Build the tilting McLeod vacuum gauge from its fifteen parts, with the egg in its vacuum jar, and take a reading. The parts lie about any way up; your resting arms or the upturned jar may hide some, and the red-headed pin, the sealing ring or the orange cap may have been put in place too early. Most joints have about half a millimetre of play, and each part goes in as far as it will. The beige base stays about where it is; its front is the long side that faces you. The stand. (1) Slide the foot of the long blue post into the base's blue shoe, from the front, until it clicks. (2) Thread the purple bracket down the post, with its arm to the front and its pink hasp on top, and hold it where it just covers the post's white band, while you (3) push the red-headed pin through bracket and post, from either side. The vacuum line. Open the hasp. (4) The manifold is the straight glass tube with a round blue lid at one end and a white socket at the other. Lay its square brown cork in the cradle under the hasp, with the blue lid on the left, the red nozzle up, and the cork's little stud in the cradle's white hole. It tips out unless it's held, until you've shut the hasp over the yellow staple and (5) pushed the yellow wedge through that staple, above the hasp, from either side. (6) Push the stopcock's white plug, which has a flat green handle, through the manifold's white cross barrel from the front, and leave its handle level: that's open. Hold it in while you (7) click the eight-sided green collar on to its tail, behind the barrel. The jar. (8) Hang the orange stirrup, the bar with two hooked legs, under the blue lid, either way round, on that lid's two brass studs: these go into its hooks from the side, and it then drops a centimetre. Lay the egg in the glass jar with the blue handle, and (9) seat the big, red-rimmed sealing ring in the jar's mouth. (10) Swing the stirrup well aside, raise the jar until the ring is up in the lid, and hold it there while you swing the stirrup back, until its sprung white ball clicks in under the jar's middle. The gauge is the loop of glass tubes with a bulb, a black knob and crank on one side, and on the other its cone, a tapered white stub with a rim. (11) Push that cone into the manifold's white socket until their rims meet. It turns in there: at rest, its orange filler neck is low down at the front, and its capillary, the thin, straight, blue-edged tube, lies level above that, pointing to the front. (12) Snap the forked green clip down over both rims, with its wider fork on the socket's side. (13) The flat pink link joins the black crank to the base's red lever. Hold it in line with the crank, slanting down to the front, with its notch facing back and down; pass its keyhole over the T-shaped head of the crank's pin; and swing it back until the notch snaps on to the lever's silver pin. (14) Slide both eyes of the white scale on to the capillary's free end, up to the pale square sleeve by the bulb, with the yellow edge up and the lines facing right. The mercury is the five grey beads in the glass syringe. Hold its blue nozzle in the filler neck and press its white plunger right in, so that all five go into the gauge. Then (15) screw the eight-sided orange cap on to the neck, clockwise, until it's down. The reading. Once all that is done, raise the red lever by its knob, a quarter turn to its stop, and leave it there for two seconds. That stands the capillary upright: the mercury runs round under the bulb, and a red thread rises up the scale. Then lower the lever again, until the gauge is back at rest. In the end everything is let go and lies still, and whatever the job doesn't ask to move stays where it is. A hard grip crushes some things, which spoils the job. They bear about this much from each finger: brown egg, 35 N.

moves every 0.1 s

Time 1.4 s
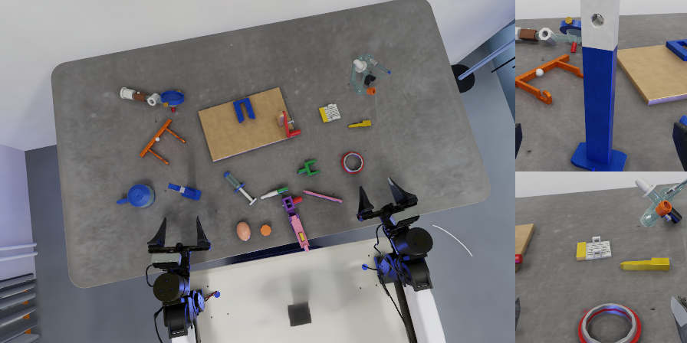C581 R585709274473521594596515524088 L450710250496524597600498505088

L501500499495501503495
L502500499490501506495
L502499499487502510490
L500500499485502512493
L500500500482503515488
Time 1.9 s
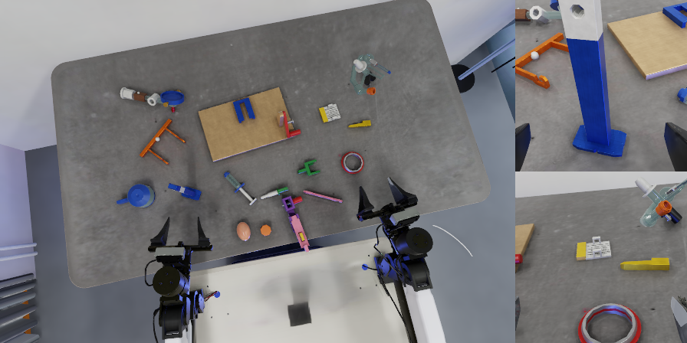C581 R585709274473521594596515524088 L451710249497540591600509500077

L500500500481504517491
L500500501480506519486
L500501502480507520490
L500501502480508520485
L500501502481509520490
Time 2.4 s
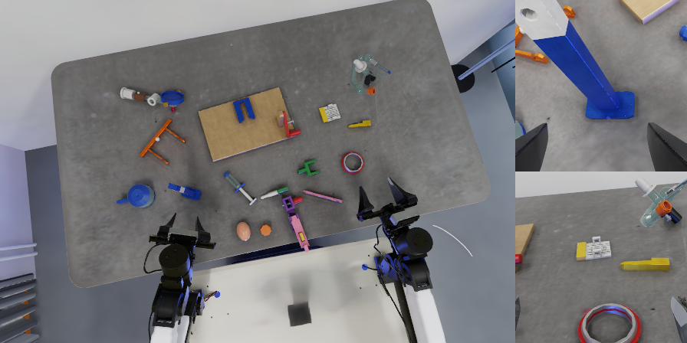C581 R585709274473521594596515524088 L453710250491565575592534481056

L500500502481510520485
L500499502481511520490
L500499502482511519487
L500499502482512519491
L501499503482513519495
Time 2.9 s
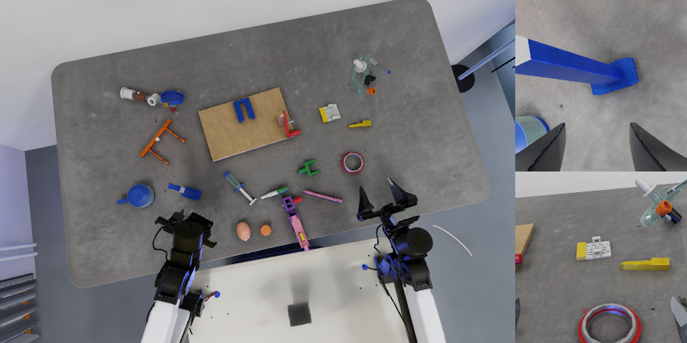C581 R585709274473521594596515524088 L454710252483579558576548457037

L501498504482514519500
L501498504483514519500
L501498503483514519500
L502498503483515519500
L502498504482515519500
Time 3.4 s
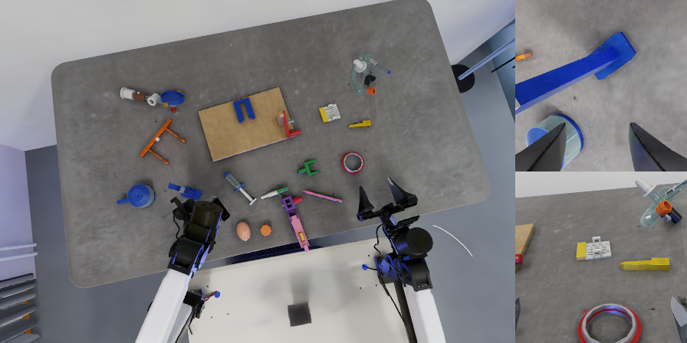C581 R585709274473521594596515524088 L456709254469586540545550426037

L502498504482516519500
L502498504483516518500
L502498504483516518500
L503497505483516518500
L503497505483517519500
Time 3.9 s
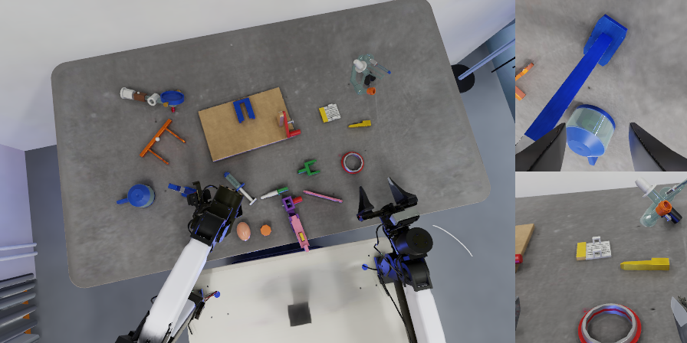C581 R585709274473521594596515524088 L458708258454584528512537408037

L503497506482517519500
L504497506482517518500
L505497506482517518500
L505497505483516517500
L504498505485514516500
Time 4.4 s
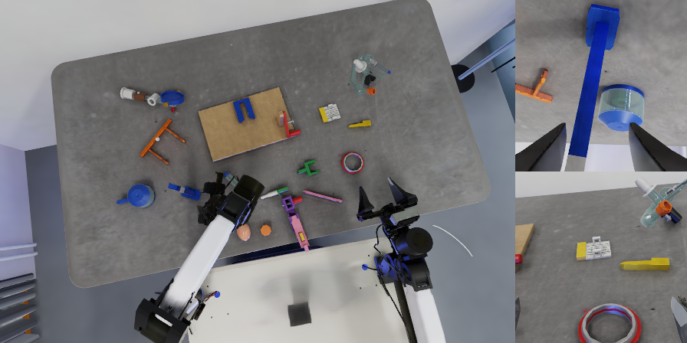C581 R585709274473521594596515524088 L461706262439576522481513403037

L498503504488510512500
L493507504491508509500
L493505502494504506500
L496503501496502504500
L497501499497501502500
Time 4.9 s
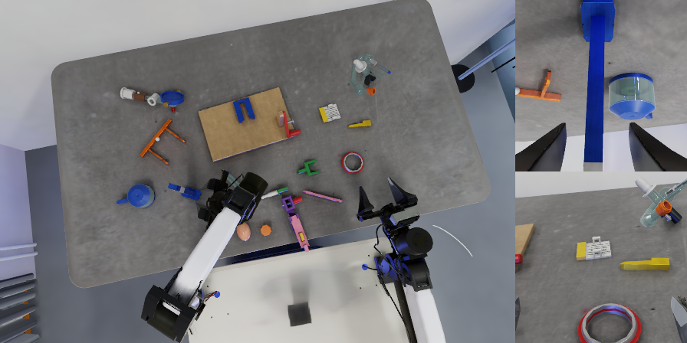C581 R585709274473521594596515524088 L460708263435573521472503404037

L497500499498501502500
L497500499
L497501499
L497501498497500502500
L497501498497500502500
L497501498497500502500
L498501498
L498501498
L497501498
L498500498
L498500498
L498501498
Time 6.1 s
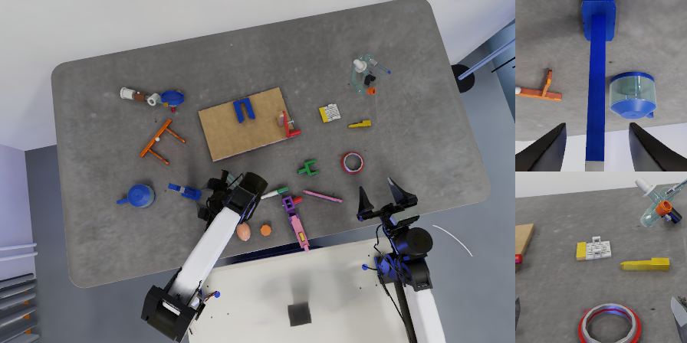C581 R585709274473521594596515524088 L460708263435573521472502404037

L498501498
L498501498
L498501498
L497501498
L498501498
L498500498
L498500498
L498500499
L498500499
L498500499
L489510503
L479520506
L476524509
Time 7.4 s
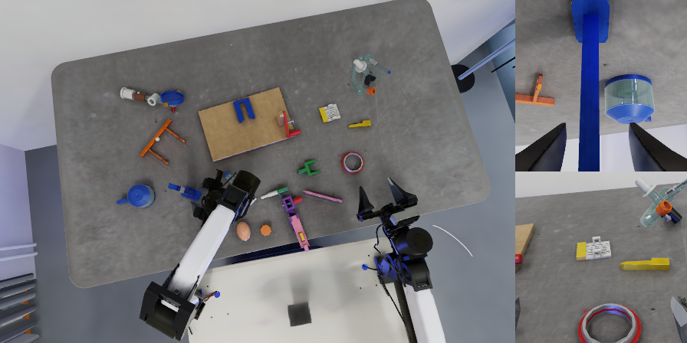C581 R585709274473521594596515524088 L455713264434572519473500404037

L480520510500501501500
L485517509
L491511506
L492509504
L491509503
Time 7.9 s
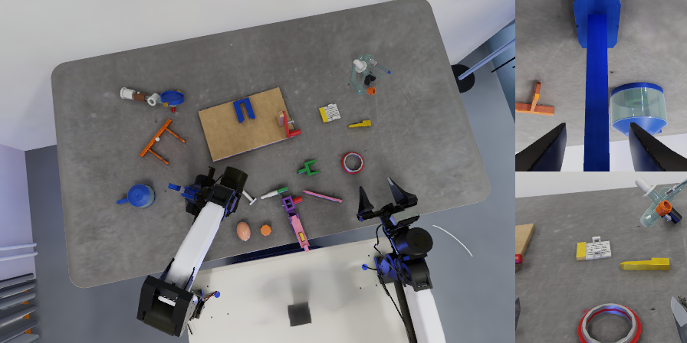C581 R585709274473521594596515524088 L449719267434572520472501404037

L491509502
L493507502
L495505502
L495505501
L495506501
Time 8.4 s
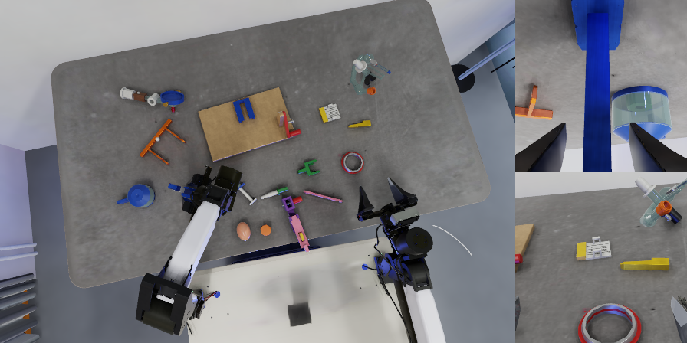C581 R585709274473521594596515524088 L447721268434572520472501404037

L494507501
L494506501
L496504500500500502463
L498502500500500502463
L499502500499500501477
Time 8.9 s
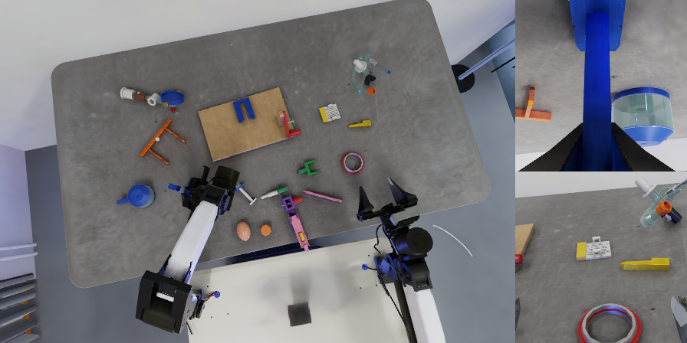C581 R585709274473521594596515524088 L445723269433571520472501404014

L500501499499500500487
L500502499499500500487
L499502499499500500487
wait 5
L501488501
L501474502500501500490
L513473518499508499490
L524477535499515498490
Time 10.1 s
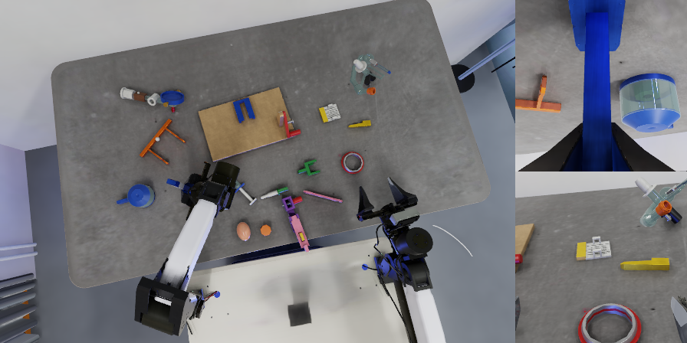C581 R585709274473521594596515524088 L448717272436574522467499406014

L534485543499520497490
L536486544499522498490
L537485544499522499490
L538485544500522499490
L539488543501523499490
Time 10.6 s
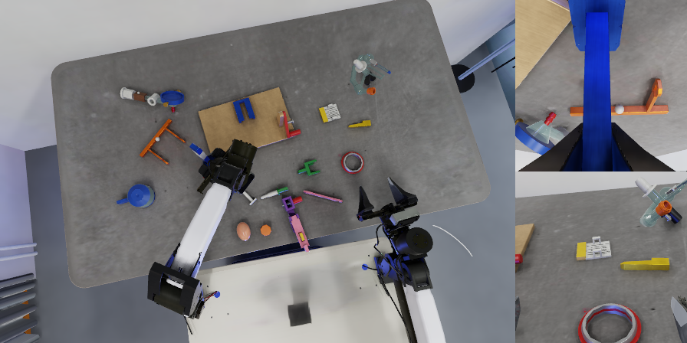C581 R585709274473521594596515524088 L463713290449578536441499420014

L539491543502523499490
L540495544503523500490
L541497544504524501490
L543497544505524502490
L544497544506524502490
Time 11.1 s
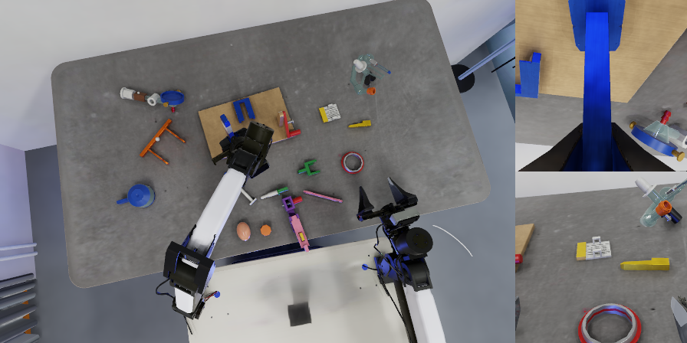C581 R585709274473521594596515524088 L481714310467578552416500446014

L540495539507522502490
L536495534508520502490
L523500523507512502490
L513506514505506501490
L506502507504502500490
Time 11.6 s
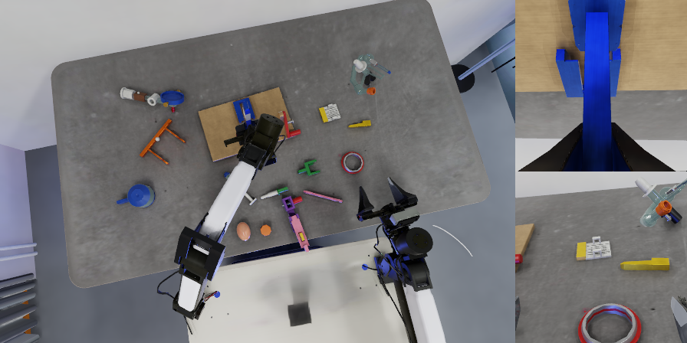C581 R585709274473521594596515524088 L493718321480575563405499470014

L503497505504500500490
L503492505504500500490
L502491505504499500490
L502492505504499500490
L502492505504499500490
L502492505504499500490
L502492505504499500490
L502492505504499500490
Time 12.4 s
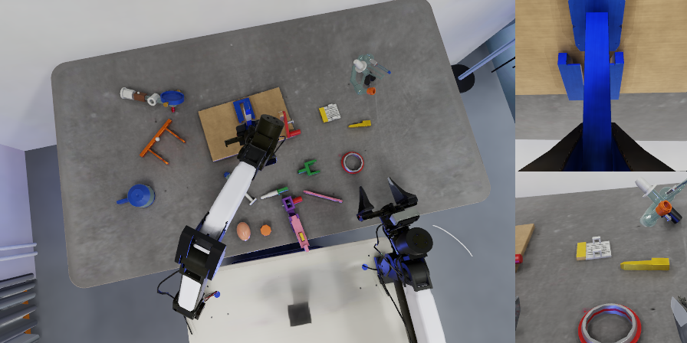C581 R585709274473521594596515524088 L494718322480574564405500470014

L501493504
L501495502
L500497501
L500498501
L500498501
L500497501
L500498501
L500498501
L500498501
L500497501
L500498501
L500498501
L500498501
L500498501
L500498501
L500498501
L502499500
L504501499
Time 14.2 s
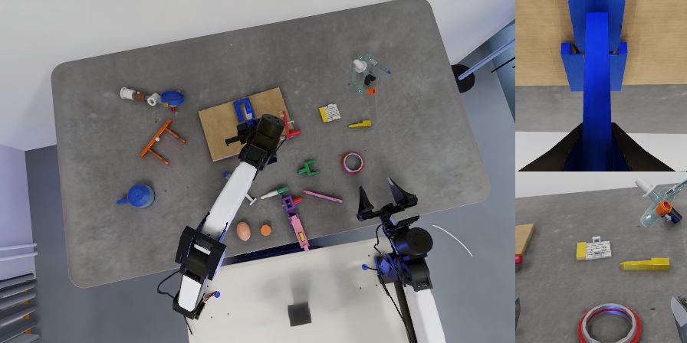C581 R585709274473521594596515524088 L495717323479573566405500470014

L503502499
hold
hold
hold
L499504500
L499507500
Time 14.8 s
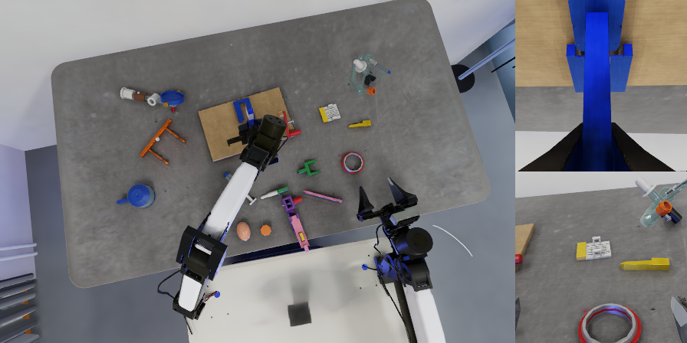C581 R585709274473521594596515524088 L495718323480572566405500470014

L499507500
L498506502
L497504505
L497503505
L497502506
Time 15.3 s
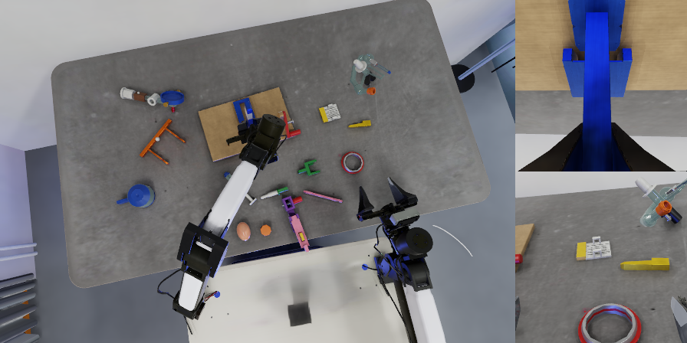C581 R585709274473521594596515524088 L494720324479572566405500469014

L498502507
L499502506
L499502505
L499502505499501500490
L499502504
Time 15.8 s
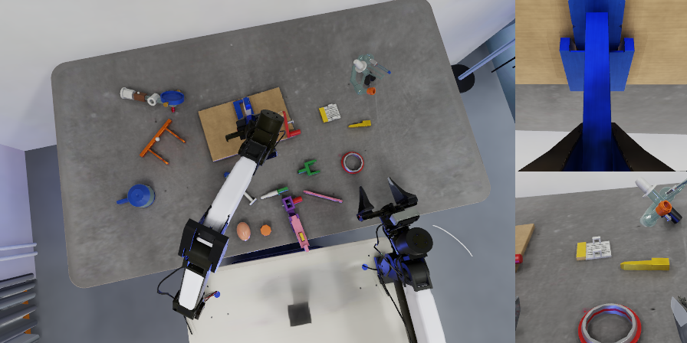C581 R585709274473521594596515524088 L494720327478572566405501468014

L499502504501501501490
L499501505503501501490
L498501507504501501490
L497501508504501502490
L497501509505500502490
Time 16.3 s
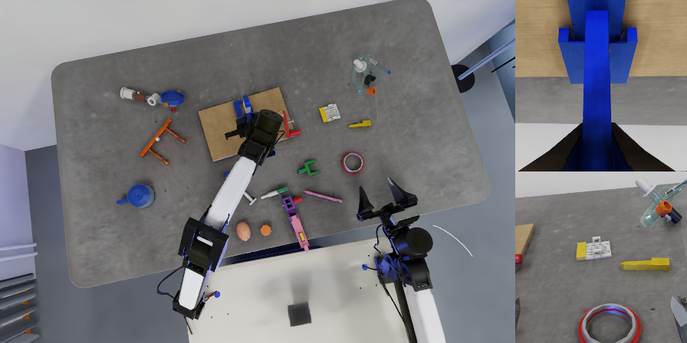C581 R585709274473521594596515524088 L493720329478568570405500469014

L497501510506500501490
L497501510505500501490
L496501510504500501490
L497501508503500501490
L497501508503501501490
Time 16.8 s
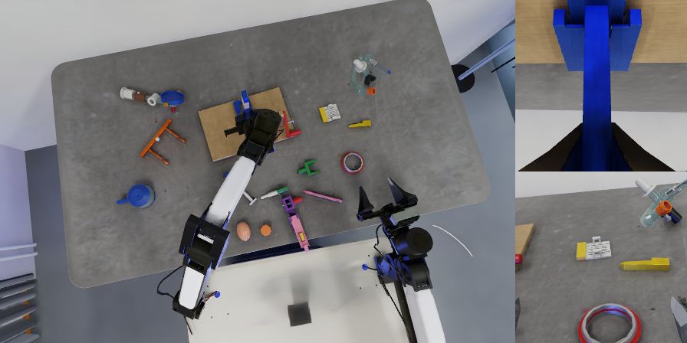C581 R585709274473521594596515524088 L492719332476563574405500469014

L497501510504500501490
L497501509504500501490
L497501509504500501490
L497501509503501501490
L497501509503501501490
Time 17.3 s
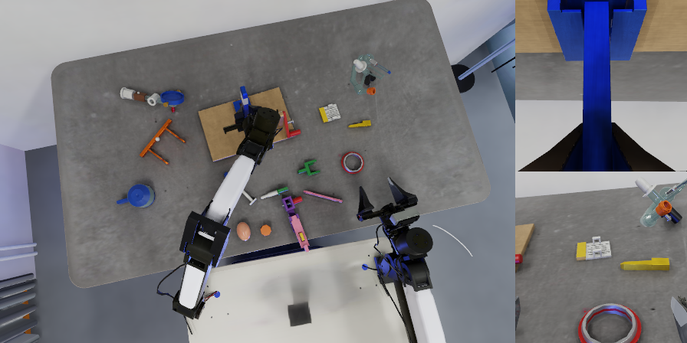C581 R585709274473521594596515524088 L491719335475559576405500469014

L497501509504500500490
L497501510504500500490
L497501509503500500490
L497502509503501501490
L497502509504501501490
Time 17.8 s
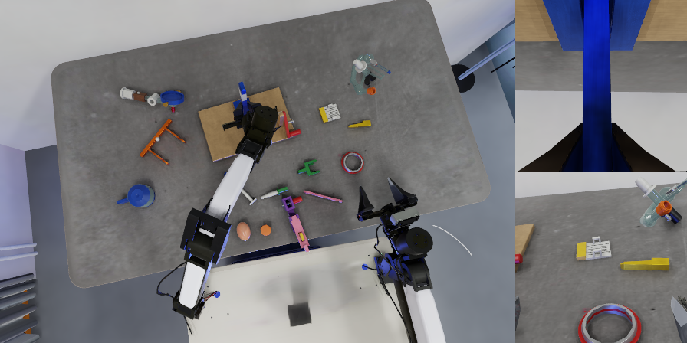C581 R585709274473521594596515524088 L490719339474555579405500469014

L497501509503500501490
L497501509503500500490
L496502509503500500490
L497502507503501500490
L498501505
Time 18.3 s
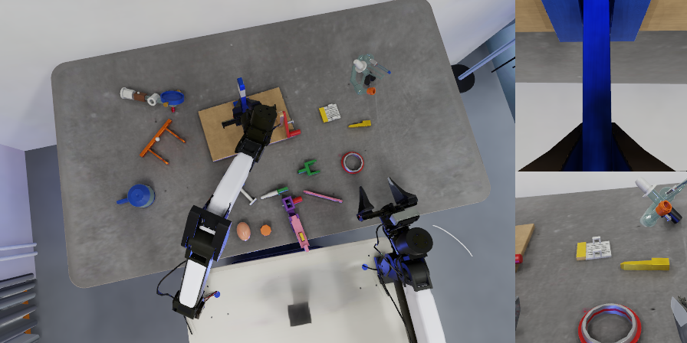C581 R585709274473521594596515524088 L489719341473552581405500469014

L498501505
L498502504
L498502504
L498502504
L498502504
L500500500500500500490
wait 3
R492501497494498502492 L499501500500500500514
R484503493489496505492 L499501500500500500512
R477501488482496506482 L504494488500500500510
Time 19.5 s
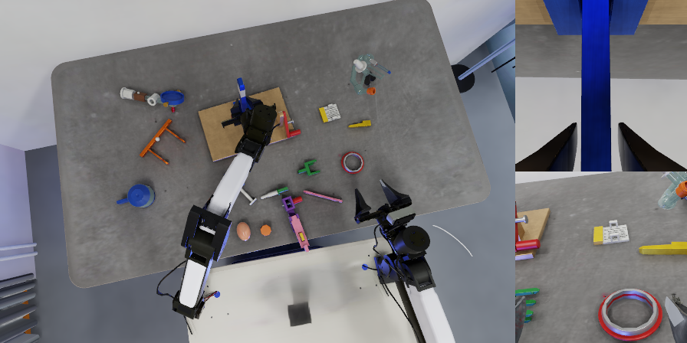C581 R580710272467529590594520528078 L489718341472550582405500468024

R474500486478496506486 L508489475
R471501483476496504478 L500480466498498493500
R470502481475497501485 L490477462498496487500
R466502478475497497490 L476479462498493480500
R464501477476498493500 L470483462498491476500
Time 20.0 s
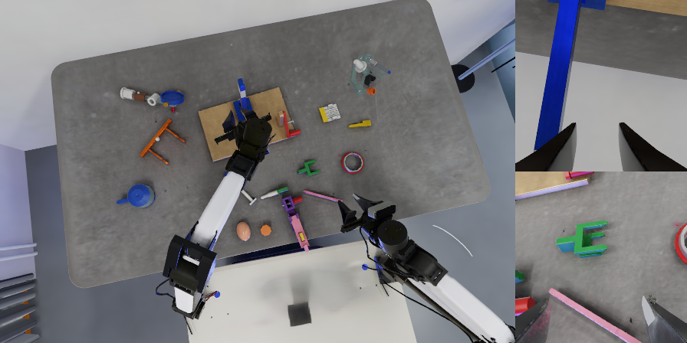C581 R565712264458558569590532529053 L485706327474552581408513463025

R462501475480499489500 L468490469498490474500
R461501474484499486500 L469494475497490474500
R461502472490499484500 L468498486497490473500
R461501472494498483500 L468499493497490473500
R464501472500498484500 L470500498497490474500
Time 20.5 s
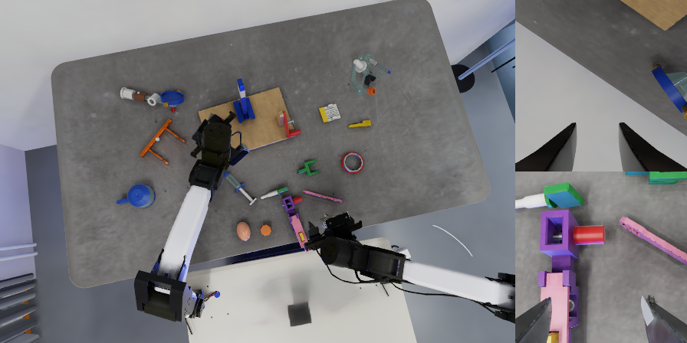C581 R542714247471583548594514532052 L466699319481560578432549446025

R466502472503498485500 L472500498497491476500
R477506483504499489500 L487501498498496484500
R485510495504500493500 L500503497498500492500
R494505502504501497500 L508506497498502496500
R496499503503501500500 L508505497498502497500
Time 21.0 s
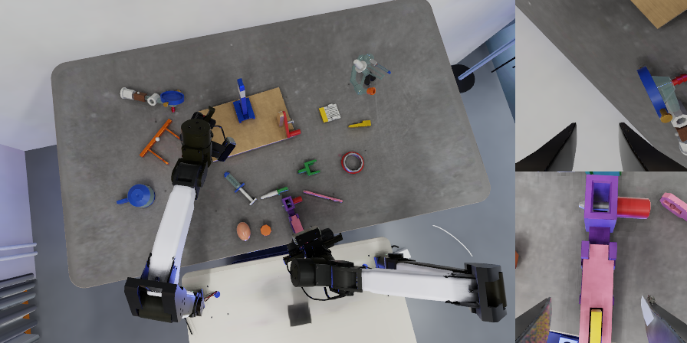C581 R533718240481585549593500536052 L459698319485563577444559441025

R498496504503502501500 L505505497498502498500
R499497504503502500500 L505505497498502498500
R499497504 L505505497498502498500
R499497504 L505505497498502498500
R499496504 L505505497498502498500
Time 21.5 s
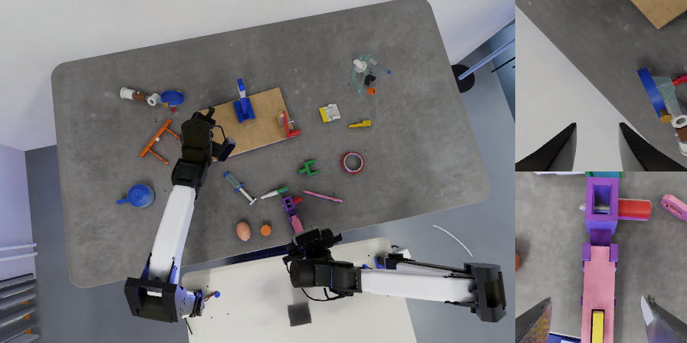C581 R533718240481585549594501535052 L460698319485563577445559441025

R500496504 L505505497498502498500
R500497504 L504504498498502499500
R500497504 L503503498
R500497504 L502502499
R500497504 L502501499
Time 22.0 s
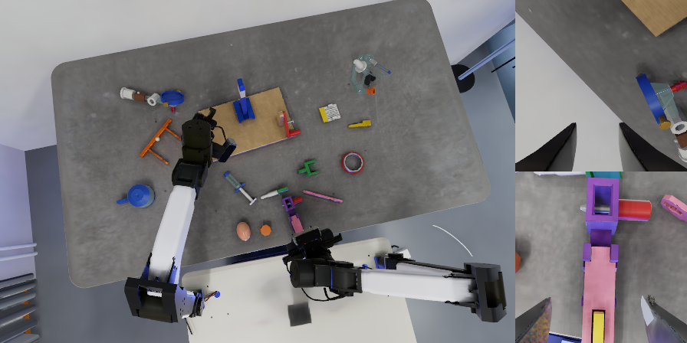C581 R533718240481585549594501535052 L460699319487564576444559441025

R500497504 L501501499
R500498503
R500499502
hold
hold
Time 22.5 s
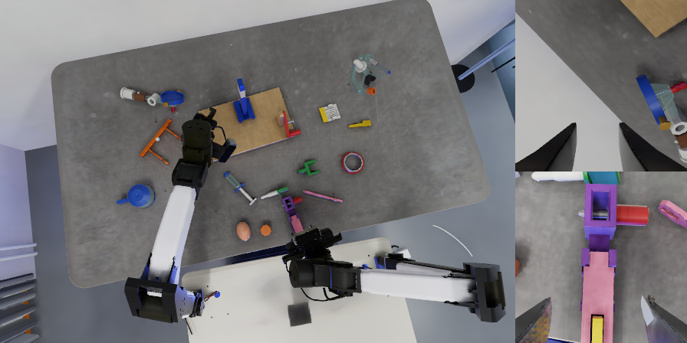C581 R533717241481584551594500535052 L461699318487564576444559441025

hold
R498511508
R496523515
R494528517
R492524513499499500500
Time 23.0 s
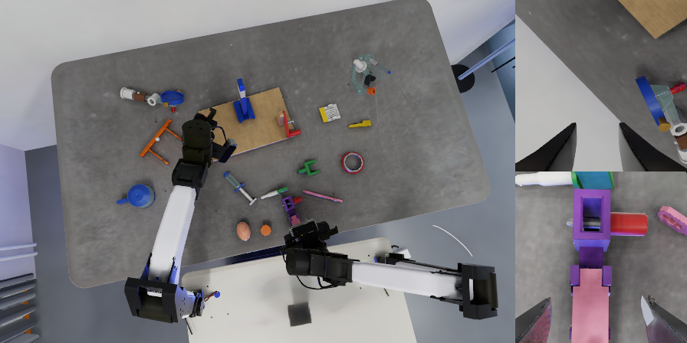C581 R532725246483583552594499533052 L461699318487564576444559441025

R492519510
R495513505
R496511503
R496511503
R497512504
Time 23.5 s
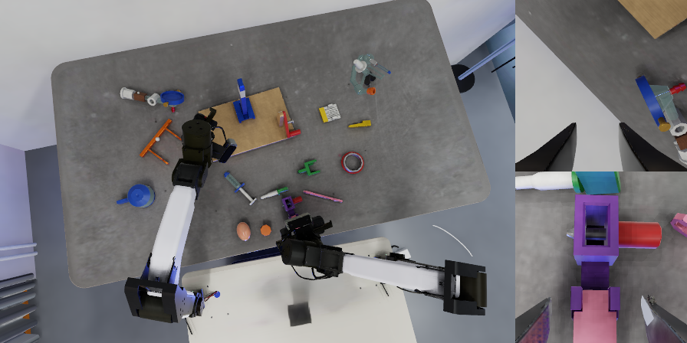C581 R530730249483584552594499533052 L461699318488564576444559441025

R497510503
R498507501
R498507500
R498508501
R498509502
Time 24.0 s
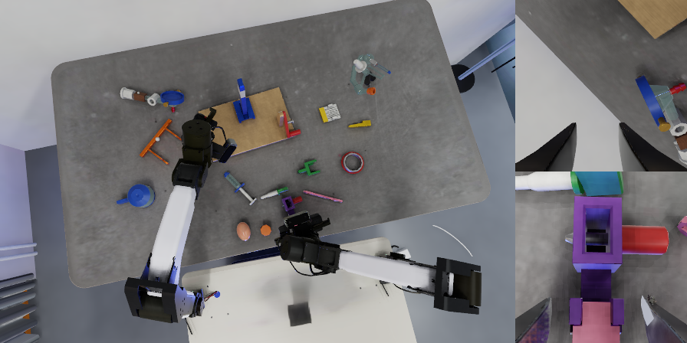C581 R529733251483584552594499533052 L461699318488564576444559441025

R498508502
R498505500499498500460
R499503498499498500460
R500502498498499500461
R500503498498499499471
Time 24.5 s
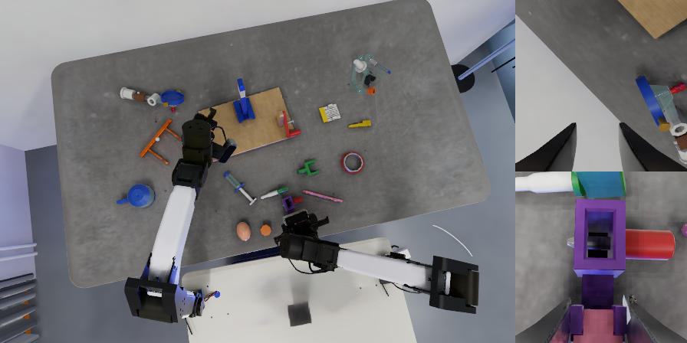C581 R529734252482583552594499534030 L461699318487564576444559441025

R500503498498499499471
R500502498499499500471
R500502498
R500502498
R500503498
R500503498
R500502498
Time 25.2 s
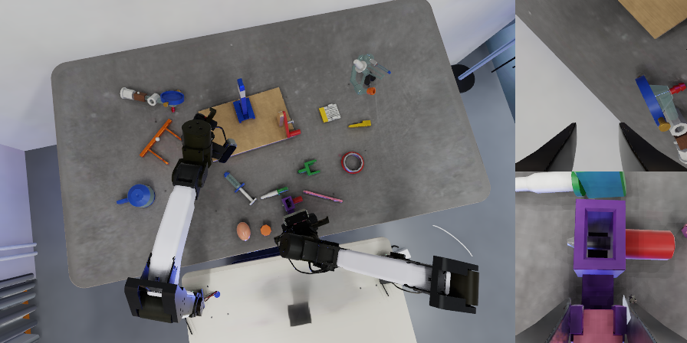C581 R529734252482583552594499534030 L461699318487564576444559441025

R500502498
R500502498
R500502498
R500502498
R500502498
R500502498
R500502498
R500502499
R500502499
R501488499
R502474500
R509464506499503499490
R514461513501506499490
R519466514501507497490
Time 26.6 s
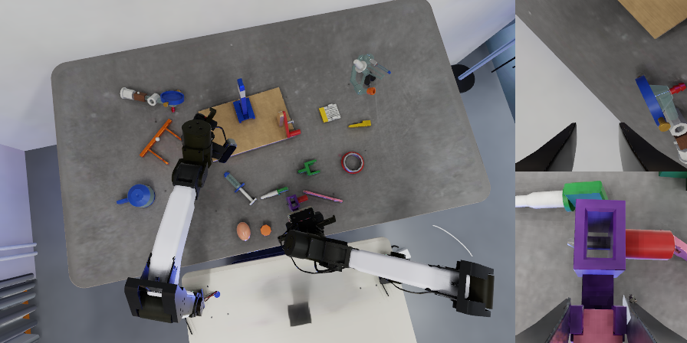C581 R532723253484586549595499532030 L461699318487564576444559441025

R520468517500507497490
R520467520500507497490
R519467520501507498490
R512473526501506498490 L510499496501500499507
R507477533500505498490 L519497491502500499507
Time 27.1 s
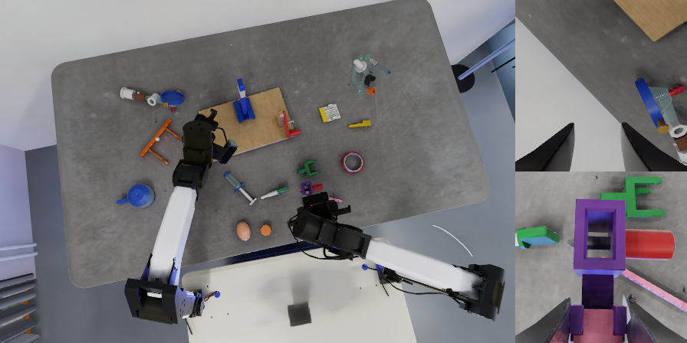C581 R539711262493587548598497521030 L463699317488564576444559441029

R504480535501504498490 L522494490503499500505
R503483536501503498490 L525492487505499499512
R502487538501503498490 L527492483505498499511
R501489539501503499490 L529491482506499499507
R503490539501502499490 L528490480506498498511
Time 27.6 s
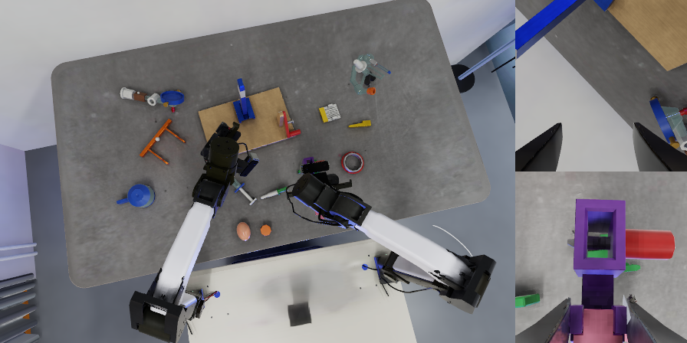C581 R540707279498588547599495515030 L477697309490560579443562446044

R504490539502502499490 L526490479506498498510
R505491539502502499490 L526490479507498497506
R507491539502502499490 L526491478507498497500
R509492539502502500490 L526491477508498496500
R510492538502502499490 L525490477508498496500
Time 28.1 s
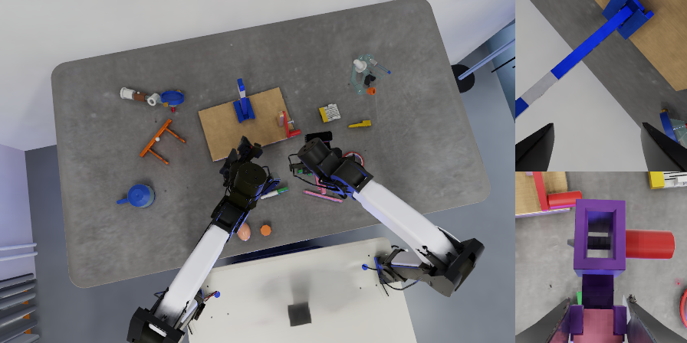C581 R543706296500589546599494512030 L490693298492553584445569452051

R509493533503502500490 L527490480510496495500
R509493529503501500490 L530490483511495493500
R509493527503501500490 L530490485511495493500
R505493519 L531490489512494492500
R502493510 L533491491512494491500
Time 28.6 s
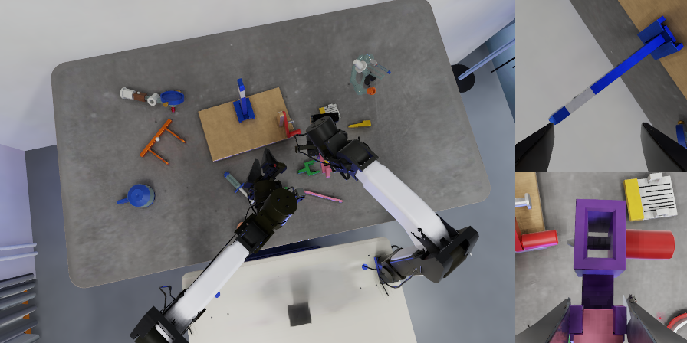C581 R547706306502589546599493509030 L506691290493541591453579461051

R499493505 L533492492512494490500
R499493504 L532491490512493489500
R500494504 L533491487513493488500
R500494504 L532492486512493488500
R500494504 L530493484511494487500
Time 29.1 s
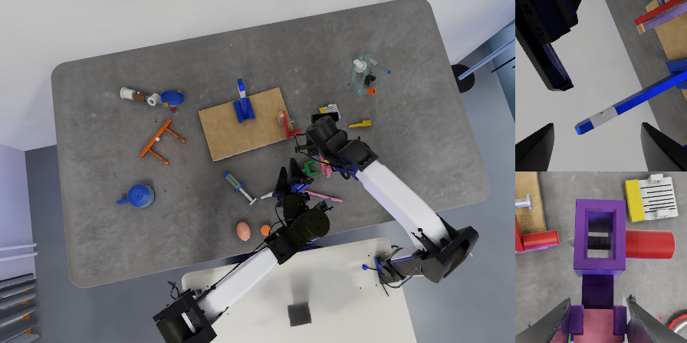C581 R547706306502589546599493510030 L523690284492527596467590472051

R500494504 L529494481511494486500
R500494504 L528495480511494486500
R500494504 L528500481510494485500
R500495504 L529503483509495483500
R501497503 L529505484509496484500
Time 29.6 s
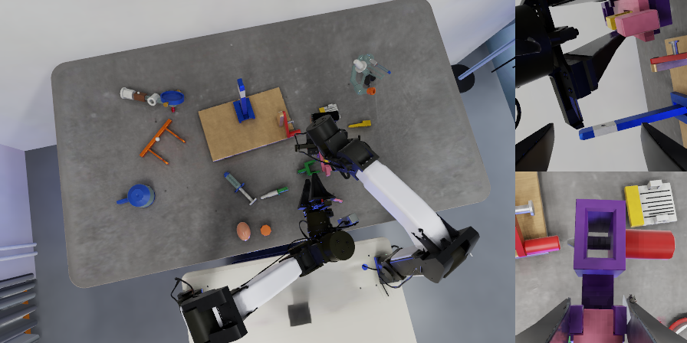C581 R547704307501588547599494510030 L538692275491515598486598484051

L525509493507497485500
L520511501506498487500
L516511506504499490500
L513508505504499492500
L511506504503499493500
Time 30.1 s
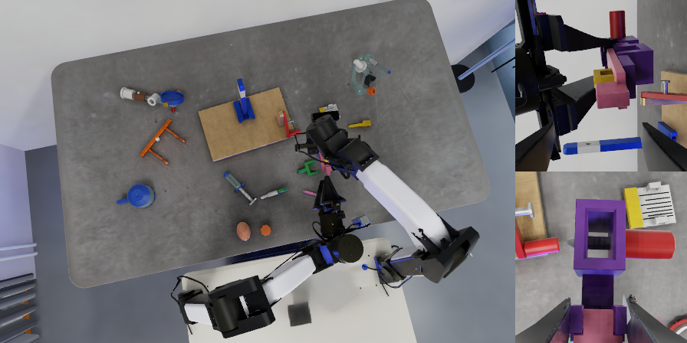C581 R547704307501588548599493509030 L547698275492510599500600490051

L507505505502499495500
L505503506501500496500
L503503507501500496500
L503503507501500496500
L503504507502500496500
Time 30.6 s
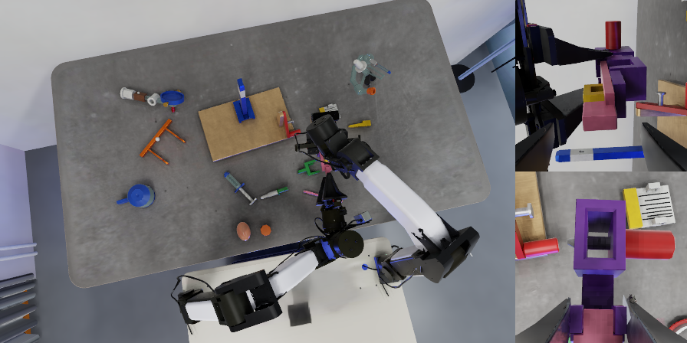C581 R547704307502588548599493509030 L549699278492509599503600491051

L504503507502500496500
L503502505
L501500502
hold
hold
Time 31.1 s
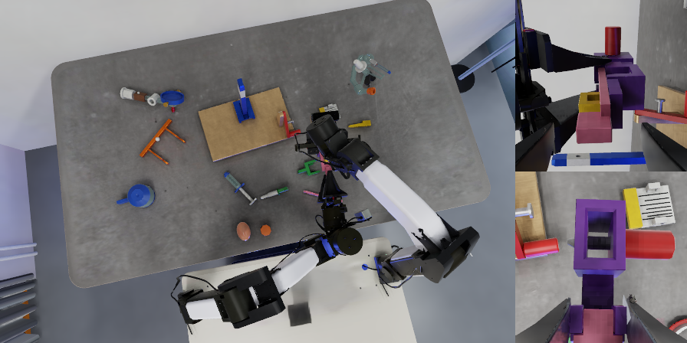C581 R547704307502588548599493509030 L550700279493508599505600493051

hold
L500501511501498499500
L499503519
L498504521
L499502517
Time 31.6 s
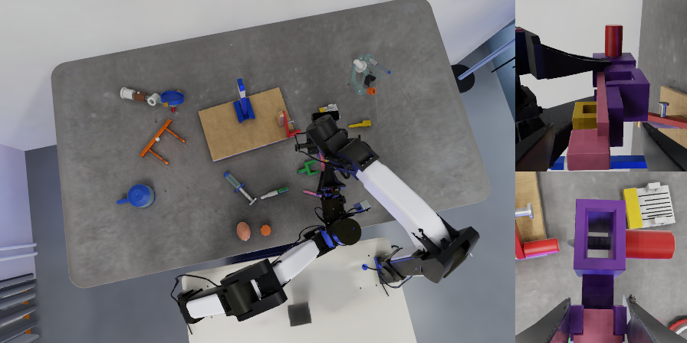C581 R547704307502588548599493509030 L549701286491507599506600494051

L501501513
L500501511501500500500
L500502509
L500501506
L500500506
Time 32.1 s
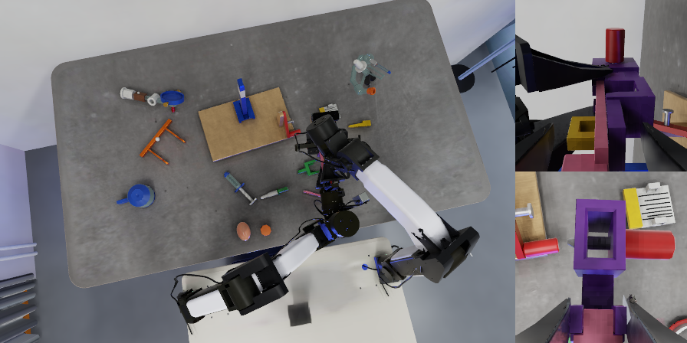C581 R547704307502588548599493509030 L549702290491506599506600494051

L500500507
L500501508
L500501507
L500501504499500500460
L501501501499500500460
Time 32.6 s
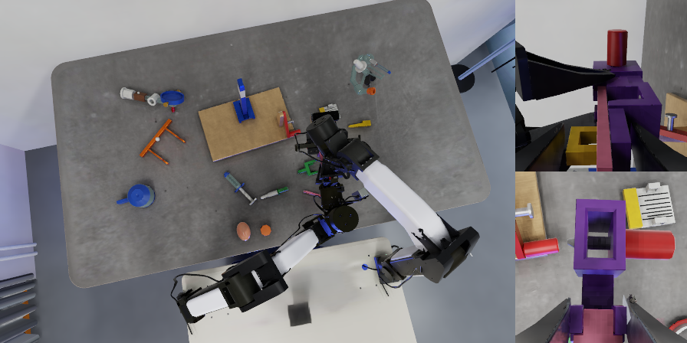C581 R547704307502588548599493509030 L549702293491506599506600494035

L501501500500500500462
L500500500500500499470
L500500500500500499470
L501500500500500499470
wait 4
R500500499500500500514
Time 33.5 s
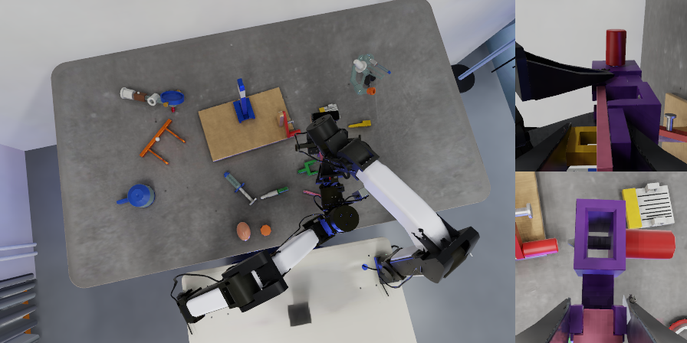C581 R547704307502588548599493509030 L549702293491507599506600494030

R499500500500500500514
R499500500500500500512
hold
R500502498
R500502498
R500502499
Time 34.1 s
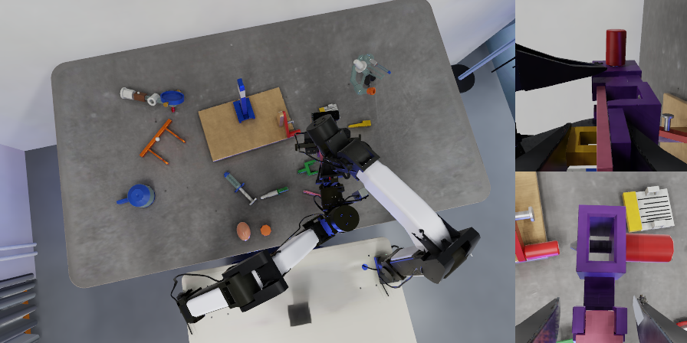C581 R547703308501587549599493509042 L549702293491507599506600494030

R500489492
R500476485
R504477484494505505500
R508486488489509510500
R510501494484512515500
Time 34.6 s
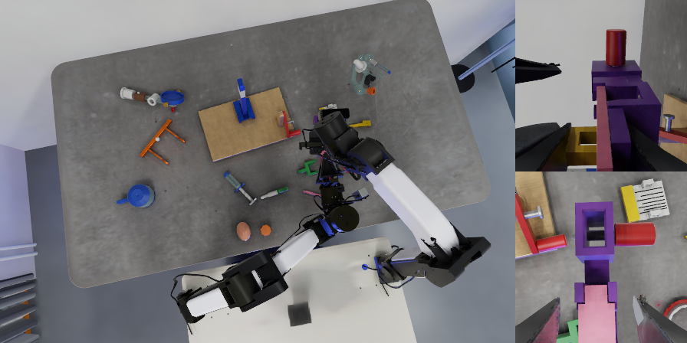C581 R548694304497590544600502503042 L549702293491507599507600494030

R508507497483514518500
R507509500482515519500
R506507500483515520500
R506505501483515521500
R505503501484514521500
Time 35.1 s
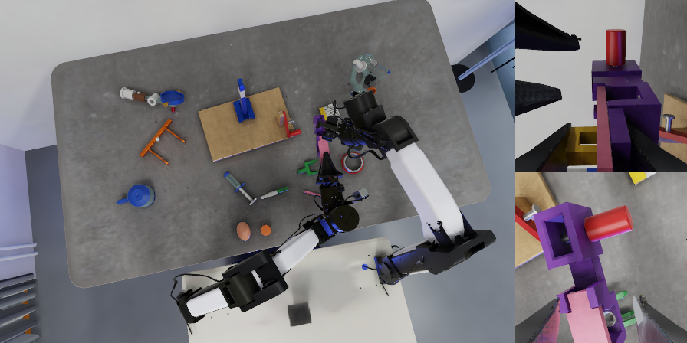C581 R553696307477594525592529475042 L549702293491507599507600494030

R504503501484514521500
R504502502484515521500
R505503503484515521500
R505503504485515521500
R504504504485514522500
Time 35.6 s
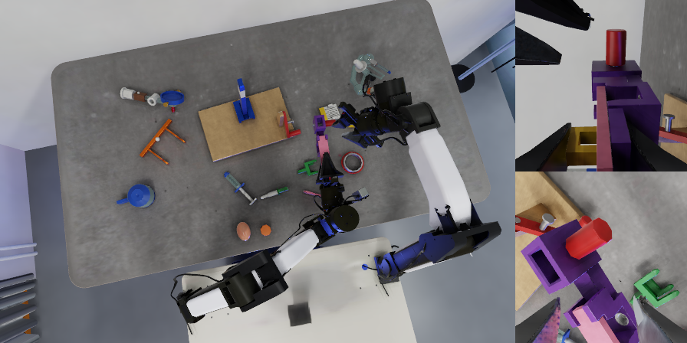C581 R557697310454588514570546446042 L549702293491507599506600494030

R505505505485514522500
R507505506485515523500
R508503506486515523500
R509502506486514523500
R510501506486513524500
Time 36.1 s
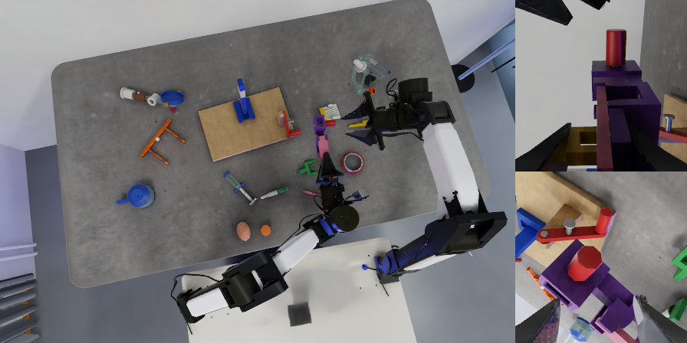C581 R562699313432573512541550424042 L549702293491507599506600494030

R511499505487512523500
R512498505488511522500
R503500504491508517500
R496503503493505513500
R493502500496502508500
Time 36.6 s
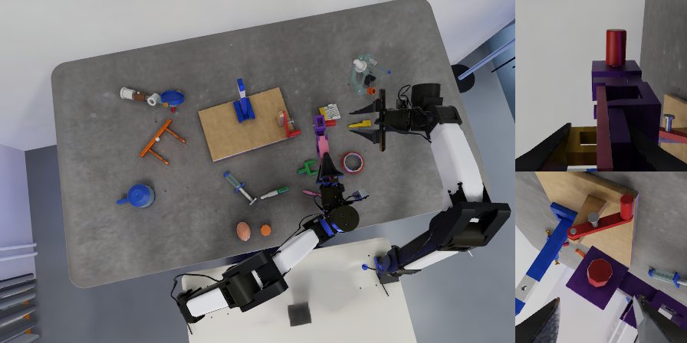C581 R566701317417554515514546412042 L549702293491507599506600494030

R495500499498501505500
R497500498498500503500
R498499497499499503500
R498499497498499503500
R498499497498499502500
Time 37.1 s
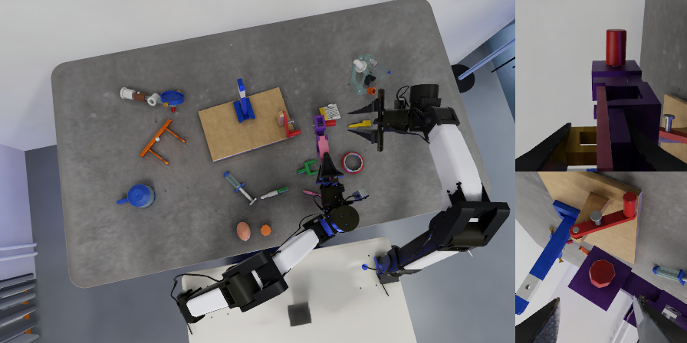C581 R566701317417553516512545412042 L549702293491507599506600494030

R498499497
R498500497
R498501497
R498500497
R498500497
R498501497
R498501497
R498501497
R498500497
R498500497
R499500497
R499500498
R499500498
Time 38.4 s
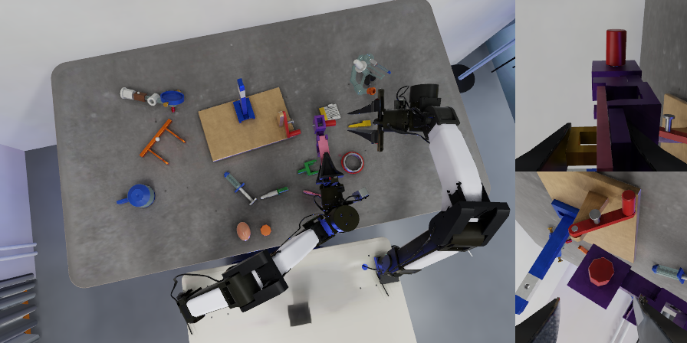C581 R566701317417553515512545411042 L549702293491507599507600494030

R499500498
R499500498
R499500498
R499500498
R499500498
R499500498
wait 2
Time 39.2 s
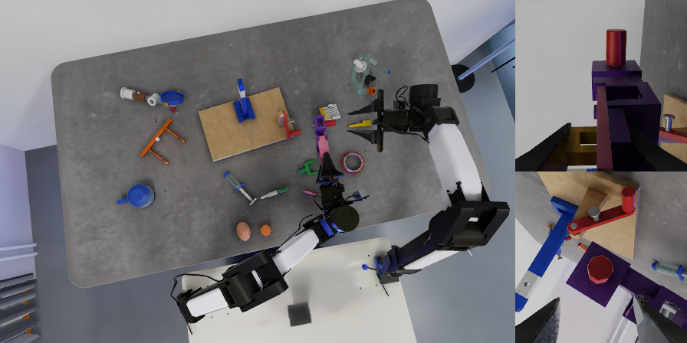C581 R565701316416552514512544411042 L549702293491507599507600494030

hold
R491506501
R484511502
R482511504500500501500
R486509505
R490508505
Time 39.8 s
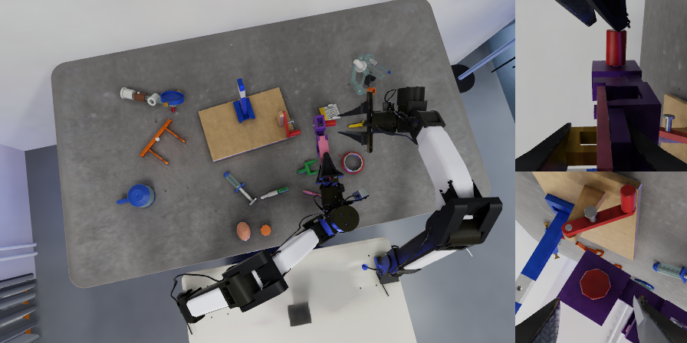C581 R559704316415551513512544411042 L549702293491507599507600494030

R491506504
R492506504
R495505503
R496505503
R495505503
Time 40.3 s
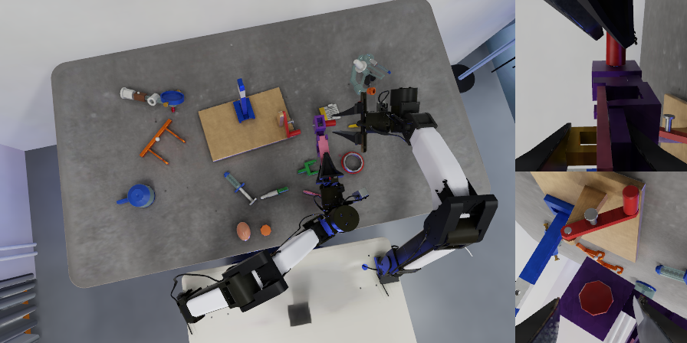C581 R556706317415550513512544411042 L549702293491507599507600494030

R494505504
R494504503
R497503503500501499460
R499502502500501499460
R500502502500501499471
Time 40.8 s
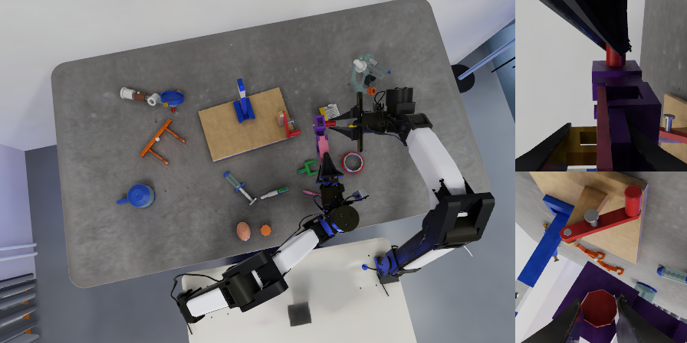C581 R554707317415550513512544411018 L549702293491507599506600494030

R500502502500501499482
R500502502500501499482
R500502502500501499482
R500502502
R501502501
R501502501
hold
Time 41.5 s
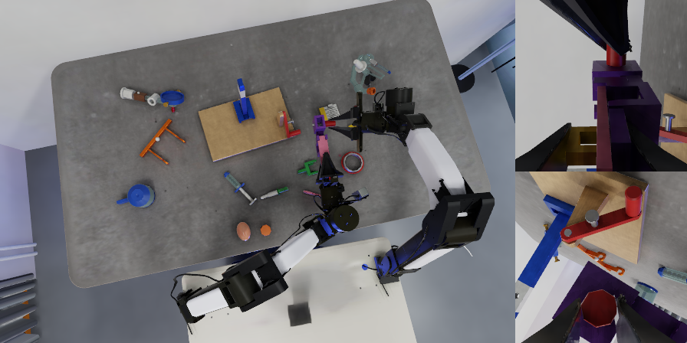C581 R554707318415550513512544411018 L549702293491507599506600494030

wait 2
R503501501
R506500501
R509500501
R508500501
R508500502 L498500500
R509500502 L497500500
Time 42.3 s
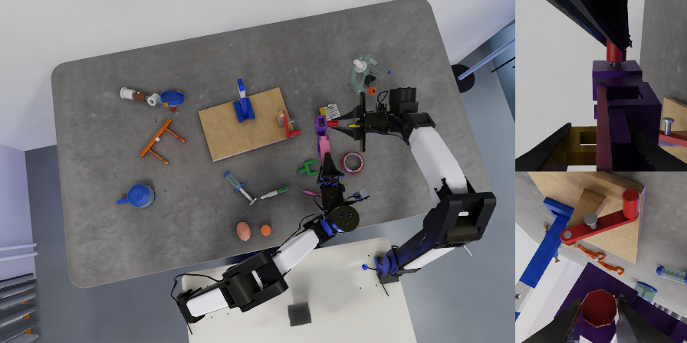C581 R556707318414550513512543411018 L550702293492507599506600494030

R510500502 L497500500
R510500502 L498500500
R507500502 L498500500
R508500502 L498500500
R509500502
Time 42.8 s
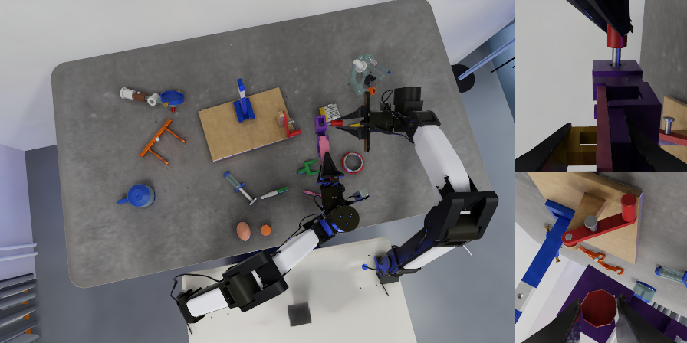C581 R559707318414550513511543411018 L550702293492507599506600494030

R510500502
R510500502
R508500502
R508500502
R507498501
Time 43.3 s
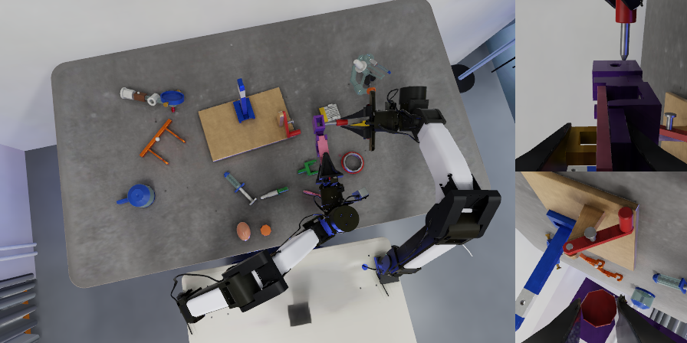C581 R563708319416552514511543410018 L549702293490506599507600494030

R507497500 L502502500
R505497500 L502502500
R502497499
R500496499 L501502500
R499496500
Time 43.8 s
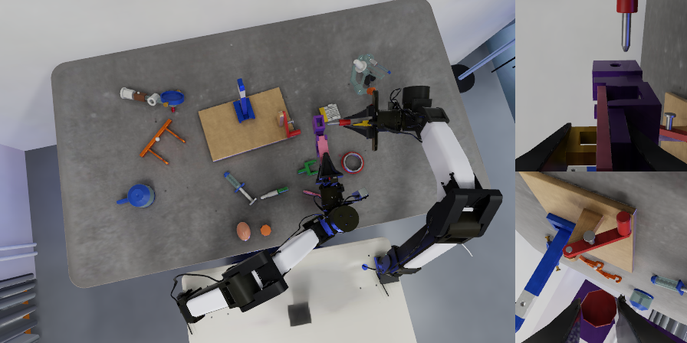C581 R565708319416552514512543411018 L549702293490506599507600494030

R499496500
R499496500
R499496500
R499496500
R499496499
R499497499
R499497499
R499497500
R499497499
R499497499
R499497499
R499497499
R499497500
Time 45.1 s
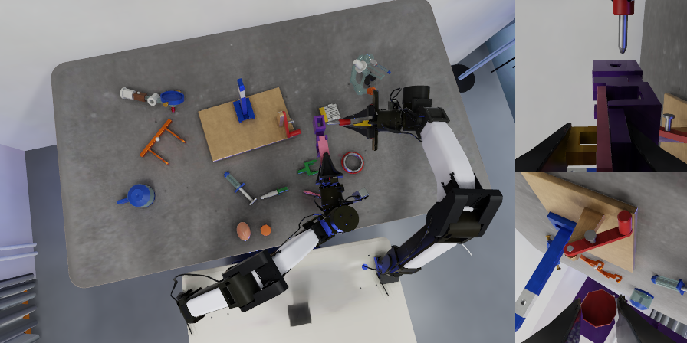C581 R565708319416552514512543411018 L549702293491507599507600494030

R499497500
R500498500
hold
hold
hold
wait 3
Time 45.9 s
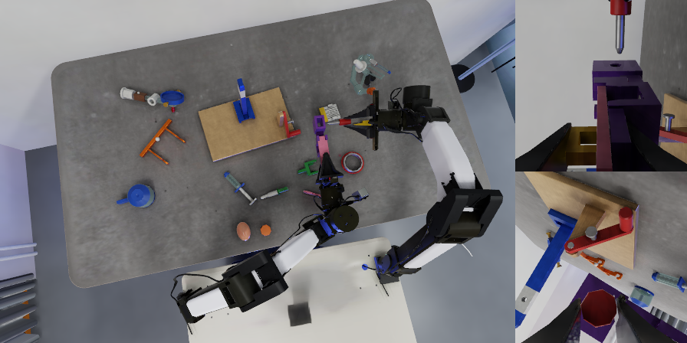C581 R565708319415551514512544411018 L549702293491507599507600494030

hold
L491488507500498501490
L482477513
R496498502506497500490 L469465520501496501490
R492497504513495500490 L463460523501495502490
R487495507520492499490 L459463524501495503490
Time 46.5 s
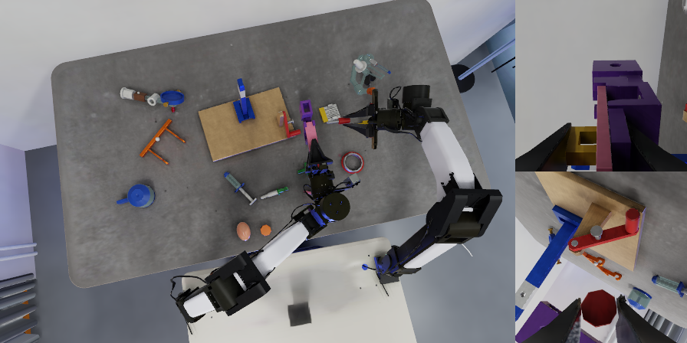C581 R564707320415550515515552416018 L537689301485505599506600496030

R484494508524490499490 L458467524500495503490
R482492508528488499490 L455471523500495503490
R482491508529488499490 L454472521500495503490
R481489507530488499490 L452474520501495503490
R481488506530488499490 L451475519501495504490
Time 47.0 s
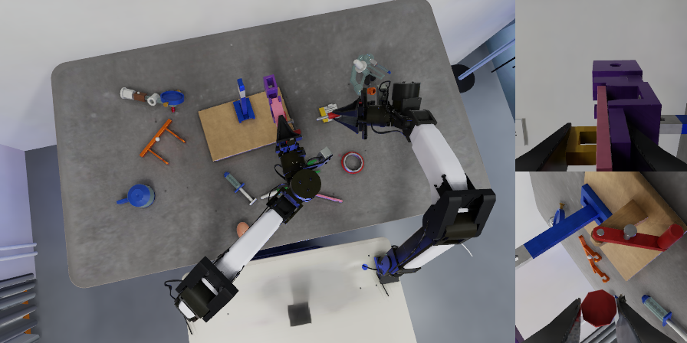C581 R555703324412543519528580447018 L514675311475504597504600497030

R481488505530488500490 L454483516501496504490
R481487505531489500490 L458489514501496503490
R480486504531489500490 L471498509501498502490
R480485504531489500490 L481502506501499502490
R480485505531489500490 L493501502
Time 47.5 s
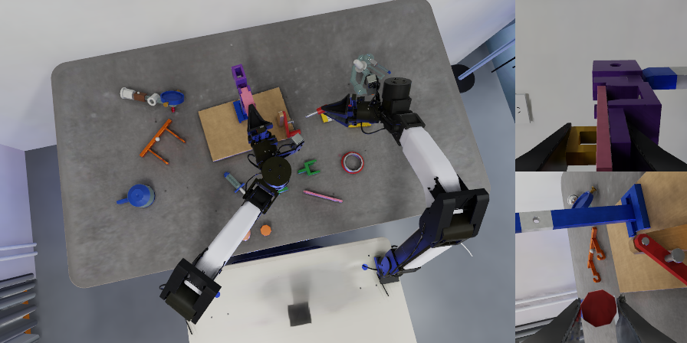C581 R546698325408534520533594492018 L497674316470502595500600497030

R480486506531490500490 L499498501
R479486509532490501490 L501496500
R478486512532490501490 L501496500
R477486516532490501490 L501497500
R477487518532490501490 L501497500
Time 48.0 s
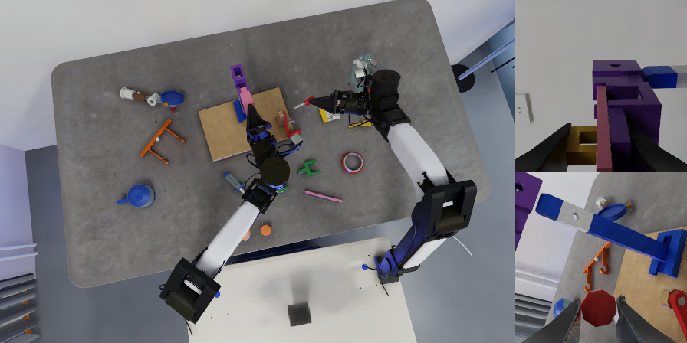C581 R536692330405523519529587539018 L497674317470502595500600498030

R477488518532491502490 L501497500
R477489517532492502490 L501496500
R476489515532492502490 L501497500
R475490514532492502490 L501497500
R475491512532492503490 L501497500
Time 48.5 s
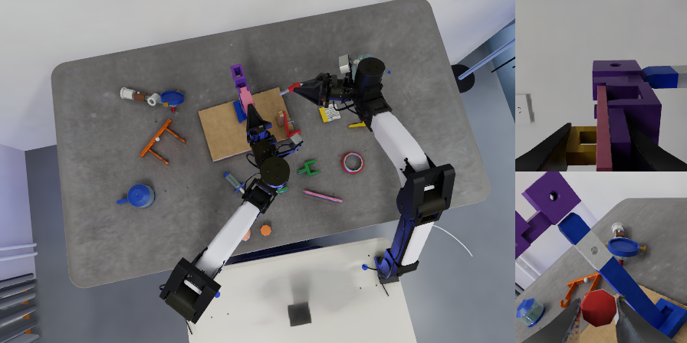C581 R525688337402512514518560578018 L497673317470502595499600498030

R475492510532492503490 L501497500
R476493508531493503490 L501497500
R476494507531493503490 L501497500
R478496505529494504490 L501498500
R479497503527495504490 L501498500
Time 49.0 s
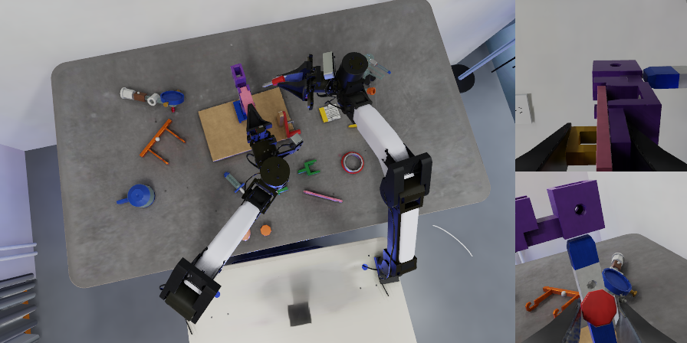C581 R515686340400503506506524597018 L497673317470502595499600498030

R487498501517497503490
R495498500508499501490
hold
hold
hold
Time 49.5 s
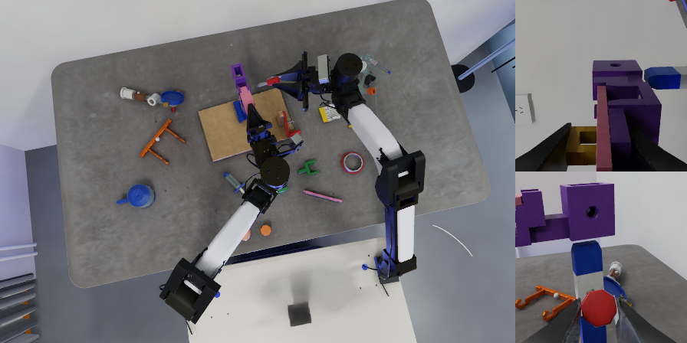C581 R511686340400500503503509600018 L497673317470501595499600498030

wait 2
L502501497
L503501495502501499490
L502501495
L499501498
L499501499
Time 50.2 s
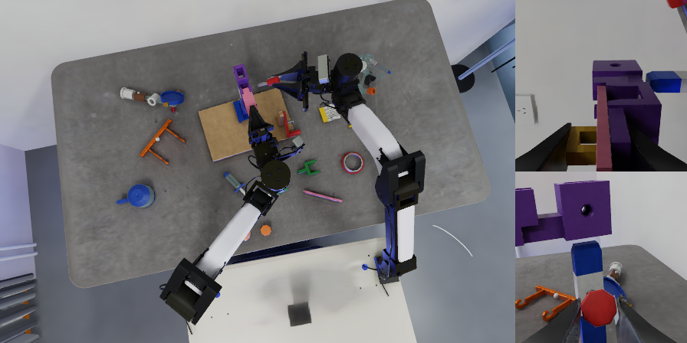C581 R511686340400500503503509600018 L499673315471500596501600501030

L499502499
L499502499
L499502499
L499502499
L499502500
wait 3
L498504500
L498507499499500501490
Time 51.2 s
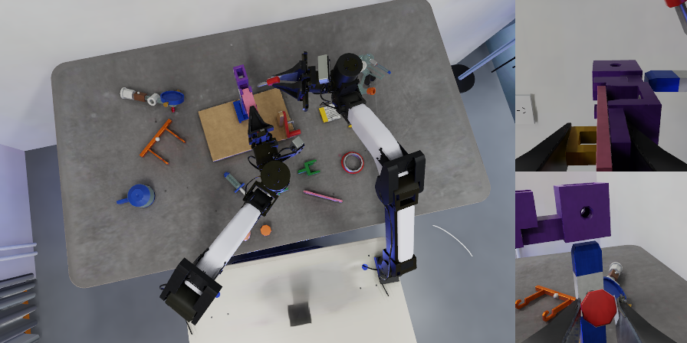C581 R511686340400500503503509600018 L498673315471500596500600500030

L498507500
L499507501
L499508501
L500509501
L500509501
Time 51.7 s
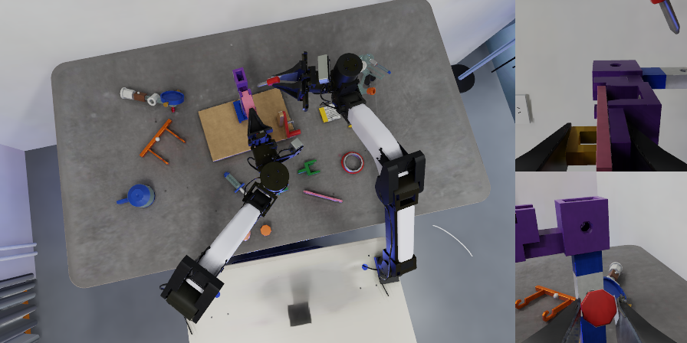C581 R511686340400500503503509600018 L498676315471500596500600500030

L500509501
L500509501
L500510501498500501490
L500510500497500502490
L500509500497500502490
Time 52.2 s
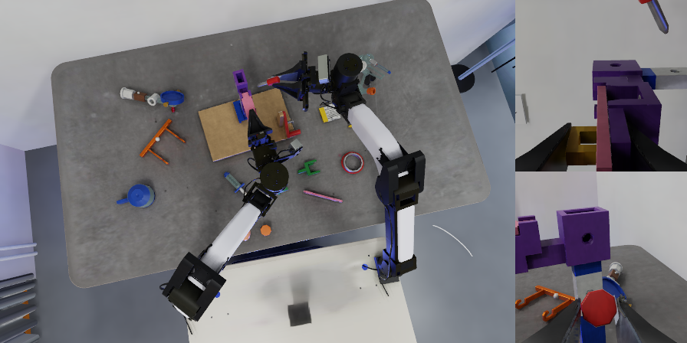C581 R511686340400500503503509600018 L498679315471501596499600499030

L500511500497500502490
L500512501496500501490
L500511501496500501490
L500511500497500501490
L500514500497500501490
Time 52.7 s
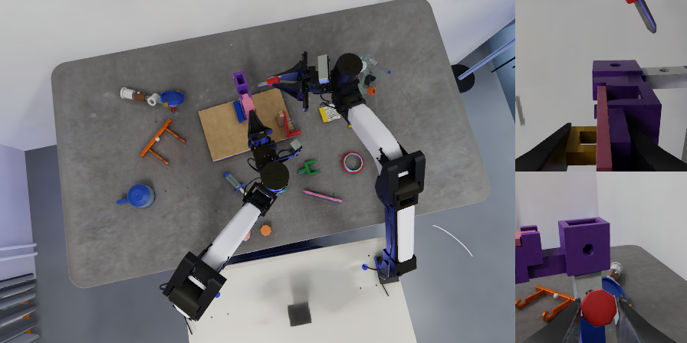C581 R511686340400500503503509600018 L498680315471502596499600497030

L500514500497500501490
L500516500497500502490
L500518500496500502490
L500518500496500502490
L500518500496500502490
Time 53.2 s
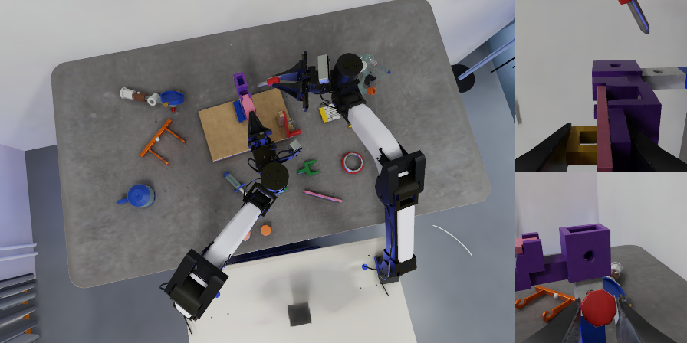C581 R511686340400500503503509600018 L498682315471502596500600498030

L500520500496500502490
L500519500496500502490
L500519500497500502490
L500519500497500502490
L500517500496500502490
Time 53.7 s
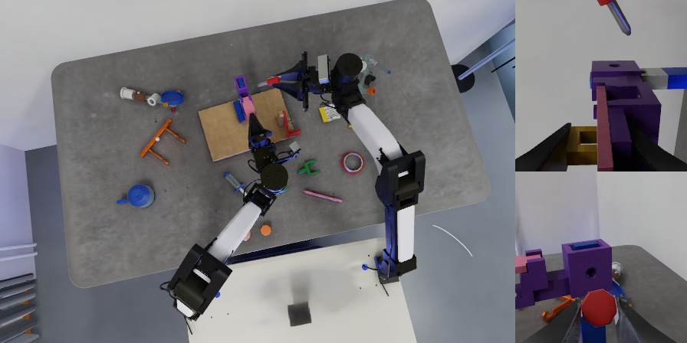C581 R511686340400500503503509600018 L498686315471502596500600497030

L499516500496500502490
L499518500496500502490
L499519500496500502490
L500520500496500503490
L499520500496500503490
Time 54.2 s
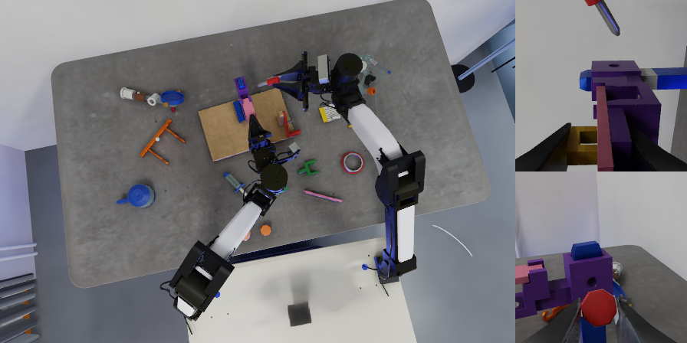C581 R511686340400500503503509600018 L498689315471503596500600497030

L499517499497500503490
L499513499497500502490
L499511500496500502490
L499510500496500503490
L500510500496500503490
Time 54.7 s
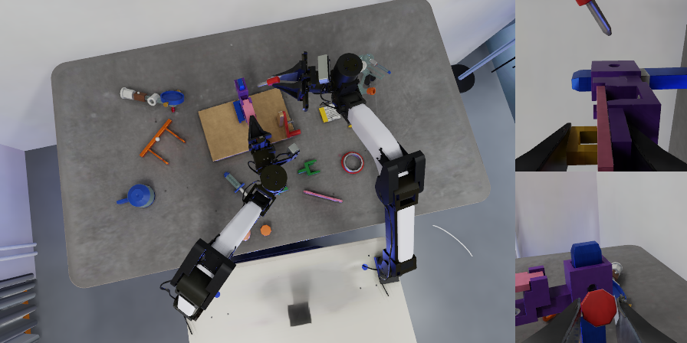C581 R511686340400500503503509600018 L498690315471503596500600497030

L500510500497500503490
L499510500497500503490
L499510500497500502490
L499509500497499502490
L500509500497499502490
L500509500497500502490
L499509500497500502490
L499509500497500502490
L499509499497500502490
L499508499497500502490
L499508500497500502490
L499508500497500502490
L499508500497500502490
L499509500497500502490
L499509500497500502490
L499508500497500502490
L499508500497500502490
L499508500497500502490
L499508500497500502490
L499508500497499502490
L499509499497499502490
L500510499497500502490
L500511500497500502490
L500512500497500502490
L499512499497500502490
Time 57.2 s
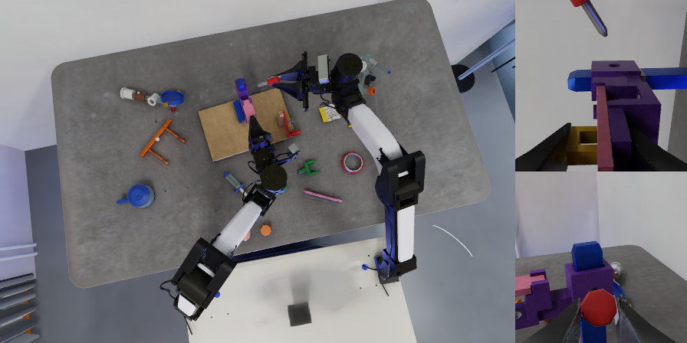C581 R511686340400500503503509600018 L498691316471503596500600497030

L499511499497499502490
L500510499497499502490
L500510500497500502490
L500509500497500502490
L500509499497500502490
L500509499497500502490
L500509499498500502490
L500509499498500502490
L500508500497499502490
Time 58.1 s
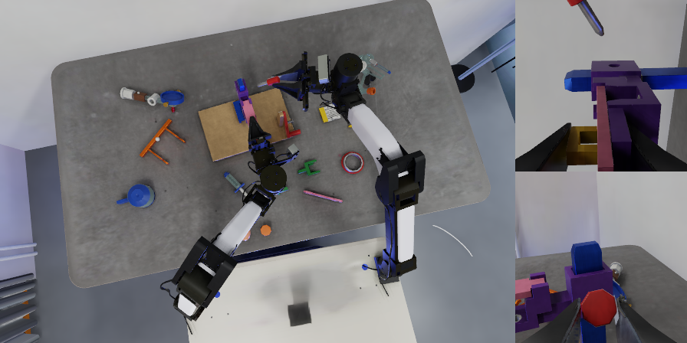C581 R511686340400500503503509600018 L498692315471503596500600497030

L500508500497499502490
L500508500497500502490
L499508499498500502490
L500508499498500502490
L500508499498500502490
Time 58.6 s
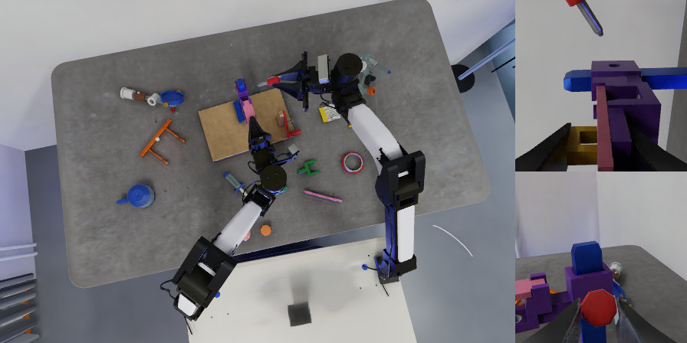C581 R511686340400500503503509600018 L498692315471503596500600497030

L500508500497500502490
L500508500497500502490
L500507500497499502490
L500507499497499502490
L500508499497500502490
L499508499498500502490
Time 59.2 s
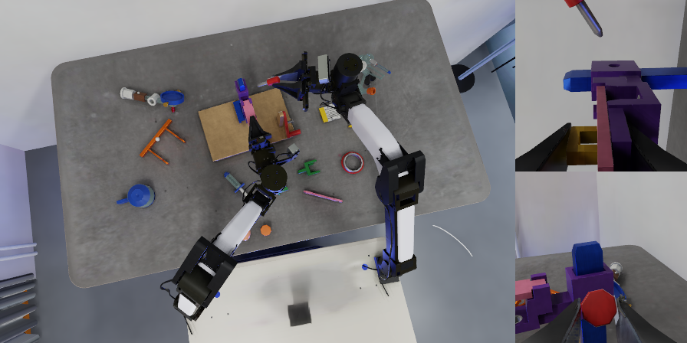C581 R511686340400500503503509600018 L498692316471503596500600497030

L500508499498500502490
L500507499498500502490
L500507500497499502490
L500508500497500502490
L500507499497500502490
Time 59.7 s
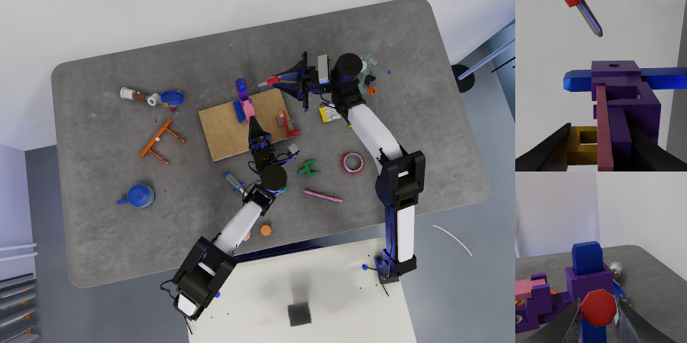C581 R511686340400500503503509600018 L498692316471503596500600497030

L500507499498500502490
L499508499498499502490
R498503504494501502490 L500507499498500502490
R497506508488503505490 L500507499497500502490
R495510510481504508490 L500507499497500502490
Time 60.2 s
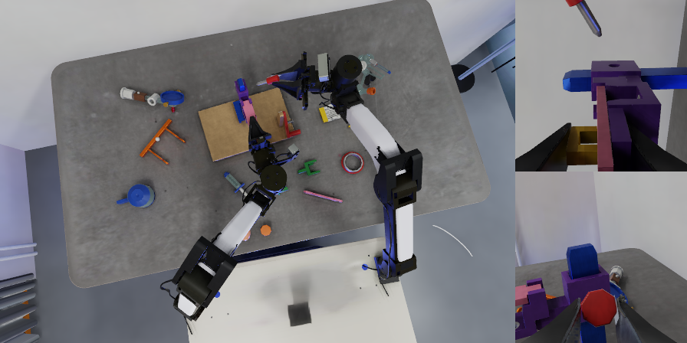C581 R511686341400497504504517599018 L498692316472503596500600497030

R495511511477504510490 L500507499497500502490
R495510510475503512490 L500507499498500502490
R495508509474502514490 L500507499498500502490
R496507506475500514490 L500507499498500502490
R497507504476498515490 L500507500497500502490
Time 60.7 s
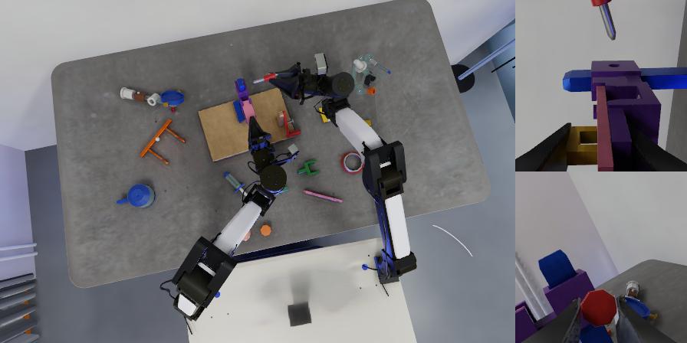C581 R510691346402483511501548588018 L498692315472503596500600497030

R498506502479497514490 L500507500497500502490
R499506500481496513490 L500507499497499502490
R500505499483495511490 L500507499498499502490
R500504499485495510490 L500507499498500502490
R495504498489497507490 L500507499498500502490
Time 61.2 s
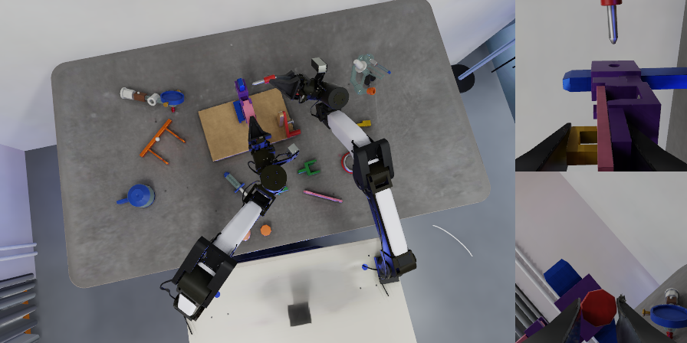C581 R510694346406468511485569570018 L498692316472503596500600497030

R490503496492498505490 L500507499497500502490
R491502497495499503490 L500507500497500502490
R496502500497500501490 L500507499498500502490
R499502502 L500507499498500502490
R501503503 L500507499498499502490
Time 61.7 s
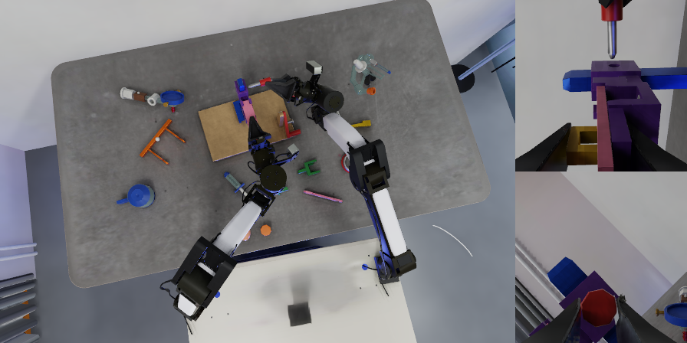C581 R507694344406466510481572567018 L498692315472503596500600497030

R500503503 L500507500497499502490
R500502502 L500507500497500502490
R500502503 L500507499498500502490
R500503503 L500507499498500502490
R500502502 L500507499498499502490
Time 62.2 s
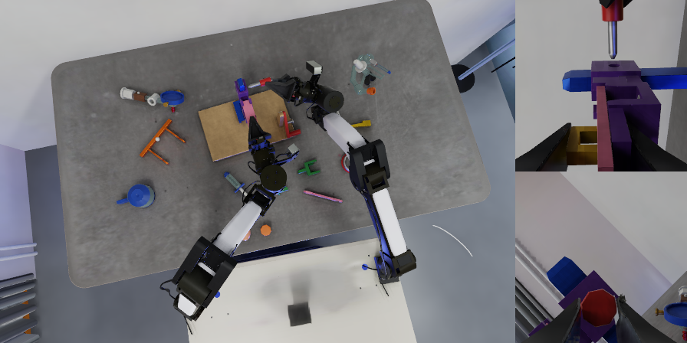C581 R507695344406466510482572567018 L498692316472503596500600497030

R500502502 L500507499497500502490
R500502502 L500507499497500502490
R500502502 L500507499498500502490
R500502502 L500507499498500502490
R500502503 L500507499498500502490
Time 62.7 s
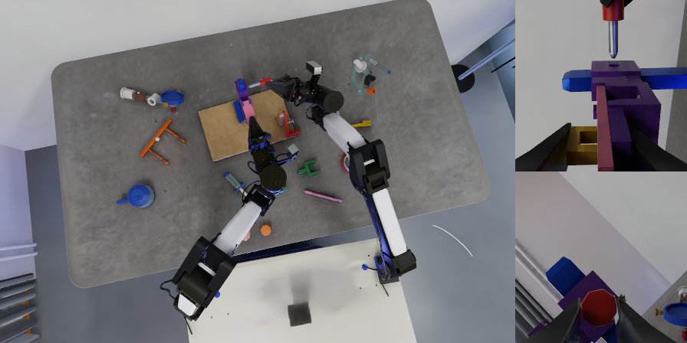C581 R507695344406466511482572567018 L498692315472503596500600497030

R500501502 L500507500497499502490
L500507500497499502490
L500507499498500502490
L500507499
L500507499498500502490
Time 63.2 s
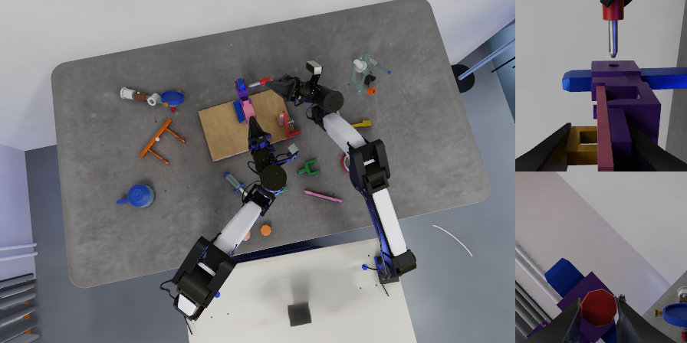C581 R507695345407466511482572566018 L498692316472503596500600497030

L500507499497499502490
L500507499497499502490
L500507499498500502490
L500507499498500502490
L500507499498500502490
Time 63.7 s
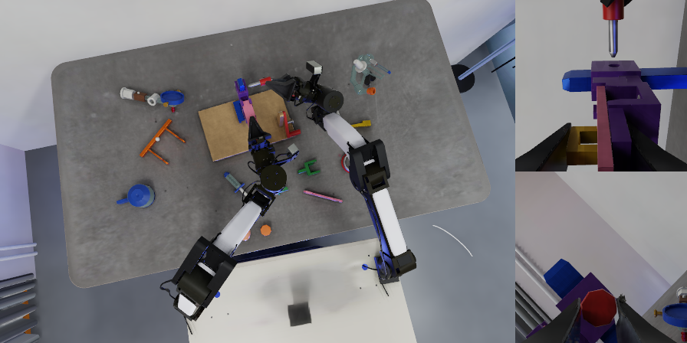C581 R507695345407466512482573566018 L498692316472503596500600497030

L500507499497500502490
L500507499498499502490
R499501498498499501490 L500507499498499502490
R498502496497498502490 L500506499498500502490
R498502496 L500507499497500502490
R498502498 L500507500497500502490
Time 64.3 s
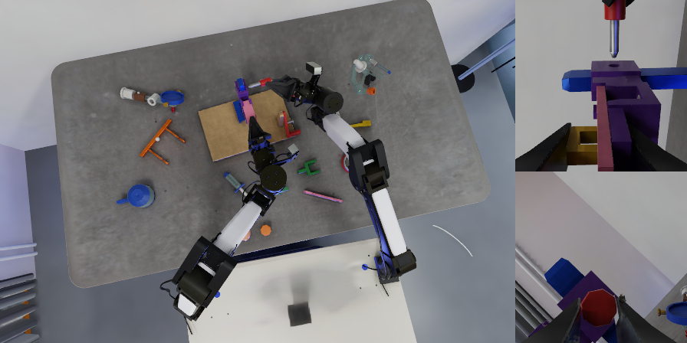C581 R507695344407465512480574564018 L498692316472503596500600497030

R499500498 L500507500498499502490
L500507499498499502490
L500506499498500502490
L500506499498500502490
L500506499498500502490
L500506499498499502490
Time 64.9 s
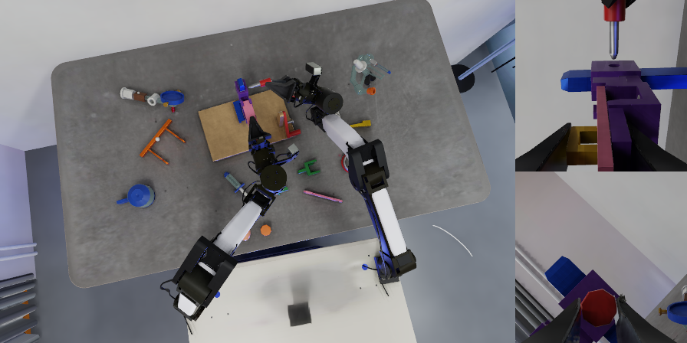C581 R507696344407465511480574564018 L498693316472503596500600497030

L500506499498500502490
L500506499498500502490
L500506499498500502490
L500506499498500502490
L500506499498500502490
L500505500
L500505500
L500505500
L500504500
L500504500
L500505500
L500505500
L500504500
L500504500
L500505500
L500505500
L500504500
R499500500 L500504500
R499501500 L500504500
L500505500
L500504500
L500504500
L500504500
L500504500
L500504500
L500504500
L500504499
L500504499
L500504500
L500503500
L500504499
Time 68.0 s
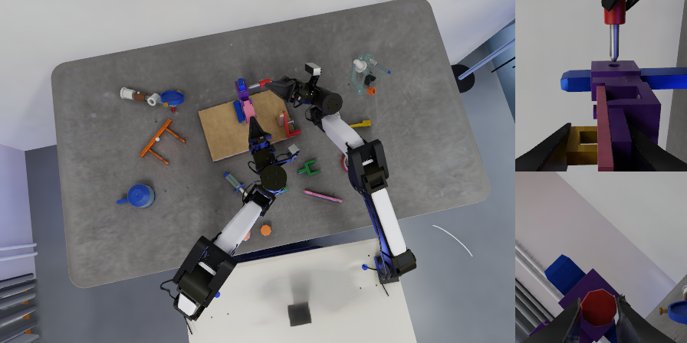C581 R506696344407465511480574564018 L498693316472503596499600497030

L499504499
L499504499
L499504499
L499504500
L499503500
L499503500
L499503500
L499503500
L499503500
L499503500
L500503499
L499503500
L499503500
R500500500499499500490 L500503499
R499501499498497500490 L500503500
R496501497497497500490 L500503500
R495502496497497500490 L499503499
R493501495 L499503499
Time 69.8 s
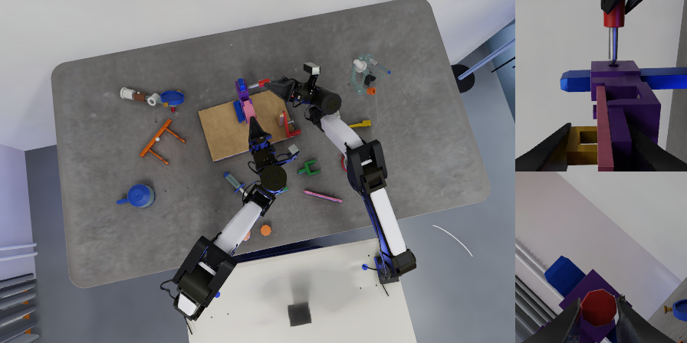C581 R506696344407464510478576562018 L498693316472503596499600497030

R491501495 L499503500
R493500497 L499502500
R493500498 L499502500
R493500498 L499502500
R494500498 L499502500
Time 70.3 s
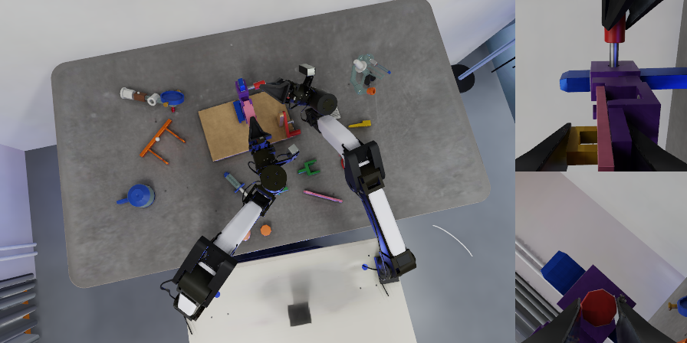C581 R503696343407465509477576560018 L498693315472503596499600496030

R493500498 L499502500
R491499497 L499502500
R490500497 L500502500
R488499496 L500502500
R486499495 L501502499
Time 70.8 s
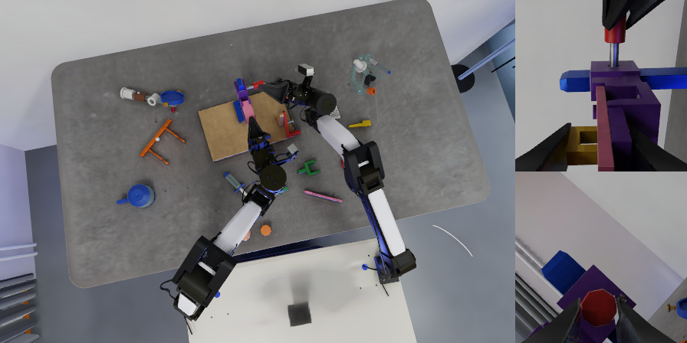C581 R502696343407465509478576561018 L498693316471503596501600497030

R486499495 L501502499
R500500500 L502502499
R500500500500500500490 L502502499
R498500499 L502502500
R498500499 L502502499
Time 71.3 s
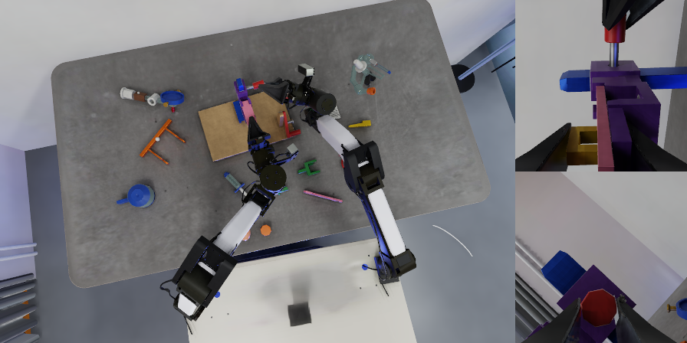C581 R502696343407465509478576561018 L498693316471503596501600497030

R495500498 L502502499
R492500498 L502502499
R491500498 L502502499
R489500497500501499490 L502502500
R486500496 L502502500
R485500496 L502502499
R482500495 L502502499
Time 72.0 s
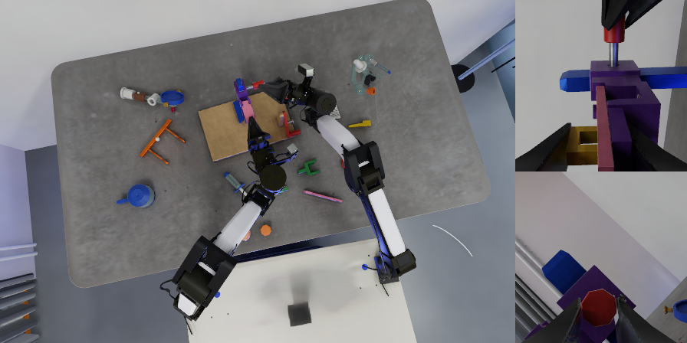C581 R502696342407465510479574564018 L497693316471503596501600497031

R500500500500500500490 L502502500
R500500500 L502502500
R498500499 L502502500
R497500499 L502502500
R497500499 L502502500
R501500500 L502502500
R504500501 L502502500
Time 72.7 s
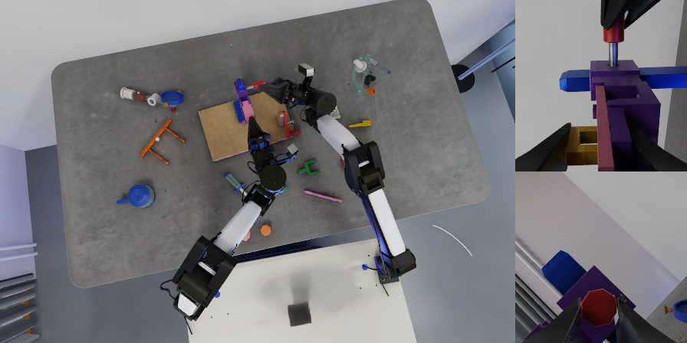C581 R502696343407465509479574564018 L498693316471503596500600497031

R507500501 L502502500
R507500501
R508500502
R509500502 L498501499
R510500502 L498501499
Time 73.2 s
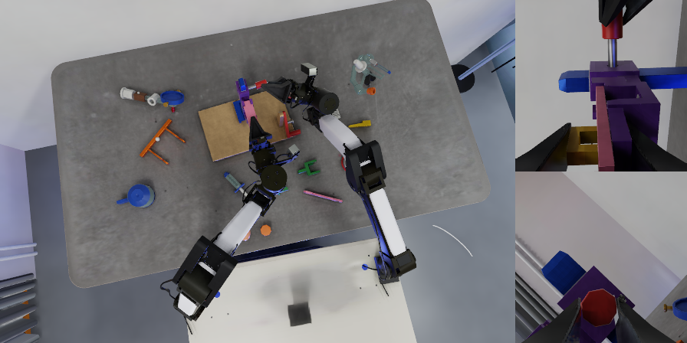C581 R504696343407465509479575563018 L498693316472503596498600496031

R507500501 L498501499
R503500500 L498501499
L498501499
L498501499
R499501498 L498501500
L498501500
L498501499
L498501499
L498501499
L498501499
L498501500
R502501499499500500490 L498500500
R503501498498499500490 L498501499
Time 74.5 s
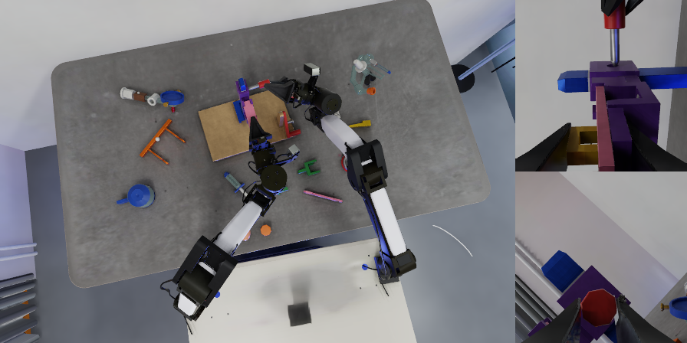C581 R506697343407465510479575562018 L499693316472504596498600496031

R504499498497499500490 L498501499
R504497498497499500490 L498500499
R503496499 L498500499
R502496500 L498501500
R502496501 L498500499
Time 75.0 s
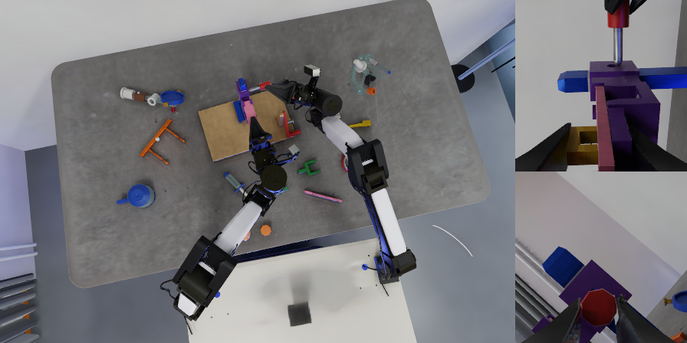C581 R506697343407466510478577559018 L499693316473504596498600496031

R502496500 L498501499
R502496500 L498501499
R502496501 L498500499
R501496501 L498500500
R501496501 L498500499
R501496501 L498500499
R501496501 L498501499
R501496501 L498500500
R501496501 L498500500
R501497501 L498501499
R501498500 L498500499
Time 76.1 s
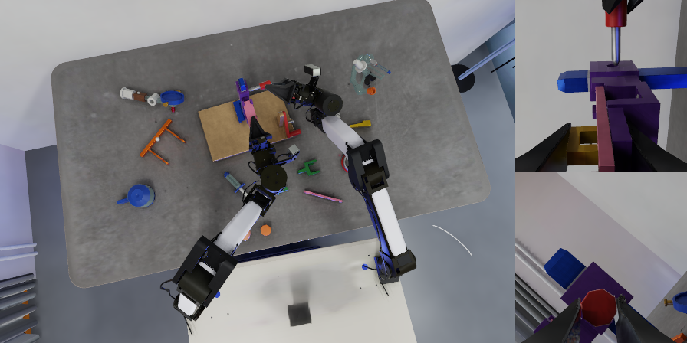C581 R507697343407466510478577560018 L499693316473504596498600496031

L498500499
L498500499
L498501499
L498500499
R501500500 L498500499
R501500501499501500490 L498501499
L498500499
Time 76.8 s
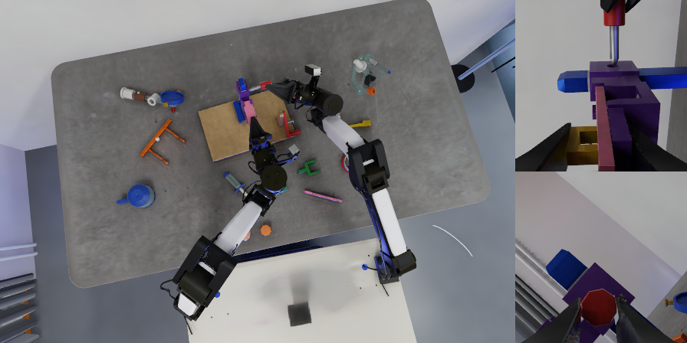C581 R507696343407466510478578559018 L499693316473504596498600496031

L498500499
L498500500
L498500500
L498501499
L498500499
L498500499
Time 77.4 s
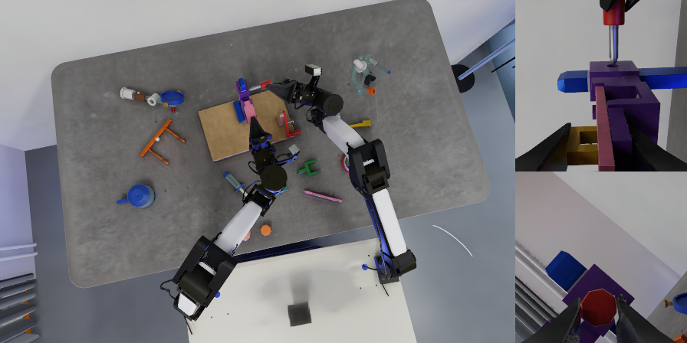C581 R507696343407466511478578559018 L499693316473504596498600496031

L498500499
L498500499
R497500499 L498500499
R495500497499499500490 L498500499
R495499497 L498500499
R493499497 L498500499
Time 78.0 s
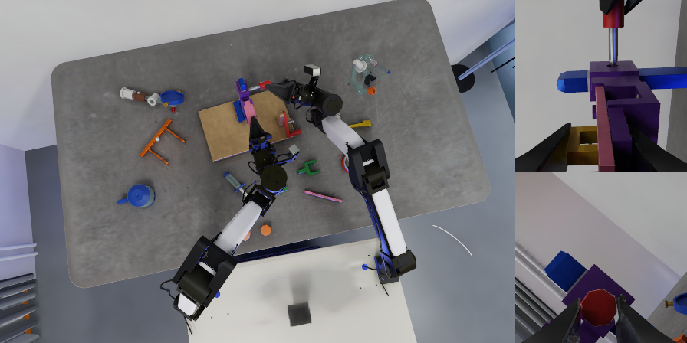C581 R506696343407466511479578559018 L499693316473504596498600496031

R492499497 L498500500
R492500497 L498500500
R491499496 L498500499
R490499495 L498500499
R491499495 L498500499
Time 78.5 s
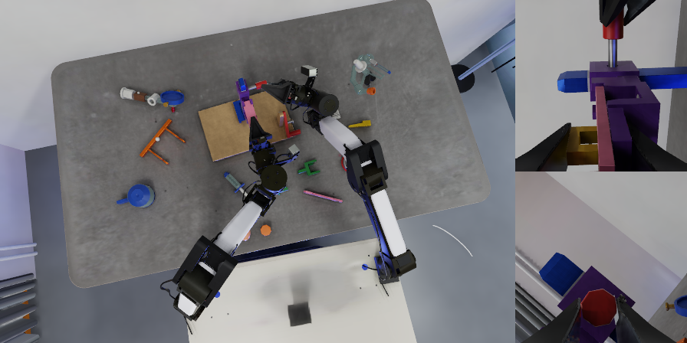C581 R504696343407466513479579558018 L499693316472504596498600496031

R491500495 L498500499
R489500494 L498500500
R488499494
R486499494
R484499493
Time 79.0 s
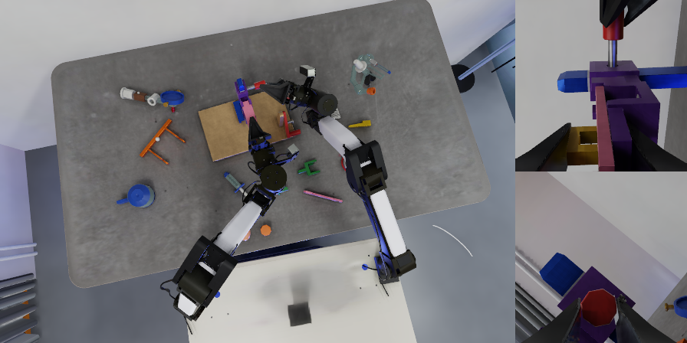C581 R503696343407466513479578559018 L498693315471504596499600496031

R484499493
R483499493
R500500500500500500490
hold
R498500499
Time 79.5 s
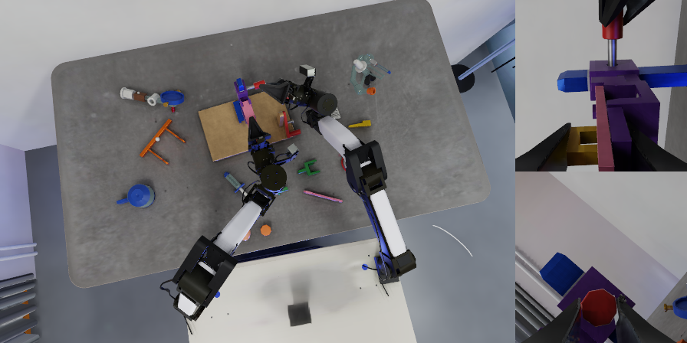C581 R503696343407466512480578560018 L498693316471504596499600496031

R497500499
R497500499
R494500498
R491500497
R490500497
R488500496499499500490
R485500495
R485500495
R483500494499498500490
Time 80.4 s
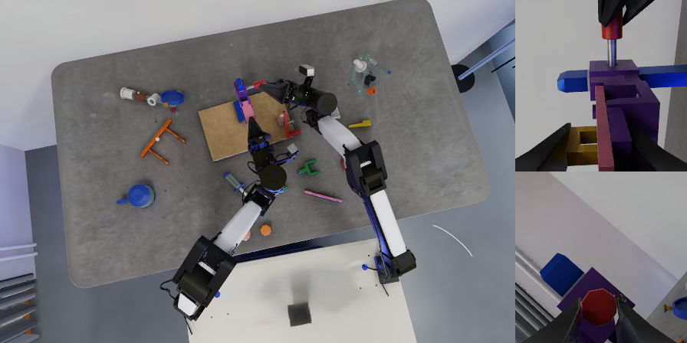C581 R502696343407466512480577560018 L497693316471504596499600496031

R480501492
R480502490498498500490
R478502489498497499490
R476503487498497499490
R475503486498496499490
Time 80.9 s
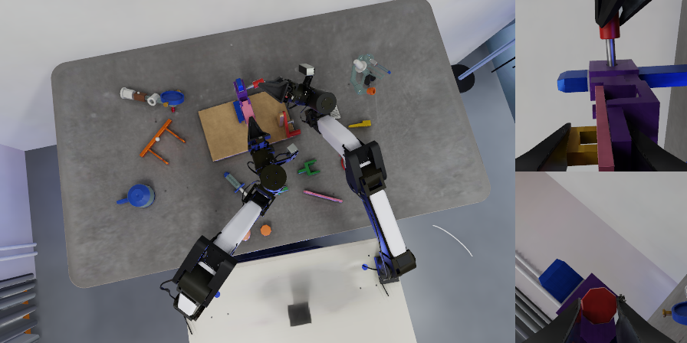C581 R502695344407466514481577561018 L497693316471504595499600496031

R500500500500500500490
R500500500
R497500498
R496501498
R496501498
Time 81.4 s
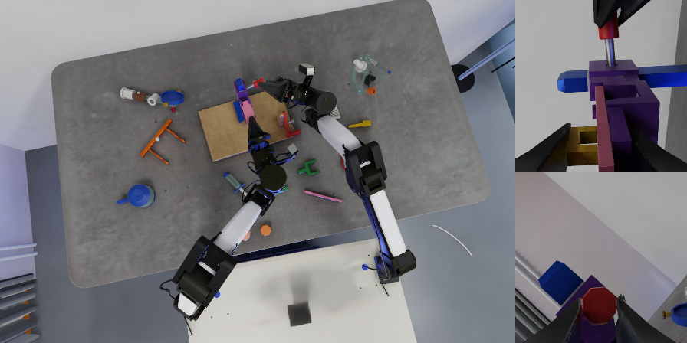C581 R502695344407466514481577561018 L497693316471504596498600496031

R500501499
R503501500
R505501501
R505501501
R506501501
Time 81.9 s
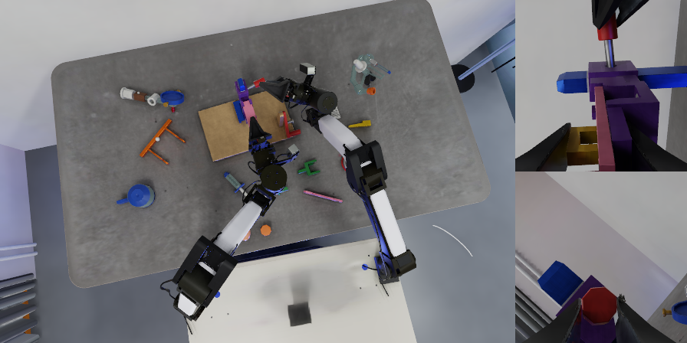C581 R502695344407466513480578560018 L498694316472504596497600495031

R508501501
R508501502 L498500499
R506501501 L497500499501498498490
R504501500 L497499499501498498490
R501501499 L497498499501498498490
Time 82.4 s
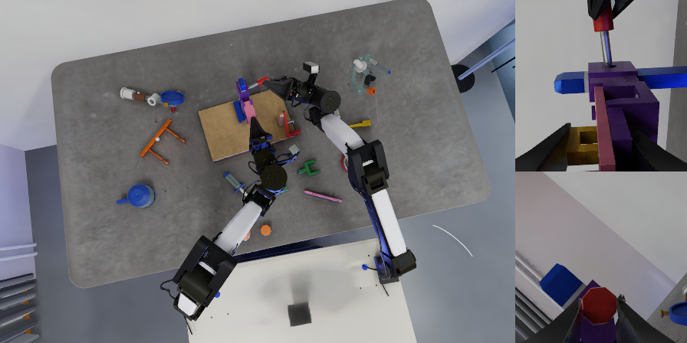C581 R505695345407466514481577560018 L499694316473504596497600495031

R500501499 L497498499501498498490
R500501498 L497498499501498498490
R500502498 L497498499501498498490
R501502499 L497498499501498498490
L497498499501498498490
L497498499501498498490
L497498500
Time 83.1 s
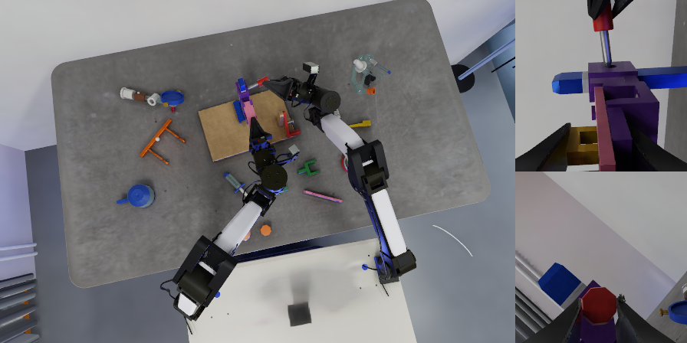C581 R505695345407466514481578560018 L499694316473505596497600494031

L498497500
L498497499
L497497499
L497497500
L497497500
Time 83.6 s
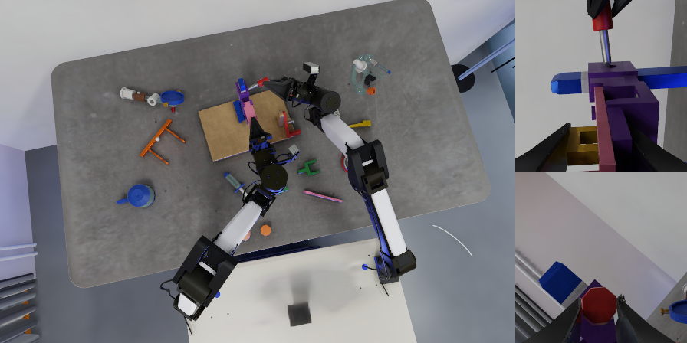C581 R505695345407466513480577560018 L499695316472505596497600494031

L497497500
L498497499
L498496500
L498496500
L497497500
L498497500
L498497500
L497497499
L498497499
L498496500
L498496500
L498497500
R501502499498502502490 L498497500
R502504498496504504490 L498496500
R503503498496505506490 L497496500
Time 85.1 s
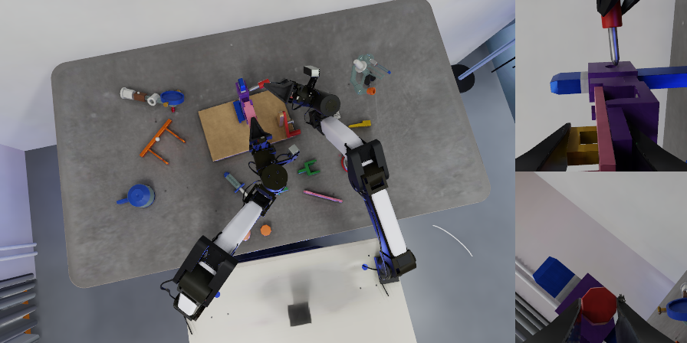C581 R506698344408465517480579558018 L499695316472505596497600494031

R503498498498504506490 L497496500
R503497499498504505490 L498496500
R503498499498503504490 L498496500
R502497499499502503490 L498497500
R501496499 L498496500
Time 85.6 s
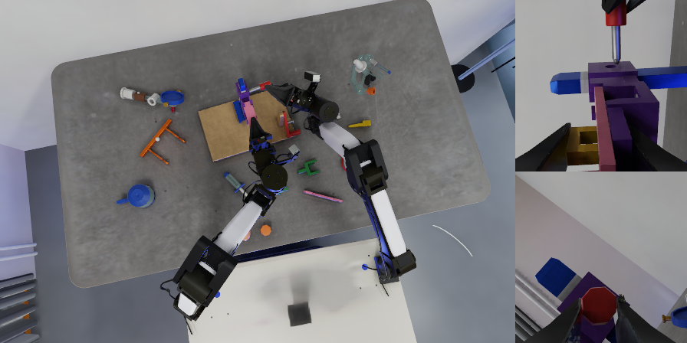C581 R506699344411461521478580556018 L499695316472505596497600494031

R501496500 L498496499
R500496500 L497496500
R500496500 L497496500
R500497500 L498496500
L498496500
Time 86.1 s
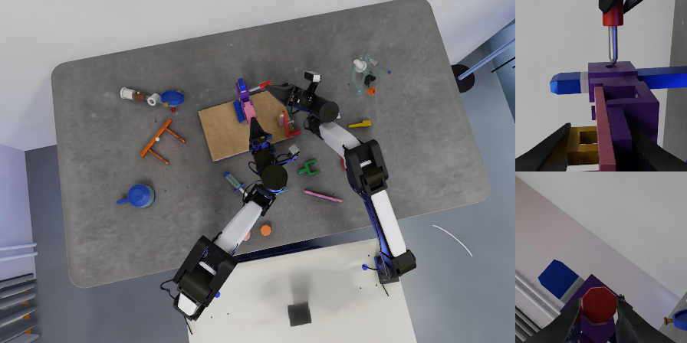C581 R506698343411460521478579557018 L499695316472505596497600494031

L498496500
L497496500
L498496499
L498496499
L497497500
L498496500
L498496500
L498496499
L498496500
L497497500
L497497499
L498496499
L498496500
L498496500
L498496500
L498497500
L498496500
L498496500
R498500498 L498497499
R496500496499500500490 L498497500
R496500496 L498496500
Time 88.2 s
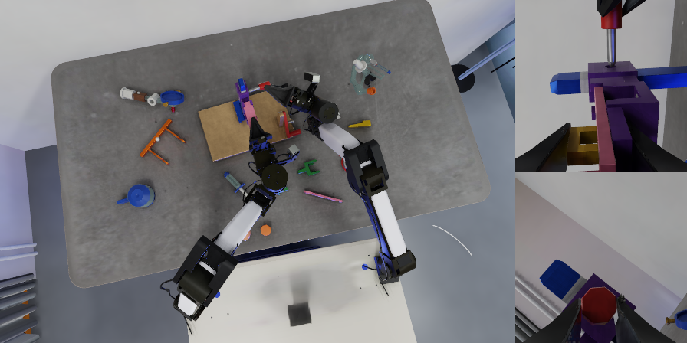C581 R506698343411460522478580556018 L499695315472505596497600494031

R495500498 L498496500
R492500497 L498497500
R492499497 L498497500
R490500496 L498496500
R489500495 L498496500
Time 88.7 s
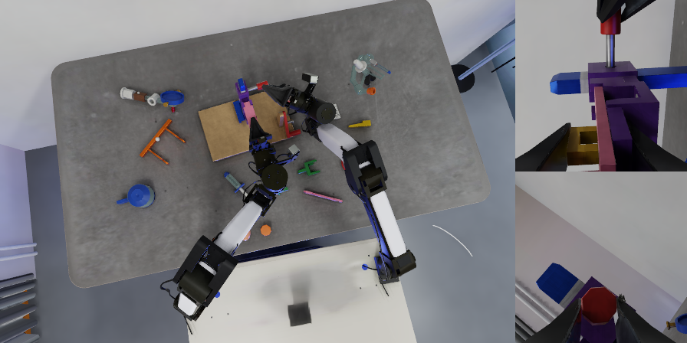C581 R504697343412460524478581555018 L498695315472505596498600494031

R490500494 L498497500
R489499494 L498497500
R488499493 L498496500
R487500493 L499496500
R486500492 L499497500
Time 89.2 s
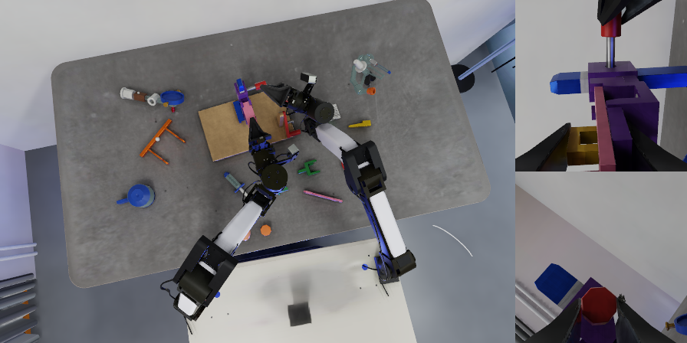C581 R503697343412460524479580556018 L498695315471505596499600494031

R484500492 L500497500
R483500492 L501497500
R481500491 L501497500
R500500500500500500490 L501497500
L502497500
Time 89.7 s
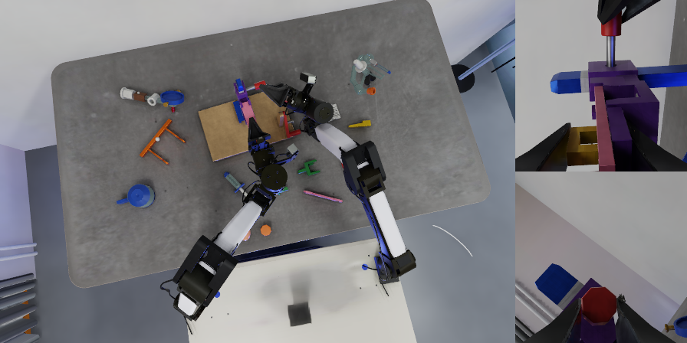C581 R503697343412459524479580557018 L498695315471505595499600494031

R498500499 L502497500
R497500499 L501497500
R497500499 L500497500
R494500498 L500497500
R491500497 L500497500
R490500497 L501497500
R487500496 L501497500
R485500495 L501497500
R484500495500499499490 L501497501
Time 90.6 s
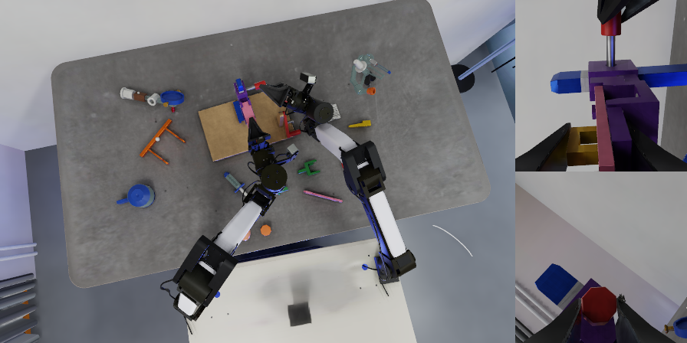C581 R503697343412459525479579557018 L497695315470505595499600495031

R482500493 L501498501
R480501491 L500498501
R479502489499497499490 L501497500
R477503487498496498490 L501497500
R475503485499495498490 L501498501
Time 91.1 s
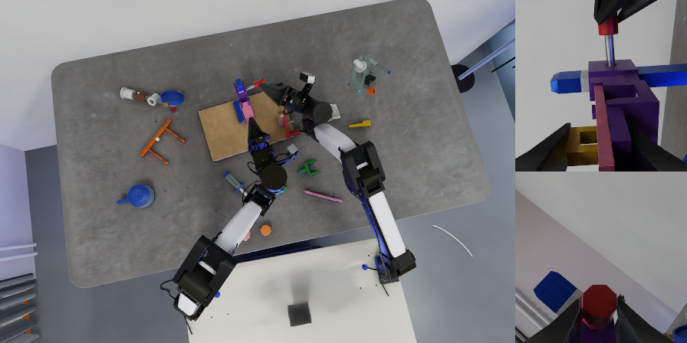C581 R502696344413458527480579558017 L497695315470505595499600495031

R474504483499494497490 L501498501
R474505481499493497490 L501497501
R473506477499492496490 L502497500
R500500500500500500490 L502498500
L501498501
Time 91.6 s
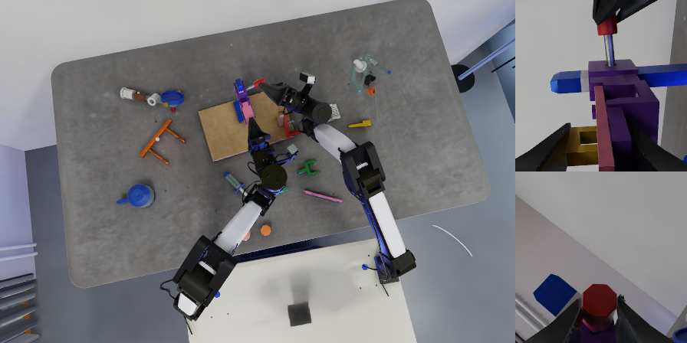C581 R502696344414458528480579557017 L497695315470505595499600495031

R497500498 L501497501
R495501497 L501497500
R495501497 L501498500
R498501497 L500498501
R501501498 L500497501
R503501499 L500497500
R505501500 L500497500
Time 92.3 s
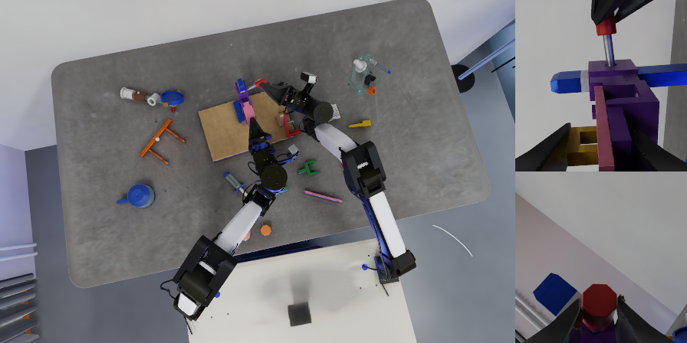C581 R503696345413458528480579558017 L498695315471505596497600494031

R506501500 L499497500
R504501499 L499498500
R502502499 L499497500
L499498500
L499498500
L499498500
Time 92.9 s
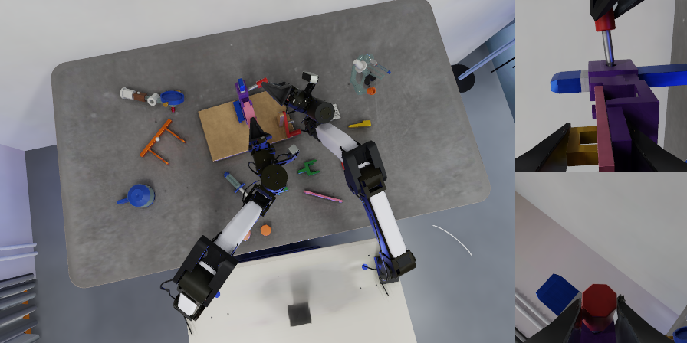C581 R504696345413458527479579558017 L498695315472505596497600494031

L499498500
L499498500
L499498500
L499498500
L499498500
L499498500
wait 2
R502501500498502502490
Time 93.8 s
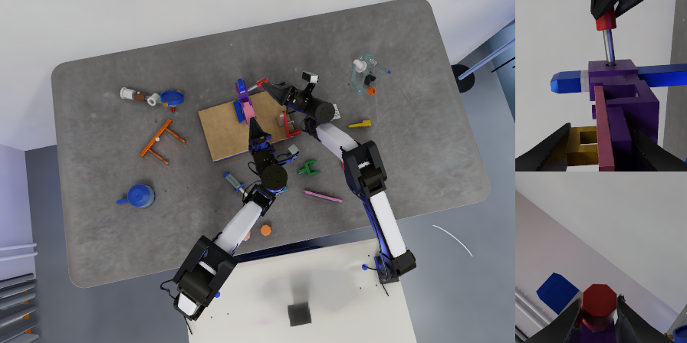C581 R504696344413458527479579557017 L498695315471505596497600494031

R503502500497503504490
R502501499496504505490
R502499500497504506490
R502498500497504505490
R503497501498504505490
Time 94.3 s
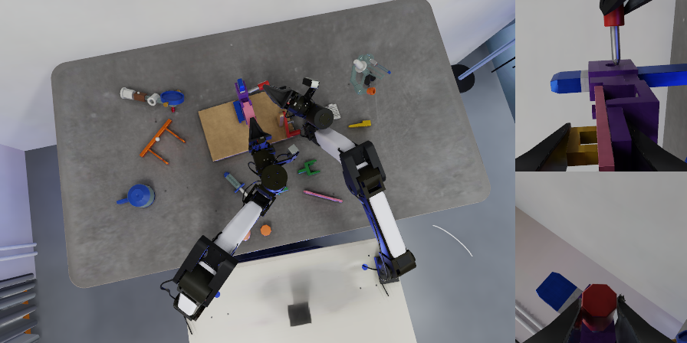C581 R506698344417455532477581554017 L498695315471505596497600494031

R502499502498503503490
R501496501499502502490
R500498501
R500497502
R500496502
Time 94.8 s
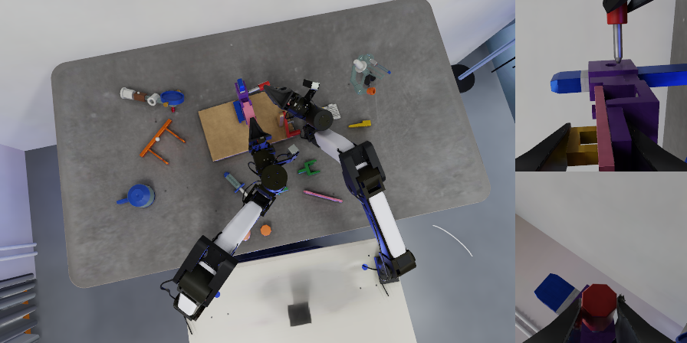C581 R506699344418454534477581554017 L498695315471505596497600494031

R500496502
R500496502
R500496502
R500497501
R500498500
hold
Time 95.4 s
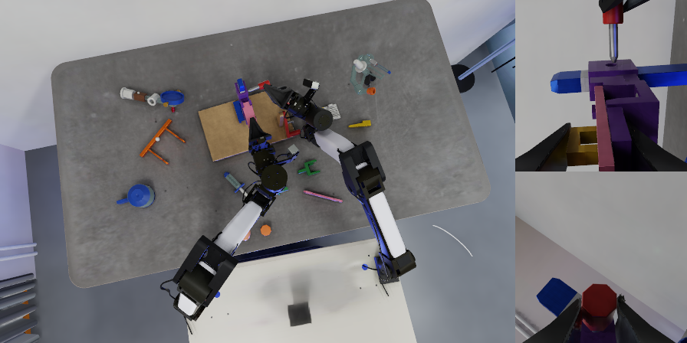C581 R506698344419454535477581554017 L498695315471505596497600494031

hold
hold
hold
R500499500
R499498500501501500490
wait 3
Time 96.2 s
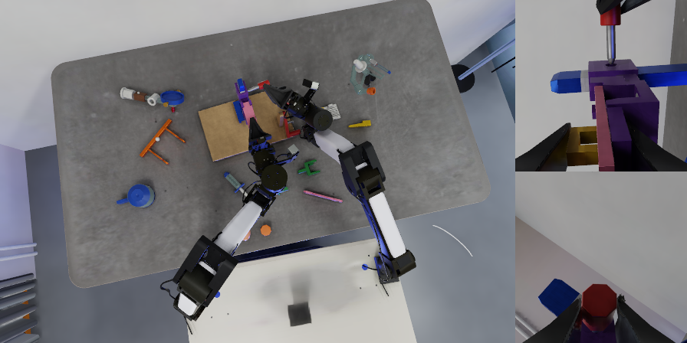C581 R506697344419453535477581554017 L498695315471505596497600494031

hold
hold
R497499500
R494499500
R494498500
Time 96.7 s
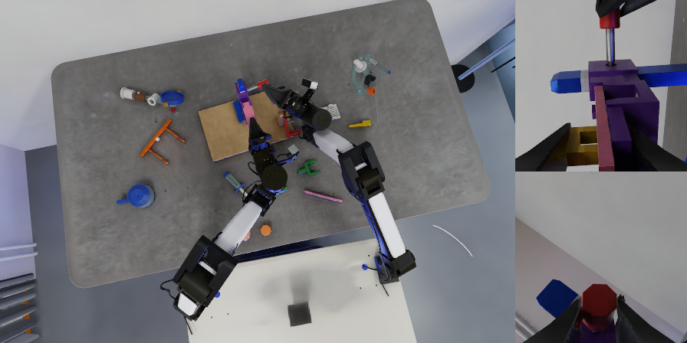C581 R505697344419453535477581554017 L498695315471505596497600494031

R493499498
R493501498
R493500497
R492500497
R491500496
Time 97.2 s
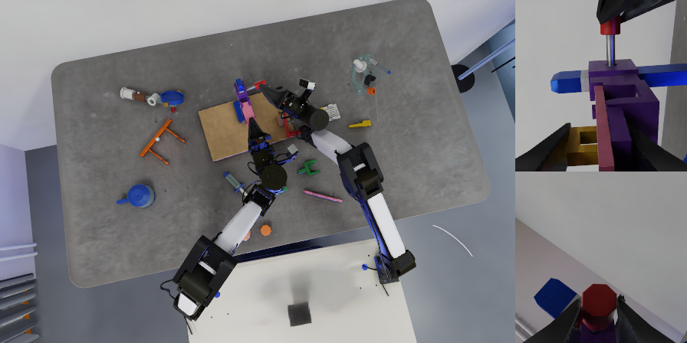C581 R503697344419454536478581555017 L497695315470505595499600494031

R491500496 L502500500
R488500495 L502500500
R486500494 L502500500
R485500494 L502500500
R500500500500500500490 L502500500
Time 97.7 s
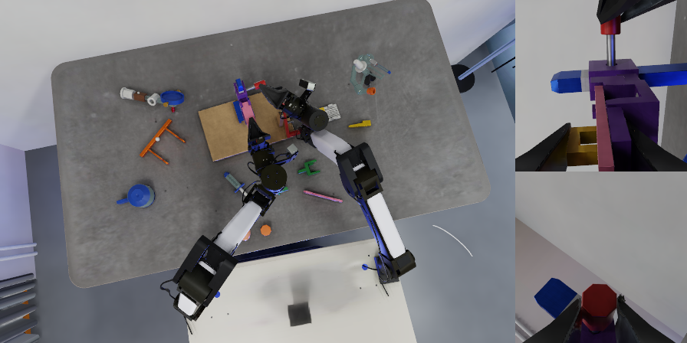C581 R503697344419453536478580556017 L497695315470505595499600495031

hold
R498500499
R497500499
R498500499
R507500504497499499490
R517499509495499498490
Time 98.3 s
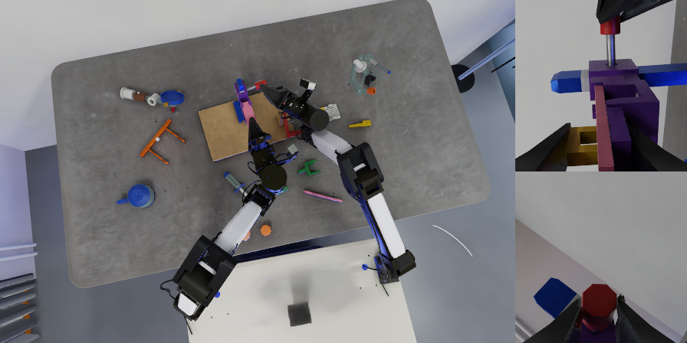C581 R504697344419454536479581554017 L498695315471505596497600494031

R512497512486498496490
R506495514478498494490
R498497511473497492490
R496500508472497491490
R498505505471498491490
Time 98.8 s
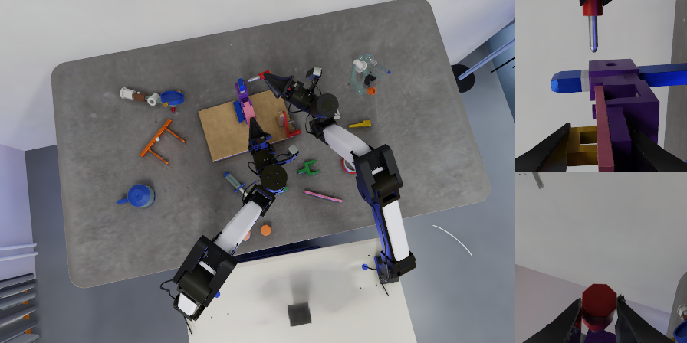C581 R506694350415478547488597523017 L498695315472505596497600494031

R500506502471498491490
R503506498472499492490
R504507495472499492490
R505507493474500493490
R505507492475500493490
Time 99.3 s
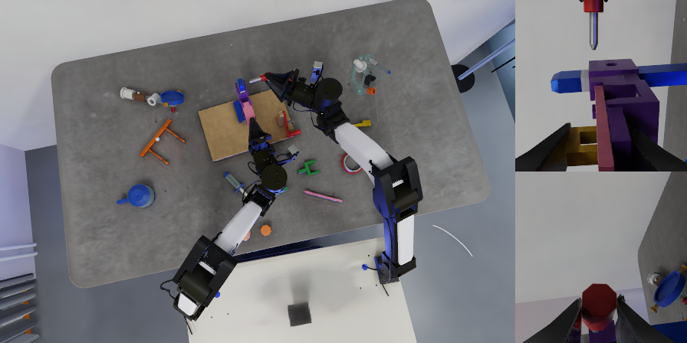C581 R507695348414511549501598481017 L498695315471505596497600494031

R505506491479500494490
R505504491481500495490
R500500492487500497490
R494499493492500499490
R494499496496500500490
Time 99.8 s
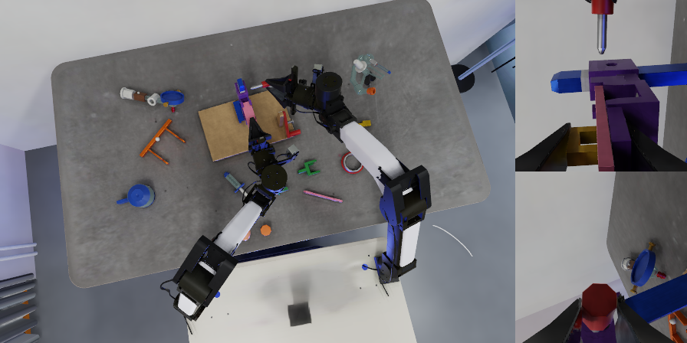C581 R507697344415528545508591459017 L498695315471505596497600494031

R497498499
R500496502
R501495503
R501495503
R501496502
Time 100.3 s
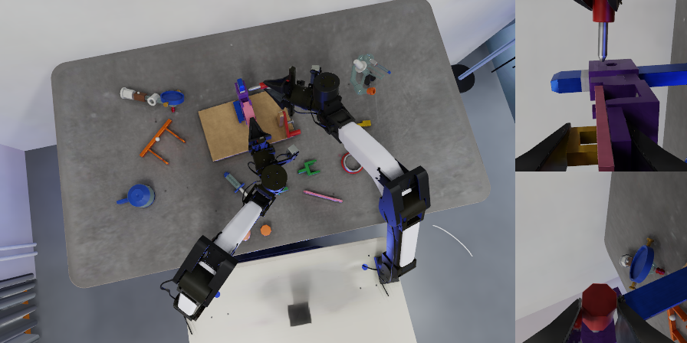C581 R507697344415528545508590458017 L498695315471505596497600494031

R501498501
R500498501
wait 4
L501497501501501499490
L503494501502501499490
L503492502500501498490
L502490502499501498490
L502491502499501499490
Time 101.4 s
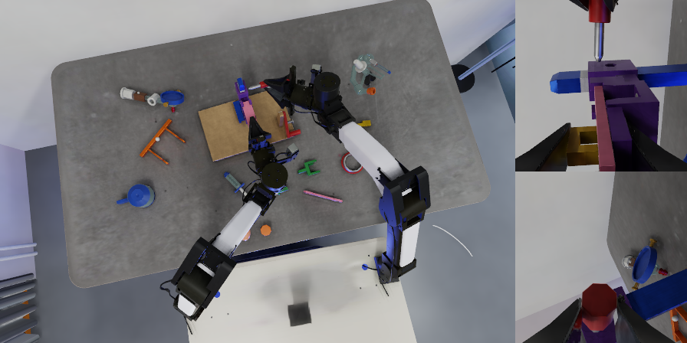C581 R507696344415528545508591459017 L498694316472507596498600492031

L501492501501501501490
L501493500504500502490
L502494500506500502490
L501493500507500501490
L500493501506501498490
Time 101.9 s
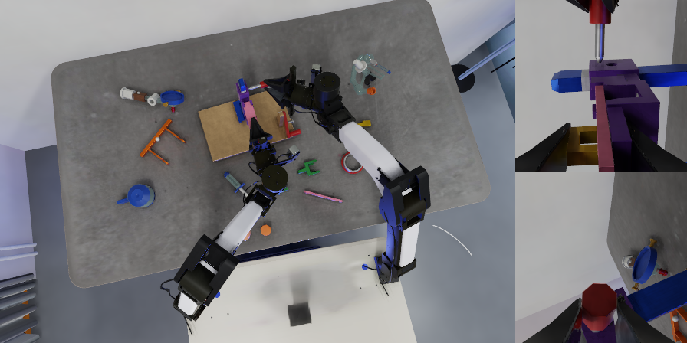C581 R507696344415528545508591459017 L498695315471504596497600495031

L500493501504501497490
L501492501503501496490
L501490502501501496490
L501489502499501496490
L502490502499501498490
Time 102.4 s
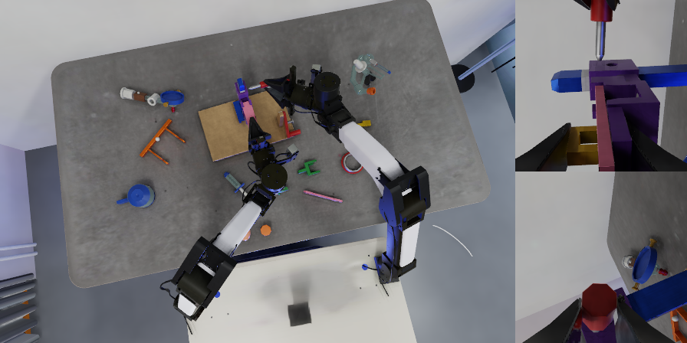C581 R507696344415528545508591459017 L498694315471506596499600493031

L502491502500501500490
L502492501502501501490
L502493501504501501490
L502492501504501501490
L501491501504501500490
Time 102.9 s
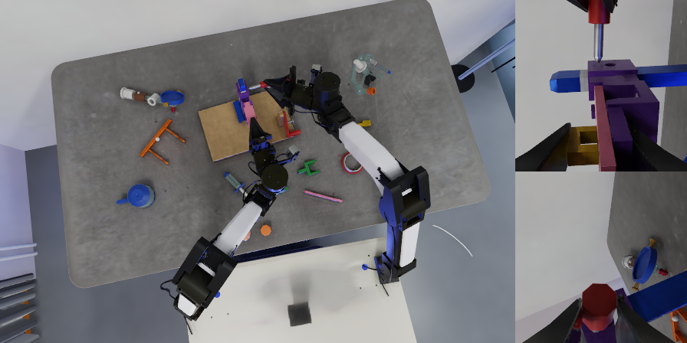C581 R507696344415528545508591459017 L498695315472506596498600493031

L501491501503501499490
L501491502503501499490
L501491502503501499490
L501491502503500499490
L501491502503500499490
L501491501503501499490
L501491502503501499490
L501491502503501499490
L501491502503501499490
L501491502503501499490
L501491502503501499490
L501492501503501499490
L501496501501501500490
L502501501499501500490
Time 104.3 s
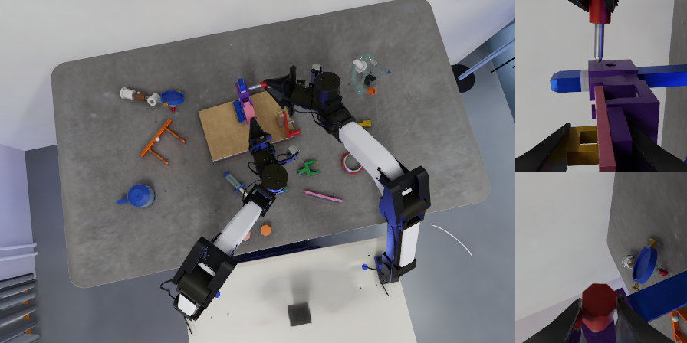C581 R507696344415528545508591459017 L498694315472506596498600493031

L502501501
L502499501498501500490
L502496501496501499490
L502497501497501501490
L503497501498501503490
L503498500502501503490
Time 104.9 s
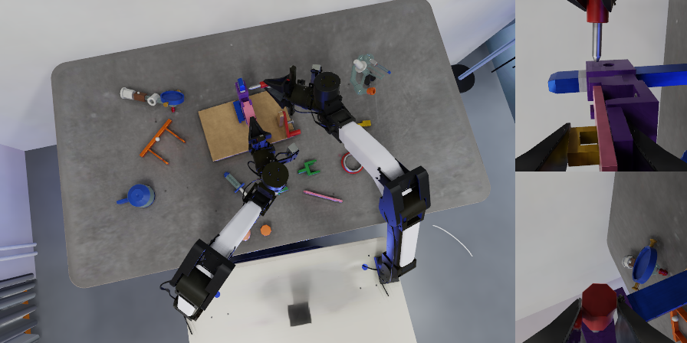C581 R507696344415528545508591459017 L498694315472508596499600491031

L503499500504501504490
L503498500505501502490
L501498500504501500490
L501497500502501498490
L501497501501501497490
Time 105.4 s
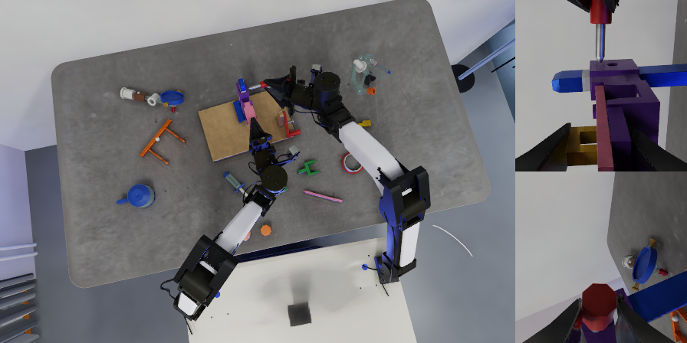C581 R507696344415528545508591459017 L498694315472504596496600495031

L501496501498501496490
L501494501496501496490
L502496501497501499490
L503496501
L503496500501501501490
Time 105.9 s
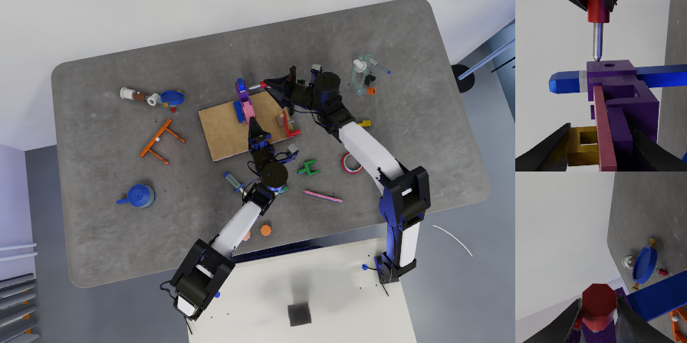C581 R507696344415528545508591459017 L498694316472508596499600491031

L503497500
L503497500
L503496500
L503496500
L502496500
L502496500
L503496500
L503496500
L502496500
L502497500
L502496500
L503500500
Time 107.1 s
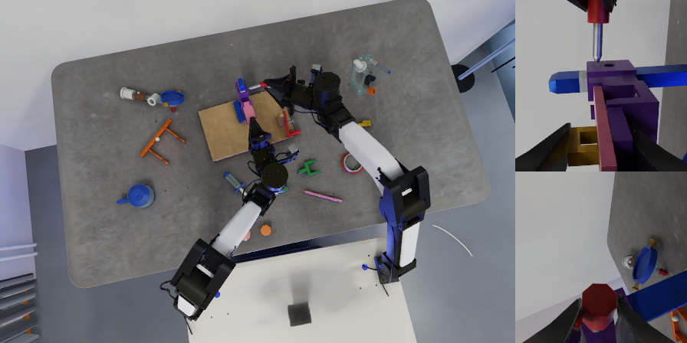C581 R507696344415528545508591459017 L498694315472508596499600491031

L503505501499501501490
L503502501497501500490
L502499501496501499490
L503499501496501501490
L504500500497501503490
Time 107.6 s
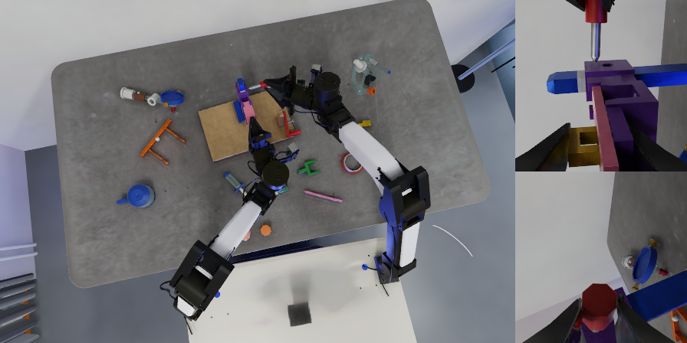C581 R507696344415528545508591459017 L498694316472510595499599489031

L503501500501501504490
L503501500503502504490
L503500500504502502490
L501500501503501500490
L501500501501501498490
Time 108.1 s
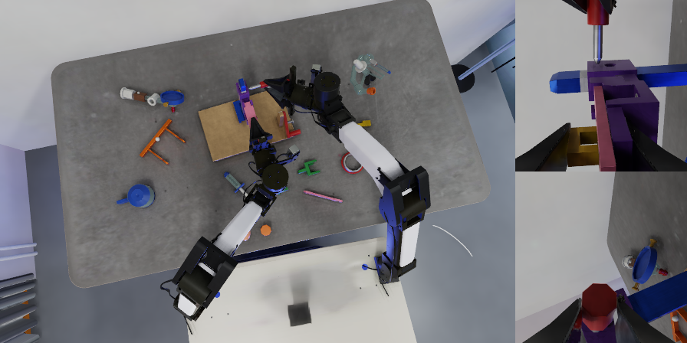C581 R507696344415528545508591459017 L499695315472506596497600493031

L501499501501501497490
L501498501498501497490
L501496501496501497490
L503498501496501499490
L503499501498501501490
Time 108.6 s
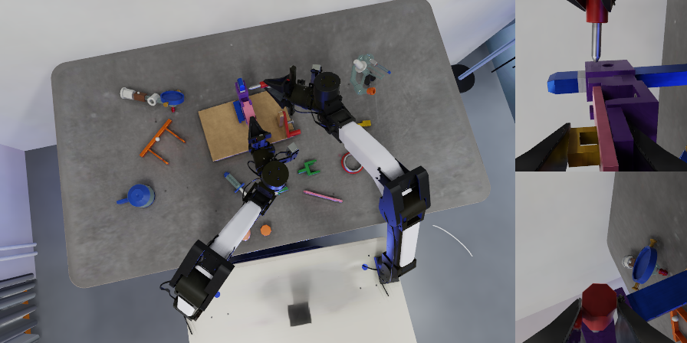C581 R507696344415528545508591459017 L498694316472510595499599490031

L503499500
L503500500501501502490
L503499500
L503499500
L502498500
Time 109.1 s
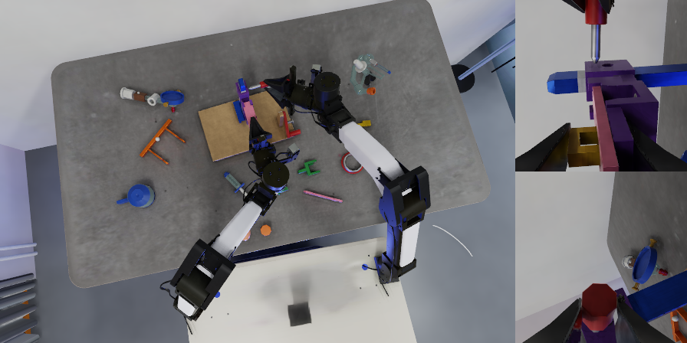C581 R507696344415528545508591459017 L498694315472509596498599490031

L502498501
L502498501
L502498501
L502498500
L502498500
L502499500
L502499500
L502503500499501500490
L502507500498501501490
L502507500
L502504500496501500490
L502502500495501500490
L502503500495501501490
L503503500496502503490
L503504499499502504490
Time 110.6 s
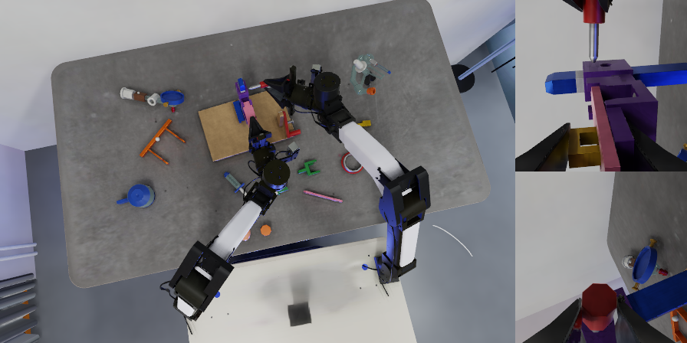C581 R507696344415528545508591459017 L498694316472511595499599488032

L503505499502502504490
L503504499502501503490
L502503500502501501490
L501504500500501499490
L501503500500501498490
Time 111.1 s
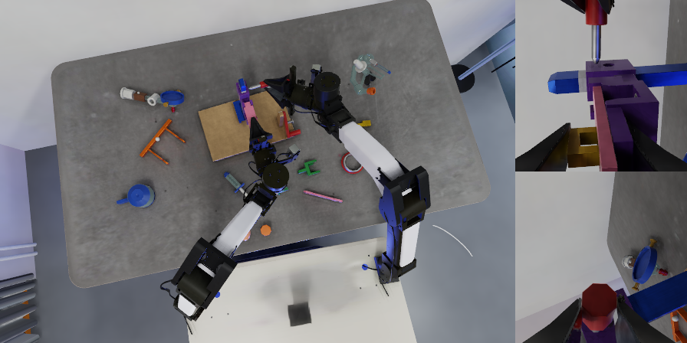C581 R507696344415528545508591459017 L499695315472508596497600491031

L501501500497501497490
L501499500495501497490
L502501500495501499490
L503502500497501502490
L503503499
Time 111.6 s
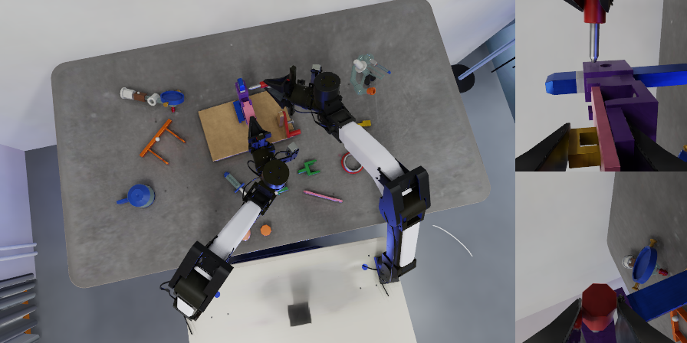C581 R507696344415528545508591459017 L498694316472511595500599488031

L502503499500501502490
L502503500
L502502500
L502502500
L502502500
L502502499
L502502500
L502501500
L502501500
L502502500
L502502500
L502502500
L502501500
L502501500
L502501500
L501502500
L501502500
L502501500
L502501500
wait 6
L500501500
L499501499500499499490
L499499500498499499490
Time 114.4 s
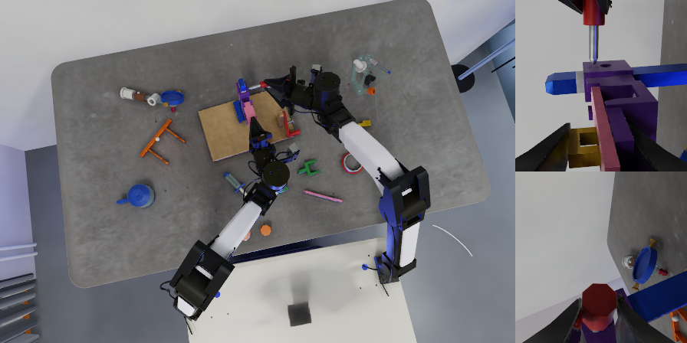C581 R507696344415528545508591459017 L498694316472511595498599488031

L499497500497499498490
L499497500497500500490
L500497499499500502490
L500498499502500502490
L500499499504500503490
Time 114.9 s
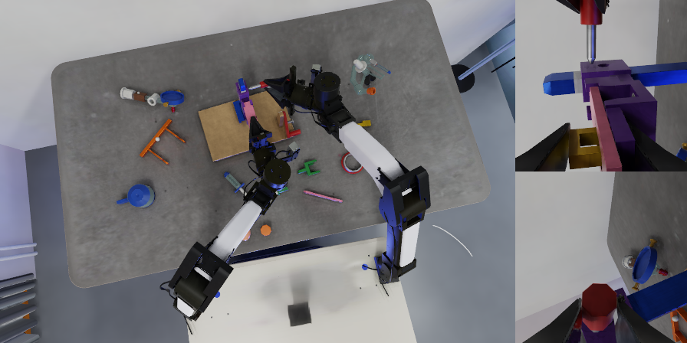C581 R507696344415528545508591459017 L498695316472513595498599486032

L499498499505500501490
L499498499504500499490
L499498499503500497490
L499497499502500496490
L499495500499500495490
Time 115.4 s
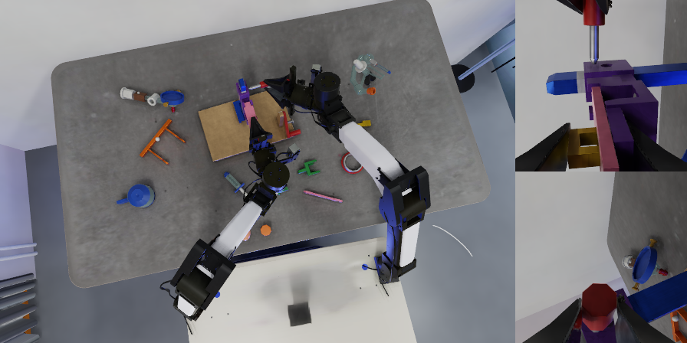C581 R507696344415528545508591459017 L498695315472510596497599489031

L499494500497500495490
L499495500497499498490
L500496499
L500497499501499500490
L499498499503499501490
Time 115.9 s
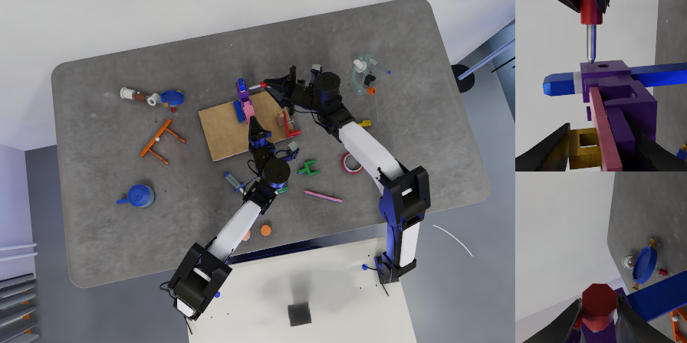C581 R507696344415528545508591459017 L498694316472513595499599486032

L499497499503499500490
L499496499
L499495499
L499496499
L499496499
L498496499
L498496500
L498496499
L499496499
L499496499
L498496499
L498496500
L498496500
L499496499
L499496499
L499496499
L499496499
L498496499
L498496500
L498496500
L499496499
L499496499
L498495500
L498496500
L499496499
L499496499
L499496499
L498497499
L497499500501499498490
L497497500499499498490
L498494500498499497490
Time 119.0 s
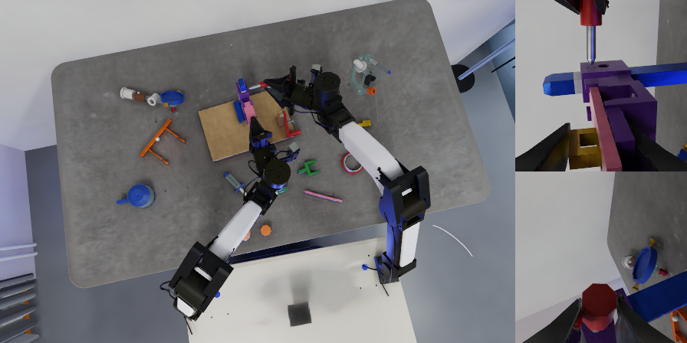C581 R507696344415528545508591459017 L498694316472513595499599486032

L499495499498499499490
L499495499499499501490
L499496498503499502490
L499497498505499502490
L498496499506499501490
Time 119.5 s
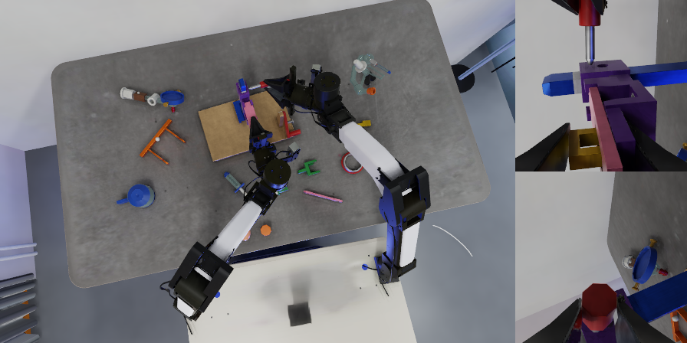C581 R507696344415528545508591459017 L499695316472512595497599486032

L497496499505499499490
L497496499503499497490
L498495499502499495490
L498494499500499495490
L498492500498499495490
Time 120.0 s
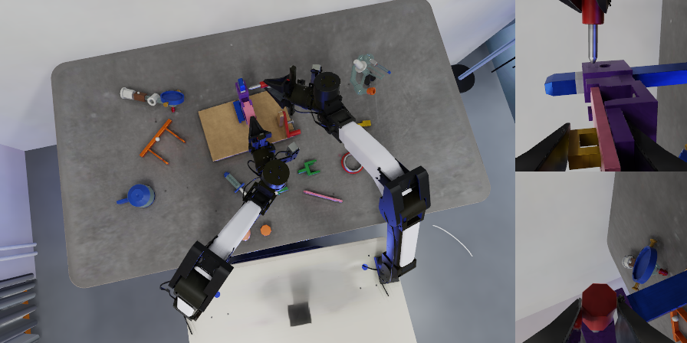C581 R507696344415528545508591459017 L498694316472511595498599487032

L498494499498498497490
L499495499499498499490
L499495498502499500490
L499496498503499500490
L499495498503499500490
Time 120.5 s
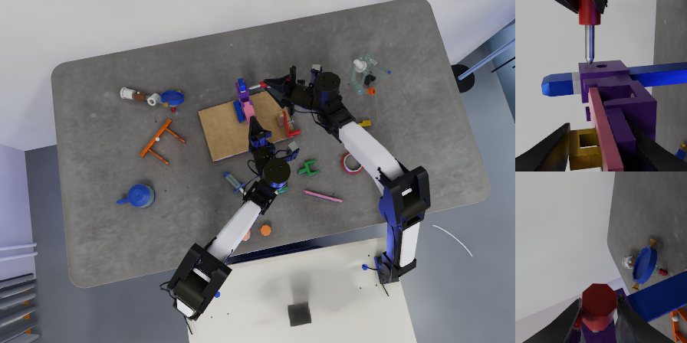C581 R507696344415528545508591459017 L498695316472514595499599485032

L498494499503499499490
L498494499503499499490
L498494499503498499490
L498494499502498499490
L497494499502498499490
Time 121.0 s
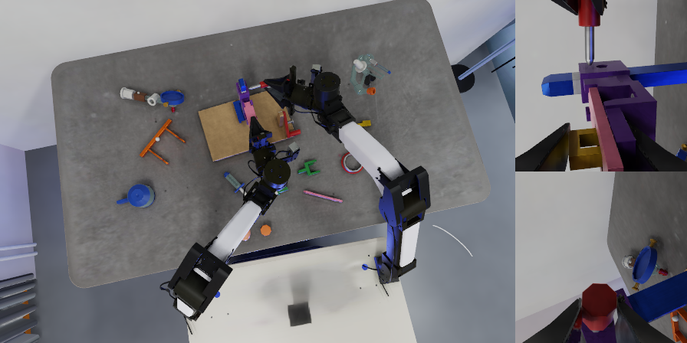C581 R507696344415528545508591459017 L499695316473514595498599485032

L497494499502498498490
L497494499502498498490
L497494500502498498490
L497494499502498499490
L497494499502498499490
L498496499502499498490
L498499500501499498490
L498497500499499497490
L498494500498499497490
L499495499498499499490
L500496499500499501490
L500497498503499502490
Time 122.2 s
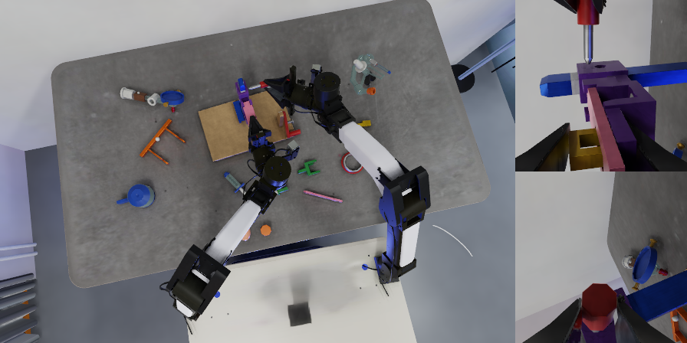C581 R507696344415528545508591459017 L498695316472516595499599483032

L500497498505499502490
L499497499506499500490
L498496499505499498490
L497496499503499497490
L497496499502499495490
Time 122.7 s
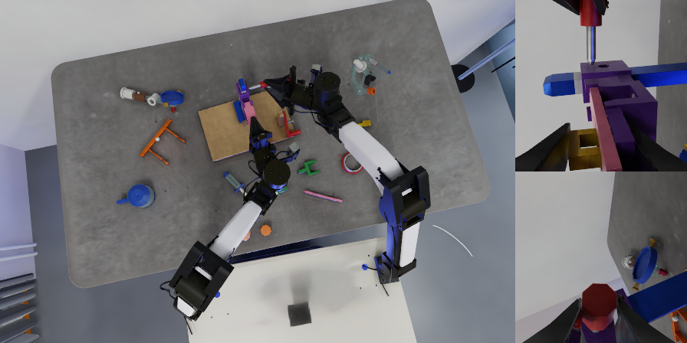C581 R507696344415528545508591459017 L499695316472512595497599487032

L498494499500499495490
L498493500498499495490
L499494499498499497490
L500495498499499500490
L500495498502499500490
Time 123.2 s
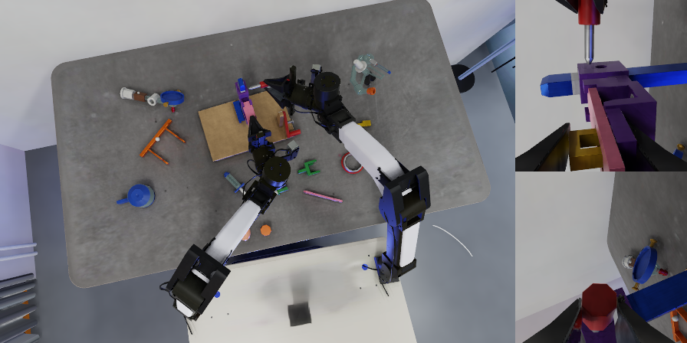C581 R507696344415528545508591459017 L498694316473516595500599484032

L500496498503499500490
L499495498503499500490
L499495499
L499495499
L498494499
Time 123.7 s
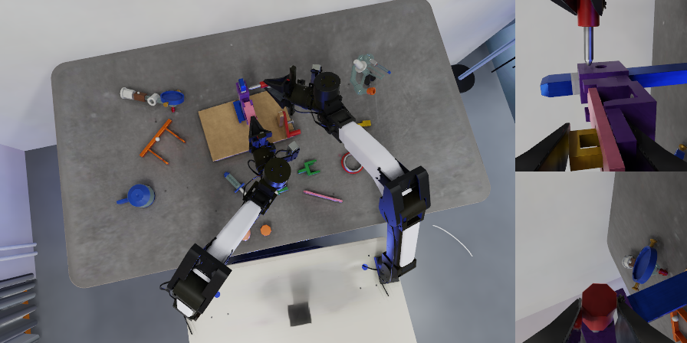C581 R507696344415528545508591459017 L498695316473515595499599484032

L498494499
L498495499
L498495499
L498494499
L498494499
L498495499
L498497499
L498500499501499498490
L498497500499499497490
L498495500498498497490
L499496499498499499490
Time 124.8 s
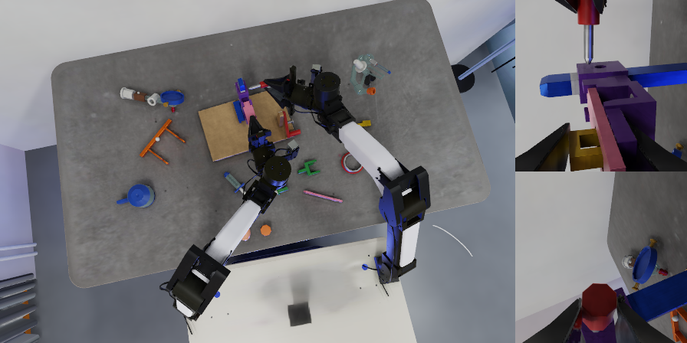C581 R507696344415528545508591459017 L498694316472516595501599483032

L499496498499499501490
L499497498502499502490
L500498498504499503490
L500497498505499501490
L498497499505499499490
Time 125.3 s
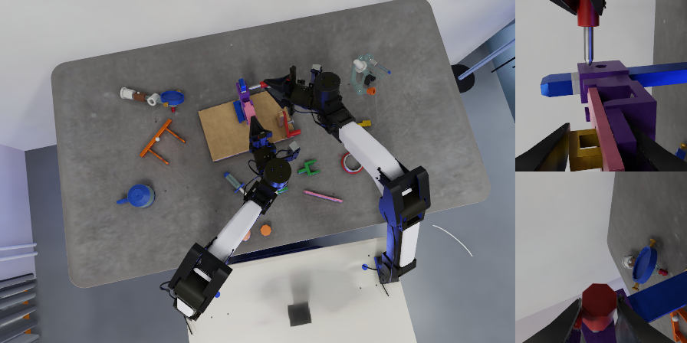C581 R507696344415528545508591459017 L499695316472514595498599485032

L497497499503499497490
L497496499502499495490
L498495499500499495490
L498493499497499495490
L499494499498499497490
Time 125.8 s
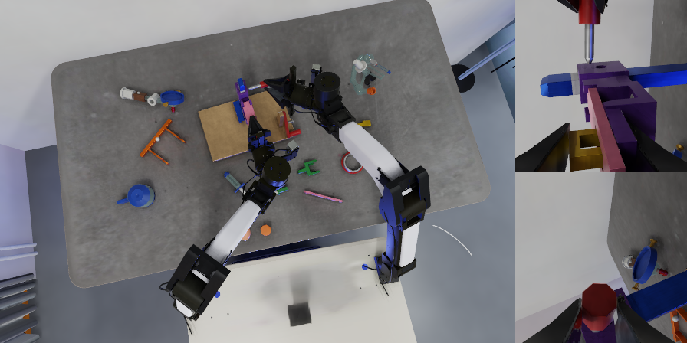C581 R507696344415528545508591459017 L498694316473516595501599484032

L500496498499499500490
L500496498502499501490
L500496498503499501490
L500495498503499500490
L499495499
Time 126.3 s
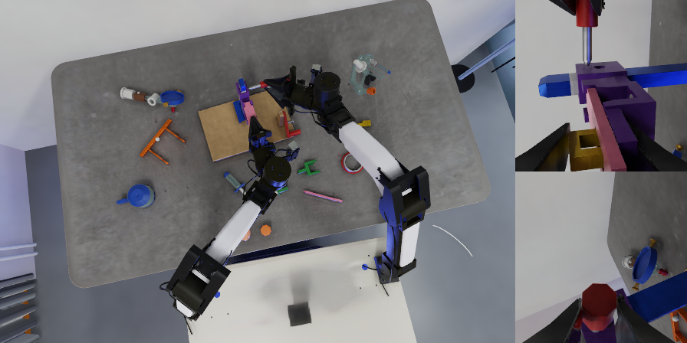C581 R507696344415528545508591459017 L498695316473516595500599483032

L498495499
L498495499
L498495499
L498495499
L498495499
L498495499
L498495499
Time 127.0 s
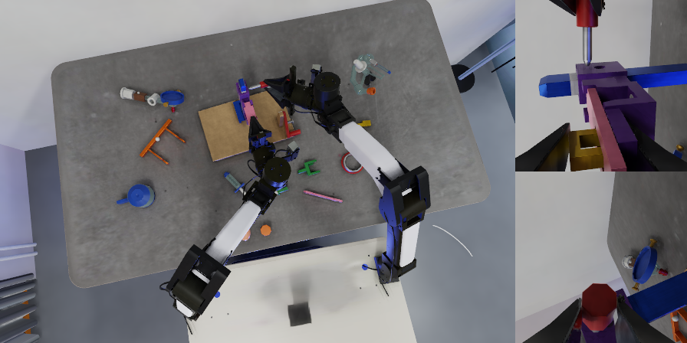C581 R507696344415528545508591459017 L498695316473516595500599483032

L498495499
L500501500500499500490
L501506500498500500490
L501506500
L501504500496500500490
L501501500495500500490
L501502500495501501490
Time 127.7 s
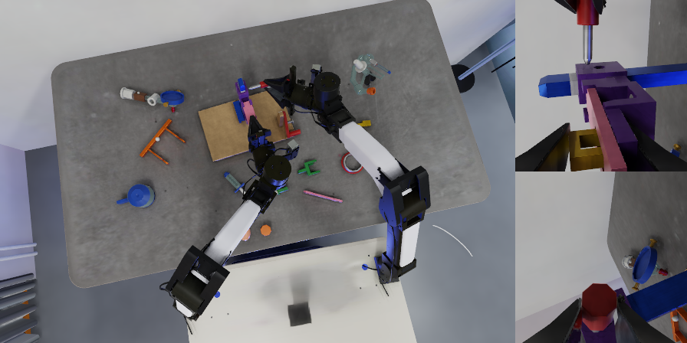C581 R507696344415528545508591459017 L498694316473517595501598482032

L502503499496501503490
L503504498499501504490
L503505498501501505490
L502504498502501504490
L501503499502500501490
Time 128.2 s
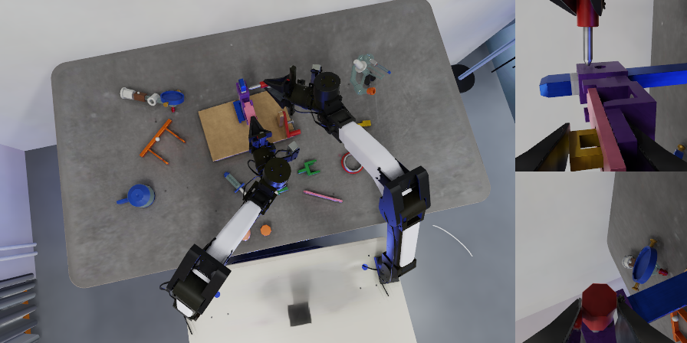C581 R507696344415528545508591459017 L499695316473515595499599484032

L501503500500500499490
L501503500499500498490
L500501500497500498490
L500499500495501497490
L501501500495501499490
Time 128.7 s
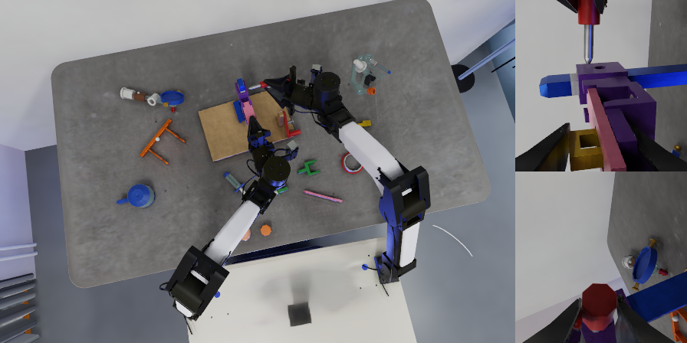C581 R507696344415528545508591459017 L498694316473517595502599483032

L503502500496501502490
L502502499498500503490
L502503499500500503490
L502503499
L502502499
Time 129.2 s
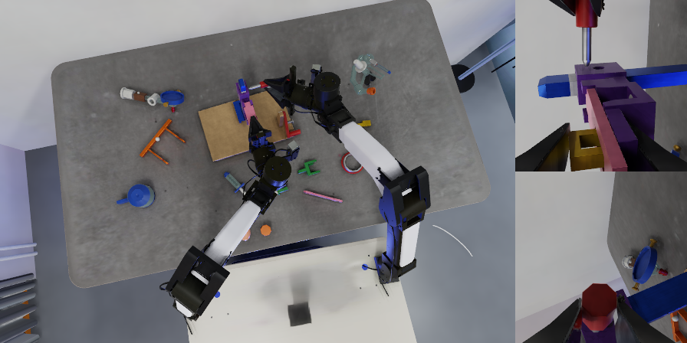C581 R507696344415528545508591459017 L499695316473517595501598482032

hold
hold
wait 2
L500501500501500501490
L500502500503500501490
L500501500505500501490
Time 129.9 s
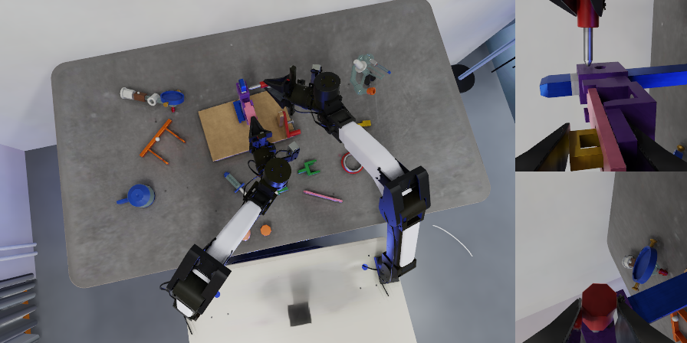C581 R507696344415528545508591459017 L499695315473515595500599485032

L500501500506500501490
L500501501506500501490
L500502501506500500490
L500502501505501500490
L500502501505501500490
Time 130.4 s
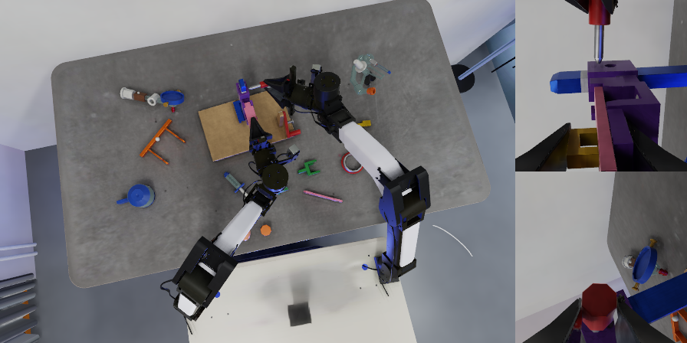C581 R507696344415528545508591459017 L499694315472505596498600494031

L500503501505501500490
L500503501506501500490
L500503501506501500490
L501503501506501500490
L501499502505502499490
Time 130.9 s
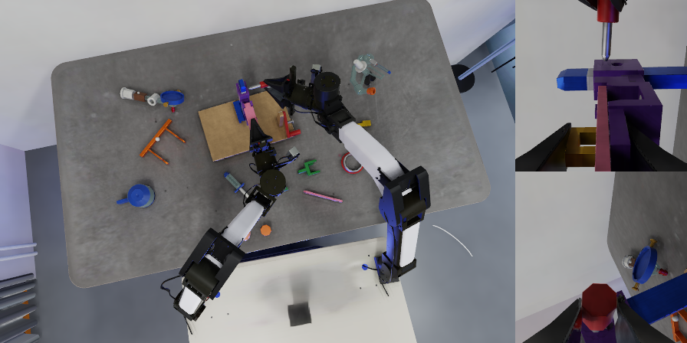C581 R507696344415528545508591459017 L498695315470497595497600502031

L502496502504502499490
L503494502503503499490
L503492502504503498490
L503492503503503498490
L503492503503503498490
L503493502503503498490
L503493502503503498490
L503493503503503498490
L503493503503503498490
L503492502503503498490
L503492502503503498490
L503493503503503499490
L503493503503503498490
L503492503503503498490
L502493503504503497490
L503493503504503496490
L503492503504503496490
L502492503504503496490
L503493503504503496490
L503493503504503496490
L503492503504503496490
L503492503504503496490
L503493503504503496490
L503493503504503496490
L503492503504503496490
L503493503504503496490
L503493503504503496490
L503491503504503496490
L503490503504503496490
L503490503504503496490
L503489503504503496490
L503489503504503496490
L503489503504503496490
L503489503504503496490
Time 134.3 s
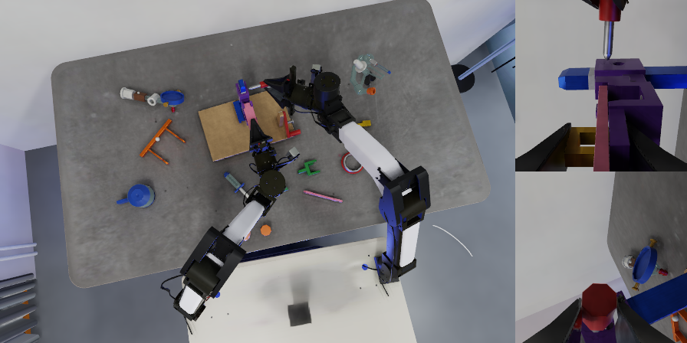C581 R507696344415528545508591459017 L498695315470496595496600503031

L502489503504503496490
L502490503504503496490
L503491503504503496490
L503491503504503496490
L503491503504503496490
L503491503504503496490
L503491503504503496490
L503490502503503497490
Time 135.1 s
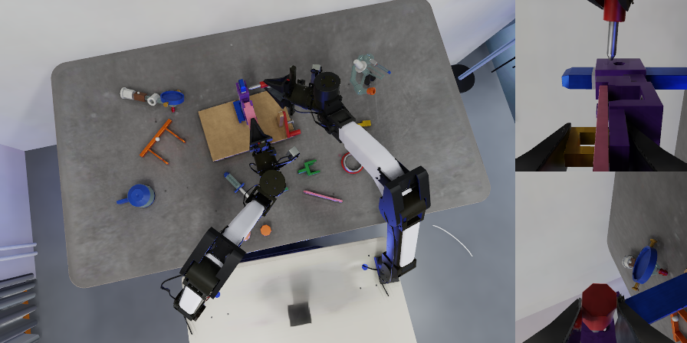C581 R507696344415528545508591459017 L498694315470496595498600504031

L502490502503503497490
L503492502502503498490
L503494502502503499490
L504495502502502499490
L504495502502502499490
L504496502502502499490
L503496501502502499490
L503496501502503499490
L503496501502502499490
L504496501502502499490
L503496501502503499490
L503497502501502499490
L504499502
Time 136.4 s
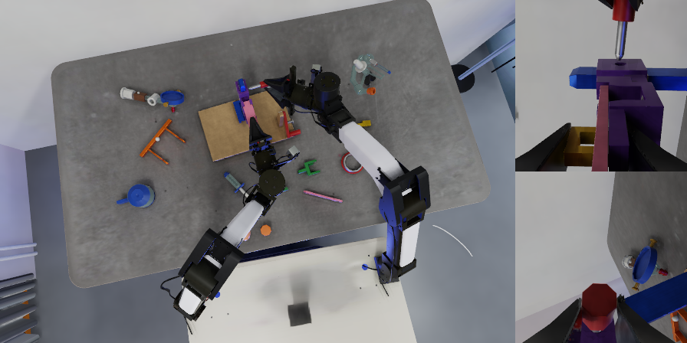C581 R507696344415528545508591459017 L498692315470495595499600505031

L503500502
L503501501
L503501501501503499490
L503500501501502498490
L503500501501502498490
L503501501
L503501501
L503501501
L503500501
L503501501
L504501501
L504500501
R500499500501500498490 L504500501
R499499501502500495490 L504500501
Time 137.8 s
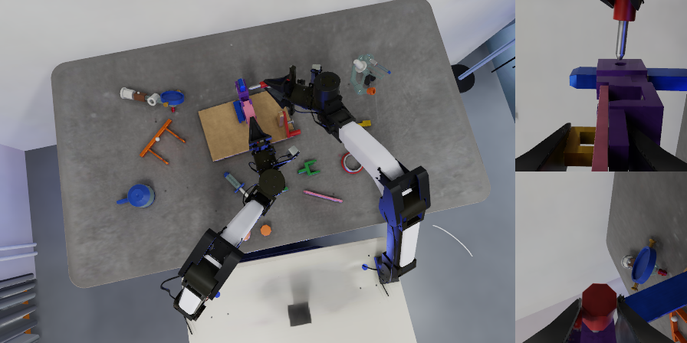C581 R507696344415528545508591459017 L498692315470495595499600505031

R499499501502500494490 L504501501
R500499501502500494490 L504500501
R499500500501500496490 L504500501
L504500501
L504500501
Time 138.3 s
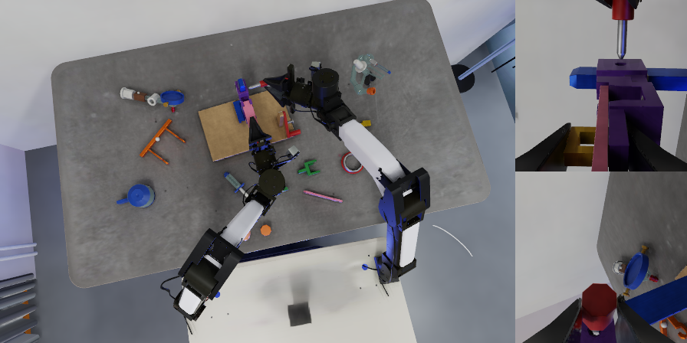C581 R507696345417532545514591461017 L498692315470495595499600505031

L504500501
L504500501
L503500501
L503500501
L503501501
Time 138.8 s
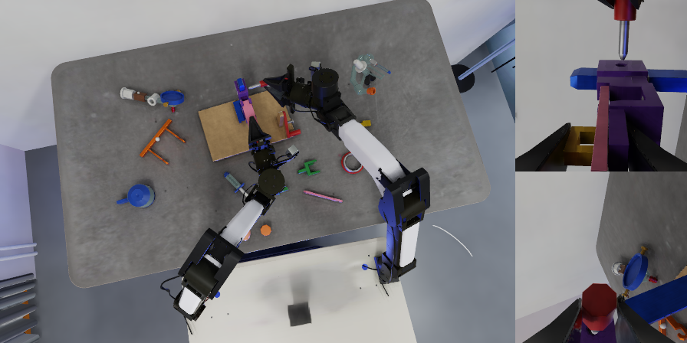C581 R507696345417533546514591461017 L498692316470495595500600505031

L502501500
hold
R500499500
R501498501501501500490 L502501500
hold
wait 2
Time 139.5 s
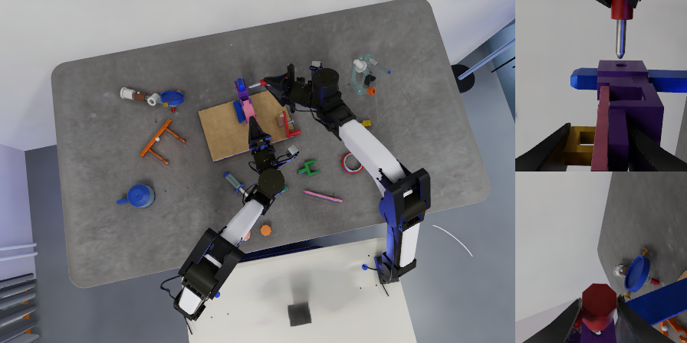C581 R507695345418533547514591461017 L498692316470495595501600506031

hold
hold
hold
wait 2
R497500499500499499490
R494500498500498498490
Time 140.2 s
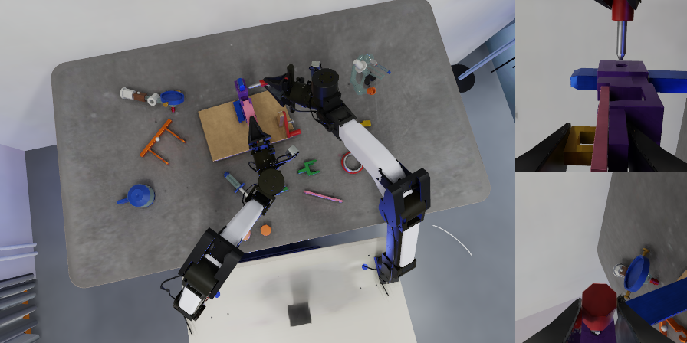C581 R506695345418532546515591462017 L498692316470495595501600506031

R494500498
R494502498
R494504498
R493504497
R491503496
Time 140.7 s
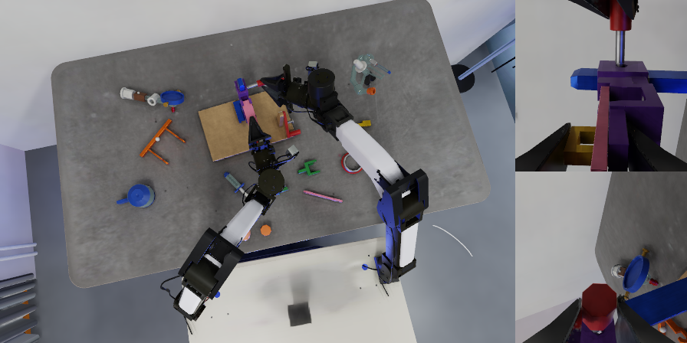C581 R504695344418534547516591462017 L498692316470495595501600506031

R490501496
R492500497
R491500497
R489500496
R488499495
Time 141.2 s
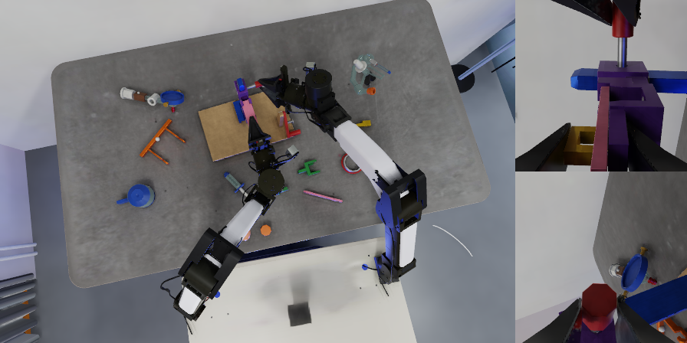C581 R503696344419534547517591462017 L498692316470495595501600506031

R485499494
R483499493
R500500500500500500490
hold
R498500499
R498500499
R497500499
R495501498
R492501497
R491500497
R488500496
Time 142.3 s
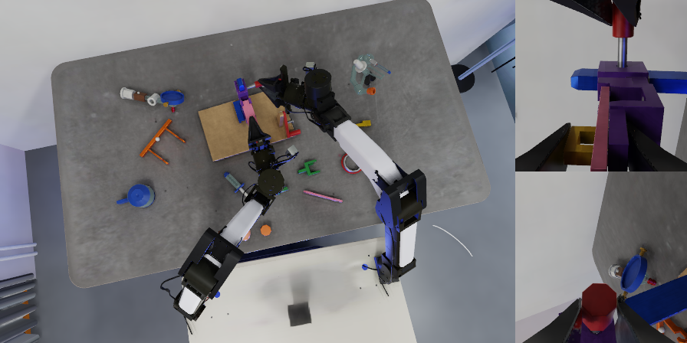C581 R503696344419535547517591462017 L498692316470494595501600506031

R486500495
R485500495
R483500494
R480500493
R500500500500500500490
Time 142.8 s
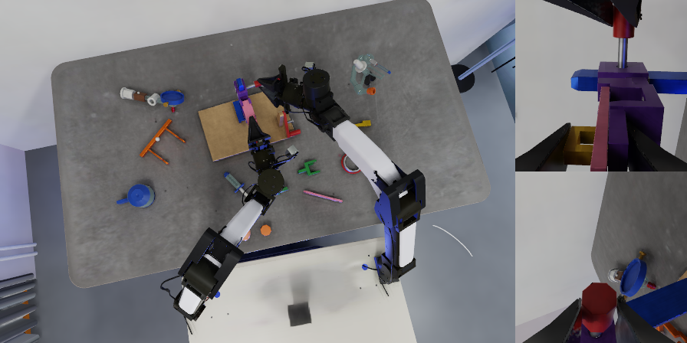C581 R503696344420536548517591461017 L498692316470494595501600506031

R500500500
R498500499
R497501499
R498500499
R501500500
R503501501
R505501501
R506501501
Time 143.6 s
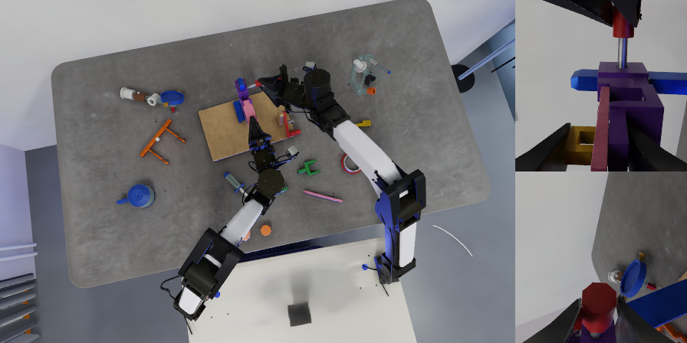C581 R503696345420536548517591461017 L498692316471494596501600506031

R508500502
R506500502
R503500500
hold
R500501498
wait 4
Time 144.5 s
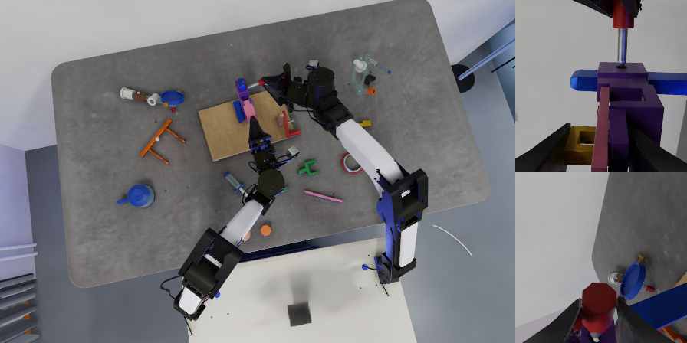C581 R505696346420536548517591462017 L498692316472495596501600506031

hold
hold
hold
hold
R501500499501502500490
R502500499501504500490
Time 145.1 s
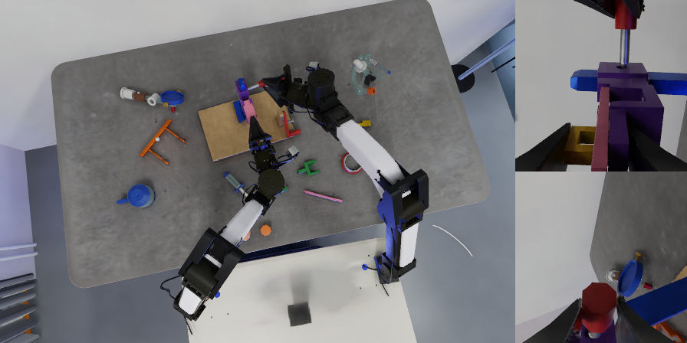C581 R506696345420536548517590461017 L498692316472495596501600506031

R503498501502505500490
R503497501502505500490
R502497502501504501490
R501498502
R500499502
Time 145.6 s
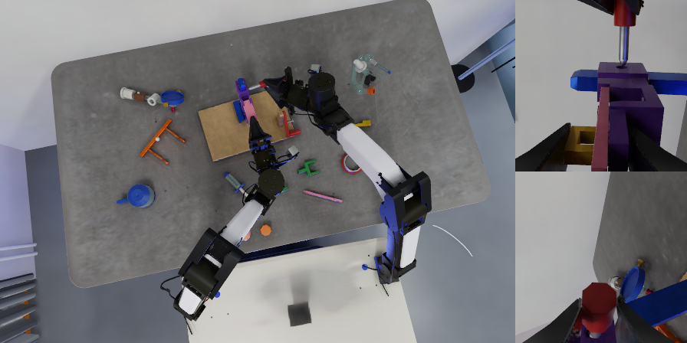C581 R507696344422535552516591462017 L498692316472495596501600506031

hold
R500499502
R500499502
R500499502
hold
hold
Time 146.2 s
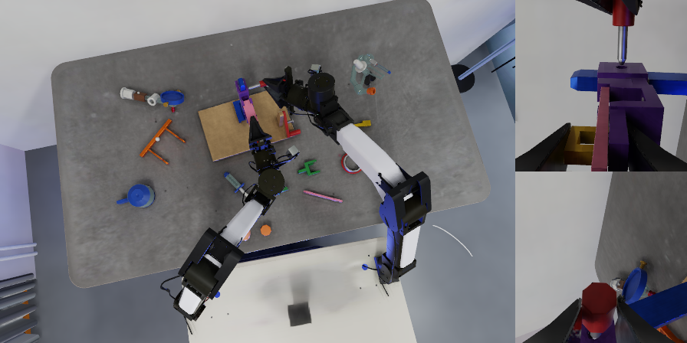C581 R506696344422535553515591462017 L498692316471495596501600506031

hold
hold
R497501499
R493501498500499500490
R494501498
R494501499
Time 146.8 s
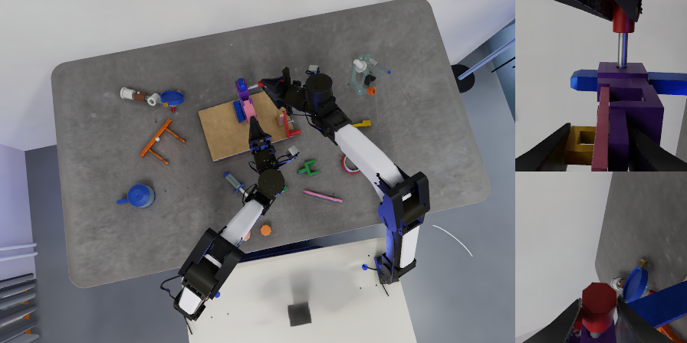C581 R505696344422535553515591462017 L498692316471495596501600506031

R494500498
R493501497
R493501495500497500490
R493500494500496501490
R493500494499496501490
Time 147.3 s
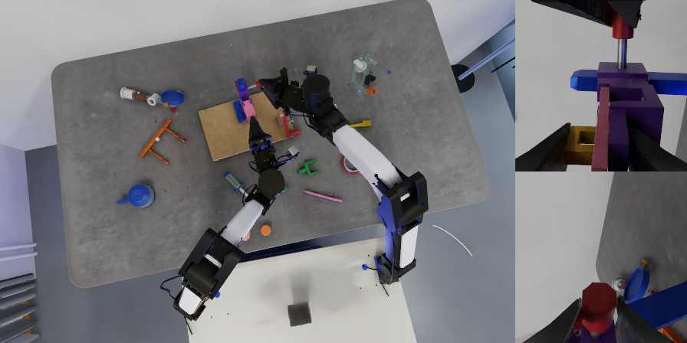C581 R504696344423535553515591462017 L498692316471495596501600506031

R494500494499496501490
R494500494499496501490
R494500495499496501490
R494500494499496501490
R495500494499497501490
R495500494499497500490
R495500495500497500490
R495500495500497500490
R495500495499497501490
R495500495499497500490
R495500494500497500490
R495500495500497501490
R495500495500497501490
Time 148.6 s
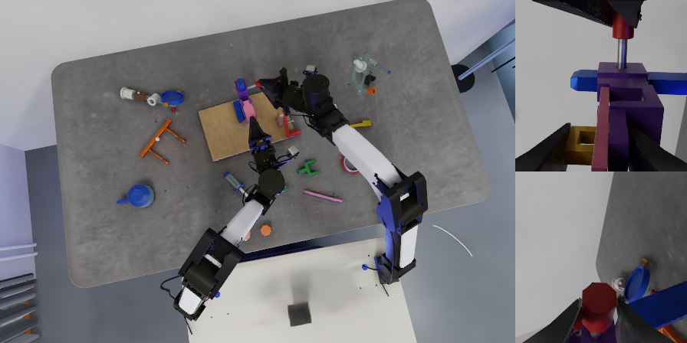C581 R503696344422534553515591462017 L498692316471495596501600506031

R495500495500497501490
R495500495500497500490
R495500495499497500490
R495500495499497500490
R495500495500497501490
R495500495500497501490
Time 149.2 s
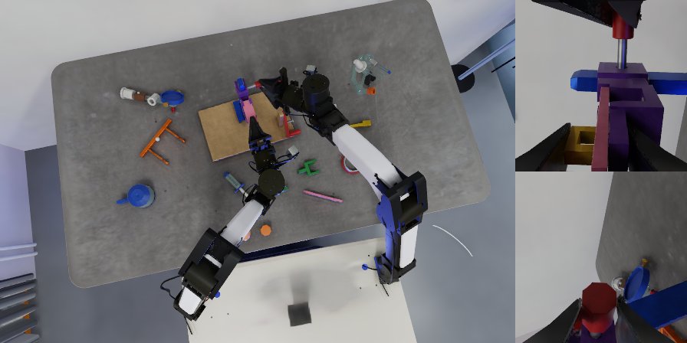C581 R503696344423535553515591462017 L498692316471495596501600506031

R495500495500497501490
R495500494500497501490
R495500495500497501490
R495500495499497500490
R495500495499497500490
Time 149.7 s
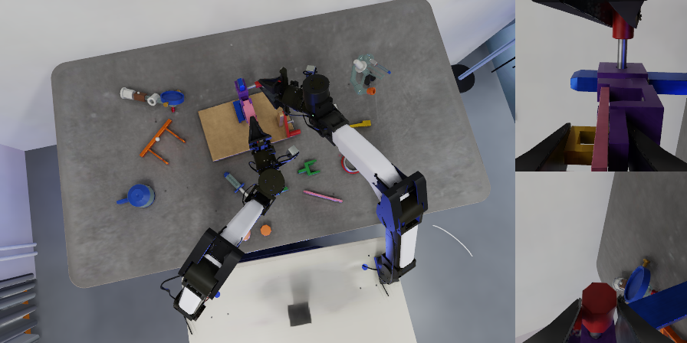C581 R503696344422534553515592463017 L498692316471495596501600506031

R495500494499497500490
R495500494499497500490
R495500495499497501490
R495500495499497500490 L499501500500501501490
R495500494500497500490 L499503500
R495500494500496501490 L498504500499500502490
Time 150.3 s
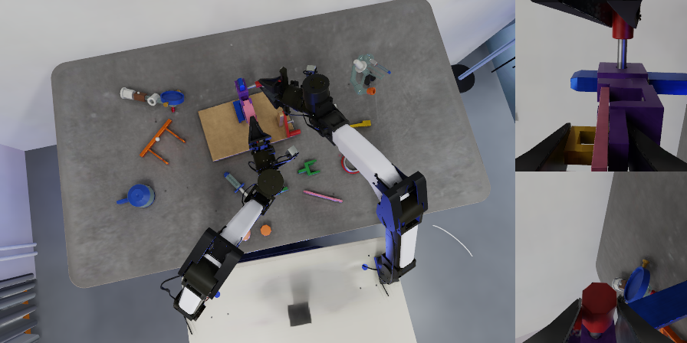C581 R503696344423535553515591462017 L498692316472494596500600506031

R495500494500496501490 L498505499
R495500494499496501490 L498505499
R495500494499496500490 L498504499
R495500494499496500490 L498504500
R495500494500497501490 L498504500
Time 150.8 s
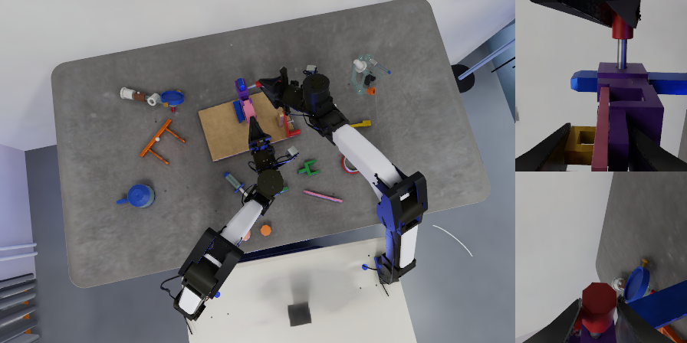C581 R503696344423535553515591462017 L498692316472494596500600506031

R495500494500496501490 L498504500
R495500494500496501490 L498505499
R495500494499497500490 L498504499
R494500494499496500490 L498504500
R495500494499496500490 L498504500
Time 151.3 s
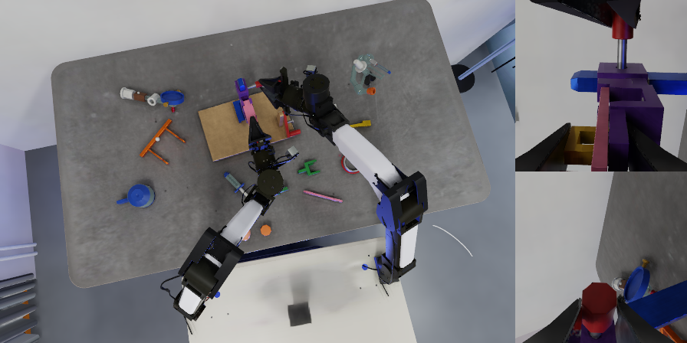C581 R503696344423535553515591462017 L498692316472494596500600506031

R495500494500496501490 L498504500
R495500494500496501490 L498504499
R494500494500496501490 L498504499
R495500494500497501490 L498504500
R495500494500497501490 L498504500
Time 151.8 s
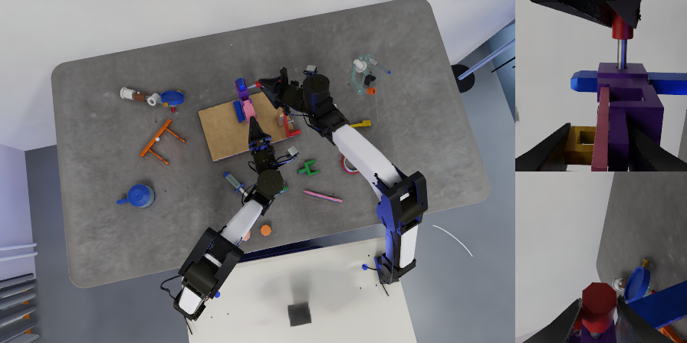C581 R503696344423534553515591462017 L498692316472494596500600506031

R495500494499497500490 L498504499
R495500494499496500490 L498503499
R495500494499497500490 L498503500
R495500494499496500490 L498504500
R495500494499496500490 L498504499
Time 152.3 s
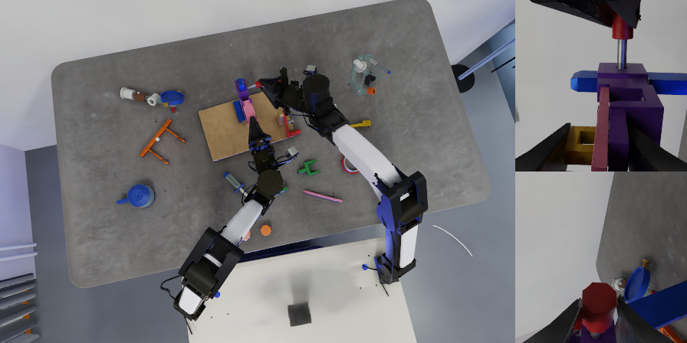C581 R504696344423535553515591462017 L498692316472494596500600506031

R495500494499496500490 L498504499
R494500494500496501490 L498503499
R495500494500496501490 L498504500
R494500494500496501490 L498504500
R494500494500496501490 L498504499
R495500494500496501490 L498504499
R495500494500496501490 L498503499
R495500494500497501490 L498503500
R494500493500496501490 L498504499
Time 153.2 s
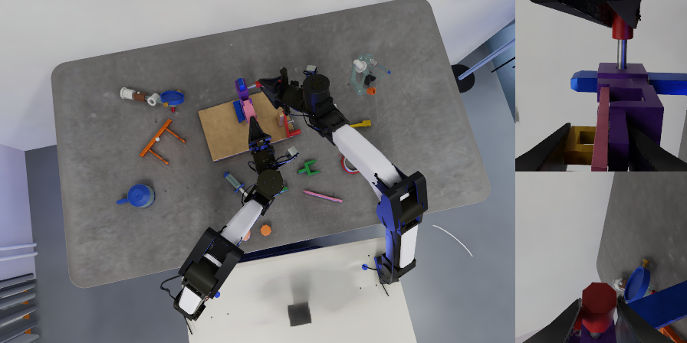C581 R503696344422534553515592462017 L498692316472494596500600506031

R494500493499496501490 L498504499
R493500492499496500490 L498504499497499500490
R492500492499495501490 L498504500497499500490
R492499491499495501490 L498505500496499500490
R492499490499495501490 L498505499497499500490
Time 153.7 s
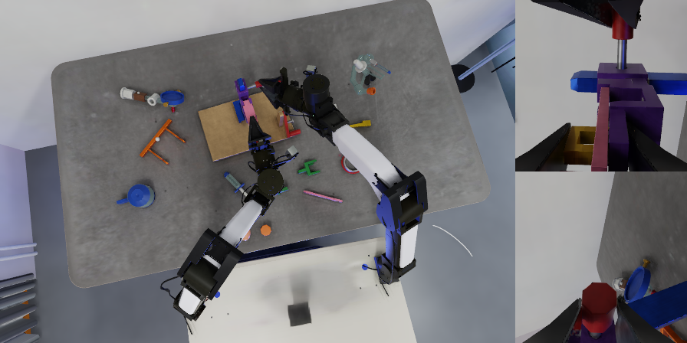C581 R503696344422534553515592463017 L498692316472495596500600505031

R492499491499495501490 L498505499496499500490
R492499491499495501490 L498505499496499501490
R492499491499495501490 L498506500497499501490
R492499491499495501490 L498506500497499501490
R492499491499495501490 L498506500497499501490
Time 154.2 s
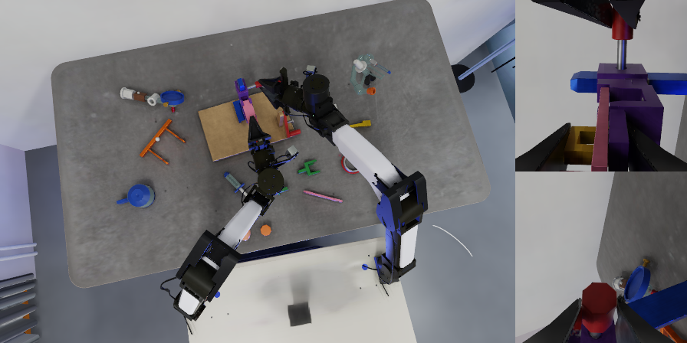C581 R503696344422534553515592463017 L498692316472496596501600504031

R492499491499495501490 L498506500497499501490
R493500491499495501490 L498506500
R493499492499495501490 L498506500
R493499492499495501490 L498506500
R493500492499495501490 L498506500
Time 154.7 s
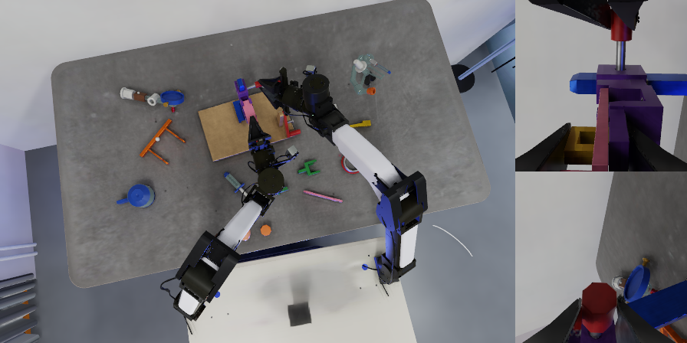C581 R503696344422534553515591462017 L498692316473497596501600503031

R494500492499496501490 L498505500
R494499492500496501490 L498505499
R494499493500496501490 L499504499
R494499493499496501490 L499504499
R494499493499496501490 L498504500
R494500492499496501490 L498504500
R494500492500496501490 L498504499
R494499493500496501490 L498504499
R494499493500496501490 L498504500
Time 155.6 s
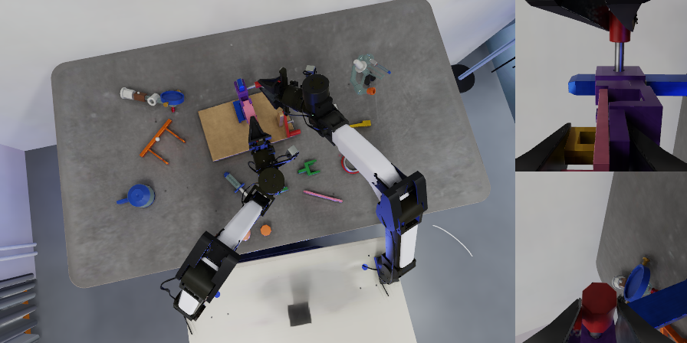C581 R503696344422534552515591462017 L498692316473497596501600503031

R494499493499496501490 L498504500
R494499493499496501490 L499504499
R494500492499496501490 L499504499
R494500493500496501490 L498504500
R494499493500496501490 L498504500
R494499493500496501490 L499504499
R494499493500496501490 L499504499
R494499492500496501490 L498504500
R494499493500496501490 L498504500
R494499493499496501490 L499504499
R494500494499496501490 L499504499
R495500495499497500490 L499504500
R494500496 L499505500498499500490
R495501496 L499505500
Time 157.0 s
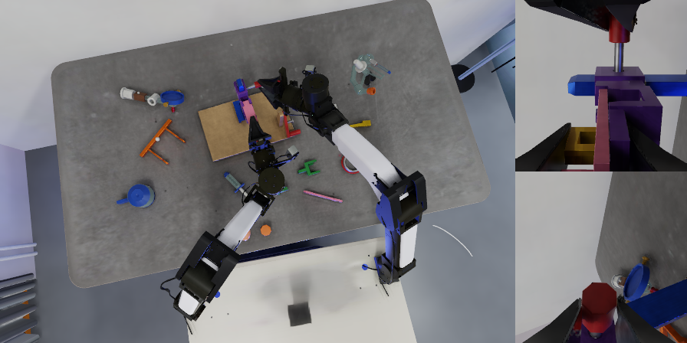C581 R503696344422535552515591462018 L498692316472498596501600503031

R495501496 L499506499497499501490
R495500496 L498506499497499501490
R495500496 L498506500497499501490
R495500496 L498506500
R496500496 L499506499
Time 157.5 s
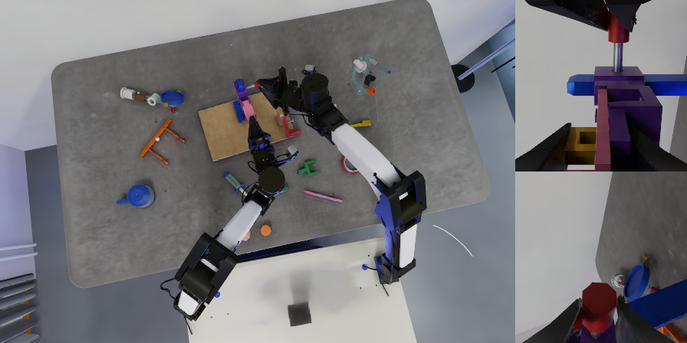C581 R503696344422535552515591462018 L498692316472499596502600502030

R496500496 L499506499
R496500496 L499506499
R496500496 L498506499
R496501496 L498506499
R496500496 L498506500
R496500496 L499506500
R496500496 L499506499
R496500496 L499506499
R496500496 L498506500
R496500496 L499506499
R496500496 L499505499
R497500496 L499506500
R497500496 L499506500
R497501497 L499506499
R498501498 L499507499497499501490
R498501498 L499507500497499501490
R499502499 L499507500497499501490
R499502500 L499507499497499502490
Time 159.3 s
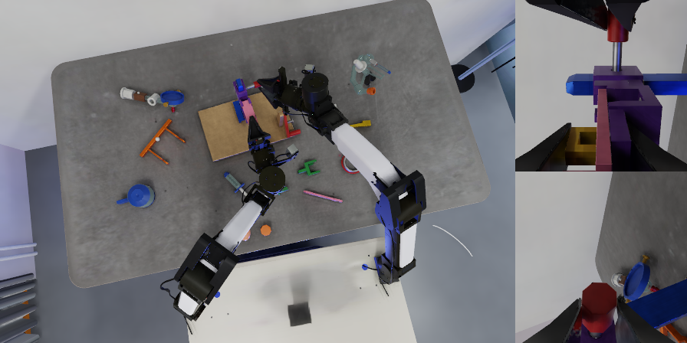C581 R502696344421534551515591462018 L498692316472500596502600501030

R500502500 L499507499497499502490
R500502500 L499507500498499502490
R500502500 L499507500
L499507499
R500502500 L499507499
R500502500 L499507499
L499507500
R500502500 L499507500
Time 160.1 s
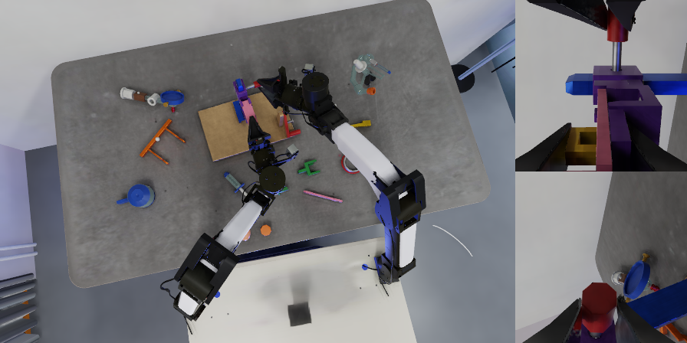C581 R502696344421534550515591462018 L498692316471500596502600501030

R500502500 L499506499
R500502500 L499506499497500502490
R500502500 L499506500497500502490
R503502501 L499506500
R505502501 L499507500
R507502502 L499506500
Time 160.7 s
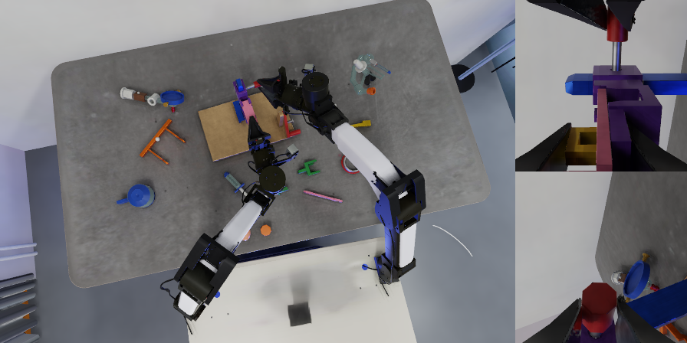C581 R502696344421534550515591462018 L498692316471500596502600501030

R508502502 L499505500498501501490
R508502502 L499505500
R507502502 L500504500
R507502502 L500503500
R507502502 L500503500498502500490
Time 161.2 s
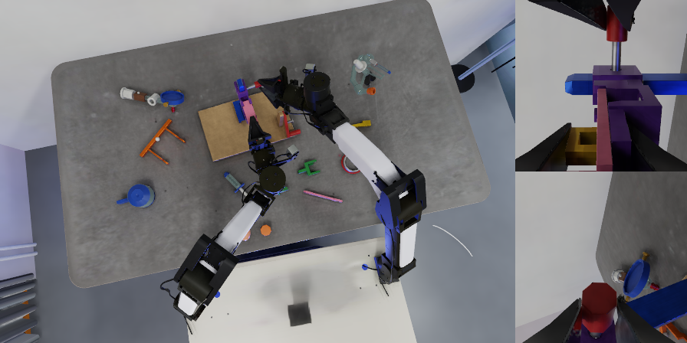C581 R503696344420534550515591463018 L498692316472501596502600500030

R506502502 L499502501
R505502502 L499502501
R505502502 L499502500
R505501502 L499502500
R505501502 L499502500
R505502502 L499502500
R505502502 L499502500
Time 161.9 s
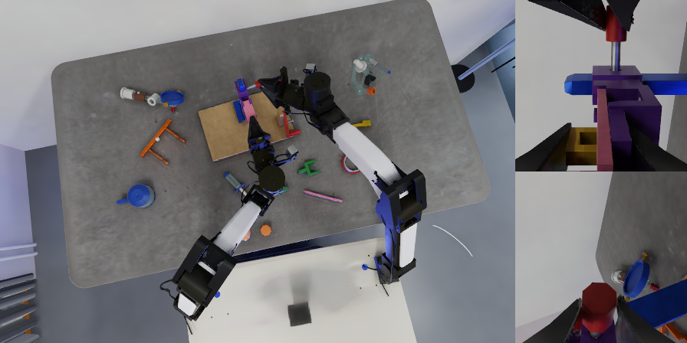C581 R503696344420534550515591463018 L498692316474502596502600499030

R505501502 L499502500
R505501502 L499502500
R505502502
R505502502
R505502502
R505502502
R505502502
R505502502
R505502502
R503502502
R501502501
R500502501
R499502501
R498502500
R497502500
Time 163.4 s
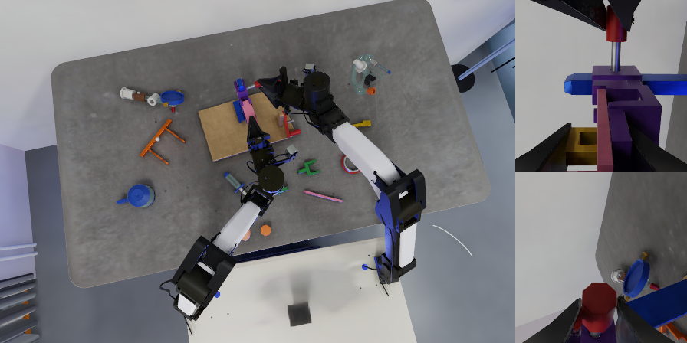C581 R503696344420534549515591463018 L498692316474502596503600499030

R498502500
R499502500
R499502500
R499502501
R499502500
R499502500 L502501500
R499502501 L502501501
R500502501 L502501501
R500502500 L502501500
R500502500 L502501500
R500502501 L502501500
R500502501 L502501501
R500502500 L502501501
R500502500 L502500500
R500502501 L502501500
R500502501 L502501501
R500502500 L502501500
R500502500
R500502501 L502501500
R500502501 L502501501
R500502501 L502501500
R500502500
R500502501
R500502501
R500502500
R500502501
R500502501
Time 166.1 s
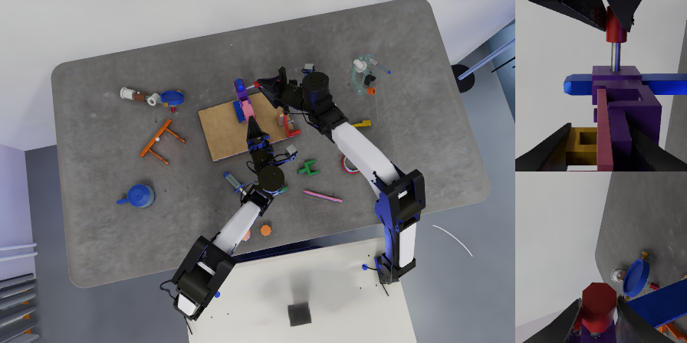C581 R502696344420534549516591462018 L498692316473502596503600499030

L502500500500502501514
L501499500500501500511
L501498499500501500509
L492493497502495498500
L491492497502494498500
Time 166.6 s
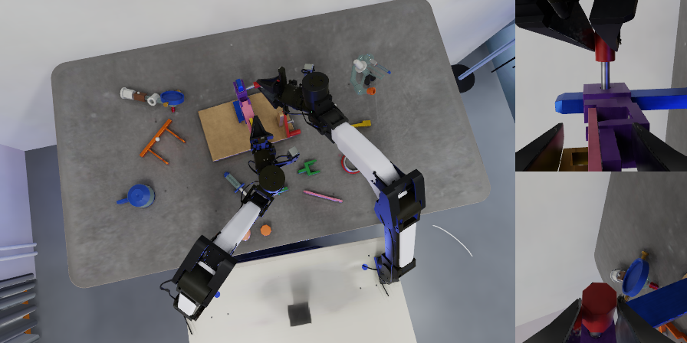C581 R502696344420534549516591462018 L501694316479504598501600496040

L490492497503494498500
L490492498503494498500
L490492498503494498500
L490492498503494498500
L489492498502494498500
L490492498502494498500
L490492498502494498500
L490492498503494498500
L490492498503494498500
L490492498503494498500
L489492498503494498500
L489492498503494498500
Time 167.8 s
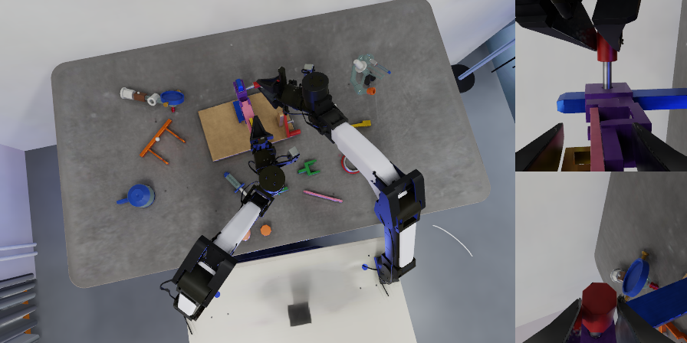C581 R502696344420534549516591462018 L501694316479503598501600497040

L491493498502495498500
L491494498502495499500
L491495498501495499500
L491494498502495499500
L491494498502495499500
L492494498502495498500
L492495498501495498500
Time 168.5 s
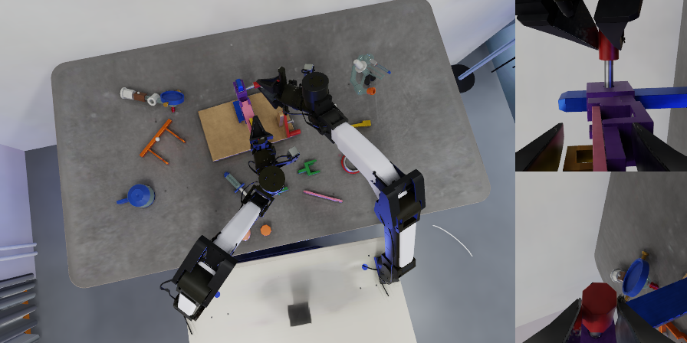C581 R502696344420534549516591462018 L500694316479503598501600497040

L492495498501495498500
L492494498502496498500
L492493498502496498500
L492493499502496498500
L492493499502495498500
L492493499502495498500
L492493499502496498500
L492494498502496498500
L492494498502496498500
R501501501500502500490 L492494499502495498500
R500500501 L492493499502495498500
R500500501501503500490 L492493499502496498500
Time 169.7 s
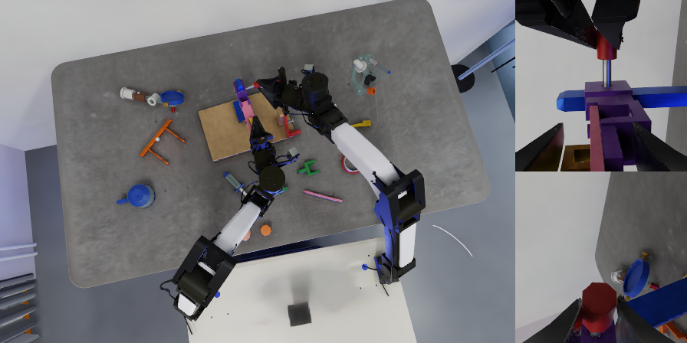C581 R502696344420534550515591462018 L500694316479503598501600497040

R500499501501503499490 L492494499502496498500
L492494499502496498500
L492494498502495498500
R500499501501502499490 L492493498502495498500
R500499501501503499490 L492494499502496498500
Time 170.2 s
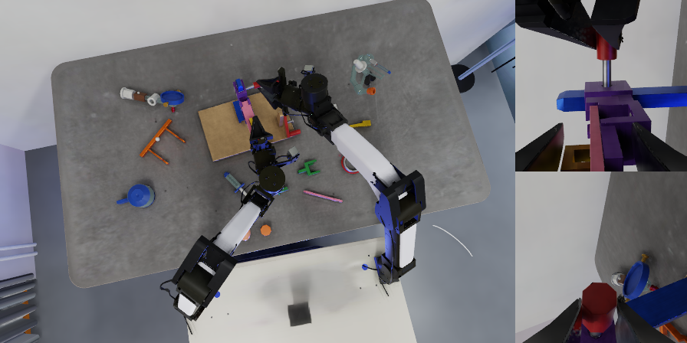C581 R502696344422535551515591461018 L500694316479503598501600497040

R500498501501503499490 L492494499502496498500
R500498501 L492494499502496498500
R500498501 L492494498502495498500
R500498501501503500490 L492493498502495498500
R500498501 L493494499502496499500
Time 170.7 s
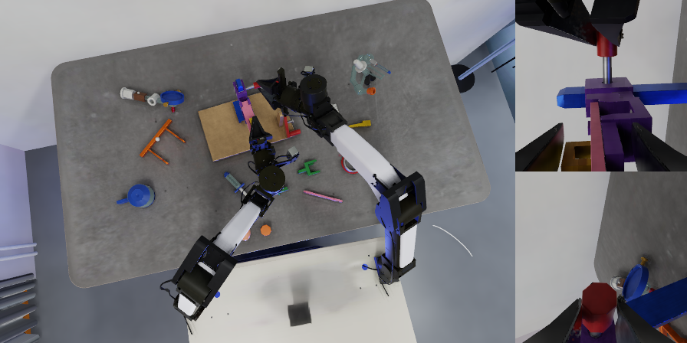C581 R502696343423536553515591461018 L500694316477503597501600497040

R500498502 L495494499502497499500
R500498502 L495495499502497499500
R500498502 L495495499501497499500
R500498502 L495496499501497499500
R500498501 L495496499501497499500
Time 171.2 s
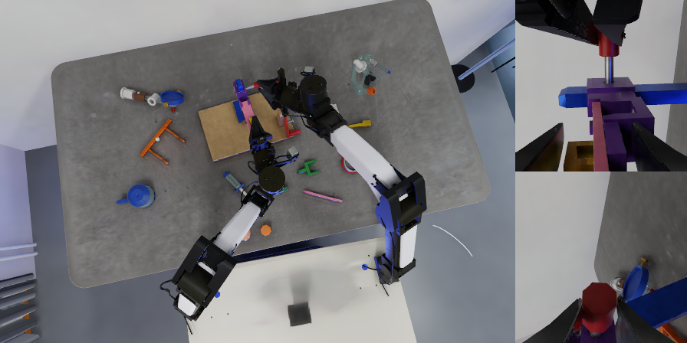C581 R502696343423536553515591461018 L500694316477503597501600497040

R500498502 L495495499501497499500
R500498502 L494496499501497499500
R499498501 L495496499501497499500
R499498501 L495495499502497499500
R500500500500500500490 L495495499502497499500
L495495499502497499500
L495497499501497499500
L495497499501497499500
L495497499501497499500
L495497499501497499500
L495497499501497499500
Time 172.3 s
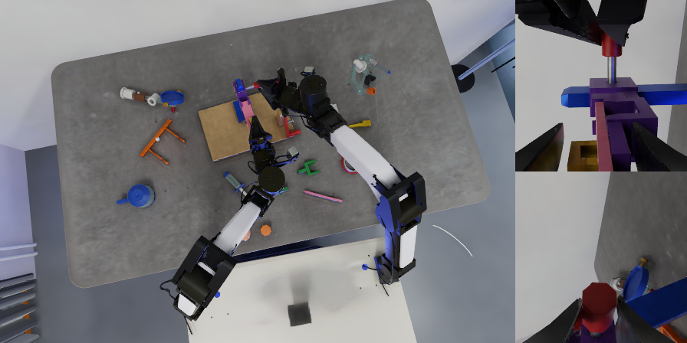C581 R502696343423536553515591461018 L500693316477502597502600498040

L495497499501497499500
L496497499
L497498500
L498498500
L499498500
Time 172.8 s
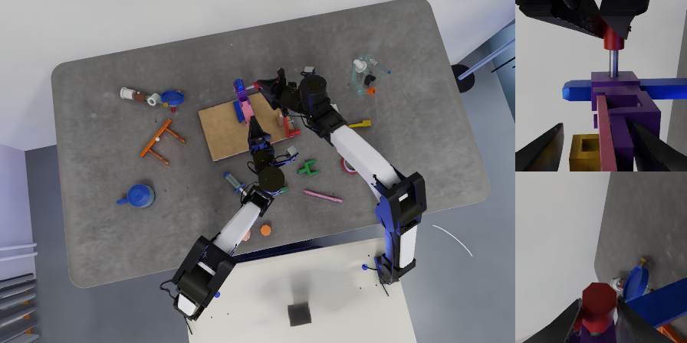C581 R502696343423536553515591461017 L499693316475502597502600499040

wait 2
R498500499
R497500499
R496500499
R494500498
R494500498
R494500498
R493500498
R493500498
R493500498
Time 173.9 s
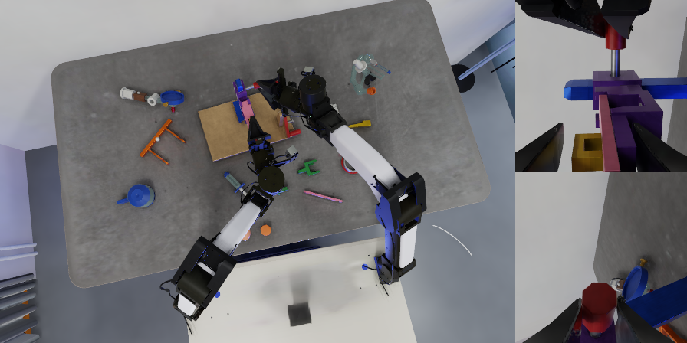C581 R502696343424536553515590460017 L499692316475502597503600499040

R493500498
R493499498
R493499498
R493500498
R493500498
R493500498
R492500498
R492500497
R493500497
R493500497
R493499497
R493499497
R492499498
R492499498
R492499498
R492499498
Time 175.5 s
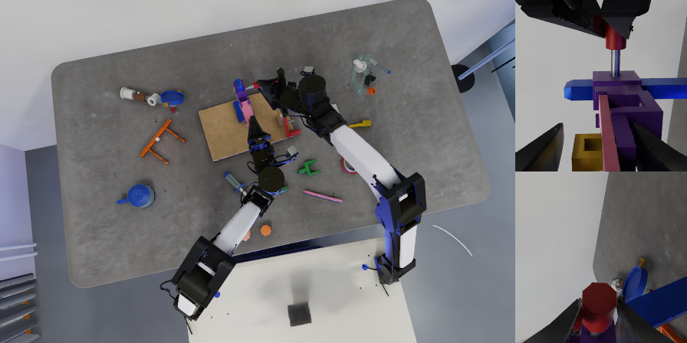C581 R502696343424537553515590460018 L499692316475502597503600499040

R492499498
R492500499
R492500498
R493500498
R493500498
R493501497
R493500497
R494500496
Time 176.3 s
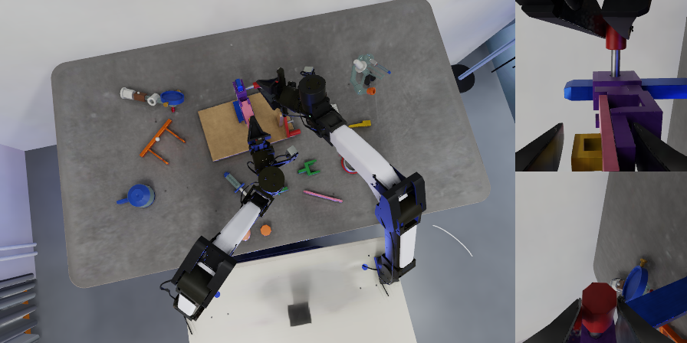C581 R502696343424537553515590460018 L499692316475502597503600499040

R494500496
R493500496
R493499496
R493499496
R493499496
R493498496
R493498496
R492498497
R492498497
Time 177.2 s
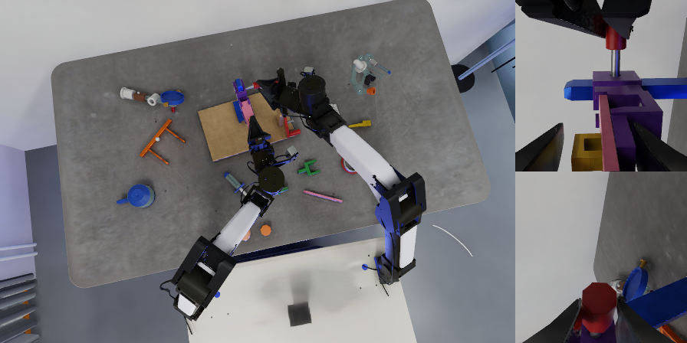C581 R502696343424537554515590460018 L499692316475502597503600499040

R492497497
R492498498
R491498498
R491498498
R491498498
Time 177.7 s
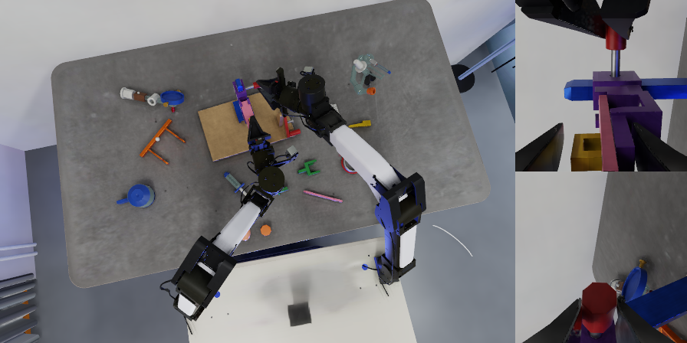C581 R502696344424537554515590459018 L499692316475502597503600499040

R491498498
R492499499
R492499498
R492499498
R492499498
R492499497
R492500497
R493500497
R493500497
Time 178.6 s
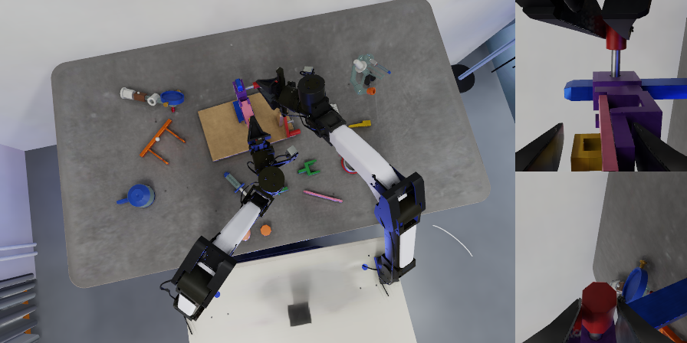C581 R502696344424537554515590460017 L499692316475502597503600499040

R493500496
R493500496
R494500495
R494501495
R494501495
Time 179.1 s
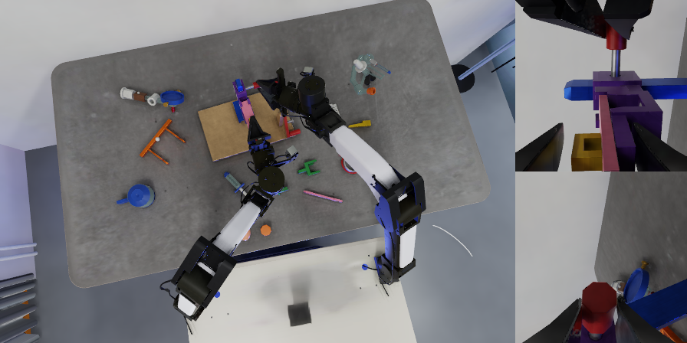C581 R502696344424536554515591460017 L499692316475502597503600499040

R493500494
R493500493
R493500493
R492500493
R492499492
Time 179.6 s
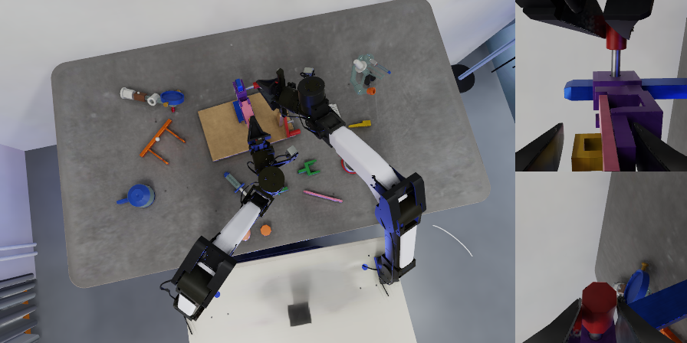C581 R502696344425536555515591461017 L499692316475502597503600499040

R491499492
R491499492
R490498492500497501490
R490498492500497501490
R490497492500497501490
R490497492500497501490
R489497492500496501490
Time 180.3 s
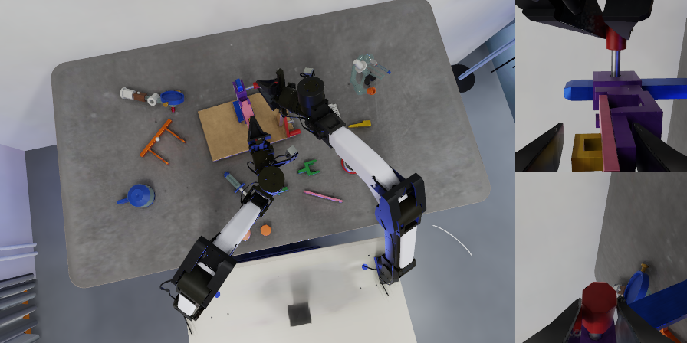C581 R502696344426537556515591460017 L499692316475502597503600499040

R489497492500496501490
R488496493500496501490
R488496493500496501490
R488496493501496502490
R488496494501496502490
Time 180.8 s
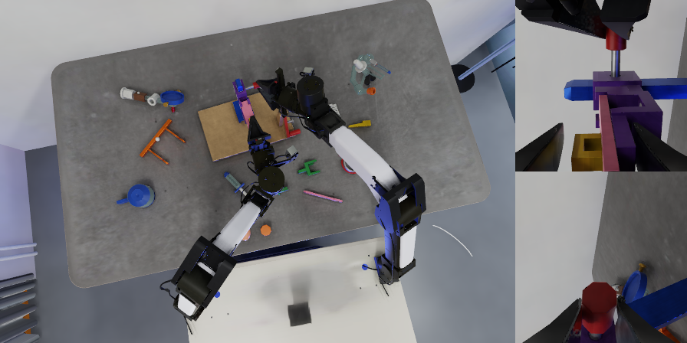C581 R502696344426538555515590459017 L499692316475502597503600499040

R487496494502496502490
R487496494502496502490
R488496495502496502490
R488496495502496502490
R488496495502496502490
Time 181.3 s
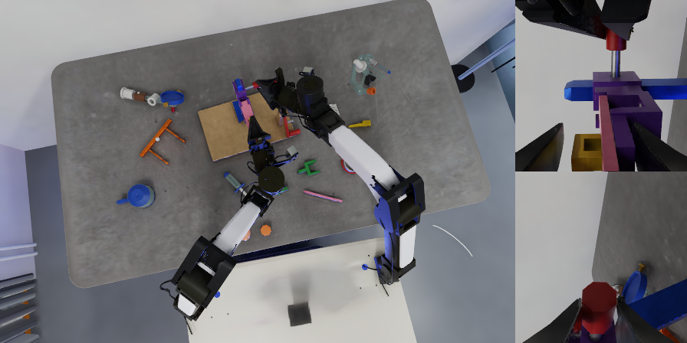C581 R502696344426538555516590459017 L499692316475502597503600499040

R488496495502496502490
R488496495502496502490
R488499495502497502490
R488499494502497502490
R488499492502497502490
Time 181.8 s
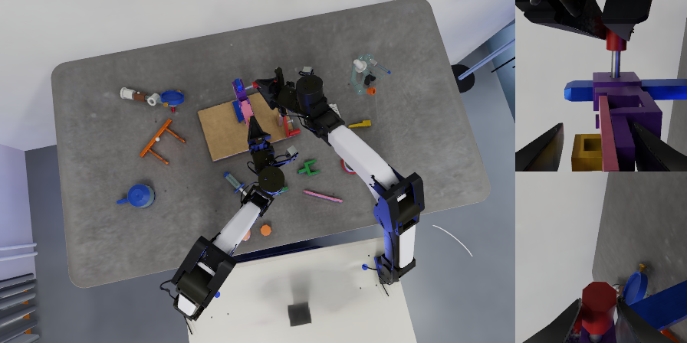C581 R501696344426538555516590459017 L499692316475502597503600499040

R488498491502497502490
R488498492501497502490
R488498492501496502490
R487498491501496501490
R487498491501496501490
R486498491501496502490
R486498491501496502490
R486498491501496502490
R485498491501496501490
R485498490501496501490
R485498490501496502490
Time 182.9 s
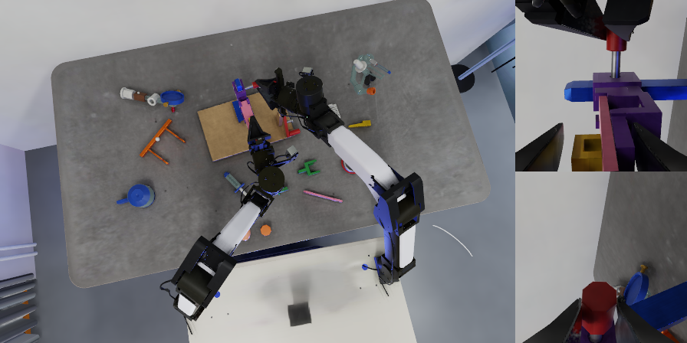C581 R501696344426537556515590460017 L499692316475502597503600499040

R485497490501496502490
R485497490501496502490
R485497490501496502490
R484496490501496502490
R484496490501496502490
R484496490501496502490
R484496490501495502490
R484496489501495502490
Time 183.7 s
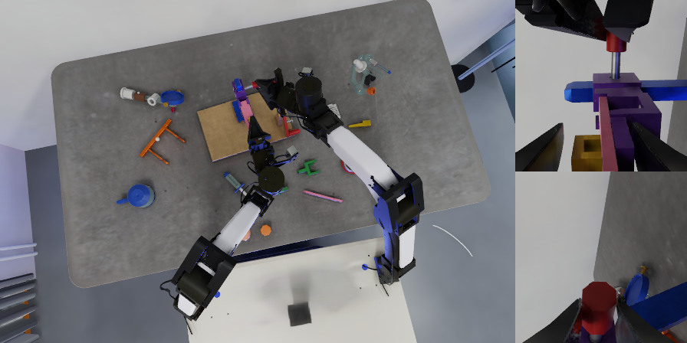C581 R501696344427537557515590460017 L499692316475502597503600499040

R484496489501495502490
R484496489501495502490
R483496489501495502490
R483496489501495502490
R483496489501495502490
R483496489501495502490
R483496489501495502490
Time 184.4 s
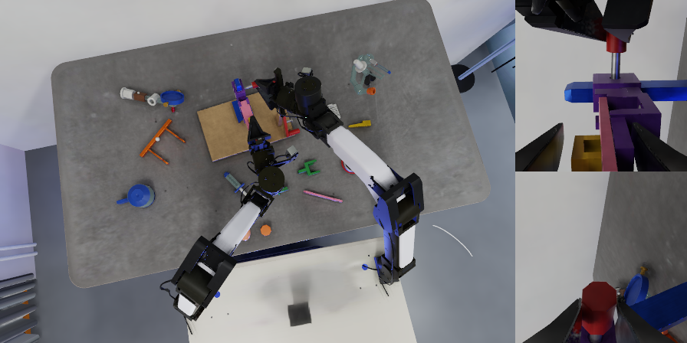C581 R501696344427538557515590459017 L499692316475502597503600499040

R482496489501495502490
R482496488501494502490
R482496488501494503490
R482496488501494503490
R482496488501494503490
R481496488501494503490
R481496488501494503490
R481496488501494503490
R481496487501494502490
R481495487501494502490
R481496487501494502490
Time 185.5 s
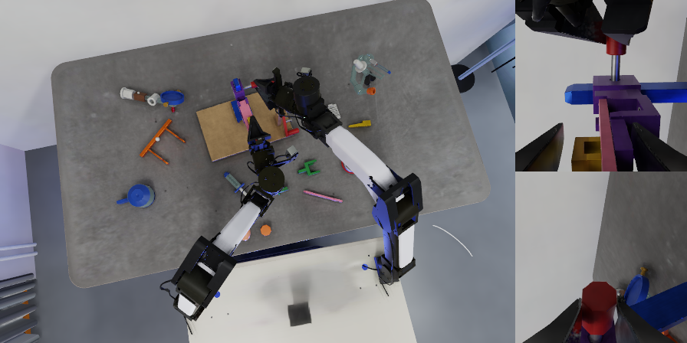C581 R500696344427538557515590459017 L499692316475502597503600499040

R481496487501494503490
R481496487501494503490
R481496487501494503490
R480496487501494503490
R480496487501494503490
R480496487501494503490
R481496486501493503490
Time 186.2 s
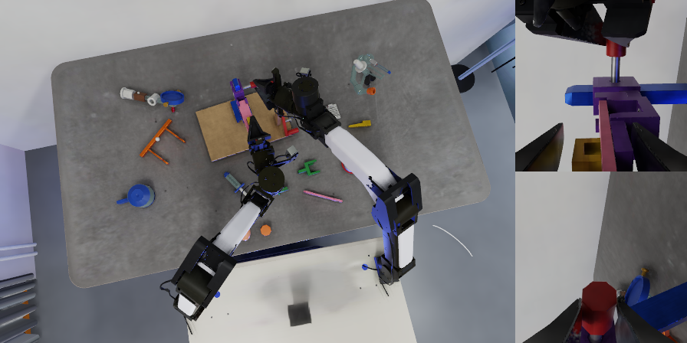C581 R500696344428538558515590459017 L499692316475502597503600499040

R481496486501493503490
R480496486501493503490
R480496486501493503490
R480496486501493503490
R480496486501493503490
R480496486501493503490
R480496486501493503490
R479496485501493503490
R479496486501493503490
R479496485501493502490
R479496485501493502490
R480496485501493503490
R480496485501493503490
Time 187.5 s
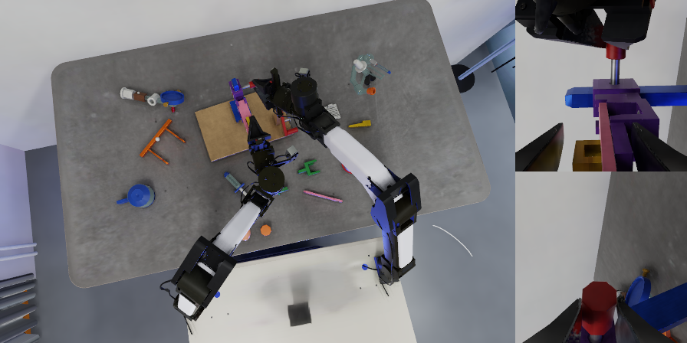C581 R499696344428538558515590459017 L499692316475502597503600499040

R479496485501493503490
R479496485501493503490
R479496485501493503490
R479496485501492503490
R479496484501492503490
R479496484501492503490
R479496484500492503490
R478496484500492503490
R478496484501492503490
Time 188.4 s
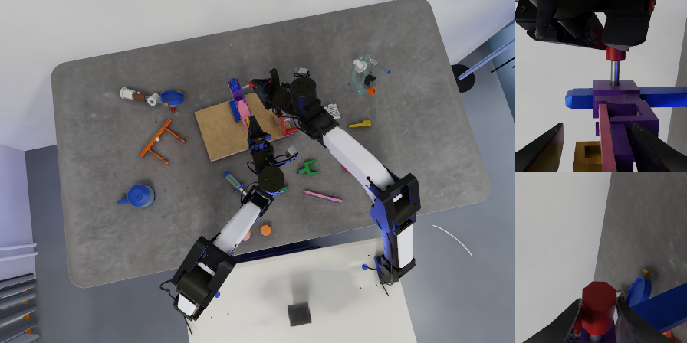C581 R499696344428538558515590459017 L499692316475502597503600499040

R478496484501492503490
R479496484501492503490
R478496484501492503490
R478496484501492503490
R478496483501492503490
R478496483500492503490
R478496483500492503490
R478496483500492503490
R478496483501492503490
R478496483501492503490
R477496483501492503490
R477496483500492503490
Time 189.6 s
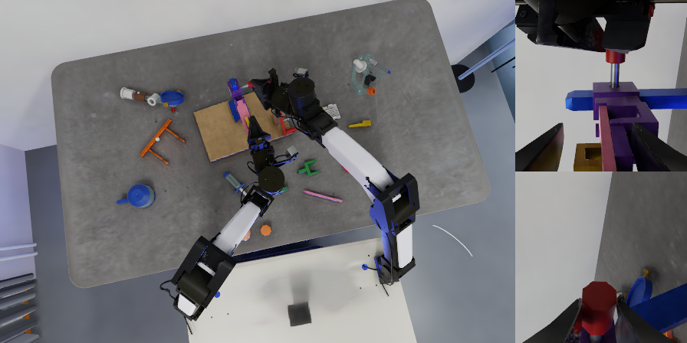C581 R498696344429538559515590460017 L499692316475502597503600499040

R478496483500492503490
R478496483500492503490
R478496483500492503490
R478496482500492503490
R478496482500492503490
R478496482501491503490
R478496482501491503490
R477496482500491503490
R477496482500491503490
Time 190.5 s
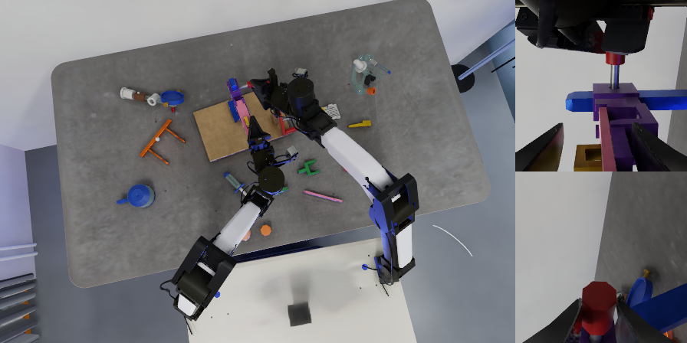C581 R498696344429538559515590459017 L499692316475502597503600499040

R477496482500491503490
R477496482501491503490
R477496482501491503490
R477496482501492503490
R477496482501492503490
R477496482500491503490
R477496482500491503490
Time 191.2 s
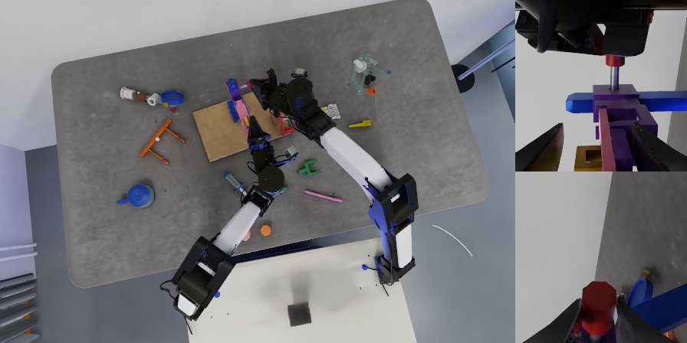C581 R497696344429538560515590459017 L499692316475502597503600499040

R477496481500491503490
R477497481500491503490
R477496482500491504490
R477496481500491504490
R476496481501491503490
R476496481501491503490
R476496481501491503490
R476496481500491504490
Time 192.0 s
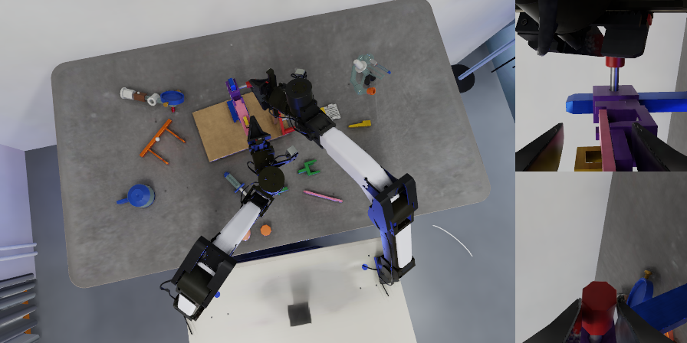C581 R497696344430538560514590459017 L499692316475502597503600499040

R476496481500491504490
R476496481500490503490
R476496481501490503490
R476496481501490503490
R476496481500490504490
R476496481500491503490
R476496480500490503490
R476496480501490503490
R476496480500491504490
R476496480500490503490
R476496480501490503490
R476496480501490503490
R476496480500490504490
R475496480500490503490
R475496480501490503490
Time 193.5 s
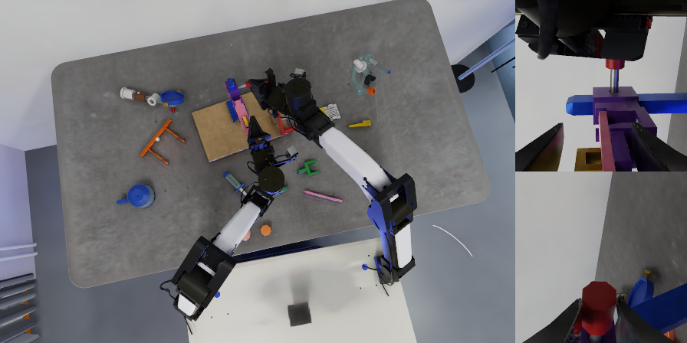C581 R496696344430538560514590459017 L499692316475502597503600499040

R475496480501490503490
R475496480501490504490
R475496480500490504490
R475496480500490504490
R476496480500490503490
R475496479500490503490
R475496479500490503490
R475496479500490503490
R475497480500490503490
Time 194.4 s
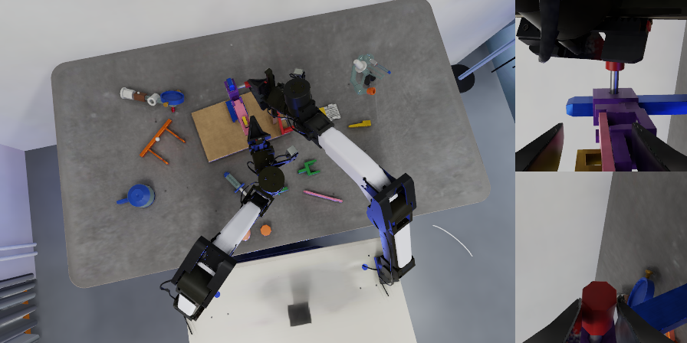C581 R496696344430538560514590459017 L499692316475502597503600499040

R475496479500490503490
R475496479500490504490
R476497479500490504490
R475496479500490503490
R475496479500490503490
R475496479500490503490
R475497479500490503490
R475497479500490503490
R475496479500490503490
R475496479500490503490
R475497479500490504490
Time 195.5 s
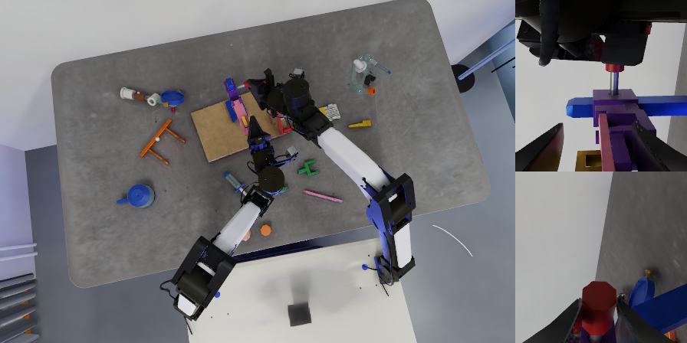C581 R495696344430538560514590459017 L499692316475502597503600499040

R475497479500490504490
R475496479500490503490
R475497479501490503490
R474498479500490503490
R474497479500490504490
R500500500500500500490
hold
R499500498
R498500498
R498500498
R498500498
R498500498
R498500498
R498500498
R498500498
R498500498
R498501498
R498500498 L504501486
R498500498 L508501471
R498500498 L515500463493498500505
R498500498 L520499464487497500505
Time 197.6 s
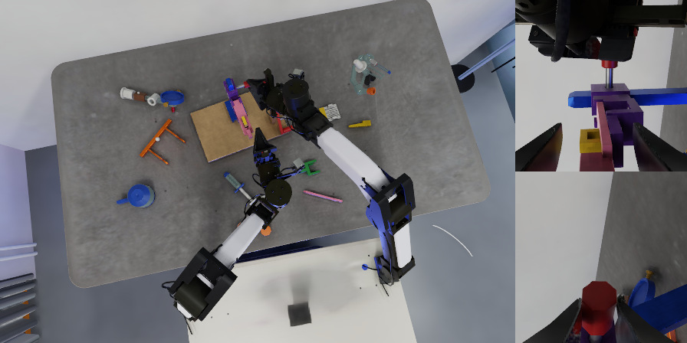C581 R495696344430538560514590459017 L503692305475506597503600494043

R498500498 L512493463480493502511
R498500498 L502488462476490504508
R498500498 L487479458479489507511
R498500498 L477477455482489509507
R498500498 L472479465483492505500
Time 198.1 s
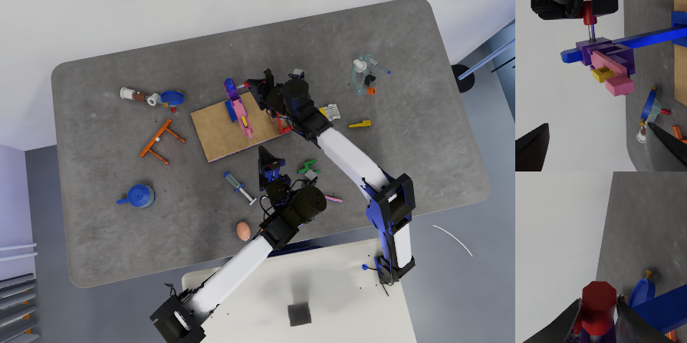C581 R495696344430538560514590459017 L502681288461532587500594465057

R498500498 L472480474482495499500
R498500498 L483497495482499489500
R498500498 L494512510481502482500
R498500498 L504519521482505478500
R498500498 L510517523484507476500
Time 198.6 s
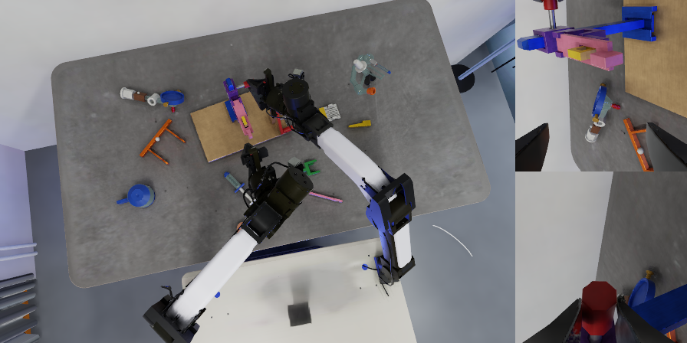C581 R495696344430538560514590459017 L497680290473561574519579442057

R498500498 L513511524487508475500
R498500498 L514507524488509474500
R498500498 L514500524490511474500
R498500498 L513496523492511474500
R498500498 L511489522494512474500
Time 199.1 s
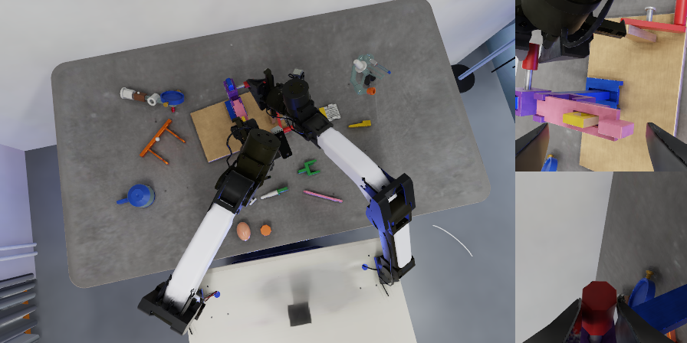C581 R495696344430538560514590459017 L501680301506575566538560429057

R498500498 L511484521495514473500
R498500498 L507478519497515473500
R498500498 L505474516499515474500
R498501498 L501469514501516474500
R498500498 L499466512503517474500
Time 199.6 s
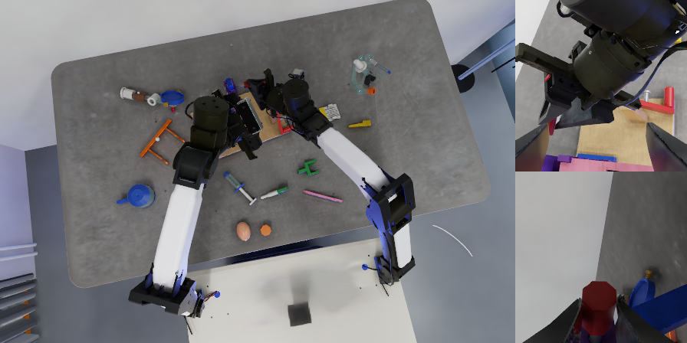C581 R495696344430538560514590459017 L501669310548565559545539420057

R498500498 L492469513504517474500
R498500498 L488473514504517474500
R498500498 L481497522501513477500
R498500498 L478518528498510479500
R498500498 L476535529495508482500
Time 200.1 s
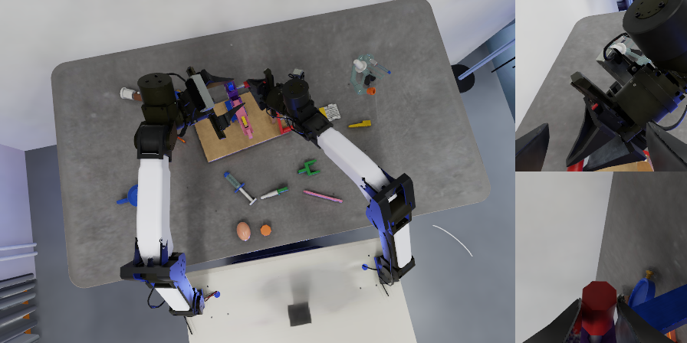C581 R495696344430538560514590459017 L492662321578539549542527413057

R498500498 L475540525494506483500
R498500498 L474541519495505484500
R498500498 L472541517496505485500
R498500498 L470541512496505486500
R498500498 L468542507495505486500
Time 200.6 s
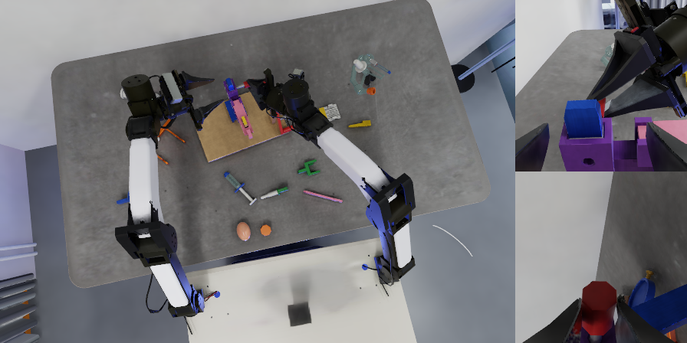C581 R495696344430538560514590459017 L476684331589521541541508409057

R498500498 L483531505497505489500
R498500498 L498522505498504493500
R498500498 L506509502500503496500
R498500498 L506504499500503498500
R498500498 L503502499
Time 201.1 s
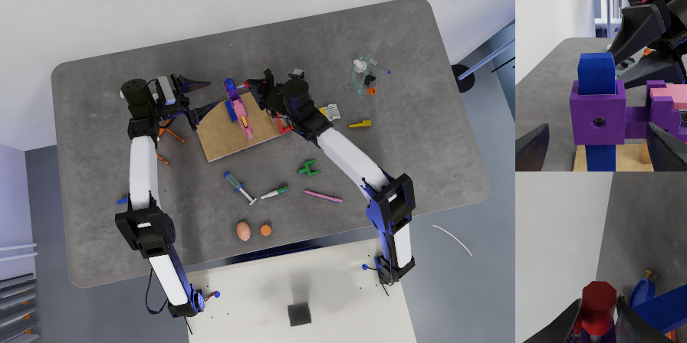C581 R495696344430538560514590459017 L474691333591515538538503408057

R498500498 L501502499
R498500498 L501504498
R498500498 L501504498
R498500498 L501504498
R498500498 L501504498
R498500498 L501504498
R498500498 L501503498
R498500498 L501503498
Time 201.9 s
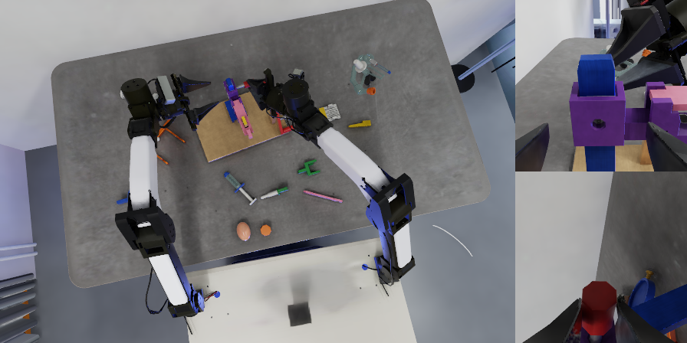C581 R495696344430538560514590459017 L474691333591515538538503407057

R498500498 L500503499
R498501498 L500503499
R498500498 L500503499
R498500498 L500502499
R498500498 L500502499
R498500498 L500502499
R498500498 L500502499
R498500498 L500502499
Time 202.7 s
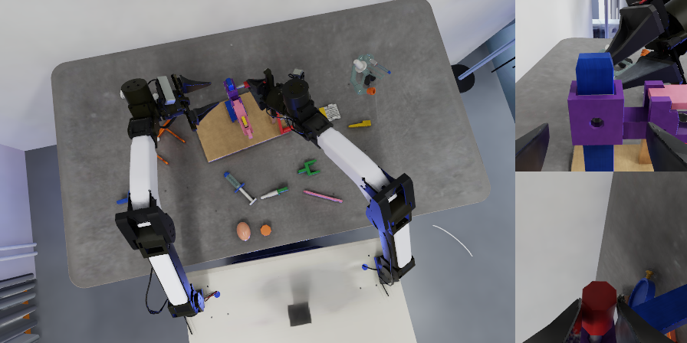C581 R495696344430538560514590459017 L474691333592515537537502407057

R498500498 L500502500
R498500498
R498500498
R498500498
R498500498
R498500498
R498500498
R498500498
R498500498 L509502504
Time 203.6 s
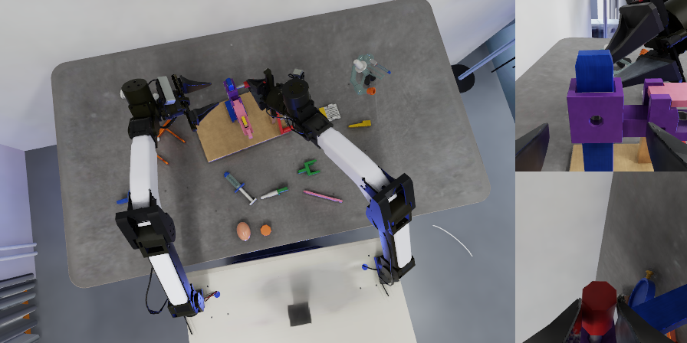C581 R495696344430538560514590459017 L474692333592514537537502407057

R498500498 L516503507499499499500
R498500498 L518503509
R498500498 L515503508
R498500498 L511503507
R498500498 L509502507
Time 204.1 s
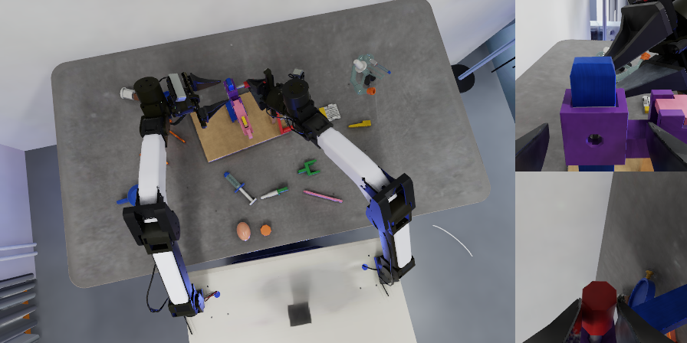C581 R495696344430538560514590459017 L480693335592514536537501407057

R498500498 L509501506
R498500498 L506501504
R498500498 L505501504
R498500498 L506501504
R498500498 L508502505
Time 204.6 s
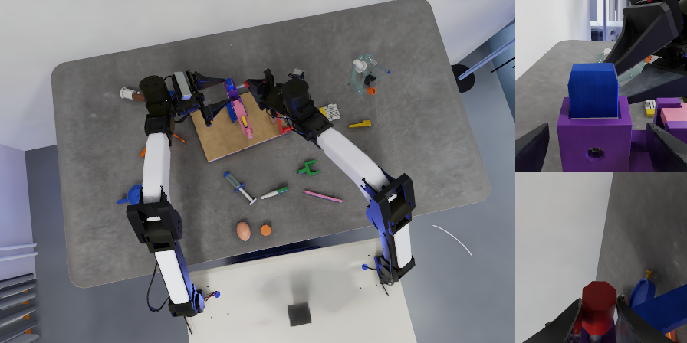C581 R495696344430538560514590459017 L483694337592514537537501407057

R498500498 L507501504
R498500498 L503501503500499500460
R498500498 L501500502500499500460
R498500498 L500500502500499500460
R498500498 L501500500500500500461
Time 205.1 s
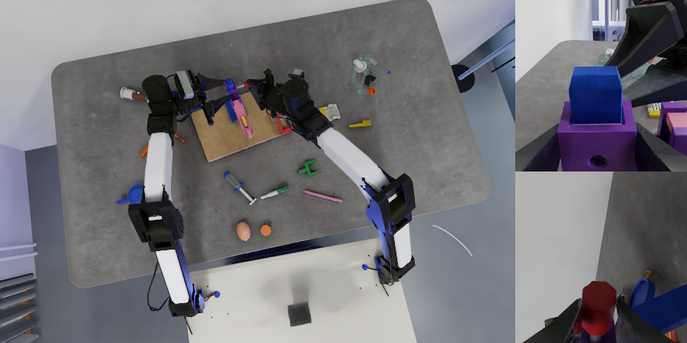C581 R495696344430538560514590459017 L484694338592514537537502407040

R498500498 L501500500500500500461
R498500498 L501500501500500500461
R498500498
R498500498
R498500498
R498500498
R498500498
R498500498
R498500498
R498500498
R501500499
R503500500
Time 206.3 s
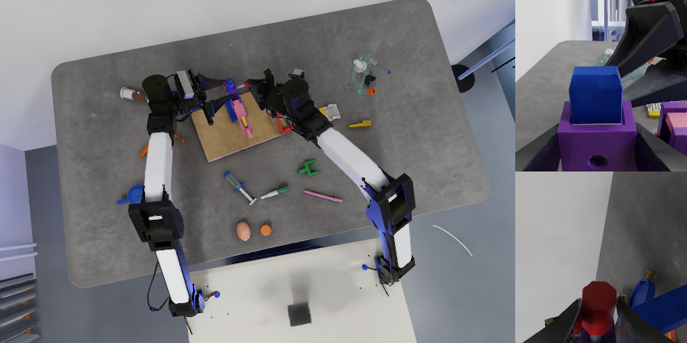C581 R495696344430538560514590459017 L484694338592514537537501407040

R506500501
R509499502
R508499502
R508498504500497500490
R509498505500496500490 L498499500
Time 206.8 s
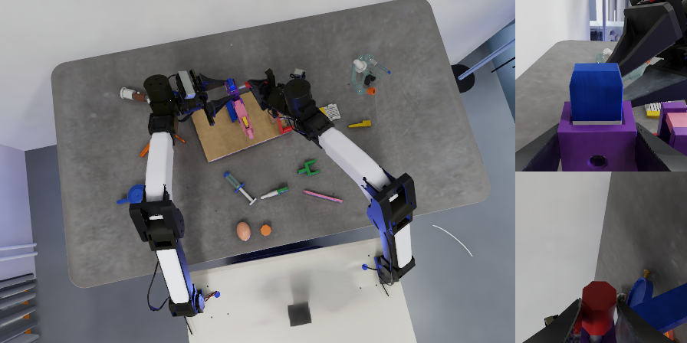C581 R496697344429538559515590459017 L485694337592514536536501407040

R511498506500495500490 L498499500
R512498507500495500490 L497499501
R513498508500495499490 L497499501
R514499509501495499490 L497499501
R514499508 L497499501
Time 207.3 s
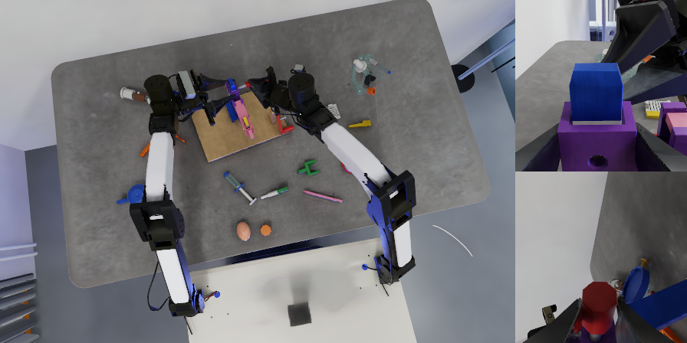C581 R496697345424538553518590460018 L486694337592514536536501407040

R513499507 L497499501
R513499508 L497499500
R513499508 L497499500
R513499508 L498500501
R513499509 L497500501
R513500509 L497499500
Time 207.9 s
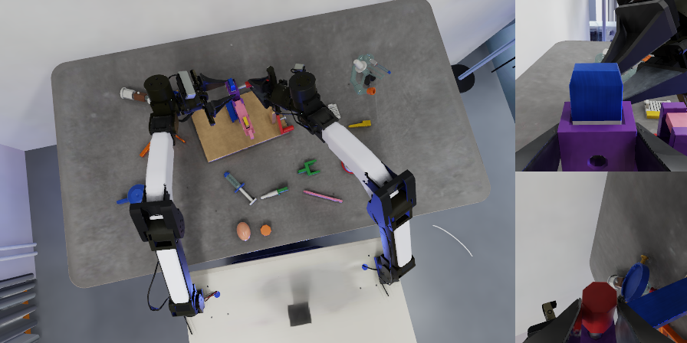C581 R496697344423538551518590461017 L486694337592514536536501407040

R513500509 L498499500
R514499509 L497500501
R514499509 L497500501
R514499509 L498499500
R513500509 L497499500
R513500509 L498499500
R514499509 L497499501
R514499509 L497500501
R513500509 L497499500
R513500509 L498499500
R514499509 L497499501
R514499509 L498500501
R514500509 L498500500
R513500509 L497499500
R513500509 L497499501
R514499509 L498500501
R514500509 L498499500
R514500509 L497499500
R514499510 L498500500
R514499511 L498500501
R513500511 L497499501
R513500512 L497499500
R514499512500503499490 L498500500
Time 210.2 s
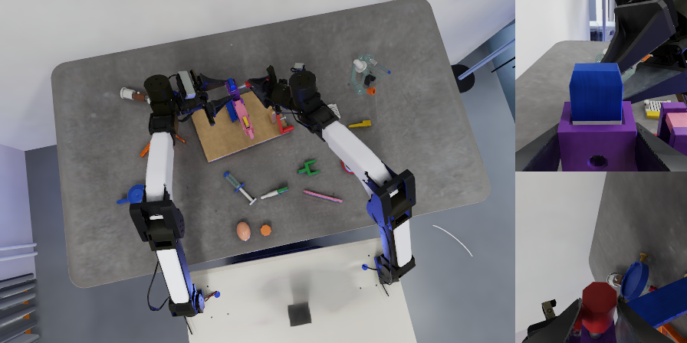C581 R496697344422538550518590461017 L486694337592514536536501407040

R514499512501504499490 L498500500
R514499512501504499490 L498499500
R514499512501504499490 L498500500
R514499512501504499490 L498500500
R514499512501504499490 L498500501
R514499512501504499490 L498499500
R514499512501504499490 L498499500
R512499510501504499490 L498500500
R512500510501504499490 L497500500
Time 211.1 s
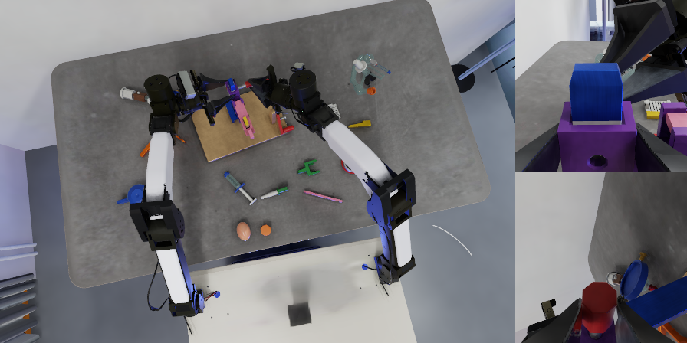C581 R496697345422538550519590460017 L486694337592514536536501407040

R512500510501504499490 L498499500
R511500510501504499490 L498499500
R511499510501504499490 L497500500
R512500510501504499490 L497500500
R512500510501504499490 L498499500
R511499510501504499490 L498500500
R511500510501504499490 L497500500
R511500510501504499490 L497500500
R512500510501504499490 L498499500
R512499510501504499490 L498500501
R511499510501504499490 L497500500
R511500510501504499490 L497499500
R512500510501504499490 L498499500
R512499510501504499490 L498500500
R512499510501504499490 L497500500
R511500510501504499490 L497499500
R511500510501504499490 L498499500
R511500510501504499490 L498500500
R512499510501504499490 L497500500
R509498509502503500490 L498499500
R507496507502502501490 L497500500
R505494506 L497500500
R502493505502501502490 L497499500
R501492504503500502490 L497500500
R499490503503500503490 L498500500
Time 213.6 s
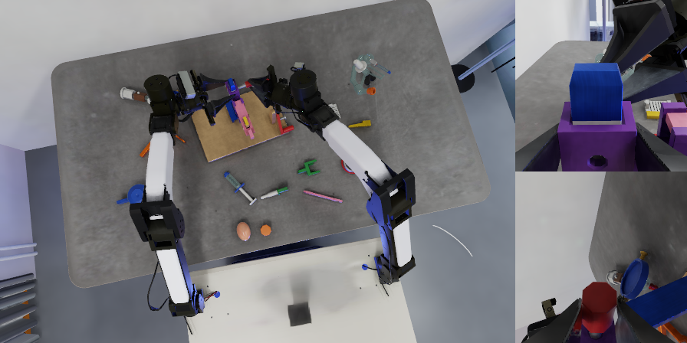C581 R496697345421538549519590461017 L486694337592514536536501407040

R500490503503500502490 L498499500
R500490503503500502490 L497500500
R500491503503500502490 L498500500
R500491503503501502490 L498500500
R500491503503501502490 L498500500
R500491503503501502490 L498500500
R500491503503501502490 L498500500
R500491503503501502490 L498500500
R501491503502501502490 L498500500
R501492503 L498500500
R501494503 L498502500
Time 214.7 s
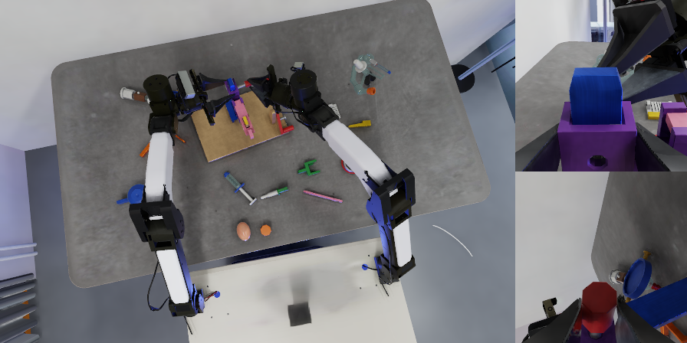C581 R496696345421537549518591462017 L485694337592514537537502407040

R501494503
R501494502
R501494502
R501494502
R501494502
R501494503
R501494502
R501494502
R501495502
R501496502
R499496502
R498497501
R497498501
R496498500
R495499500
R495499500
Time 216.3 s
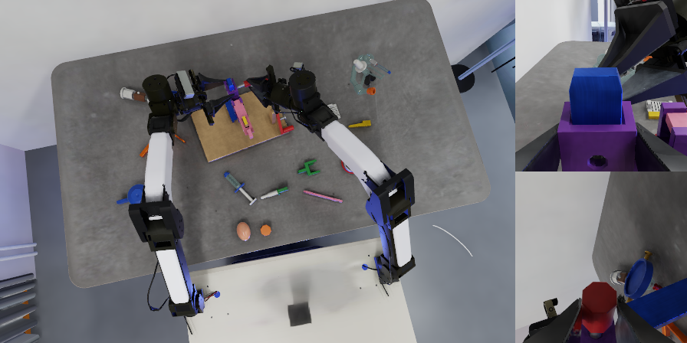C581 R495696345421536550517591462017 L485694338592514537537501407040

R494498500
R494499499
R494499499
R494498499
R494498499
R494498499
R493499499
R493499499
R493498498
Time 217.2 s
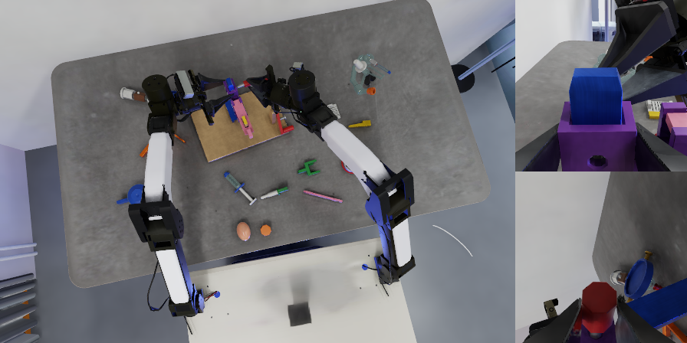C581 R495696345421536550517591462017 L485694338592514537537501407040

R500500500500500500490
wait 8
R500500499
R500500499
R499501499
R499501498
R498501497
R498501497
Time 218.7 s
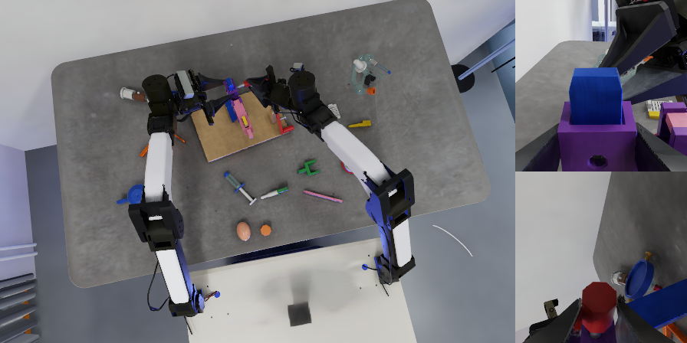C581 R495696345421536550517591462017 L485694338592514537537501407040

R497501497
R496501497
R496501497
R496501497
R495501497
R495501497
R495501497
R495501497
R495501497
R495501497
R496501497
R495500497
R495501497
R500500500
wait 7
L502499501
L504498502
L505497502
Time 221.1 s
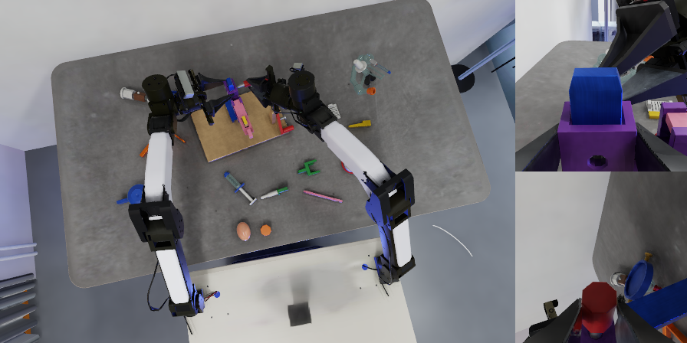C581 R495696345422536551517591461017 L485694338592514537537501407040

L505497503
L504497503
L503497503
L503497503
L503497502
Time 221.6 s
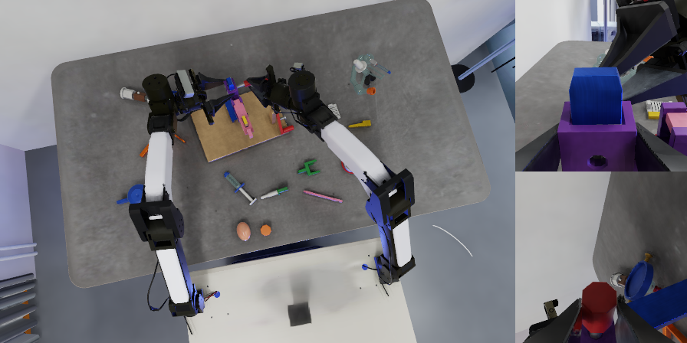C581 R495696345422536551517591461017 L485694338592514537537501407040

L503497502
L503497502
L503497502
L503497502
L503497502
L503497502
L503498502
L503498502
L502498502
R499500498 L502498501
L502498501
L502498501
L502498501
L502498501
R499500499 L502498501
R499500498 L502498501
R498501497 L502498501
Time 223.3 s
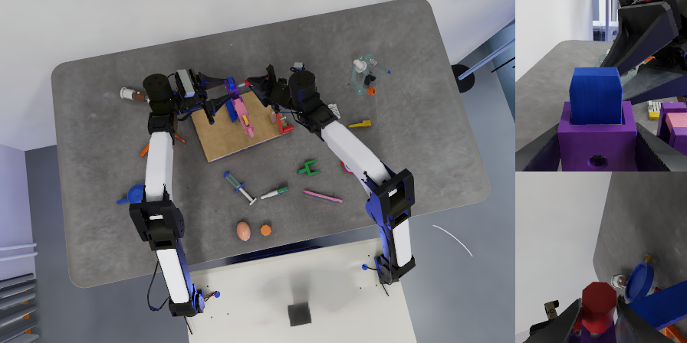C581 R495696345422536551517591462017 L485694338592514537538500407040

R498501496500500499490 L502498501
R498501495 L502498501
R497501495 L501498501
R496502494500500498490 L501498501
R495502494 L501498501
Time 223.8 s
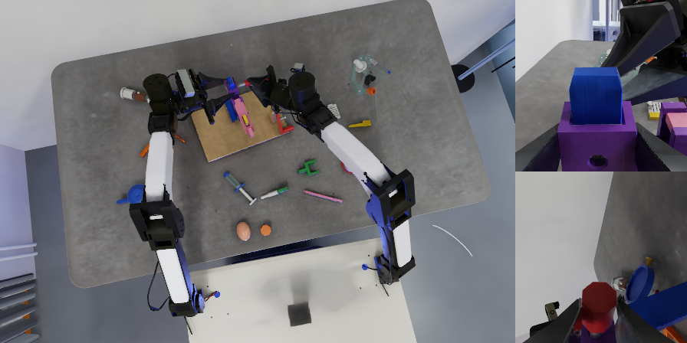C581 R496696345423536553517591462017 L485694338592514537538500407040

R495502494 L501498501
R494502494 L501498501
R494502493 L501498500
R494502493 L501498500
R493502493 L501498501
R493502493 L501498501
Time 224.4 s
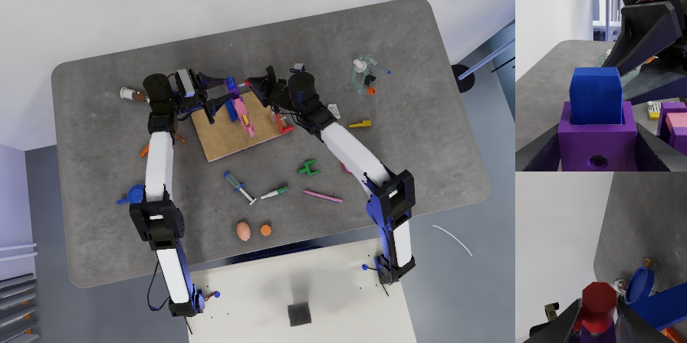C581 R496696345424536553517591462017 L485694338592514537538500407040

R493502493 L501498500
R492502493 L501498500
R492502493 L501498500
R492502493 L501498501
R492502493 L502498501
R492502493 L501498500
R492502493 L501498500
R500500500500500500490 L501498501
L501498501
L501498500
L501498500
L502498500
L502498501
L501498501
L501498500
L502498500
L501498501
L501498501
L501498500
R499501497 L503498500
R499502496 L505498501
R499502496 L506498501
R499502496 L507498501
R498502496 L506498501
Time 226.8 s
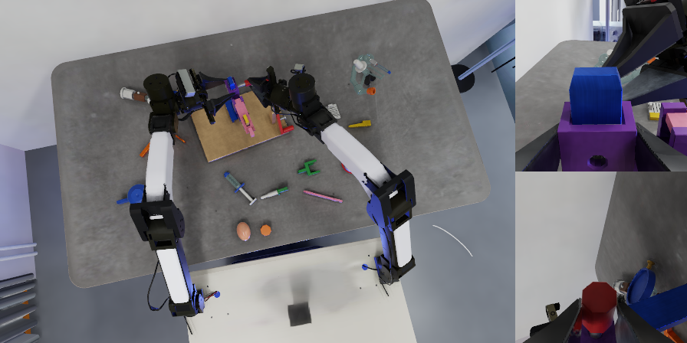C581 R496696345424535554516592463017 L485694338592514537538500407040

R498502496 L506498501
R498502496 L506498500
R498502496 L506498500
R498502496 L506498501
R498502496 L506498501
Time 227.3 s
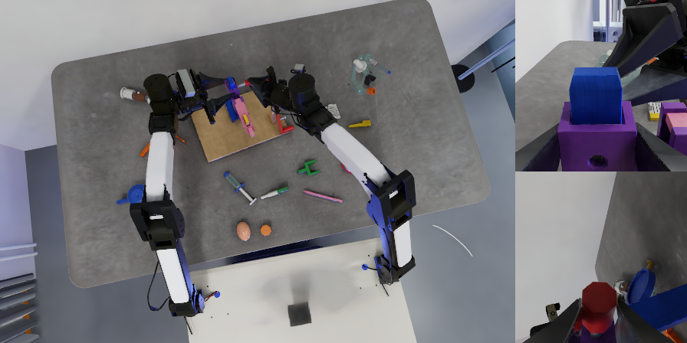C581 R496696345424535554516592463017 L485694338592514538538500407040

R498502496 L506498500
R498502497 L505498500
R498502496 L505499501
R497502496 L505498501
R496502495 L505498501
R495501494 L505498500
R494501493 L505498501
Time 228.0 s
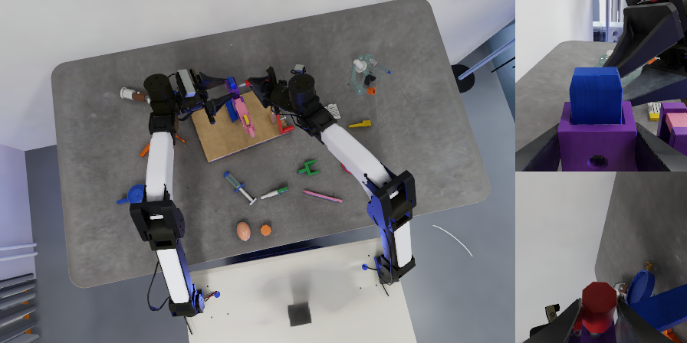C581 R496696345425536555517591463017 L485694338592514537538500407040

R493501493 L505498501
R492501492 L505498501
R491501492 L505498501
R491501491 L505498501
R490501491499497500490 L505498501
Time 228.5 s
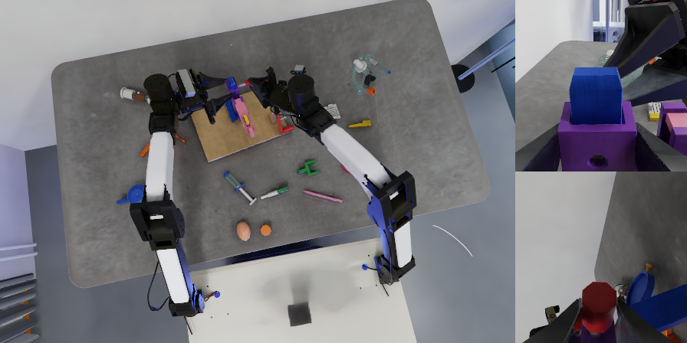C581 R496696345425536556517591463017 L485694338592514538538500407040

R489501491499497501490 L505498500
R489501491499497501490 L505498500
R488501491499496501490 L505499501
R488501490499496501490 L506498501
R487501490499496501490 L506498500
R487500490499496501490 L505499500
R486500490499496501490 L506498501
R486501490499496501490 L506498501
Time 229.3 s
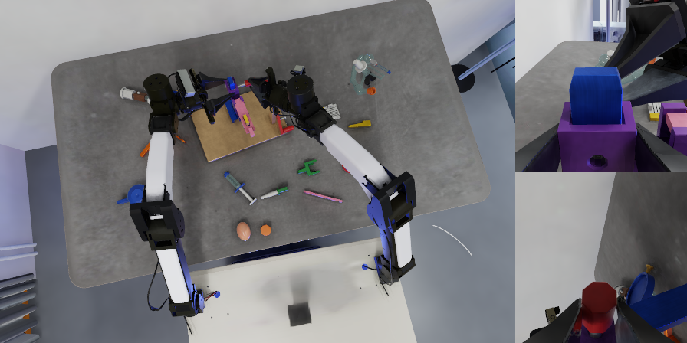C581 R496696345426537557516591462017 L485694338592514538538500408040

R486501490500496501490 L506498500
R486501490500496501490 L506499500
R486500489500496501490 L506499500
R485500489500496501490 L506498500
R500500500500500500490 L506498500
L506498500
R498501499 L506499501
R498501499 L506498501
R498500499 L506498500
R498501499 L506498500
R498500499 L506498500
R498500499 L506499500
R498501499 L506498501
R498501499 L506498501
R498501499 L506498500
R498500499 L506498500
R498500499494499498490 L506498500
R498501499488499495490 L506498501
R497502499487499496490 L506498500
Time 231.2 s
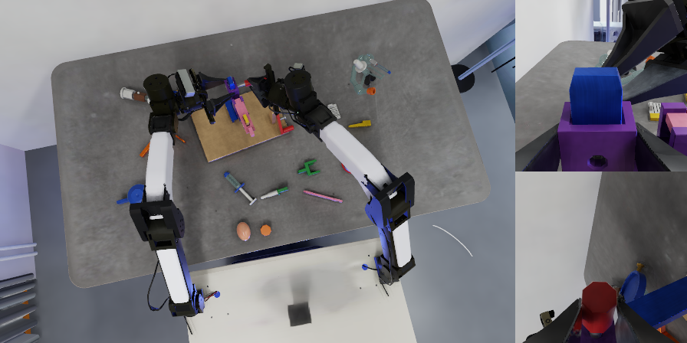C581 R496696345429545554520587455017 L485694338592514538538500408040

R497502499489499497490 L506498500
R496501498494499500490 L506498500
R496501498499499501490 L506499500
R496500498506499504490 L506498500
R496500498511499505490 L506498500
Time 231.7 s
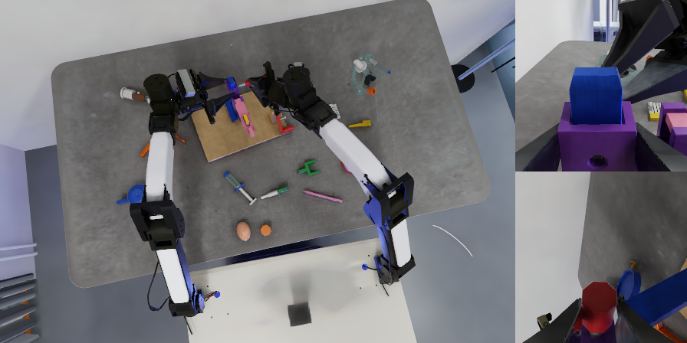C581 R496696345429546553520586452017 L485694338592514538538500407040

R495500498515499506490 L506498500
R495499498517498506490 L505498501
R495499498517498506490 L505498501
R494499497516498505490 L505498500
R495499497511499504490 L505498500
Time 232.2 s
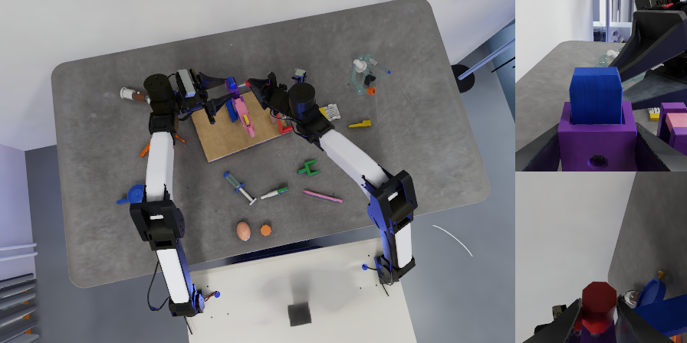C581 R496696345425528560512595471017 L485694338592514538538500407040

R495499497507499502490 L505498501
R494499497501499500490 L505498501
R494500497496498498490 L505498500
R494500497490498496490 L505498500
R494501497486498495490 L506498500
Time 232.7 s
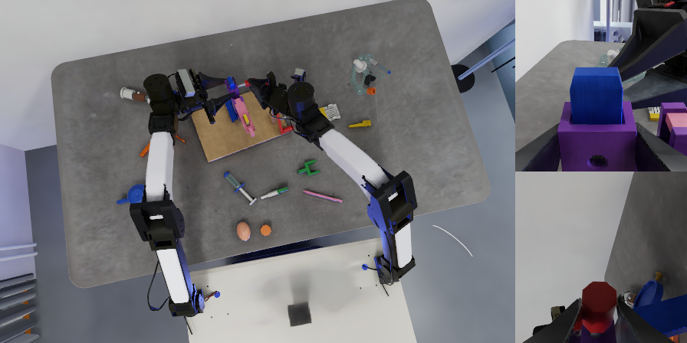C581 R496696345427532560515594469017 L485694339592514538538499408040

R494501497483498495490 L506498500
R493501497482498495490 L506498500
R494502496485498496490 L506498500
R494501496489498498490 L506498500
R494501496495498501490 L506498500
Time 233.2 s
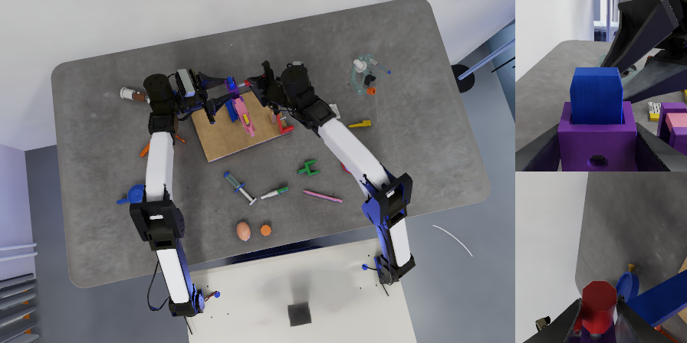C581 R496696345431550552522583449017 L485694339592514538538499408040

R493500496499497502490 L506498500
R493500496505497504490 L506498500
R493500495510497506490 L506498500
R494499495515497507490 L506498500
R493499495517497507490 L506498500
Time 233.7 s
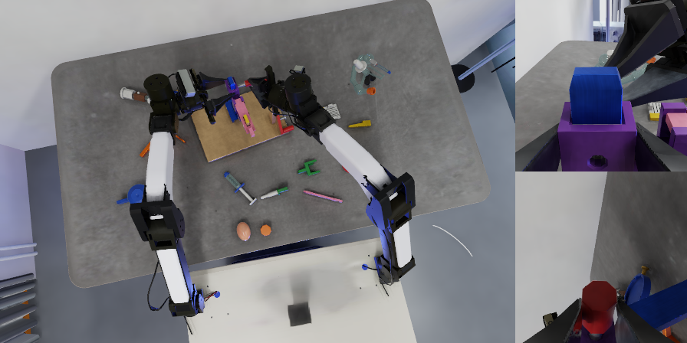C581 R496696345428538558516590460017 L485694338592514538538500407040

R493498495517497506490 L505498501
R492498495516497505490 L505498501
R492498495511497504490 L505498501
R492498494507497502490 L505498500
R492499494501497500490 L505498500
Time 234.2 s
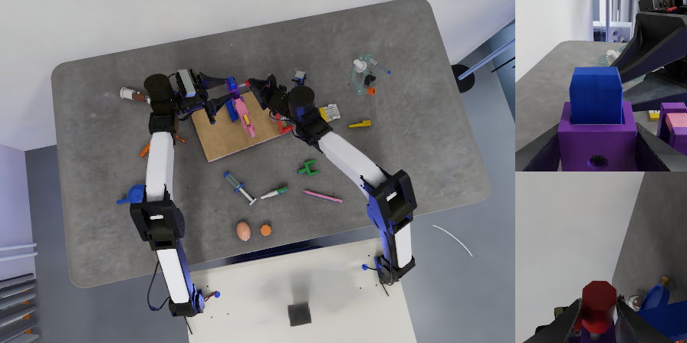C581 R496696345426525563511596475017 L486694338592514538538500407040

R492499495496497499490 L505498501
R491500495489497496490 L505498501
R491500495485497495490 L505498500
R492501494489497498490 L506498500
R493501494495497500490 L506498500
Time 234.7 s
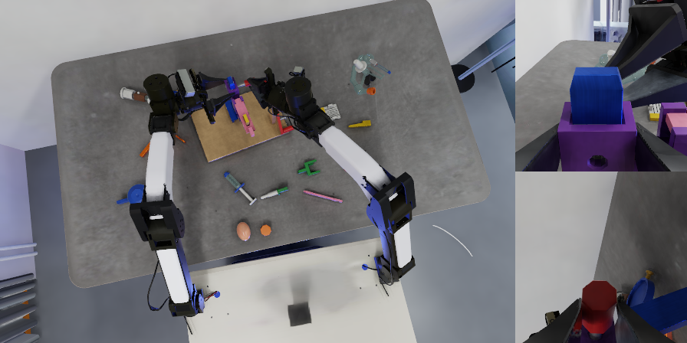C581 R496696345428537559517591463017 L485694338592514538538499408040

R492500494499497501490 L506498500
R492500494499497501490 L506498500
R500500500500500500490 L506498500
L506498500
L506498500
L506498500
L506498500
L506498500
L506498500
L506498500
L506498500
L506498500
L506498500
L506498500
R499500500500499500490 L506498500
R499500500500498500490 L506498500
R498500500500497500490 L506498500
R498500500500496500490 L506498500
R497500500500495501490 L506498500
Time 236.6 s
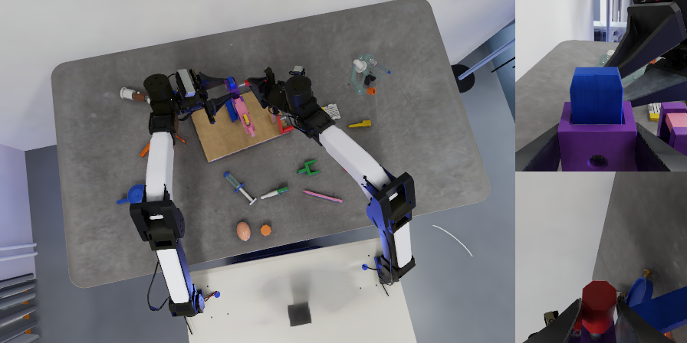C581 R496696345428538558518591462017 L485694338592514538538500408040

R497500500500495501490 L506498500
R496500500500495501490 L506498500
R496500500500495500490 L506498500
R496500500501495501490 L506498500
R496500500501495501490 L506498500
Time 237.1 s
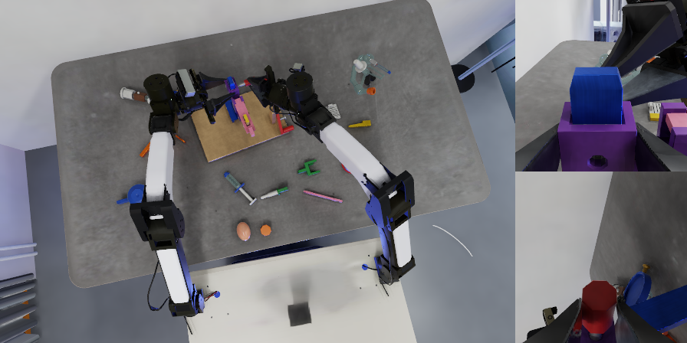C581 R496696346426538555519591463017 L485694339592514538538500408040

R496499499501495501490 L506498500
R496500499501497501490 L506498500
R496500499 L506498500
R496499499 L506498500
R495499499 L506498500
R495499499 L506498500
R495499499 L506498500
R495499499 L506498500
R495500499 L506498500
R495499499 L506498500
R495499499 L506498500
R495499499 L506498500
R495499498 L506498500
R495499498 L506498500
R500500500500500500490 L506498500
L506498500
L506498500
L506498500
L506498500
L506498500
L506498500
L506498500
L506498500
L506498500
L506498500
L506498500
R499499500 L504497499
L503497498
L501496497
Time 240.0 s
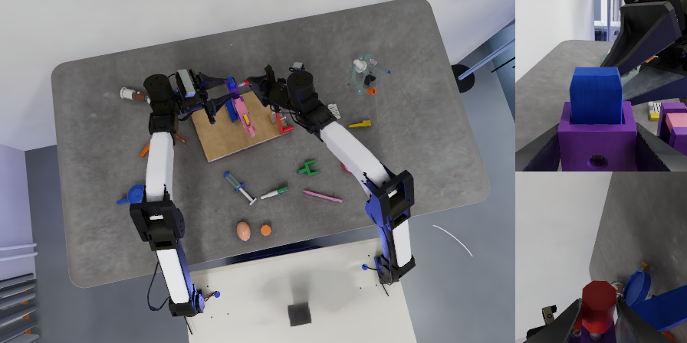C581 R496696346425538554519591463017 L485694338591514538539500408040

L500495496
L501496496
L501496496
L501496497
L501496497
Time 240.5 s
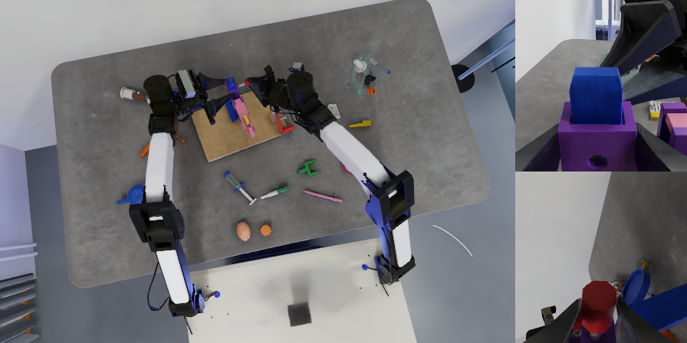C581 R495696345425538553520591463017 L485694338591514539539500408040

L501496497
L501496497
L501496497
L501496497
L501496497
L501496498
R500499501 L501497498
R500498501 L501497498
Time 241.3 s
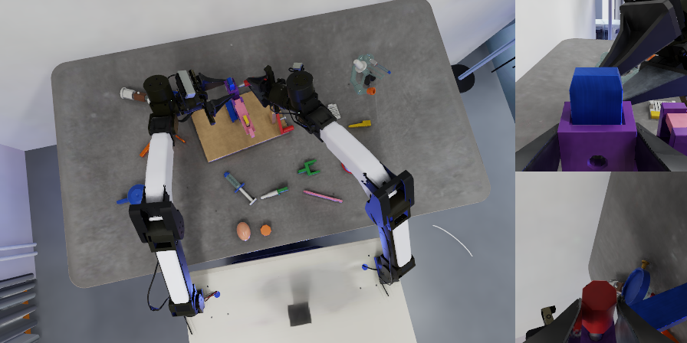C581 R495696345425539553520591462017 L485694338591515539539501408040

R500499502 L501496498
L502497498
R500499502 L501497499
R500498502 L501497499
R500499502 L501496499
R500499502 L501496498
R500498502 L501497499
R500498502 L502497499
R500499502 L501497499
R500499502 L501497499
R500499502 L501496499
R500499502 L502496498
R500499502 L501497498
R500499502 L499497498500501499514
R500499502 L497497497500501499511
R500498502 L497497497500501499509
R502499502 L495500498
R502499502 L495495500497502499494
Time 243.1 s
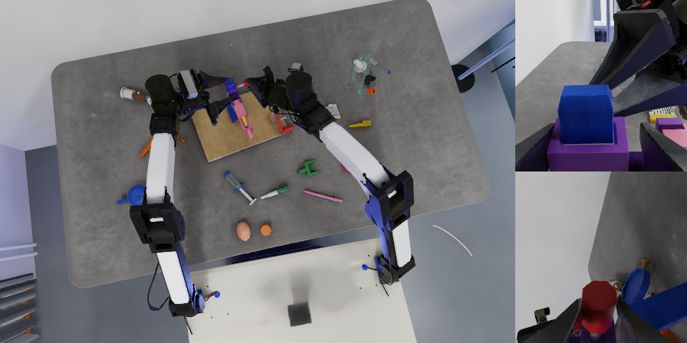C581 R495696345425539553520591463017 L487692338591514538538503408049

R502499502 L497488502495503498494
R501499502 L497488501495503498500
R502499502 L497494499495501498500
R502499502 L495501499495500499500
R502499502 L494502500496500499500
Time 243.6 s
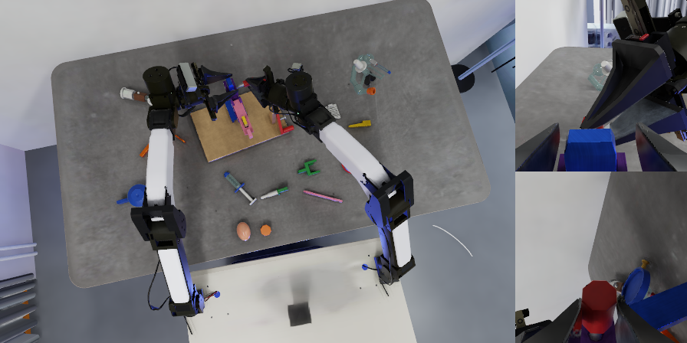C581 R495696345425539553520591463017 L488686338592515535536501407045

R501499502 L493503500497500499500
R501499502 L494505500497500499500
R501499502 L493506500497500499500
R501499502 L493505500497500499500
R502499502 L493504500497500498500
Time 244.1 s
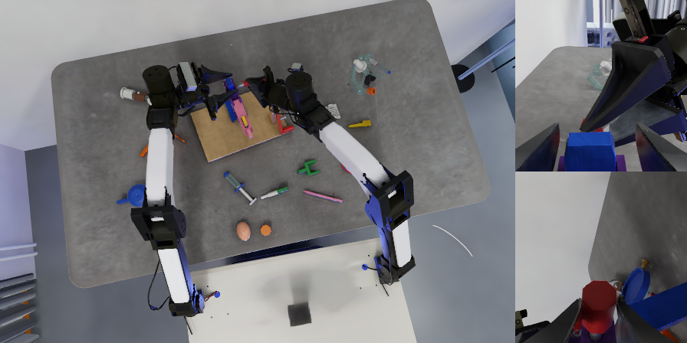C581 R495696345425539553520591463017 L488686338592515535535501406045

R501499502 L493504500497500498500
R501499502 L493504500
R501499502 L494504500497500499500
R502499502 L493504500497500499500
R502499502 L493505500497500498500
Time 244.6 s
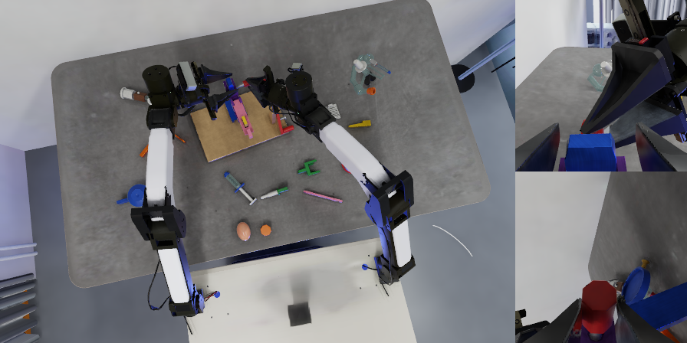C581 R495696345425539553520591463017 L488686338592515535535501406045

R501499502 L493505500497500498500
R501499502 L493505500497500499500
R501499502 L494504499497500499500
R501499502 L493504499497500499500
R502499502 L493504500497500498500
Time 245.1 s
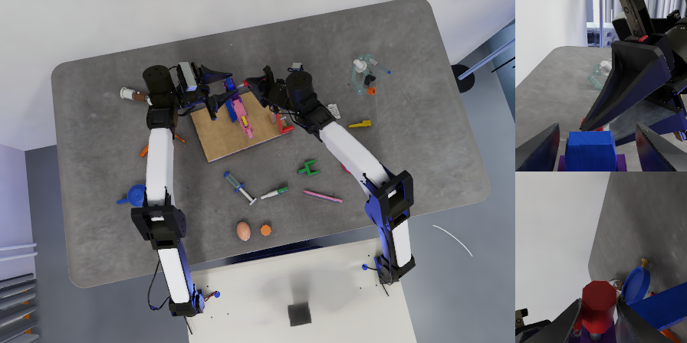C581 R495696345424539553520591462017 L488686338592515535535501406045

R501499501 L493504500497500498500
R501499501 L493503500
R501499501 L493504499497500499500
R501499501 L494504499497500499500
R501499501 L493504500497500498500
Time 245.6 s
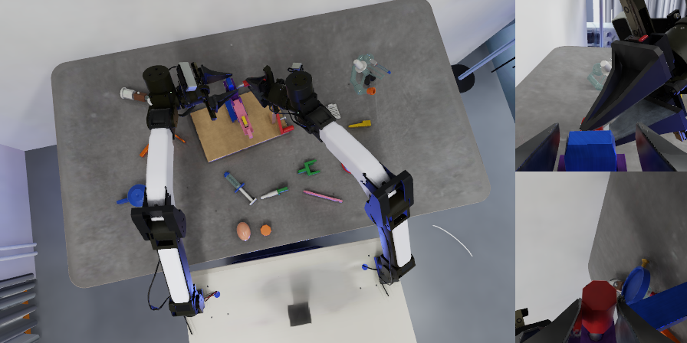C581 R495696345424539553520591462017 L488686338592515535535501406045

R501499502 L493503500
R501499502 L493503500
R501499502 L494504499497500499500
R501499501 L494504499497500499500
R501499501 L493504499497500499500
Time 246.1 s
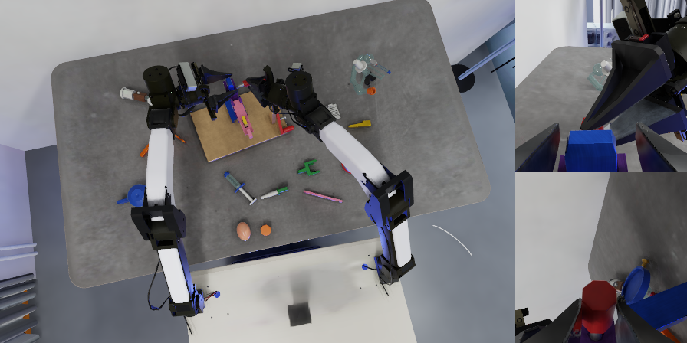C581 R495696345424539553520591462017 L488686338592515535535501406045

R501499501 L493503500497500499500
R501499502 L493503500497500499500
R501499502 L493503500
R501499501 L493505500497500498500
R501499501 L493505500
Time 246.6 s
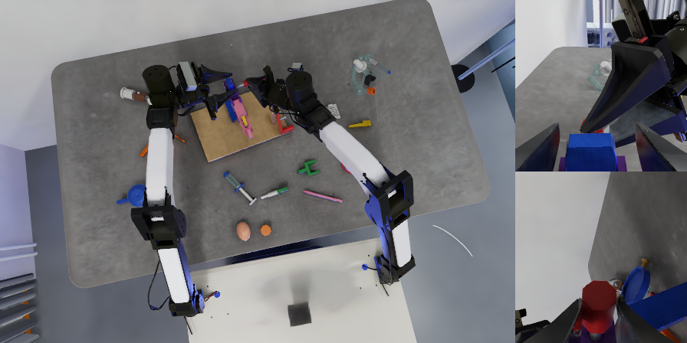C581 R495696345424539553520591462017 L488686338592515535535501406045

R501499502494501497490 L493504500
R501500502487501495490 L493504499497500499500
R501500502486501494490 L494504499497500499500
R501500502489502496490 L493504500497500498500
R501500501495502498490 L493503500
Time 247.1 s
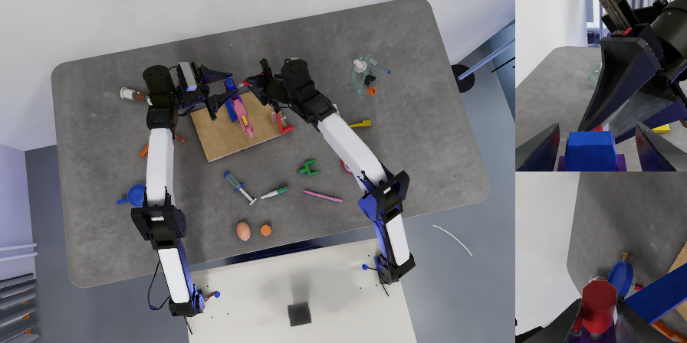C581 R495696345427551546526582450017 L488686338592515535535501406045

R500500501500502500490 L493503500
R500499501506501503490 L493504499497500499500
R500499501511501505490 L493503499497500499500
R502498502516502506490 L493503499497500499500
R501497501518502507490 L493502500
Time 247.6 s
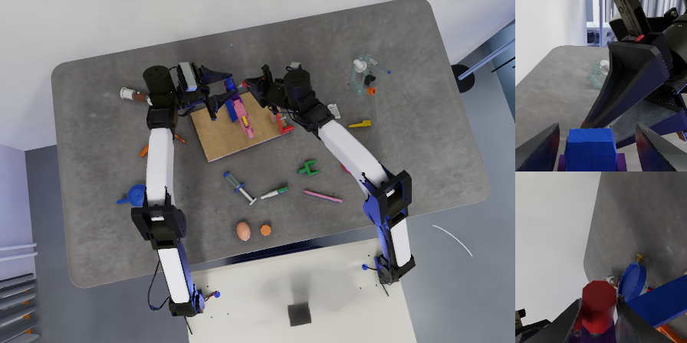C581 R494696344424539552519590461017 L488686338592515535535500406045

R501497500518501506490 L493502500
R500497500517500506490 L493503500
R500498500512500503490 L493504500497500498500
R499498499507501502490 L493504500497500498500
R499498499500501499490 L493503500
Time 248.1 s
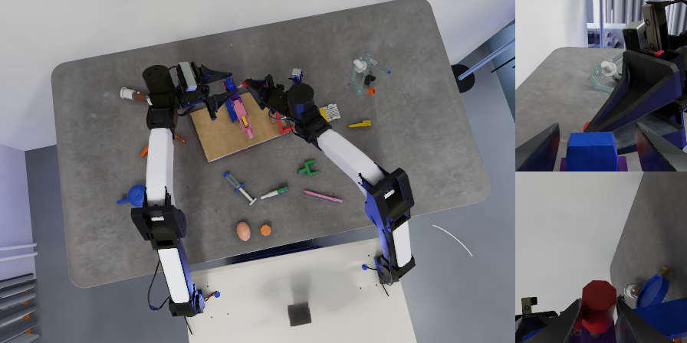C581 R494696344422524558513597478017 L488686338592515535535501406045

R498499499495500497490 L493504499497500499500
R498500500488500494490 L493504499497500499500
R498500500484501493490 L493504500497500498500
R499501500482501493490 L493503500
R499500500482501493490 L493503500
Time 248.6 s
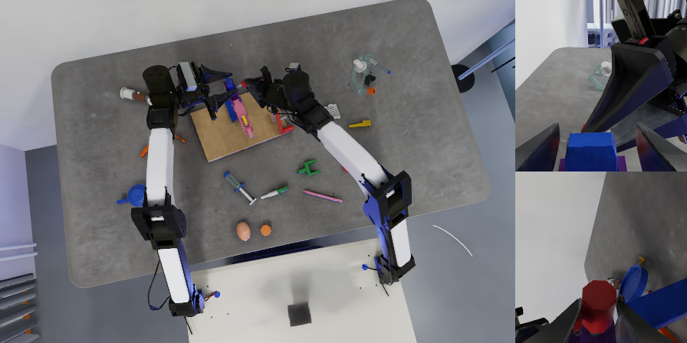C581 R493696344425543551523588459017 L488686338592515535535501406045

R499500501485501495490 L493504499497500499500
R499500501488502496490 L494504499497500499500
R499500501495502499490 L493503499497500498500
R500500501500502500490 L493503500497500498500
R500499501507502503490 L493502500
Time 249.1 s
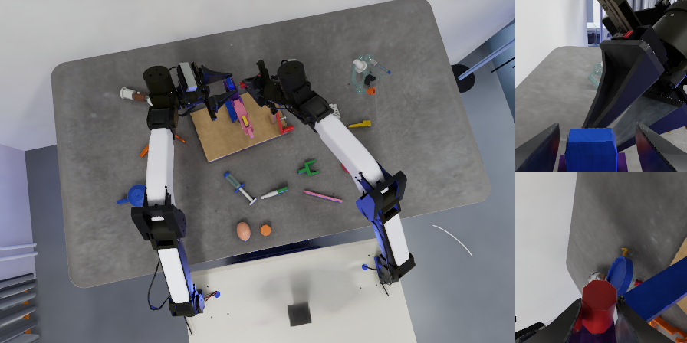C581 R492697344427551545526582449017 L488687338592515535535501406045

R501498501512502504490 L493502499
R501498501516501506490 L493503499497500499500
R500498500519501507490 L493503499497500499500
R500498500519500506490 L493503499497500499500
R499497499518500505490 L493502500
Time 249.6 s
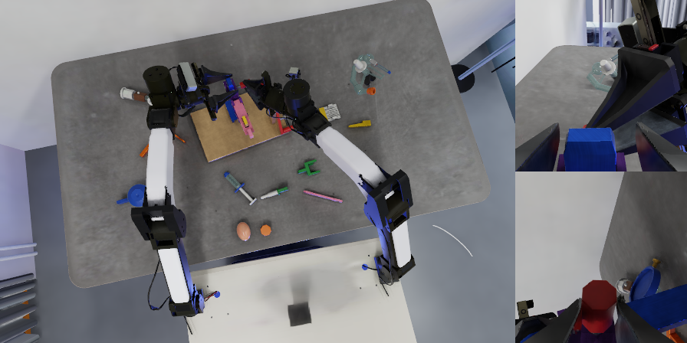C581 R492696344423530556515594471017 L488686338592515535535500406045

R499498499512500503490 L493502500
R499499499507500502490 L493503500
R498499499500500499490 L493504500
R498499499495500497490 L493504500
R497500499488500494490 L493504500
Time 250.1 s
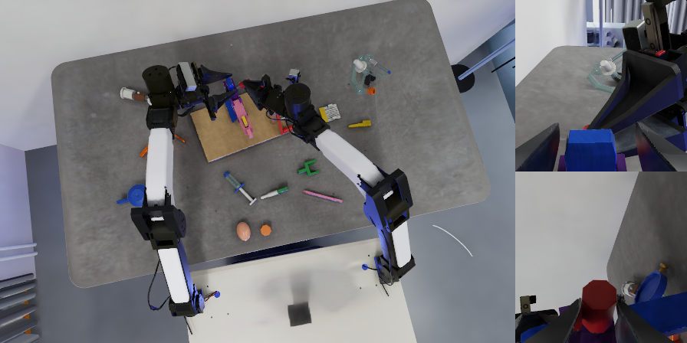C581 R492696344423528557515595474017 L487686338592515535535500406045

R498501499484500493490 L494503500
R498501499488501496490 L497501500
R498501499495500499490
R497500499
R497499499
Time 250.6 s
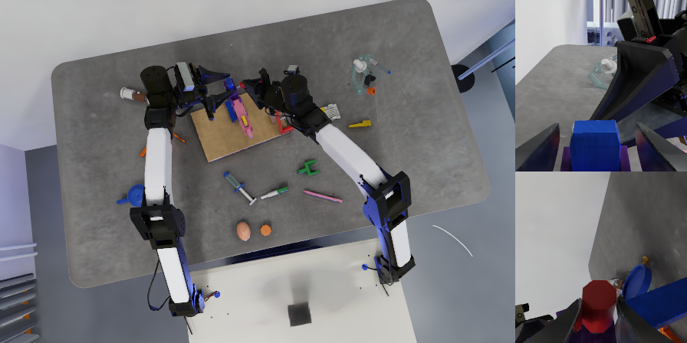C581 R492696344425538554520591463017 L486687338592515535536499407045

R500500500
hold
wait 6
R499500500494501497490
R499501500487501494490
R500502499486502494490
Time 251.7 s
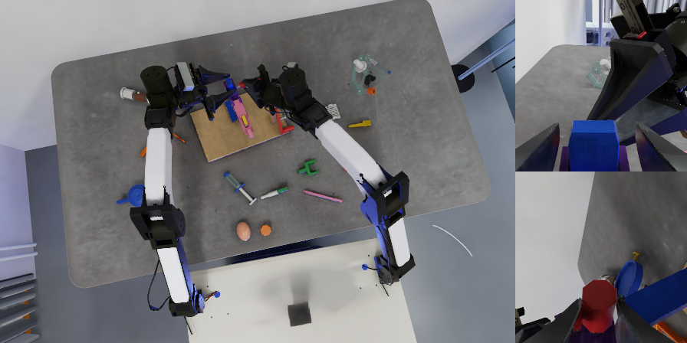C581 R492696344426545550523587456017 L486687338593515535535499406045

R500502499489503495490
R500502499495503498490
R501502499499503499490
R501501500506503502490
R504501500511504503490
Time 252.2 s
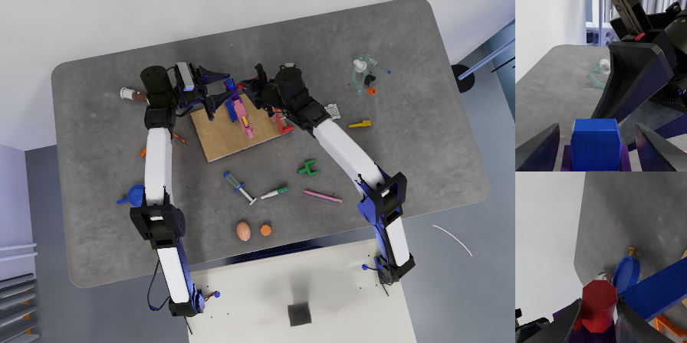C581 R491697343426546550522585453017 L486687338593515535535499406045

R503501499516503504490
R502501499518503504490
R501500500518502504490
R500500499517502503490
R500500499511501501490
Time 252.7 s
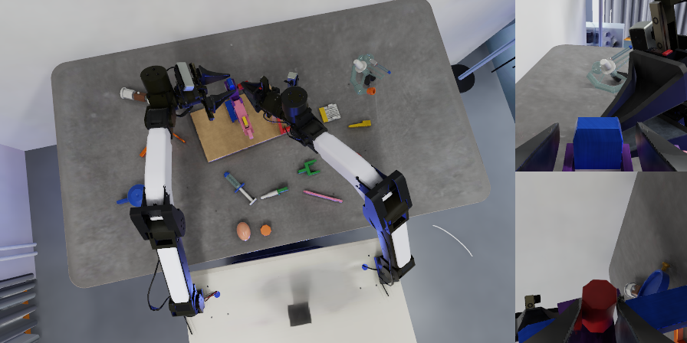C581 R491696343424525560512596475017 L486687338593515535535499406045

R499501498507501500490
R499501498500501497490
R498501499495501496490
R498503499487500493490
R498503498483500493490
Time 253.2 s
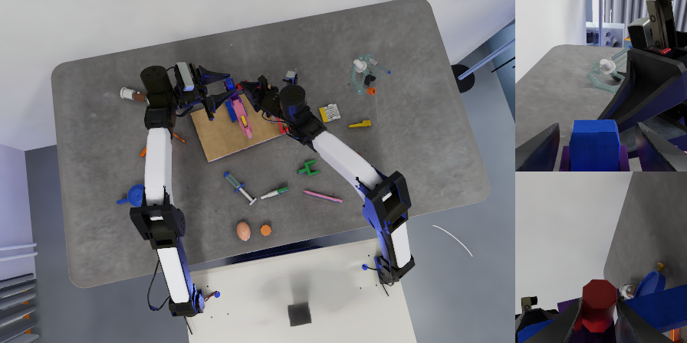C581 R491696343425529559515595472017 L486687338593515535535499406045

R499503498481501492490
R499503498481501493490
R499503498484501494490
R499502499488501495490
R500502499494501497490
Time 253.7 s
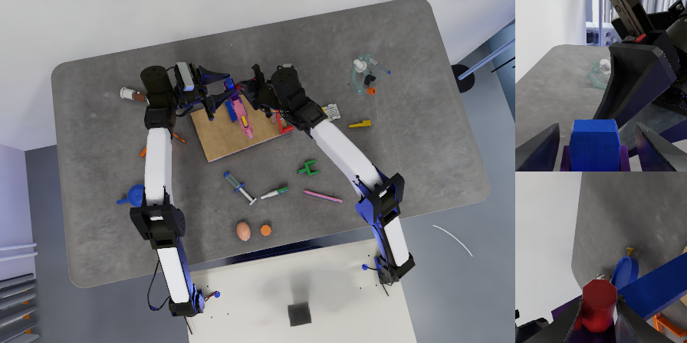C581 R489697342429550549524583449017 L486687338593515535535499406045

R502502500499501499490
R501501500506501501490
R501501499512501503490
R501501499516501504490
R501500498518501505490
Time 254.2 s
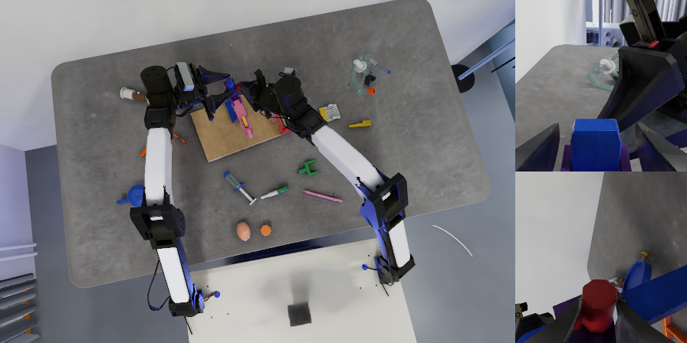C581 R490696342426538555518590461017 L486687338593515535535499406045

R500500498517501505490
R499500498517501504490
R499501498512501502490
R499501498506501500490
R498501498499500498490
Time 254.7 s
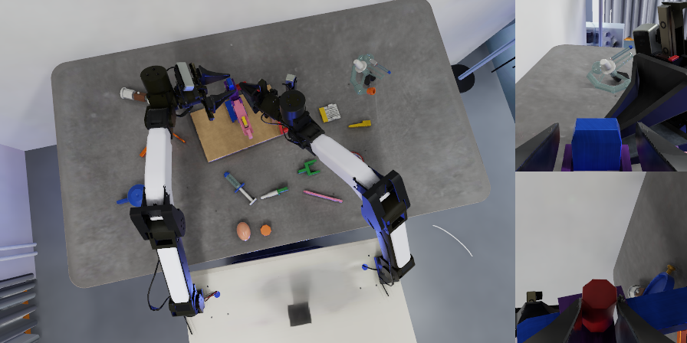C581 R490696342424523561511597478017 L486687338593515535535499406045

R497502497494500496490
R497503497488500494490
R497503498483500493490
R498503497488500495490
R498502497494500497490
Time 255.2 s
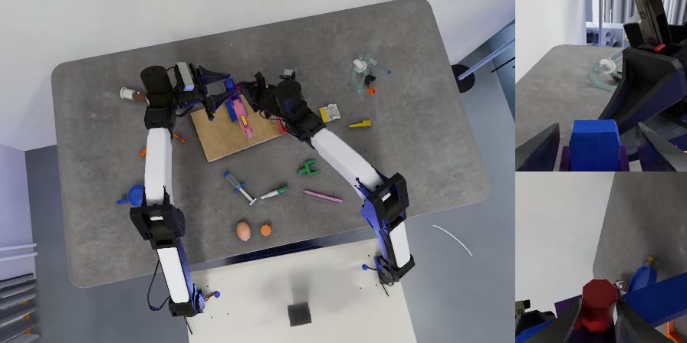C581 R489696342426537557518591464017 L486687338593515535535499406045

R498502497
R498502497
R500500500500500500490
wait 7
L487498495
L473496490
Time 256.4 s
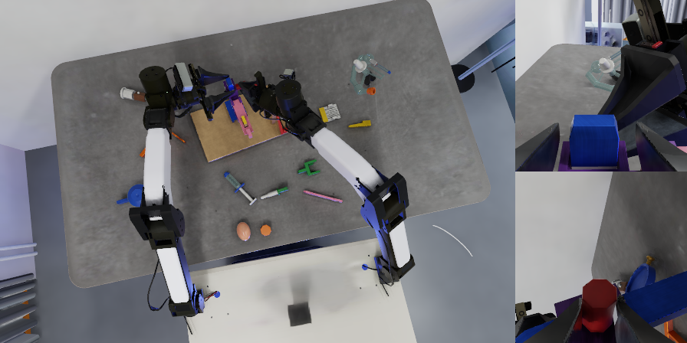C581 R489696342426537556518591463017 L484687337593515535535497406045

R500500500500500500514 L468511490499499503500
R500500500500500500512 L473526493499498507500
R511495492500500500509 L487545496497499511500
R528496488499503498500 L494557499496500513500
R544492488503502493500 L496560497496501514500
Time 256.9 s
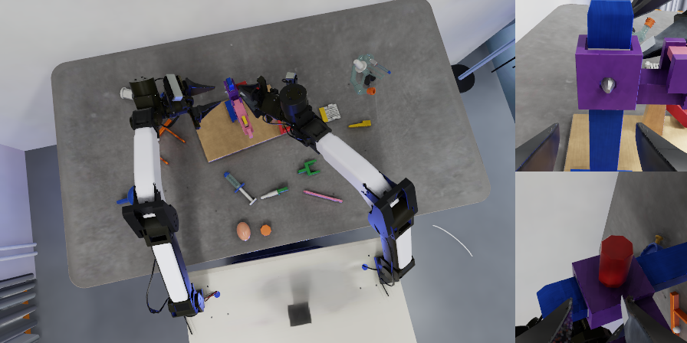C581 R491690336422533553517593467028 L474703335589528535538497407045

R558493496507503487500 L497557495496502515500
R568499503510503481500 L505542498498503511500
R571502504511503478500 L512530501499503507500
R569505500512501476500 L511515501500502504500
R568505497512499476500 L505506500
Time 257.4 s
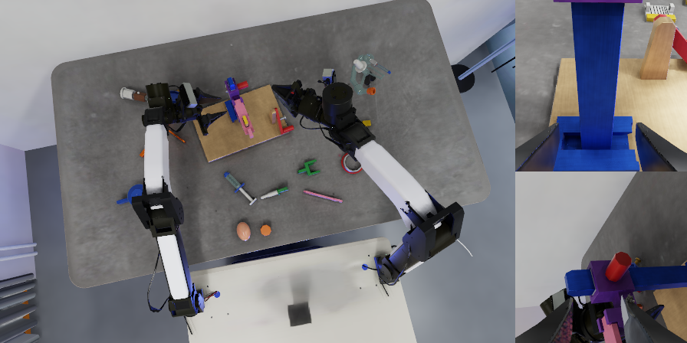C581 R515680332426536556537592489028 L477719335586540531535498406045

R566506495511499477500
R563507494509500478500
R543512497504502484500
R525517502499504489500
R516520504496505493500
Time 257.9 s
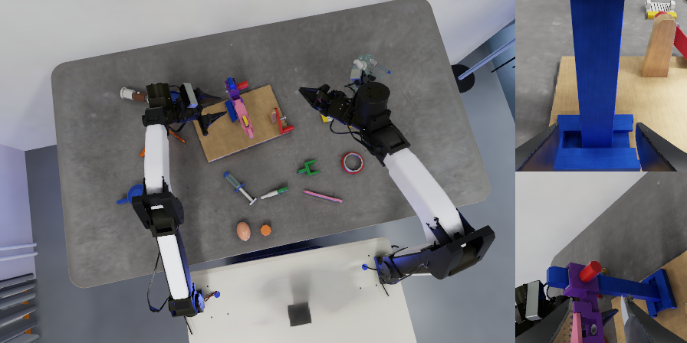C581 R530676329429540558552585505028 L477719335586541531535498406045

R515520504495506494500
R515518505496506495500
R516517505496506495500
R515516506496506495500
R515516506496506495500
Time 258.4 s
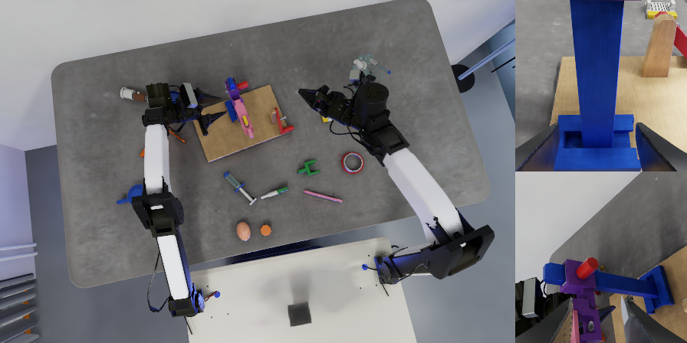C581 R530677329428540557552585505028 L477719335586541531535499406045

R515516506496506495500
R515515506496506495500
R515515505497506495500
R515515506497506494500
R515515506496507495500
R516515506496507495500
R516515506496507495500
R516515506496507495500
R516515506496507495500
R516515506496507495500
R515515506496507495500
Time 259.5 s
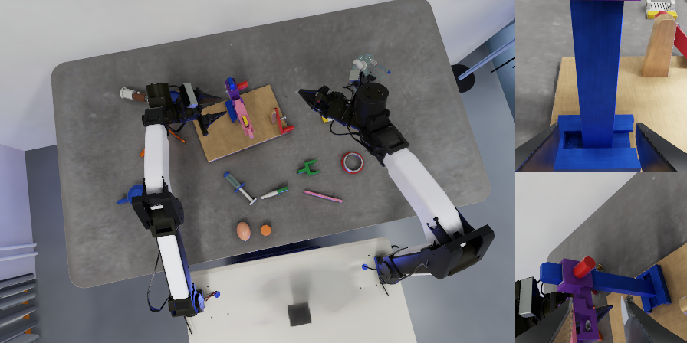C581 R530678329430542558553585504028 L477719335586541531535499406045

R513512505497505496500
R508508503498503497500
R506507502498502498500
R506506502499502498500
R505506502499502498500
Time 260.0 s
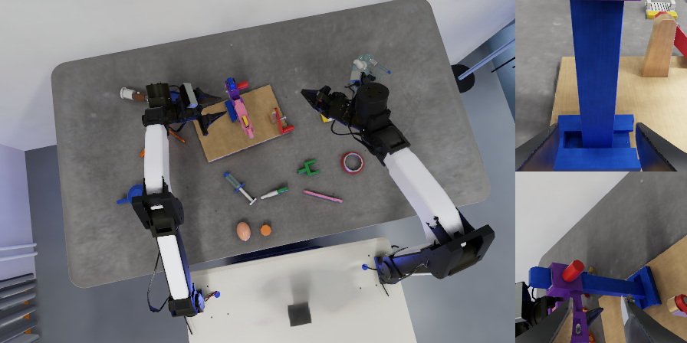C581 R532679329431543558554584502028 L477719335586541531535499406045

R505506502499502498500
R505506502499502498500 L508503504
R505505502499502498500 L514506506501499500500
R505505502499502498500 L516507506
R505505502 L515507506
R505505502 L511504506
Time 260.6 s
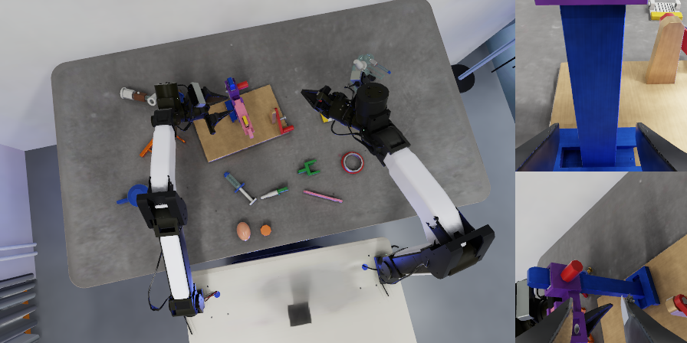C581 R532679329432544558555584502028 L481721336586541532535501406045

R505504502 L508505504
R504504502 L508506503
R504504502 L506505502
R504504502 L506506502
R504504502 L506506503
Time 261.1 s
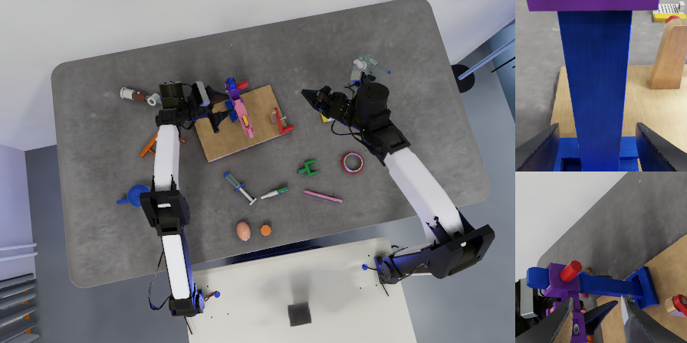C581 R532679329432544558555584502028 L484722338585540533535501407045

R504504502 L508506503
R503503501 L507505502
R502502501 L504503501499500500460
R501502500 L501504501499500500460
L501504500499500500469
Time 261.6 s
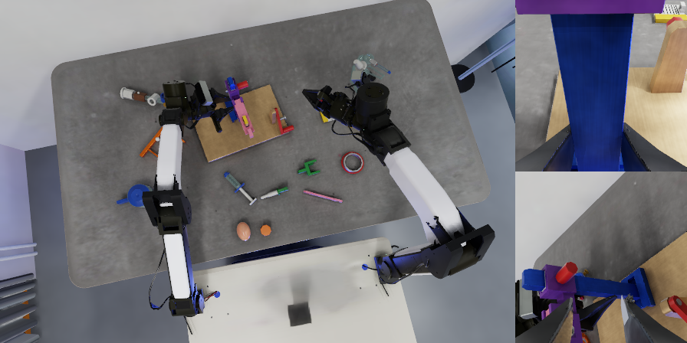C581 R533680330433545559556583501028 L486723338585540533535501406026

L501503501499500500475
L501503501499499500475
L501504500499499500475
L501504501
L501504501
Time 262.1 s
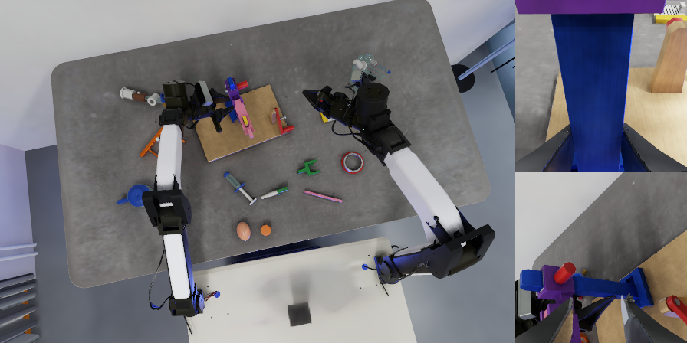C581 R533680330433545559556583500028 L486723338586540533536500407026

L500503501
L501504501
L501504501
L501504501
L501504501
L501504501
L500503501
L500503501
L500503501
L500503501
L501503501
L500503501
L500503501
L501503501
L500503501
L500503501
L500503501
L501503500
L500503501
L504502501500501501490
L507502502
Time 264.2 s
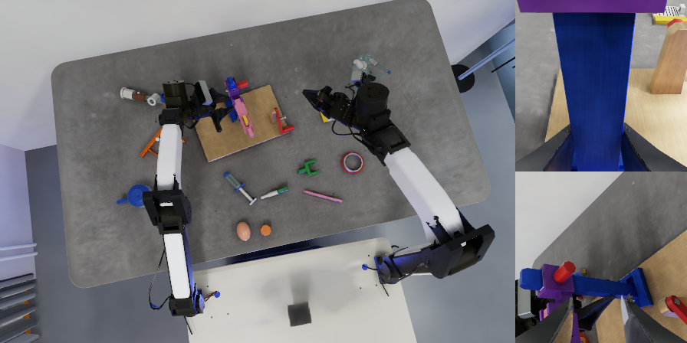C581 R533681330433545559556583500028 L486722339586540532535499407026

L509503502500501501490
L511502503501502501490
L513502504
L516502504
L516502504502502501490
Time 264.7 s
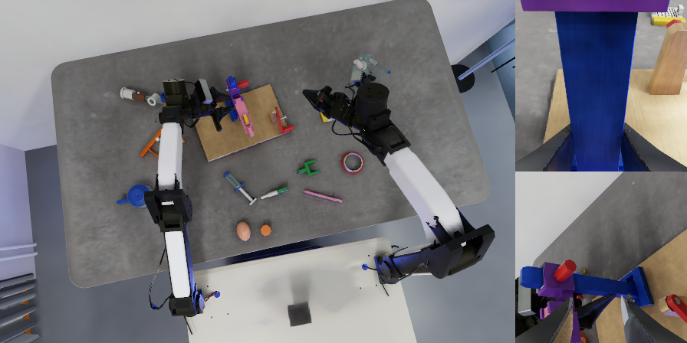C581 R533681330433545559556583500028 L486722339586540531535498406026

L518502504502502501490
L520502504502503501490
L519502502501502502490
L516502500
L513503499
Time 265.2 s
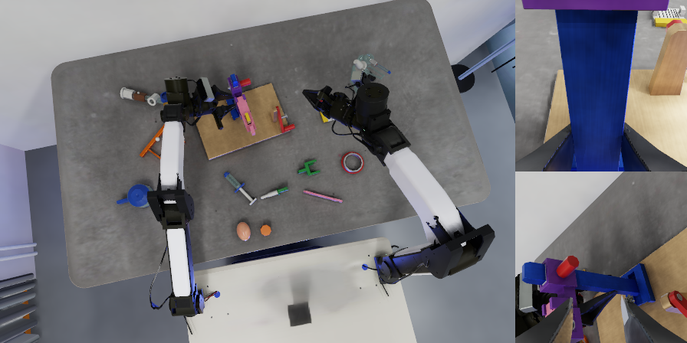C581 R533681330433545559556583500028 L487722340586540530534499406026

L513502499
L513502499
L513503499
L513503499
L513502499
L513502499
L513503499
L513503499
L516500498501503500490
L519498496501504499490
L522496495501504498490
L524495494500505498490
L526494494500506497490
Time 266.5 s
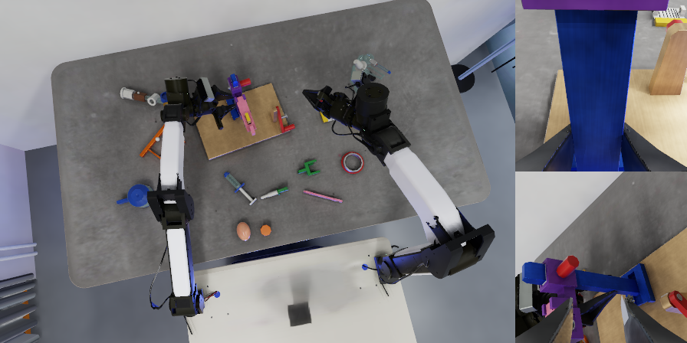C581 R533681330433545559556583500028 L487722340586540530534499406026

L528492492500506496490
L528492492500506496490
L527492492500506496490
L527492492500506496490
L527492492500506496490
L527493492500506496490
L527493492500506496490
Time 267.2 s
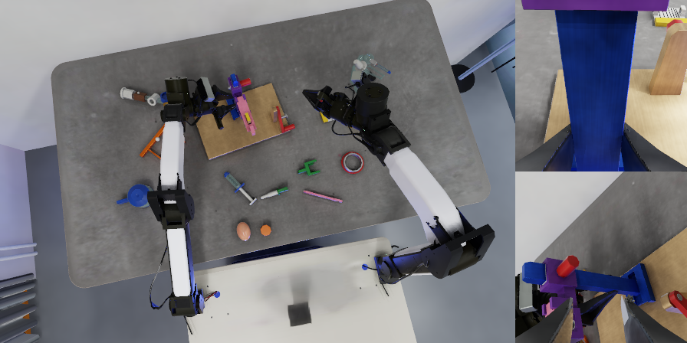C581 R533681330433545559556583500028 L488722340586540531534499406026

L527492492500506496490
L527492492500506496490
L524494492499505496490
L520495492497504496490
L517496492496504497490
L514496491495503497490
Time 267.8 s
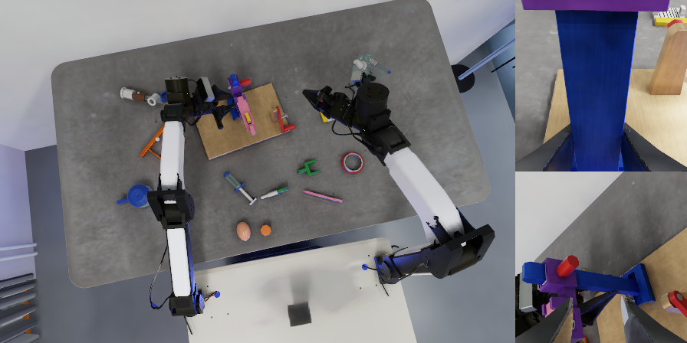C581 R533681330433545559556583500028 L488723340586540530534499406026

L515496491496503497518
L515496492496503496518
L515496492497504497515
L507495495499503497500
L503496495498502497500
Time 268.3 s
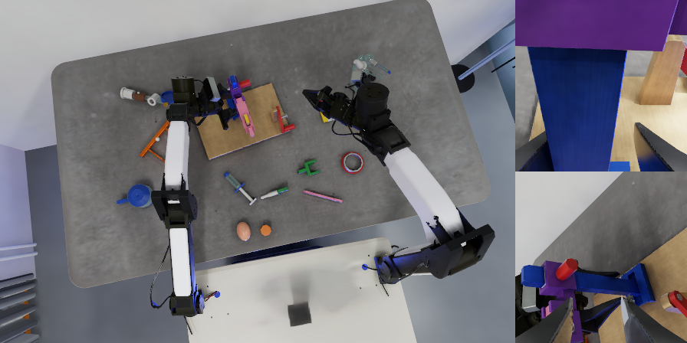C581 R533681330433545559556583500028 L492723339587541528532496405043

L503496495499502497500
L502496495499502497500
L489495491499502497500
L476493487499502497500
L475480481501498493486
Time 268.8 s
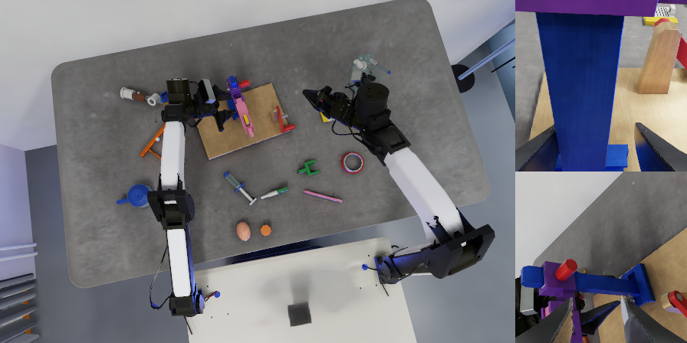C581 R533681330433545559556583500028 L487723337587541528533495406041

L482468478504494490486
L499461474508495489472
L508464473510496490480
L511473471508498491488
L510476469507498490487
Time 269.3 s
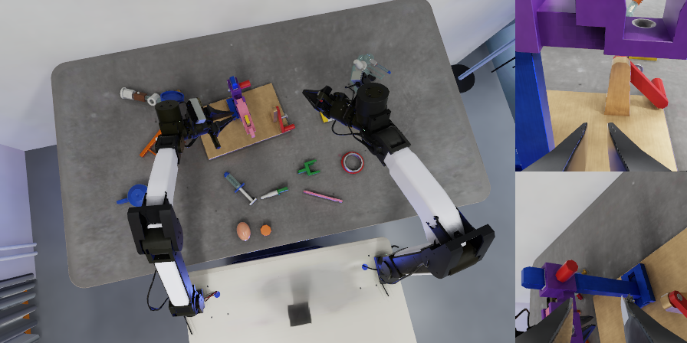C581 R533681330433545559556583500028 L486713325588529538541497409012

L508476467507498489488
L508476468508499490500
L507476471508501490500
L506478475507502491500
L505481478506502492500
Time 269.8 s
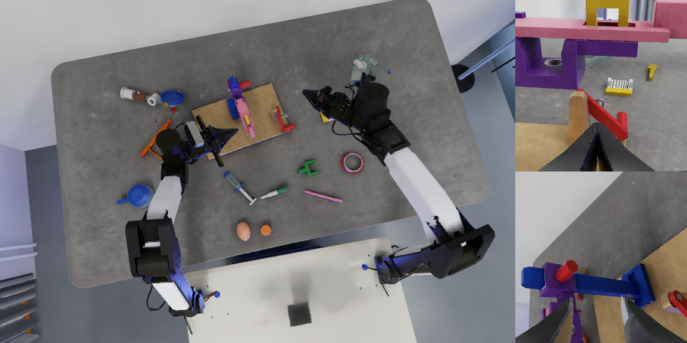C581 R533681330433545559556583500028 L489706311589511543544499410000

L505483482505502493500
L504485485504502494500
L503488488503502496500
L503490490502502497500
L505492491502502498500
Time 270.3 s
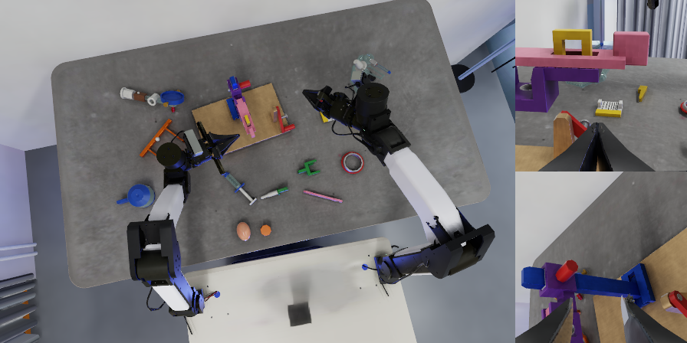C581 R533681330433545559556583500028 L490702306590503543543500410000

L506493490502502498500
L506492491502502498500
L505492492502502498500
L503493493
L502495495
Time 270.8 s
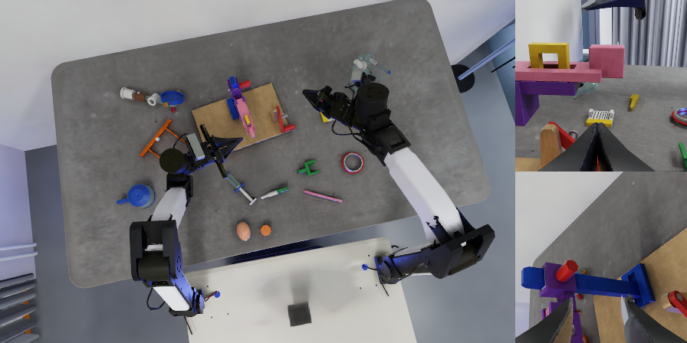C581 R533681330433545559556583500028 L492700303591500542542501409000

L501496497
L500497497
L500497497
L500497497
L500497497
L500497497
L500498498
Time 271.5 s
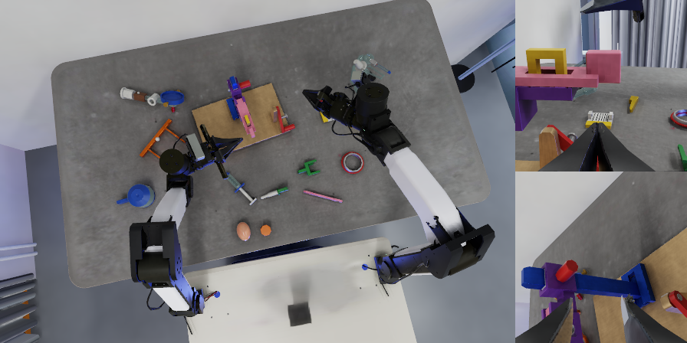C581 R533681330433545559556583500028 L493699303591499542542501409000

hold
hold
hold
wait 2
L511500505500500499500
L523500510
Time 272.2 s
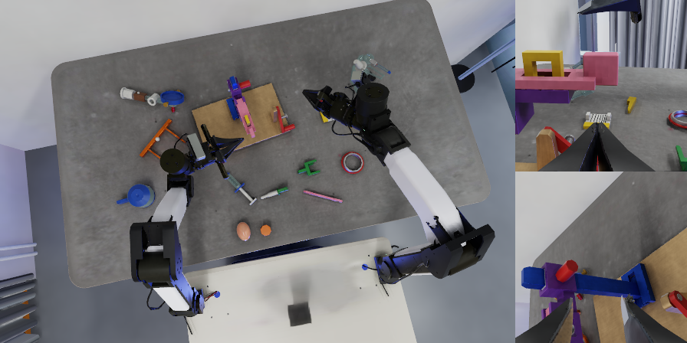C581 R533681330433545559556583500028 L493699303591499541541501409000

L526493511500499499500
L523485508500498499500
L511473506
L503463505
L498460509
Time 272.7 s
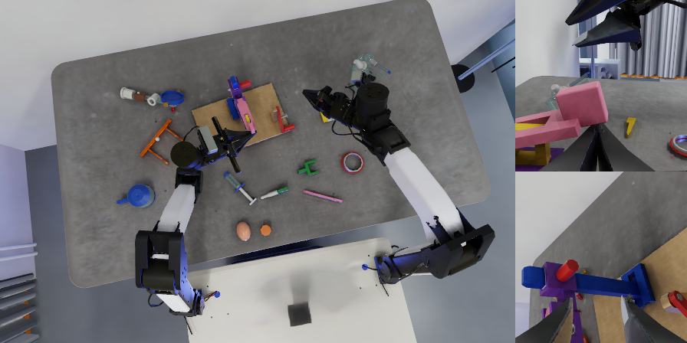C581 R533681330433545559556583500028 L502688306591498541541501409000

L496461513
L493466518
L491467521
L490471526
L489477530
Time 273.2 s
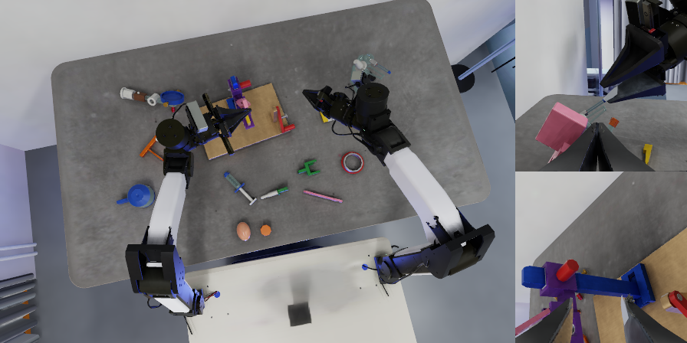C581 R533681330433545559556583500028 L498671315591497541541502409000

L489486530
L490491528
L492495524
L493497520
L491500505
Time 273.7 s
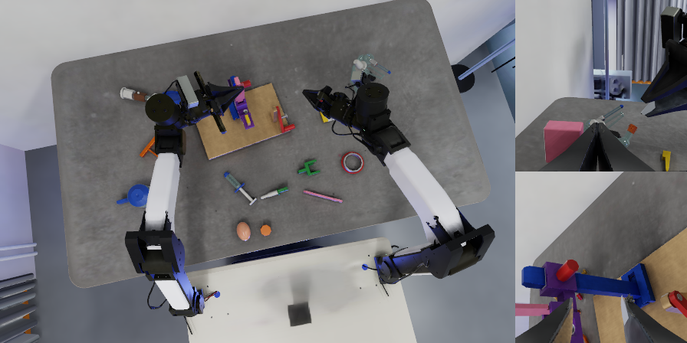C581 R533681330433545559556583500028 L494668326591498542542501409000

L488502493
L491501492
L491498493
L491499494
L489499495
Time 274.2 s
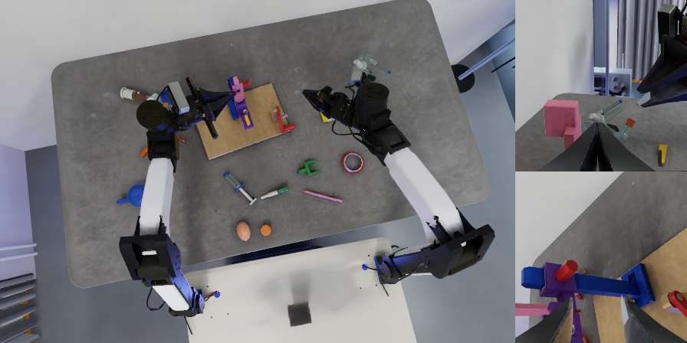C581 R533681330433545559556583500028 L489668323591498542542500409000

L491499497
L493499497
L493499497
L493499497
L493499497
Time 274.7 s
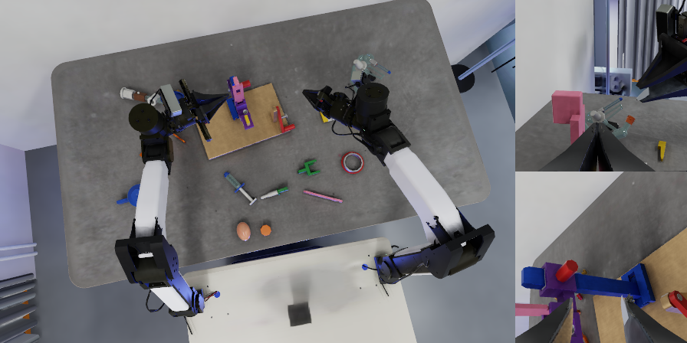C581 R533681330433545559556583500028 L485668321591498542542500409000

L496499497
L498499499
hold
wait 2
L495502503496497498514
L489504505491493496509
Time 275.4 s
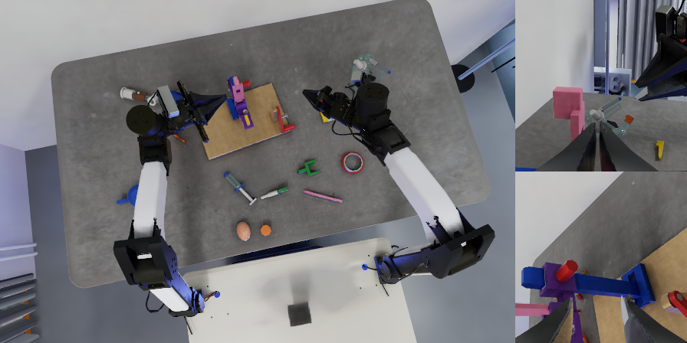C581 R533681330433545559556583500028 L484669321590498543543497410006

L482509507484488494517
L479510508480485493511
L476514508478483491521
L475516507477483490515
L473518506477482490517
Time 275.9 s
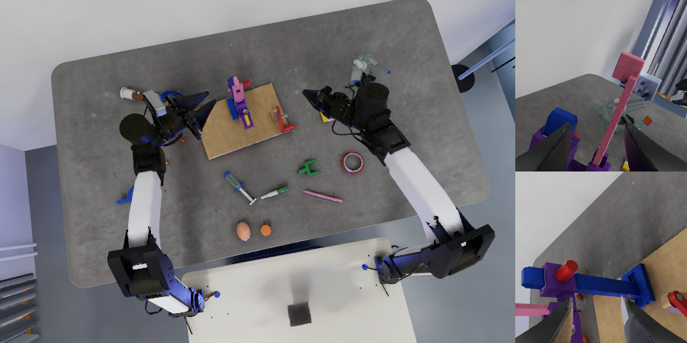C581 R533681330433545559556583500028 L474674323578504563560464428034

L473518504478482490510
L472520502479482490506
L472521500479482490500
L471522499480481489500
L471522499480480489500
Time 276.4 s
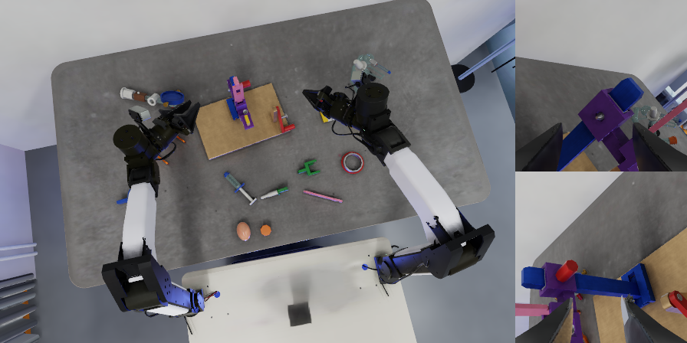C581 R533681330433545559556583500028 L461684323559517579566434464041

L469523502481480489500
L468524504481480490500
L467525509482479490500
L467527512482479490500
L465528514482478490500
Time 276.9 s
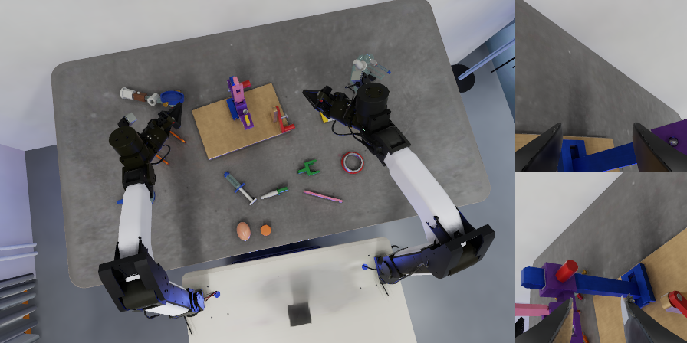C581 R533681330433545559556583500028 L446696327537534586559419507041

L464528513483478490500
L464529511484477490500
L463529509484477491500
L463529506485476491500
L462529504485475492500
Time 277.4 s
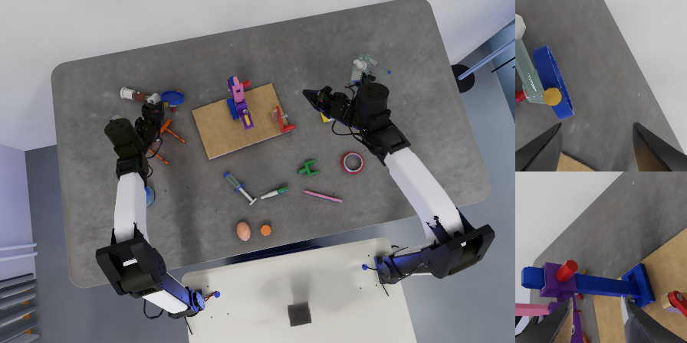C581 R533681330433545559556583500028 L430709331514552584536418545041

L463530501486475493500
L463529499486476493500
L472526502490481495500
L480523506493487497500
L490514506497493500500
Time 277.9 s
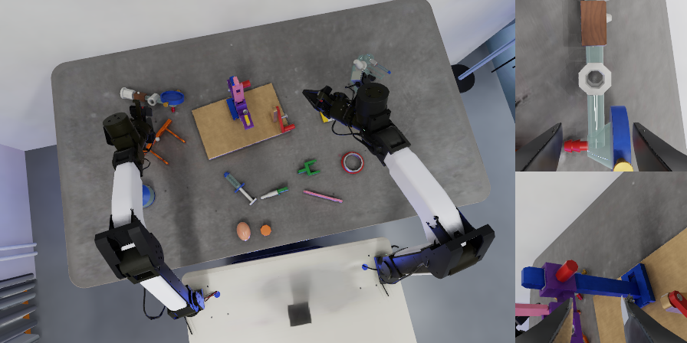C581 R533681330433545559556583500028 L417721333496565576513425565041

L495505503499497501500
L498499502
L499499502
hold
hold
hold
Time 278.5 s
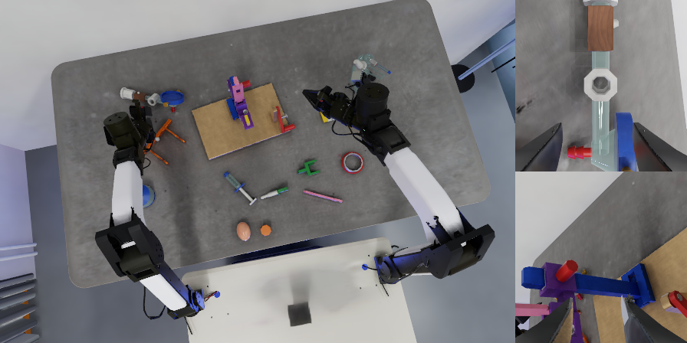C581 R533681330433545559556583500028 L417722333495566575512426566041

hold
hold
hold
hold
L498509511499502498500
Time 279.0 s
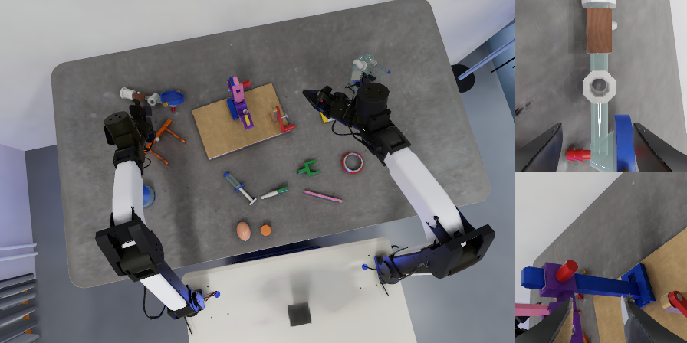C581 R533681330433545559556583500028 L416722334494565575512425566041

L497518522499504497500
L499518515498504496500
L500518512498504496500
L499513515500504497500
L499515515499504497500
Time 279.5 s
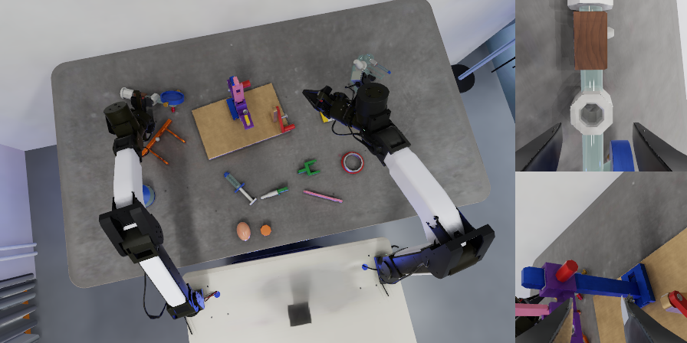C581 R533681330433545559556583500028 L415729343501566575513425565041

L500512508498503497500
L501509506
L500508506
L501509506
L502509505
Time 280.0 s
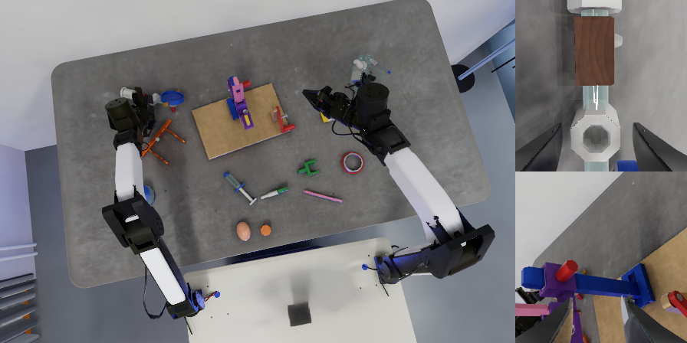C581 R533681330433545559556583500028 L415733347503566575513426566041

L503506503
L502505503
L502506504
L501507504
L502507502
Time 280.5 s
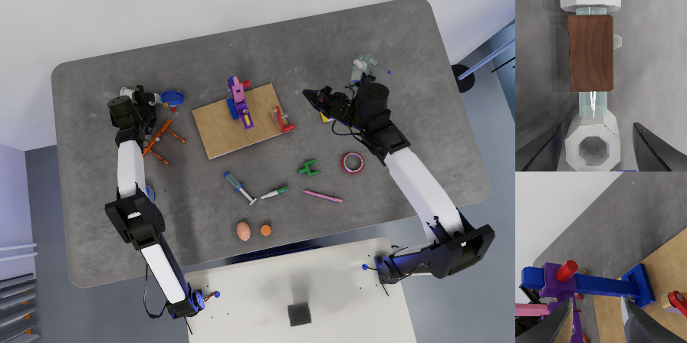C581 R533681330433545559556583500028 L415735349504566575513426565041

L501505501499500499460
L501503500499500499460
L500502499500499499472
L501502499500500499473
L501501499500500500473
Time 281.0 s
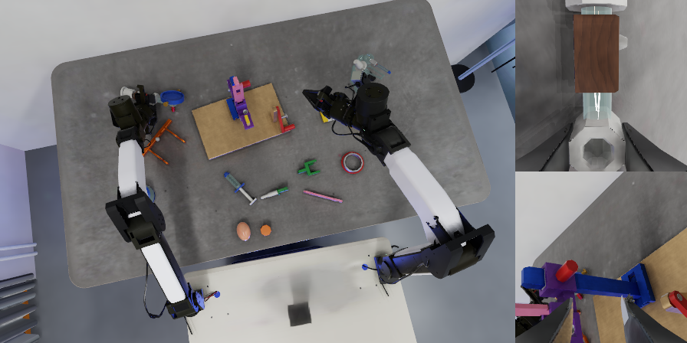C581 R533681330433545559556583500028 L415735350504566575513425565028

hold
hold
L501502499
L501502499
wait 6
L500486499
L501471499
L511454496503506507490
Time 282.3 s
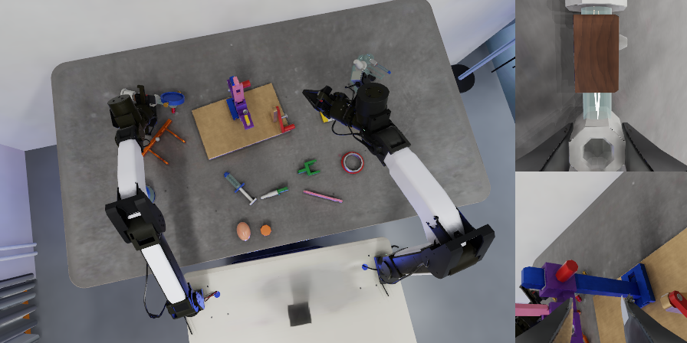C581 R533681330433545559556583500028 L416733347503569572513428568028

L520440497509512515490
L528435495512517520490
L530439492513519522490
L528445487513518523490
L525446485514517524490
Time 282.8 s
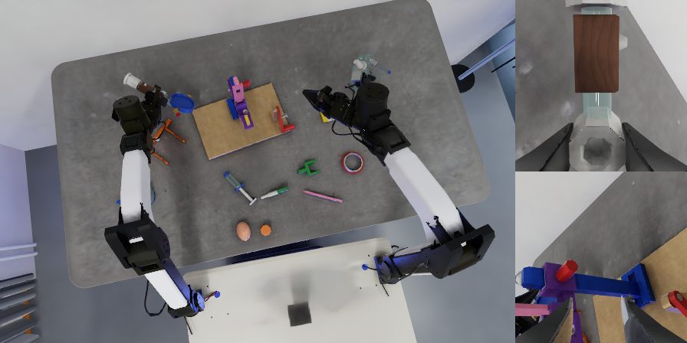C581 R533681330433545559556583500028 L429713342503563578547430554028

L526446482514516524490
L527447479515516524490
L526450476515516524490
L525452474515515525490
L524455471515515525490
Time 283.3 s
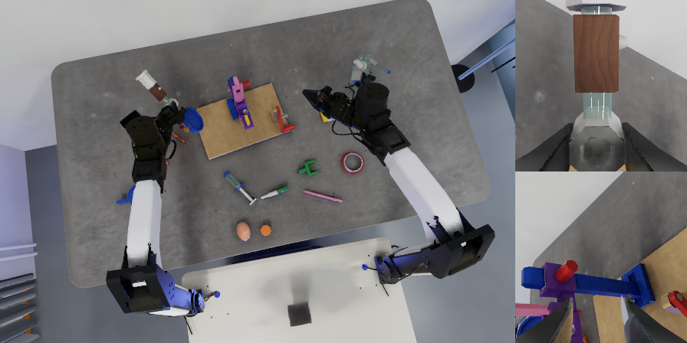C581 R533681330433545559556583500028 L444695326503551586583451526028

L524457469516514525490
L522460466516513525490
L521462464516513525490
L519465462516512525490
L518468461517512525490
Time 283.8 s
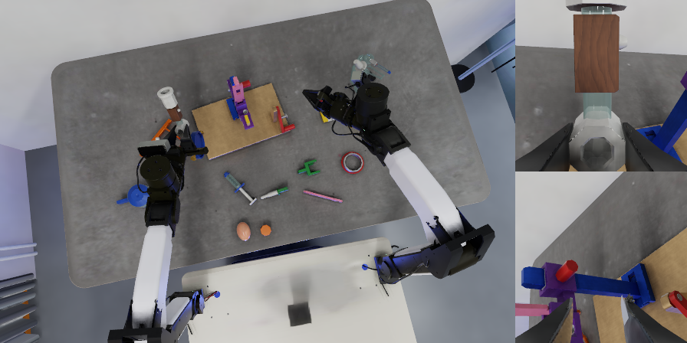C581 R533681330433545559556583500028 L455685307505537593599484501028

L517473460517511526490
L516475460517510526490
L514479462518509526490
L512481465518508526490
L509481479517506527490
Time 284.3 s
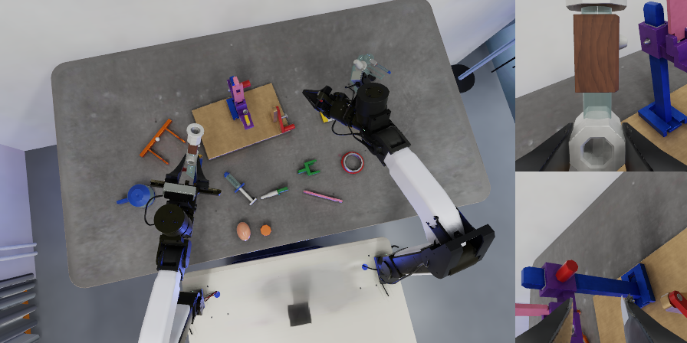C581 R533681330433545559556583500028 L462684288508524597597522487028

L508478492516504527490
L508476510514502528490
L508476521513500528490
L509476530512499528490
L509475534512498528490
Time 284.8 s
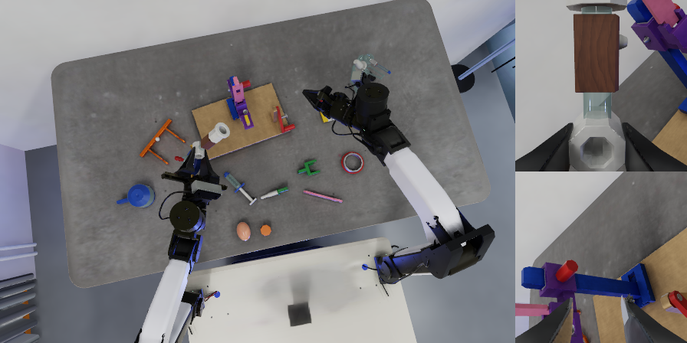C581 R533681330433545559556583500028 L466683294502516599573567488028

L512478535511497528490
L513481535511497528490
L515485533510497528490
L516487533509496528490
L519491531508495527490
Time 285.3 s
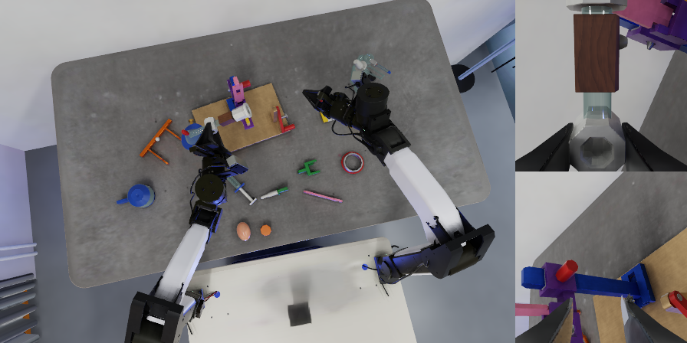C581 R533681330433545559556583500028 L474685310493509599535594494028

L520495529508495527490
L518498524507496524490
L515497520506496521490
L509498512506497513490
L505501507506498506490
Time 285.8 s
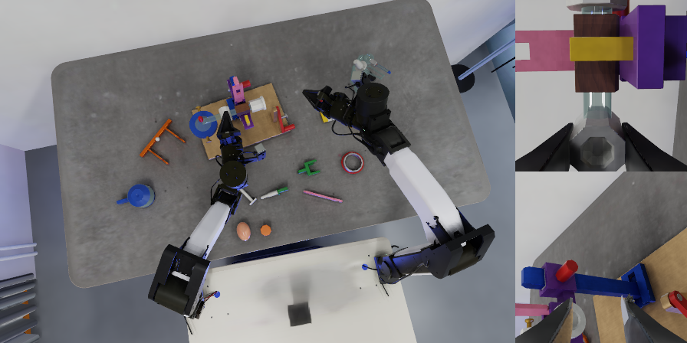C581 R533681330433545559556583500028 L481693319485504599500600496028

L501496503506499501490
L500489502505500498490
L500487501504501498490
L500487501504501498490
L500487502504501498490
L500487502504501498490
L500488501504501498490
L501488501504501497490
L500487502504501497490
L500487501504501498490
L500487501504501498490
L501487502504501498490
L501487502504501498490
L500487501504501498490
L500487501504501498490
L500487501504501497490
L500488502504501497490
L500488502504501498490
L501487501504501498490
L500487501504501498490
L500487502504501498490
L501487502504501498490
L501487501504501497490
L500488501504501497490
L500488502504501498490
L501481500506499497490
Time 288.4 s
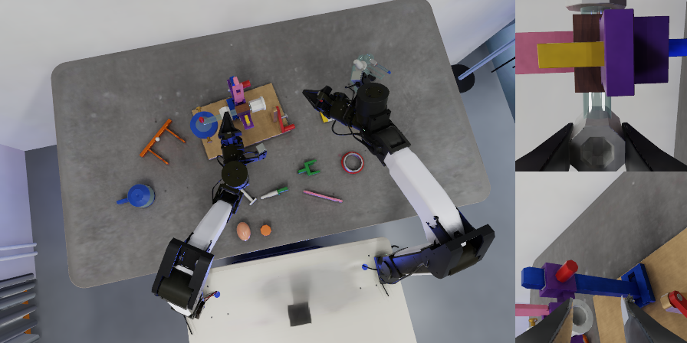C581 R533681330433545559556583500028 L481694320484503599499600497028

L502475499508498496490
L501476500508499496490
L500478501507500497490
L499482501506500497490
L499484501506500497490
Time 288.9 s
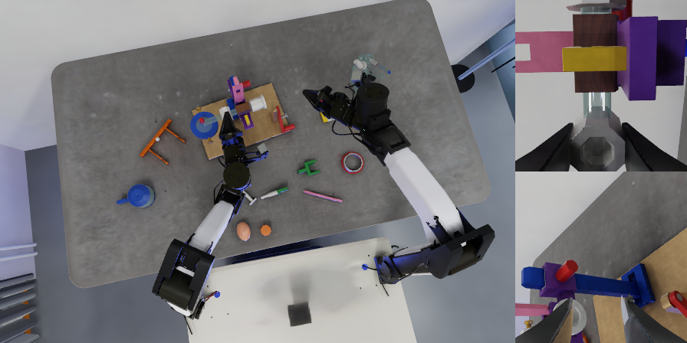C581 R533681330433545559556583500028 L481692319482500598500600500028

L500484502506501497490
L500484502505501497490
L500485502505501498490
L500486502505501498490
L500485502505501497490
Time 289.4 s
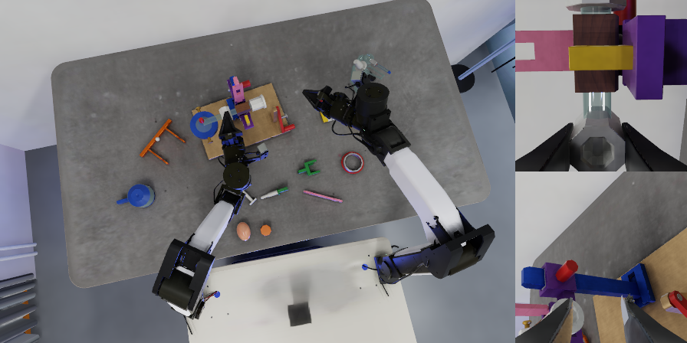C581 R533681330433545559556583500028 L481692319482500598500600500028

L500486502505501497490
L500486502505501497490
L500486502505501498490
L500486502505501498490
L500486501505501497490
L500486501505501497490
L500486502504501497490
L500486502504501498490
L500486502504501498490
L500485502505501497490
L500485501505501497490
L500485501505501497490
L500485502505501497490
L500485502505501497490
L500485501505501497490
L500485501505501497490
L500488502505501497490
L500491502506501497490
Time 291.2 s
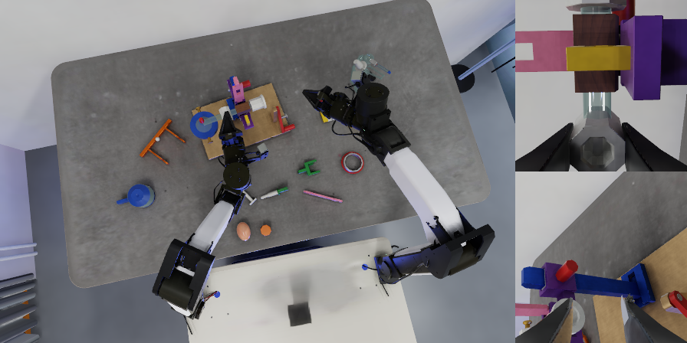C581 R533681330433545559556583500028 L481692319482500598500600500028

L500492502506501497490
L500494501505501497490
L500494501505501497490
L500493502505501497490
L500494502504501497490
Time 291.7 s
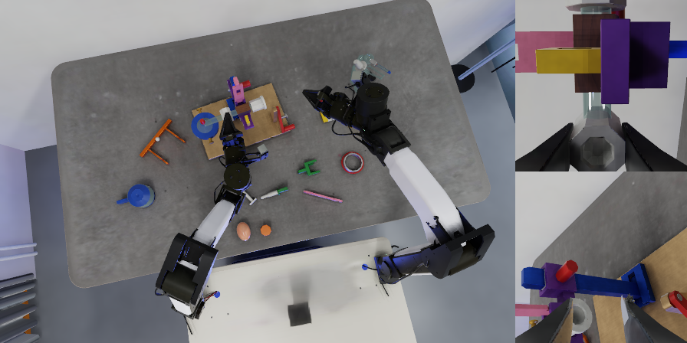C581 R533681330433545559556583500028 L481694319482499598500600501028

L500495501504501497490
L499496501504501497490
L499496501505501497490
L500495502505501497490
L500494502505501497490
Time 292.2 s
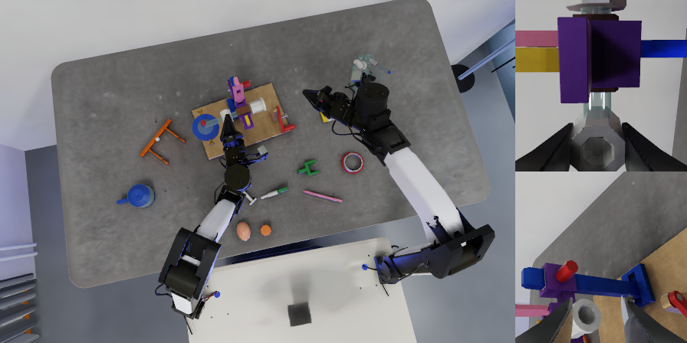C581 R533681330433545559556583500028 L481698319482499598500600502028

L500495502503501498490
L500497502
L500499501501501499490
L500501501500501500490
L500504502498501501490
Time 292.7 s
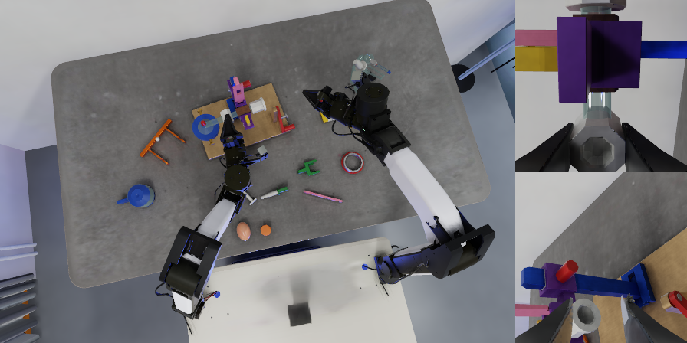C581 R533681330433545559556583500028 L481698319482497598501600503028

L500506502
L500508502497501501490
L500511502495501502490
L500500500500500500490
hold
hold
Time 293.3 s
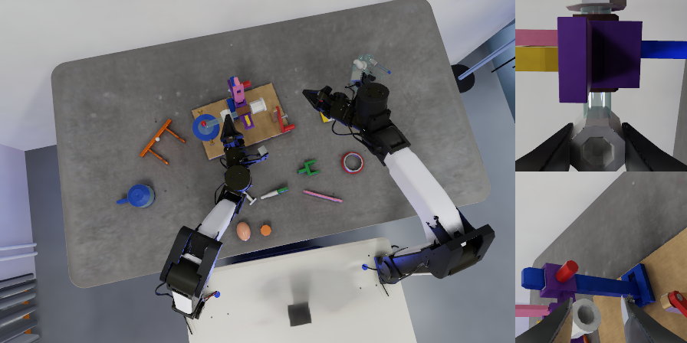C581 R533681330433545559556583500028 L482698319481497598501600503028

hold
hold
R493497504505496499494
R486493507511491499494
R478489509518486498487
R473486509522482497490
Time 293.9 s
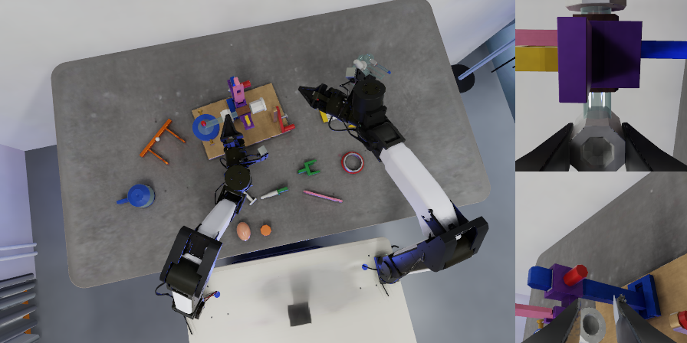C581 R528679333428539558557580517016 L482698319481497598501600503028

R470485508525481497488
R470486507526481497493
R471486506526482497491
R472486505527483497495
R473487504527484497500
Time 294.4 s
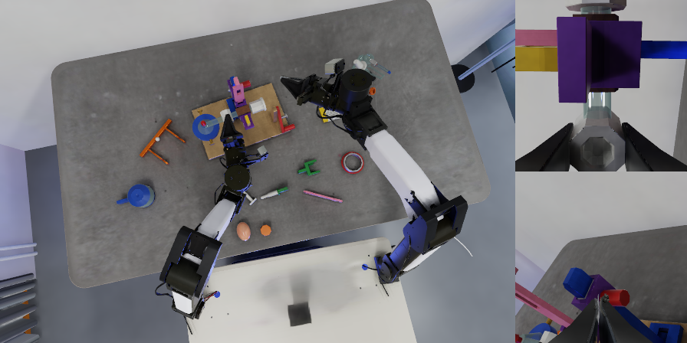C581 R515673336415521548549563560000 L481698319482497598501600503028

R473489503527484497500
R474490502528484498500
R475491501528485498500
R476492501528486499500
R475492500528486499500
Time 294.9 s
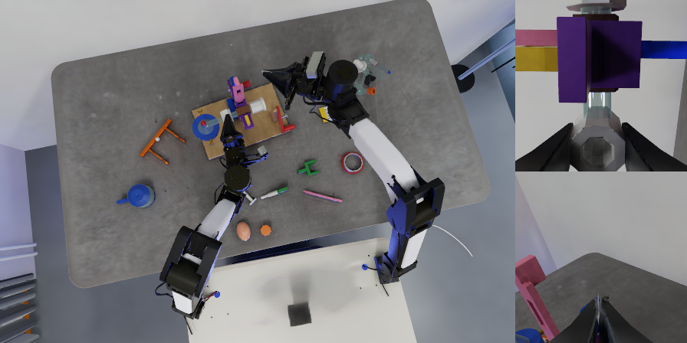C581 R505670338407508535535533588000 L481698319482497598501600503028

R478495498526487499500
R481497497524489499500
R481498498519492500500
R481500499514494500500
R487501498507496500500
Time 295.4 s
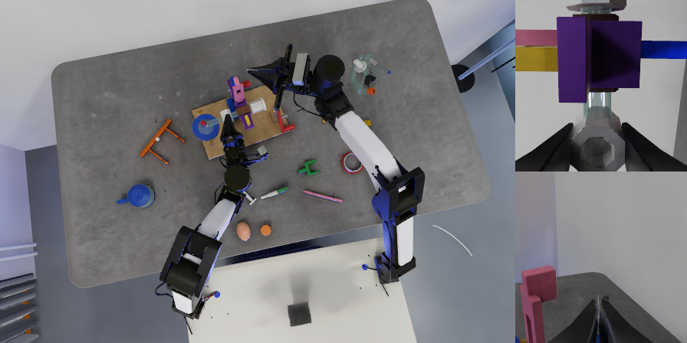C581 R495668337402498521521500598000 L481698319482497598501600503028

R494502498502497499500
R498502499
R499503500
R500505500
R500505500
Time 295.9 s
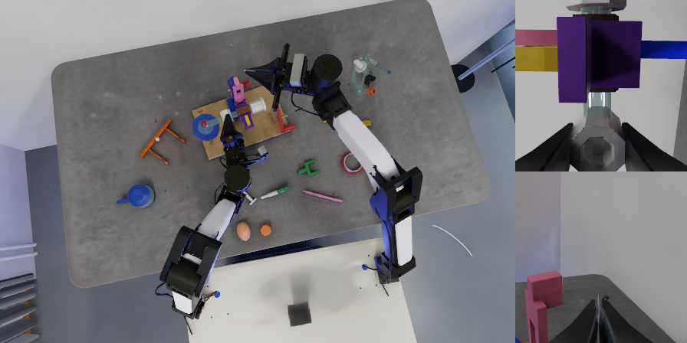C581 R494667337402497519519498598000 L481698319482497598501600503028

R500504500
R500504500
R499504500
R499505500
R499504500
R499504500
R499505500
R500505500
R499504500
R499504500
R499504500
R500505499
R499505500
R500504500
R500503500
R500503500
R500503500
R500503499
R500503500
R486503502
R473502504
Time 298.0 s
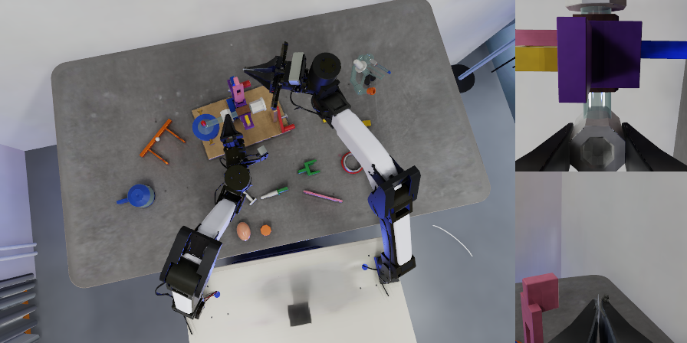C581 R492667338402497519519497598000 L481698319482497598501600503028

R471503497499499500500
R476502490498498500500
R493498480499497500500
R506496471499496500500
R508495475500496500500
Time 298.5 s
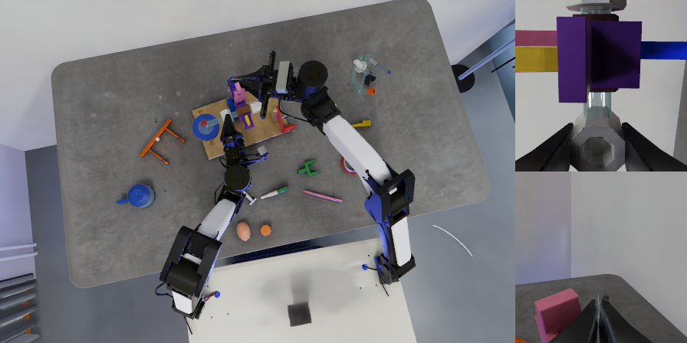C581 R487667331401498516516499599000 L481698319482497598501600503028

R507497471501494501500
R508505466500492500500
R506505471500493500500
R506508471500492500500
R507513468500492500500
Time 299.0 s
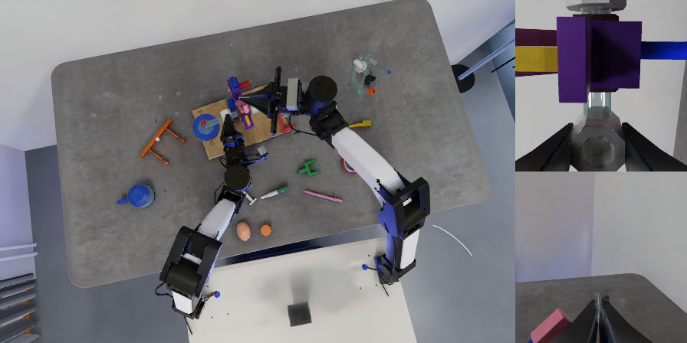C581 R491670319400498508508499600000 L481698319482497598501600503028

R505511473500493500500
R505515476501493501500
R506521475501493501500
R505518479500493500500
R504519483500494500500
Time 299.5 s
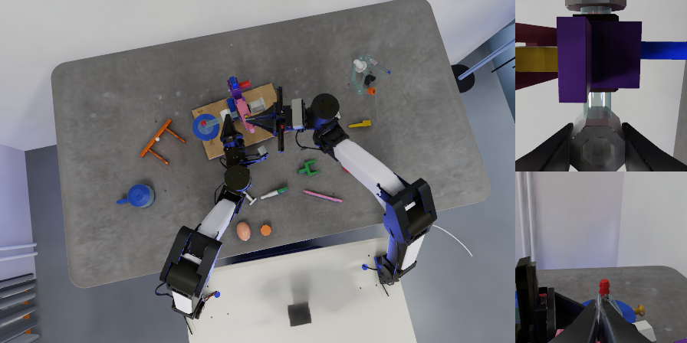C581 R494679309400498499499499600000 L481698319482497598501600503028

R504524484501494500500
R503527486500494500500
R502524490500495500500
R505504496500498500500
R509492500498500499500
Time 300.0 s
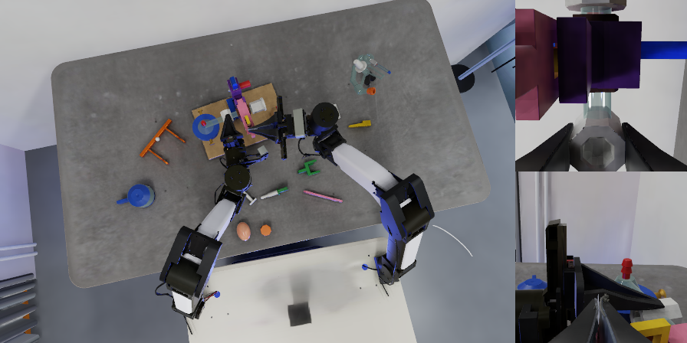C581 R496685305400497494494497600000 L482698319482497598500600503028

R514493501
R516496501
R515502500
R512502498
R510499498
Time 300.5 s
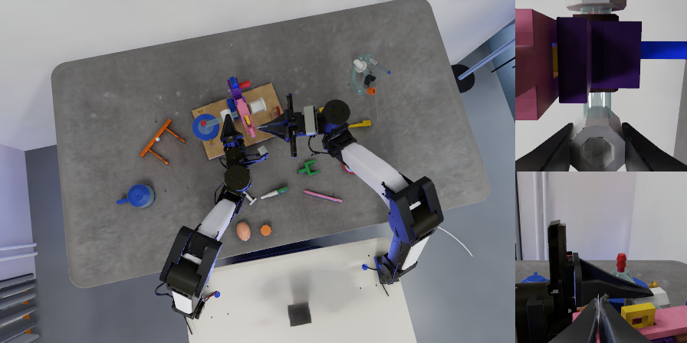C581 R502684306400498495495498600000 L482698319482497598500600503028

R508499498
R508500499
R508500499
R508499499
R505499498
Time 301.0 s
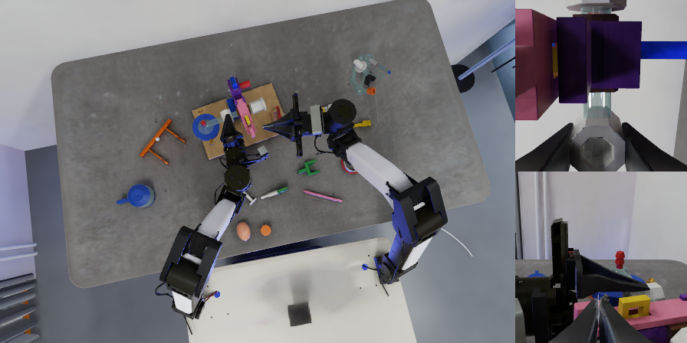C581 R506683306400498495495498600000 L482698319482497598500600503028

R503500498
R501500498
hold
hold
hold
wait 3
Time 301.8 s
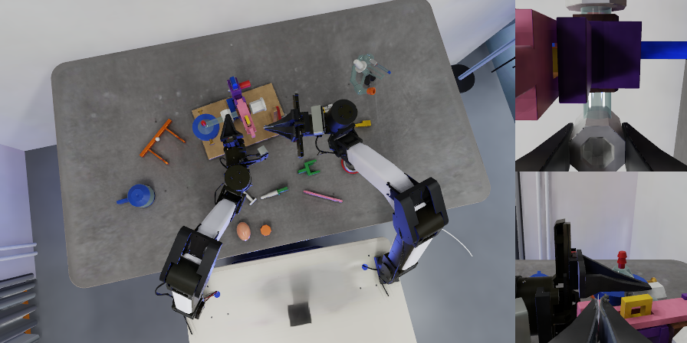C581 R506683306400498494494499600000 L482698319482497598500600503028

hold
hold
R513504510501506496515
R527508519503511493515
R541513525505516488531
R547519526505518485521
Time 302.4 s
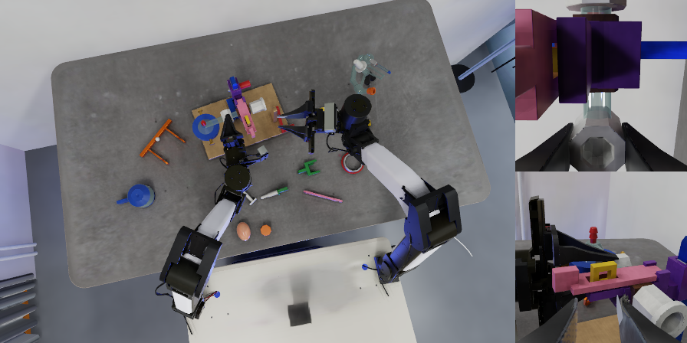C581 R515685311400505505504497600022 L482698319482497598500600503028

R551523519504517482518
R553525513504515481508
R554526504503512480500
R554526498502510479500
R554526494501507478500
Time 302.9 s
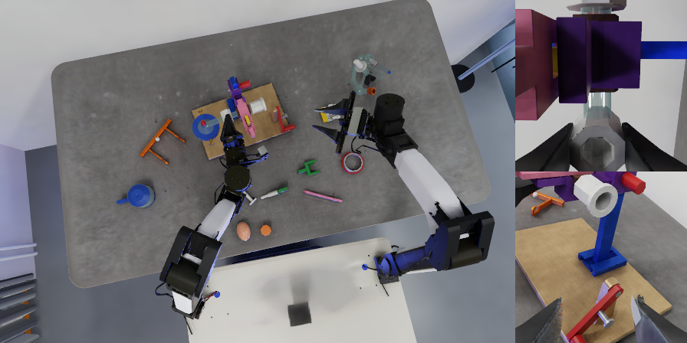C581 R540694317410532529526487596040 L482698319482497598500600503028

R554527492500505478500
R551526503498502478500
R549524516497500478500
R546524524495498479500
R545526525494496480500
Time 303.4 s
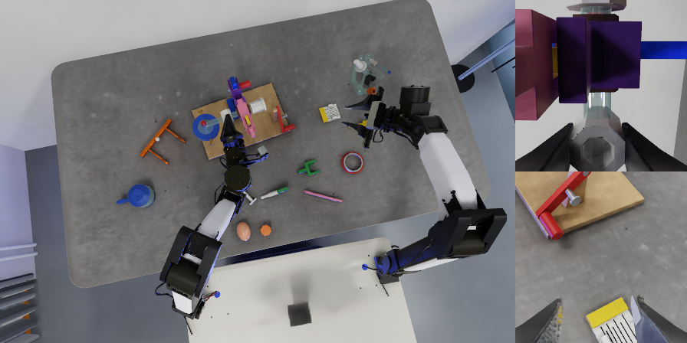C581 R566706324429563531525481595040 L482698319482497598500600503028

R546527521492494482500
R548527516491492483500
R550528507489490485500
R550529501488488486500
R549528491487487489500
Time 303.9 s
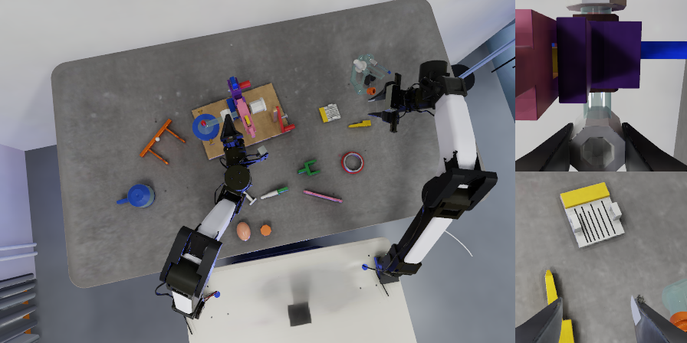C581 R589718333445582514510489599040 L482698319482497598500600503028

R547527484486485491500
R531524482488488494500
R515523482491490497500
R502513489495494500500
R498505495498497501500
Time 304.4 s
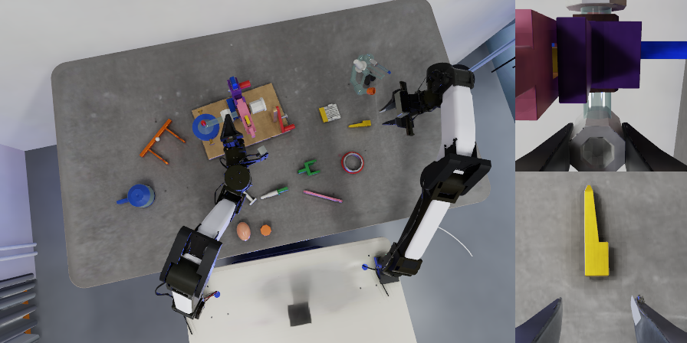C581 R601728328450587497497502600040 L481698319482497598500600503028

R498501497
R498500497
R498500497
R498500497
R498500498
R498500498
R498500498
R498500498
R498500498
R498500498
R498500498
R498500499
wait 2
R492509500499499501500
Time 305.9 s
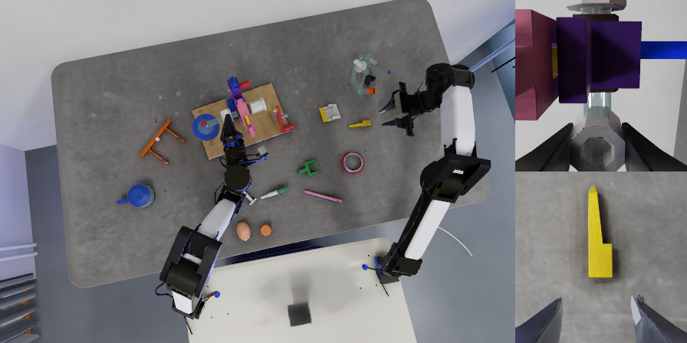C581 R600728327450587496496502600040 L481698319482497598500600503028

R487516500499498501500
R486519501499498502500
R489516502
R492513502
R494511501
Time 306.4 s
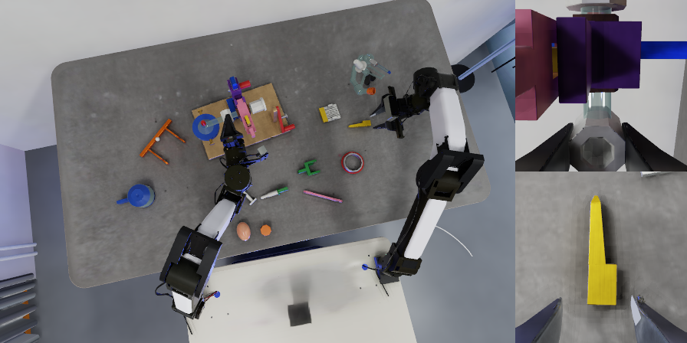C581 R596735327449586493493504600040 L481698319482497598500600503028

R494509501
R495506501
R496504502
R496504502
R495505501
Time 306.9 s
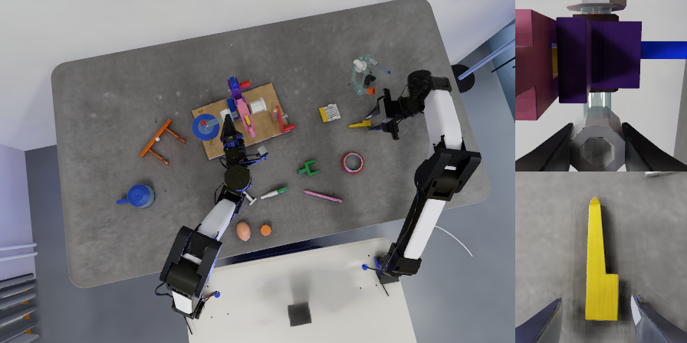C581 R594739327449586493493504600040 L481698319482497598500600503028

R495505501
R497502501500500501460
R499500502500500501460
R499500501500501500474
R499501500500501500482
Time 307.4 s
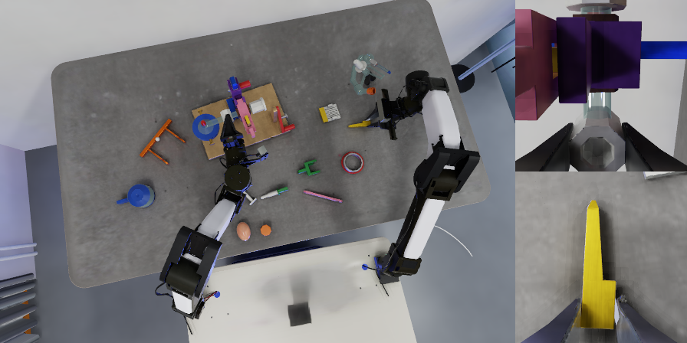C581 R593739327449586493493504600019 L481698319482497598500600503028

R499501500500501500482
R500500500500500500482
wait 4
R498486500
R497472500501500500490
R483464498510497498490
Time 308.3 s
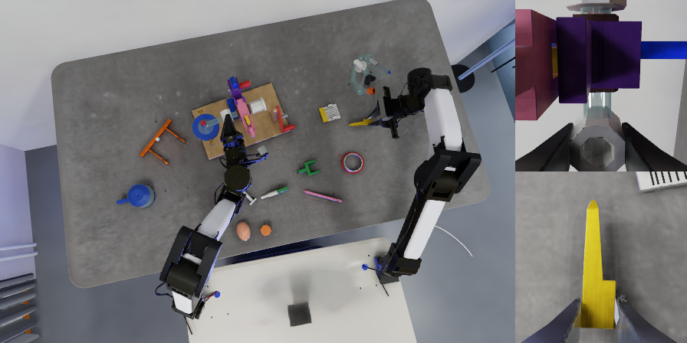C581 R592734327449586494492502600019 L481698319482497598500600503028

R468461496519494496490
R459463493526492495490
R460467491528492496490
R465470485529494497490
R466471481529494499490
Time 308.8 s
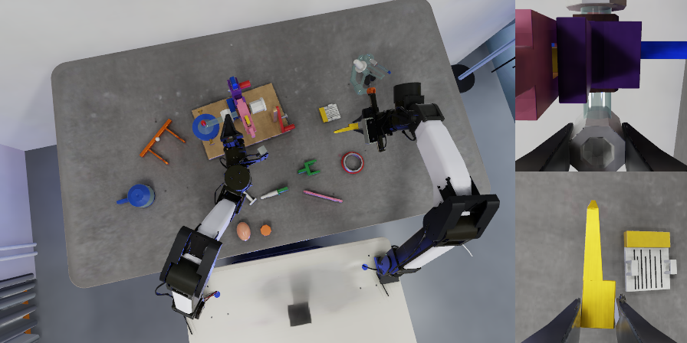C581 R575719318452586517479470593019 L481698319482497598500600503028

R467473477529494501490
R469475475530495502490
R470478485530496504490
R468478496530496505490
R464477517529496507490
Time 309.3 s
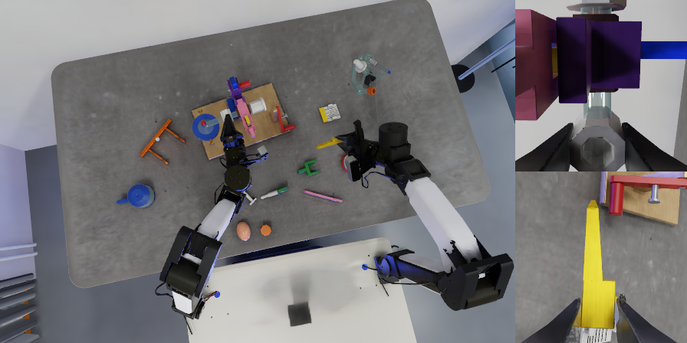C581 R557710305444569547471431566019 L481698319482497598500600503028

R460475532529496508490
R457472539528496510490
R456471537527496511490
R453467531527496513490
R452463527528496514490
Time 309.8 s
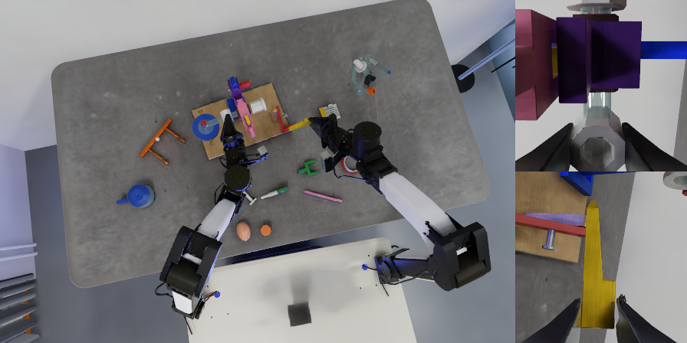C581 R536703318431539561477408533019 L481698319482497598500600503028

R452460518527496516490
R453459512527496517490
R459463503523497516490
R466467498519498515490
R475476497512500511490
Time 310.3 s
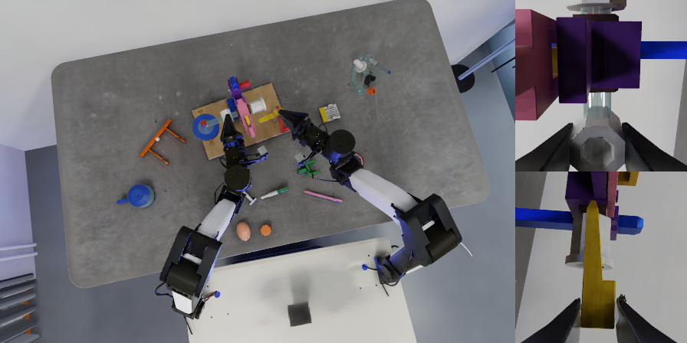C581 R516694320421507560493400503019 L481698319482497598500600503028

R481485497506502507490
R491490499503502504490
R497491500502502503490
R498491499502500503490
R498491499502500503490
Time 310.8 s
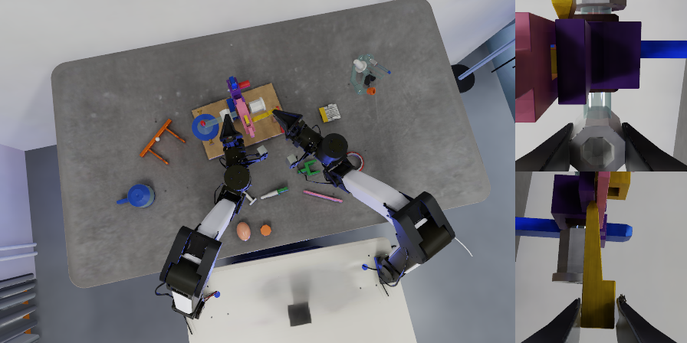C581 R512692320422502562497400499019 L481698319481497598501600503028

R499491499502500503490
R499491499502500503490
R499491499502500503490
R499491499502500503490
R499491499502500503490
R499493499
R499494499
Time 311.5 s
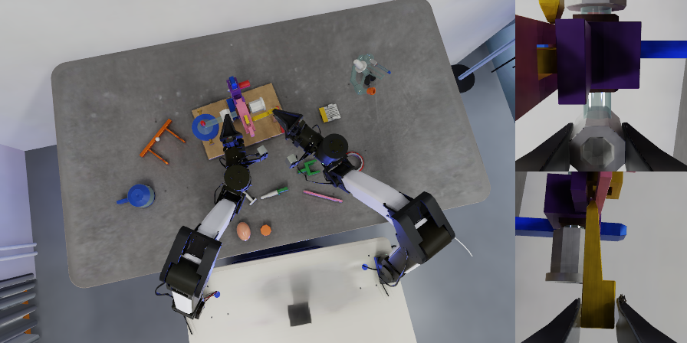C581 R512691320422500563498400498019 L481698319481497598501600503028

R499496499
R499497499
R499497499
R499497499
R499497499
R499498499
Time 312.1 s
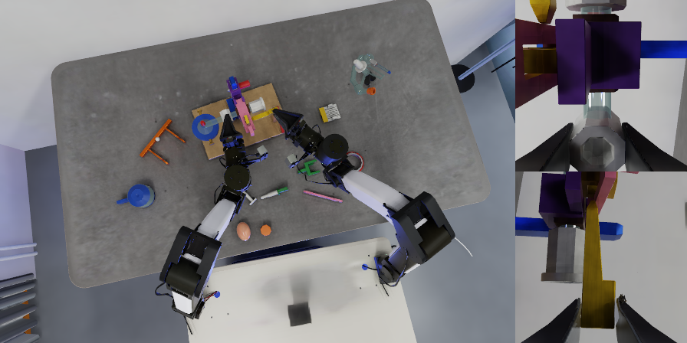C581 R512691320422499563499400497019 L481698319481497598501600503028

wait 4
R496497500500498500490
R493496500499497500490
R494498499
R500502502
R502501503
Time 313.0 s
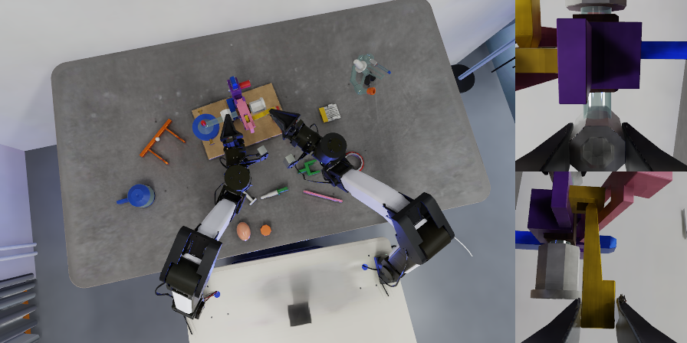C581 R509689319420499560499400498019 L481698319482497598501600503028

R502501503
R502502503
R503501502
R503501502
R503502503
R502501503
R503501503
R503501502
R502501502
R502501503
R503501503
R503502502
R503502502
R503501503
R502501503
R503501502
R503501502
R503501503
R503501503
R503502502
R503501502
R503501503
R505503504500502500490
R507504505
R508504505
R507503505
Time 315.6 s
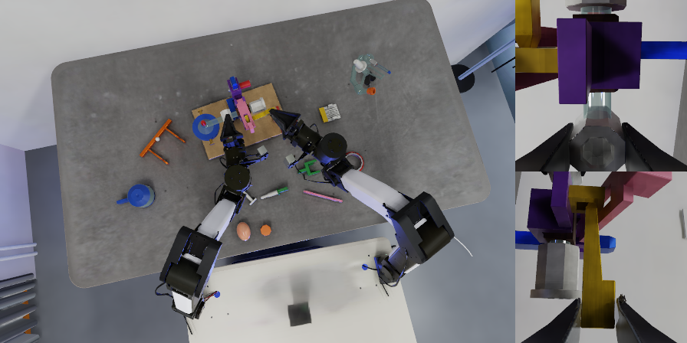C581 R509689319420498560500400497019 L481698319482497598501600503028

R506503504
R505504504
R505504504
R505504504
R505504504
R505504504499503499490
R505503504
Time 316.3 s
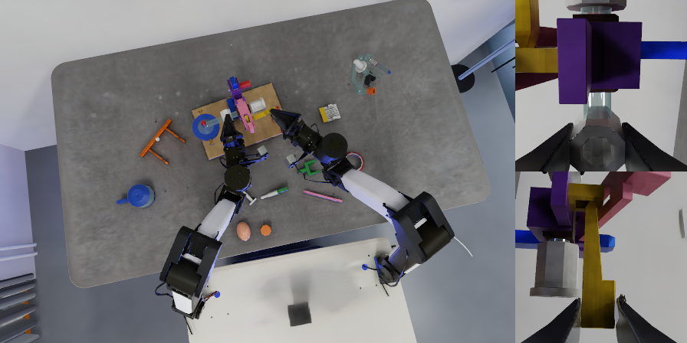C581 R510689319420498560500400497019 L482698319482497598501600503028

R504504503
R503504503
R503503503
R503503503
R503503503
R503503503
R503503503
R503503503
R502502502
R502501501
hold
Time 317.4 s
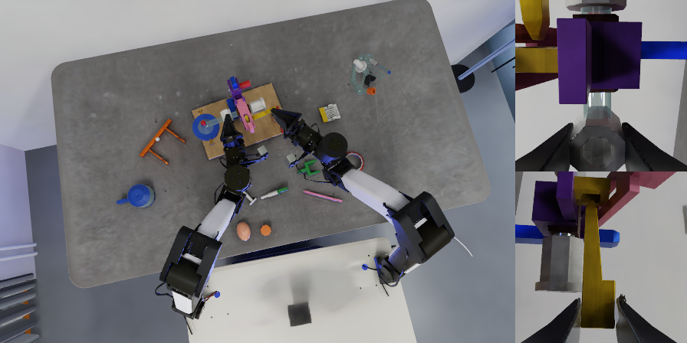C581 R511690320421499561499400498019 L482698319482497598501600503028

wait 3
R497500499
R495500497501500500490
R495500497
R493500497
R492501498
R492500498
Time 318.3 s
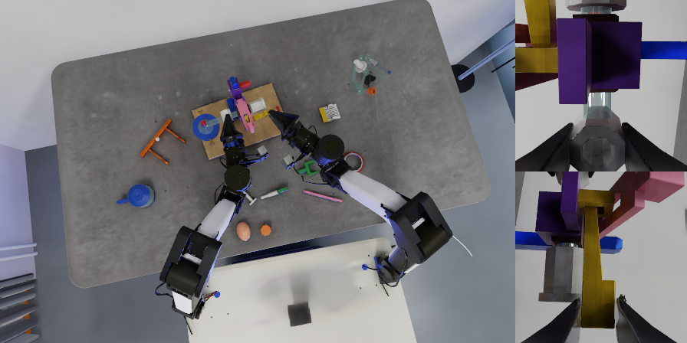C581 R509691319421499562499400498019 L482698319482497598501600503028

R492498498
R491499497
R492500498
R493500498
R492500497
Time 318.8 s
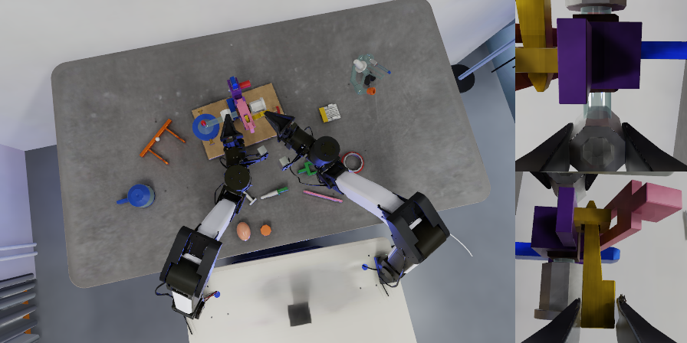C581 R506690318421499562500400498019 L482698319482497598501600503028

R492500498
R491500498
R491500497
R493501498
R493501497500499500490
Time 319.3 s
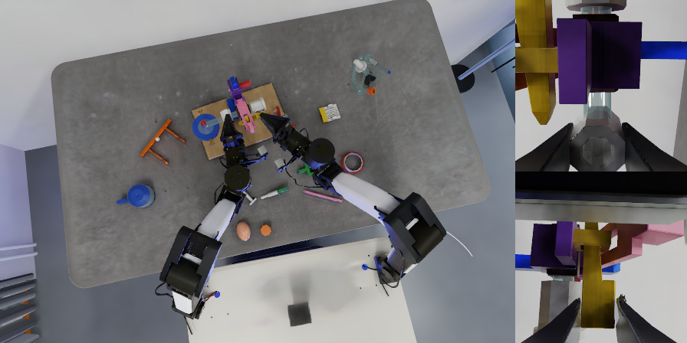C581 R503691316421499562499400498019 L482698319482497598501600503028

R492500496500498500490
R492500496
R492500495500496500490
R491501493500495500490
R492501493500495500490
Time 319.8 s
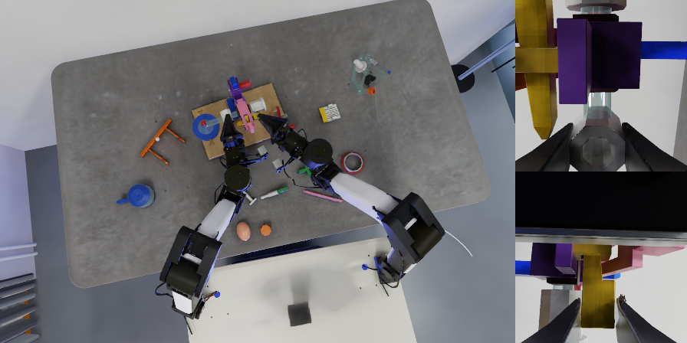C581 R502691316421499561499400498019 L482698319482497598501600503028

R490501491500494500490
R488501489500493500490
R489501489500493500490
R490501489500493500490
R490500490500494500490
R490500490500494500490
R490501490500494500490
R490500490500494500490
R490500490500494500490
R491501490500494500490
R491500490500494500490
R491500490500494500490
R491501490500494500490
R491501490500494500490
R491500490500494500490
R491500490500494500490
R491500490500494500490
R491501490500494500490
R491501490500494500490
R491500490500494500490
R491500490500494500490
R491501490500494500490
R491500491500494500490
R491500490500494500490
R491500490500494500490
R491501490500494500490
R491501491500494500490
R491500491500494500490
R490500492500496501490
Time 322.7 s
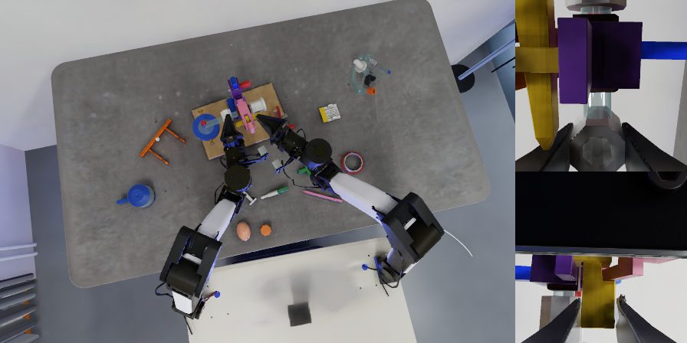C581 R501691316420499560499400498018 L482698319482497598501600503028

R490501494500498501490
R489501493
R489501492500496500490
R488501489500494500490
R486501486500493500490 L502501500
R487501485500492500490 L502501500
R485502483500491500490
R485502483500491500490 L502501500
R485501483500491500490 L502501500
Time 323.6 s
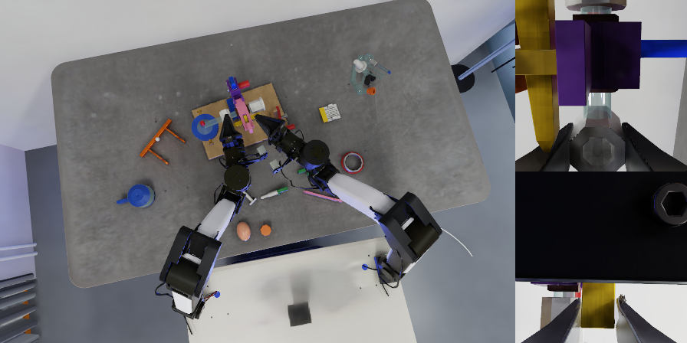C581 R500691315421499562500400497018 L481698319481497598501600503028

R485501484500491500490 L502501500
R486502484500491500490 L502501500
R486501484500491500490 L503501500
R486501484500491500490 L502501500
R486501484500491500490 L503500500
R486501484500491500490 L503501500
R486501484500491500490 L503501500
R486502484500491500490 L503501500
R487501485500491500490 L503501500
R490501489500494500490 L503501501
R497500496500498500490 L503501501
R500500500500500500490 L503501500
L503500500
L503500500
L503500500
L503500501
L503500500
L503500500
L503500501
L503500500
L503500500
L503501500
L503501500
L503500500
L502500500
L503500501
L503500500
L503500500
L503500500
L503501500
L503500501
L502500500
L503500500
L503500501
L503500500
L503501500
L503500500
L502500500
R506499502 L502501500
R513498504 L503500500
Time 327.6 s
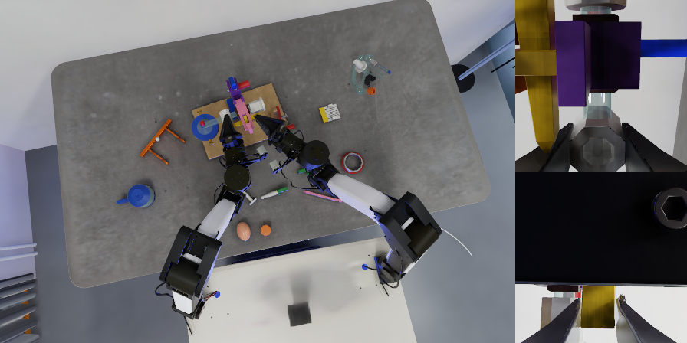C581 R500691315421498562500400497018 L481698319481497598501600503028

R520497507501500501490 L502500501
R525495510
R522495509
R522495511500503502490
R523496512500503502490
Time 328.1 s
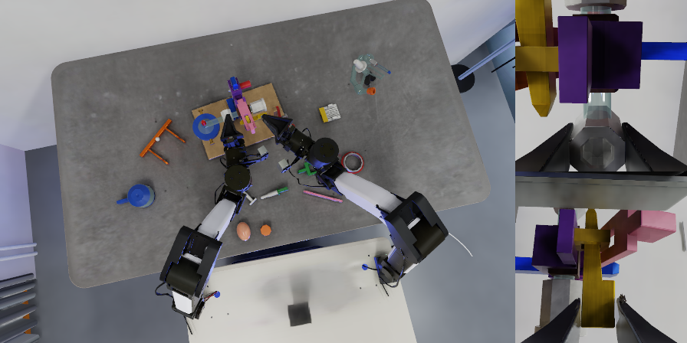C581 R504691316419498558500400497019 L482698319482497598501600503028

R525496513500504502490
R525496514500505501490
R526496516501507501490 L497500500
R528496517501508501490 L496501500
R529496518501508501490 L495500500
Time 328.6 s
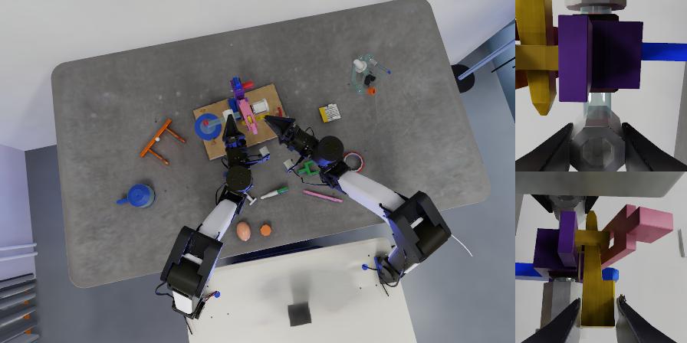C581 R506691315416498554501400497018 L483698319483497599501600503028

R531496520500509501490 L494501501
R532496521500510501490 L493501501
R531497522501510501490 L491501501
R530496522501511501490 L490501501499497500490
R528496522501512501490 L489501501499496500490
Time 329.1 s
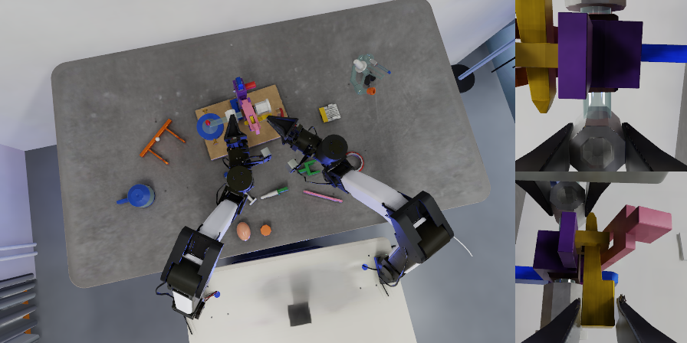C581 R508690314415498552501400498018 L485697319486497599500600503028

R528496522501512501490 L489501501500496500490
R528496522501512501490 L488501501500496500490
R528496522501512501490 L488501501500496500490
R528496522501512501490 L489501501500496500490
R528497522501512501490 L489501501500496500490
R528496522501512501490 L488501501500496500490
R524497520500509501490 L488501501500496500490
R520498519500506501490 L488501501500496500490
R516498516500503501490 L488501501500496500490
R513498514500501501490 L488501501500496500490
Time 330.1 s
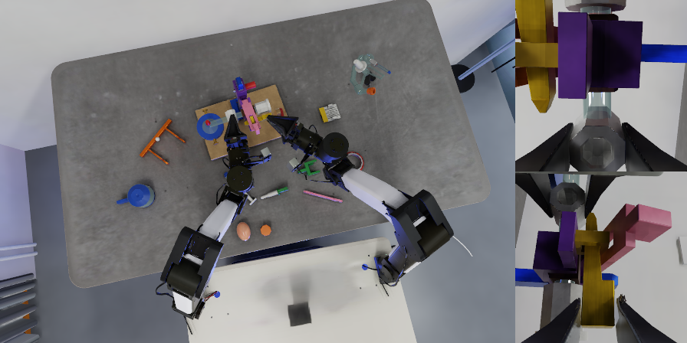C581 R508690315413498549501400498018 L485697319486497599501600503028

R513498514 L489501501500496500490
R510499512500502501490 L489501501500496500490
R506499510499501501490 L489501501499496500490
R504500508499500501490 L490501501499496500490
R502500507499499500490 L490501501500496500490
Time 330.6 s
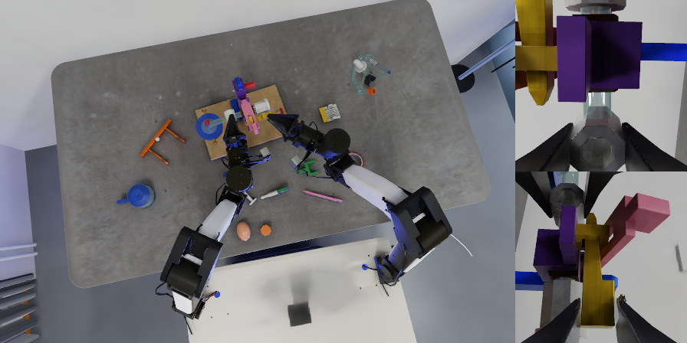C581 R508690315411497545502400498019 L484697319485497599501600503028

R501500505499498500490 L491501500500496500490
R502501505499498500490 L491501500500496500490
R504501505 L490501501499496500490
R506501506 L491501501499496500490
R506501506 L491501500500496500490
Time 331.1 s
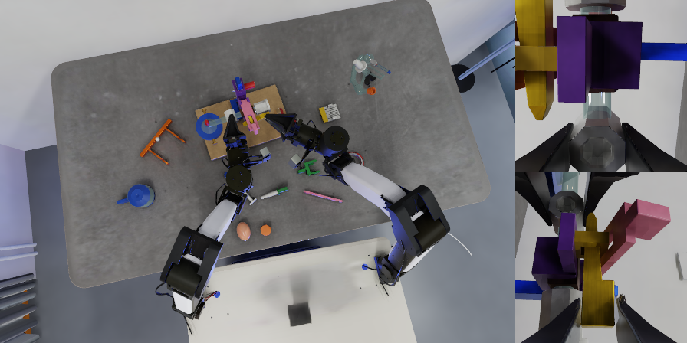C581 R506690315409497542502400499019 L484697319485497599501600503028

R506501505 L491501500500496500490
R506501505 L491501501500496500490
R506501506 L491501501499496500490
R506500506 L491501500499496500490
R506501505 L491501500500496500490
R506501505 L491501501500496500490
R506500506 L491501501500496500490
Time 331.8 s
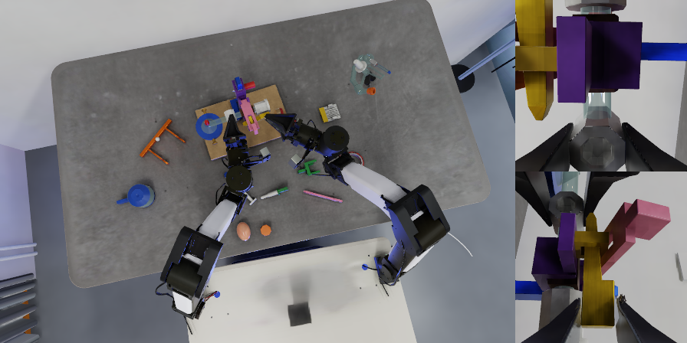C581 R506690315409497542502400499019 L484697319485497599501600503028

R506501506 L491501500499496500490
R506501505 L491501500500496500490
R506500505 L491501501500496500490
R506500506 L491501501500496500490
R506501506 L491501501499496500490
R506501506 L491500500499496500490
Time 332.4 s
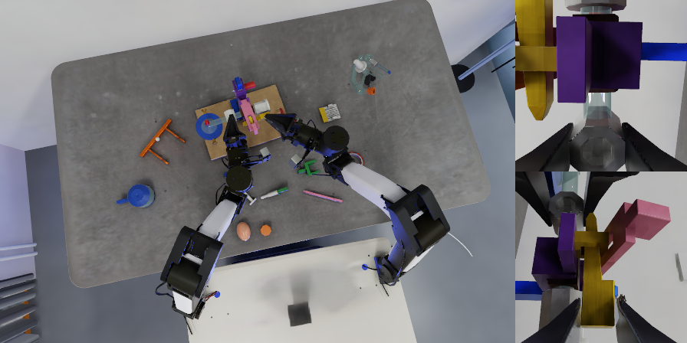C581 R506690315409497541502400499019 L484697319485497599501600503028

R506501505 L491501500499496500490
R506501505 L491501501500496500490
R506500506 L491501501500496500490
R506500506 L491501500500496500490
R506501506 L491501500500496500490
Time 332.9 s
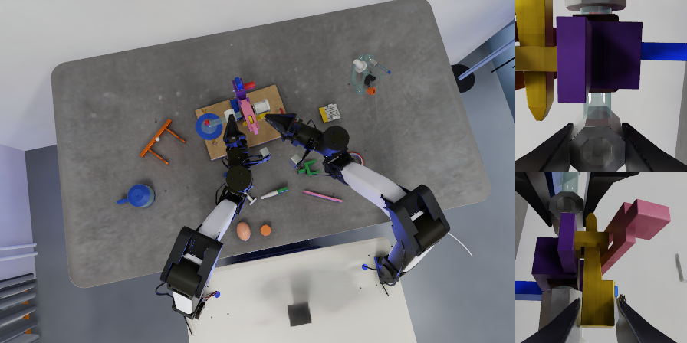C581 R506690315409497541502400499019 L484697319485497599501600503028

R506501506 L491501501500496500490
R507500506 L491501501499496500490
R507501506 L491501500499496500490
R506501505 L491501500499496500490
R506500506 L491501501500496500490
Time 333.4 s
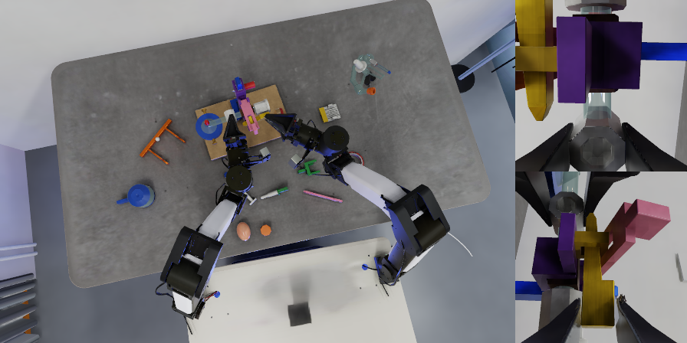C581 R506690315409497541502400499019 L484697319485497599501600503028

R506501506 L491501501500496500490
R508501508500504500490 L491501500500496500490
R510500510500505500490 L491501500499496500490
R511500512500506500490 L491501501499496500490
R513500514500507500490 L491501501500496500490
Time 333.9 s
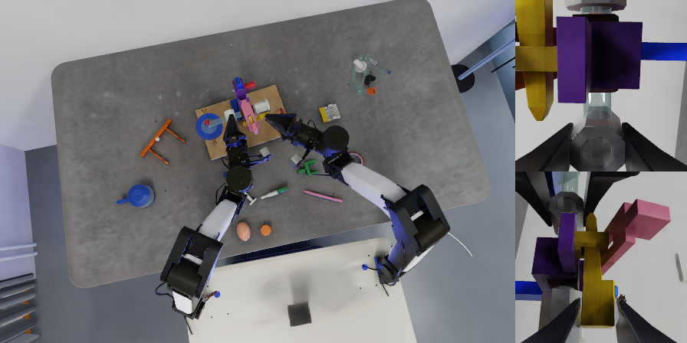C581 R506690315409497541502400499019 L484697319485497599501600503028

R515500516500508500490 L491501500500496500490
R516500517500508500490 L491501500500496500490
R519500518500508500490 L491501500499496500490
R521500518500508500490 L491501500499496500490
R521500518500508500490 L491501500499496500490
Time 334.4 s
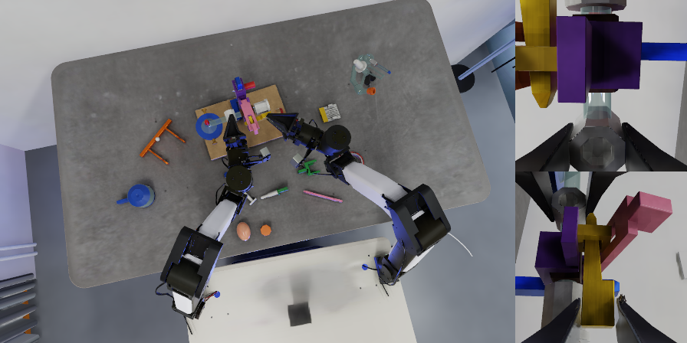C581 R508691316409498541502400499019 L484697319485497599501600503028

R520499517500508501490 L491501500500496500490
R521499518500508501490 L491501500500496500490
R521499518500508501490 L491501500500496500490
R521498518500508500490 L491501500500496500490
R521498518500508500490 L491501500500496500490
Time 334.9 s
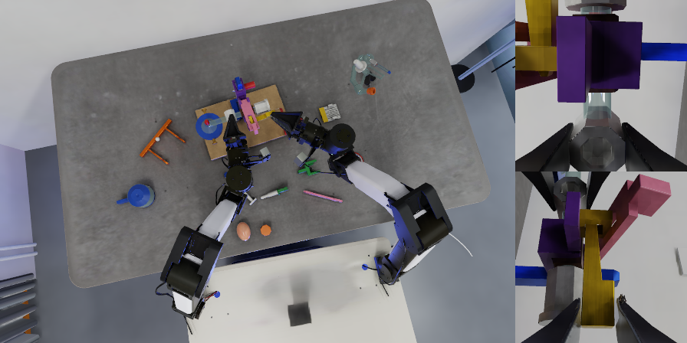C581 R511691317409497541502400498019 L484697319485497599501600503028

R521499517500508500490 L491501500499496500490
R521500518500508500490 L491501500499496500490
R522499518500508500490 L490501500499496500490
R521498518500508501490 L491501500500496500490
R522498519500509501490 L491501500500496500490
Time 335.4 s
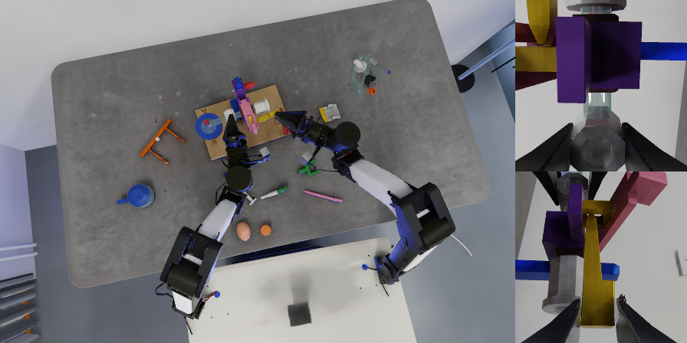C581 R513691317408498539502400499019 L484697319485497599501600503028

R523498521500510501490 L491501500500496500490
R523499522500511500490 L492501500499497500490
R520498521500511500490 L492501500499497500490
R518498520500511500490 L493501500500497500490
R517499520500511500490 L493501500500497500490
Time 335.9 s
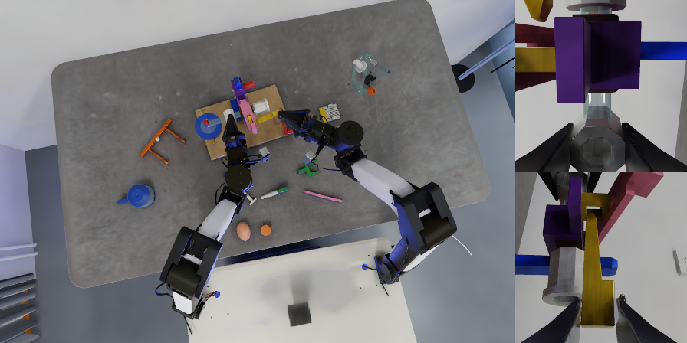C581 R515691317408497539502400498019 L484697319485497599501600503028

R517499520500511500490 L493501500500497500490
R517499520499511500490 L493501500499497500490
R517499520499511500490 L493501500499497500490
R517499520500511500490 L493501500500497500490
R517499520500511501490 L493501500500497500490
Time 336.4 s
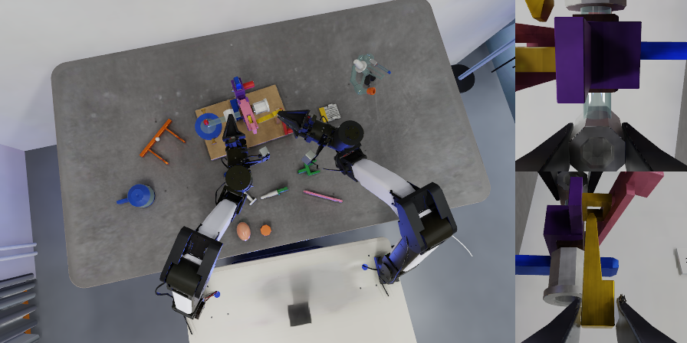C581 R515691317408498539502400499019 L484697319485497599501600503028

R517499520500511501490 L493501500500497500490
R517499520500511501490 L493501500499497500490
R517500520499511500490 L493501500499497500490
R517500520499511500490 L493501500500497500490
R517500520499511500490 L493501500500497500490
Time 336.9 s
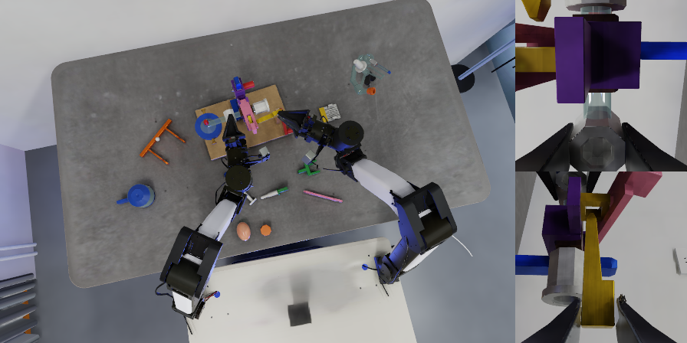C581 R515691317408497539502400498019 L484697319485497599501600503028

R517500520500511500490 L493501500500497500490
R517500520500511500490 L493501500499497500490
R517499520500511500490 L493501500499497500490
R517499520500511500490 L493501500499497500490
R517500520500511500490 L493501500500497500490
R517500520500511500490 L493501500500497500490
R517500520500511500490 L493501500500497500490
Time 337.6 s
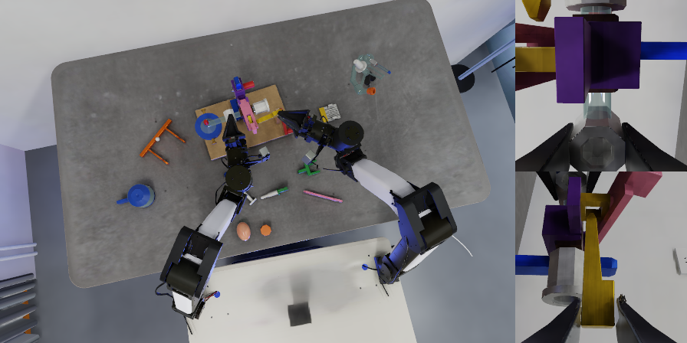C581 R515691317408497539502400499019 L484697319485497599501600503028

R517499520500511500490 L493501500499497500490
R517499520500511500490 L493501500499497500490
R514500517500509500490 L494501500500497500490
R512500515500509500490 L494501500
R512499515500509500490 L494501500
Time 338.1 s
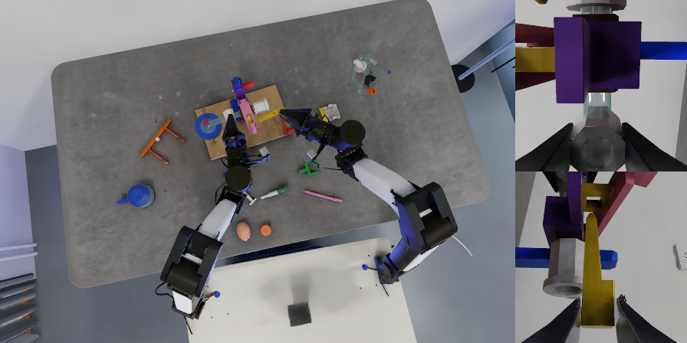C581 R516691318408497540502400498019 L483697320485496599501600504028

R512499515500509500490 L494501500
R511500514500508500490 L494501500499497500490
R511499514500508500490 L494501500499497500490
R511490509500509499490 L494501500
R511481504501510498490 L494501500
R512473501501510498490 L494501500
R512473500500509499490 L494501499
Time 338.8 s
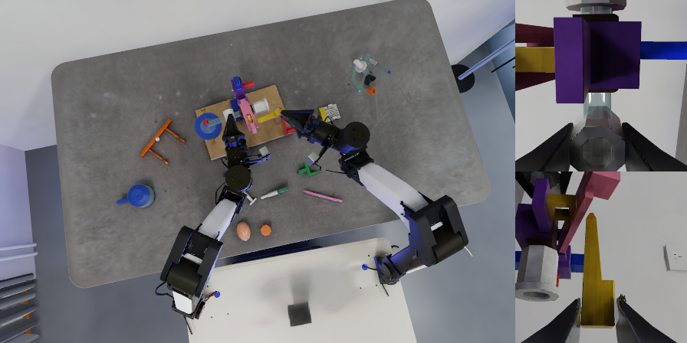C581 R516683315409498541501400497019 L483697320484497599501600504028

R508479500499509499490 L494501499
R503483499499509499490 L494501500
R502493504499509499490 L494501500
R504500509499509500490 L494501499
R505504512500509500490 L494501499
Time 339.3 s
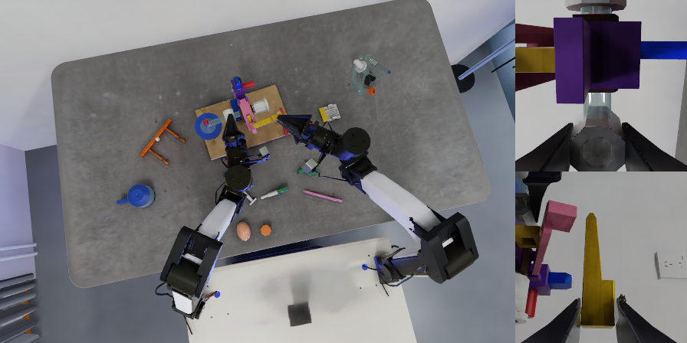C581 R513678310409499542501400498019 L483697320484497599501600503028

R504503512500509500490 L494501500
R505500512500508500490 L494501500
R508498513500508500490 L494501499
R510498515501509500490 L494501499
R511498515501509500490 L494501500
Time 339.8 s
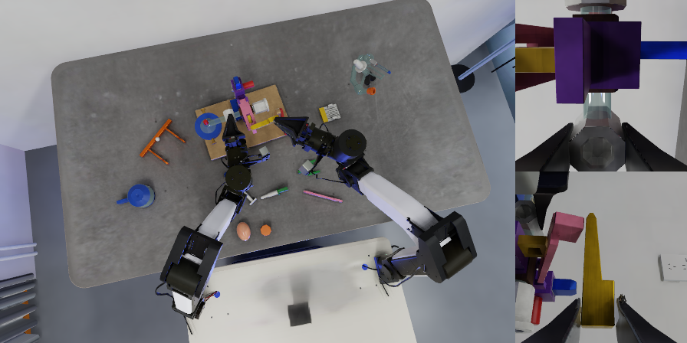C581 R512678309409499542500400498019 L483697320484497599501600503028

R511498515501509500490 L494501500
R511498515501508500490 L494501499
R511498515501508500490 L494501499
R510498514501508500490 L494501500
R510498514500508500490 L494501500
R510498514500508500490 L494501499
R511498514500508500490 L494501499
R511498514501508500490 L494501500
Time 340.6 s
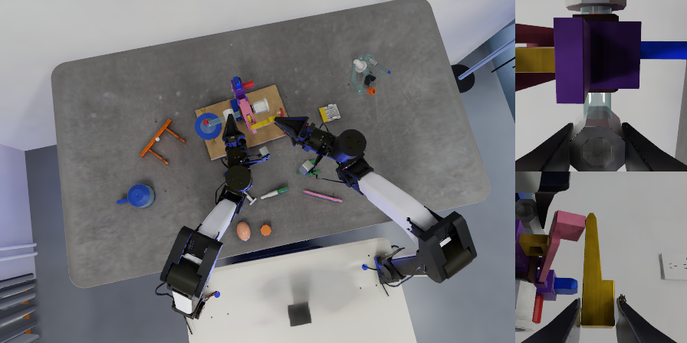C581 R512679309409499542500400498019 L483697320484497599501600503028

R510497514501508500490 L494501500
R510497514501508501490 L494501499
R511497514501508501490 L494501499
R511497515501508500490 L494501499
R510499514500508500490 L494501500
R510499514500508500490 L494501500
R511498514500508500490 L494501499
R511498514500508500490 L494501499
R510498514500508500490 L494501500
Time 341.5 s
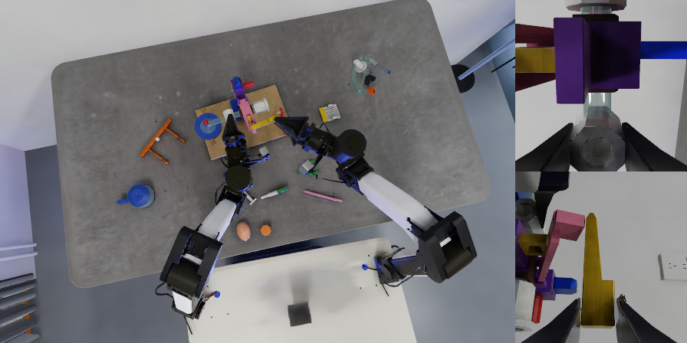C581 R512679309409499542500400498019 L483697320484497599501600503028

R510498514500508500490 L494501500
R511498514501508500490 L495501500
R511497515501508501490 L495501500
R511497514501508501490 L494501500
R510497514501508500490 L494501500
R510498514500508500490 L495501500
R510499514500508500490 L494501500
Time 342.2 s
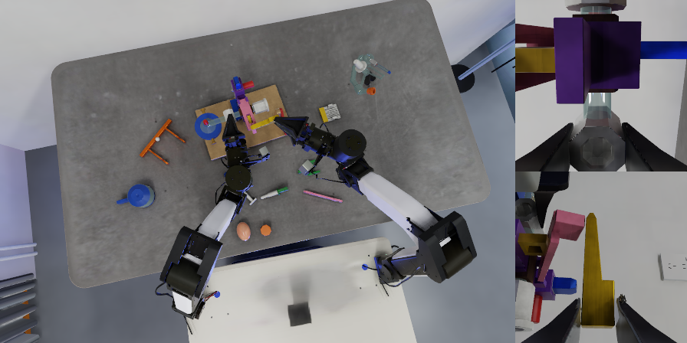C581 R512679309409499542500400498019 L483697320484497599501600503028

R511498514500508500490 L494501500
R511497514500508500490 L495501500
R510498514502509500490 L495501500
R510498514504511500490 L494501500
R511498515506513500490 L494501500
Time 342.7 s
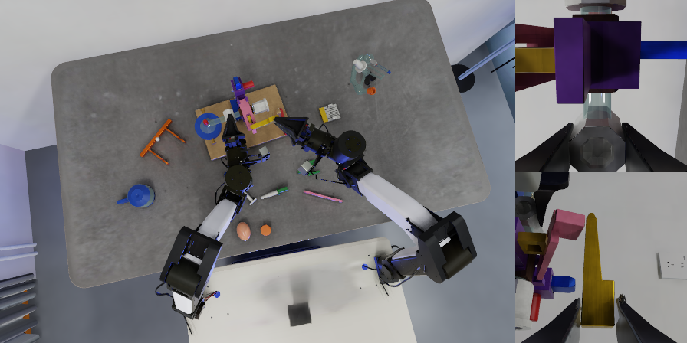C581 R512679309410498544500400496019 L483697320484497599501600503028

R511498515506513500490 L495501500
R511498515506514500490 L495501500
R511498515506514500490 L494501500
R511498515507514500490 L494501500
R512499515507514500490 L495501500
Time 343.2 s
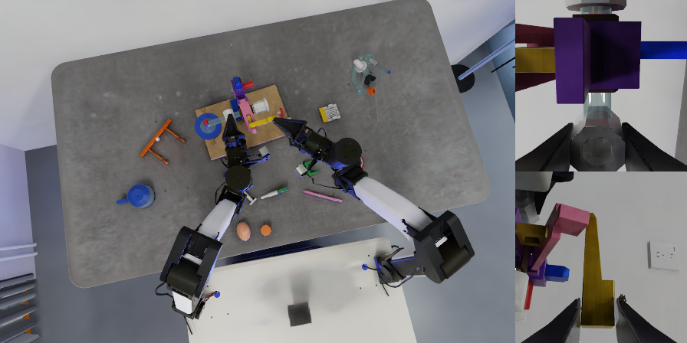C581 R511679309414494551499401487019 L483697320484497599501600503028

R512499514507514500490 L495501500
R512498514506514500490 L495501500
R512498514506514500490 L494501500
R512498514506514501490 L495501500
R512498514506514501490 L495501500
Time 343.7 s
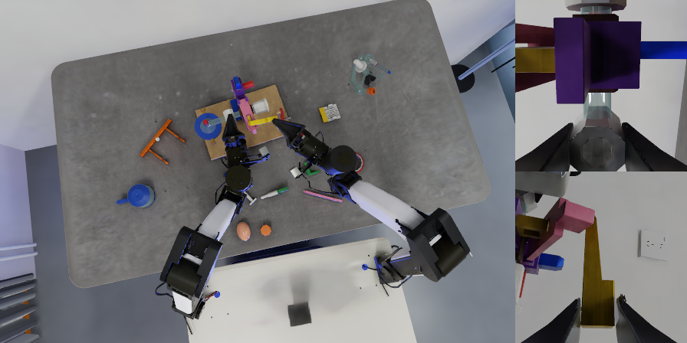C581 R511679309418490557497402478019 L483697320484497599501600503028

R512498514506514500490 L495501499
R513498514506514500490 L495501499
R513498514507514500490 L495501500
R513498514507514501490 L495501500
R514498514506514501490 L495501500
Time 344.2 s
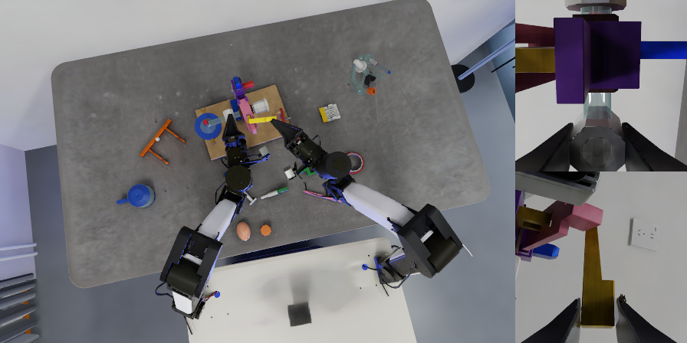C581 R510680310423484562495405469019 L483697320484497599501600503028

R514498513506514501490 L495501499
R514498513506514501490 L495501500
R514497513506514501490 L495501500
R514497513506514501490 L495501500
R514497513506514501490 L495501499
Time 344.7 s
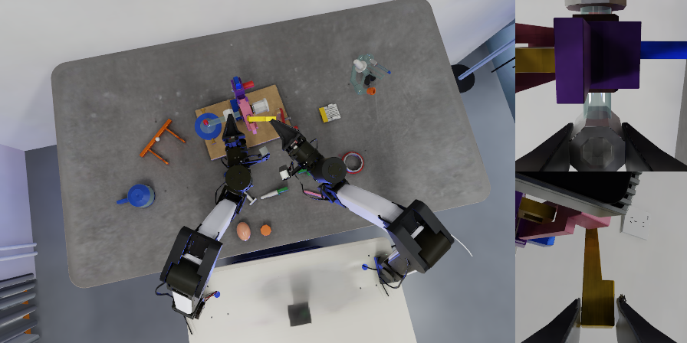C581 R510680310428478566492408461019 L483697320484497599501600503028

R514498512506514501490 L495501499
R515497512506514501490 L495501500
R515497512505514501490 L494501500
R515497512505514501490 L495501500
R515497512506514501490 L495501500
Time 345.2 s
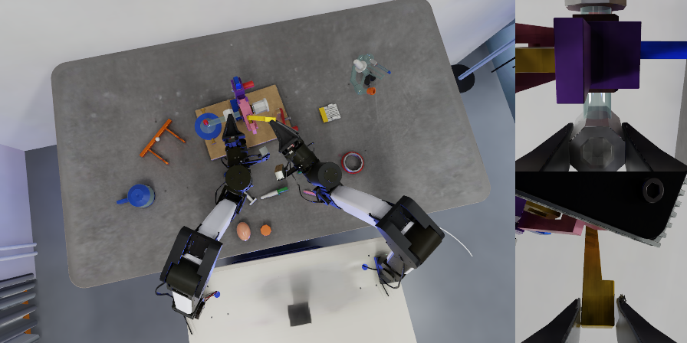C581 R509681310433474569488412455019 L483697320484497599501600503028

R515497513506514502490 L495501500
R515496512506514502490 L495501499
R515496512506514502490 L495501500
R514496512505514502490 L495501500
R515496512505514502490 L495501499
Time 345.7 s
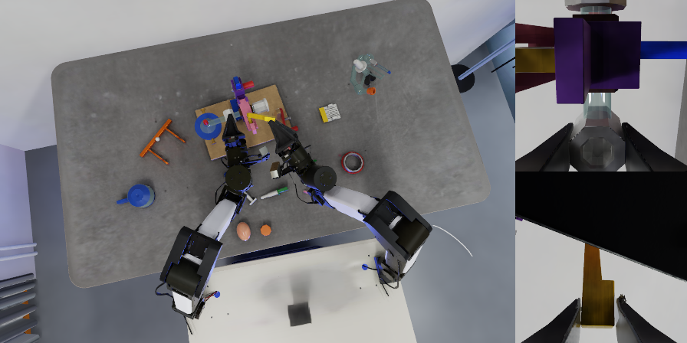C581 R509681310439466572483417447019 L483697320484497599501600503028

R515496511505514502490 L495501500
R515497511505514502490 L494501500
R515498511505514502490 L495501499
R516498511505514502490 L495501500
R516498511505514502490 L495501500
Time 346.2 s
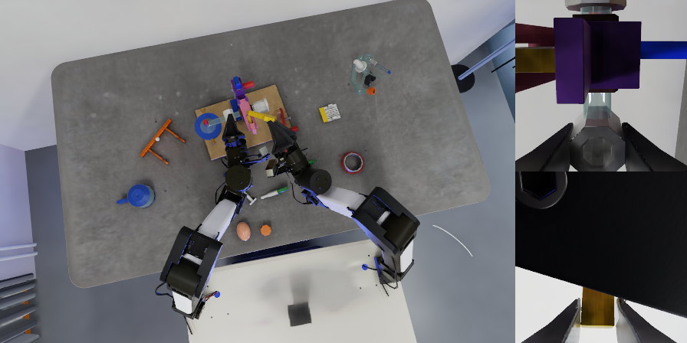C581 R509681311446459573478422441019 L483697320484497599501600503028

R515497511505514502490 L495501499
R515497511501511501490 L495501499
R515498511500509502490 L495501500
R515499511499508502490 L494501500
R515499511499508502490 L495501500
R515499511499508502490 L495501500
R515499511499508502490 L495501499
R515499511498508502490 L495501499
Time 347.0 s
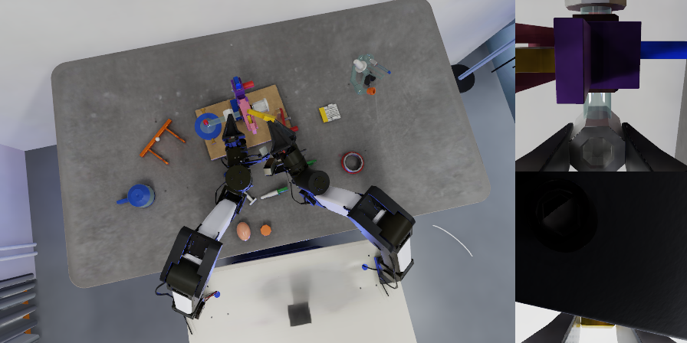C581 R509680311448457574475425439019 L483697320484497599501600503028

R515500511498508503490 L495501500
R515500511498508503490 L495501500
R515500511498508503490 L495501500
R515500511498508502490 L494501500
R515500511498508502490 L495501499
R512499509499506502490 L495501500
R511499508499506502490 L495501500
R511499508499506502490 L495501500
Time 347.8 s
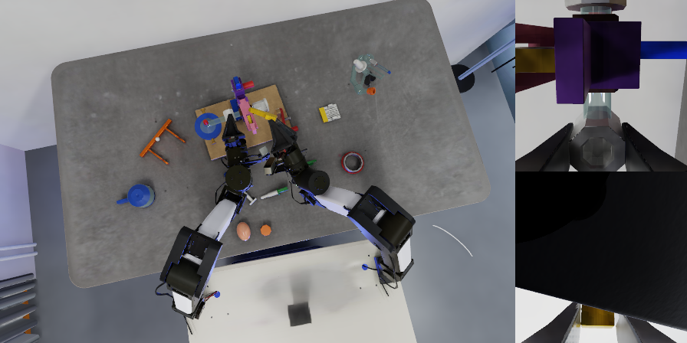C581 R510680311450457575475424440019 L483697320484497599501600503028

R511500508499506502490 L495501499
R511500508499505501490 L495501499
R510500508499505501490 L495501500
R508499506499504501490 L495501500
R506500504499504501490 L495501499
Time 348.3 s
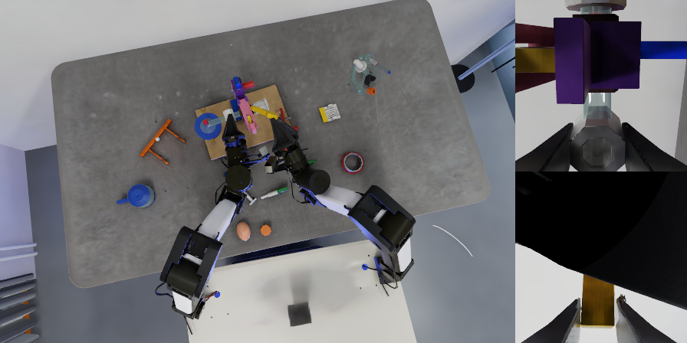C581 R511680312451457576474424440019 L483697320484497599501600503028

R506500504499503501490 L495501499
R506499505500503501490 L495501500
R506499504500503501490 L495501500
R505500504 L495501500
R506500504 L495501499
R506500504500503501490 L495501499
R504500503500502500490 L495501500
R501500501500501500490 L495501500
R500500500500500500490 L495501499
R502500501 L495501499
R503500502 L495501500
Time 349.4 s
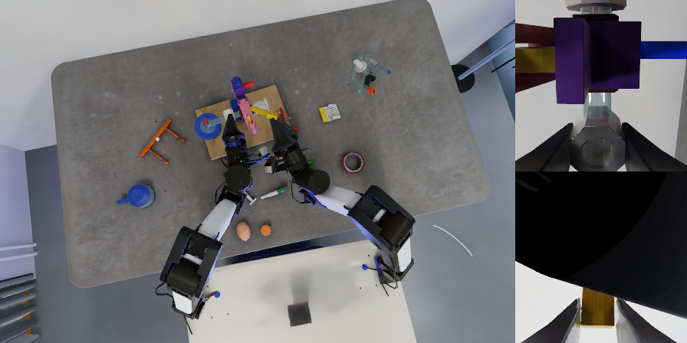C581 R510680312451457576474424440019 L483697320484497599501600503028

R504500503 L495501500
R504500503 L495501500
R504500503 L495501499
R503500502 L495501499
R502500502 L495501500
R502500501 L495501500
R502500501 L495501499
R502500501 L495501500
R502500501 L495501500
R502500501 L495501499
R502500501 L495501499
L495501500
L495501500
L495501500
L495501500
L495501500
R500499500498498500490 L495501499
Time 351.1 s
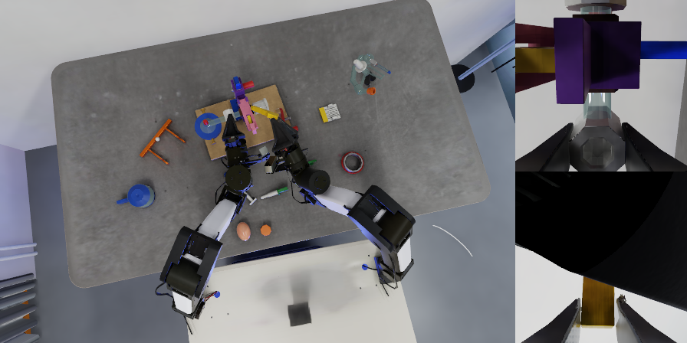C581 R511680312452457576474424441019 L483697320484497599501600503028

R500499500496496501490 L495501499
R499499501493494501490 L495501500
R498500500492493500490 L495501500
R497500500490491500490 L495501500
R497501499489490501490 L495501499
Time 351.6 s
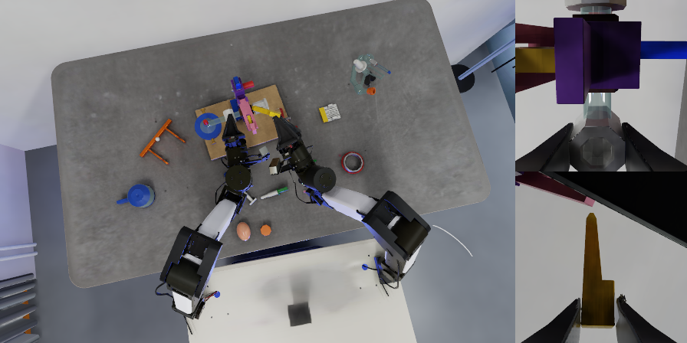C581 R512678313447465577479417448019 L483697320484497599501600503028

R497501499487488501490 L495501499
R497500499486487501490 L495501500
R497500500485486501490 L495501500
R497501499484486501490 L495501500
R496504498484486501490 L495501500
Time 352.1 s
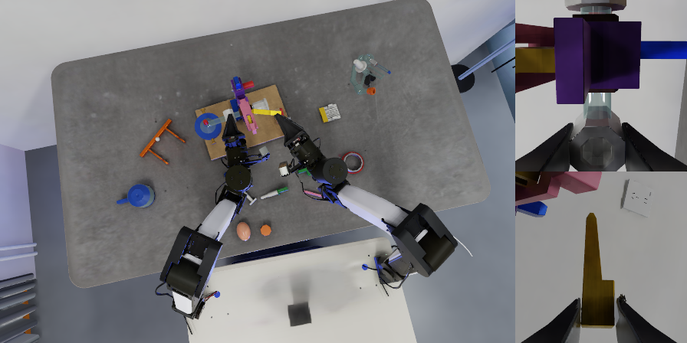C581 R513676312435477572489409461019 L483697320484497599501600503028

R496504498484486501490 L495501500
R497505498485487501490 L495501499
R497502498486487502490 L495501499
R496501497487488502490 L495501500
R497501498488489502490 L495501500
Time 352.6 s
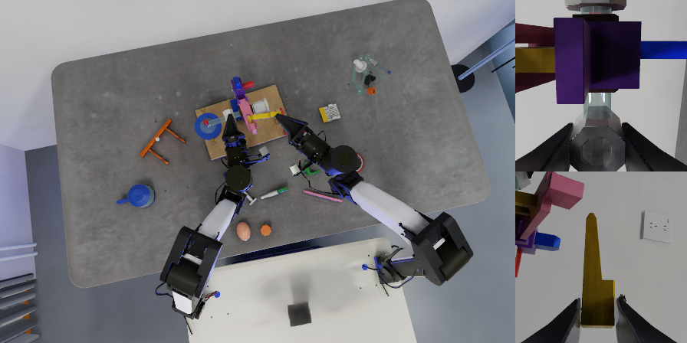C581 R513677312422491562496402482019 L483697320484497599501600503028

R497501497489490501490 L495501499
R497501498490491501490 L495501500
R497500498491492501490 L495501500
R497500498492493501490 L495501499
R498500497493493501490 L495501499
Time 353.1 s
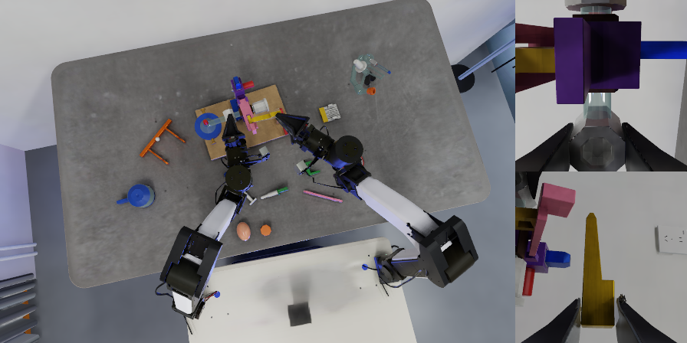C581 R513677311416498554499400495019 L483697320484497599501600503028

R498500497493493501490 L495501500
R498500498495495501490 L495501500
R498499498498497501490 L495501499
R498499498 L495501499
R498499499 L495501500
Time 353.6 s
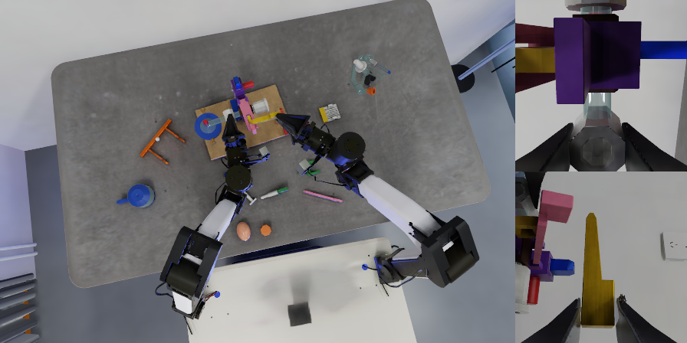C581 R513677311414500551500400499019 L483697320484497599501600503028

R498499499 L495501500
R498499499 L495501500
R498499499 L495501500
R498499499 L495501500
R498499499 L495501499
L495501499
L495501500
L495501500
R499503498499498499490 L495501500
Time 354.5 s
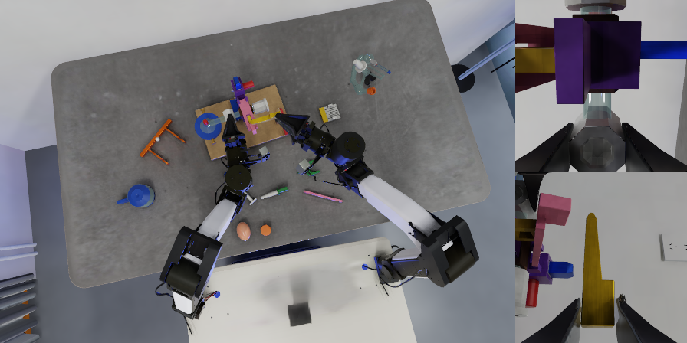C581 R512677311413500550500400499019 L483697320484497599501600503028

R498505497499497499490 L495501499
R498506497499497499490 L495501500
R499508497499497499490 L495501500
R500508498 L495501500
R500509497 L495501500
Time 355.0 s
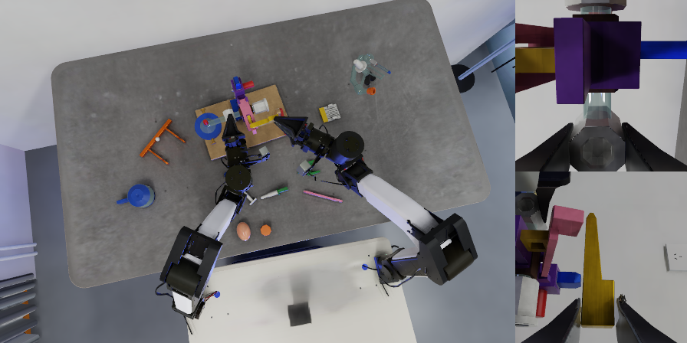C581 R512679309411501546499400501019 L483697320484497599501600503028

R500508498 L495501500
R500507498 L495501499
R501509498 L495501499
R501511498 L495501500
R501510499 L495501500
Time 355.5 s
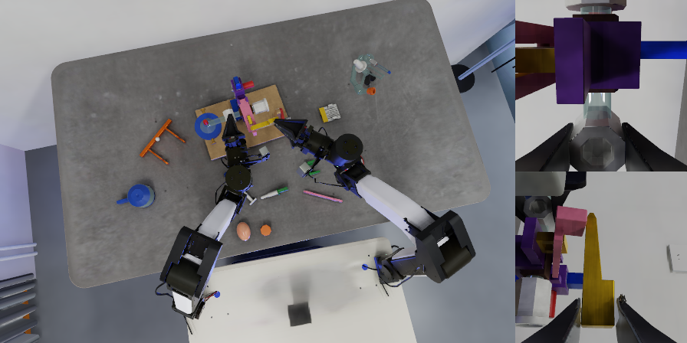C581 R512682309411501546500400500019 L483697320484497599501600503028

R501509499 L495501500
R500509499 L495501499
R500511498 L495501500
R500510499 L495501500
R501509499 L495501500
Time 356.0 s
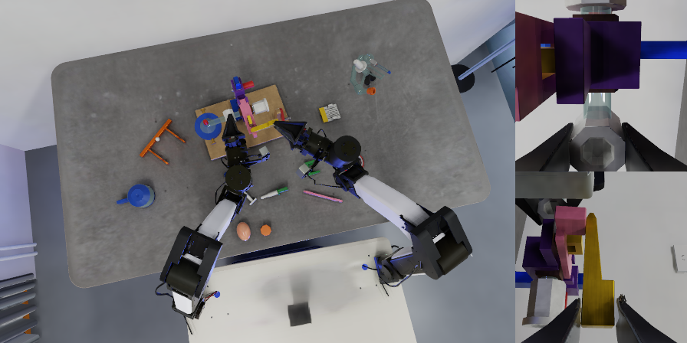C581 R512685309411501546500400500019 L483697320484497599501600503028

R501509499 L495501500
R500510499 L495501499
R500509499 L495501500
R501508499 L495501500
R501508499498499498490 L495501500
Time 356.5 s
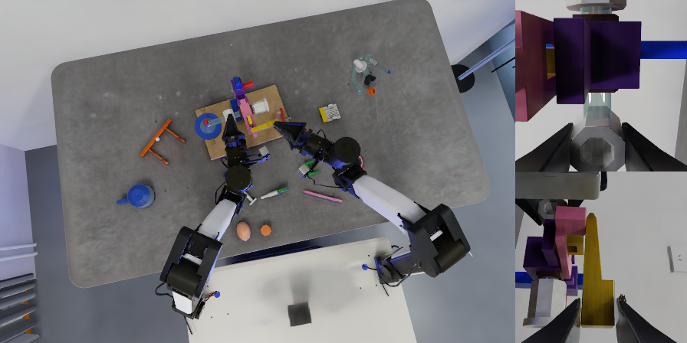C581 R512686309411499546501400499019 L483697320484497599501600503028

R500508499498499498490 L495501499
R500508498498499498490 L495501500
R500508499498500498490 L495501500
R500508499498500498490 L495501500
R500508499498500498490 L495501500
R500508499498500498490 L495501500
R500508499498500498490 L495501500
R501508499 L495501500
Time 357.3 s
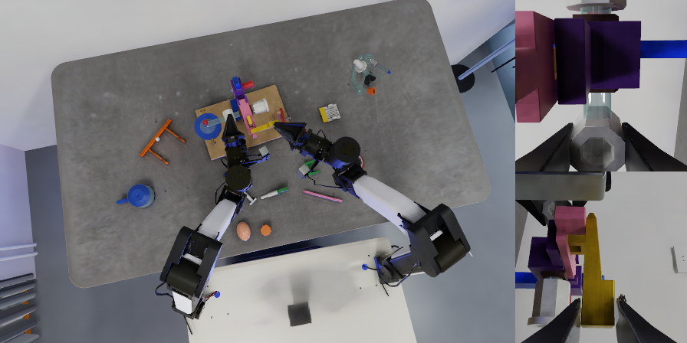C581 R512687308411500546500400500019 L483698320484497599501600503028

R501505500 L496500500
R500504499 L496500500
R500504499 L496500500
R500503500 L496500500
R500504500 L496500500
R500504500 L496500500
R500504500 L496500500
R500504500 L496500500
R500503500 L496500500
R500503500 L496500499
R500503500 L497500499
R500503500 L497500500
R500503500 L497500500
R500502500 L496500499
R503498502499499499490 L497500499
R507493504500498498490 L497500500
R510496511 L497500500
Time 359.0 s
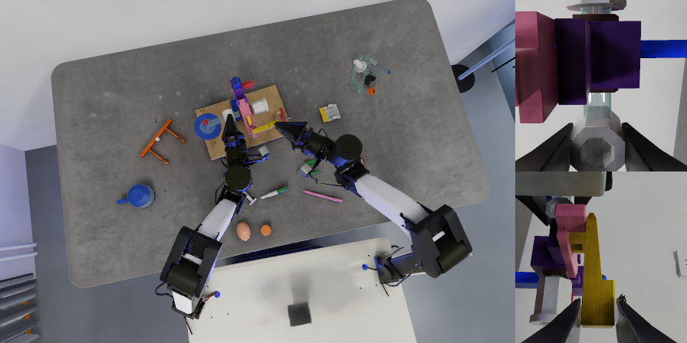C581 R513687309410502544498400501019 L483698320484497599501600503028

R510498515 L497500499
R507498512 L497500499
R501494510 L497500500
R497490509504500503490 L497500500
R497491510504500503490 L497500499
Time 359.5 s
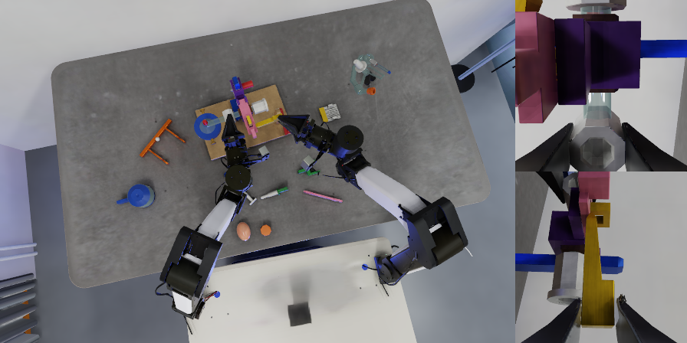C581 R515690314410505544496400503019 L483698320483497599501600503028

R498491509504500503490 L497500499
R499491506503500502490 L497500500
R498492505502500502490 L497500500
R496490506503500502490 L497500499
R495492506503500503490 L497500499
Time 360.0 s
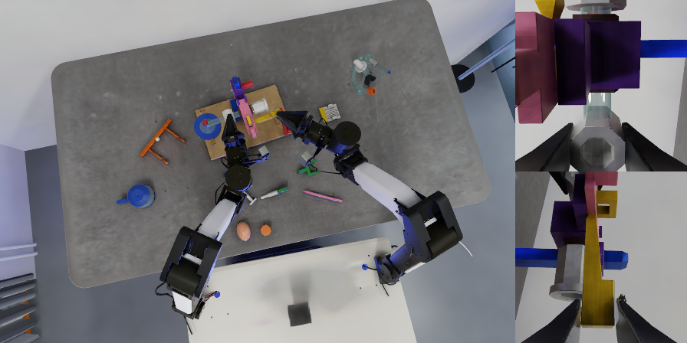C581 R514691318411505545496400503019 L483698320483497599501600503028

R497492505503500503490 L497500500
R498490502503500503490 L497500500
R498487501504500503490 L497500499
R499486501504500503490 L497500499
R499486500504499503490 L497500500
R499486500503499503490 L497500500
R498486500503499503490 L497500499
R498487500503499503490 L497500499
R499487500503500503490 L497500500
R499487500503500503490 L497500500
R499487500503500503490 L497500499
R499487500503499503490 L497500499
R499487500503499503490 L497500500
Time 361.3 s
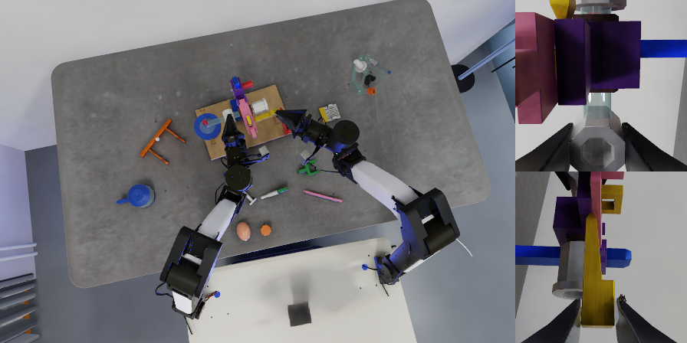C581 R514692319411504545496400502019 L483698320483497599501600503028

R499489500503500502490 L497500500
R499490500503500502490 L497500499
R499490500502500502490 L497500499
R499490499502499502490 L497500500
R499490499502499502490 L497500500
R499491500502500502490 L497500499
R499491500502500502490 L497500499
R499491500502500502490 L497500499
R499490500502499502490 L497500500
R499490500503499502490 L497500500
R499492499 L497500499
R499493499 L497500499
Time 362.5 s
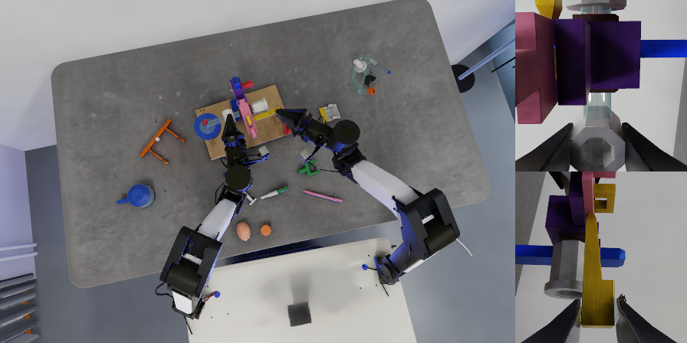C581 R514691319411503545497400501019 L483698320483497599501600503028

R499494499 L497500500
R499494499 L497500499
R499494499 L497500499
R501493500 L497500500
R502490500 L497500500
R500490499 L497500499
R498490499 L497500499
R499493500 L497500500
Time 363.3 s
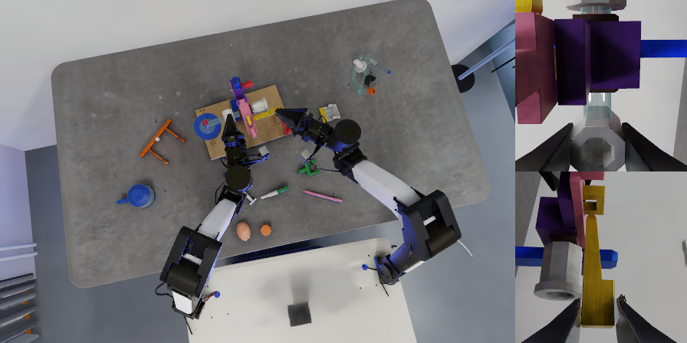C581 R513689318410502544497400500019 L483698320483497599501600503028

R500495500 L497500500
R500495500 L497500499
R500495500 L497500499
R500495500 L497500500
R500496501 L497500500
R500496501 L497500499
R500496500 L497500499
R500496500 L497500500
R500497500 L497500500
R500497500 L497500499
R500497501 L497500499
R500497501 L497500500
R500498500 L497500500
R500498500 L497500499
R500498500 L497500499
R500498500 L497500499
R501498501 L497500500
R501498500 L497500500
R500498500 L497500499
R500498500 L497500499
R500498501 L497500500
R501498501 L497500500
R501498500 L497500499
R500498500 L497500499
R499499500 L497500500
R498501500 L497500500
R497502500 L497500499
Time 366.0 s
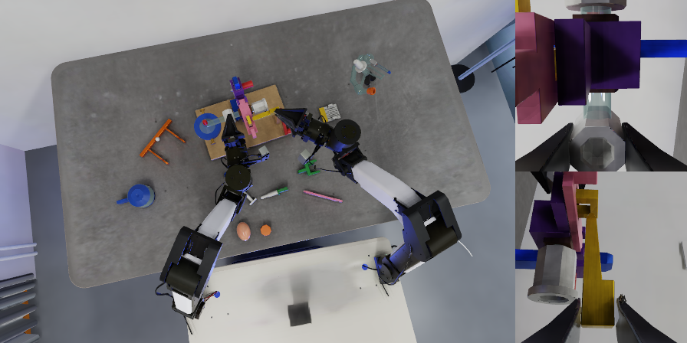C581 R513688318410502544498400499019 L483698320483497599501600503028

R498504500 L497500499
R499503501 L497500500
L497500500
L497500499
L497500499
L497500500
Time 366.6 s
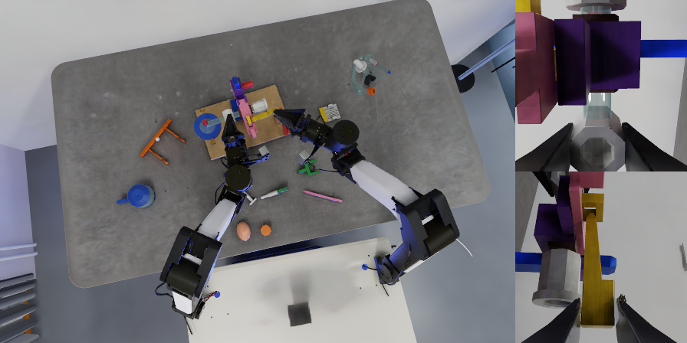C581 R512689318410502543498400499019 L483698320483497599501600503028

L497500500
L497500499
L497500499
R498501499 L497500500
R495502498 L497500500
R495503498 L497500499
R495502498 L497500499
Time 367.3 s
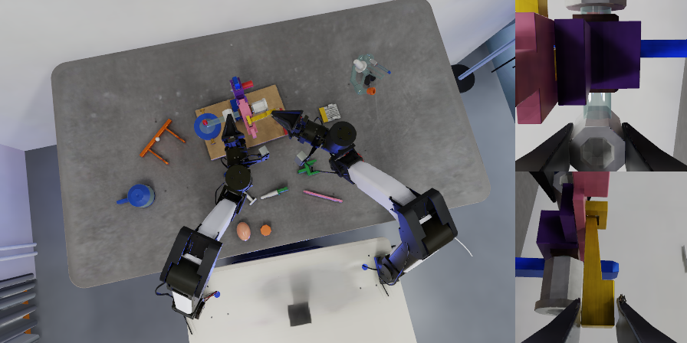C581 R511690317410501543498400499019 L483698320483497599501600503028

R494500498 L497500500
R494500498 L497500500
R493500498 L497500499
R493500498 L497500499
R493500498 L497500500
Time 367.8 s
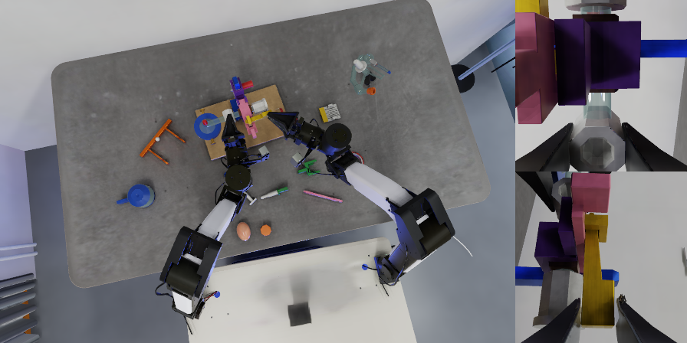C581 R508690316410501544498400499019 L483698320483497599501600503028

R493500498 L497500500
R493500498 L497500499
R493500498 L497500499
R493500497 L497500500
R493500497 L497500500
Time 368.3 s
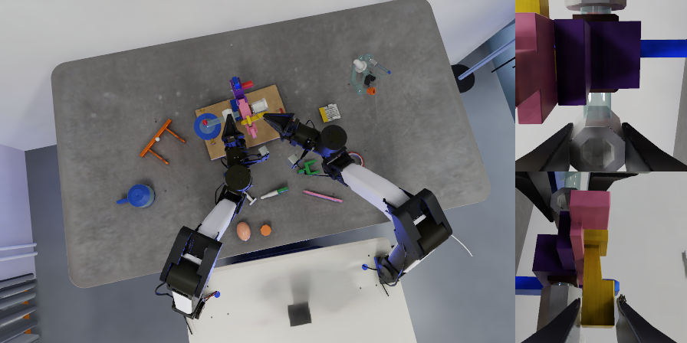C581 R505690316410501544498400499019 L483698320483497599501600503028

R493500497 L497500499
R492500494500498500490 L498500499
R492500492500496500490 L498500500
R491500491499496500490 L498500499
R491500489499495500490 L498500499
R489500487499494500490 L498500499
R489500487499493500490
R489500487499493500490 L498500499
R489500487499493500490
R489500487499493500490 L498500500
R489500487499493500490
R490500487499494500490
R490500487499493500490
R489500487499493500490
R489500487499493500490
R489500487499493500490 L499498499
R490500487499493500490 L501497499501500500490
R490500487499494500490 L502496499502501500490
R489500487499493500490 L504495499
R490500487499493500490 L505494500503502500490
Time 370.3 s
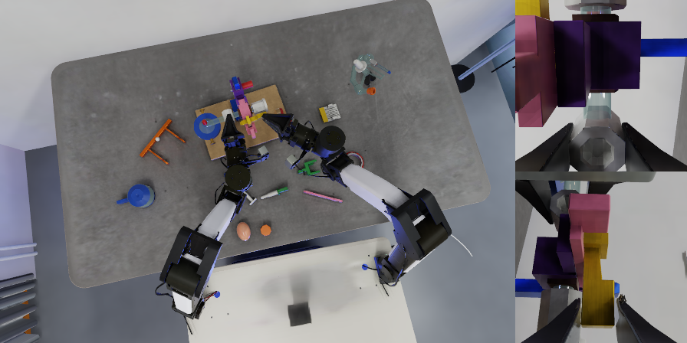C581 R505690315411501545498400499019 L482698320483497599501600503028

R490500487499493500490 L506492500503503499490
R488501485499493500490 L506492499503503499490
R487501484499492500490 L506493499503503499490
R486501483499491500490 L506493500503503499490
R486501481499490500490 L506493500503503499490
R484501479499490500490 L506493500503503499490
R483502478499489500490 L506493500503503499490
R482502477499488499490 L506492500503503499490
R481502475498487499490 L506493500502503499490
R482503475498487499490 L506493500502503499490
R482503476498488500490 L506494500502503499490
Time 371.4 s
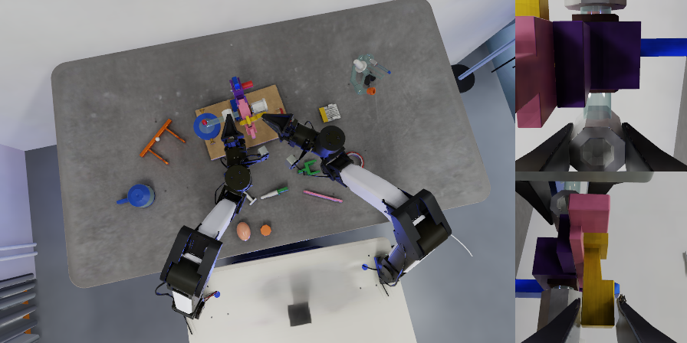C581 R504690315410502545498400500019 L482698320483497598501600503028

R482503475499487500490 L506494500502503499490
R482502476499488500490 L506494500502503499490
R482502475498488500490 L506494500502503499490
R482502476498488499490 L506494500502503499490
R482503476498488499490 L506494500502503499490
R482503475498488499490 L506494500502502499490
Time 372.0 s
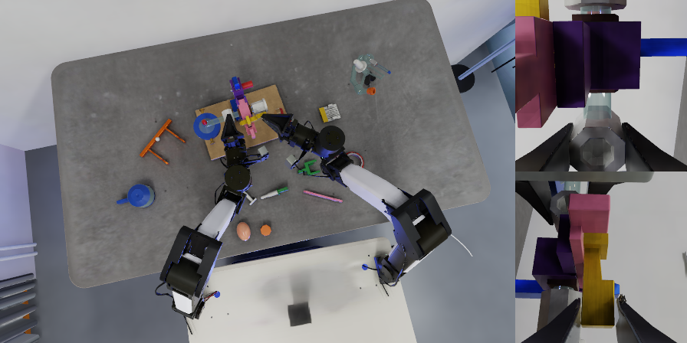C581 R504690315410501544498400500019 L482698320483497599501600503028

R482503476499488500490 L506494500502502499490
R482503476499488500490 L505495500
R482502476499488500490 L505495500
R482502476498488499490 L505495500
R482502476498488499490 L505495500
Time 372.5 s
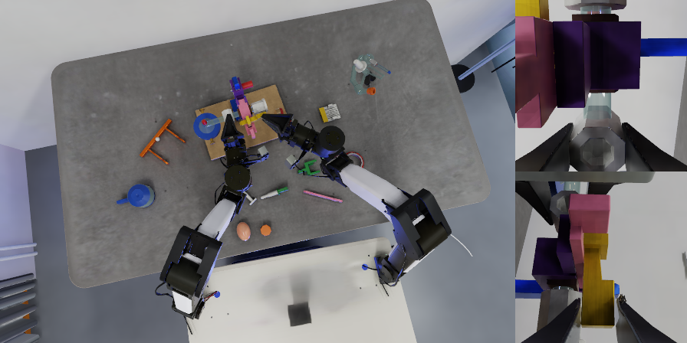C581 R504690315410501544498400499019 L482698320483497599501600503028

R483503476498488499490 L505495500
R483503476499488500490 L505495500
R482503476499488500490 L505495499
R482502476499488500490 L504495499
R482502476498488499490 L503496500
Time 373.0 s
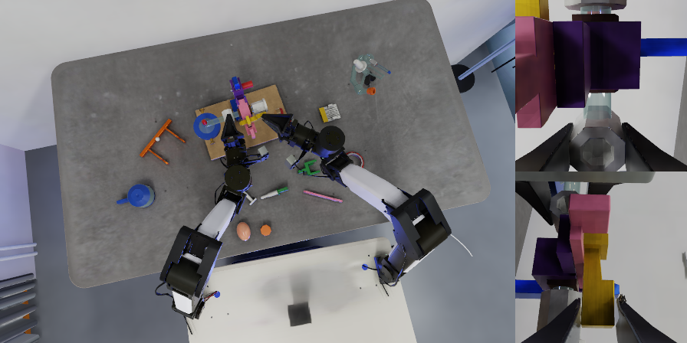C581 R504690315410501544498400499019 L482698320483497599501600503028

R482502476498488499490 L503496500
R483503476498488499490 L504495500
R483503476498488499490 L504495500
R482503476499488500490 L503496500
R482503476499488500490 L503496500
R483502476499488500490 L504496500
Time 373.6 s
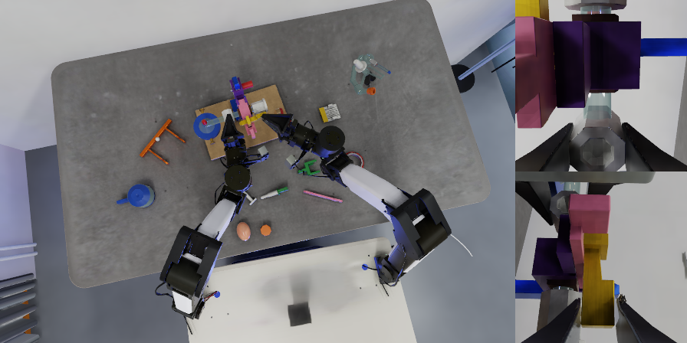C581 R504690315410501544498400499019 L482698320483497599501600503028

R483502476498488499490 L504496500
R482502476498488499490 L504495500
R484503479498489499490 L503495500502502500514
R486503481499490499490 L503496500502501500512
R487503482499491499490 L504496500502502499510
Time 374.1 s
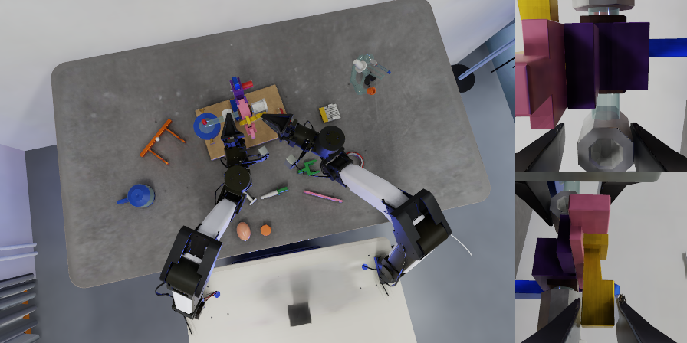C581 R504690315410501544498400500019 L482696320483495598500600505039

R488503485499492499490 L504499500
R490503488499494499490 L504500500
R491503489499495499490 L504500500
R491503489499495499514 L504500500
R491503489499494499512 L504500500
R491503489499494499509 L503500500
R498502496
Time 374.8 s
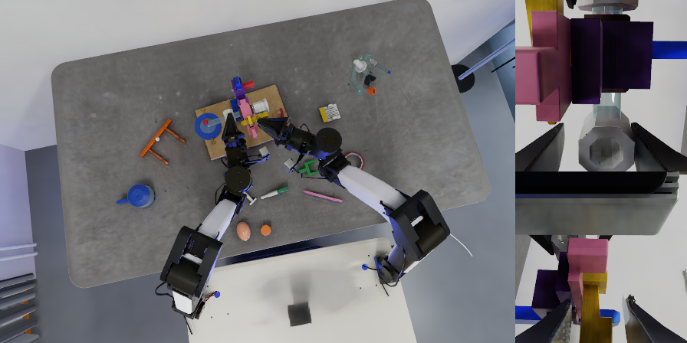C581 R501690311408502539498400500029 L483696319485495599500600505039

hold
hold
hold
hold
hold
hold
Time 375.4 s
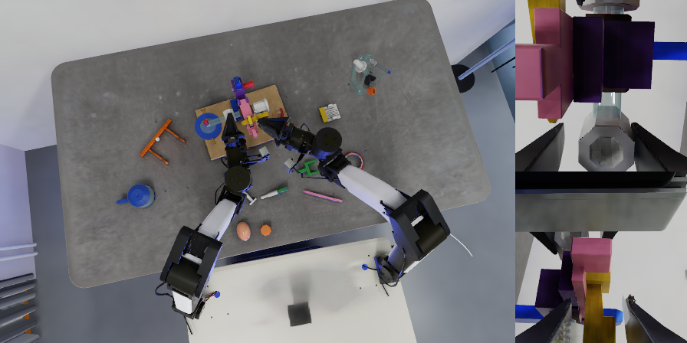C581 R501691312408503539497400501029 L483696320485495599501600505039

hold
R514499494 L503502484
R528499487 L506503468
R542495492492504501500 L497510463491495504519
R548492499484507501500 L486518465482491507519
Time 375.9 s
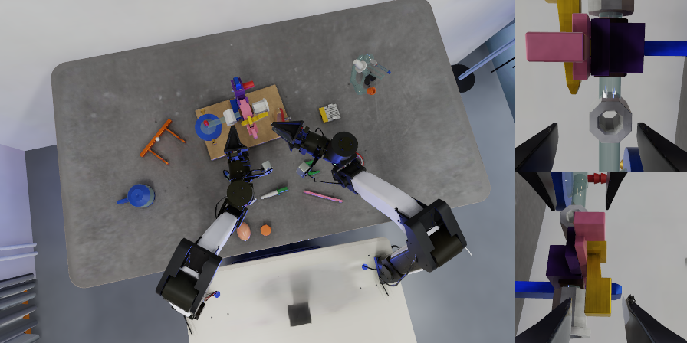C581 R513689309410505542498400506029 L485696309485499599501600502051

R550492504476509502500 L473527465475487512534
R549496505472510503500 L470535463472486514524
R545499502472510504500 L465533458472486516521
R542500500473510504500 L462530453472487517510
R524502498482506503500 L460525450474488519506
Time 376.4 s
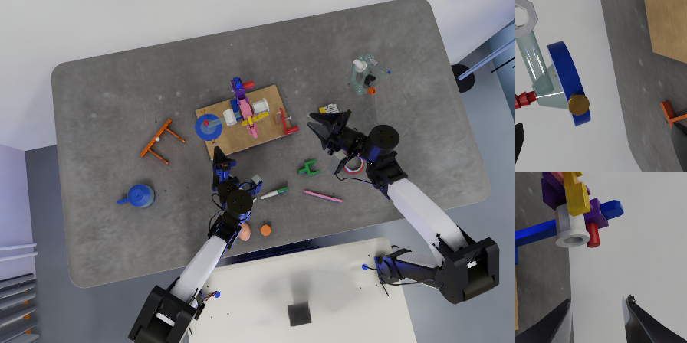C581 R535684312417518553506409541029 L471705290465529589485592464087

R508504498491502502500 L459522448475488520500
R499503498497499501500 L456519452476488521500
R498500498 L455517457476489522500
R498500498 L454519469475490522500
R498500499 L453520479474490522500
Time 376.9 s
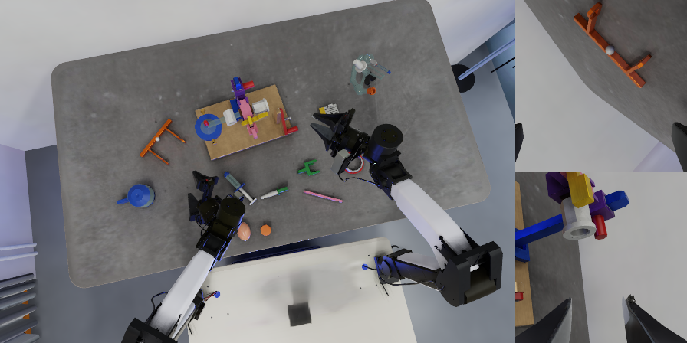C581 R537685312418520553507411545029 L452712273441544568471568432087

R498500499 L454520487473491521500
R498499498 L455519490472491519500
R498498498 L455519488471492517500
R498499499 L455519486470492516500
R499499499 L456518483470492514500
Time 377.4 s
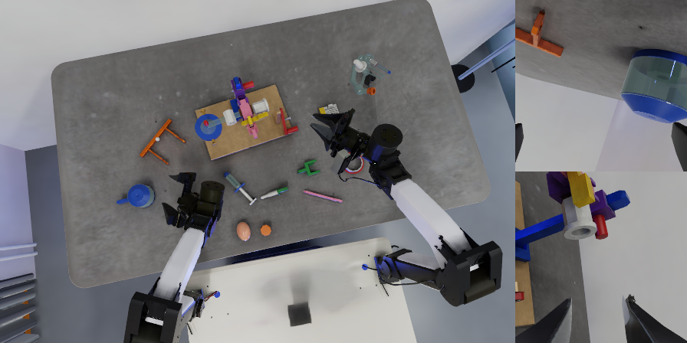C581 R537685312418521553507411545029 L432721269423550539472529408087

R499499499 L458517481469493512500
R498499499 L463515484475495509500
R498499499 L469514488481497507500
R498499499 L482508493488499504500
R498498499 L493503495493500503500
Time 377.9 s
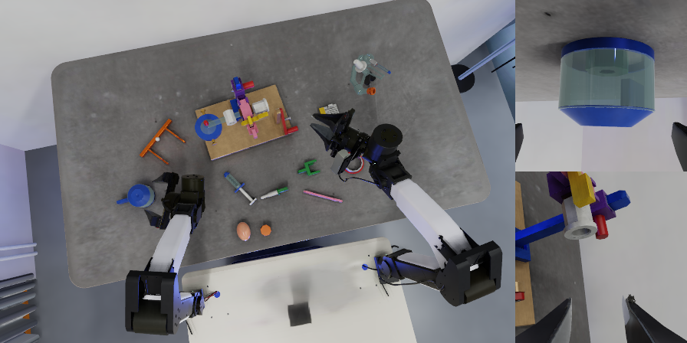C581 R537686312418521553507411545029 L418727265417551521478504402087

R498498498 L498501496495501502500
L498501495495501502500
L498501495495501502500
L498502494495500502500
L499502494495500502500
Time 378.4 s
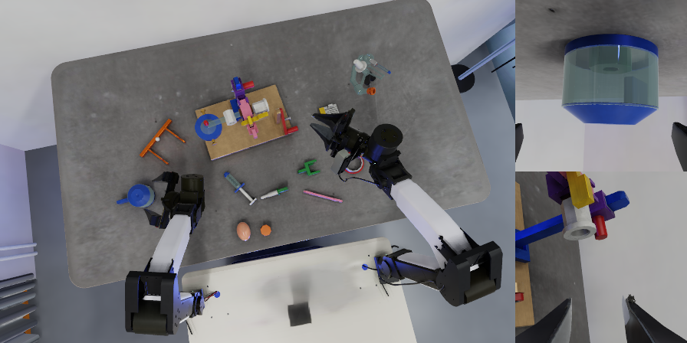C581 R536685312418520553507411545029 L418726266417551521478504403087

L499502494495500502500
L499502494494500502500
L499502494494501502500
L499501494495501502500
L499501494495500502500
L499502495495500502500
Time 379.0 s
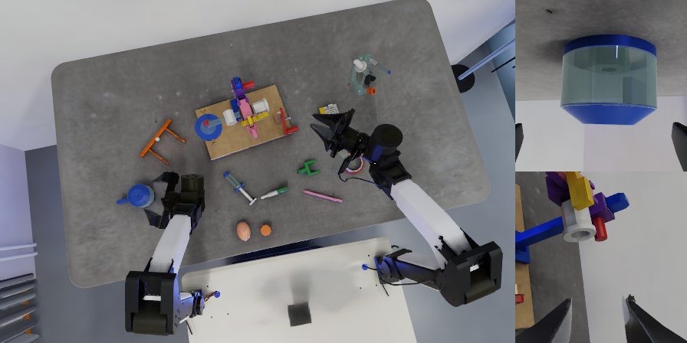C581 R536685312417520553507411546029 L418726265417551521478503403087

L499502494495500502500
L498501495495500502500
L498501495495500502500
L499501495495501502500
L499502494495501502500
L499502494496500502500
L499502494495500502500
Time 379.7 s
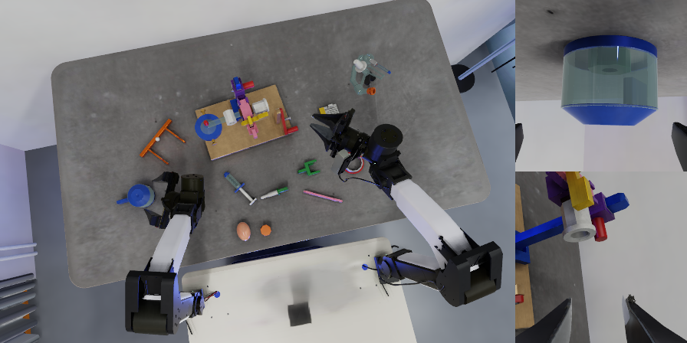C581 R536685312417520553507411546029 L418726266417551521477504403087

L499501494495500502500
L498501494495500502500
L498501495495500502500
L499501495495500502500
L499501495495500502500
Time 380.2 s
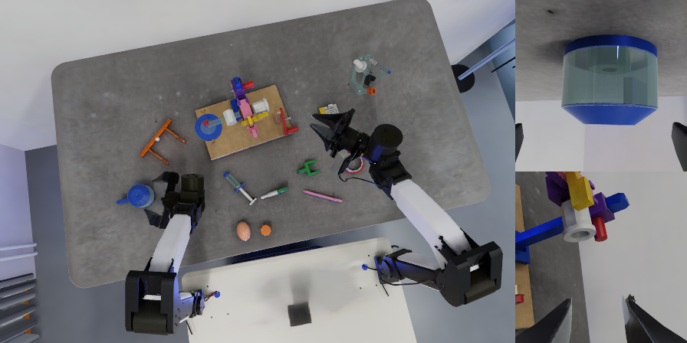C581 R536685312417520553507411546029 L418726266417551521478503403087

L498502494495500502500
L498502494495501502500
L489508494494500503500
L481513493493500503500
L480514494493500503500
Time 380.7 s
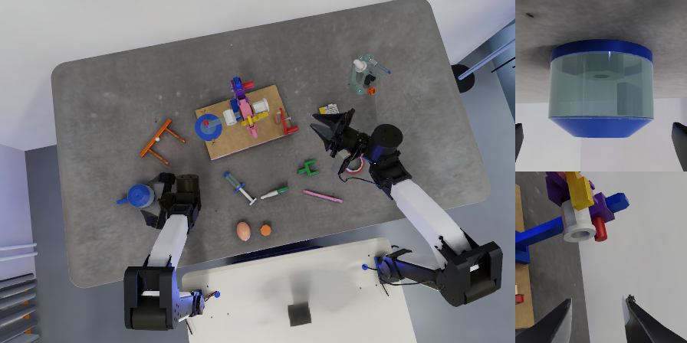C581 R536685312417520553507411546029 L415728265416551520479502402087

L484511497494501503500
L487510497494501502500
L489509496494501502500
L491508496494501502500
L493506496494501501500
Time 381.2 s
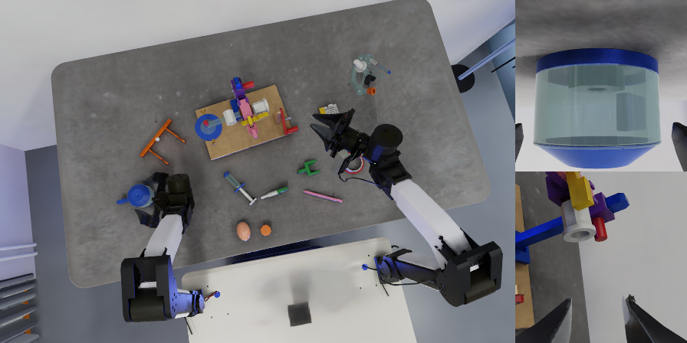C581 R536685312417520553507411546029 L409732266415549519478501402087

L494506495494500501500
L493507495495500501500
L493507496495500501500
L493506496495501501500
L496506495494501501460
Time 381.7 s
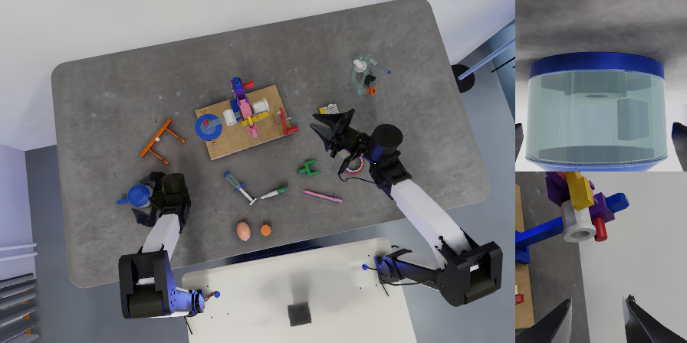C581 R536685312417520553507411546029 L406733266415549519478501402087

L498505495495501501460
L499504494494500501460
L499504494494500501460
L500504493495500501460
L500504493495500501460
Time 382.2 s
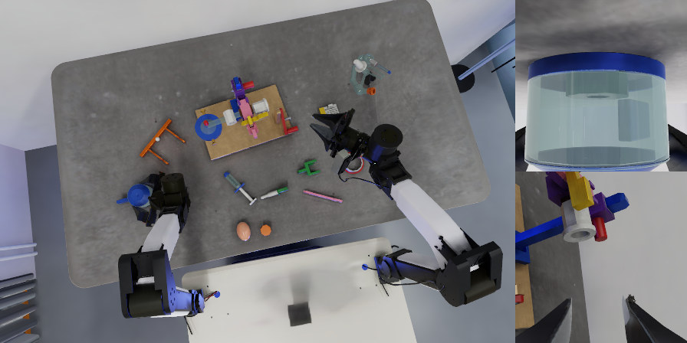C581 R536685312417520553507411546029 L406733267415549520478500403072

L499504493495500501490
L499504493494500501490
L500504493494500501490
L500504493494500501490
L499504493494500501490
L499504493494500501490
L500504493494500501490
L500504493494500501490
L499504493494500501490
L499504493494500501490
L500504493495500501490
L500504493494500501490
L499504493495500501490
L499504493495500501490
L500504493494500501490
L500504493494500501490
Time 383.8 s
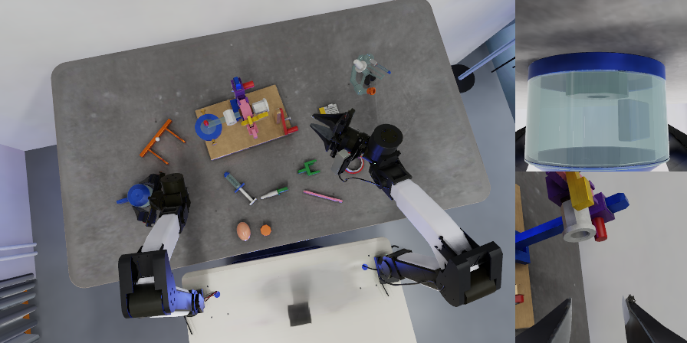C581 R536685312417520553507411546029 L406733267415549520478501403072

L499504493494500501490
L499504493494500501490
L500504493494500501490
L499504493495500501490
L499504493494500501490
L500504493494500501490
L500504493494500501490
L499504493494500501490
L499504493494500501490
R497492494494496502500 L500488494495500501490
R493483488488492503500 L500472494495500501490
R489473479481488505500 L503458499500500499490
R489470473476486505500 L507457502504501496490
R491469468472486506500 L515473506511502491490
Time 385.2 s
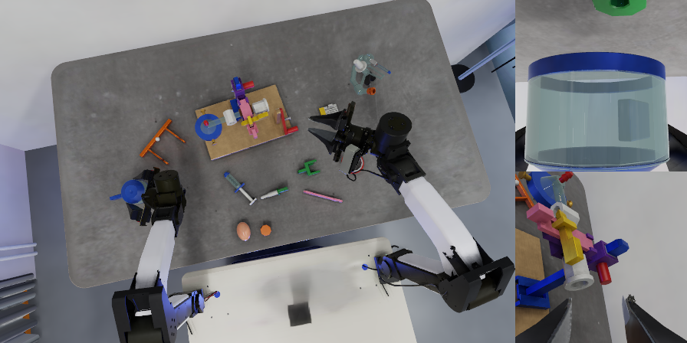C581 R532673304409524534504424565029 L408717269418551526476510403072

R493467465471486506500 L521487510516502488490
R495466463471487505500 L525495512519503485490
R496465462472487505500 L526495513520503484490
R492476470478490504500 L527493514521503483490
R488486479484493503500 L528492514521503483490
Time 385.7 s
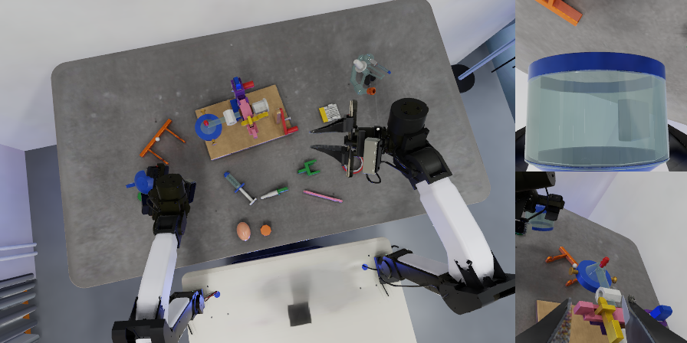C581 R529657290403524507495453588029 L420713276435557550478548415072

R491496490491497501500 L529490513521503482490
R497499496496499500500 L530488513520504481490
L531486512520505480490
L533485511519505479490
L534483509518506478490
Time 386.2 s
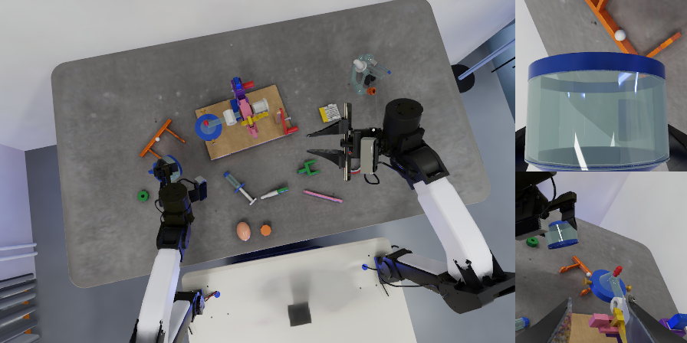C581 R528656288403524504493458590029 L436705283458554573492578438072

L535481508518507478490
L535480506517507478490
L536479505516508477490
L537476503515509476490
L538475503514510476490
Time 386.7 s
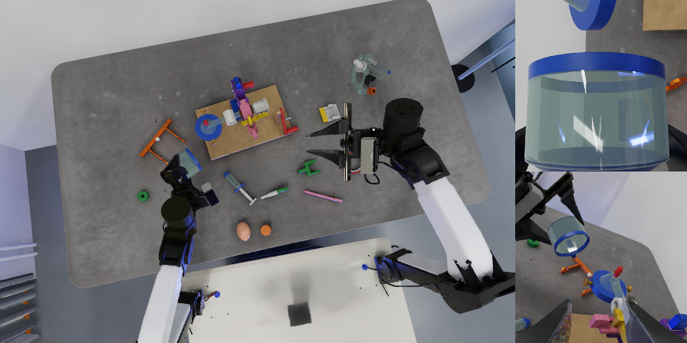C581 R528656288403524504493458591029 L453694286488540591517591462072

L538474506513511476490
L538474509512512476490
L538473513511514476490
L538470517511515476490
L539468518510516476490
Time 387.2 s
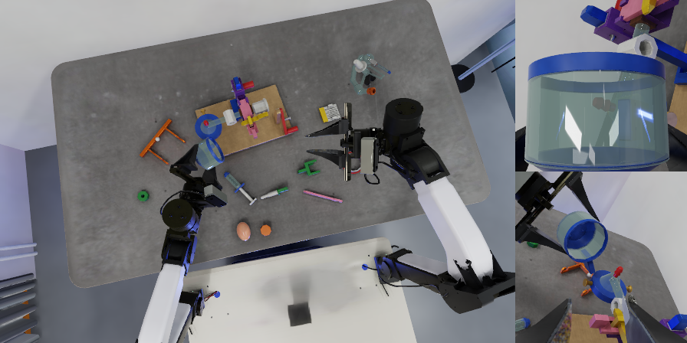C581 R528656288403524504493458591029 L469683290517524596541586471072

L540467516510517476490
L540468511508519477490
L539469508507520478490
L538470504506521480490
L538472501505522481490
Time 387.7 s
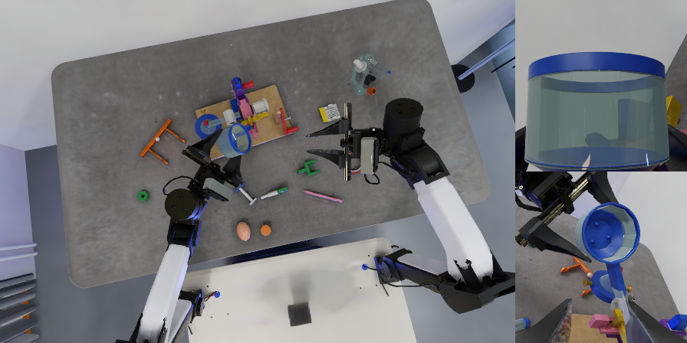C581 R528656288403524504493458590029 L490668296554498584561571464072

L537475497504524482490
L536477494503525484490
L534481489502526486490
L532484486501527488490
L527491486500524491490
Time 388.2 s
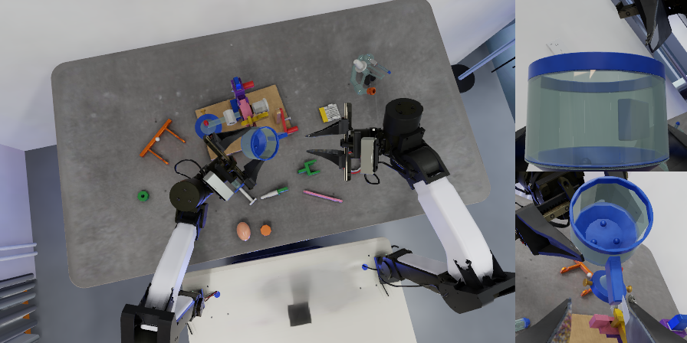C581 R528656288403524504493458590029 L506658291581478555555560442072

L522495487499521494490
L512499493498511497490
L504500499498504499490
L500502503
L500503504
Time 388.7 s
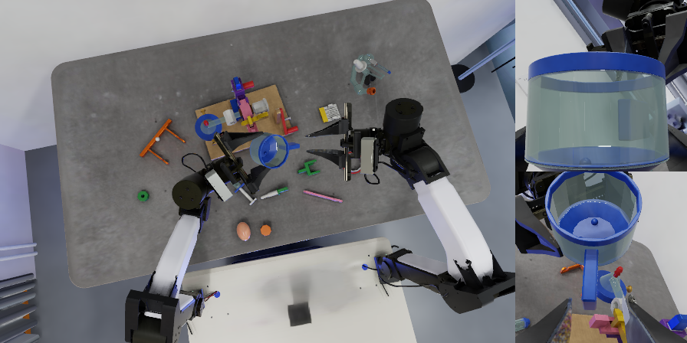C581 R528656288403524504493458590029 L510657287588475541547558434072

L499504505498498500490
L499504505498498500490
L499504505498498500490
L499504505498498500490
L499504505498498500490
L499503505498498500490
L499502504
L500501502
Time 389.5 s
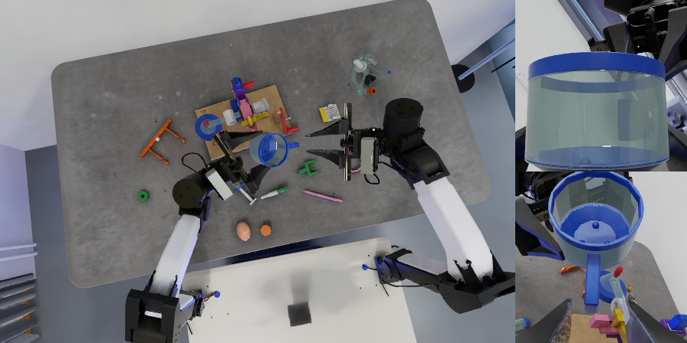C581 R528656288403524504493458590029 L510657288587476542548557433072

hold
hold
R491504500499501501500
R484508500
R482510502498502502500
R485507504498503501500
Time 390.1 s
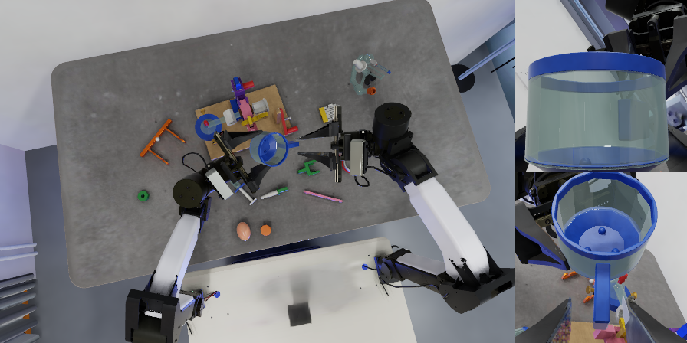C581 R523659288403523503494459591029 L510658288587476543548557434072

R487505504
R489504503
R491504503
R495503503
R495503502
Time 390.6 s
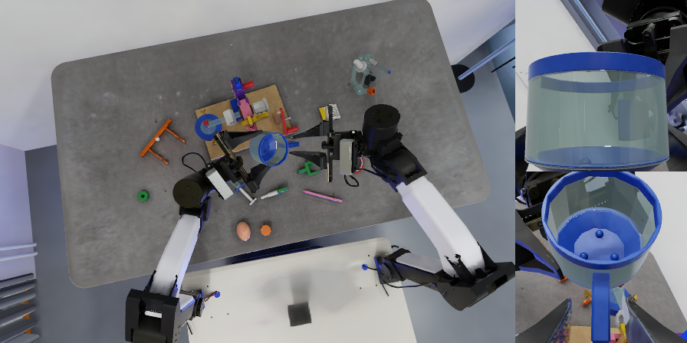C581 R518660288403522504495460591029 L510658288587476543549557434072

R493503502
R492503503
R494503503
R497501502500501500471
R498500502500501500471
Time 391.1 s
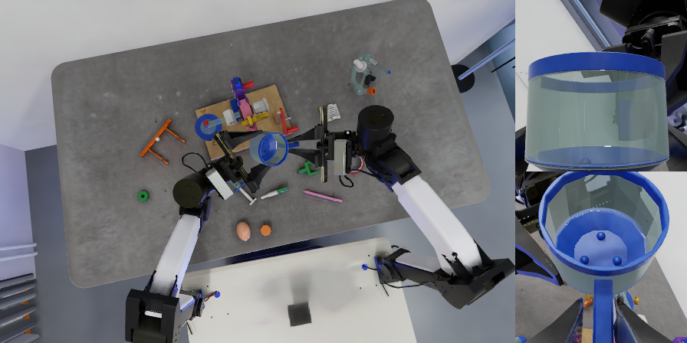C581 R516661288403523504495460591013 L510658288587476543548557433072

R499500502500501500484
R499501501500501500491
R499501501500501500491
R499500501500501500491
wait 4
L499500500500499500514
L499500500500500500514
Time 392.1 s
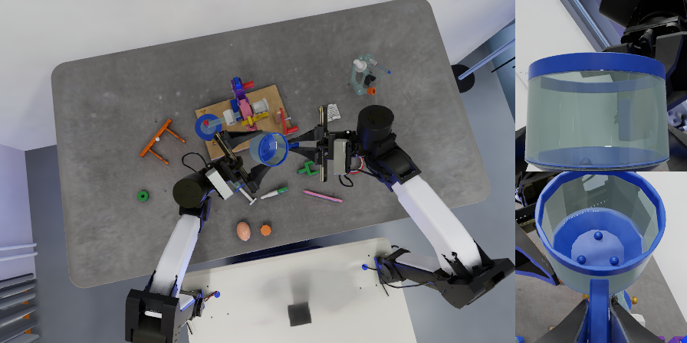C581 R516661289403522505495459591010 L510658288587476543548557433073

L487503494500500500512
L477509486
L462513488496498503500
L455514494494495505500
L450514501490490508500
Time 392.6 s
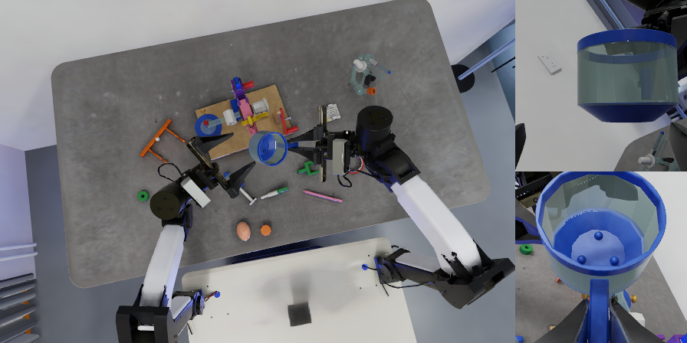C581 R516661289403523506496460591010 L493659287583479552554557438084

L449517505486487510500
L448520501484485510500
L448523496483485510500
R488509496496501498491 L450523486483486509500
R476518492492503496491 L452523479482487507500
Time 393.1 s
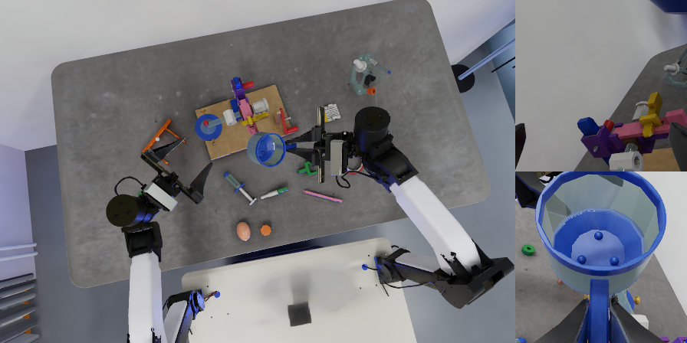C581 R515661288403523505495461592010 L469664287567501574562553443084

R465529488487505493491 L457523470482488506500
R461533487486507491491 L462523464482488505500
R461534483486509490491 L468524458482489503500
R462534480487509490491 L470524455482489501500
R464533478489510491491 L469525457481489498500
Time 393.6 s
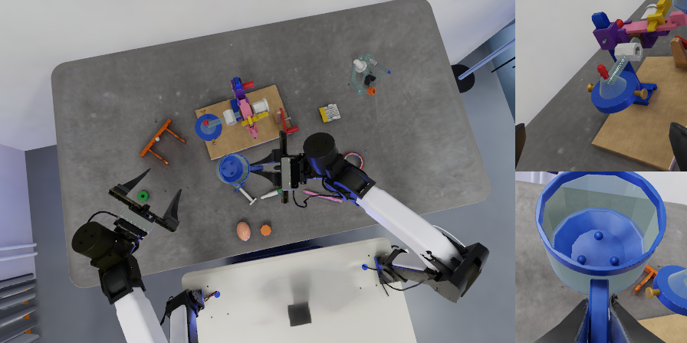C581 R496676278408538505498481598010 L449673271544528585573544448084

R465534478489511491491 L468525461480489497500
R465533480491511491491 L467524464481489494500
R464534482492511491491 L465522465482489492500
R462534489493512492491 L466518462483488488500
R460533493494512493491 L470513459485488486500
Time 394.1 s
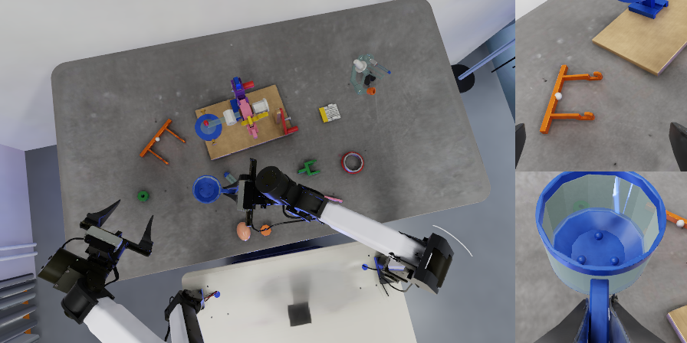C581 R479694266416554510508495600010 L428684255527552581587523457084

R461535496495512493491 L478504457488489483500
R462536495496511493491 L483497458491489481500
R464538493497511493491 L496494475497494487500
R466540491498511493491 L505495491501499493500
R470540489499510493491 L506494501503501497500
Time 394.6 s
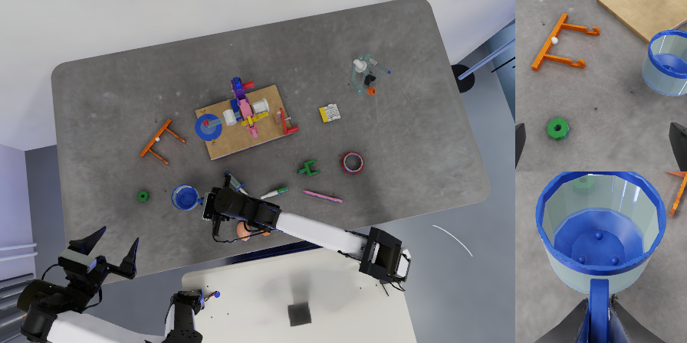C581 R461713261425564516522500598010 L419686240525560576595501468084

R473540487499510494491 L504495502503500497500
R481535492500509496491 L504495502503500497500
R487530495501507497491 L504495502503500497500
R493521502502505499491 L504495502503500498500
R496516506502503501491 L504495502503500498500
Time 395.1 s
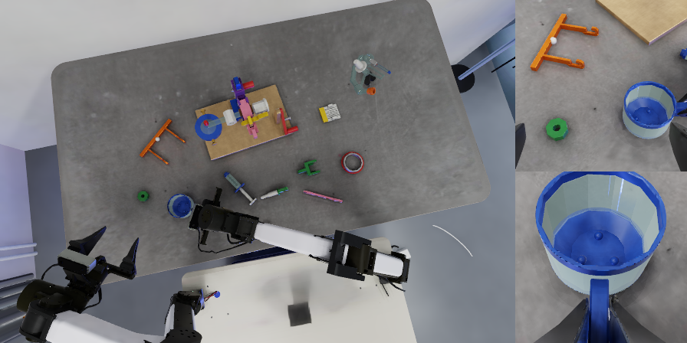C581 R453730255432571521530500596010 L419686240525560576595500468084

R497512506502502502491 L504495502503500498500
R498513505 L503495502503500497500
R499509504 L503495502504500497500
R499503504 L504495502504499497500
R499500504 L504495503504499498500
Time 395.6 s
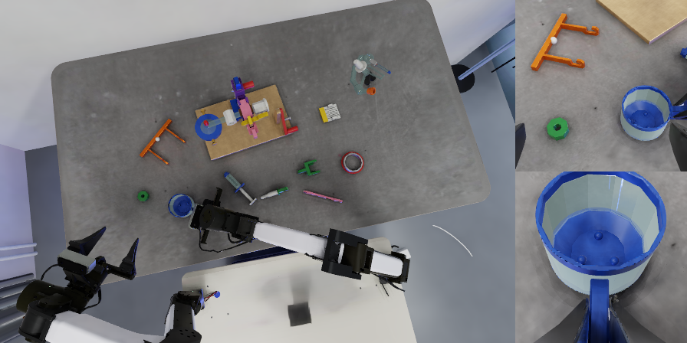C581 R452734255431569522530500595010 L419686239525560576595501468084

R500500504 L504495503503499497500
R500500504 L504495503503500497500
R500501504 L504496503503500497500
R499500504 L504495503503500497500
R499500504 L504495502503499497500
R499500504 L504495502503499497500
R499500504 L504495502503500497500
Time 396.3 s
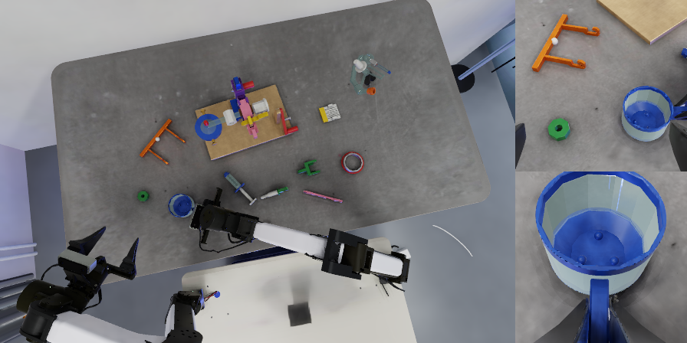C581 R452734255431569522530500595010 L419685240525560576595502468084

R499500504 L504496502503500497500
R500500504 L504496502503499497500
R499500504 L503495502503499497500
R499500504 L503496503503499497500
R500500504 L504496503503500497500
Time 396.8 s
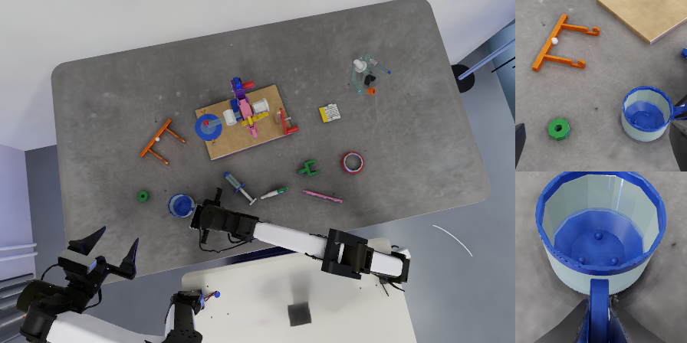C581 R452734255431569522530500595010 L419686240525560576595502468084

R500500504 L504496502503500497500
R500500504 L504496502503500497500
R500500503 L504496502503499497500
R500500503 L504495502503499497500
R500500504 L504495502503500497500
R500500503 L504496502503500497500
R500500503 L504496502503499497500
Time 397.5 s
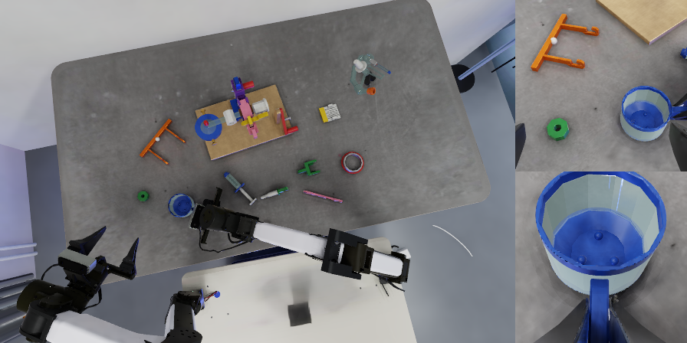C581 R452734255431569522530500595010 L419686240525560576595501468084

R500500503 L503495502503499497500
R500500503 L503496502503499497500
R500500503 L503496502503500497500
R500500502 L504496502503500497500
R500500502 L504496502503499497500
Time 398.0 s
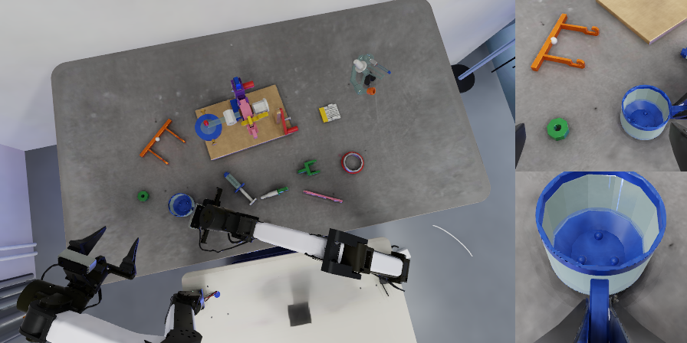C581 R452734255431569522530499595010 L419686240525560576595501468084

R500500502 L504495502503499497500
R500500502 L503495502503499497500
R500500502 L503496503503500497500
L503496502503500497500
L504495502503500497500
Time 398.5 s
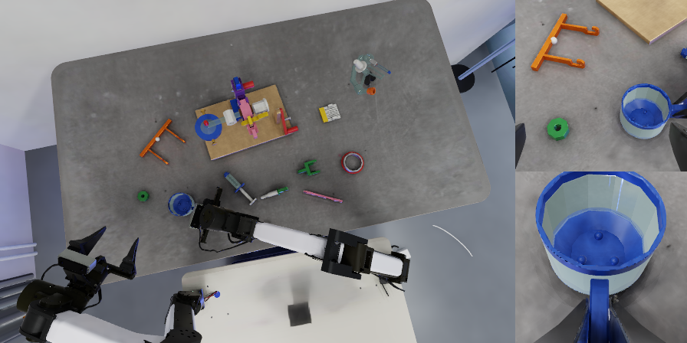C581 R452734256431569523531499595010 L419686240525560576595501468084

L504495502503499497500
L504495502503499497500
L504495503503499497500
L503496503503500497500
L503496502503500497500
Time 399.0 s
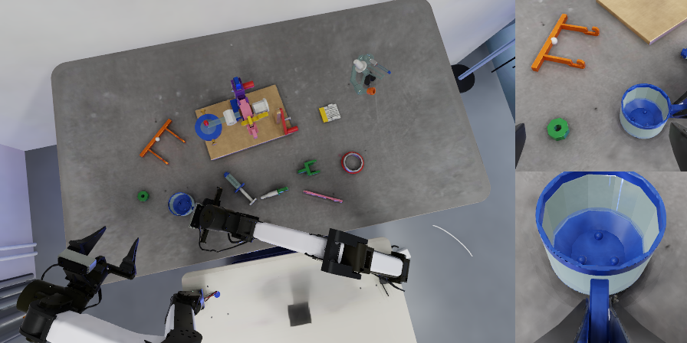C581 R452734256431569523531499595010 L419686240525560576595501468084

L504496502503500497500
L504495502504499497500
L504495502504499498500
L504495503504500497500
L504495503503500497500
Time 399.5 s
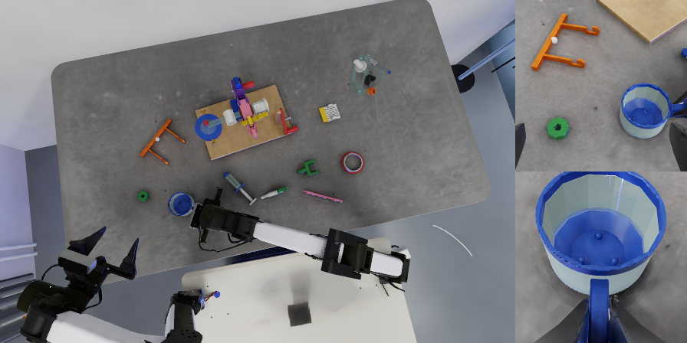C581 R452734256431569523531499595010 L419686239525560576595501468084

L504495503503500497500
L504494503504500497500
L504495502503499497500
L504494502503499497500
R500500500500500500514 L502502506497500495494
R500500500500500500512 L500511509490501493494
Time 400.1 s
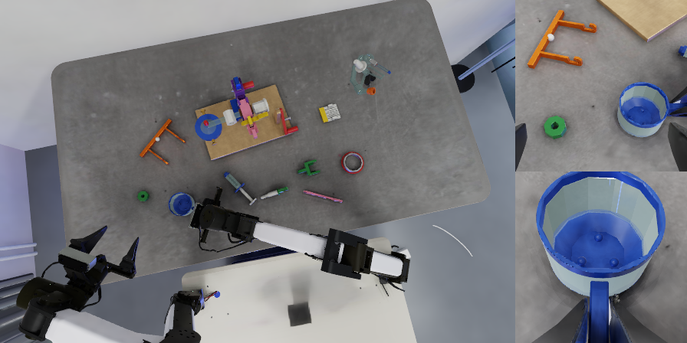C581 R452734256431569524531499595015 L419687240527563573594498467081

R509491497500500499509 L497521514482500492484
R519483494 L495526516477499492487
R529474503499501499500 L493529519475497494480
R533472513499502500500 L493531519474495496486
R537477526499503499500 L493531521474493500492
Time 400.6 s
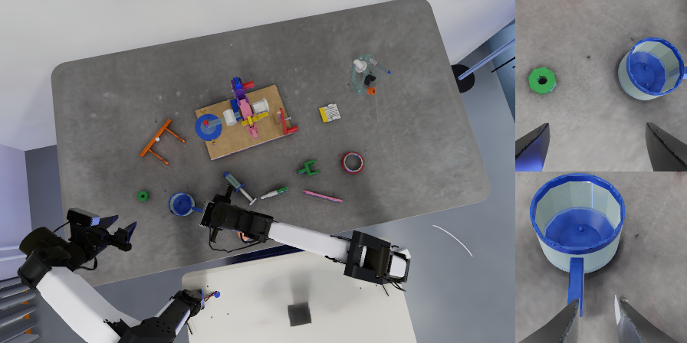C581 R462724259432568525534499594020 L415701248530585543594480472056

R537480533499503499500 L492532523474492503500
R538482532499502499500 L492533526476491507500
R538482529498502499500 L492534527477490510500
R539482528498502499500 L493533528480490513500
R540482527498501499500 L494532529483489515500
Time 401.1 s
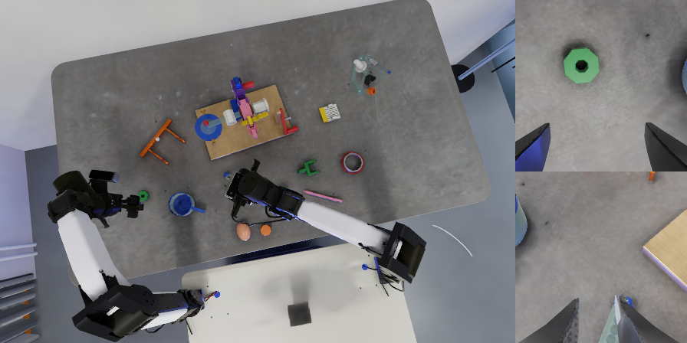C581 R480714277434568530542500591020 L410718261510599508599491489055

R540482526499501499500 L497529523489491512500
R541482525499501499500 L500527516494493508500
R539483521499501500500 L501515507498495503500
R538485518499501500500 L503507503
R522492508 L504502500500498497500
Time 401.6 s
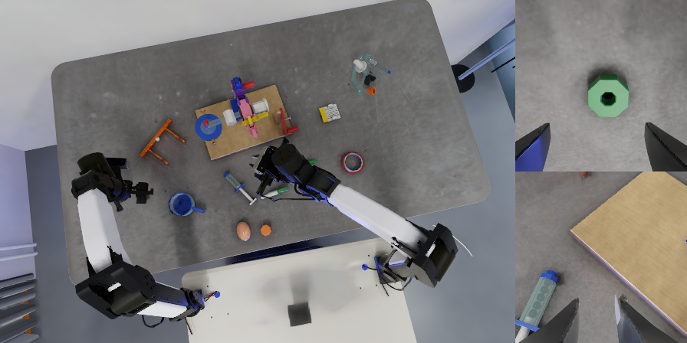C581 R498705290435568534547501588020 L409726267497600501600503496055

R508498499 L505502499500499497500
R500502493498497499500 L506502499500499496500
R500501494498498499500 L506502499500500496500
R500501495 L506501499500500496500
R500500496 L506501499500500497500
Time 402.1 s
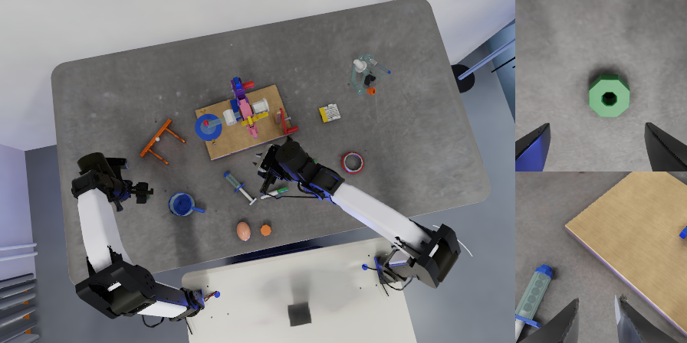C581 R499705290435568534547501588020 L409726267497600500600503497055

R500499497 L505502499500499497500
R500500497 L506502500500499496500
R499500497 L506501500500500496500
R499499496 L506501499500500496500
R500499497 L506501499500500496500
R500499497 L506502499500499496500
R499499496 L506502499500499497500
R499499496 L506501500501499497500
R500499497 L506502499500500496500
R500499497 L506501500500500496500
R500499497 L505501499500500496500
R500499497 L505501499501499497500
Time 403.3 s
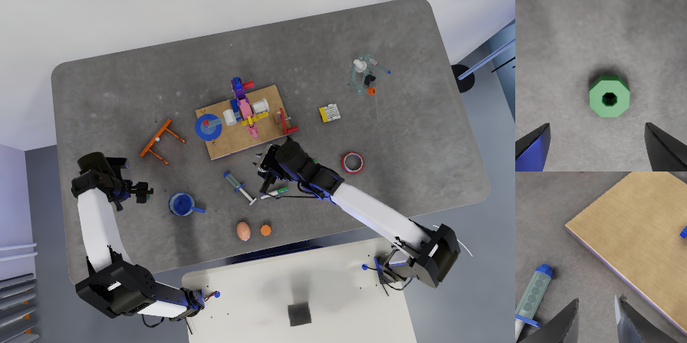C581 R499706290435569533547502588020 L409726267497600500600503497055

R499499496 L506502499501499497500
R499499497 L506502499500500496500
R500498498 L505501500500500496500
R500498498 L505501500500500496500
R499498498 L506501499500499496500
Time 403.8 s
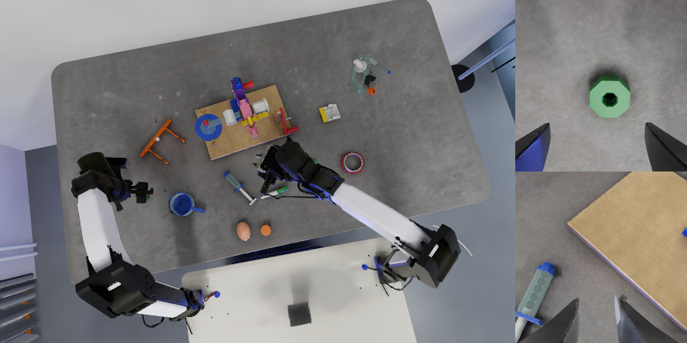C581 R499706290435569533547502588020 L409726267497600500600503497055

R499499499 L506502499500499496500
L506502499500499497500
L505502499501500497500
L506502499500500496500
L506501500500500496500
L505501499500499496500
L505501499500499497500
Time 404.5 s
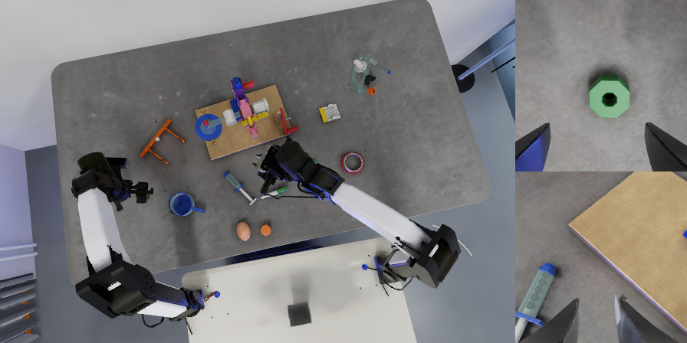C581 R499705290435569532546502589020 L409726267497600500600503497055

L506501499500500497500
L508513499501500495500
L509522498501500494500
L509523499501500494500
L508520501501500495500
L508517501501500495500
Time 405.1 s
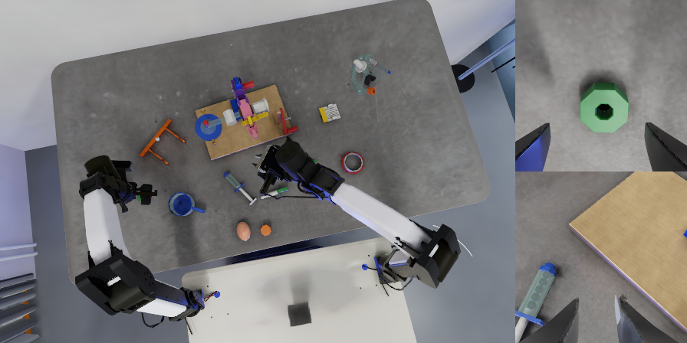C581 R499705289435569532546502589020 L409734266498600500600502497055

L508515501501500495500
L508512501502500495500
L507508501502500495500
L507508501501500495500
L507509500501500496500
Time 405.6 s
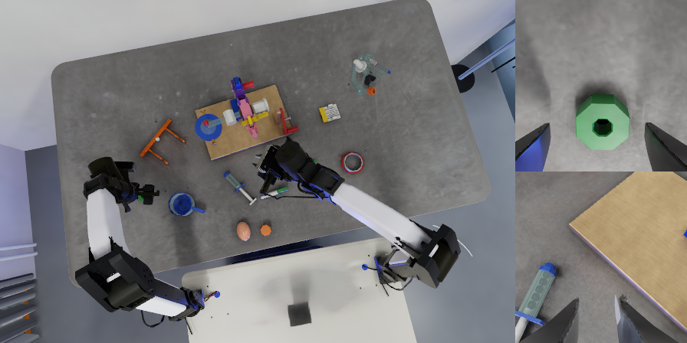C581 R499705289435569532546502589020 L410737266499600500600501497055

L507511499500500496500
L507510500500500496500
L507506500501500496460
L507504499501500496460
L506502500501500496460
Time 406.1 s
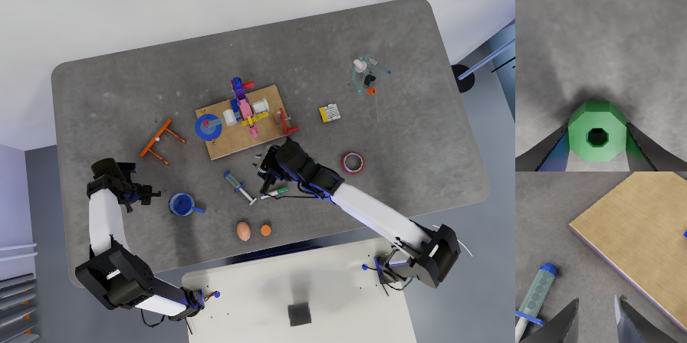C581 R499705289435569532546502589020 L410740266499600500600501497032

L506501500501500496469
L506501500501500496469
L506501500501500496469
L506501500501500496490
L506501500501500496490
L506501500500500496490
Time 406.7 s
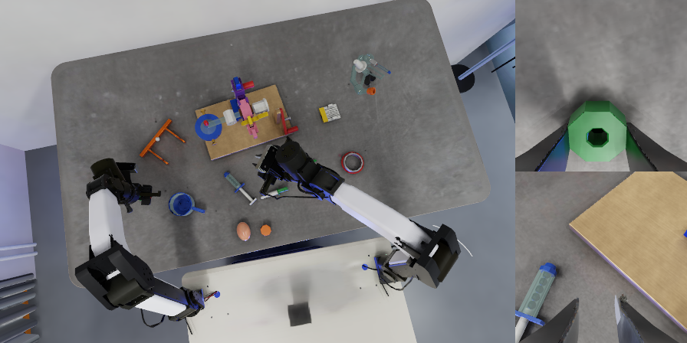C581 R499705289435569532546502589020 L410740266500600501600500497032

L505501500
L504501500
L503501499
L503501499
L503501499
L503501499
L503501499
L503501499
L502501500
L502501500
L502501500
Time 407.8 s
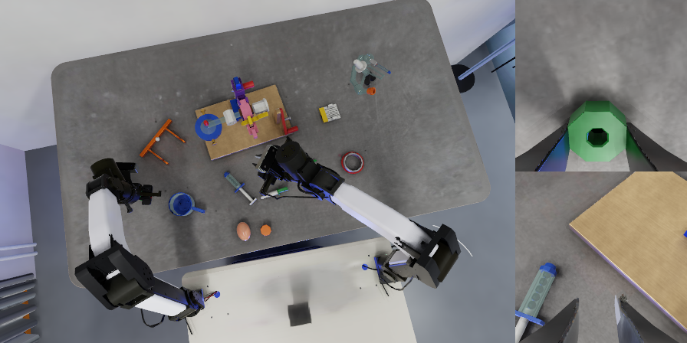C581 R499705289435569532546502589020 L411740266502600501600498497032

hold
hold
hold
R514495508503492501513 L500486500
R529490515506484502513 L500470501
R544484521510478504525 L495451504
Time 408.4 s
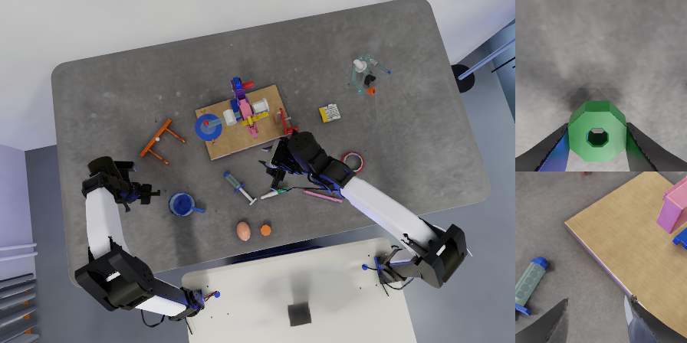C581 R504703292431567529538500592032 L412736266505600500600495497032

R548482518513475505519 L491441507
R547478511516474508513 L493438502
R546475506517475510500 L496439497500500502490
R539473497518476511500 L507441497504497501490
R535472491519477512500 L515443500508494501490
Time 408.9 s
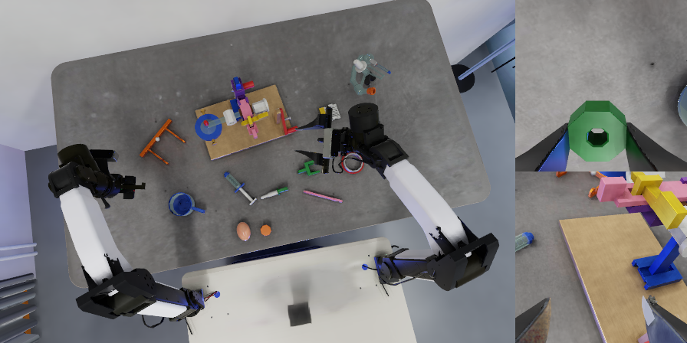C581 R528690300414549515503476597053 L412706269504600505600496498032

R525470482519478513500 L529458509515489499490
R520470476518479514500 L539473518520486497490
R514469472518480515500 L545484522524485494490
R511468470518481516500 L545486524526484492490
R504471469519482516500 L545485520526485489490
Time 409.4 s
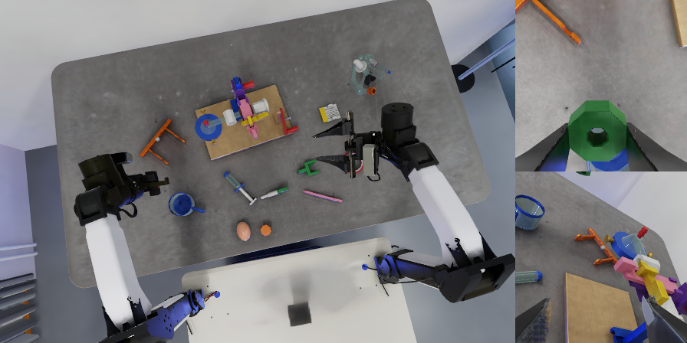C581 R536677291404527500485449585053 L432697274510594532598486512032

R498474468520483516500 L546484517525487486490
R483482464519484514500 L548483510524489483490
R470487461519484512500 L549483506523491481490
R467492468513488509500 L548482500521493479490
R471495477507493506500 L548482496520495477490
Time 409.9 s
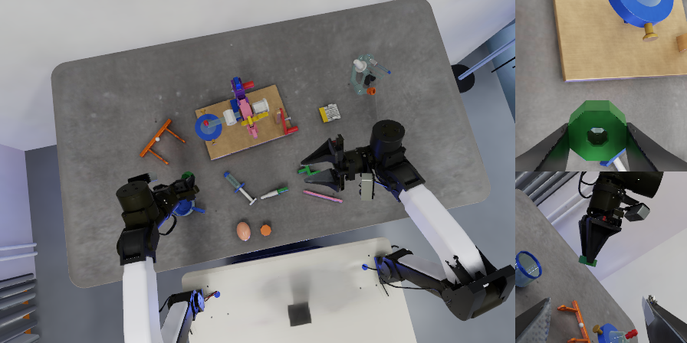C581 R526668273403509478480422559053 L460693274532571563585449514032

R484498489502498503500 L547483488518498475490
R495500498 L546483484517500475490
R500502502498502499500 L544484478514502474490
R500503501497502498500 L542485474512504474490
R501503501497502498500 L538483473510507473490
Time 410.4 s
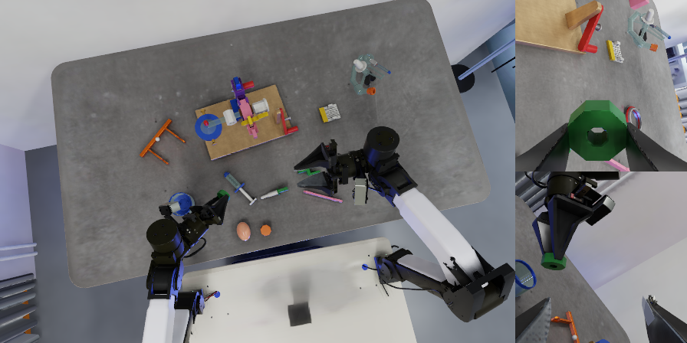C581 R524668271403507477481420557053 L483691261560540569556418498032

R501502501 L536482474509508474490
R500502501 L534469488508511475490
R500502501 L532457501507513475490
R500502501 L531449517506515477490
R500502501 L531447525504517478490
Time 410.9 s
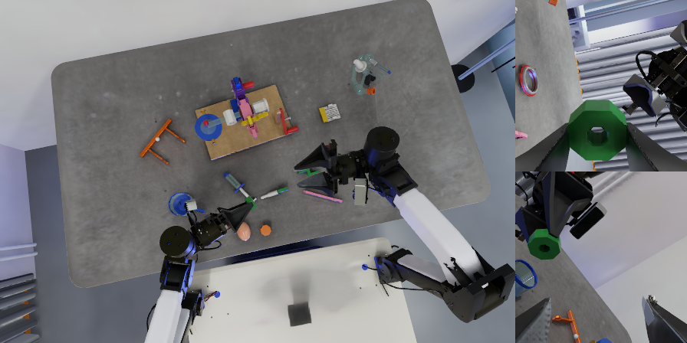C581 R524668271403507478481421558053 L499681257583513554523403488032

R500502501 L530454528504520481490
R501502501 L530463526503522483490
R501502501 L526476520502520487490
L521485514503518491490
L511489507504510495490
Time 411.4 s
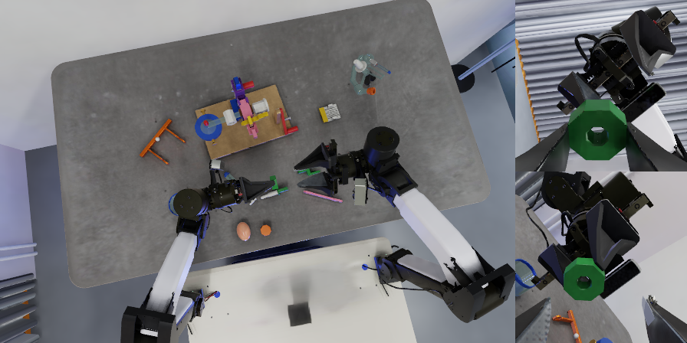C581 R524668271403507478481421558053 L513672269598493520495401489032

L502489503504502497490
L498489502504498498490
L498490503504497498490
L498491503504497499490
L498492503503497499490
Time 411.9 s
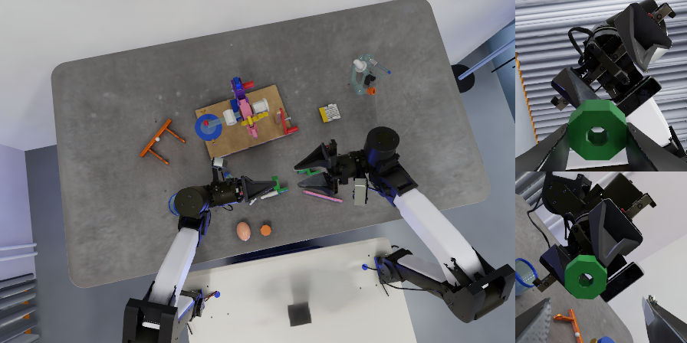C581 R524668271403508478481421558053 L513671269598492518494401489032

L498492503503497499490
L498492504504497499490
L498492504504497499490
L498492504504497499490
L498493503504497499490
L498493503504497499490
L498494504503497499490
L498494504503497499490
L498494504503497499490
L498494504503497499490
L498494504503497499490
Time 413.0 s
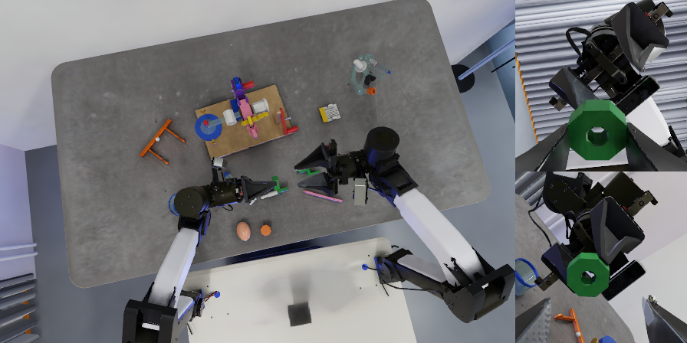C581 R524668271403508478481422559053 L513670269598492518494401488032

L498494504503497499490
L499495502502498499490
L499497501
hold
hold
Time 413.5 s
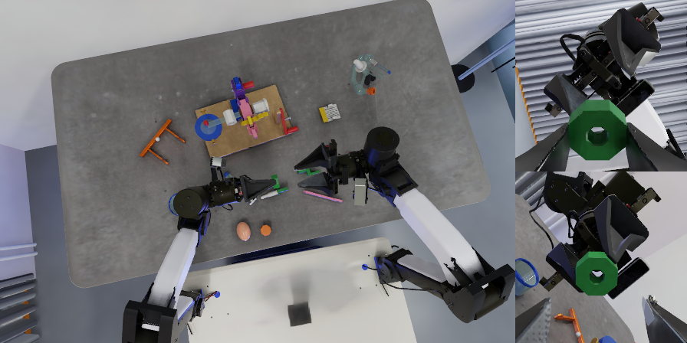C581 R524668271403508478481422559053 L513669269598490519493401486032

hold
R490501498500499501500
R482502497
R481501497
R485500498
R487500498
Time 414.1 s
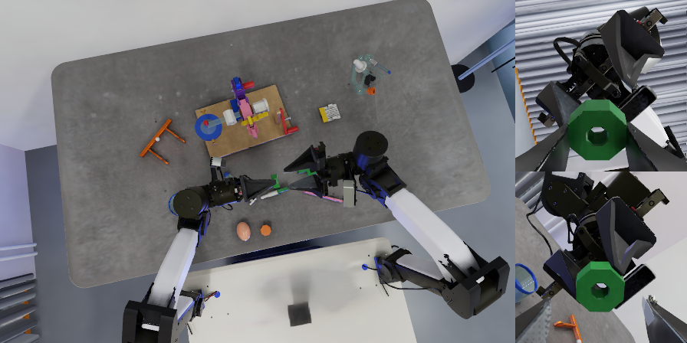C581 R518669270403507478480422559053 L513669269598490520493401486032

R489500499
R490499499
R493498500
R494498499
R493498499
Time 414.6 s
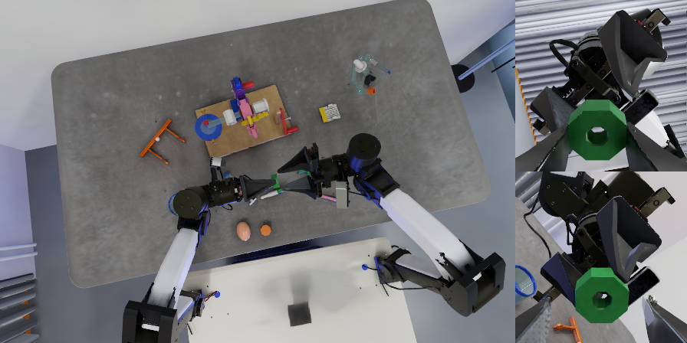C581 R514670269403508478480422560053 L513669269598490520493401486032

R491498499
R493498499
R496497500502500501460
R498498500502499501460
R498498500502499501460
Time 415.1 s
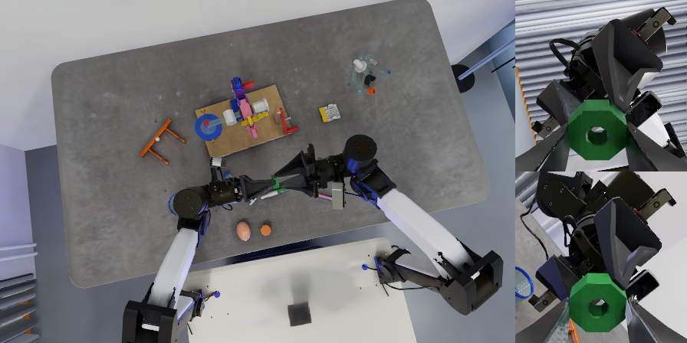C581 R512670269403507478481422559031 L513669269598490519493401486032

R499499499501499500469
R499499499501499500469
R499499499501499500469
hold
hold
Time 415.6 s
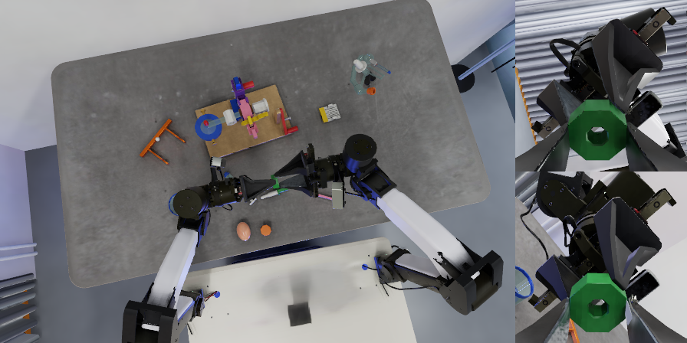C581 R512670269403508478480422559031 L513669269598490519493401486032

hold
hold
R514499503 L500500500500500500514
R530498507501500500490 L500501501500500500514
R532504506509504493490 L499501501500500500512
R522511500517507487490
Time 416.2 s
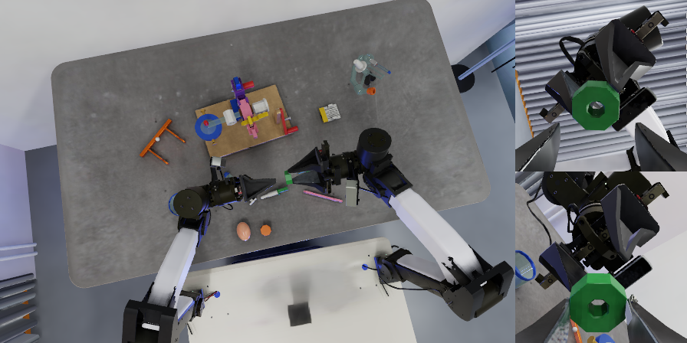C581 R521670271403513482479419554031 L513669270597490521493401486044

R516519495521506482490
R516523494522505480490
R518524493521500478490
R520522493521497477490
R524520500519492477490
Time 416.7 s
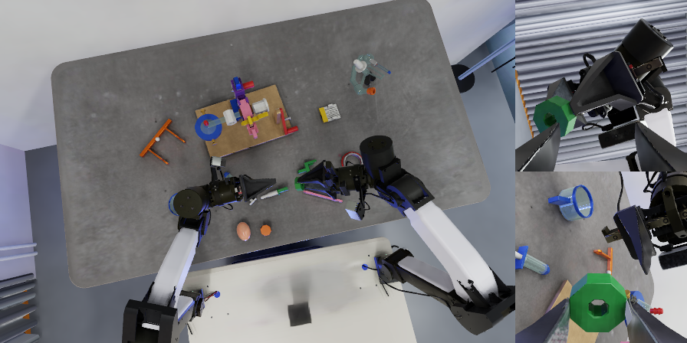C581 R527678268411544494456416530031 L513669270597490520493401486044

R526518508517489477490
R525515514513488480490
R524513515510487482490
R515507508506491490490
R507504501502495496490
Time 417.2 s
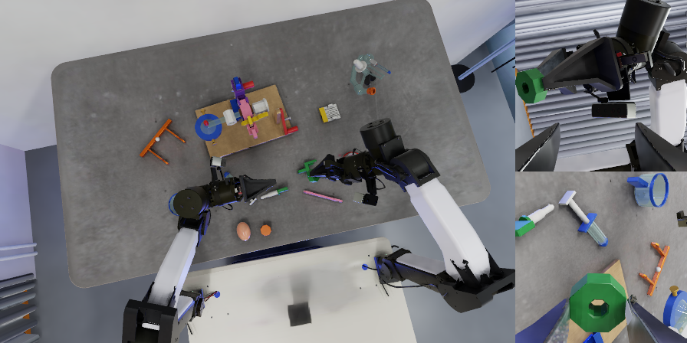C581 R537684274428569491430428505031 L513669270598490520493401486044

R502500498
hold
hold
L486501497
L472503495
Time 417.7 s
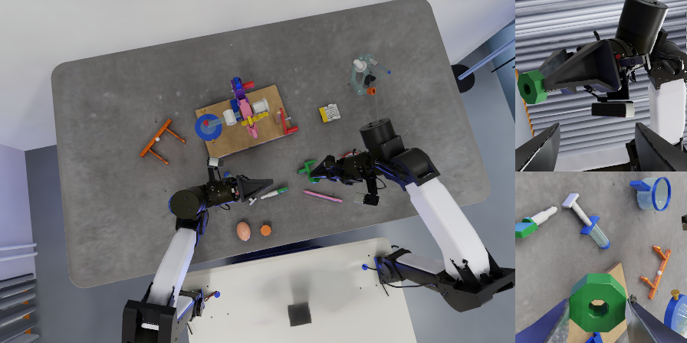C581 R538684274429570490430429504031 L510669269597490520493401486044

L475504496507500502500
L485505498514501504500
L500506503521501507505
L511506506525500508505
L517506507527501508505
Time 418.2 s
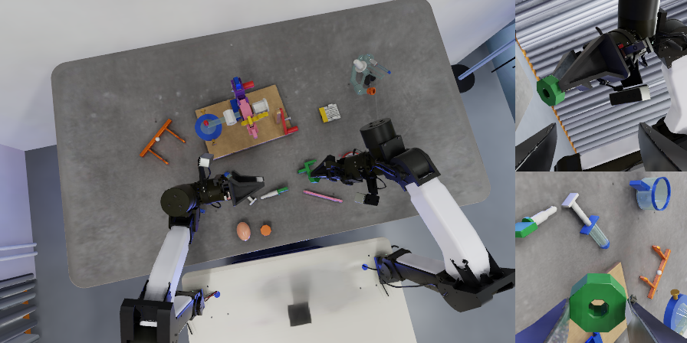C581 R538684274429570490430429504031 L507671270598493516500408460048

L518508509528500508500
L518508509528500508505
L518508508528501508500
L518509507527502508500
L519509506527502508500
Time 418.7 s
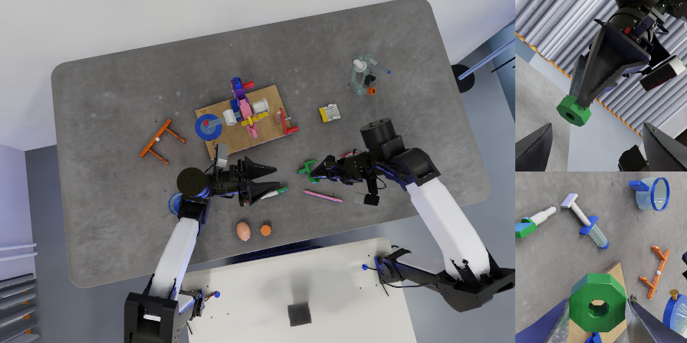C581 R538684274429569490430429504031 L516674273599499511507433426053

L519510505527503508500
L519510504527503508500
L518510503527504508500
L518510502527505508500
L516509501525505507500
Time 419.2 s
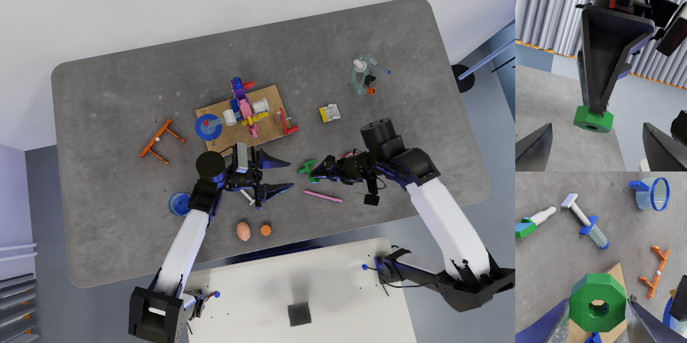C581 R538684274429569490430429504031 L524677274600507505507471405053

L515510499522505507500
L517508499516504505500
L519508499511503503500
L513506500506501502500
L505503501
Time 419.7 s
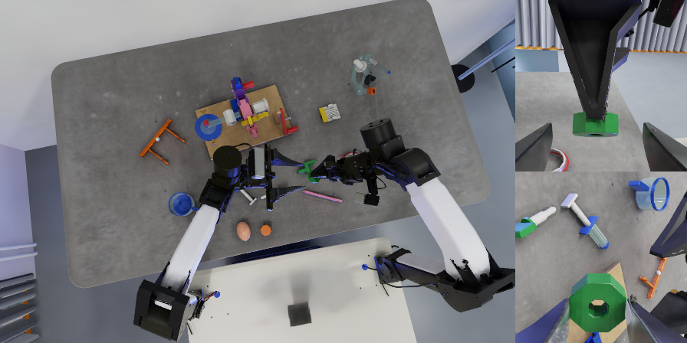C581 R538684274429569490430429504031 L531680274599511502503491400053

hold
L500502500
L500502500
L501502500
hold
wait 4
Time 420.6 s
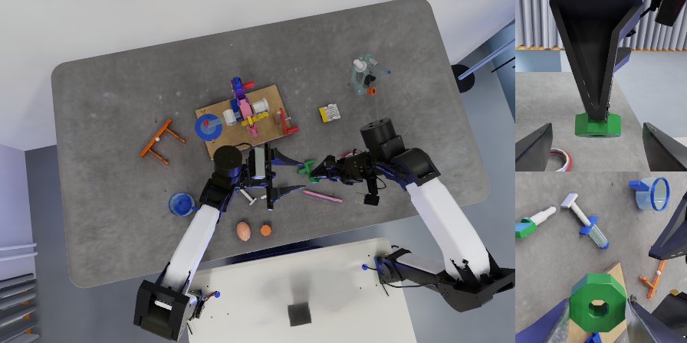C581 R538684274429569490430429504031 L531680274599512502503491400053

hold
hold
hold
L509502500
L517503501500501499500
L518502501
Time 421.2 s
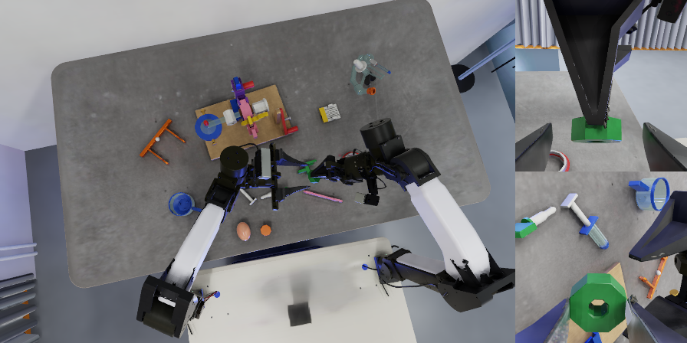C581 R538684274429569490430429504031 L535681274599512501502491400053

L515500501
L512498502
L511499502
L509499501
L505499501
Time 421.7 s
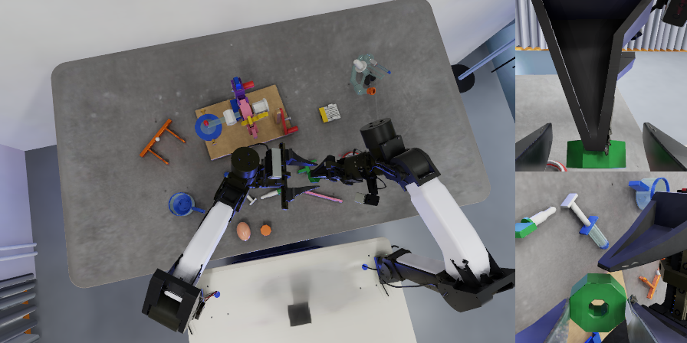C581 R538684274429569490430429504031 L540682274599511501502492400053

L505499501
L507500501
L508500501
L506499501
L503499501500500499460
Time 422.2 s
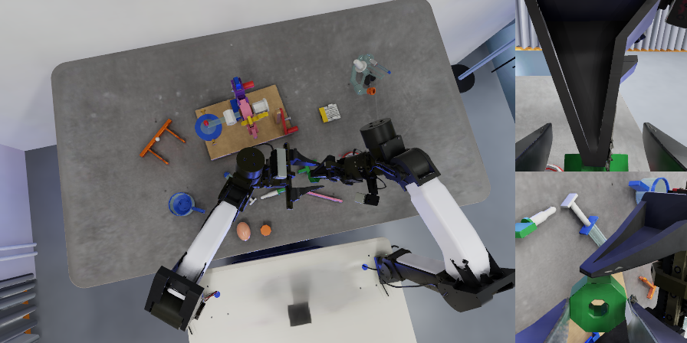C581 R538684274429569490430429504031 L543682274599511501502492400047

L501499501500500499460
L500499501500500500460
L500499500499500500470
L500499500499500500470
L500499500499500500470
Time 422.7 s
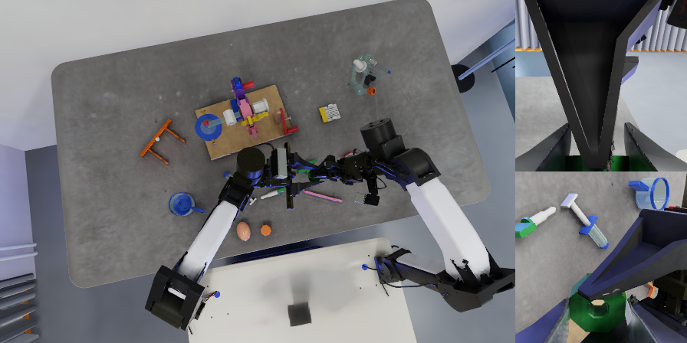C581 R538684274429569490430429504031 L543682274599511501502492400031

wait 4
R500500501500500500514 L487511500498493503490
R500500501500500500514 L475522499497486507490
R502500502501501499512 L461536498496480512490
R501501501 L456540497497477514490
R501501501 L451532499498476515490
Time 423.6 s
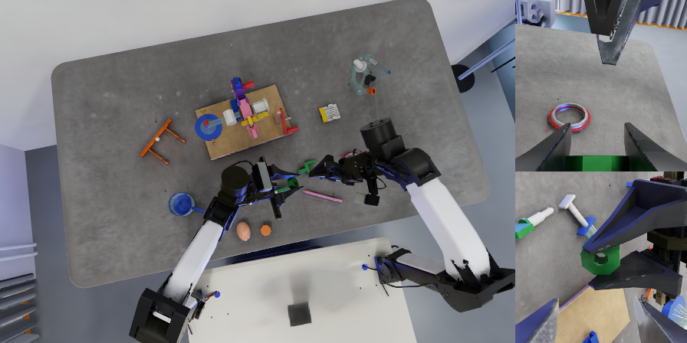C581 R537684274428569490431428504044 L529694272593526525529487405031

R501502501 L448525503498475515490
R501502501 L445510509498474514490
R501502501 L444500513498474512490
R501502501 L442493512498473512490
R501502501 L441493507497473511490
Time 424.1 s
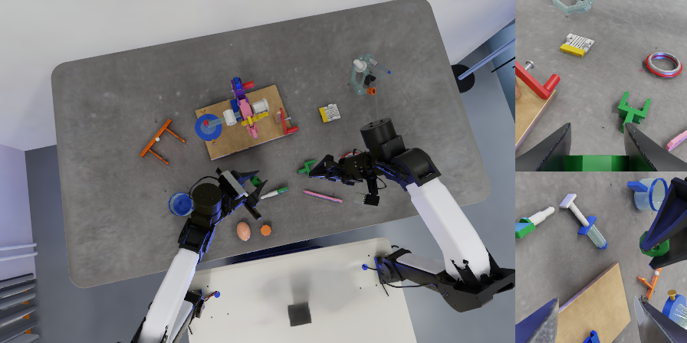C581 R538684274428569490430428504044 L504695276568544559567495426031

R501501501 L439493500496474511490
L438493496496474510490
L438494491496478509490
L439493488496482508490
L441493482496487505490
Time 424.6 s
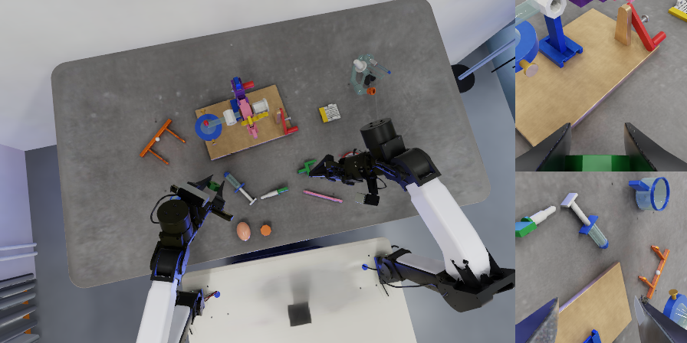C581 R538684274429569490430429504044 L477692274538555574589501454031

L444493478497492503490
L450491471499495500490
L455489467500497498490
L464485464502497497490
L470484462504497496490
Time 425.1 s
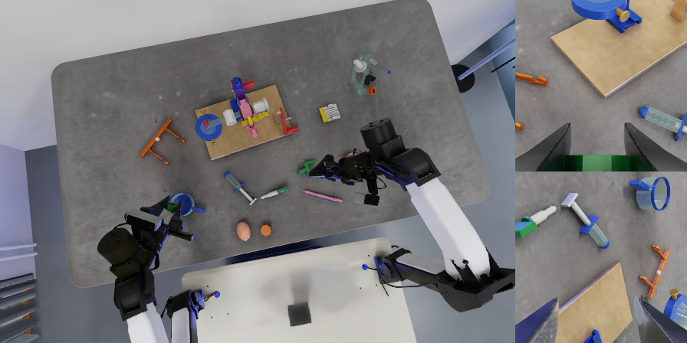C581 R538684274429570490430429504044 L450687259525557578595500470031

L487488476504500498490
L500495491502503499490
L504497499502503500490
L502497500
L502497500
L502497500
L501498500
L501498500
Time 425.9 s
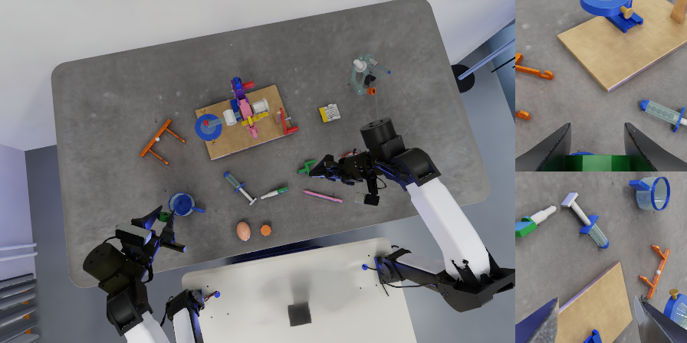C581 R538684274429570490430429504044 L447685255526556579595499470031

L502498501
L502498501
L502498500
L501498500
L501498500
L502498500
L502498501
L502498501
L502498500
L501498500
L501498500
L502498500
L502498501
L502498501
L502498500
L502498500
L502498500
R511490501 L502498501
R522478502 L502498500
R519490504492505501500 L501498500
R509508503483508503500 L501498500
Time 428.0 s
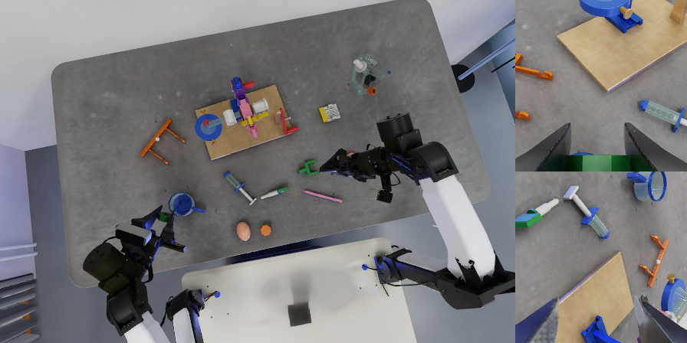C581 R543679276429570492430429507044 L448685255526555579595499470031

R497527504477512504491 L501498500
R491535504474514504491 L502498500
R487537505474515504491 L502498500
R487537505474515504500 L502498501
R488537502474515503500 L502498500
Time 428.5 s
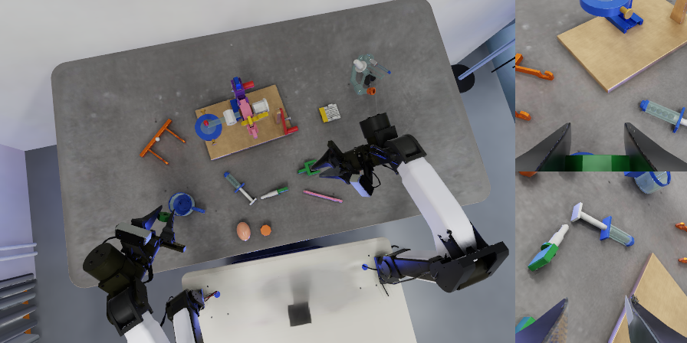C581 R540697278423562481439440552032 L447685255526555579595499470031

R488537501473514503500 L502498500
R489537499473514503500 L502498500
R489537498473514502500 L501498500
R490536496473513502500 L501498501
R490535495473513502500 L501498501
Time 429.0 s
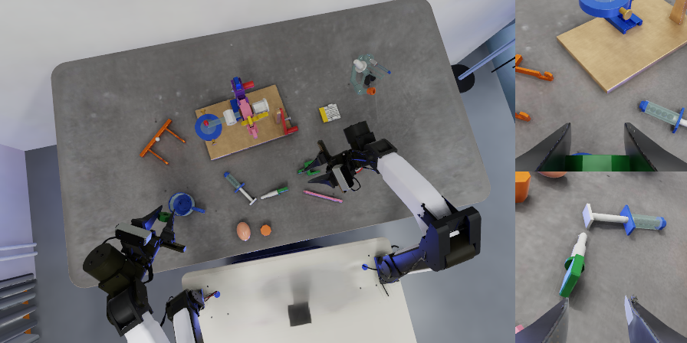C581 R536716278419552474454470584032 L448685255526555579595499470031

R492533493473512501500
R492531493474511501500
R490525492480508501500
R486519491486506501500
R489508495493503502500
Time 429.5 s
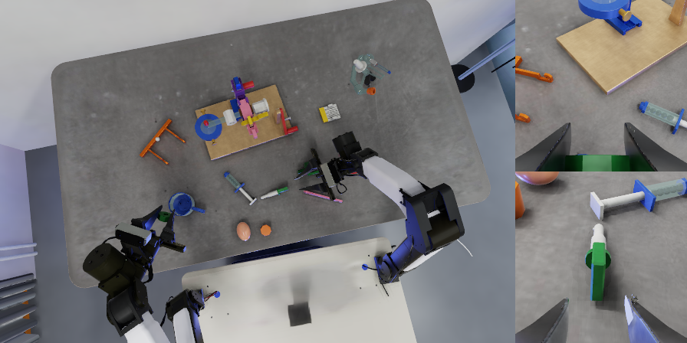C581 R532730274416545471467500594032 L448684255526555579595499469031

R495501498497501502500
R499498499
hold
R499498499
hold
R499499499
R500499499
R499498499
R499498499
R499498499
R499498499
R499498499
R499498499
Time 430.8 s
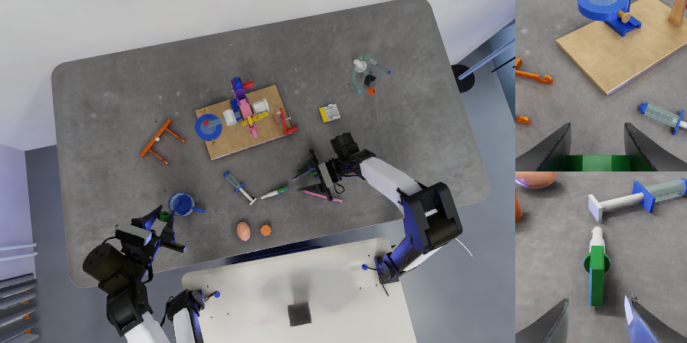C581 R531730274415544470467501595032 L448684255526554580595499469031

hold
hold
hold
hold
R492506496
R485511494501500501500
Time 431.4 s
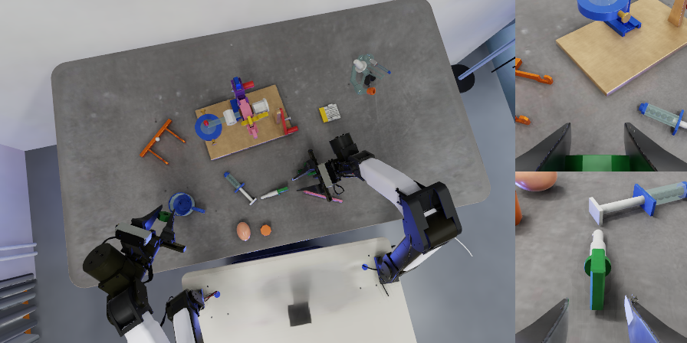C581 R529731273415543470467501594032 L448684255526554580595499469031

R484512494
R486509498
R488507499
R490507499
R492507499
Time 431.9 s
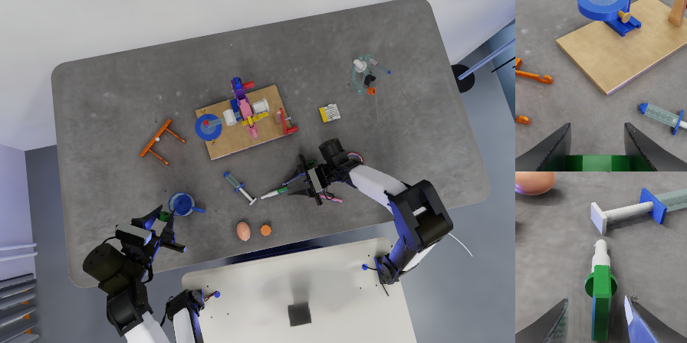C581 R523734271414541470467500594032 L448684255526554580595499469031

R496505500
R496505500
R495505500
R493506500
R494506500
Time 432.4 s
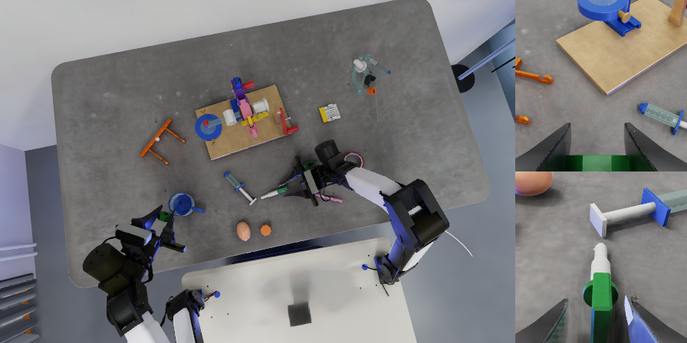C581 R520735270414541470467500594032 L448684255526554580595499469031

R497504501501502499468
R500503501501502499468
R500502502501502499481
R500502502500501498491
R501502502500501498491
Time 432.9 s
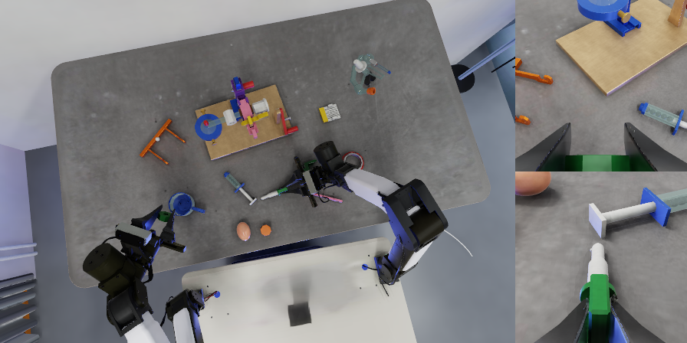C581 R520736270414541470468500595009 L448684255526554580595499469031

R501502501501501498491
R500502501
R500502502
R500502502
R501502502
R501502502
R500502502
R500502502
R501502502
R501502502
R500502502
R500502502
R501502502
R501502502
R500502502
R500502501
R501502502
R501502502
R500502502
R500502502
R501502502
R501502502
R500502502
R500502502
R501502502
R501502502
R499488503500502497491
R498475503500503496491
R490475510498511490491
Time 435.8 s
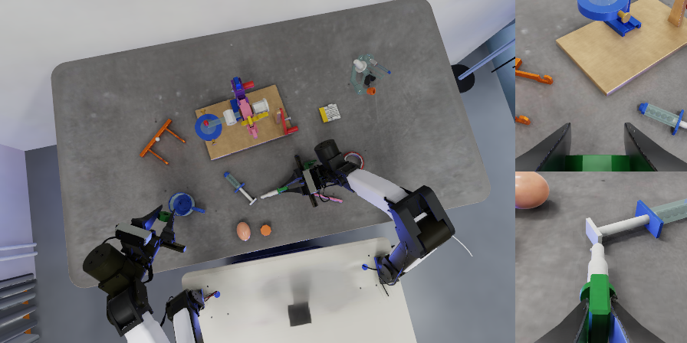C581 R519730270414544473470501595010 L448684255526554580595499469031

R484485515495519485491
R481490519493526484491
R480488523493529487491
R479486526494531492491
R479486526495532496491
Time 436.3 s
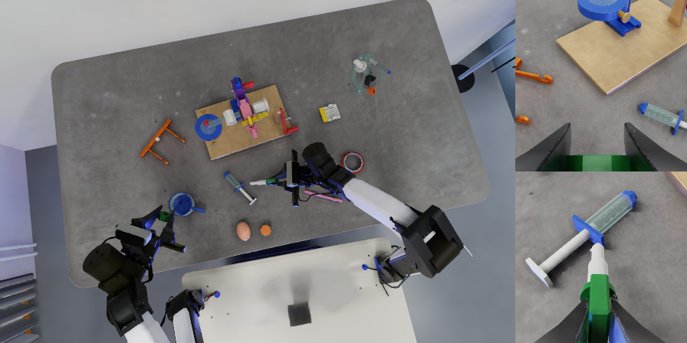C581 R510725277420559498508514599010 L448684255526554580595499469031

R480486526495533501491
R480484527495533505491
R481482526495532508491
R482482524494532510491
R483480521494530514491
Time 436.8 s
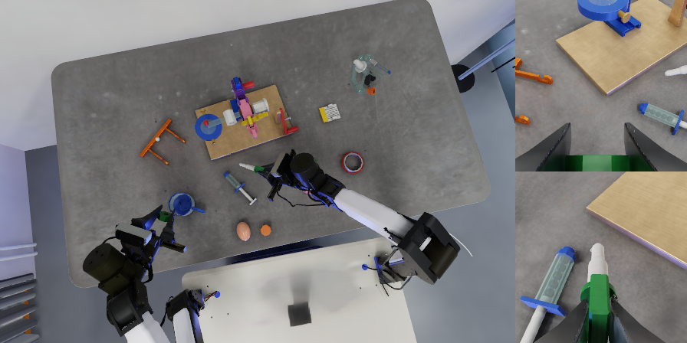C581 R501720286422555529549526583010 L448684255526554580595499469031

R484478520494530516491
R486475518494528518491
R488474516494527519491
R490474515493526522491
R492474513493525523491
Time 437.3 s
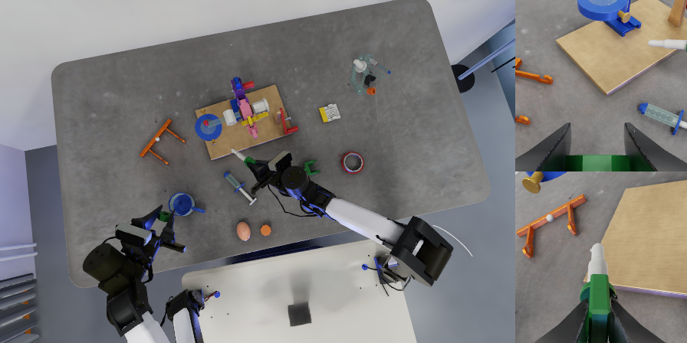C581 R494711290425540552566550556010 L448684255526554580595499469031

R493475512493523524491
R494475511493522525491
R495477510492521526491
R496478510492520527491
R496480509492519528491
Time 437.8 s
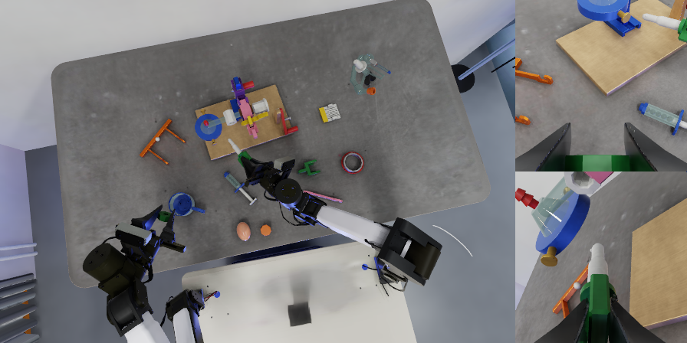C581 R491704293431523569555578528010 L448684255526554580595499469031

R497480509493518528491
R498481507493516528491
R500483506493515528491
R501485505494513526491
R502487504495512523491
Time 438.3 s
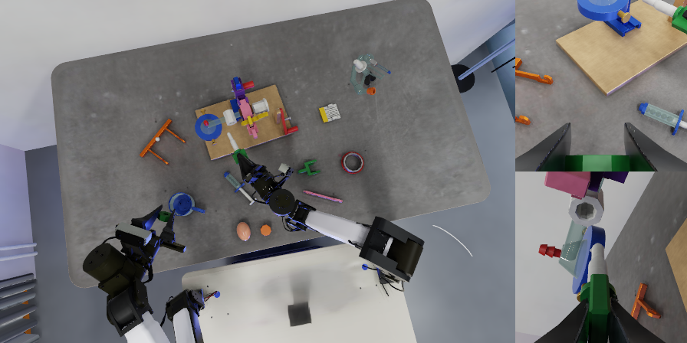C581 R489700294439509579528595510010 L448684255526554580595499469031

R503488504495510521491
R503490503496509519491
R502492509497507514491
R500493515499505509491
R500494512500503505491
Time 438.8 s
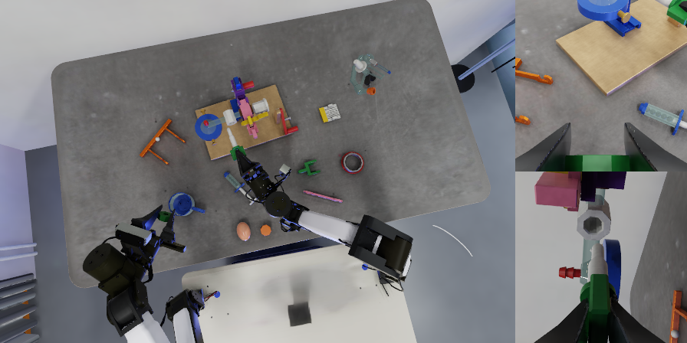C581 R488698296446502584506600502010 L448684255526554580595499469031

R502496507500503502491
R502496503
R502497502
R502498502
R502497502
R502497502
R502497502
R502497502
R502497502
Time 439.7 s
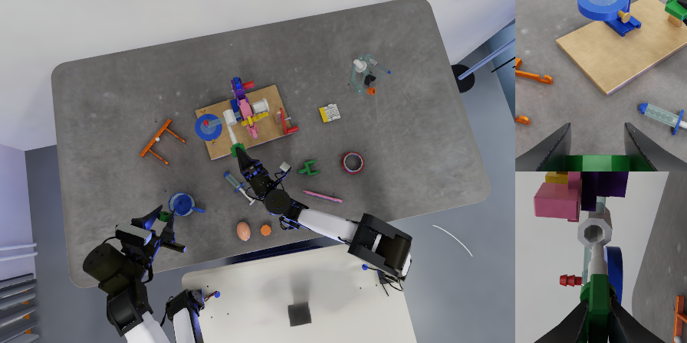C581 R488698297447501584505600502010 L448684255526554580595499469031

R502498501
R502498501
R501499501
R501499500
R501498500
R501499501
R501499500
R501498500
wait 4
R503498502501500502491
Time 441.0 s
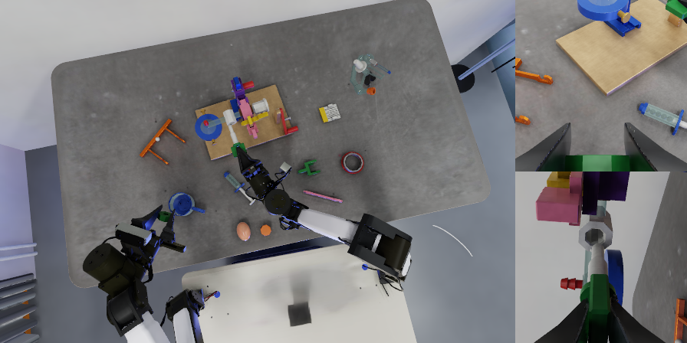C581 R489697298448501585505600502010 L448684255526554580595499469031

R505497503501499503491
R504499502
R502500502
hold
hold
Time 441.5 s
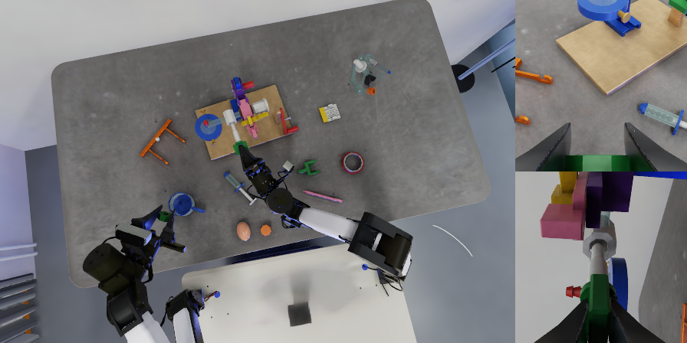C581 R490697299448499585502600502010 L448684255526554580595499469031

hold
hold
hold
hold
hold
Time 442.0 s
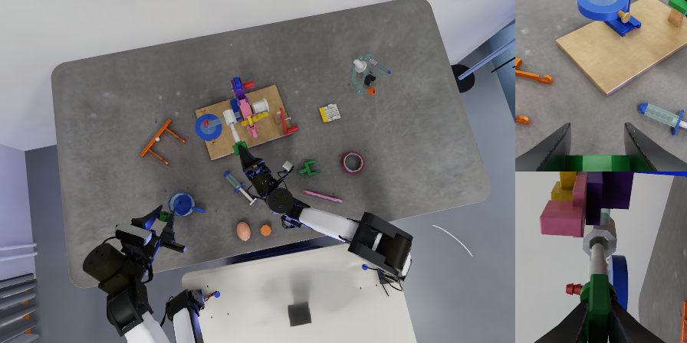C581 R490697298447499585502600502010 L448684255526554580595499469031

hold
R499500503
R498501505
R498501507
R497502507
R497501508
R497501508
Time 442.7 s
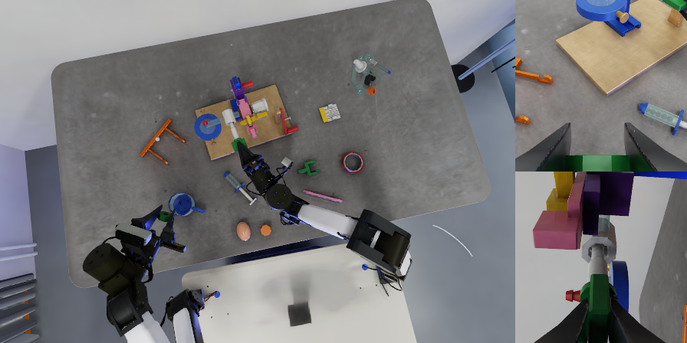C581 R489697301447499585502600502010 L448684255526554580595499469031

R497500508
R497500508
R497501508
R497500508
R497500508
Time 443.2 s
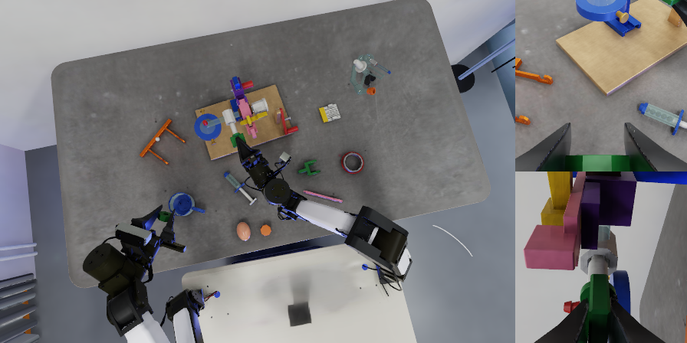C581 R488697305447499585502600502010 L448684255526554580595499469031

R497501508
R497500508
R497500508
R497500508
R497500509
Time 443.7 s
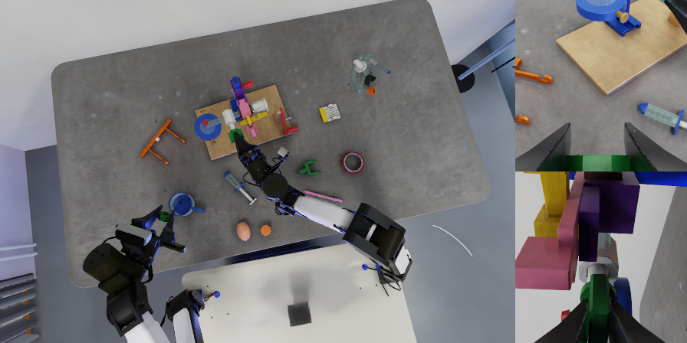C581 R487697308447499585502600502010 L448684255526554580595499469031

R497500509
R498500509
R498500508
R498500509
R498500509
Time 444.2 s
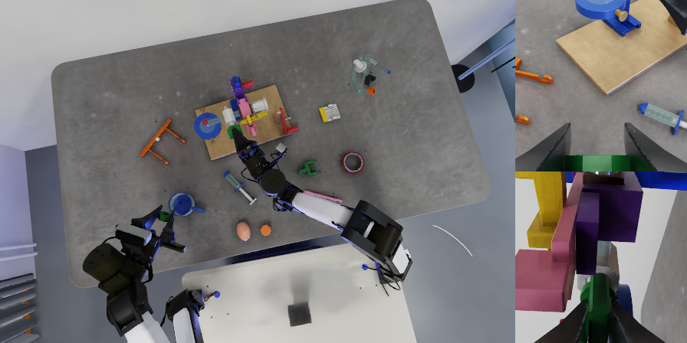C581 R486696310447499585502600502010 L448684255526554580595499469031

R500500500
R500500500
hold
R501500502
R500500502
R500499505
R499499508
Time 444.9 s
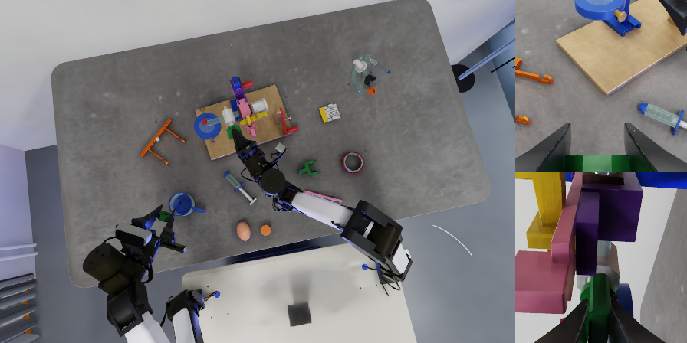C581 R485696310447499585502600502010 L448684255526554580595499469031

R499500509
R497500510
R500500500
R500500500
hold
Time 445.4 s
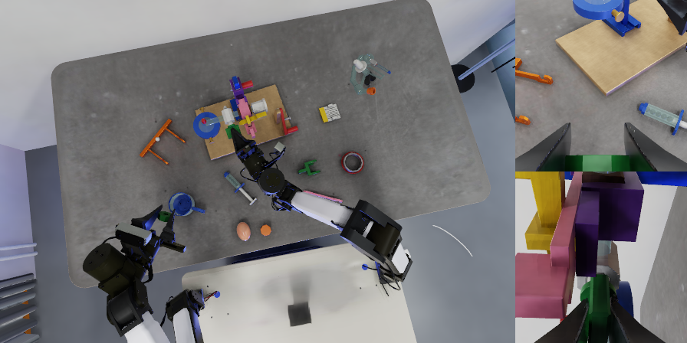C581 R485697310446500584502600502010 L448684255526554580595499469031

R501499503
R501499503
R500499505
R500499509500502501491
R500499509
R499499510
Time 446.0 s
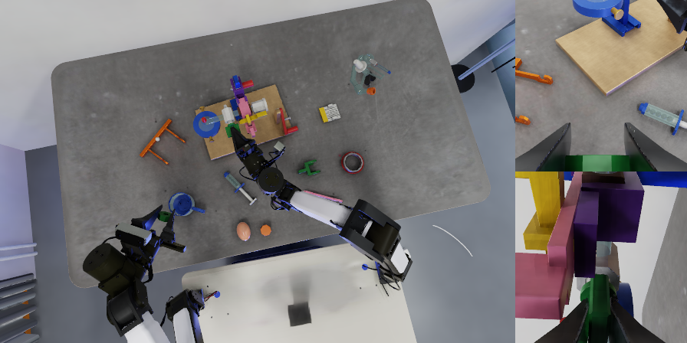C581 R485696311448499585502600502010 L448684255526554580595499469031

R498499512499502500491
R500500500500500500491
R500500500
hold
R499499502
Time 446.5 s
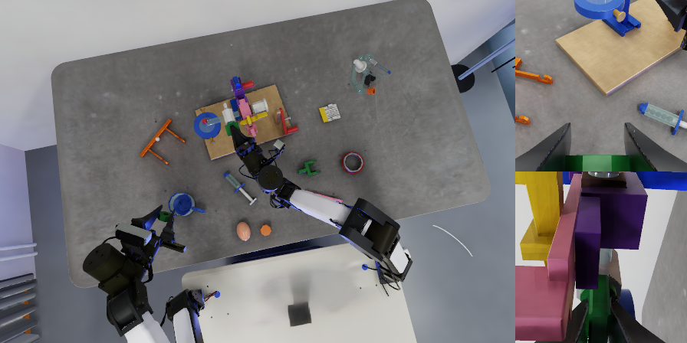C581 R484697312448500585502600501010 L448684255526554580595499469031

hold
L499496514495497499490
L497491527491495497490
L495492525492494498490
L496494526492493498490
L499494531491492498490
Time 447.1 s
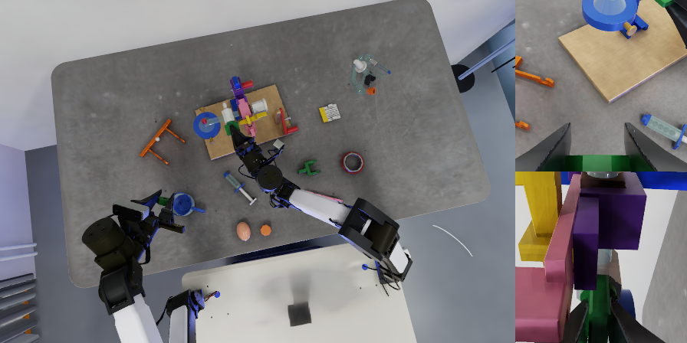C581 R484697313448500585501600501010 L448681266525562574596493474031

L500494537491490498490
L501496537492490499490
L503496537492490499490
L504497537493490499490
L505499537493490500490
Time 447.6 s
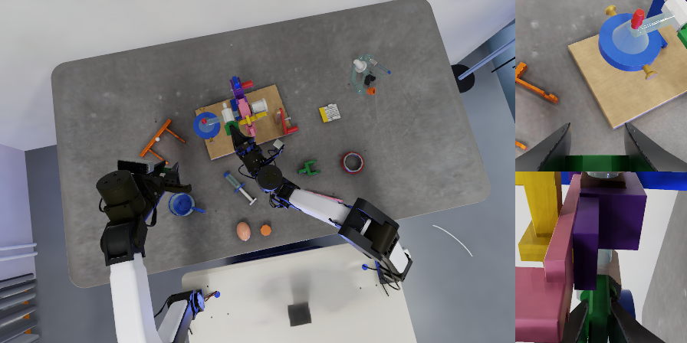C581 R484697313448499585502600502010 L450679284518571568598488486031

L505501536493490500490
L506501536494490501490
L507503535495490501490
L509505536495490501490
L509506535495490502490
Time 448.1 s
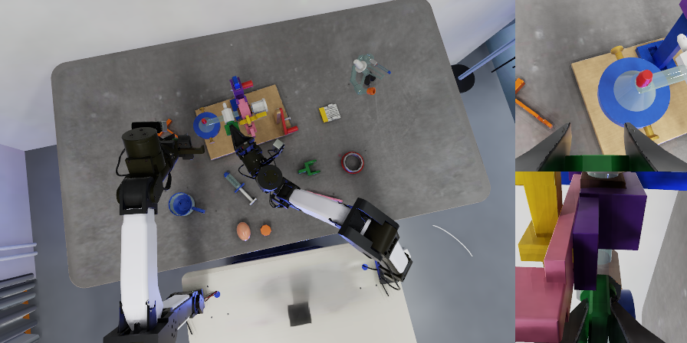C581 R484697313448499585502600502010 L456680302509576564599488499031

L510507534496490502490
L511507534496490502490
L512507534496490502490
L513509532497490503490
L514511531498490503490
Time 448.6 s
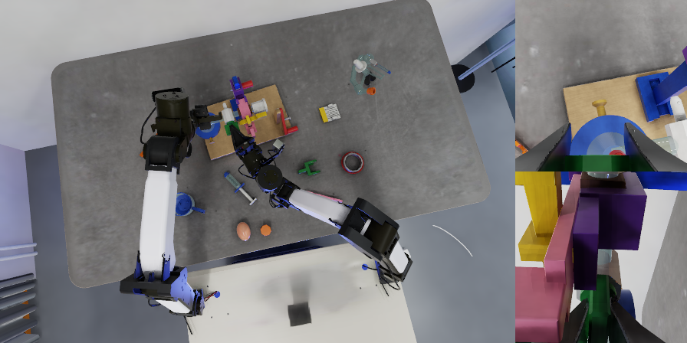C581 R484697313448499585502600502010 L463682319500579561599491512031

L514511531498491503490
L516515529498491504490
L517519525498490504490
L517521522499490504490
L508515513499492503490
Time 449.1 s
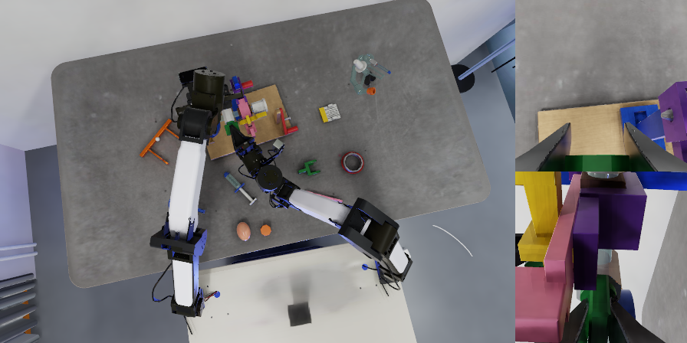C581 R484697313448499585502600502010 L472688332491579560597494522031

L505515508499494503490
L505514507500494503490
L508517508500494503490
L507516506500495503490
L502512504499496503490
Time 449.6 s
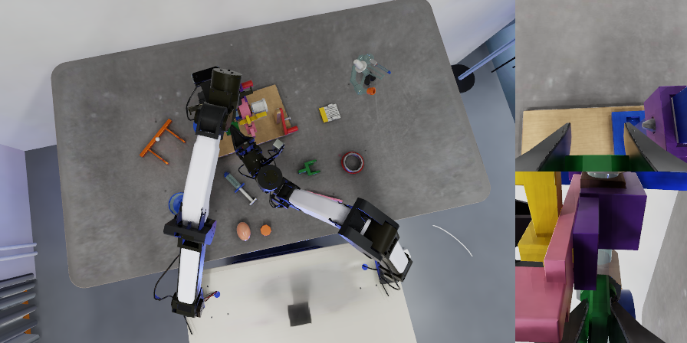C581 R484697313448499585502600502010 L477693335486579560596496528031

L499509505500497502490
L497512503499498502490
L498513503
L498510504
L498507505
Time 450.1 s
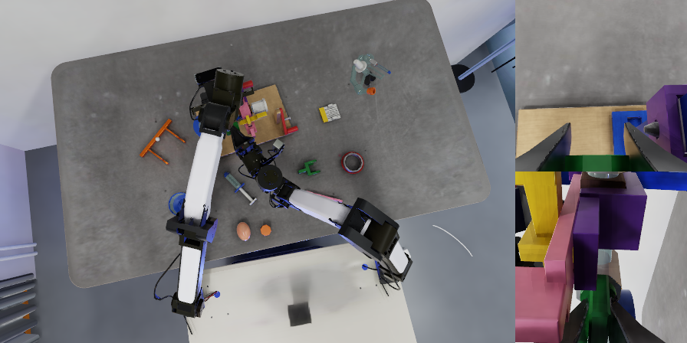C581 R484697313448499585502600502010 L478698336485580558596497529031

L499505505
L499505503
L498505502
L499505502
L499504501
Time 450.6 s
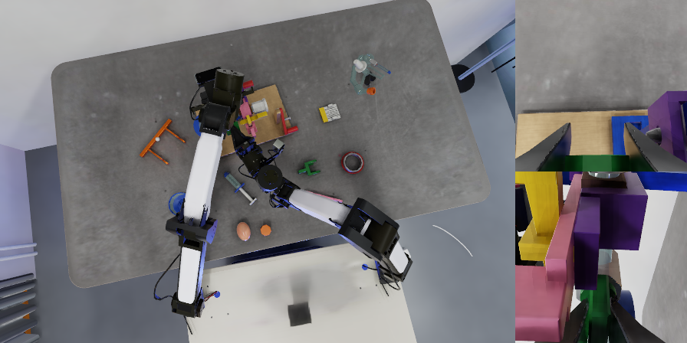C581 R484696313448499585502600502010 L477698337484579560595497530031

L499504501
L499505501
L499504501
L499504501
L499505501
L499505500
L499505500
L499505501
L499505501
L499505500
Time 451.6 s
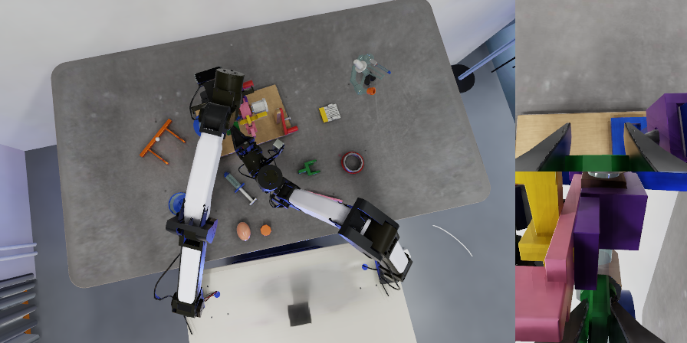C581 R484696313448499585502600502010 L477697337484579560595496530031

L499506500
L499505501
L499505501
L499505500
L499505500
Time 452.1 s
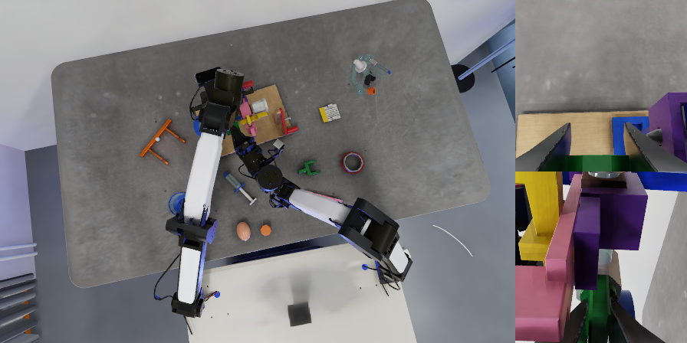C581 R484696313448499585502600502010 L477698337484579560595497530031

L500504501
L499504501
L499505500
L499506500
L499505500
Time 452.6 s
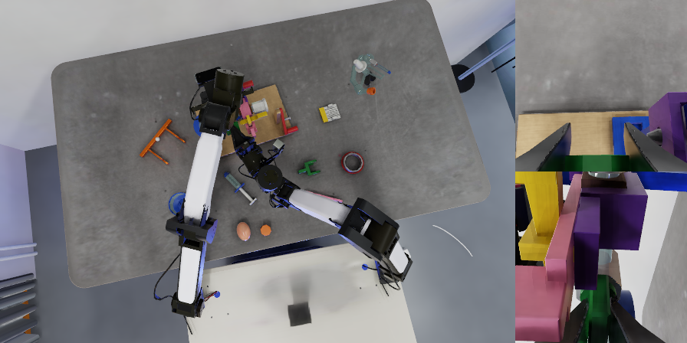C581 R484696313448499585502600502010 L477698337484579560595497530031

L500504501
L500504501
L499505500
L499506500
L499505500
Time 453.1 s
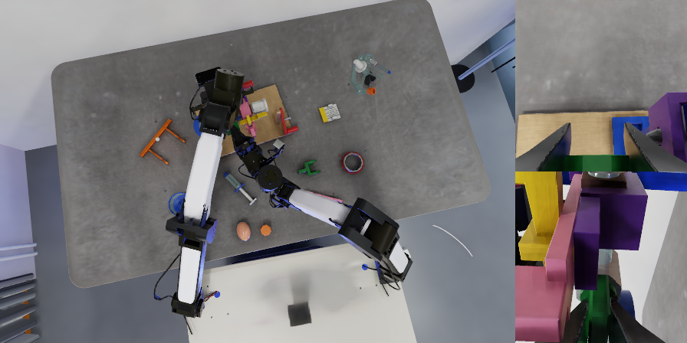C581 R484696313448499585502600502010 L477698337484579560595497530031

L500505501
L500505501
L499504500
R500500501 L499505500
L499505500
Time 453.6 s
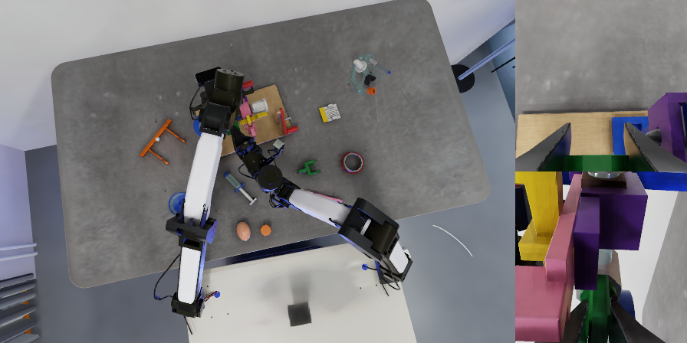C581 R484696313448499585502600502010 L477698337484579560595497530031

L500505501
L499505501
R499500504 L499505500
R499500504 L499505500
R499500503 L500505500
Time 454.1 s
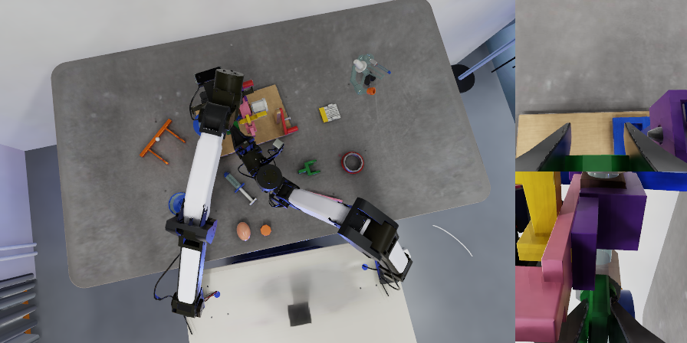C581 R484696313448499586501600502010 L477698337484579560595497530031

R500500502 L500505500
L500504500
R500501501 L500504501
R500501500 L500504501
L499506500
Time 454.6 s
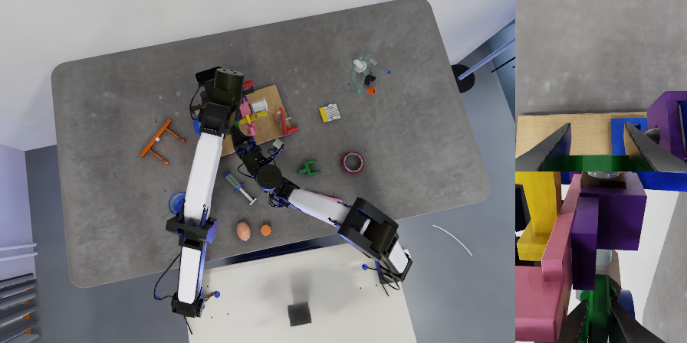C581 R484696313448499586501600502010 L477697337484579560595497530031

L499506500
R500500499 L499505500
L500505500
R500501499 L500505501
L500504501
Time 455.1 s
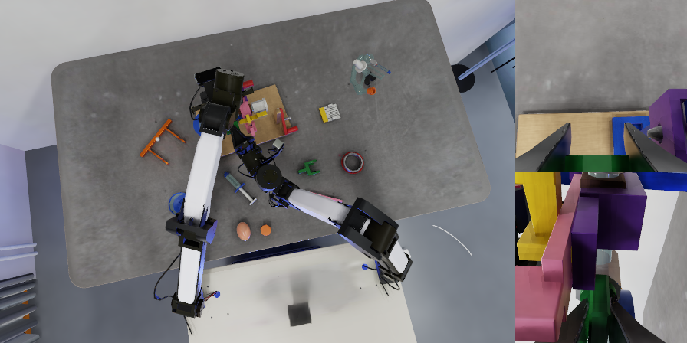C581 R484696313448499586501600502010 L477698337484579560595497530031

L500505501
L499505500
L499505500
L499505500
L499506500
R500500500 L499506500
R500500501 L499505501
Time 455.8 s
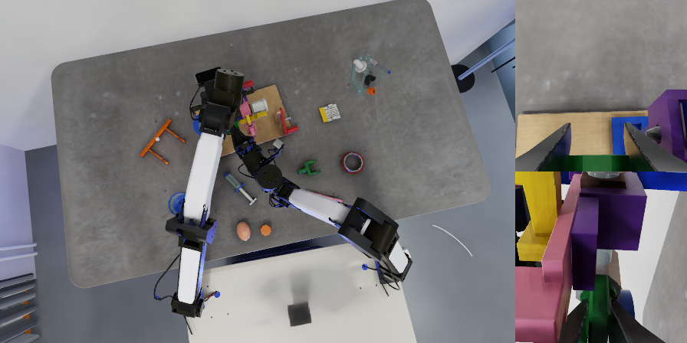C581 R484696313448499585501600502010 L477697337484579560595497530031

L499505501
R500500502 L499505500
L499506500
L499506500
L499505501
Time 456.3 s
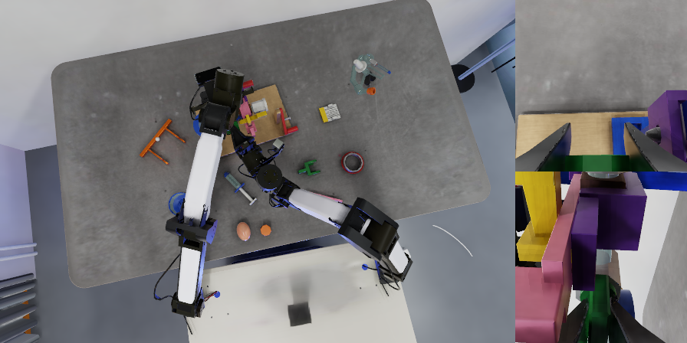C581 R484696313448499585501600502010 L477697337484579560595497530031

L499505501
L499505500
L499506500
L499506500
L499505500
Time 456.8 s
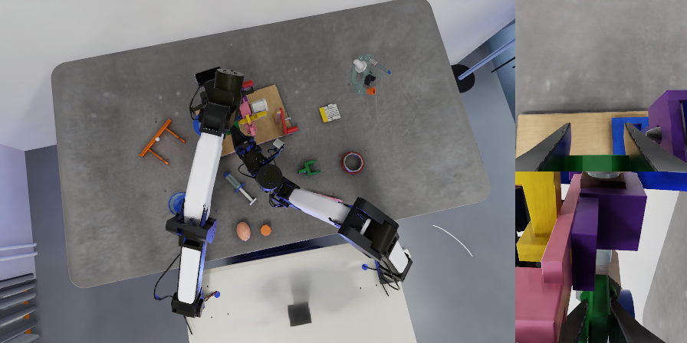C581 R484696313448499585501600502010 L477698337484579560595497530031

L500505500
R500501501 L499505500
L499505500
L500507499499498502490
L501509497498498503490
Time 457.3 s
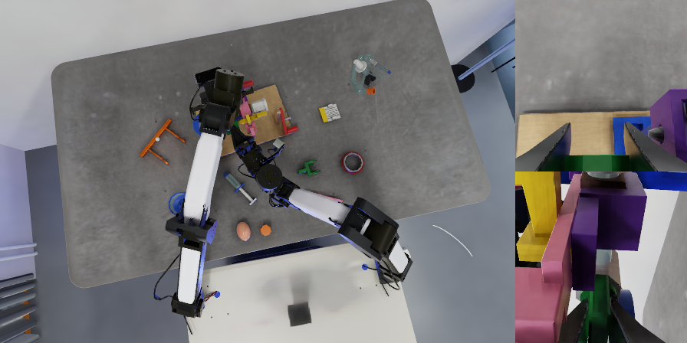C581 R484696313448499585501600502010 L477698337483579559595497531031

L501508498498498503490
L501507499
R500500500 L501507499
L501508499
L501508499
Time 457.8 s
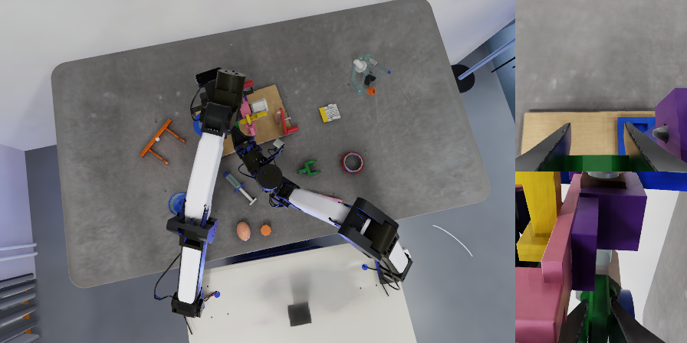C581 R484696313448499585501600502010 L477698337481579559595499532031

L501507500
L502507500
L502507499
L501507500
L502507500
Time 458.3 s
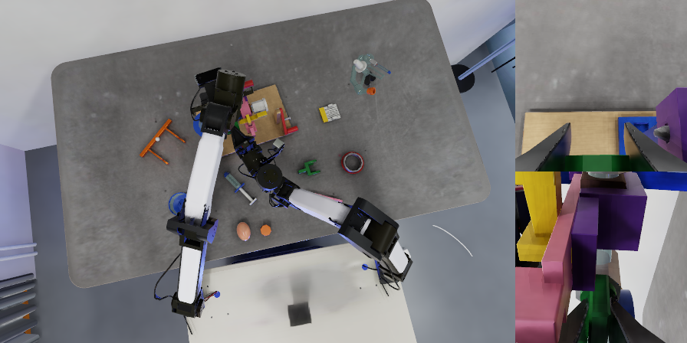C581 R484696313448499585501600502010 L476698337481579559595499532031

L502507500
L502507500
L502507500
L502507500
L502507500
L502507500
L502507500
L502507500
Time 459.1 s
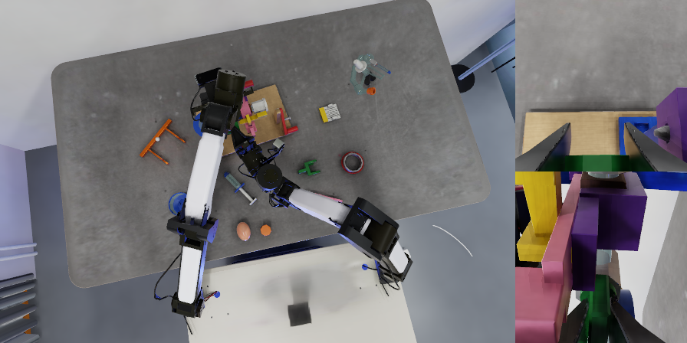C581 R484696313448499585502600502010 L476698337481579559595499532031

L502506500
L502506500
L502507500
L502507500
L502506500
L502506499
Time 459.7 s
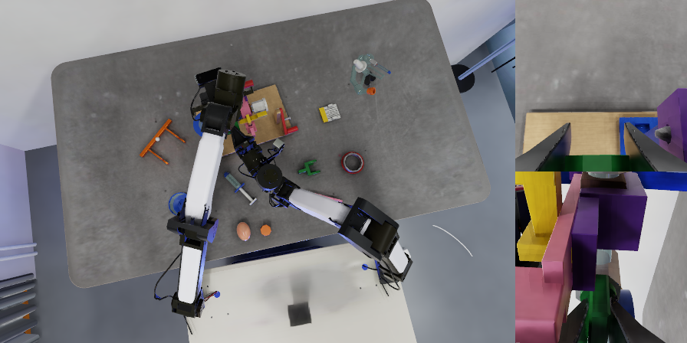C581 R484696313448499585502600502010 L476698337480578559595499532031

L502507499
L502506500
L502506500
L502506499
L502506499
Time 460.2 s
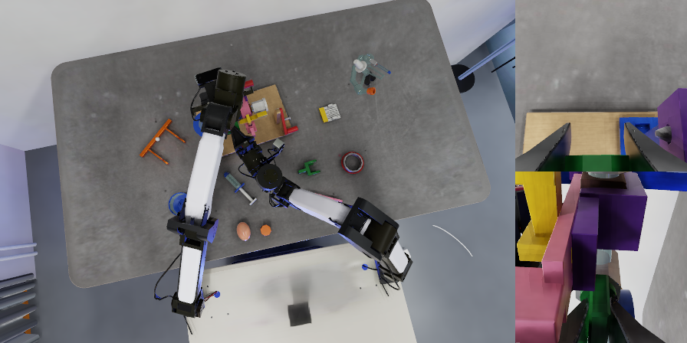C581 R484696313448499585502600502010 L476698337480578559595499532031

L502506500
L504507499
L506507499498501500490
L506507499
L505507499
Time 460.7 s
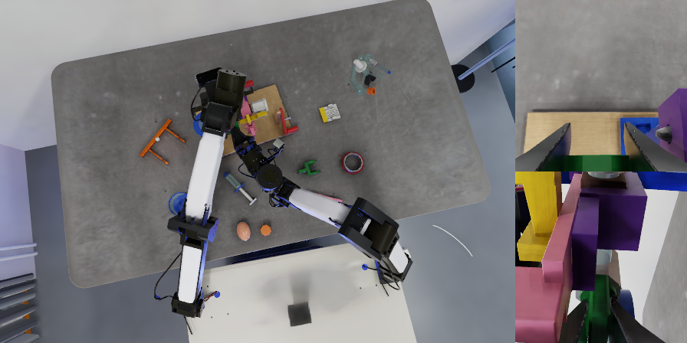C581 R484696313448499585502600502010 L476698337480578559595500533031

L505507499
L505507499
L505507499
L505507499
L505507499
L505507499
L505507499
L505507499
L505507499
L505506499
L505506499
L505506499
L505506499
L505506499
L505506499
L505506499
L505506499
L505506499
L504506499
L505506499
L505506499
L505506499
L505506499
L506505497499502499490
L508504495
L508503495
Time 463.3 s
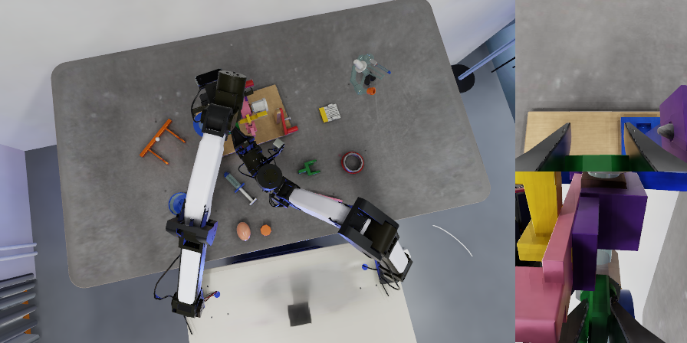C581 R484696313448499585502600502010 L476698336479578559594500533031

R500500499 L509503493
L510504491499502498490
L510503491499502498490
L511503489498503498490
R501500499 L512504487497503499490
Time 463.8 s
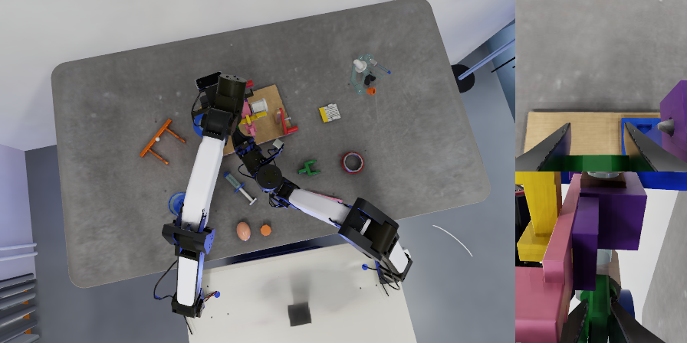C581 R484696313448500585502600502010 L476698335479576561594499534031

L513504486496503499490
R502499499 L514504484495503499490
R502500499 L500500500500500500490
R502499499 L500500500
hold
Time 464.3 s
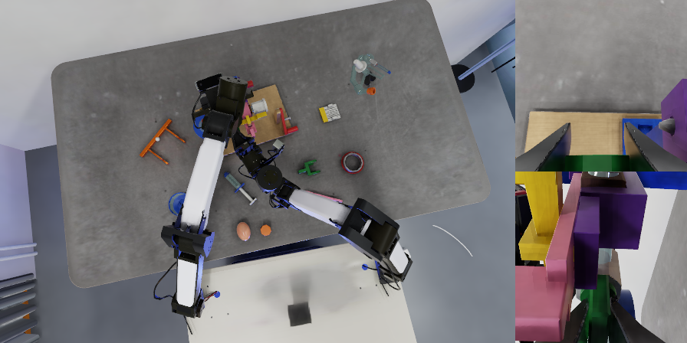C581 R484697313448500585502600501010 L476698335478576562594499535031

hold
R501500500 L501500500
L500500502
R501500501 L500500502
R500499501
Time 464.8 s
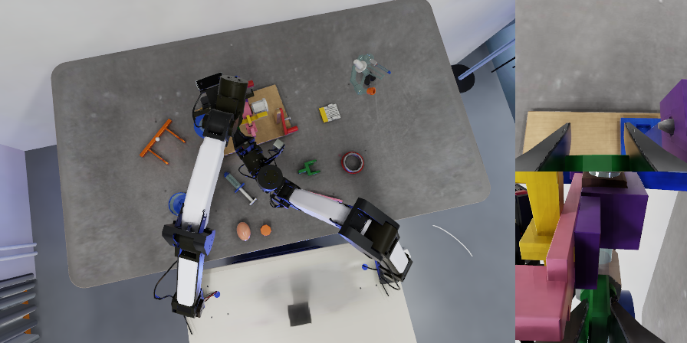C581 R484696313448500585502600502010 L476698335479576561594499534031

hold
R499500501
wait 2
R499500501
R499500502
hold
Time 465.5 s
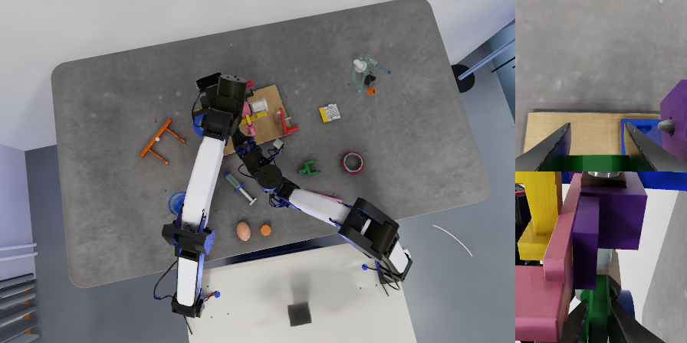C581 R484696313448500585502600502010 L476698335479576561594499534031

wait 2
L502501501499501500490
R500500501 L503501502498502499490
L505502502497503499490
L505502502497503498490
L505502502498502498490
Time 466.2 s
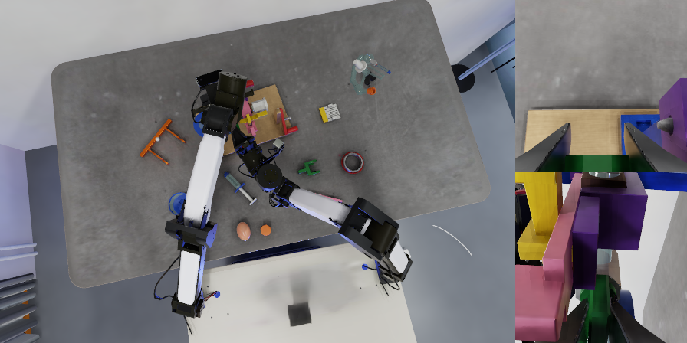C581 R484696313448499586502600502010 L477699336480578559595500532031

R500500499 L505502501
L504501501
L504501502
L504501502
L504501502
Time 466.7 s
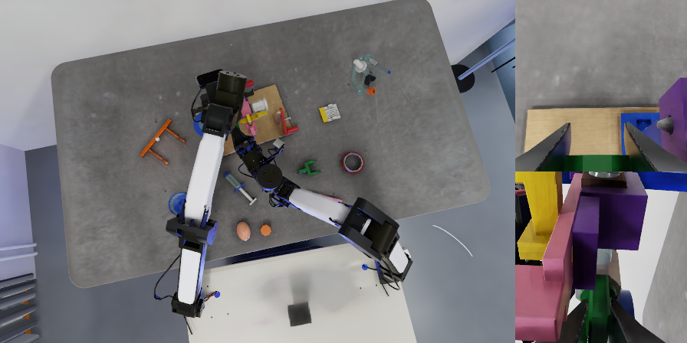C581 R484696313448499586502600502010 L477699336480579558595500532031

L504501502
L504501502
L504501502
L504501502
L504501502
L504501502
R499501500 L504501502
L504500502
L504501502
L503501501
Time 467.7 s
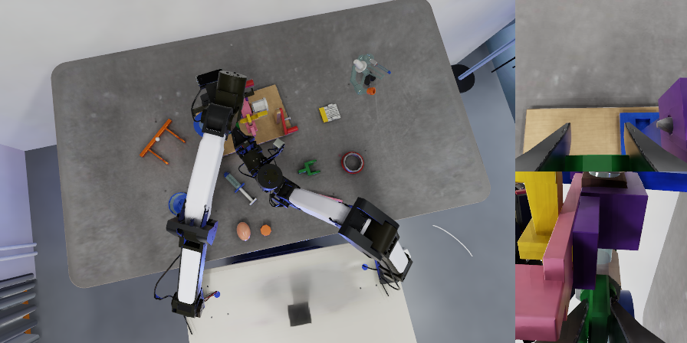C581 R484696313448499586501600502010 L477699336481579558595500532031

L503501501
L503500501
L503500501
L503500501
L505500502
L507500502
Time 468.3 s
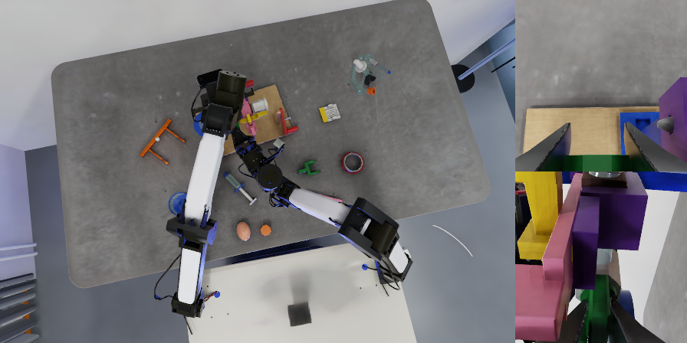C581 R484696313448499586501600502010 L477699336481579558595500531031

L506500501
L506500501
L506500502
L506500502
L506500501
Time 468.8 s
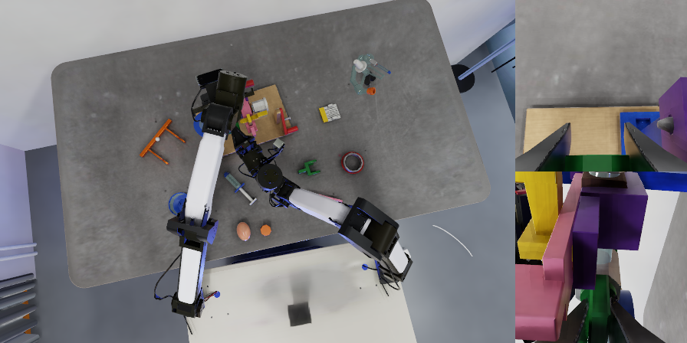C581 R484696313448499586501600502010 L477699336481579558595500531031

R500500499 L506500501
L506500502
L506500502
L506500501
L506500501
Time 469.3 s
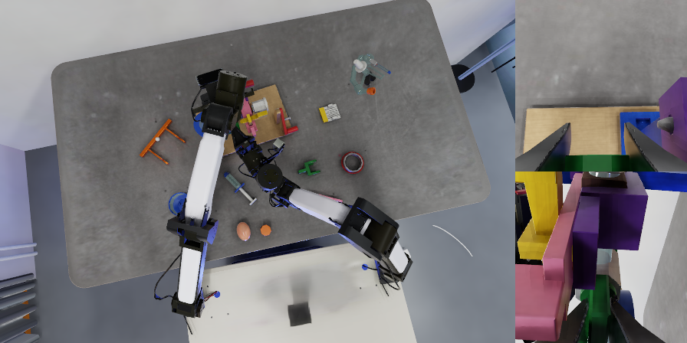C581 R484696313448499586501600502010 L477699336481579558595500531031

L506500502
L506500502
R500501499 L506500501
L506500501
R500500499 L508500500501501498490
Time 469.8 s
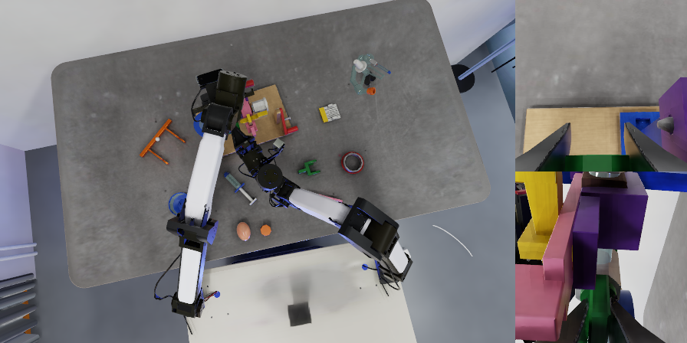C581 R484696313448499586501600502010 L477699336481579558595500532031

L511500498
L511500498
R501501499 L512501495
R501501498 L512501492
L512501491
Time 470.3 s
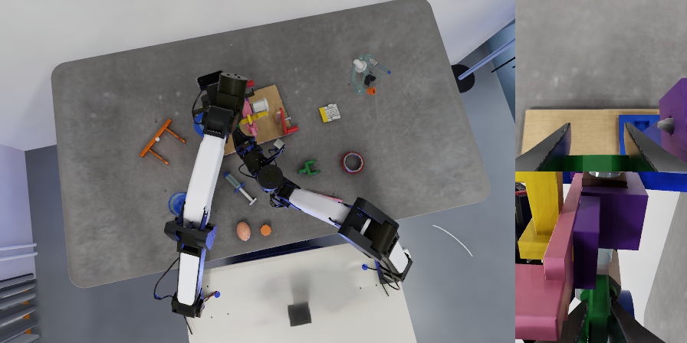C581 R484696313448499586501600502010 L477699336480578560594499533031

L513501489499503499490
L514501487498503499490
R500500499 L514501486497503499490
R500500498 L500500500500500500490
R501499498 L500500500
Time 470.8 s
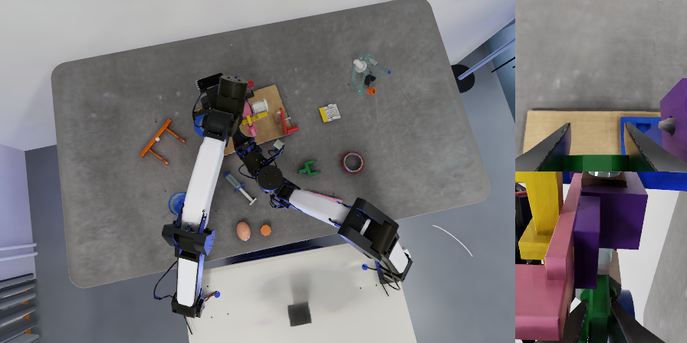C581 R484696313448499586501600502010 L477699335479576561594499534031

hold
R501500499 L501500498
R500500500
R500500501 L501500498
L501499499
R500500501 L500500500
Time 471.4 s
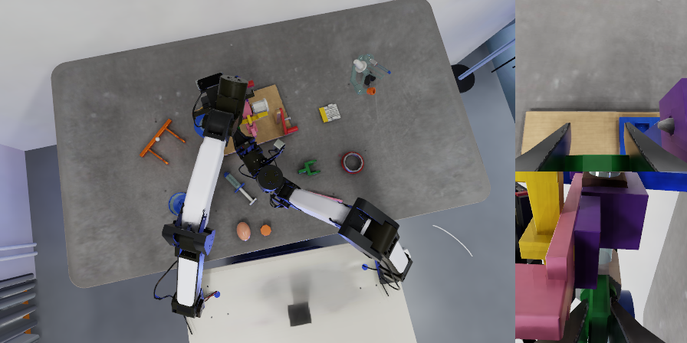C581 R484696313448499586501600502010 L477699335479576561594499533031

R500500502
R499499502
hold
hold
hold
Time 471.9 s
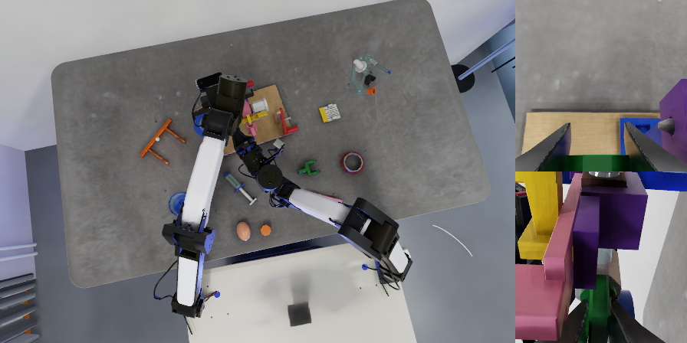C581 R484696313448499585501600502010 L476699336479576561594499534031

hold
L504500500499501500490
L507500501497503499490
L506500501498503499490
L506500500
L506500500
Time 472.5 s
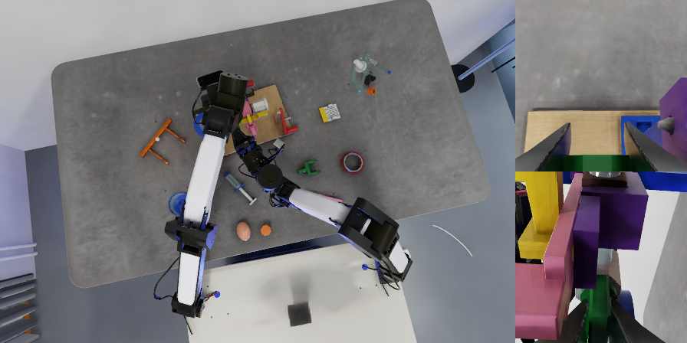C581 R484696313448499586501600502010 L477699336479577560595501533031

L506500501
L506500500
L506500500
L506500501
L506500500
R500500500 L506500500
L506500500
L506500500
L506500500
L506500500
L506500500
L506500500
L505500500
R499500499 L505500500
R499500499 L506500501
R500500499 L507500501499502498490
R500500498 L506500501
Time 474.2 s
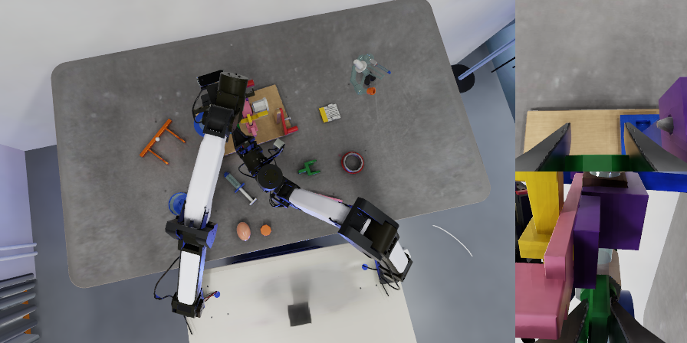C581 R484696313449499586501600502010 L477699336480578559595501532031

L506500501
L506500501
L506499501
L505499501
L505500501
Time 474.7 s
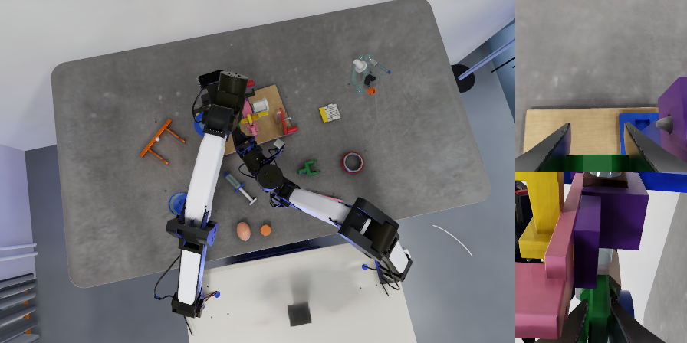C581 R485696313449499586501600502010 L477699336480578559595501531031

L505500501
L505499501
R500501498 L505499501501501496490
L505499501502501495490
L505499501502500494490
L504499502502500494490
L504498502502500494490
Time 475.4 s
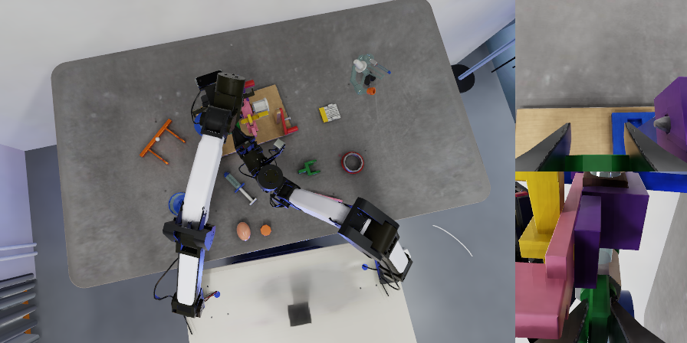C581 R485696313449499586501600502010 L478699336484578560595496531031

L504498502503500494490
L503497501503500494490
L503497502503500494490
L502497501502500495490
L501496501502499495490
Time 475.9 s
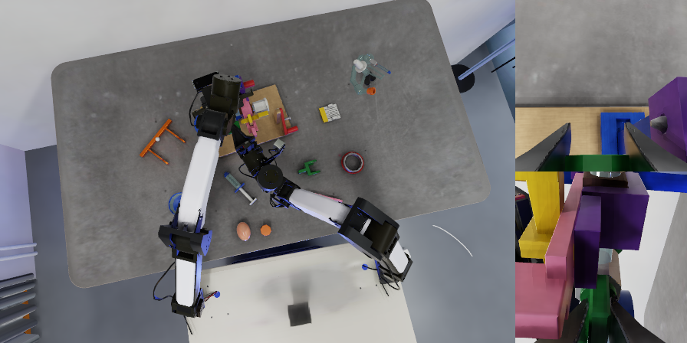C581 R485696313449499586501600502010 L478699336490578562595488530031

L501496501502499496490
L500496501503499496490
L500496502502499497490
R499500500 L500495502
L499496501
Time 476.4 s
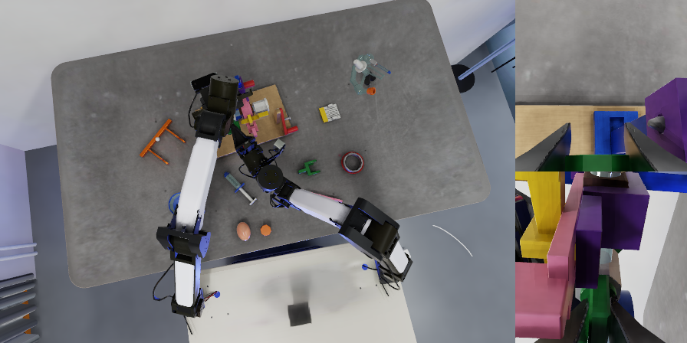C581 R485696313449499586501600502010 L479700336493578562594484530031

L499496501
R499500501 L499495502
L499495502
L499496501
R499500501 L499496501
L499495501
L499495501
L500496501
R499500501 L500496501
L500495501
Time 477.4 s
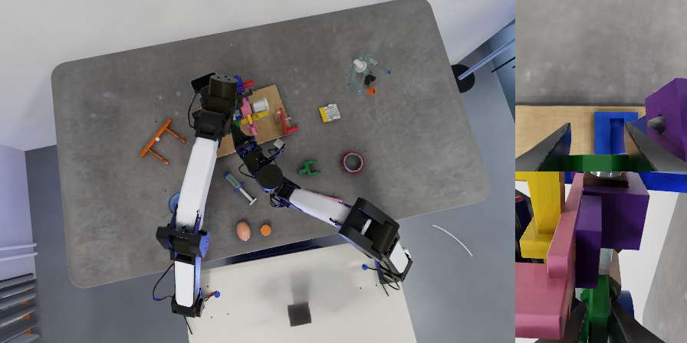C581 R484696313449499586502600502010 L479700336493578562594484530031

L500496501
L500496501
L500496501
L500496501
L500496501
L500496501
L500496501
L500496501
L500496501
L500496501
L500496501
L500496501
L500494501
L500493501
L499492500
L497495501
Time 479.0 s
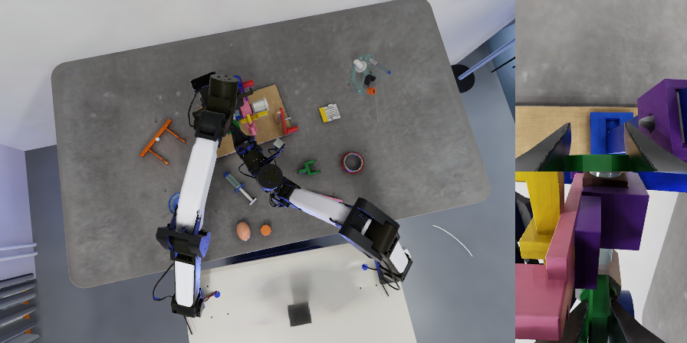C581 R484696313448500586502600502010 L479698336494578563594483530031

L497496501
L497496501
L497496501
L497496501
L497496501
L497497501
L497496501
L497496501
L497497501
L497496501
L497496501
L497497501
L497497501
L497496501
L498496501
L497497501
L497497501
L497496501
L498496501
L498497501
R500500501 L497497501
L497496501
L498496501
L498496501
L498497501
L495498500501499502490
L493499499501498503490
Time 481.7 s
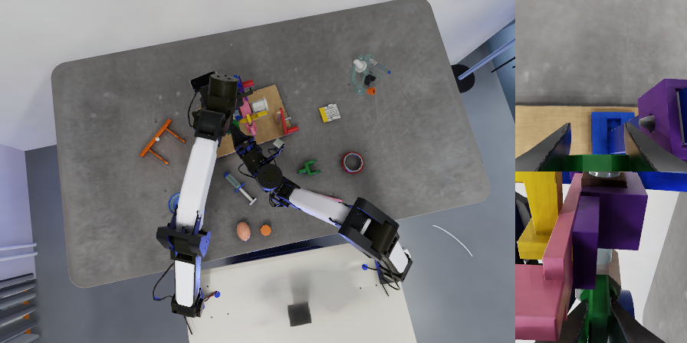C581 R484696313448499585501600502010 L479698336494578563594483531031

R500500500 L493499499500498503490
L492500498500498503490
L490502497499497504490
L491501495500497504490
L493500493500498503490
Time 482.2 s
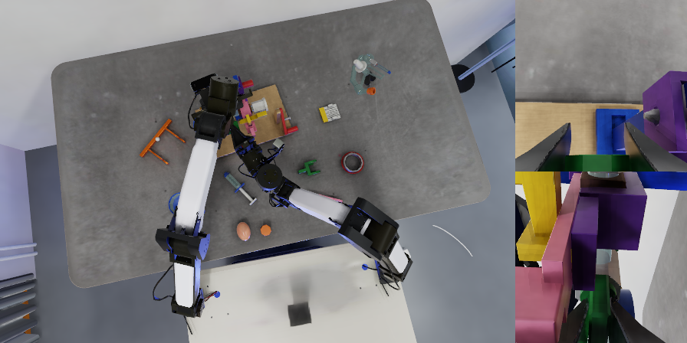C581 R484696313448499585502600502010 L479699335492578562594484531031

L493500495500498503490
R501499500 L494500494500498502490
L495500491499498502490
R502499500 L496500491499498503490
R502499500 L496500494499498503490
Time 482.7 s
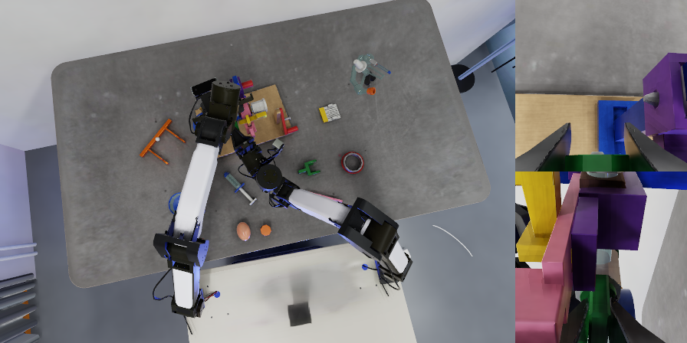C581 R484697313448500585502600502010 L479699332492578562594485531031

R502499501 L495501494
R502499501 L495501495499499502490
R502499501 L495502495498499502490
L496503494497499502490
L495504494497499501490
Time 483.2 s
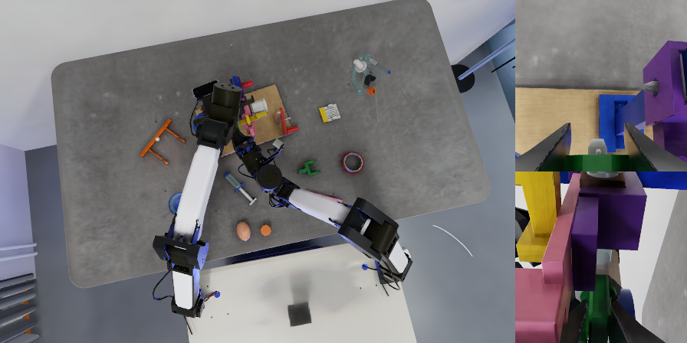C581 R484697313447500585502600502010 L480699331492578561594485531031

L496505492496500501490
L497506490495500501490
R502499500 L498506490495500501490
R502499500 L499508488494501501490
R502499500 L499509485493501501490
R502499500 L499509485493501501490
R502499500 L499509486493501501490
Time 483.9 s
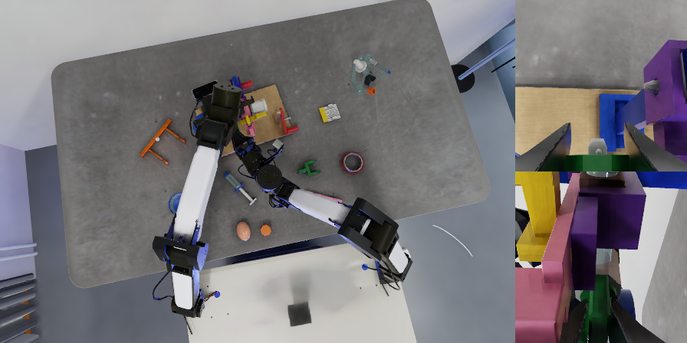C581 R484697313447499585502600502010 L479699330492578562594485532031

R502499500 L499509486493501501490
R502499500 L499509486493501501490
R502499500 L499509486493501501490
R502499500 L500509486493501501490
R502499500 L499509486493501501490
R502499500 L499509486493501501490
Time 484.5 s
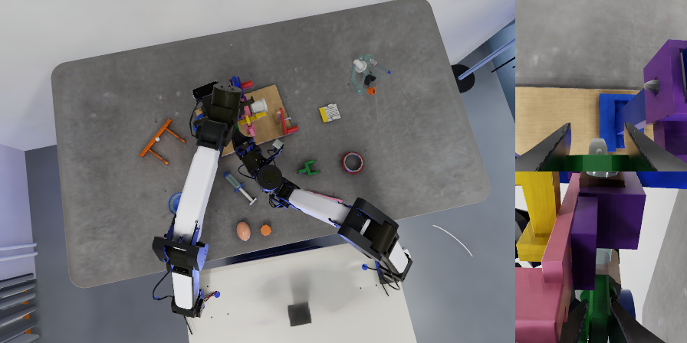C581 R484697313447499585502600502010 L479699330492578562594485532031

R502499500 L500509486493501501490
R503498500 L498507490494501502490
R503498500500502500491 L497505492496500502490
R504497500 L496504494497499502490
R504497501 L495502497498499502490
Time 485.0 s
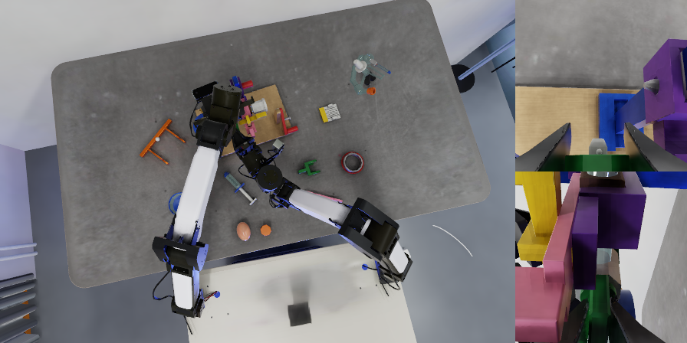C581 R484697313447500585502600502010 L480699330492578562594485531031

R505497502500503501491 L494501499499498502490
R505496502500503501491 L493500502501498502490
R505496502501503502491 L492499502501498502490
R505496501500503501491 L492499501501498503490
R504496501500503501491 L492500501500498503490
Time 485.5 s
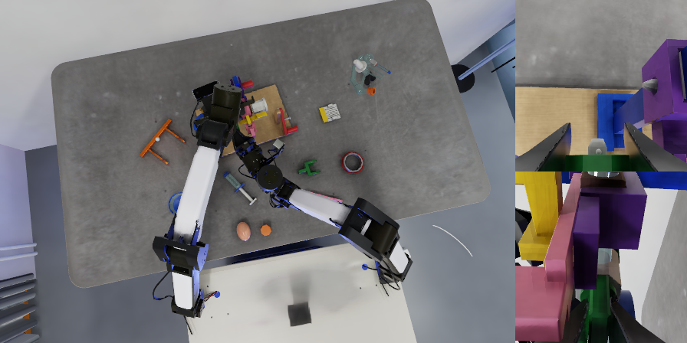C581 R484696313447500585502600501010 L480699330492578562594485531031

R504496502500503501491 L492500501500498503490
R504496502501503502491 L491500501500498503490
R504496501501503501491 L491500501500498503490
R504496501501503502491 L491500501500497502490
R504496502500503501491 L491500501500497502490
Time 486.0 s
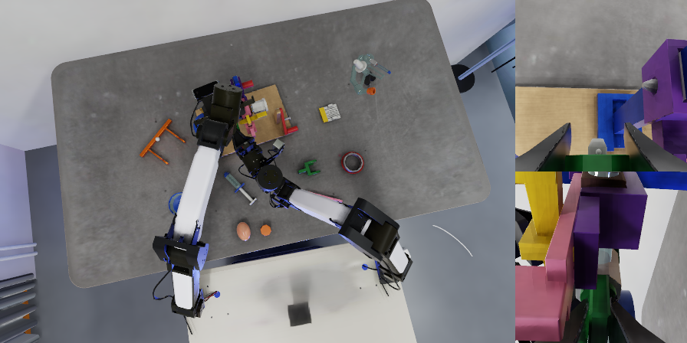C581 R484696313448500585502600502010 L480699330492578562594485531031

R505496502500503501491 L491500501501498503490
R504497501500503501491 L491500501501498503490
R504496501500503501491 L491499501500498503490
R504496501500503501491 L491500501500497503490
R504496501500503501491 L491500501500497503490
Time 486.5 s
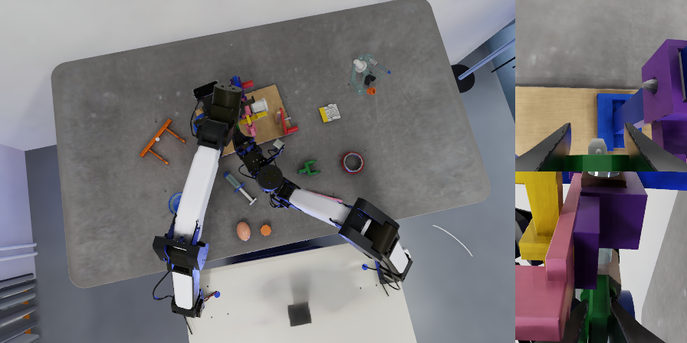C581 R484696313448500585502600502010 L480699330492578562594485531031

R504496501500503501491 L491500501500498503490
R504496501500503501491 L491500501500498503490
R504497501 L491500500500498503490
R503497501 L490500501501497503490
R502497501 L490500501501497503490
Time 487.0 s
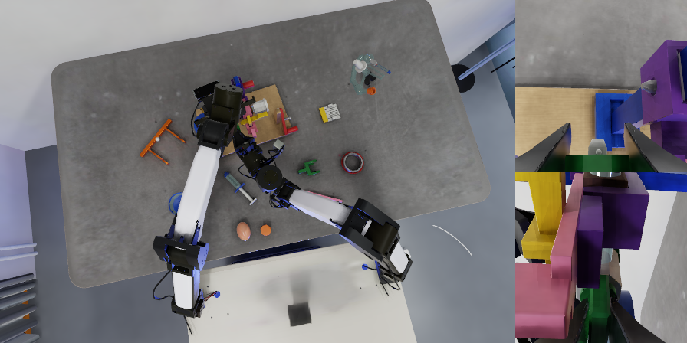C581 R484696313449500586502600501010 L480699330492578562594484531031

R502497501 L489500501500497503490
R502497501 L489500500500497503490
R502497501 L489500500500497503490
R502497501 L489500500500497503490
R501497501 L489500500500497503490
R501497500 L489500500500497503490
R501498500 L489500500500497503490
R501498500 L489500500500497503490
R501498501501500501518 L490500500500498503514
R501497501501500501518 L492500500500498503512
R509498488501500501514 L493500500500498502510
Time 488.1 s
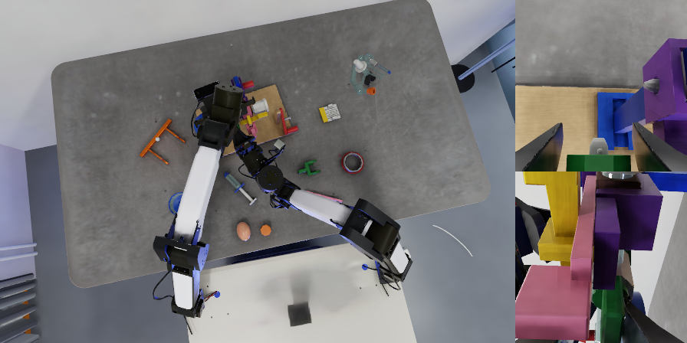C581 R485695312449498586500600502025 L480699330492578562594485531041

R516505476 L494499501
R522496467499502492500 L494499501
R524486463499504485500 L494499501
R528480468501504478500 L494498502
R532487475501503471500 L494498502
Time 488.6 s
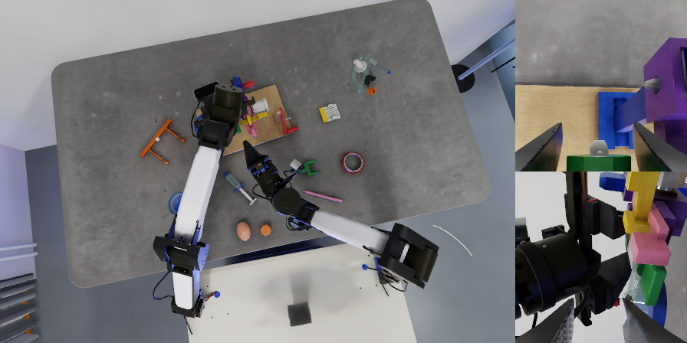C581 R496684297451502587513599505026 L480699330491578561594486532041

R535496494502500467500 L495499502
R536499507503497467500 L494499502
R537506522504493468500 L494499502
R536510529504489469500 L494499502
R532519536504491475500 L494499502
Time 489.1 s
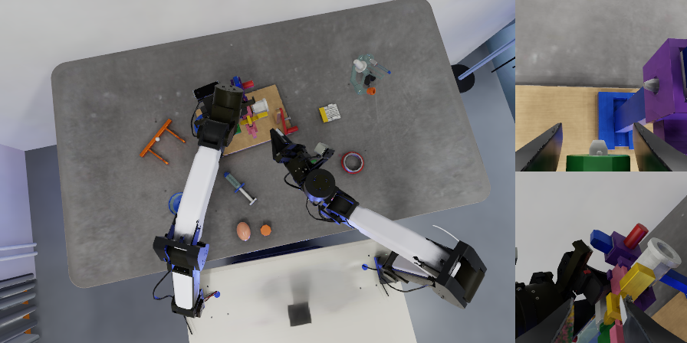C581 R514678306449515585551585515026 L480699330491578561594486532041

R527526538503494480500 L494499502
R520529537502497487500 L494499502
R518526536501499491500 L495500501
R509517521500499495500 L496500501
R503509507500499497500 L498500501
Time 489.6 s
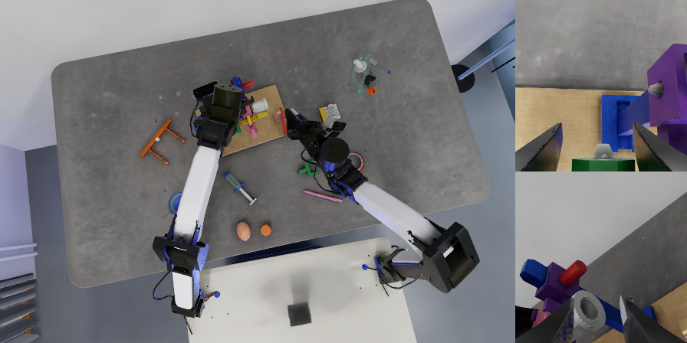C581 R523687321450520584562576519026 L479699330490578562594486532041

R498504500 L498501501
R499505500 L498501501
R499507499 L498500501
R499507500 L498501501
R499507500
R500507500
R500507499
R499507499
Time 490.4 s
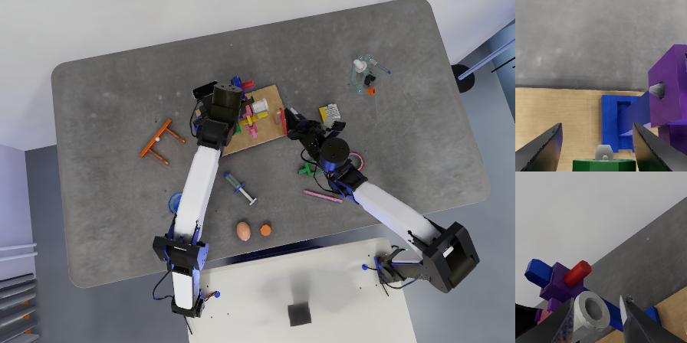C581 R522686321449519584562576520026 L479699330490578562594486533041

R500507500
R500507500
R500507499
R499507499
R499507499
R500507500
R500507500
R500507500
R499507499
R499507499
R500506500
R500506500
R500506500
R500506500
R500506499
R500505499 L502488490
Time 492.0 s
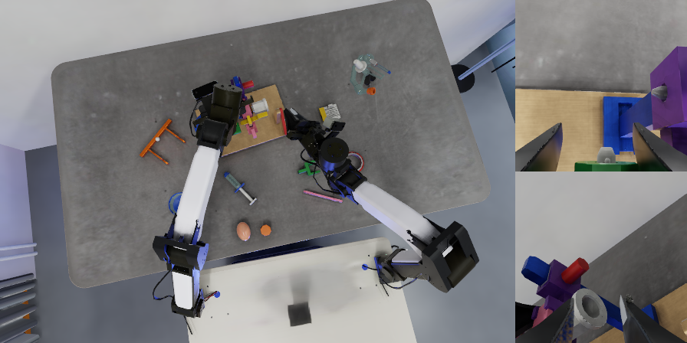C581 R522687321449520584563575520026 L479699330490578562594487533041

R500503500 L503476481
R500503500 L506467465492504499510
R500503500 L507465455484507497510
R500503499 L507480442476510495517
R500502499 L506494434472511494513
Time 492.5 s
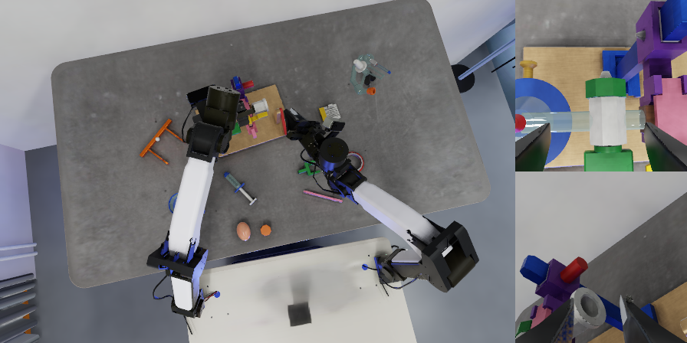C581 R522687321449521584563575520026 L481685313497588547595488528058

L505511432470510493508
R500502500 L505517434471509492500
L506522436473508491500
L506521438476507490500
L507519439478505490500
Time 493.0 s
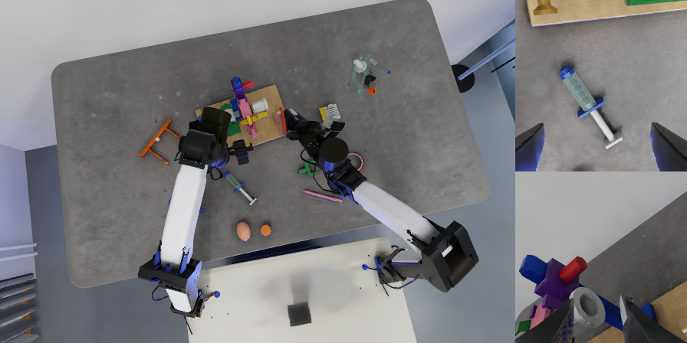C581 R522687321449521584563575519026 L483695284512599506597487523062

L507517440478504489500
L507522443479503489500
L507527447479502489500
L508534453482501489500
L508538458484500489500
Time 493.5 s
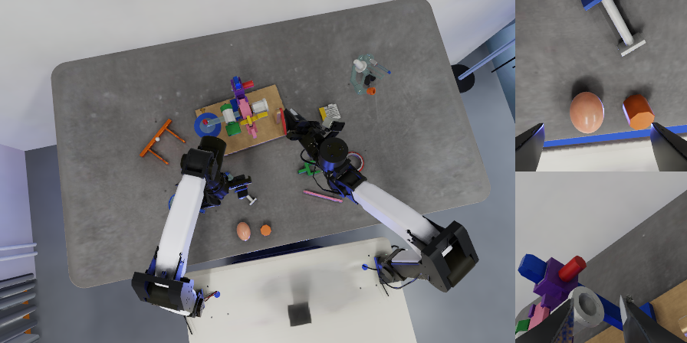C581 R522688321449521584563575519026 L485710259526593473595481526062

L507537460486499490500
L506536460487499491500
L508528468491499492500
L509523475495499494500
L507510487499500496500
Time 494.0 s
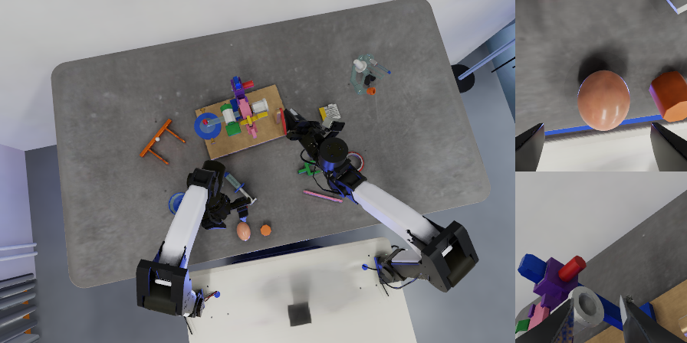C581 R522688321449521584563575519026 L487726244534585459592477531062

L505500495
L504495499
L503495497
L503496497
L503496497
L503495497
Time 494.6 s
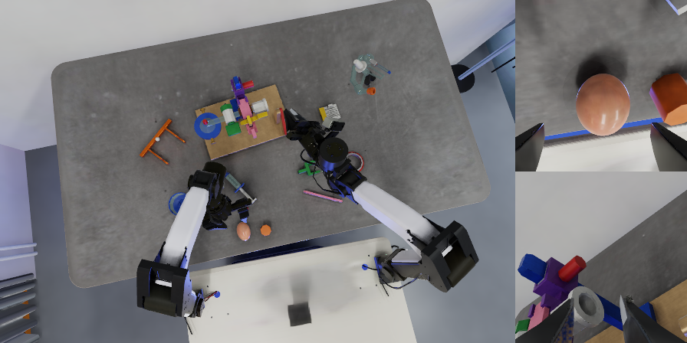C581 R522688321449521584563575519026 L487727244535585460592476530062

L503495497
L503495497
L503495496
L503495496
L503495497
L503495497
L503495496
L503495496
L503495497
L503495497
L502495497
L502495497
L502495496
L502495496
L503495497
L503495497
L502495496
L502495497
L507503491
L511510487
L513510487
L511508491
L509506492
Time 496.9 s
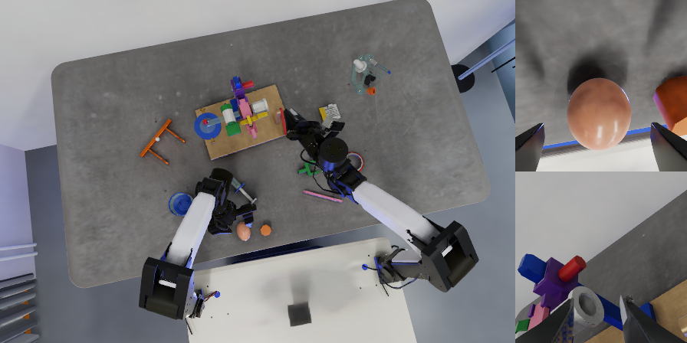C581 R522688321449521584563575519026 L490732240534585460593476529062

L507505492
L506504493
L505501495
L505501495
L505502494
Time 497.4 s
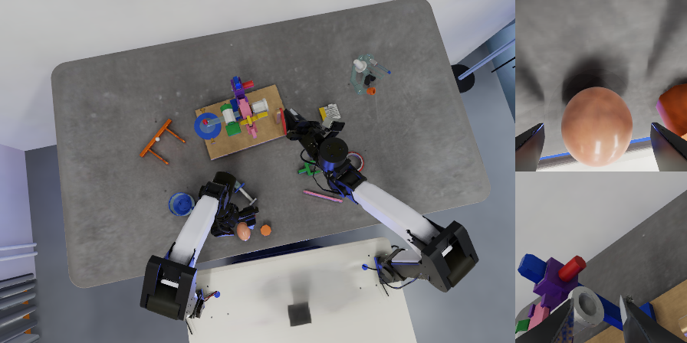C581 R522688321449521584563575519026 L492735239535585460592476530062

L505503493
L505502494
L504499495498499498495
L503497496498499498495
L502497496498500498490
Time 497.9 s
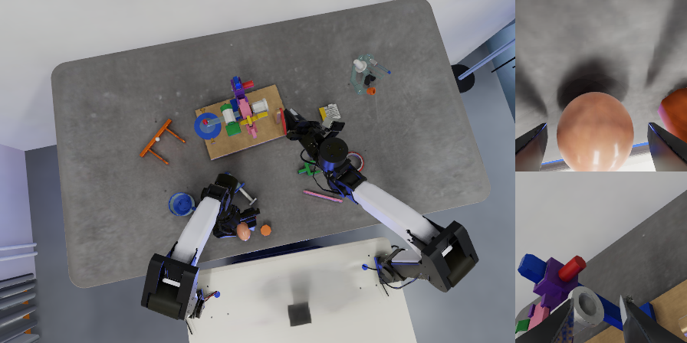C581 R522688321449521584563575519026 L493737238535585460592476530057

L501497497498500499490
L501496497499500499490
L502496497499499499490
L502496497499499499490
L501496496498500499490
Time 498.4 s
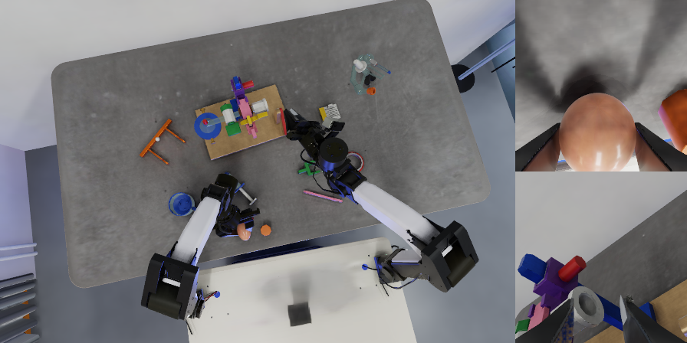C581 R522688321449521584563575519026 L493737238535585460592476530042

L501496496498500499490
L501496496498500499495
L501496496498500499495
L501496496498500499495
L501496496498500499505
L501496496
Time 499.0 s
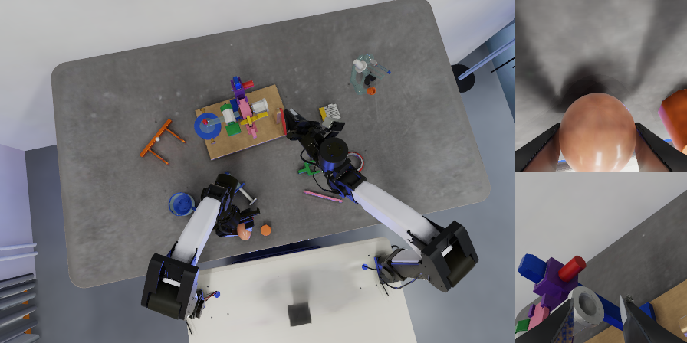C581 R522688321449521584563575519026 L493737238535585460592476530042

L501496496
L502496497
L502497499
L501498500
L501498500
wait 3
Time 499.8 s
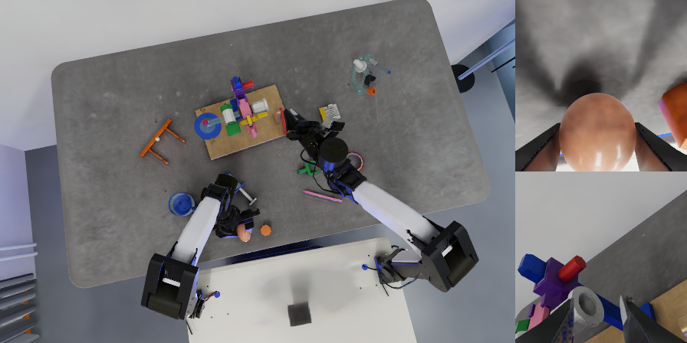C581 R522688321449521584563575519026 L493737237536584459592476531042

hold
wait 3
L498486502502499500500
L495472504503499501500
L476473515510497506500
L457483524516496511500
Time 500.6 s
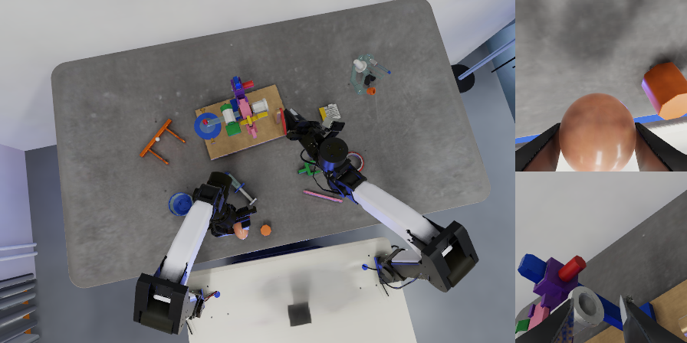C581 R522688321449521584563575519026 L488728241535588468592475531042

L445489529520494515500
L444489530521494516500
L444487528521494517500
L443486527520493518500
L442484524518492519500
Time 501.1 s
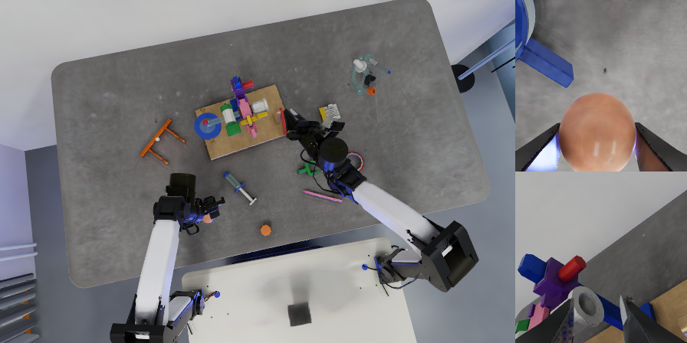C581 R522688321449521584563575519026 L466721252517599497592485535042

L441483523517491520500
L448487519515491518500
L455490516513492516500
L474505510508495510500
L487517507504498505500
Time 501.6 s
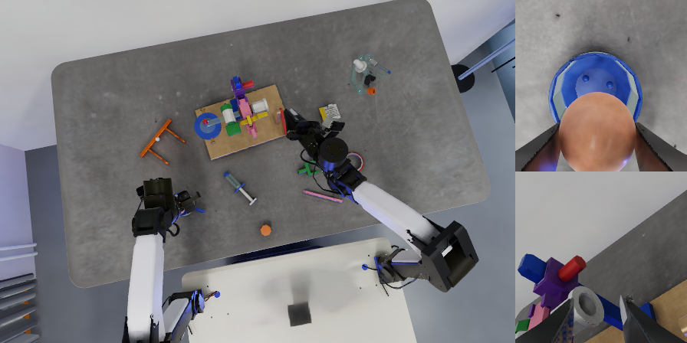C581 R522688321449521584563575519026 L445718258492598517589499545042

L496514505502500502500
L496504506503500502500
L497499506503499502500
L497499504
L497500504
L497500504
L497500504
L497500504
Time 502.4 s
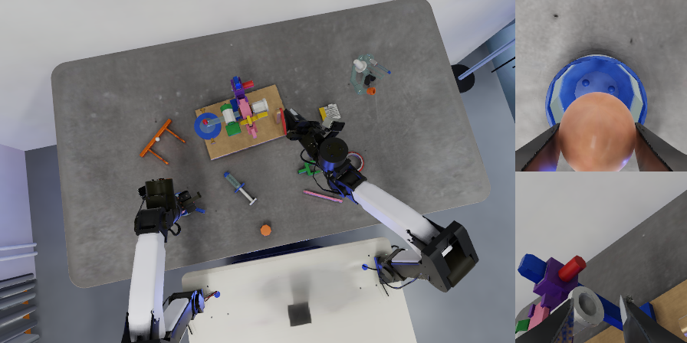C581 R522688321449521584563575519026 L444720259492598518589499545042

L497500504
L498500502
L499500501
hold
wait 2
L499501502500498500500
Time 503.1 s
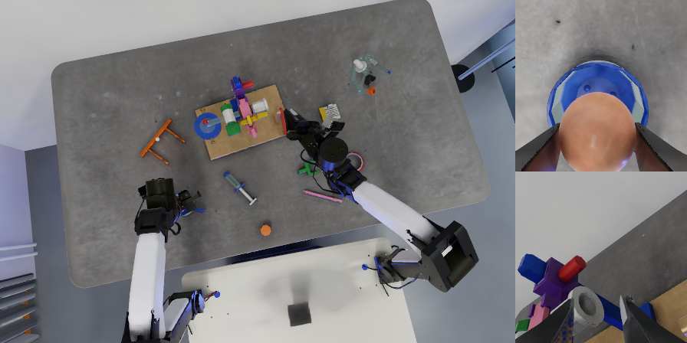C581 R522688321449521584563575519026 L444721259491598519589500546042

L498503502500496500500
L498505502500497500500
L499506502
L499508501
L499506500500499500500
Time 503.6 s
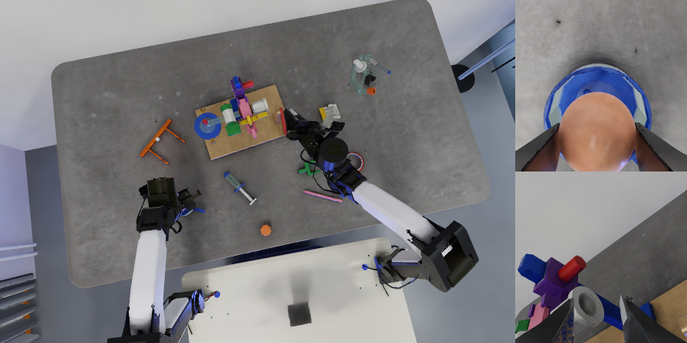C581 R522688321449521584563575519026 L444723260490598518588500548042

L499506500
L499506500
L499508500
L499506500
L499506501
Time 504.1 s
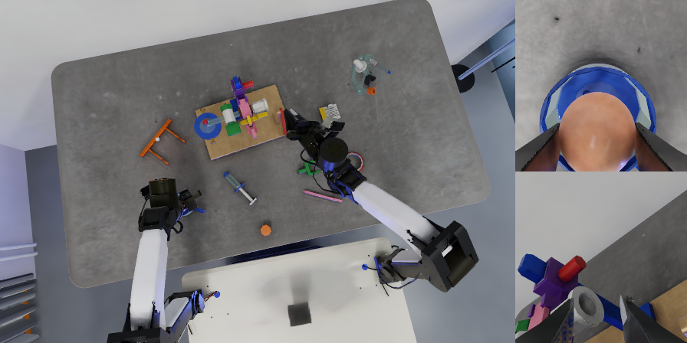C581 R522688321449521584563575519026 L444726260490598518587499549042

L499507501
L499508500
L499507500
L499507500
L499507500
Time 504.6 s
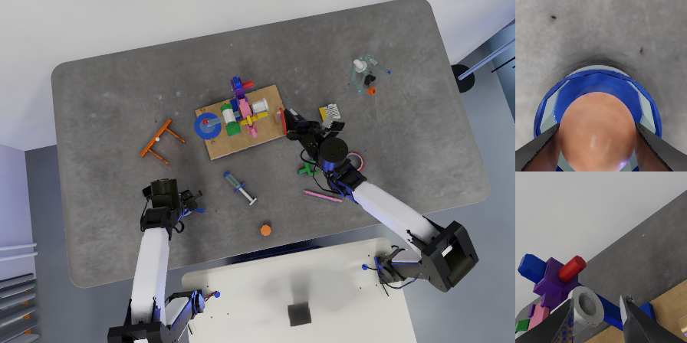C581 R522688321449521584563575519026 L443729260490598519587499549042

L499508500
L499506501
L499507500
L499507500
L499507500
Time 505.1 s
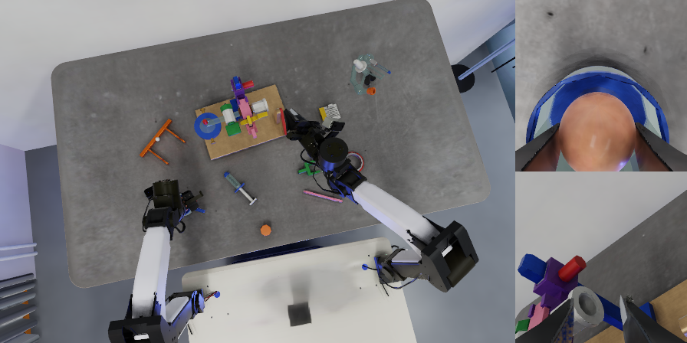C581 R522688321449521584563575519026 L443732260490598519587500549042

L499504501
L500503499
L500500500500500500500
hold
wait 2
R502504498494503499510 L500500500500500500514
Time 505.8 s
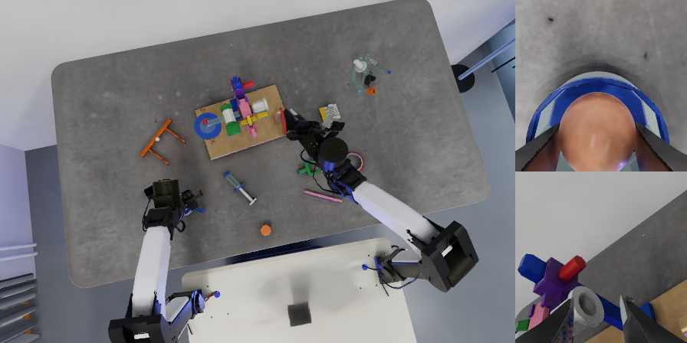C581 R522688321450522584564575518028 L443732261489597520587500549043

R505509497489506498510 L500500500500500500505
R510513493483509497522 L501486499
R515516490479512495517 L502472496
R520520484477515493531 L502460498504506495500
R524524480477517492523 L503459498509512491500
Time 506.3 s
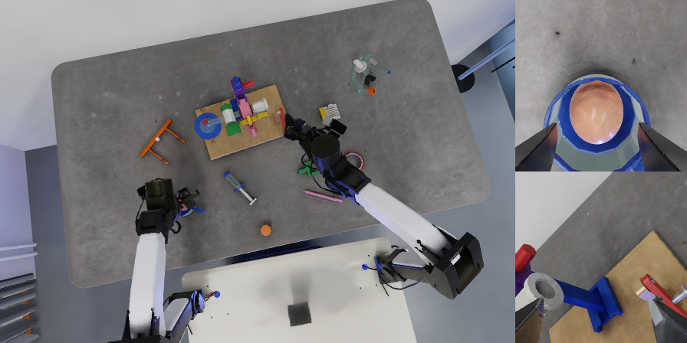C581 R527694316466548581570570487066 L443721261492597525588495546047

R528530477478518490526 L504466497512517490500
R530533476479519489515 L506472499515519492500
R533536474482520486508 L505485500509513495500
R534538473484520484500 L504495501504507497500
R537535472487520482500 L502500501501503499500
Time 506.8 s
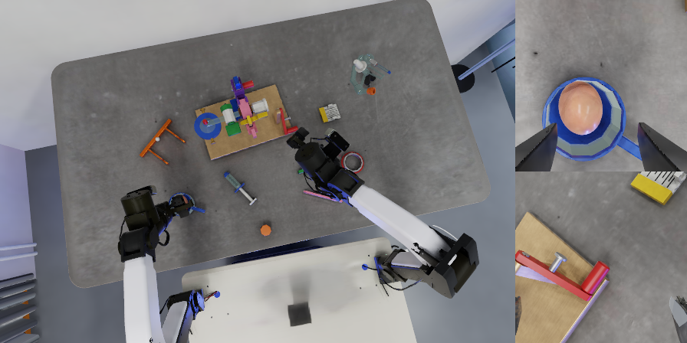C581 R539708306497572569573549453087 L443712260505592538594483530047

R540529471490520481500 L502499501
R542522471493519478500 L502500501
R542517471495518477500
R542518473499516475500
R541520474502514473500
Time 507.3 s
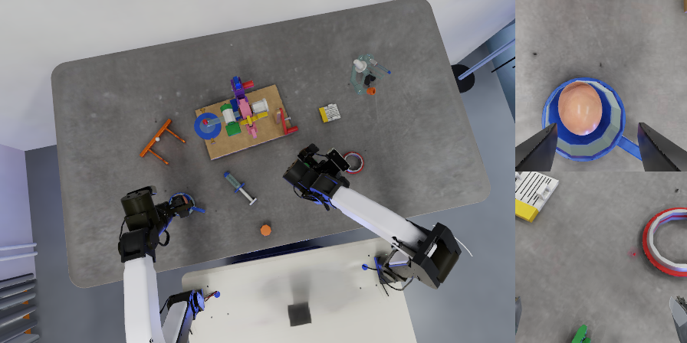C581 R557720292542571556568516428087 L444712260505592539594483529047

R540525475505510472500
R539528476506507473500
R533522487506504480500
R528516497505502486500
R516505502504501493500
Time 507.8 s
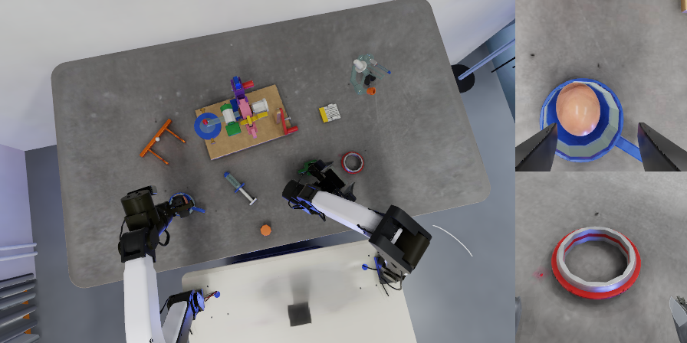C581 R570731285566551555565499424087 L444712260506592539594482528047

R508501501503500497500
R504497500
R503497499
R503497500
R503497499
R503497499
R504497499
R504497499
R503497499
R504497499
R504497499
R503497499
R504497499
R504497499
R503497499
R503497499
R504497499
R504497499
R504497499
R504497499
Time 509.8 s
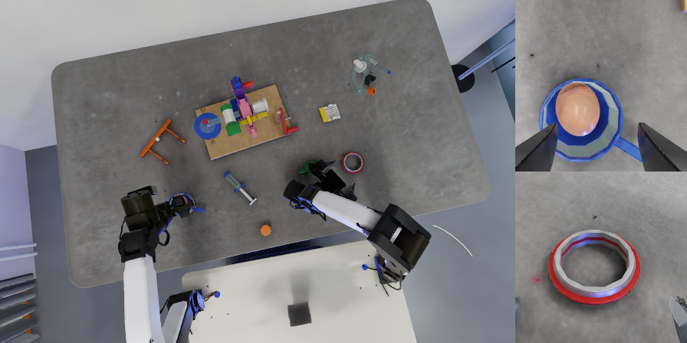C581 R571732286566549556565501424087 L444712260506592539594482528047

R503497499
R503498499
R502499499
R502499499
R509504507
R515508513500500498500
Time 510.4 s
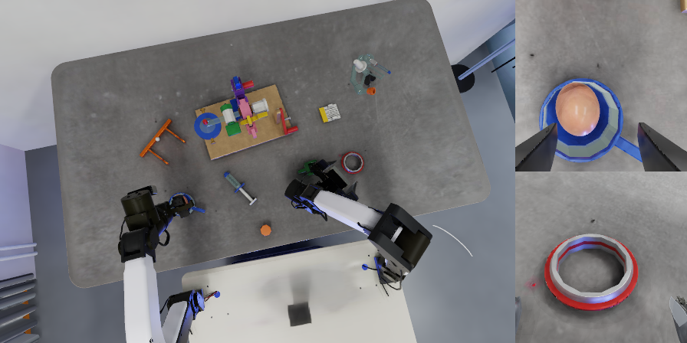C581 R572732286567549557565500424087 L444712260506592539594482528047

R514509516
R510508513
R509507510
R509506508
R507505507
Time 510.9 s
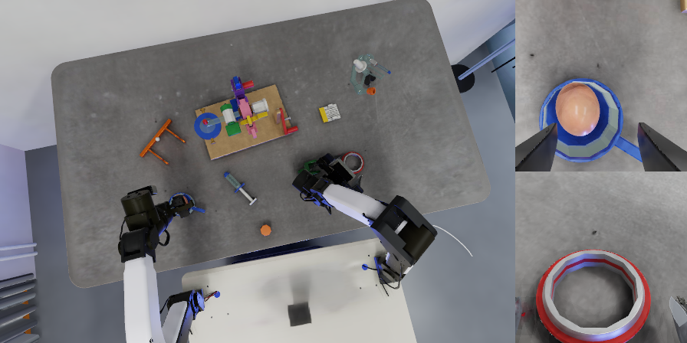C581 R578736292567548556564500424087 L444712260506592539594482528047

R504503505
R504502505
R505503504
R507504505
R506504505
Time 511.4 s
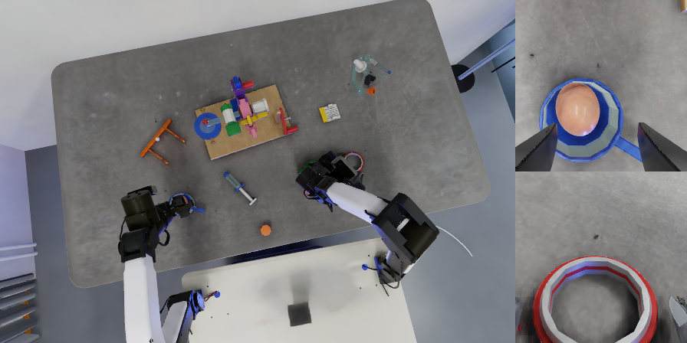C581 R580738294567548557565500424087 L444712260506592539594482528047

R504502503500500499460
R501500501500500499460
R501500500500500498460
R501500500500500499460
R501500500500500499460
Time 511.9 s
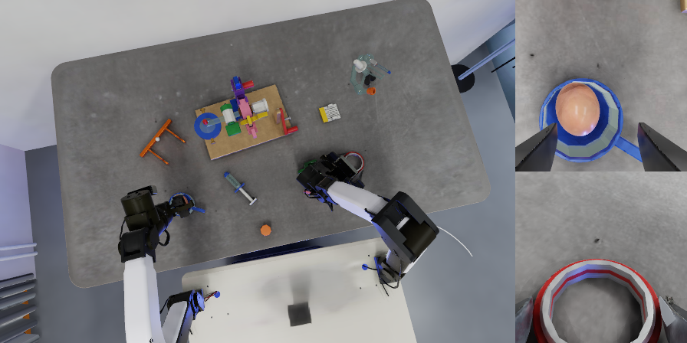C581 R581738295567547557565499424073 L444712260506592539594482528047

R501500500500500500460
hold
R500500500
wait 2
R499486498 L491492493500507498500
R497472497 L483484486500514496500
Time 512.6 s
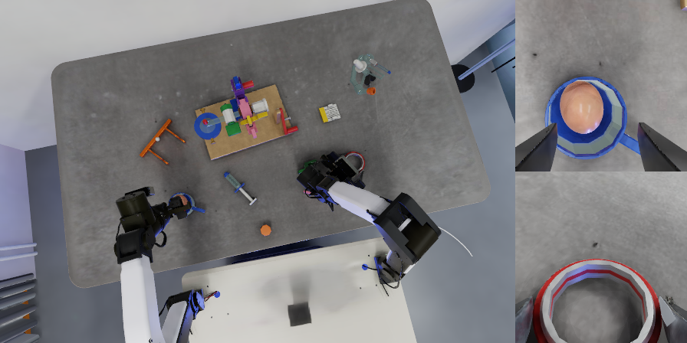C581 R581735295567547557565499424073 L441710259509592539595481524047

R478469489499498500490 L478473479504521494500
R462476481497495501490 L480468475508526493500
R450489483495490502490 L482468474514526494500
R447499492494486502490 L486469476518524495500
R443505498493483503490 L487473480523520498500
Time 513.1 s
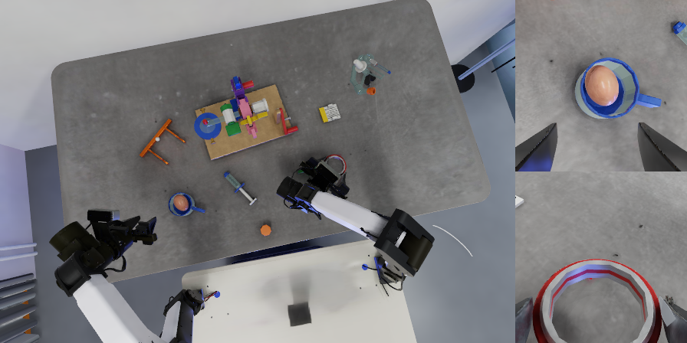C581 R560727290556552564576499435073 L430696248528582550596473490047

R441506499493481503490 L487475483526517501500
R440505497494480503490 L487477485527512505500
R439504496494479502490 L486478487528509507500
R439502493495479502490 L486480489526506509500
R439501491495479502490 L487481490523503510500
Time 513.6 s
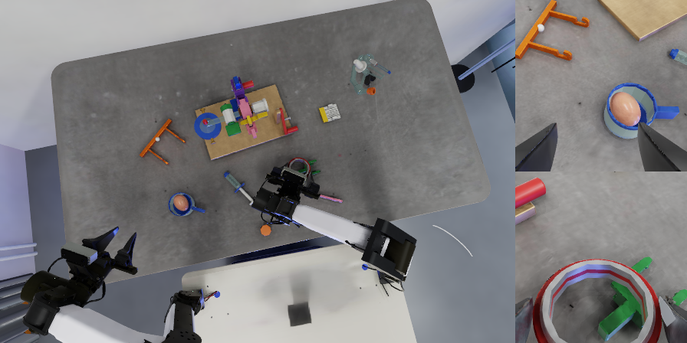C581 R532729288531559574593498463073 L421687240528561574595493470047

R439500487496479502490 L494487495515502506500
R439499485497478502490 L501493499507501502500
R440497482498478502490 L504497501
R440496480499478502490 L503497501
R441494478499478502490 L502498501
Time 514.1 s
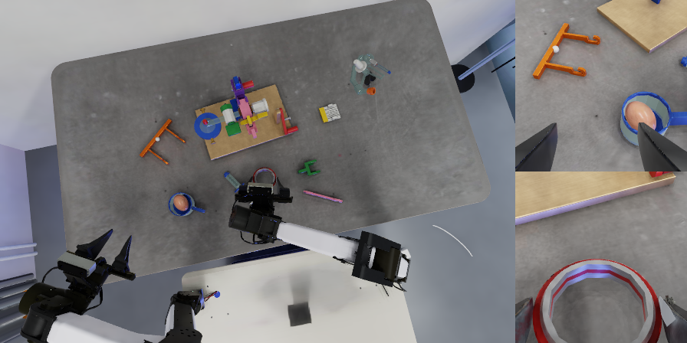C581 R504727279504562578600499496073 L420685240525556579595501468047

R442494476499478502490 L502498501
R442492476500478502490 L502498501
R441492476501479502490 L502498501
R439492480501479502490 L502498501
R438492484501478502490 L502498500
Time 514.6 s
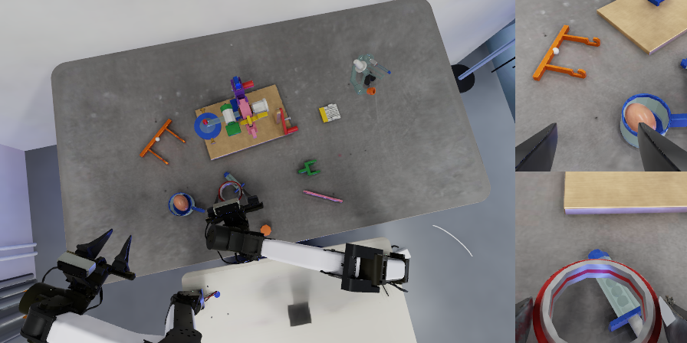C581 R478724269476561575596501529073 L420685240526555579595501468047

R438491488502478503490 L502499500
R437489488504477503490
R437487486505476503490
R437485485507476504490
R446489486507479504490
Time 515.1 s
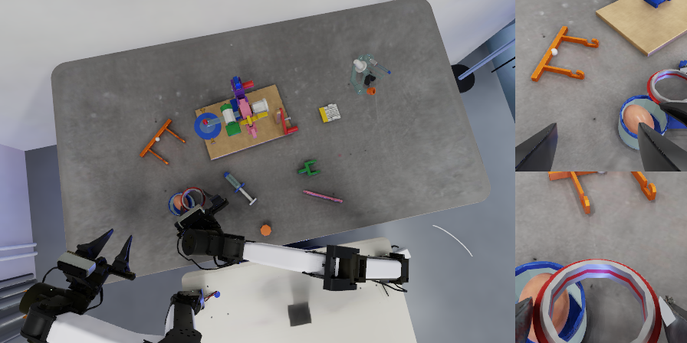C581 R453719263452556568582501557073 L420685240526555579595500468047

R454494487507482504490
R472507491504489502490
R486516495502494502490
R494512498500497502490
R495504499500498503490
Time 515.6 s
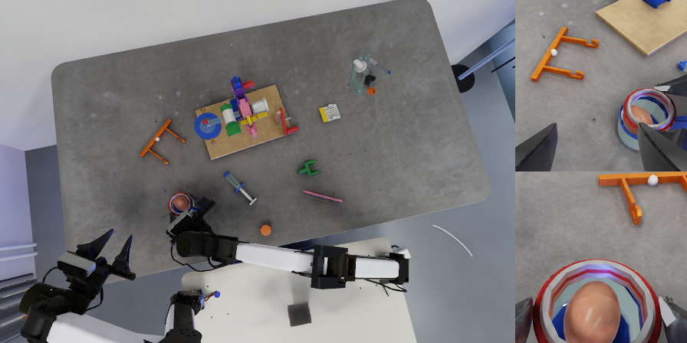C581 R442723260442552563572498569073 L420685240526555579595500469047

R495499499
R495498499
R495498499
R496498499
R496499499
R496498499
R496498499
R496498500
R496498499
R495498499
R495498499
R496498499
R496498499
R495498499
R496498499
R496498499
R496498499
R495498499
R496498499
R496498499
R496498499
R495498499
R495498499
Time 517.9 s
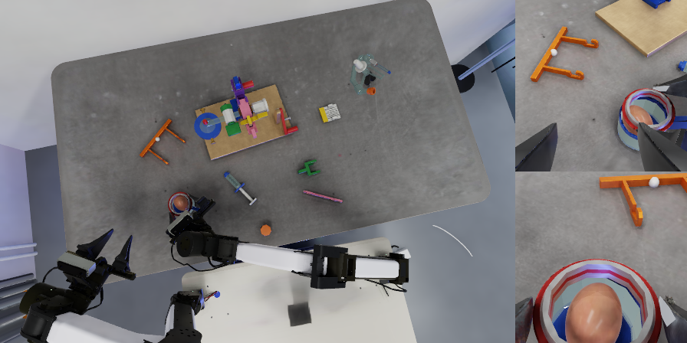C581 R442723260441551563572499569073 L420685240526555579595500469047

R496499499
R496499499
R495500499
R493502499
R494504499
R496507499
R496507498
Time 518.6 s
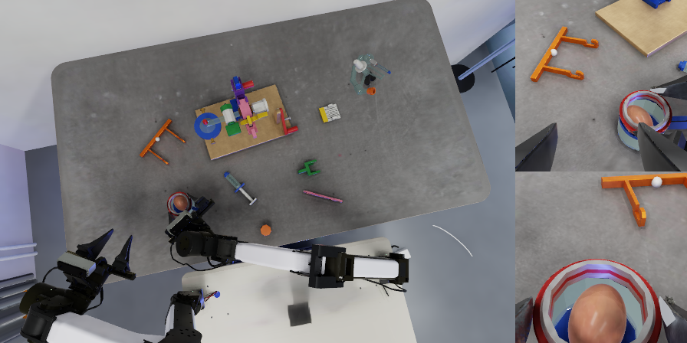C581 R441724260441550563572499569073 L420685240526555579595500469047

R496509499
R497509499
R497509499
R497506499
R498504499
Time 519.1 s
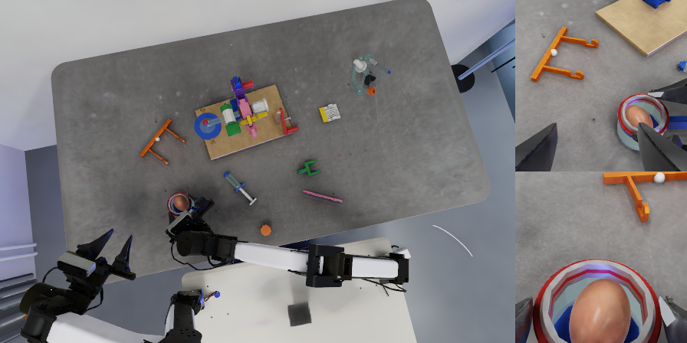C581 R441726260440550563572500569073 L420685240526555579595500469047

R498504498
R498504498
R498504498
R498504498
R498504498
R499504498
R499504498
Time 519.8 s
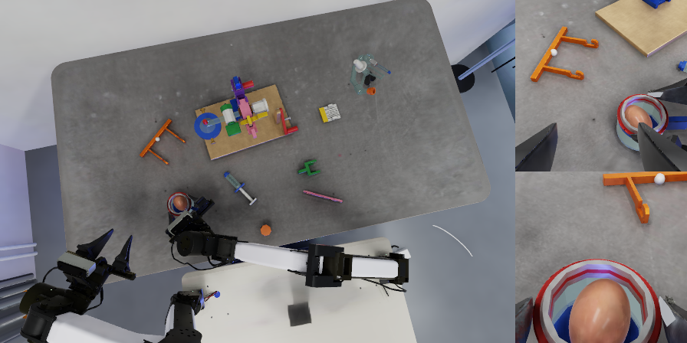C581 R441726260440549563572500569073 L420685240526555579595500469047

R499503499
R500503499
R500503499
R500503499
R500503499
R500503499
R500503499
R500503499
R500503499
R500503499
R500502499
R500502499
R500502499
R500502499
R500503499
R500503499
R500497501500501501490 L494504512496504499495
R499491503501502502490 L487509525492507499495
R498491504501502503490 L486510523492506500500
R498492503501501503514 L487511524492505502491
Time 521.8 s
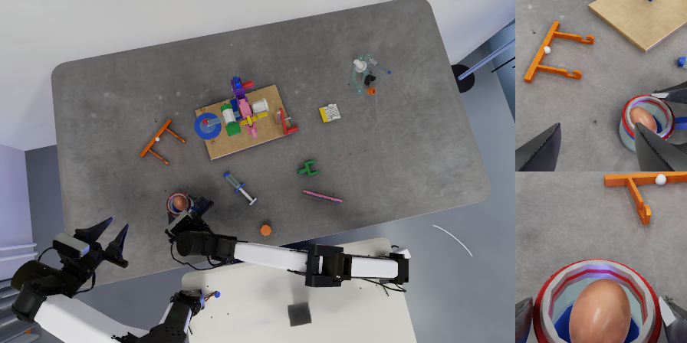C581 R440726260440549563572500569073 L417687246533559574593496462043

R499492502501501503512 L489511529492506502495
R499492502501501502510 L487513534492506502495
R500492503 L490510523494503502500
R506487497 L491511523494503503495
R512482490 L491512529493504503500
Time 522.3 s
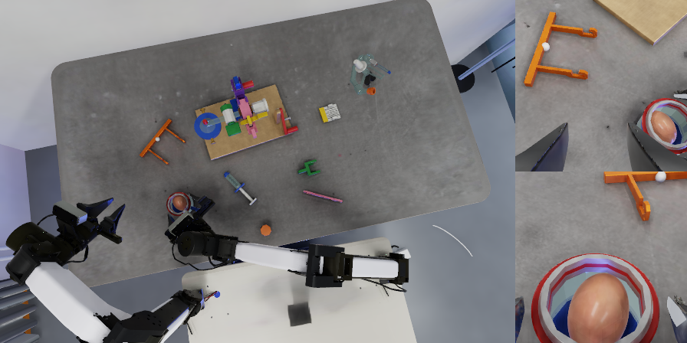C581 R441727260440549563572500569084 L414691259538566565589492455034

R514477486501502503500 L489515535493505503500
R509478491501502504500 L492511523495502503500
R514477505501503503500 L494512523495502503500
R522475515501503501500 L494514529495503504500
R527469520501503500500 L493518535494505504500
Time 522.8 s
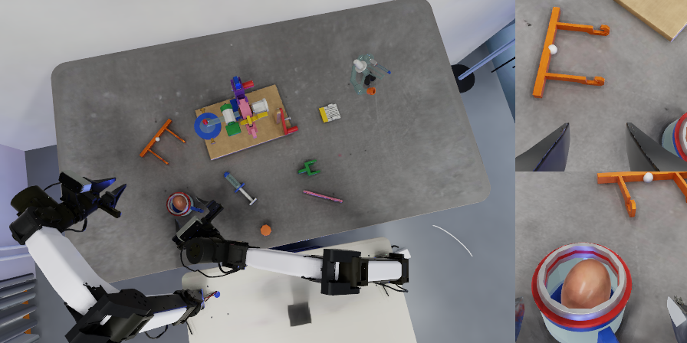C581 R449719257440550562572500569084 L411698274541573555586490449033

R518475514 L494513523496503503500
R519480514501501499500 L496513523496502503500
R524482516500500498500 L497515529495502504500
R529476522500501498500 L497519536495504505500
R520478519 L497514523496502503500
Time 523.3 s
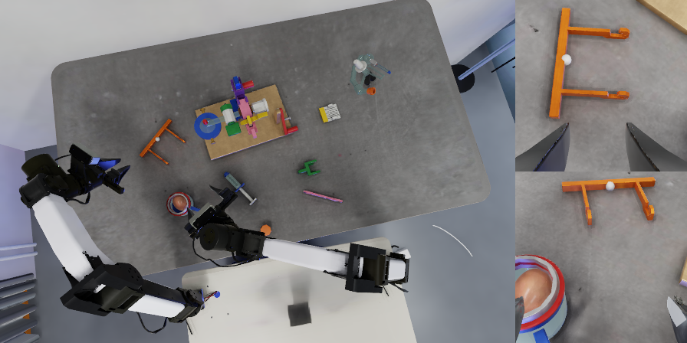C581 R460712265442553562573499569084 L410704287541578548583490445033

R521482515501501499500 L498514522496502503500
R526483513500500498500 L499517528496502504500
R532478518500501498500 L501522535496503505500
R522480516 L500516523497502504500
R523485513501501499500 L500515521497501504500
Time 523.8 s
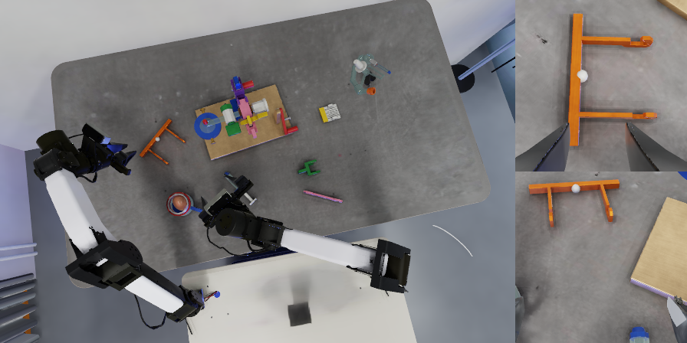C581 R471706271444556562573497568084 L411710299539581542581490443033

R528487513500500498500 L502518525497502504500
R534481518500501498500 L506524531496503504500
R523483515 L505519520497502503500
R522487514501500499500 L502516512498500503500
R526489517500500498500 L501515512499500503500
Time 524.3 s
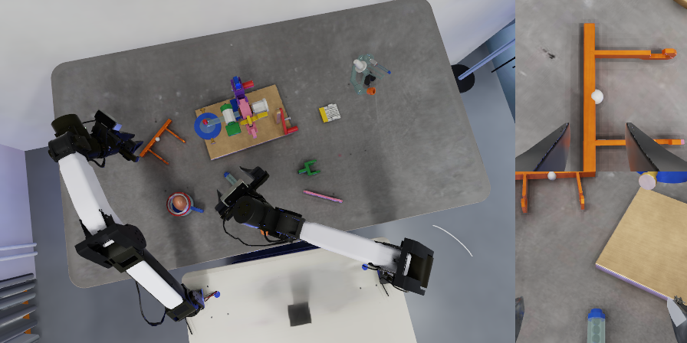C581 R483703277446559560572496569084 L413717308538584538580491441033

R533484524500501499500 L504519516499501503500
R522486517 L504515511
R520488516500500500500 L500508506
R523489520500500499500 L497503503
R530486528500501499500 L497504502
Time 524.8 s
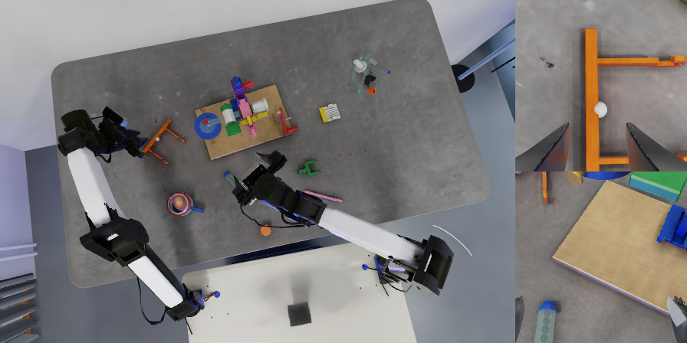C581 R493701285448562559572496569084 L415721311538585537580491440033

R520487519 L497503502
R520489516 L497504502
R524488518501499500500 L497504502
R531485526501500500500 L497503502
R521487517 L497503502
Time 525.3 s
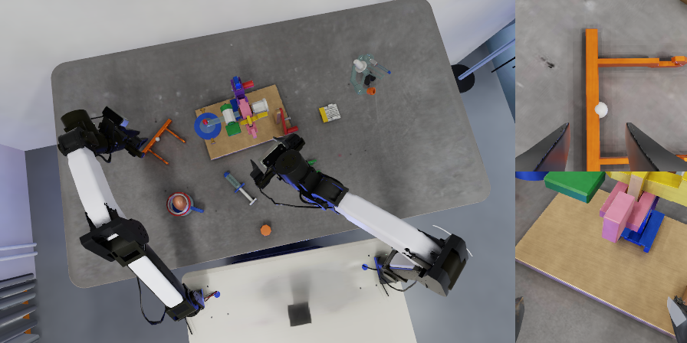C581 R504698296449564558573496569084 L415721311538585537580491440033

R521488514 L497504502
R525486515501500500500 L497504502
R530485519 L497504502
R523487514 L497504502
R518487510 L497504502
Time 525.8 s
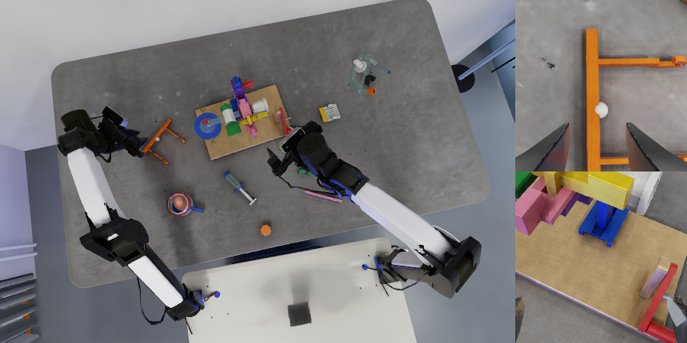C581 R516695303450565558573496568084 L415721311537585537580491440033

R516489508 L497504501
R515489507 L498503501
R513489506 L499502501
R510490504
R509491504
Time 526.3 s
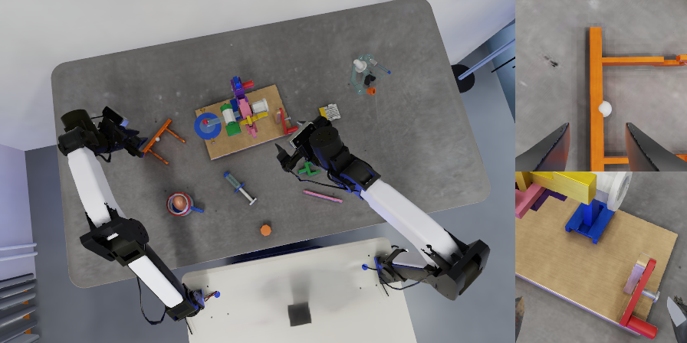C581 R521694306450565557573496568084 L414721312537585537580492440033

R509491504
R509490505
R509490505502500500500
R506490503
R504490502
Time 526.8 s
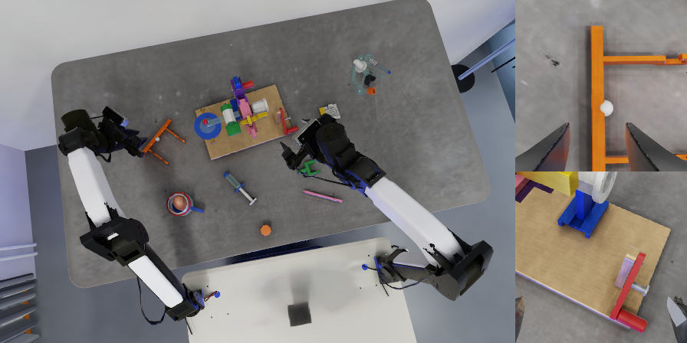C581 R524694307450566556572496569084 L414722312536585537580492440033

R502489502
R501489502503500502500
R501490502
R501490502
R501490502503501501500
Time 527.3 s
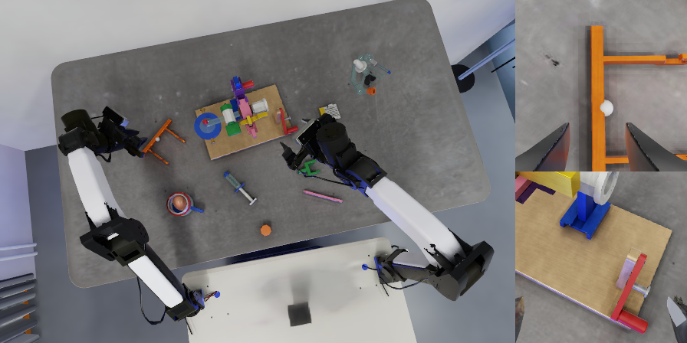C581 R524693307449566556572497569084 L414722312536585537580492440033

R502490502
R502490503
R502491502
R502491502
R502490503
R502490503
R502491502
R502491502
R501490502
R502491503
R502491502
R502491502
R502491503
R502490502
R502491502
R502491502
R502491502
R502491502
R502491503
R501493502
R500495502
R500496502 L505511505
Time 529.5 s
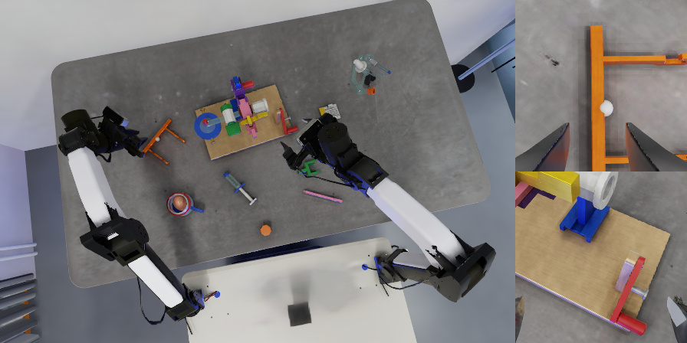C581 R524692307449565557572496569084 L414722312536585537580492440033

R500496502 L510523511
R500496502 L512528514
R500495502 L509524512
R500496502 L505518510500498501500
R500496501 L502510507
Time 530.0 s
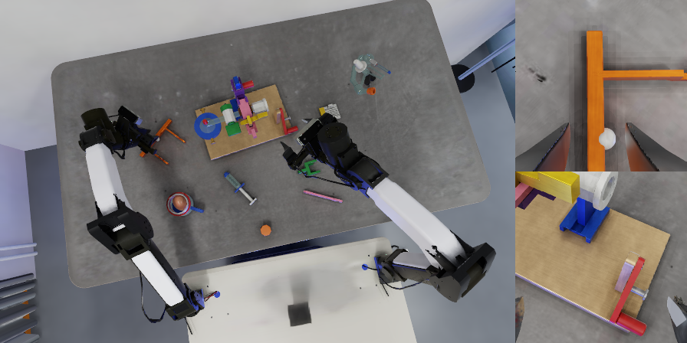C581 R524692307449565557572496569084 L419733316536586537580492441033

R500496501 L503508506
R500496501 L503508505
R501496502 L503510504
R501496502 L503509504
R500497501 L501505503
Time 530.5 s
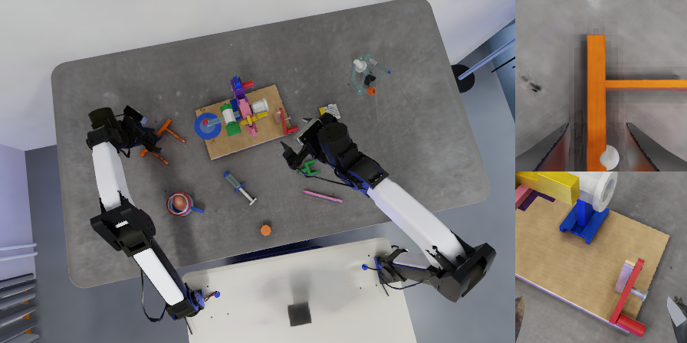C581 R524692307449564557572496569084 L420737318536586537580492441033

R500498501 L501504503
R501498501 L502505503
R501498501 L503507503
R500498501 L502505503
R500498501 L500502502501500500468
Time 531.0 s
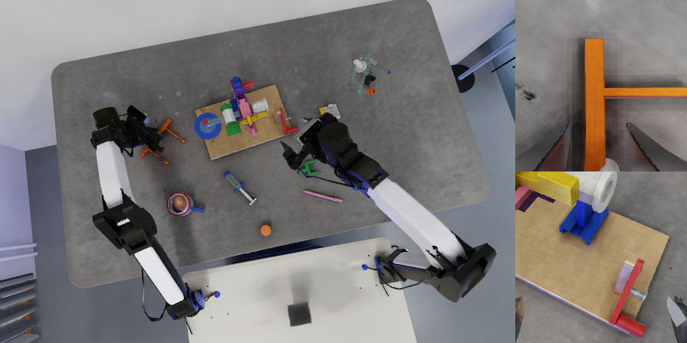C581 R524692307449564557572496569084 L422740319536586537580492441026

L499500501501500500468
L499499501501500500481
R501498501 L499499501500500500489
L499499501500500500489
L499499501500500500489
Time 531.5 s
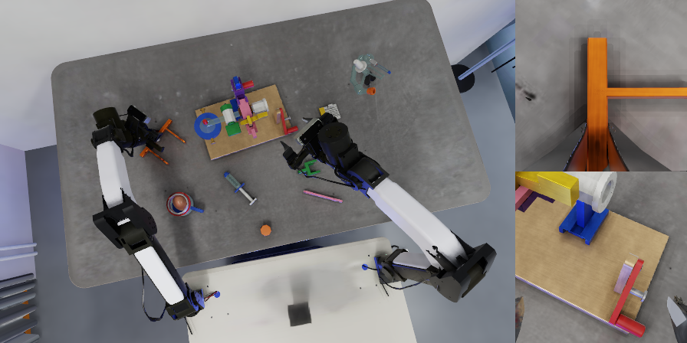C581 R524692307449564557572496569084 L422740319536586537580492441012

hold
hold
hold
hold
hold
hold
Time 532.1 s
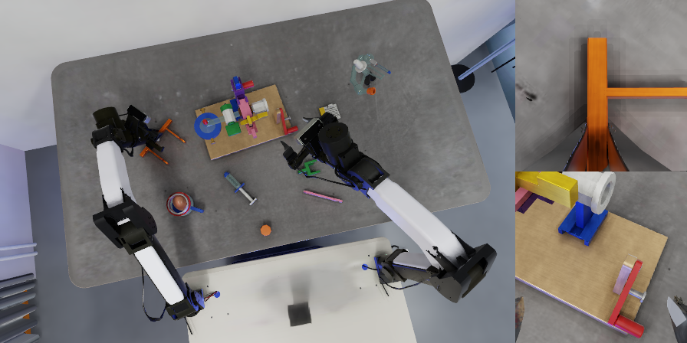C581 R524691307449564557572496569084 L422740320536586537580492441012

R484500496501505506482 L500484500
R469500492503510512482 L501470500500499500490
R457499484503513520466 L506454500499489499490
R456498482502516524475 L511445500497480499490
R458495481501516527478 L516440500497474498490
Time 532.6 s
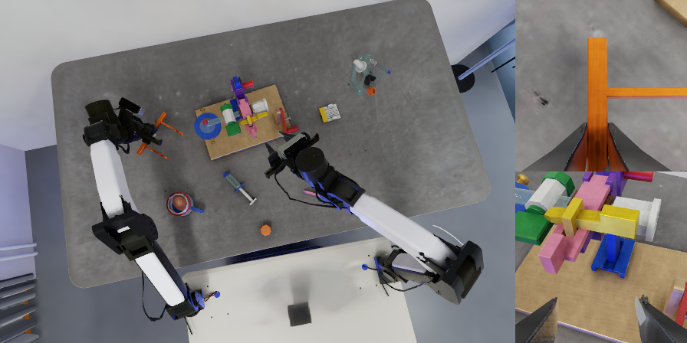C581 R509690301445549568581511557042 L424723320530587540588491454012

R461493479501515528489 L517443497497472497490
R465493478499513528494 L515445493498470495490
R467494476498512529500 L514446491499470495490
R471495475496511529500 L515447490500470494490
R473495473495510529500 L516449488501471493490
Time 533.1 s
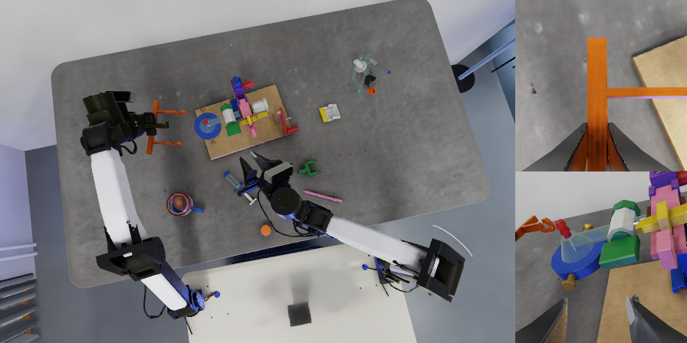C581 R493687289442526577577547542034 L432697317516586549599484496012

R477495473494508529500 L524455487503472490490
R479497473493507529500 L531460487506474489490
R482499474493506528500 L543473489508479487490
R484500473493505526500 L550484491510483487490
R486501485494504519500 L552494489510487486490
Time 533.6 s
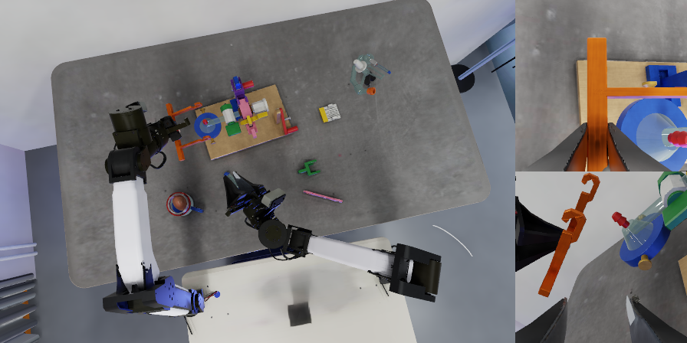C581 R483685276442508581553579530034 L451686309515580559590465525012

R488502496495503513500 L551497487511489485490
R493503502497502506500 L542497486510491486490
R498504501 L536497486509493487490
R500505500 L518495494507495492490
R500505500 L506493501505497497490
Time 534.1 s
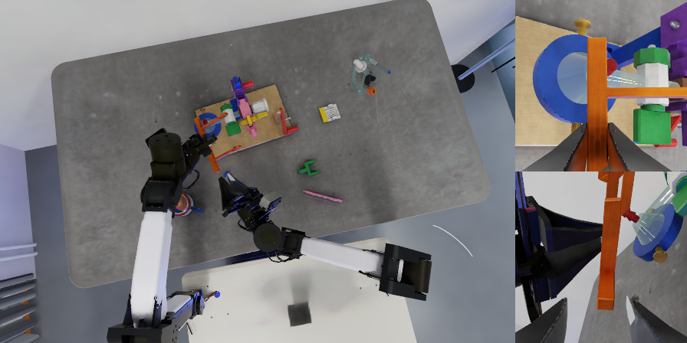C581 R481685276443505582546584527034 L468688302523571566579447530012

R500505499 L499492504504498500490
R500505499 L498494502503499501490
R500505500 L498494502503499501490
R500506500 L499494502503499501490
R500506500 L499494502503499501490
R500505499 L499494502503499501490
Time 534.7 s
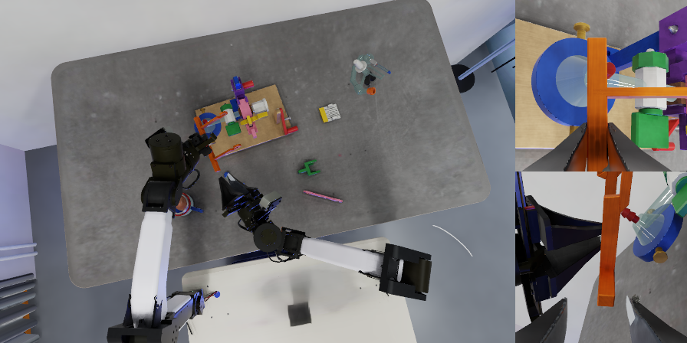C581 R481685276443505582546584527034 L468687302522571567578446531012

R500506499 L499494502503499501490
R500506500 L499494502503499501490
R500505500 L499494502503499500490
R500506499 L498494503503500500490
R500506499 L499493503504500501490
R500505500 L499493502504500501490
R500506500 L499494502503500501490
R500506500 L499494502503500501490
R500506499 L499494502503500501490
R500506499 L499494502503500501490
R500505499 L499494502503500501490
R500506500 L499494502503500501490
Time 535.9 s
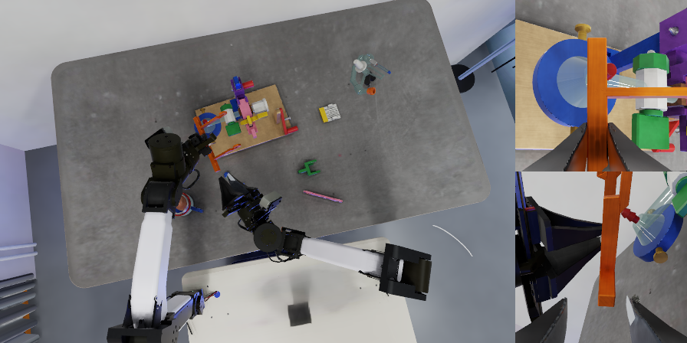C581 R481685276443505582546584527034 L468687302522571567578446531012

R500506500 L499494502503500501490
R500506499 L500495502
R500506499 L499497502
R500506499
R500506500
R494506508
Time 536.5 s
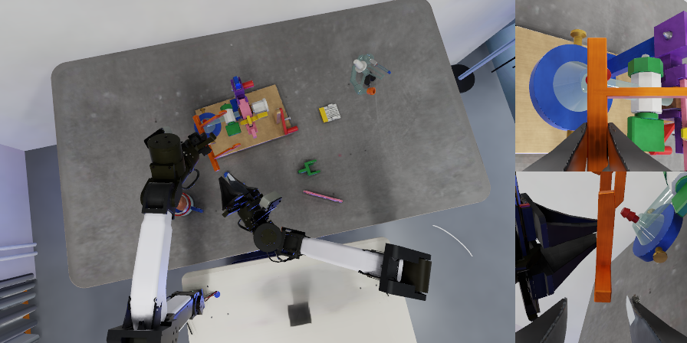C581 R481685276443505582546585527034 L468686303522569569579446530012

R489506513498501499500
R488507514
R490507511
R491507509
R492506507
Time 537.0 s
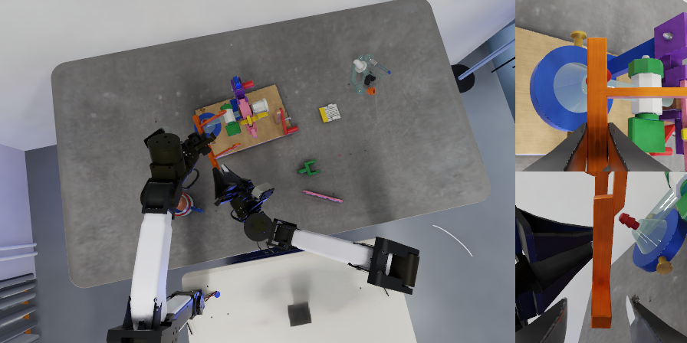C581 R477685282445506583547585524034 L468686303522569569579446530012

R493506506
R495505503
R495505503
R494505504
R494506506
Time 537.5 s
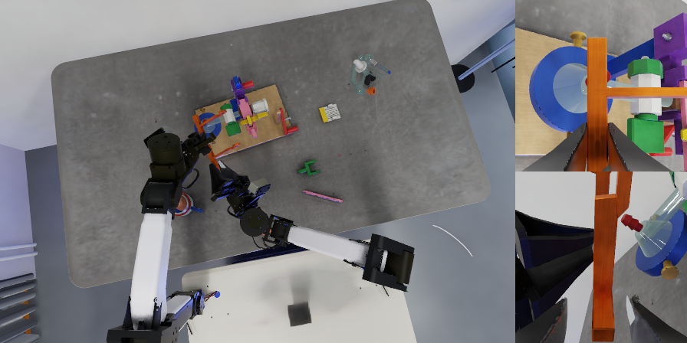C581 R475686284445506583547585525034 L468686303522569569579446529012

R495506505
R497505502499499498466
R498505499499499498466
R498505499499499498480
R498505499499499499489
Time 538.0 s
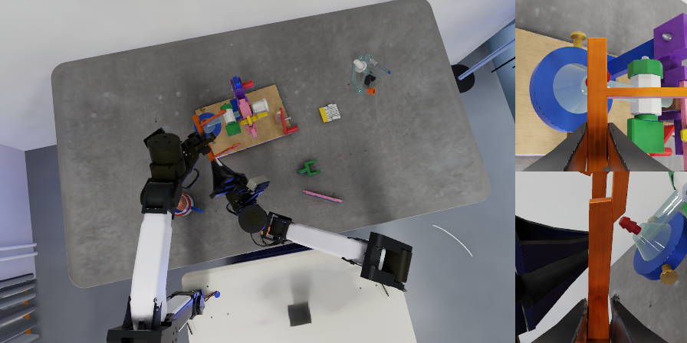C581 R474686286445507584547585524012 L468686303522569569579446530012

R498505499499499499489
R498505498499499499489
R498504499
R498504499
R498505498
R498505498
R498504499
R498505498
R498505498
R498504499
R498504498
R498505498
R498505498
R498505498
R498505498
R498505498
R499504499
R499504499
R499504499
R499504499
R499503499
R499503499
R499503499
R499503499
R499503499
R499503499
R499503499
R499502499 L501499500500500500514
R499502499 L501499500500500500514
L501499500500500500512
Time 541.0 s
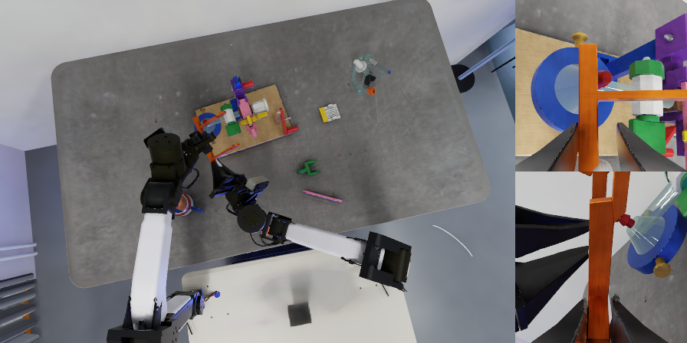C581 R474688286445509583548584523012 L467686303521569569579446530023

R500497500
R500496500
R500495500
R500495500
R500496500 L497491489
R500496500 L494481480
R500495500 L485478467501504503500
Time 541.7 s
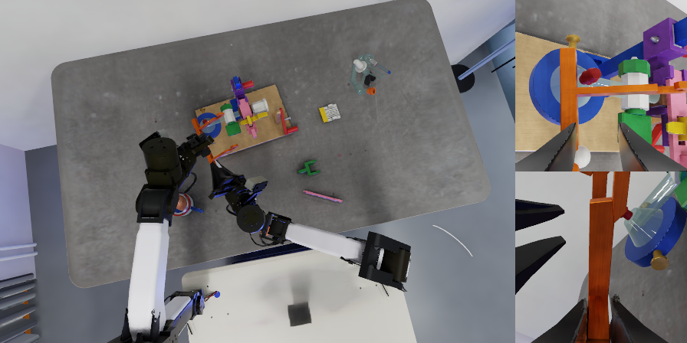C581 R473689285444510582549584523012 L467681300522568570579445529025

R502492501 L475487459501508507500
R504490487503502499490 L470500455502513512500
R506489472504503495490 L471507455504517514500
R510486456506504490490 L484509472502512510500
R516485452508506487490 L496507488500506505500
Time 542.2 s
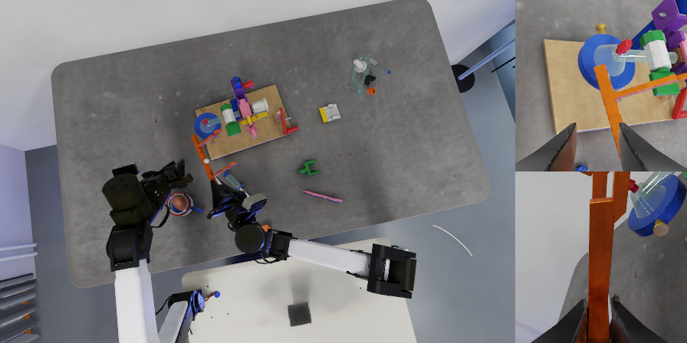C581 R474689272445514582558577526012 L456676283523565573589456511025

R522494459510507483490 L501508496498503501500
R524502466512508480490 L500507497
R522517489512509477490 L499506497
R519527507512509476490 L499506497
R518536520510509475490 L499506497
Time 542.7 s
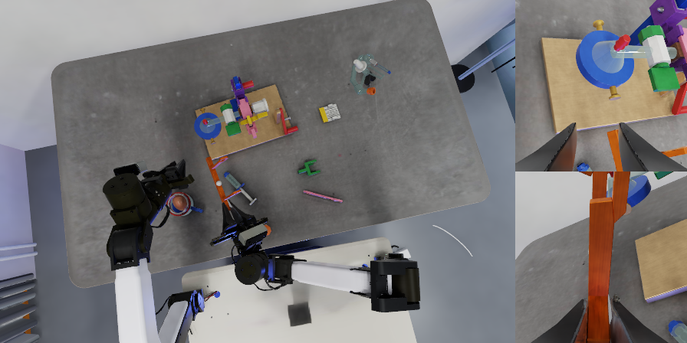C581 R481699261456518588583546532012 L456676283524565572590457509025

R518539523510508475490 L499506497
R519537524509508476490 L499506497
R520537524509507476490 L499506497
R517535528508507477490 L499505497
R515534532508506478490 L500503498
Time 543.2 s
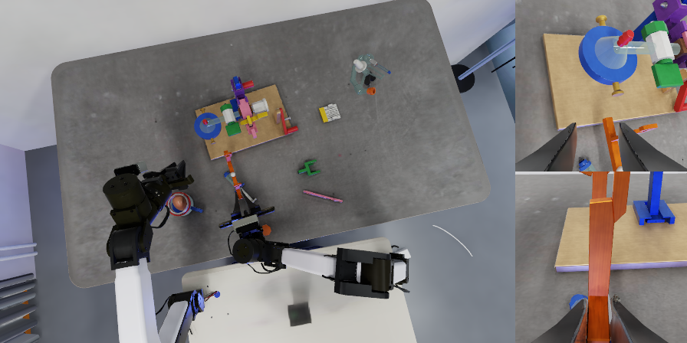C581 R487722271471524592595503530012 L456677282524566571590457509025

R501522541505504486490
R487510548503503495490
R477500552502500503490
R476498552502499505490
R480495546502499506490
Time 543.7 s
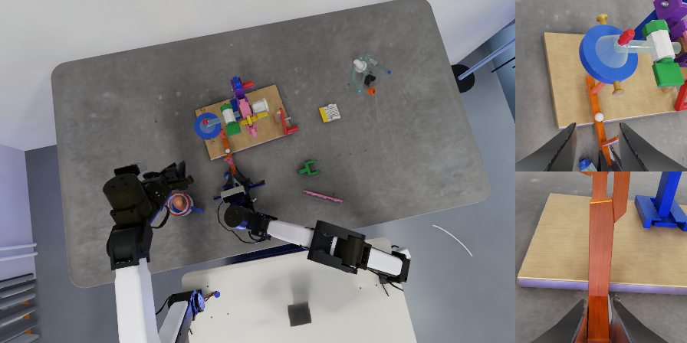C581 R480732293473526593595494529012 L456678282524566571590457510025

R484492541503499506490
R489488530503499505490
R492485522503499504490
R496485513503501504490
R499488507502502503490
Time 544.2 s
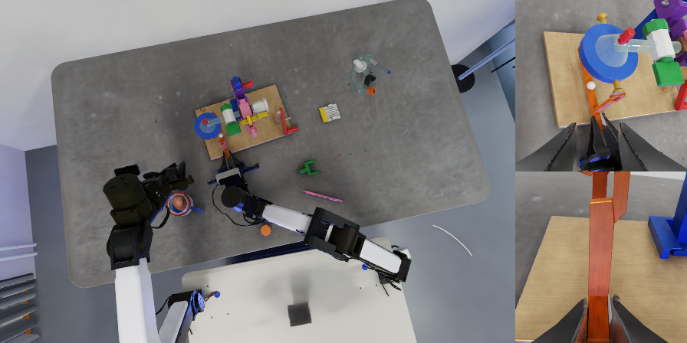C581 R476730303470524592595497532012 L456678282524566571590457510025

R501491504502502502490
R501491504502502503490
R501489504503502504490
R501489504503502504490
R500489504503502504490
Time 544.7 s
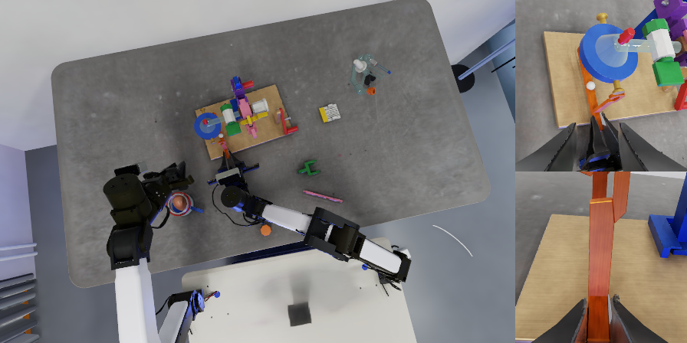C581 R476731303470525592595497532012 L456678282524566571590457510025

R501490504502502503490
R501490504502502503490
R501489504502502503490
R501489504503502504490
R500488504503502504490
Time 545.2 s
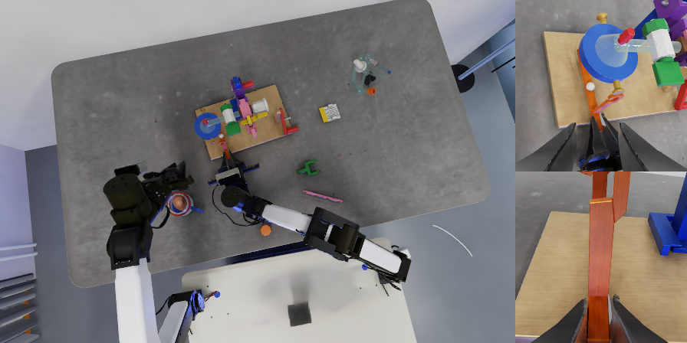C581 R476731303470525592595496532012 L456678282524566571590457510025

R500488504503502504490
R501489504503502503490
R501489504503502503490
R501489504502502504490
R501489504502502504490
R501489504502502504490
R501489504503502503490
R501489504503502503490
R501489504503502504490
R501489504503502504490
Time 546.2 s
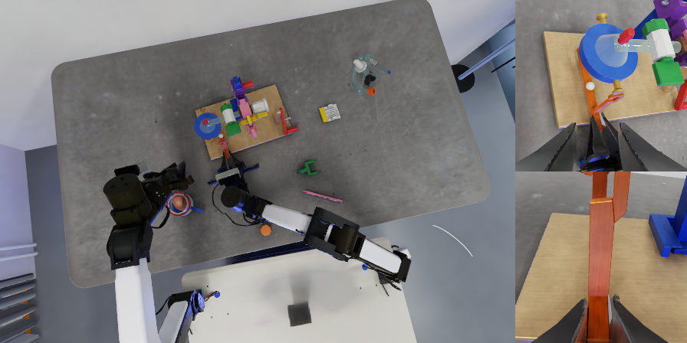C581 R476731303470525592595497532012 L456678282524566571590457510025

R501489504502502504490
R501490504502502503490
R501490504502502503490
R501489504502502503490 L500504504500505504500
R501489504503502504490 L500507508500511507500
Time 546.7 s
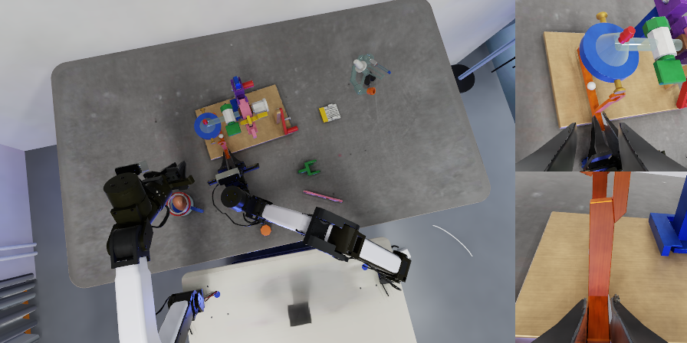C581 R476731303470525592595496532012 L456678282525567570590458508025

R501489504503502504490 L501510512501518510500
R501488504503502504490 L502511514502523512500
R501489504502502503490 L502512516504526513500
R501490504502502503490 L502513516505527513500
R501490504502502503490 L502514516506528512500
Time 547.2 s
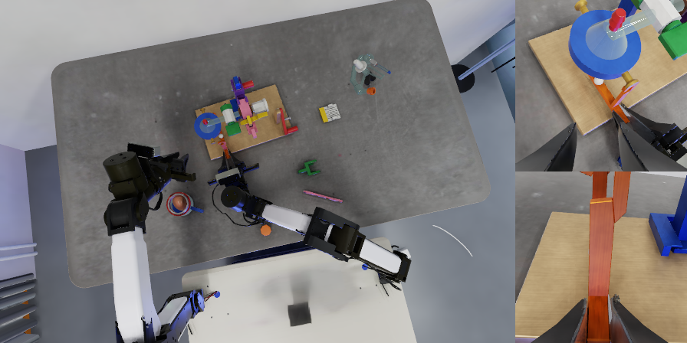C581 R476731303470525592595496532012 L456686290535571561594477473025

R501489504503502504490 L502514516506529511500
R501488504503502504490 L502515515507529510500
R501488504503502504490 L502516515508529509500
R501489504502502503490 L502514514509527507500
R501489504502502503490 L502513513509525506500
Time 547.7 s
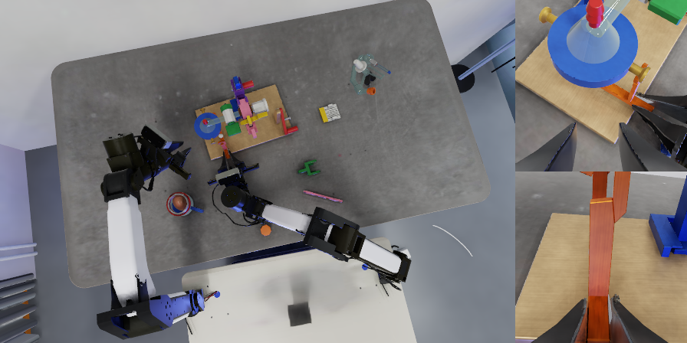C581 R476731303470525592595496532012 L455694297547572551576496435025

R501490504502502503490 L502507507506515503500
R501488504503502504490 L502502502503507500500
R501488504503502504490 L502498500501502498500
R501488504503502504490 L502498500
R501489504503502504490 L502498500
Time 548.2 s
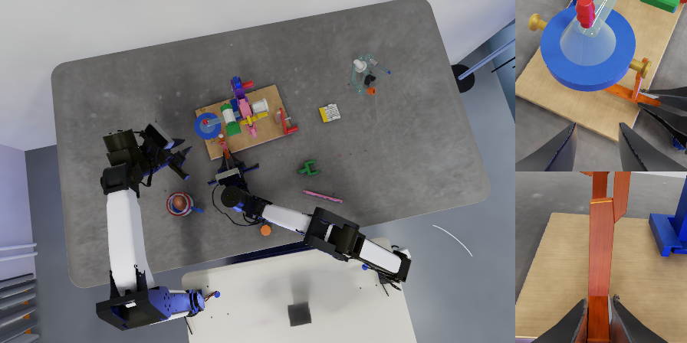C581 R476731303470525592595497532012 L455696298549572549570500429025

R501489504503502504490 L502498500
R502491503502502502490 L502498500
R502493503 L502498500
R502493503 L502498500
R502493503502502502490
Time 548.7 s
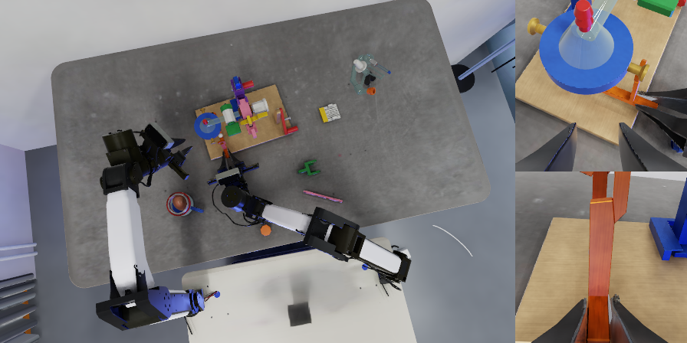C581 R476730303470524592595498532012 L456695298551571549570500428025

R502493503502502502490
R502492503502502502490
R502493503501502502490
R502493503501502502490
R502493503502502502490
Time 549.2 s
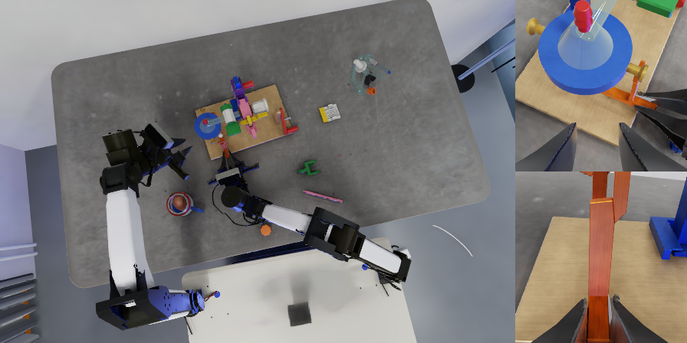C581 R476730303470524592595497532012 L456695298551571549570499428025

R502492503502502502490
R502492503502502502490
R502493503502502502490
R502492503502502502490
R502492503502502502490
R502493503502502502490
R502493503502502502490
R502493503502502502490
R502493503
R502493503
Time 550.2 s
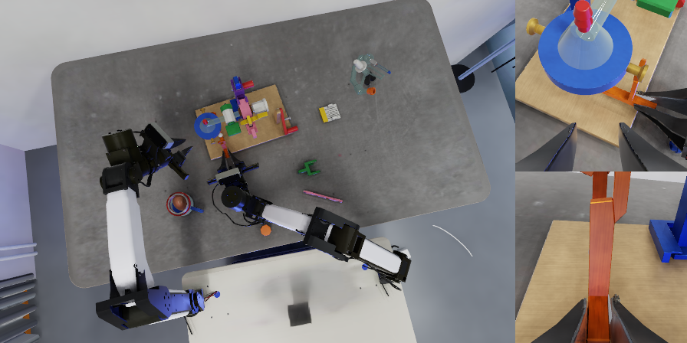C581 R476730303470523593595498531012 L456695298551571549570499428025

R502494503
R502496502
R501497501
R500498501
hold
R500498500
R500491501500500499490
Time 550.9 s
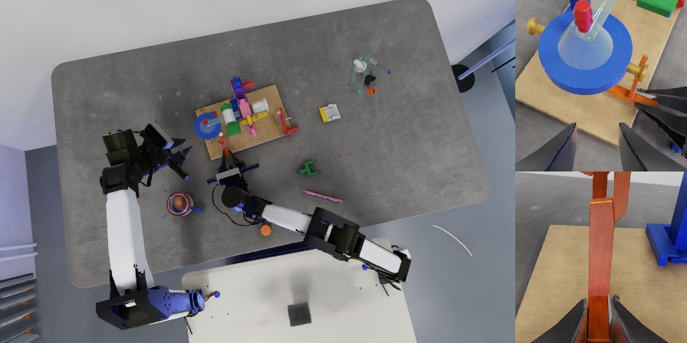C581 R476729303470522593595499531012 L456695298551571549570499428025

R501485501501500499490
R499478500
R498476500
R498480500
R498482498
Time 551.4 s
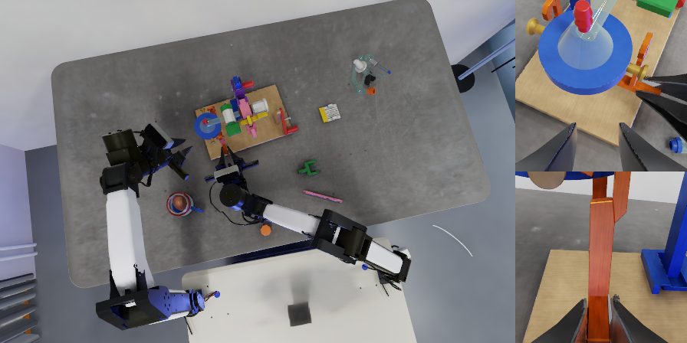C581 R476720304471521593595498530012 L456695298551571549570499428025

R498490498
R498495498
R499498499
hold
R499498499
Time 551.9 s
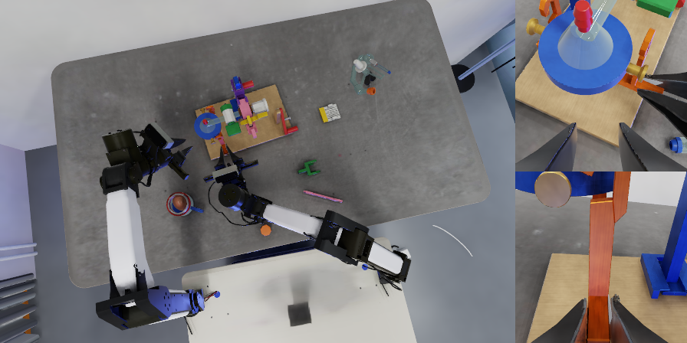C581 R475718304471522593595497530012 L456695298551571549570499428025

R499498499
hold
hold
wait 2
R497500500
R494501499
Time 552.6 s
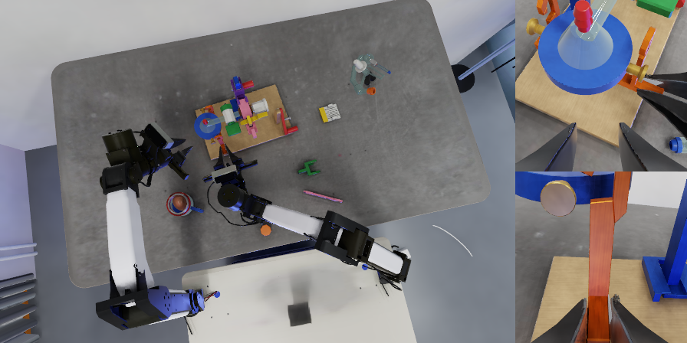C581 R474717303471521593595498530012 L456695298551571549570499428025

R494503499501500500490
R494506497
R494506498
R494503498
R494505498
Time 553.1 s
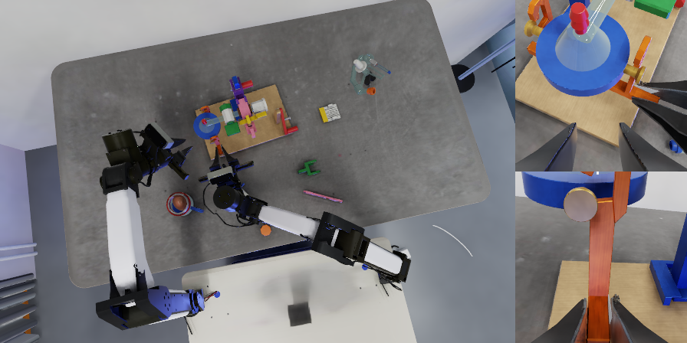C581 R472717303471520594595498530012 L456695298551571549570499428025

R493507497
R493507496
R494510496
R496512497499497499490
R496512497499497500490
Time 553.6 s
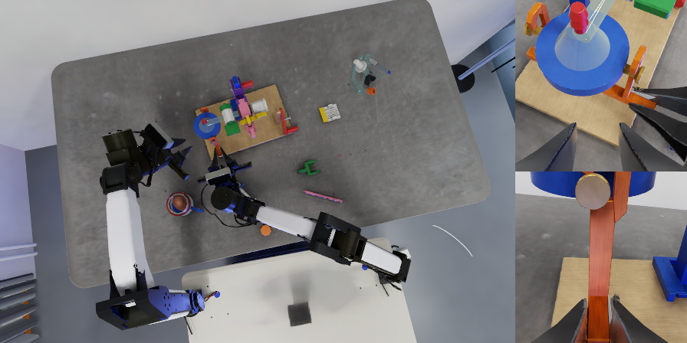C581 R471718302472520594596497529012 L456695298551571549570499428025

R498511498
R499513499
R499512499
R500510499
R501508500
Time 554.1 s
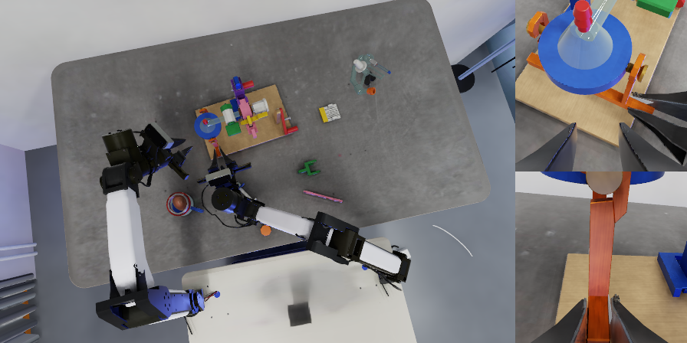C581 R470720302471519594595498530012 L456695298551571549570499428025

R501507500
R501507500
R501507500
R501507500
R501507500
R501506500
R500504500
R500504500
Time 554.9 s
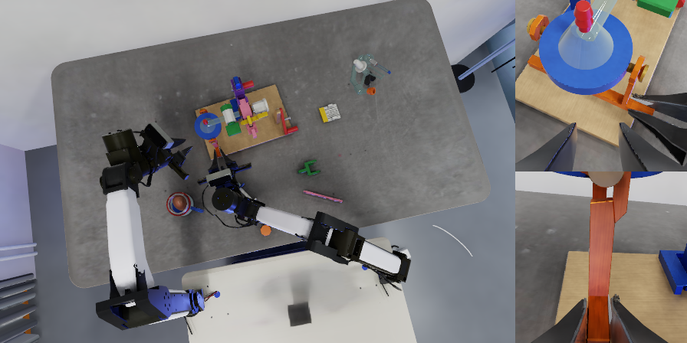C581 R470721302470519594595499531012 L456695298551571549570499428025

R501504500
R501504500
R500504500
R500504500
R501504500
R501504500
R500504500
R500504500
R500503500
R500504500
R500504500
R500503500
R500503500
R500504500
R500504500
R502504500500500496490
R504504501501500494490
R507504501502500491490
R508504501502501488490
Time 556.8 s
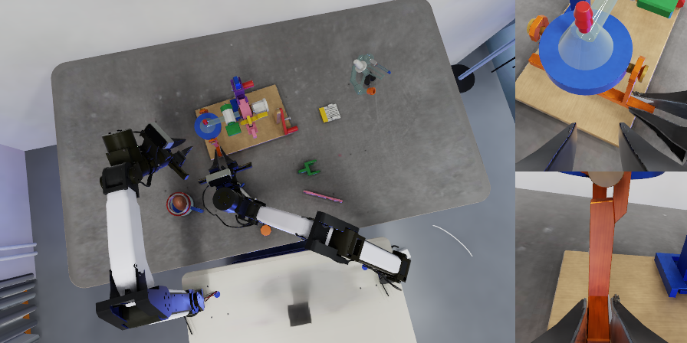C581 R471721302471519594595493531012 L456695298551571549570499428025

R510503502503501485490
R512504503503501483490
R512502503504501483490
R513502503504501482490
R513501502504501482490
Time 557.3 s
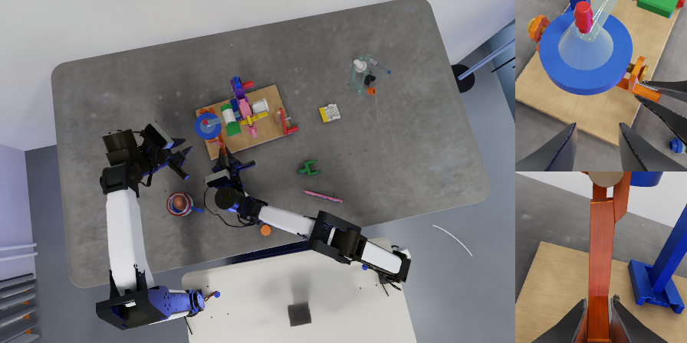C581 R475720303476518595591471529012 L456695298551571549570499428025

R513500503504501482490
R513500503504501482490
R513499503504501482490
R513498503504501482490
R512498503505502482490
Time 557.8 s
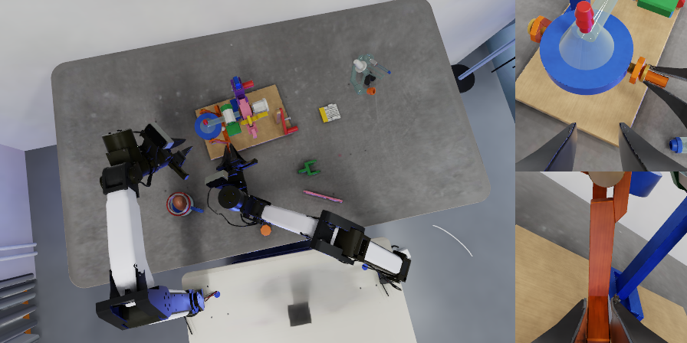C581 R479719305480516597583450526012 L456695298551571549570499428025

R512497503505502482490
R512496503505502483490
R512496502504502483490
R512495502504502482490
R512494502504502482490
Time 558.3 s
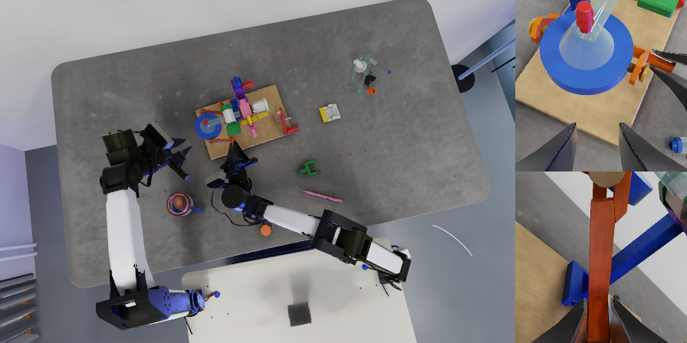C581 R483716306484512598567429520012 L456695298551571549570499428025

R511494502505502483490
R510495502504502484490
R509495502504502486490
R507498501502502490490
R505500501501502494490
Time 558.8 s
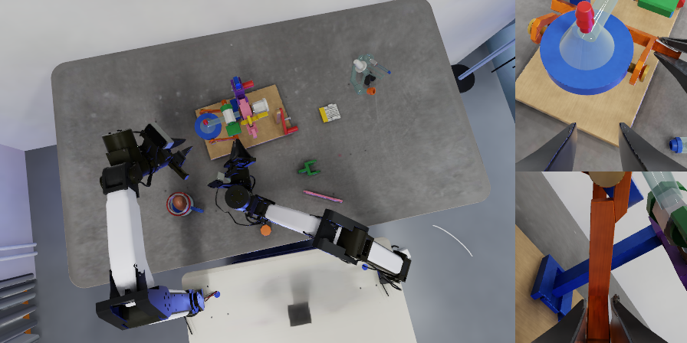C581 R485713306486509599555418515012 L456695298551571549570499428025

R505501500500502497490
R504502500
R504502500
R504502500
R504502500
R504502500
R504502500
R504502500
R503502500
R503502500
R503502500
R503502501
R503502501
R503502500
R503502500
R503502501
R503502501
R503502500
R503502500
R503502501
R503502500
R503502500
R503502501
R503502501 L492505490499501501515
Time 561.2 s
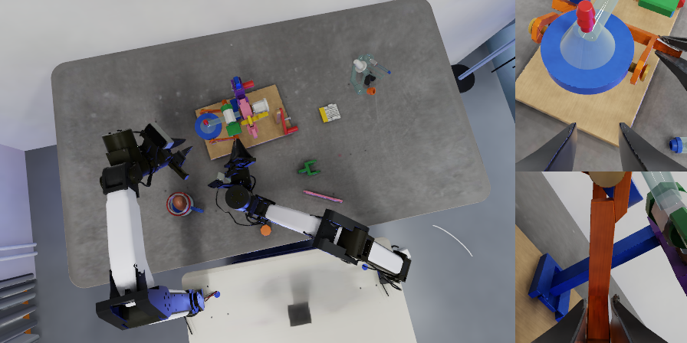C581 R485713306487509599553417515012 L455696298551571549570499428028

R503502500 L483510480499501502515
R503502500 L479514471498501502532
R503502500 L481514469499502501524
R503502501 L484512471499503501514
R503502501 L485513471500503501525
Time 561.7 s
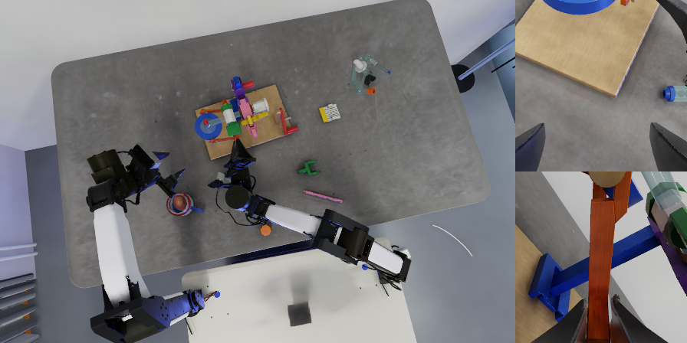C581 R485713306487509599553417515012 L447701287549573547570499428061

R503502500 L486515470500503501523
R503502500 L487516471500502500513
R503502501 L489518471500502500506
R503502501 L489519471501502499505
R503501501 L490518473
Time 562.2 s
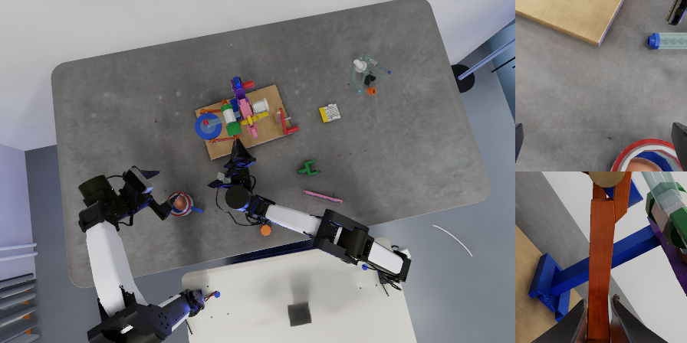C581 R485713306487509599553417515012 L439711272550574545569498428087

R503502500 L492519473
R503502500 L493521472502502499500
R503502500 L493521473
R503502501 L496518476502502499500
R503502501 L499514479503502499500
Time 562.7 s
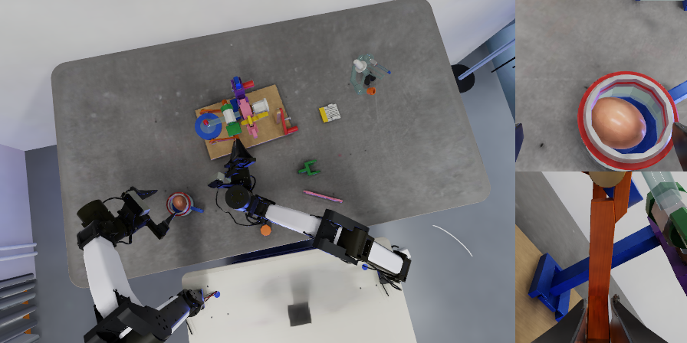C581 R485713306487509599553417515012 L435720259551573546569498427087

R503501500 L501511482503501499500
R503501501 L501509486
R503502501 L501507489
R503502501 L501504493
R503502500 L503504495
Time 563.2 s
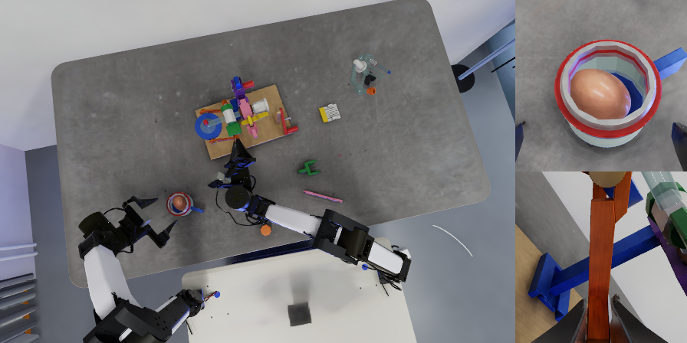C581 R485713306487509599553417515012 L435724254551572547568499427087

R503501501 L505505497
R503501501 L506506497501501499500
R503502501 L506506497
R503502500 L506507497
R503501500 L505506498
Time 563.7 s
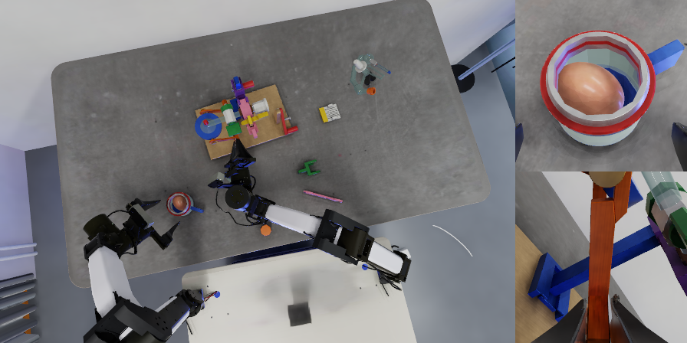C581 R485713306487509599553417515012 L436727253551571548568500427087

R503502501 L504503499
R503502501 L504500499
R503502501 L504499499
R503502501 L503499498
R503501501 L503500498
R503501501 L503500498
R503502500 L503499498
R503501500 L503499498
R503501501 L503500498
R503501501 L503500498
R502502500 L503499498
R503502501 L503499498
R503501501 L503500498
R503501501 L503500498
R502502500 L503499498
R502501500 L503499498
R503501501 L503500498
R503501501 L503500498
R502501501 L503499498
R502501501 L503499498
R503501501 L503500498
R503502500 L503500498
R503501501 L503499498
R502501501 L503499498
R502501501 L503500498
R503501501 L509507503500500497500
R503501501 L514513508
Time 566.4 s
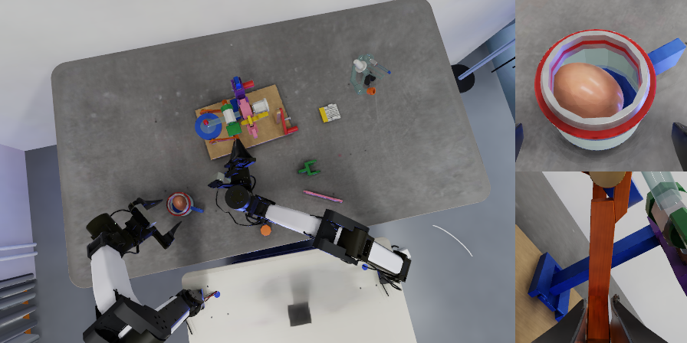C581 R485713306487509599553417514012 L438730254552571548567500426087

R503501501 L514514509
R502502501 L511511508
R503502501 L509509506
R502501501 L508508505
R502501501 L507507504
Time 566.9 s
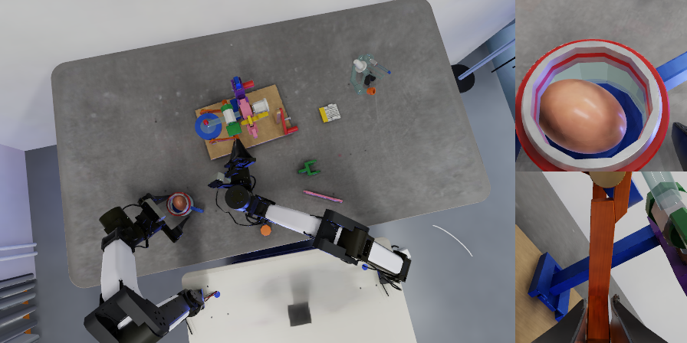C581 R485713306487509599553417514012 L442734258553570548567500426087

R502501501 L506505502
R503501500 L505505502
R502501501 L506505502
R502501501 L506506502
R502501501 L505505501
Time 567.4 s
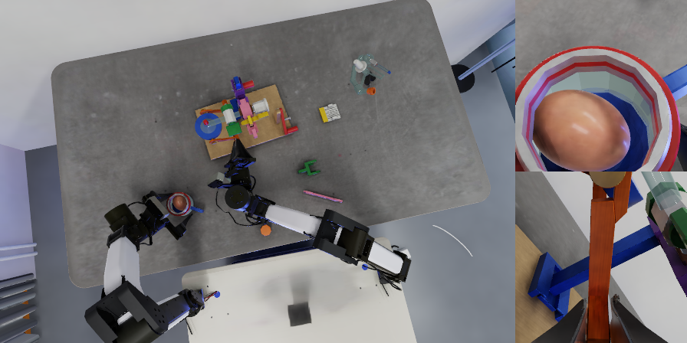C581 R485713306487509599553417514012 L443737259553570548568499426087

R502501500 L504504500500499499460
R502501501 L503502499500500499460
R502501501 L502501498499500499460
R502501501 L502501498499500499460
R502501500 L502501498499500499460
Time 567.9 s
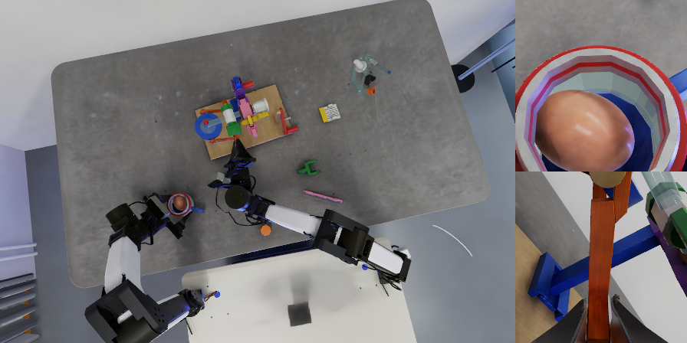C581 R485713306487509599553416514012 L444737260553569549568500427072

R502501500 L502501498499500499460
R502501501 L502501498
R502501501 L502501497
R502501500 L502501497
R502501500 L502501497
R502501500 L502501497
R502501501 L502501498
R502501501 L502501498
R502501500 L502501498
R502501500 L502500498
R502501501 L502500498
R502501501 L502501498
R502501500 L502501498
R502501501 L502501498
R502501501 L502501498
R502501501 L502500498
R502501500 L502500498
R502501500 L501501498
R502501501 L501501499
R502501501
R502501500
R502501501
R502501501
R502501500
R502501500
R502501501
R502501501 L501493499
R502501500 L500486499
R502501500 L497487501501505500490
R502501501 L493489505504511501490
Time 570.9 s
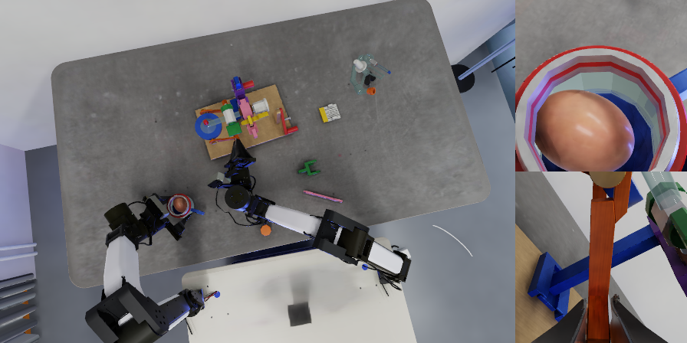C581 R485713306487509599553416514012 L444735258555571545567496426072

R502501501 L492493504504515500490
R502501500 L493493503504516500490
R502501500 L493493502504516500490
R502501501 L493493502504516500490
R502501501 L493494501503516500490
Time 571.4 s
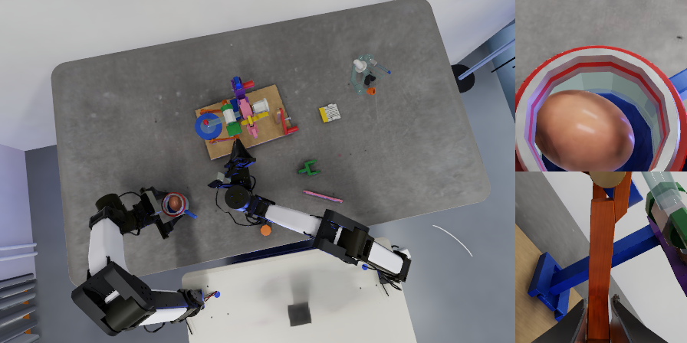C581 R485713306487509599553416514012 L440734259564570530546497411072

R502501500 L493494500503517500490
R502501500 L493495500503517500490
R502501500 L493496500503516500490
R502501501 L493497499502516499490
R502501501 L493497499502516499490
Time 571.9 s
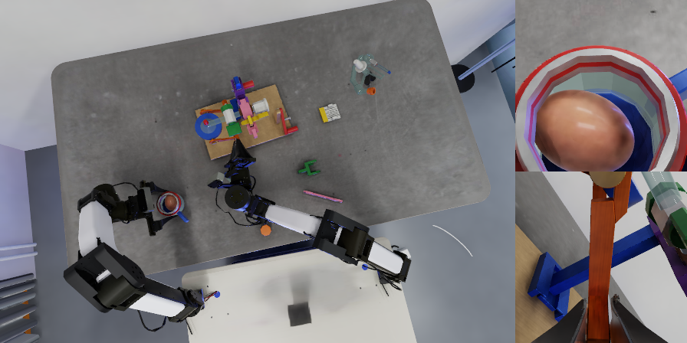C581 R485713306487509599553416514012 L437734259569570516524498403072

R502501500 L493497498501516499490
R502501500 L493497498501516500490
R502501501 L494497498501515499490
R502501501 L495497498501514499490
R502501500 L497500498501510499490
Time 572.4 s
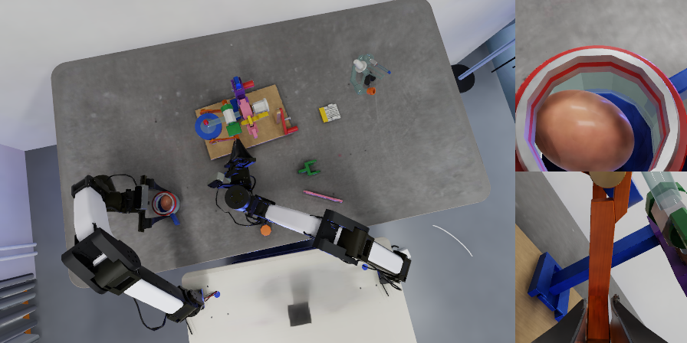C581 R485713306487509599553416514012 L433735259571571499500499400072

R502501500 L499503498500507499490
R502501501 L499503499500504499490
R502501501 L499503499
R502501500 L500503499
R502501501 L500504500
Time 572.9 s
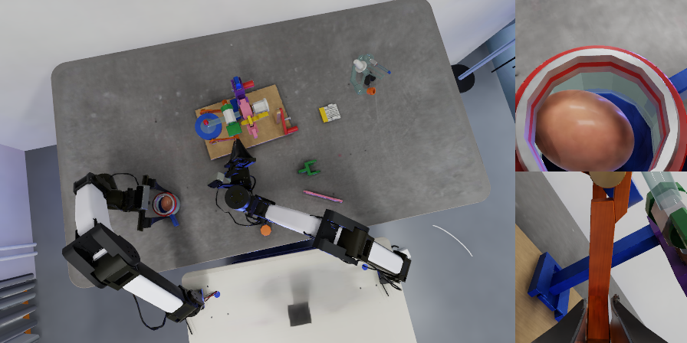C581 R485713306487509599553416514012 L432737258571570495495498400072

R502501501 L500503500
R502501501 L500503500
R502501500 L499503500
R502501500 L499503500
R502501501 L499503500
R502501501 L499503500
R502501500 L499503500
R502501500 L498503500
R502501501 L498503500
R502501501 L498503499
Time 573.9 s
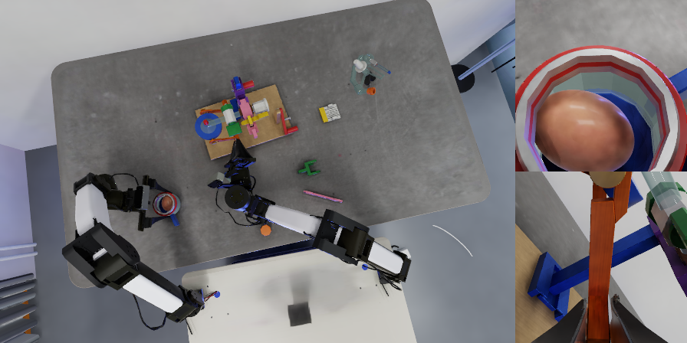C581 R485713306487509599553416514012 L433737259572569496495499400072

R502501500 L498503500
L498502500
R502501500 L498503499
R502501501 L498503500
R502501500 L498503500
R500499500500500501490 L499503499500501501514
R498497500500499502490 L498502500500501501512
R496495500501498502490 L498502500500501501510
R494494500501497503490
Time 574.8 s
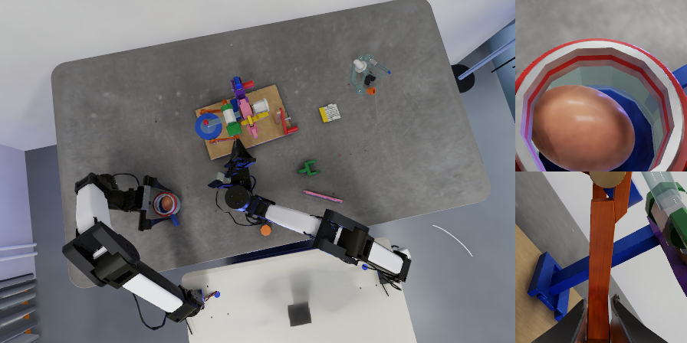C581 R485713306487509599553416514012 L432738258572570495495498400082

R495494500501497503490 L499498500
R495494500501497504490 L499498500
R494494500501497504490
R494494500501497503490
R494494500501497503490
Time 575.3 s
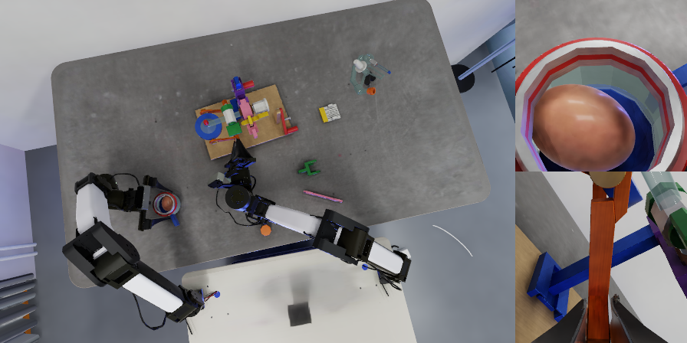C581 R485713306487509599553416514012 L432738258571570495495498400082

R494494500501497503490
R495494500501497504490
R494494500501497504490
R494494500501497503490
R494494500500497503490
R494494500500497504490
R494495500500497504490
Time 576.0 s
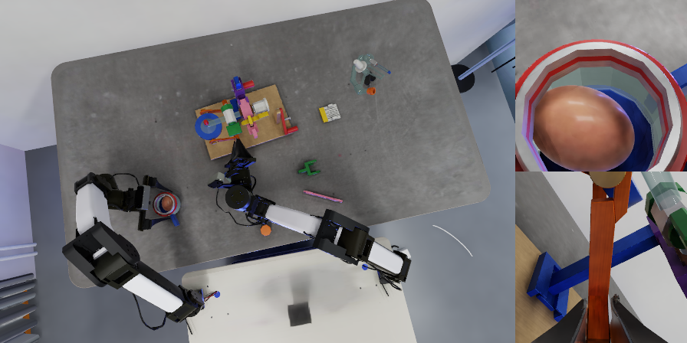C581 R485713306487509599553416514012 L432738258571570495494498400082

R494495500501497503490
R494494500501497503490
R494494500501497503490
R494494500501497504490
R494494500501497504490
R494494500501497504490
R494494500501497504490
R494494500501497504490
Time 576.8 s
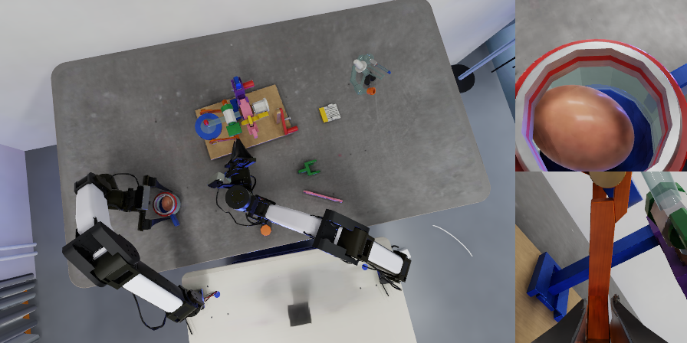C581 R485713306487509599553416514012 L432738258571570495494498400082

R494494500501498503490
R495495499500498503490
R495495499500498503490
R495495500500498503490
R495495500500498502490
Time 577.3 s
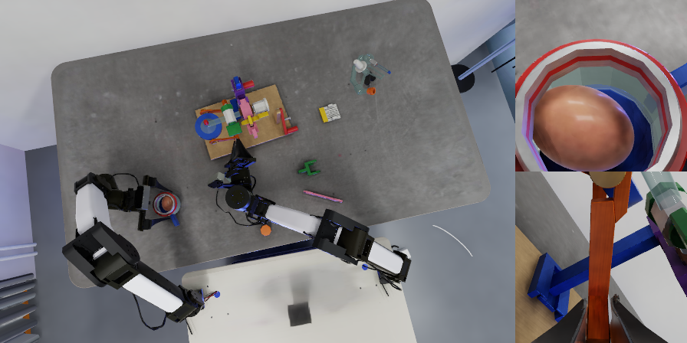C581 R485713306487508599553417514012 L432738258571570495494498400082

R495495499500498502490 L489489501
R495495499500498502490 L478478501
R495495499501498502490 L463478491500493500478
R495495499501498502490 L455484480499487499478
R495495500501498502490 L451491471498481500460
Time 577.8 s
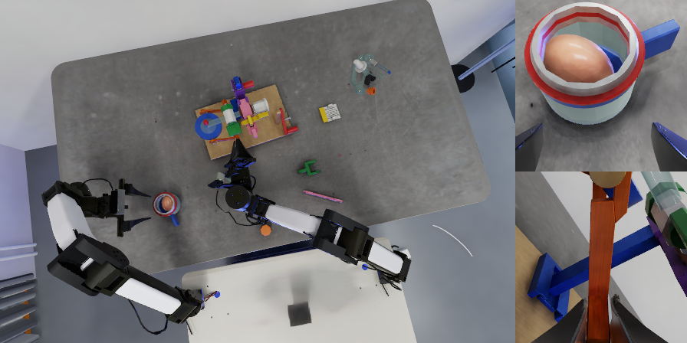C581 R485713306487508599553417514012 L417730255571571505507500400057

R495495500500498502490 L453493467498478500471
R495495499500498502490 L474492470491480505482
R495495499500498502490 L492488474484482509495
R495495499500498502490 L511488486480486514500
R495495499500498502490 L519490491478486516500
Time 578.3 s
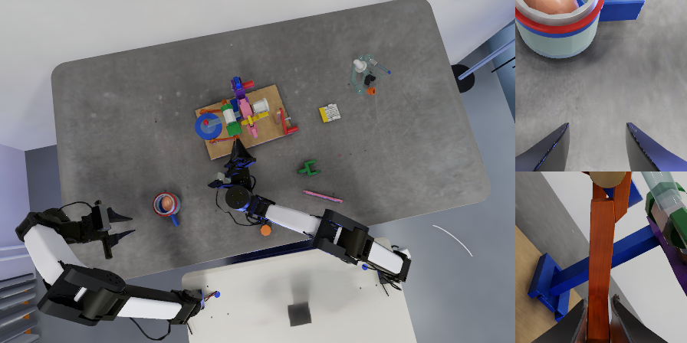C581 R485713306487508599553417514012 L409725243560579510533487406033

R496495500500498502490 L521492494479485518500
R496495499500498502490 L520493494481484519500
R495495499500498502490 L518495494485482521500
R495495499500498502490 L516495493488480522500
R495495499501498502490 L513495494492478523500
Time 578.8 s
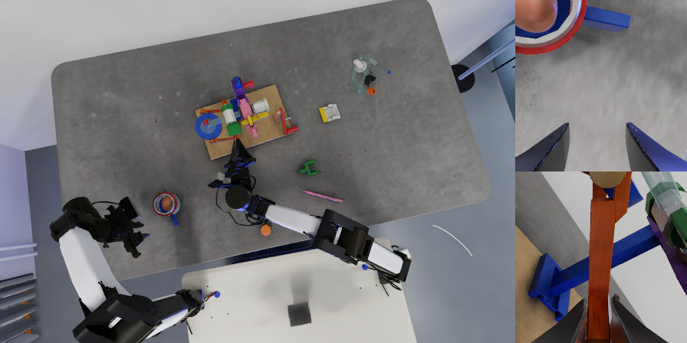C581 R485713306487508599554417514012 L421720239533594496558477422033

R495495499501498502490 L511496494495477523500
R496495500500498502490 L509496495499476522500
R496495500500498502490 L508497495503476522500
R495495499500498502490 L506497497507475521500
R495495499500498502490 L504497498509475520500
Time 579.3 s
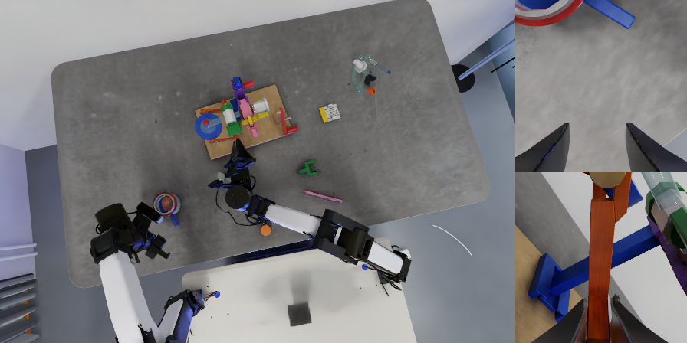C581 R485713306487508599554417514012 L428718234497600500586502450033

R495495499500498502490 L502497499512474518500
R496495500500498502490 L501497500515474516500
R495495499500498502490 L501497501518475514500
R495495499 L500497502520475513500
R496495500 L499497503522476511500
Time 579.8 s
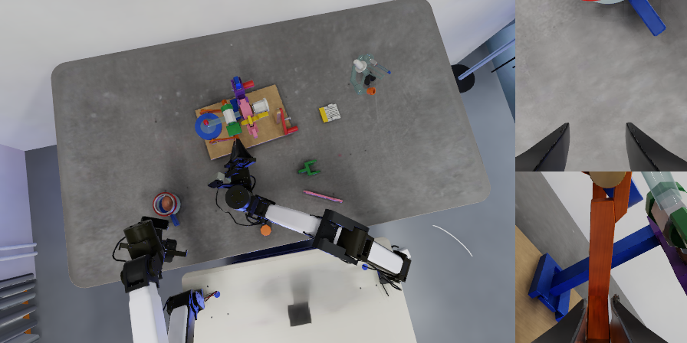C581 R485713306487508599554417514012 L430718231475596513594527482033

R496495500 L498496505524476509500
R495495499 L499496507525477507500
R495495499 L499496507526477505500
R495495499 L500497508528478502500
R496495500 L501497510529478499500
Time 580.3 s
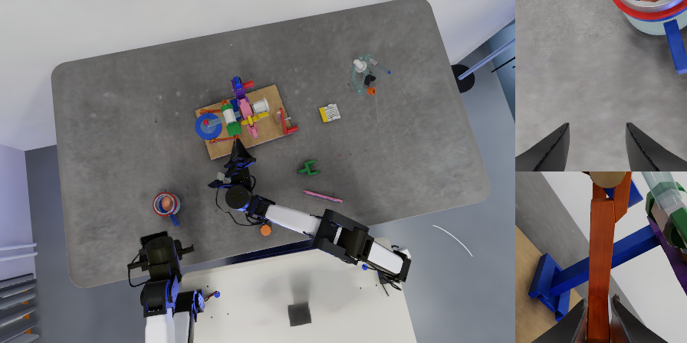C581 R485713306487509599554417514012 L432719231458584534590534527033

R496495500 L504498514528479494500
R496495499 L507499517528481491500
R496496499 L516503525517490484500
R496495500 L524506531506498479500
R496495500 L521509532502503481500
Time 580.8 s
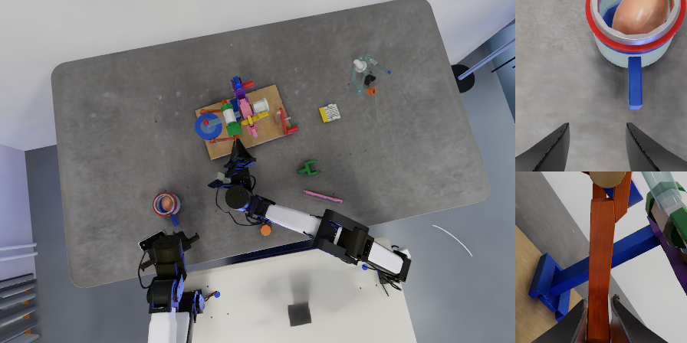C581 R485713306487509599554417514012 L438723238470585543588508547033

R496495500 L514510528502503487500
R496496500 L505504520504501494500
R495495499 L502497514505501498500
R496496500 L499494510505500500500
R496496500 L499495509504500500500
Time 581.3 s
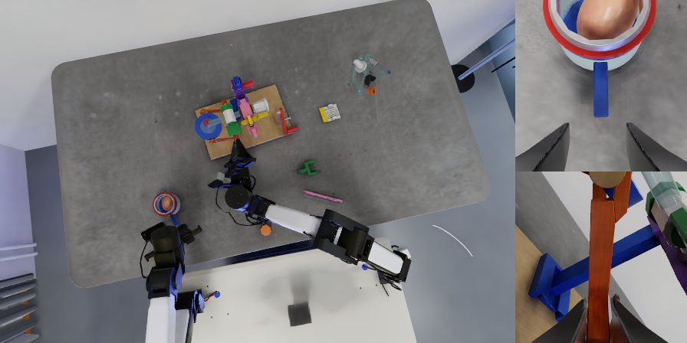C581 R485713306487509599554417515012 L441726241478588542589500545033

R496496499 L499495508504500500500
R496496499501498502490 L499494508505500501500
R496496499 L499494508505500501500
R496495500 L499495508505500501500
R496495500 L499495508504500501500
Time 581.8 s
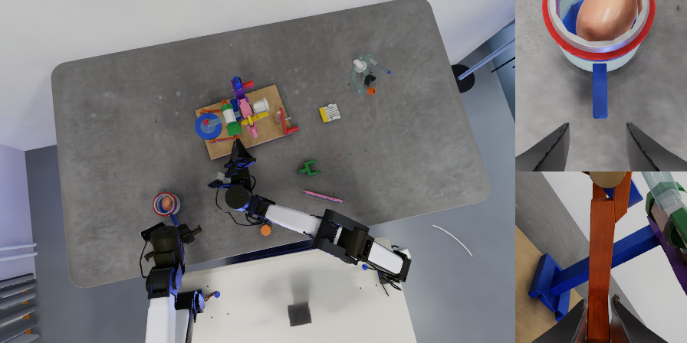C581 R485713306487509599554417514012 L441726242479588542589500545033

R496496500 L499495508504500501500
R496496499 L499495508504500501500
R496495499 L499495508504500501500
R496495500 L499495508504500501500
R496496500 L498495508504499501500
R496495499 L498496506503499501500
R496495499 L499497503
R496496500 L499497503
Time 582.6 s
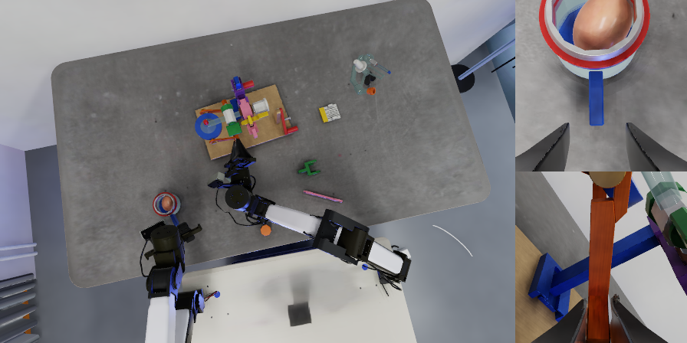C581 R485713306487509599554417514012 L441725243478587544589500545033

R496496500 L499498502
R496495499 L499498502
R496495499 L499498502
R496496500 L499498502
R496496500 L498498502
R496495500 L498498502
R496495499 L499498502
R496496499 L499498502
R496496500 L499498502
R496495500 L496507507
R496495499 L494515512503499500500
R496496500 L494517512503499500500
R496496499 L496513511
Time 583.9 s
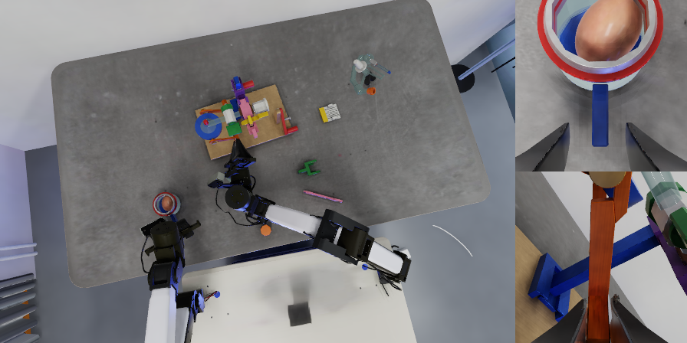C581 R485713306487509599554417514012 L439730246477586545588500547033

R496495499 L497510510
R496495500 L498509508
R496496500 L498507507
R496496499 L499505505
R496495499 L499505504
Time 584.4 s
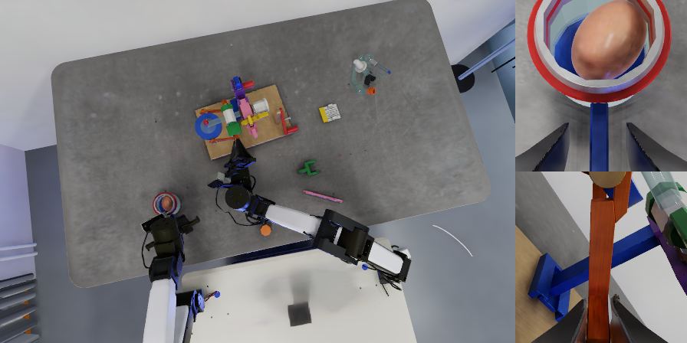C581 R485713306487509599554417514012 L438733249477586546588499547033

R496495500 L499506504
R496496500 L499507504
R496496499 L499506504
R496495500 L500504503501500499467
R496496500 L500502502501500499467
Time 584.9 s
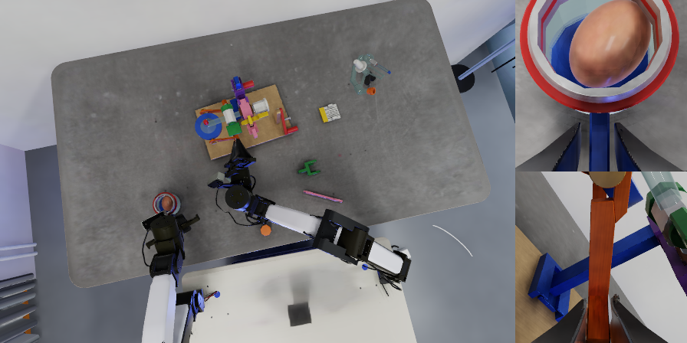C581 R485713306487509599554417514012 L437736250477586546588499547020

R496496499 L501501501501500500481
R496495499 L500501500500500500491
R496495499 L500500500500500500491
R496496500 L500500500500500500491
R496496500
R496495499
R496495499
R496496500
R496496500
R496496499
R496496499
R496495500
R496495500
R496495499
R496496499
R496496500
R496495499
R496495499
R496496499
R496496500
R496495500
R496495500
R496496499
R496496499
R496496500
R496496500
R496496500
R496495499
R496496499
R496496500 L499488502
R496496499 L498475504500501499491
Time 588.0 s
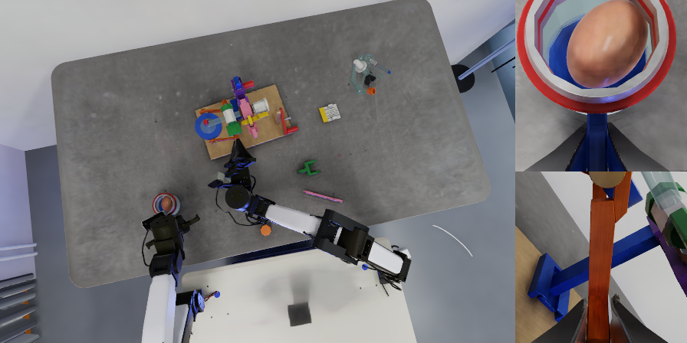C581 R485713306487509599554417514012 L437734249477587544589499547010

R496496499 L489480523501508500491
R496496499 L482492541502516500491
R496496499 L492493551501524500491
R496496499 L505482557503529501491
R496496499 L516477557503531500491
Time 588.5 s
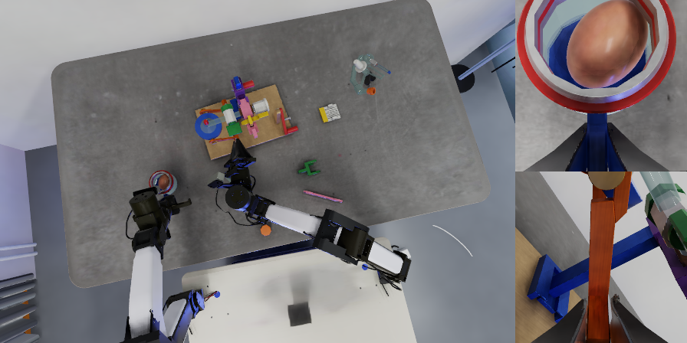C581 R485713306486508599554417514012 L434729267491588547598499521010

R496497499 L520480552502530500491
R497498500 L524484548502530500491
R498498500 L526485548502530500491
R498498499 L528486547503530499491
R498498500 L529487545504530498491
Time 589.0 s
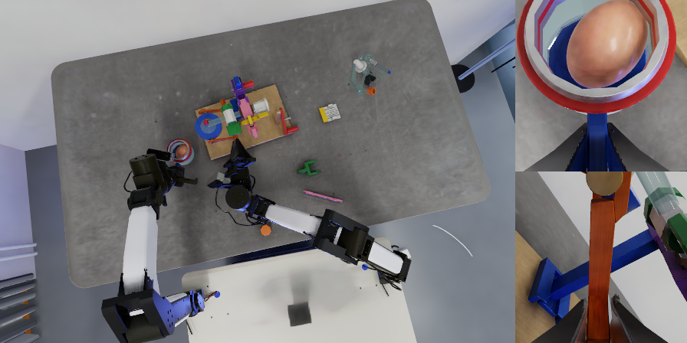C581 R484712306486508599554417515012 L443723289511588546597500476010

R499499500 L532489542505530498491
R499499500 L534490541505530498491
R498498500 L534491534505527497491
R499499500 L533493527505525497491
L529492513504519497491
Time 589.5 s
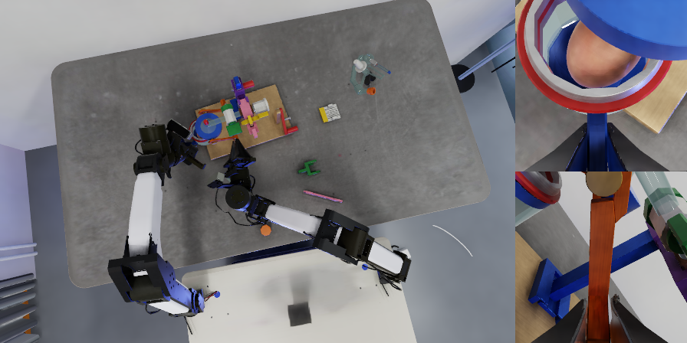C581 R484712306485508599555417515012 L456721304530586542581501441010

R499499499 L526490503503514497491
R499499500 L517490499502508497491
L510492501502504497491
L506493503503502498491
L505493504503502498491
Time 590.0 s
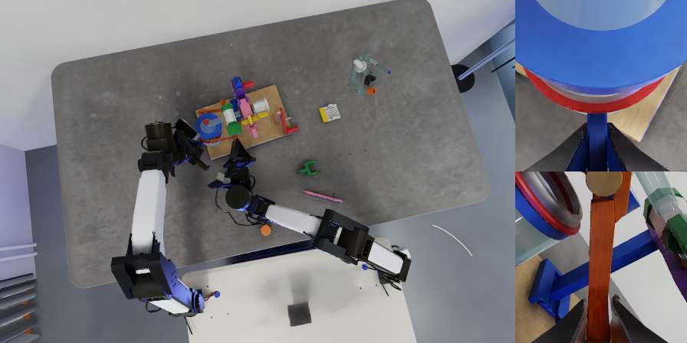C581 R484712306485508599555417515012 L460720304533586539576500435010

R499499499 L505493504503502498491
L505494503502502498491
L505494504502502498491
L505494504502502498491
L505495503503502498491
L505496503502502497491
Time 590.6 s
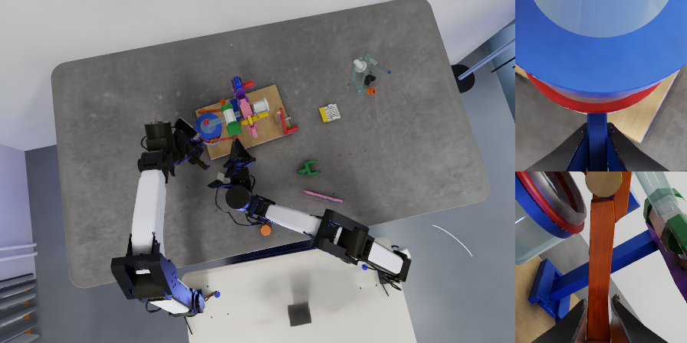C581 R484712306485508599555418515012 L460720304533586540576501435010

L505495503502502497491
L505495503502502498491
L505495503502502498491
L505495503502502497491
L505495503503502497491
L505495504503502497491
L505495504503502497491
L505494504502502497491
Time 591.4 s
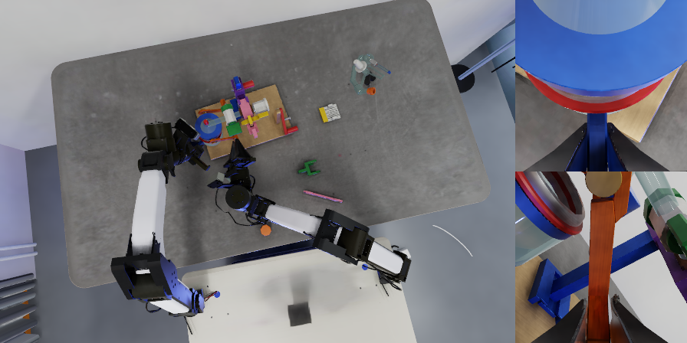C581 R484712306485508599555418515012 L460720304533586540576501435010

L505494504502502497491
L505494503502502497491
L505495503502502497491
L505495503502501497491
L505495503502502497491
L505495503502502497491
L505495503502502497491
L507491505502502497491
L509486506502502497491
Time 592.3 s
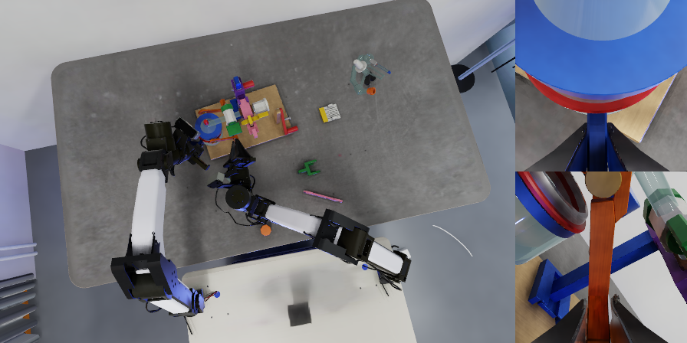C581 R484712306485508599555418515012 L460719304533586540576501435010

L509488505502502497491
L508493503502502497491
L506496502502502497491
L505495503502502497491
L505495503502502497491
L506495503502501497491
L506495503502501497491
L506495503502502497491
L506495503502502497491
L505495503502502497491
L506495503502501497491
L506495503502501497491
L506495503502502497491
L505495503502502497491
L506495503502502497491
L506495503502501497491
L505495503502501497491
L505495503502502497491
L505495503502502497491
L506495503502502497491
L506495503502501497491
L505495503502501497491
L505495503502502497491
L505495503502502497491
L506495503502501497491
L506492503501502497491
L506490503500502497491
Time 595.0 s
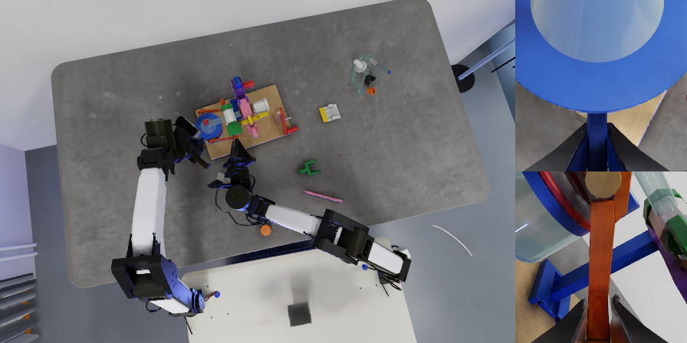C581 R484712306485508599555418515012 L461717305533586539575500434010

L506488503500502497491
L506489502501502497491
L506490501501502497491
L506489502501502497491
L505490502502501497491
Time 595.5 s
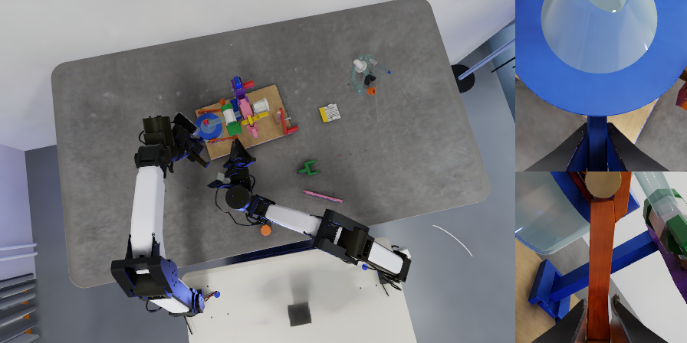C581 R484712306485508599555418515012 L461714304534586537575499434010

L505493503502502497491
L506495503502502497491
L506494503502502497491
L505495503502502497491
L505495503502501497491
L506495503502502497491
L505495503502502497491
L505495503502502497491
L506495503502501497491
L506495503502501497491
L505495503502502497491
L505495503503502498491
L505495503502502497491
L505495503502501497491
L506495503502501497491
L505495503502502497491
L505495503503502498491
L505495503502502497491
L505495503502501497491
L506495503502501497491
L505495503502502497491
L505495503502502498491
L505495503502502497491
L505495503502501497491
R502503501498500501490 L508494504504502496491
R504507501497501501490 L510493505506502494491
R502508500496500504490 L511492506507502493491
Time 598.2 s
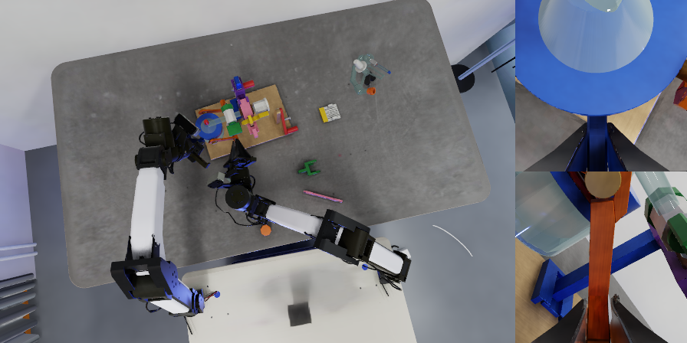C581 R484712306485509598556419516012 L461714304534586538575500434010

R500509500496500507490 L512490506507502493491
R498509500496500508490 L510490506505502494491
R498509500497500508490 L509490505504502495491
R497508500497500509490 L509490505504502495491
R496508500496500509490 L509490505504502495491
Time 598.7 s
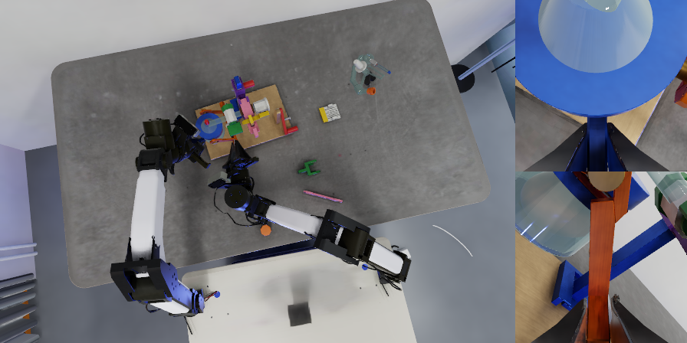C581 R483715306483512598567428521012 L462714305536584541575500434010

R496508499496500509490 L509490505504502495491
R495508499496500509490 L509491505504502495491
R495508499497500509490 L509491505504503495491
R495508499497500509490 L509491505504503496491
R494508499496500509490 L509491504504503496491
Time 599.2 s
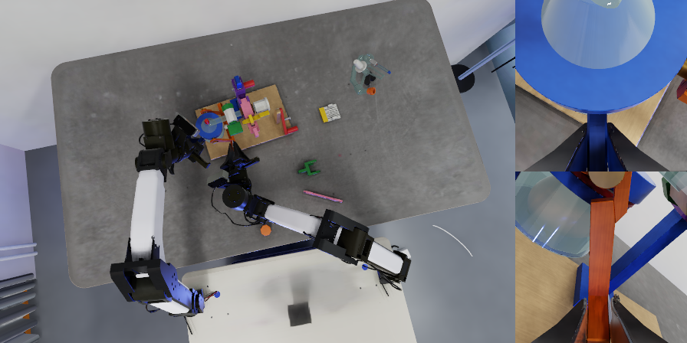C581 R482717306481514597575438524012 L461714305535584541576500435010

R494507498496500510490 L510491504504503495491
R495507498496499509490 L511491504504503495491
R494507498497499509490 L512490505504503494491
R496506499498499505490 L512489505504503494491
R498505499 L512489505504503495491
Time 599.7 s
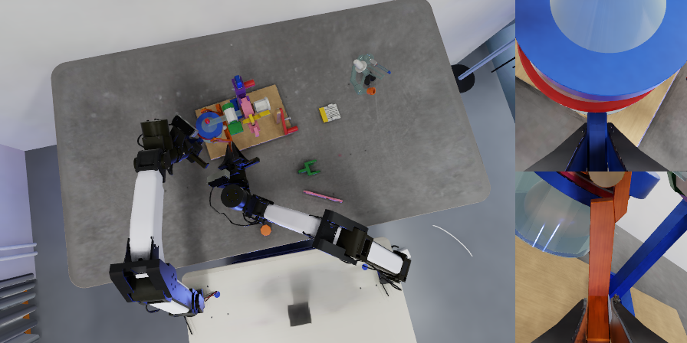C581 R480718305479516597582449526012 L460714305534584541577500436010

R498505499 L513490505504504495491
R498505499 L513490505504504495491
R498504500 L513490505504504495491
R499504500 L513490505504504495491
R499505500 L513489505504503494491
R498505499 L513490505504503494491
R498505499 L513490505504504495491
R499505499 L513490505504504495491
R498504499 L513490505504504495491
R498505500 L513490505504503495491
R499505500 L513490505504503494491
R499505499 L513490505504504495491
R498505499 L513490505504504495491
R498504500 L513490505504504495491
R499505499 L513490505504503495491
R499505499 L513490505504503494491
R498505499 L513490505504504495491
R498505499 L513490505504504495491
R499505499 L513490505504504495491
R499505500 L513490505504504495491
R499505500 L513490505504503495491
R498505499 L513490505504503495491
R498505499 L513491505504504495491
R500504500500500499490 L513490505504504495491
R502502501501499497490 L513490505504504495491
R503501501501499495490 L513490505504504495491
R504501501502499493490 L512491505504504495491
R504500501502499493490 L512491505504503495491
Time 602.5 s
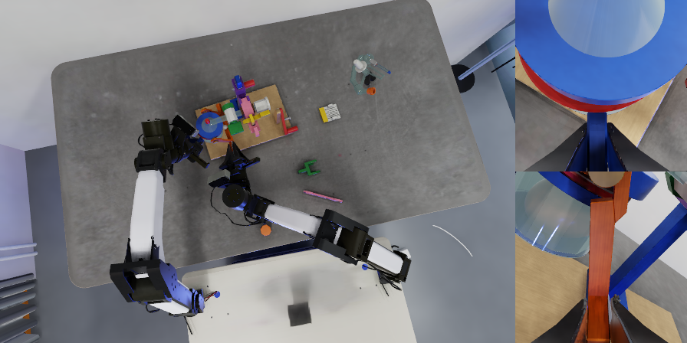C581 R481717305479515597580445526012 L461714305535584541577500436010

R504500502502499493490 L511491505504503495491
R504500502502499492490 L510491505504503495491
R504499501502499491490 L509491504504503495491
R504499501502500491490 L509492504503503496491
R504500501502500492490 L508492504503503496491
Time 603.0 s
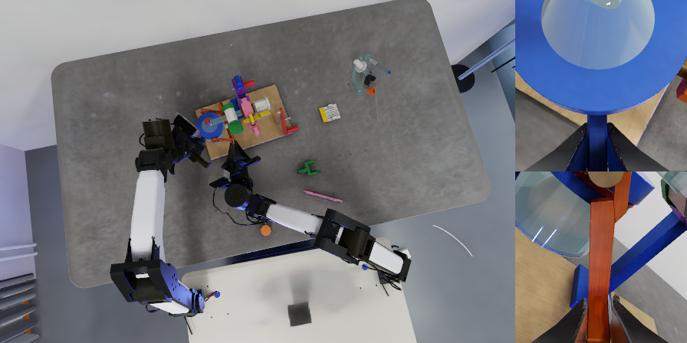C581 R482716306480514597574437524012 L462714305536584541576499435010

R504500501502500493490 L506494503502502497491
R504500501502500493490 L505495503502502498491
R503500501501500495490 L504496502501502499491
R502501501500500497490 L503497502500501500491
R501502500 L501498501500501501491
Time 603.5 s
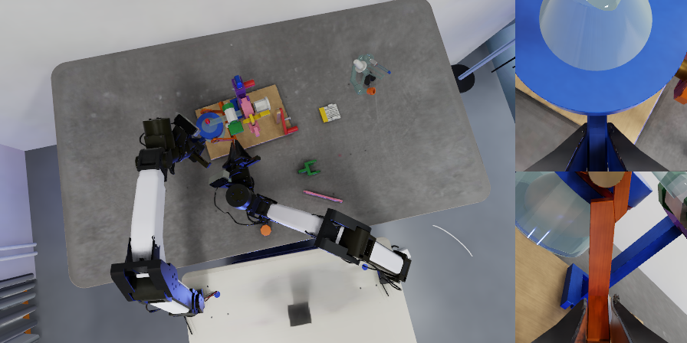C581 R483715306481513597570433523012 L462713305536584540576499435010

R501502500 L500499501500501502491
R501502500 L499500500499501502491
R501502500 L499501500499501502491
R501502500 L498502499498500502491
R501502501 L497502499498500502491
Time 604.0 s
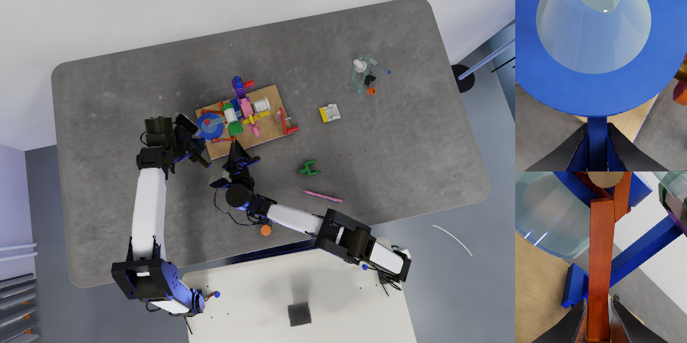C581 R483716306480513597570432523012 L462714304533586538576500435010

R501501501 L497501500
hold
hold
R501501501
hold
hold
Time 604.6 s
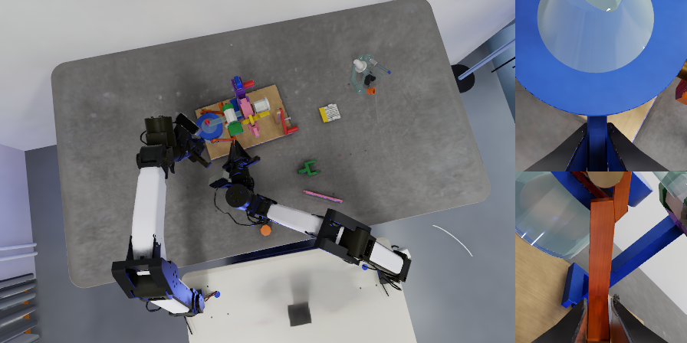C581 R483716306480513597569432523012 L461714304533587537576500434010

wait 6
L500499500
L500498500
L500497500
L500497500
L500496500
L501496500
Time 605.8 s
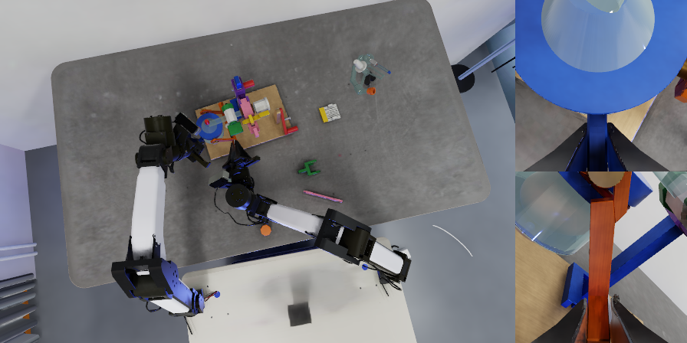C581 R483716306481513597569432523012 L461713304532587537576500434010

L502496501502500499491
L502495501
L502494502503500499491
L503494502503500498491
L503494502503500498491
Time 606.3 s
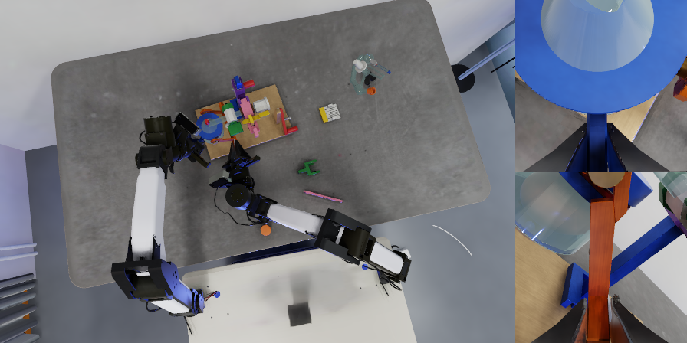C581 R483716306481513597569432523012 L461713304532587538576500434010

L504493502503500497491
L504493502503500497491
L504493502503500497491
L504492502503500497491
L504492502503500497491
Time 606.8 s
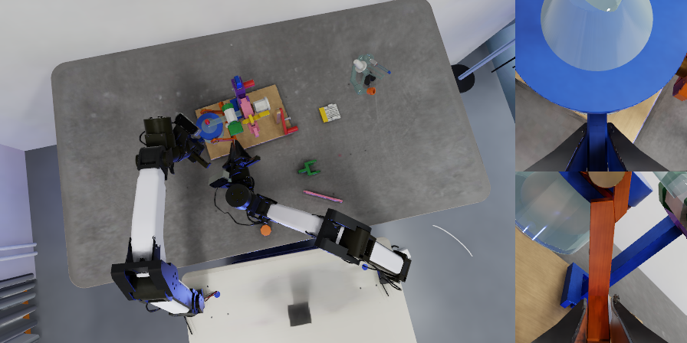C581 R483715306481513597569432523012 L461713304533586539576501435010

L504493502502500497491
L504493502502500497491
L504492502502500498491
L504492502502500498491
L503492502502500497491
L503492502502500498491
L504492502502501498491
L503492502502501498491
L504492502502500497491
L504492502502500497491
L504492502502500497491
R500502500499500501490 L504492502502501498491
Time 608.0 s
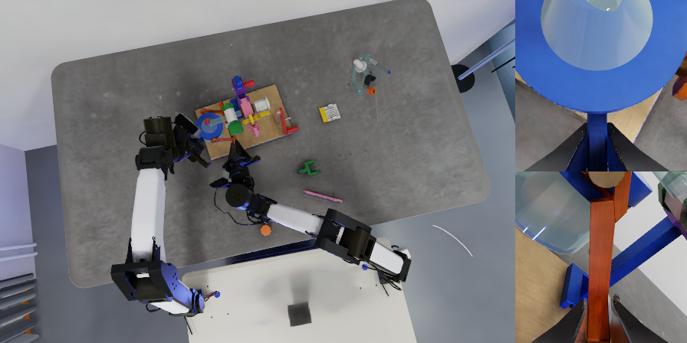C581 R483715306481513597570432523012 L461713304533586539576501435010

R500504500498501503490 L504492502502501498491
R500505500498501505490 L504492502502500497491
R500505500497501505490 L504492501502500497491
R499505500497501505490 L503492501502500497491
R499506500498501505490 L503492502502500498491
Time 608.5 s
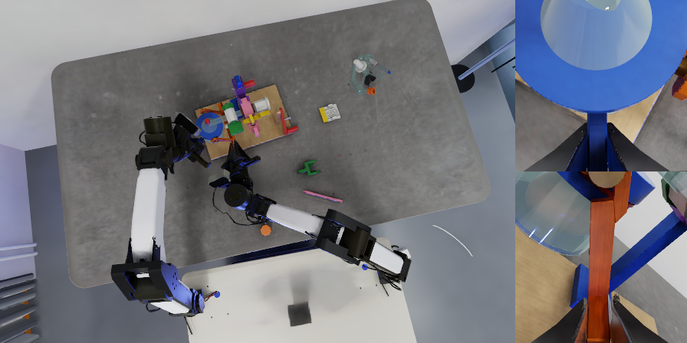C581 R482716306480515597574438525012 L461713304533586539576501435010

R499505500498500506490 L503492502502500498491
R498505500498500506490 L503492501502500497491
R498505500497500506490 L503492501502500497491
R498506500497501506490 L503492502502500498491
R498506500497500506490 L503492502502500498491
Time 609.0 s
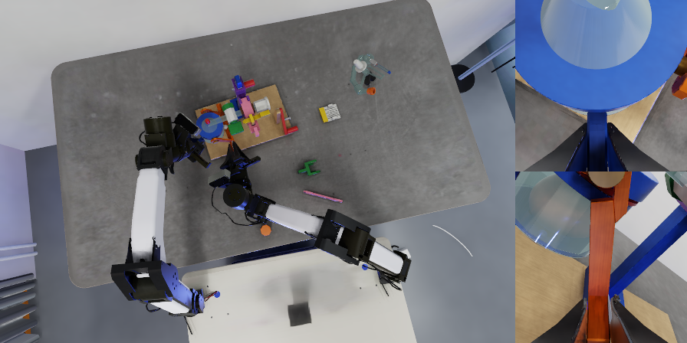C581 R481717305479516596579444527012 L461713304532586539576501435010

R497505500498500507490 L503491502502500497491
R497506499497500508490 L504491502502501497491
R496506499497500508490 L504491502502501497491
R496506499497500508490 L504491502503501497491
R496506499497500508490 L504492502503500497491
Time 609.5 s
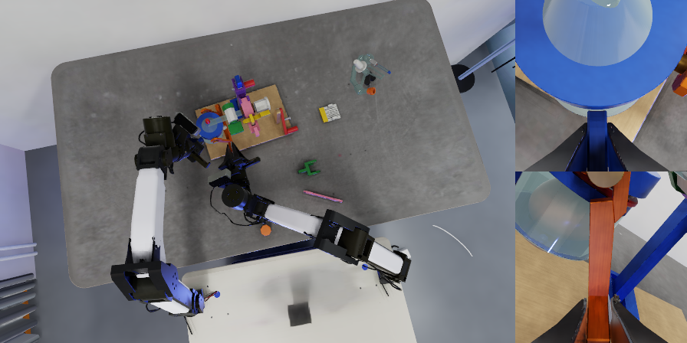C581 R480718305478517596583452528012 L461712304532587539576501435010

R496506499497499507490 L505492502503500497491
R496506499497499507490 L505491503503501497491
R497505500498499505490 L505491503503501497491
R498504500499500503490 L505491503502501497491
R499504500 L505491503502501497491
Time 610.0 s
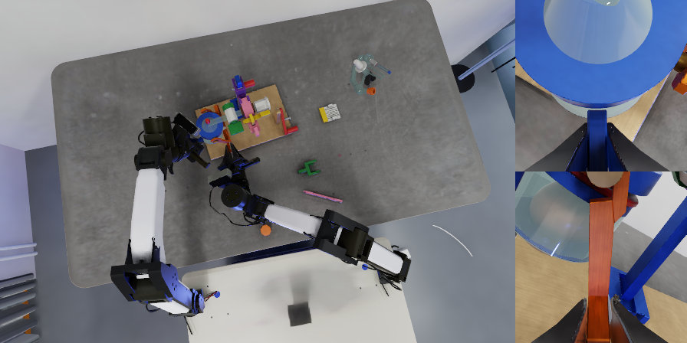C581 R479718305477517596585457529012 L461712304532587539576501435010

R499504500 L505491503503501497491
R499504500 L505491503503501497491
R500504500 L505491503503501497491
R500504500 L505491503503501497491
R500504500 L506491503503501497491
R500504500 L506491503503501497491
R500504500 L505492503503501497491
R500504500 L505491503503501497491
R500504500 L505491503503501497491
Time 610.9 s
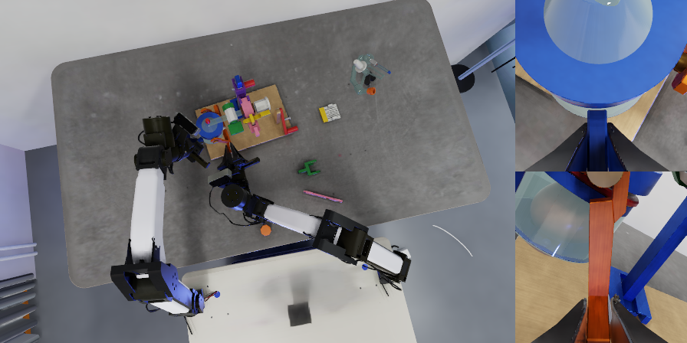C581 R479718305476517596586458529012 L461712304532587538576501435010

R500503500 L505491503503501497491
R500503500 L505492503503501497491
R501503500 L505492503503501497491
R501503500 L505492503503501497491
R501503500 L505492503503501497491
R501502500 L505493503503501497491
R501503500 L505493503503501497491
R501503500 L505493503503501497491
R501502500 L505493503503501497491
R501502500 L505493503503501497491
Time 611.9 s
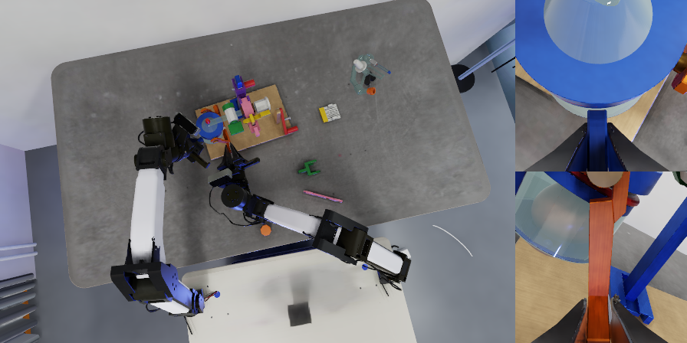C581 R479718305476517596587459529012 L461712304532586539576501435010

R501502500 L505494503502501497491
R501503500 L505495502502501497491
R501503500 L505496502502501498491
R501503500 L505496502502501498491
R501503500 L504497502
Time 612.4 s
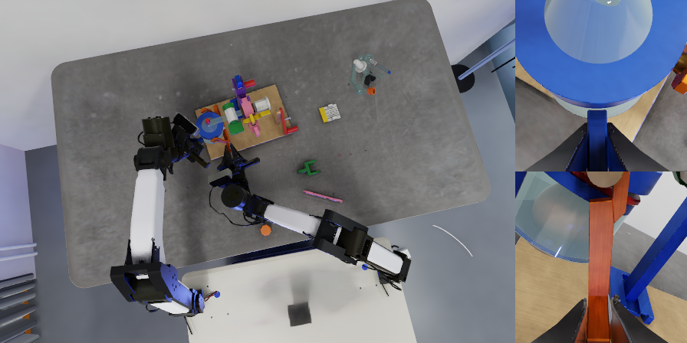C581 R479718305476517596587460529012 L461712304533586539576501435010

R501503500 L504497502
R500503500499500501490 L504498502
R499503500499499503490 L504498502
R498503500498499505490 L504498502
R498503500498499505490 L504498502
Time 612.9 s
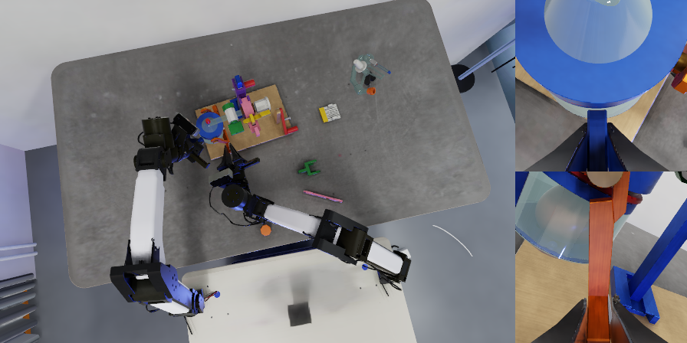C581 R478718305475517595588463530012 L461712304533586539576500435010

R497503500498500505490 L504499503
R497503500499500506490 L504499502
R497503499498500506490 L503499502
R497502499498499506490 L503499502
R497502499498500506490 L504499502
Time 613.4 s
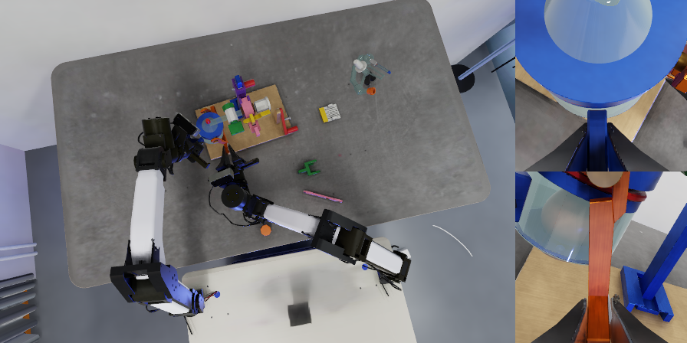C581 R477719304472517595590471532012 L461712304533586539576500435010

R496502499497500506490 L503499502
R496502499497500506490 L503499502
R496502499497500507490 L503499502
R496502499498500507490 L503499502
R495502498497499507490 L504500502
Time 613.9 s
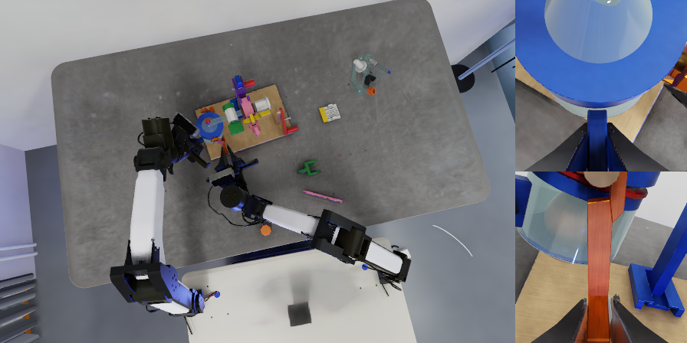C581 R476719304472518594592478532012 L461712304533586540576501435010

R494502498497499508490 L504500502
R493502498497499509490 L503500502
R492502497497498509490 L503500502
R491502496497498509490 L503500501
R490502496496497509490 L503500501
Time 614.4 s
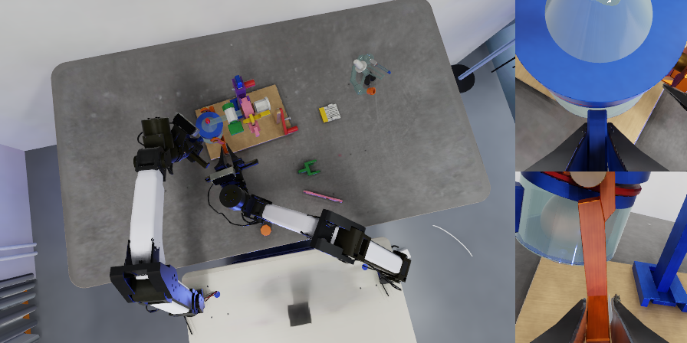C581 R476719304472518594594485531013 L461712304533585540576501435010

R489502495496497510490 L503500501
R489502495496497510490 L503500501
R488502494496496510490 L503501500
R487502494496496510490 L503501500
R486502493496495510490 L503501500
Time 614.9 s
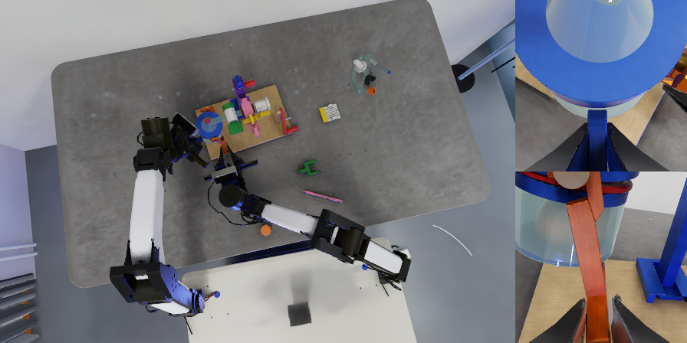C581 R475719304473518594596494529013 L460712305533585541576502435010

R485502493496495510490 L504501500
R484502492496495510490 L504501500
R484501492497494508490 L504501500
R485501492497493507490 L504501499
R485501492498493506490 L504501499
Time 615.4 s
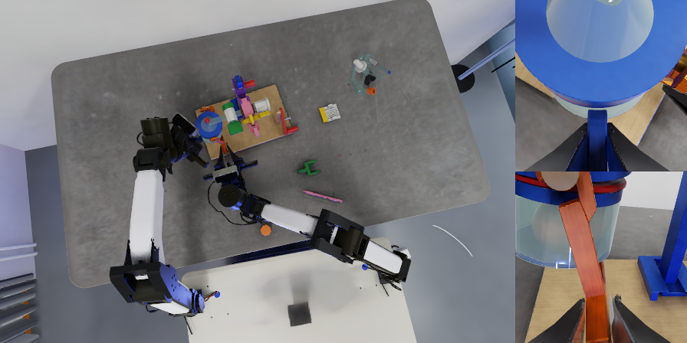C581 R475719305473518595596499528014 L460712305533585541576502435010

R485502492498493505490 L504501499
R485501492498493505490 L504501499
R485501492498493505490 L504501499
R485502492498493505490 L504501499
R485502492498493505490 L504501499
R486501492498493503490 L504501499
R487501493499493500490 L504501499
R488501494500494498490 L504501499
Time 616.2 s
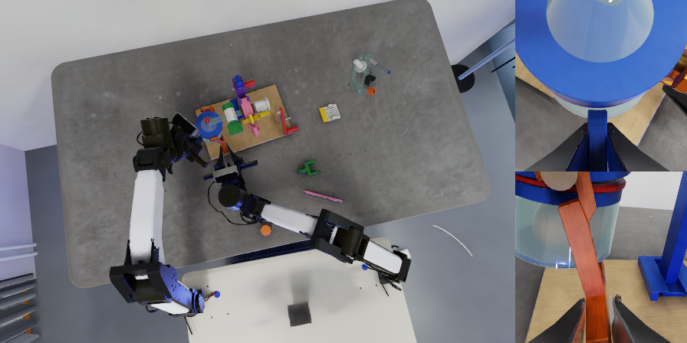C581 R475719305473518595596499527014 L460712305533585541576502435010

R489501494501494496490 L504501499
R490501495501494494490 L504501499
R491501496502495492490 L504501499
R493501496502495492490 L504501499
R494501497502495492490 L504501499
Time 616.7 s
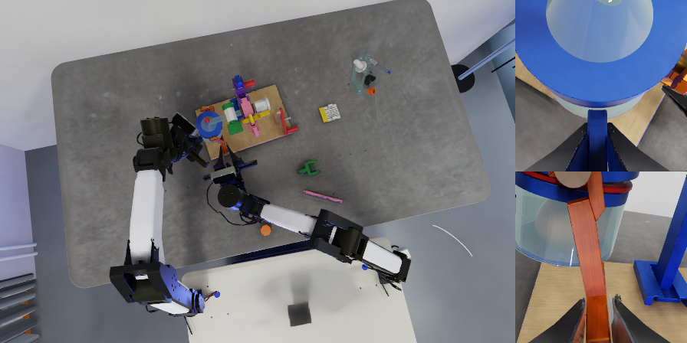C581 R475719305474517595596491528013 L460712305533585541577501436010

R496501497502496492490 L503501499
R497500498502496491490 L503501499
R498501498501497491490 L503500499
R499500499501497491490 L503500499
R501500499502497491490 L503500499
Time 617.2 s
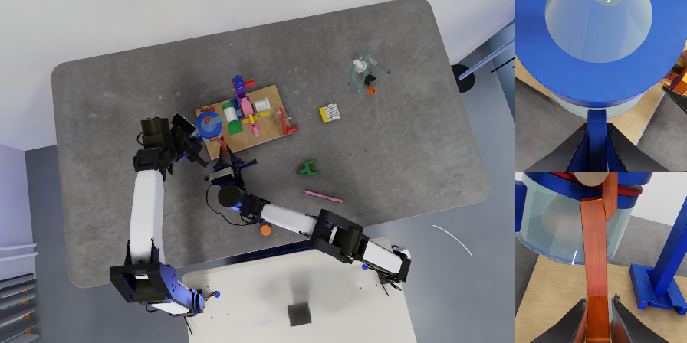C581 R475719305474517595594481529012 L461712305533585541577501436010

R502500500502498490490 L503500499
R502499500502499490490
R504499501502499490490
R505498501503500490490
R505498502503500491490 L501501500
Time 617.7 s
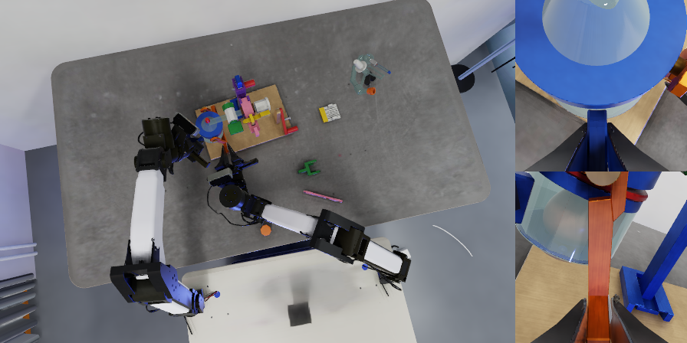C581 R477719305474516595591471529012 L461712305534585541576501435010

R505498502503500491490
R505497502502500491490
R505497502502500490490
R505497502503500490490
R505497502503500491490
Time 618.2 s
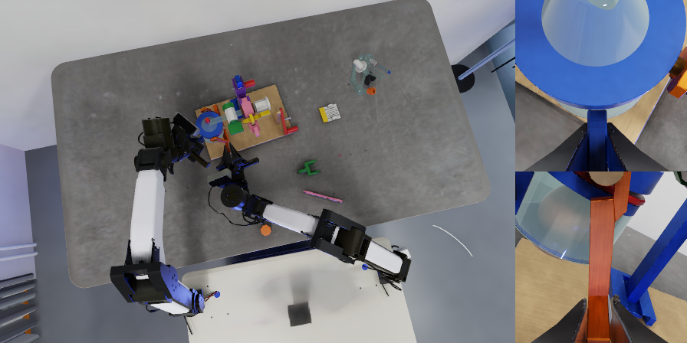C581 R478718305476515596587459528012 L461712304534585541576500435010

R504497502502500492490
R503498502501501495490
R502498501501500496490 L499501500
R502498501501500497490
R502498501501500497490
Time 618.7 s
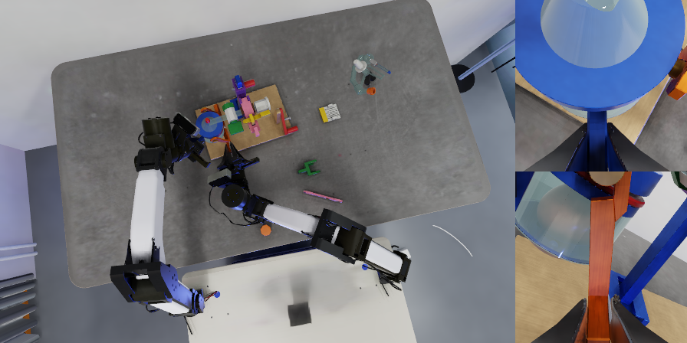C581 R479718305477515596586456527012 L462712305534585541576500435010

R501498501501500497490
R501499501500500497490
R501499501500500497490 L499502500
R501499501 L499502500
R501498501
R501498501
R501498501
R501498501 L499501500
R501498501 L499500500
hold
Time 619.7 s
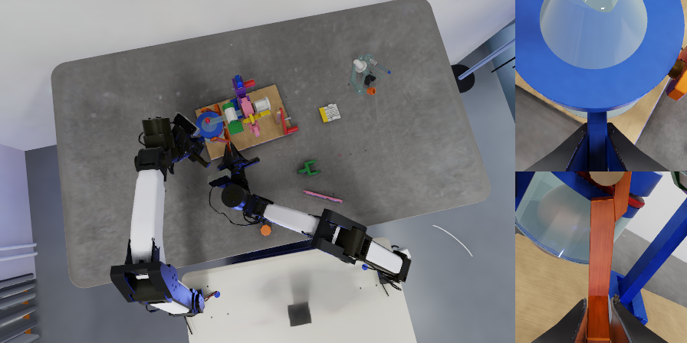C581 R479718305477515596585456527012 L462712305535585541576500435010

hold
hold
hold
hold
hold
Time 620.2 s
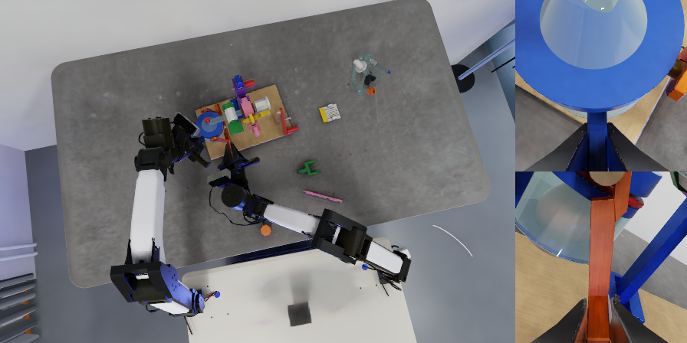C581 R479718305478516596584454527012 L462712305535584541576500435010

L498501499
R499499500 L498502499500499500491
R498499500 L497503498501499499491
R498499500 L497504498
R497498499 L497504497
R497498499501499503490 L496504497500499499491
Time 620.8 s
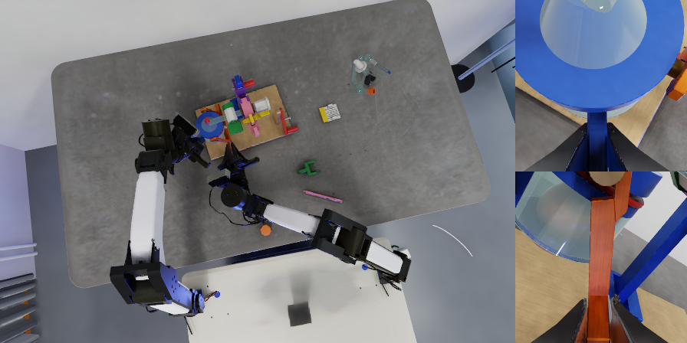C581 R480718305478516596583452527012 L462713305535583543576501435010

R496497499501499503490 L496505496500498498491
R496496498501499504490 L495505496
R495496498500499504490 L495506496
R495496498500498504490 L494507495499498500491
R495497498500498504490 L494506495
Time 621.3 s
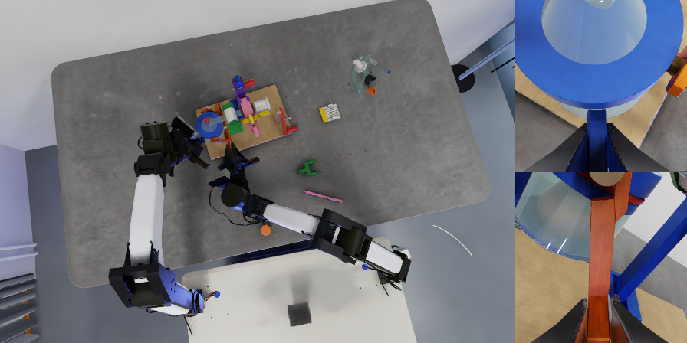C581 R480718305478516596583451527012 L462713305538581545576500435010

R495497498500498504490 L495506495
R495496497500498504490 L495506496497498501491
R495496498500498504490 L494506496497499501491
R495497498500498504490 L494506495497499501491
R495497498500498504490 L495506495497499501491
R495496498500498504490 L496506495497499501491
R495496498500498504490 L496506495497499501491
R495497498500498504490 L495506496497499501491
R495497498500498504490 L495506495497499501491
R495497498500498504490 L495506495497499501491
R495496498500498504490 L495506495497499501491
R495497498500498504490 L495506495497499501491
R495497498500498504490 L495506495497499501491
R495497498500499504490 L496506496497499501491
R495497498500499504490 L497506496497499501491
R495497498500499504490 L497505496
R495496498500499504490 L497505496498499502491
R495496498500499504490 L497505496498499502491
R495497498500499504490 L497505496498499502491
R495497498500499504490 L496505496498499502491
R495496498500499504490 L496505496498499502491
R495496498500499504490 L497505497498499502491
R495496498500499504490 L497505497497499502491
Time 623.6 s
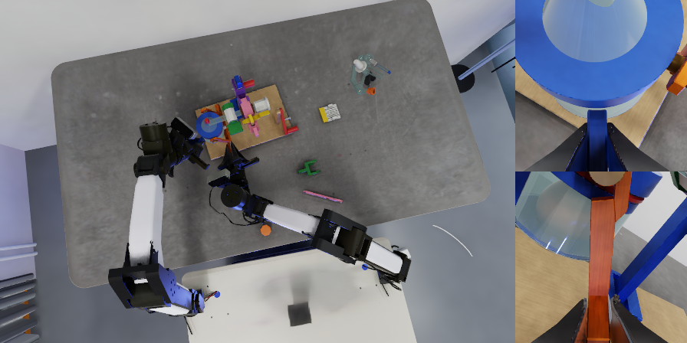C581 R480718305478516596583451527012 L462713305538580545576500436010

R495496498501499504490 L496505496497499502491
R495496498501498504490 L497504497498499501491
R495496497501498504490 L499503498500500500491
R495496497500498504490 L501502499501500499491
R495496497500498503490 L502501500501501499491
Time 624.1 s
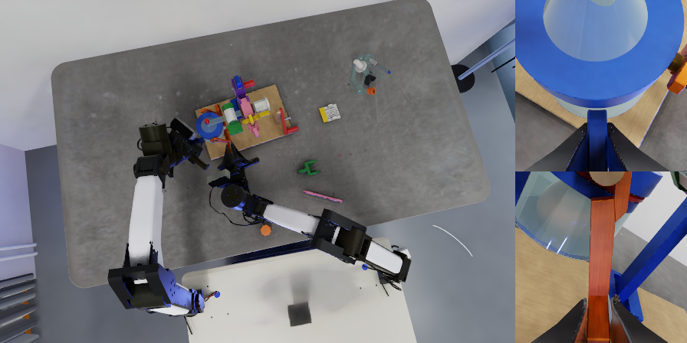C581 R479719305478516596583452527012 L462713305539580546576500435010

R494497497500498503490 L502500501501501498491
R494497496500498503490 L503499501502501498491
R494497496500498503490 L504499501502501498491
R494496496500498503490 L502499501
R494496497500498503490 L502499501
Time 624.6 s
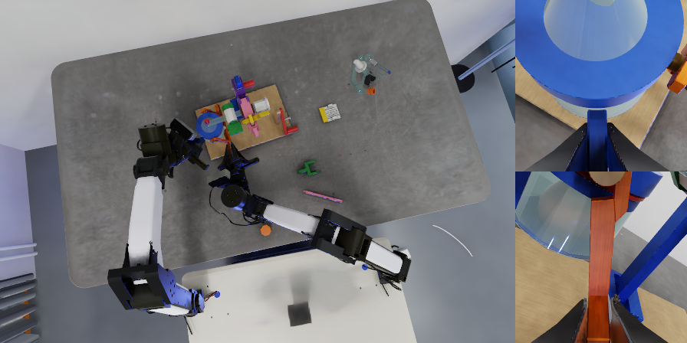C581 R479719305478516596583452527012 L462713305540579547576500435010

R494497496500498503490 L502498501
R494497496500498503490 L502499501
R494497497500498503490 L502499501
R494496496500498503490 L502499501
R494496496500498503490 L502499501
R494496496500498503490 L502498501
R494497497500498503490 L502498501
R494497496500498503490 L502499501
R495497497500498503490 L502499501
R495497497500498503490 L502499501
R495497497500498503490 L502499501
R495496497500499503490 L502498501
R495496497501499503490 L502499501
R496497497 L502499500
R496496497 L502499500
R495496497501498502490 L502499500
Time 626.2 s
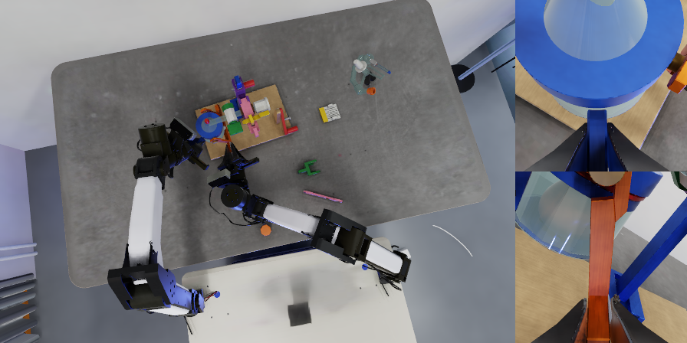C581 R479719305478516596584452527012 L462713305540579547576500435010

R495496497 L502499500
R496496497 L502499501
R496496497 L502499500
R496496497 L502499500
R496496497 L502499500
R496496497 L502499500
R493497496499499505490 L502499500
R491498496498499508490
R490499496498499510490
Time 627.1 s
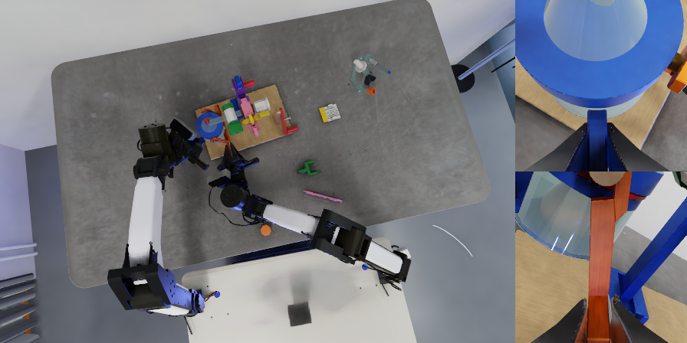C581 R479719305478516596585455527012 L462713305540578547576500435010

R489499496498499511490
R488498496497499511490
R488498495497498512490
R488498495497498511490
R488497495498498512490
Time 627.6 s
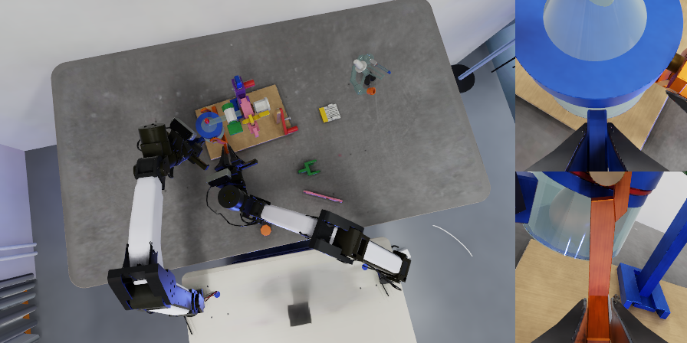C581 R476720304476517595590468529012 L462713305540578547576500435010

R488497495497498512490
R488497495497498512490
R489497495497498511490
R489496495498498511490
R489496496498498510490
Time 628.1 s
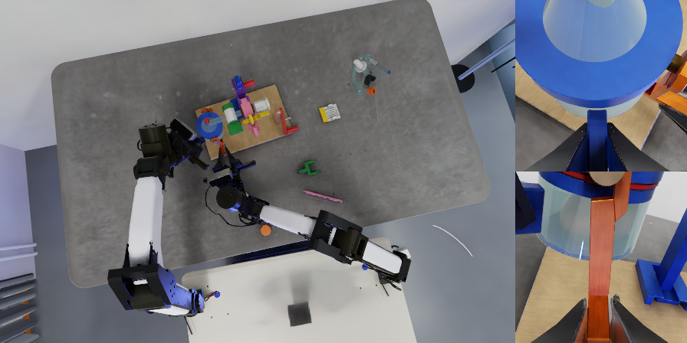C581 R474720303473518594594483530012 L462713305540578547576500435010

R489496496498498511490
R489495495498498511490
R489495495498498511490
R489495496498499511490
R489494495498499511490
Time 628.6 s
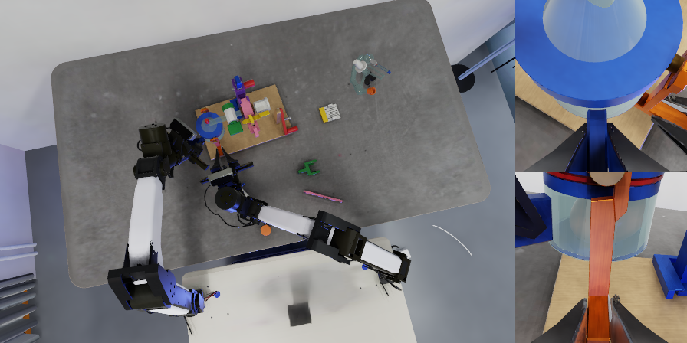C581 R472720303470518594595497531012 L462713305540578547576500435010

R492494496499499507490
R494495497500499504490
R495494497500499503490
R495494497500499503490
R495495497500499503490
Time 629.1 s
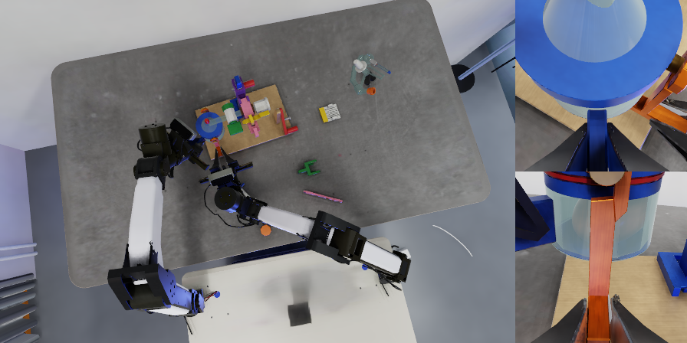C581 R471721302469519593595499531012 L462713305540578547576500435010

R495494497500499503490
R495495497500499503490
R495495497
R495494498
R495494498
R495495497
R495495497
R495494498
R496494498
R495495497
R495494498
R495494498
R496494498
R495495497
R495495498
R495494498
R496494498
R496495498
R495494498
R495494498
R497496498501499501490
R499496499501500501490
R499496499501500501522
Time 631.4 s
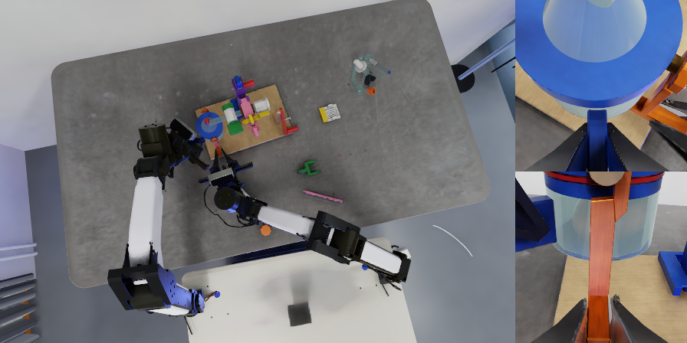C581 R471720302469519593595500531014 L462713305540578547576500435010

R498496498501500501522
R498497498501500501517
R499498498 L498500502
R499498498 L498500502
R499498498 L498500501
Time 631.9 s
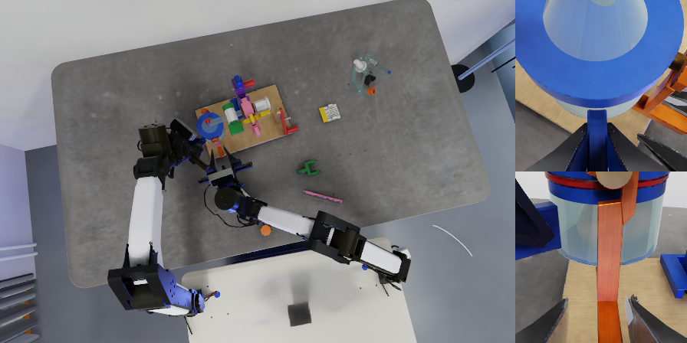C581 R471720302469518593595502532032 L463713304542578547576498435010

R499499498 L498500502
R502497491 L498500502
R504496485 L498500502
R504495484 L498500502
R504494487 L498500502
R505495490 L498500502
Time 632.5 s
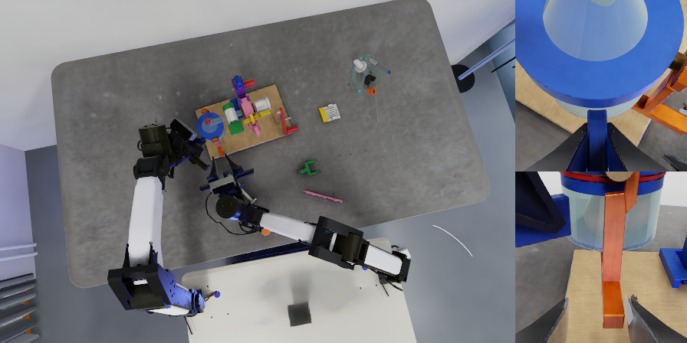C581 R472719297468518593595501532032 L463713304542578547576498435010

R504495491 L498500502
R503495492 L498501501
R503496492 L498501501
R504496492 L498501501
R503496492 L498501501
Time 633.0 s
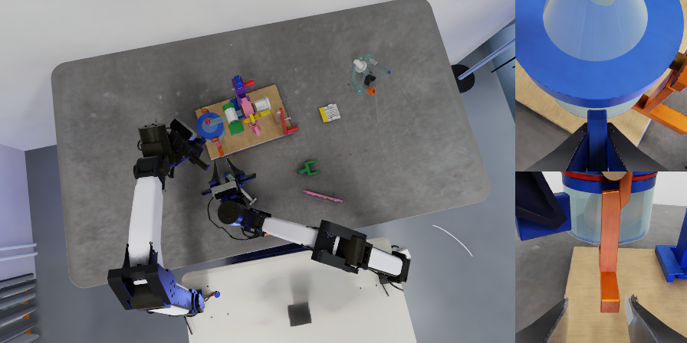C581 R473718293468518593595501532032 L463713305542578547576498435010

R502496495 L498501501
R501497498 L498500501
R501497499 L498500501
R501497499 L498501501
R501497499 L498501501
R501498499 L498500501
R501498499 L498500501
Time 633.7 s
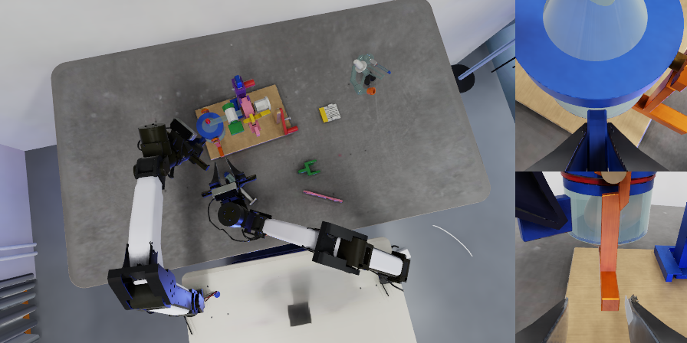C581 R474718292468518593595501532032 L463713305542578547576498435010

L498501501
L498501501
L498500501
L498500501
L496502500500499502491
L493504500499498503491
L492506499498497504491
L490507498498497504491
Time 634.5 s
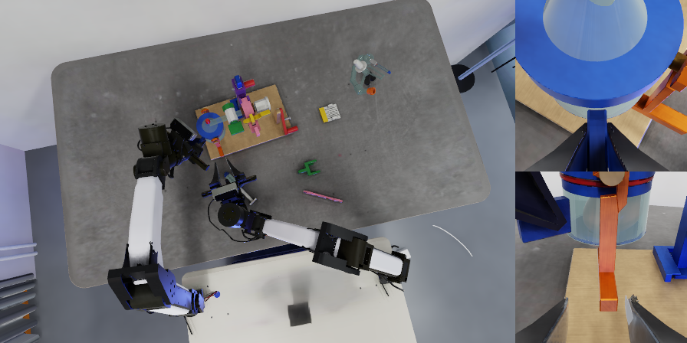C581 R474717292469517593595501531032 L462713305541578547576499435010

L488509498497496505491
L487510497496495505491
L487510497496495505518
L488509497496495505518
L487509497496495505514
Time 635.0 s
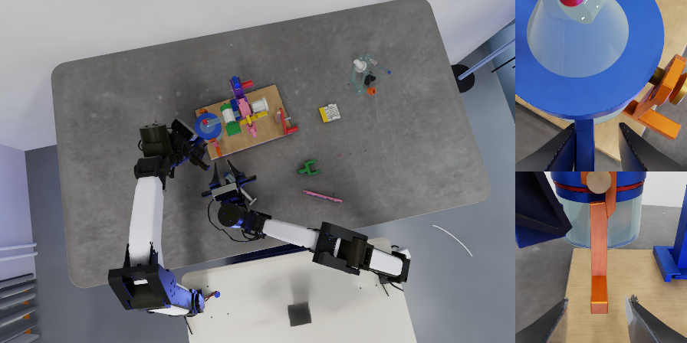C581 R474717292469517593595501531032 L463713304542578546575499434025

L485509498497495505500
L484509498497495505500
L485509498497495505500
L485509498497494506500
L485509499497494506500
L484509499497494506500
L484509499496494506500
L484509499496494506500
L484510498497494506500
L483510499497494506500
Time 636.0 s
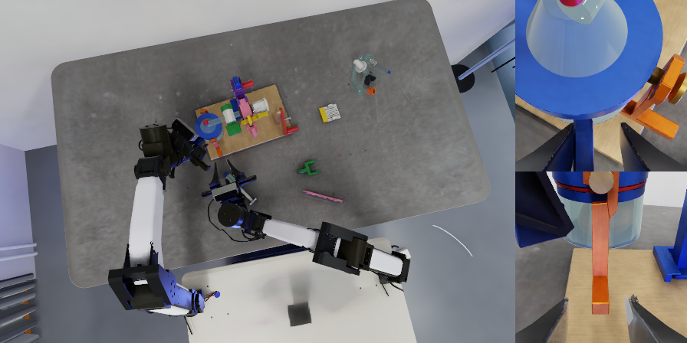C581 R474717292469517593595501531032 L463713304542578546575499434026

L483510499497494506500
L484510499497494506500
L484510499497494506500
L483510499497494506500
L483510499496494506500
L483510499496494506500
L484510499497494506500
L484510499497494506500
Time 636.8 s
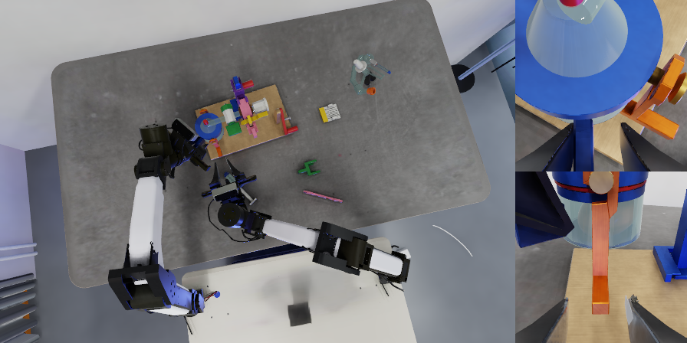C581 R474717292469517593595501531032 L463713304542578546575499434026

L483510499497494506500
L483510499497494506500
L484510499497494506500
L484510499497494506500
L483510499497494506500
L483509499497494506500
L484510499497494506500
L484510499497494506500
L483510499497494506500
L483509499497494506500
L483509499497494506500
R511499510498500500500 L480502494497494505500
R521497521496500501500 L476495490497494505500
R517497519496500501500 L478498490496494505500
R519499519496500502500 L475501489494493506500
R521502516495499501500 L471502487494493507500
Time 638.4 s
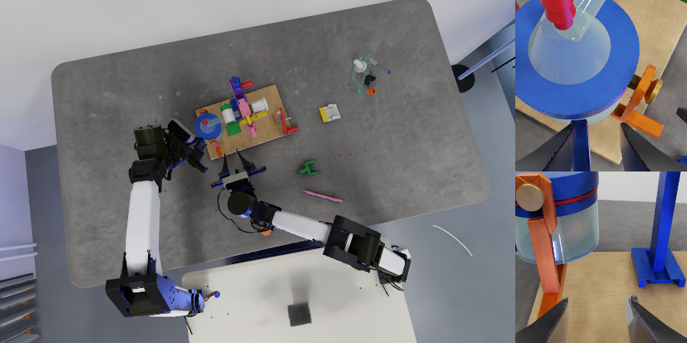C581 R482716299470522593595504530032 L463707302545576547574498432026

R527500523495500502500 L468498486494492508500
R518498517497500501500 L472503489494492508500
R518500512496499502500 L477510492494493508500
R522502512495498502500 L478514493494493507500
R531500519494500502500 L478514494494493507500
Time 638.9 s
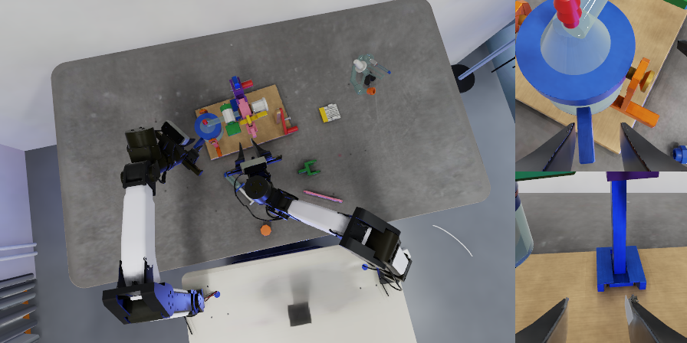C581 R494715308470527592595509529032 L461703300545576548574499432026

R520500514496500502500 L478515494494492508500
R519501509496500502500 L478515495493492508500
R524503508495499502500 L478515495493492508500
R535501515494501503500 L478514495493492508500
R537501514493501504500 L478515495494492508500
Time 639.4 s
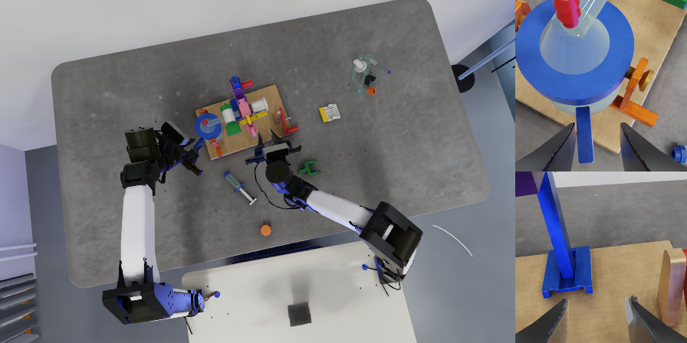C581 R508715315472533590596514525032 L461703300545576547573499432026

R535502509493500504500 L478515495494492508500
R534503507493500504500 L478515495494492508500
R534504506493500505500 L478515495494492508500
R536504506493501505500 L478515495493492508500
R536504505493501505500 L478515495493492508500
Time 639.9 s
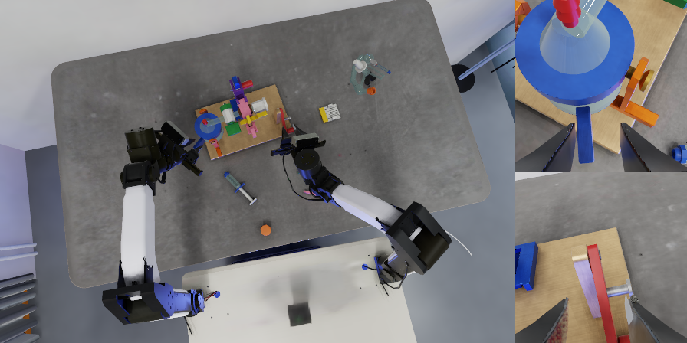C581 R527716319472540587595523520032 L461703300545576548573499432026

R534505507493501506500 L478515495494492508500
R533506510492501506500 L478515495494492508500
R533507512492501506500 L478515495494492508500
R532506514492501507500 L478514495493492508500
R531506516493501507500 L478515495493492508500
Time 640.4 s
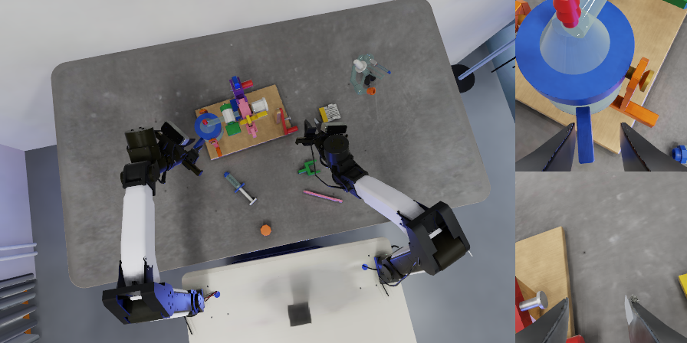C581 R544719325472548583593534512032 L461703300545576548573499432026

R531505517493502507500 L478515495494492508500
R530503517494502507500 L478515495494492508500
R531503516494501508500 L478515495494492508500
R531504515494501508500 L478515495494492508500
R532503514494502508500 L478515495494492508500
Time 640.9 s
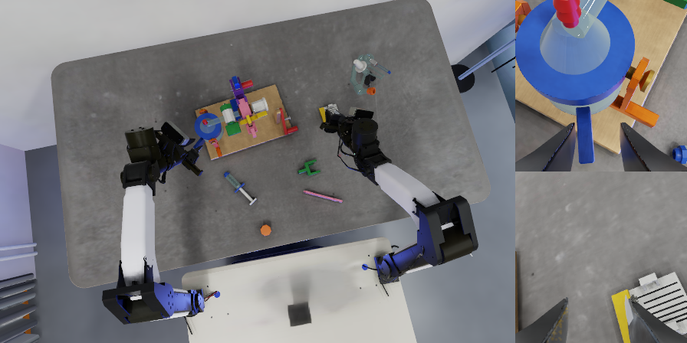C581 R561721333471553580589545503032 L461704300545576548573499432026

R532501512495502509500 L478514494493492508500
R533501511495502509500 L478514495493492508500
R534500509495502509500 L478514495494492508500
R534499508495501509500 L477515495494492508500
R534499507496501509500 L478515495494492508500
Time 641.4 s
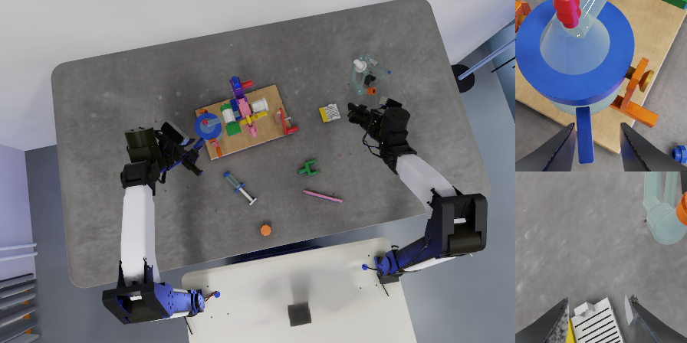C581 R579721339469555577582556493032 L461703300545576548573499432026

R520500504498500506500 L478515495494492508500
R516499502498500506500 L478515495494492508500
R516497501498500506500 L478514495494492508500
R521497502499501506500 L478514495494492508500
R517498502499501505500 L478515495493492508500
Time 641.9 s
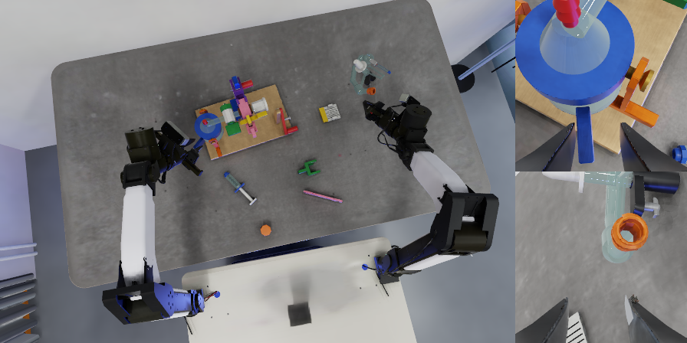C581 R589721339467555577577563488032 L461703300545576548573499432026

R512498501499500505500 L478515495493492508500
R510497501499500504500 L478515495493492508500
R506498501 L478515495494492508500
R503499503 L478515495494492508500
R503500505500499502500 L478515495494492508500
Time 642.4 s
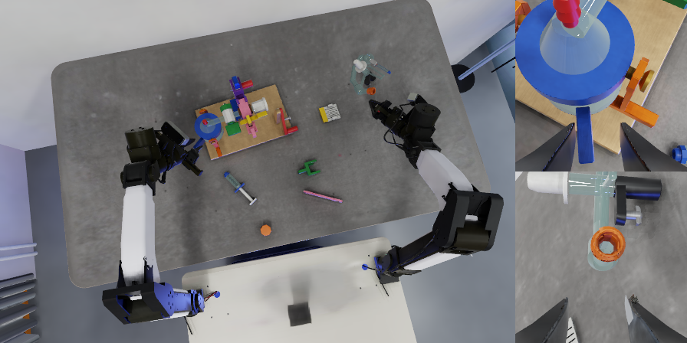C581 R593721340465555576574566486032 L461703300545576548573499432026

R504501506 L478514495494492508500
R505502506500500503500 L478514495494492508500
R504501505 L478514495494492508500
R502499503 L478515495494492508500
R500497503 L478515495493492508500
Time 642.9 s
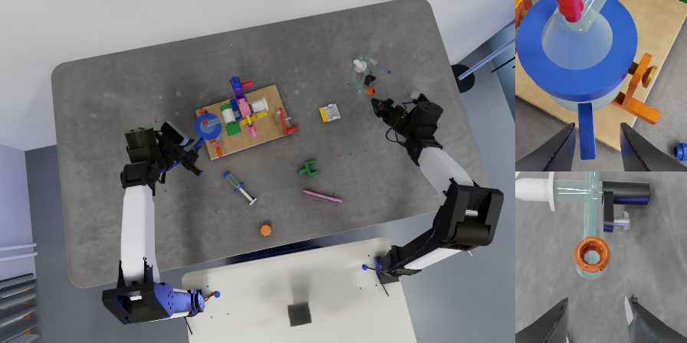C581 R595723342465555576572568484032 L460704300544576548574499433026

R499497502 L480512495494493507500
R499497502 L481511496495493507500
R499497502 L481511497496493507500
R499497502 L482511497496494507500
R499498502 L482511497496494507500
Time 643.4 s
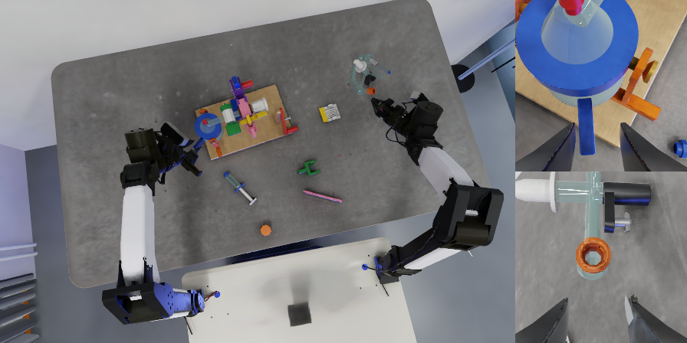C581 R595723342465555576572568485032 L460704300544577547574499433026

R499498502 L482510497495494507500
R499497502 L482510497495493507500
R499497502 L482511497495493507500
R499497502 L482511497496494507500
R499497502 L482511497496494507500
R499498502 L482511497496494507500
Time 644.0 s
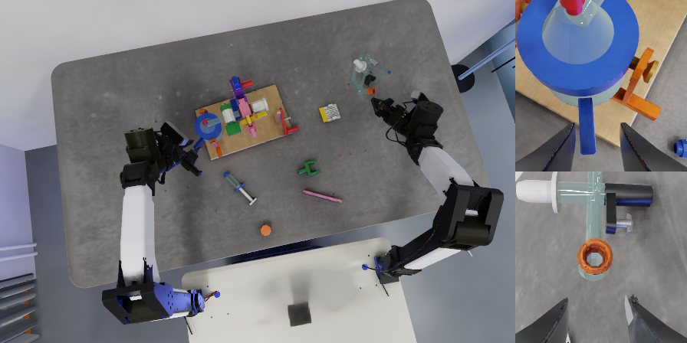C581 R595722342464554576572568485032 L460704300543577547574499433026

L482511497495494506500
L482511497495494506500
L483510497496494506500
L484510497496494506500
L484510497496494506500
L483510497496494506500
L483510497496494507500
L484510497496494506500
L483510497496494506500
L484510497496494506500
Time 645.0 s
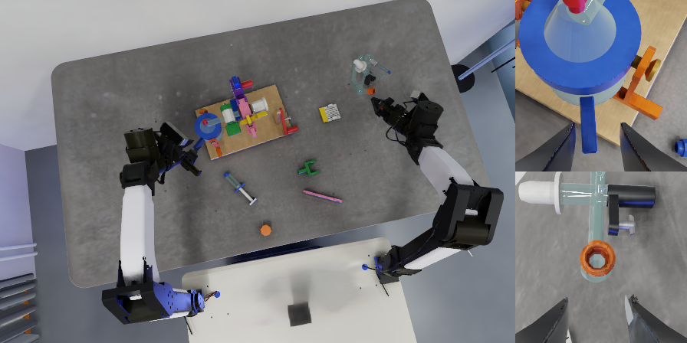C581 R595722342464554576572568486032 L459705300543577547575499433026

L484510497496494507500
L484510497496494506500
R495507510500500500511 L483510497495494507500
R490515520501500501511 L483510497495494507500
R487518523500500501506 L483511497495494507500
R488515521 L483511497496494506500
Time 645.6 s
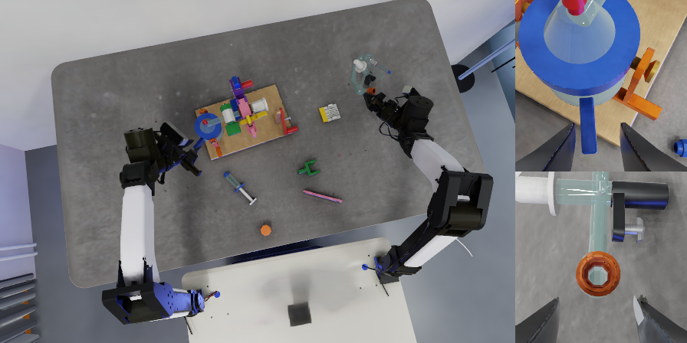C581 R591727349461553575571569488043 L460704300543577547574499433026

R492510518 L483511497496494507500
R496507511 L483511497496494507500
R497507508500501501500 L483511497496494506500
R497507509 L483511497495494506500
R496507508 L483510497495494506500
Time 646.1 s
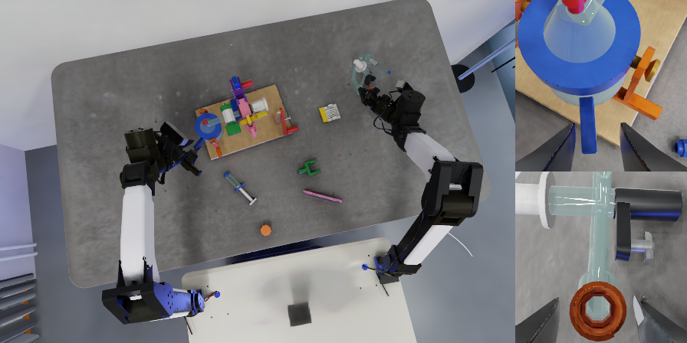C581 R589731354461552576571570488043 L460705300543577547574499433026

R496505507 L483510497495494506500
R497503505 L483510497496494506500
R498504504 L483511497496494506500
R498505505 L483511497496494506500
R497506506 L483510497496494506500
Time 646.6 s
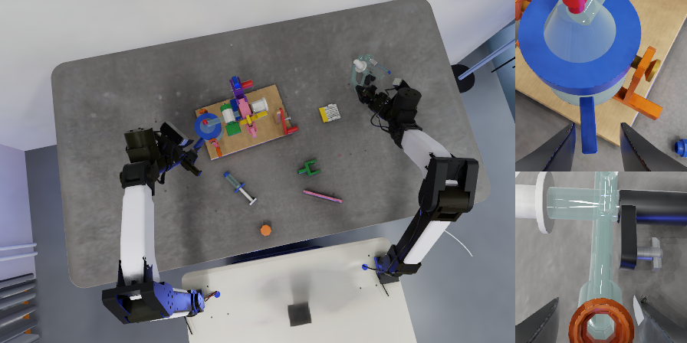C581 R587732357461552576570570488043 L460705300543577547575499433026

R497505505 L483510497496494506500
R499503502500501500460 L483510497496494506500
R500502501500501500460 L483510497496494506500
R501502500500501500471 L484510497496494506500
R501502500500501500473 L484510497495494506500
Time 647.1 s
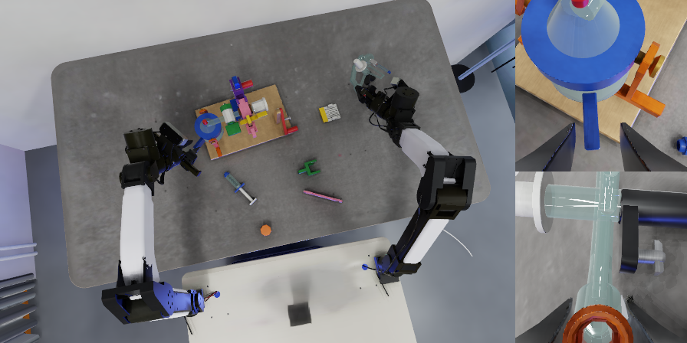C581 R586733358461552576570570489027 L459705300542577547575499434026

R501502500499501500473 L486508497496495506500
R500501500499501500473 L487508497496495506500
L487508498497495505500
L488507498497496505500
R500502500 L488507498497496505500
R501502500 L488507498497496505500
L488507498497496505500
L488507498497496505500
L488507498497496505500
L488507498497496505500
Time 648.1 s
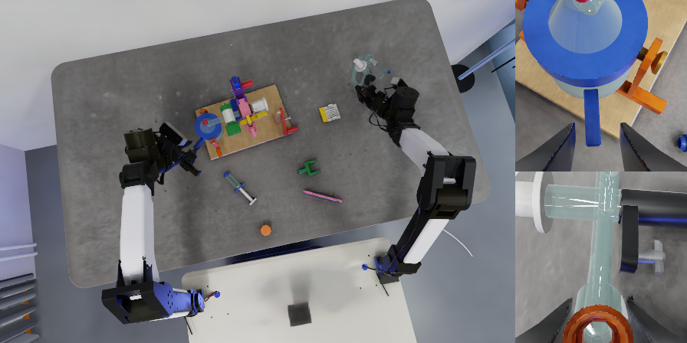C581 R586733358461552576570570488027 L458706299541578547576499435026

L488507498497495505500
L491505498498496504500
L494504499498498502500
L495503499
L496502499
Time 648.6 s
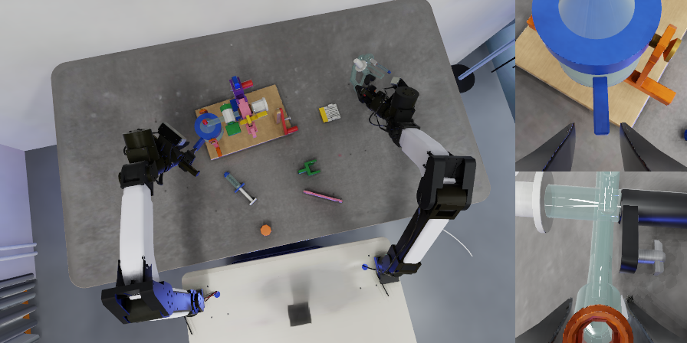C581 R586733358461552576570570488027 L456707299538580546577500436026

L496502499
L496502500
L497502500
L497502500
L497502499
L496502499
L496502500
L497502499
L497502499
L496502500
L496502500
L497502499
R498487499501500498490 L505491503498497503500
R495473498502499497490 L514480507497496503500
R477470490510495491490 L527475514496493504500
R459468486520490485490 L537479517494490505500
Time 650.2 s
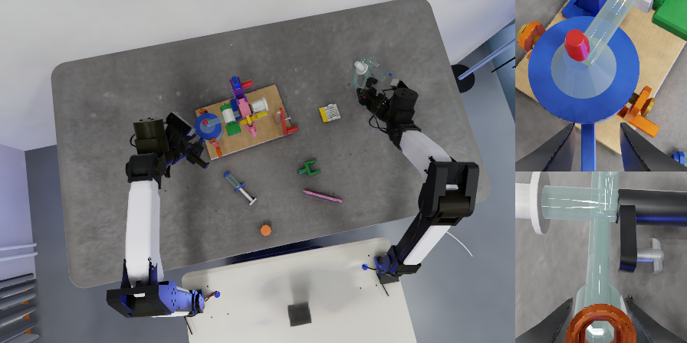C581 R585732353468557576576564485027 L465698304535582546579501439026

R446464483528486481490 L541484518494488506500
R446459482531486480490 L542486516494487506500
R453454481533489481490 L542487513496486505500
R458453480534491482490 L543488510498485505500
R455453484534492483490 L544487506500485504500
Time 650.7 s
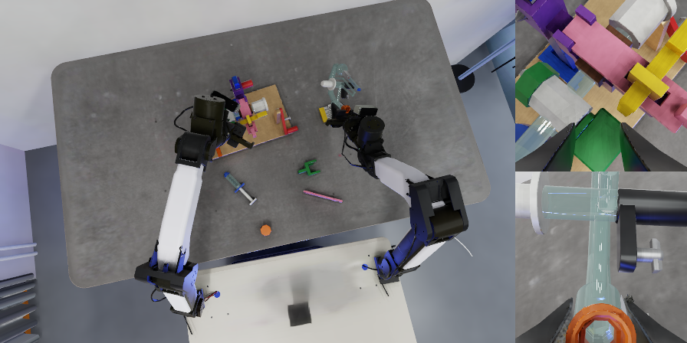C581 R565725341468542585590541514027 L487690311524585547586503450026

R452454489534493483490 L545486503501486503500
R446454491535494485490 L544486499502486502500
R444457491535496486490 L544487497503485502500
R448460488532498489490 L541499496504486501500
R454461485529499492490 L537510496504486500500
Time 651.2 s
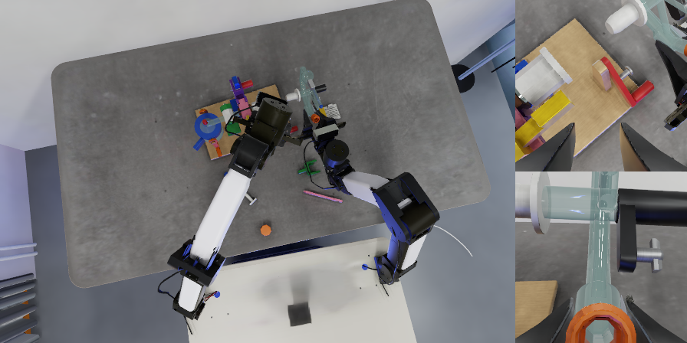C581 R539717333469511594595503531027 L514684309516583554594504466026

R464464488522499497490 L518510501504490501500
R472469491515499501490 L503504504503493501500
R484474496509499503490 L492500506502495502500
R492478498507499503490 L493499505502497502500
R495479499507498503490 L494500504502497502500
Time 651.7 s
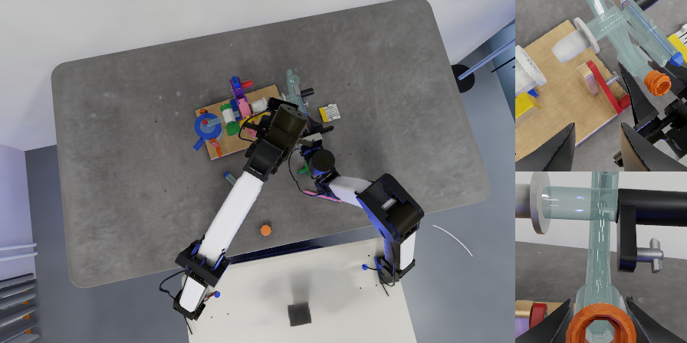C581 R531713330470502595595496530027 L518686309514582556596504471026

R495480499507497503490 L494500504502497502500
R494480499507497503490 L494499504502497502500
R493479499506497503490 L494499504502498502500
R493479499506497504490 L494499503502498502500
R494479499506497504490 L494499503501497502500
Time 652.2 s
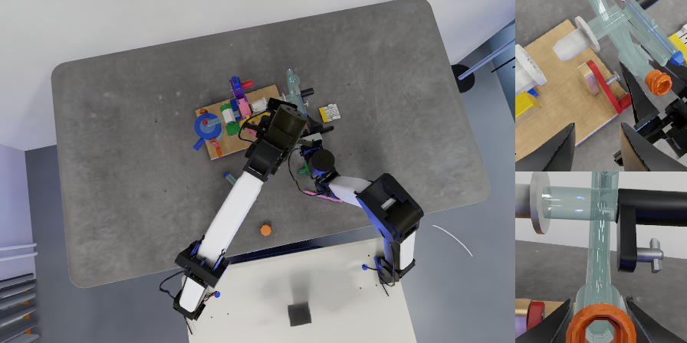C581 R531714330471502596596496529027 L518686309514582556596503471026

R494478499507497504490 L495499504501497502500
R494479498507497504490 L495500503501498503500
R494478498507497504490 L494503503501498503500
R494479499506497504490 L494502503501498503500
R494479499506497504490 L494501503501497502500
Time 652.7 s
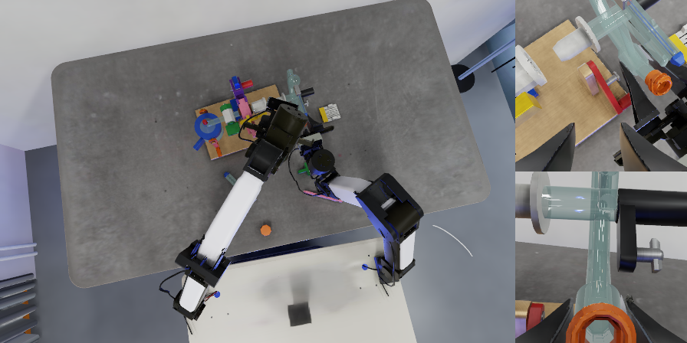C581 R531713330471502596596496529027 L518686309514582556596503471026

R494480499506497504490 L494500503501497502500
R494479499506497504490 L494500503502498502500
R494479498506497504490 L494500503502498502500
R494479498506497504490 L495499504502498502500
R494479499506497504490 L495499504501497502500
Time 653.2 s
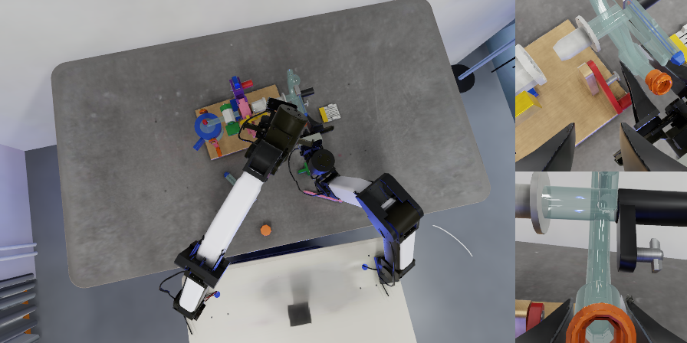C581 R531713330471502596596496529027 L518685309514582556596503471026

R494480499506497504490 L495499504501497502500
R494479499506497504490 L494502503501498503500
R494479499506497504490 L494503503501498503500
R494479499506497504490 L494502503501498503500
R494479499506497504490 L494500503501497502500
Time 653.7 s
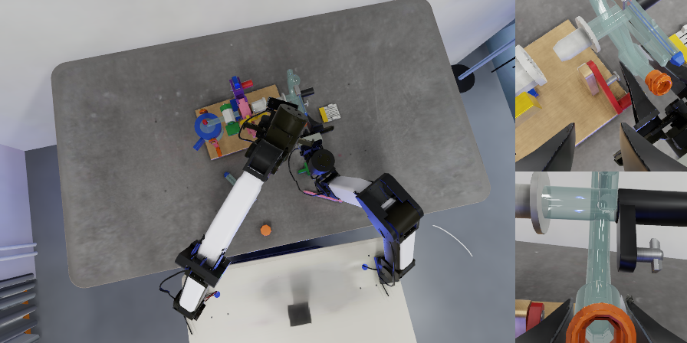C581 R531713330471502596596496529027 L518686309514582556596503471026

R494479498506497504490 L494500503501497502500
R495482498506497503490 L494500503501498502500
R496488499504498502490 L495500503501498503500
R496493499502498501490 L495501503501498502500
R496494499502498501490 L495502503501498502500
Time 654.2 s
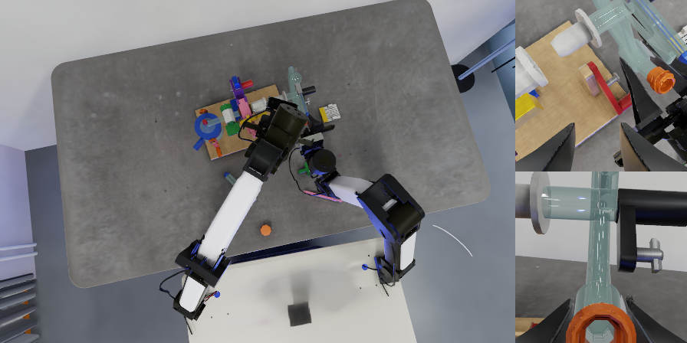C581 R531710330471498596596497529027 L518686309514582556596503471026

R496494499502498500490 L495502503501498502500
R497494499502498501490 L495499504502498502500
R496494498502498501490 L495500503502498502500
R494494497502497500490 L495500503502497502500
R491493497503496500490 L495499503502497502500
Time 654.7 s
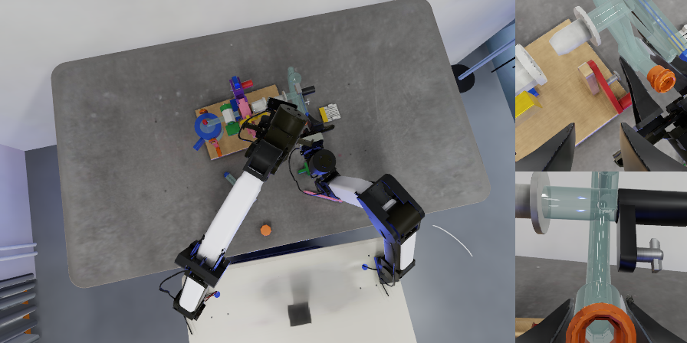C581 R531710330470498595595497530027 L518686309514582556596504471026

R489493496503495500490 L495499503501498502500
R488492495503495500490 L495499503501498502500
R488493495503496500490 L495500503501498502500
R491493497503497500490 L495502503501498503500
R494494498502498500490 L495502503501498503500
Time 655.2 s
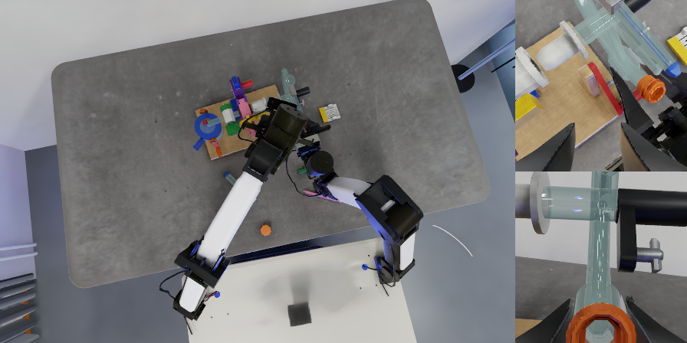C581 R527709329467497594594496533027 L518685309514581556596503471026

R497495499 L495502503501498503500
R497495499 L495502503501498502500
R497495499 L495502503501498502500
R497495499 L495501503501498502500
R497495499 L495500503501498502500
R497495499 L495500503501498502500
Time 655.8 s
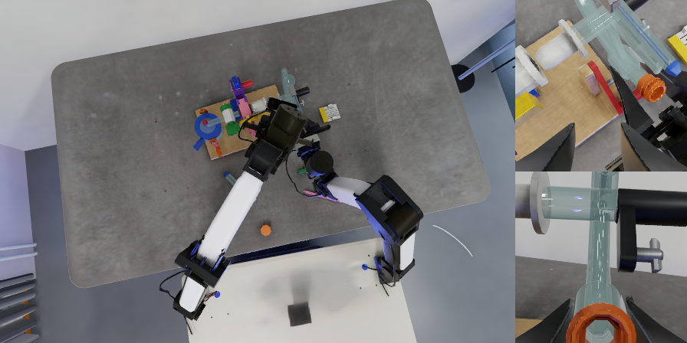C581 R527709329467497594594496533027 L518685309514582556596504471026

R498495499 L495500503501498502500
R498496499 L495501503501498502500
R499497499 L495501503501498502500
R499497499 L495502503501498502500
R499497500 L495501503501498502500
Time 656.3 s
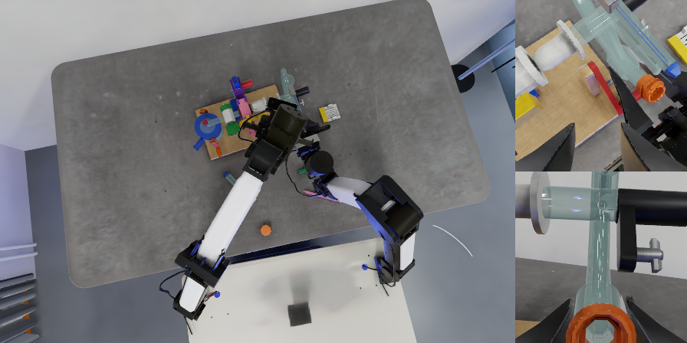C581 R527708328466496594594496534027 L518686309514582556596504471026

R499498500 L495501503501498502500
R499498500 L495500503501498502500
L495500503501498502500
R499498499 L495500503501498502500
R499498499 L495501503501498502500
L495501503501498502500
L495502503501498502500
L495502503501498502500
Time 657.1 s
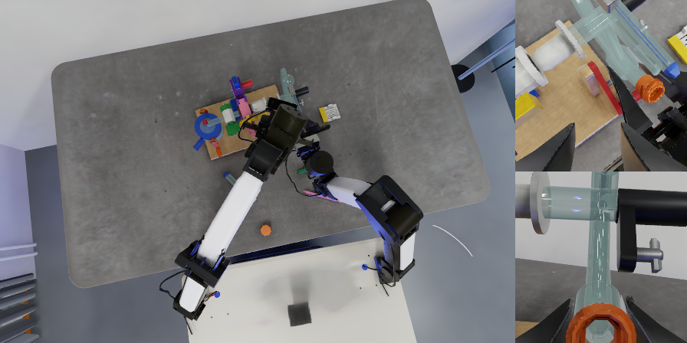C581 R527708328466496594594496534027 L518686309514582556596504471026

L495501503501498502500
L495499503501498502500
L495499503501498502500
L495501503501498502500
L495503503501498502500
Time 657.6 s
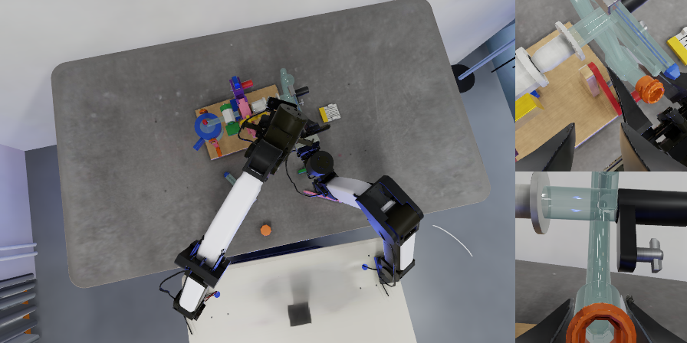C581 R527708328466495594594496534027 L518685309514582556596504471026

L495503503501498502500
L495500503501498502500
L495498503502498502500
L495499503501498502500
L495500503501498502500
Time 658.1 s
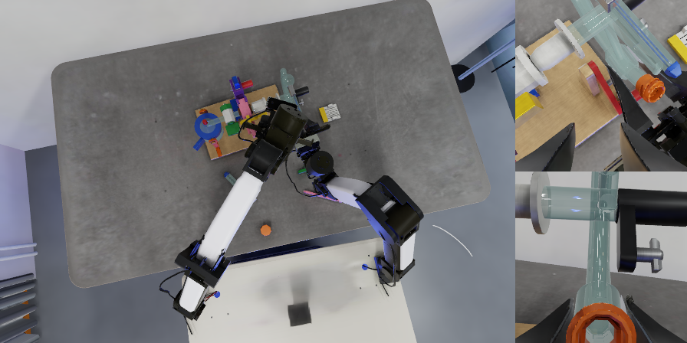C581 R527708328466495594594496534027 L518686309514582556596504471026

L495500503501498502500
L495502503501498502500
L495502503501498502500
L495501503501498502500
L495500503501498502500
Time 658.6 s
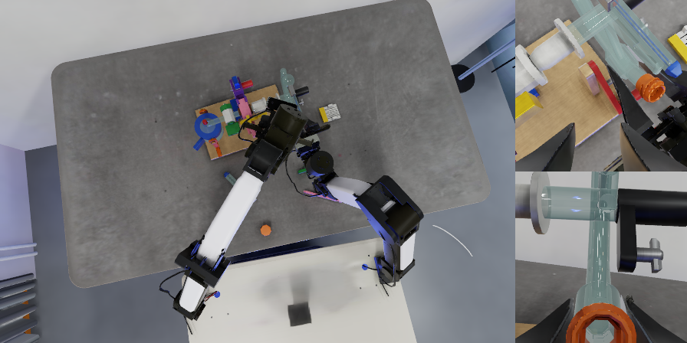C581 R527708328466495594594496534027 L518686309514582556596504471026

L495500503501498502500
L495500503501498502500
L495501503501498502500
L495501503501498502500
R502502501 L495501503501498502500
R504504502499501501490 L495501503501498502500
R504504502 L495501503501497502500
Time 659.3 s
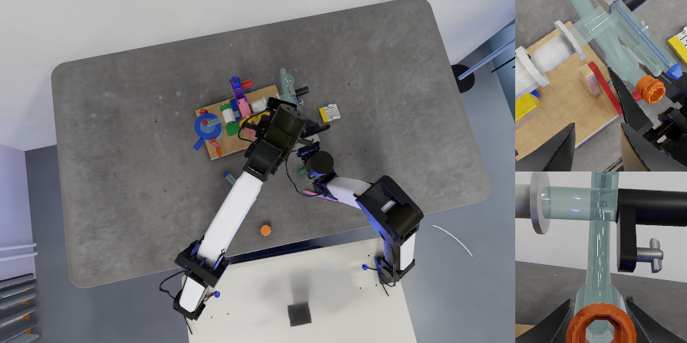C581 R526707328465495594594496534027 L518685309514582556596504471026

R503504502 L496501503501498502500
R503504501 L497501502
R502504501 L498501502
R502503501 L498501502
R502503501 L498501501
R502503501 L498501501
R502503501 L498501501
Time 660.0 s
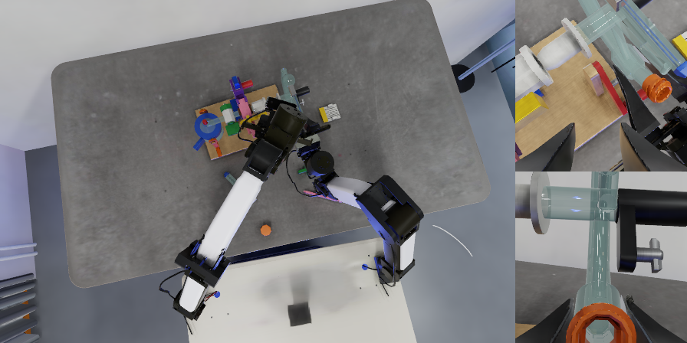C581 R527708328466495594594496534027 L517686310512582556596505472026

R502503501 L498500502
R502503501 L498500502
R501503501 L499499501
R501502501
hold
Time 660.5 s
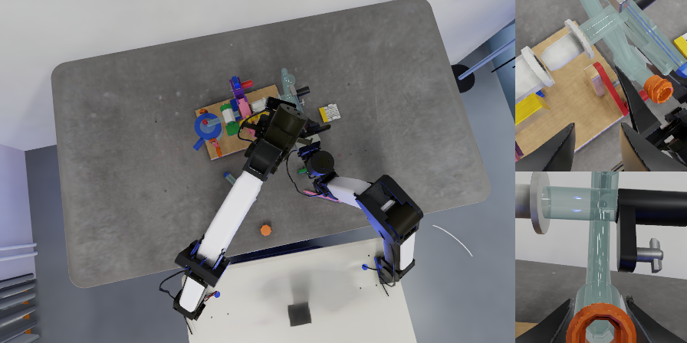C581 R527708329466495594594497534027 L517686310512581557596505472026

hold
hold
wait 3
R497501499
R494501498499501499490
R494501498
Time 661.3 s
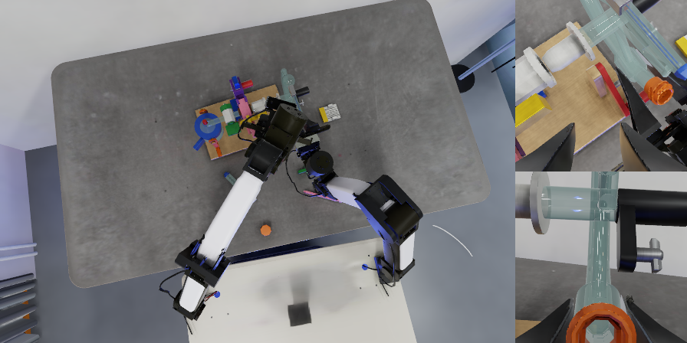C581 R526709328466496594594497534027 L517685310511581557596506473026

R493500498
R494499498
R494499498
R493500498
R492501498
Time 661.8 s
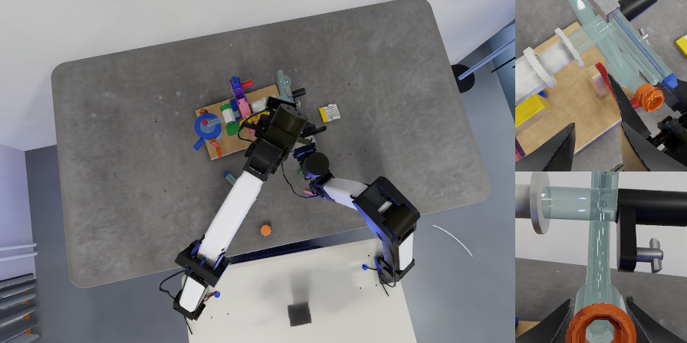C581 R524708328467496594594497533027 L517686310511581557596506473026

R493501498
R492500497
R492501497
R492501497
R492500498
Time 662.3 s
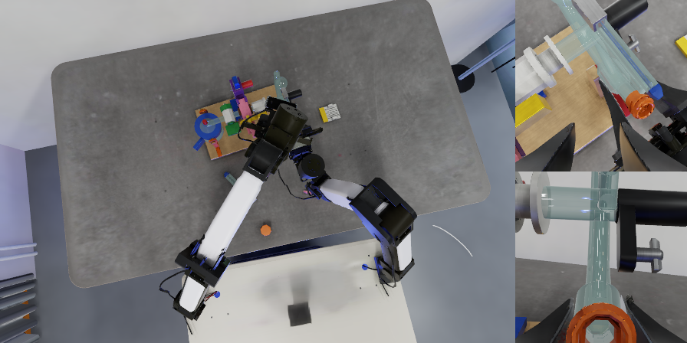C581 R521708327467496594594497533027 L517686310511581557596506473026

R491501497
R492501497
R493501497500499499490
R492501496500498498490
R493501496500497498490
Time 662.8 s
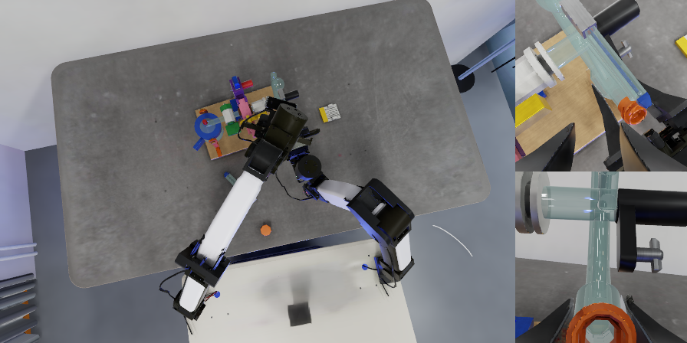C581 R519709326468496595595497532027 L517686310511581557596506473026

R491502495500496498490
R488502494500496498490
R488502494500495498490
R486502492500494497490
R484503492500494497490
R485503492500494497490
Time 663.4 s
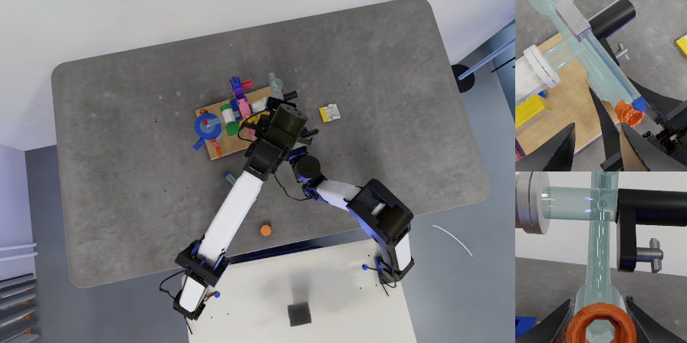C581 R519709326467496594594497533027 L517686310511581557596506473026

R486503492500494498490
R486503492500493498490
R486503492500493498490
R486503492500493498490
R486503492500493498490
R486503492500493498490
R486503492500493497490
R486502492500493497490
R486503492500494498490
R486503492500494498490
R487503493500494498490
R487503493500494498490
R487503492500493498490
R486502492500493498490
R486502492500494497490
R486503492500494497490
R487503493500494497490
R487503493500493498490
R487503492500493498490
R486502492500493498490
R486503492500493498490
R486503492500493498490
R486503492500493498490
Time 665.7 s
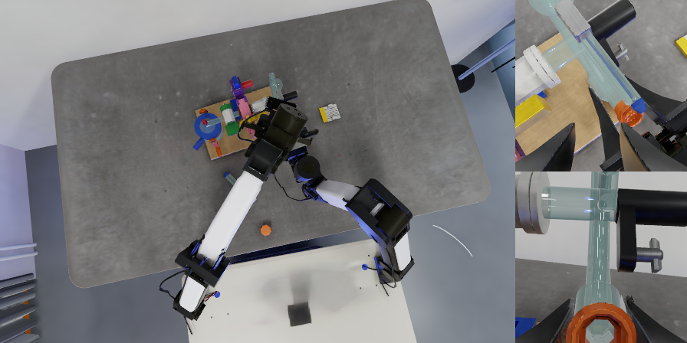C581 R518709326468496595595497532027 L517686310511581557596506473026

R487502492500493498490
R486503492499493498490
R489504494499495498490
R492505496499496497490
R492505496498496497490
R495506497498498497490
R497508498498499497490
R497508499498499497490
R497507498498499497490
R497507498498499497490
R497508498498499497490
R497508498498499497490
R497507498498499497490
R497507498498499497490
R497508498498499497490
R497508499498499497490
R497507498498499497490
R497507498498499497490
R497507498498499497490
R497508498498499497490
R497508498498499497490
R497507499498499497490
R497507499498499497490
R497507498498499497490
R497507498498499497490
R498507499498499497490
R497508499498499497490
R497507498498499497490
R497507498498499497490
R498507499498499497490
R497507499498499497490
R497507499498499497490
R497507498498499497490
R497508498498499497516
R498507499498499497516
R498507499498499498514
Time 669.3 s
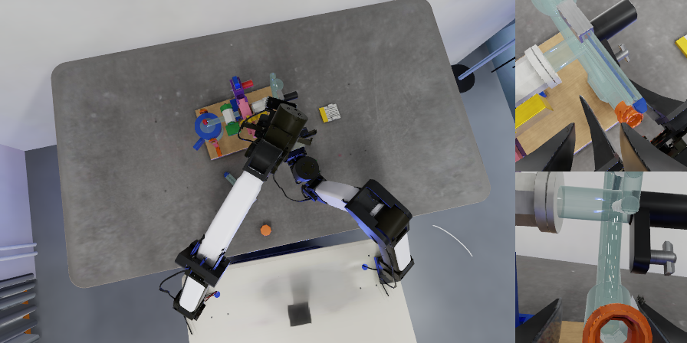C581 R517709325466496594594495534040 L517686310511581557596506473026

R502506501
R503506502498502499500
R504506502498502499500
R504506502498502499500
R509507488498502499500 L502504497498495496500
R514507474498502499500 L505507494496491491500
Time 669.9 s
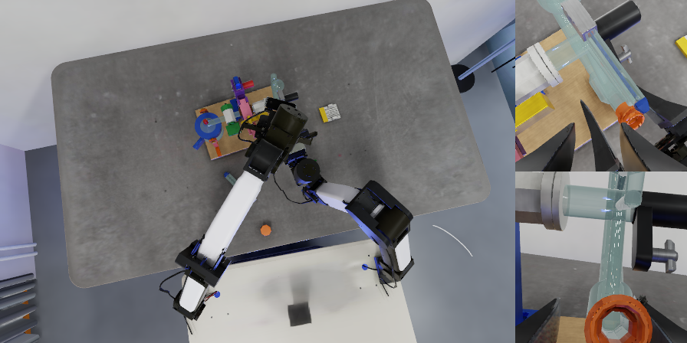C581 R518709321465497594594495535042 L517687310511582556597503476026

R518506459498502499500 L509510489494486486500
R520505452498502499500 L511509487494483482500
R527501454497502496500 L512510485493480480500
R539494462498505494500 L512511485492479480500
R550484487495505488500 L512512484491478480505
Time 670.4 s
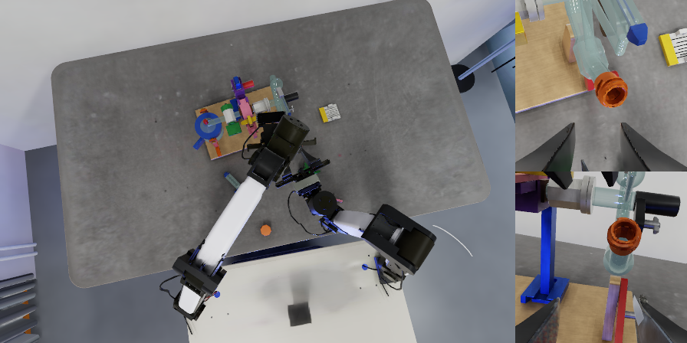C581 R524708300459499591591493541042 L521692304517584551598480501026

R555480506492503482500 L511512483490478481505
R560484512488500479500 L510512483489478481500
R560496504484498478500 L510512482489478482500
R560502492482497480500 L509513482489478483500
R560505484481497483500 L508513482489477483500
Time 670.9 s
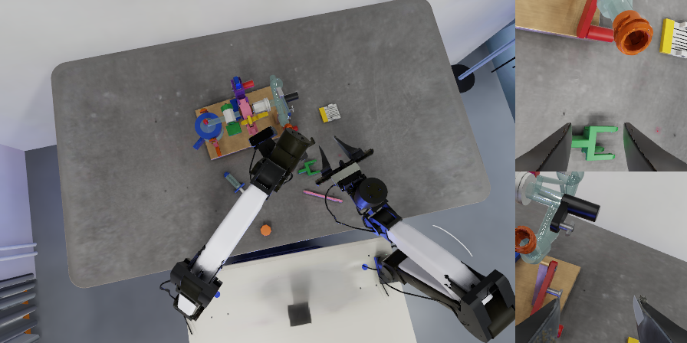C581 R550693300456522587584476549042 L526700295525587542580457542030

R558503489480496487500 L507514485488477483500
R556499496478496489500 L507514488487477484500
R550496510480496493500 L506516491487477485500
R543494519483497497500 L505517492487477486500
R527501514489499499500 L504517494486477486500
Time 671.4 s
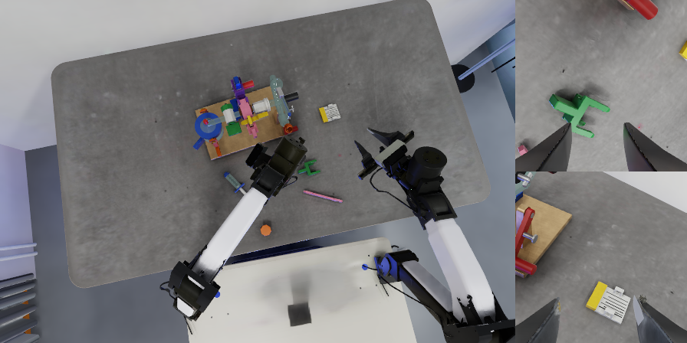C581 R570688303451546574577482561042 L528708290531589535552454572030

R514504503494501499500 L503516496486477486500
R508505499497503498500 L502518498485477487500
R510503501499505498500 L502520498484477488500
R510503502499505498500 L502520497484477488500
R510503502499505498500 L502520496484477489500
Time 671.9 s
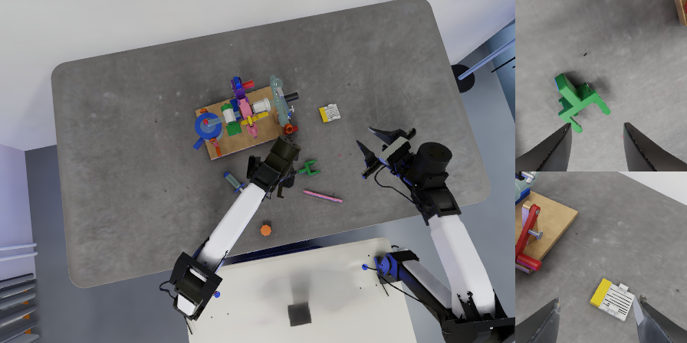C581 R571688303449548571575484565042 L529716289538589527514466593030

R510504502498505498500 L502519496483477489500
R510504502498505498500 L501519496483477490500
R510504502498505498500 L500517496484479491500
R510504502499505498500 L500516495485480492500
R510503502499505498500 L503516497488485493500
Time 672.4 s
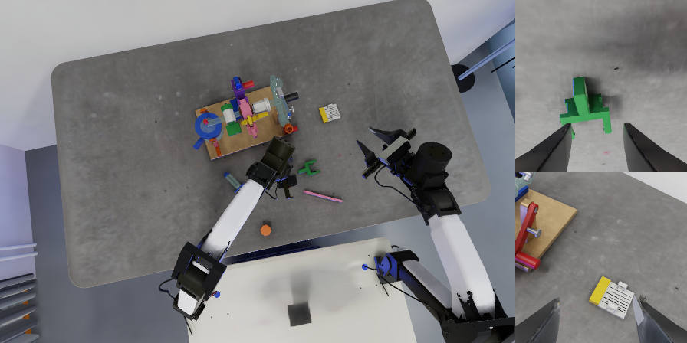C581 R571689303449548571575484564042 L529724288543588519479489597030

R508502502499504498500 L505518499491489495500
R508503502499504498500 L504513499495495498500
R508503502499504498500 L501506498497498499500
R508502502499504498500 L500501498
R508502502499504498500 L500501498
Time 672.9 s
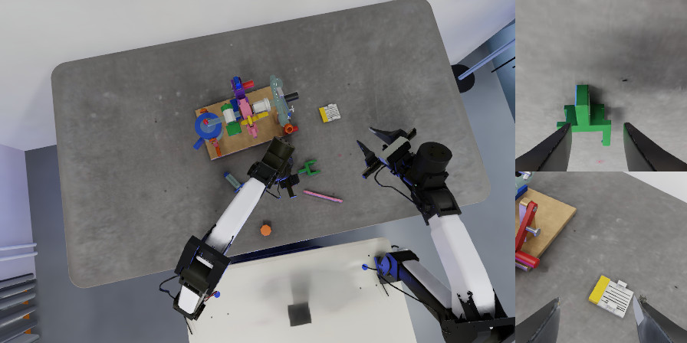C581 R571689303450549571575484564042 L531729288545588517470497595030

R508502502499504498500 L499501497
R507502502499504498500 L499501498
R507502502499504498500 L499501498
R505502501 L499501497
R504502501 L499501497
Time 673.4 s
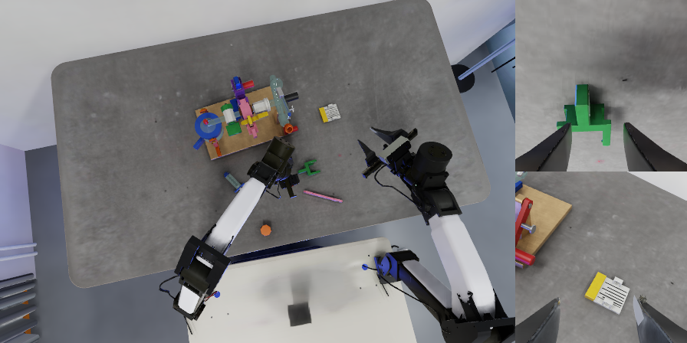C581 R572689304451550572576484563042 L531729288545587517470497595031

R504501501 L499501498
R504501501 L499501498
R504501501 L499501498
R504501501 L499501498
R504501501 L499501497
R504501501 L499501498
R503501500 L499501498
R502501500 L499501498
L499501498
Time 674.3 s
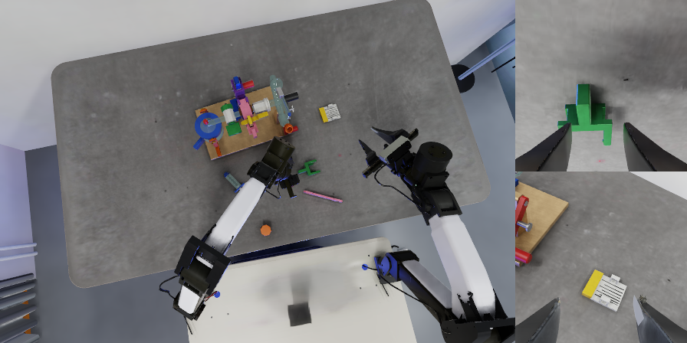C581 R573689304453550573577483562042 L531729288546587517470498595030

L499501498
L499501498
L499501498
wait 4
L507508500500500499500
L513515500499500498500
L516517500
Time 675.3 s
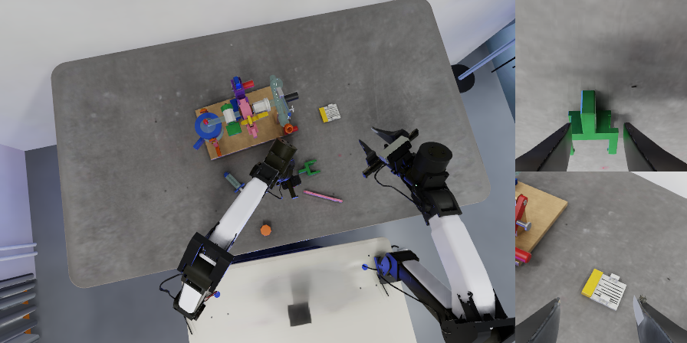C581 R573690304453550573577483561042 L533731287546587516470499595031

L513515500500500498500
L510511502
L508509503
L507509502
L505506502
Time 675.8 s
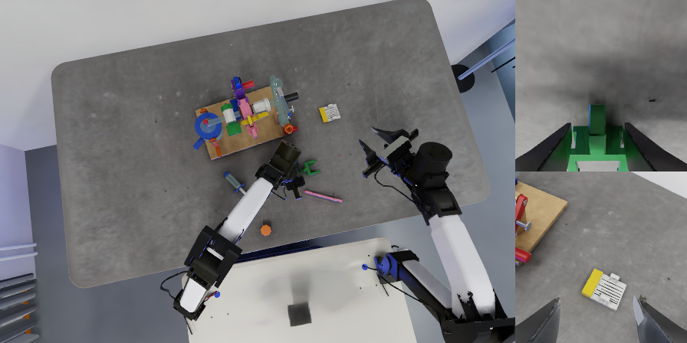C581 R573690304453550573577483561042 L537737287547587515470500595031

L505504503
L505505503
L506506503
L505506503
L503503503500500499469
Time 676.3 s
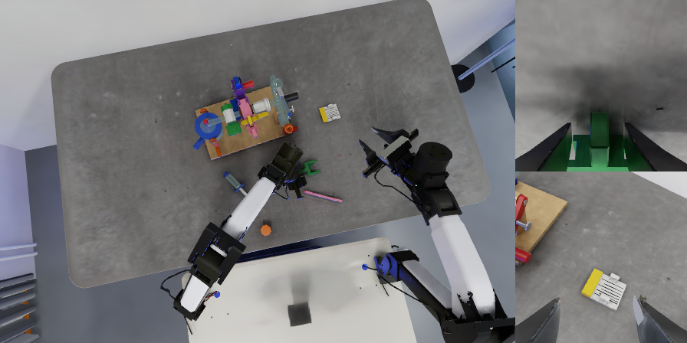C581 R573690304453550573577483561042 L538740287548587515470500595024

L502501503500500499469
L502500502501500500482
L501500502501500500491
L501500502501500500491
L501500502501500500491
L501500502
L501500502
hold
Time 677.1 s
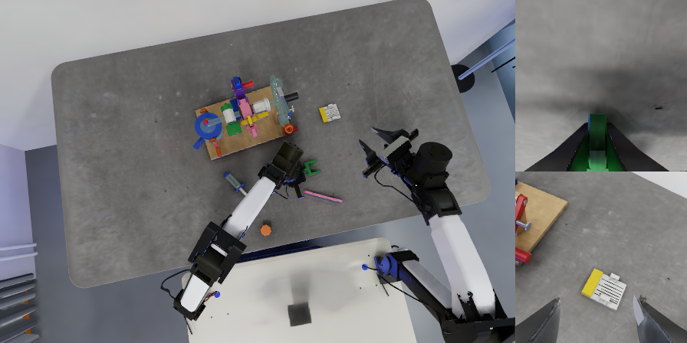C581 R573690304453550573577483561042 L539740288548586515470500595010

hold
hold
L500485500501501500491
L501469500501502500491
L501457497506511502491
L502454494512519505491
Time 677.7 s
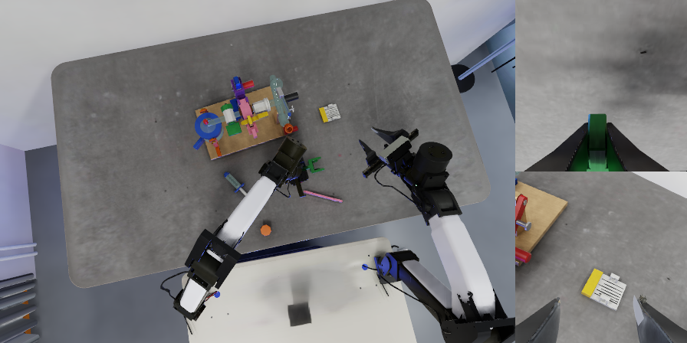C581 R573690304453550573577483561042 L540729288549586516477495597010

L500457490514524507491
L499458489515525507491
L496458488515525507491
L495458488516525508491
L494458486516525508491
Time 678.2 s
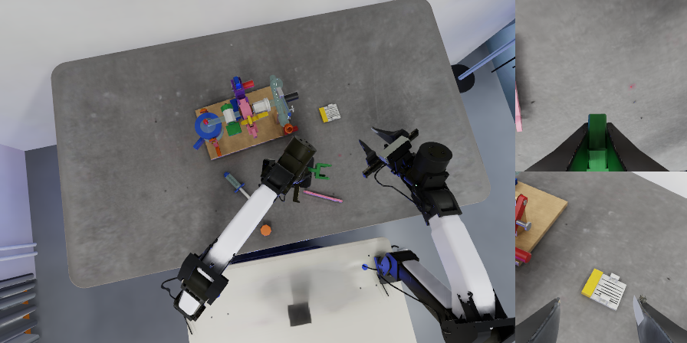C581 R573690304453550573577483561042 L540708284547586519515471595010

L493459484516526508491
L491459483515526508491
L490459482515525508491
R487504501501505505500 L488460480515525509491
R473509502502510509500 L487460479516525509491
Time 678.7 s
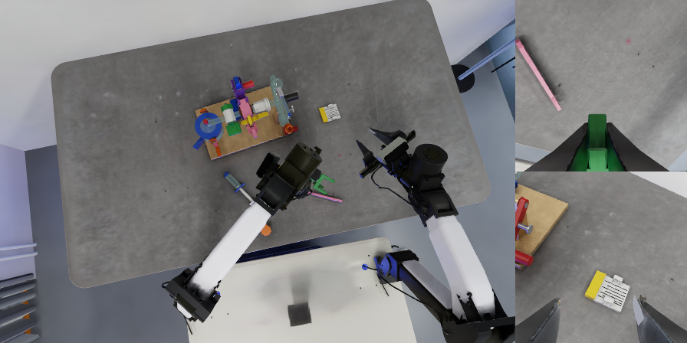C581 R570691304454549574579486559042 L538688275545586522552454572010

R462507499504514515500 L485462479516526509491
R461502498506517519500 L484463479516526509491
R465498496506517523500 L483465481515526508491
R469495496505516525500 L483467482515526506491
R472494498505514526500 L483471490515527503491
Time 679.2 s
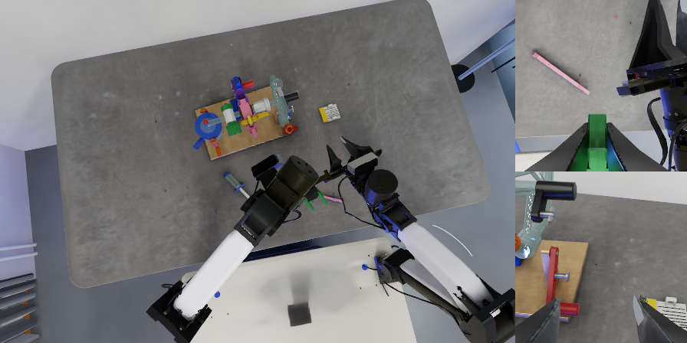C581 R552694300458531585591509541042 L531671266546585524578448534010

R472494501504513527500 L485474496514528501491
R472496504504511528500 L487477503514527498491
R471497506503510528500 L489479505514528496491
R472500505503508528500 L490478508516527494491
R473501503502508528500 L490477509518526493491
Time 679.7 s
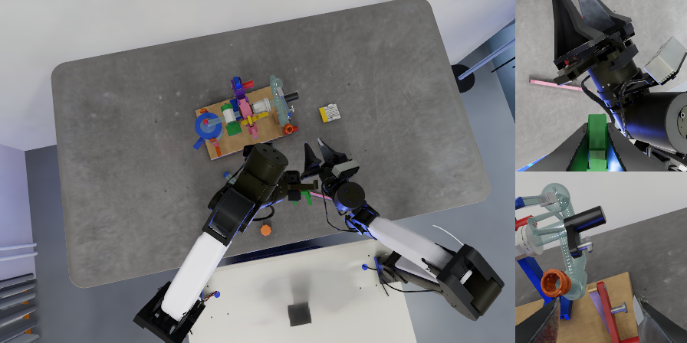C581 R538697301462513592585544529042 L525662269558578522581442491010

R476502499502507529500 L490477508519525492491
R478504496501506529500 L490474509521525491491
R482506493501505527500 L489472508523524491491
R485506492501504524500 L489473508524523492491
R493503495500503515500 L489473508525521492491
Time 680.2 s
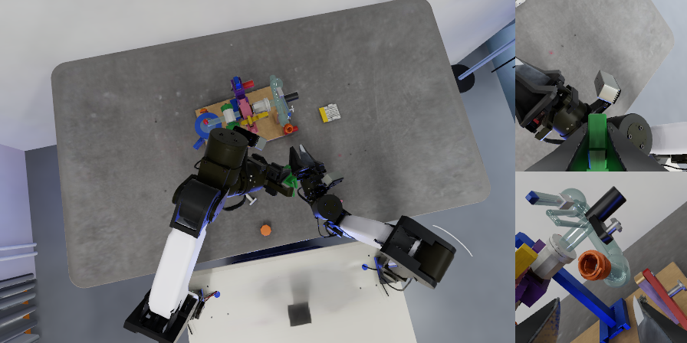C581 R529701299467500594565572523042 L519653273572566522567443452010

R498499498500502507500 L488473508525520492491
L489477513526519494491
L490480517528518495491
R500503500 L494495531526516497491
R500503500 L497505545525513499491
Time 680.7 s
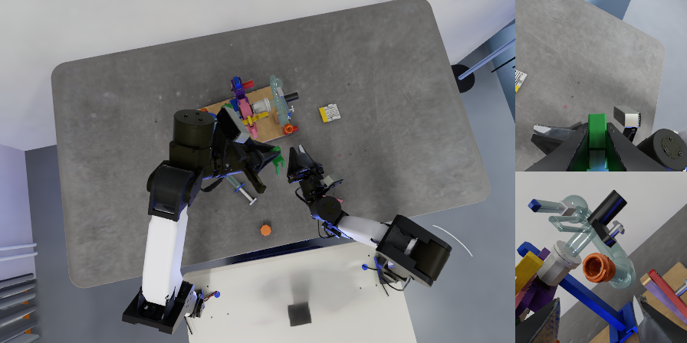C581 R529700298468497595560576523042 L513646284582551525545467417010

R499502500 L501516551521510501491
L502521550518508502491
L501523547517507502491
R500502500 L500525547517506503491
R500502500 L499528546517506503491
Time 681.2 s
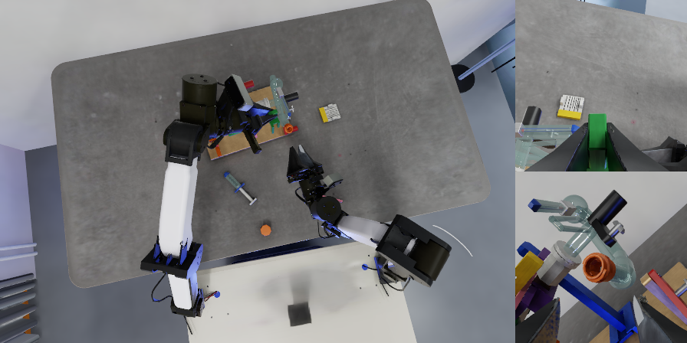C581 R529700298468497595560576522042 L513660308582550529538491408010

R500502500 L498531545516506503491
L496530539514505503491
L496528533513504503491
L498521522510504502491
L499517515508503501491
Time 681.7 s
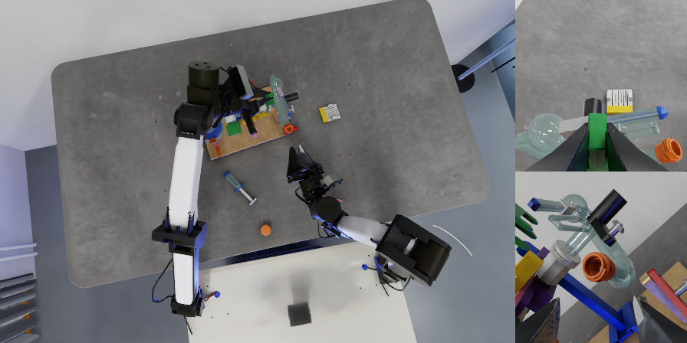C581 R529700298468497595561576522042 L511675323581548533533509406010

L499510507504502500491
L498504504
L499495501
L500496500
L500496500
L500496500
L500496500
L500496500
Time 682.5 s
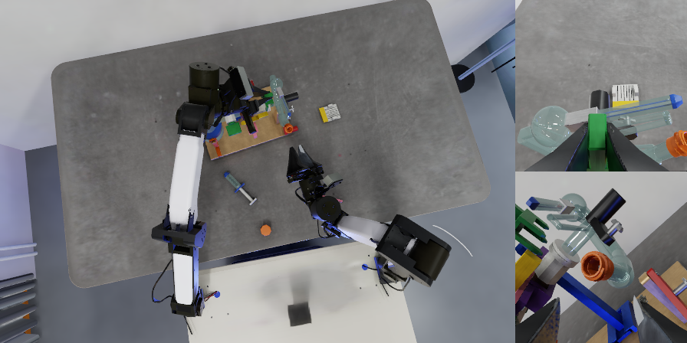C581 R529700299468498595561576522042 L511677325581549533532511406010

L500497500
L500498499
hold
L500497500
L500495500
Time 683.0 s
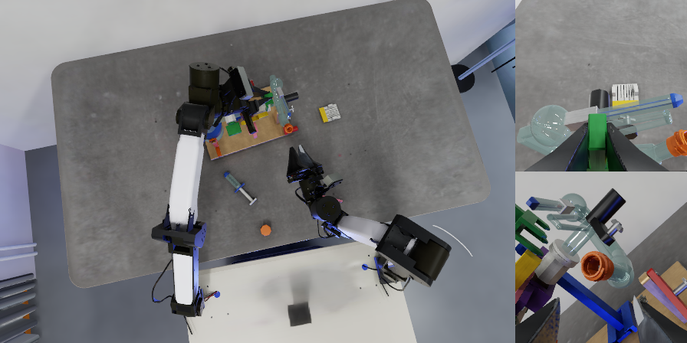C581 R529700299468498595561576522042 L511677325581549533532511406010

L500496499
L500498499
L500497499
L500496500
L500496500
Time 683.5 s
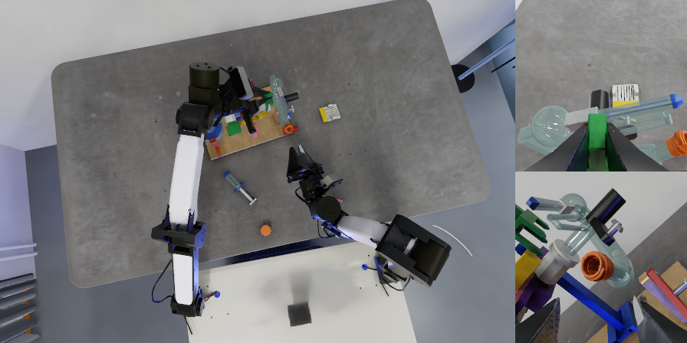C581 R529700299468498595561576522042 L511678325581549533532511406010

L500496499
L500498499
L500498499
L500497499
L500497500
L500496500
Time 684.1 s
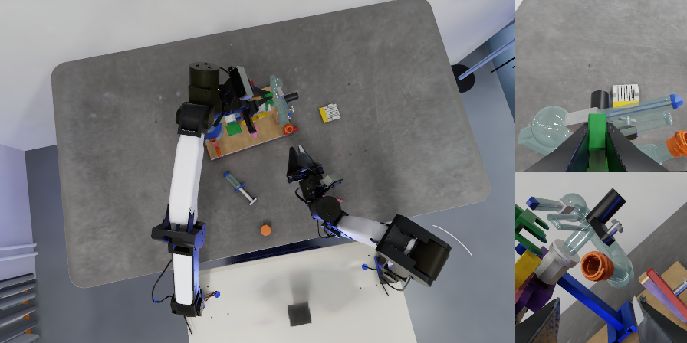C581 R529700299468498595561576522042 L511677325581548533532511406010

L500497499
hold
hold
L500495500
L500495500
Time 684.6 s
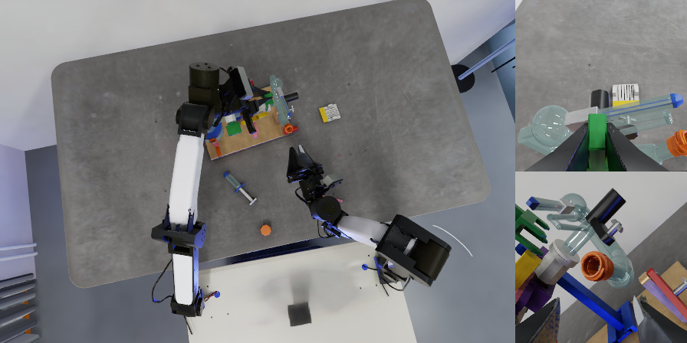C581 R529700299468498595561576522042 L511677325581549534532511406010

L500496499
hold
hold
L501498499
L501497499
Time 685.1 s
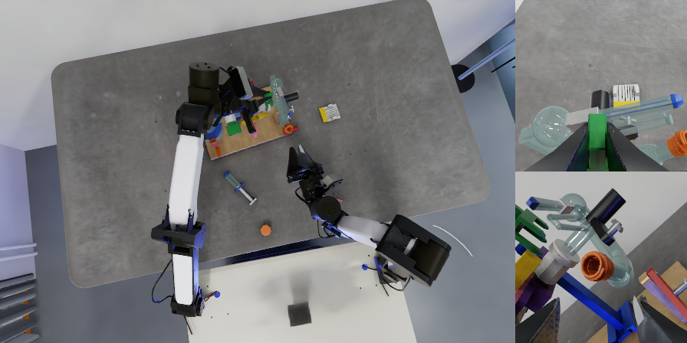C581 R529700299468498595561576522042 L511677325581549533532511406010

L501499500500501498491
L501501499500501496491
L501502500500501495491
L502500501501501495491
L502498500501501496491
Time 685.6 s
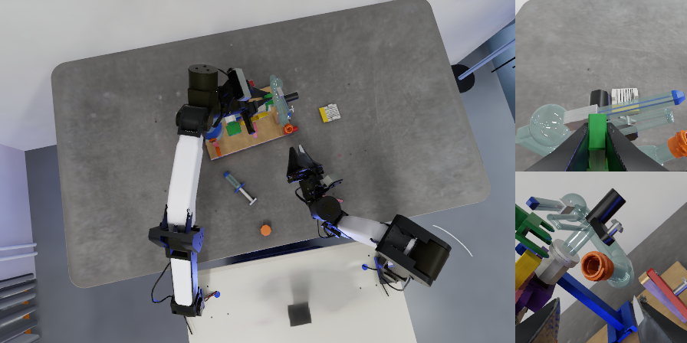C581 R529700299468498595561576522042 L511679325583545533532510406010

L501497499
L501496499
L501497499
L501497499
L501497499
L501497499
L501497499
L501498499
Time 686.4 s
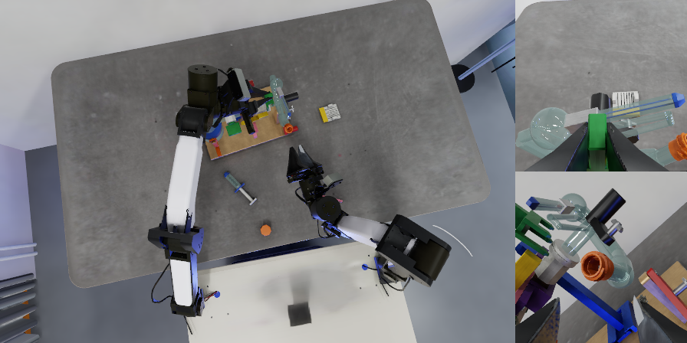C581 R529700299468498595561576522042 L511678325583544533532511406010

L501499499
L501498499
L501498499
L501498499
hold
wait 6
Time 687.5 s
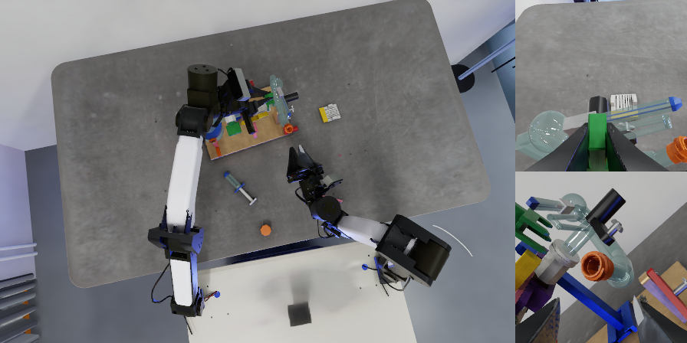C581 R529700299468498595561576522042 L511678325584544533532510406010

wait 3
L499502500499500501491
L499504500499500502491
L499504500
L499502500
hold
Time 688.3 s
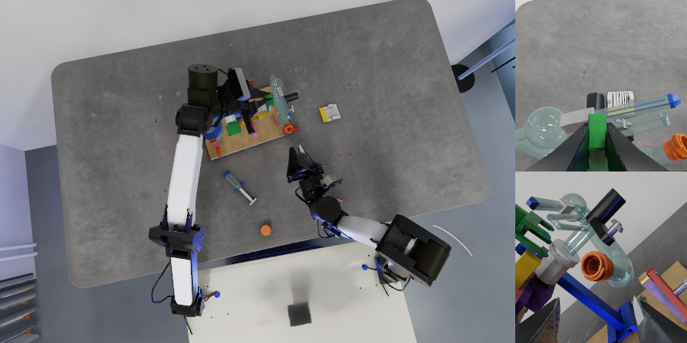C581 R529700299468498595561576522042 L511679324584545532531508405010

hold
L499501502500499502491
L500501502500499503491
L500502502500499503491
L500503502499500503491
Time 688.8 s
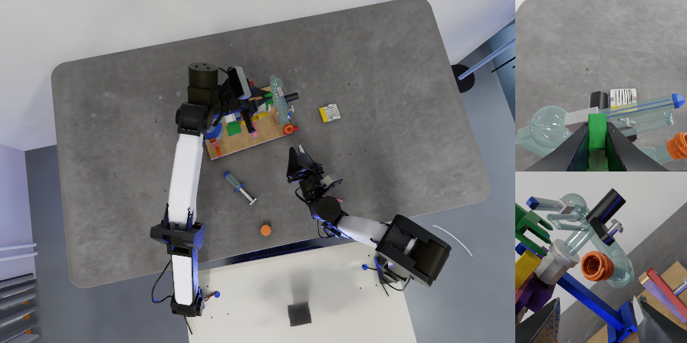C581 R529700299468498595561576522042 L511678325583546532532509406010

L500503502499500503491
L500506500499500503491
L500507500
L501506501
L501503501
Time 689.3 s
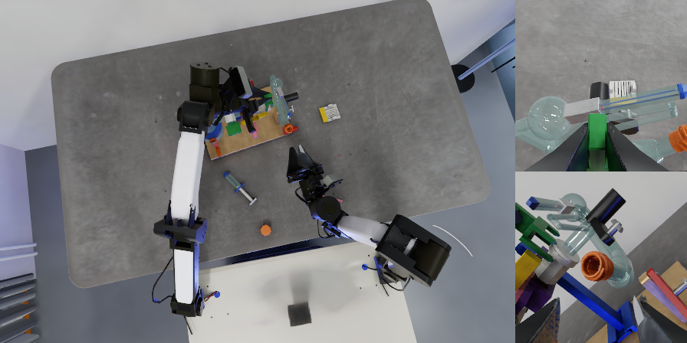C581 R529700298468498595561576522042 L511681326581549531532507405010

hold
L501497500
L501498500
hold
hold
hold
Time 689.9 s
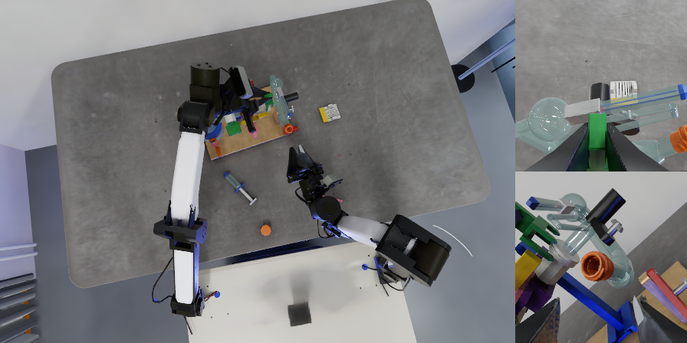C581 R529700298468498595561576522042 L511681326581549532532508406010

hold
hold
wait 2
L500503501
L499506501
L499505501
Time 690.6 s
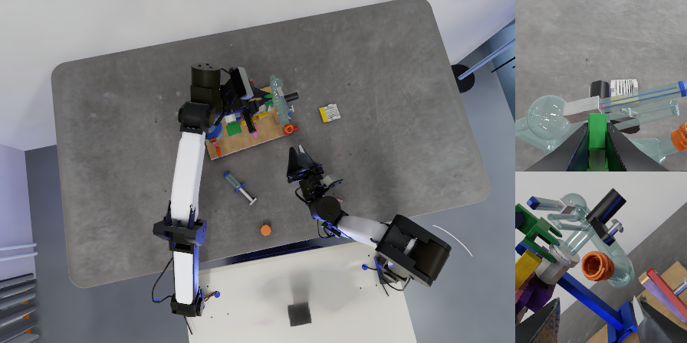C581 R529700298468498595561576522042 L511682326581549532532509406010

L500505501
L500505501
L499505501
L499507502
L499509502
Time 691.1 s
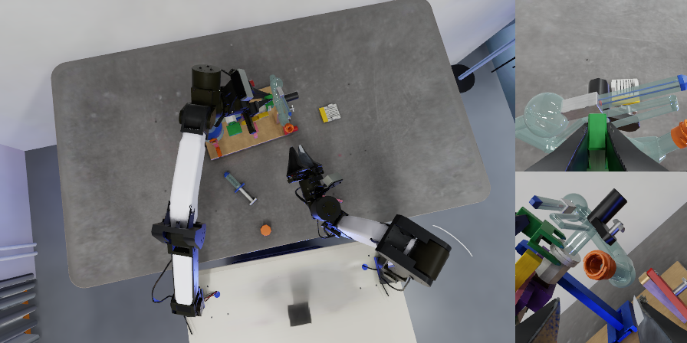C581 R529700298468498595561576522042 L511683326581548532531510406010

L499509502
L498510501498499501491
L498511501
L498511501498499502491
L497513501497498502491
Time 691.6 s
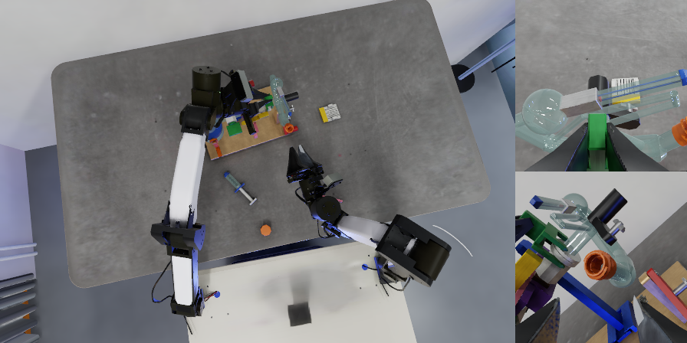C581 R529700298468498595561576522042 L511684326582548532531510406010

L497516501496498503491
L497517501495498503491
L496519501494498503491
L496522501494497504491
L496522501494497504491
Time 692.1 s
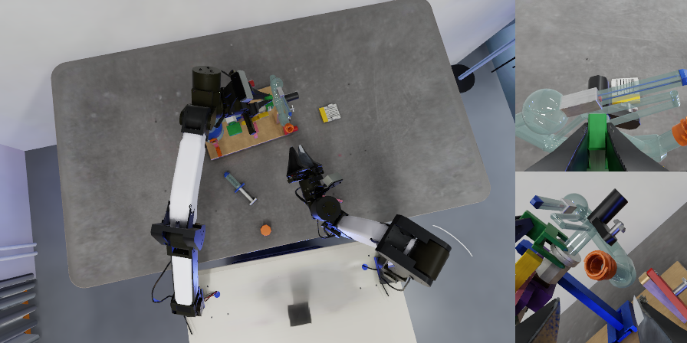C581 R529700298468498595561576522042 L511684326582548532531510406010

L495525501493497504491
L494528501493497505491
L494528501493496505491
L494527501493496505491
L494527501492496505491
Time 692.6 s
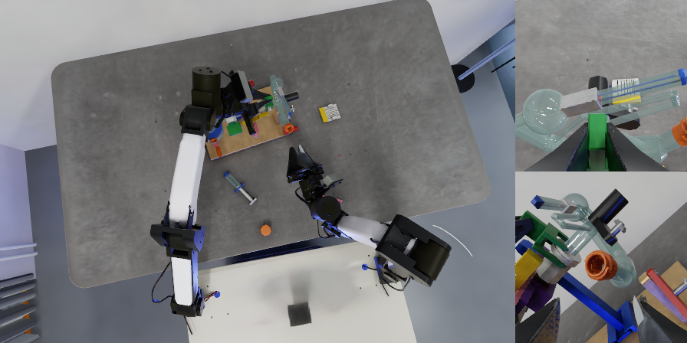C581 R529700298468498595561576522042 L511684326582547532531510406010

L494527501492497505491
L494527501492497505491
L494527500493497505491
L494527500493497505491
L500500500500500500491
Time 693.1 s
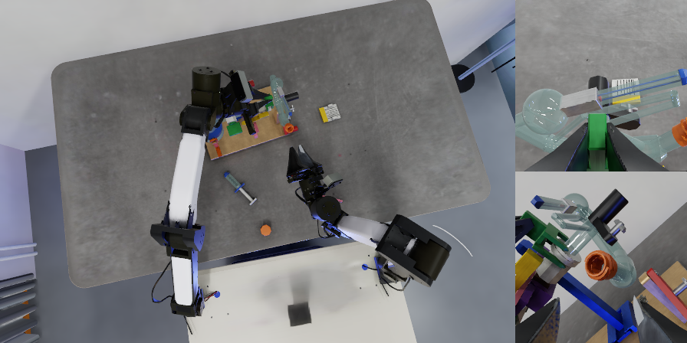C581 R529700298468498595561576522042 L511684326582547532531510406010

hold
L500504500
L499505500
L499507500
L499510500497499502491
L498513501496499502491
L497515501496498503491
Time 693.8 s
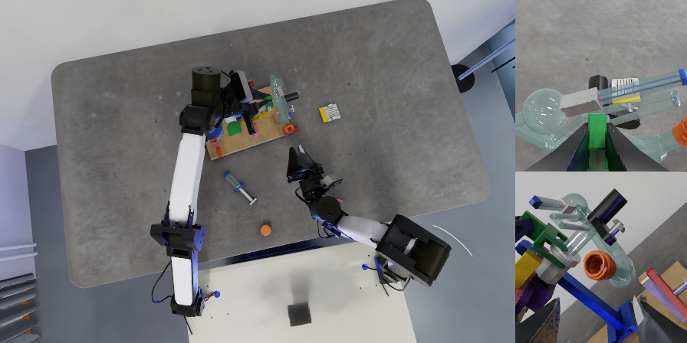C581 R529700298468498595561576522042 L511684326582548532531510406010

L497517500495498503491
L496520500495498504491
L496522500494497505491
L495524501493497505491
L494527501493497506491
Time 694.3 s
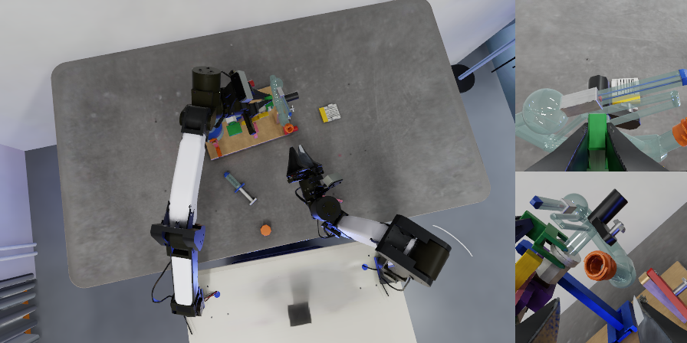C581 R529700298468498595561576522042 L511684326582548532531510406010

L493529501492496506491
L493532501492496507491
L492534501491496507491
L492533501491496507491
L492533500491496507491
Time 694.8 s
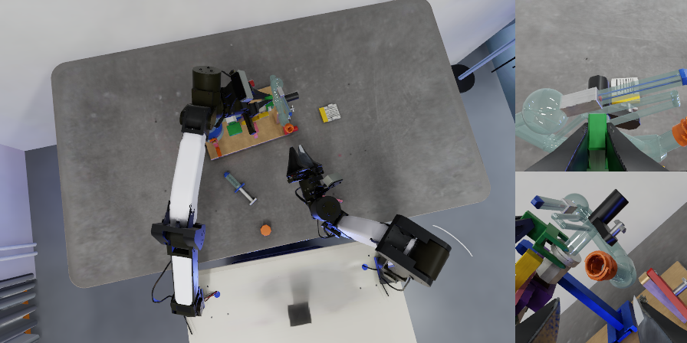C581 R529700298468498595561576522042 L511685326582548532531510405010

L492533500492496507491
L492533500492495507491
L492532501491495507491
L492533501491495507491
L492533501491496507491
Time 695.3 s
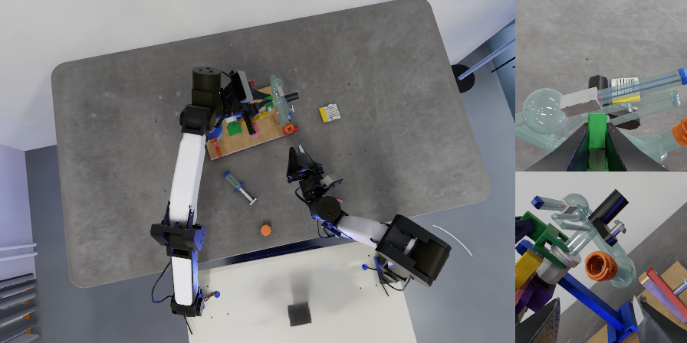C581 R529700298468498595561576522042 L511685326582548532531510406010

L492533501491496507491
L492533501487496506491
L491533500484495505491
L490534500481495505491
L491532499481496504491
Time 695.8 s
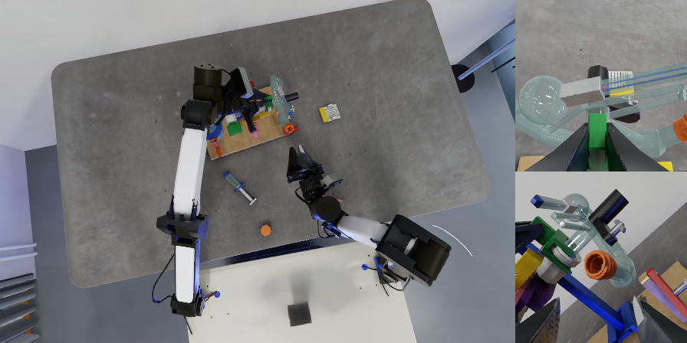C581 R529700298468498595561576522042 L511687327581551529532503405010

L491528497483496504491
L491529496485496504491
L492530496490496506491
L492530496494496508491
L492530498497499511491
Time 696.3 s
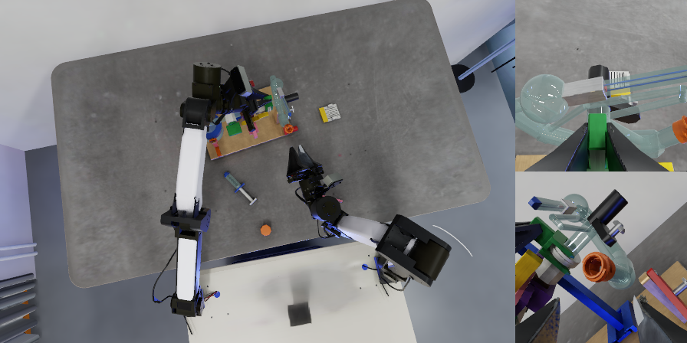C581 R529700298468498595561576522042 L511687327582551527531501405010

L492530496498495509491
L491531497500494508491
L491530498502494509491
L492530499501495510491
L492530499499495510491
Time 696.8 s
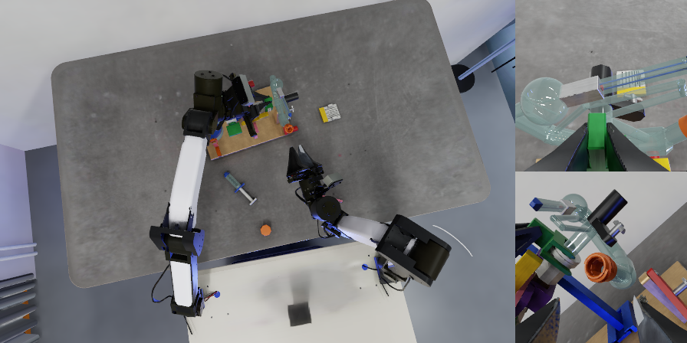C581 R529700298468498595561576522042 L511687326580549535533514407010

L492530499498496510491
L492530499493496508491
L491530499488497506490
L491530499484497505490
L491530498482497503490
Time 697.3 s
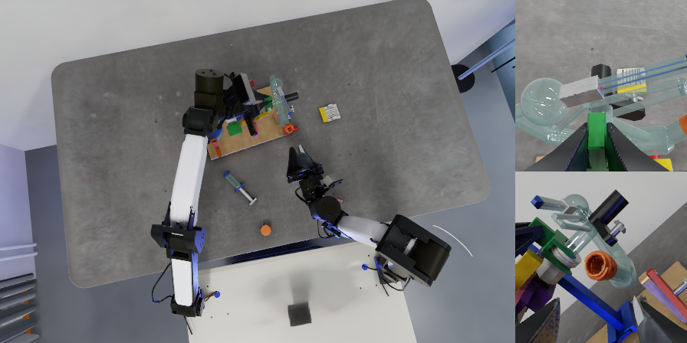C581 R529700298468498595561576522042 L511688326579551534532511406010

L491529498484497503490
L491529498486496504491
L491529498488496505491
L491529498489496506491
L492529498490496506491
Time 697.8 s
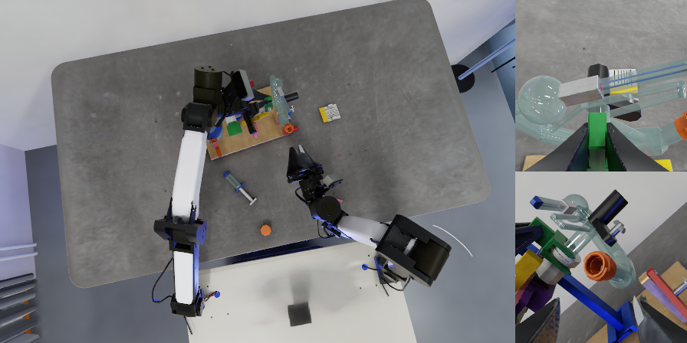C581 R529700298468498595561576522042 L511688326581551530532506405010

L491529498490496506491
L491529498490496506491
L491529498490496506491
L491529498490496506491
L491529498491496506491
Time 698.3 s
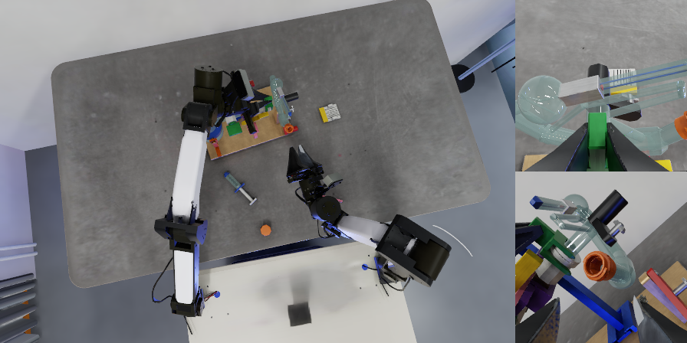C581 R529700298468498595561576522042 L511688326580551530532506405010

L493525499492496505491
L494521500494497504491
L495517502495497503491
L496514503497498502491
L497510504498498502491
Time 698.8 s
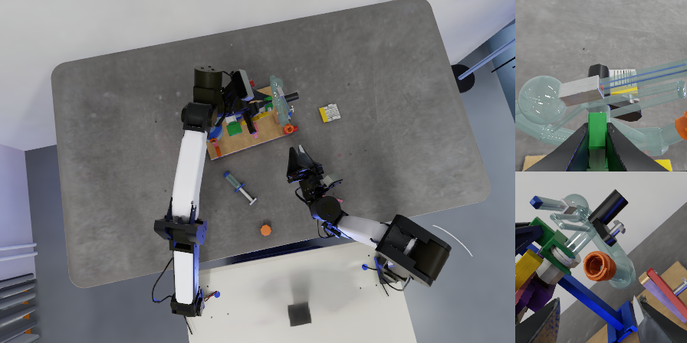C581 R529700298468498595561576522042 L511687326581551530532506405010

L498507505499499501491
L498508504
L498508503
L497508503
L497509503
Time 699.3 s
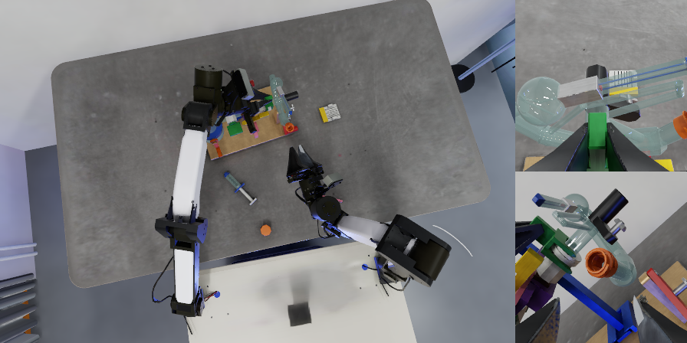C581 R529700298468498595561576522042 L511687327581551530532506405010

L497508503
L497509503
L497509503
L497508503
L498508503
L498508503
L497508503
L497509502
L498508502
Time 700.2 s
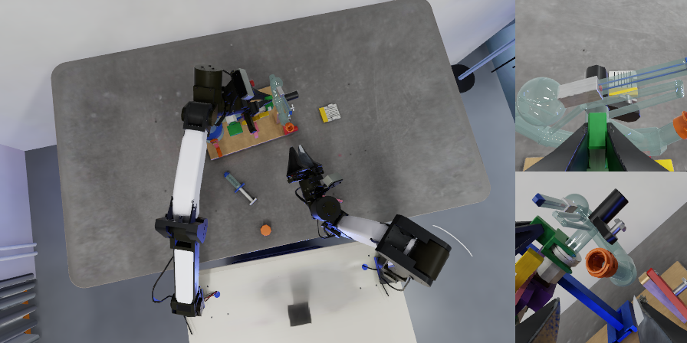C581 R529700298468498595561576522042 L511687327581550530532506405010

L497508503
L497509503
L498508503
L498508503
L497509503
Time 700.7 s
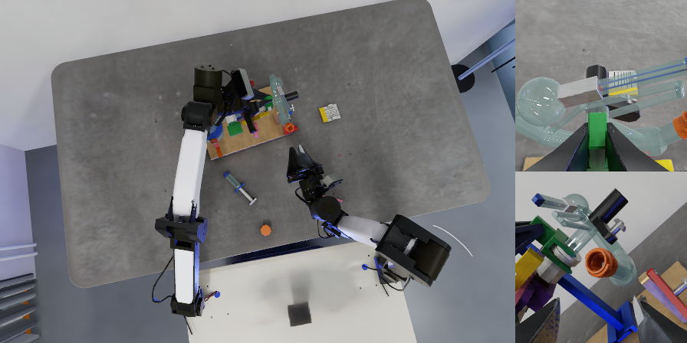C581 R529700298468498595561576522042 L511687327581550530532506405010

L497508503
L497508503
L497509503
L497508502
L498508503
L497509503
L497509503
R498502500499498494500 L497508503499498502514
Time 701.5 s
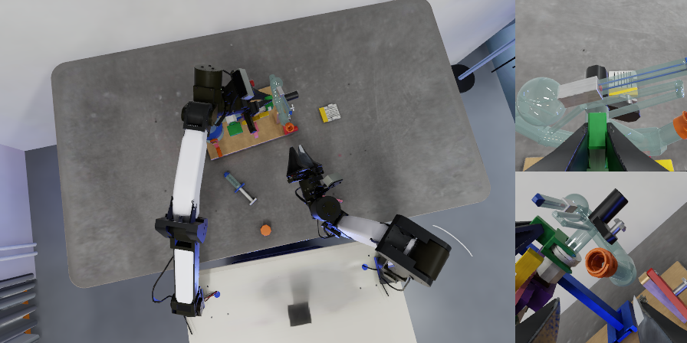C581 R529701298468498595562576522042 L511688327581550530532506405011

R495503501498497488500 L498508502499498501514
R494505501496496481500 L491504500499498501512
R494507501495495478500 L485492496
R496509500494494474493 L477487493
R497511498494493472493 L474485490
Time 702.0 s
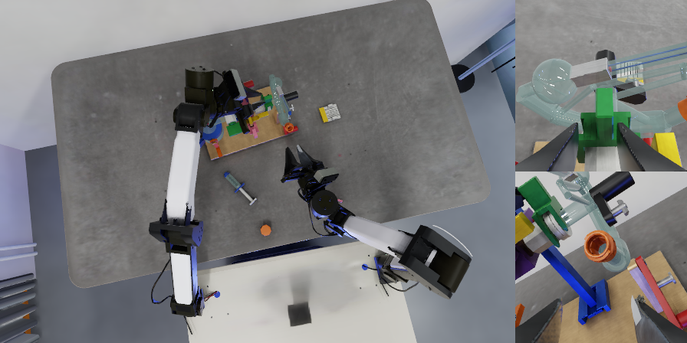C581 R526702299464514592580555523038 L505686326579552532534507406023

R499513497493491471493 L484490491
R500515496493490471500 L495497494
R501516495492490471494 L501500497
R501517494492489472500 L502501498
R503517493492488473500 L501500498
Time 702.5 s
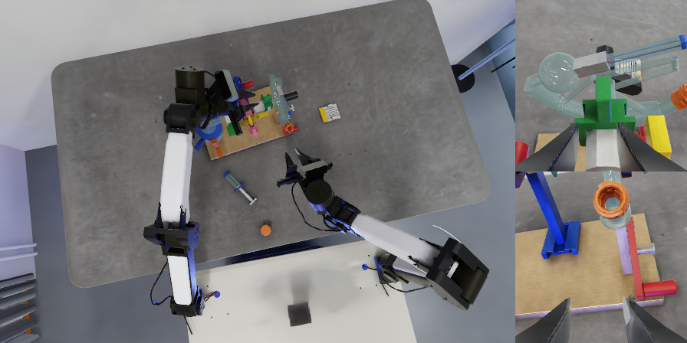C581 R525707297462538584592523531030 L502684325579552532534507406023

R504517493491488474500 L501501498
R506515491491487474500 L501501498
R508515490490486475500
R510514487489486476500
R511512486489485477500
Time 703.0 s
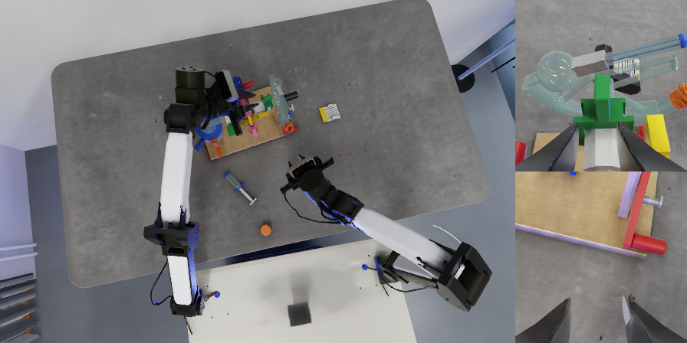C581 R528715292467567567585490551029 L502684324579552532534506406023

R513510483488484478500
R515509481487484478500
R517508479486484479500
R519507477485483480500
R521507476484483481500
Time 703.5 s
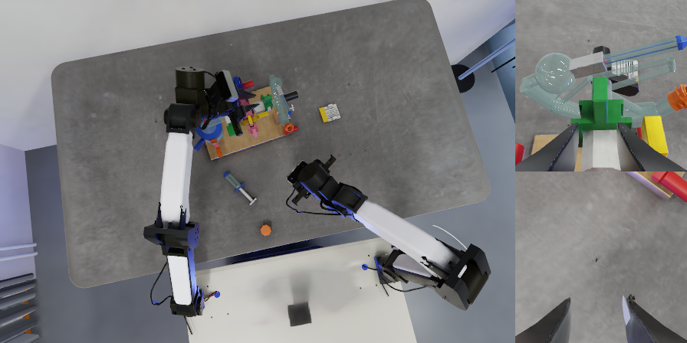C581 R535719283479588544563478574029 L502684324580552531533506406023

R521507475483483482500
R520508474482482484500
R520508474481482485500
R519506474481483487500
R518504474481484488500
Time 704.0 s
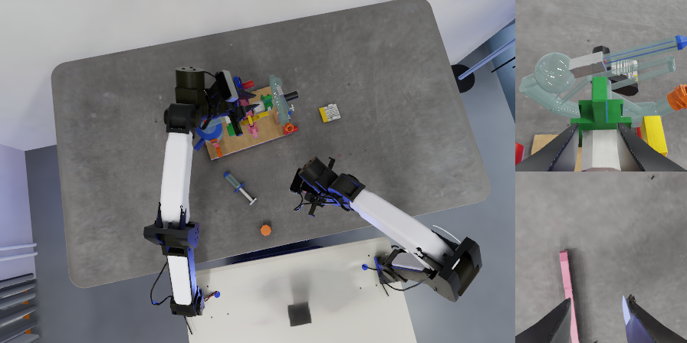C581 R545723272496599515536488592029 L502684324580552531533505406023

R513508480485488492500
R509512486489492495500
R504508493494496498500
R502503496497498500500
R500500497
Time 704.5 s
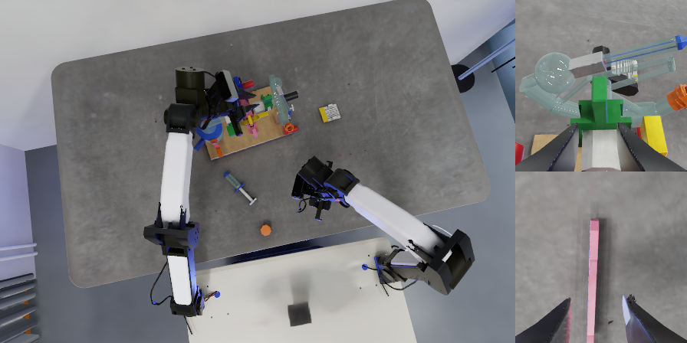C581 R548727268502600503526497596029 L502684324580552531533505406023

R500500498
hold
hold
R500499498
R500499498
hold
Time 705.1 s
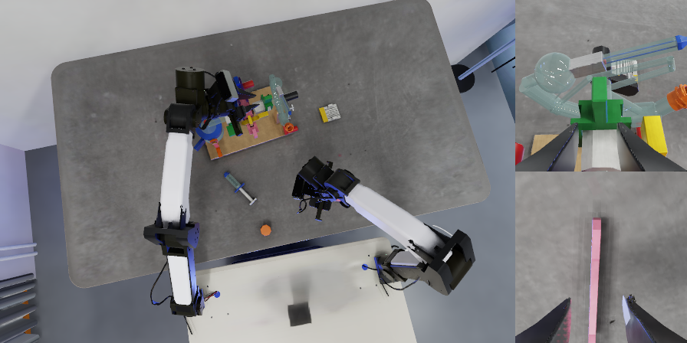C581 R548727268501600503526497597029 L502684324580552531533505406023

hold
hold
R500510499
R500519499499501500500
R499521500
R499517501
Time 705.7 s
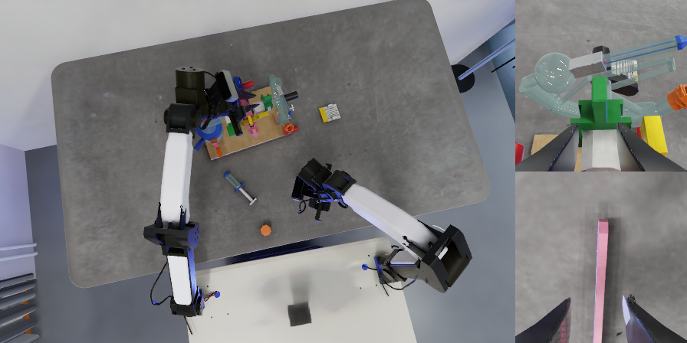C581 R548732267502600501526499596029 L502684324580552531533505406023

R499514502
R499512502
R498510501
R498507501
R499506501
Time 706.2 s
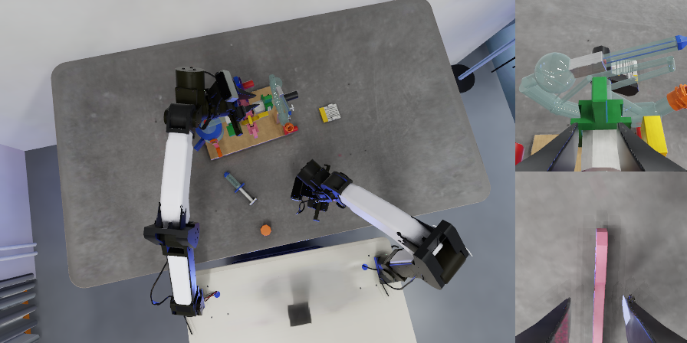C581 R548737267502600501527498596029 L502684324580552531533505406023

R499507500
R500509500
R499508500
R499504501500500500470
R499502501500500500470
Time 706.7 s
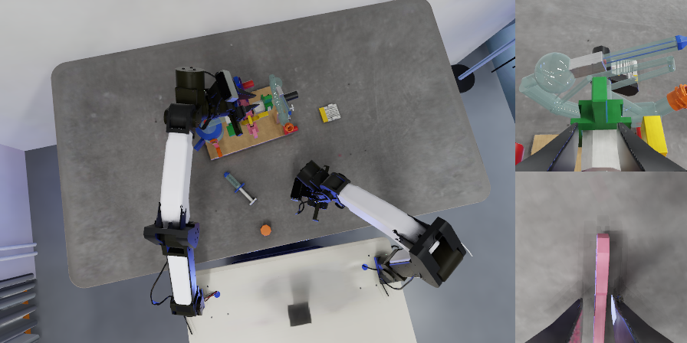C581 R548740267502600501527498596011 L502684324580552531533505406023

R499501500500500500484
R499500501500500500495
R499500501500500500495
R499500500500500500495
R499500501
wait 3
R499486502500502501495
R499472503501503501495
R497471512504513504495
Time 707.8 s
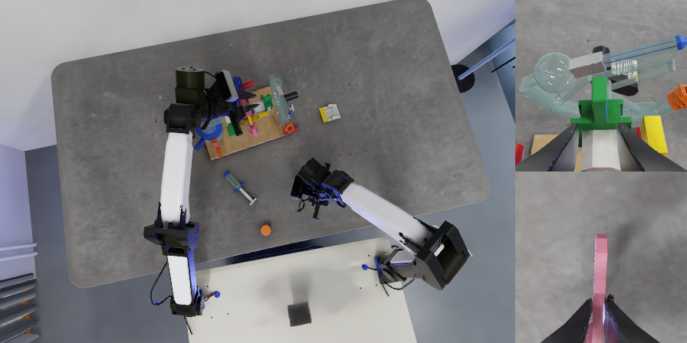C581 R547734269500600503530497595005 L502684324580552531533505406023

R496478519507522505495
R496483525508527507495
R495482527509528508495
R495481529509529509495
R495480529509529509495
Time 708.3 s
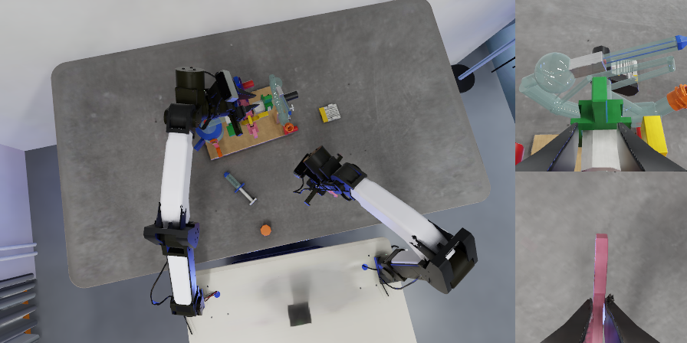C581 R545726278492599513561494579005 L502684324580552531533505406023

R496480530509529510495 L508500485497498505500
R496479530509529510495 L515501470494496510500
R496479530508529511495 L518501455494494514500
R497478530508528512495 L516503447494493515500
R498477530508528513495 L510513448497490517505
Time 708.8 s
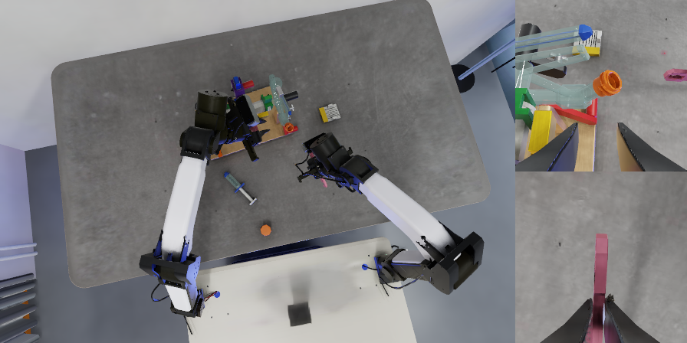C581 R544716292485594530591502542005 L509686304568568529538502408024

R498476530508528513495 L506519451500489518505
R498476530508528514495 L514522469511488517500
R500475529508528514495 L521522487520487516500
R501475529508527515495 L526514500526486511500
R501474529507527516495 L526504505529484507500
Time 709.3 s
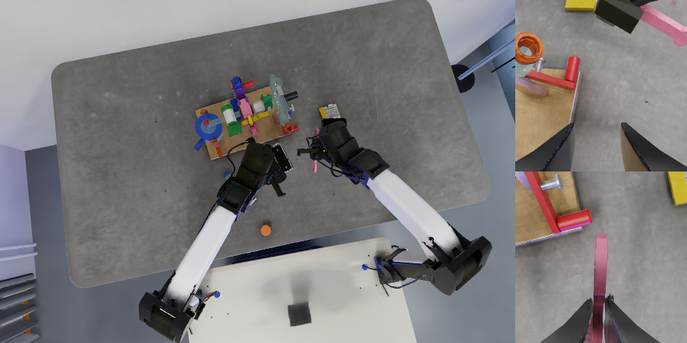C581 R543706304480587545598520504005 L519699290543574552548530418027

R501476526507523514495 L523493501530483501500
R501479523506520512495 L521487495530482497500
R502487514504513507495 L516482488528480492500
R502492509503507503495 L511479483527479489500
R502496505502503500495 L511481487522477484500
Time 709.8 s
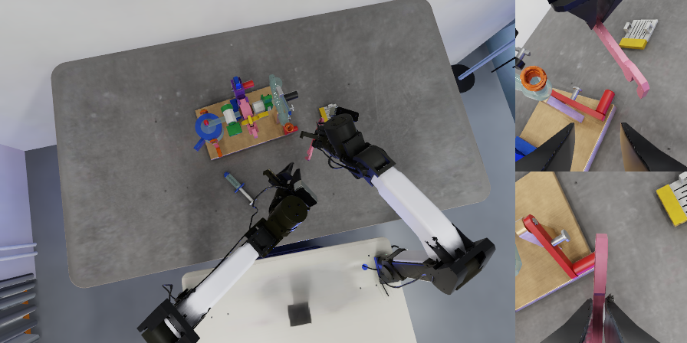C581 R543701310479582552593533486005 L528698283530548583564554446027

R502497504502502500495 L512484492518476480500
R502497504502502500495 L522497508510476478500
R502498504 L530509521504476478500
R502498504 L525513527502482482500
R501498504 L516512525502487487500
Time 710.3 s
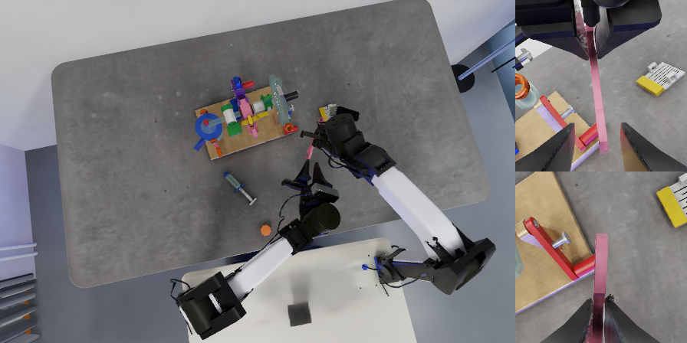C581 R543701310479582553593534485005 L541702289510531595590538478027

R501498503 L505503516502492493500
R501498503 L500497507502496496500
R501498503 L498493502502497498500
R501498503 L498494502501498498500
R501498503 L498495501501498498500
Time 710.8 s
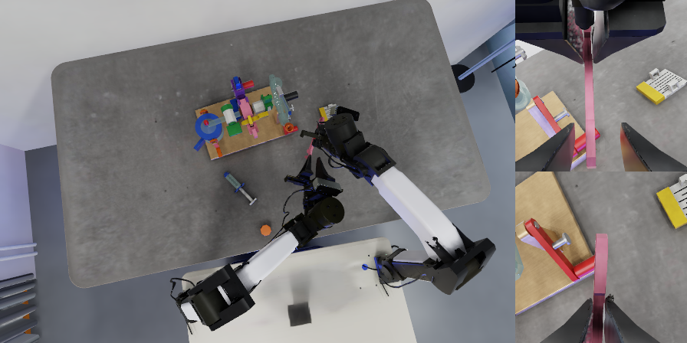C581 R543700310479582553593534485005 L543703291508530595592534481027

R501498503 L498496501
R501499502 L498495501
L498495501
L498495501
L498495501
L498496501
L499496501
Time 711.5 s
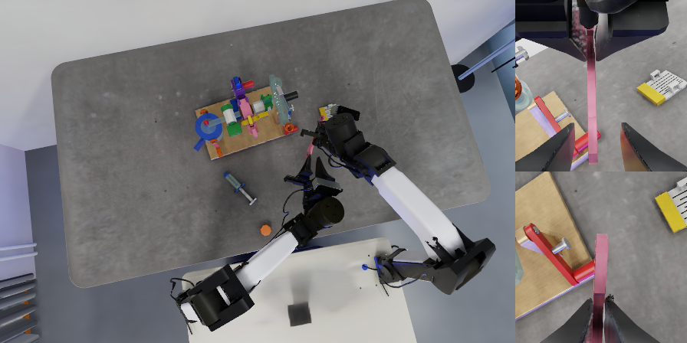C581 R544700311479581554593534485005 L542703291508530595592534481027

L499497501
L499497501
L499498501
L499498500
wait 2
L500502510501499500500
L500504518502499500500
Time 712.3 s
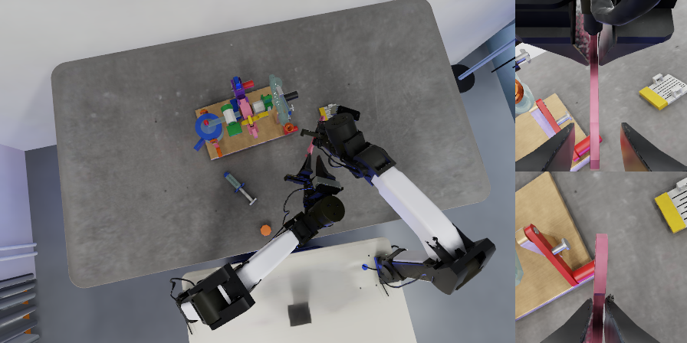C581 R544700311479581554593534485005 L542702292507529595593533483027

L500506520
L502505516
L504503512
L503503511
L502504509
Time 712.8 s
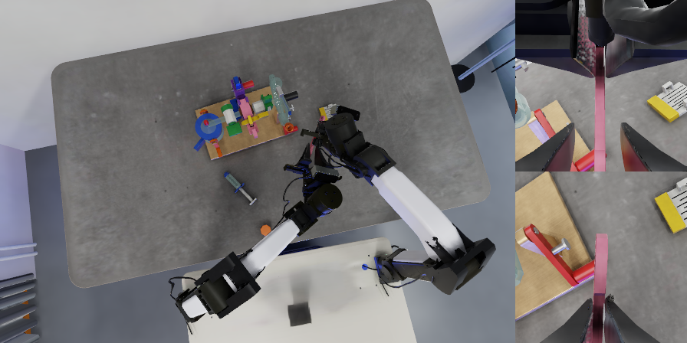C581 R544700311480581554593534485005 L542704300506528596593533485027

L502503506
L502502506
L503502507
L502503508
L502504506
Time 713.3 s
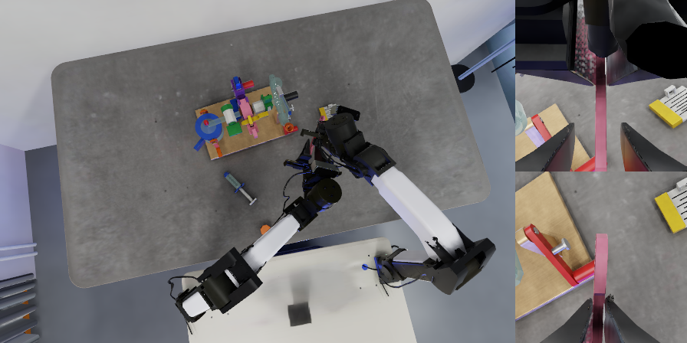C581 R544700311480581554593534485005 L542705303506528596593533485027

L502503503500501501473
L502502501500501501473
L502501501501501501485
L501501501501501501495
L501501501500500500495
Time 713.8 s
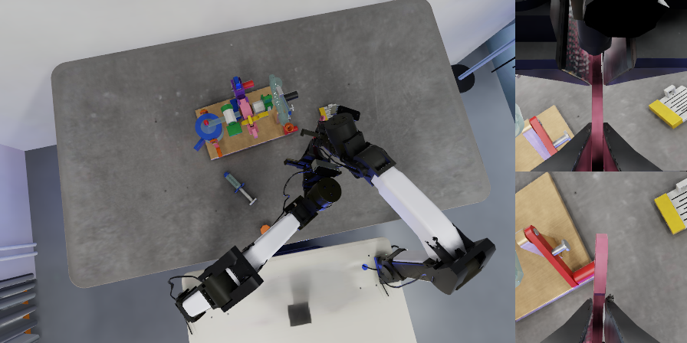C581 R544700311480581555593534484005 L543705304507527596593534484006

L501501500500500500495
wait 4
R500500499500500500514
R500500499500500500514
R500500500500500500511
hold
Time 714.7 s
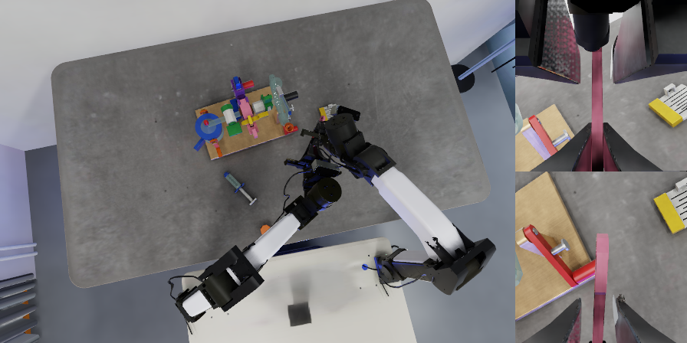C581 R544700311480581555593534484018 L543706304506528596593534484006

hold
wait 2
R503488493
R506477485
R502463489499501507507
R497457497498502513507
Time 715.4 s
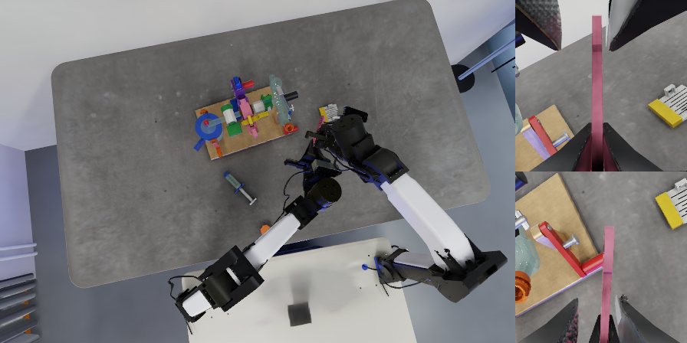C581 R544690308476580554591538484022 L543706304506527596593534484006

R490459509496502520513
R486462516495502524510
R484471521495501526512
R483476522495500527507
R483483525495499528500
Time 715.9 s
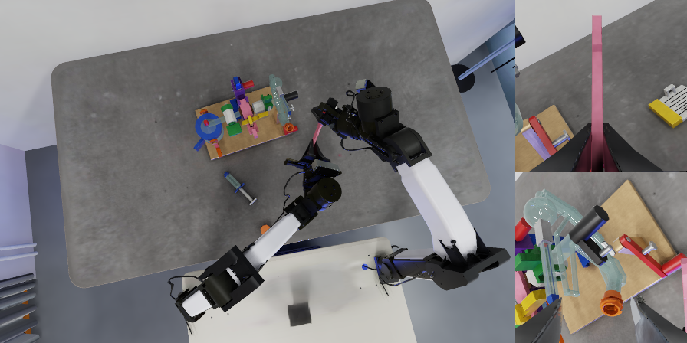C581 R539677316448570549570567478039 L543706304506527596593534484006

R484487526496498528500
R487493526497496528500
R488495524497495528500
R493500523497493527500
R496502521497491527500
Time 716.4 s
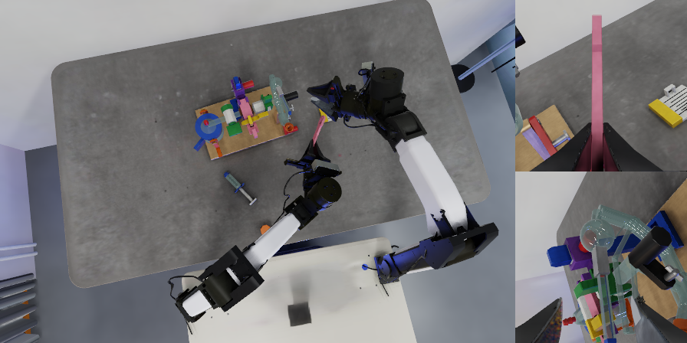C581 R535677328421546540538589474039 L543706304506527596593534484006

R501513519497489526500
R504522517498487525500
R506533511499486521500
R507539505500487517500
R499529500501490511500
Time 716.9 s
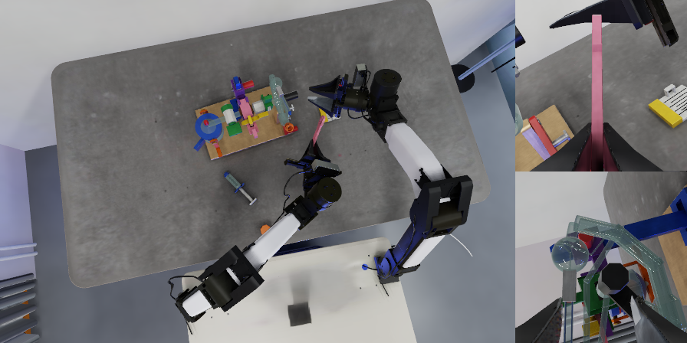C581 R537694334405519523512595472039 L543706304506527596593534484006

R492517499501493507500
R492504499502496504500
R496500499502497502500
hold
hold
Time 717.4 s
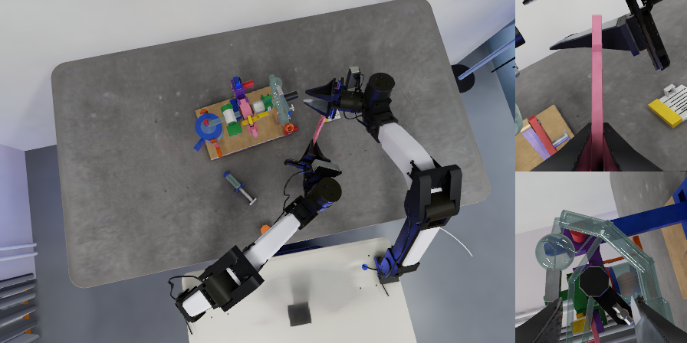C581 R535696334403514519509596473039 L543706304506527596593534484006

hold
hold
hold
hold
hold
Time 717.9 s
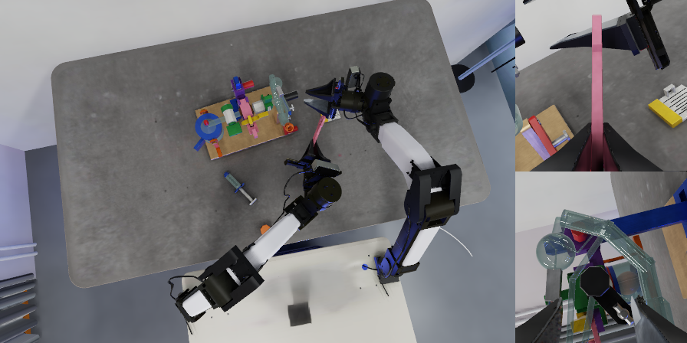C581 R535696334403514518509596474039 L543706304506527596593534484006

R491500501
R484500502
R482501502500501499500
R484501502
R488502503
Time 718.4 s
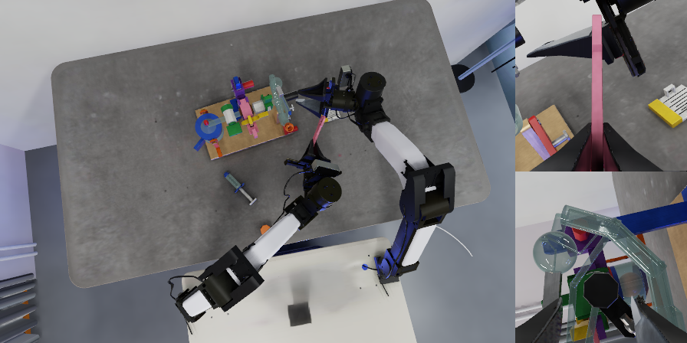C581 R529696334402514517509597476039 L543706304506527596593534484006

R490503504
R491503503
R492502503
R492501502
R492502503
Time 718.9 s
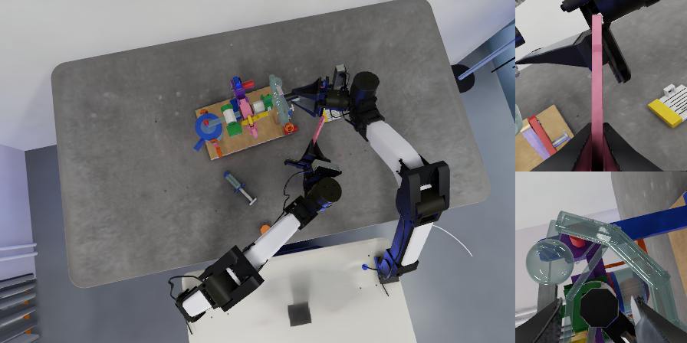C581 R526697335403514517510596475039 L543706304506527596593534484006

R494501503
R496501502500501500460
R498501501500501500460
R499501501499501500474
R500501501499501500481
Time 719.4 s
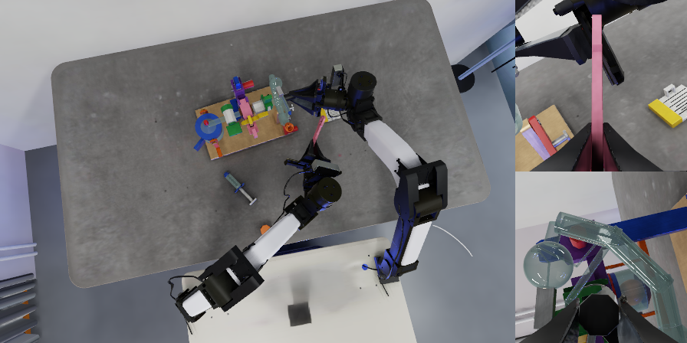C581 R524697335403514517510597476020 L543706304506527596593534484006

R500501501499501500481
R499501501499501500481
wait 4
R500501501503501501490
R500500501506501502490
R500500501509501503490
R500500501509501503490
R500500501508501502490
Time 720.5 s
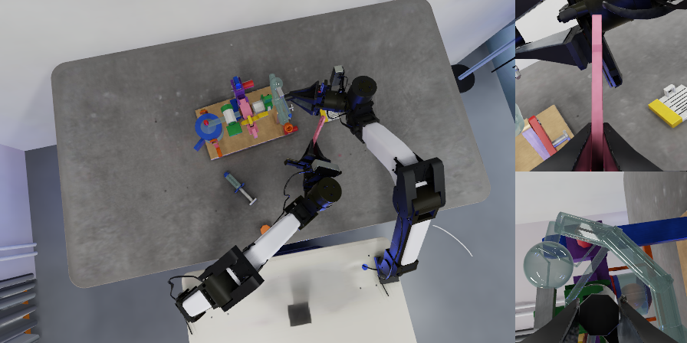C581 R524697335402509519506599484020 L543706304506527596593534484006

R500500502507501502490
R500500502507501502490
R500500501506501502490
R500500501504501501490
hold
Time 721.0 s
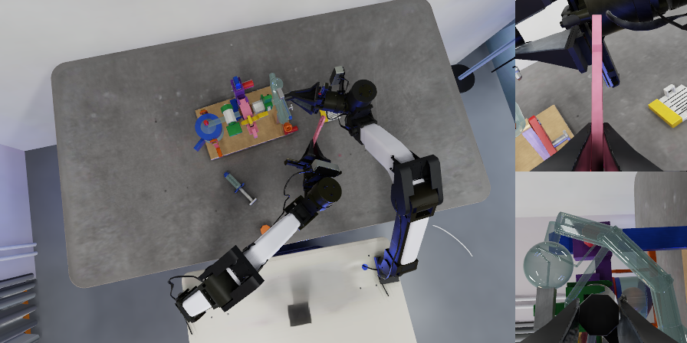C581 R524696335402504519503600493020 L543706304506527596593534484006

hold
hold
L486494500501493497495
L473489500503487495495
L467489506506480491495
L469492512508477488495
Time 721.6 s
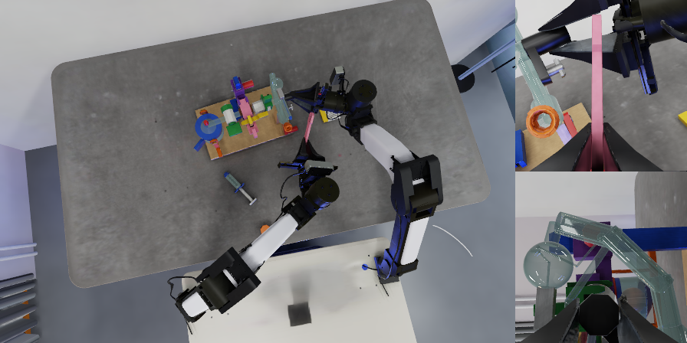C581 R524696335402504519503600494020 L535702305493523597596527501006

L486507524510478486495
L500519533512480484495
L506530531511484486495
L505532526510486487495
L497522515507490491495
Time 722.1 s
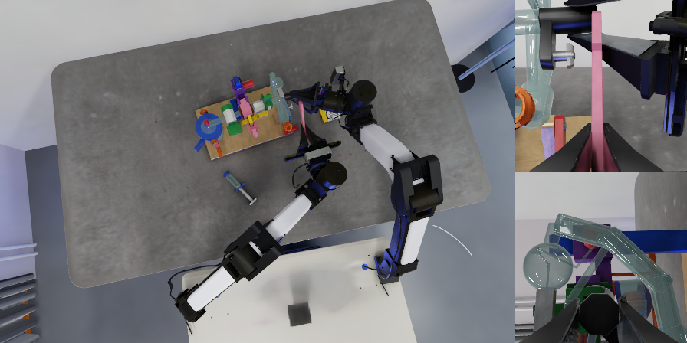C581 R524696336402504520503600494020 L536710318470509595595501530006

L491519509503496496495
L490516505
L492513504498499502495
L496510502497500502495
L497509501497500502495
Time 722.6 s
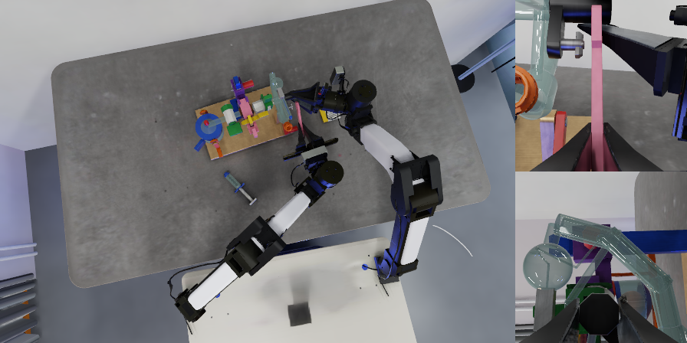C581 R524696336402504520503600494020 L535712320468507594595496532006

L497510501497500503495
L497509501497500503495
L497509501497500503495
L497509501497500503495
L497509501497500503495
L497508502497500503495
L498508502497500503495
L498508501497501503495
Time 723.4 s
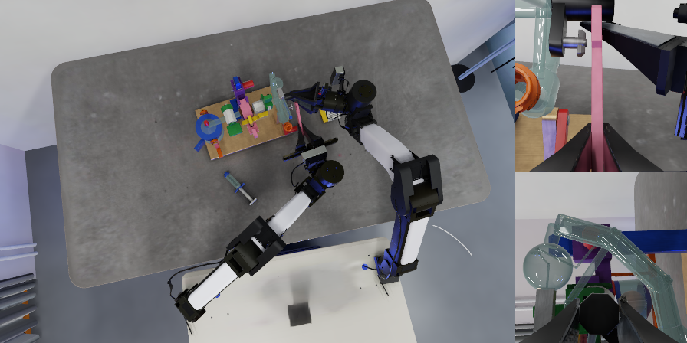C581 R524696336402504520503600494020 L534712320467508594594496533006

L498508501498501503495
L498508502498501503495
L499507502498501503495
L499507501498501503495
L500507501498501502495
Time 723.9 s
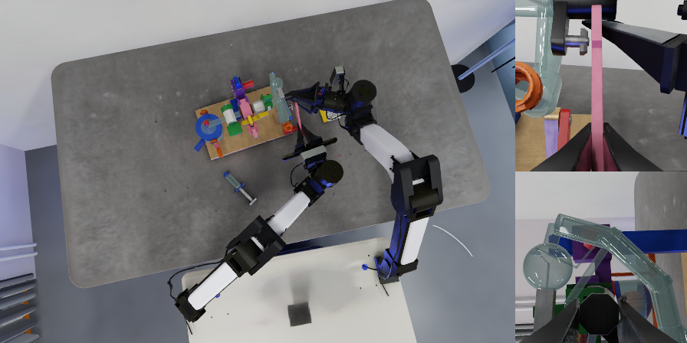C581 R524696336402504520503600494020 L534713320467508594594497533006

L500507501498501502495
L500507501498501502495
L500507501498501502495
L500507501498501502495
L500507501498501502495
L500505501
L501503501
L502503501
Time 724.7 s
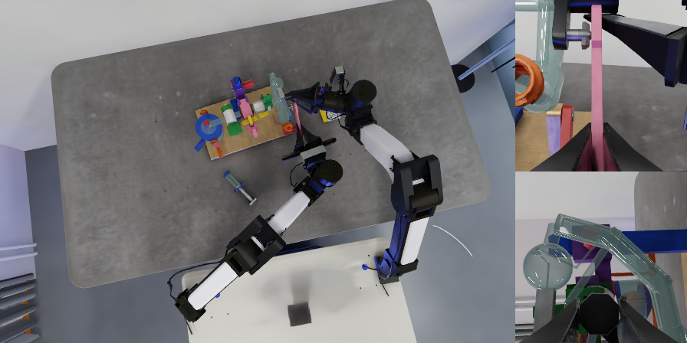C581 R524696336402504520503600494020 L533714320466509594594498534006

L502502501
L502502501
L502502500
L502502500
L502501500
L501501500498502500495
L500501500497502500495
L500500499497501499495
L498499499
L495499499
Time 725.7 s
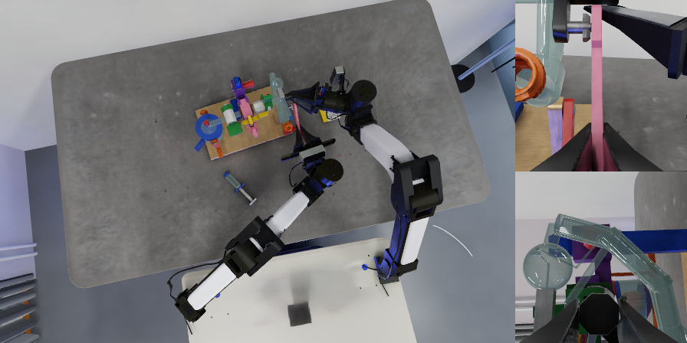C581 R524696336402504520503600494020 L533715319467512594594499533006

L493499498
L491498498
L489496498501496499495
L488494498502495499495
L486494497502494499495
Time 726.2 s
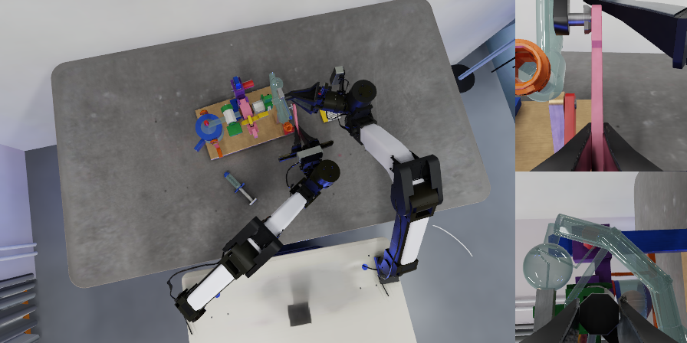C581 R524696335402504520503600494020 L532716319471513595596500529006

L484494497503493499495
L500500500500500500495
hold
hold
L498499499
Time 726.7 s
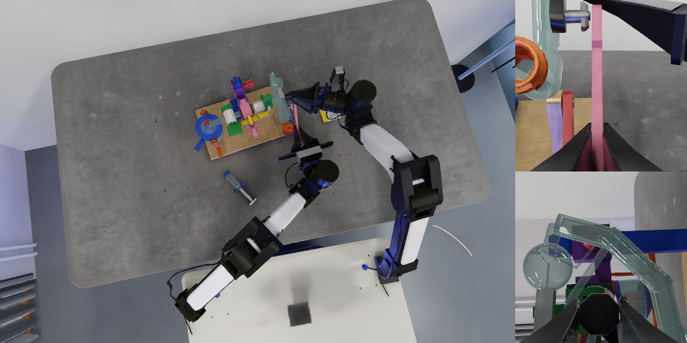C581 R524696335402504520503600494020 L533716319472514595596501528006

L498498499
L498498499
R500500500500500500514 L498498499
R500500500500500500505 L498498499
L498498500
L498498500
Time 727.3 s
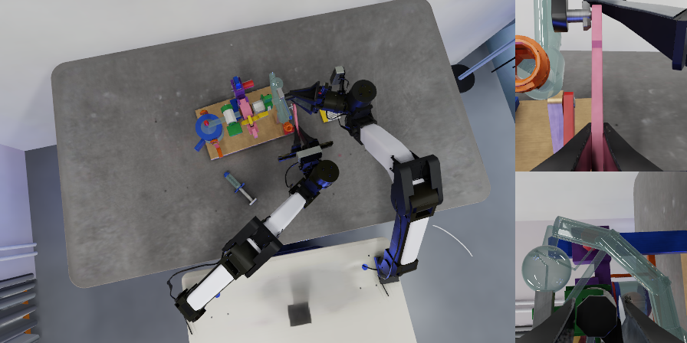C581 R524697336402504521503600494025 L532716319472514595596501528006

L499498500
L498499500
L498499500
R500500500500496500500 L498498500
R500500501500492500500 L498499500
R499500501499489501500
R500501502499489501500
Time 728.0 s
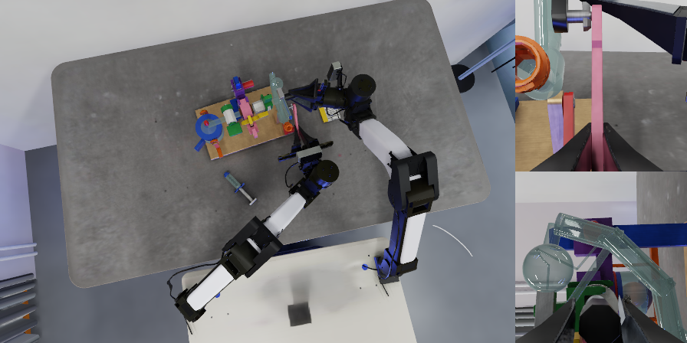C581 R523696336401504513503600495024 L532716319472514595596500528006

R501501501499493500475
R501501500499497500475
R501500499499499500481
R501500499500499500481
R501500499500499500481
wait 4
L499499500499499500495
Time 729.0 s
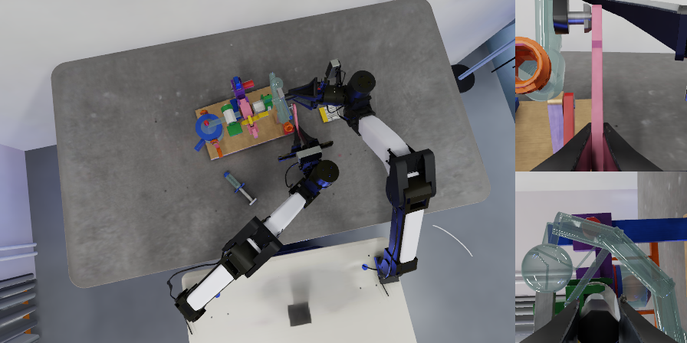C581 R523696337400503507503600494020 L532716319472514595596500528006

L500498500498498499495
L501498500497498499495
L501498500497498498495
L501498501497498498495
L501498501497498498495
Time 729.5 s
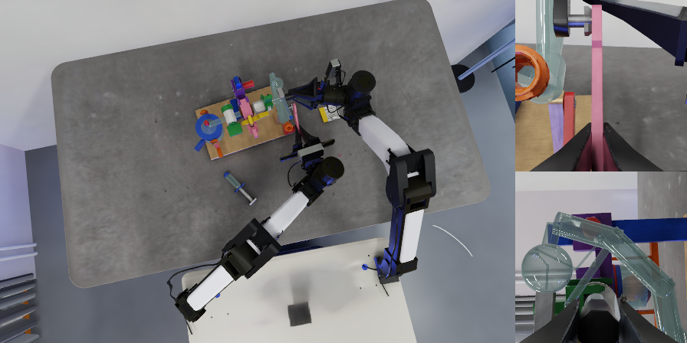C581 R523696337400503507503600494020 L533715319469517594595500531006

L502499501497498499495
L502499500497498499495
L502499500497499499495
L503500500497499499495
L502499502
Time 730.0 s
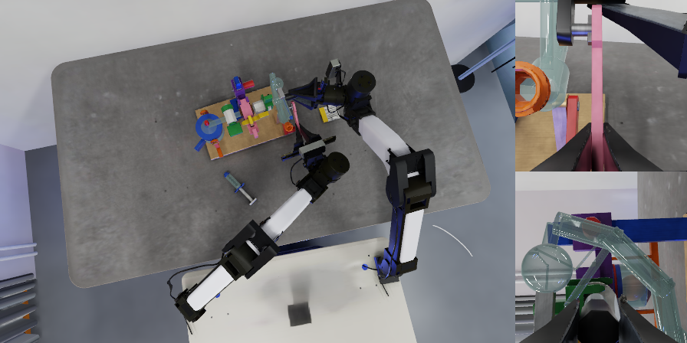C581 R523696337400503507503600494020 L533714319466522591594500535006

L502499504
L502499503
L502500502
L502500502
L502500502
L502500502
L502500502
L502500502
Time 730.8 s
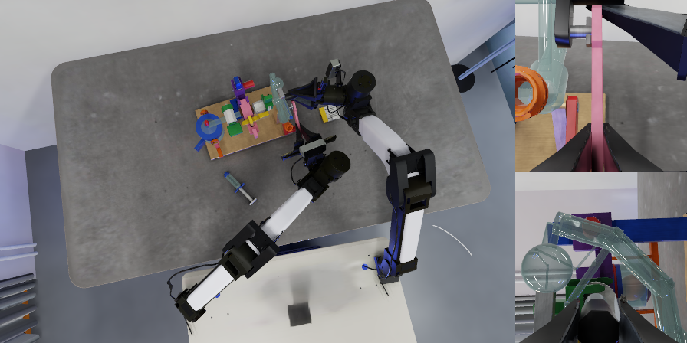C581 R523696337400503507503600494020 L533713320465522591594500535006

L502500502
hold
hold
R500500500 L499501500
L498501500
R500500501500501500490 L497501499499500499495
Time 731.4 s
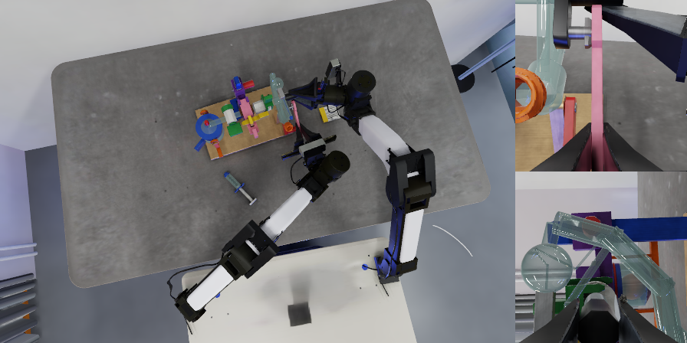C581 R523697336400503507503600494020 L533713320466522591594499535006

L496500498497499500495
R500500502 L494501498497499500495
R500500503 L492501498498498501495
R500500503 L491502499501498502495
R500500504500503500490 L490503500504498503495
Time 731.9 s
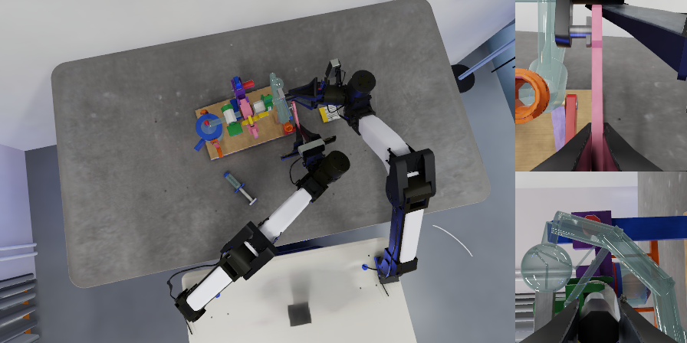C581 R523697336400503506503600494020 L533713319468524592594499534006

R500500504500503500490 L490502500504497503495
R500500505500503500490 L489501500503497503495
R500500505500503500490 L488500499500496502495
R500500505500503500490 L490499498498497500495
R500500504500503500490 L492499499497498500495
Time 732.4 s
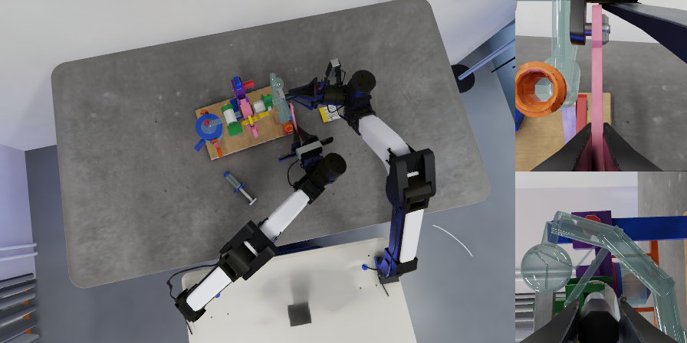C581 R523697336400503506503600494020 L531714319466522591594500535006

R499500504500503500490 L493500500
R499500505500503500490 L495500501
R500500505500503500490 L495500501
R500500504500503500490 L495500501
R500500504500503500490 L495500501
R500500504500503500490 L495500501
R500500504500503500490 L496500501
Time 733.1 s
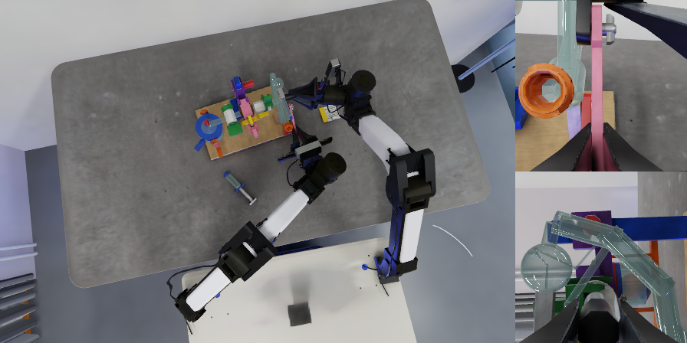C581 R523697336400503506503600494020 L530714318465523591593500536006

R500500505500503500490 L496500501
R500500504500503500490 L497500501
R500500504500503500490 L497500501
R500500504500503500490 L497500501
R500500504500503500490 L497500501
R500500504500503500490 L497500501
R500500504 L497500501
R500500503 L497500501
R500500503 L497500501
R500500503 L498500501
R500500503 L498500501
R500500503 L498500501
R500500503 L498500501
R500500503 L498500501
R500500502
R500500502
R500500502
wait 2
L498502503502501500495
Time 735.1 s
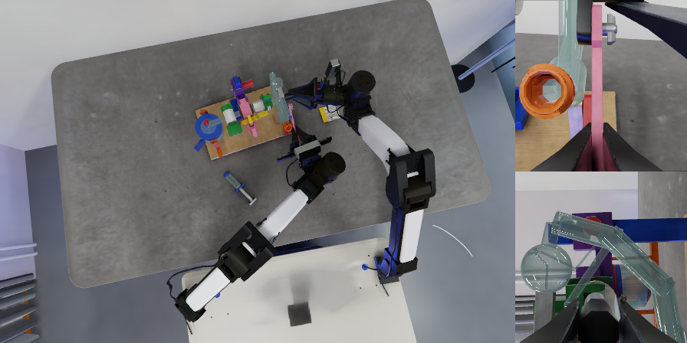C581 R523696337400503507503600495020 L529714319466523591593500535006

L497503506504503500495
L496505509506503501495
L495506512506503501495
L495506513506502502495
L495505511505501502495
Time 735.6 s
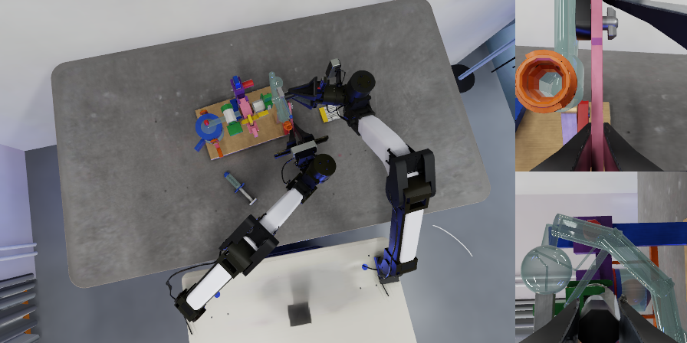C581 R523696337400503509503600495020 L528716322469515594595498532006

L496503510504500502495
L497501506503500501495
L497500505504499501495
L497499506504499501495
L497499507505499501495
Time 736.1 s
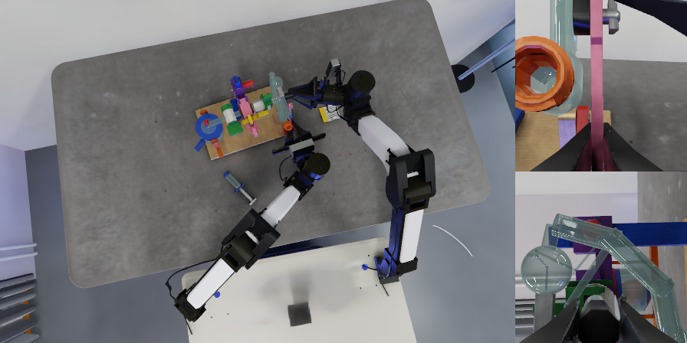C581 R523696337400503509503600495020 L527718325469510595595499531006

L497499505503499500495
L498498503
L499498501
L499498501
L499498500
L499497500
L499498500
L499497500
L499497500
L499497500
L499498500
L499498500
L499497500
L499498500
L499498500
L499497500
L499498500
L499498500
L499498500
L499498500
L499497500
L499497500
L499498500
L499498500
L499498500
L499498500
L498497502
L497497505501500500495
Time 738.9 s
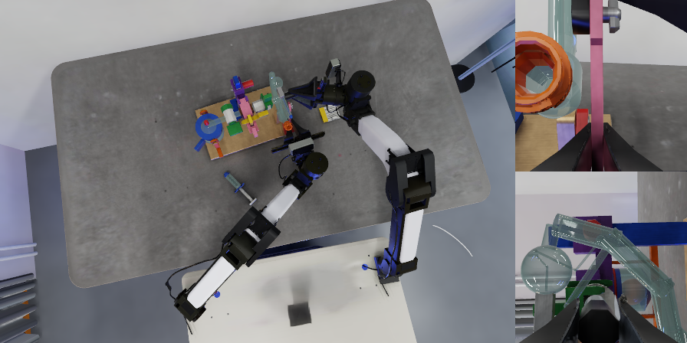C581 R523696337400503509503600495020 L527718326469508595595499532006

L496498507
L495497509
L495497510
L495497510
L496496510
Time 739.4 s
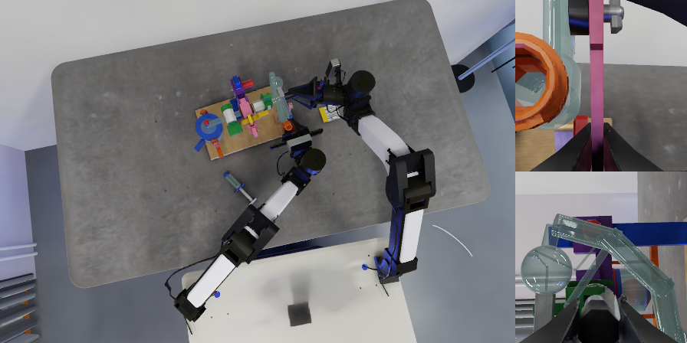C581 R523696337400503509503600495020 L526719329469508595595500531006

L496496509
L495495508
L494494508501499500495
L493493507
L492493506502498499495
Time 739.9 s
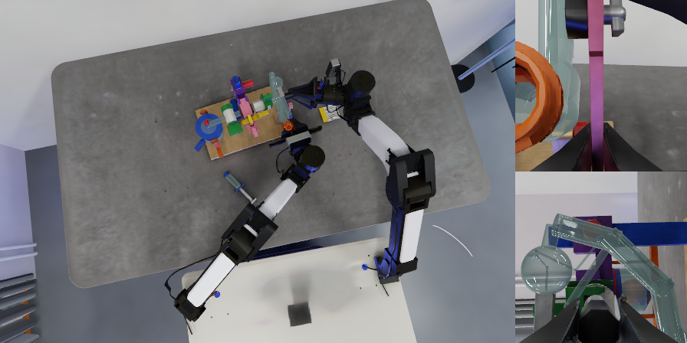C581 R523696337400503509503600494020 L525719331469508595595500531006

L492493506
L492493506
L492493506
L492493506
L492493506
L492493506
L492493506
L492493506
L494494505
L496495504501499500495
L497496504
R500500499 L499497503500501500495
L501498502
R499500499 L502500502
L504500501499502501495
L505501500499503501495
L505501500499503501495
L505501501499503501495
L505501501499503501495
L505501500499503501495
L505501501499503501495
L505501501499503501495
L505501501499503501495
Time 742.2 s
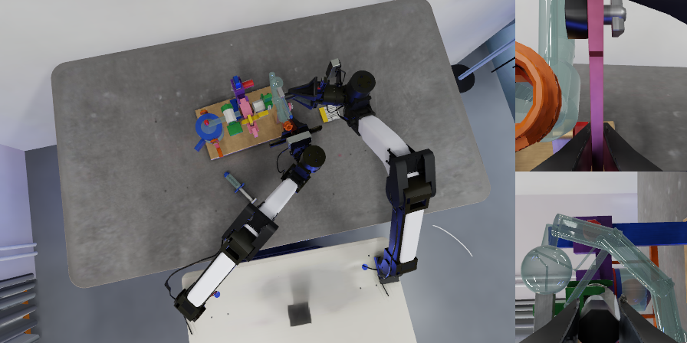C581 R523696337400503509503600494020 L525719331468508594595500532006

L505501501499503501495
L507502500499503501495
L508502499499504501495
L509503498498504502495
L511504497498504502495
L513505496498505502495
L514506495497505502495
L515507495497505502495
L516508494497506503495
L516507494497506503495
L516507495497506502495
L516507495497506502495
L516507495497506502495
L516507495497506503495
L516507495497506503495
L516507495497506502495
L516507495497506502495
L516507495497506502495
L516507495497506503495
L516507495497506503495
L516507495497506502495
L516507495497506502495
L516507495497506502495
L516507495497506503495
L516507495497506503495
L516507495497506503495
L516507495497506502495
L516507495497506502495
L516507495497506502495
L516507495497506503495
L516507495497506503495
L516507495497506502495
L516507495497506502495
L516507495497506502495
L516507495497506503514
L516507495497506503507
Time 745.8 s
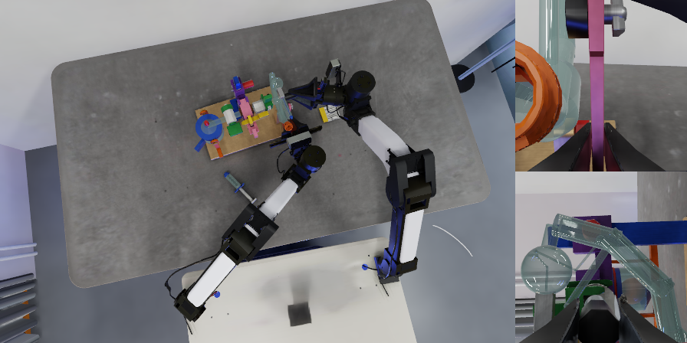C581 R523697337400503508503600494020 L525719331467508594594501533008

L516507495497506502500
L518507494497507502500
L519507494497507502500
L519506494497507502500
L521505486497507502500
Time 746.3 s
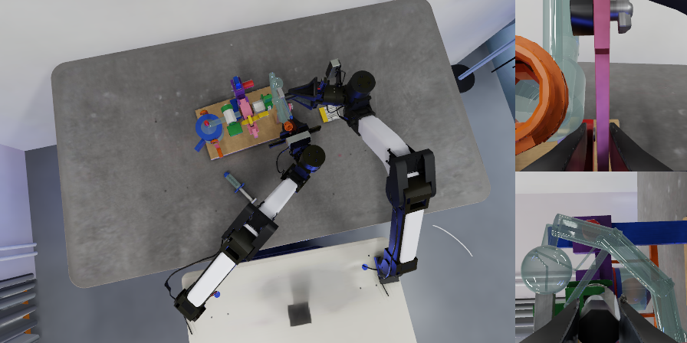C581 R523697337400503508503600494020 L524719331466509594594501534013

L523504480497507502500
L523502481498507502500
L522502482499506501500
L522502483498507501500
L520502484498506501500
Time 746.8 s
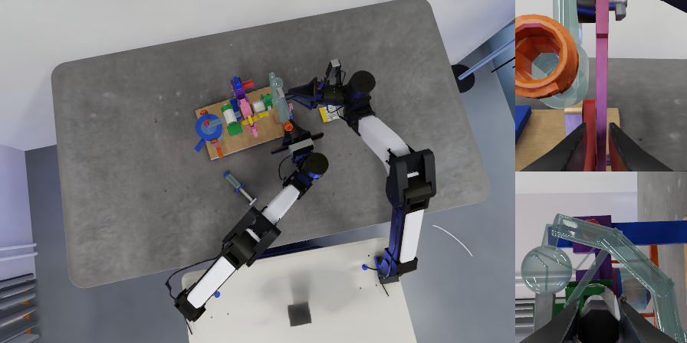C581 R523697337400503508503600494020 L526719325467509594594502533013

L521501485498507501500
L521503486498507502500
L521503486498507502500
L521502486498507502500
L520502489498507501500
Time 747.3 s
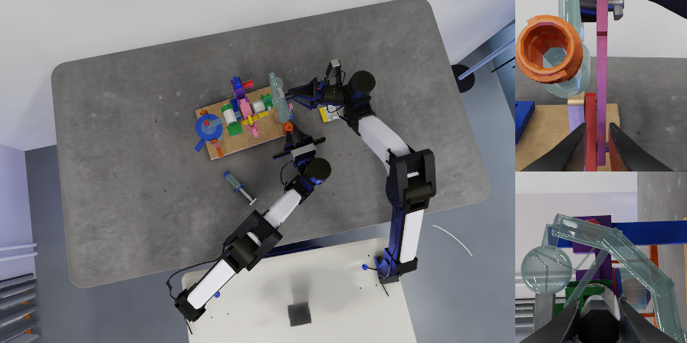C581 R523697337400503508503600494020 L527719322467509594594502533013

L519502492498507501500
L518504493498507502500
L517504493498507502500
L518504493498506502500
L518504493498506501500
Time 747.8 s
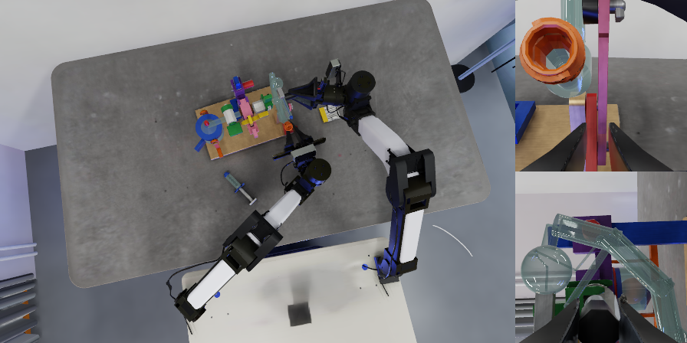C581 R523697337400503508503600494020 L527718321466509594594501534013

L518503494498507501500
L519505494498507502500
L519505494498507502500
L519504494498507502500
L519505493497507502500
L518505493497507502500
L518505494497507502500
L519504494498507502500
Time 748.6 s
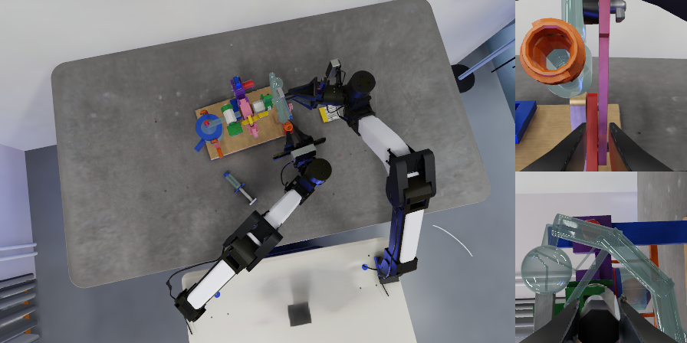C581 R523697337400503508503600494020 L527718321466509594594501534013

L519504494498507502500
L519504494498507502500
L519504493498507501500
L518504493498507502500
L518505493498507502500
L519504494498507502500
L519505494498507502500
L518505493498507502500
L518505493497507502500
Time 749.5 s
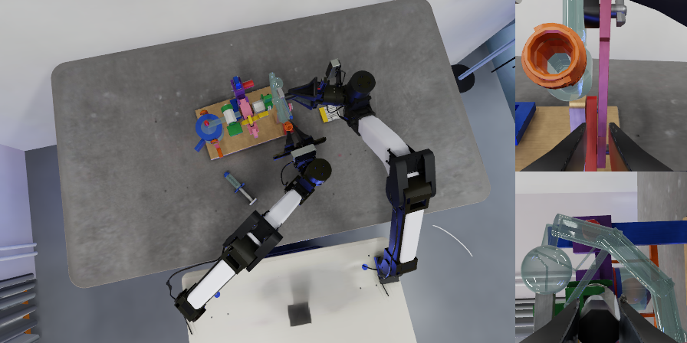C581 R523697337400503508503600494020 L527718321466509594594501534013

L519505493497507502500
L519505494497507502500
L519504494498507502500
L519504494498507502500
L518504494498507502500
L518504493498507502500
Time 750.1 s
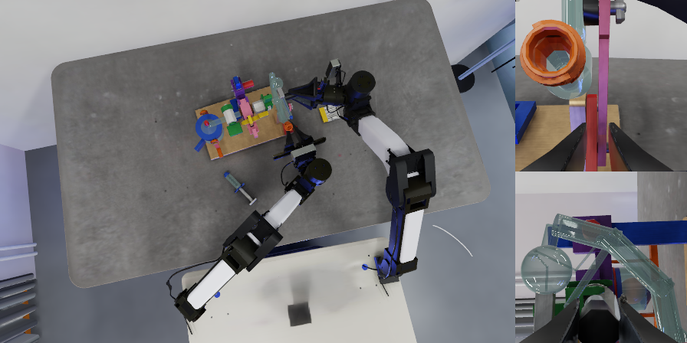C581 R523697337400503508503600494020 L527718321466509594594501534013

L518504493498507502500
L518505494498507502500
L519505494498507502500
R500500499500499500490 L521497478500508499500
L523491463502509495500
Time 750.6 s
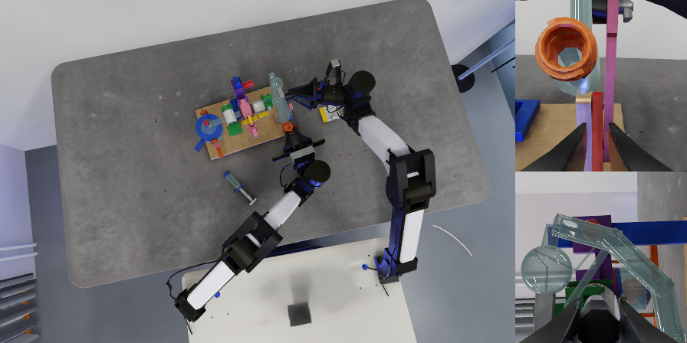C581 R523697337400503508503600494020 L527718318466509594594500534013

R500499499500499500514 L523482448504510490500
R500499500500499500514 L522477441506511488500
R500500500500500500512 L514478439506510487500
L509480439506510486500
L502481440505510485500
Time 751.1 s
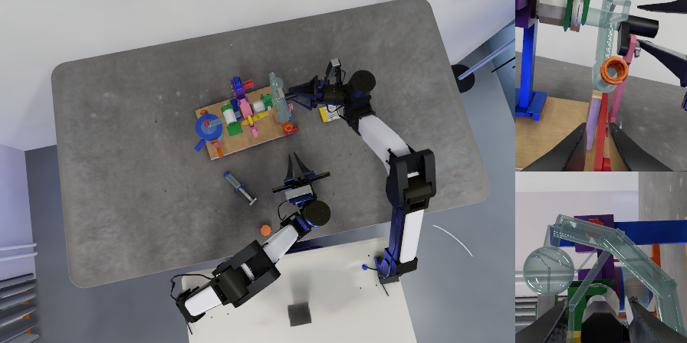C581 R523696337400503508503600495032 L527707292474505597594477526013

L498482440505510485500
L492485441505510486500
L488487442504510486500
L480486448503510487500
L474485454503510488500
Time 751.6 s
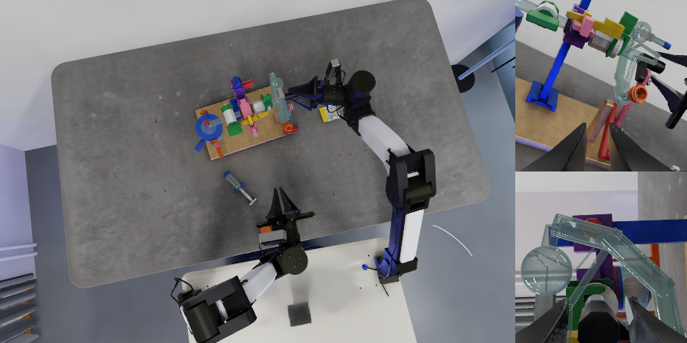C581 R523696337400503508503600494032 L515698268481502598586452518013

L471483484501508502500
L472480511498507515500
L473481530494507527500
L476486534491508532500
L473491532488508534500
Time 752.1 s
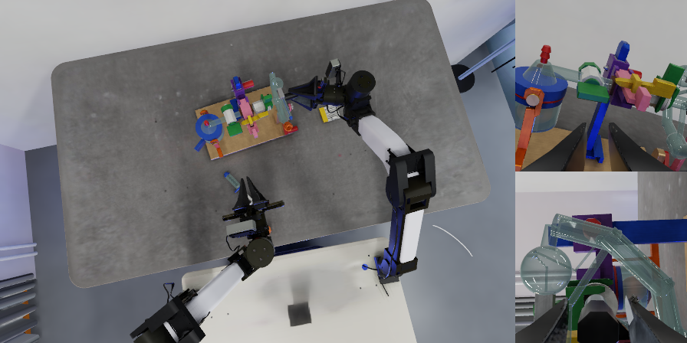C581 R523696337400503508503600494032 L493687277477502597593472523013

L471493529486509533500
L466496522483509531500
L464499516482509530500
L461503506480509528500
L460505500479509525500
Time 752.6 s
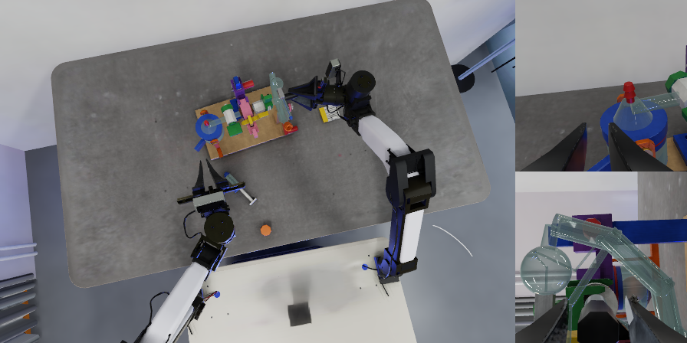C581 R523696337400503508503600494032 L469683285472512595596514526013

L460508490478510522500
L461510483477511520500
L466513474476511517500
L470515468476511514500
L476518459476512510500
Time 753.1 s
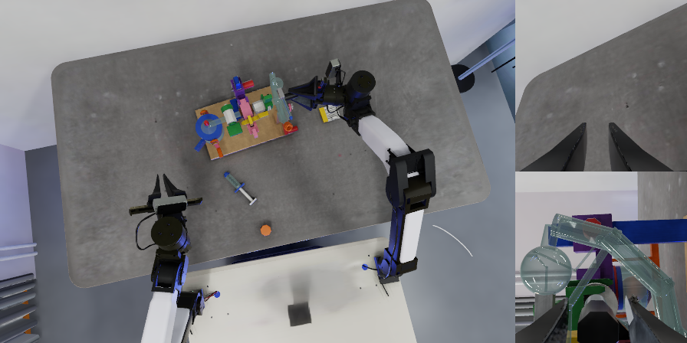C581 R523696337400503508503600494032 L442684276466533588587547516013

L481519453477512508500
L491520448478513504500
L498520445479513501500
L511503484486513496500
L520488524494513492500
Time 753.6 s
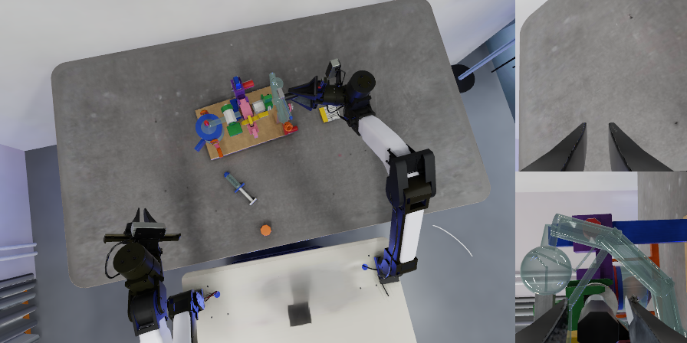C581 R523696337400503508503600494032 L430688257468556576584555495013

L525482552501512491500
L527483557505510491500
L531487560506508491500
L532490560506507491500
L536495559506507491500
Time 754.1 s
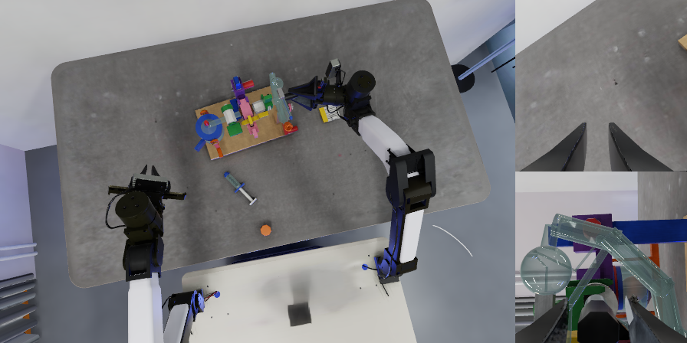C581 R523696337400503508503600494032 L436682284478554581588546493013

L538498557506507491500
L543502556505507491500
L545505554505507491500
L548510551505507491500
L550512549505507491500
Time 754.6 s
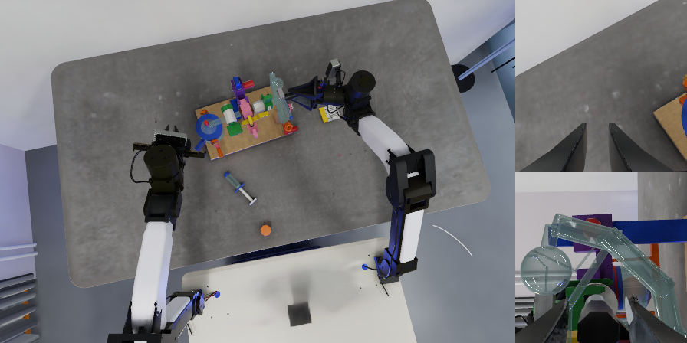C581 R523696337400503508503600494032 L447684308484551585592538494013

L552514543504507491500
L552516538503507491500
L538510522502507494500
L526504507501507496500
L519498500500506498500
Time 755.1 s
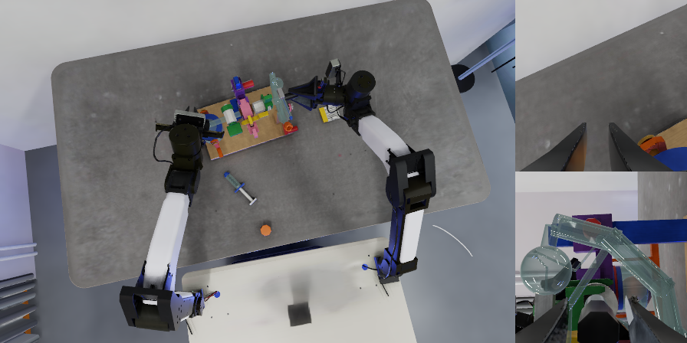C581 R523696337400503508503600494032 L459690322489547587595531495013

L519499499500506498500
L519501498499506498500
L520502498499507498500
L520502498499507498500
L520502498499507498500
L520502498499507498500
L520502498499507498500
L520503498499507498500
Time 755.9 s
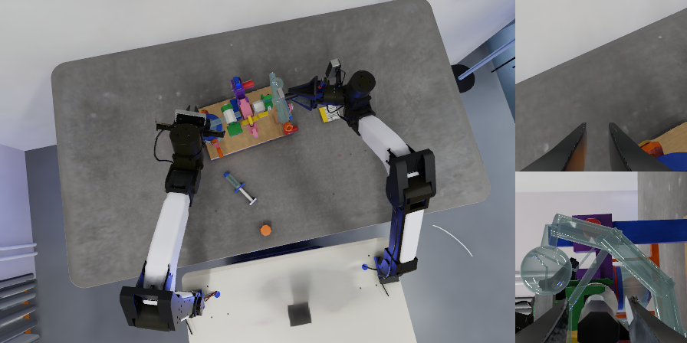C581 R523696337400503508503600494032 L460689323491547588595531494013

L516502498499506499500
L509502498499503500500
L507501498
L506501498
L506502498
L506502498
L506502499
L506502499
L506502498
L506502498
L506502499
L506502499
L506502498
L506502498
R514499499 L506502499
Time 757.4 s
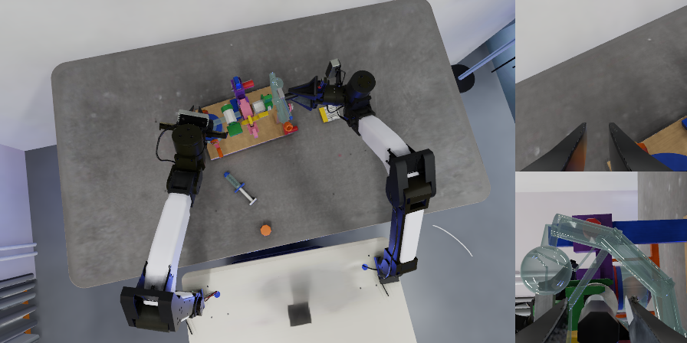C581 R523697337400503508503600494032 L462689322493547588595530492013

R529500499 L506502499
R534498505503507496500 L506502498
R530497511505514493500 L506502499
R519503512507517487500 L506502499
R513511512507519482500 L506502498
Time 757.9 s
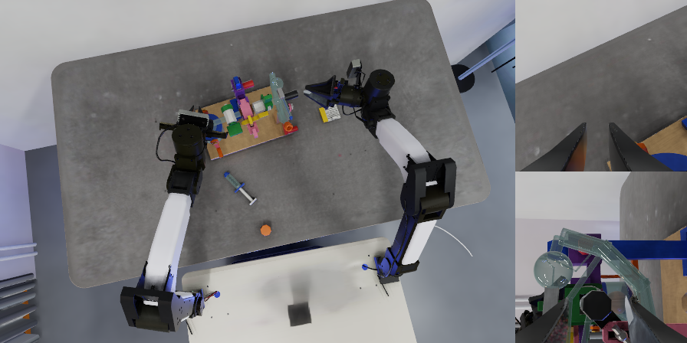C581 R536696339404513524513599499032 L462689322493547588595530492013

R514519507507517478500 L506502498
R517521503507515476500 L506502499
R519524499506511473500 L506502499
R520525498504509472500 L506502498
R521526499503506471500 L506502498
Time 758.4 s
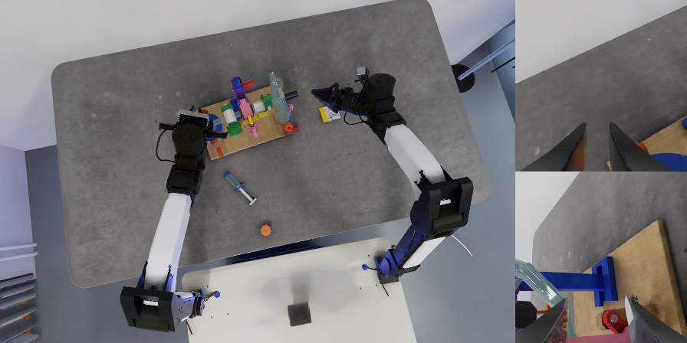C581 R543705340422544544550586503032 L462689322493547588595530492013

R520526502503504471500 L506502499
R519523506502500470500 L506502499
R518521508501498470500 L506502499
R519522506499496470500 L506502498
R520524503497495470500 L506502498
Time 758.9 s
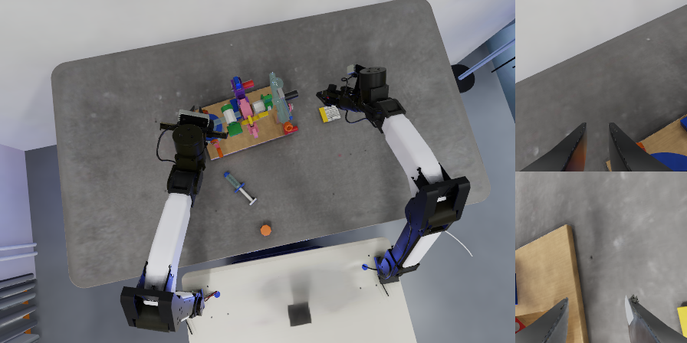C581 R551714343447572544583556507032 L462689322493547588595530491013

R521520500497493471500 L504502499
R521518498496492472500 L504502499
R522515495495490472500 L504502499
R523513493494489473500 L504501499
R522509490494489475500 L504502499
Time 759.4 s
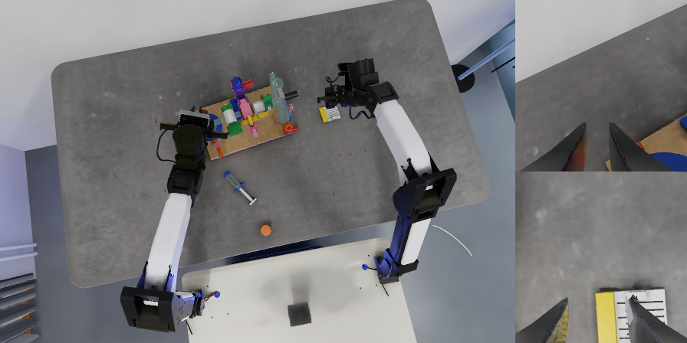C581 R558721343473589536596522518032 L462689322493547588595530491013

R521507489493489477500 L504502499
R516510492494492483500 L504501499
R511515495495494488500 L504502499
R507511497497497493500 L504501499
R504504499499499497500 L504501499
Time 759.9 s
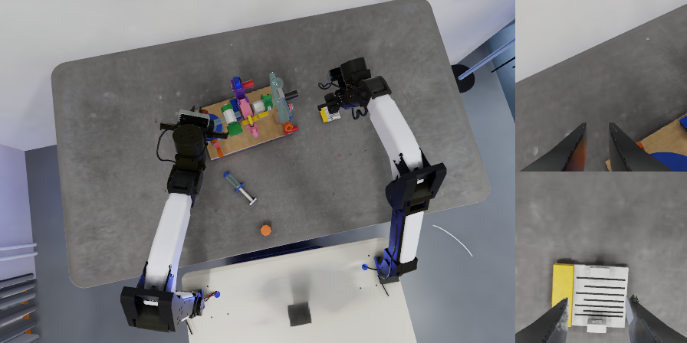C581 R563726341491596527595500530032 L462689322493547588595530491013

R502499500 L504502499
L504501499
L504501499
L504501499
L504501499
L504501499
L503501499
L502501500
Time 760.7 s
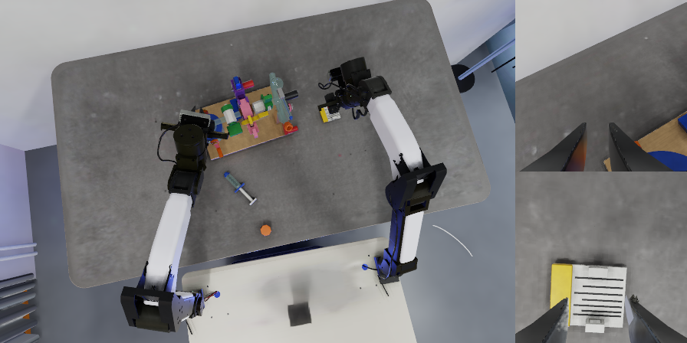C581 R564726341492596527595500530032 L463689322494548588595530491013

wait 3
R499511502501501500500
R499519505501502499500
R499521506
R498519506
R499517504501501500500
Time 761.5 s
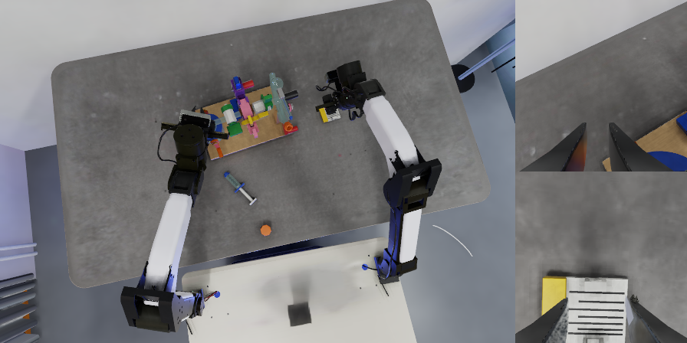C581 R563731342493596528596499528032 L463689322494548588595530490013

R499515503
R499512503
R499508503
R499509502
R499510502
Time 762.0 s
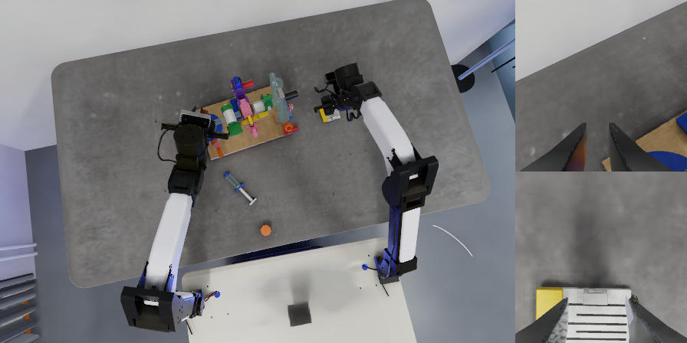C581 R563736344493596529596498528032 L463690322494548588595530490013

R499511503
R499510502
R500506501500500500467
R500504501500500500467
R500504500499500500481
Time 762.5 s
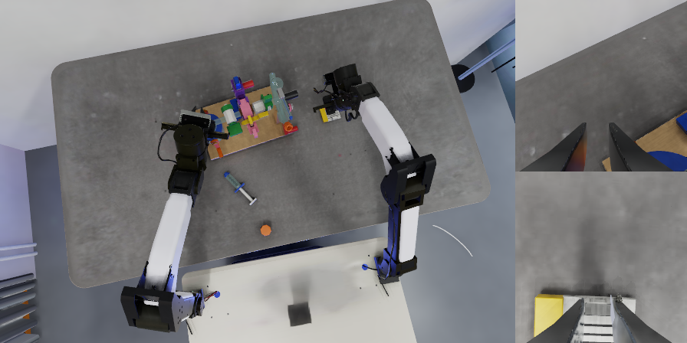C581 R563738344493596529596498528015 L463690322494548588595530490013

R500504500499500500486
R500504499499500500486
R499503499500500500486
R499504499
R500504500
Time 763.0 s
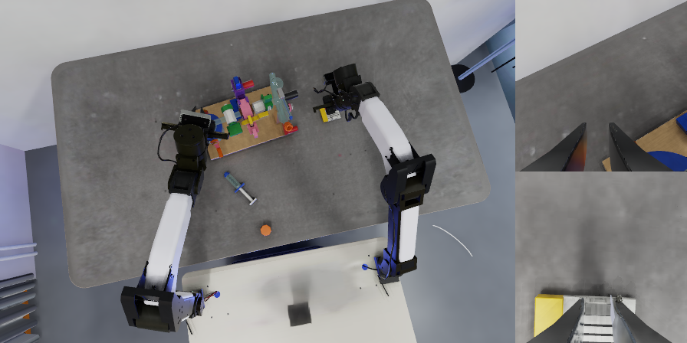C581 R563738344493596529596498528015 L463690322494548588595530490013

R500504500
R500504499
R500503500
R500504500
R500504499
R500504499
R500503500
R500504500
R500504499
R500504499
R500504500
R500504500
R500504499
R500503500
R500504500
R500504499
R500504499
R500504500
R500503500
R500503499
R500504499
R500504500
R500504500
R499490498499501501490 L512491496499499496505
R498476498499502503490 L525481493498498493505
R491474492499505512490 L542481490497497489511
R483479486499509521490 L551487487496495486509
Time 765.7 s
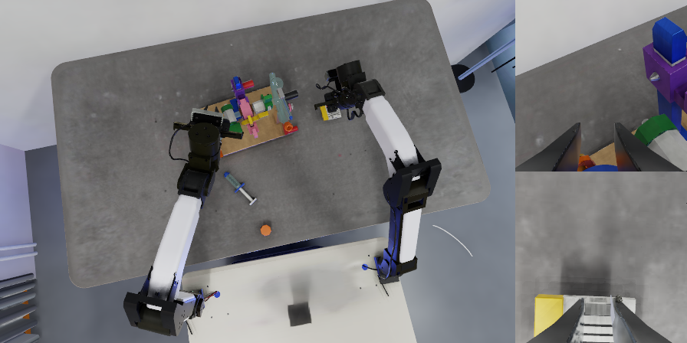C581 R561731342487595529597506523015 L476684320499550587597521489022

R479484483497511526490 L551496484494493486510
R478485483497512527490 L550499483494492487506
R478482482496511528490 L549500481495491487500
R477479482495510528490 L548499479496491488500
R478478480494509528490 L547498476497491488500
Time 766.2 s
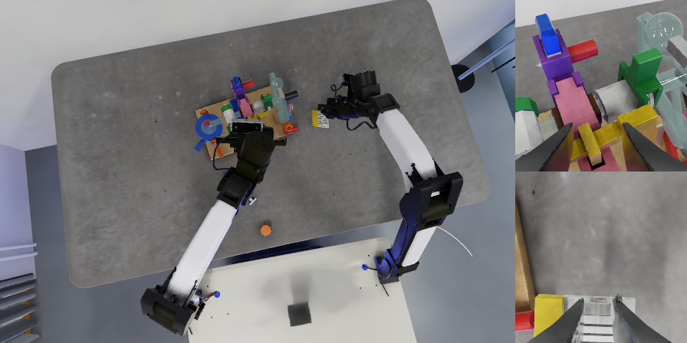C581 R553723333455586527589545504015 L503683311503556583600500496029

R479478478493508528490 L545497474497491489500
R479476476492506529490 L543496472498491490500
R480475475491505529490 L542495470498491490500
R481473473490504528490 L540495467499491490500
R482472472489502527490 L538495465499491490500
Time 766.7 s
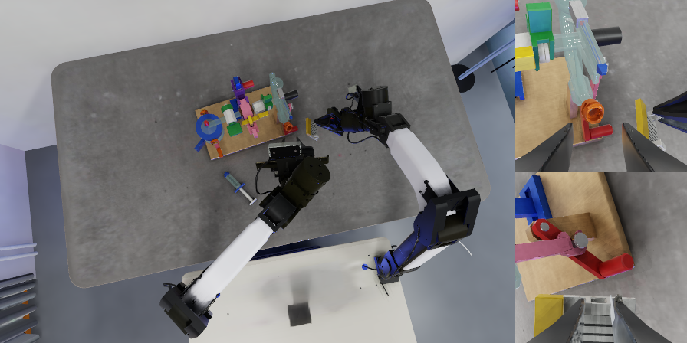C581 R545713320426564521562577485015 L526680297506558581598483505029

R484471469488500527490 L536502466500491491500
R485471467487499527490 L533508468501491492500
R489474469488497524490 L522514483501493494500
R491476472489496520490 L512515497501495496500
R496484483494497512490 L502509505502495498500
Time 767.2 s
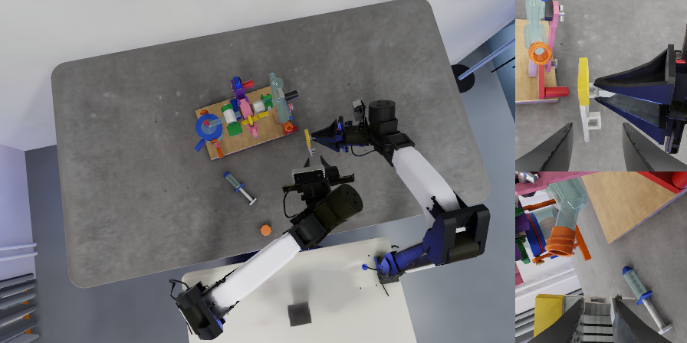C581 R540703306408539510534589469015 L540685287506558581595473512029

R498491492498498506490 L498503503502497500500
R499496498 L496498502
R500498498 L496498502
R500498498 L496497501
R500498498 L496498501
R500498498 L496498501
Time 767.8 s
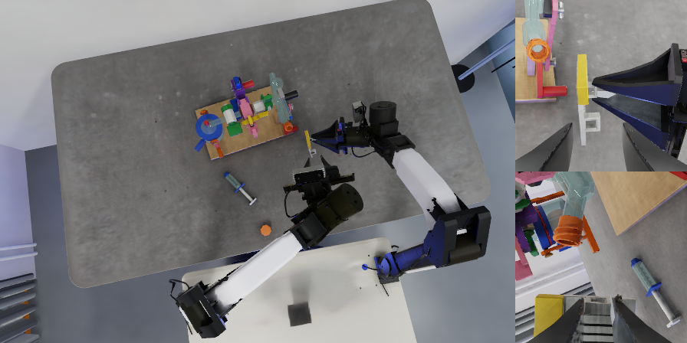C581 R540702306407537509532589468015 L540686287506558581595472513029

R500498498 L496498501
R500498499 L496498501
R500498499 L496498501
R500498499 L496498501
R500498499 L496498501
R500498499 L497498501
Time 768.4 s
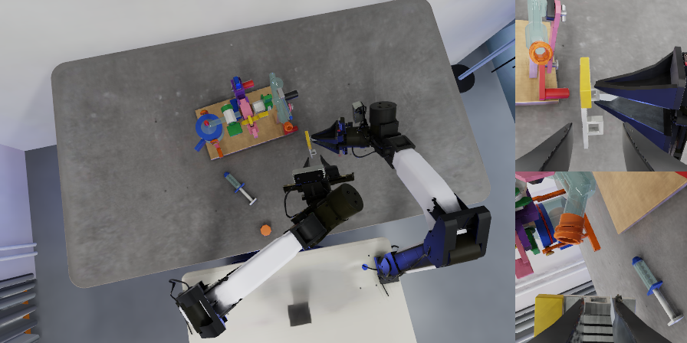C581 R540702305407536508532589468015 L540686287505557582595472513029

L498499501
hold
hold
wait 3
L498505509499498501500
L498509517498497501500
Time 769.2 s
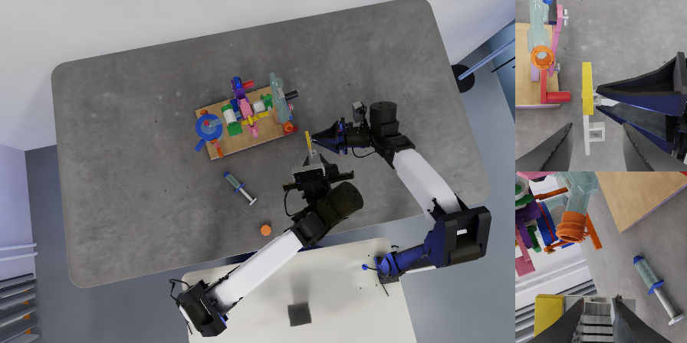C581 R540702305407535508531590468015 L539686290503557582595473515029

L498512518498498502500
L500513514
L503510511
L504508510
L503506508499500499500
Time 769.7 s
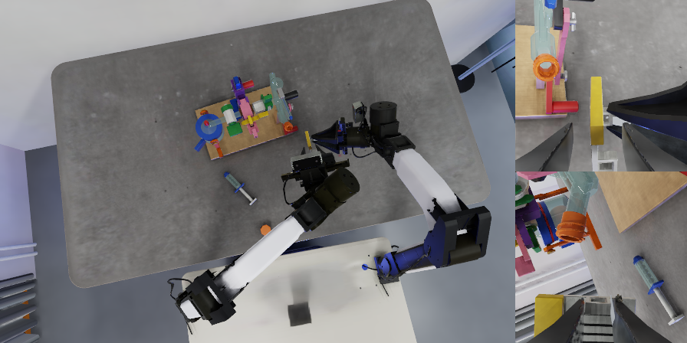C581 R540702305407535508531590468015 L538691296500558581595475518029

L503504505
L503505505
L503506505
L503507506
L503506506
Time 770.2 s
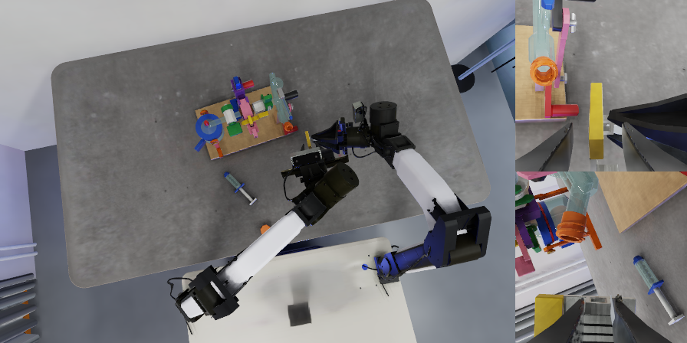C581 R540702305407535508531590468015 L538693298499559581595476518029

L503504504500502499471
L503502501500502499471
L504502500499501499484
L504502499499501499493
L504502499499501499493
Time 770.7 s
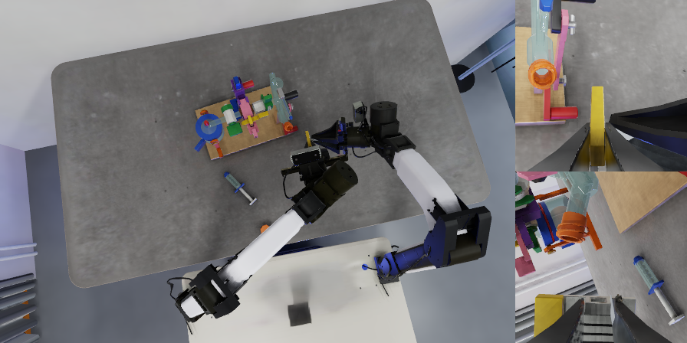C581 R540702305407535508531590468015 L538693299499558581595475518008

L504502499499501499493
L503502499
L503502499
L504502499
L504502499
L503502499
L504502499
L504502499
L504502499
L503502499
L503502499
L504502499
L504502499
L503502499
L504502499
L504502499
L504502499
L504502499
L503502499
L503502499
L504502499
L504502499
L504502499
L504502499
L503502499
L503502499
R500500500500500500514 L503502499
R500500500500500500514 L503502499
R500500500500500500511 L503501499
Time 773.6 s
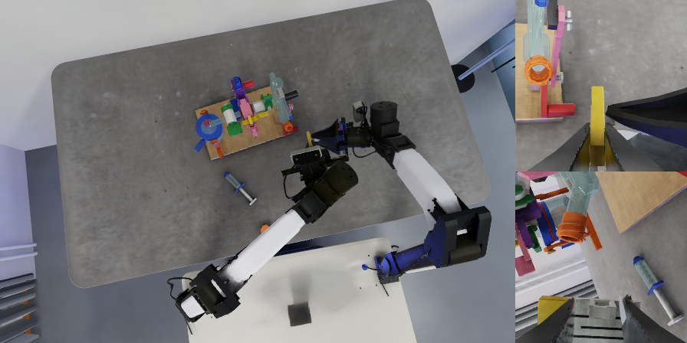C581 R540702305407535508531590469026 L539693299501559581595475518008

hold
hold
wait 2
R509497500
R518494499
R529489497 L495493500505497505493
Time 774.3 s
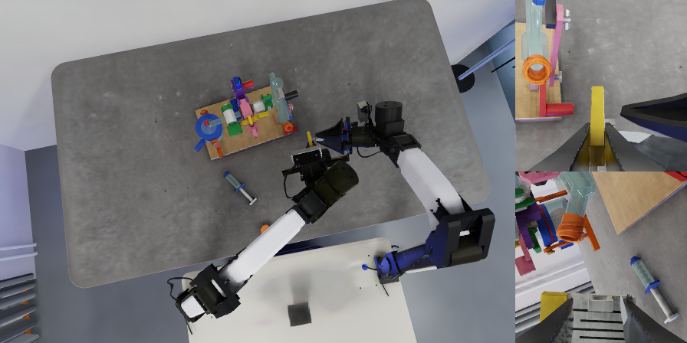C581 R544701306407536509532590469027 L539693299500559581595475518008

R533487495 L490485500509494510493
R535487492506500499500 L484474499514490516493
R535489490513501497500 L481467497517487518493
R539488487520501494500 L481468496516487518493
R544489484523501492500 L483472496514488516493
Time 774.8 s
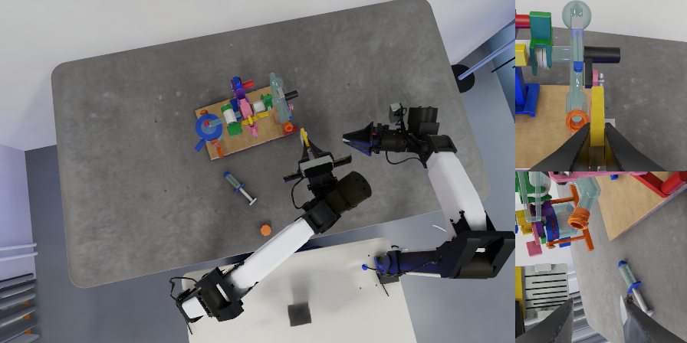C581 R562694303409538519536592485027 L533682298476538589596492528008

R544490480525500490500 L485483506508492510493
R542491477525500489500 L487492515504496505493
R538492473524499488500 L491497513502498502493
R535492471524499487500 L496499507
R531493471523498486500
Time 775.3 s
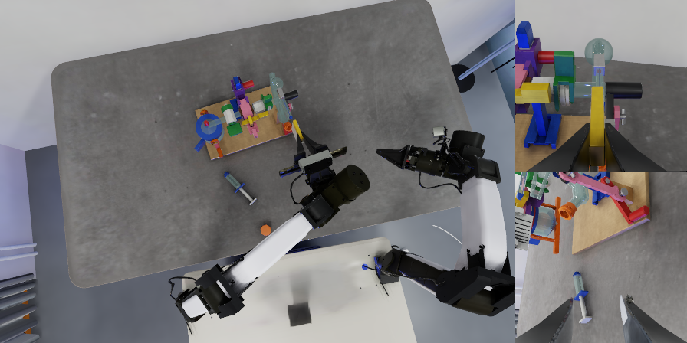C581 R582689292418543536552583520027 L529679302469531590594496533008

R529494473523497486500
R527496477522497485500
R525496480521496484500
R524496485521496483500
R525496488521496483500
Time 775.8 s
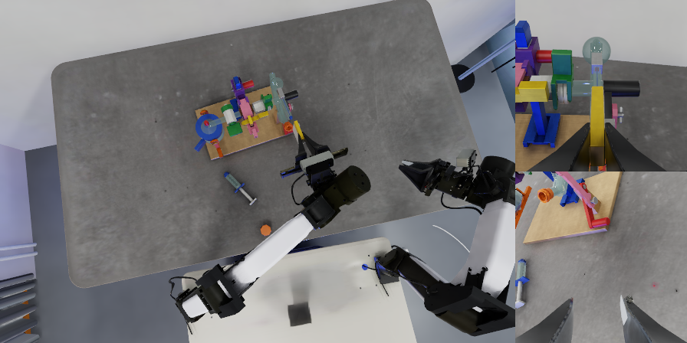C581 R595686283428548550569555547027 L530679301469531590594497533008

R525496490520495482500
R525496490519495481500
R524495489518494480500
R523495488518494480500
R520495488515494482500
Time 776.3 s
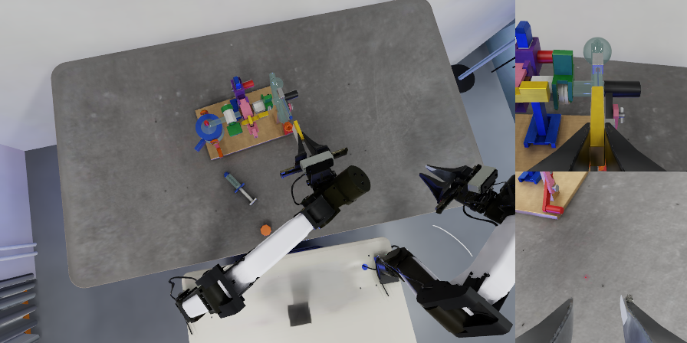C581 R608685279440552561576515563027 L530679301469531590594497533008

R517495488513495483500
R508496492508496490500
R501498496503498497500
R498498498
R498498499
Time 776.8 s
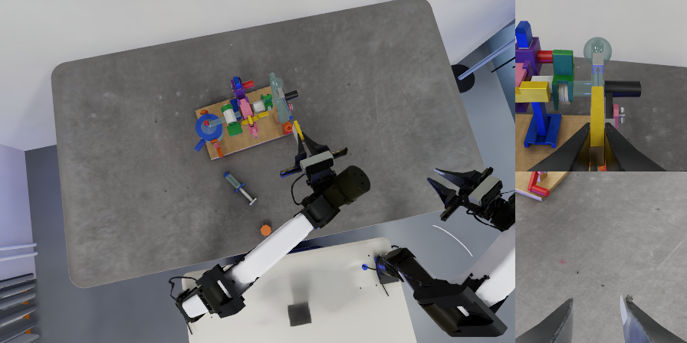C581 R611684276444554563574498567027 L530679301469531590594497533008

R498498499
R498498499
R498498499
R498498499
R498498499
R498498499
hold
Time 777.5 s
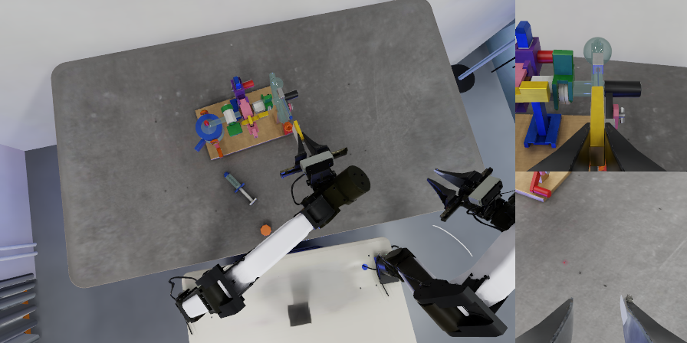C581 R611684276444554563574499567027 L530679301469531590594497533008

R494506515506495498505
R490514531511490494505
R480516544517486492508
R472514549520484493506
R464510549522483496500
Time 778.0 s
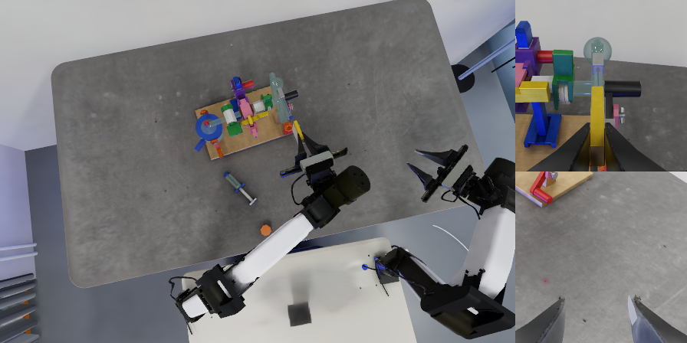C581 R601691291436548560558479579036 L530679301469531590594497533008

R460507547522482497500
R456505543522482499500
R454505540522481500500
R450506534521481501500
R446505528521481502500
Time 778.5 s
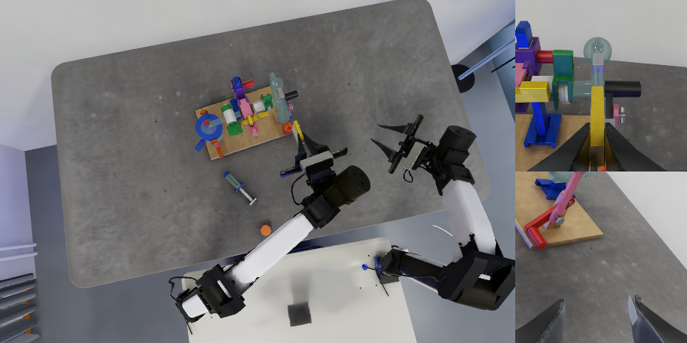C581 R581697307421533552535455582036 L530679301469531590594497533008

R443504522521480504500
R442502518520480505500
R441502513520479506500
R440502511520478506500
R441505503519478506500
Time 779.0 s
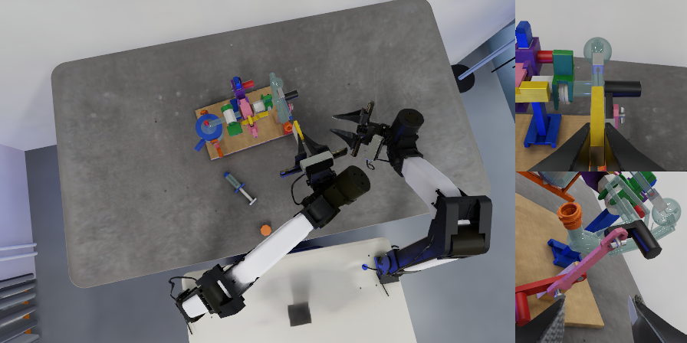C581 R551701315404512526510431571036 L530679301469531590594497533008

R442508497518479506500
R452507495513485505500
R461505496508490504500
R480502499504496502500
R493501500
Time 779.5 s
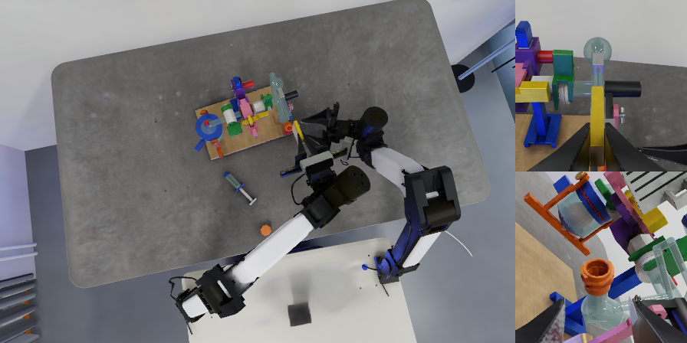C581 R532704313400504507501420561036 L530679301469531590594497533008

hold
hold
R492502503 L498500503
R485503504 L497500505
R483504504 L497500506499499500493
R486504503 L498500505
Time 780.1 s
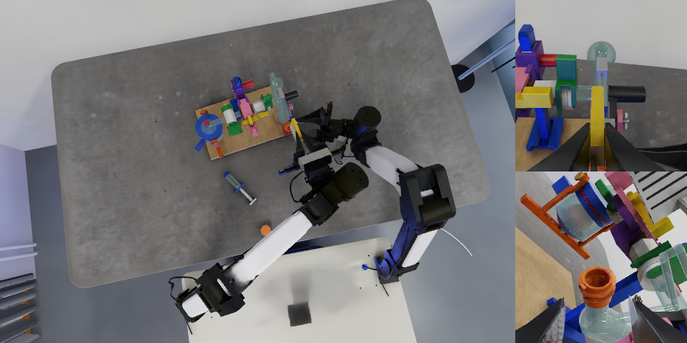C581 R528704313400503506501420560036 L528678303468530590594498535008

R488503503498501501500 L499501505
R490502503 L499501505500500500493
R491502502 L500501505
R492502502 L502500503
R492502502 L502500501
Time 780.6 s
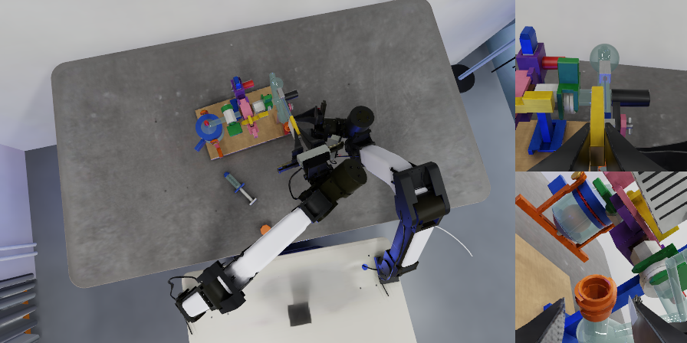C581 R524705314400503507502421561036 L527679305467530589593498536008

R492502502
R494502502
R497503501499501500463
R499503501499501500463
R500502502499501500477
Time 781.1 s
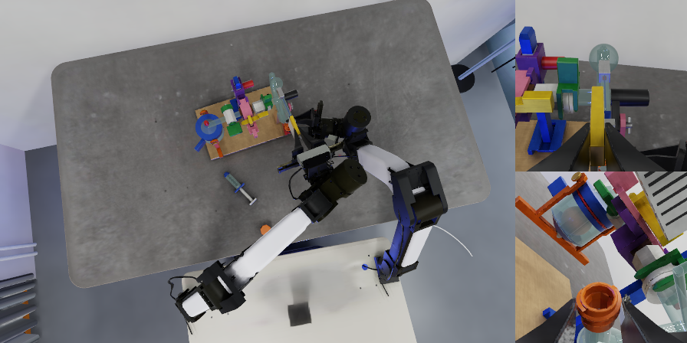C581 R522705314400503506502420561024 L527679305467530589593498536008

R500502502499501500477
R500502502499501500477
R499502502
R499502502
R500502502
R500502502
R500502501
R499502501
R500502501
R500502502
R500502502
R500502501
R499502501
R499502501
R500502502
R500502502
R500502502
R500502501
R500502501
R500502501
R500502502
R500502501
R499502501
R500502502
R500502502
R500502501
R500502501
R500502502 L499500503499499500493
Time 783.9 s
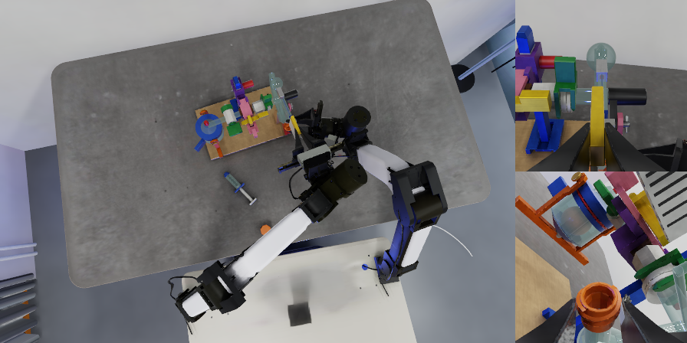C581 R522705314400502506502420560024 L528678305467531589594498535008

R500502502 L498500506
R500502501 L497501505
R499502501 L496501506
R500502501 L497500506
R500502502 L497500506
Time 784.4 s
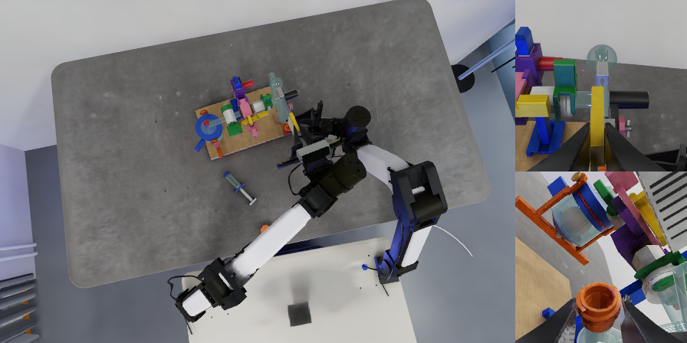C581 R522705314400502506502420560024 L527679307467531589593498535008

R500502502 L497500507
R500502502 L497500508
R500502502 L497501508
R500502501 L498501508
R500502501 L498501508
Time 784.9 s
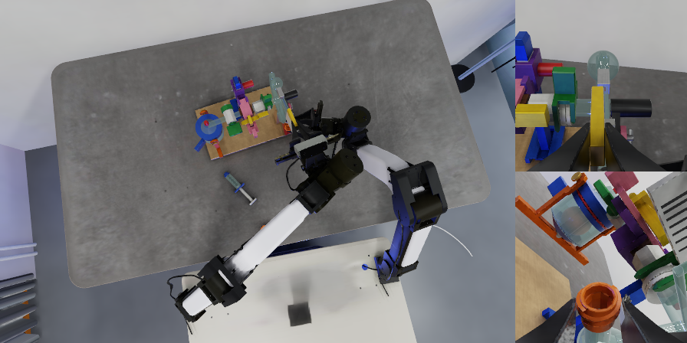C581 R522705314400502506502420560024 L526679310466531589593498536008

R500502502 L498501507
R500502502 L498501507
R500502501 L498500508
R500502501 L498500507
R500501502 L498500507
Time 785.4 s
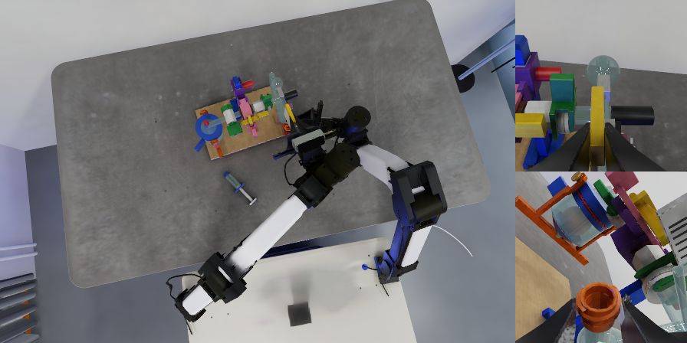C581 R522705314400502506502420560024 L525679313466531589593499536008

R500501502 L498500507
R500502502 L498500507
R500502502 L498501507
R500502502 L497500508
R500502502 L498500506
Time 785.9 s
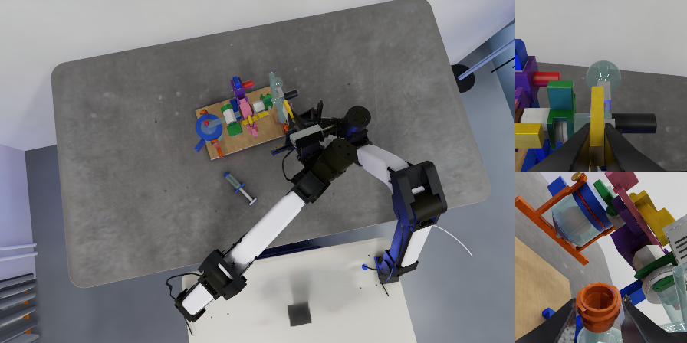C581 R522705314400502506502420560024 L523679316466531589593499536008

R500502501 L499500503
R500501502
R500501502
R500501501
hold
R500501502
R500502502
R500501502
hold
R500501501
hold
R500501502
R500501502
R500501502
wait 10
R500501500 L500501503499499500493
R500501498500500500490 L499501506
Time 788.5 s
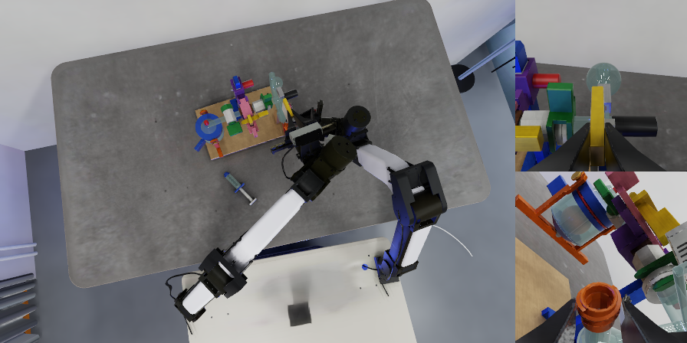C581 R522705314400502506502421561024 L523679317466531589593499536008

R500501498 L499501505
R500500496500498500490 L499501505
R500500495 L498501506
R500500495 L499501505
R500500494501497500490 L498501507
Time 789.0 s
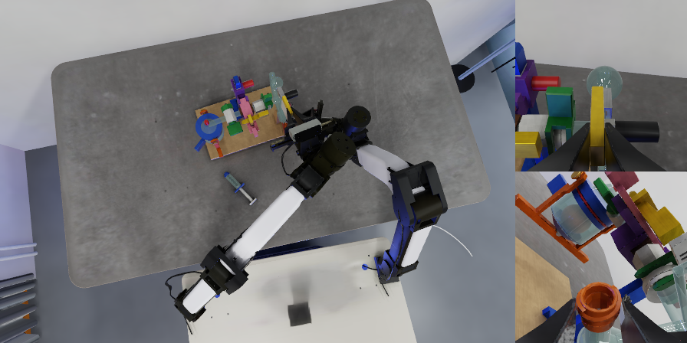C581 R522705314400502507502421561024 L523679318466532588593499537008

R500500492501496500490 L496501509
R499499492501495500490 L496500508
R499499491501495500490 L495500510
R499499491501495500490 L495501510
R499499491502495501490 L497501507
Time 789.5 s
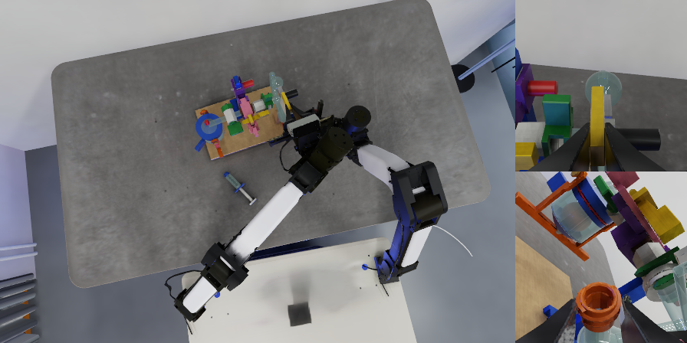C581 R522705315400503507502422562024 L522680321466532588593499536008

R499499491502495501490 L495499507
R499499491501495501490 L493498507502498499493
R499499491501495500490 L494498505
R499499491501495500490 L494498504
R499499491502495500490 L494498504
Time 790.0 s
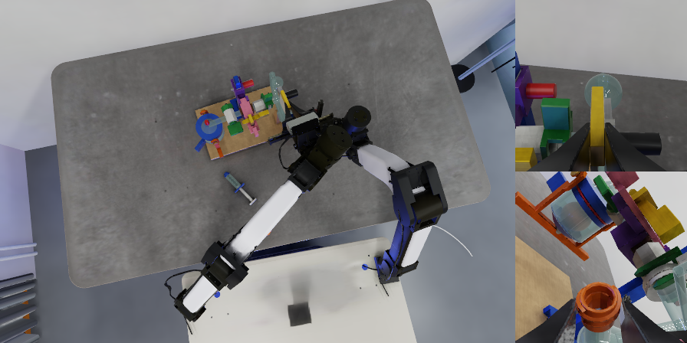C581 R522705315400503507502422562024 L522680322466532589593499536008

R499499491502495500490 L494498504
R499499491502495501490 L494498504
R499499491502495501490 L494498504
R499499491502495501490 L494498504
R499499491502495500490 L494498504
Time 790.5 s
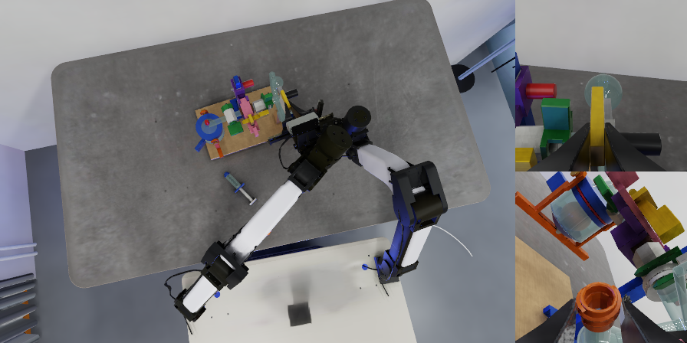C581 R522705315400503507503422562024 L522680322466532589593499536008

R499499491502495500490 L495498504
R500500500500500500490 L500500500500500500493
hold
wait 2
R500499498 L499500501500500500514
R500499497501498500490 L499500500500500500514
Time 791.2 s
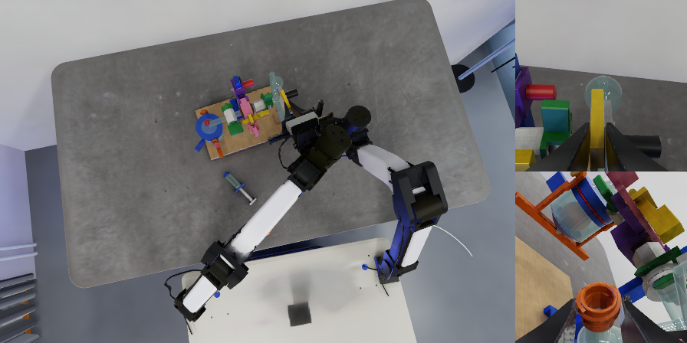C581 R522705315400503507502422563024 L522680323466532589593498536009

R500498496 L500501500500500500511
R500498495501497501490 L503502497
R500498495501497501490 L504502496
R500498495501497501490 L504502496
R500498495501497500490 L504502496
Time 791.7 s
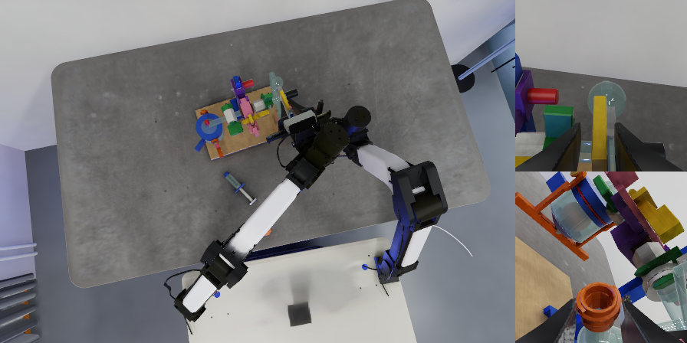C581 R522705315400503507503422563024 L521679324465531589593497537020

R500498495501497500490 L504501496
R500498495501497500490 L504501496
R500498495501497501490 L504502496
R500498495501497501490 L504502496
R500498495501497500490 L504501496
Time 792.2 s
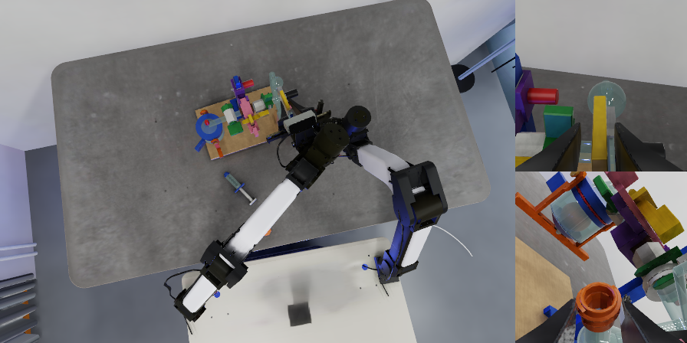C581 R522705315400503507503422563024 L521679324465531589593497537020

R500498495501497500490 L504501496
R500498495501497500490 L504502496
R500498495501497501490 L504502496
R500498495501497501490 L504501496
R500498495501497500490 L504501496
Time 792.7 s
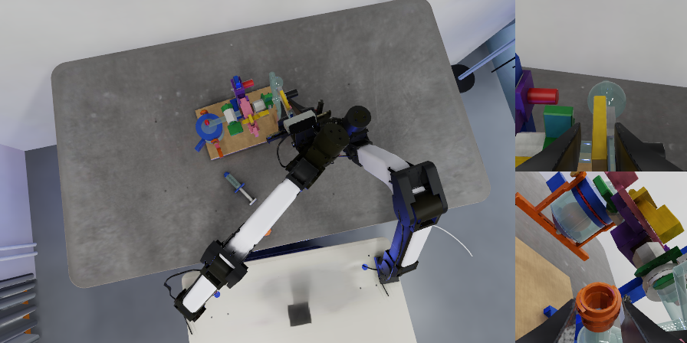C581 R522705315400503507503422563024 L521679324465531589593497537020

R500498495501497500490 L504502496
R500498495501497500490 L504502496
R500498495501497501490 L504501496
R500498495501497501490 L504501496
R500498495501497500490 L504501496
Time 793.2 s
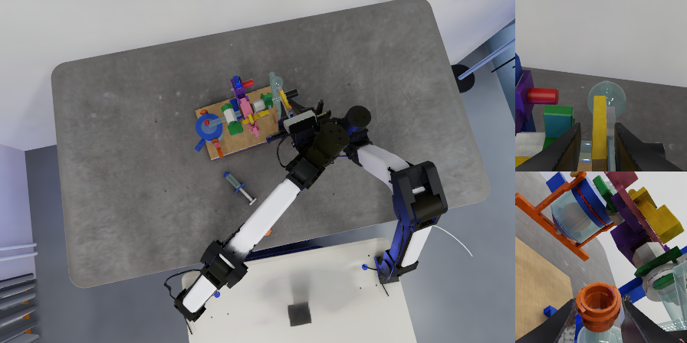C581 R522705315400503507503422563024 L521679324465531589593497537020

R500498495501497500490 L504502496
R500498495501497500490 L504502496
R500498495501497501490 L503501497
R500498495501497501490 L502501497
R500498495501497500490 L502501497
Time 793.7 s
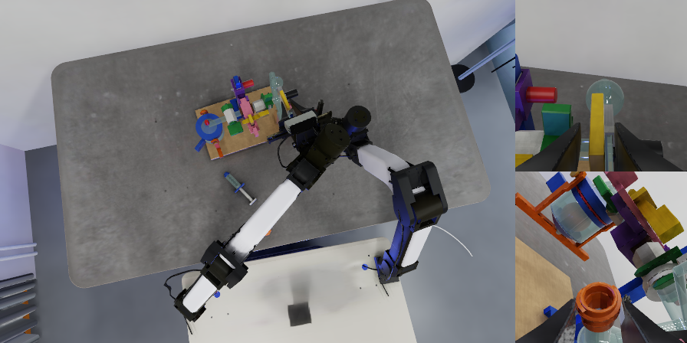C581 R522705315400503507503422563024 L521680323466531589593497537020

R500498495501497500490 L502501497
R500498495501497500490 L502501497
R500498495501497501490 L507496484
R500498495502497501490 L512492471
R500498495501497500490 L502500465495500498510
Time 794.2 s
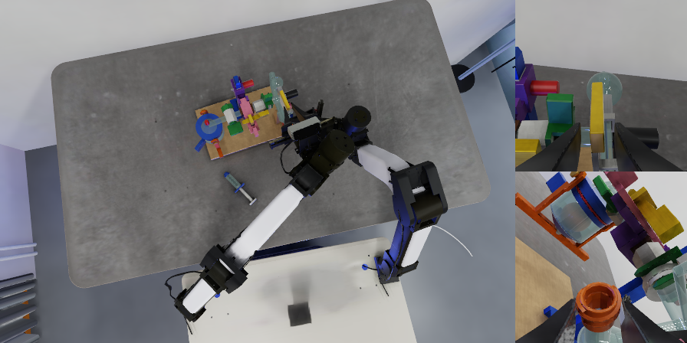C581 R522705315400503507503422563024 L523679319466532589593498536020

R500498495501497500490 L490511465490499495510
R500498495501497500490 L483517473489499494506
R500498495502497501490 L481521475488498494511
R500498495502497501490 L480523475488498493510
R500498495501497500490 L477524474487497493506
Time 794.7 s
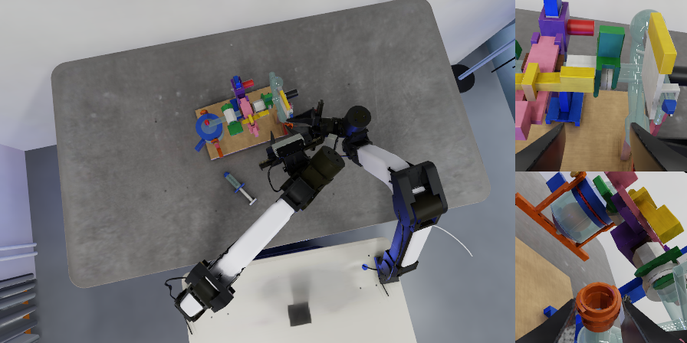C581 R522705315400503507503422563024 L515686305469550581592495539038

R500498495501497500490 L477524474488496493500
R500498495501497500490 L478525474488495493500
R500498495501497501490 L479526474488494494500
R500498495502497501490 L479527474488493494500
R500498495501497500490 L480527474489493495500
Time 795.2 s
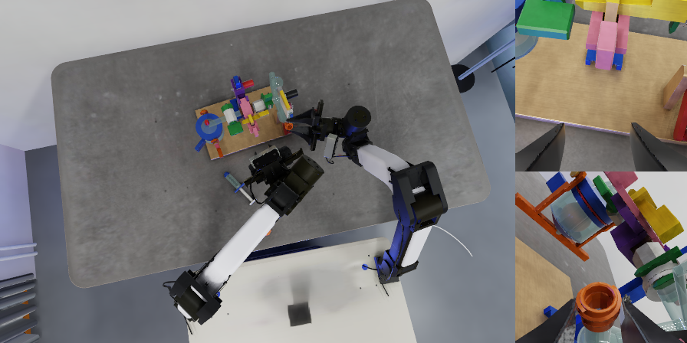C581 R522705315400503507503422563024 L506697296469565569588493547038

R500498495501497500490 L480527475489493495500
R500498495501497500490 L480526474489493495500
R500498495502497501490 L480526473489492496500
R500498495502497501490 L480525473490492496500
R500498495501497500490 L481523473490492497500
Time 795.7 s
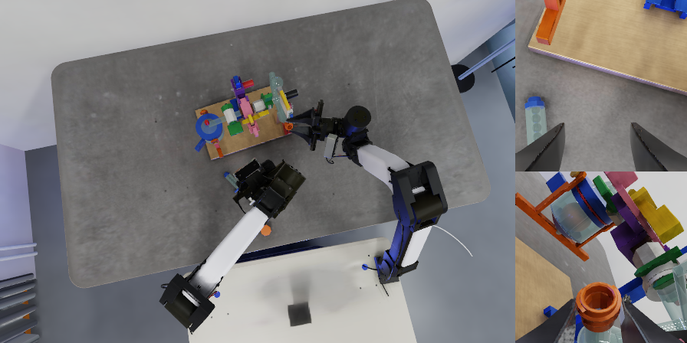C581 R522705315400503507503422563024 L496711284467579552581495559038

R500498495501497500490 L483519475492492497500
R500498495501497500490 L486515478493493498500
R500498495502497501490 L488511481494494499500
R500498495501497500490 L490508485495496499500
R500498495501497500490 L491508488496497500500
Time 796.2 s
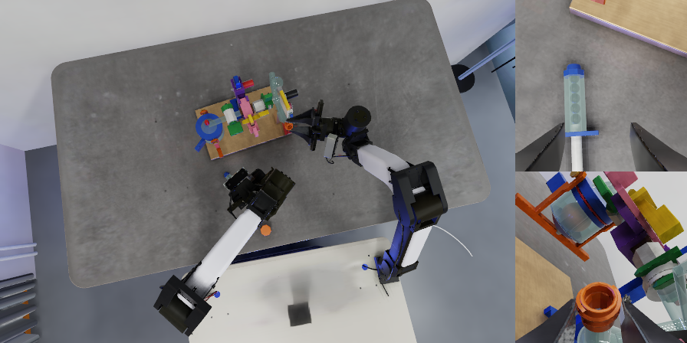C581 R522705315400503507502422563024 L491718277466584542575497566038

R500498495501497500490 L492507492497498500500
R500498495502497501490 L494506494
R500498495502497501490 L495505494498498500500
R500498495501497500490 L495505494
R500498495501497500490 L494506494498499501500
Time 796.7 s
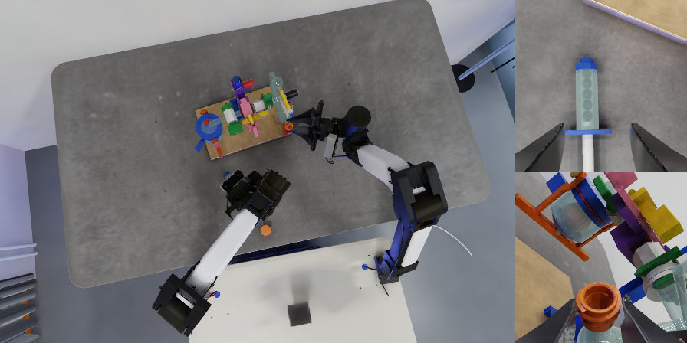C581 R522705315400503507502422563024 L489721275466586539573498568038

R500498495501497500490 L494505494498499501500
R500498495502497501490 L496502496
R500498495502497501490 L497500496
R500498495502497500490 L498500496
R500498495501497500490 L498499496
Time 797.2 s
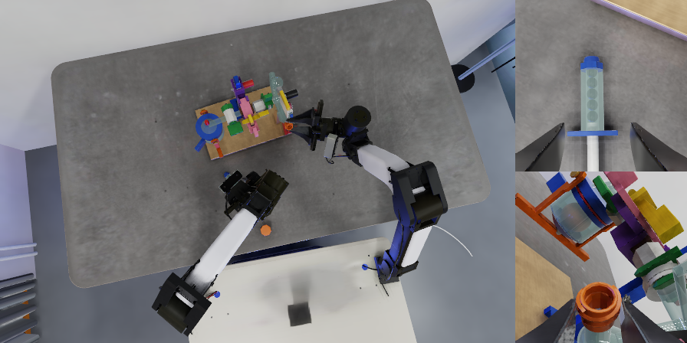C581 R522705315400503507503422563024 L488722275466586538573498569038

R500498495501497500490 L498499496
R500498495501497501490 L498499496
R500498495501497501490 L498499496
R500498495501497500490 L498499496
R500498495501497500490 L498499496
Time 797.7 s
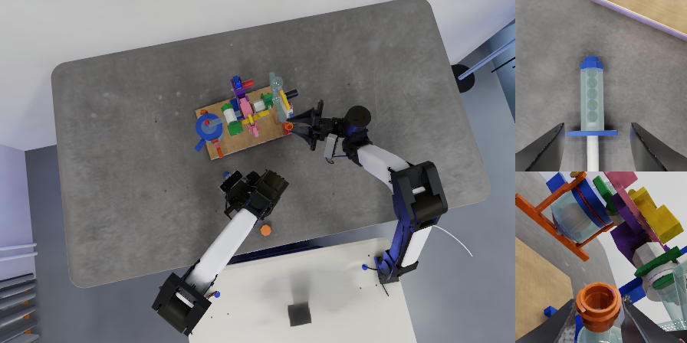C581 R522705315400503507502422563024 L488722275466586538572498569038

R500498495501497500490 L498499496
R500498495502497501490 L498499497
R500498495502497501490 L499500498
R500498495502497500490
R500498495501497500490
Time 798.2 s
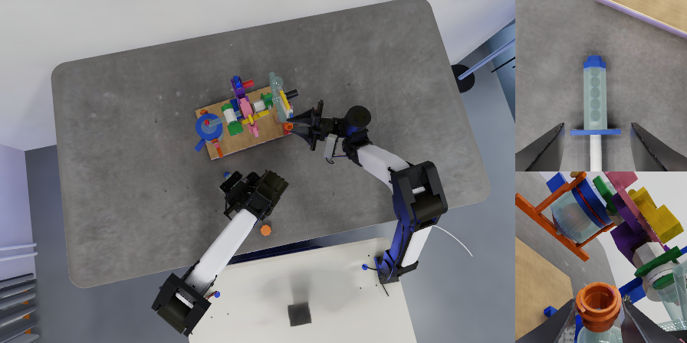C581 R522705315400503507502422563024 L488722274466586538572499569038

R500498495501497500490
R500498495501497501490
R500498495501497501490
R500498495501497500490
R500498495501497500490
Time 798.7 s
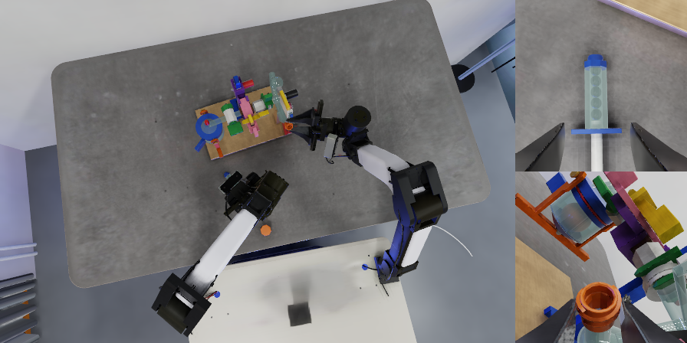C581 R522705315400503507503422563024 L488722274466586537572499569038

R500498495502497500490
R500498495502497501490
R500498495502497501490
R500498495501497500490
R500498495501497500490
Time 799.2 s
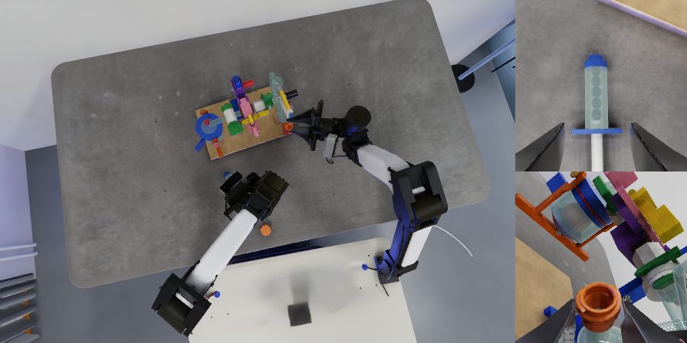C581 R522705315400503507503422563024 L488722274466586537572499569038

R500498495501497500490
R500498496502497501490
R500498496502497501490
R500498495501497500490 L495511505
R500498495501497500490 L490523510
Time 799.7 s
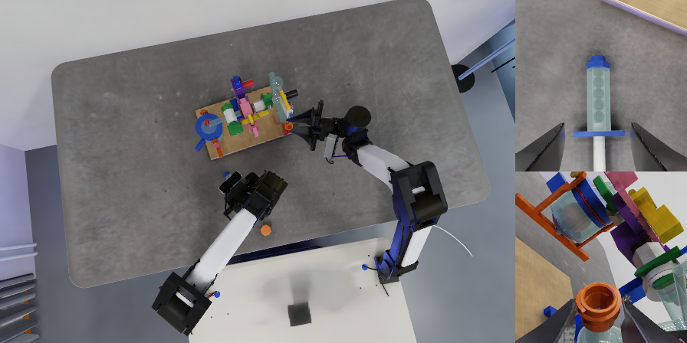C581 R522705315400503507503422563024 L487725275465586537572500569038

R500498495501497500490 L488528513500499500500
R500498495501497500490 L491524513
R500498495501497500490 L494519511
R500498495502497501490 L497512507
R500498496502497501490 L499510506
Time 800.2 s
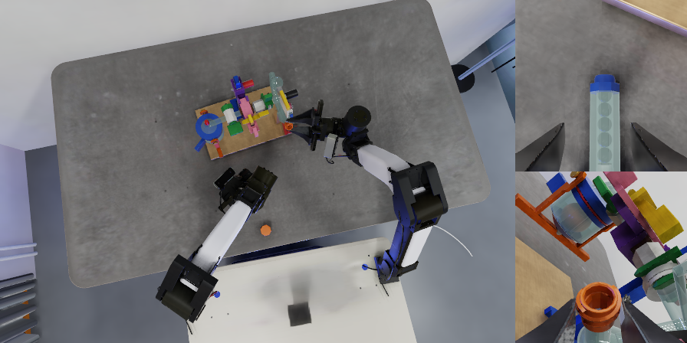C581 R522705315400503507502422563024 L482734279464586537571500570038

R500498496502497500490 L499510506
R500498495501497500490 L498511505
R500498495501497500490 L499509505
R500498495501497501490 L500506504
R500498495501497501490 L500506503
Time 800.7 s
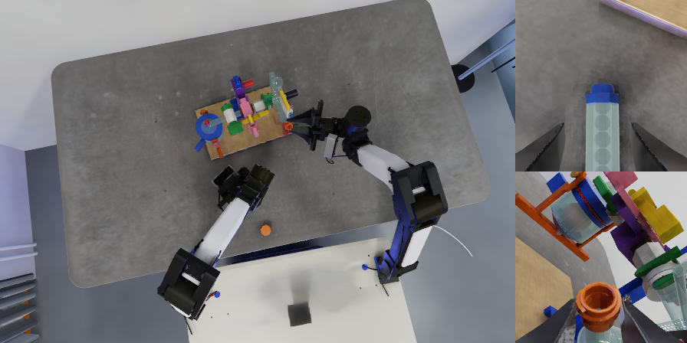C581 R522705315400503507502422563024 L481737280463585537571500570038

R500498495501497500490 L500507503
R500498495501497500490 L499509503
R500498495501497500490 L500507503
R500498495502497501490 L501504502499501499462
R500498495502497501490 L502502502499501499462
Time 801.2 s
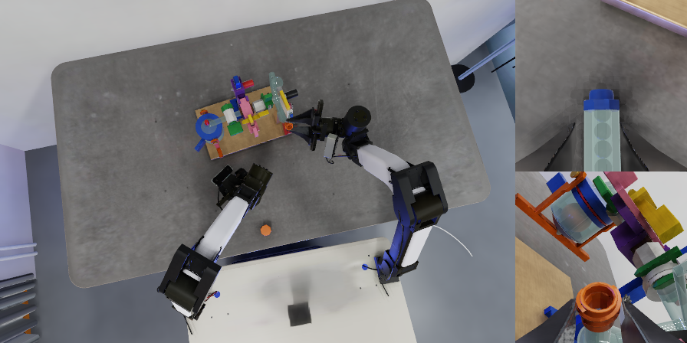C581 R522705315400503507502422563024 L480740281463585537571500570023

R500498495501497500490 L502501501499501498475
R500498495501497500490 L502501501499501498480
R500498495501497500490 L502501501499500498481
R500498495502497501490 L502501501500500498481
R500498495502497500490 L502501501
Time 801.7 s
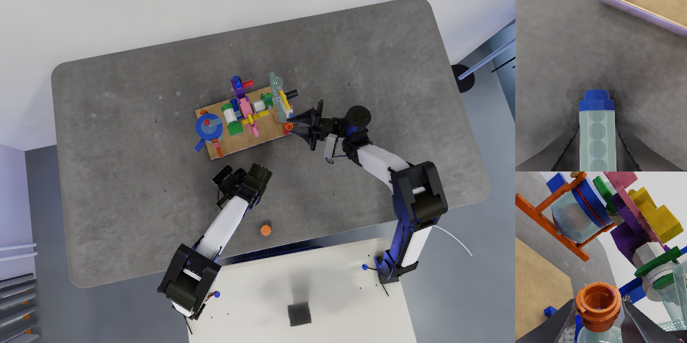C581 R522705315400503507502422563024 L480740281463586537571501570020

R500498495501497500490 L502501501
R500498495501497500490 L502501501
R500498495502497501490 L502501501
R500498495502497501490 L502501501
R500498495501497500490 L502501501
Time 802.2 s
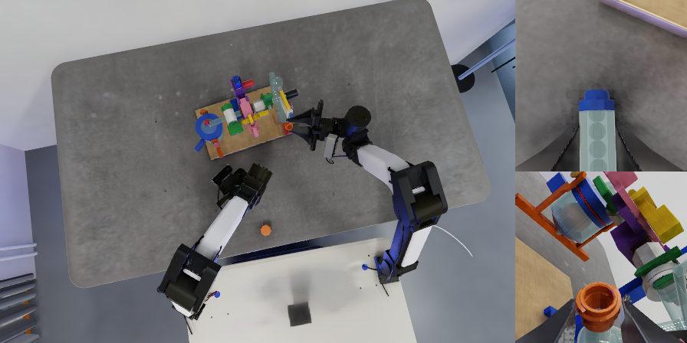C581 R522705315400503507502422563024 L480740281464586537571500570020

R500498495501497500490 L502501500
R500498495501497500490 L502501500
R500498495502497501490 L502501500
R500498495502497501490 L502501500
R500498495501497500490
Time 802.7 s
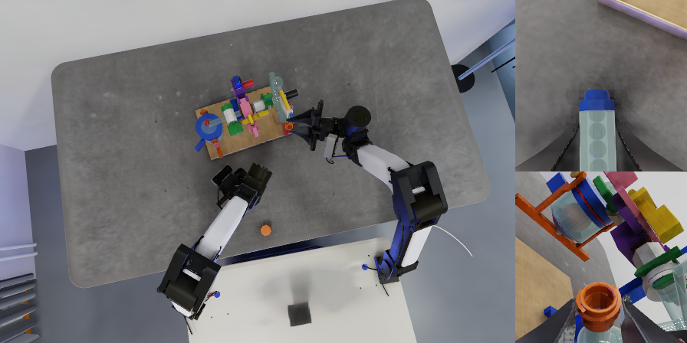C581 R522705315400503507503422563024 L480740282464586537571500570020

R500498495501497500490 L502501500
R500498495501497500490
R500498496502497501490
R500498495502497501490
R500498495501497500490
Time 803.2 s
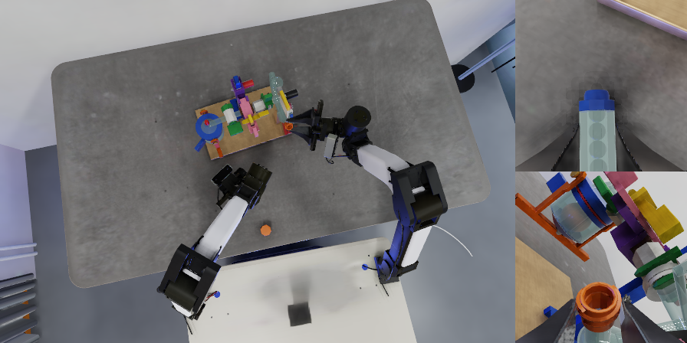C581 R522705315400503507503422563024 L480740282464586537571500570020

R500498495501497500490
R500498495501497500490
R500498495502497501490
R500498495502497500490
R500498495501497500490
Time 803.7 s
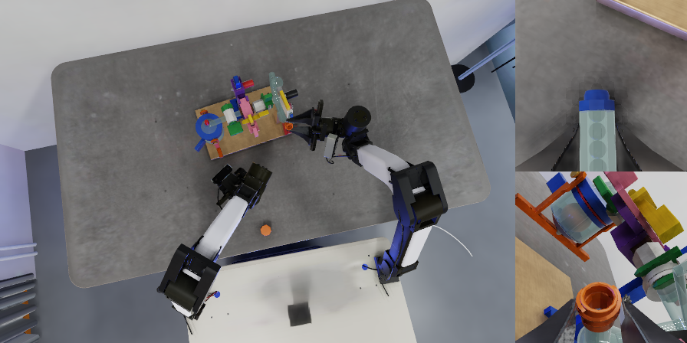C581 R522705315400503507502422563024 L480740282464586537571499570020

R500498495501497500490
R500498495502497501490
R500498495502497501490
R500498496501497500490
R500498495501497500490
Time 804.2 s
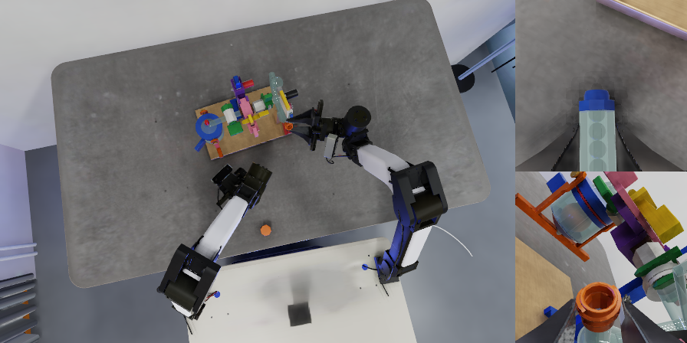C581 R522705315400503507502422563024 L480740282464586537571499570020

R500498495501497500490
R500498495501497501490
R500498495502497501490
R500498494501497500490 L502486500501500499490
R500498493501496500490 L503471502502499498490
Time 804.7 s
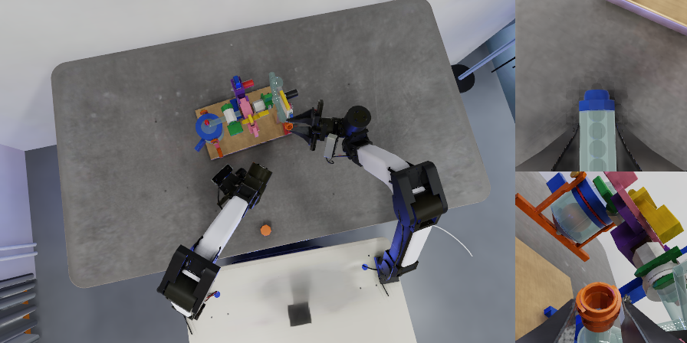C581 R522705315400503507502422563024 L482738281468588536572498569020

R500498493501496500490 L510466510510495493490
R500498492502495501490 L515469518518490488490
R500498491502495501490 L521474521520488483490
R500499490501494501490 L522473522521487482490
R500499490501494501490 L522473523521487481490
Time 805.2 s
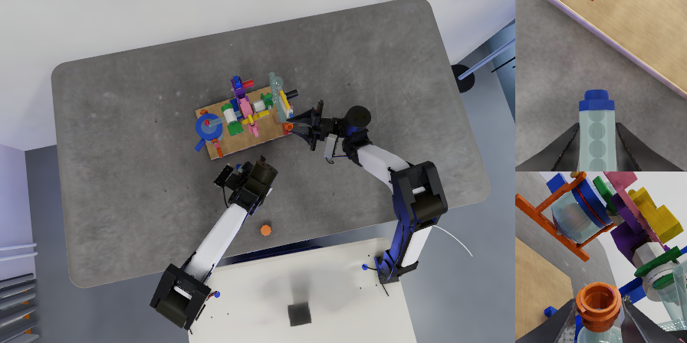C581 R522705314400503507503422563024 L493727288485584552558465573020

R500498490501494500490 L523474523521487479490
R500498490501494500490 L523475523520487478490
R500498490501494500490 L523475523519488477490
R500498490501494501490 L523475522519489476490
R500498490501494501490 L523474521518489476490
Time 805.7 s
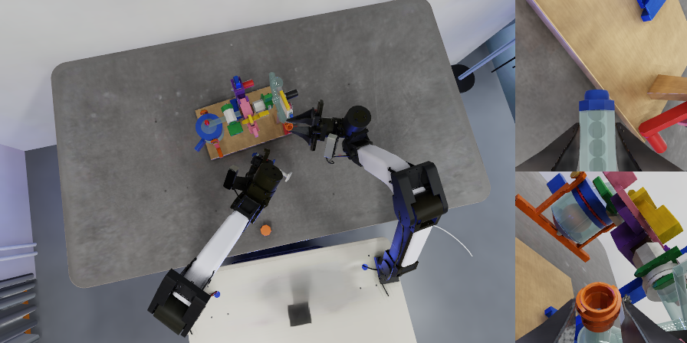C581 R522705314400503507502423563024 L506719296506571570528431567020

R500499490501494501490 L523471519517490475490
R500499490501494501490 L522469518517491474490
R500498490501494500490 L520468515516492473490
R500498490501494500490 L519466514516492472490
R500498490501494500490 L519466513515493471490
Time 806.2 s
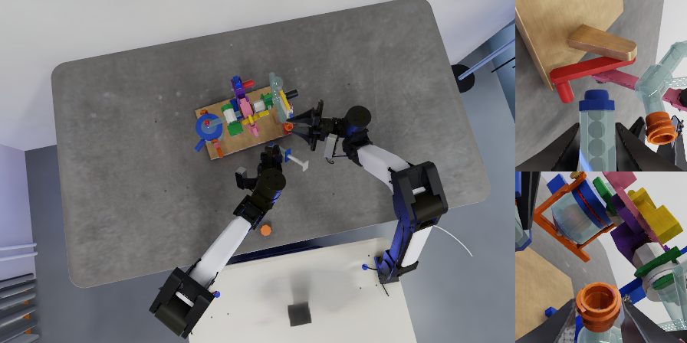C581 R522705314400503507502423563024 L518708301525548584490415552020

R500498491502494501490 L518466512514494471490
R500499491502494501490 L518469510513496471490
R500499490501494501490 L517470508513497471490
R500498490501494500490 L515473506512498471490
R500498490501494500490 L514474505511498471490
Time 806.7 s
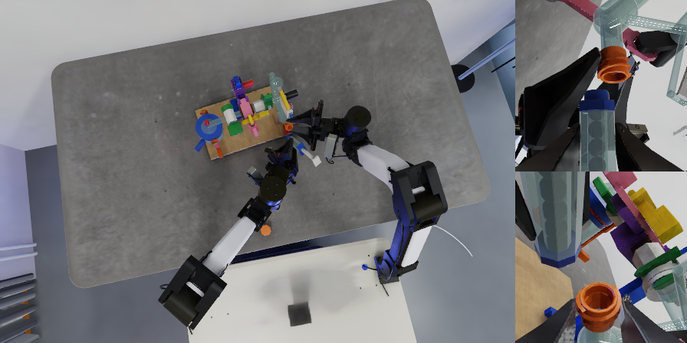C581 R522705314400503507502422563024 L528699303540520589454420539020

R500498490501495500490 L509477505510499475490
R500498491501495501490 L505480504509499478490
R500498491501495501490 L497490510506498486490
R500498491501495501490 L490499517504497493490
R500499491501495500490 L489499515502496497490
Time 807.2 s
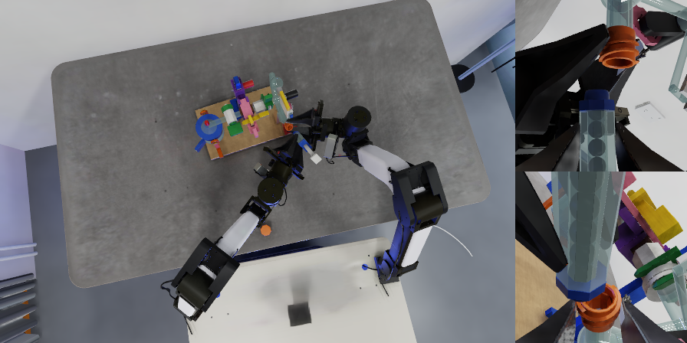C581 R522705314400503507502423563024 L531698305545505589439430536020

R500498491501495500490 L491494508502496498490
R500498492501495501490 L495490503503496498490
R500499492502495501490 L495491503503496498490
R500499491501495501490 L494491503502496498490
R500498491501495500490 L494492504502496498490
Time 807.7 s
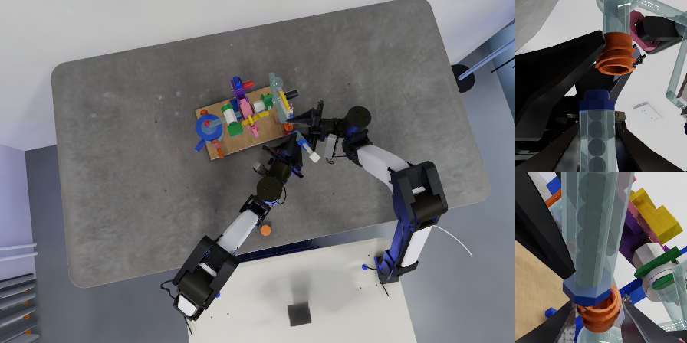C581 R522705314400502507502422563024 L530698307545504589438430535020

R500498491501495500490 L494493504502496499490
R500498492501495500490 L493493504502496499490
R500499492502495501490 L493493504502496499490
R500498492502495501490 L493492504502496499490
R500498492501495500490 L493493504502496499490
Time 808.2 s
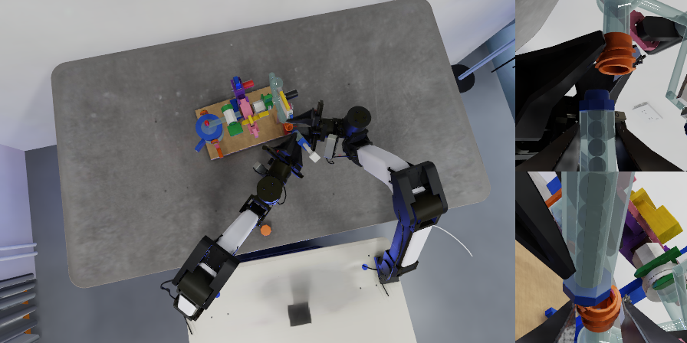C581 R522705314400502507502422563024 L530698307545505589438430535020

R500498491501495500490 L493493504502496499490
R500498491501495500490 L494492504502496499490
R500498492502495501490 L493493504502496499490
R500499492502495501490 L493493504502496499490
R500499492502495501490 L493493504502496499490
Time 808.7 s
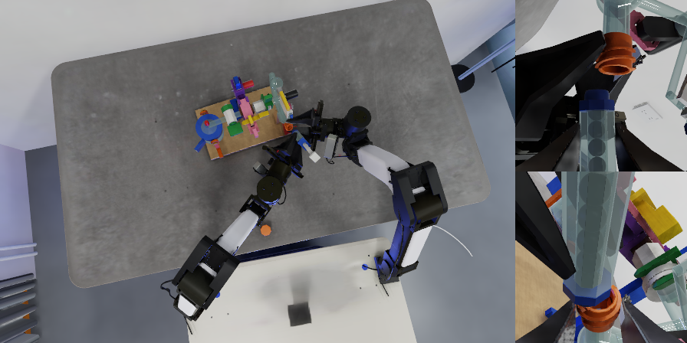C581 R522705314400502507502422563024 L530698307545504589438430535020

R500498491501495500490 L493493504502496499490
R500498491501495500490 L493492504502496499490
R500498491501495500490 L495493503502496499490
R500498492502495501490 L496494502501497499490
R500499492502495501490 L497495502
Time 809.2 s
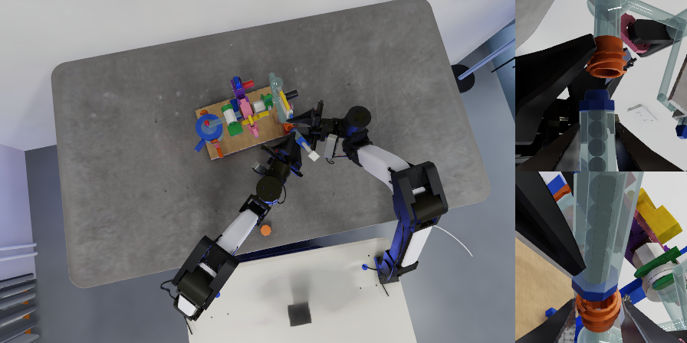C581 R522705314400502507502422563024 L529698307544504590437430533020

R500499492501495500490 L498496501
R500498491501495500490 L498497501
R500498491501495500490 L498497501
R500498492501495501490 L498497501
R500498492502495501490 L498497501
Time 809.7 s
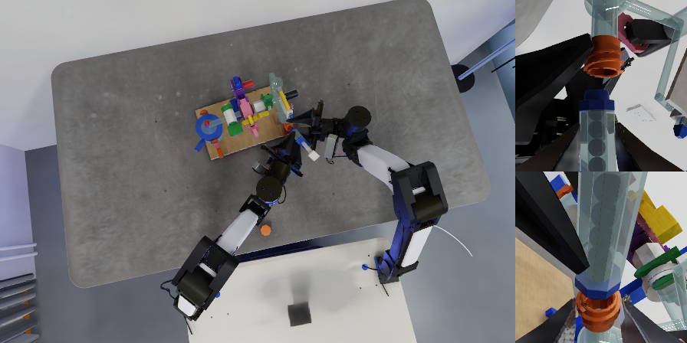C581 R522705314400503507502423563024 L529697307543503590437430533020

R500499492501495500490 L498497501
R500498492501495500490 L499498501
R500498491501495500490
R500499492501495501490
R500499492502495501490
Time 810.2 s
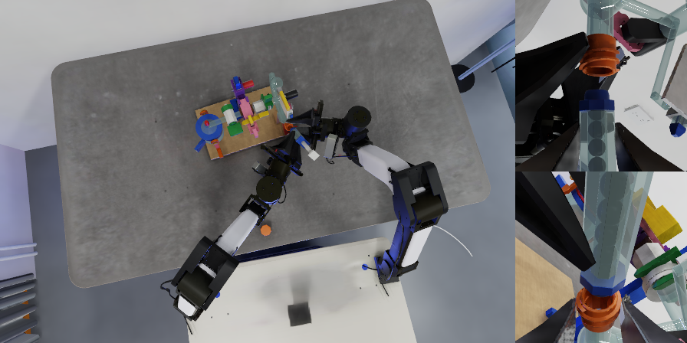C581 R522705314400502507502423563024 L529697307542503591436430532020

R500499492502495501490 L498501501502501499490
R500498491501495500490 L496502502503503498490
R500498491501495500490 L495504502503504498490
R500498491501495500490 L496505501503504498490
R500498492502495500490 L499503500502503499490
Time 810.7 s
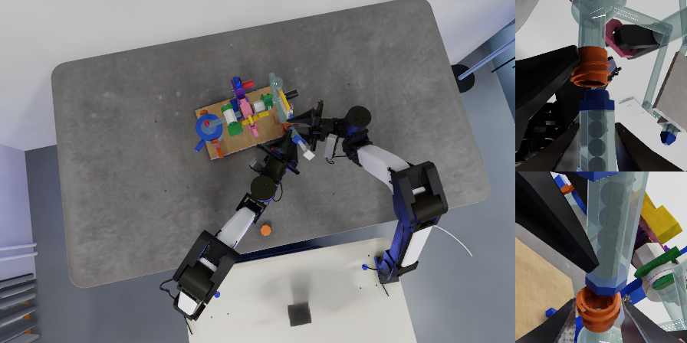C581 R522705314400503507502423563024 L527697309545498589435431531020

R500499492502495501490 L501502499
R500499492502495501490 L501501499
R500498492501495501490 L501502499
R500498491501495500490 L501502499
R500498491501495500490 L501502499
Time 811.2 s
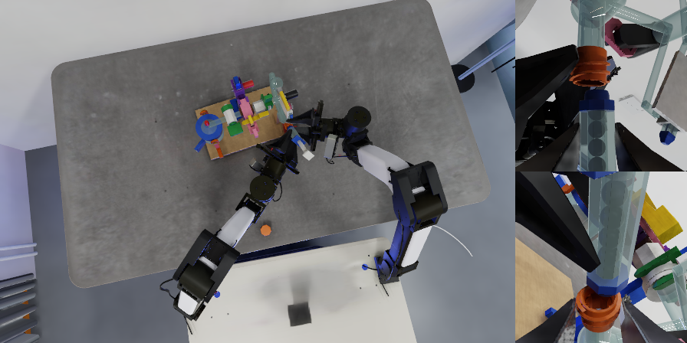C581 R522705314400502507502422563024 L527697309545497589435431531020

R500498492501495500490 L501502499
R500498492501495500490 L501502499
R500498492501495501490 L501502499
R500499492502495501490 L501502499
R500499492501495501490 L501502499
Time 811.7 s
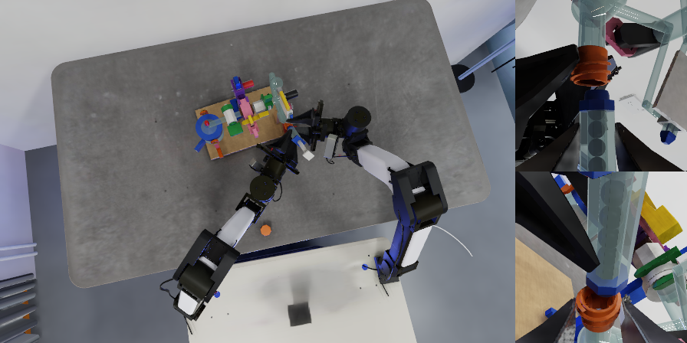C581 R522705314400502507502422563024 L527697308546497589435431531020

R500498491501495500490 L500502499
R500498491501495500490
R500499492501495500490
R500499492502495501490
R500498492502495501490
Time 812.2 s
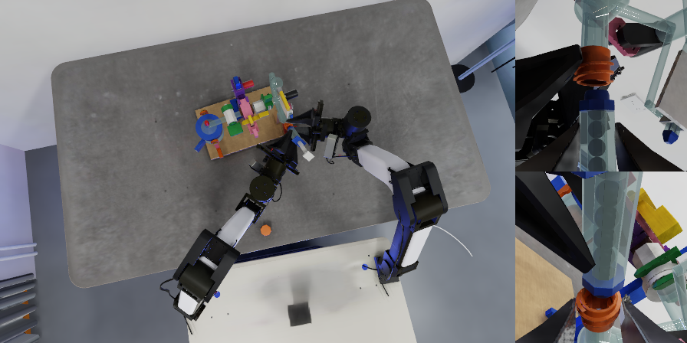C581 R522705314400502507502422563024 L527698308546497589435431532020

R500498492501495500490
R500498491501495500490
R500498491501495500490
R500499492502495501490
R500499492502495501490
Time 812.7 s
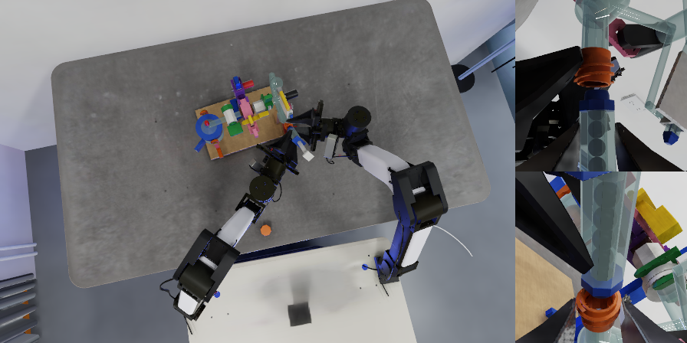C581 R522705314400503507502423563024 L527698308546498589435431532020

R500499492501495500490
R500498491501495500490
R500498491501495500490
R500498492501495501490
R500498492501495501490
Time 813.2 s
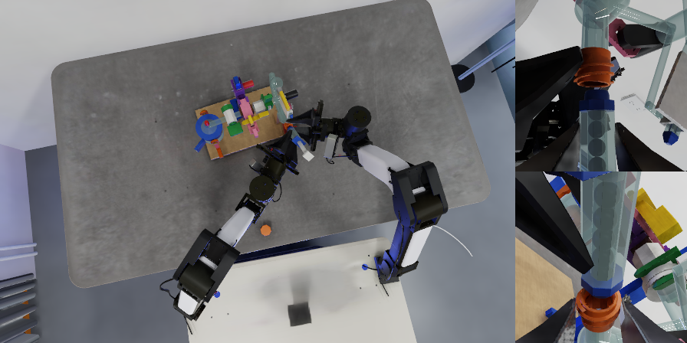C581 R522705314400502507502423563024 L527698308546498589435431532020

R500499492501495500490 L500502501
R500498492501495500490 L500503502
R500498491502495500490 L500503503
R500499491502495501490 L499502504
R500499492502495501490 L499501504
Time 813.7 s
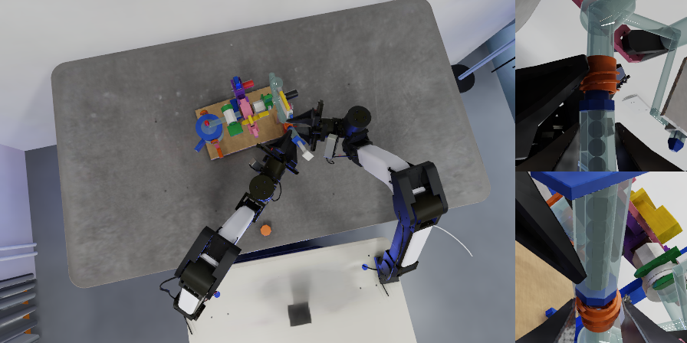C581 R522705314400502507502422563024 L527699309547497588436431532020

R500498492501495500490 L498502505
R500498491501495500490 L499502503
R500499491501495500490 L499502502
R500498492502495501490
R500498492502495501490
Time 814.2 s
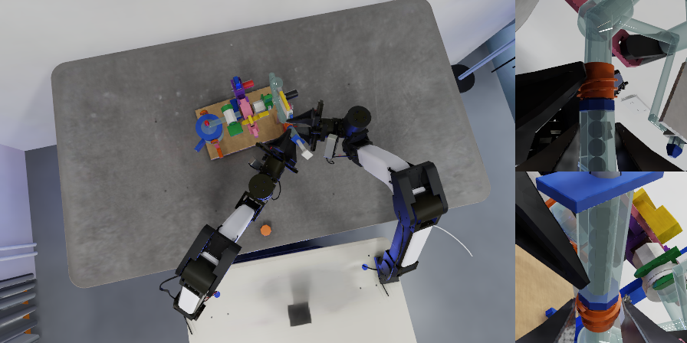C581 R522705314400502507502423563024 L527699310546497589435431532020

R500498492501495500490
R500498492501495500490
R500498492501495500490
R500499492501495501490
R500499492501495501490
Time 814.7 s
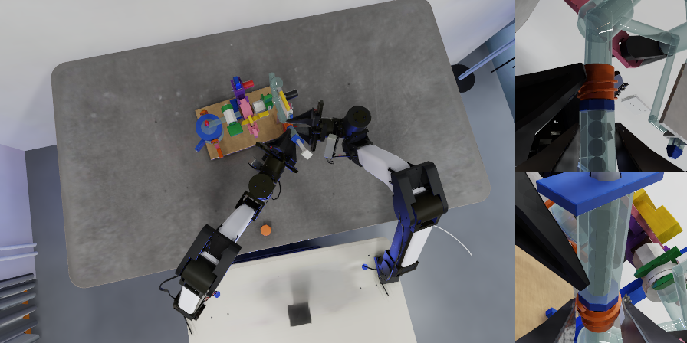C581 R522705314400503507502423563024 L527699310546497589435431532020

R500498492501495501490
R500498491501495500490
R500498491501495500490
R500498492501495500490
R500499492502495500490
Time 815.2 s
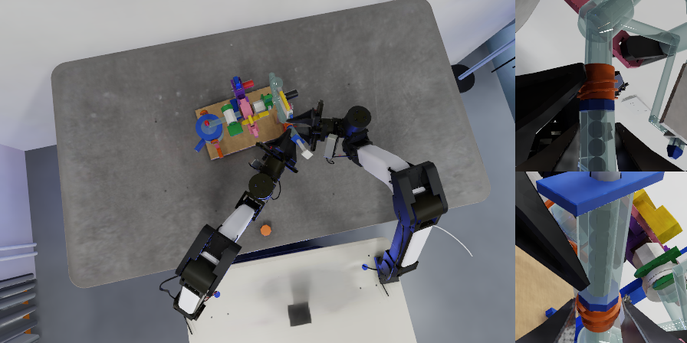C581 R522705314400503507502423563024 L527699310546497589435430532020

R500499492501495501490
R500498492501495501490
R500498492501495500490
R500498491501495500490
R500499491501495500490
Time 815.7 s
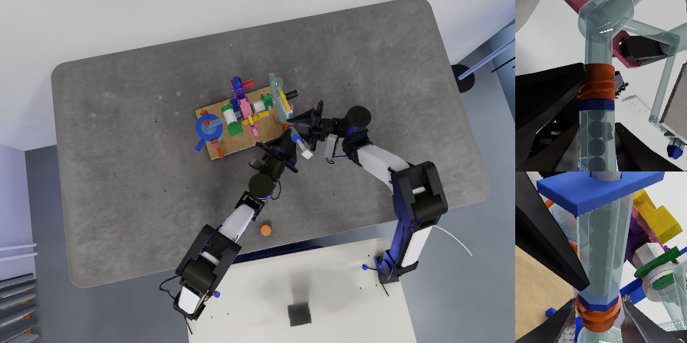C581 R522705314400503507502423563024 L527699310546497589435430532020

R500499492501495501490
R500499492501495501490
R500498492501495500490
R500498491501495500490
R500498491501495500490
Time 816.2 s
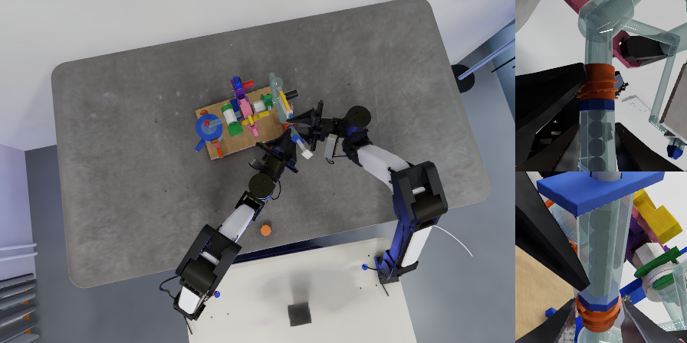C581 R522705314400503507502423563024 L527700310546497589435430532020

R500498492501495501490
R500498491501495501490
R500498491501495500514
R500498491501495500514
R500498491502495501512
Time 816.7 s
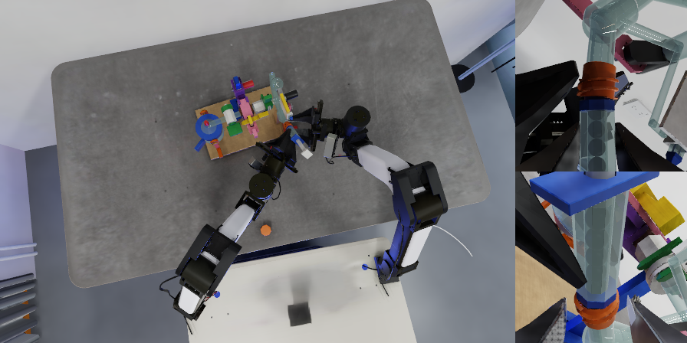C581 R522706315400504508502424565036 L526700310546499589436430532020

R500495490504494501500 L500497499
R500495489504493501500 L500496499
R500496489504493501500 L501496500
R499494489504493501500 L501497500
R515494488505493501500 L501497499
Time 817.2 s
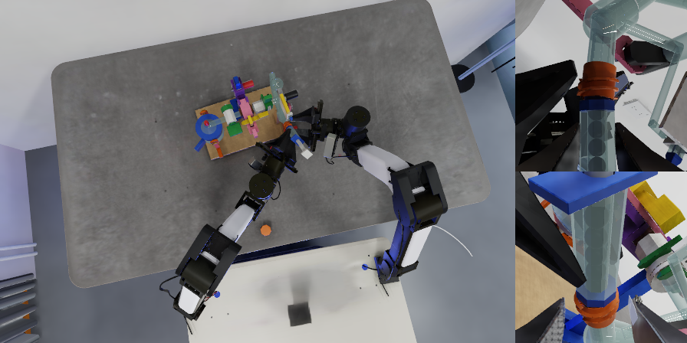C581 R523706315400504508503425566037 L526701310546499589436430532020

R531494488505493501500 L501496500
R536494478506500496487 L501496500
R531495467507506491487 L500497500
R517500458510508485478 L500497500502501499490
R509507458512509481484 L501498500503501500490
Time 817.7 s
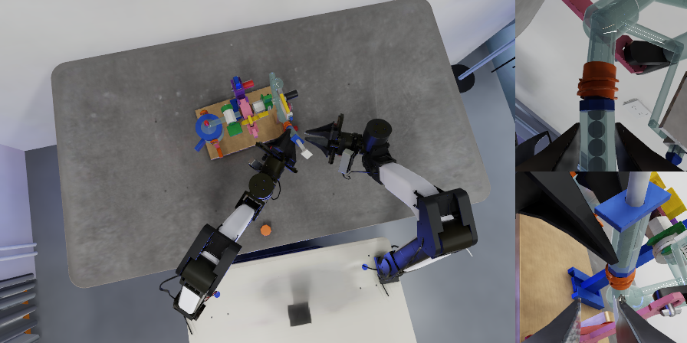C581 R536707306405518524501422563014 L526701310546498589436430532020

R500506461515507479482 L500498500504501500490
R495501465518505479489 L500499500504501501490
R494496469520504480500 L500499500504501501490
R495492471521503481500 L500499500504501501490
R499489473522502481500 L500500500504501501490
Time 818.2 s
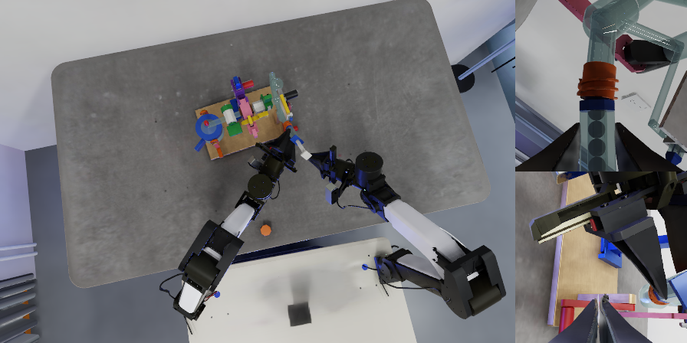C581 R536709292422542547479412544000 L526701310547495588436429530020

R502489474522502481500 L500500500504500501490
R505488476521502480500 L501500500504500501490
R506487477520501480500 L501500500503500502490
R505483481519499479500 L500500500503500502490
R503481484518498478500 L500500500503501501490
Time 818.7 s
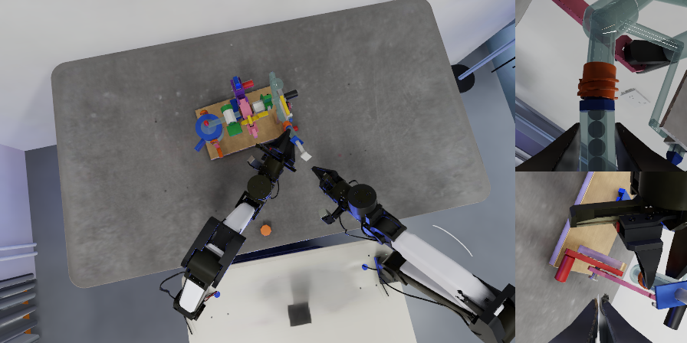C581 R541706283444550567450416521000 L526702310547492588437427527020

R497474489517496477500 L501501500504501501490
R492468493516494476500 L501500500504501502490
R488464494514492476500 L501499499503501501490
R487464493513491475500 L501498499
R487464492511491476500 L502498499
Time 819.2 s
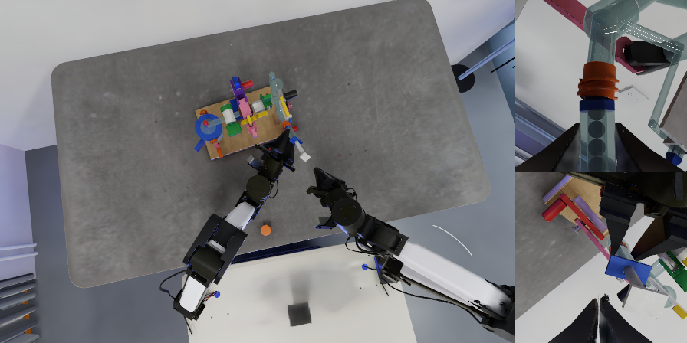C581 R540693281464552578420441503000 L526703311546490588438426525020

R488464492511491476500 L502498499
R487482503507492485500 L502498499
R485501515503493494500 L502498499
R486505511500493500500 L502499499
R485497502500492504500 L502498499
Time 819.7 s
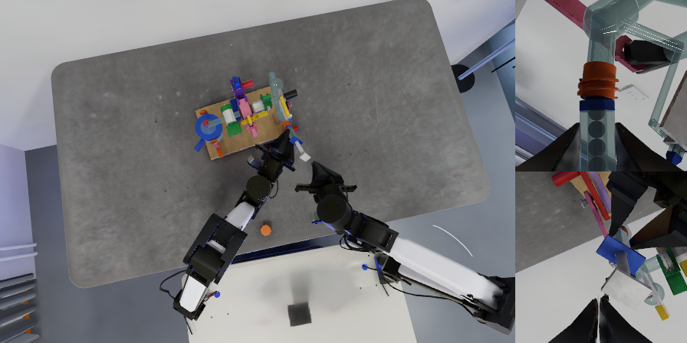C581 R538690284474552581409459497000 L526703311547490588438426524020

R487494497500492504500
R488495497499493504500
R488495497499493504500
R488495496499493504500
R489495496499493504500
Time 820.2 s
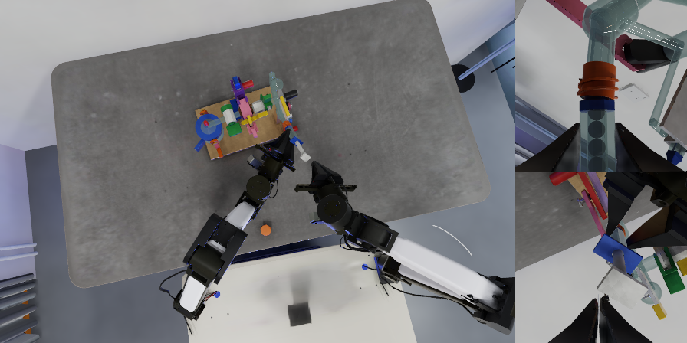C581 R538690284474552581409459497000 L526703311547490588438425524020

R489495497499493504500
R488495497499493504500
R488495496499493504500
R488495496499493504500
R488494496499493505500
R488494497499493505500
R488494496499493504500
R488494496499493504500
R489494497499493504500
R489495497499493505500
R488495497499493505500
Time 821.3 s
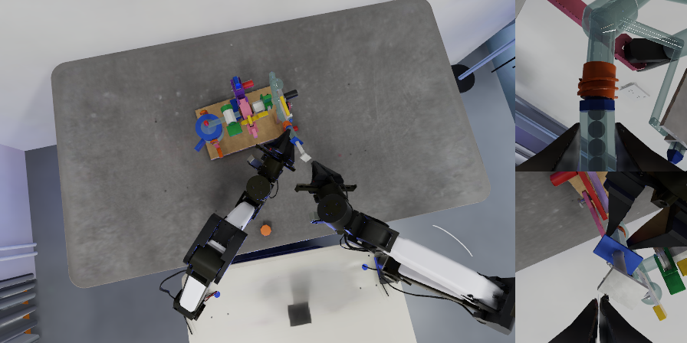C581 R538690285474552581409459497000 L526702310547489587438425524020

R488495496499493504500
R488495496500493504500
R488495496500493504500
R489495497500494504500
R489495497499494504500
R489495497499494504500
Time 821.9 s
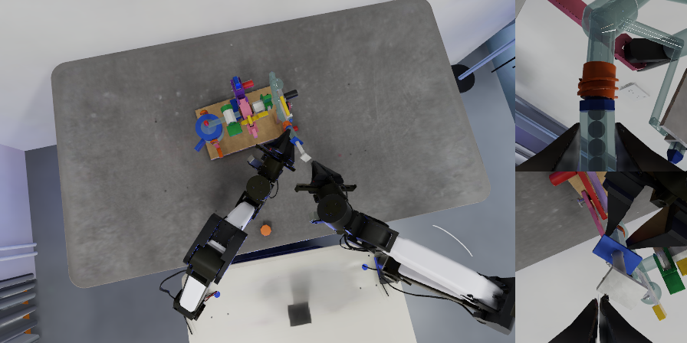C581 R538690285474552581409459497000 L526702310547489587438425524020

R489495497499494504500
R489494497499494505500
R489494497500493505500
R486493497499492505500
R483492497498491506500
R481491497497491506500
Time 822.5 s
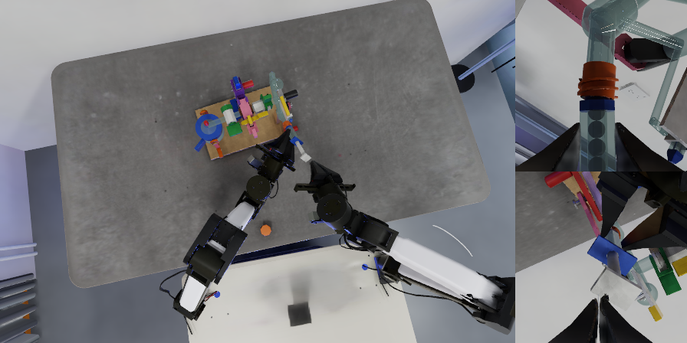C581 R537689285472553580409458496000 L526702310547489587438425524020

R481492498497490506500
R481493498497490506500
R482493498497491506500
R483494499498492505500
R485496501499492504500
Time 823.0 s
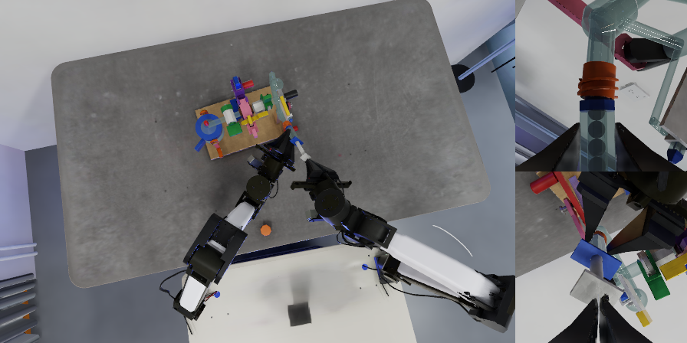C581 R534689286469555578410457495000 L526702310547489587438425524020

R486498502499493504500
R485496503500493505500
R484496503500493505500
R484496503500492505500
R484496503500492505500
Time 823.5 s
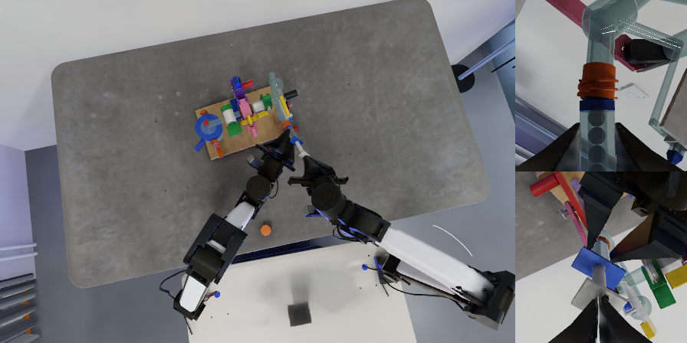C581 R533691289470555578410457495000 L526702311547489588438425524020

R485496503500492505500
R484496503500493505500
R484496503500493505500
R484496503500493505500
R485496503500492505500
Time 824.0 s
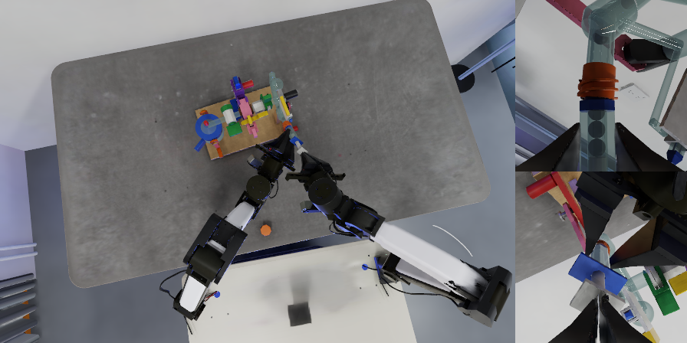C581 R532693291470555578410457496000 L526702311547489588438425524020

R485496503500492505500
R485496504500493505500
R484496503500493504500
R484496503500492504500
R484497503501492505500
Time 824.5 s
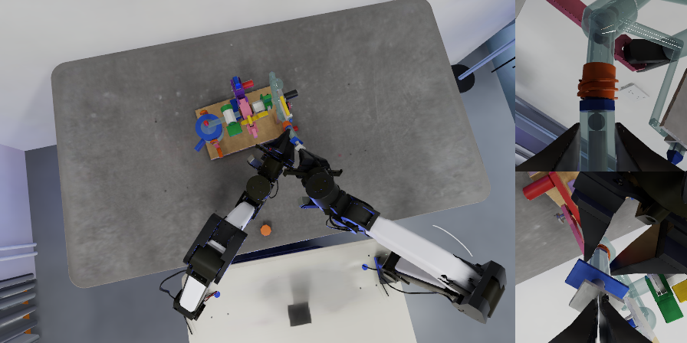C581 R530695294470555578410457496000 L526702311547489588438425524020

R484497504501492505500
R484496504500493505500
R485497503500493504500
R485497503500492504500
R485497503500492505500
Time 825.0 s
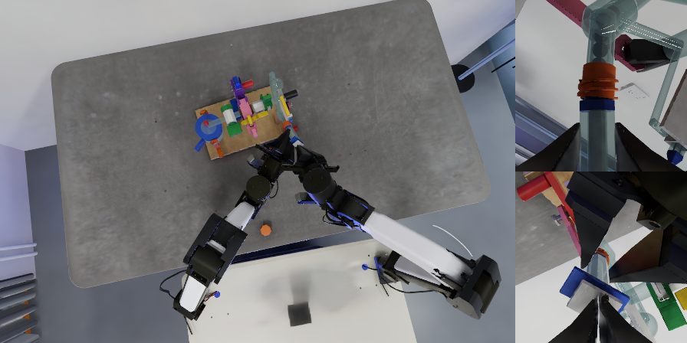C581 R529697297470555578410457496000 L526702311547489588438425524020

R484497503500492505500
R485496502500493504500
R486494500500492504500
R487493498500492504500
R488493498500493504500
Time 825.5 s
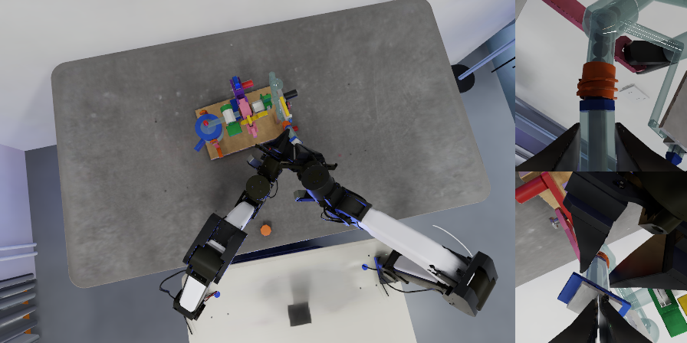C581 R528698298469555577410457495000 L526703311547490588438425524020

R488493498500493504500
R488493498500493504500
R487493497500493505500
R487493497501493505500
R487493498500493505500
R487493498500492505500
R487493497500492505500
R488493498500493504500
R488493498501493504500
R488493498500493504500
R487493497500493505500
R487493497500492505500
R487493497500493505500
R488493498501493505500
R488493498501493504500
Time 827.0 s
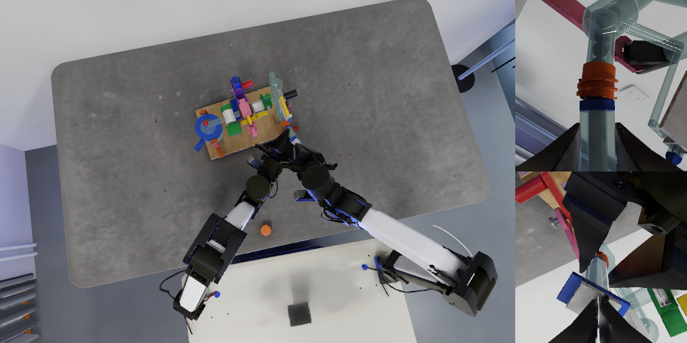C581 R528698298469555577410456495000 L526703311547490588438425524020

R487493497500493505500
R487493497500492504500
R487493497500492504500
R487493497500493504500
R488493497500493504500
R488493497500493505500
R487494497500492505500
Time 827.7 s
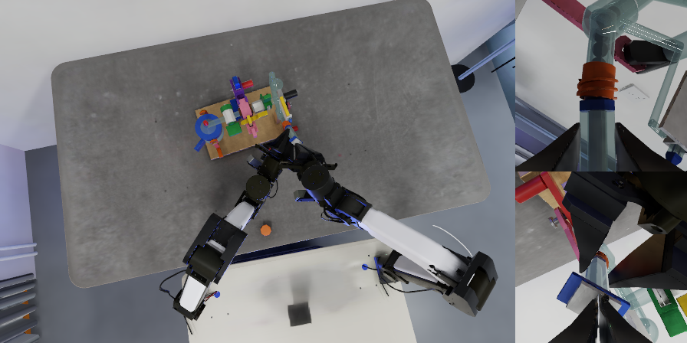C581 R528698298469555577410457495000 L526703311547490588438425524020

R490489489500493505500
R494484481500493505500
R497480474499494504500 L499502501
R498482474499494503500 L498504501
R498485477499495503500 L498504501
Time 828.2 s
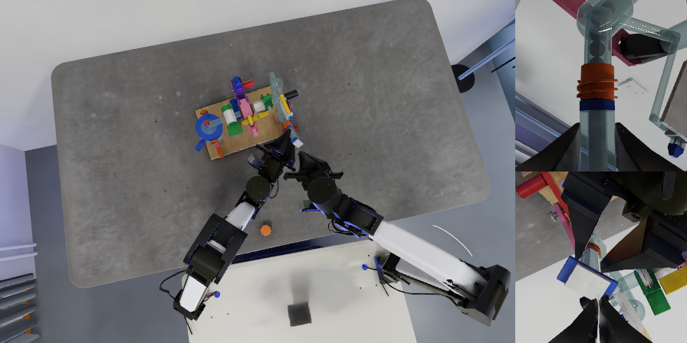C581 R530692291468555577411456494000 L527701310548488587438426524020

R496490485499495503500 L498504501
R493495492499494503500 L500502499
R491497495499494504500 L501499496
R490496496499494504500 L502497493
R490494496499494504500 L501497493
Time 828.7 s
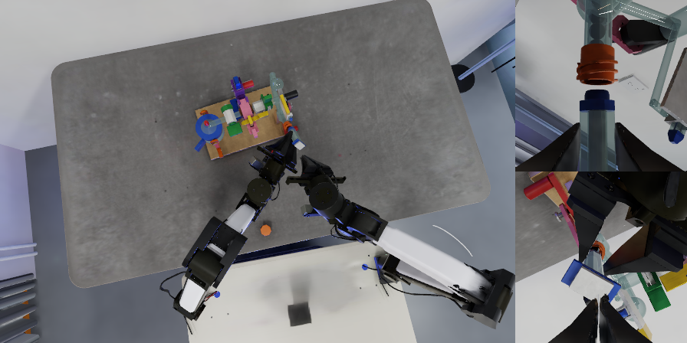C581 R531692289469555577410456495000 L528700308549488587438426524020

R489494496499494504500 L500499494
R489494496500494505500 L498501496498498502490
R489493497500494505500 L499500496498498502490
R489493497500494505500 L499501496498498502490
R489494497500494504500 L499502497498498501490
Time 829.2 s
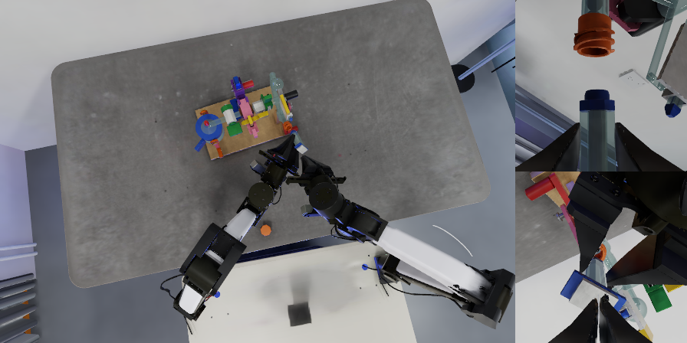C581 R532692289469555577410456495000 L529697305549488586438426525020

R489494497500494504500 L498504499
R490494497500494505500 L498505501
R489493497500493505500 L497505502
R489493496500493505500 L497505502
R488494496499493504500 L497505502
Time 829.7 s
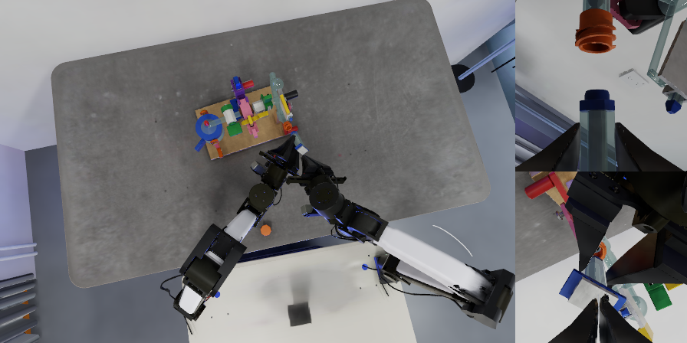C581 R532691289469555578410456495000 L529697304549488587438426525020

R488494496499493504500 L497505502
R488495496499493504500 L498504502
R488494496500493505500 L498503501
R488493496500493505500
R488493496500493505500
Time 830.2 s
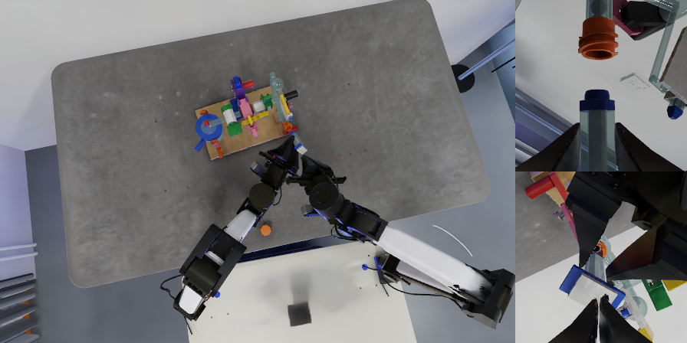C581 R532692289469555578410456495000 L529698305548489587438425525020

R489494496499493504500
R489494496499493504500
R488495496499493504500
R488494496500493505500
R488493496500493505500
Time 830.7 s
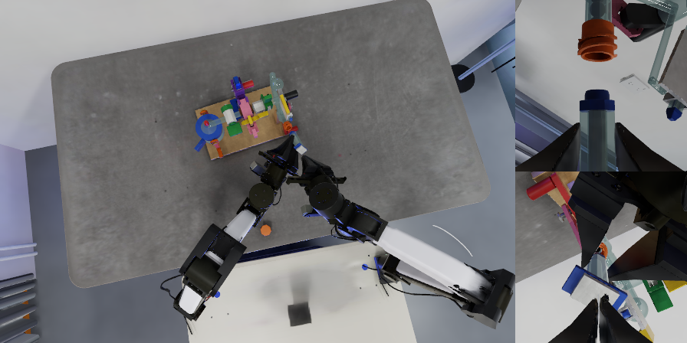C581 R532692289469555577410456495000 L528698305548490587438425525020

R488493496500493505500
R488494496499493504500
R488494496499493504500
R488494496499493504500
R488494496500493505500
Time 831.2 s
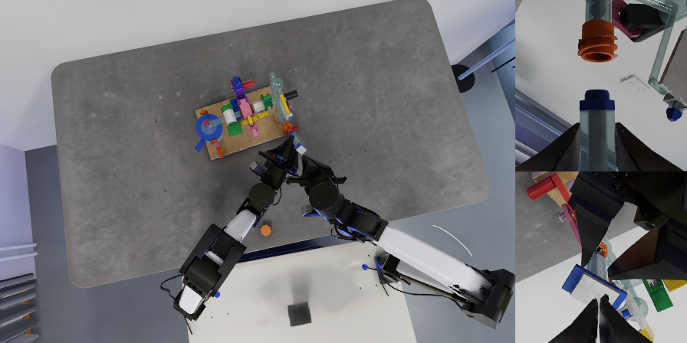C581 R532692289469555577410457495000 L528698305548490587438425525020

R488494496500493505500
R488494496500493505500
R488494496499493504500
R488494496499493504500
R488494496499493504500
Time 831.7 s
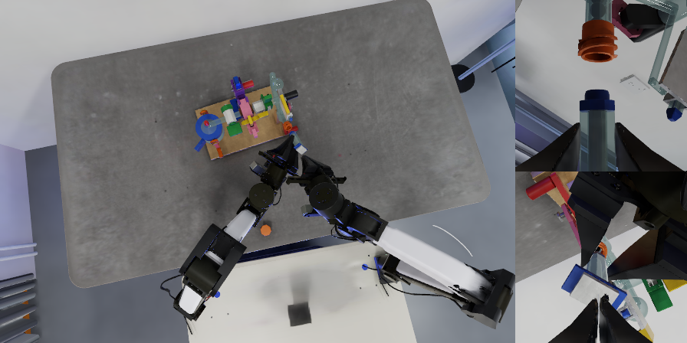C581 R532692289469555577410456495000 L528698305548490587438425525020

R488494496500493505500
R488494496500493505500
R491488498495493510514
R493483499491494514509
R497476499486494520516
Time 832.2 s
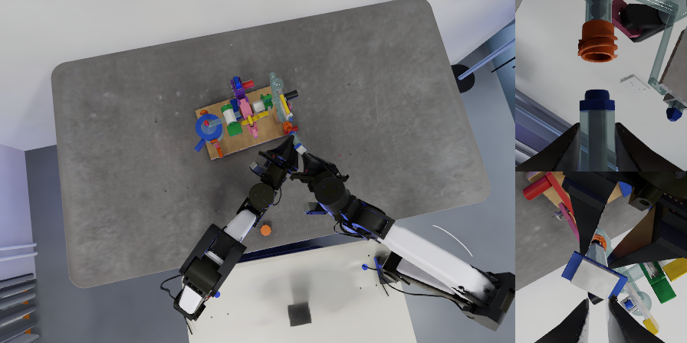C581 R533689290466557574414449500011 L528698305548490587438425525020

R498474496483494524510
R494482502483492527518
R488490508485491529513
R485500518489488531517 L498501500499499506490
R485503524493486533511 L495502499498498512490
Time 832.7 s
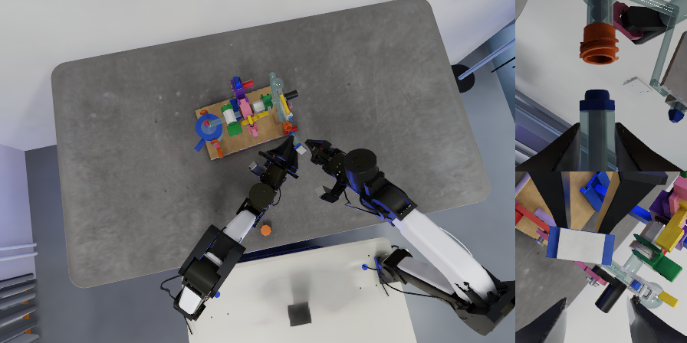C581 R535688298444557561438423515037 L528699305547493588441423525020

R490502527499483533506 L491503497498497519490
R495498527503481534500 L489505496497496523490
R494488528507479533500 L487509493496497527490
R492480528508477531500 L485512491496498530490
R485476529509475529500 L484516489495500531490
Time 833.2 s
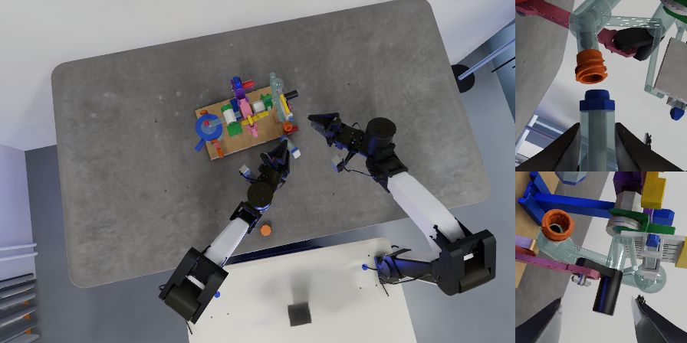C581 R536693316416526548475404510040 L522701301543514589472408528020

R480475532509473527500 L482518490495500531490
R482488527508471523500 L481520489495501531490
R488501521508469519500 L481520488494503531490
R489507509507474512500 L481520486494504531490
R487506498506479506500 L480520485494505530490
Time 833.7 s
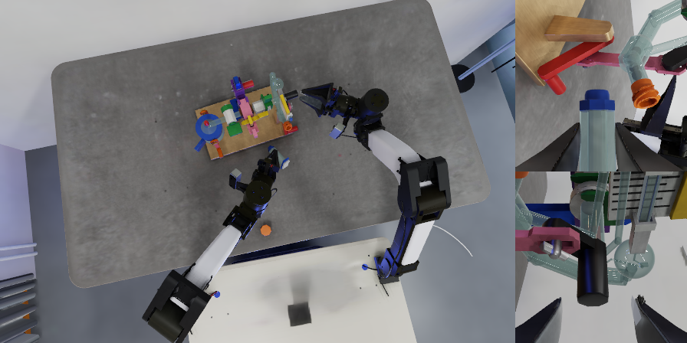C581 R531696334402497521504400502040 L515709296533540585516408537020

R490498490506486502500 L479519483493506530490
R495497487505490500500 L477518482493507530490
R498496487504492500500 L476516481493508529490
R499496488504493499500 L476515480492509529490
R499497488504493499500 L475515478491510529490
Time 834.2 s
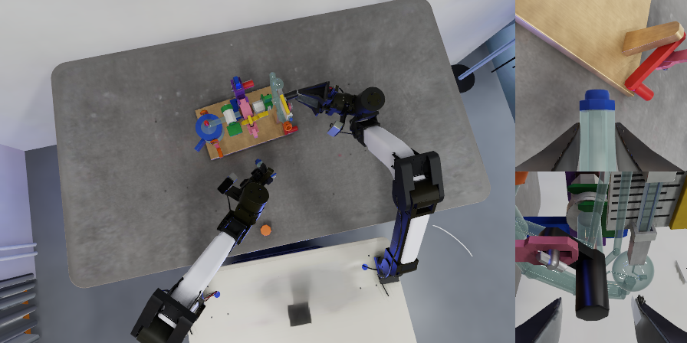C581 R529696333401495516506400502040 L505717287520563575558430542020

R499498488504493499500 L474514477491511528490
R499497488505493499500 L474514477491512527490
R499497488505493499500 L474515477491512527490
R499497488505493499500 L473518476490513526490
R499497488504493499500 L473520476489514526490
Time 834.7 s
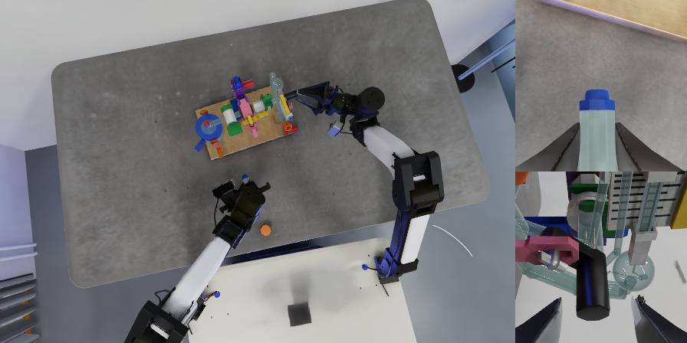C581 R529696333401495516506400502040 L494725275505579561587466536020

R499497488505493499500 L474519477489514524490
R499497488505493499500 L475517477489514523490
R499497488505493499500 L479516481490512519490
R499497488504493499500 L483516485492510515490
R499497488505493499500 L489517492496505509490
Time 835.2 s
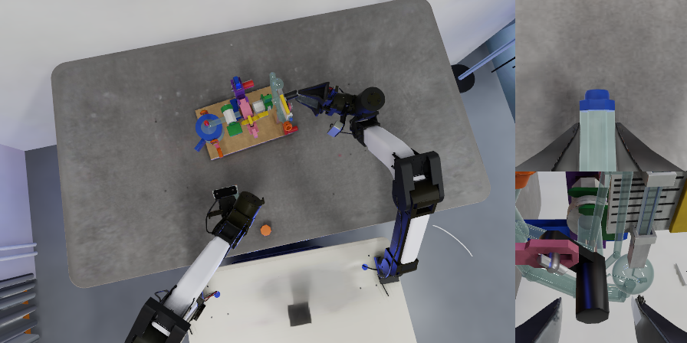C581 R529696333401495515506400501040 L486733267493587549597495522020

R499498491504495499500 L494518498499502504490
R499497492504495499500 L498514502
R499498492503495499500 L500511504
R499498492503495499500 L501505503
R499498492503495499500 L500502501
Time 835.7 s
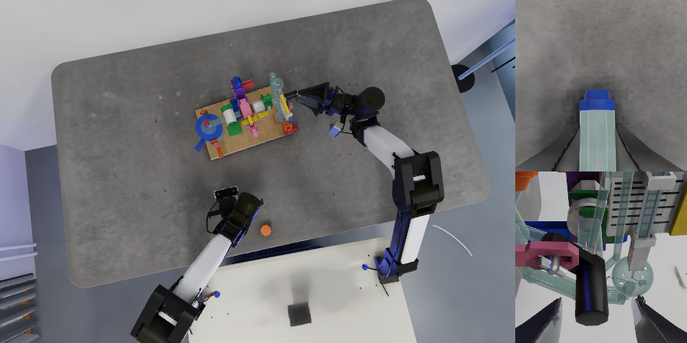C581 R529696332401495514505400501040 L485740267491587549598498521020

R499498492503495499500 L500502497
R500498492503495500500 L499502497
R499498491503495500500 L499502497
R499498492503495499500 L500502497
R500499492502495499500 L500502497
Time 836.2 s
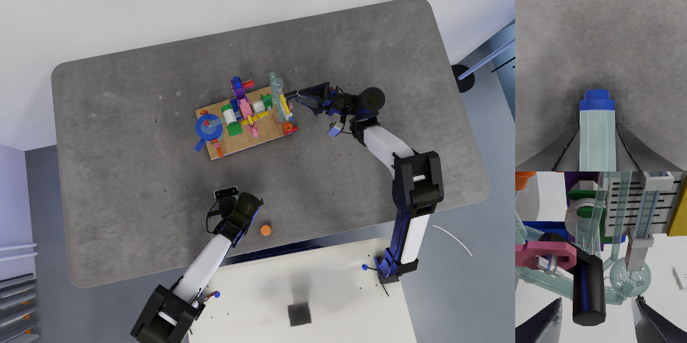C581 R529695332401494513506400500040 L485740267491586549598498521020

R499499492502495499500 L499502497
R499498492503496499500 L499502497
R500498492503496499500 L500502497
R500499492503496499500 L500502497
R500499492503496499500 L499502497
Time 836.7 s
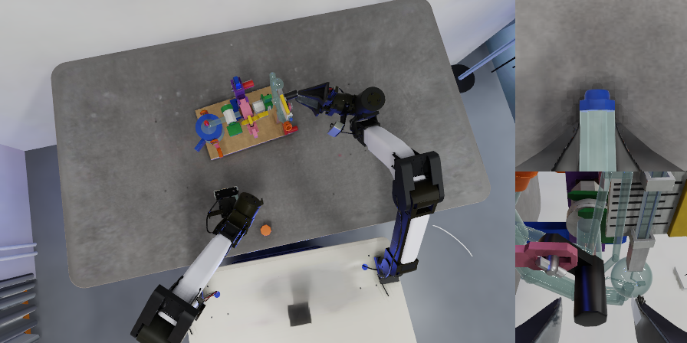C581 R529696332401495513505400500040 L485740267491586549598498521020

R500498492503496499500 L499502497
R499498492502496500500 L500502497
R499498493502496500500 L500502497
R499498493502496499500 L499502497
R500500493502496499500 L499502497
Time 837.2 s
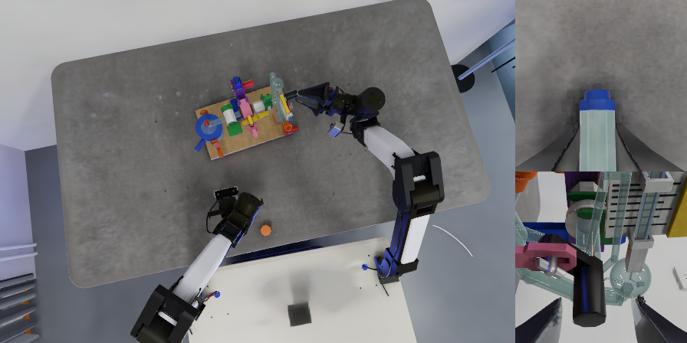C581 R529695332401495513506400500040 L485740267491586549598498521020

R500499493502496499500 L500502497
R499498493503496500500 L500502497
R499498493503496500500 L499502497
R499498493503496499500 L499502497
R499499493502496499500 L500502497
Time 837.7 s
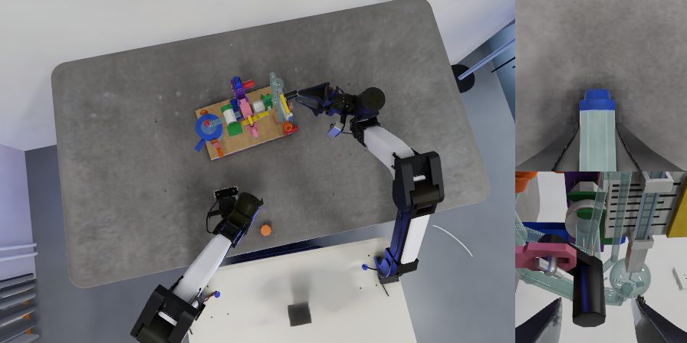C581 R529695332401494513506400500040 L485740267491586549598498521020

R499499493502496499500 L500502497
R500498493503496500500 L499502497
R500498493503496499500 L499502497
R499498493503496499500 L500502497
R499499493502496499500 L500502497
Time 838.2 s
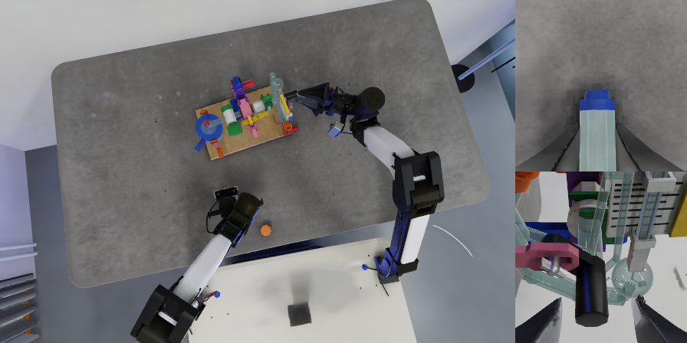C581 R529696332401495513505400500040 L485740267491586549598498521020

R499498493503496500500 L499502497
R500498493503496500500 L499502497
R500498493502496500500 L500502497
R499499493502496499500 L500502497
R499500493502496499500 L499502497
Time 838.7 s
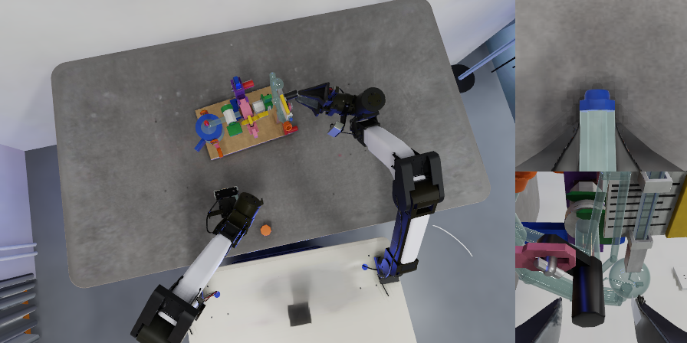C581 R529695332401494513506400500040 L485740267491586549598498521020

R499500493502496499500 L499502497
R499499493502496499500 L500502497
R499499493502496499500 L500502497
R499498493503496499500 L499502497
R500498493503496499500 L500502497
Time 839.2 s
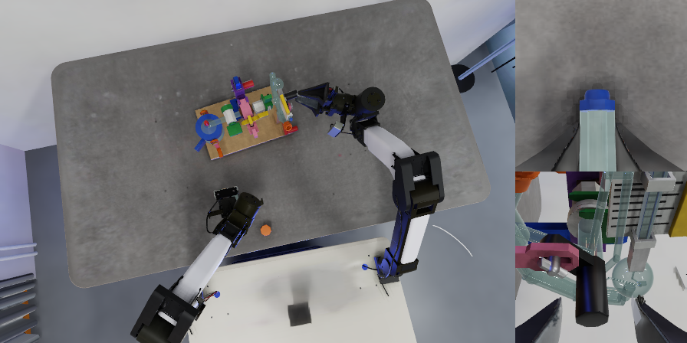C581 R529696332401495513505400501040 L485740267491586549598498521020

R500498493503496500500 L500502497
R499498493503496500500 L500502497498500501514
R499498493503496500500 L499502497498500501512
R499499493502496499500 L499502497499500500510
R499499493502496499500
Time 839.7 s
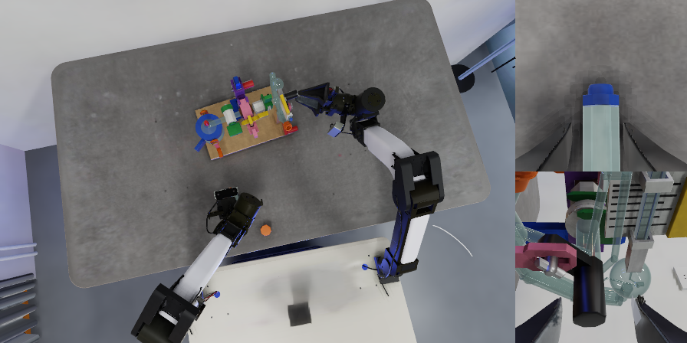C581 R529695332401494513506400500040 L484740266490587548598500521030

R500499493502496499500
R500498493503496499500
R499498493503496499500 L502486494
R499498493503496499500 L503474487
R499498493503496500500 L517471477492500498509
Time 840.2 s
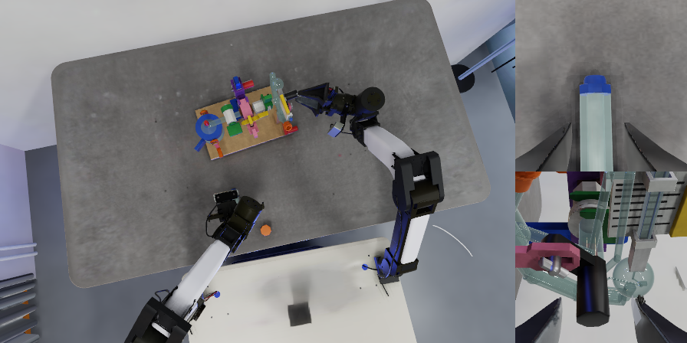C581 R529696332401495513505400501040 L487734263492587548598498520032

R500497493503496500500 L528475471485500496509
R500497493503496500500 L536481462478499494516
R499499493502496499500 L537485458474498495512
R499499493502496499500 L535486456473497497509
R499499493502496499500 L532484455473495498500
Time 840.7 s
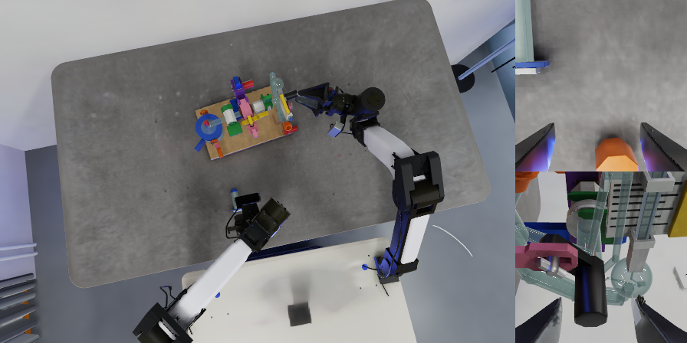C581 R529696332401495513506400500040 L505725248501599517598496521050

R500498493503496499500 L521493464479495500500
R500498493503496499500 L511503474486496502500
R499498493503496499500 L503505486493498502500
R499498493503496499500 L501501494497499501500
R499497493503496500500
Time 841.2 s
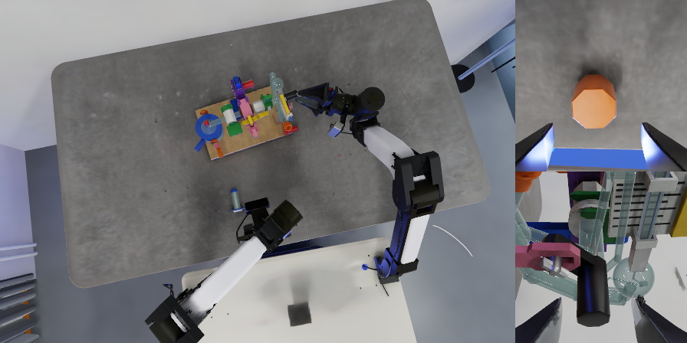C581 R529696332401495513505400500040 L510725240501600501597499525051

R499497492503496500500
R500497493503496500500 L498499499
R500498493502496499500 L499499499
R499499493502496499500
R499499493502496499500
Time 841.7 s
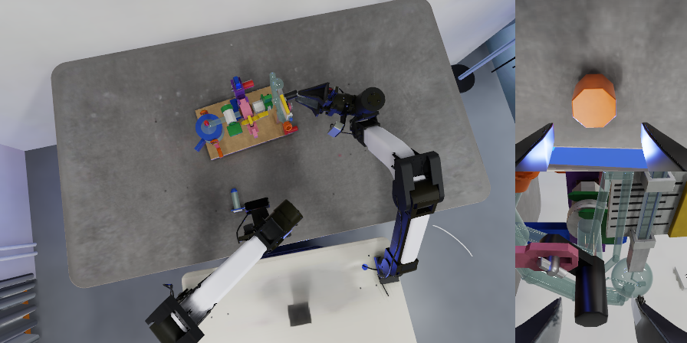C581 R529696332401495513505400500040 L510725240501600501597499525051

R499498493503496499500
R499498493503496499500
R500498493503496500500
R500497493503496500500
R499497492503496500500
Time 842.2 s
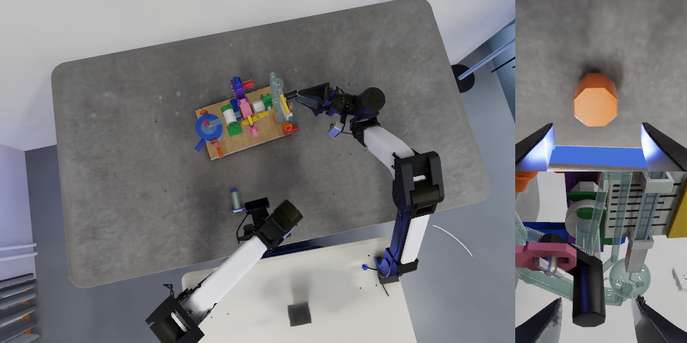C581 R529695332401494513506400500040 L510724240500600500597500525051

R499499493502496499500
R499499493502496499500
R499499493502496499500
R500498493502496499500
R500498493503496499500
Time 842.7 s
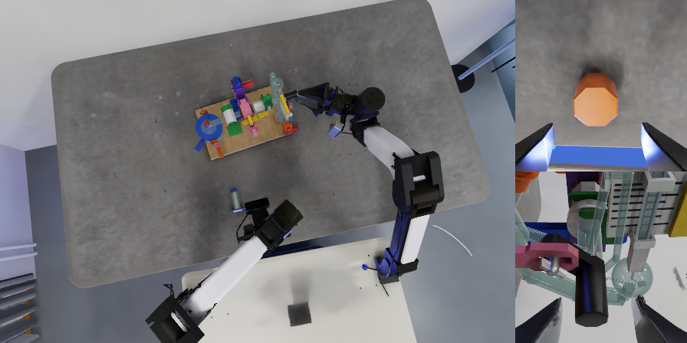C581 R529696332401495513505400501040 L510724240500600500597500525051

R499498493503496499500
R499498493503496500500
R499498493503496500500
R500498493503496500500
R499499493502496499500
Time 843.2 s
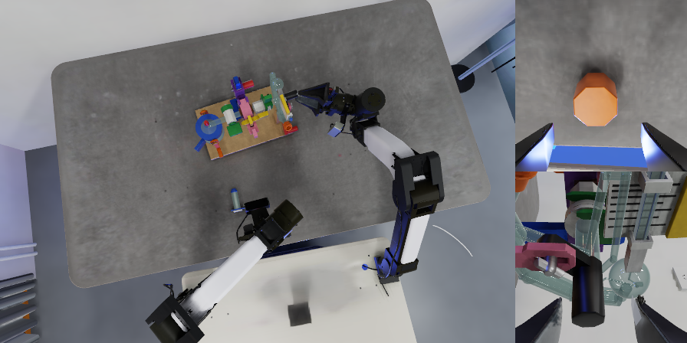C581 R529695332401494513506400500040 L510724240500600500597500525051

R499499493502496499500
R499500493502496499500
R500499493502496499500
R500498493503496499500
R499498493503496499500 L499511500
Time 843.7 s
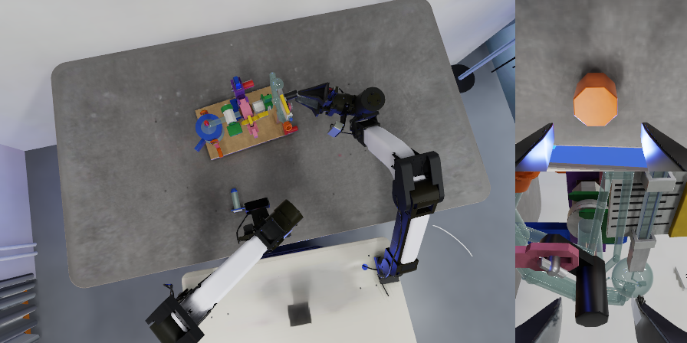C581 R529696332401495513505400501040 L510725240500600500597500525051

R499498493503496499500 L499520500
R499498493503496500500 L499522501501499500500
R499497492503496500500 L500518502
R500497493503496500500 L500514502
R500499493502496499500 L499512502
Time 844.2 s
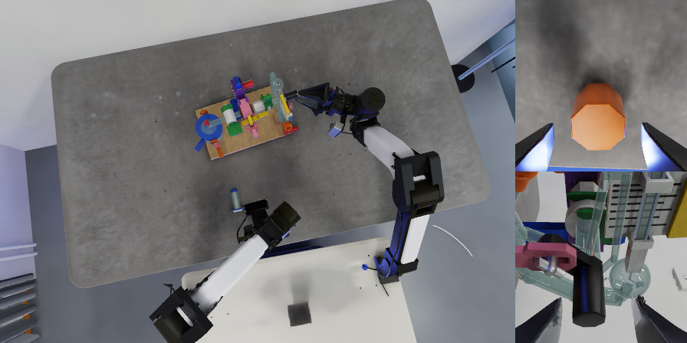C581 R529695332401494513506400500040 L509733239500600500597500525051

R499499493502496499500 L499510502
R499499493502496499500 L499508502
R499498493502496499500 L499507501
R500498493503496499500 L499508501
R500498493503496499500 L499509501
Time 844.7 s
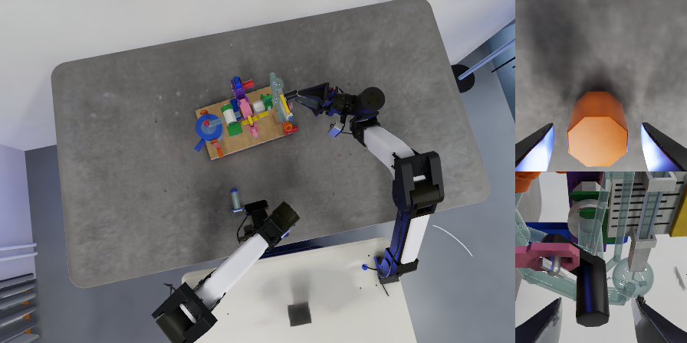C581 R529696332401495513505400501040 L509736239500600500597500526051

R499497493503496500500 L499508502
R499497493503496500500 L499505502500500501460
R499497492503496500500 L499502501500500501460
R500499493502496499500 L499501501500500500461
R500499493502496499500 L499500501501500500469
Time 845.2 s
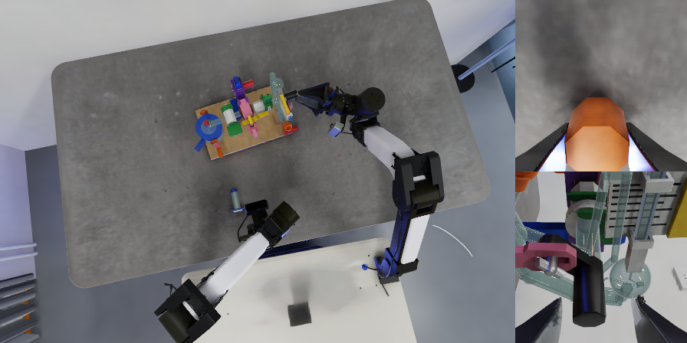C581 R529695332401494513506400500040 L509738239500600500597500526032

R499499493502496499500 L499500501501500500469
R499498493503496499500 L499500501501500500469
R499498493503496499500
R500498493503496499500
R499497493503496500500
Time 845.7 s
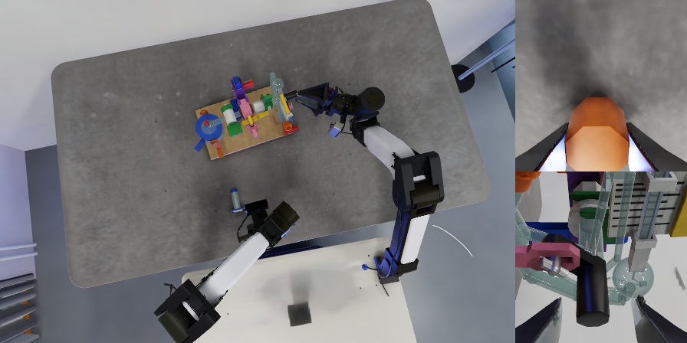C581 R529696332401495513505400501040 L509738239500600500597500526032

R499497493503496500500
R500497493503496500500
R500499493502496499500
R499499493502496499500
R499499493502496499500
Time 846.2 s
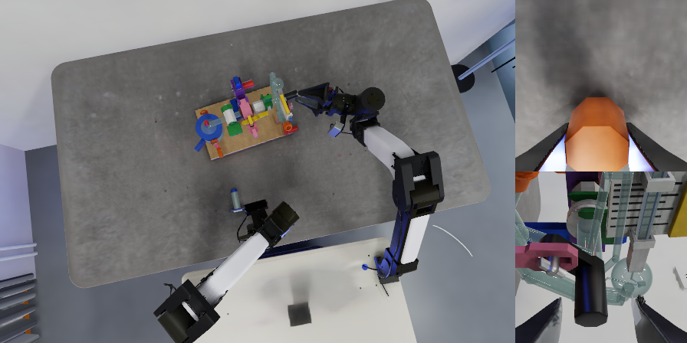C581 R529696332401495513505400500040 L509738240500600501597500526032

R499498493503496499500
R500498493503496499500
R500498493503496500500
R499497492503496500500
R499497492503496499500
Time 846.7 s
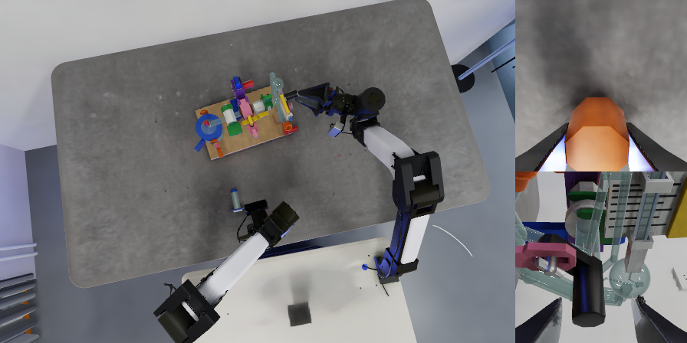C581 R529695332401494513506400500040 L509738240500600501597500526032

R499499493502496499500
R500499493502496499500
R500499493502496499500
R499499493502496499500
R499499493503496500500
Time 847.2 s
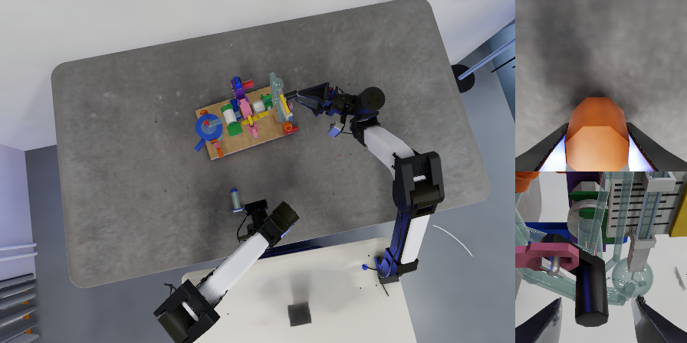C581 R529696332401495513505400501040 L509738240500600501597500526032

R499498493503496500500
R500498493503496500500
R499499493502496499500
R499499493502496499500
R499499493502496499500
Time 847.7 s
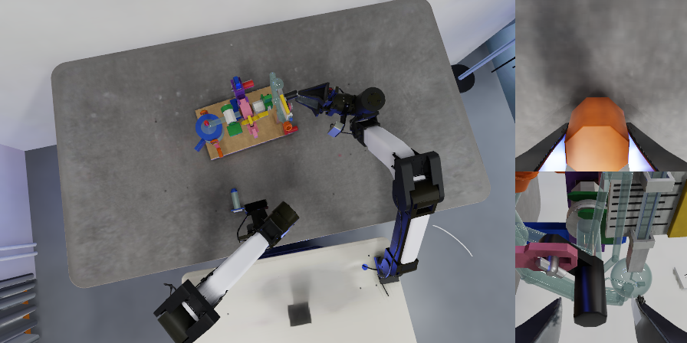C581 R529695332401495513505400500040 L509738240500600501597500526032

R499499493502496499500
R500498493503496499500
R500498493503496499500
R499498493503496500500
R499498493503496500500
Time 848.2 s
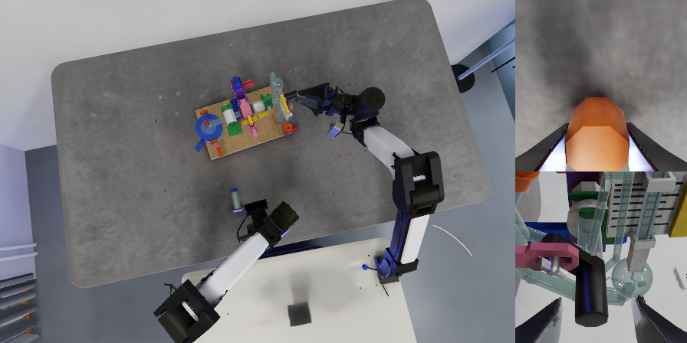C581 R529696332401495513505400500040 L509738240500600501597500526032

R499498493503496500500
R499499493502496499500
R500499493502496499500
R500499493502496499500
R499498493502496499500
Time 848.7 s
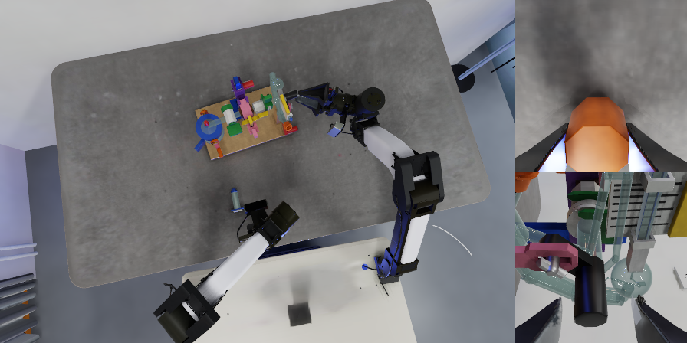C581 R529696332401495513505400501040 L509738240500600501597500526032

R499498493503496499500
R499498493503496499500
R499497493503496500500
R500497493503496500500
R505498492501496499500 L501486502501498500490
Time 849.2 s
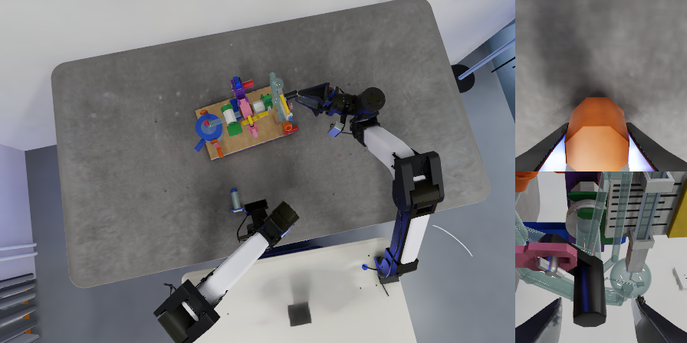C581 R529695332401495513506400500040 L509738240499600501597500526032

R510500492498496498500 L502472505502497500490
R514501492490496498500 L507471521508489501490
R515501491484496499500 L511480533514481502490
R509501491473496502500 L513486539517477501490
R503500491465495505500 L514485540518476499490
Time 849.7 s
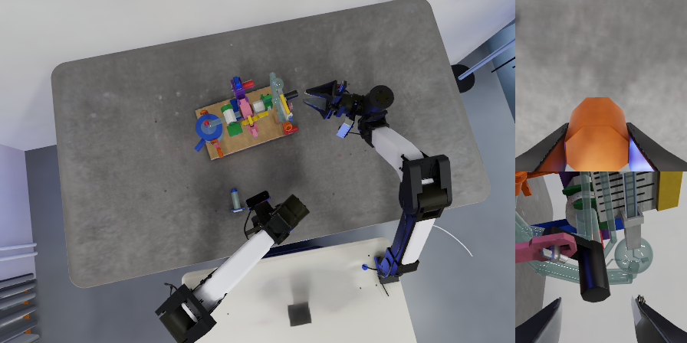C581 R534696332401498516505402521040 L513728251496599516590496544032

R499499491461494507500 L514483540519475497490
R499499491460494507500 L514483540519475496490
R499499491460494507500 L514482539519475495490
R499499491459495507500 L513482538519476494490
R499499492459495507500 L513482537519476493490
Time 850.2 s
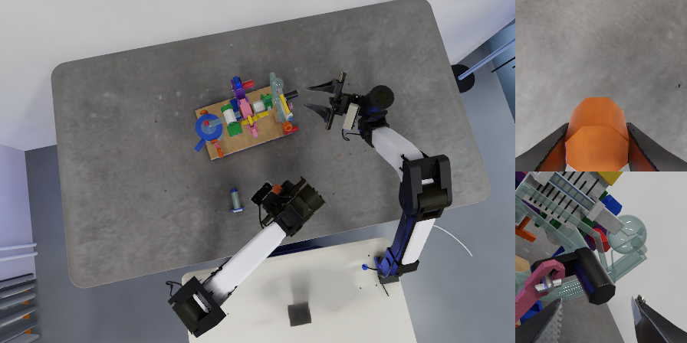C581 R534695332401497517515441579040 L519719271490589544564472572032

R499499492459495507500 L512481536519477492490
R499498492459495507500 L512481535519477490490
R499498492459495507500 L512480534519477489490
R499497492460495507500 L512480533520478489490
R499496492461495507500 L511480532520479488490
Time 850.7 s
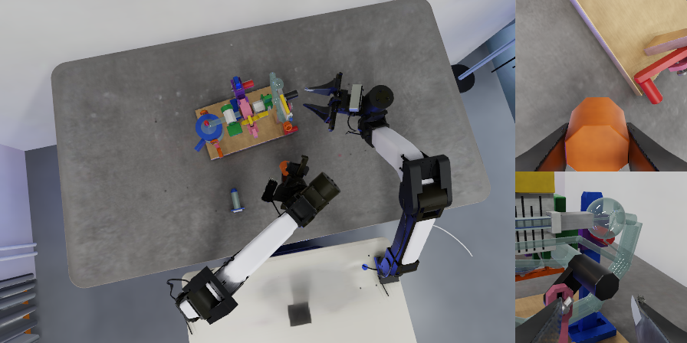C581 R534695333402498518518504598040 L524710287483575564530442575032

R499496492461495507500 L511480531519479487490
R499496493461495507500 L510480530519479487490
R499496493461495508500 L508481528519480487490
R499496492461495508500 L507482526519481486490
R500496492461495507500 L506484523517484487490
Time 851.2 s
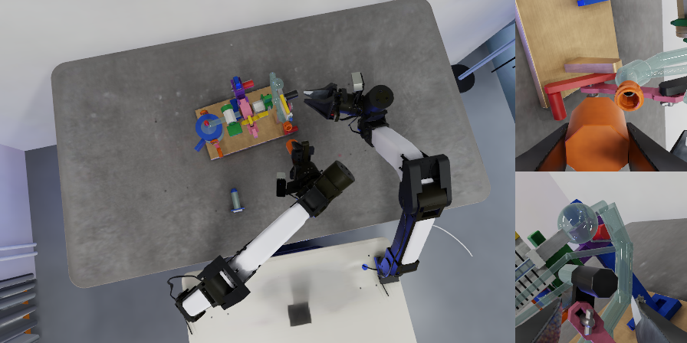C581 R534695334402498520515561578040 L527701299476559577497420560032

R500496493461495507500 L504487521515486489490
R500497493461495507500 L500499520508492493490
R500496493462495507500 L496508520503497497490
R500496492462495507500 L496509513
R500496492462495507500 L501506506
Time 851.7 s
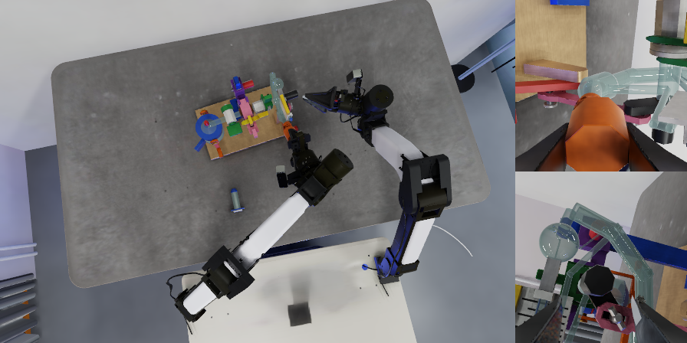C581 R534696334402500520504598518040 L525699308470551581481414547032

R500497493477495505500 L505504500
R500497493492495502500 L505504499
R500497493502495500500 L504504500
R500496492504495500500 L504504500
R500496492504495500500 L504504500
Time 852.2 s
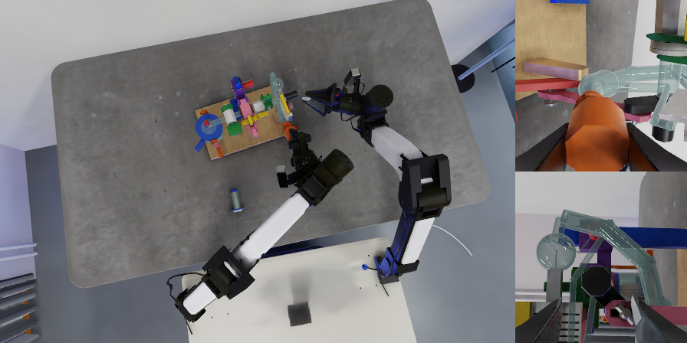C581 R534696334402501520501600500040 L526699308471551581481414547032

R500496492505495500500 L504504500
R500497492505495500500 L504504500
R500497492505495499500 L503503500
R500497492505495499500 L502501500
R500496492505495499500
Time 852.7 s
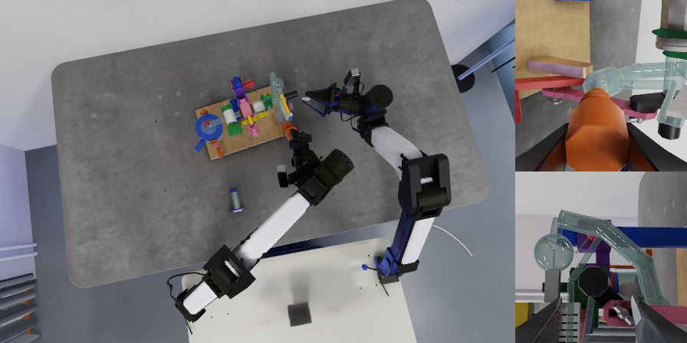C581 R534697334402501520501600499040 L526700308471552581482414548032

R500495492506495500500
R500495492506495500500
R500494492506495500500
R500496492505495500500
R500496492505495499500
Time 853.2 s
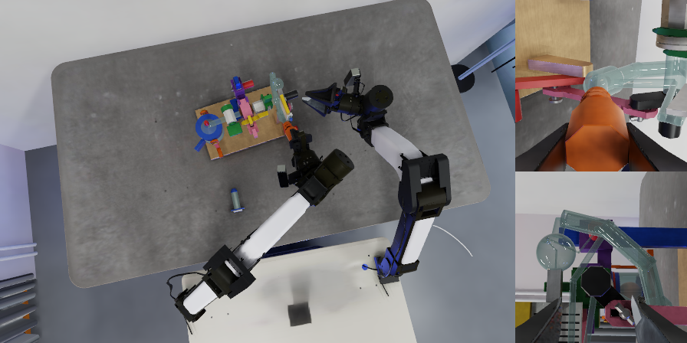C581 R534696334402500520500600499040 L527700308472552581482414549032

R500496492505495499500
R500496492505495499500
R500494492506495500500
R500494492506495500500
R500494492506495500500
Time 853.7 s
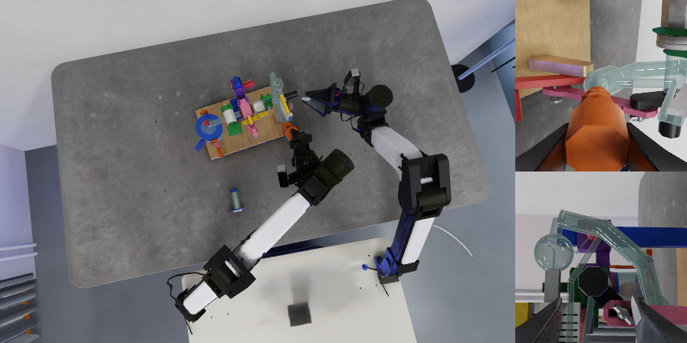C581 R534697334402501520501600499040 L527700308472552581482414549032

R500495492506495500500
R500495492506495500500
R500495492506495500500
R500496492505495499500
R500496492505495499500
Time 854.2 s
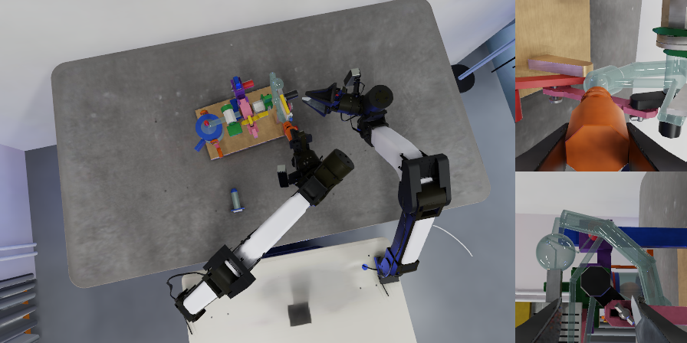C581 R534696334402500520500600499040 L527700308472552581482414549032

R500496492505495499500
R500495492506495500500
R500494492506495500500
R500494492506495500500
R500495492506495500500
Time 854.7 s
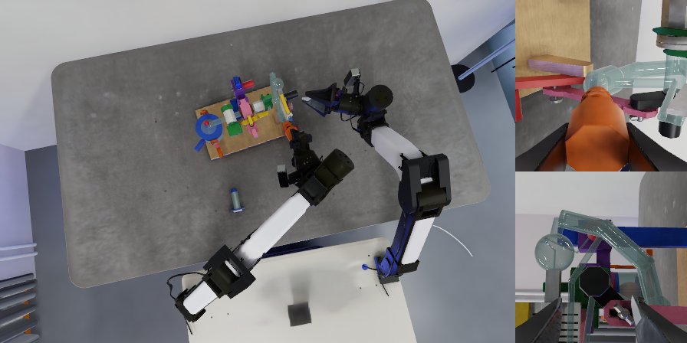C581 R534697334402501520501600499040 L527700308472552581482414549032

R500495492506495500500
R500496492505495500500
R500496492505495499500
R500496492505495499500
R500496492505495499500
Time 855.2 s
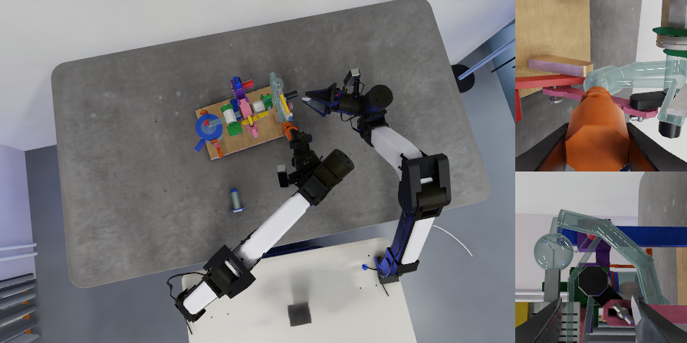C581 R534697334402501519501600499040 L527700308472552581482414549032

R500495492506495500500
R500495492506496500500
R500494492506496500500
R500495493505495499500
R500495493505495500500
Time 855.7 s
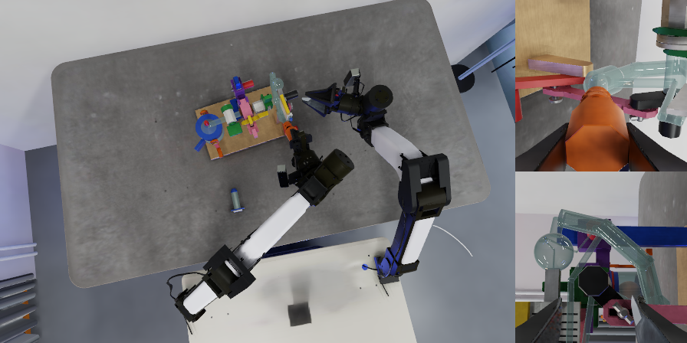C581 R534697334402501519501600499040 L527700308472552581482414549032

R500495492506495500500
R500495492506495500500
R500497492505496499500
R500497492505495499500
R500497492505495499500
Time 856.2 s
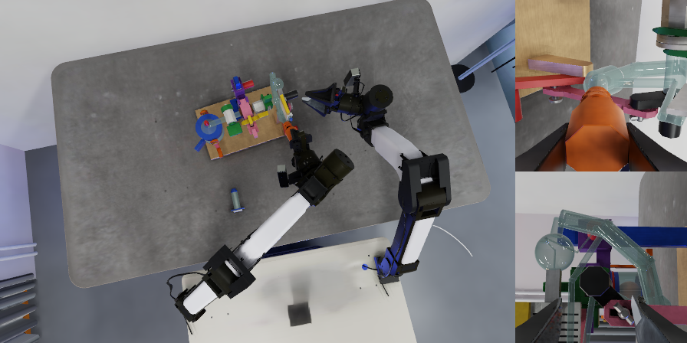C581 R534697334402501519501600499040 L527700308472552581482414549032

R500495492506495500500
R500495492506496500500
R500495492506496500500
R500496492505495499500
R500496493505495499500
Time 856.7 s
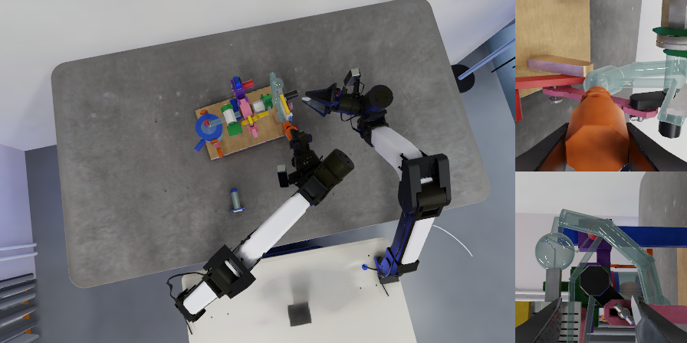C581 R534697334402501519501600499040 L527700308472552581482414549032

R500496493505496500500
R500495492506495500500
R500495492506495500500
R500496492505495500500
R500496492505496500500
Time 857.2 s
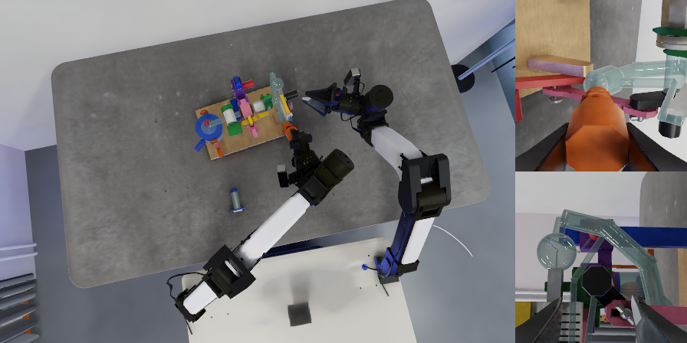C581 R534696334402500519500600500040 L527700308472552581482414549032

R500496492505495499500
R500497492505496499500
R500497492505495499500
R500495492506495500500
R500495492506495500500
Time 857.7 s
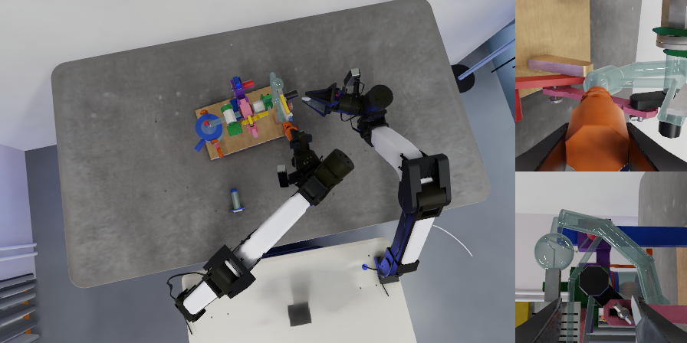C581 R534697334402501519501600499040 L527700308472552581482414549032

R491494493507495500500 L500501501
R484494494508496499500 L499502502
R482494494508496499500 L499503503
R485496494507496499500 L498503503
R489496495506496500500 L498504503
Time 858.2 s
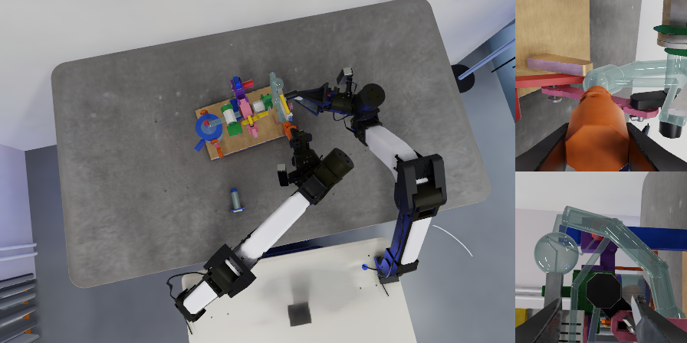C581 R528695334402500519501600503040 L527701309472551581482414548032

R491497496506496500500 L498504502501500501490
R491496496505496500500 L498504502
R491496495505496500500 L498502502
R491496495505496500500 L498500501
R491497495505496500500 L497500501
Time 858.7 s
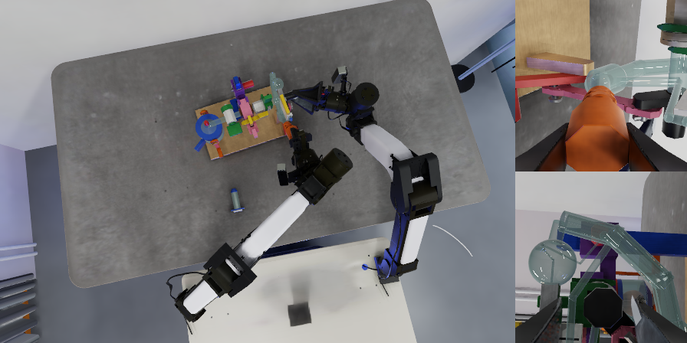C581 R525695335402500519501600503040 L527702309472551582483414548032

R494497494505496500500 L497500501
R497497494505496500460 L497500501
R499496494505496499460 L498500500
R500496494505496499474 L498500500
R500495493506496500481 L498500500
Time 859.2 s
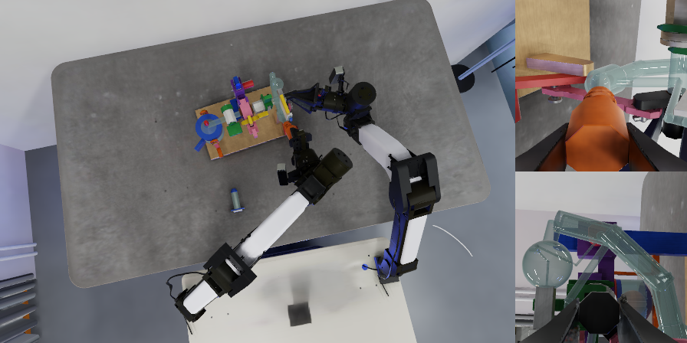C581 R523696335402501518501600502020 L527702310472551582483414548032

R500495493506496500481 L498501500
R500495493506496500481 L498500500
R500495493506496500490 L498500500
R500495493506496500490 L498500500
R500495493506496500490 L498500500
R500496494505497500490 L498500500
R500496495504497500490
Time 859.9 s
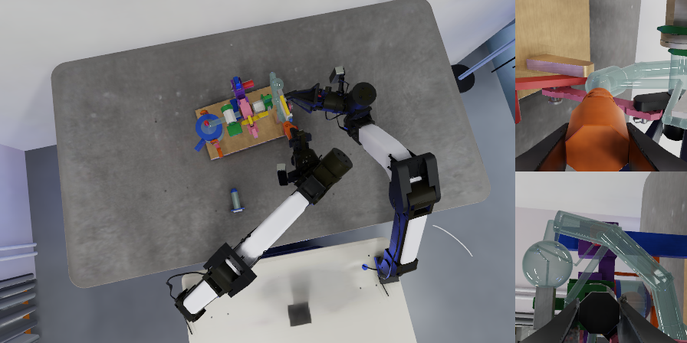C581 R523696335402500518501600505020 L527702310472551581483414548032

R500496495503497500490
R499497495502497500490
R499497495502497500490
R500497495502497500490
R500497495502497500490
R500497495502497500490
R500497495502497500490
R500497495502497500490
R499497495
R499497496
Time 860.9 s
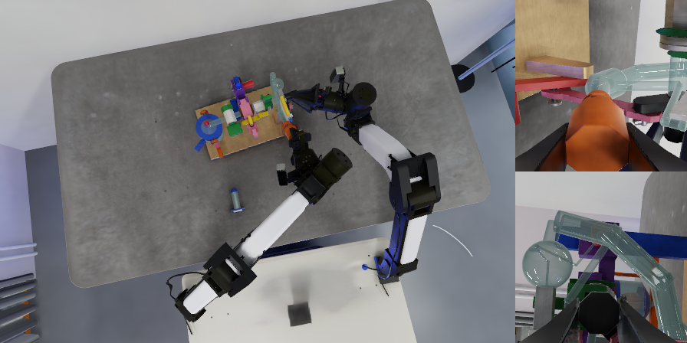C581 R524696335402500518501600507020 L526702310472551581483414548032

R499497496
R499497495
R499497495
R499498496
R499498496
R499498495
R499497495
R499498496
R499498496
R499498495
R499497495 L500501502501499500490
R499497496 L500503503502499501490
R499498496 L500504504
R499498496 L499505505502500501490
R499497496 L498505506
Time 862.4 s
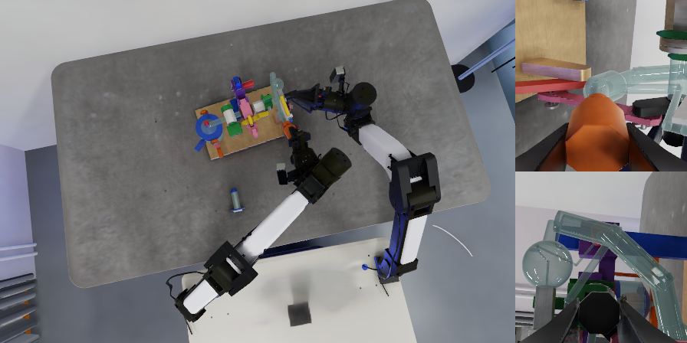C581 R524696335402500518501600507020 L526703311470548582483412545032

R499498496 L499504507
R499498495 L499504506
R499498495 L499505507
R498498495 L499505506
R498498495498497501490 L500500500
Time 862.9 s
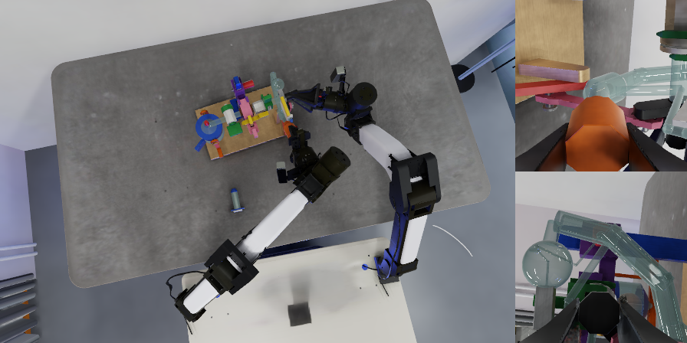C581 R524695335402500519502600509020 L526703312470547583484412545032

R498498495498497501490
R498498495498497501490
R499498495
R499498495
R498498495 L501501501499502504490
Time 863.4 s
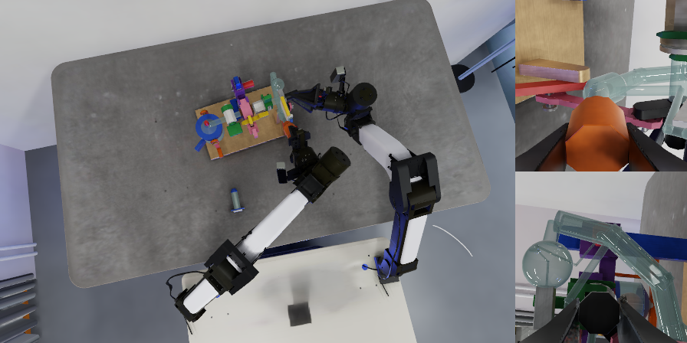C581 R524695335402500519501600508020 L526703312470548583484412545032

R498498495499497500490 L502502502498504507490
R498498495 L501502502493512521490
R498498495 L501502502488519534490
R498498495498497500490 L500503502484525545490
R498498496498497500490 L498503501482528550490
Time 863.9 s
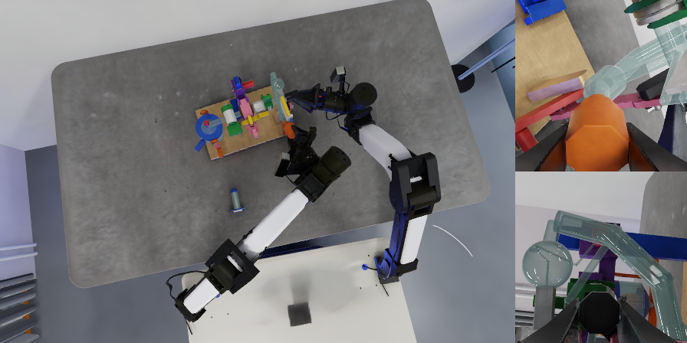C581 R524695335402500519501600508020 L527704312470548583533424556032

R499498496 L498502502482530552490
R499498496 L499502502482530553490
R499498495 L500502502482530553490
R498498495 L499501502482530553490
R498498496 L499501502481530553490
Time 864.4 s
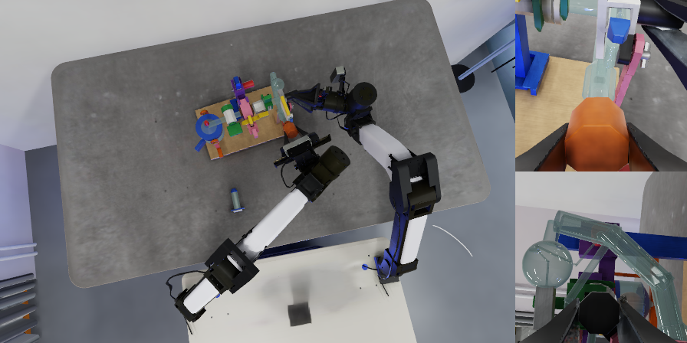C581 R524695335402500518501600507020 L527705312471547583593493537032

R499498496 L499502502481530553490
R499498496 L499502502481530553490
R498498496 L499502503482530553490
R498498495 L499502503482530552490
R499498496 L498501504482530552490
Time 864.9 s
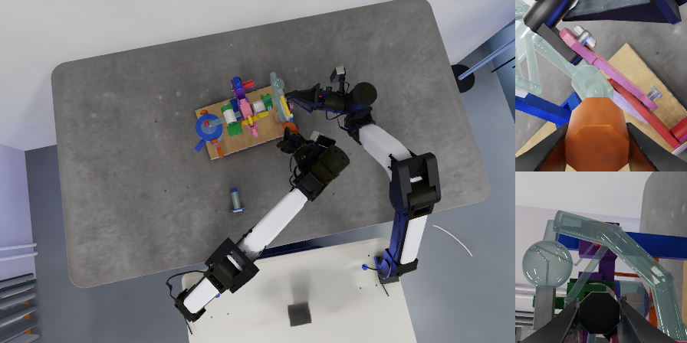C581 R524696335402500518501600507020 L526706312471547583577563491032

R499498496 L498502504482529552490
R499498496 L499501505482529552490
R498498496 L499501505482529552490
R498498495 L499501505482529552490
R499498496 L499501505482529551490
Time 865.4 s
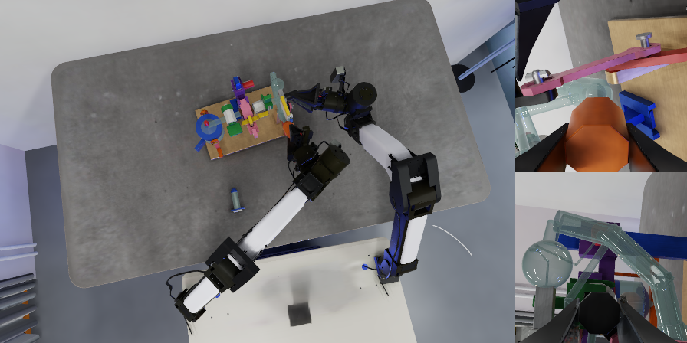C581 R524695335402500518501600507020 L525706312471548583486584447032

R499498496 L499501505482529551490
R499498496 L499501505481530551490
R499498496 L500501505481530552490
R499498496 L500502505485524541490
R498498496 L499501504489518531490
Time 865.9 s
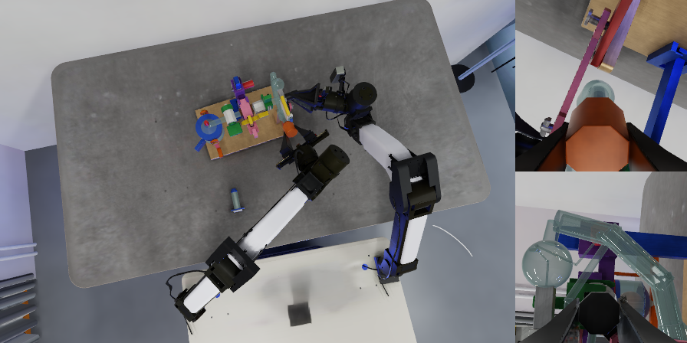C581 R524696335402500518501600506020 L525705312470548583421536450032

R498498495 L500501504491515525490
R499497496 L500501504491514523490
R499498496 L500501504492513523490
R499498496 L500501505492513523490
R499498496 L500501505492513523490
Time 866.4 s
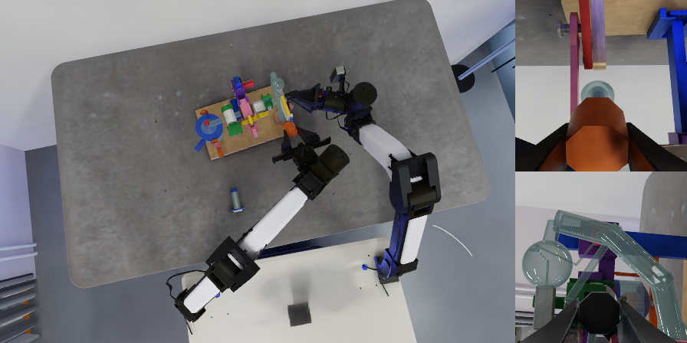C581 R524696335402500518501600506020 L524705313470548582405493469032

R499498496 L499501504492514523490
R499498496 L500501504492514522490
R499498496 L500501504492513522490
R499498496 L500501504491513522490
R499498496 L500501504491514523490
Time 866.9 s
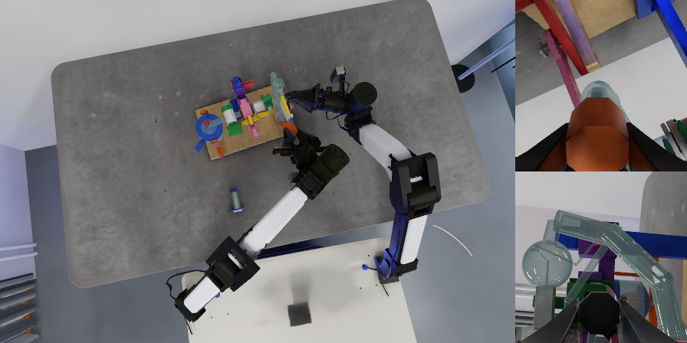C581 R524696335402500518501600507020 L525705313470548582410457492032

R499498497 L500501504495509515490
R499498497 L500501503498504506490
R499498496 L500500503
R499498496 L500500503
R499498497 L500500500
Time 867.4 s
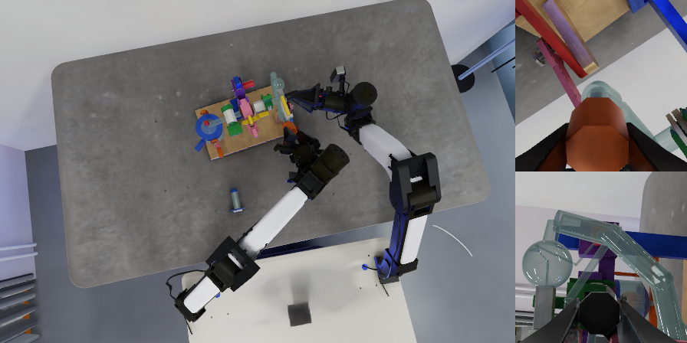C581 R524696335402500518501600507020 L525705313470548582414449498032

R499498497
R499498497
R499498497
R499498497
R500498497
R499498497
R499499497
R500499497
R500499497
R499498497
R499498497
R500499497
R500499497
R499499497 L500501501500500500514
R499498497 L500501500500500500512
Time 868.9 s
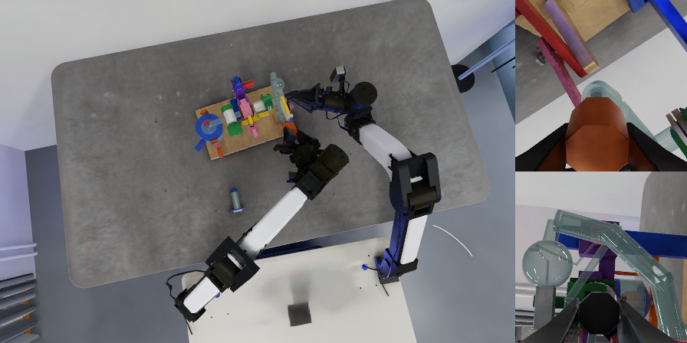C581 R524695335402500518501600506020 L525705313470548582414449498033

R499499497 L500500500500500500510
R500499498 L502500498
R500498498 L504500497
R499498498 L504500497
R499499499 L504500497
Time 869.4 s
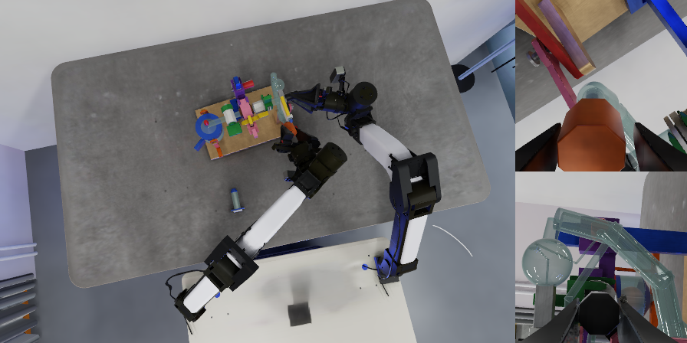C581 R524696334401500517501600506020 L523705314470548582414450497042

L504500497
R499498499 L504500497
R499498499 L504500497
L503500497
L501500498
R499498499
hold
L499500500507489482500
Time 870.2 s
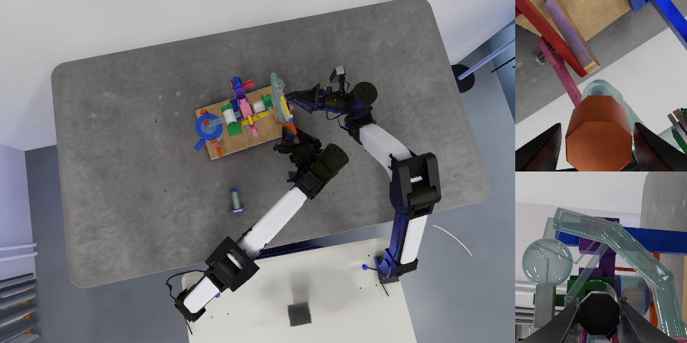C581 R524696334401500517501600506020 L525705313470548582412452497042

L499501500513478463500
L499500500517471451500
L499500500519470448500
L500500500519469447500
L500500500520469447500
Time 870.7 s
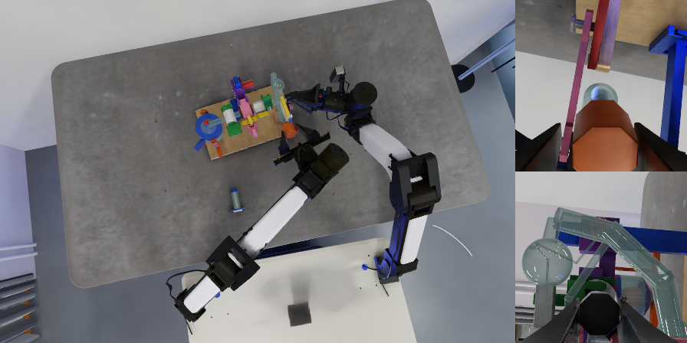C581 R524695334401500517501600506020 L524706313470549582414524455042

L500499499520469447500
L500499500520469446500
L500499500520469445500
L500499500520469445500
L501499500520469445500
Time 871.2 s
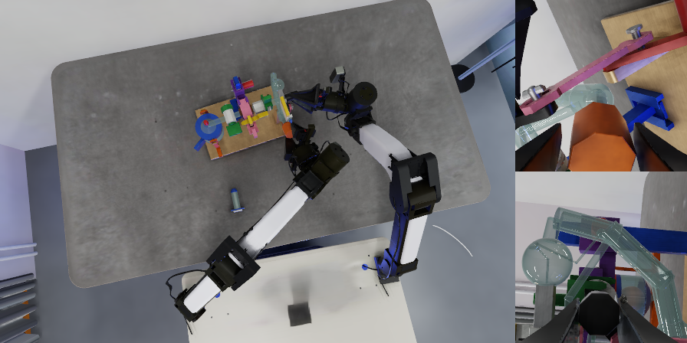C581 R524695334401500517501600506020 L525706313470548582486583446042

L501499501520469445500
L501499501520469445500
L501499501520469445500
L501499501520469445500
L501498501520469445500
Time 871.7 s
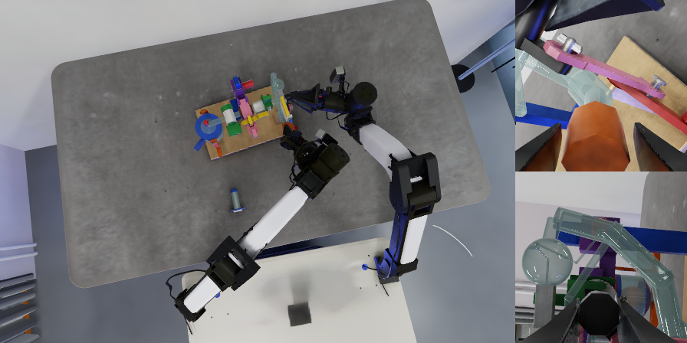C581 R524695334401500517501600506020 L526706313470548583571569485042

L500498501514480464500
L500499501507490482500
L500498502503497493500
L500497502502498496500
L501497502501499497500
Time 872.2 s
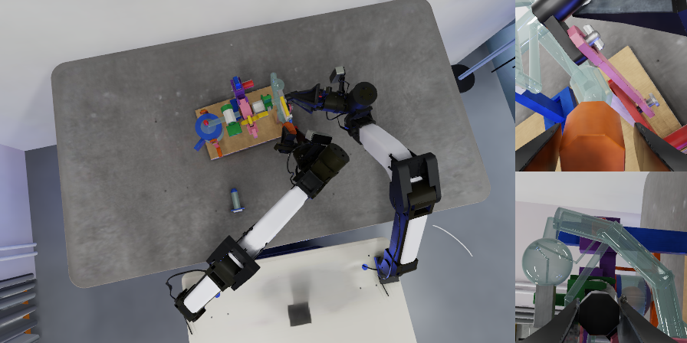C581 R524695334401500517501600506020 L526706313470548583585553500042

L501497501
hold
hold
L500499501501499498492
L500499501501499498492
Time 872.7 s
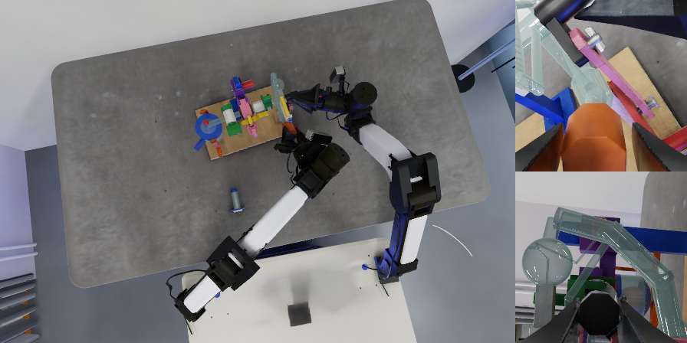C581 R524695334401500517501600506020 L526706313470548582585552500040

L500499501501499499484
L500499501501500499484
L502500501501500498484
L502500501501500498492
L502500501501500499492
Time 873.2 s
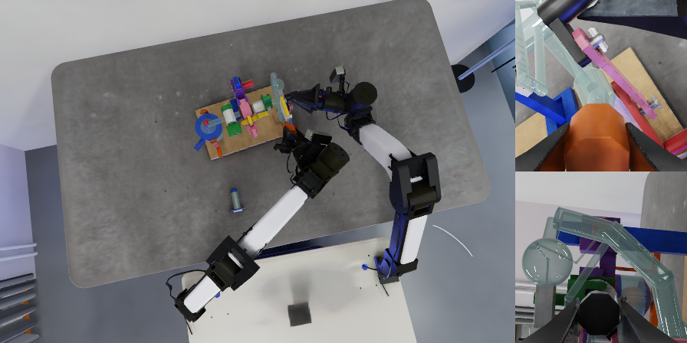C581 R524695334401500517501600507020 L526706313470548583585553501032

L502500501501500499492
hold
hold
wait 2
L501500500497505508490
L501500501493511517490
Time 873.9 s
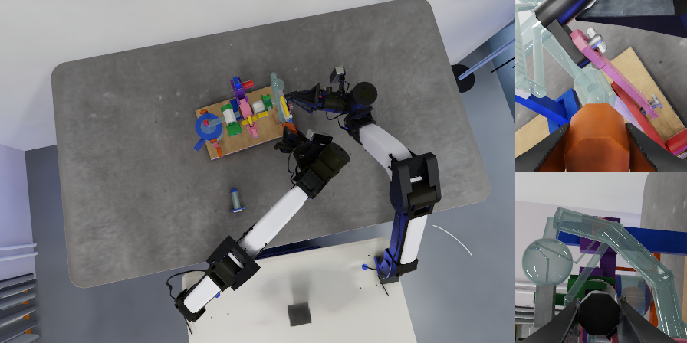C581 R524695334401500517501600507020 L526706313469547583582557498032

L501500501491514523490
L501501502491515525490
L501501502490515526490
L501501502490516526490
L500500500500500500490
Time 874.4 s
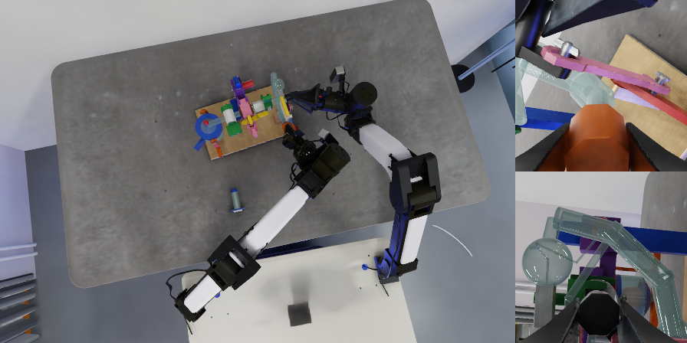C581 R524695334401500517501600507020 L526706313469547583557579476032

L500500500500500500490
hold
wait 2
R501503502499501500490 L500500500500500499490
R501506503497502500490 L500500500500499498490
R501508505496503499490 L500500500500499498516
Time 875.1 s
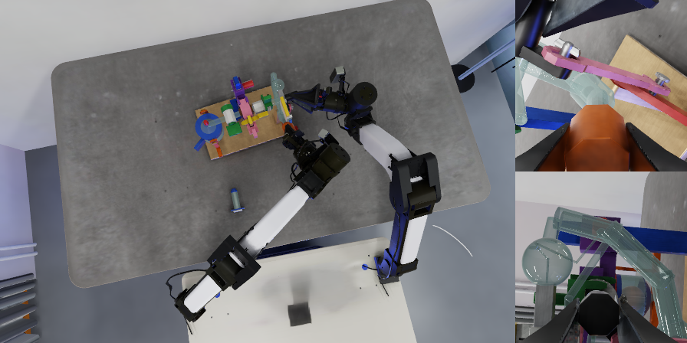C581 R524695334401500516501600507020 L526706313469547583558578477032

R502511506495504499490 L500500500500499498516
R502513508494505498490 L501498496501499498512
R503515509494506498490 L502494491
R503515509494506498490 L503491487
R503514509495505498490 L502489486
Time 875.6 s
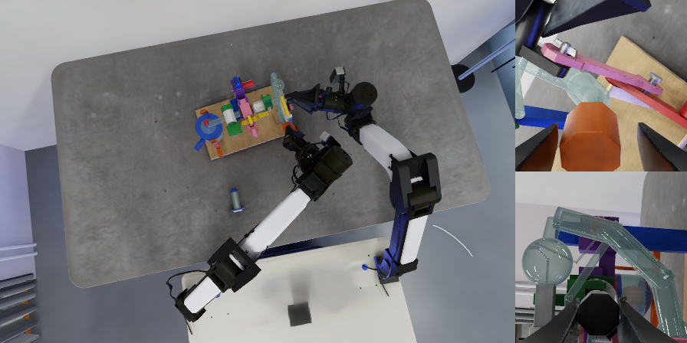C581 R524696334401501517501600505020 L527706311470548583559577477046

R502514509495505498490 L501490486
R502514509495505498490 L499493491
R503514509495505498490 L497494493
R503514509495505498490 L498493493
R502514509495505498490 L499491492
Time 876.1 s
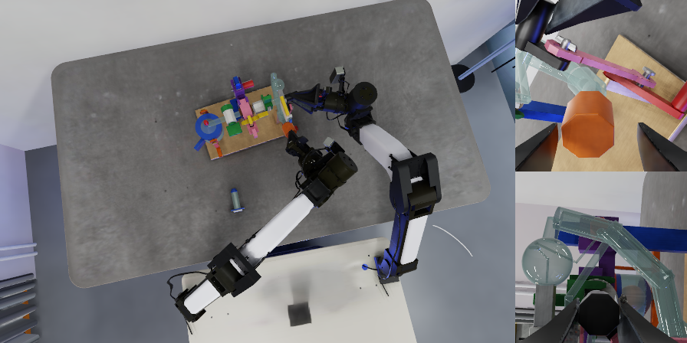C581 R524696334401501517501600504020 L529704307471548583559577476046

R503514509495505498490 L499491492
R503514509495505498490 L499491492
R503514509495505498490 L498491493
R502514509495505498490 L498493496
R503514509495505498490 L497494498
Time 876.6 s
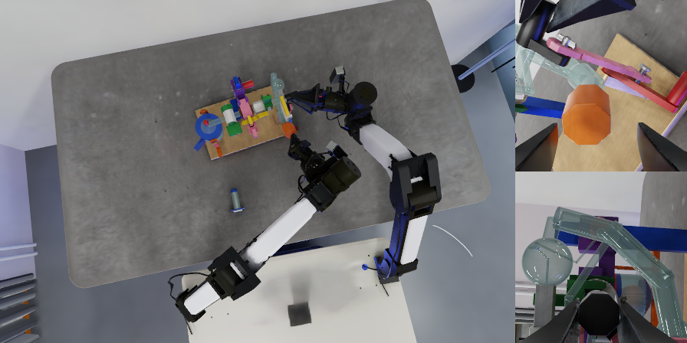C581 R524696334401501516501600504020 L530702304471548583559577476046

R503514509496506498490 L497495499
R503514509496505498490 L497495499
R503514509496505498490 L497495499
R503514509496505498490 L497495499
R503514509496505498490 L497496499
R503514509496505498490 L497496499
R502513509496505499490 L498497499
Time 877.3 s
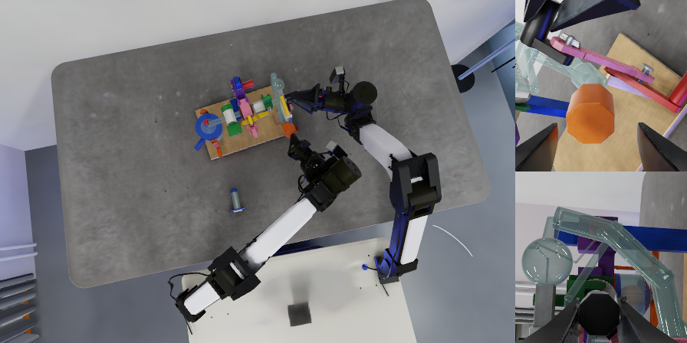C581 R524696334401501516502600504020 L530702304470548583559577477046

R502512508496505499490 L498497499
R502511508496505499490 L498497499
R502511508496505499490 L498497499
R502511508496505499490 L498497499
R502511508496505499490 L498497499
R502511508496505499490 L498497499
R502511508496505499490 L498498499
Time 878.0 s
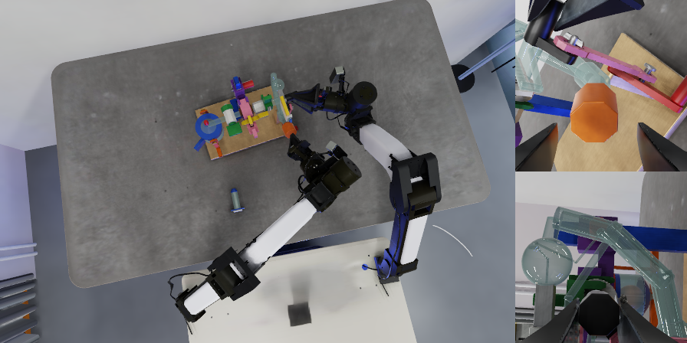C581 R524696334401501516502600504020 L530701304470547583559577478046

R502510507496504499490
R502509507497504499490
R502509506497504499490
R502509506497504499490
R502509506497504499490
R501509506497504499490
R501506506497504499490 L497498499501500495500
R502504507497504499490 L493496498502500489500
R502503507497504499490 L490493497504502482500
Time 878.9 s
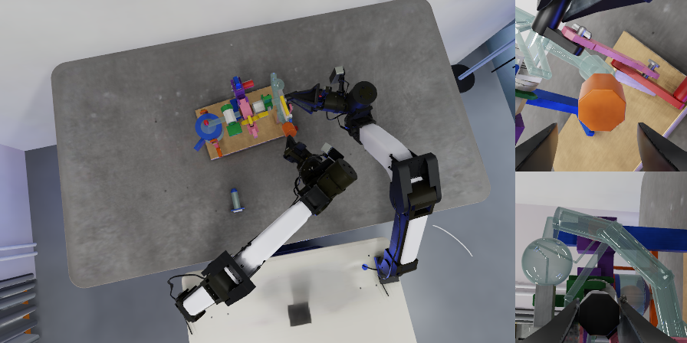C581 R524696334401501517502600503020 L528701303471547583563575479046

R502502507498504499490 L488492496506502477500
R502502506498504499517 L487491493508504474500
R501502506499504499517 L487489491509505473500
R506502505499503500513 L486487489511505473500
R511496501 L485485488512506473500
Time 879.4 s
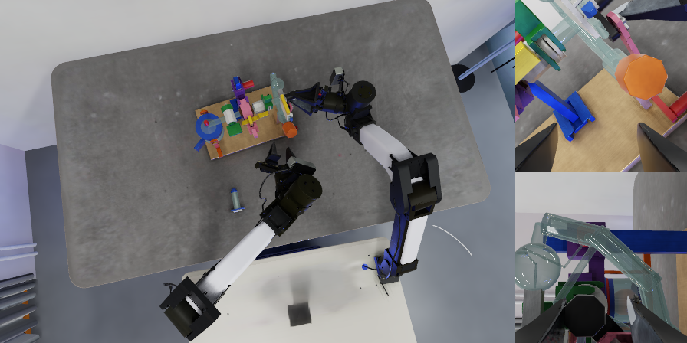C581 R524698335402504519503600499035 L517696297494543590587547484046

R518495499 L484484485513507474500
R524496498 L483482483514508475500
R527495497 L482481480515509476500
R527495496 L481481478516509477500
R517494498 L479479474517510478500
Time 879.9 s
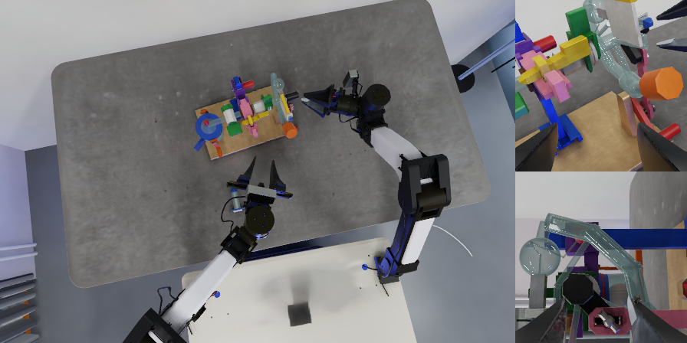C581 R535699335402504521504600497035 L506690286516521597597517481046

R506491498503500501500 L478478471519510479500
R500490498504499501500 L479477468519511481500
R500490499504499501500 L480477466519510483500
R500491499503499501500 L489482479513507490500
R500491499503500501500 L498488492507504496500
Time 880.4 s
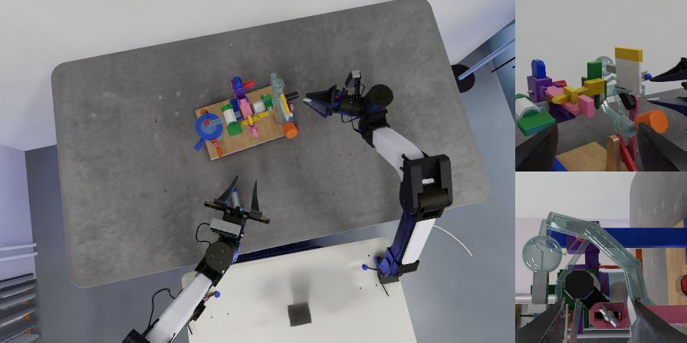C581 R535699334402504521503600498035 L496683273528493596596500472046

R500491500503500500500 L502495498502503499500
R500491500503500500500 L502499499
R500491499503499501500 L502499499
R501491500504499501500 L502500499
R501491500504500501500 L502500499
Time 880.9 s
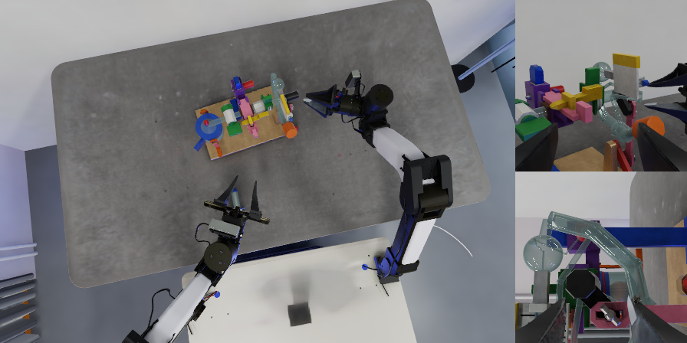C581 R535699334402504521503600498035 L496682273529491595596499471046

R500492500503500501500 L502500499
R500492500503500501500 L502500499
R500492500 L502500499
R500492499
R500493499
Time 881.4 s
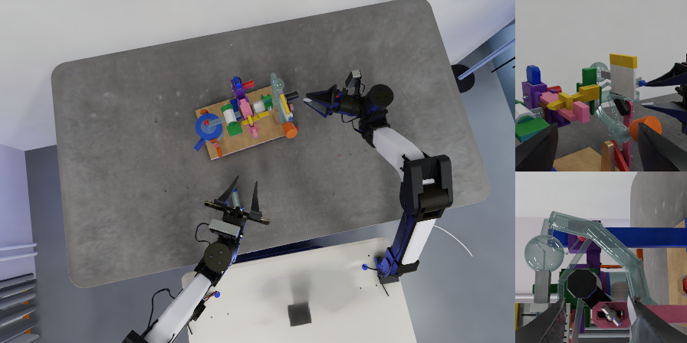C581 R535699334402504521503600498035 L497682273530491595595499470046

R501493500
R501492500503499500500
R500492500
R500492500503500501500
R500491500503500501500
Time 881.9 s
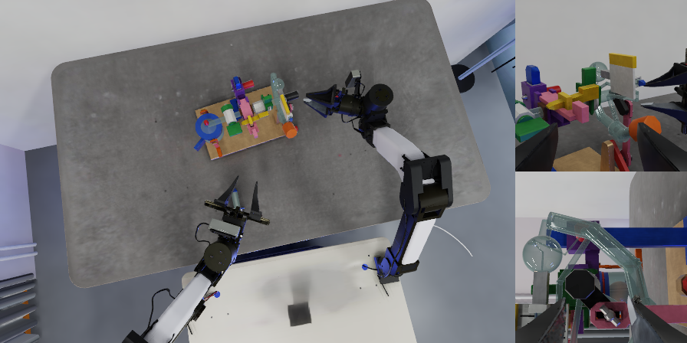C581 R535699334402504521504600498035 L497682273530491595595499470046

R500491500503500501500
R500493499
R501493499
R501493500
R500492500503499501500
R500492500503499501500
R500492500503500501500
R500492500503500501500
R501492500503500501500
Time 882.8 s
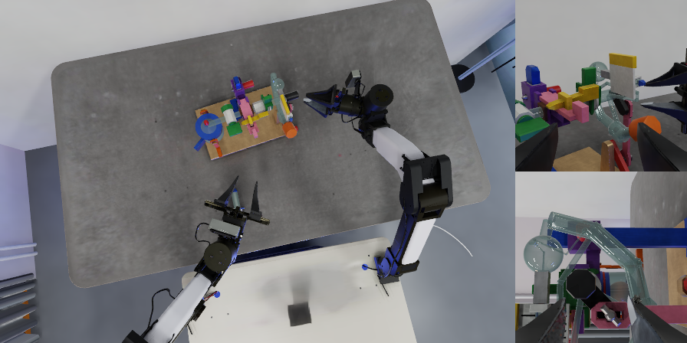C581 R535699334402504521503600498035 L497682273530491595595499470046

R500492499
R500492499
R501493500
R499490496497502499500
R497488492492505498500
R497489486486509496500
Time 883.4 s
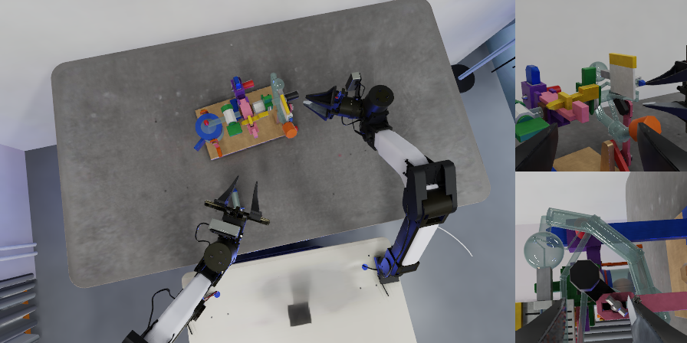C581 R535698332403508523505599489035 L497682273530491595595499470046

R498492482483511495500
R501499477480512493500
R504503474479513491500
R506509473479513489500
R508513474479513488500
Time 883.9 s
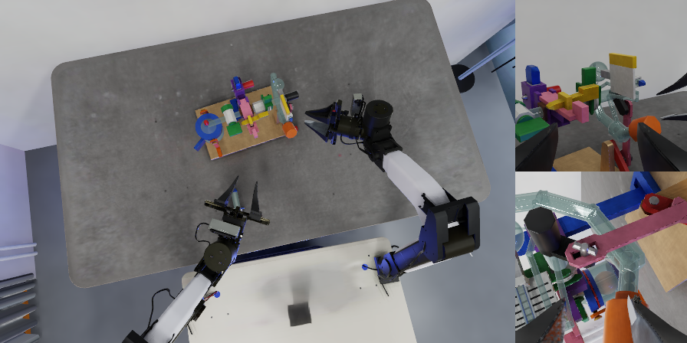C581 R536701319411532534515588455035 L497682273530491595595499470046

R507518485480513487500
R506520495480512486500
R504521506481512484500
R503520512482511483500
R503522513482510482500
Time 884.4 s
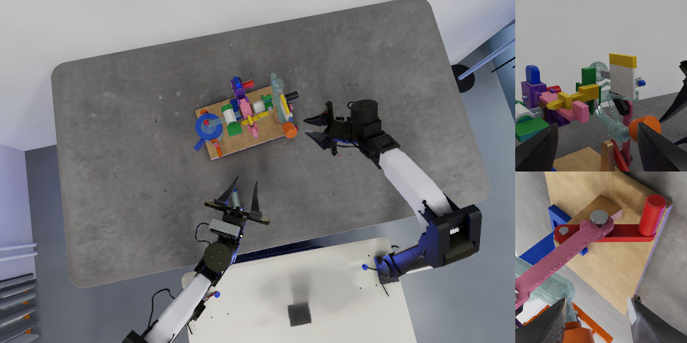C581 R537712317430564531525564427035 L497682273530491595595499470046

R504523512482510481500
R506519507484509481500
R508516504486508482500
R505515503490506486500
R501516504494504490500
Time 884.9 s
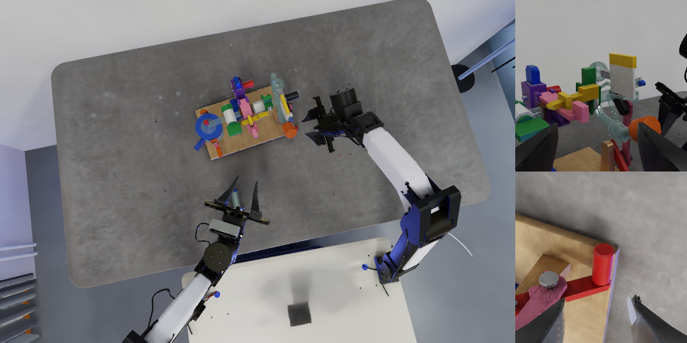C581 R539722319451585520532539413035 L497682273530491595595499470046

R500508503498503495500
R501499504
R501494505
R501494506
R501494506
R501493506
R501494506
R501494506
R501494505
R501494505
R501494506
R501494505
R501494505
R501494506
R501494505
R501494505
R501494505
R501494506
R501494505
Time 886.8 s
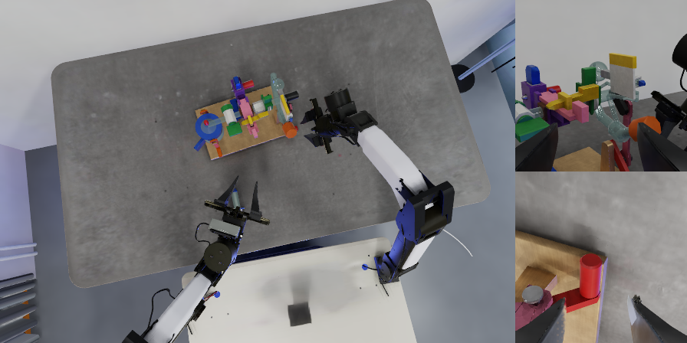C581 R538725319456588517533534412035 L497682273530491595595499470046

R501494505
R500494505
R500494505
R500494505
R500494505
R501495504
R501496503
R501496503
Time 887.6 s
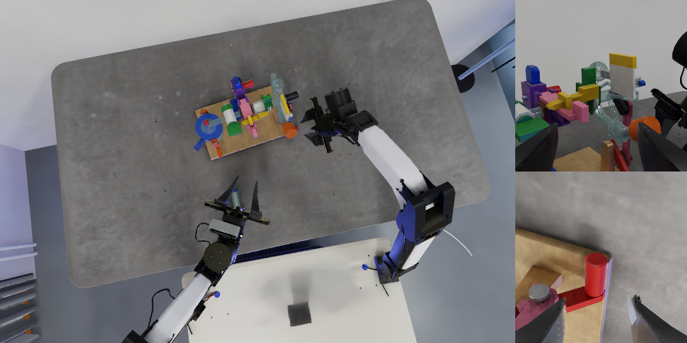C581 R538724319456588519532535412035 L497682273530491595595499470046

R501497503
R501497503
R496507506
R492514508500501501500
R491515509
R491512507
R492508507
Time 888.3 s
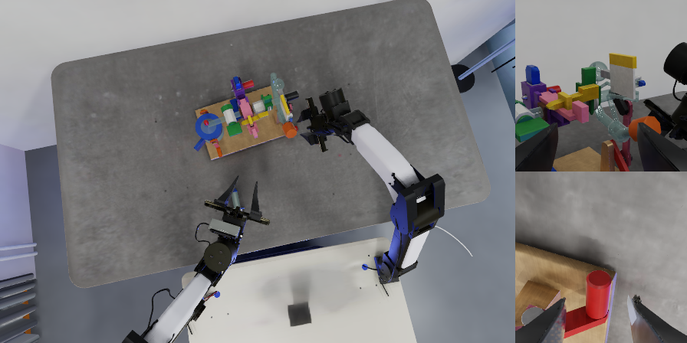C581 R536731322455588518531534411035 L497682273530491595595499470046

R493508506
R494507505
R496503504
R497503504
R496504505
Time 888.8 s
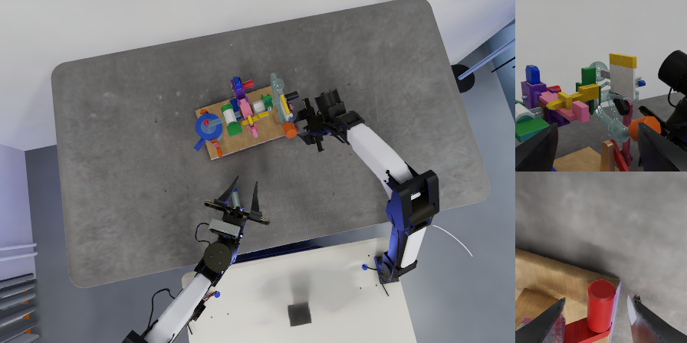C581 R534733322455588518531534411035 L497682273530491595595499470046

R495506504
R495505504
R497502504501501500494
R499500503501501500494
R500499503501501500488
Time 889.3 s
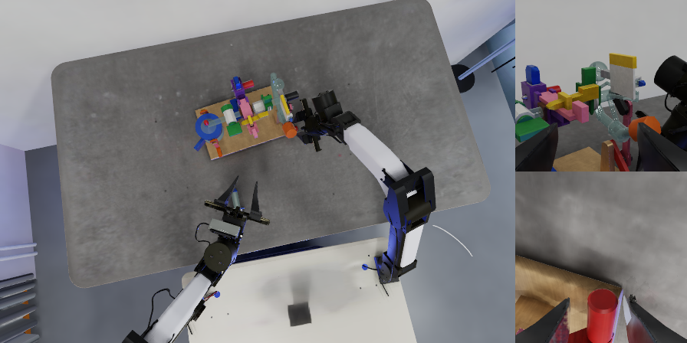C581 R533736323455588518531534411028 L497682273530491595595499470046

R500498502501501500488
R500499502501501500488
R499498502501501501488
R499497504501501501490
R499497504501501501491
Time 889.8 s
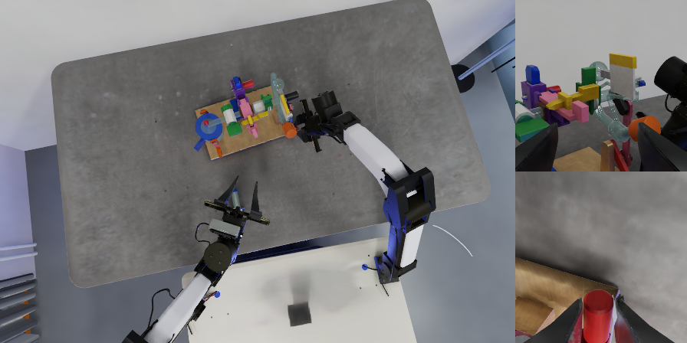C581 R533736323456588518531533411017 L497682273530491595595499470046

R499497504501501501494
R498497504501501501494
R498497503502501501504
R498497503
R499497504
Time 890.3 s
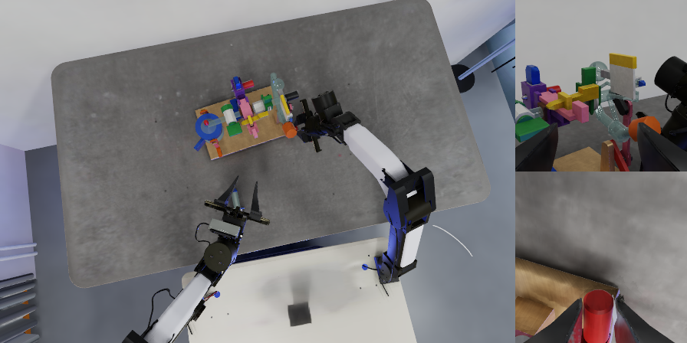C581 R533736323456588518531534411017 L497682273530491595595499470046

R499497504
R499497504
R499497504
R499497504
R499497504
R499498504
R499498504
R498497504
R498497504
R499498504
R499498504
R499497504
R499497504
R499498504
R498498503
R498497503
R499497504
R499498504
R499498504
R499497504
R499498504
R499497504
R499495502
R500493500
R501492499
R501490498
R501490498
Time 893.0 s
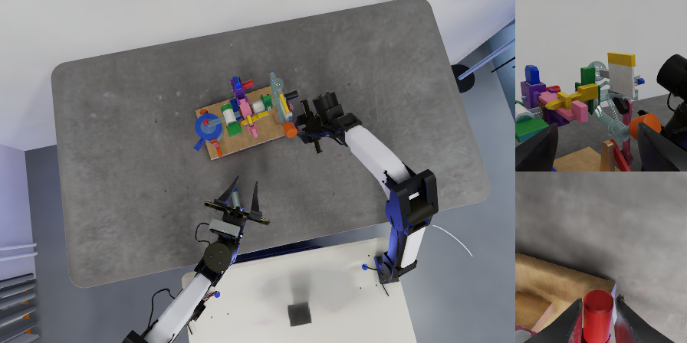C581 R533735321456588518531534411017 L497682273530491595595499470046

R501490498
R501490499
R501489498
R500489499
R500489499
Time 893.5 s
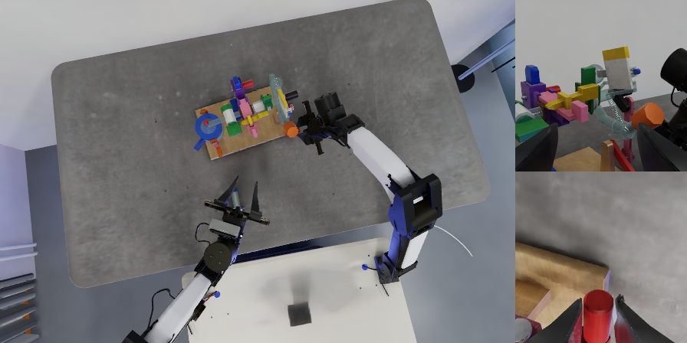C581 R534732320456588518531534411017 L497682273530491595595499470046

R500489499
R501489500
R501488500
R500488500
R500489500
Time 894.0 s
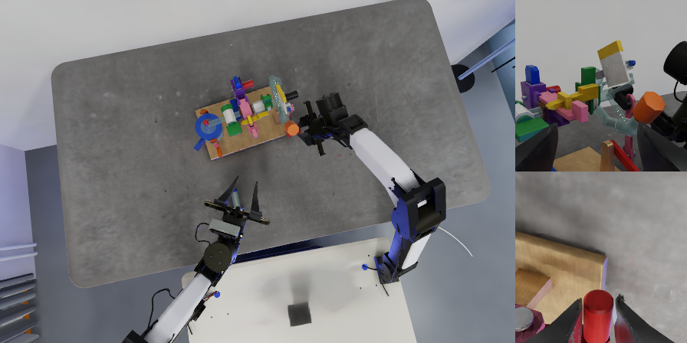C581 R534729318456588518531534411017 L497682273530491595595499470046

R500489501
R500488501
R499488501
R500488501
R500487501
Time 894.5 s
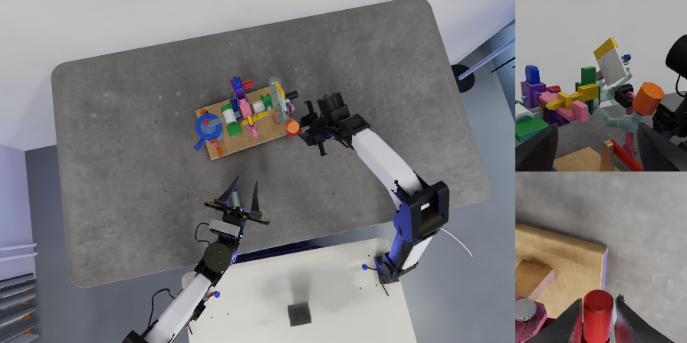C581 R534726318456588518531534411017 L497682273530491595595499470046

R499487501
R499487502
R499487503
R500487503
R499487503
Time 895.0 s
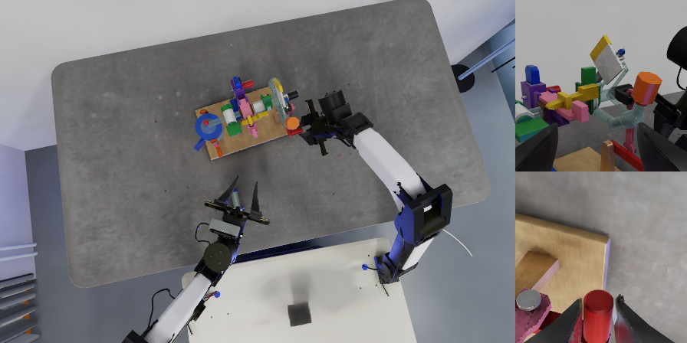C581 R535723317456588518531533411017 L497682273530491595595499470046

R499486503
R499487503
R499487504
R499487504
R499487504
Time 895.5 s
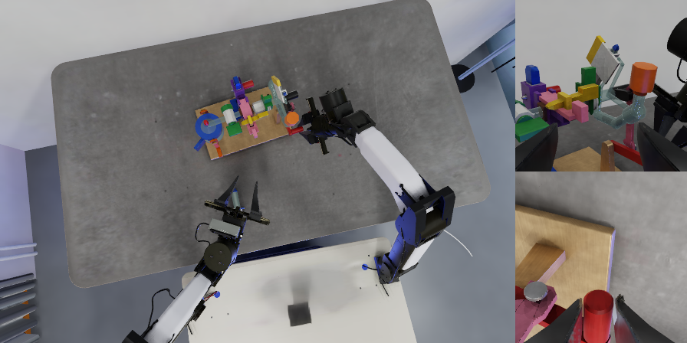C581 R534720317456588518531533411017 L497682273530491595595499470046

R498487505
R498487505
R498488505
R498488506
R498488506
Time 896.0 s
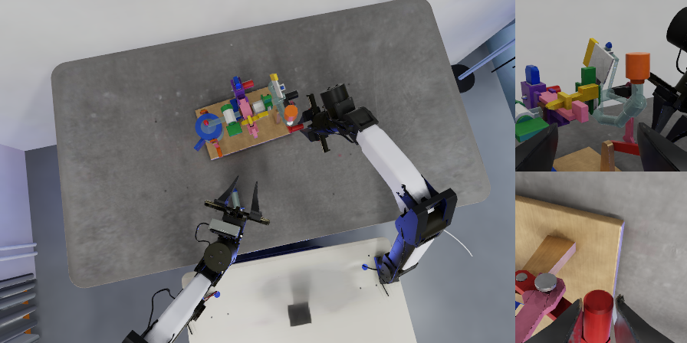C581 R534716318456588518531534411017 L497682273530491595595499470046

R498490505
R498491505
R498491506
R498491505
R498492506
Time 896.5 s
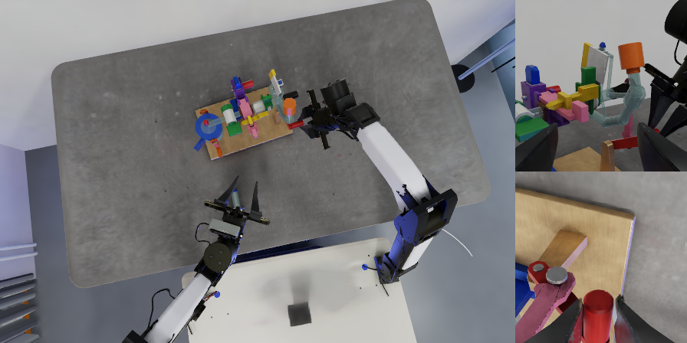C581 R534713320456588519531534411017 L497682273530491595595499470046

R498492506
R498492505
R498492506
R498492506
R498493506
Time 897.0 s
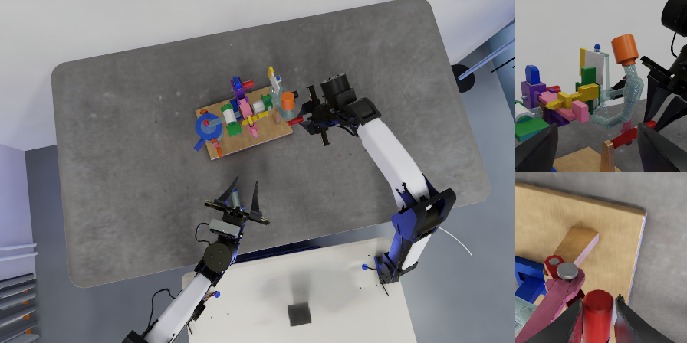C581 R533710322456588519530535411017 L497682273530491595595499470046

R498493505
R498493506
R498494505
R498493507
R497491509
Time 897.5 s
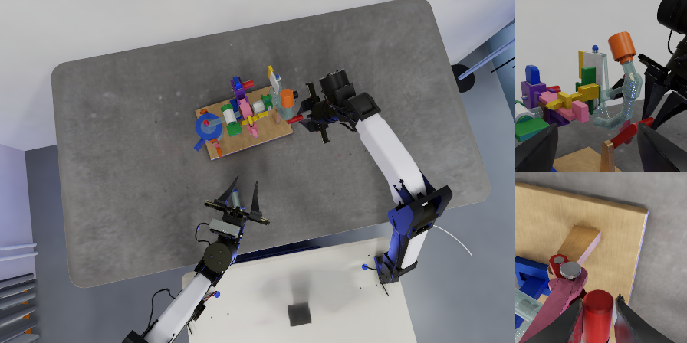C581 R533709322457589517531532410017 L497682273530491595595499470046

R497491509502500502500
R497491509504500502500
R497491509504500503500
R497491509505500503500
R497491509505500503500
R497491509505500503500
R497491509505500503500
R497491509505500503500
R497491509504500503500
R497491509504500503500
R497491509504500502500
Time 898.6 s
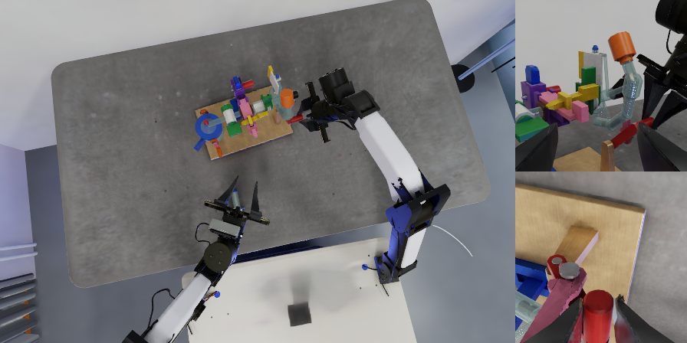C581 R533709322457589515531530410017 L497682273530491595595499470047

R498492509505500502500
R497492509505500502500
R497491509505500503500
R497491509505500503500
R497492509505500503500
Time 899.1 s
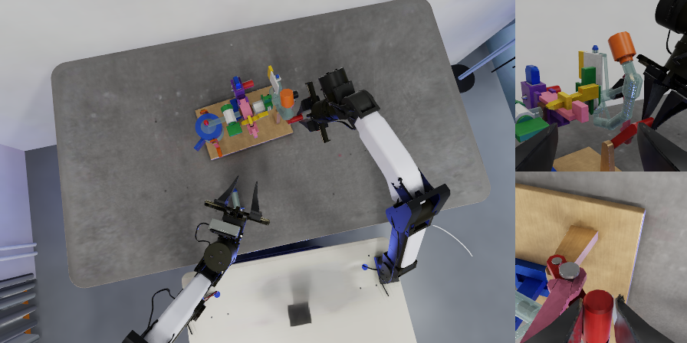C581 R533709322457589515531530410017 L497682273530491595595499470047

R497492509505500503500
R497491509505500502500
R497491509504500502500
R497492509504500502500
R497492508505500503500
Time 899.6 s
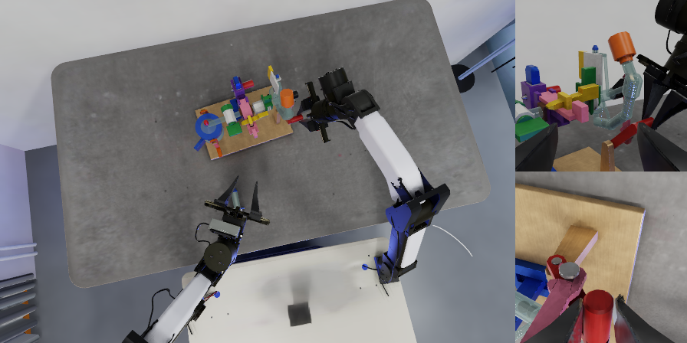C581 R533709322457589515531530410017 L497682273530491595595499470047

R497491508505500503500
R497491509505500503500
R497492509504500502500
R497491509504500502500
R497491508504500502500
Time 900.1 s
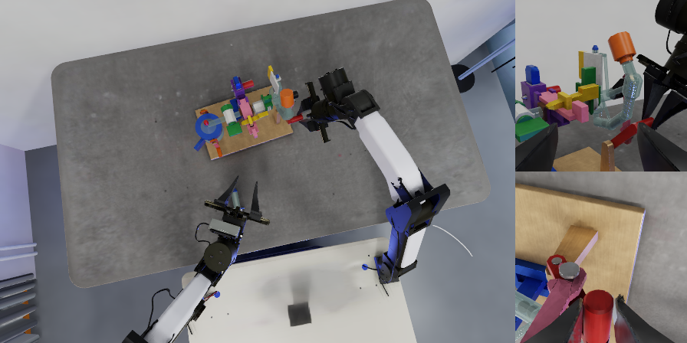C581 R533709322457589515531530410017 L497682273530491595595499470047

R497492508505500503500
R497492509505500503500
R497491509505500503500
R497491509504500502500
R497492509504500502500
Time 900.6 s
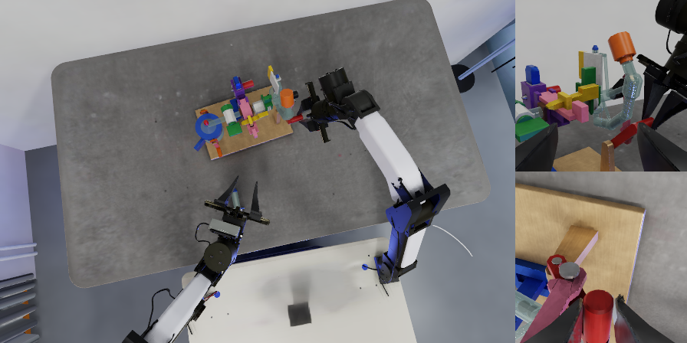C581 R533709322457589515531530410017 L497682273530491595595499470047

R497492508505500502500
R497491509505500503500
R497491509505500503500
R497491509505500503500 L506501507499496507500
R497492509505500502500 L513502514499493513500
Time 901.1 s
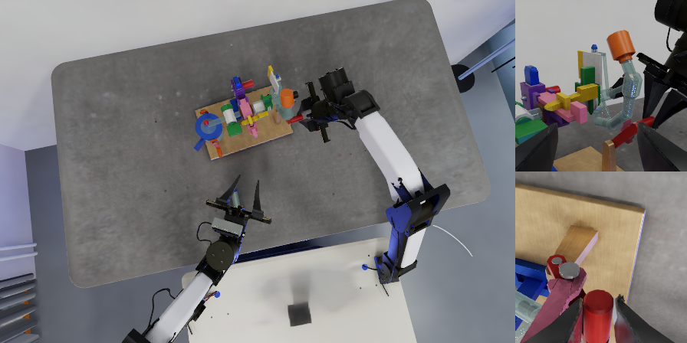C581 R533709322457589515531530410017 L499682275529493596596503472047

R497492509505500502500 L519505519498490520500
R497491509505500503500 L521507520497489525500
R497491509505500502500 L523508519497488527500
R497492509505500502500 L523509517496488528500
R497492509505500502500 L523509515496489529500
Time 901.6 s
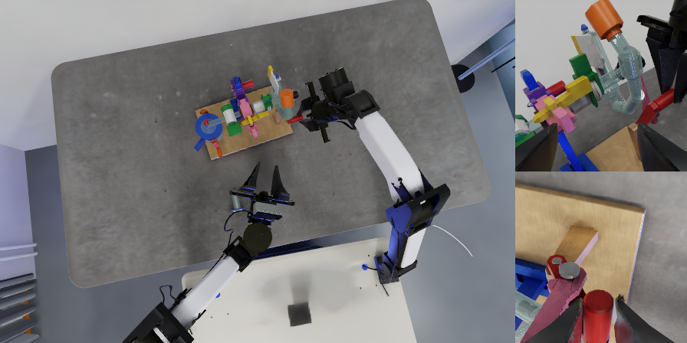C581 R533709322457589515531530410017 L511686284513506599591539486047

R497491509505500503500 L522509513496490529500
R497491509505500502500 L523509511496491529500
R497491509505500502500 L523509510496491529500
R497492509504500502500 L523509508496492529500
R497492509504500502500 L523509506496492529500
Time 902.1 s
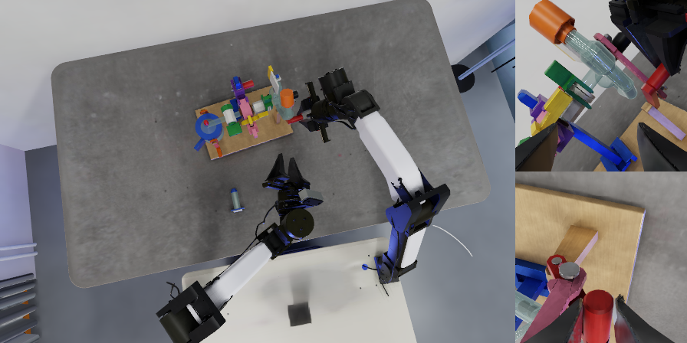C581 R533709322457589515531530410017 L521689289497513599570571492047

R497491509505500503500 L523508504496492528500
R497492509505500503500 L521508503496493527500
R497491509505500503500 L517508502496494524500
R497491509505500503500 L514507500497495520500
R497492509505500502500 L508504499498497512500
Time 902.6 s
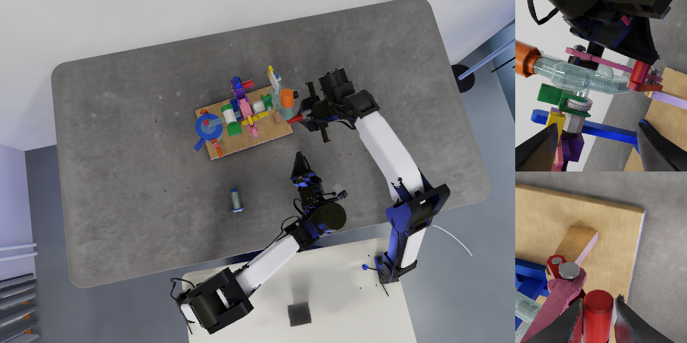C581 R533709322457589515531530410017 L531693291482515597536593492047

R497492509505500502500 L503502499499498505500
R497491509505500503500
R497491509505500503500
R497491509505500503500
R497492509505500502500
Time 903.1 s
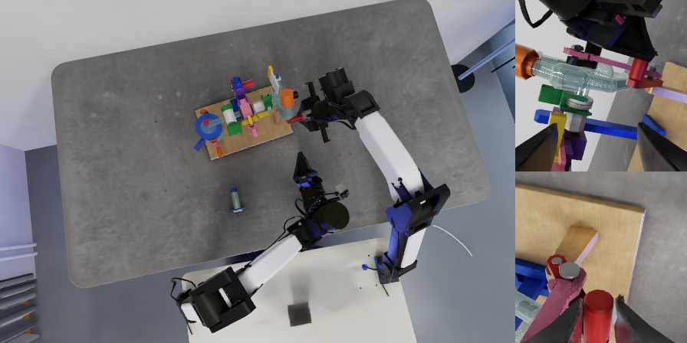C581 R533709322457589515531530410017 L532693291481515597533594492047

R497492509505500502500
R497492508504500502500
R497492508504500502500
R497492508504500502500
R499495504505500503500 L494498500502501494500
R501499500505500503500 L488496500503503487500
R502504497504500503500 L482494500503505480500
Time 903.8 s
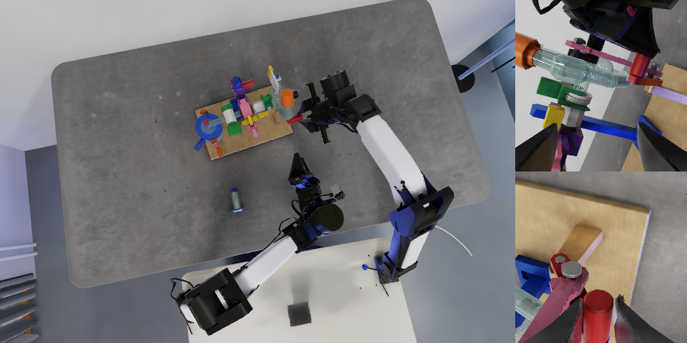C581 R533709322455587519530535411017 L529693290483515597542591493047

R503509494 L479492499504506475500
R504514491 L478492496504507473500
R505519489497500499500 L478492495505508471500
R505523489496500498500 L478491494505508471500
R504525490496500498500 L478491493505508471500
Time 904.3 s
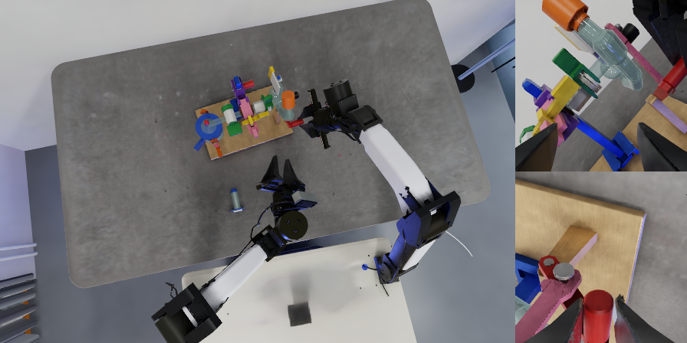C581 R534712320453586521530538413017 L517690287498512599574567493047

R503526493497501498500 L478491490504509472500
R502525496 L478491488504510472500
R501522500 L478491486504510472500
R500521502 L478491485504511472500
R500520505 L478491483504511473500
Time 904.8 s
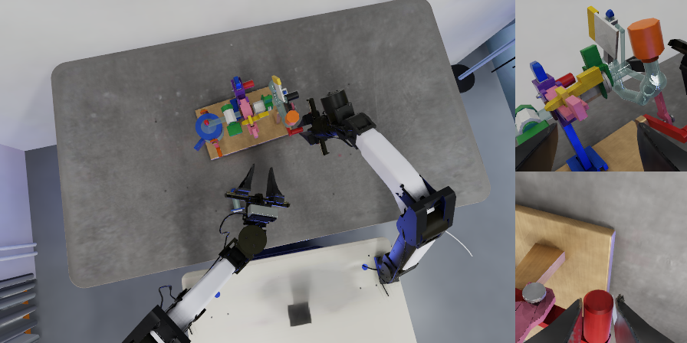C581 R535722317454587518530535411017 L505686281515504599594531484047

R499519507 L479491481504512473500
R498518509 L481492480504512475500
R498517510 L483492478504512477500
R497515512 L491494486503509486500
R497514513 L498496494502505494500
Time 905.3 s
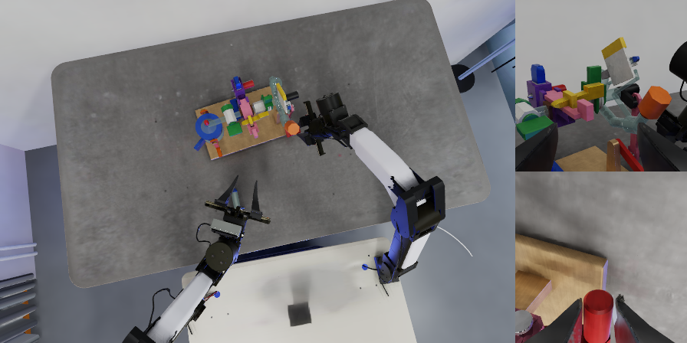C581 R534731319455587518530534411017 L497683273528491596596501472047

R496512514 L501499498
R497510514 L500500498
R497506512
R497504511
R498500508
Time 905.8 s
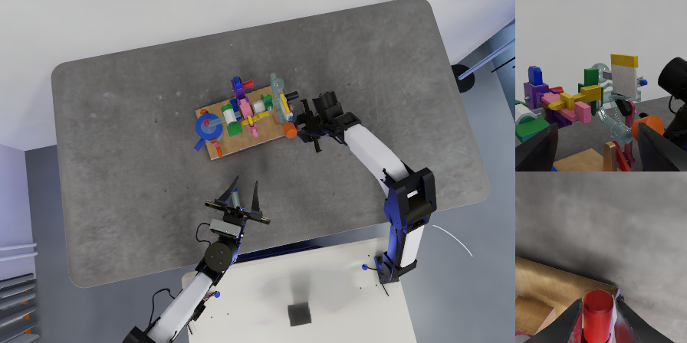C581 R533736323455587518530534411017 L497682273529491595596500471047

R499498506
R499498506
R499498506
R499498506
R499498506
R499498506
R499498506
R499497504
R500497502
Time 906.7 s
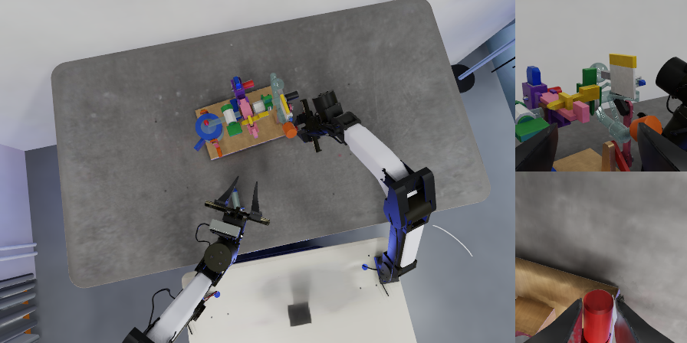C581 R533736323455588518530534411017 L497682273530490595595500470047

R500497503502500500517
R500497503501500500517
R500498501500500500512
R501501497
R502502497
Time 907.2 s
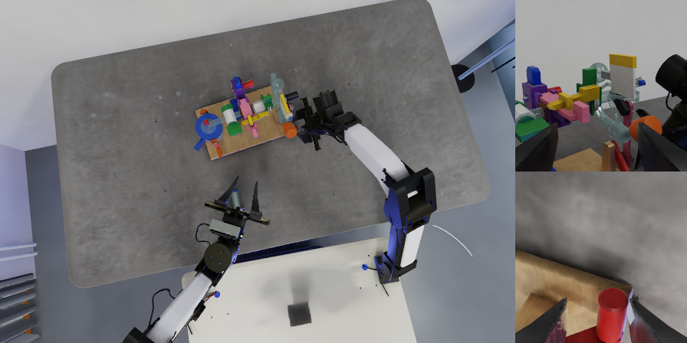C581 R532735324454586521530537412033 L497682273530490595595500470047

R502502496
R502502496
R508490493
R515478490
R526467489499499505500
R533467486498498510500
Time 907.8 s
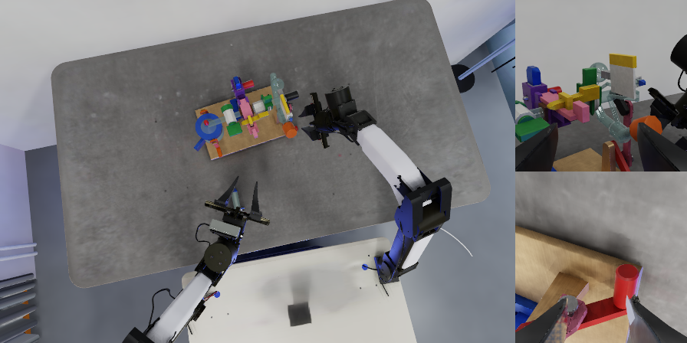C581 R537725325452584525527541413034 L497683273530490595595500470047

R537472483498497517500
R535474483501495521500
R532474483504495523500
R529473482506494522500
R514484485503495513500
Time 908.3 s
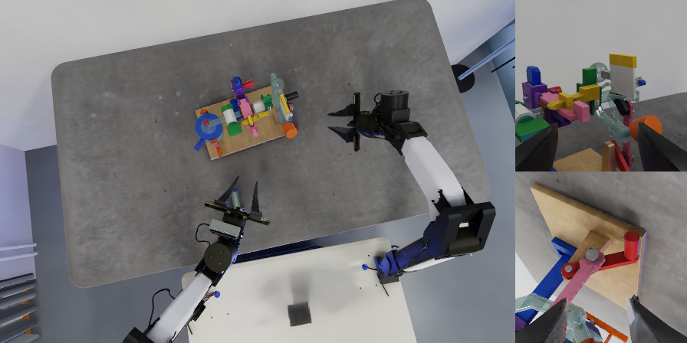C581 R555710321426560529513555418034 L497683273530490595595500470047

R502495490500496506500
R496504491497497501500
R497505491497498500500
R498506492496498500500
R498505492496499500500
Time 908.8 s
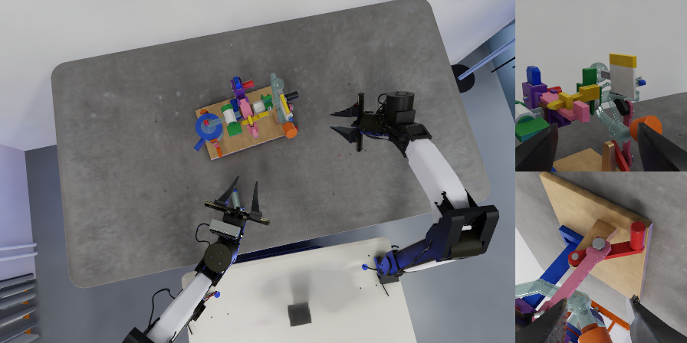C581 R556708320424558529513557419034 L497683273530491595595500470047

R498505492496499500500
R498505493496499500500
R498505493496499500500
R498505493496499500500
R498505493496499500500
R499506493496499500500
R499506492496499500500
R499505493496499500500
R498504494497499500500
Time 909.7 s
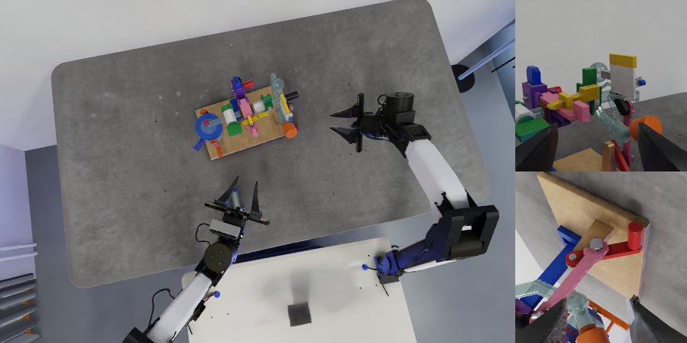C581 R556709320424558529513557419034 L497683273530491595595500470047

R498503494497499500500
R499503495497499500500
R499503495497499500500
R499503495497499500500
R499503495497499500500
R499503495497499500500
R498502496
R498501497
R499501497
R499501497
R499502497
R499502497
R499501497
R499502497
R499502497
R499502497
R499502497
R499501497
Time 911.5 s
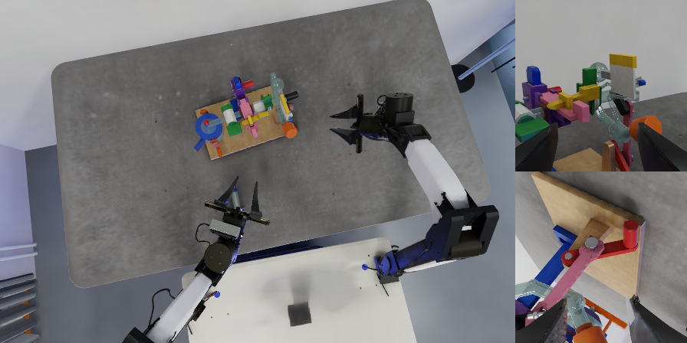C581 R555709319424558527513555418034 L497683273530491595595500470047

R499501498
hold
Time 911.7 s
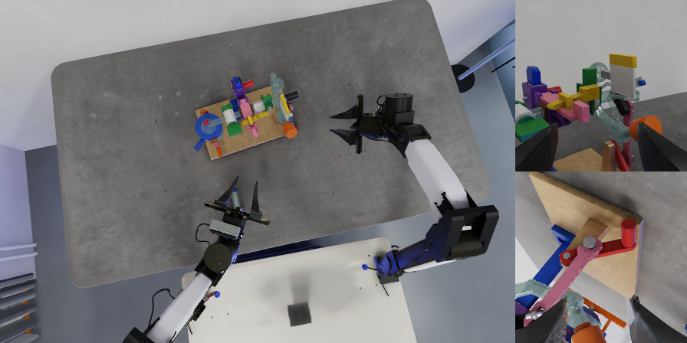C581 R555709319424559527513555417034 L497683273530491595595500470047

done
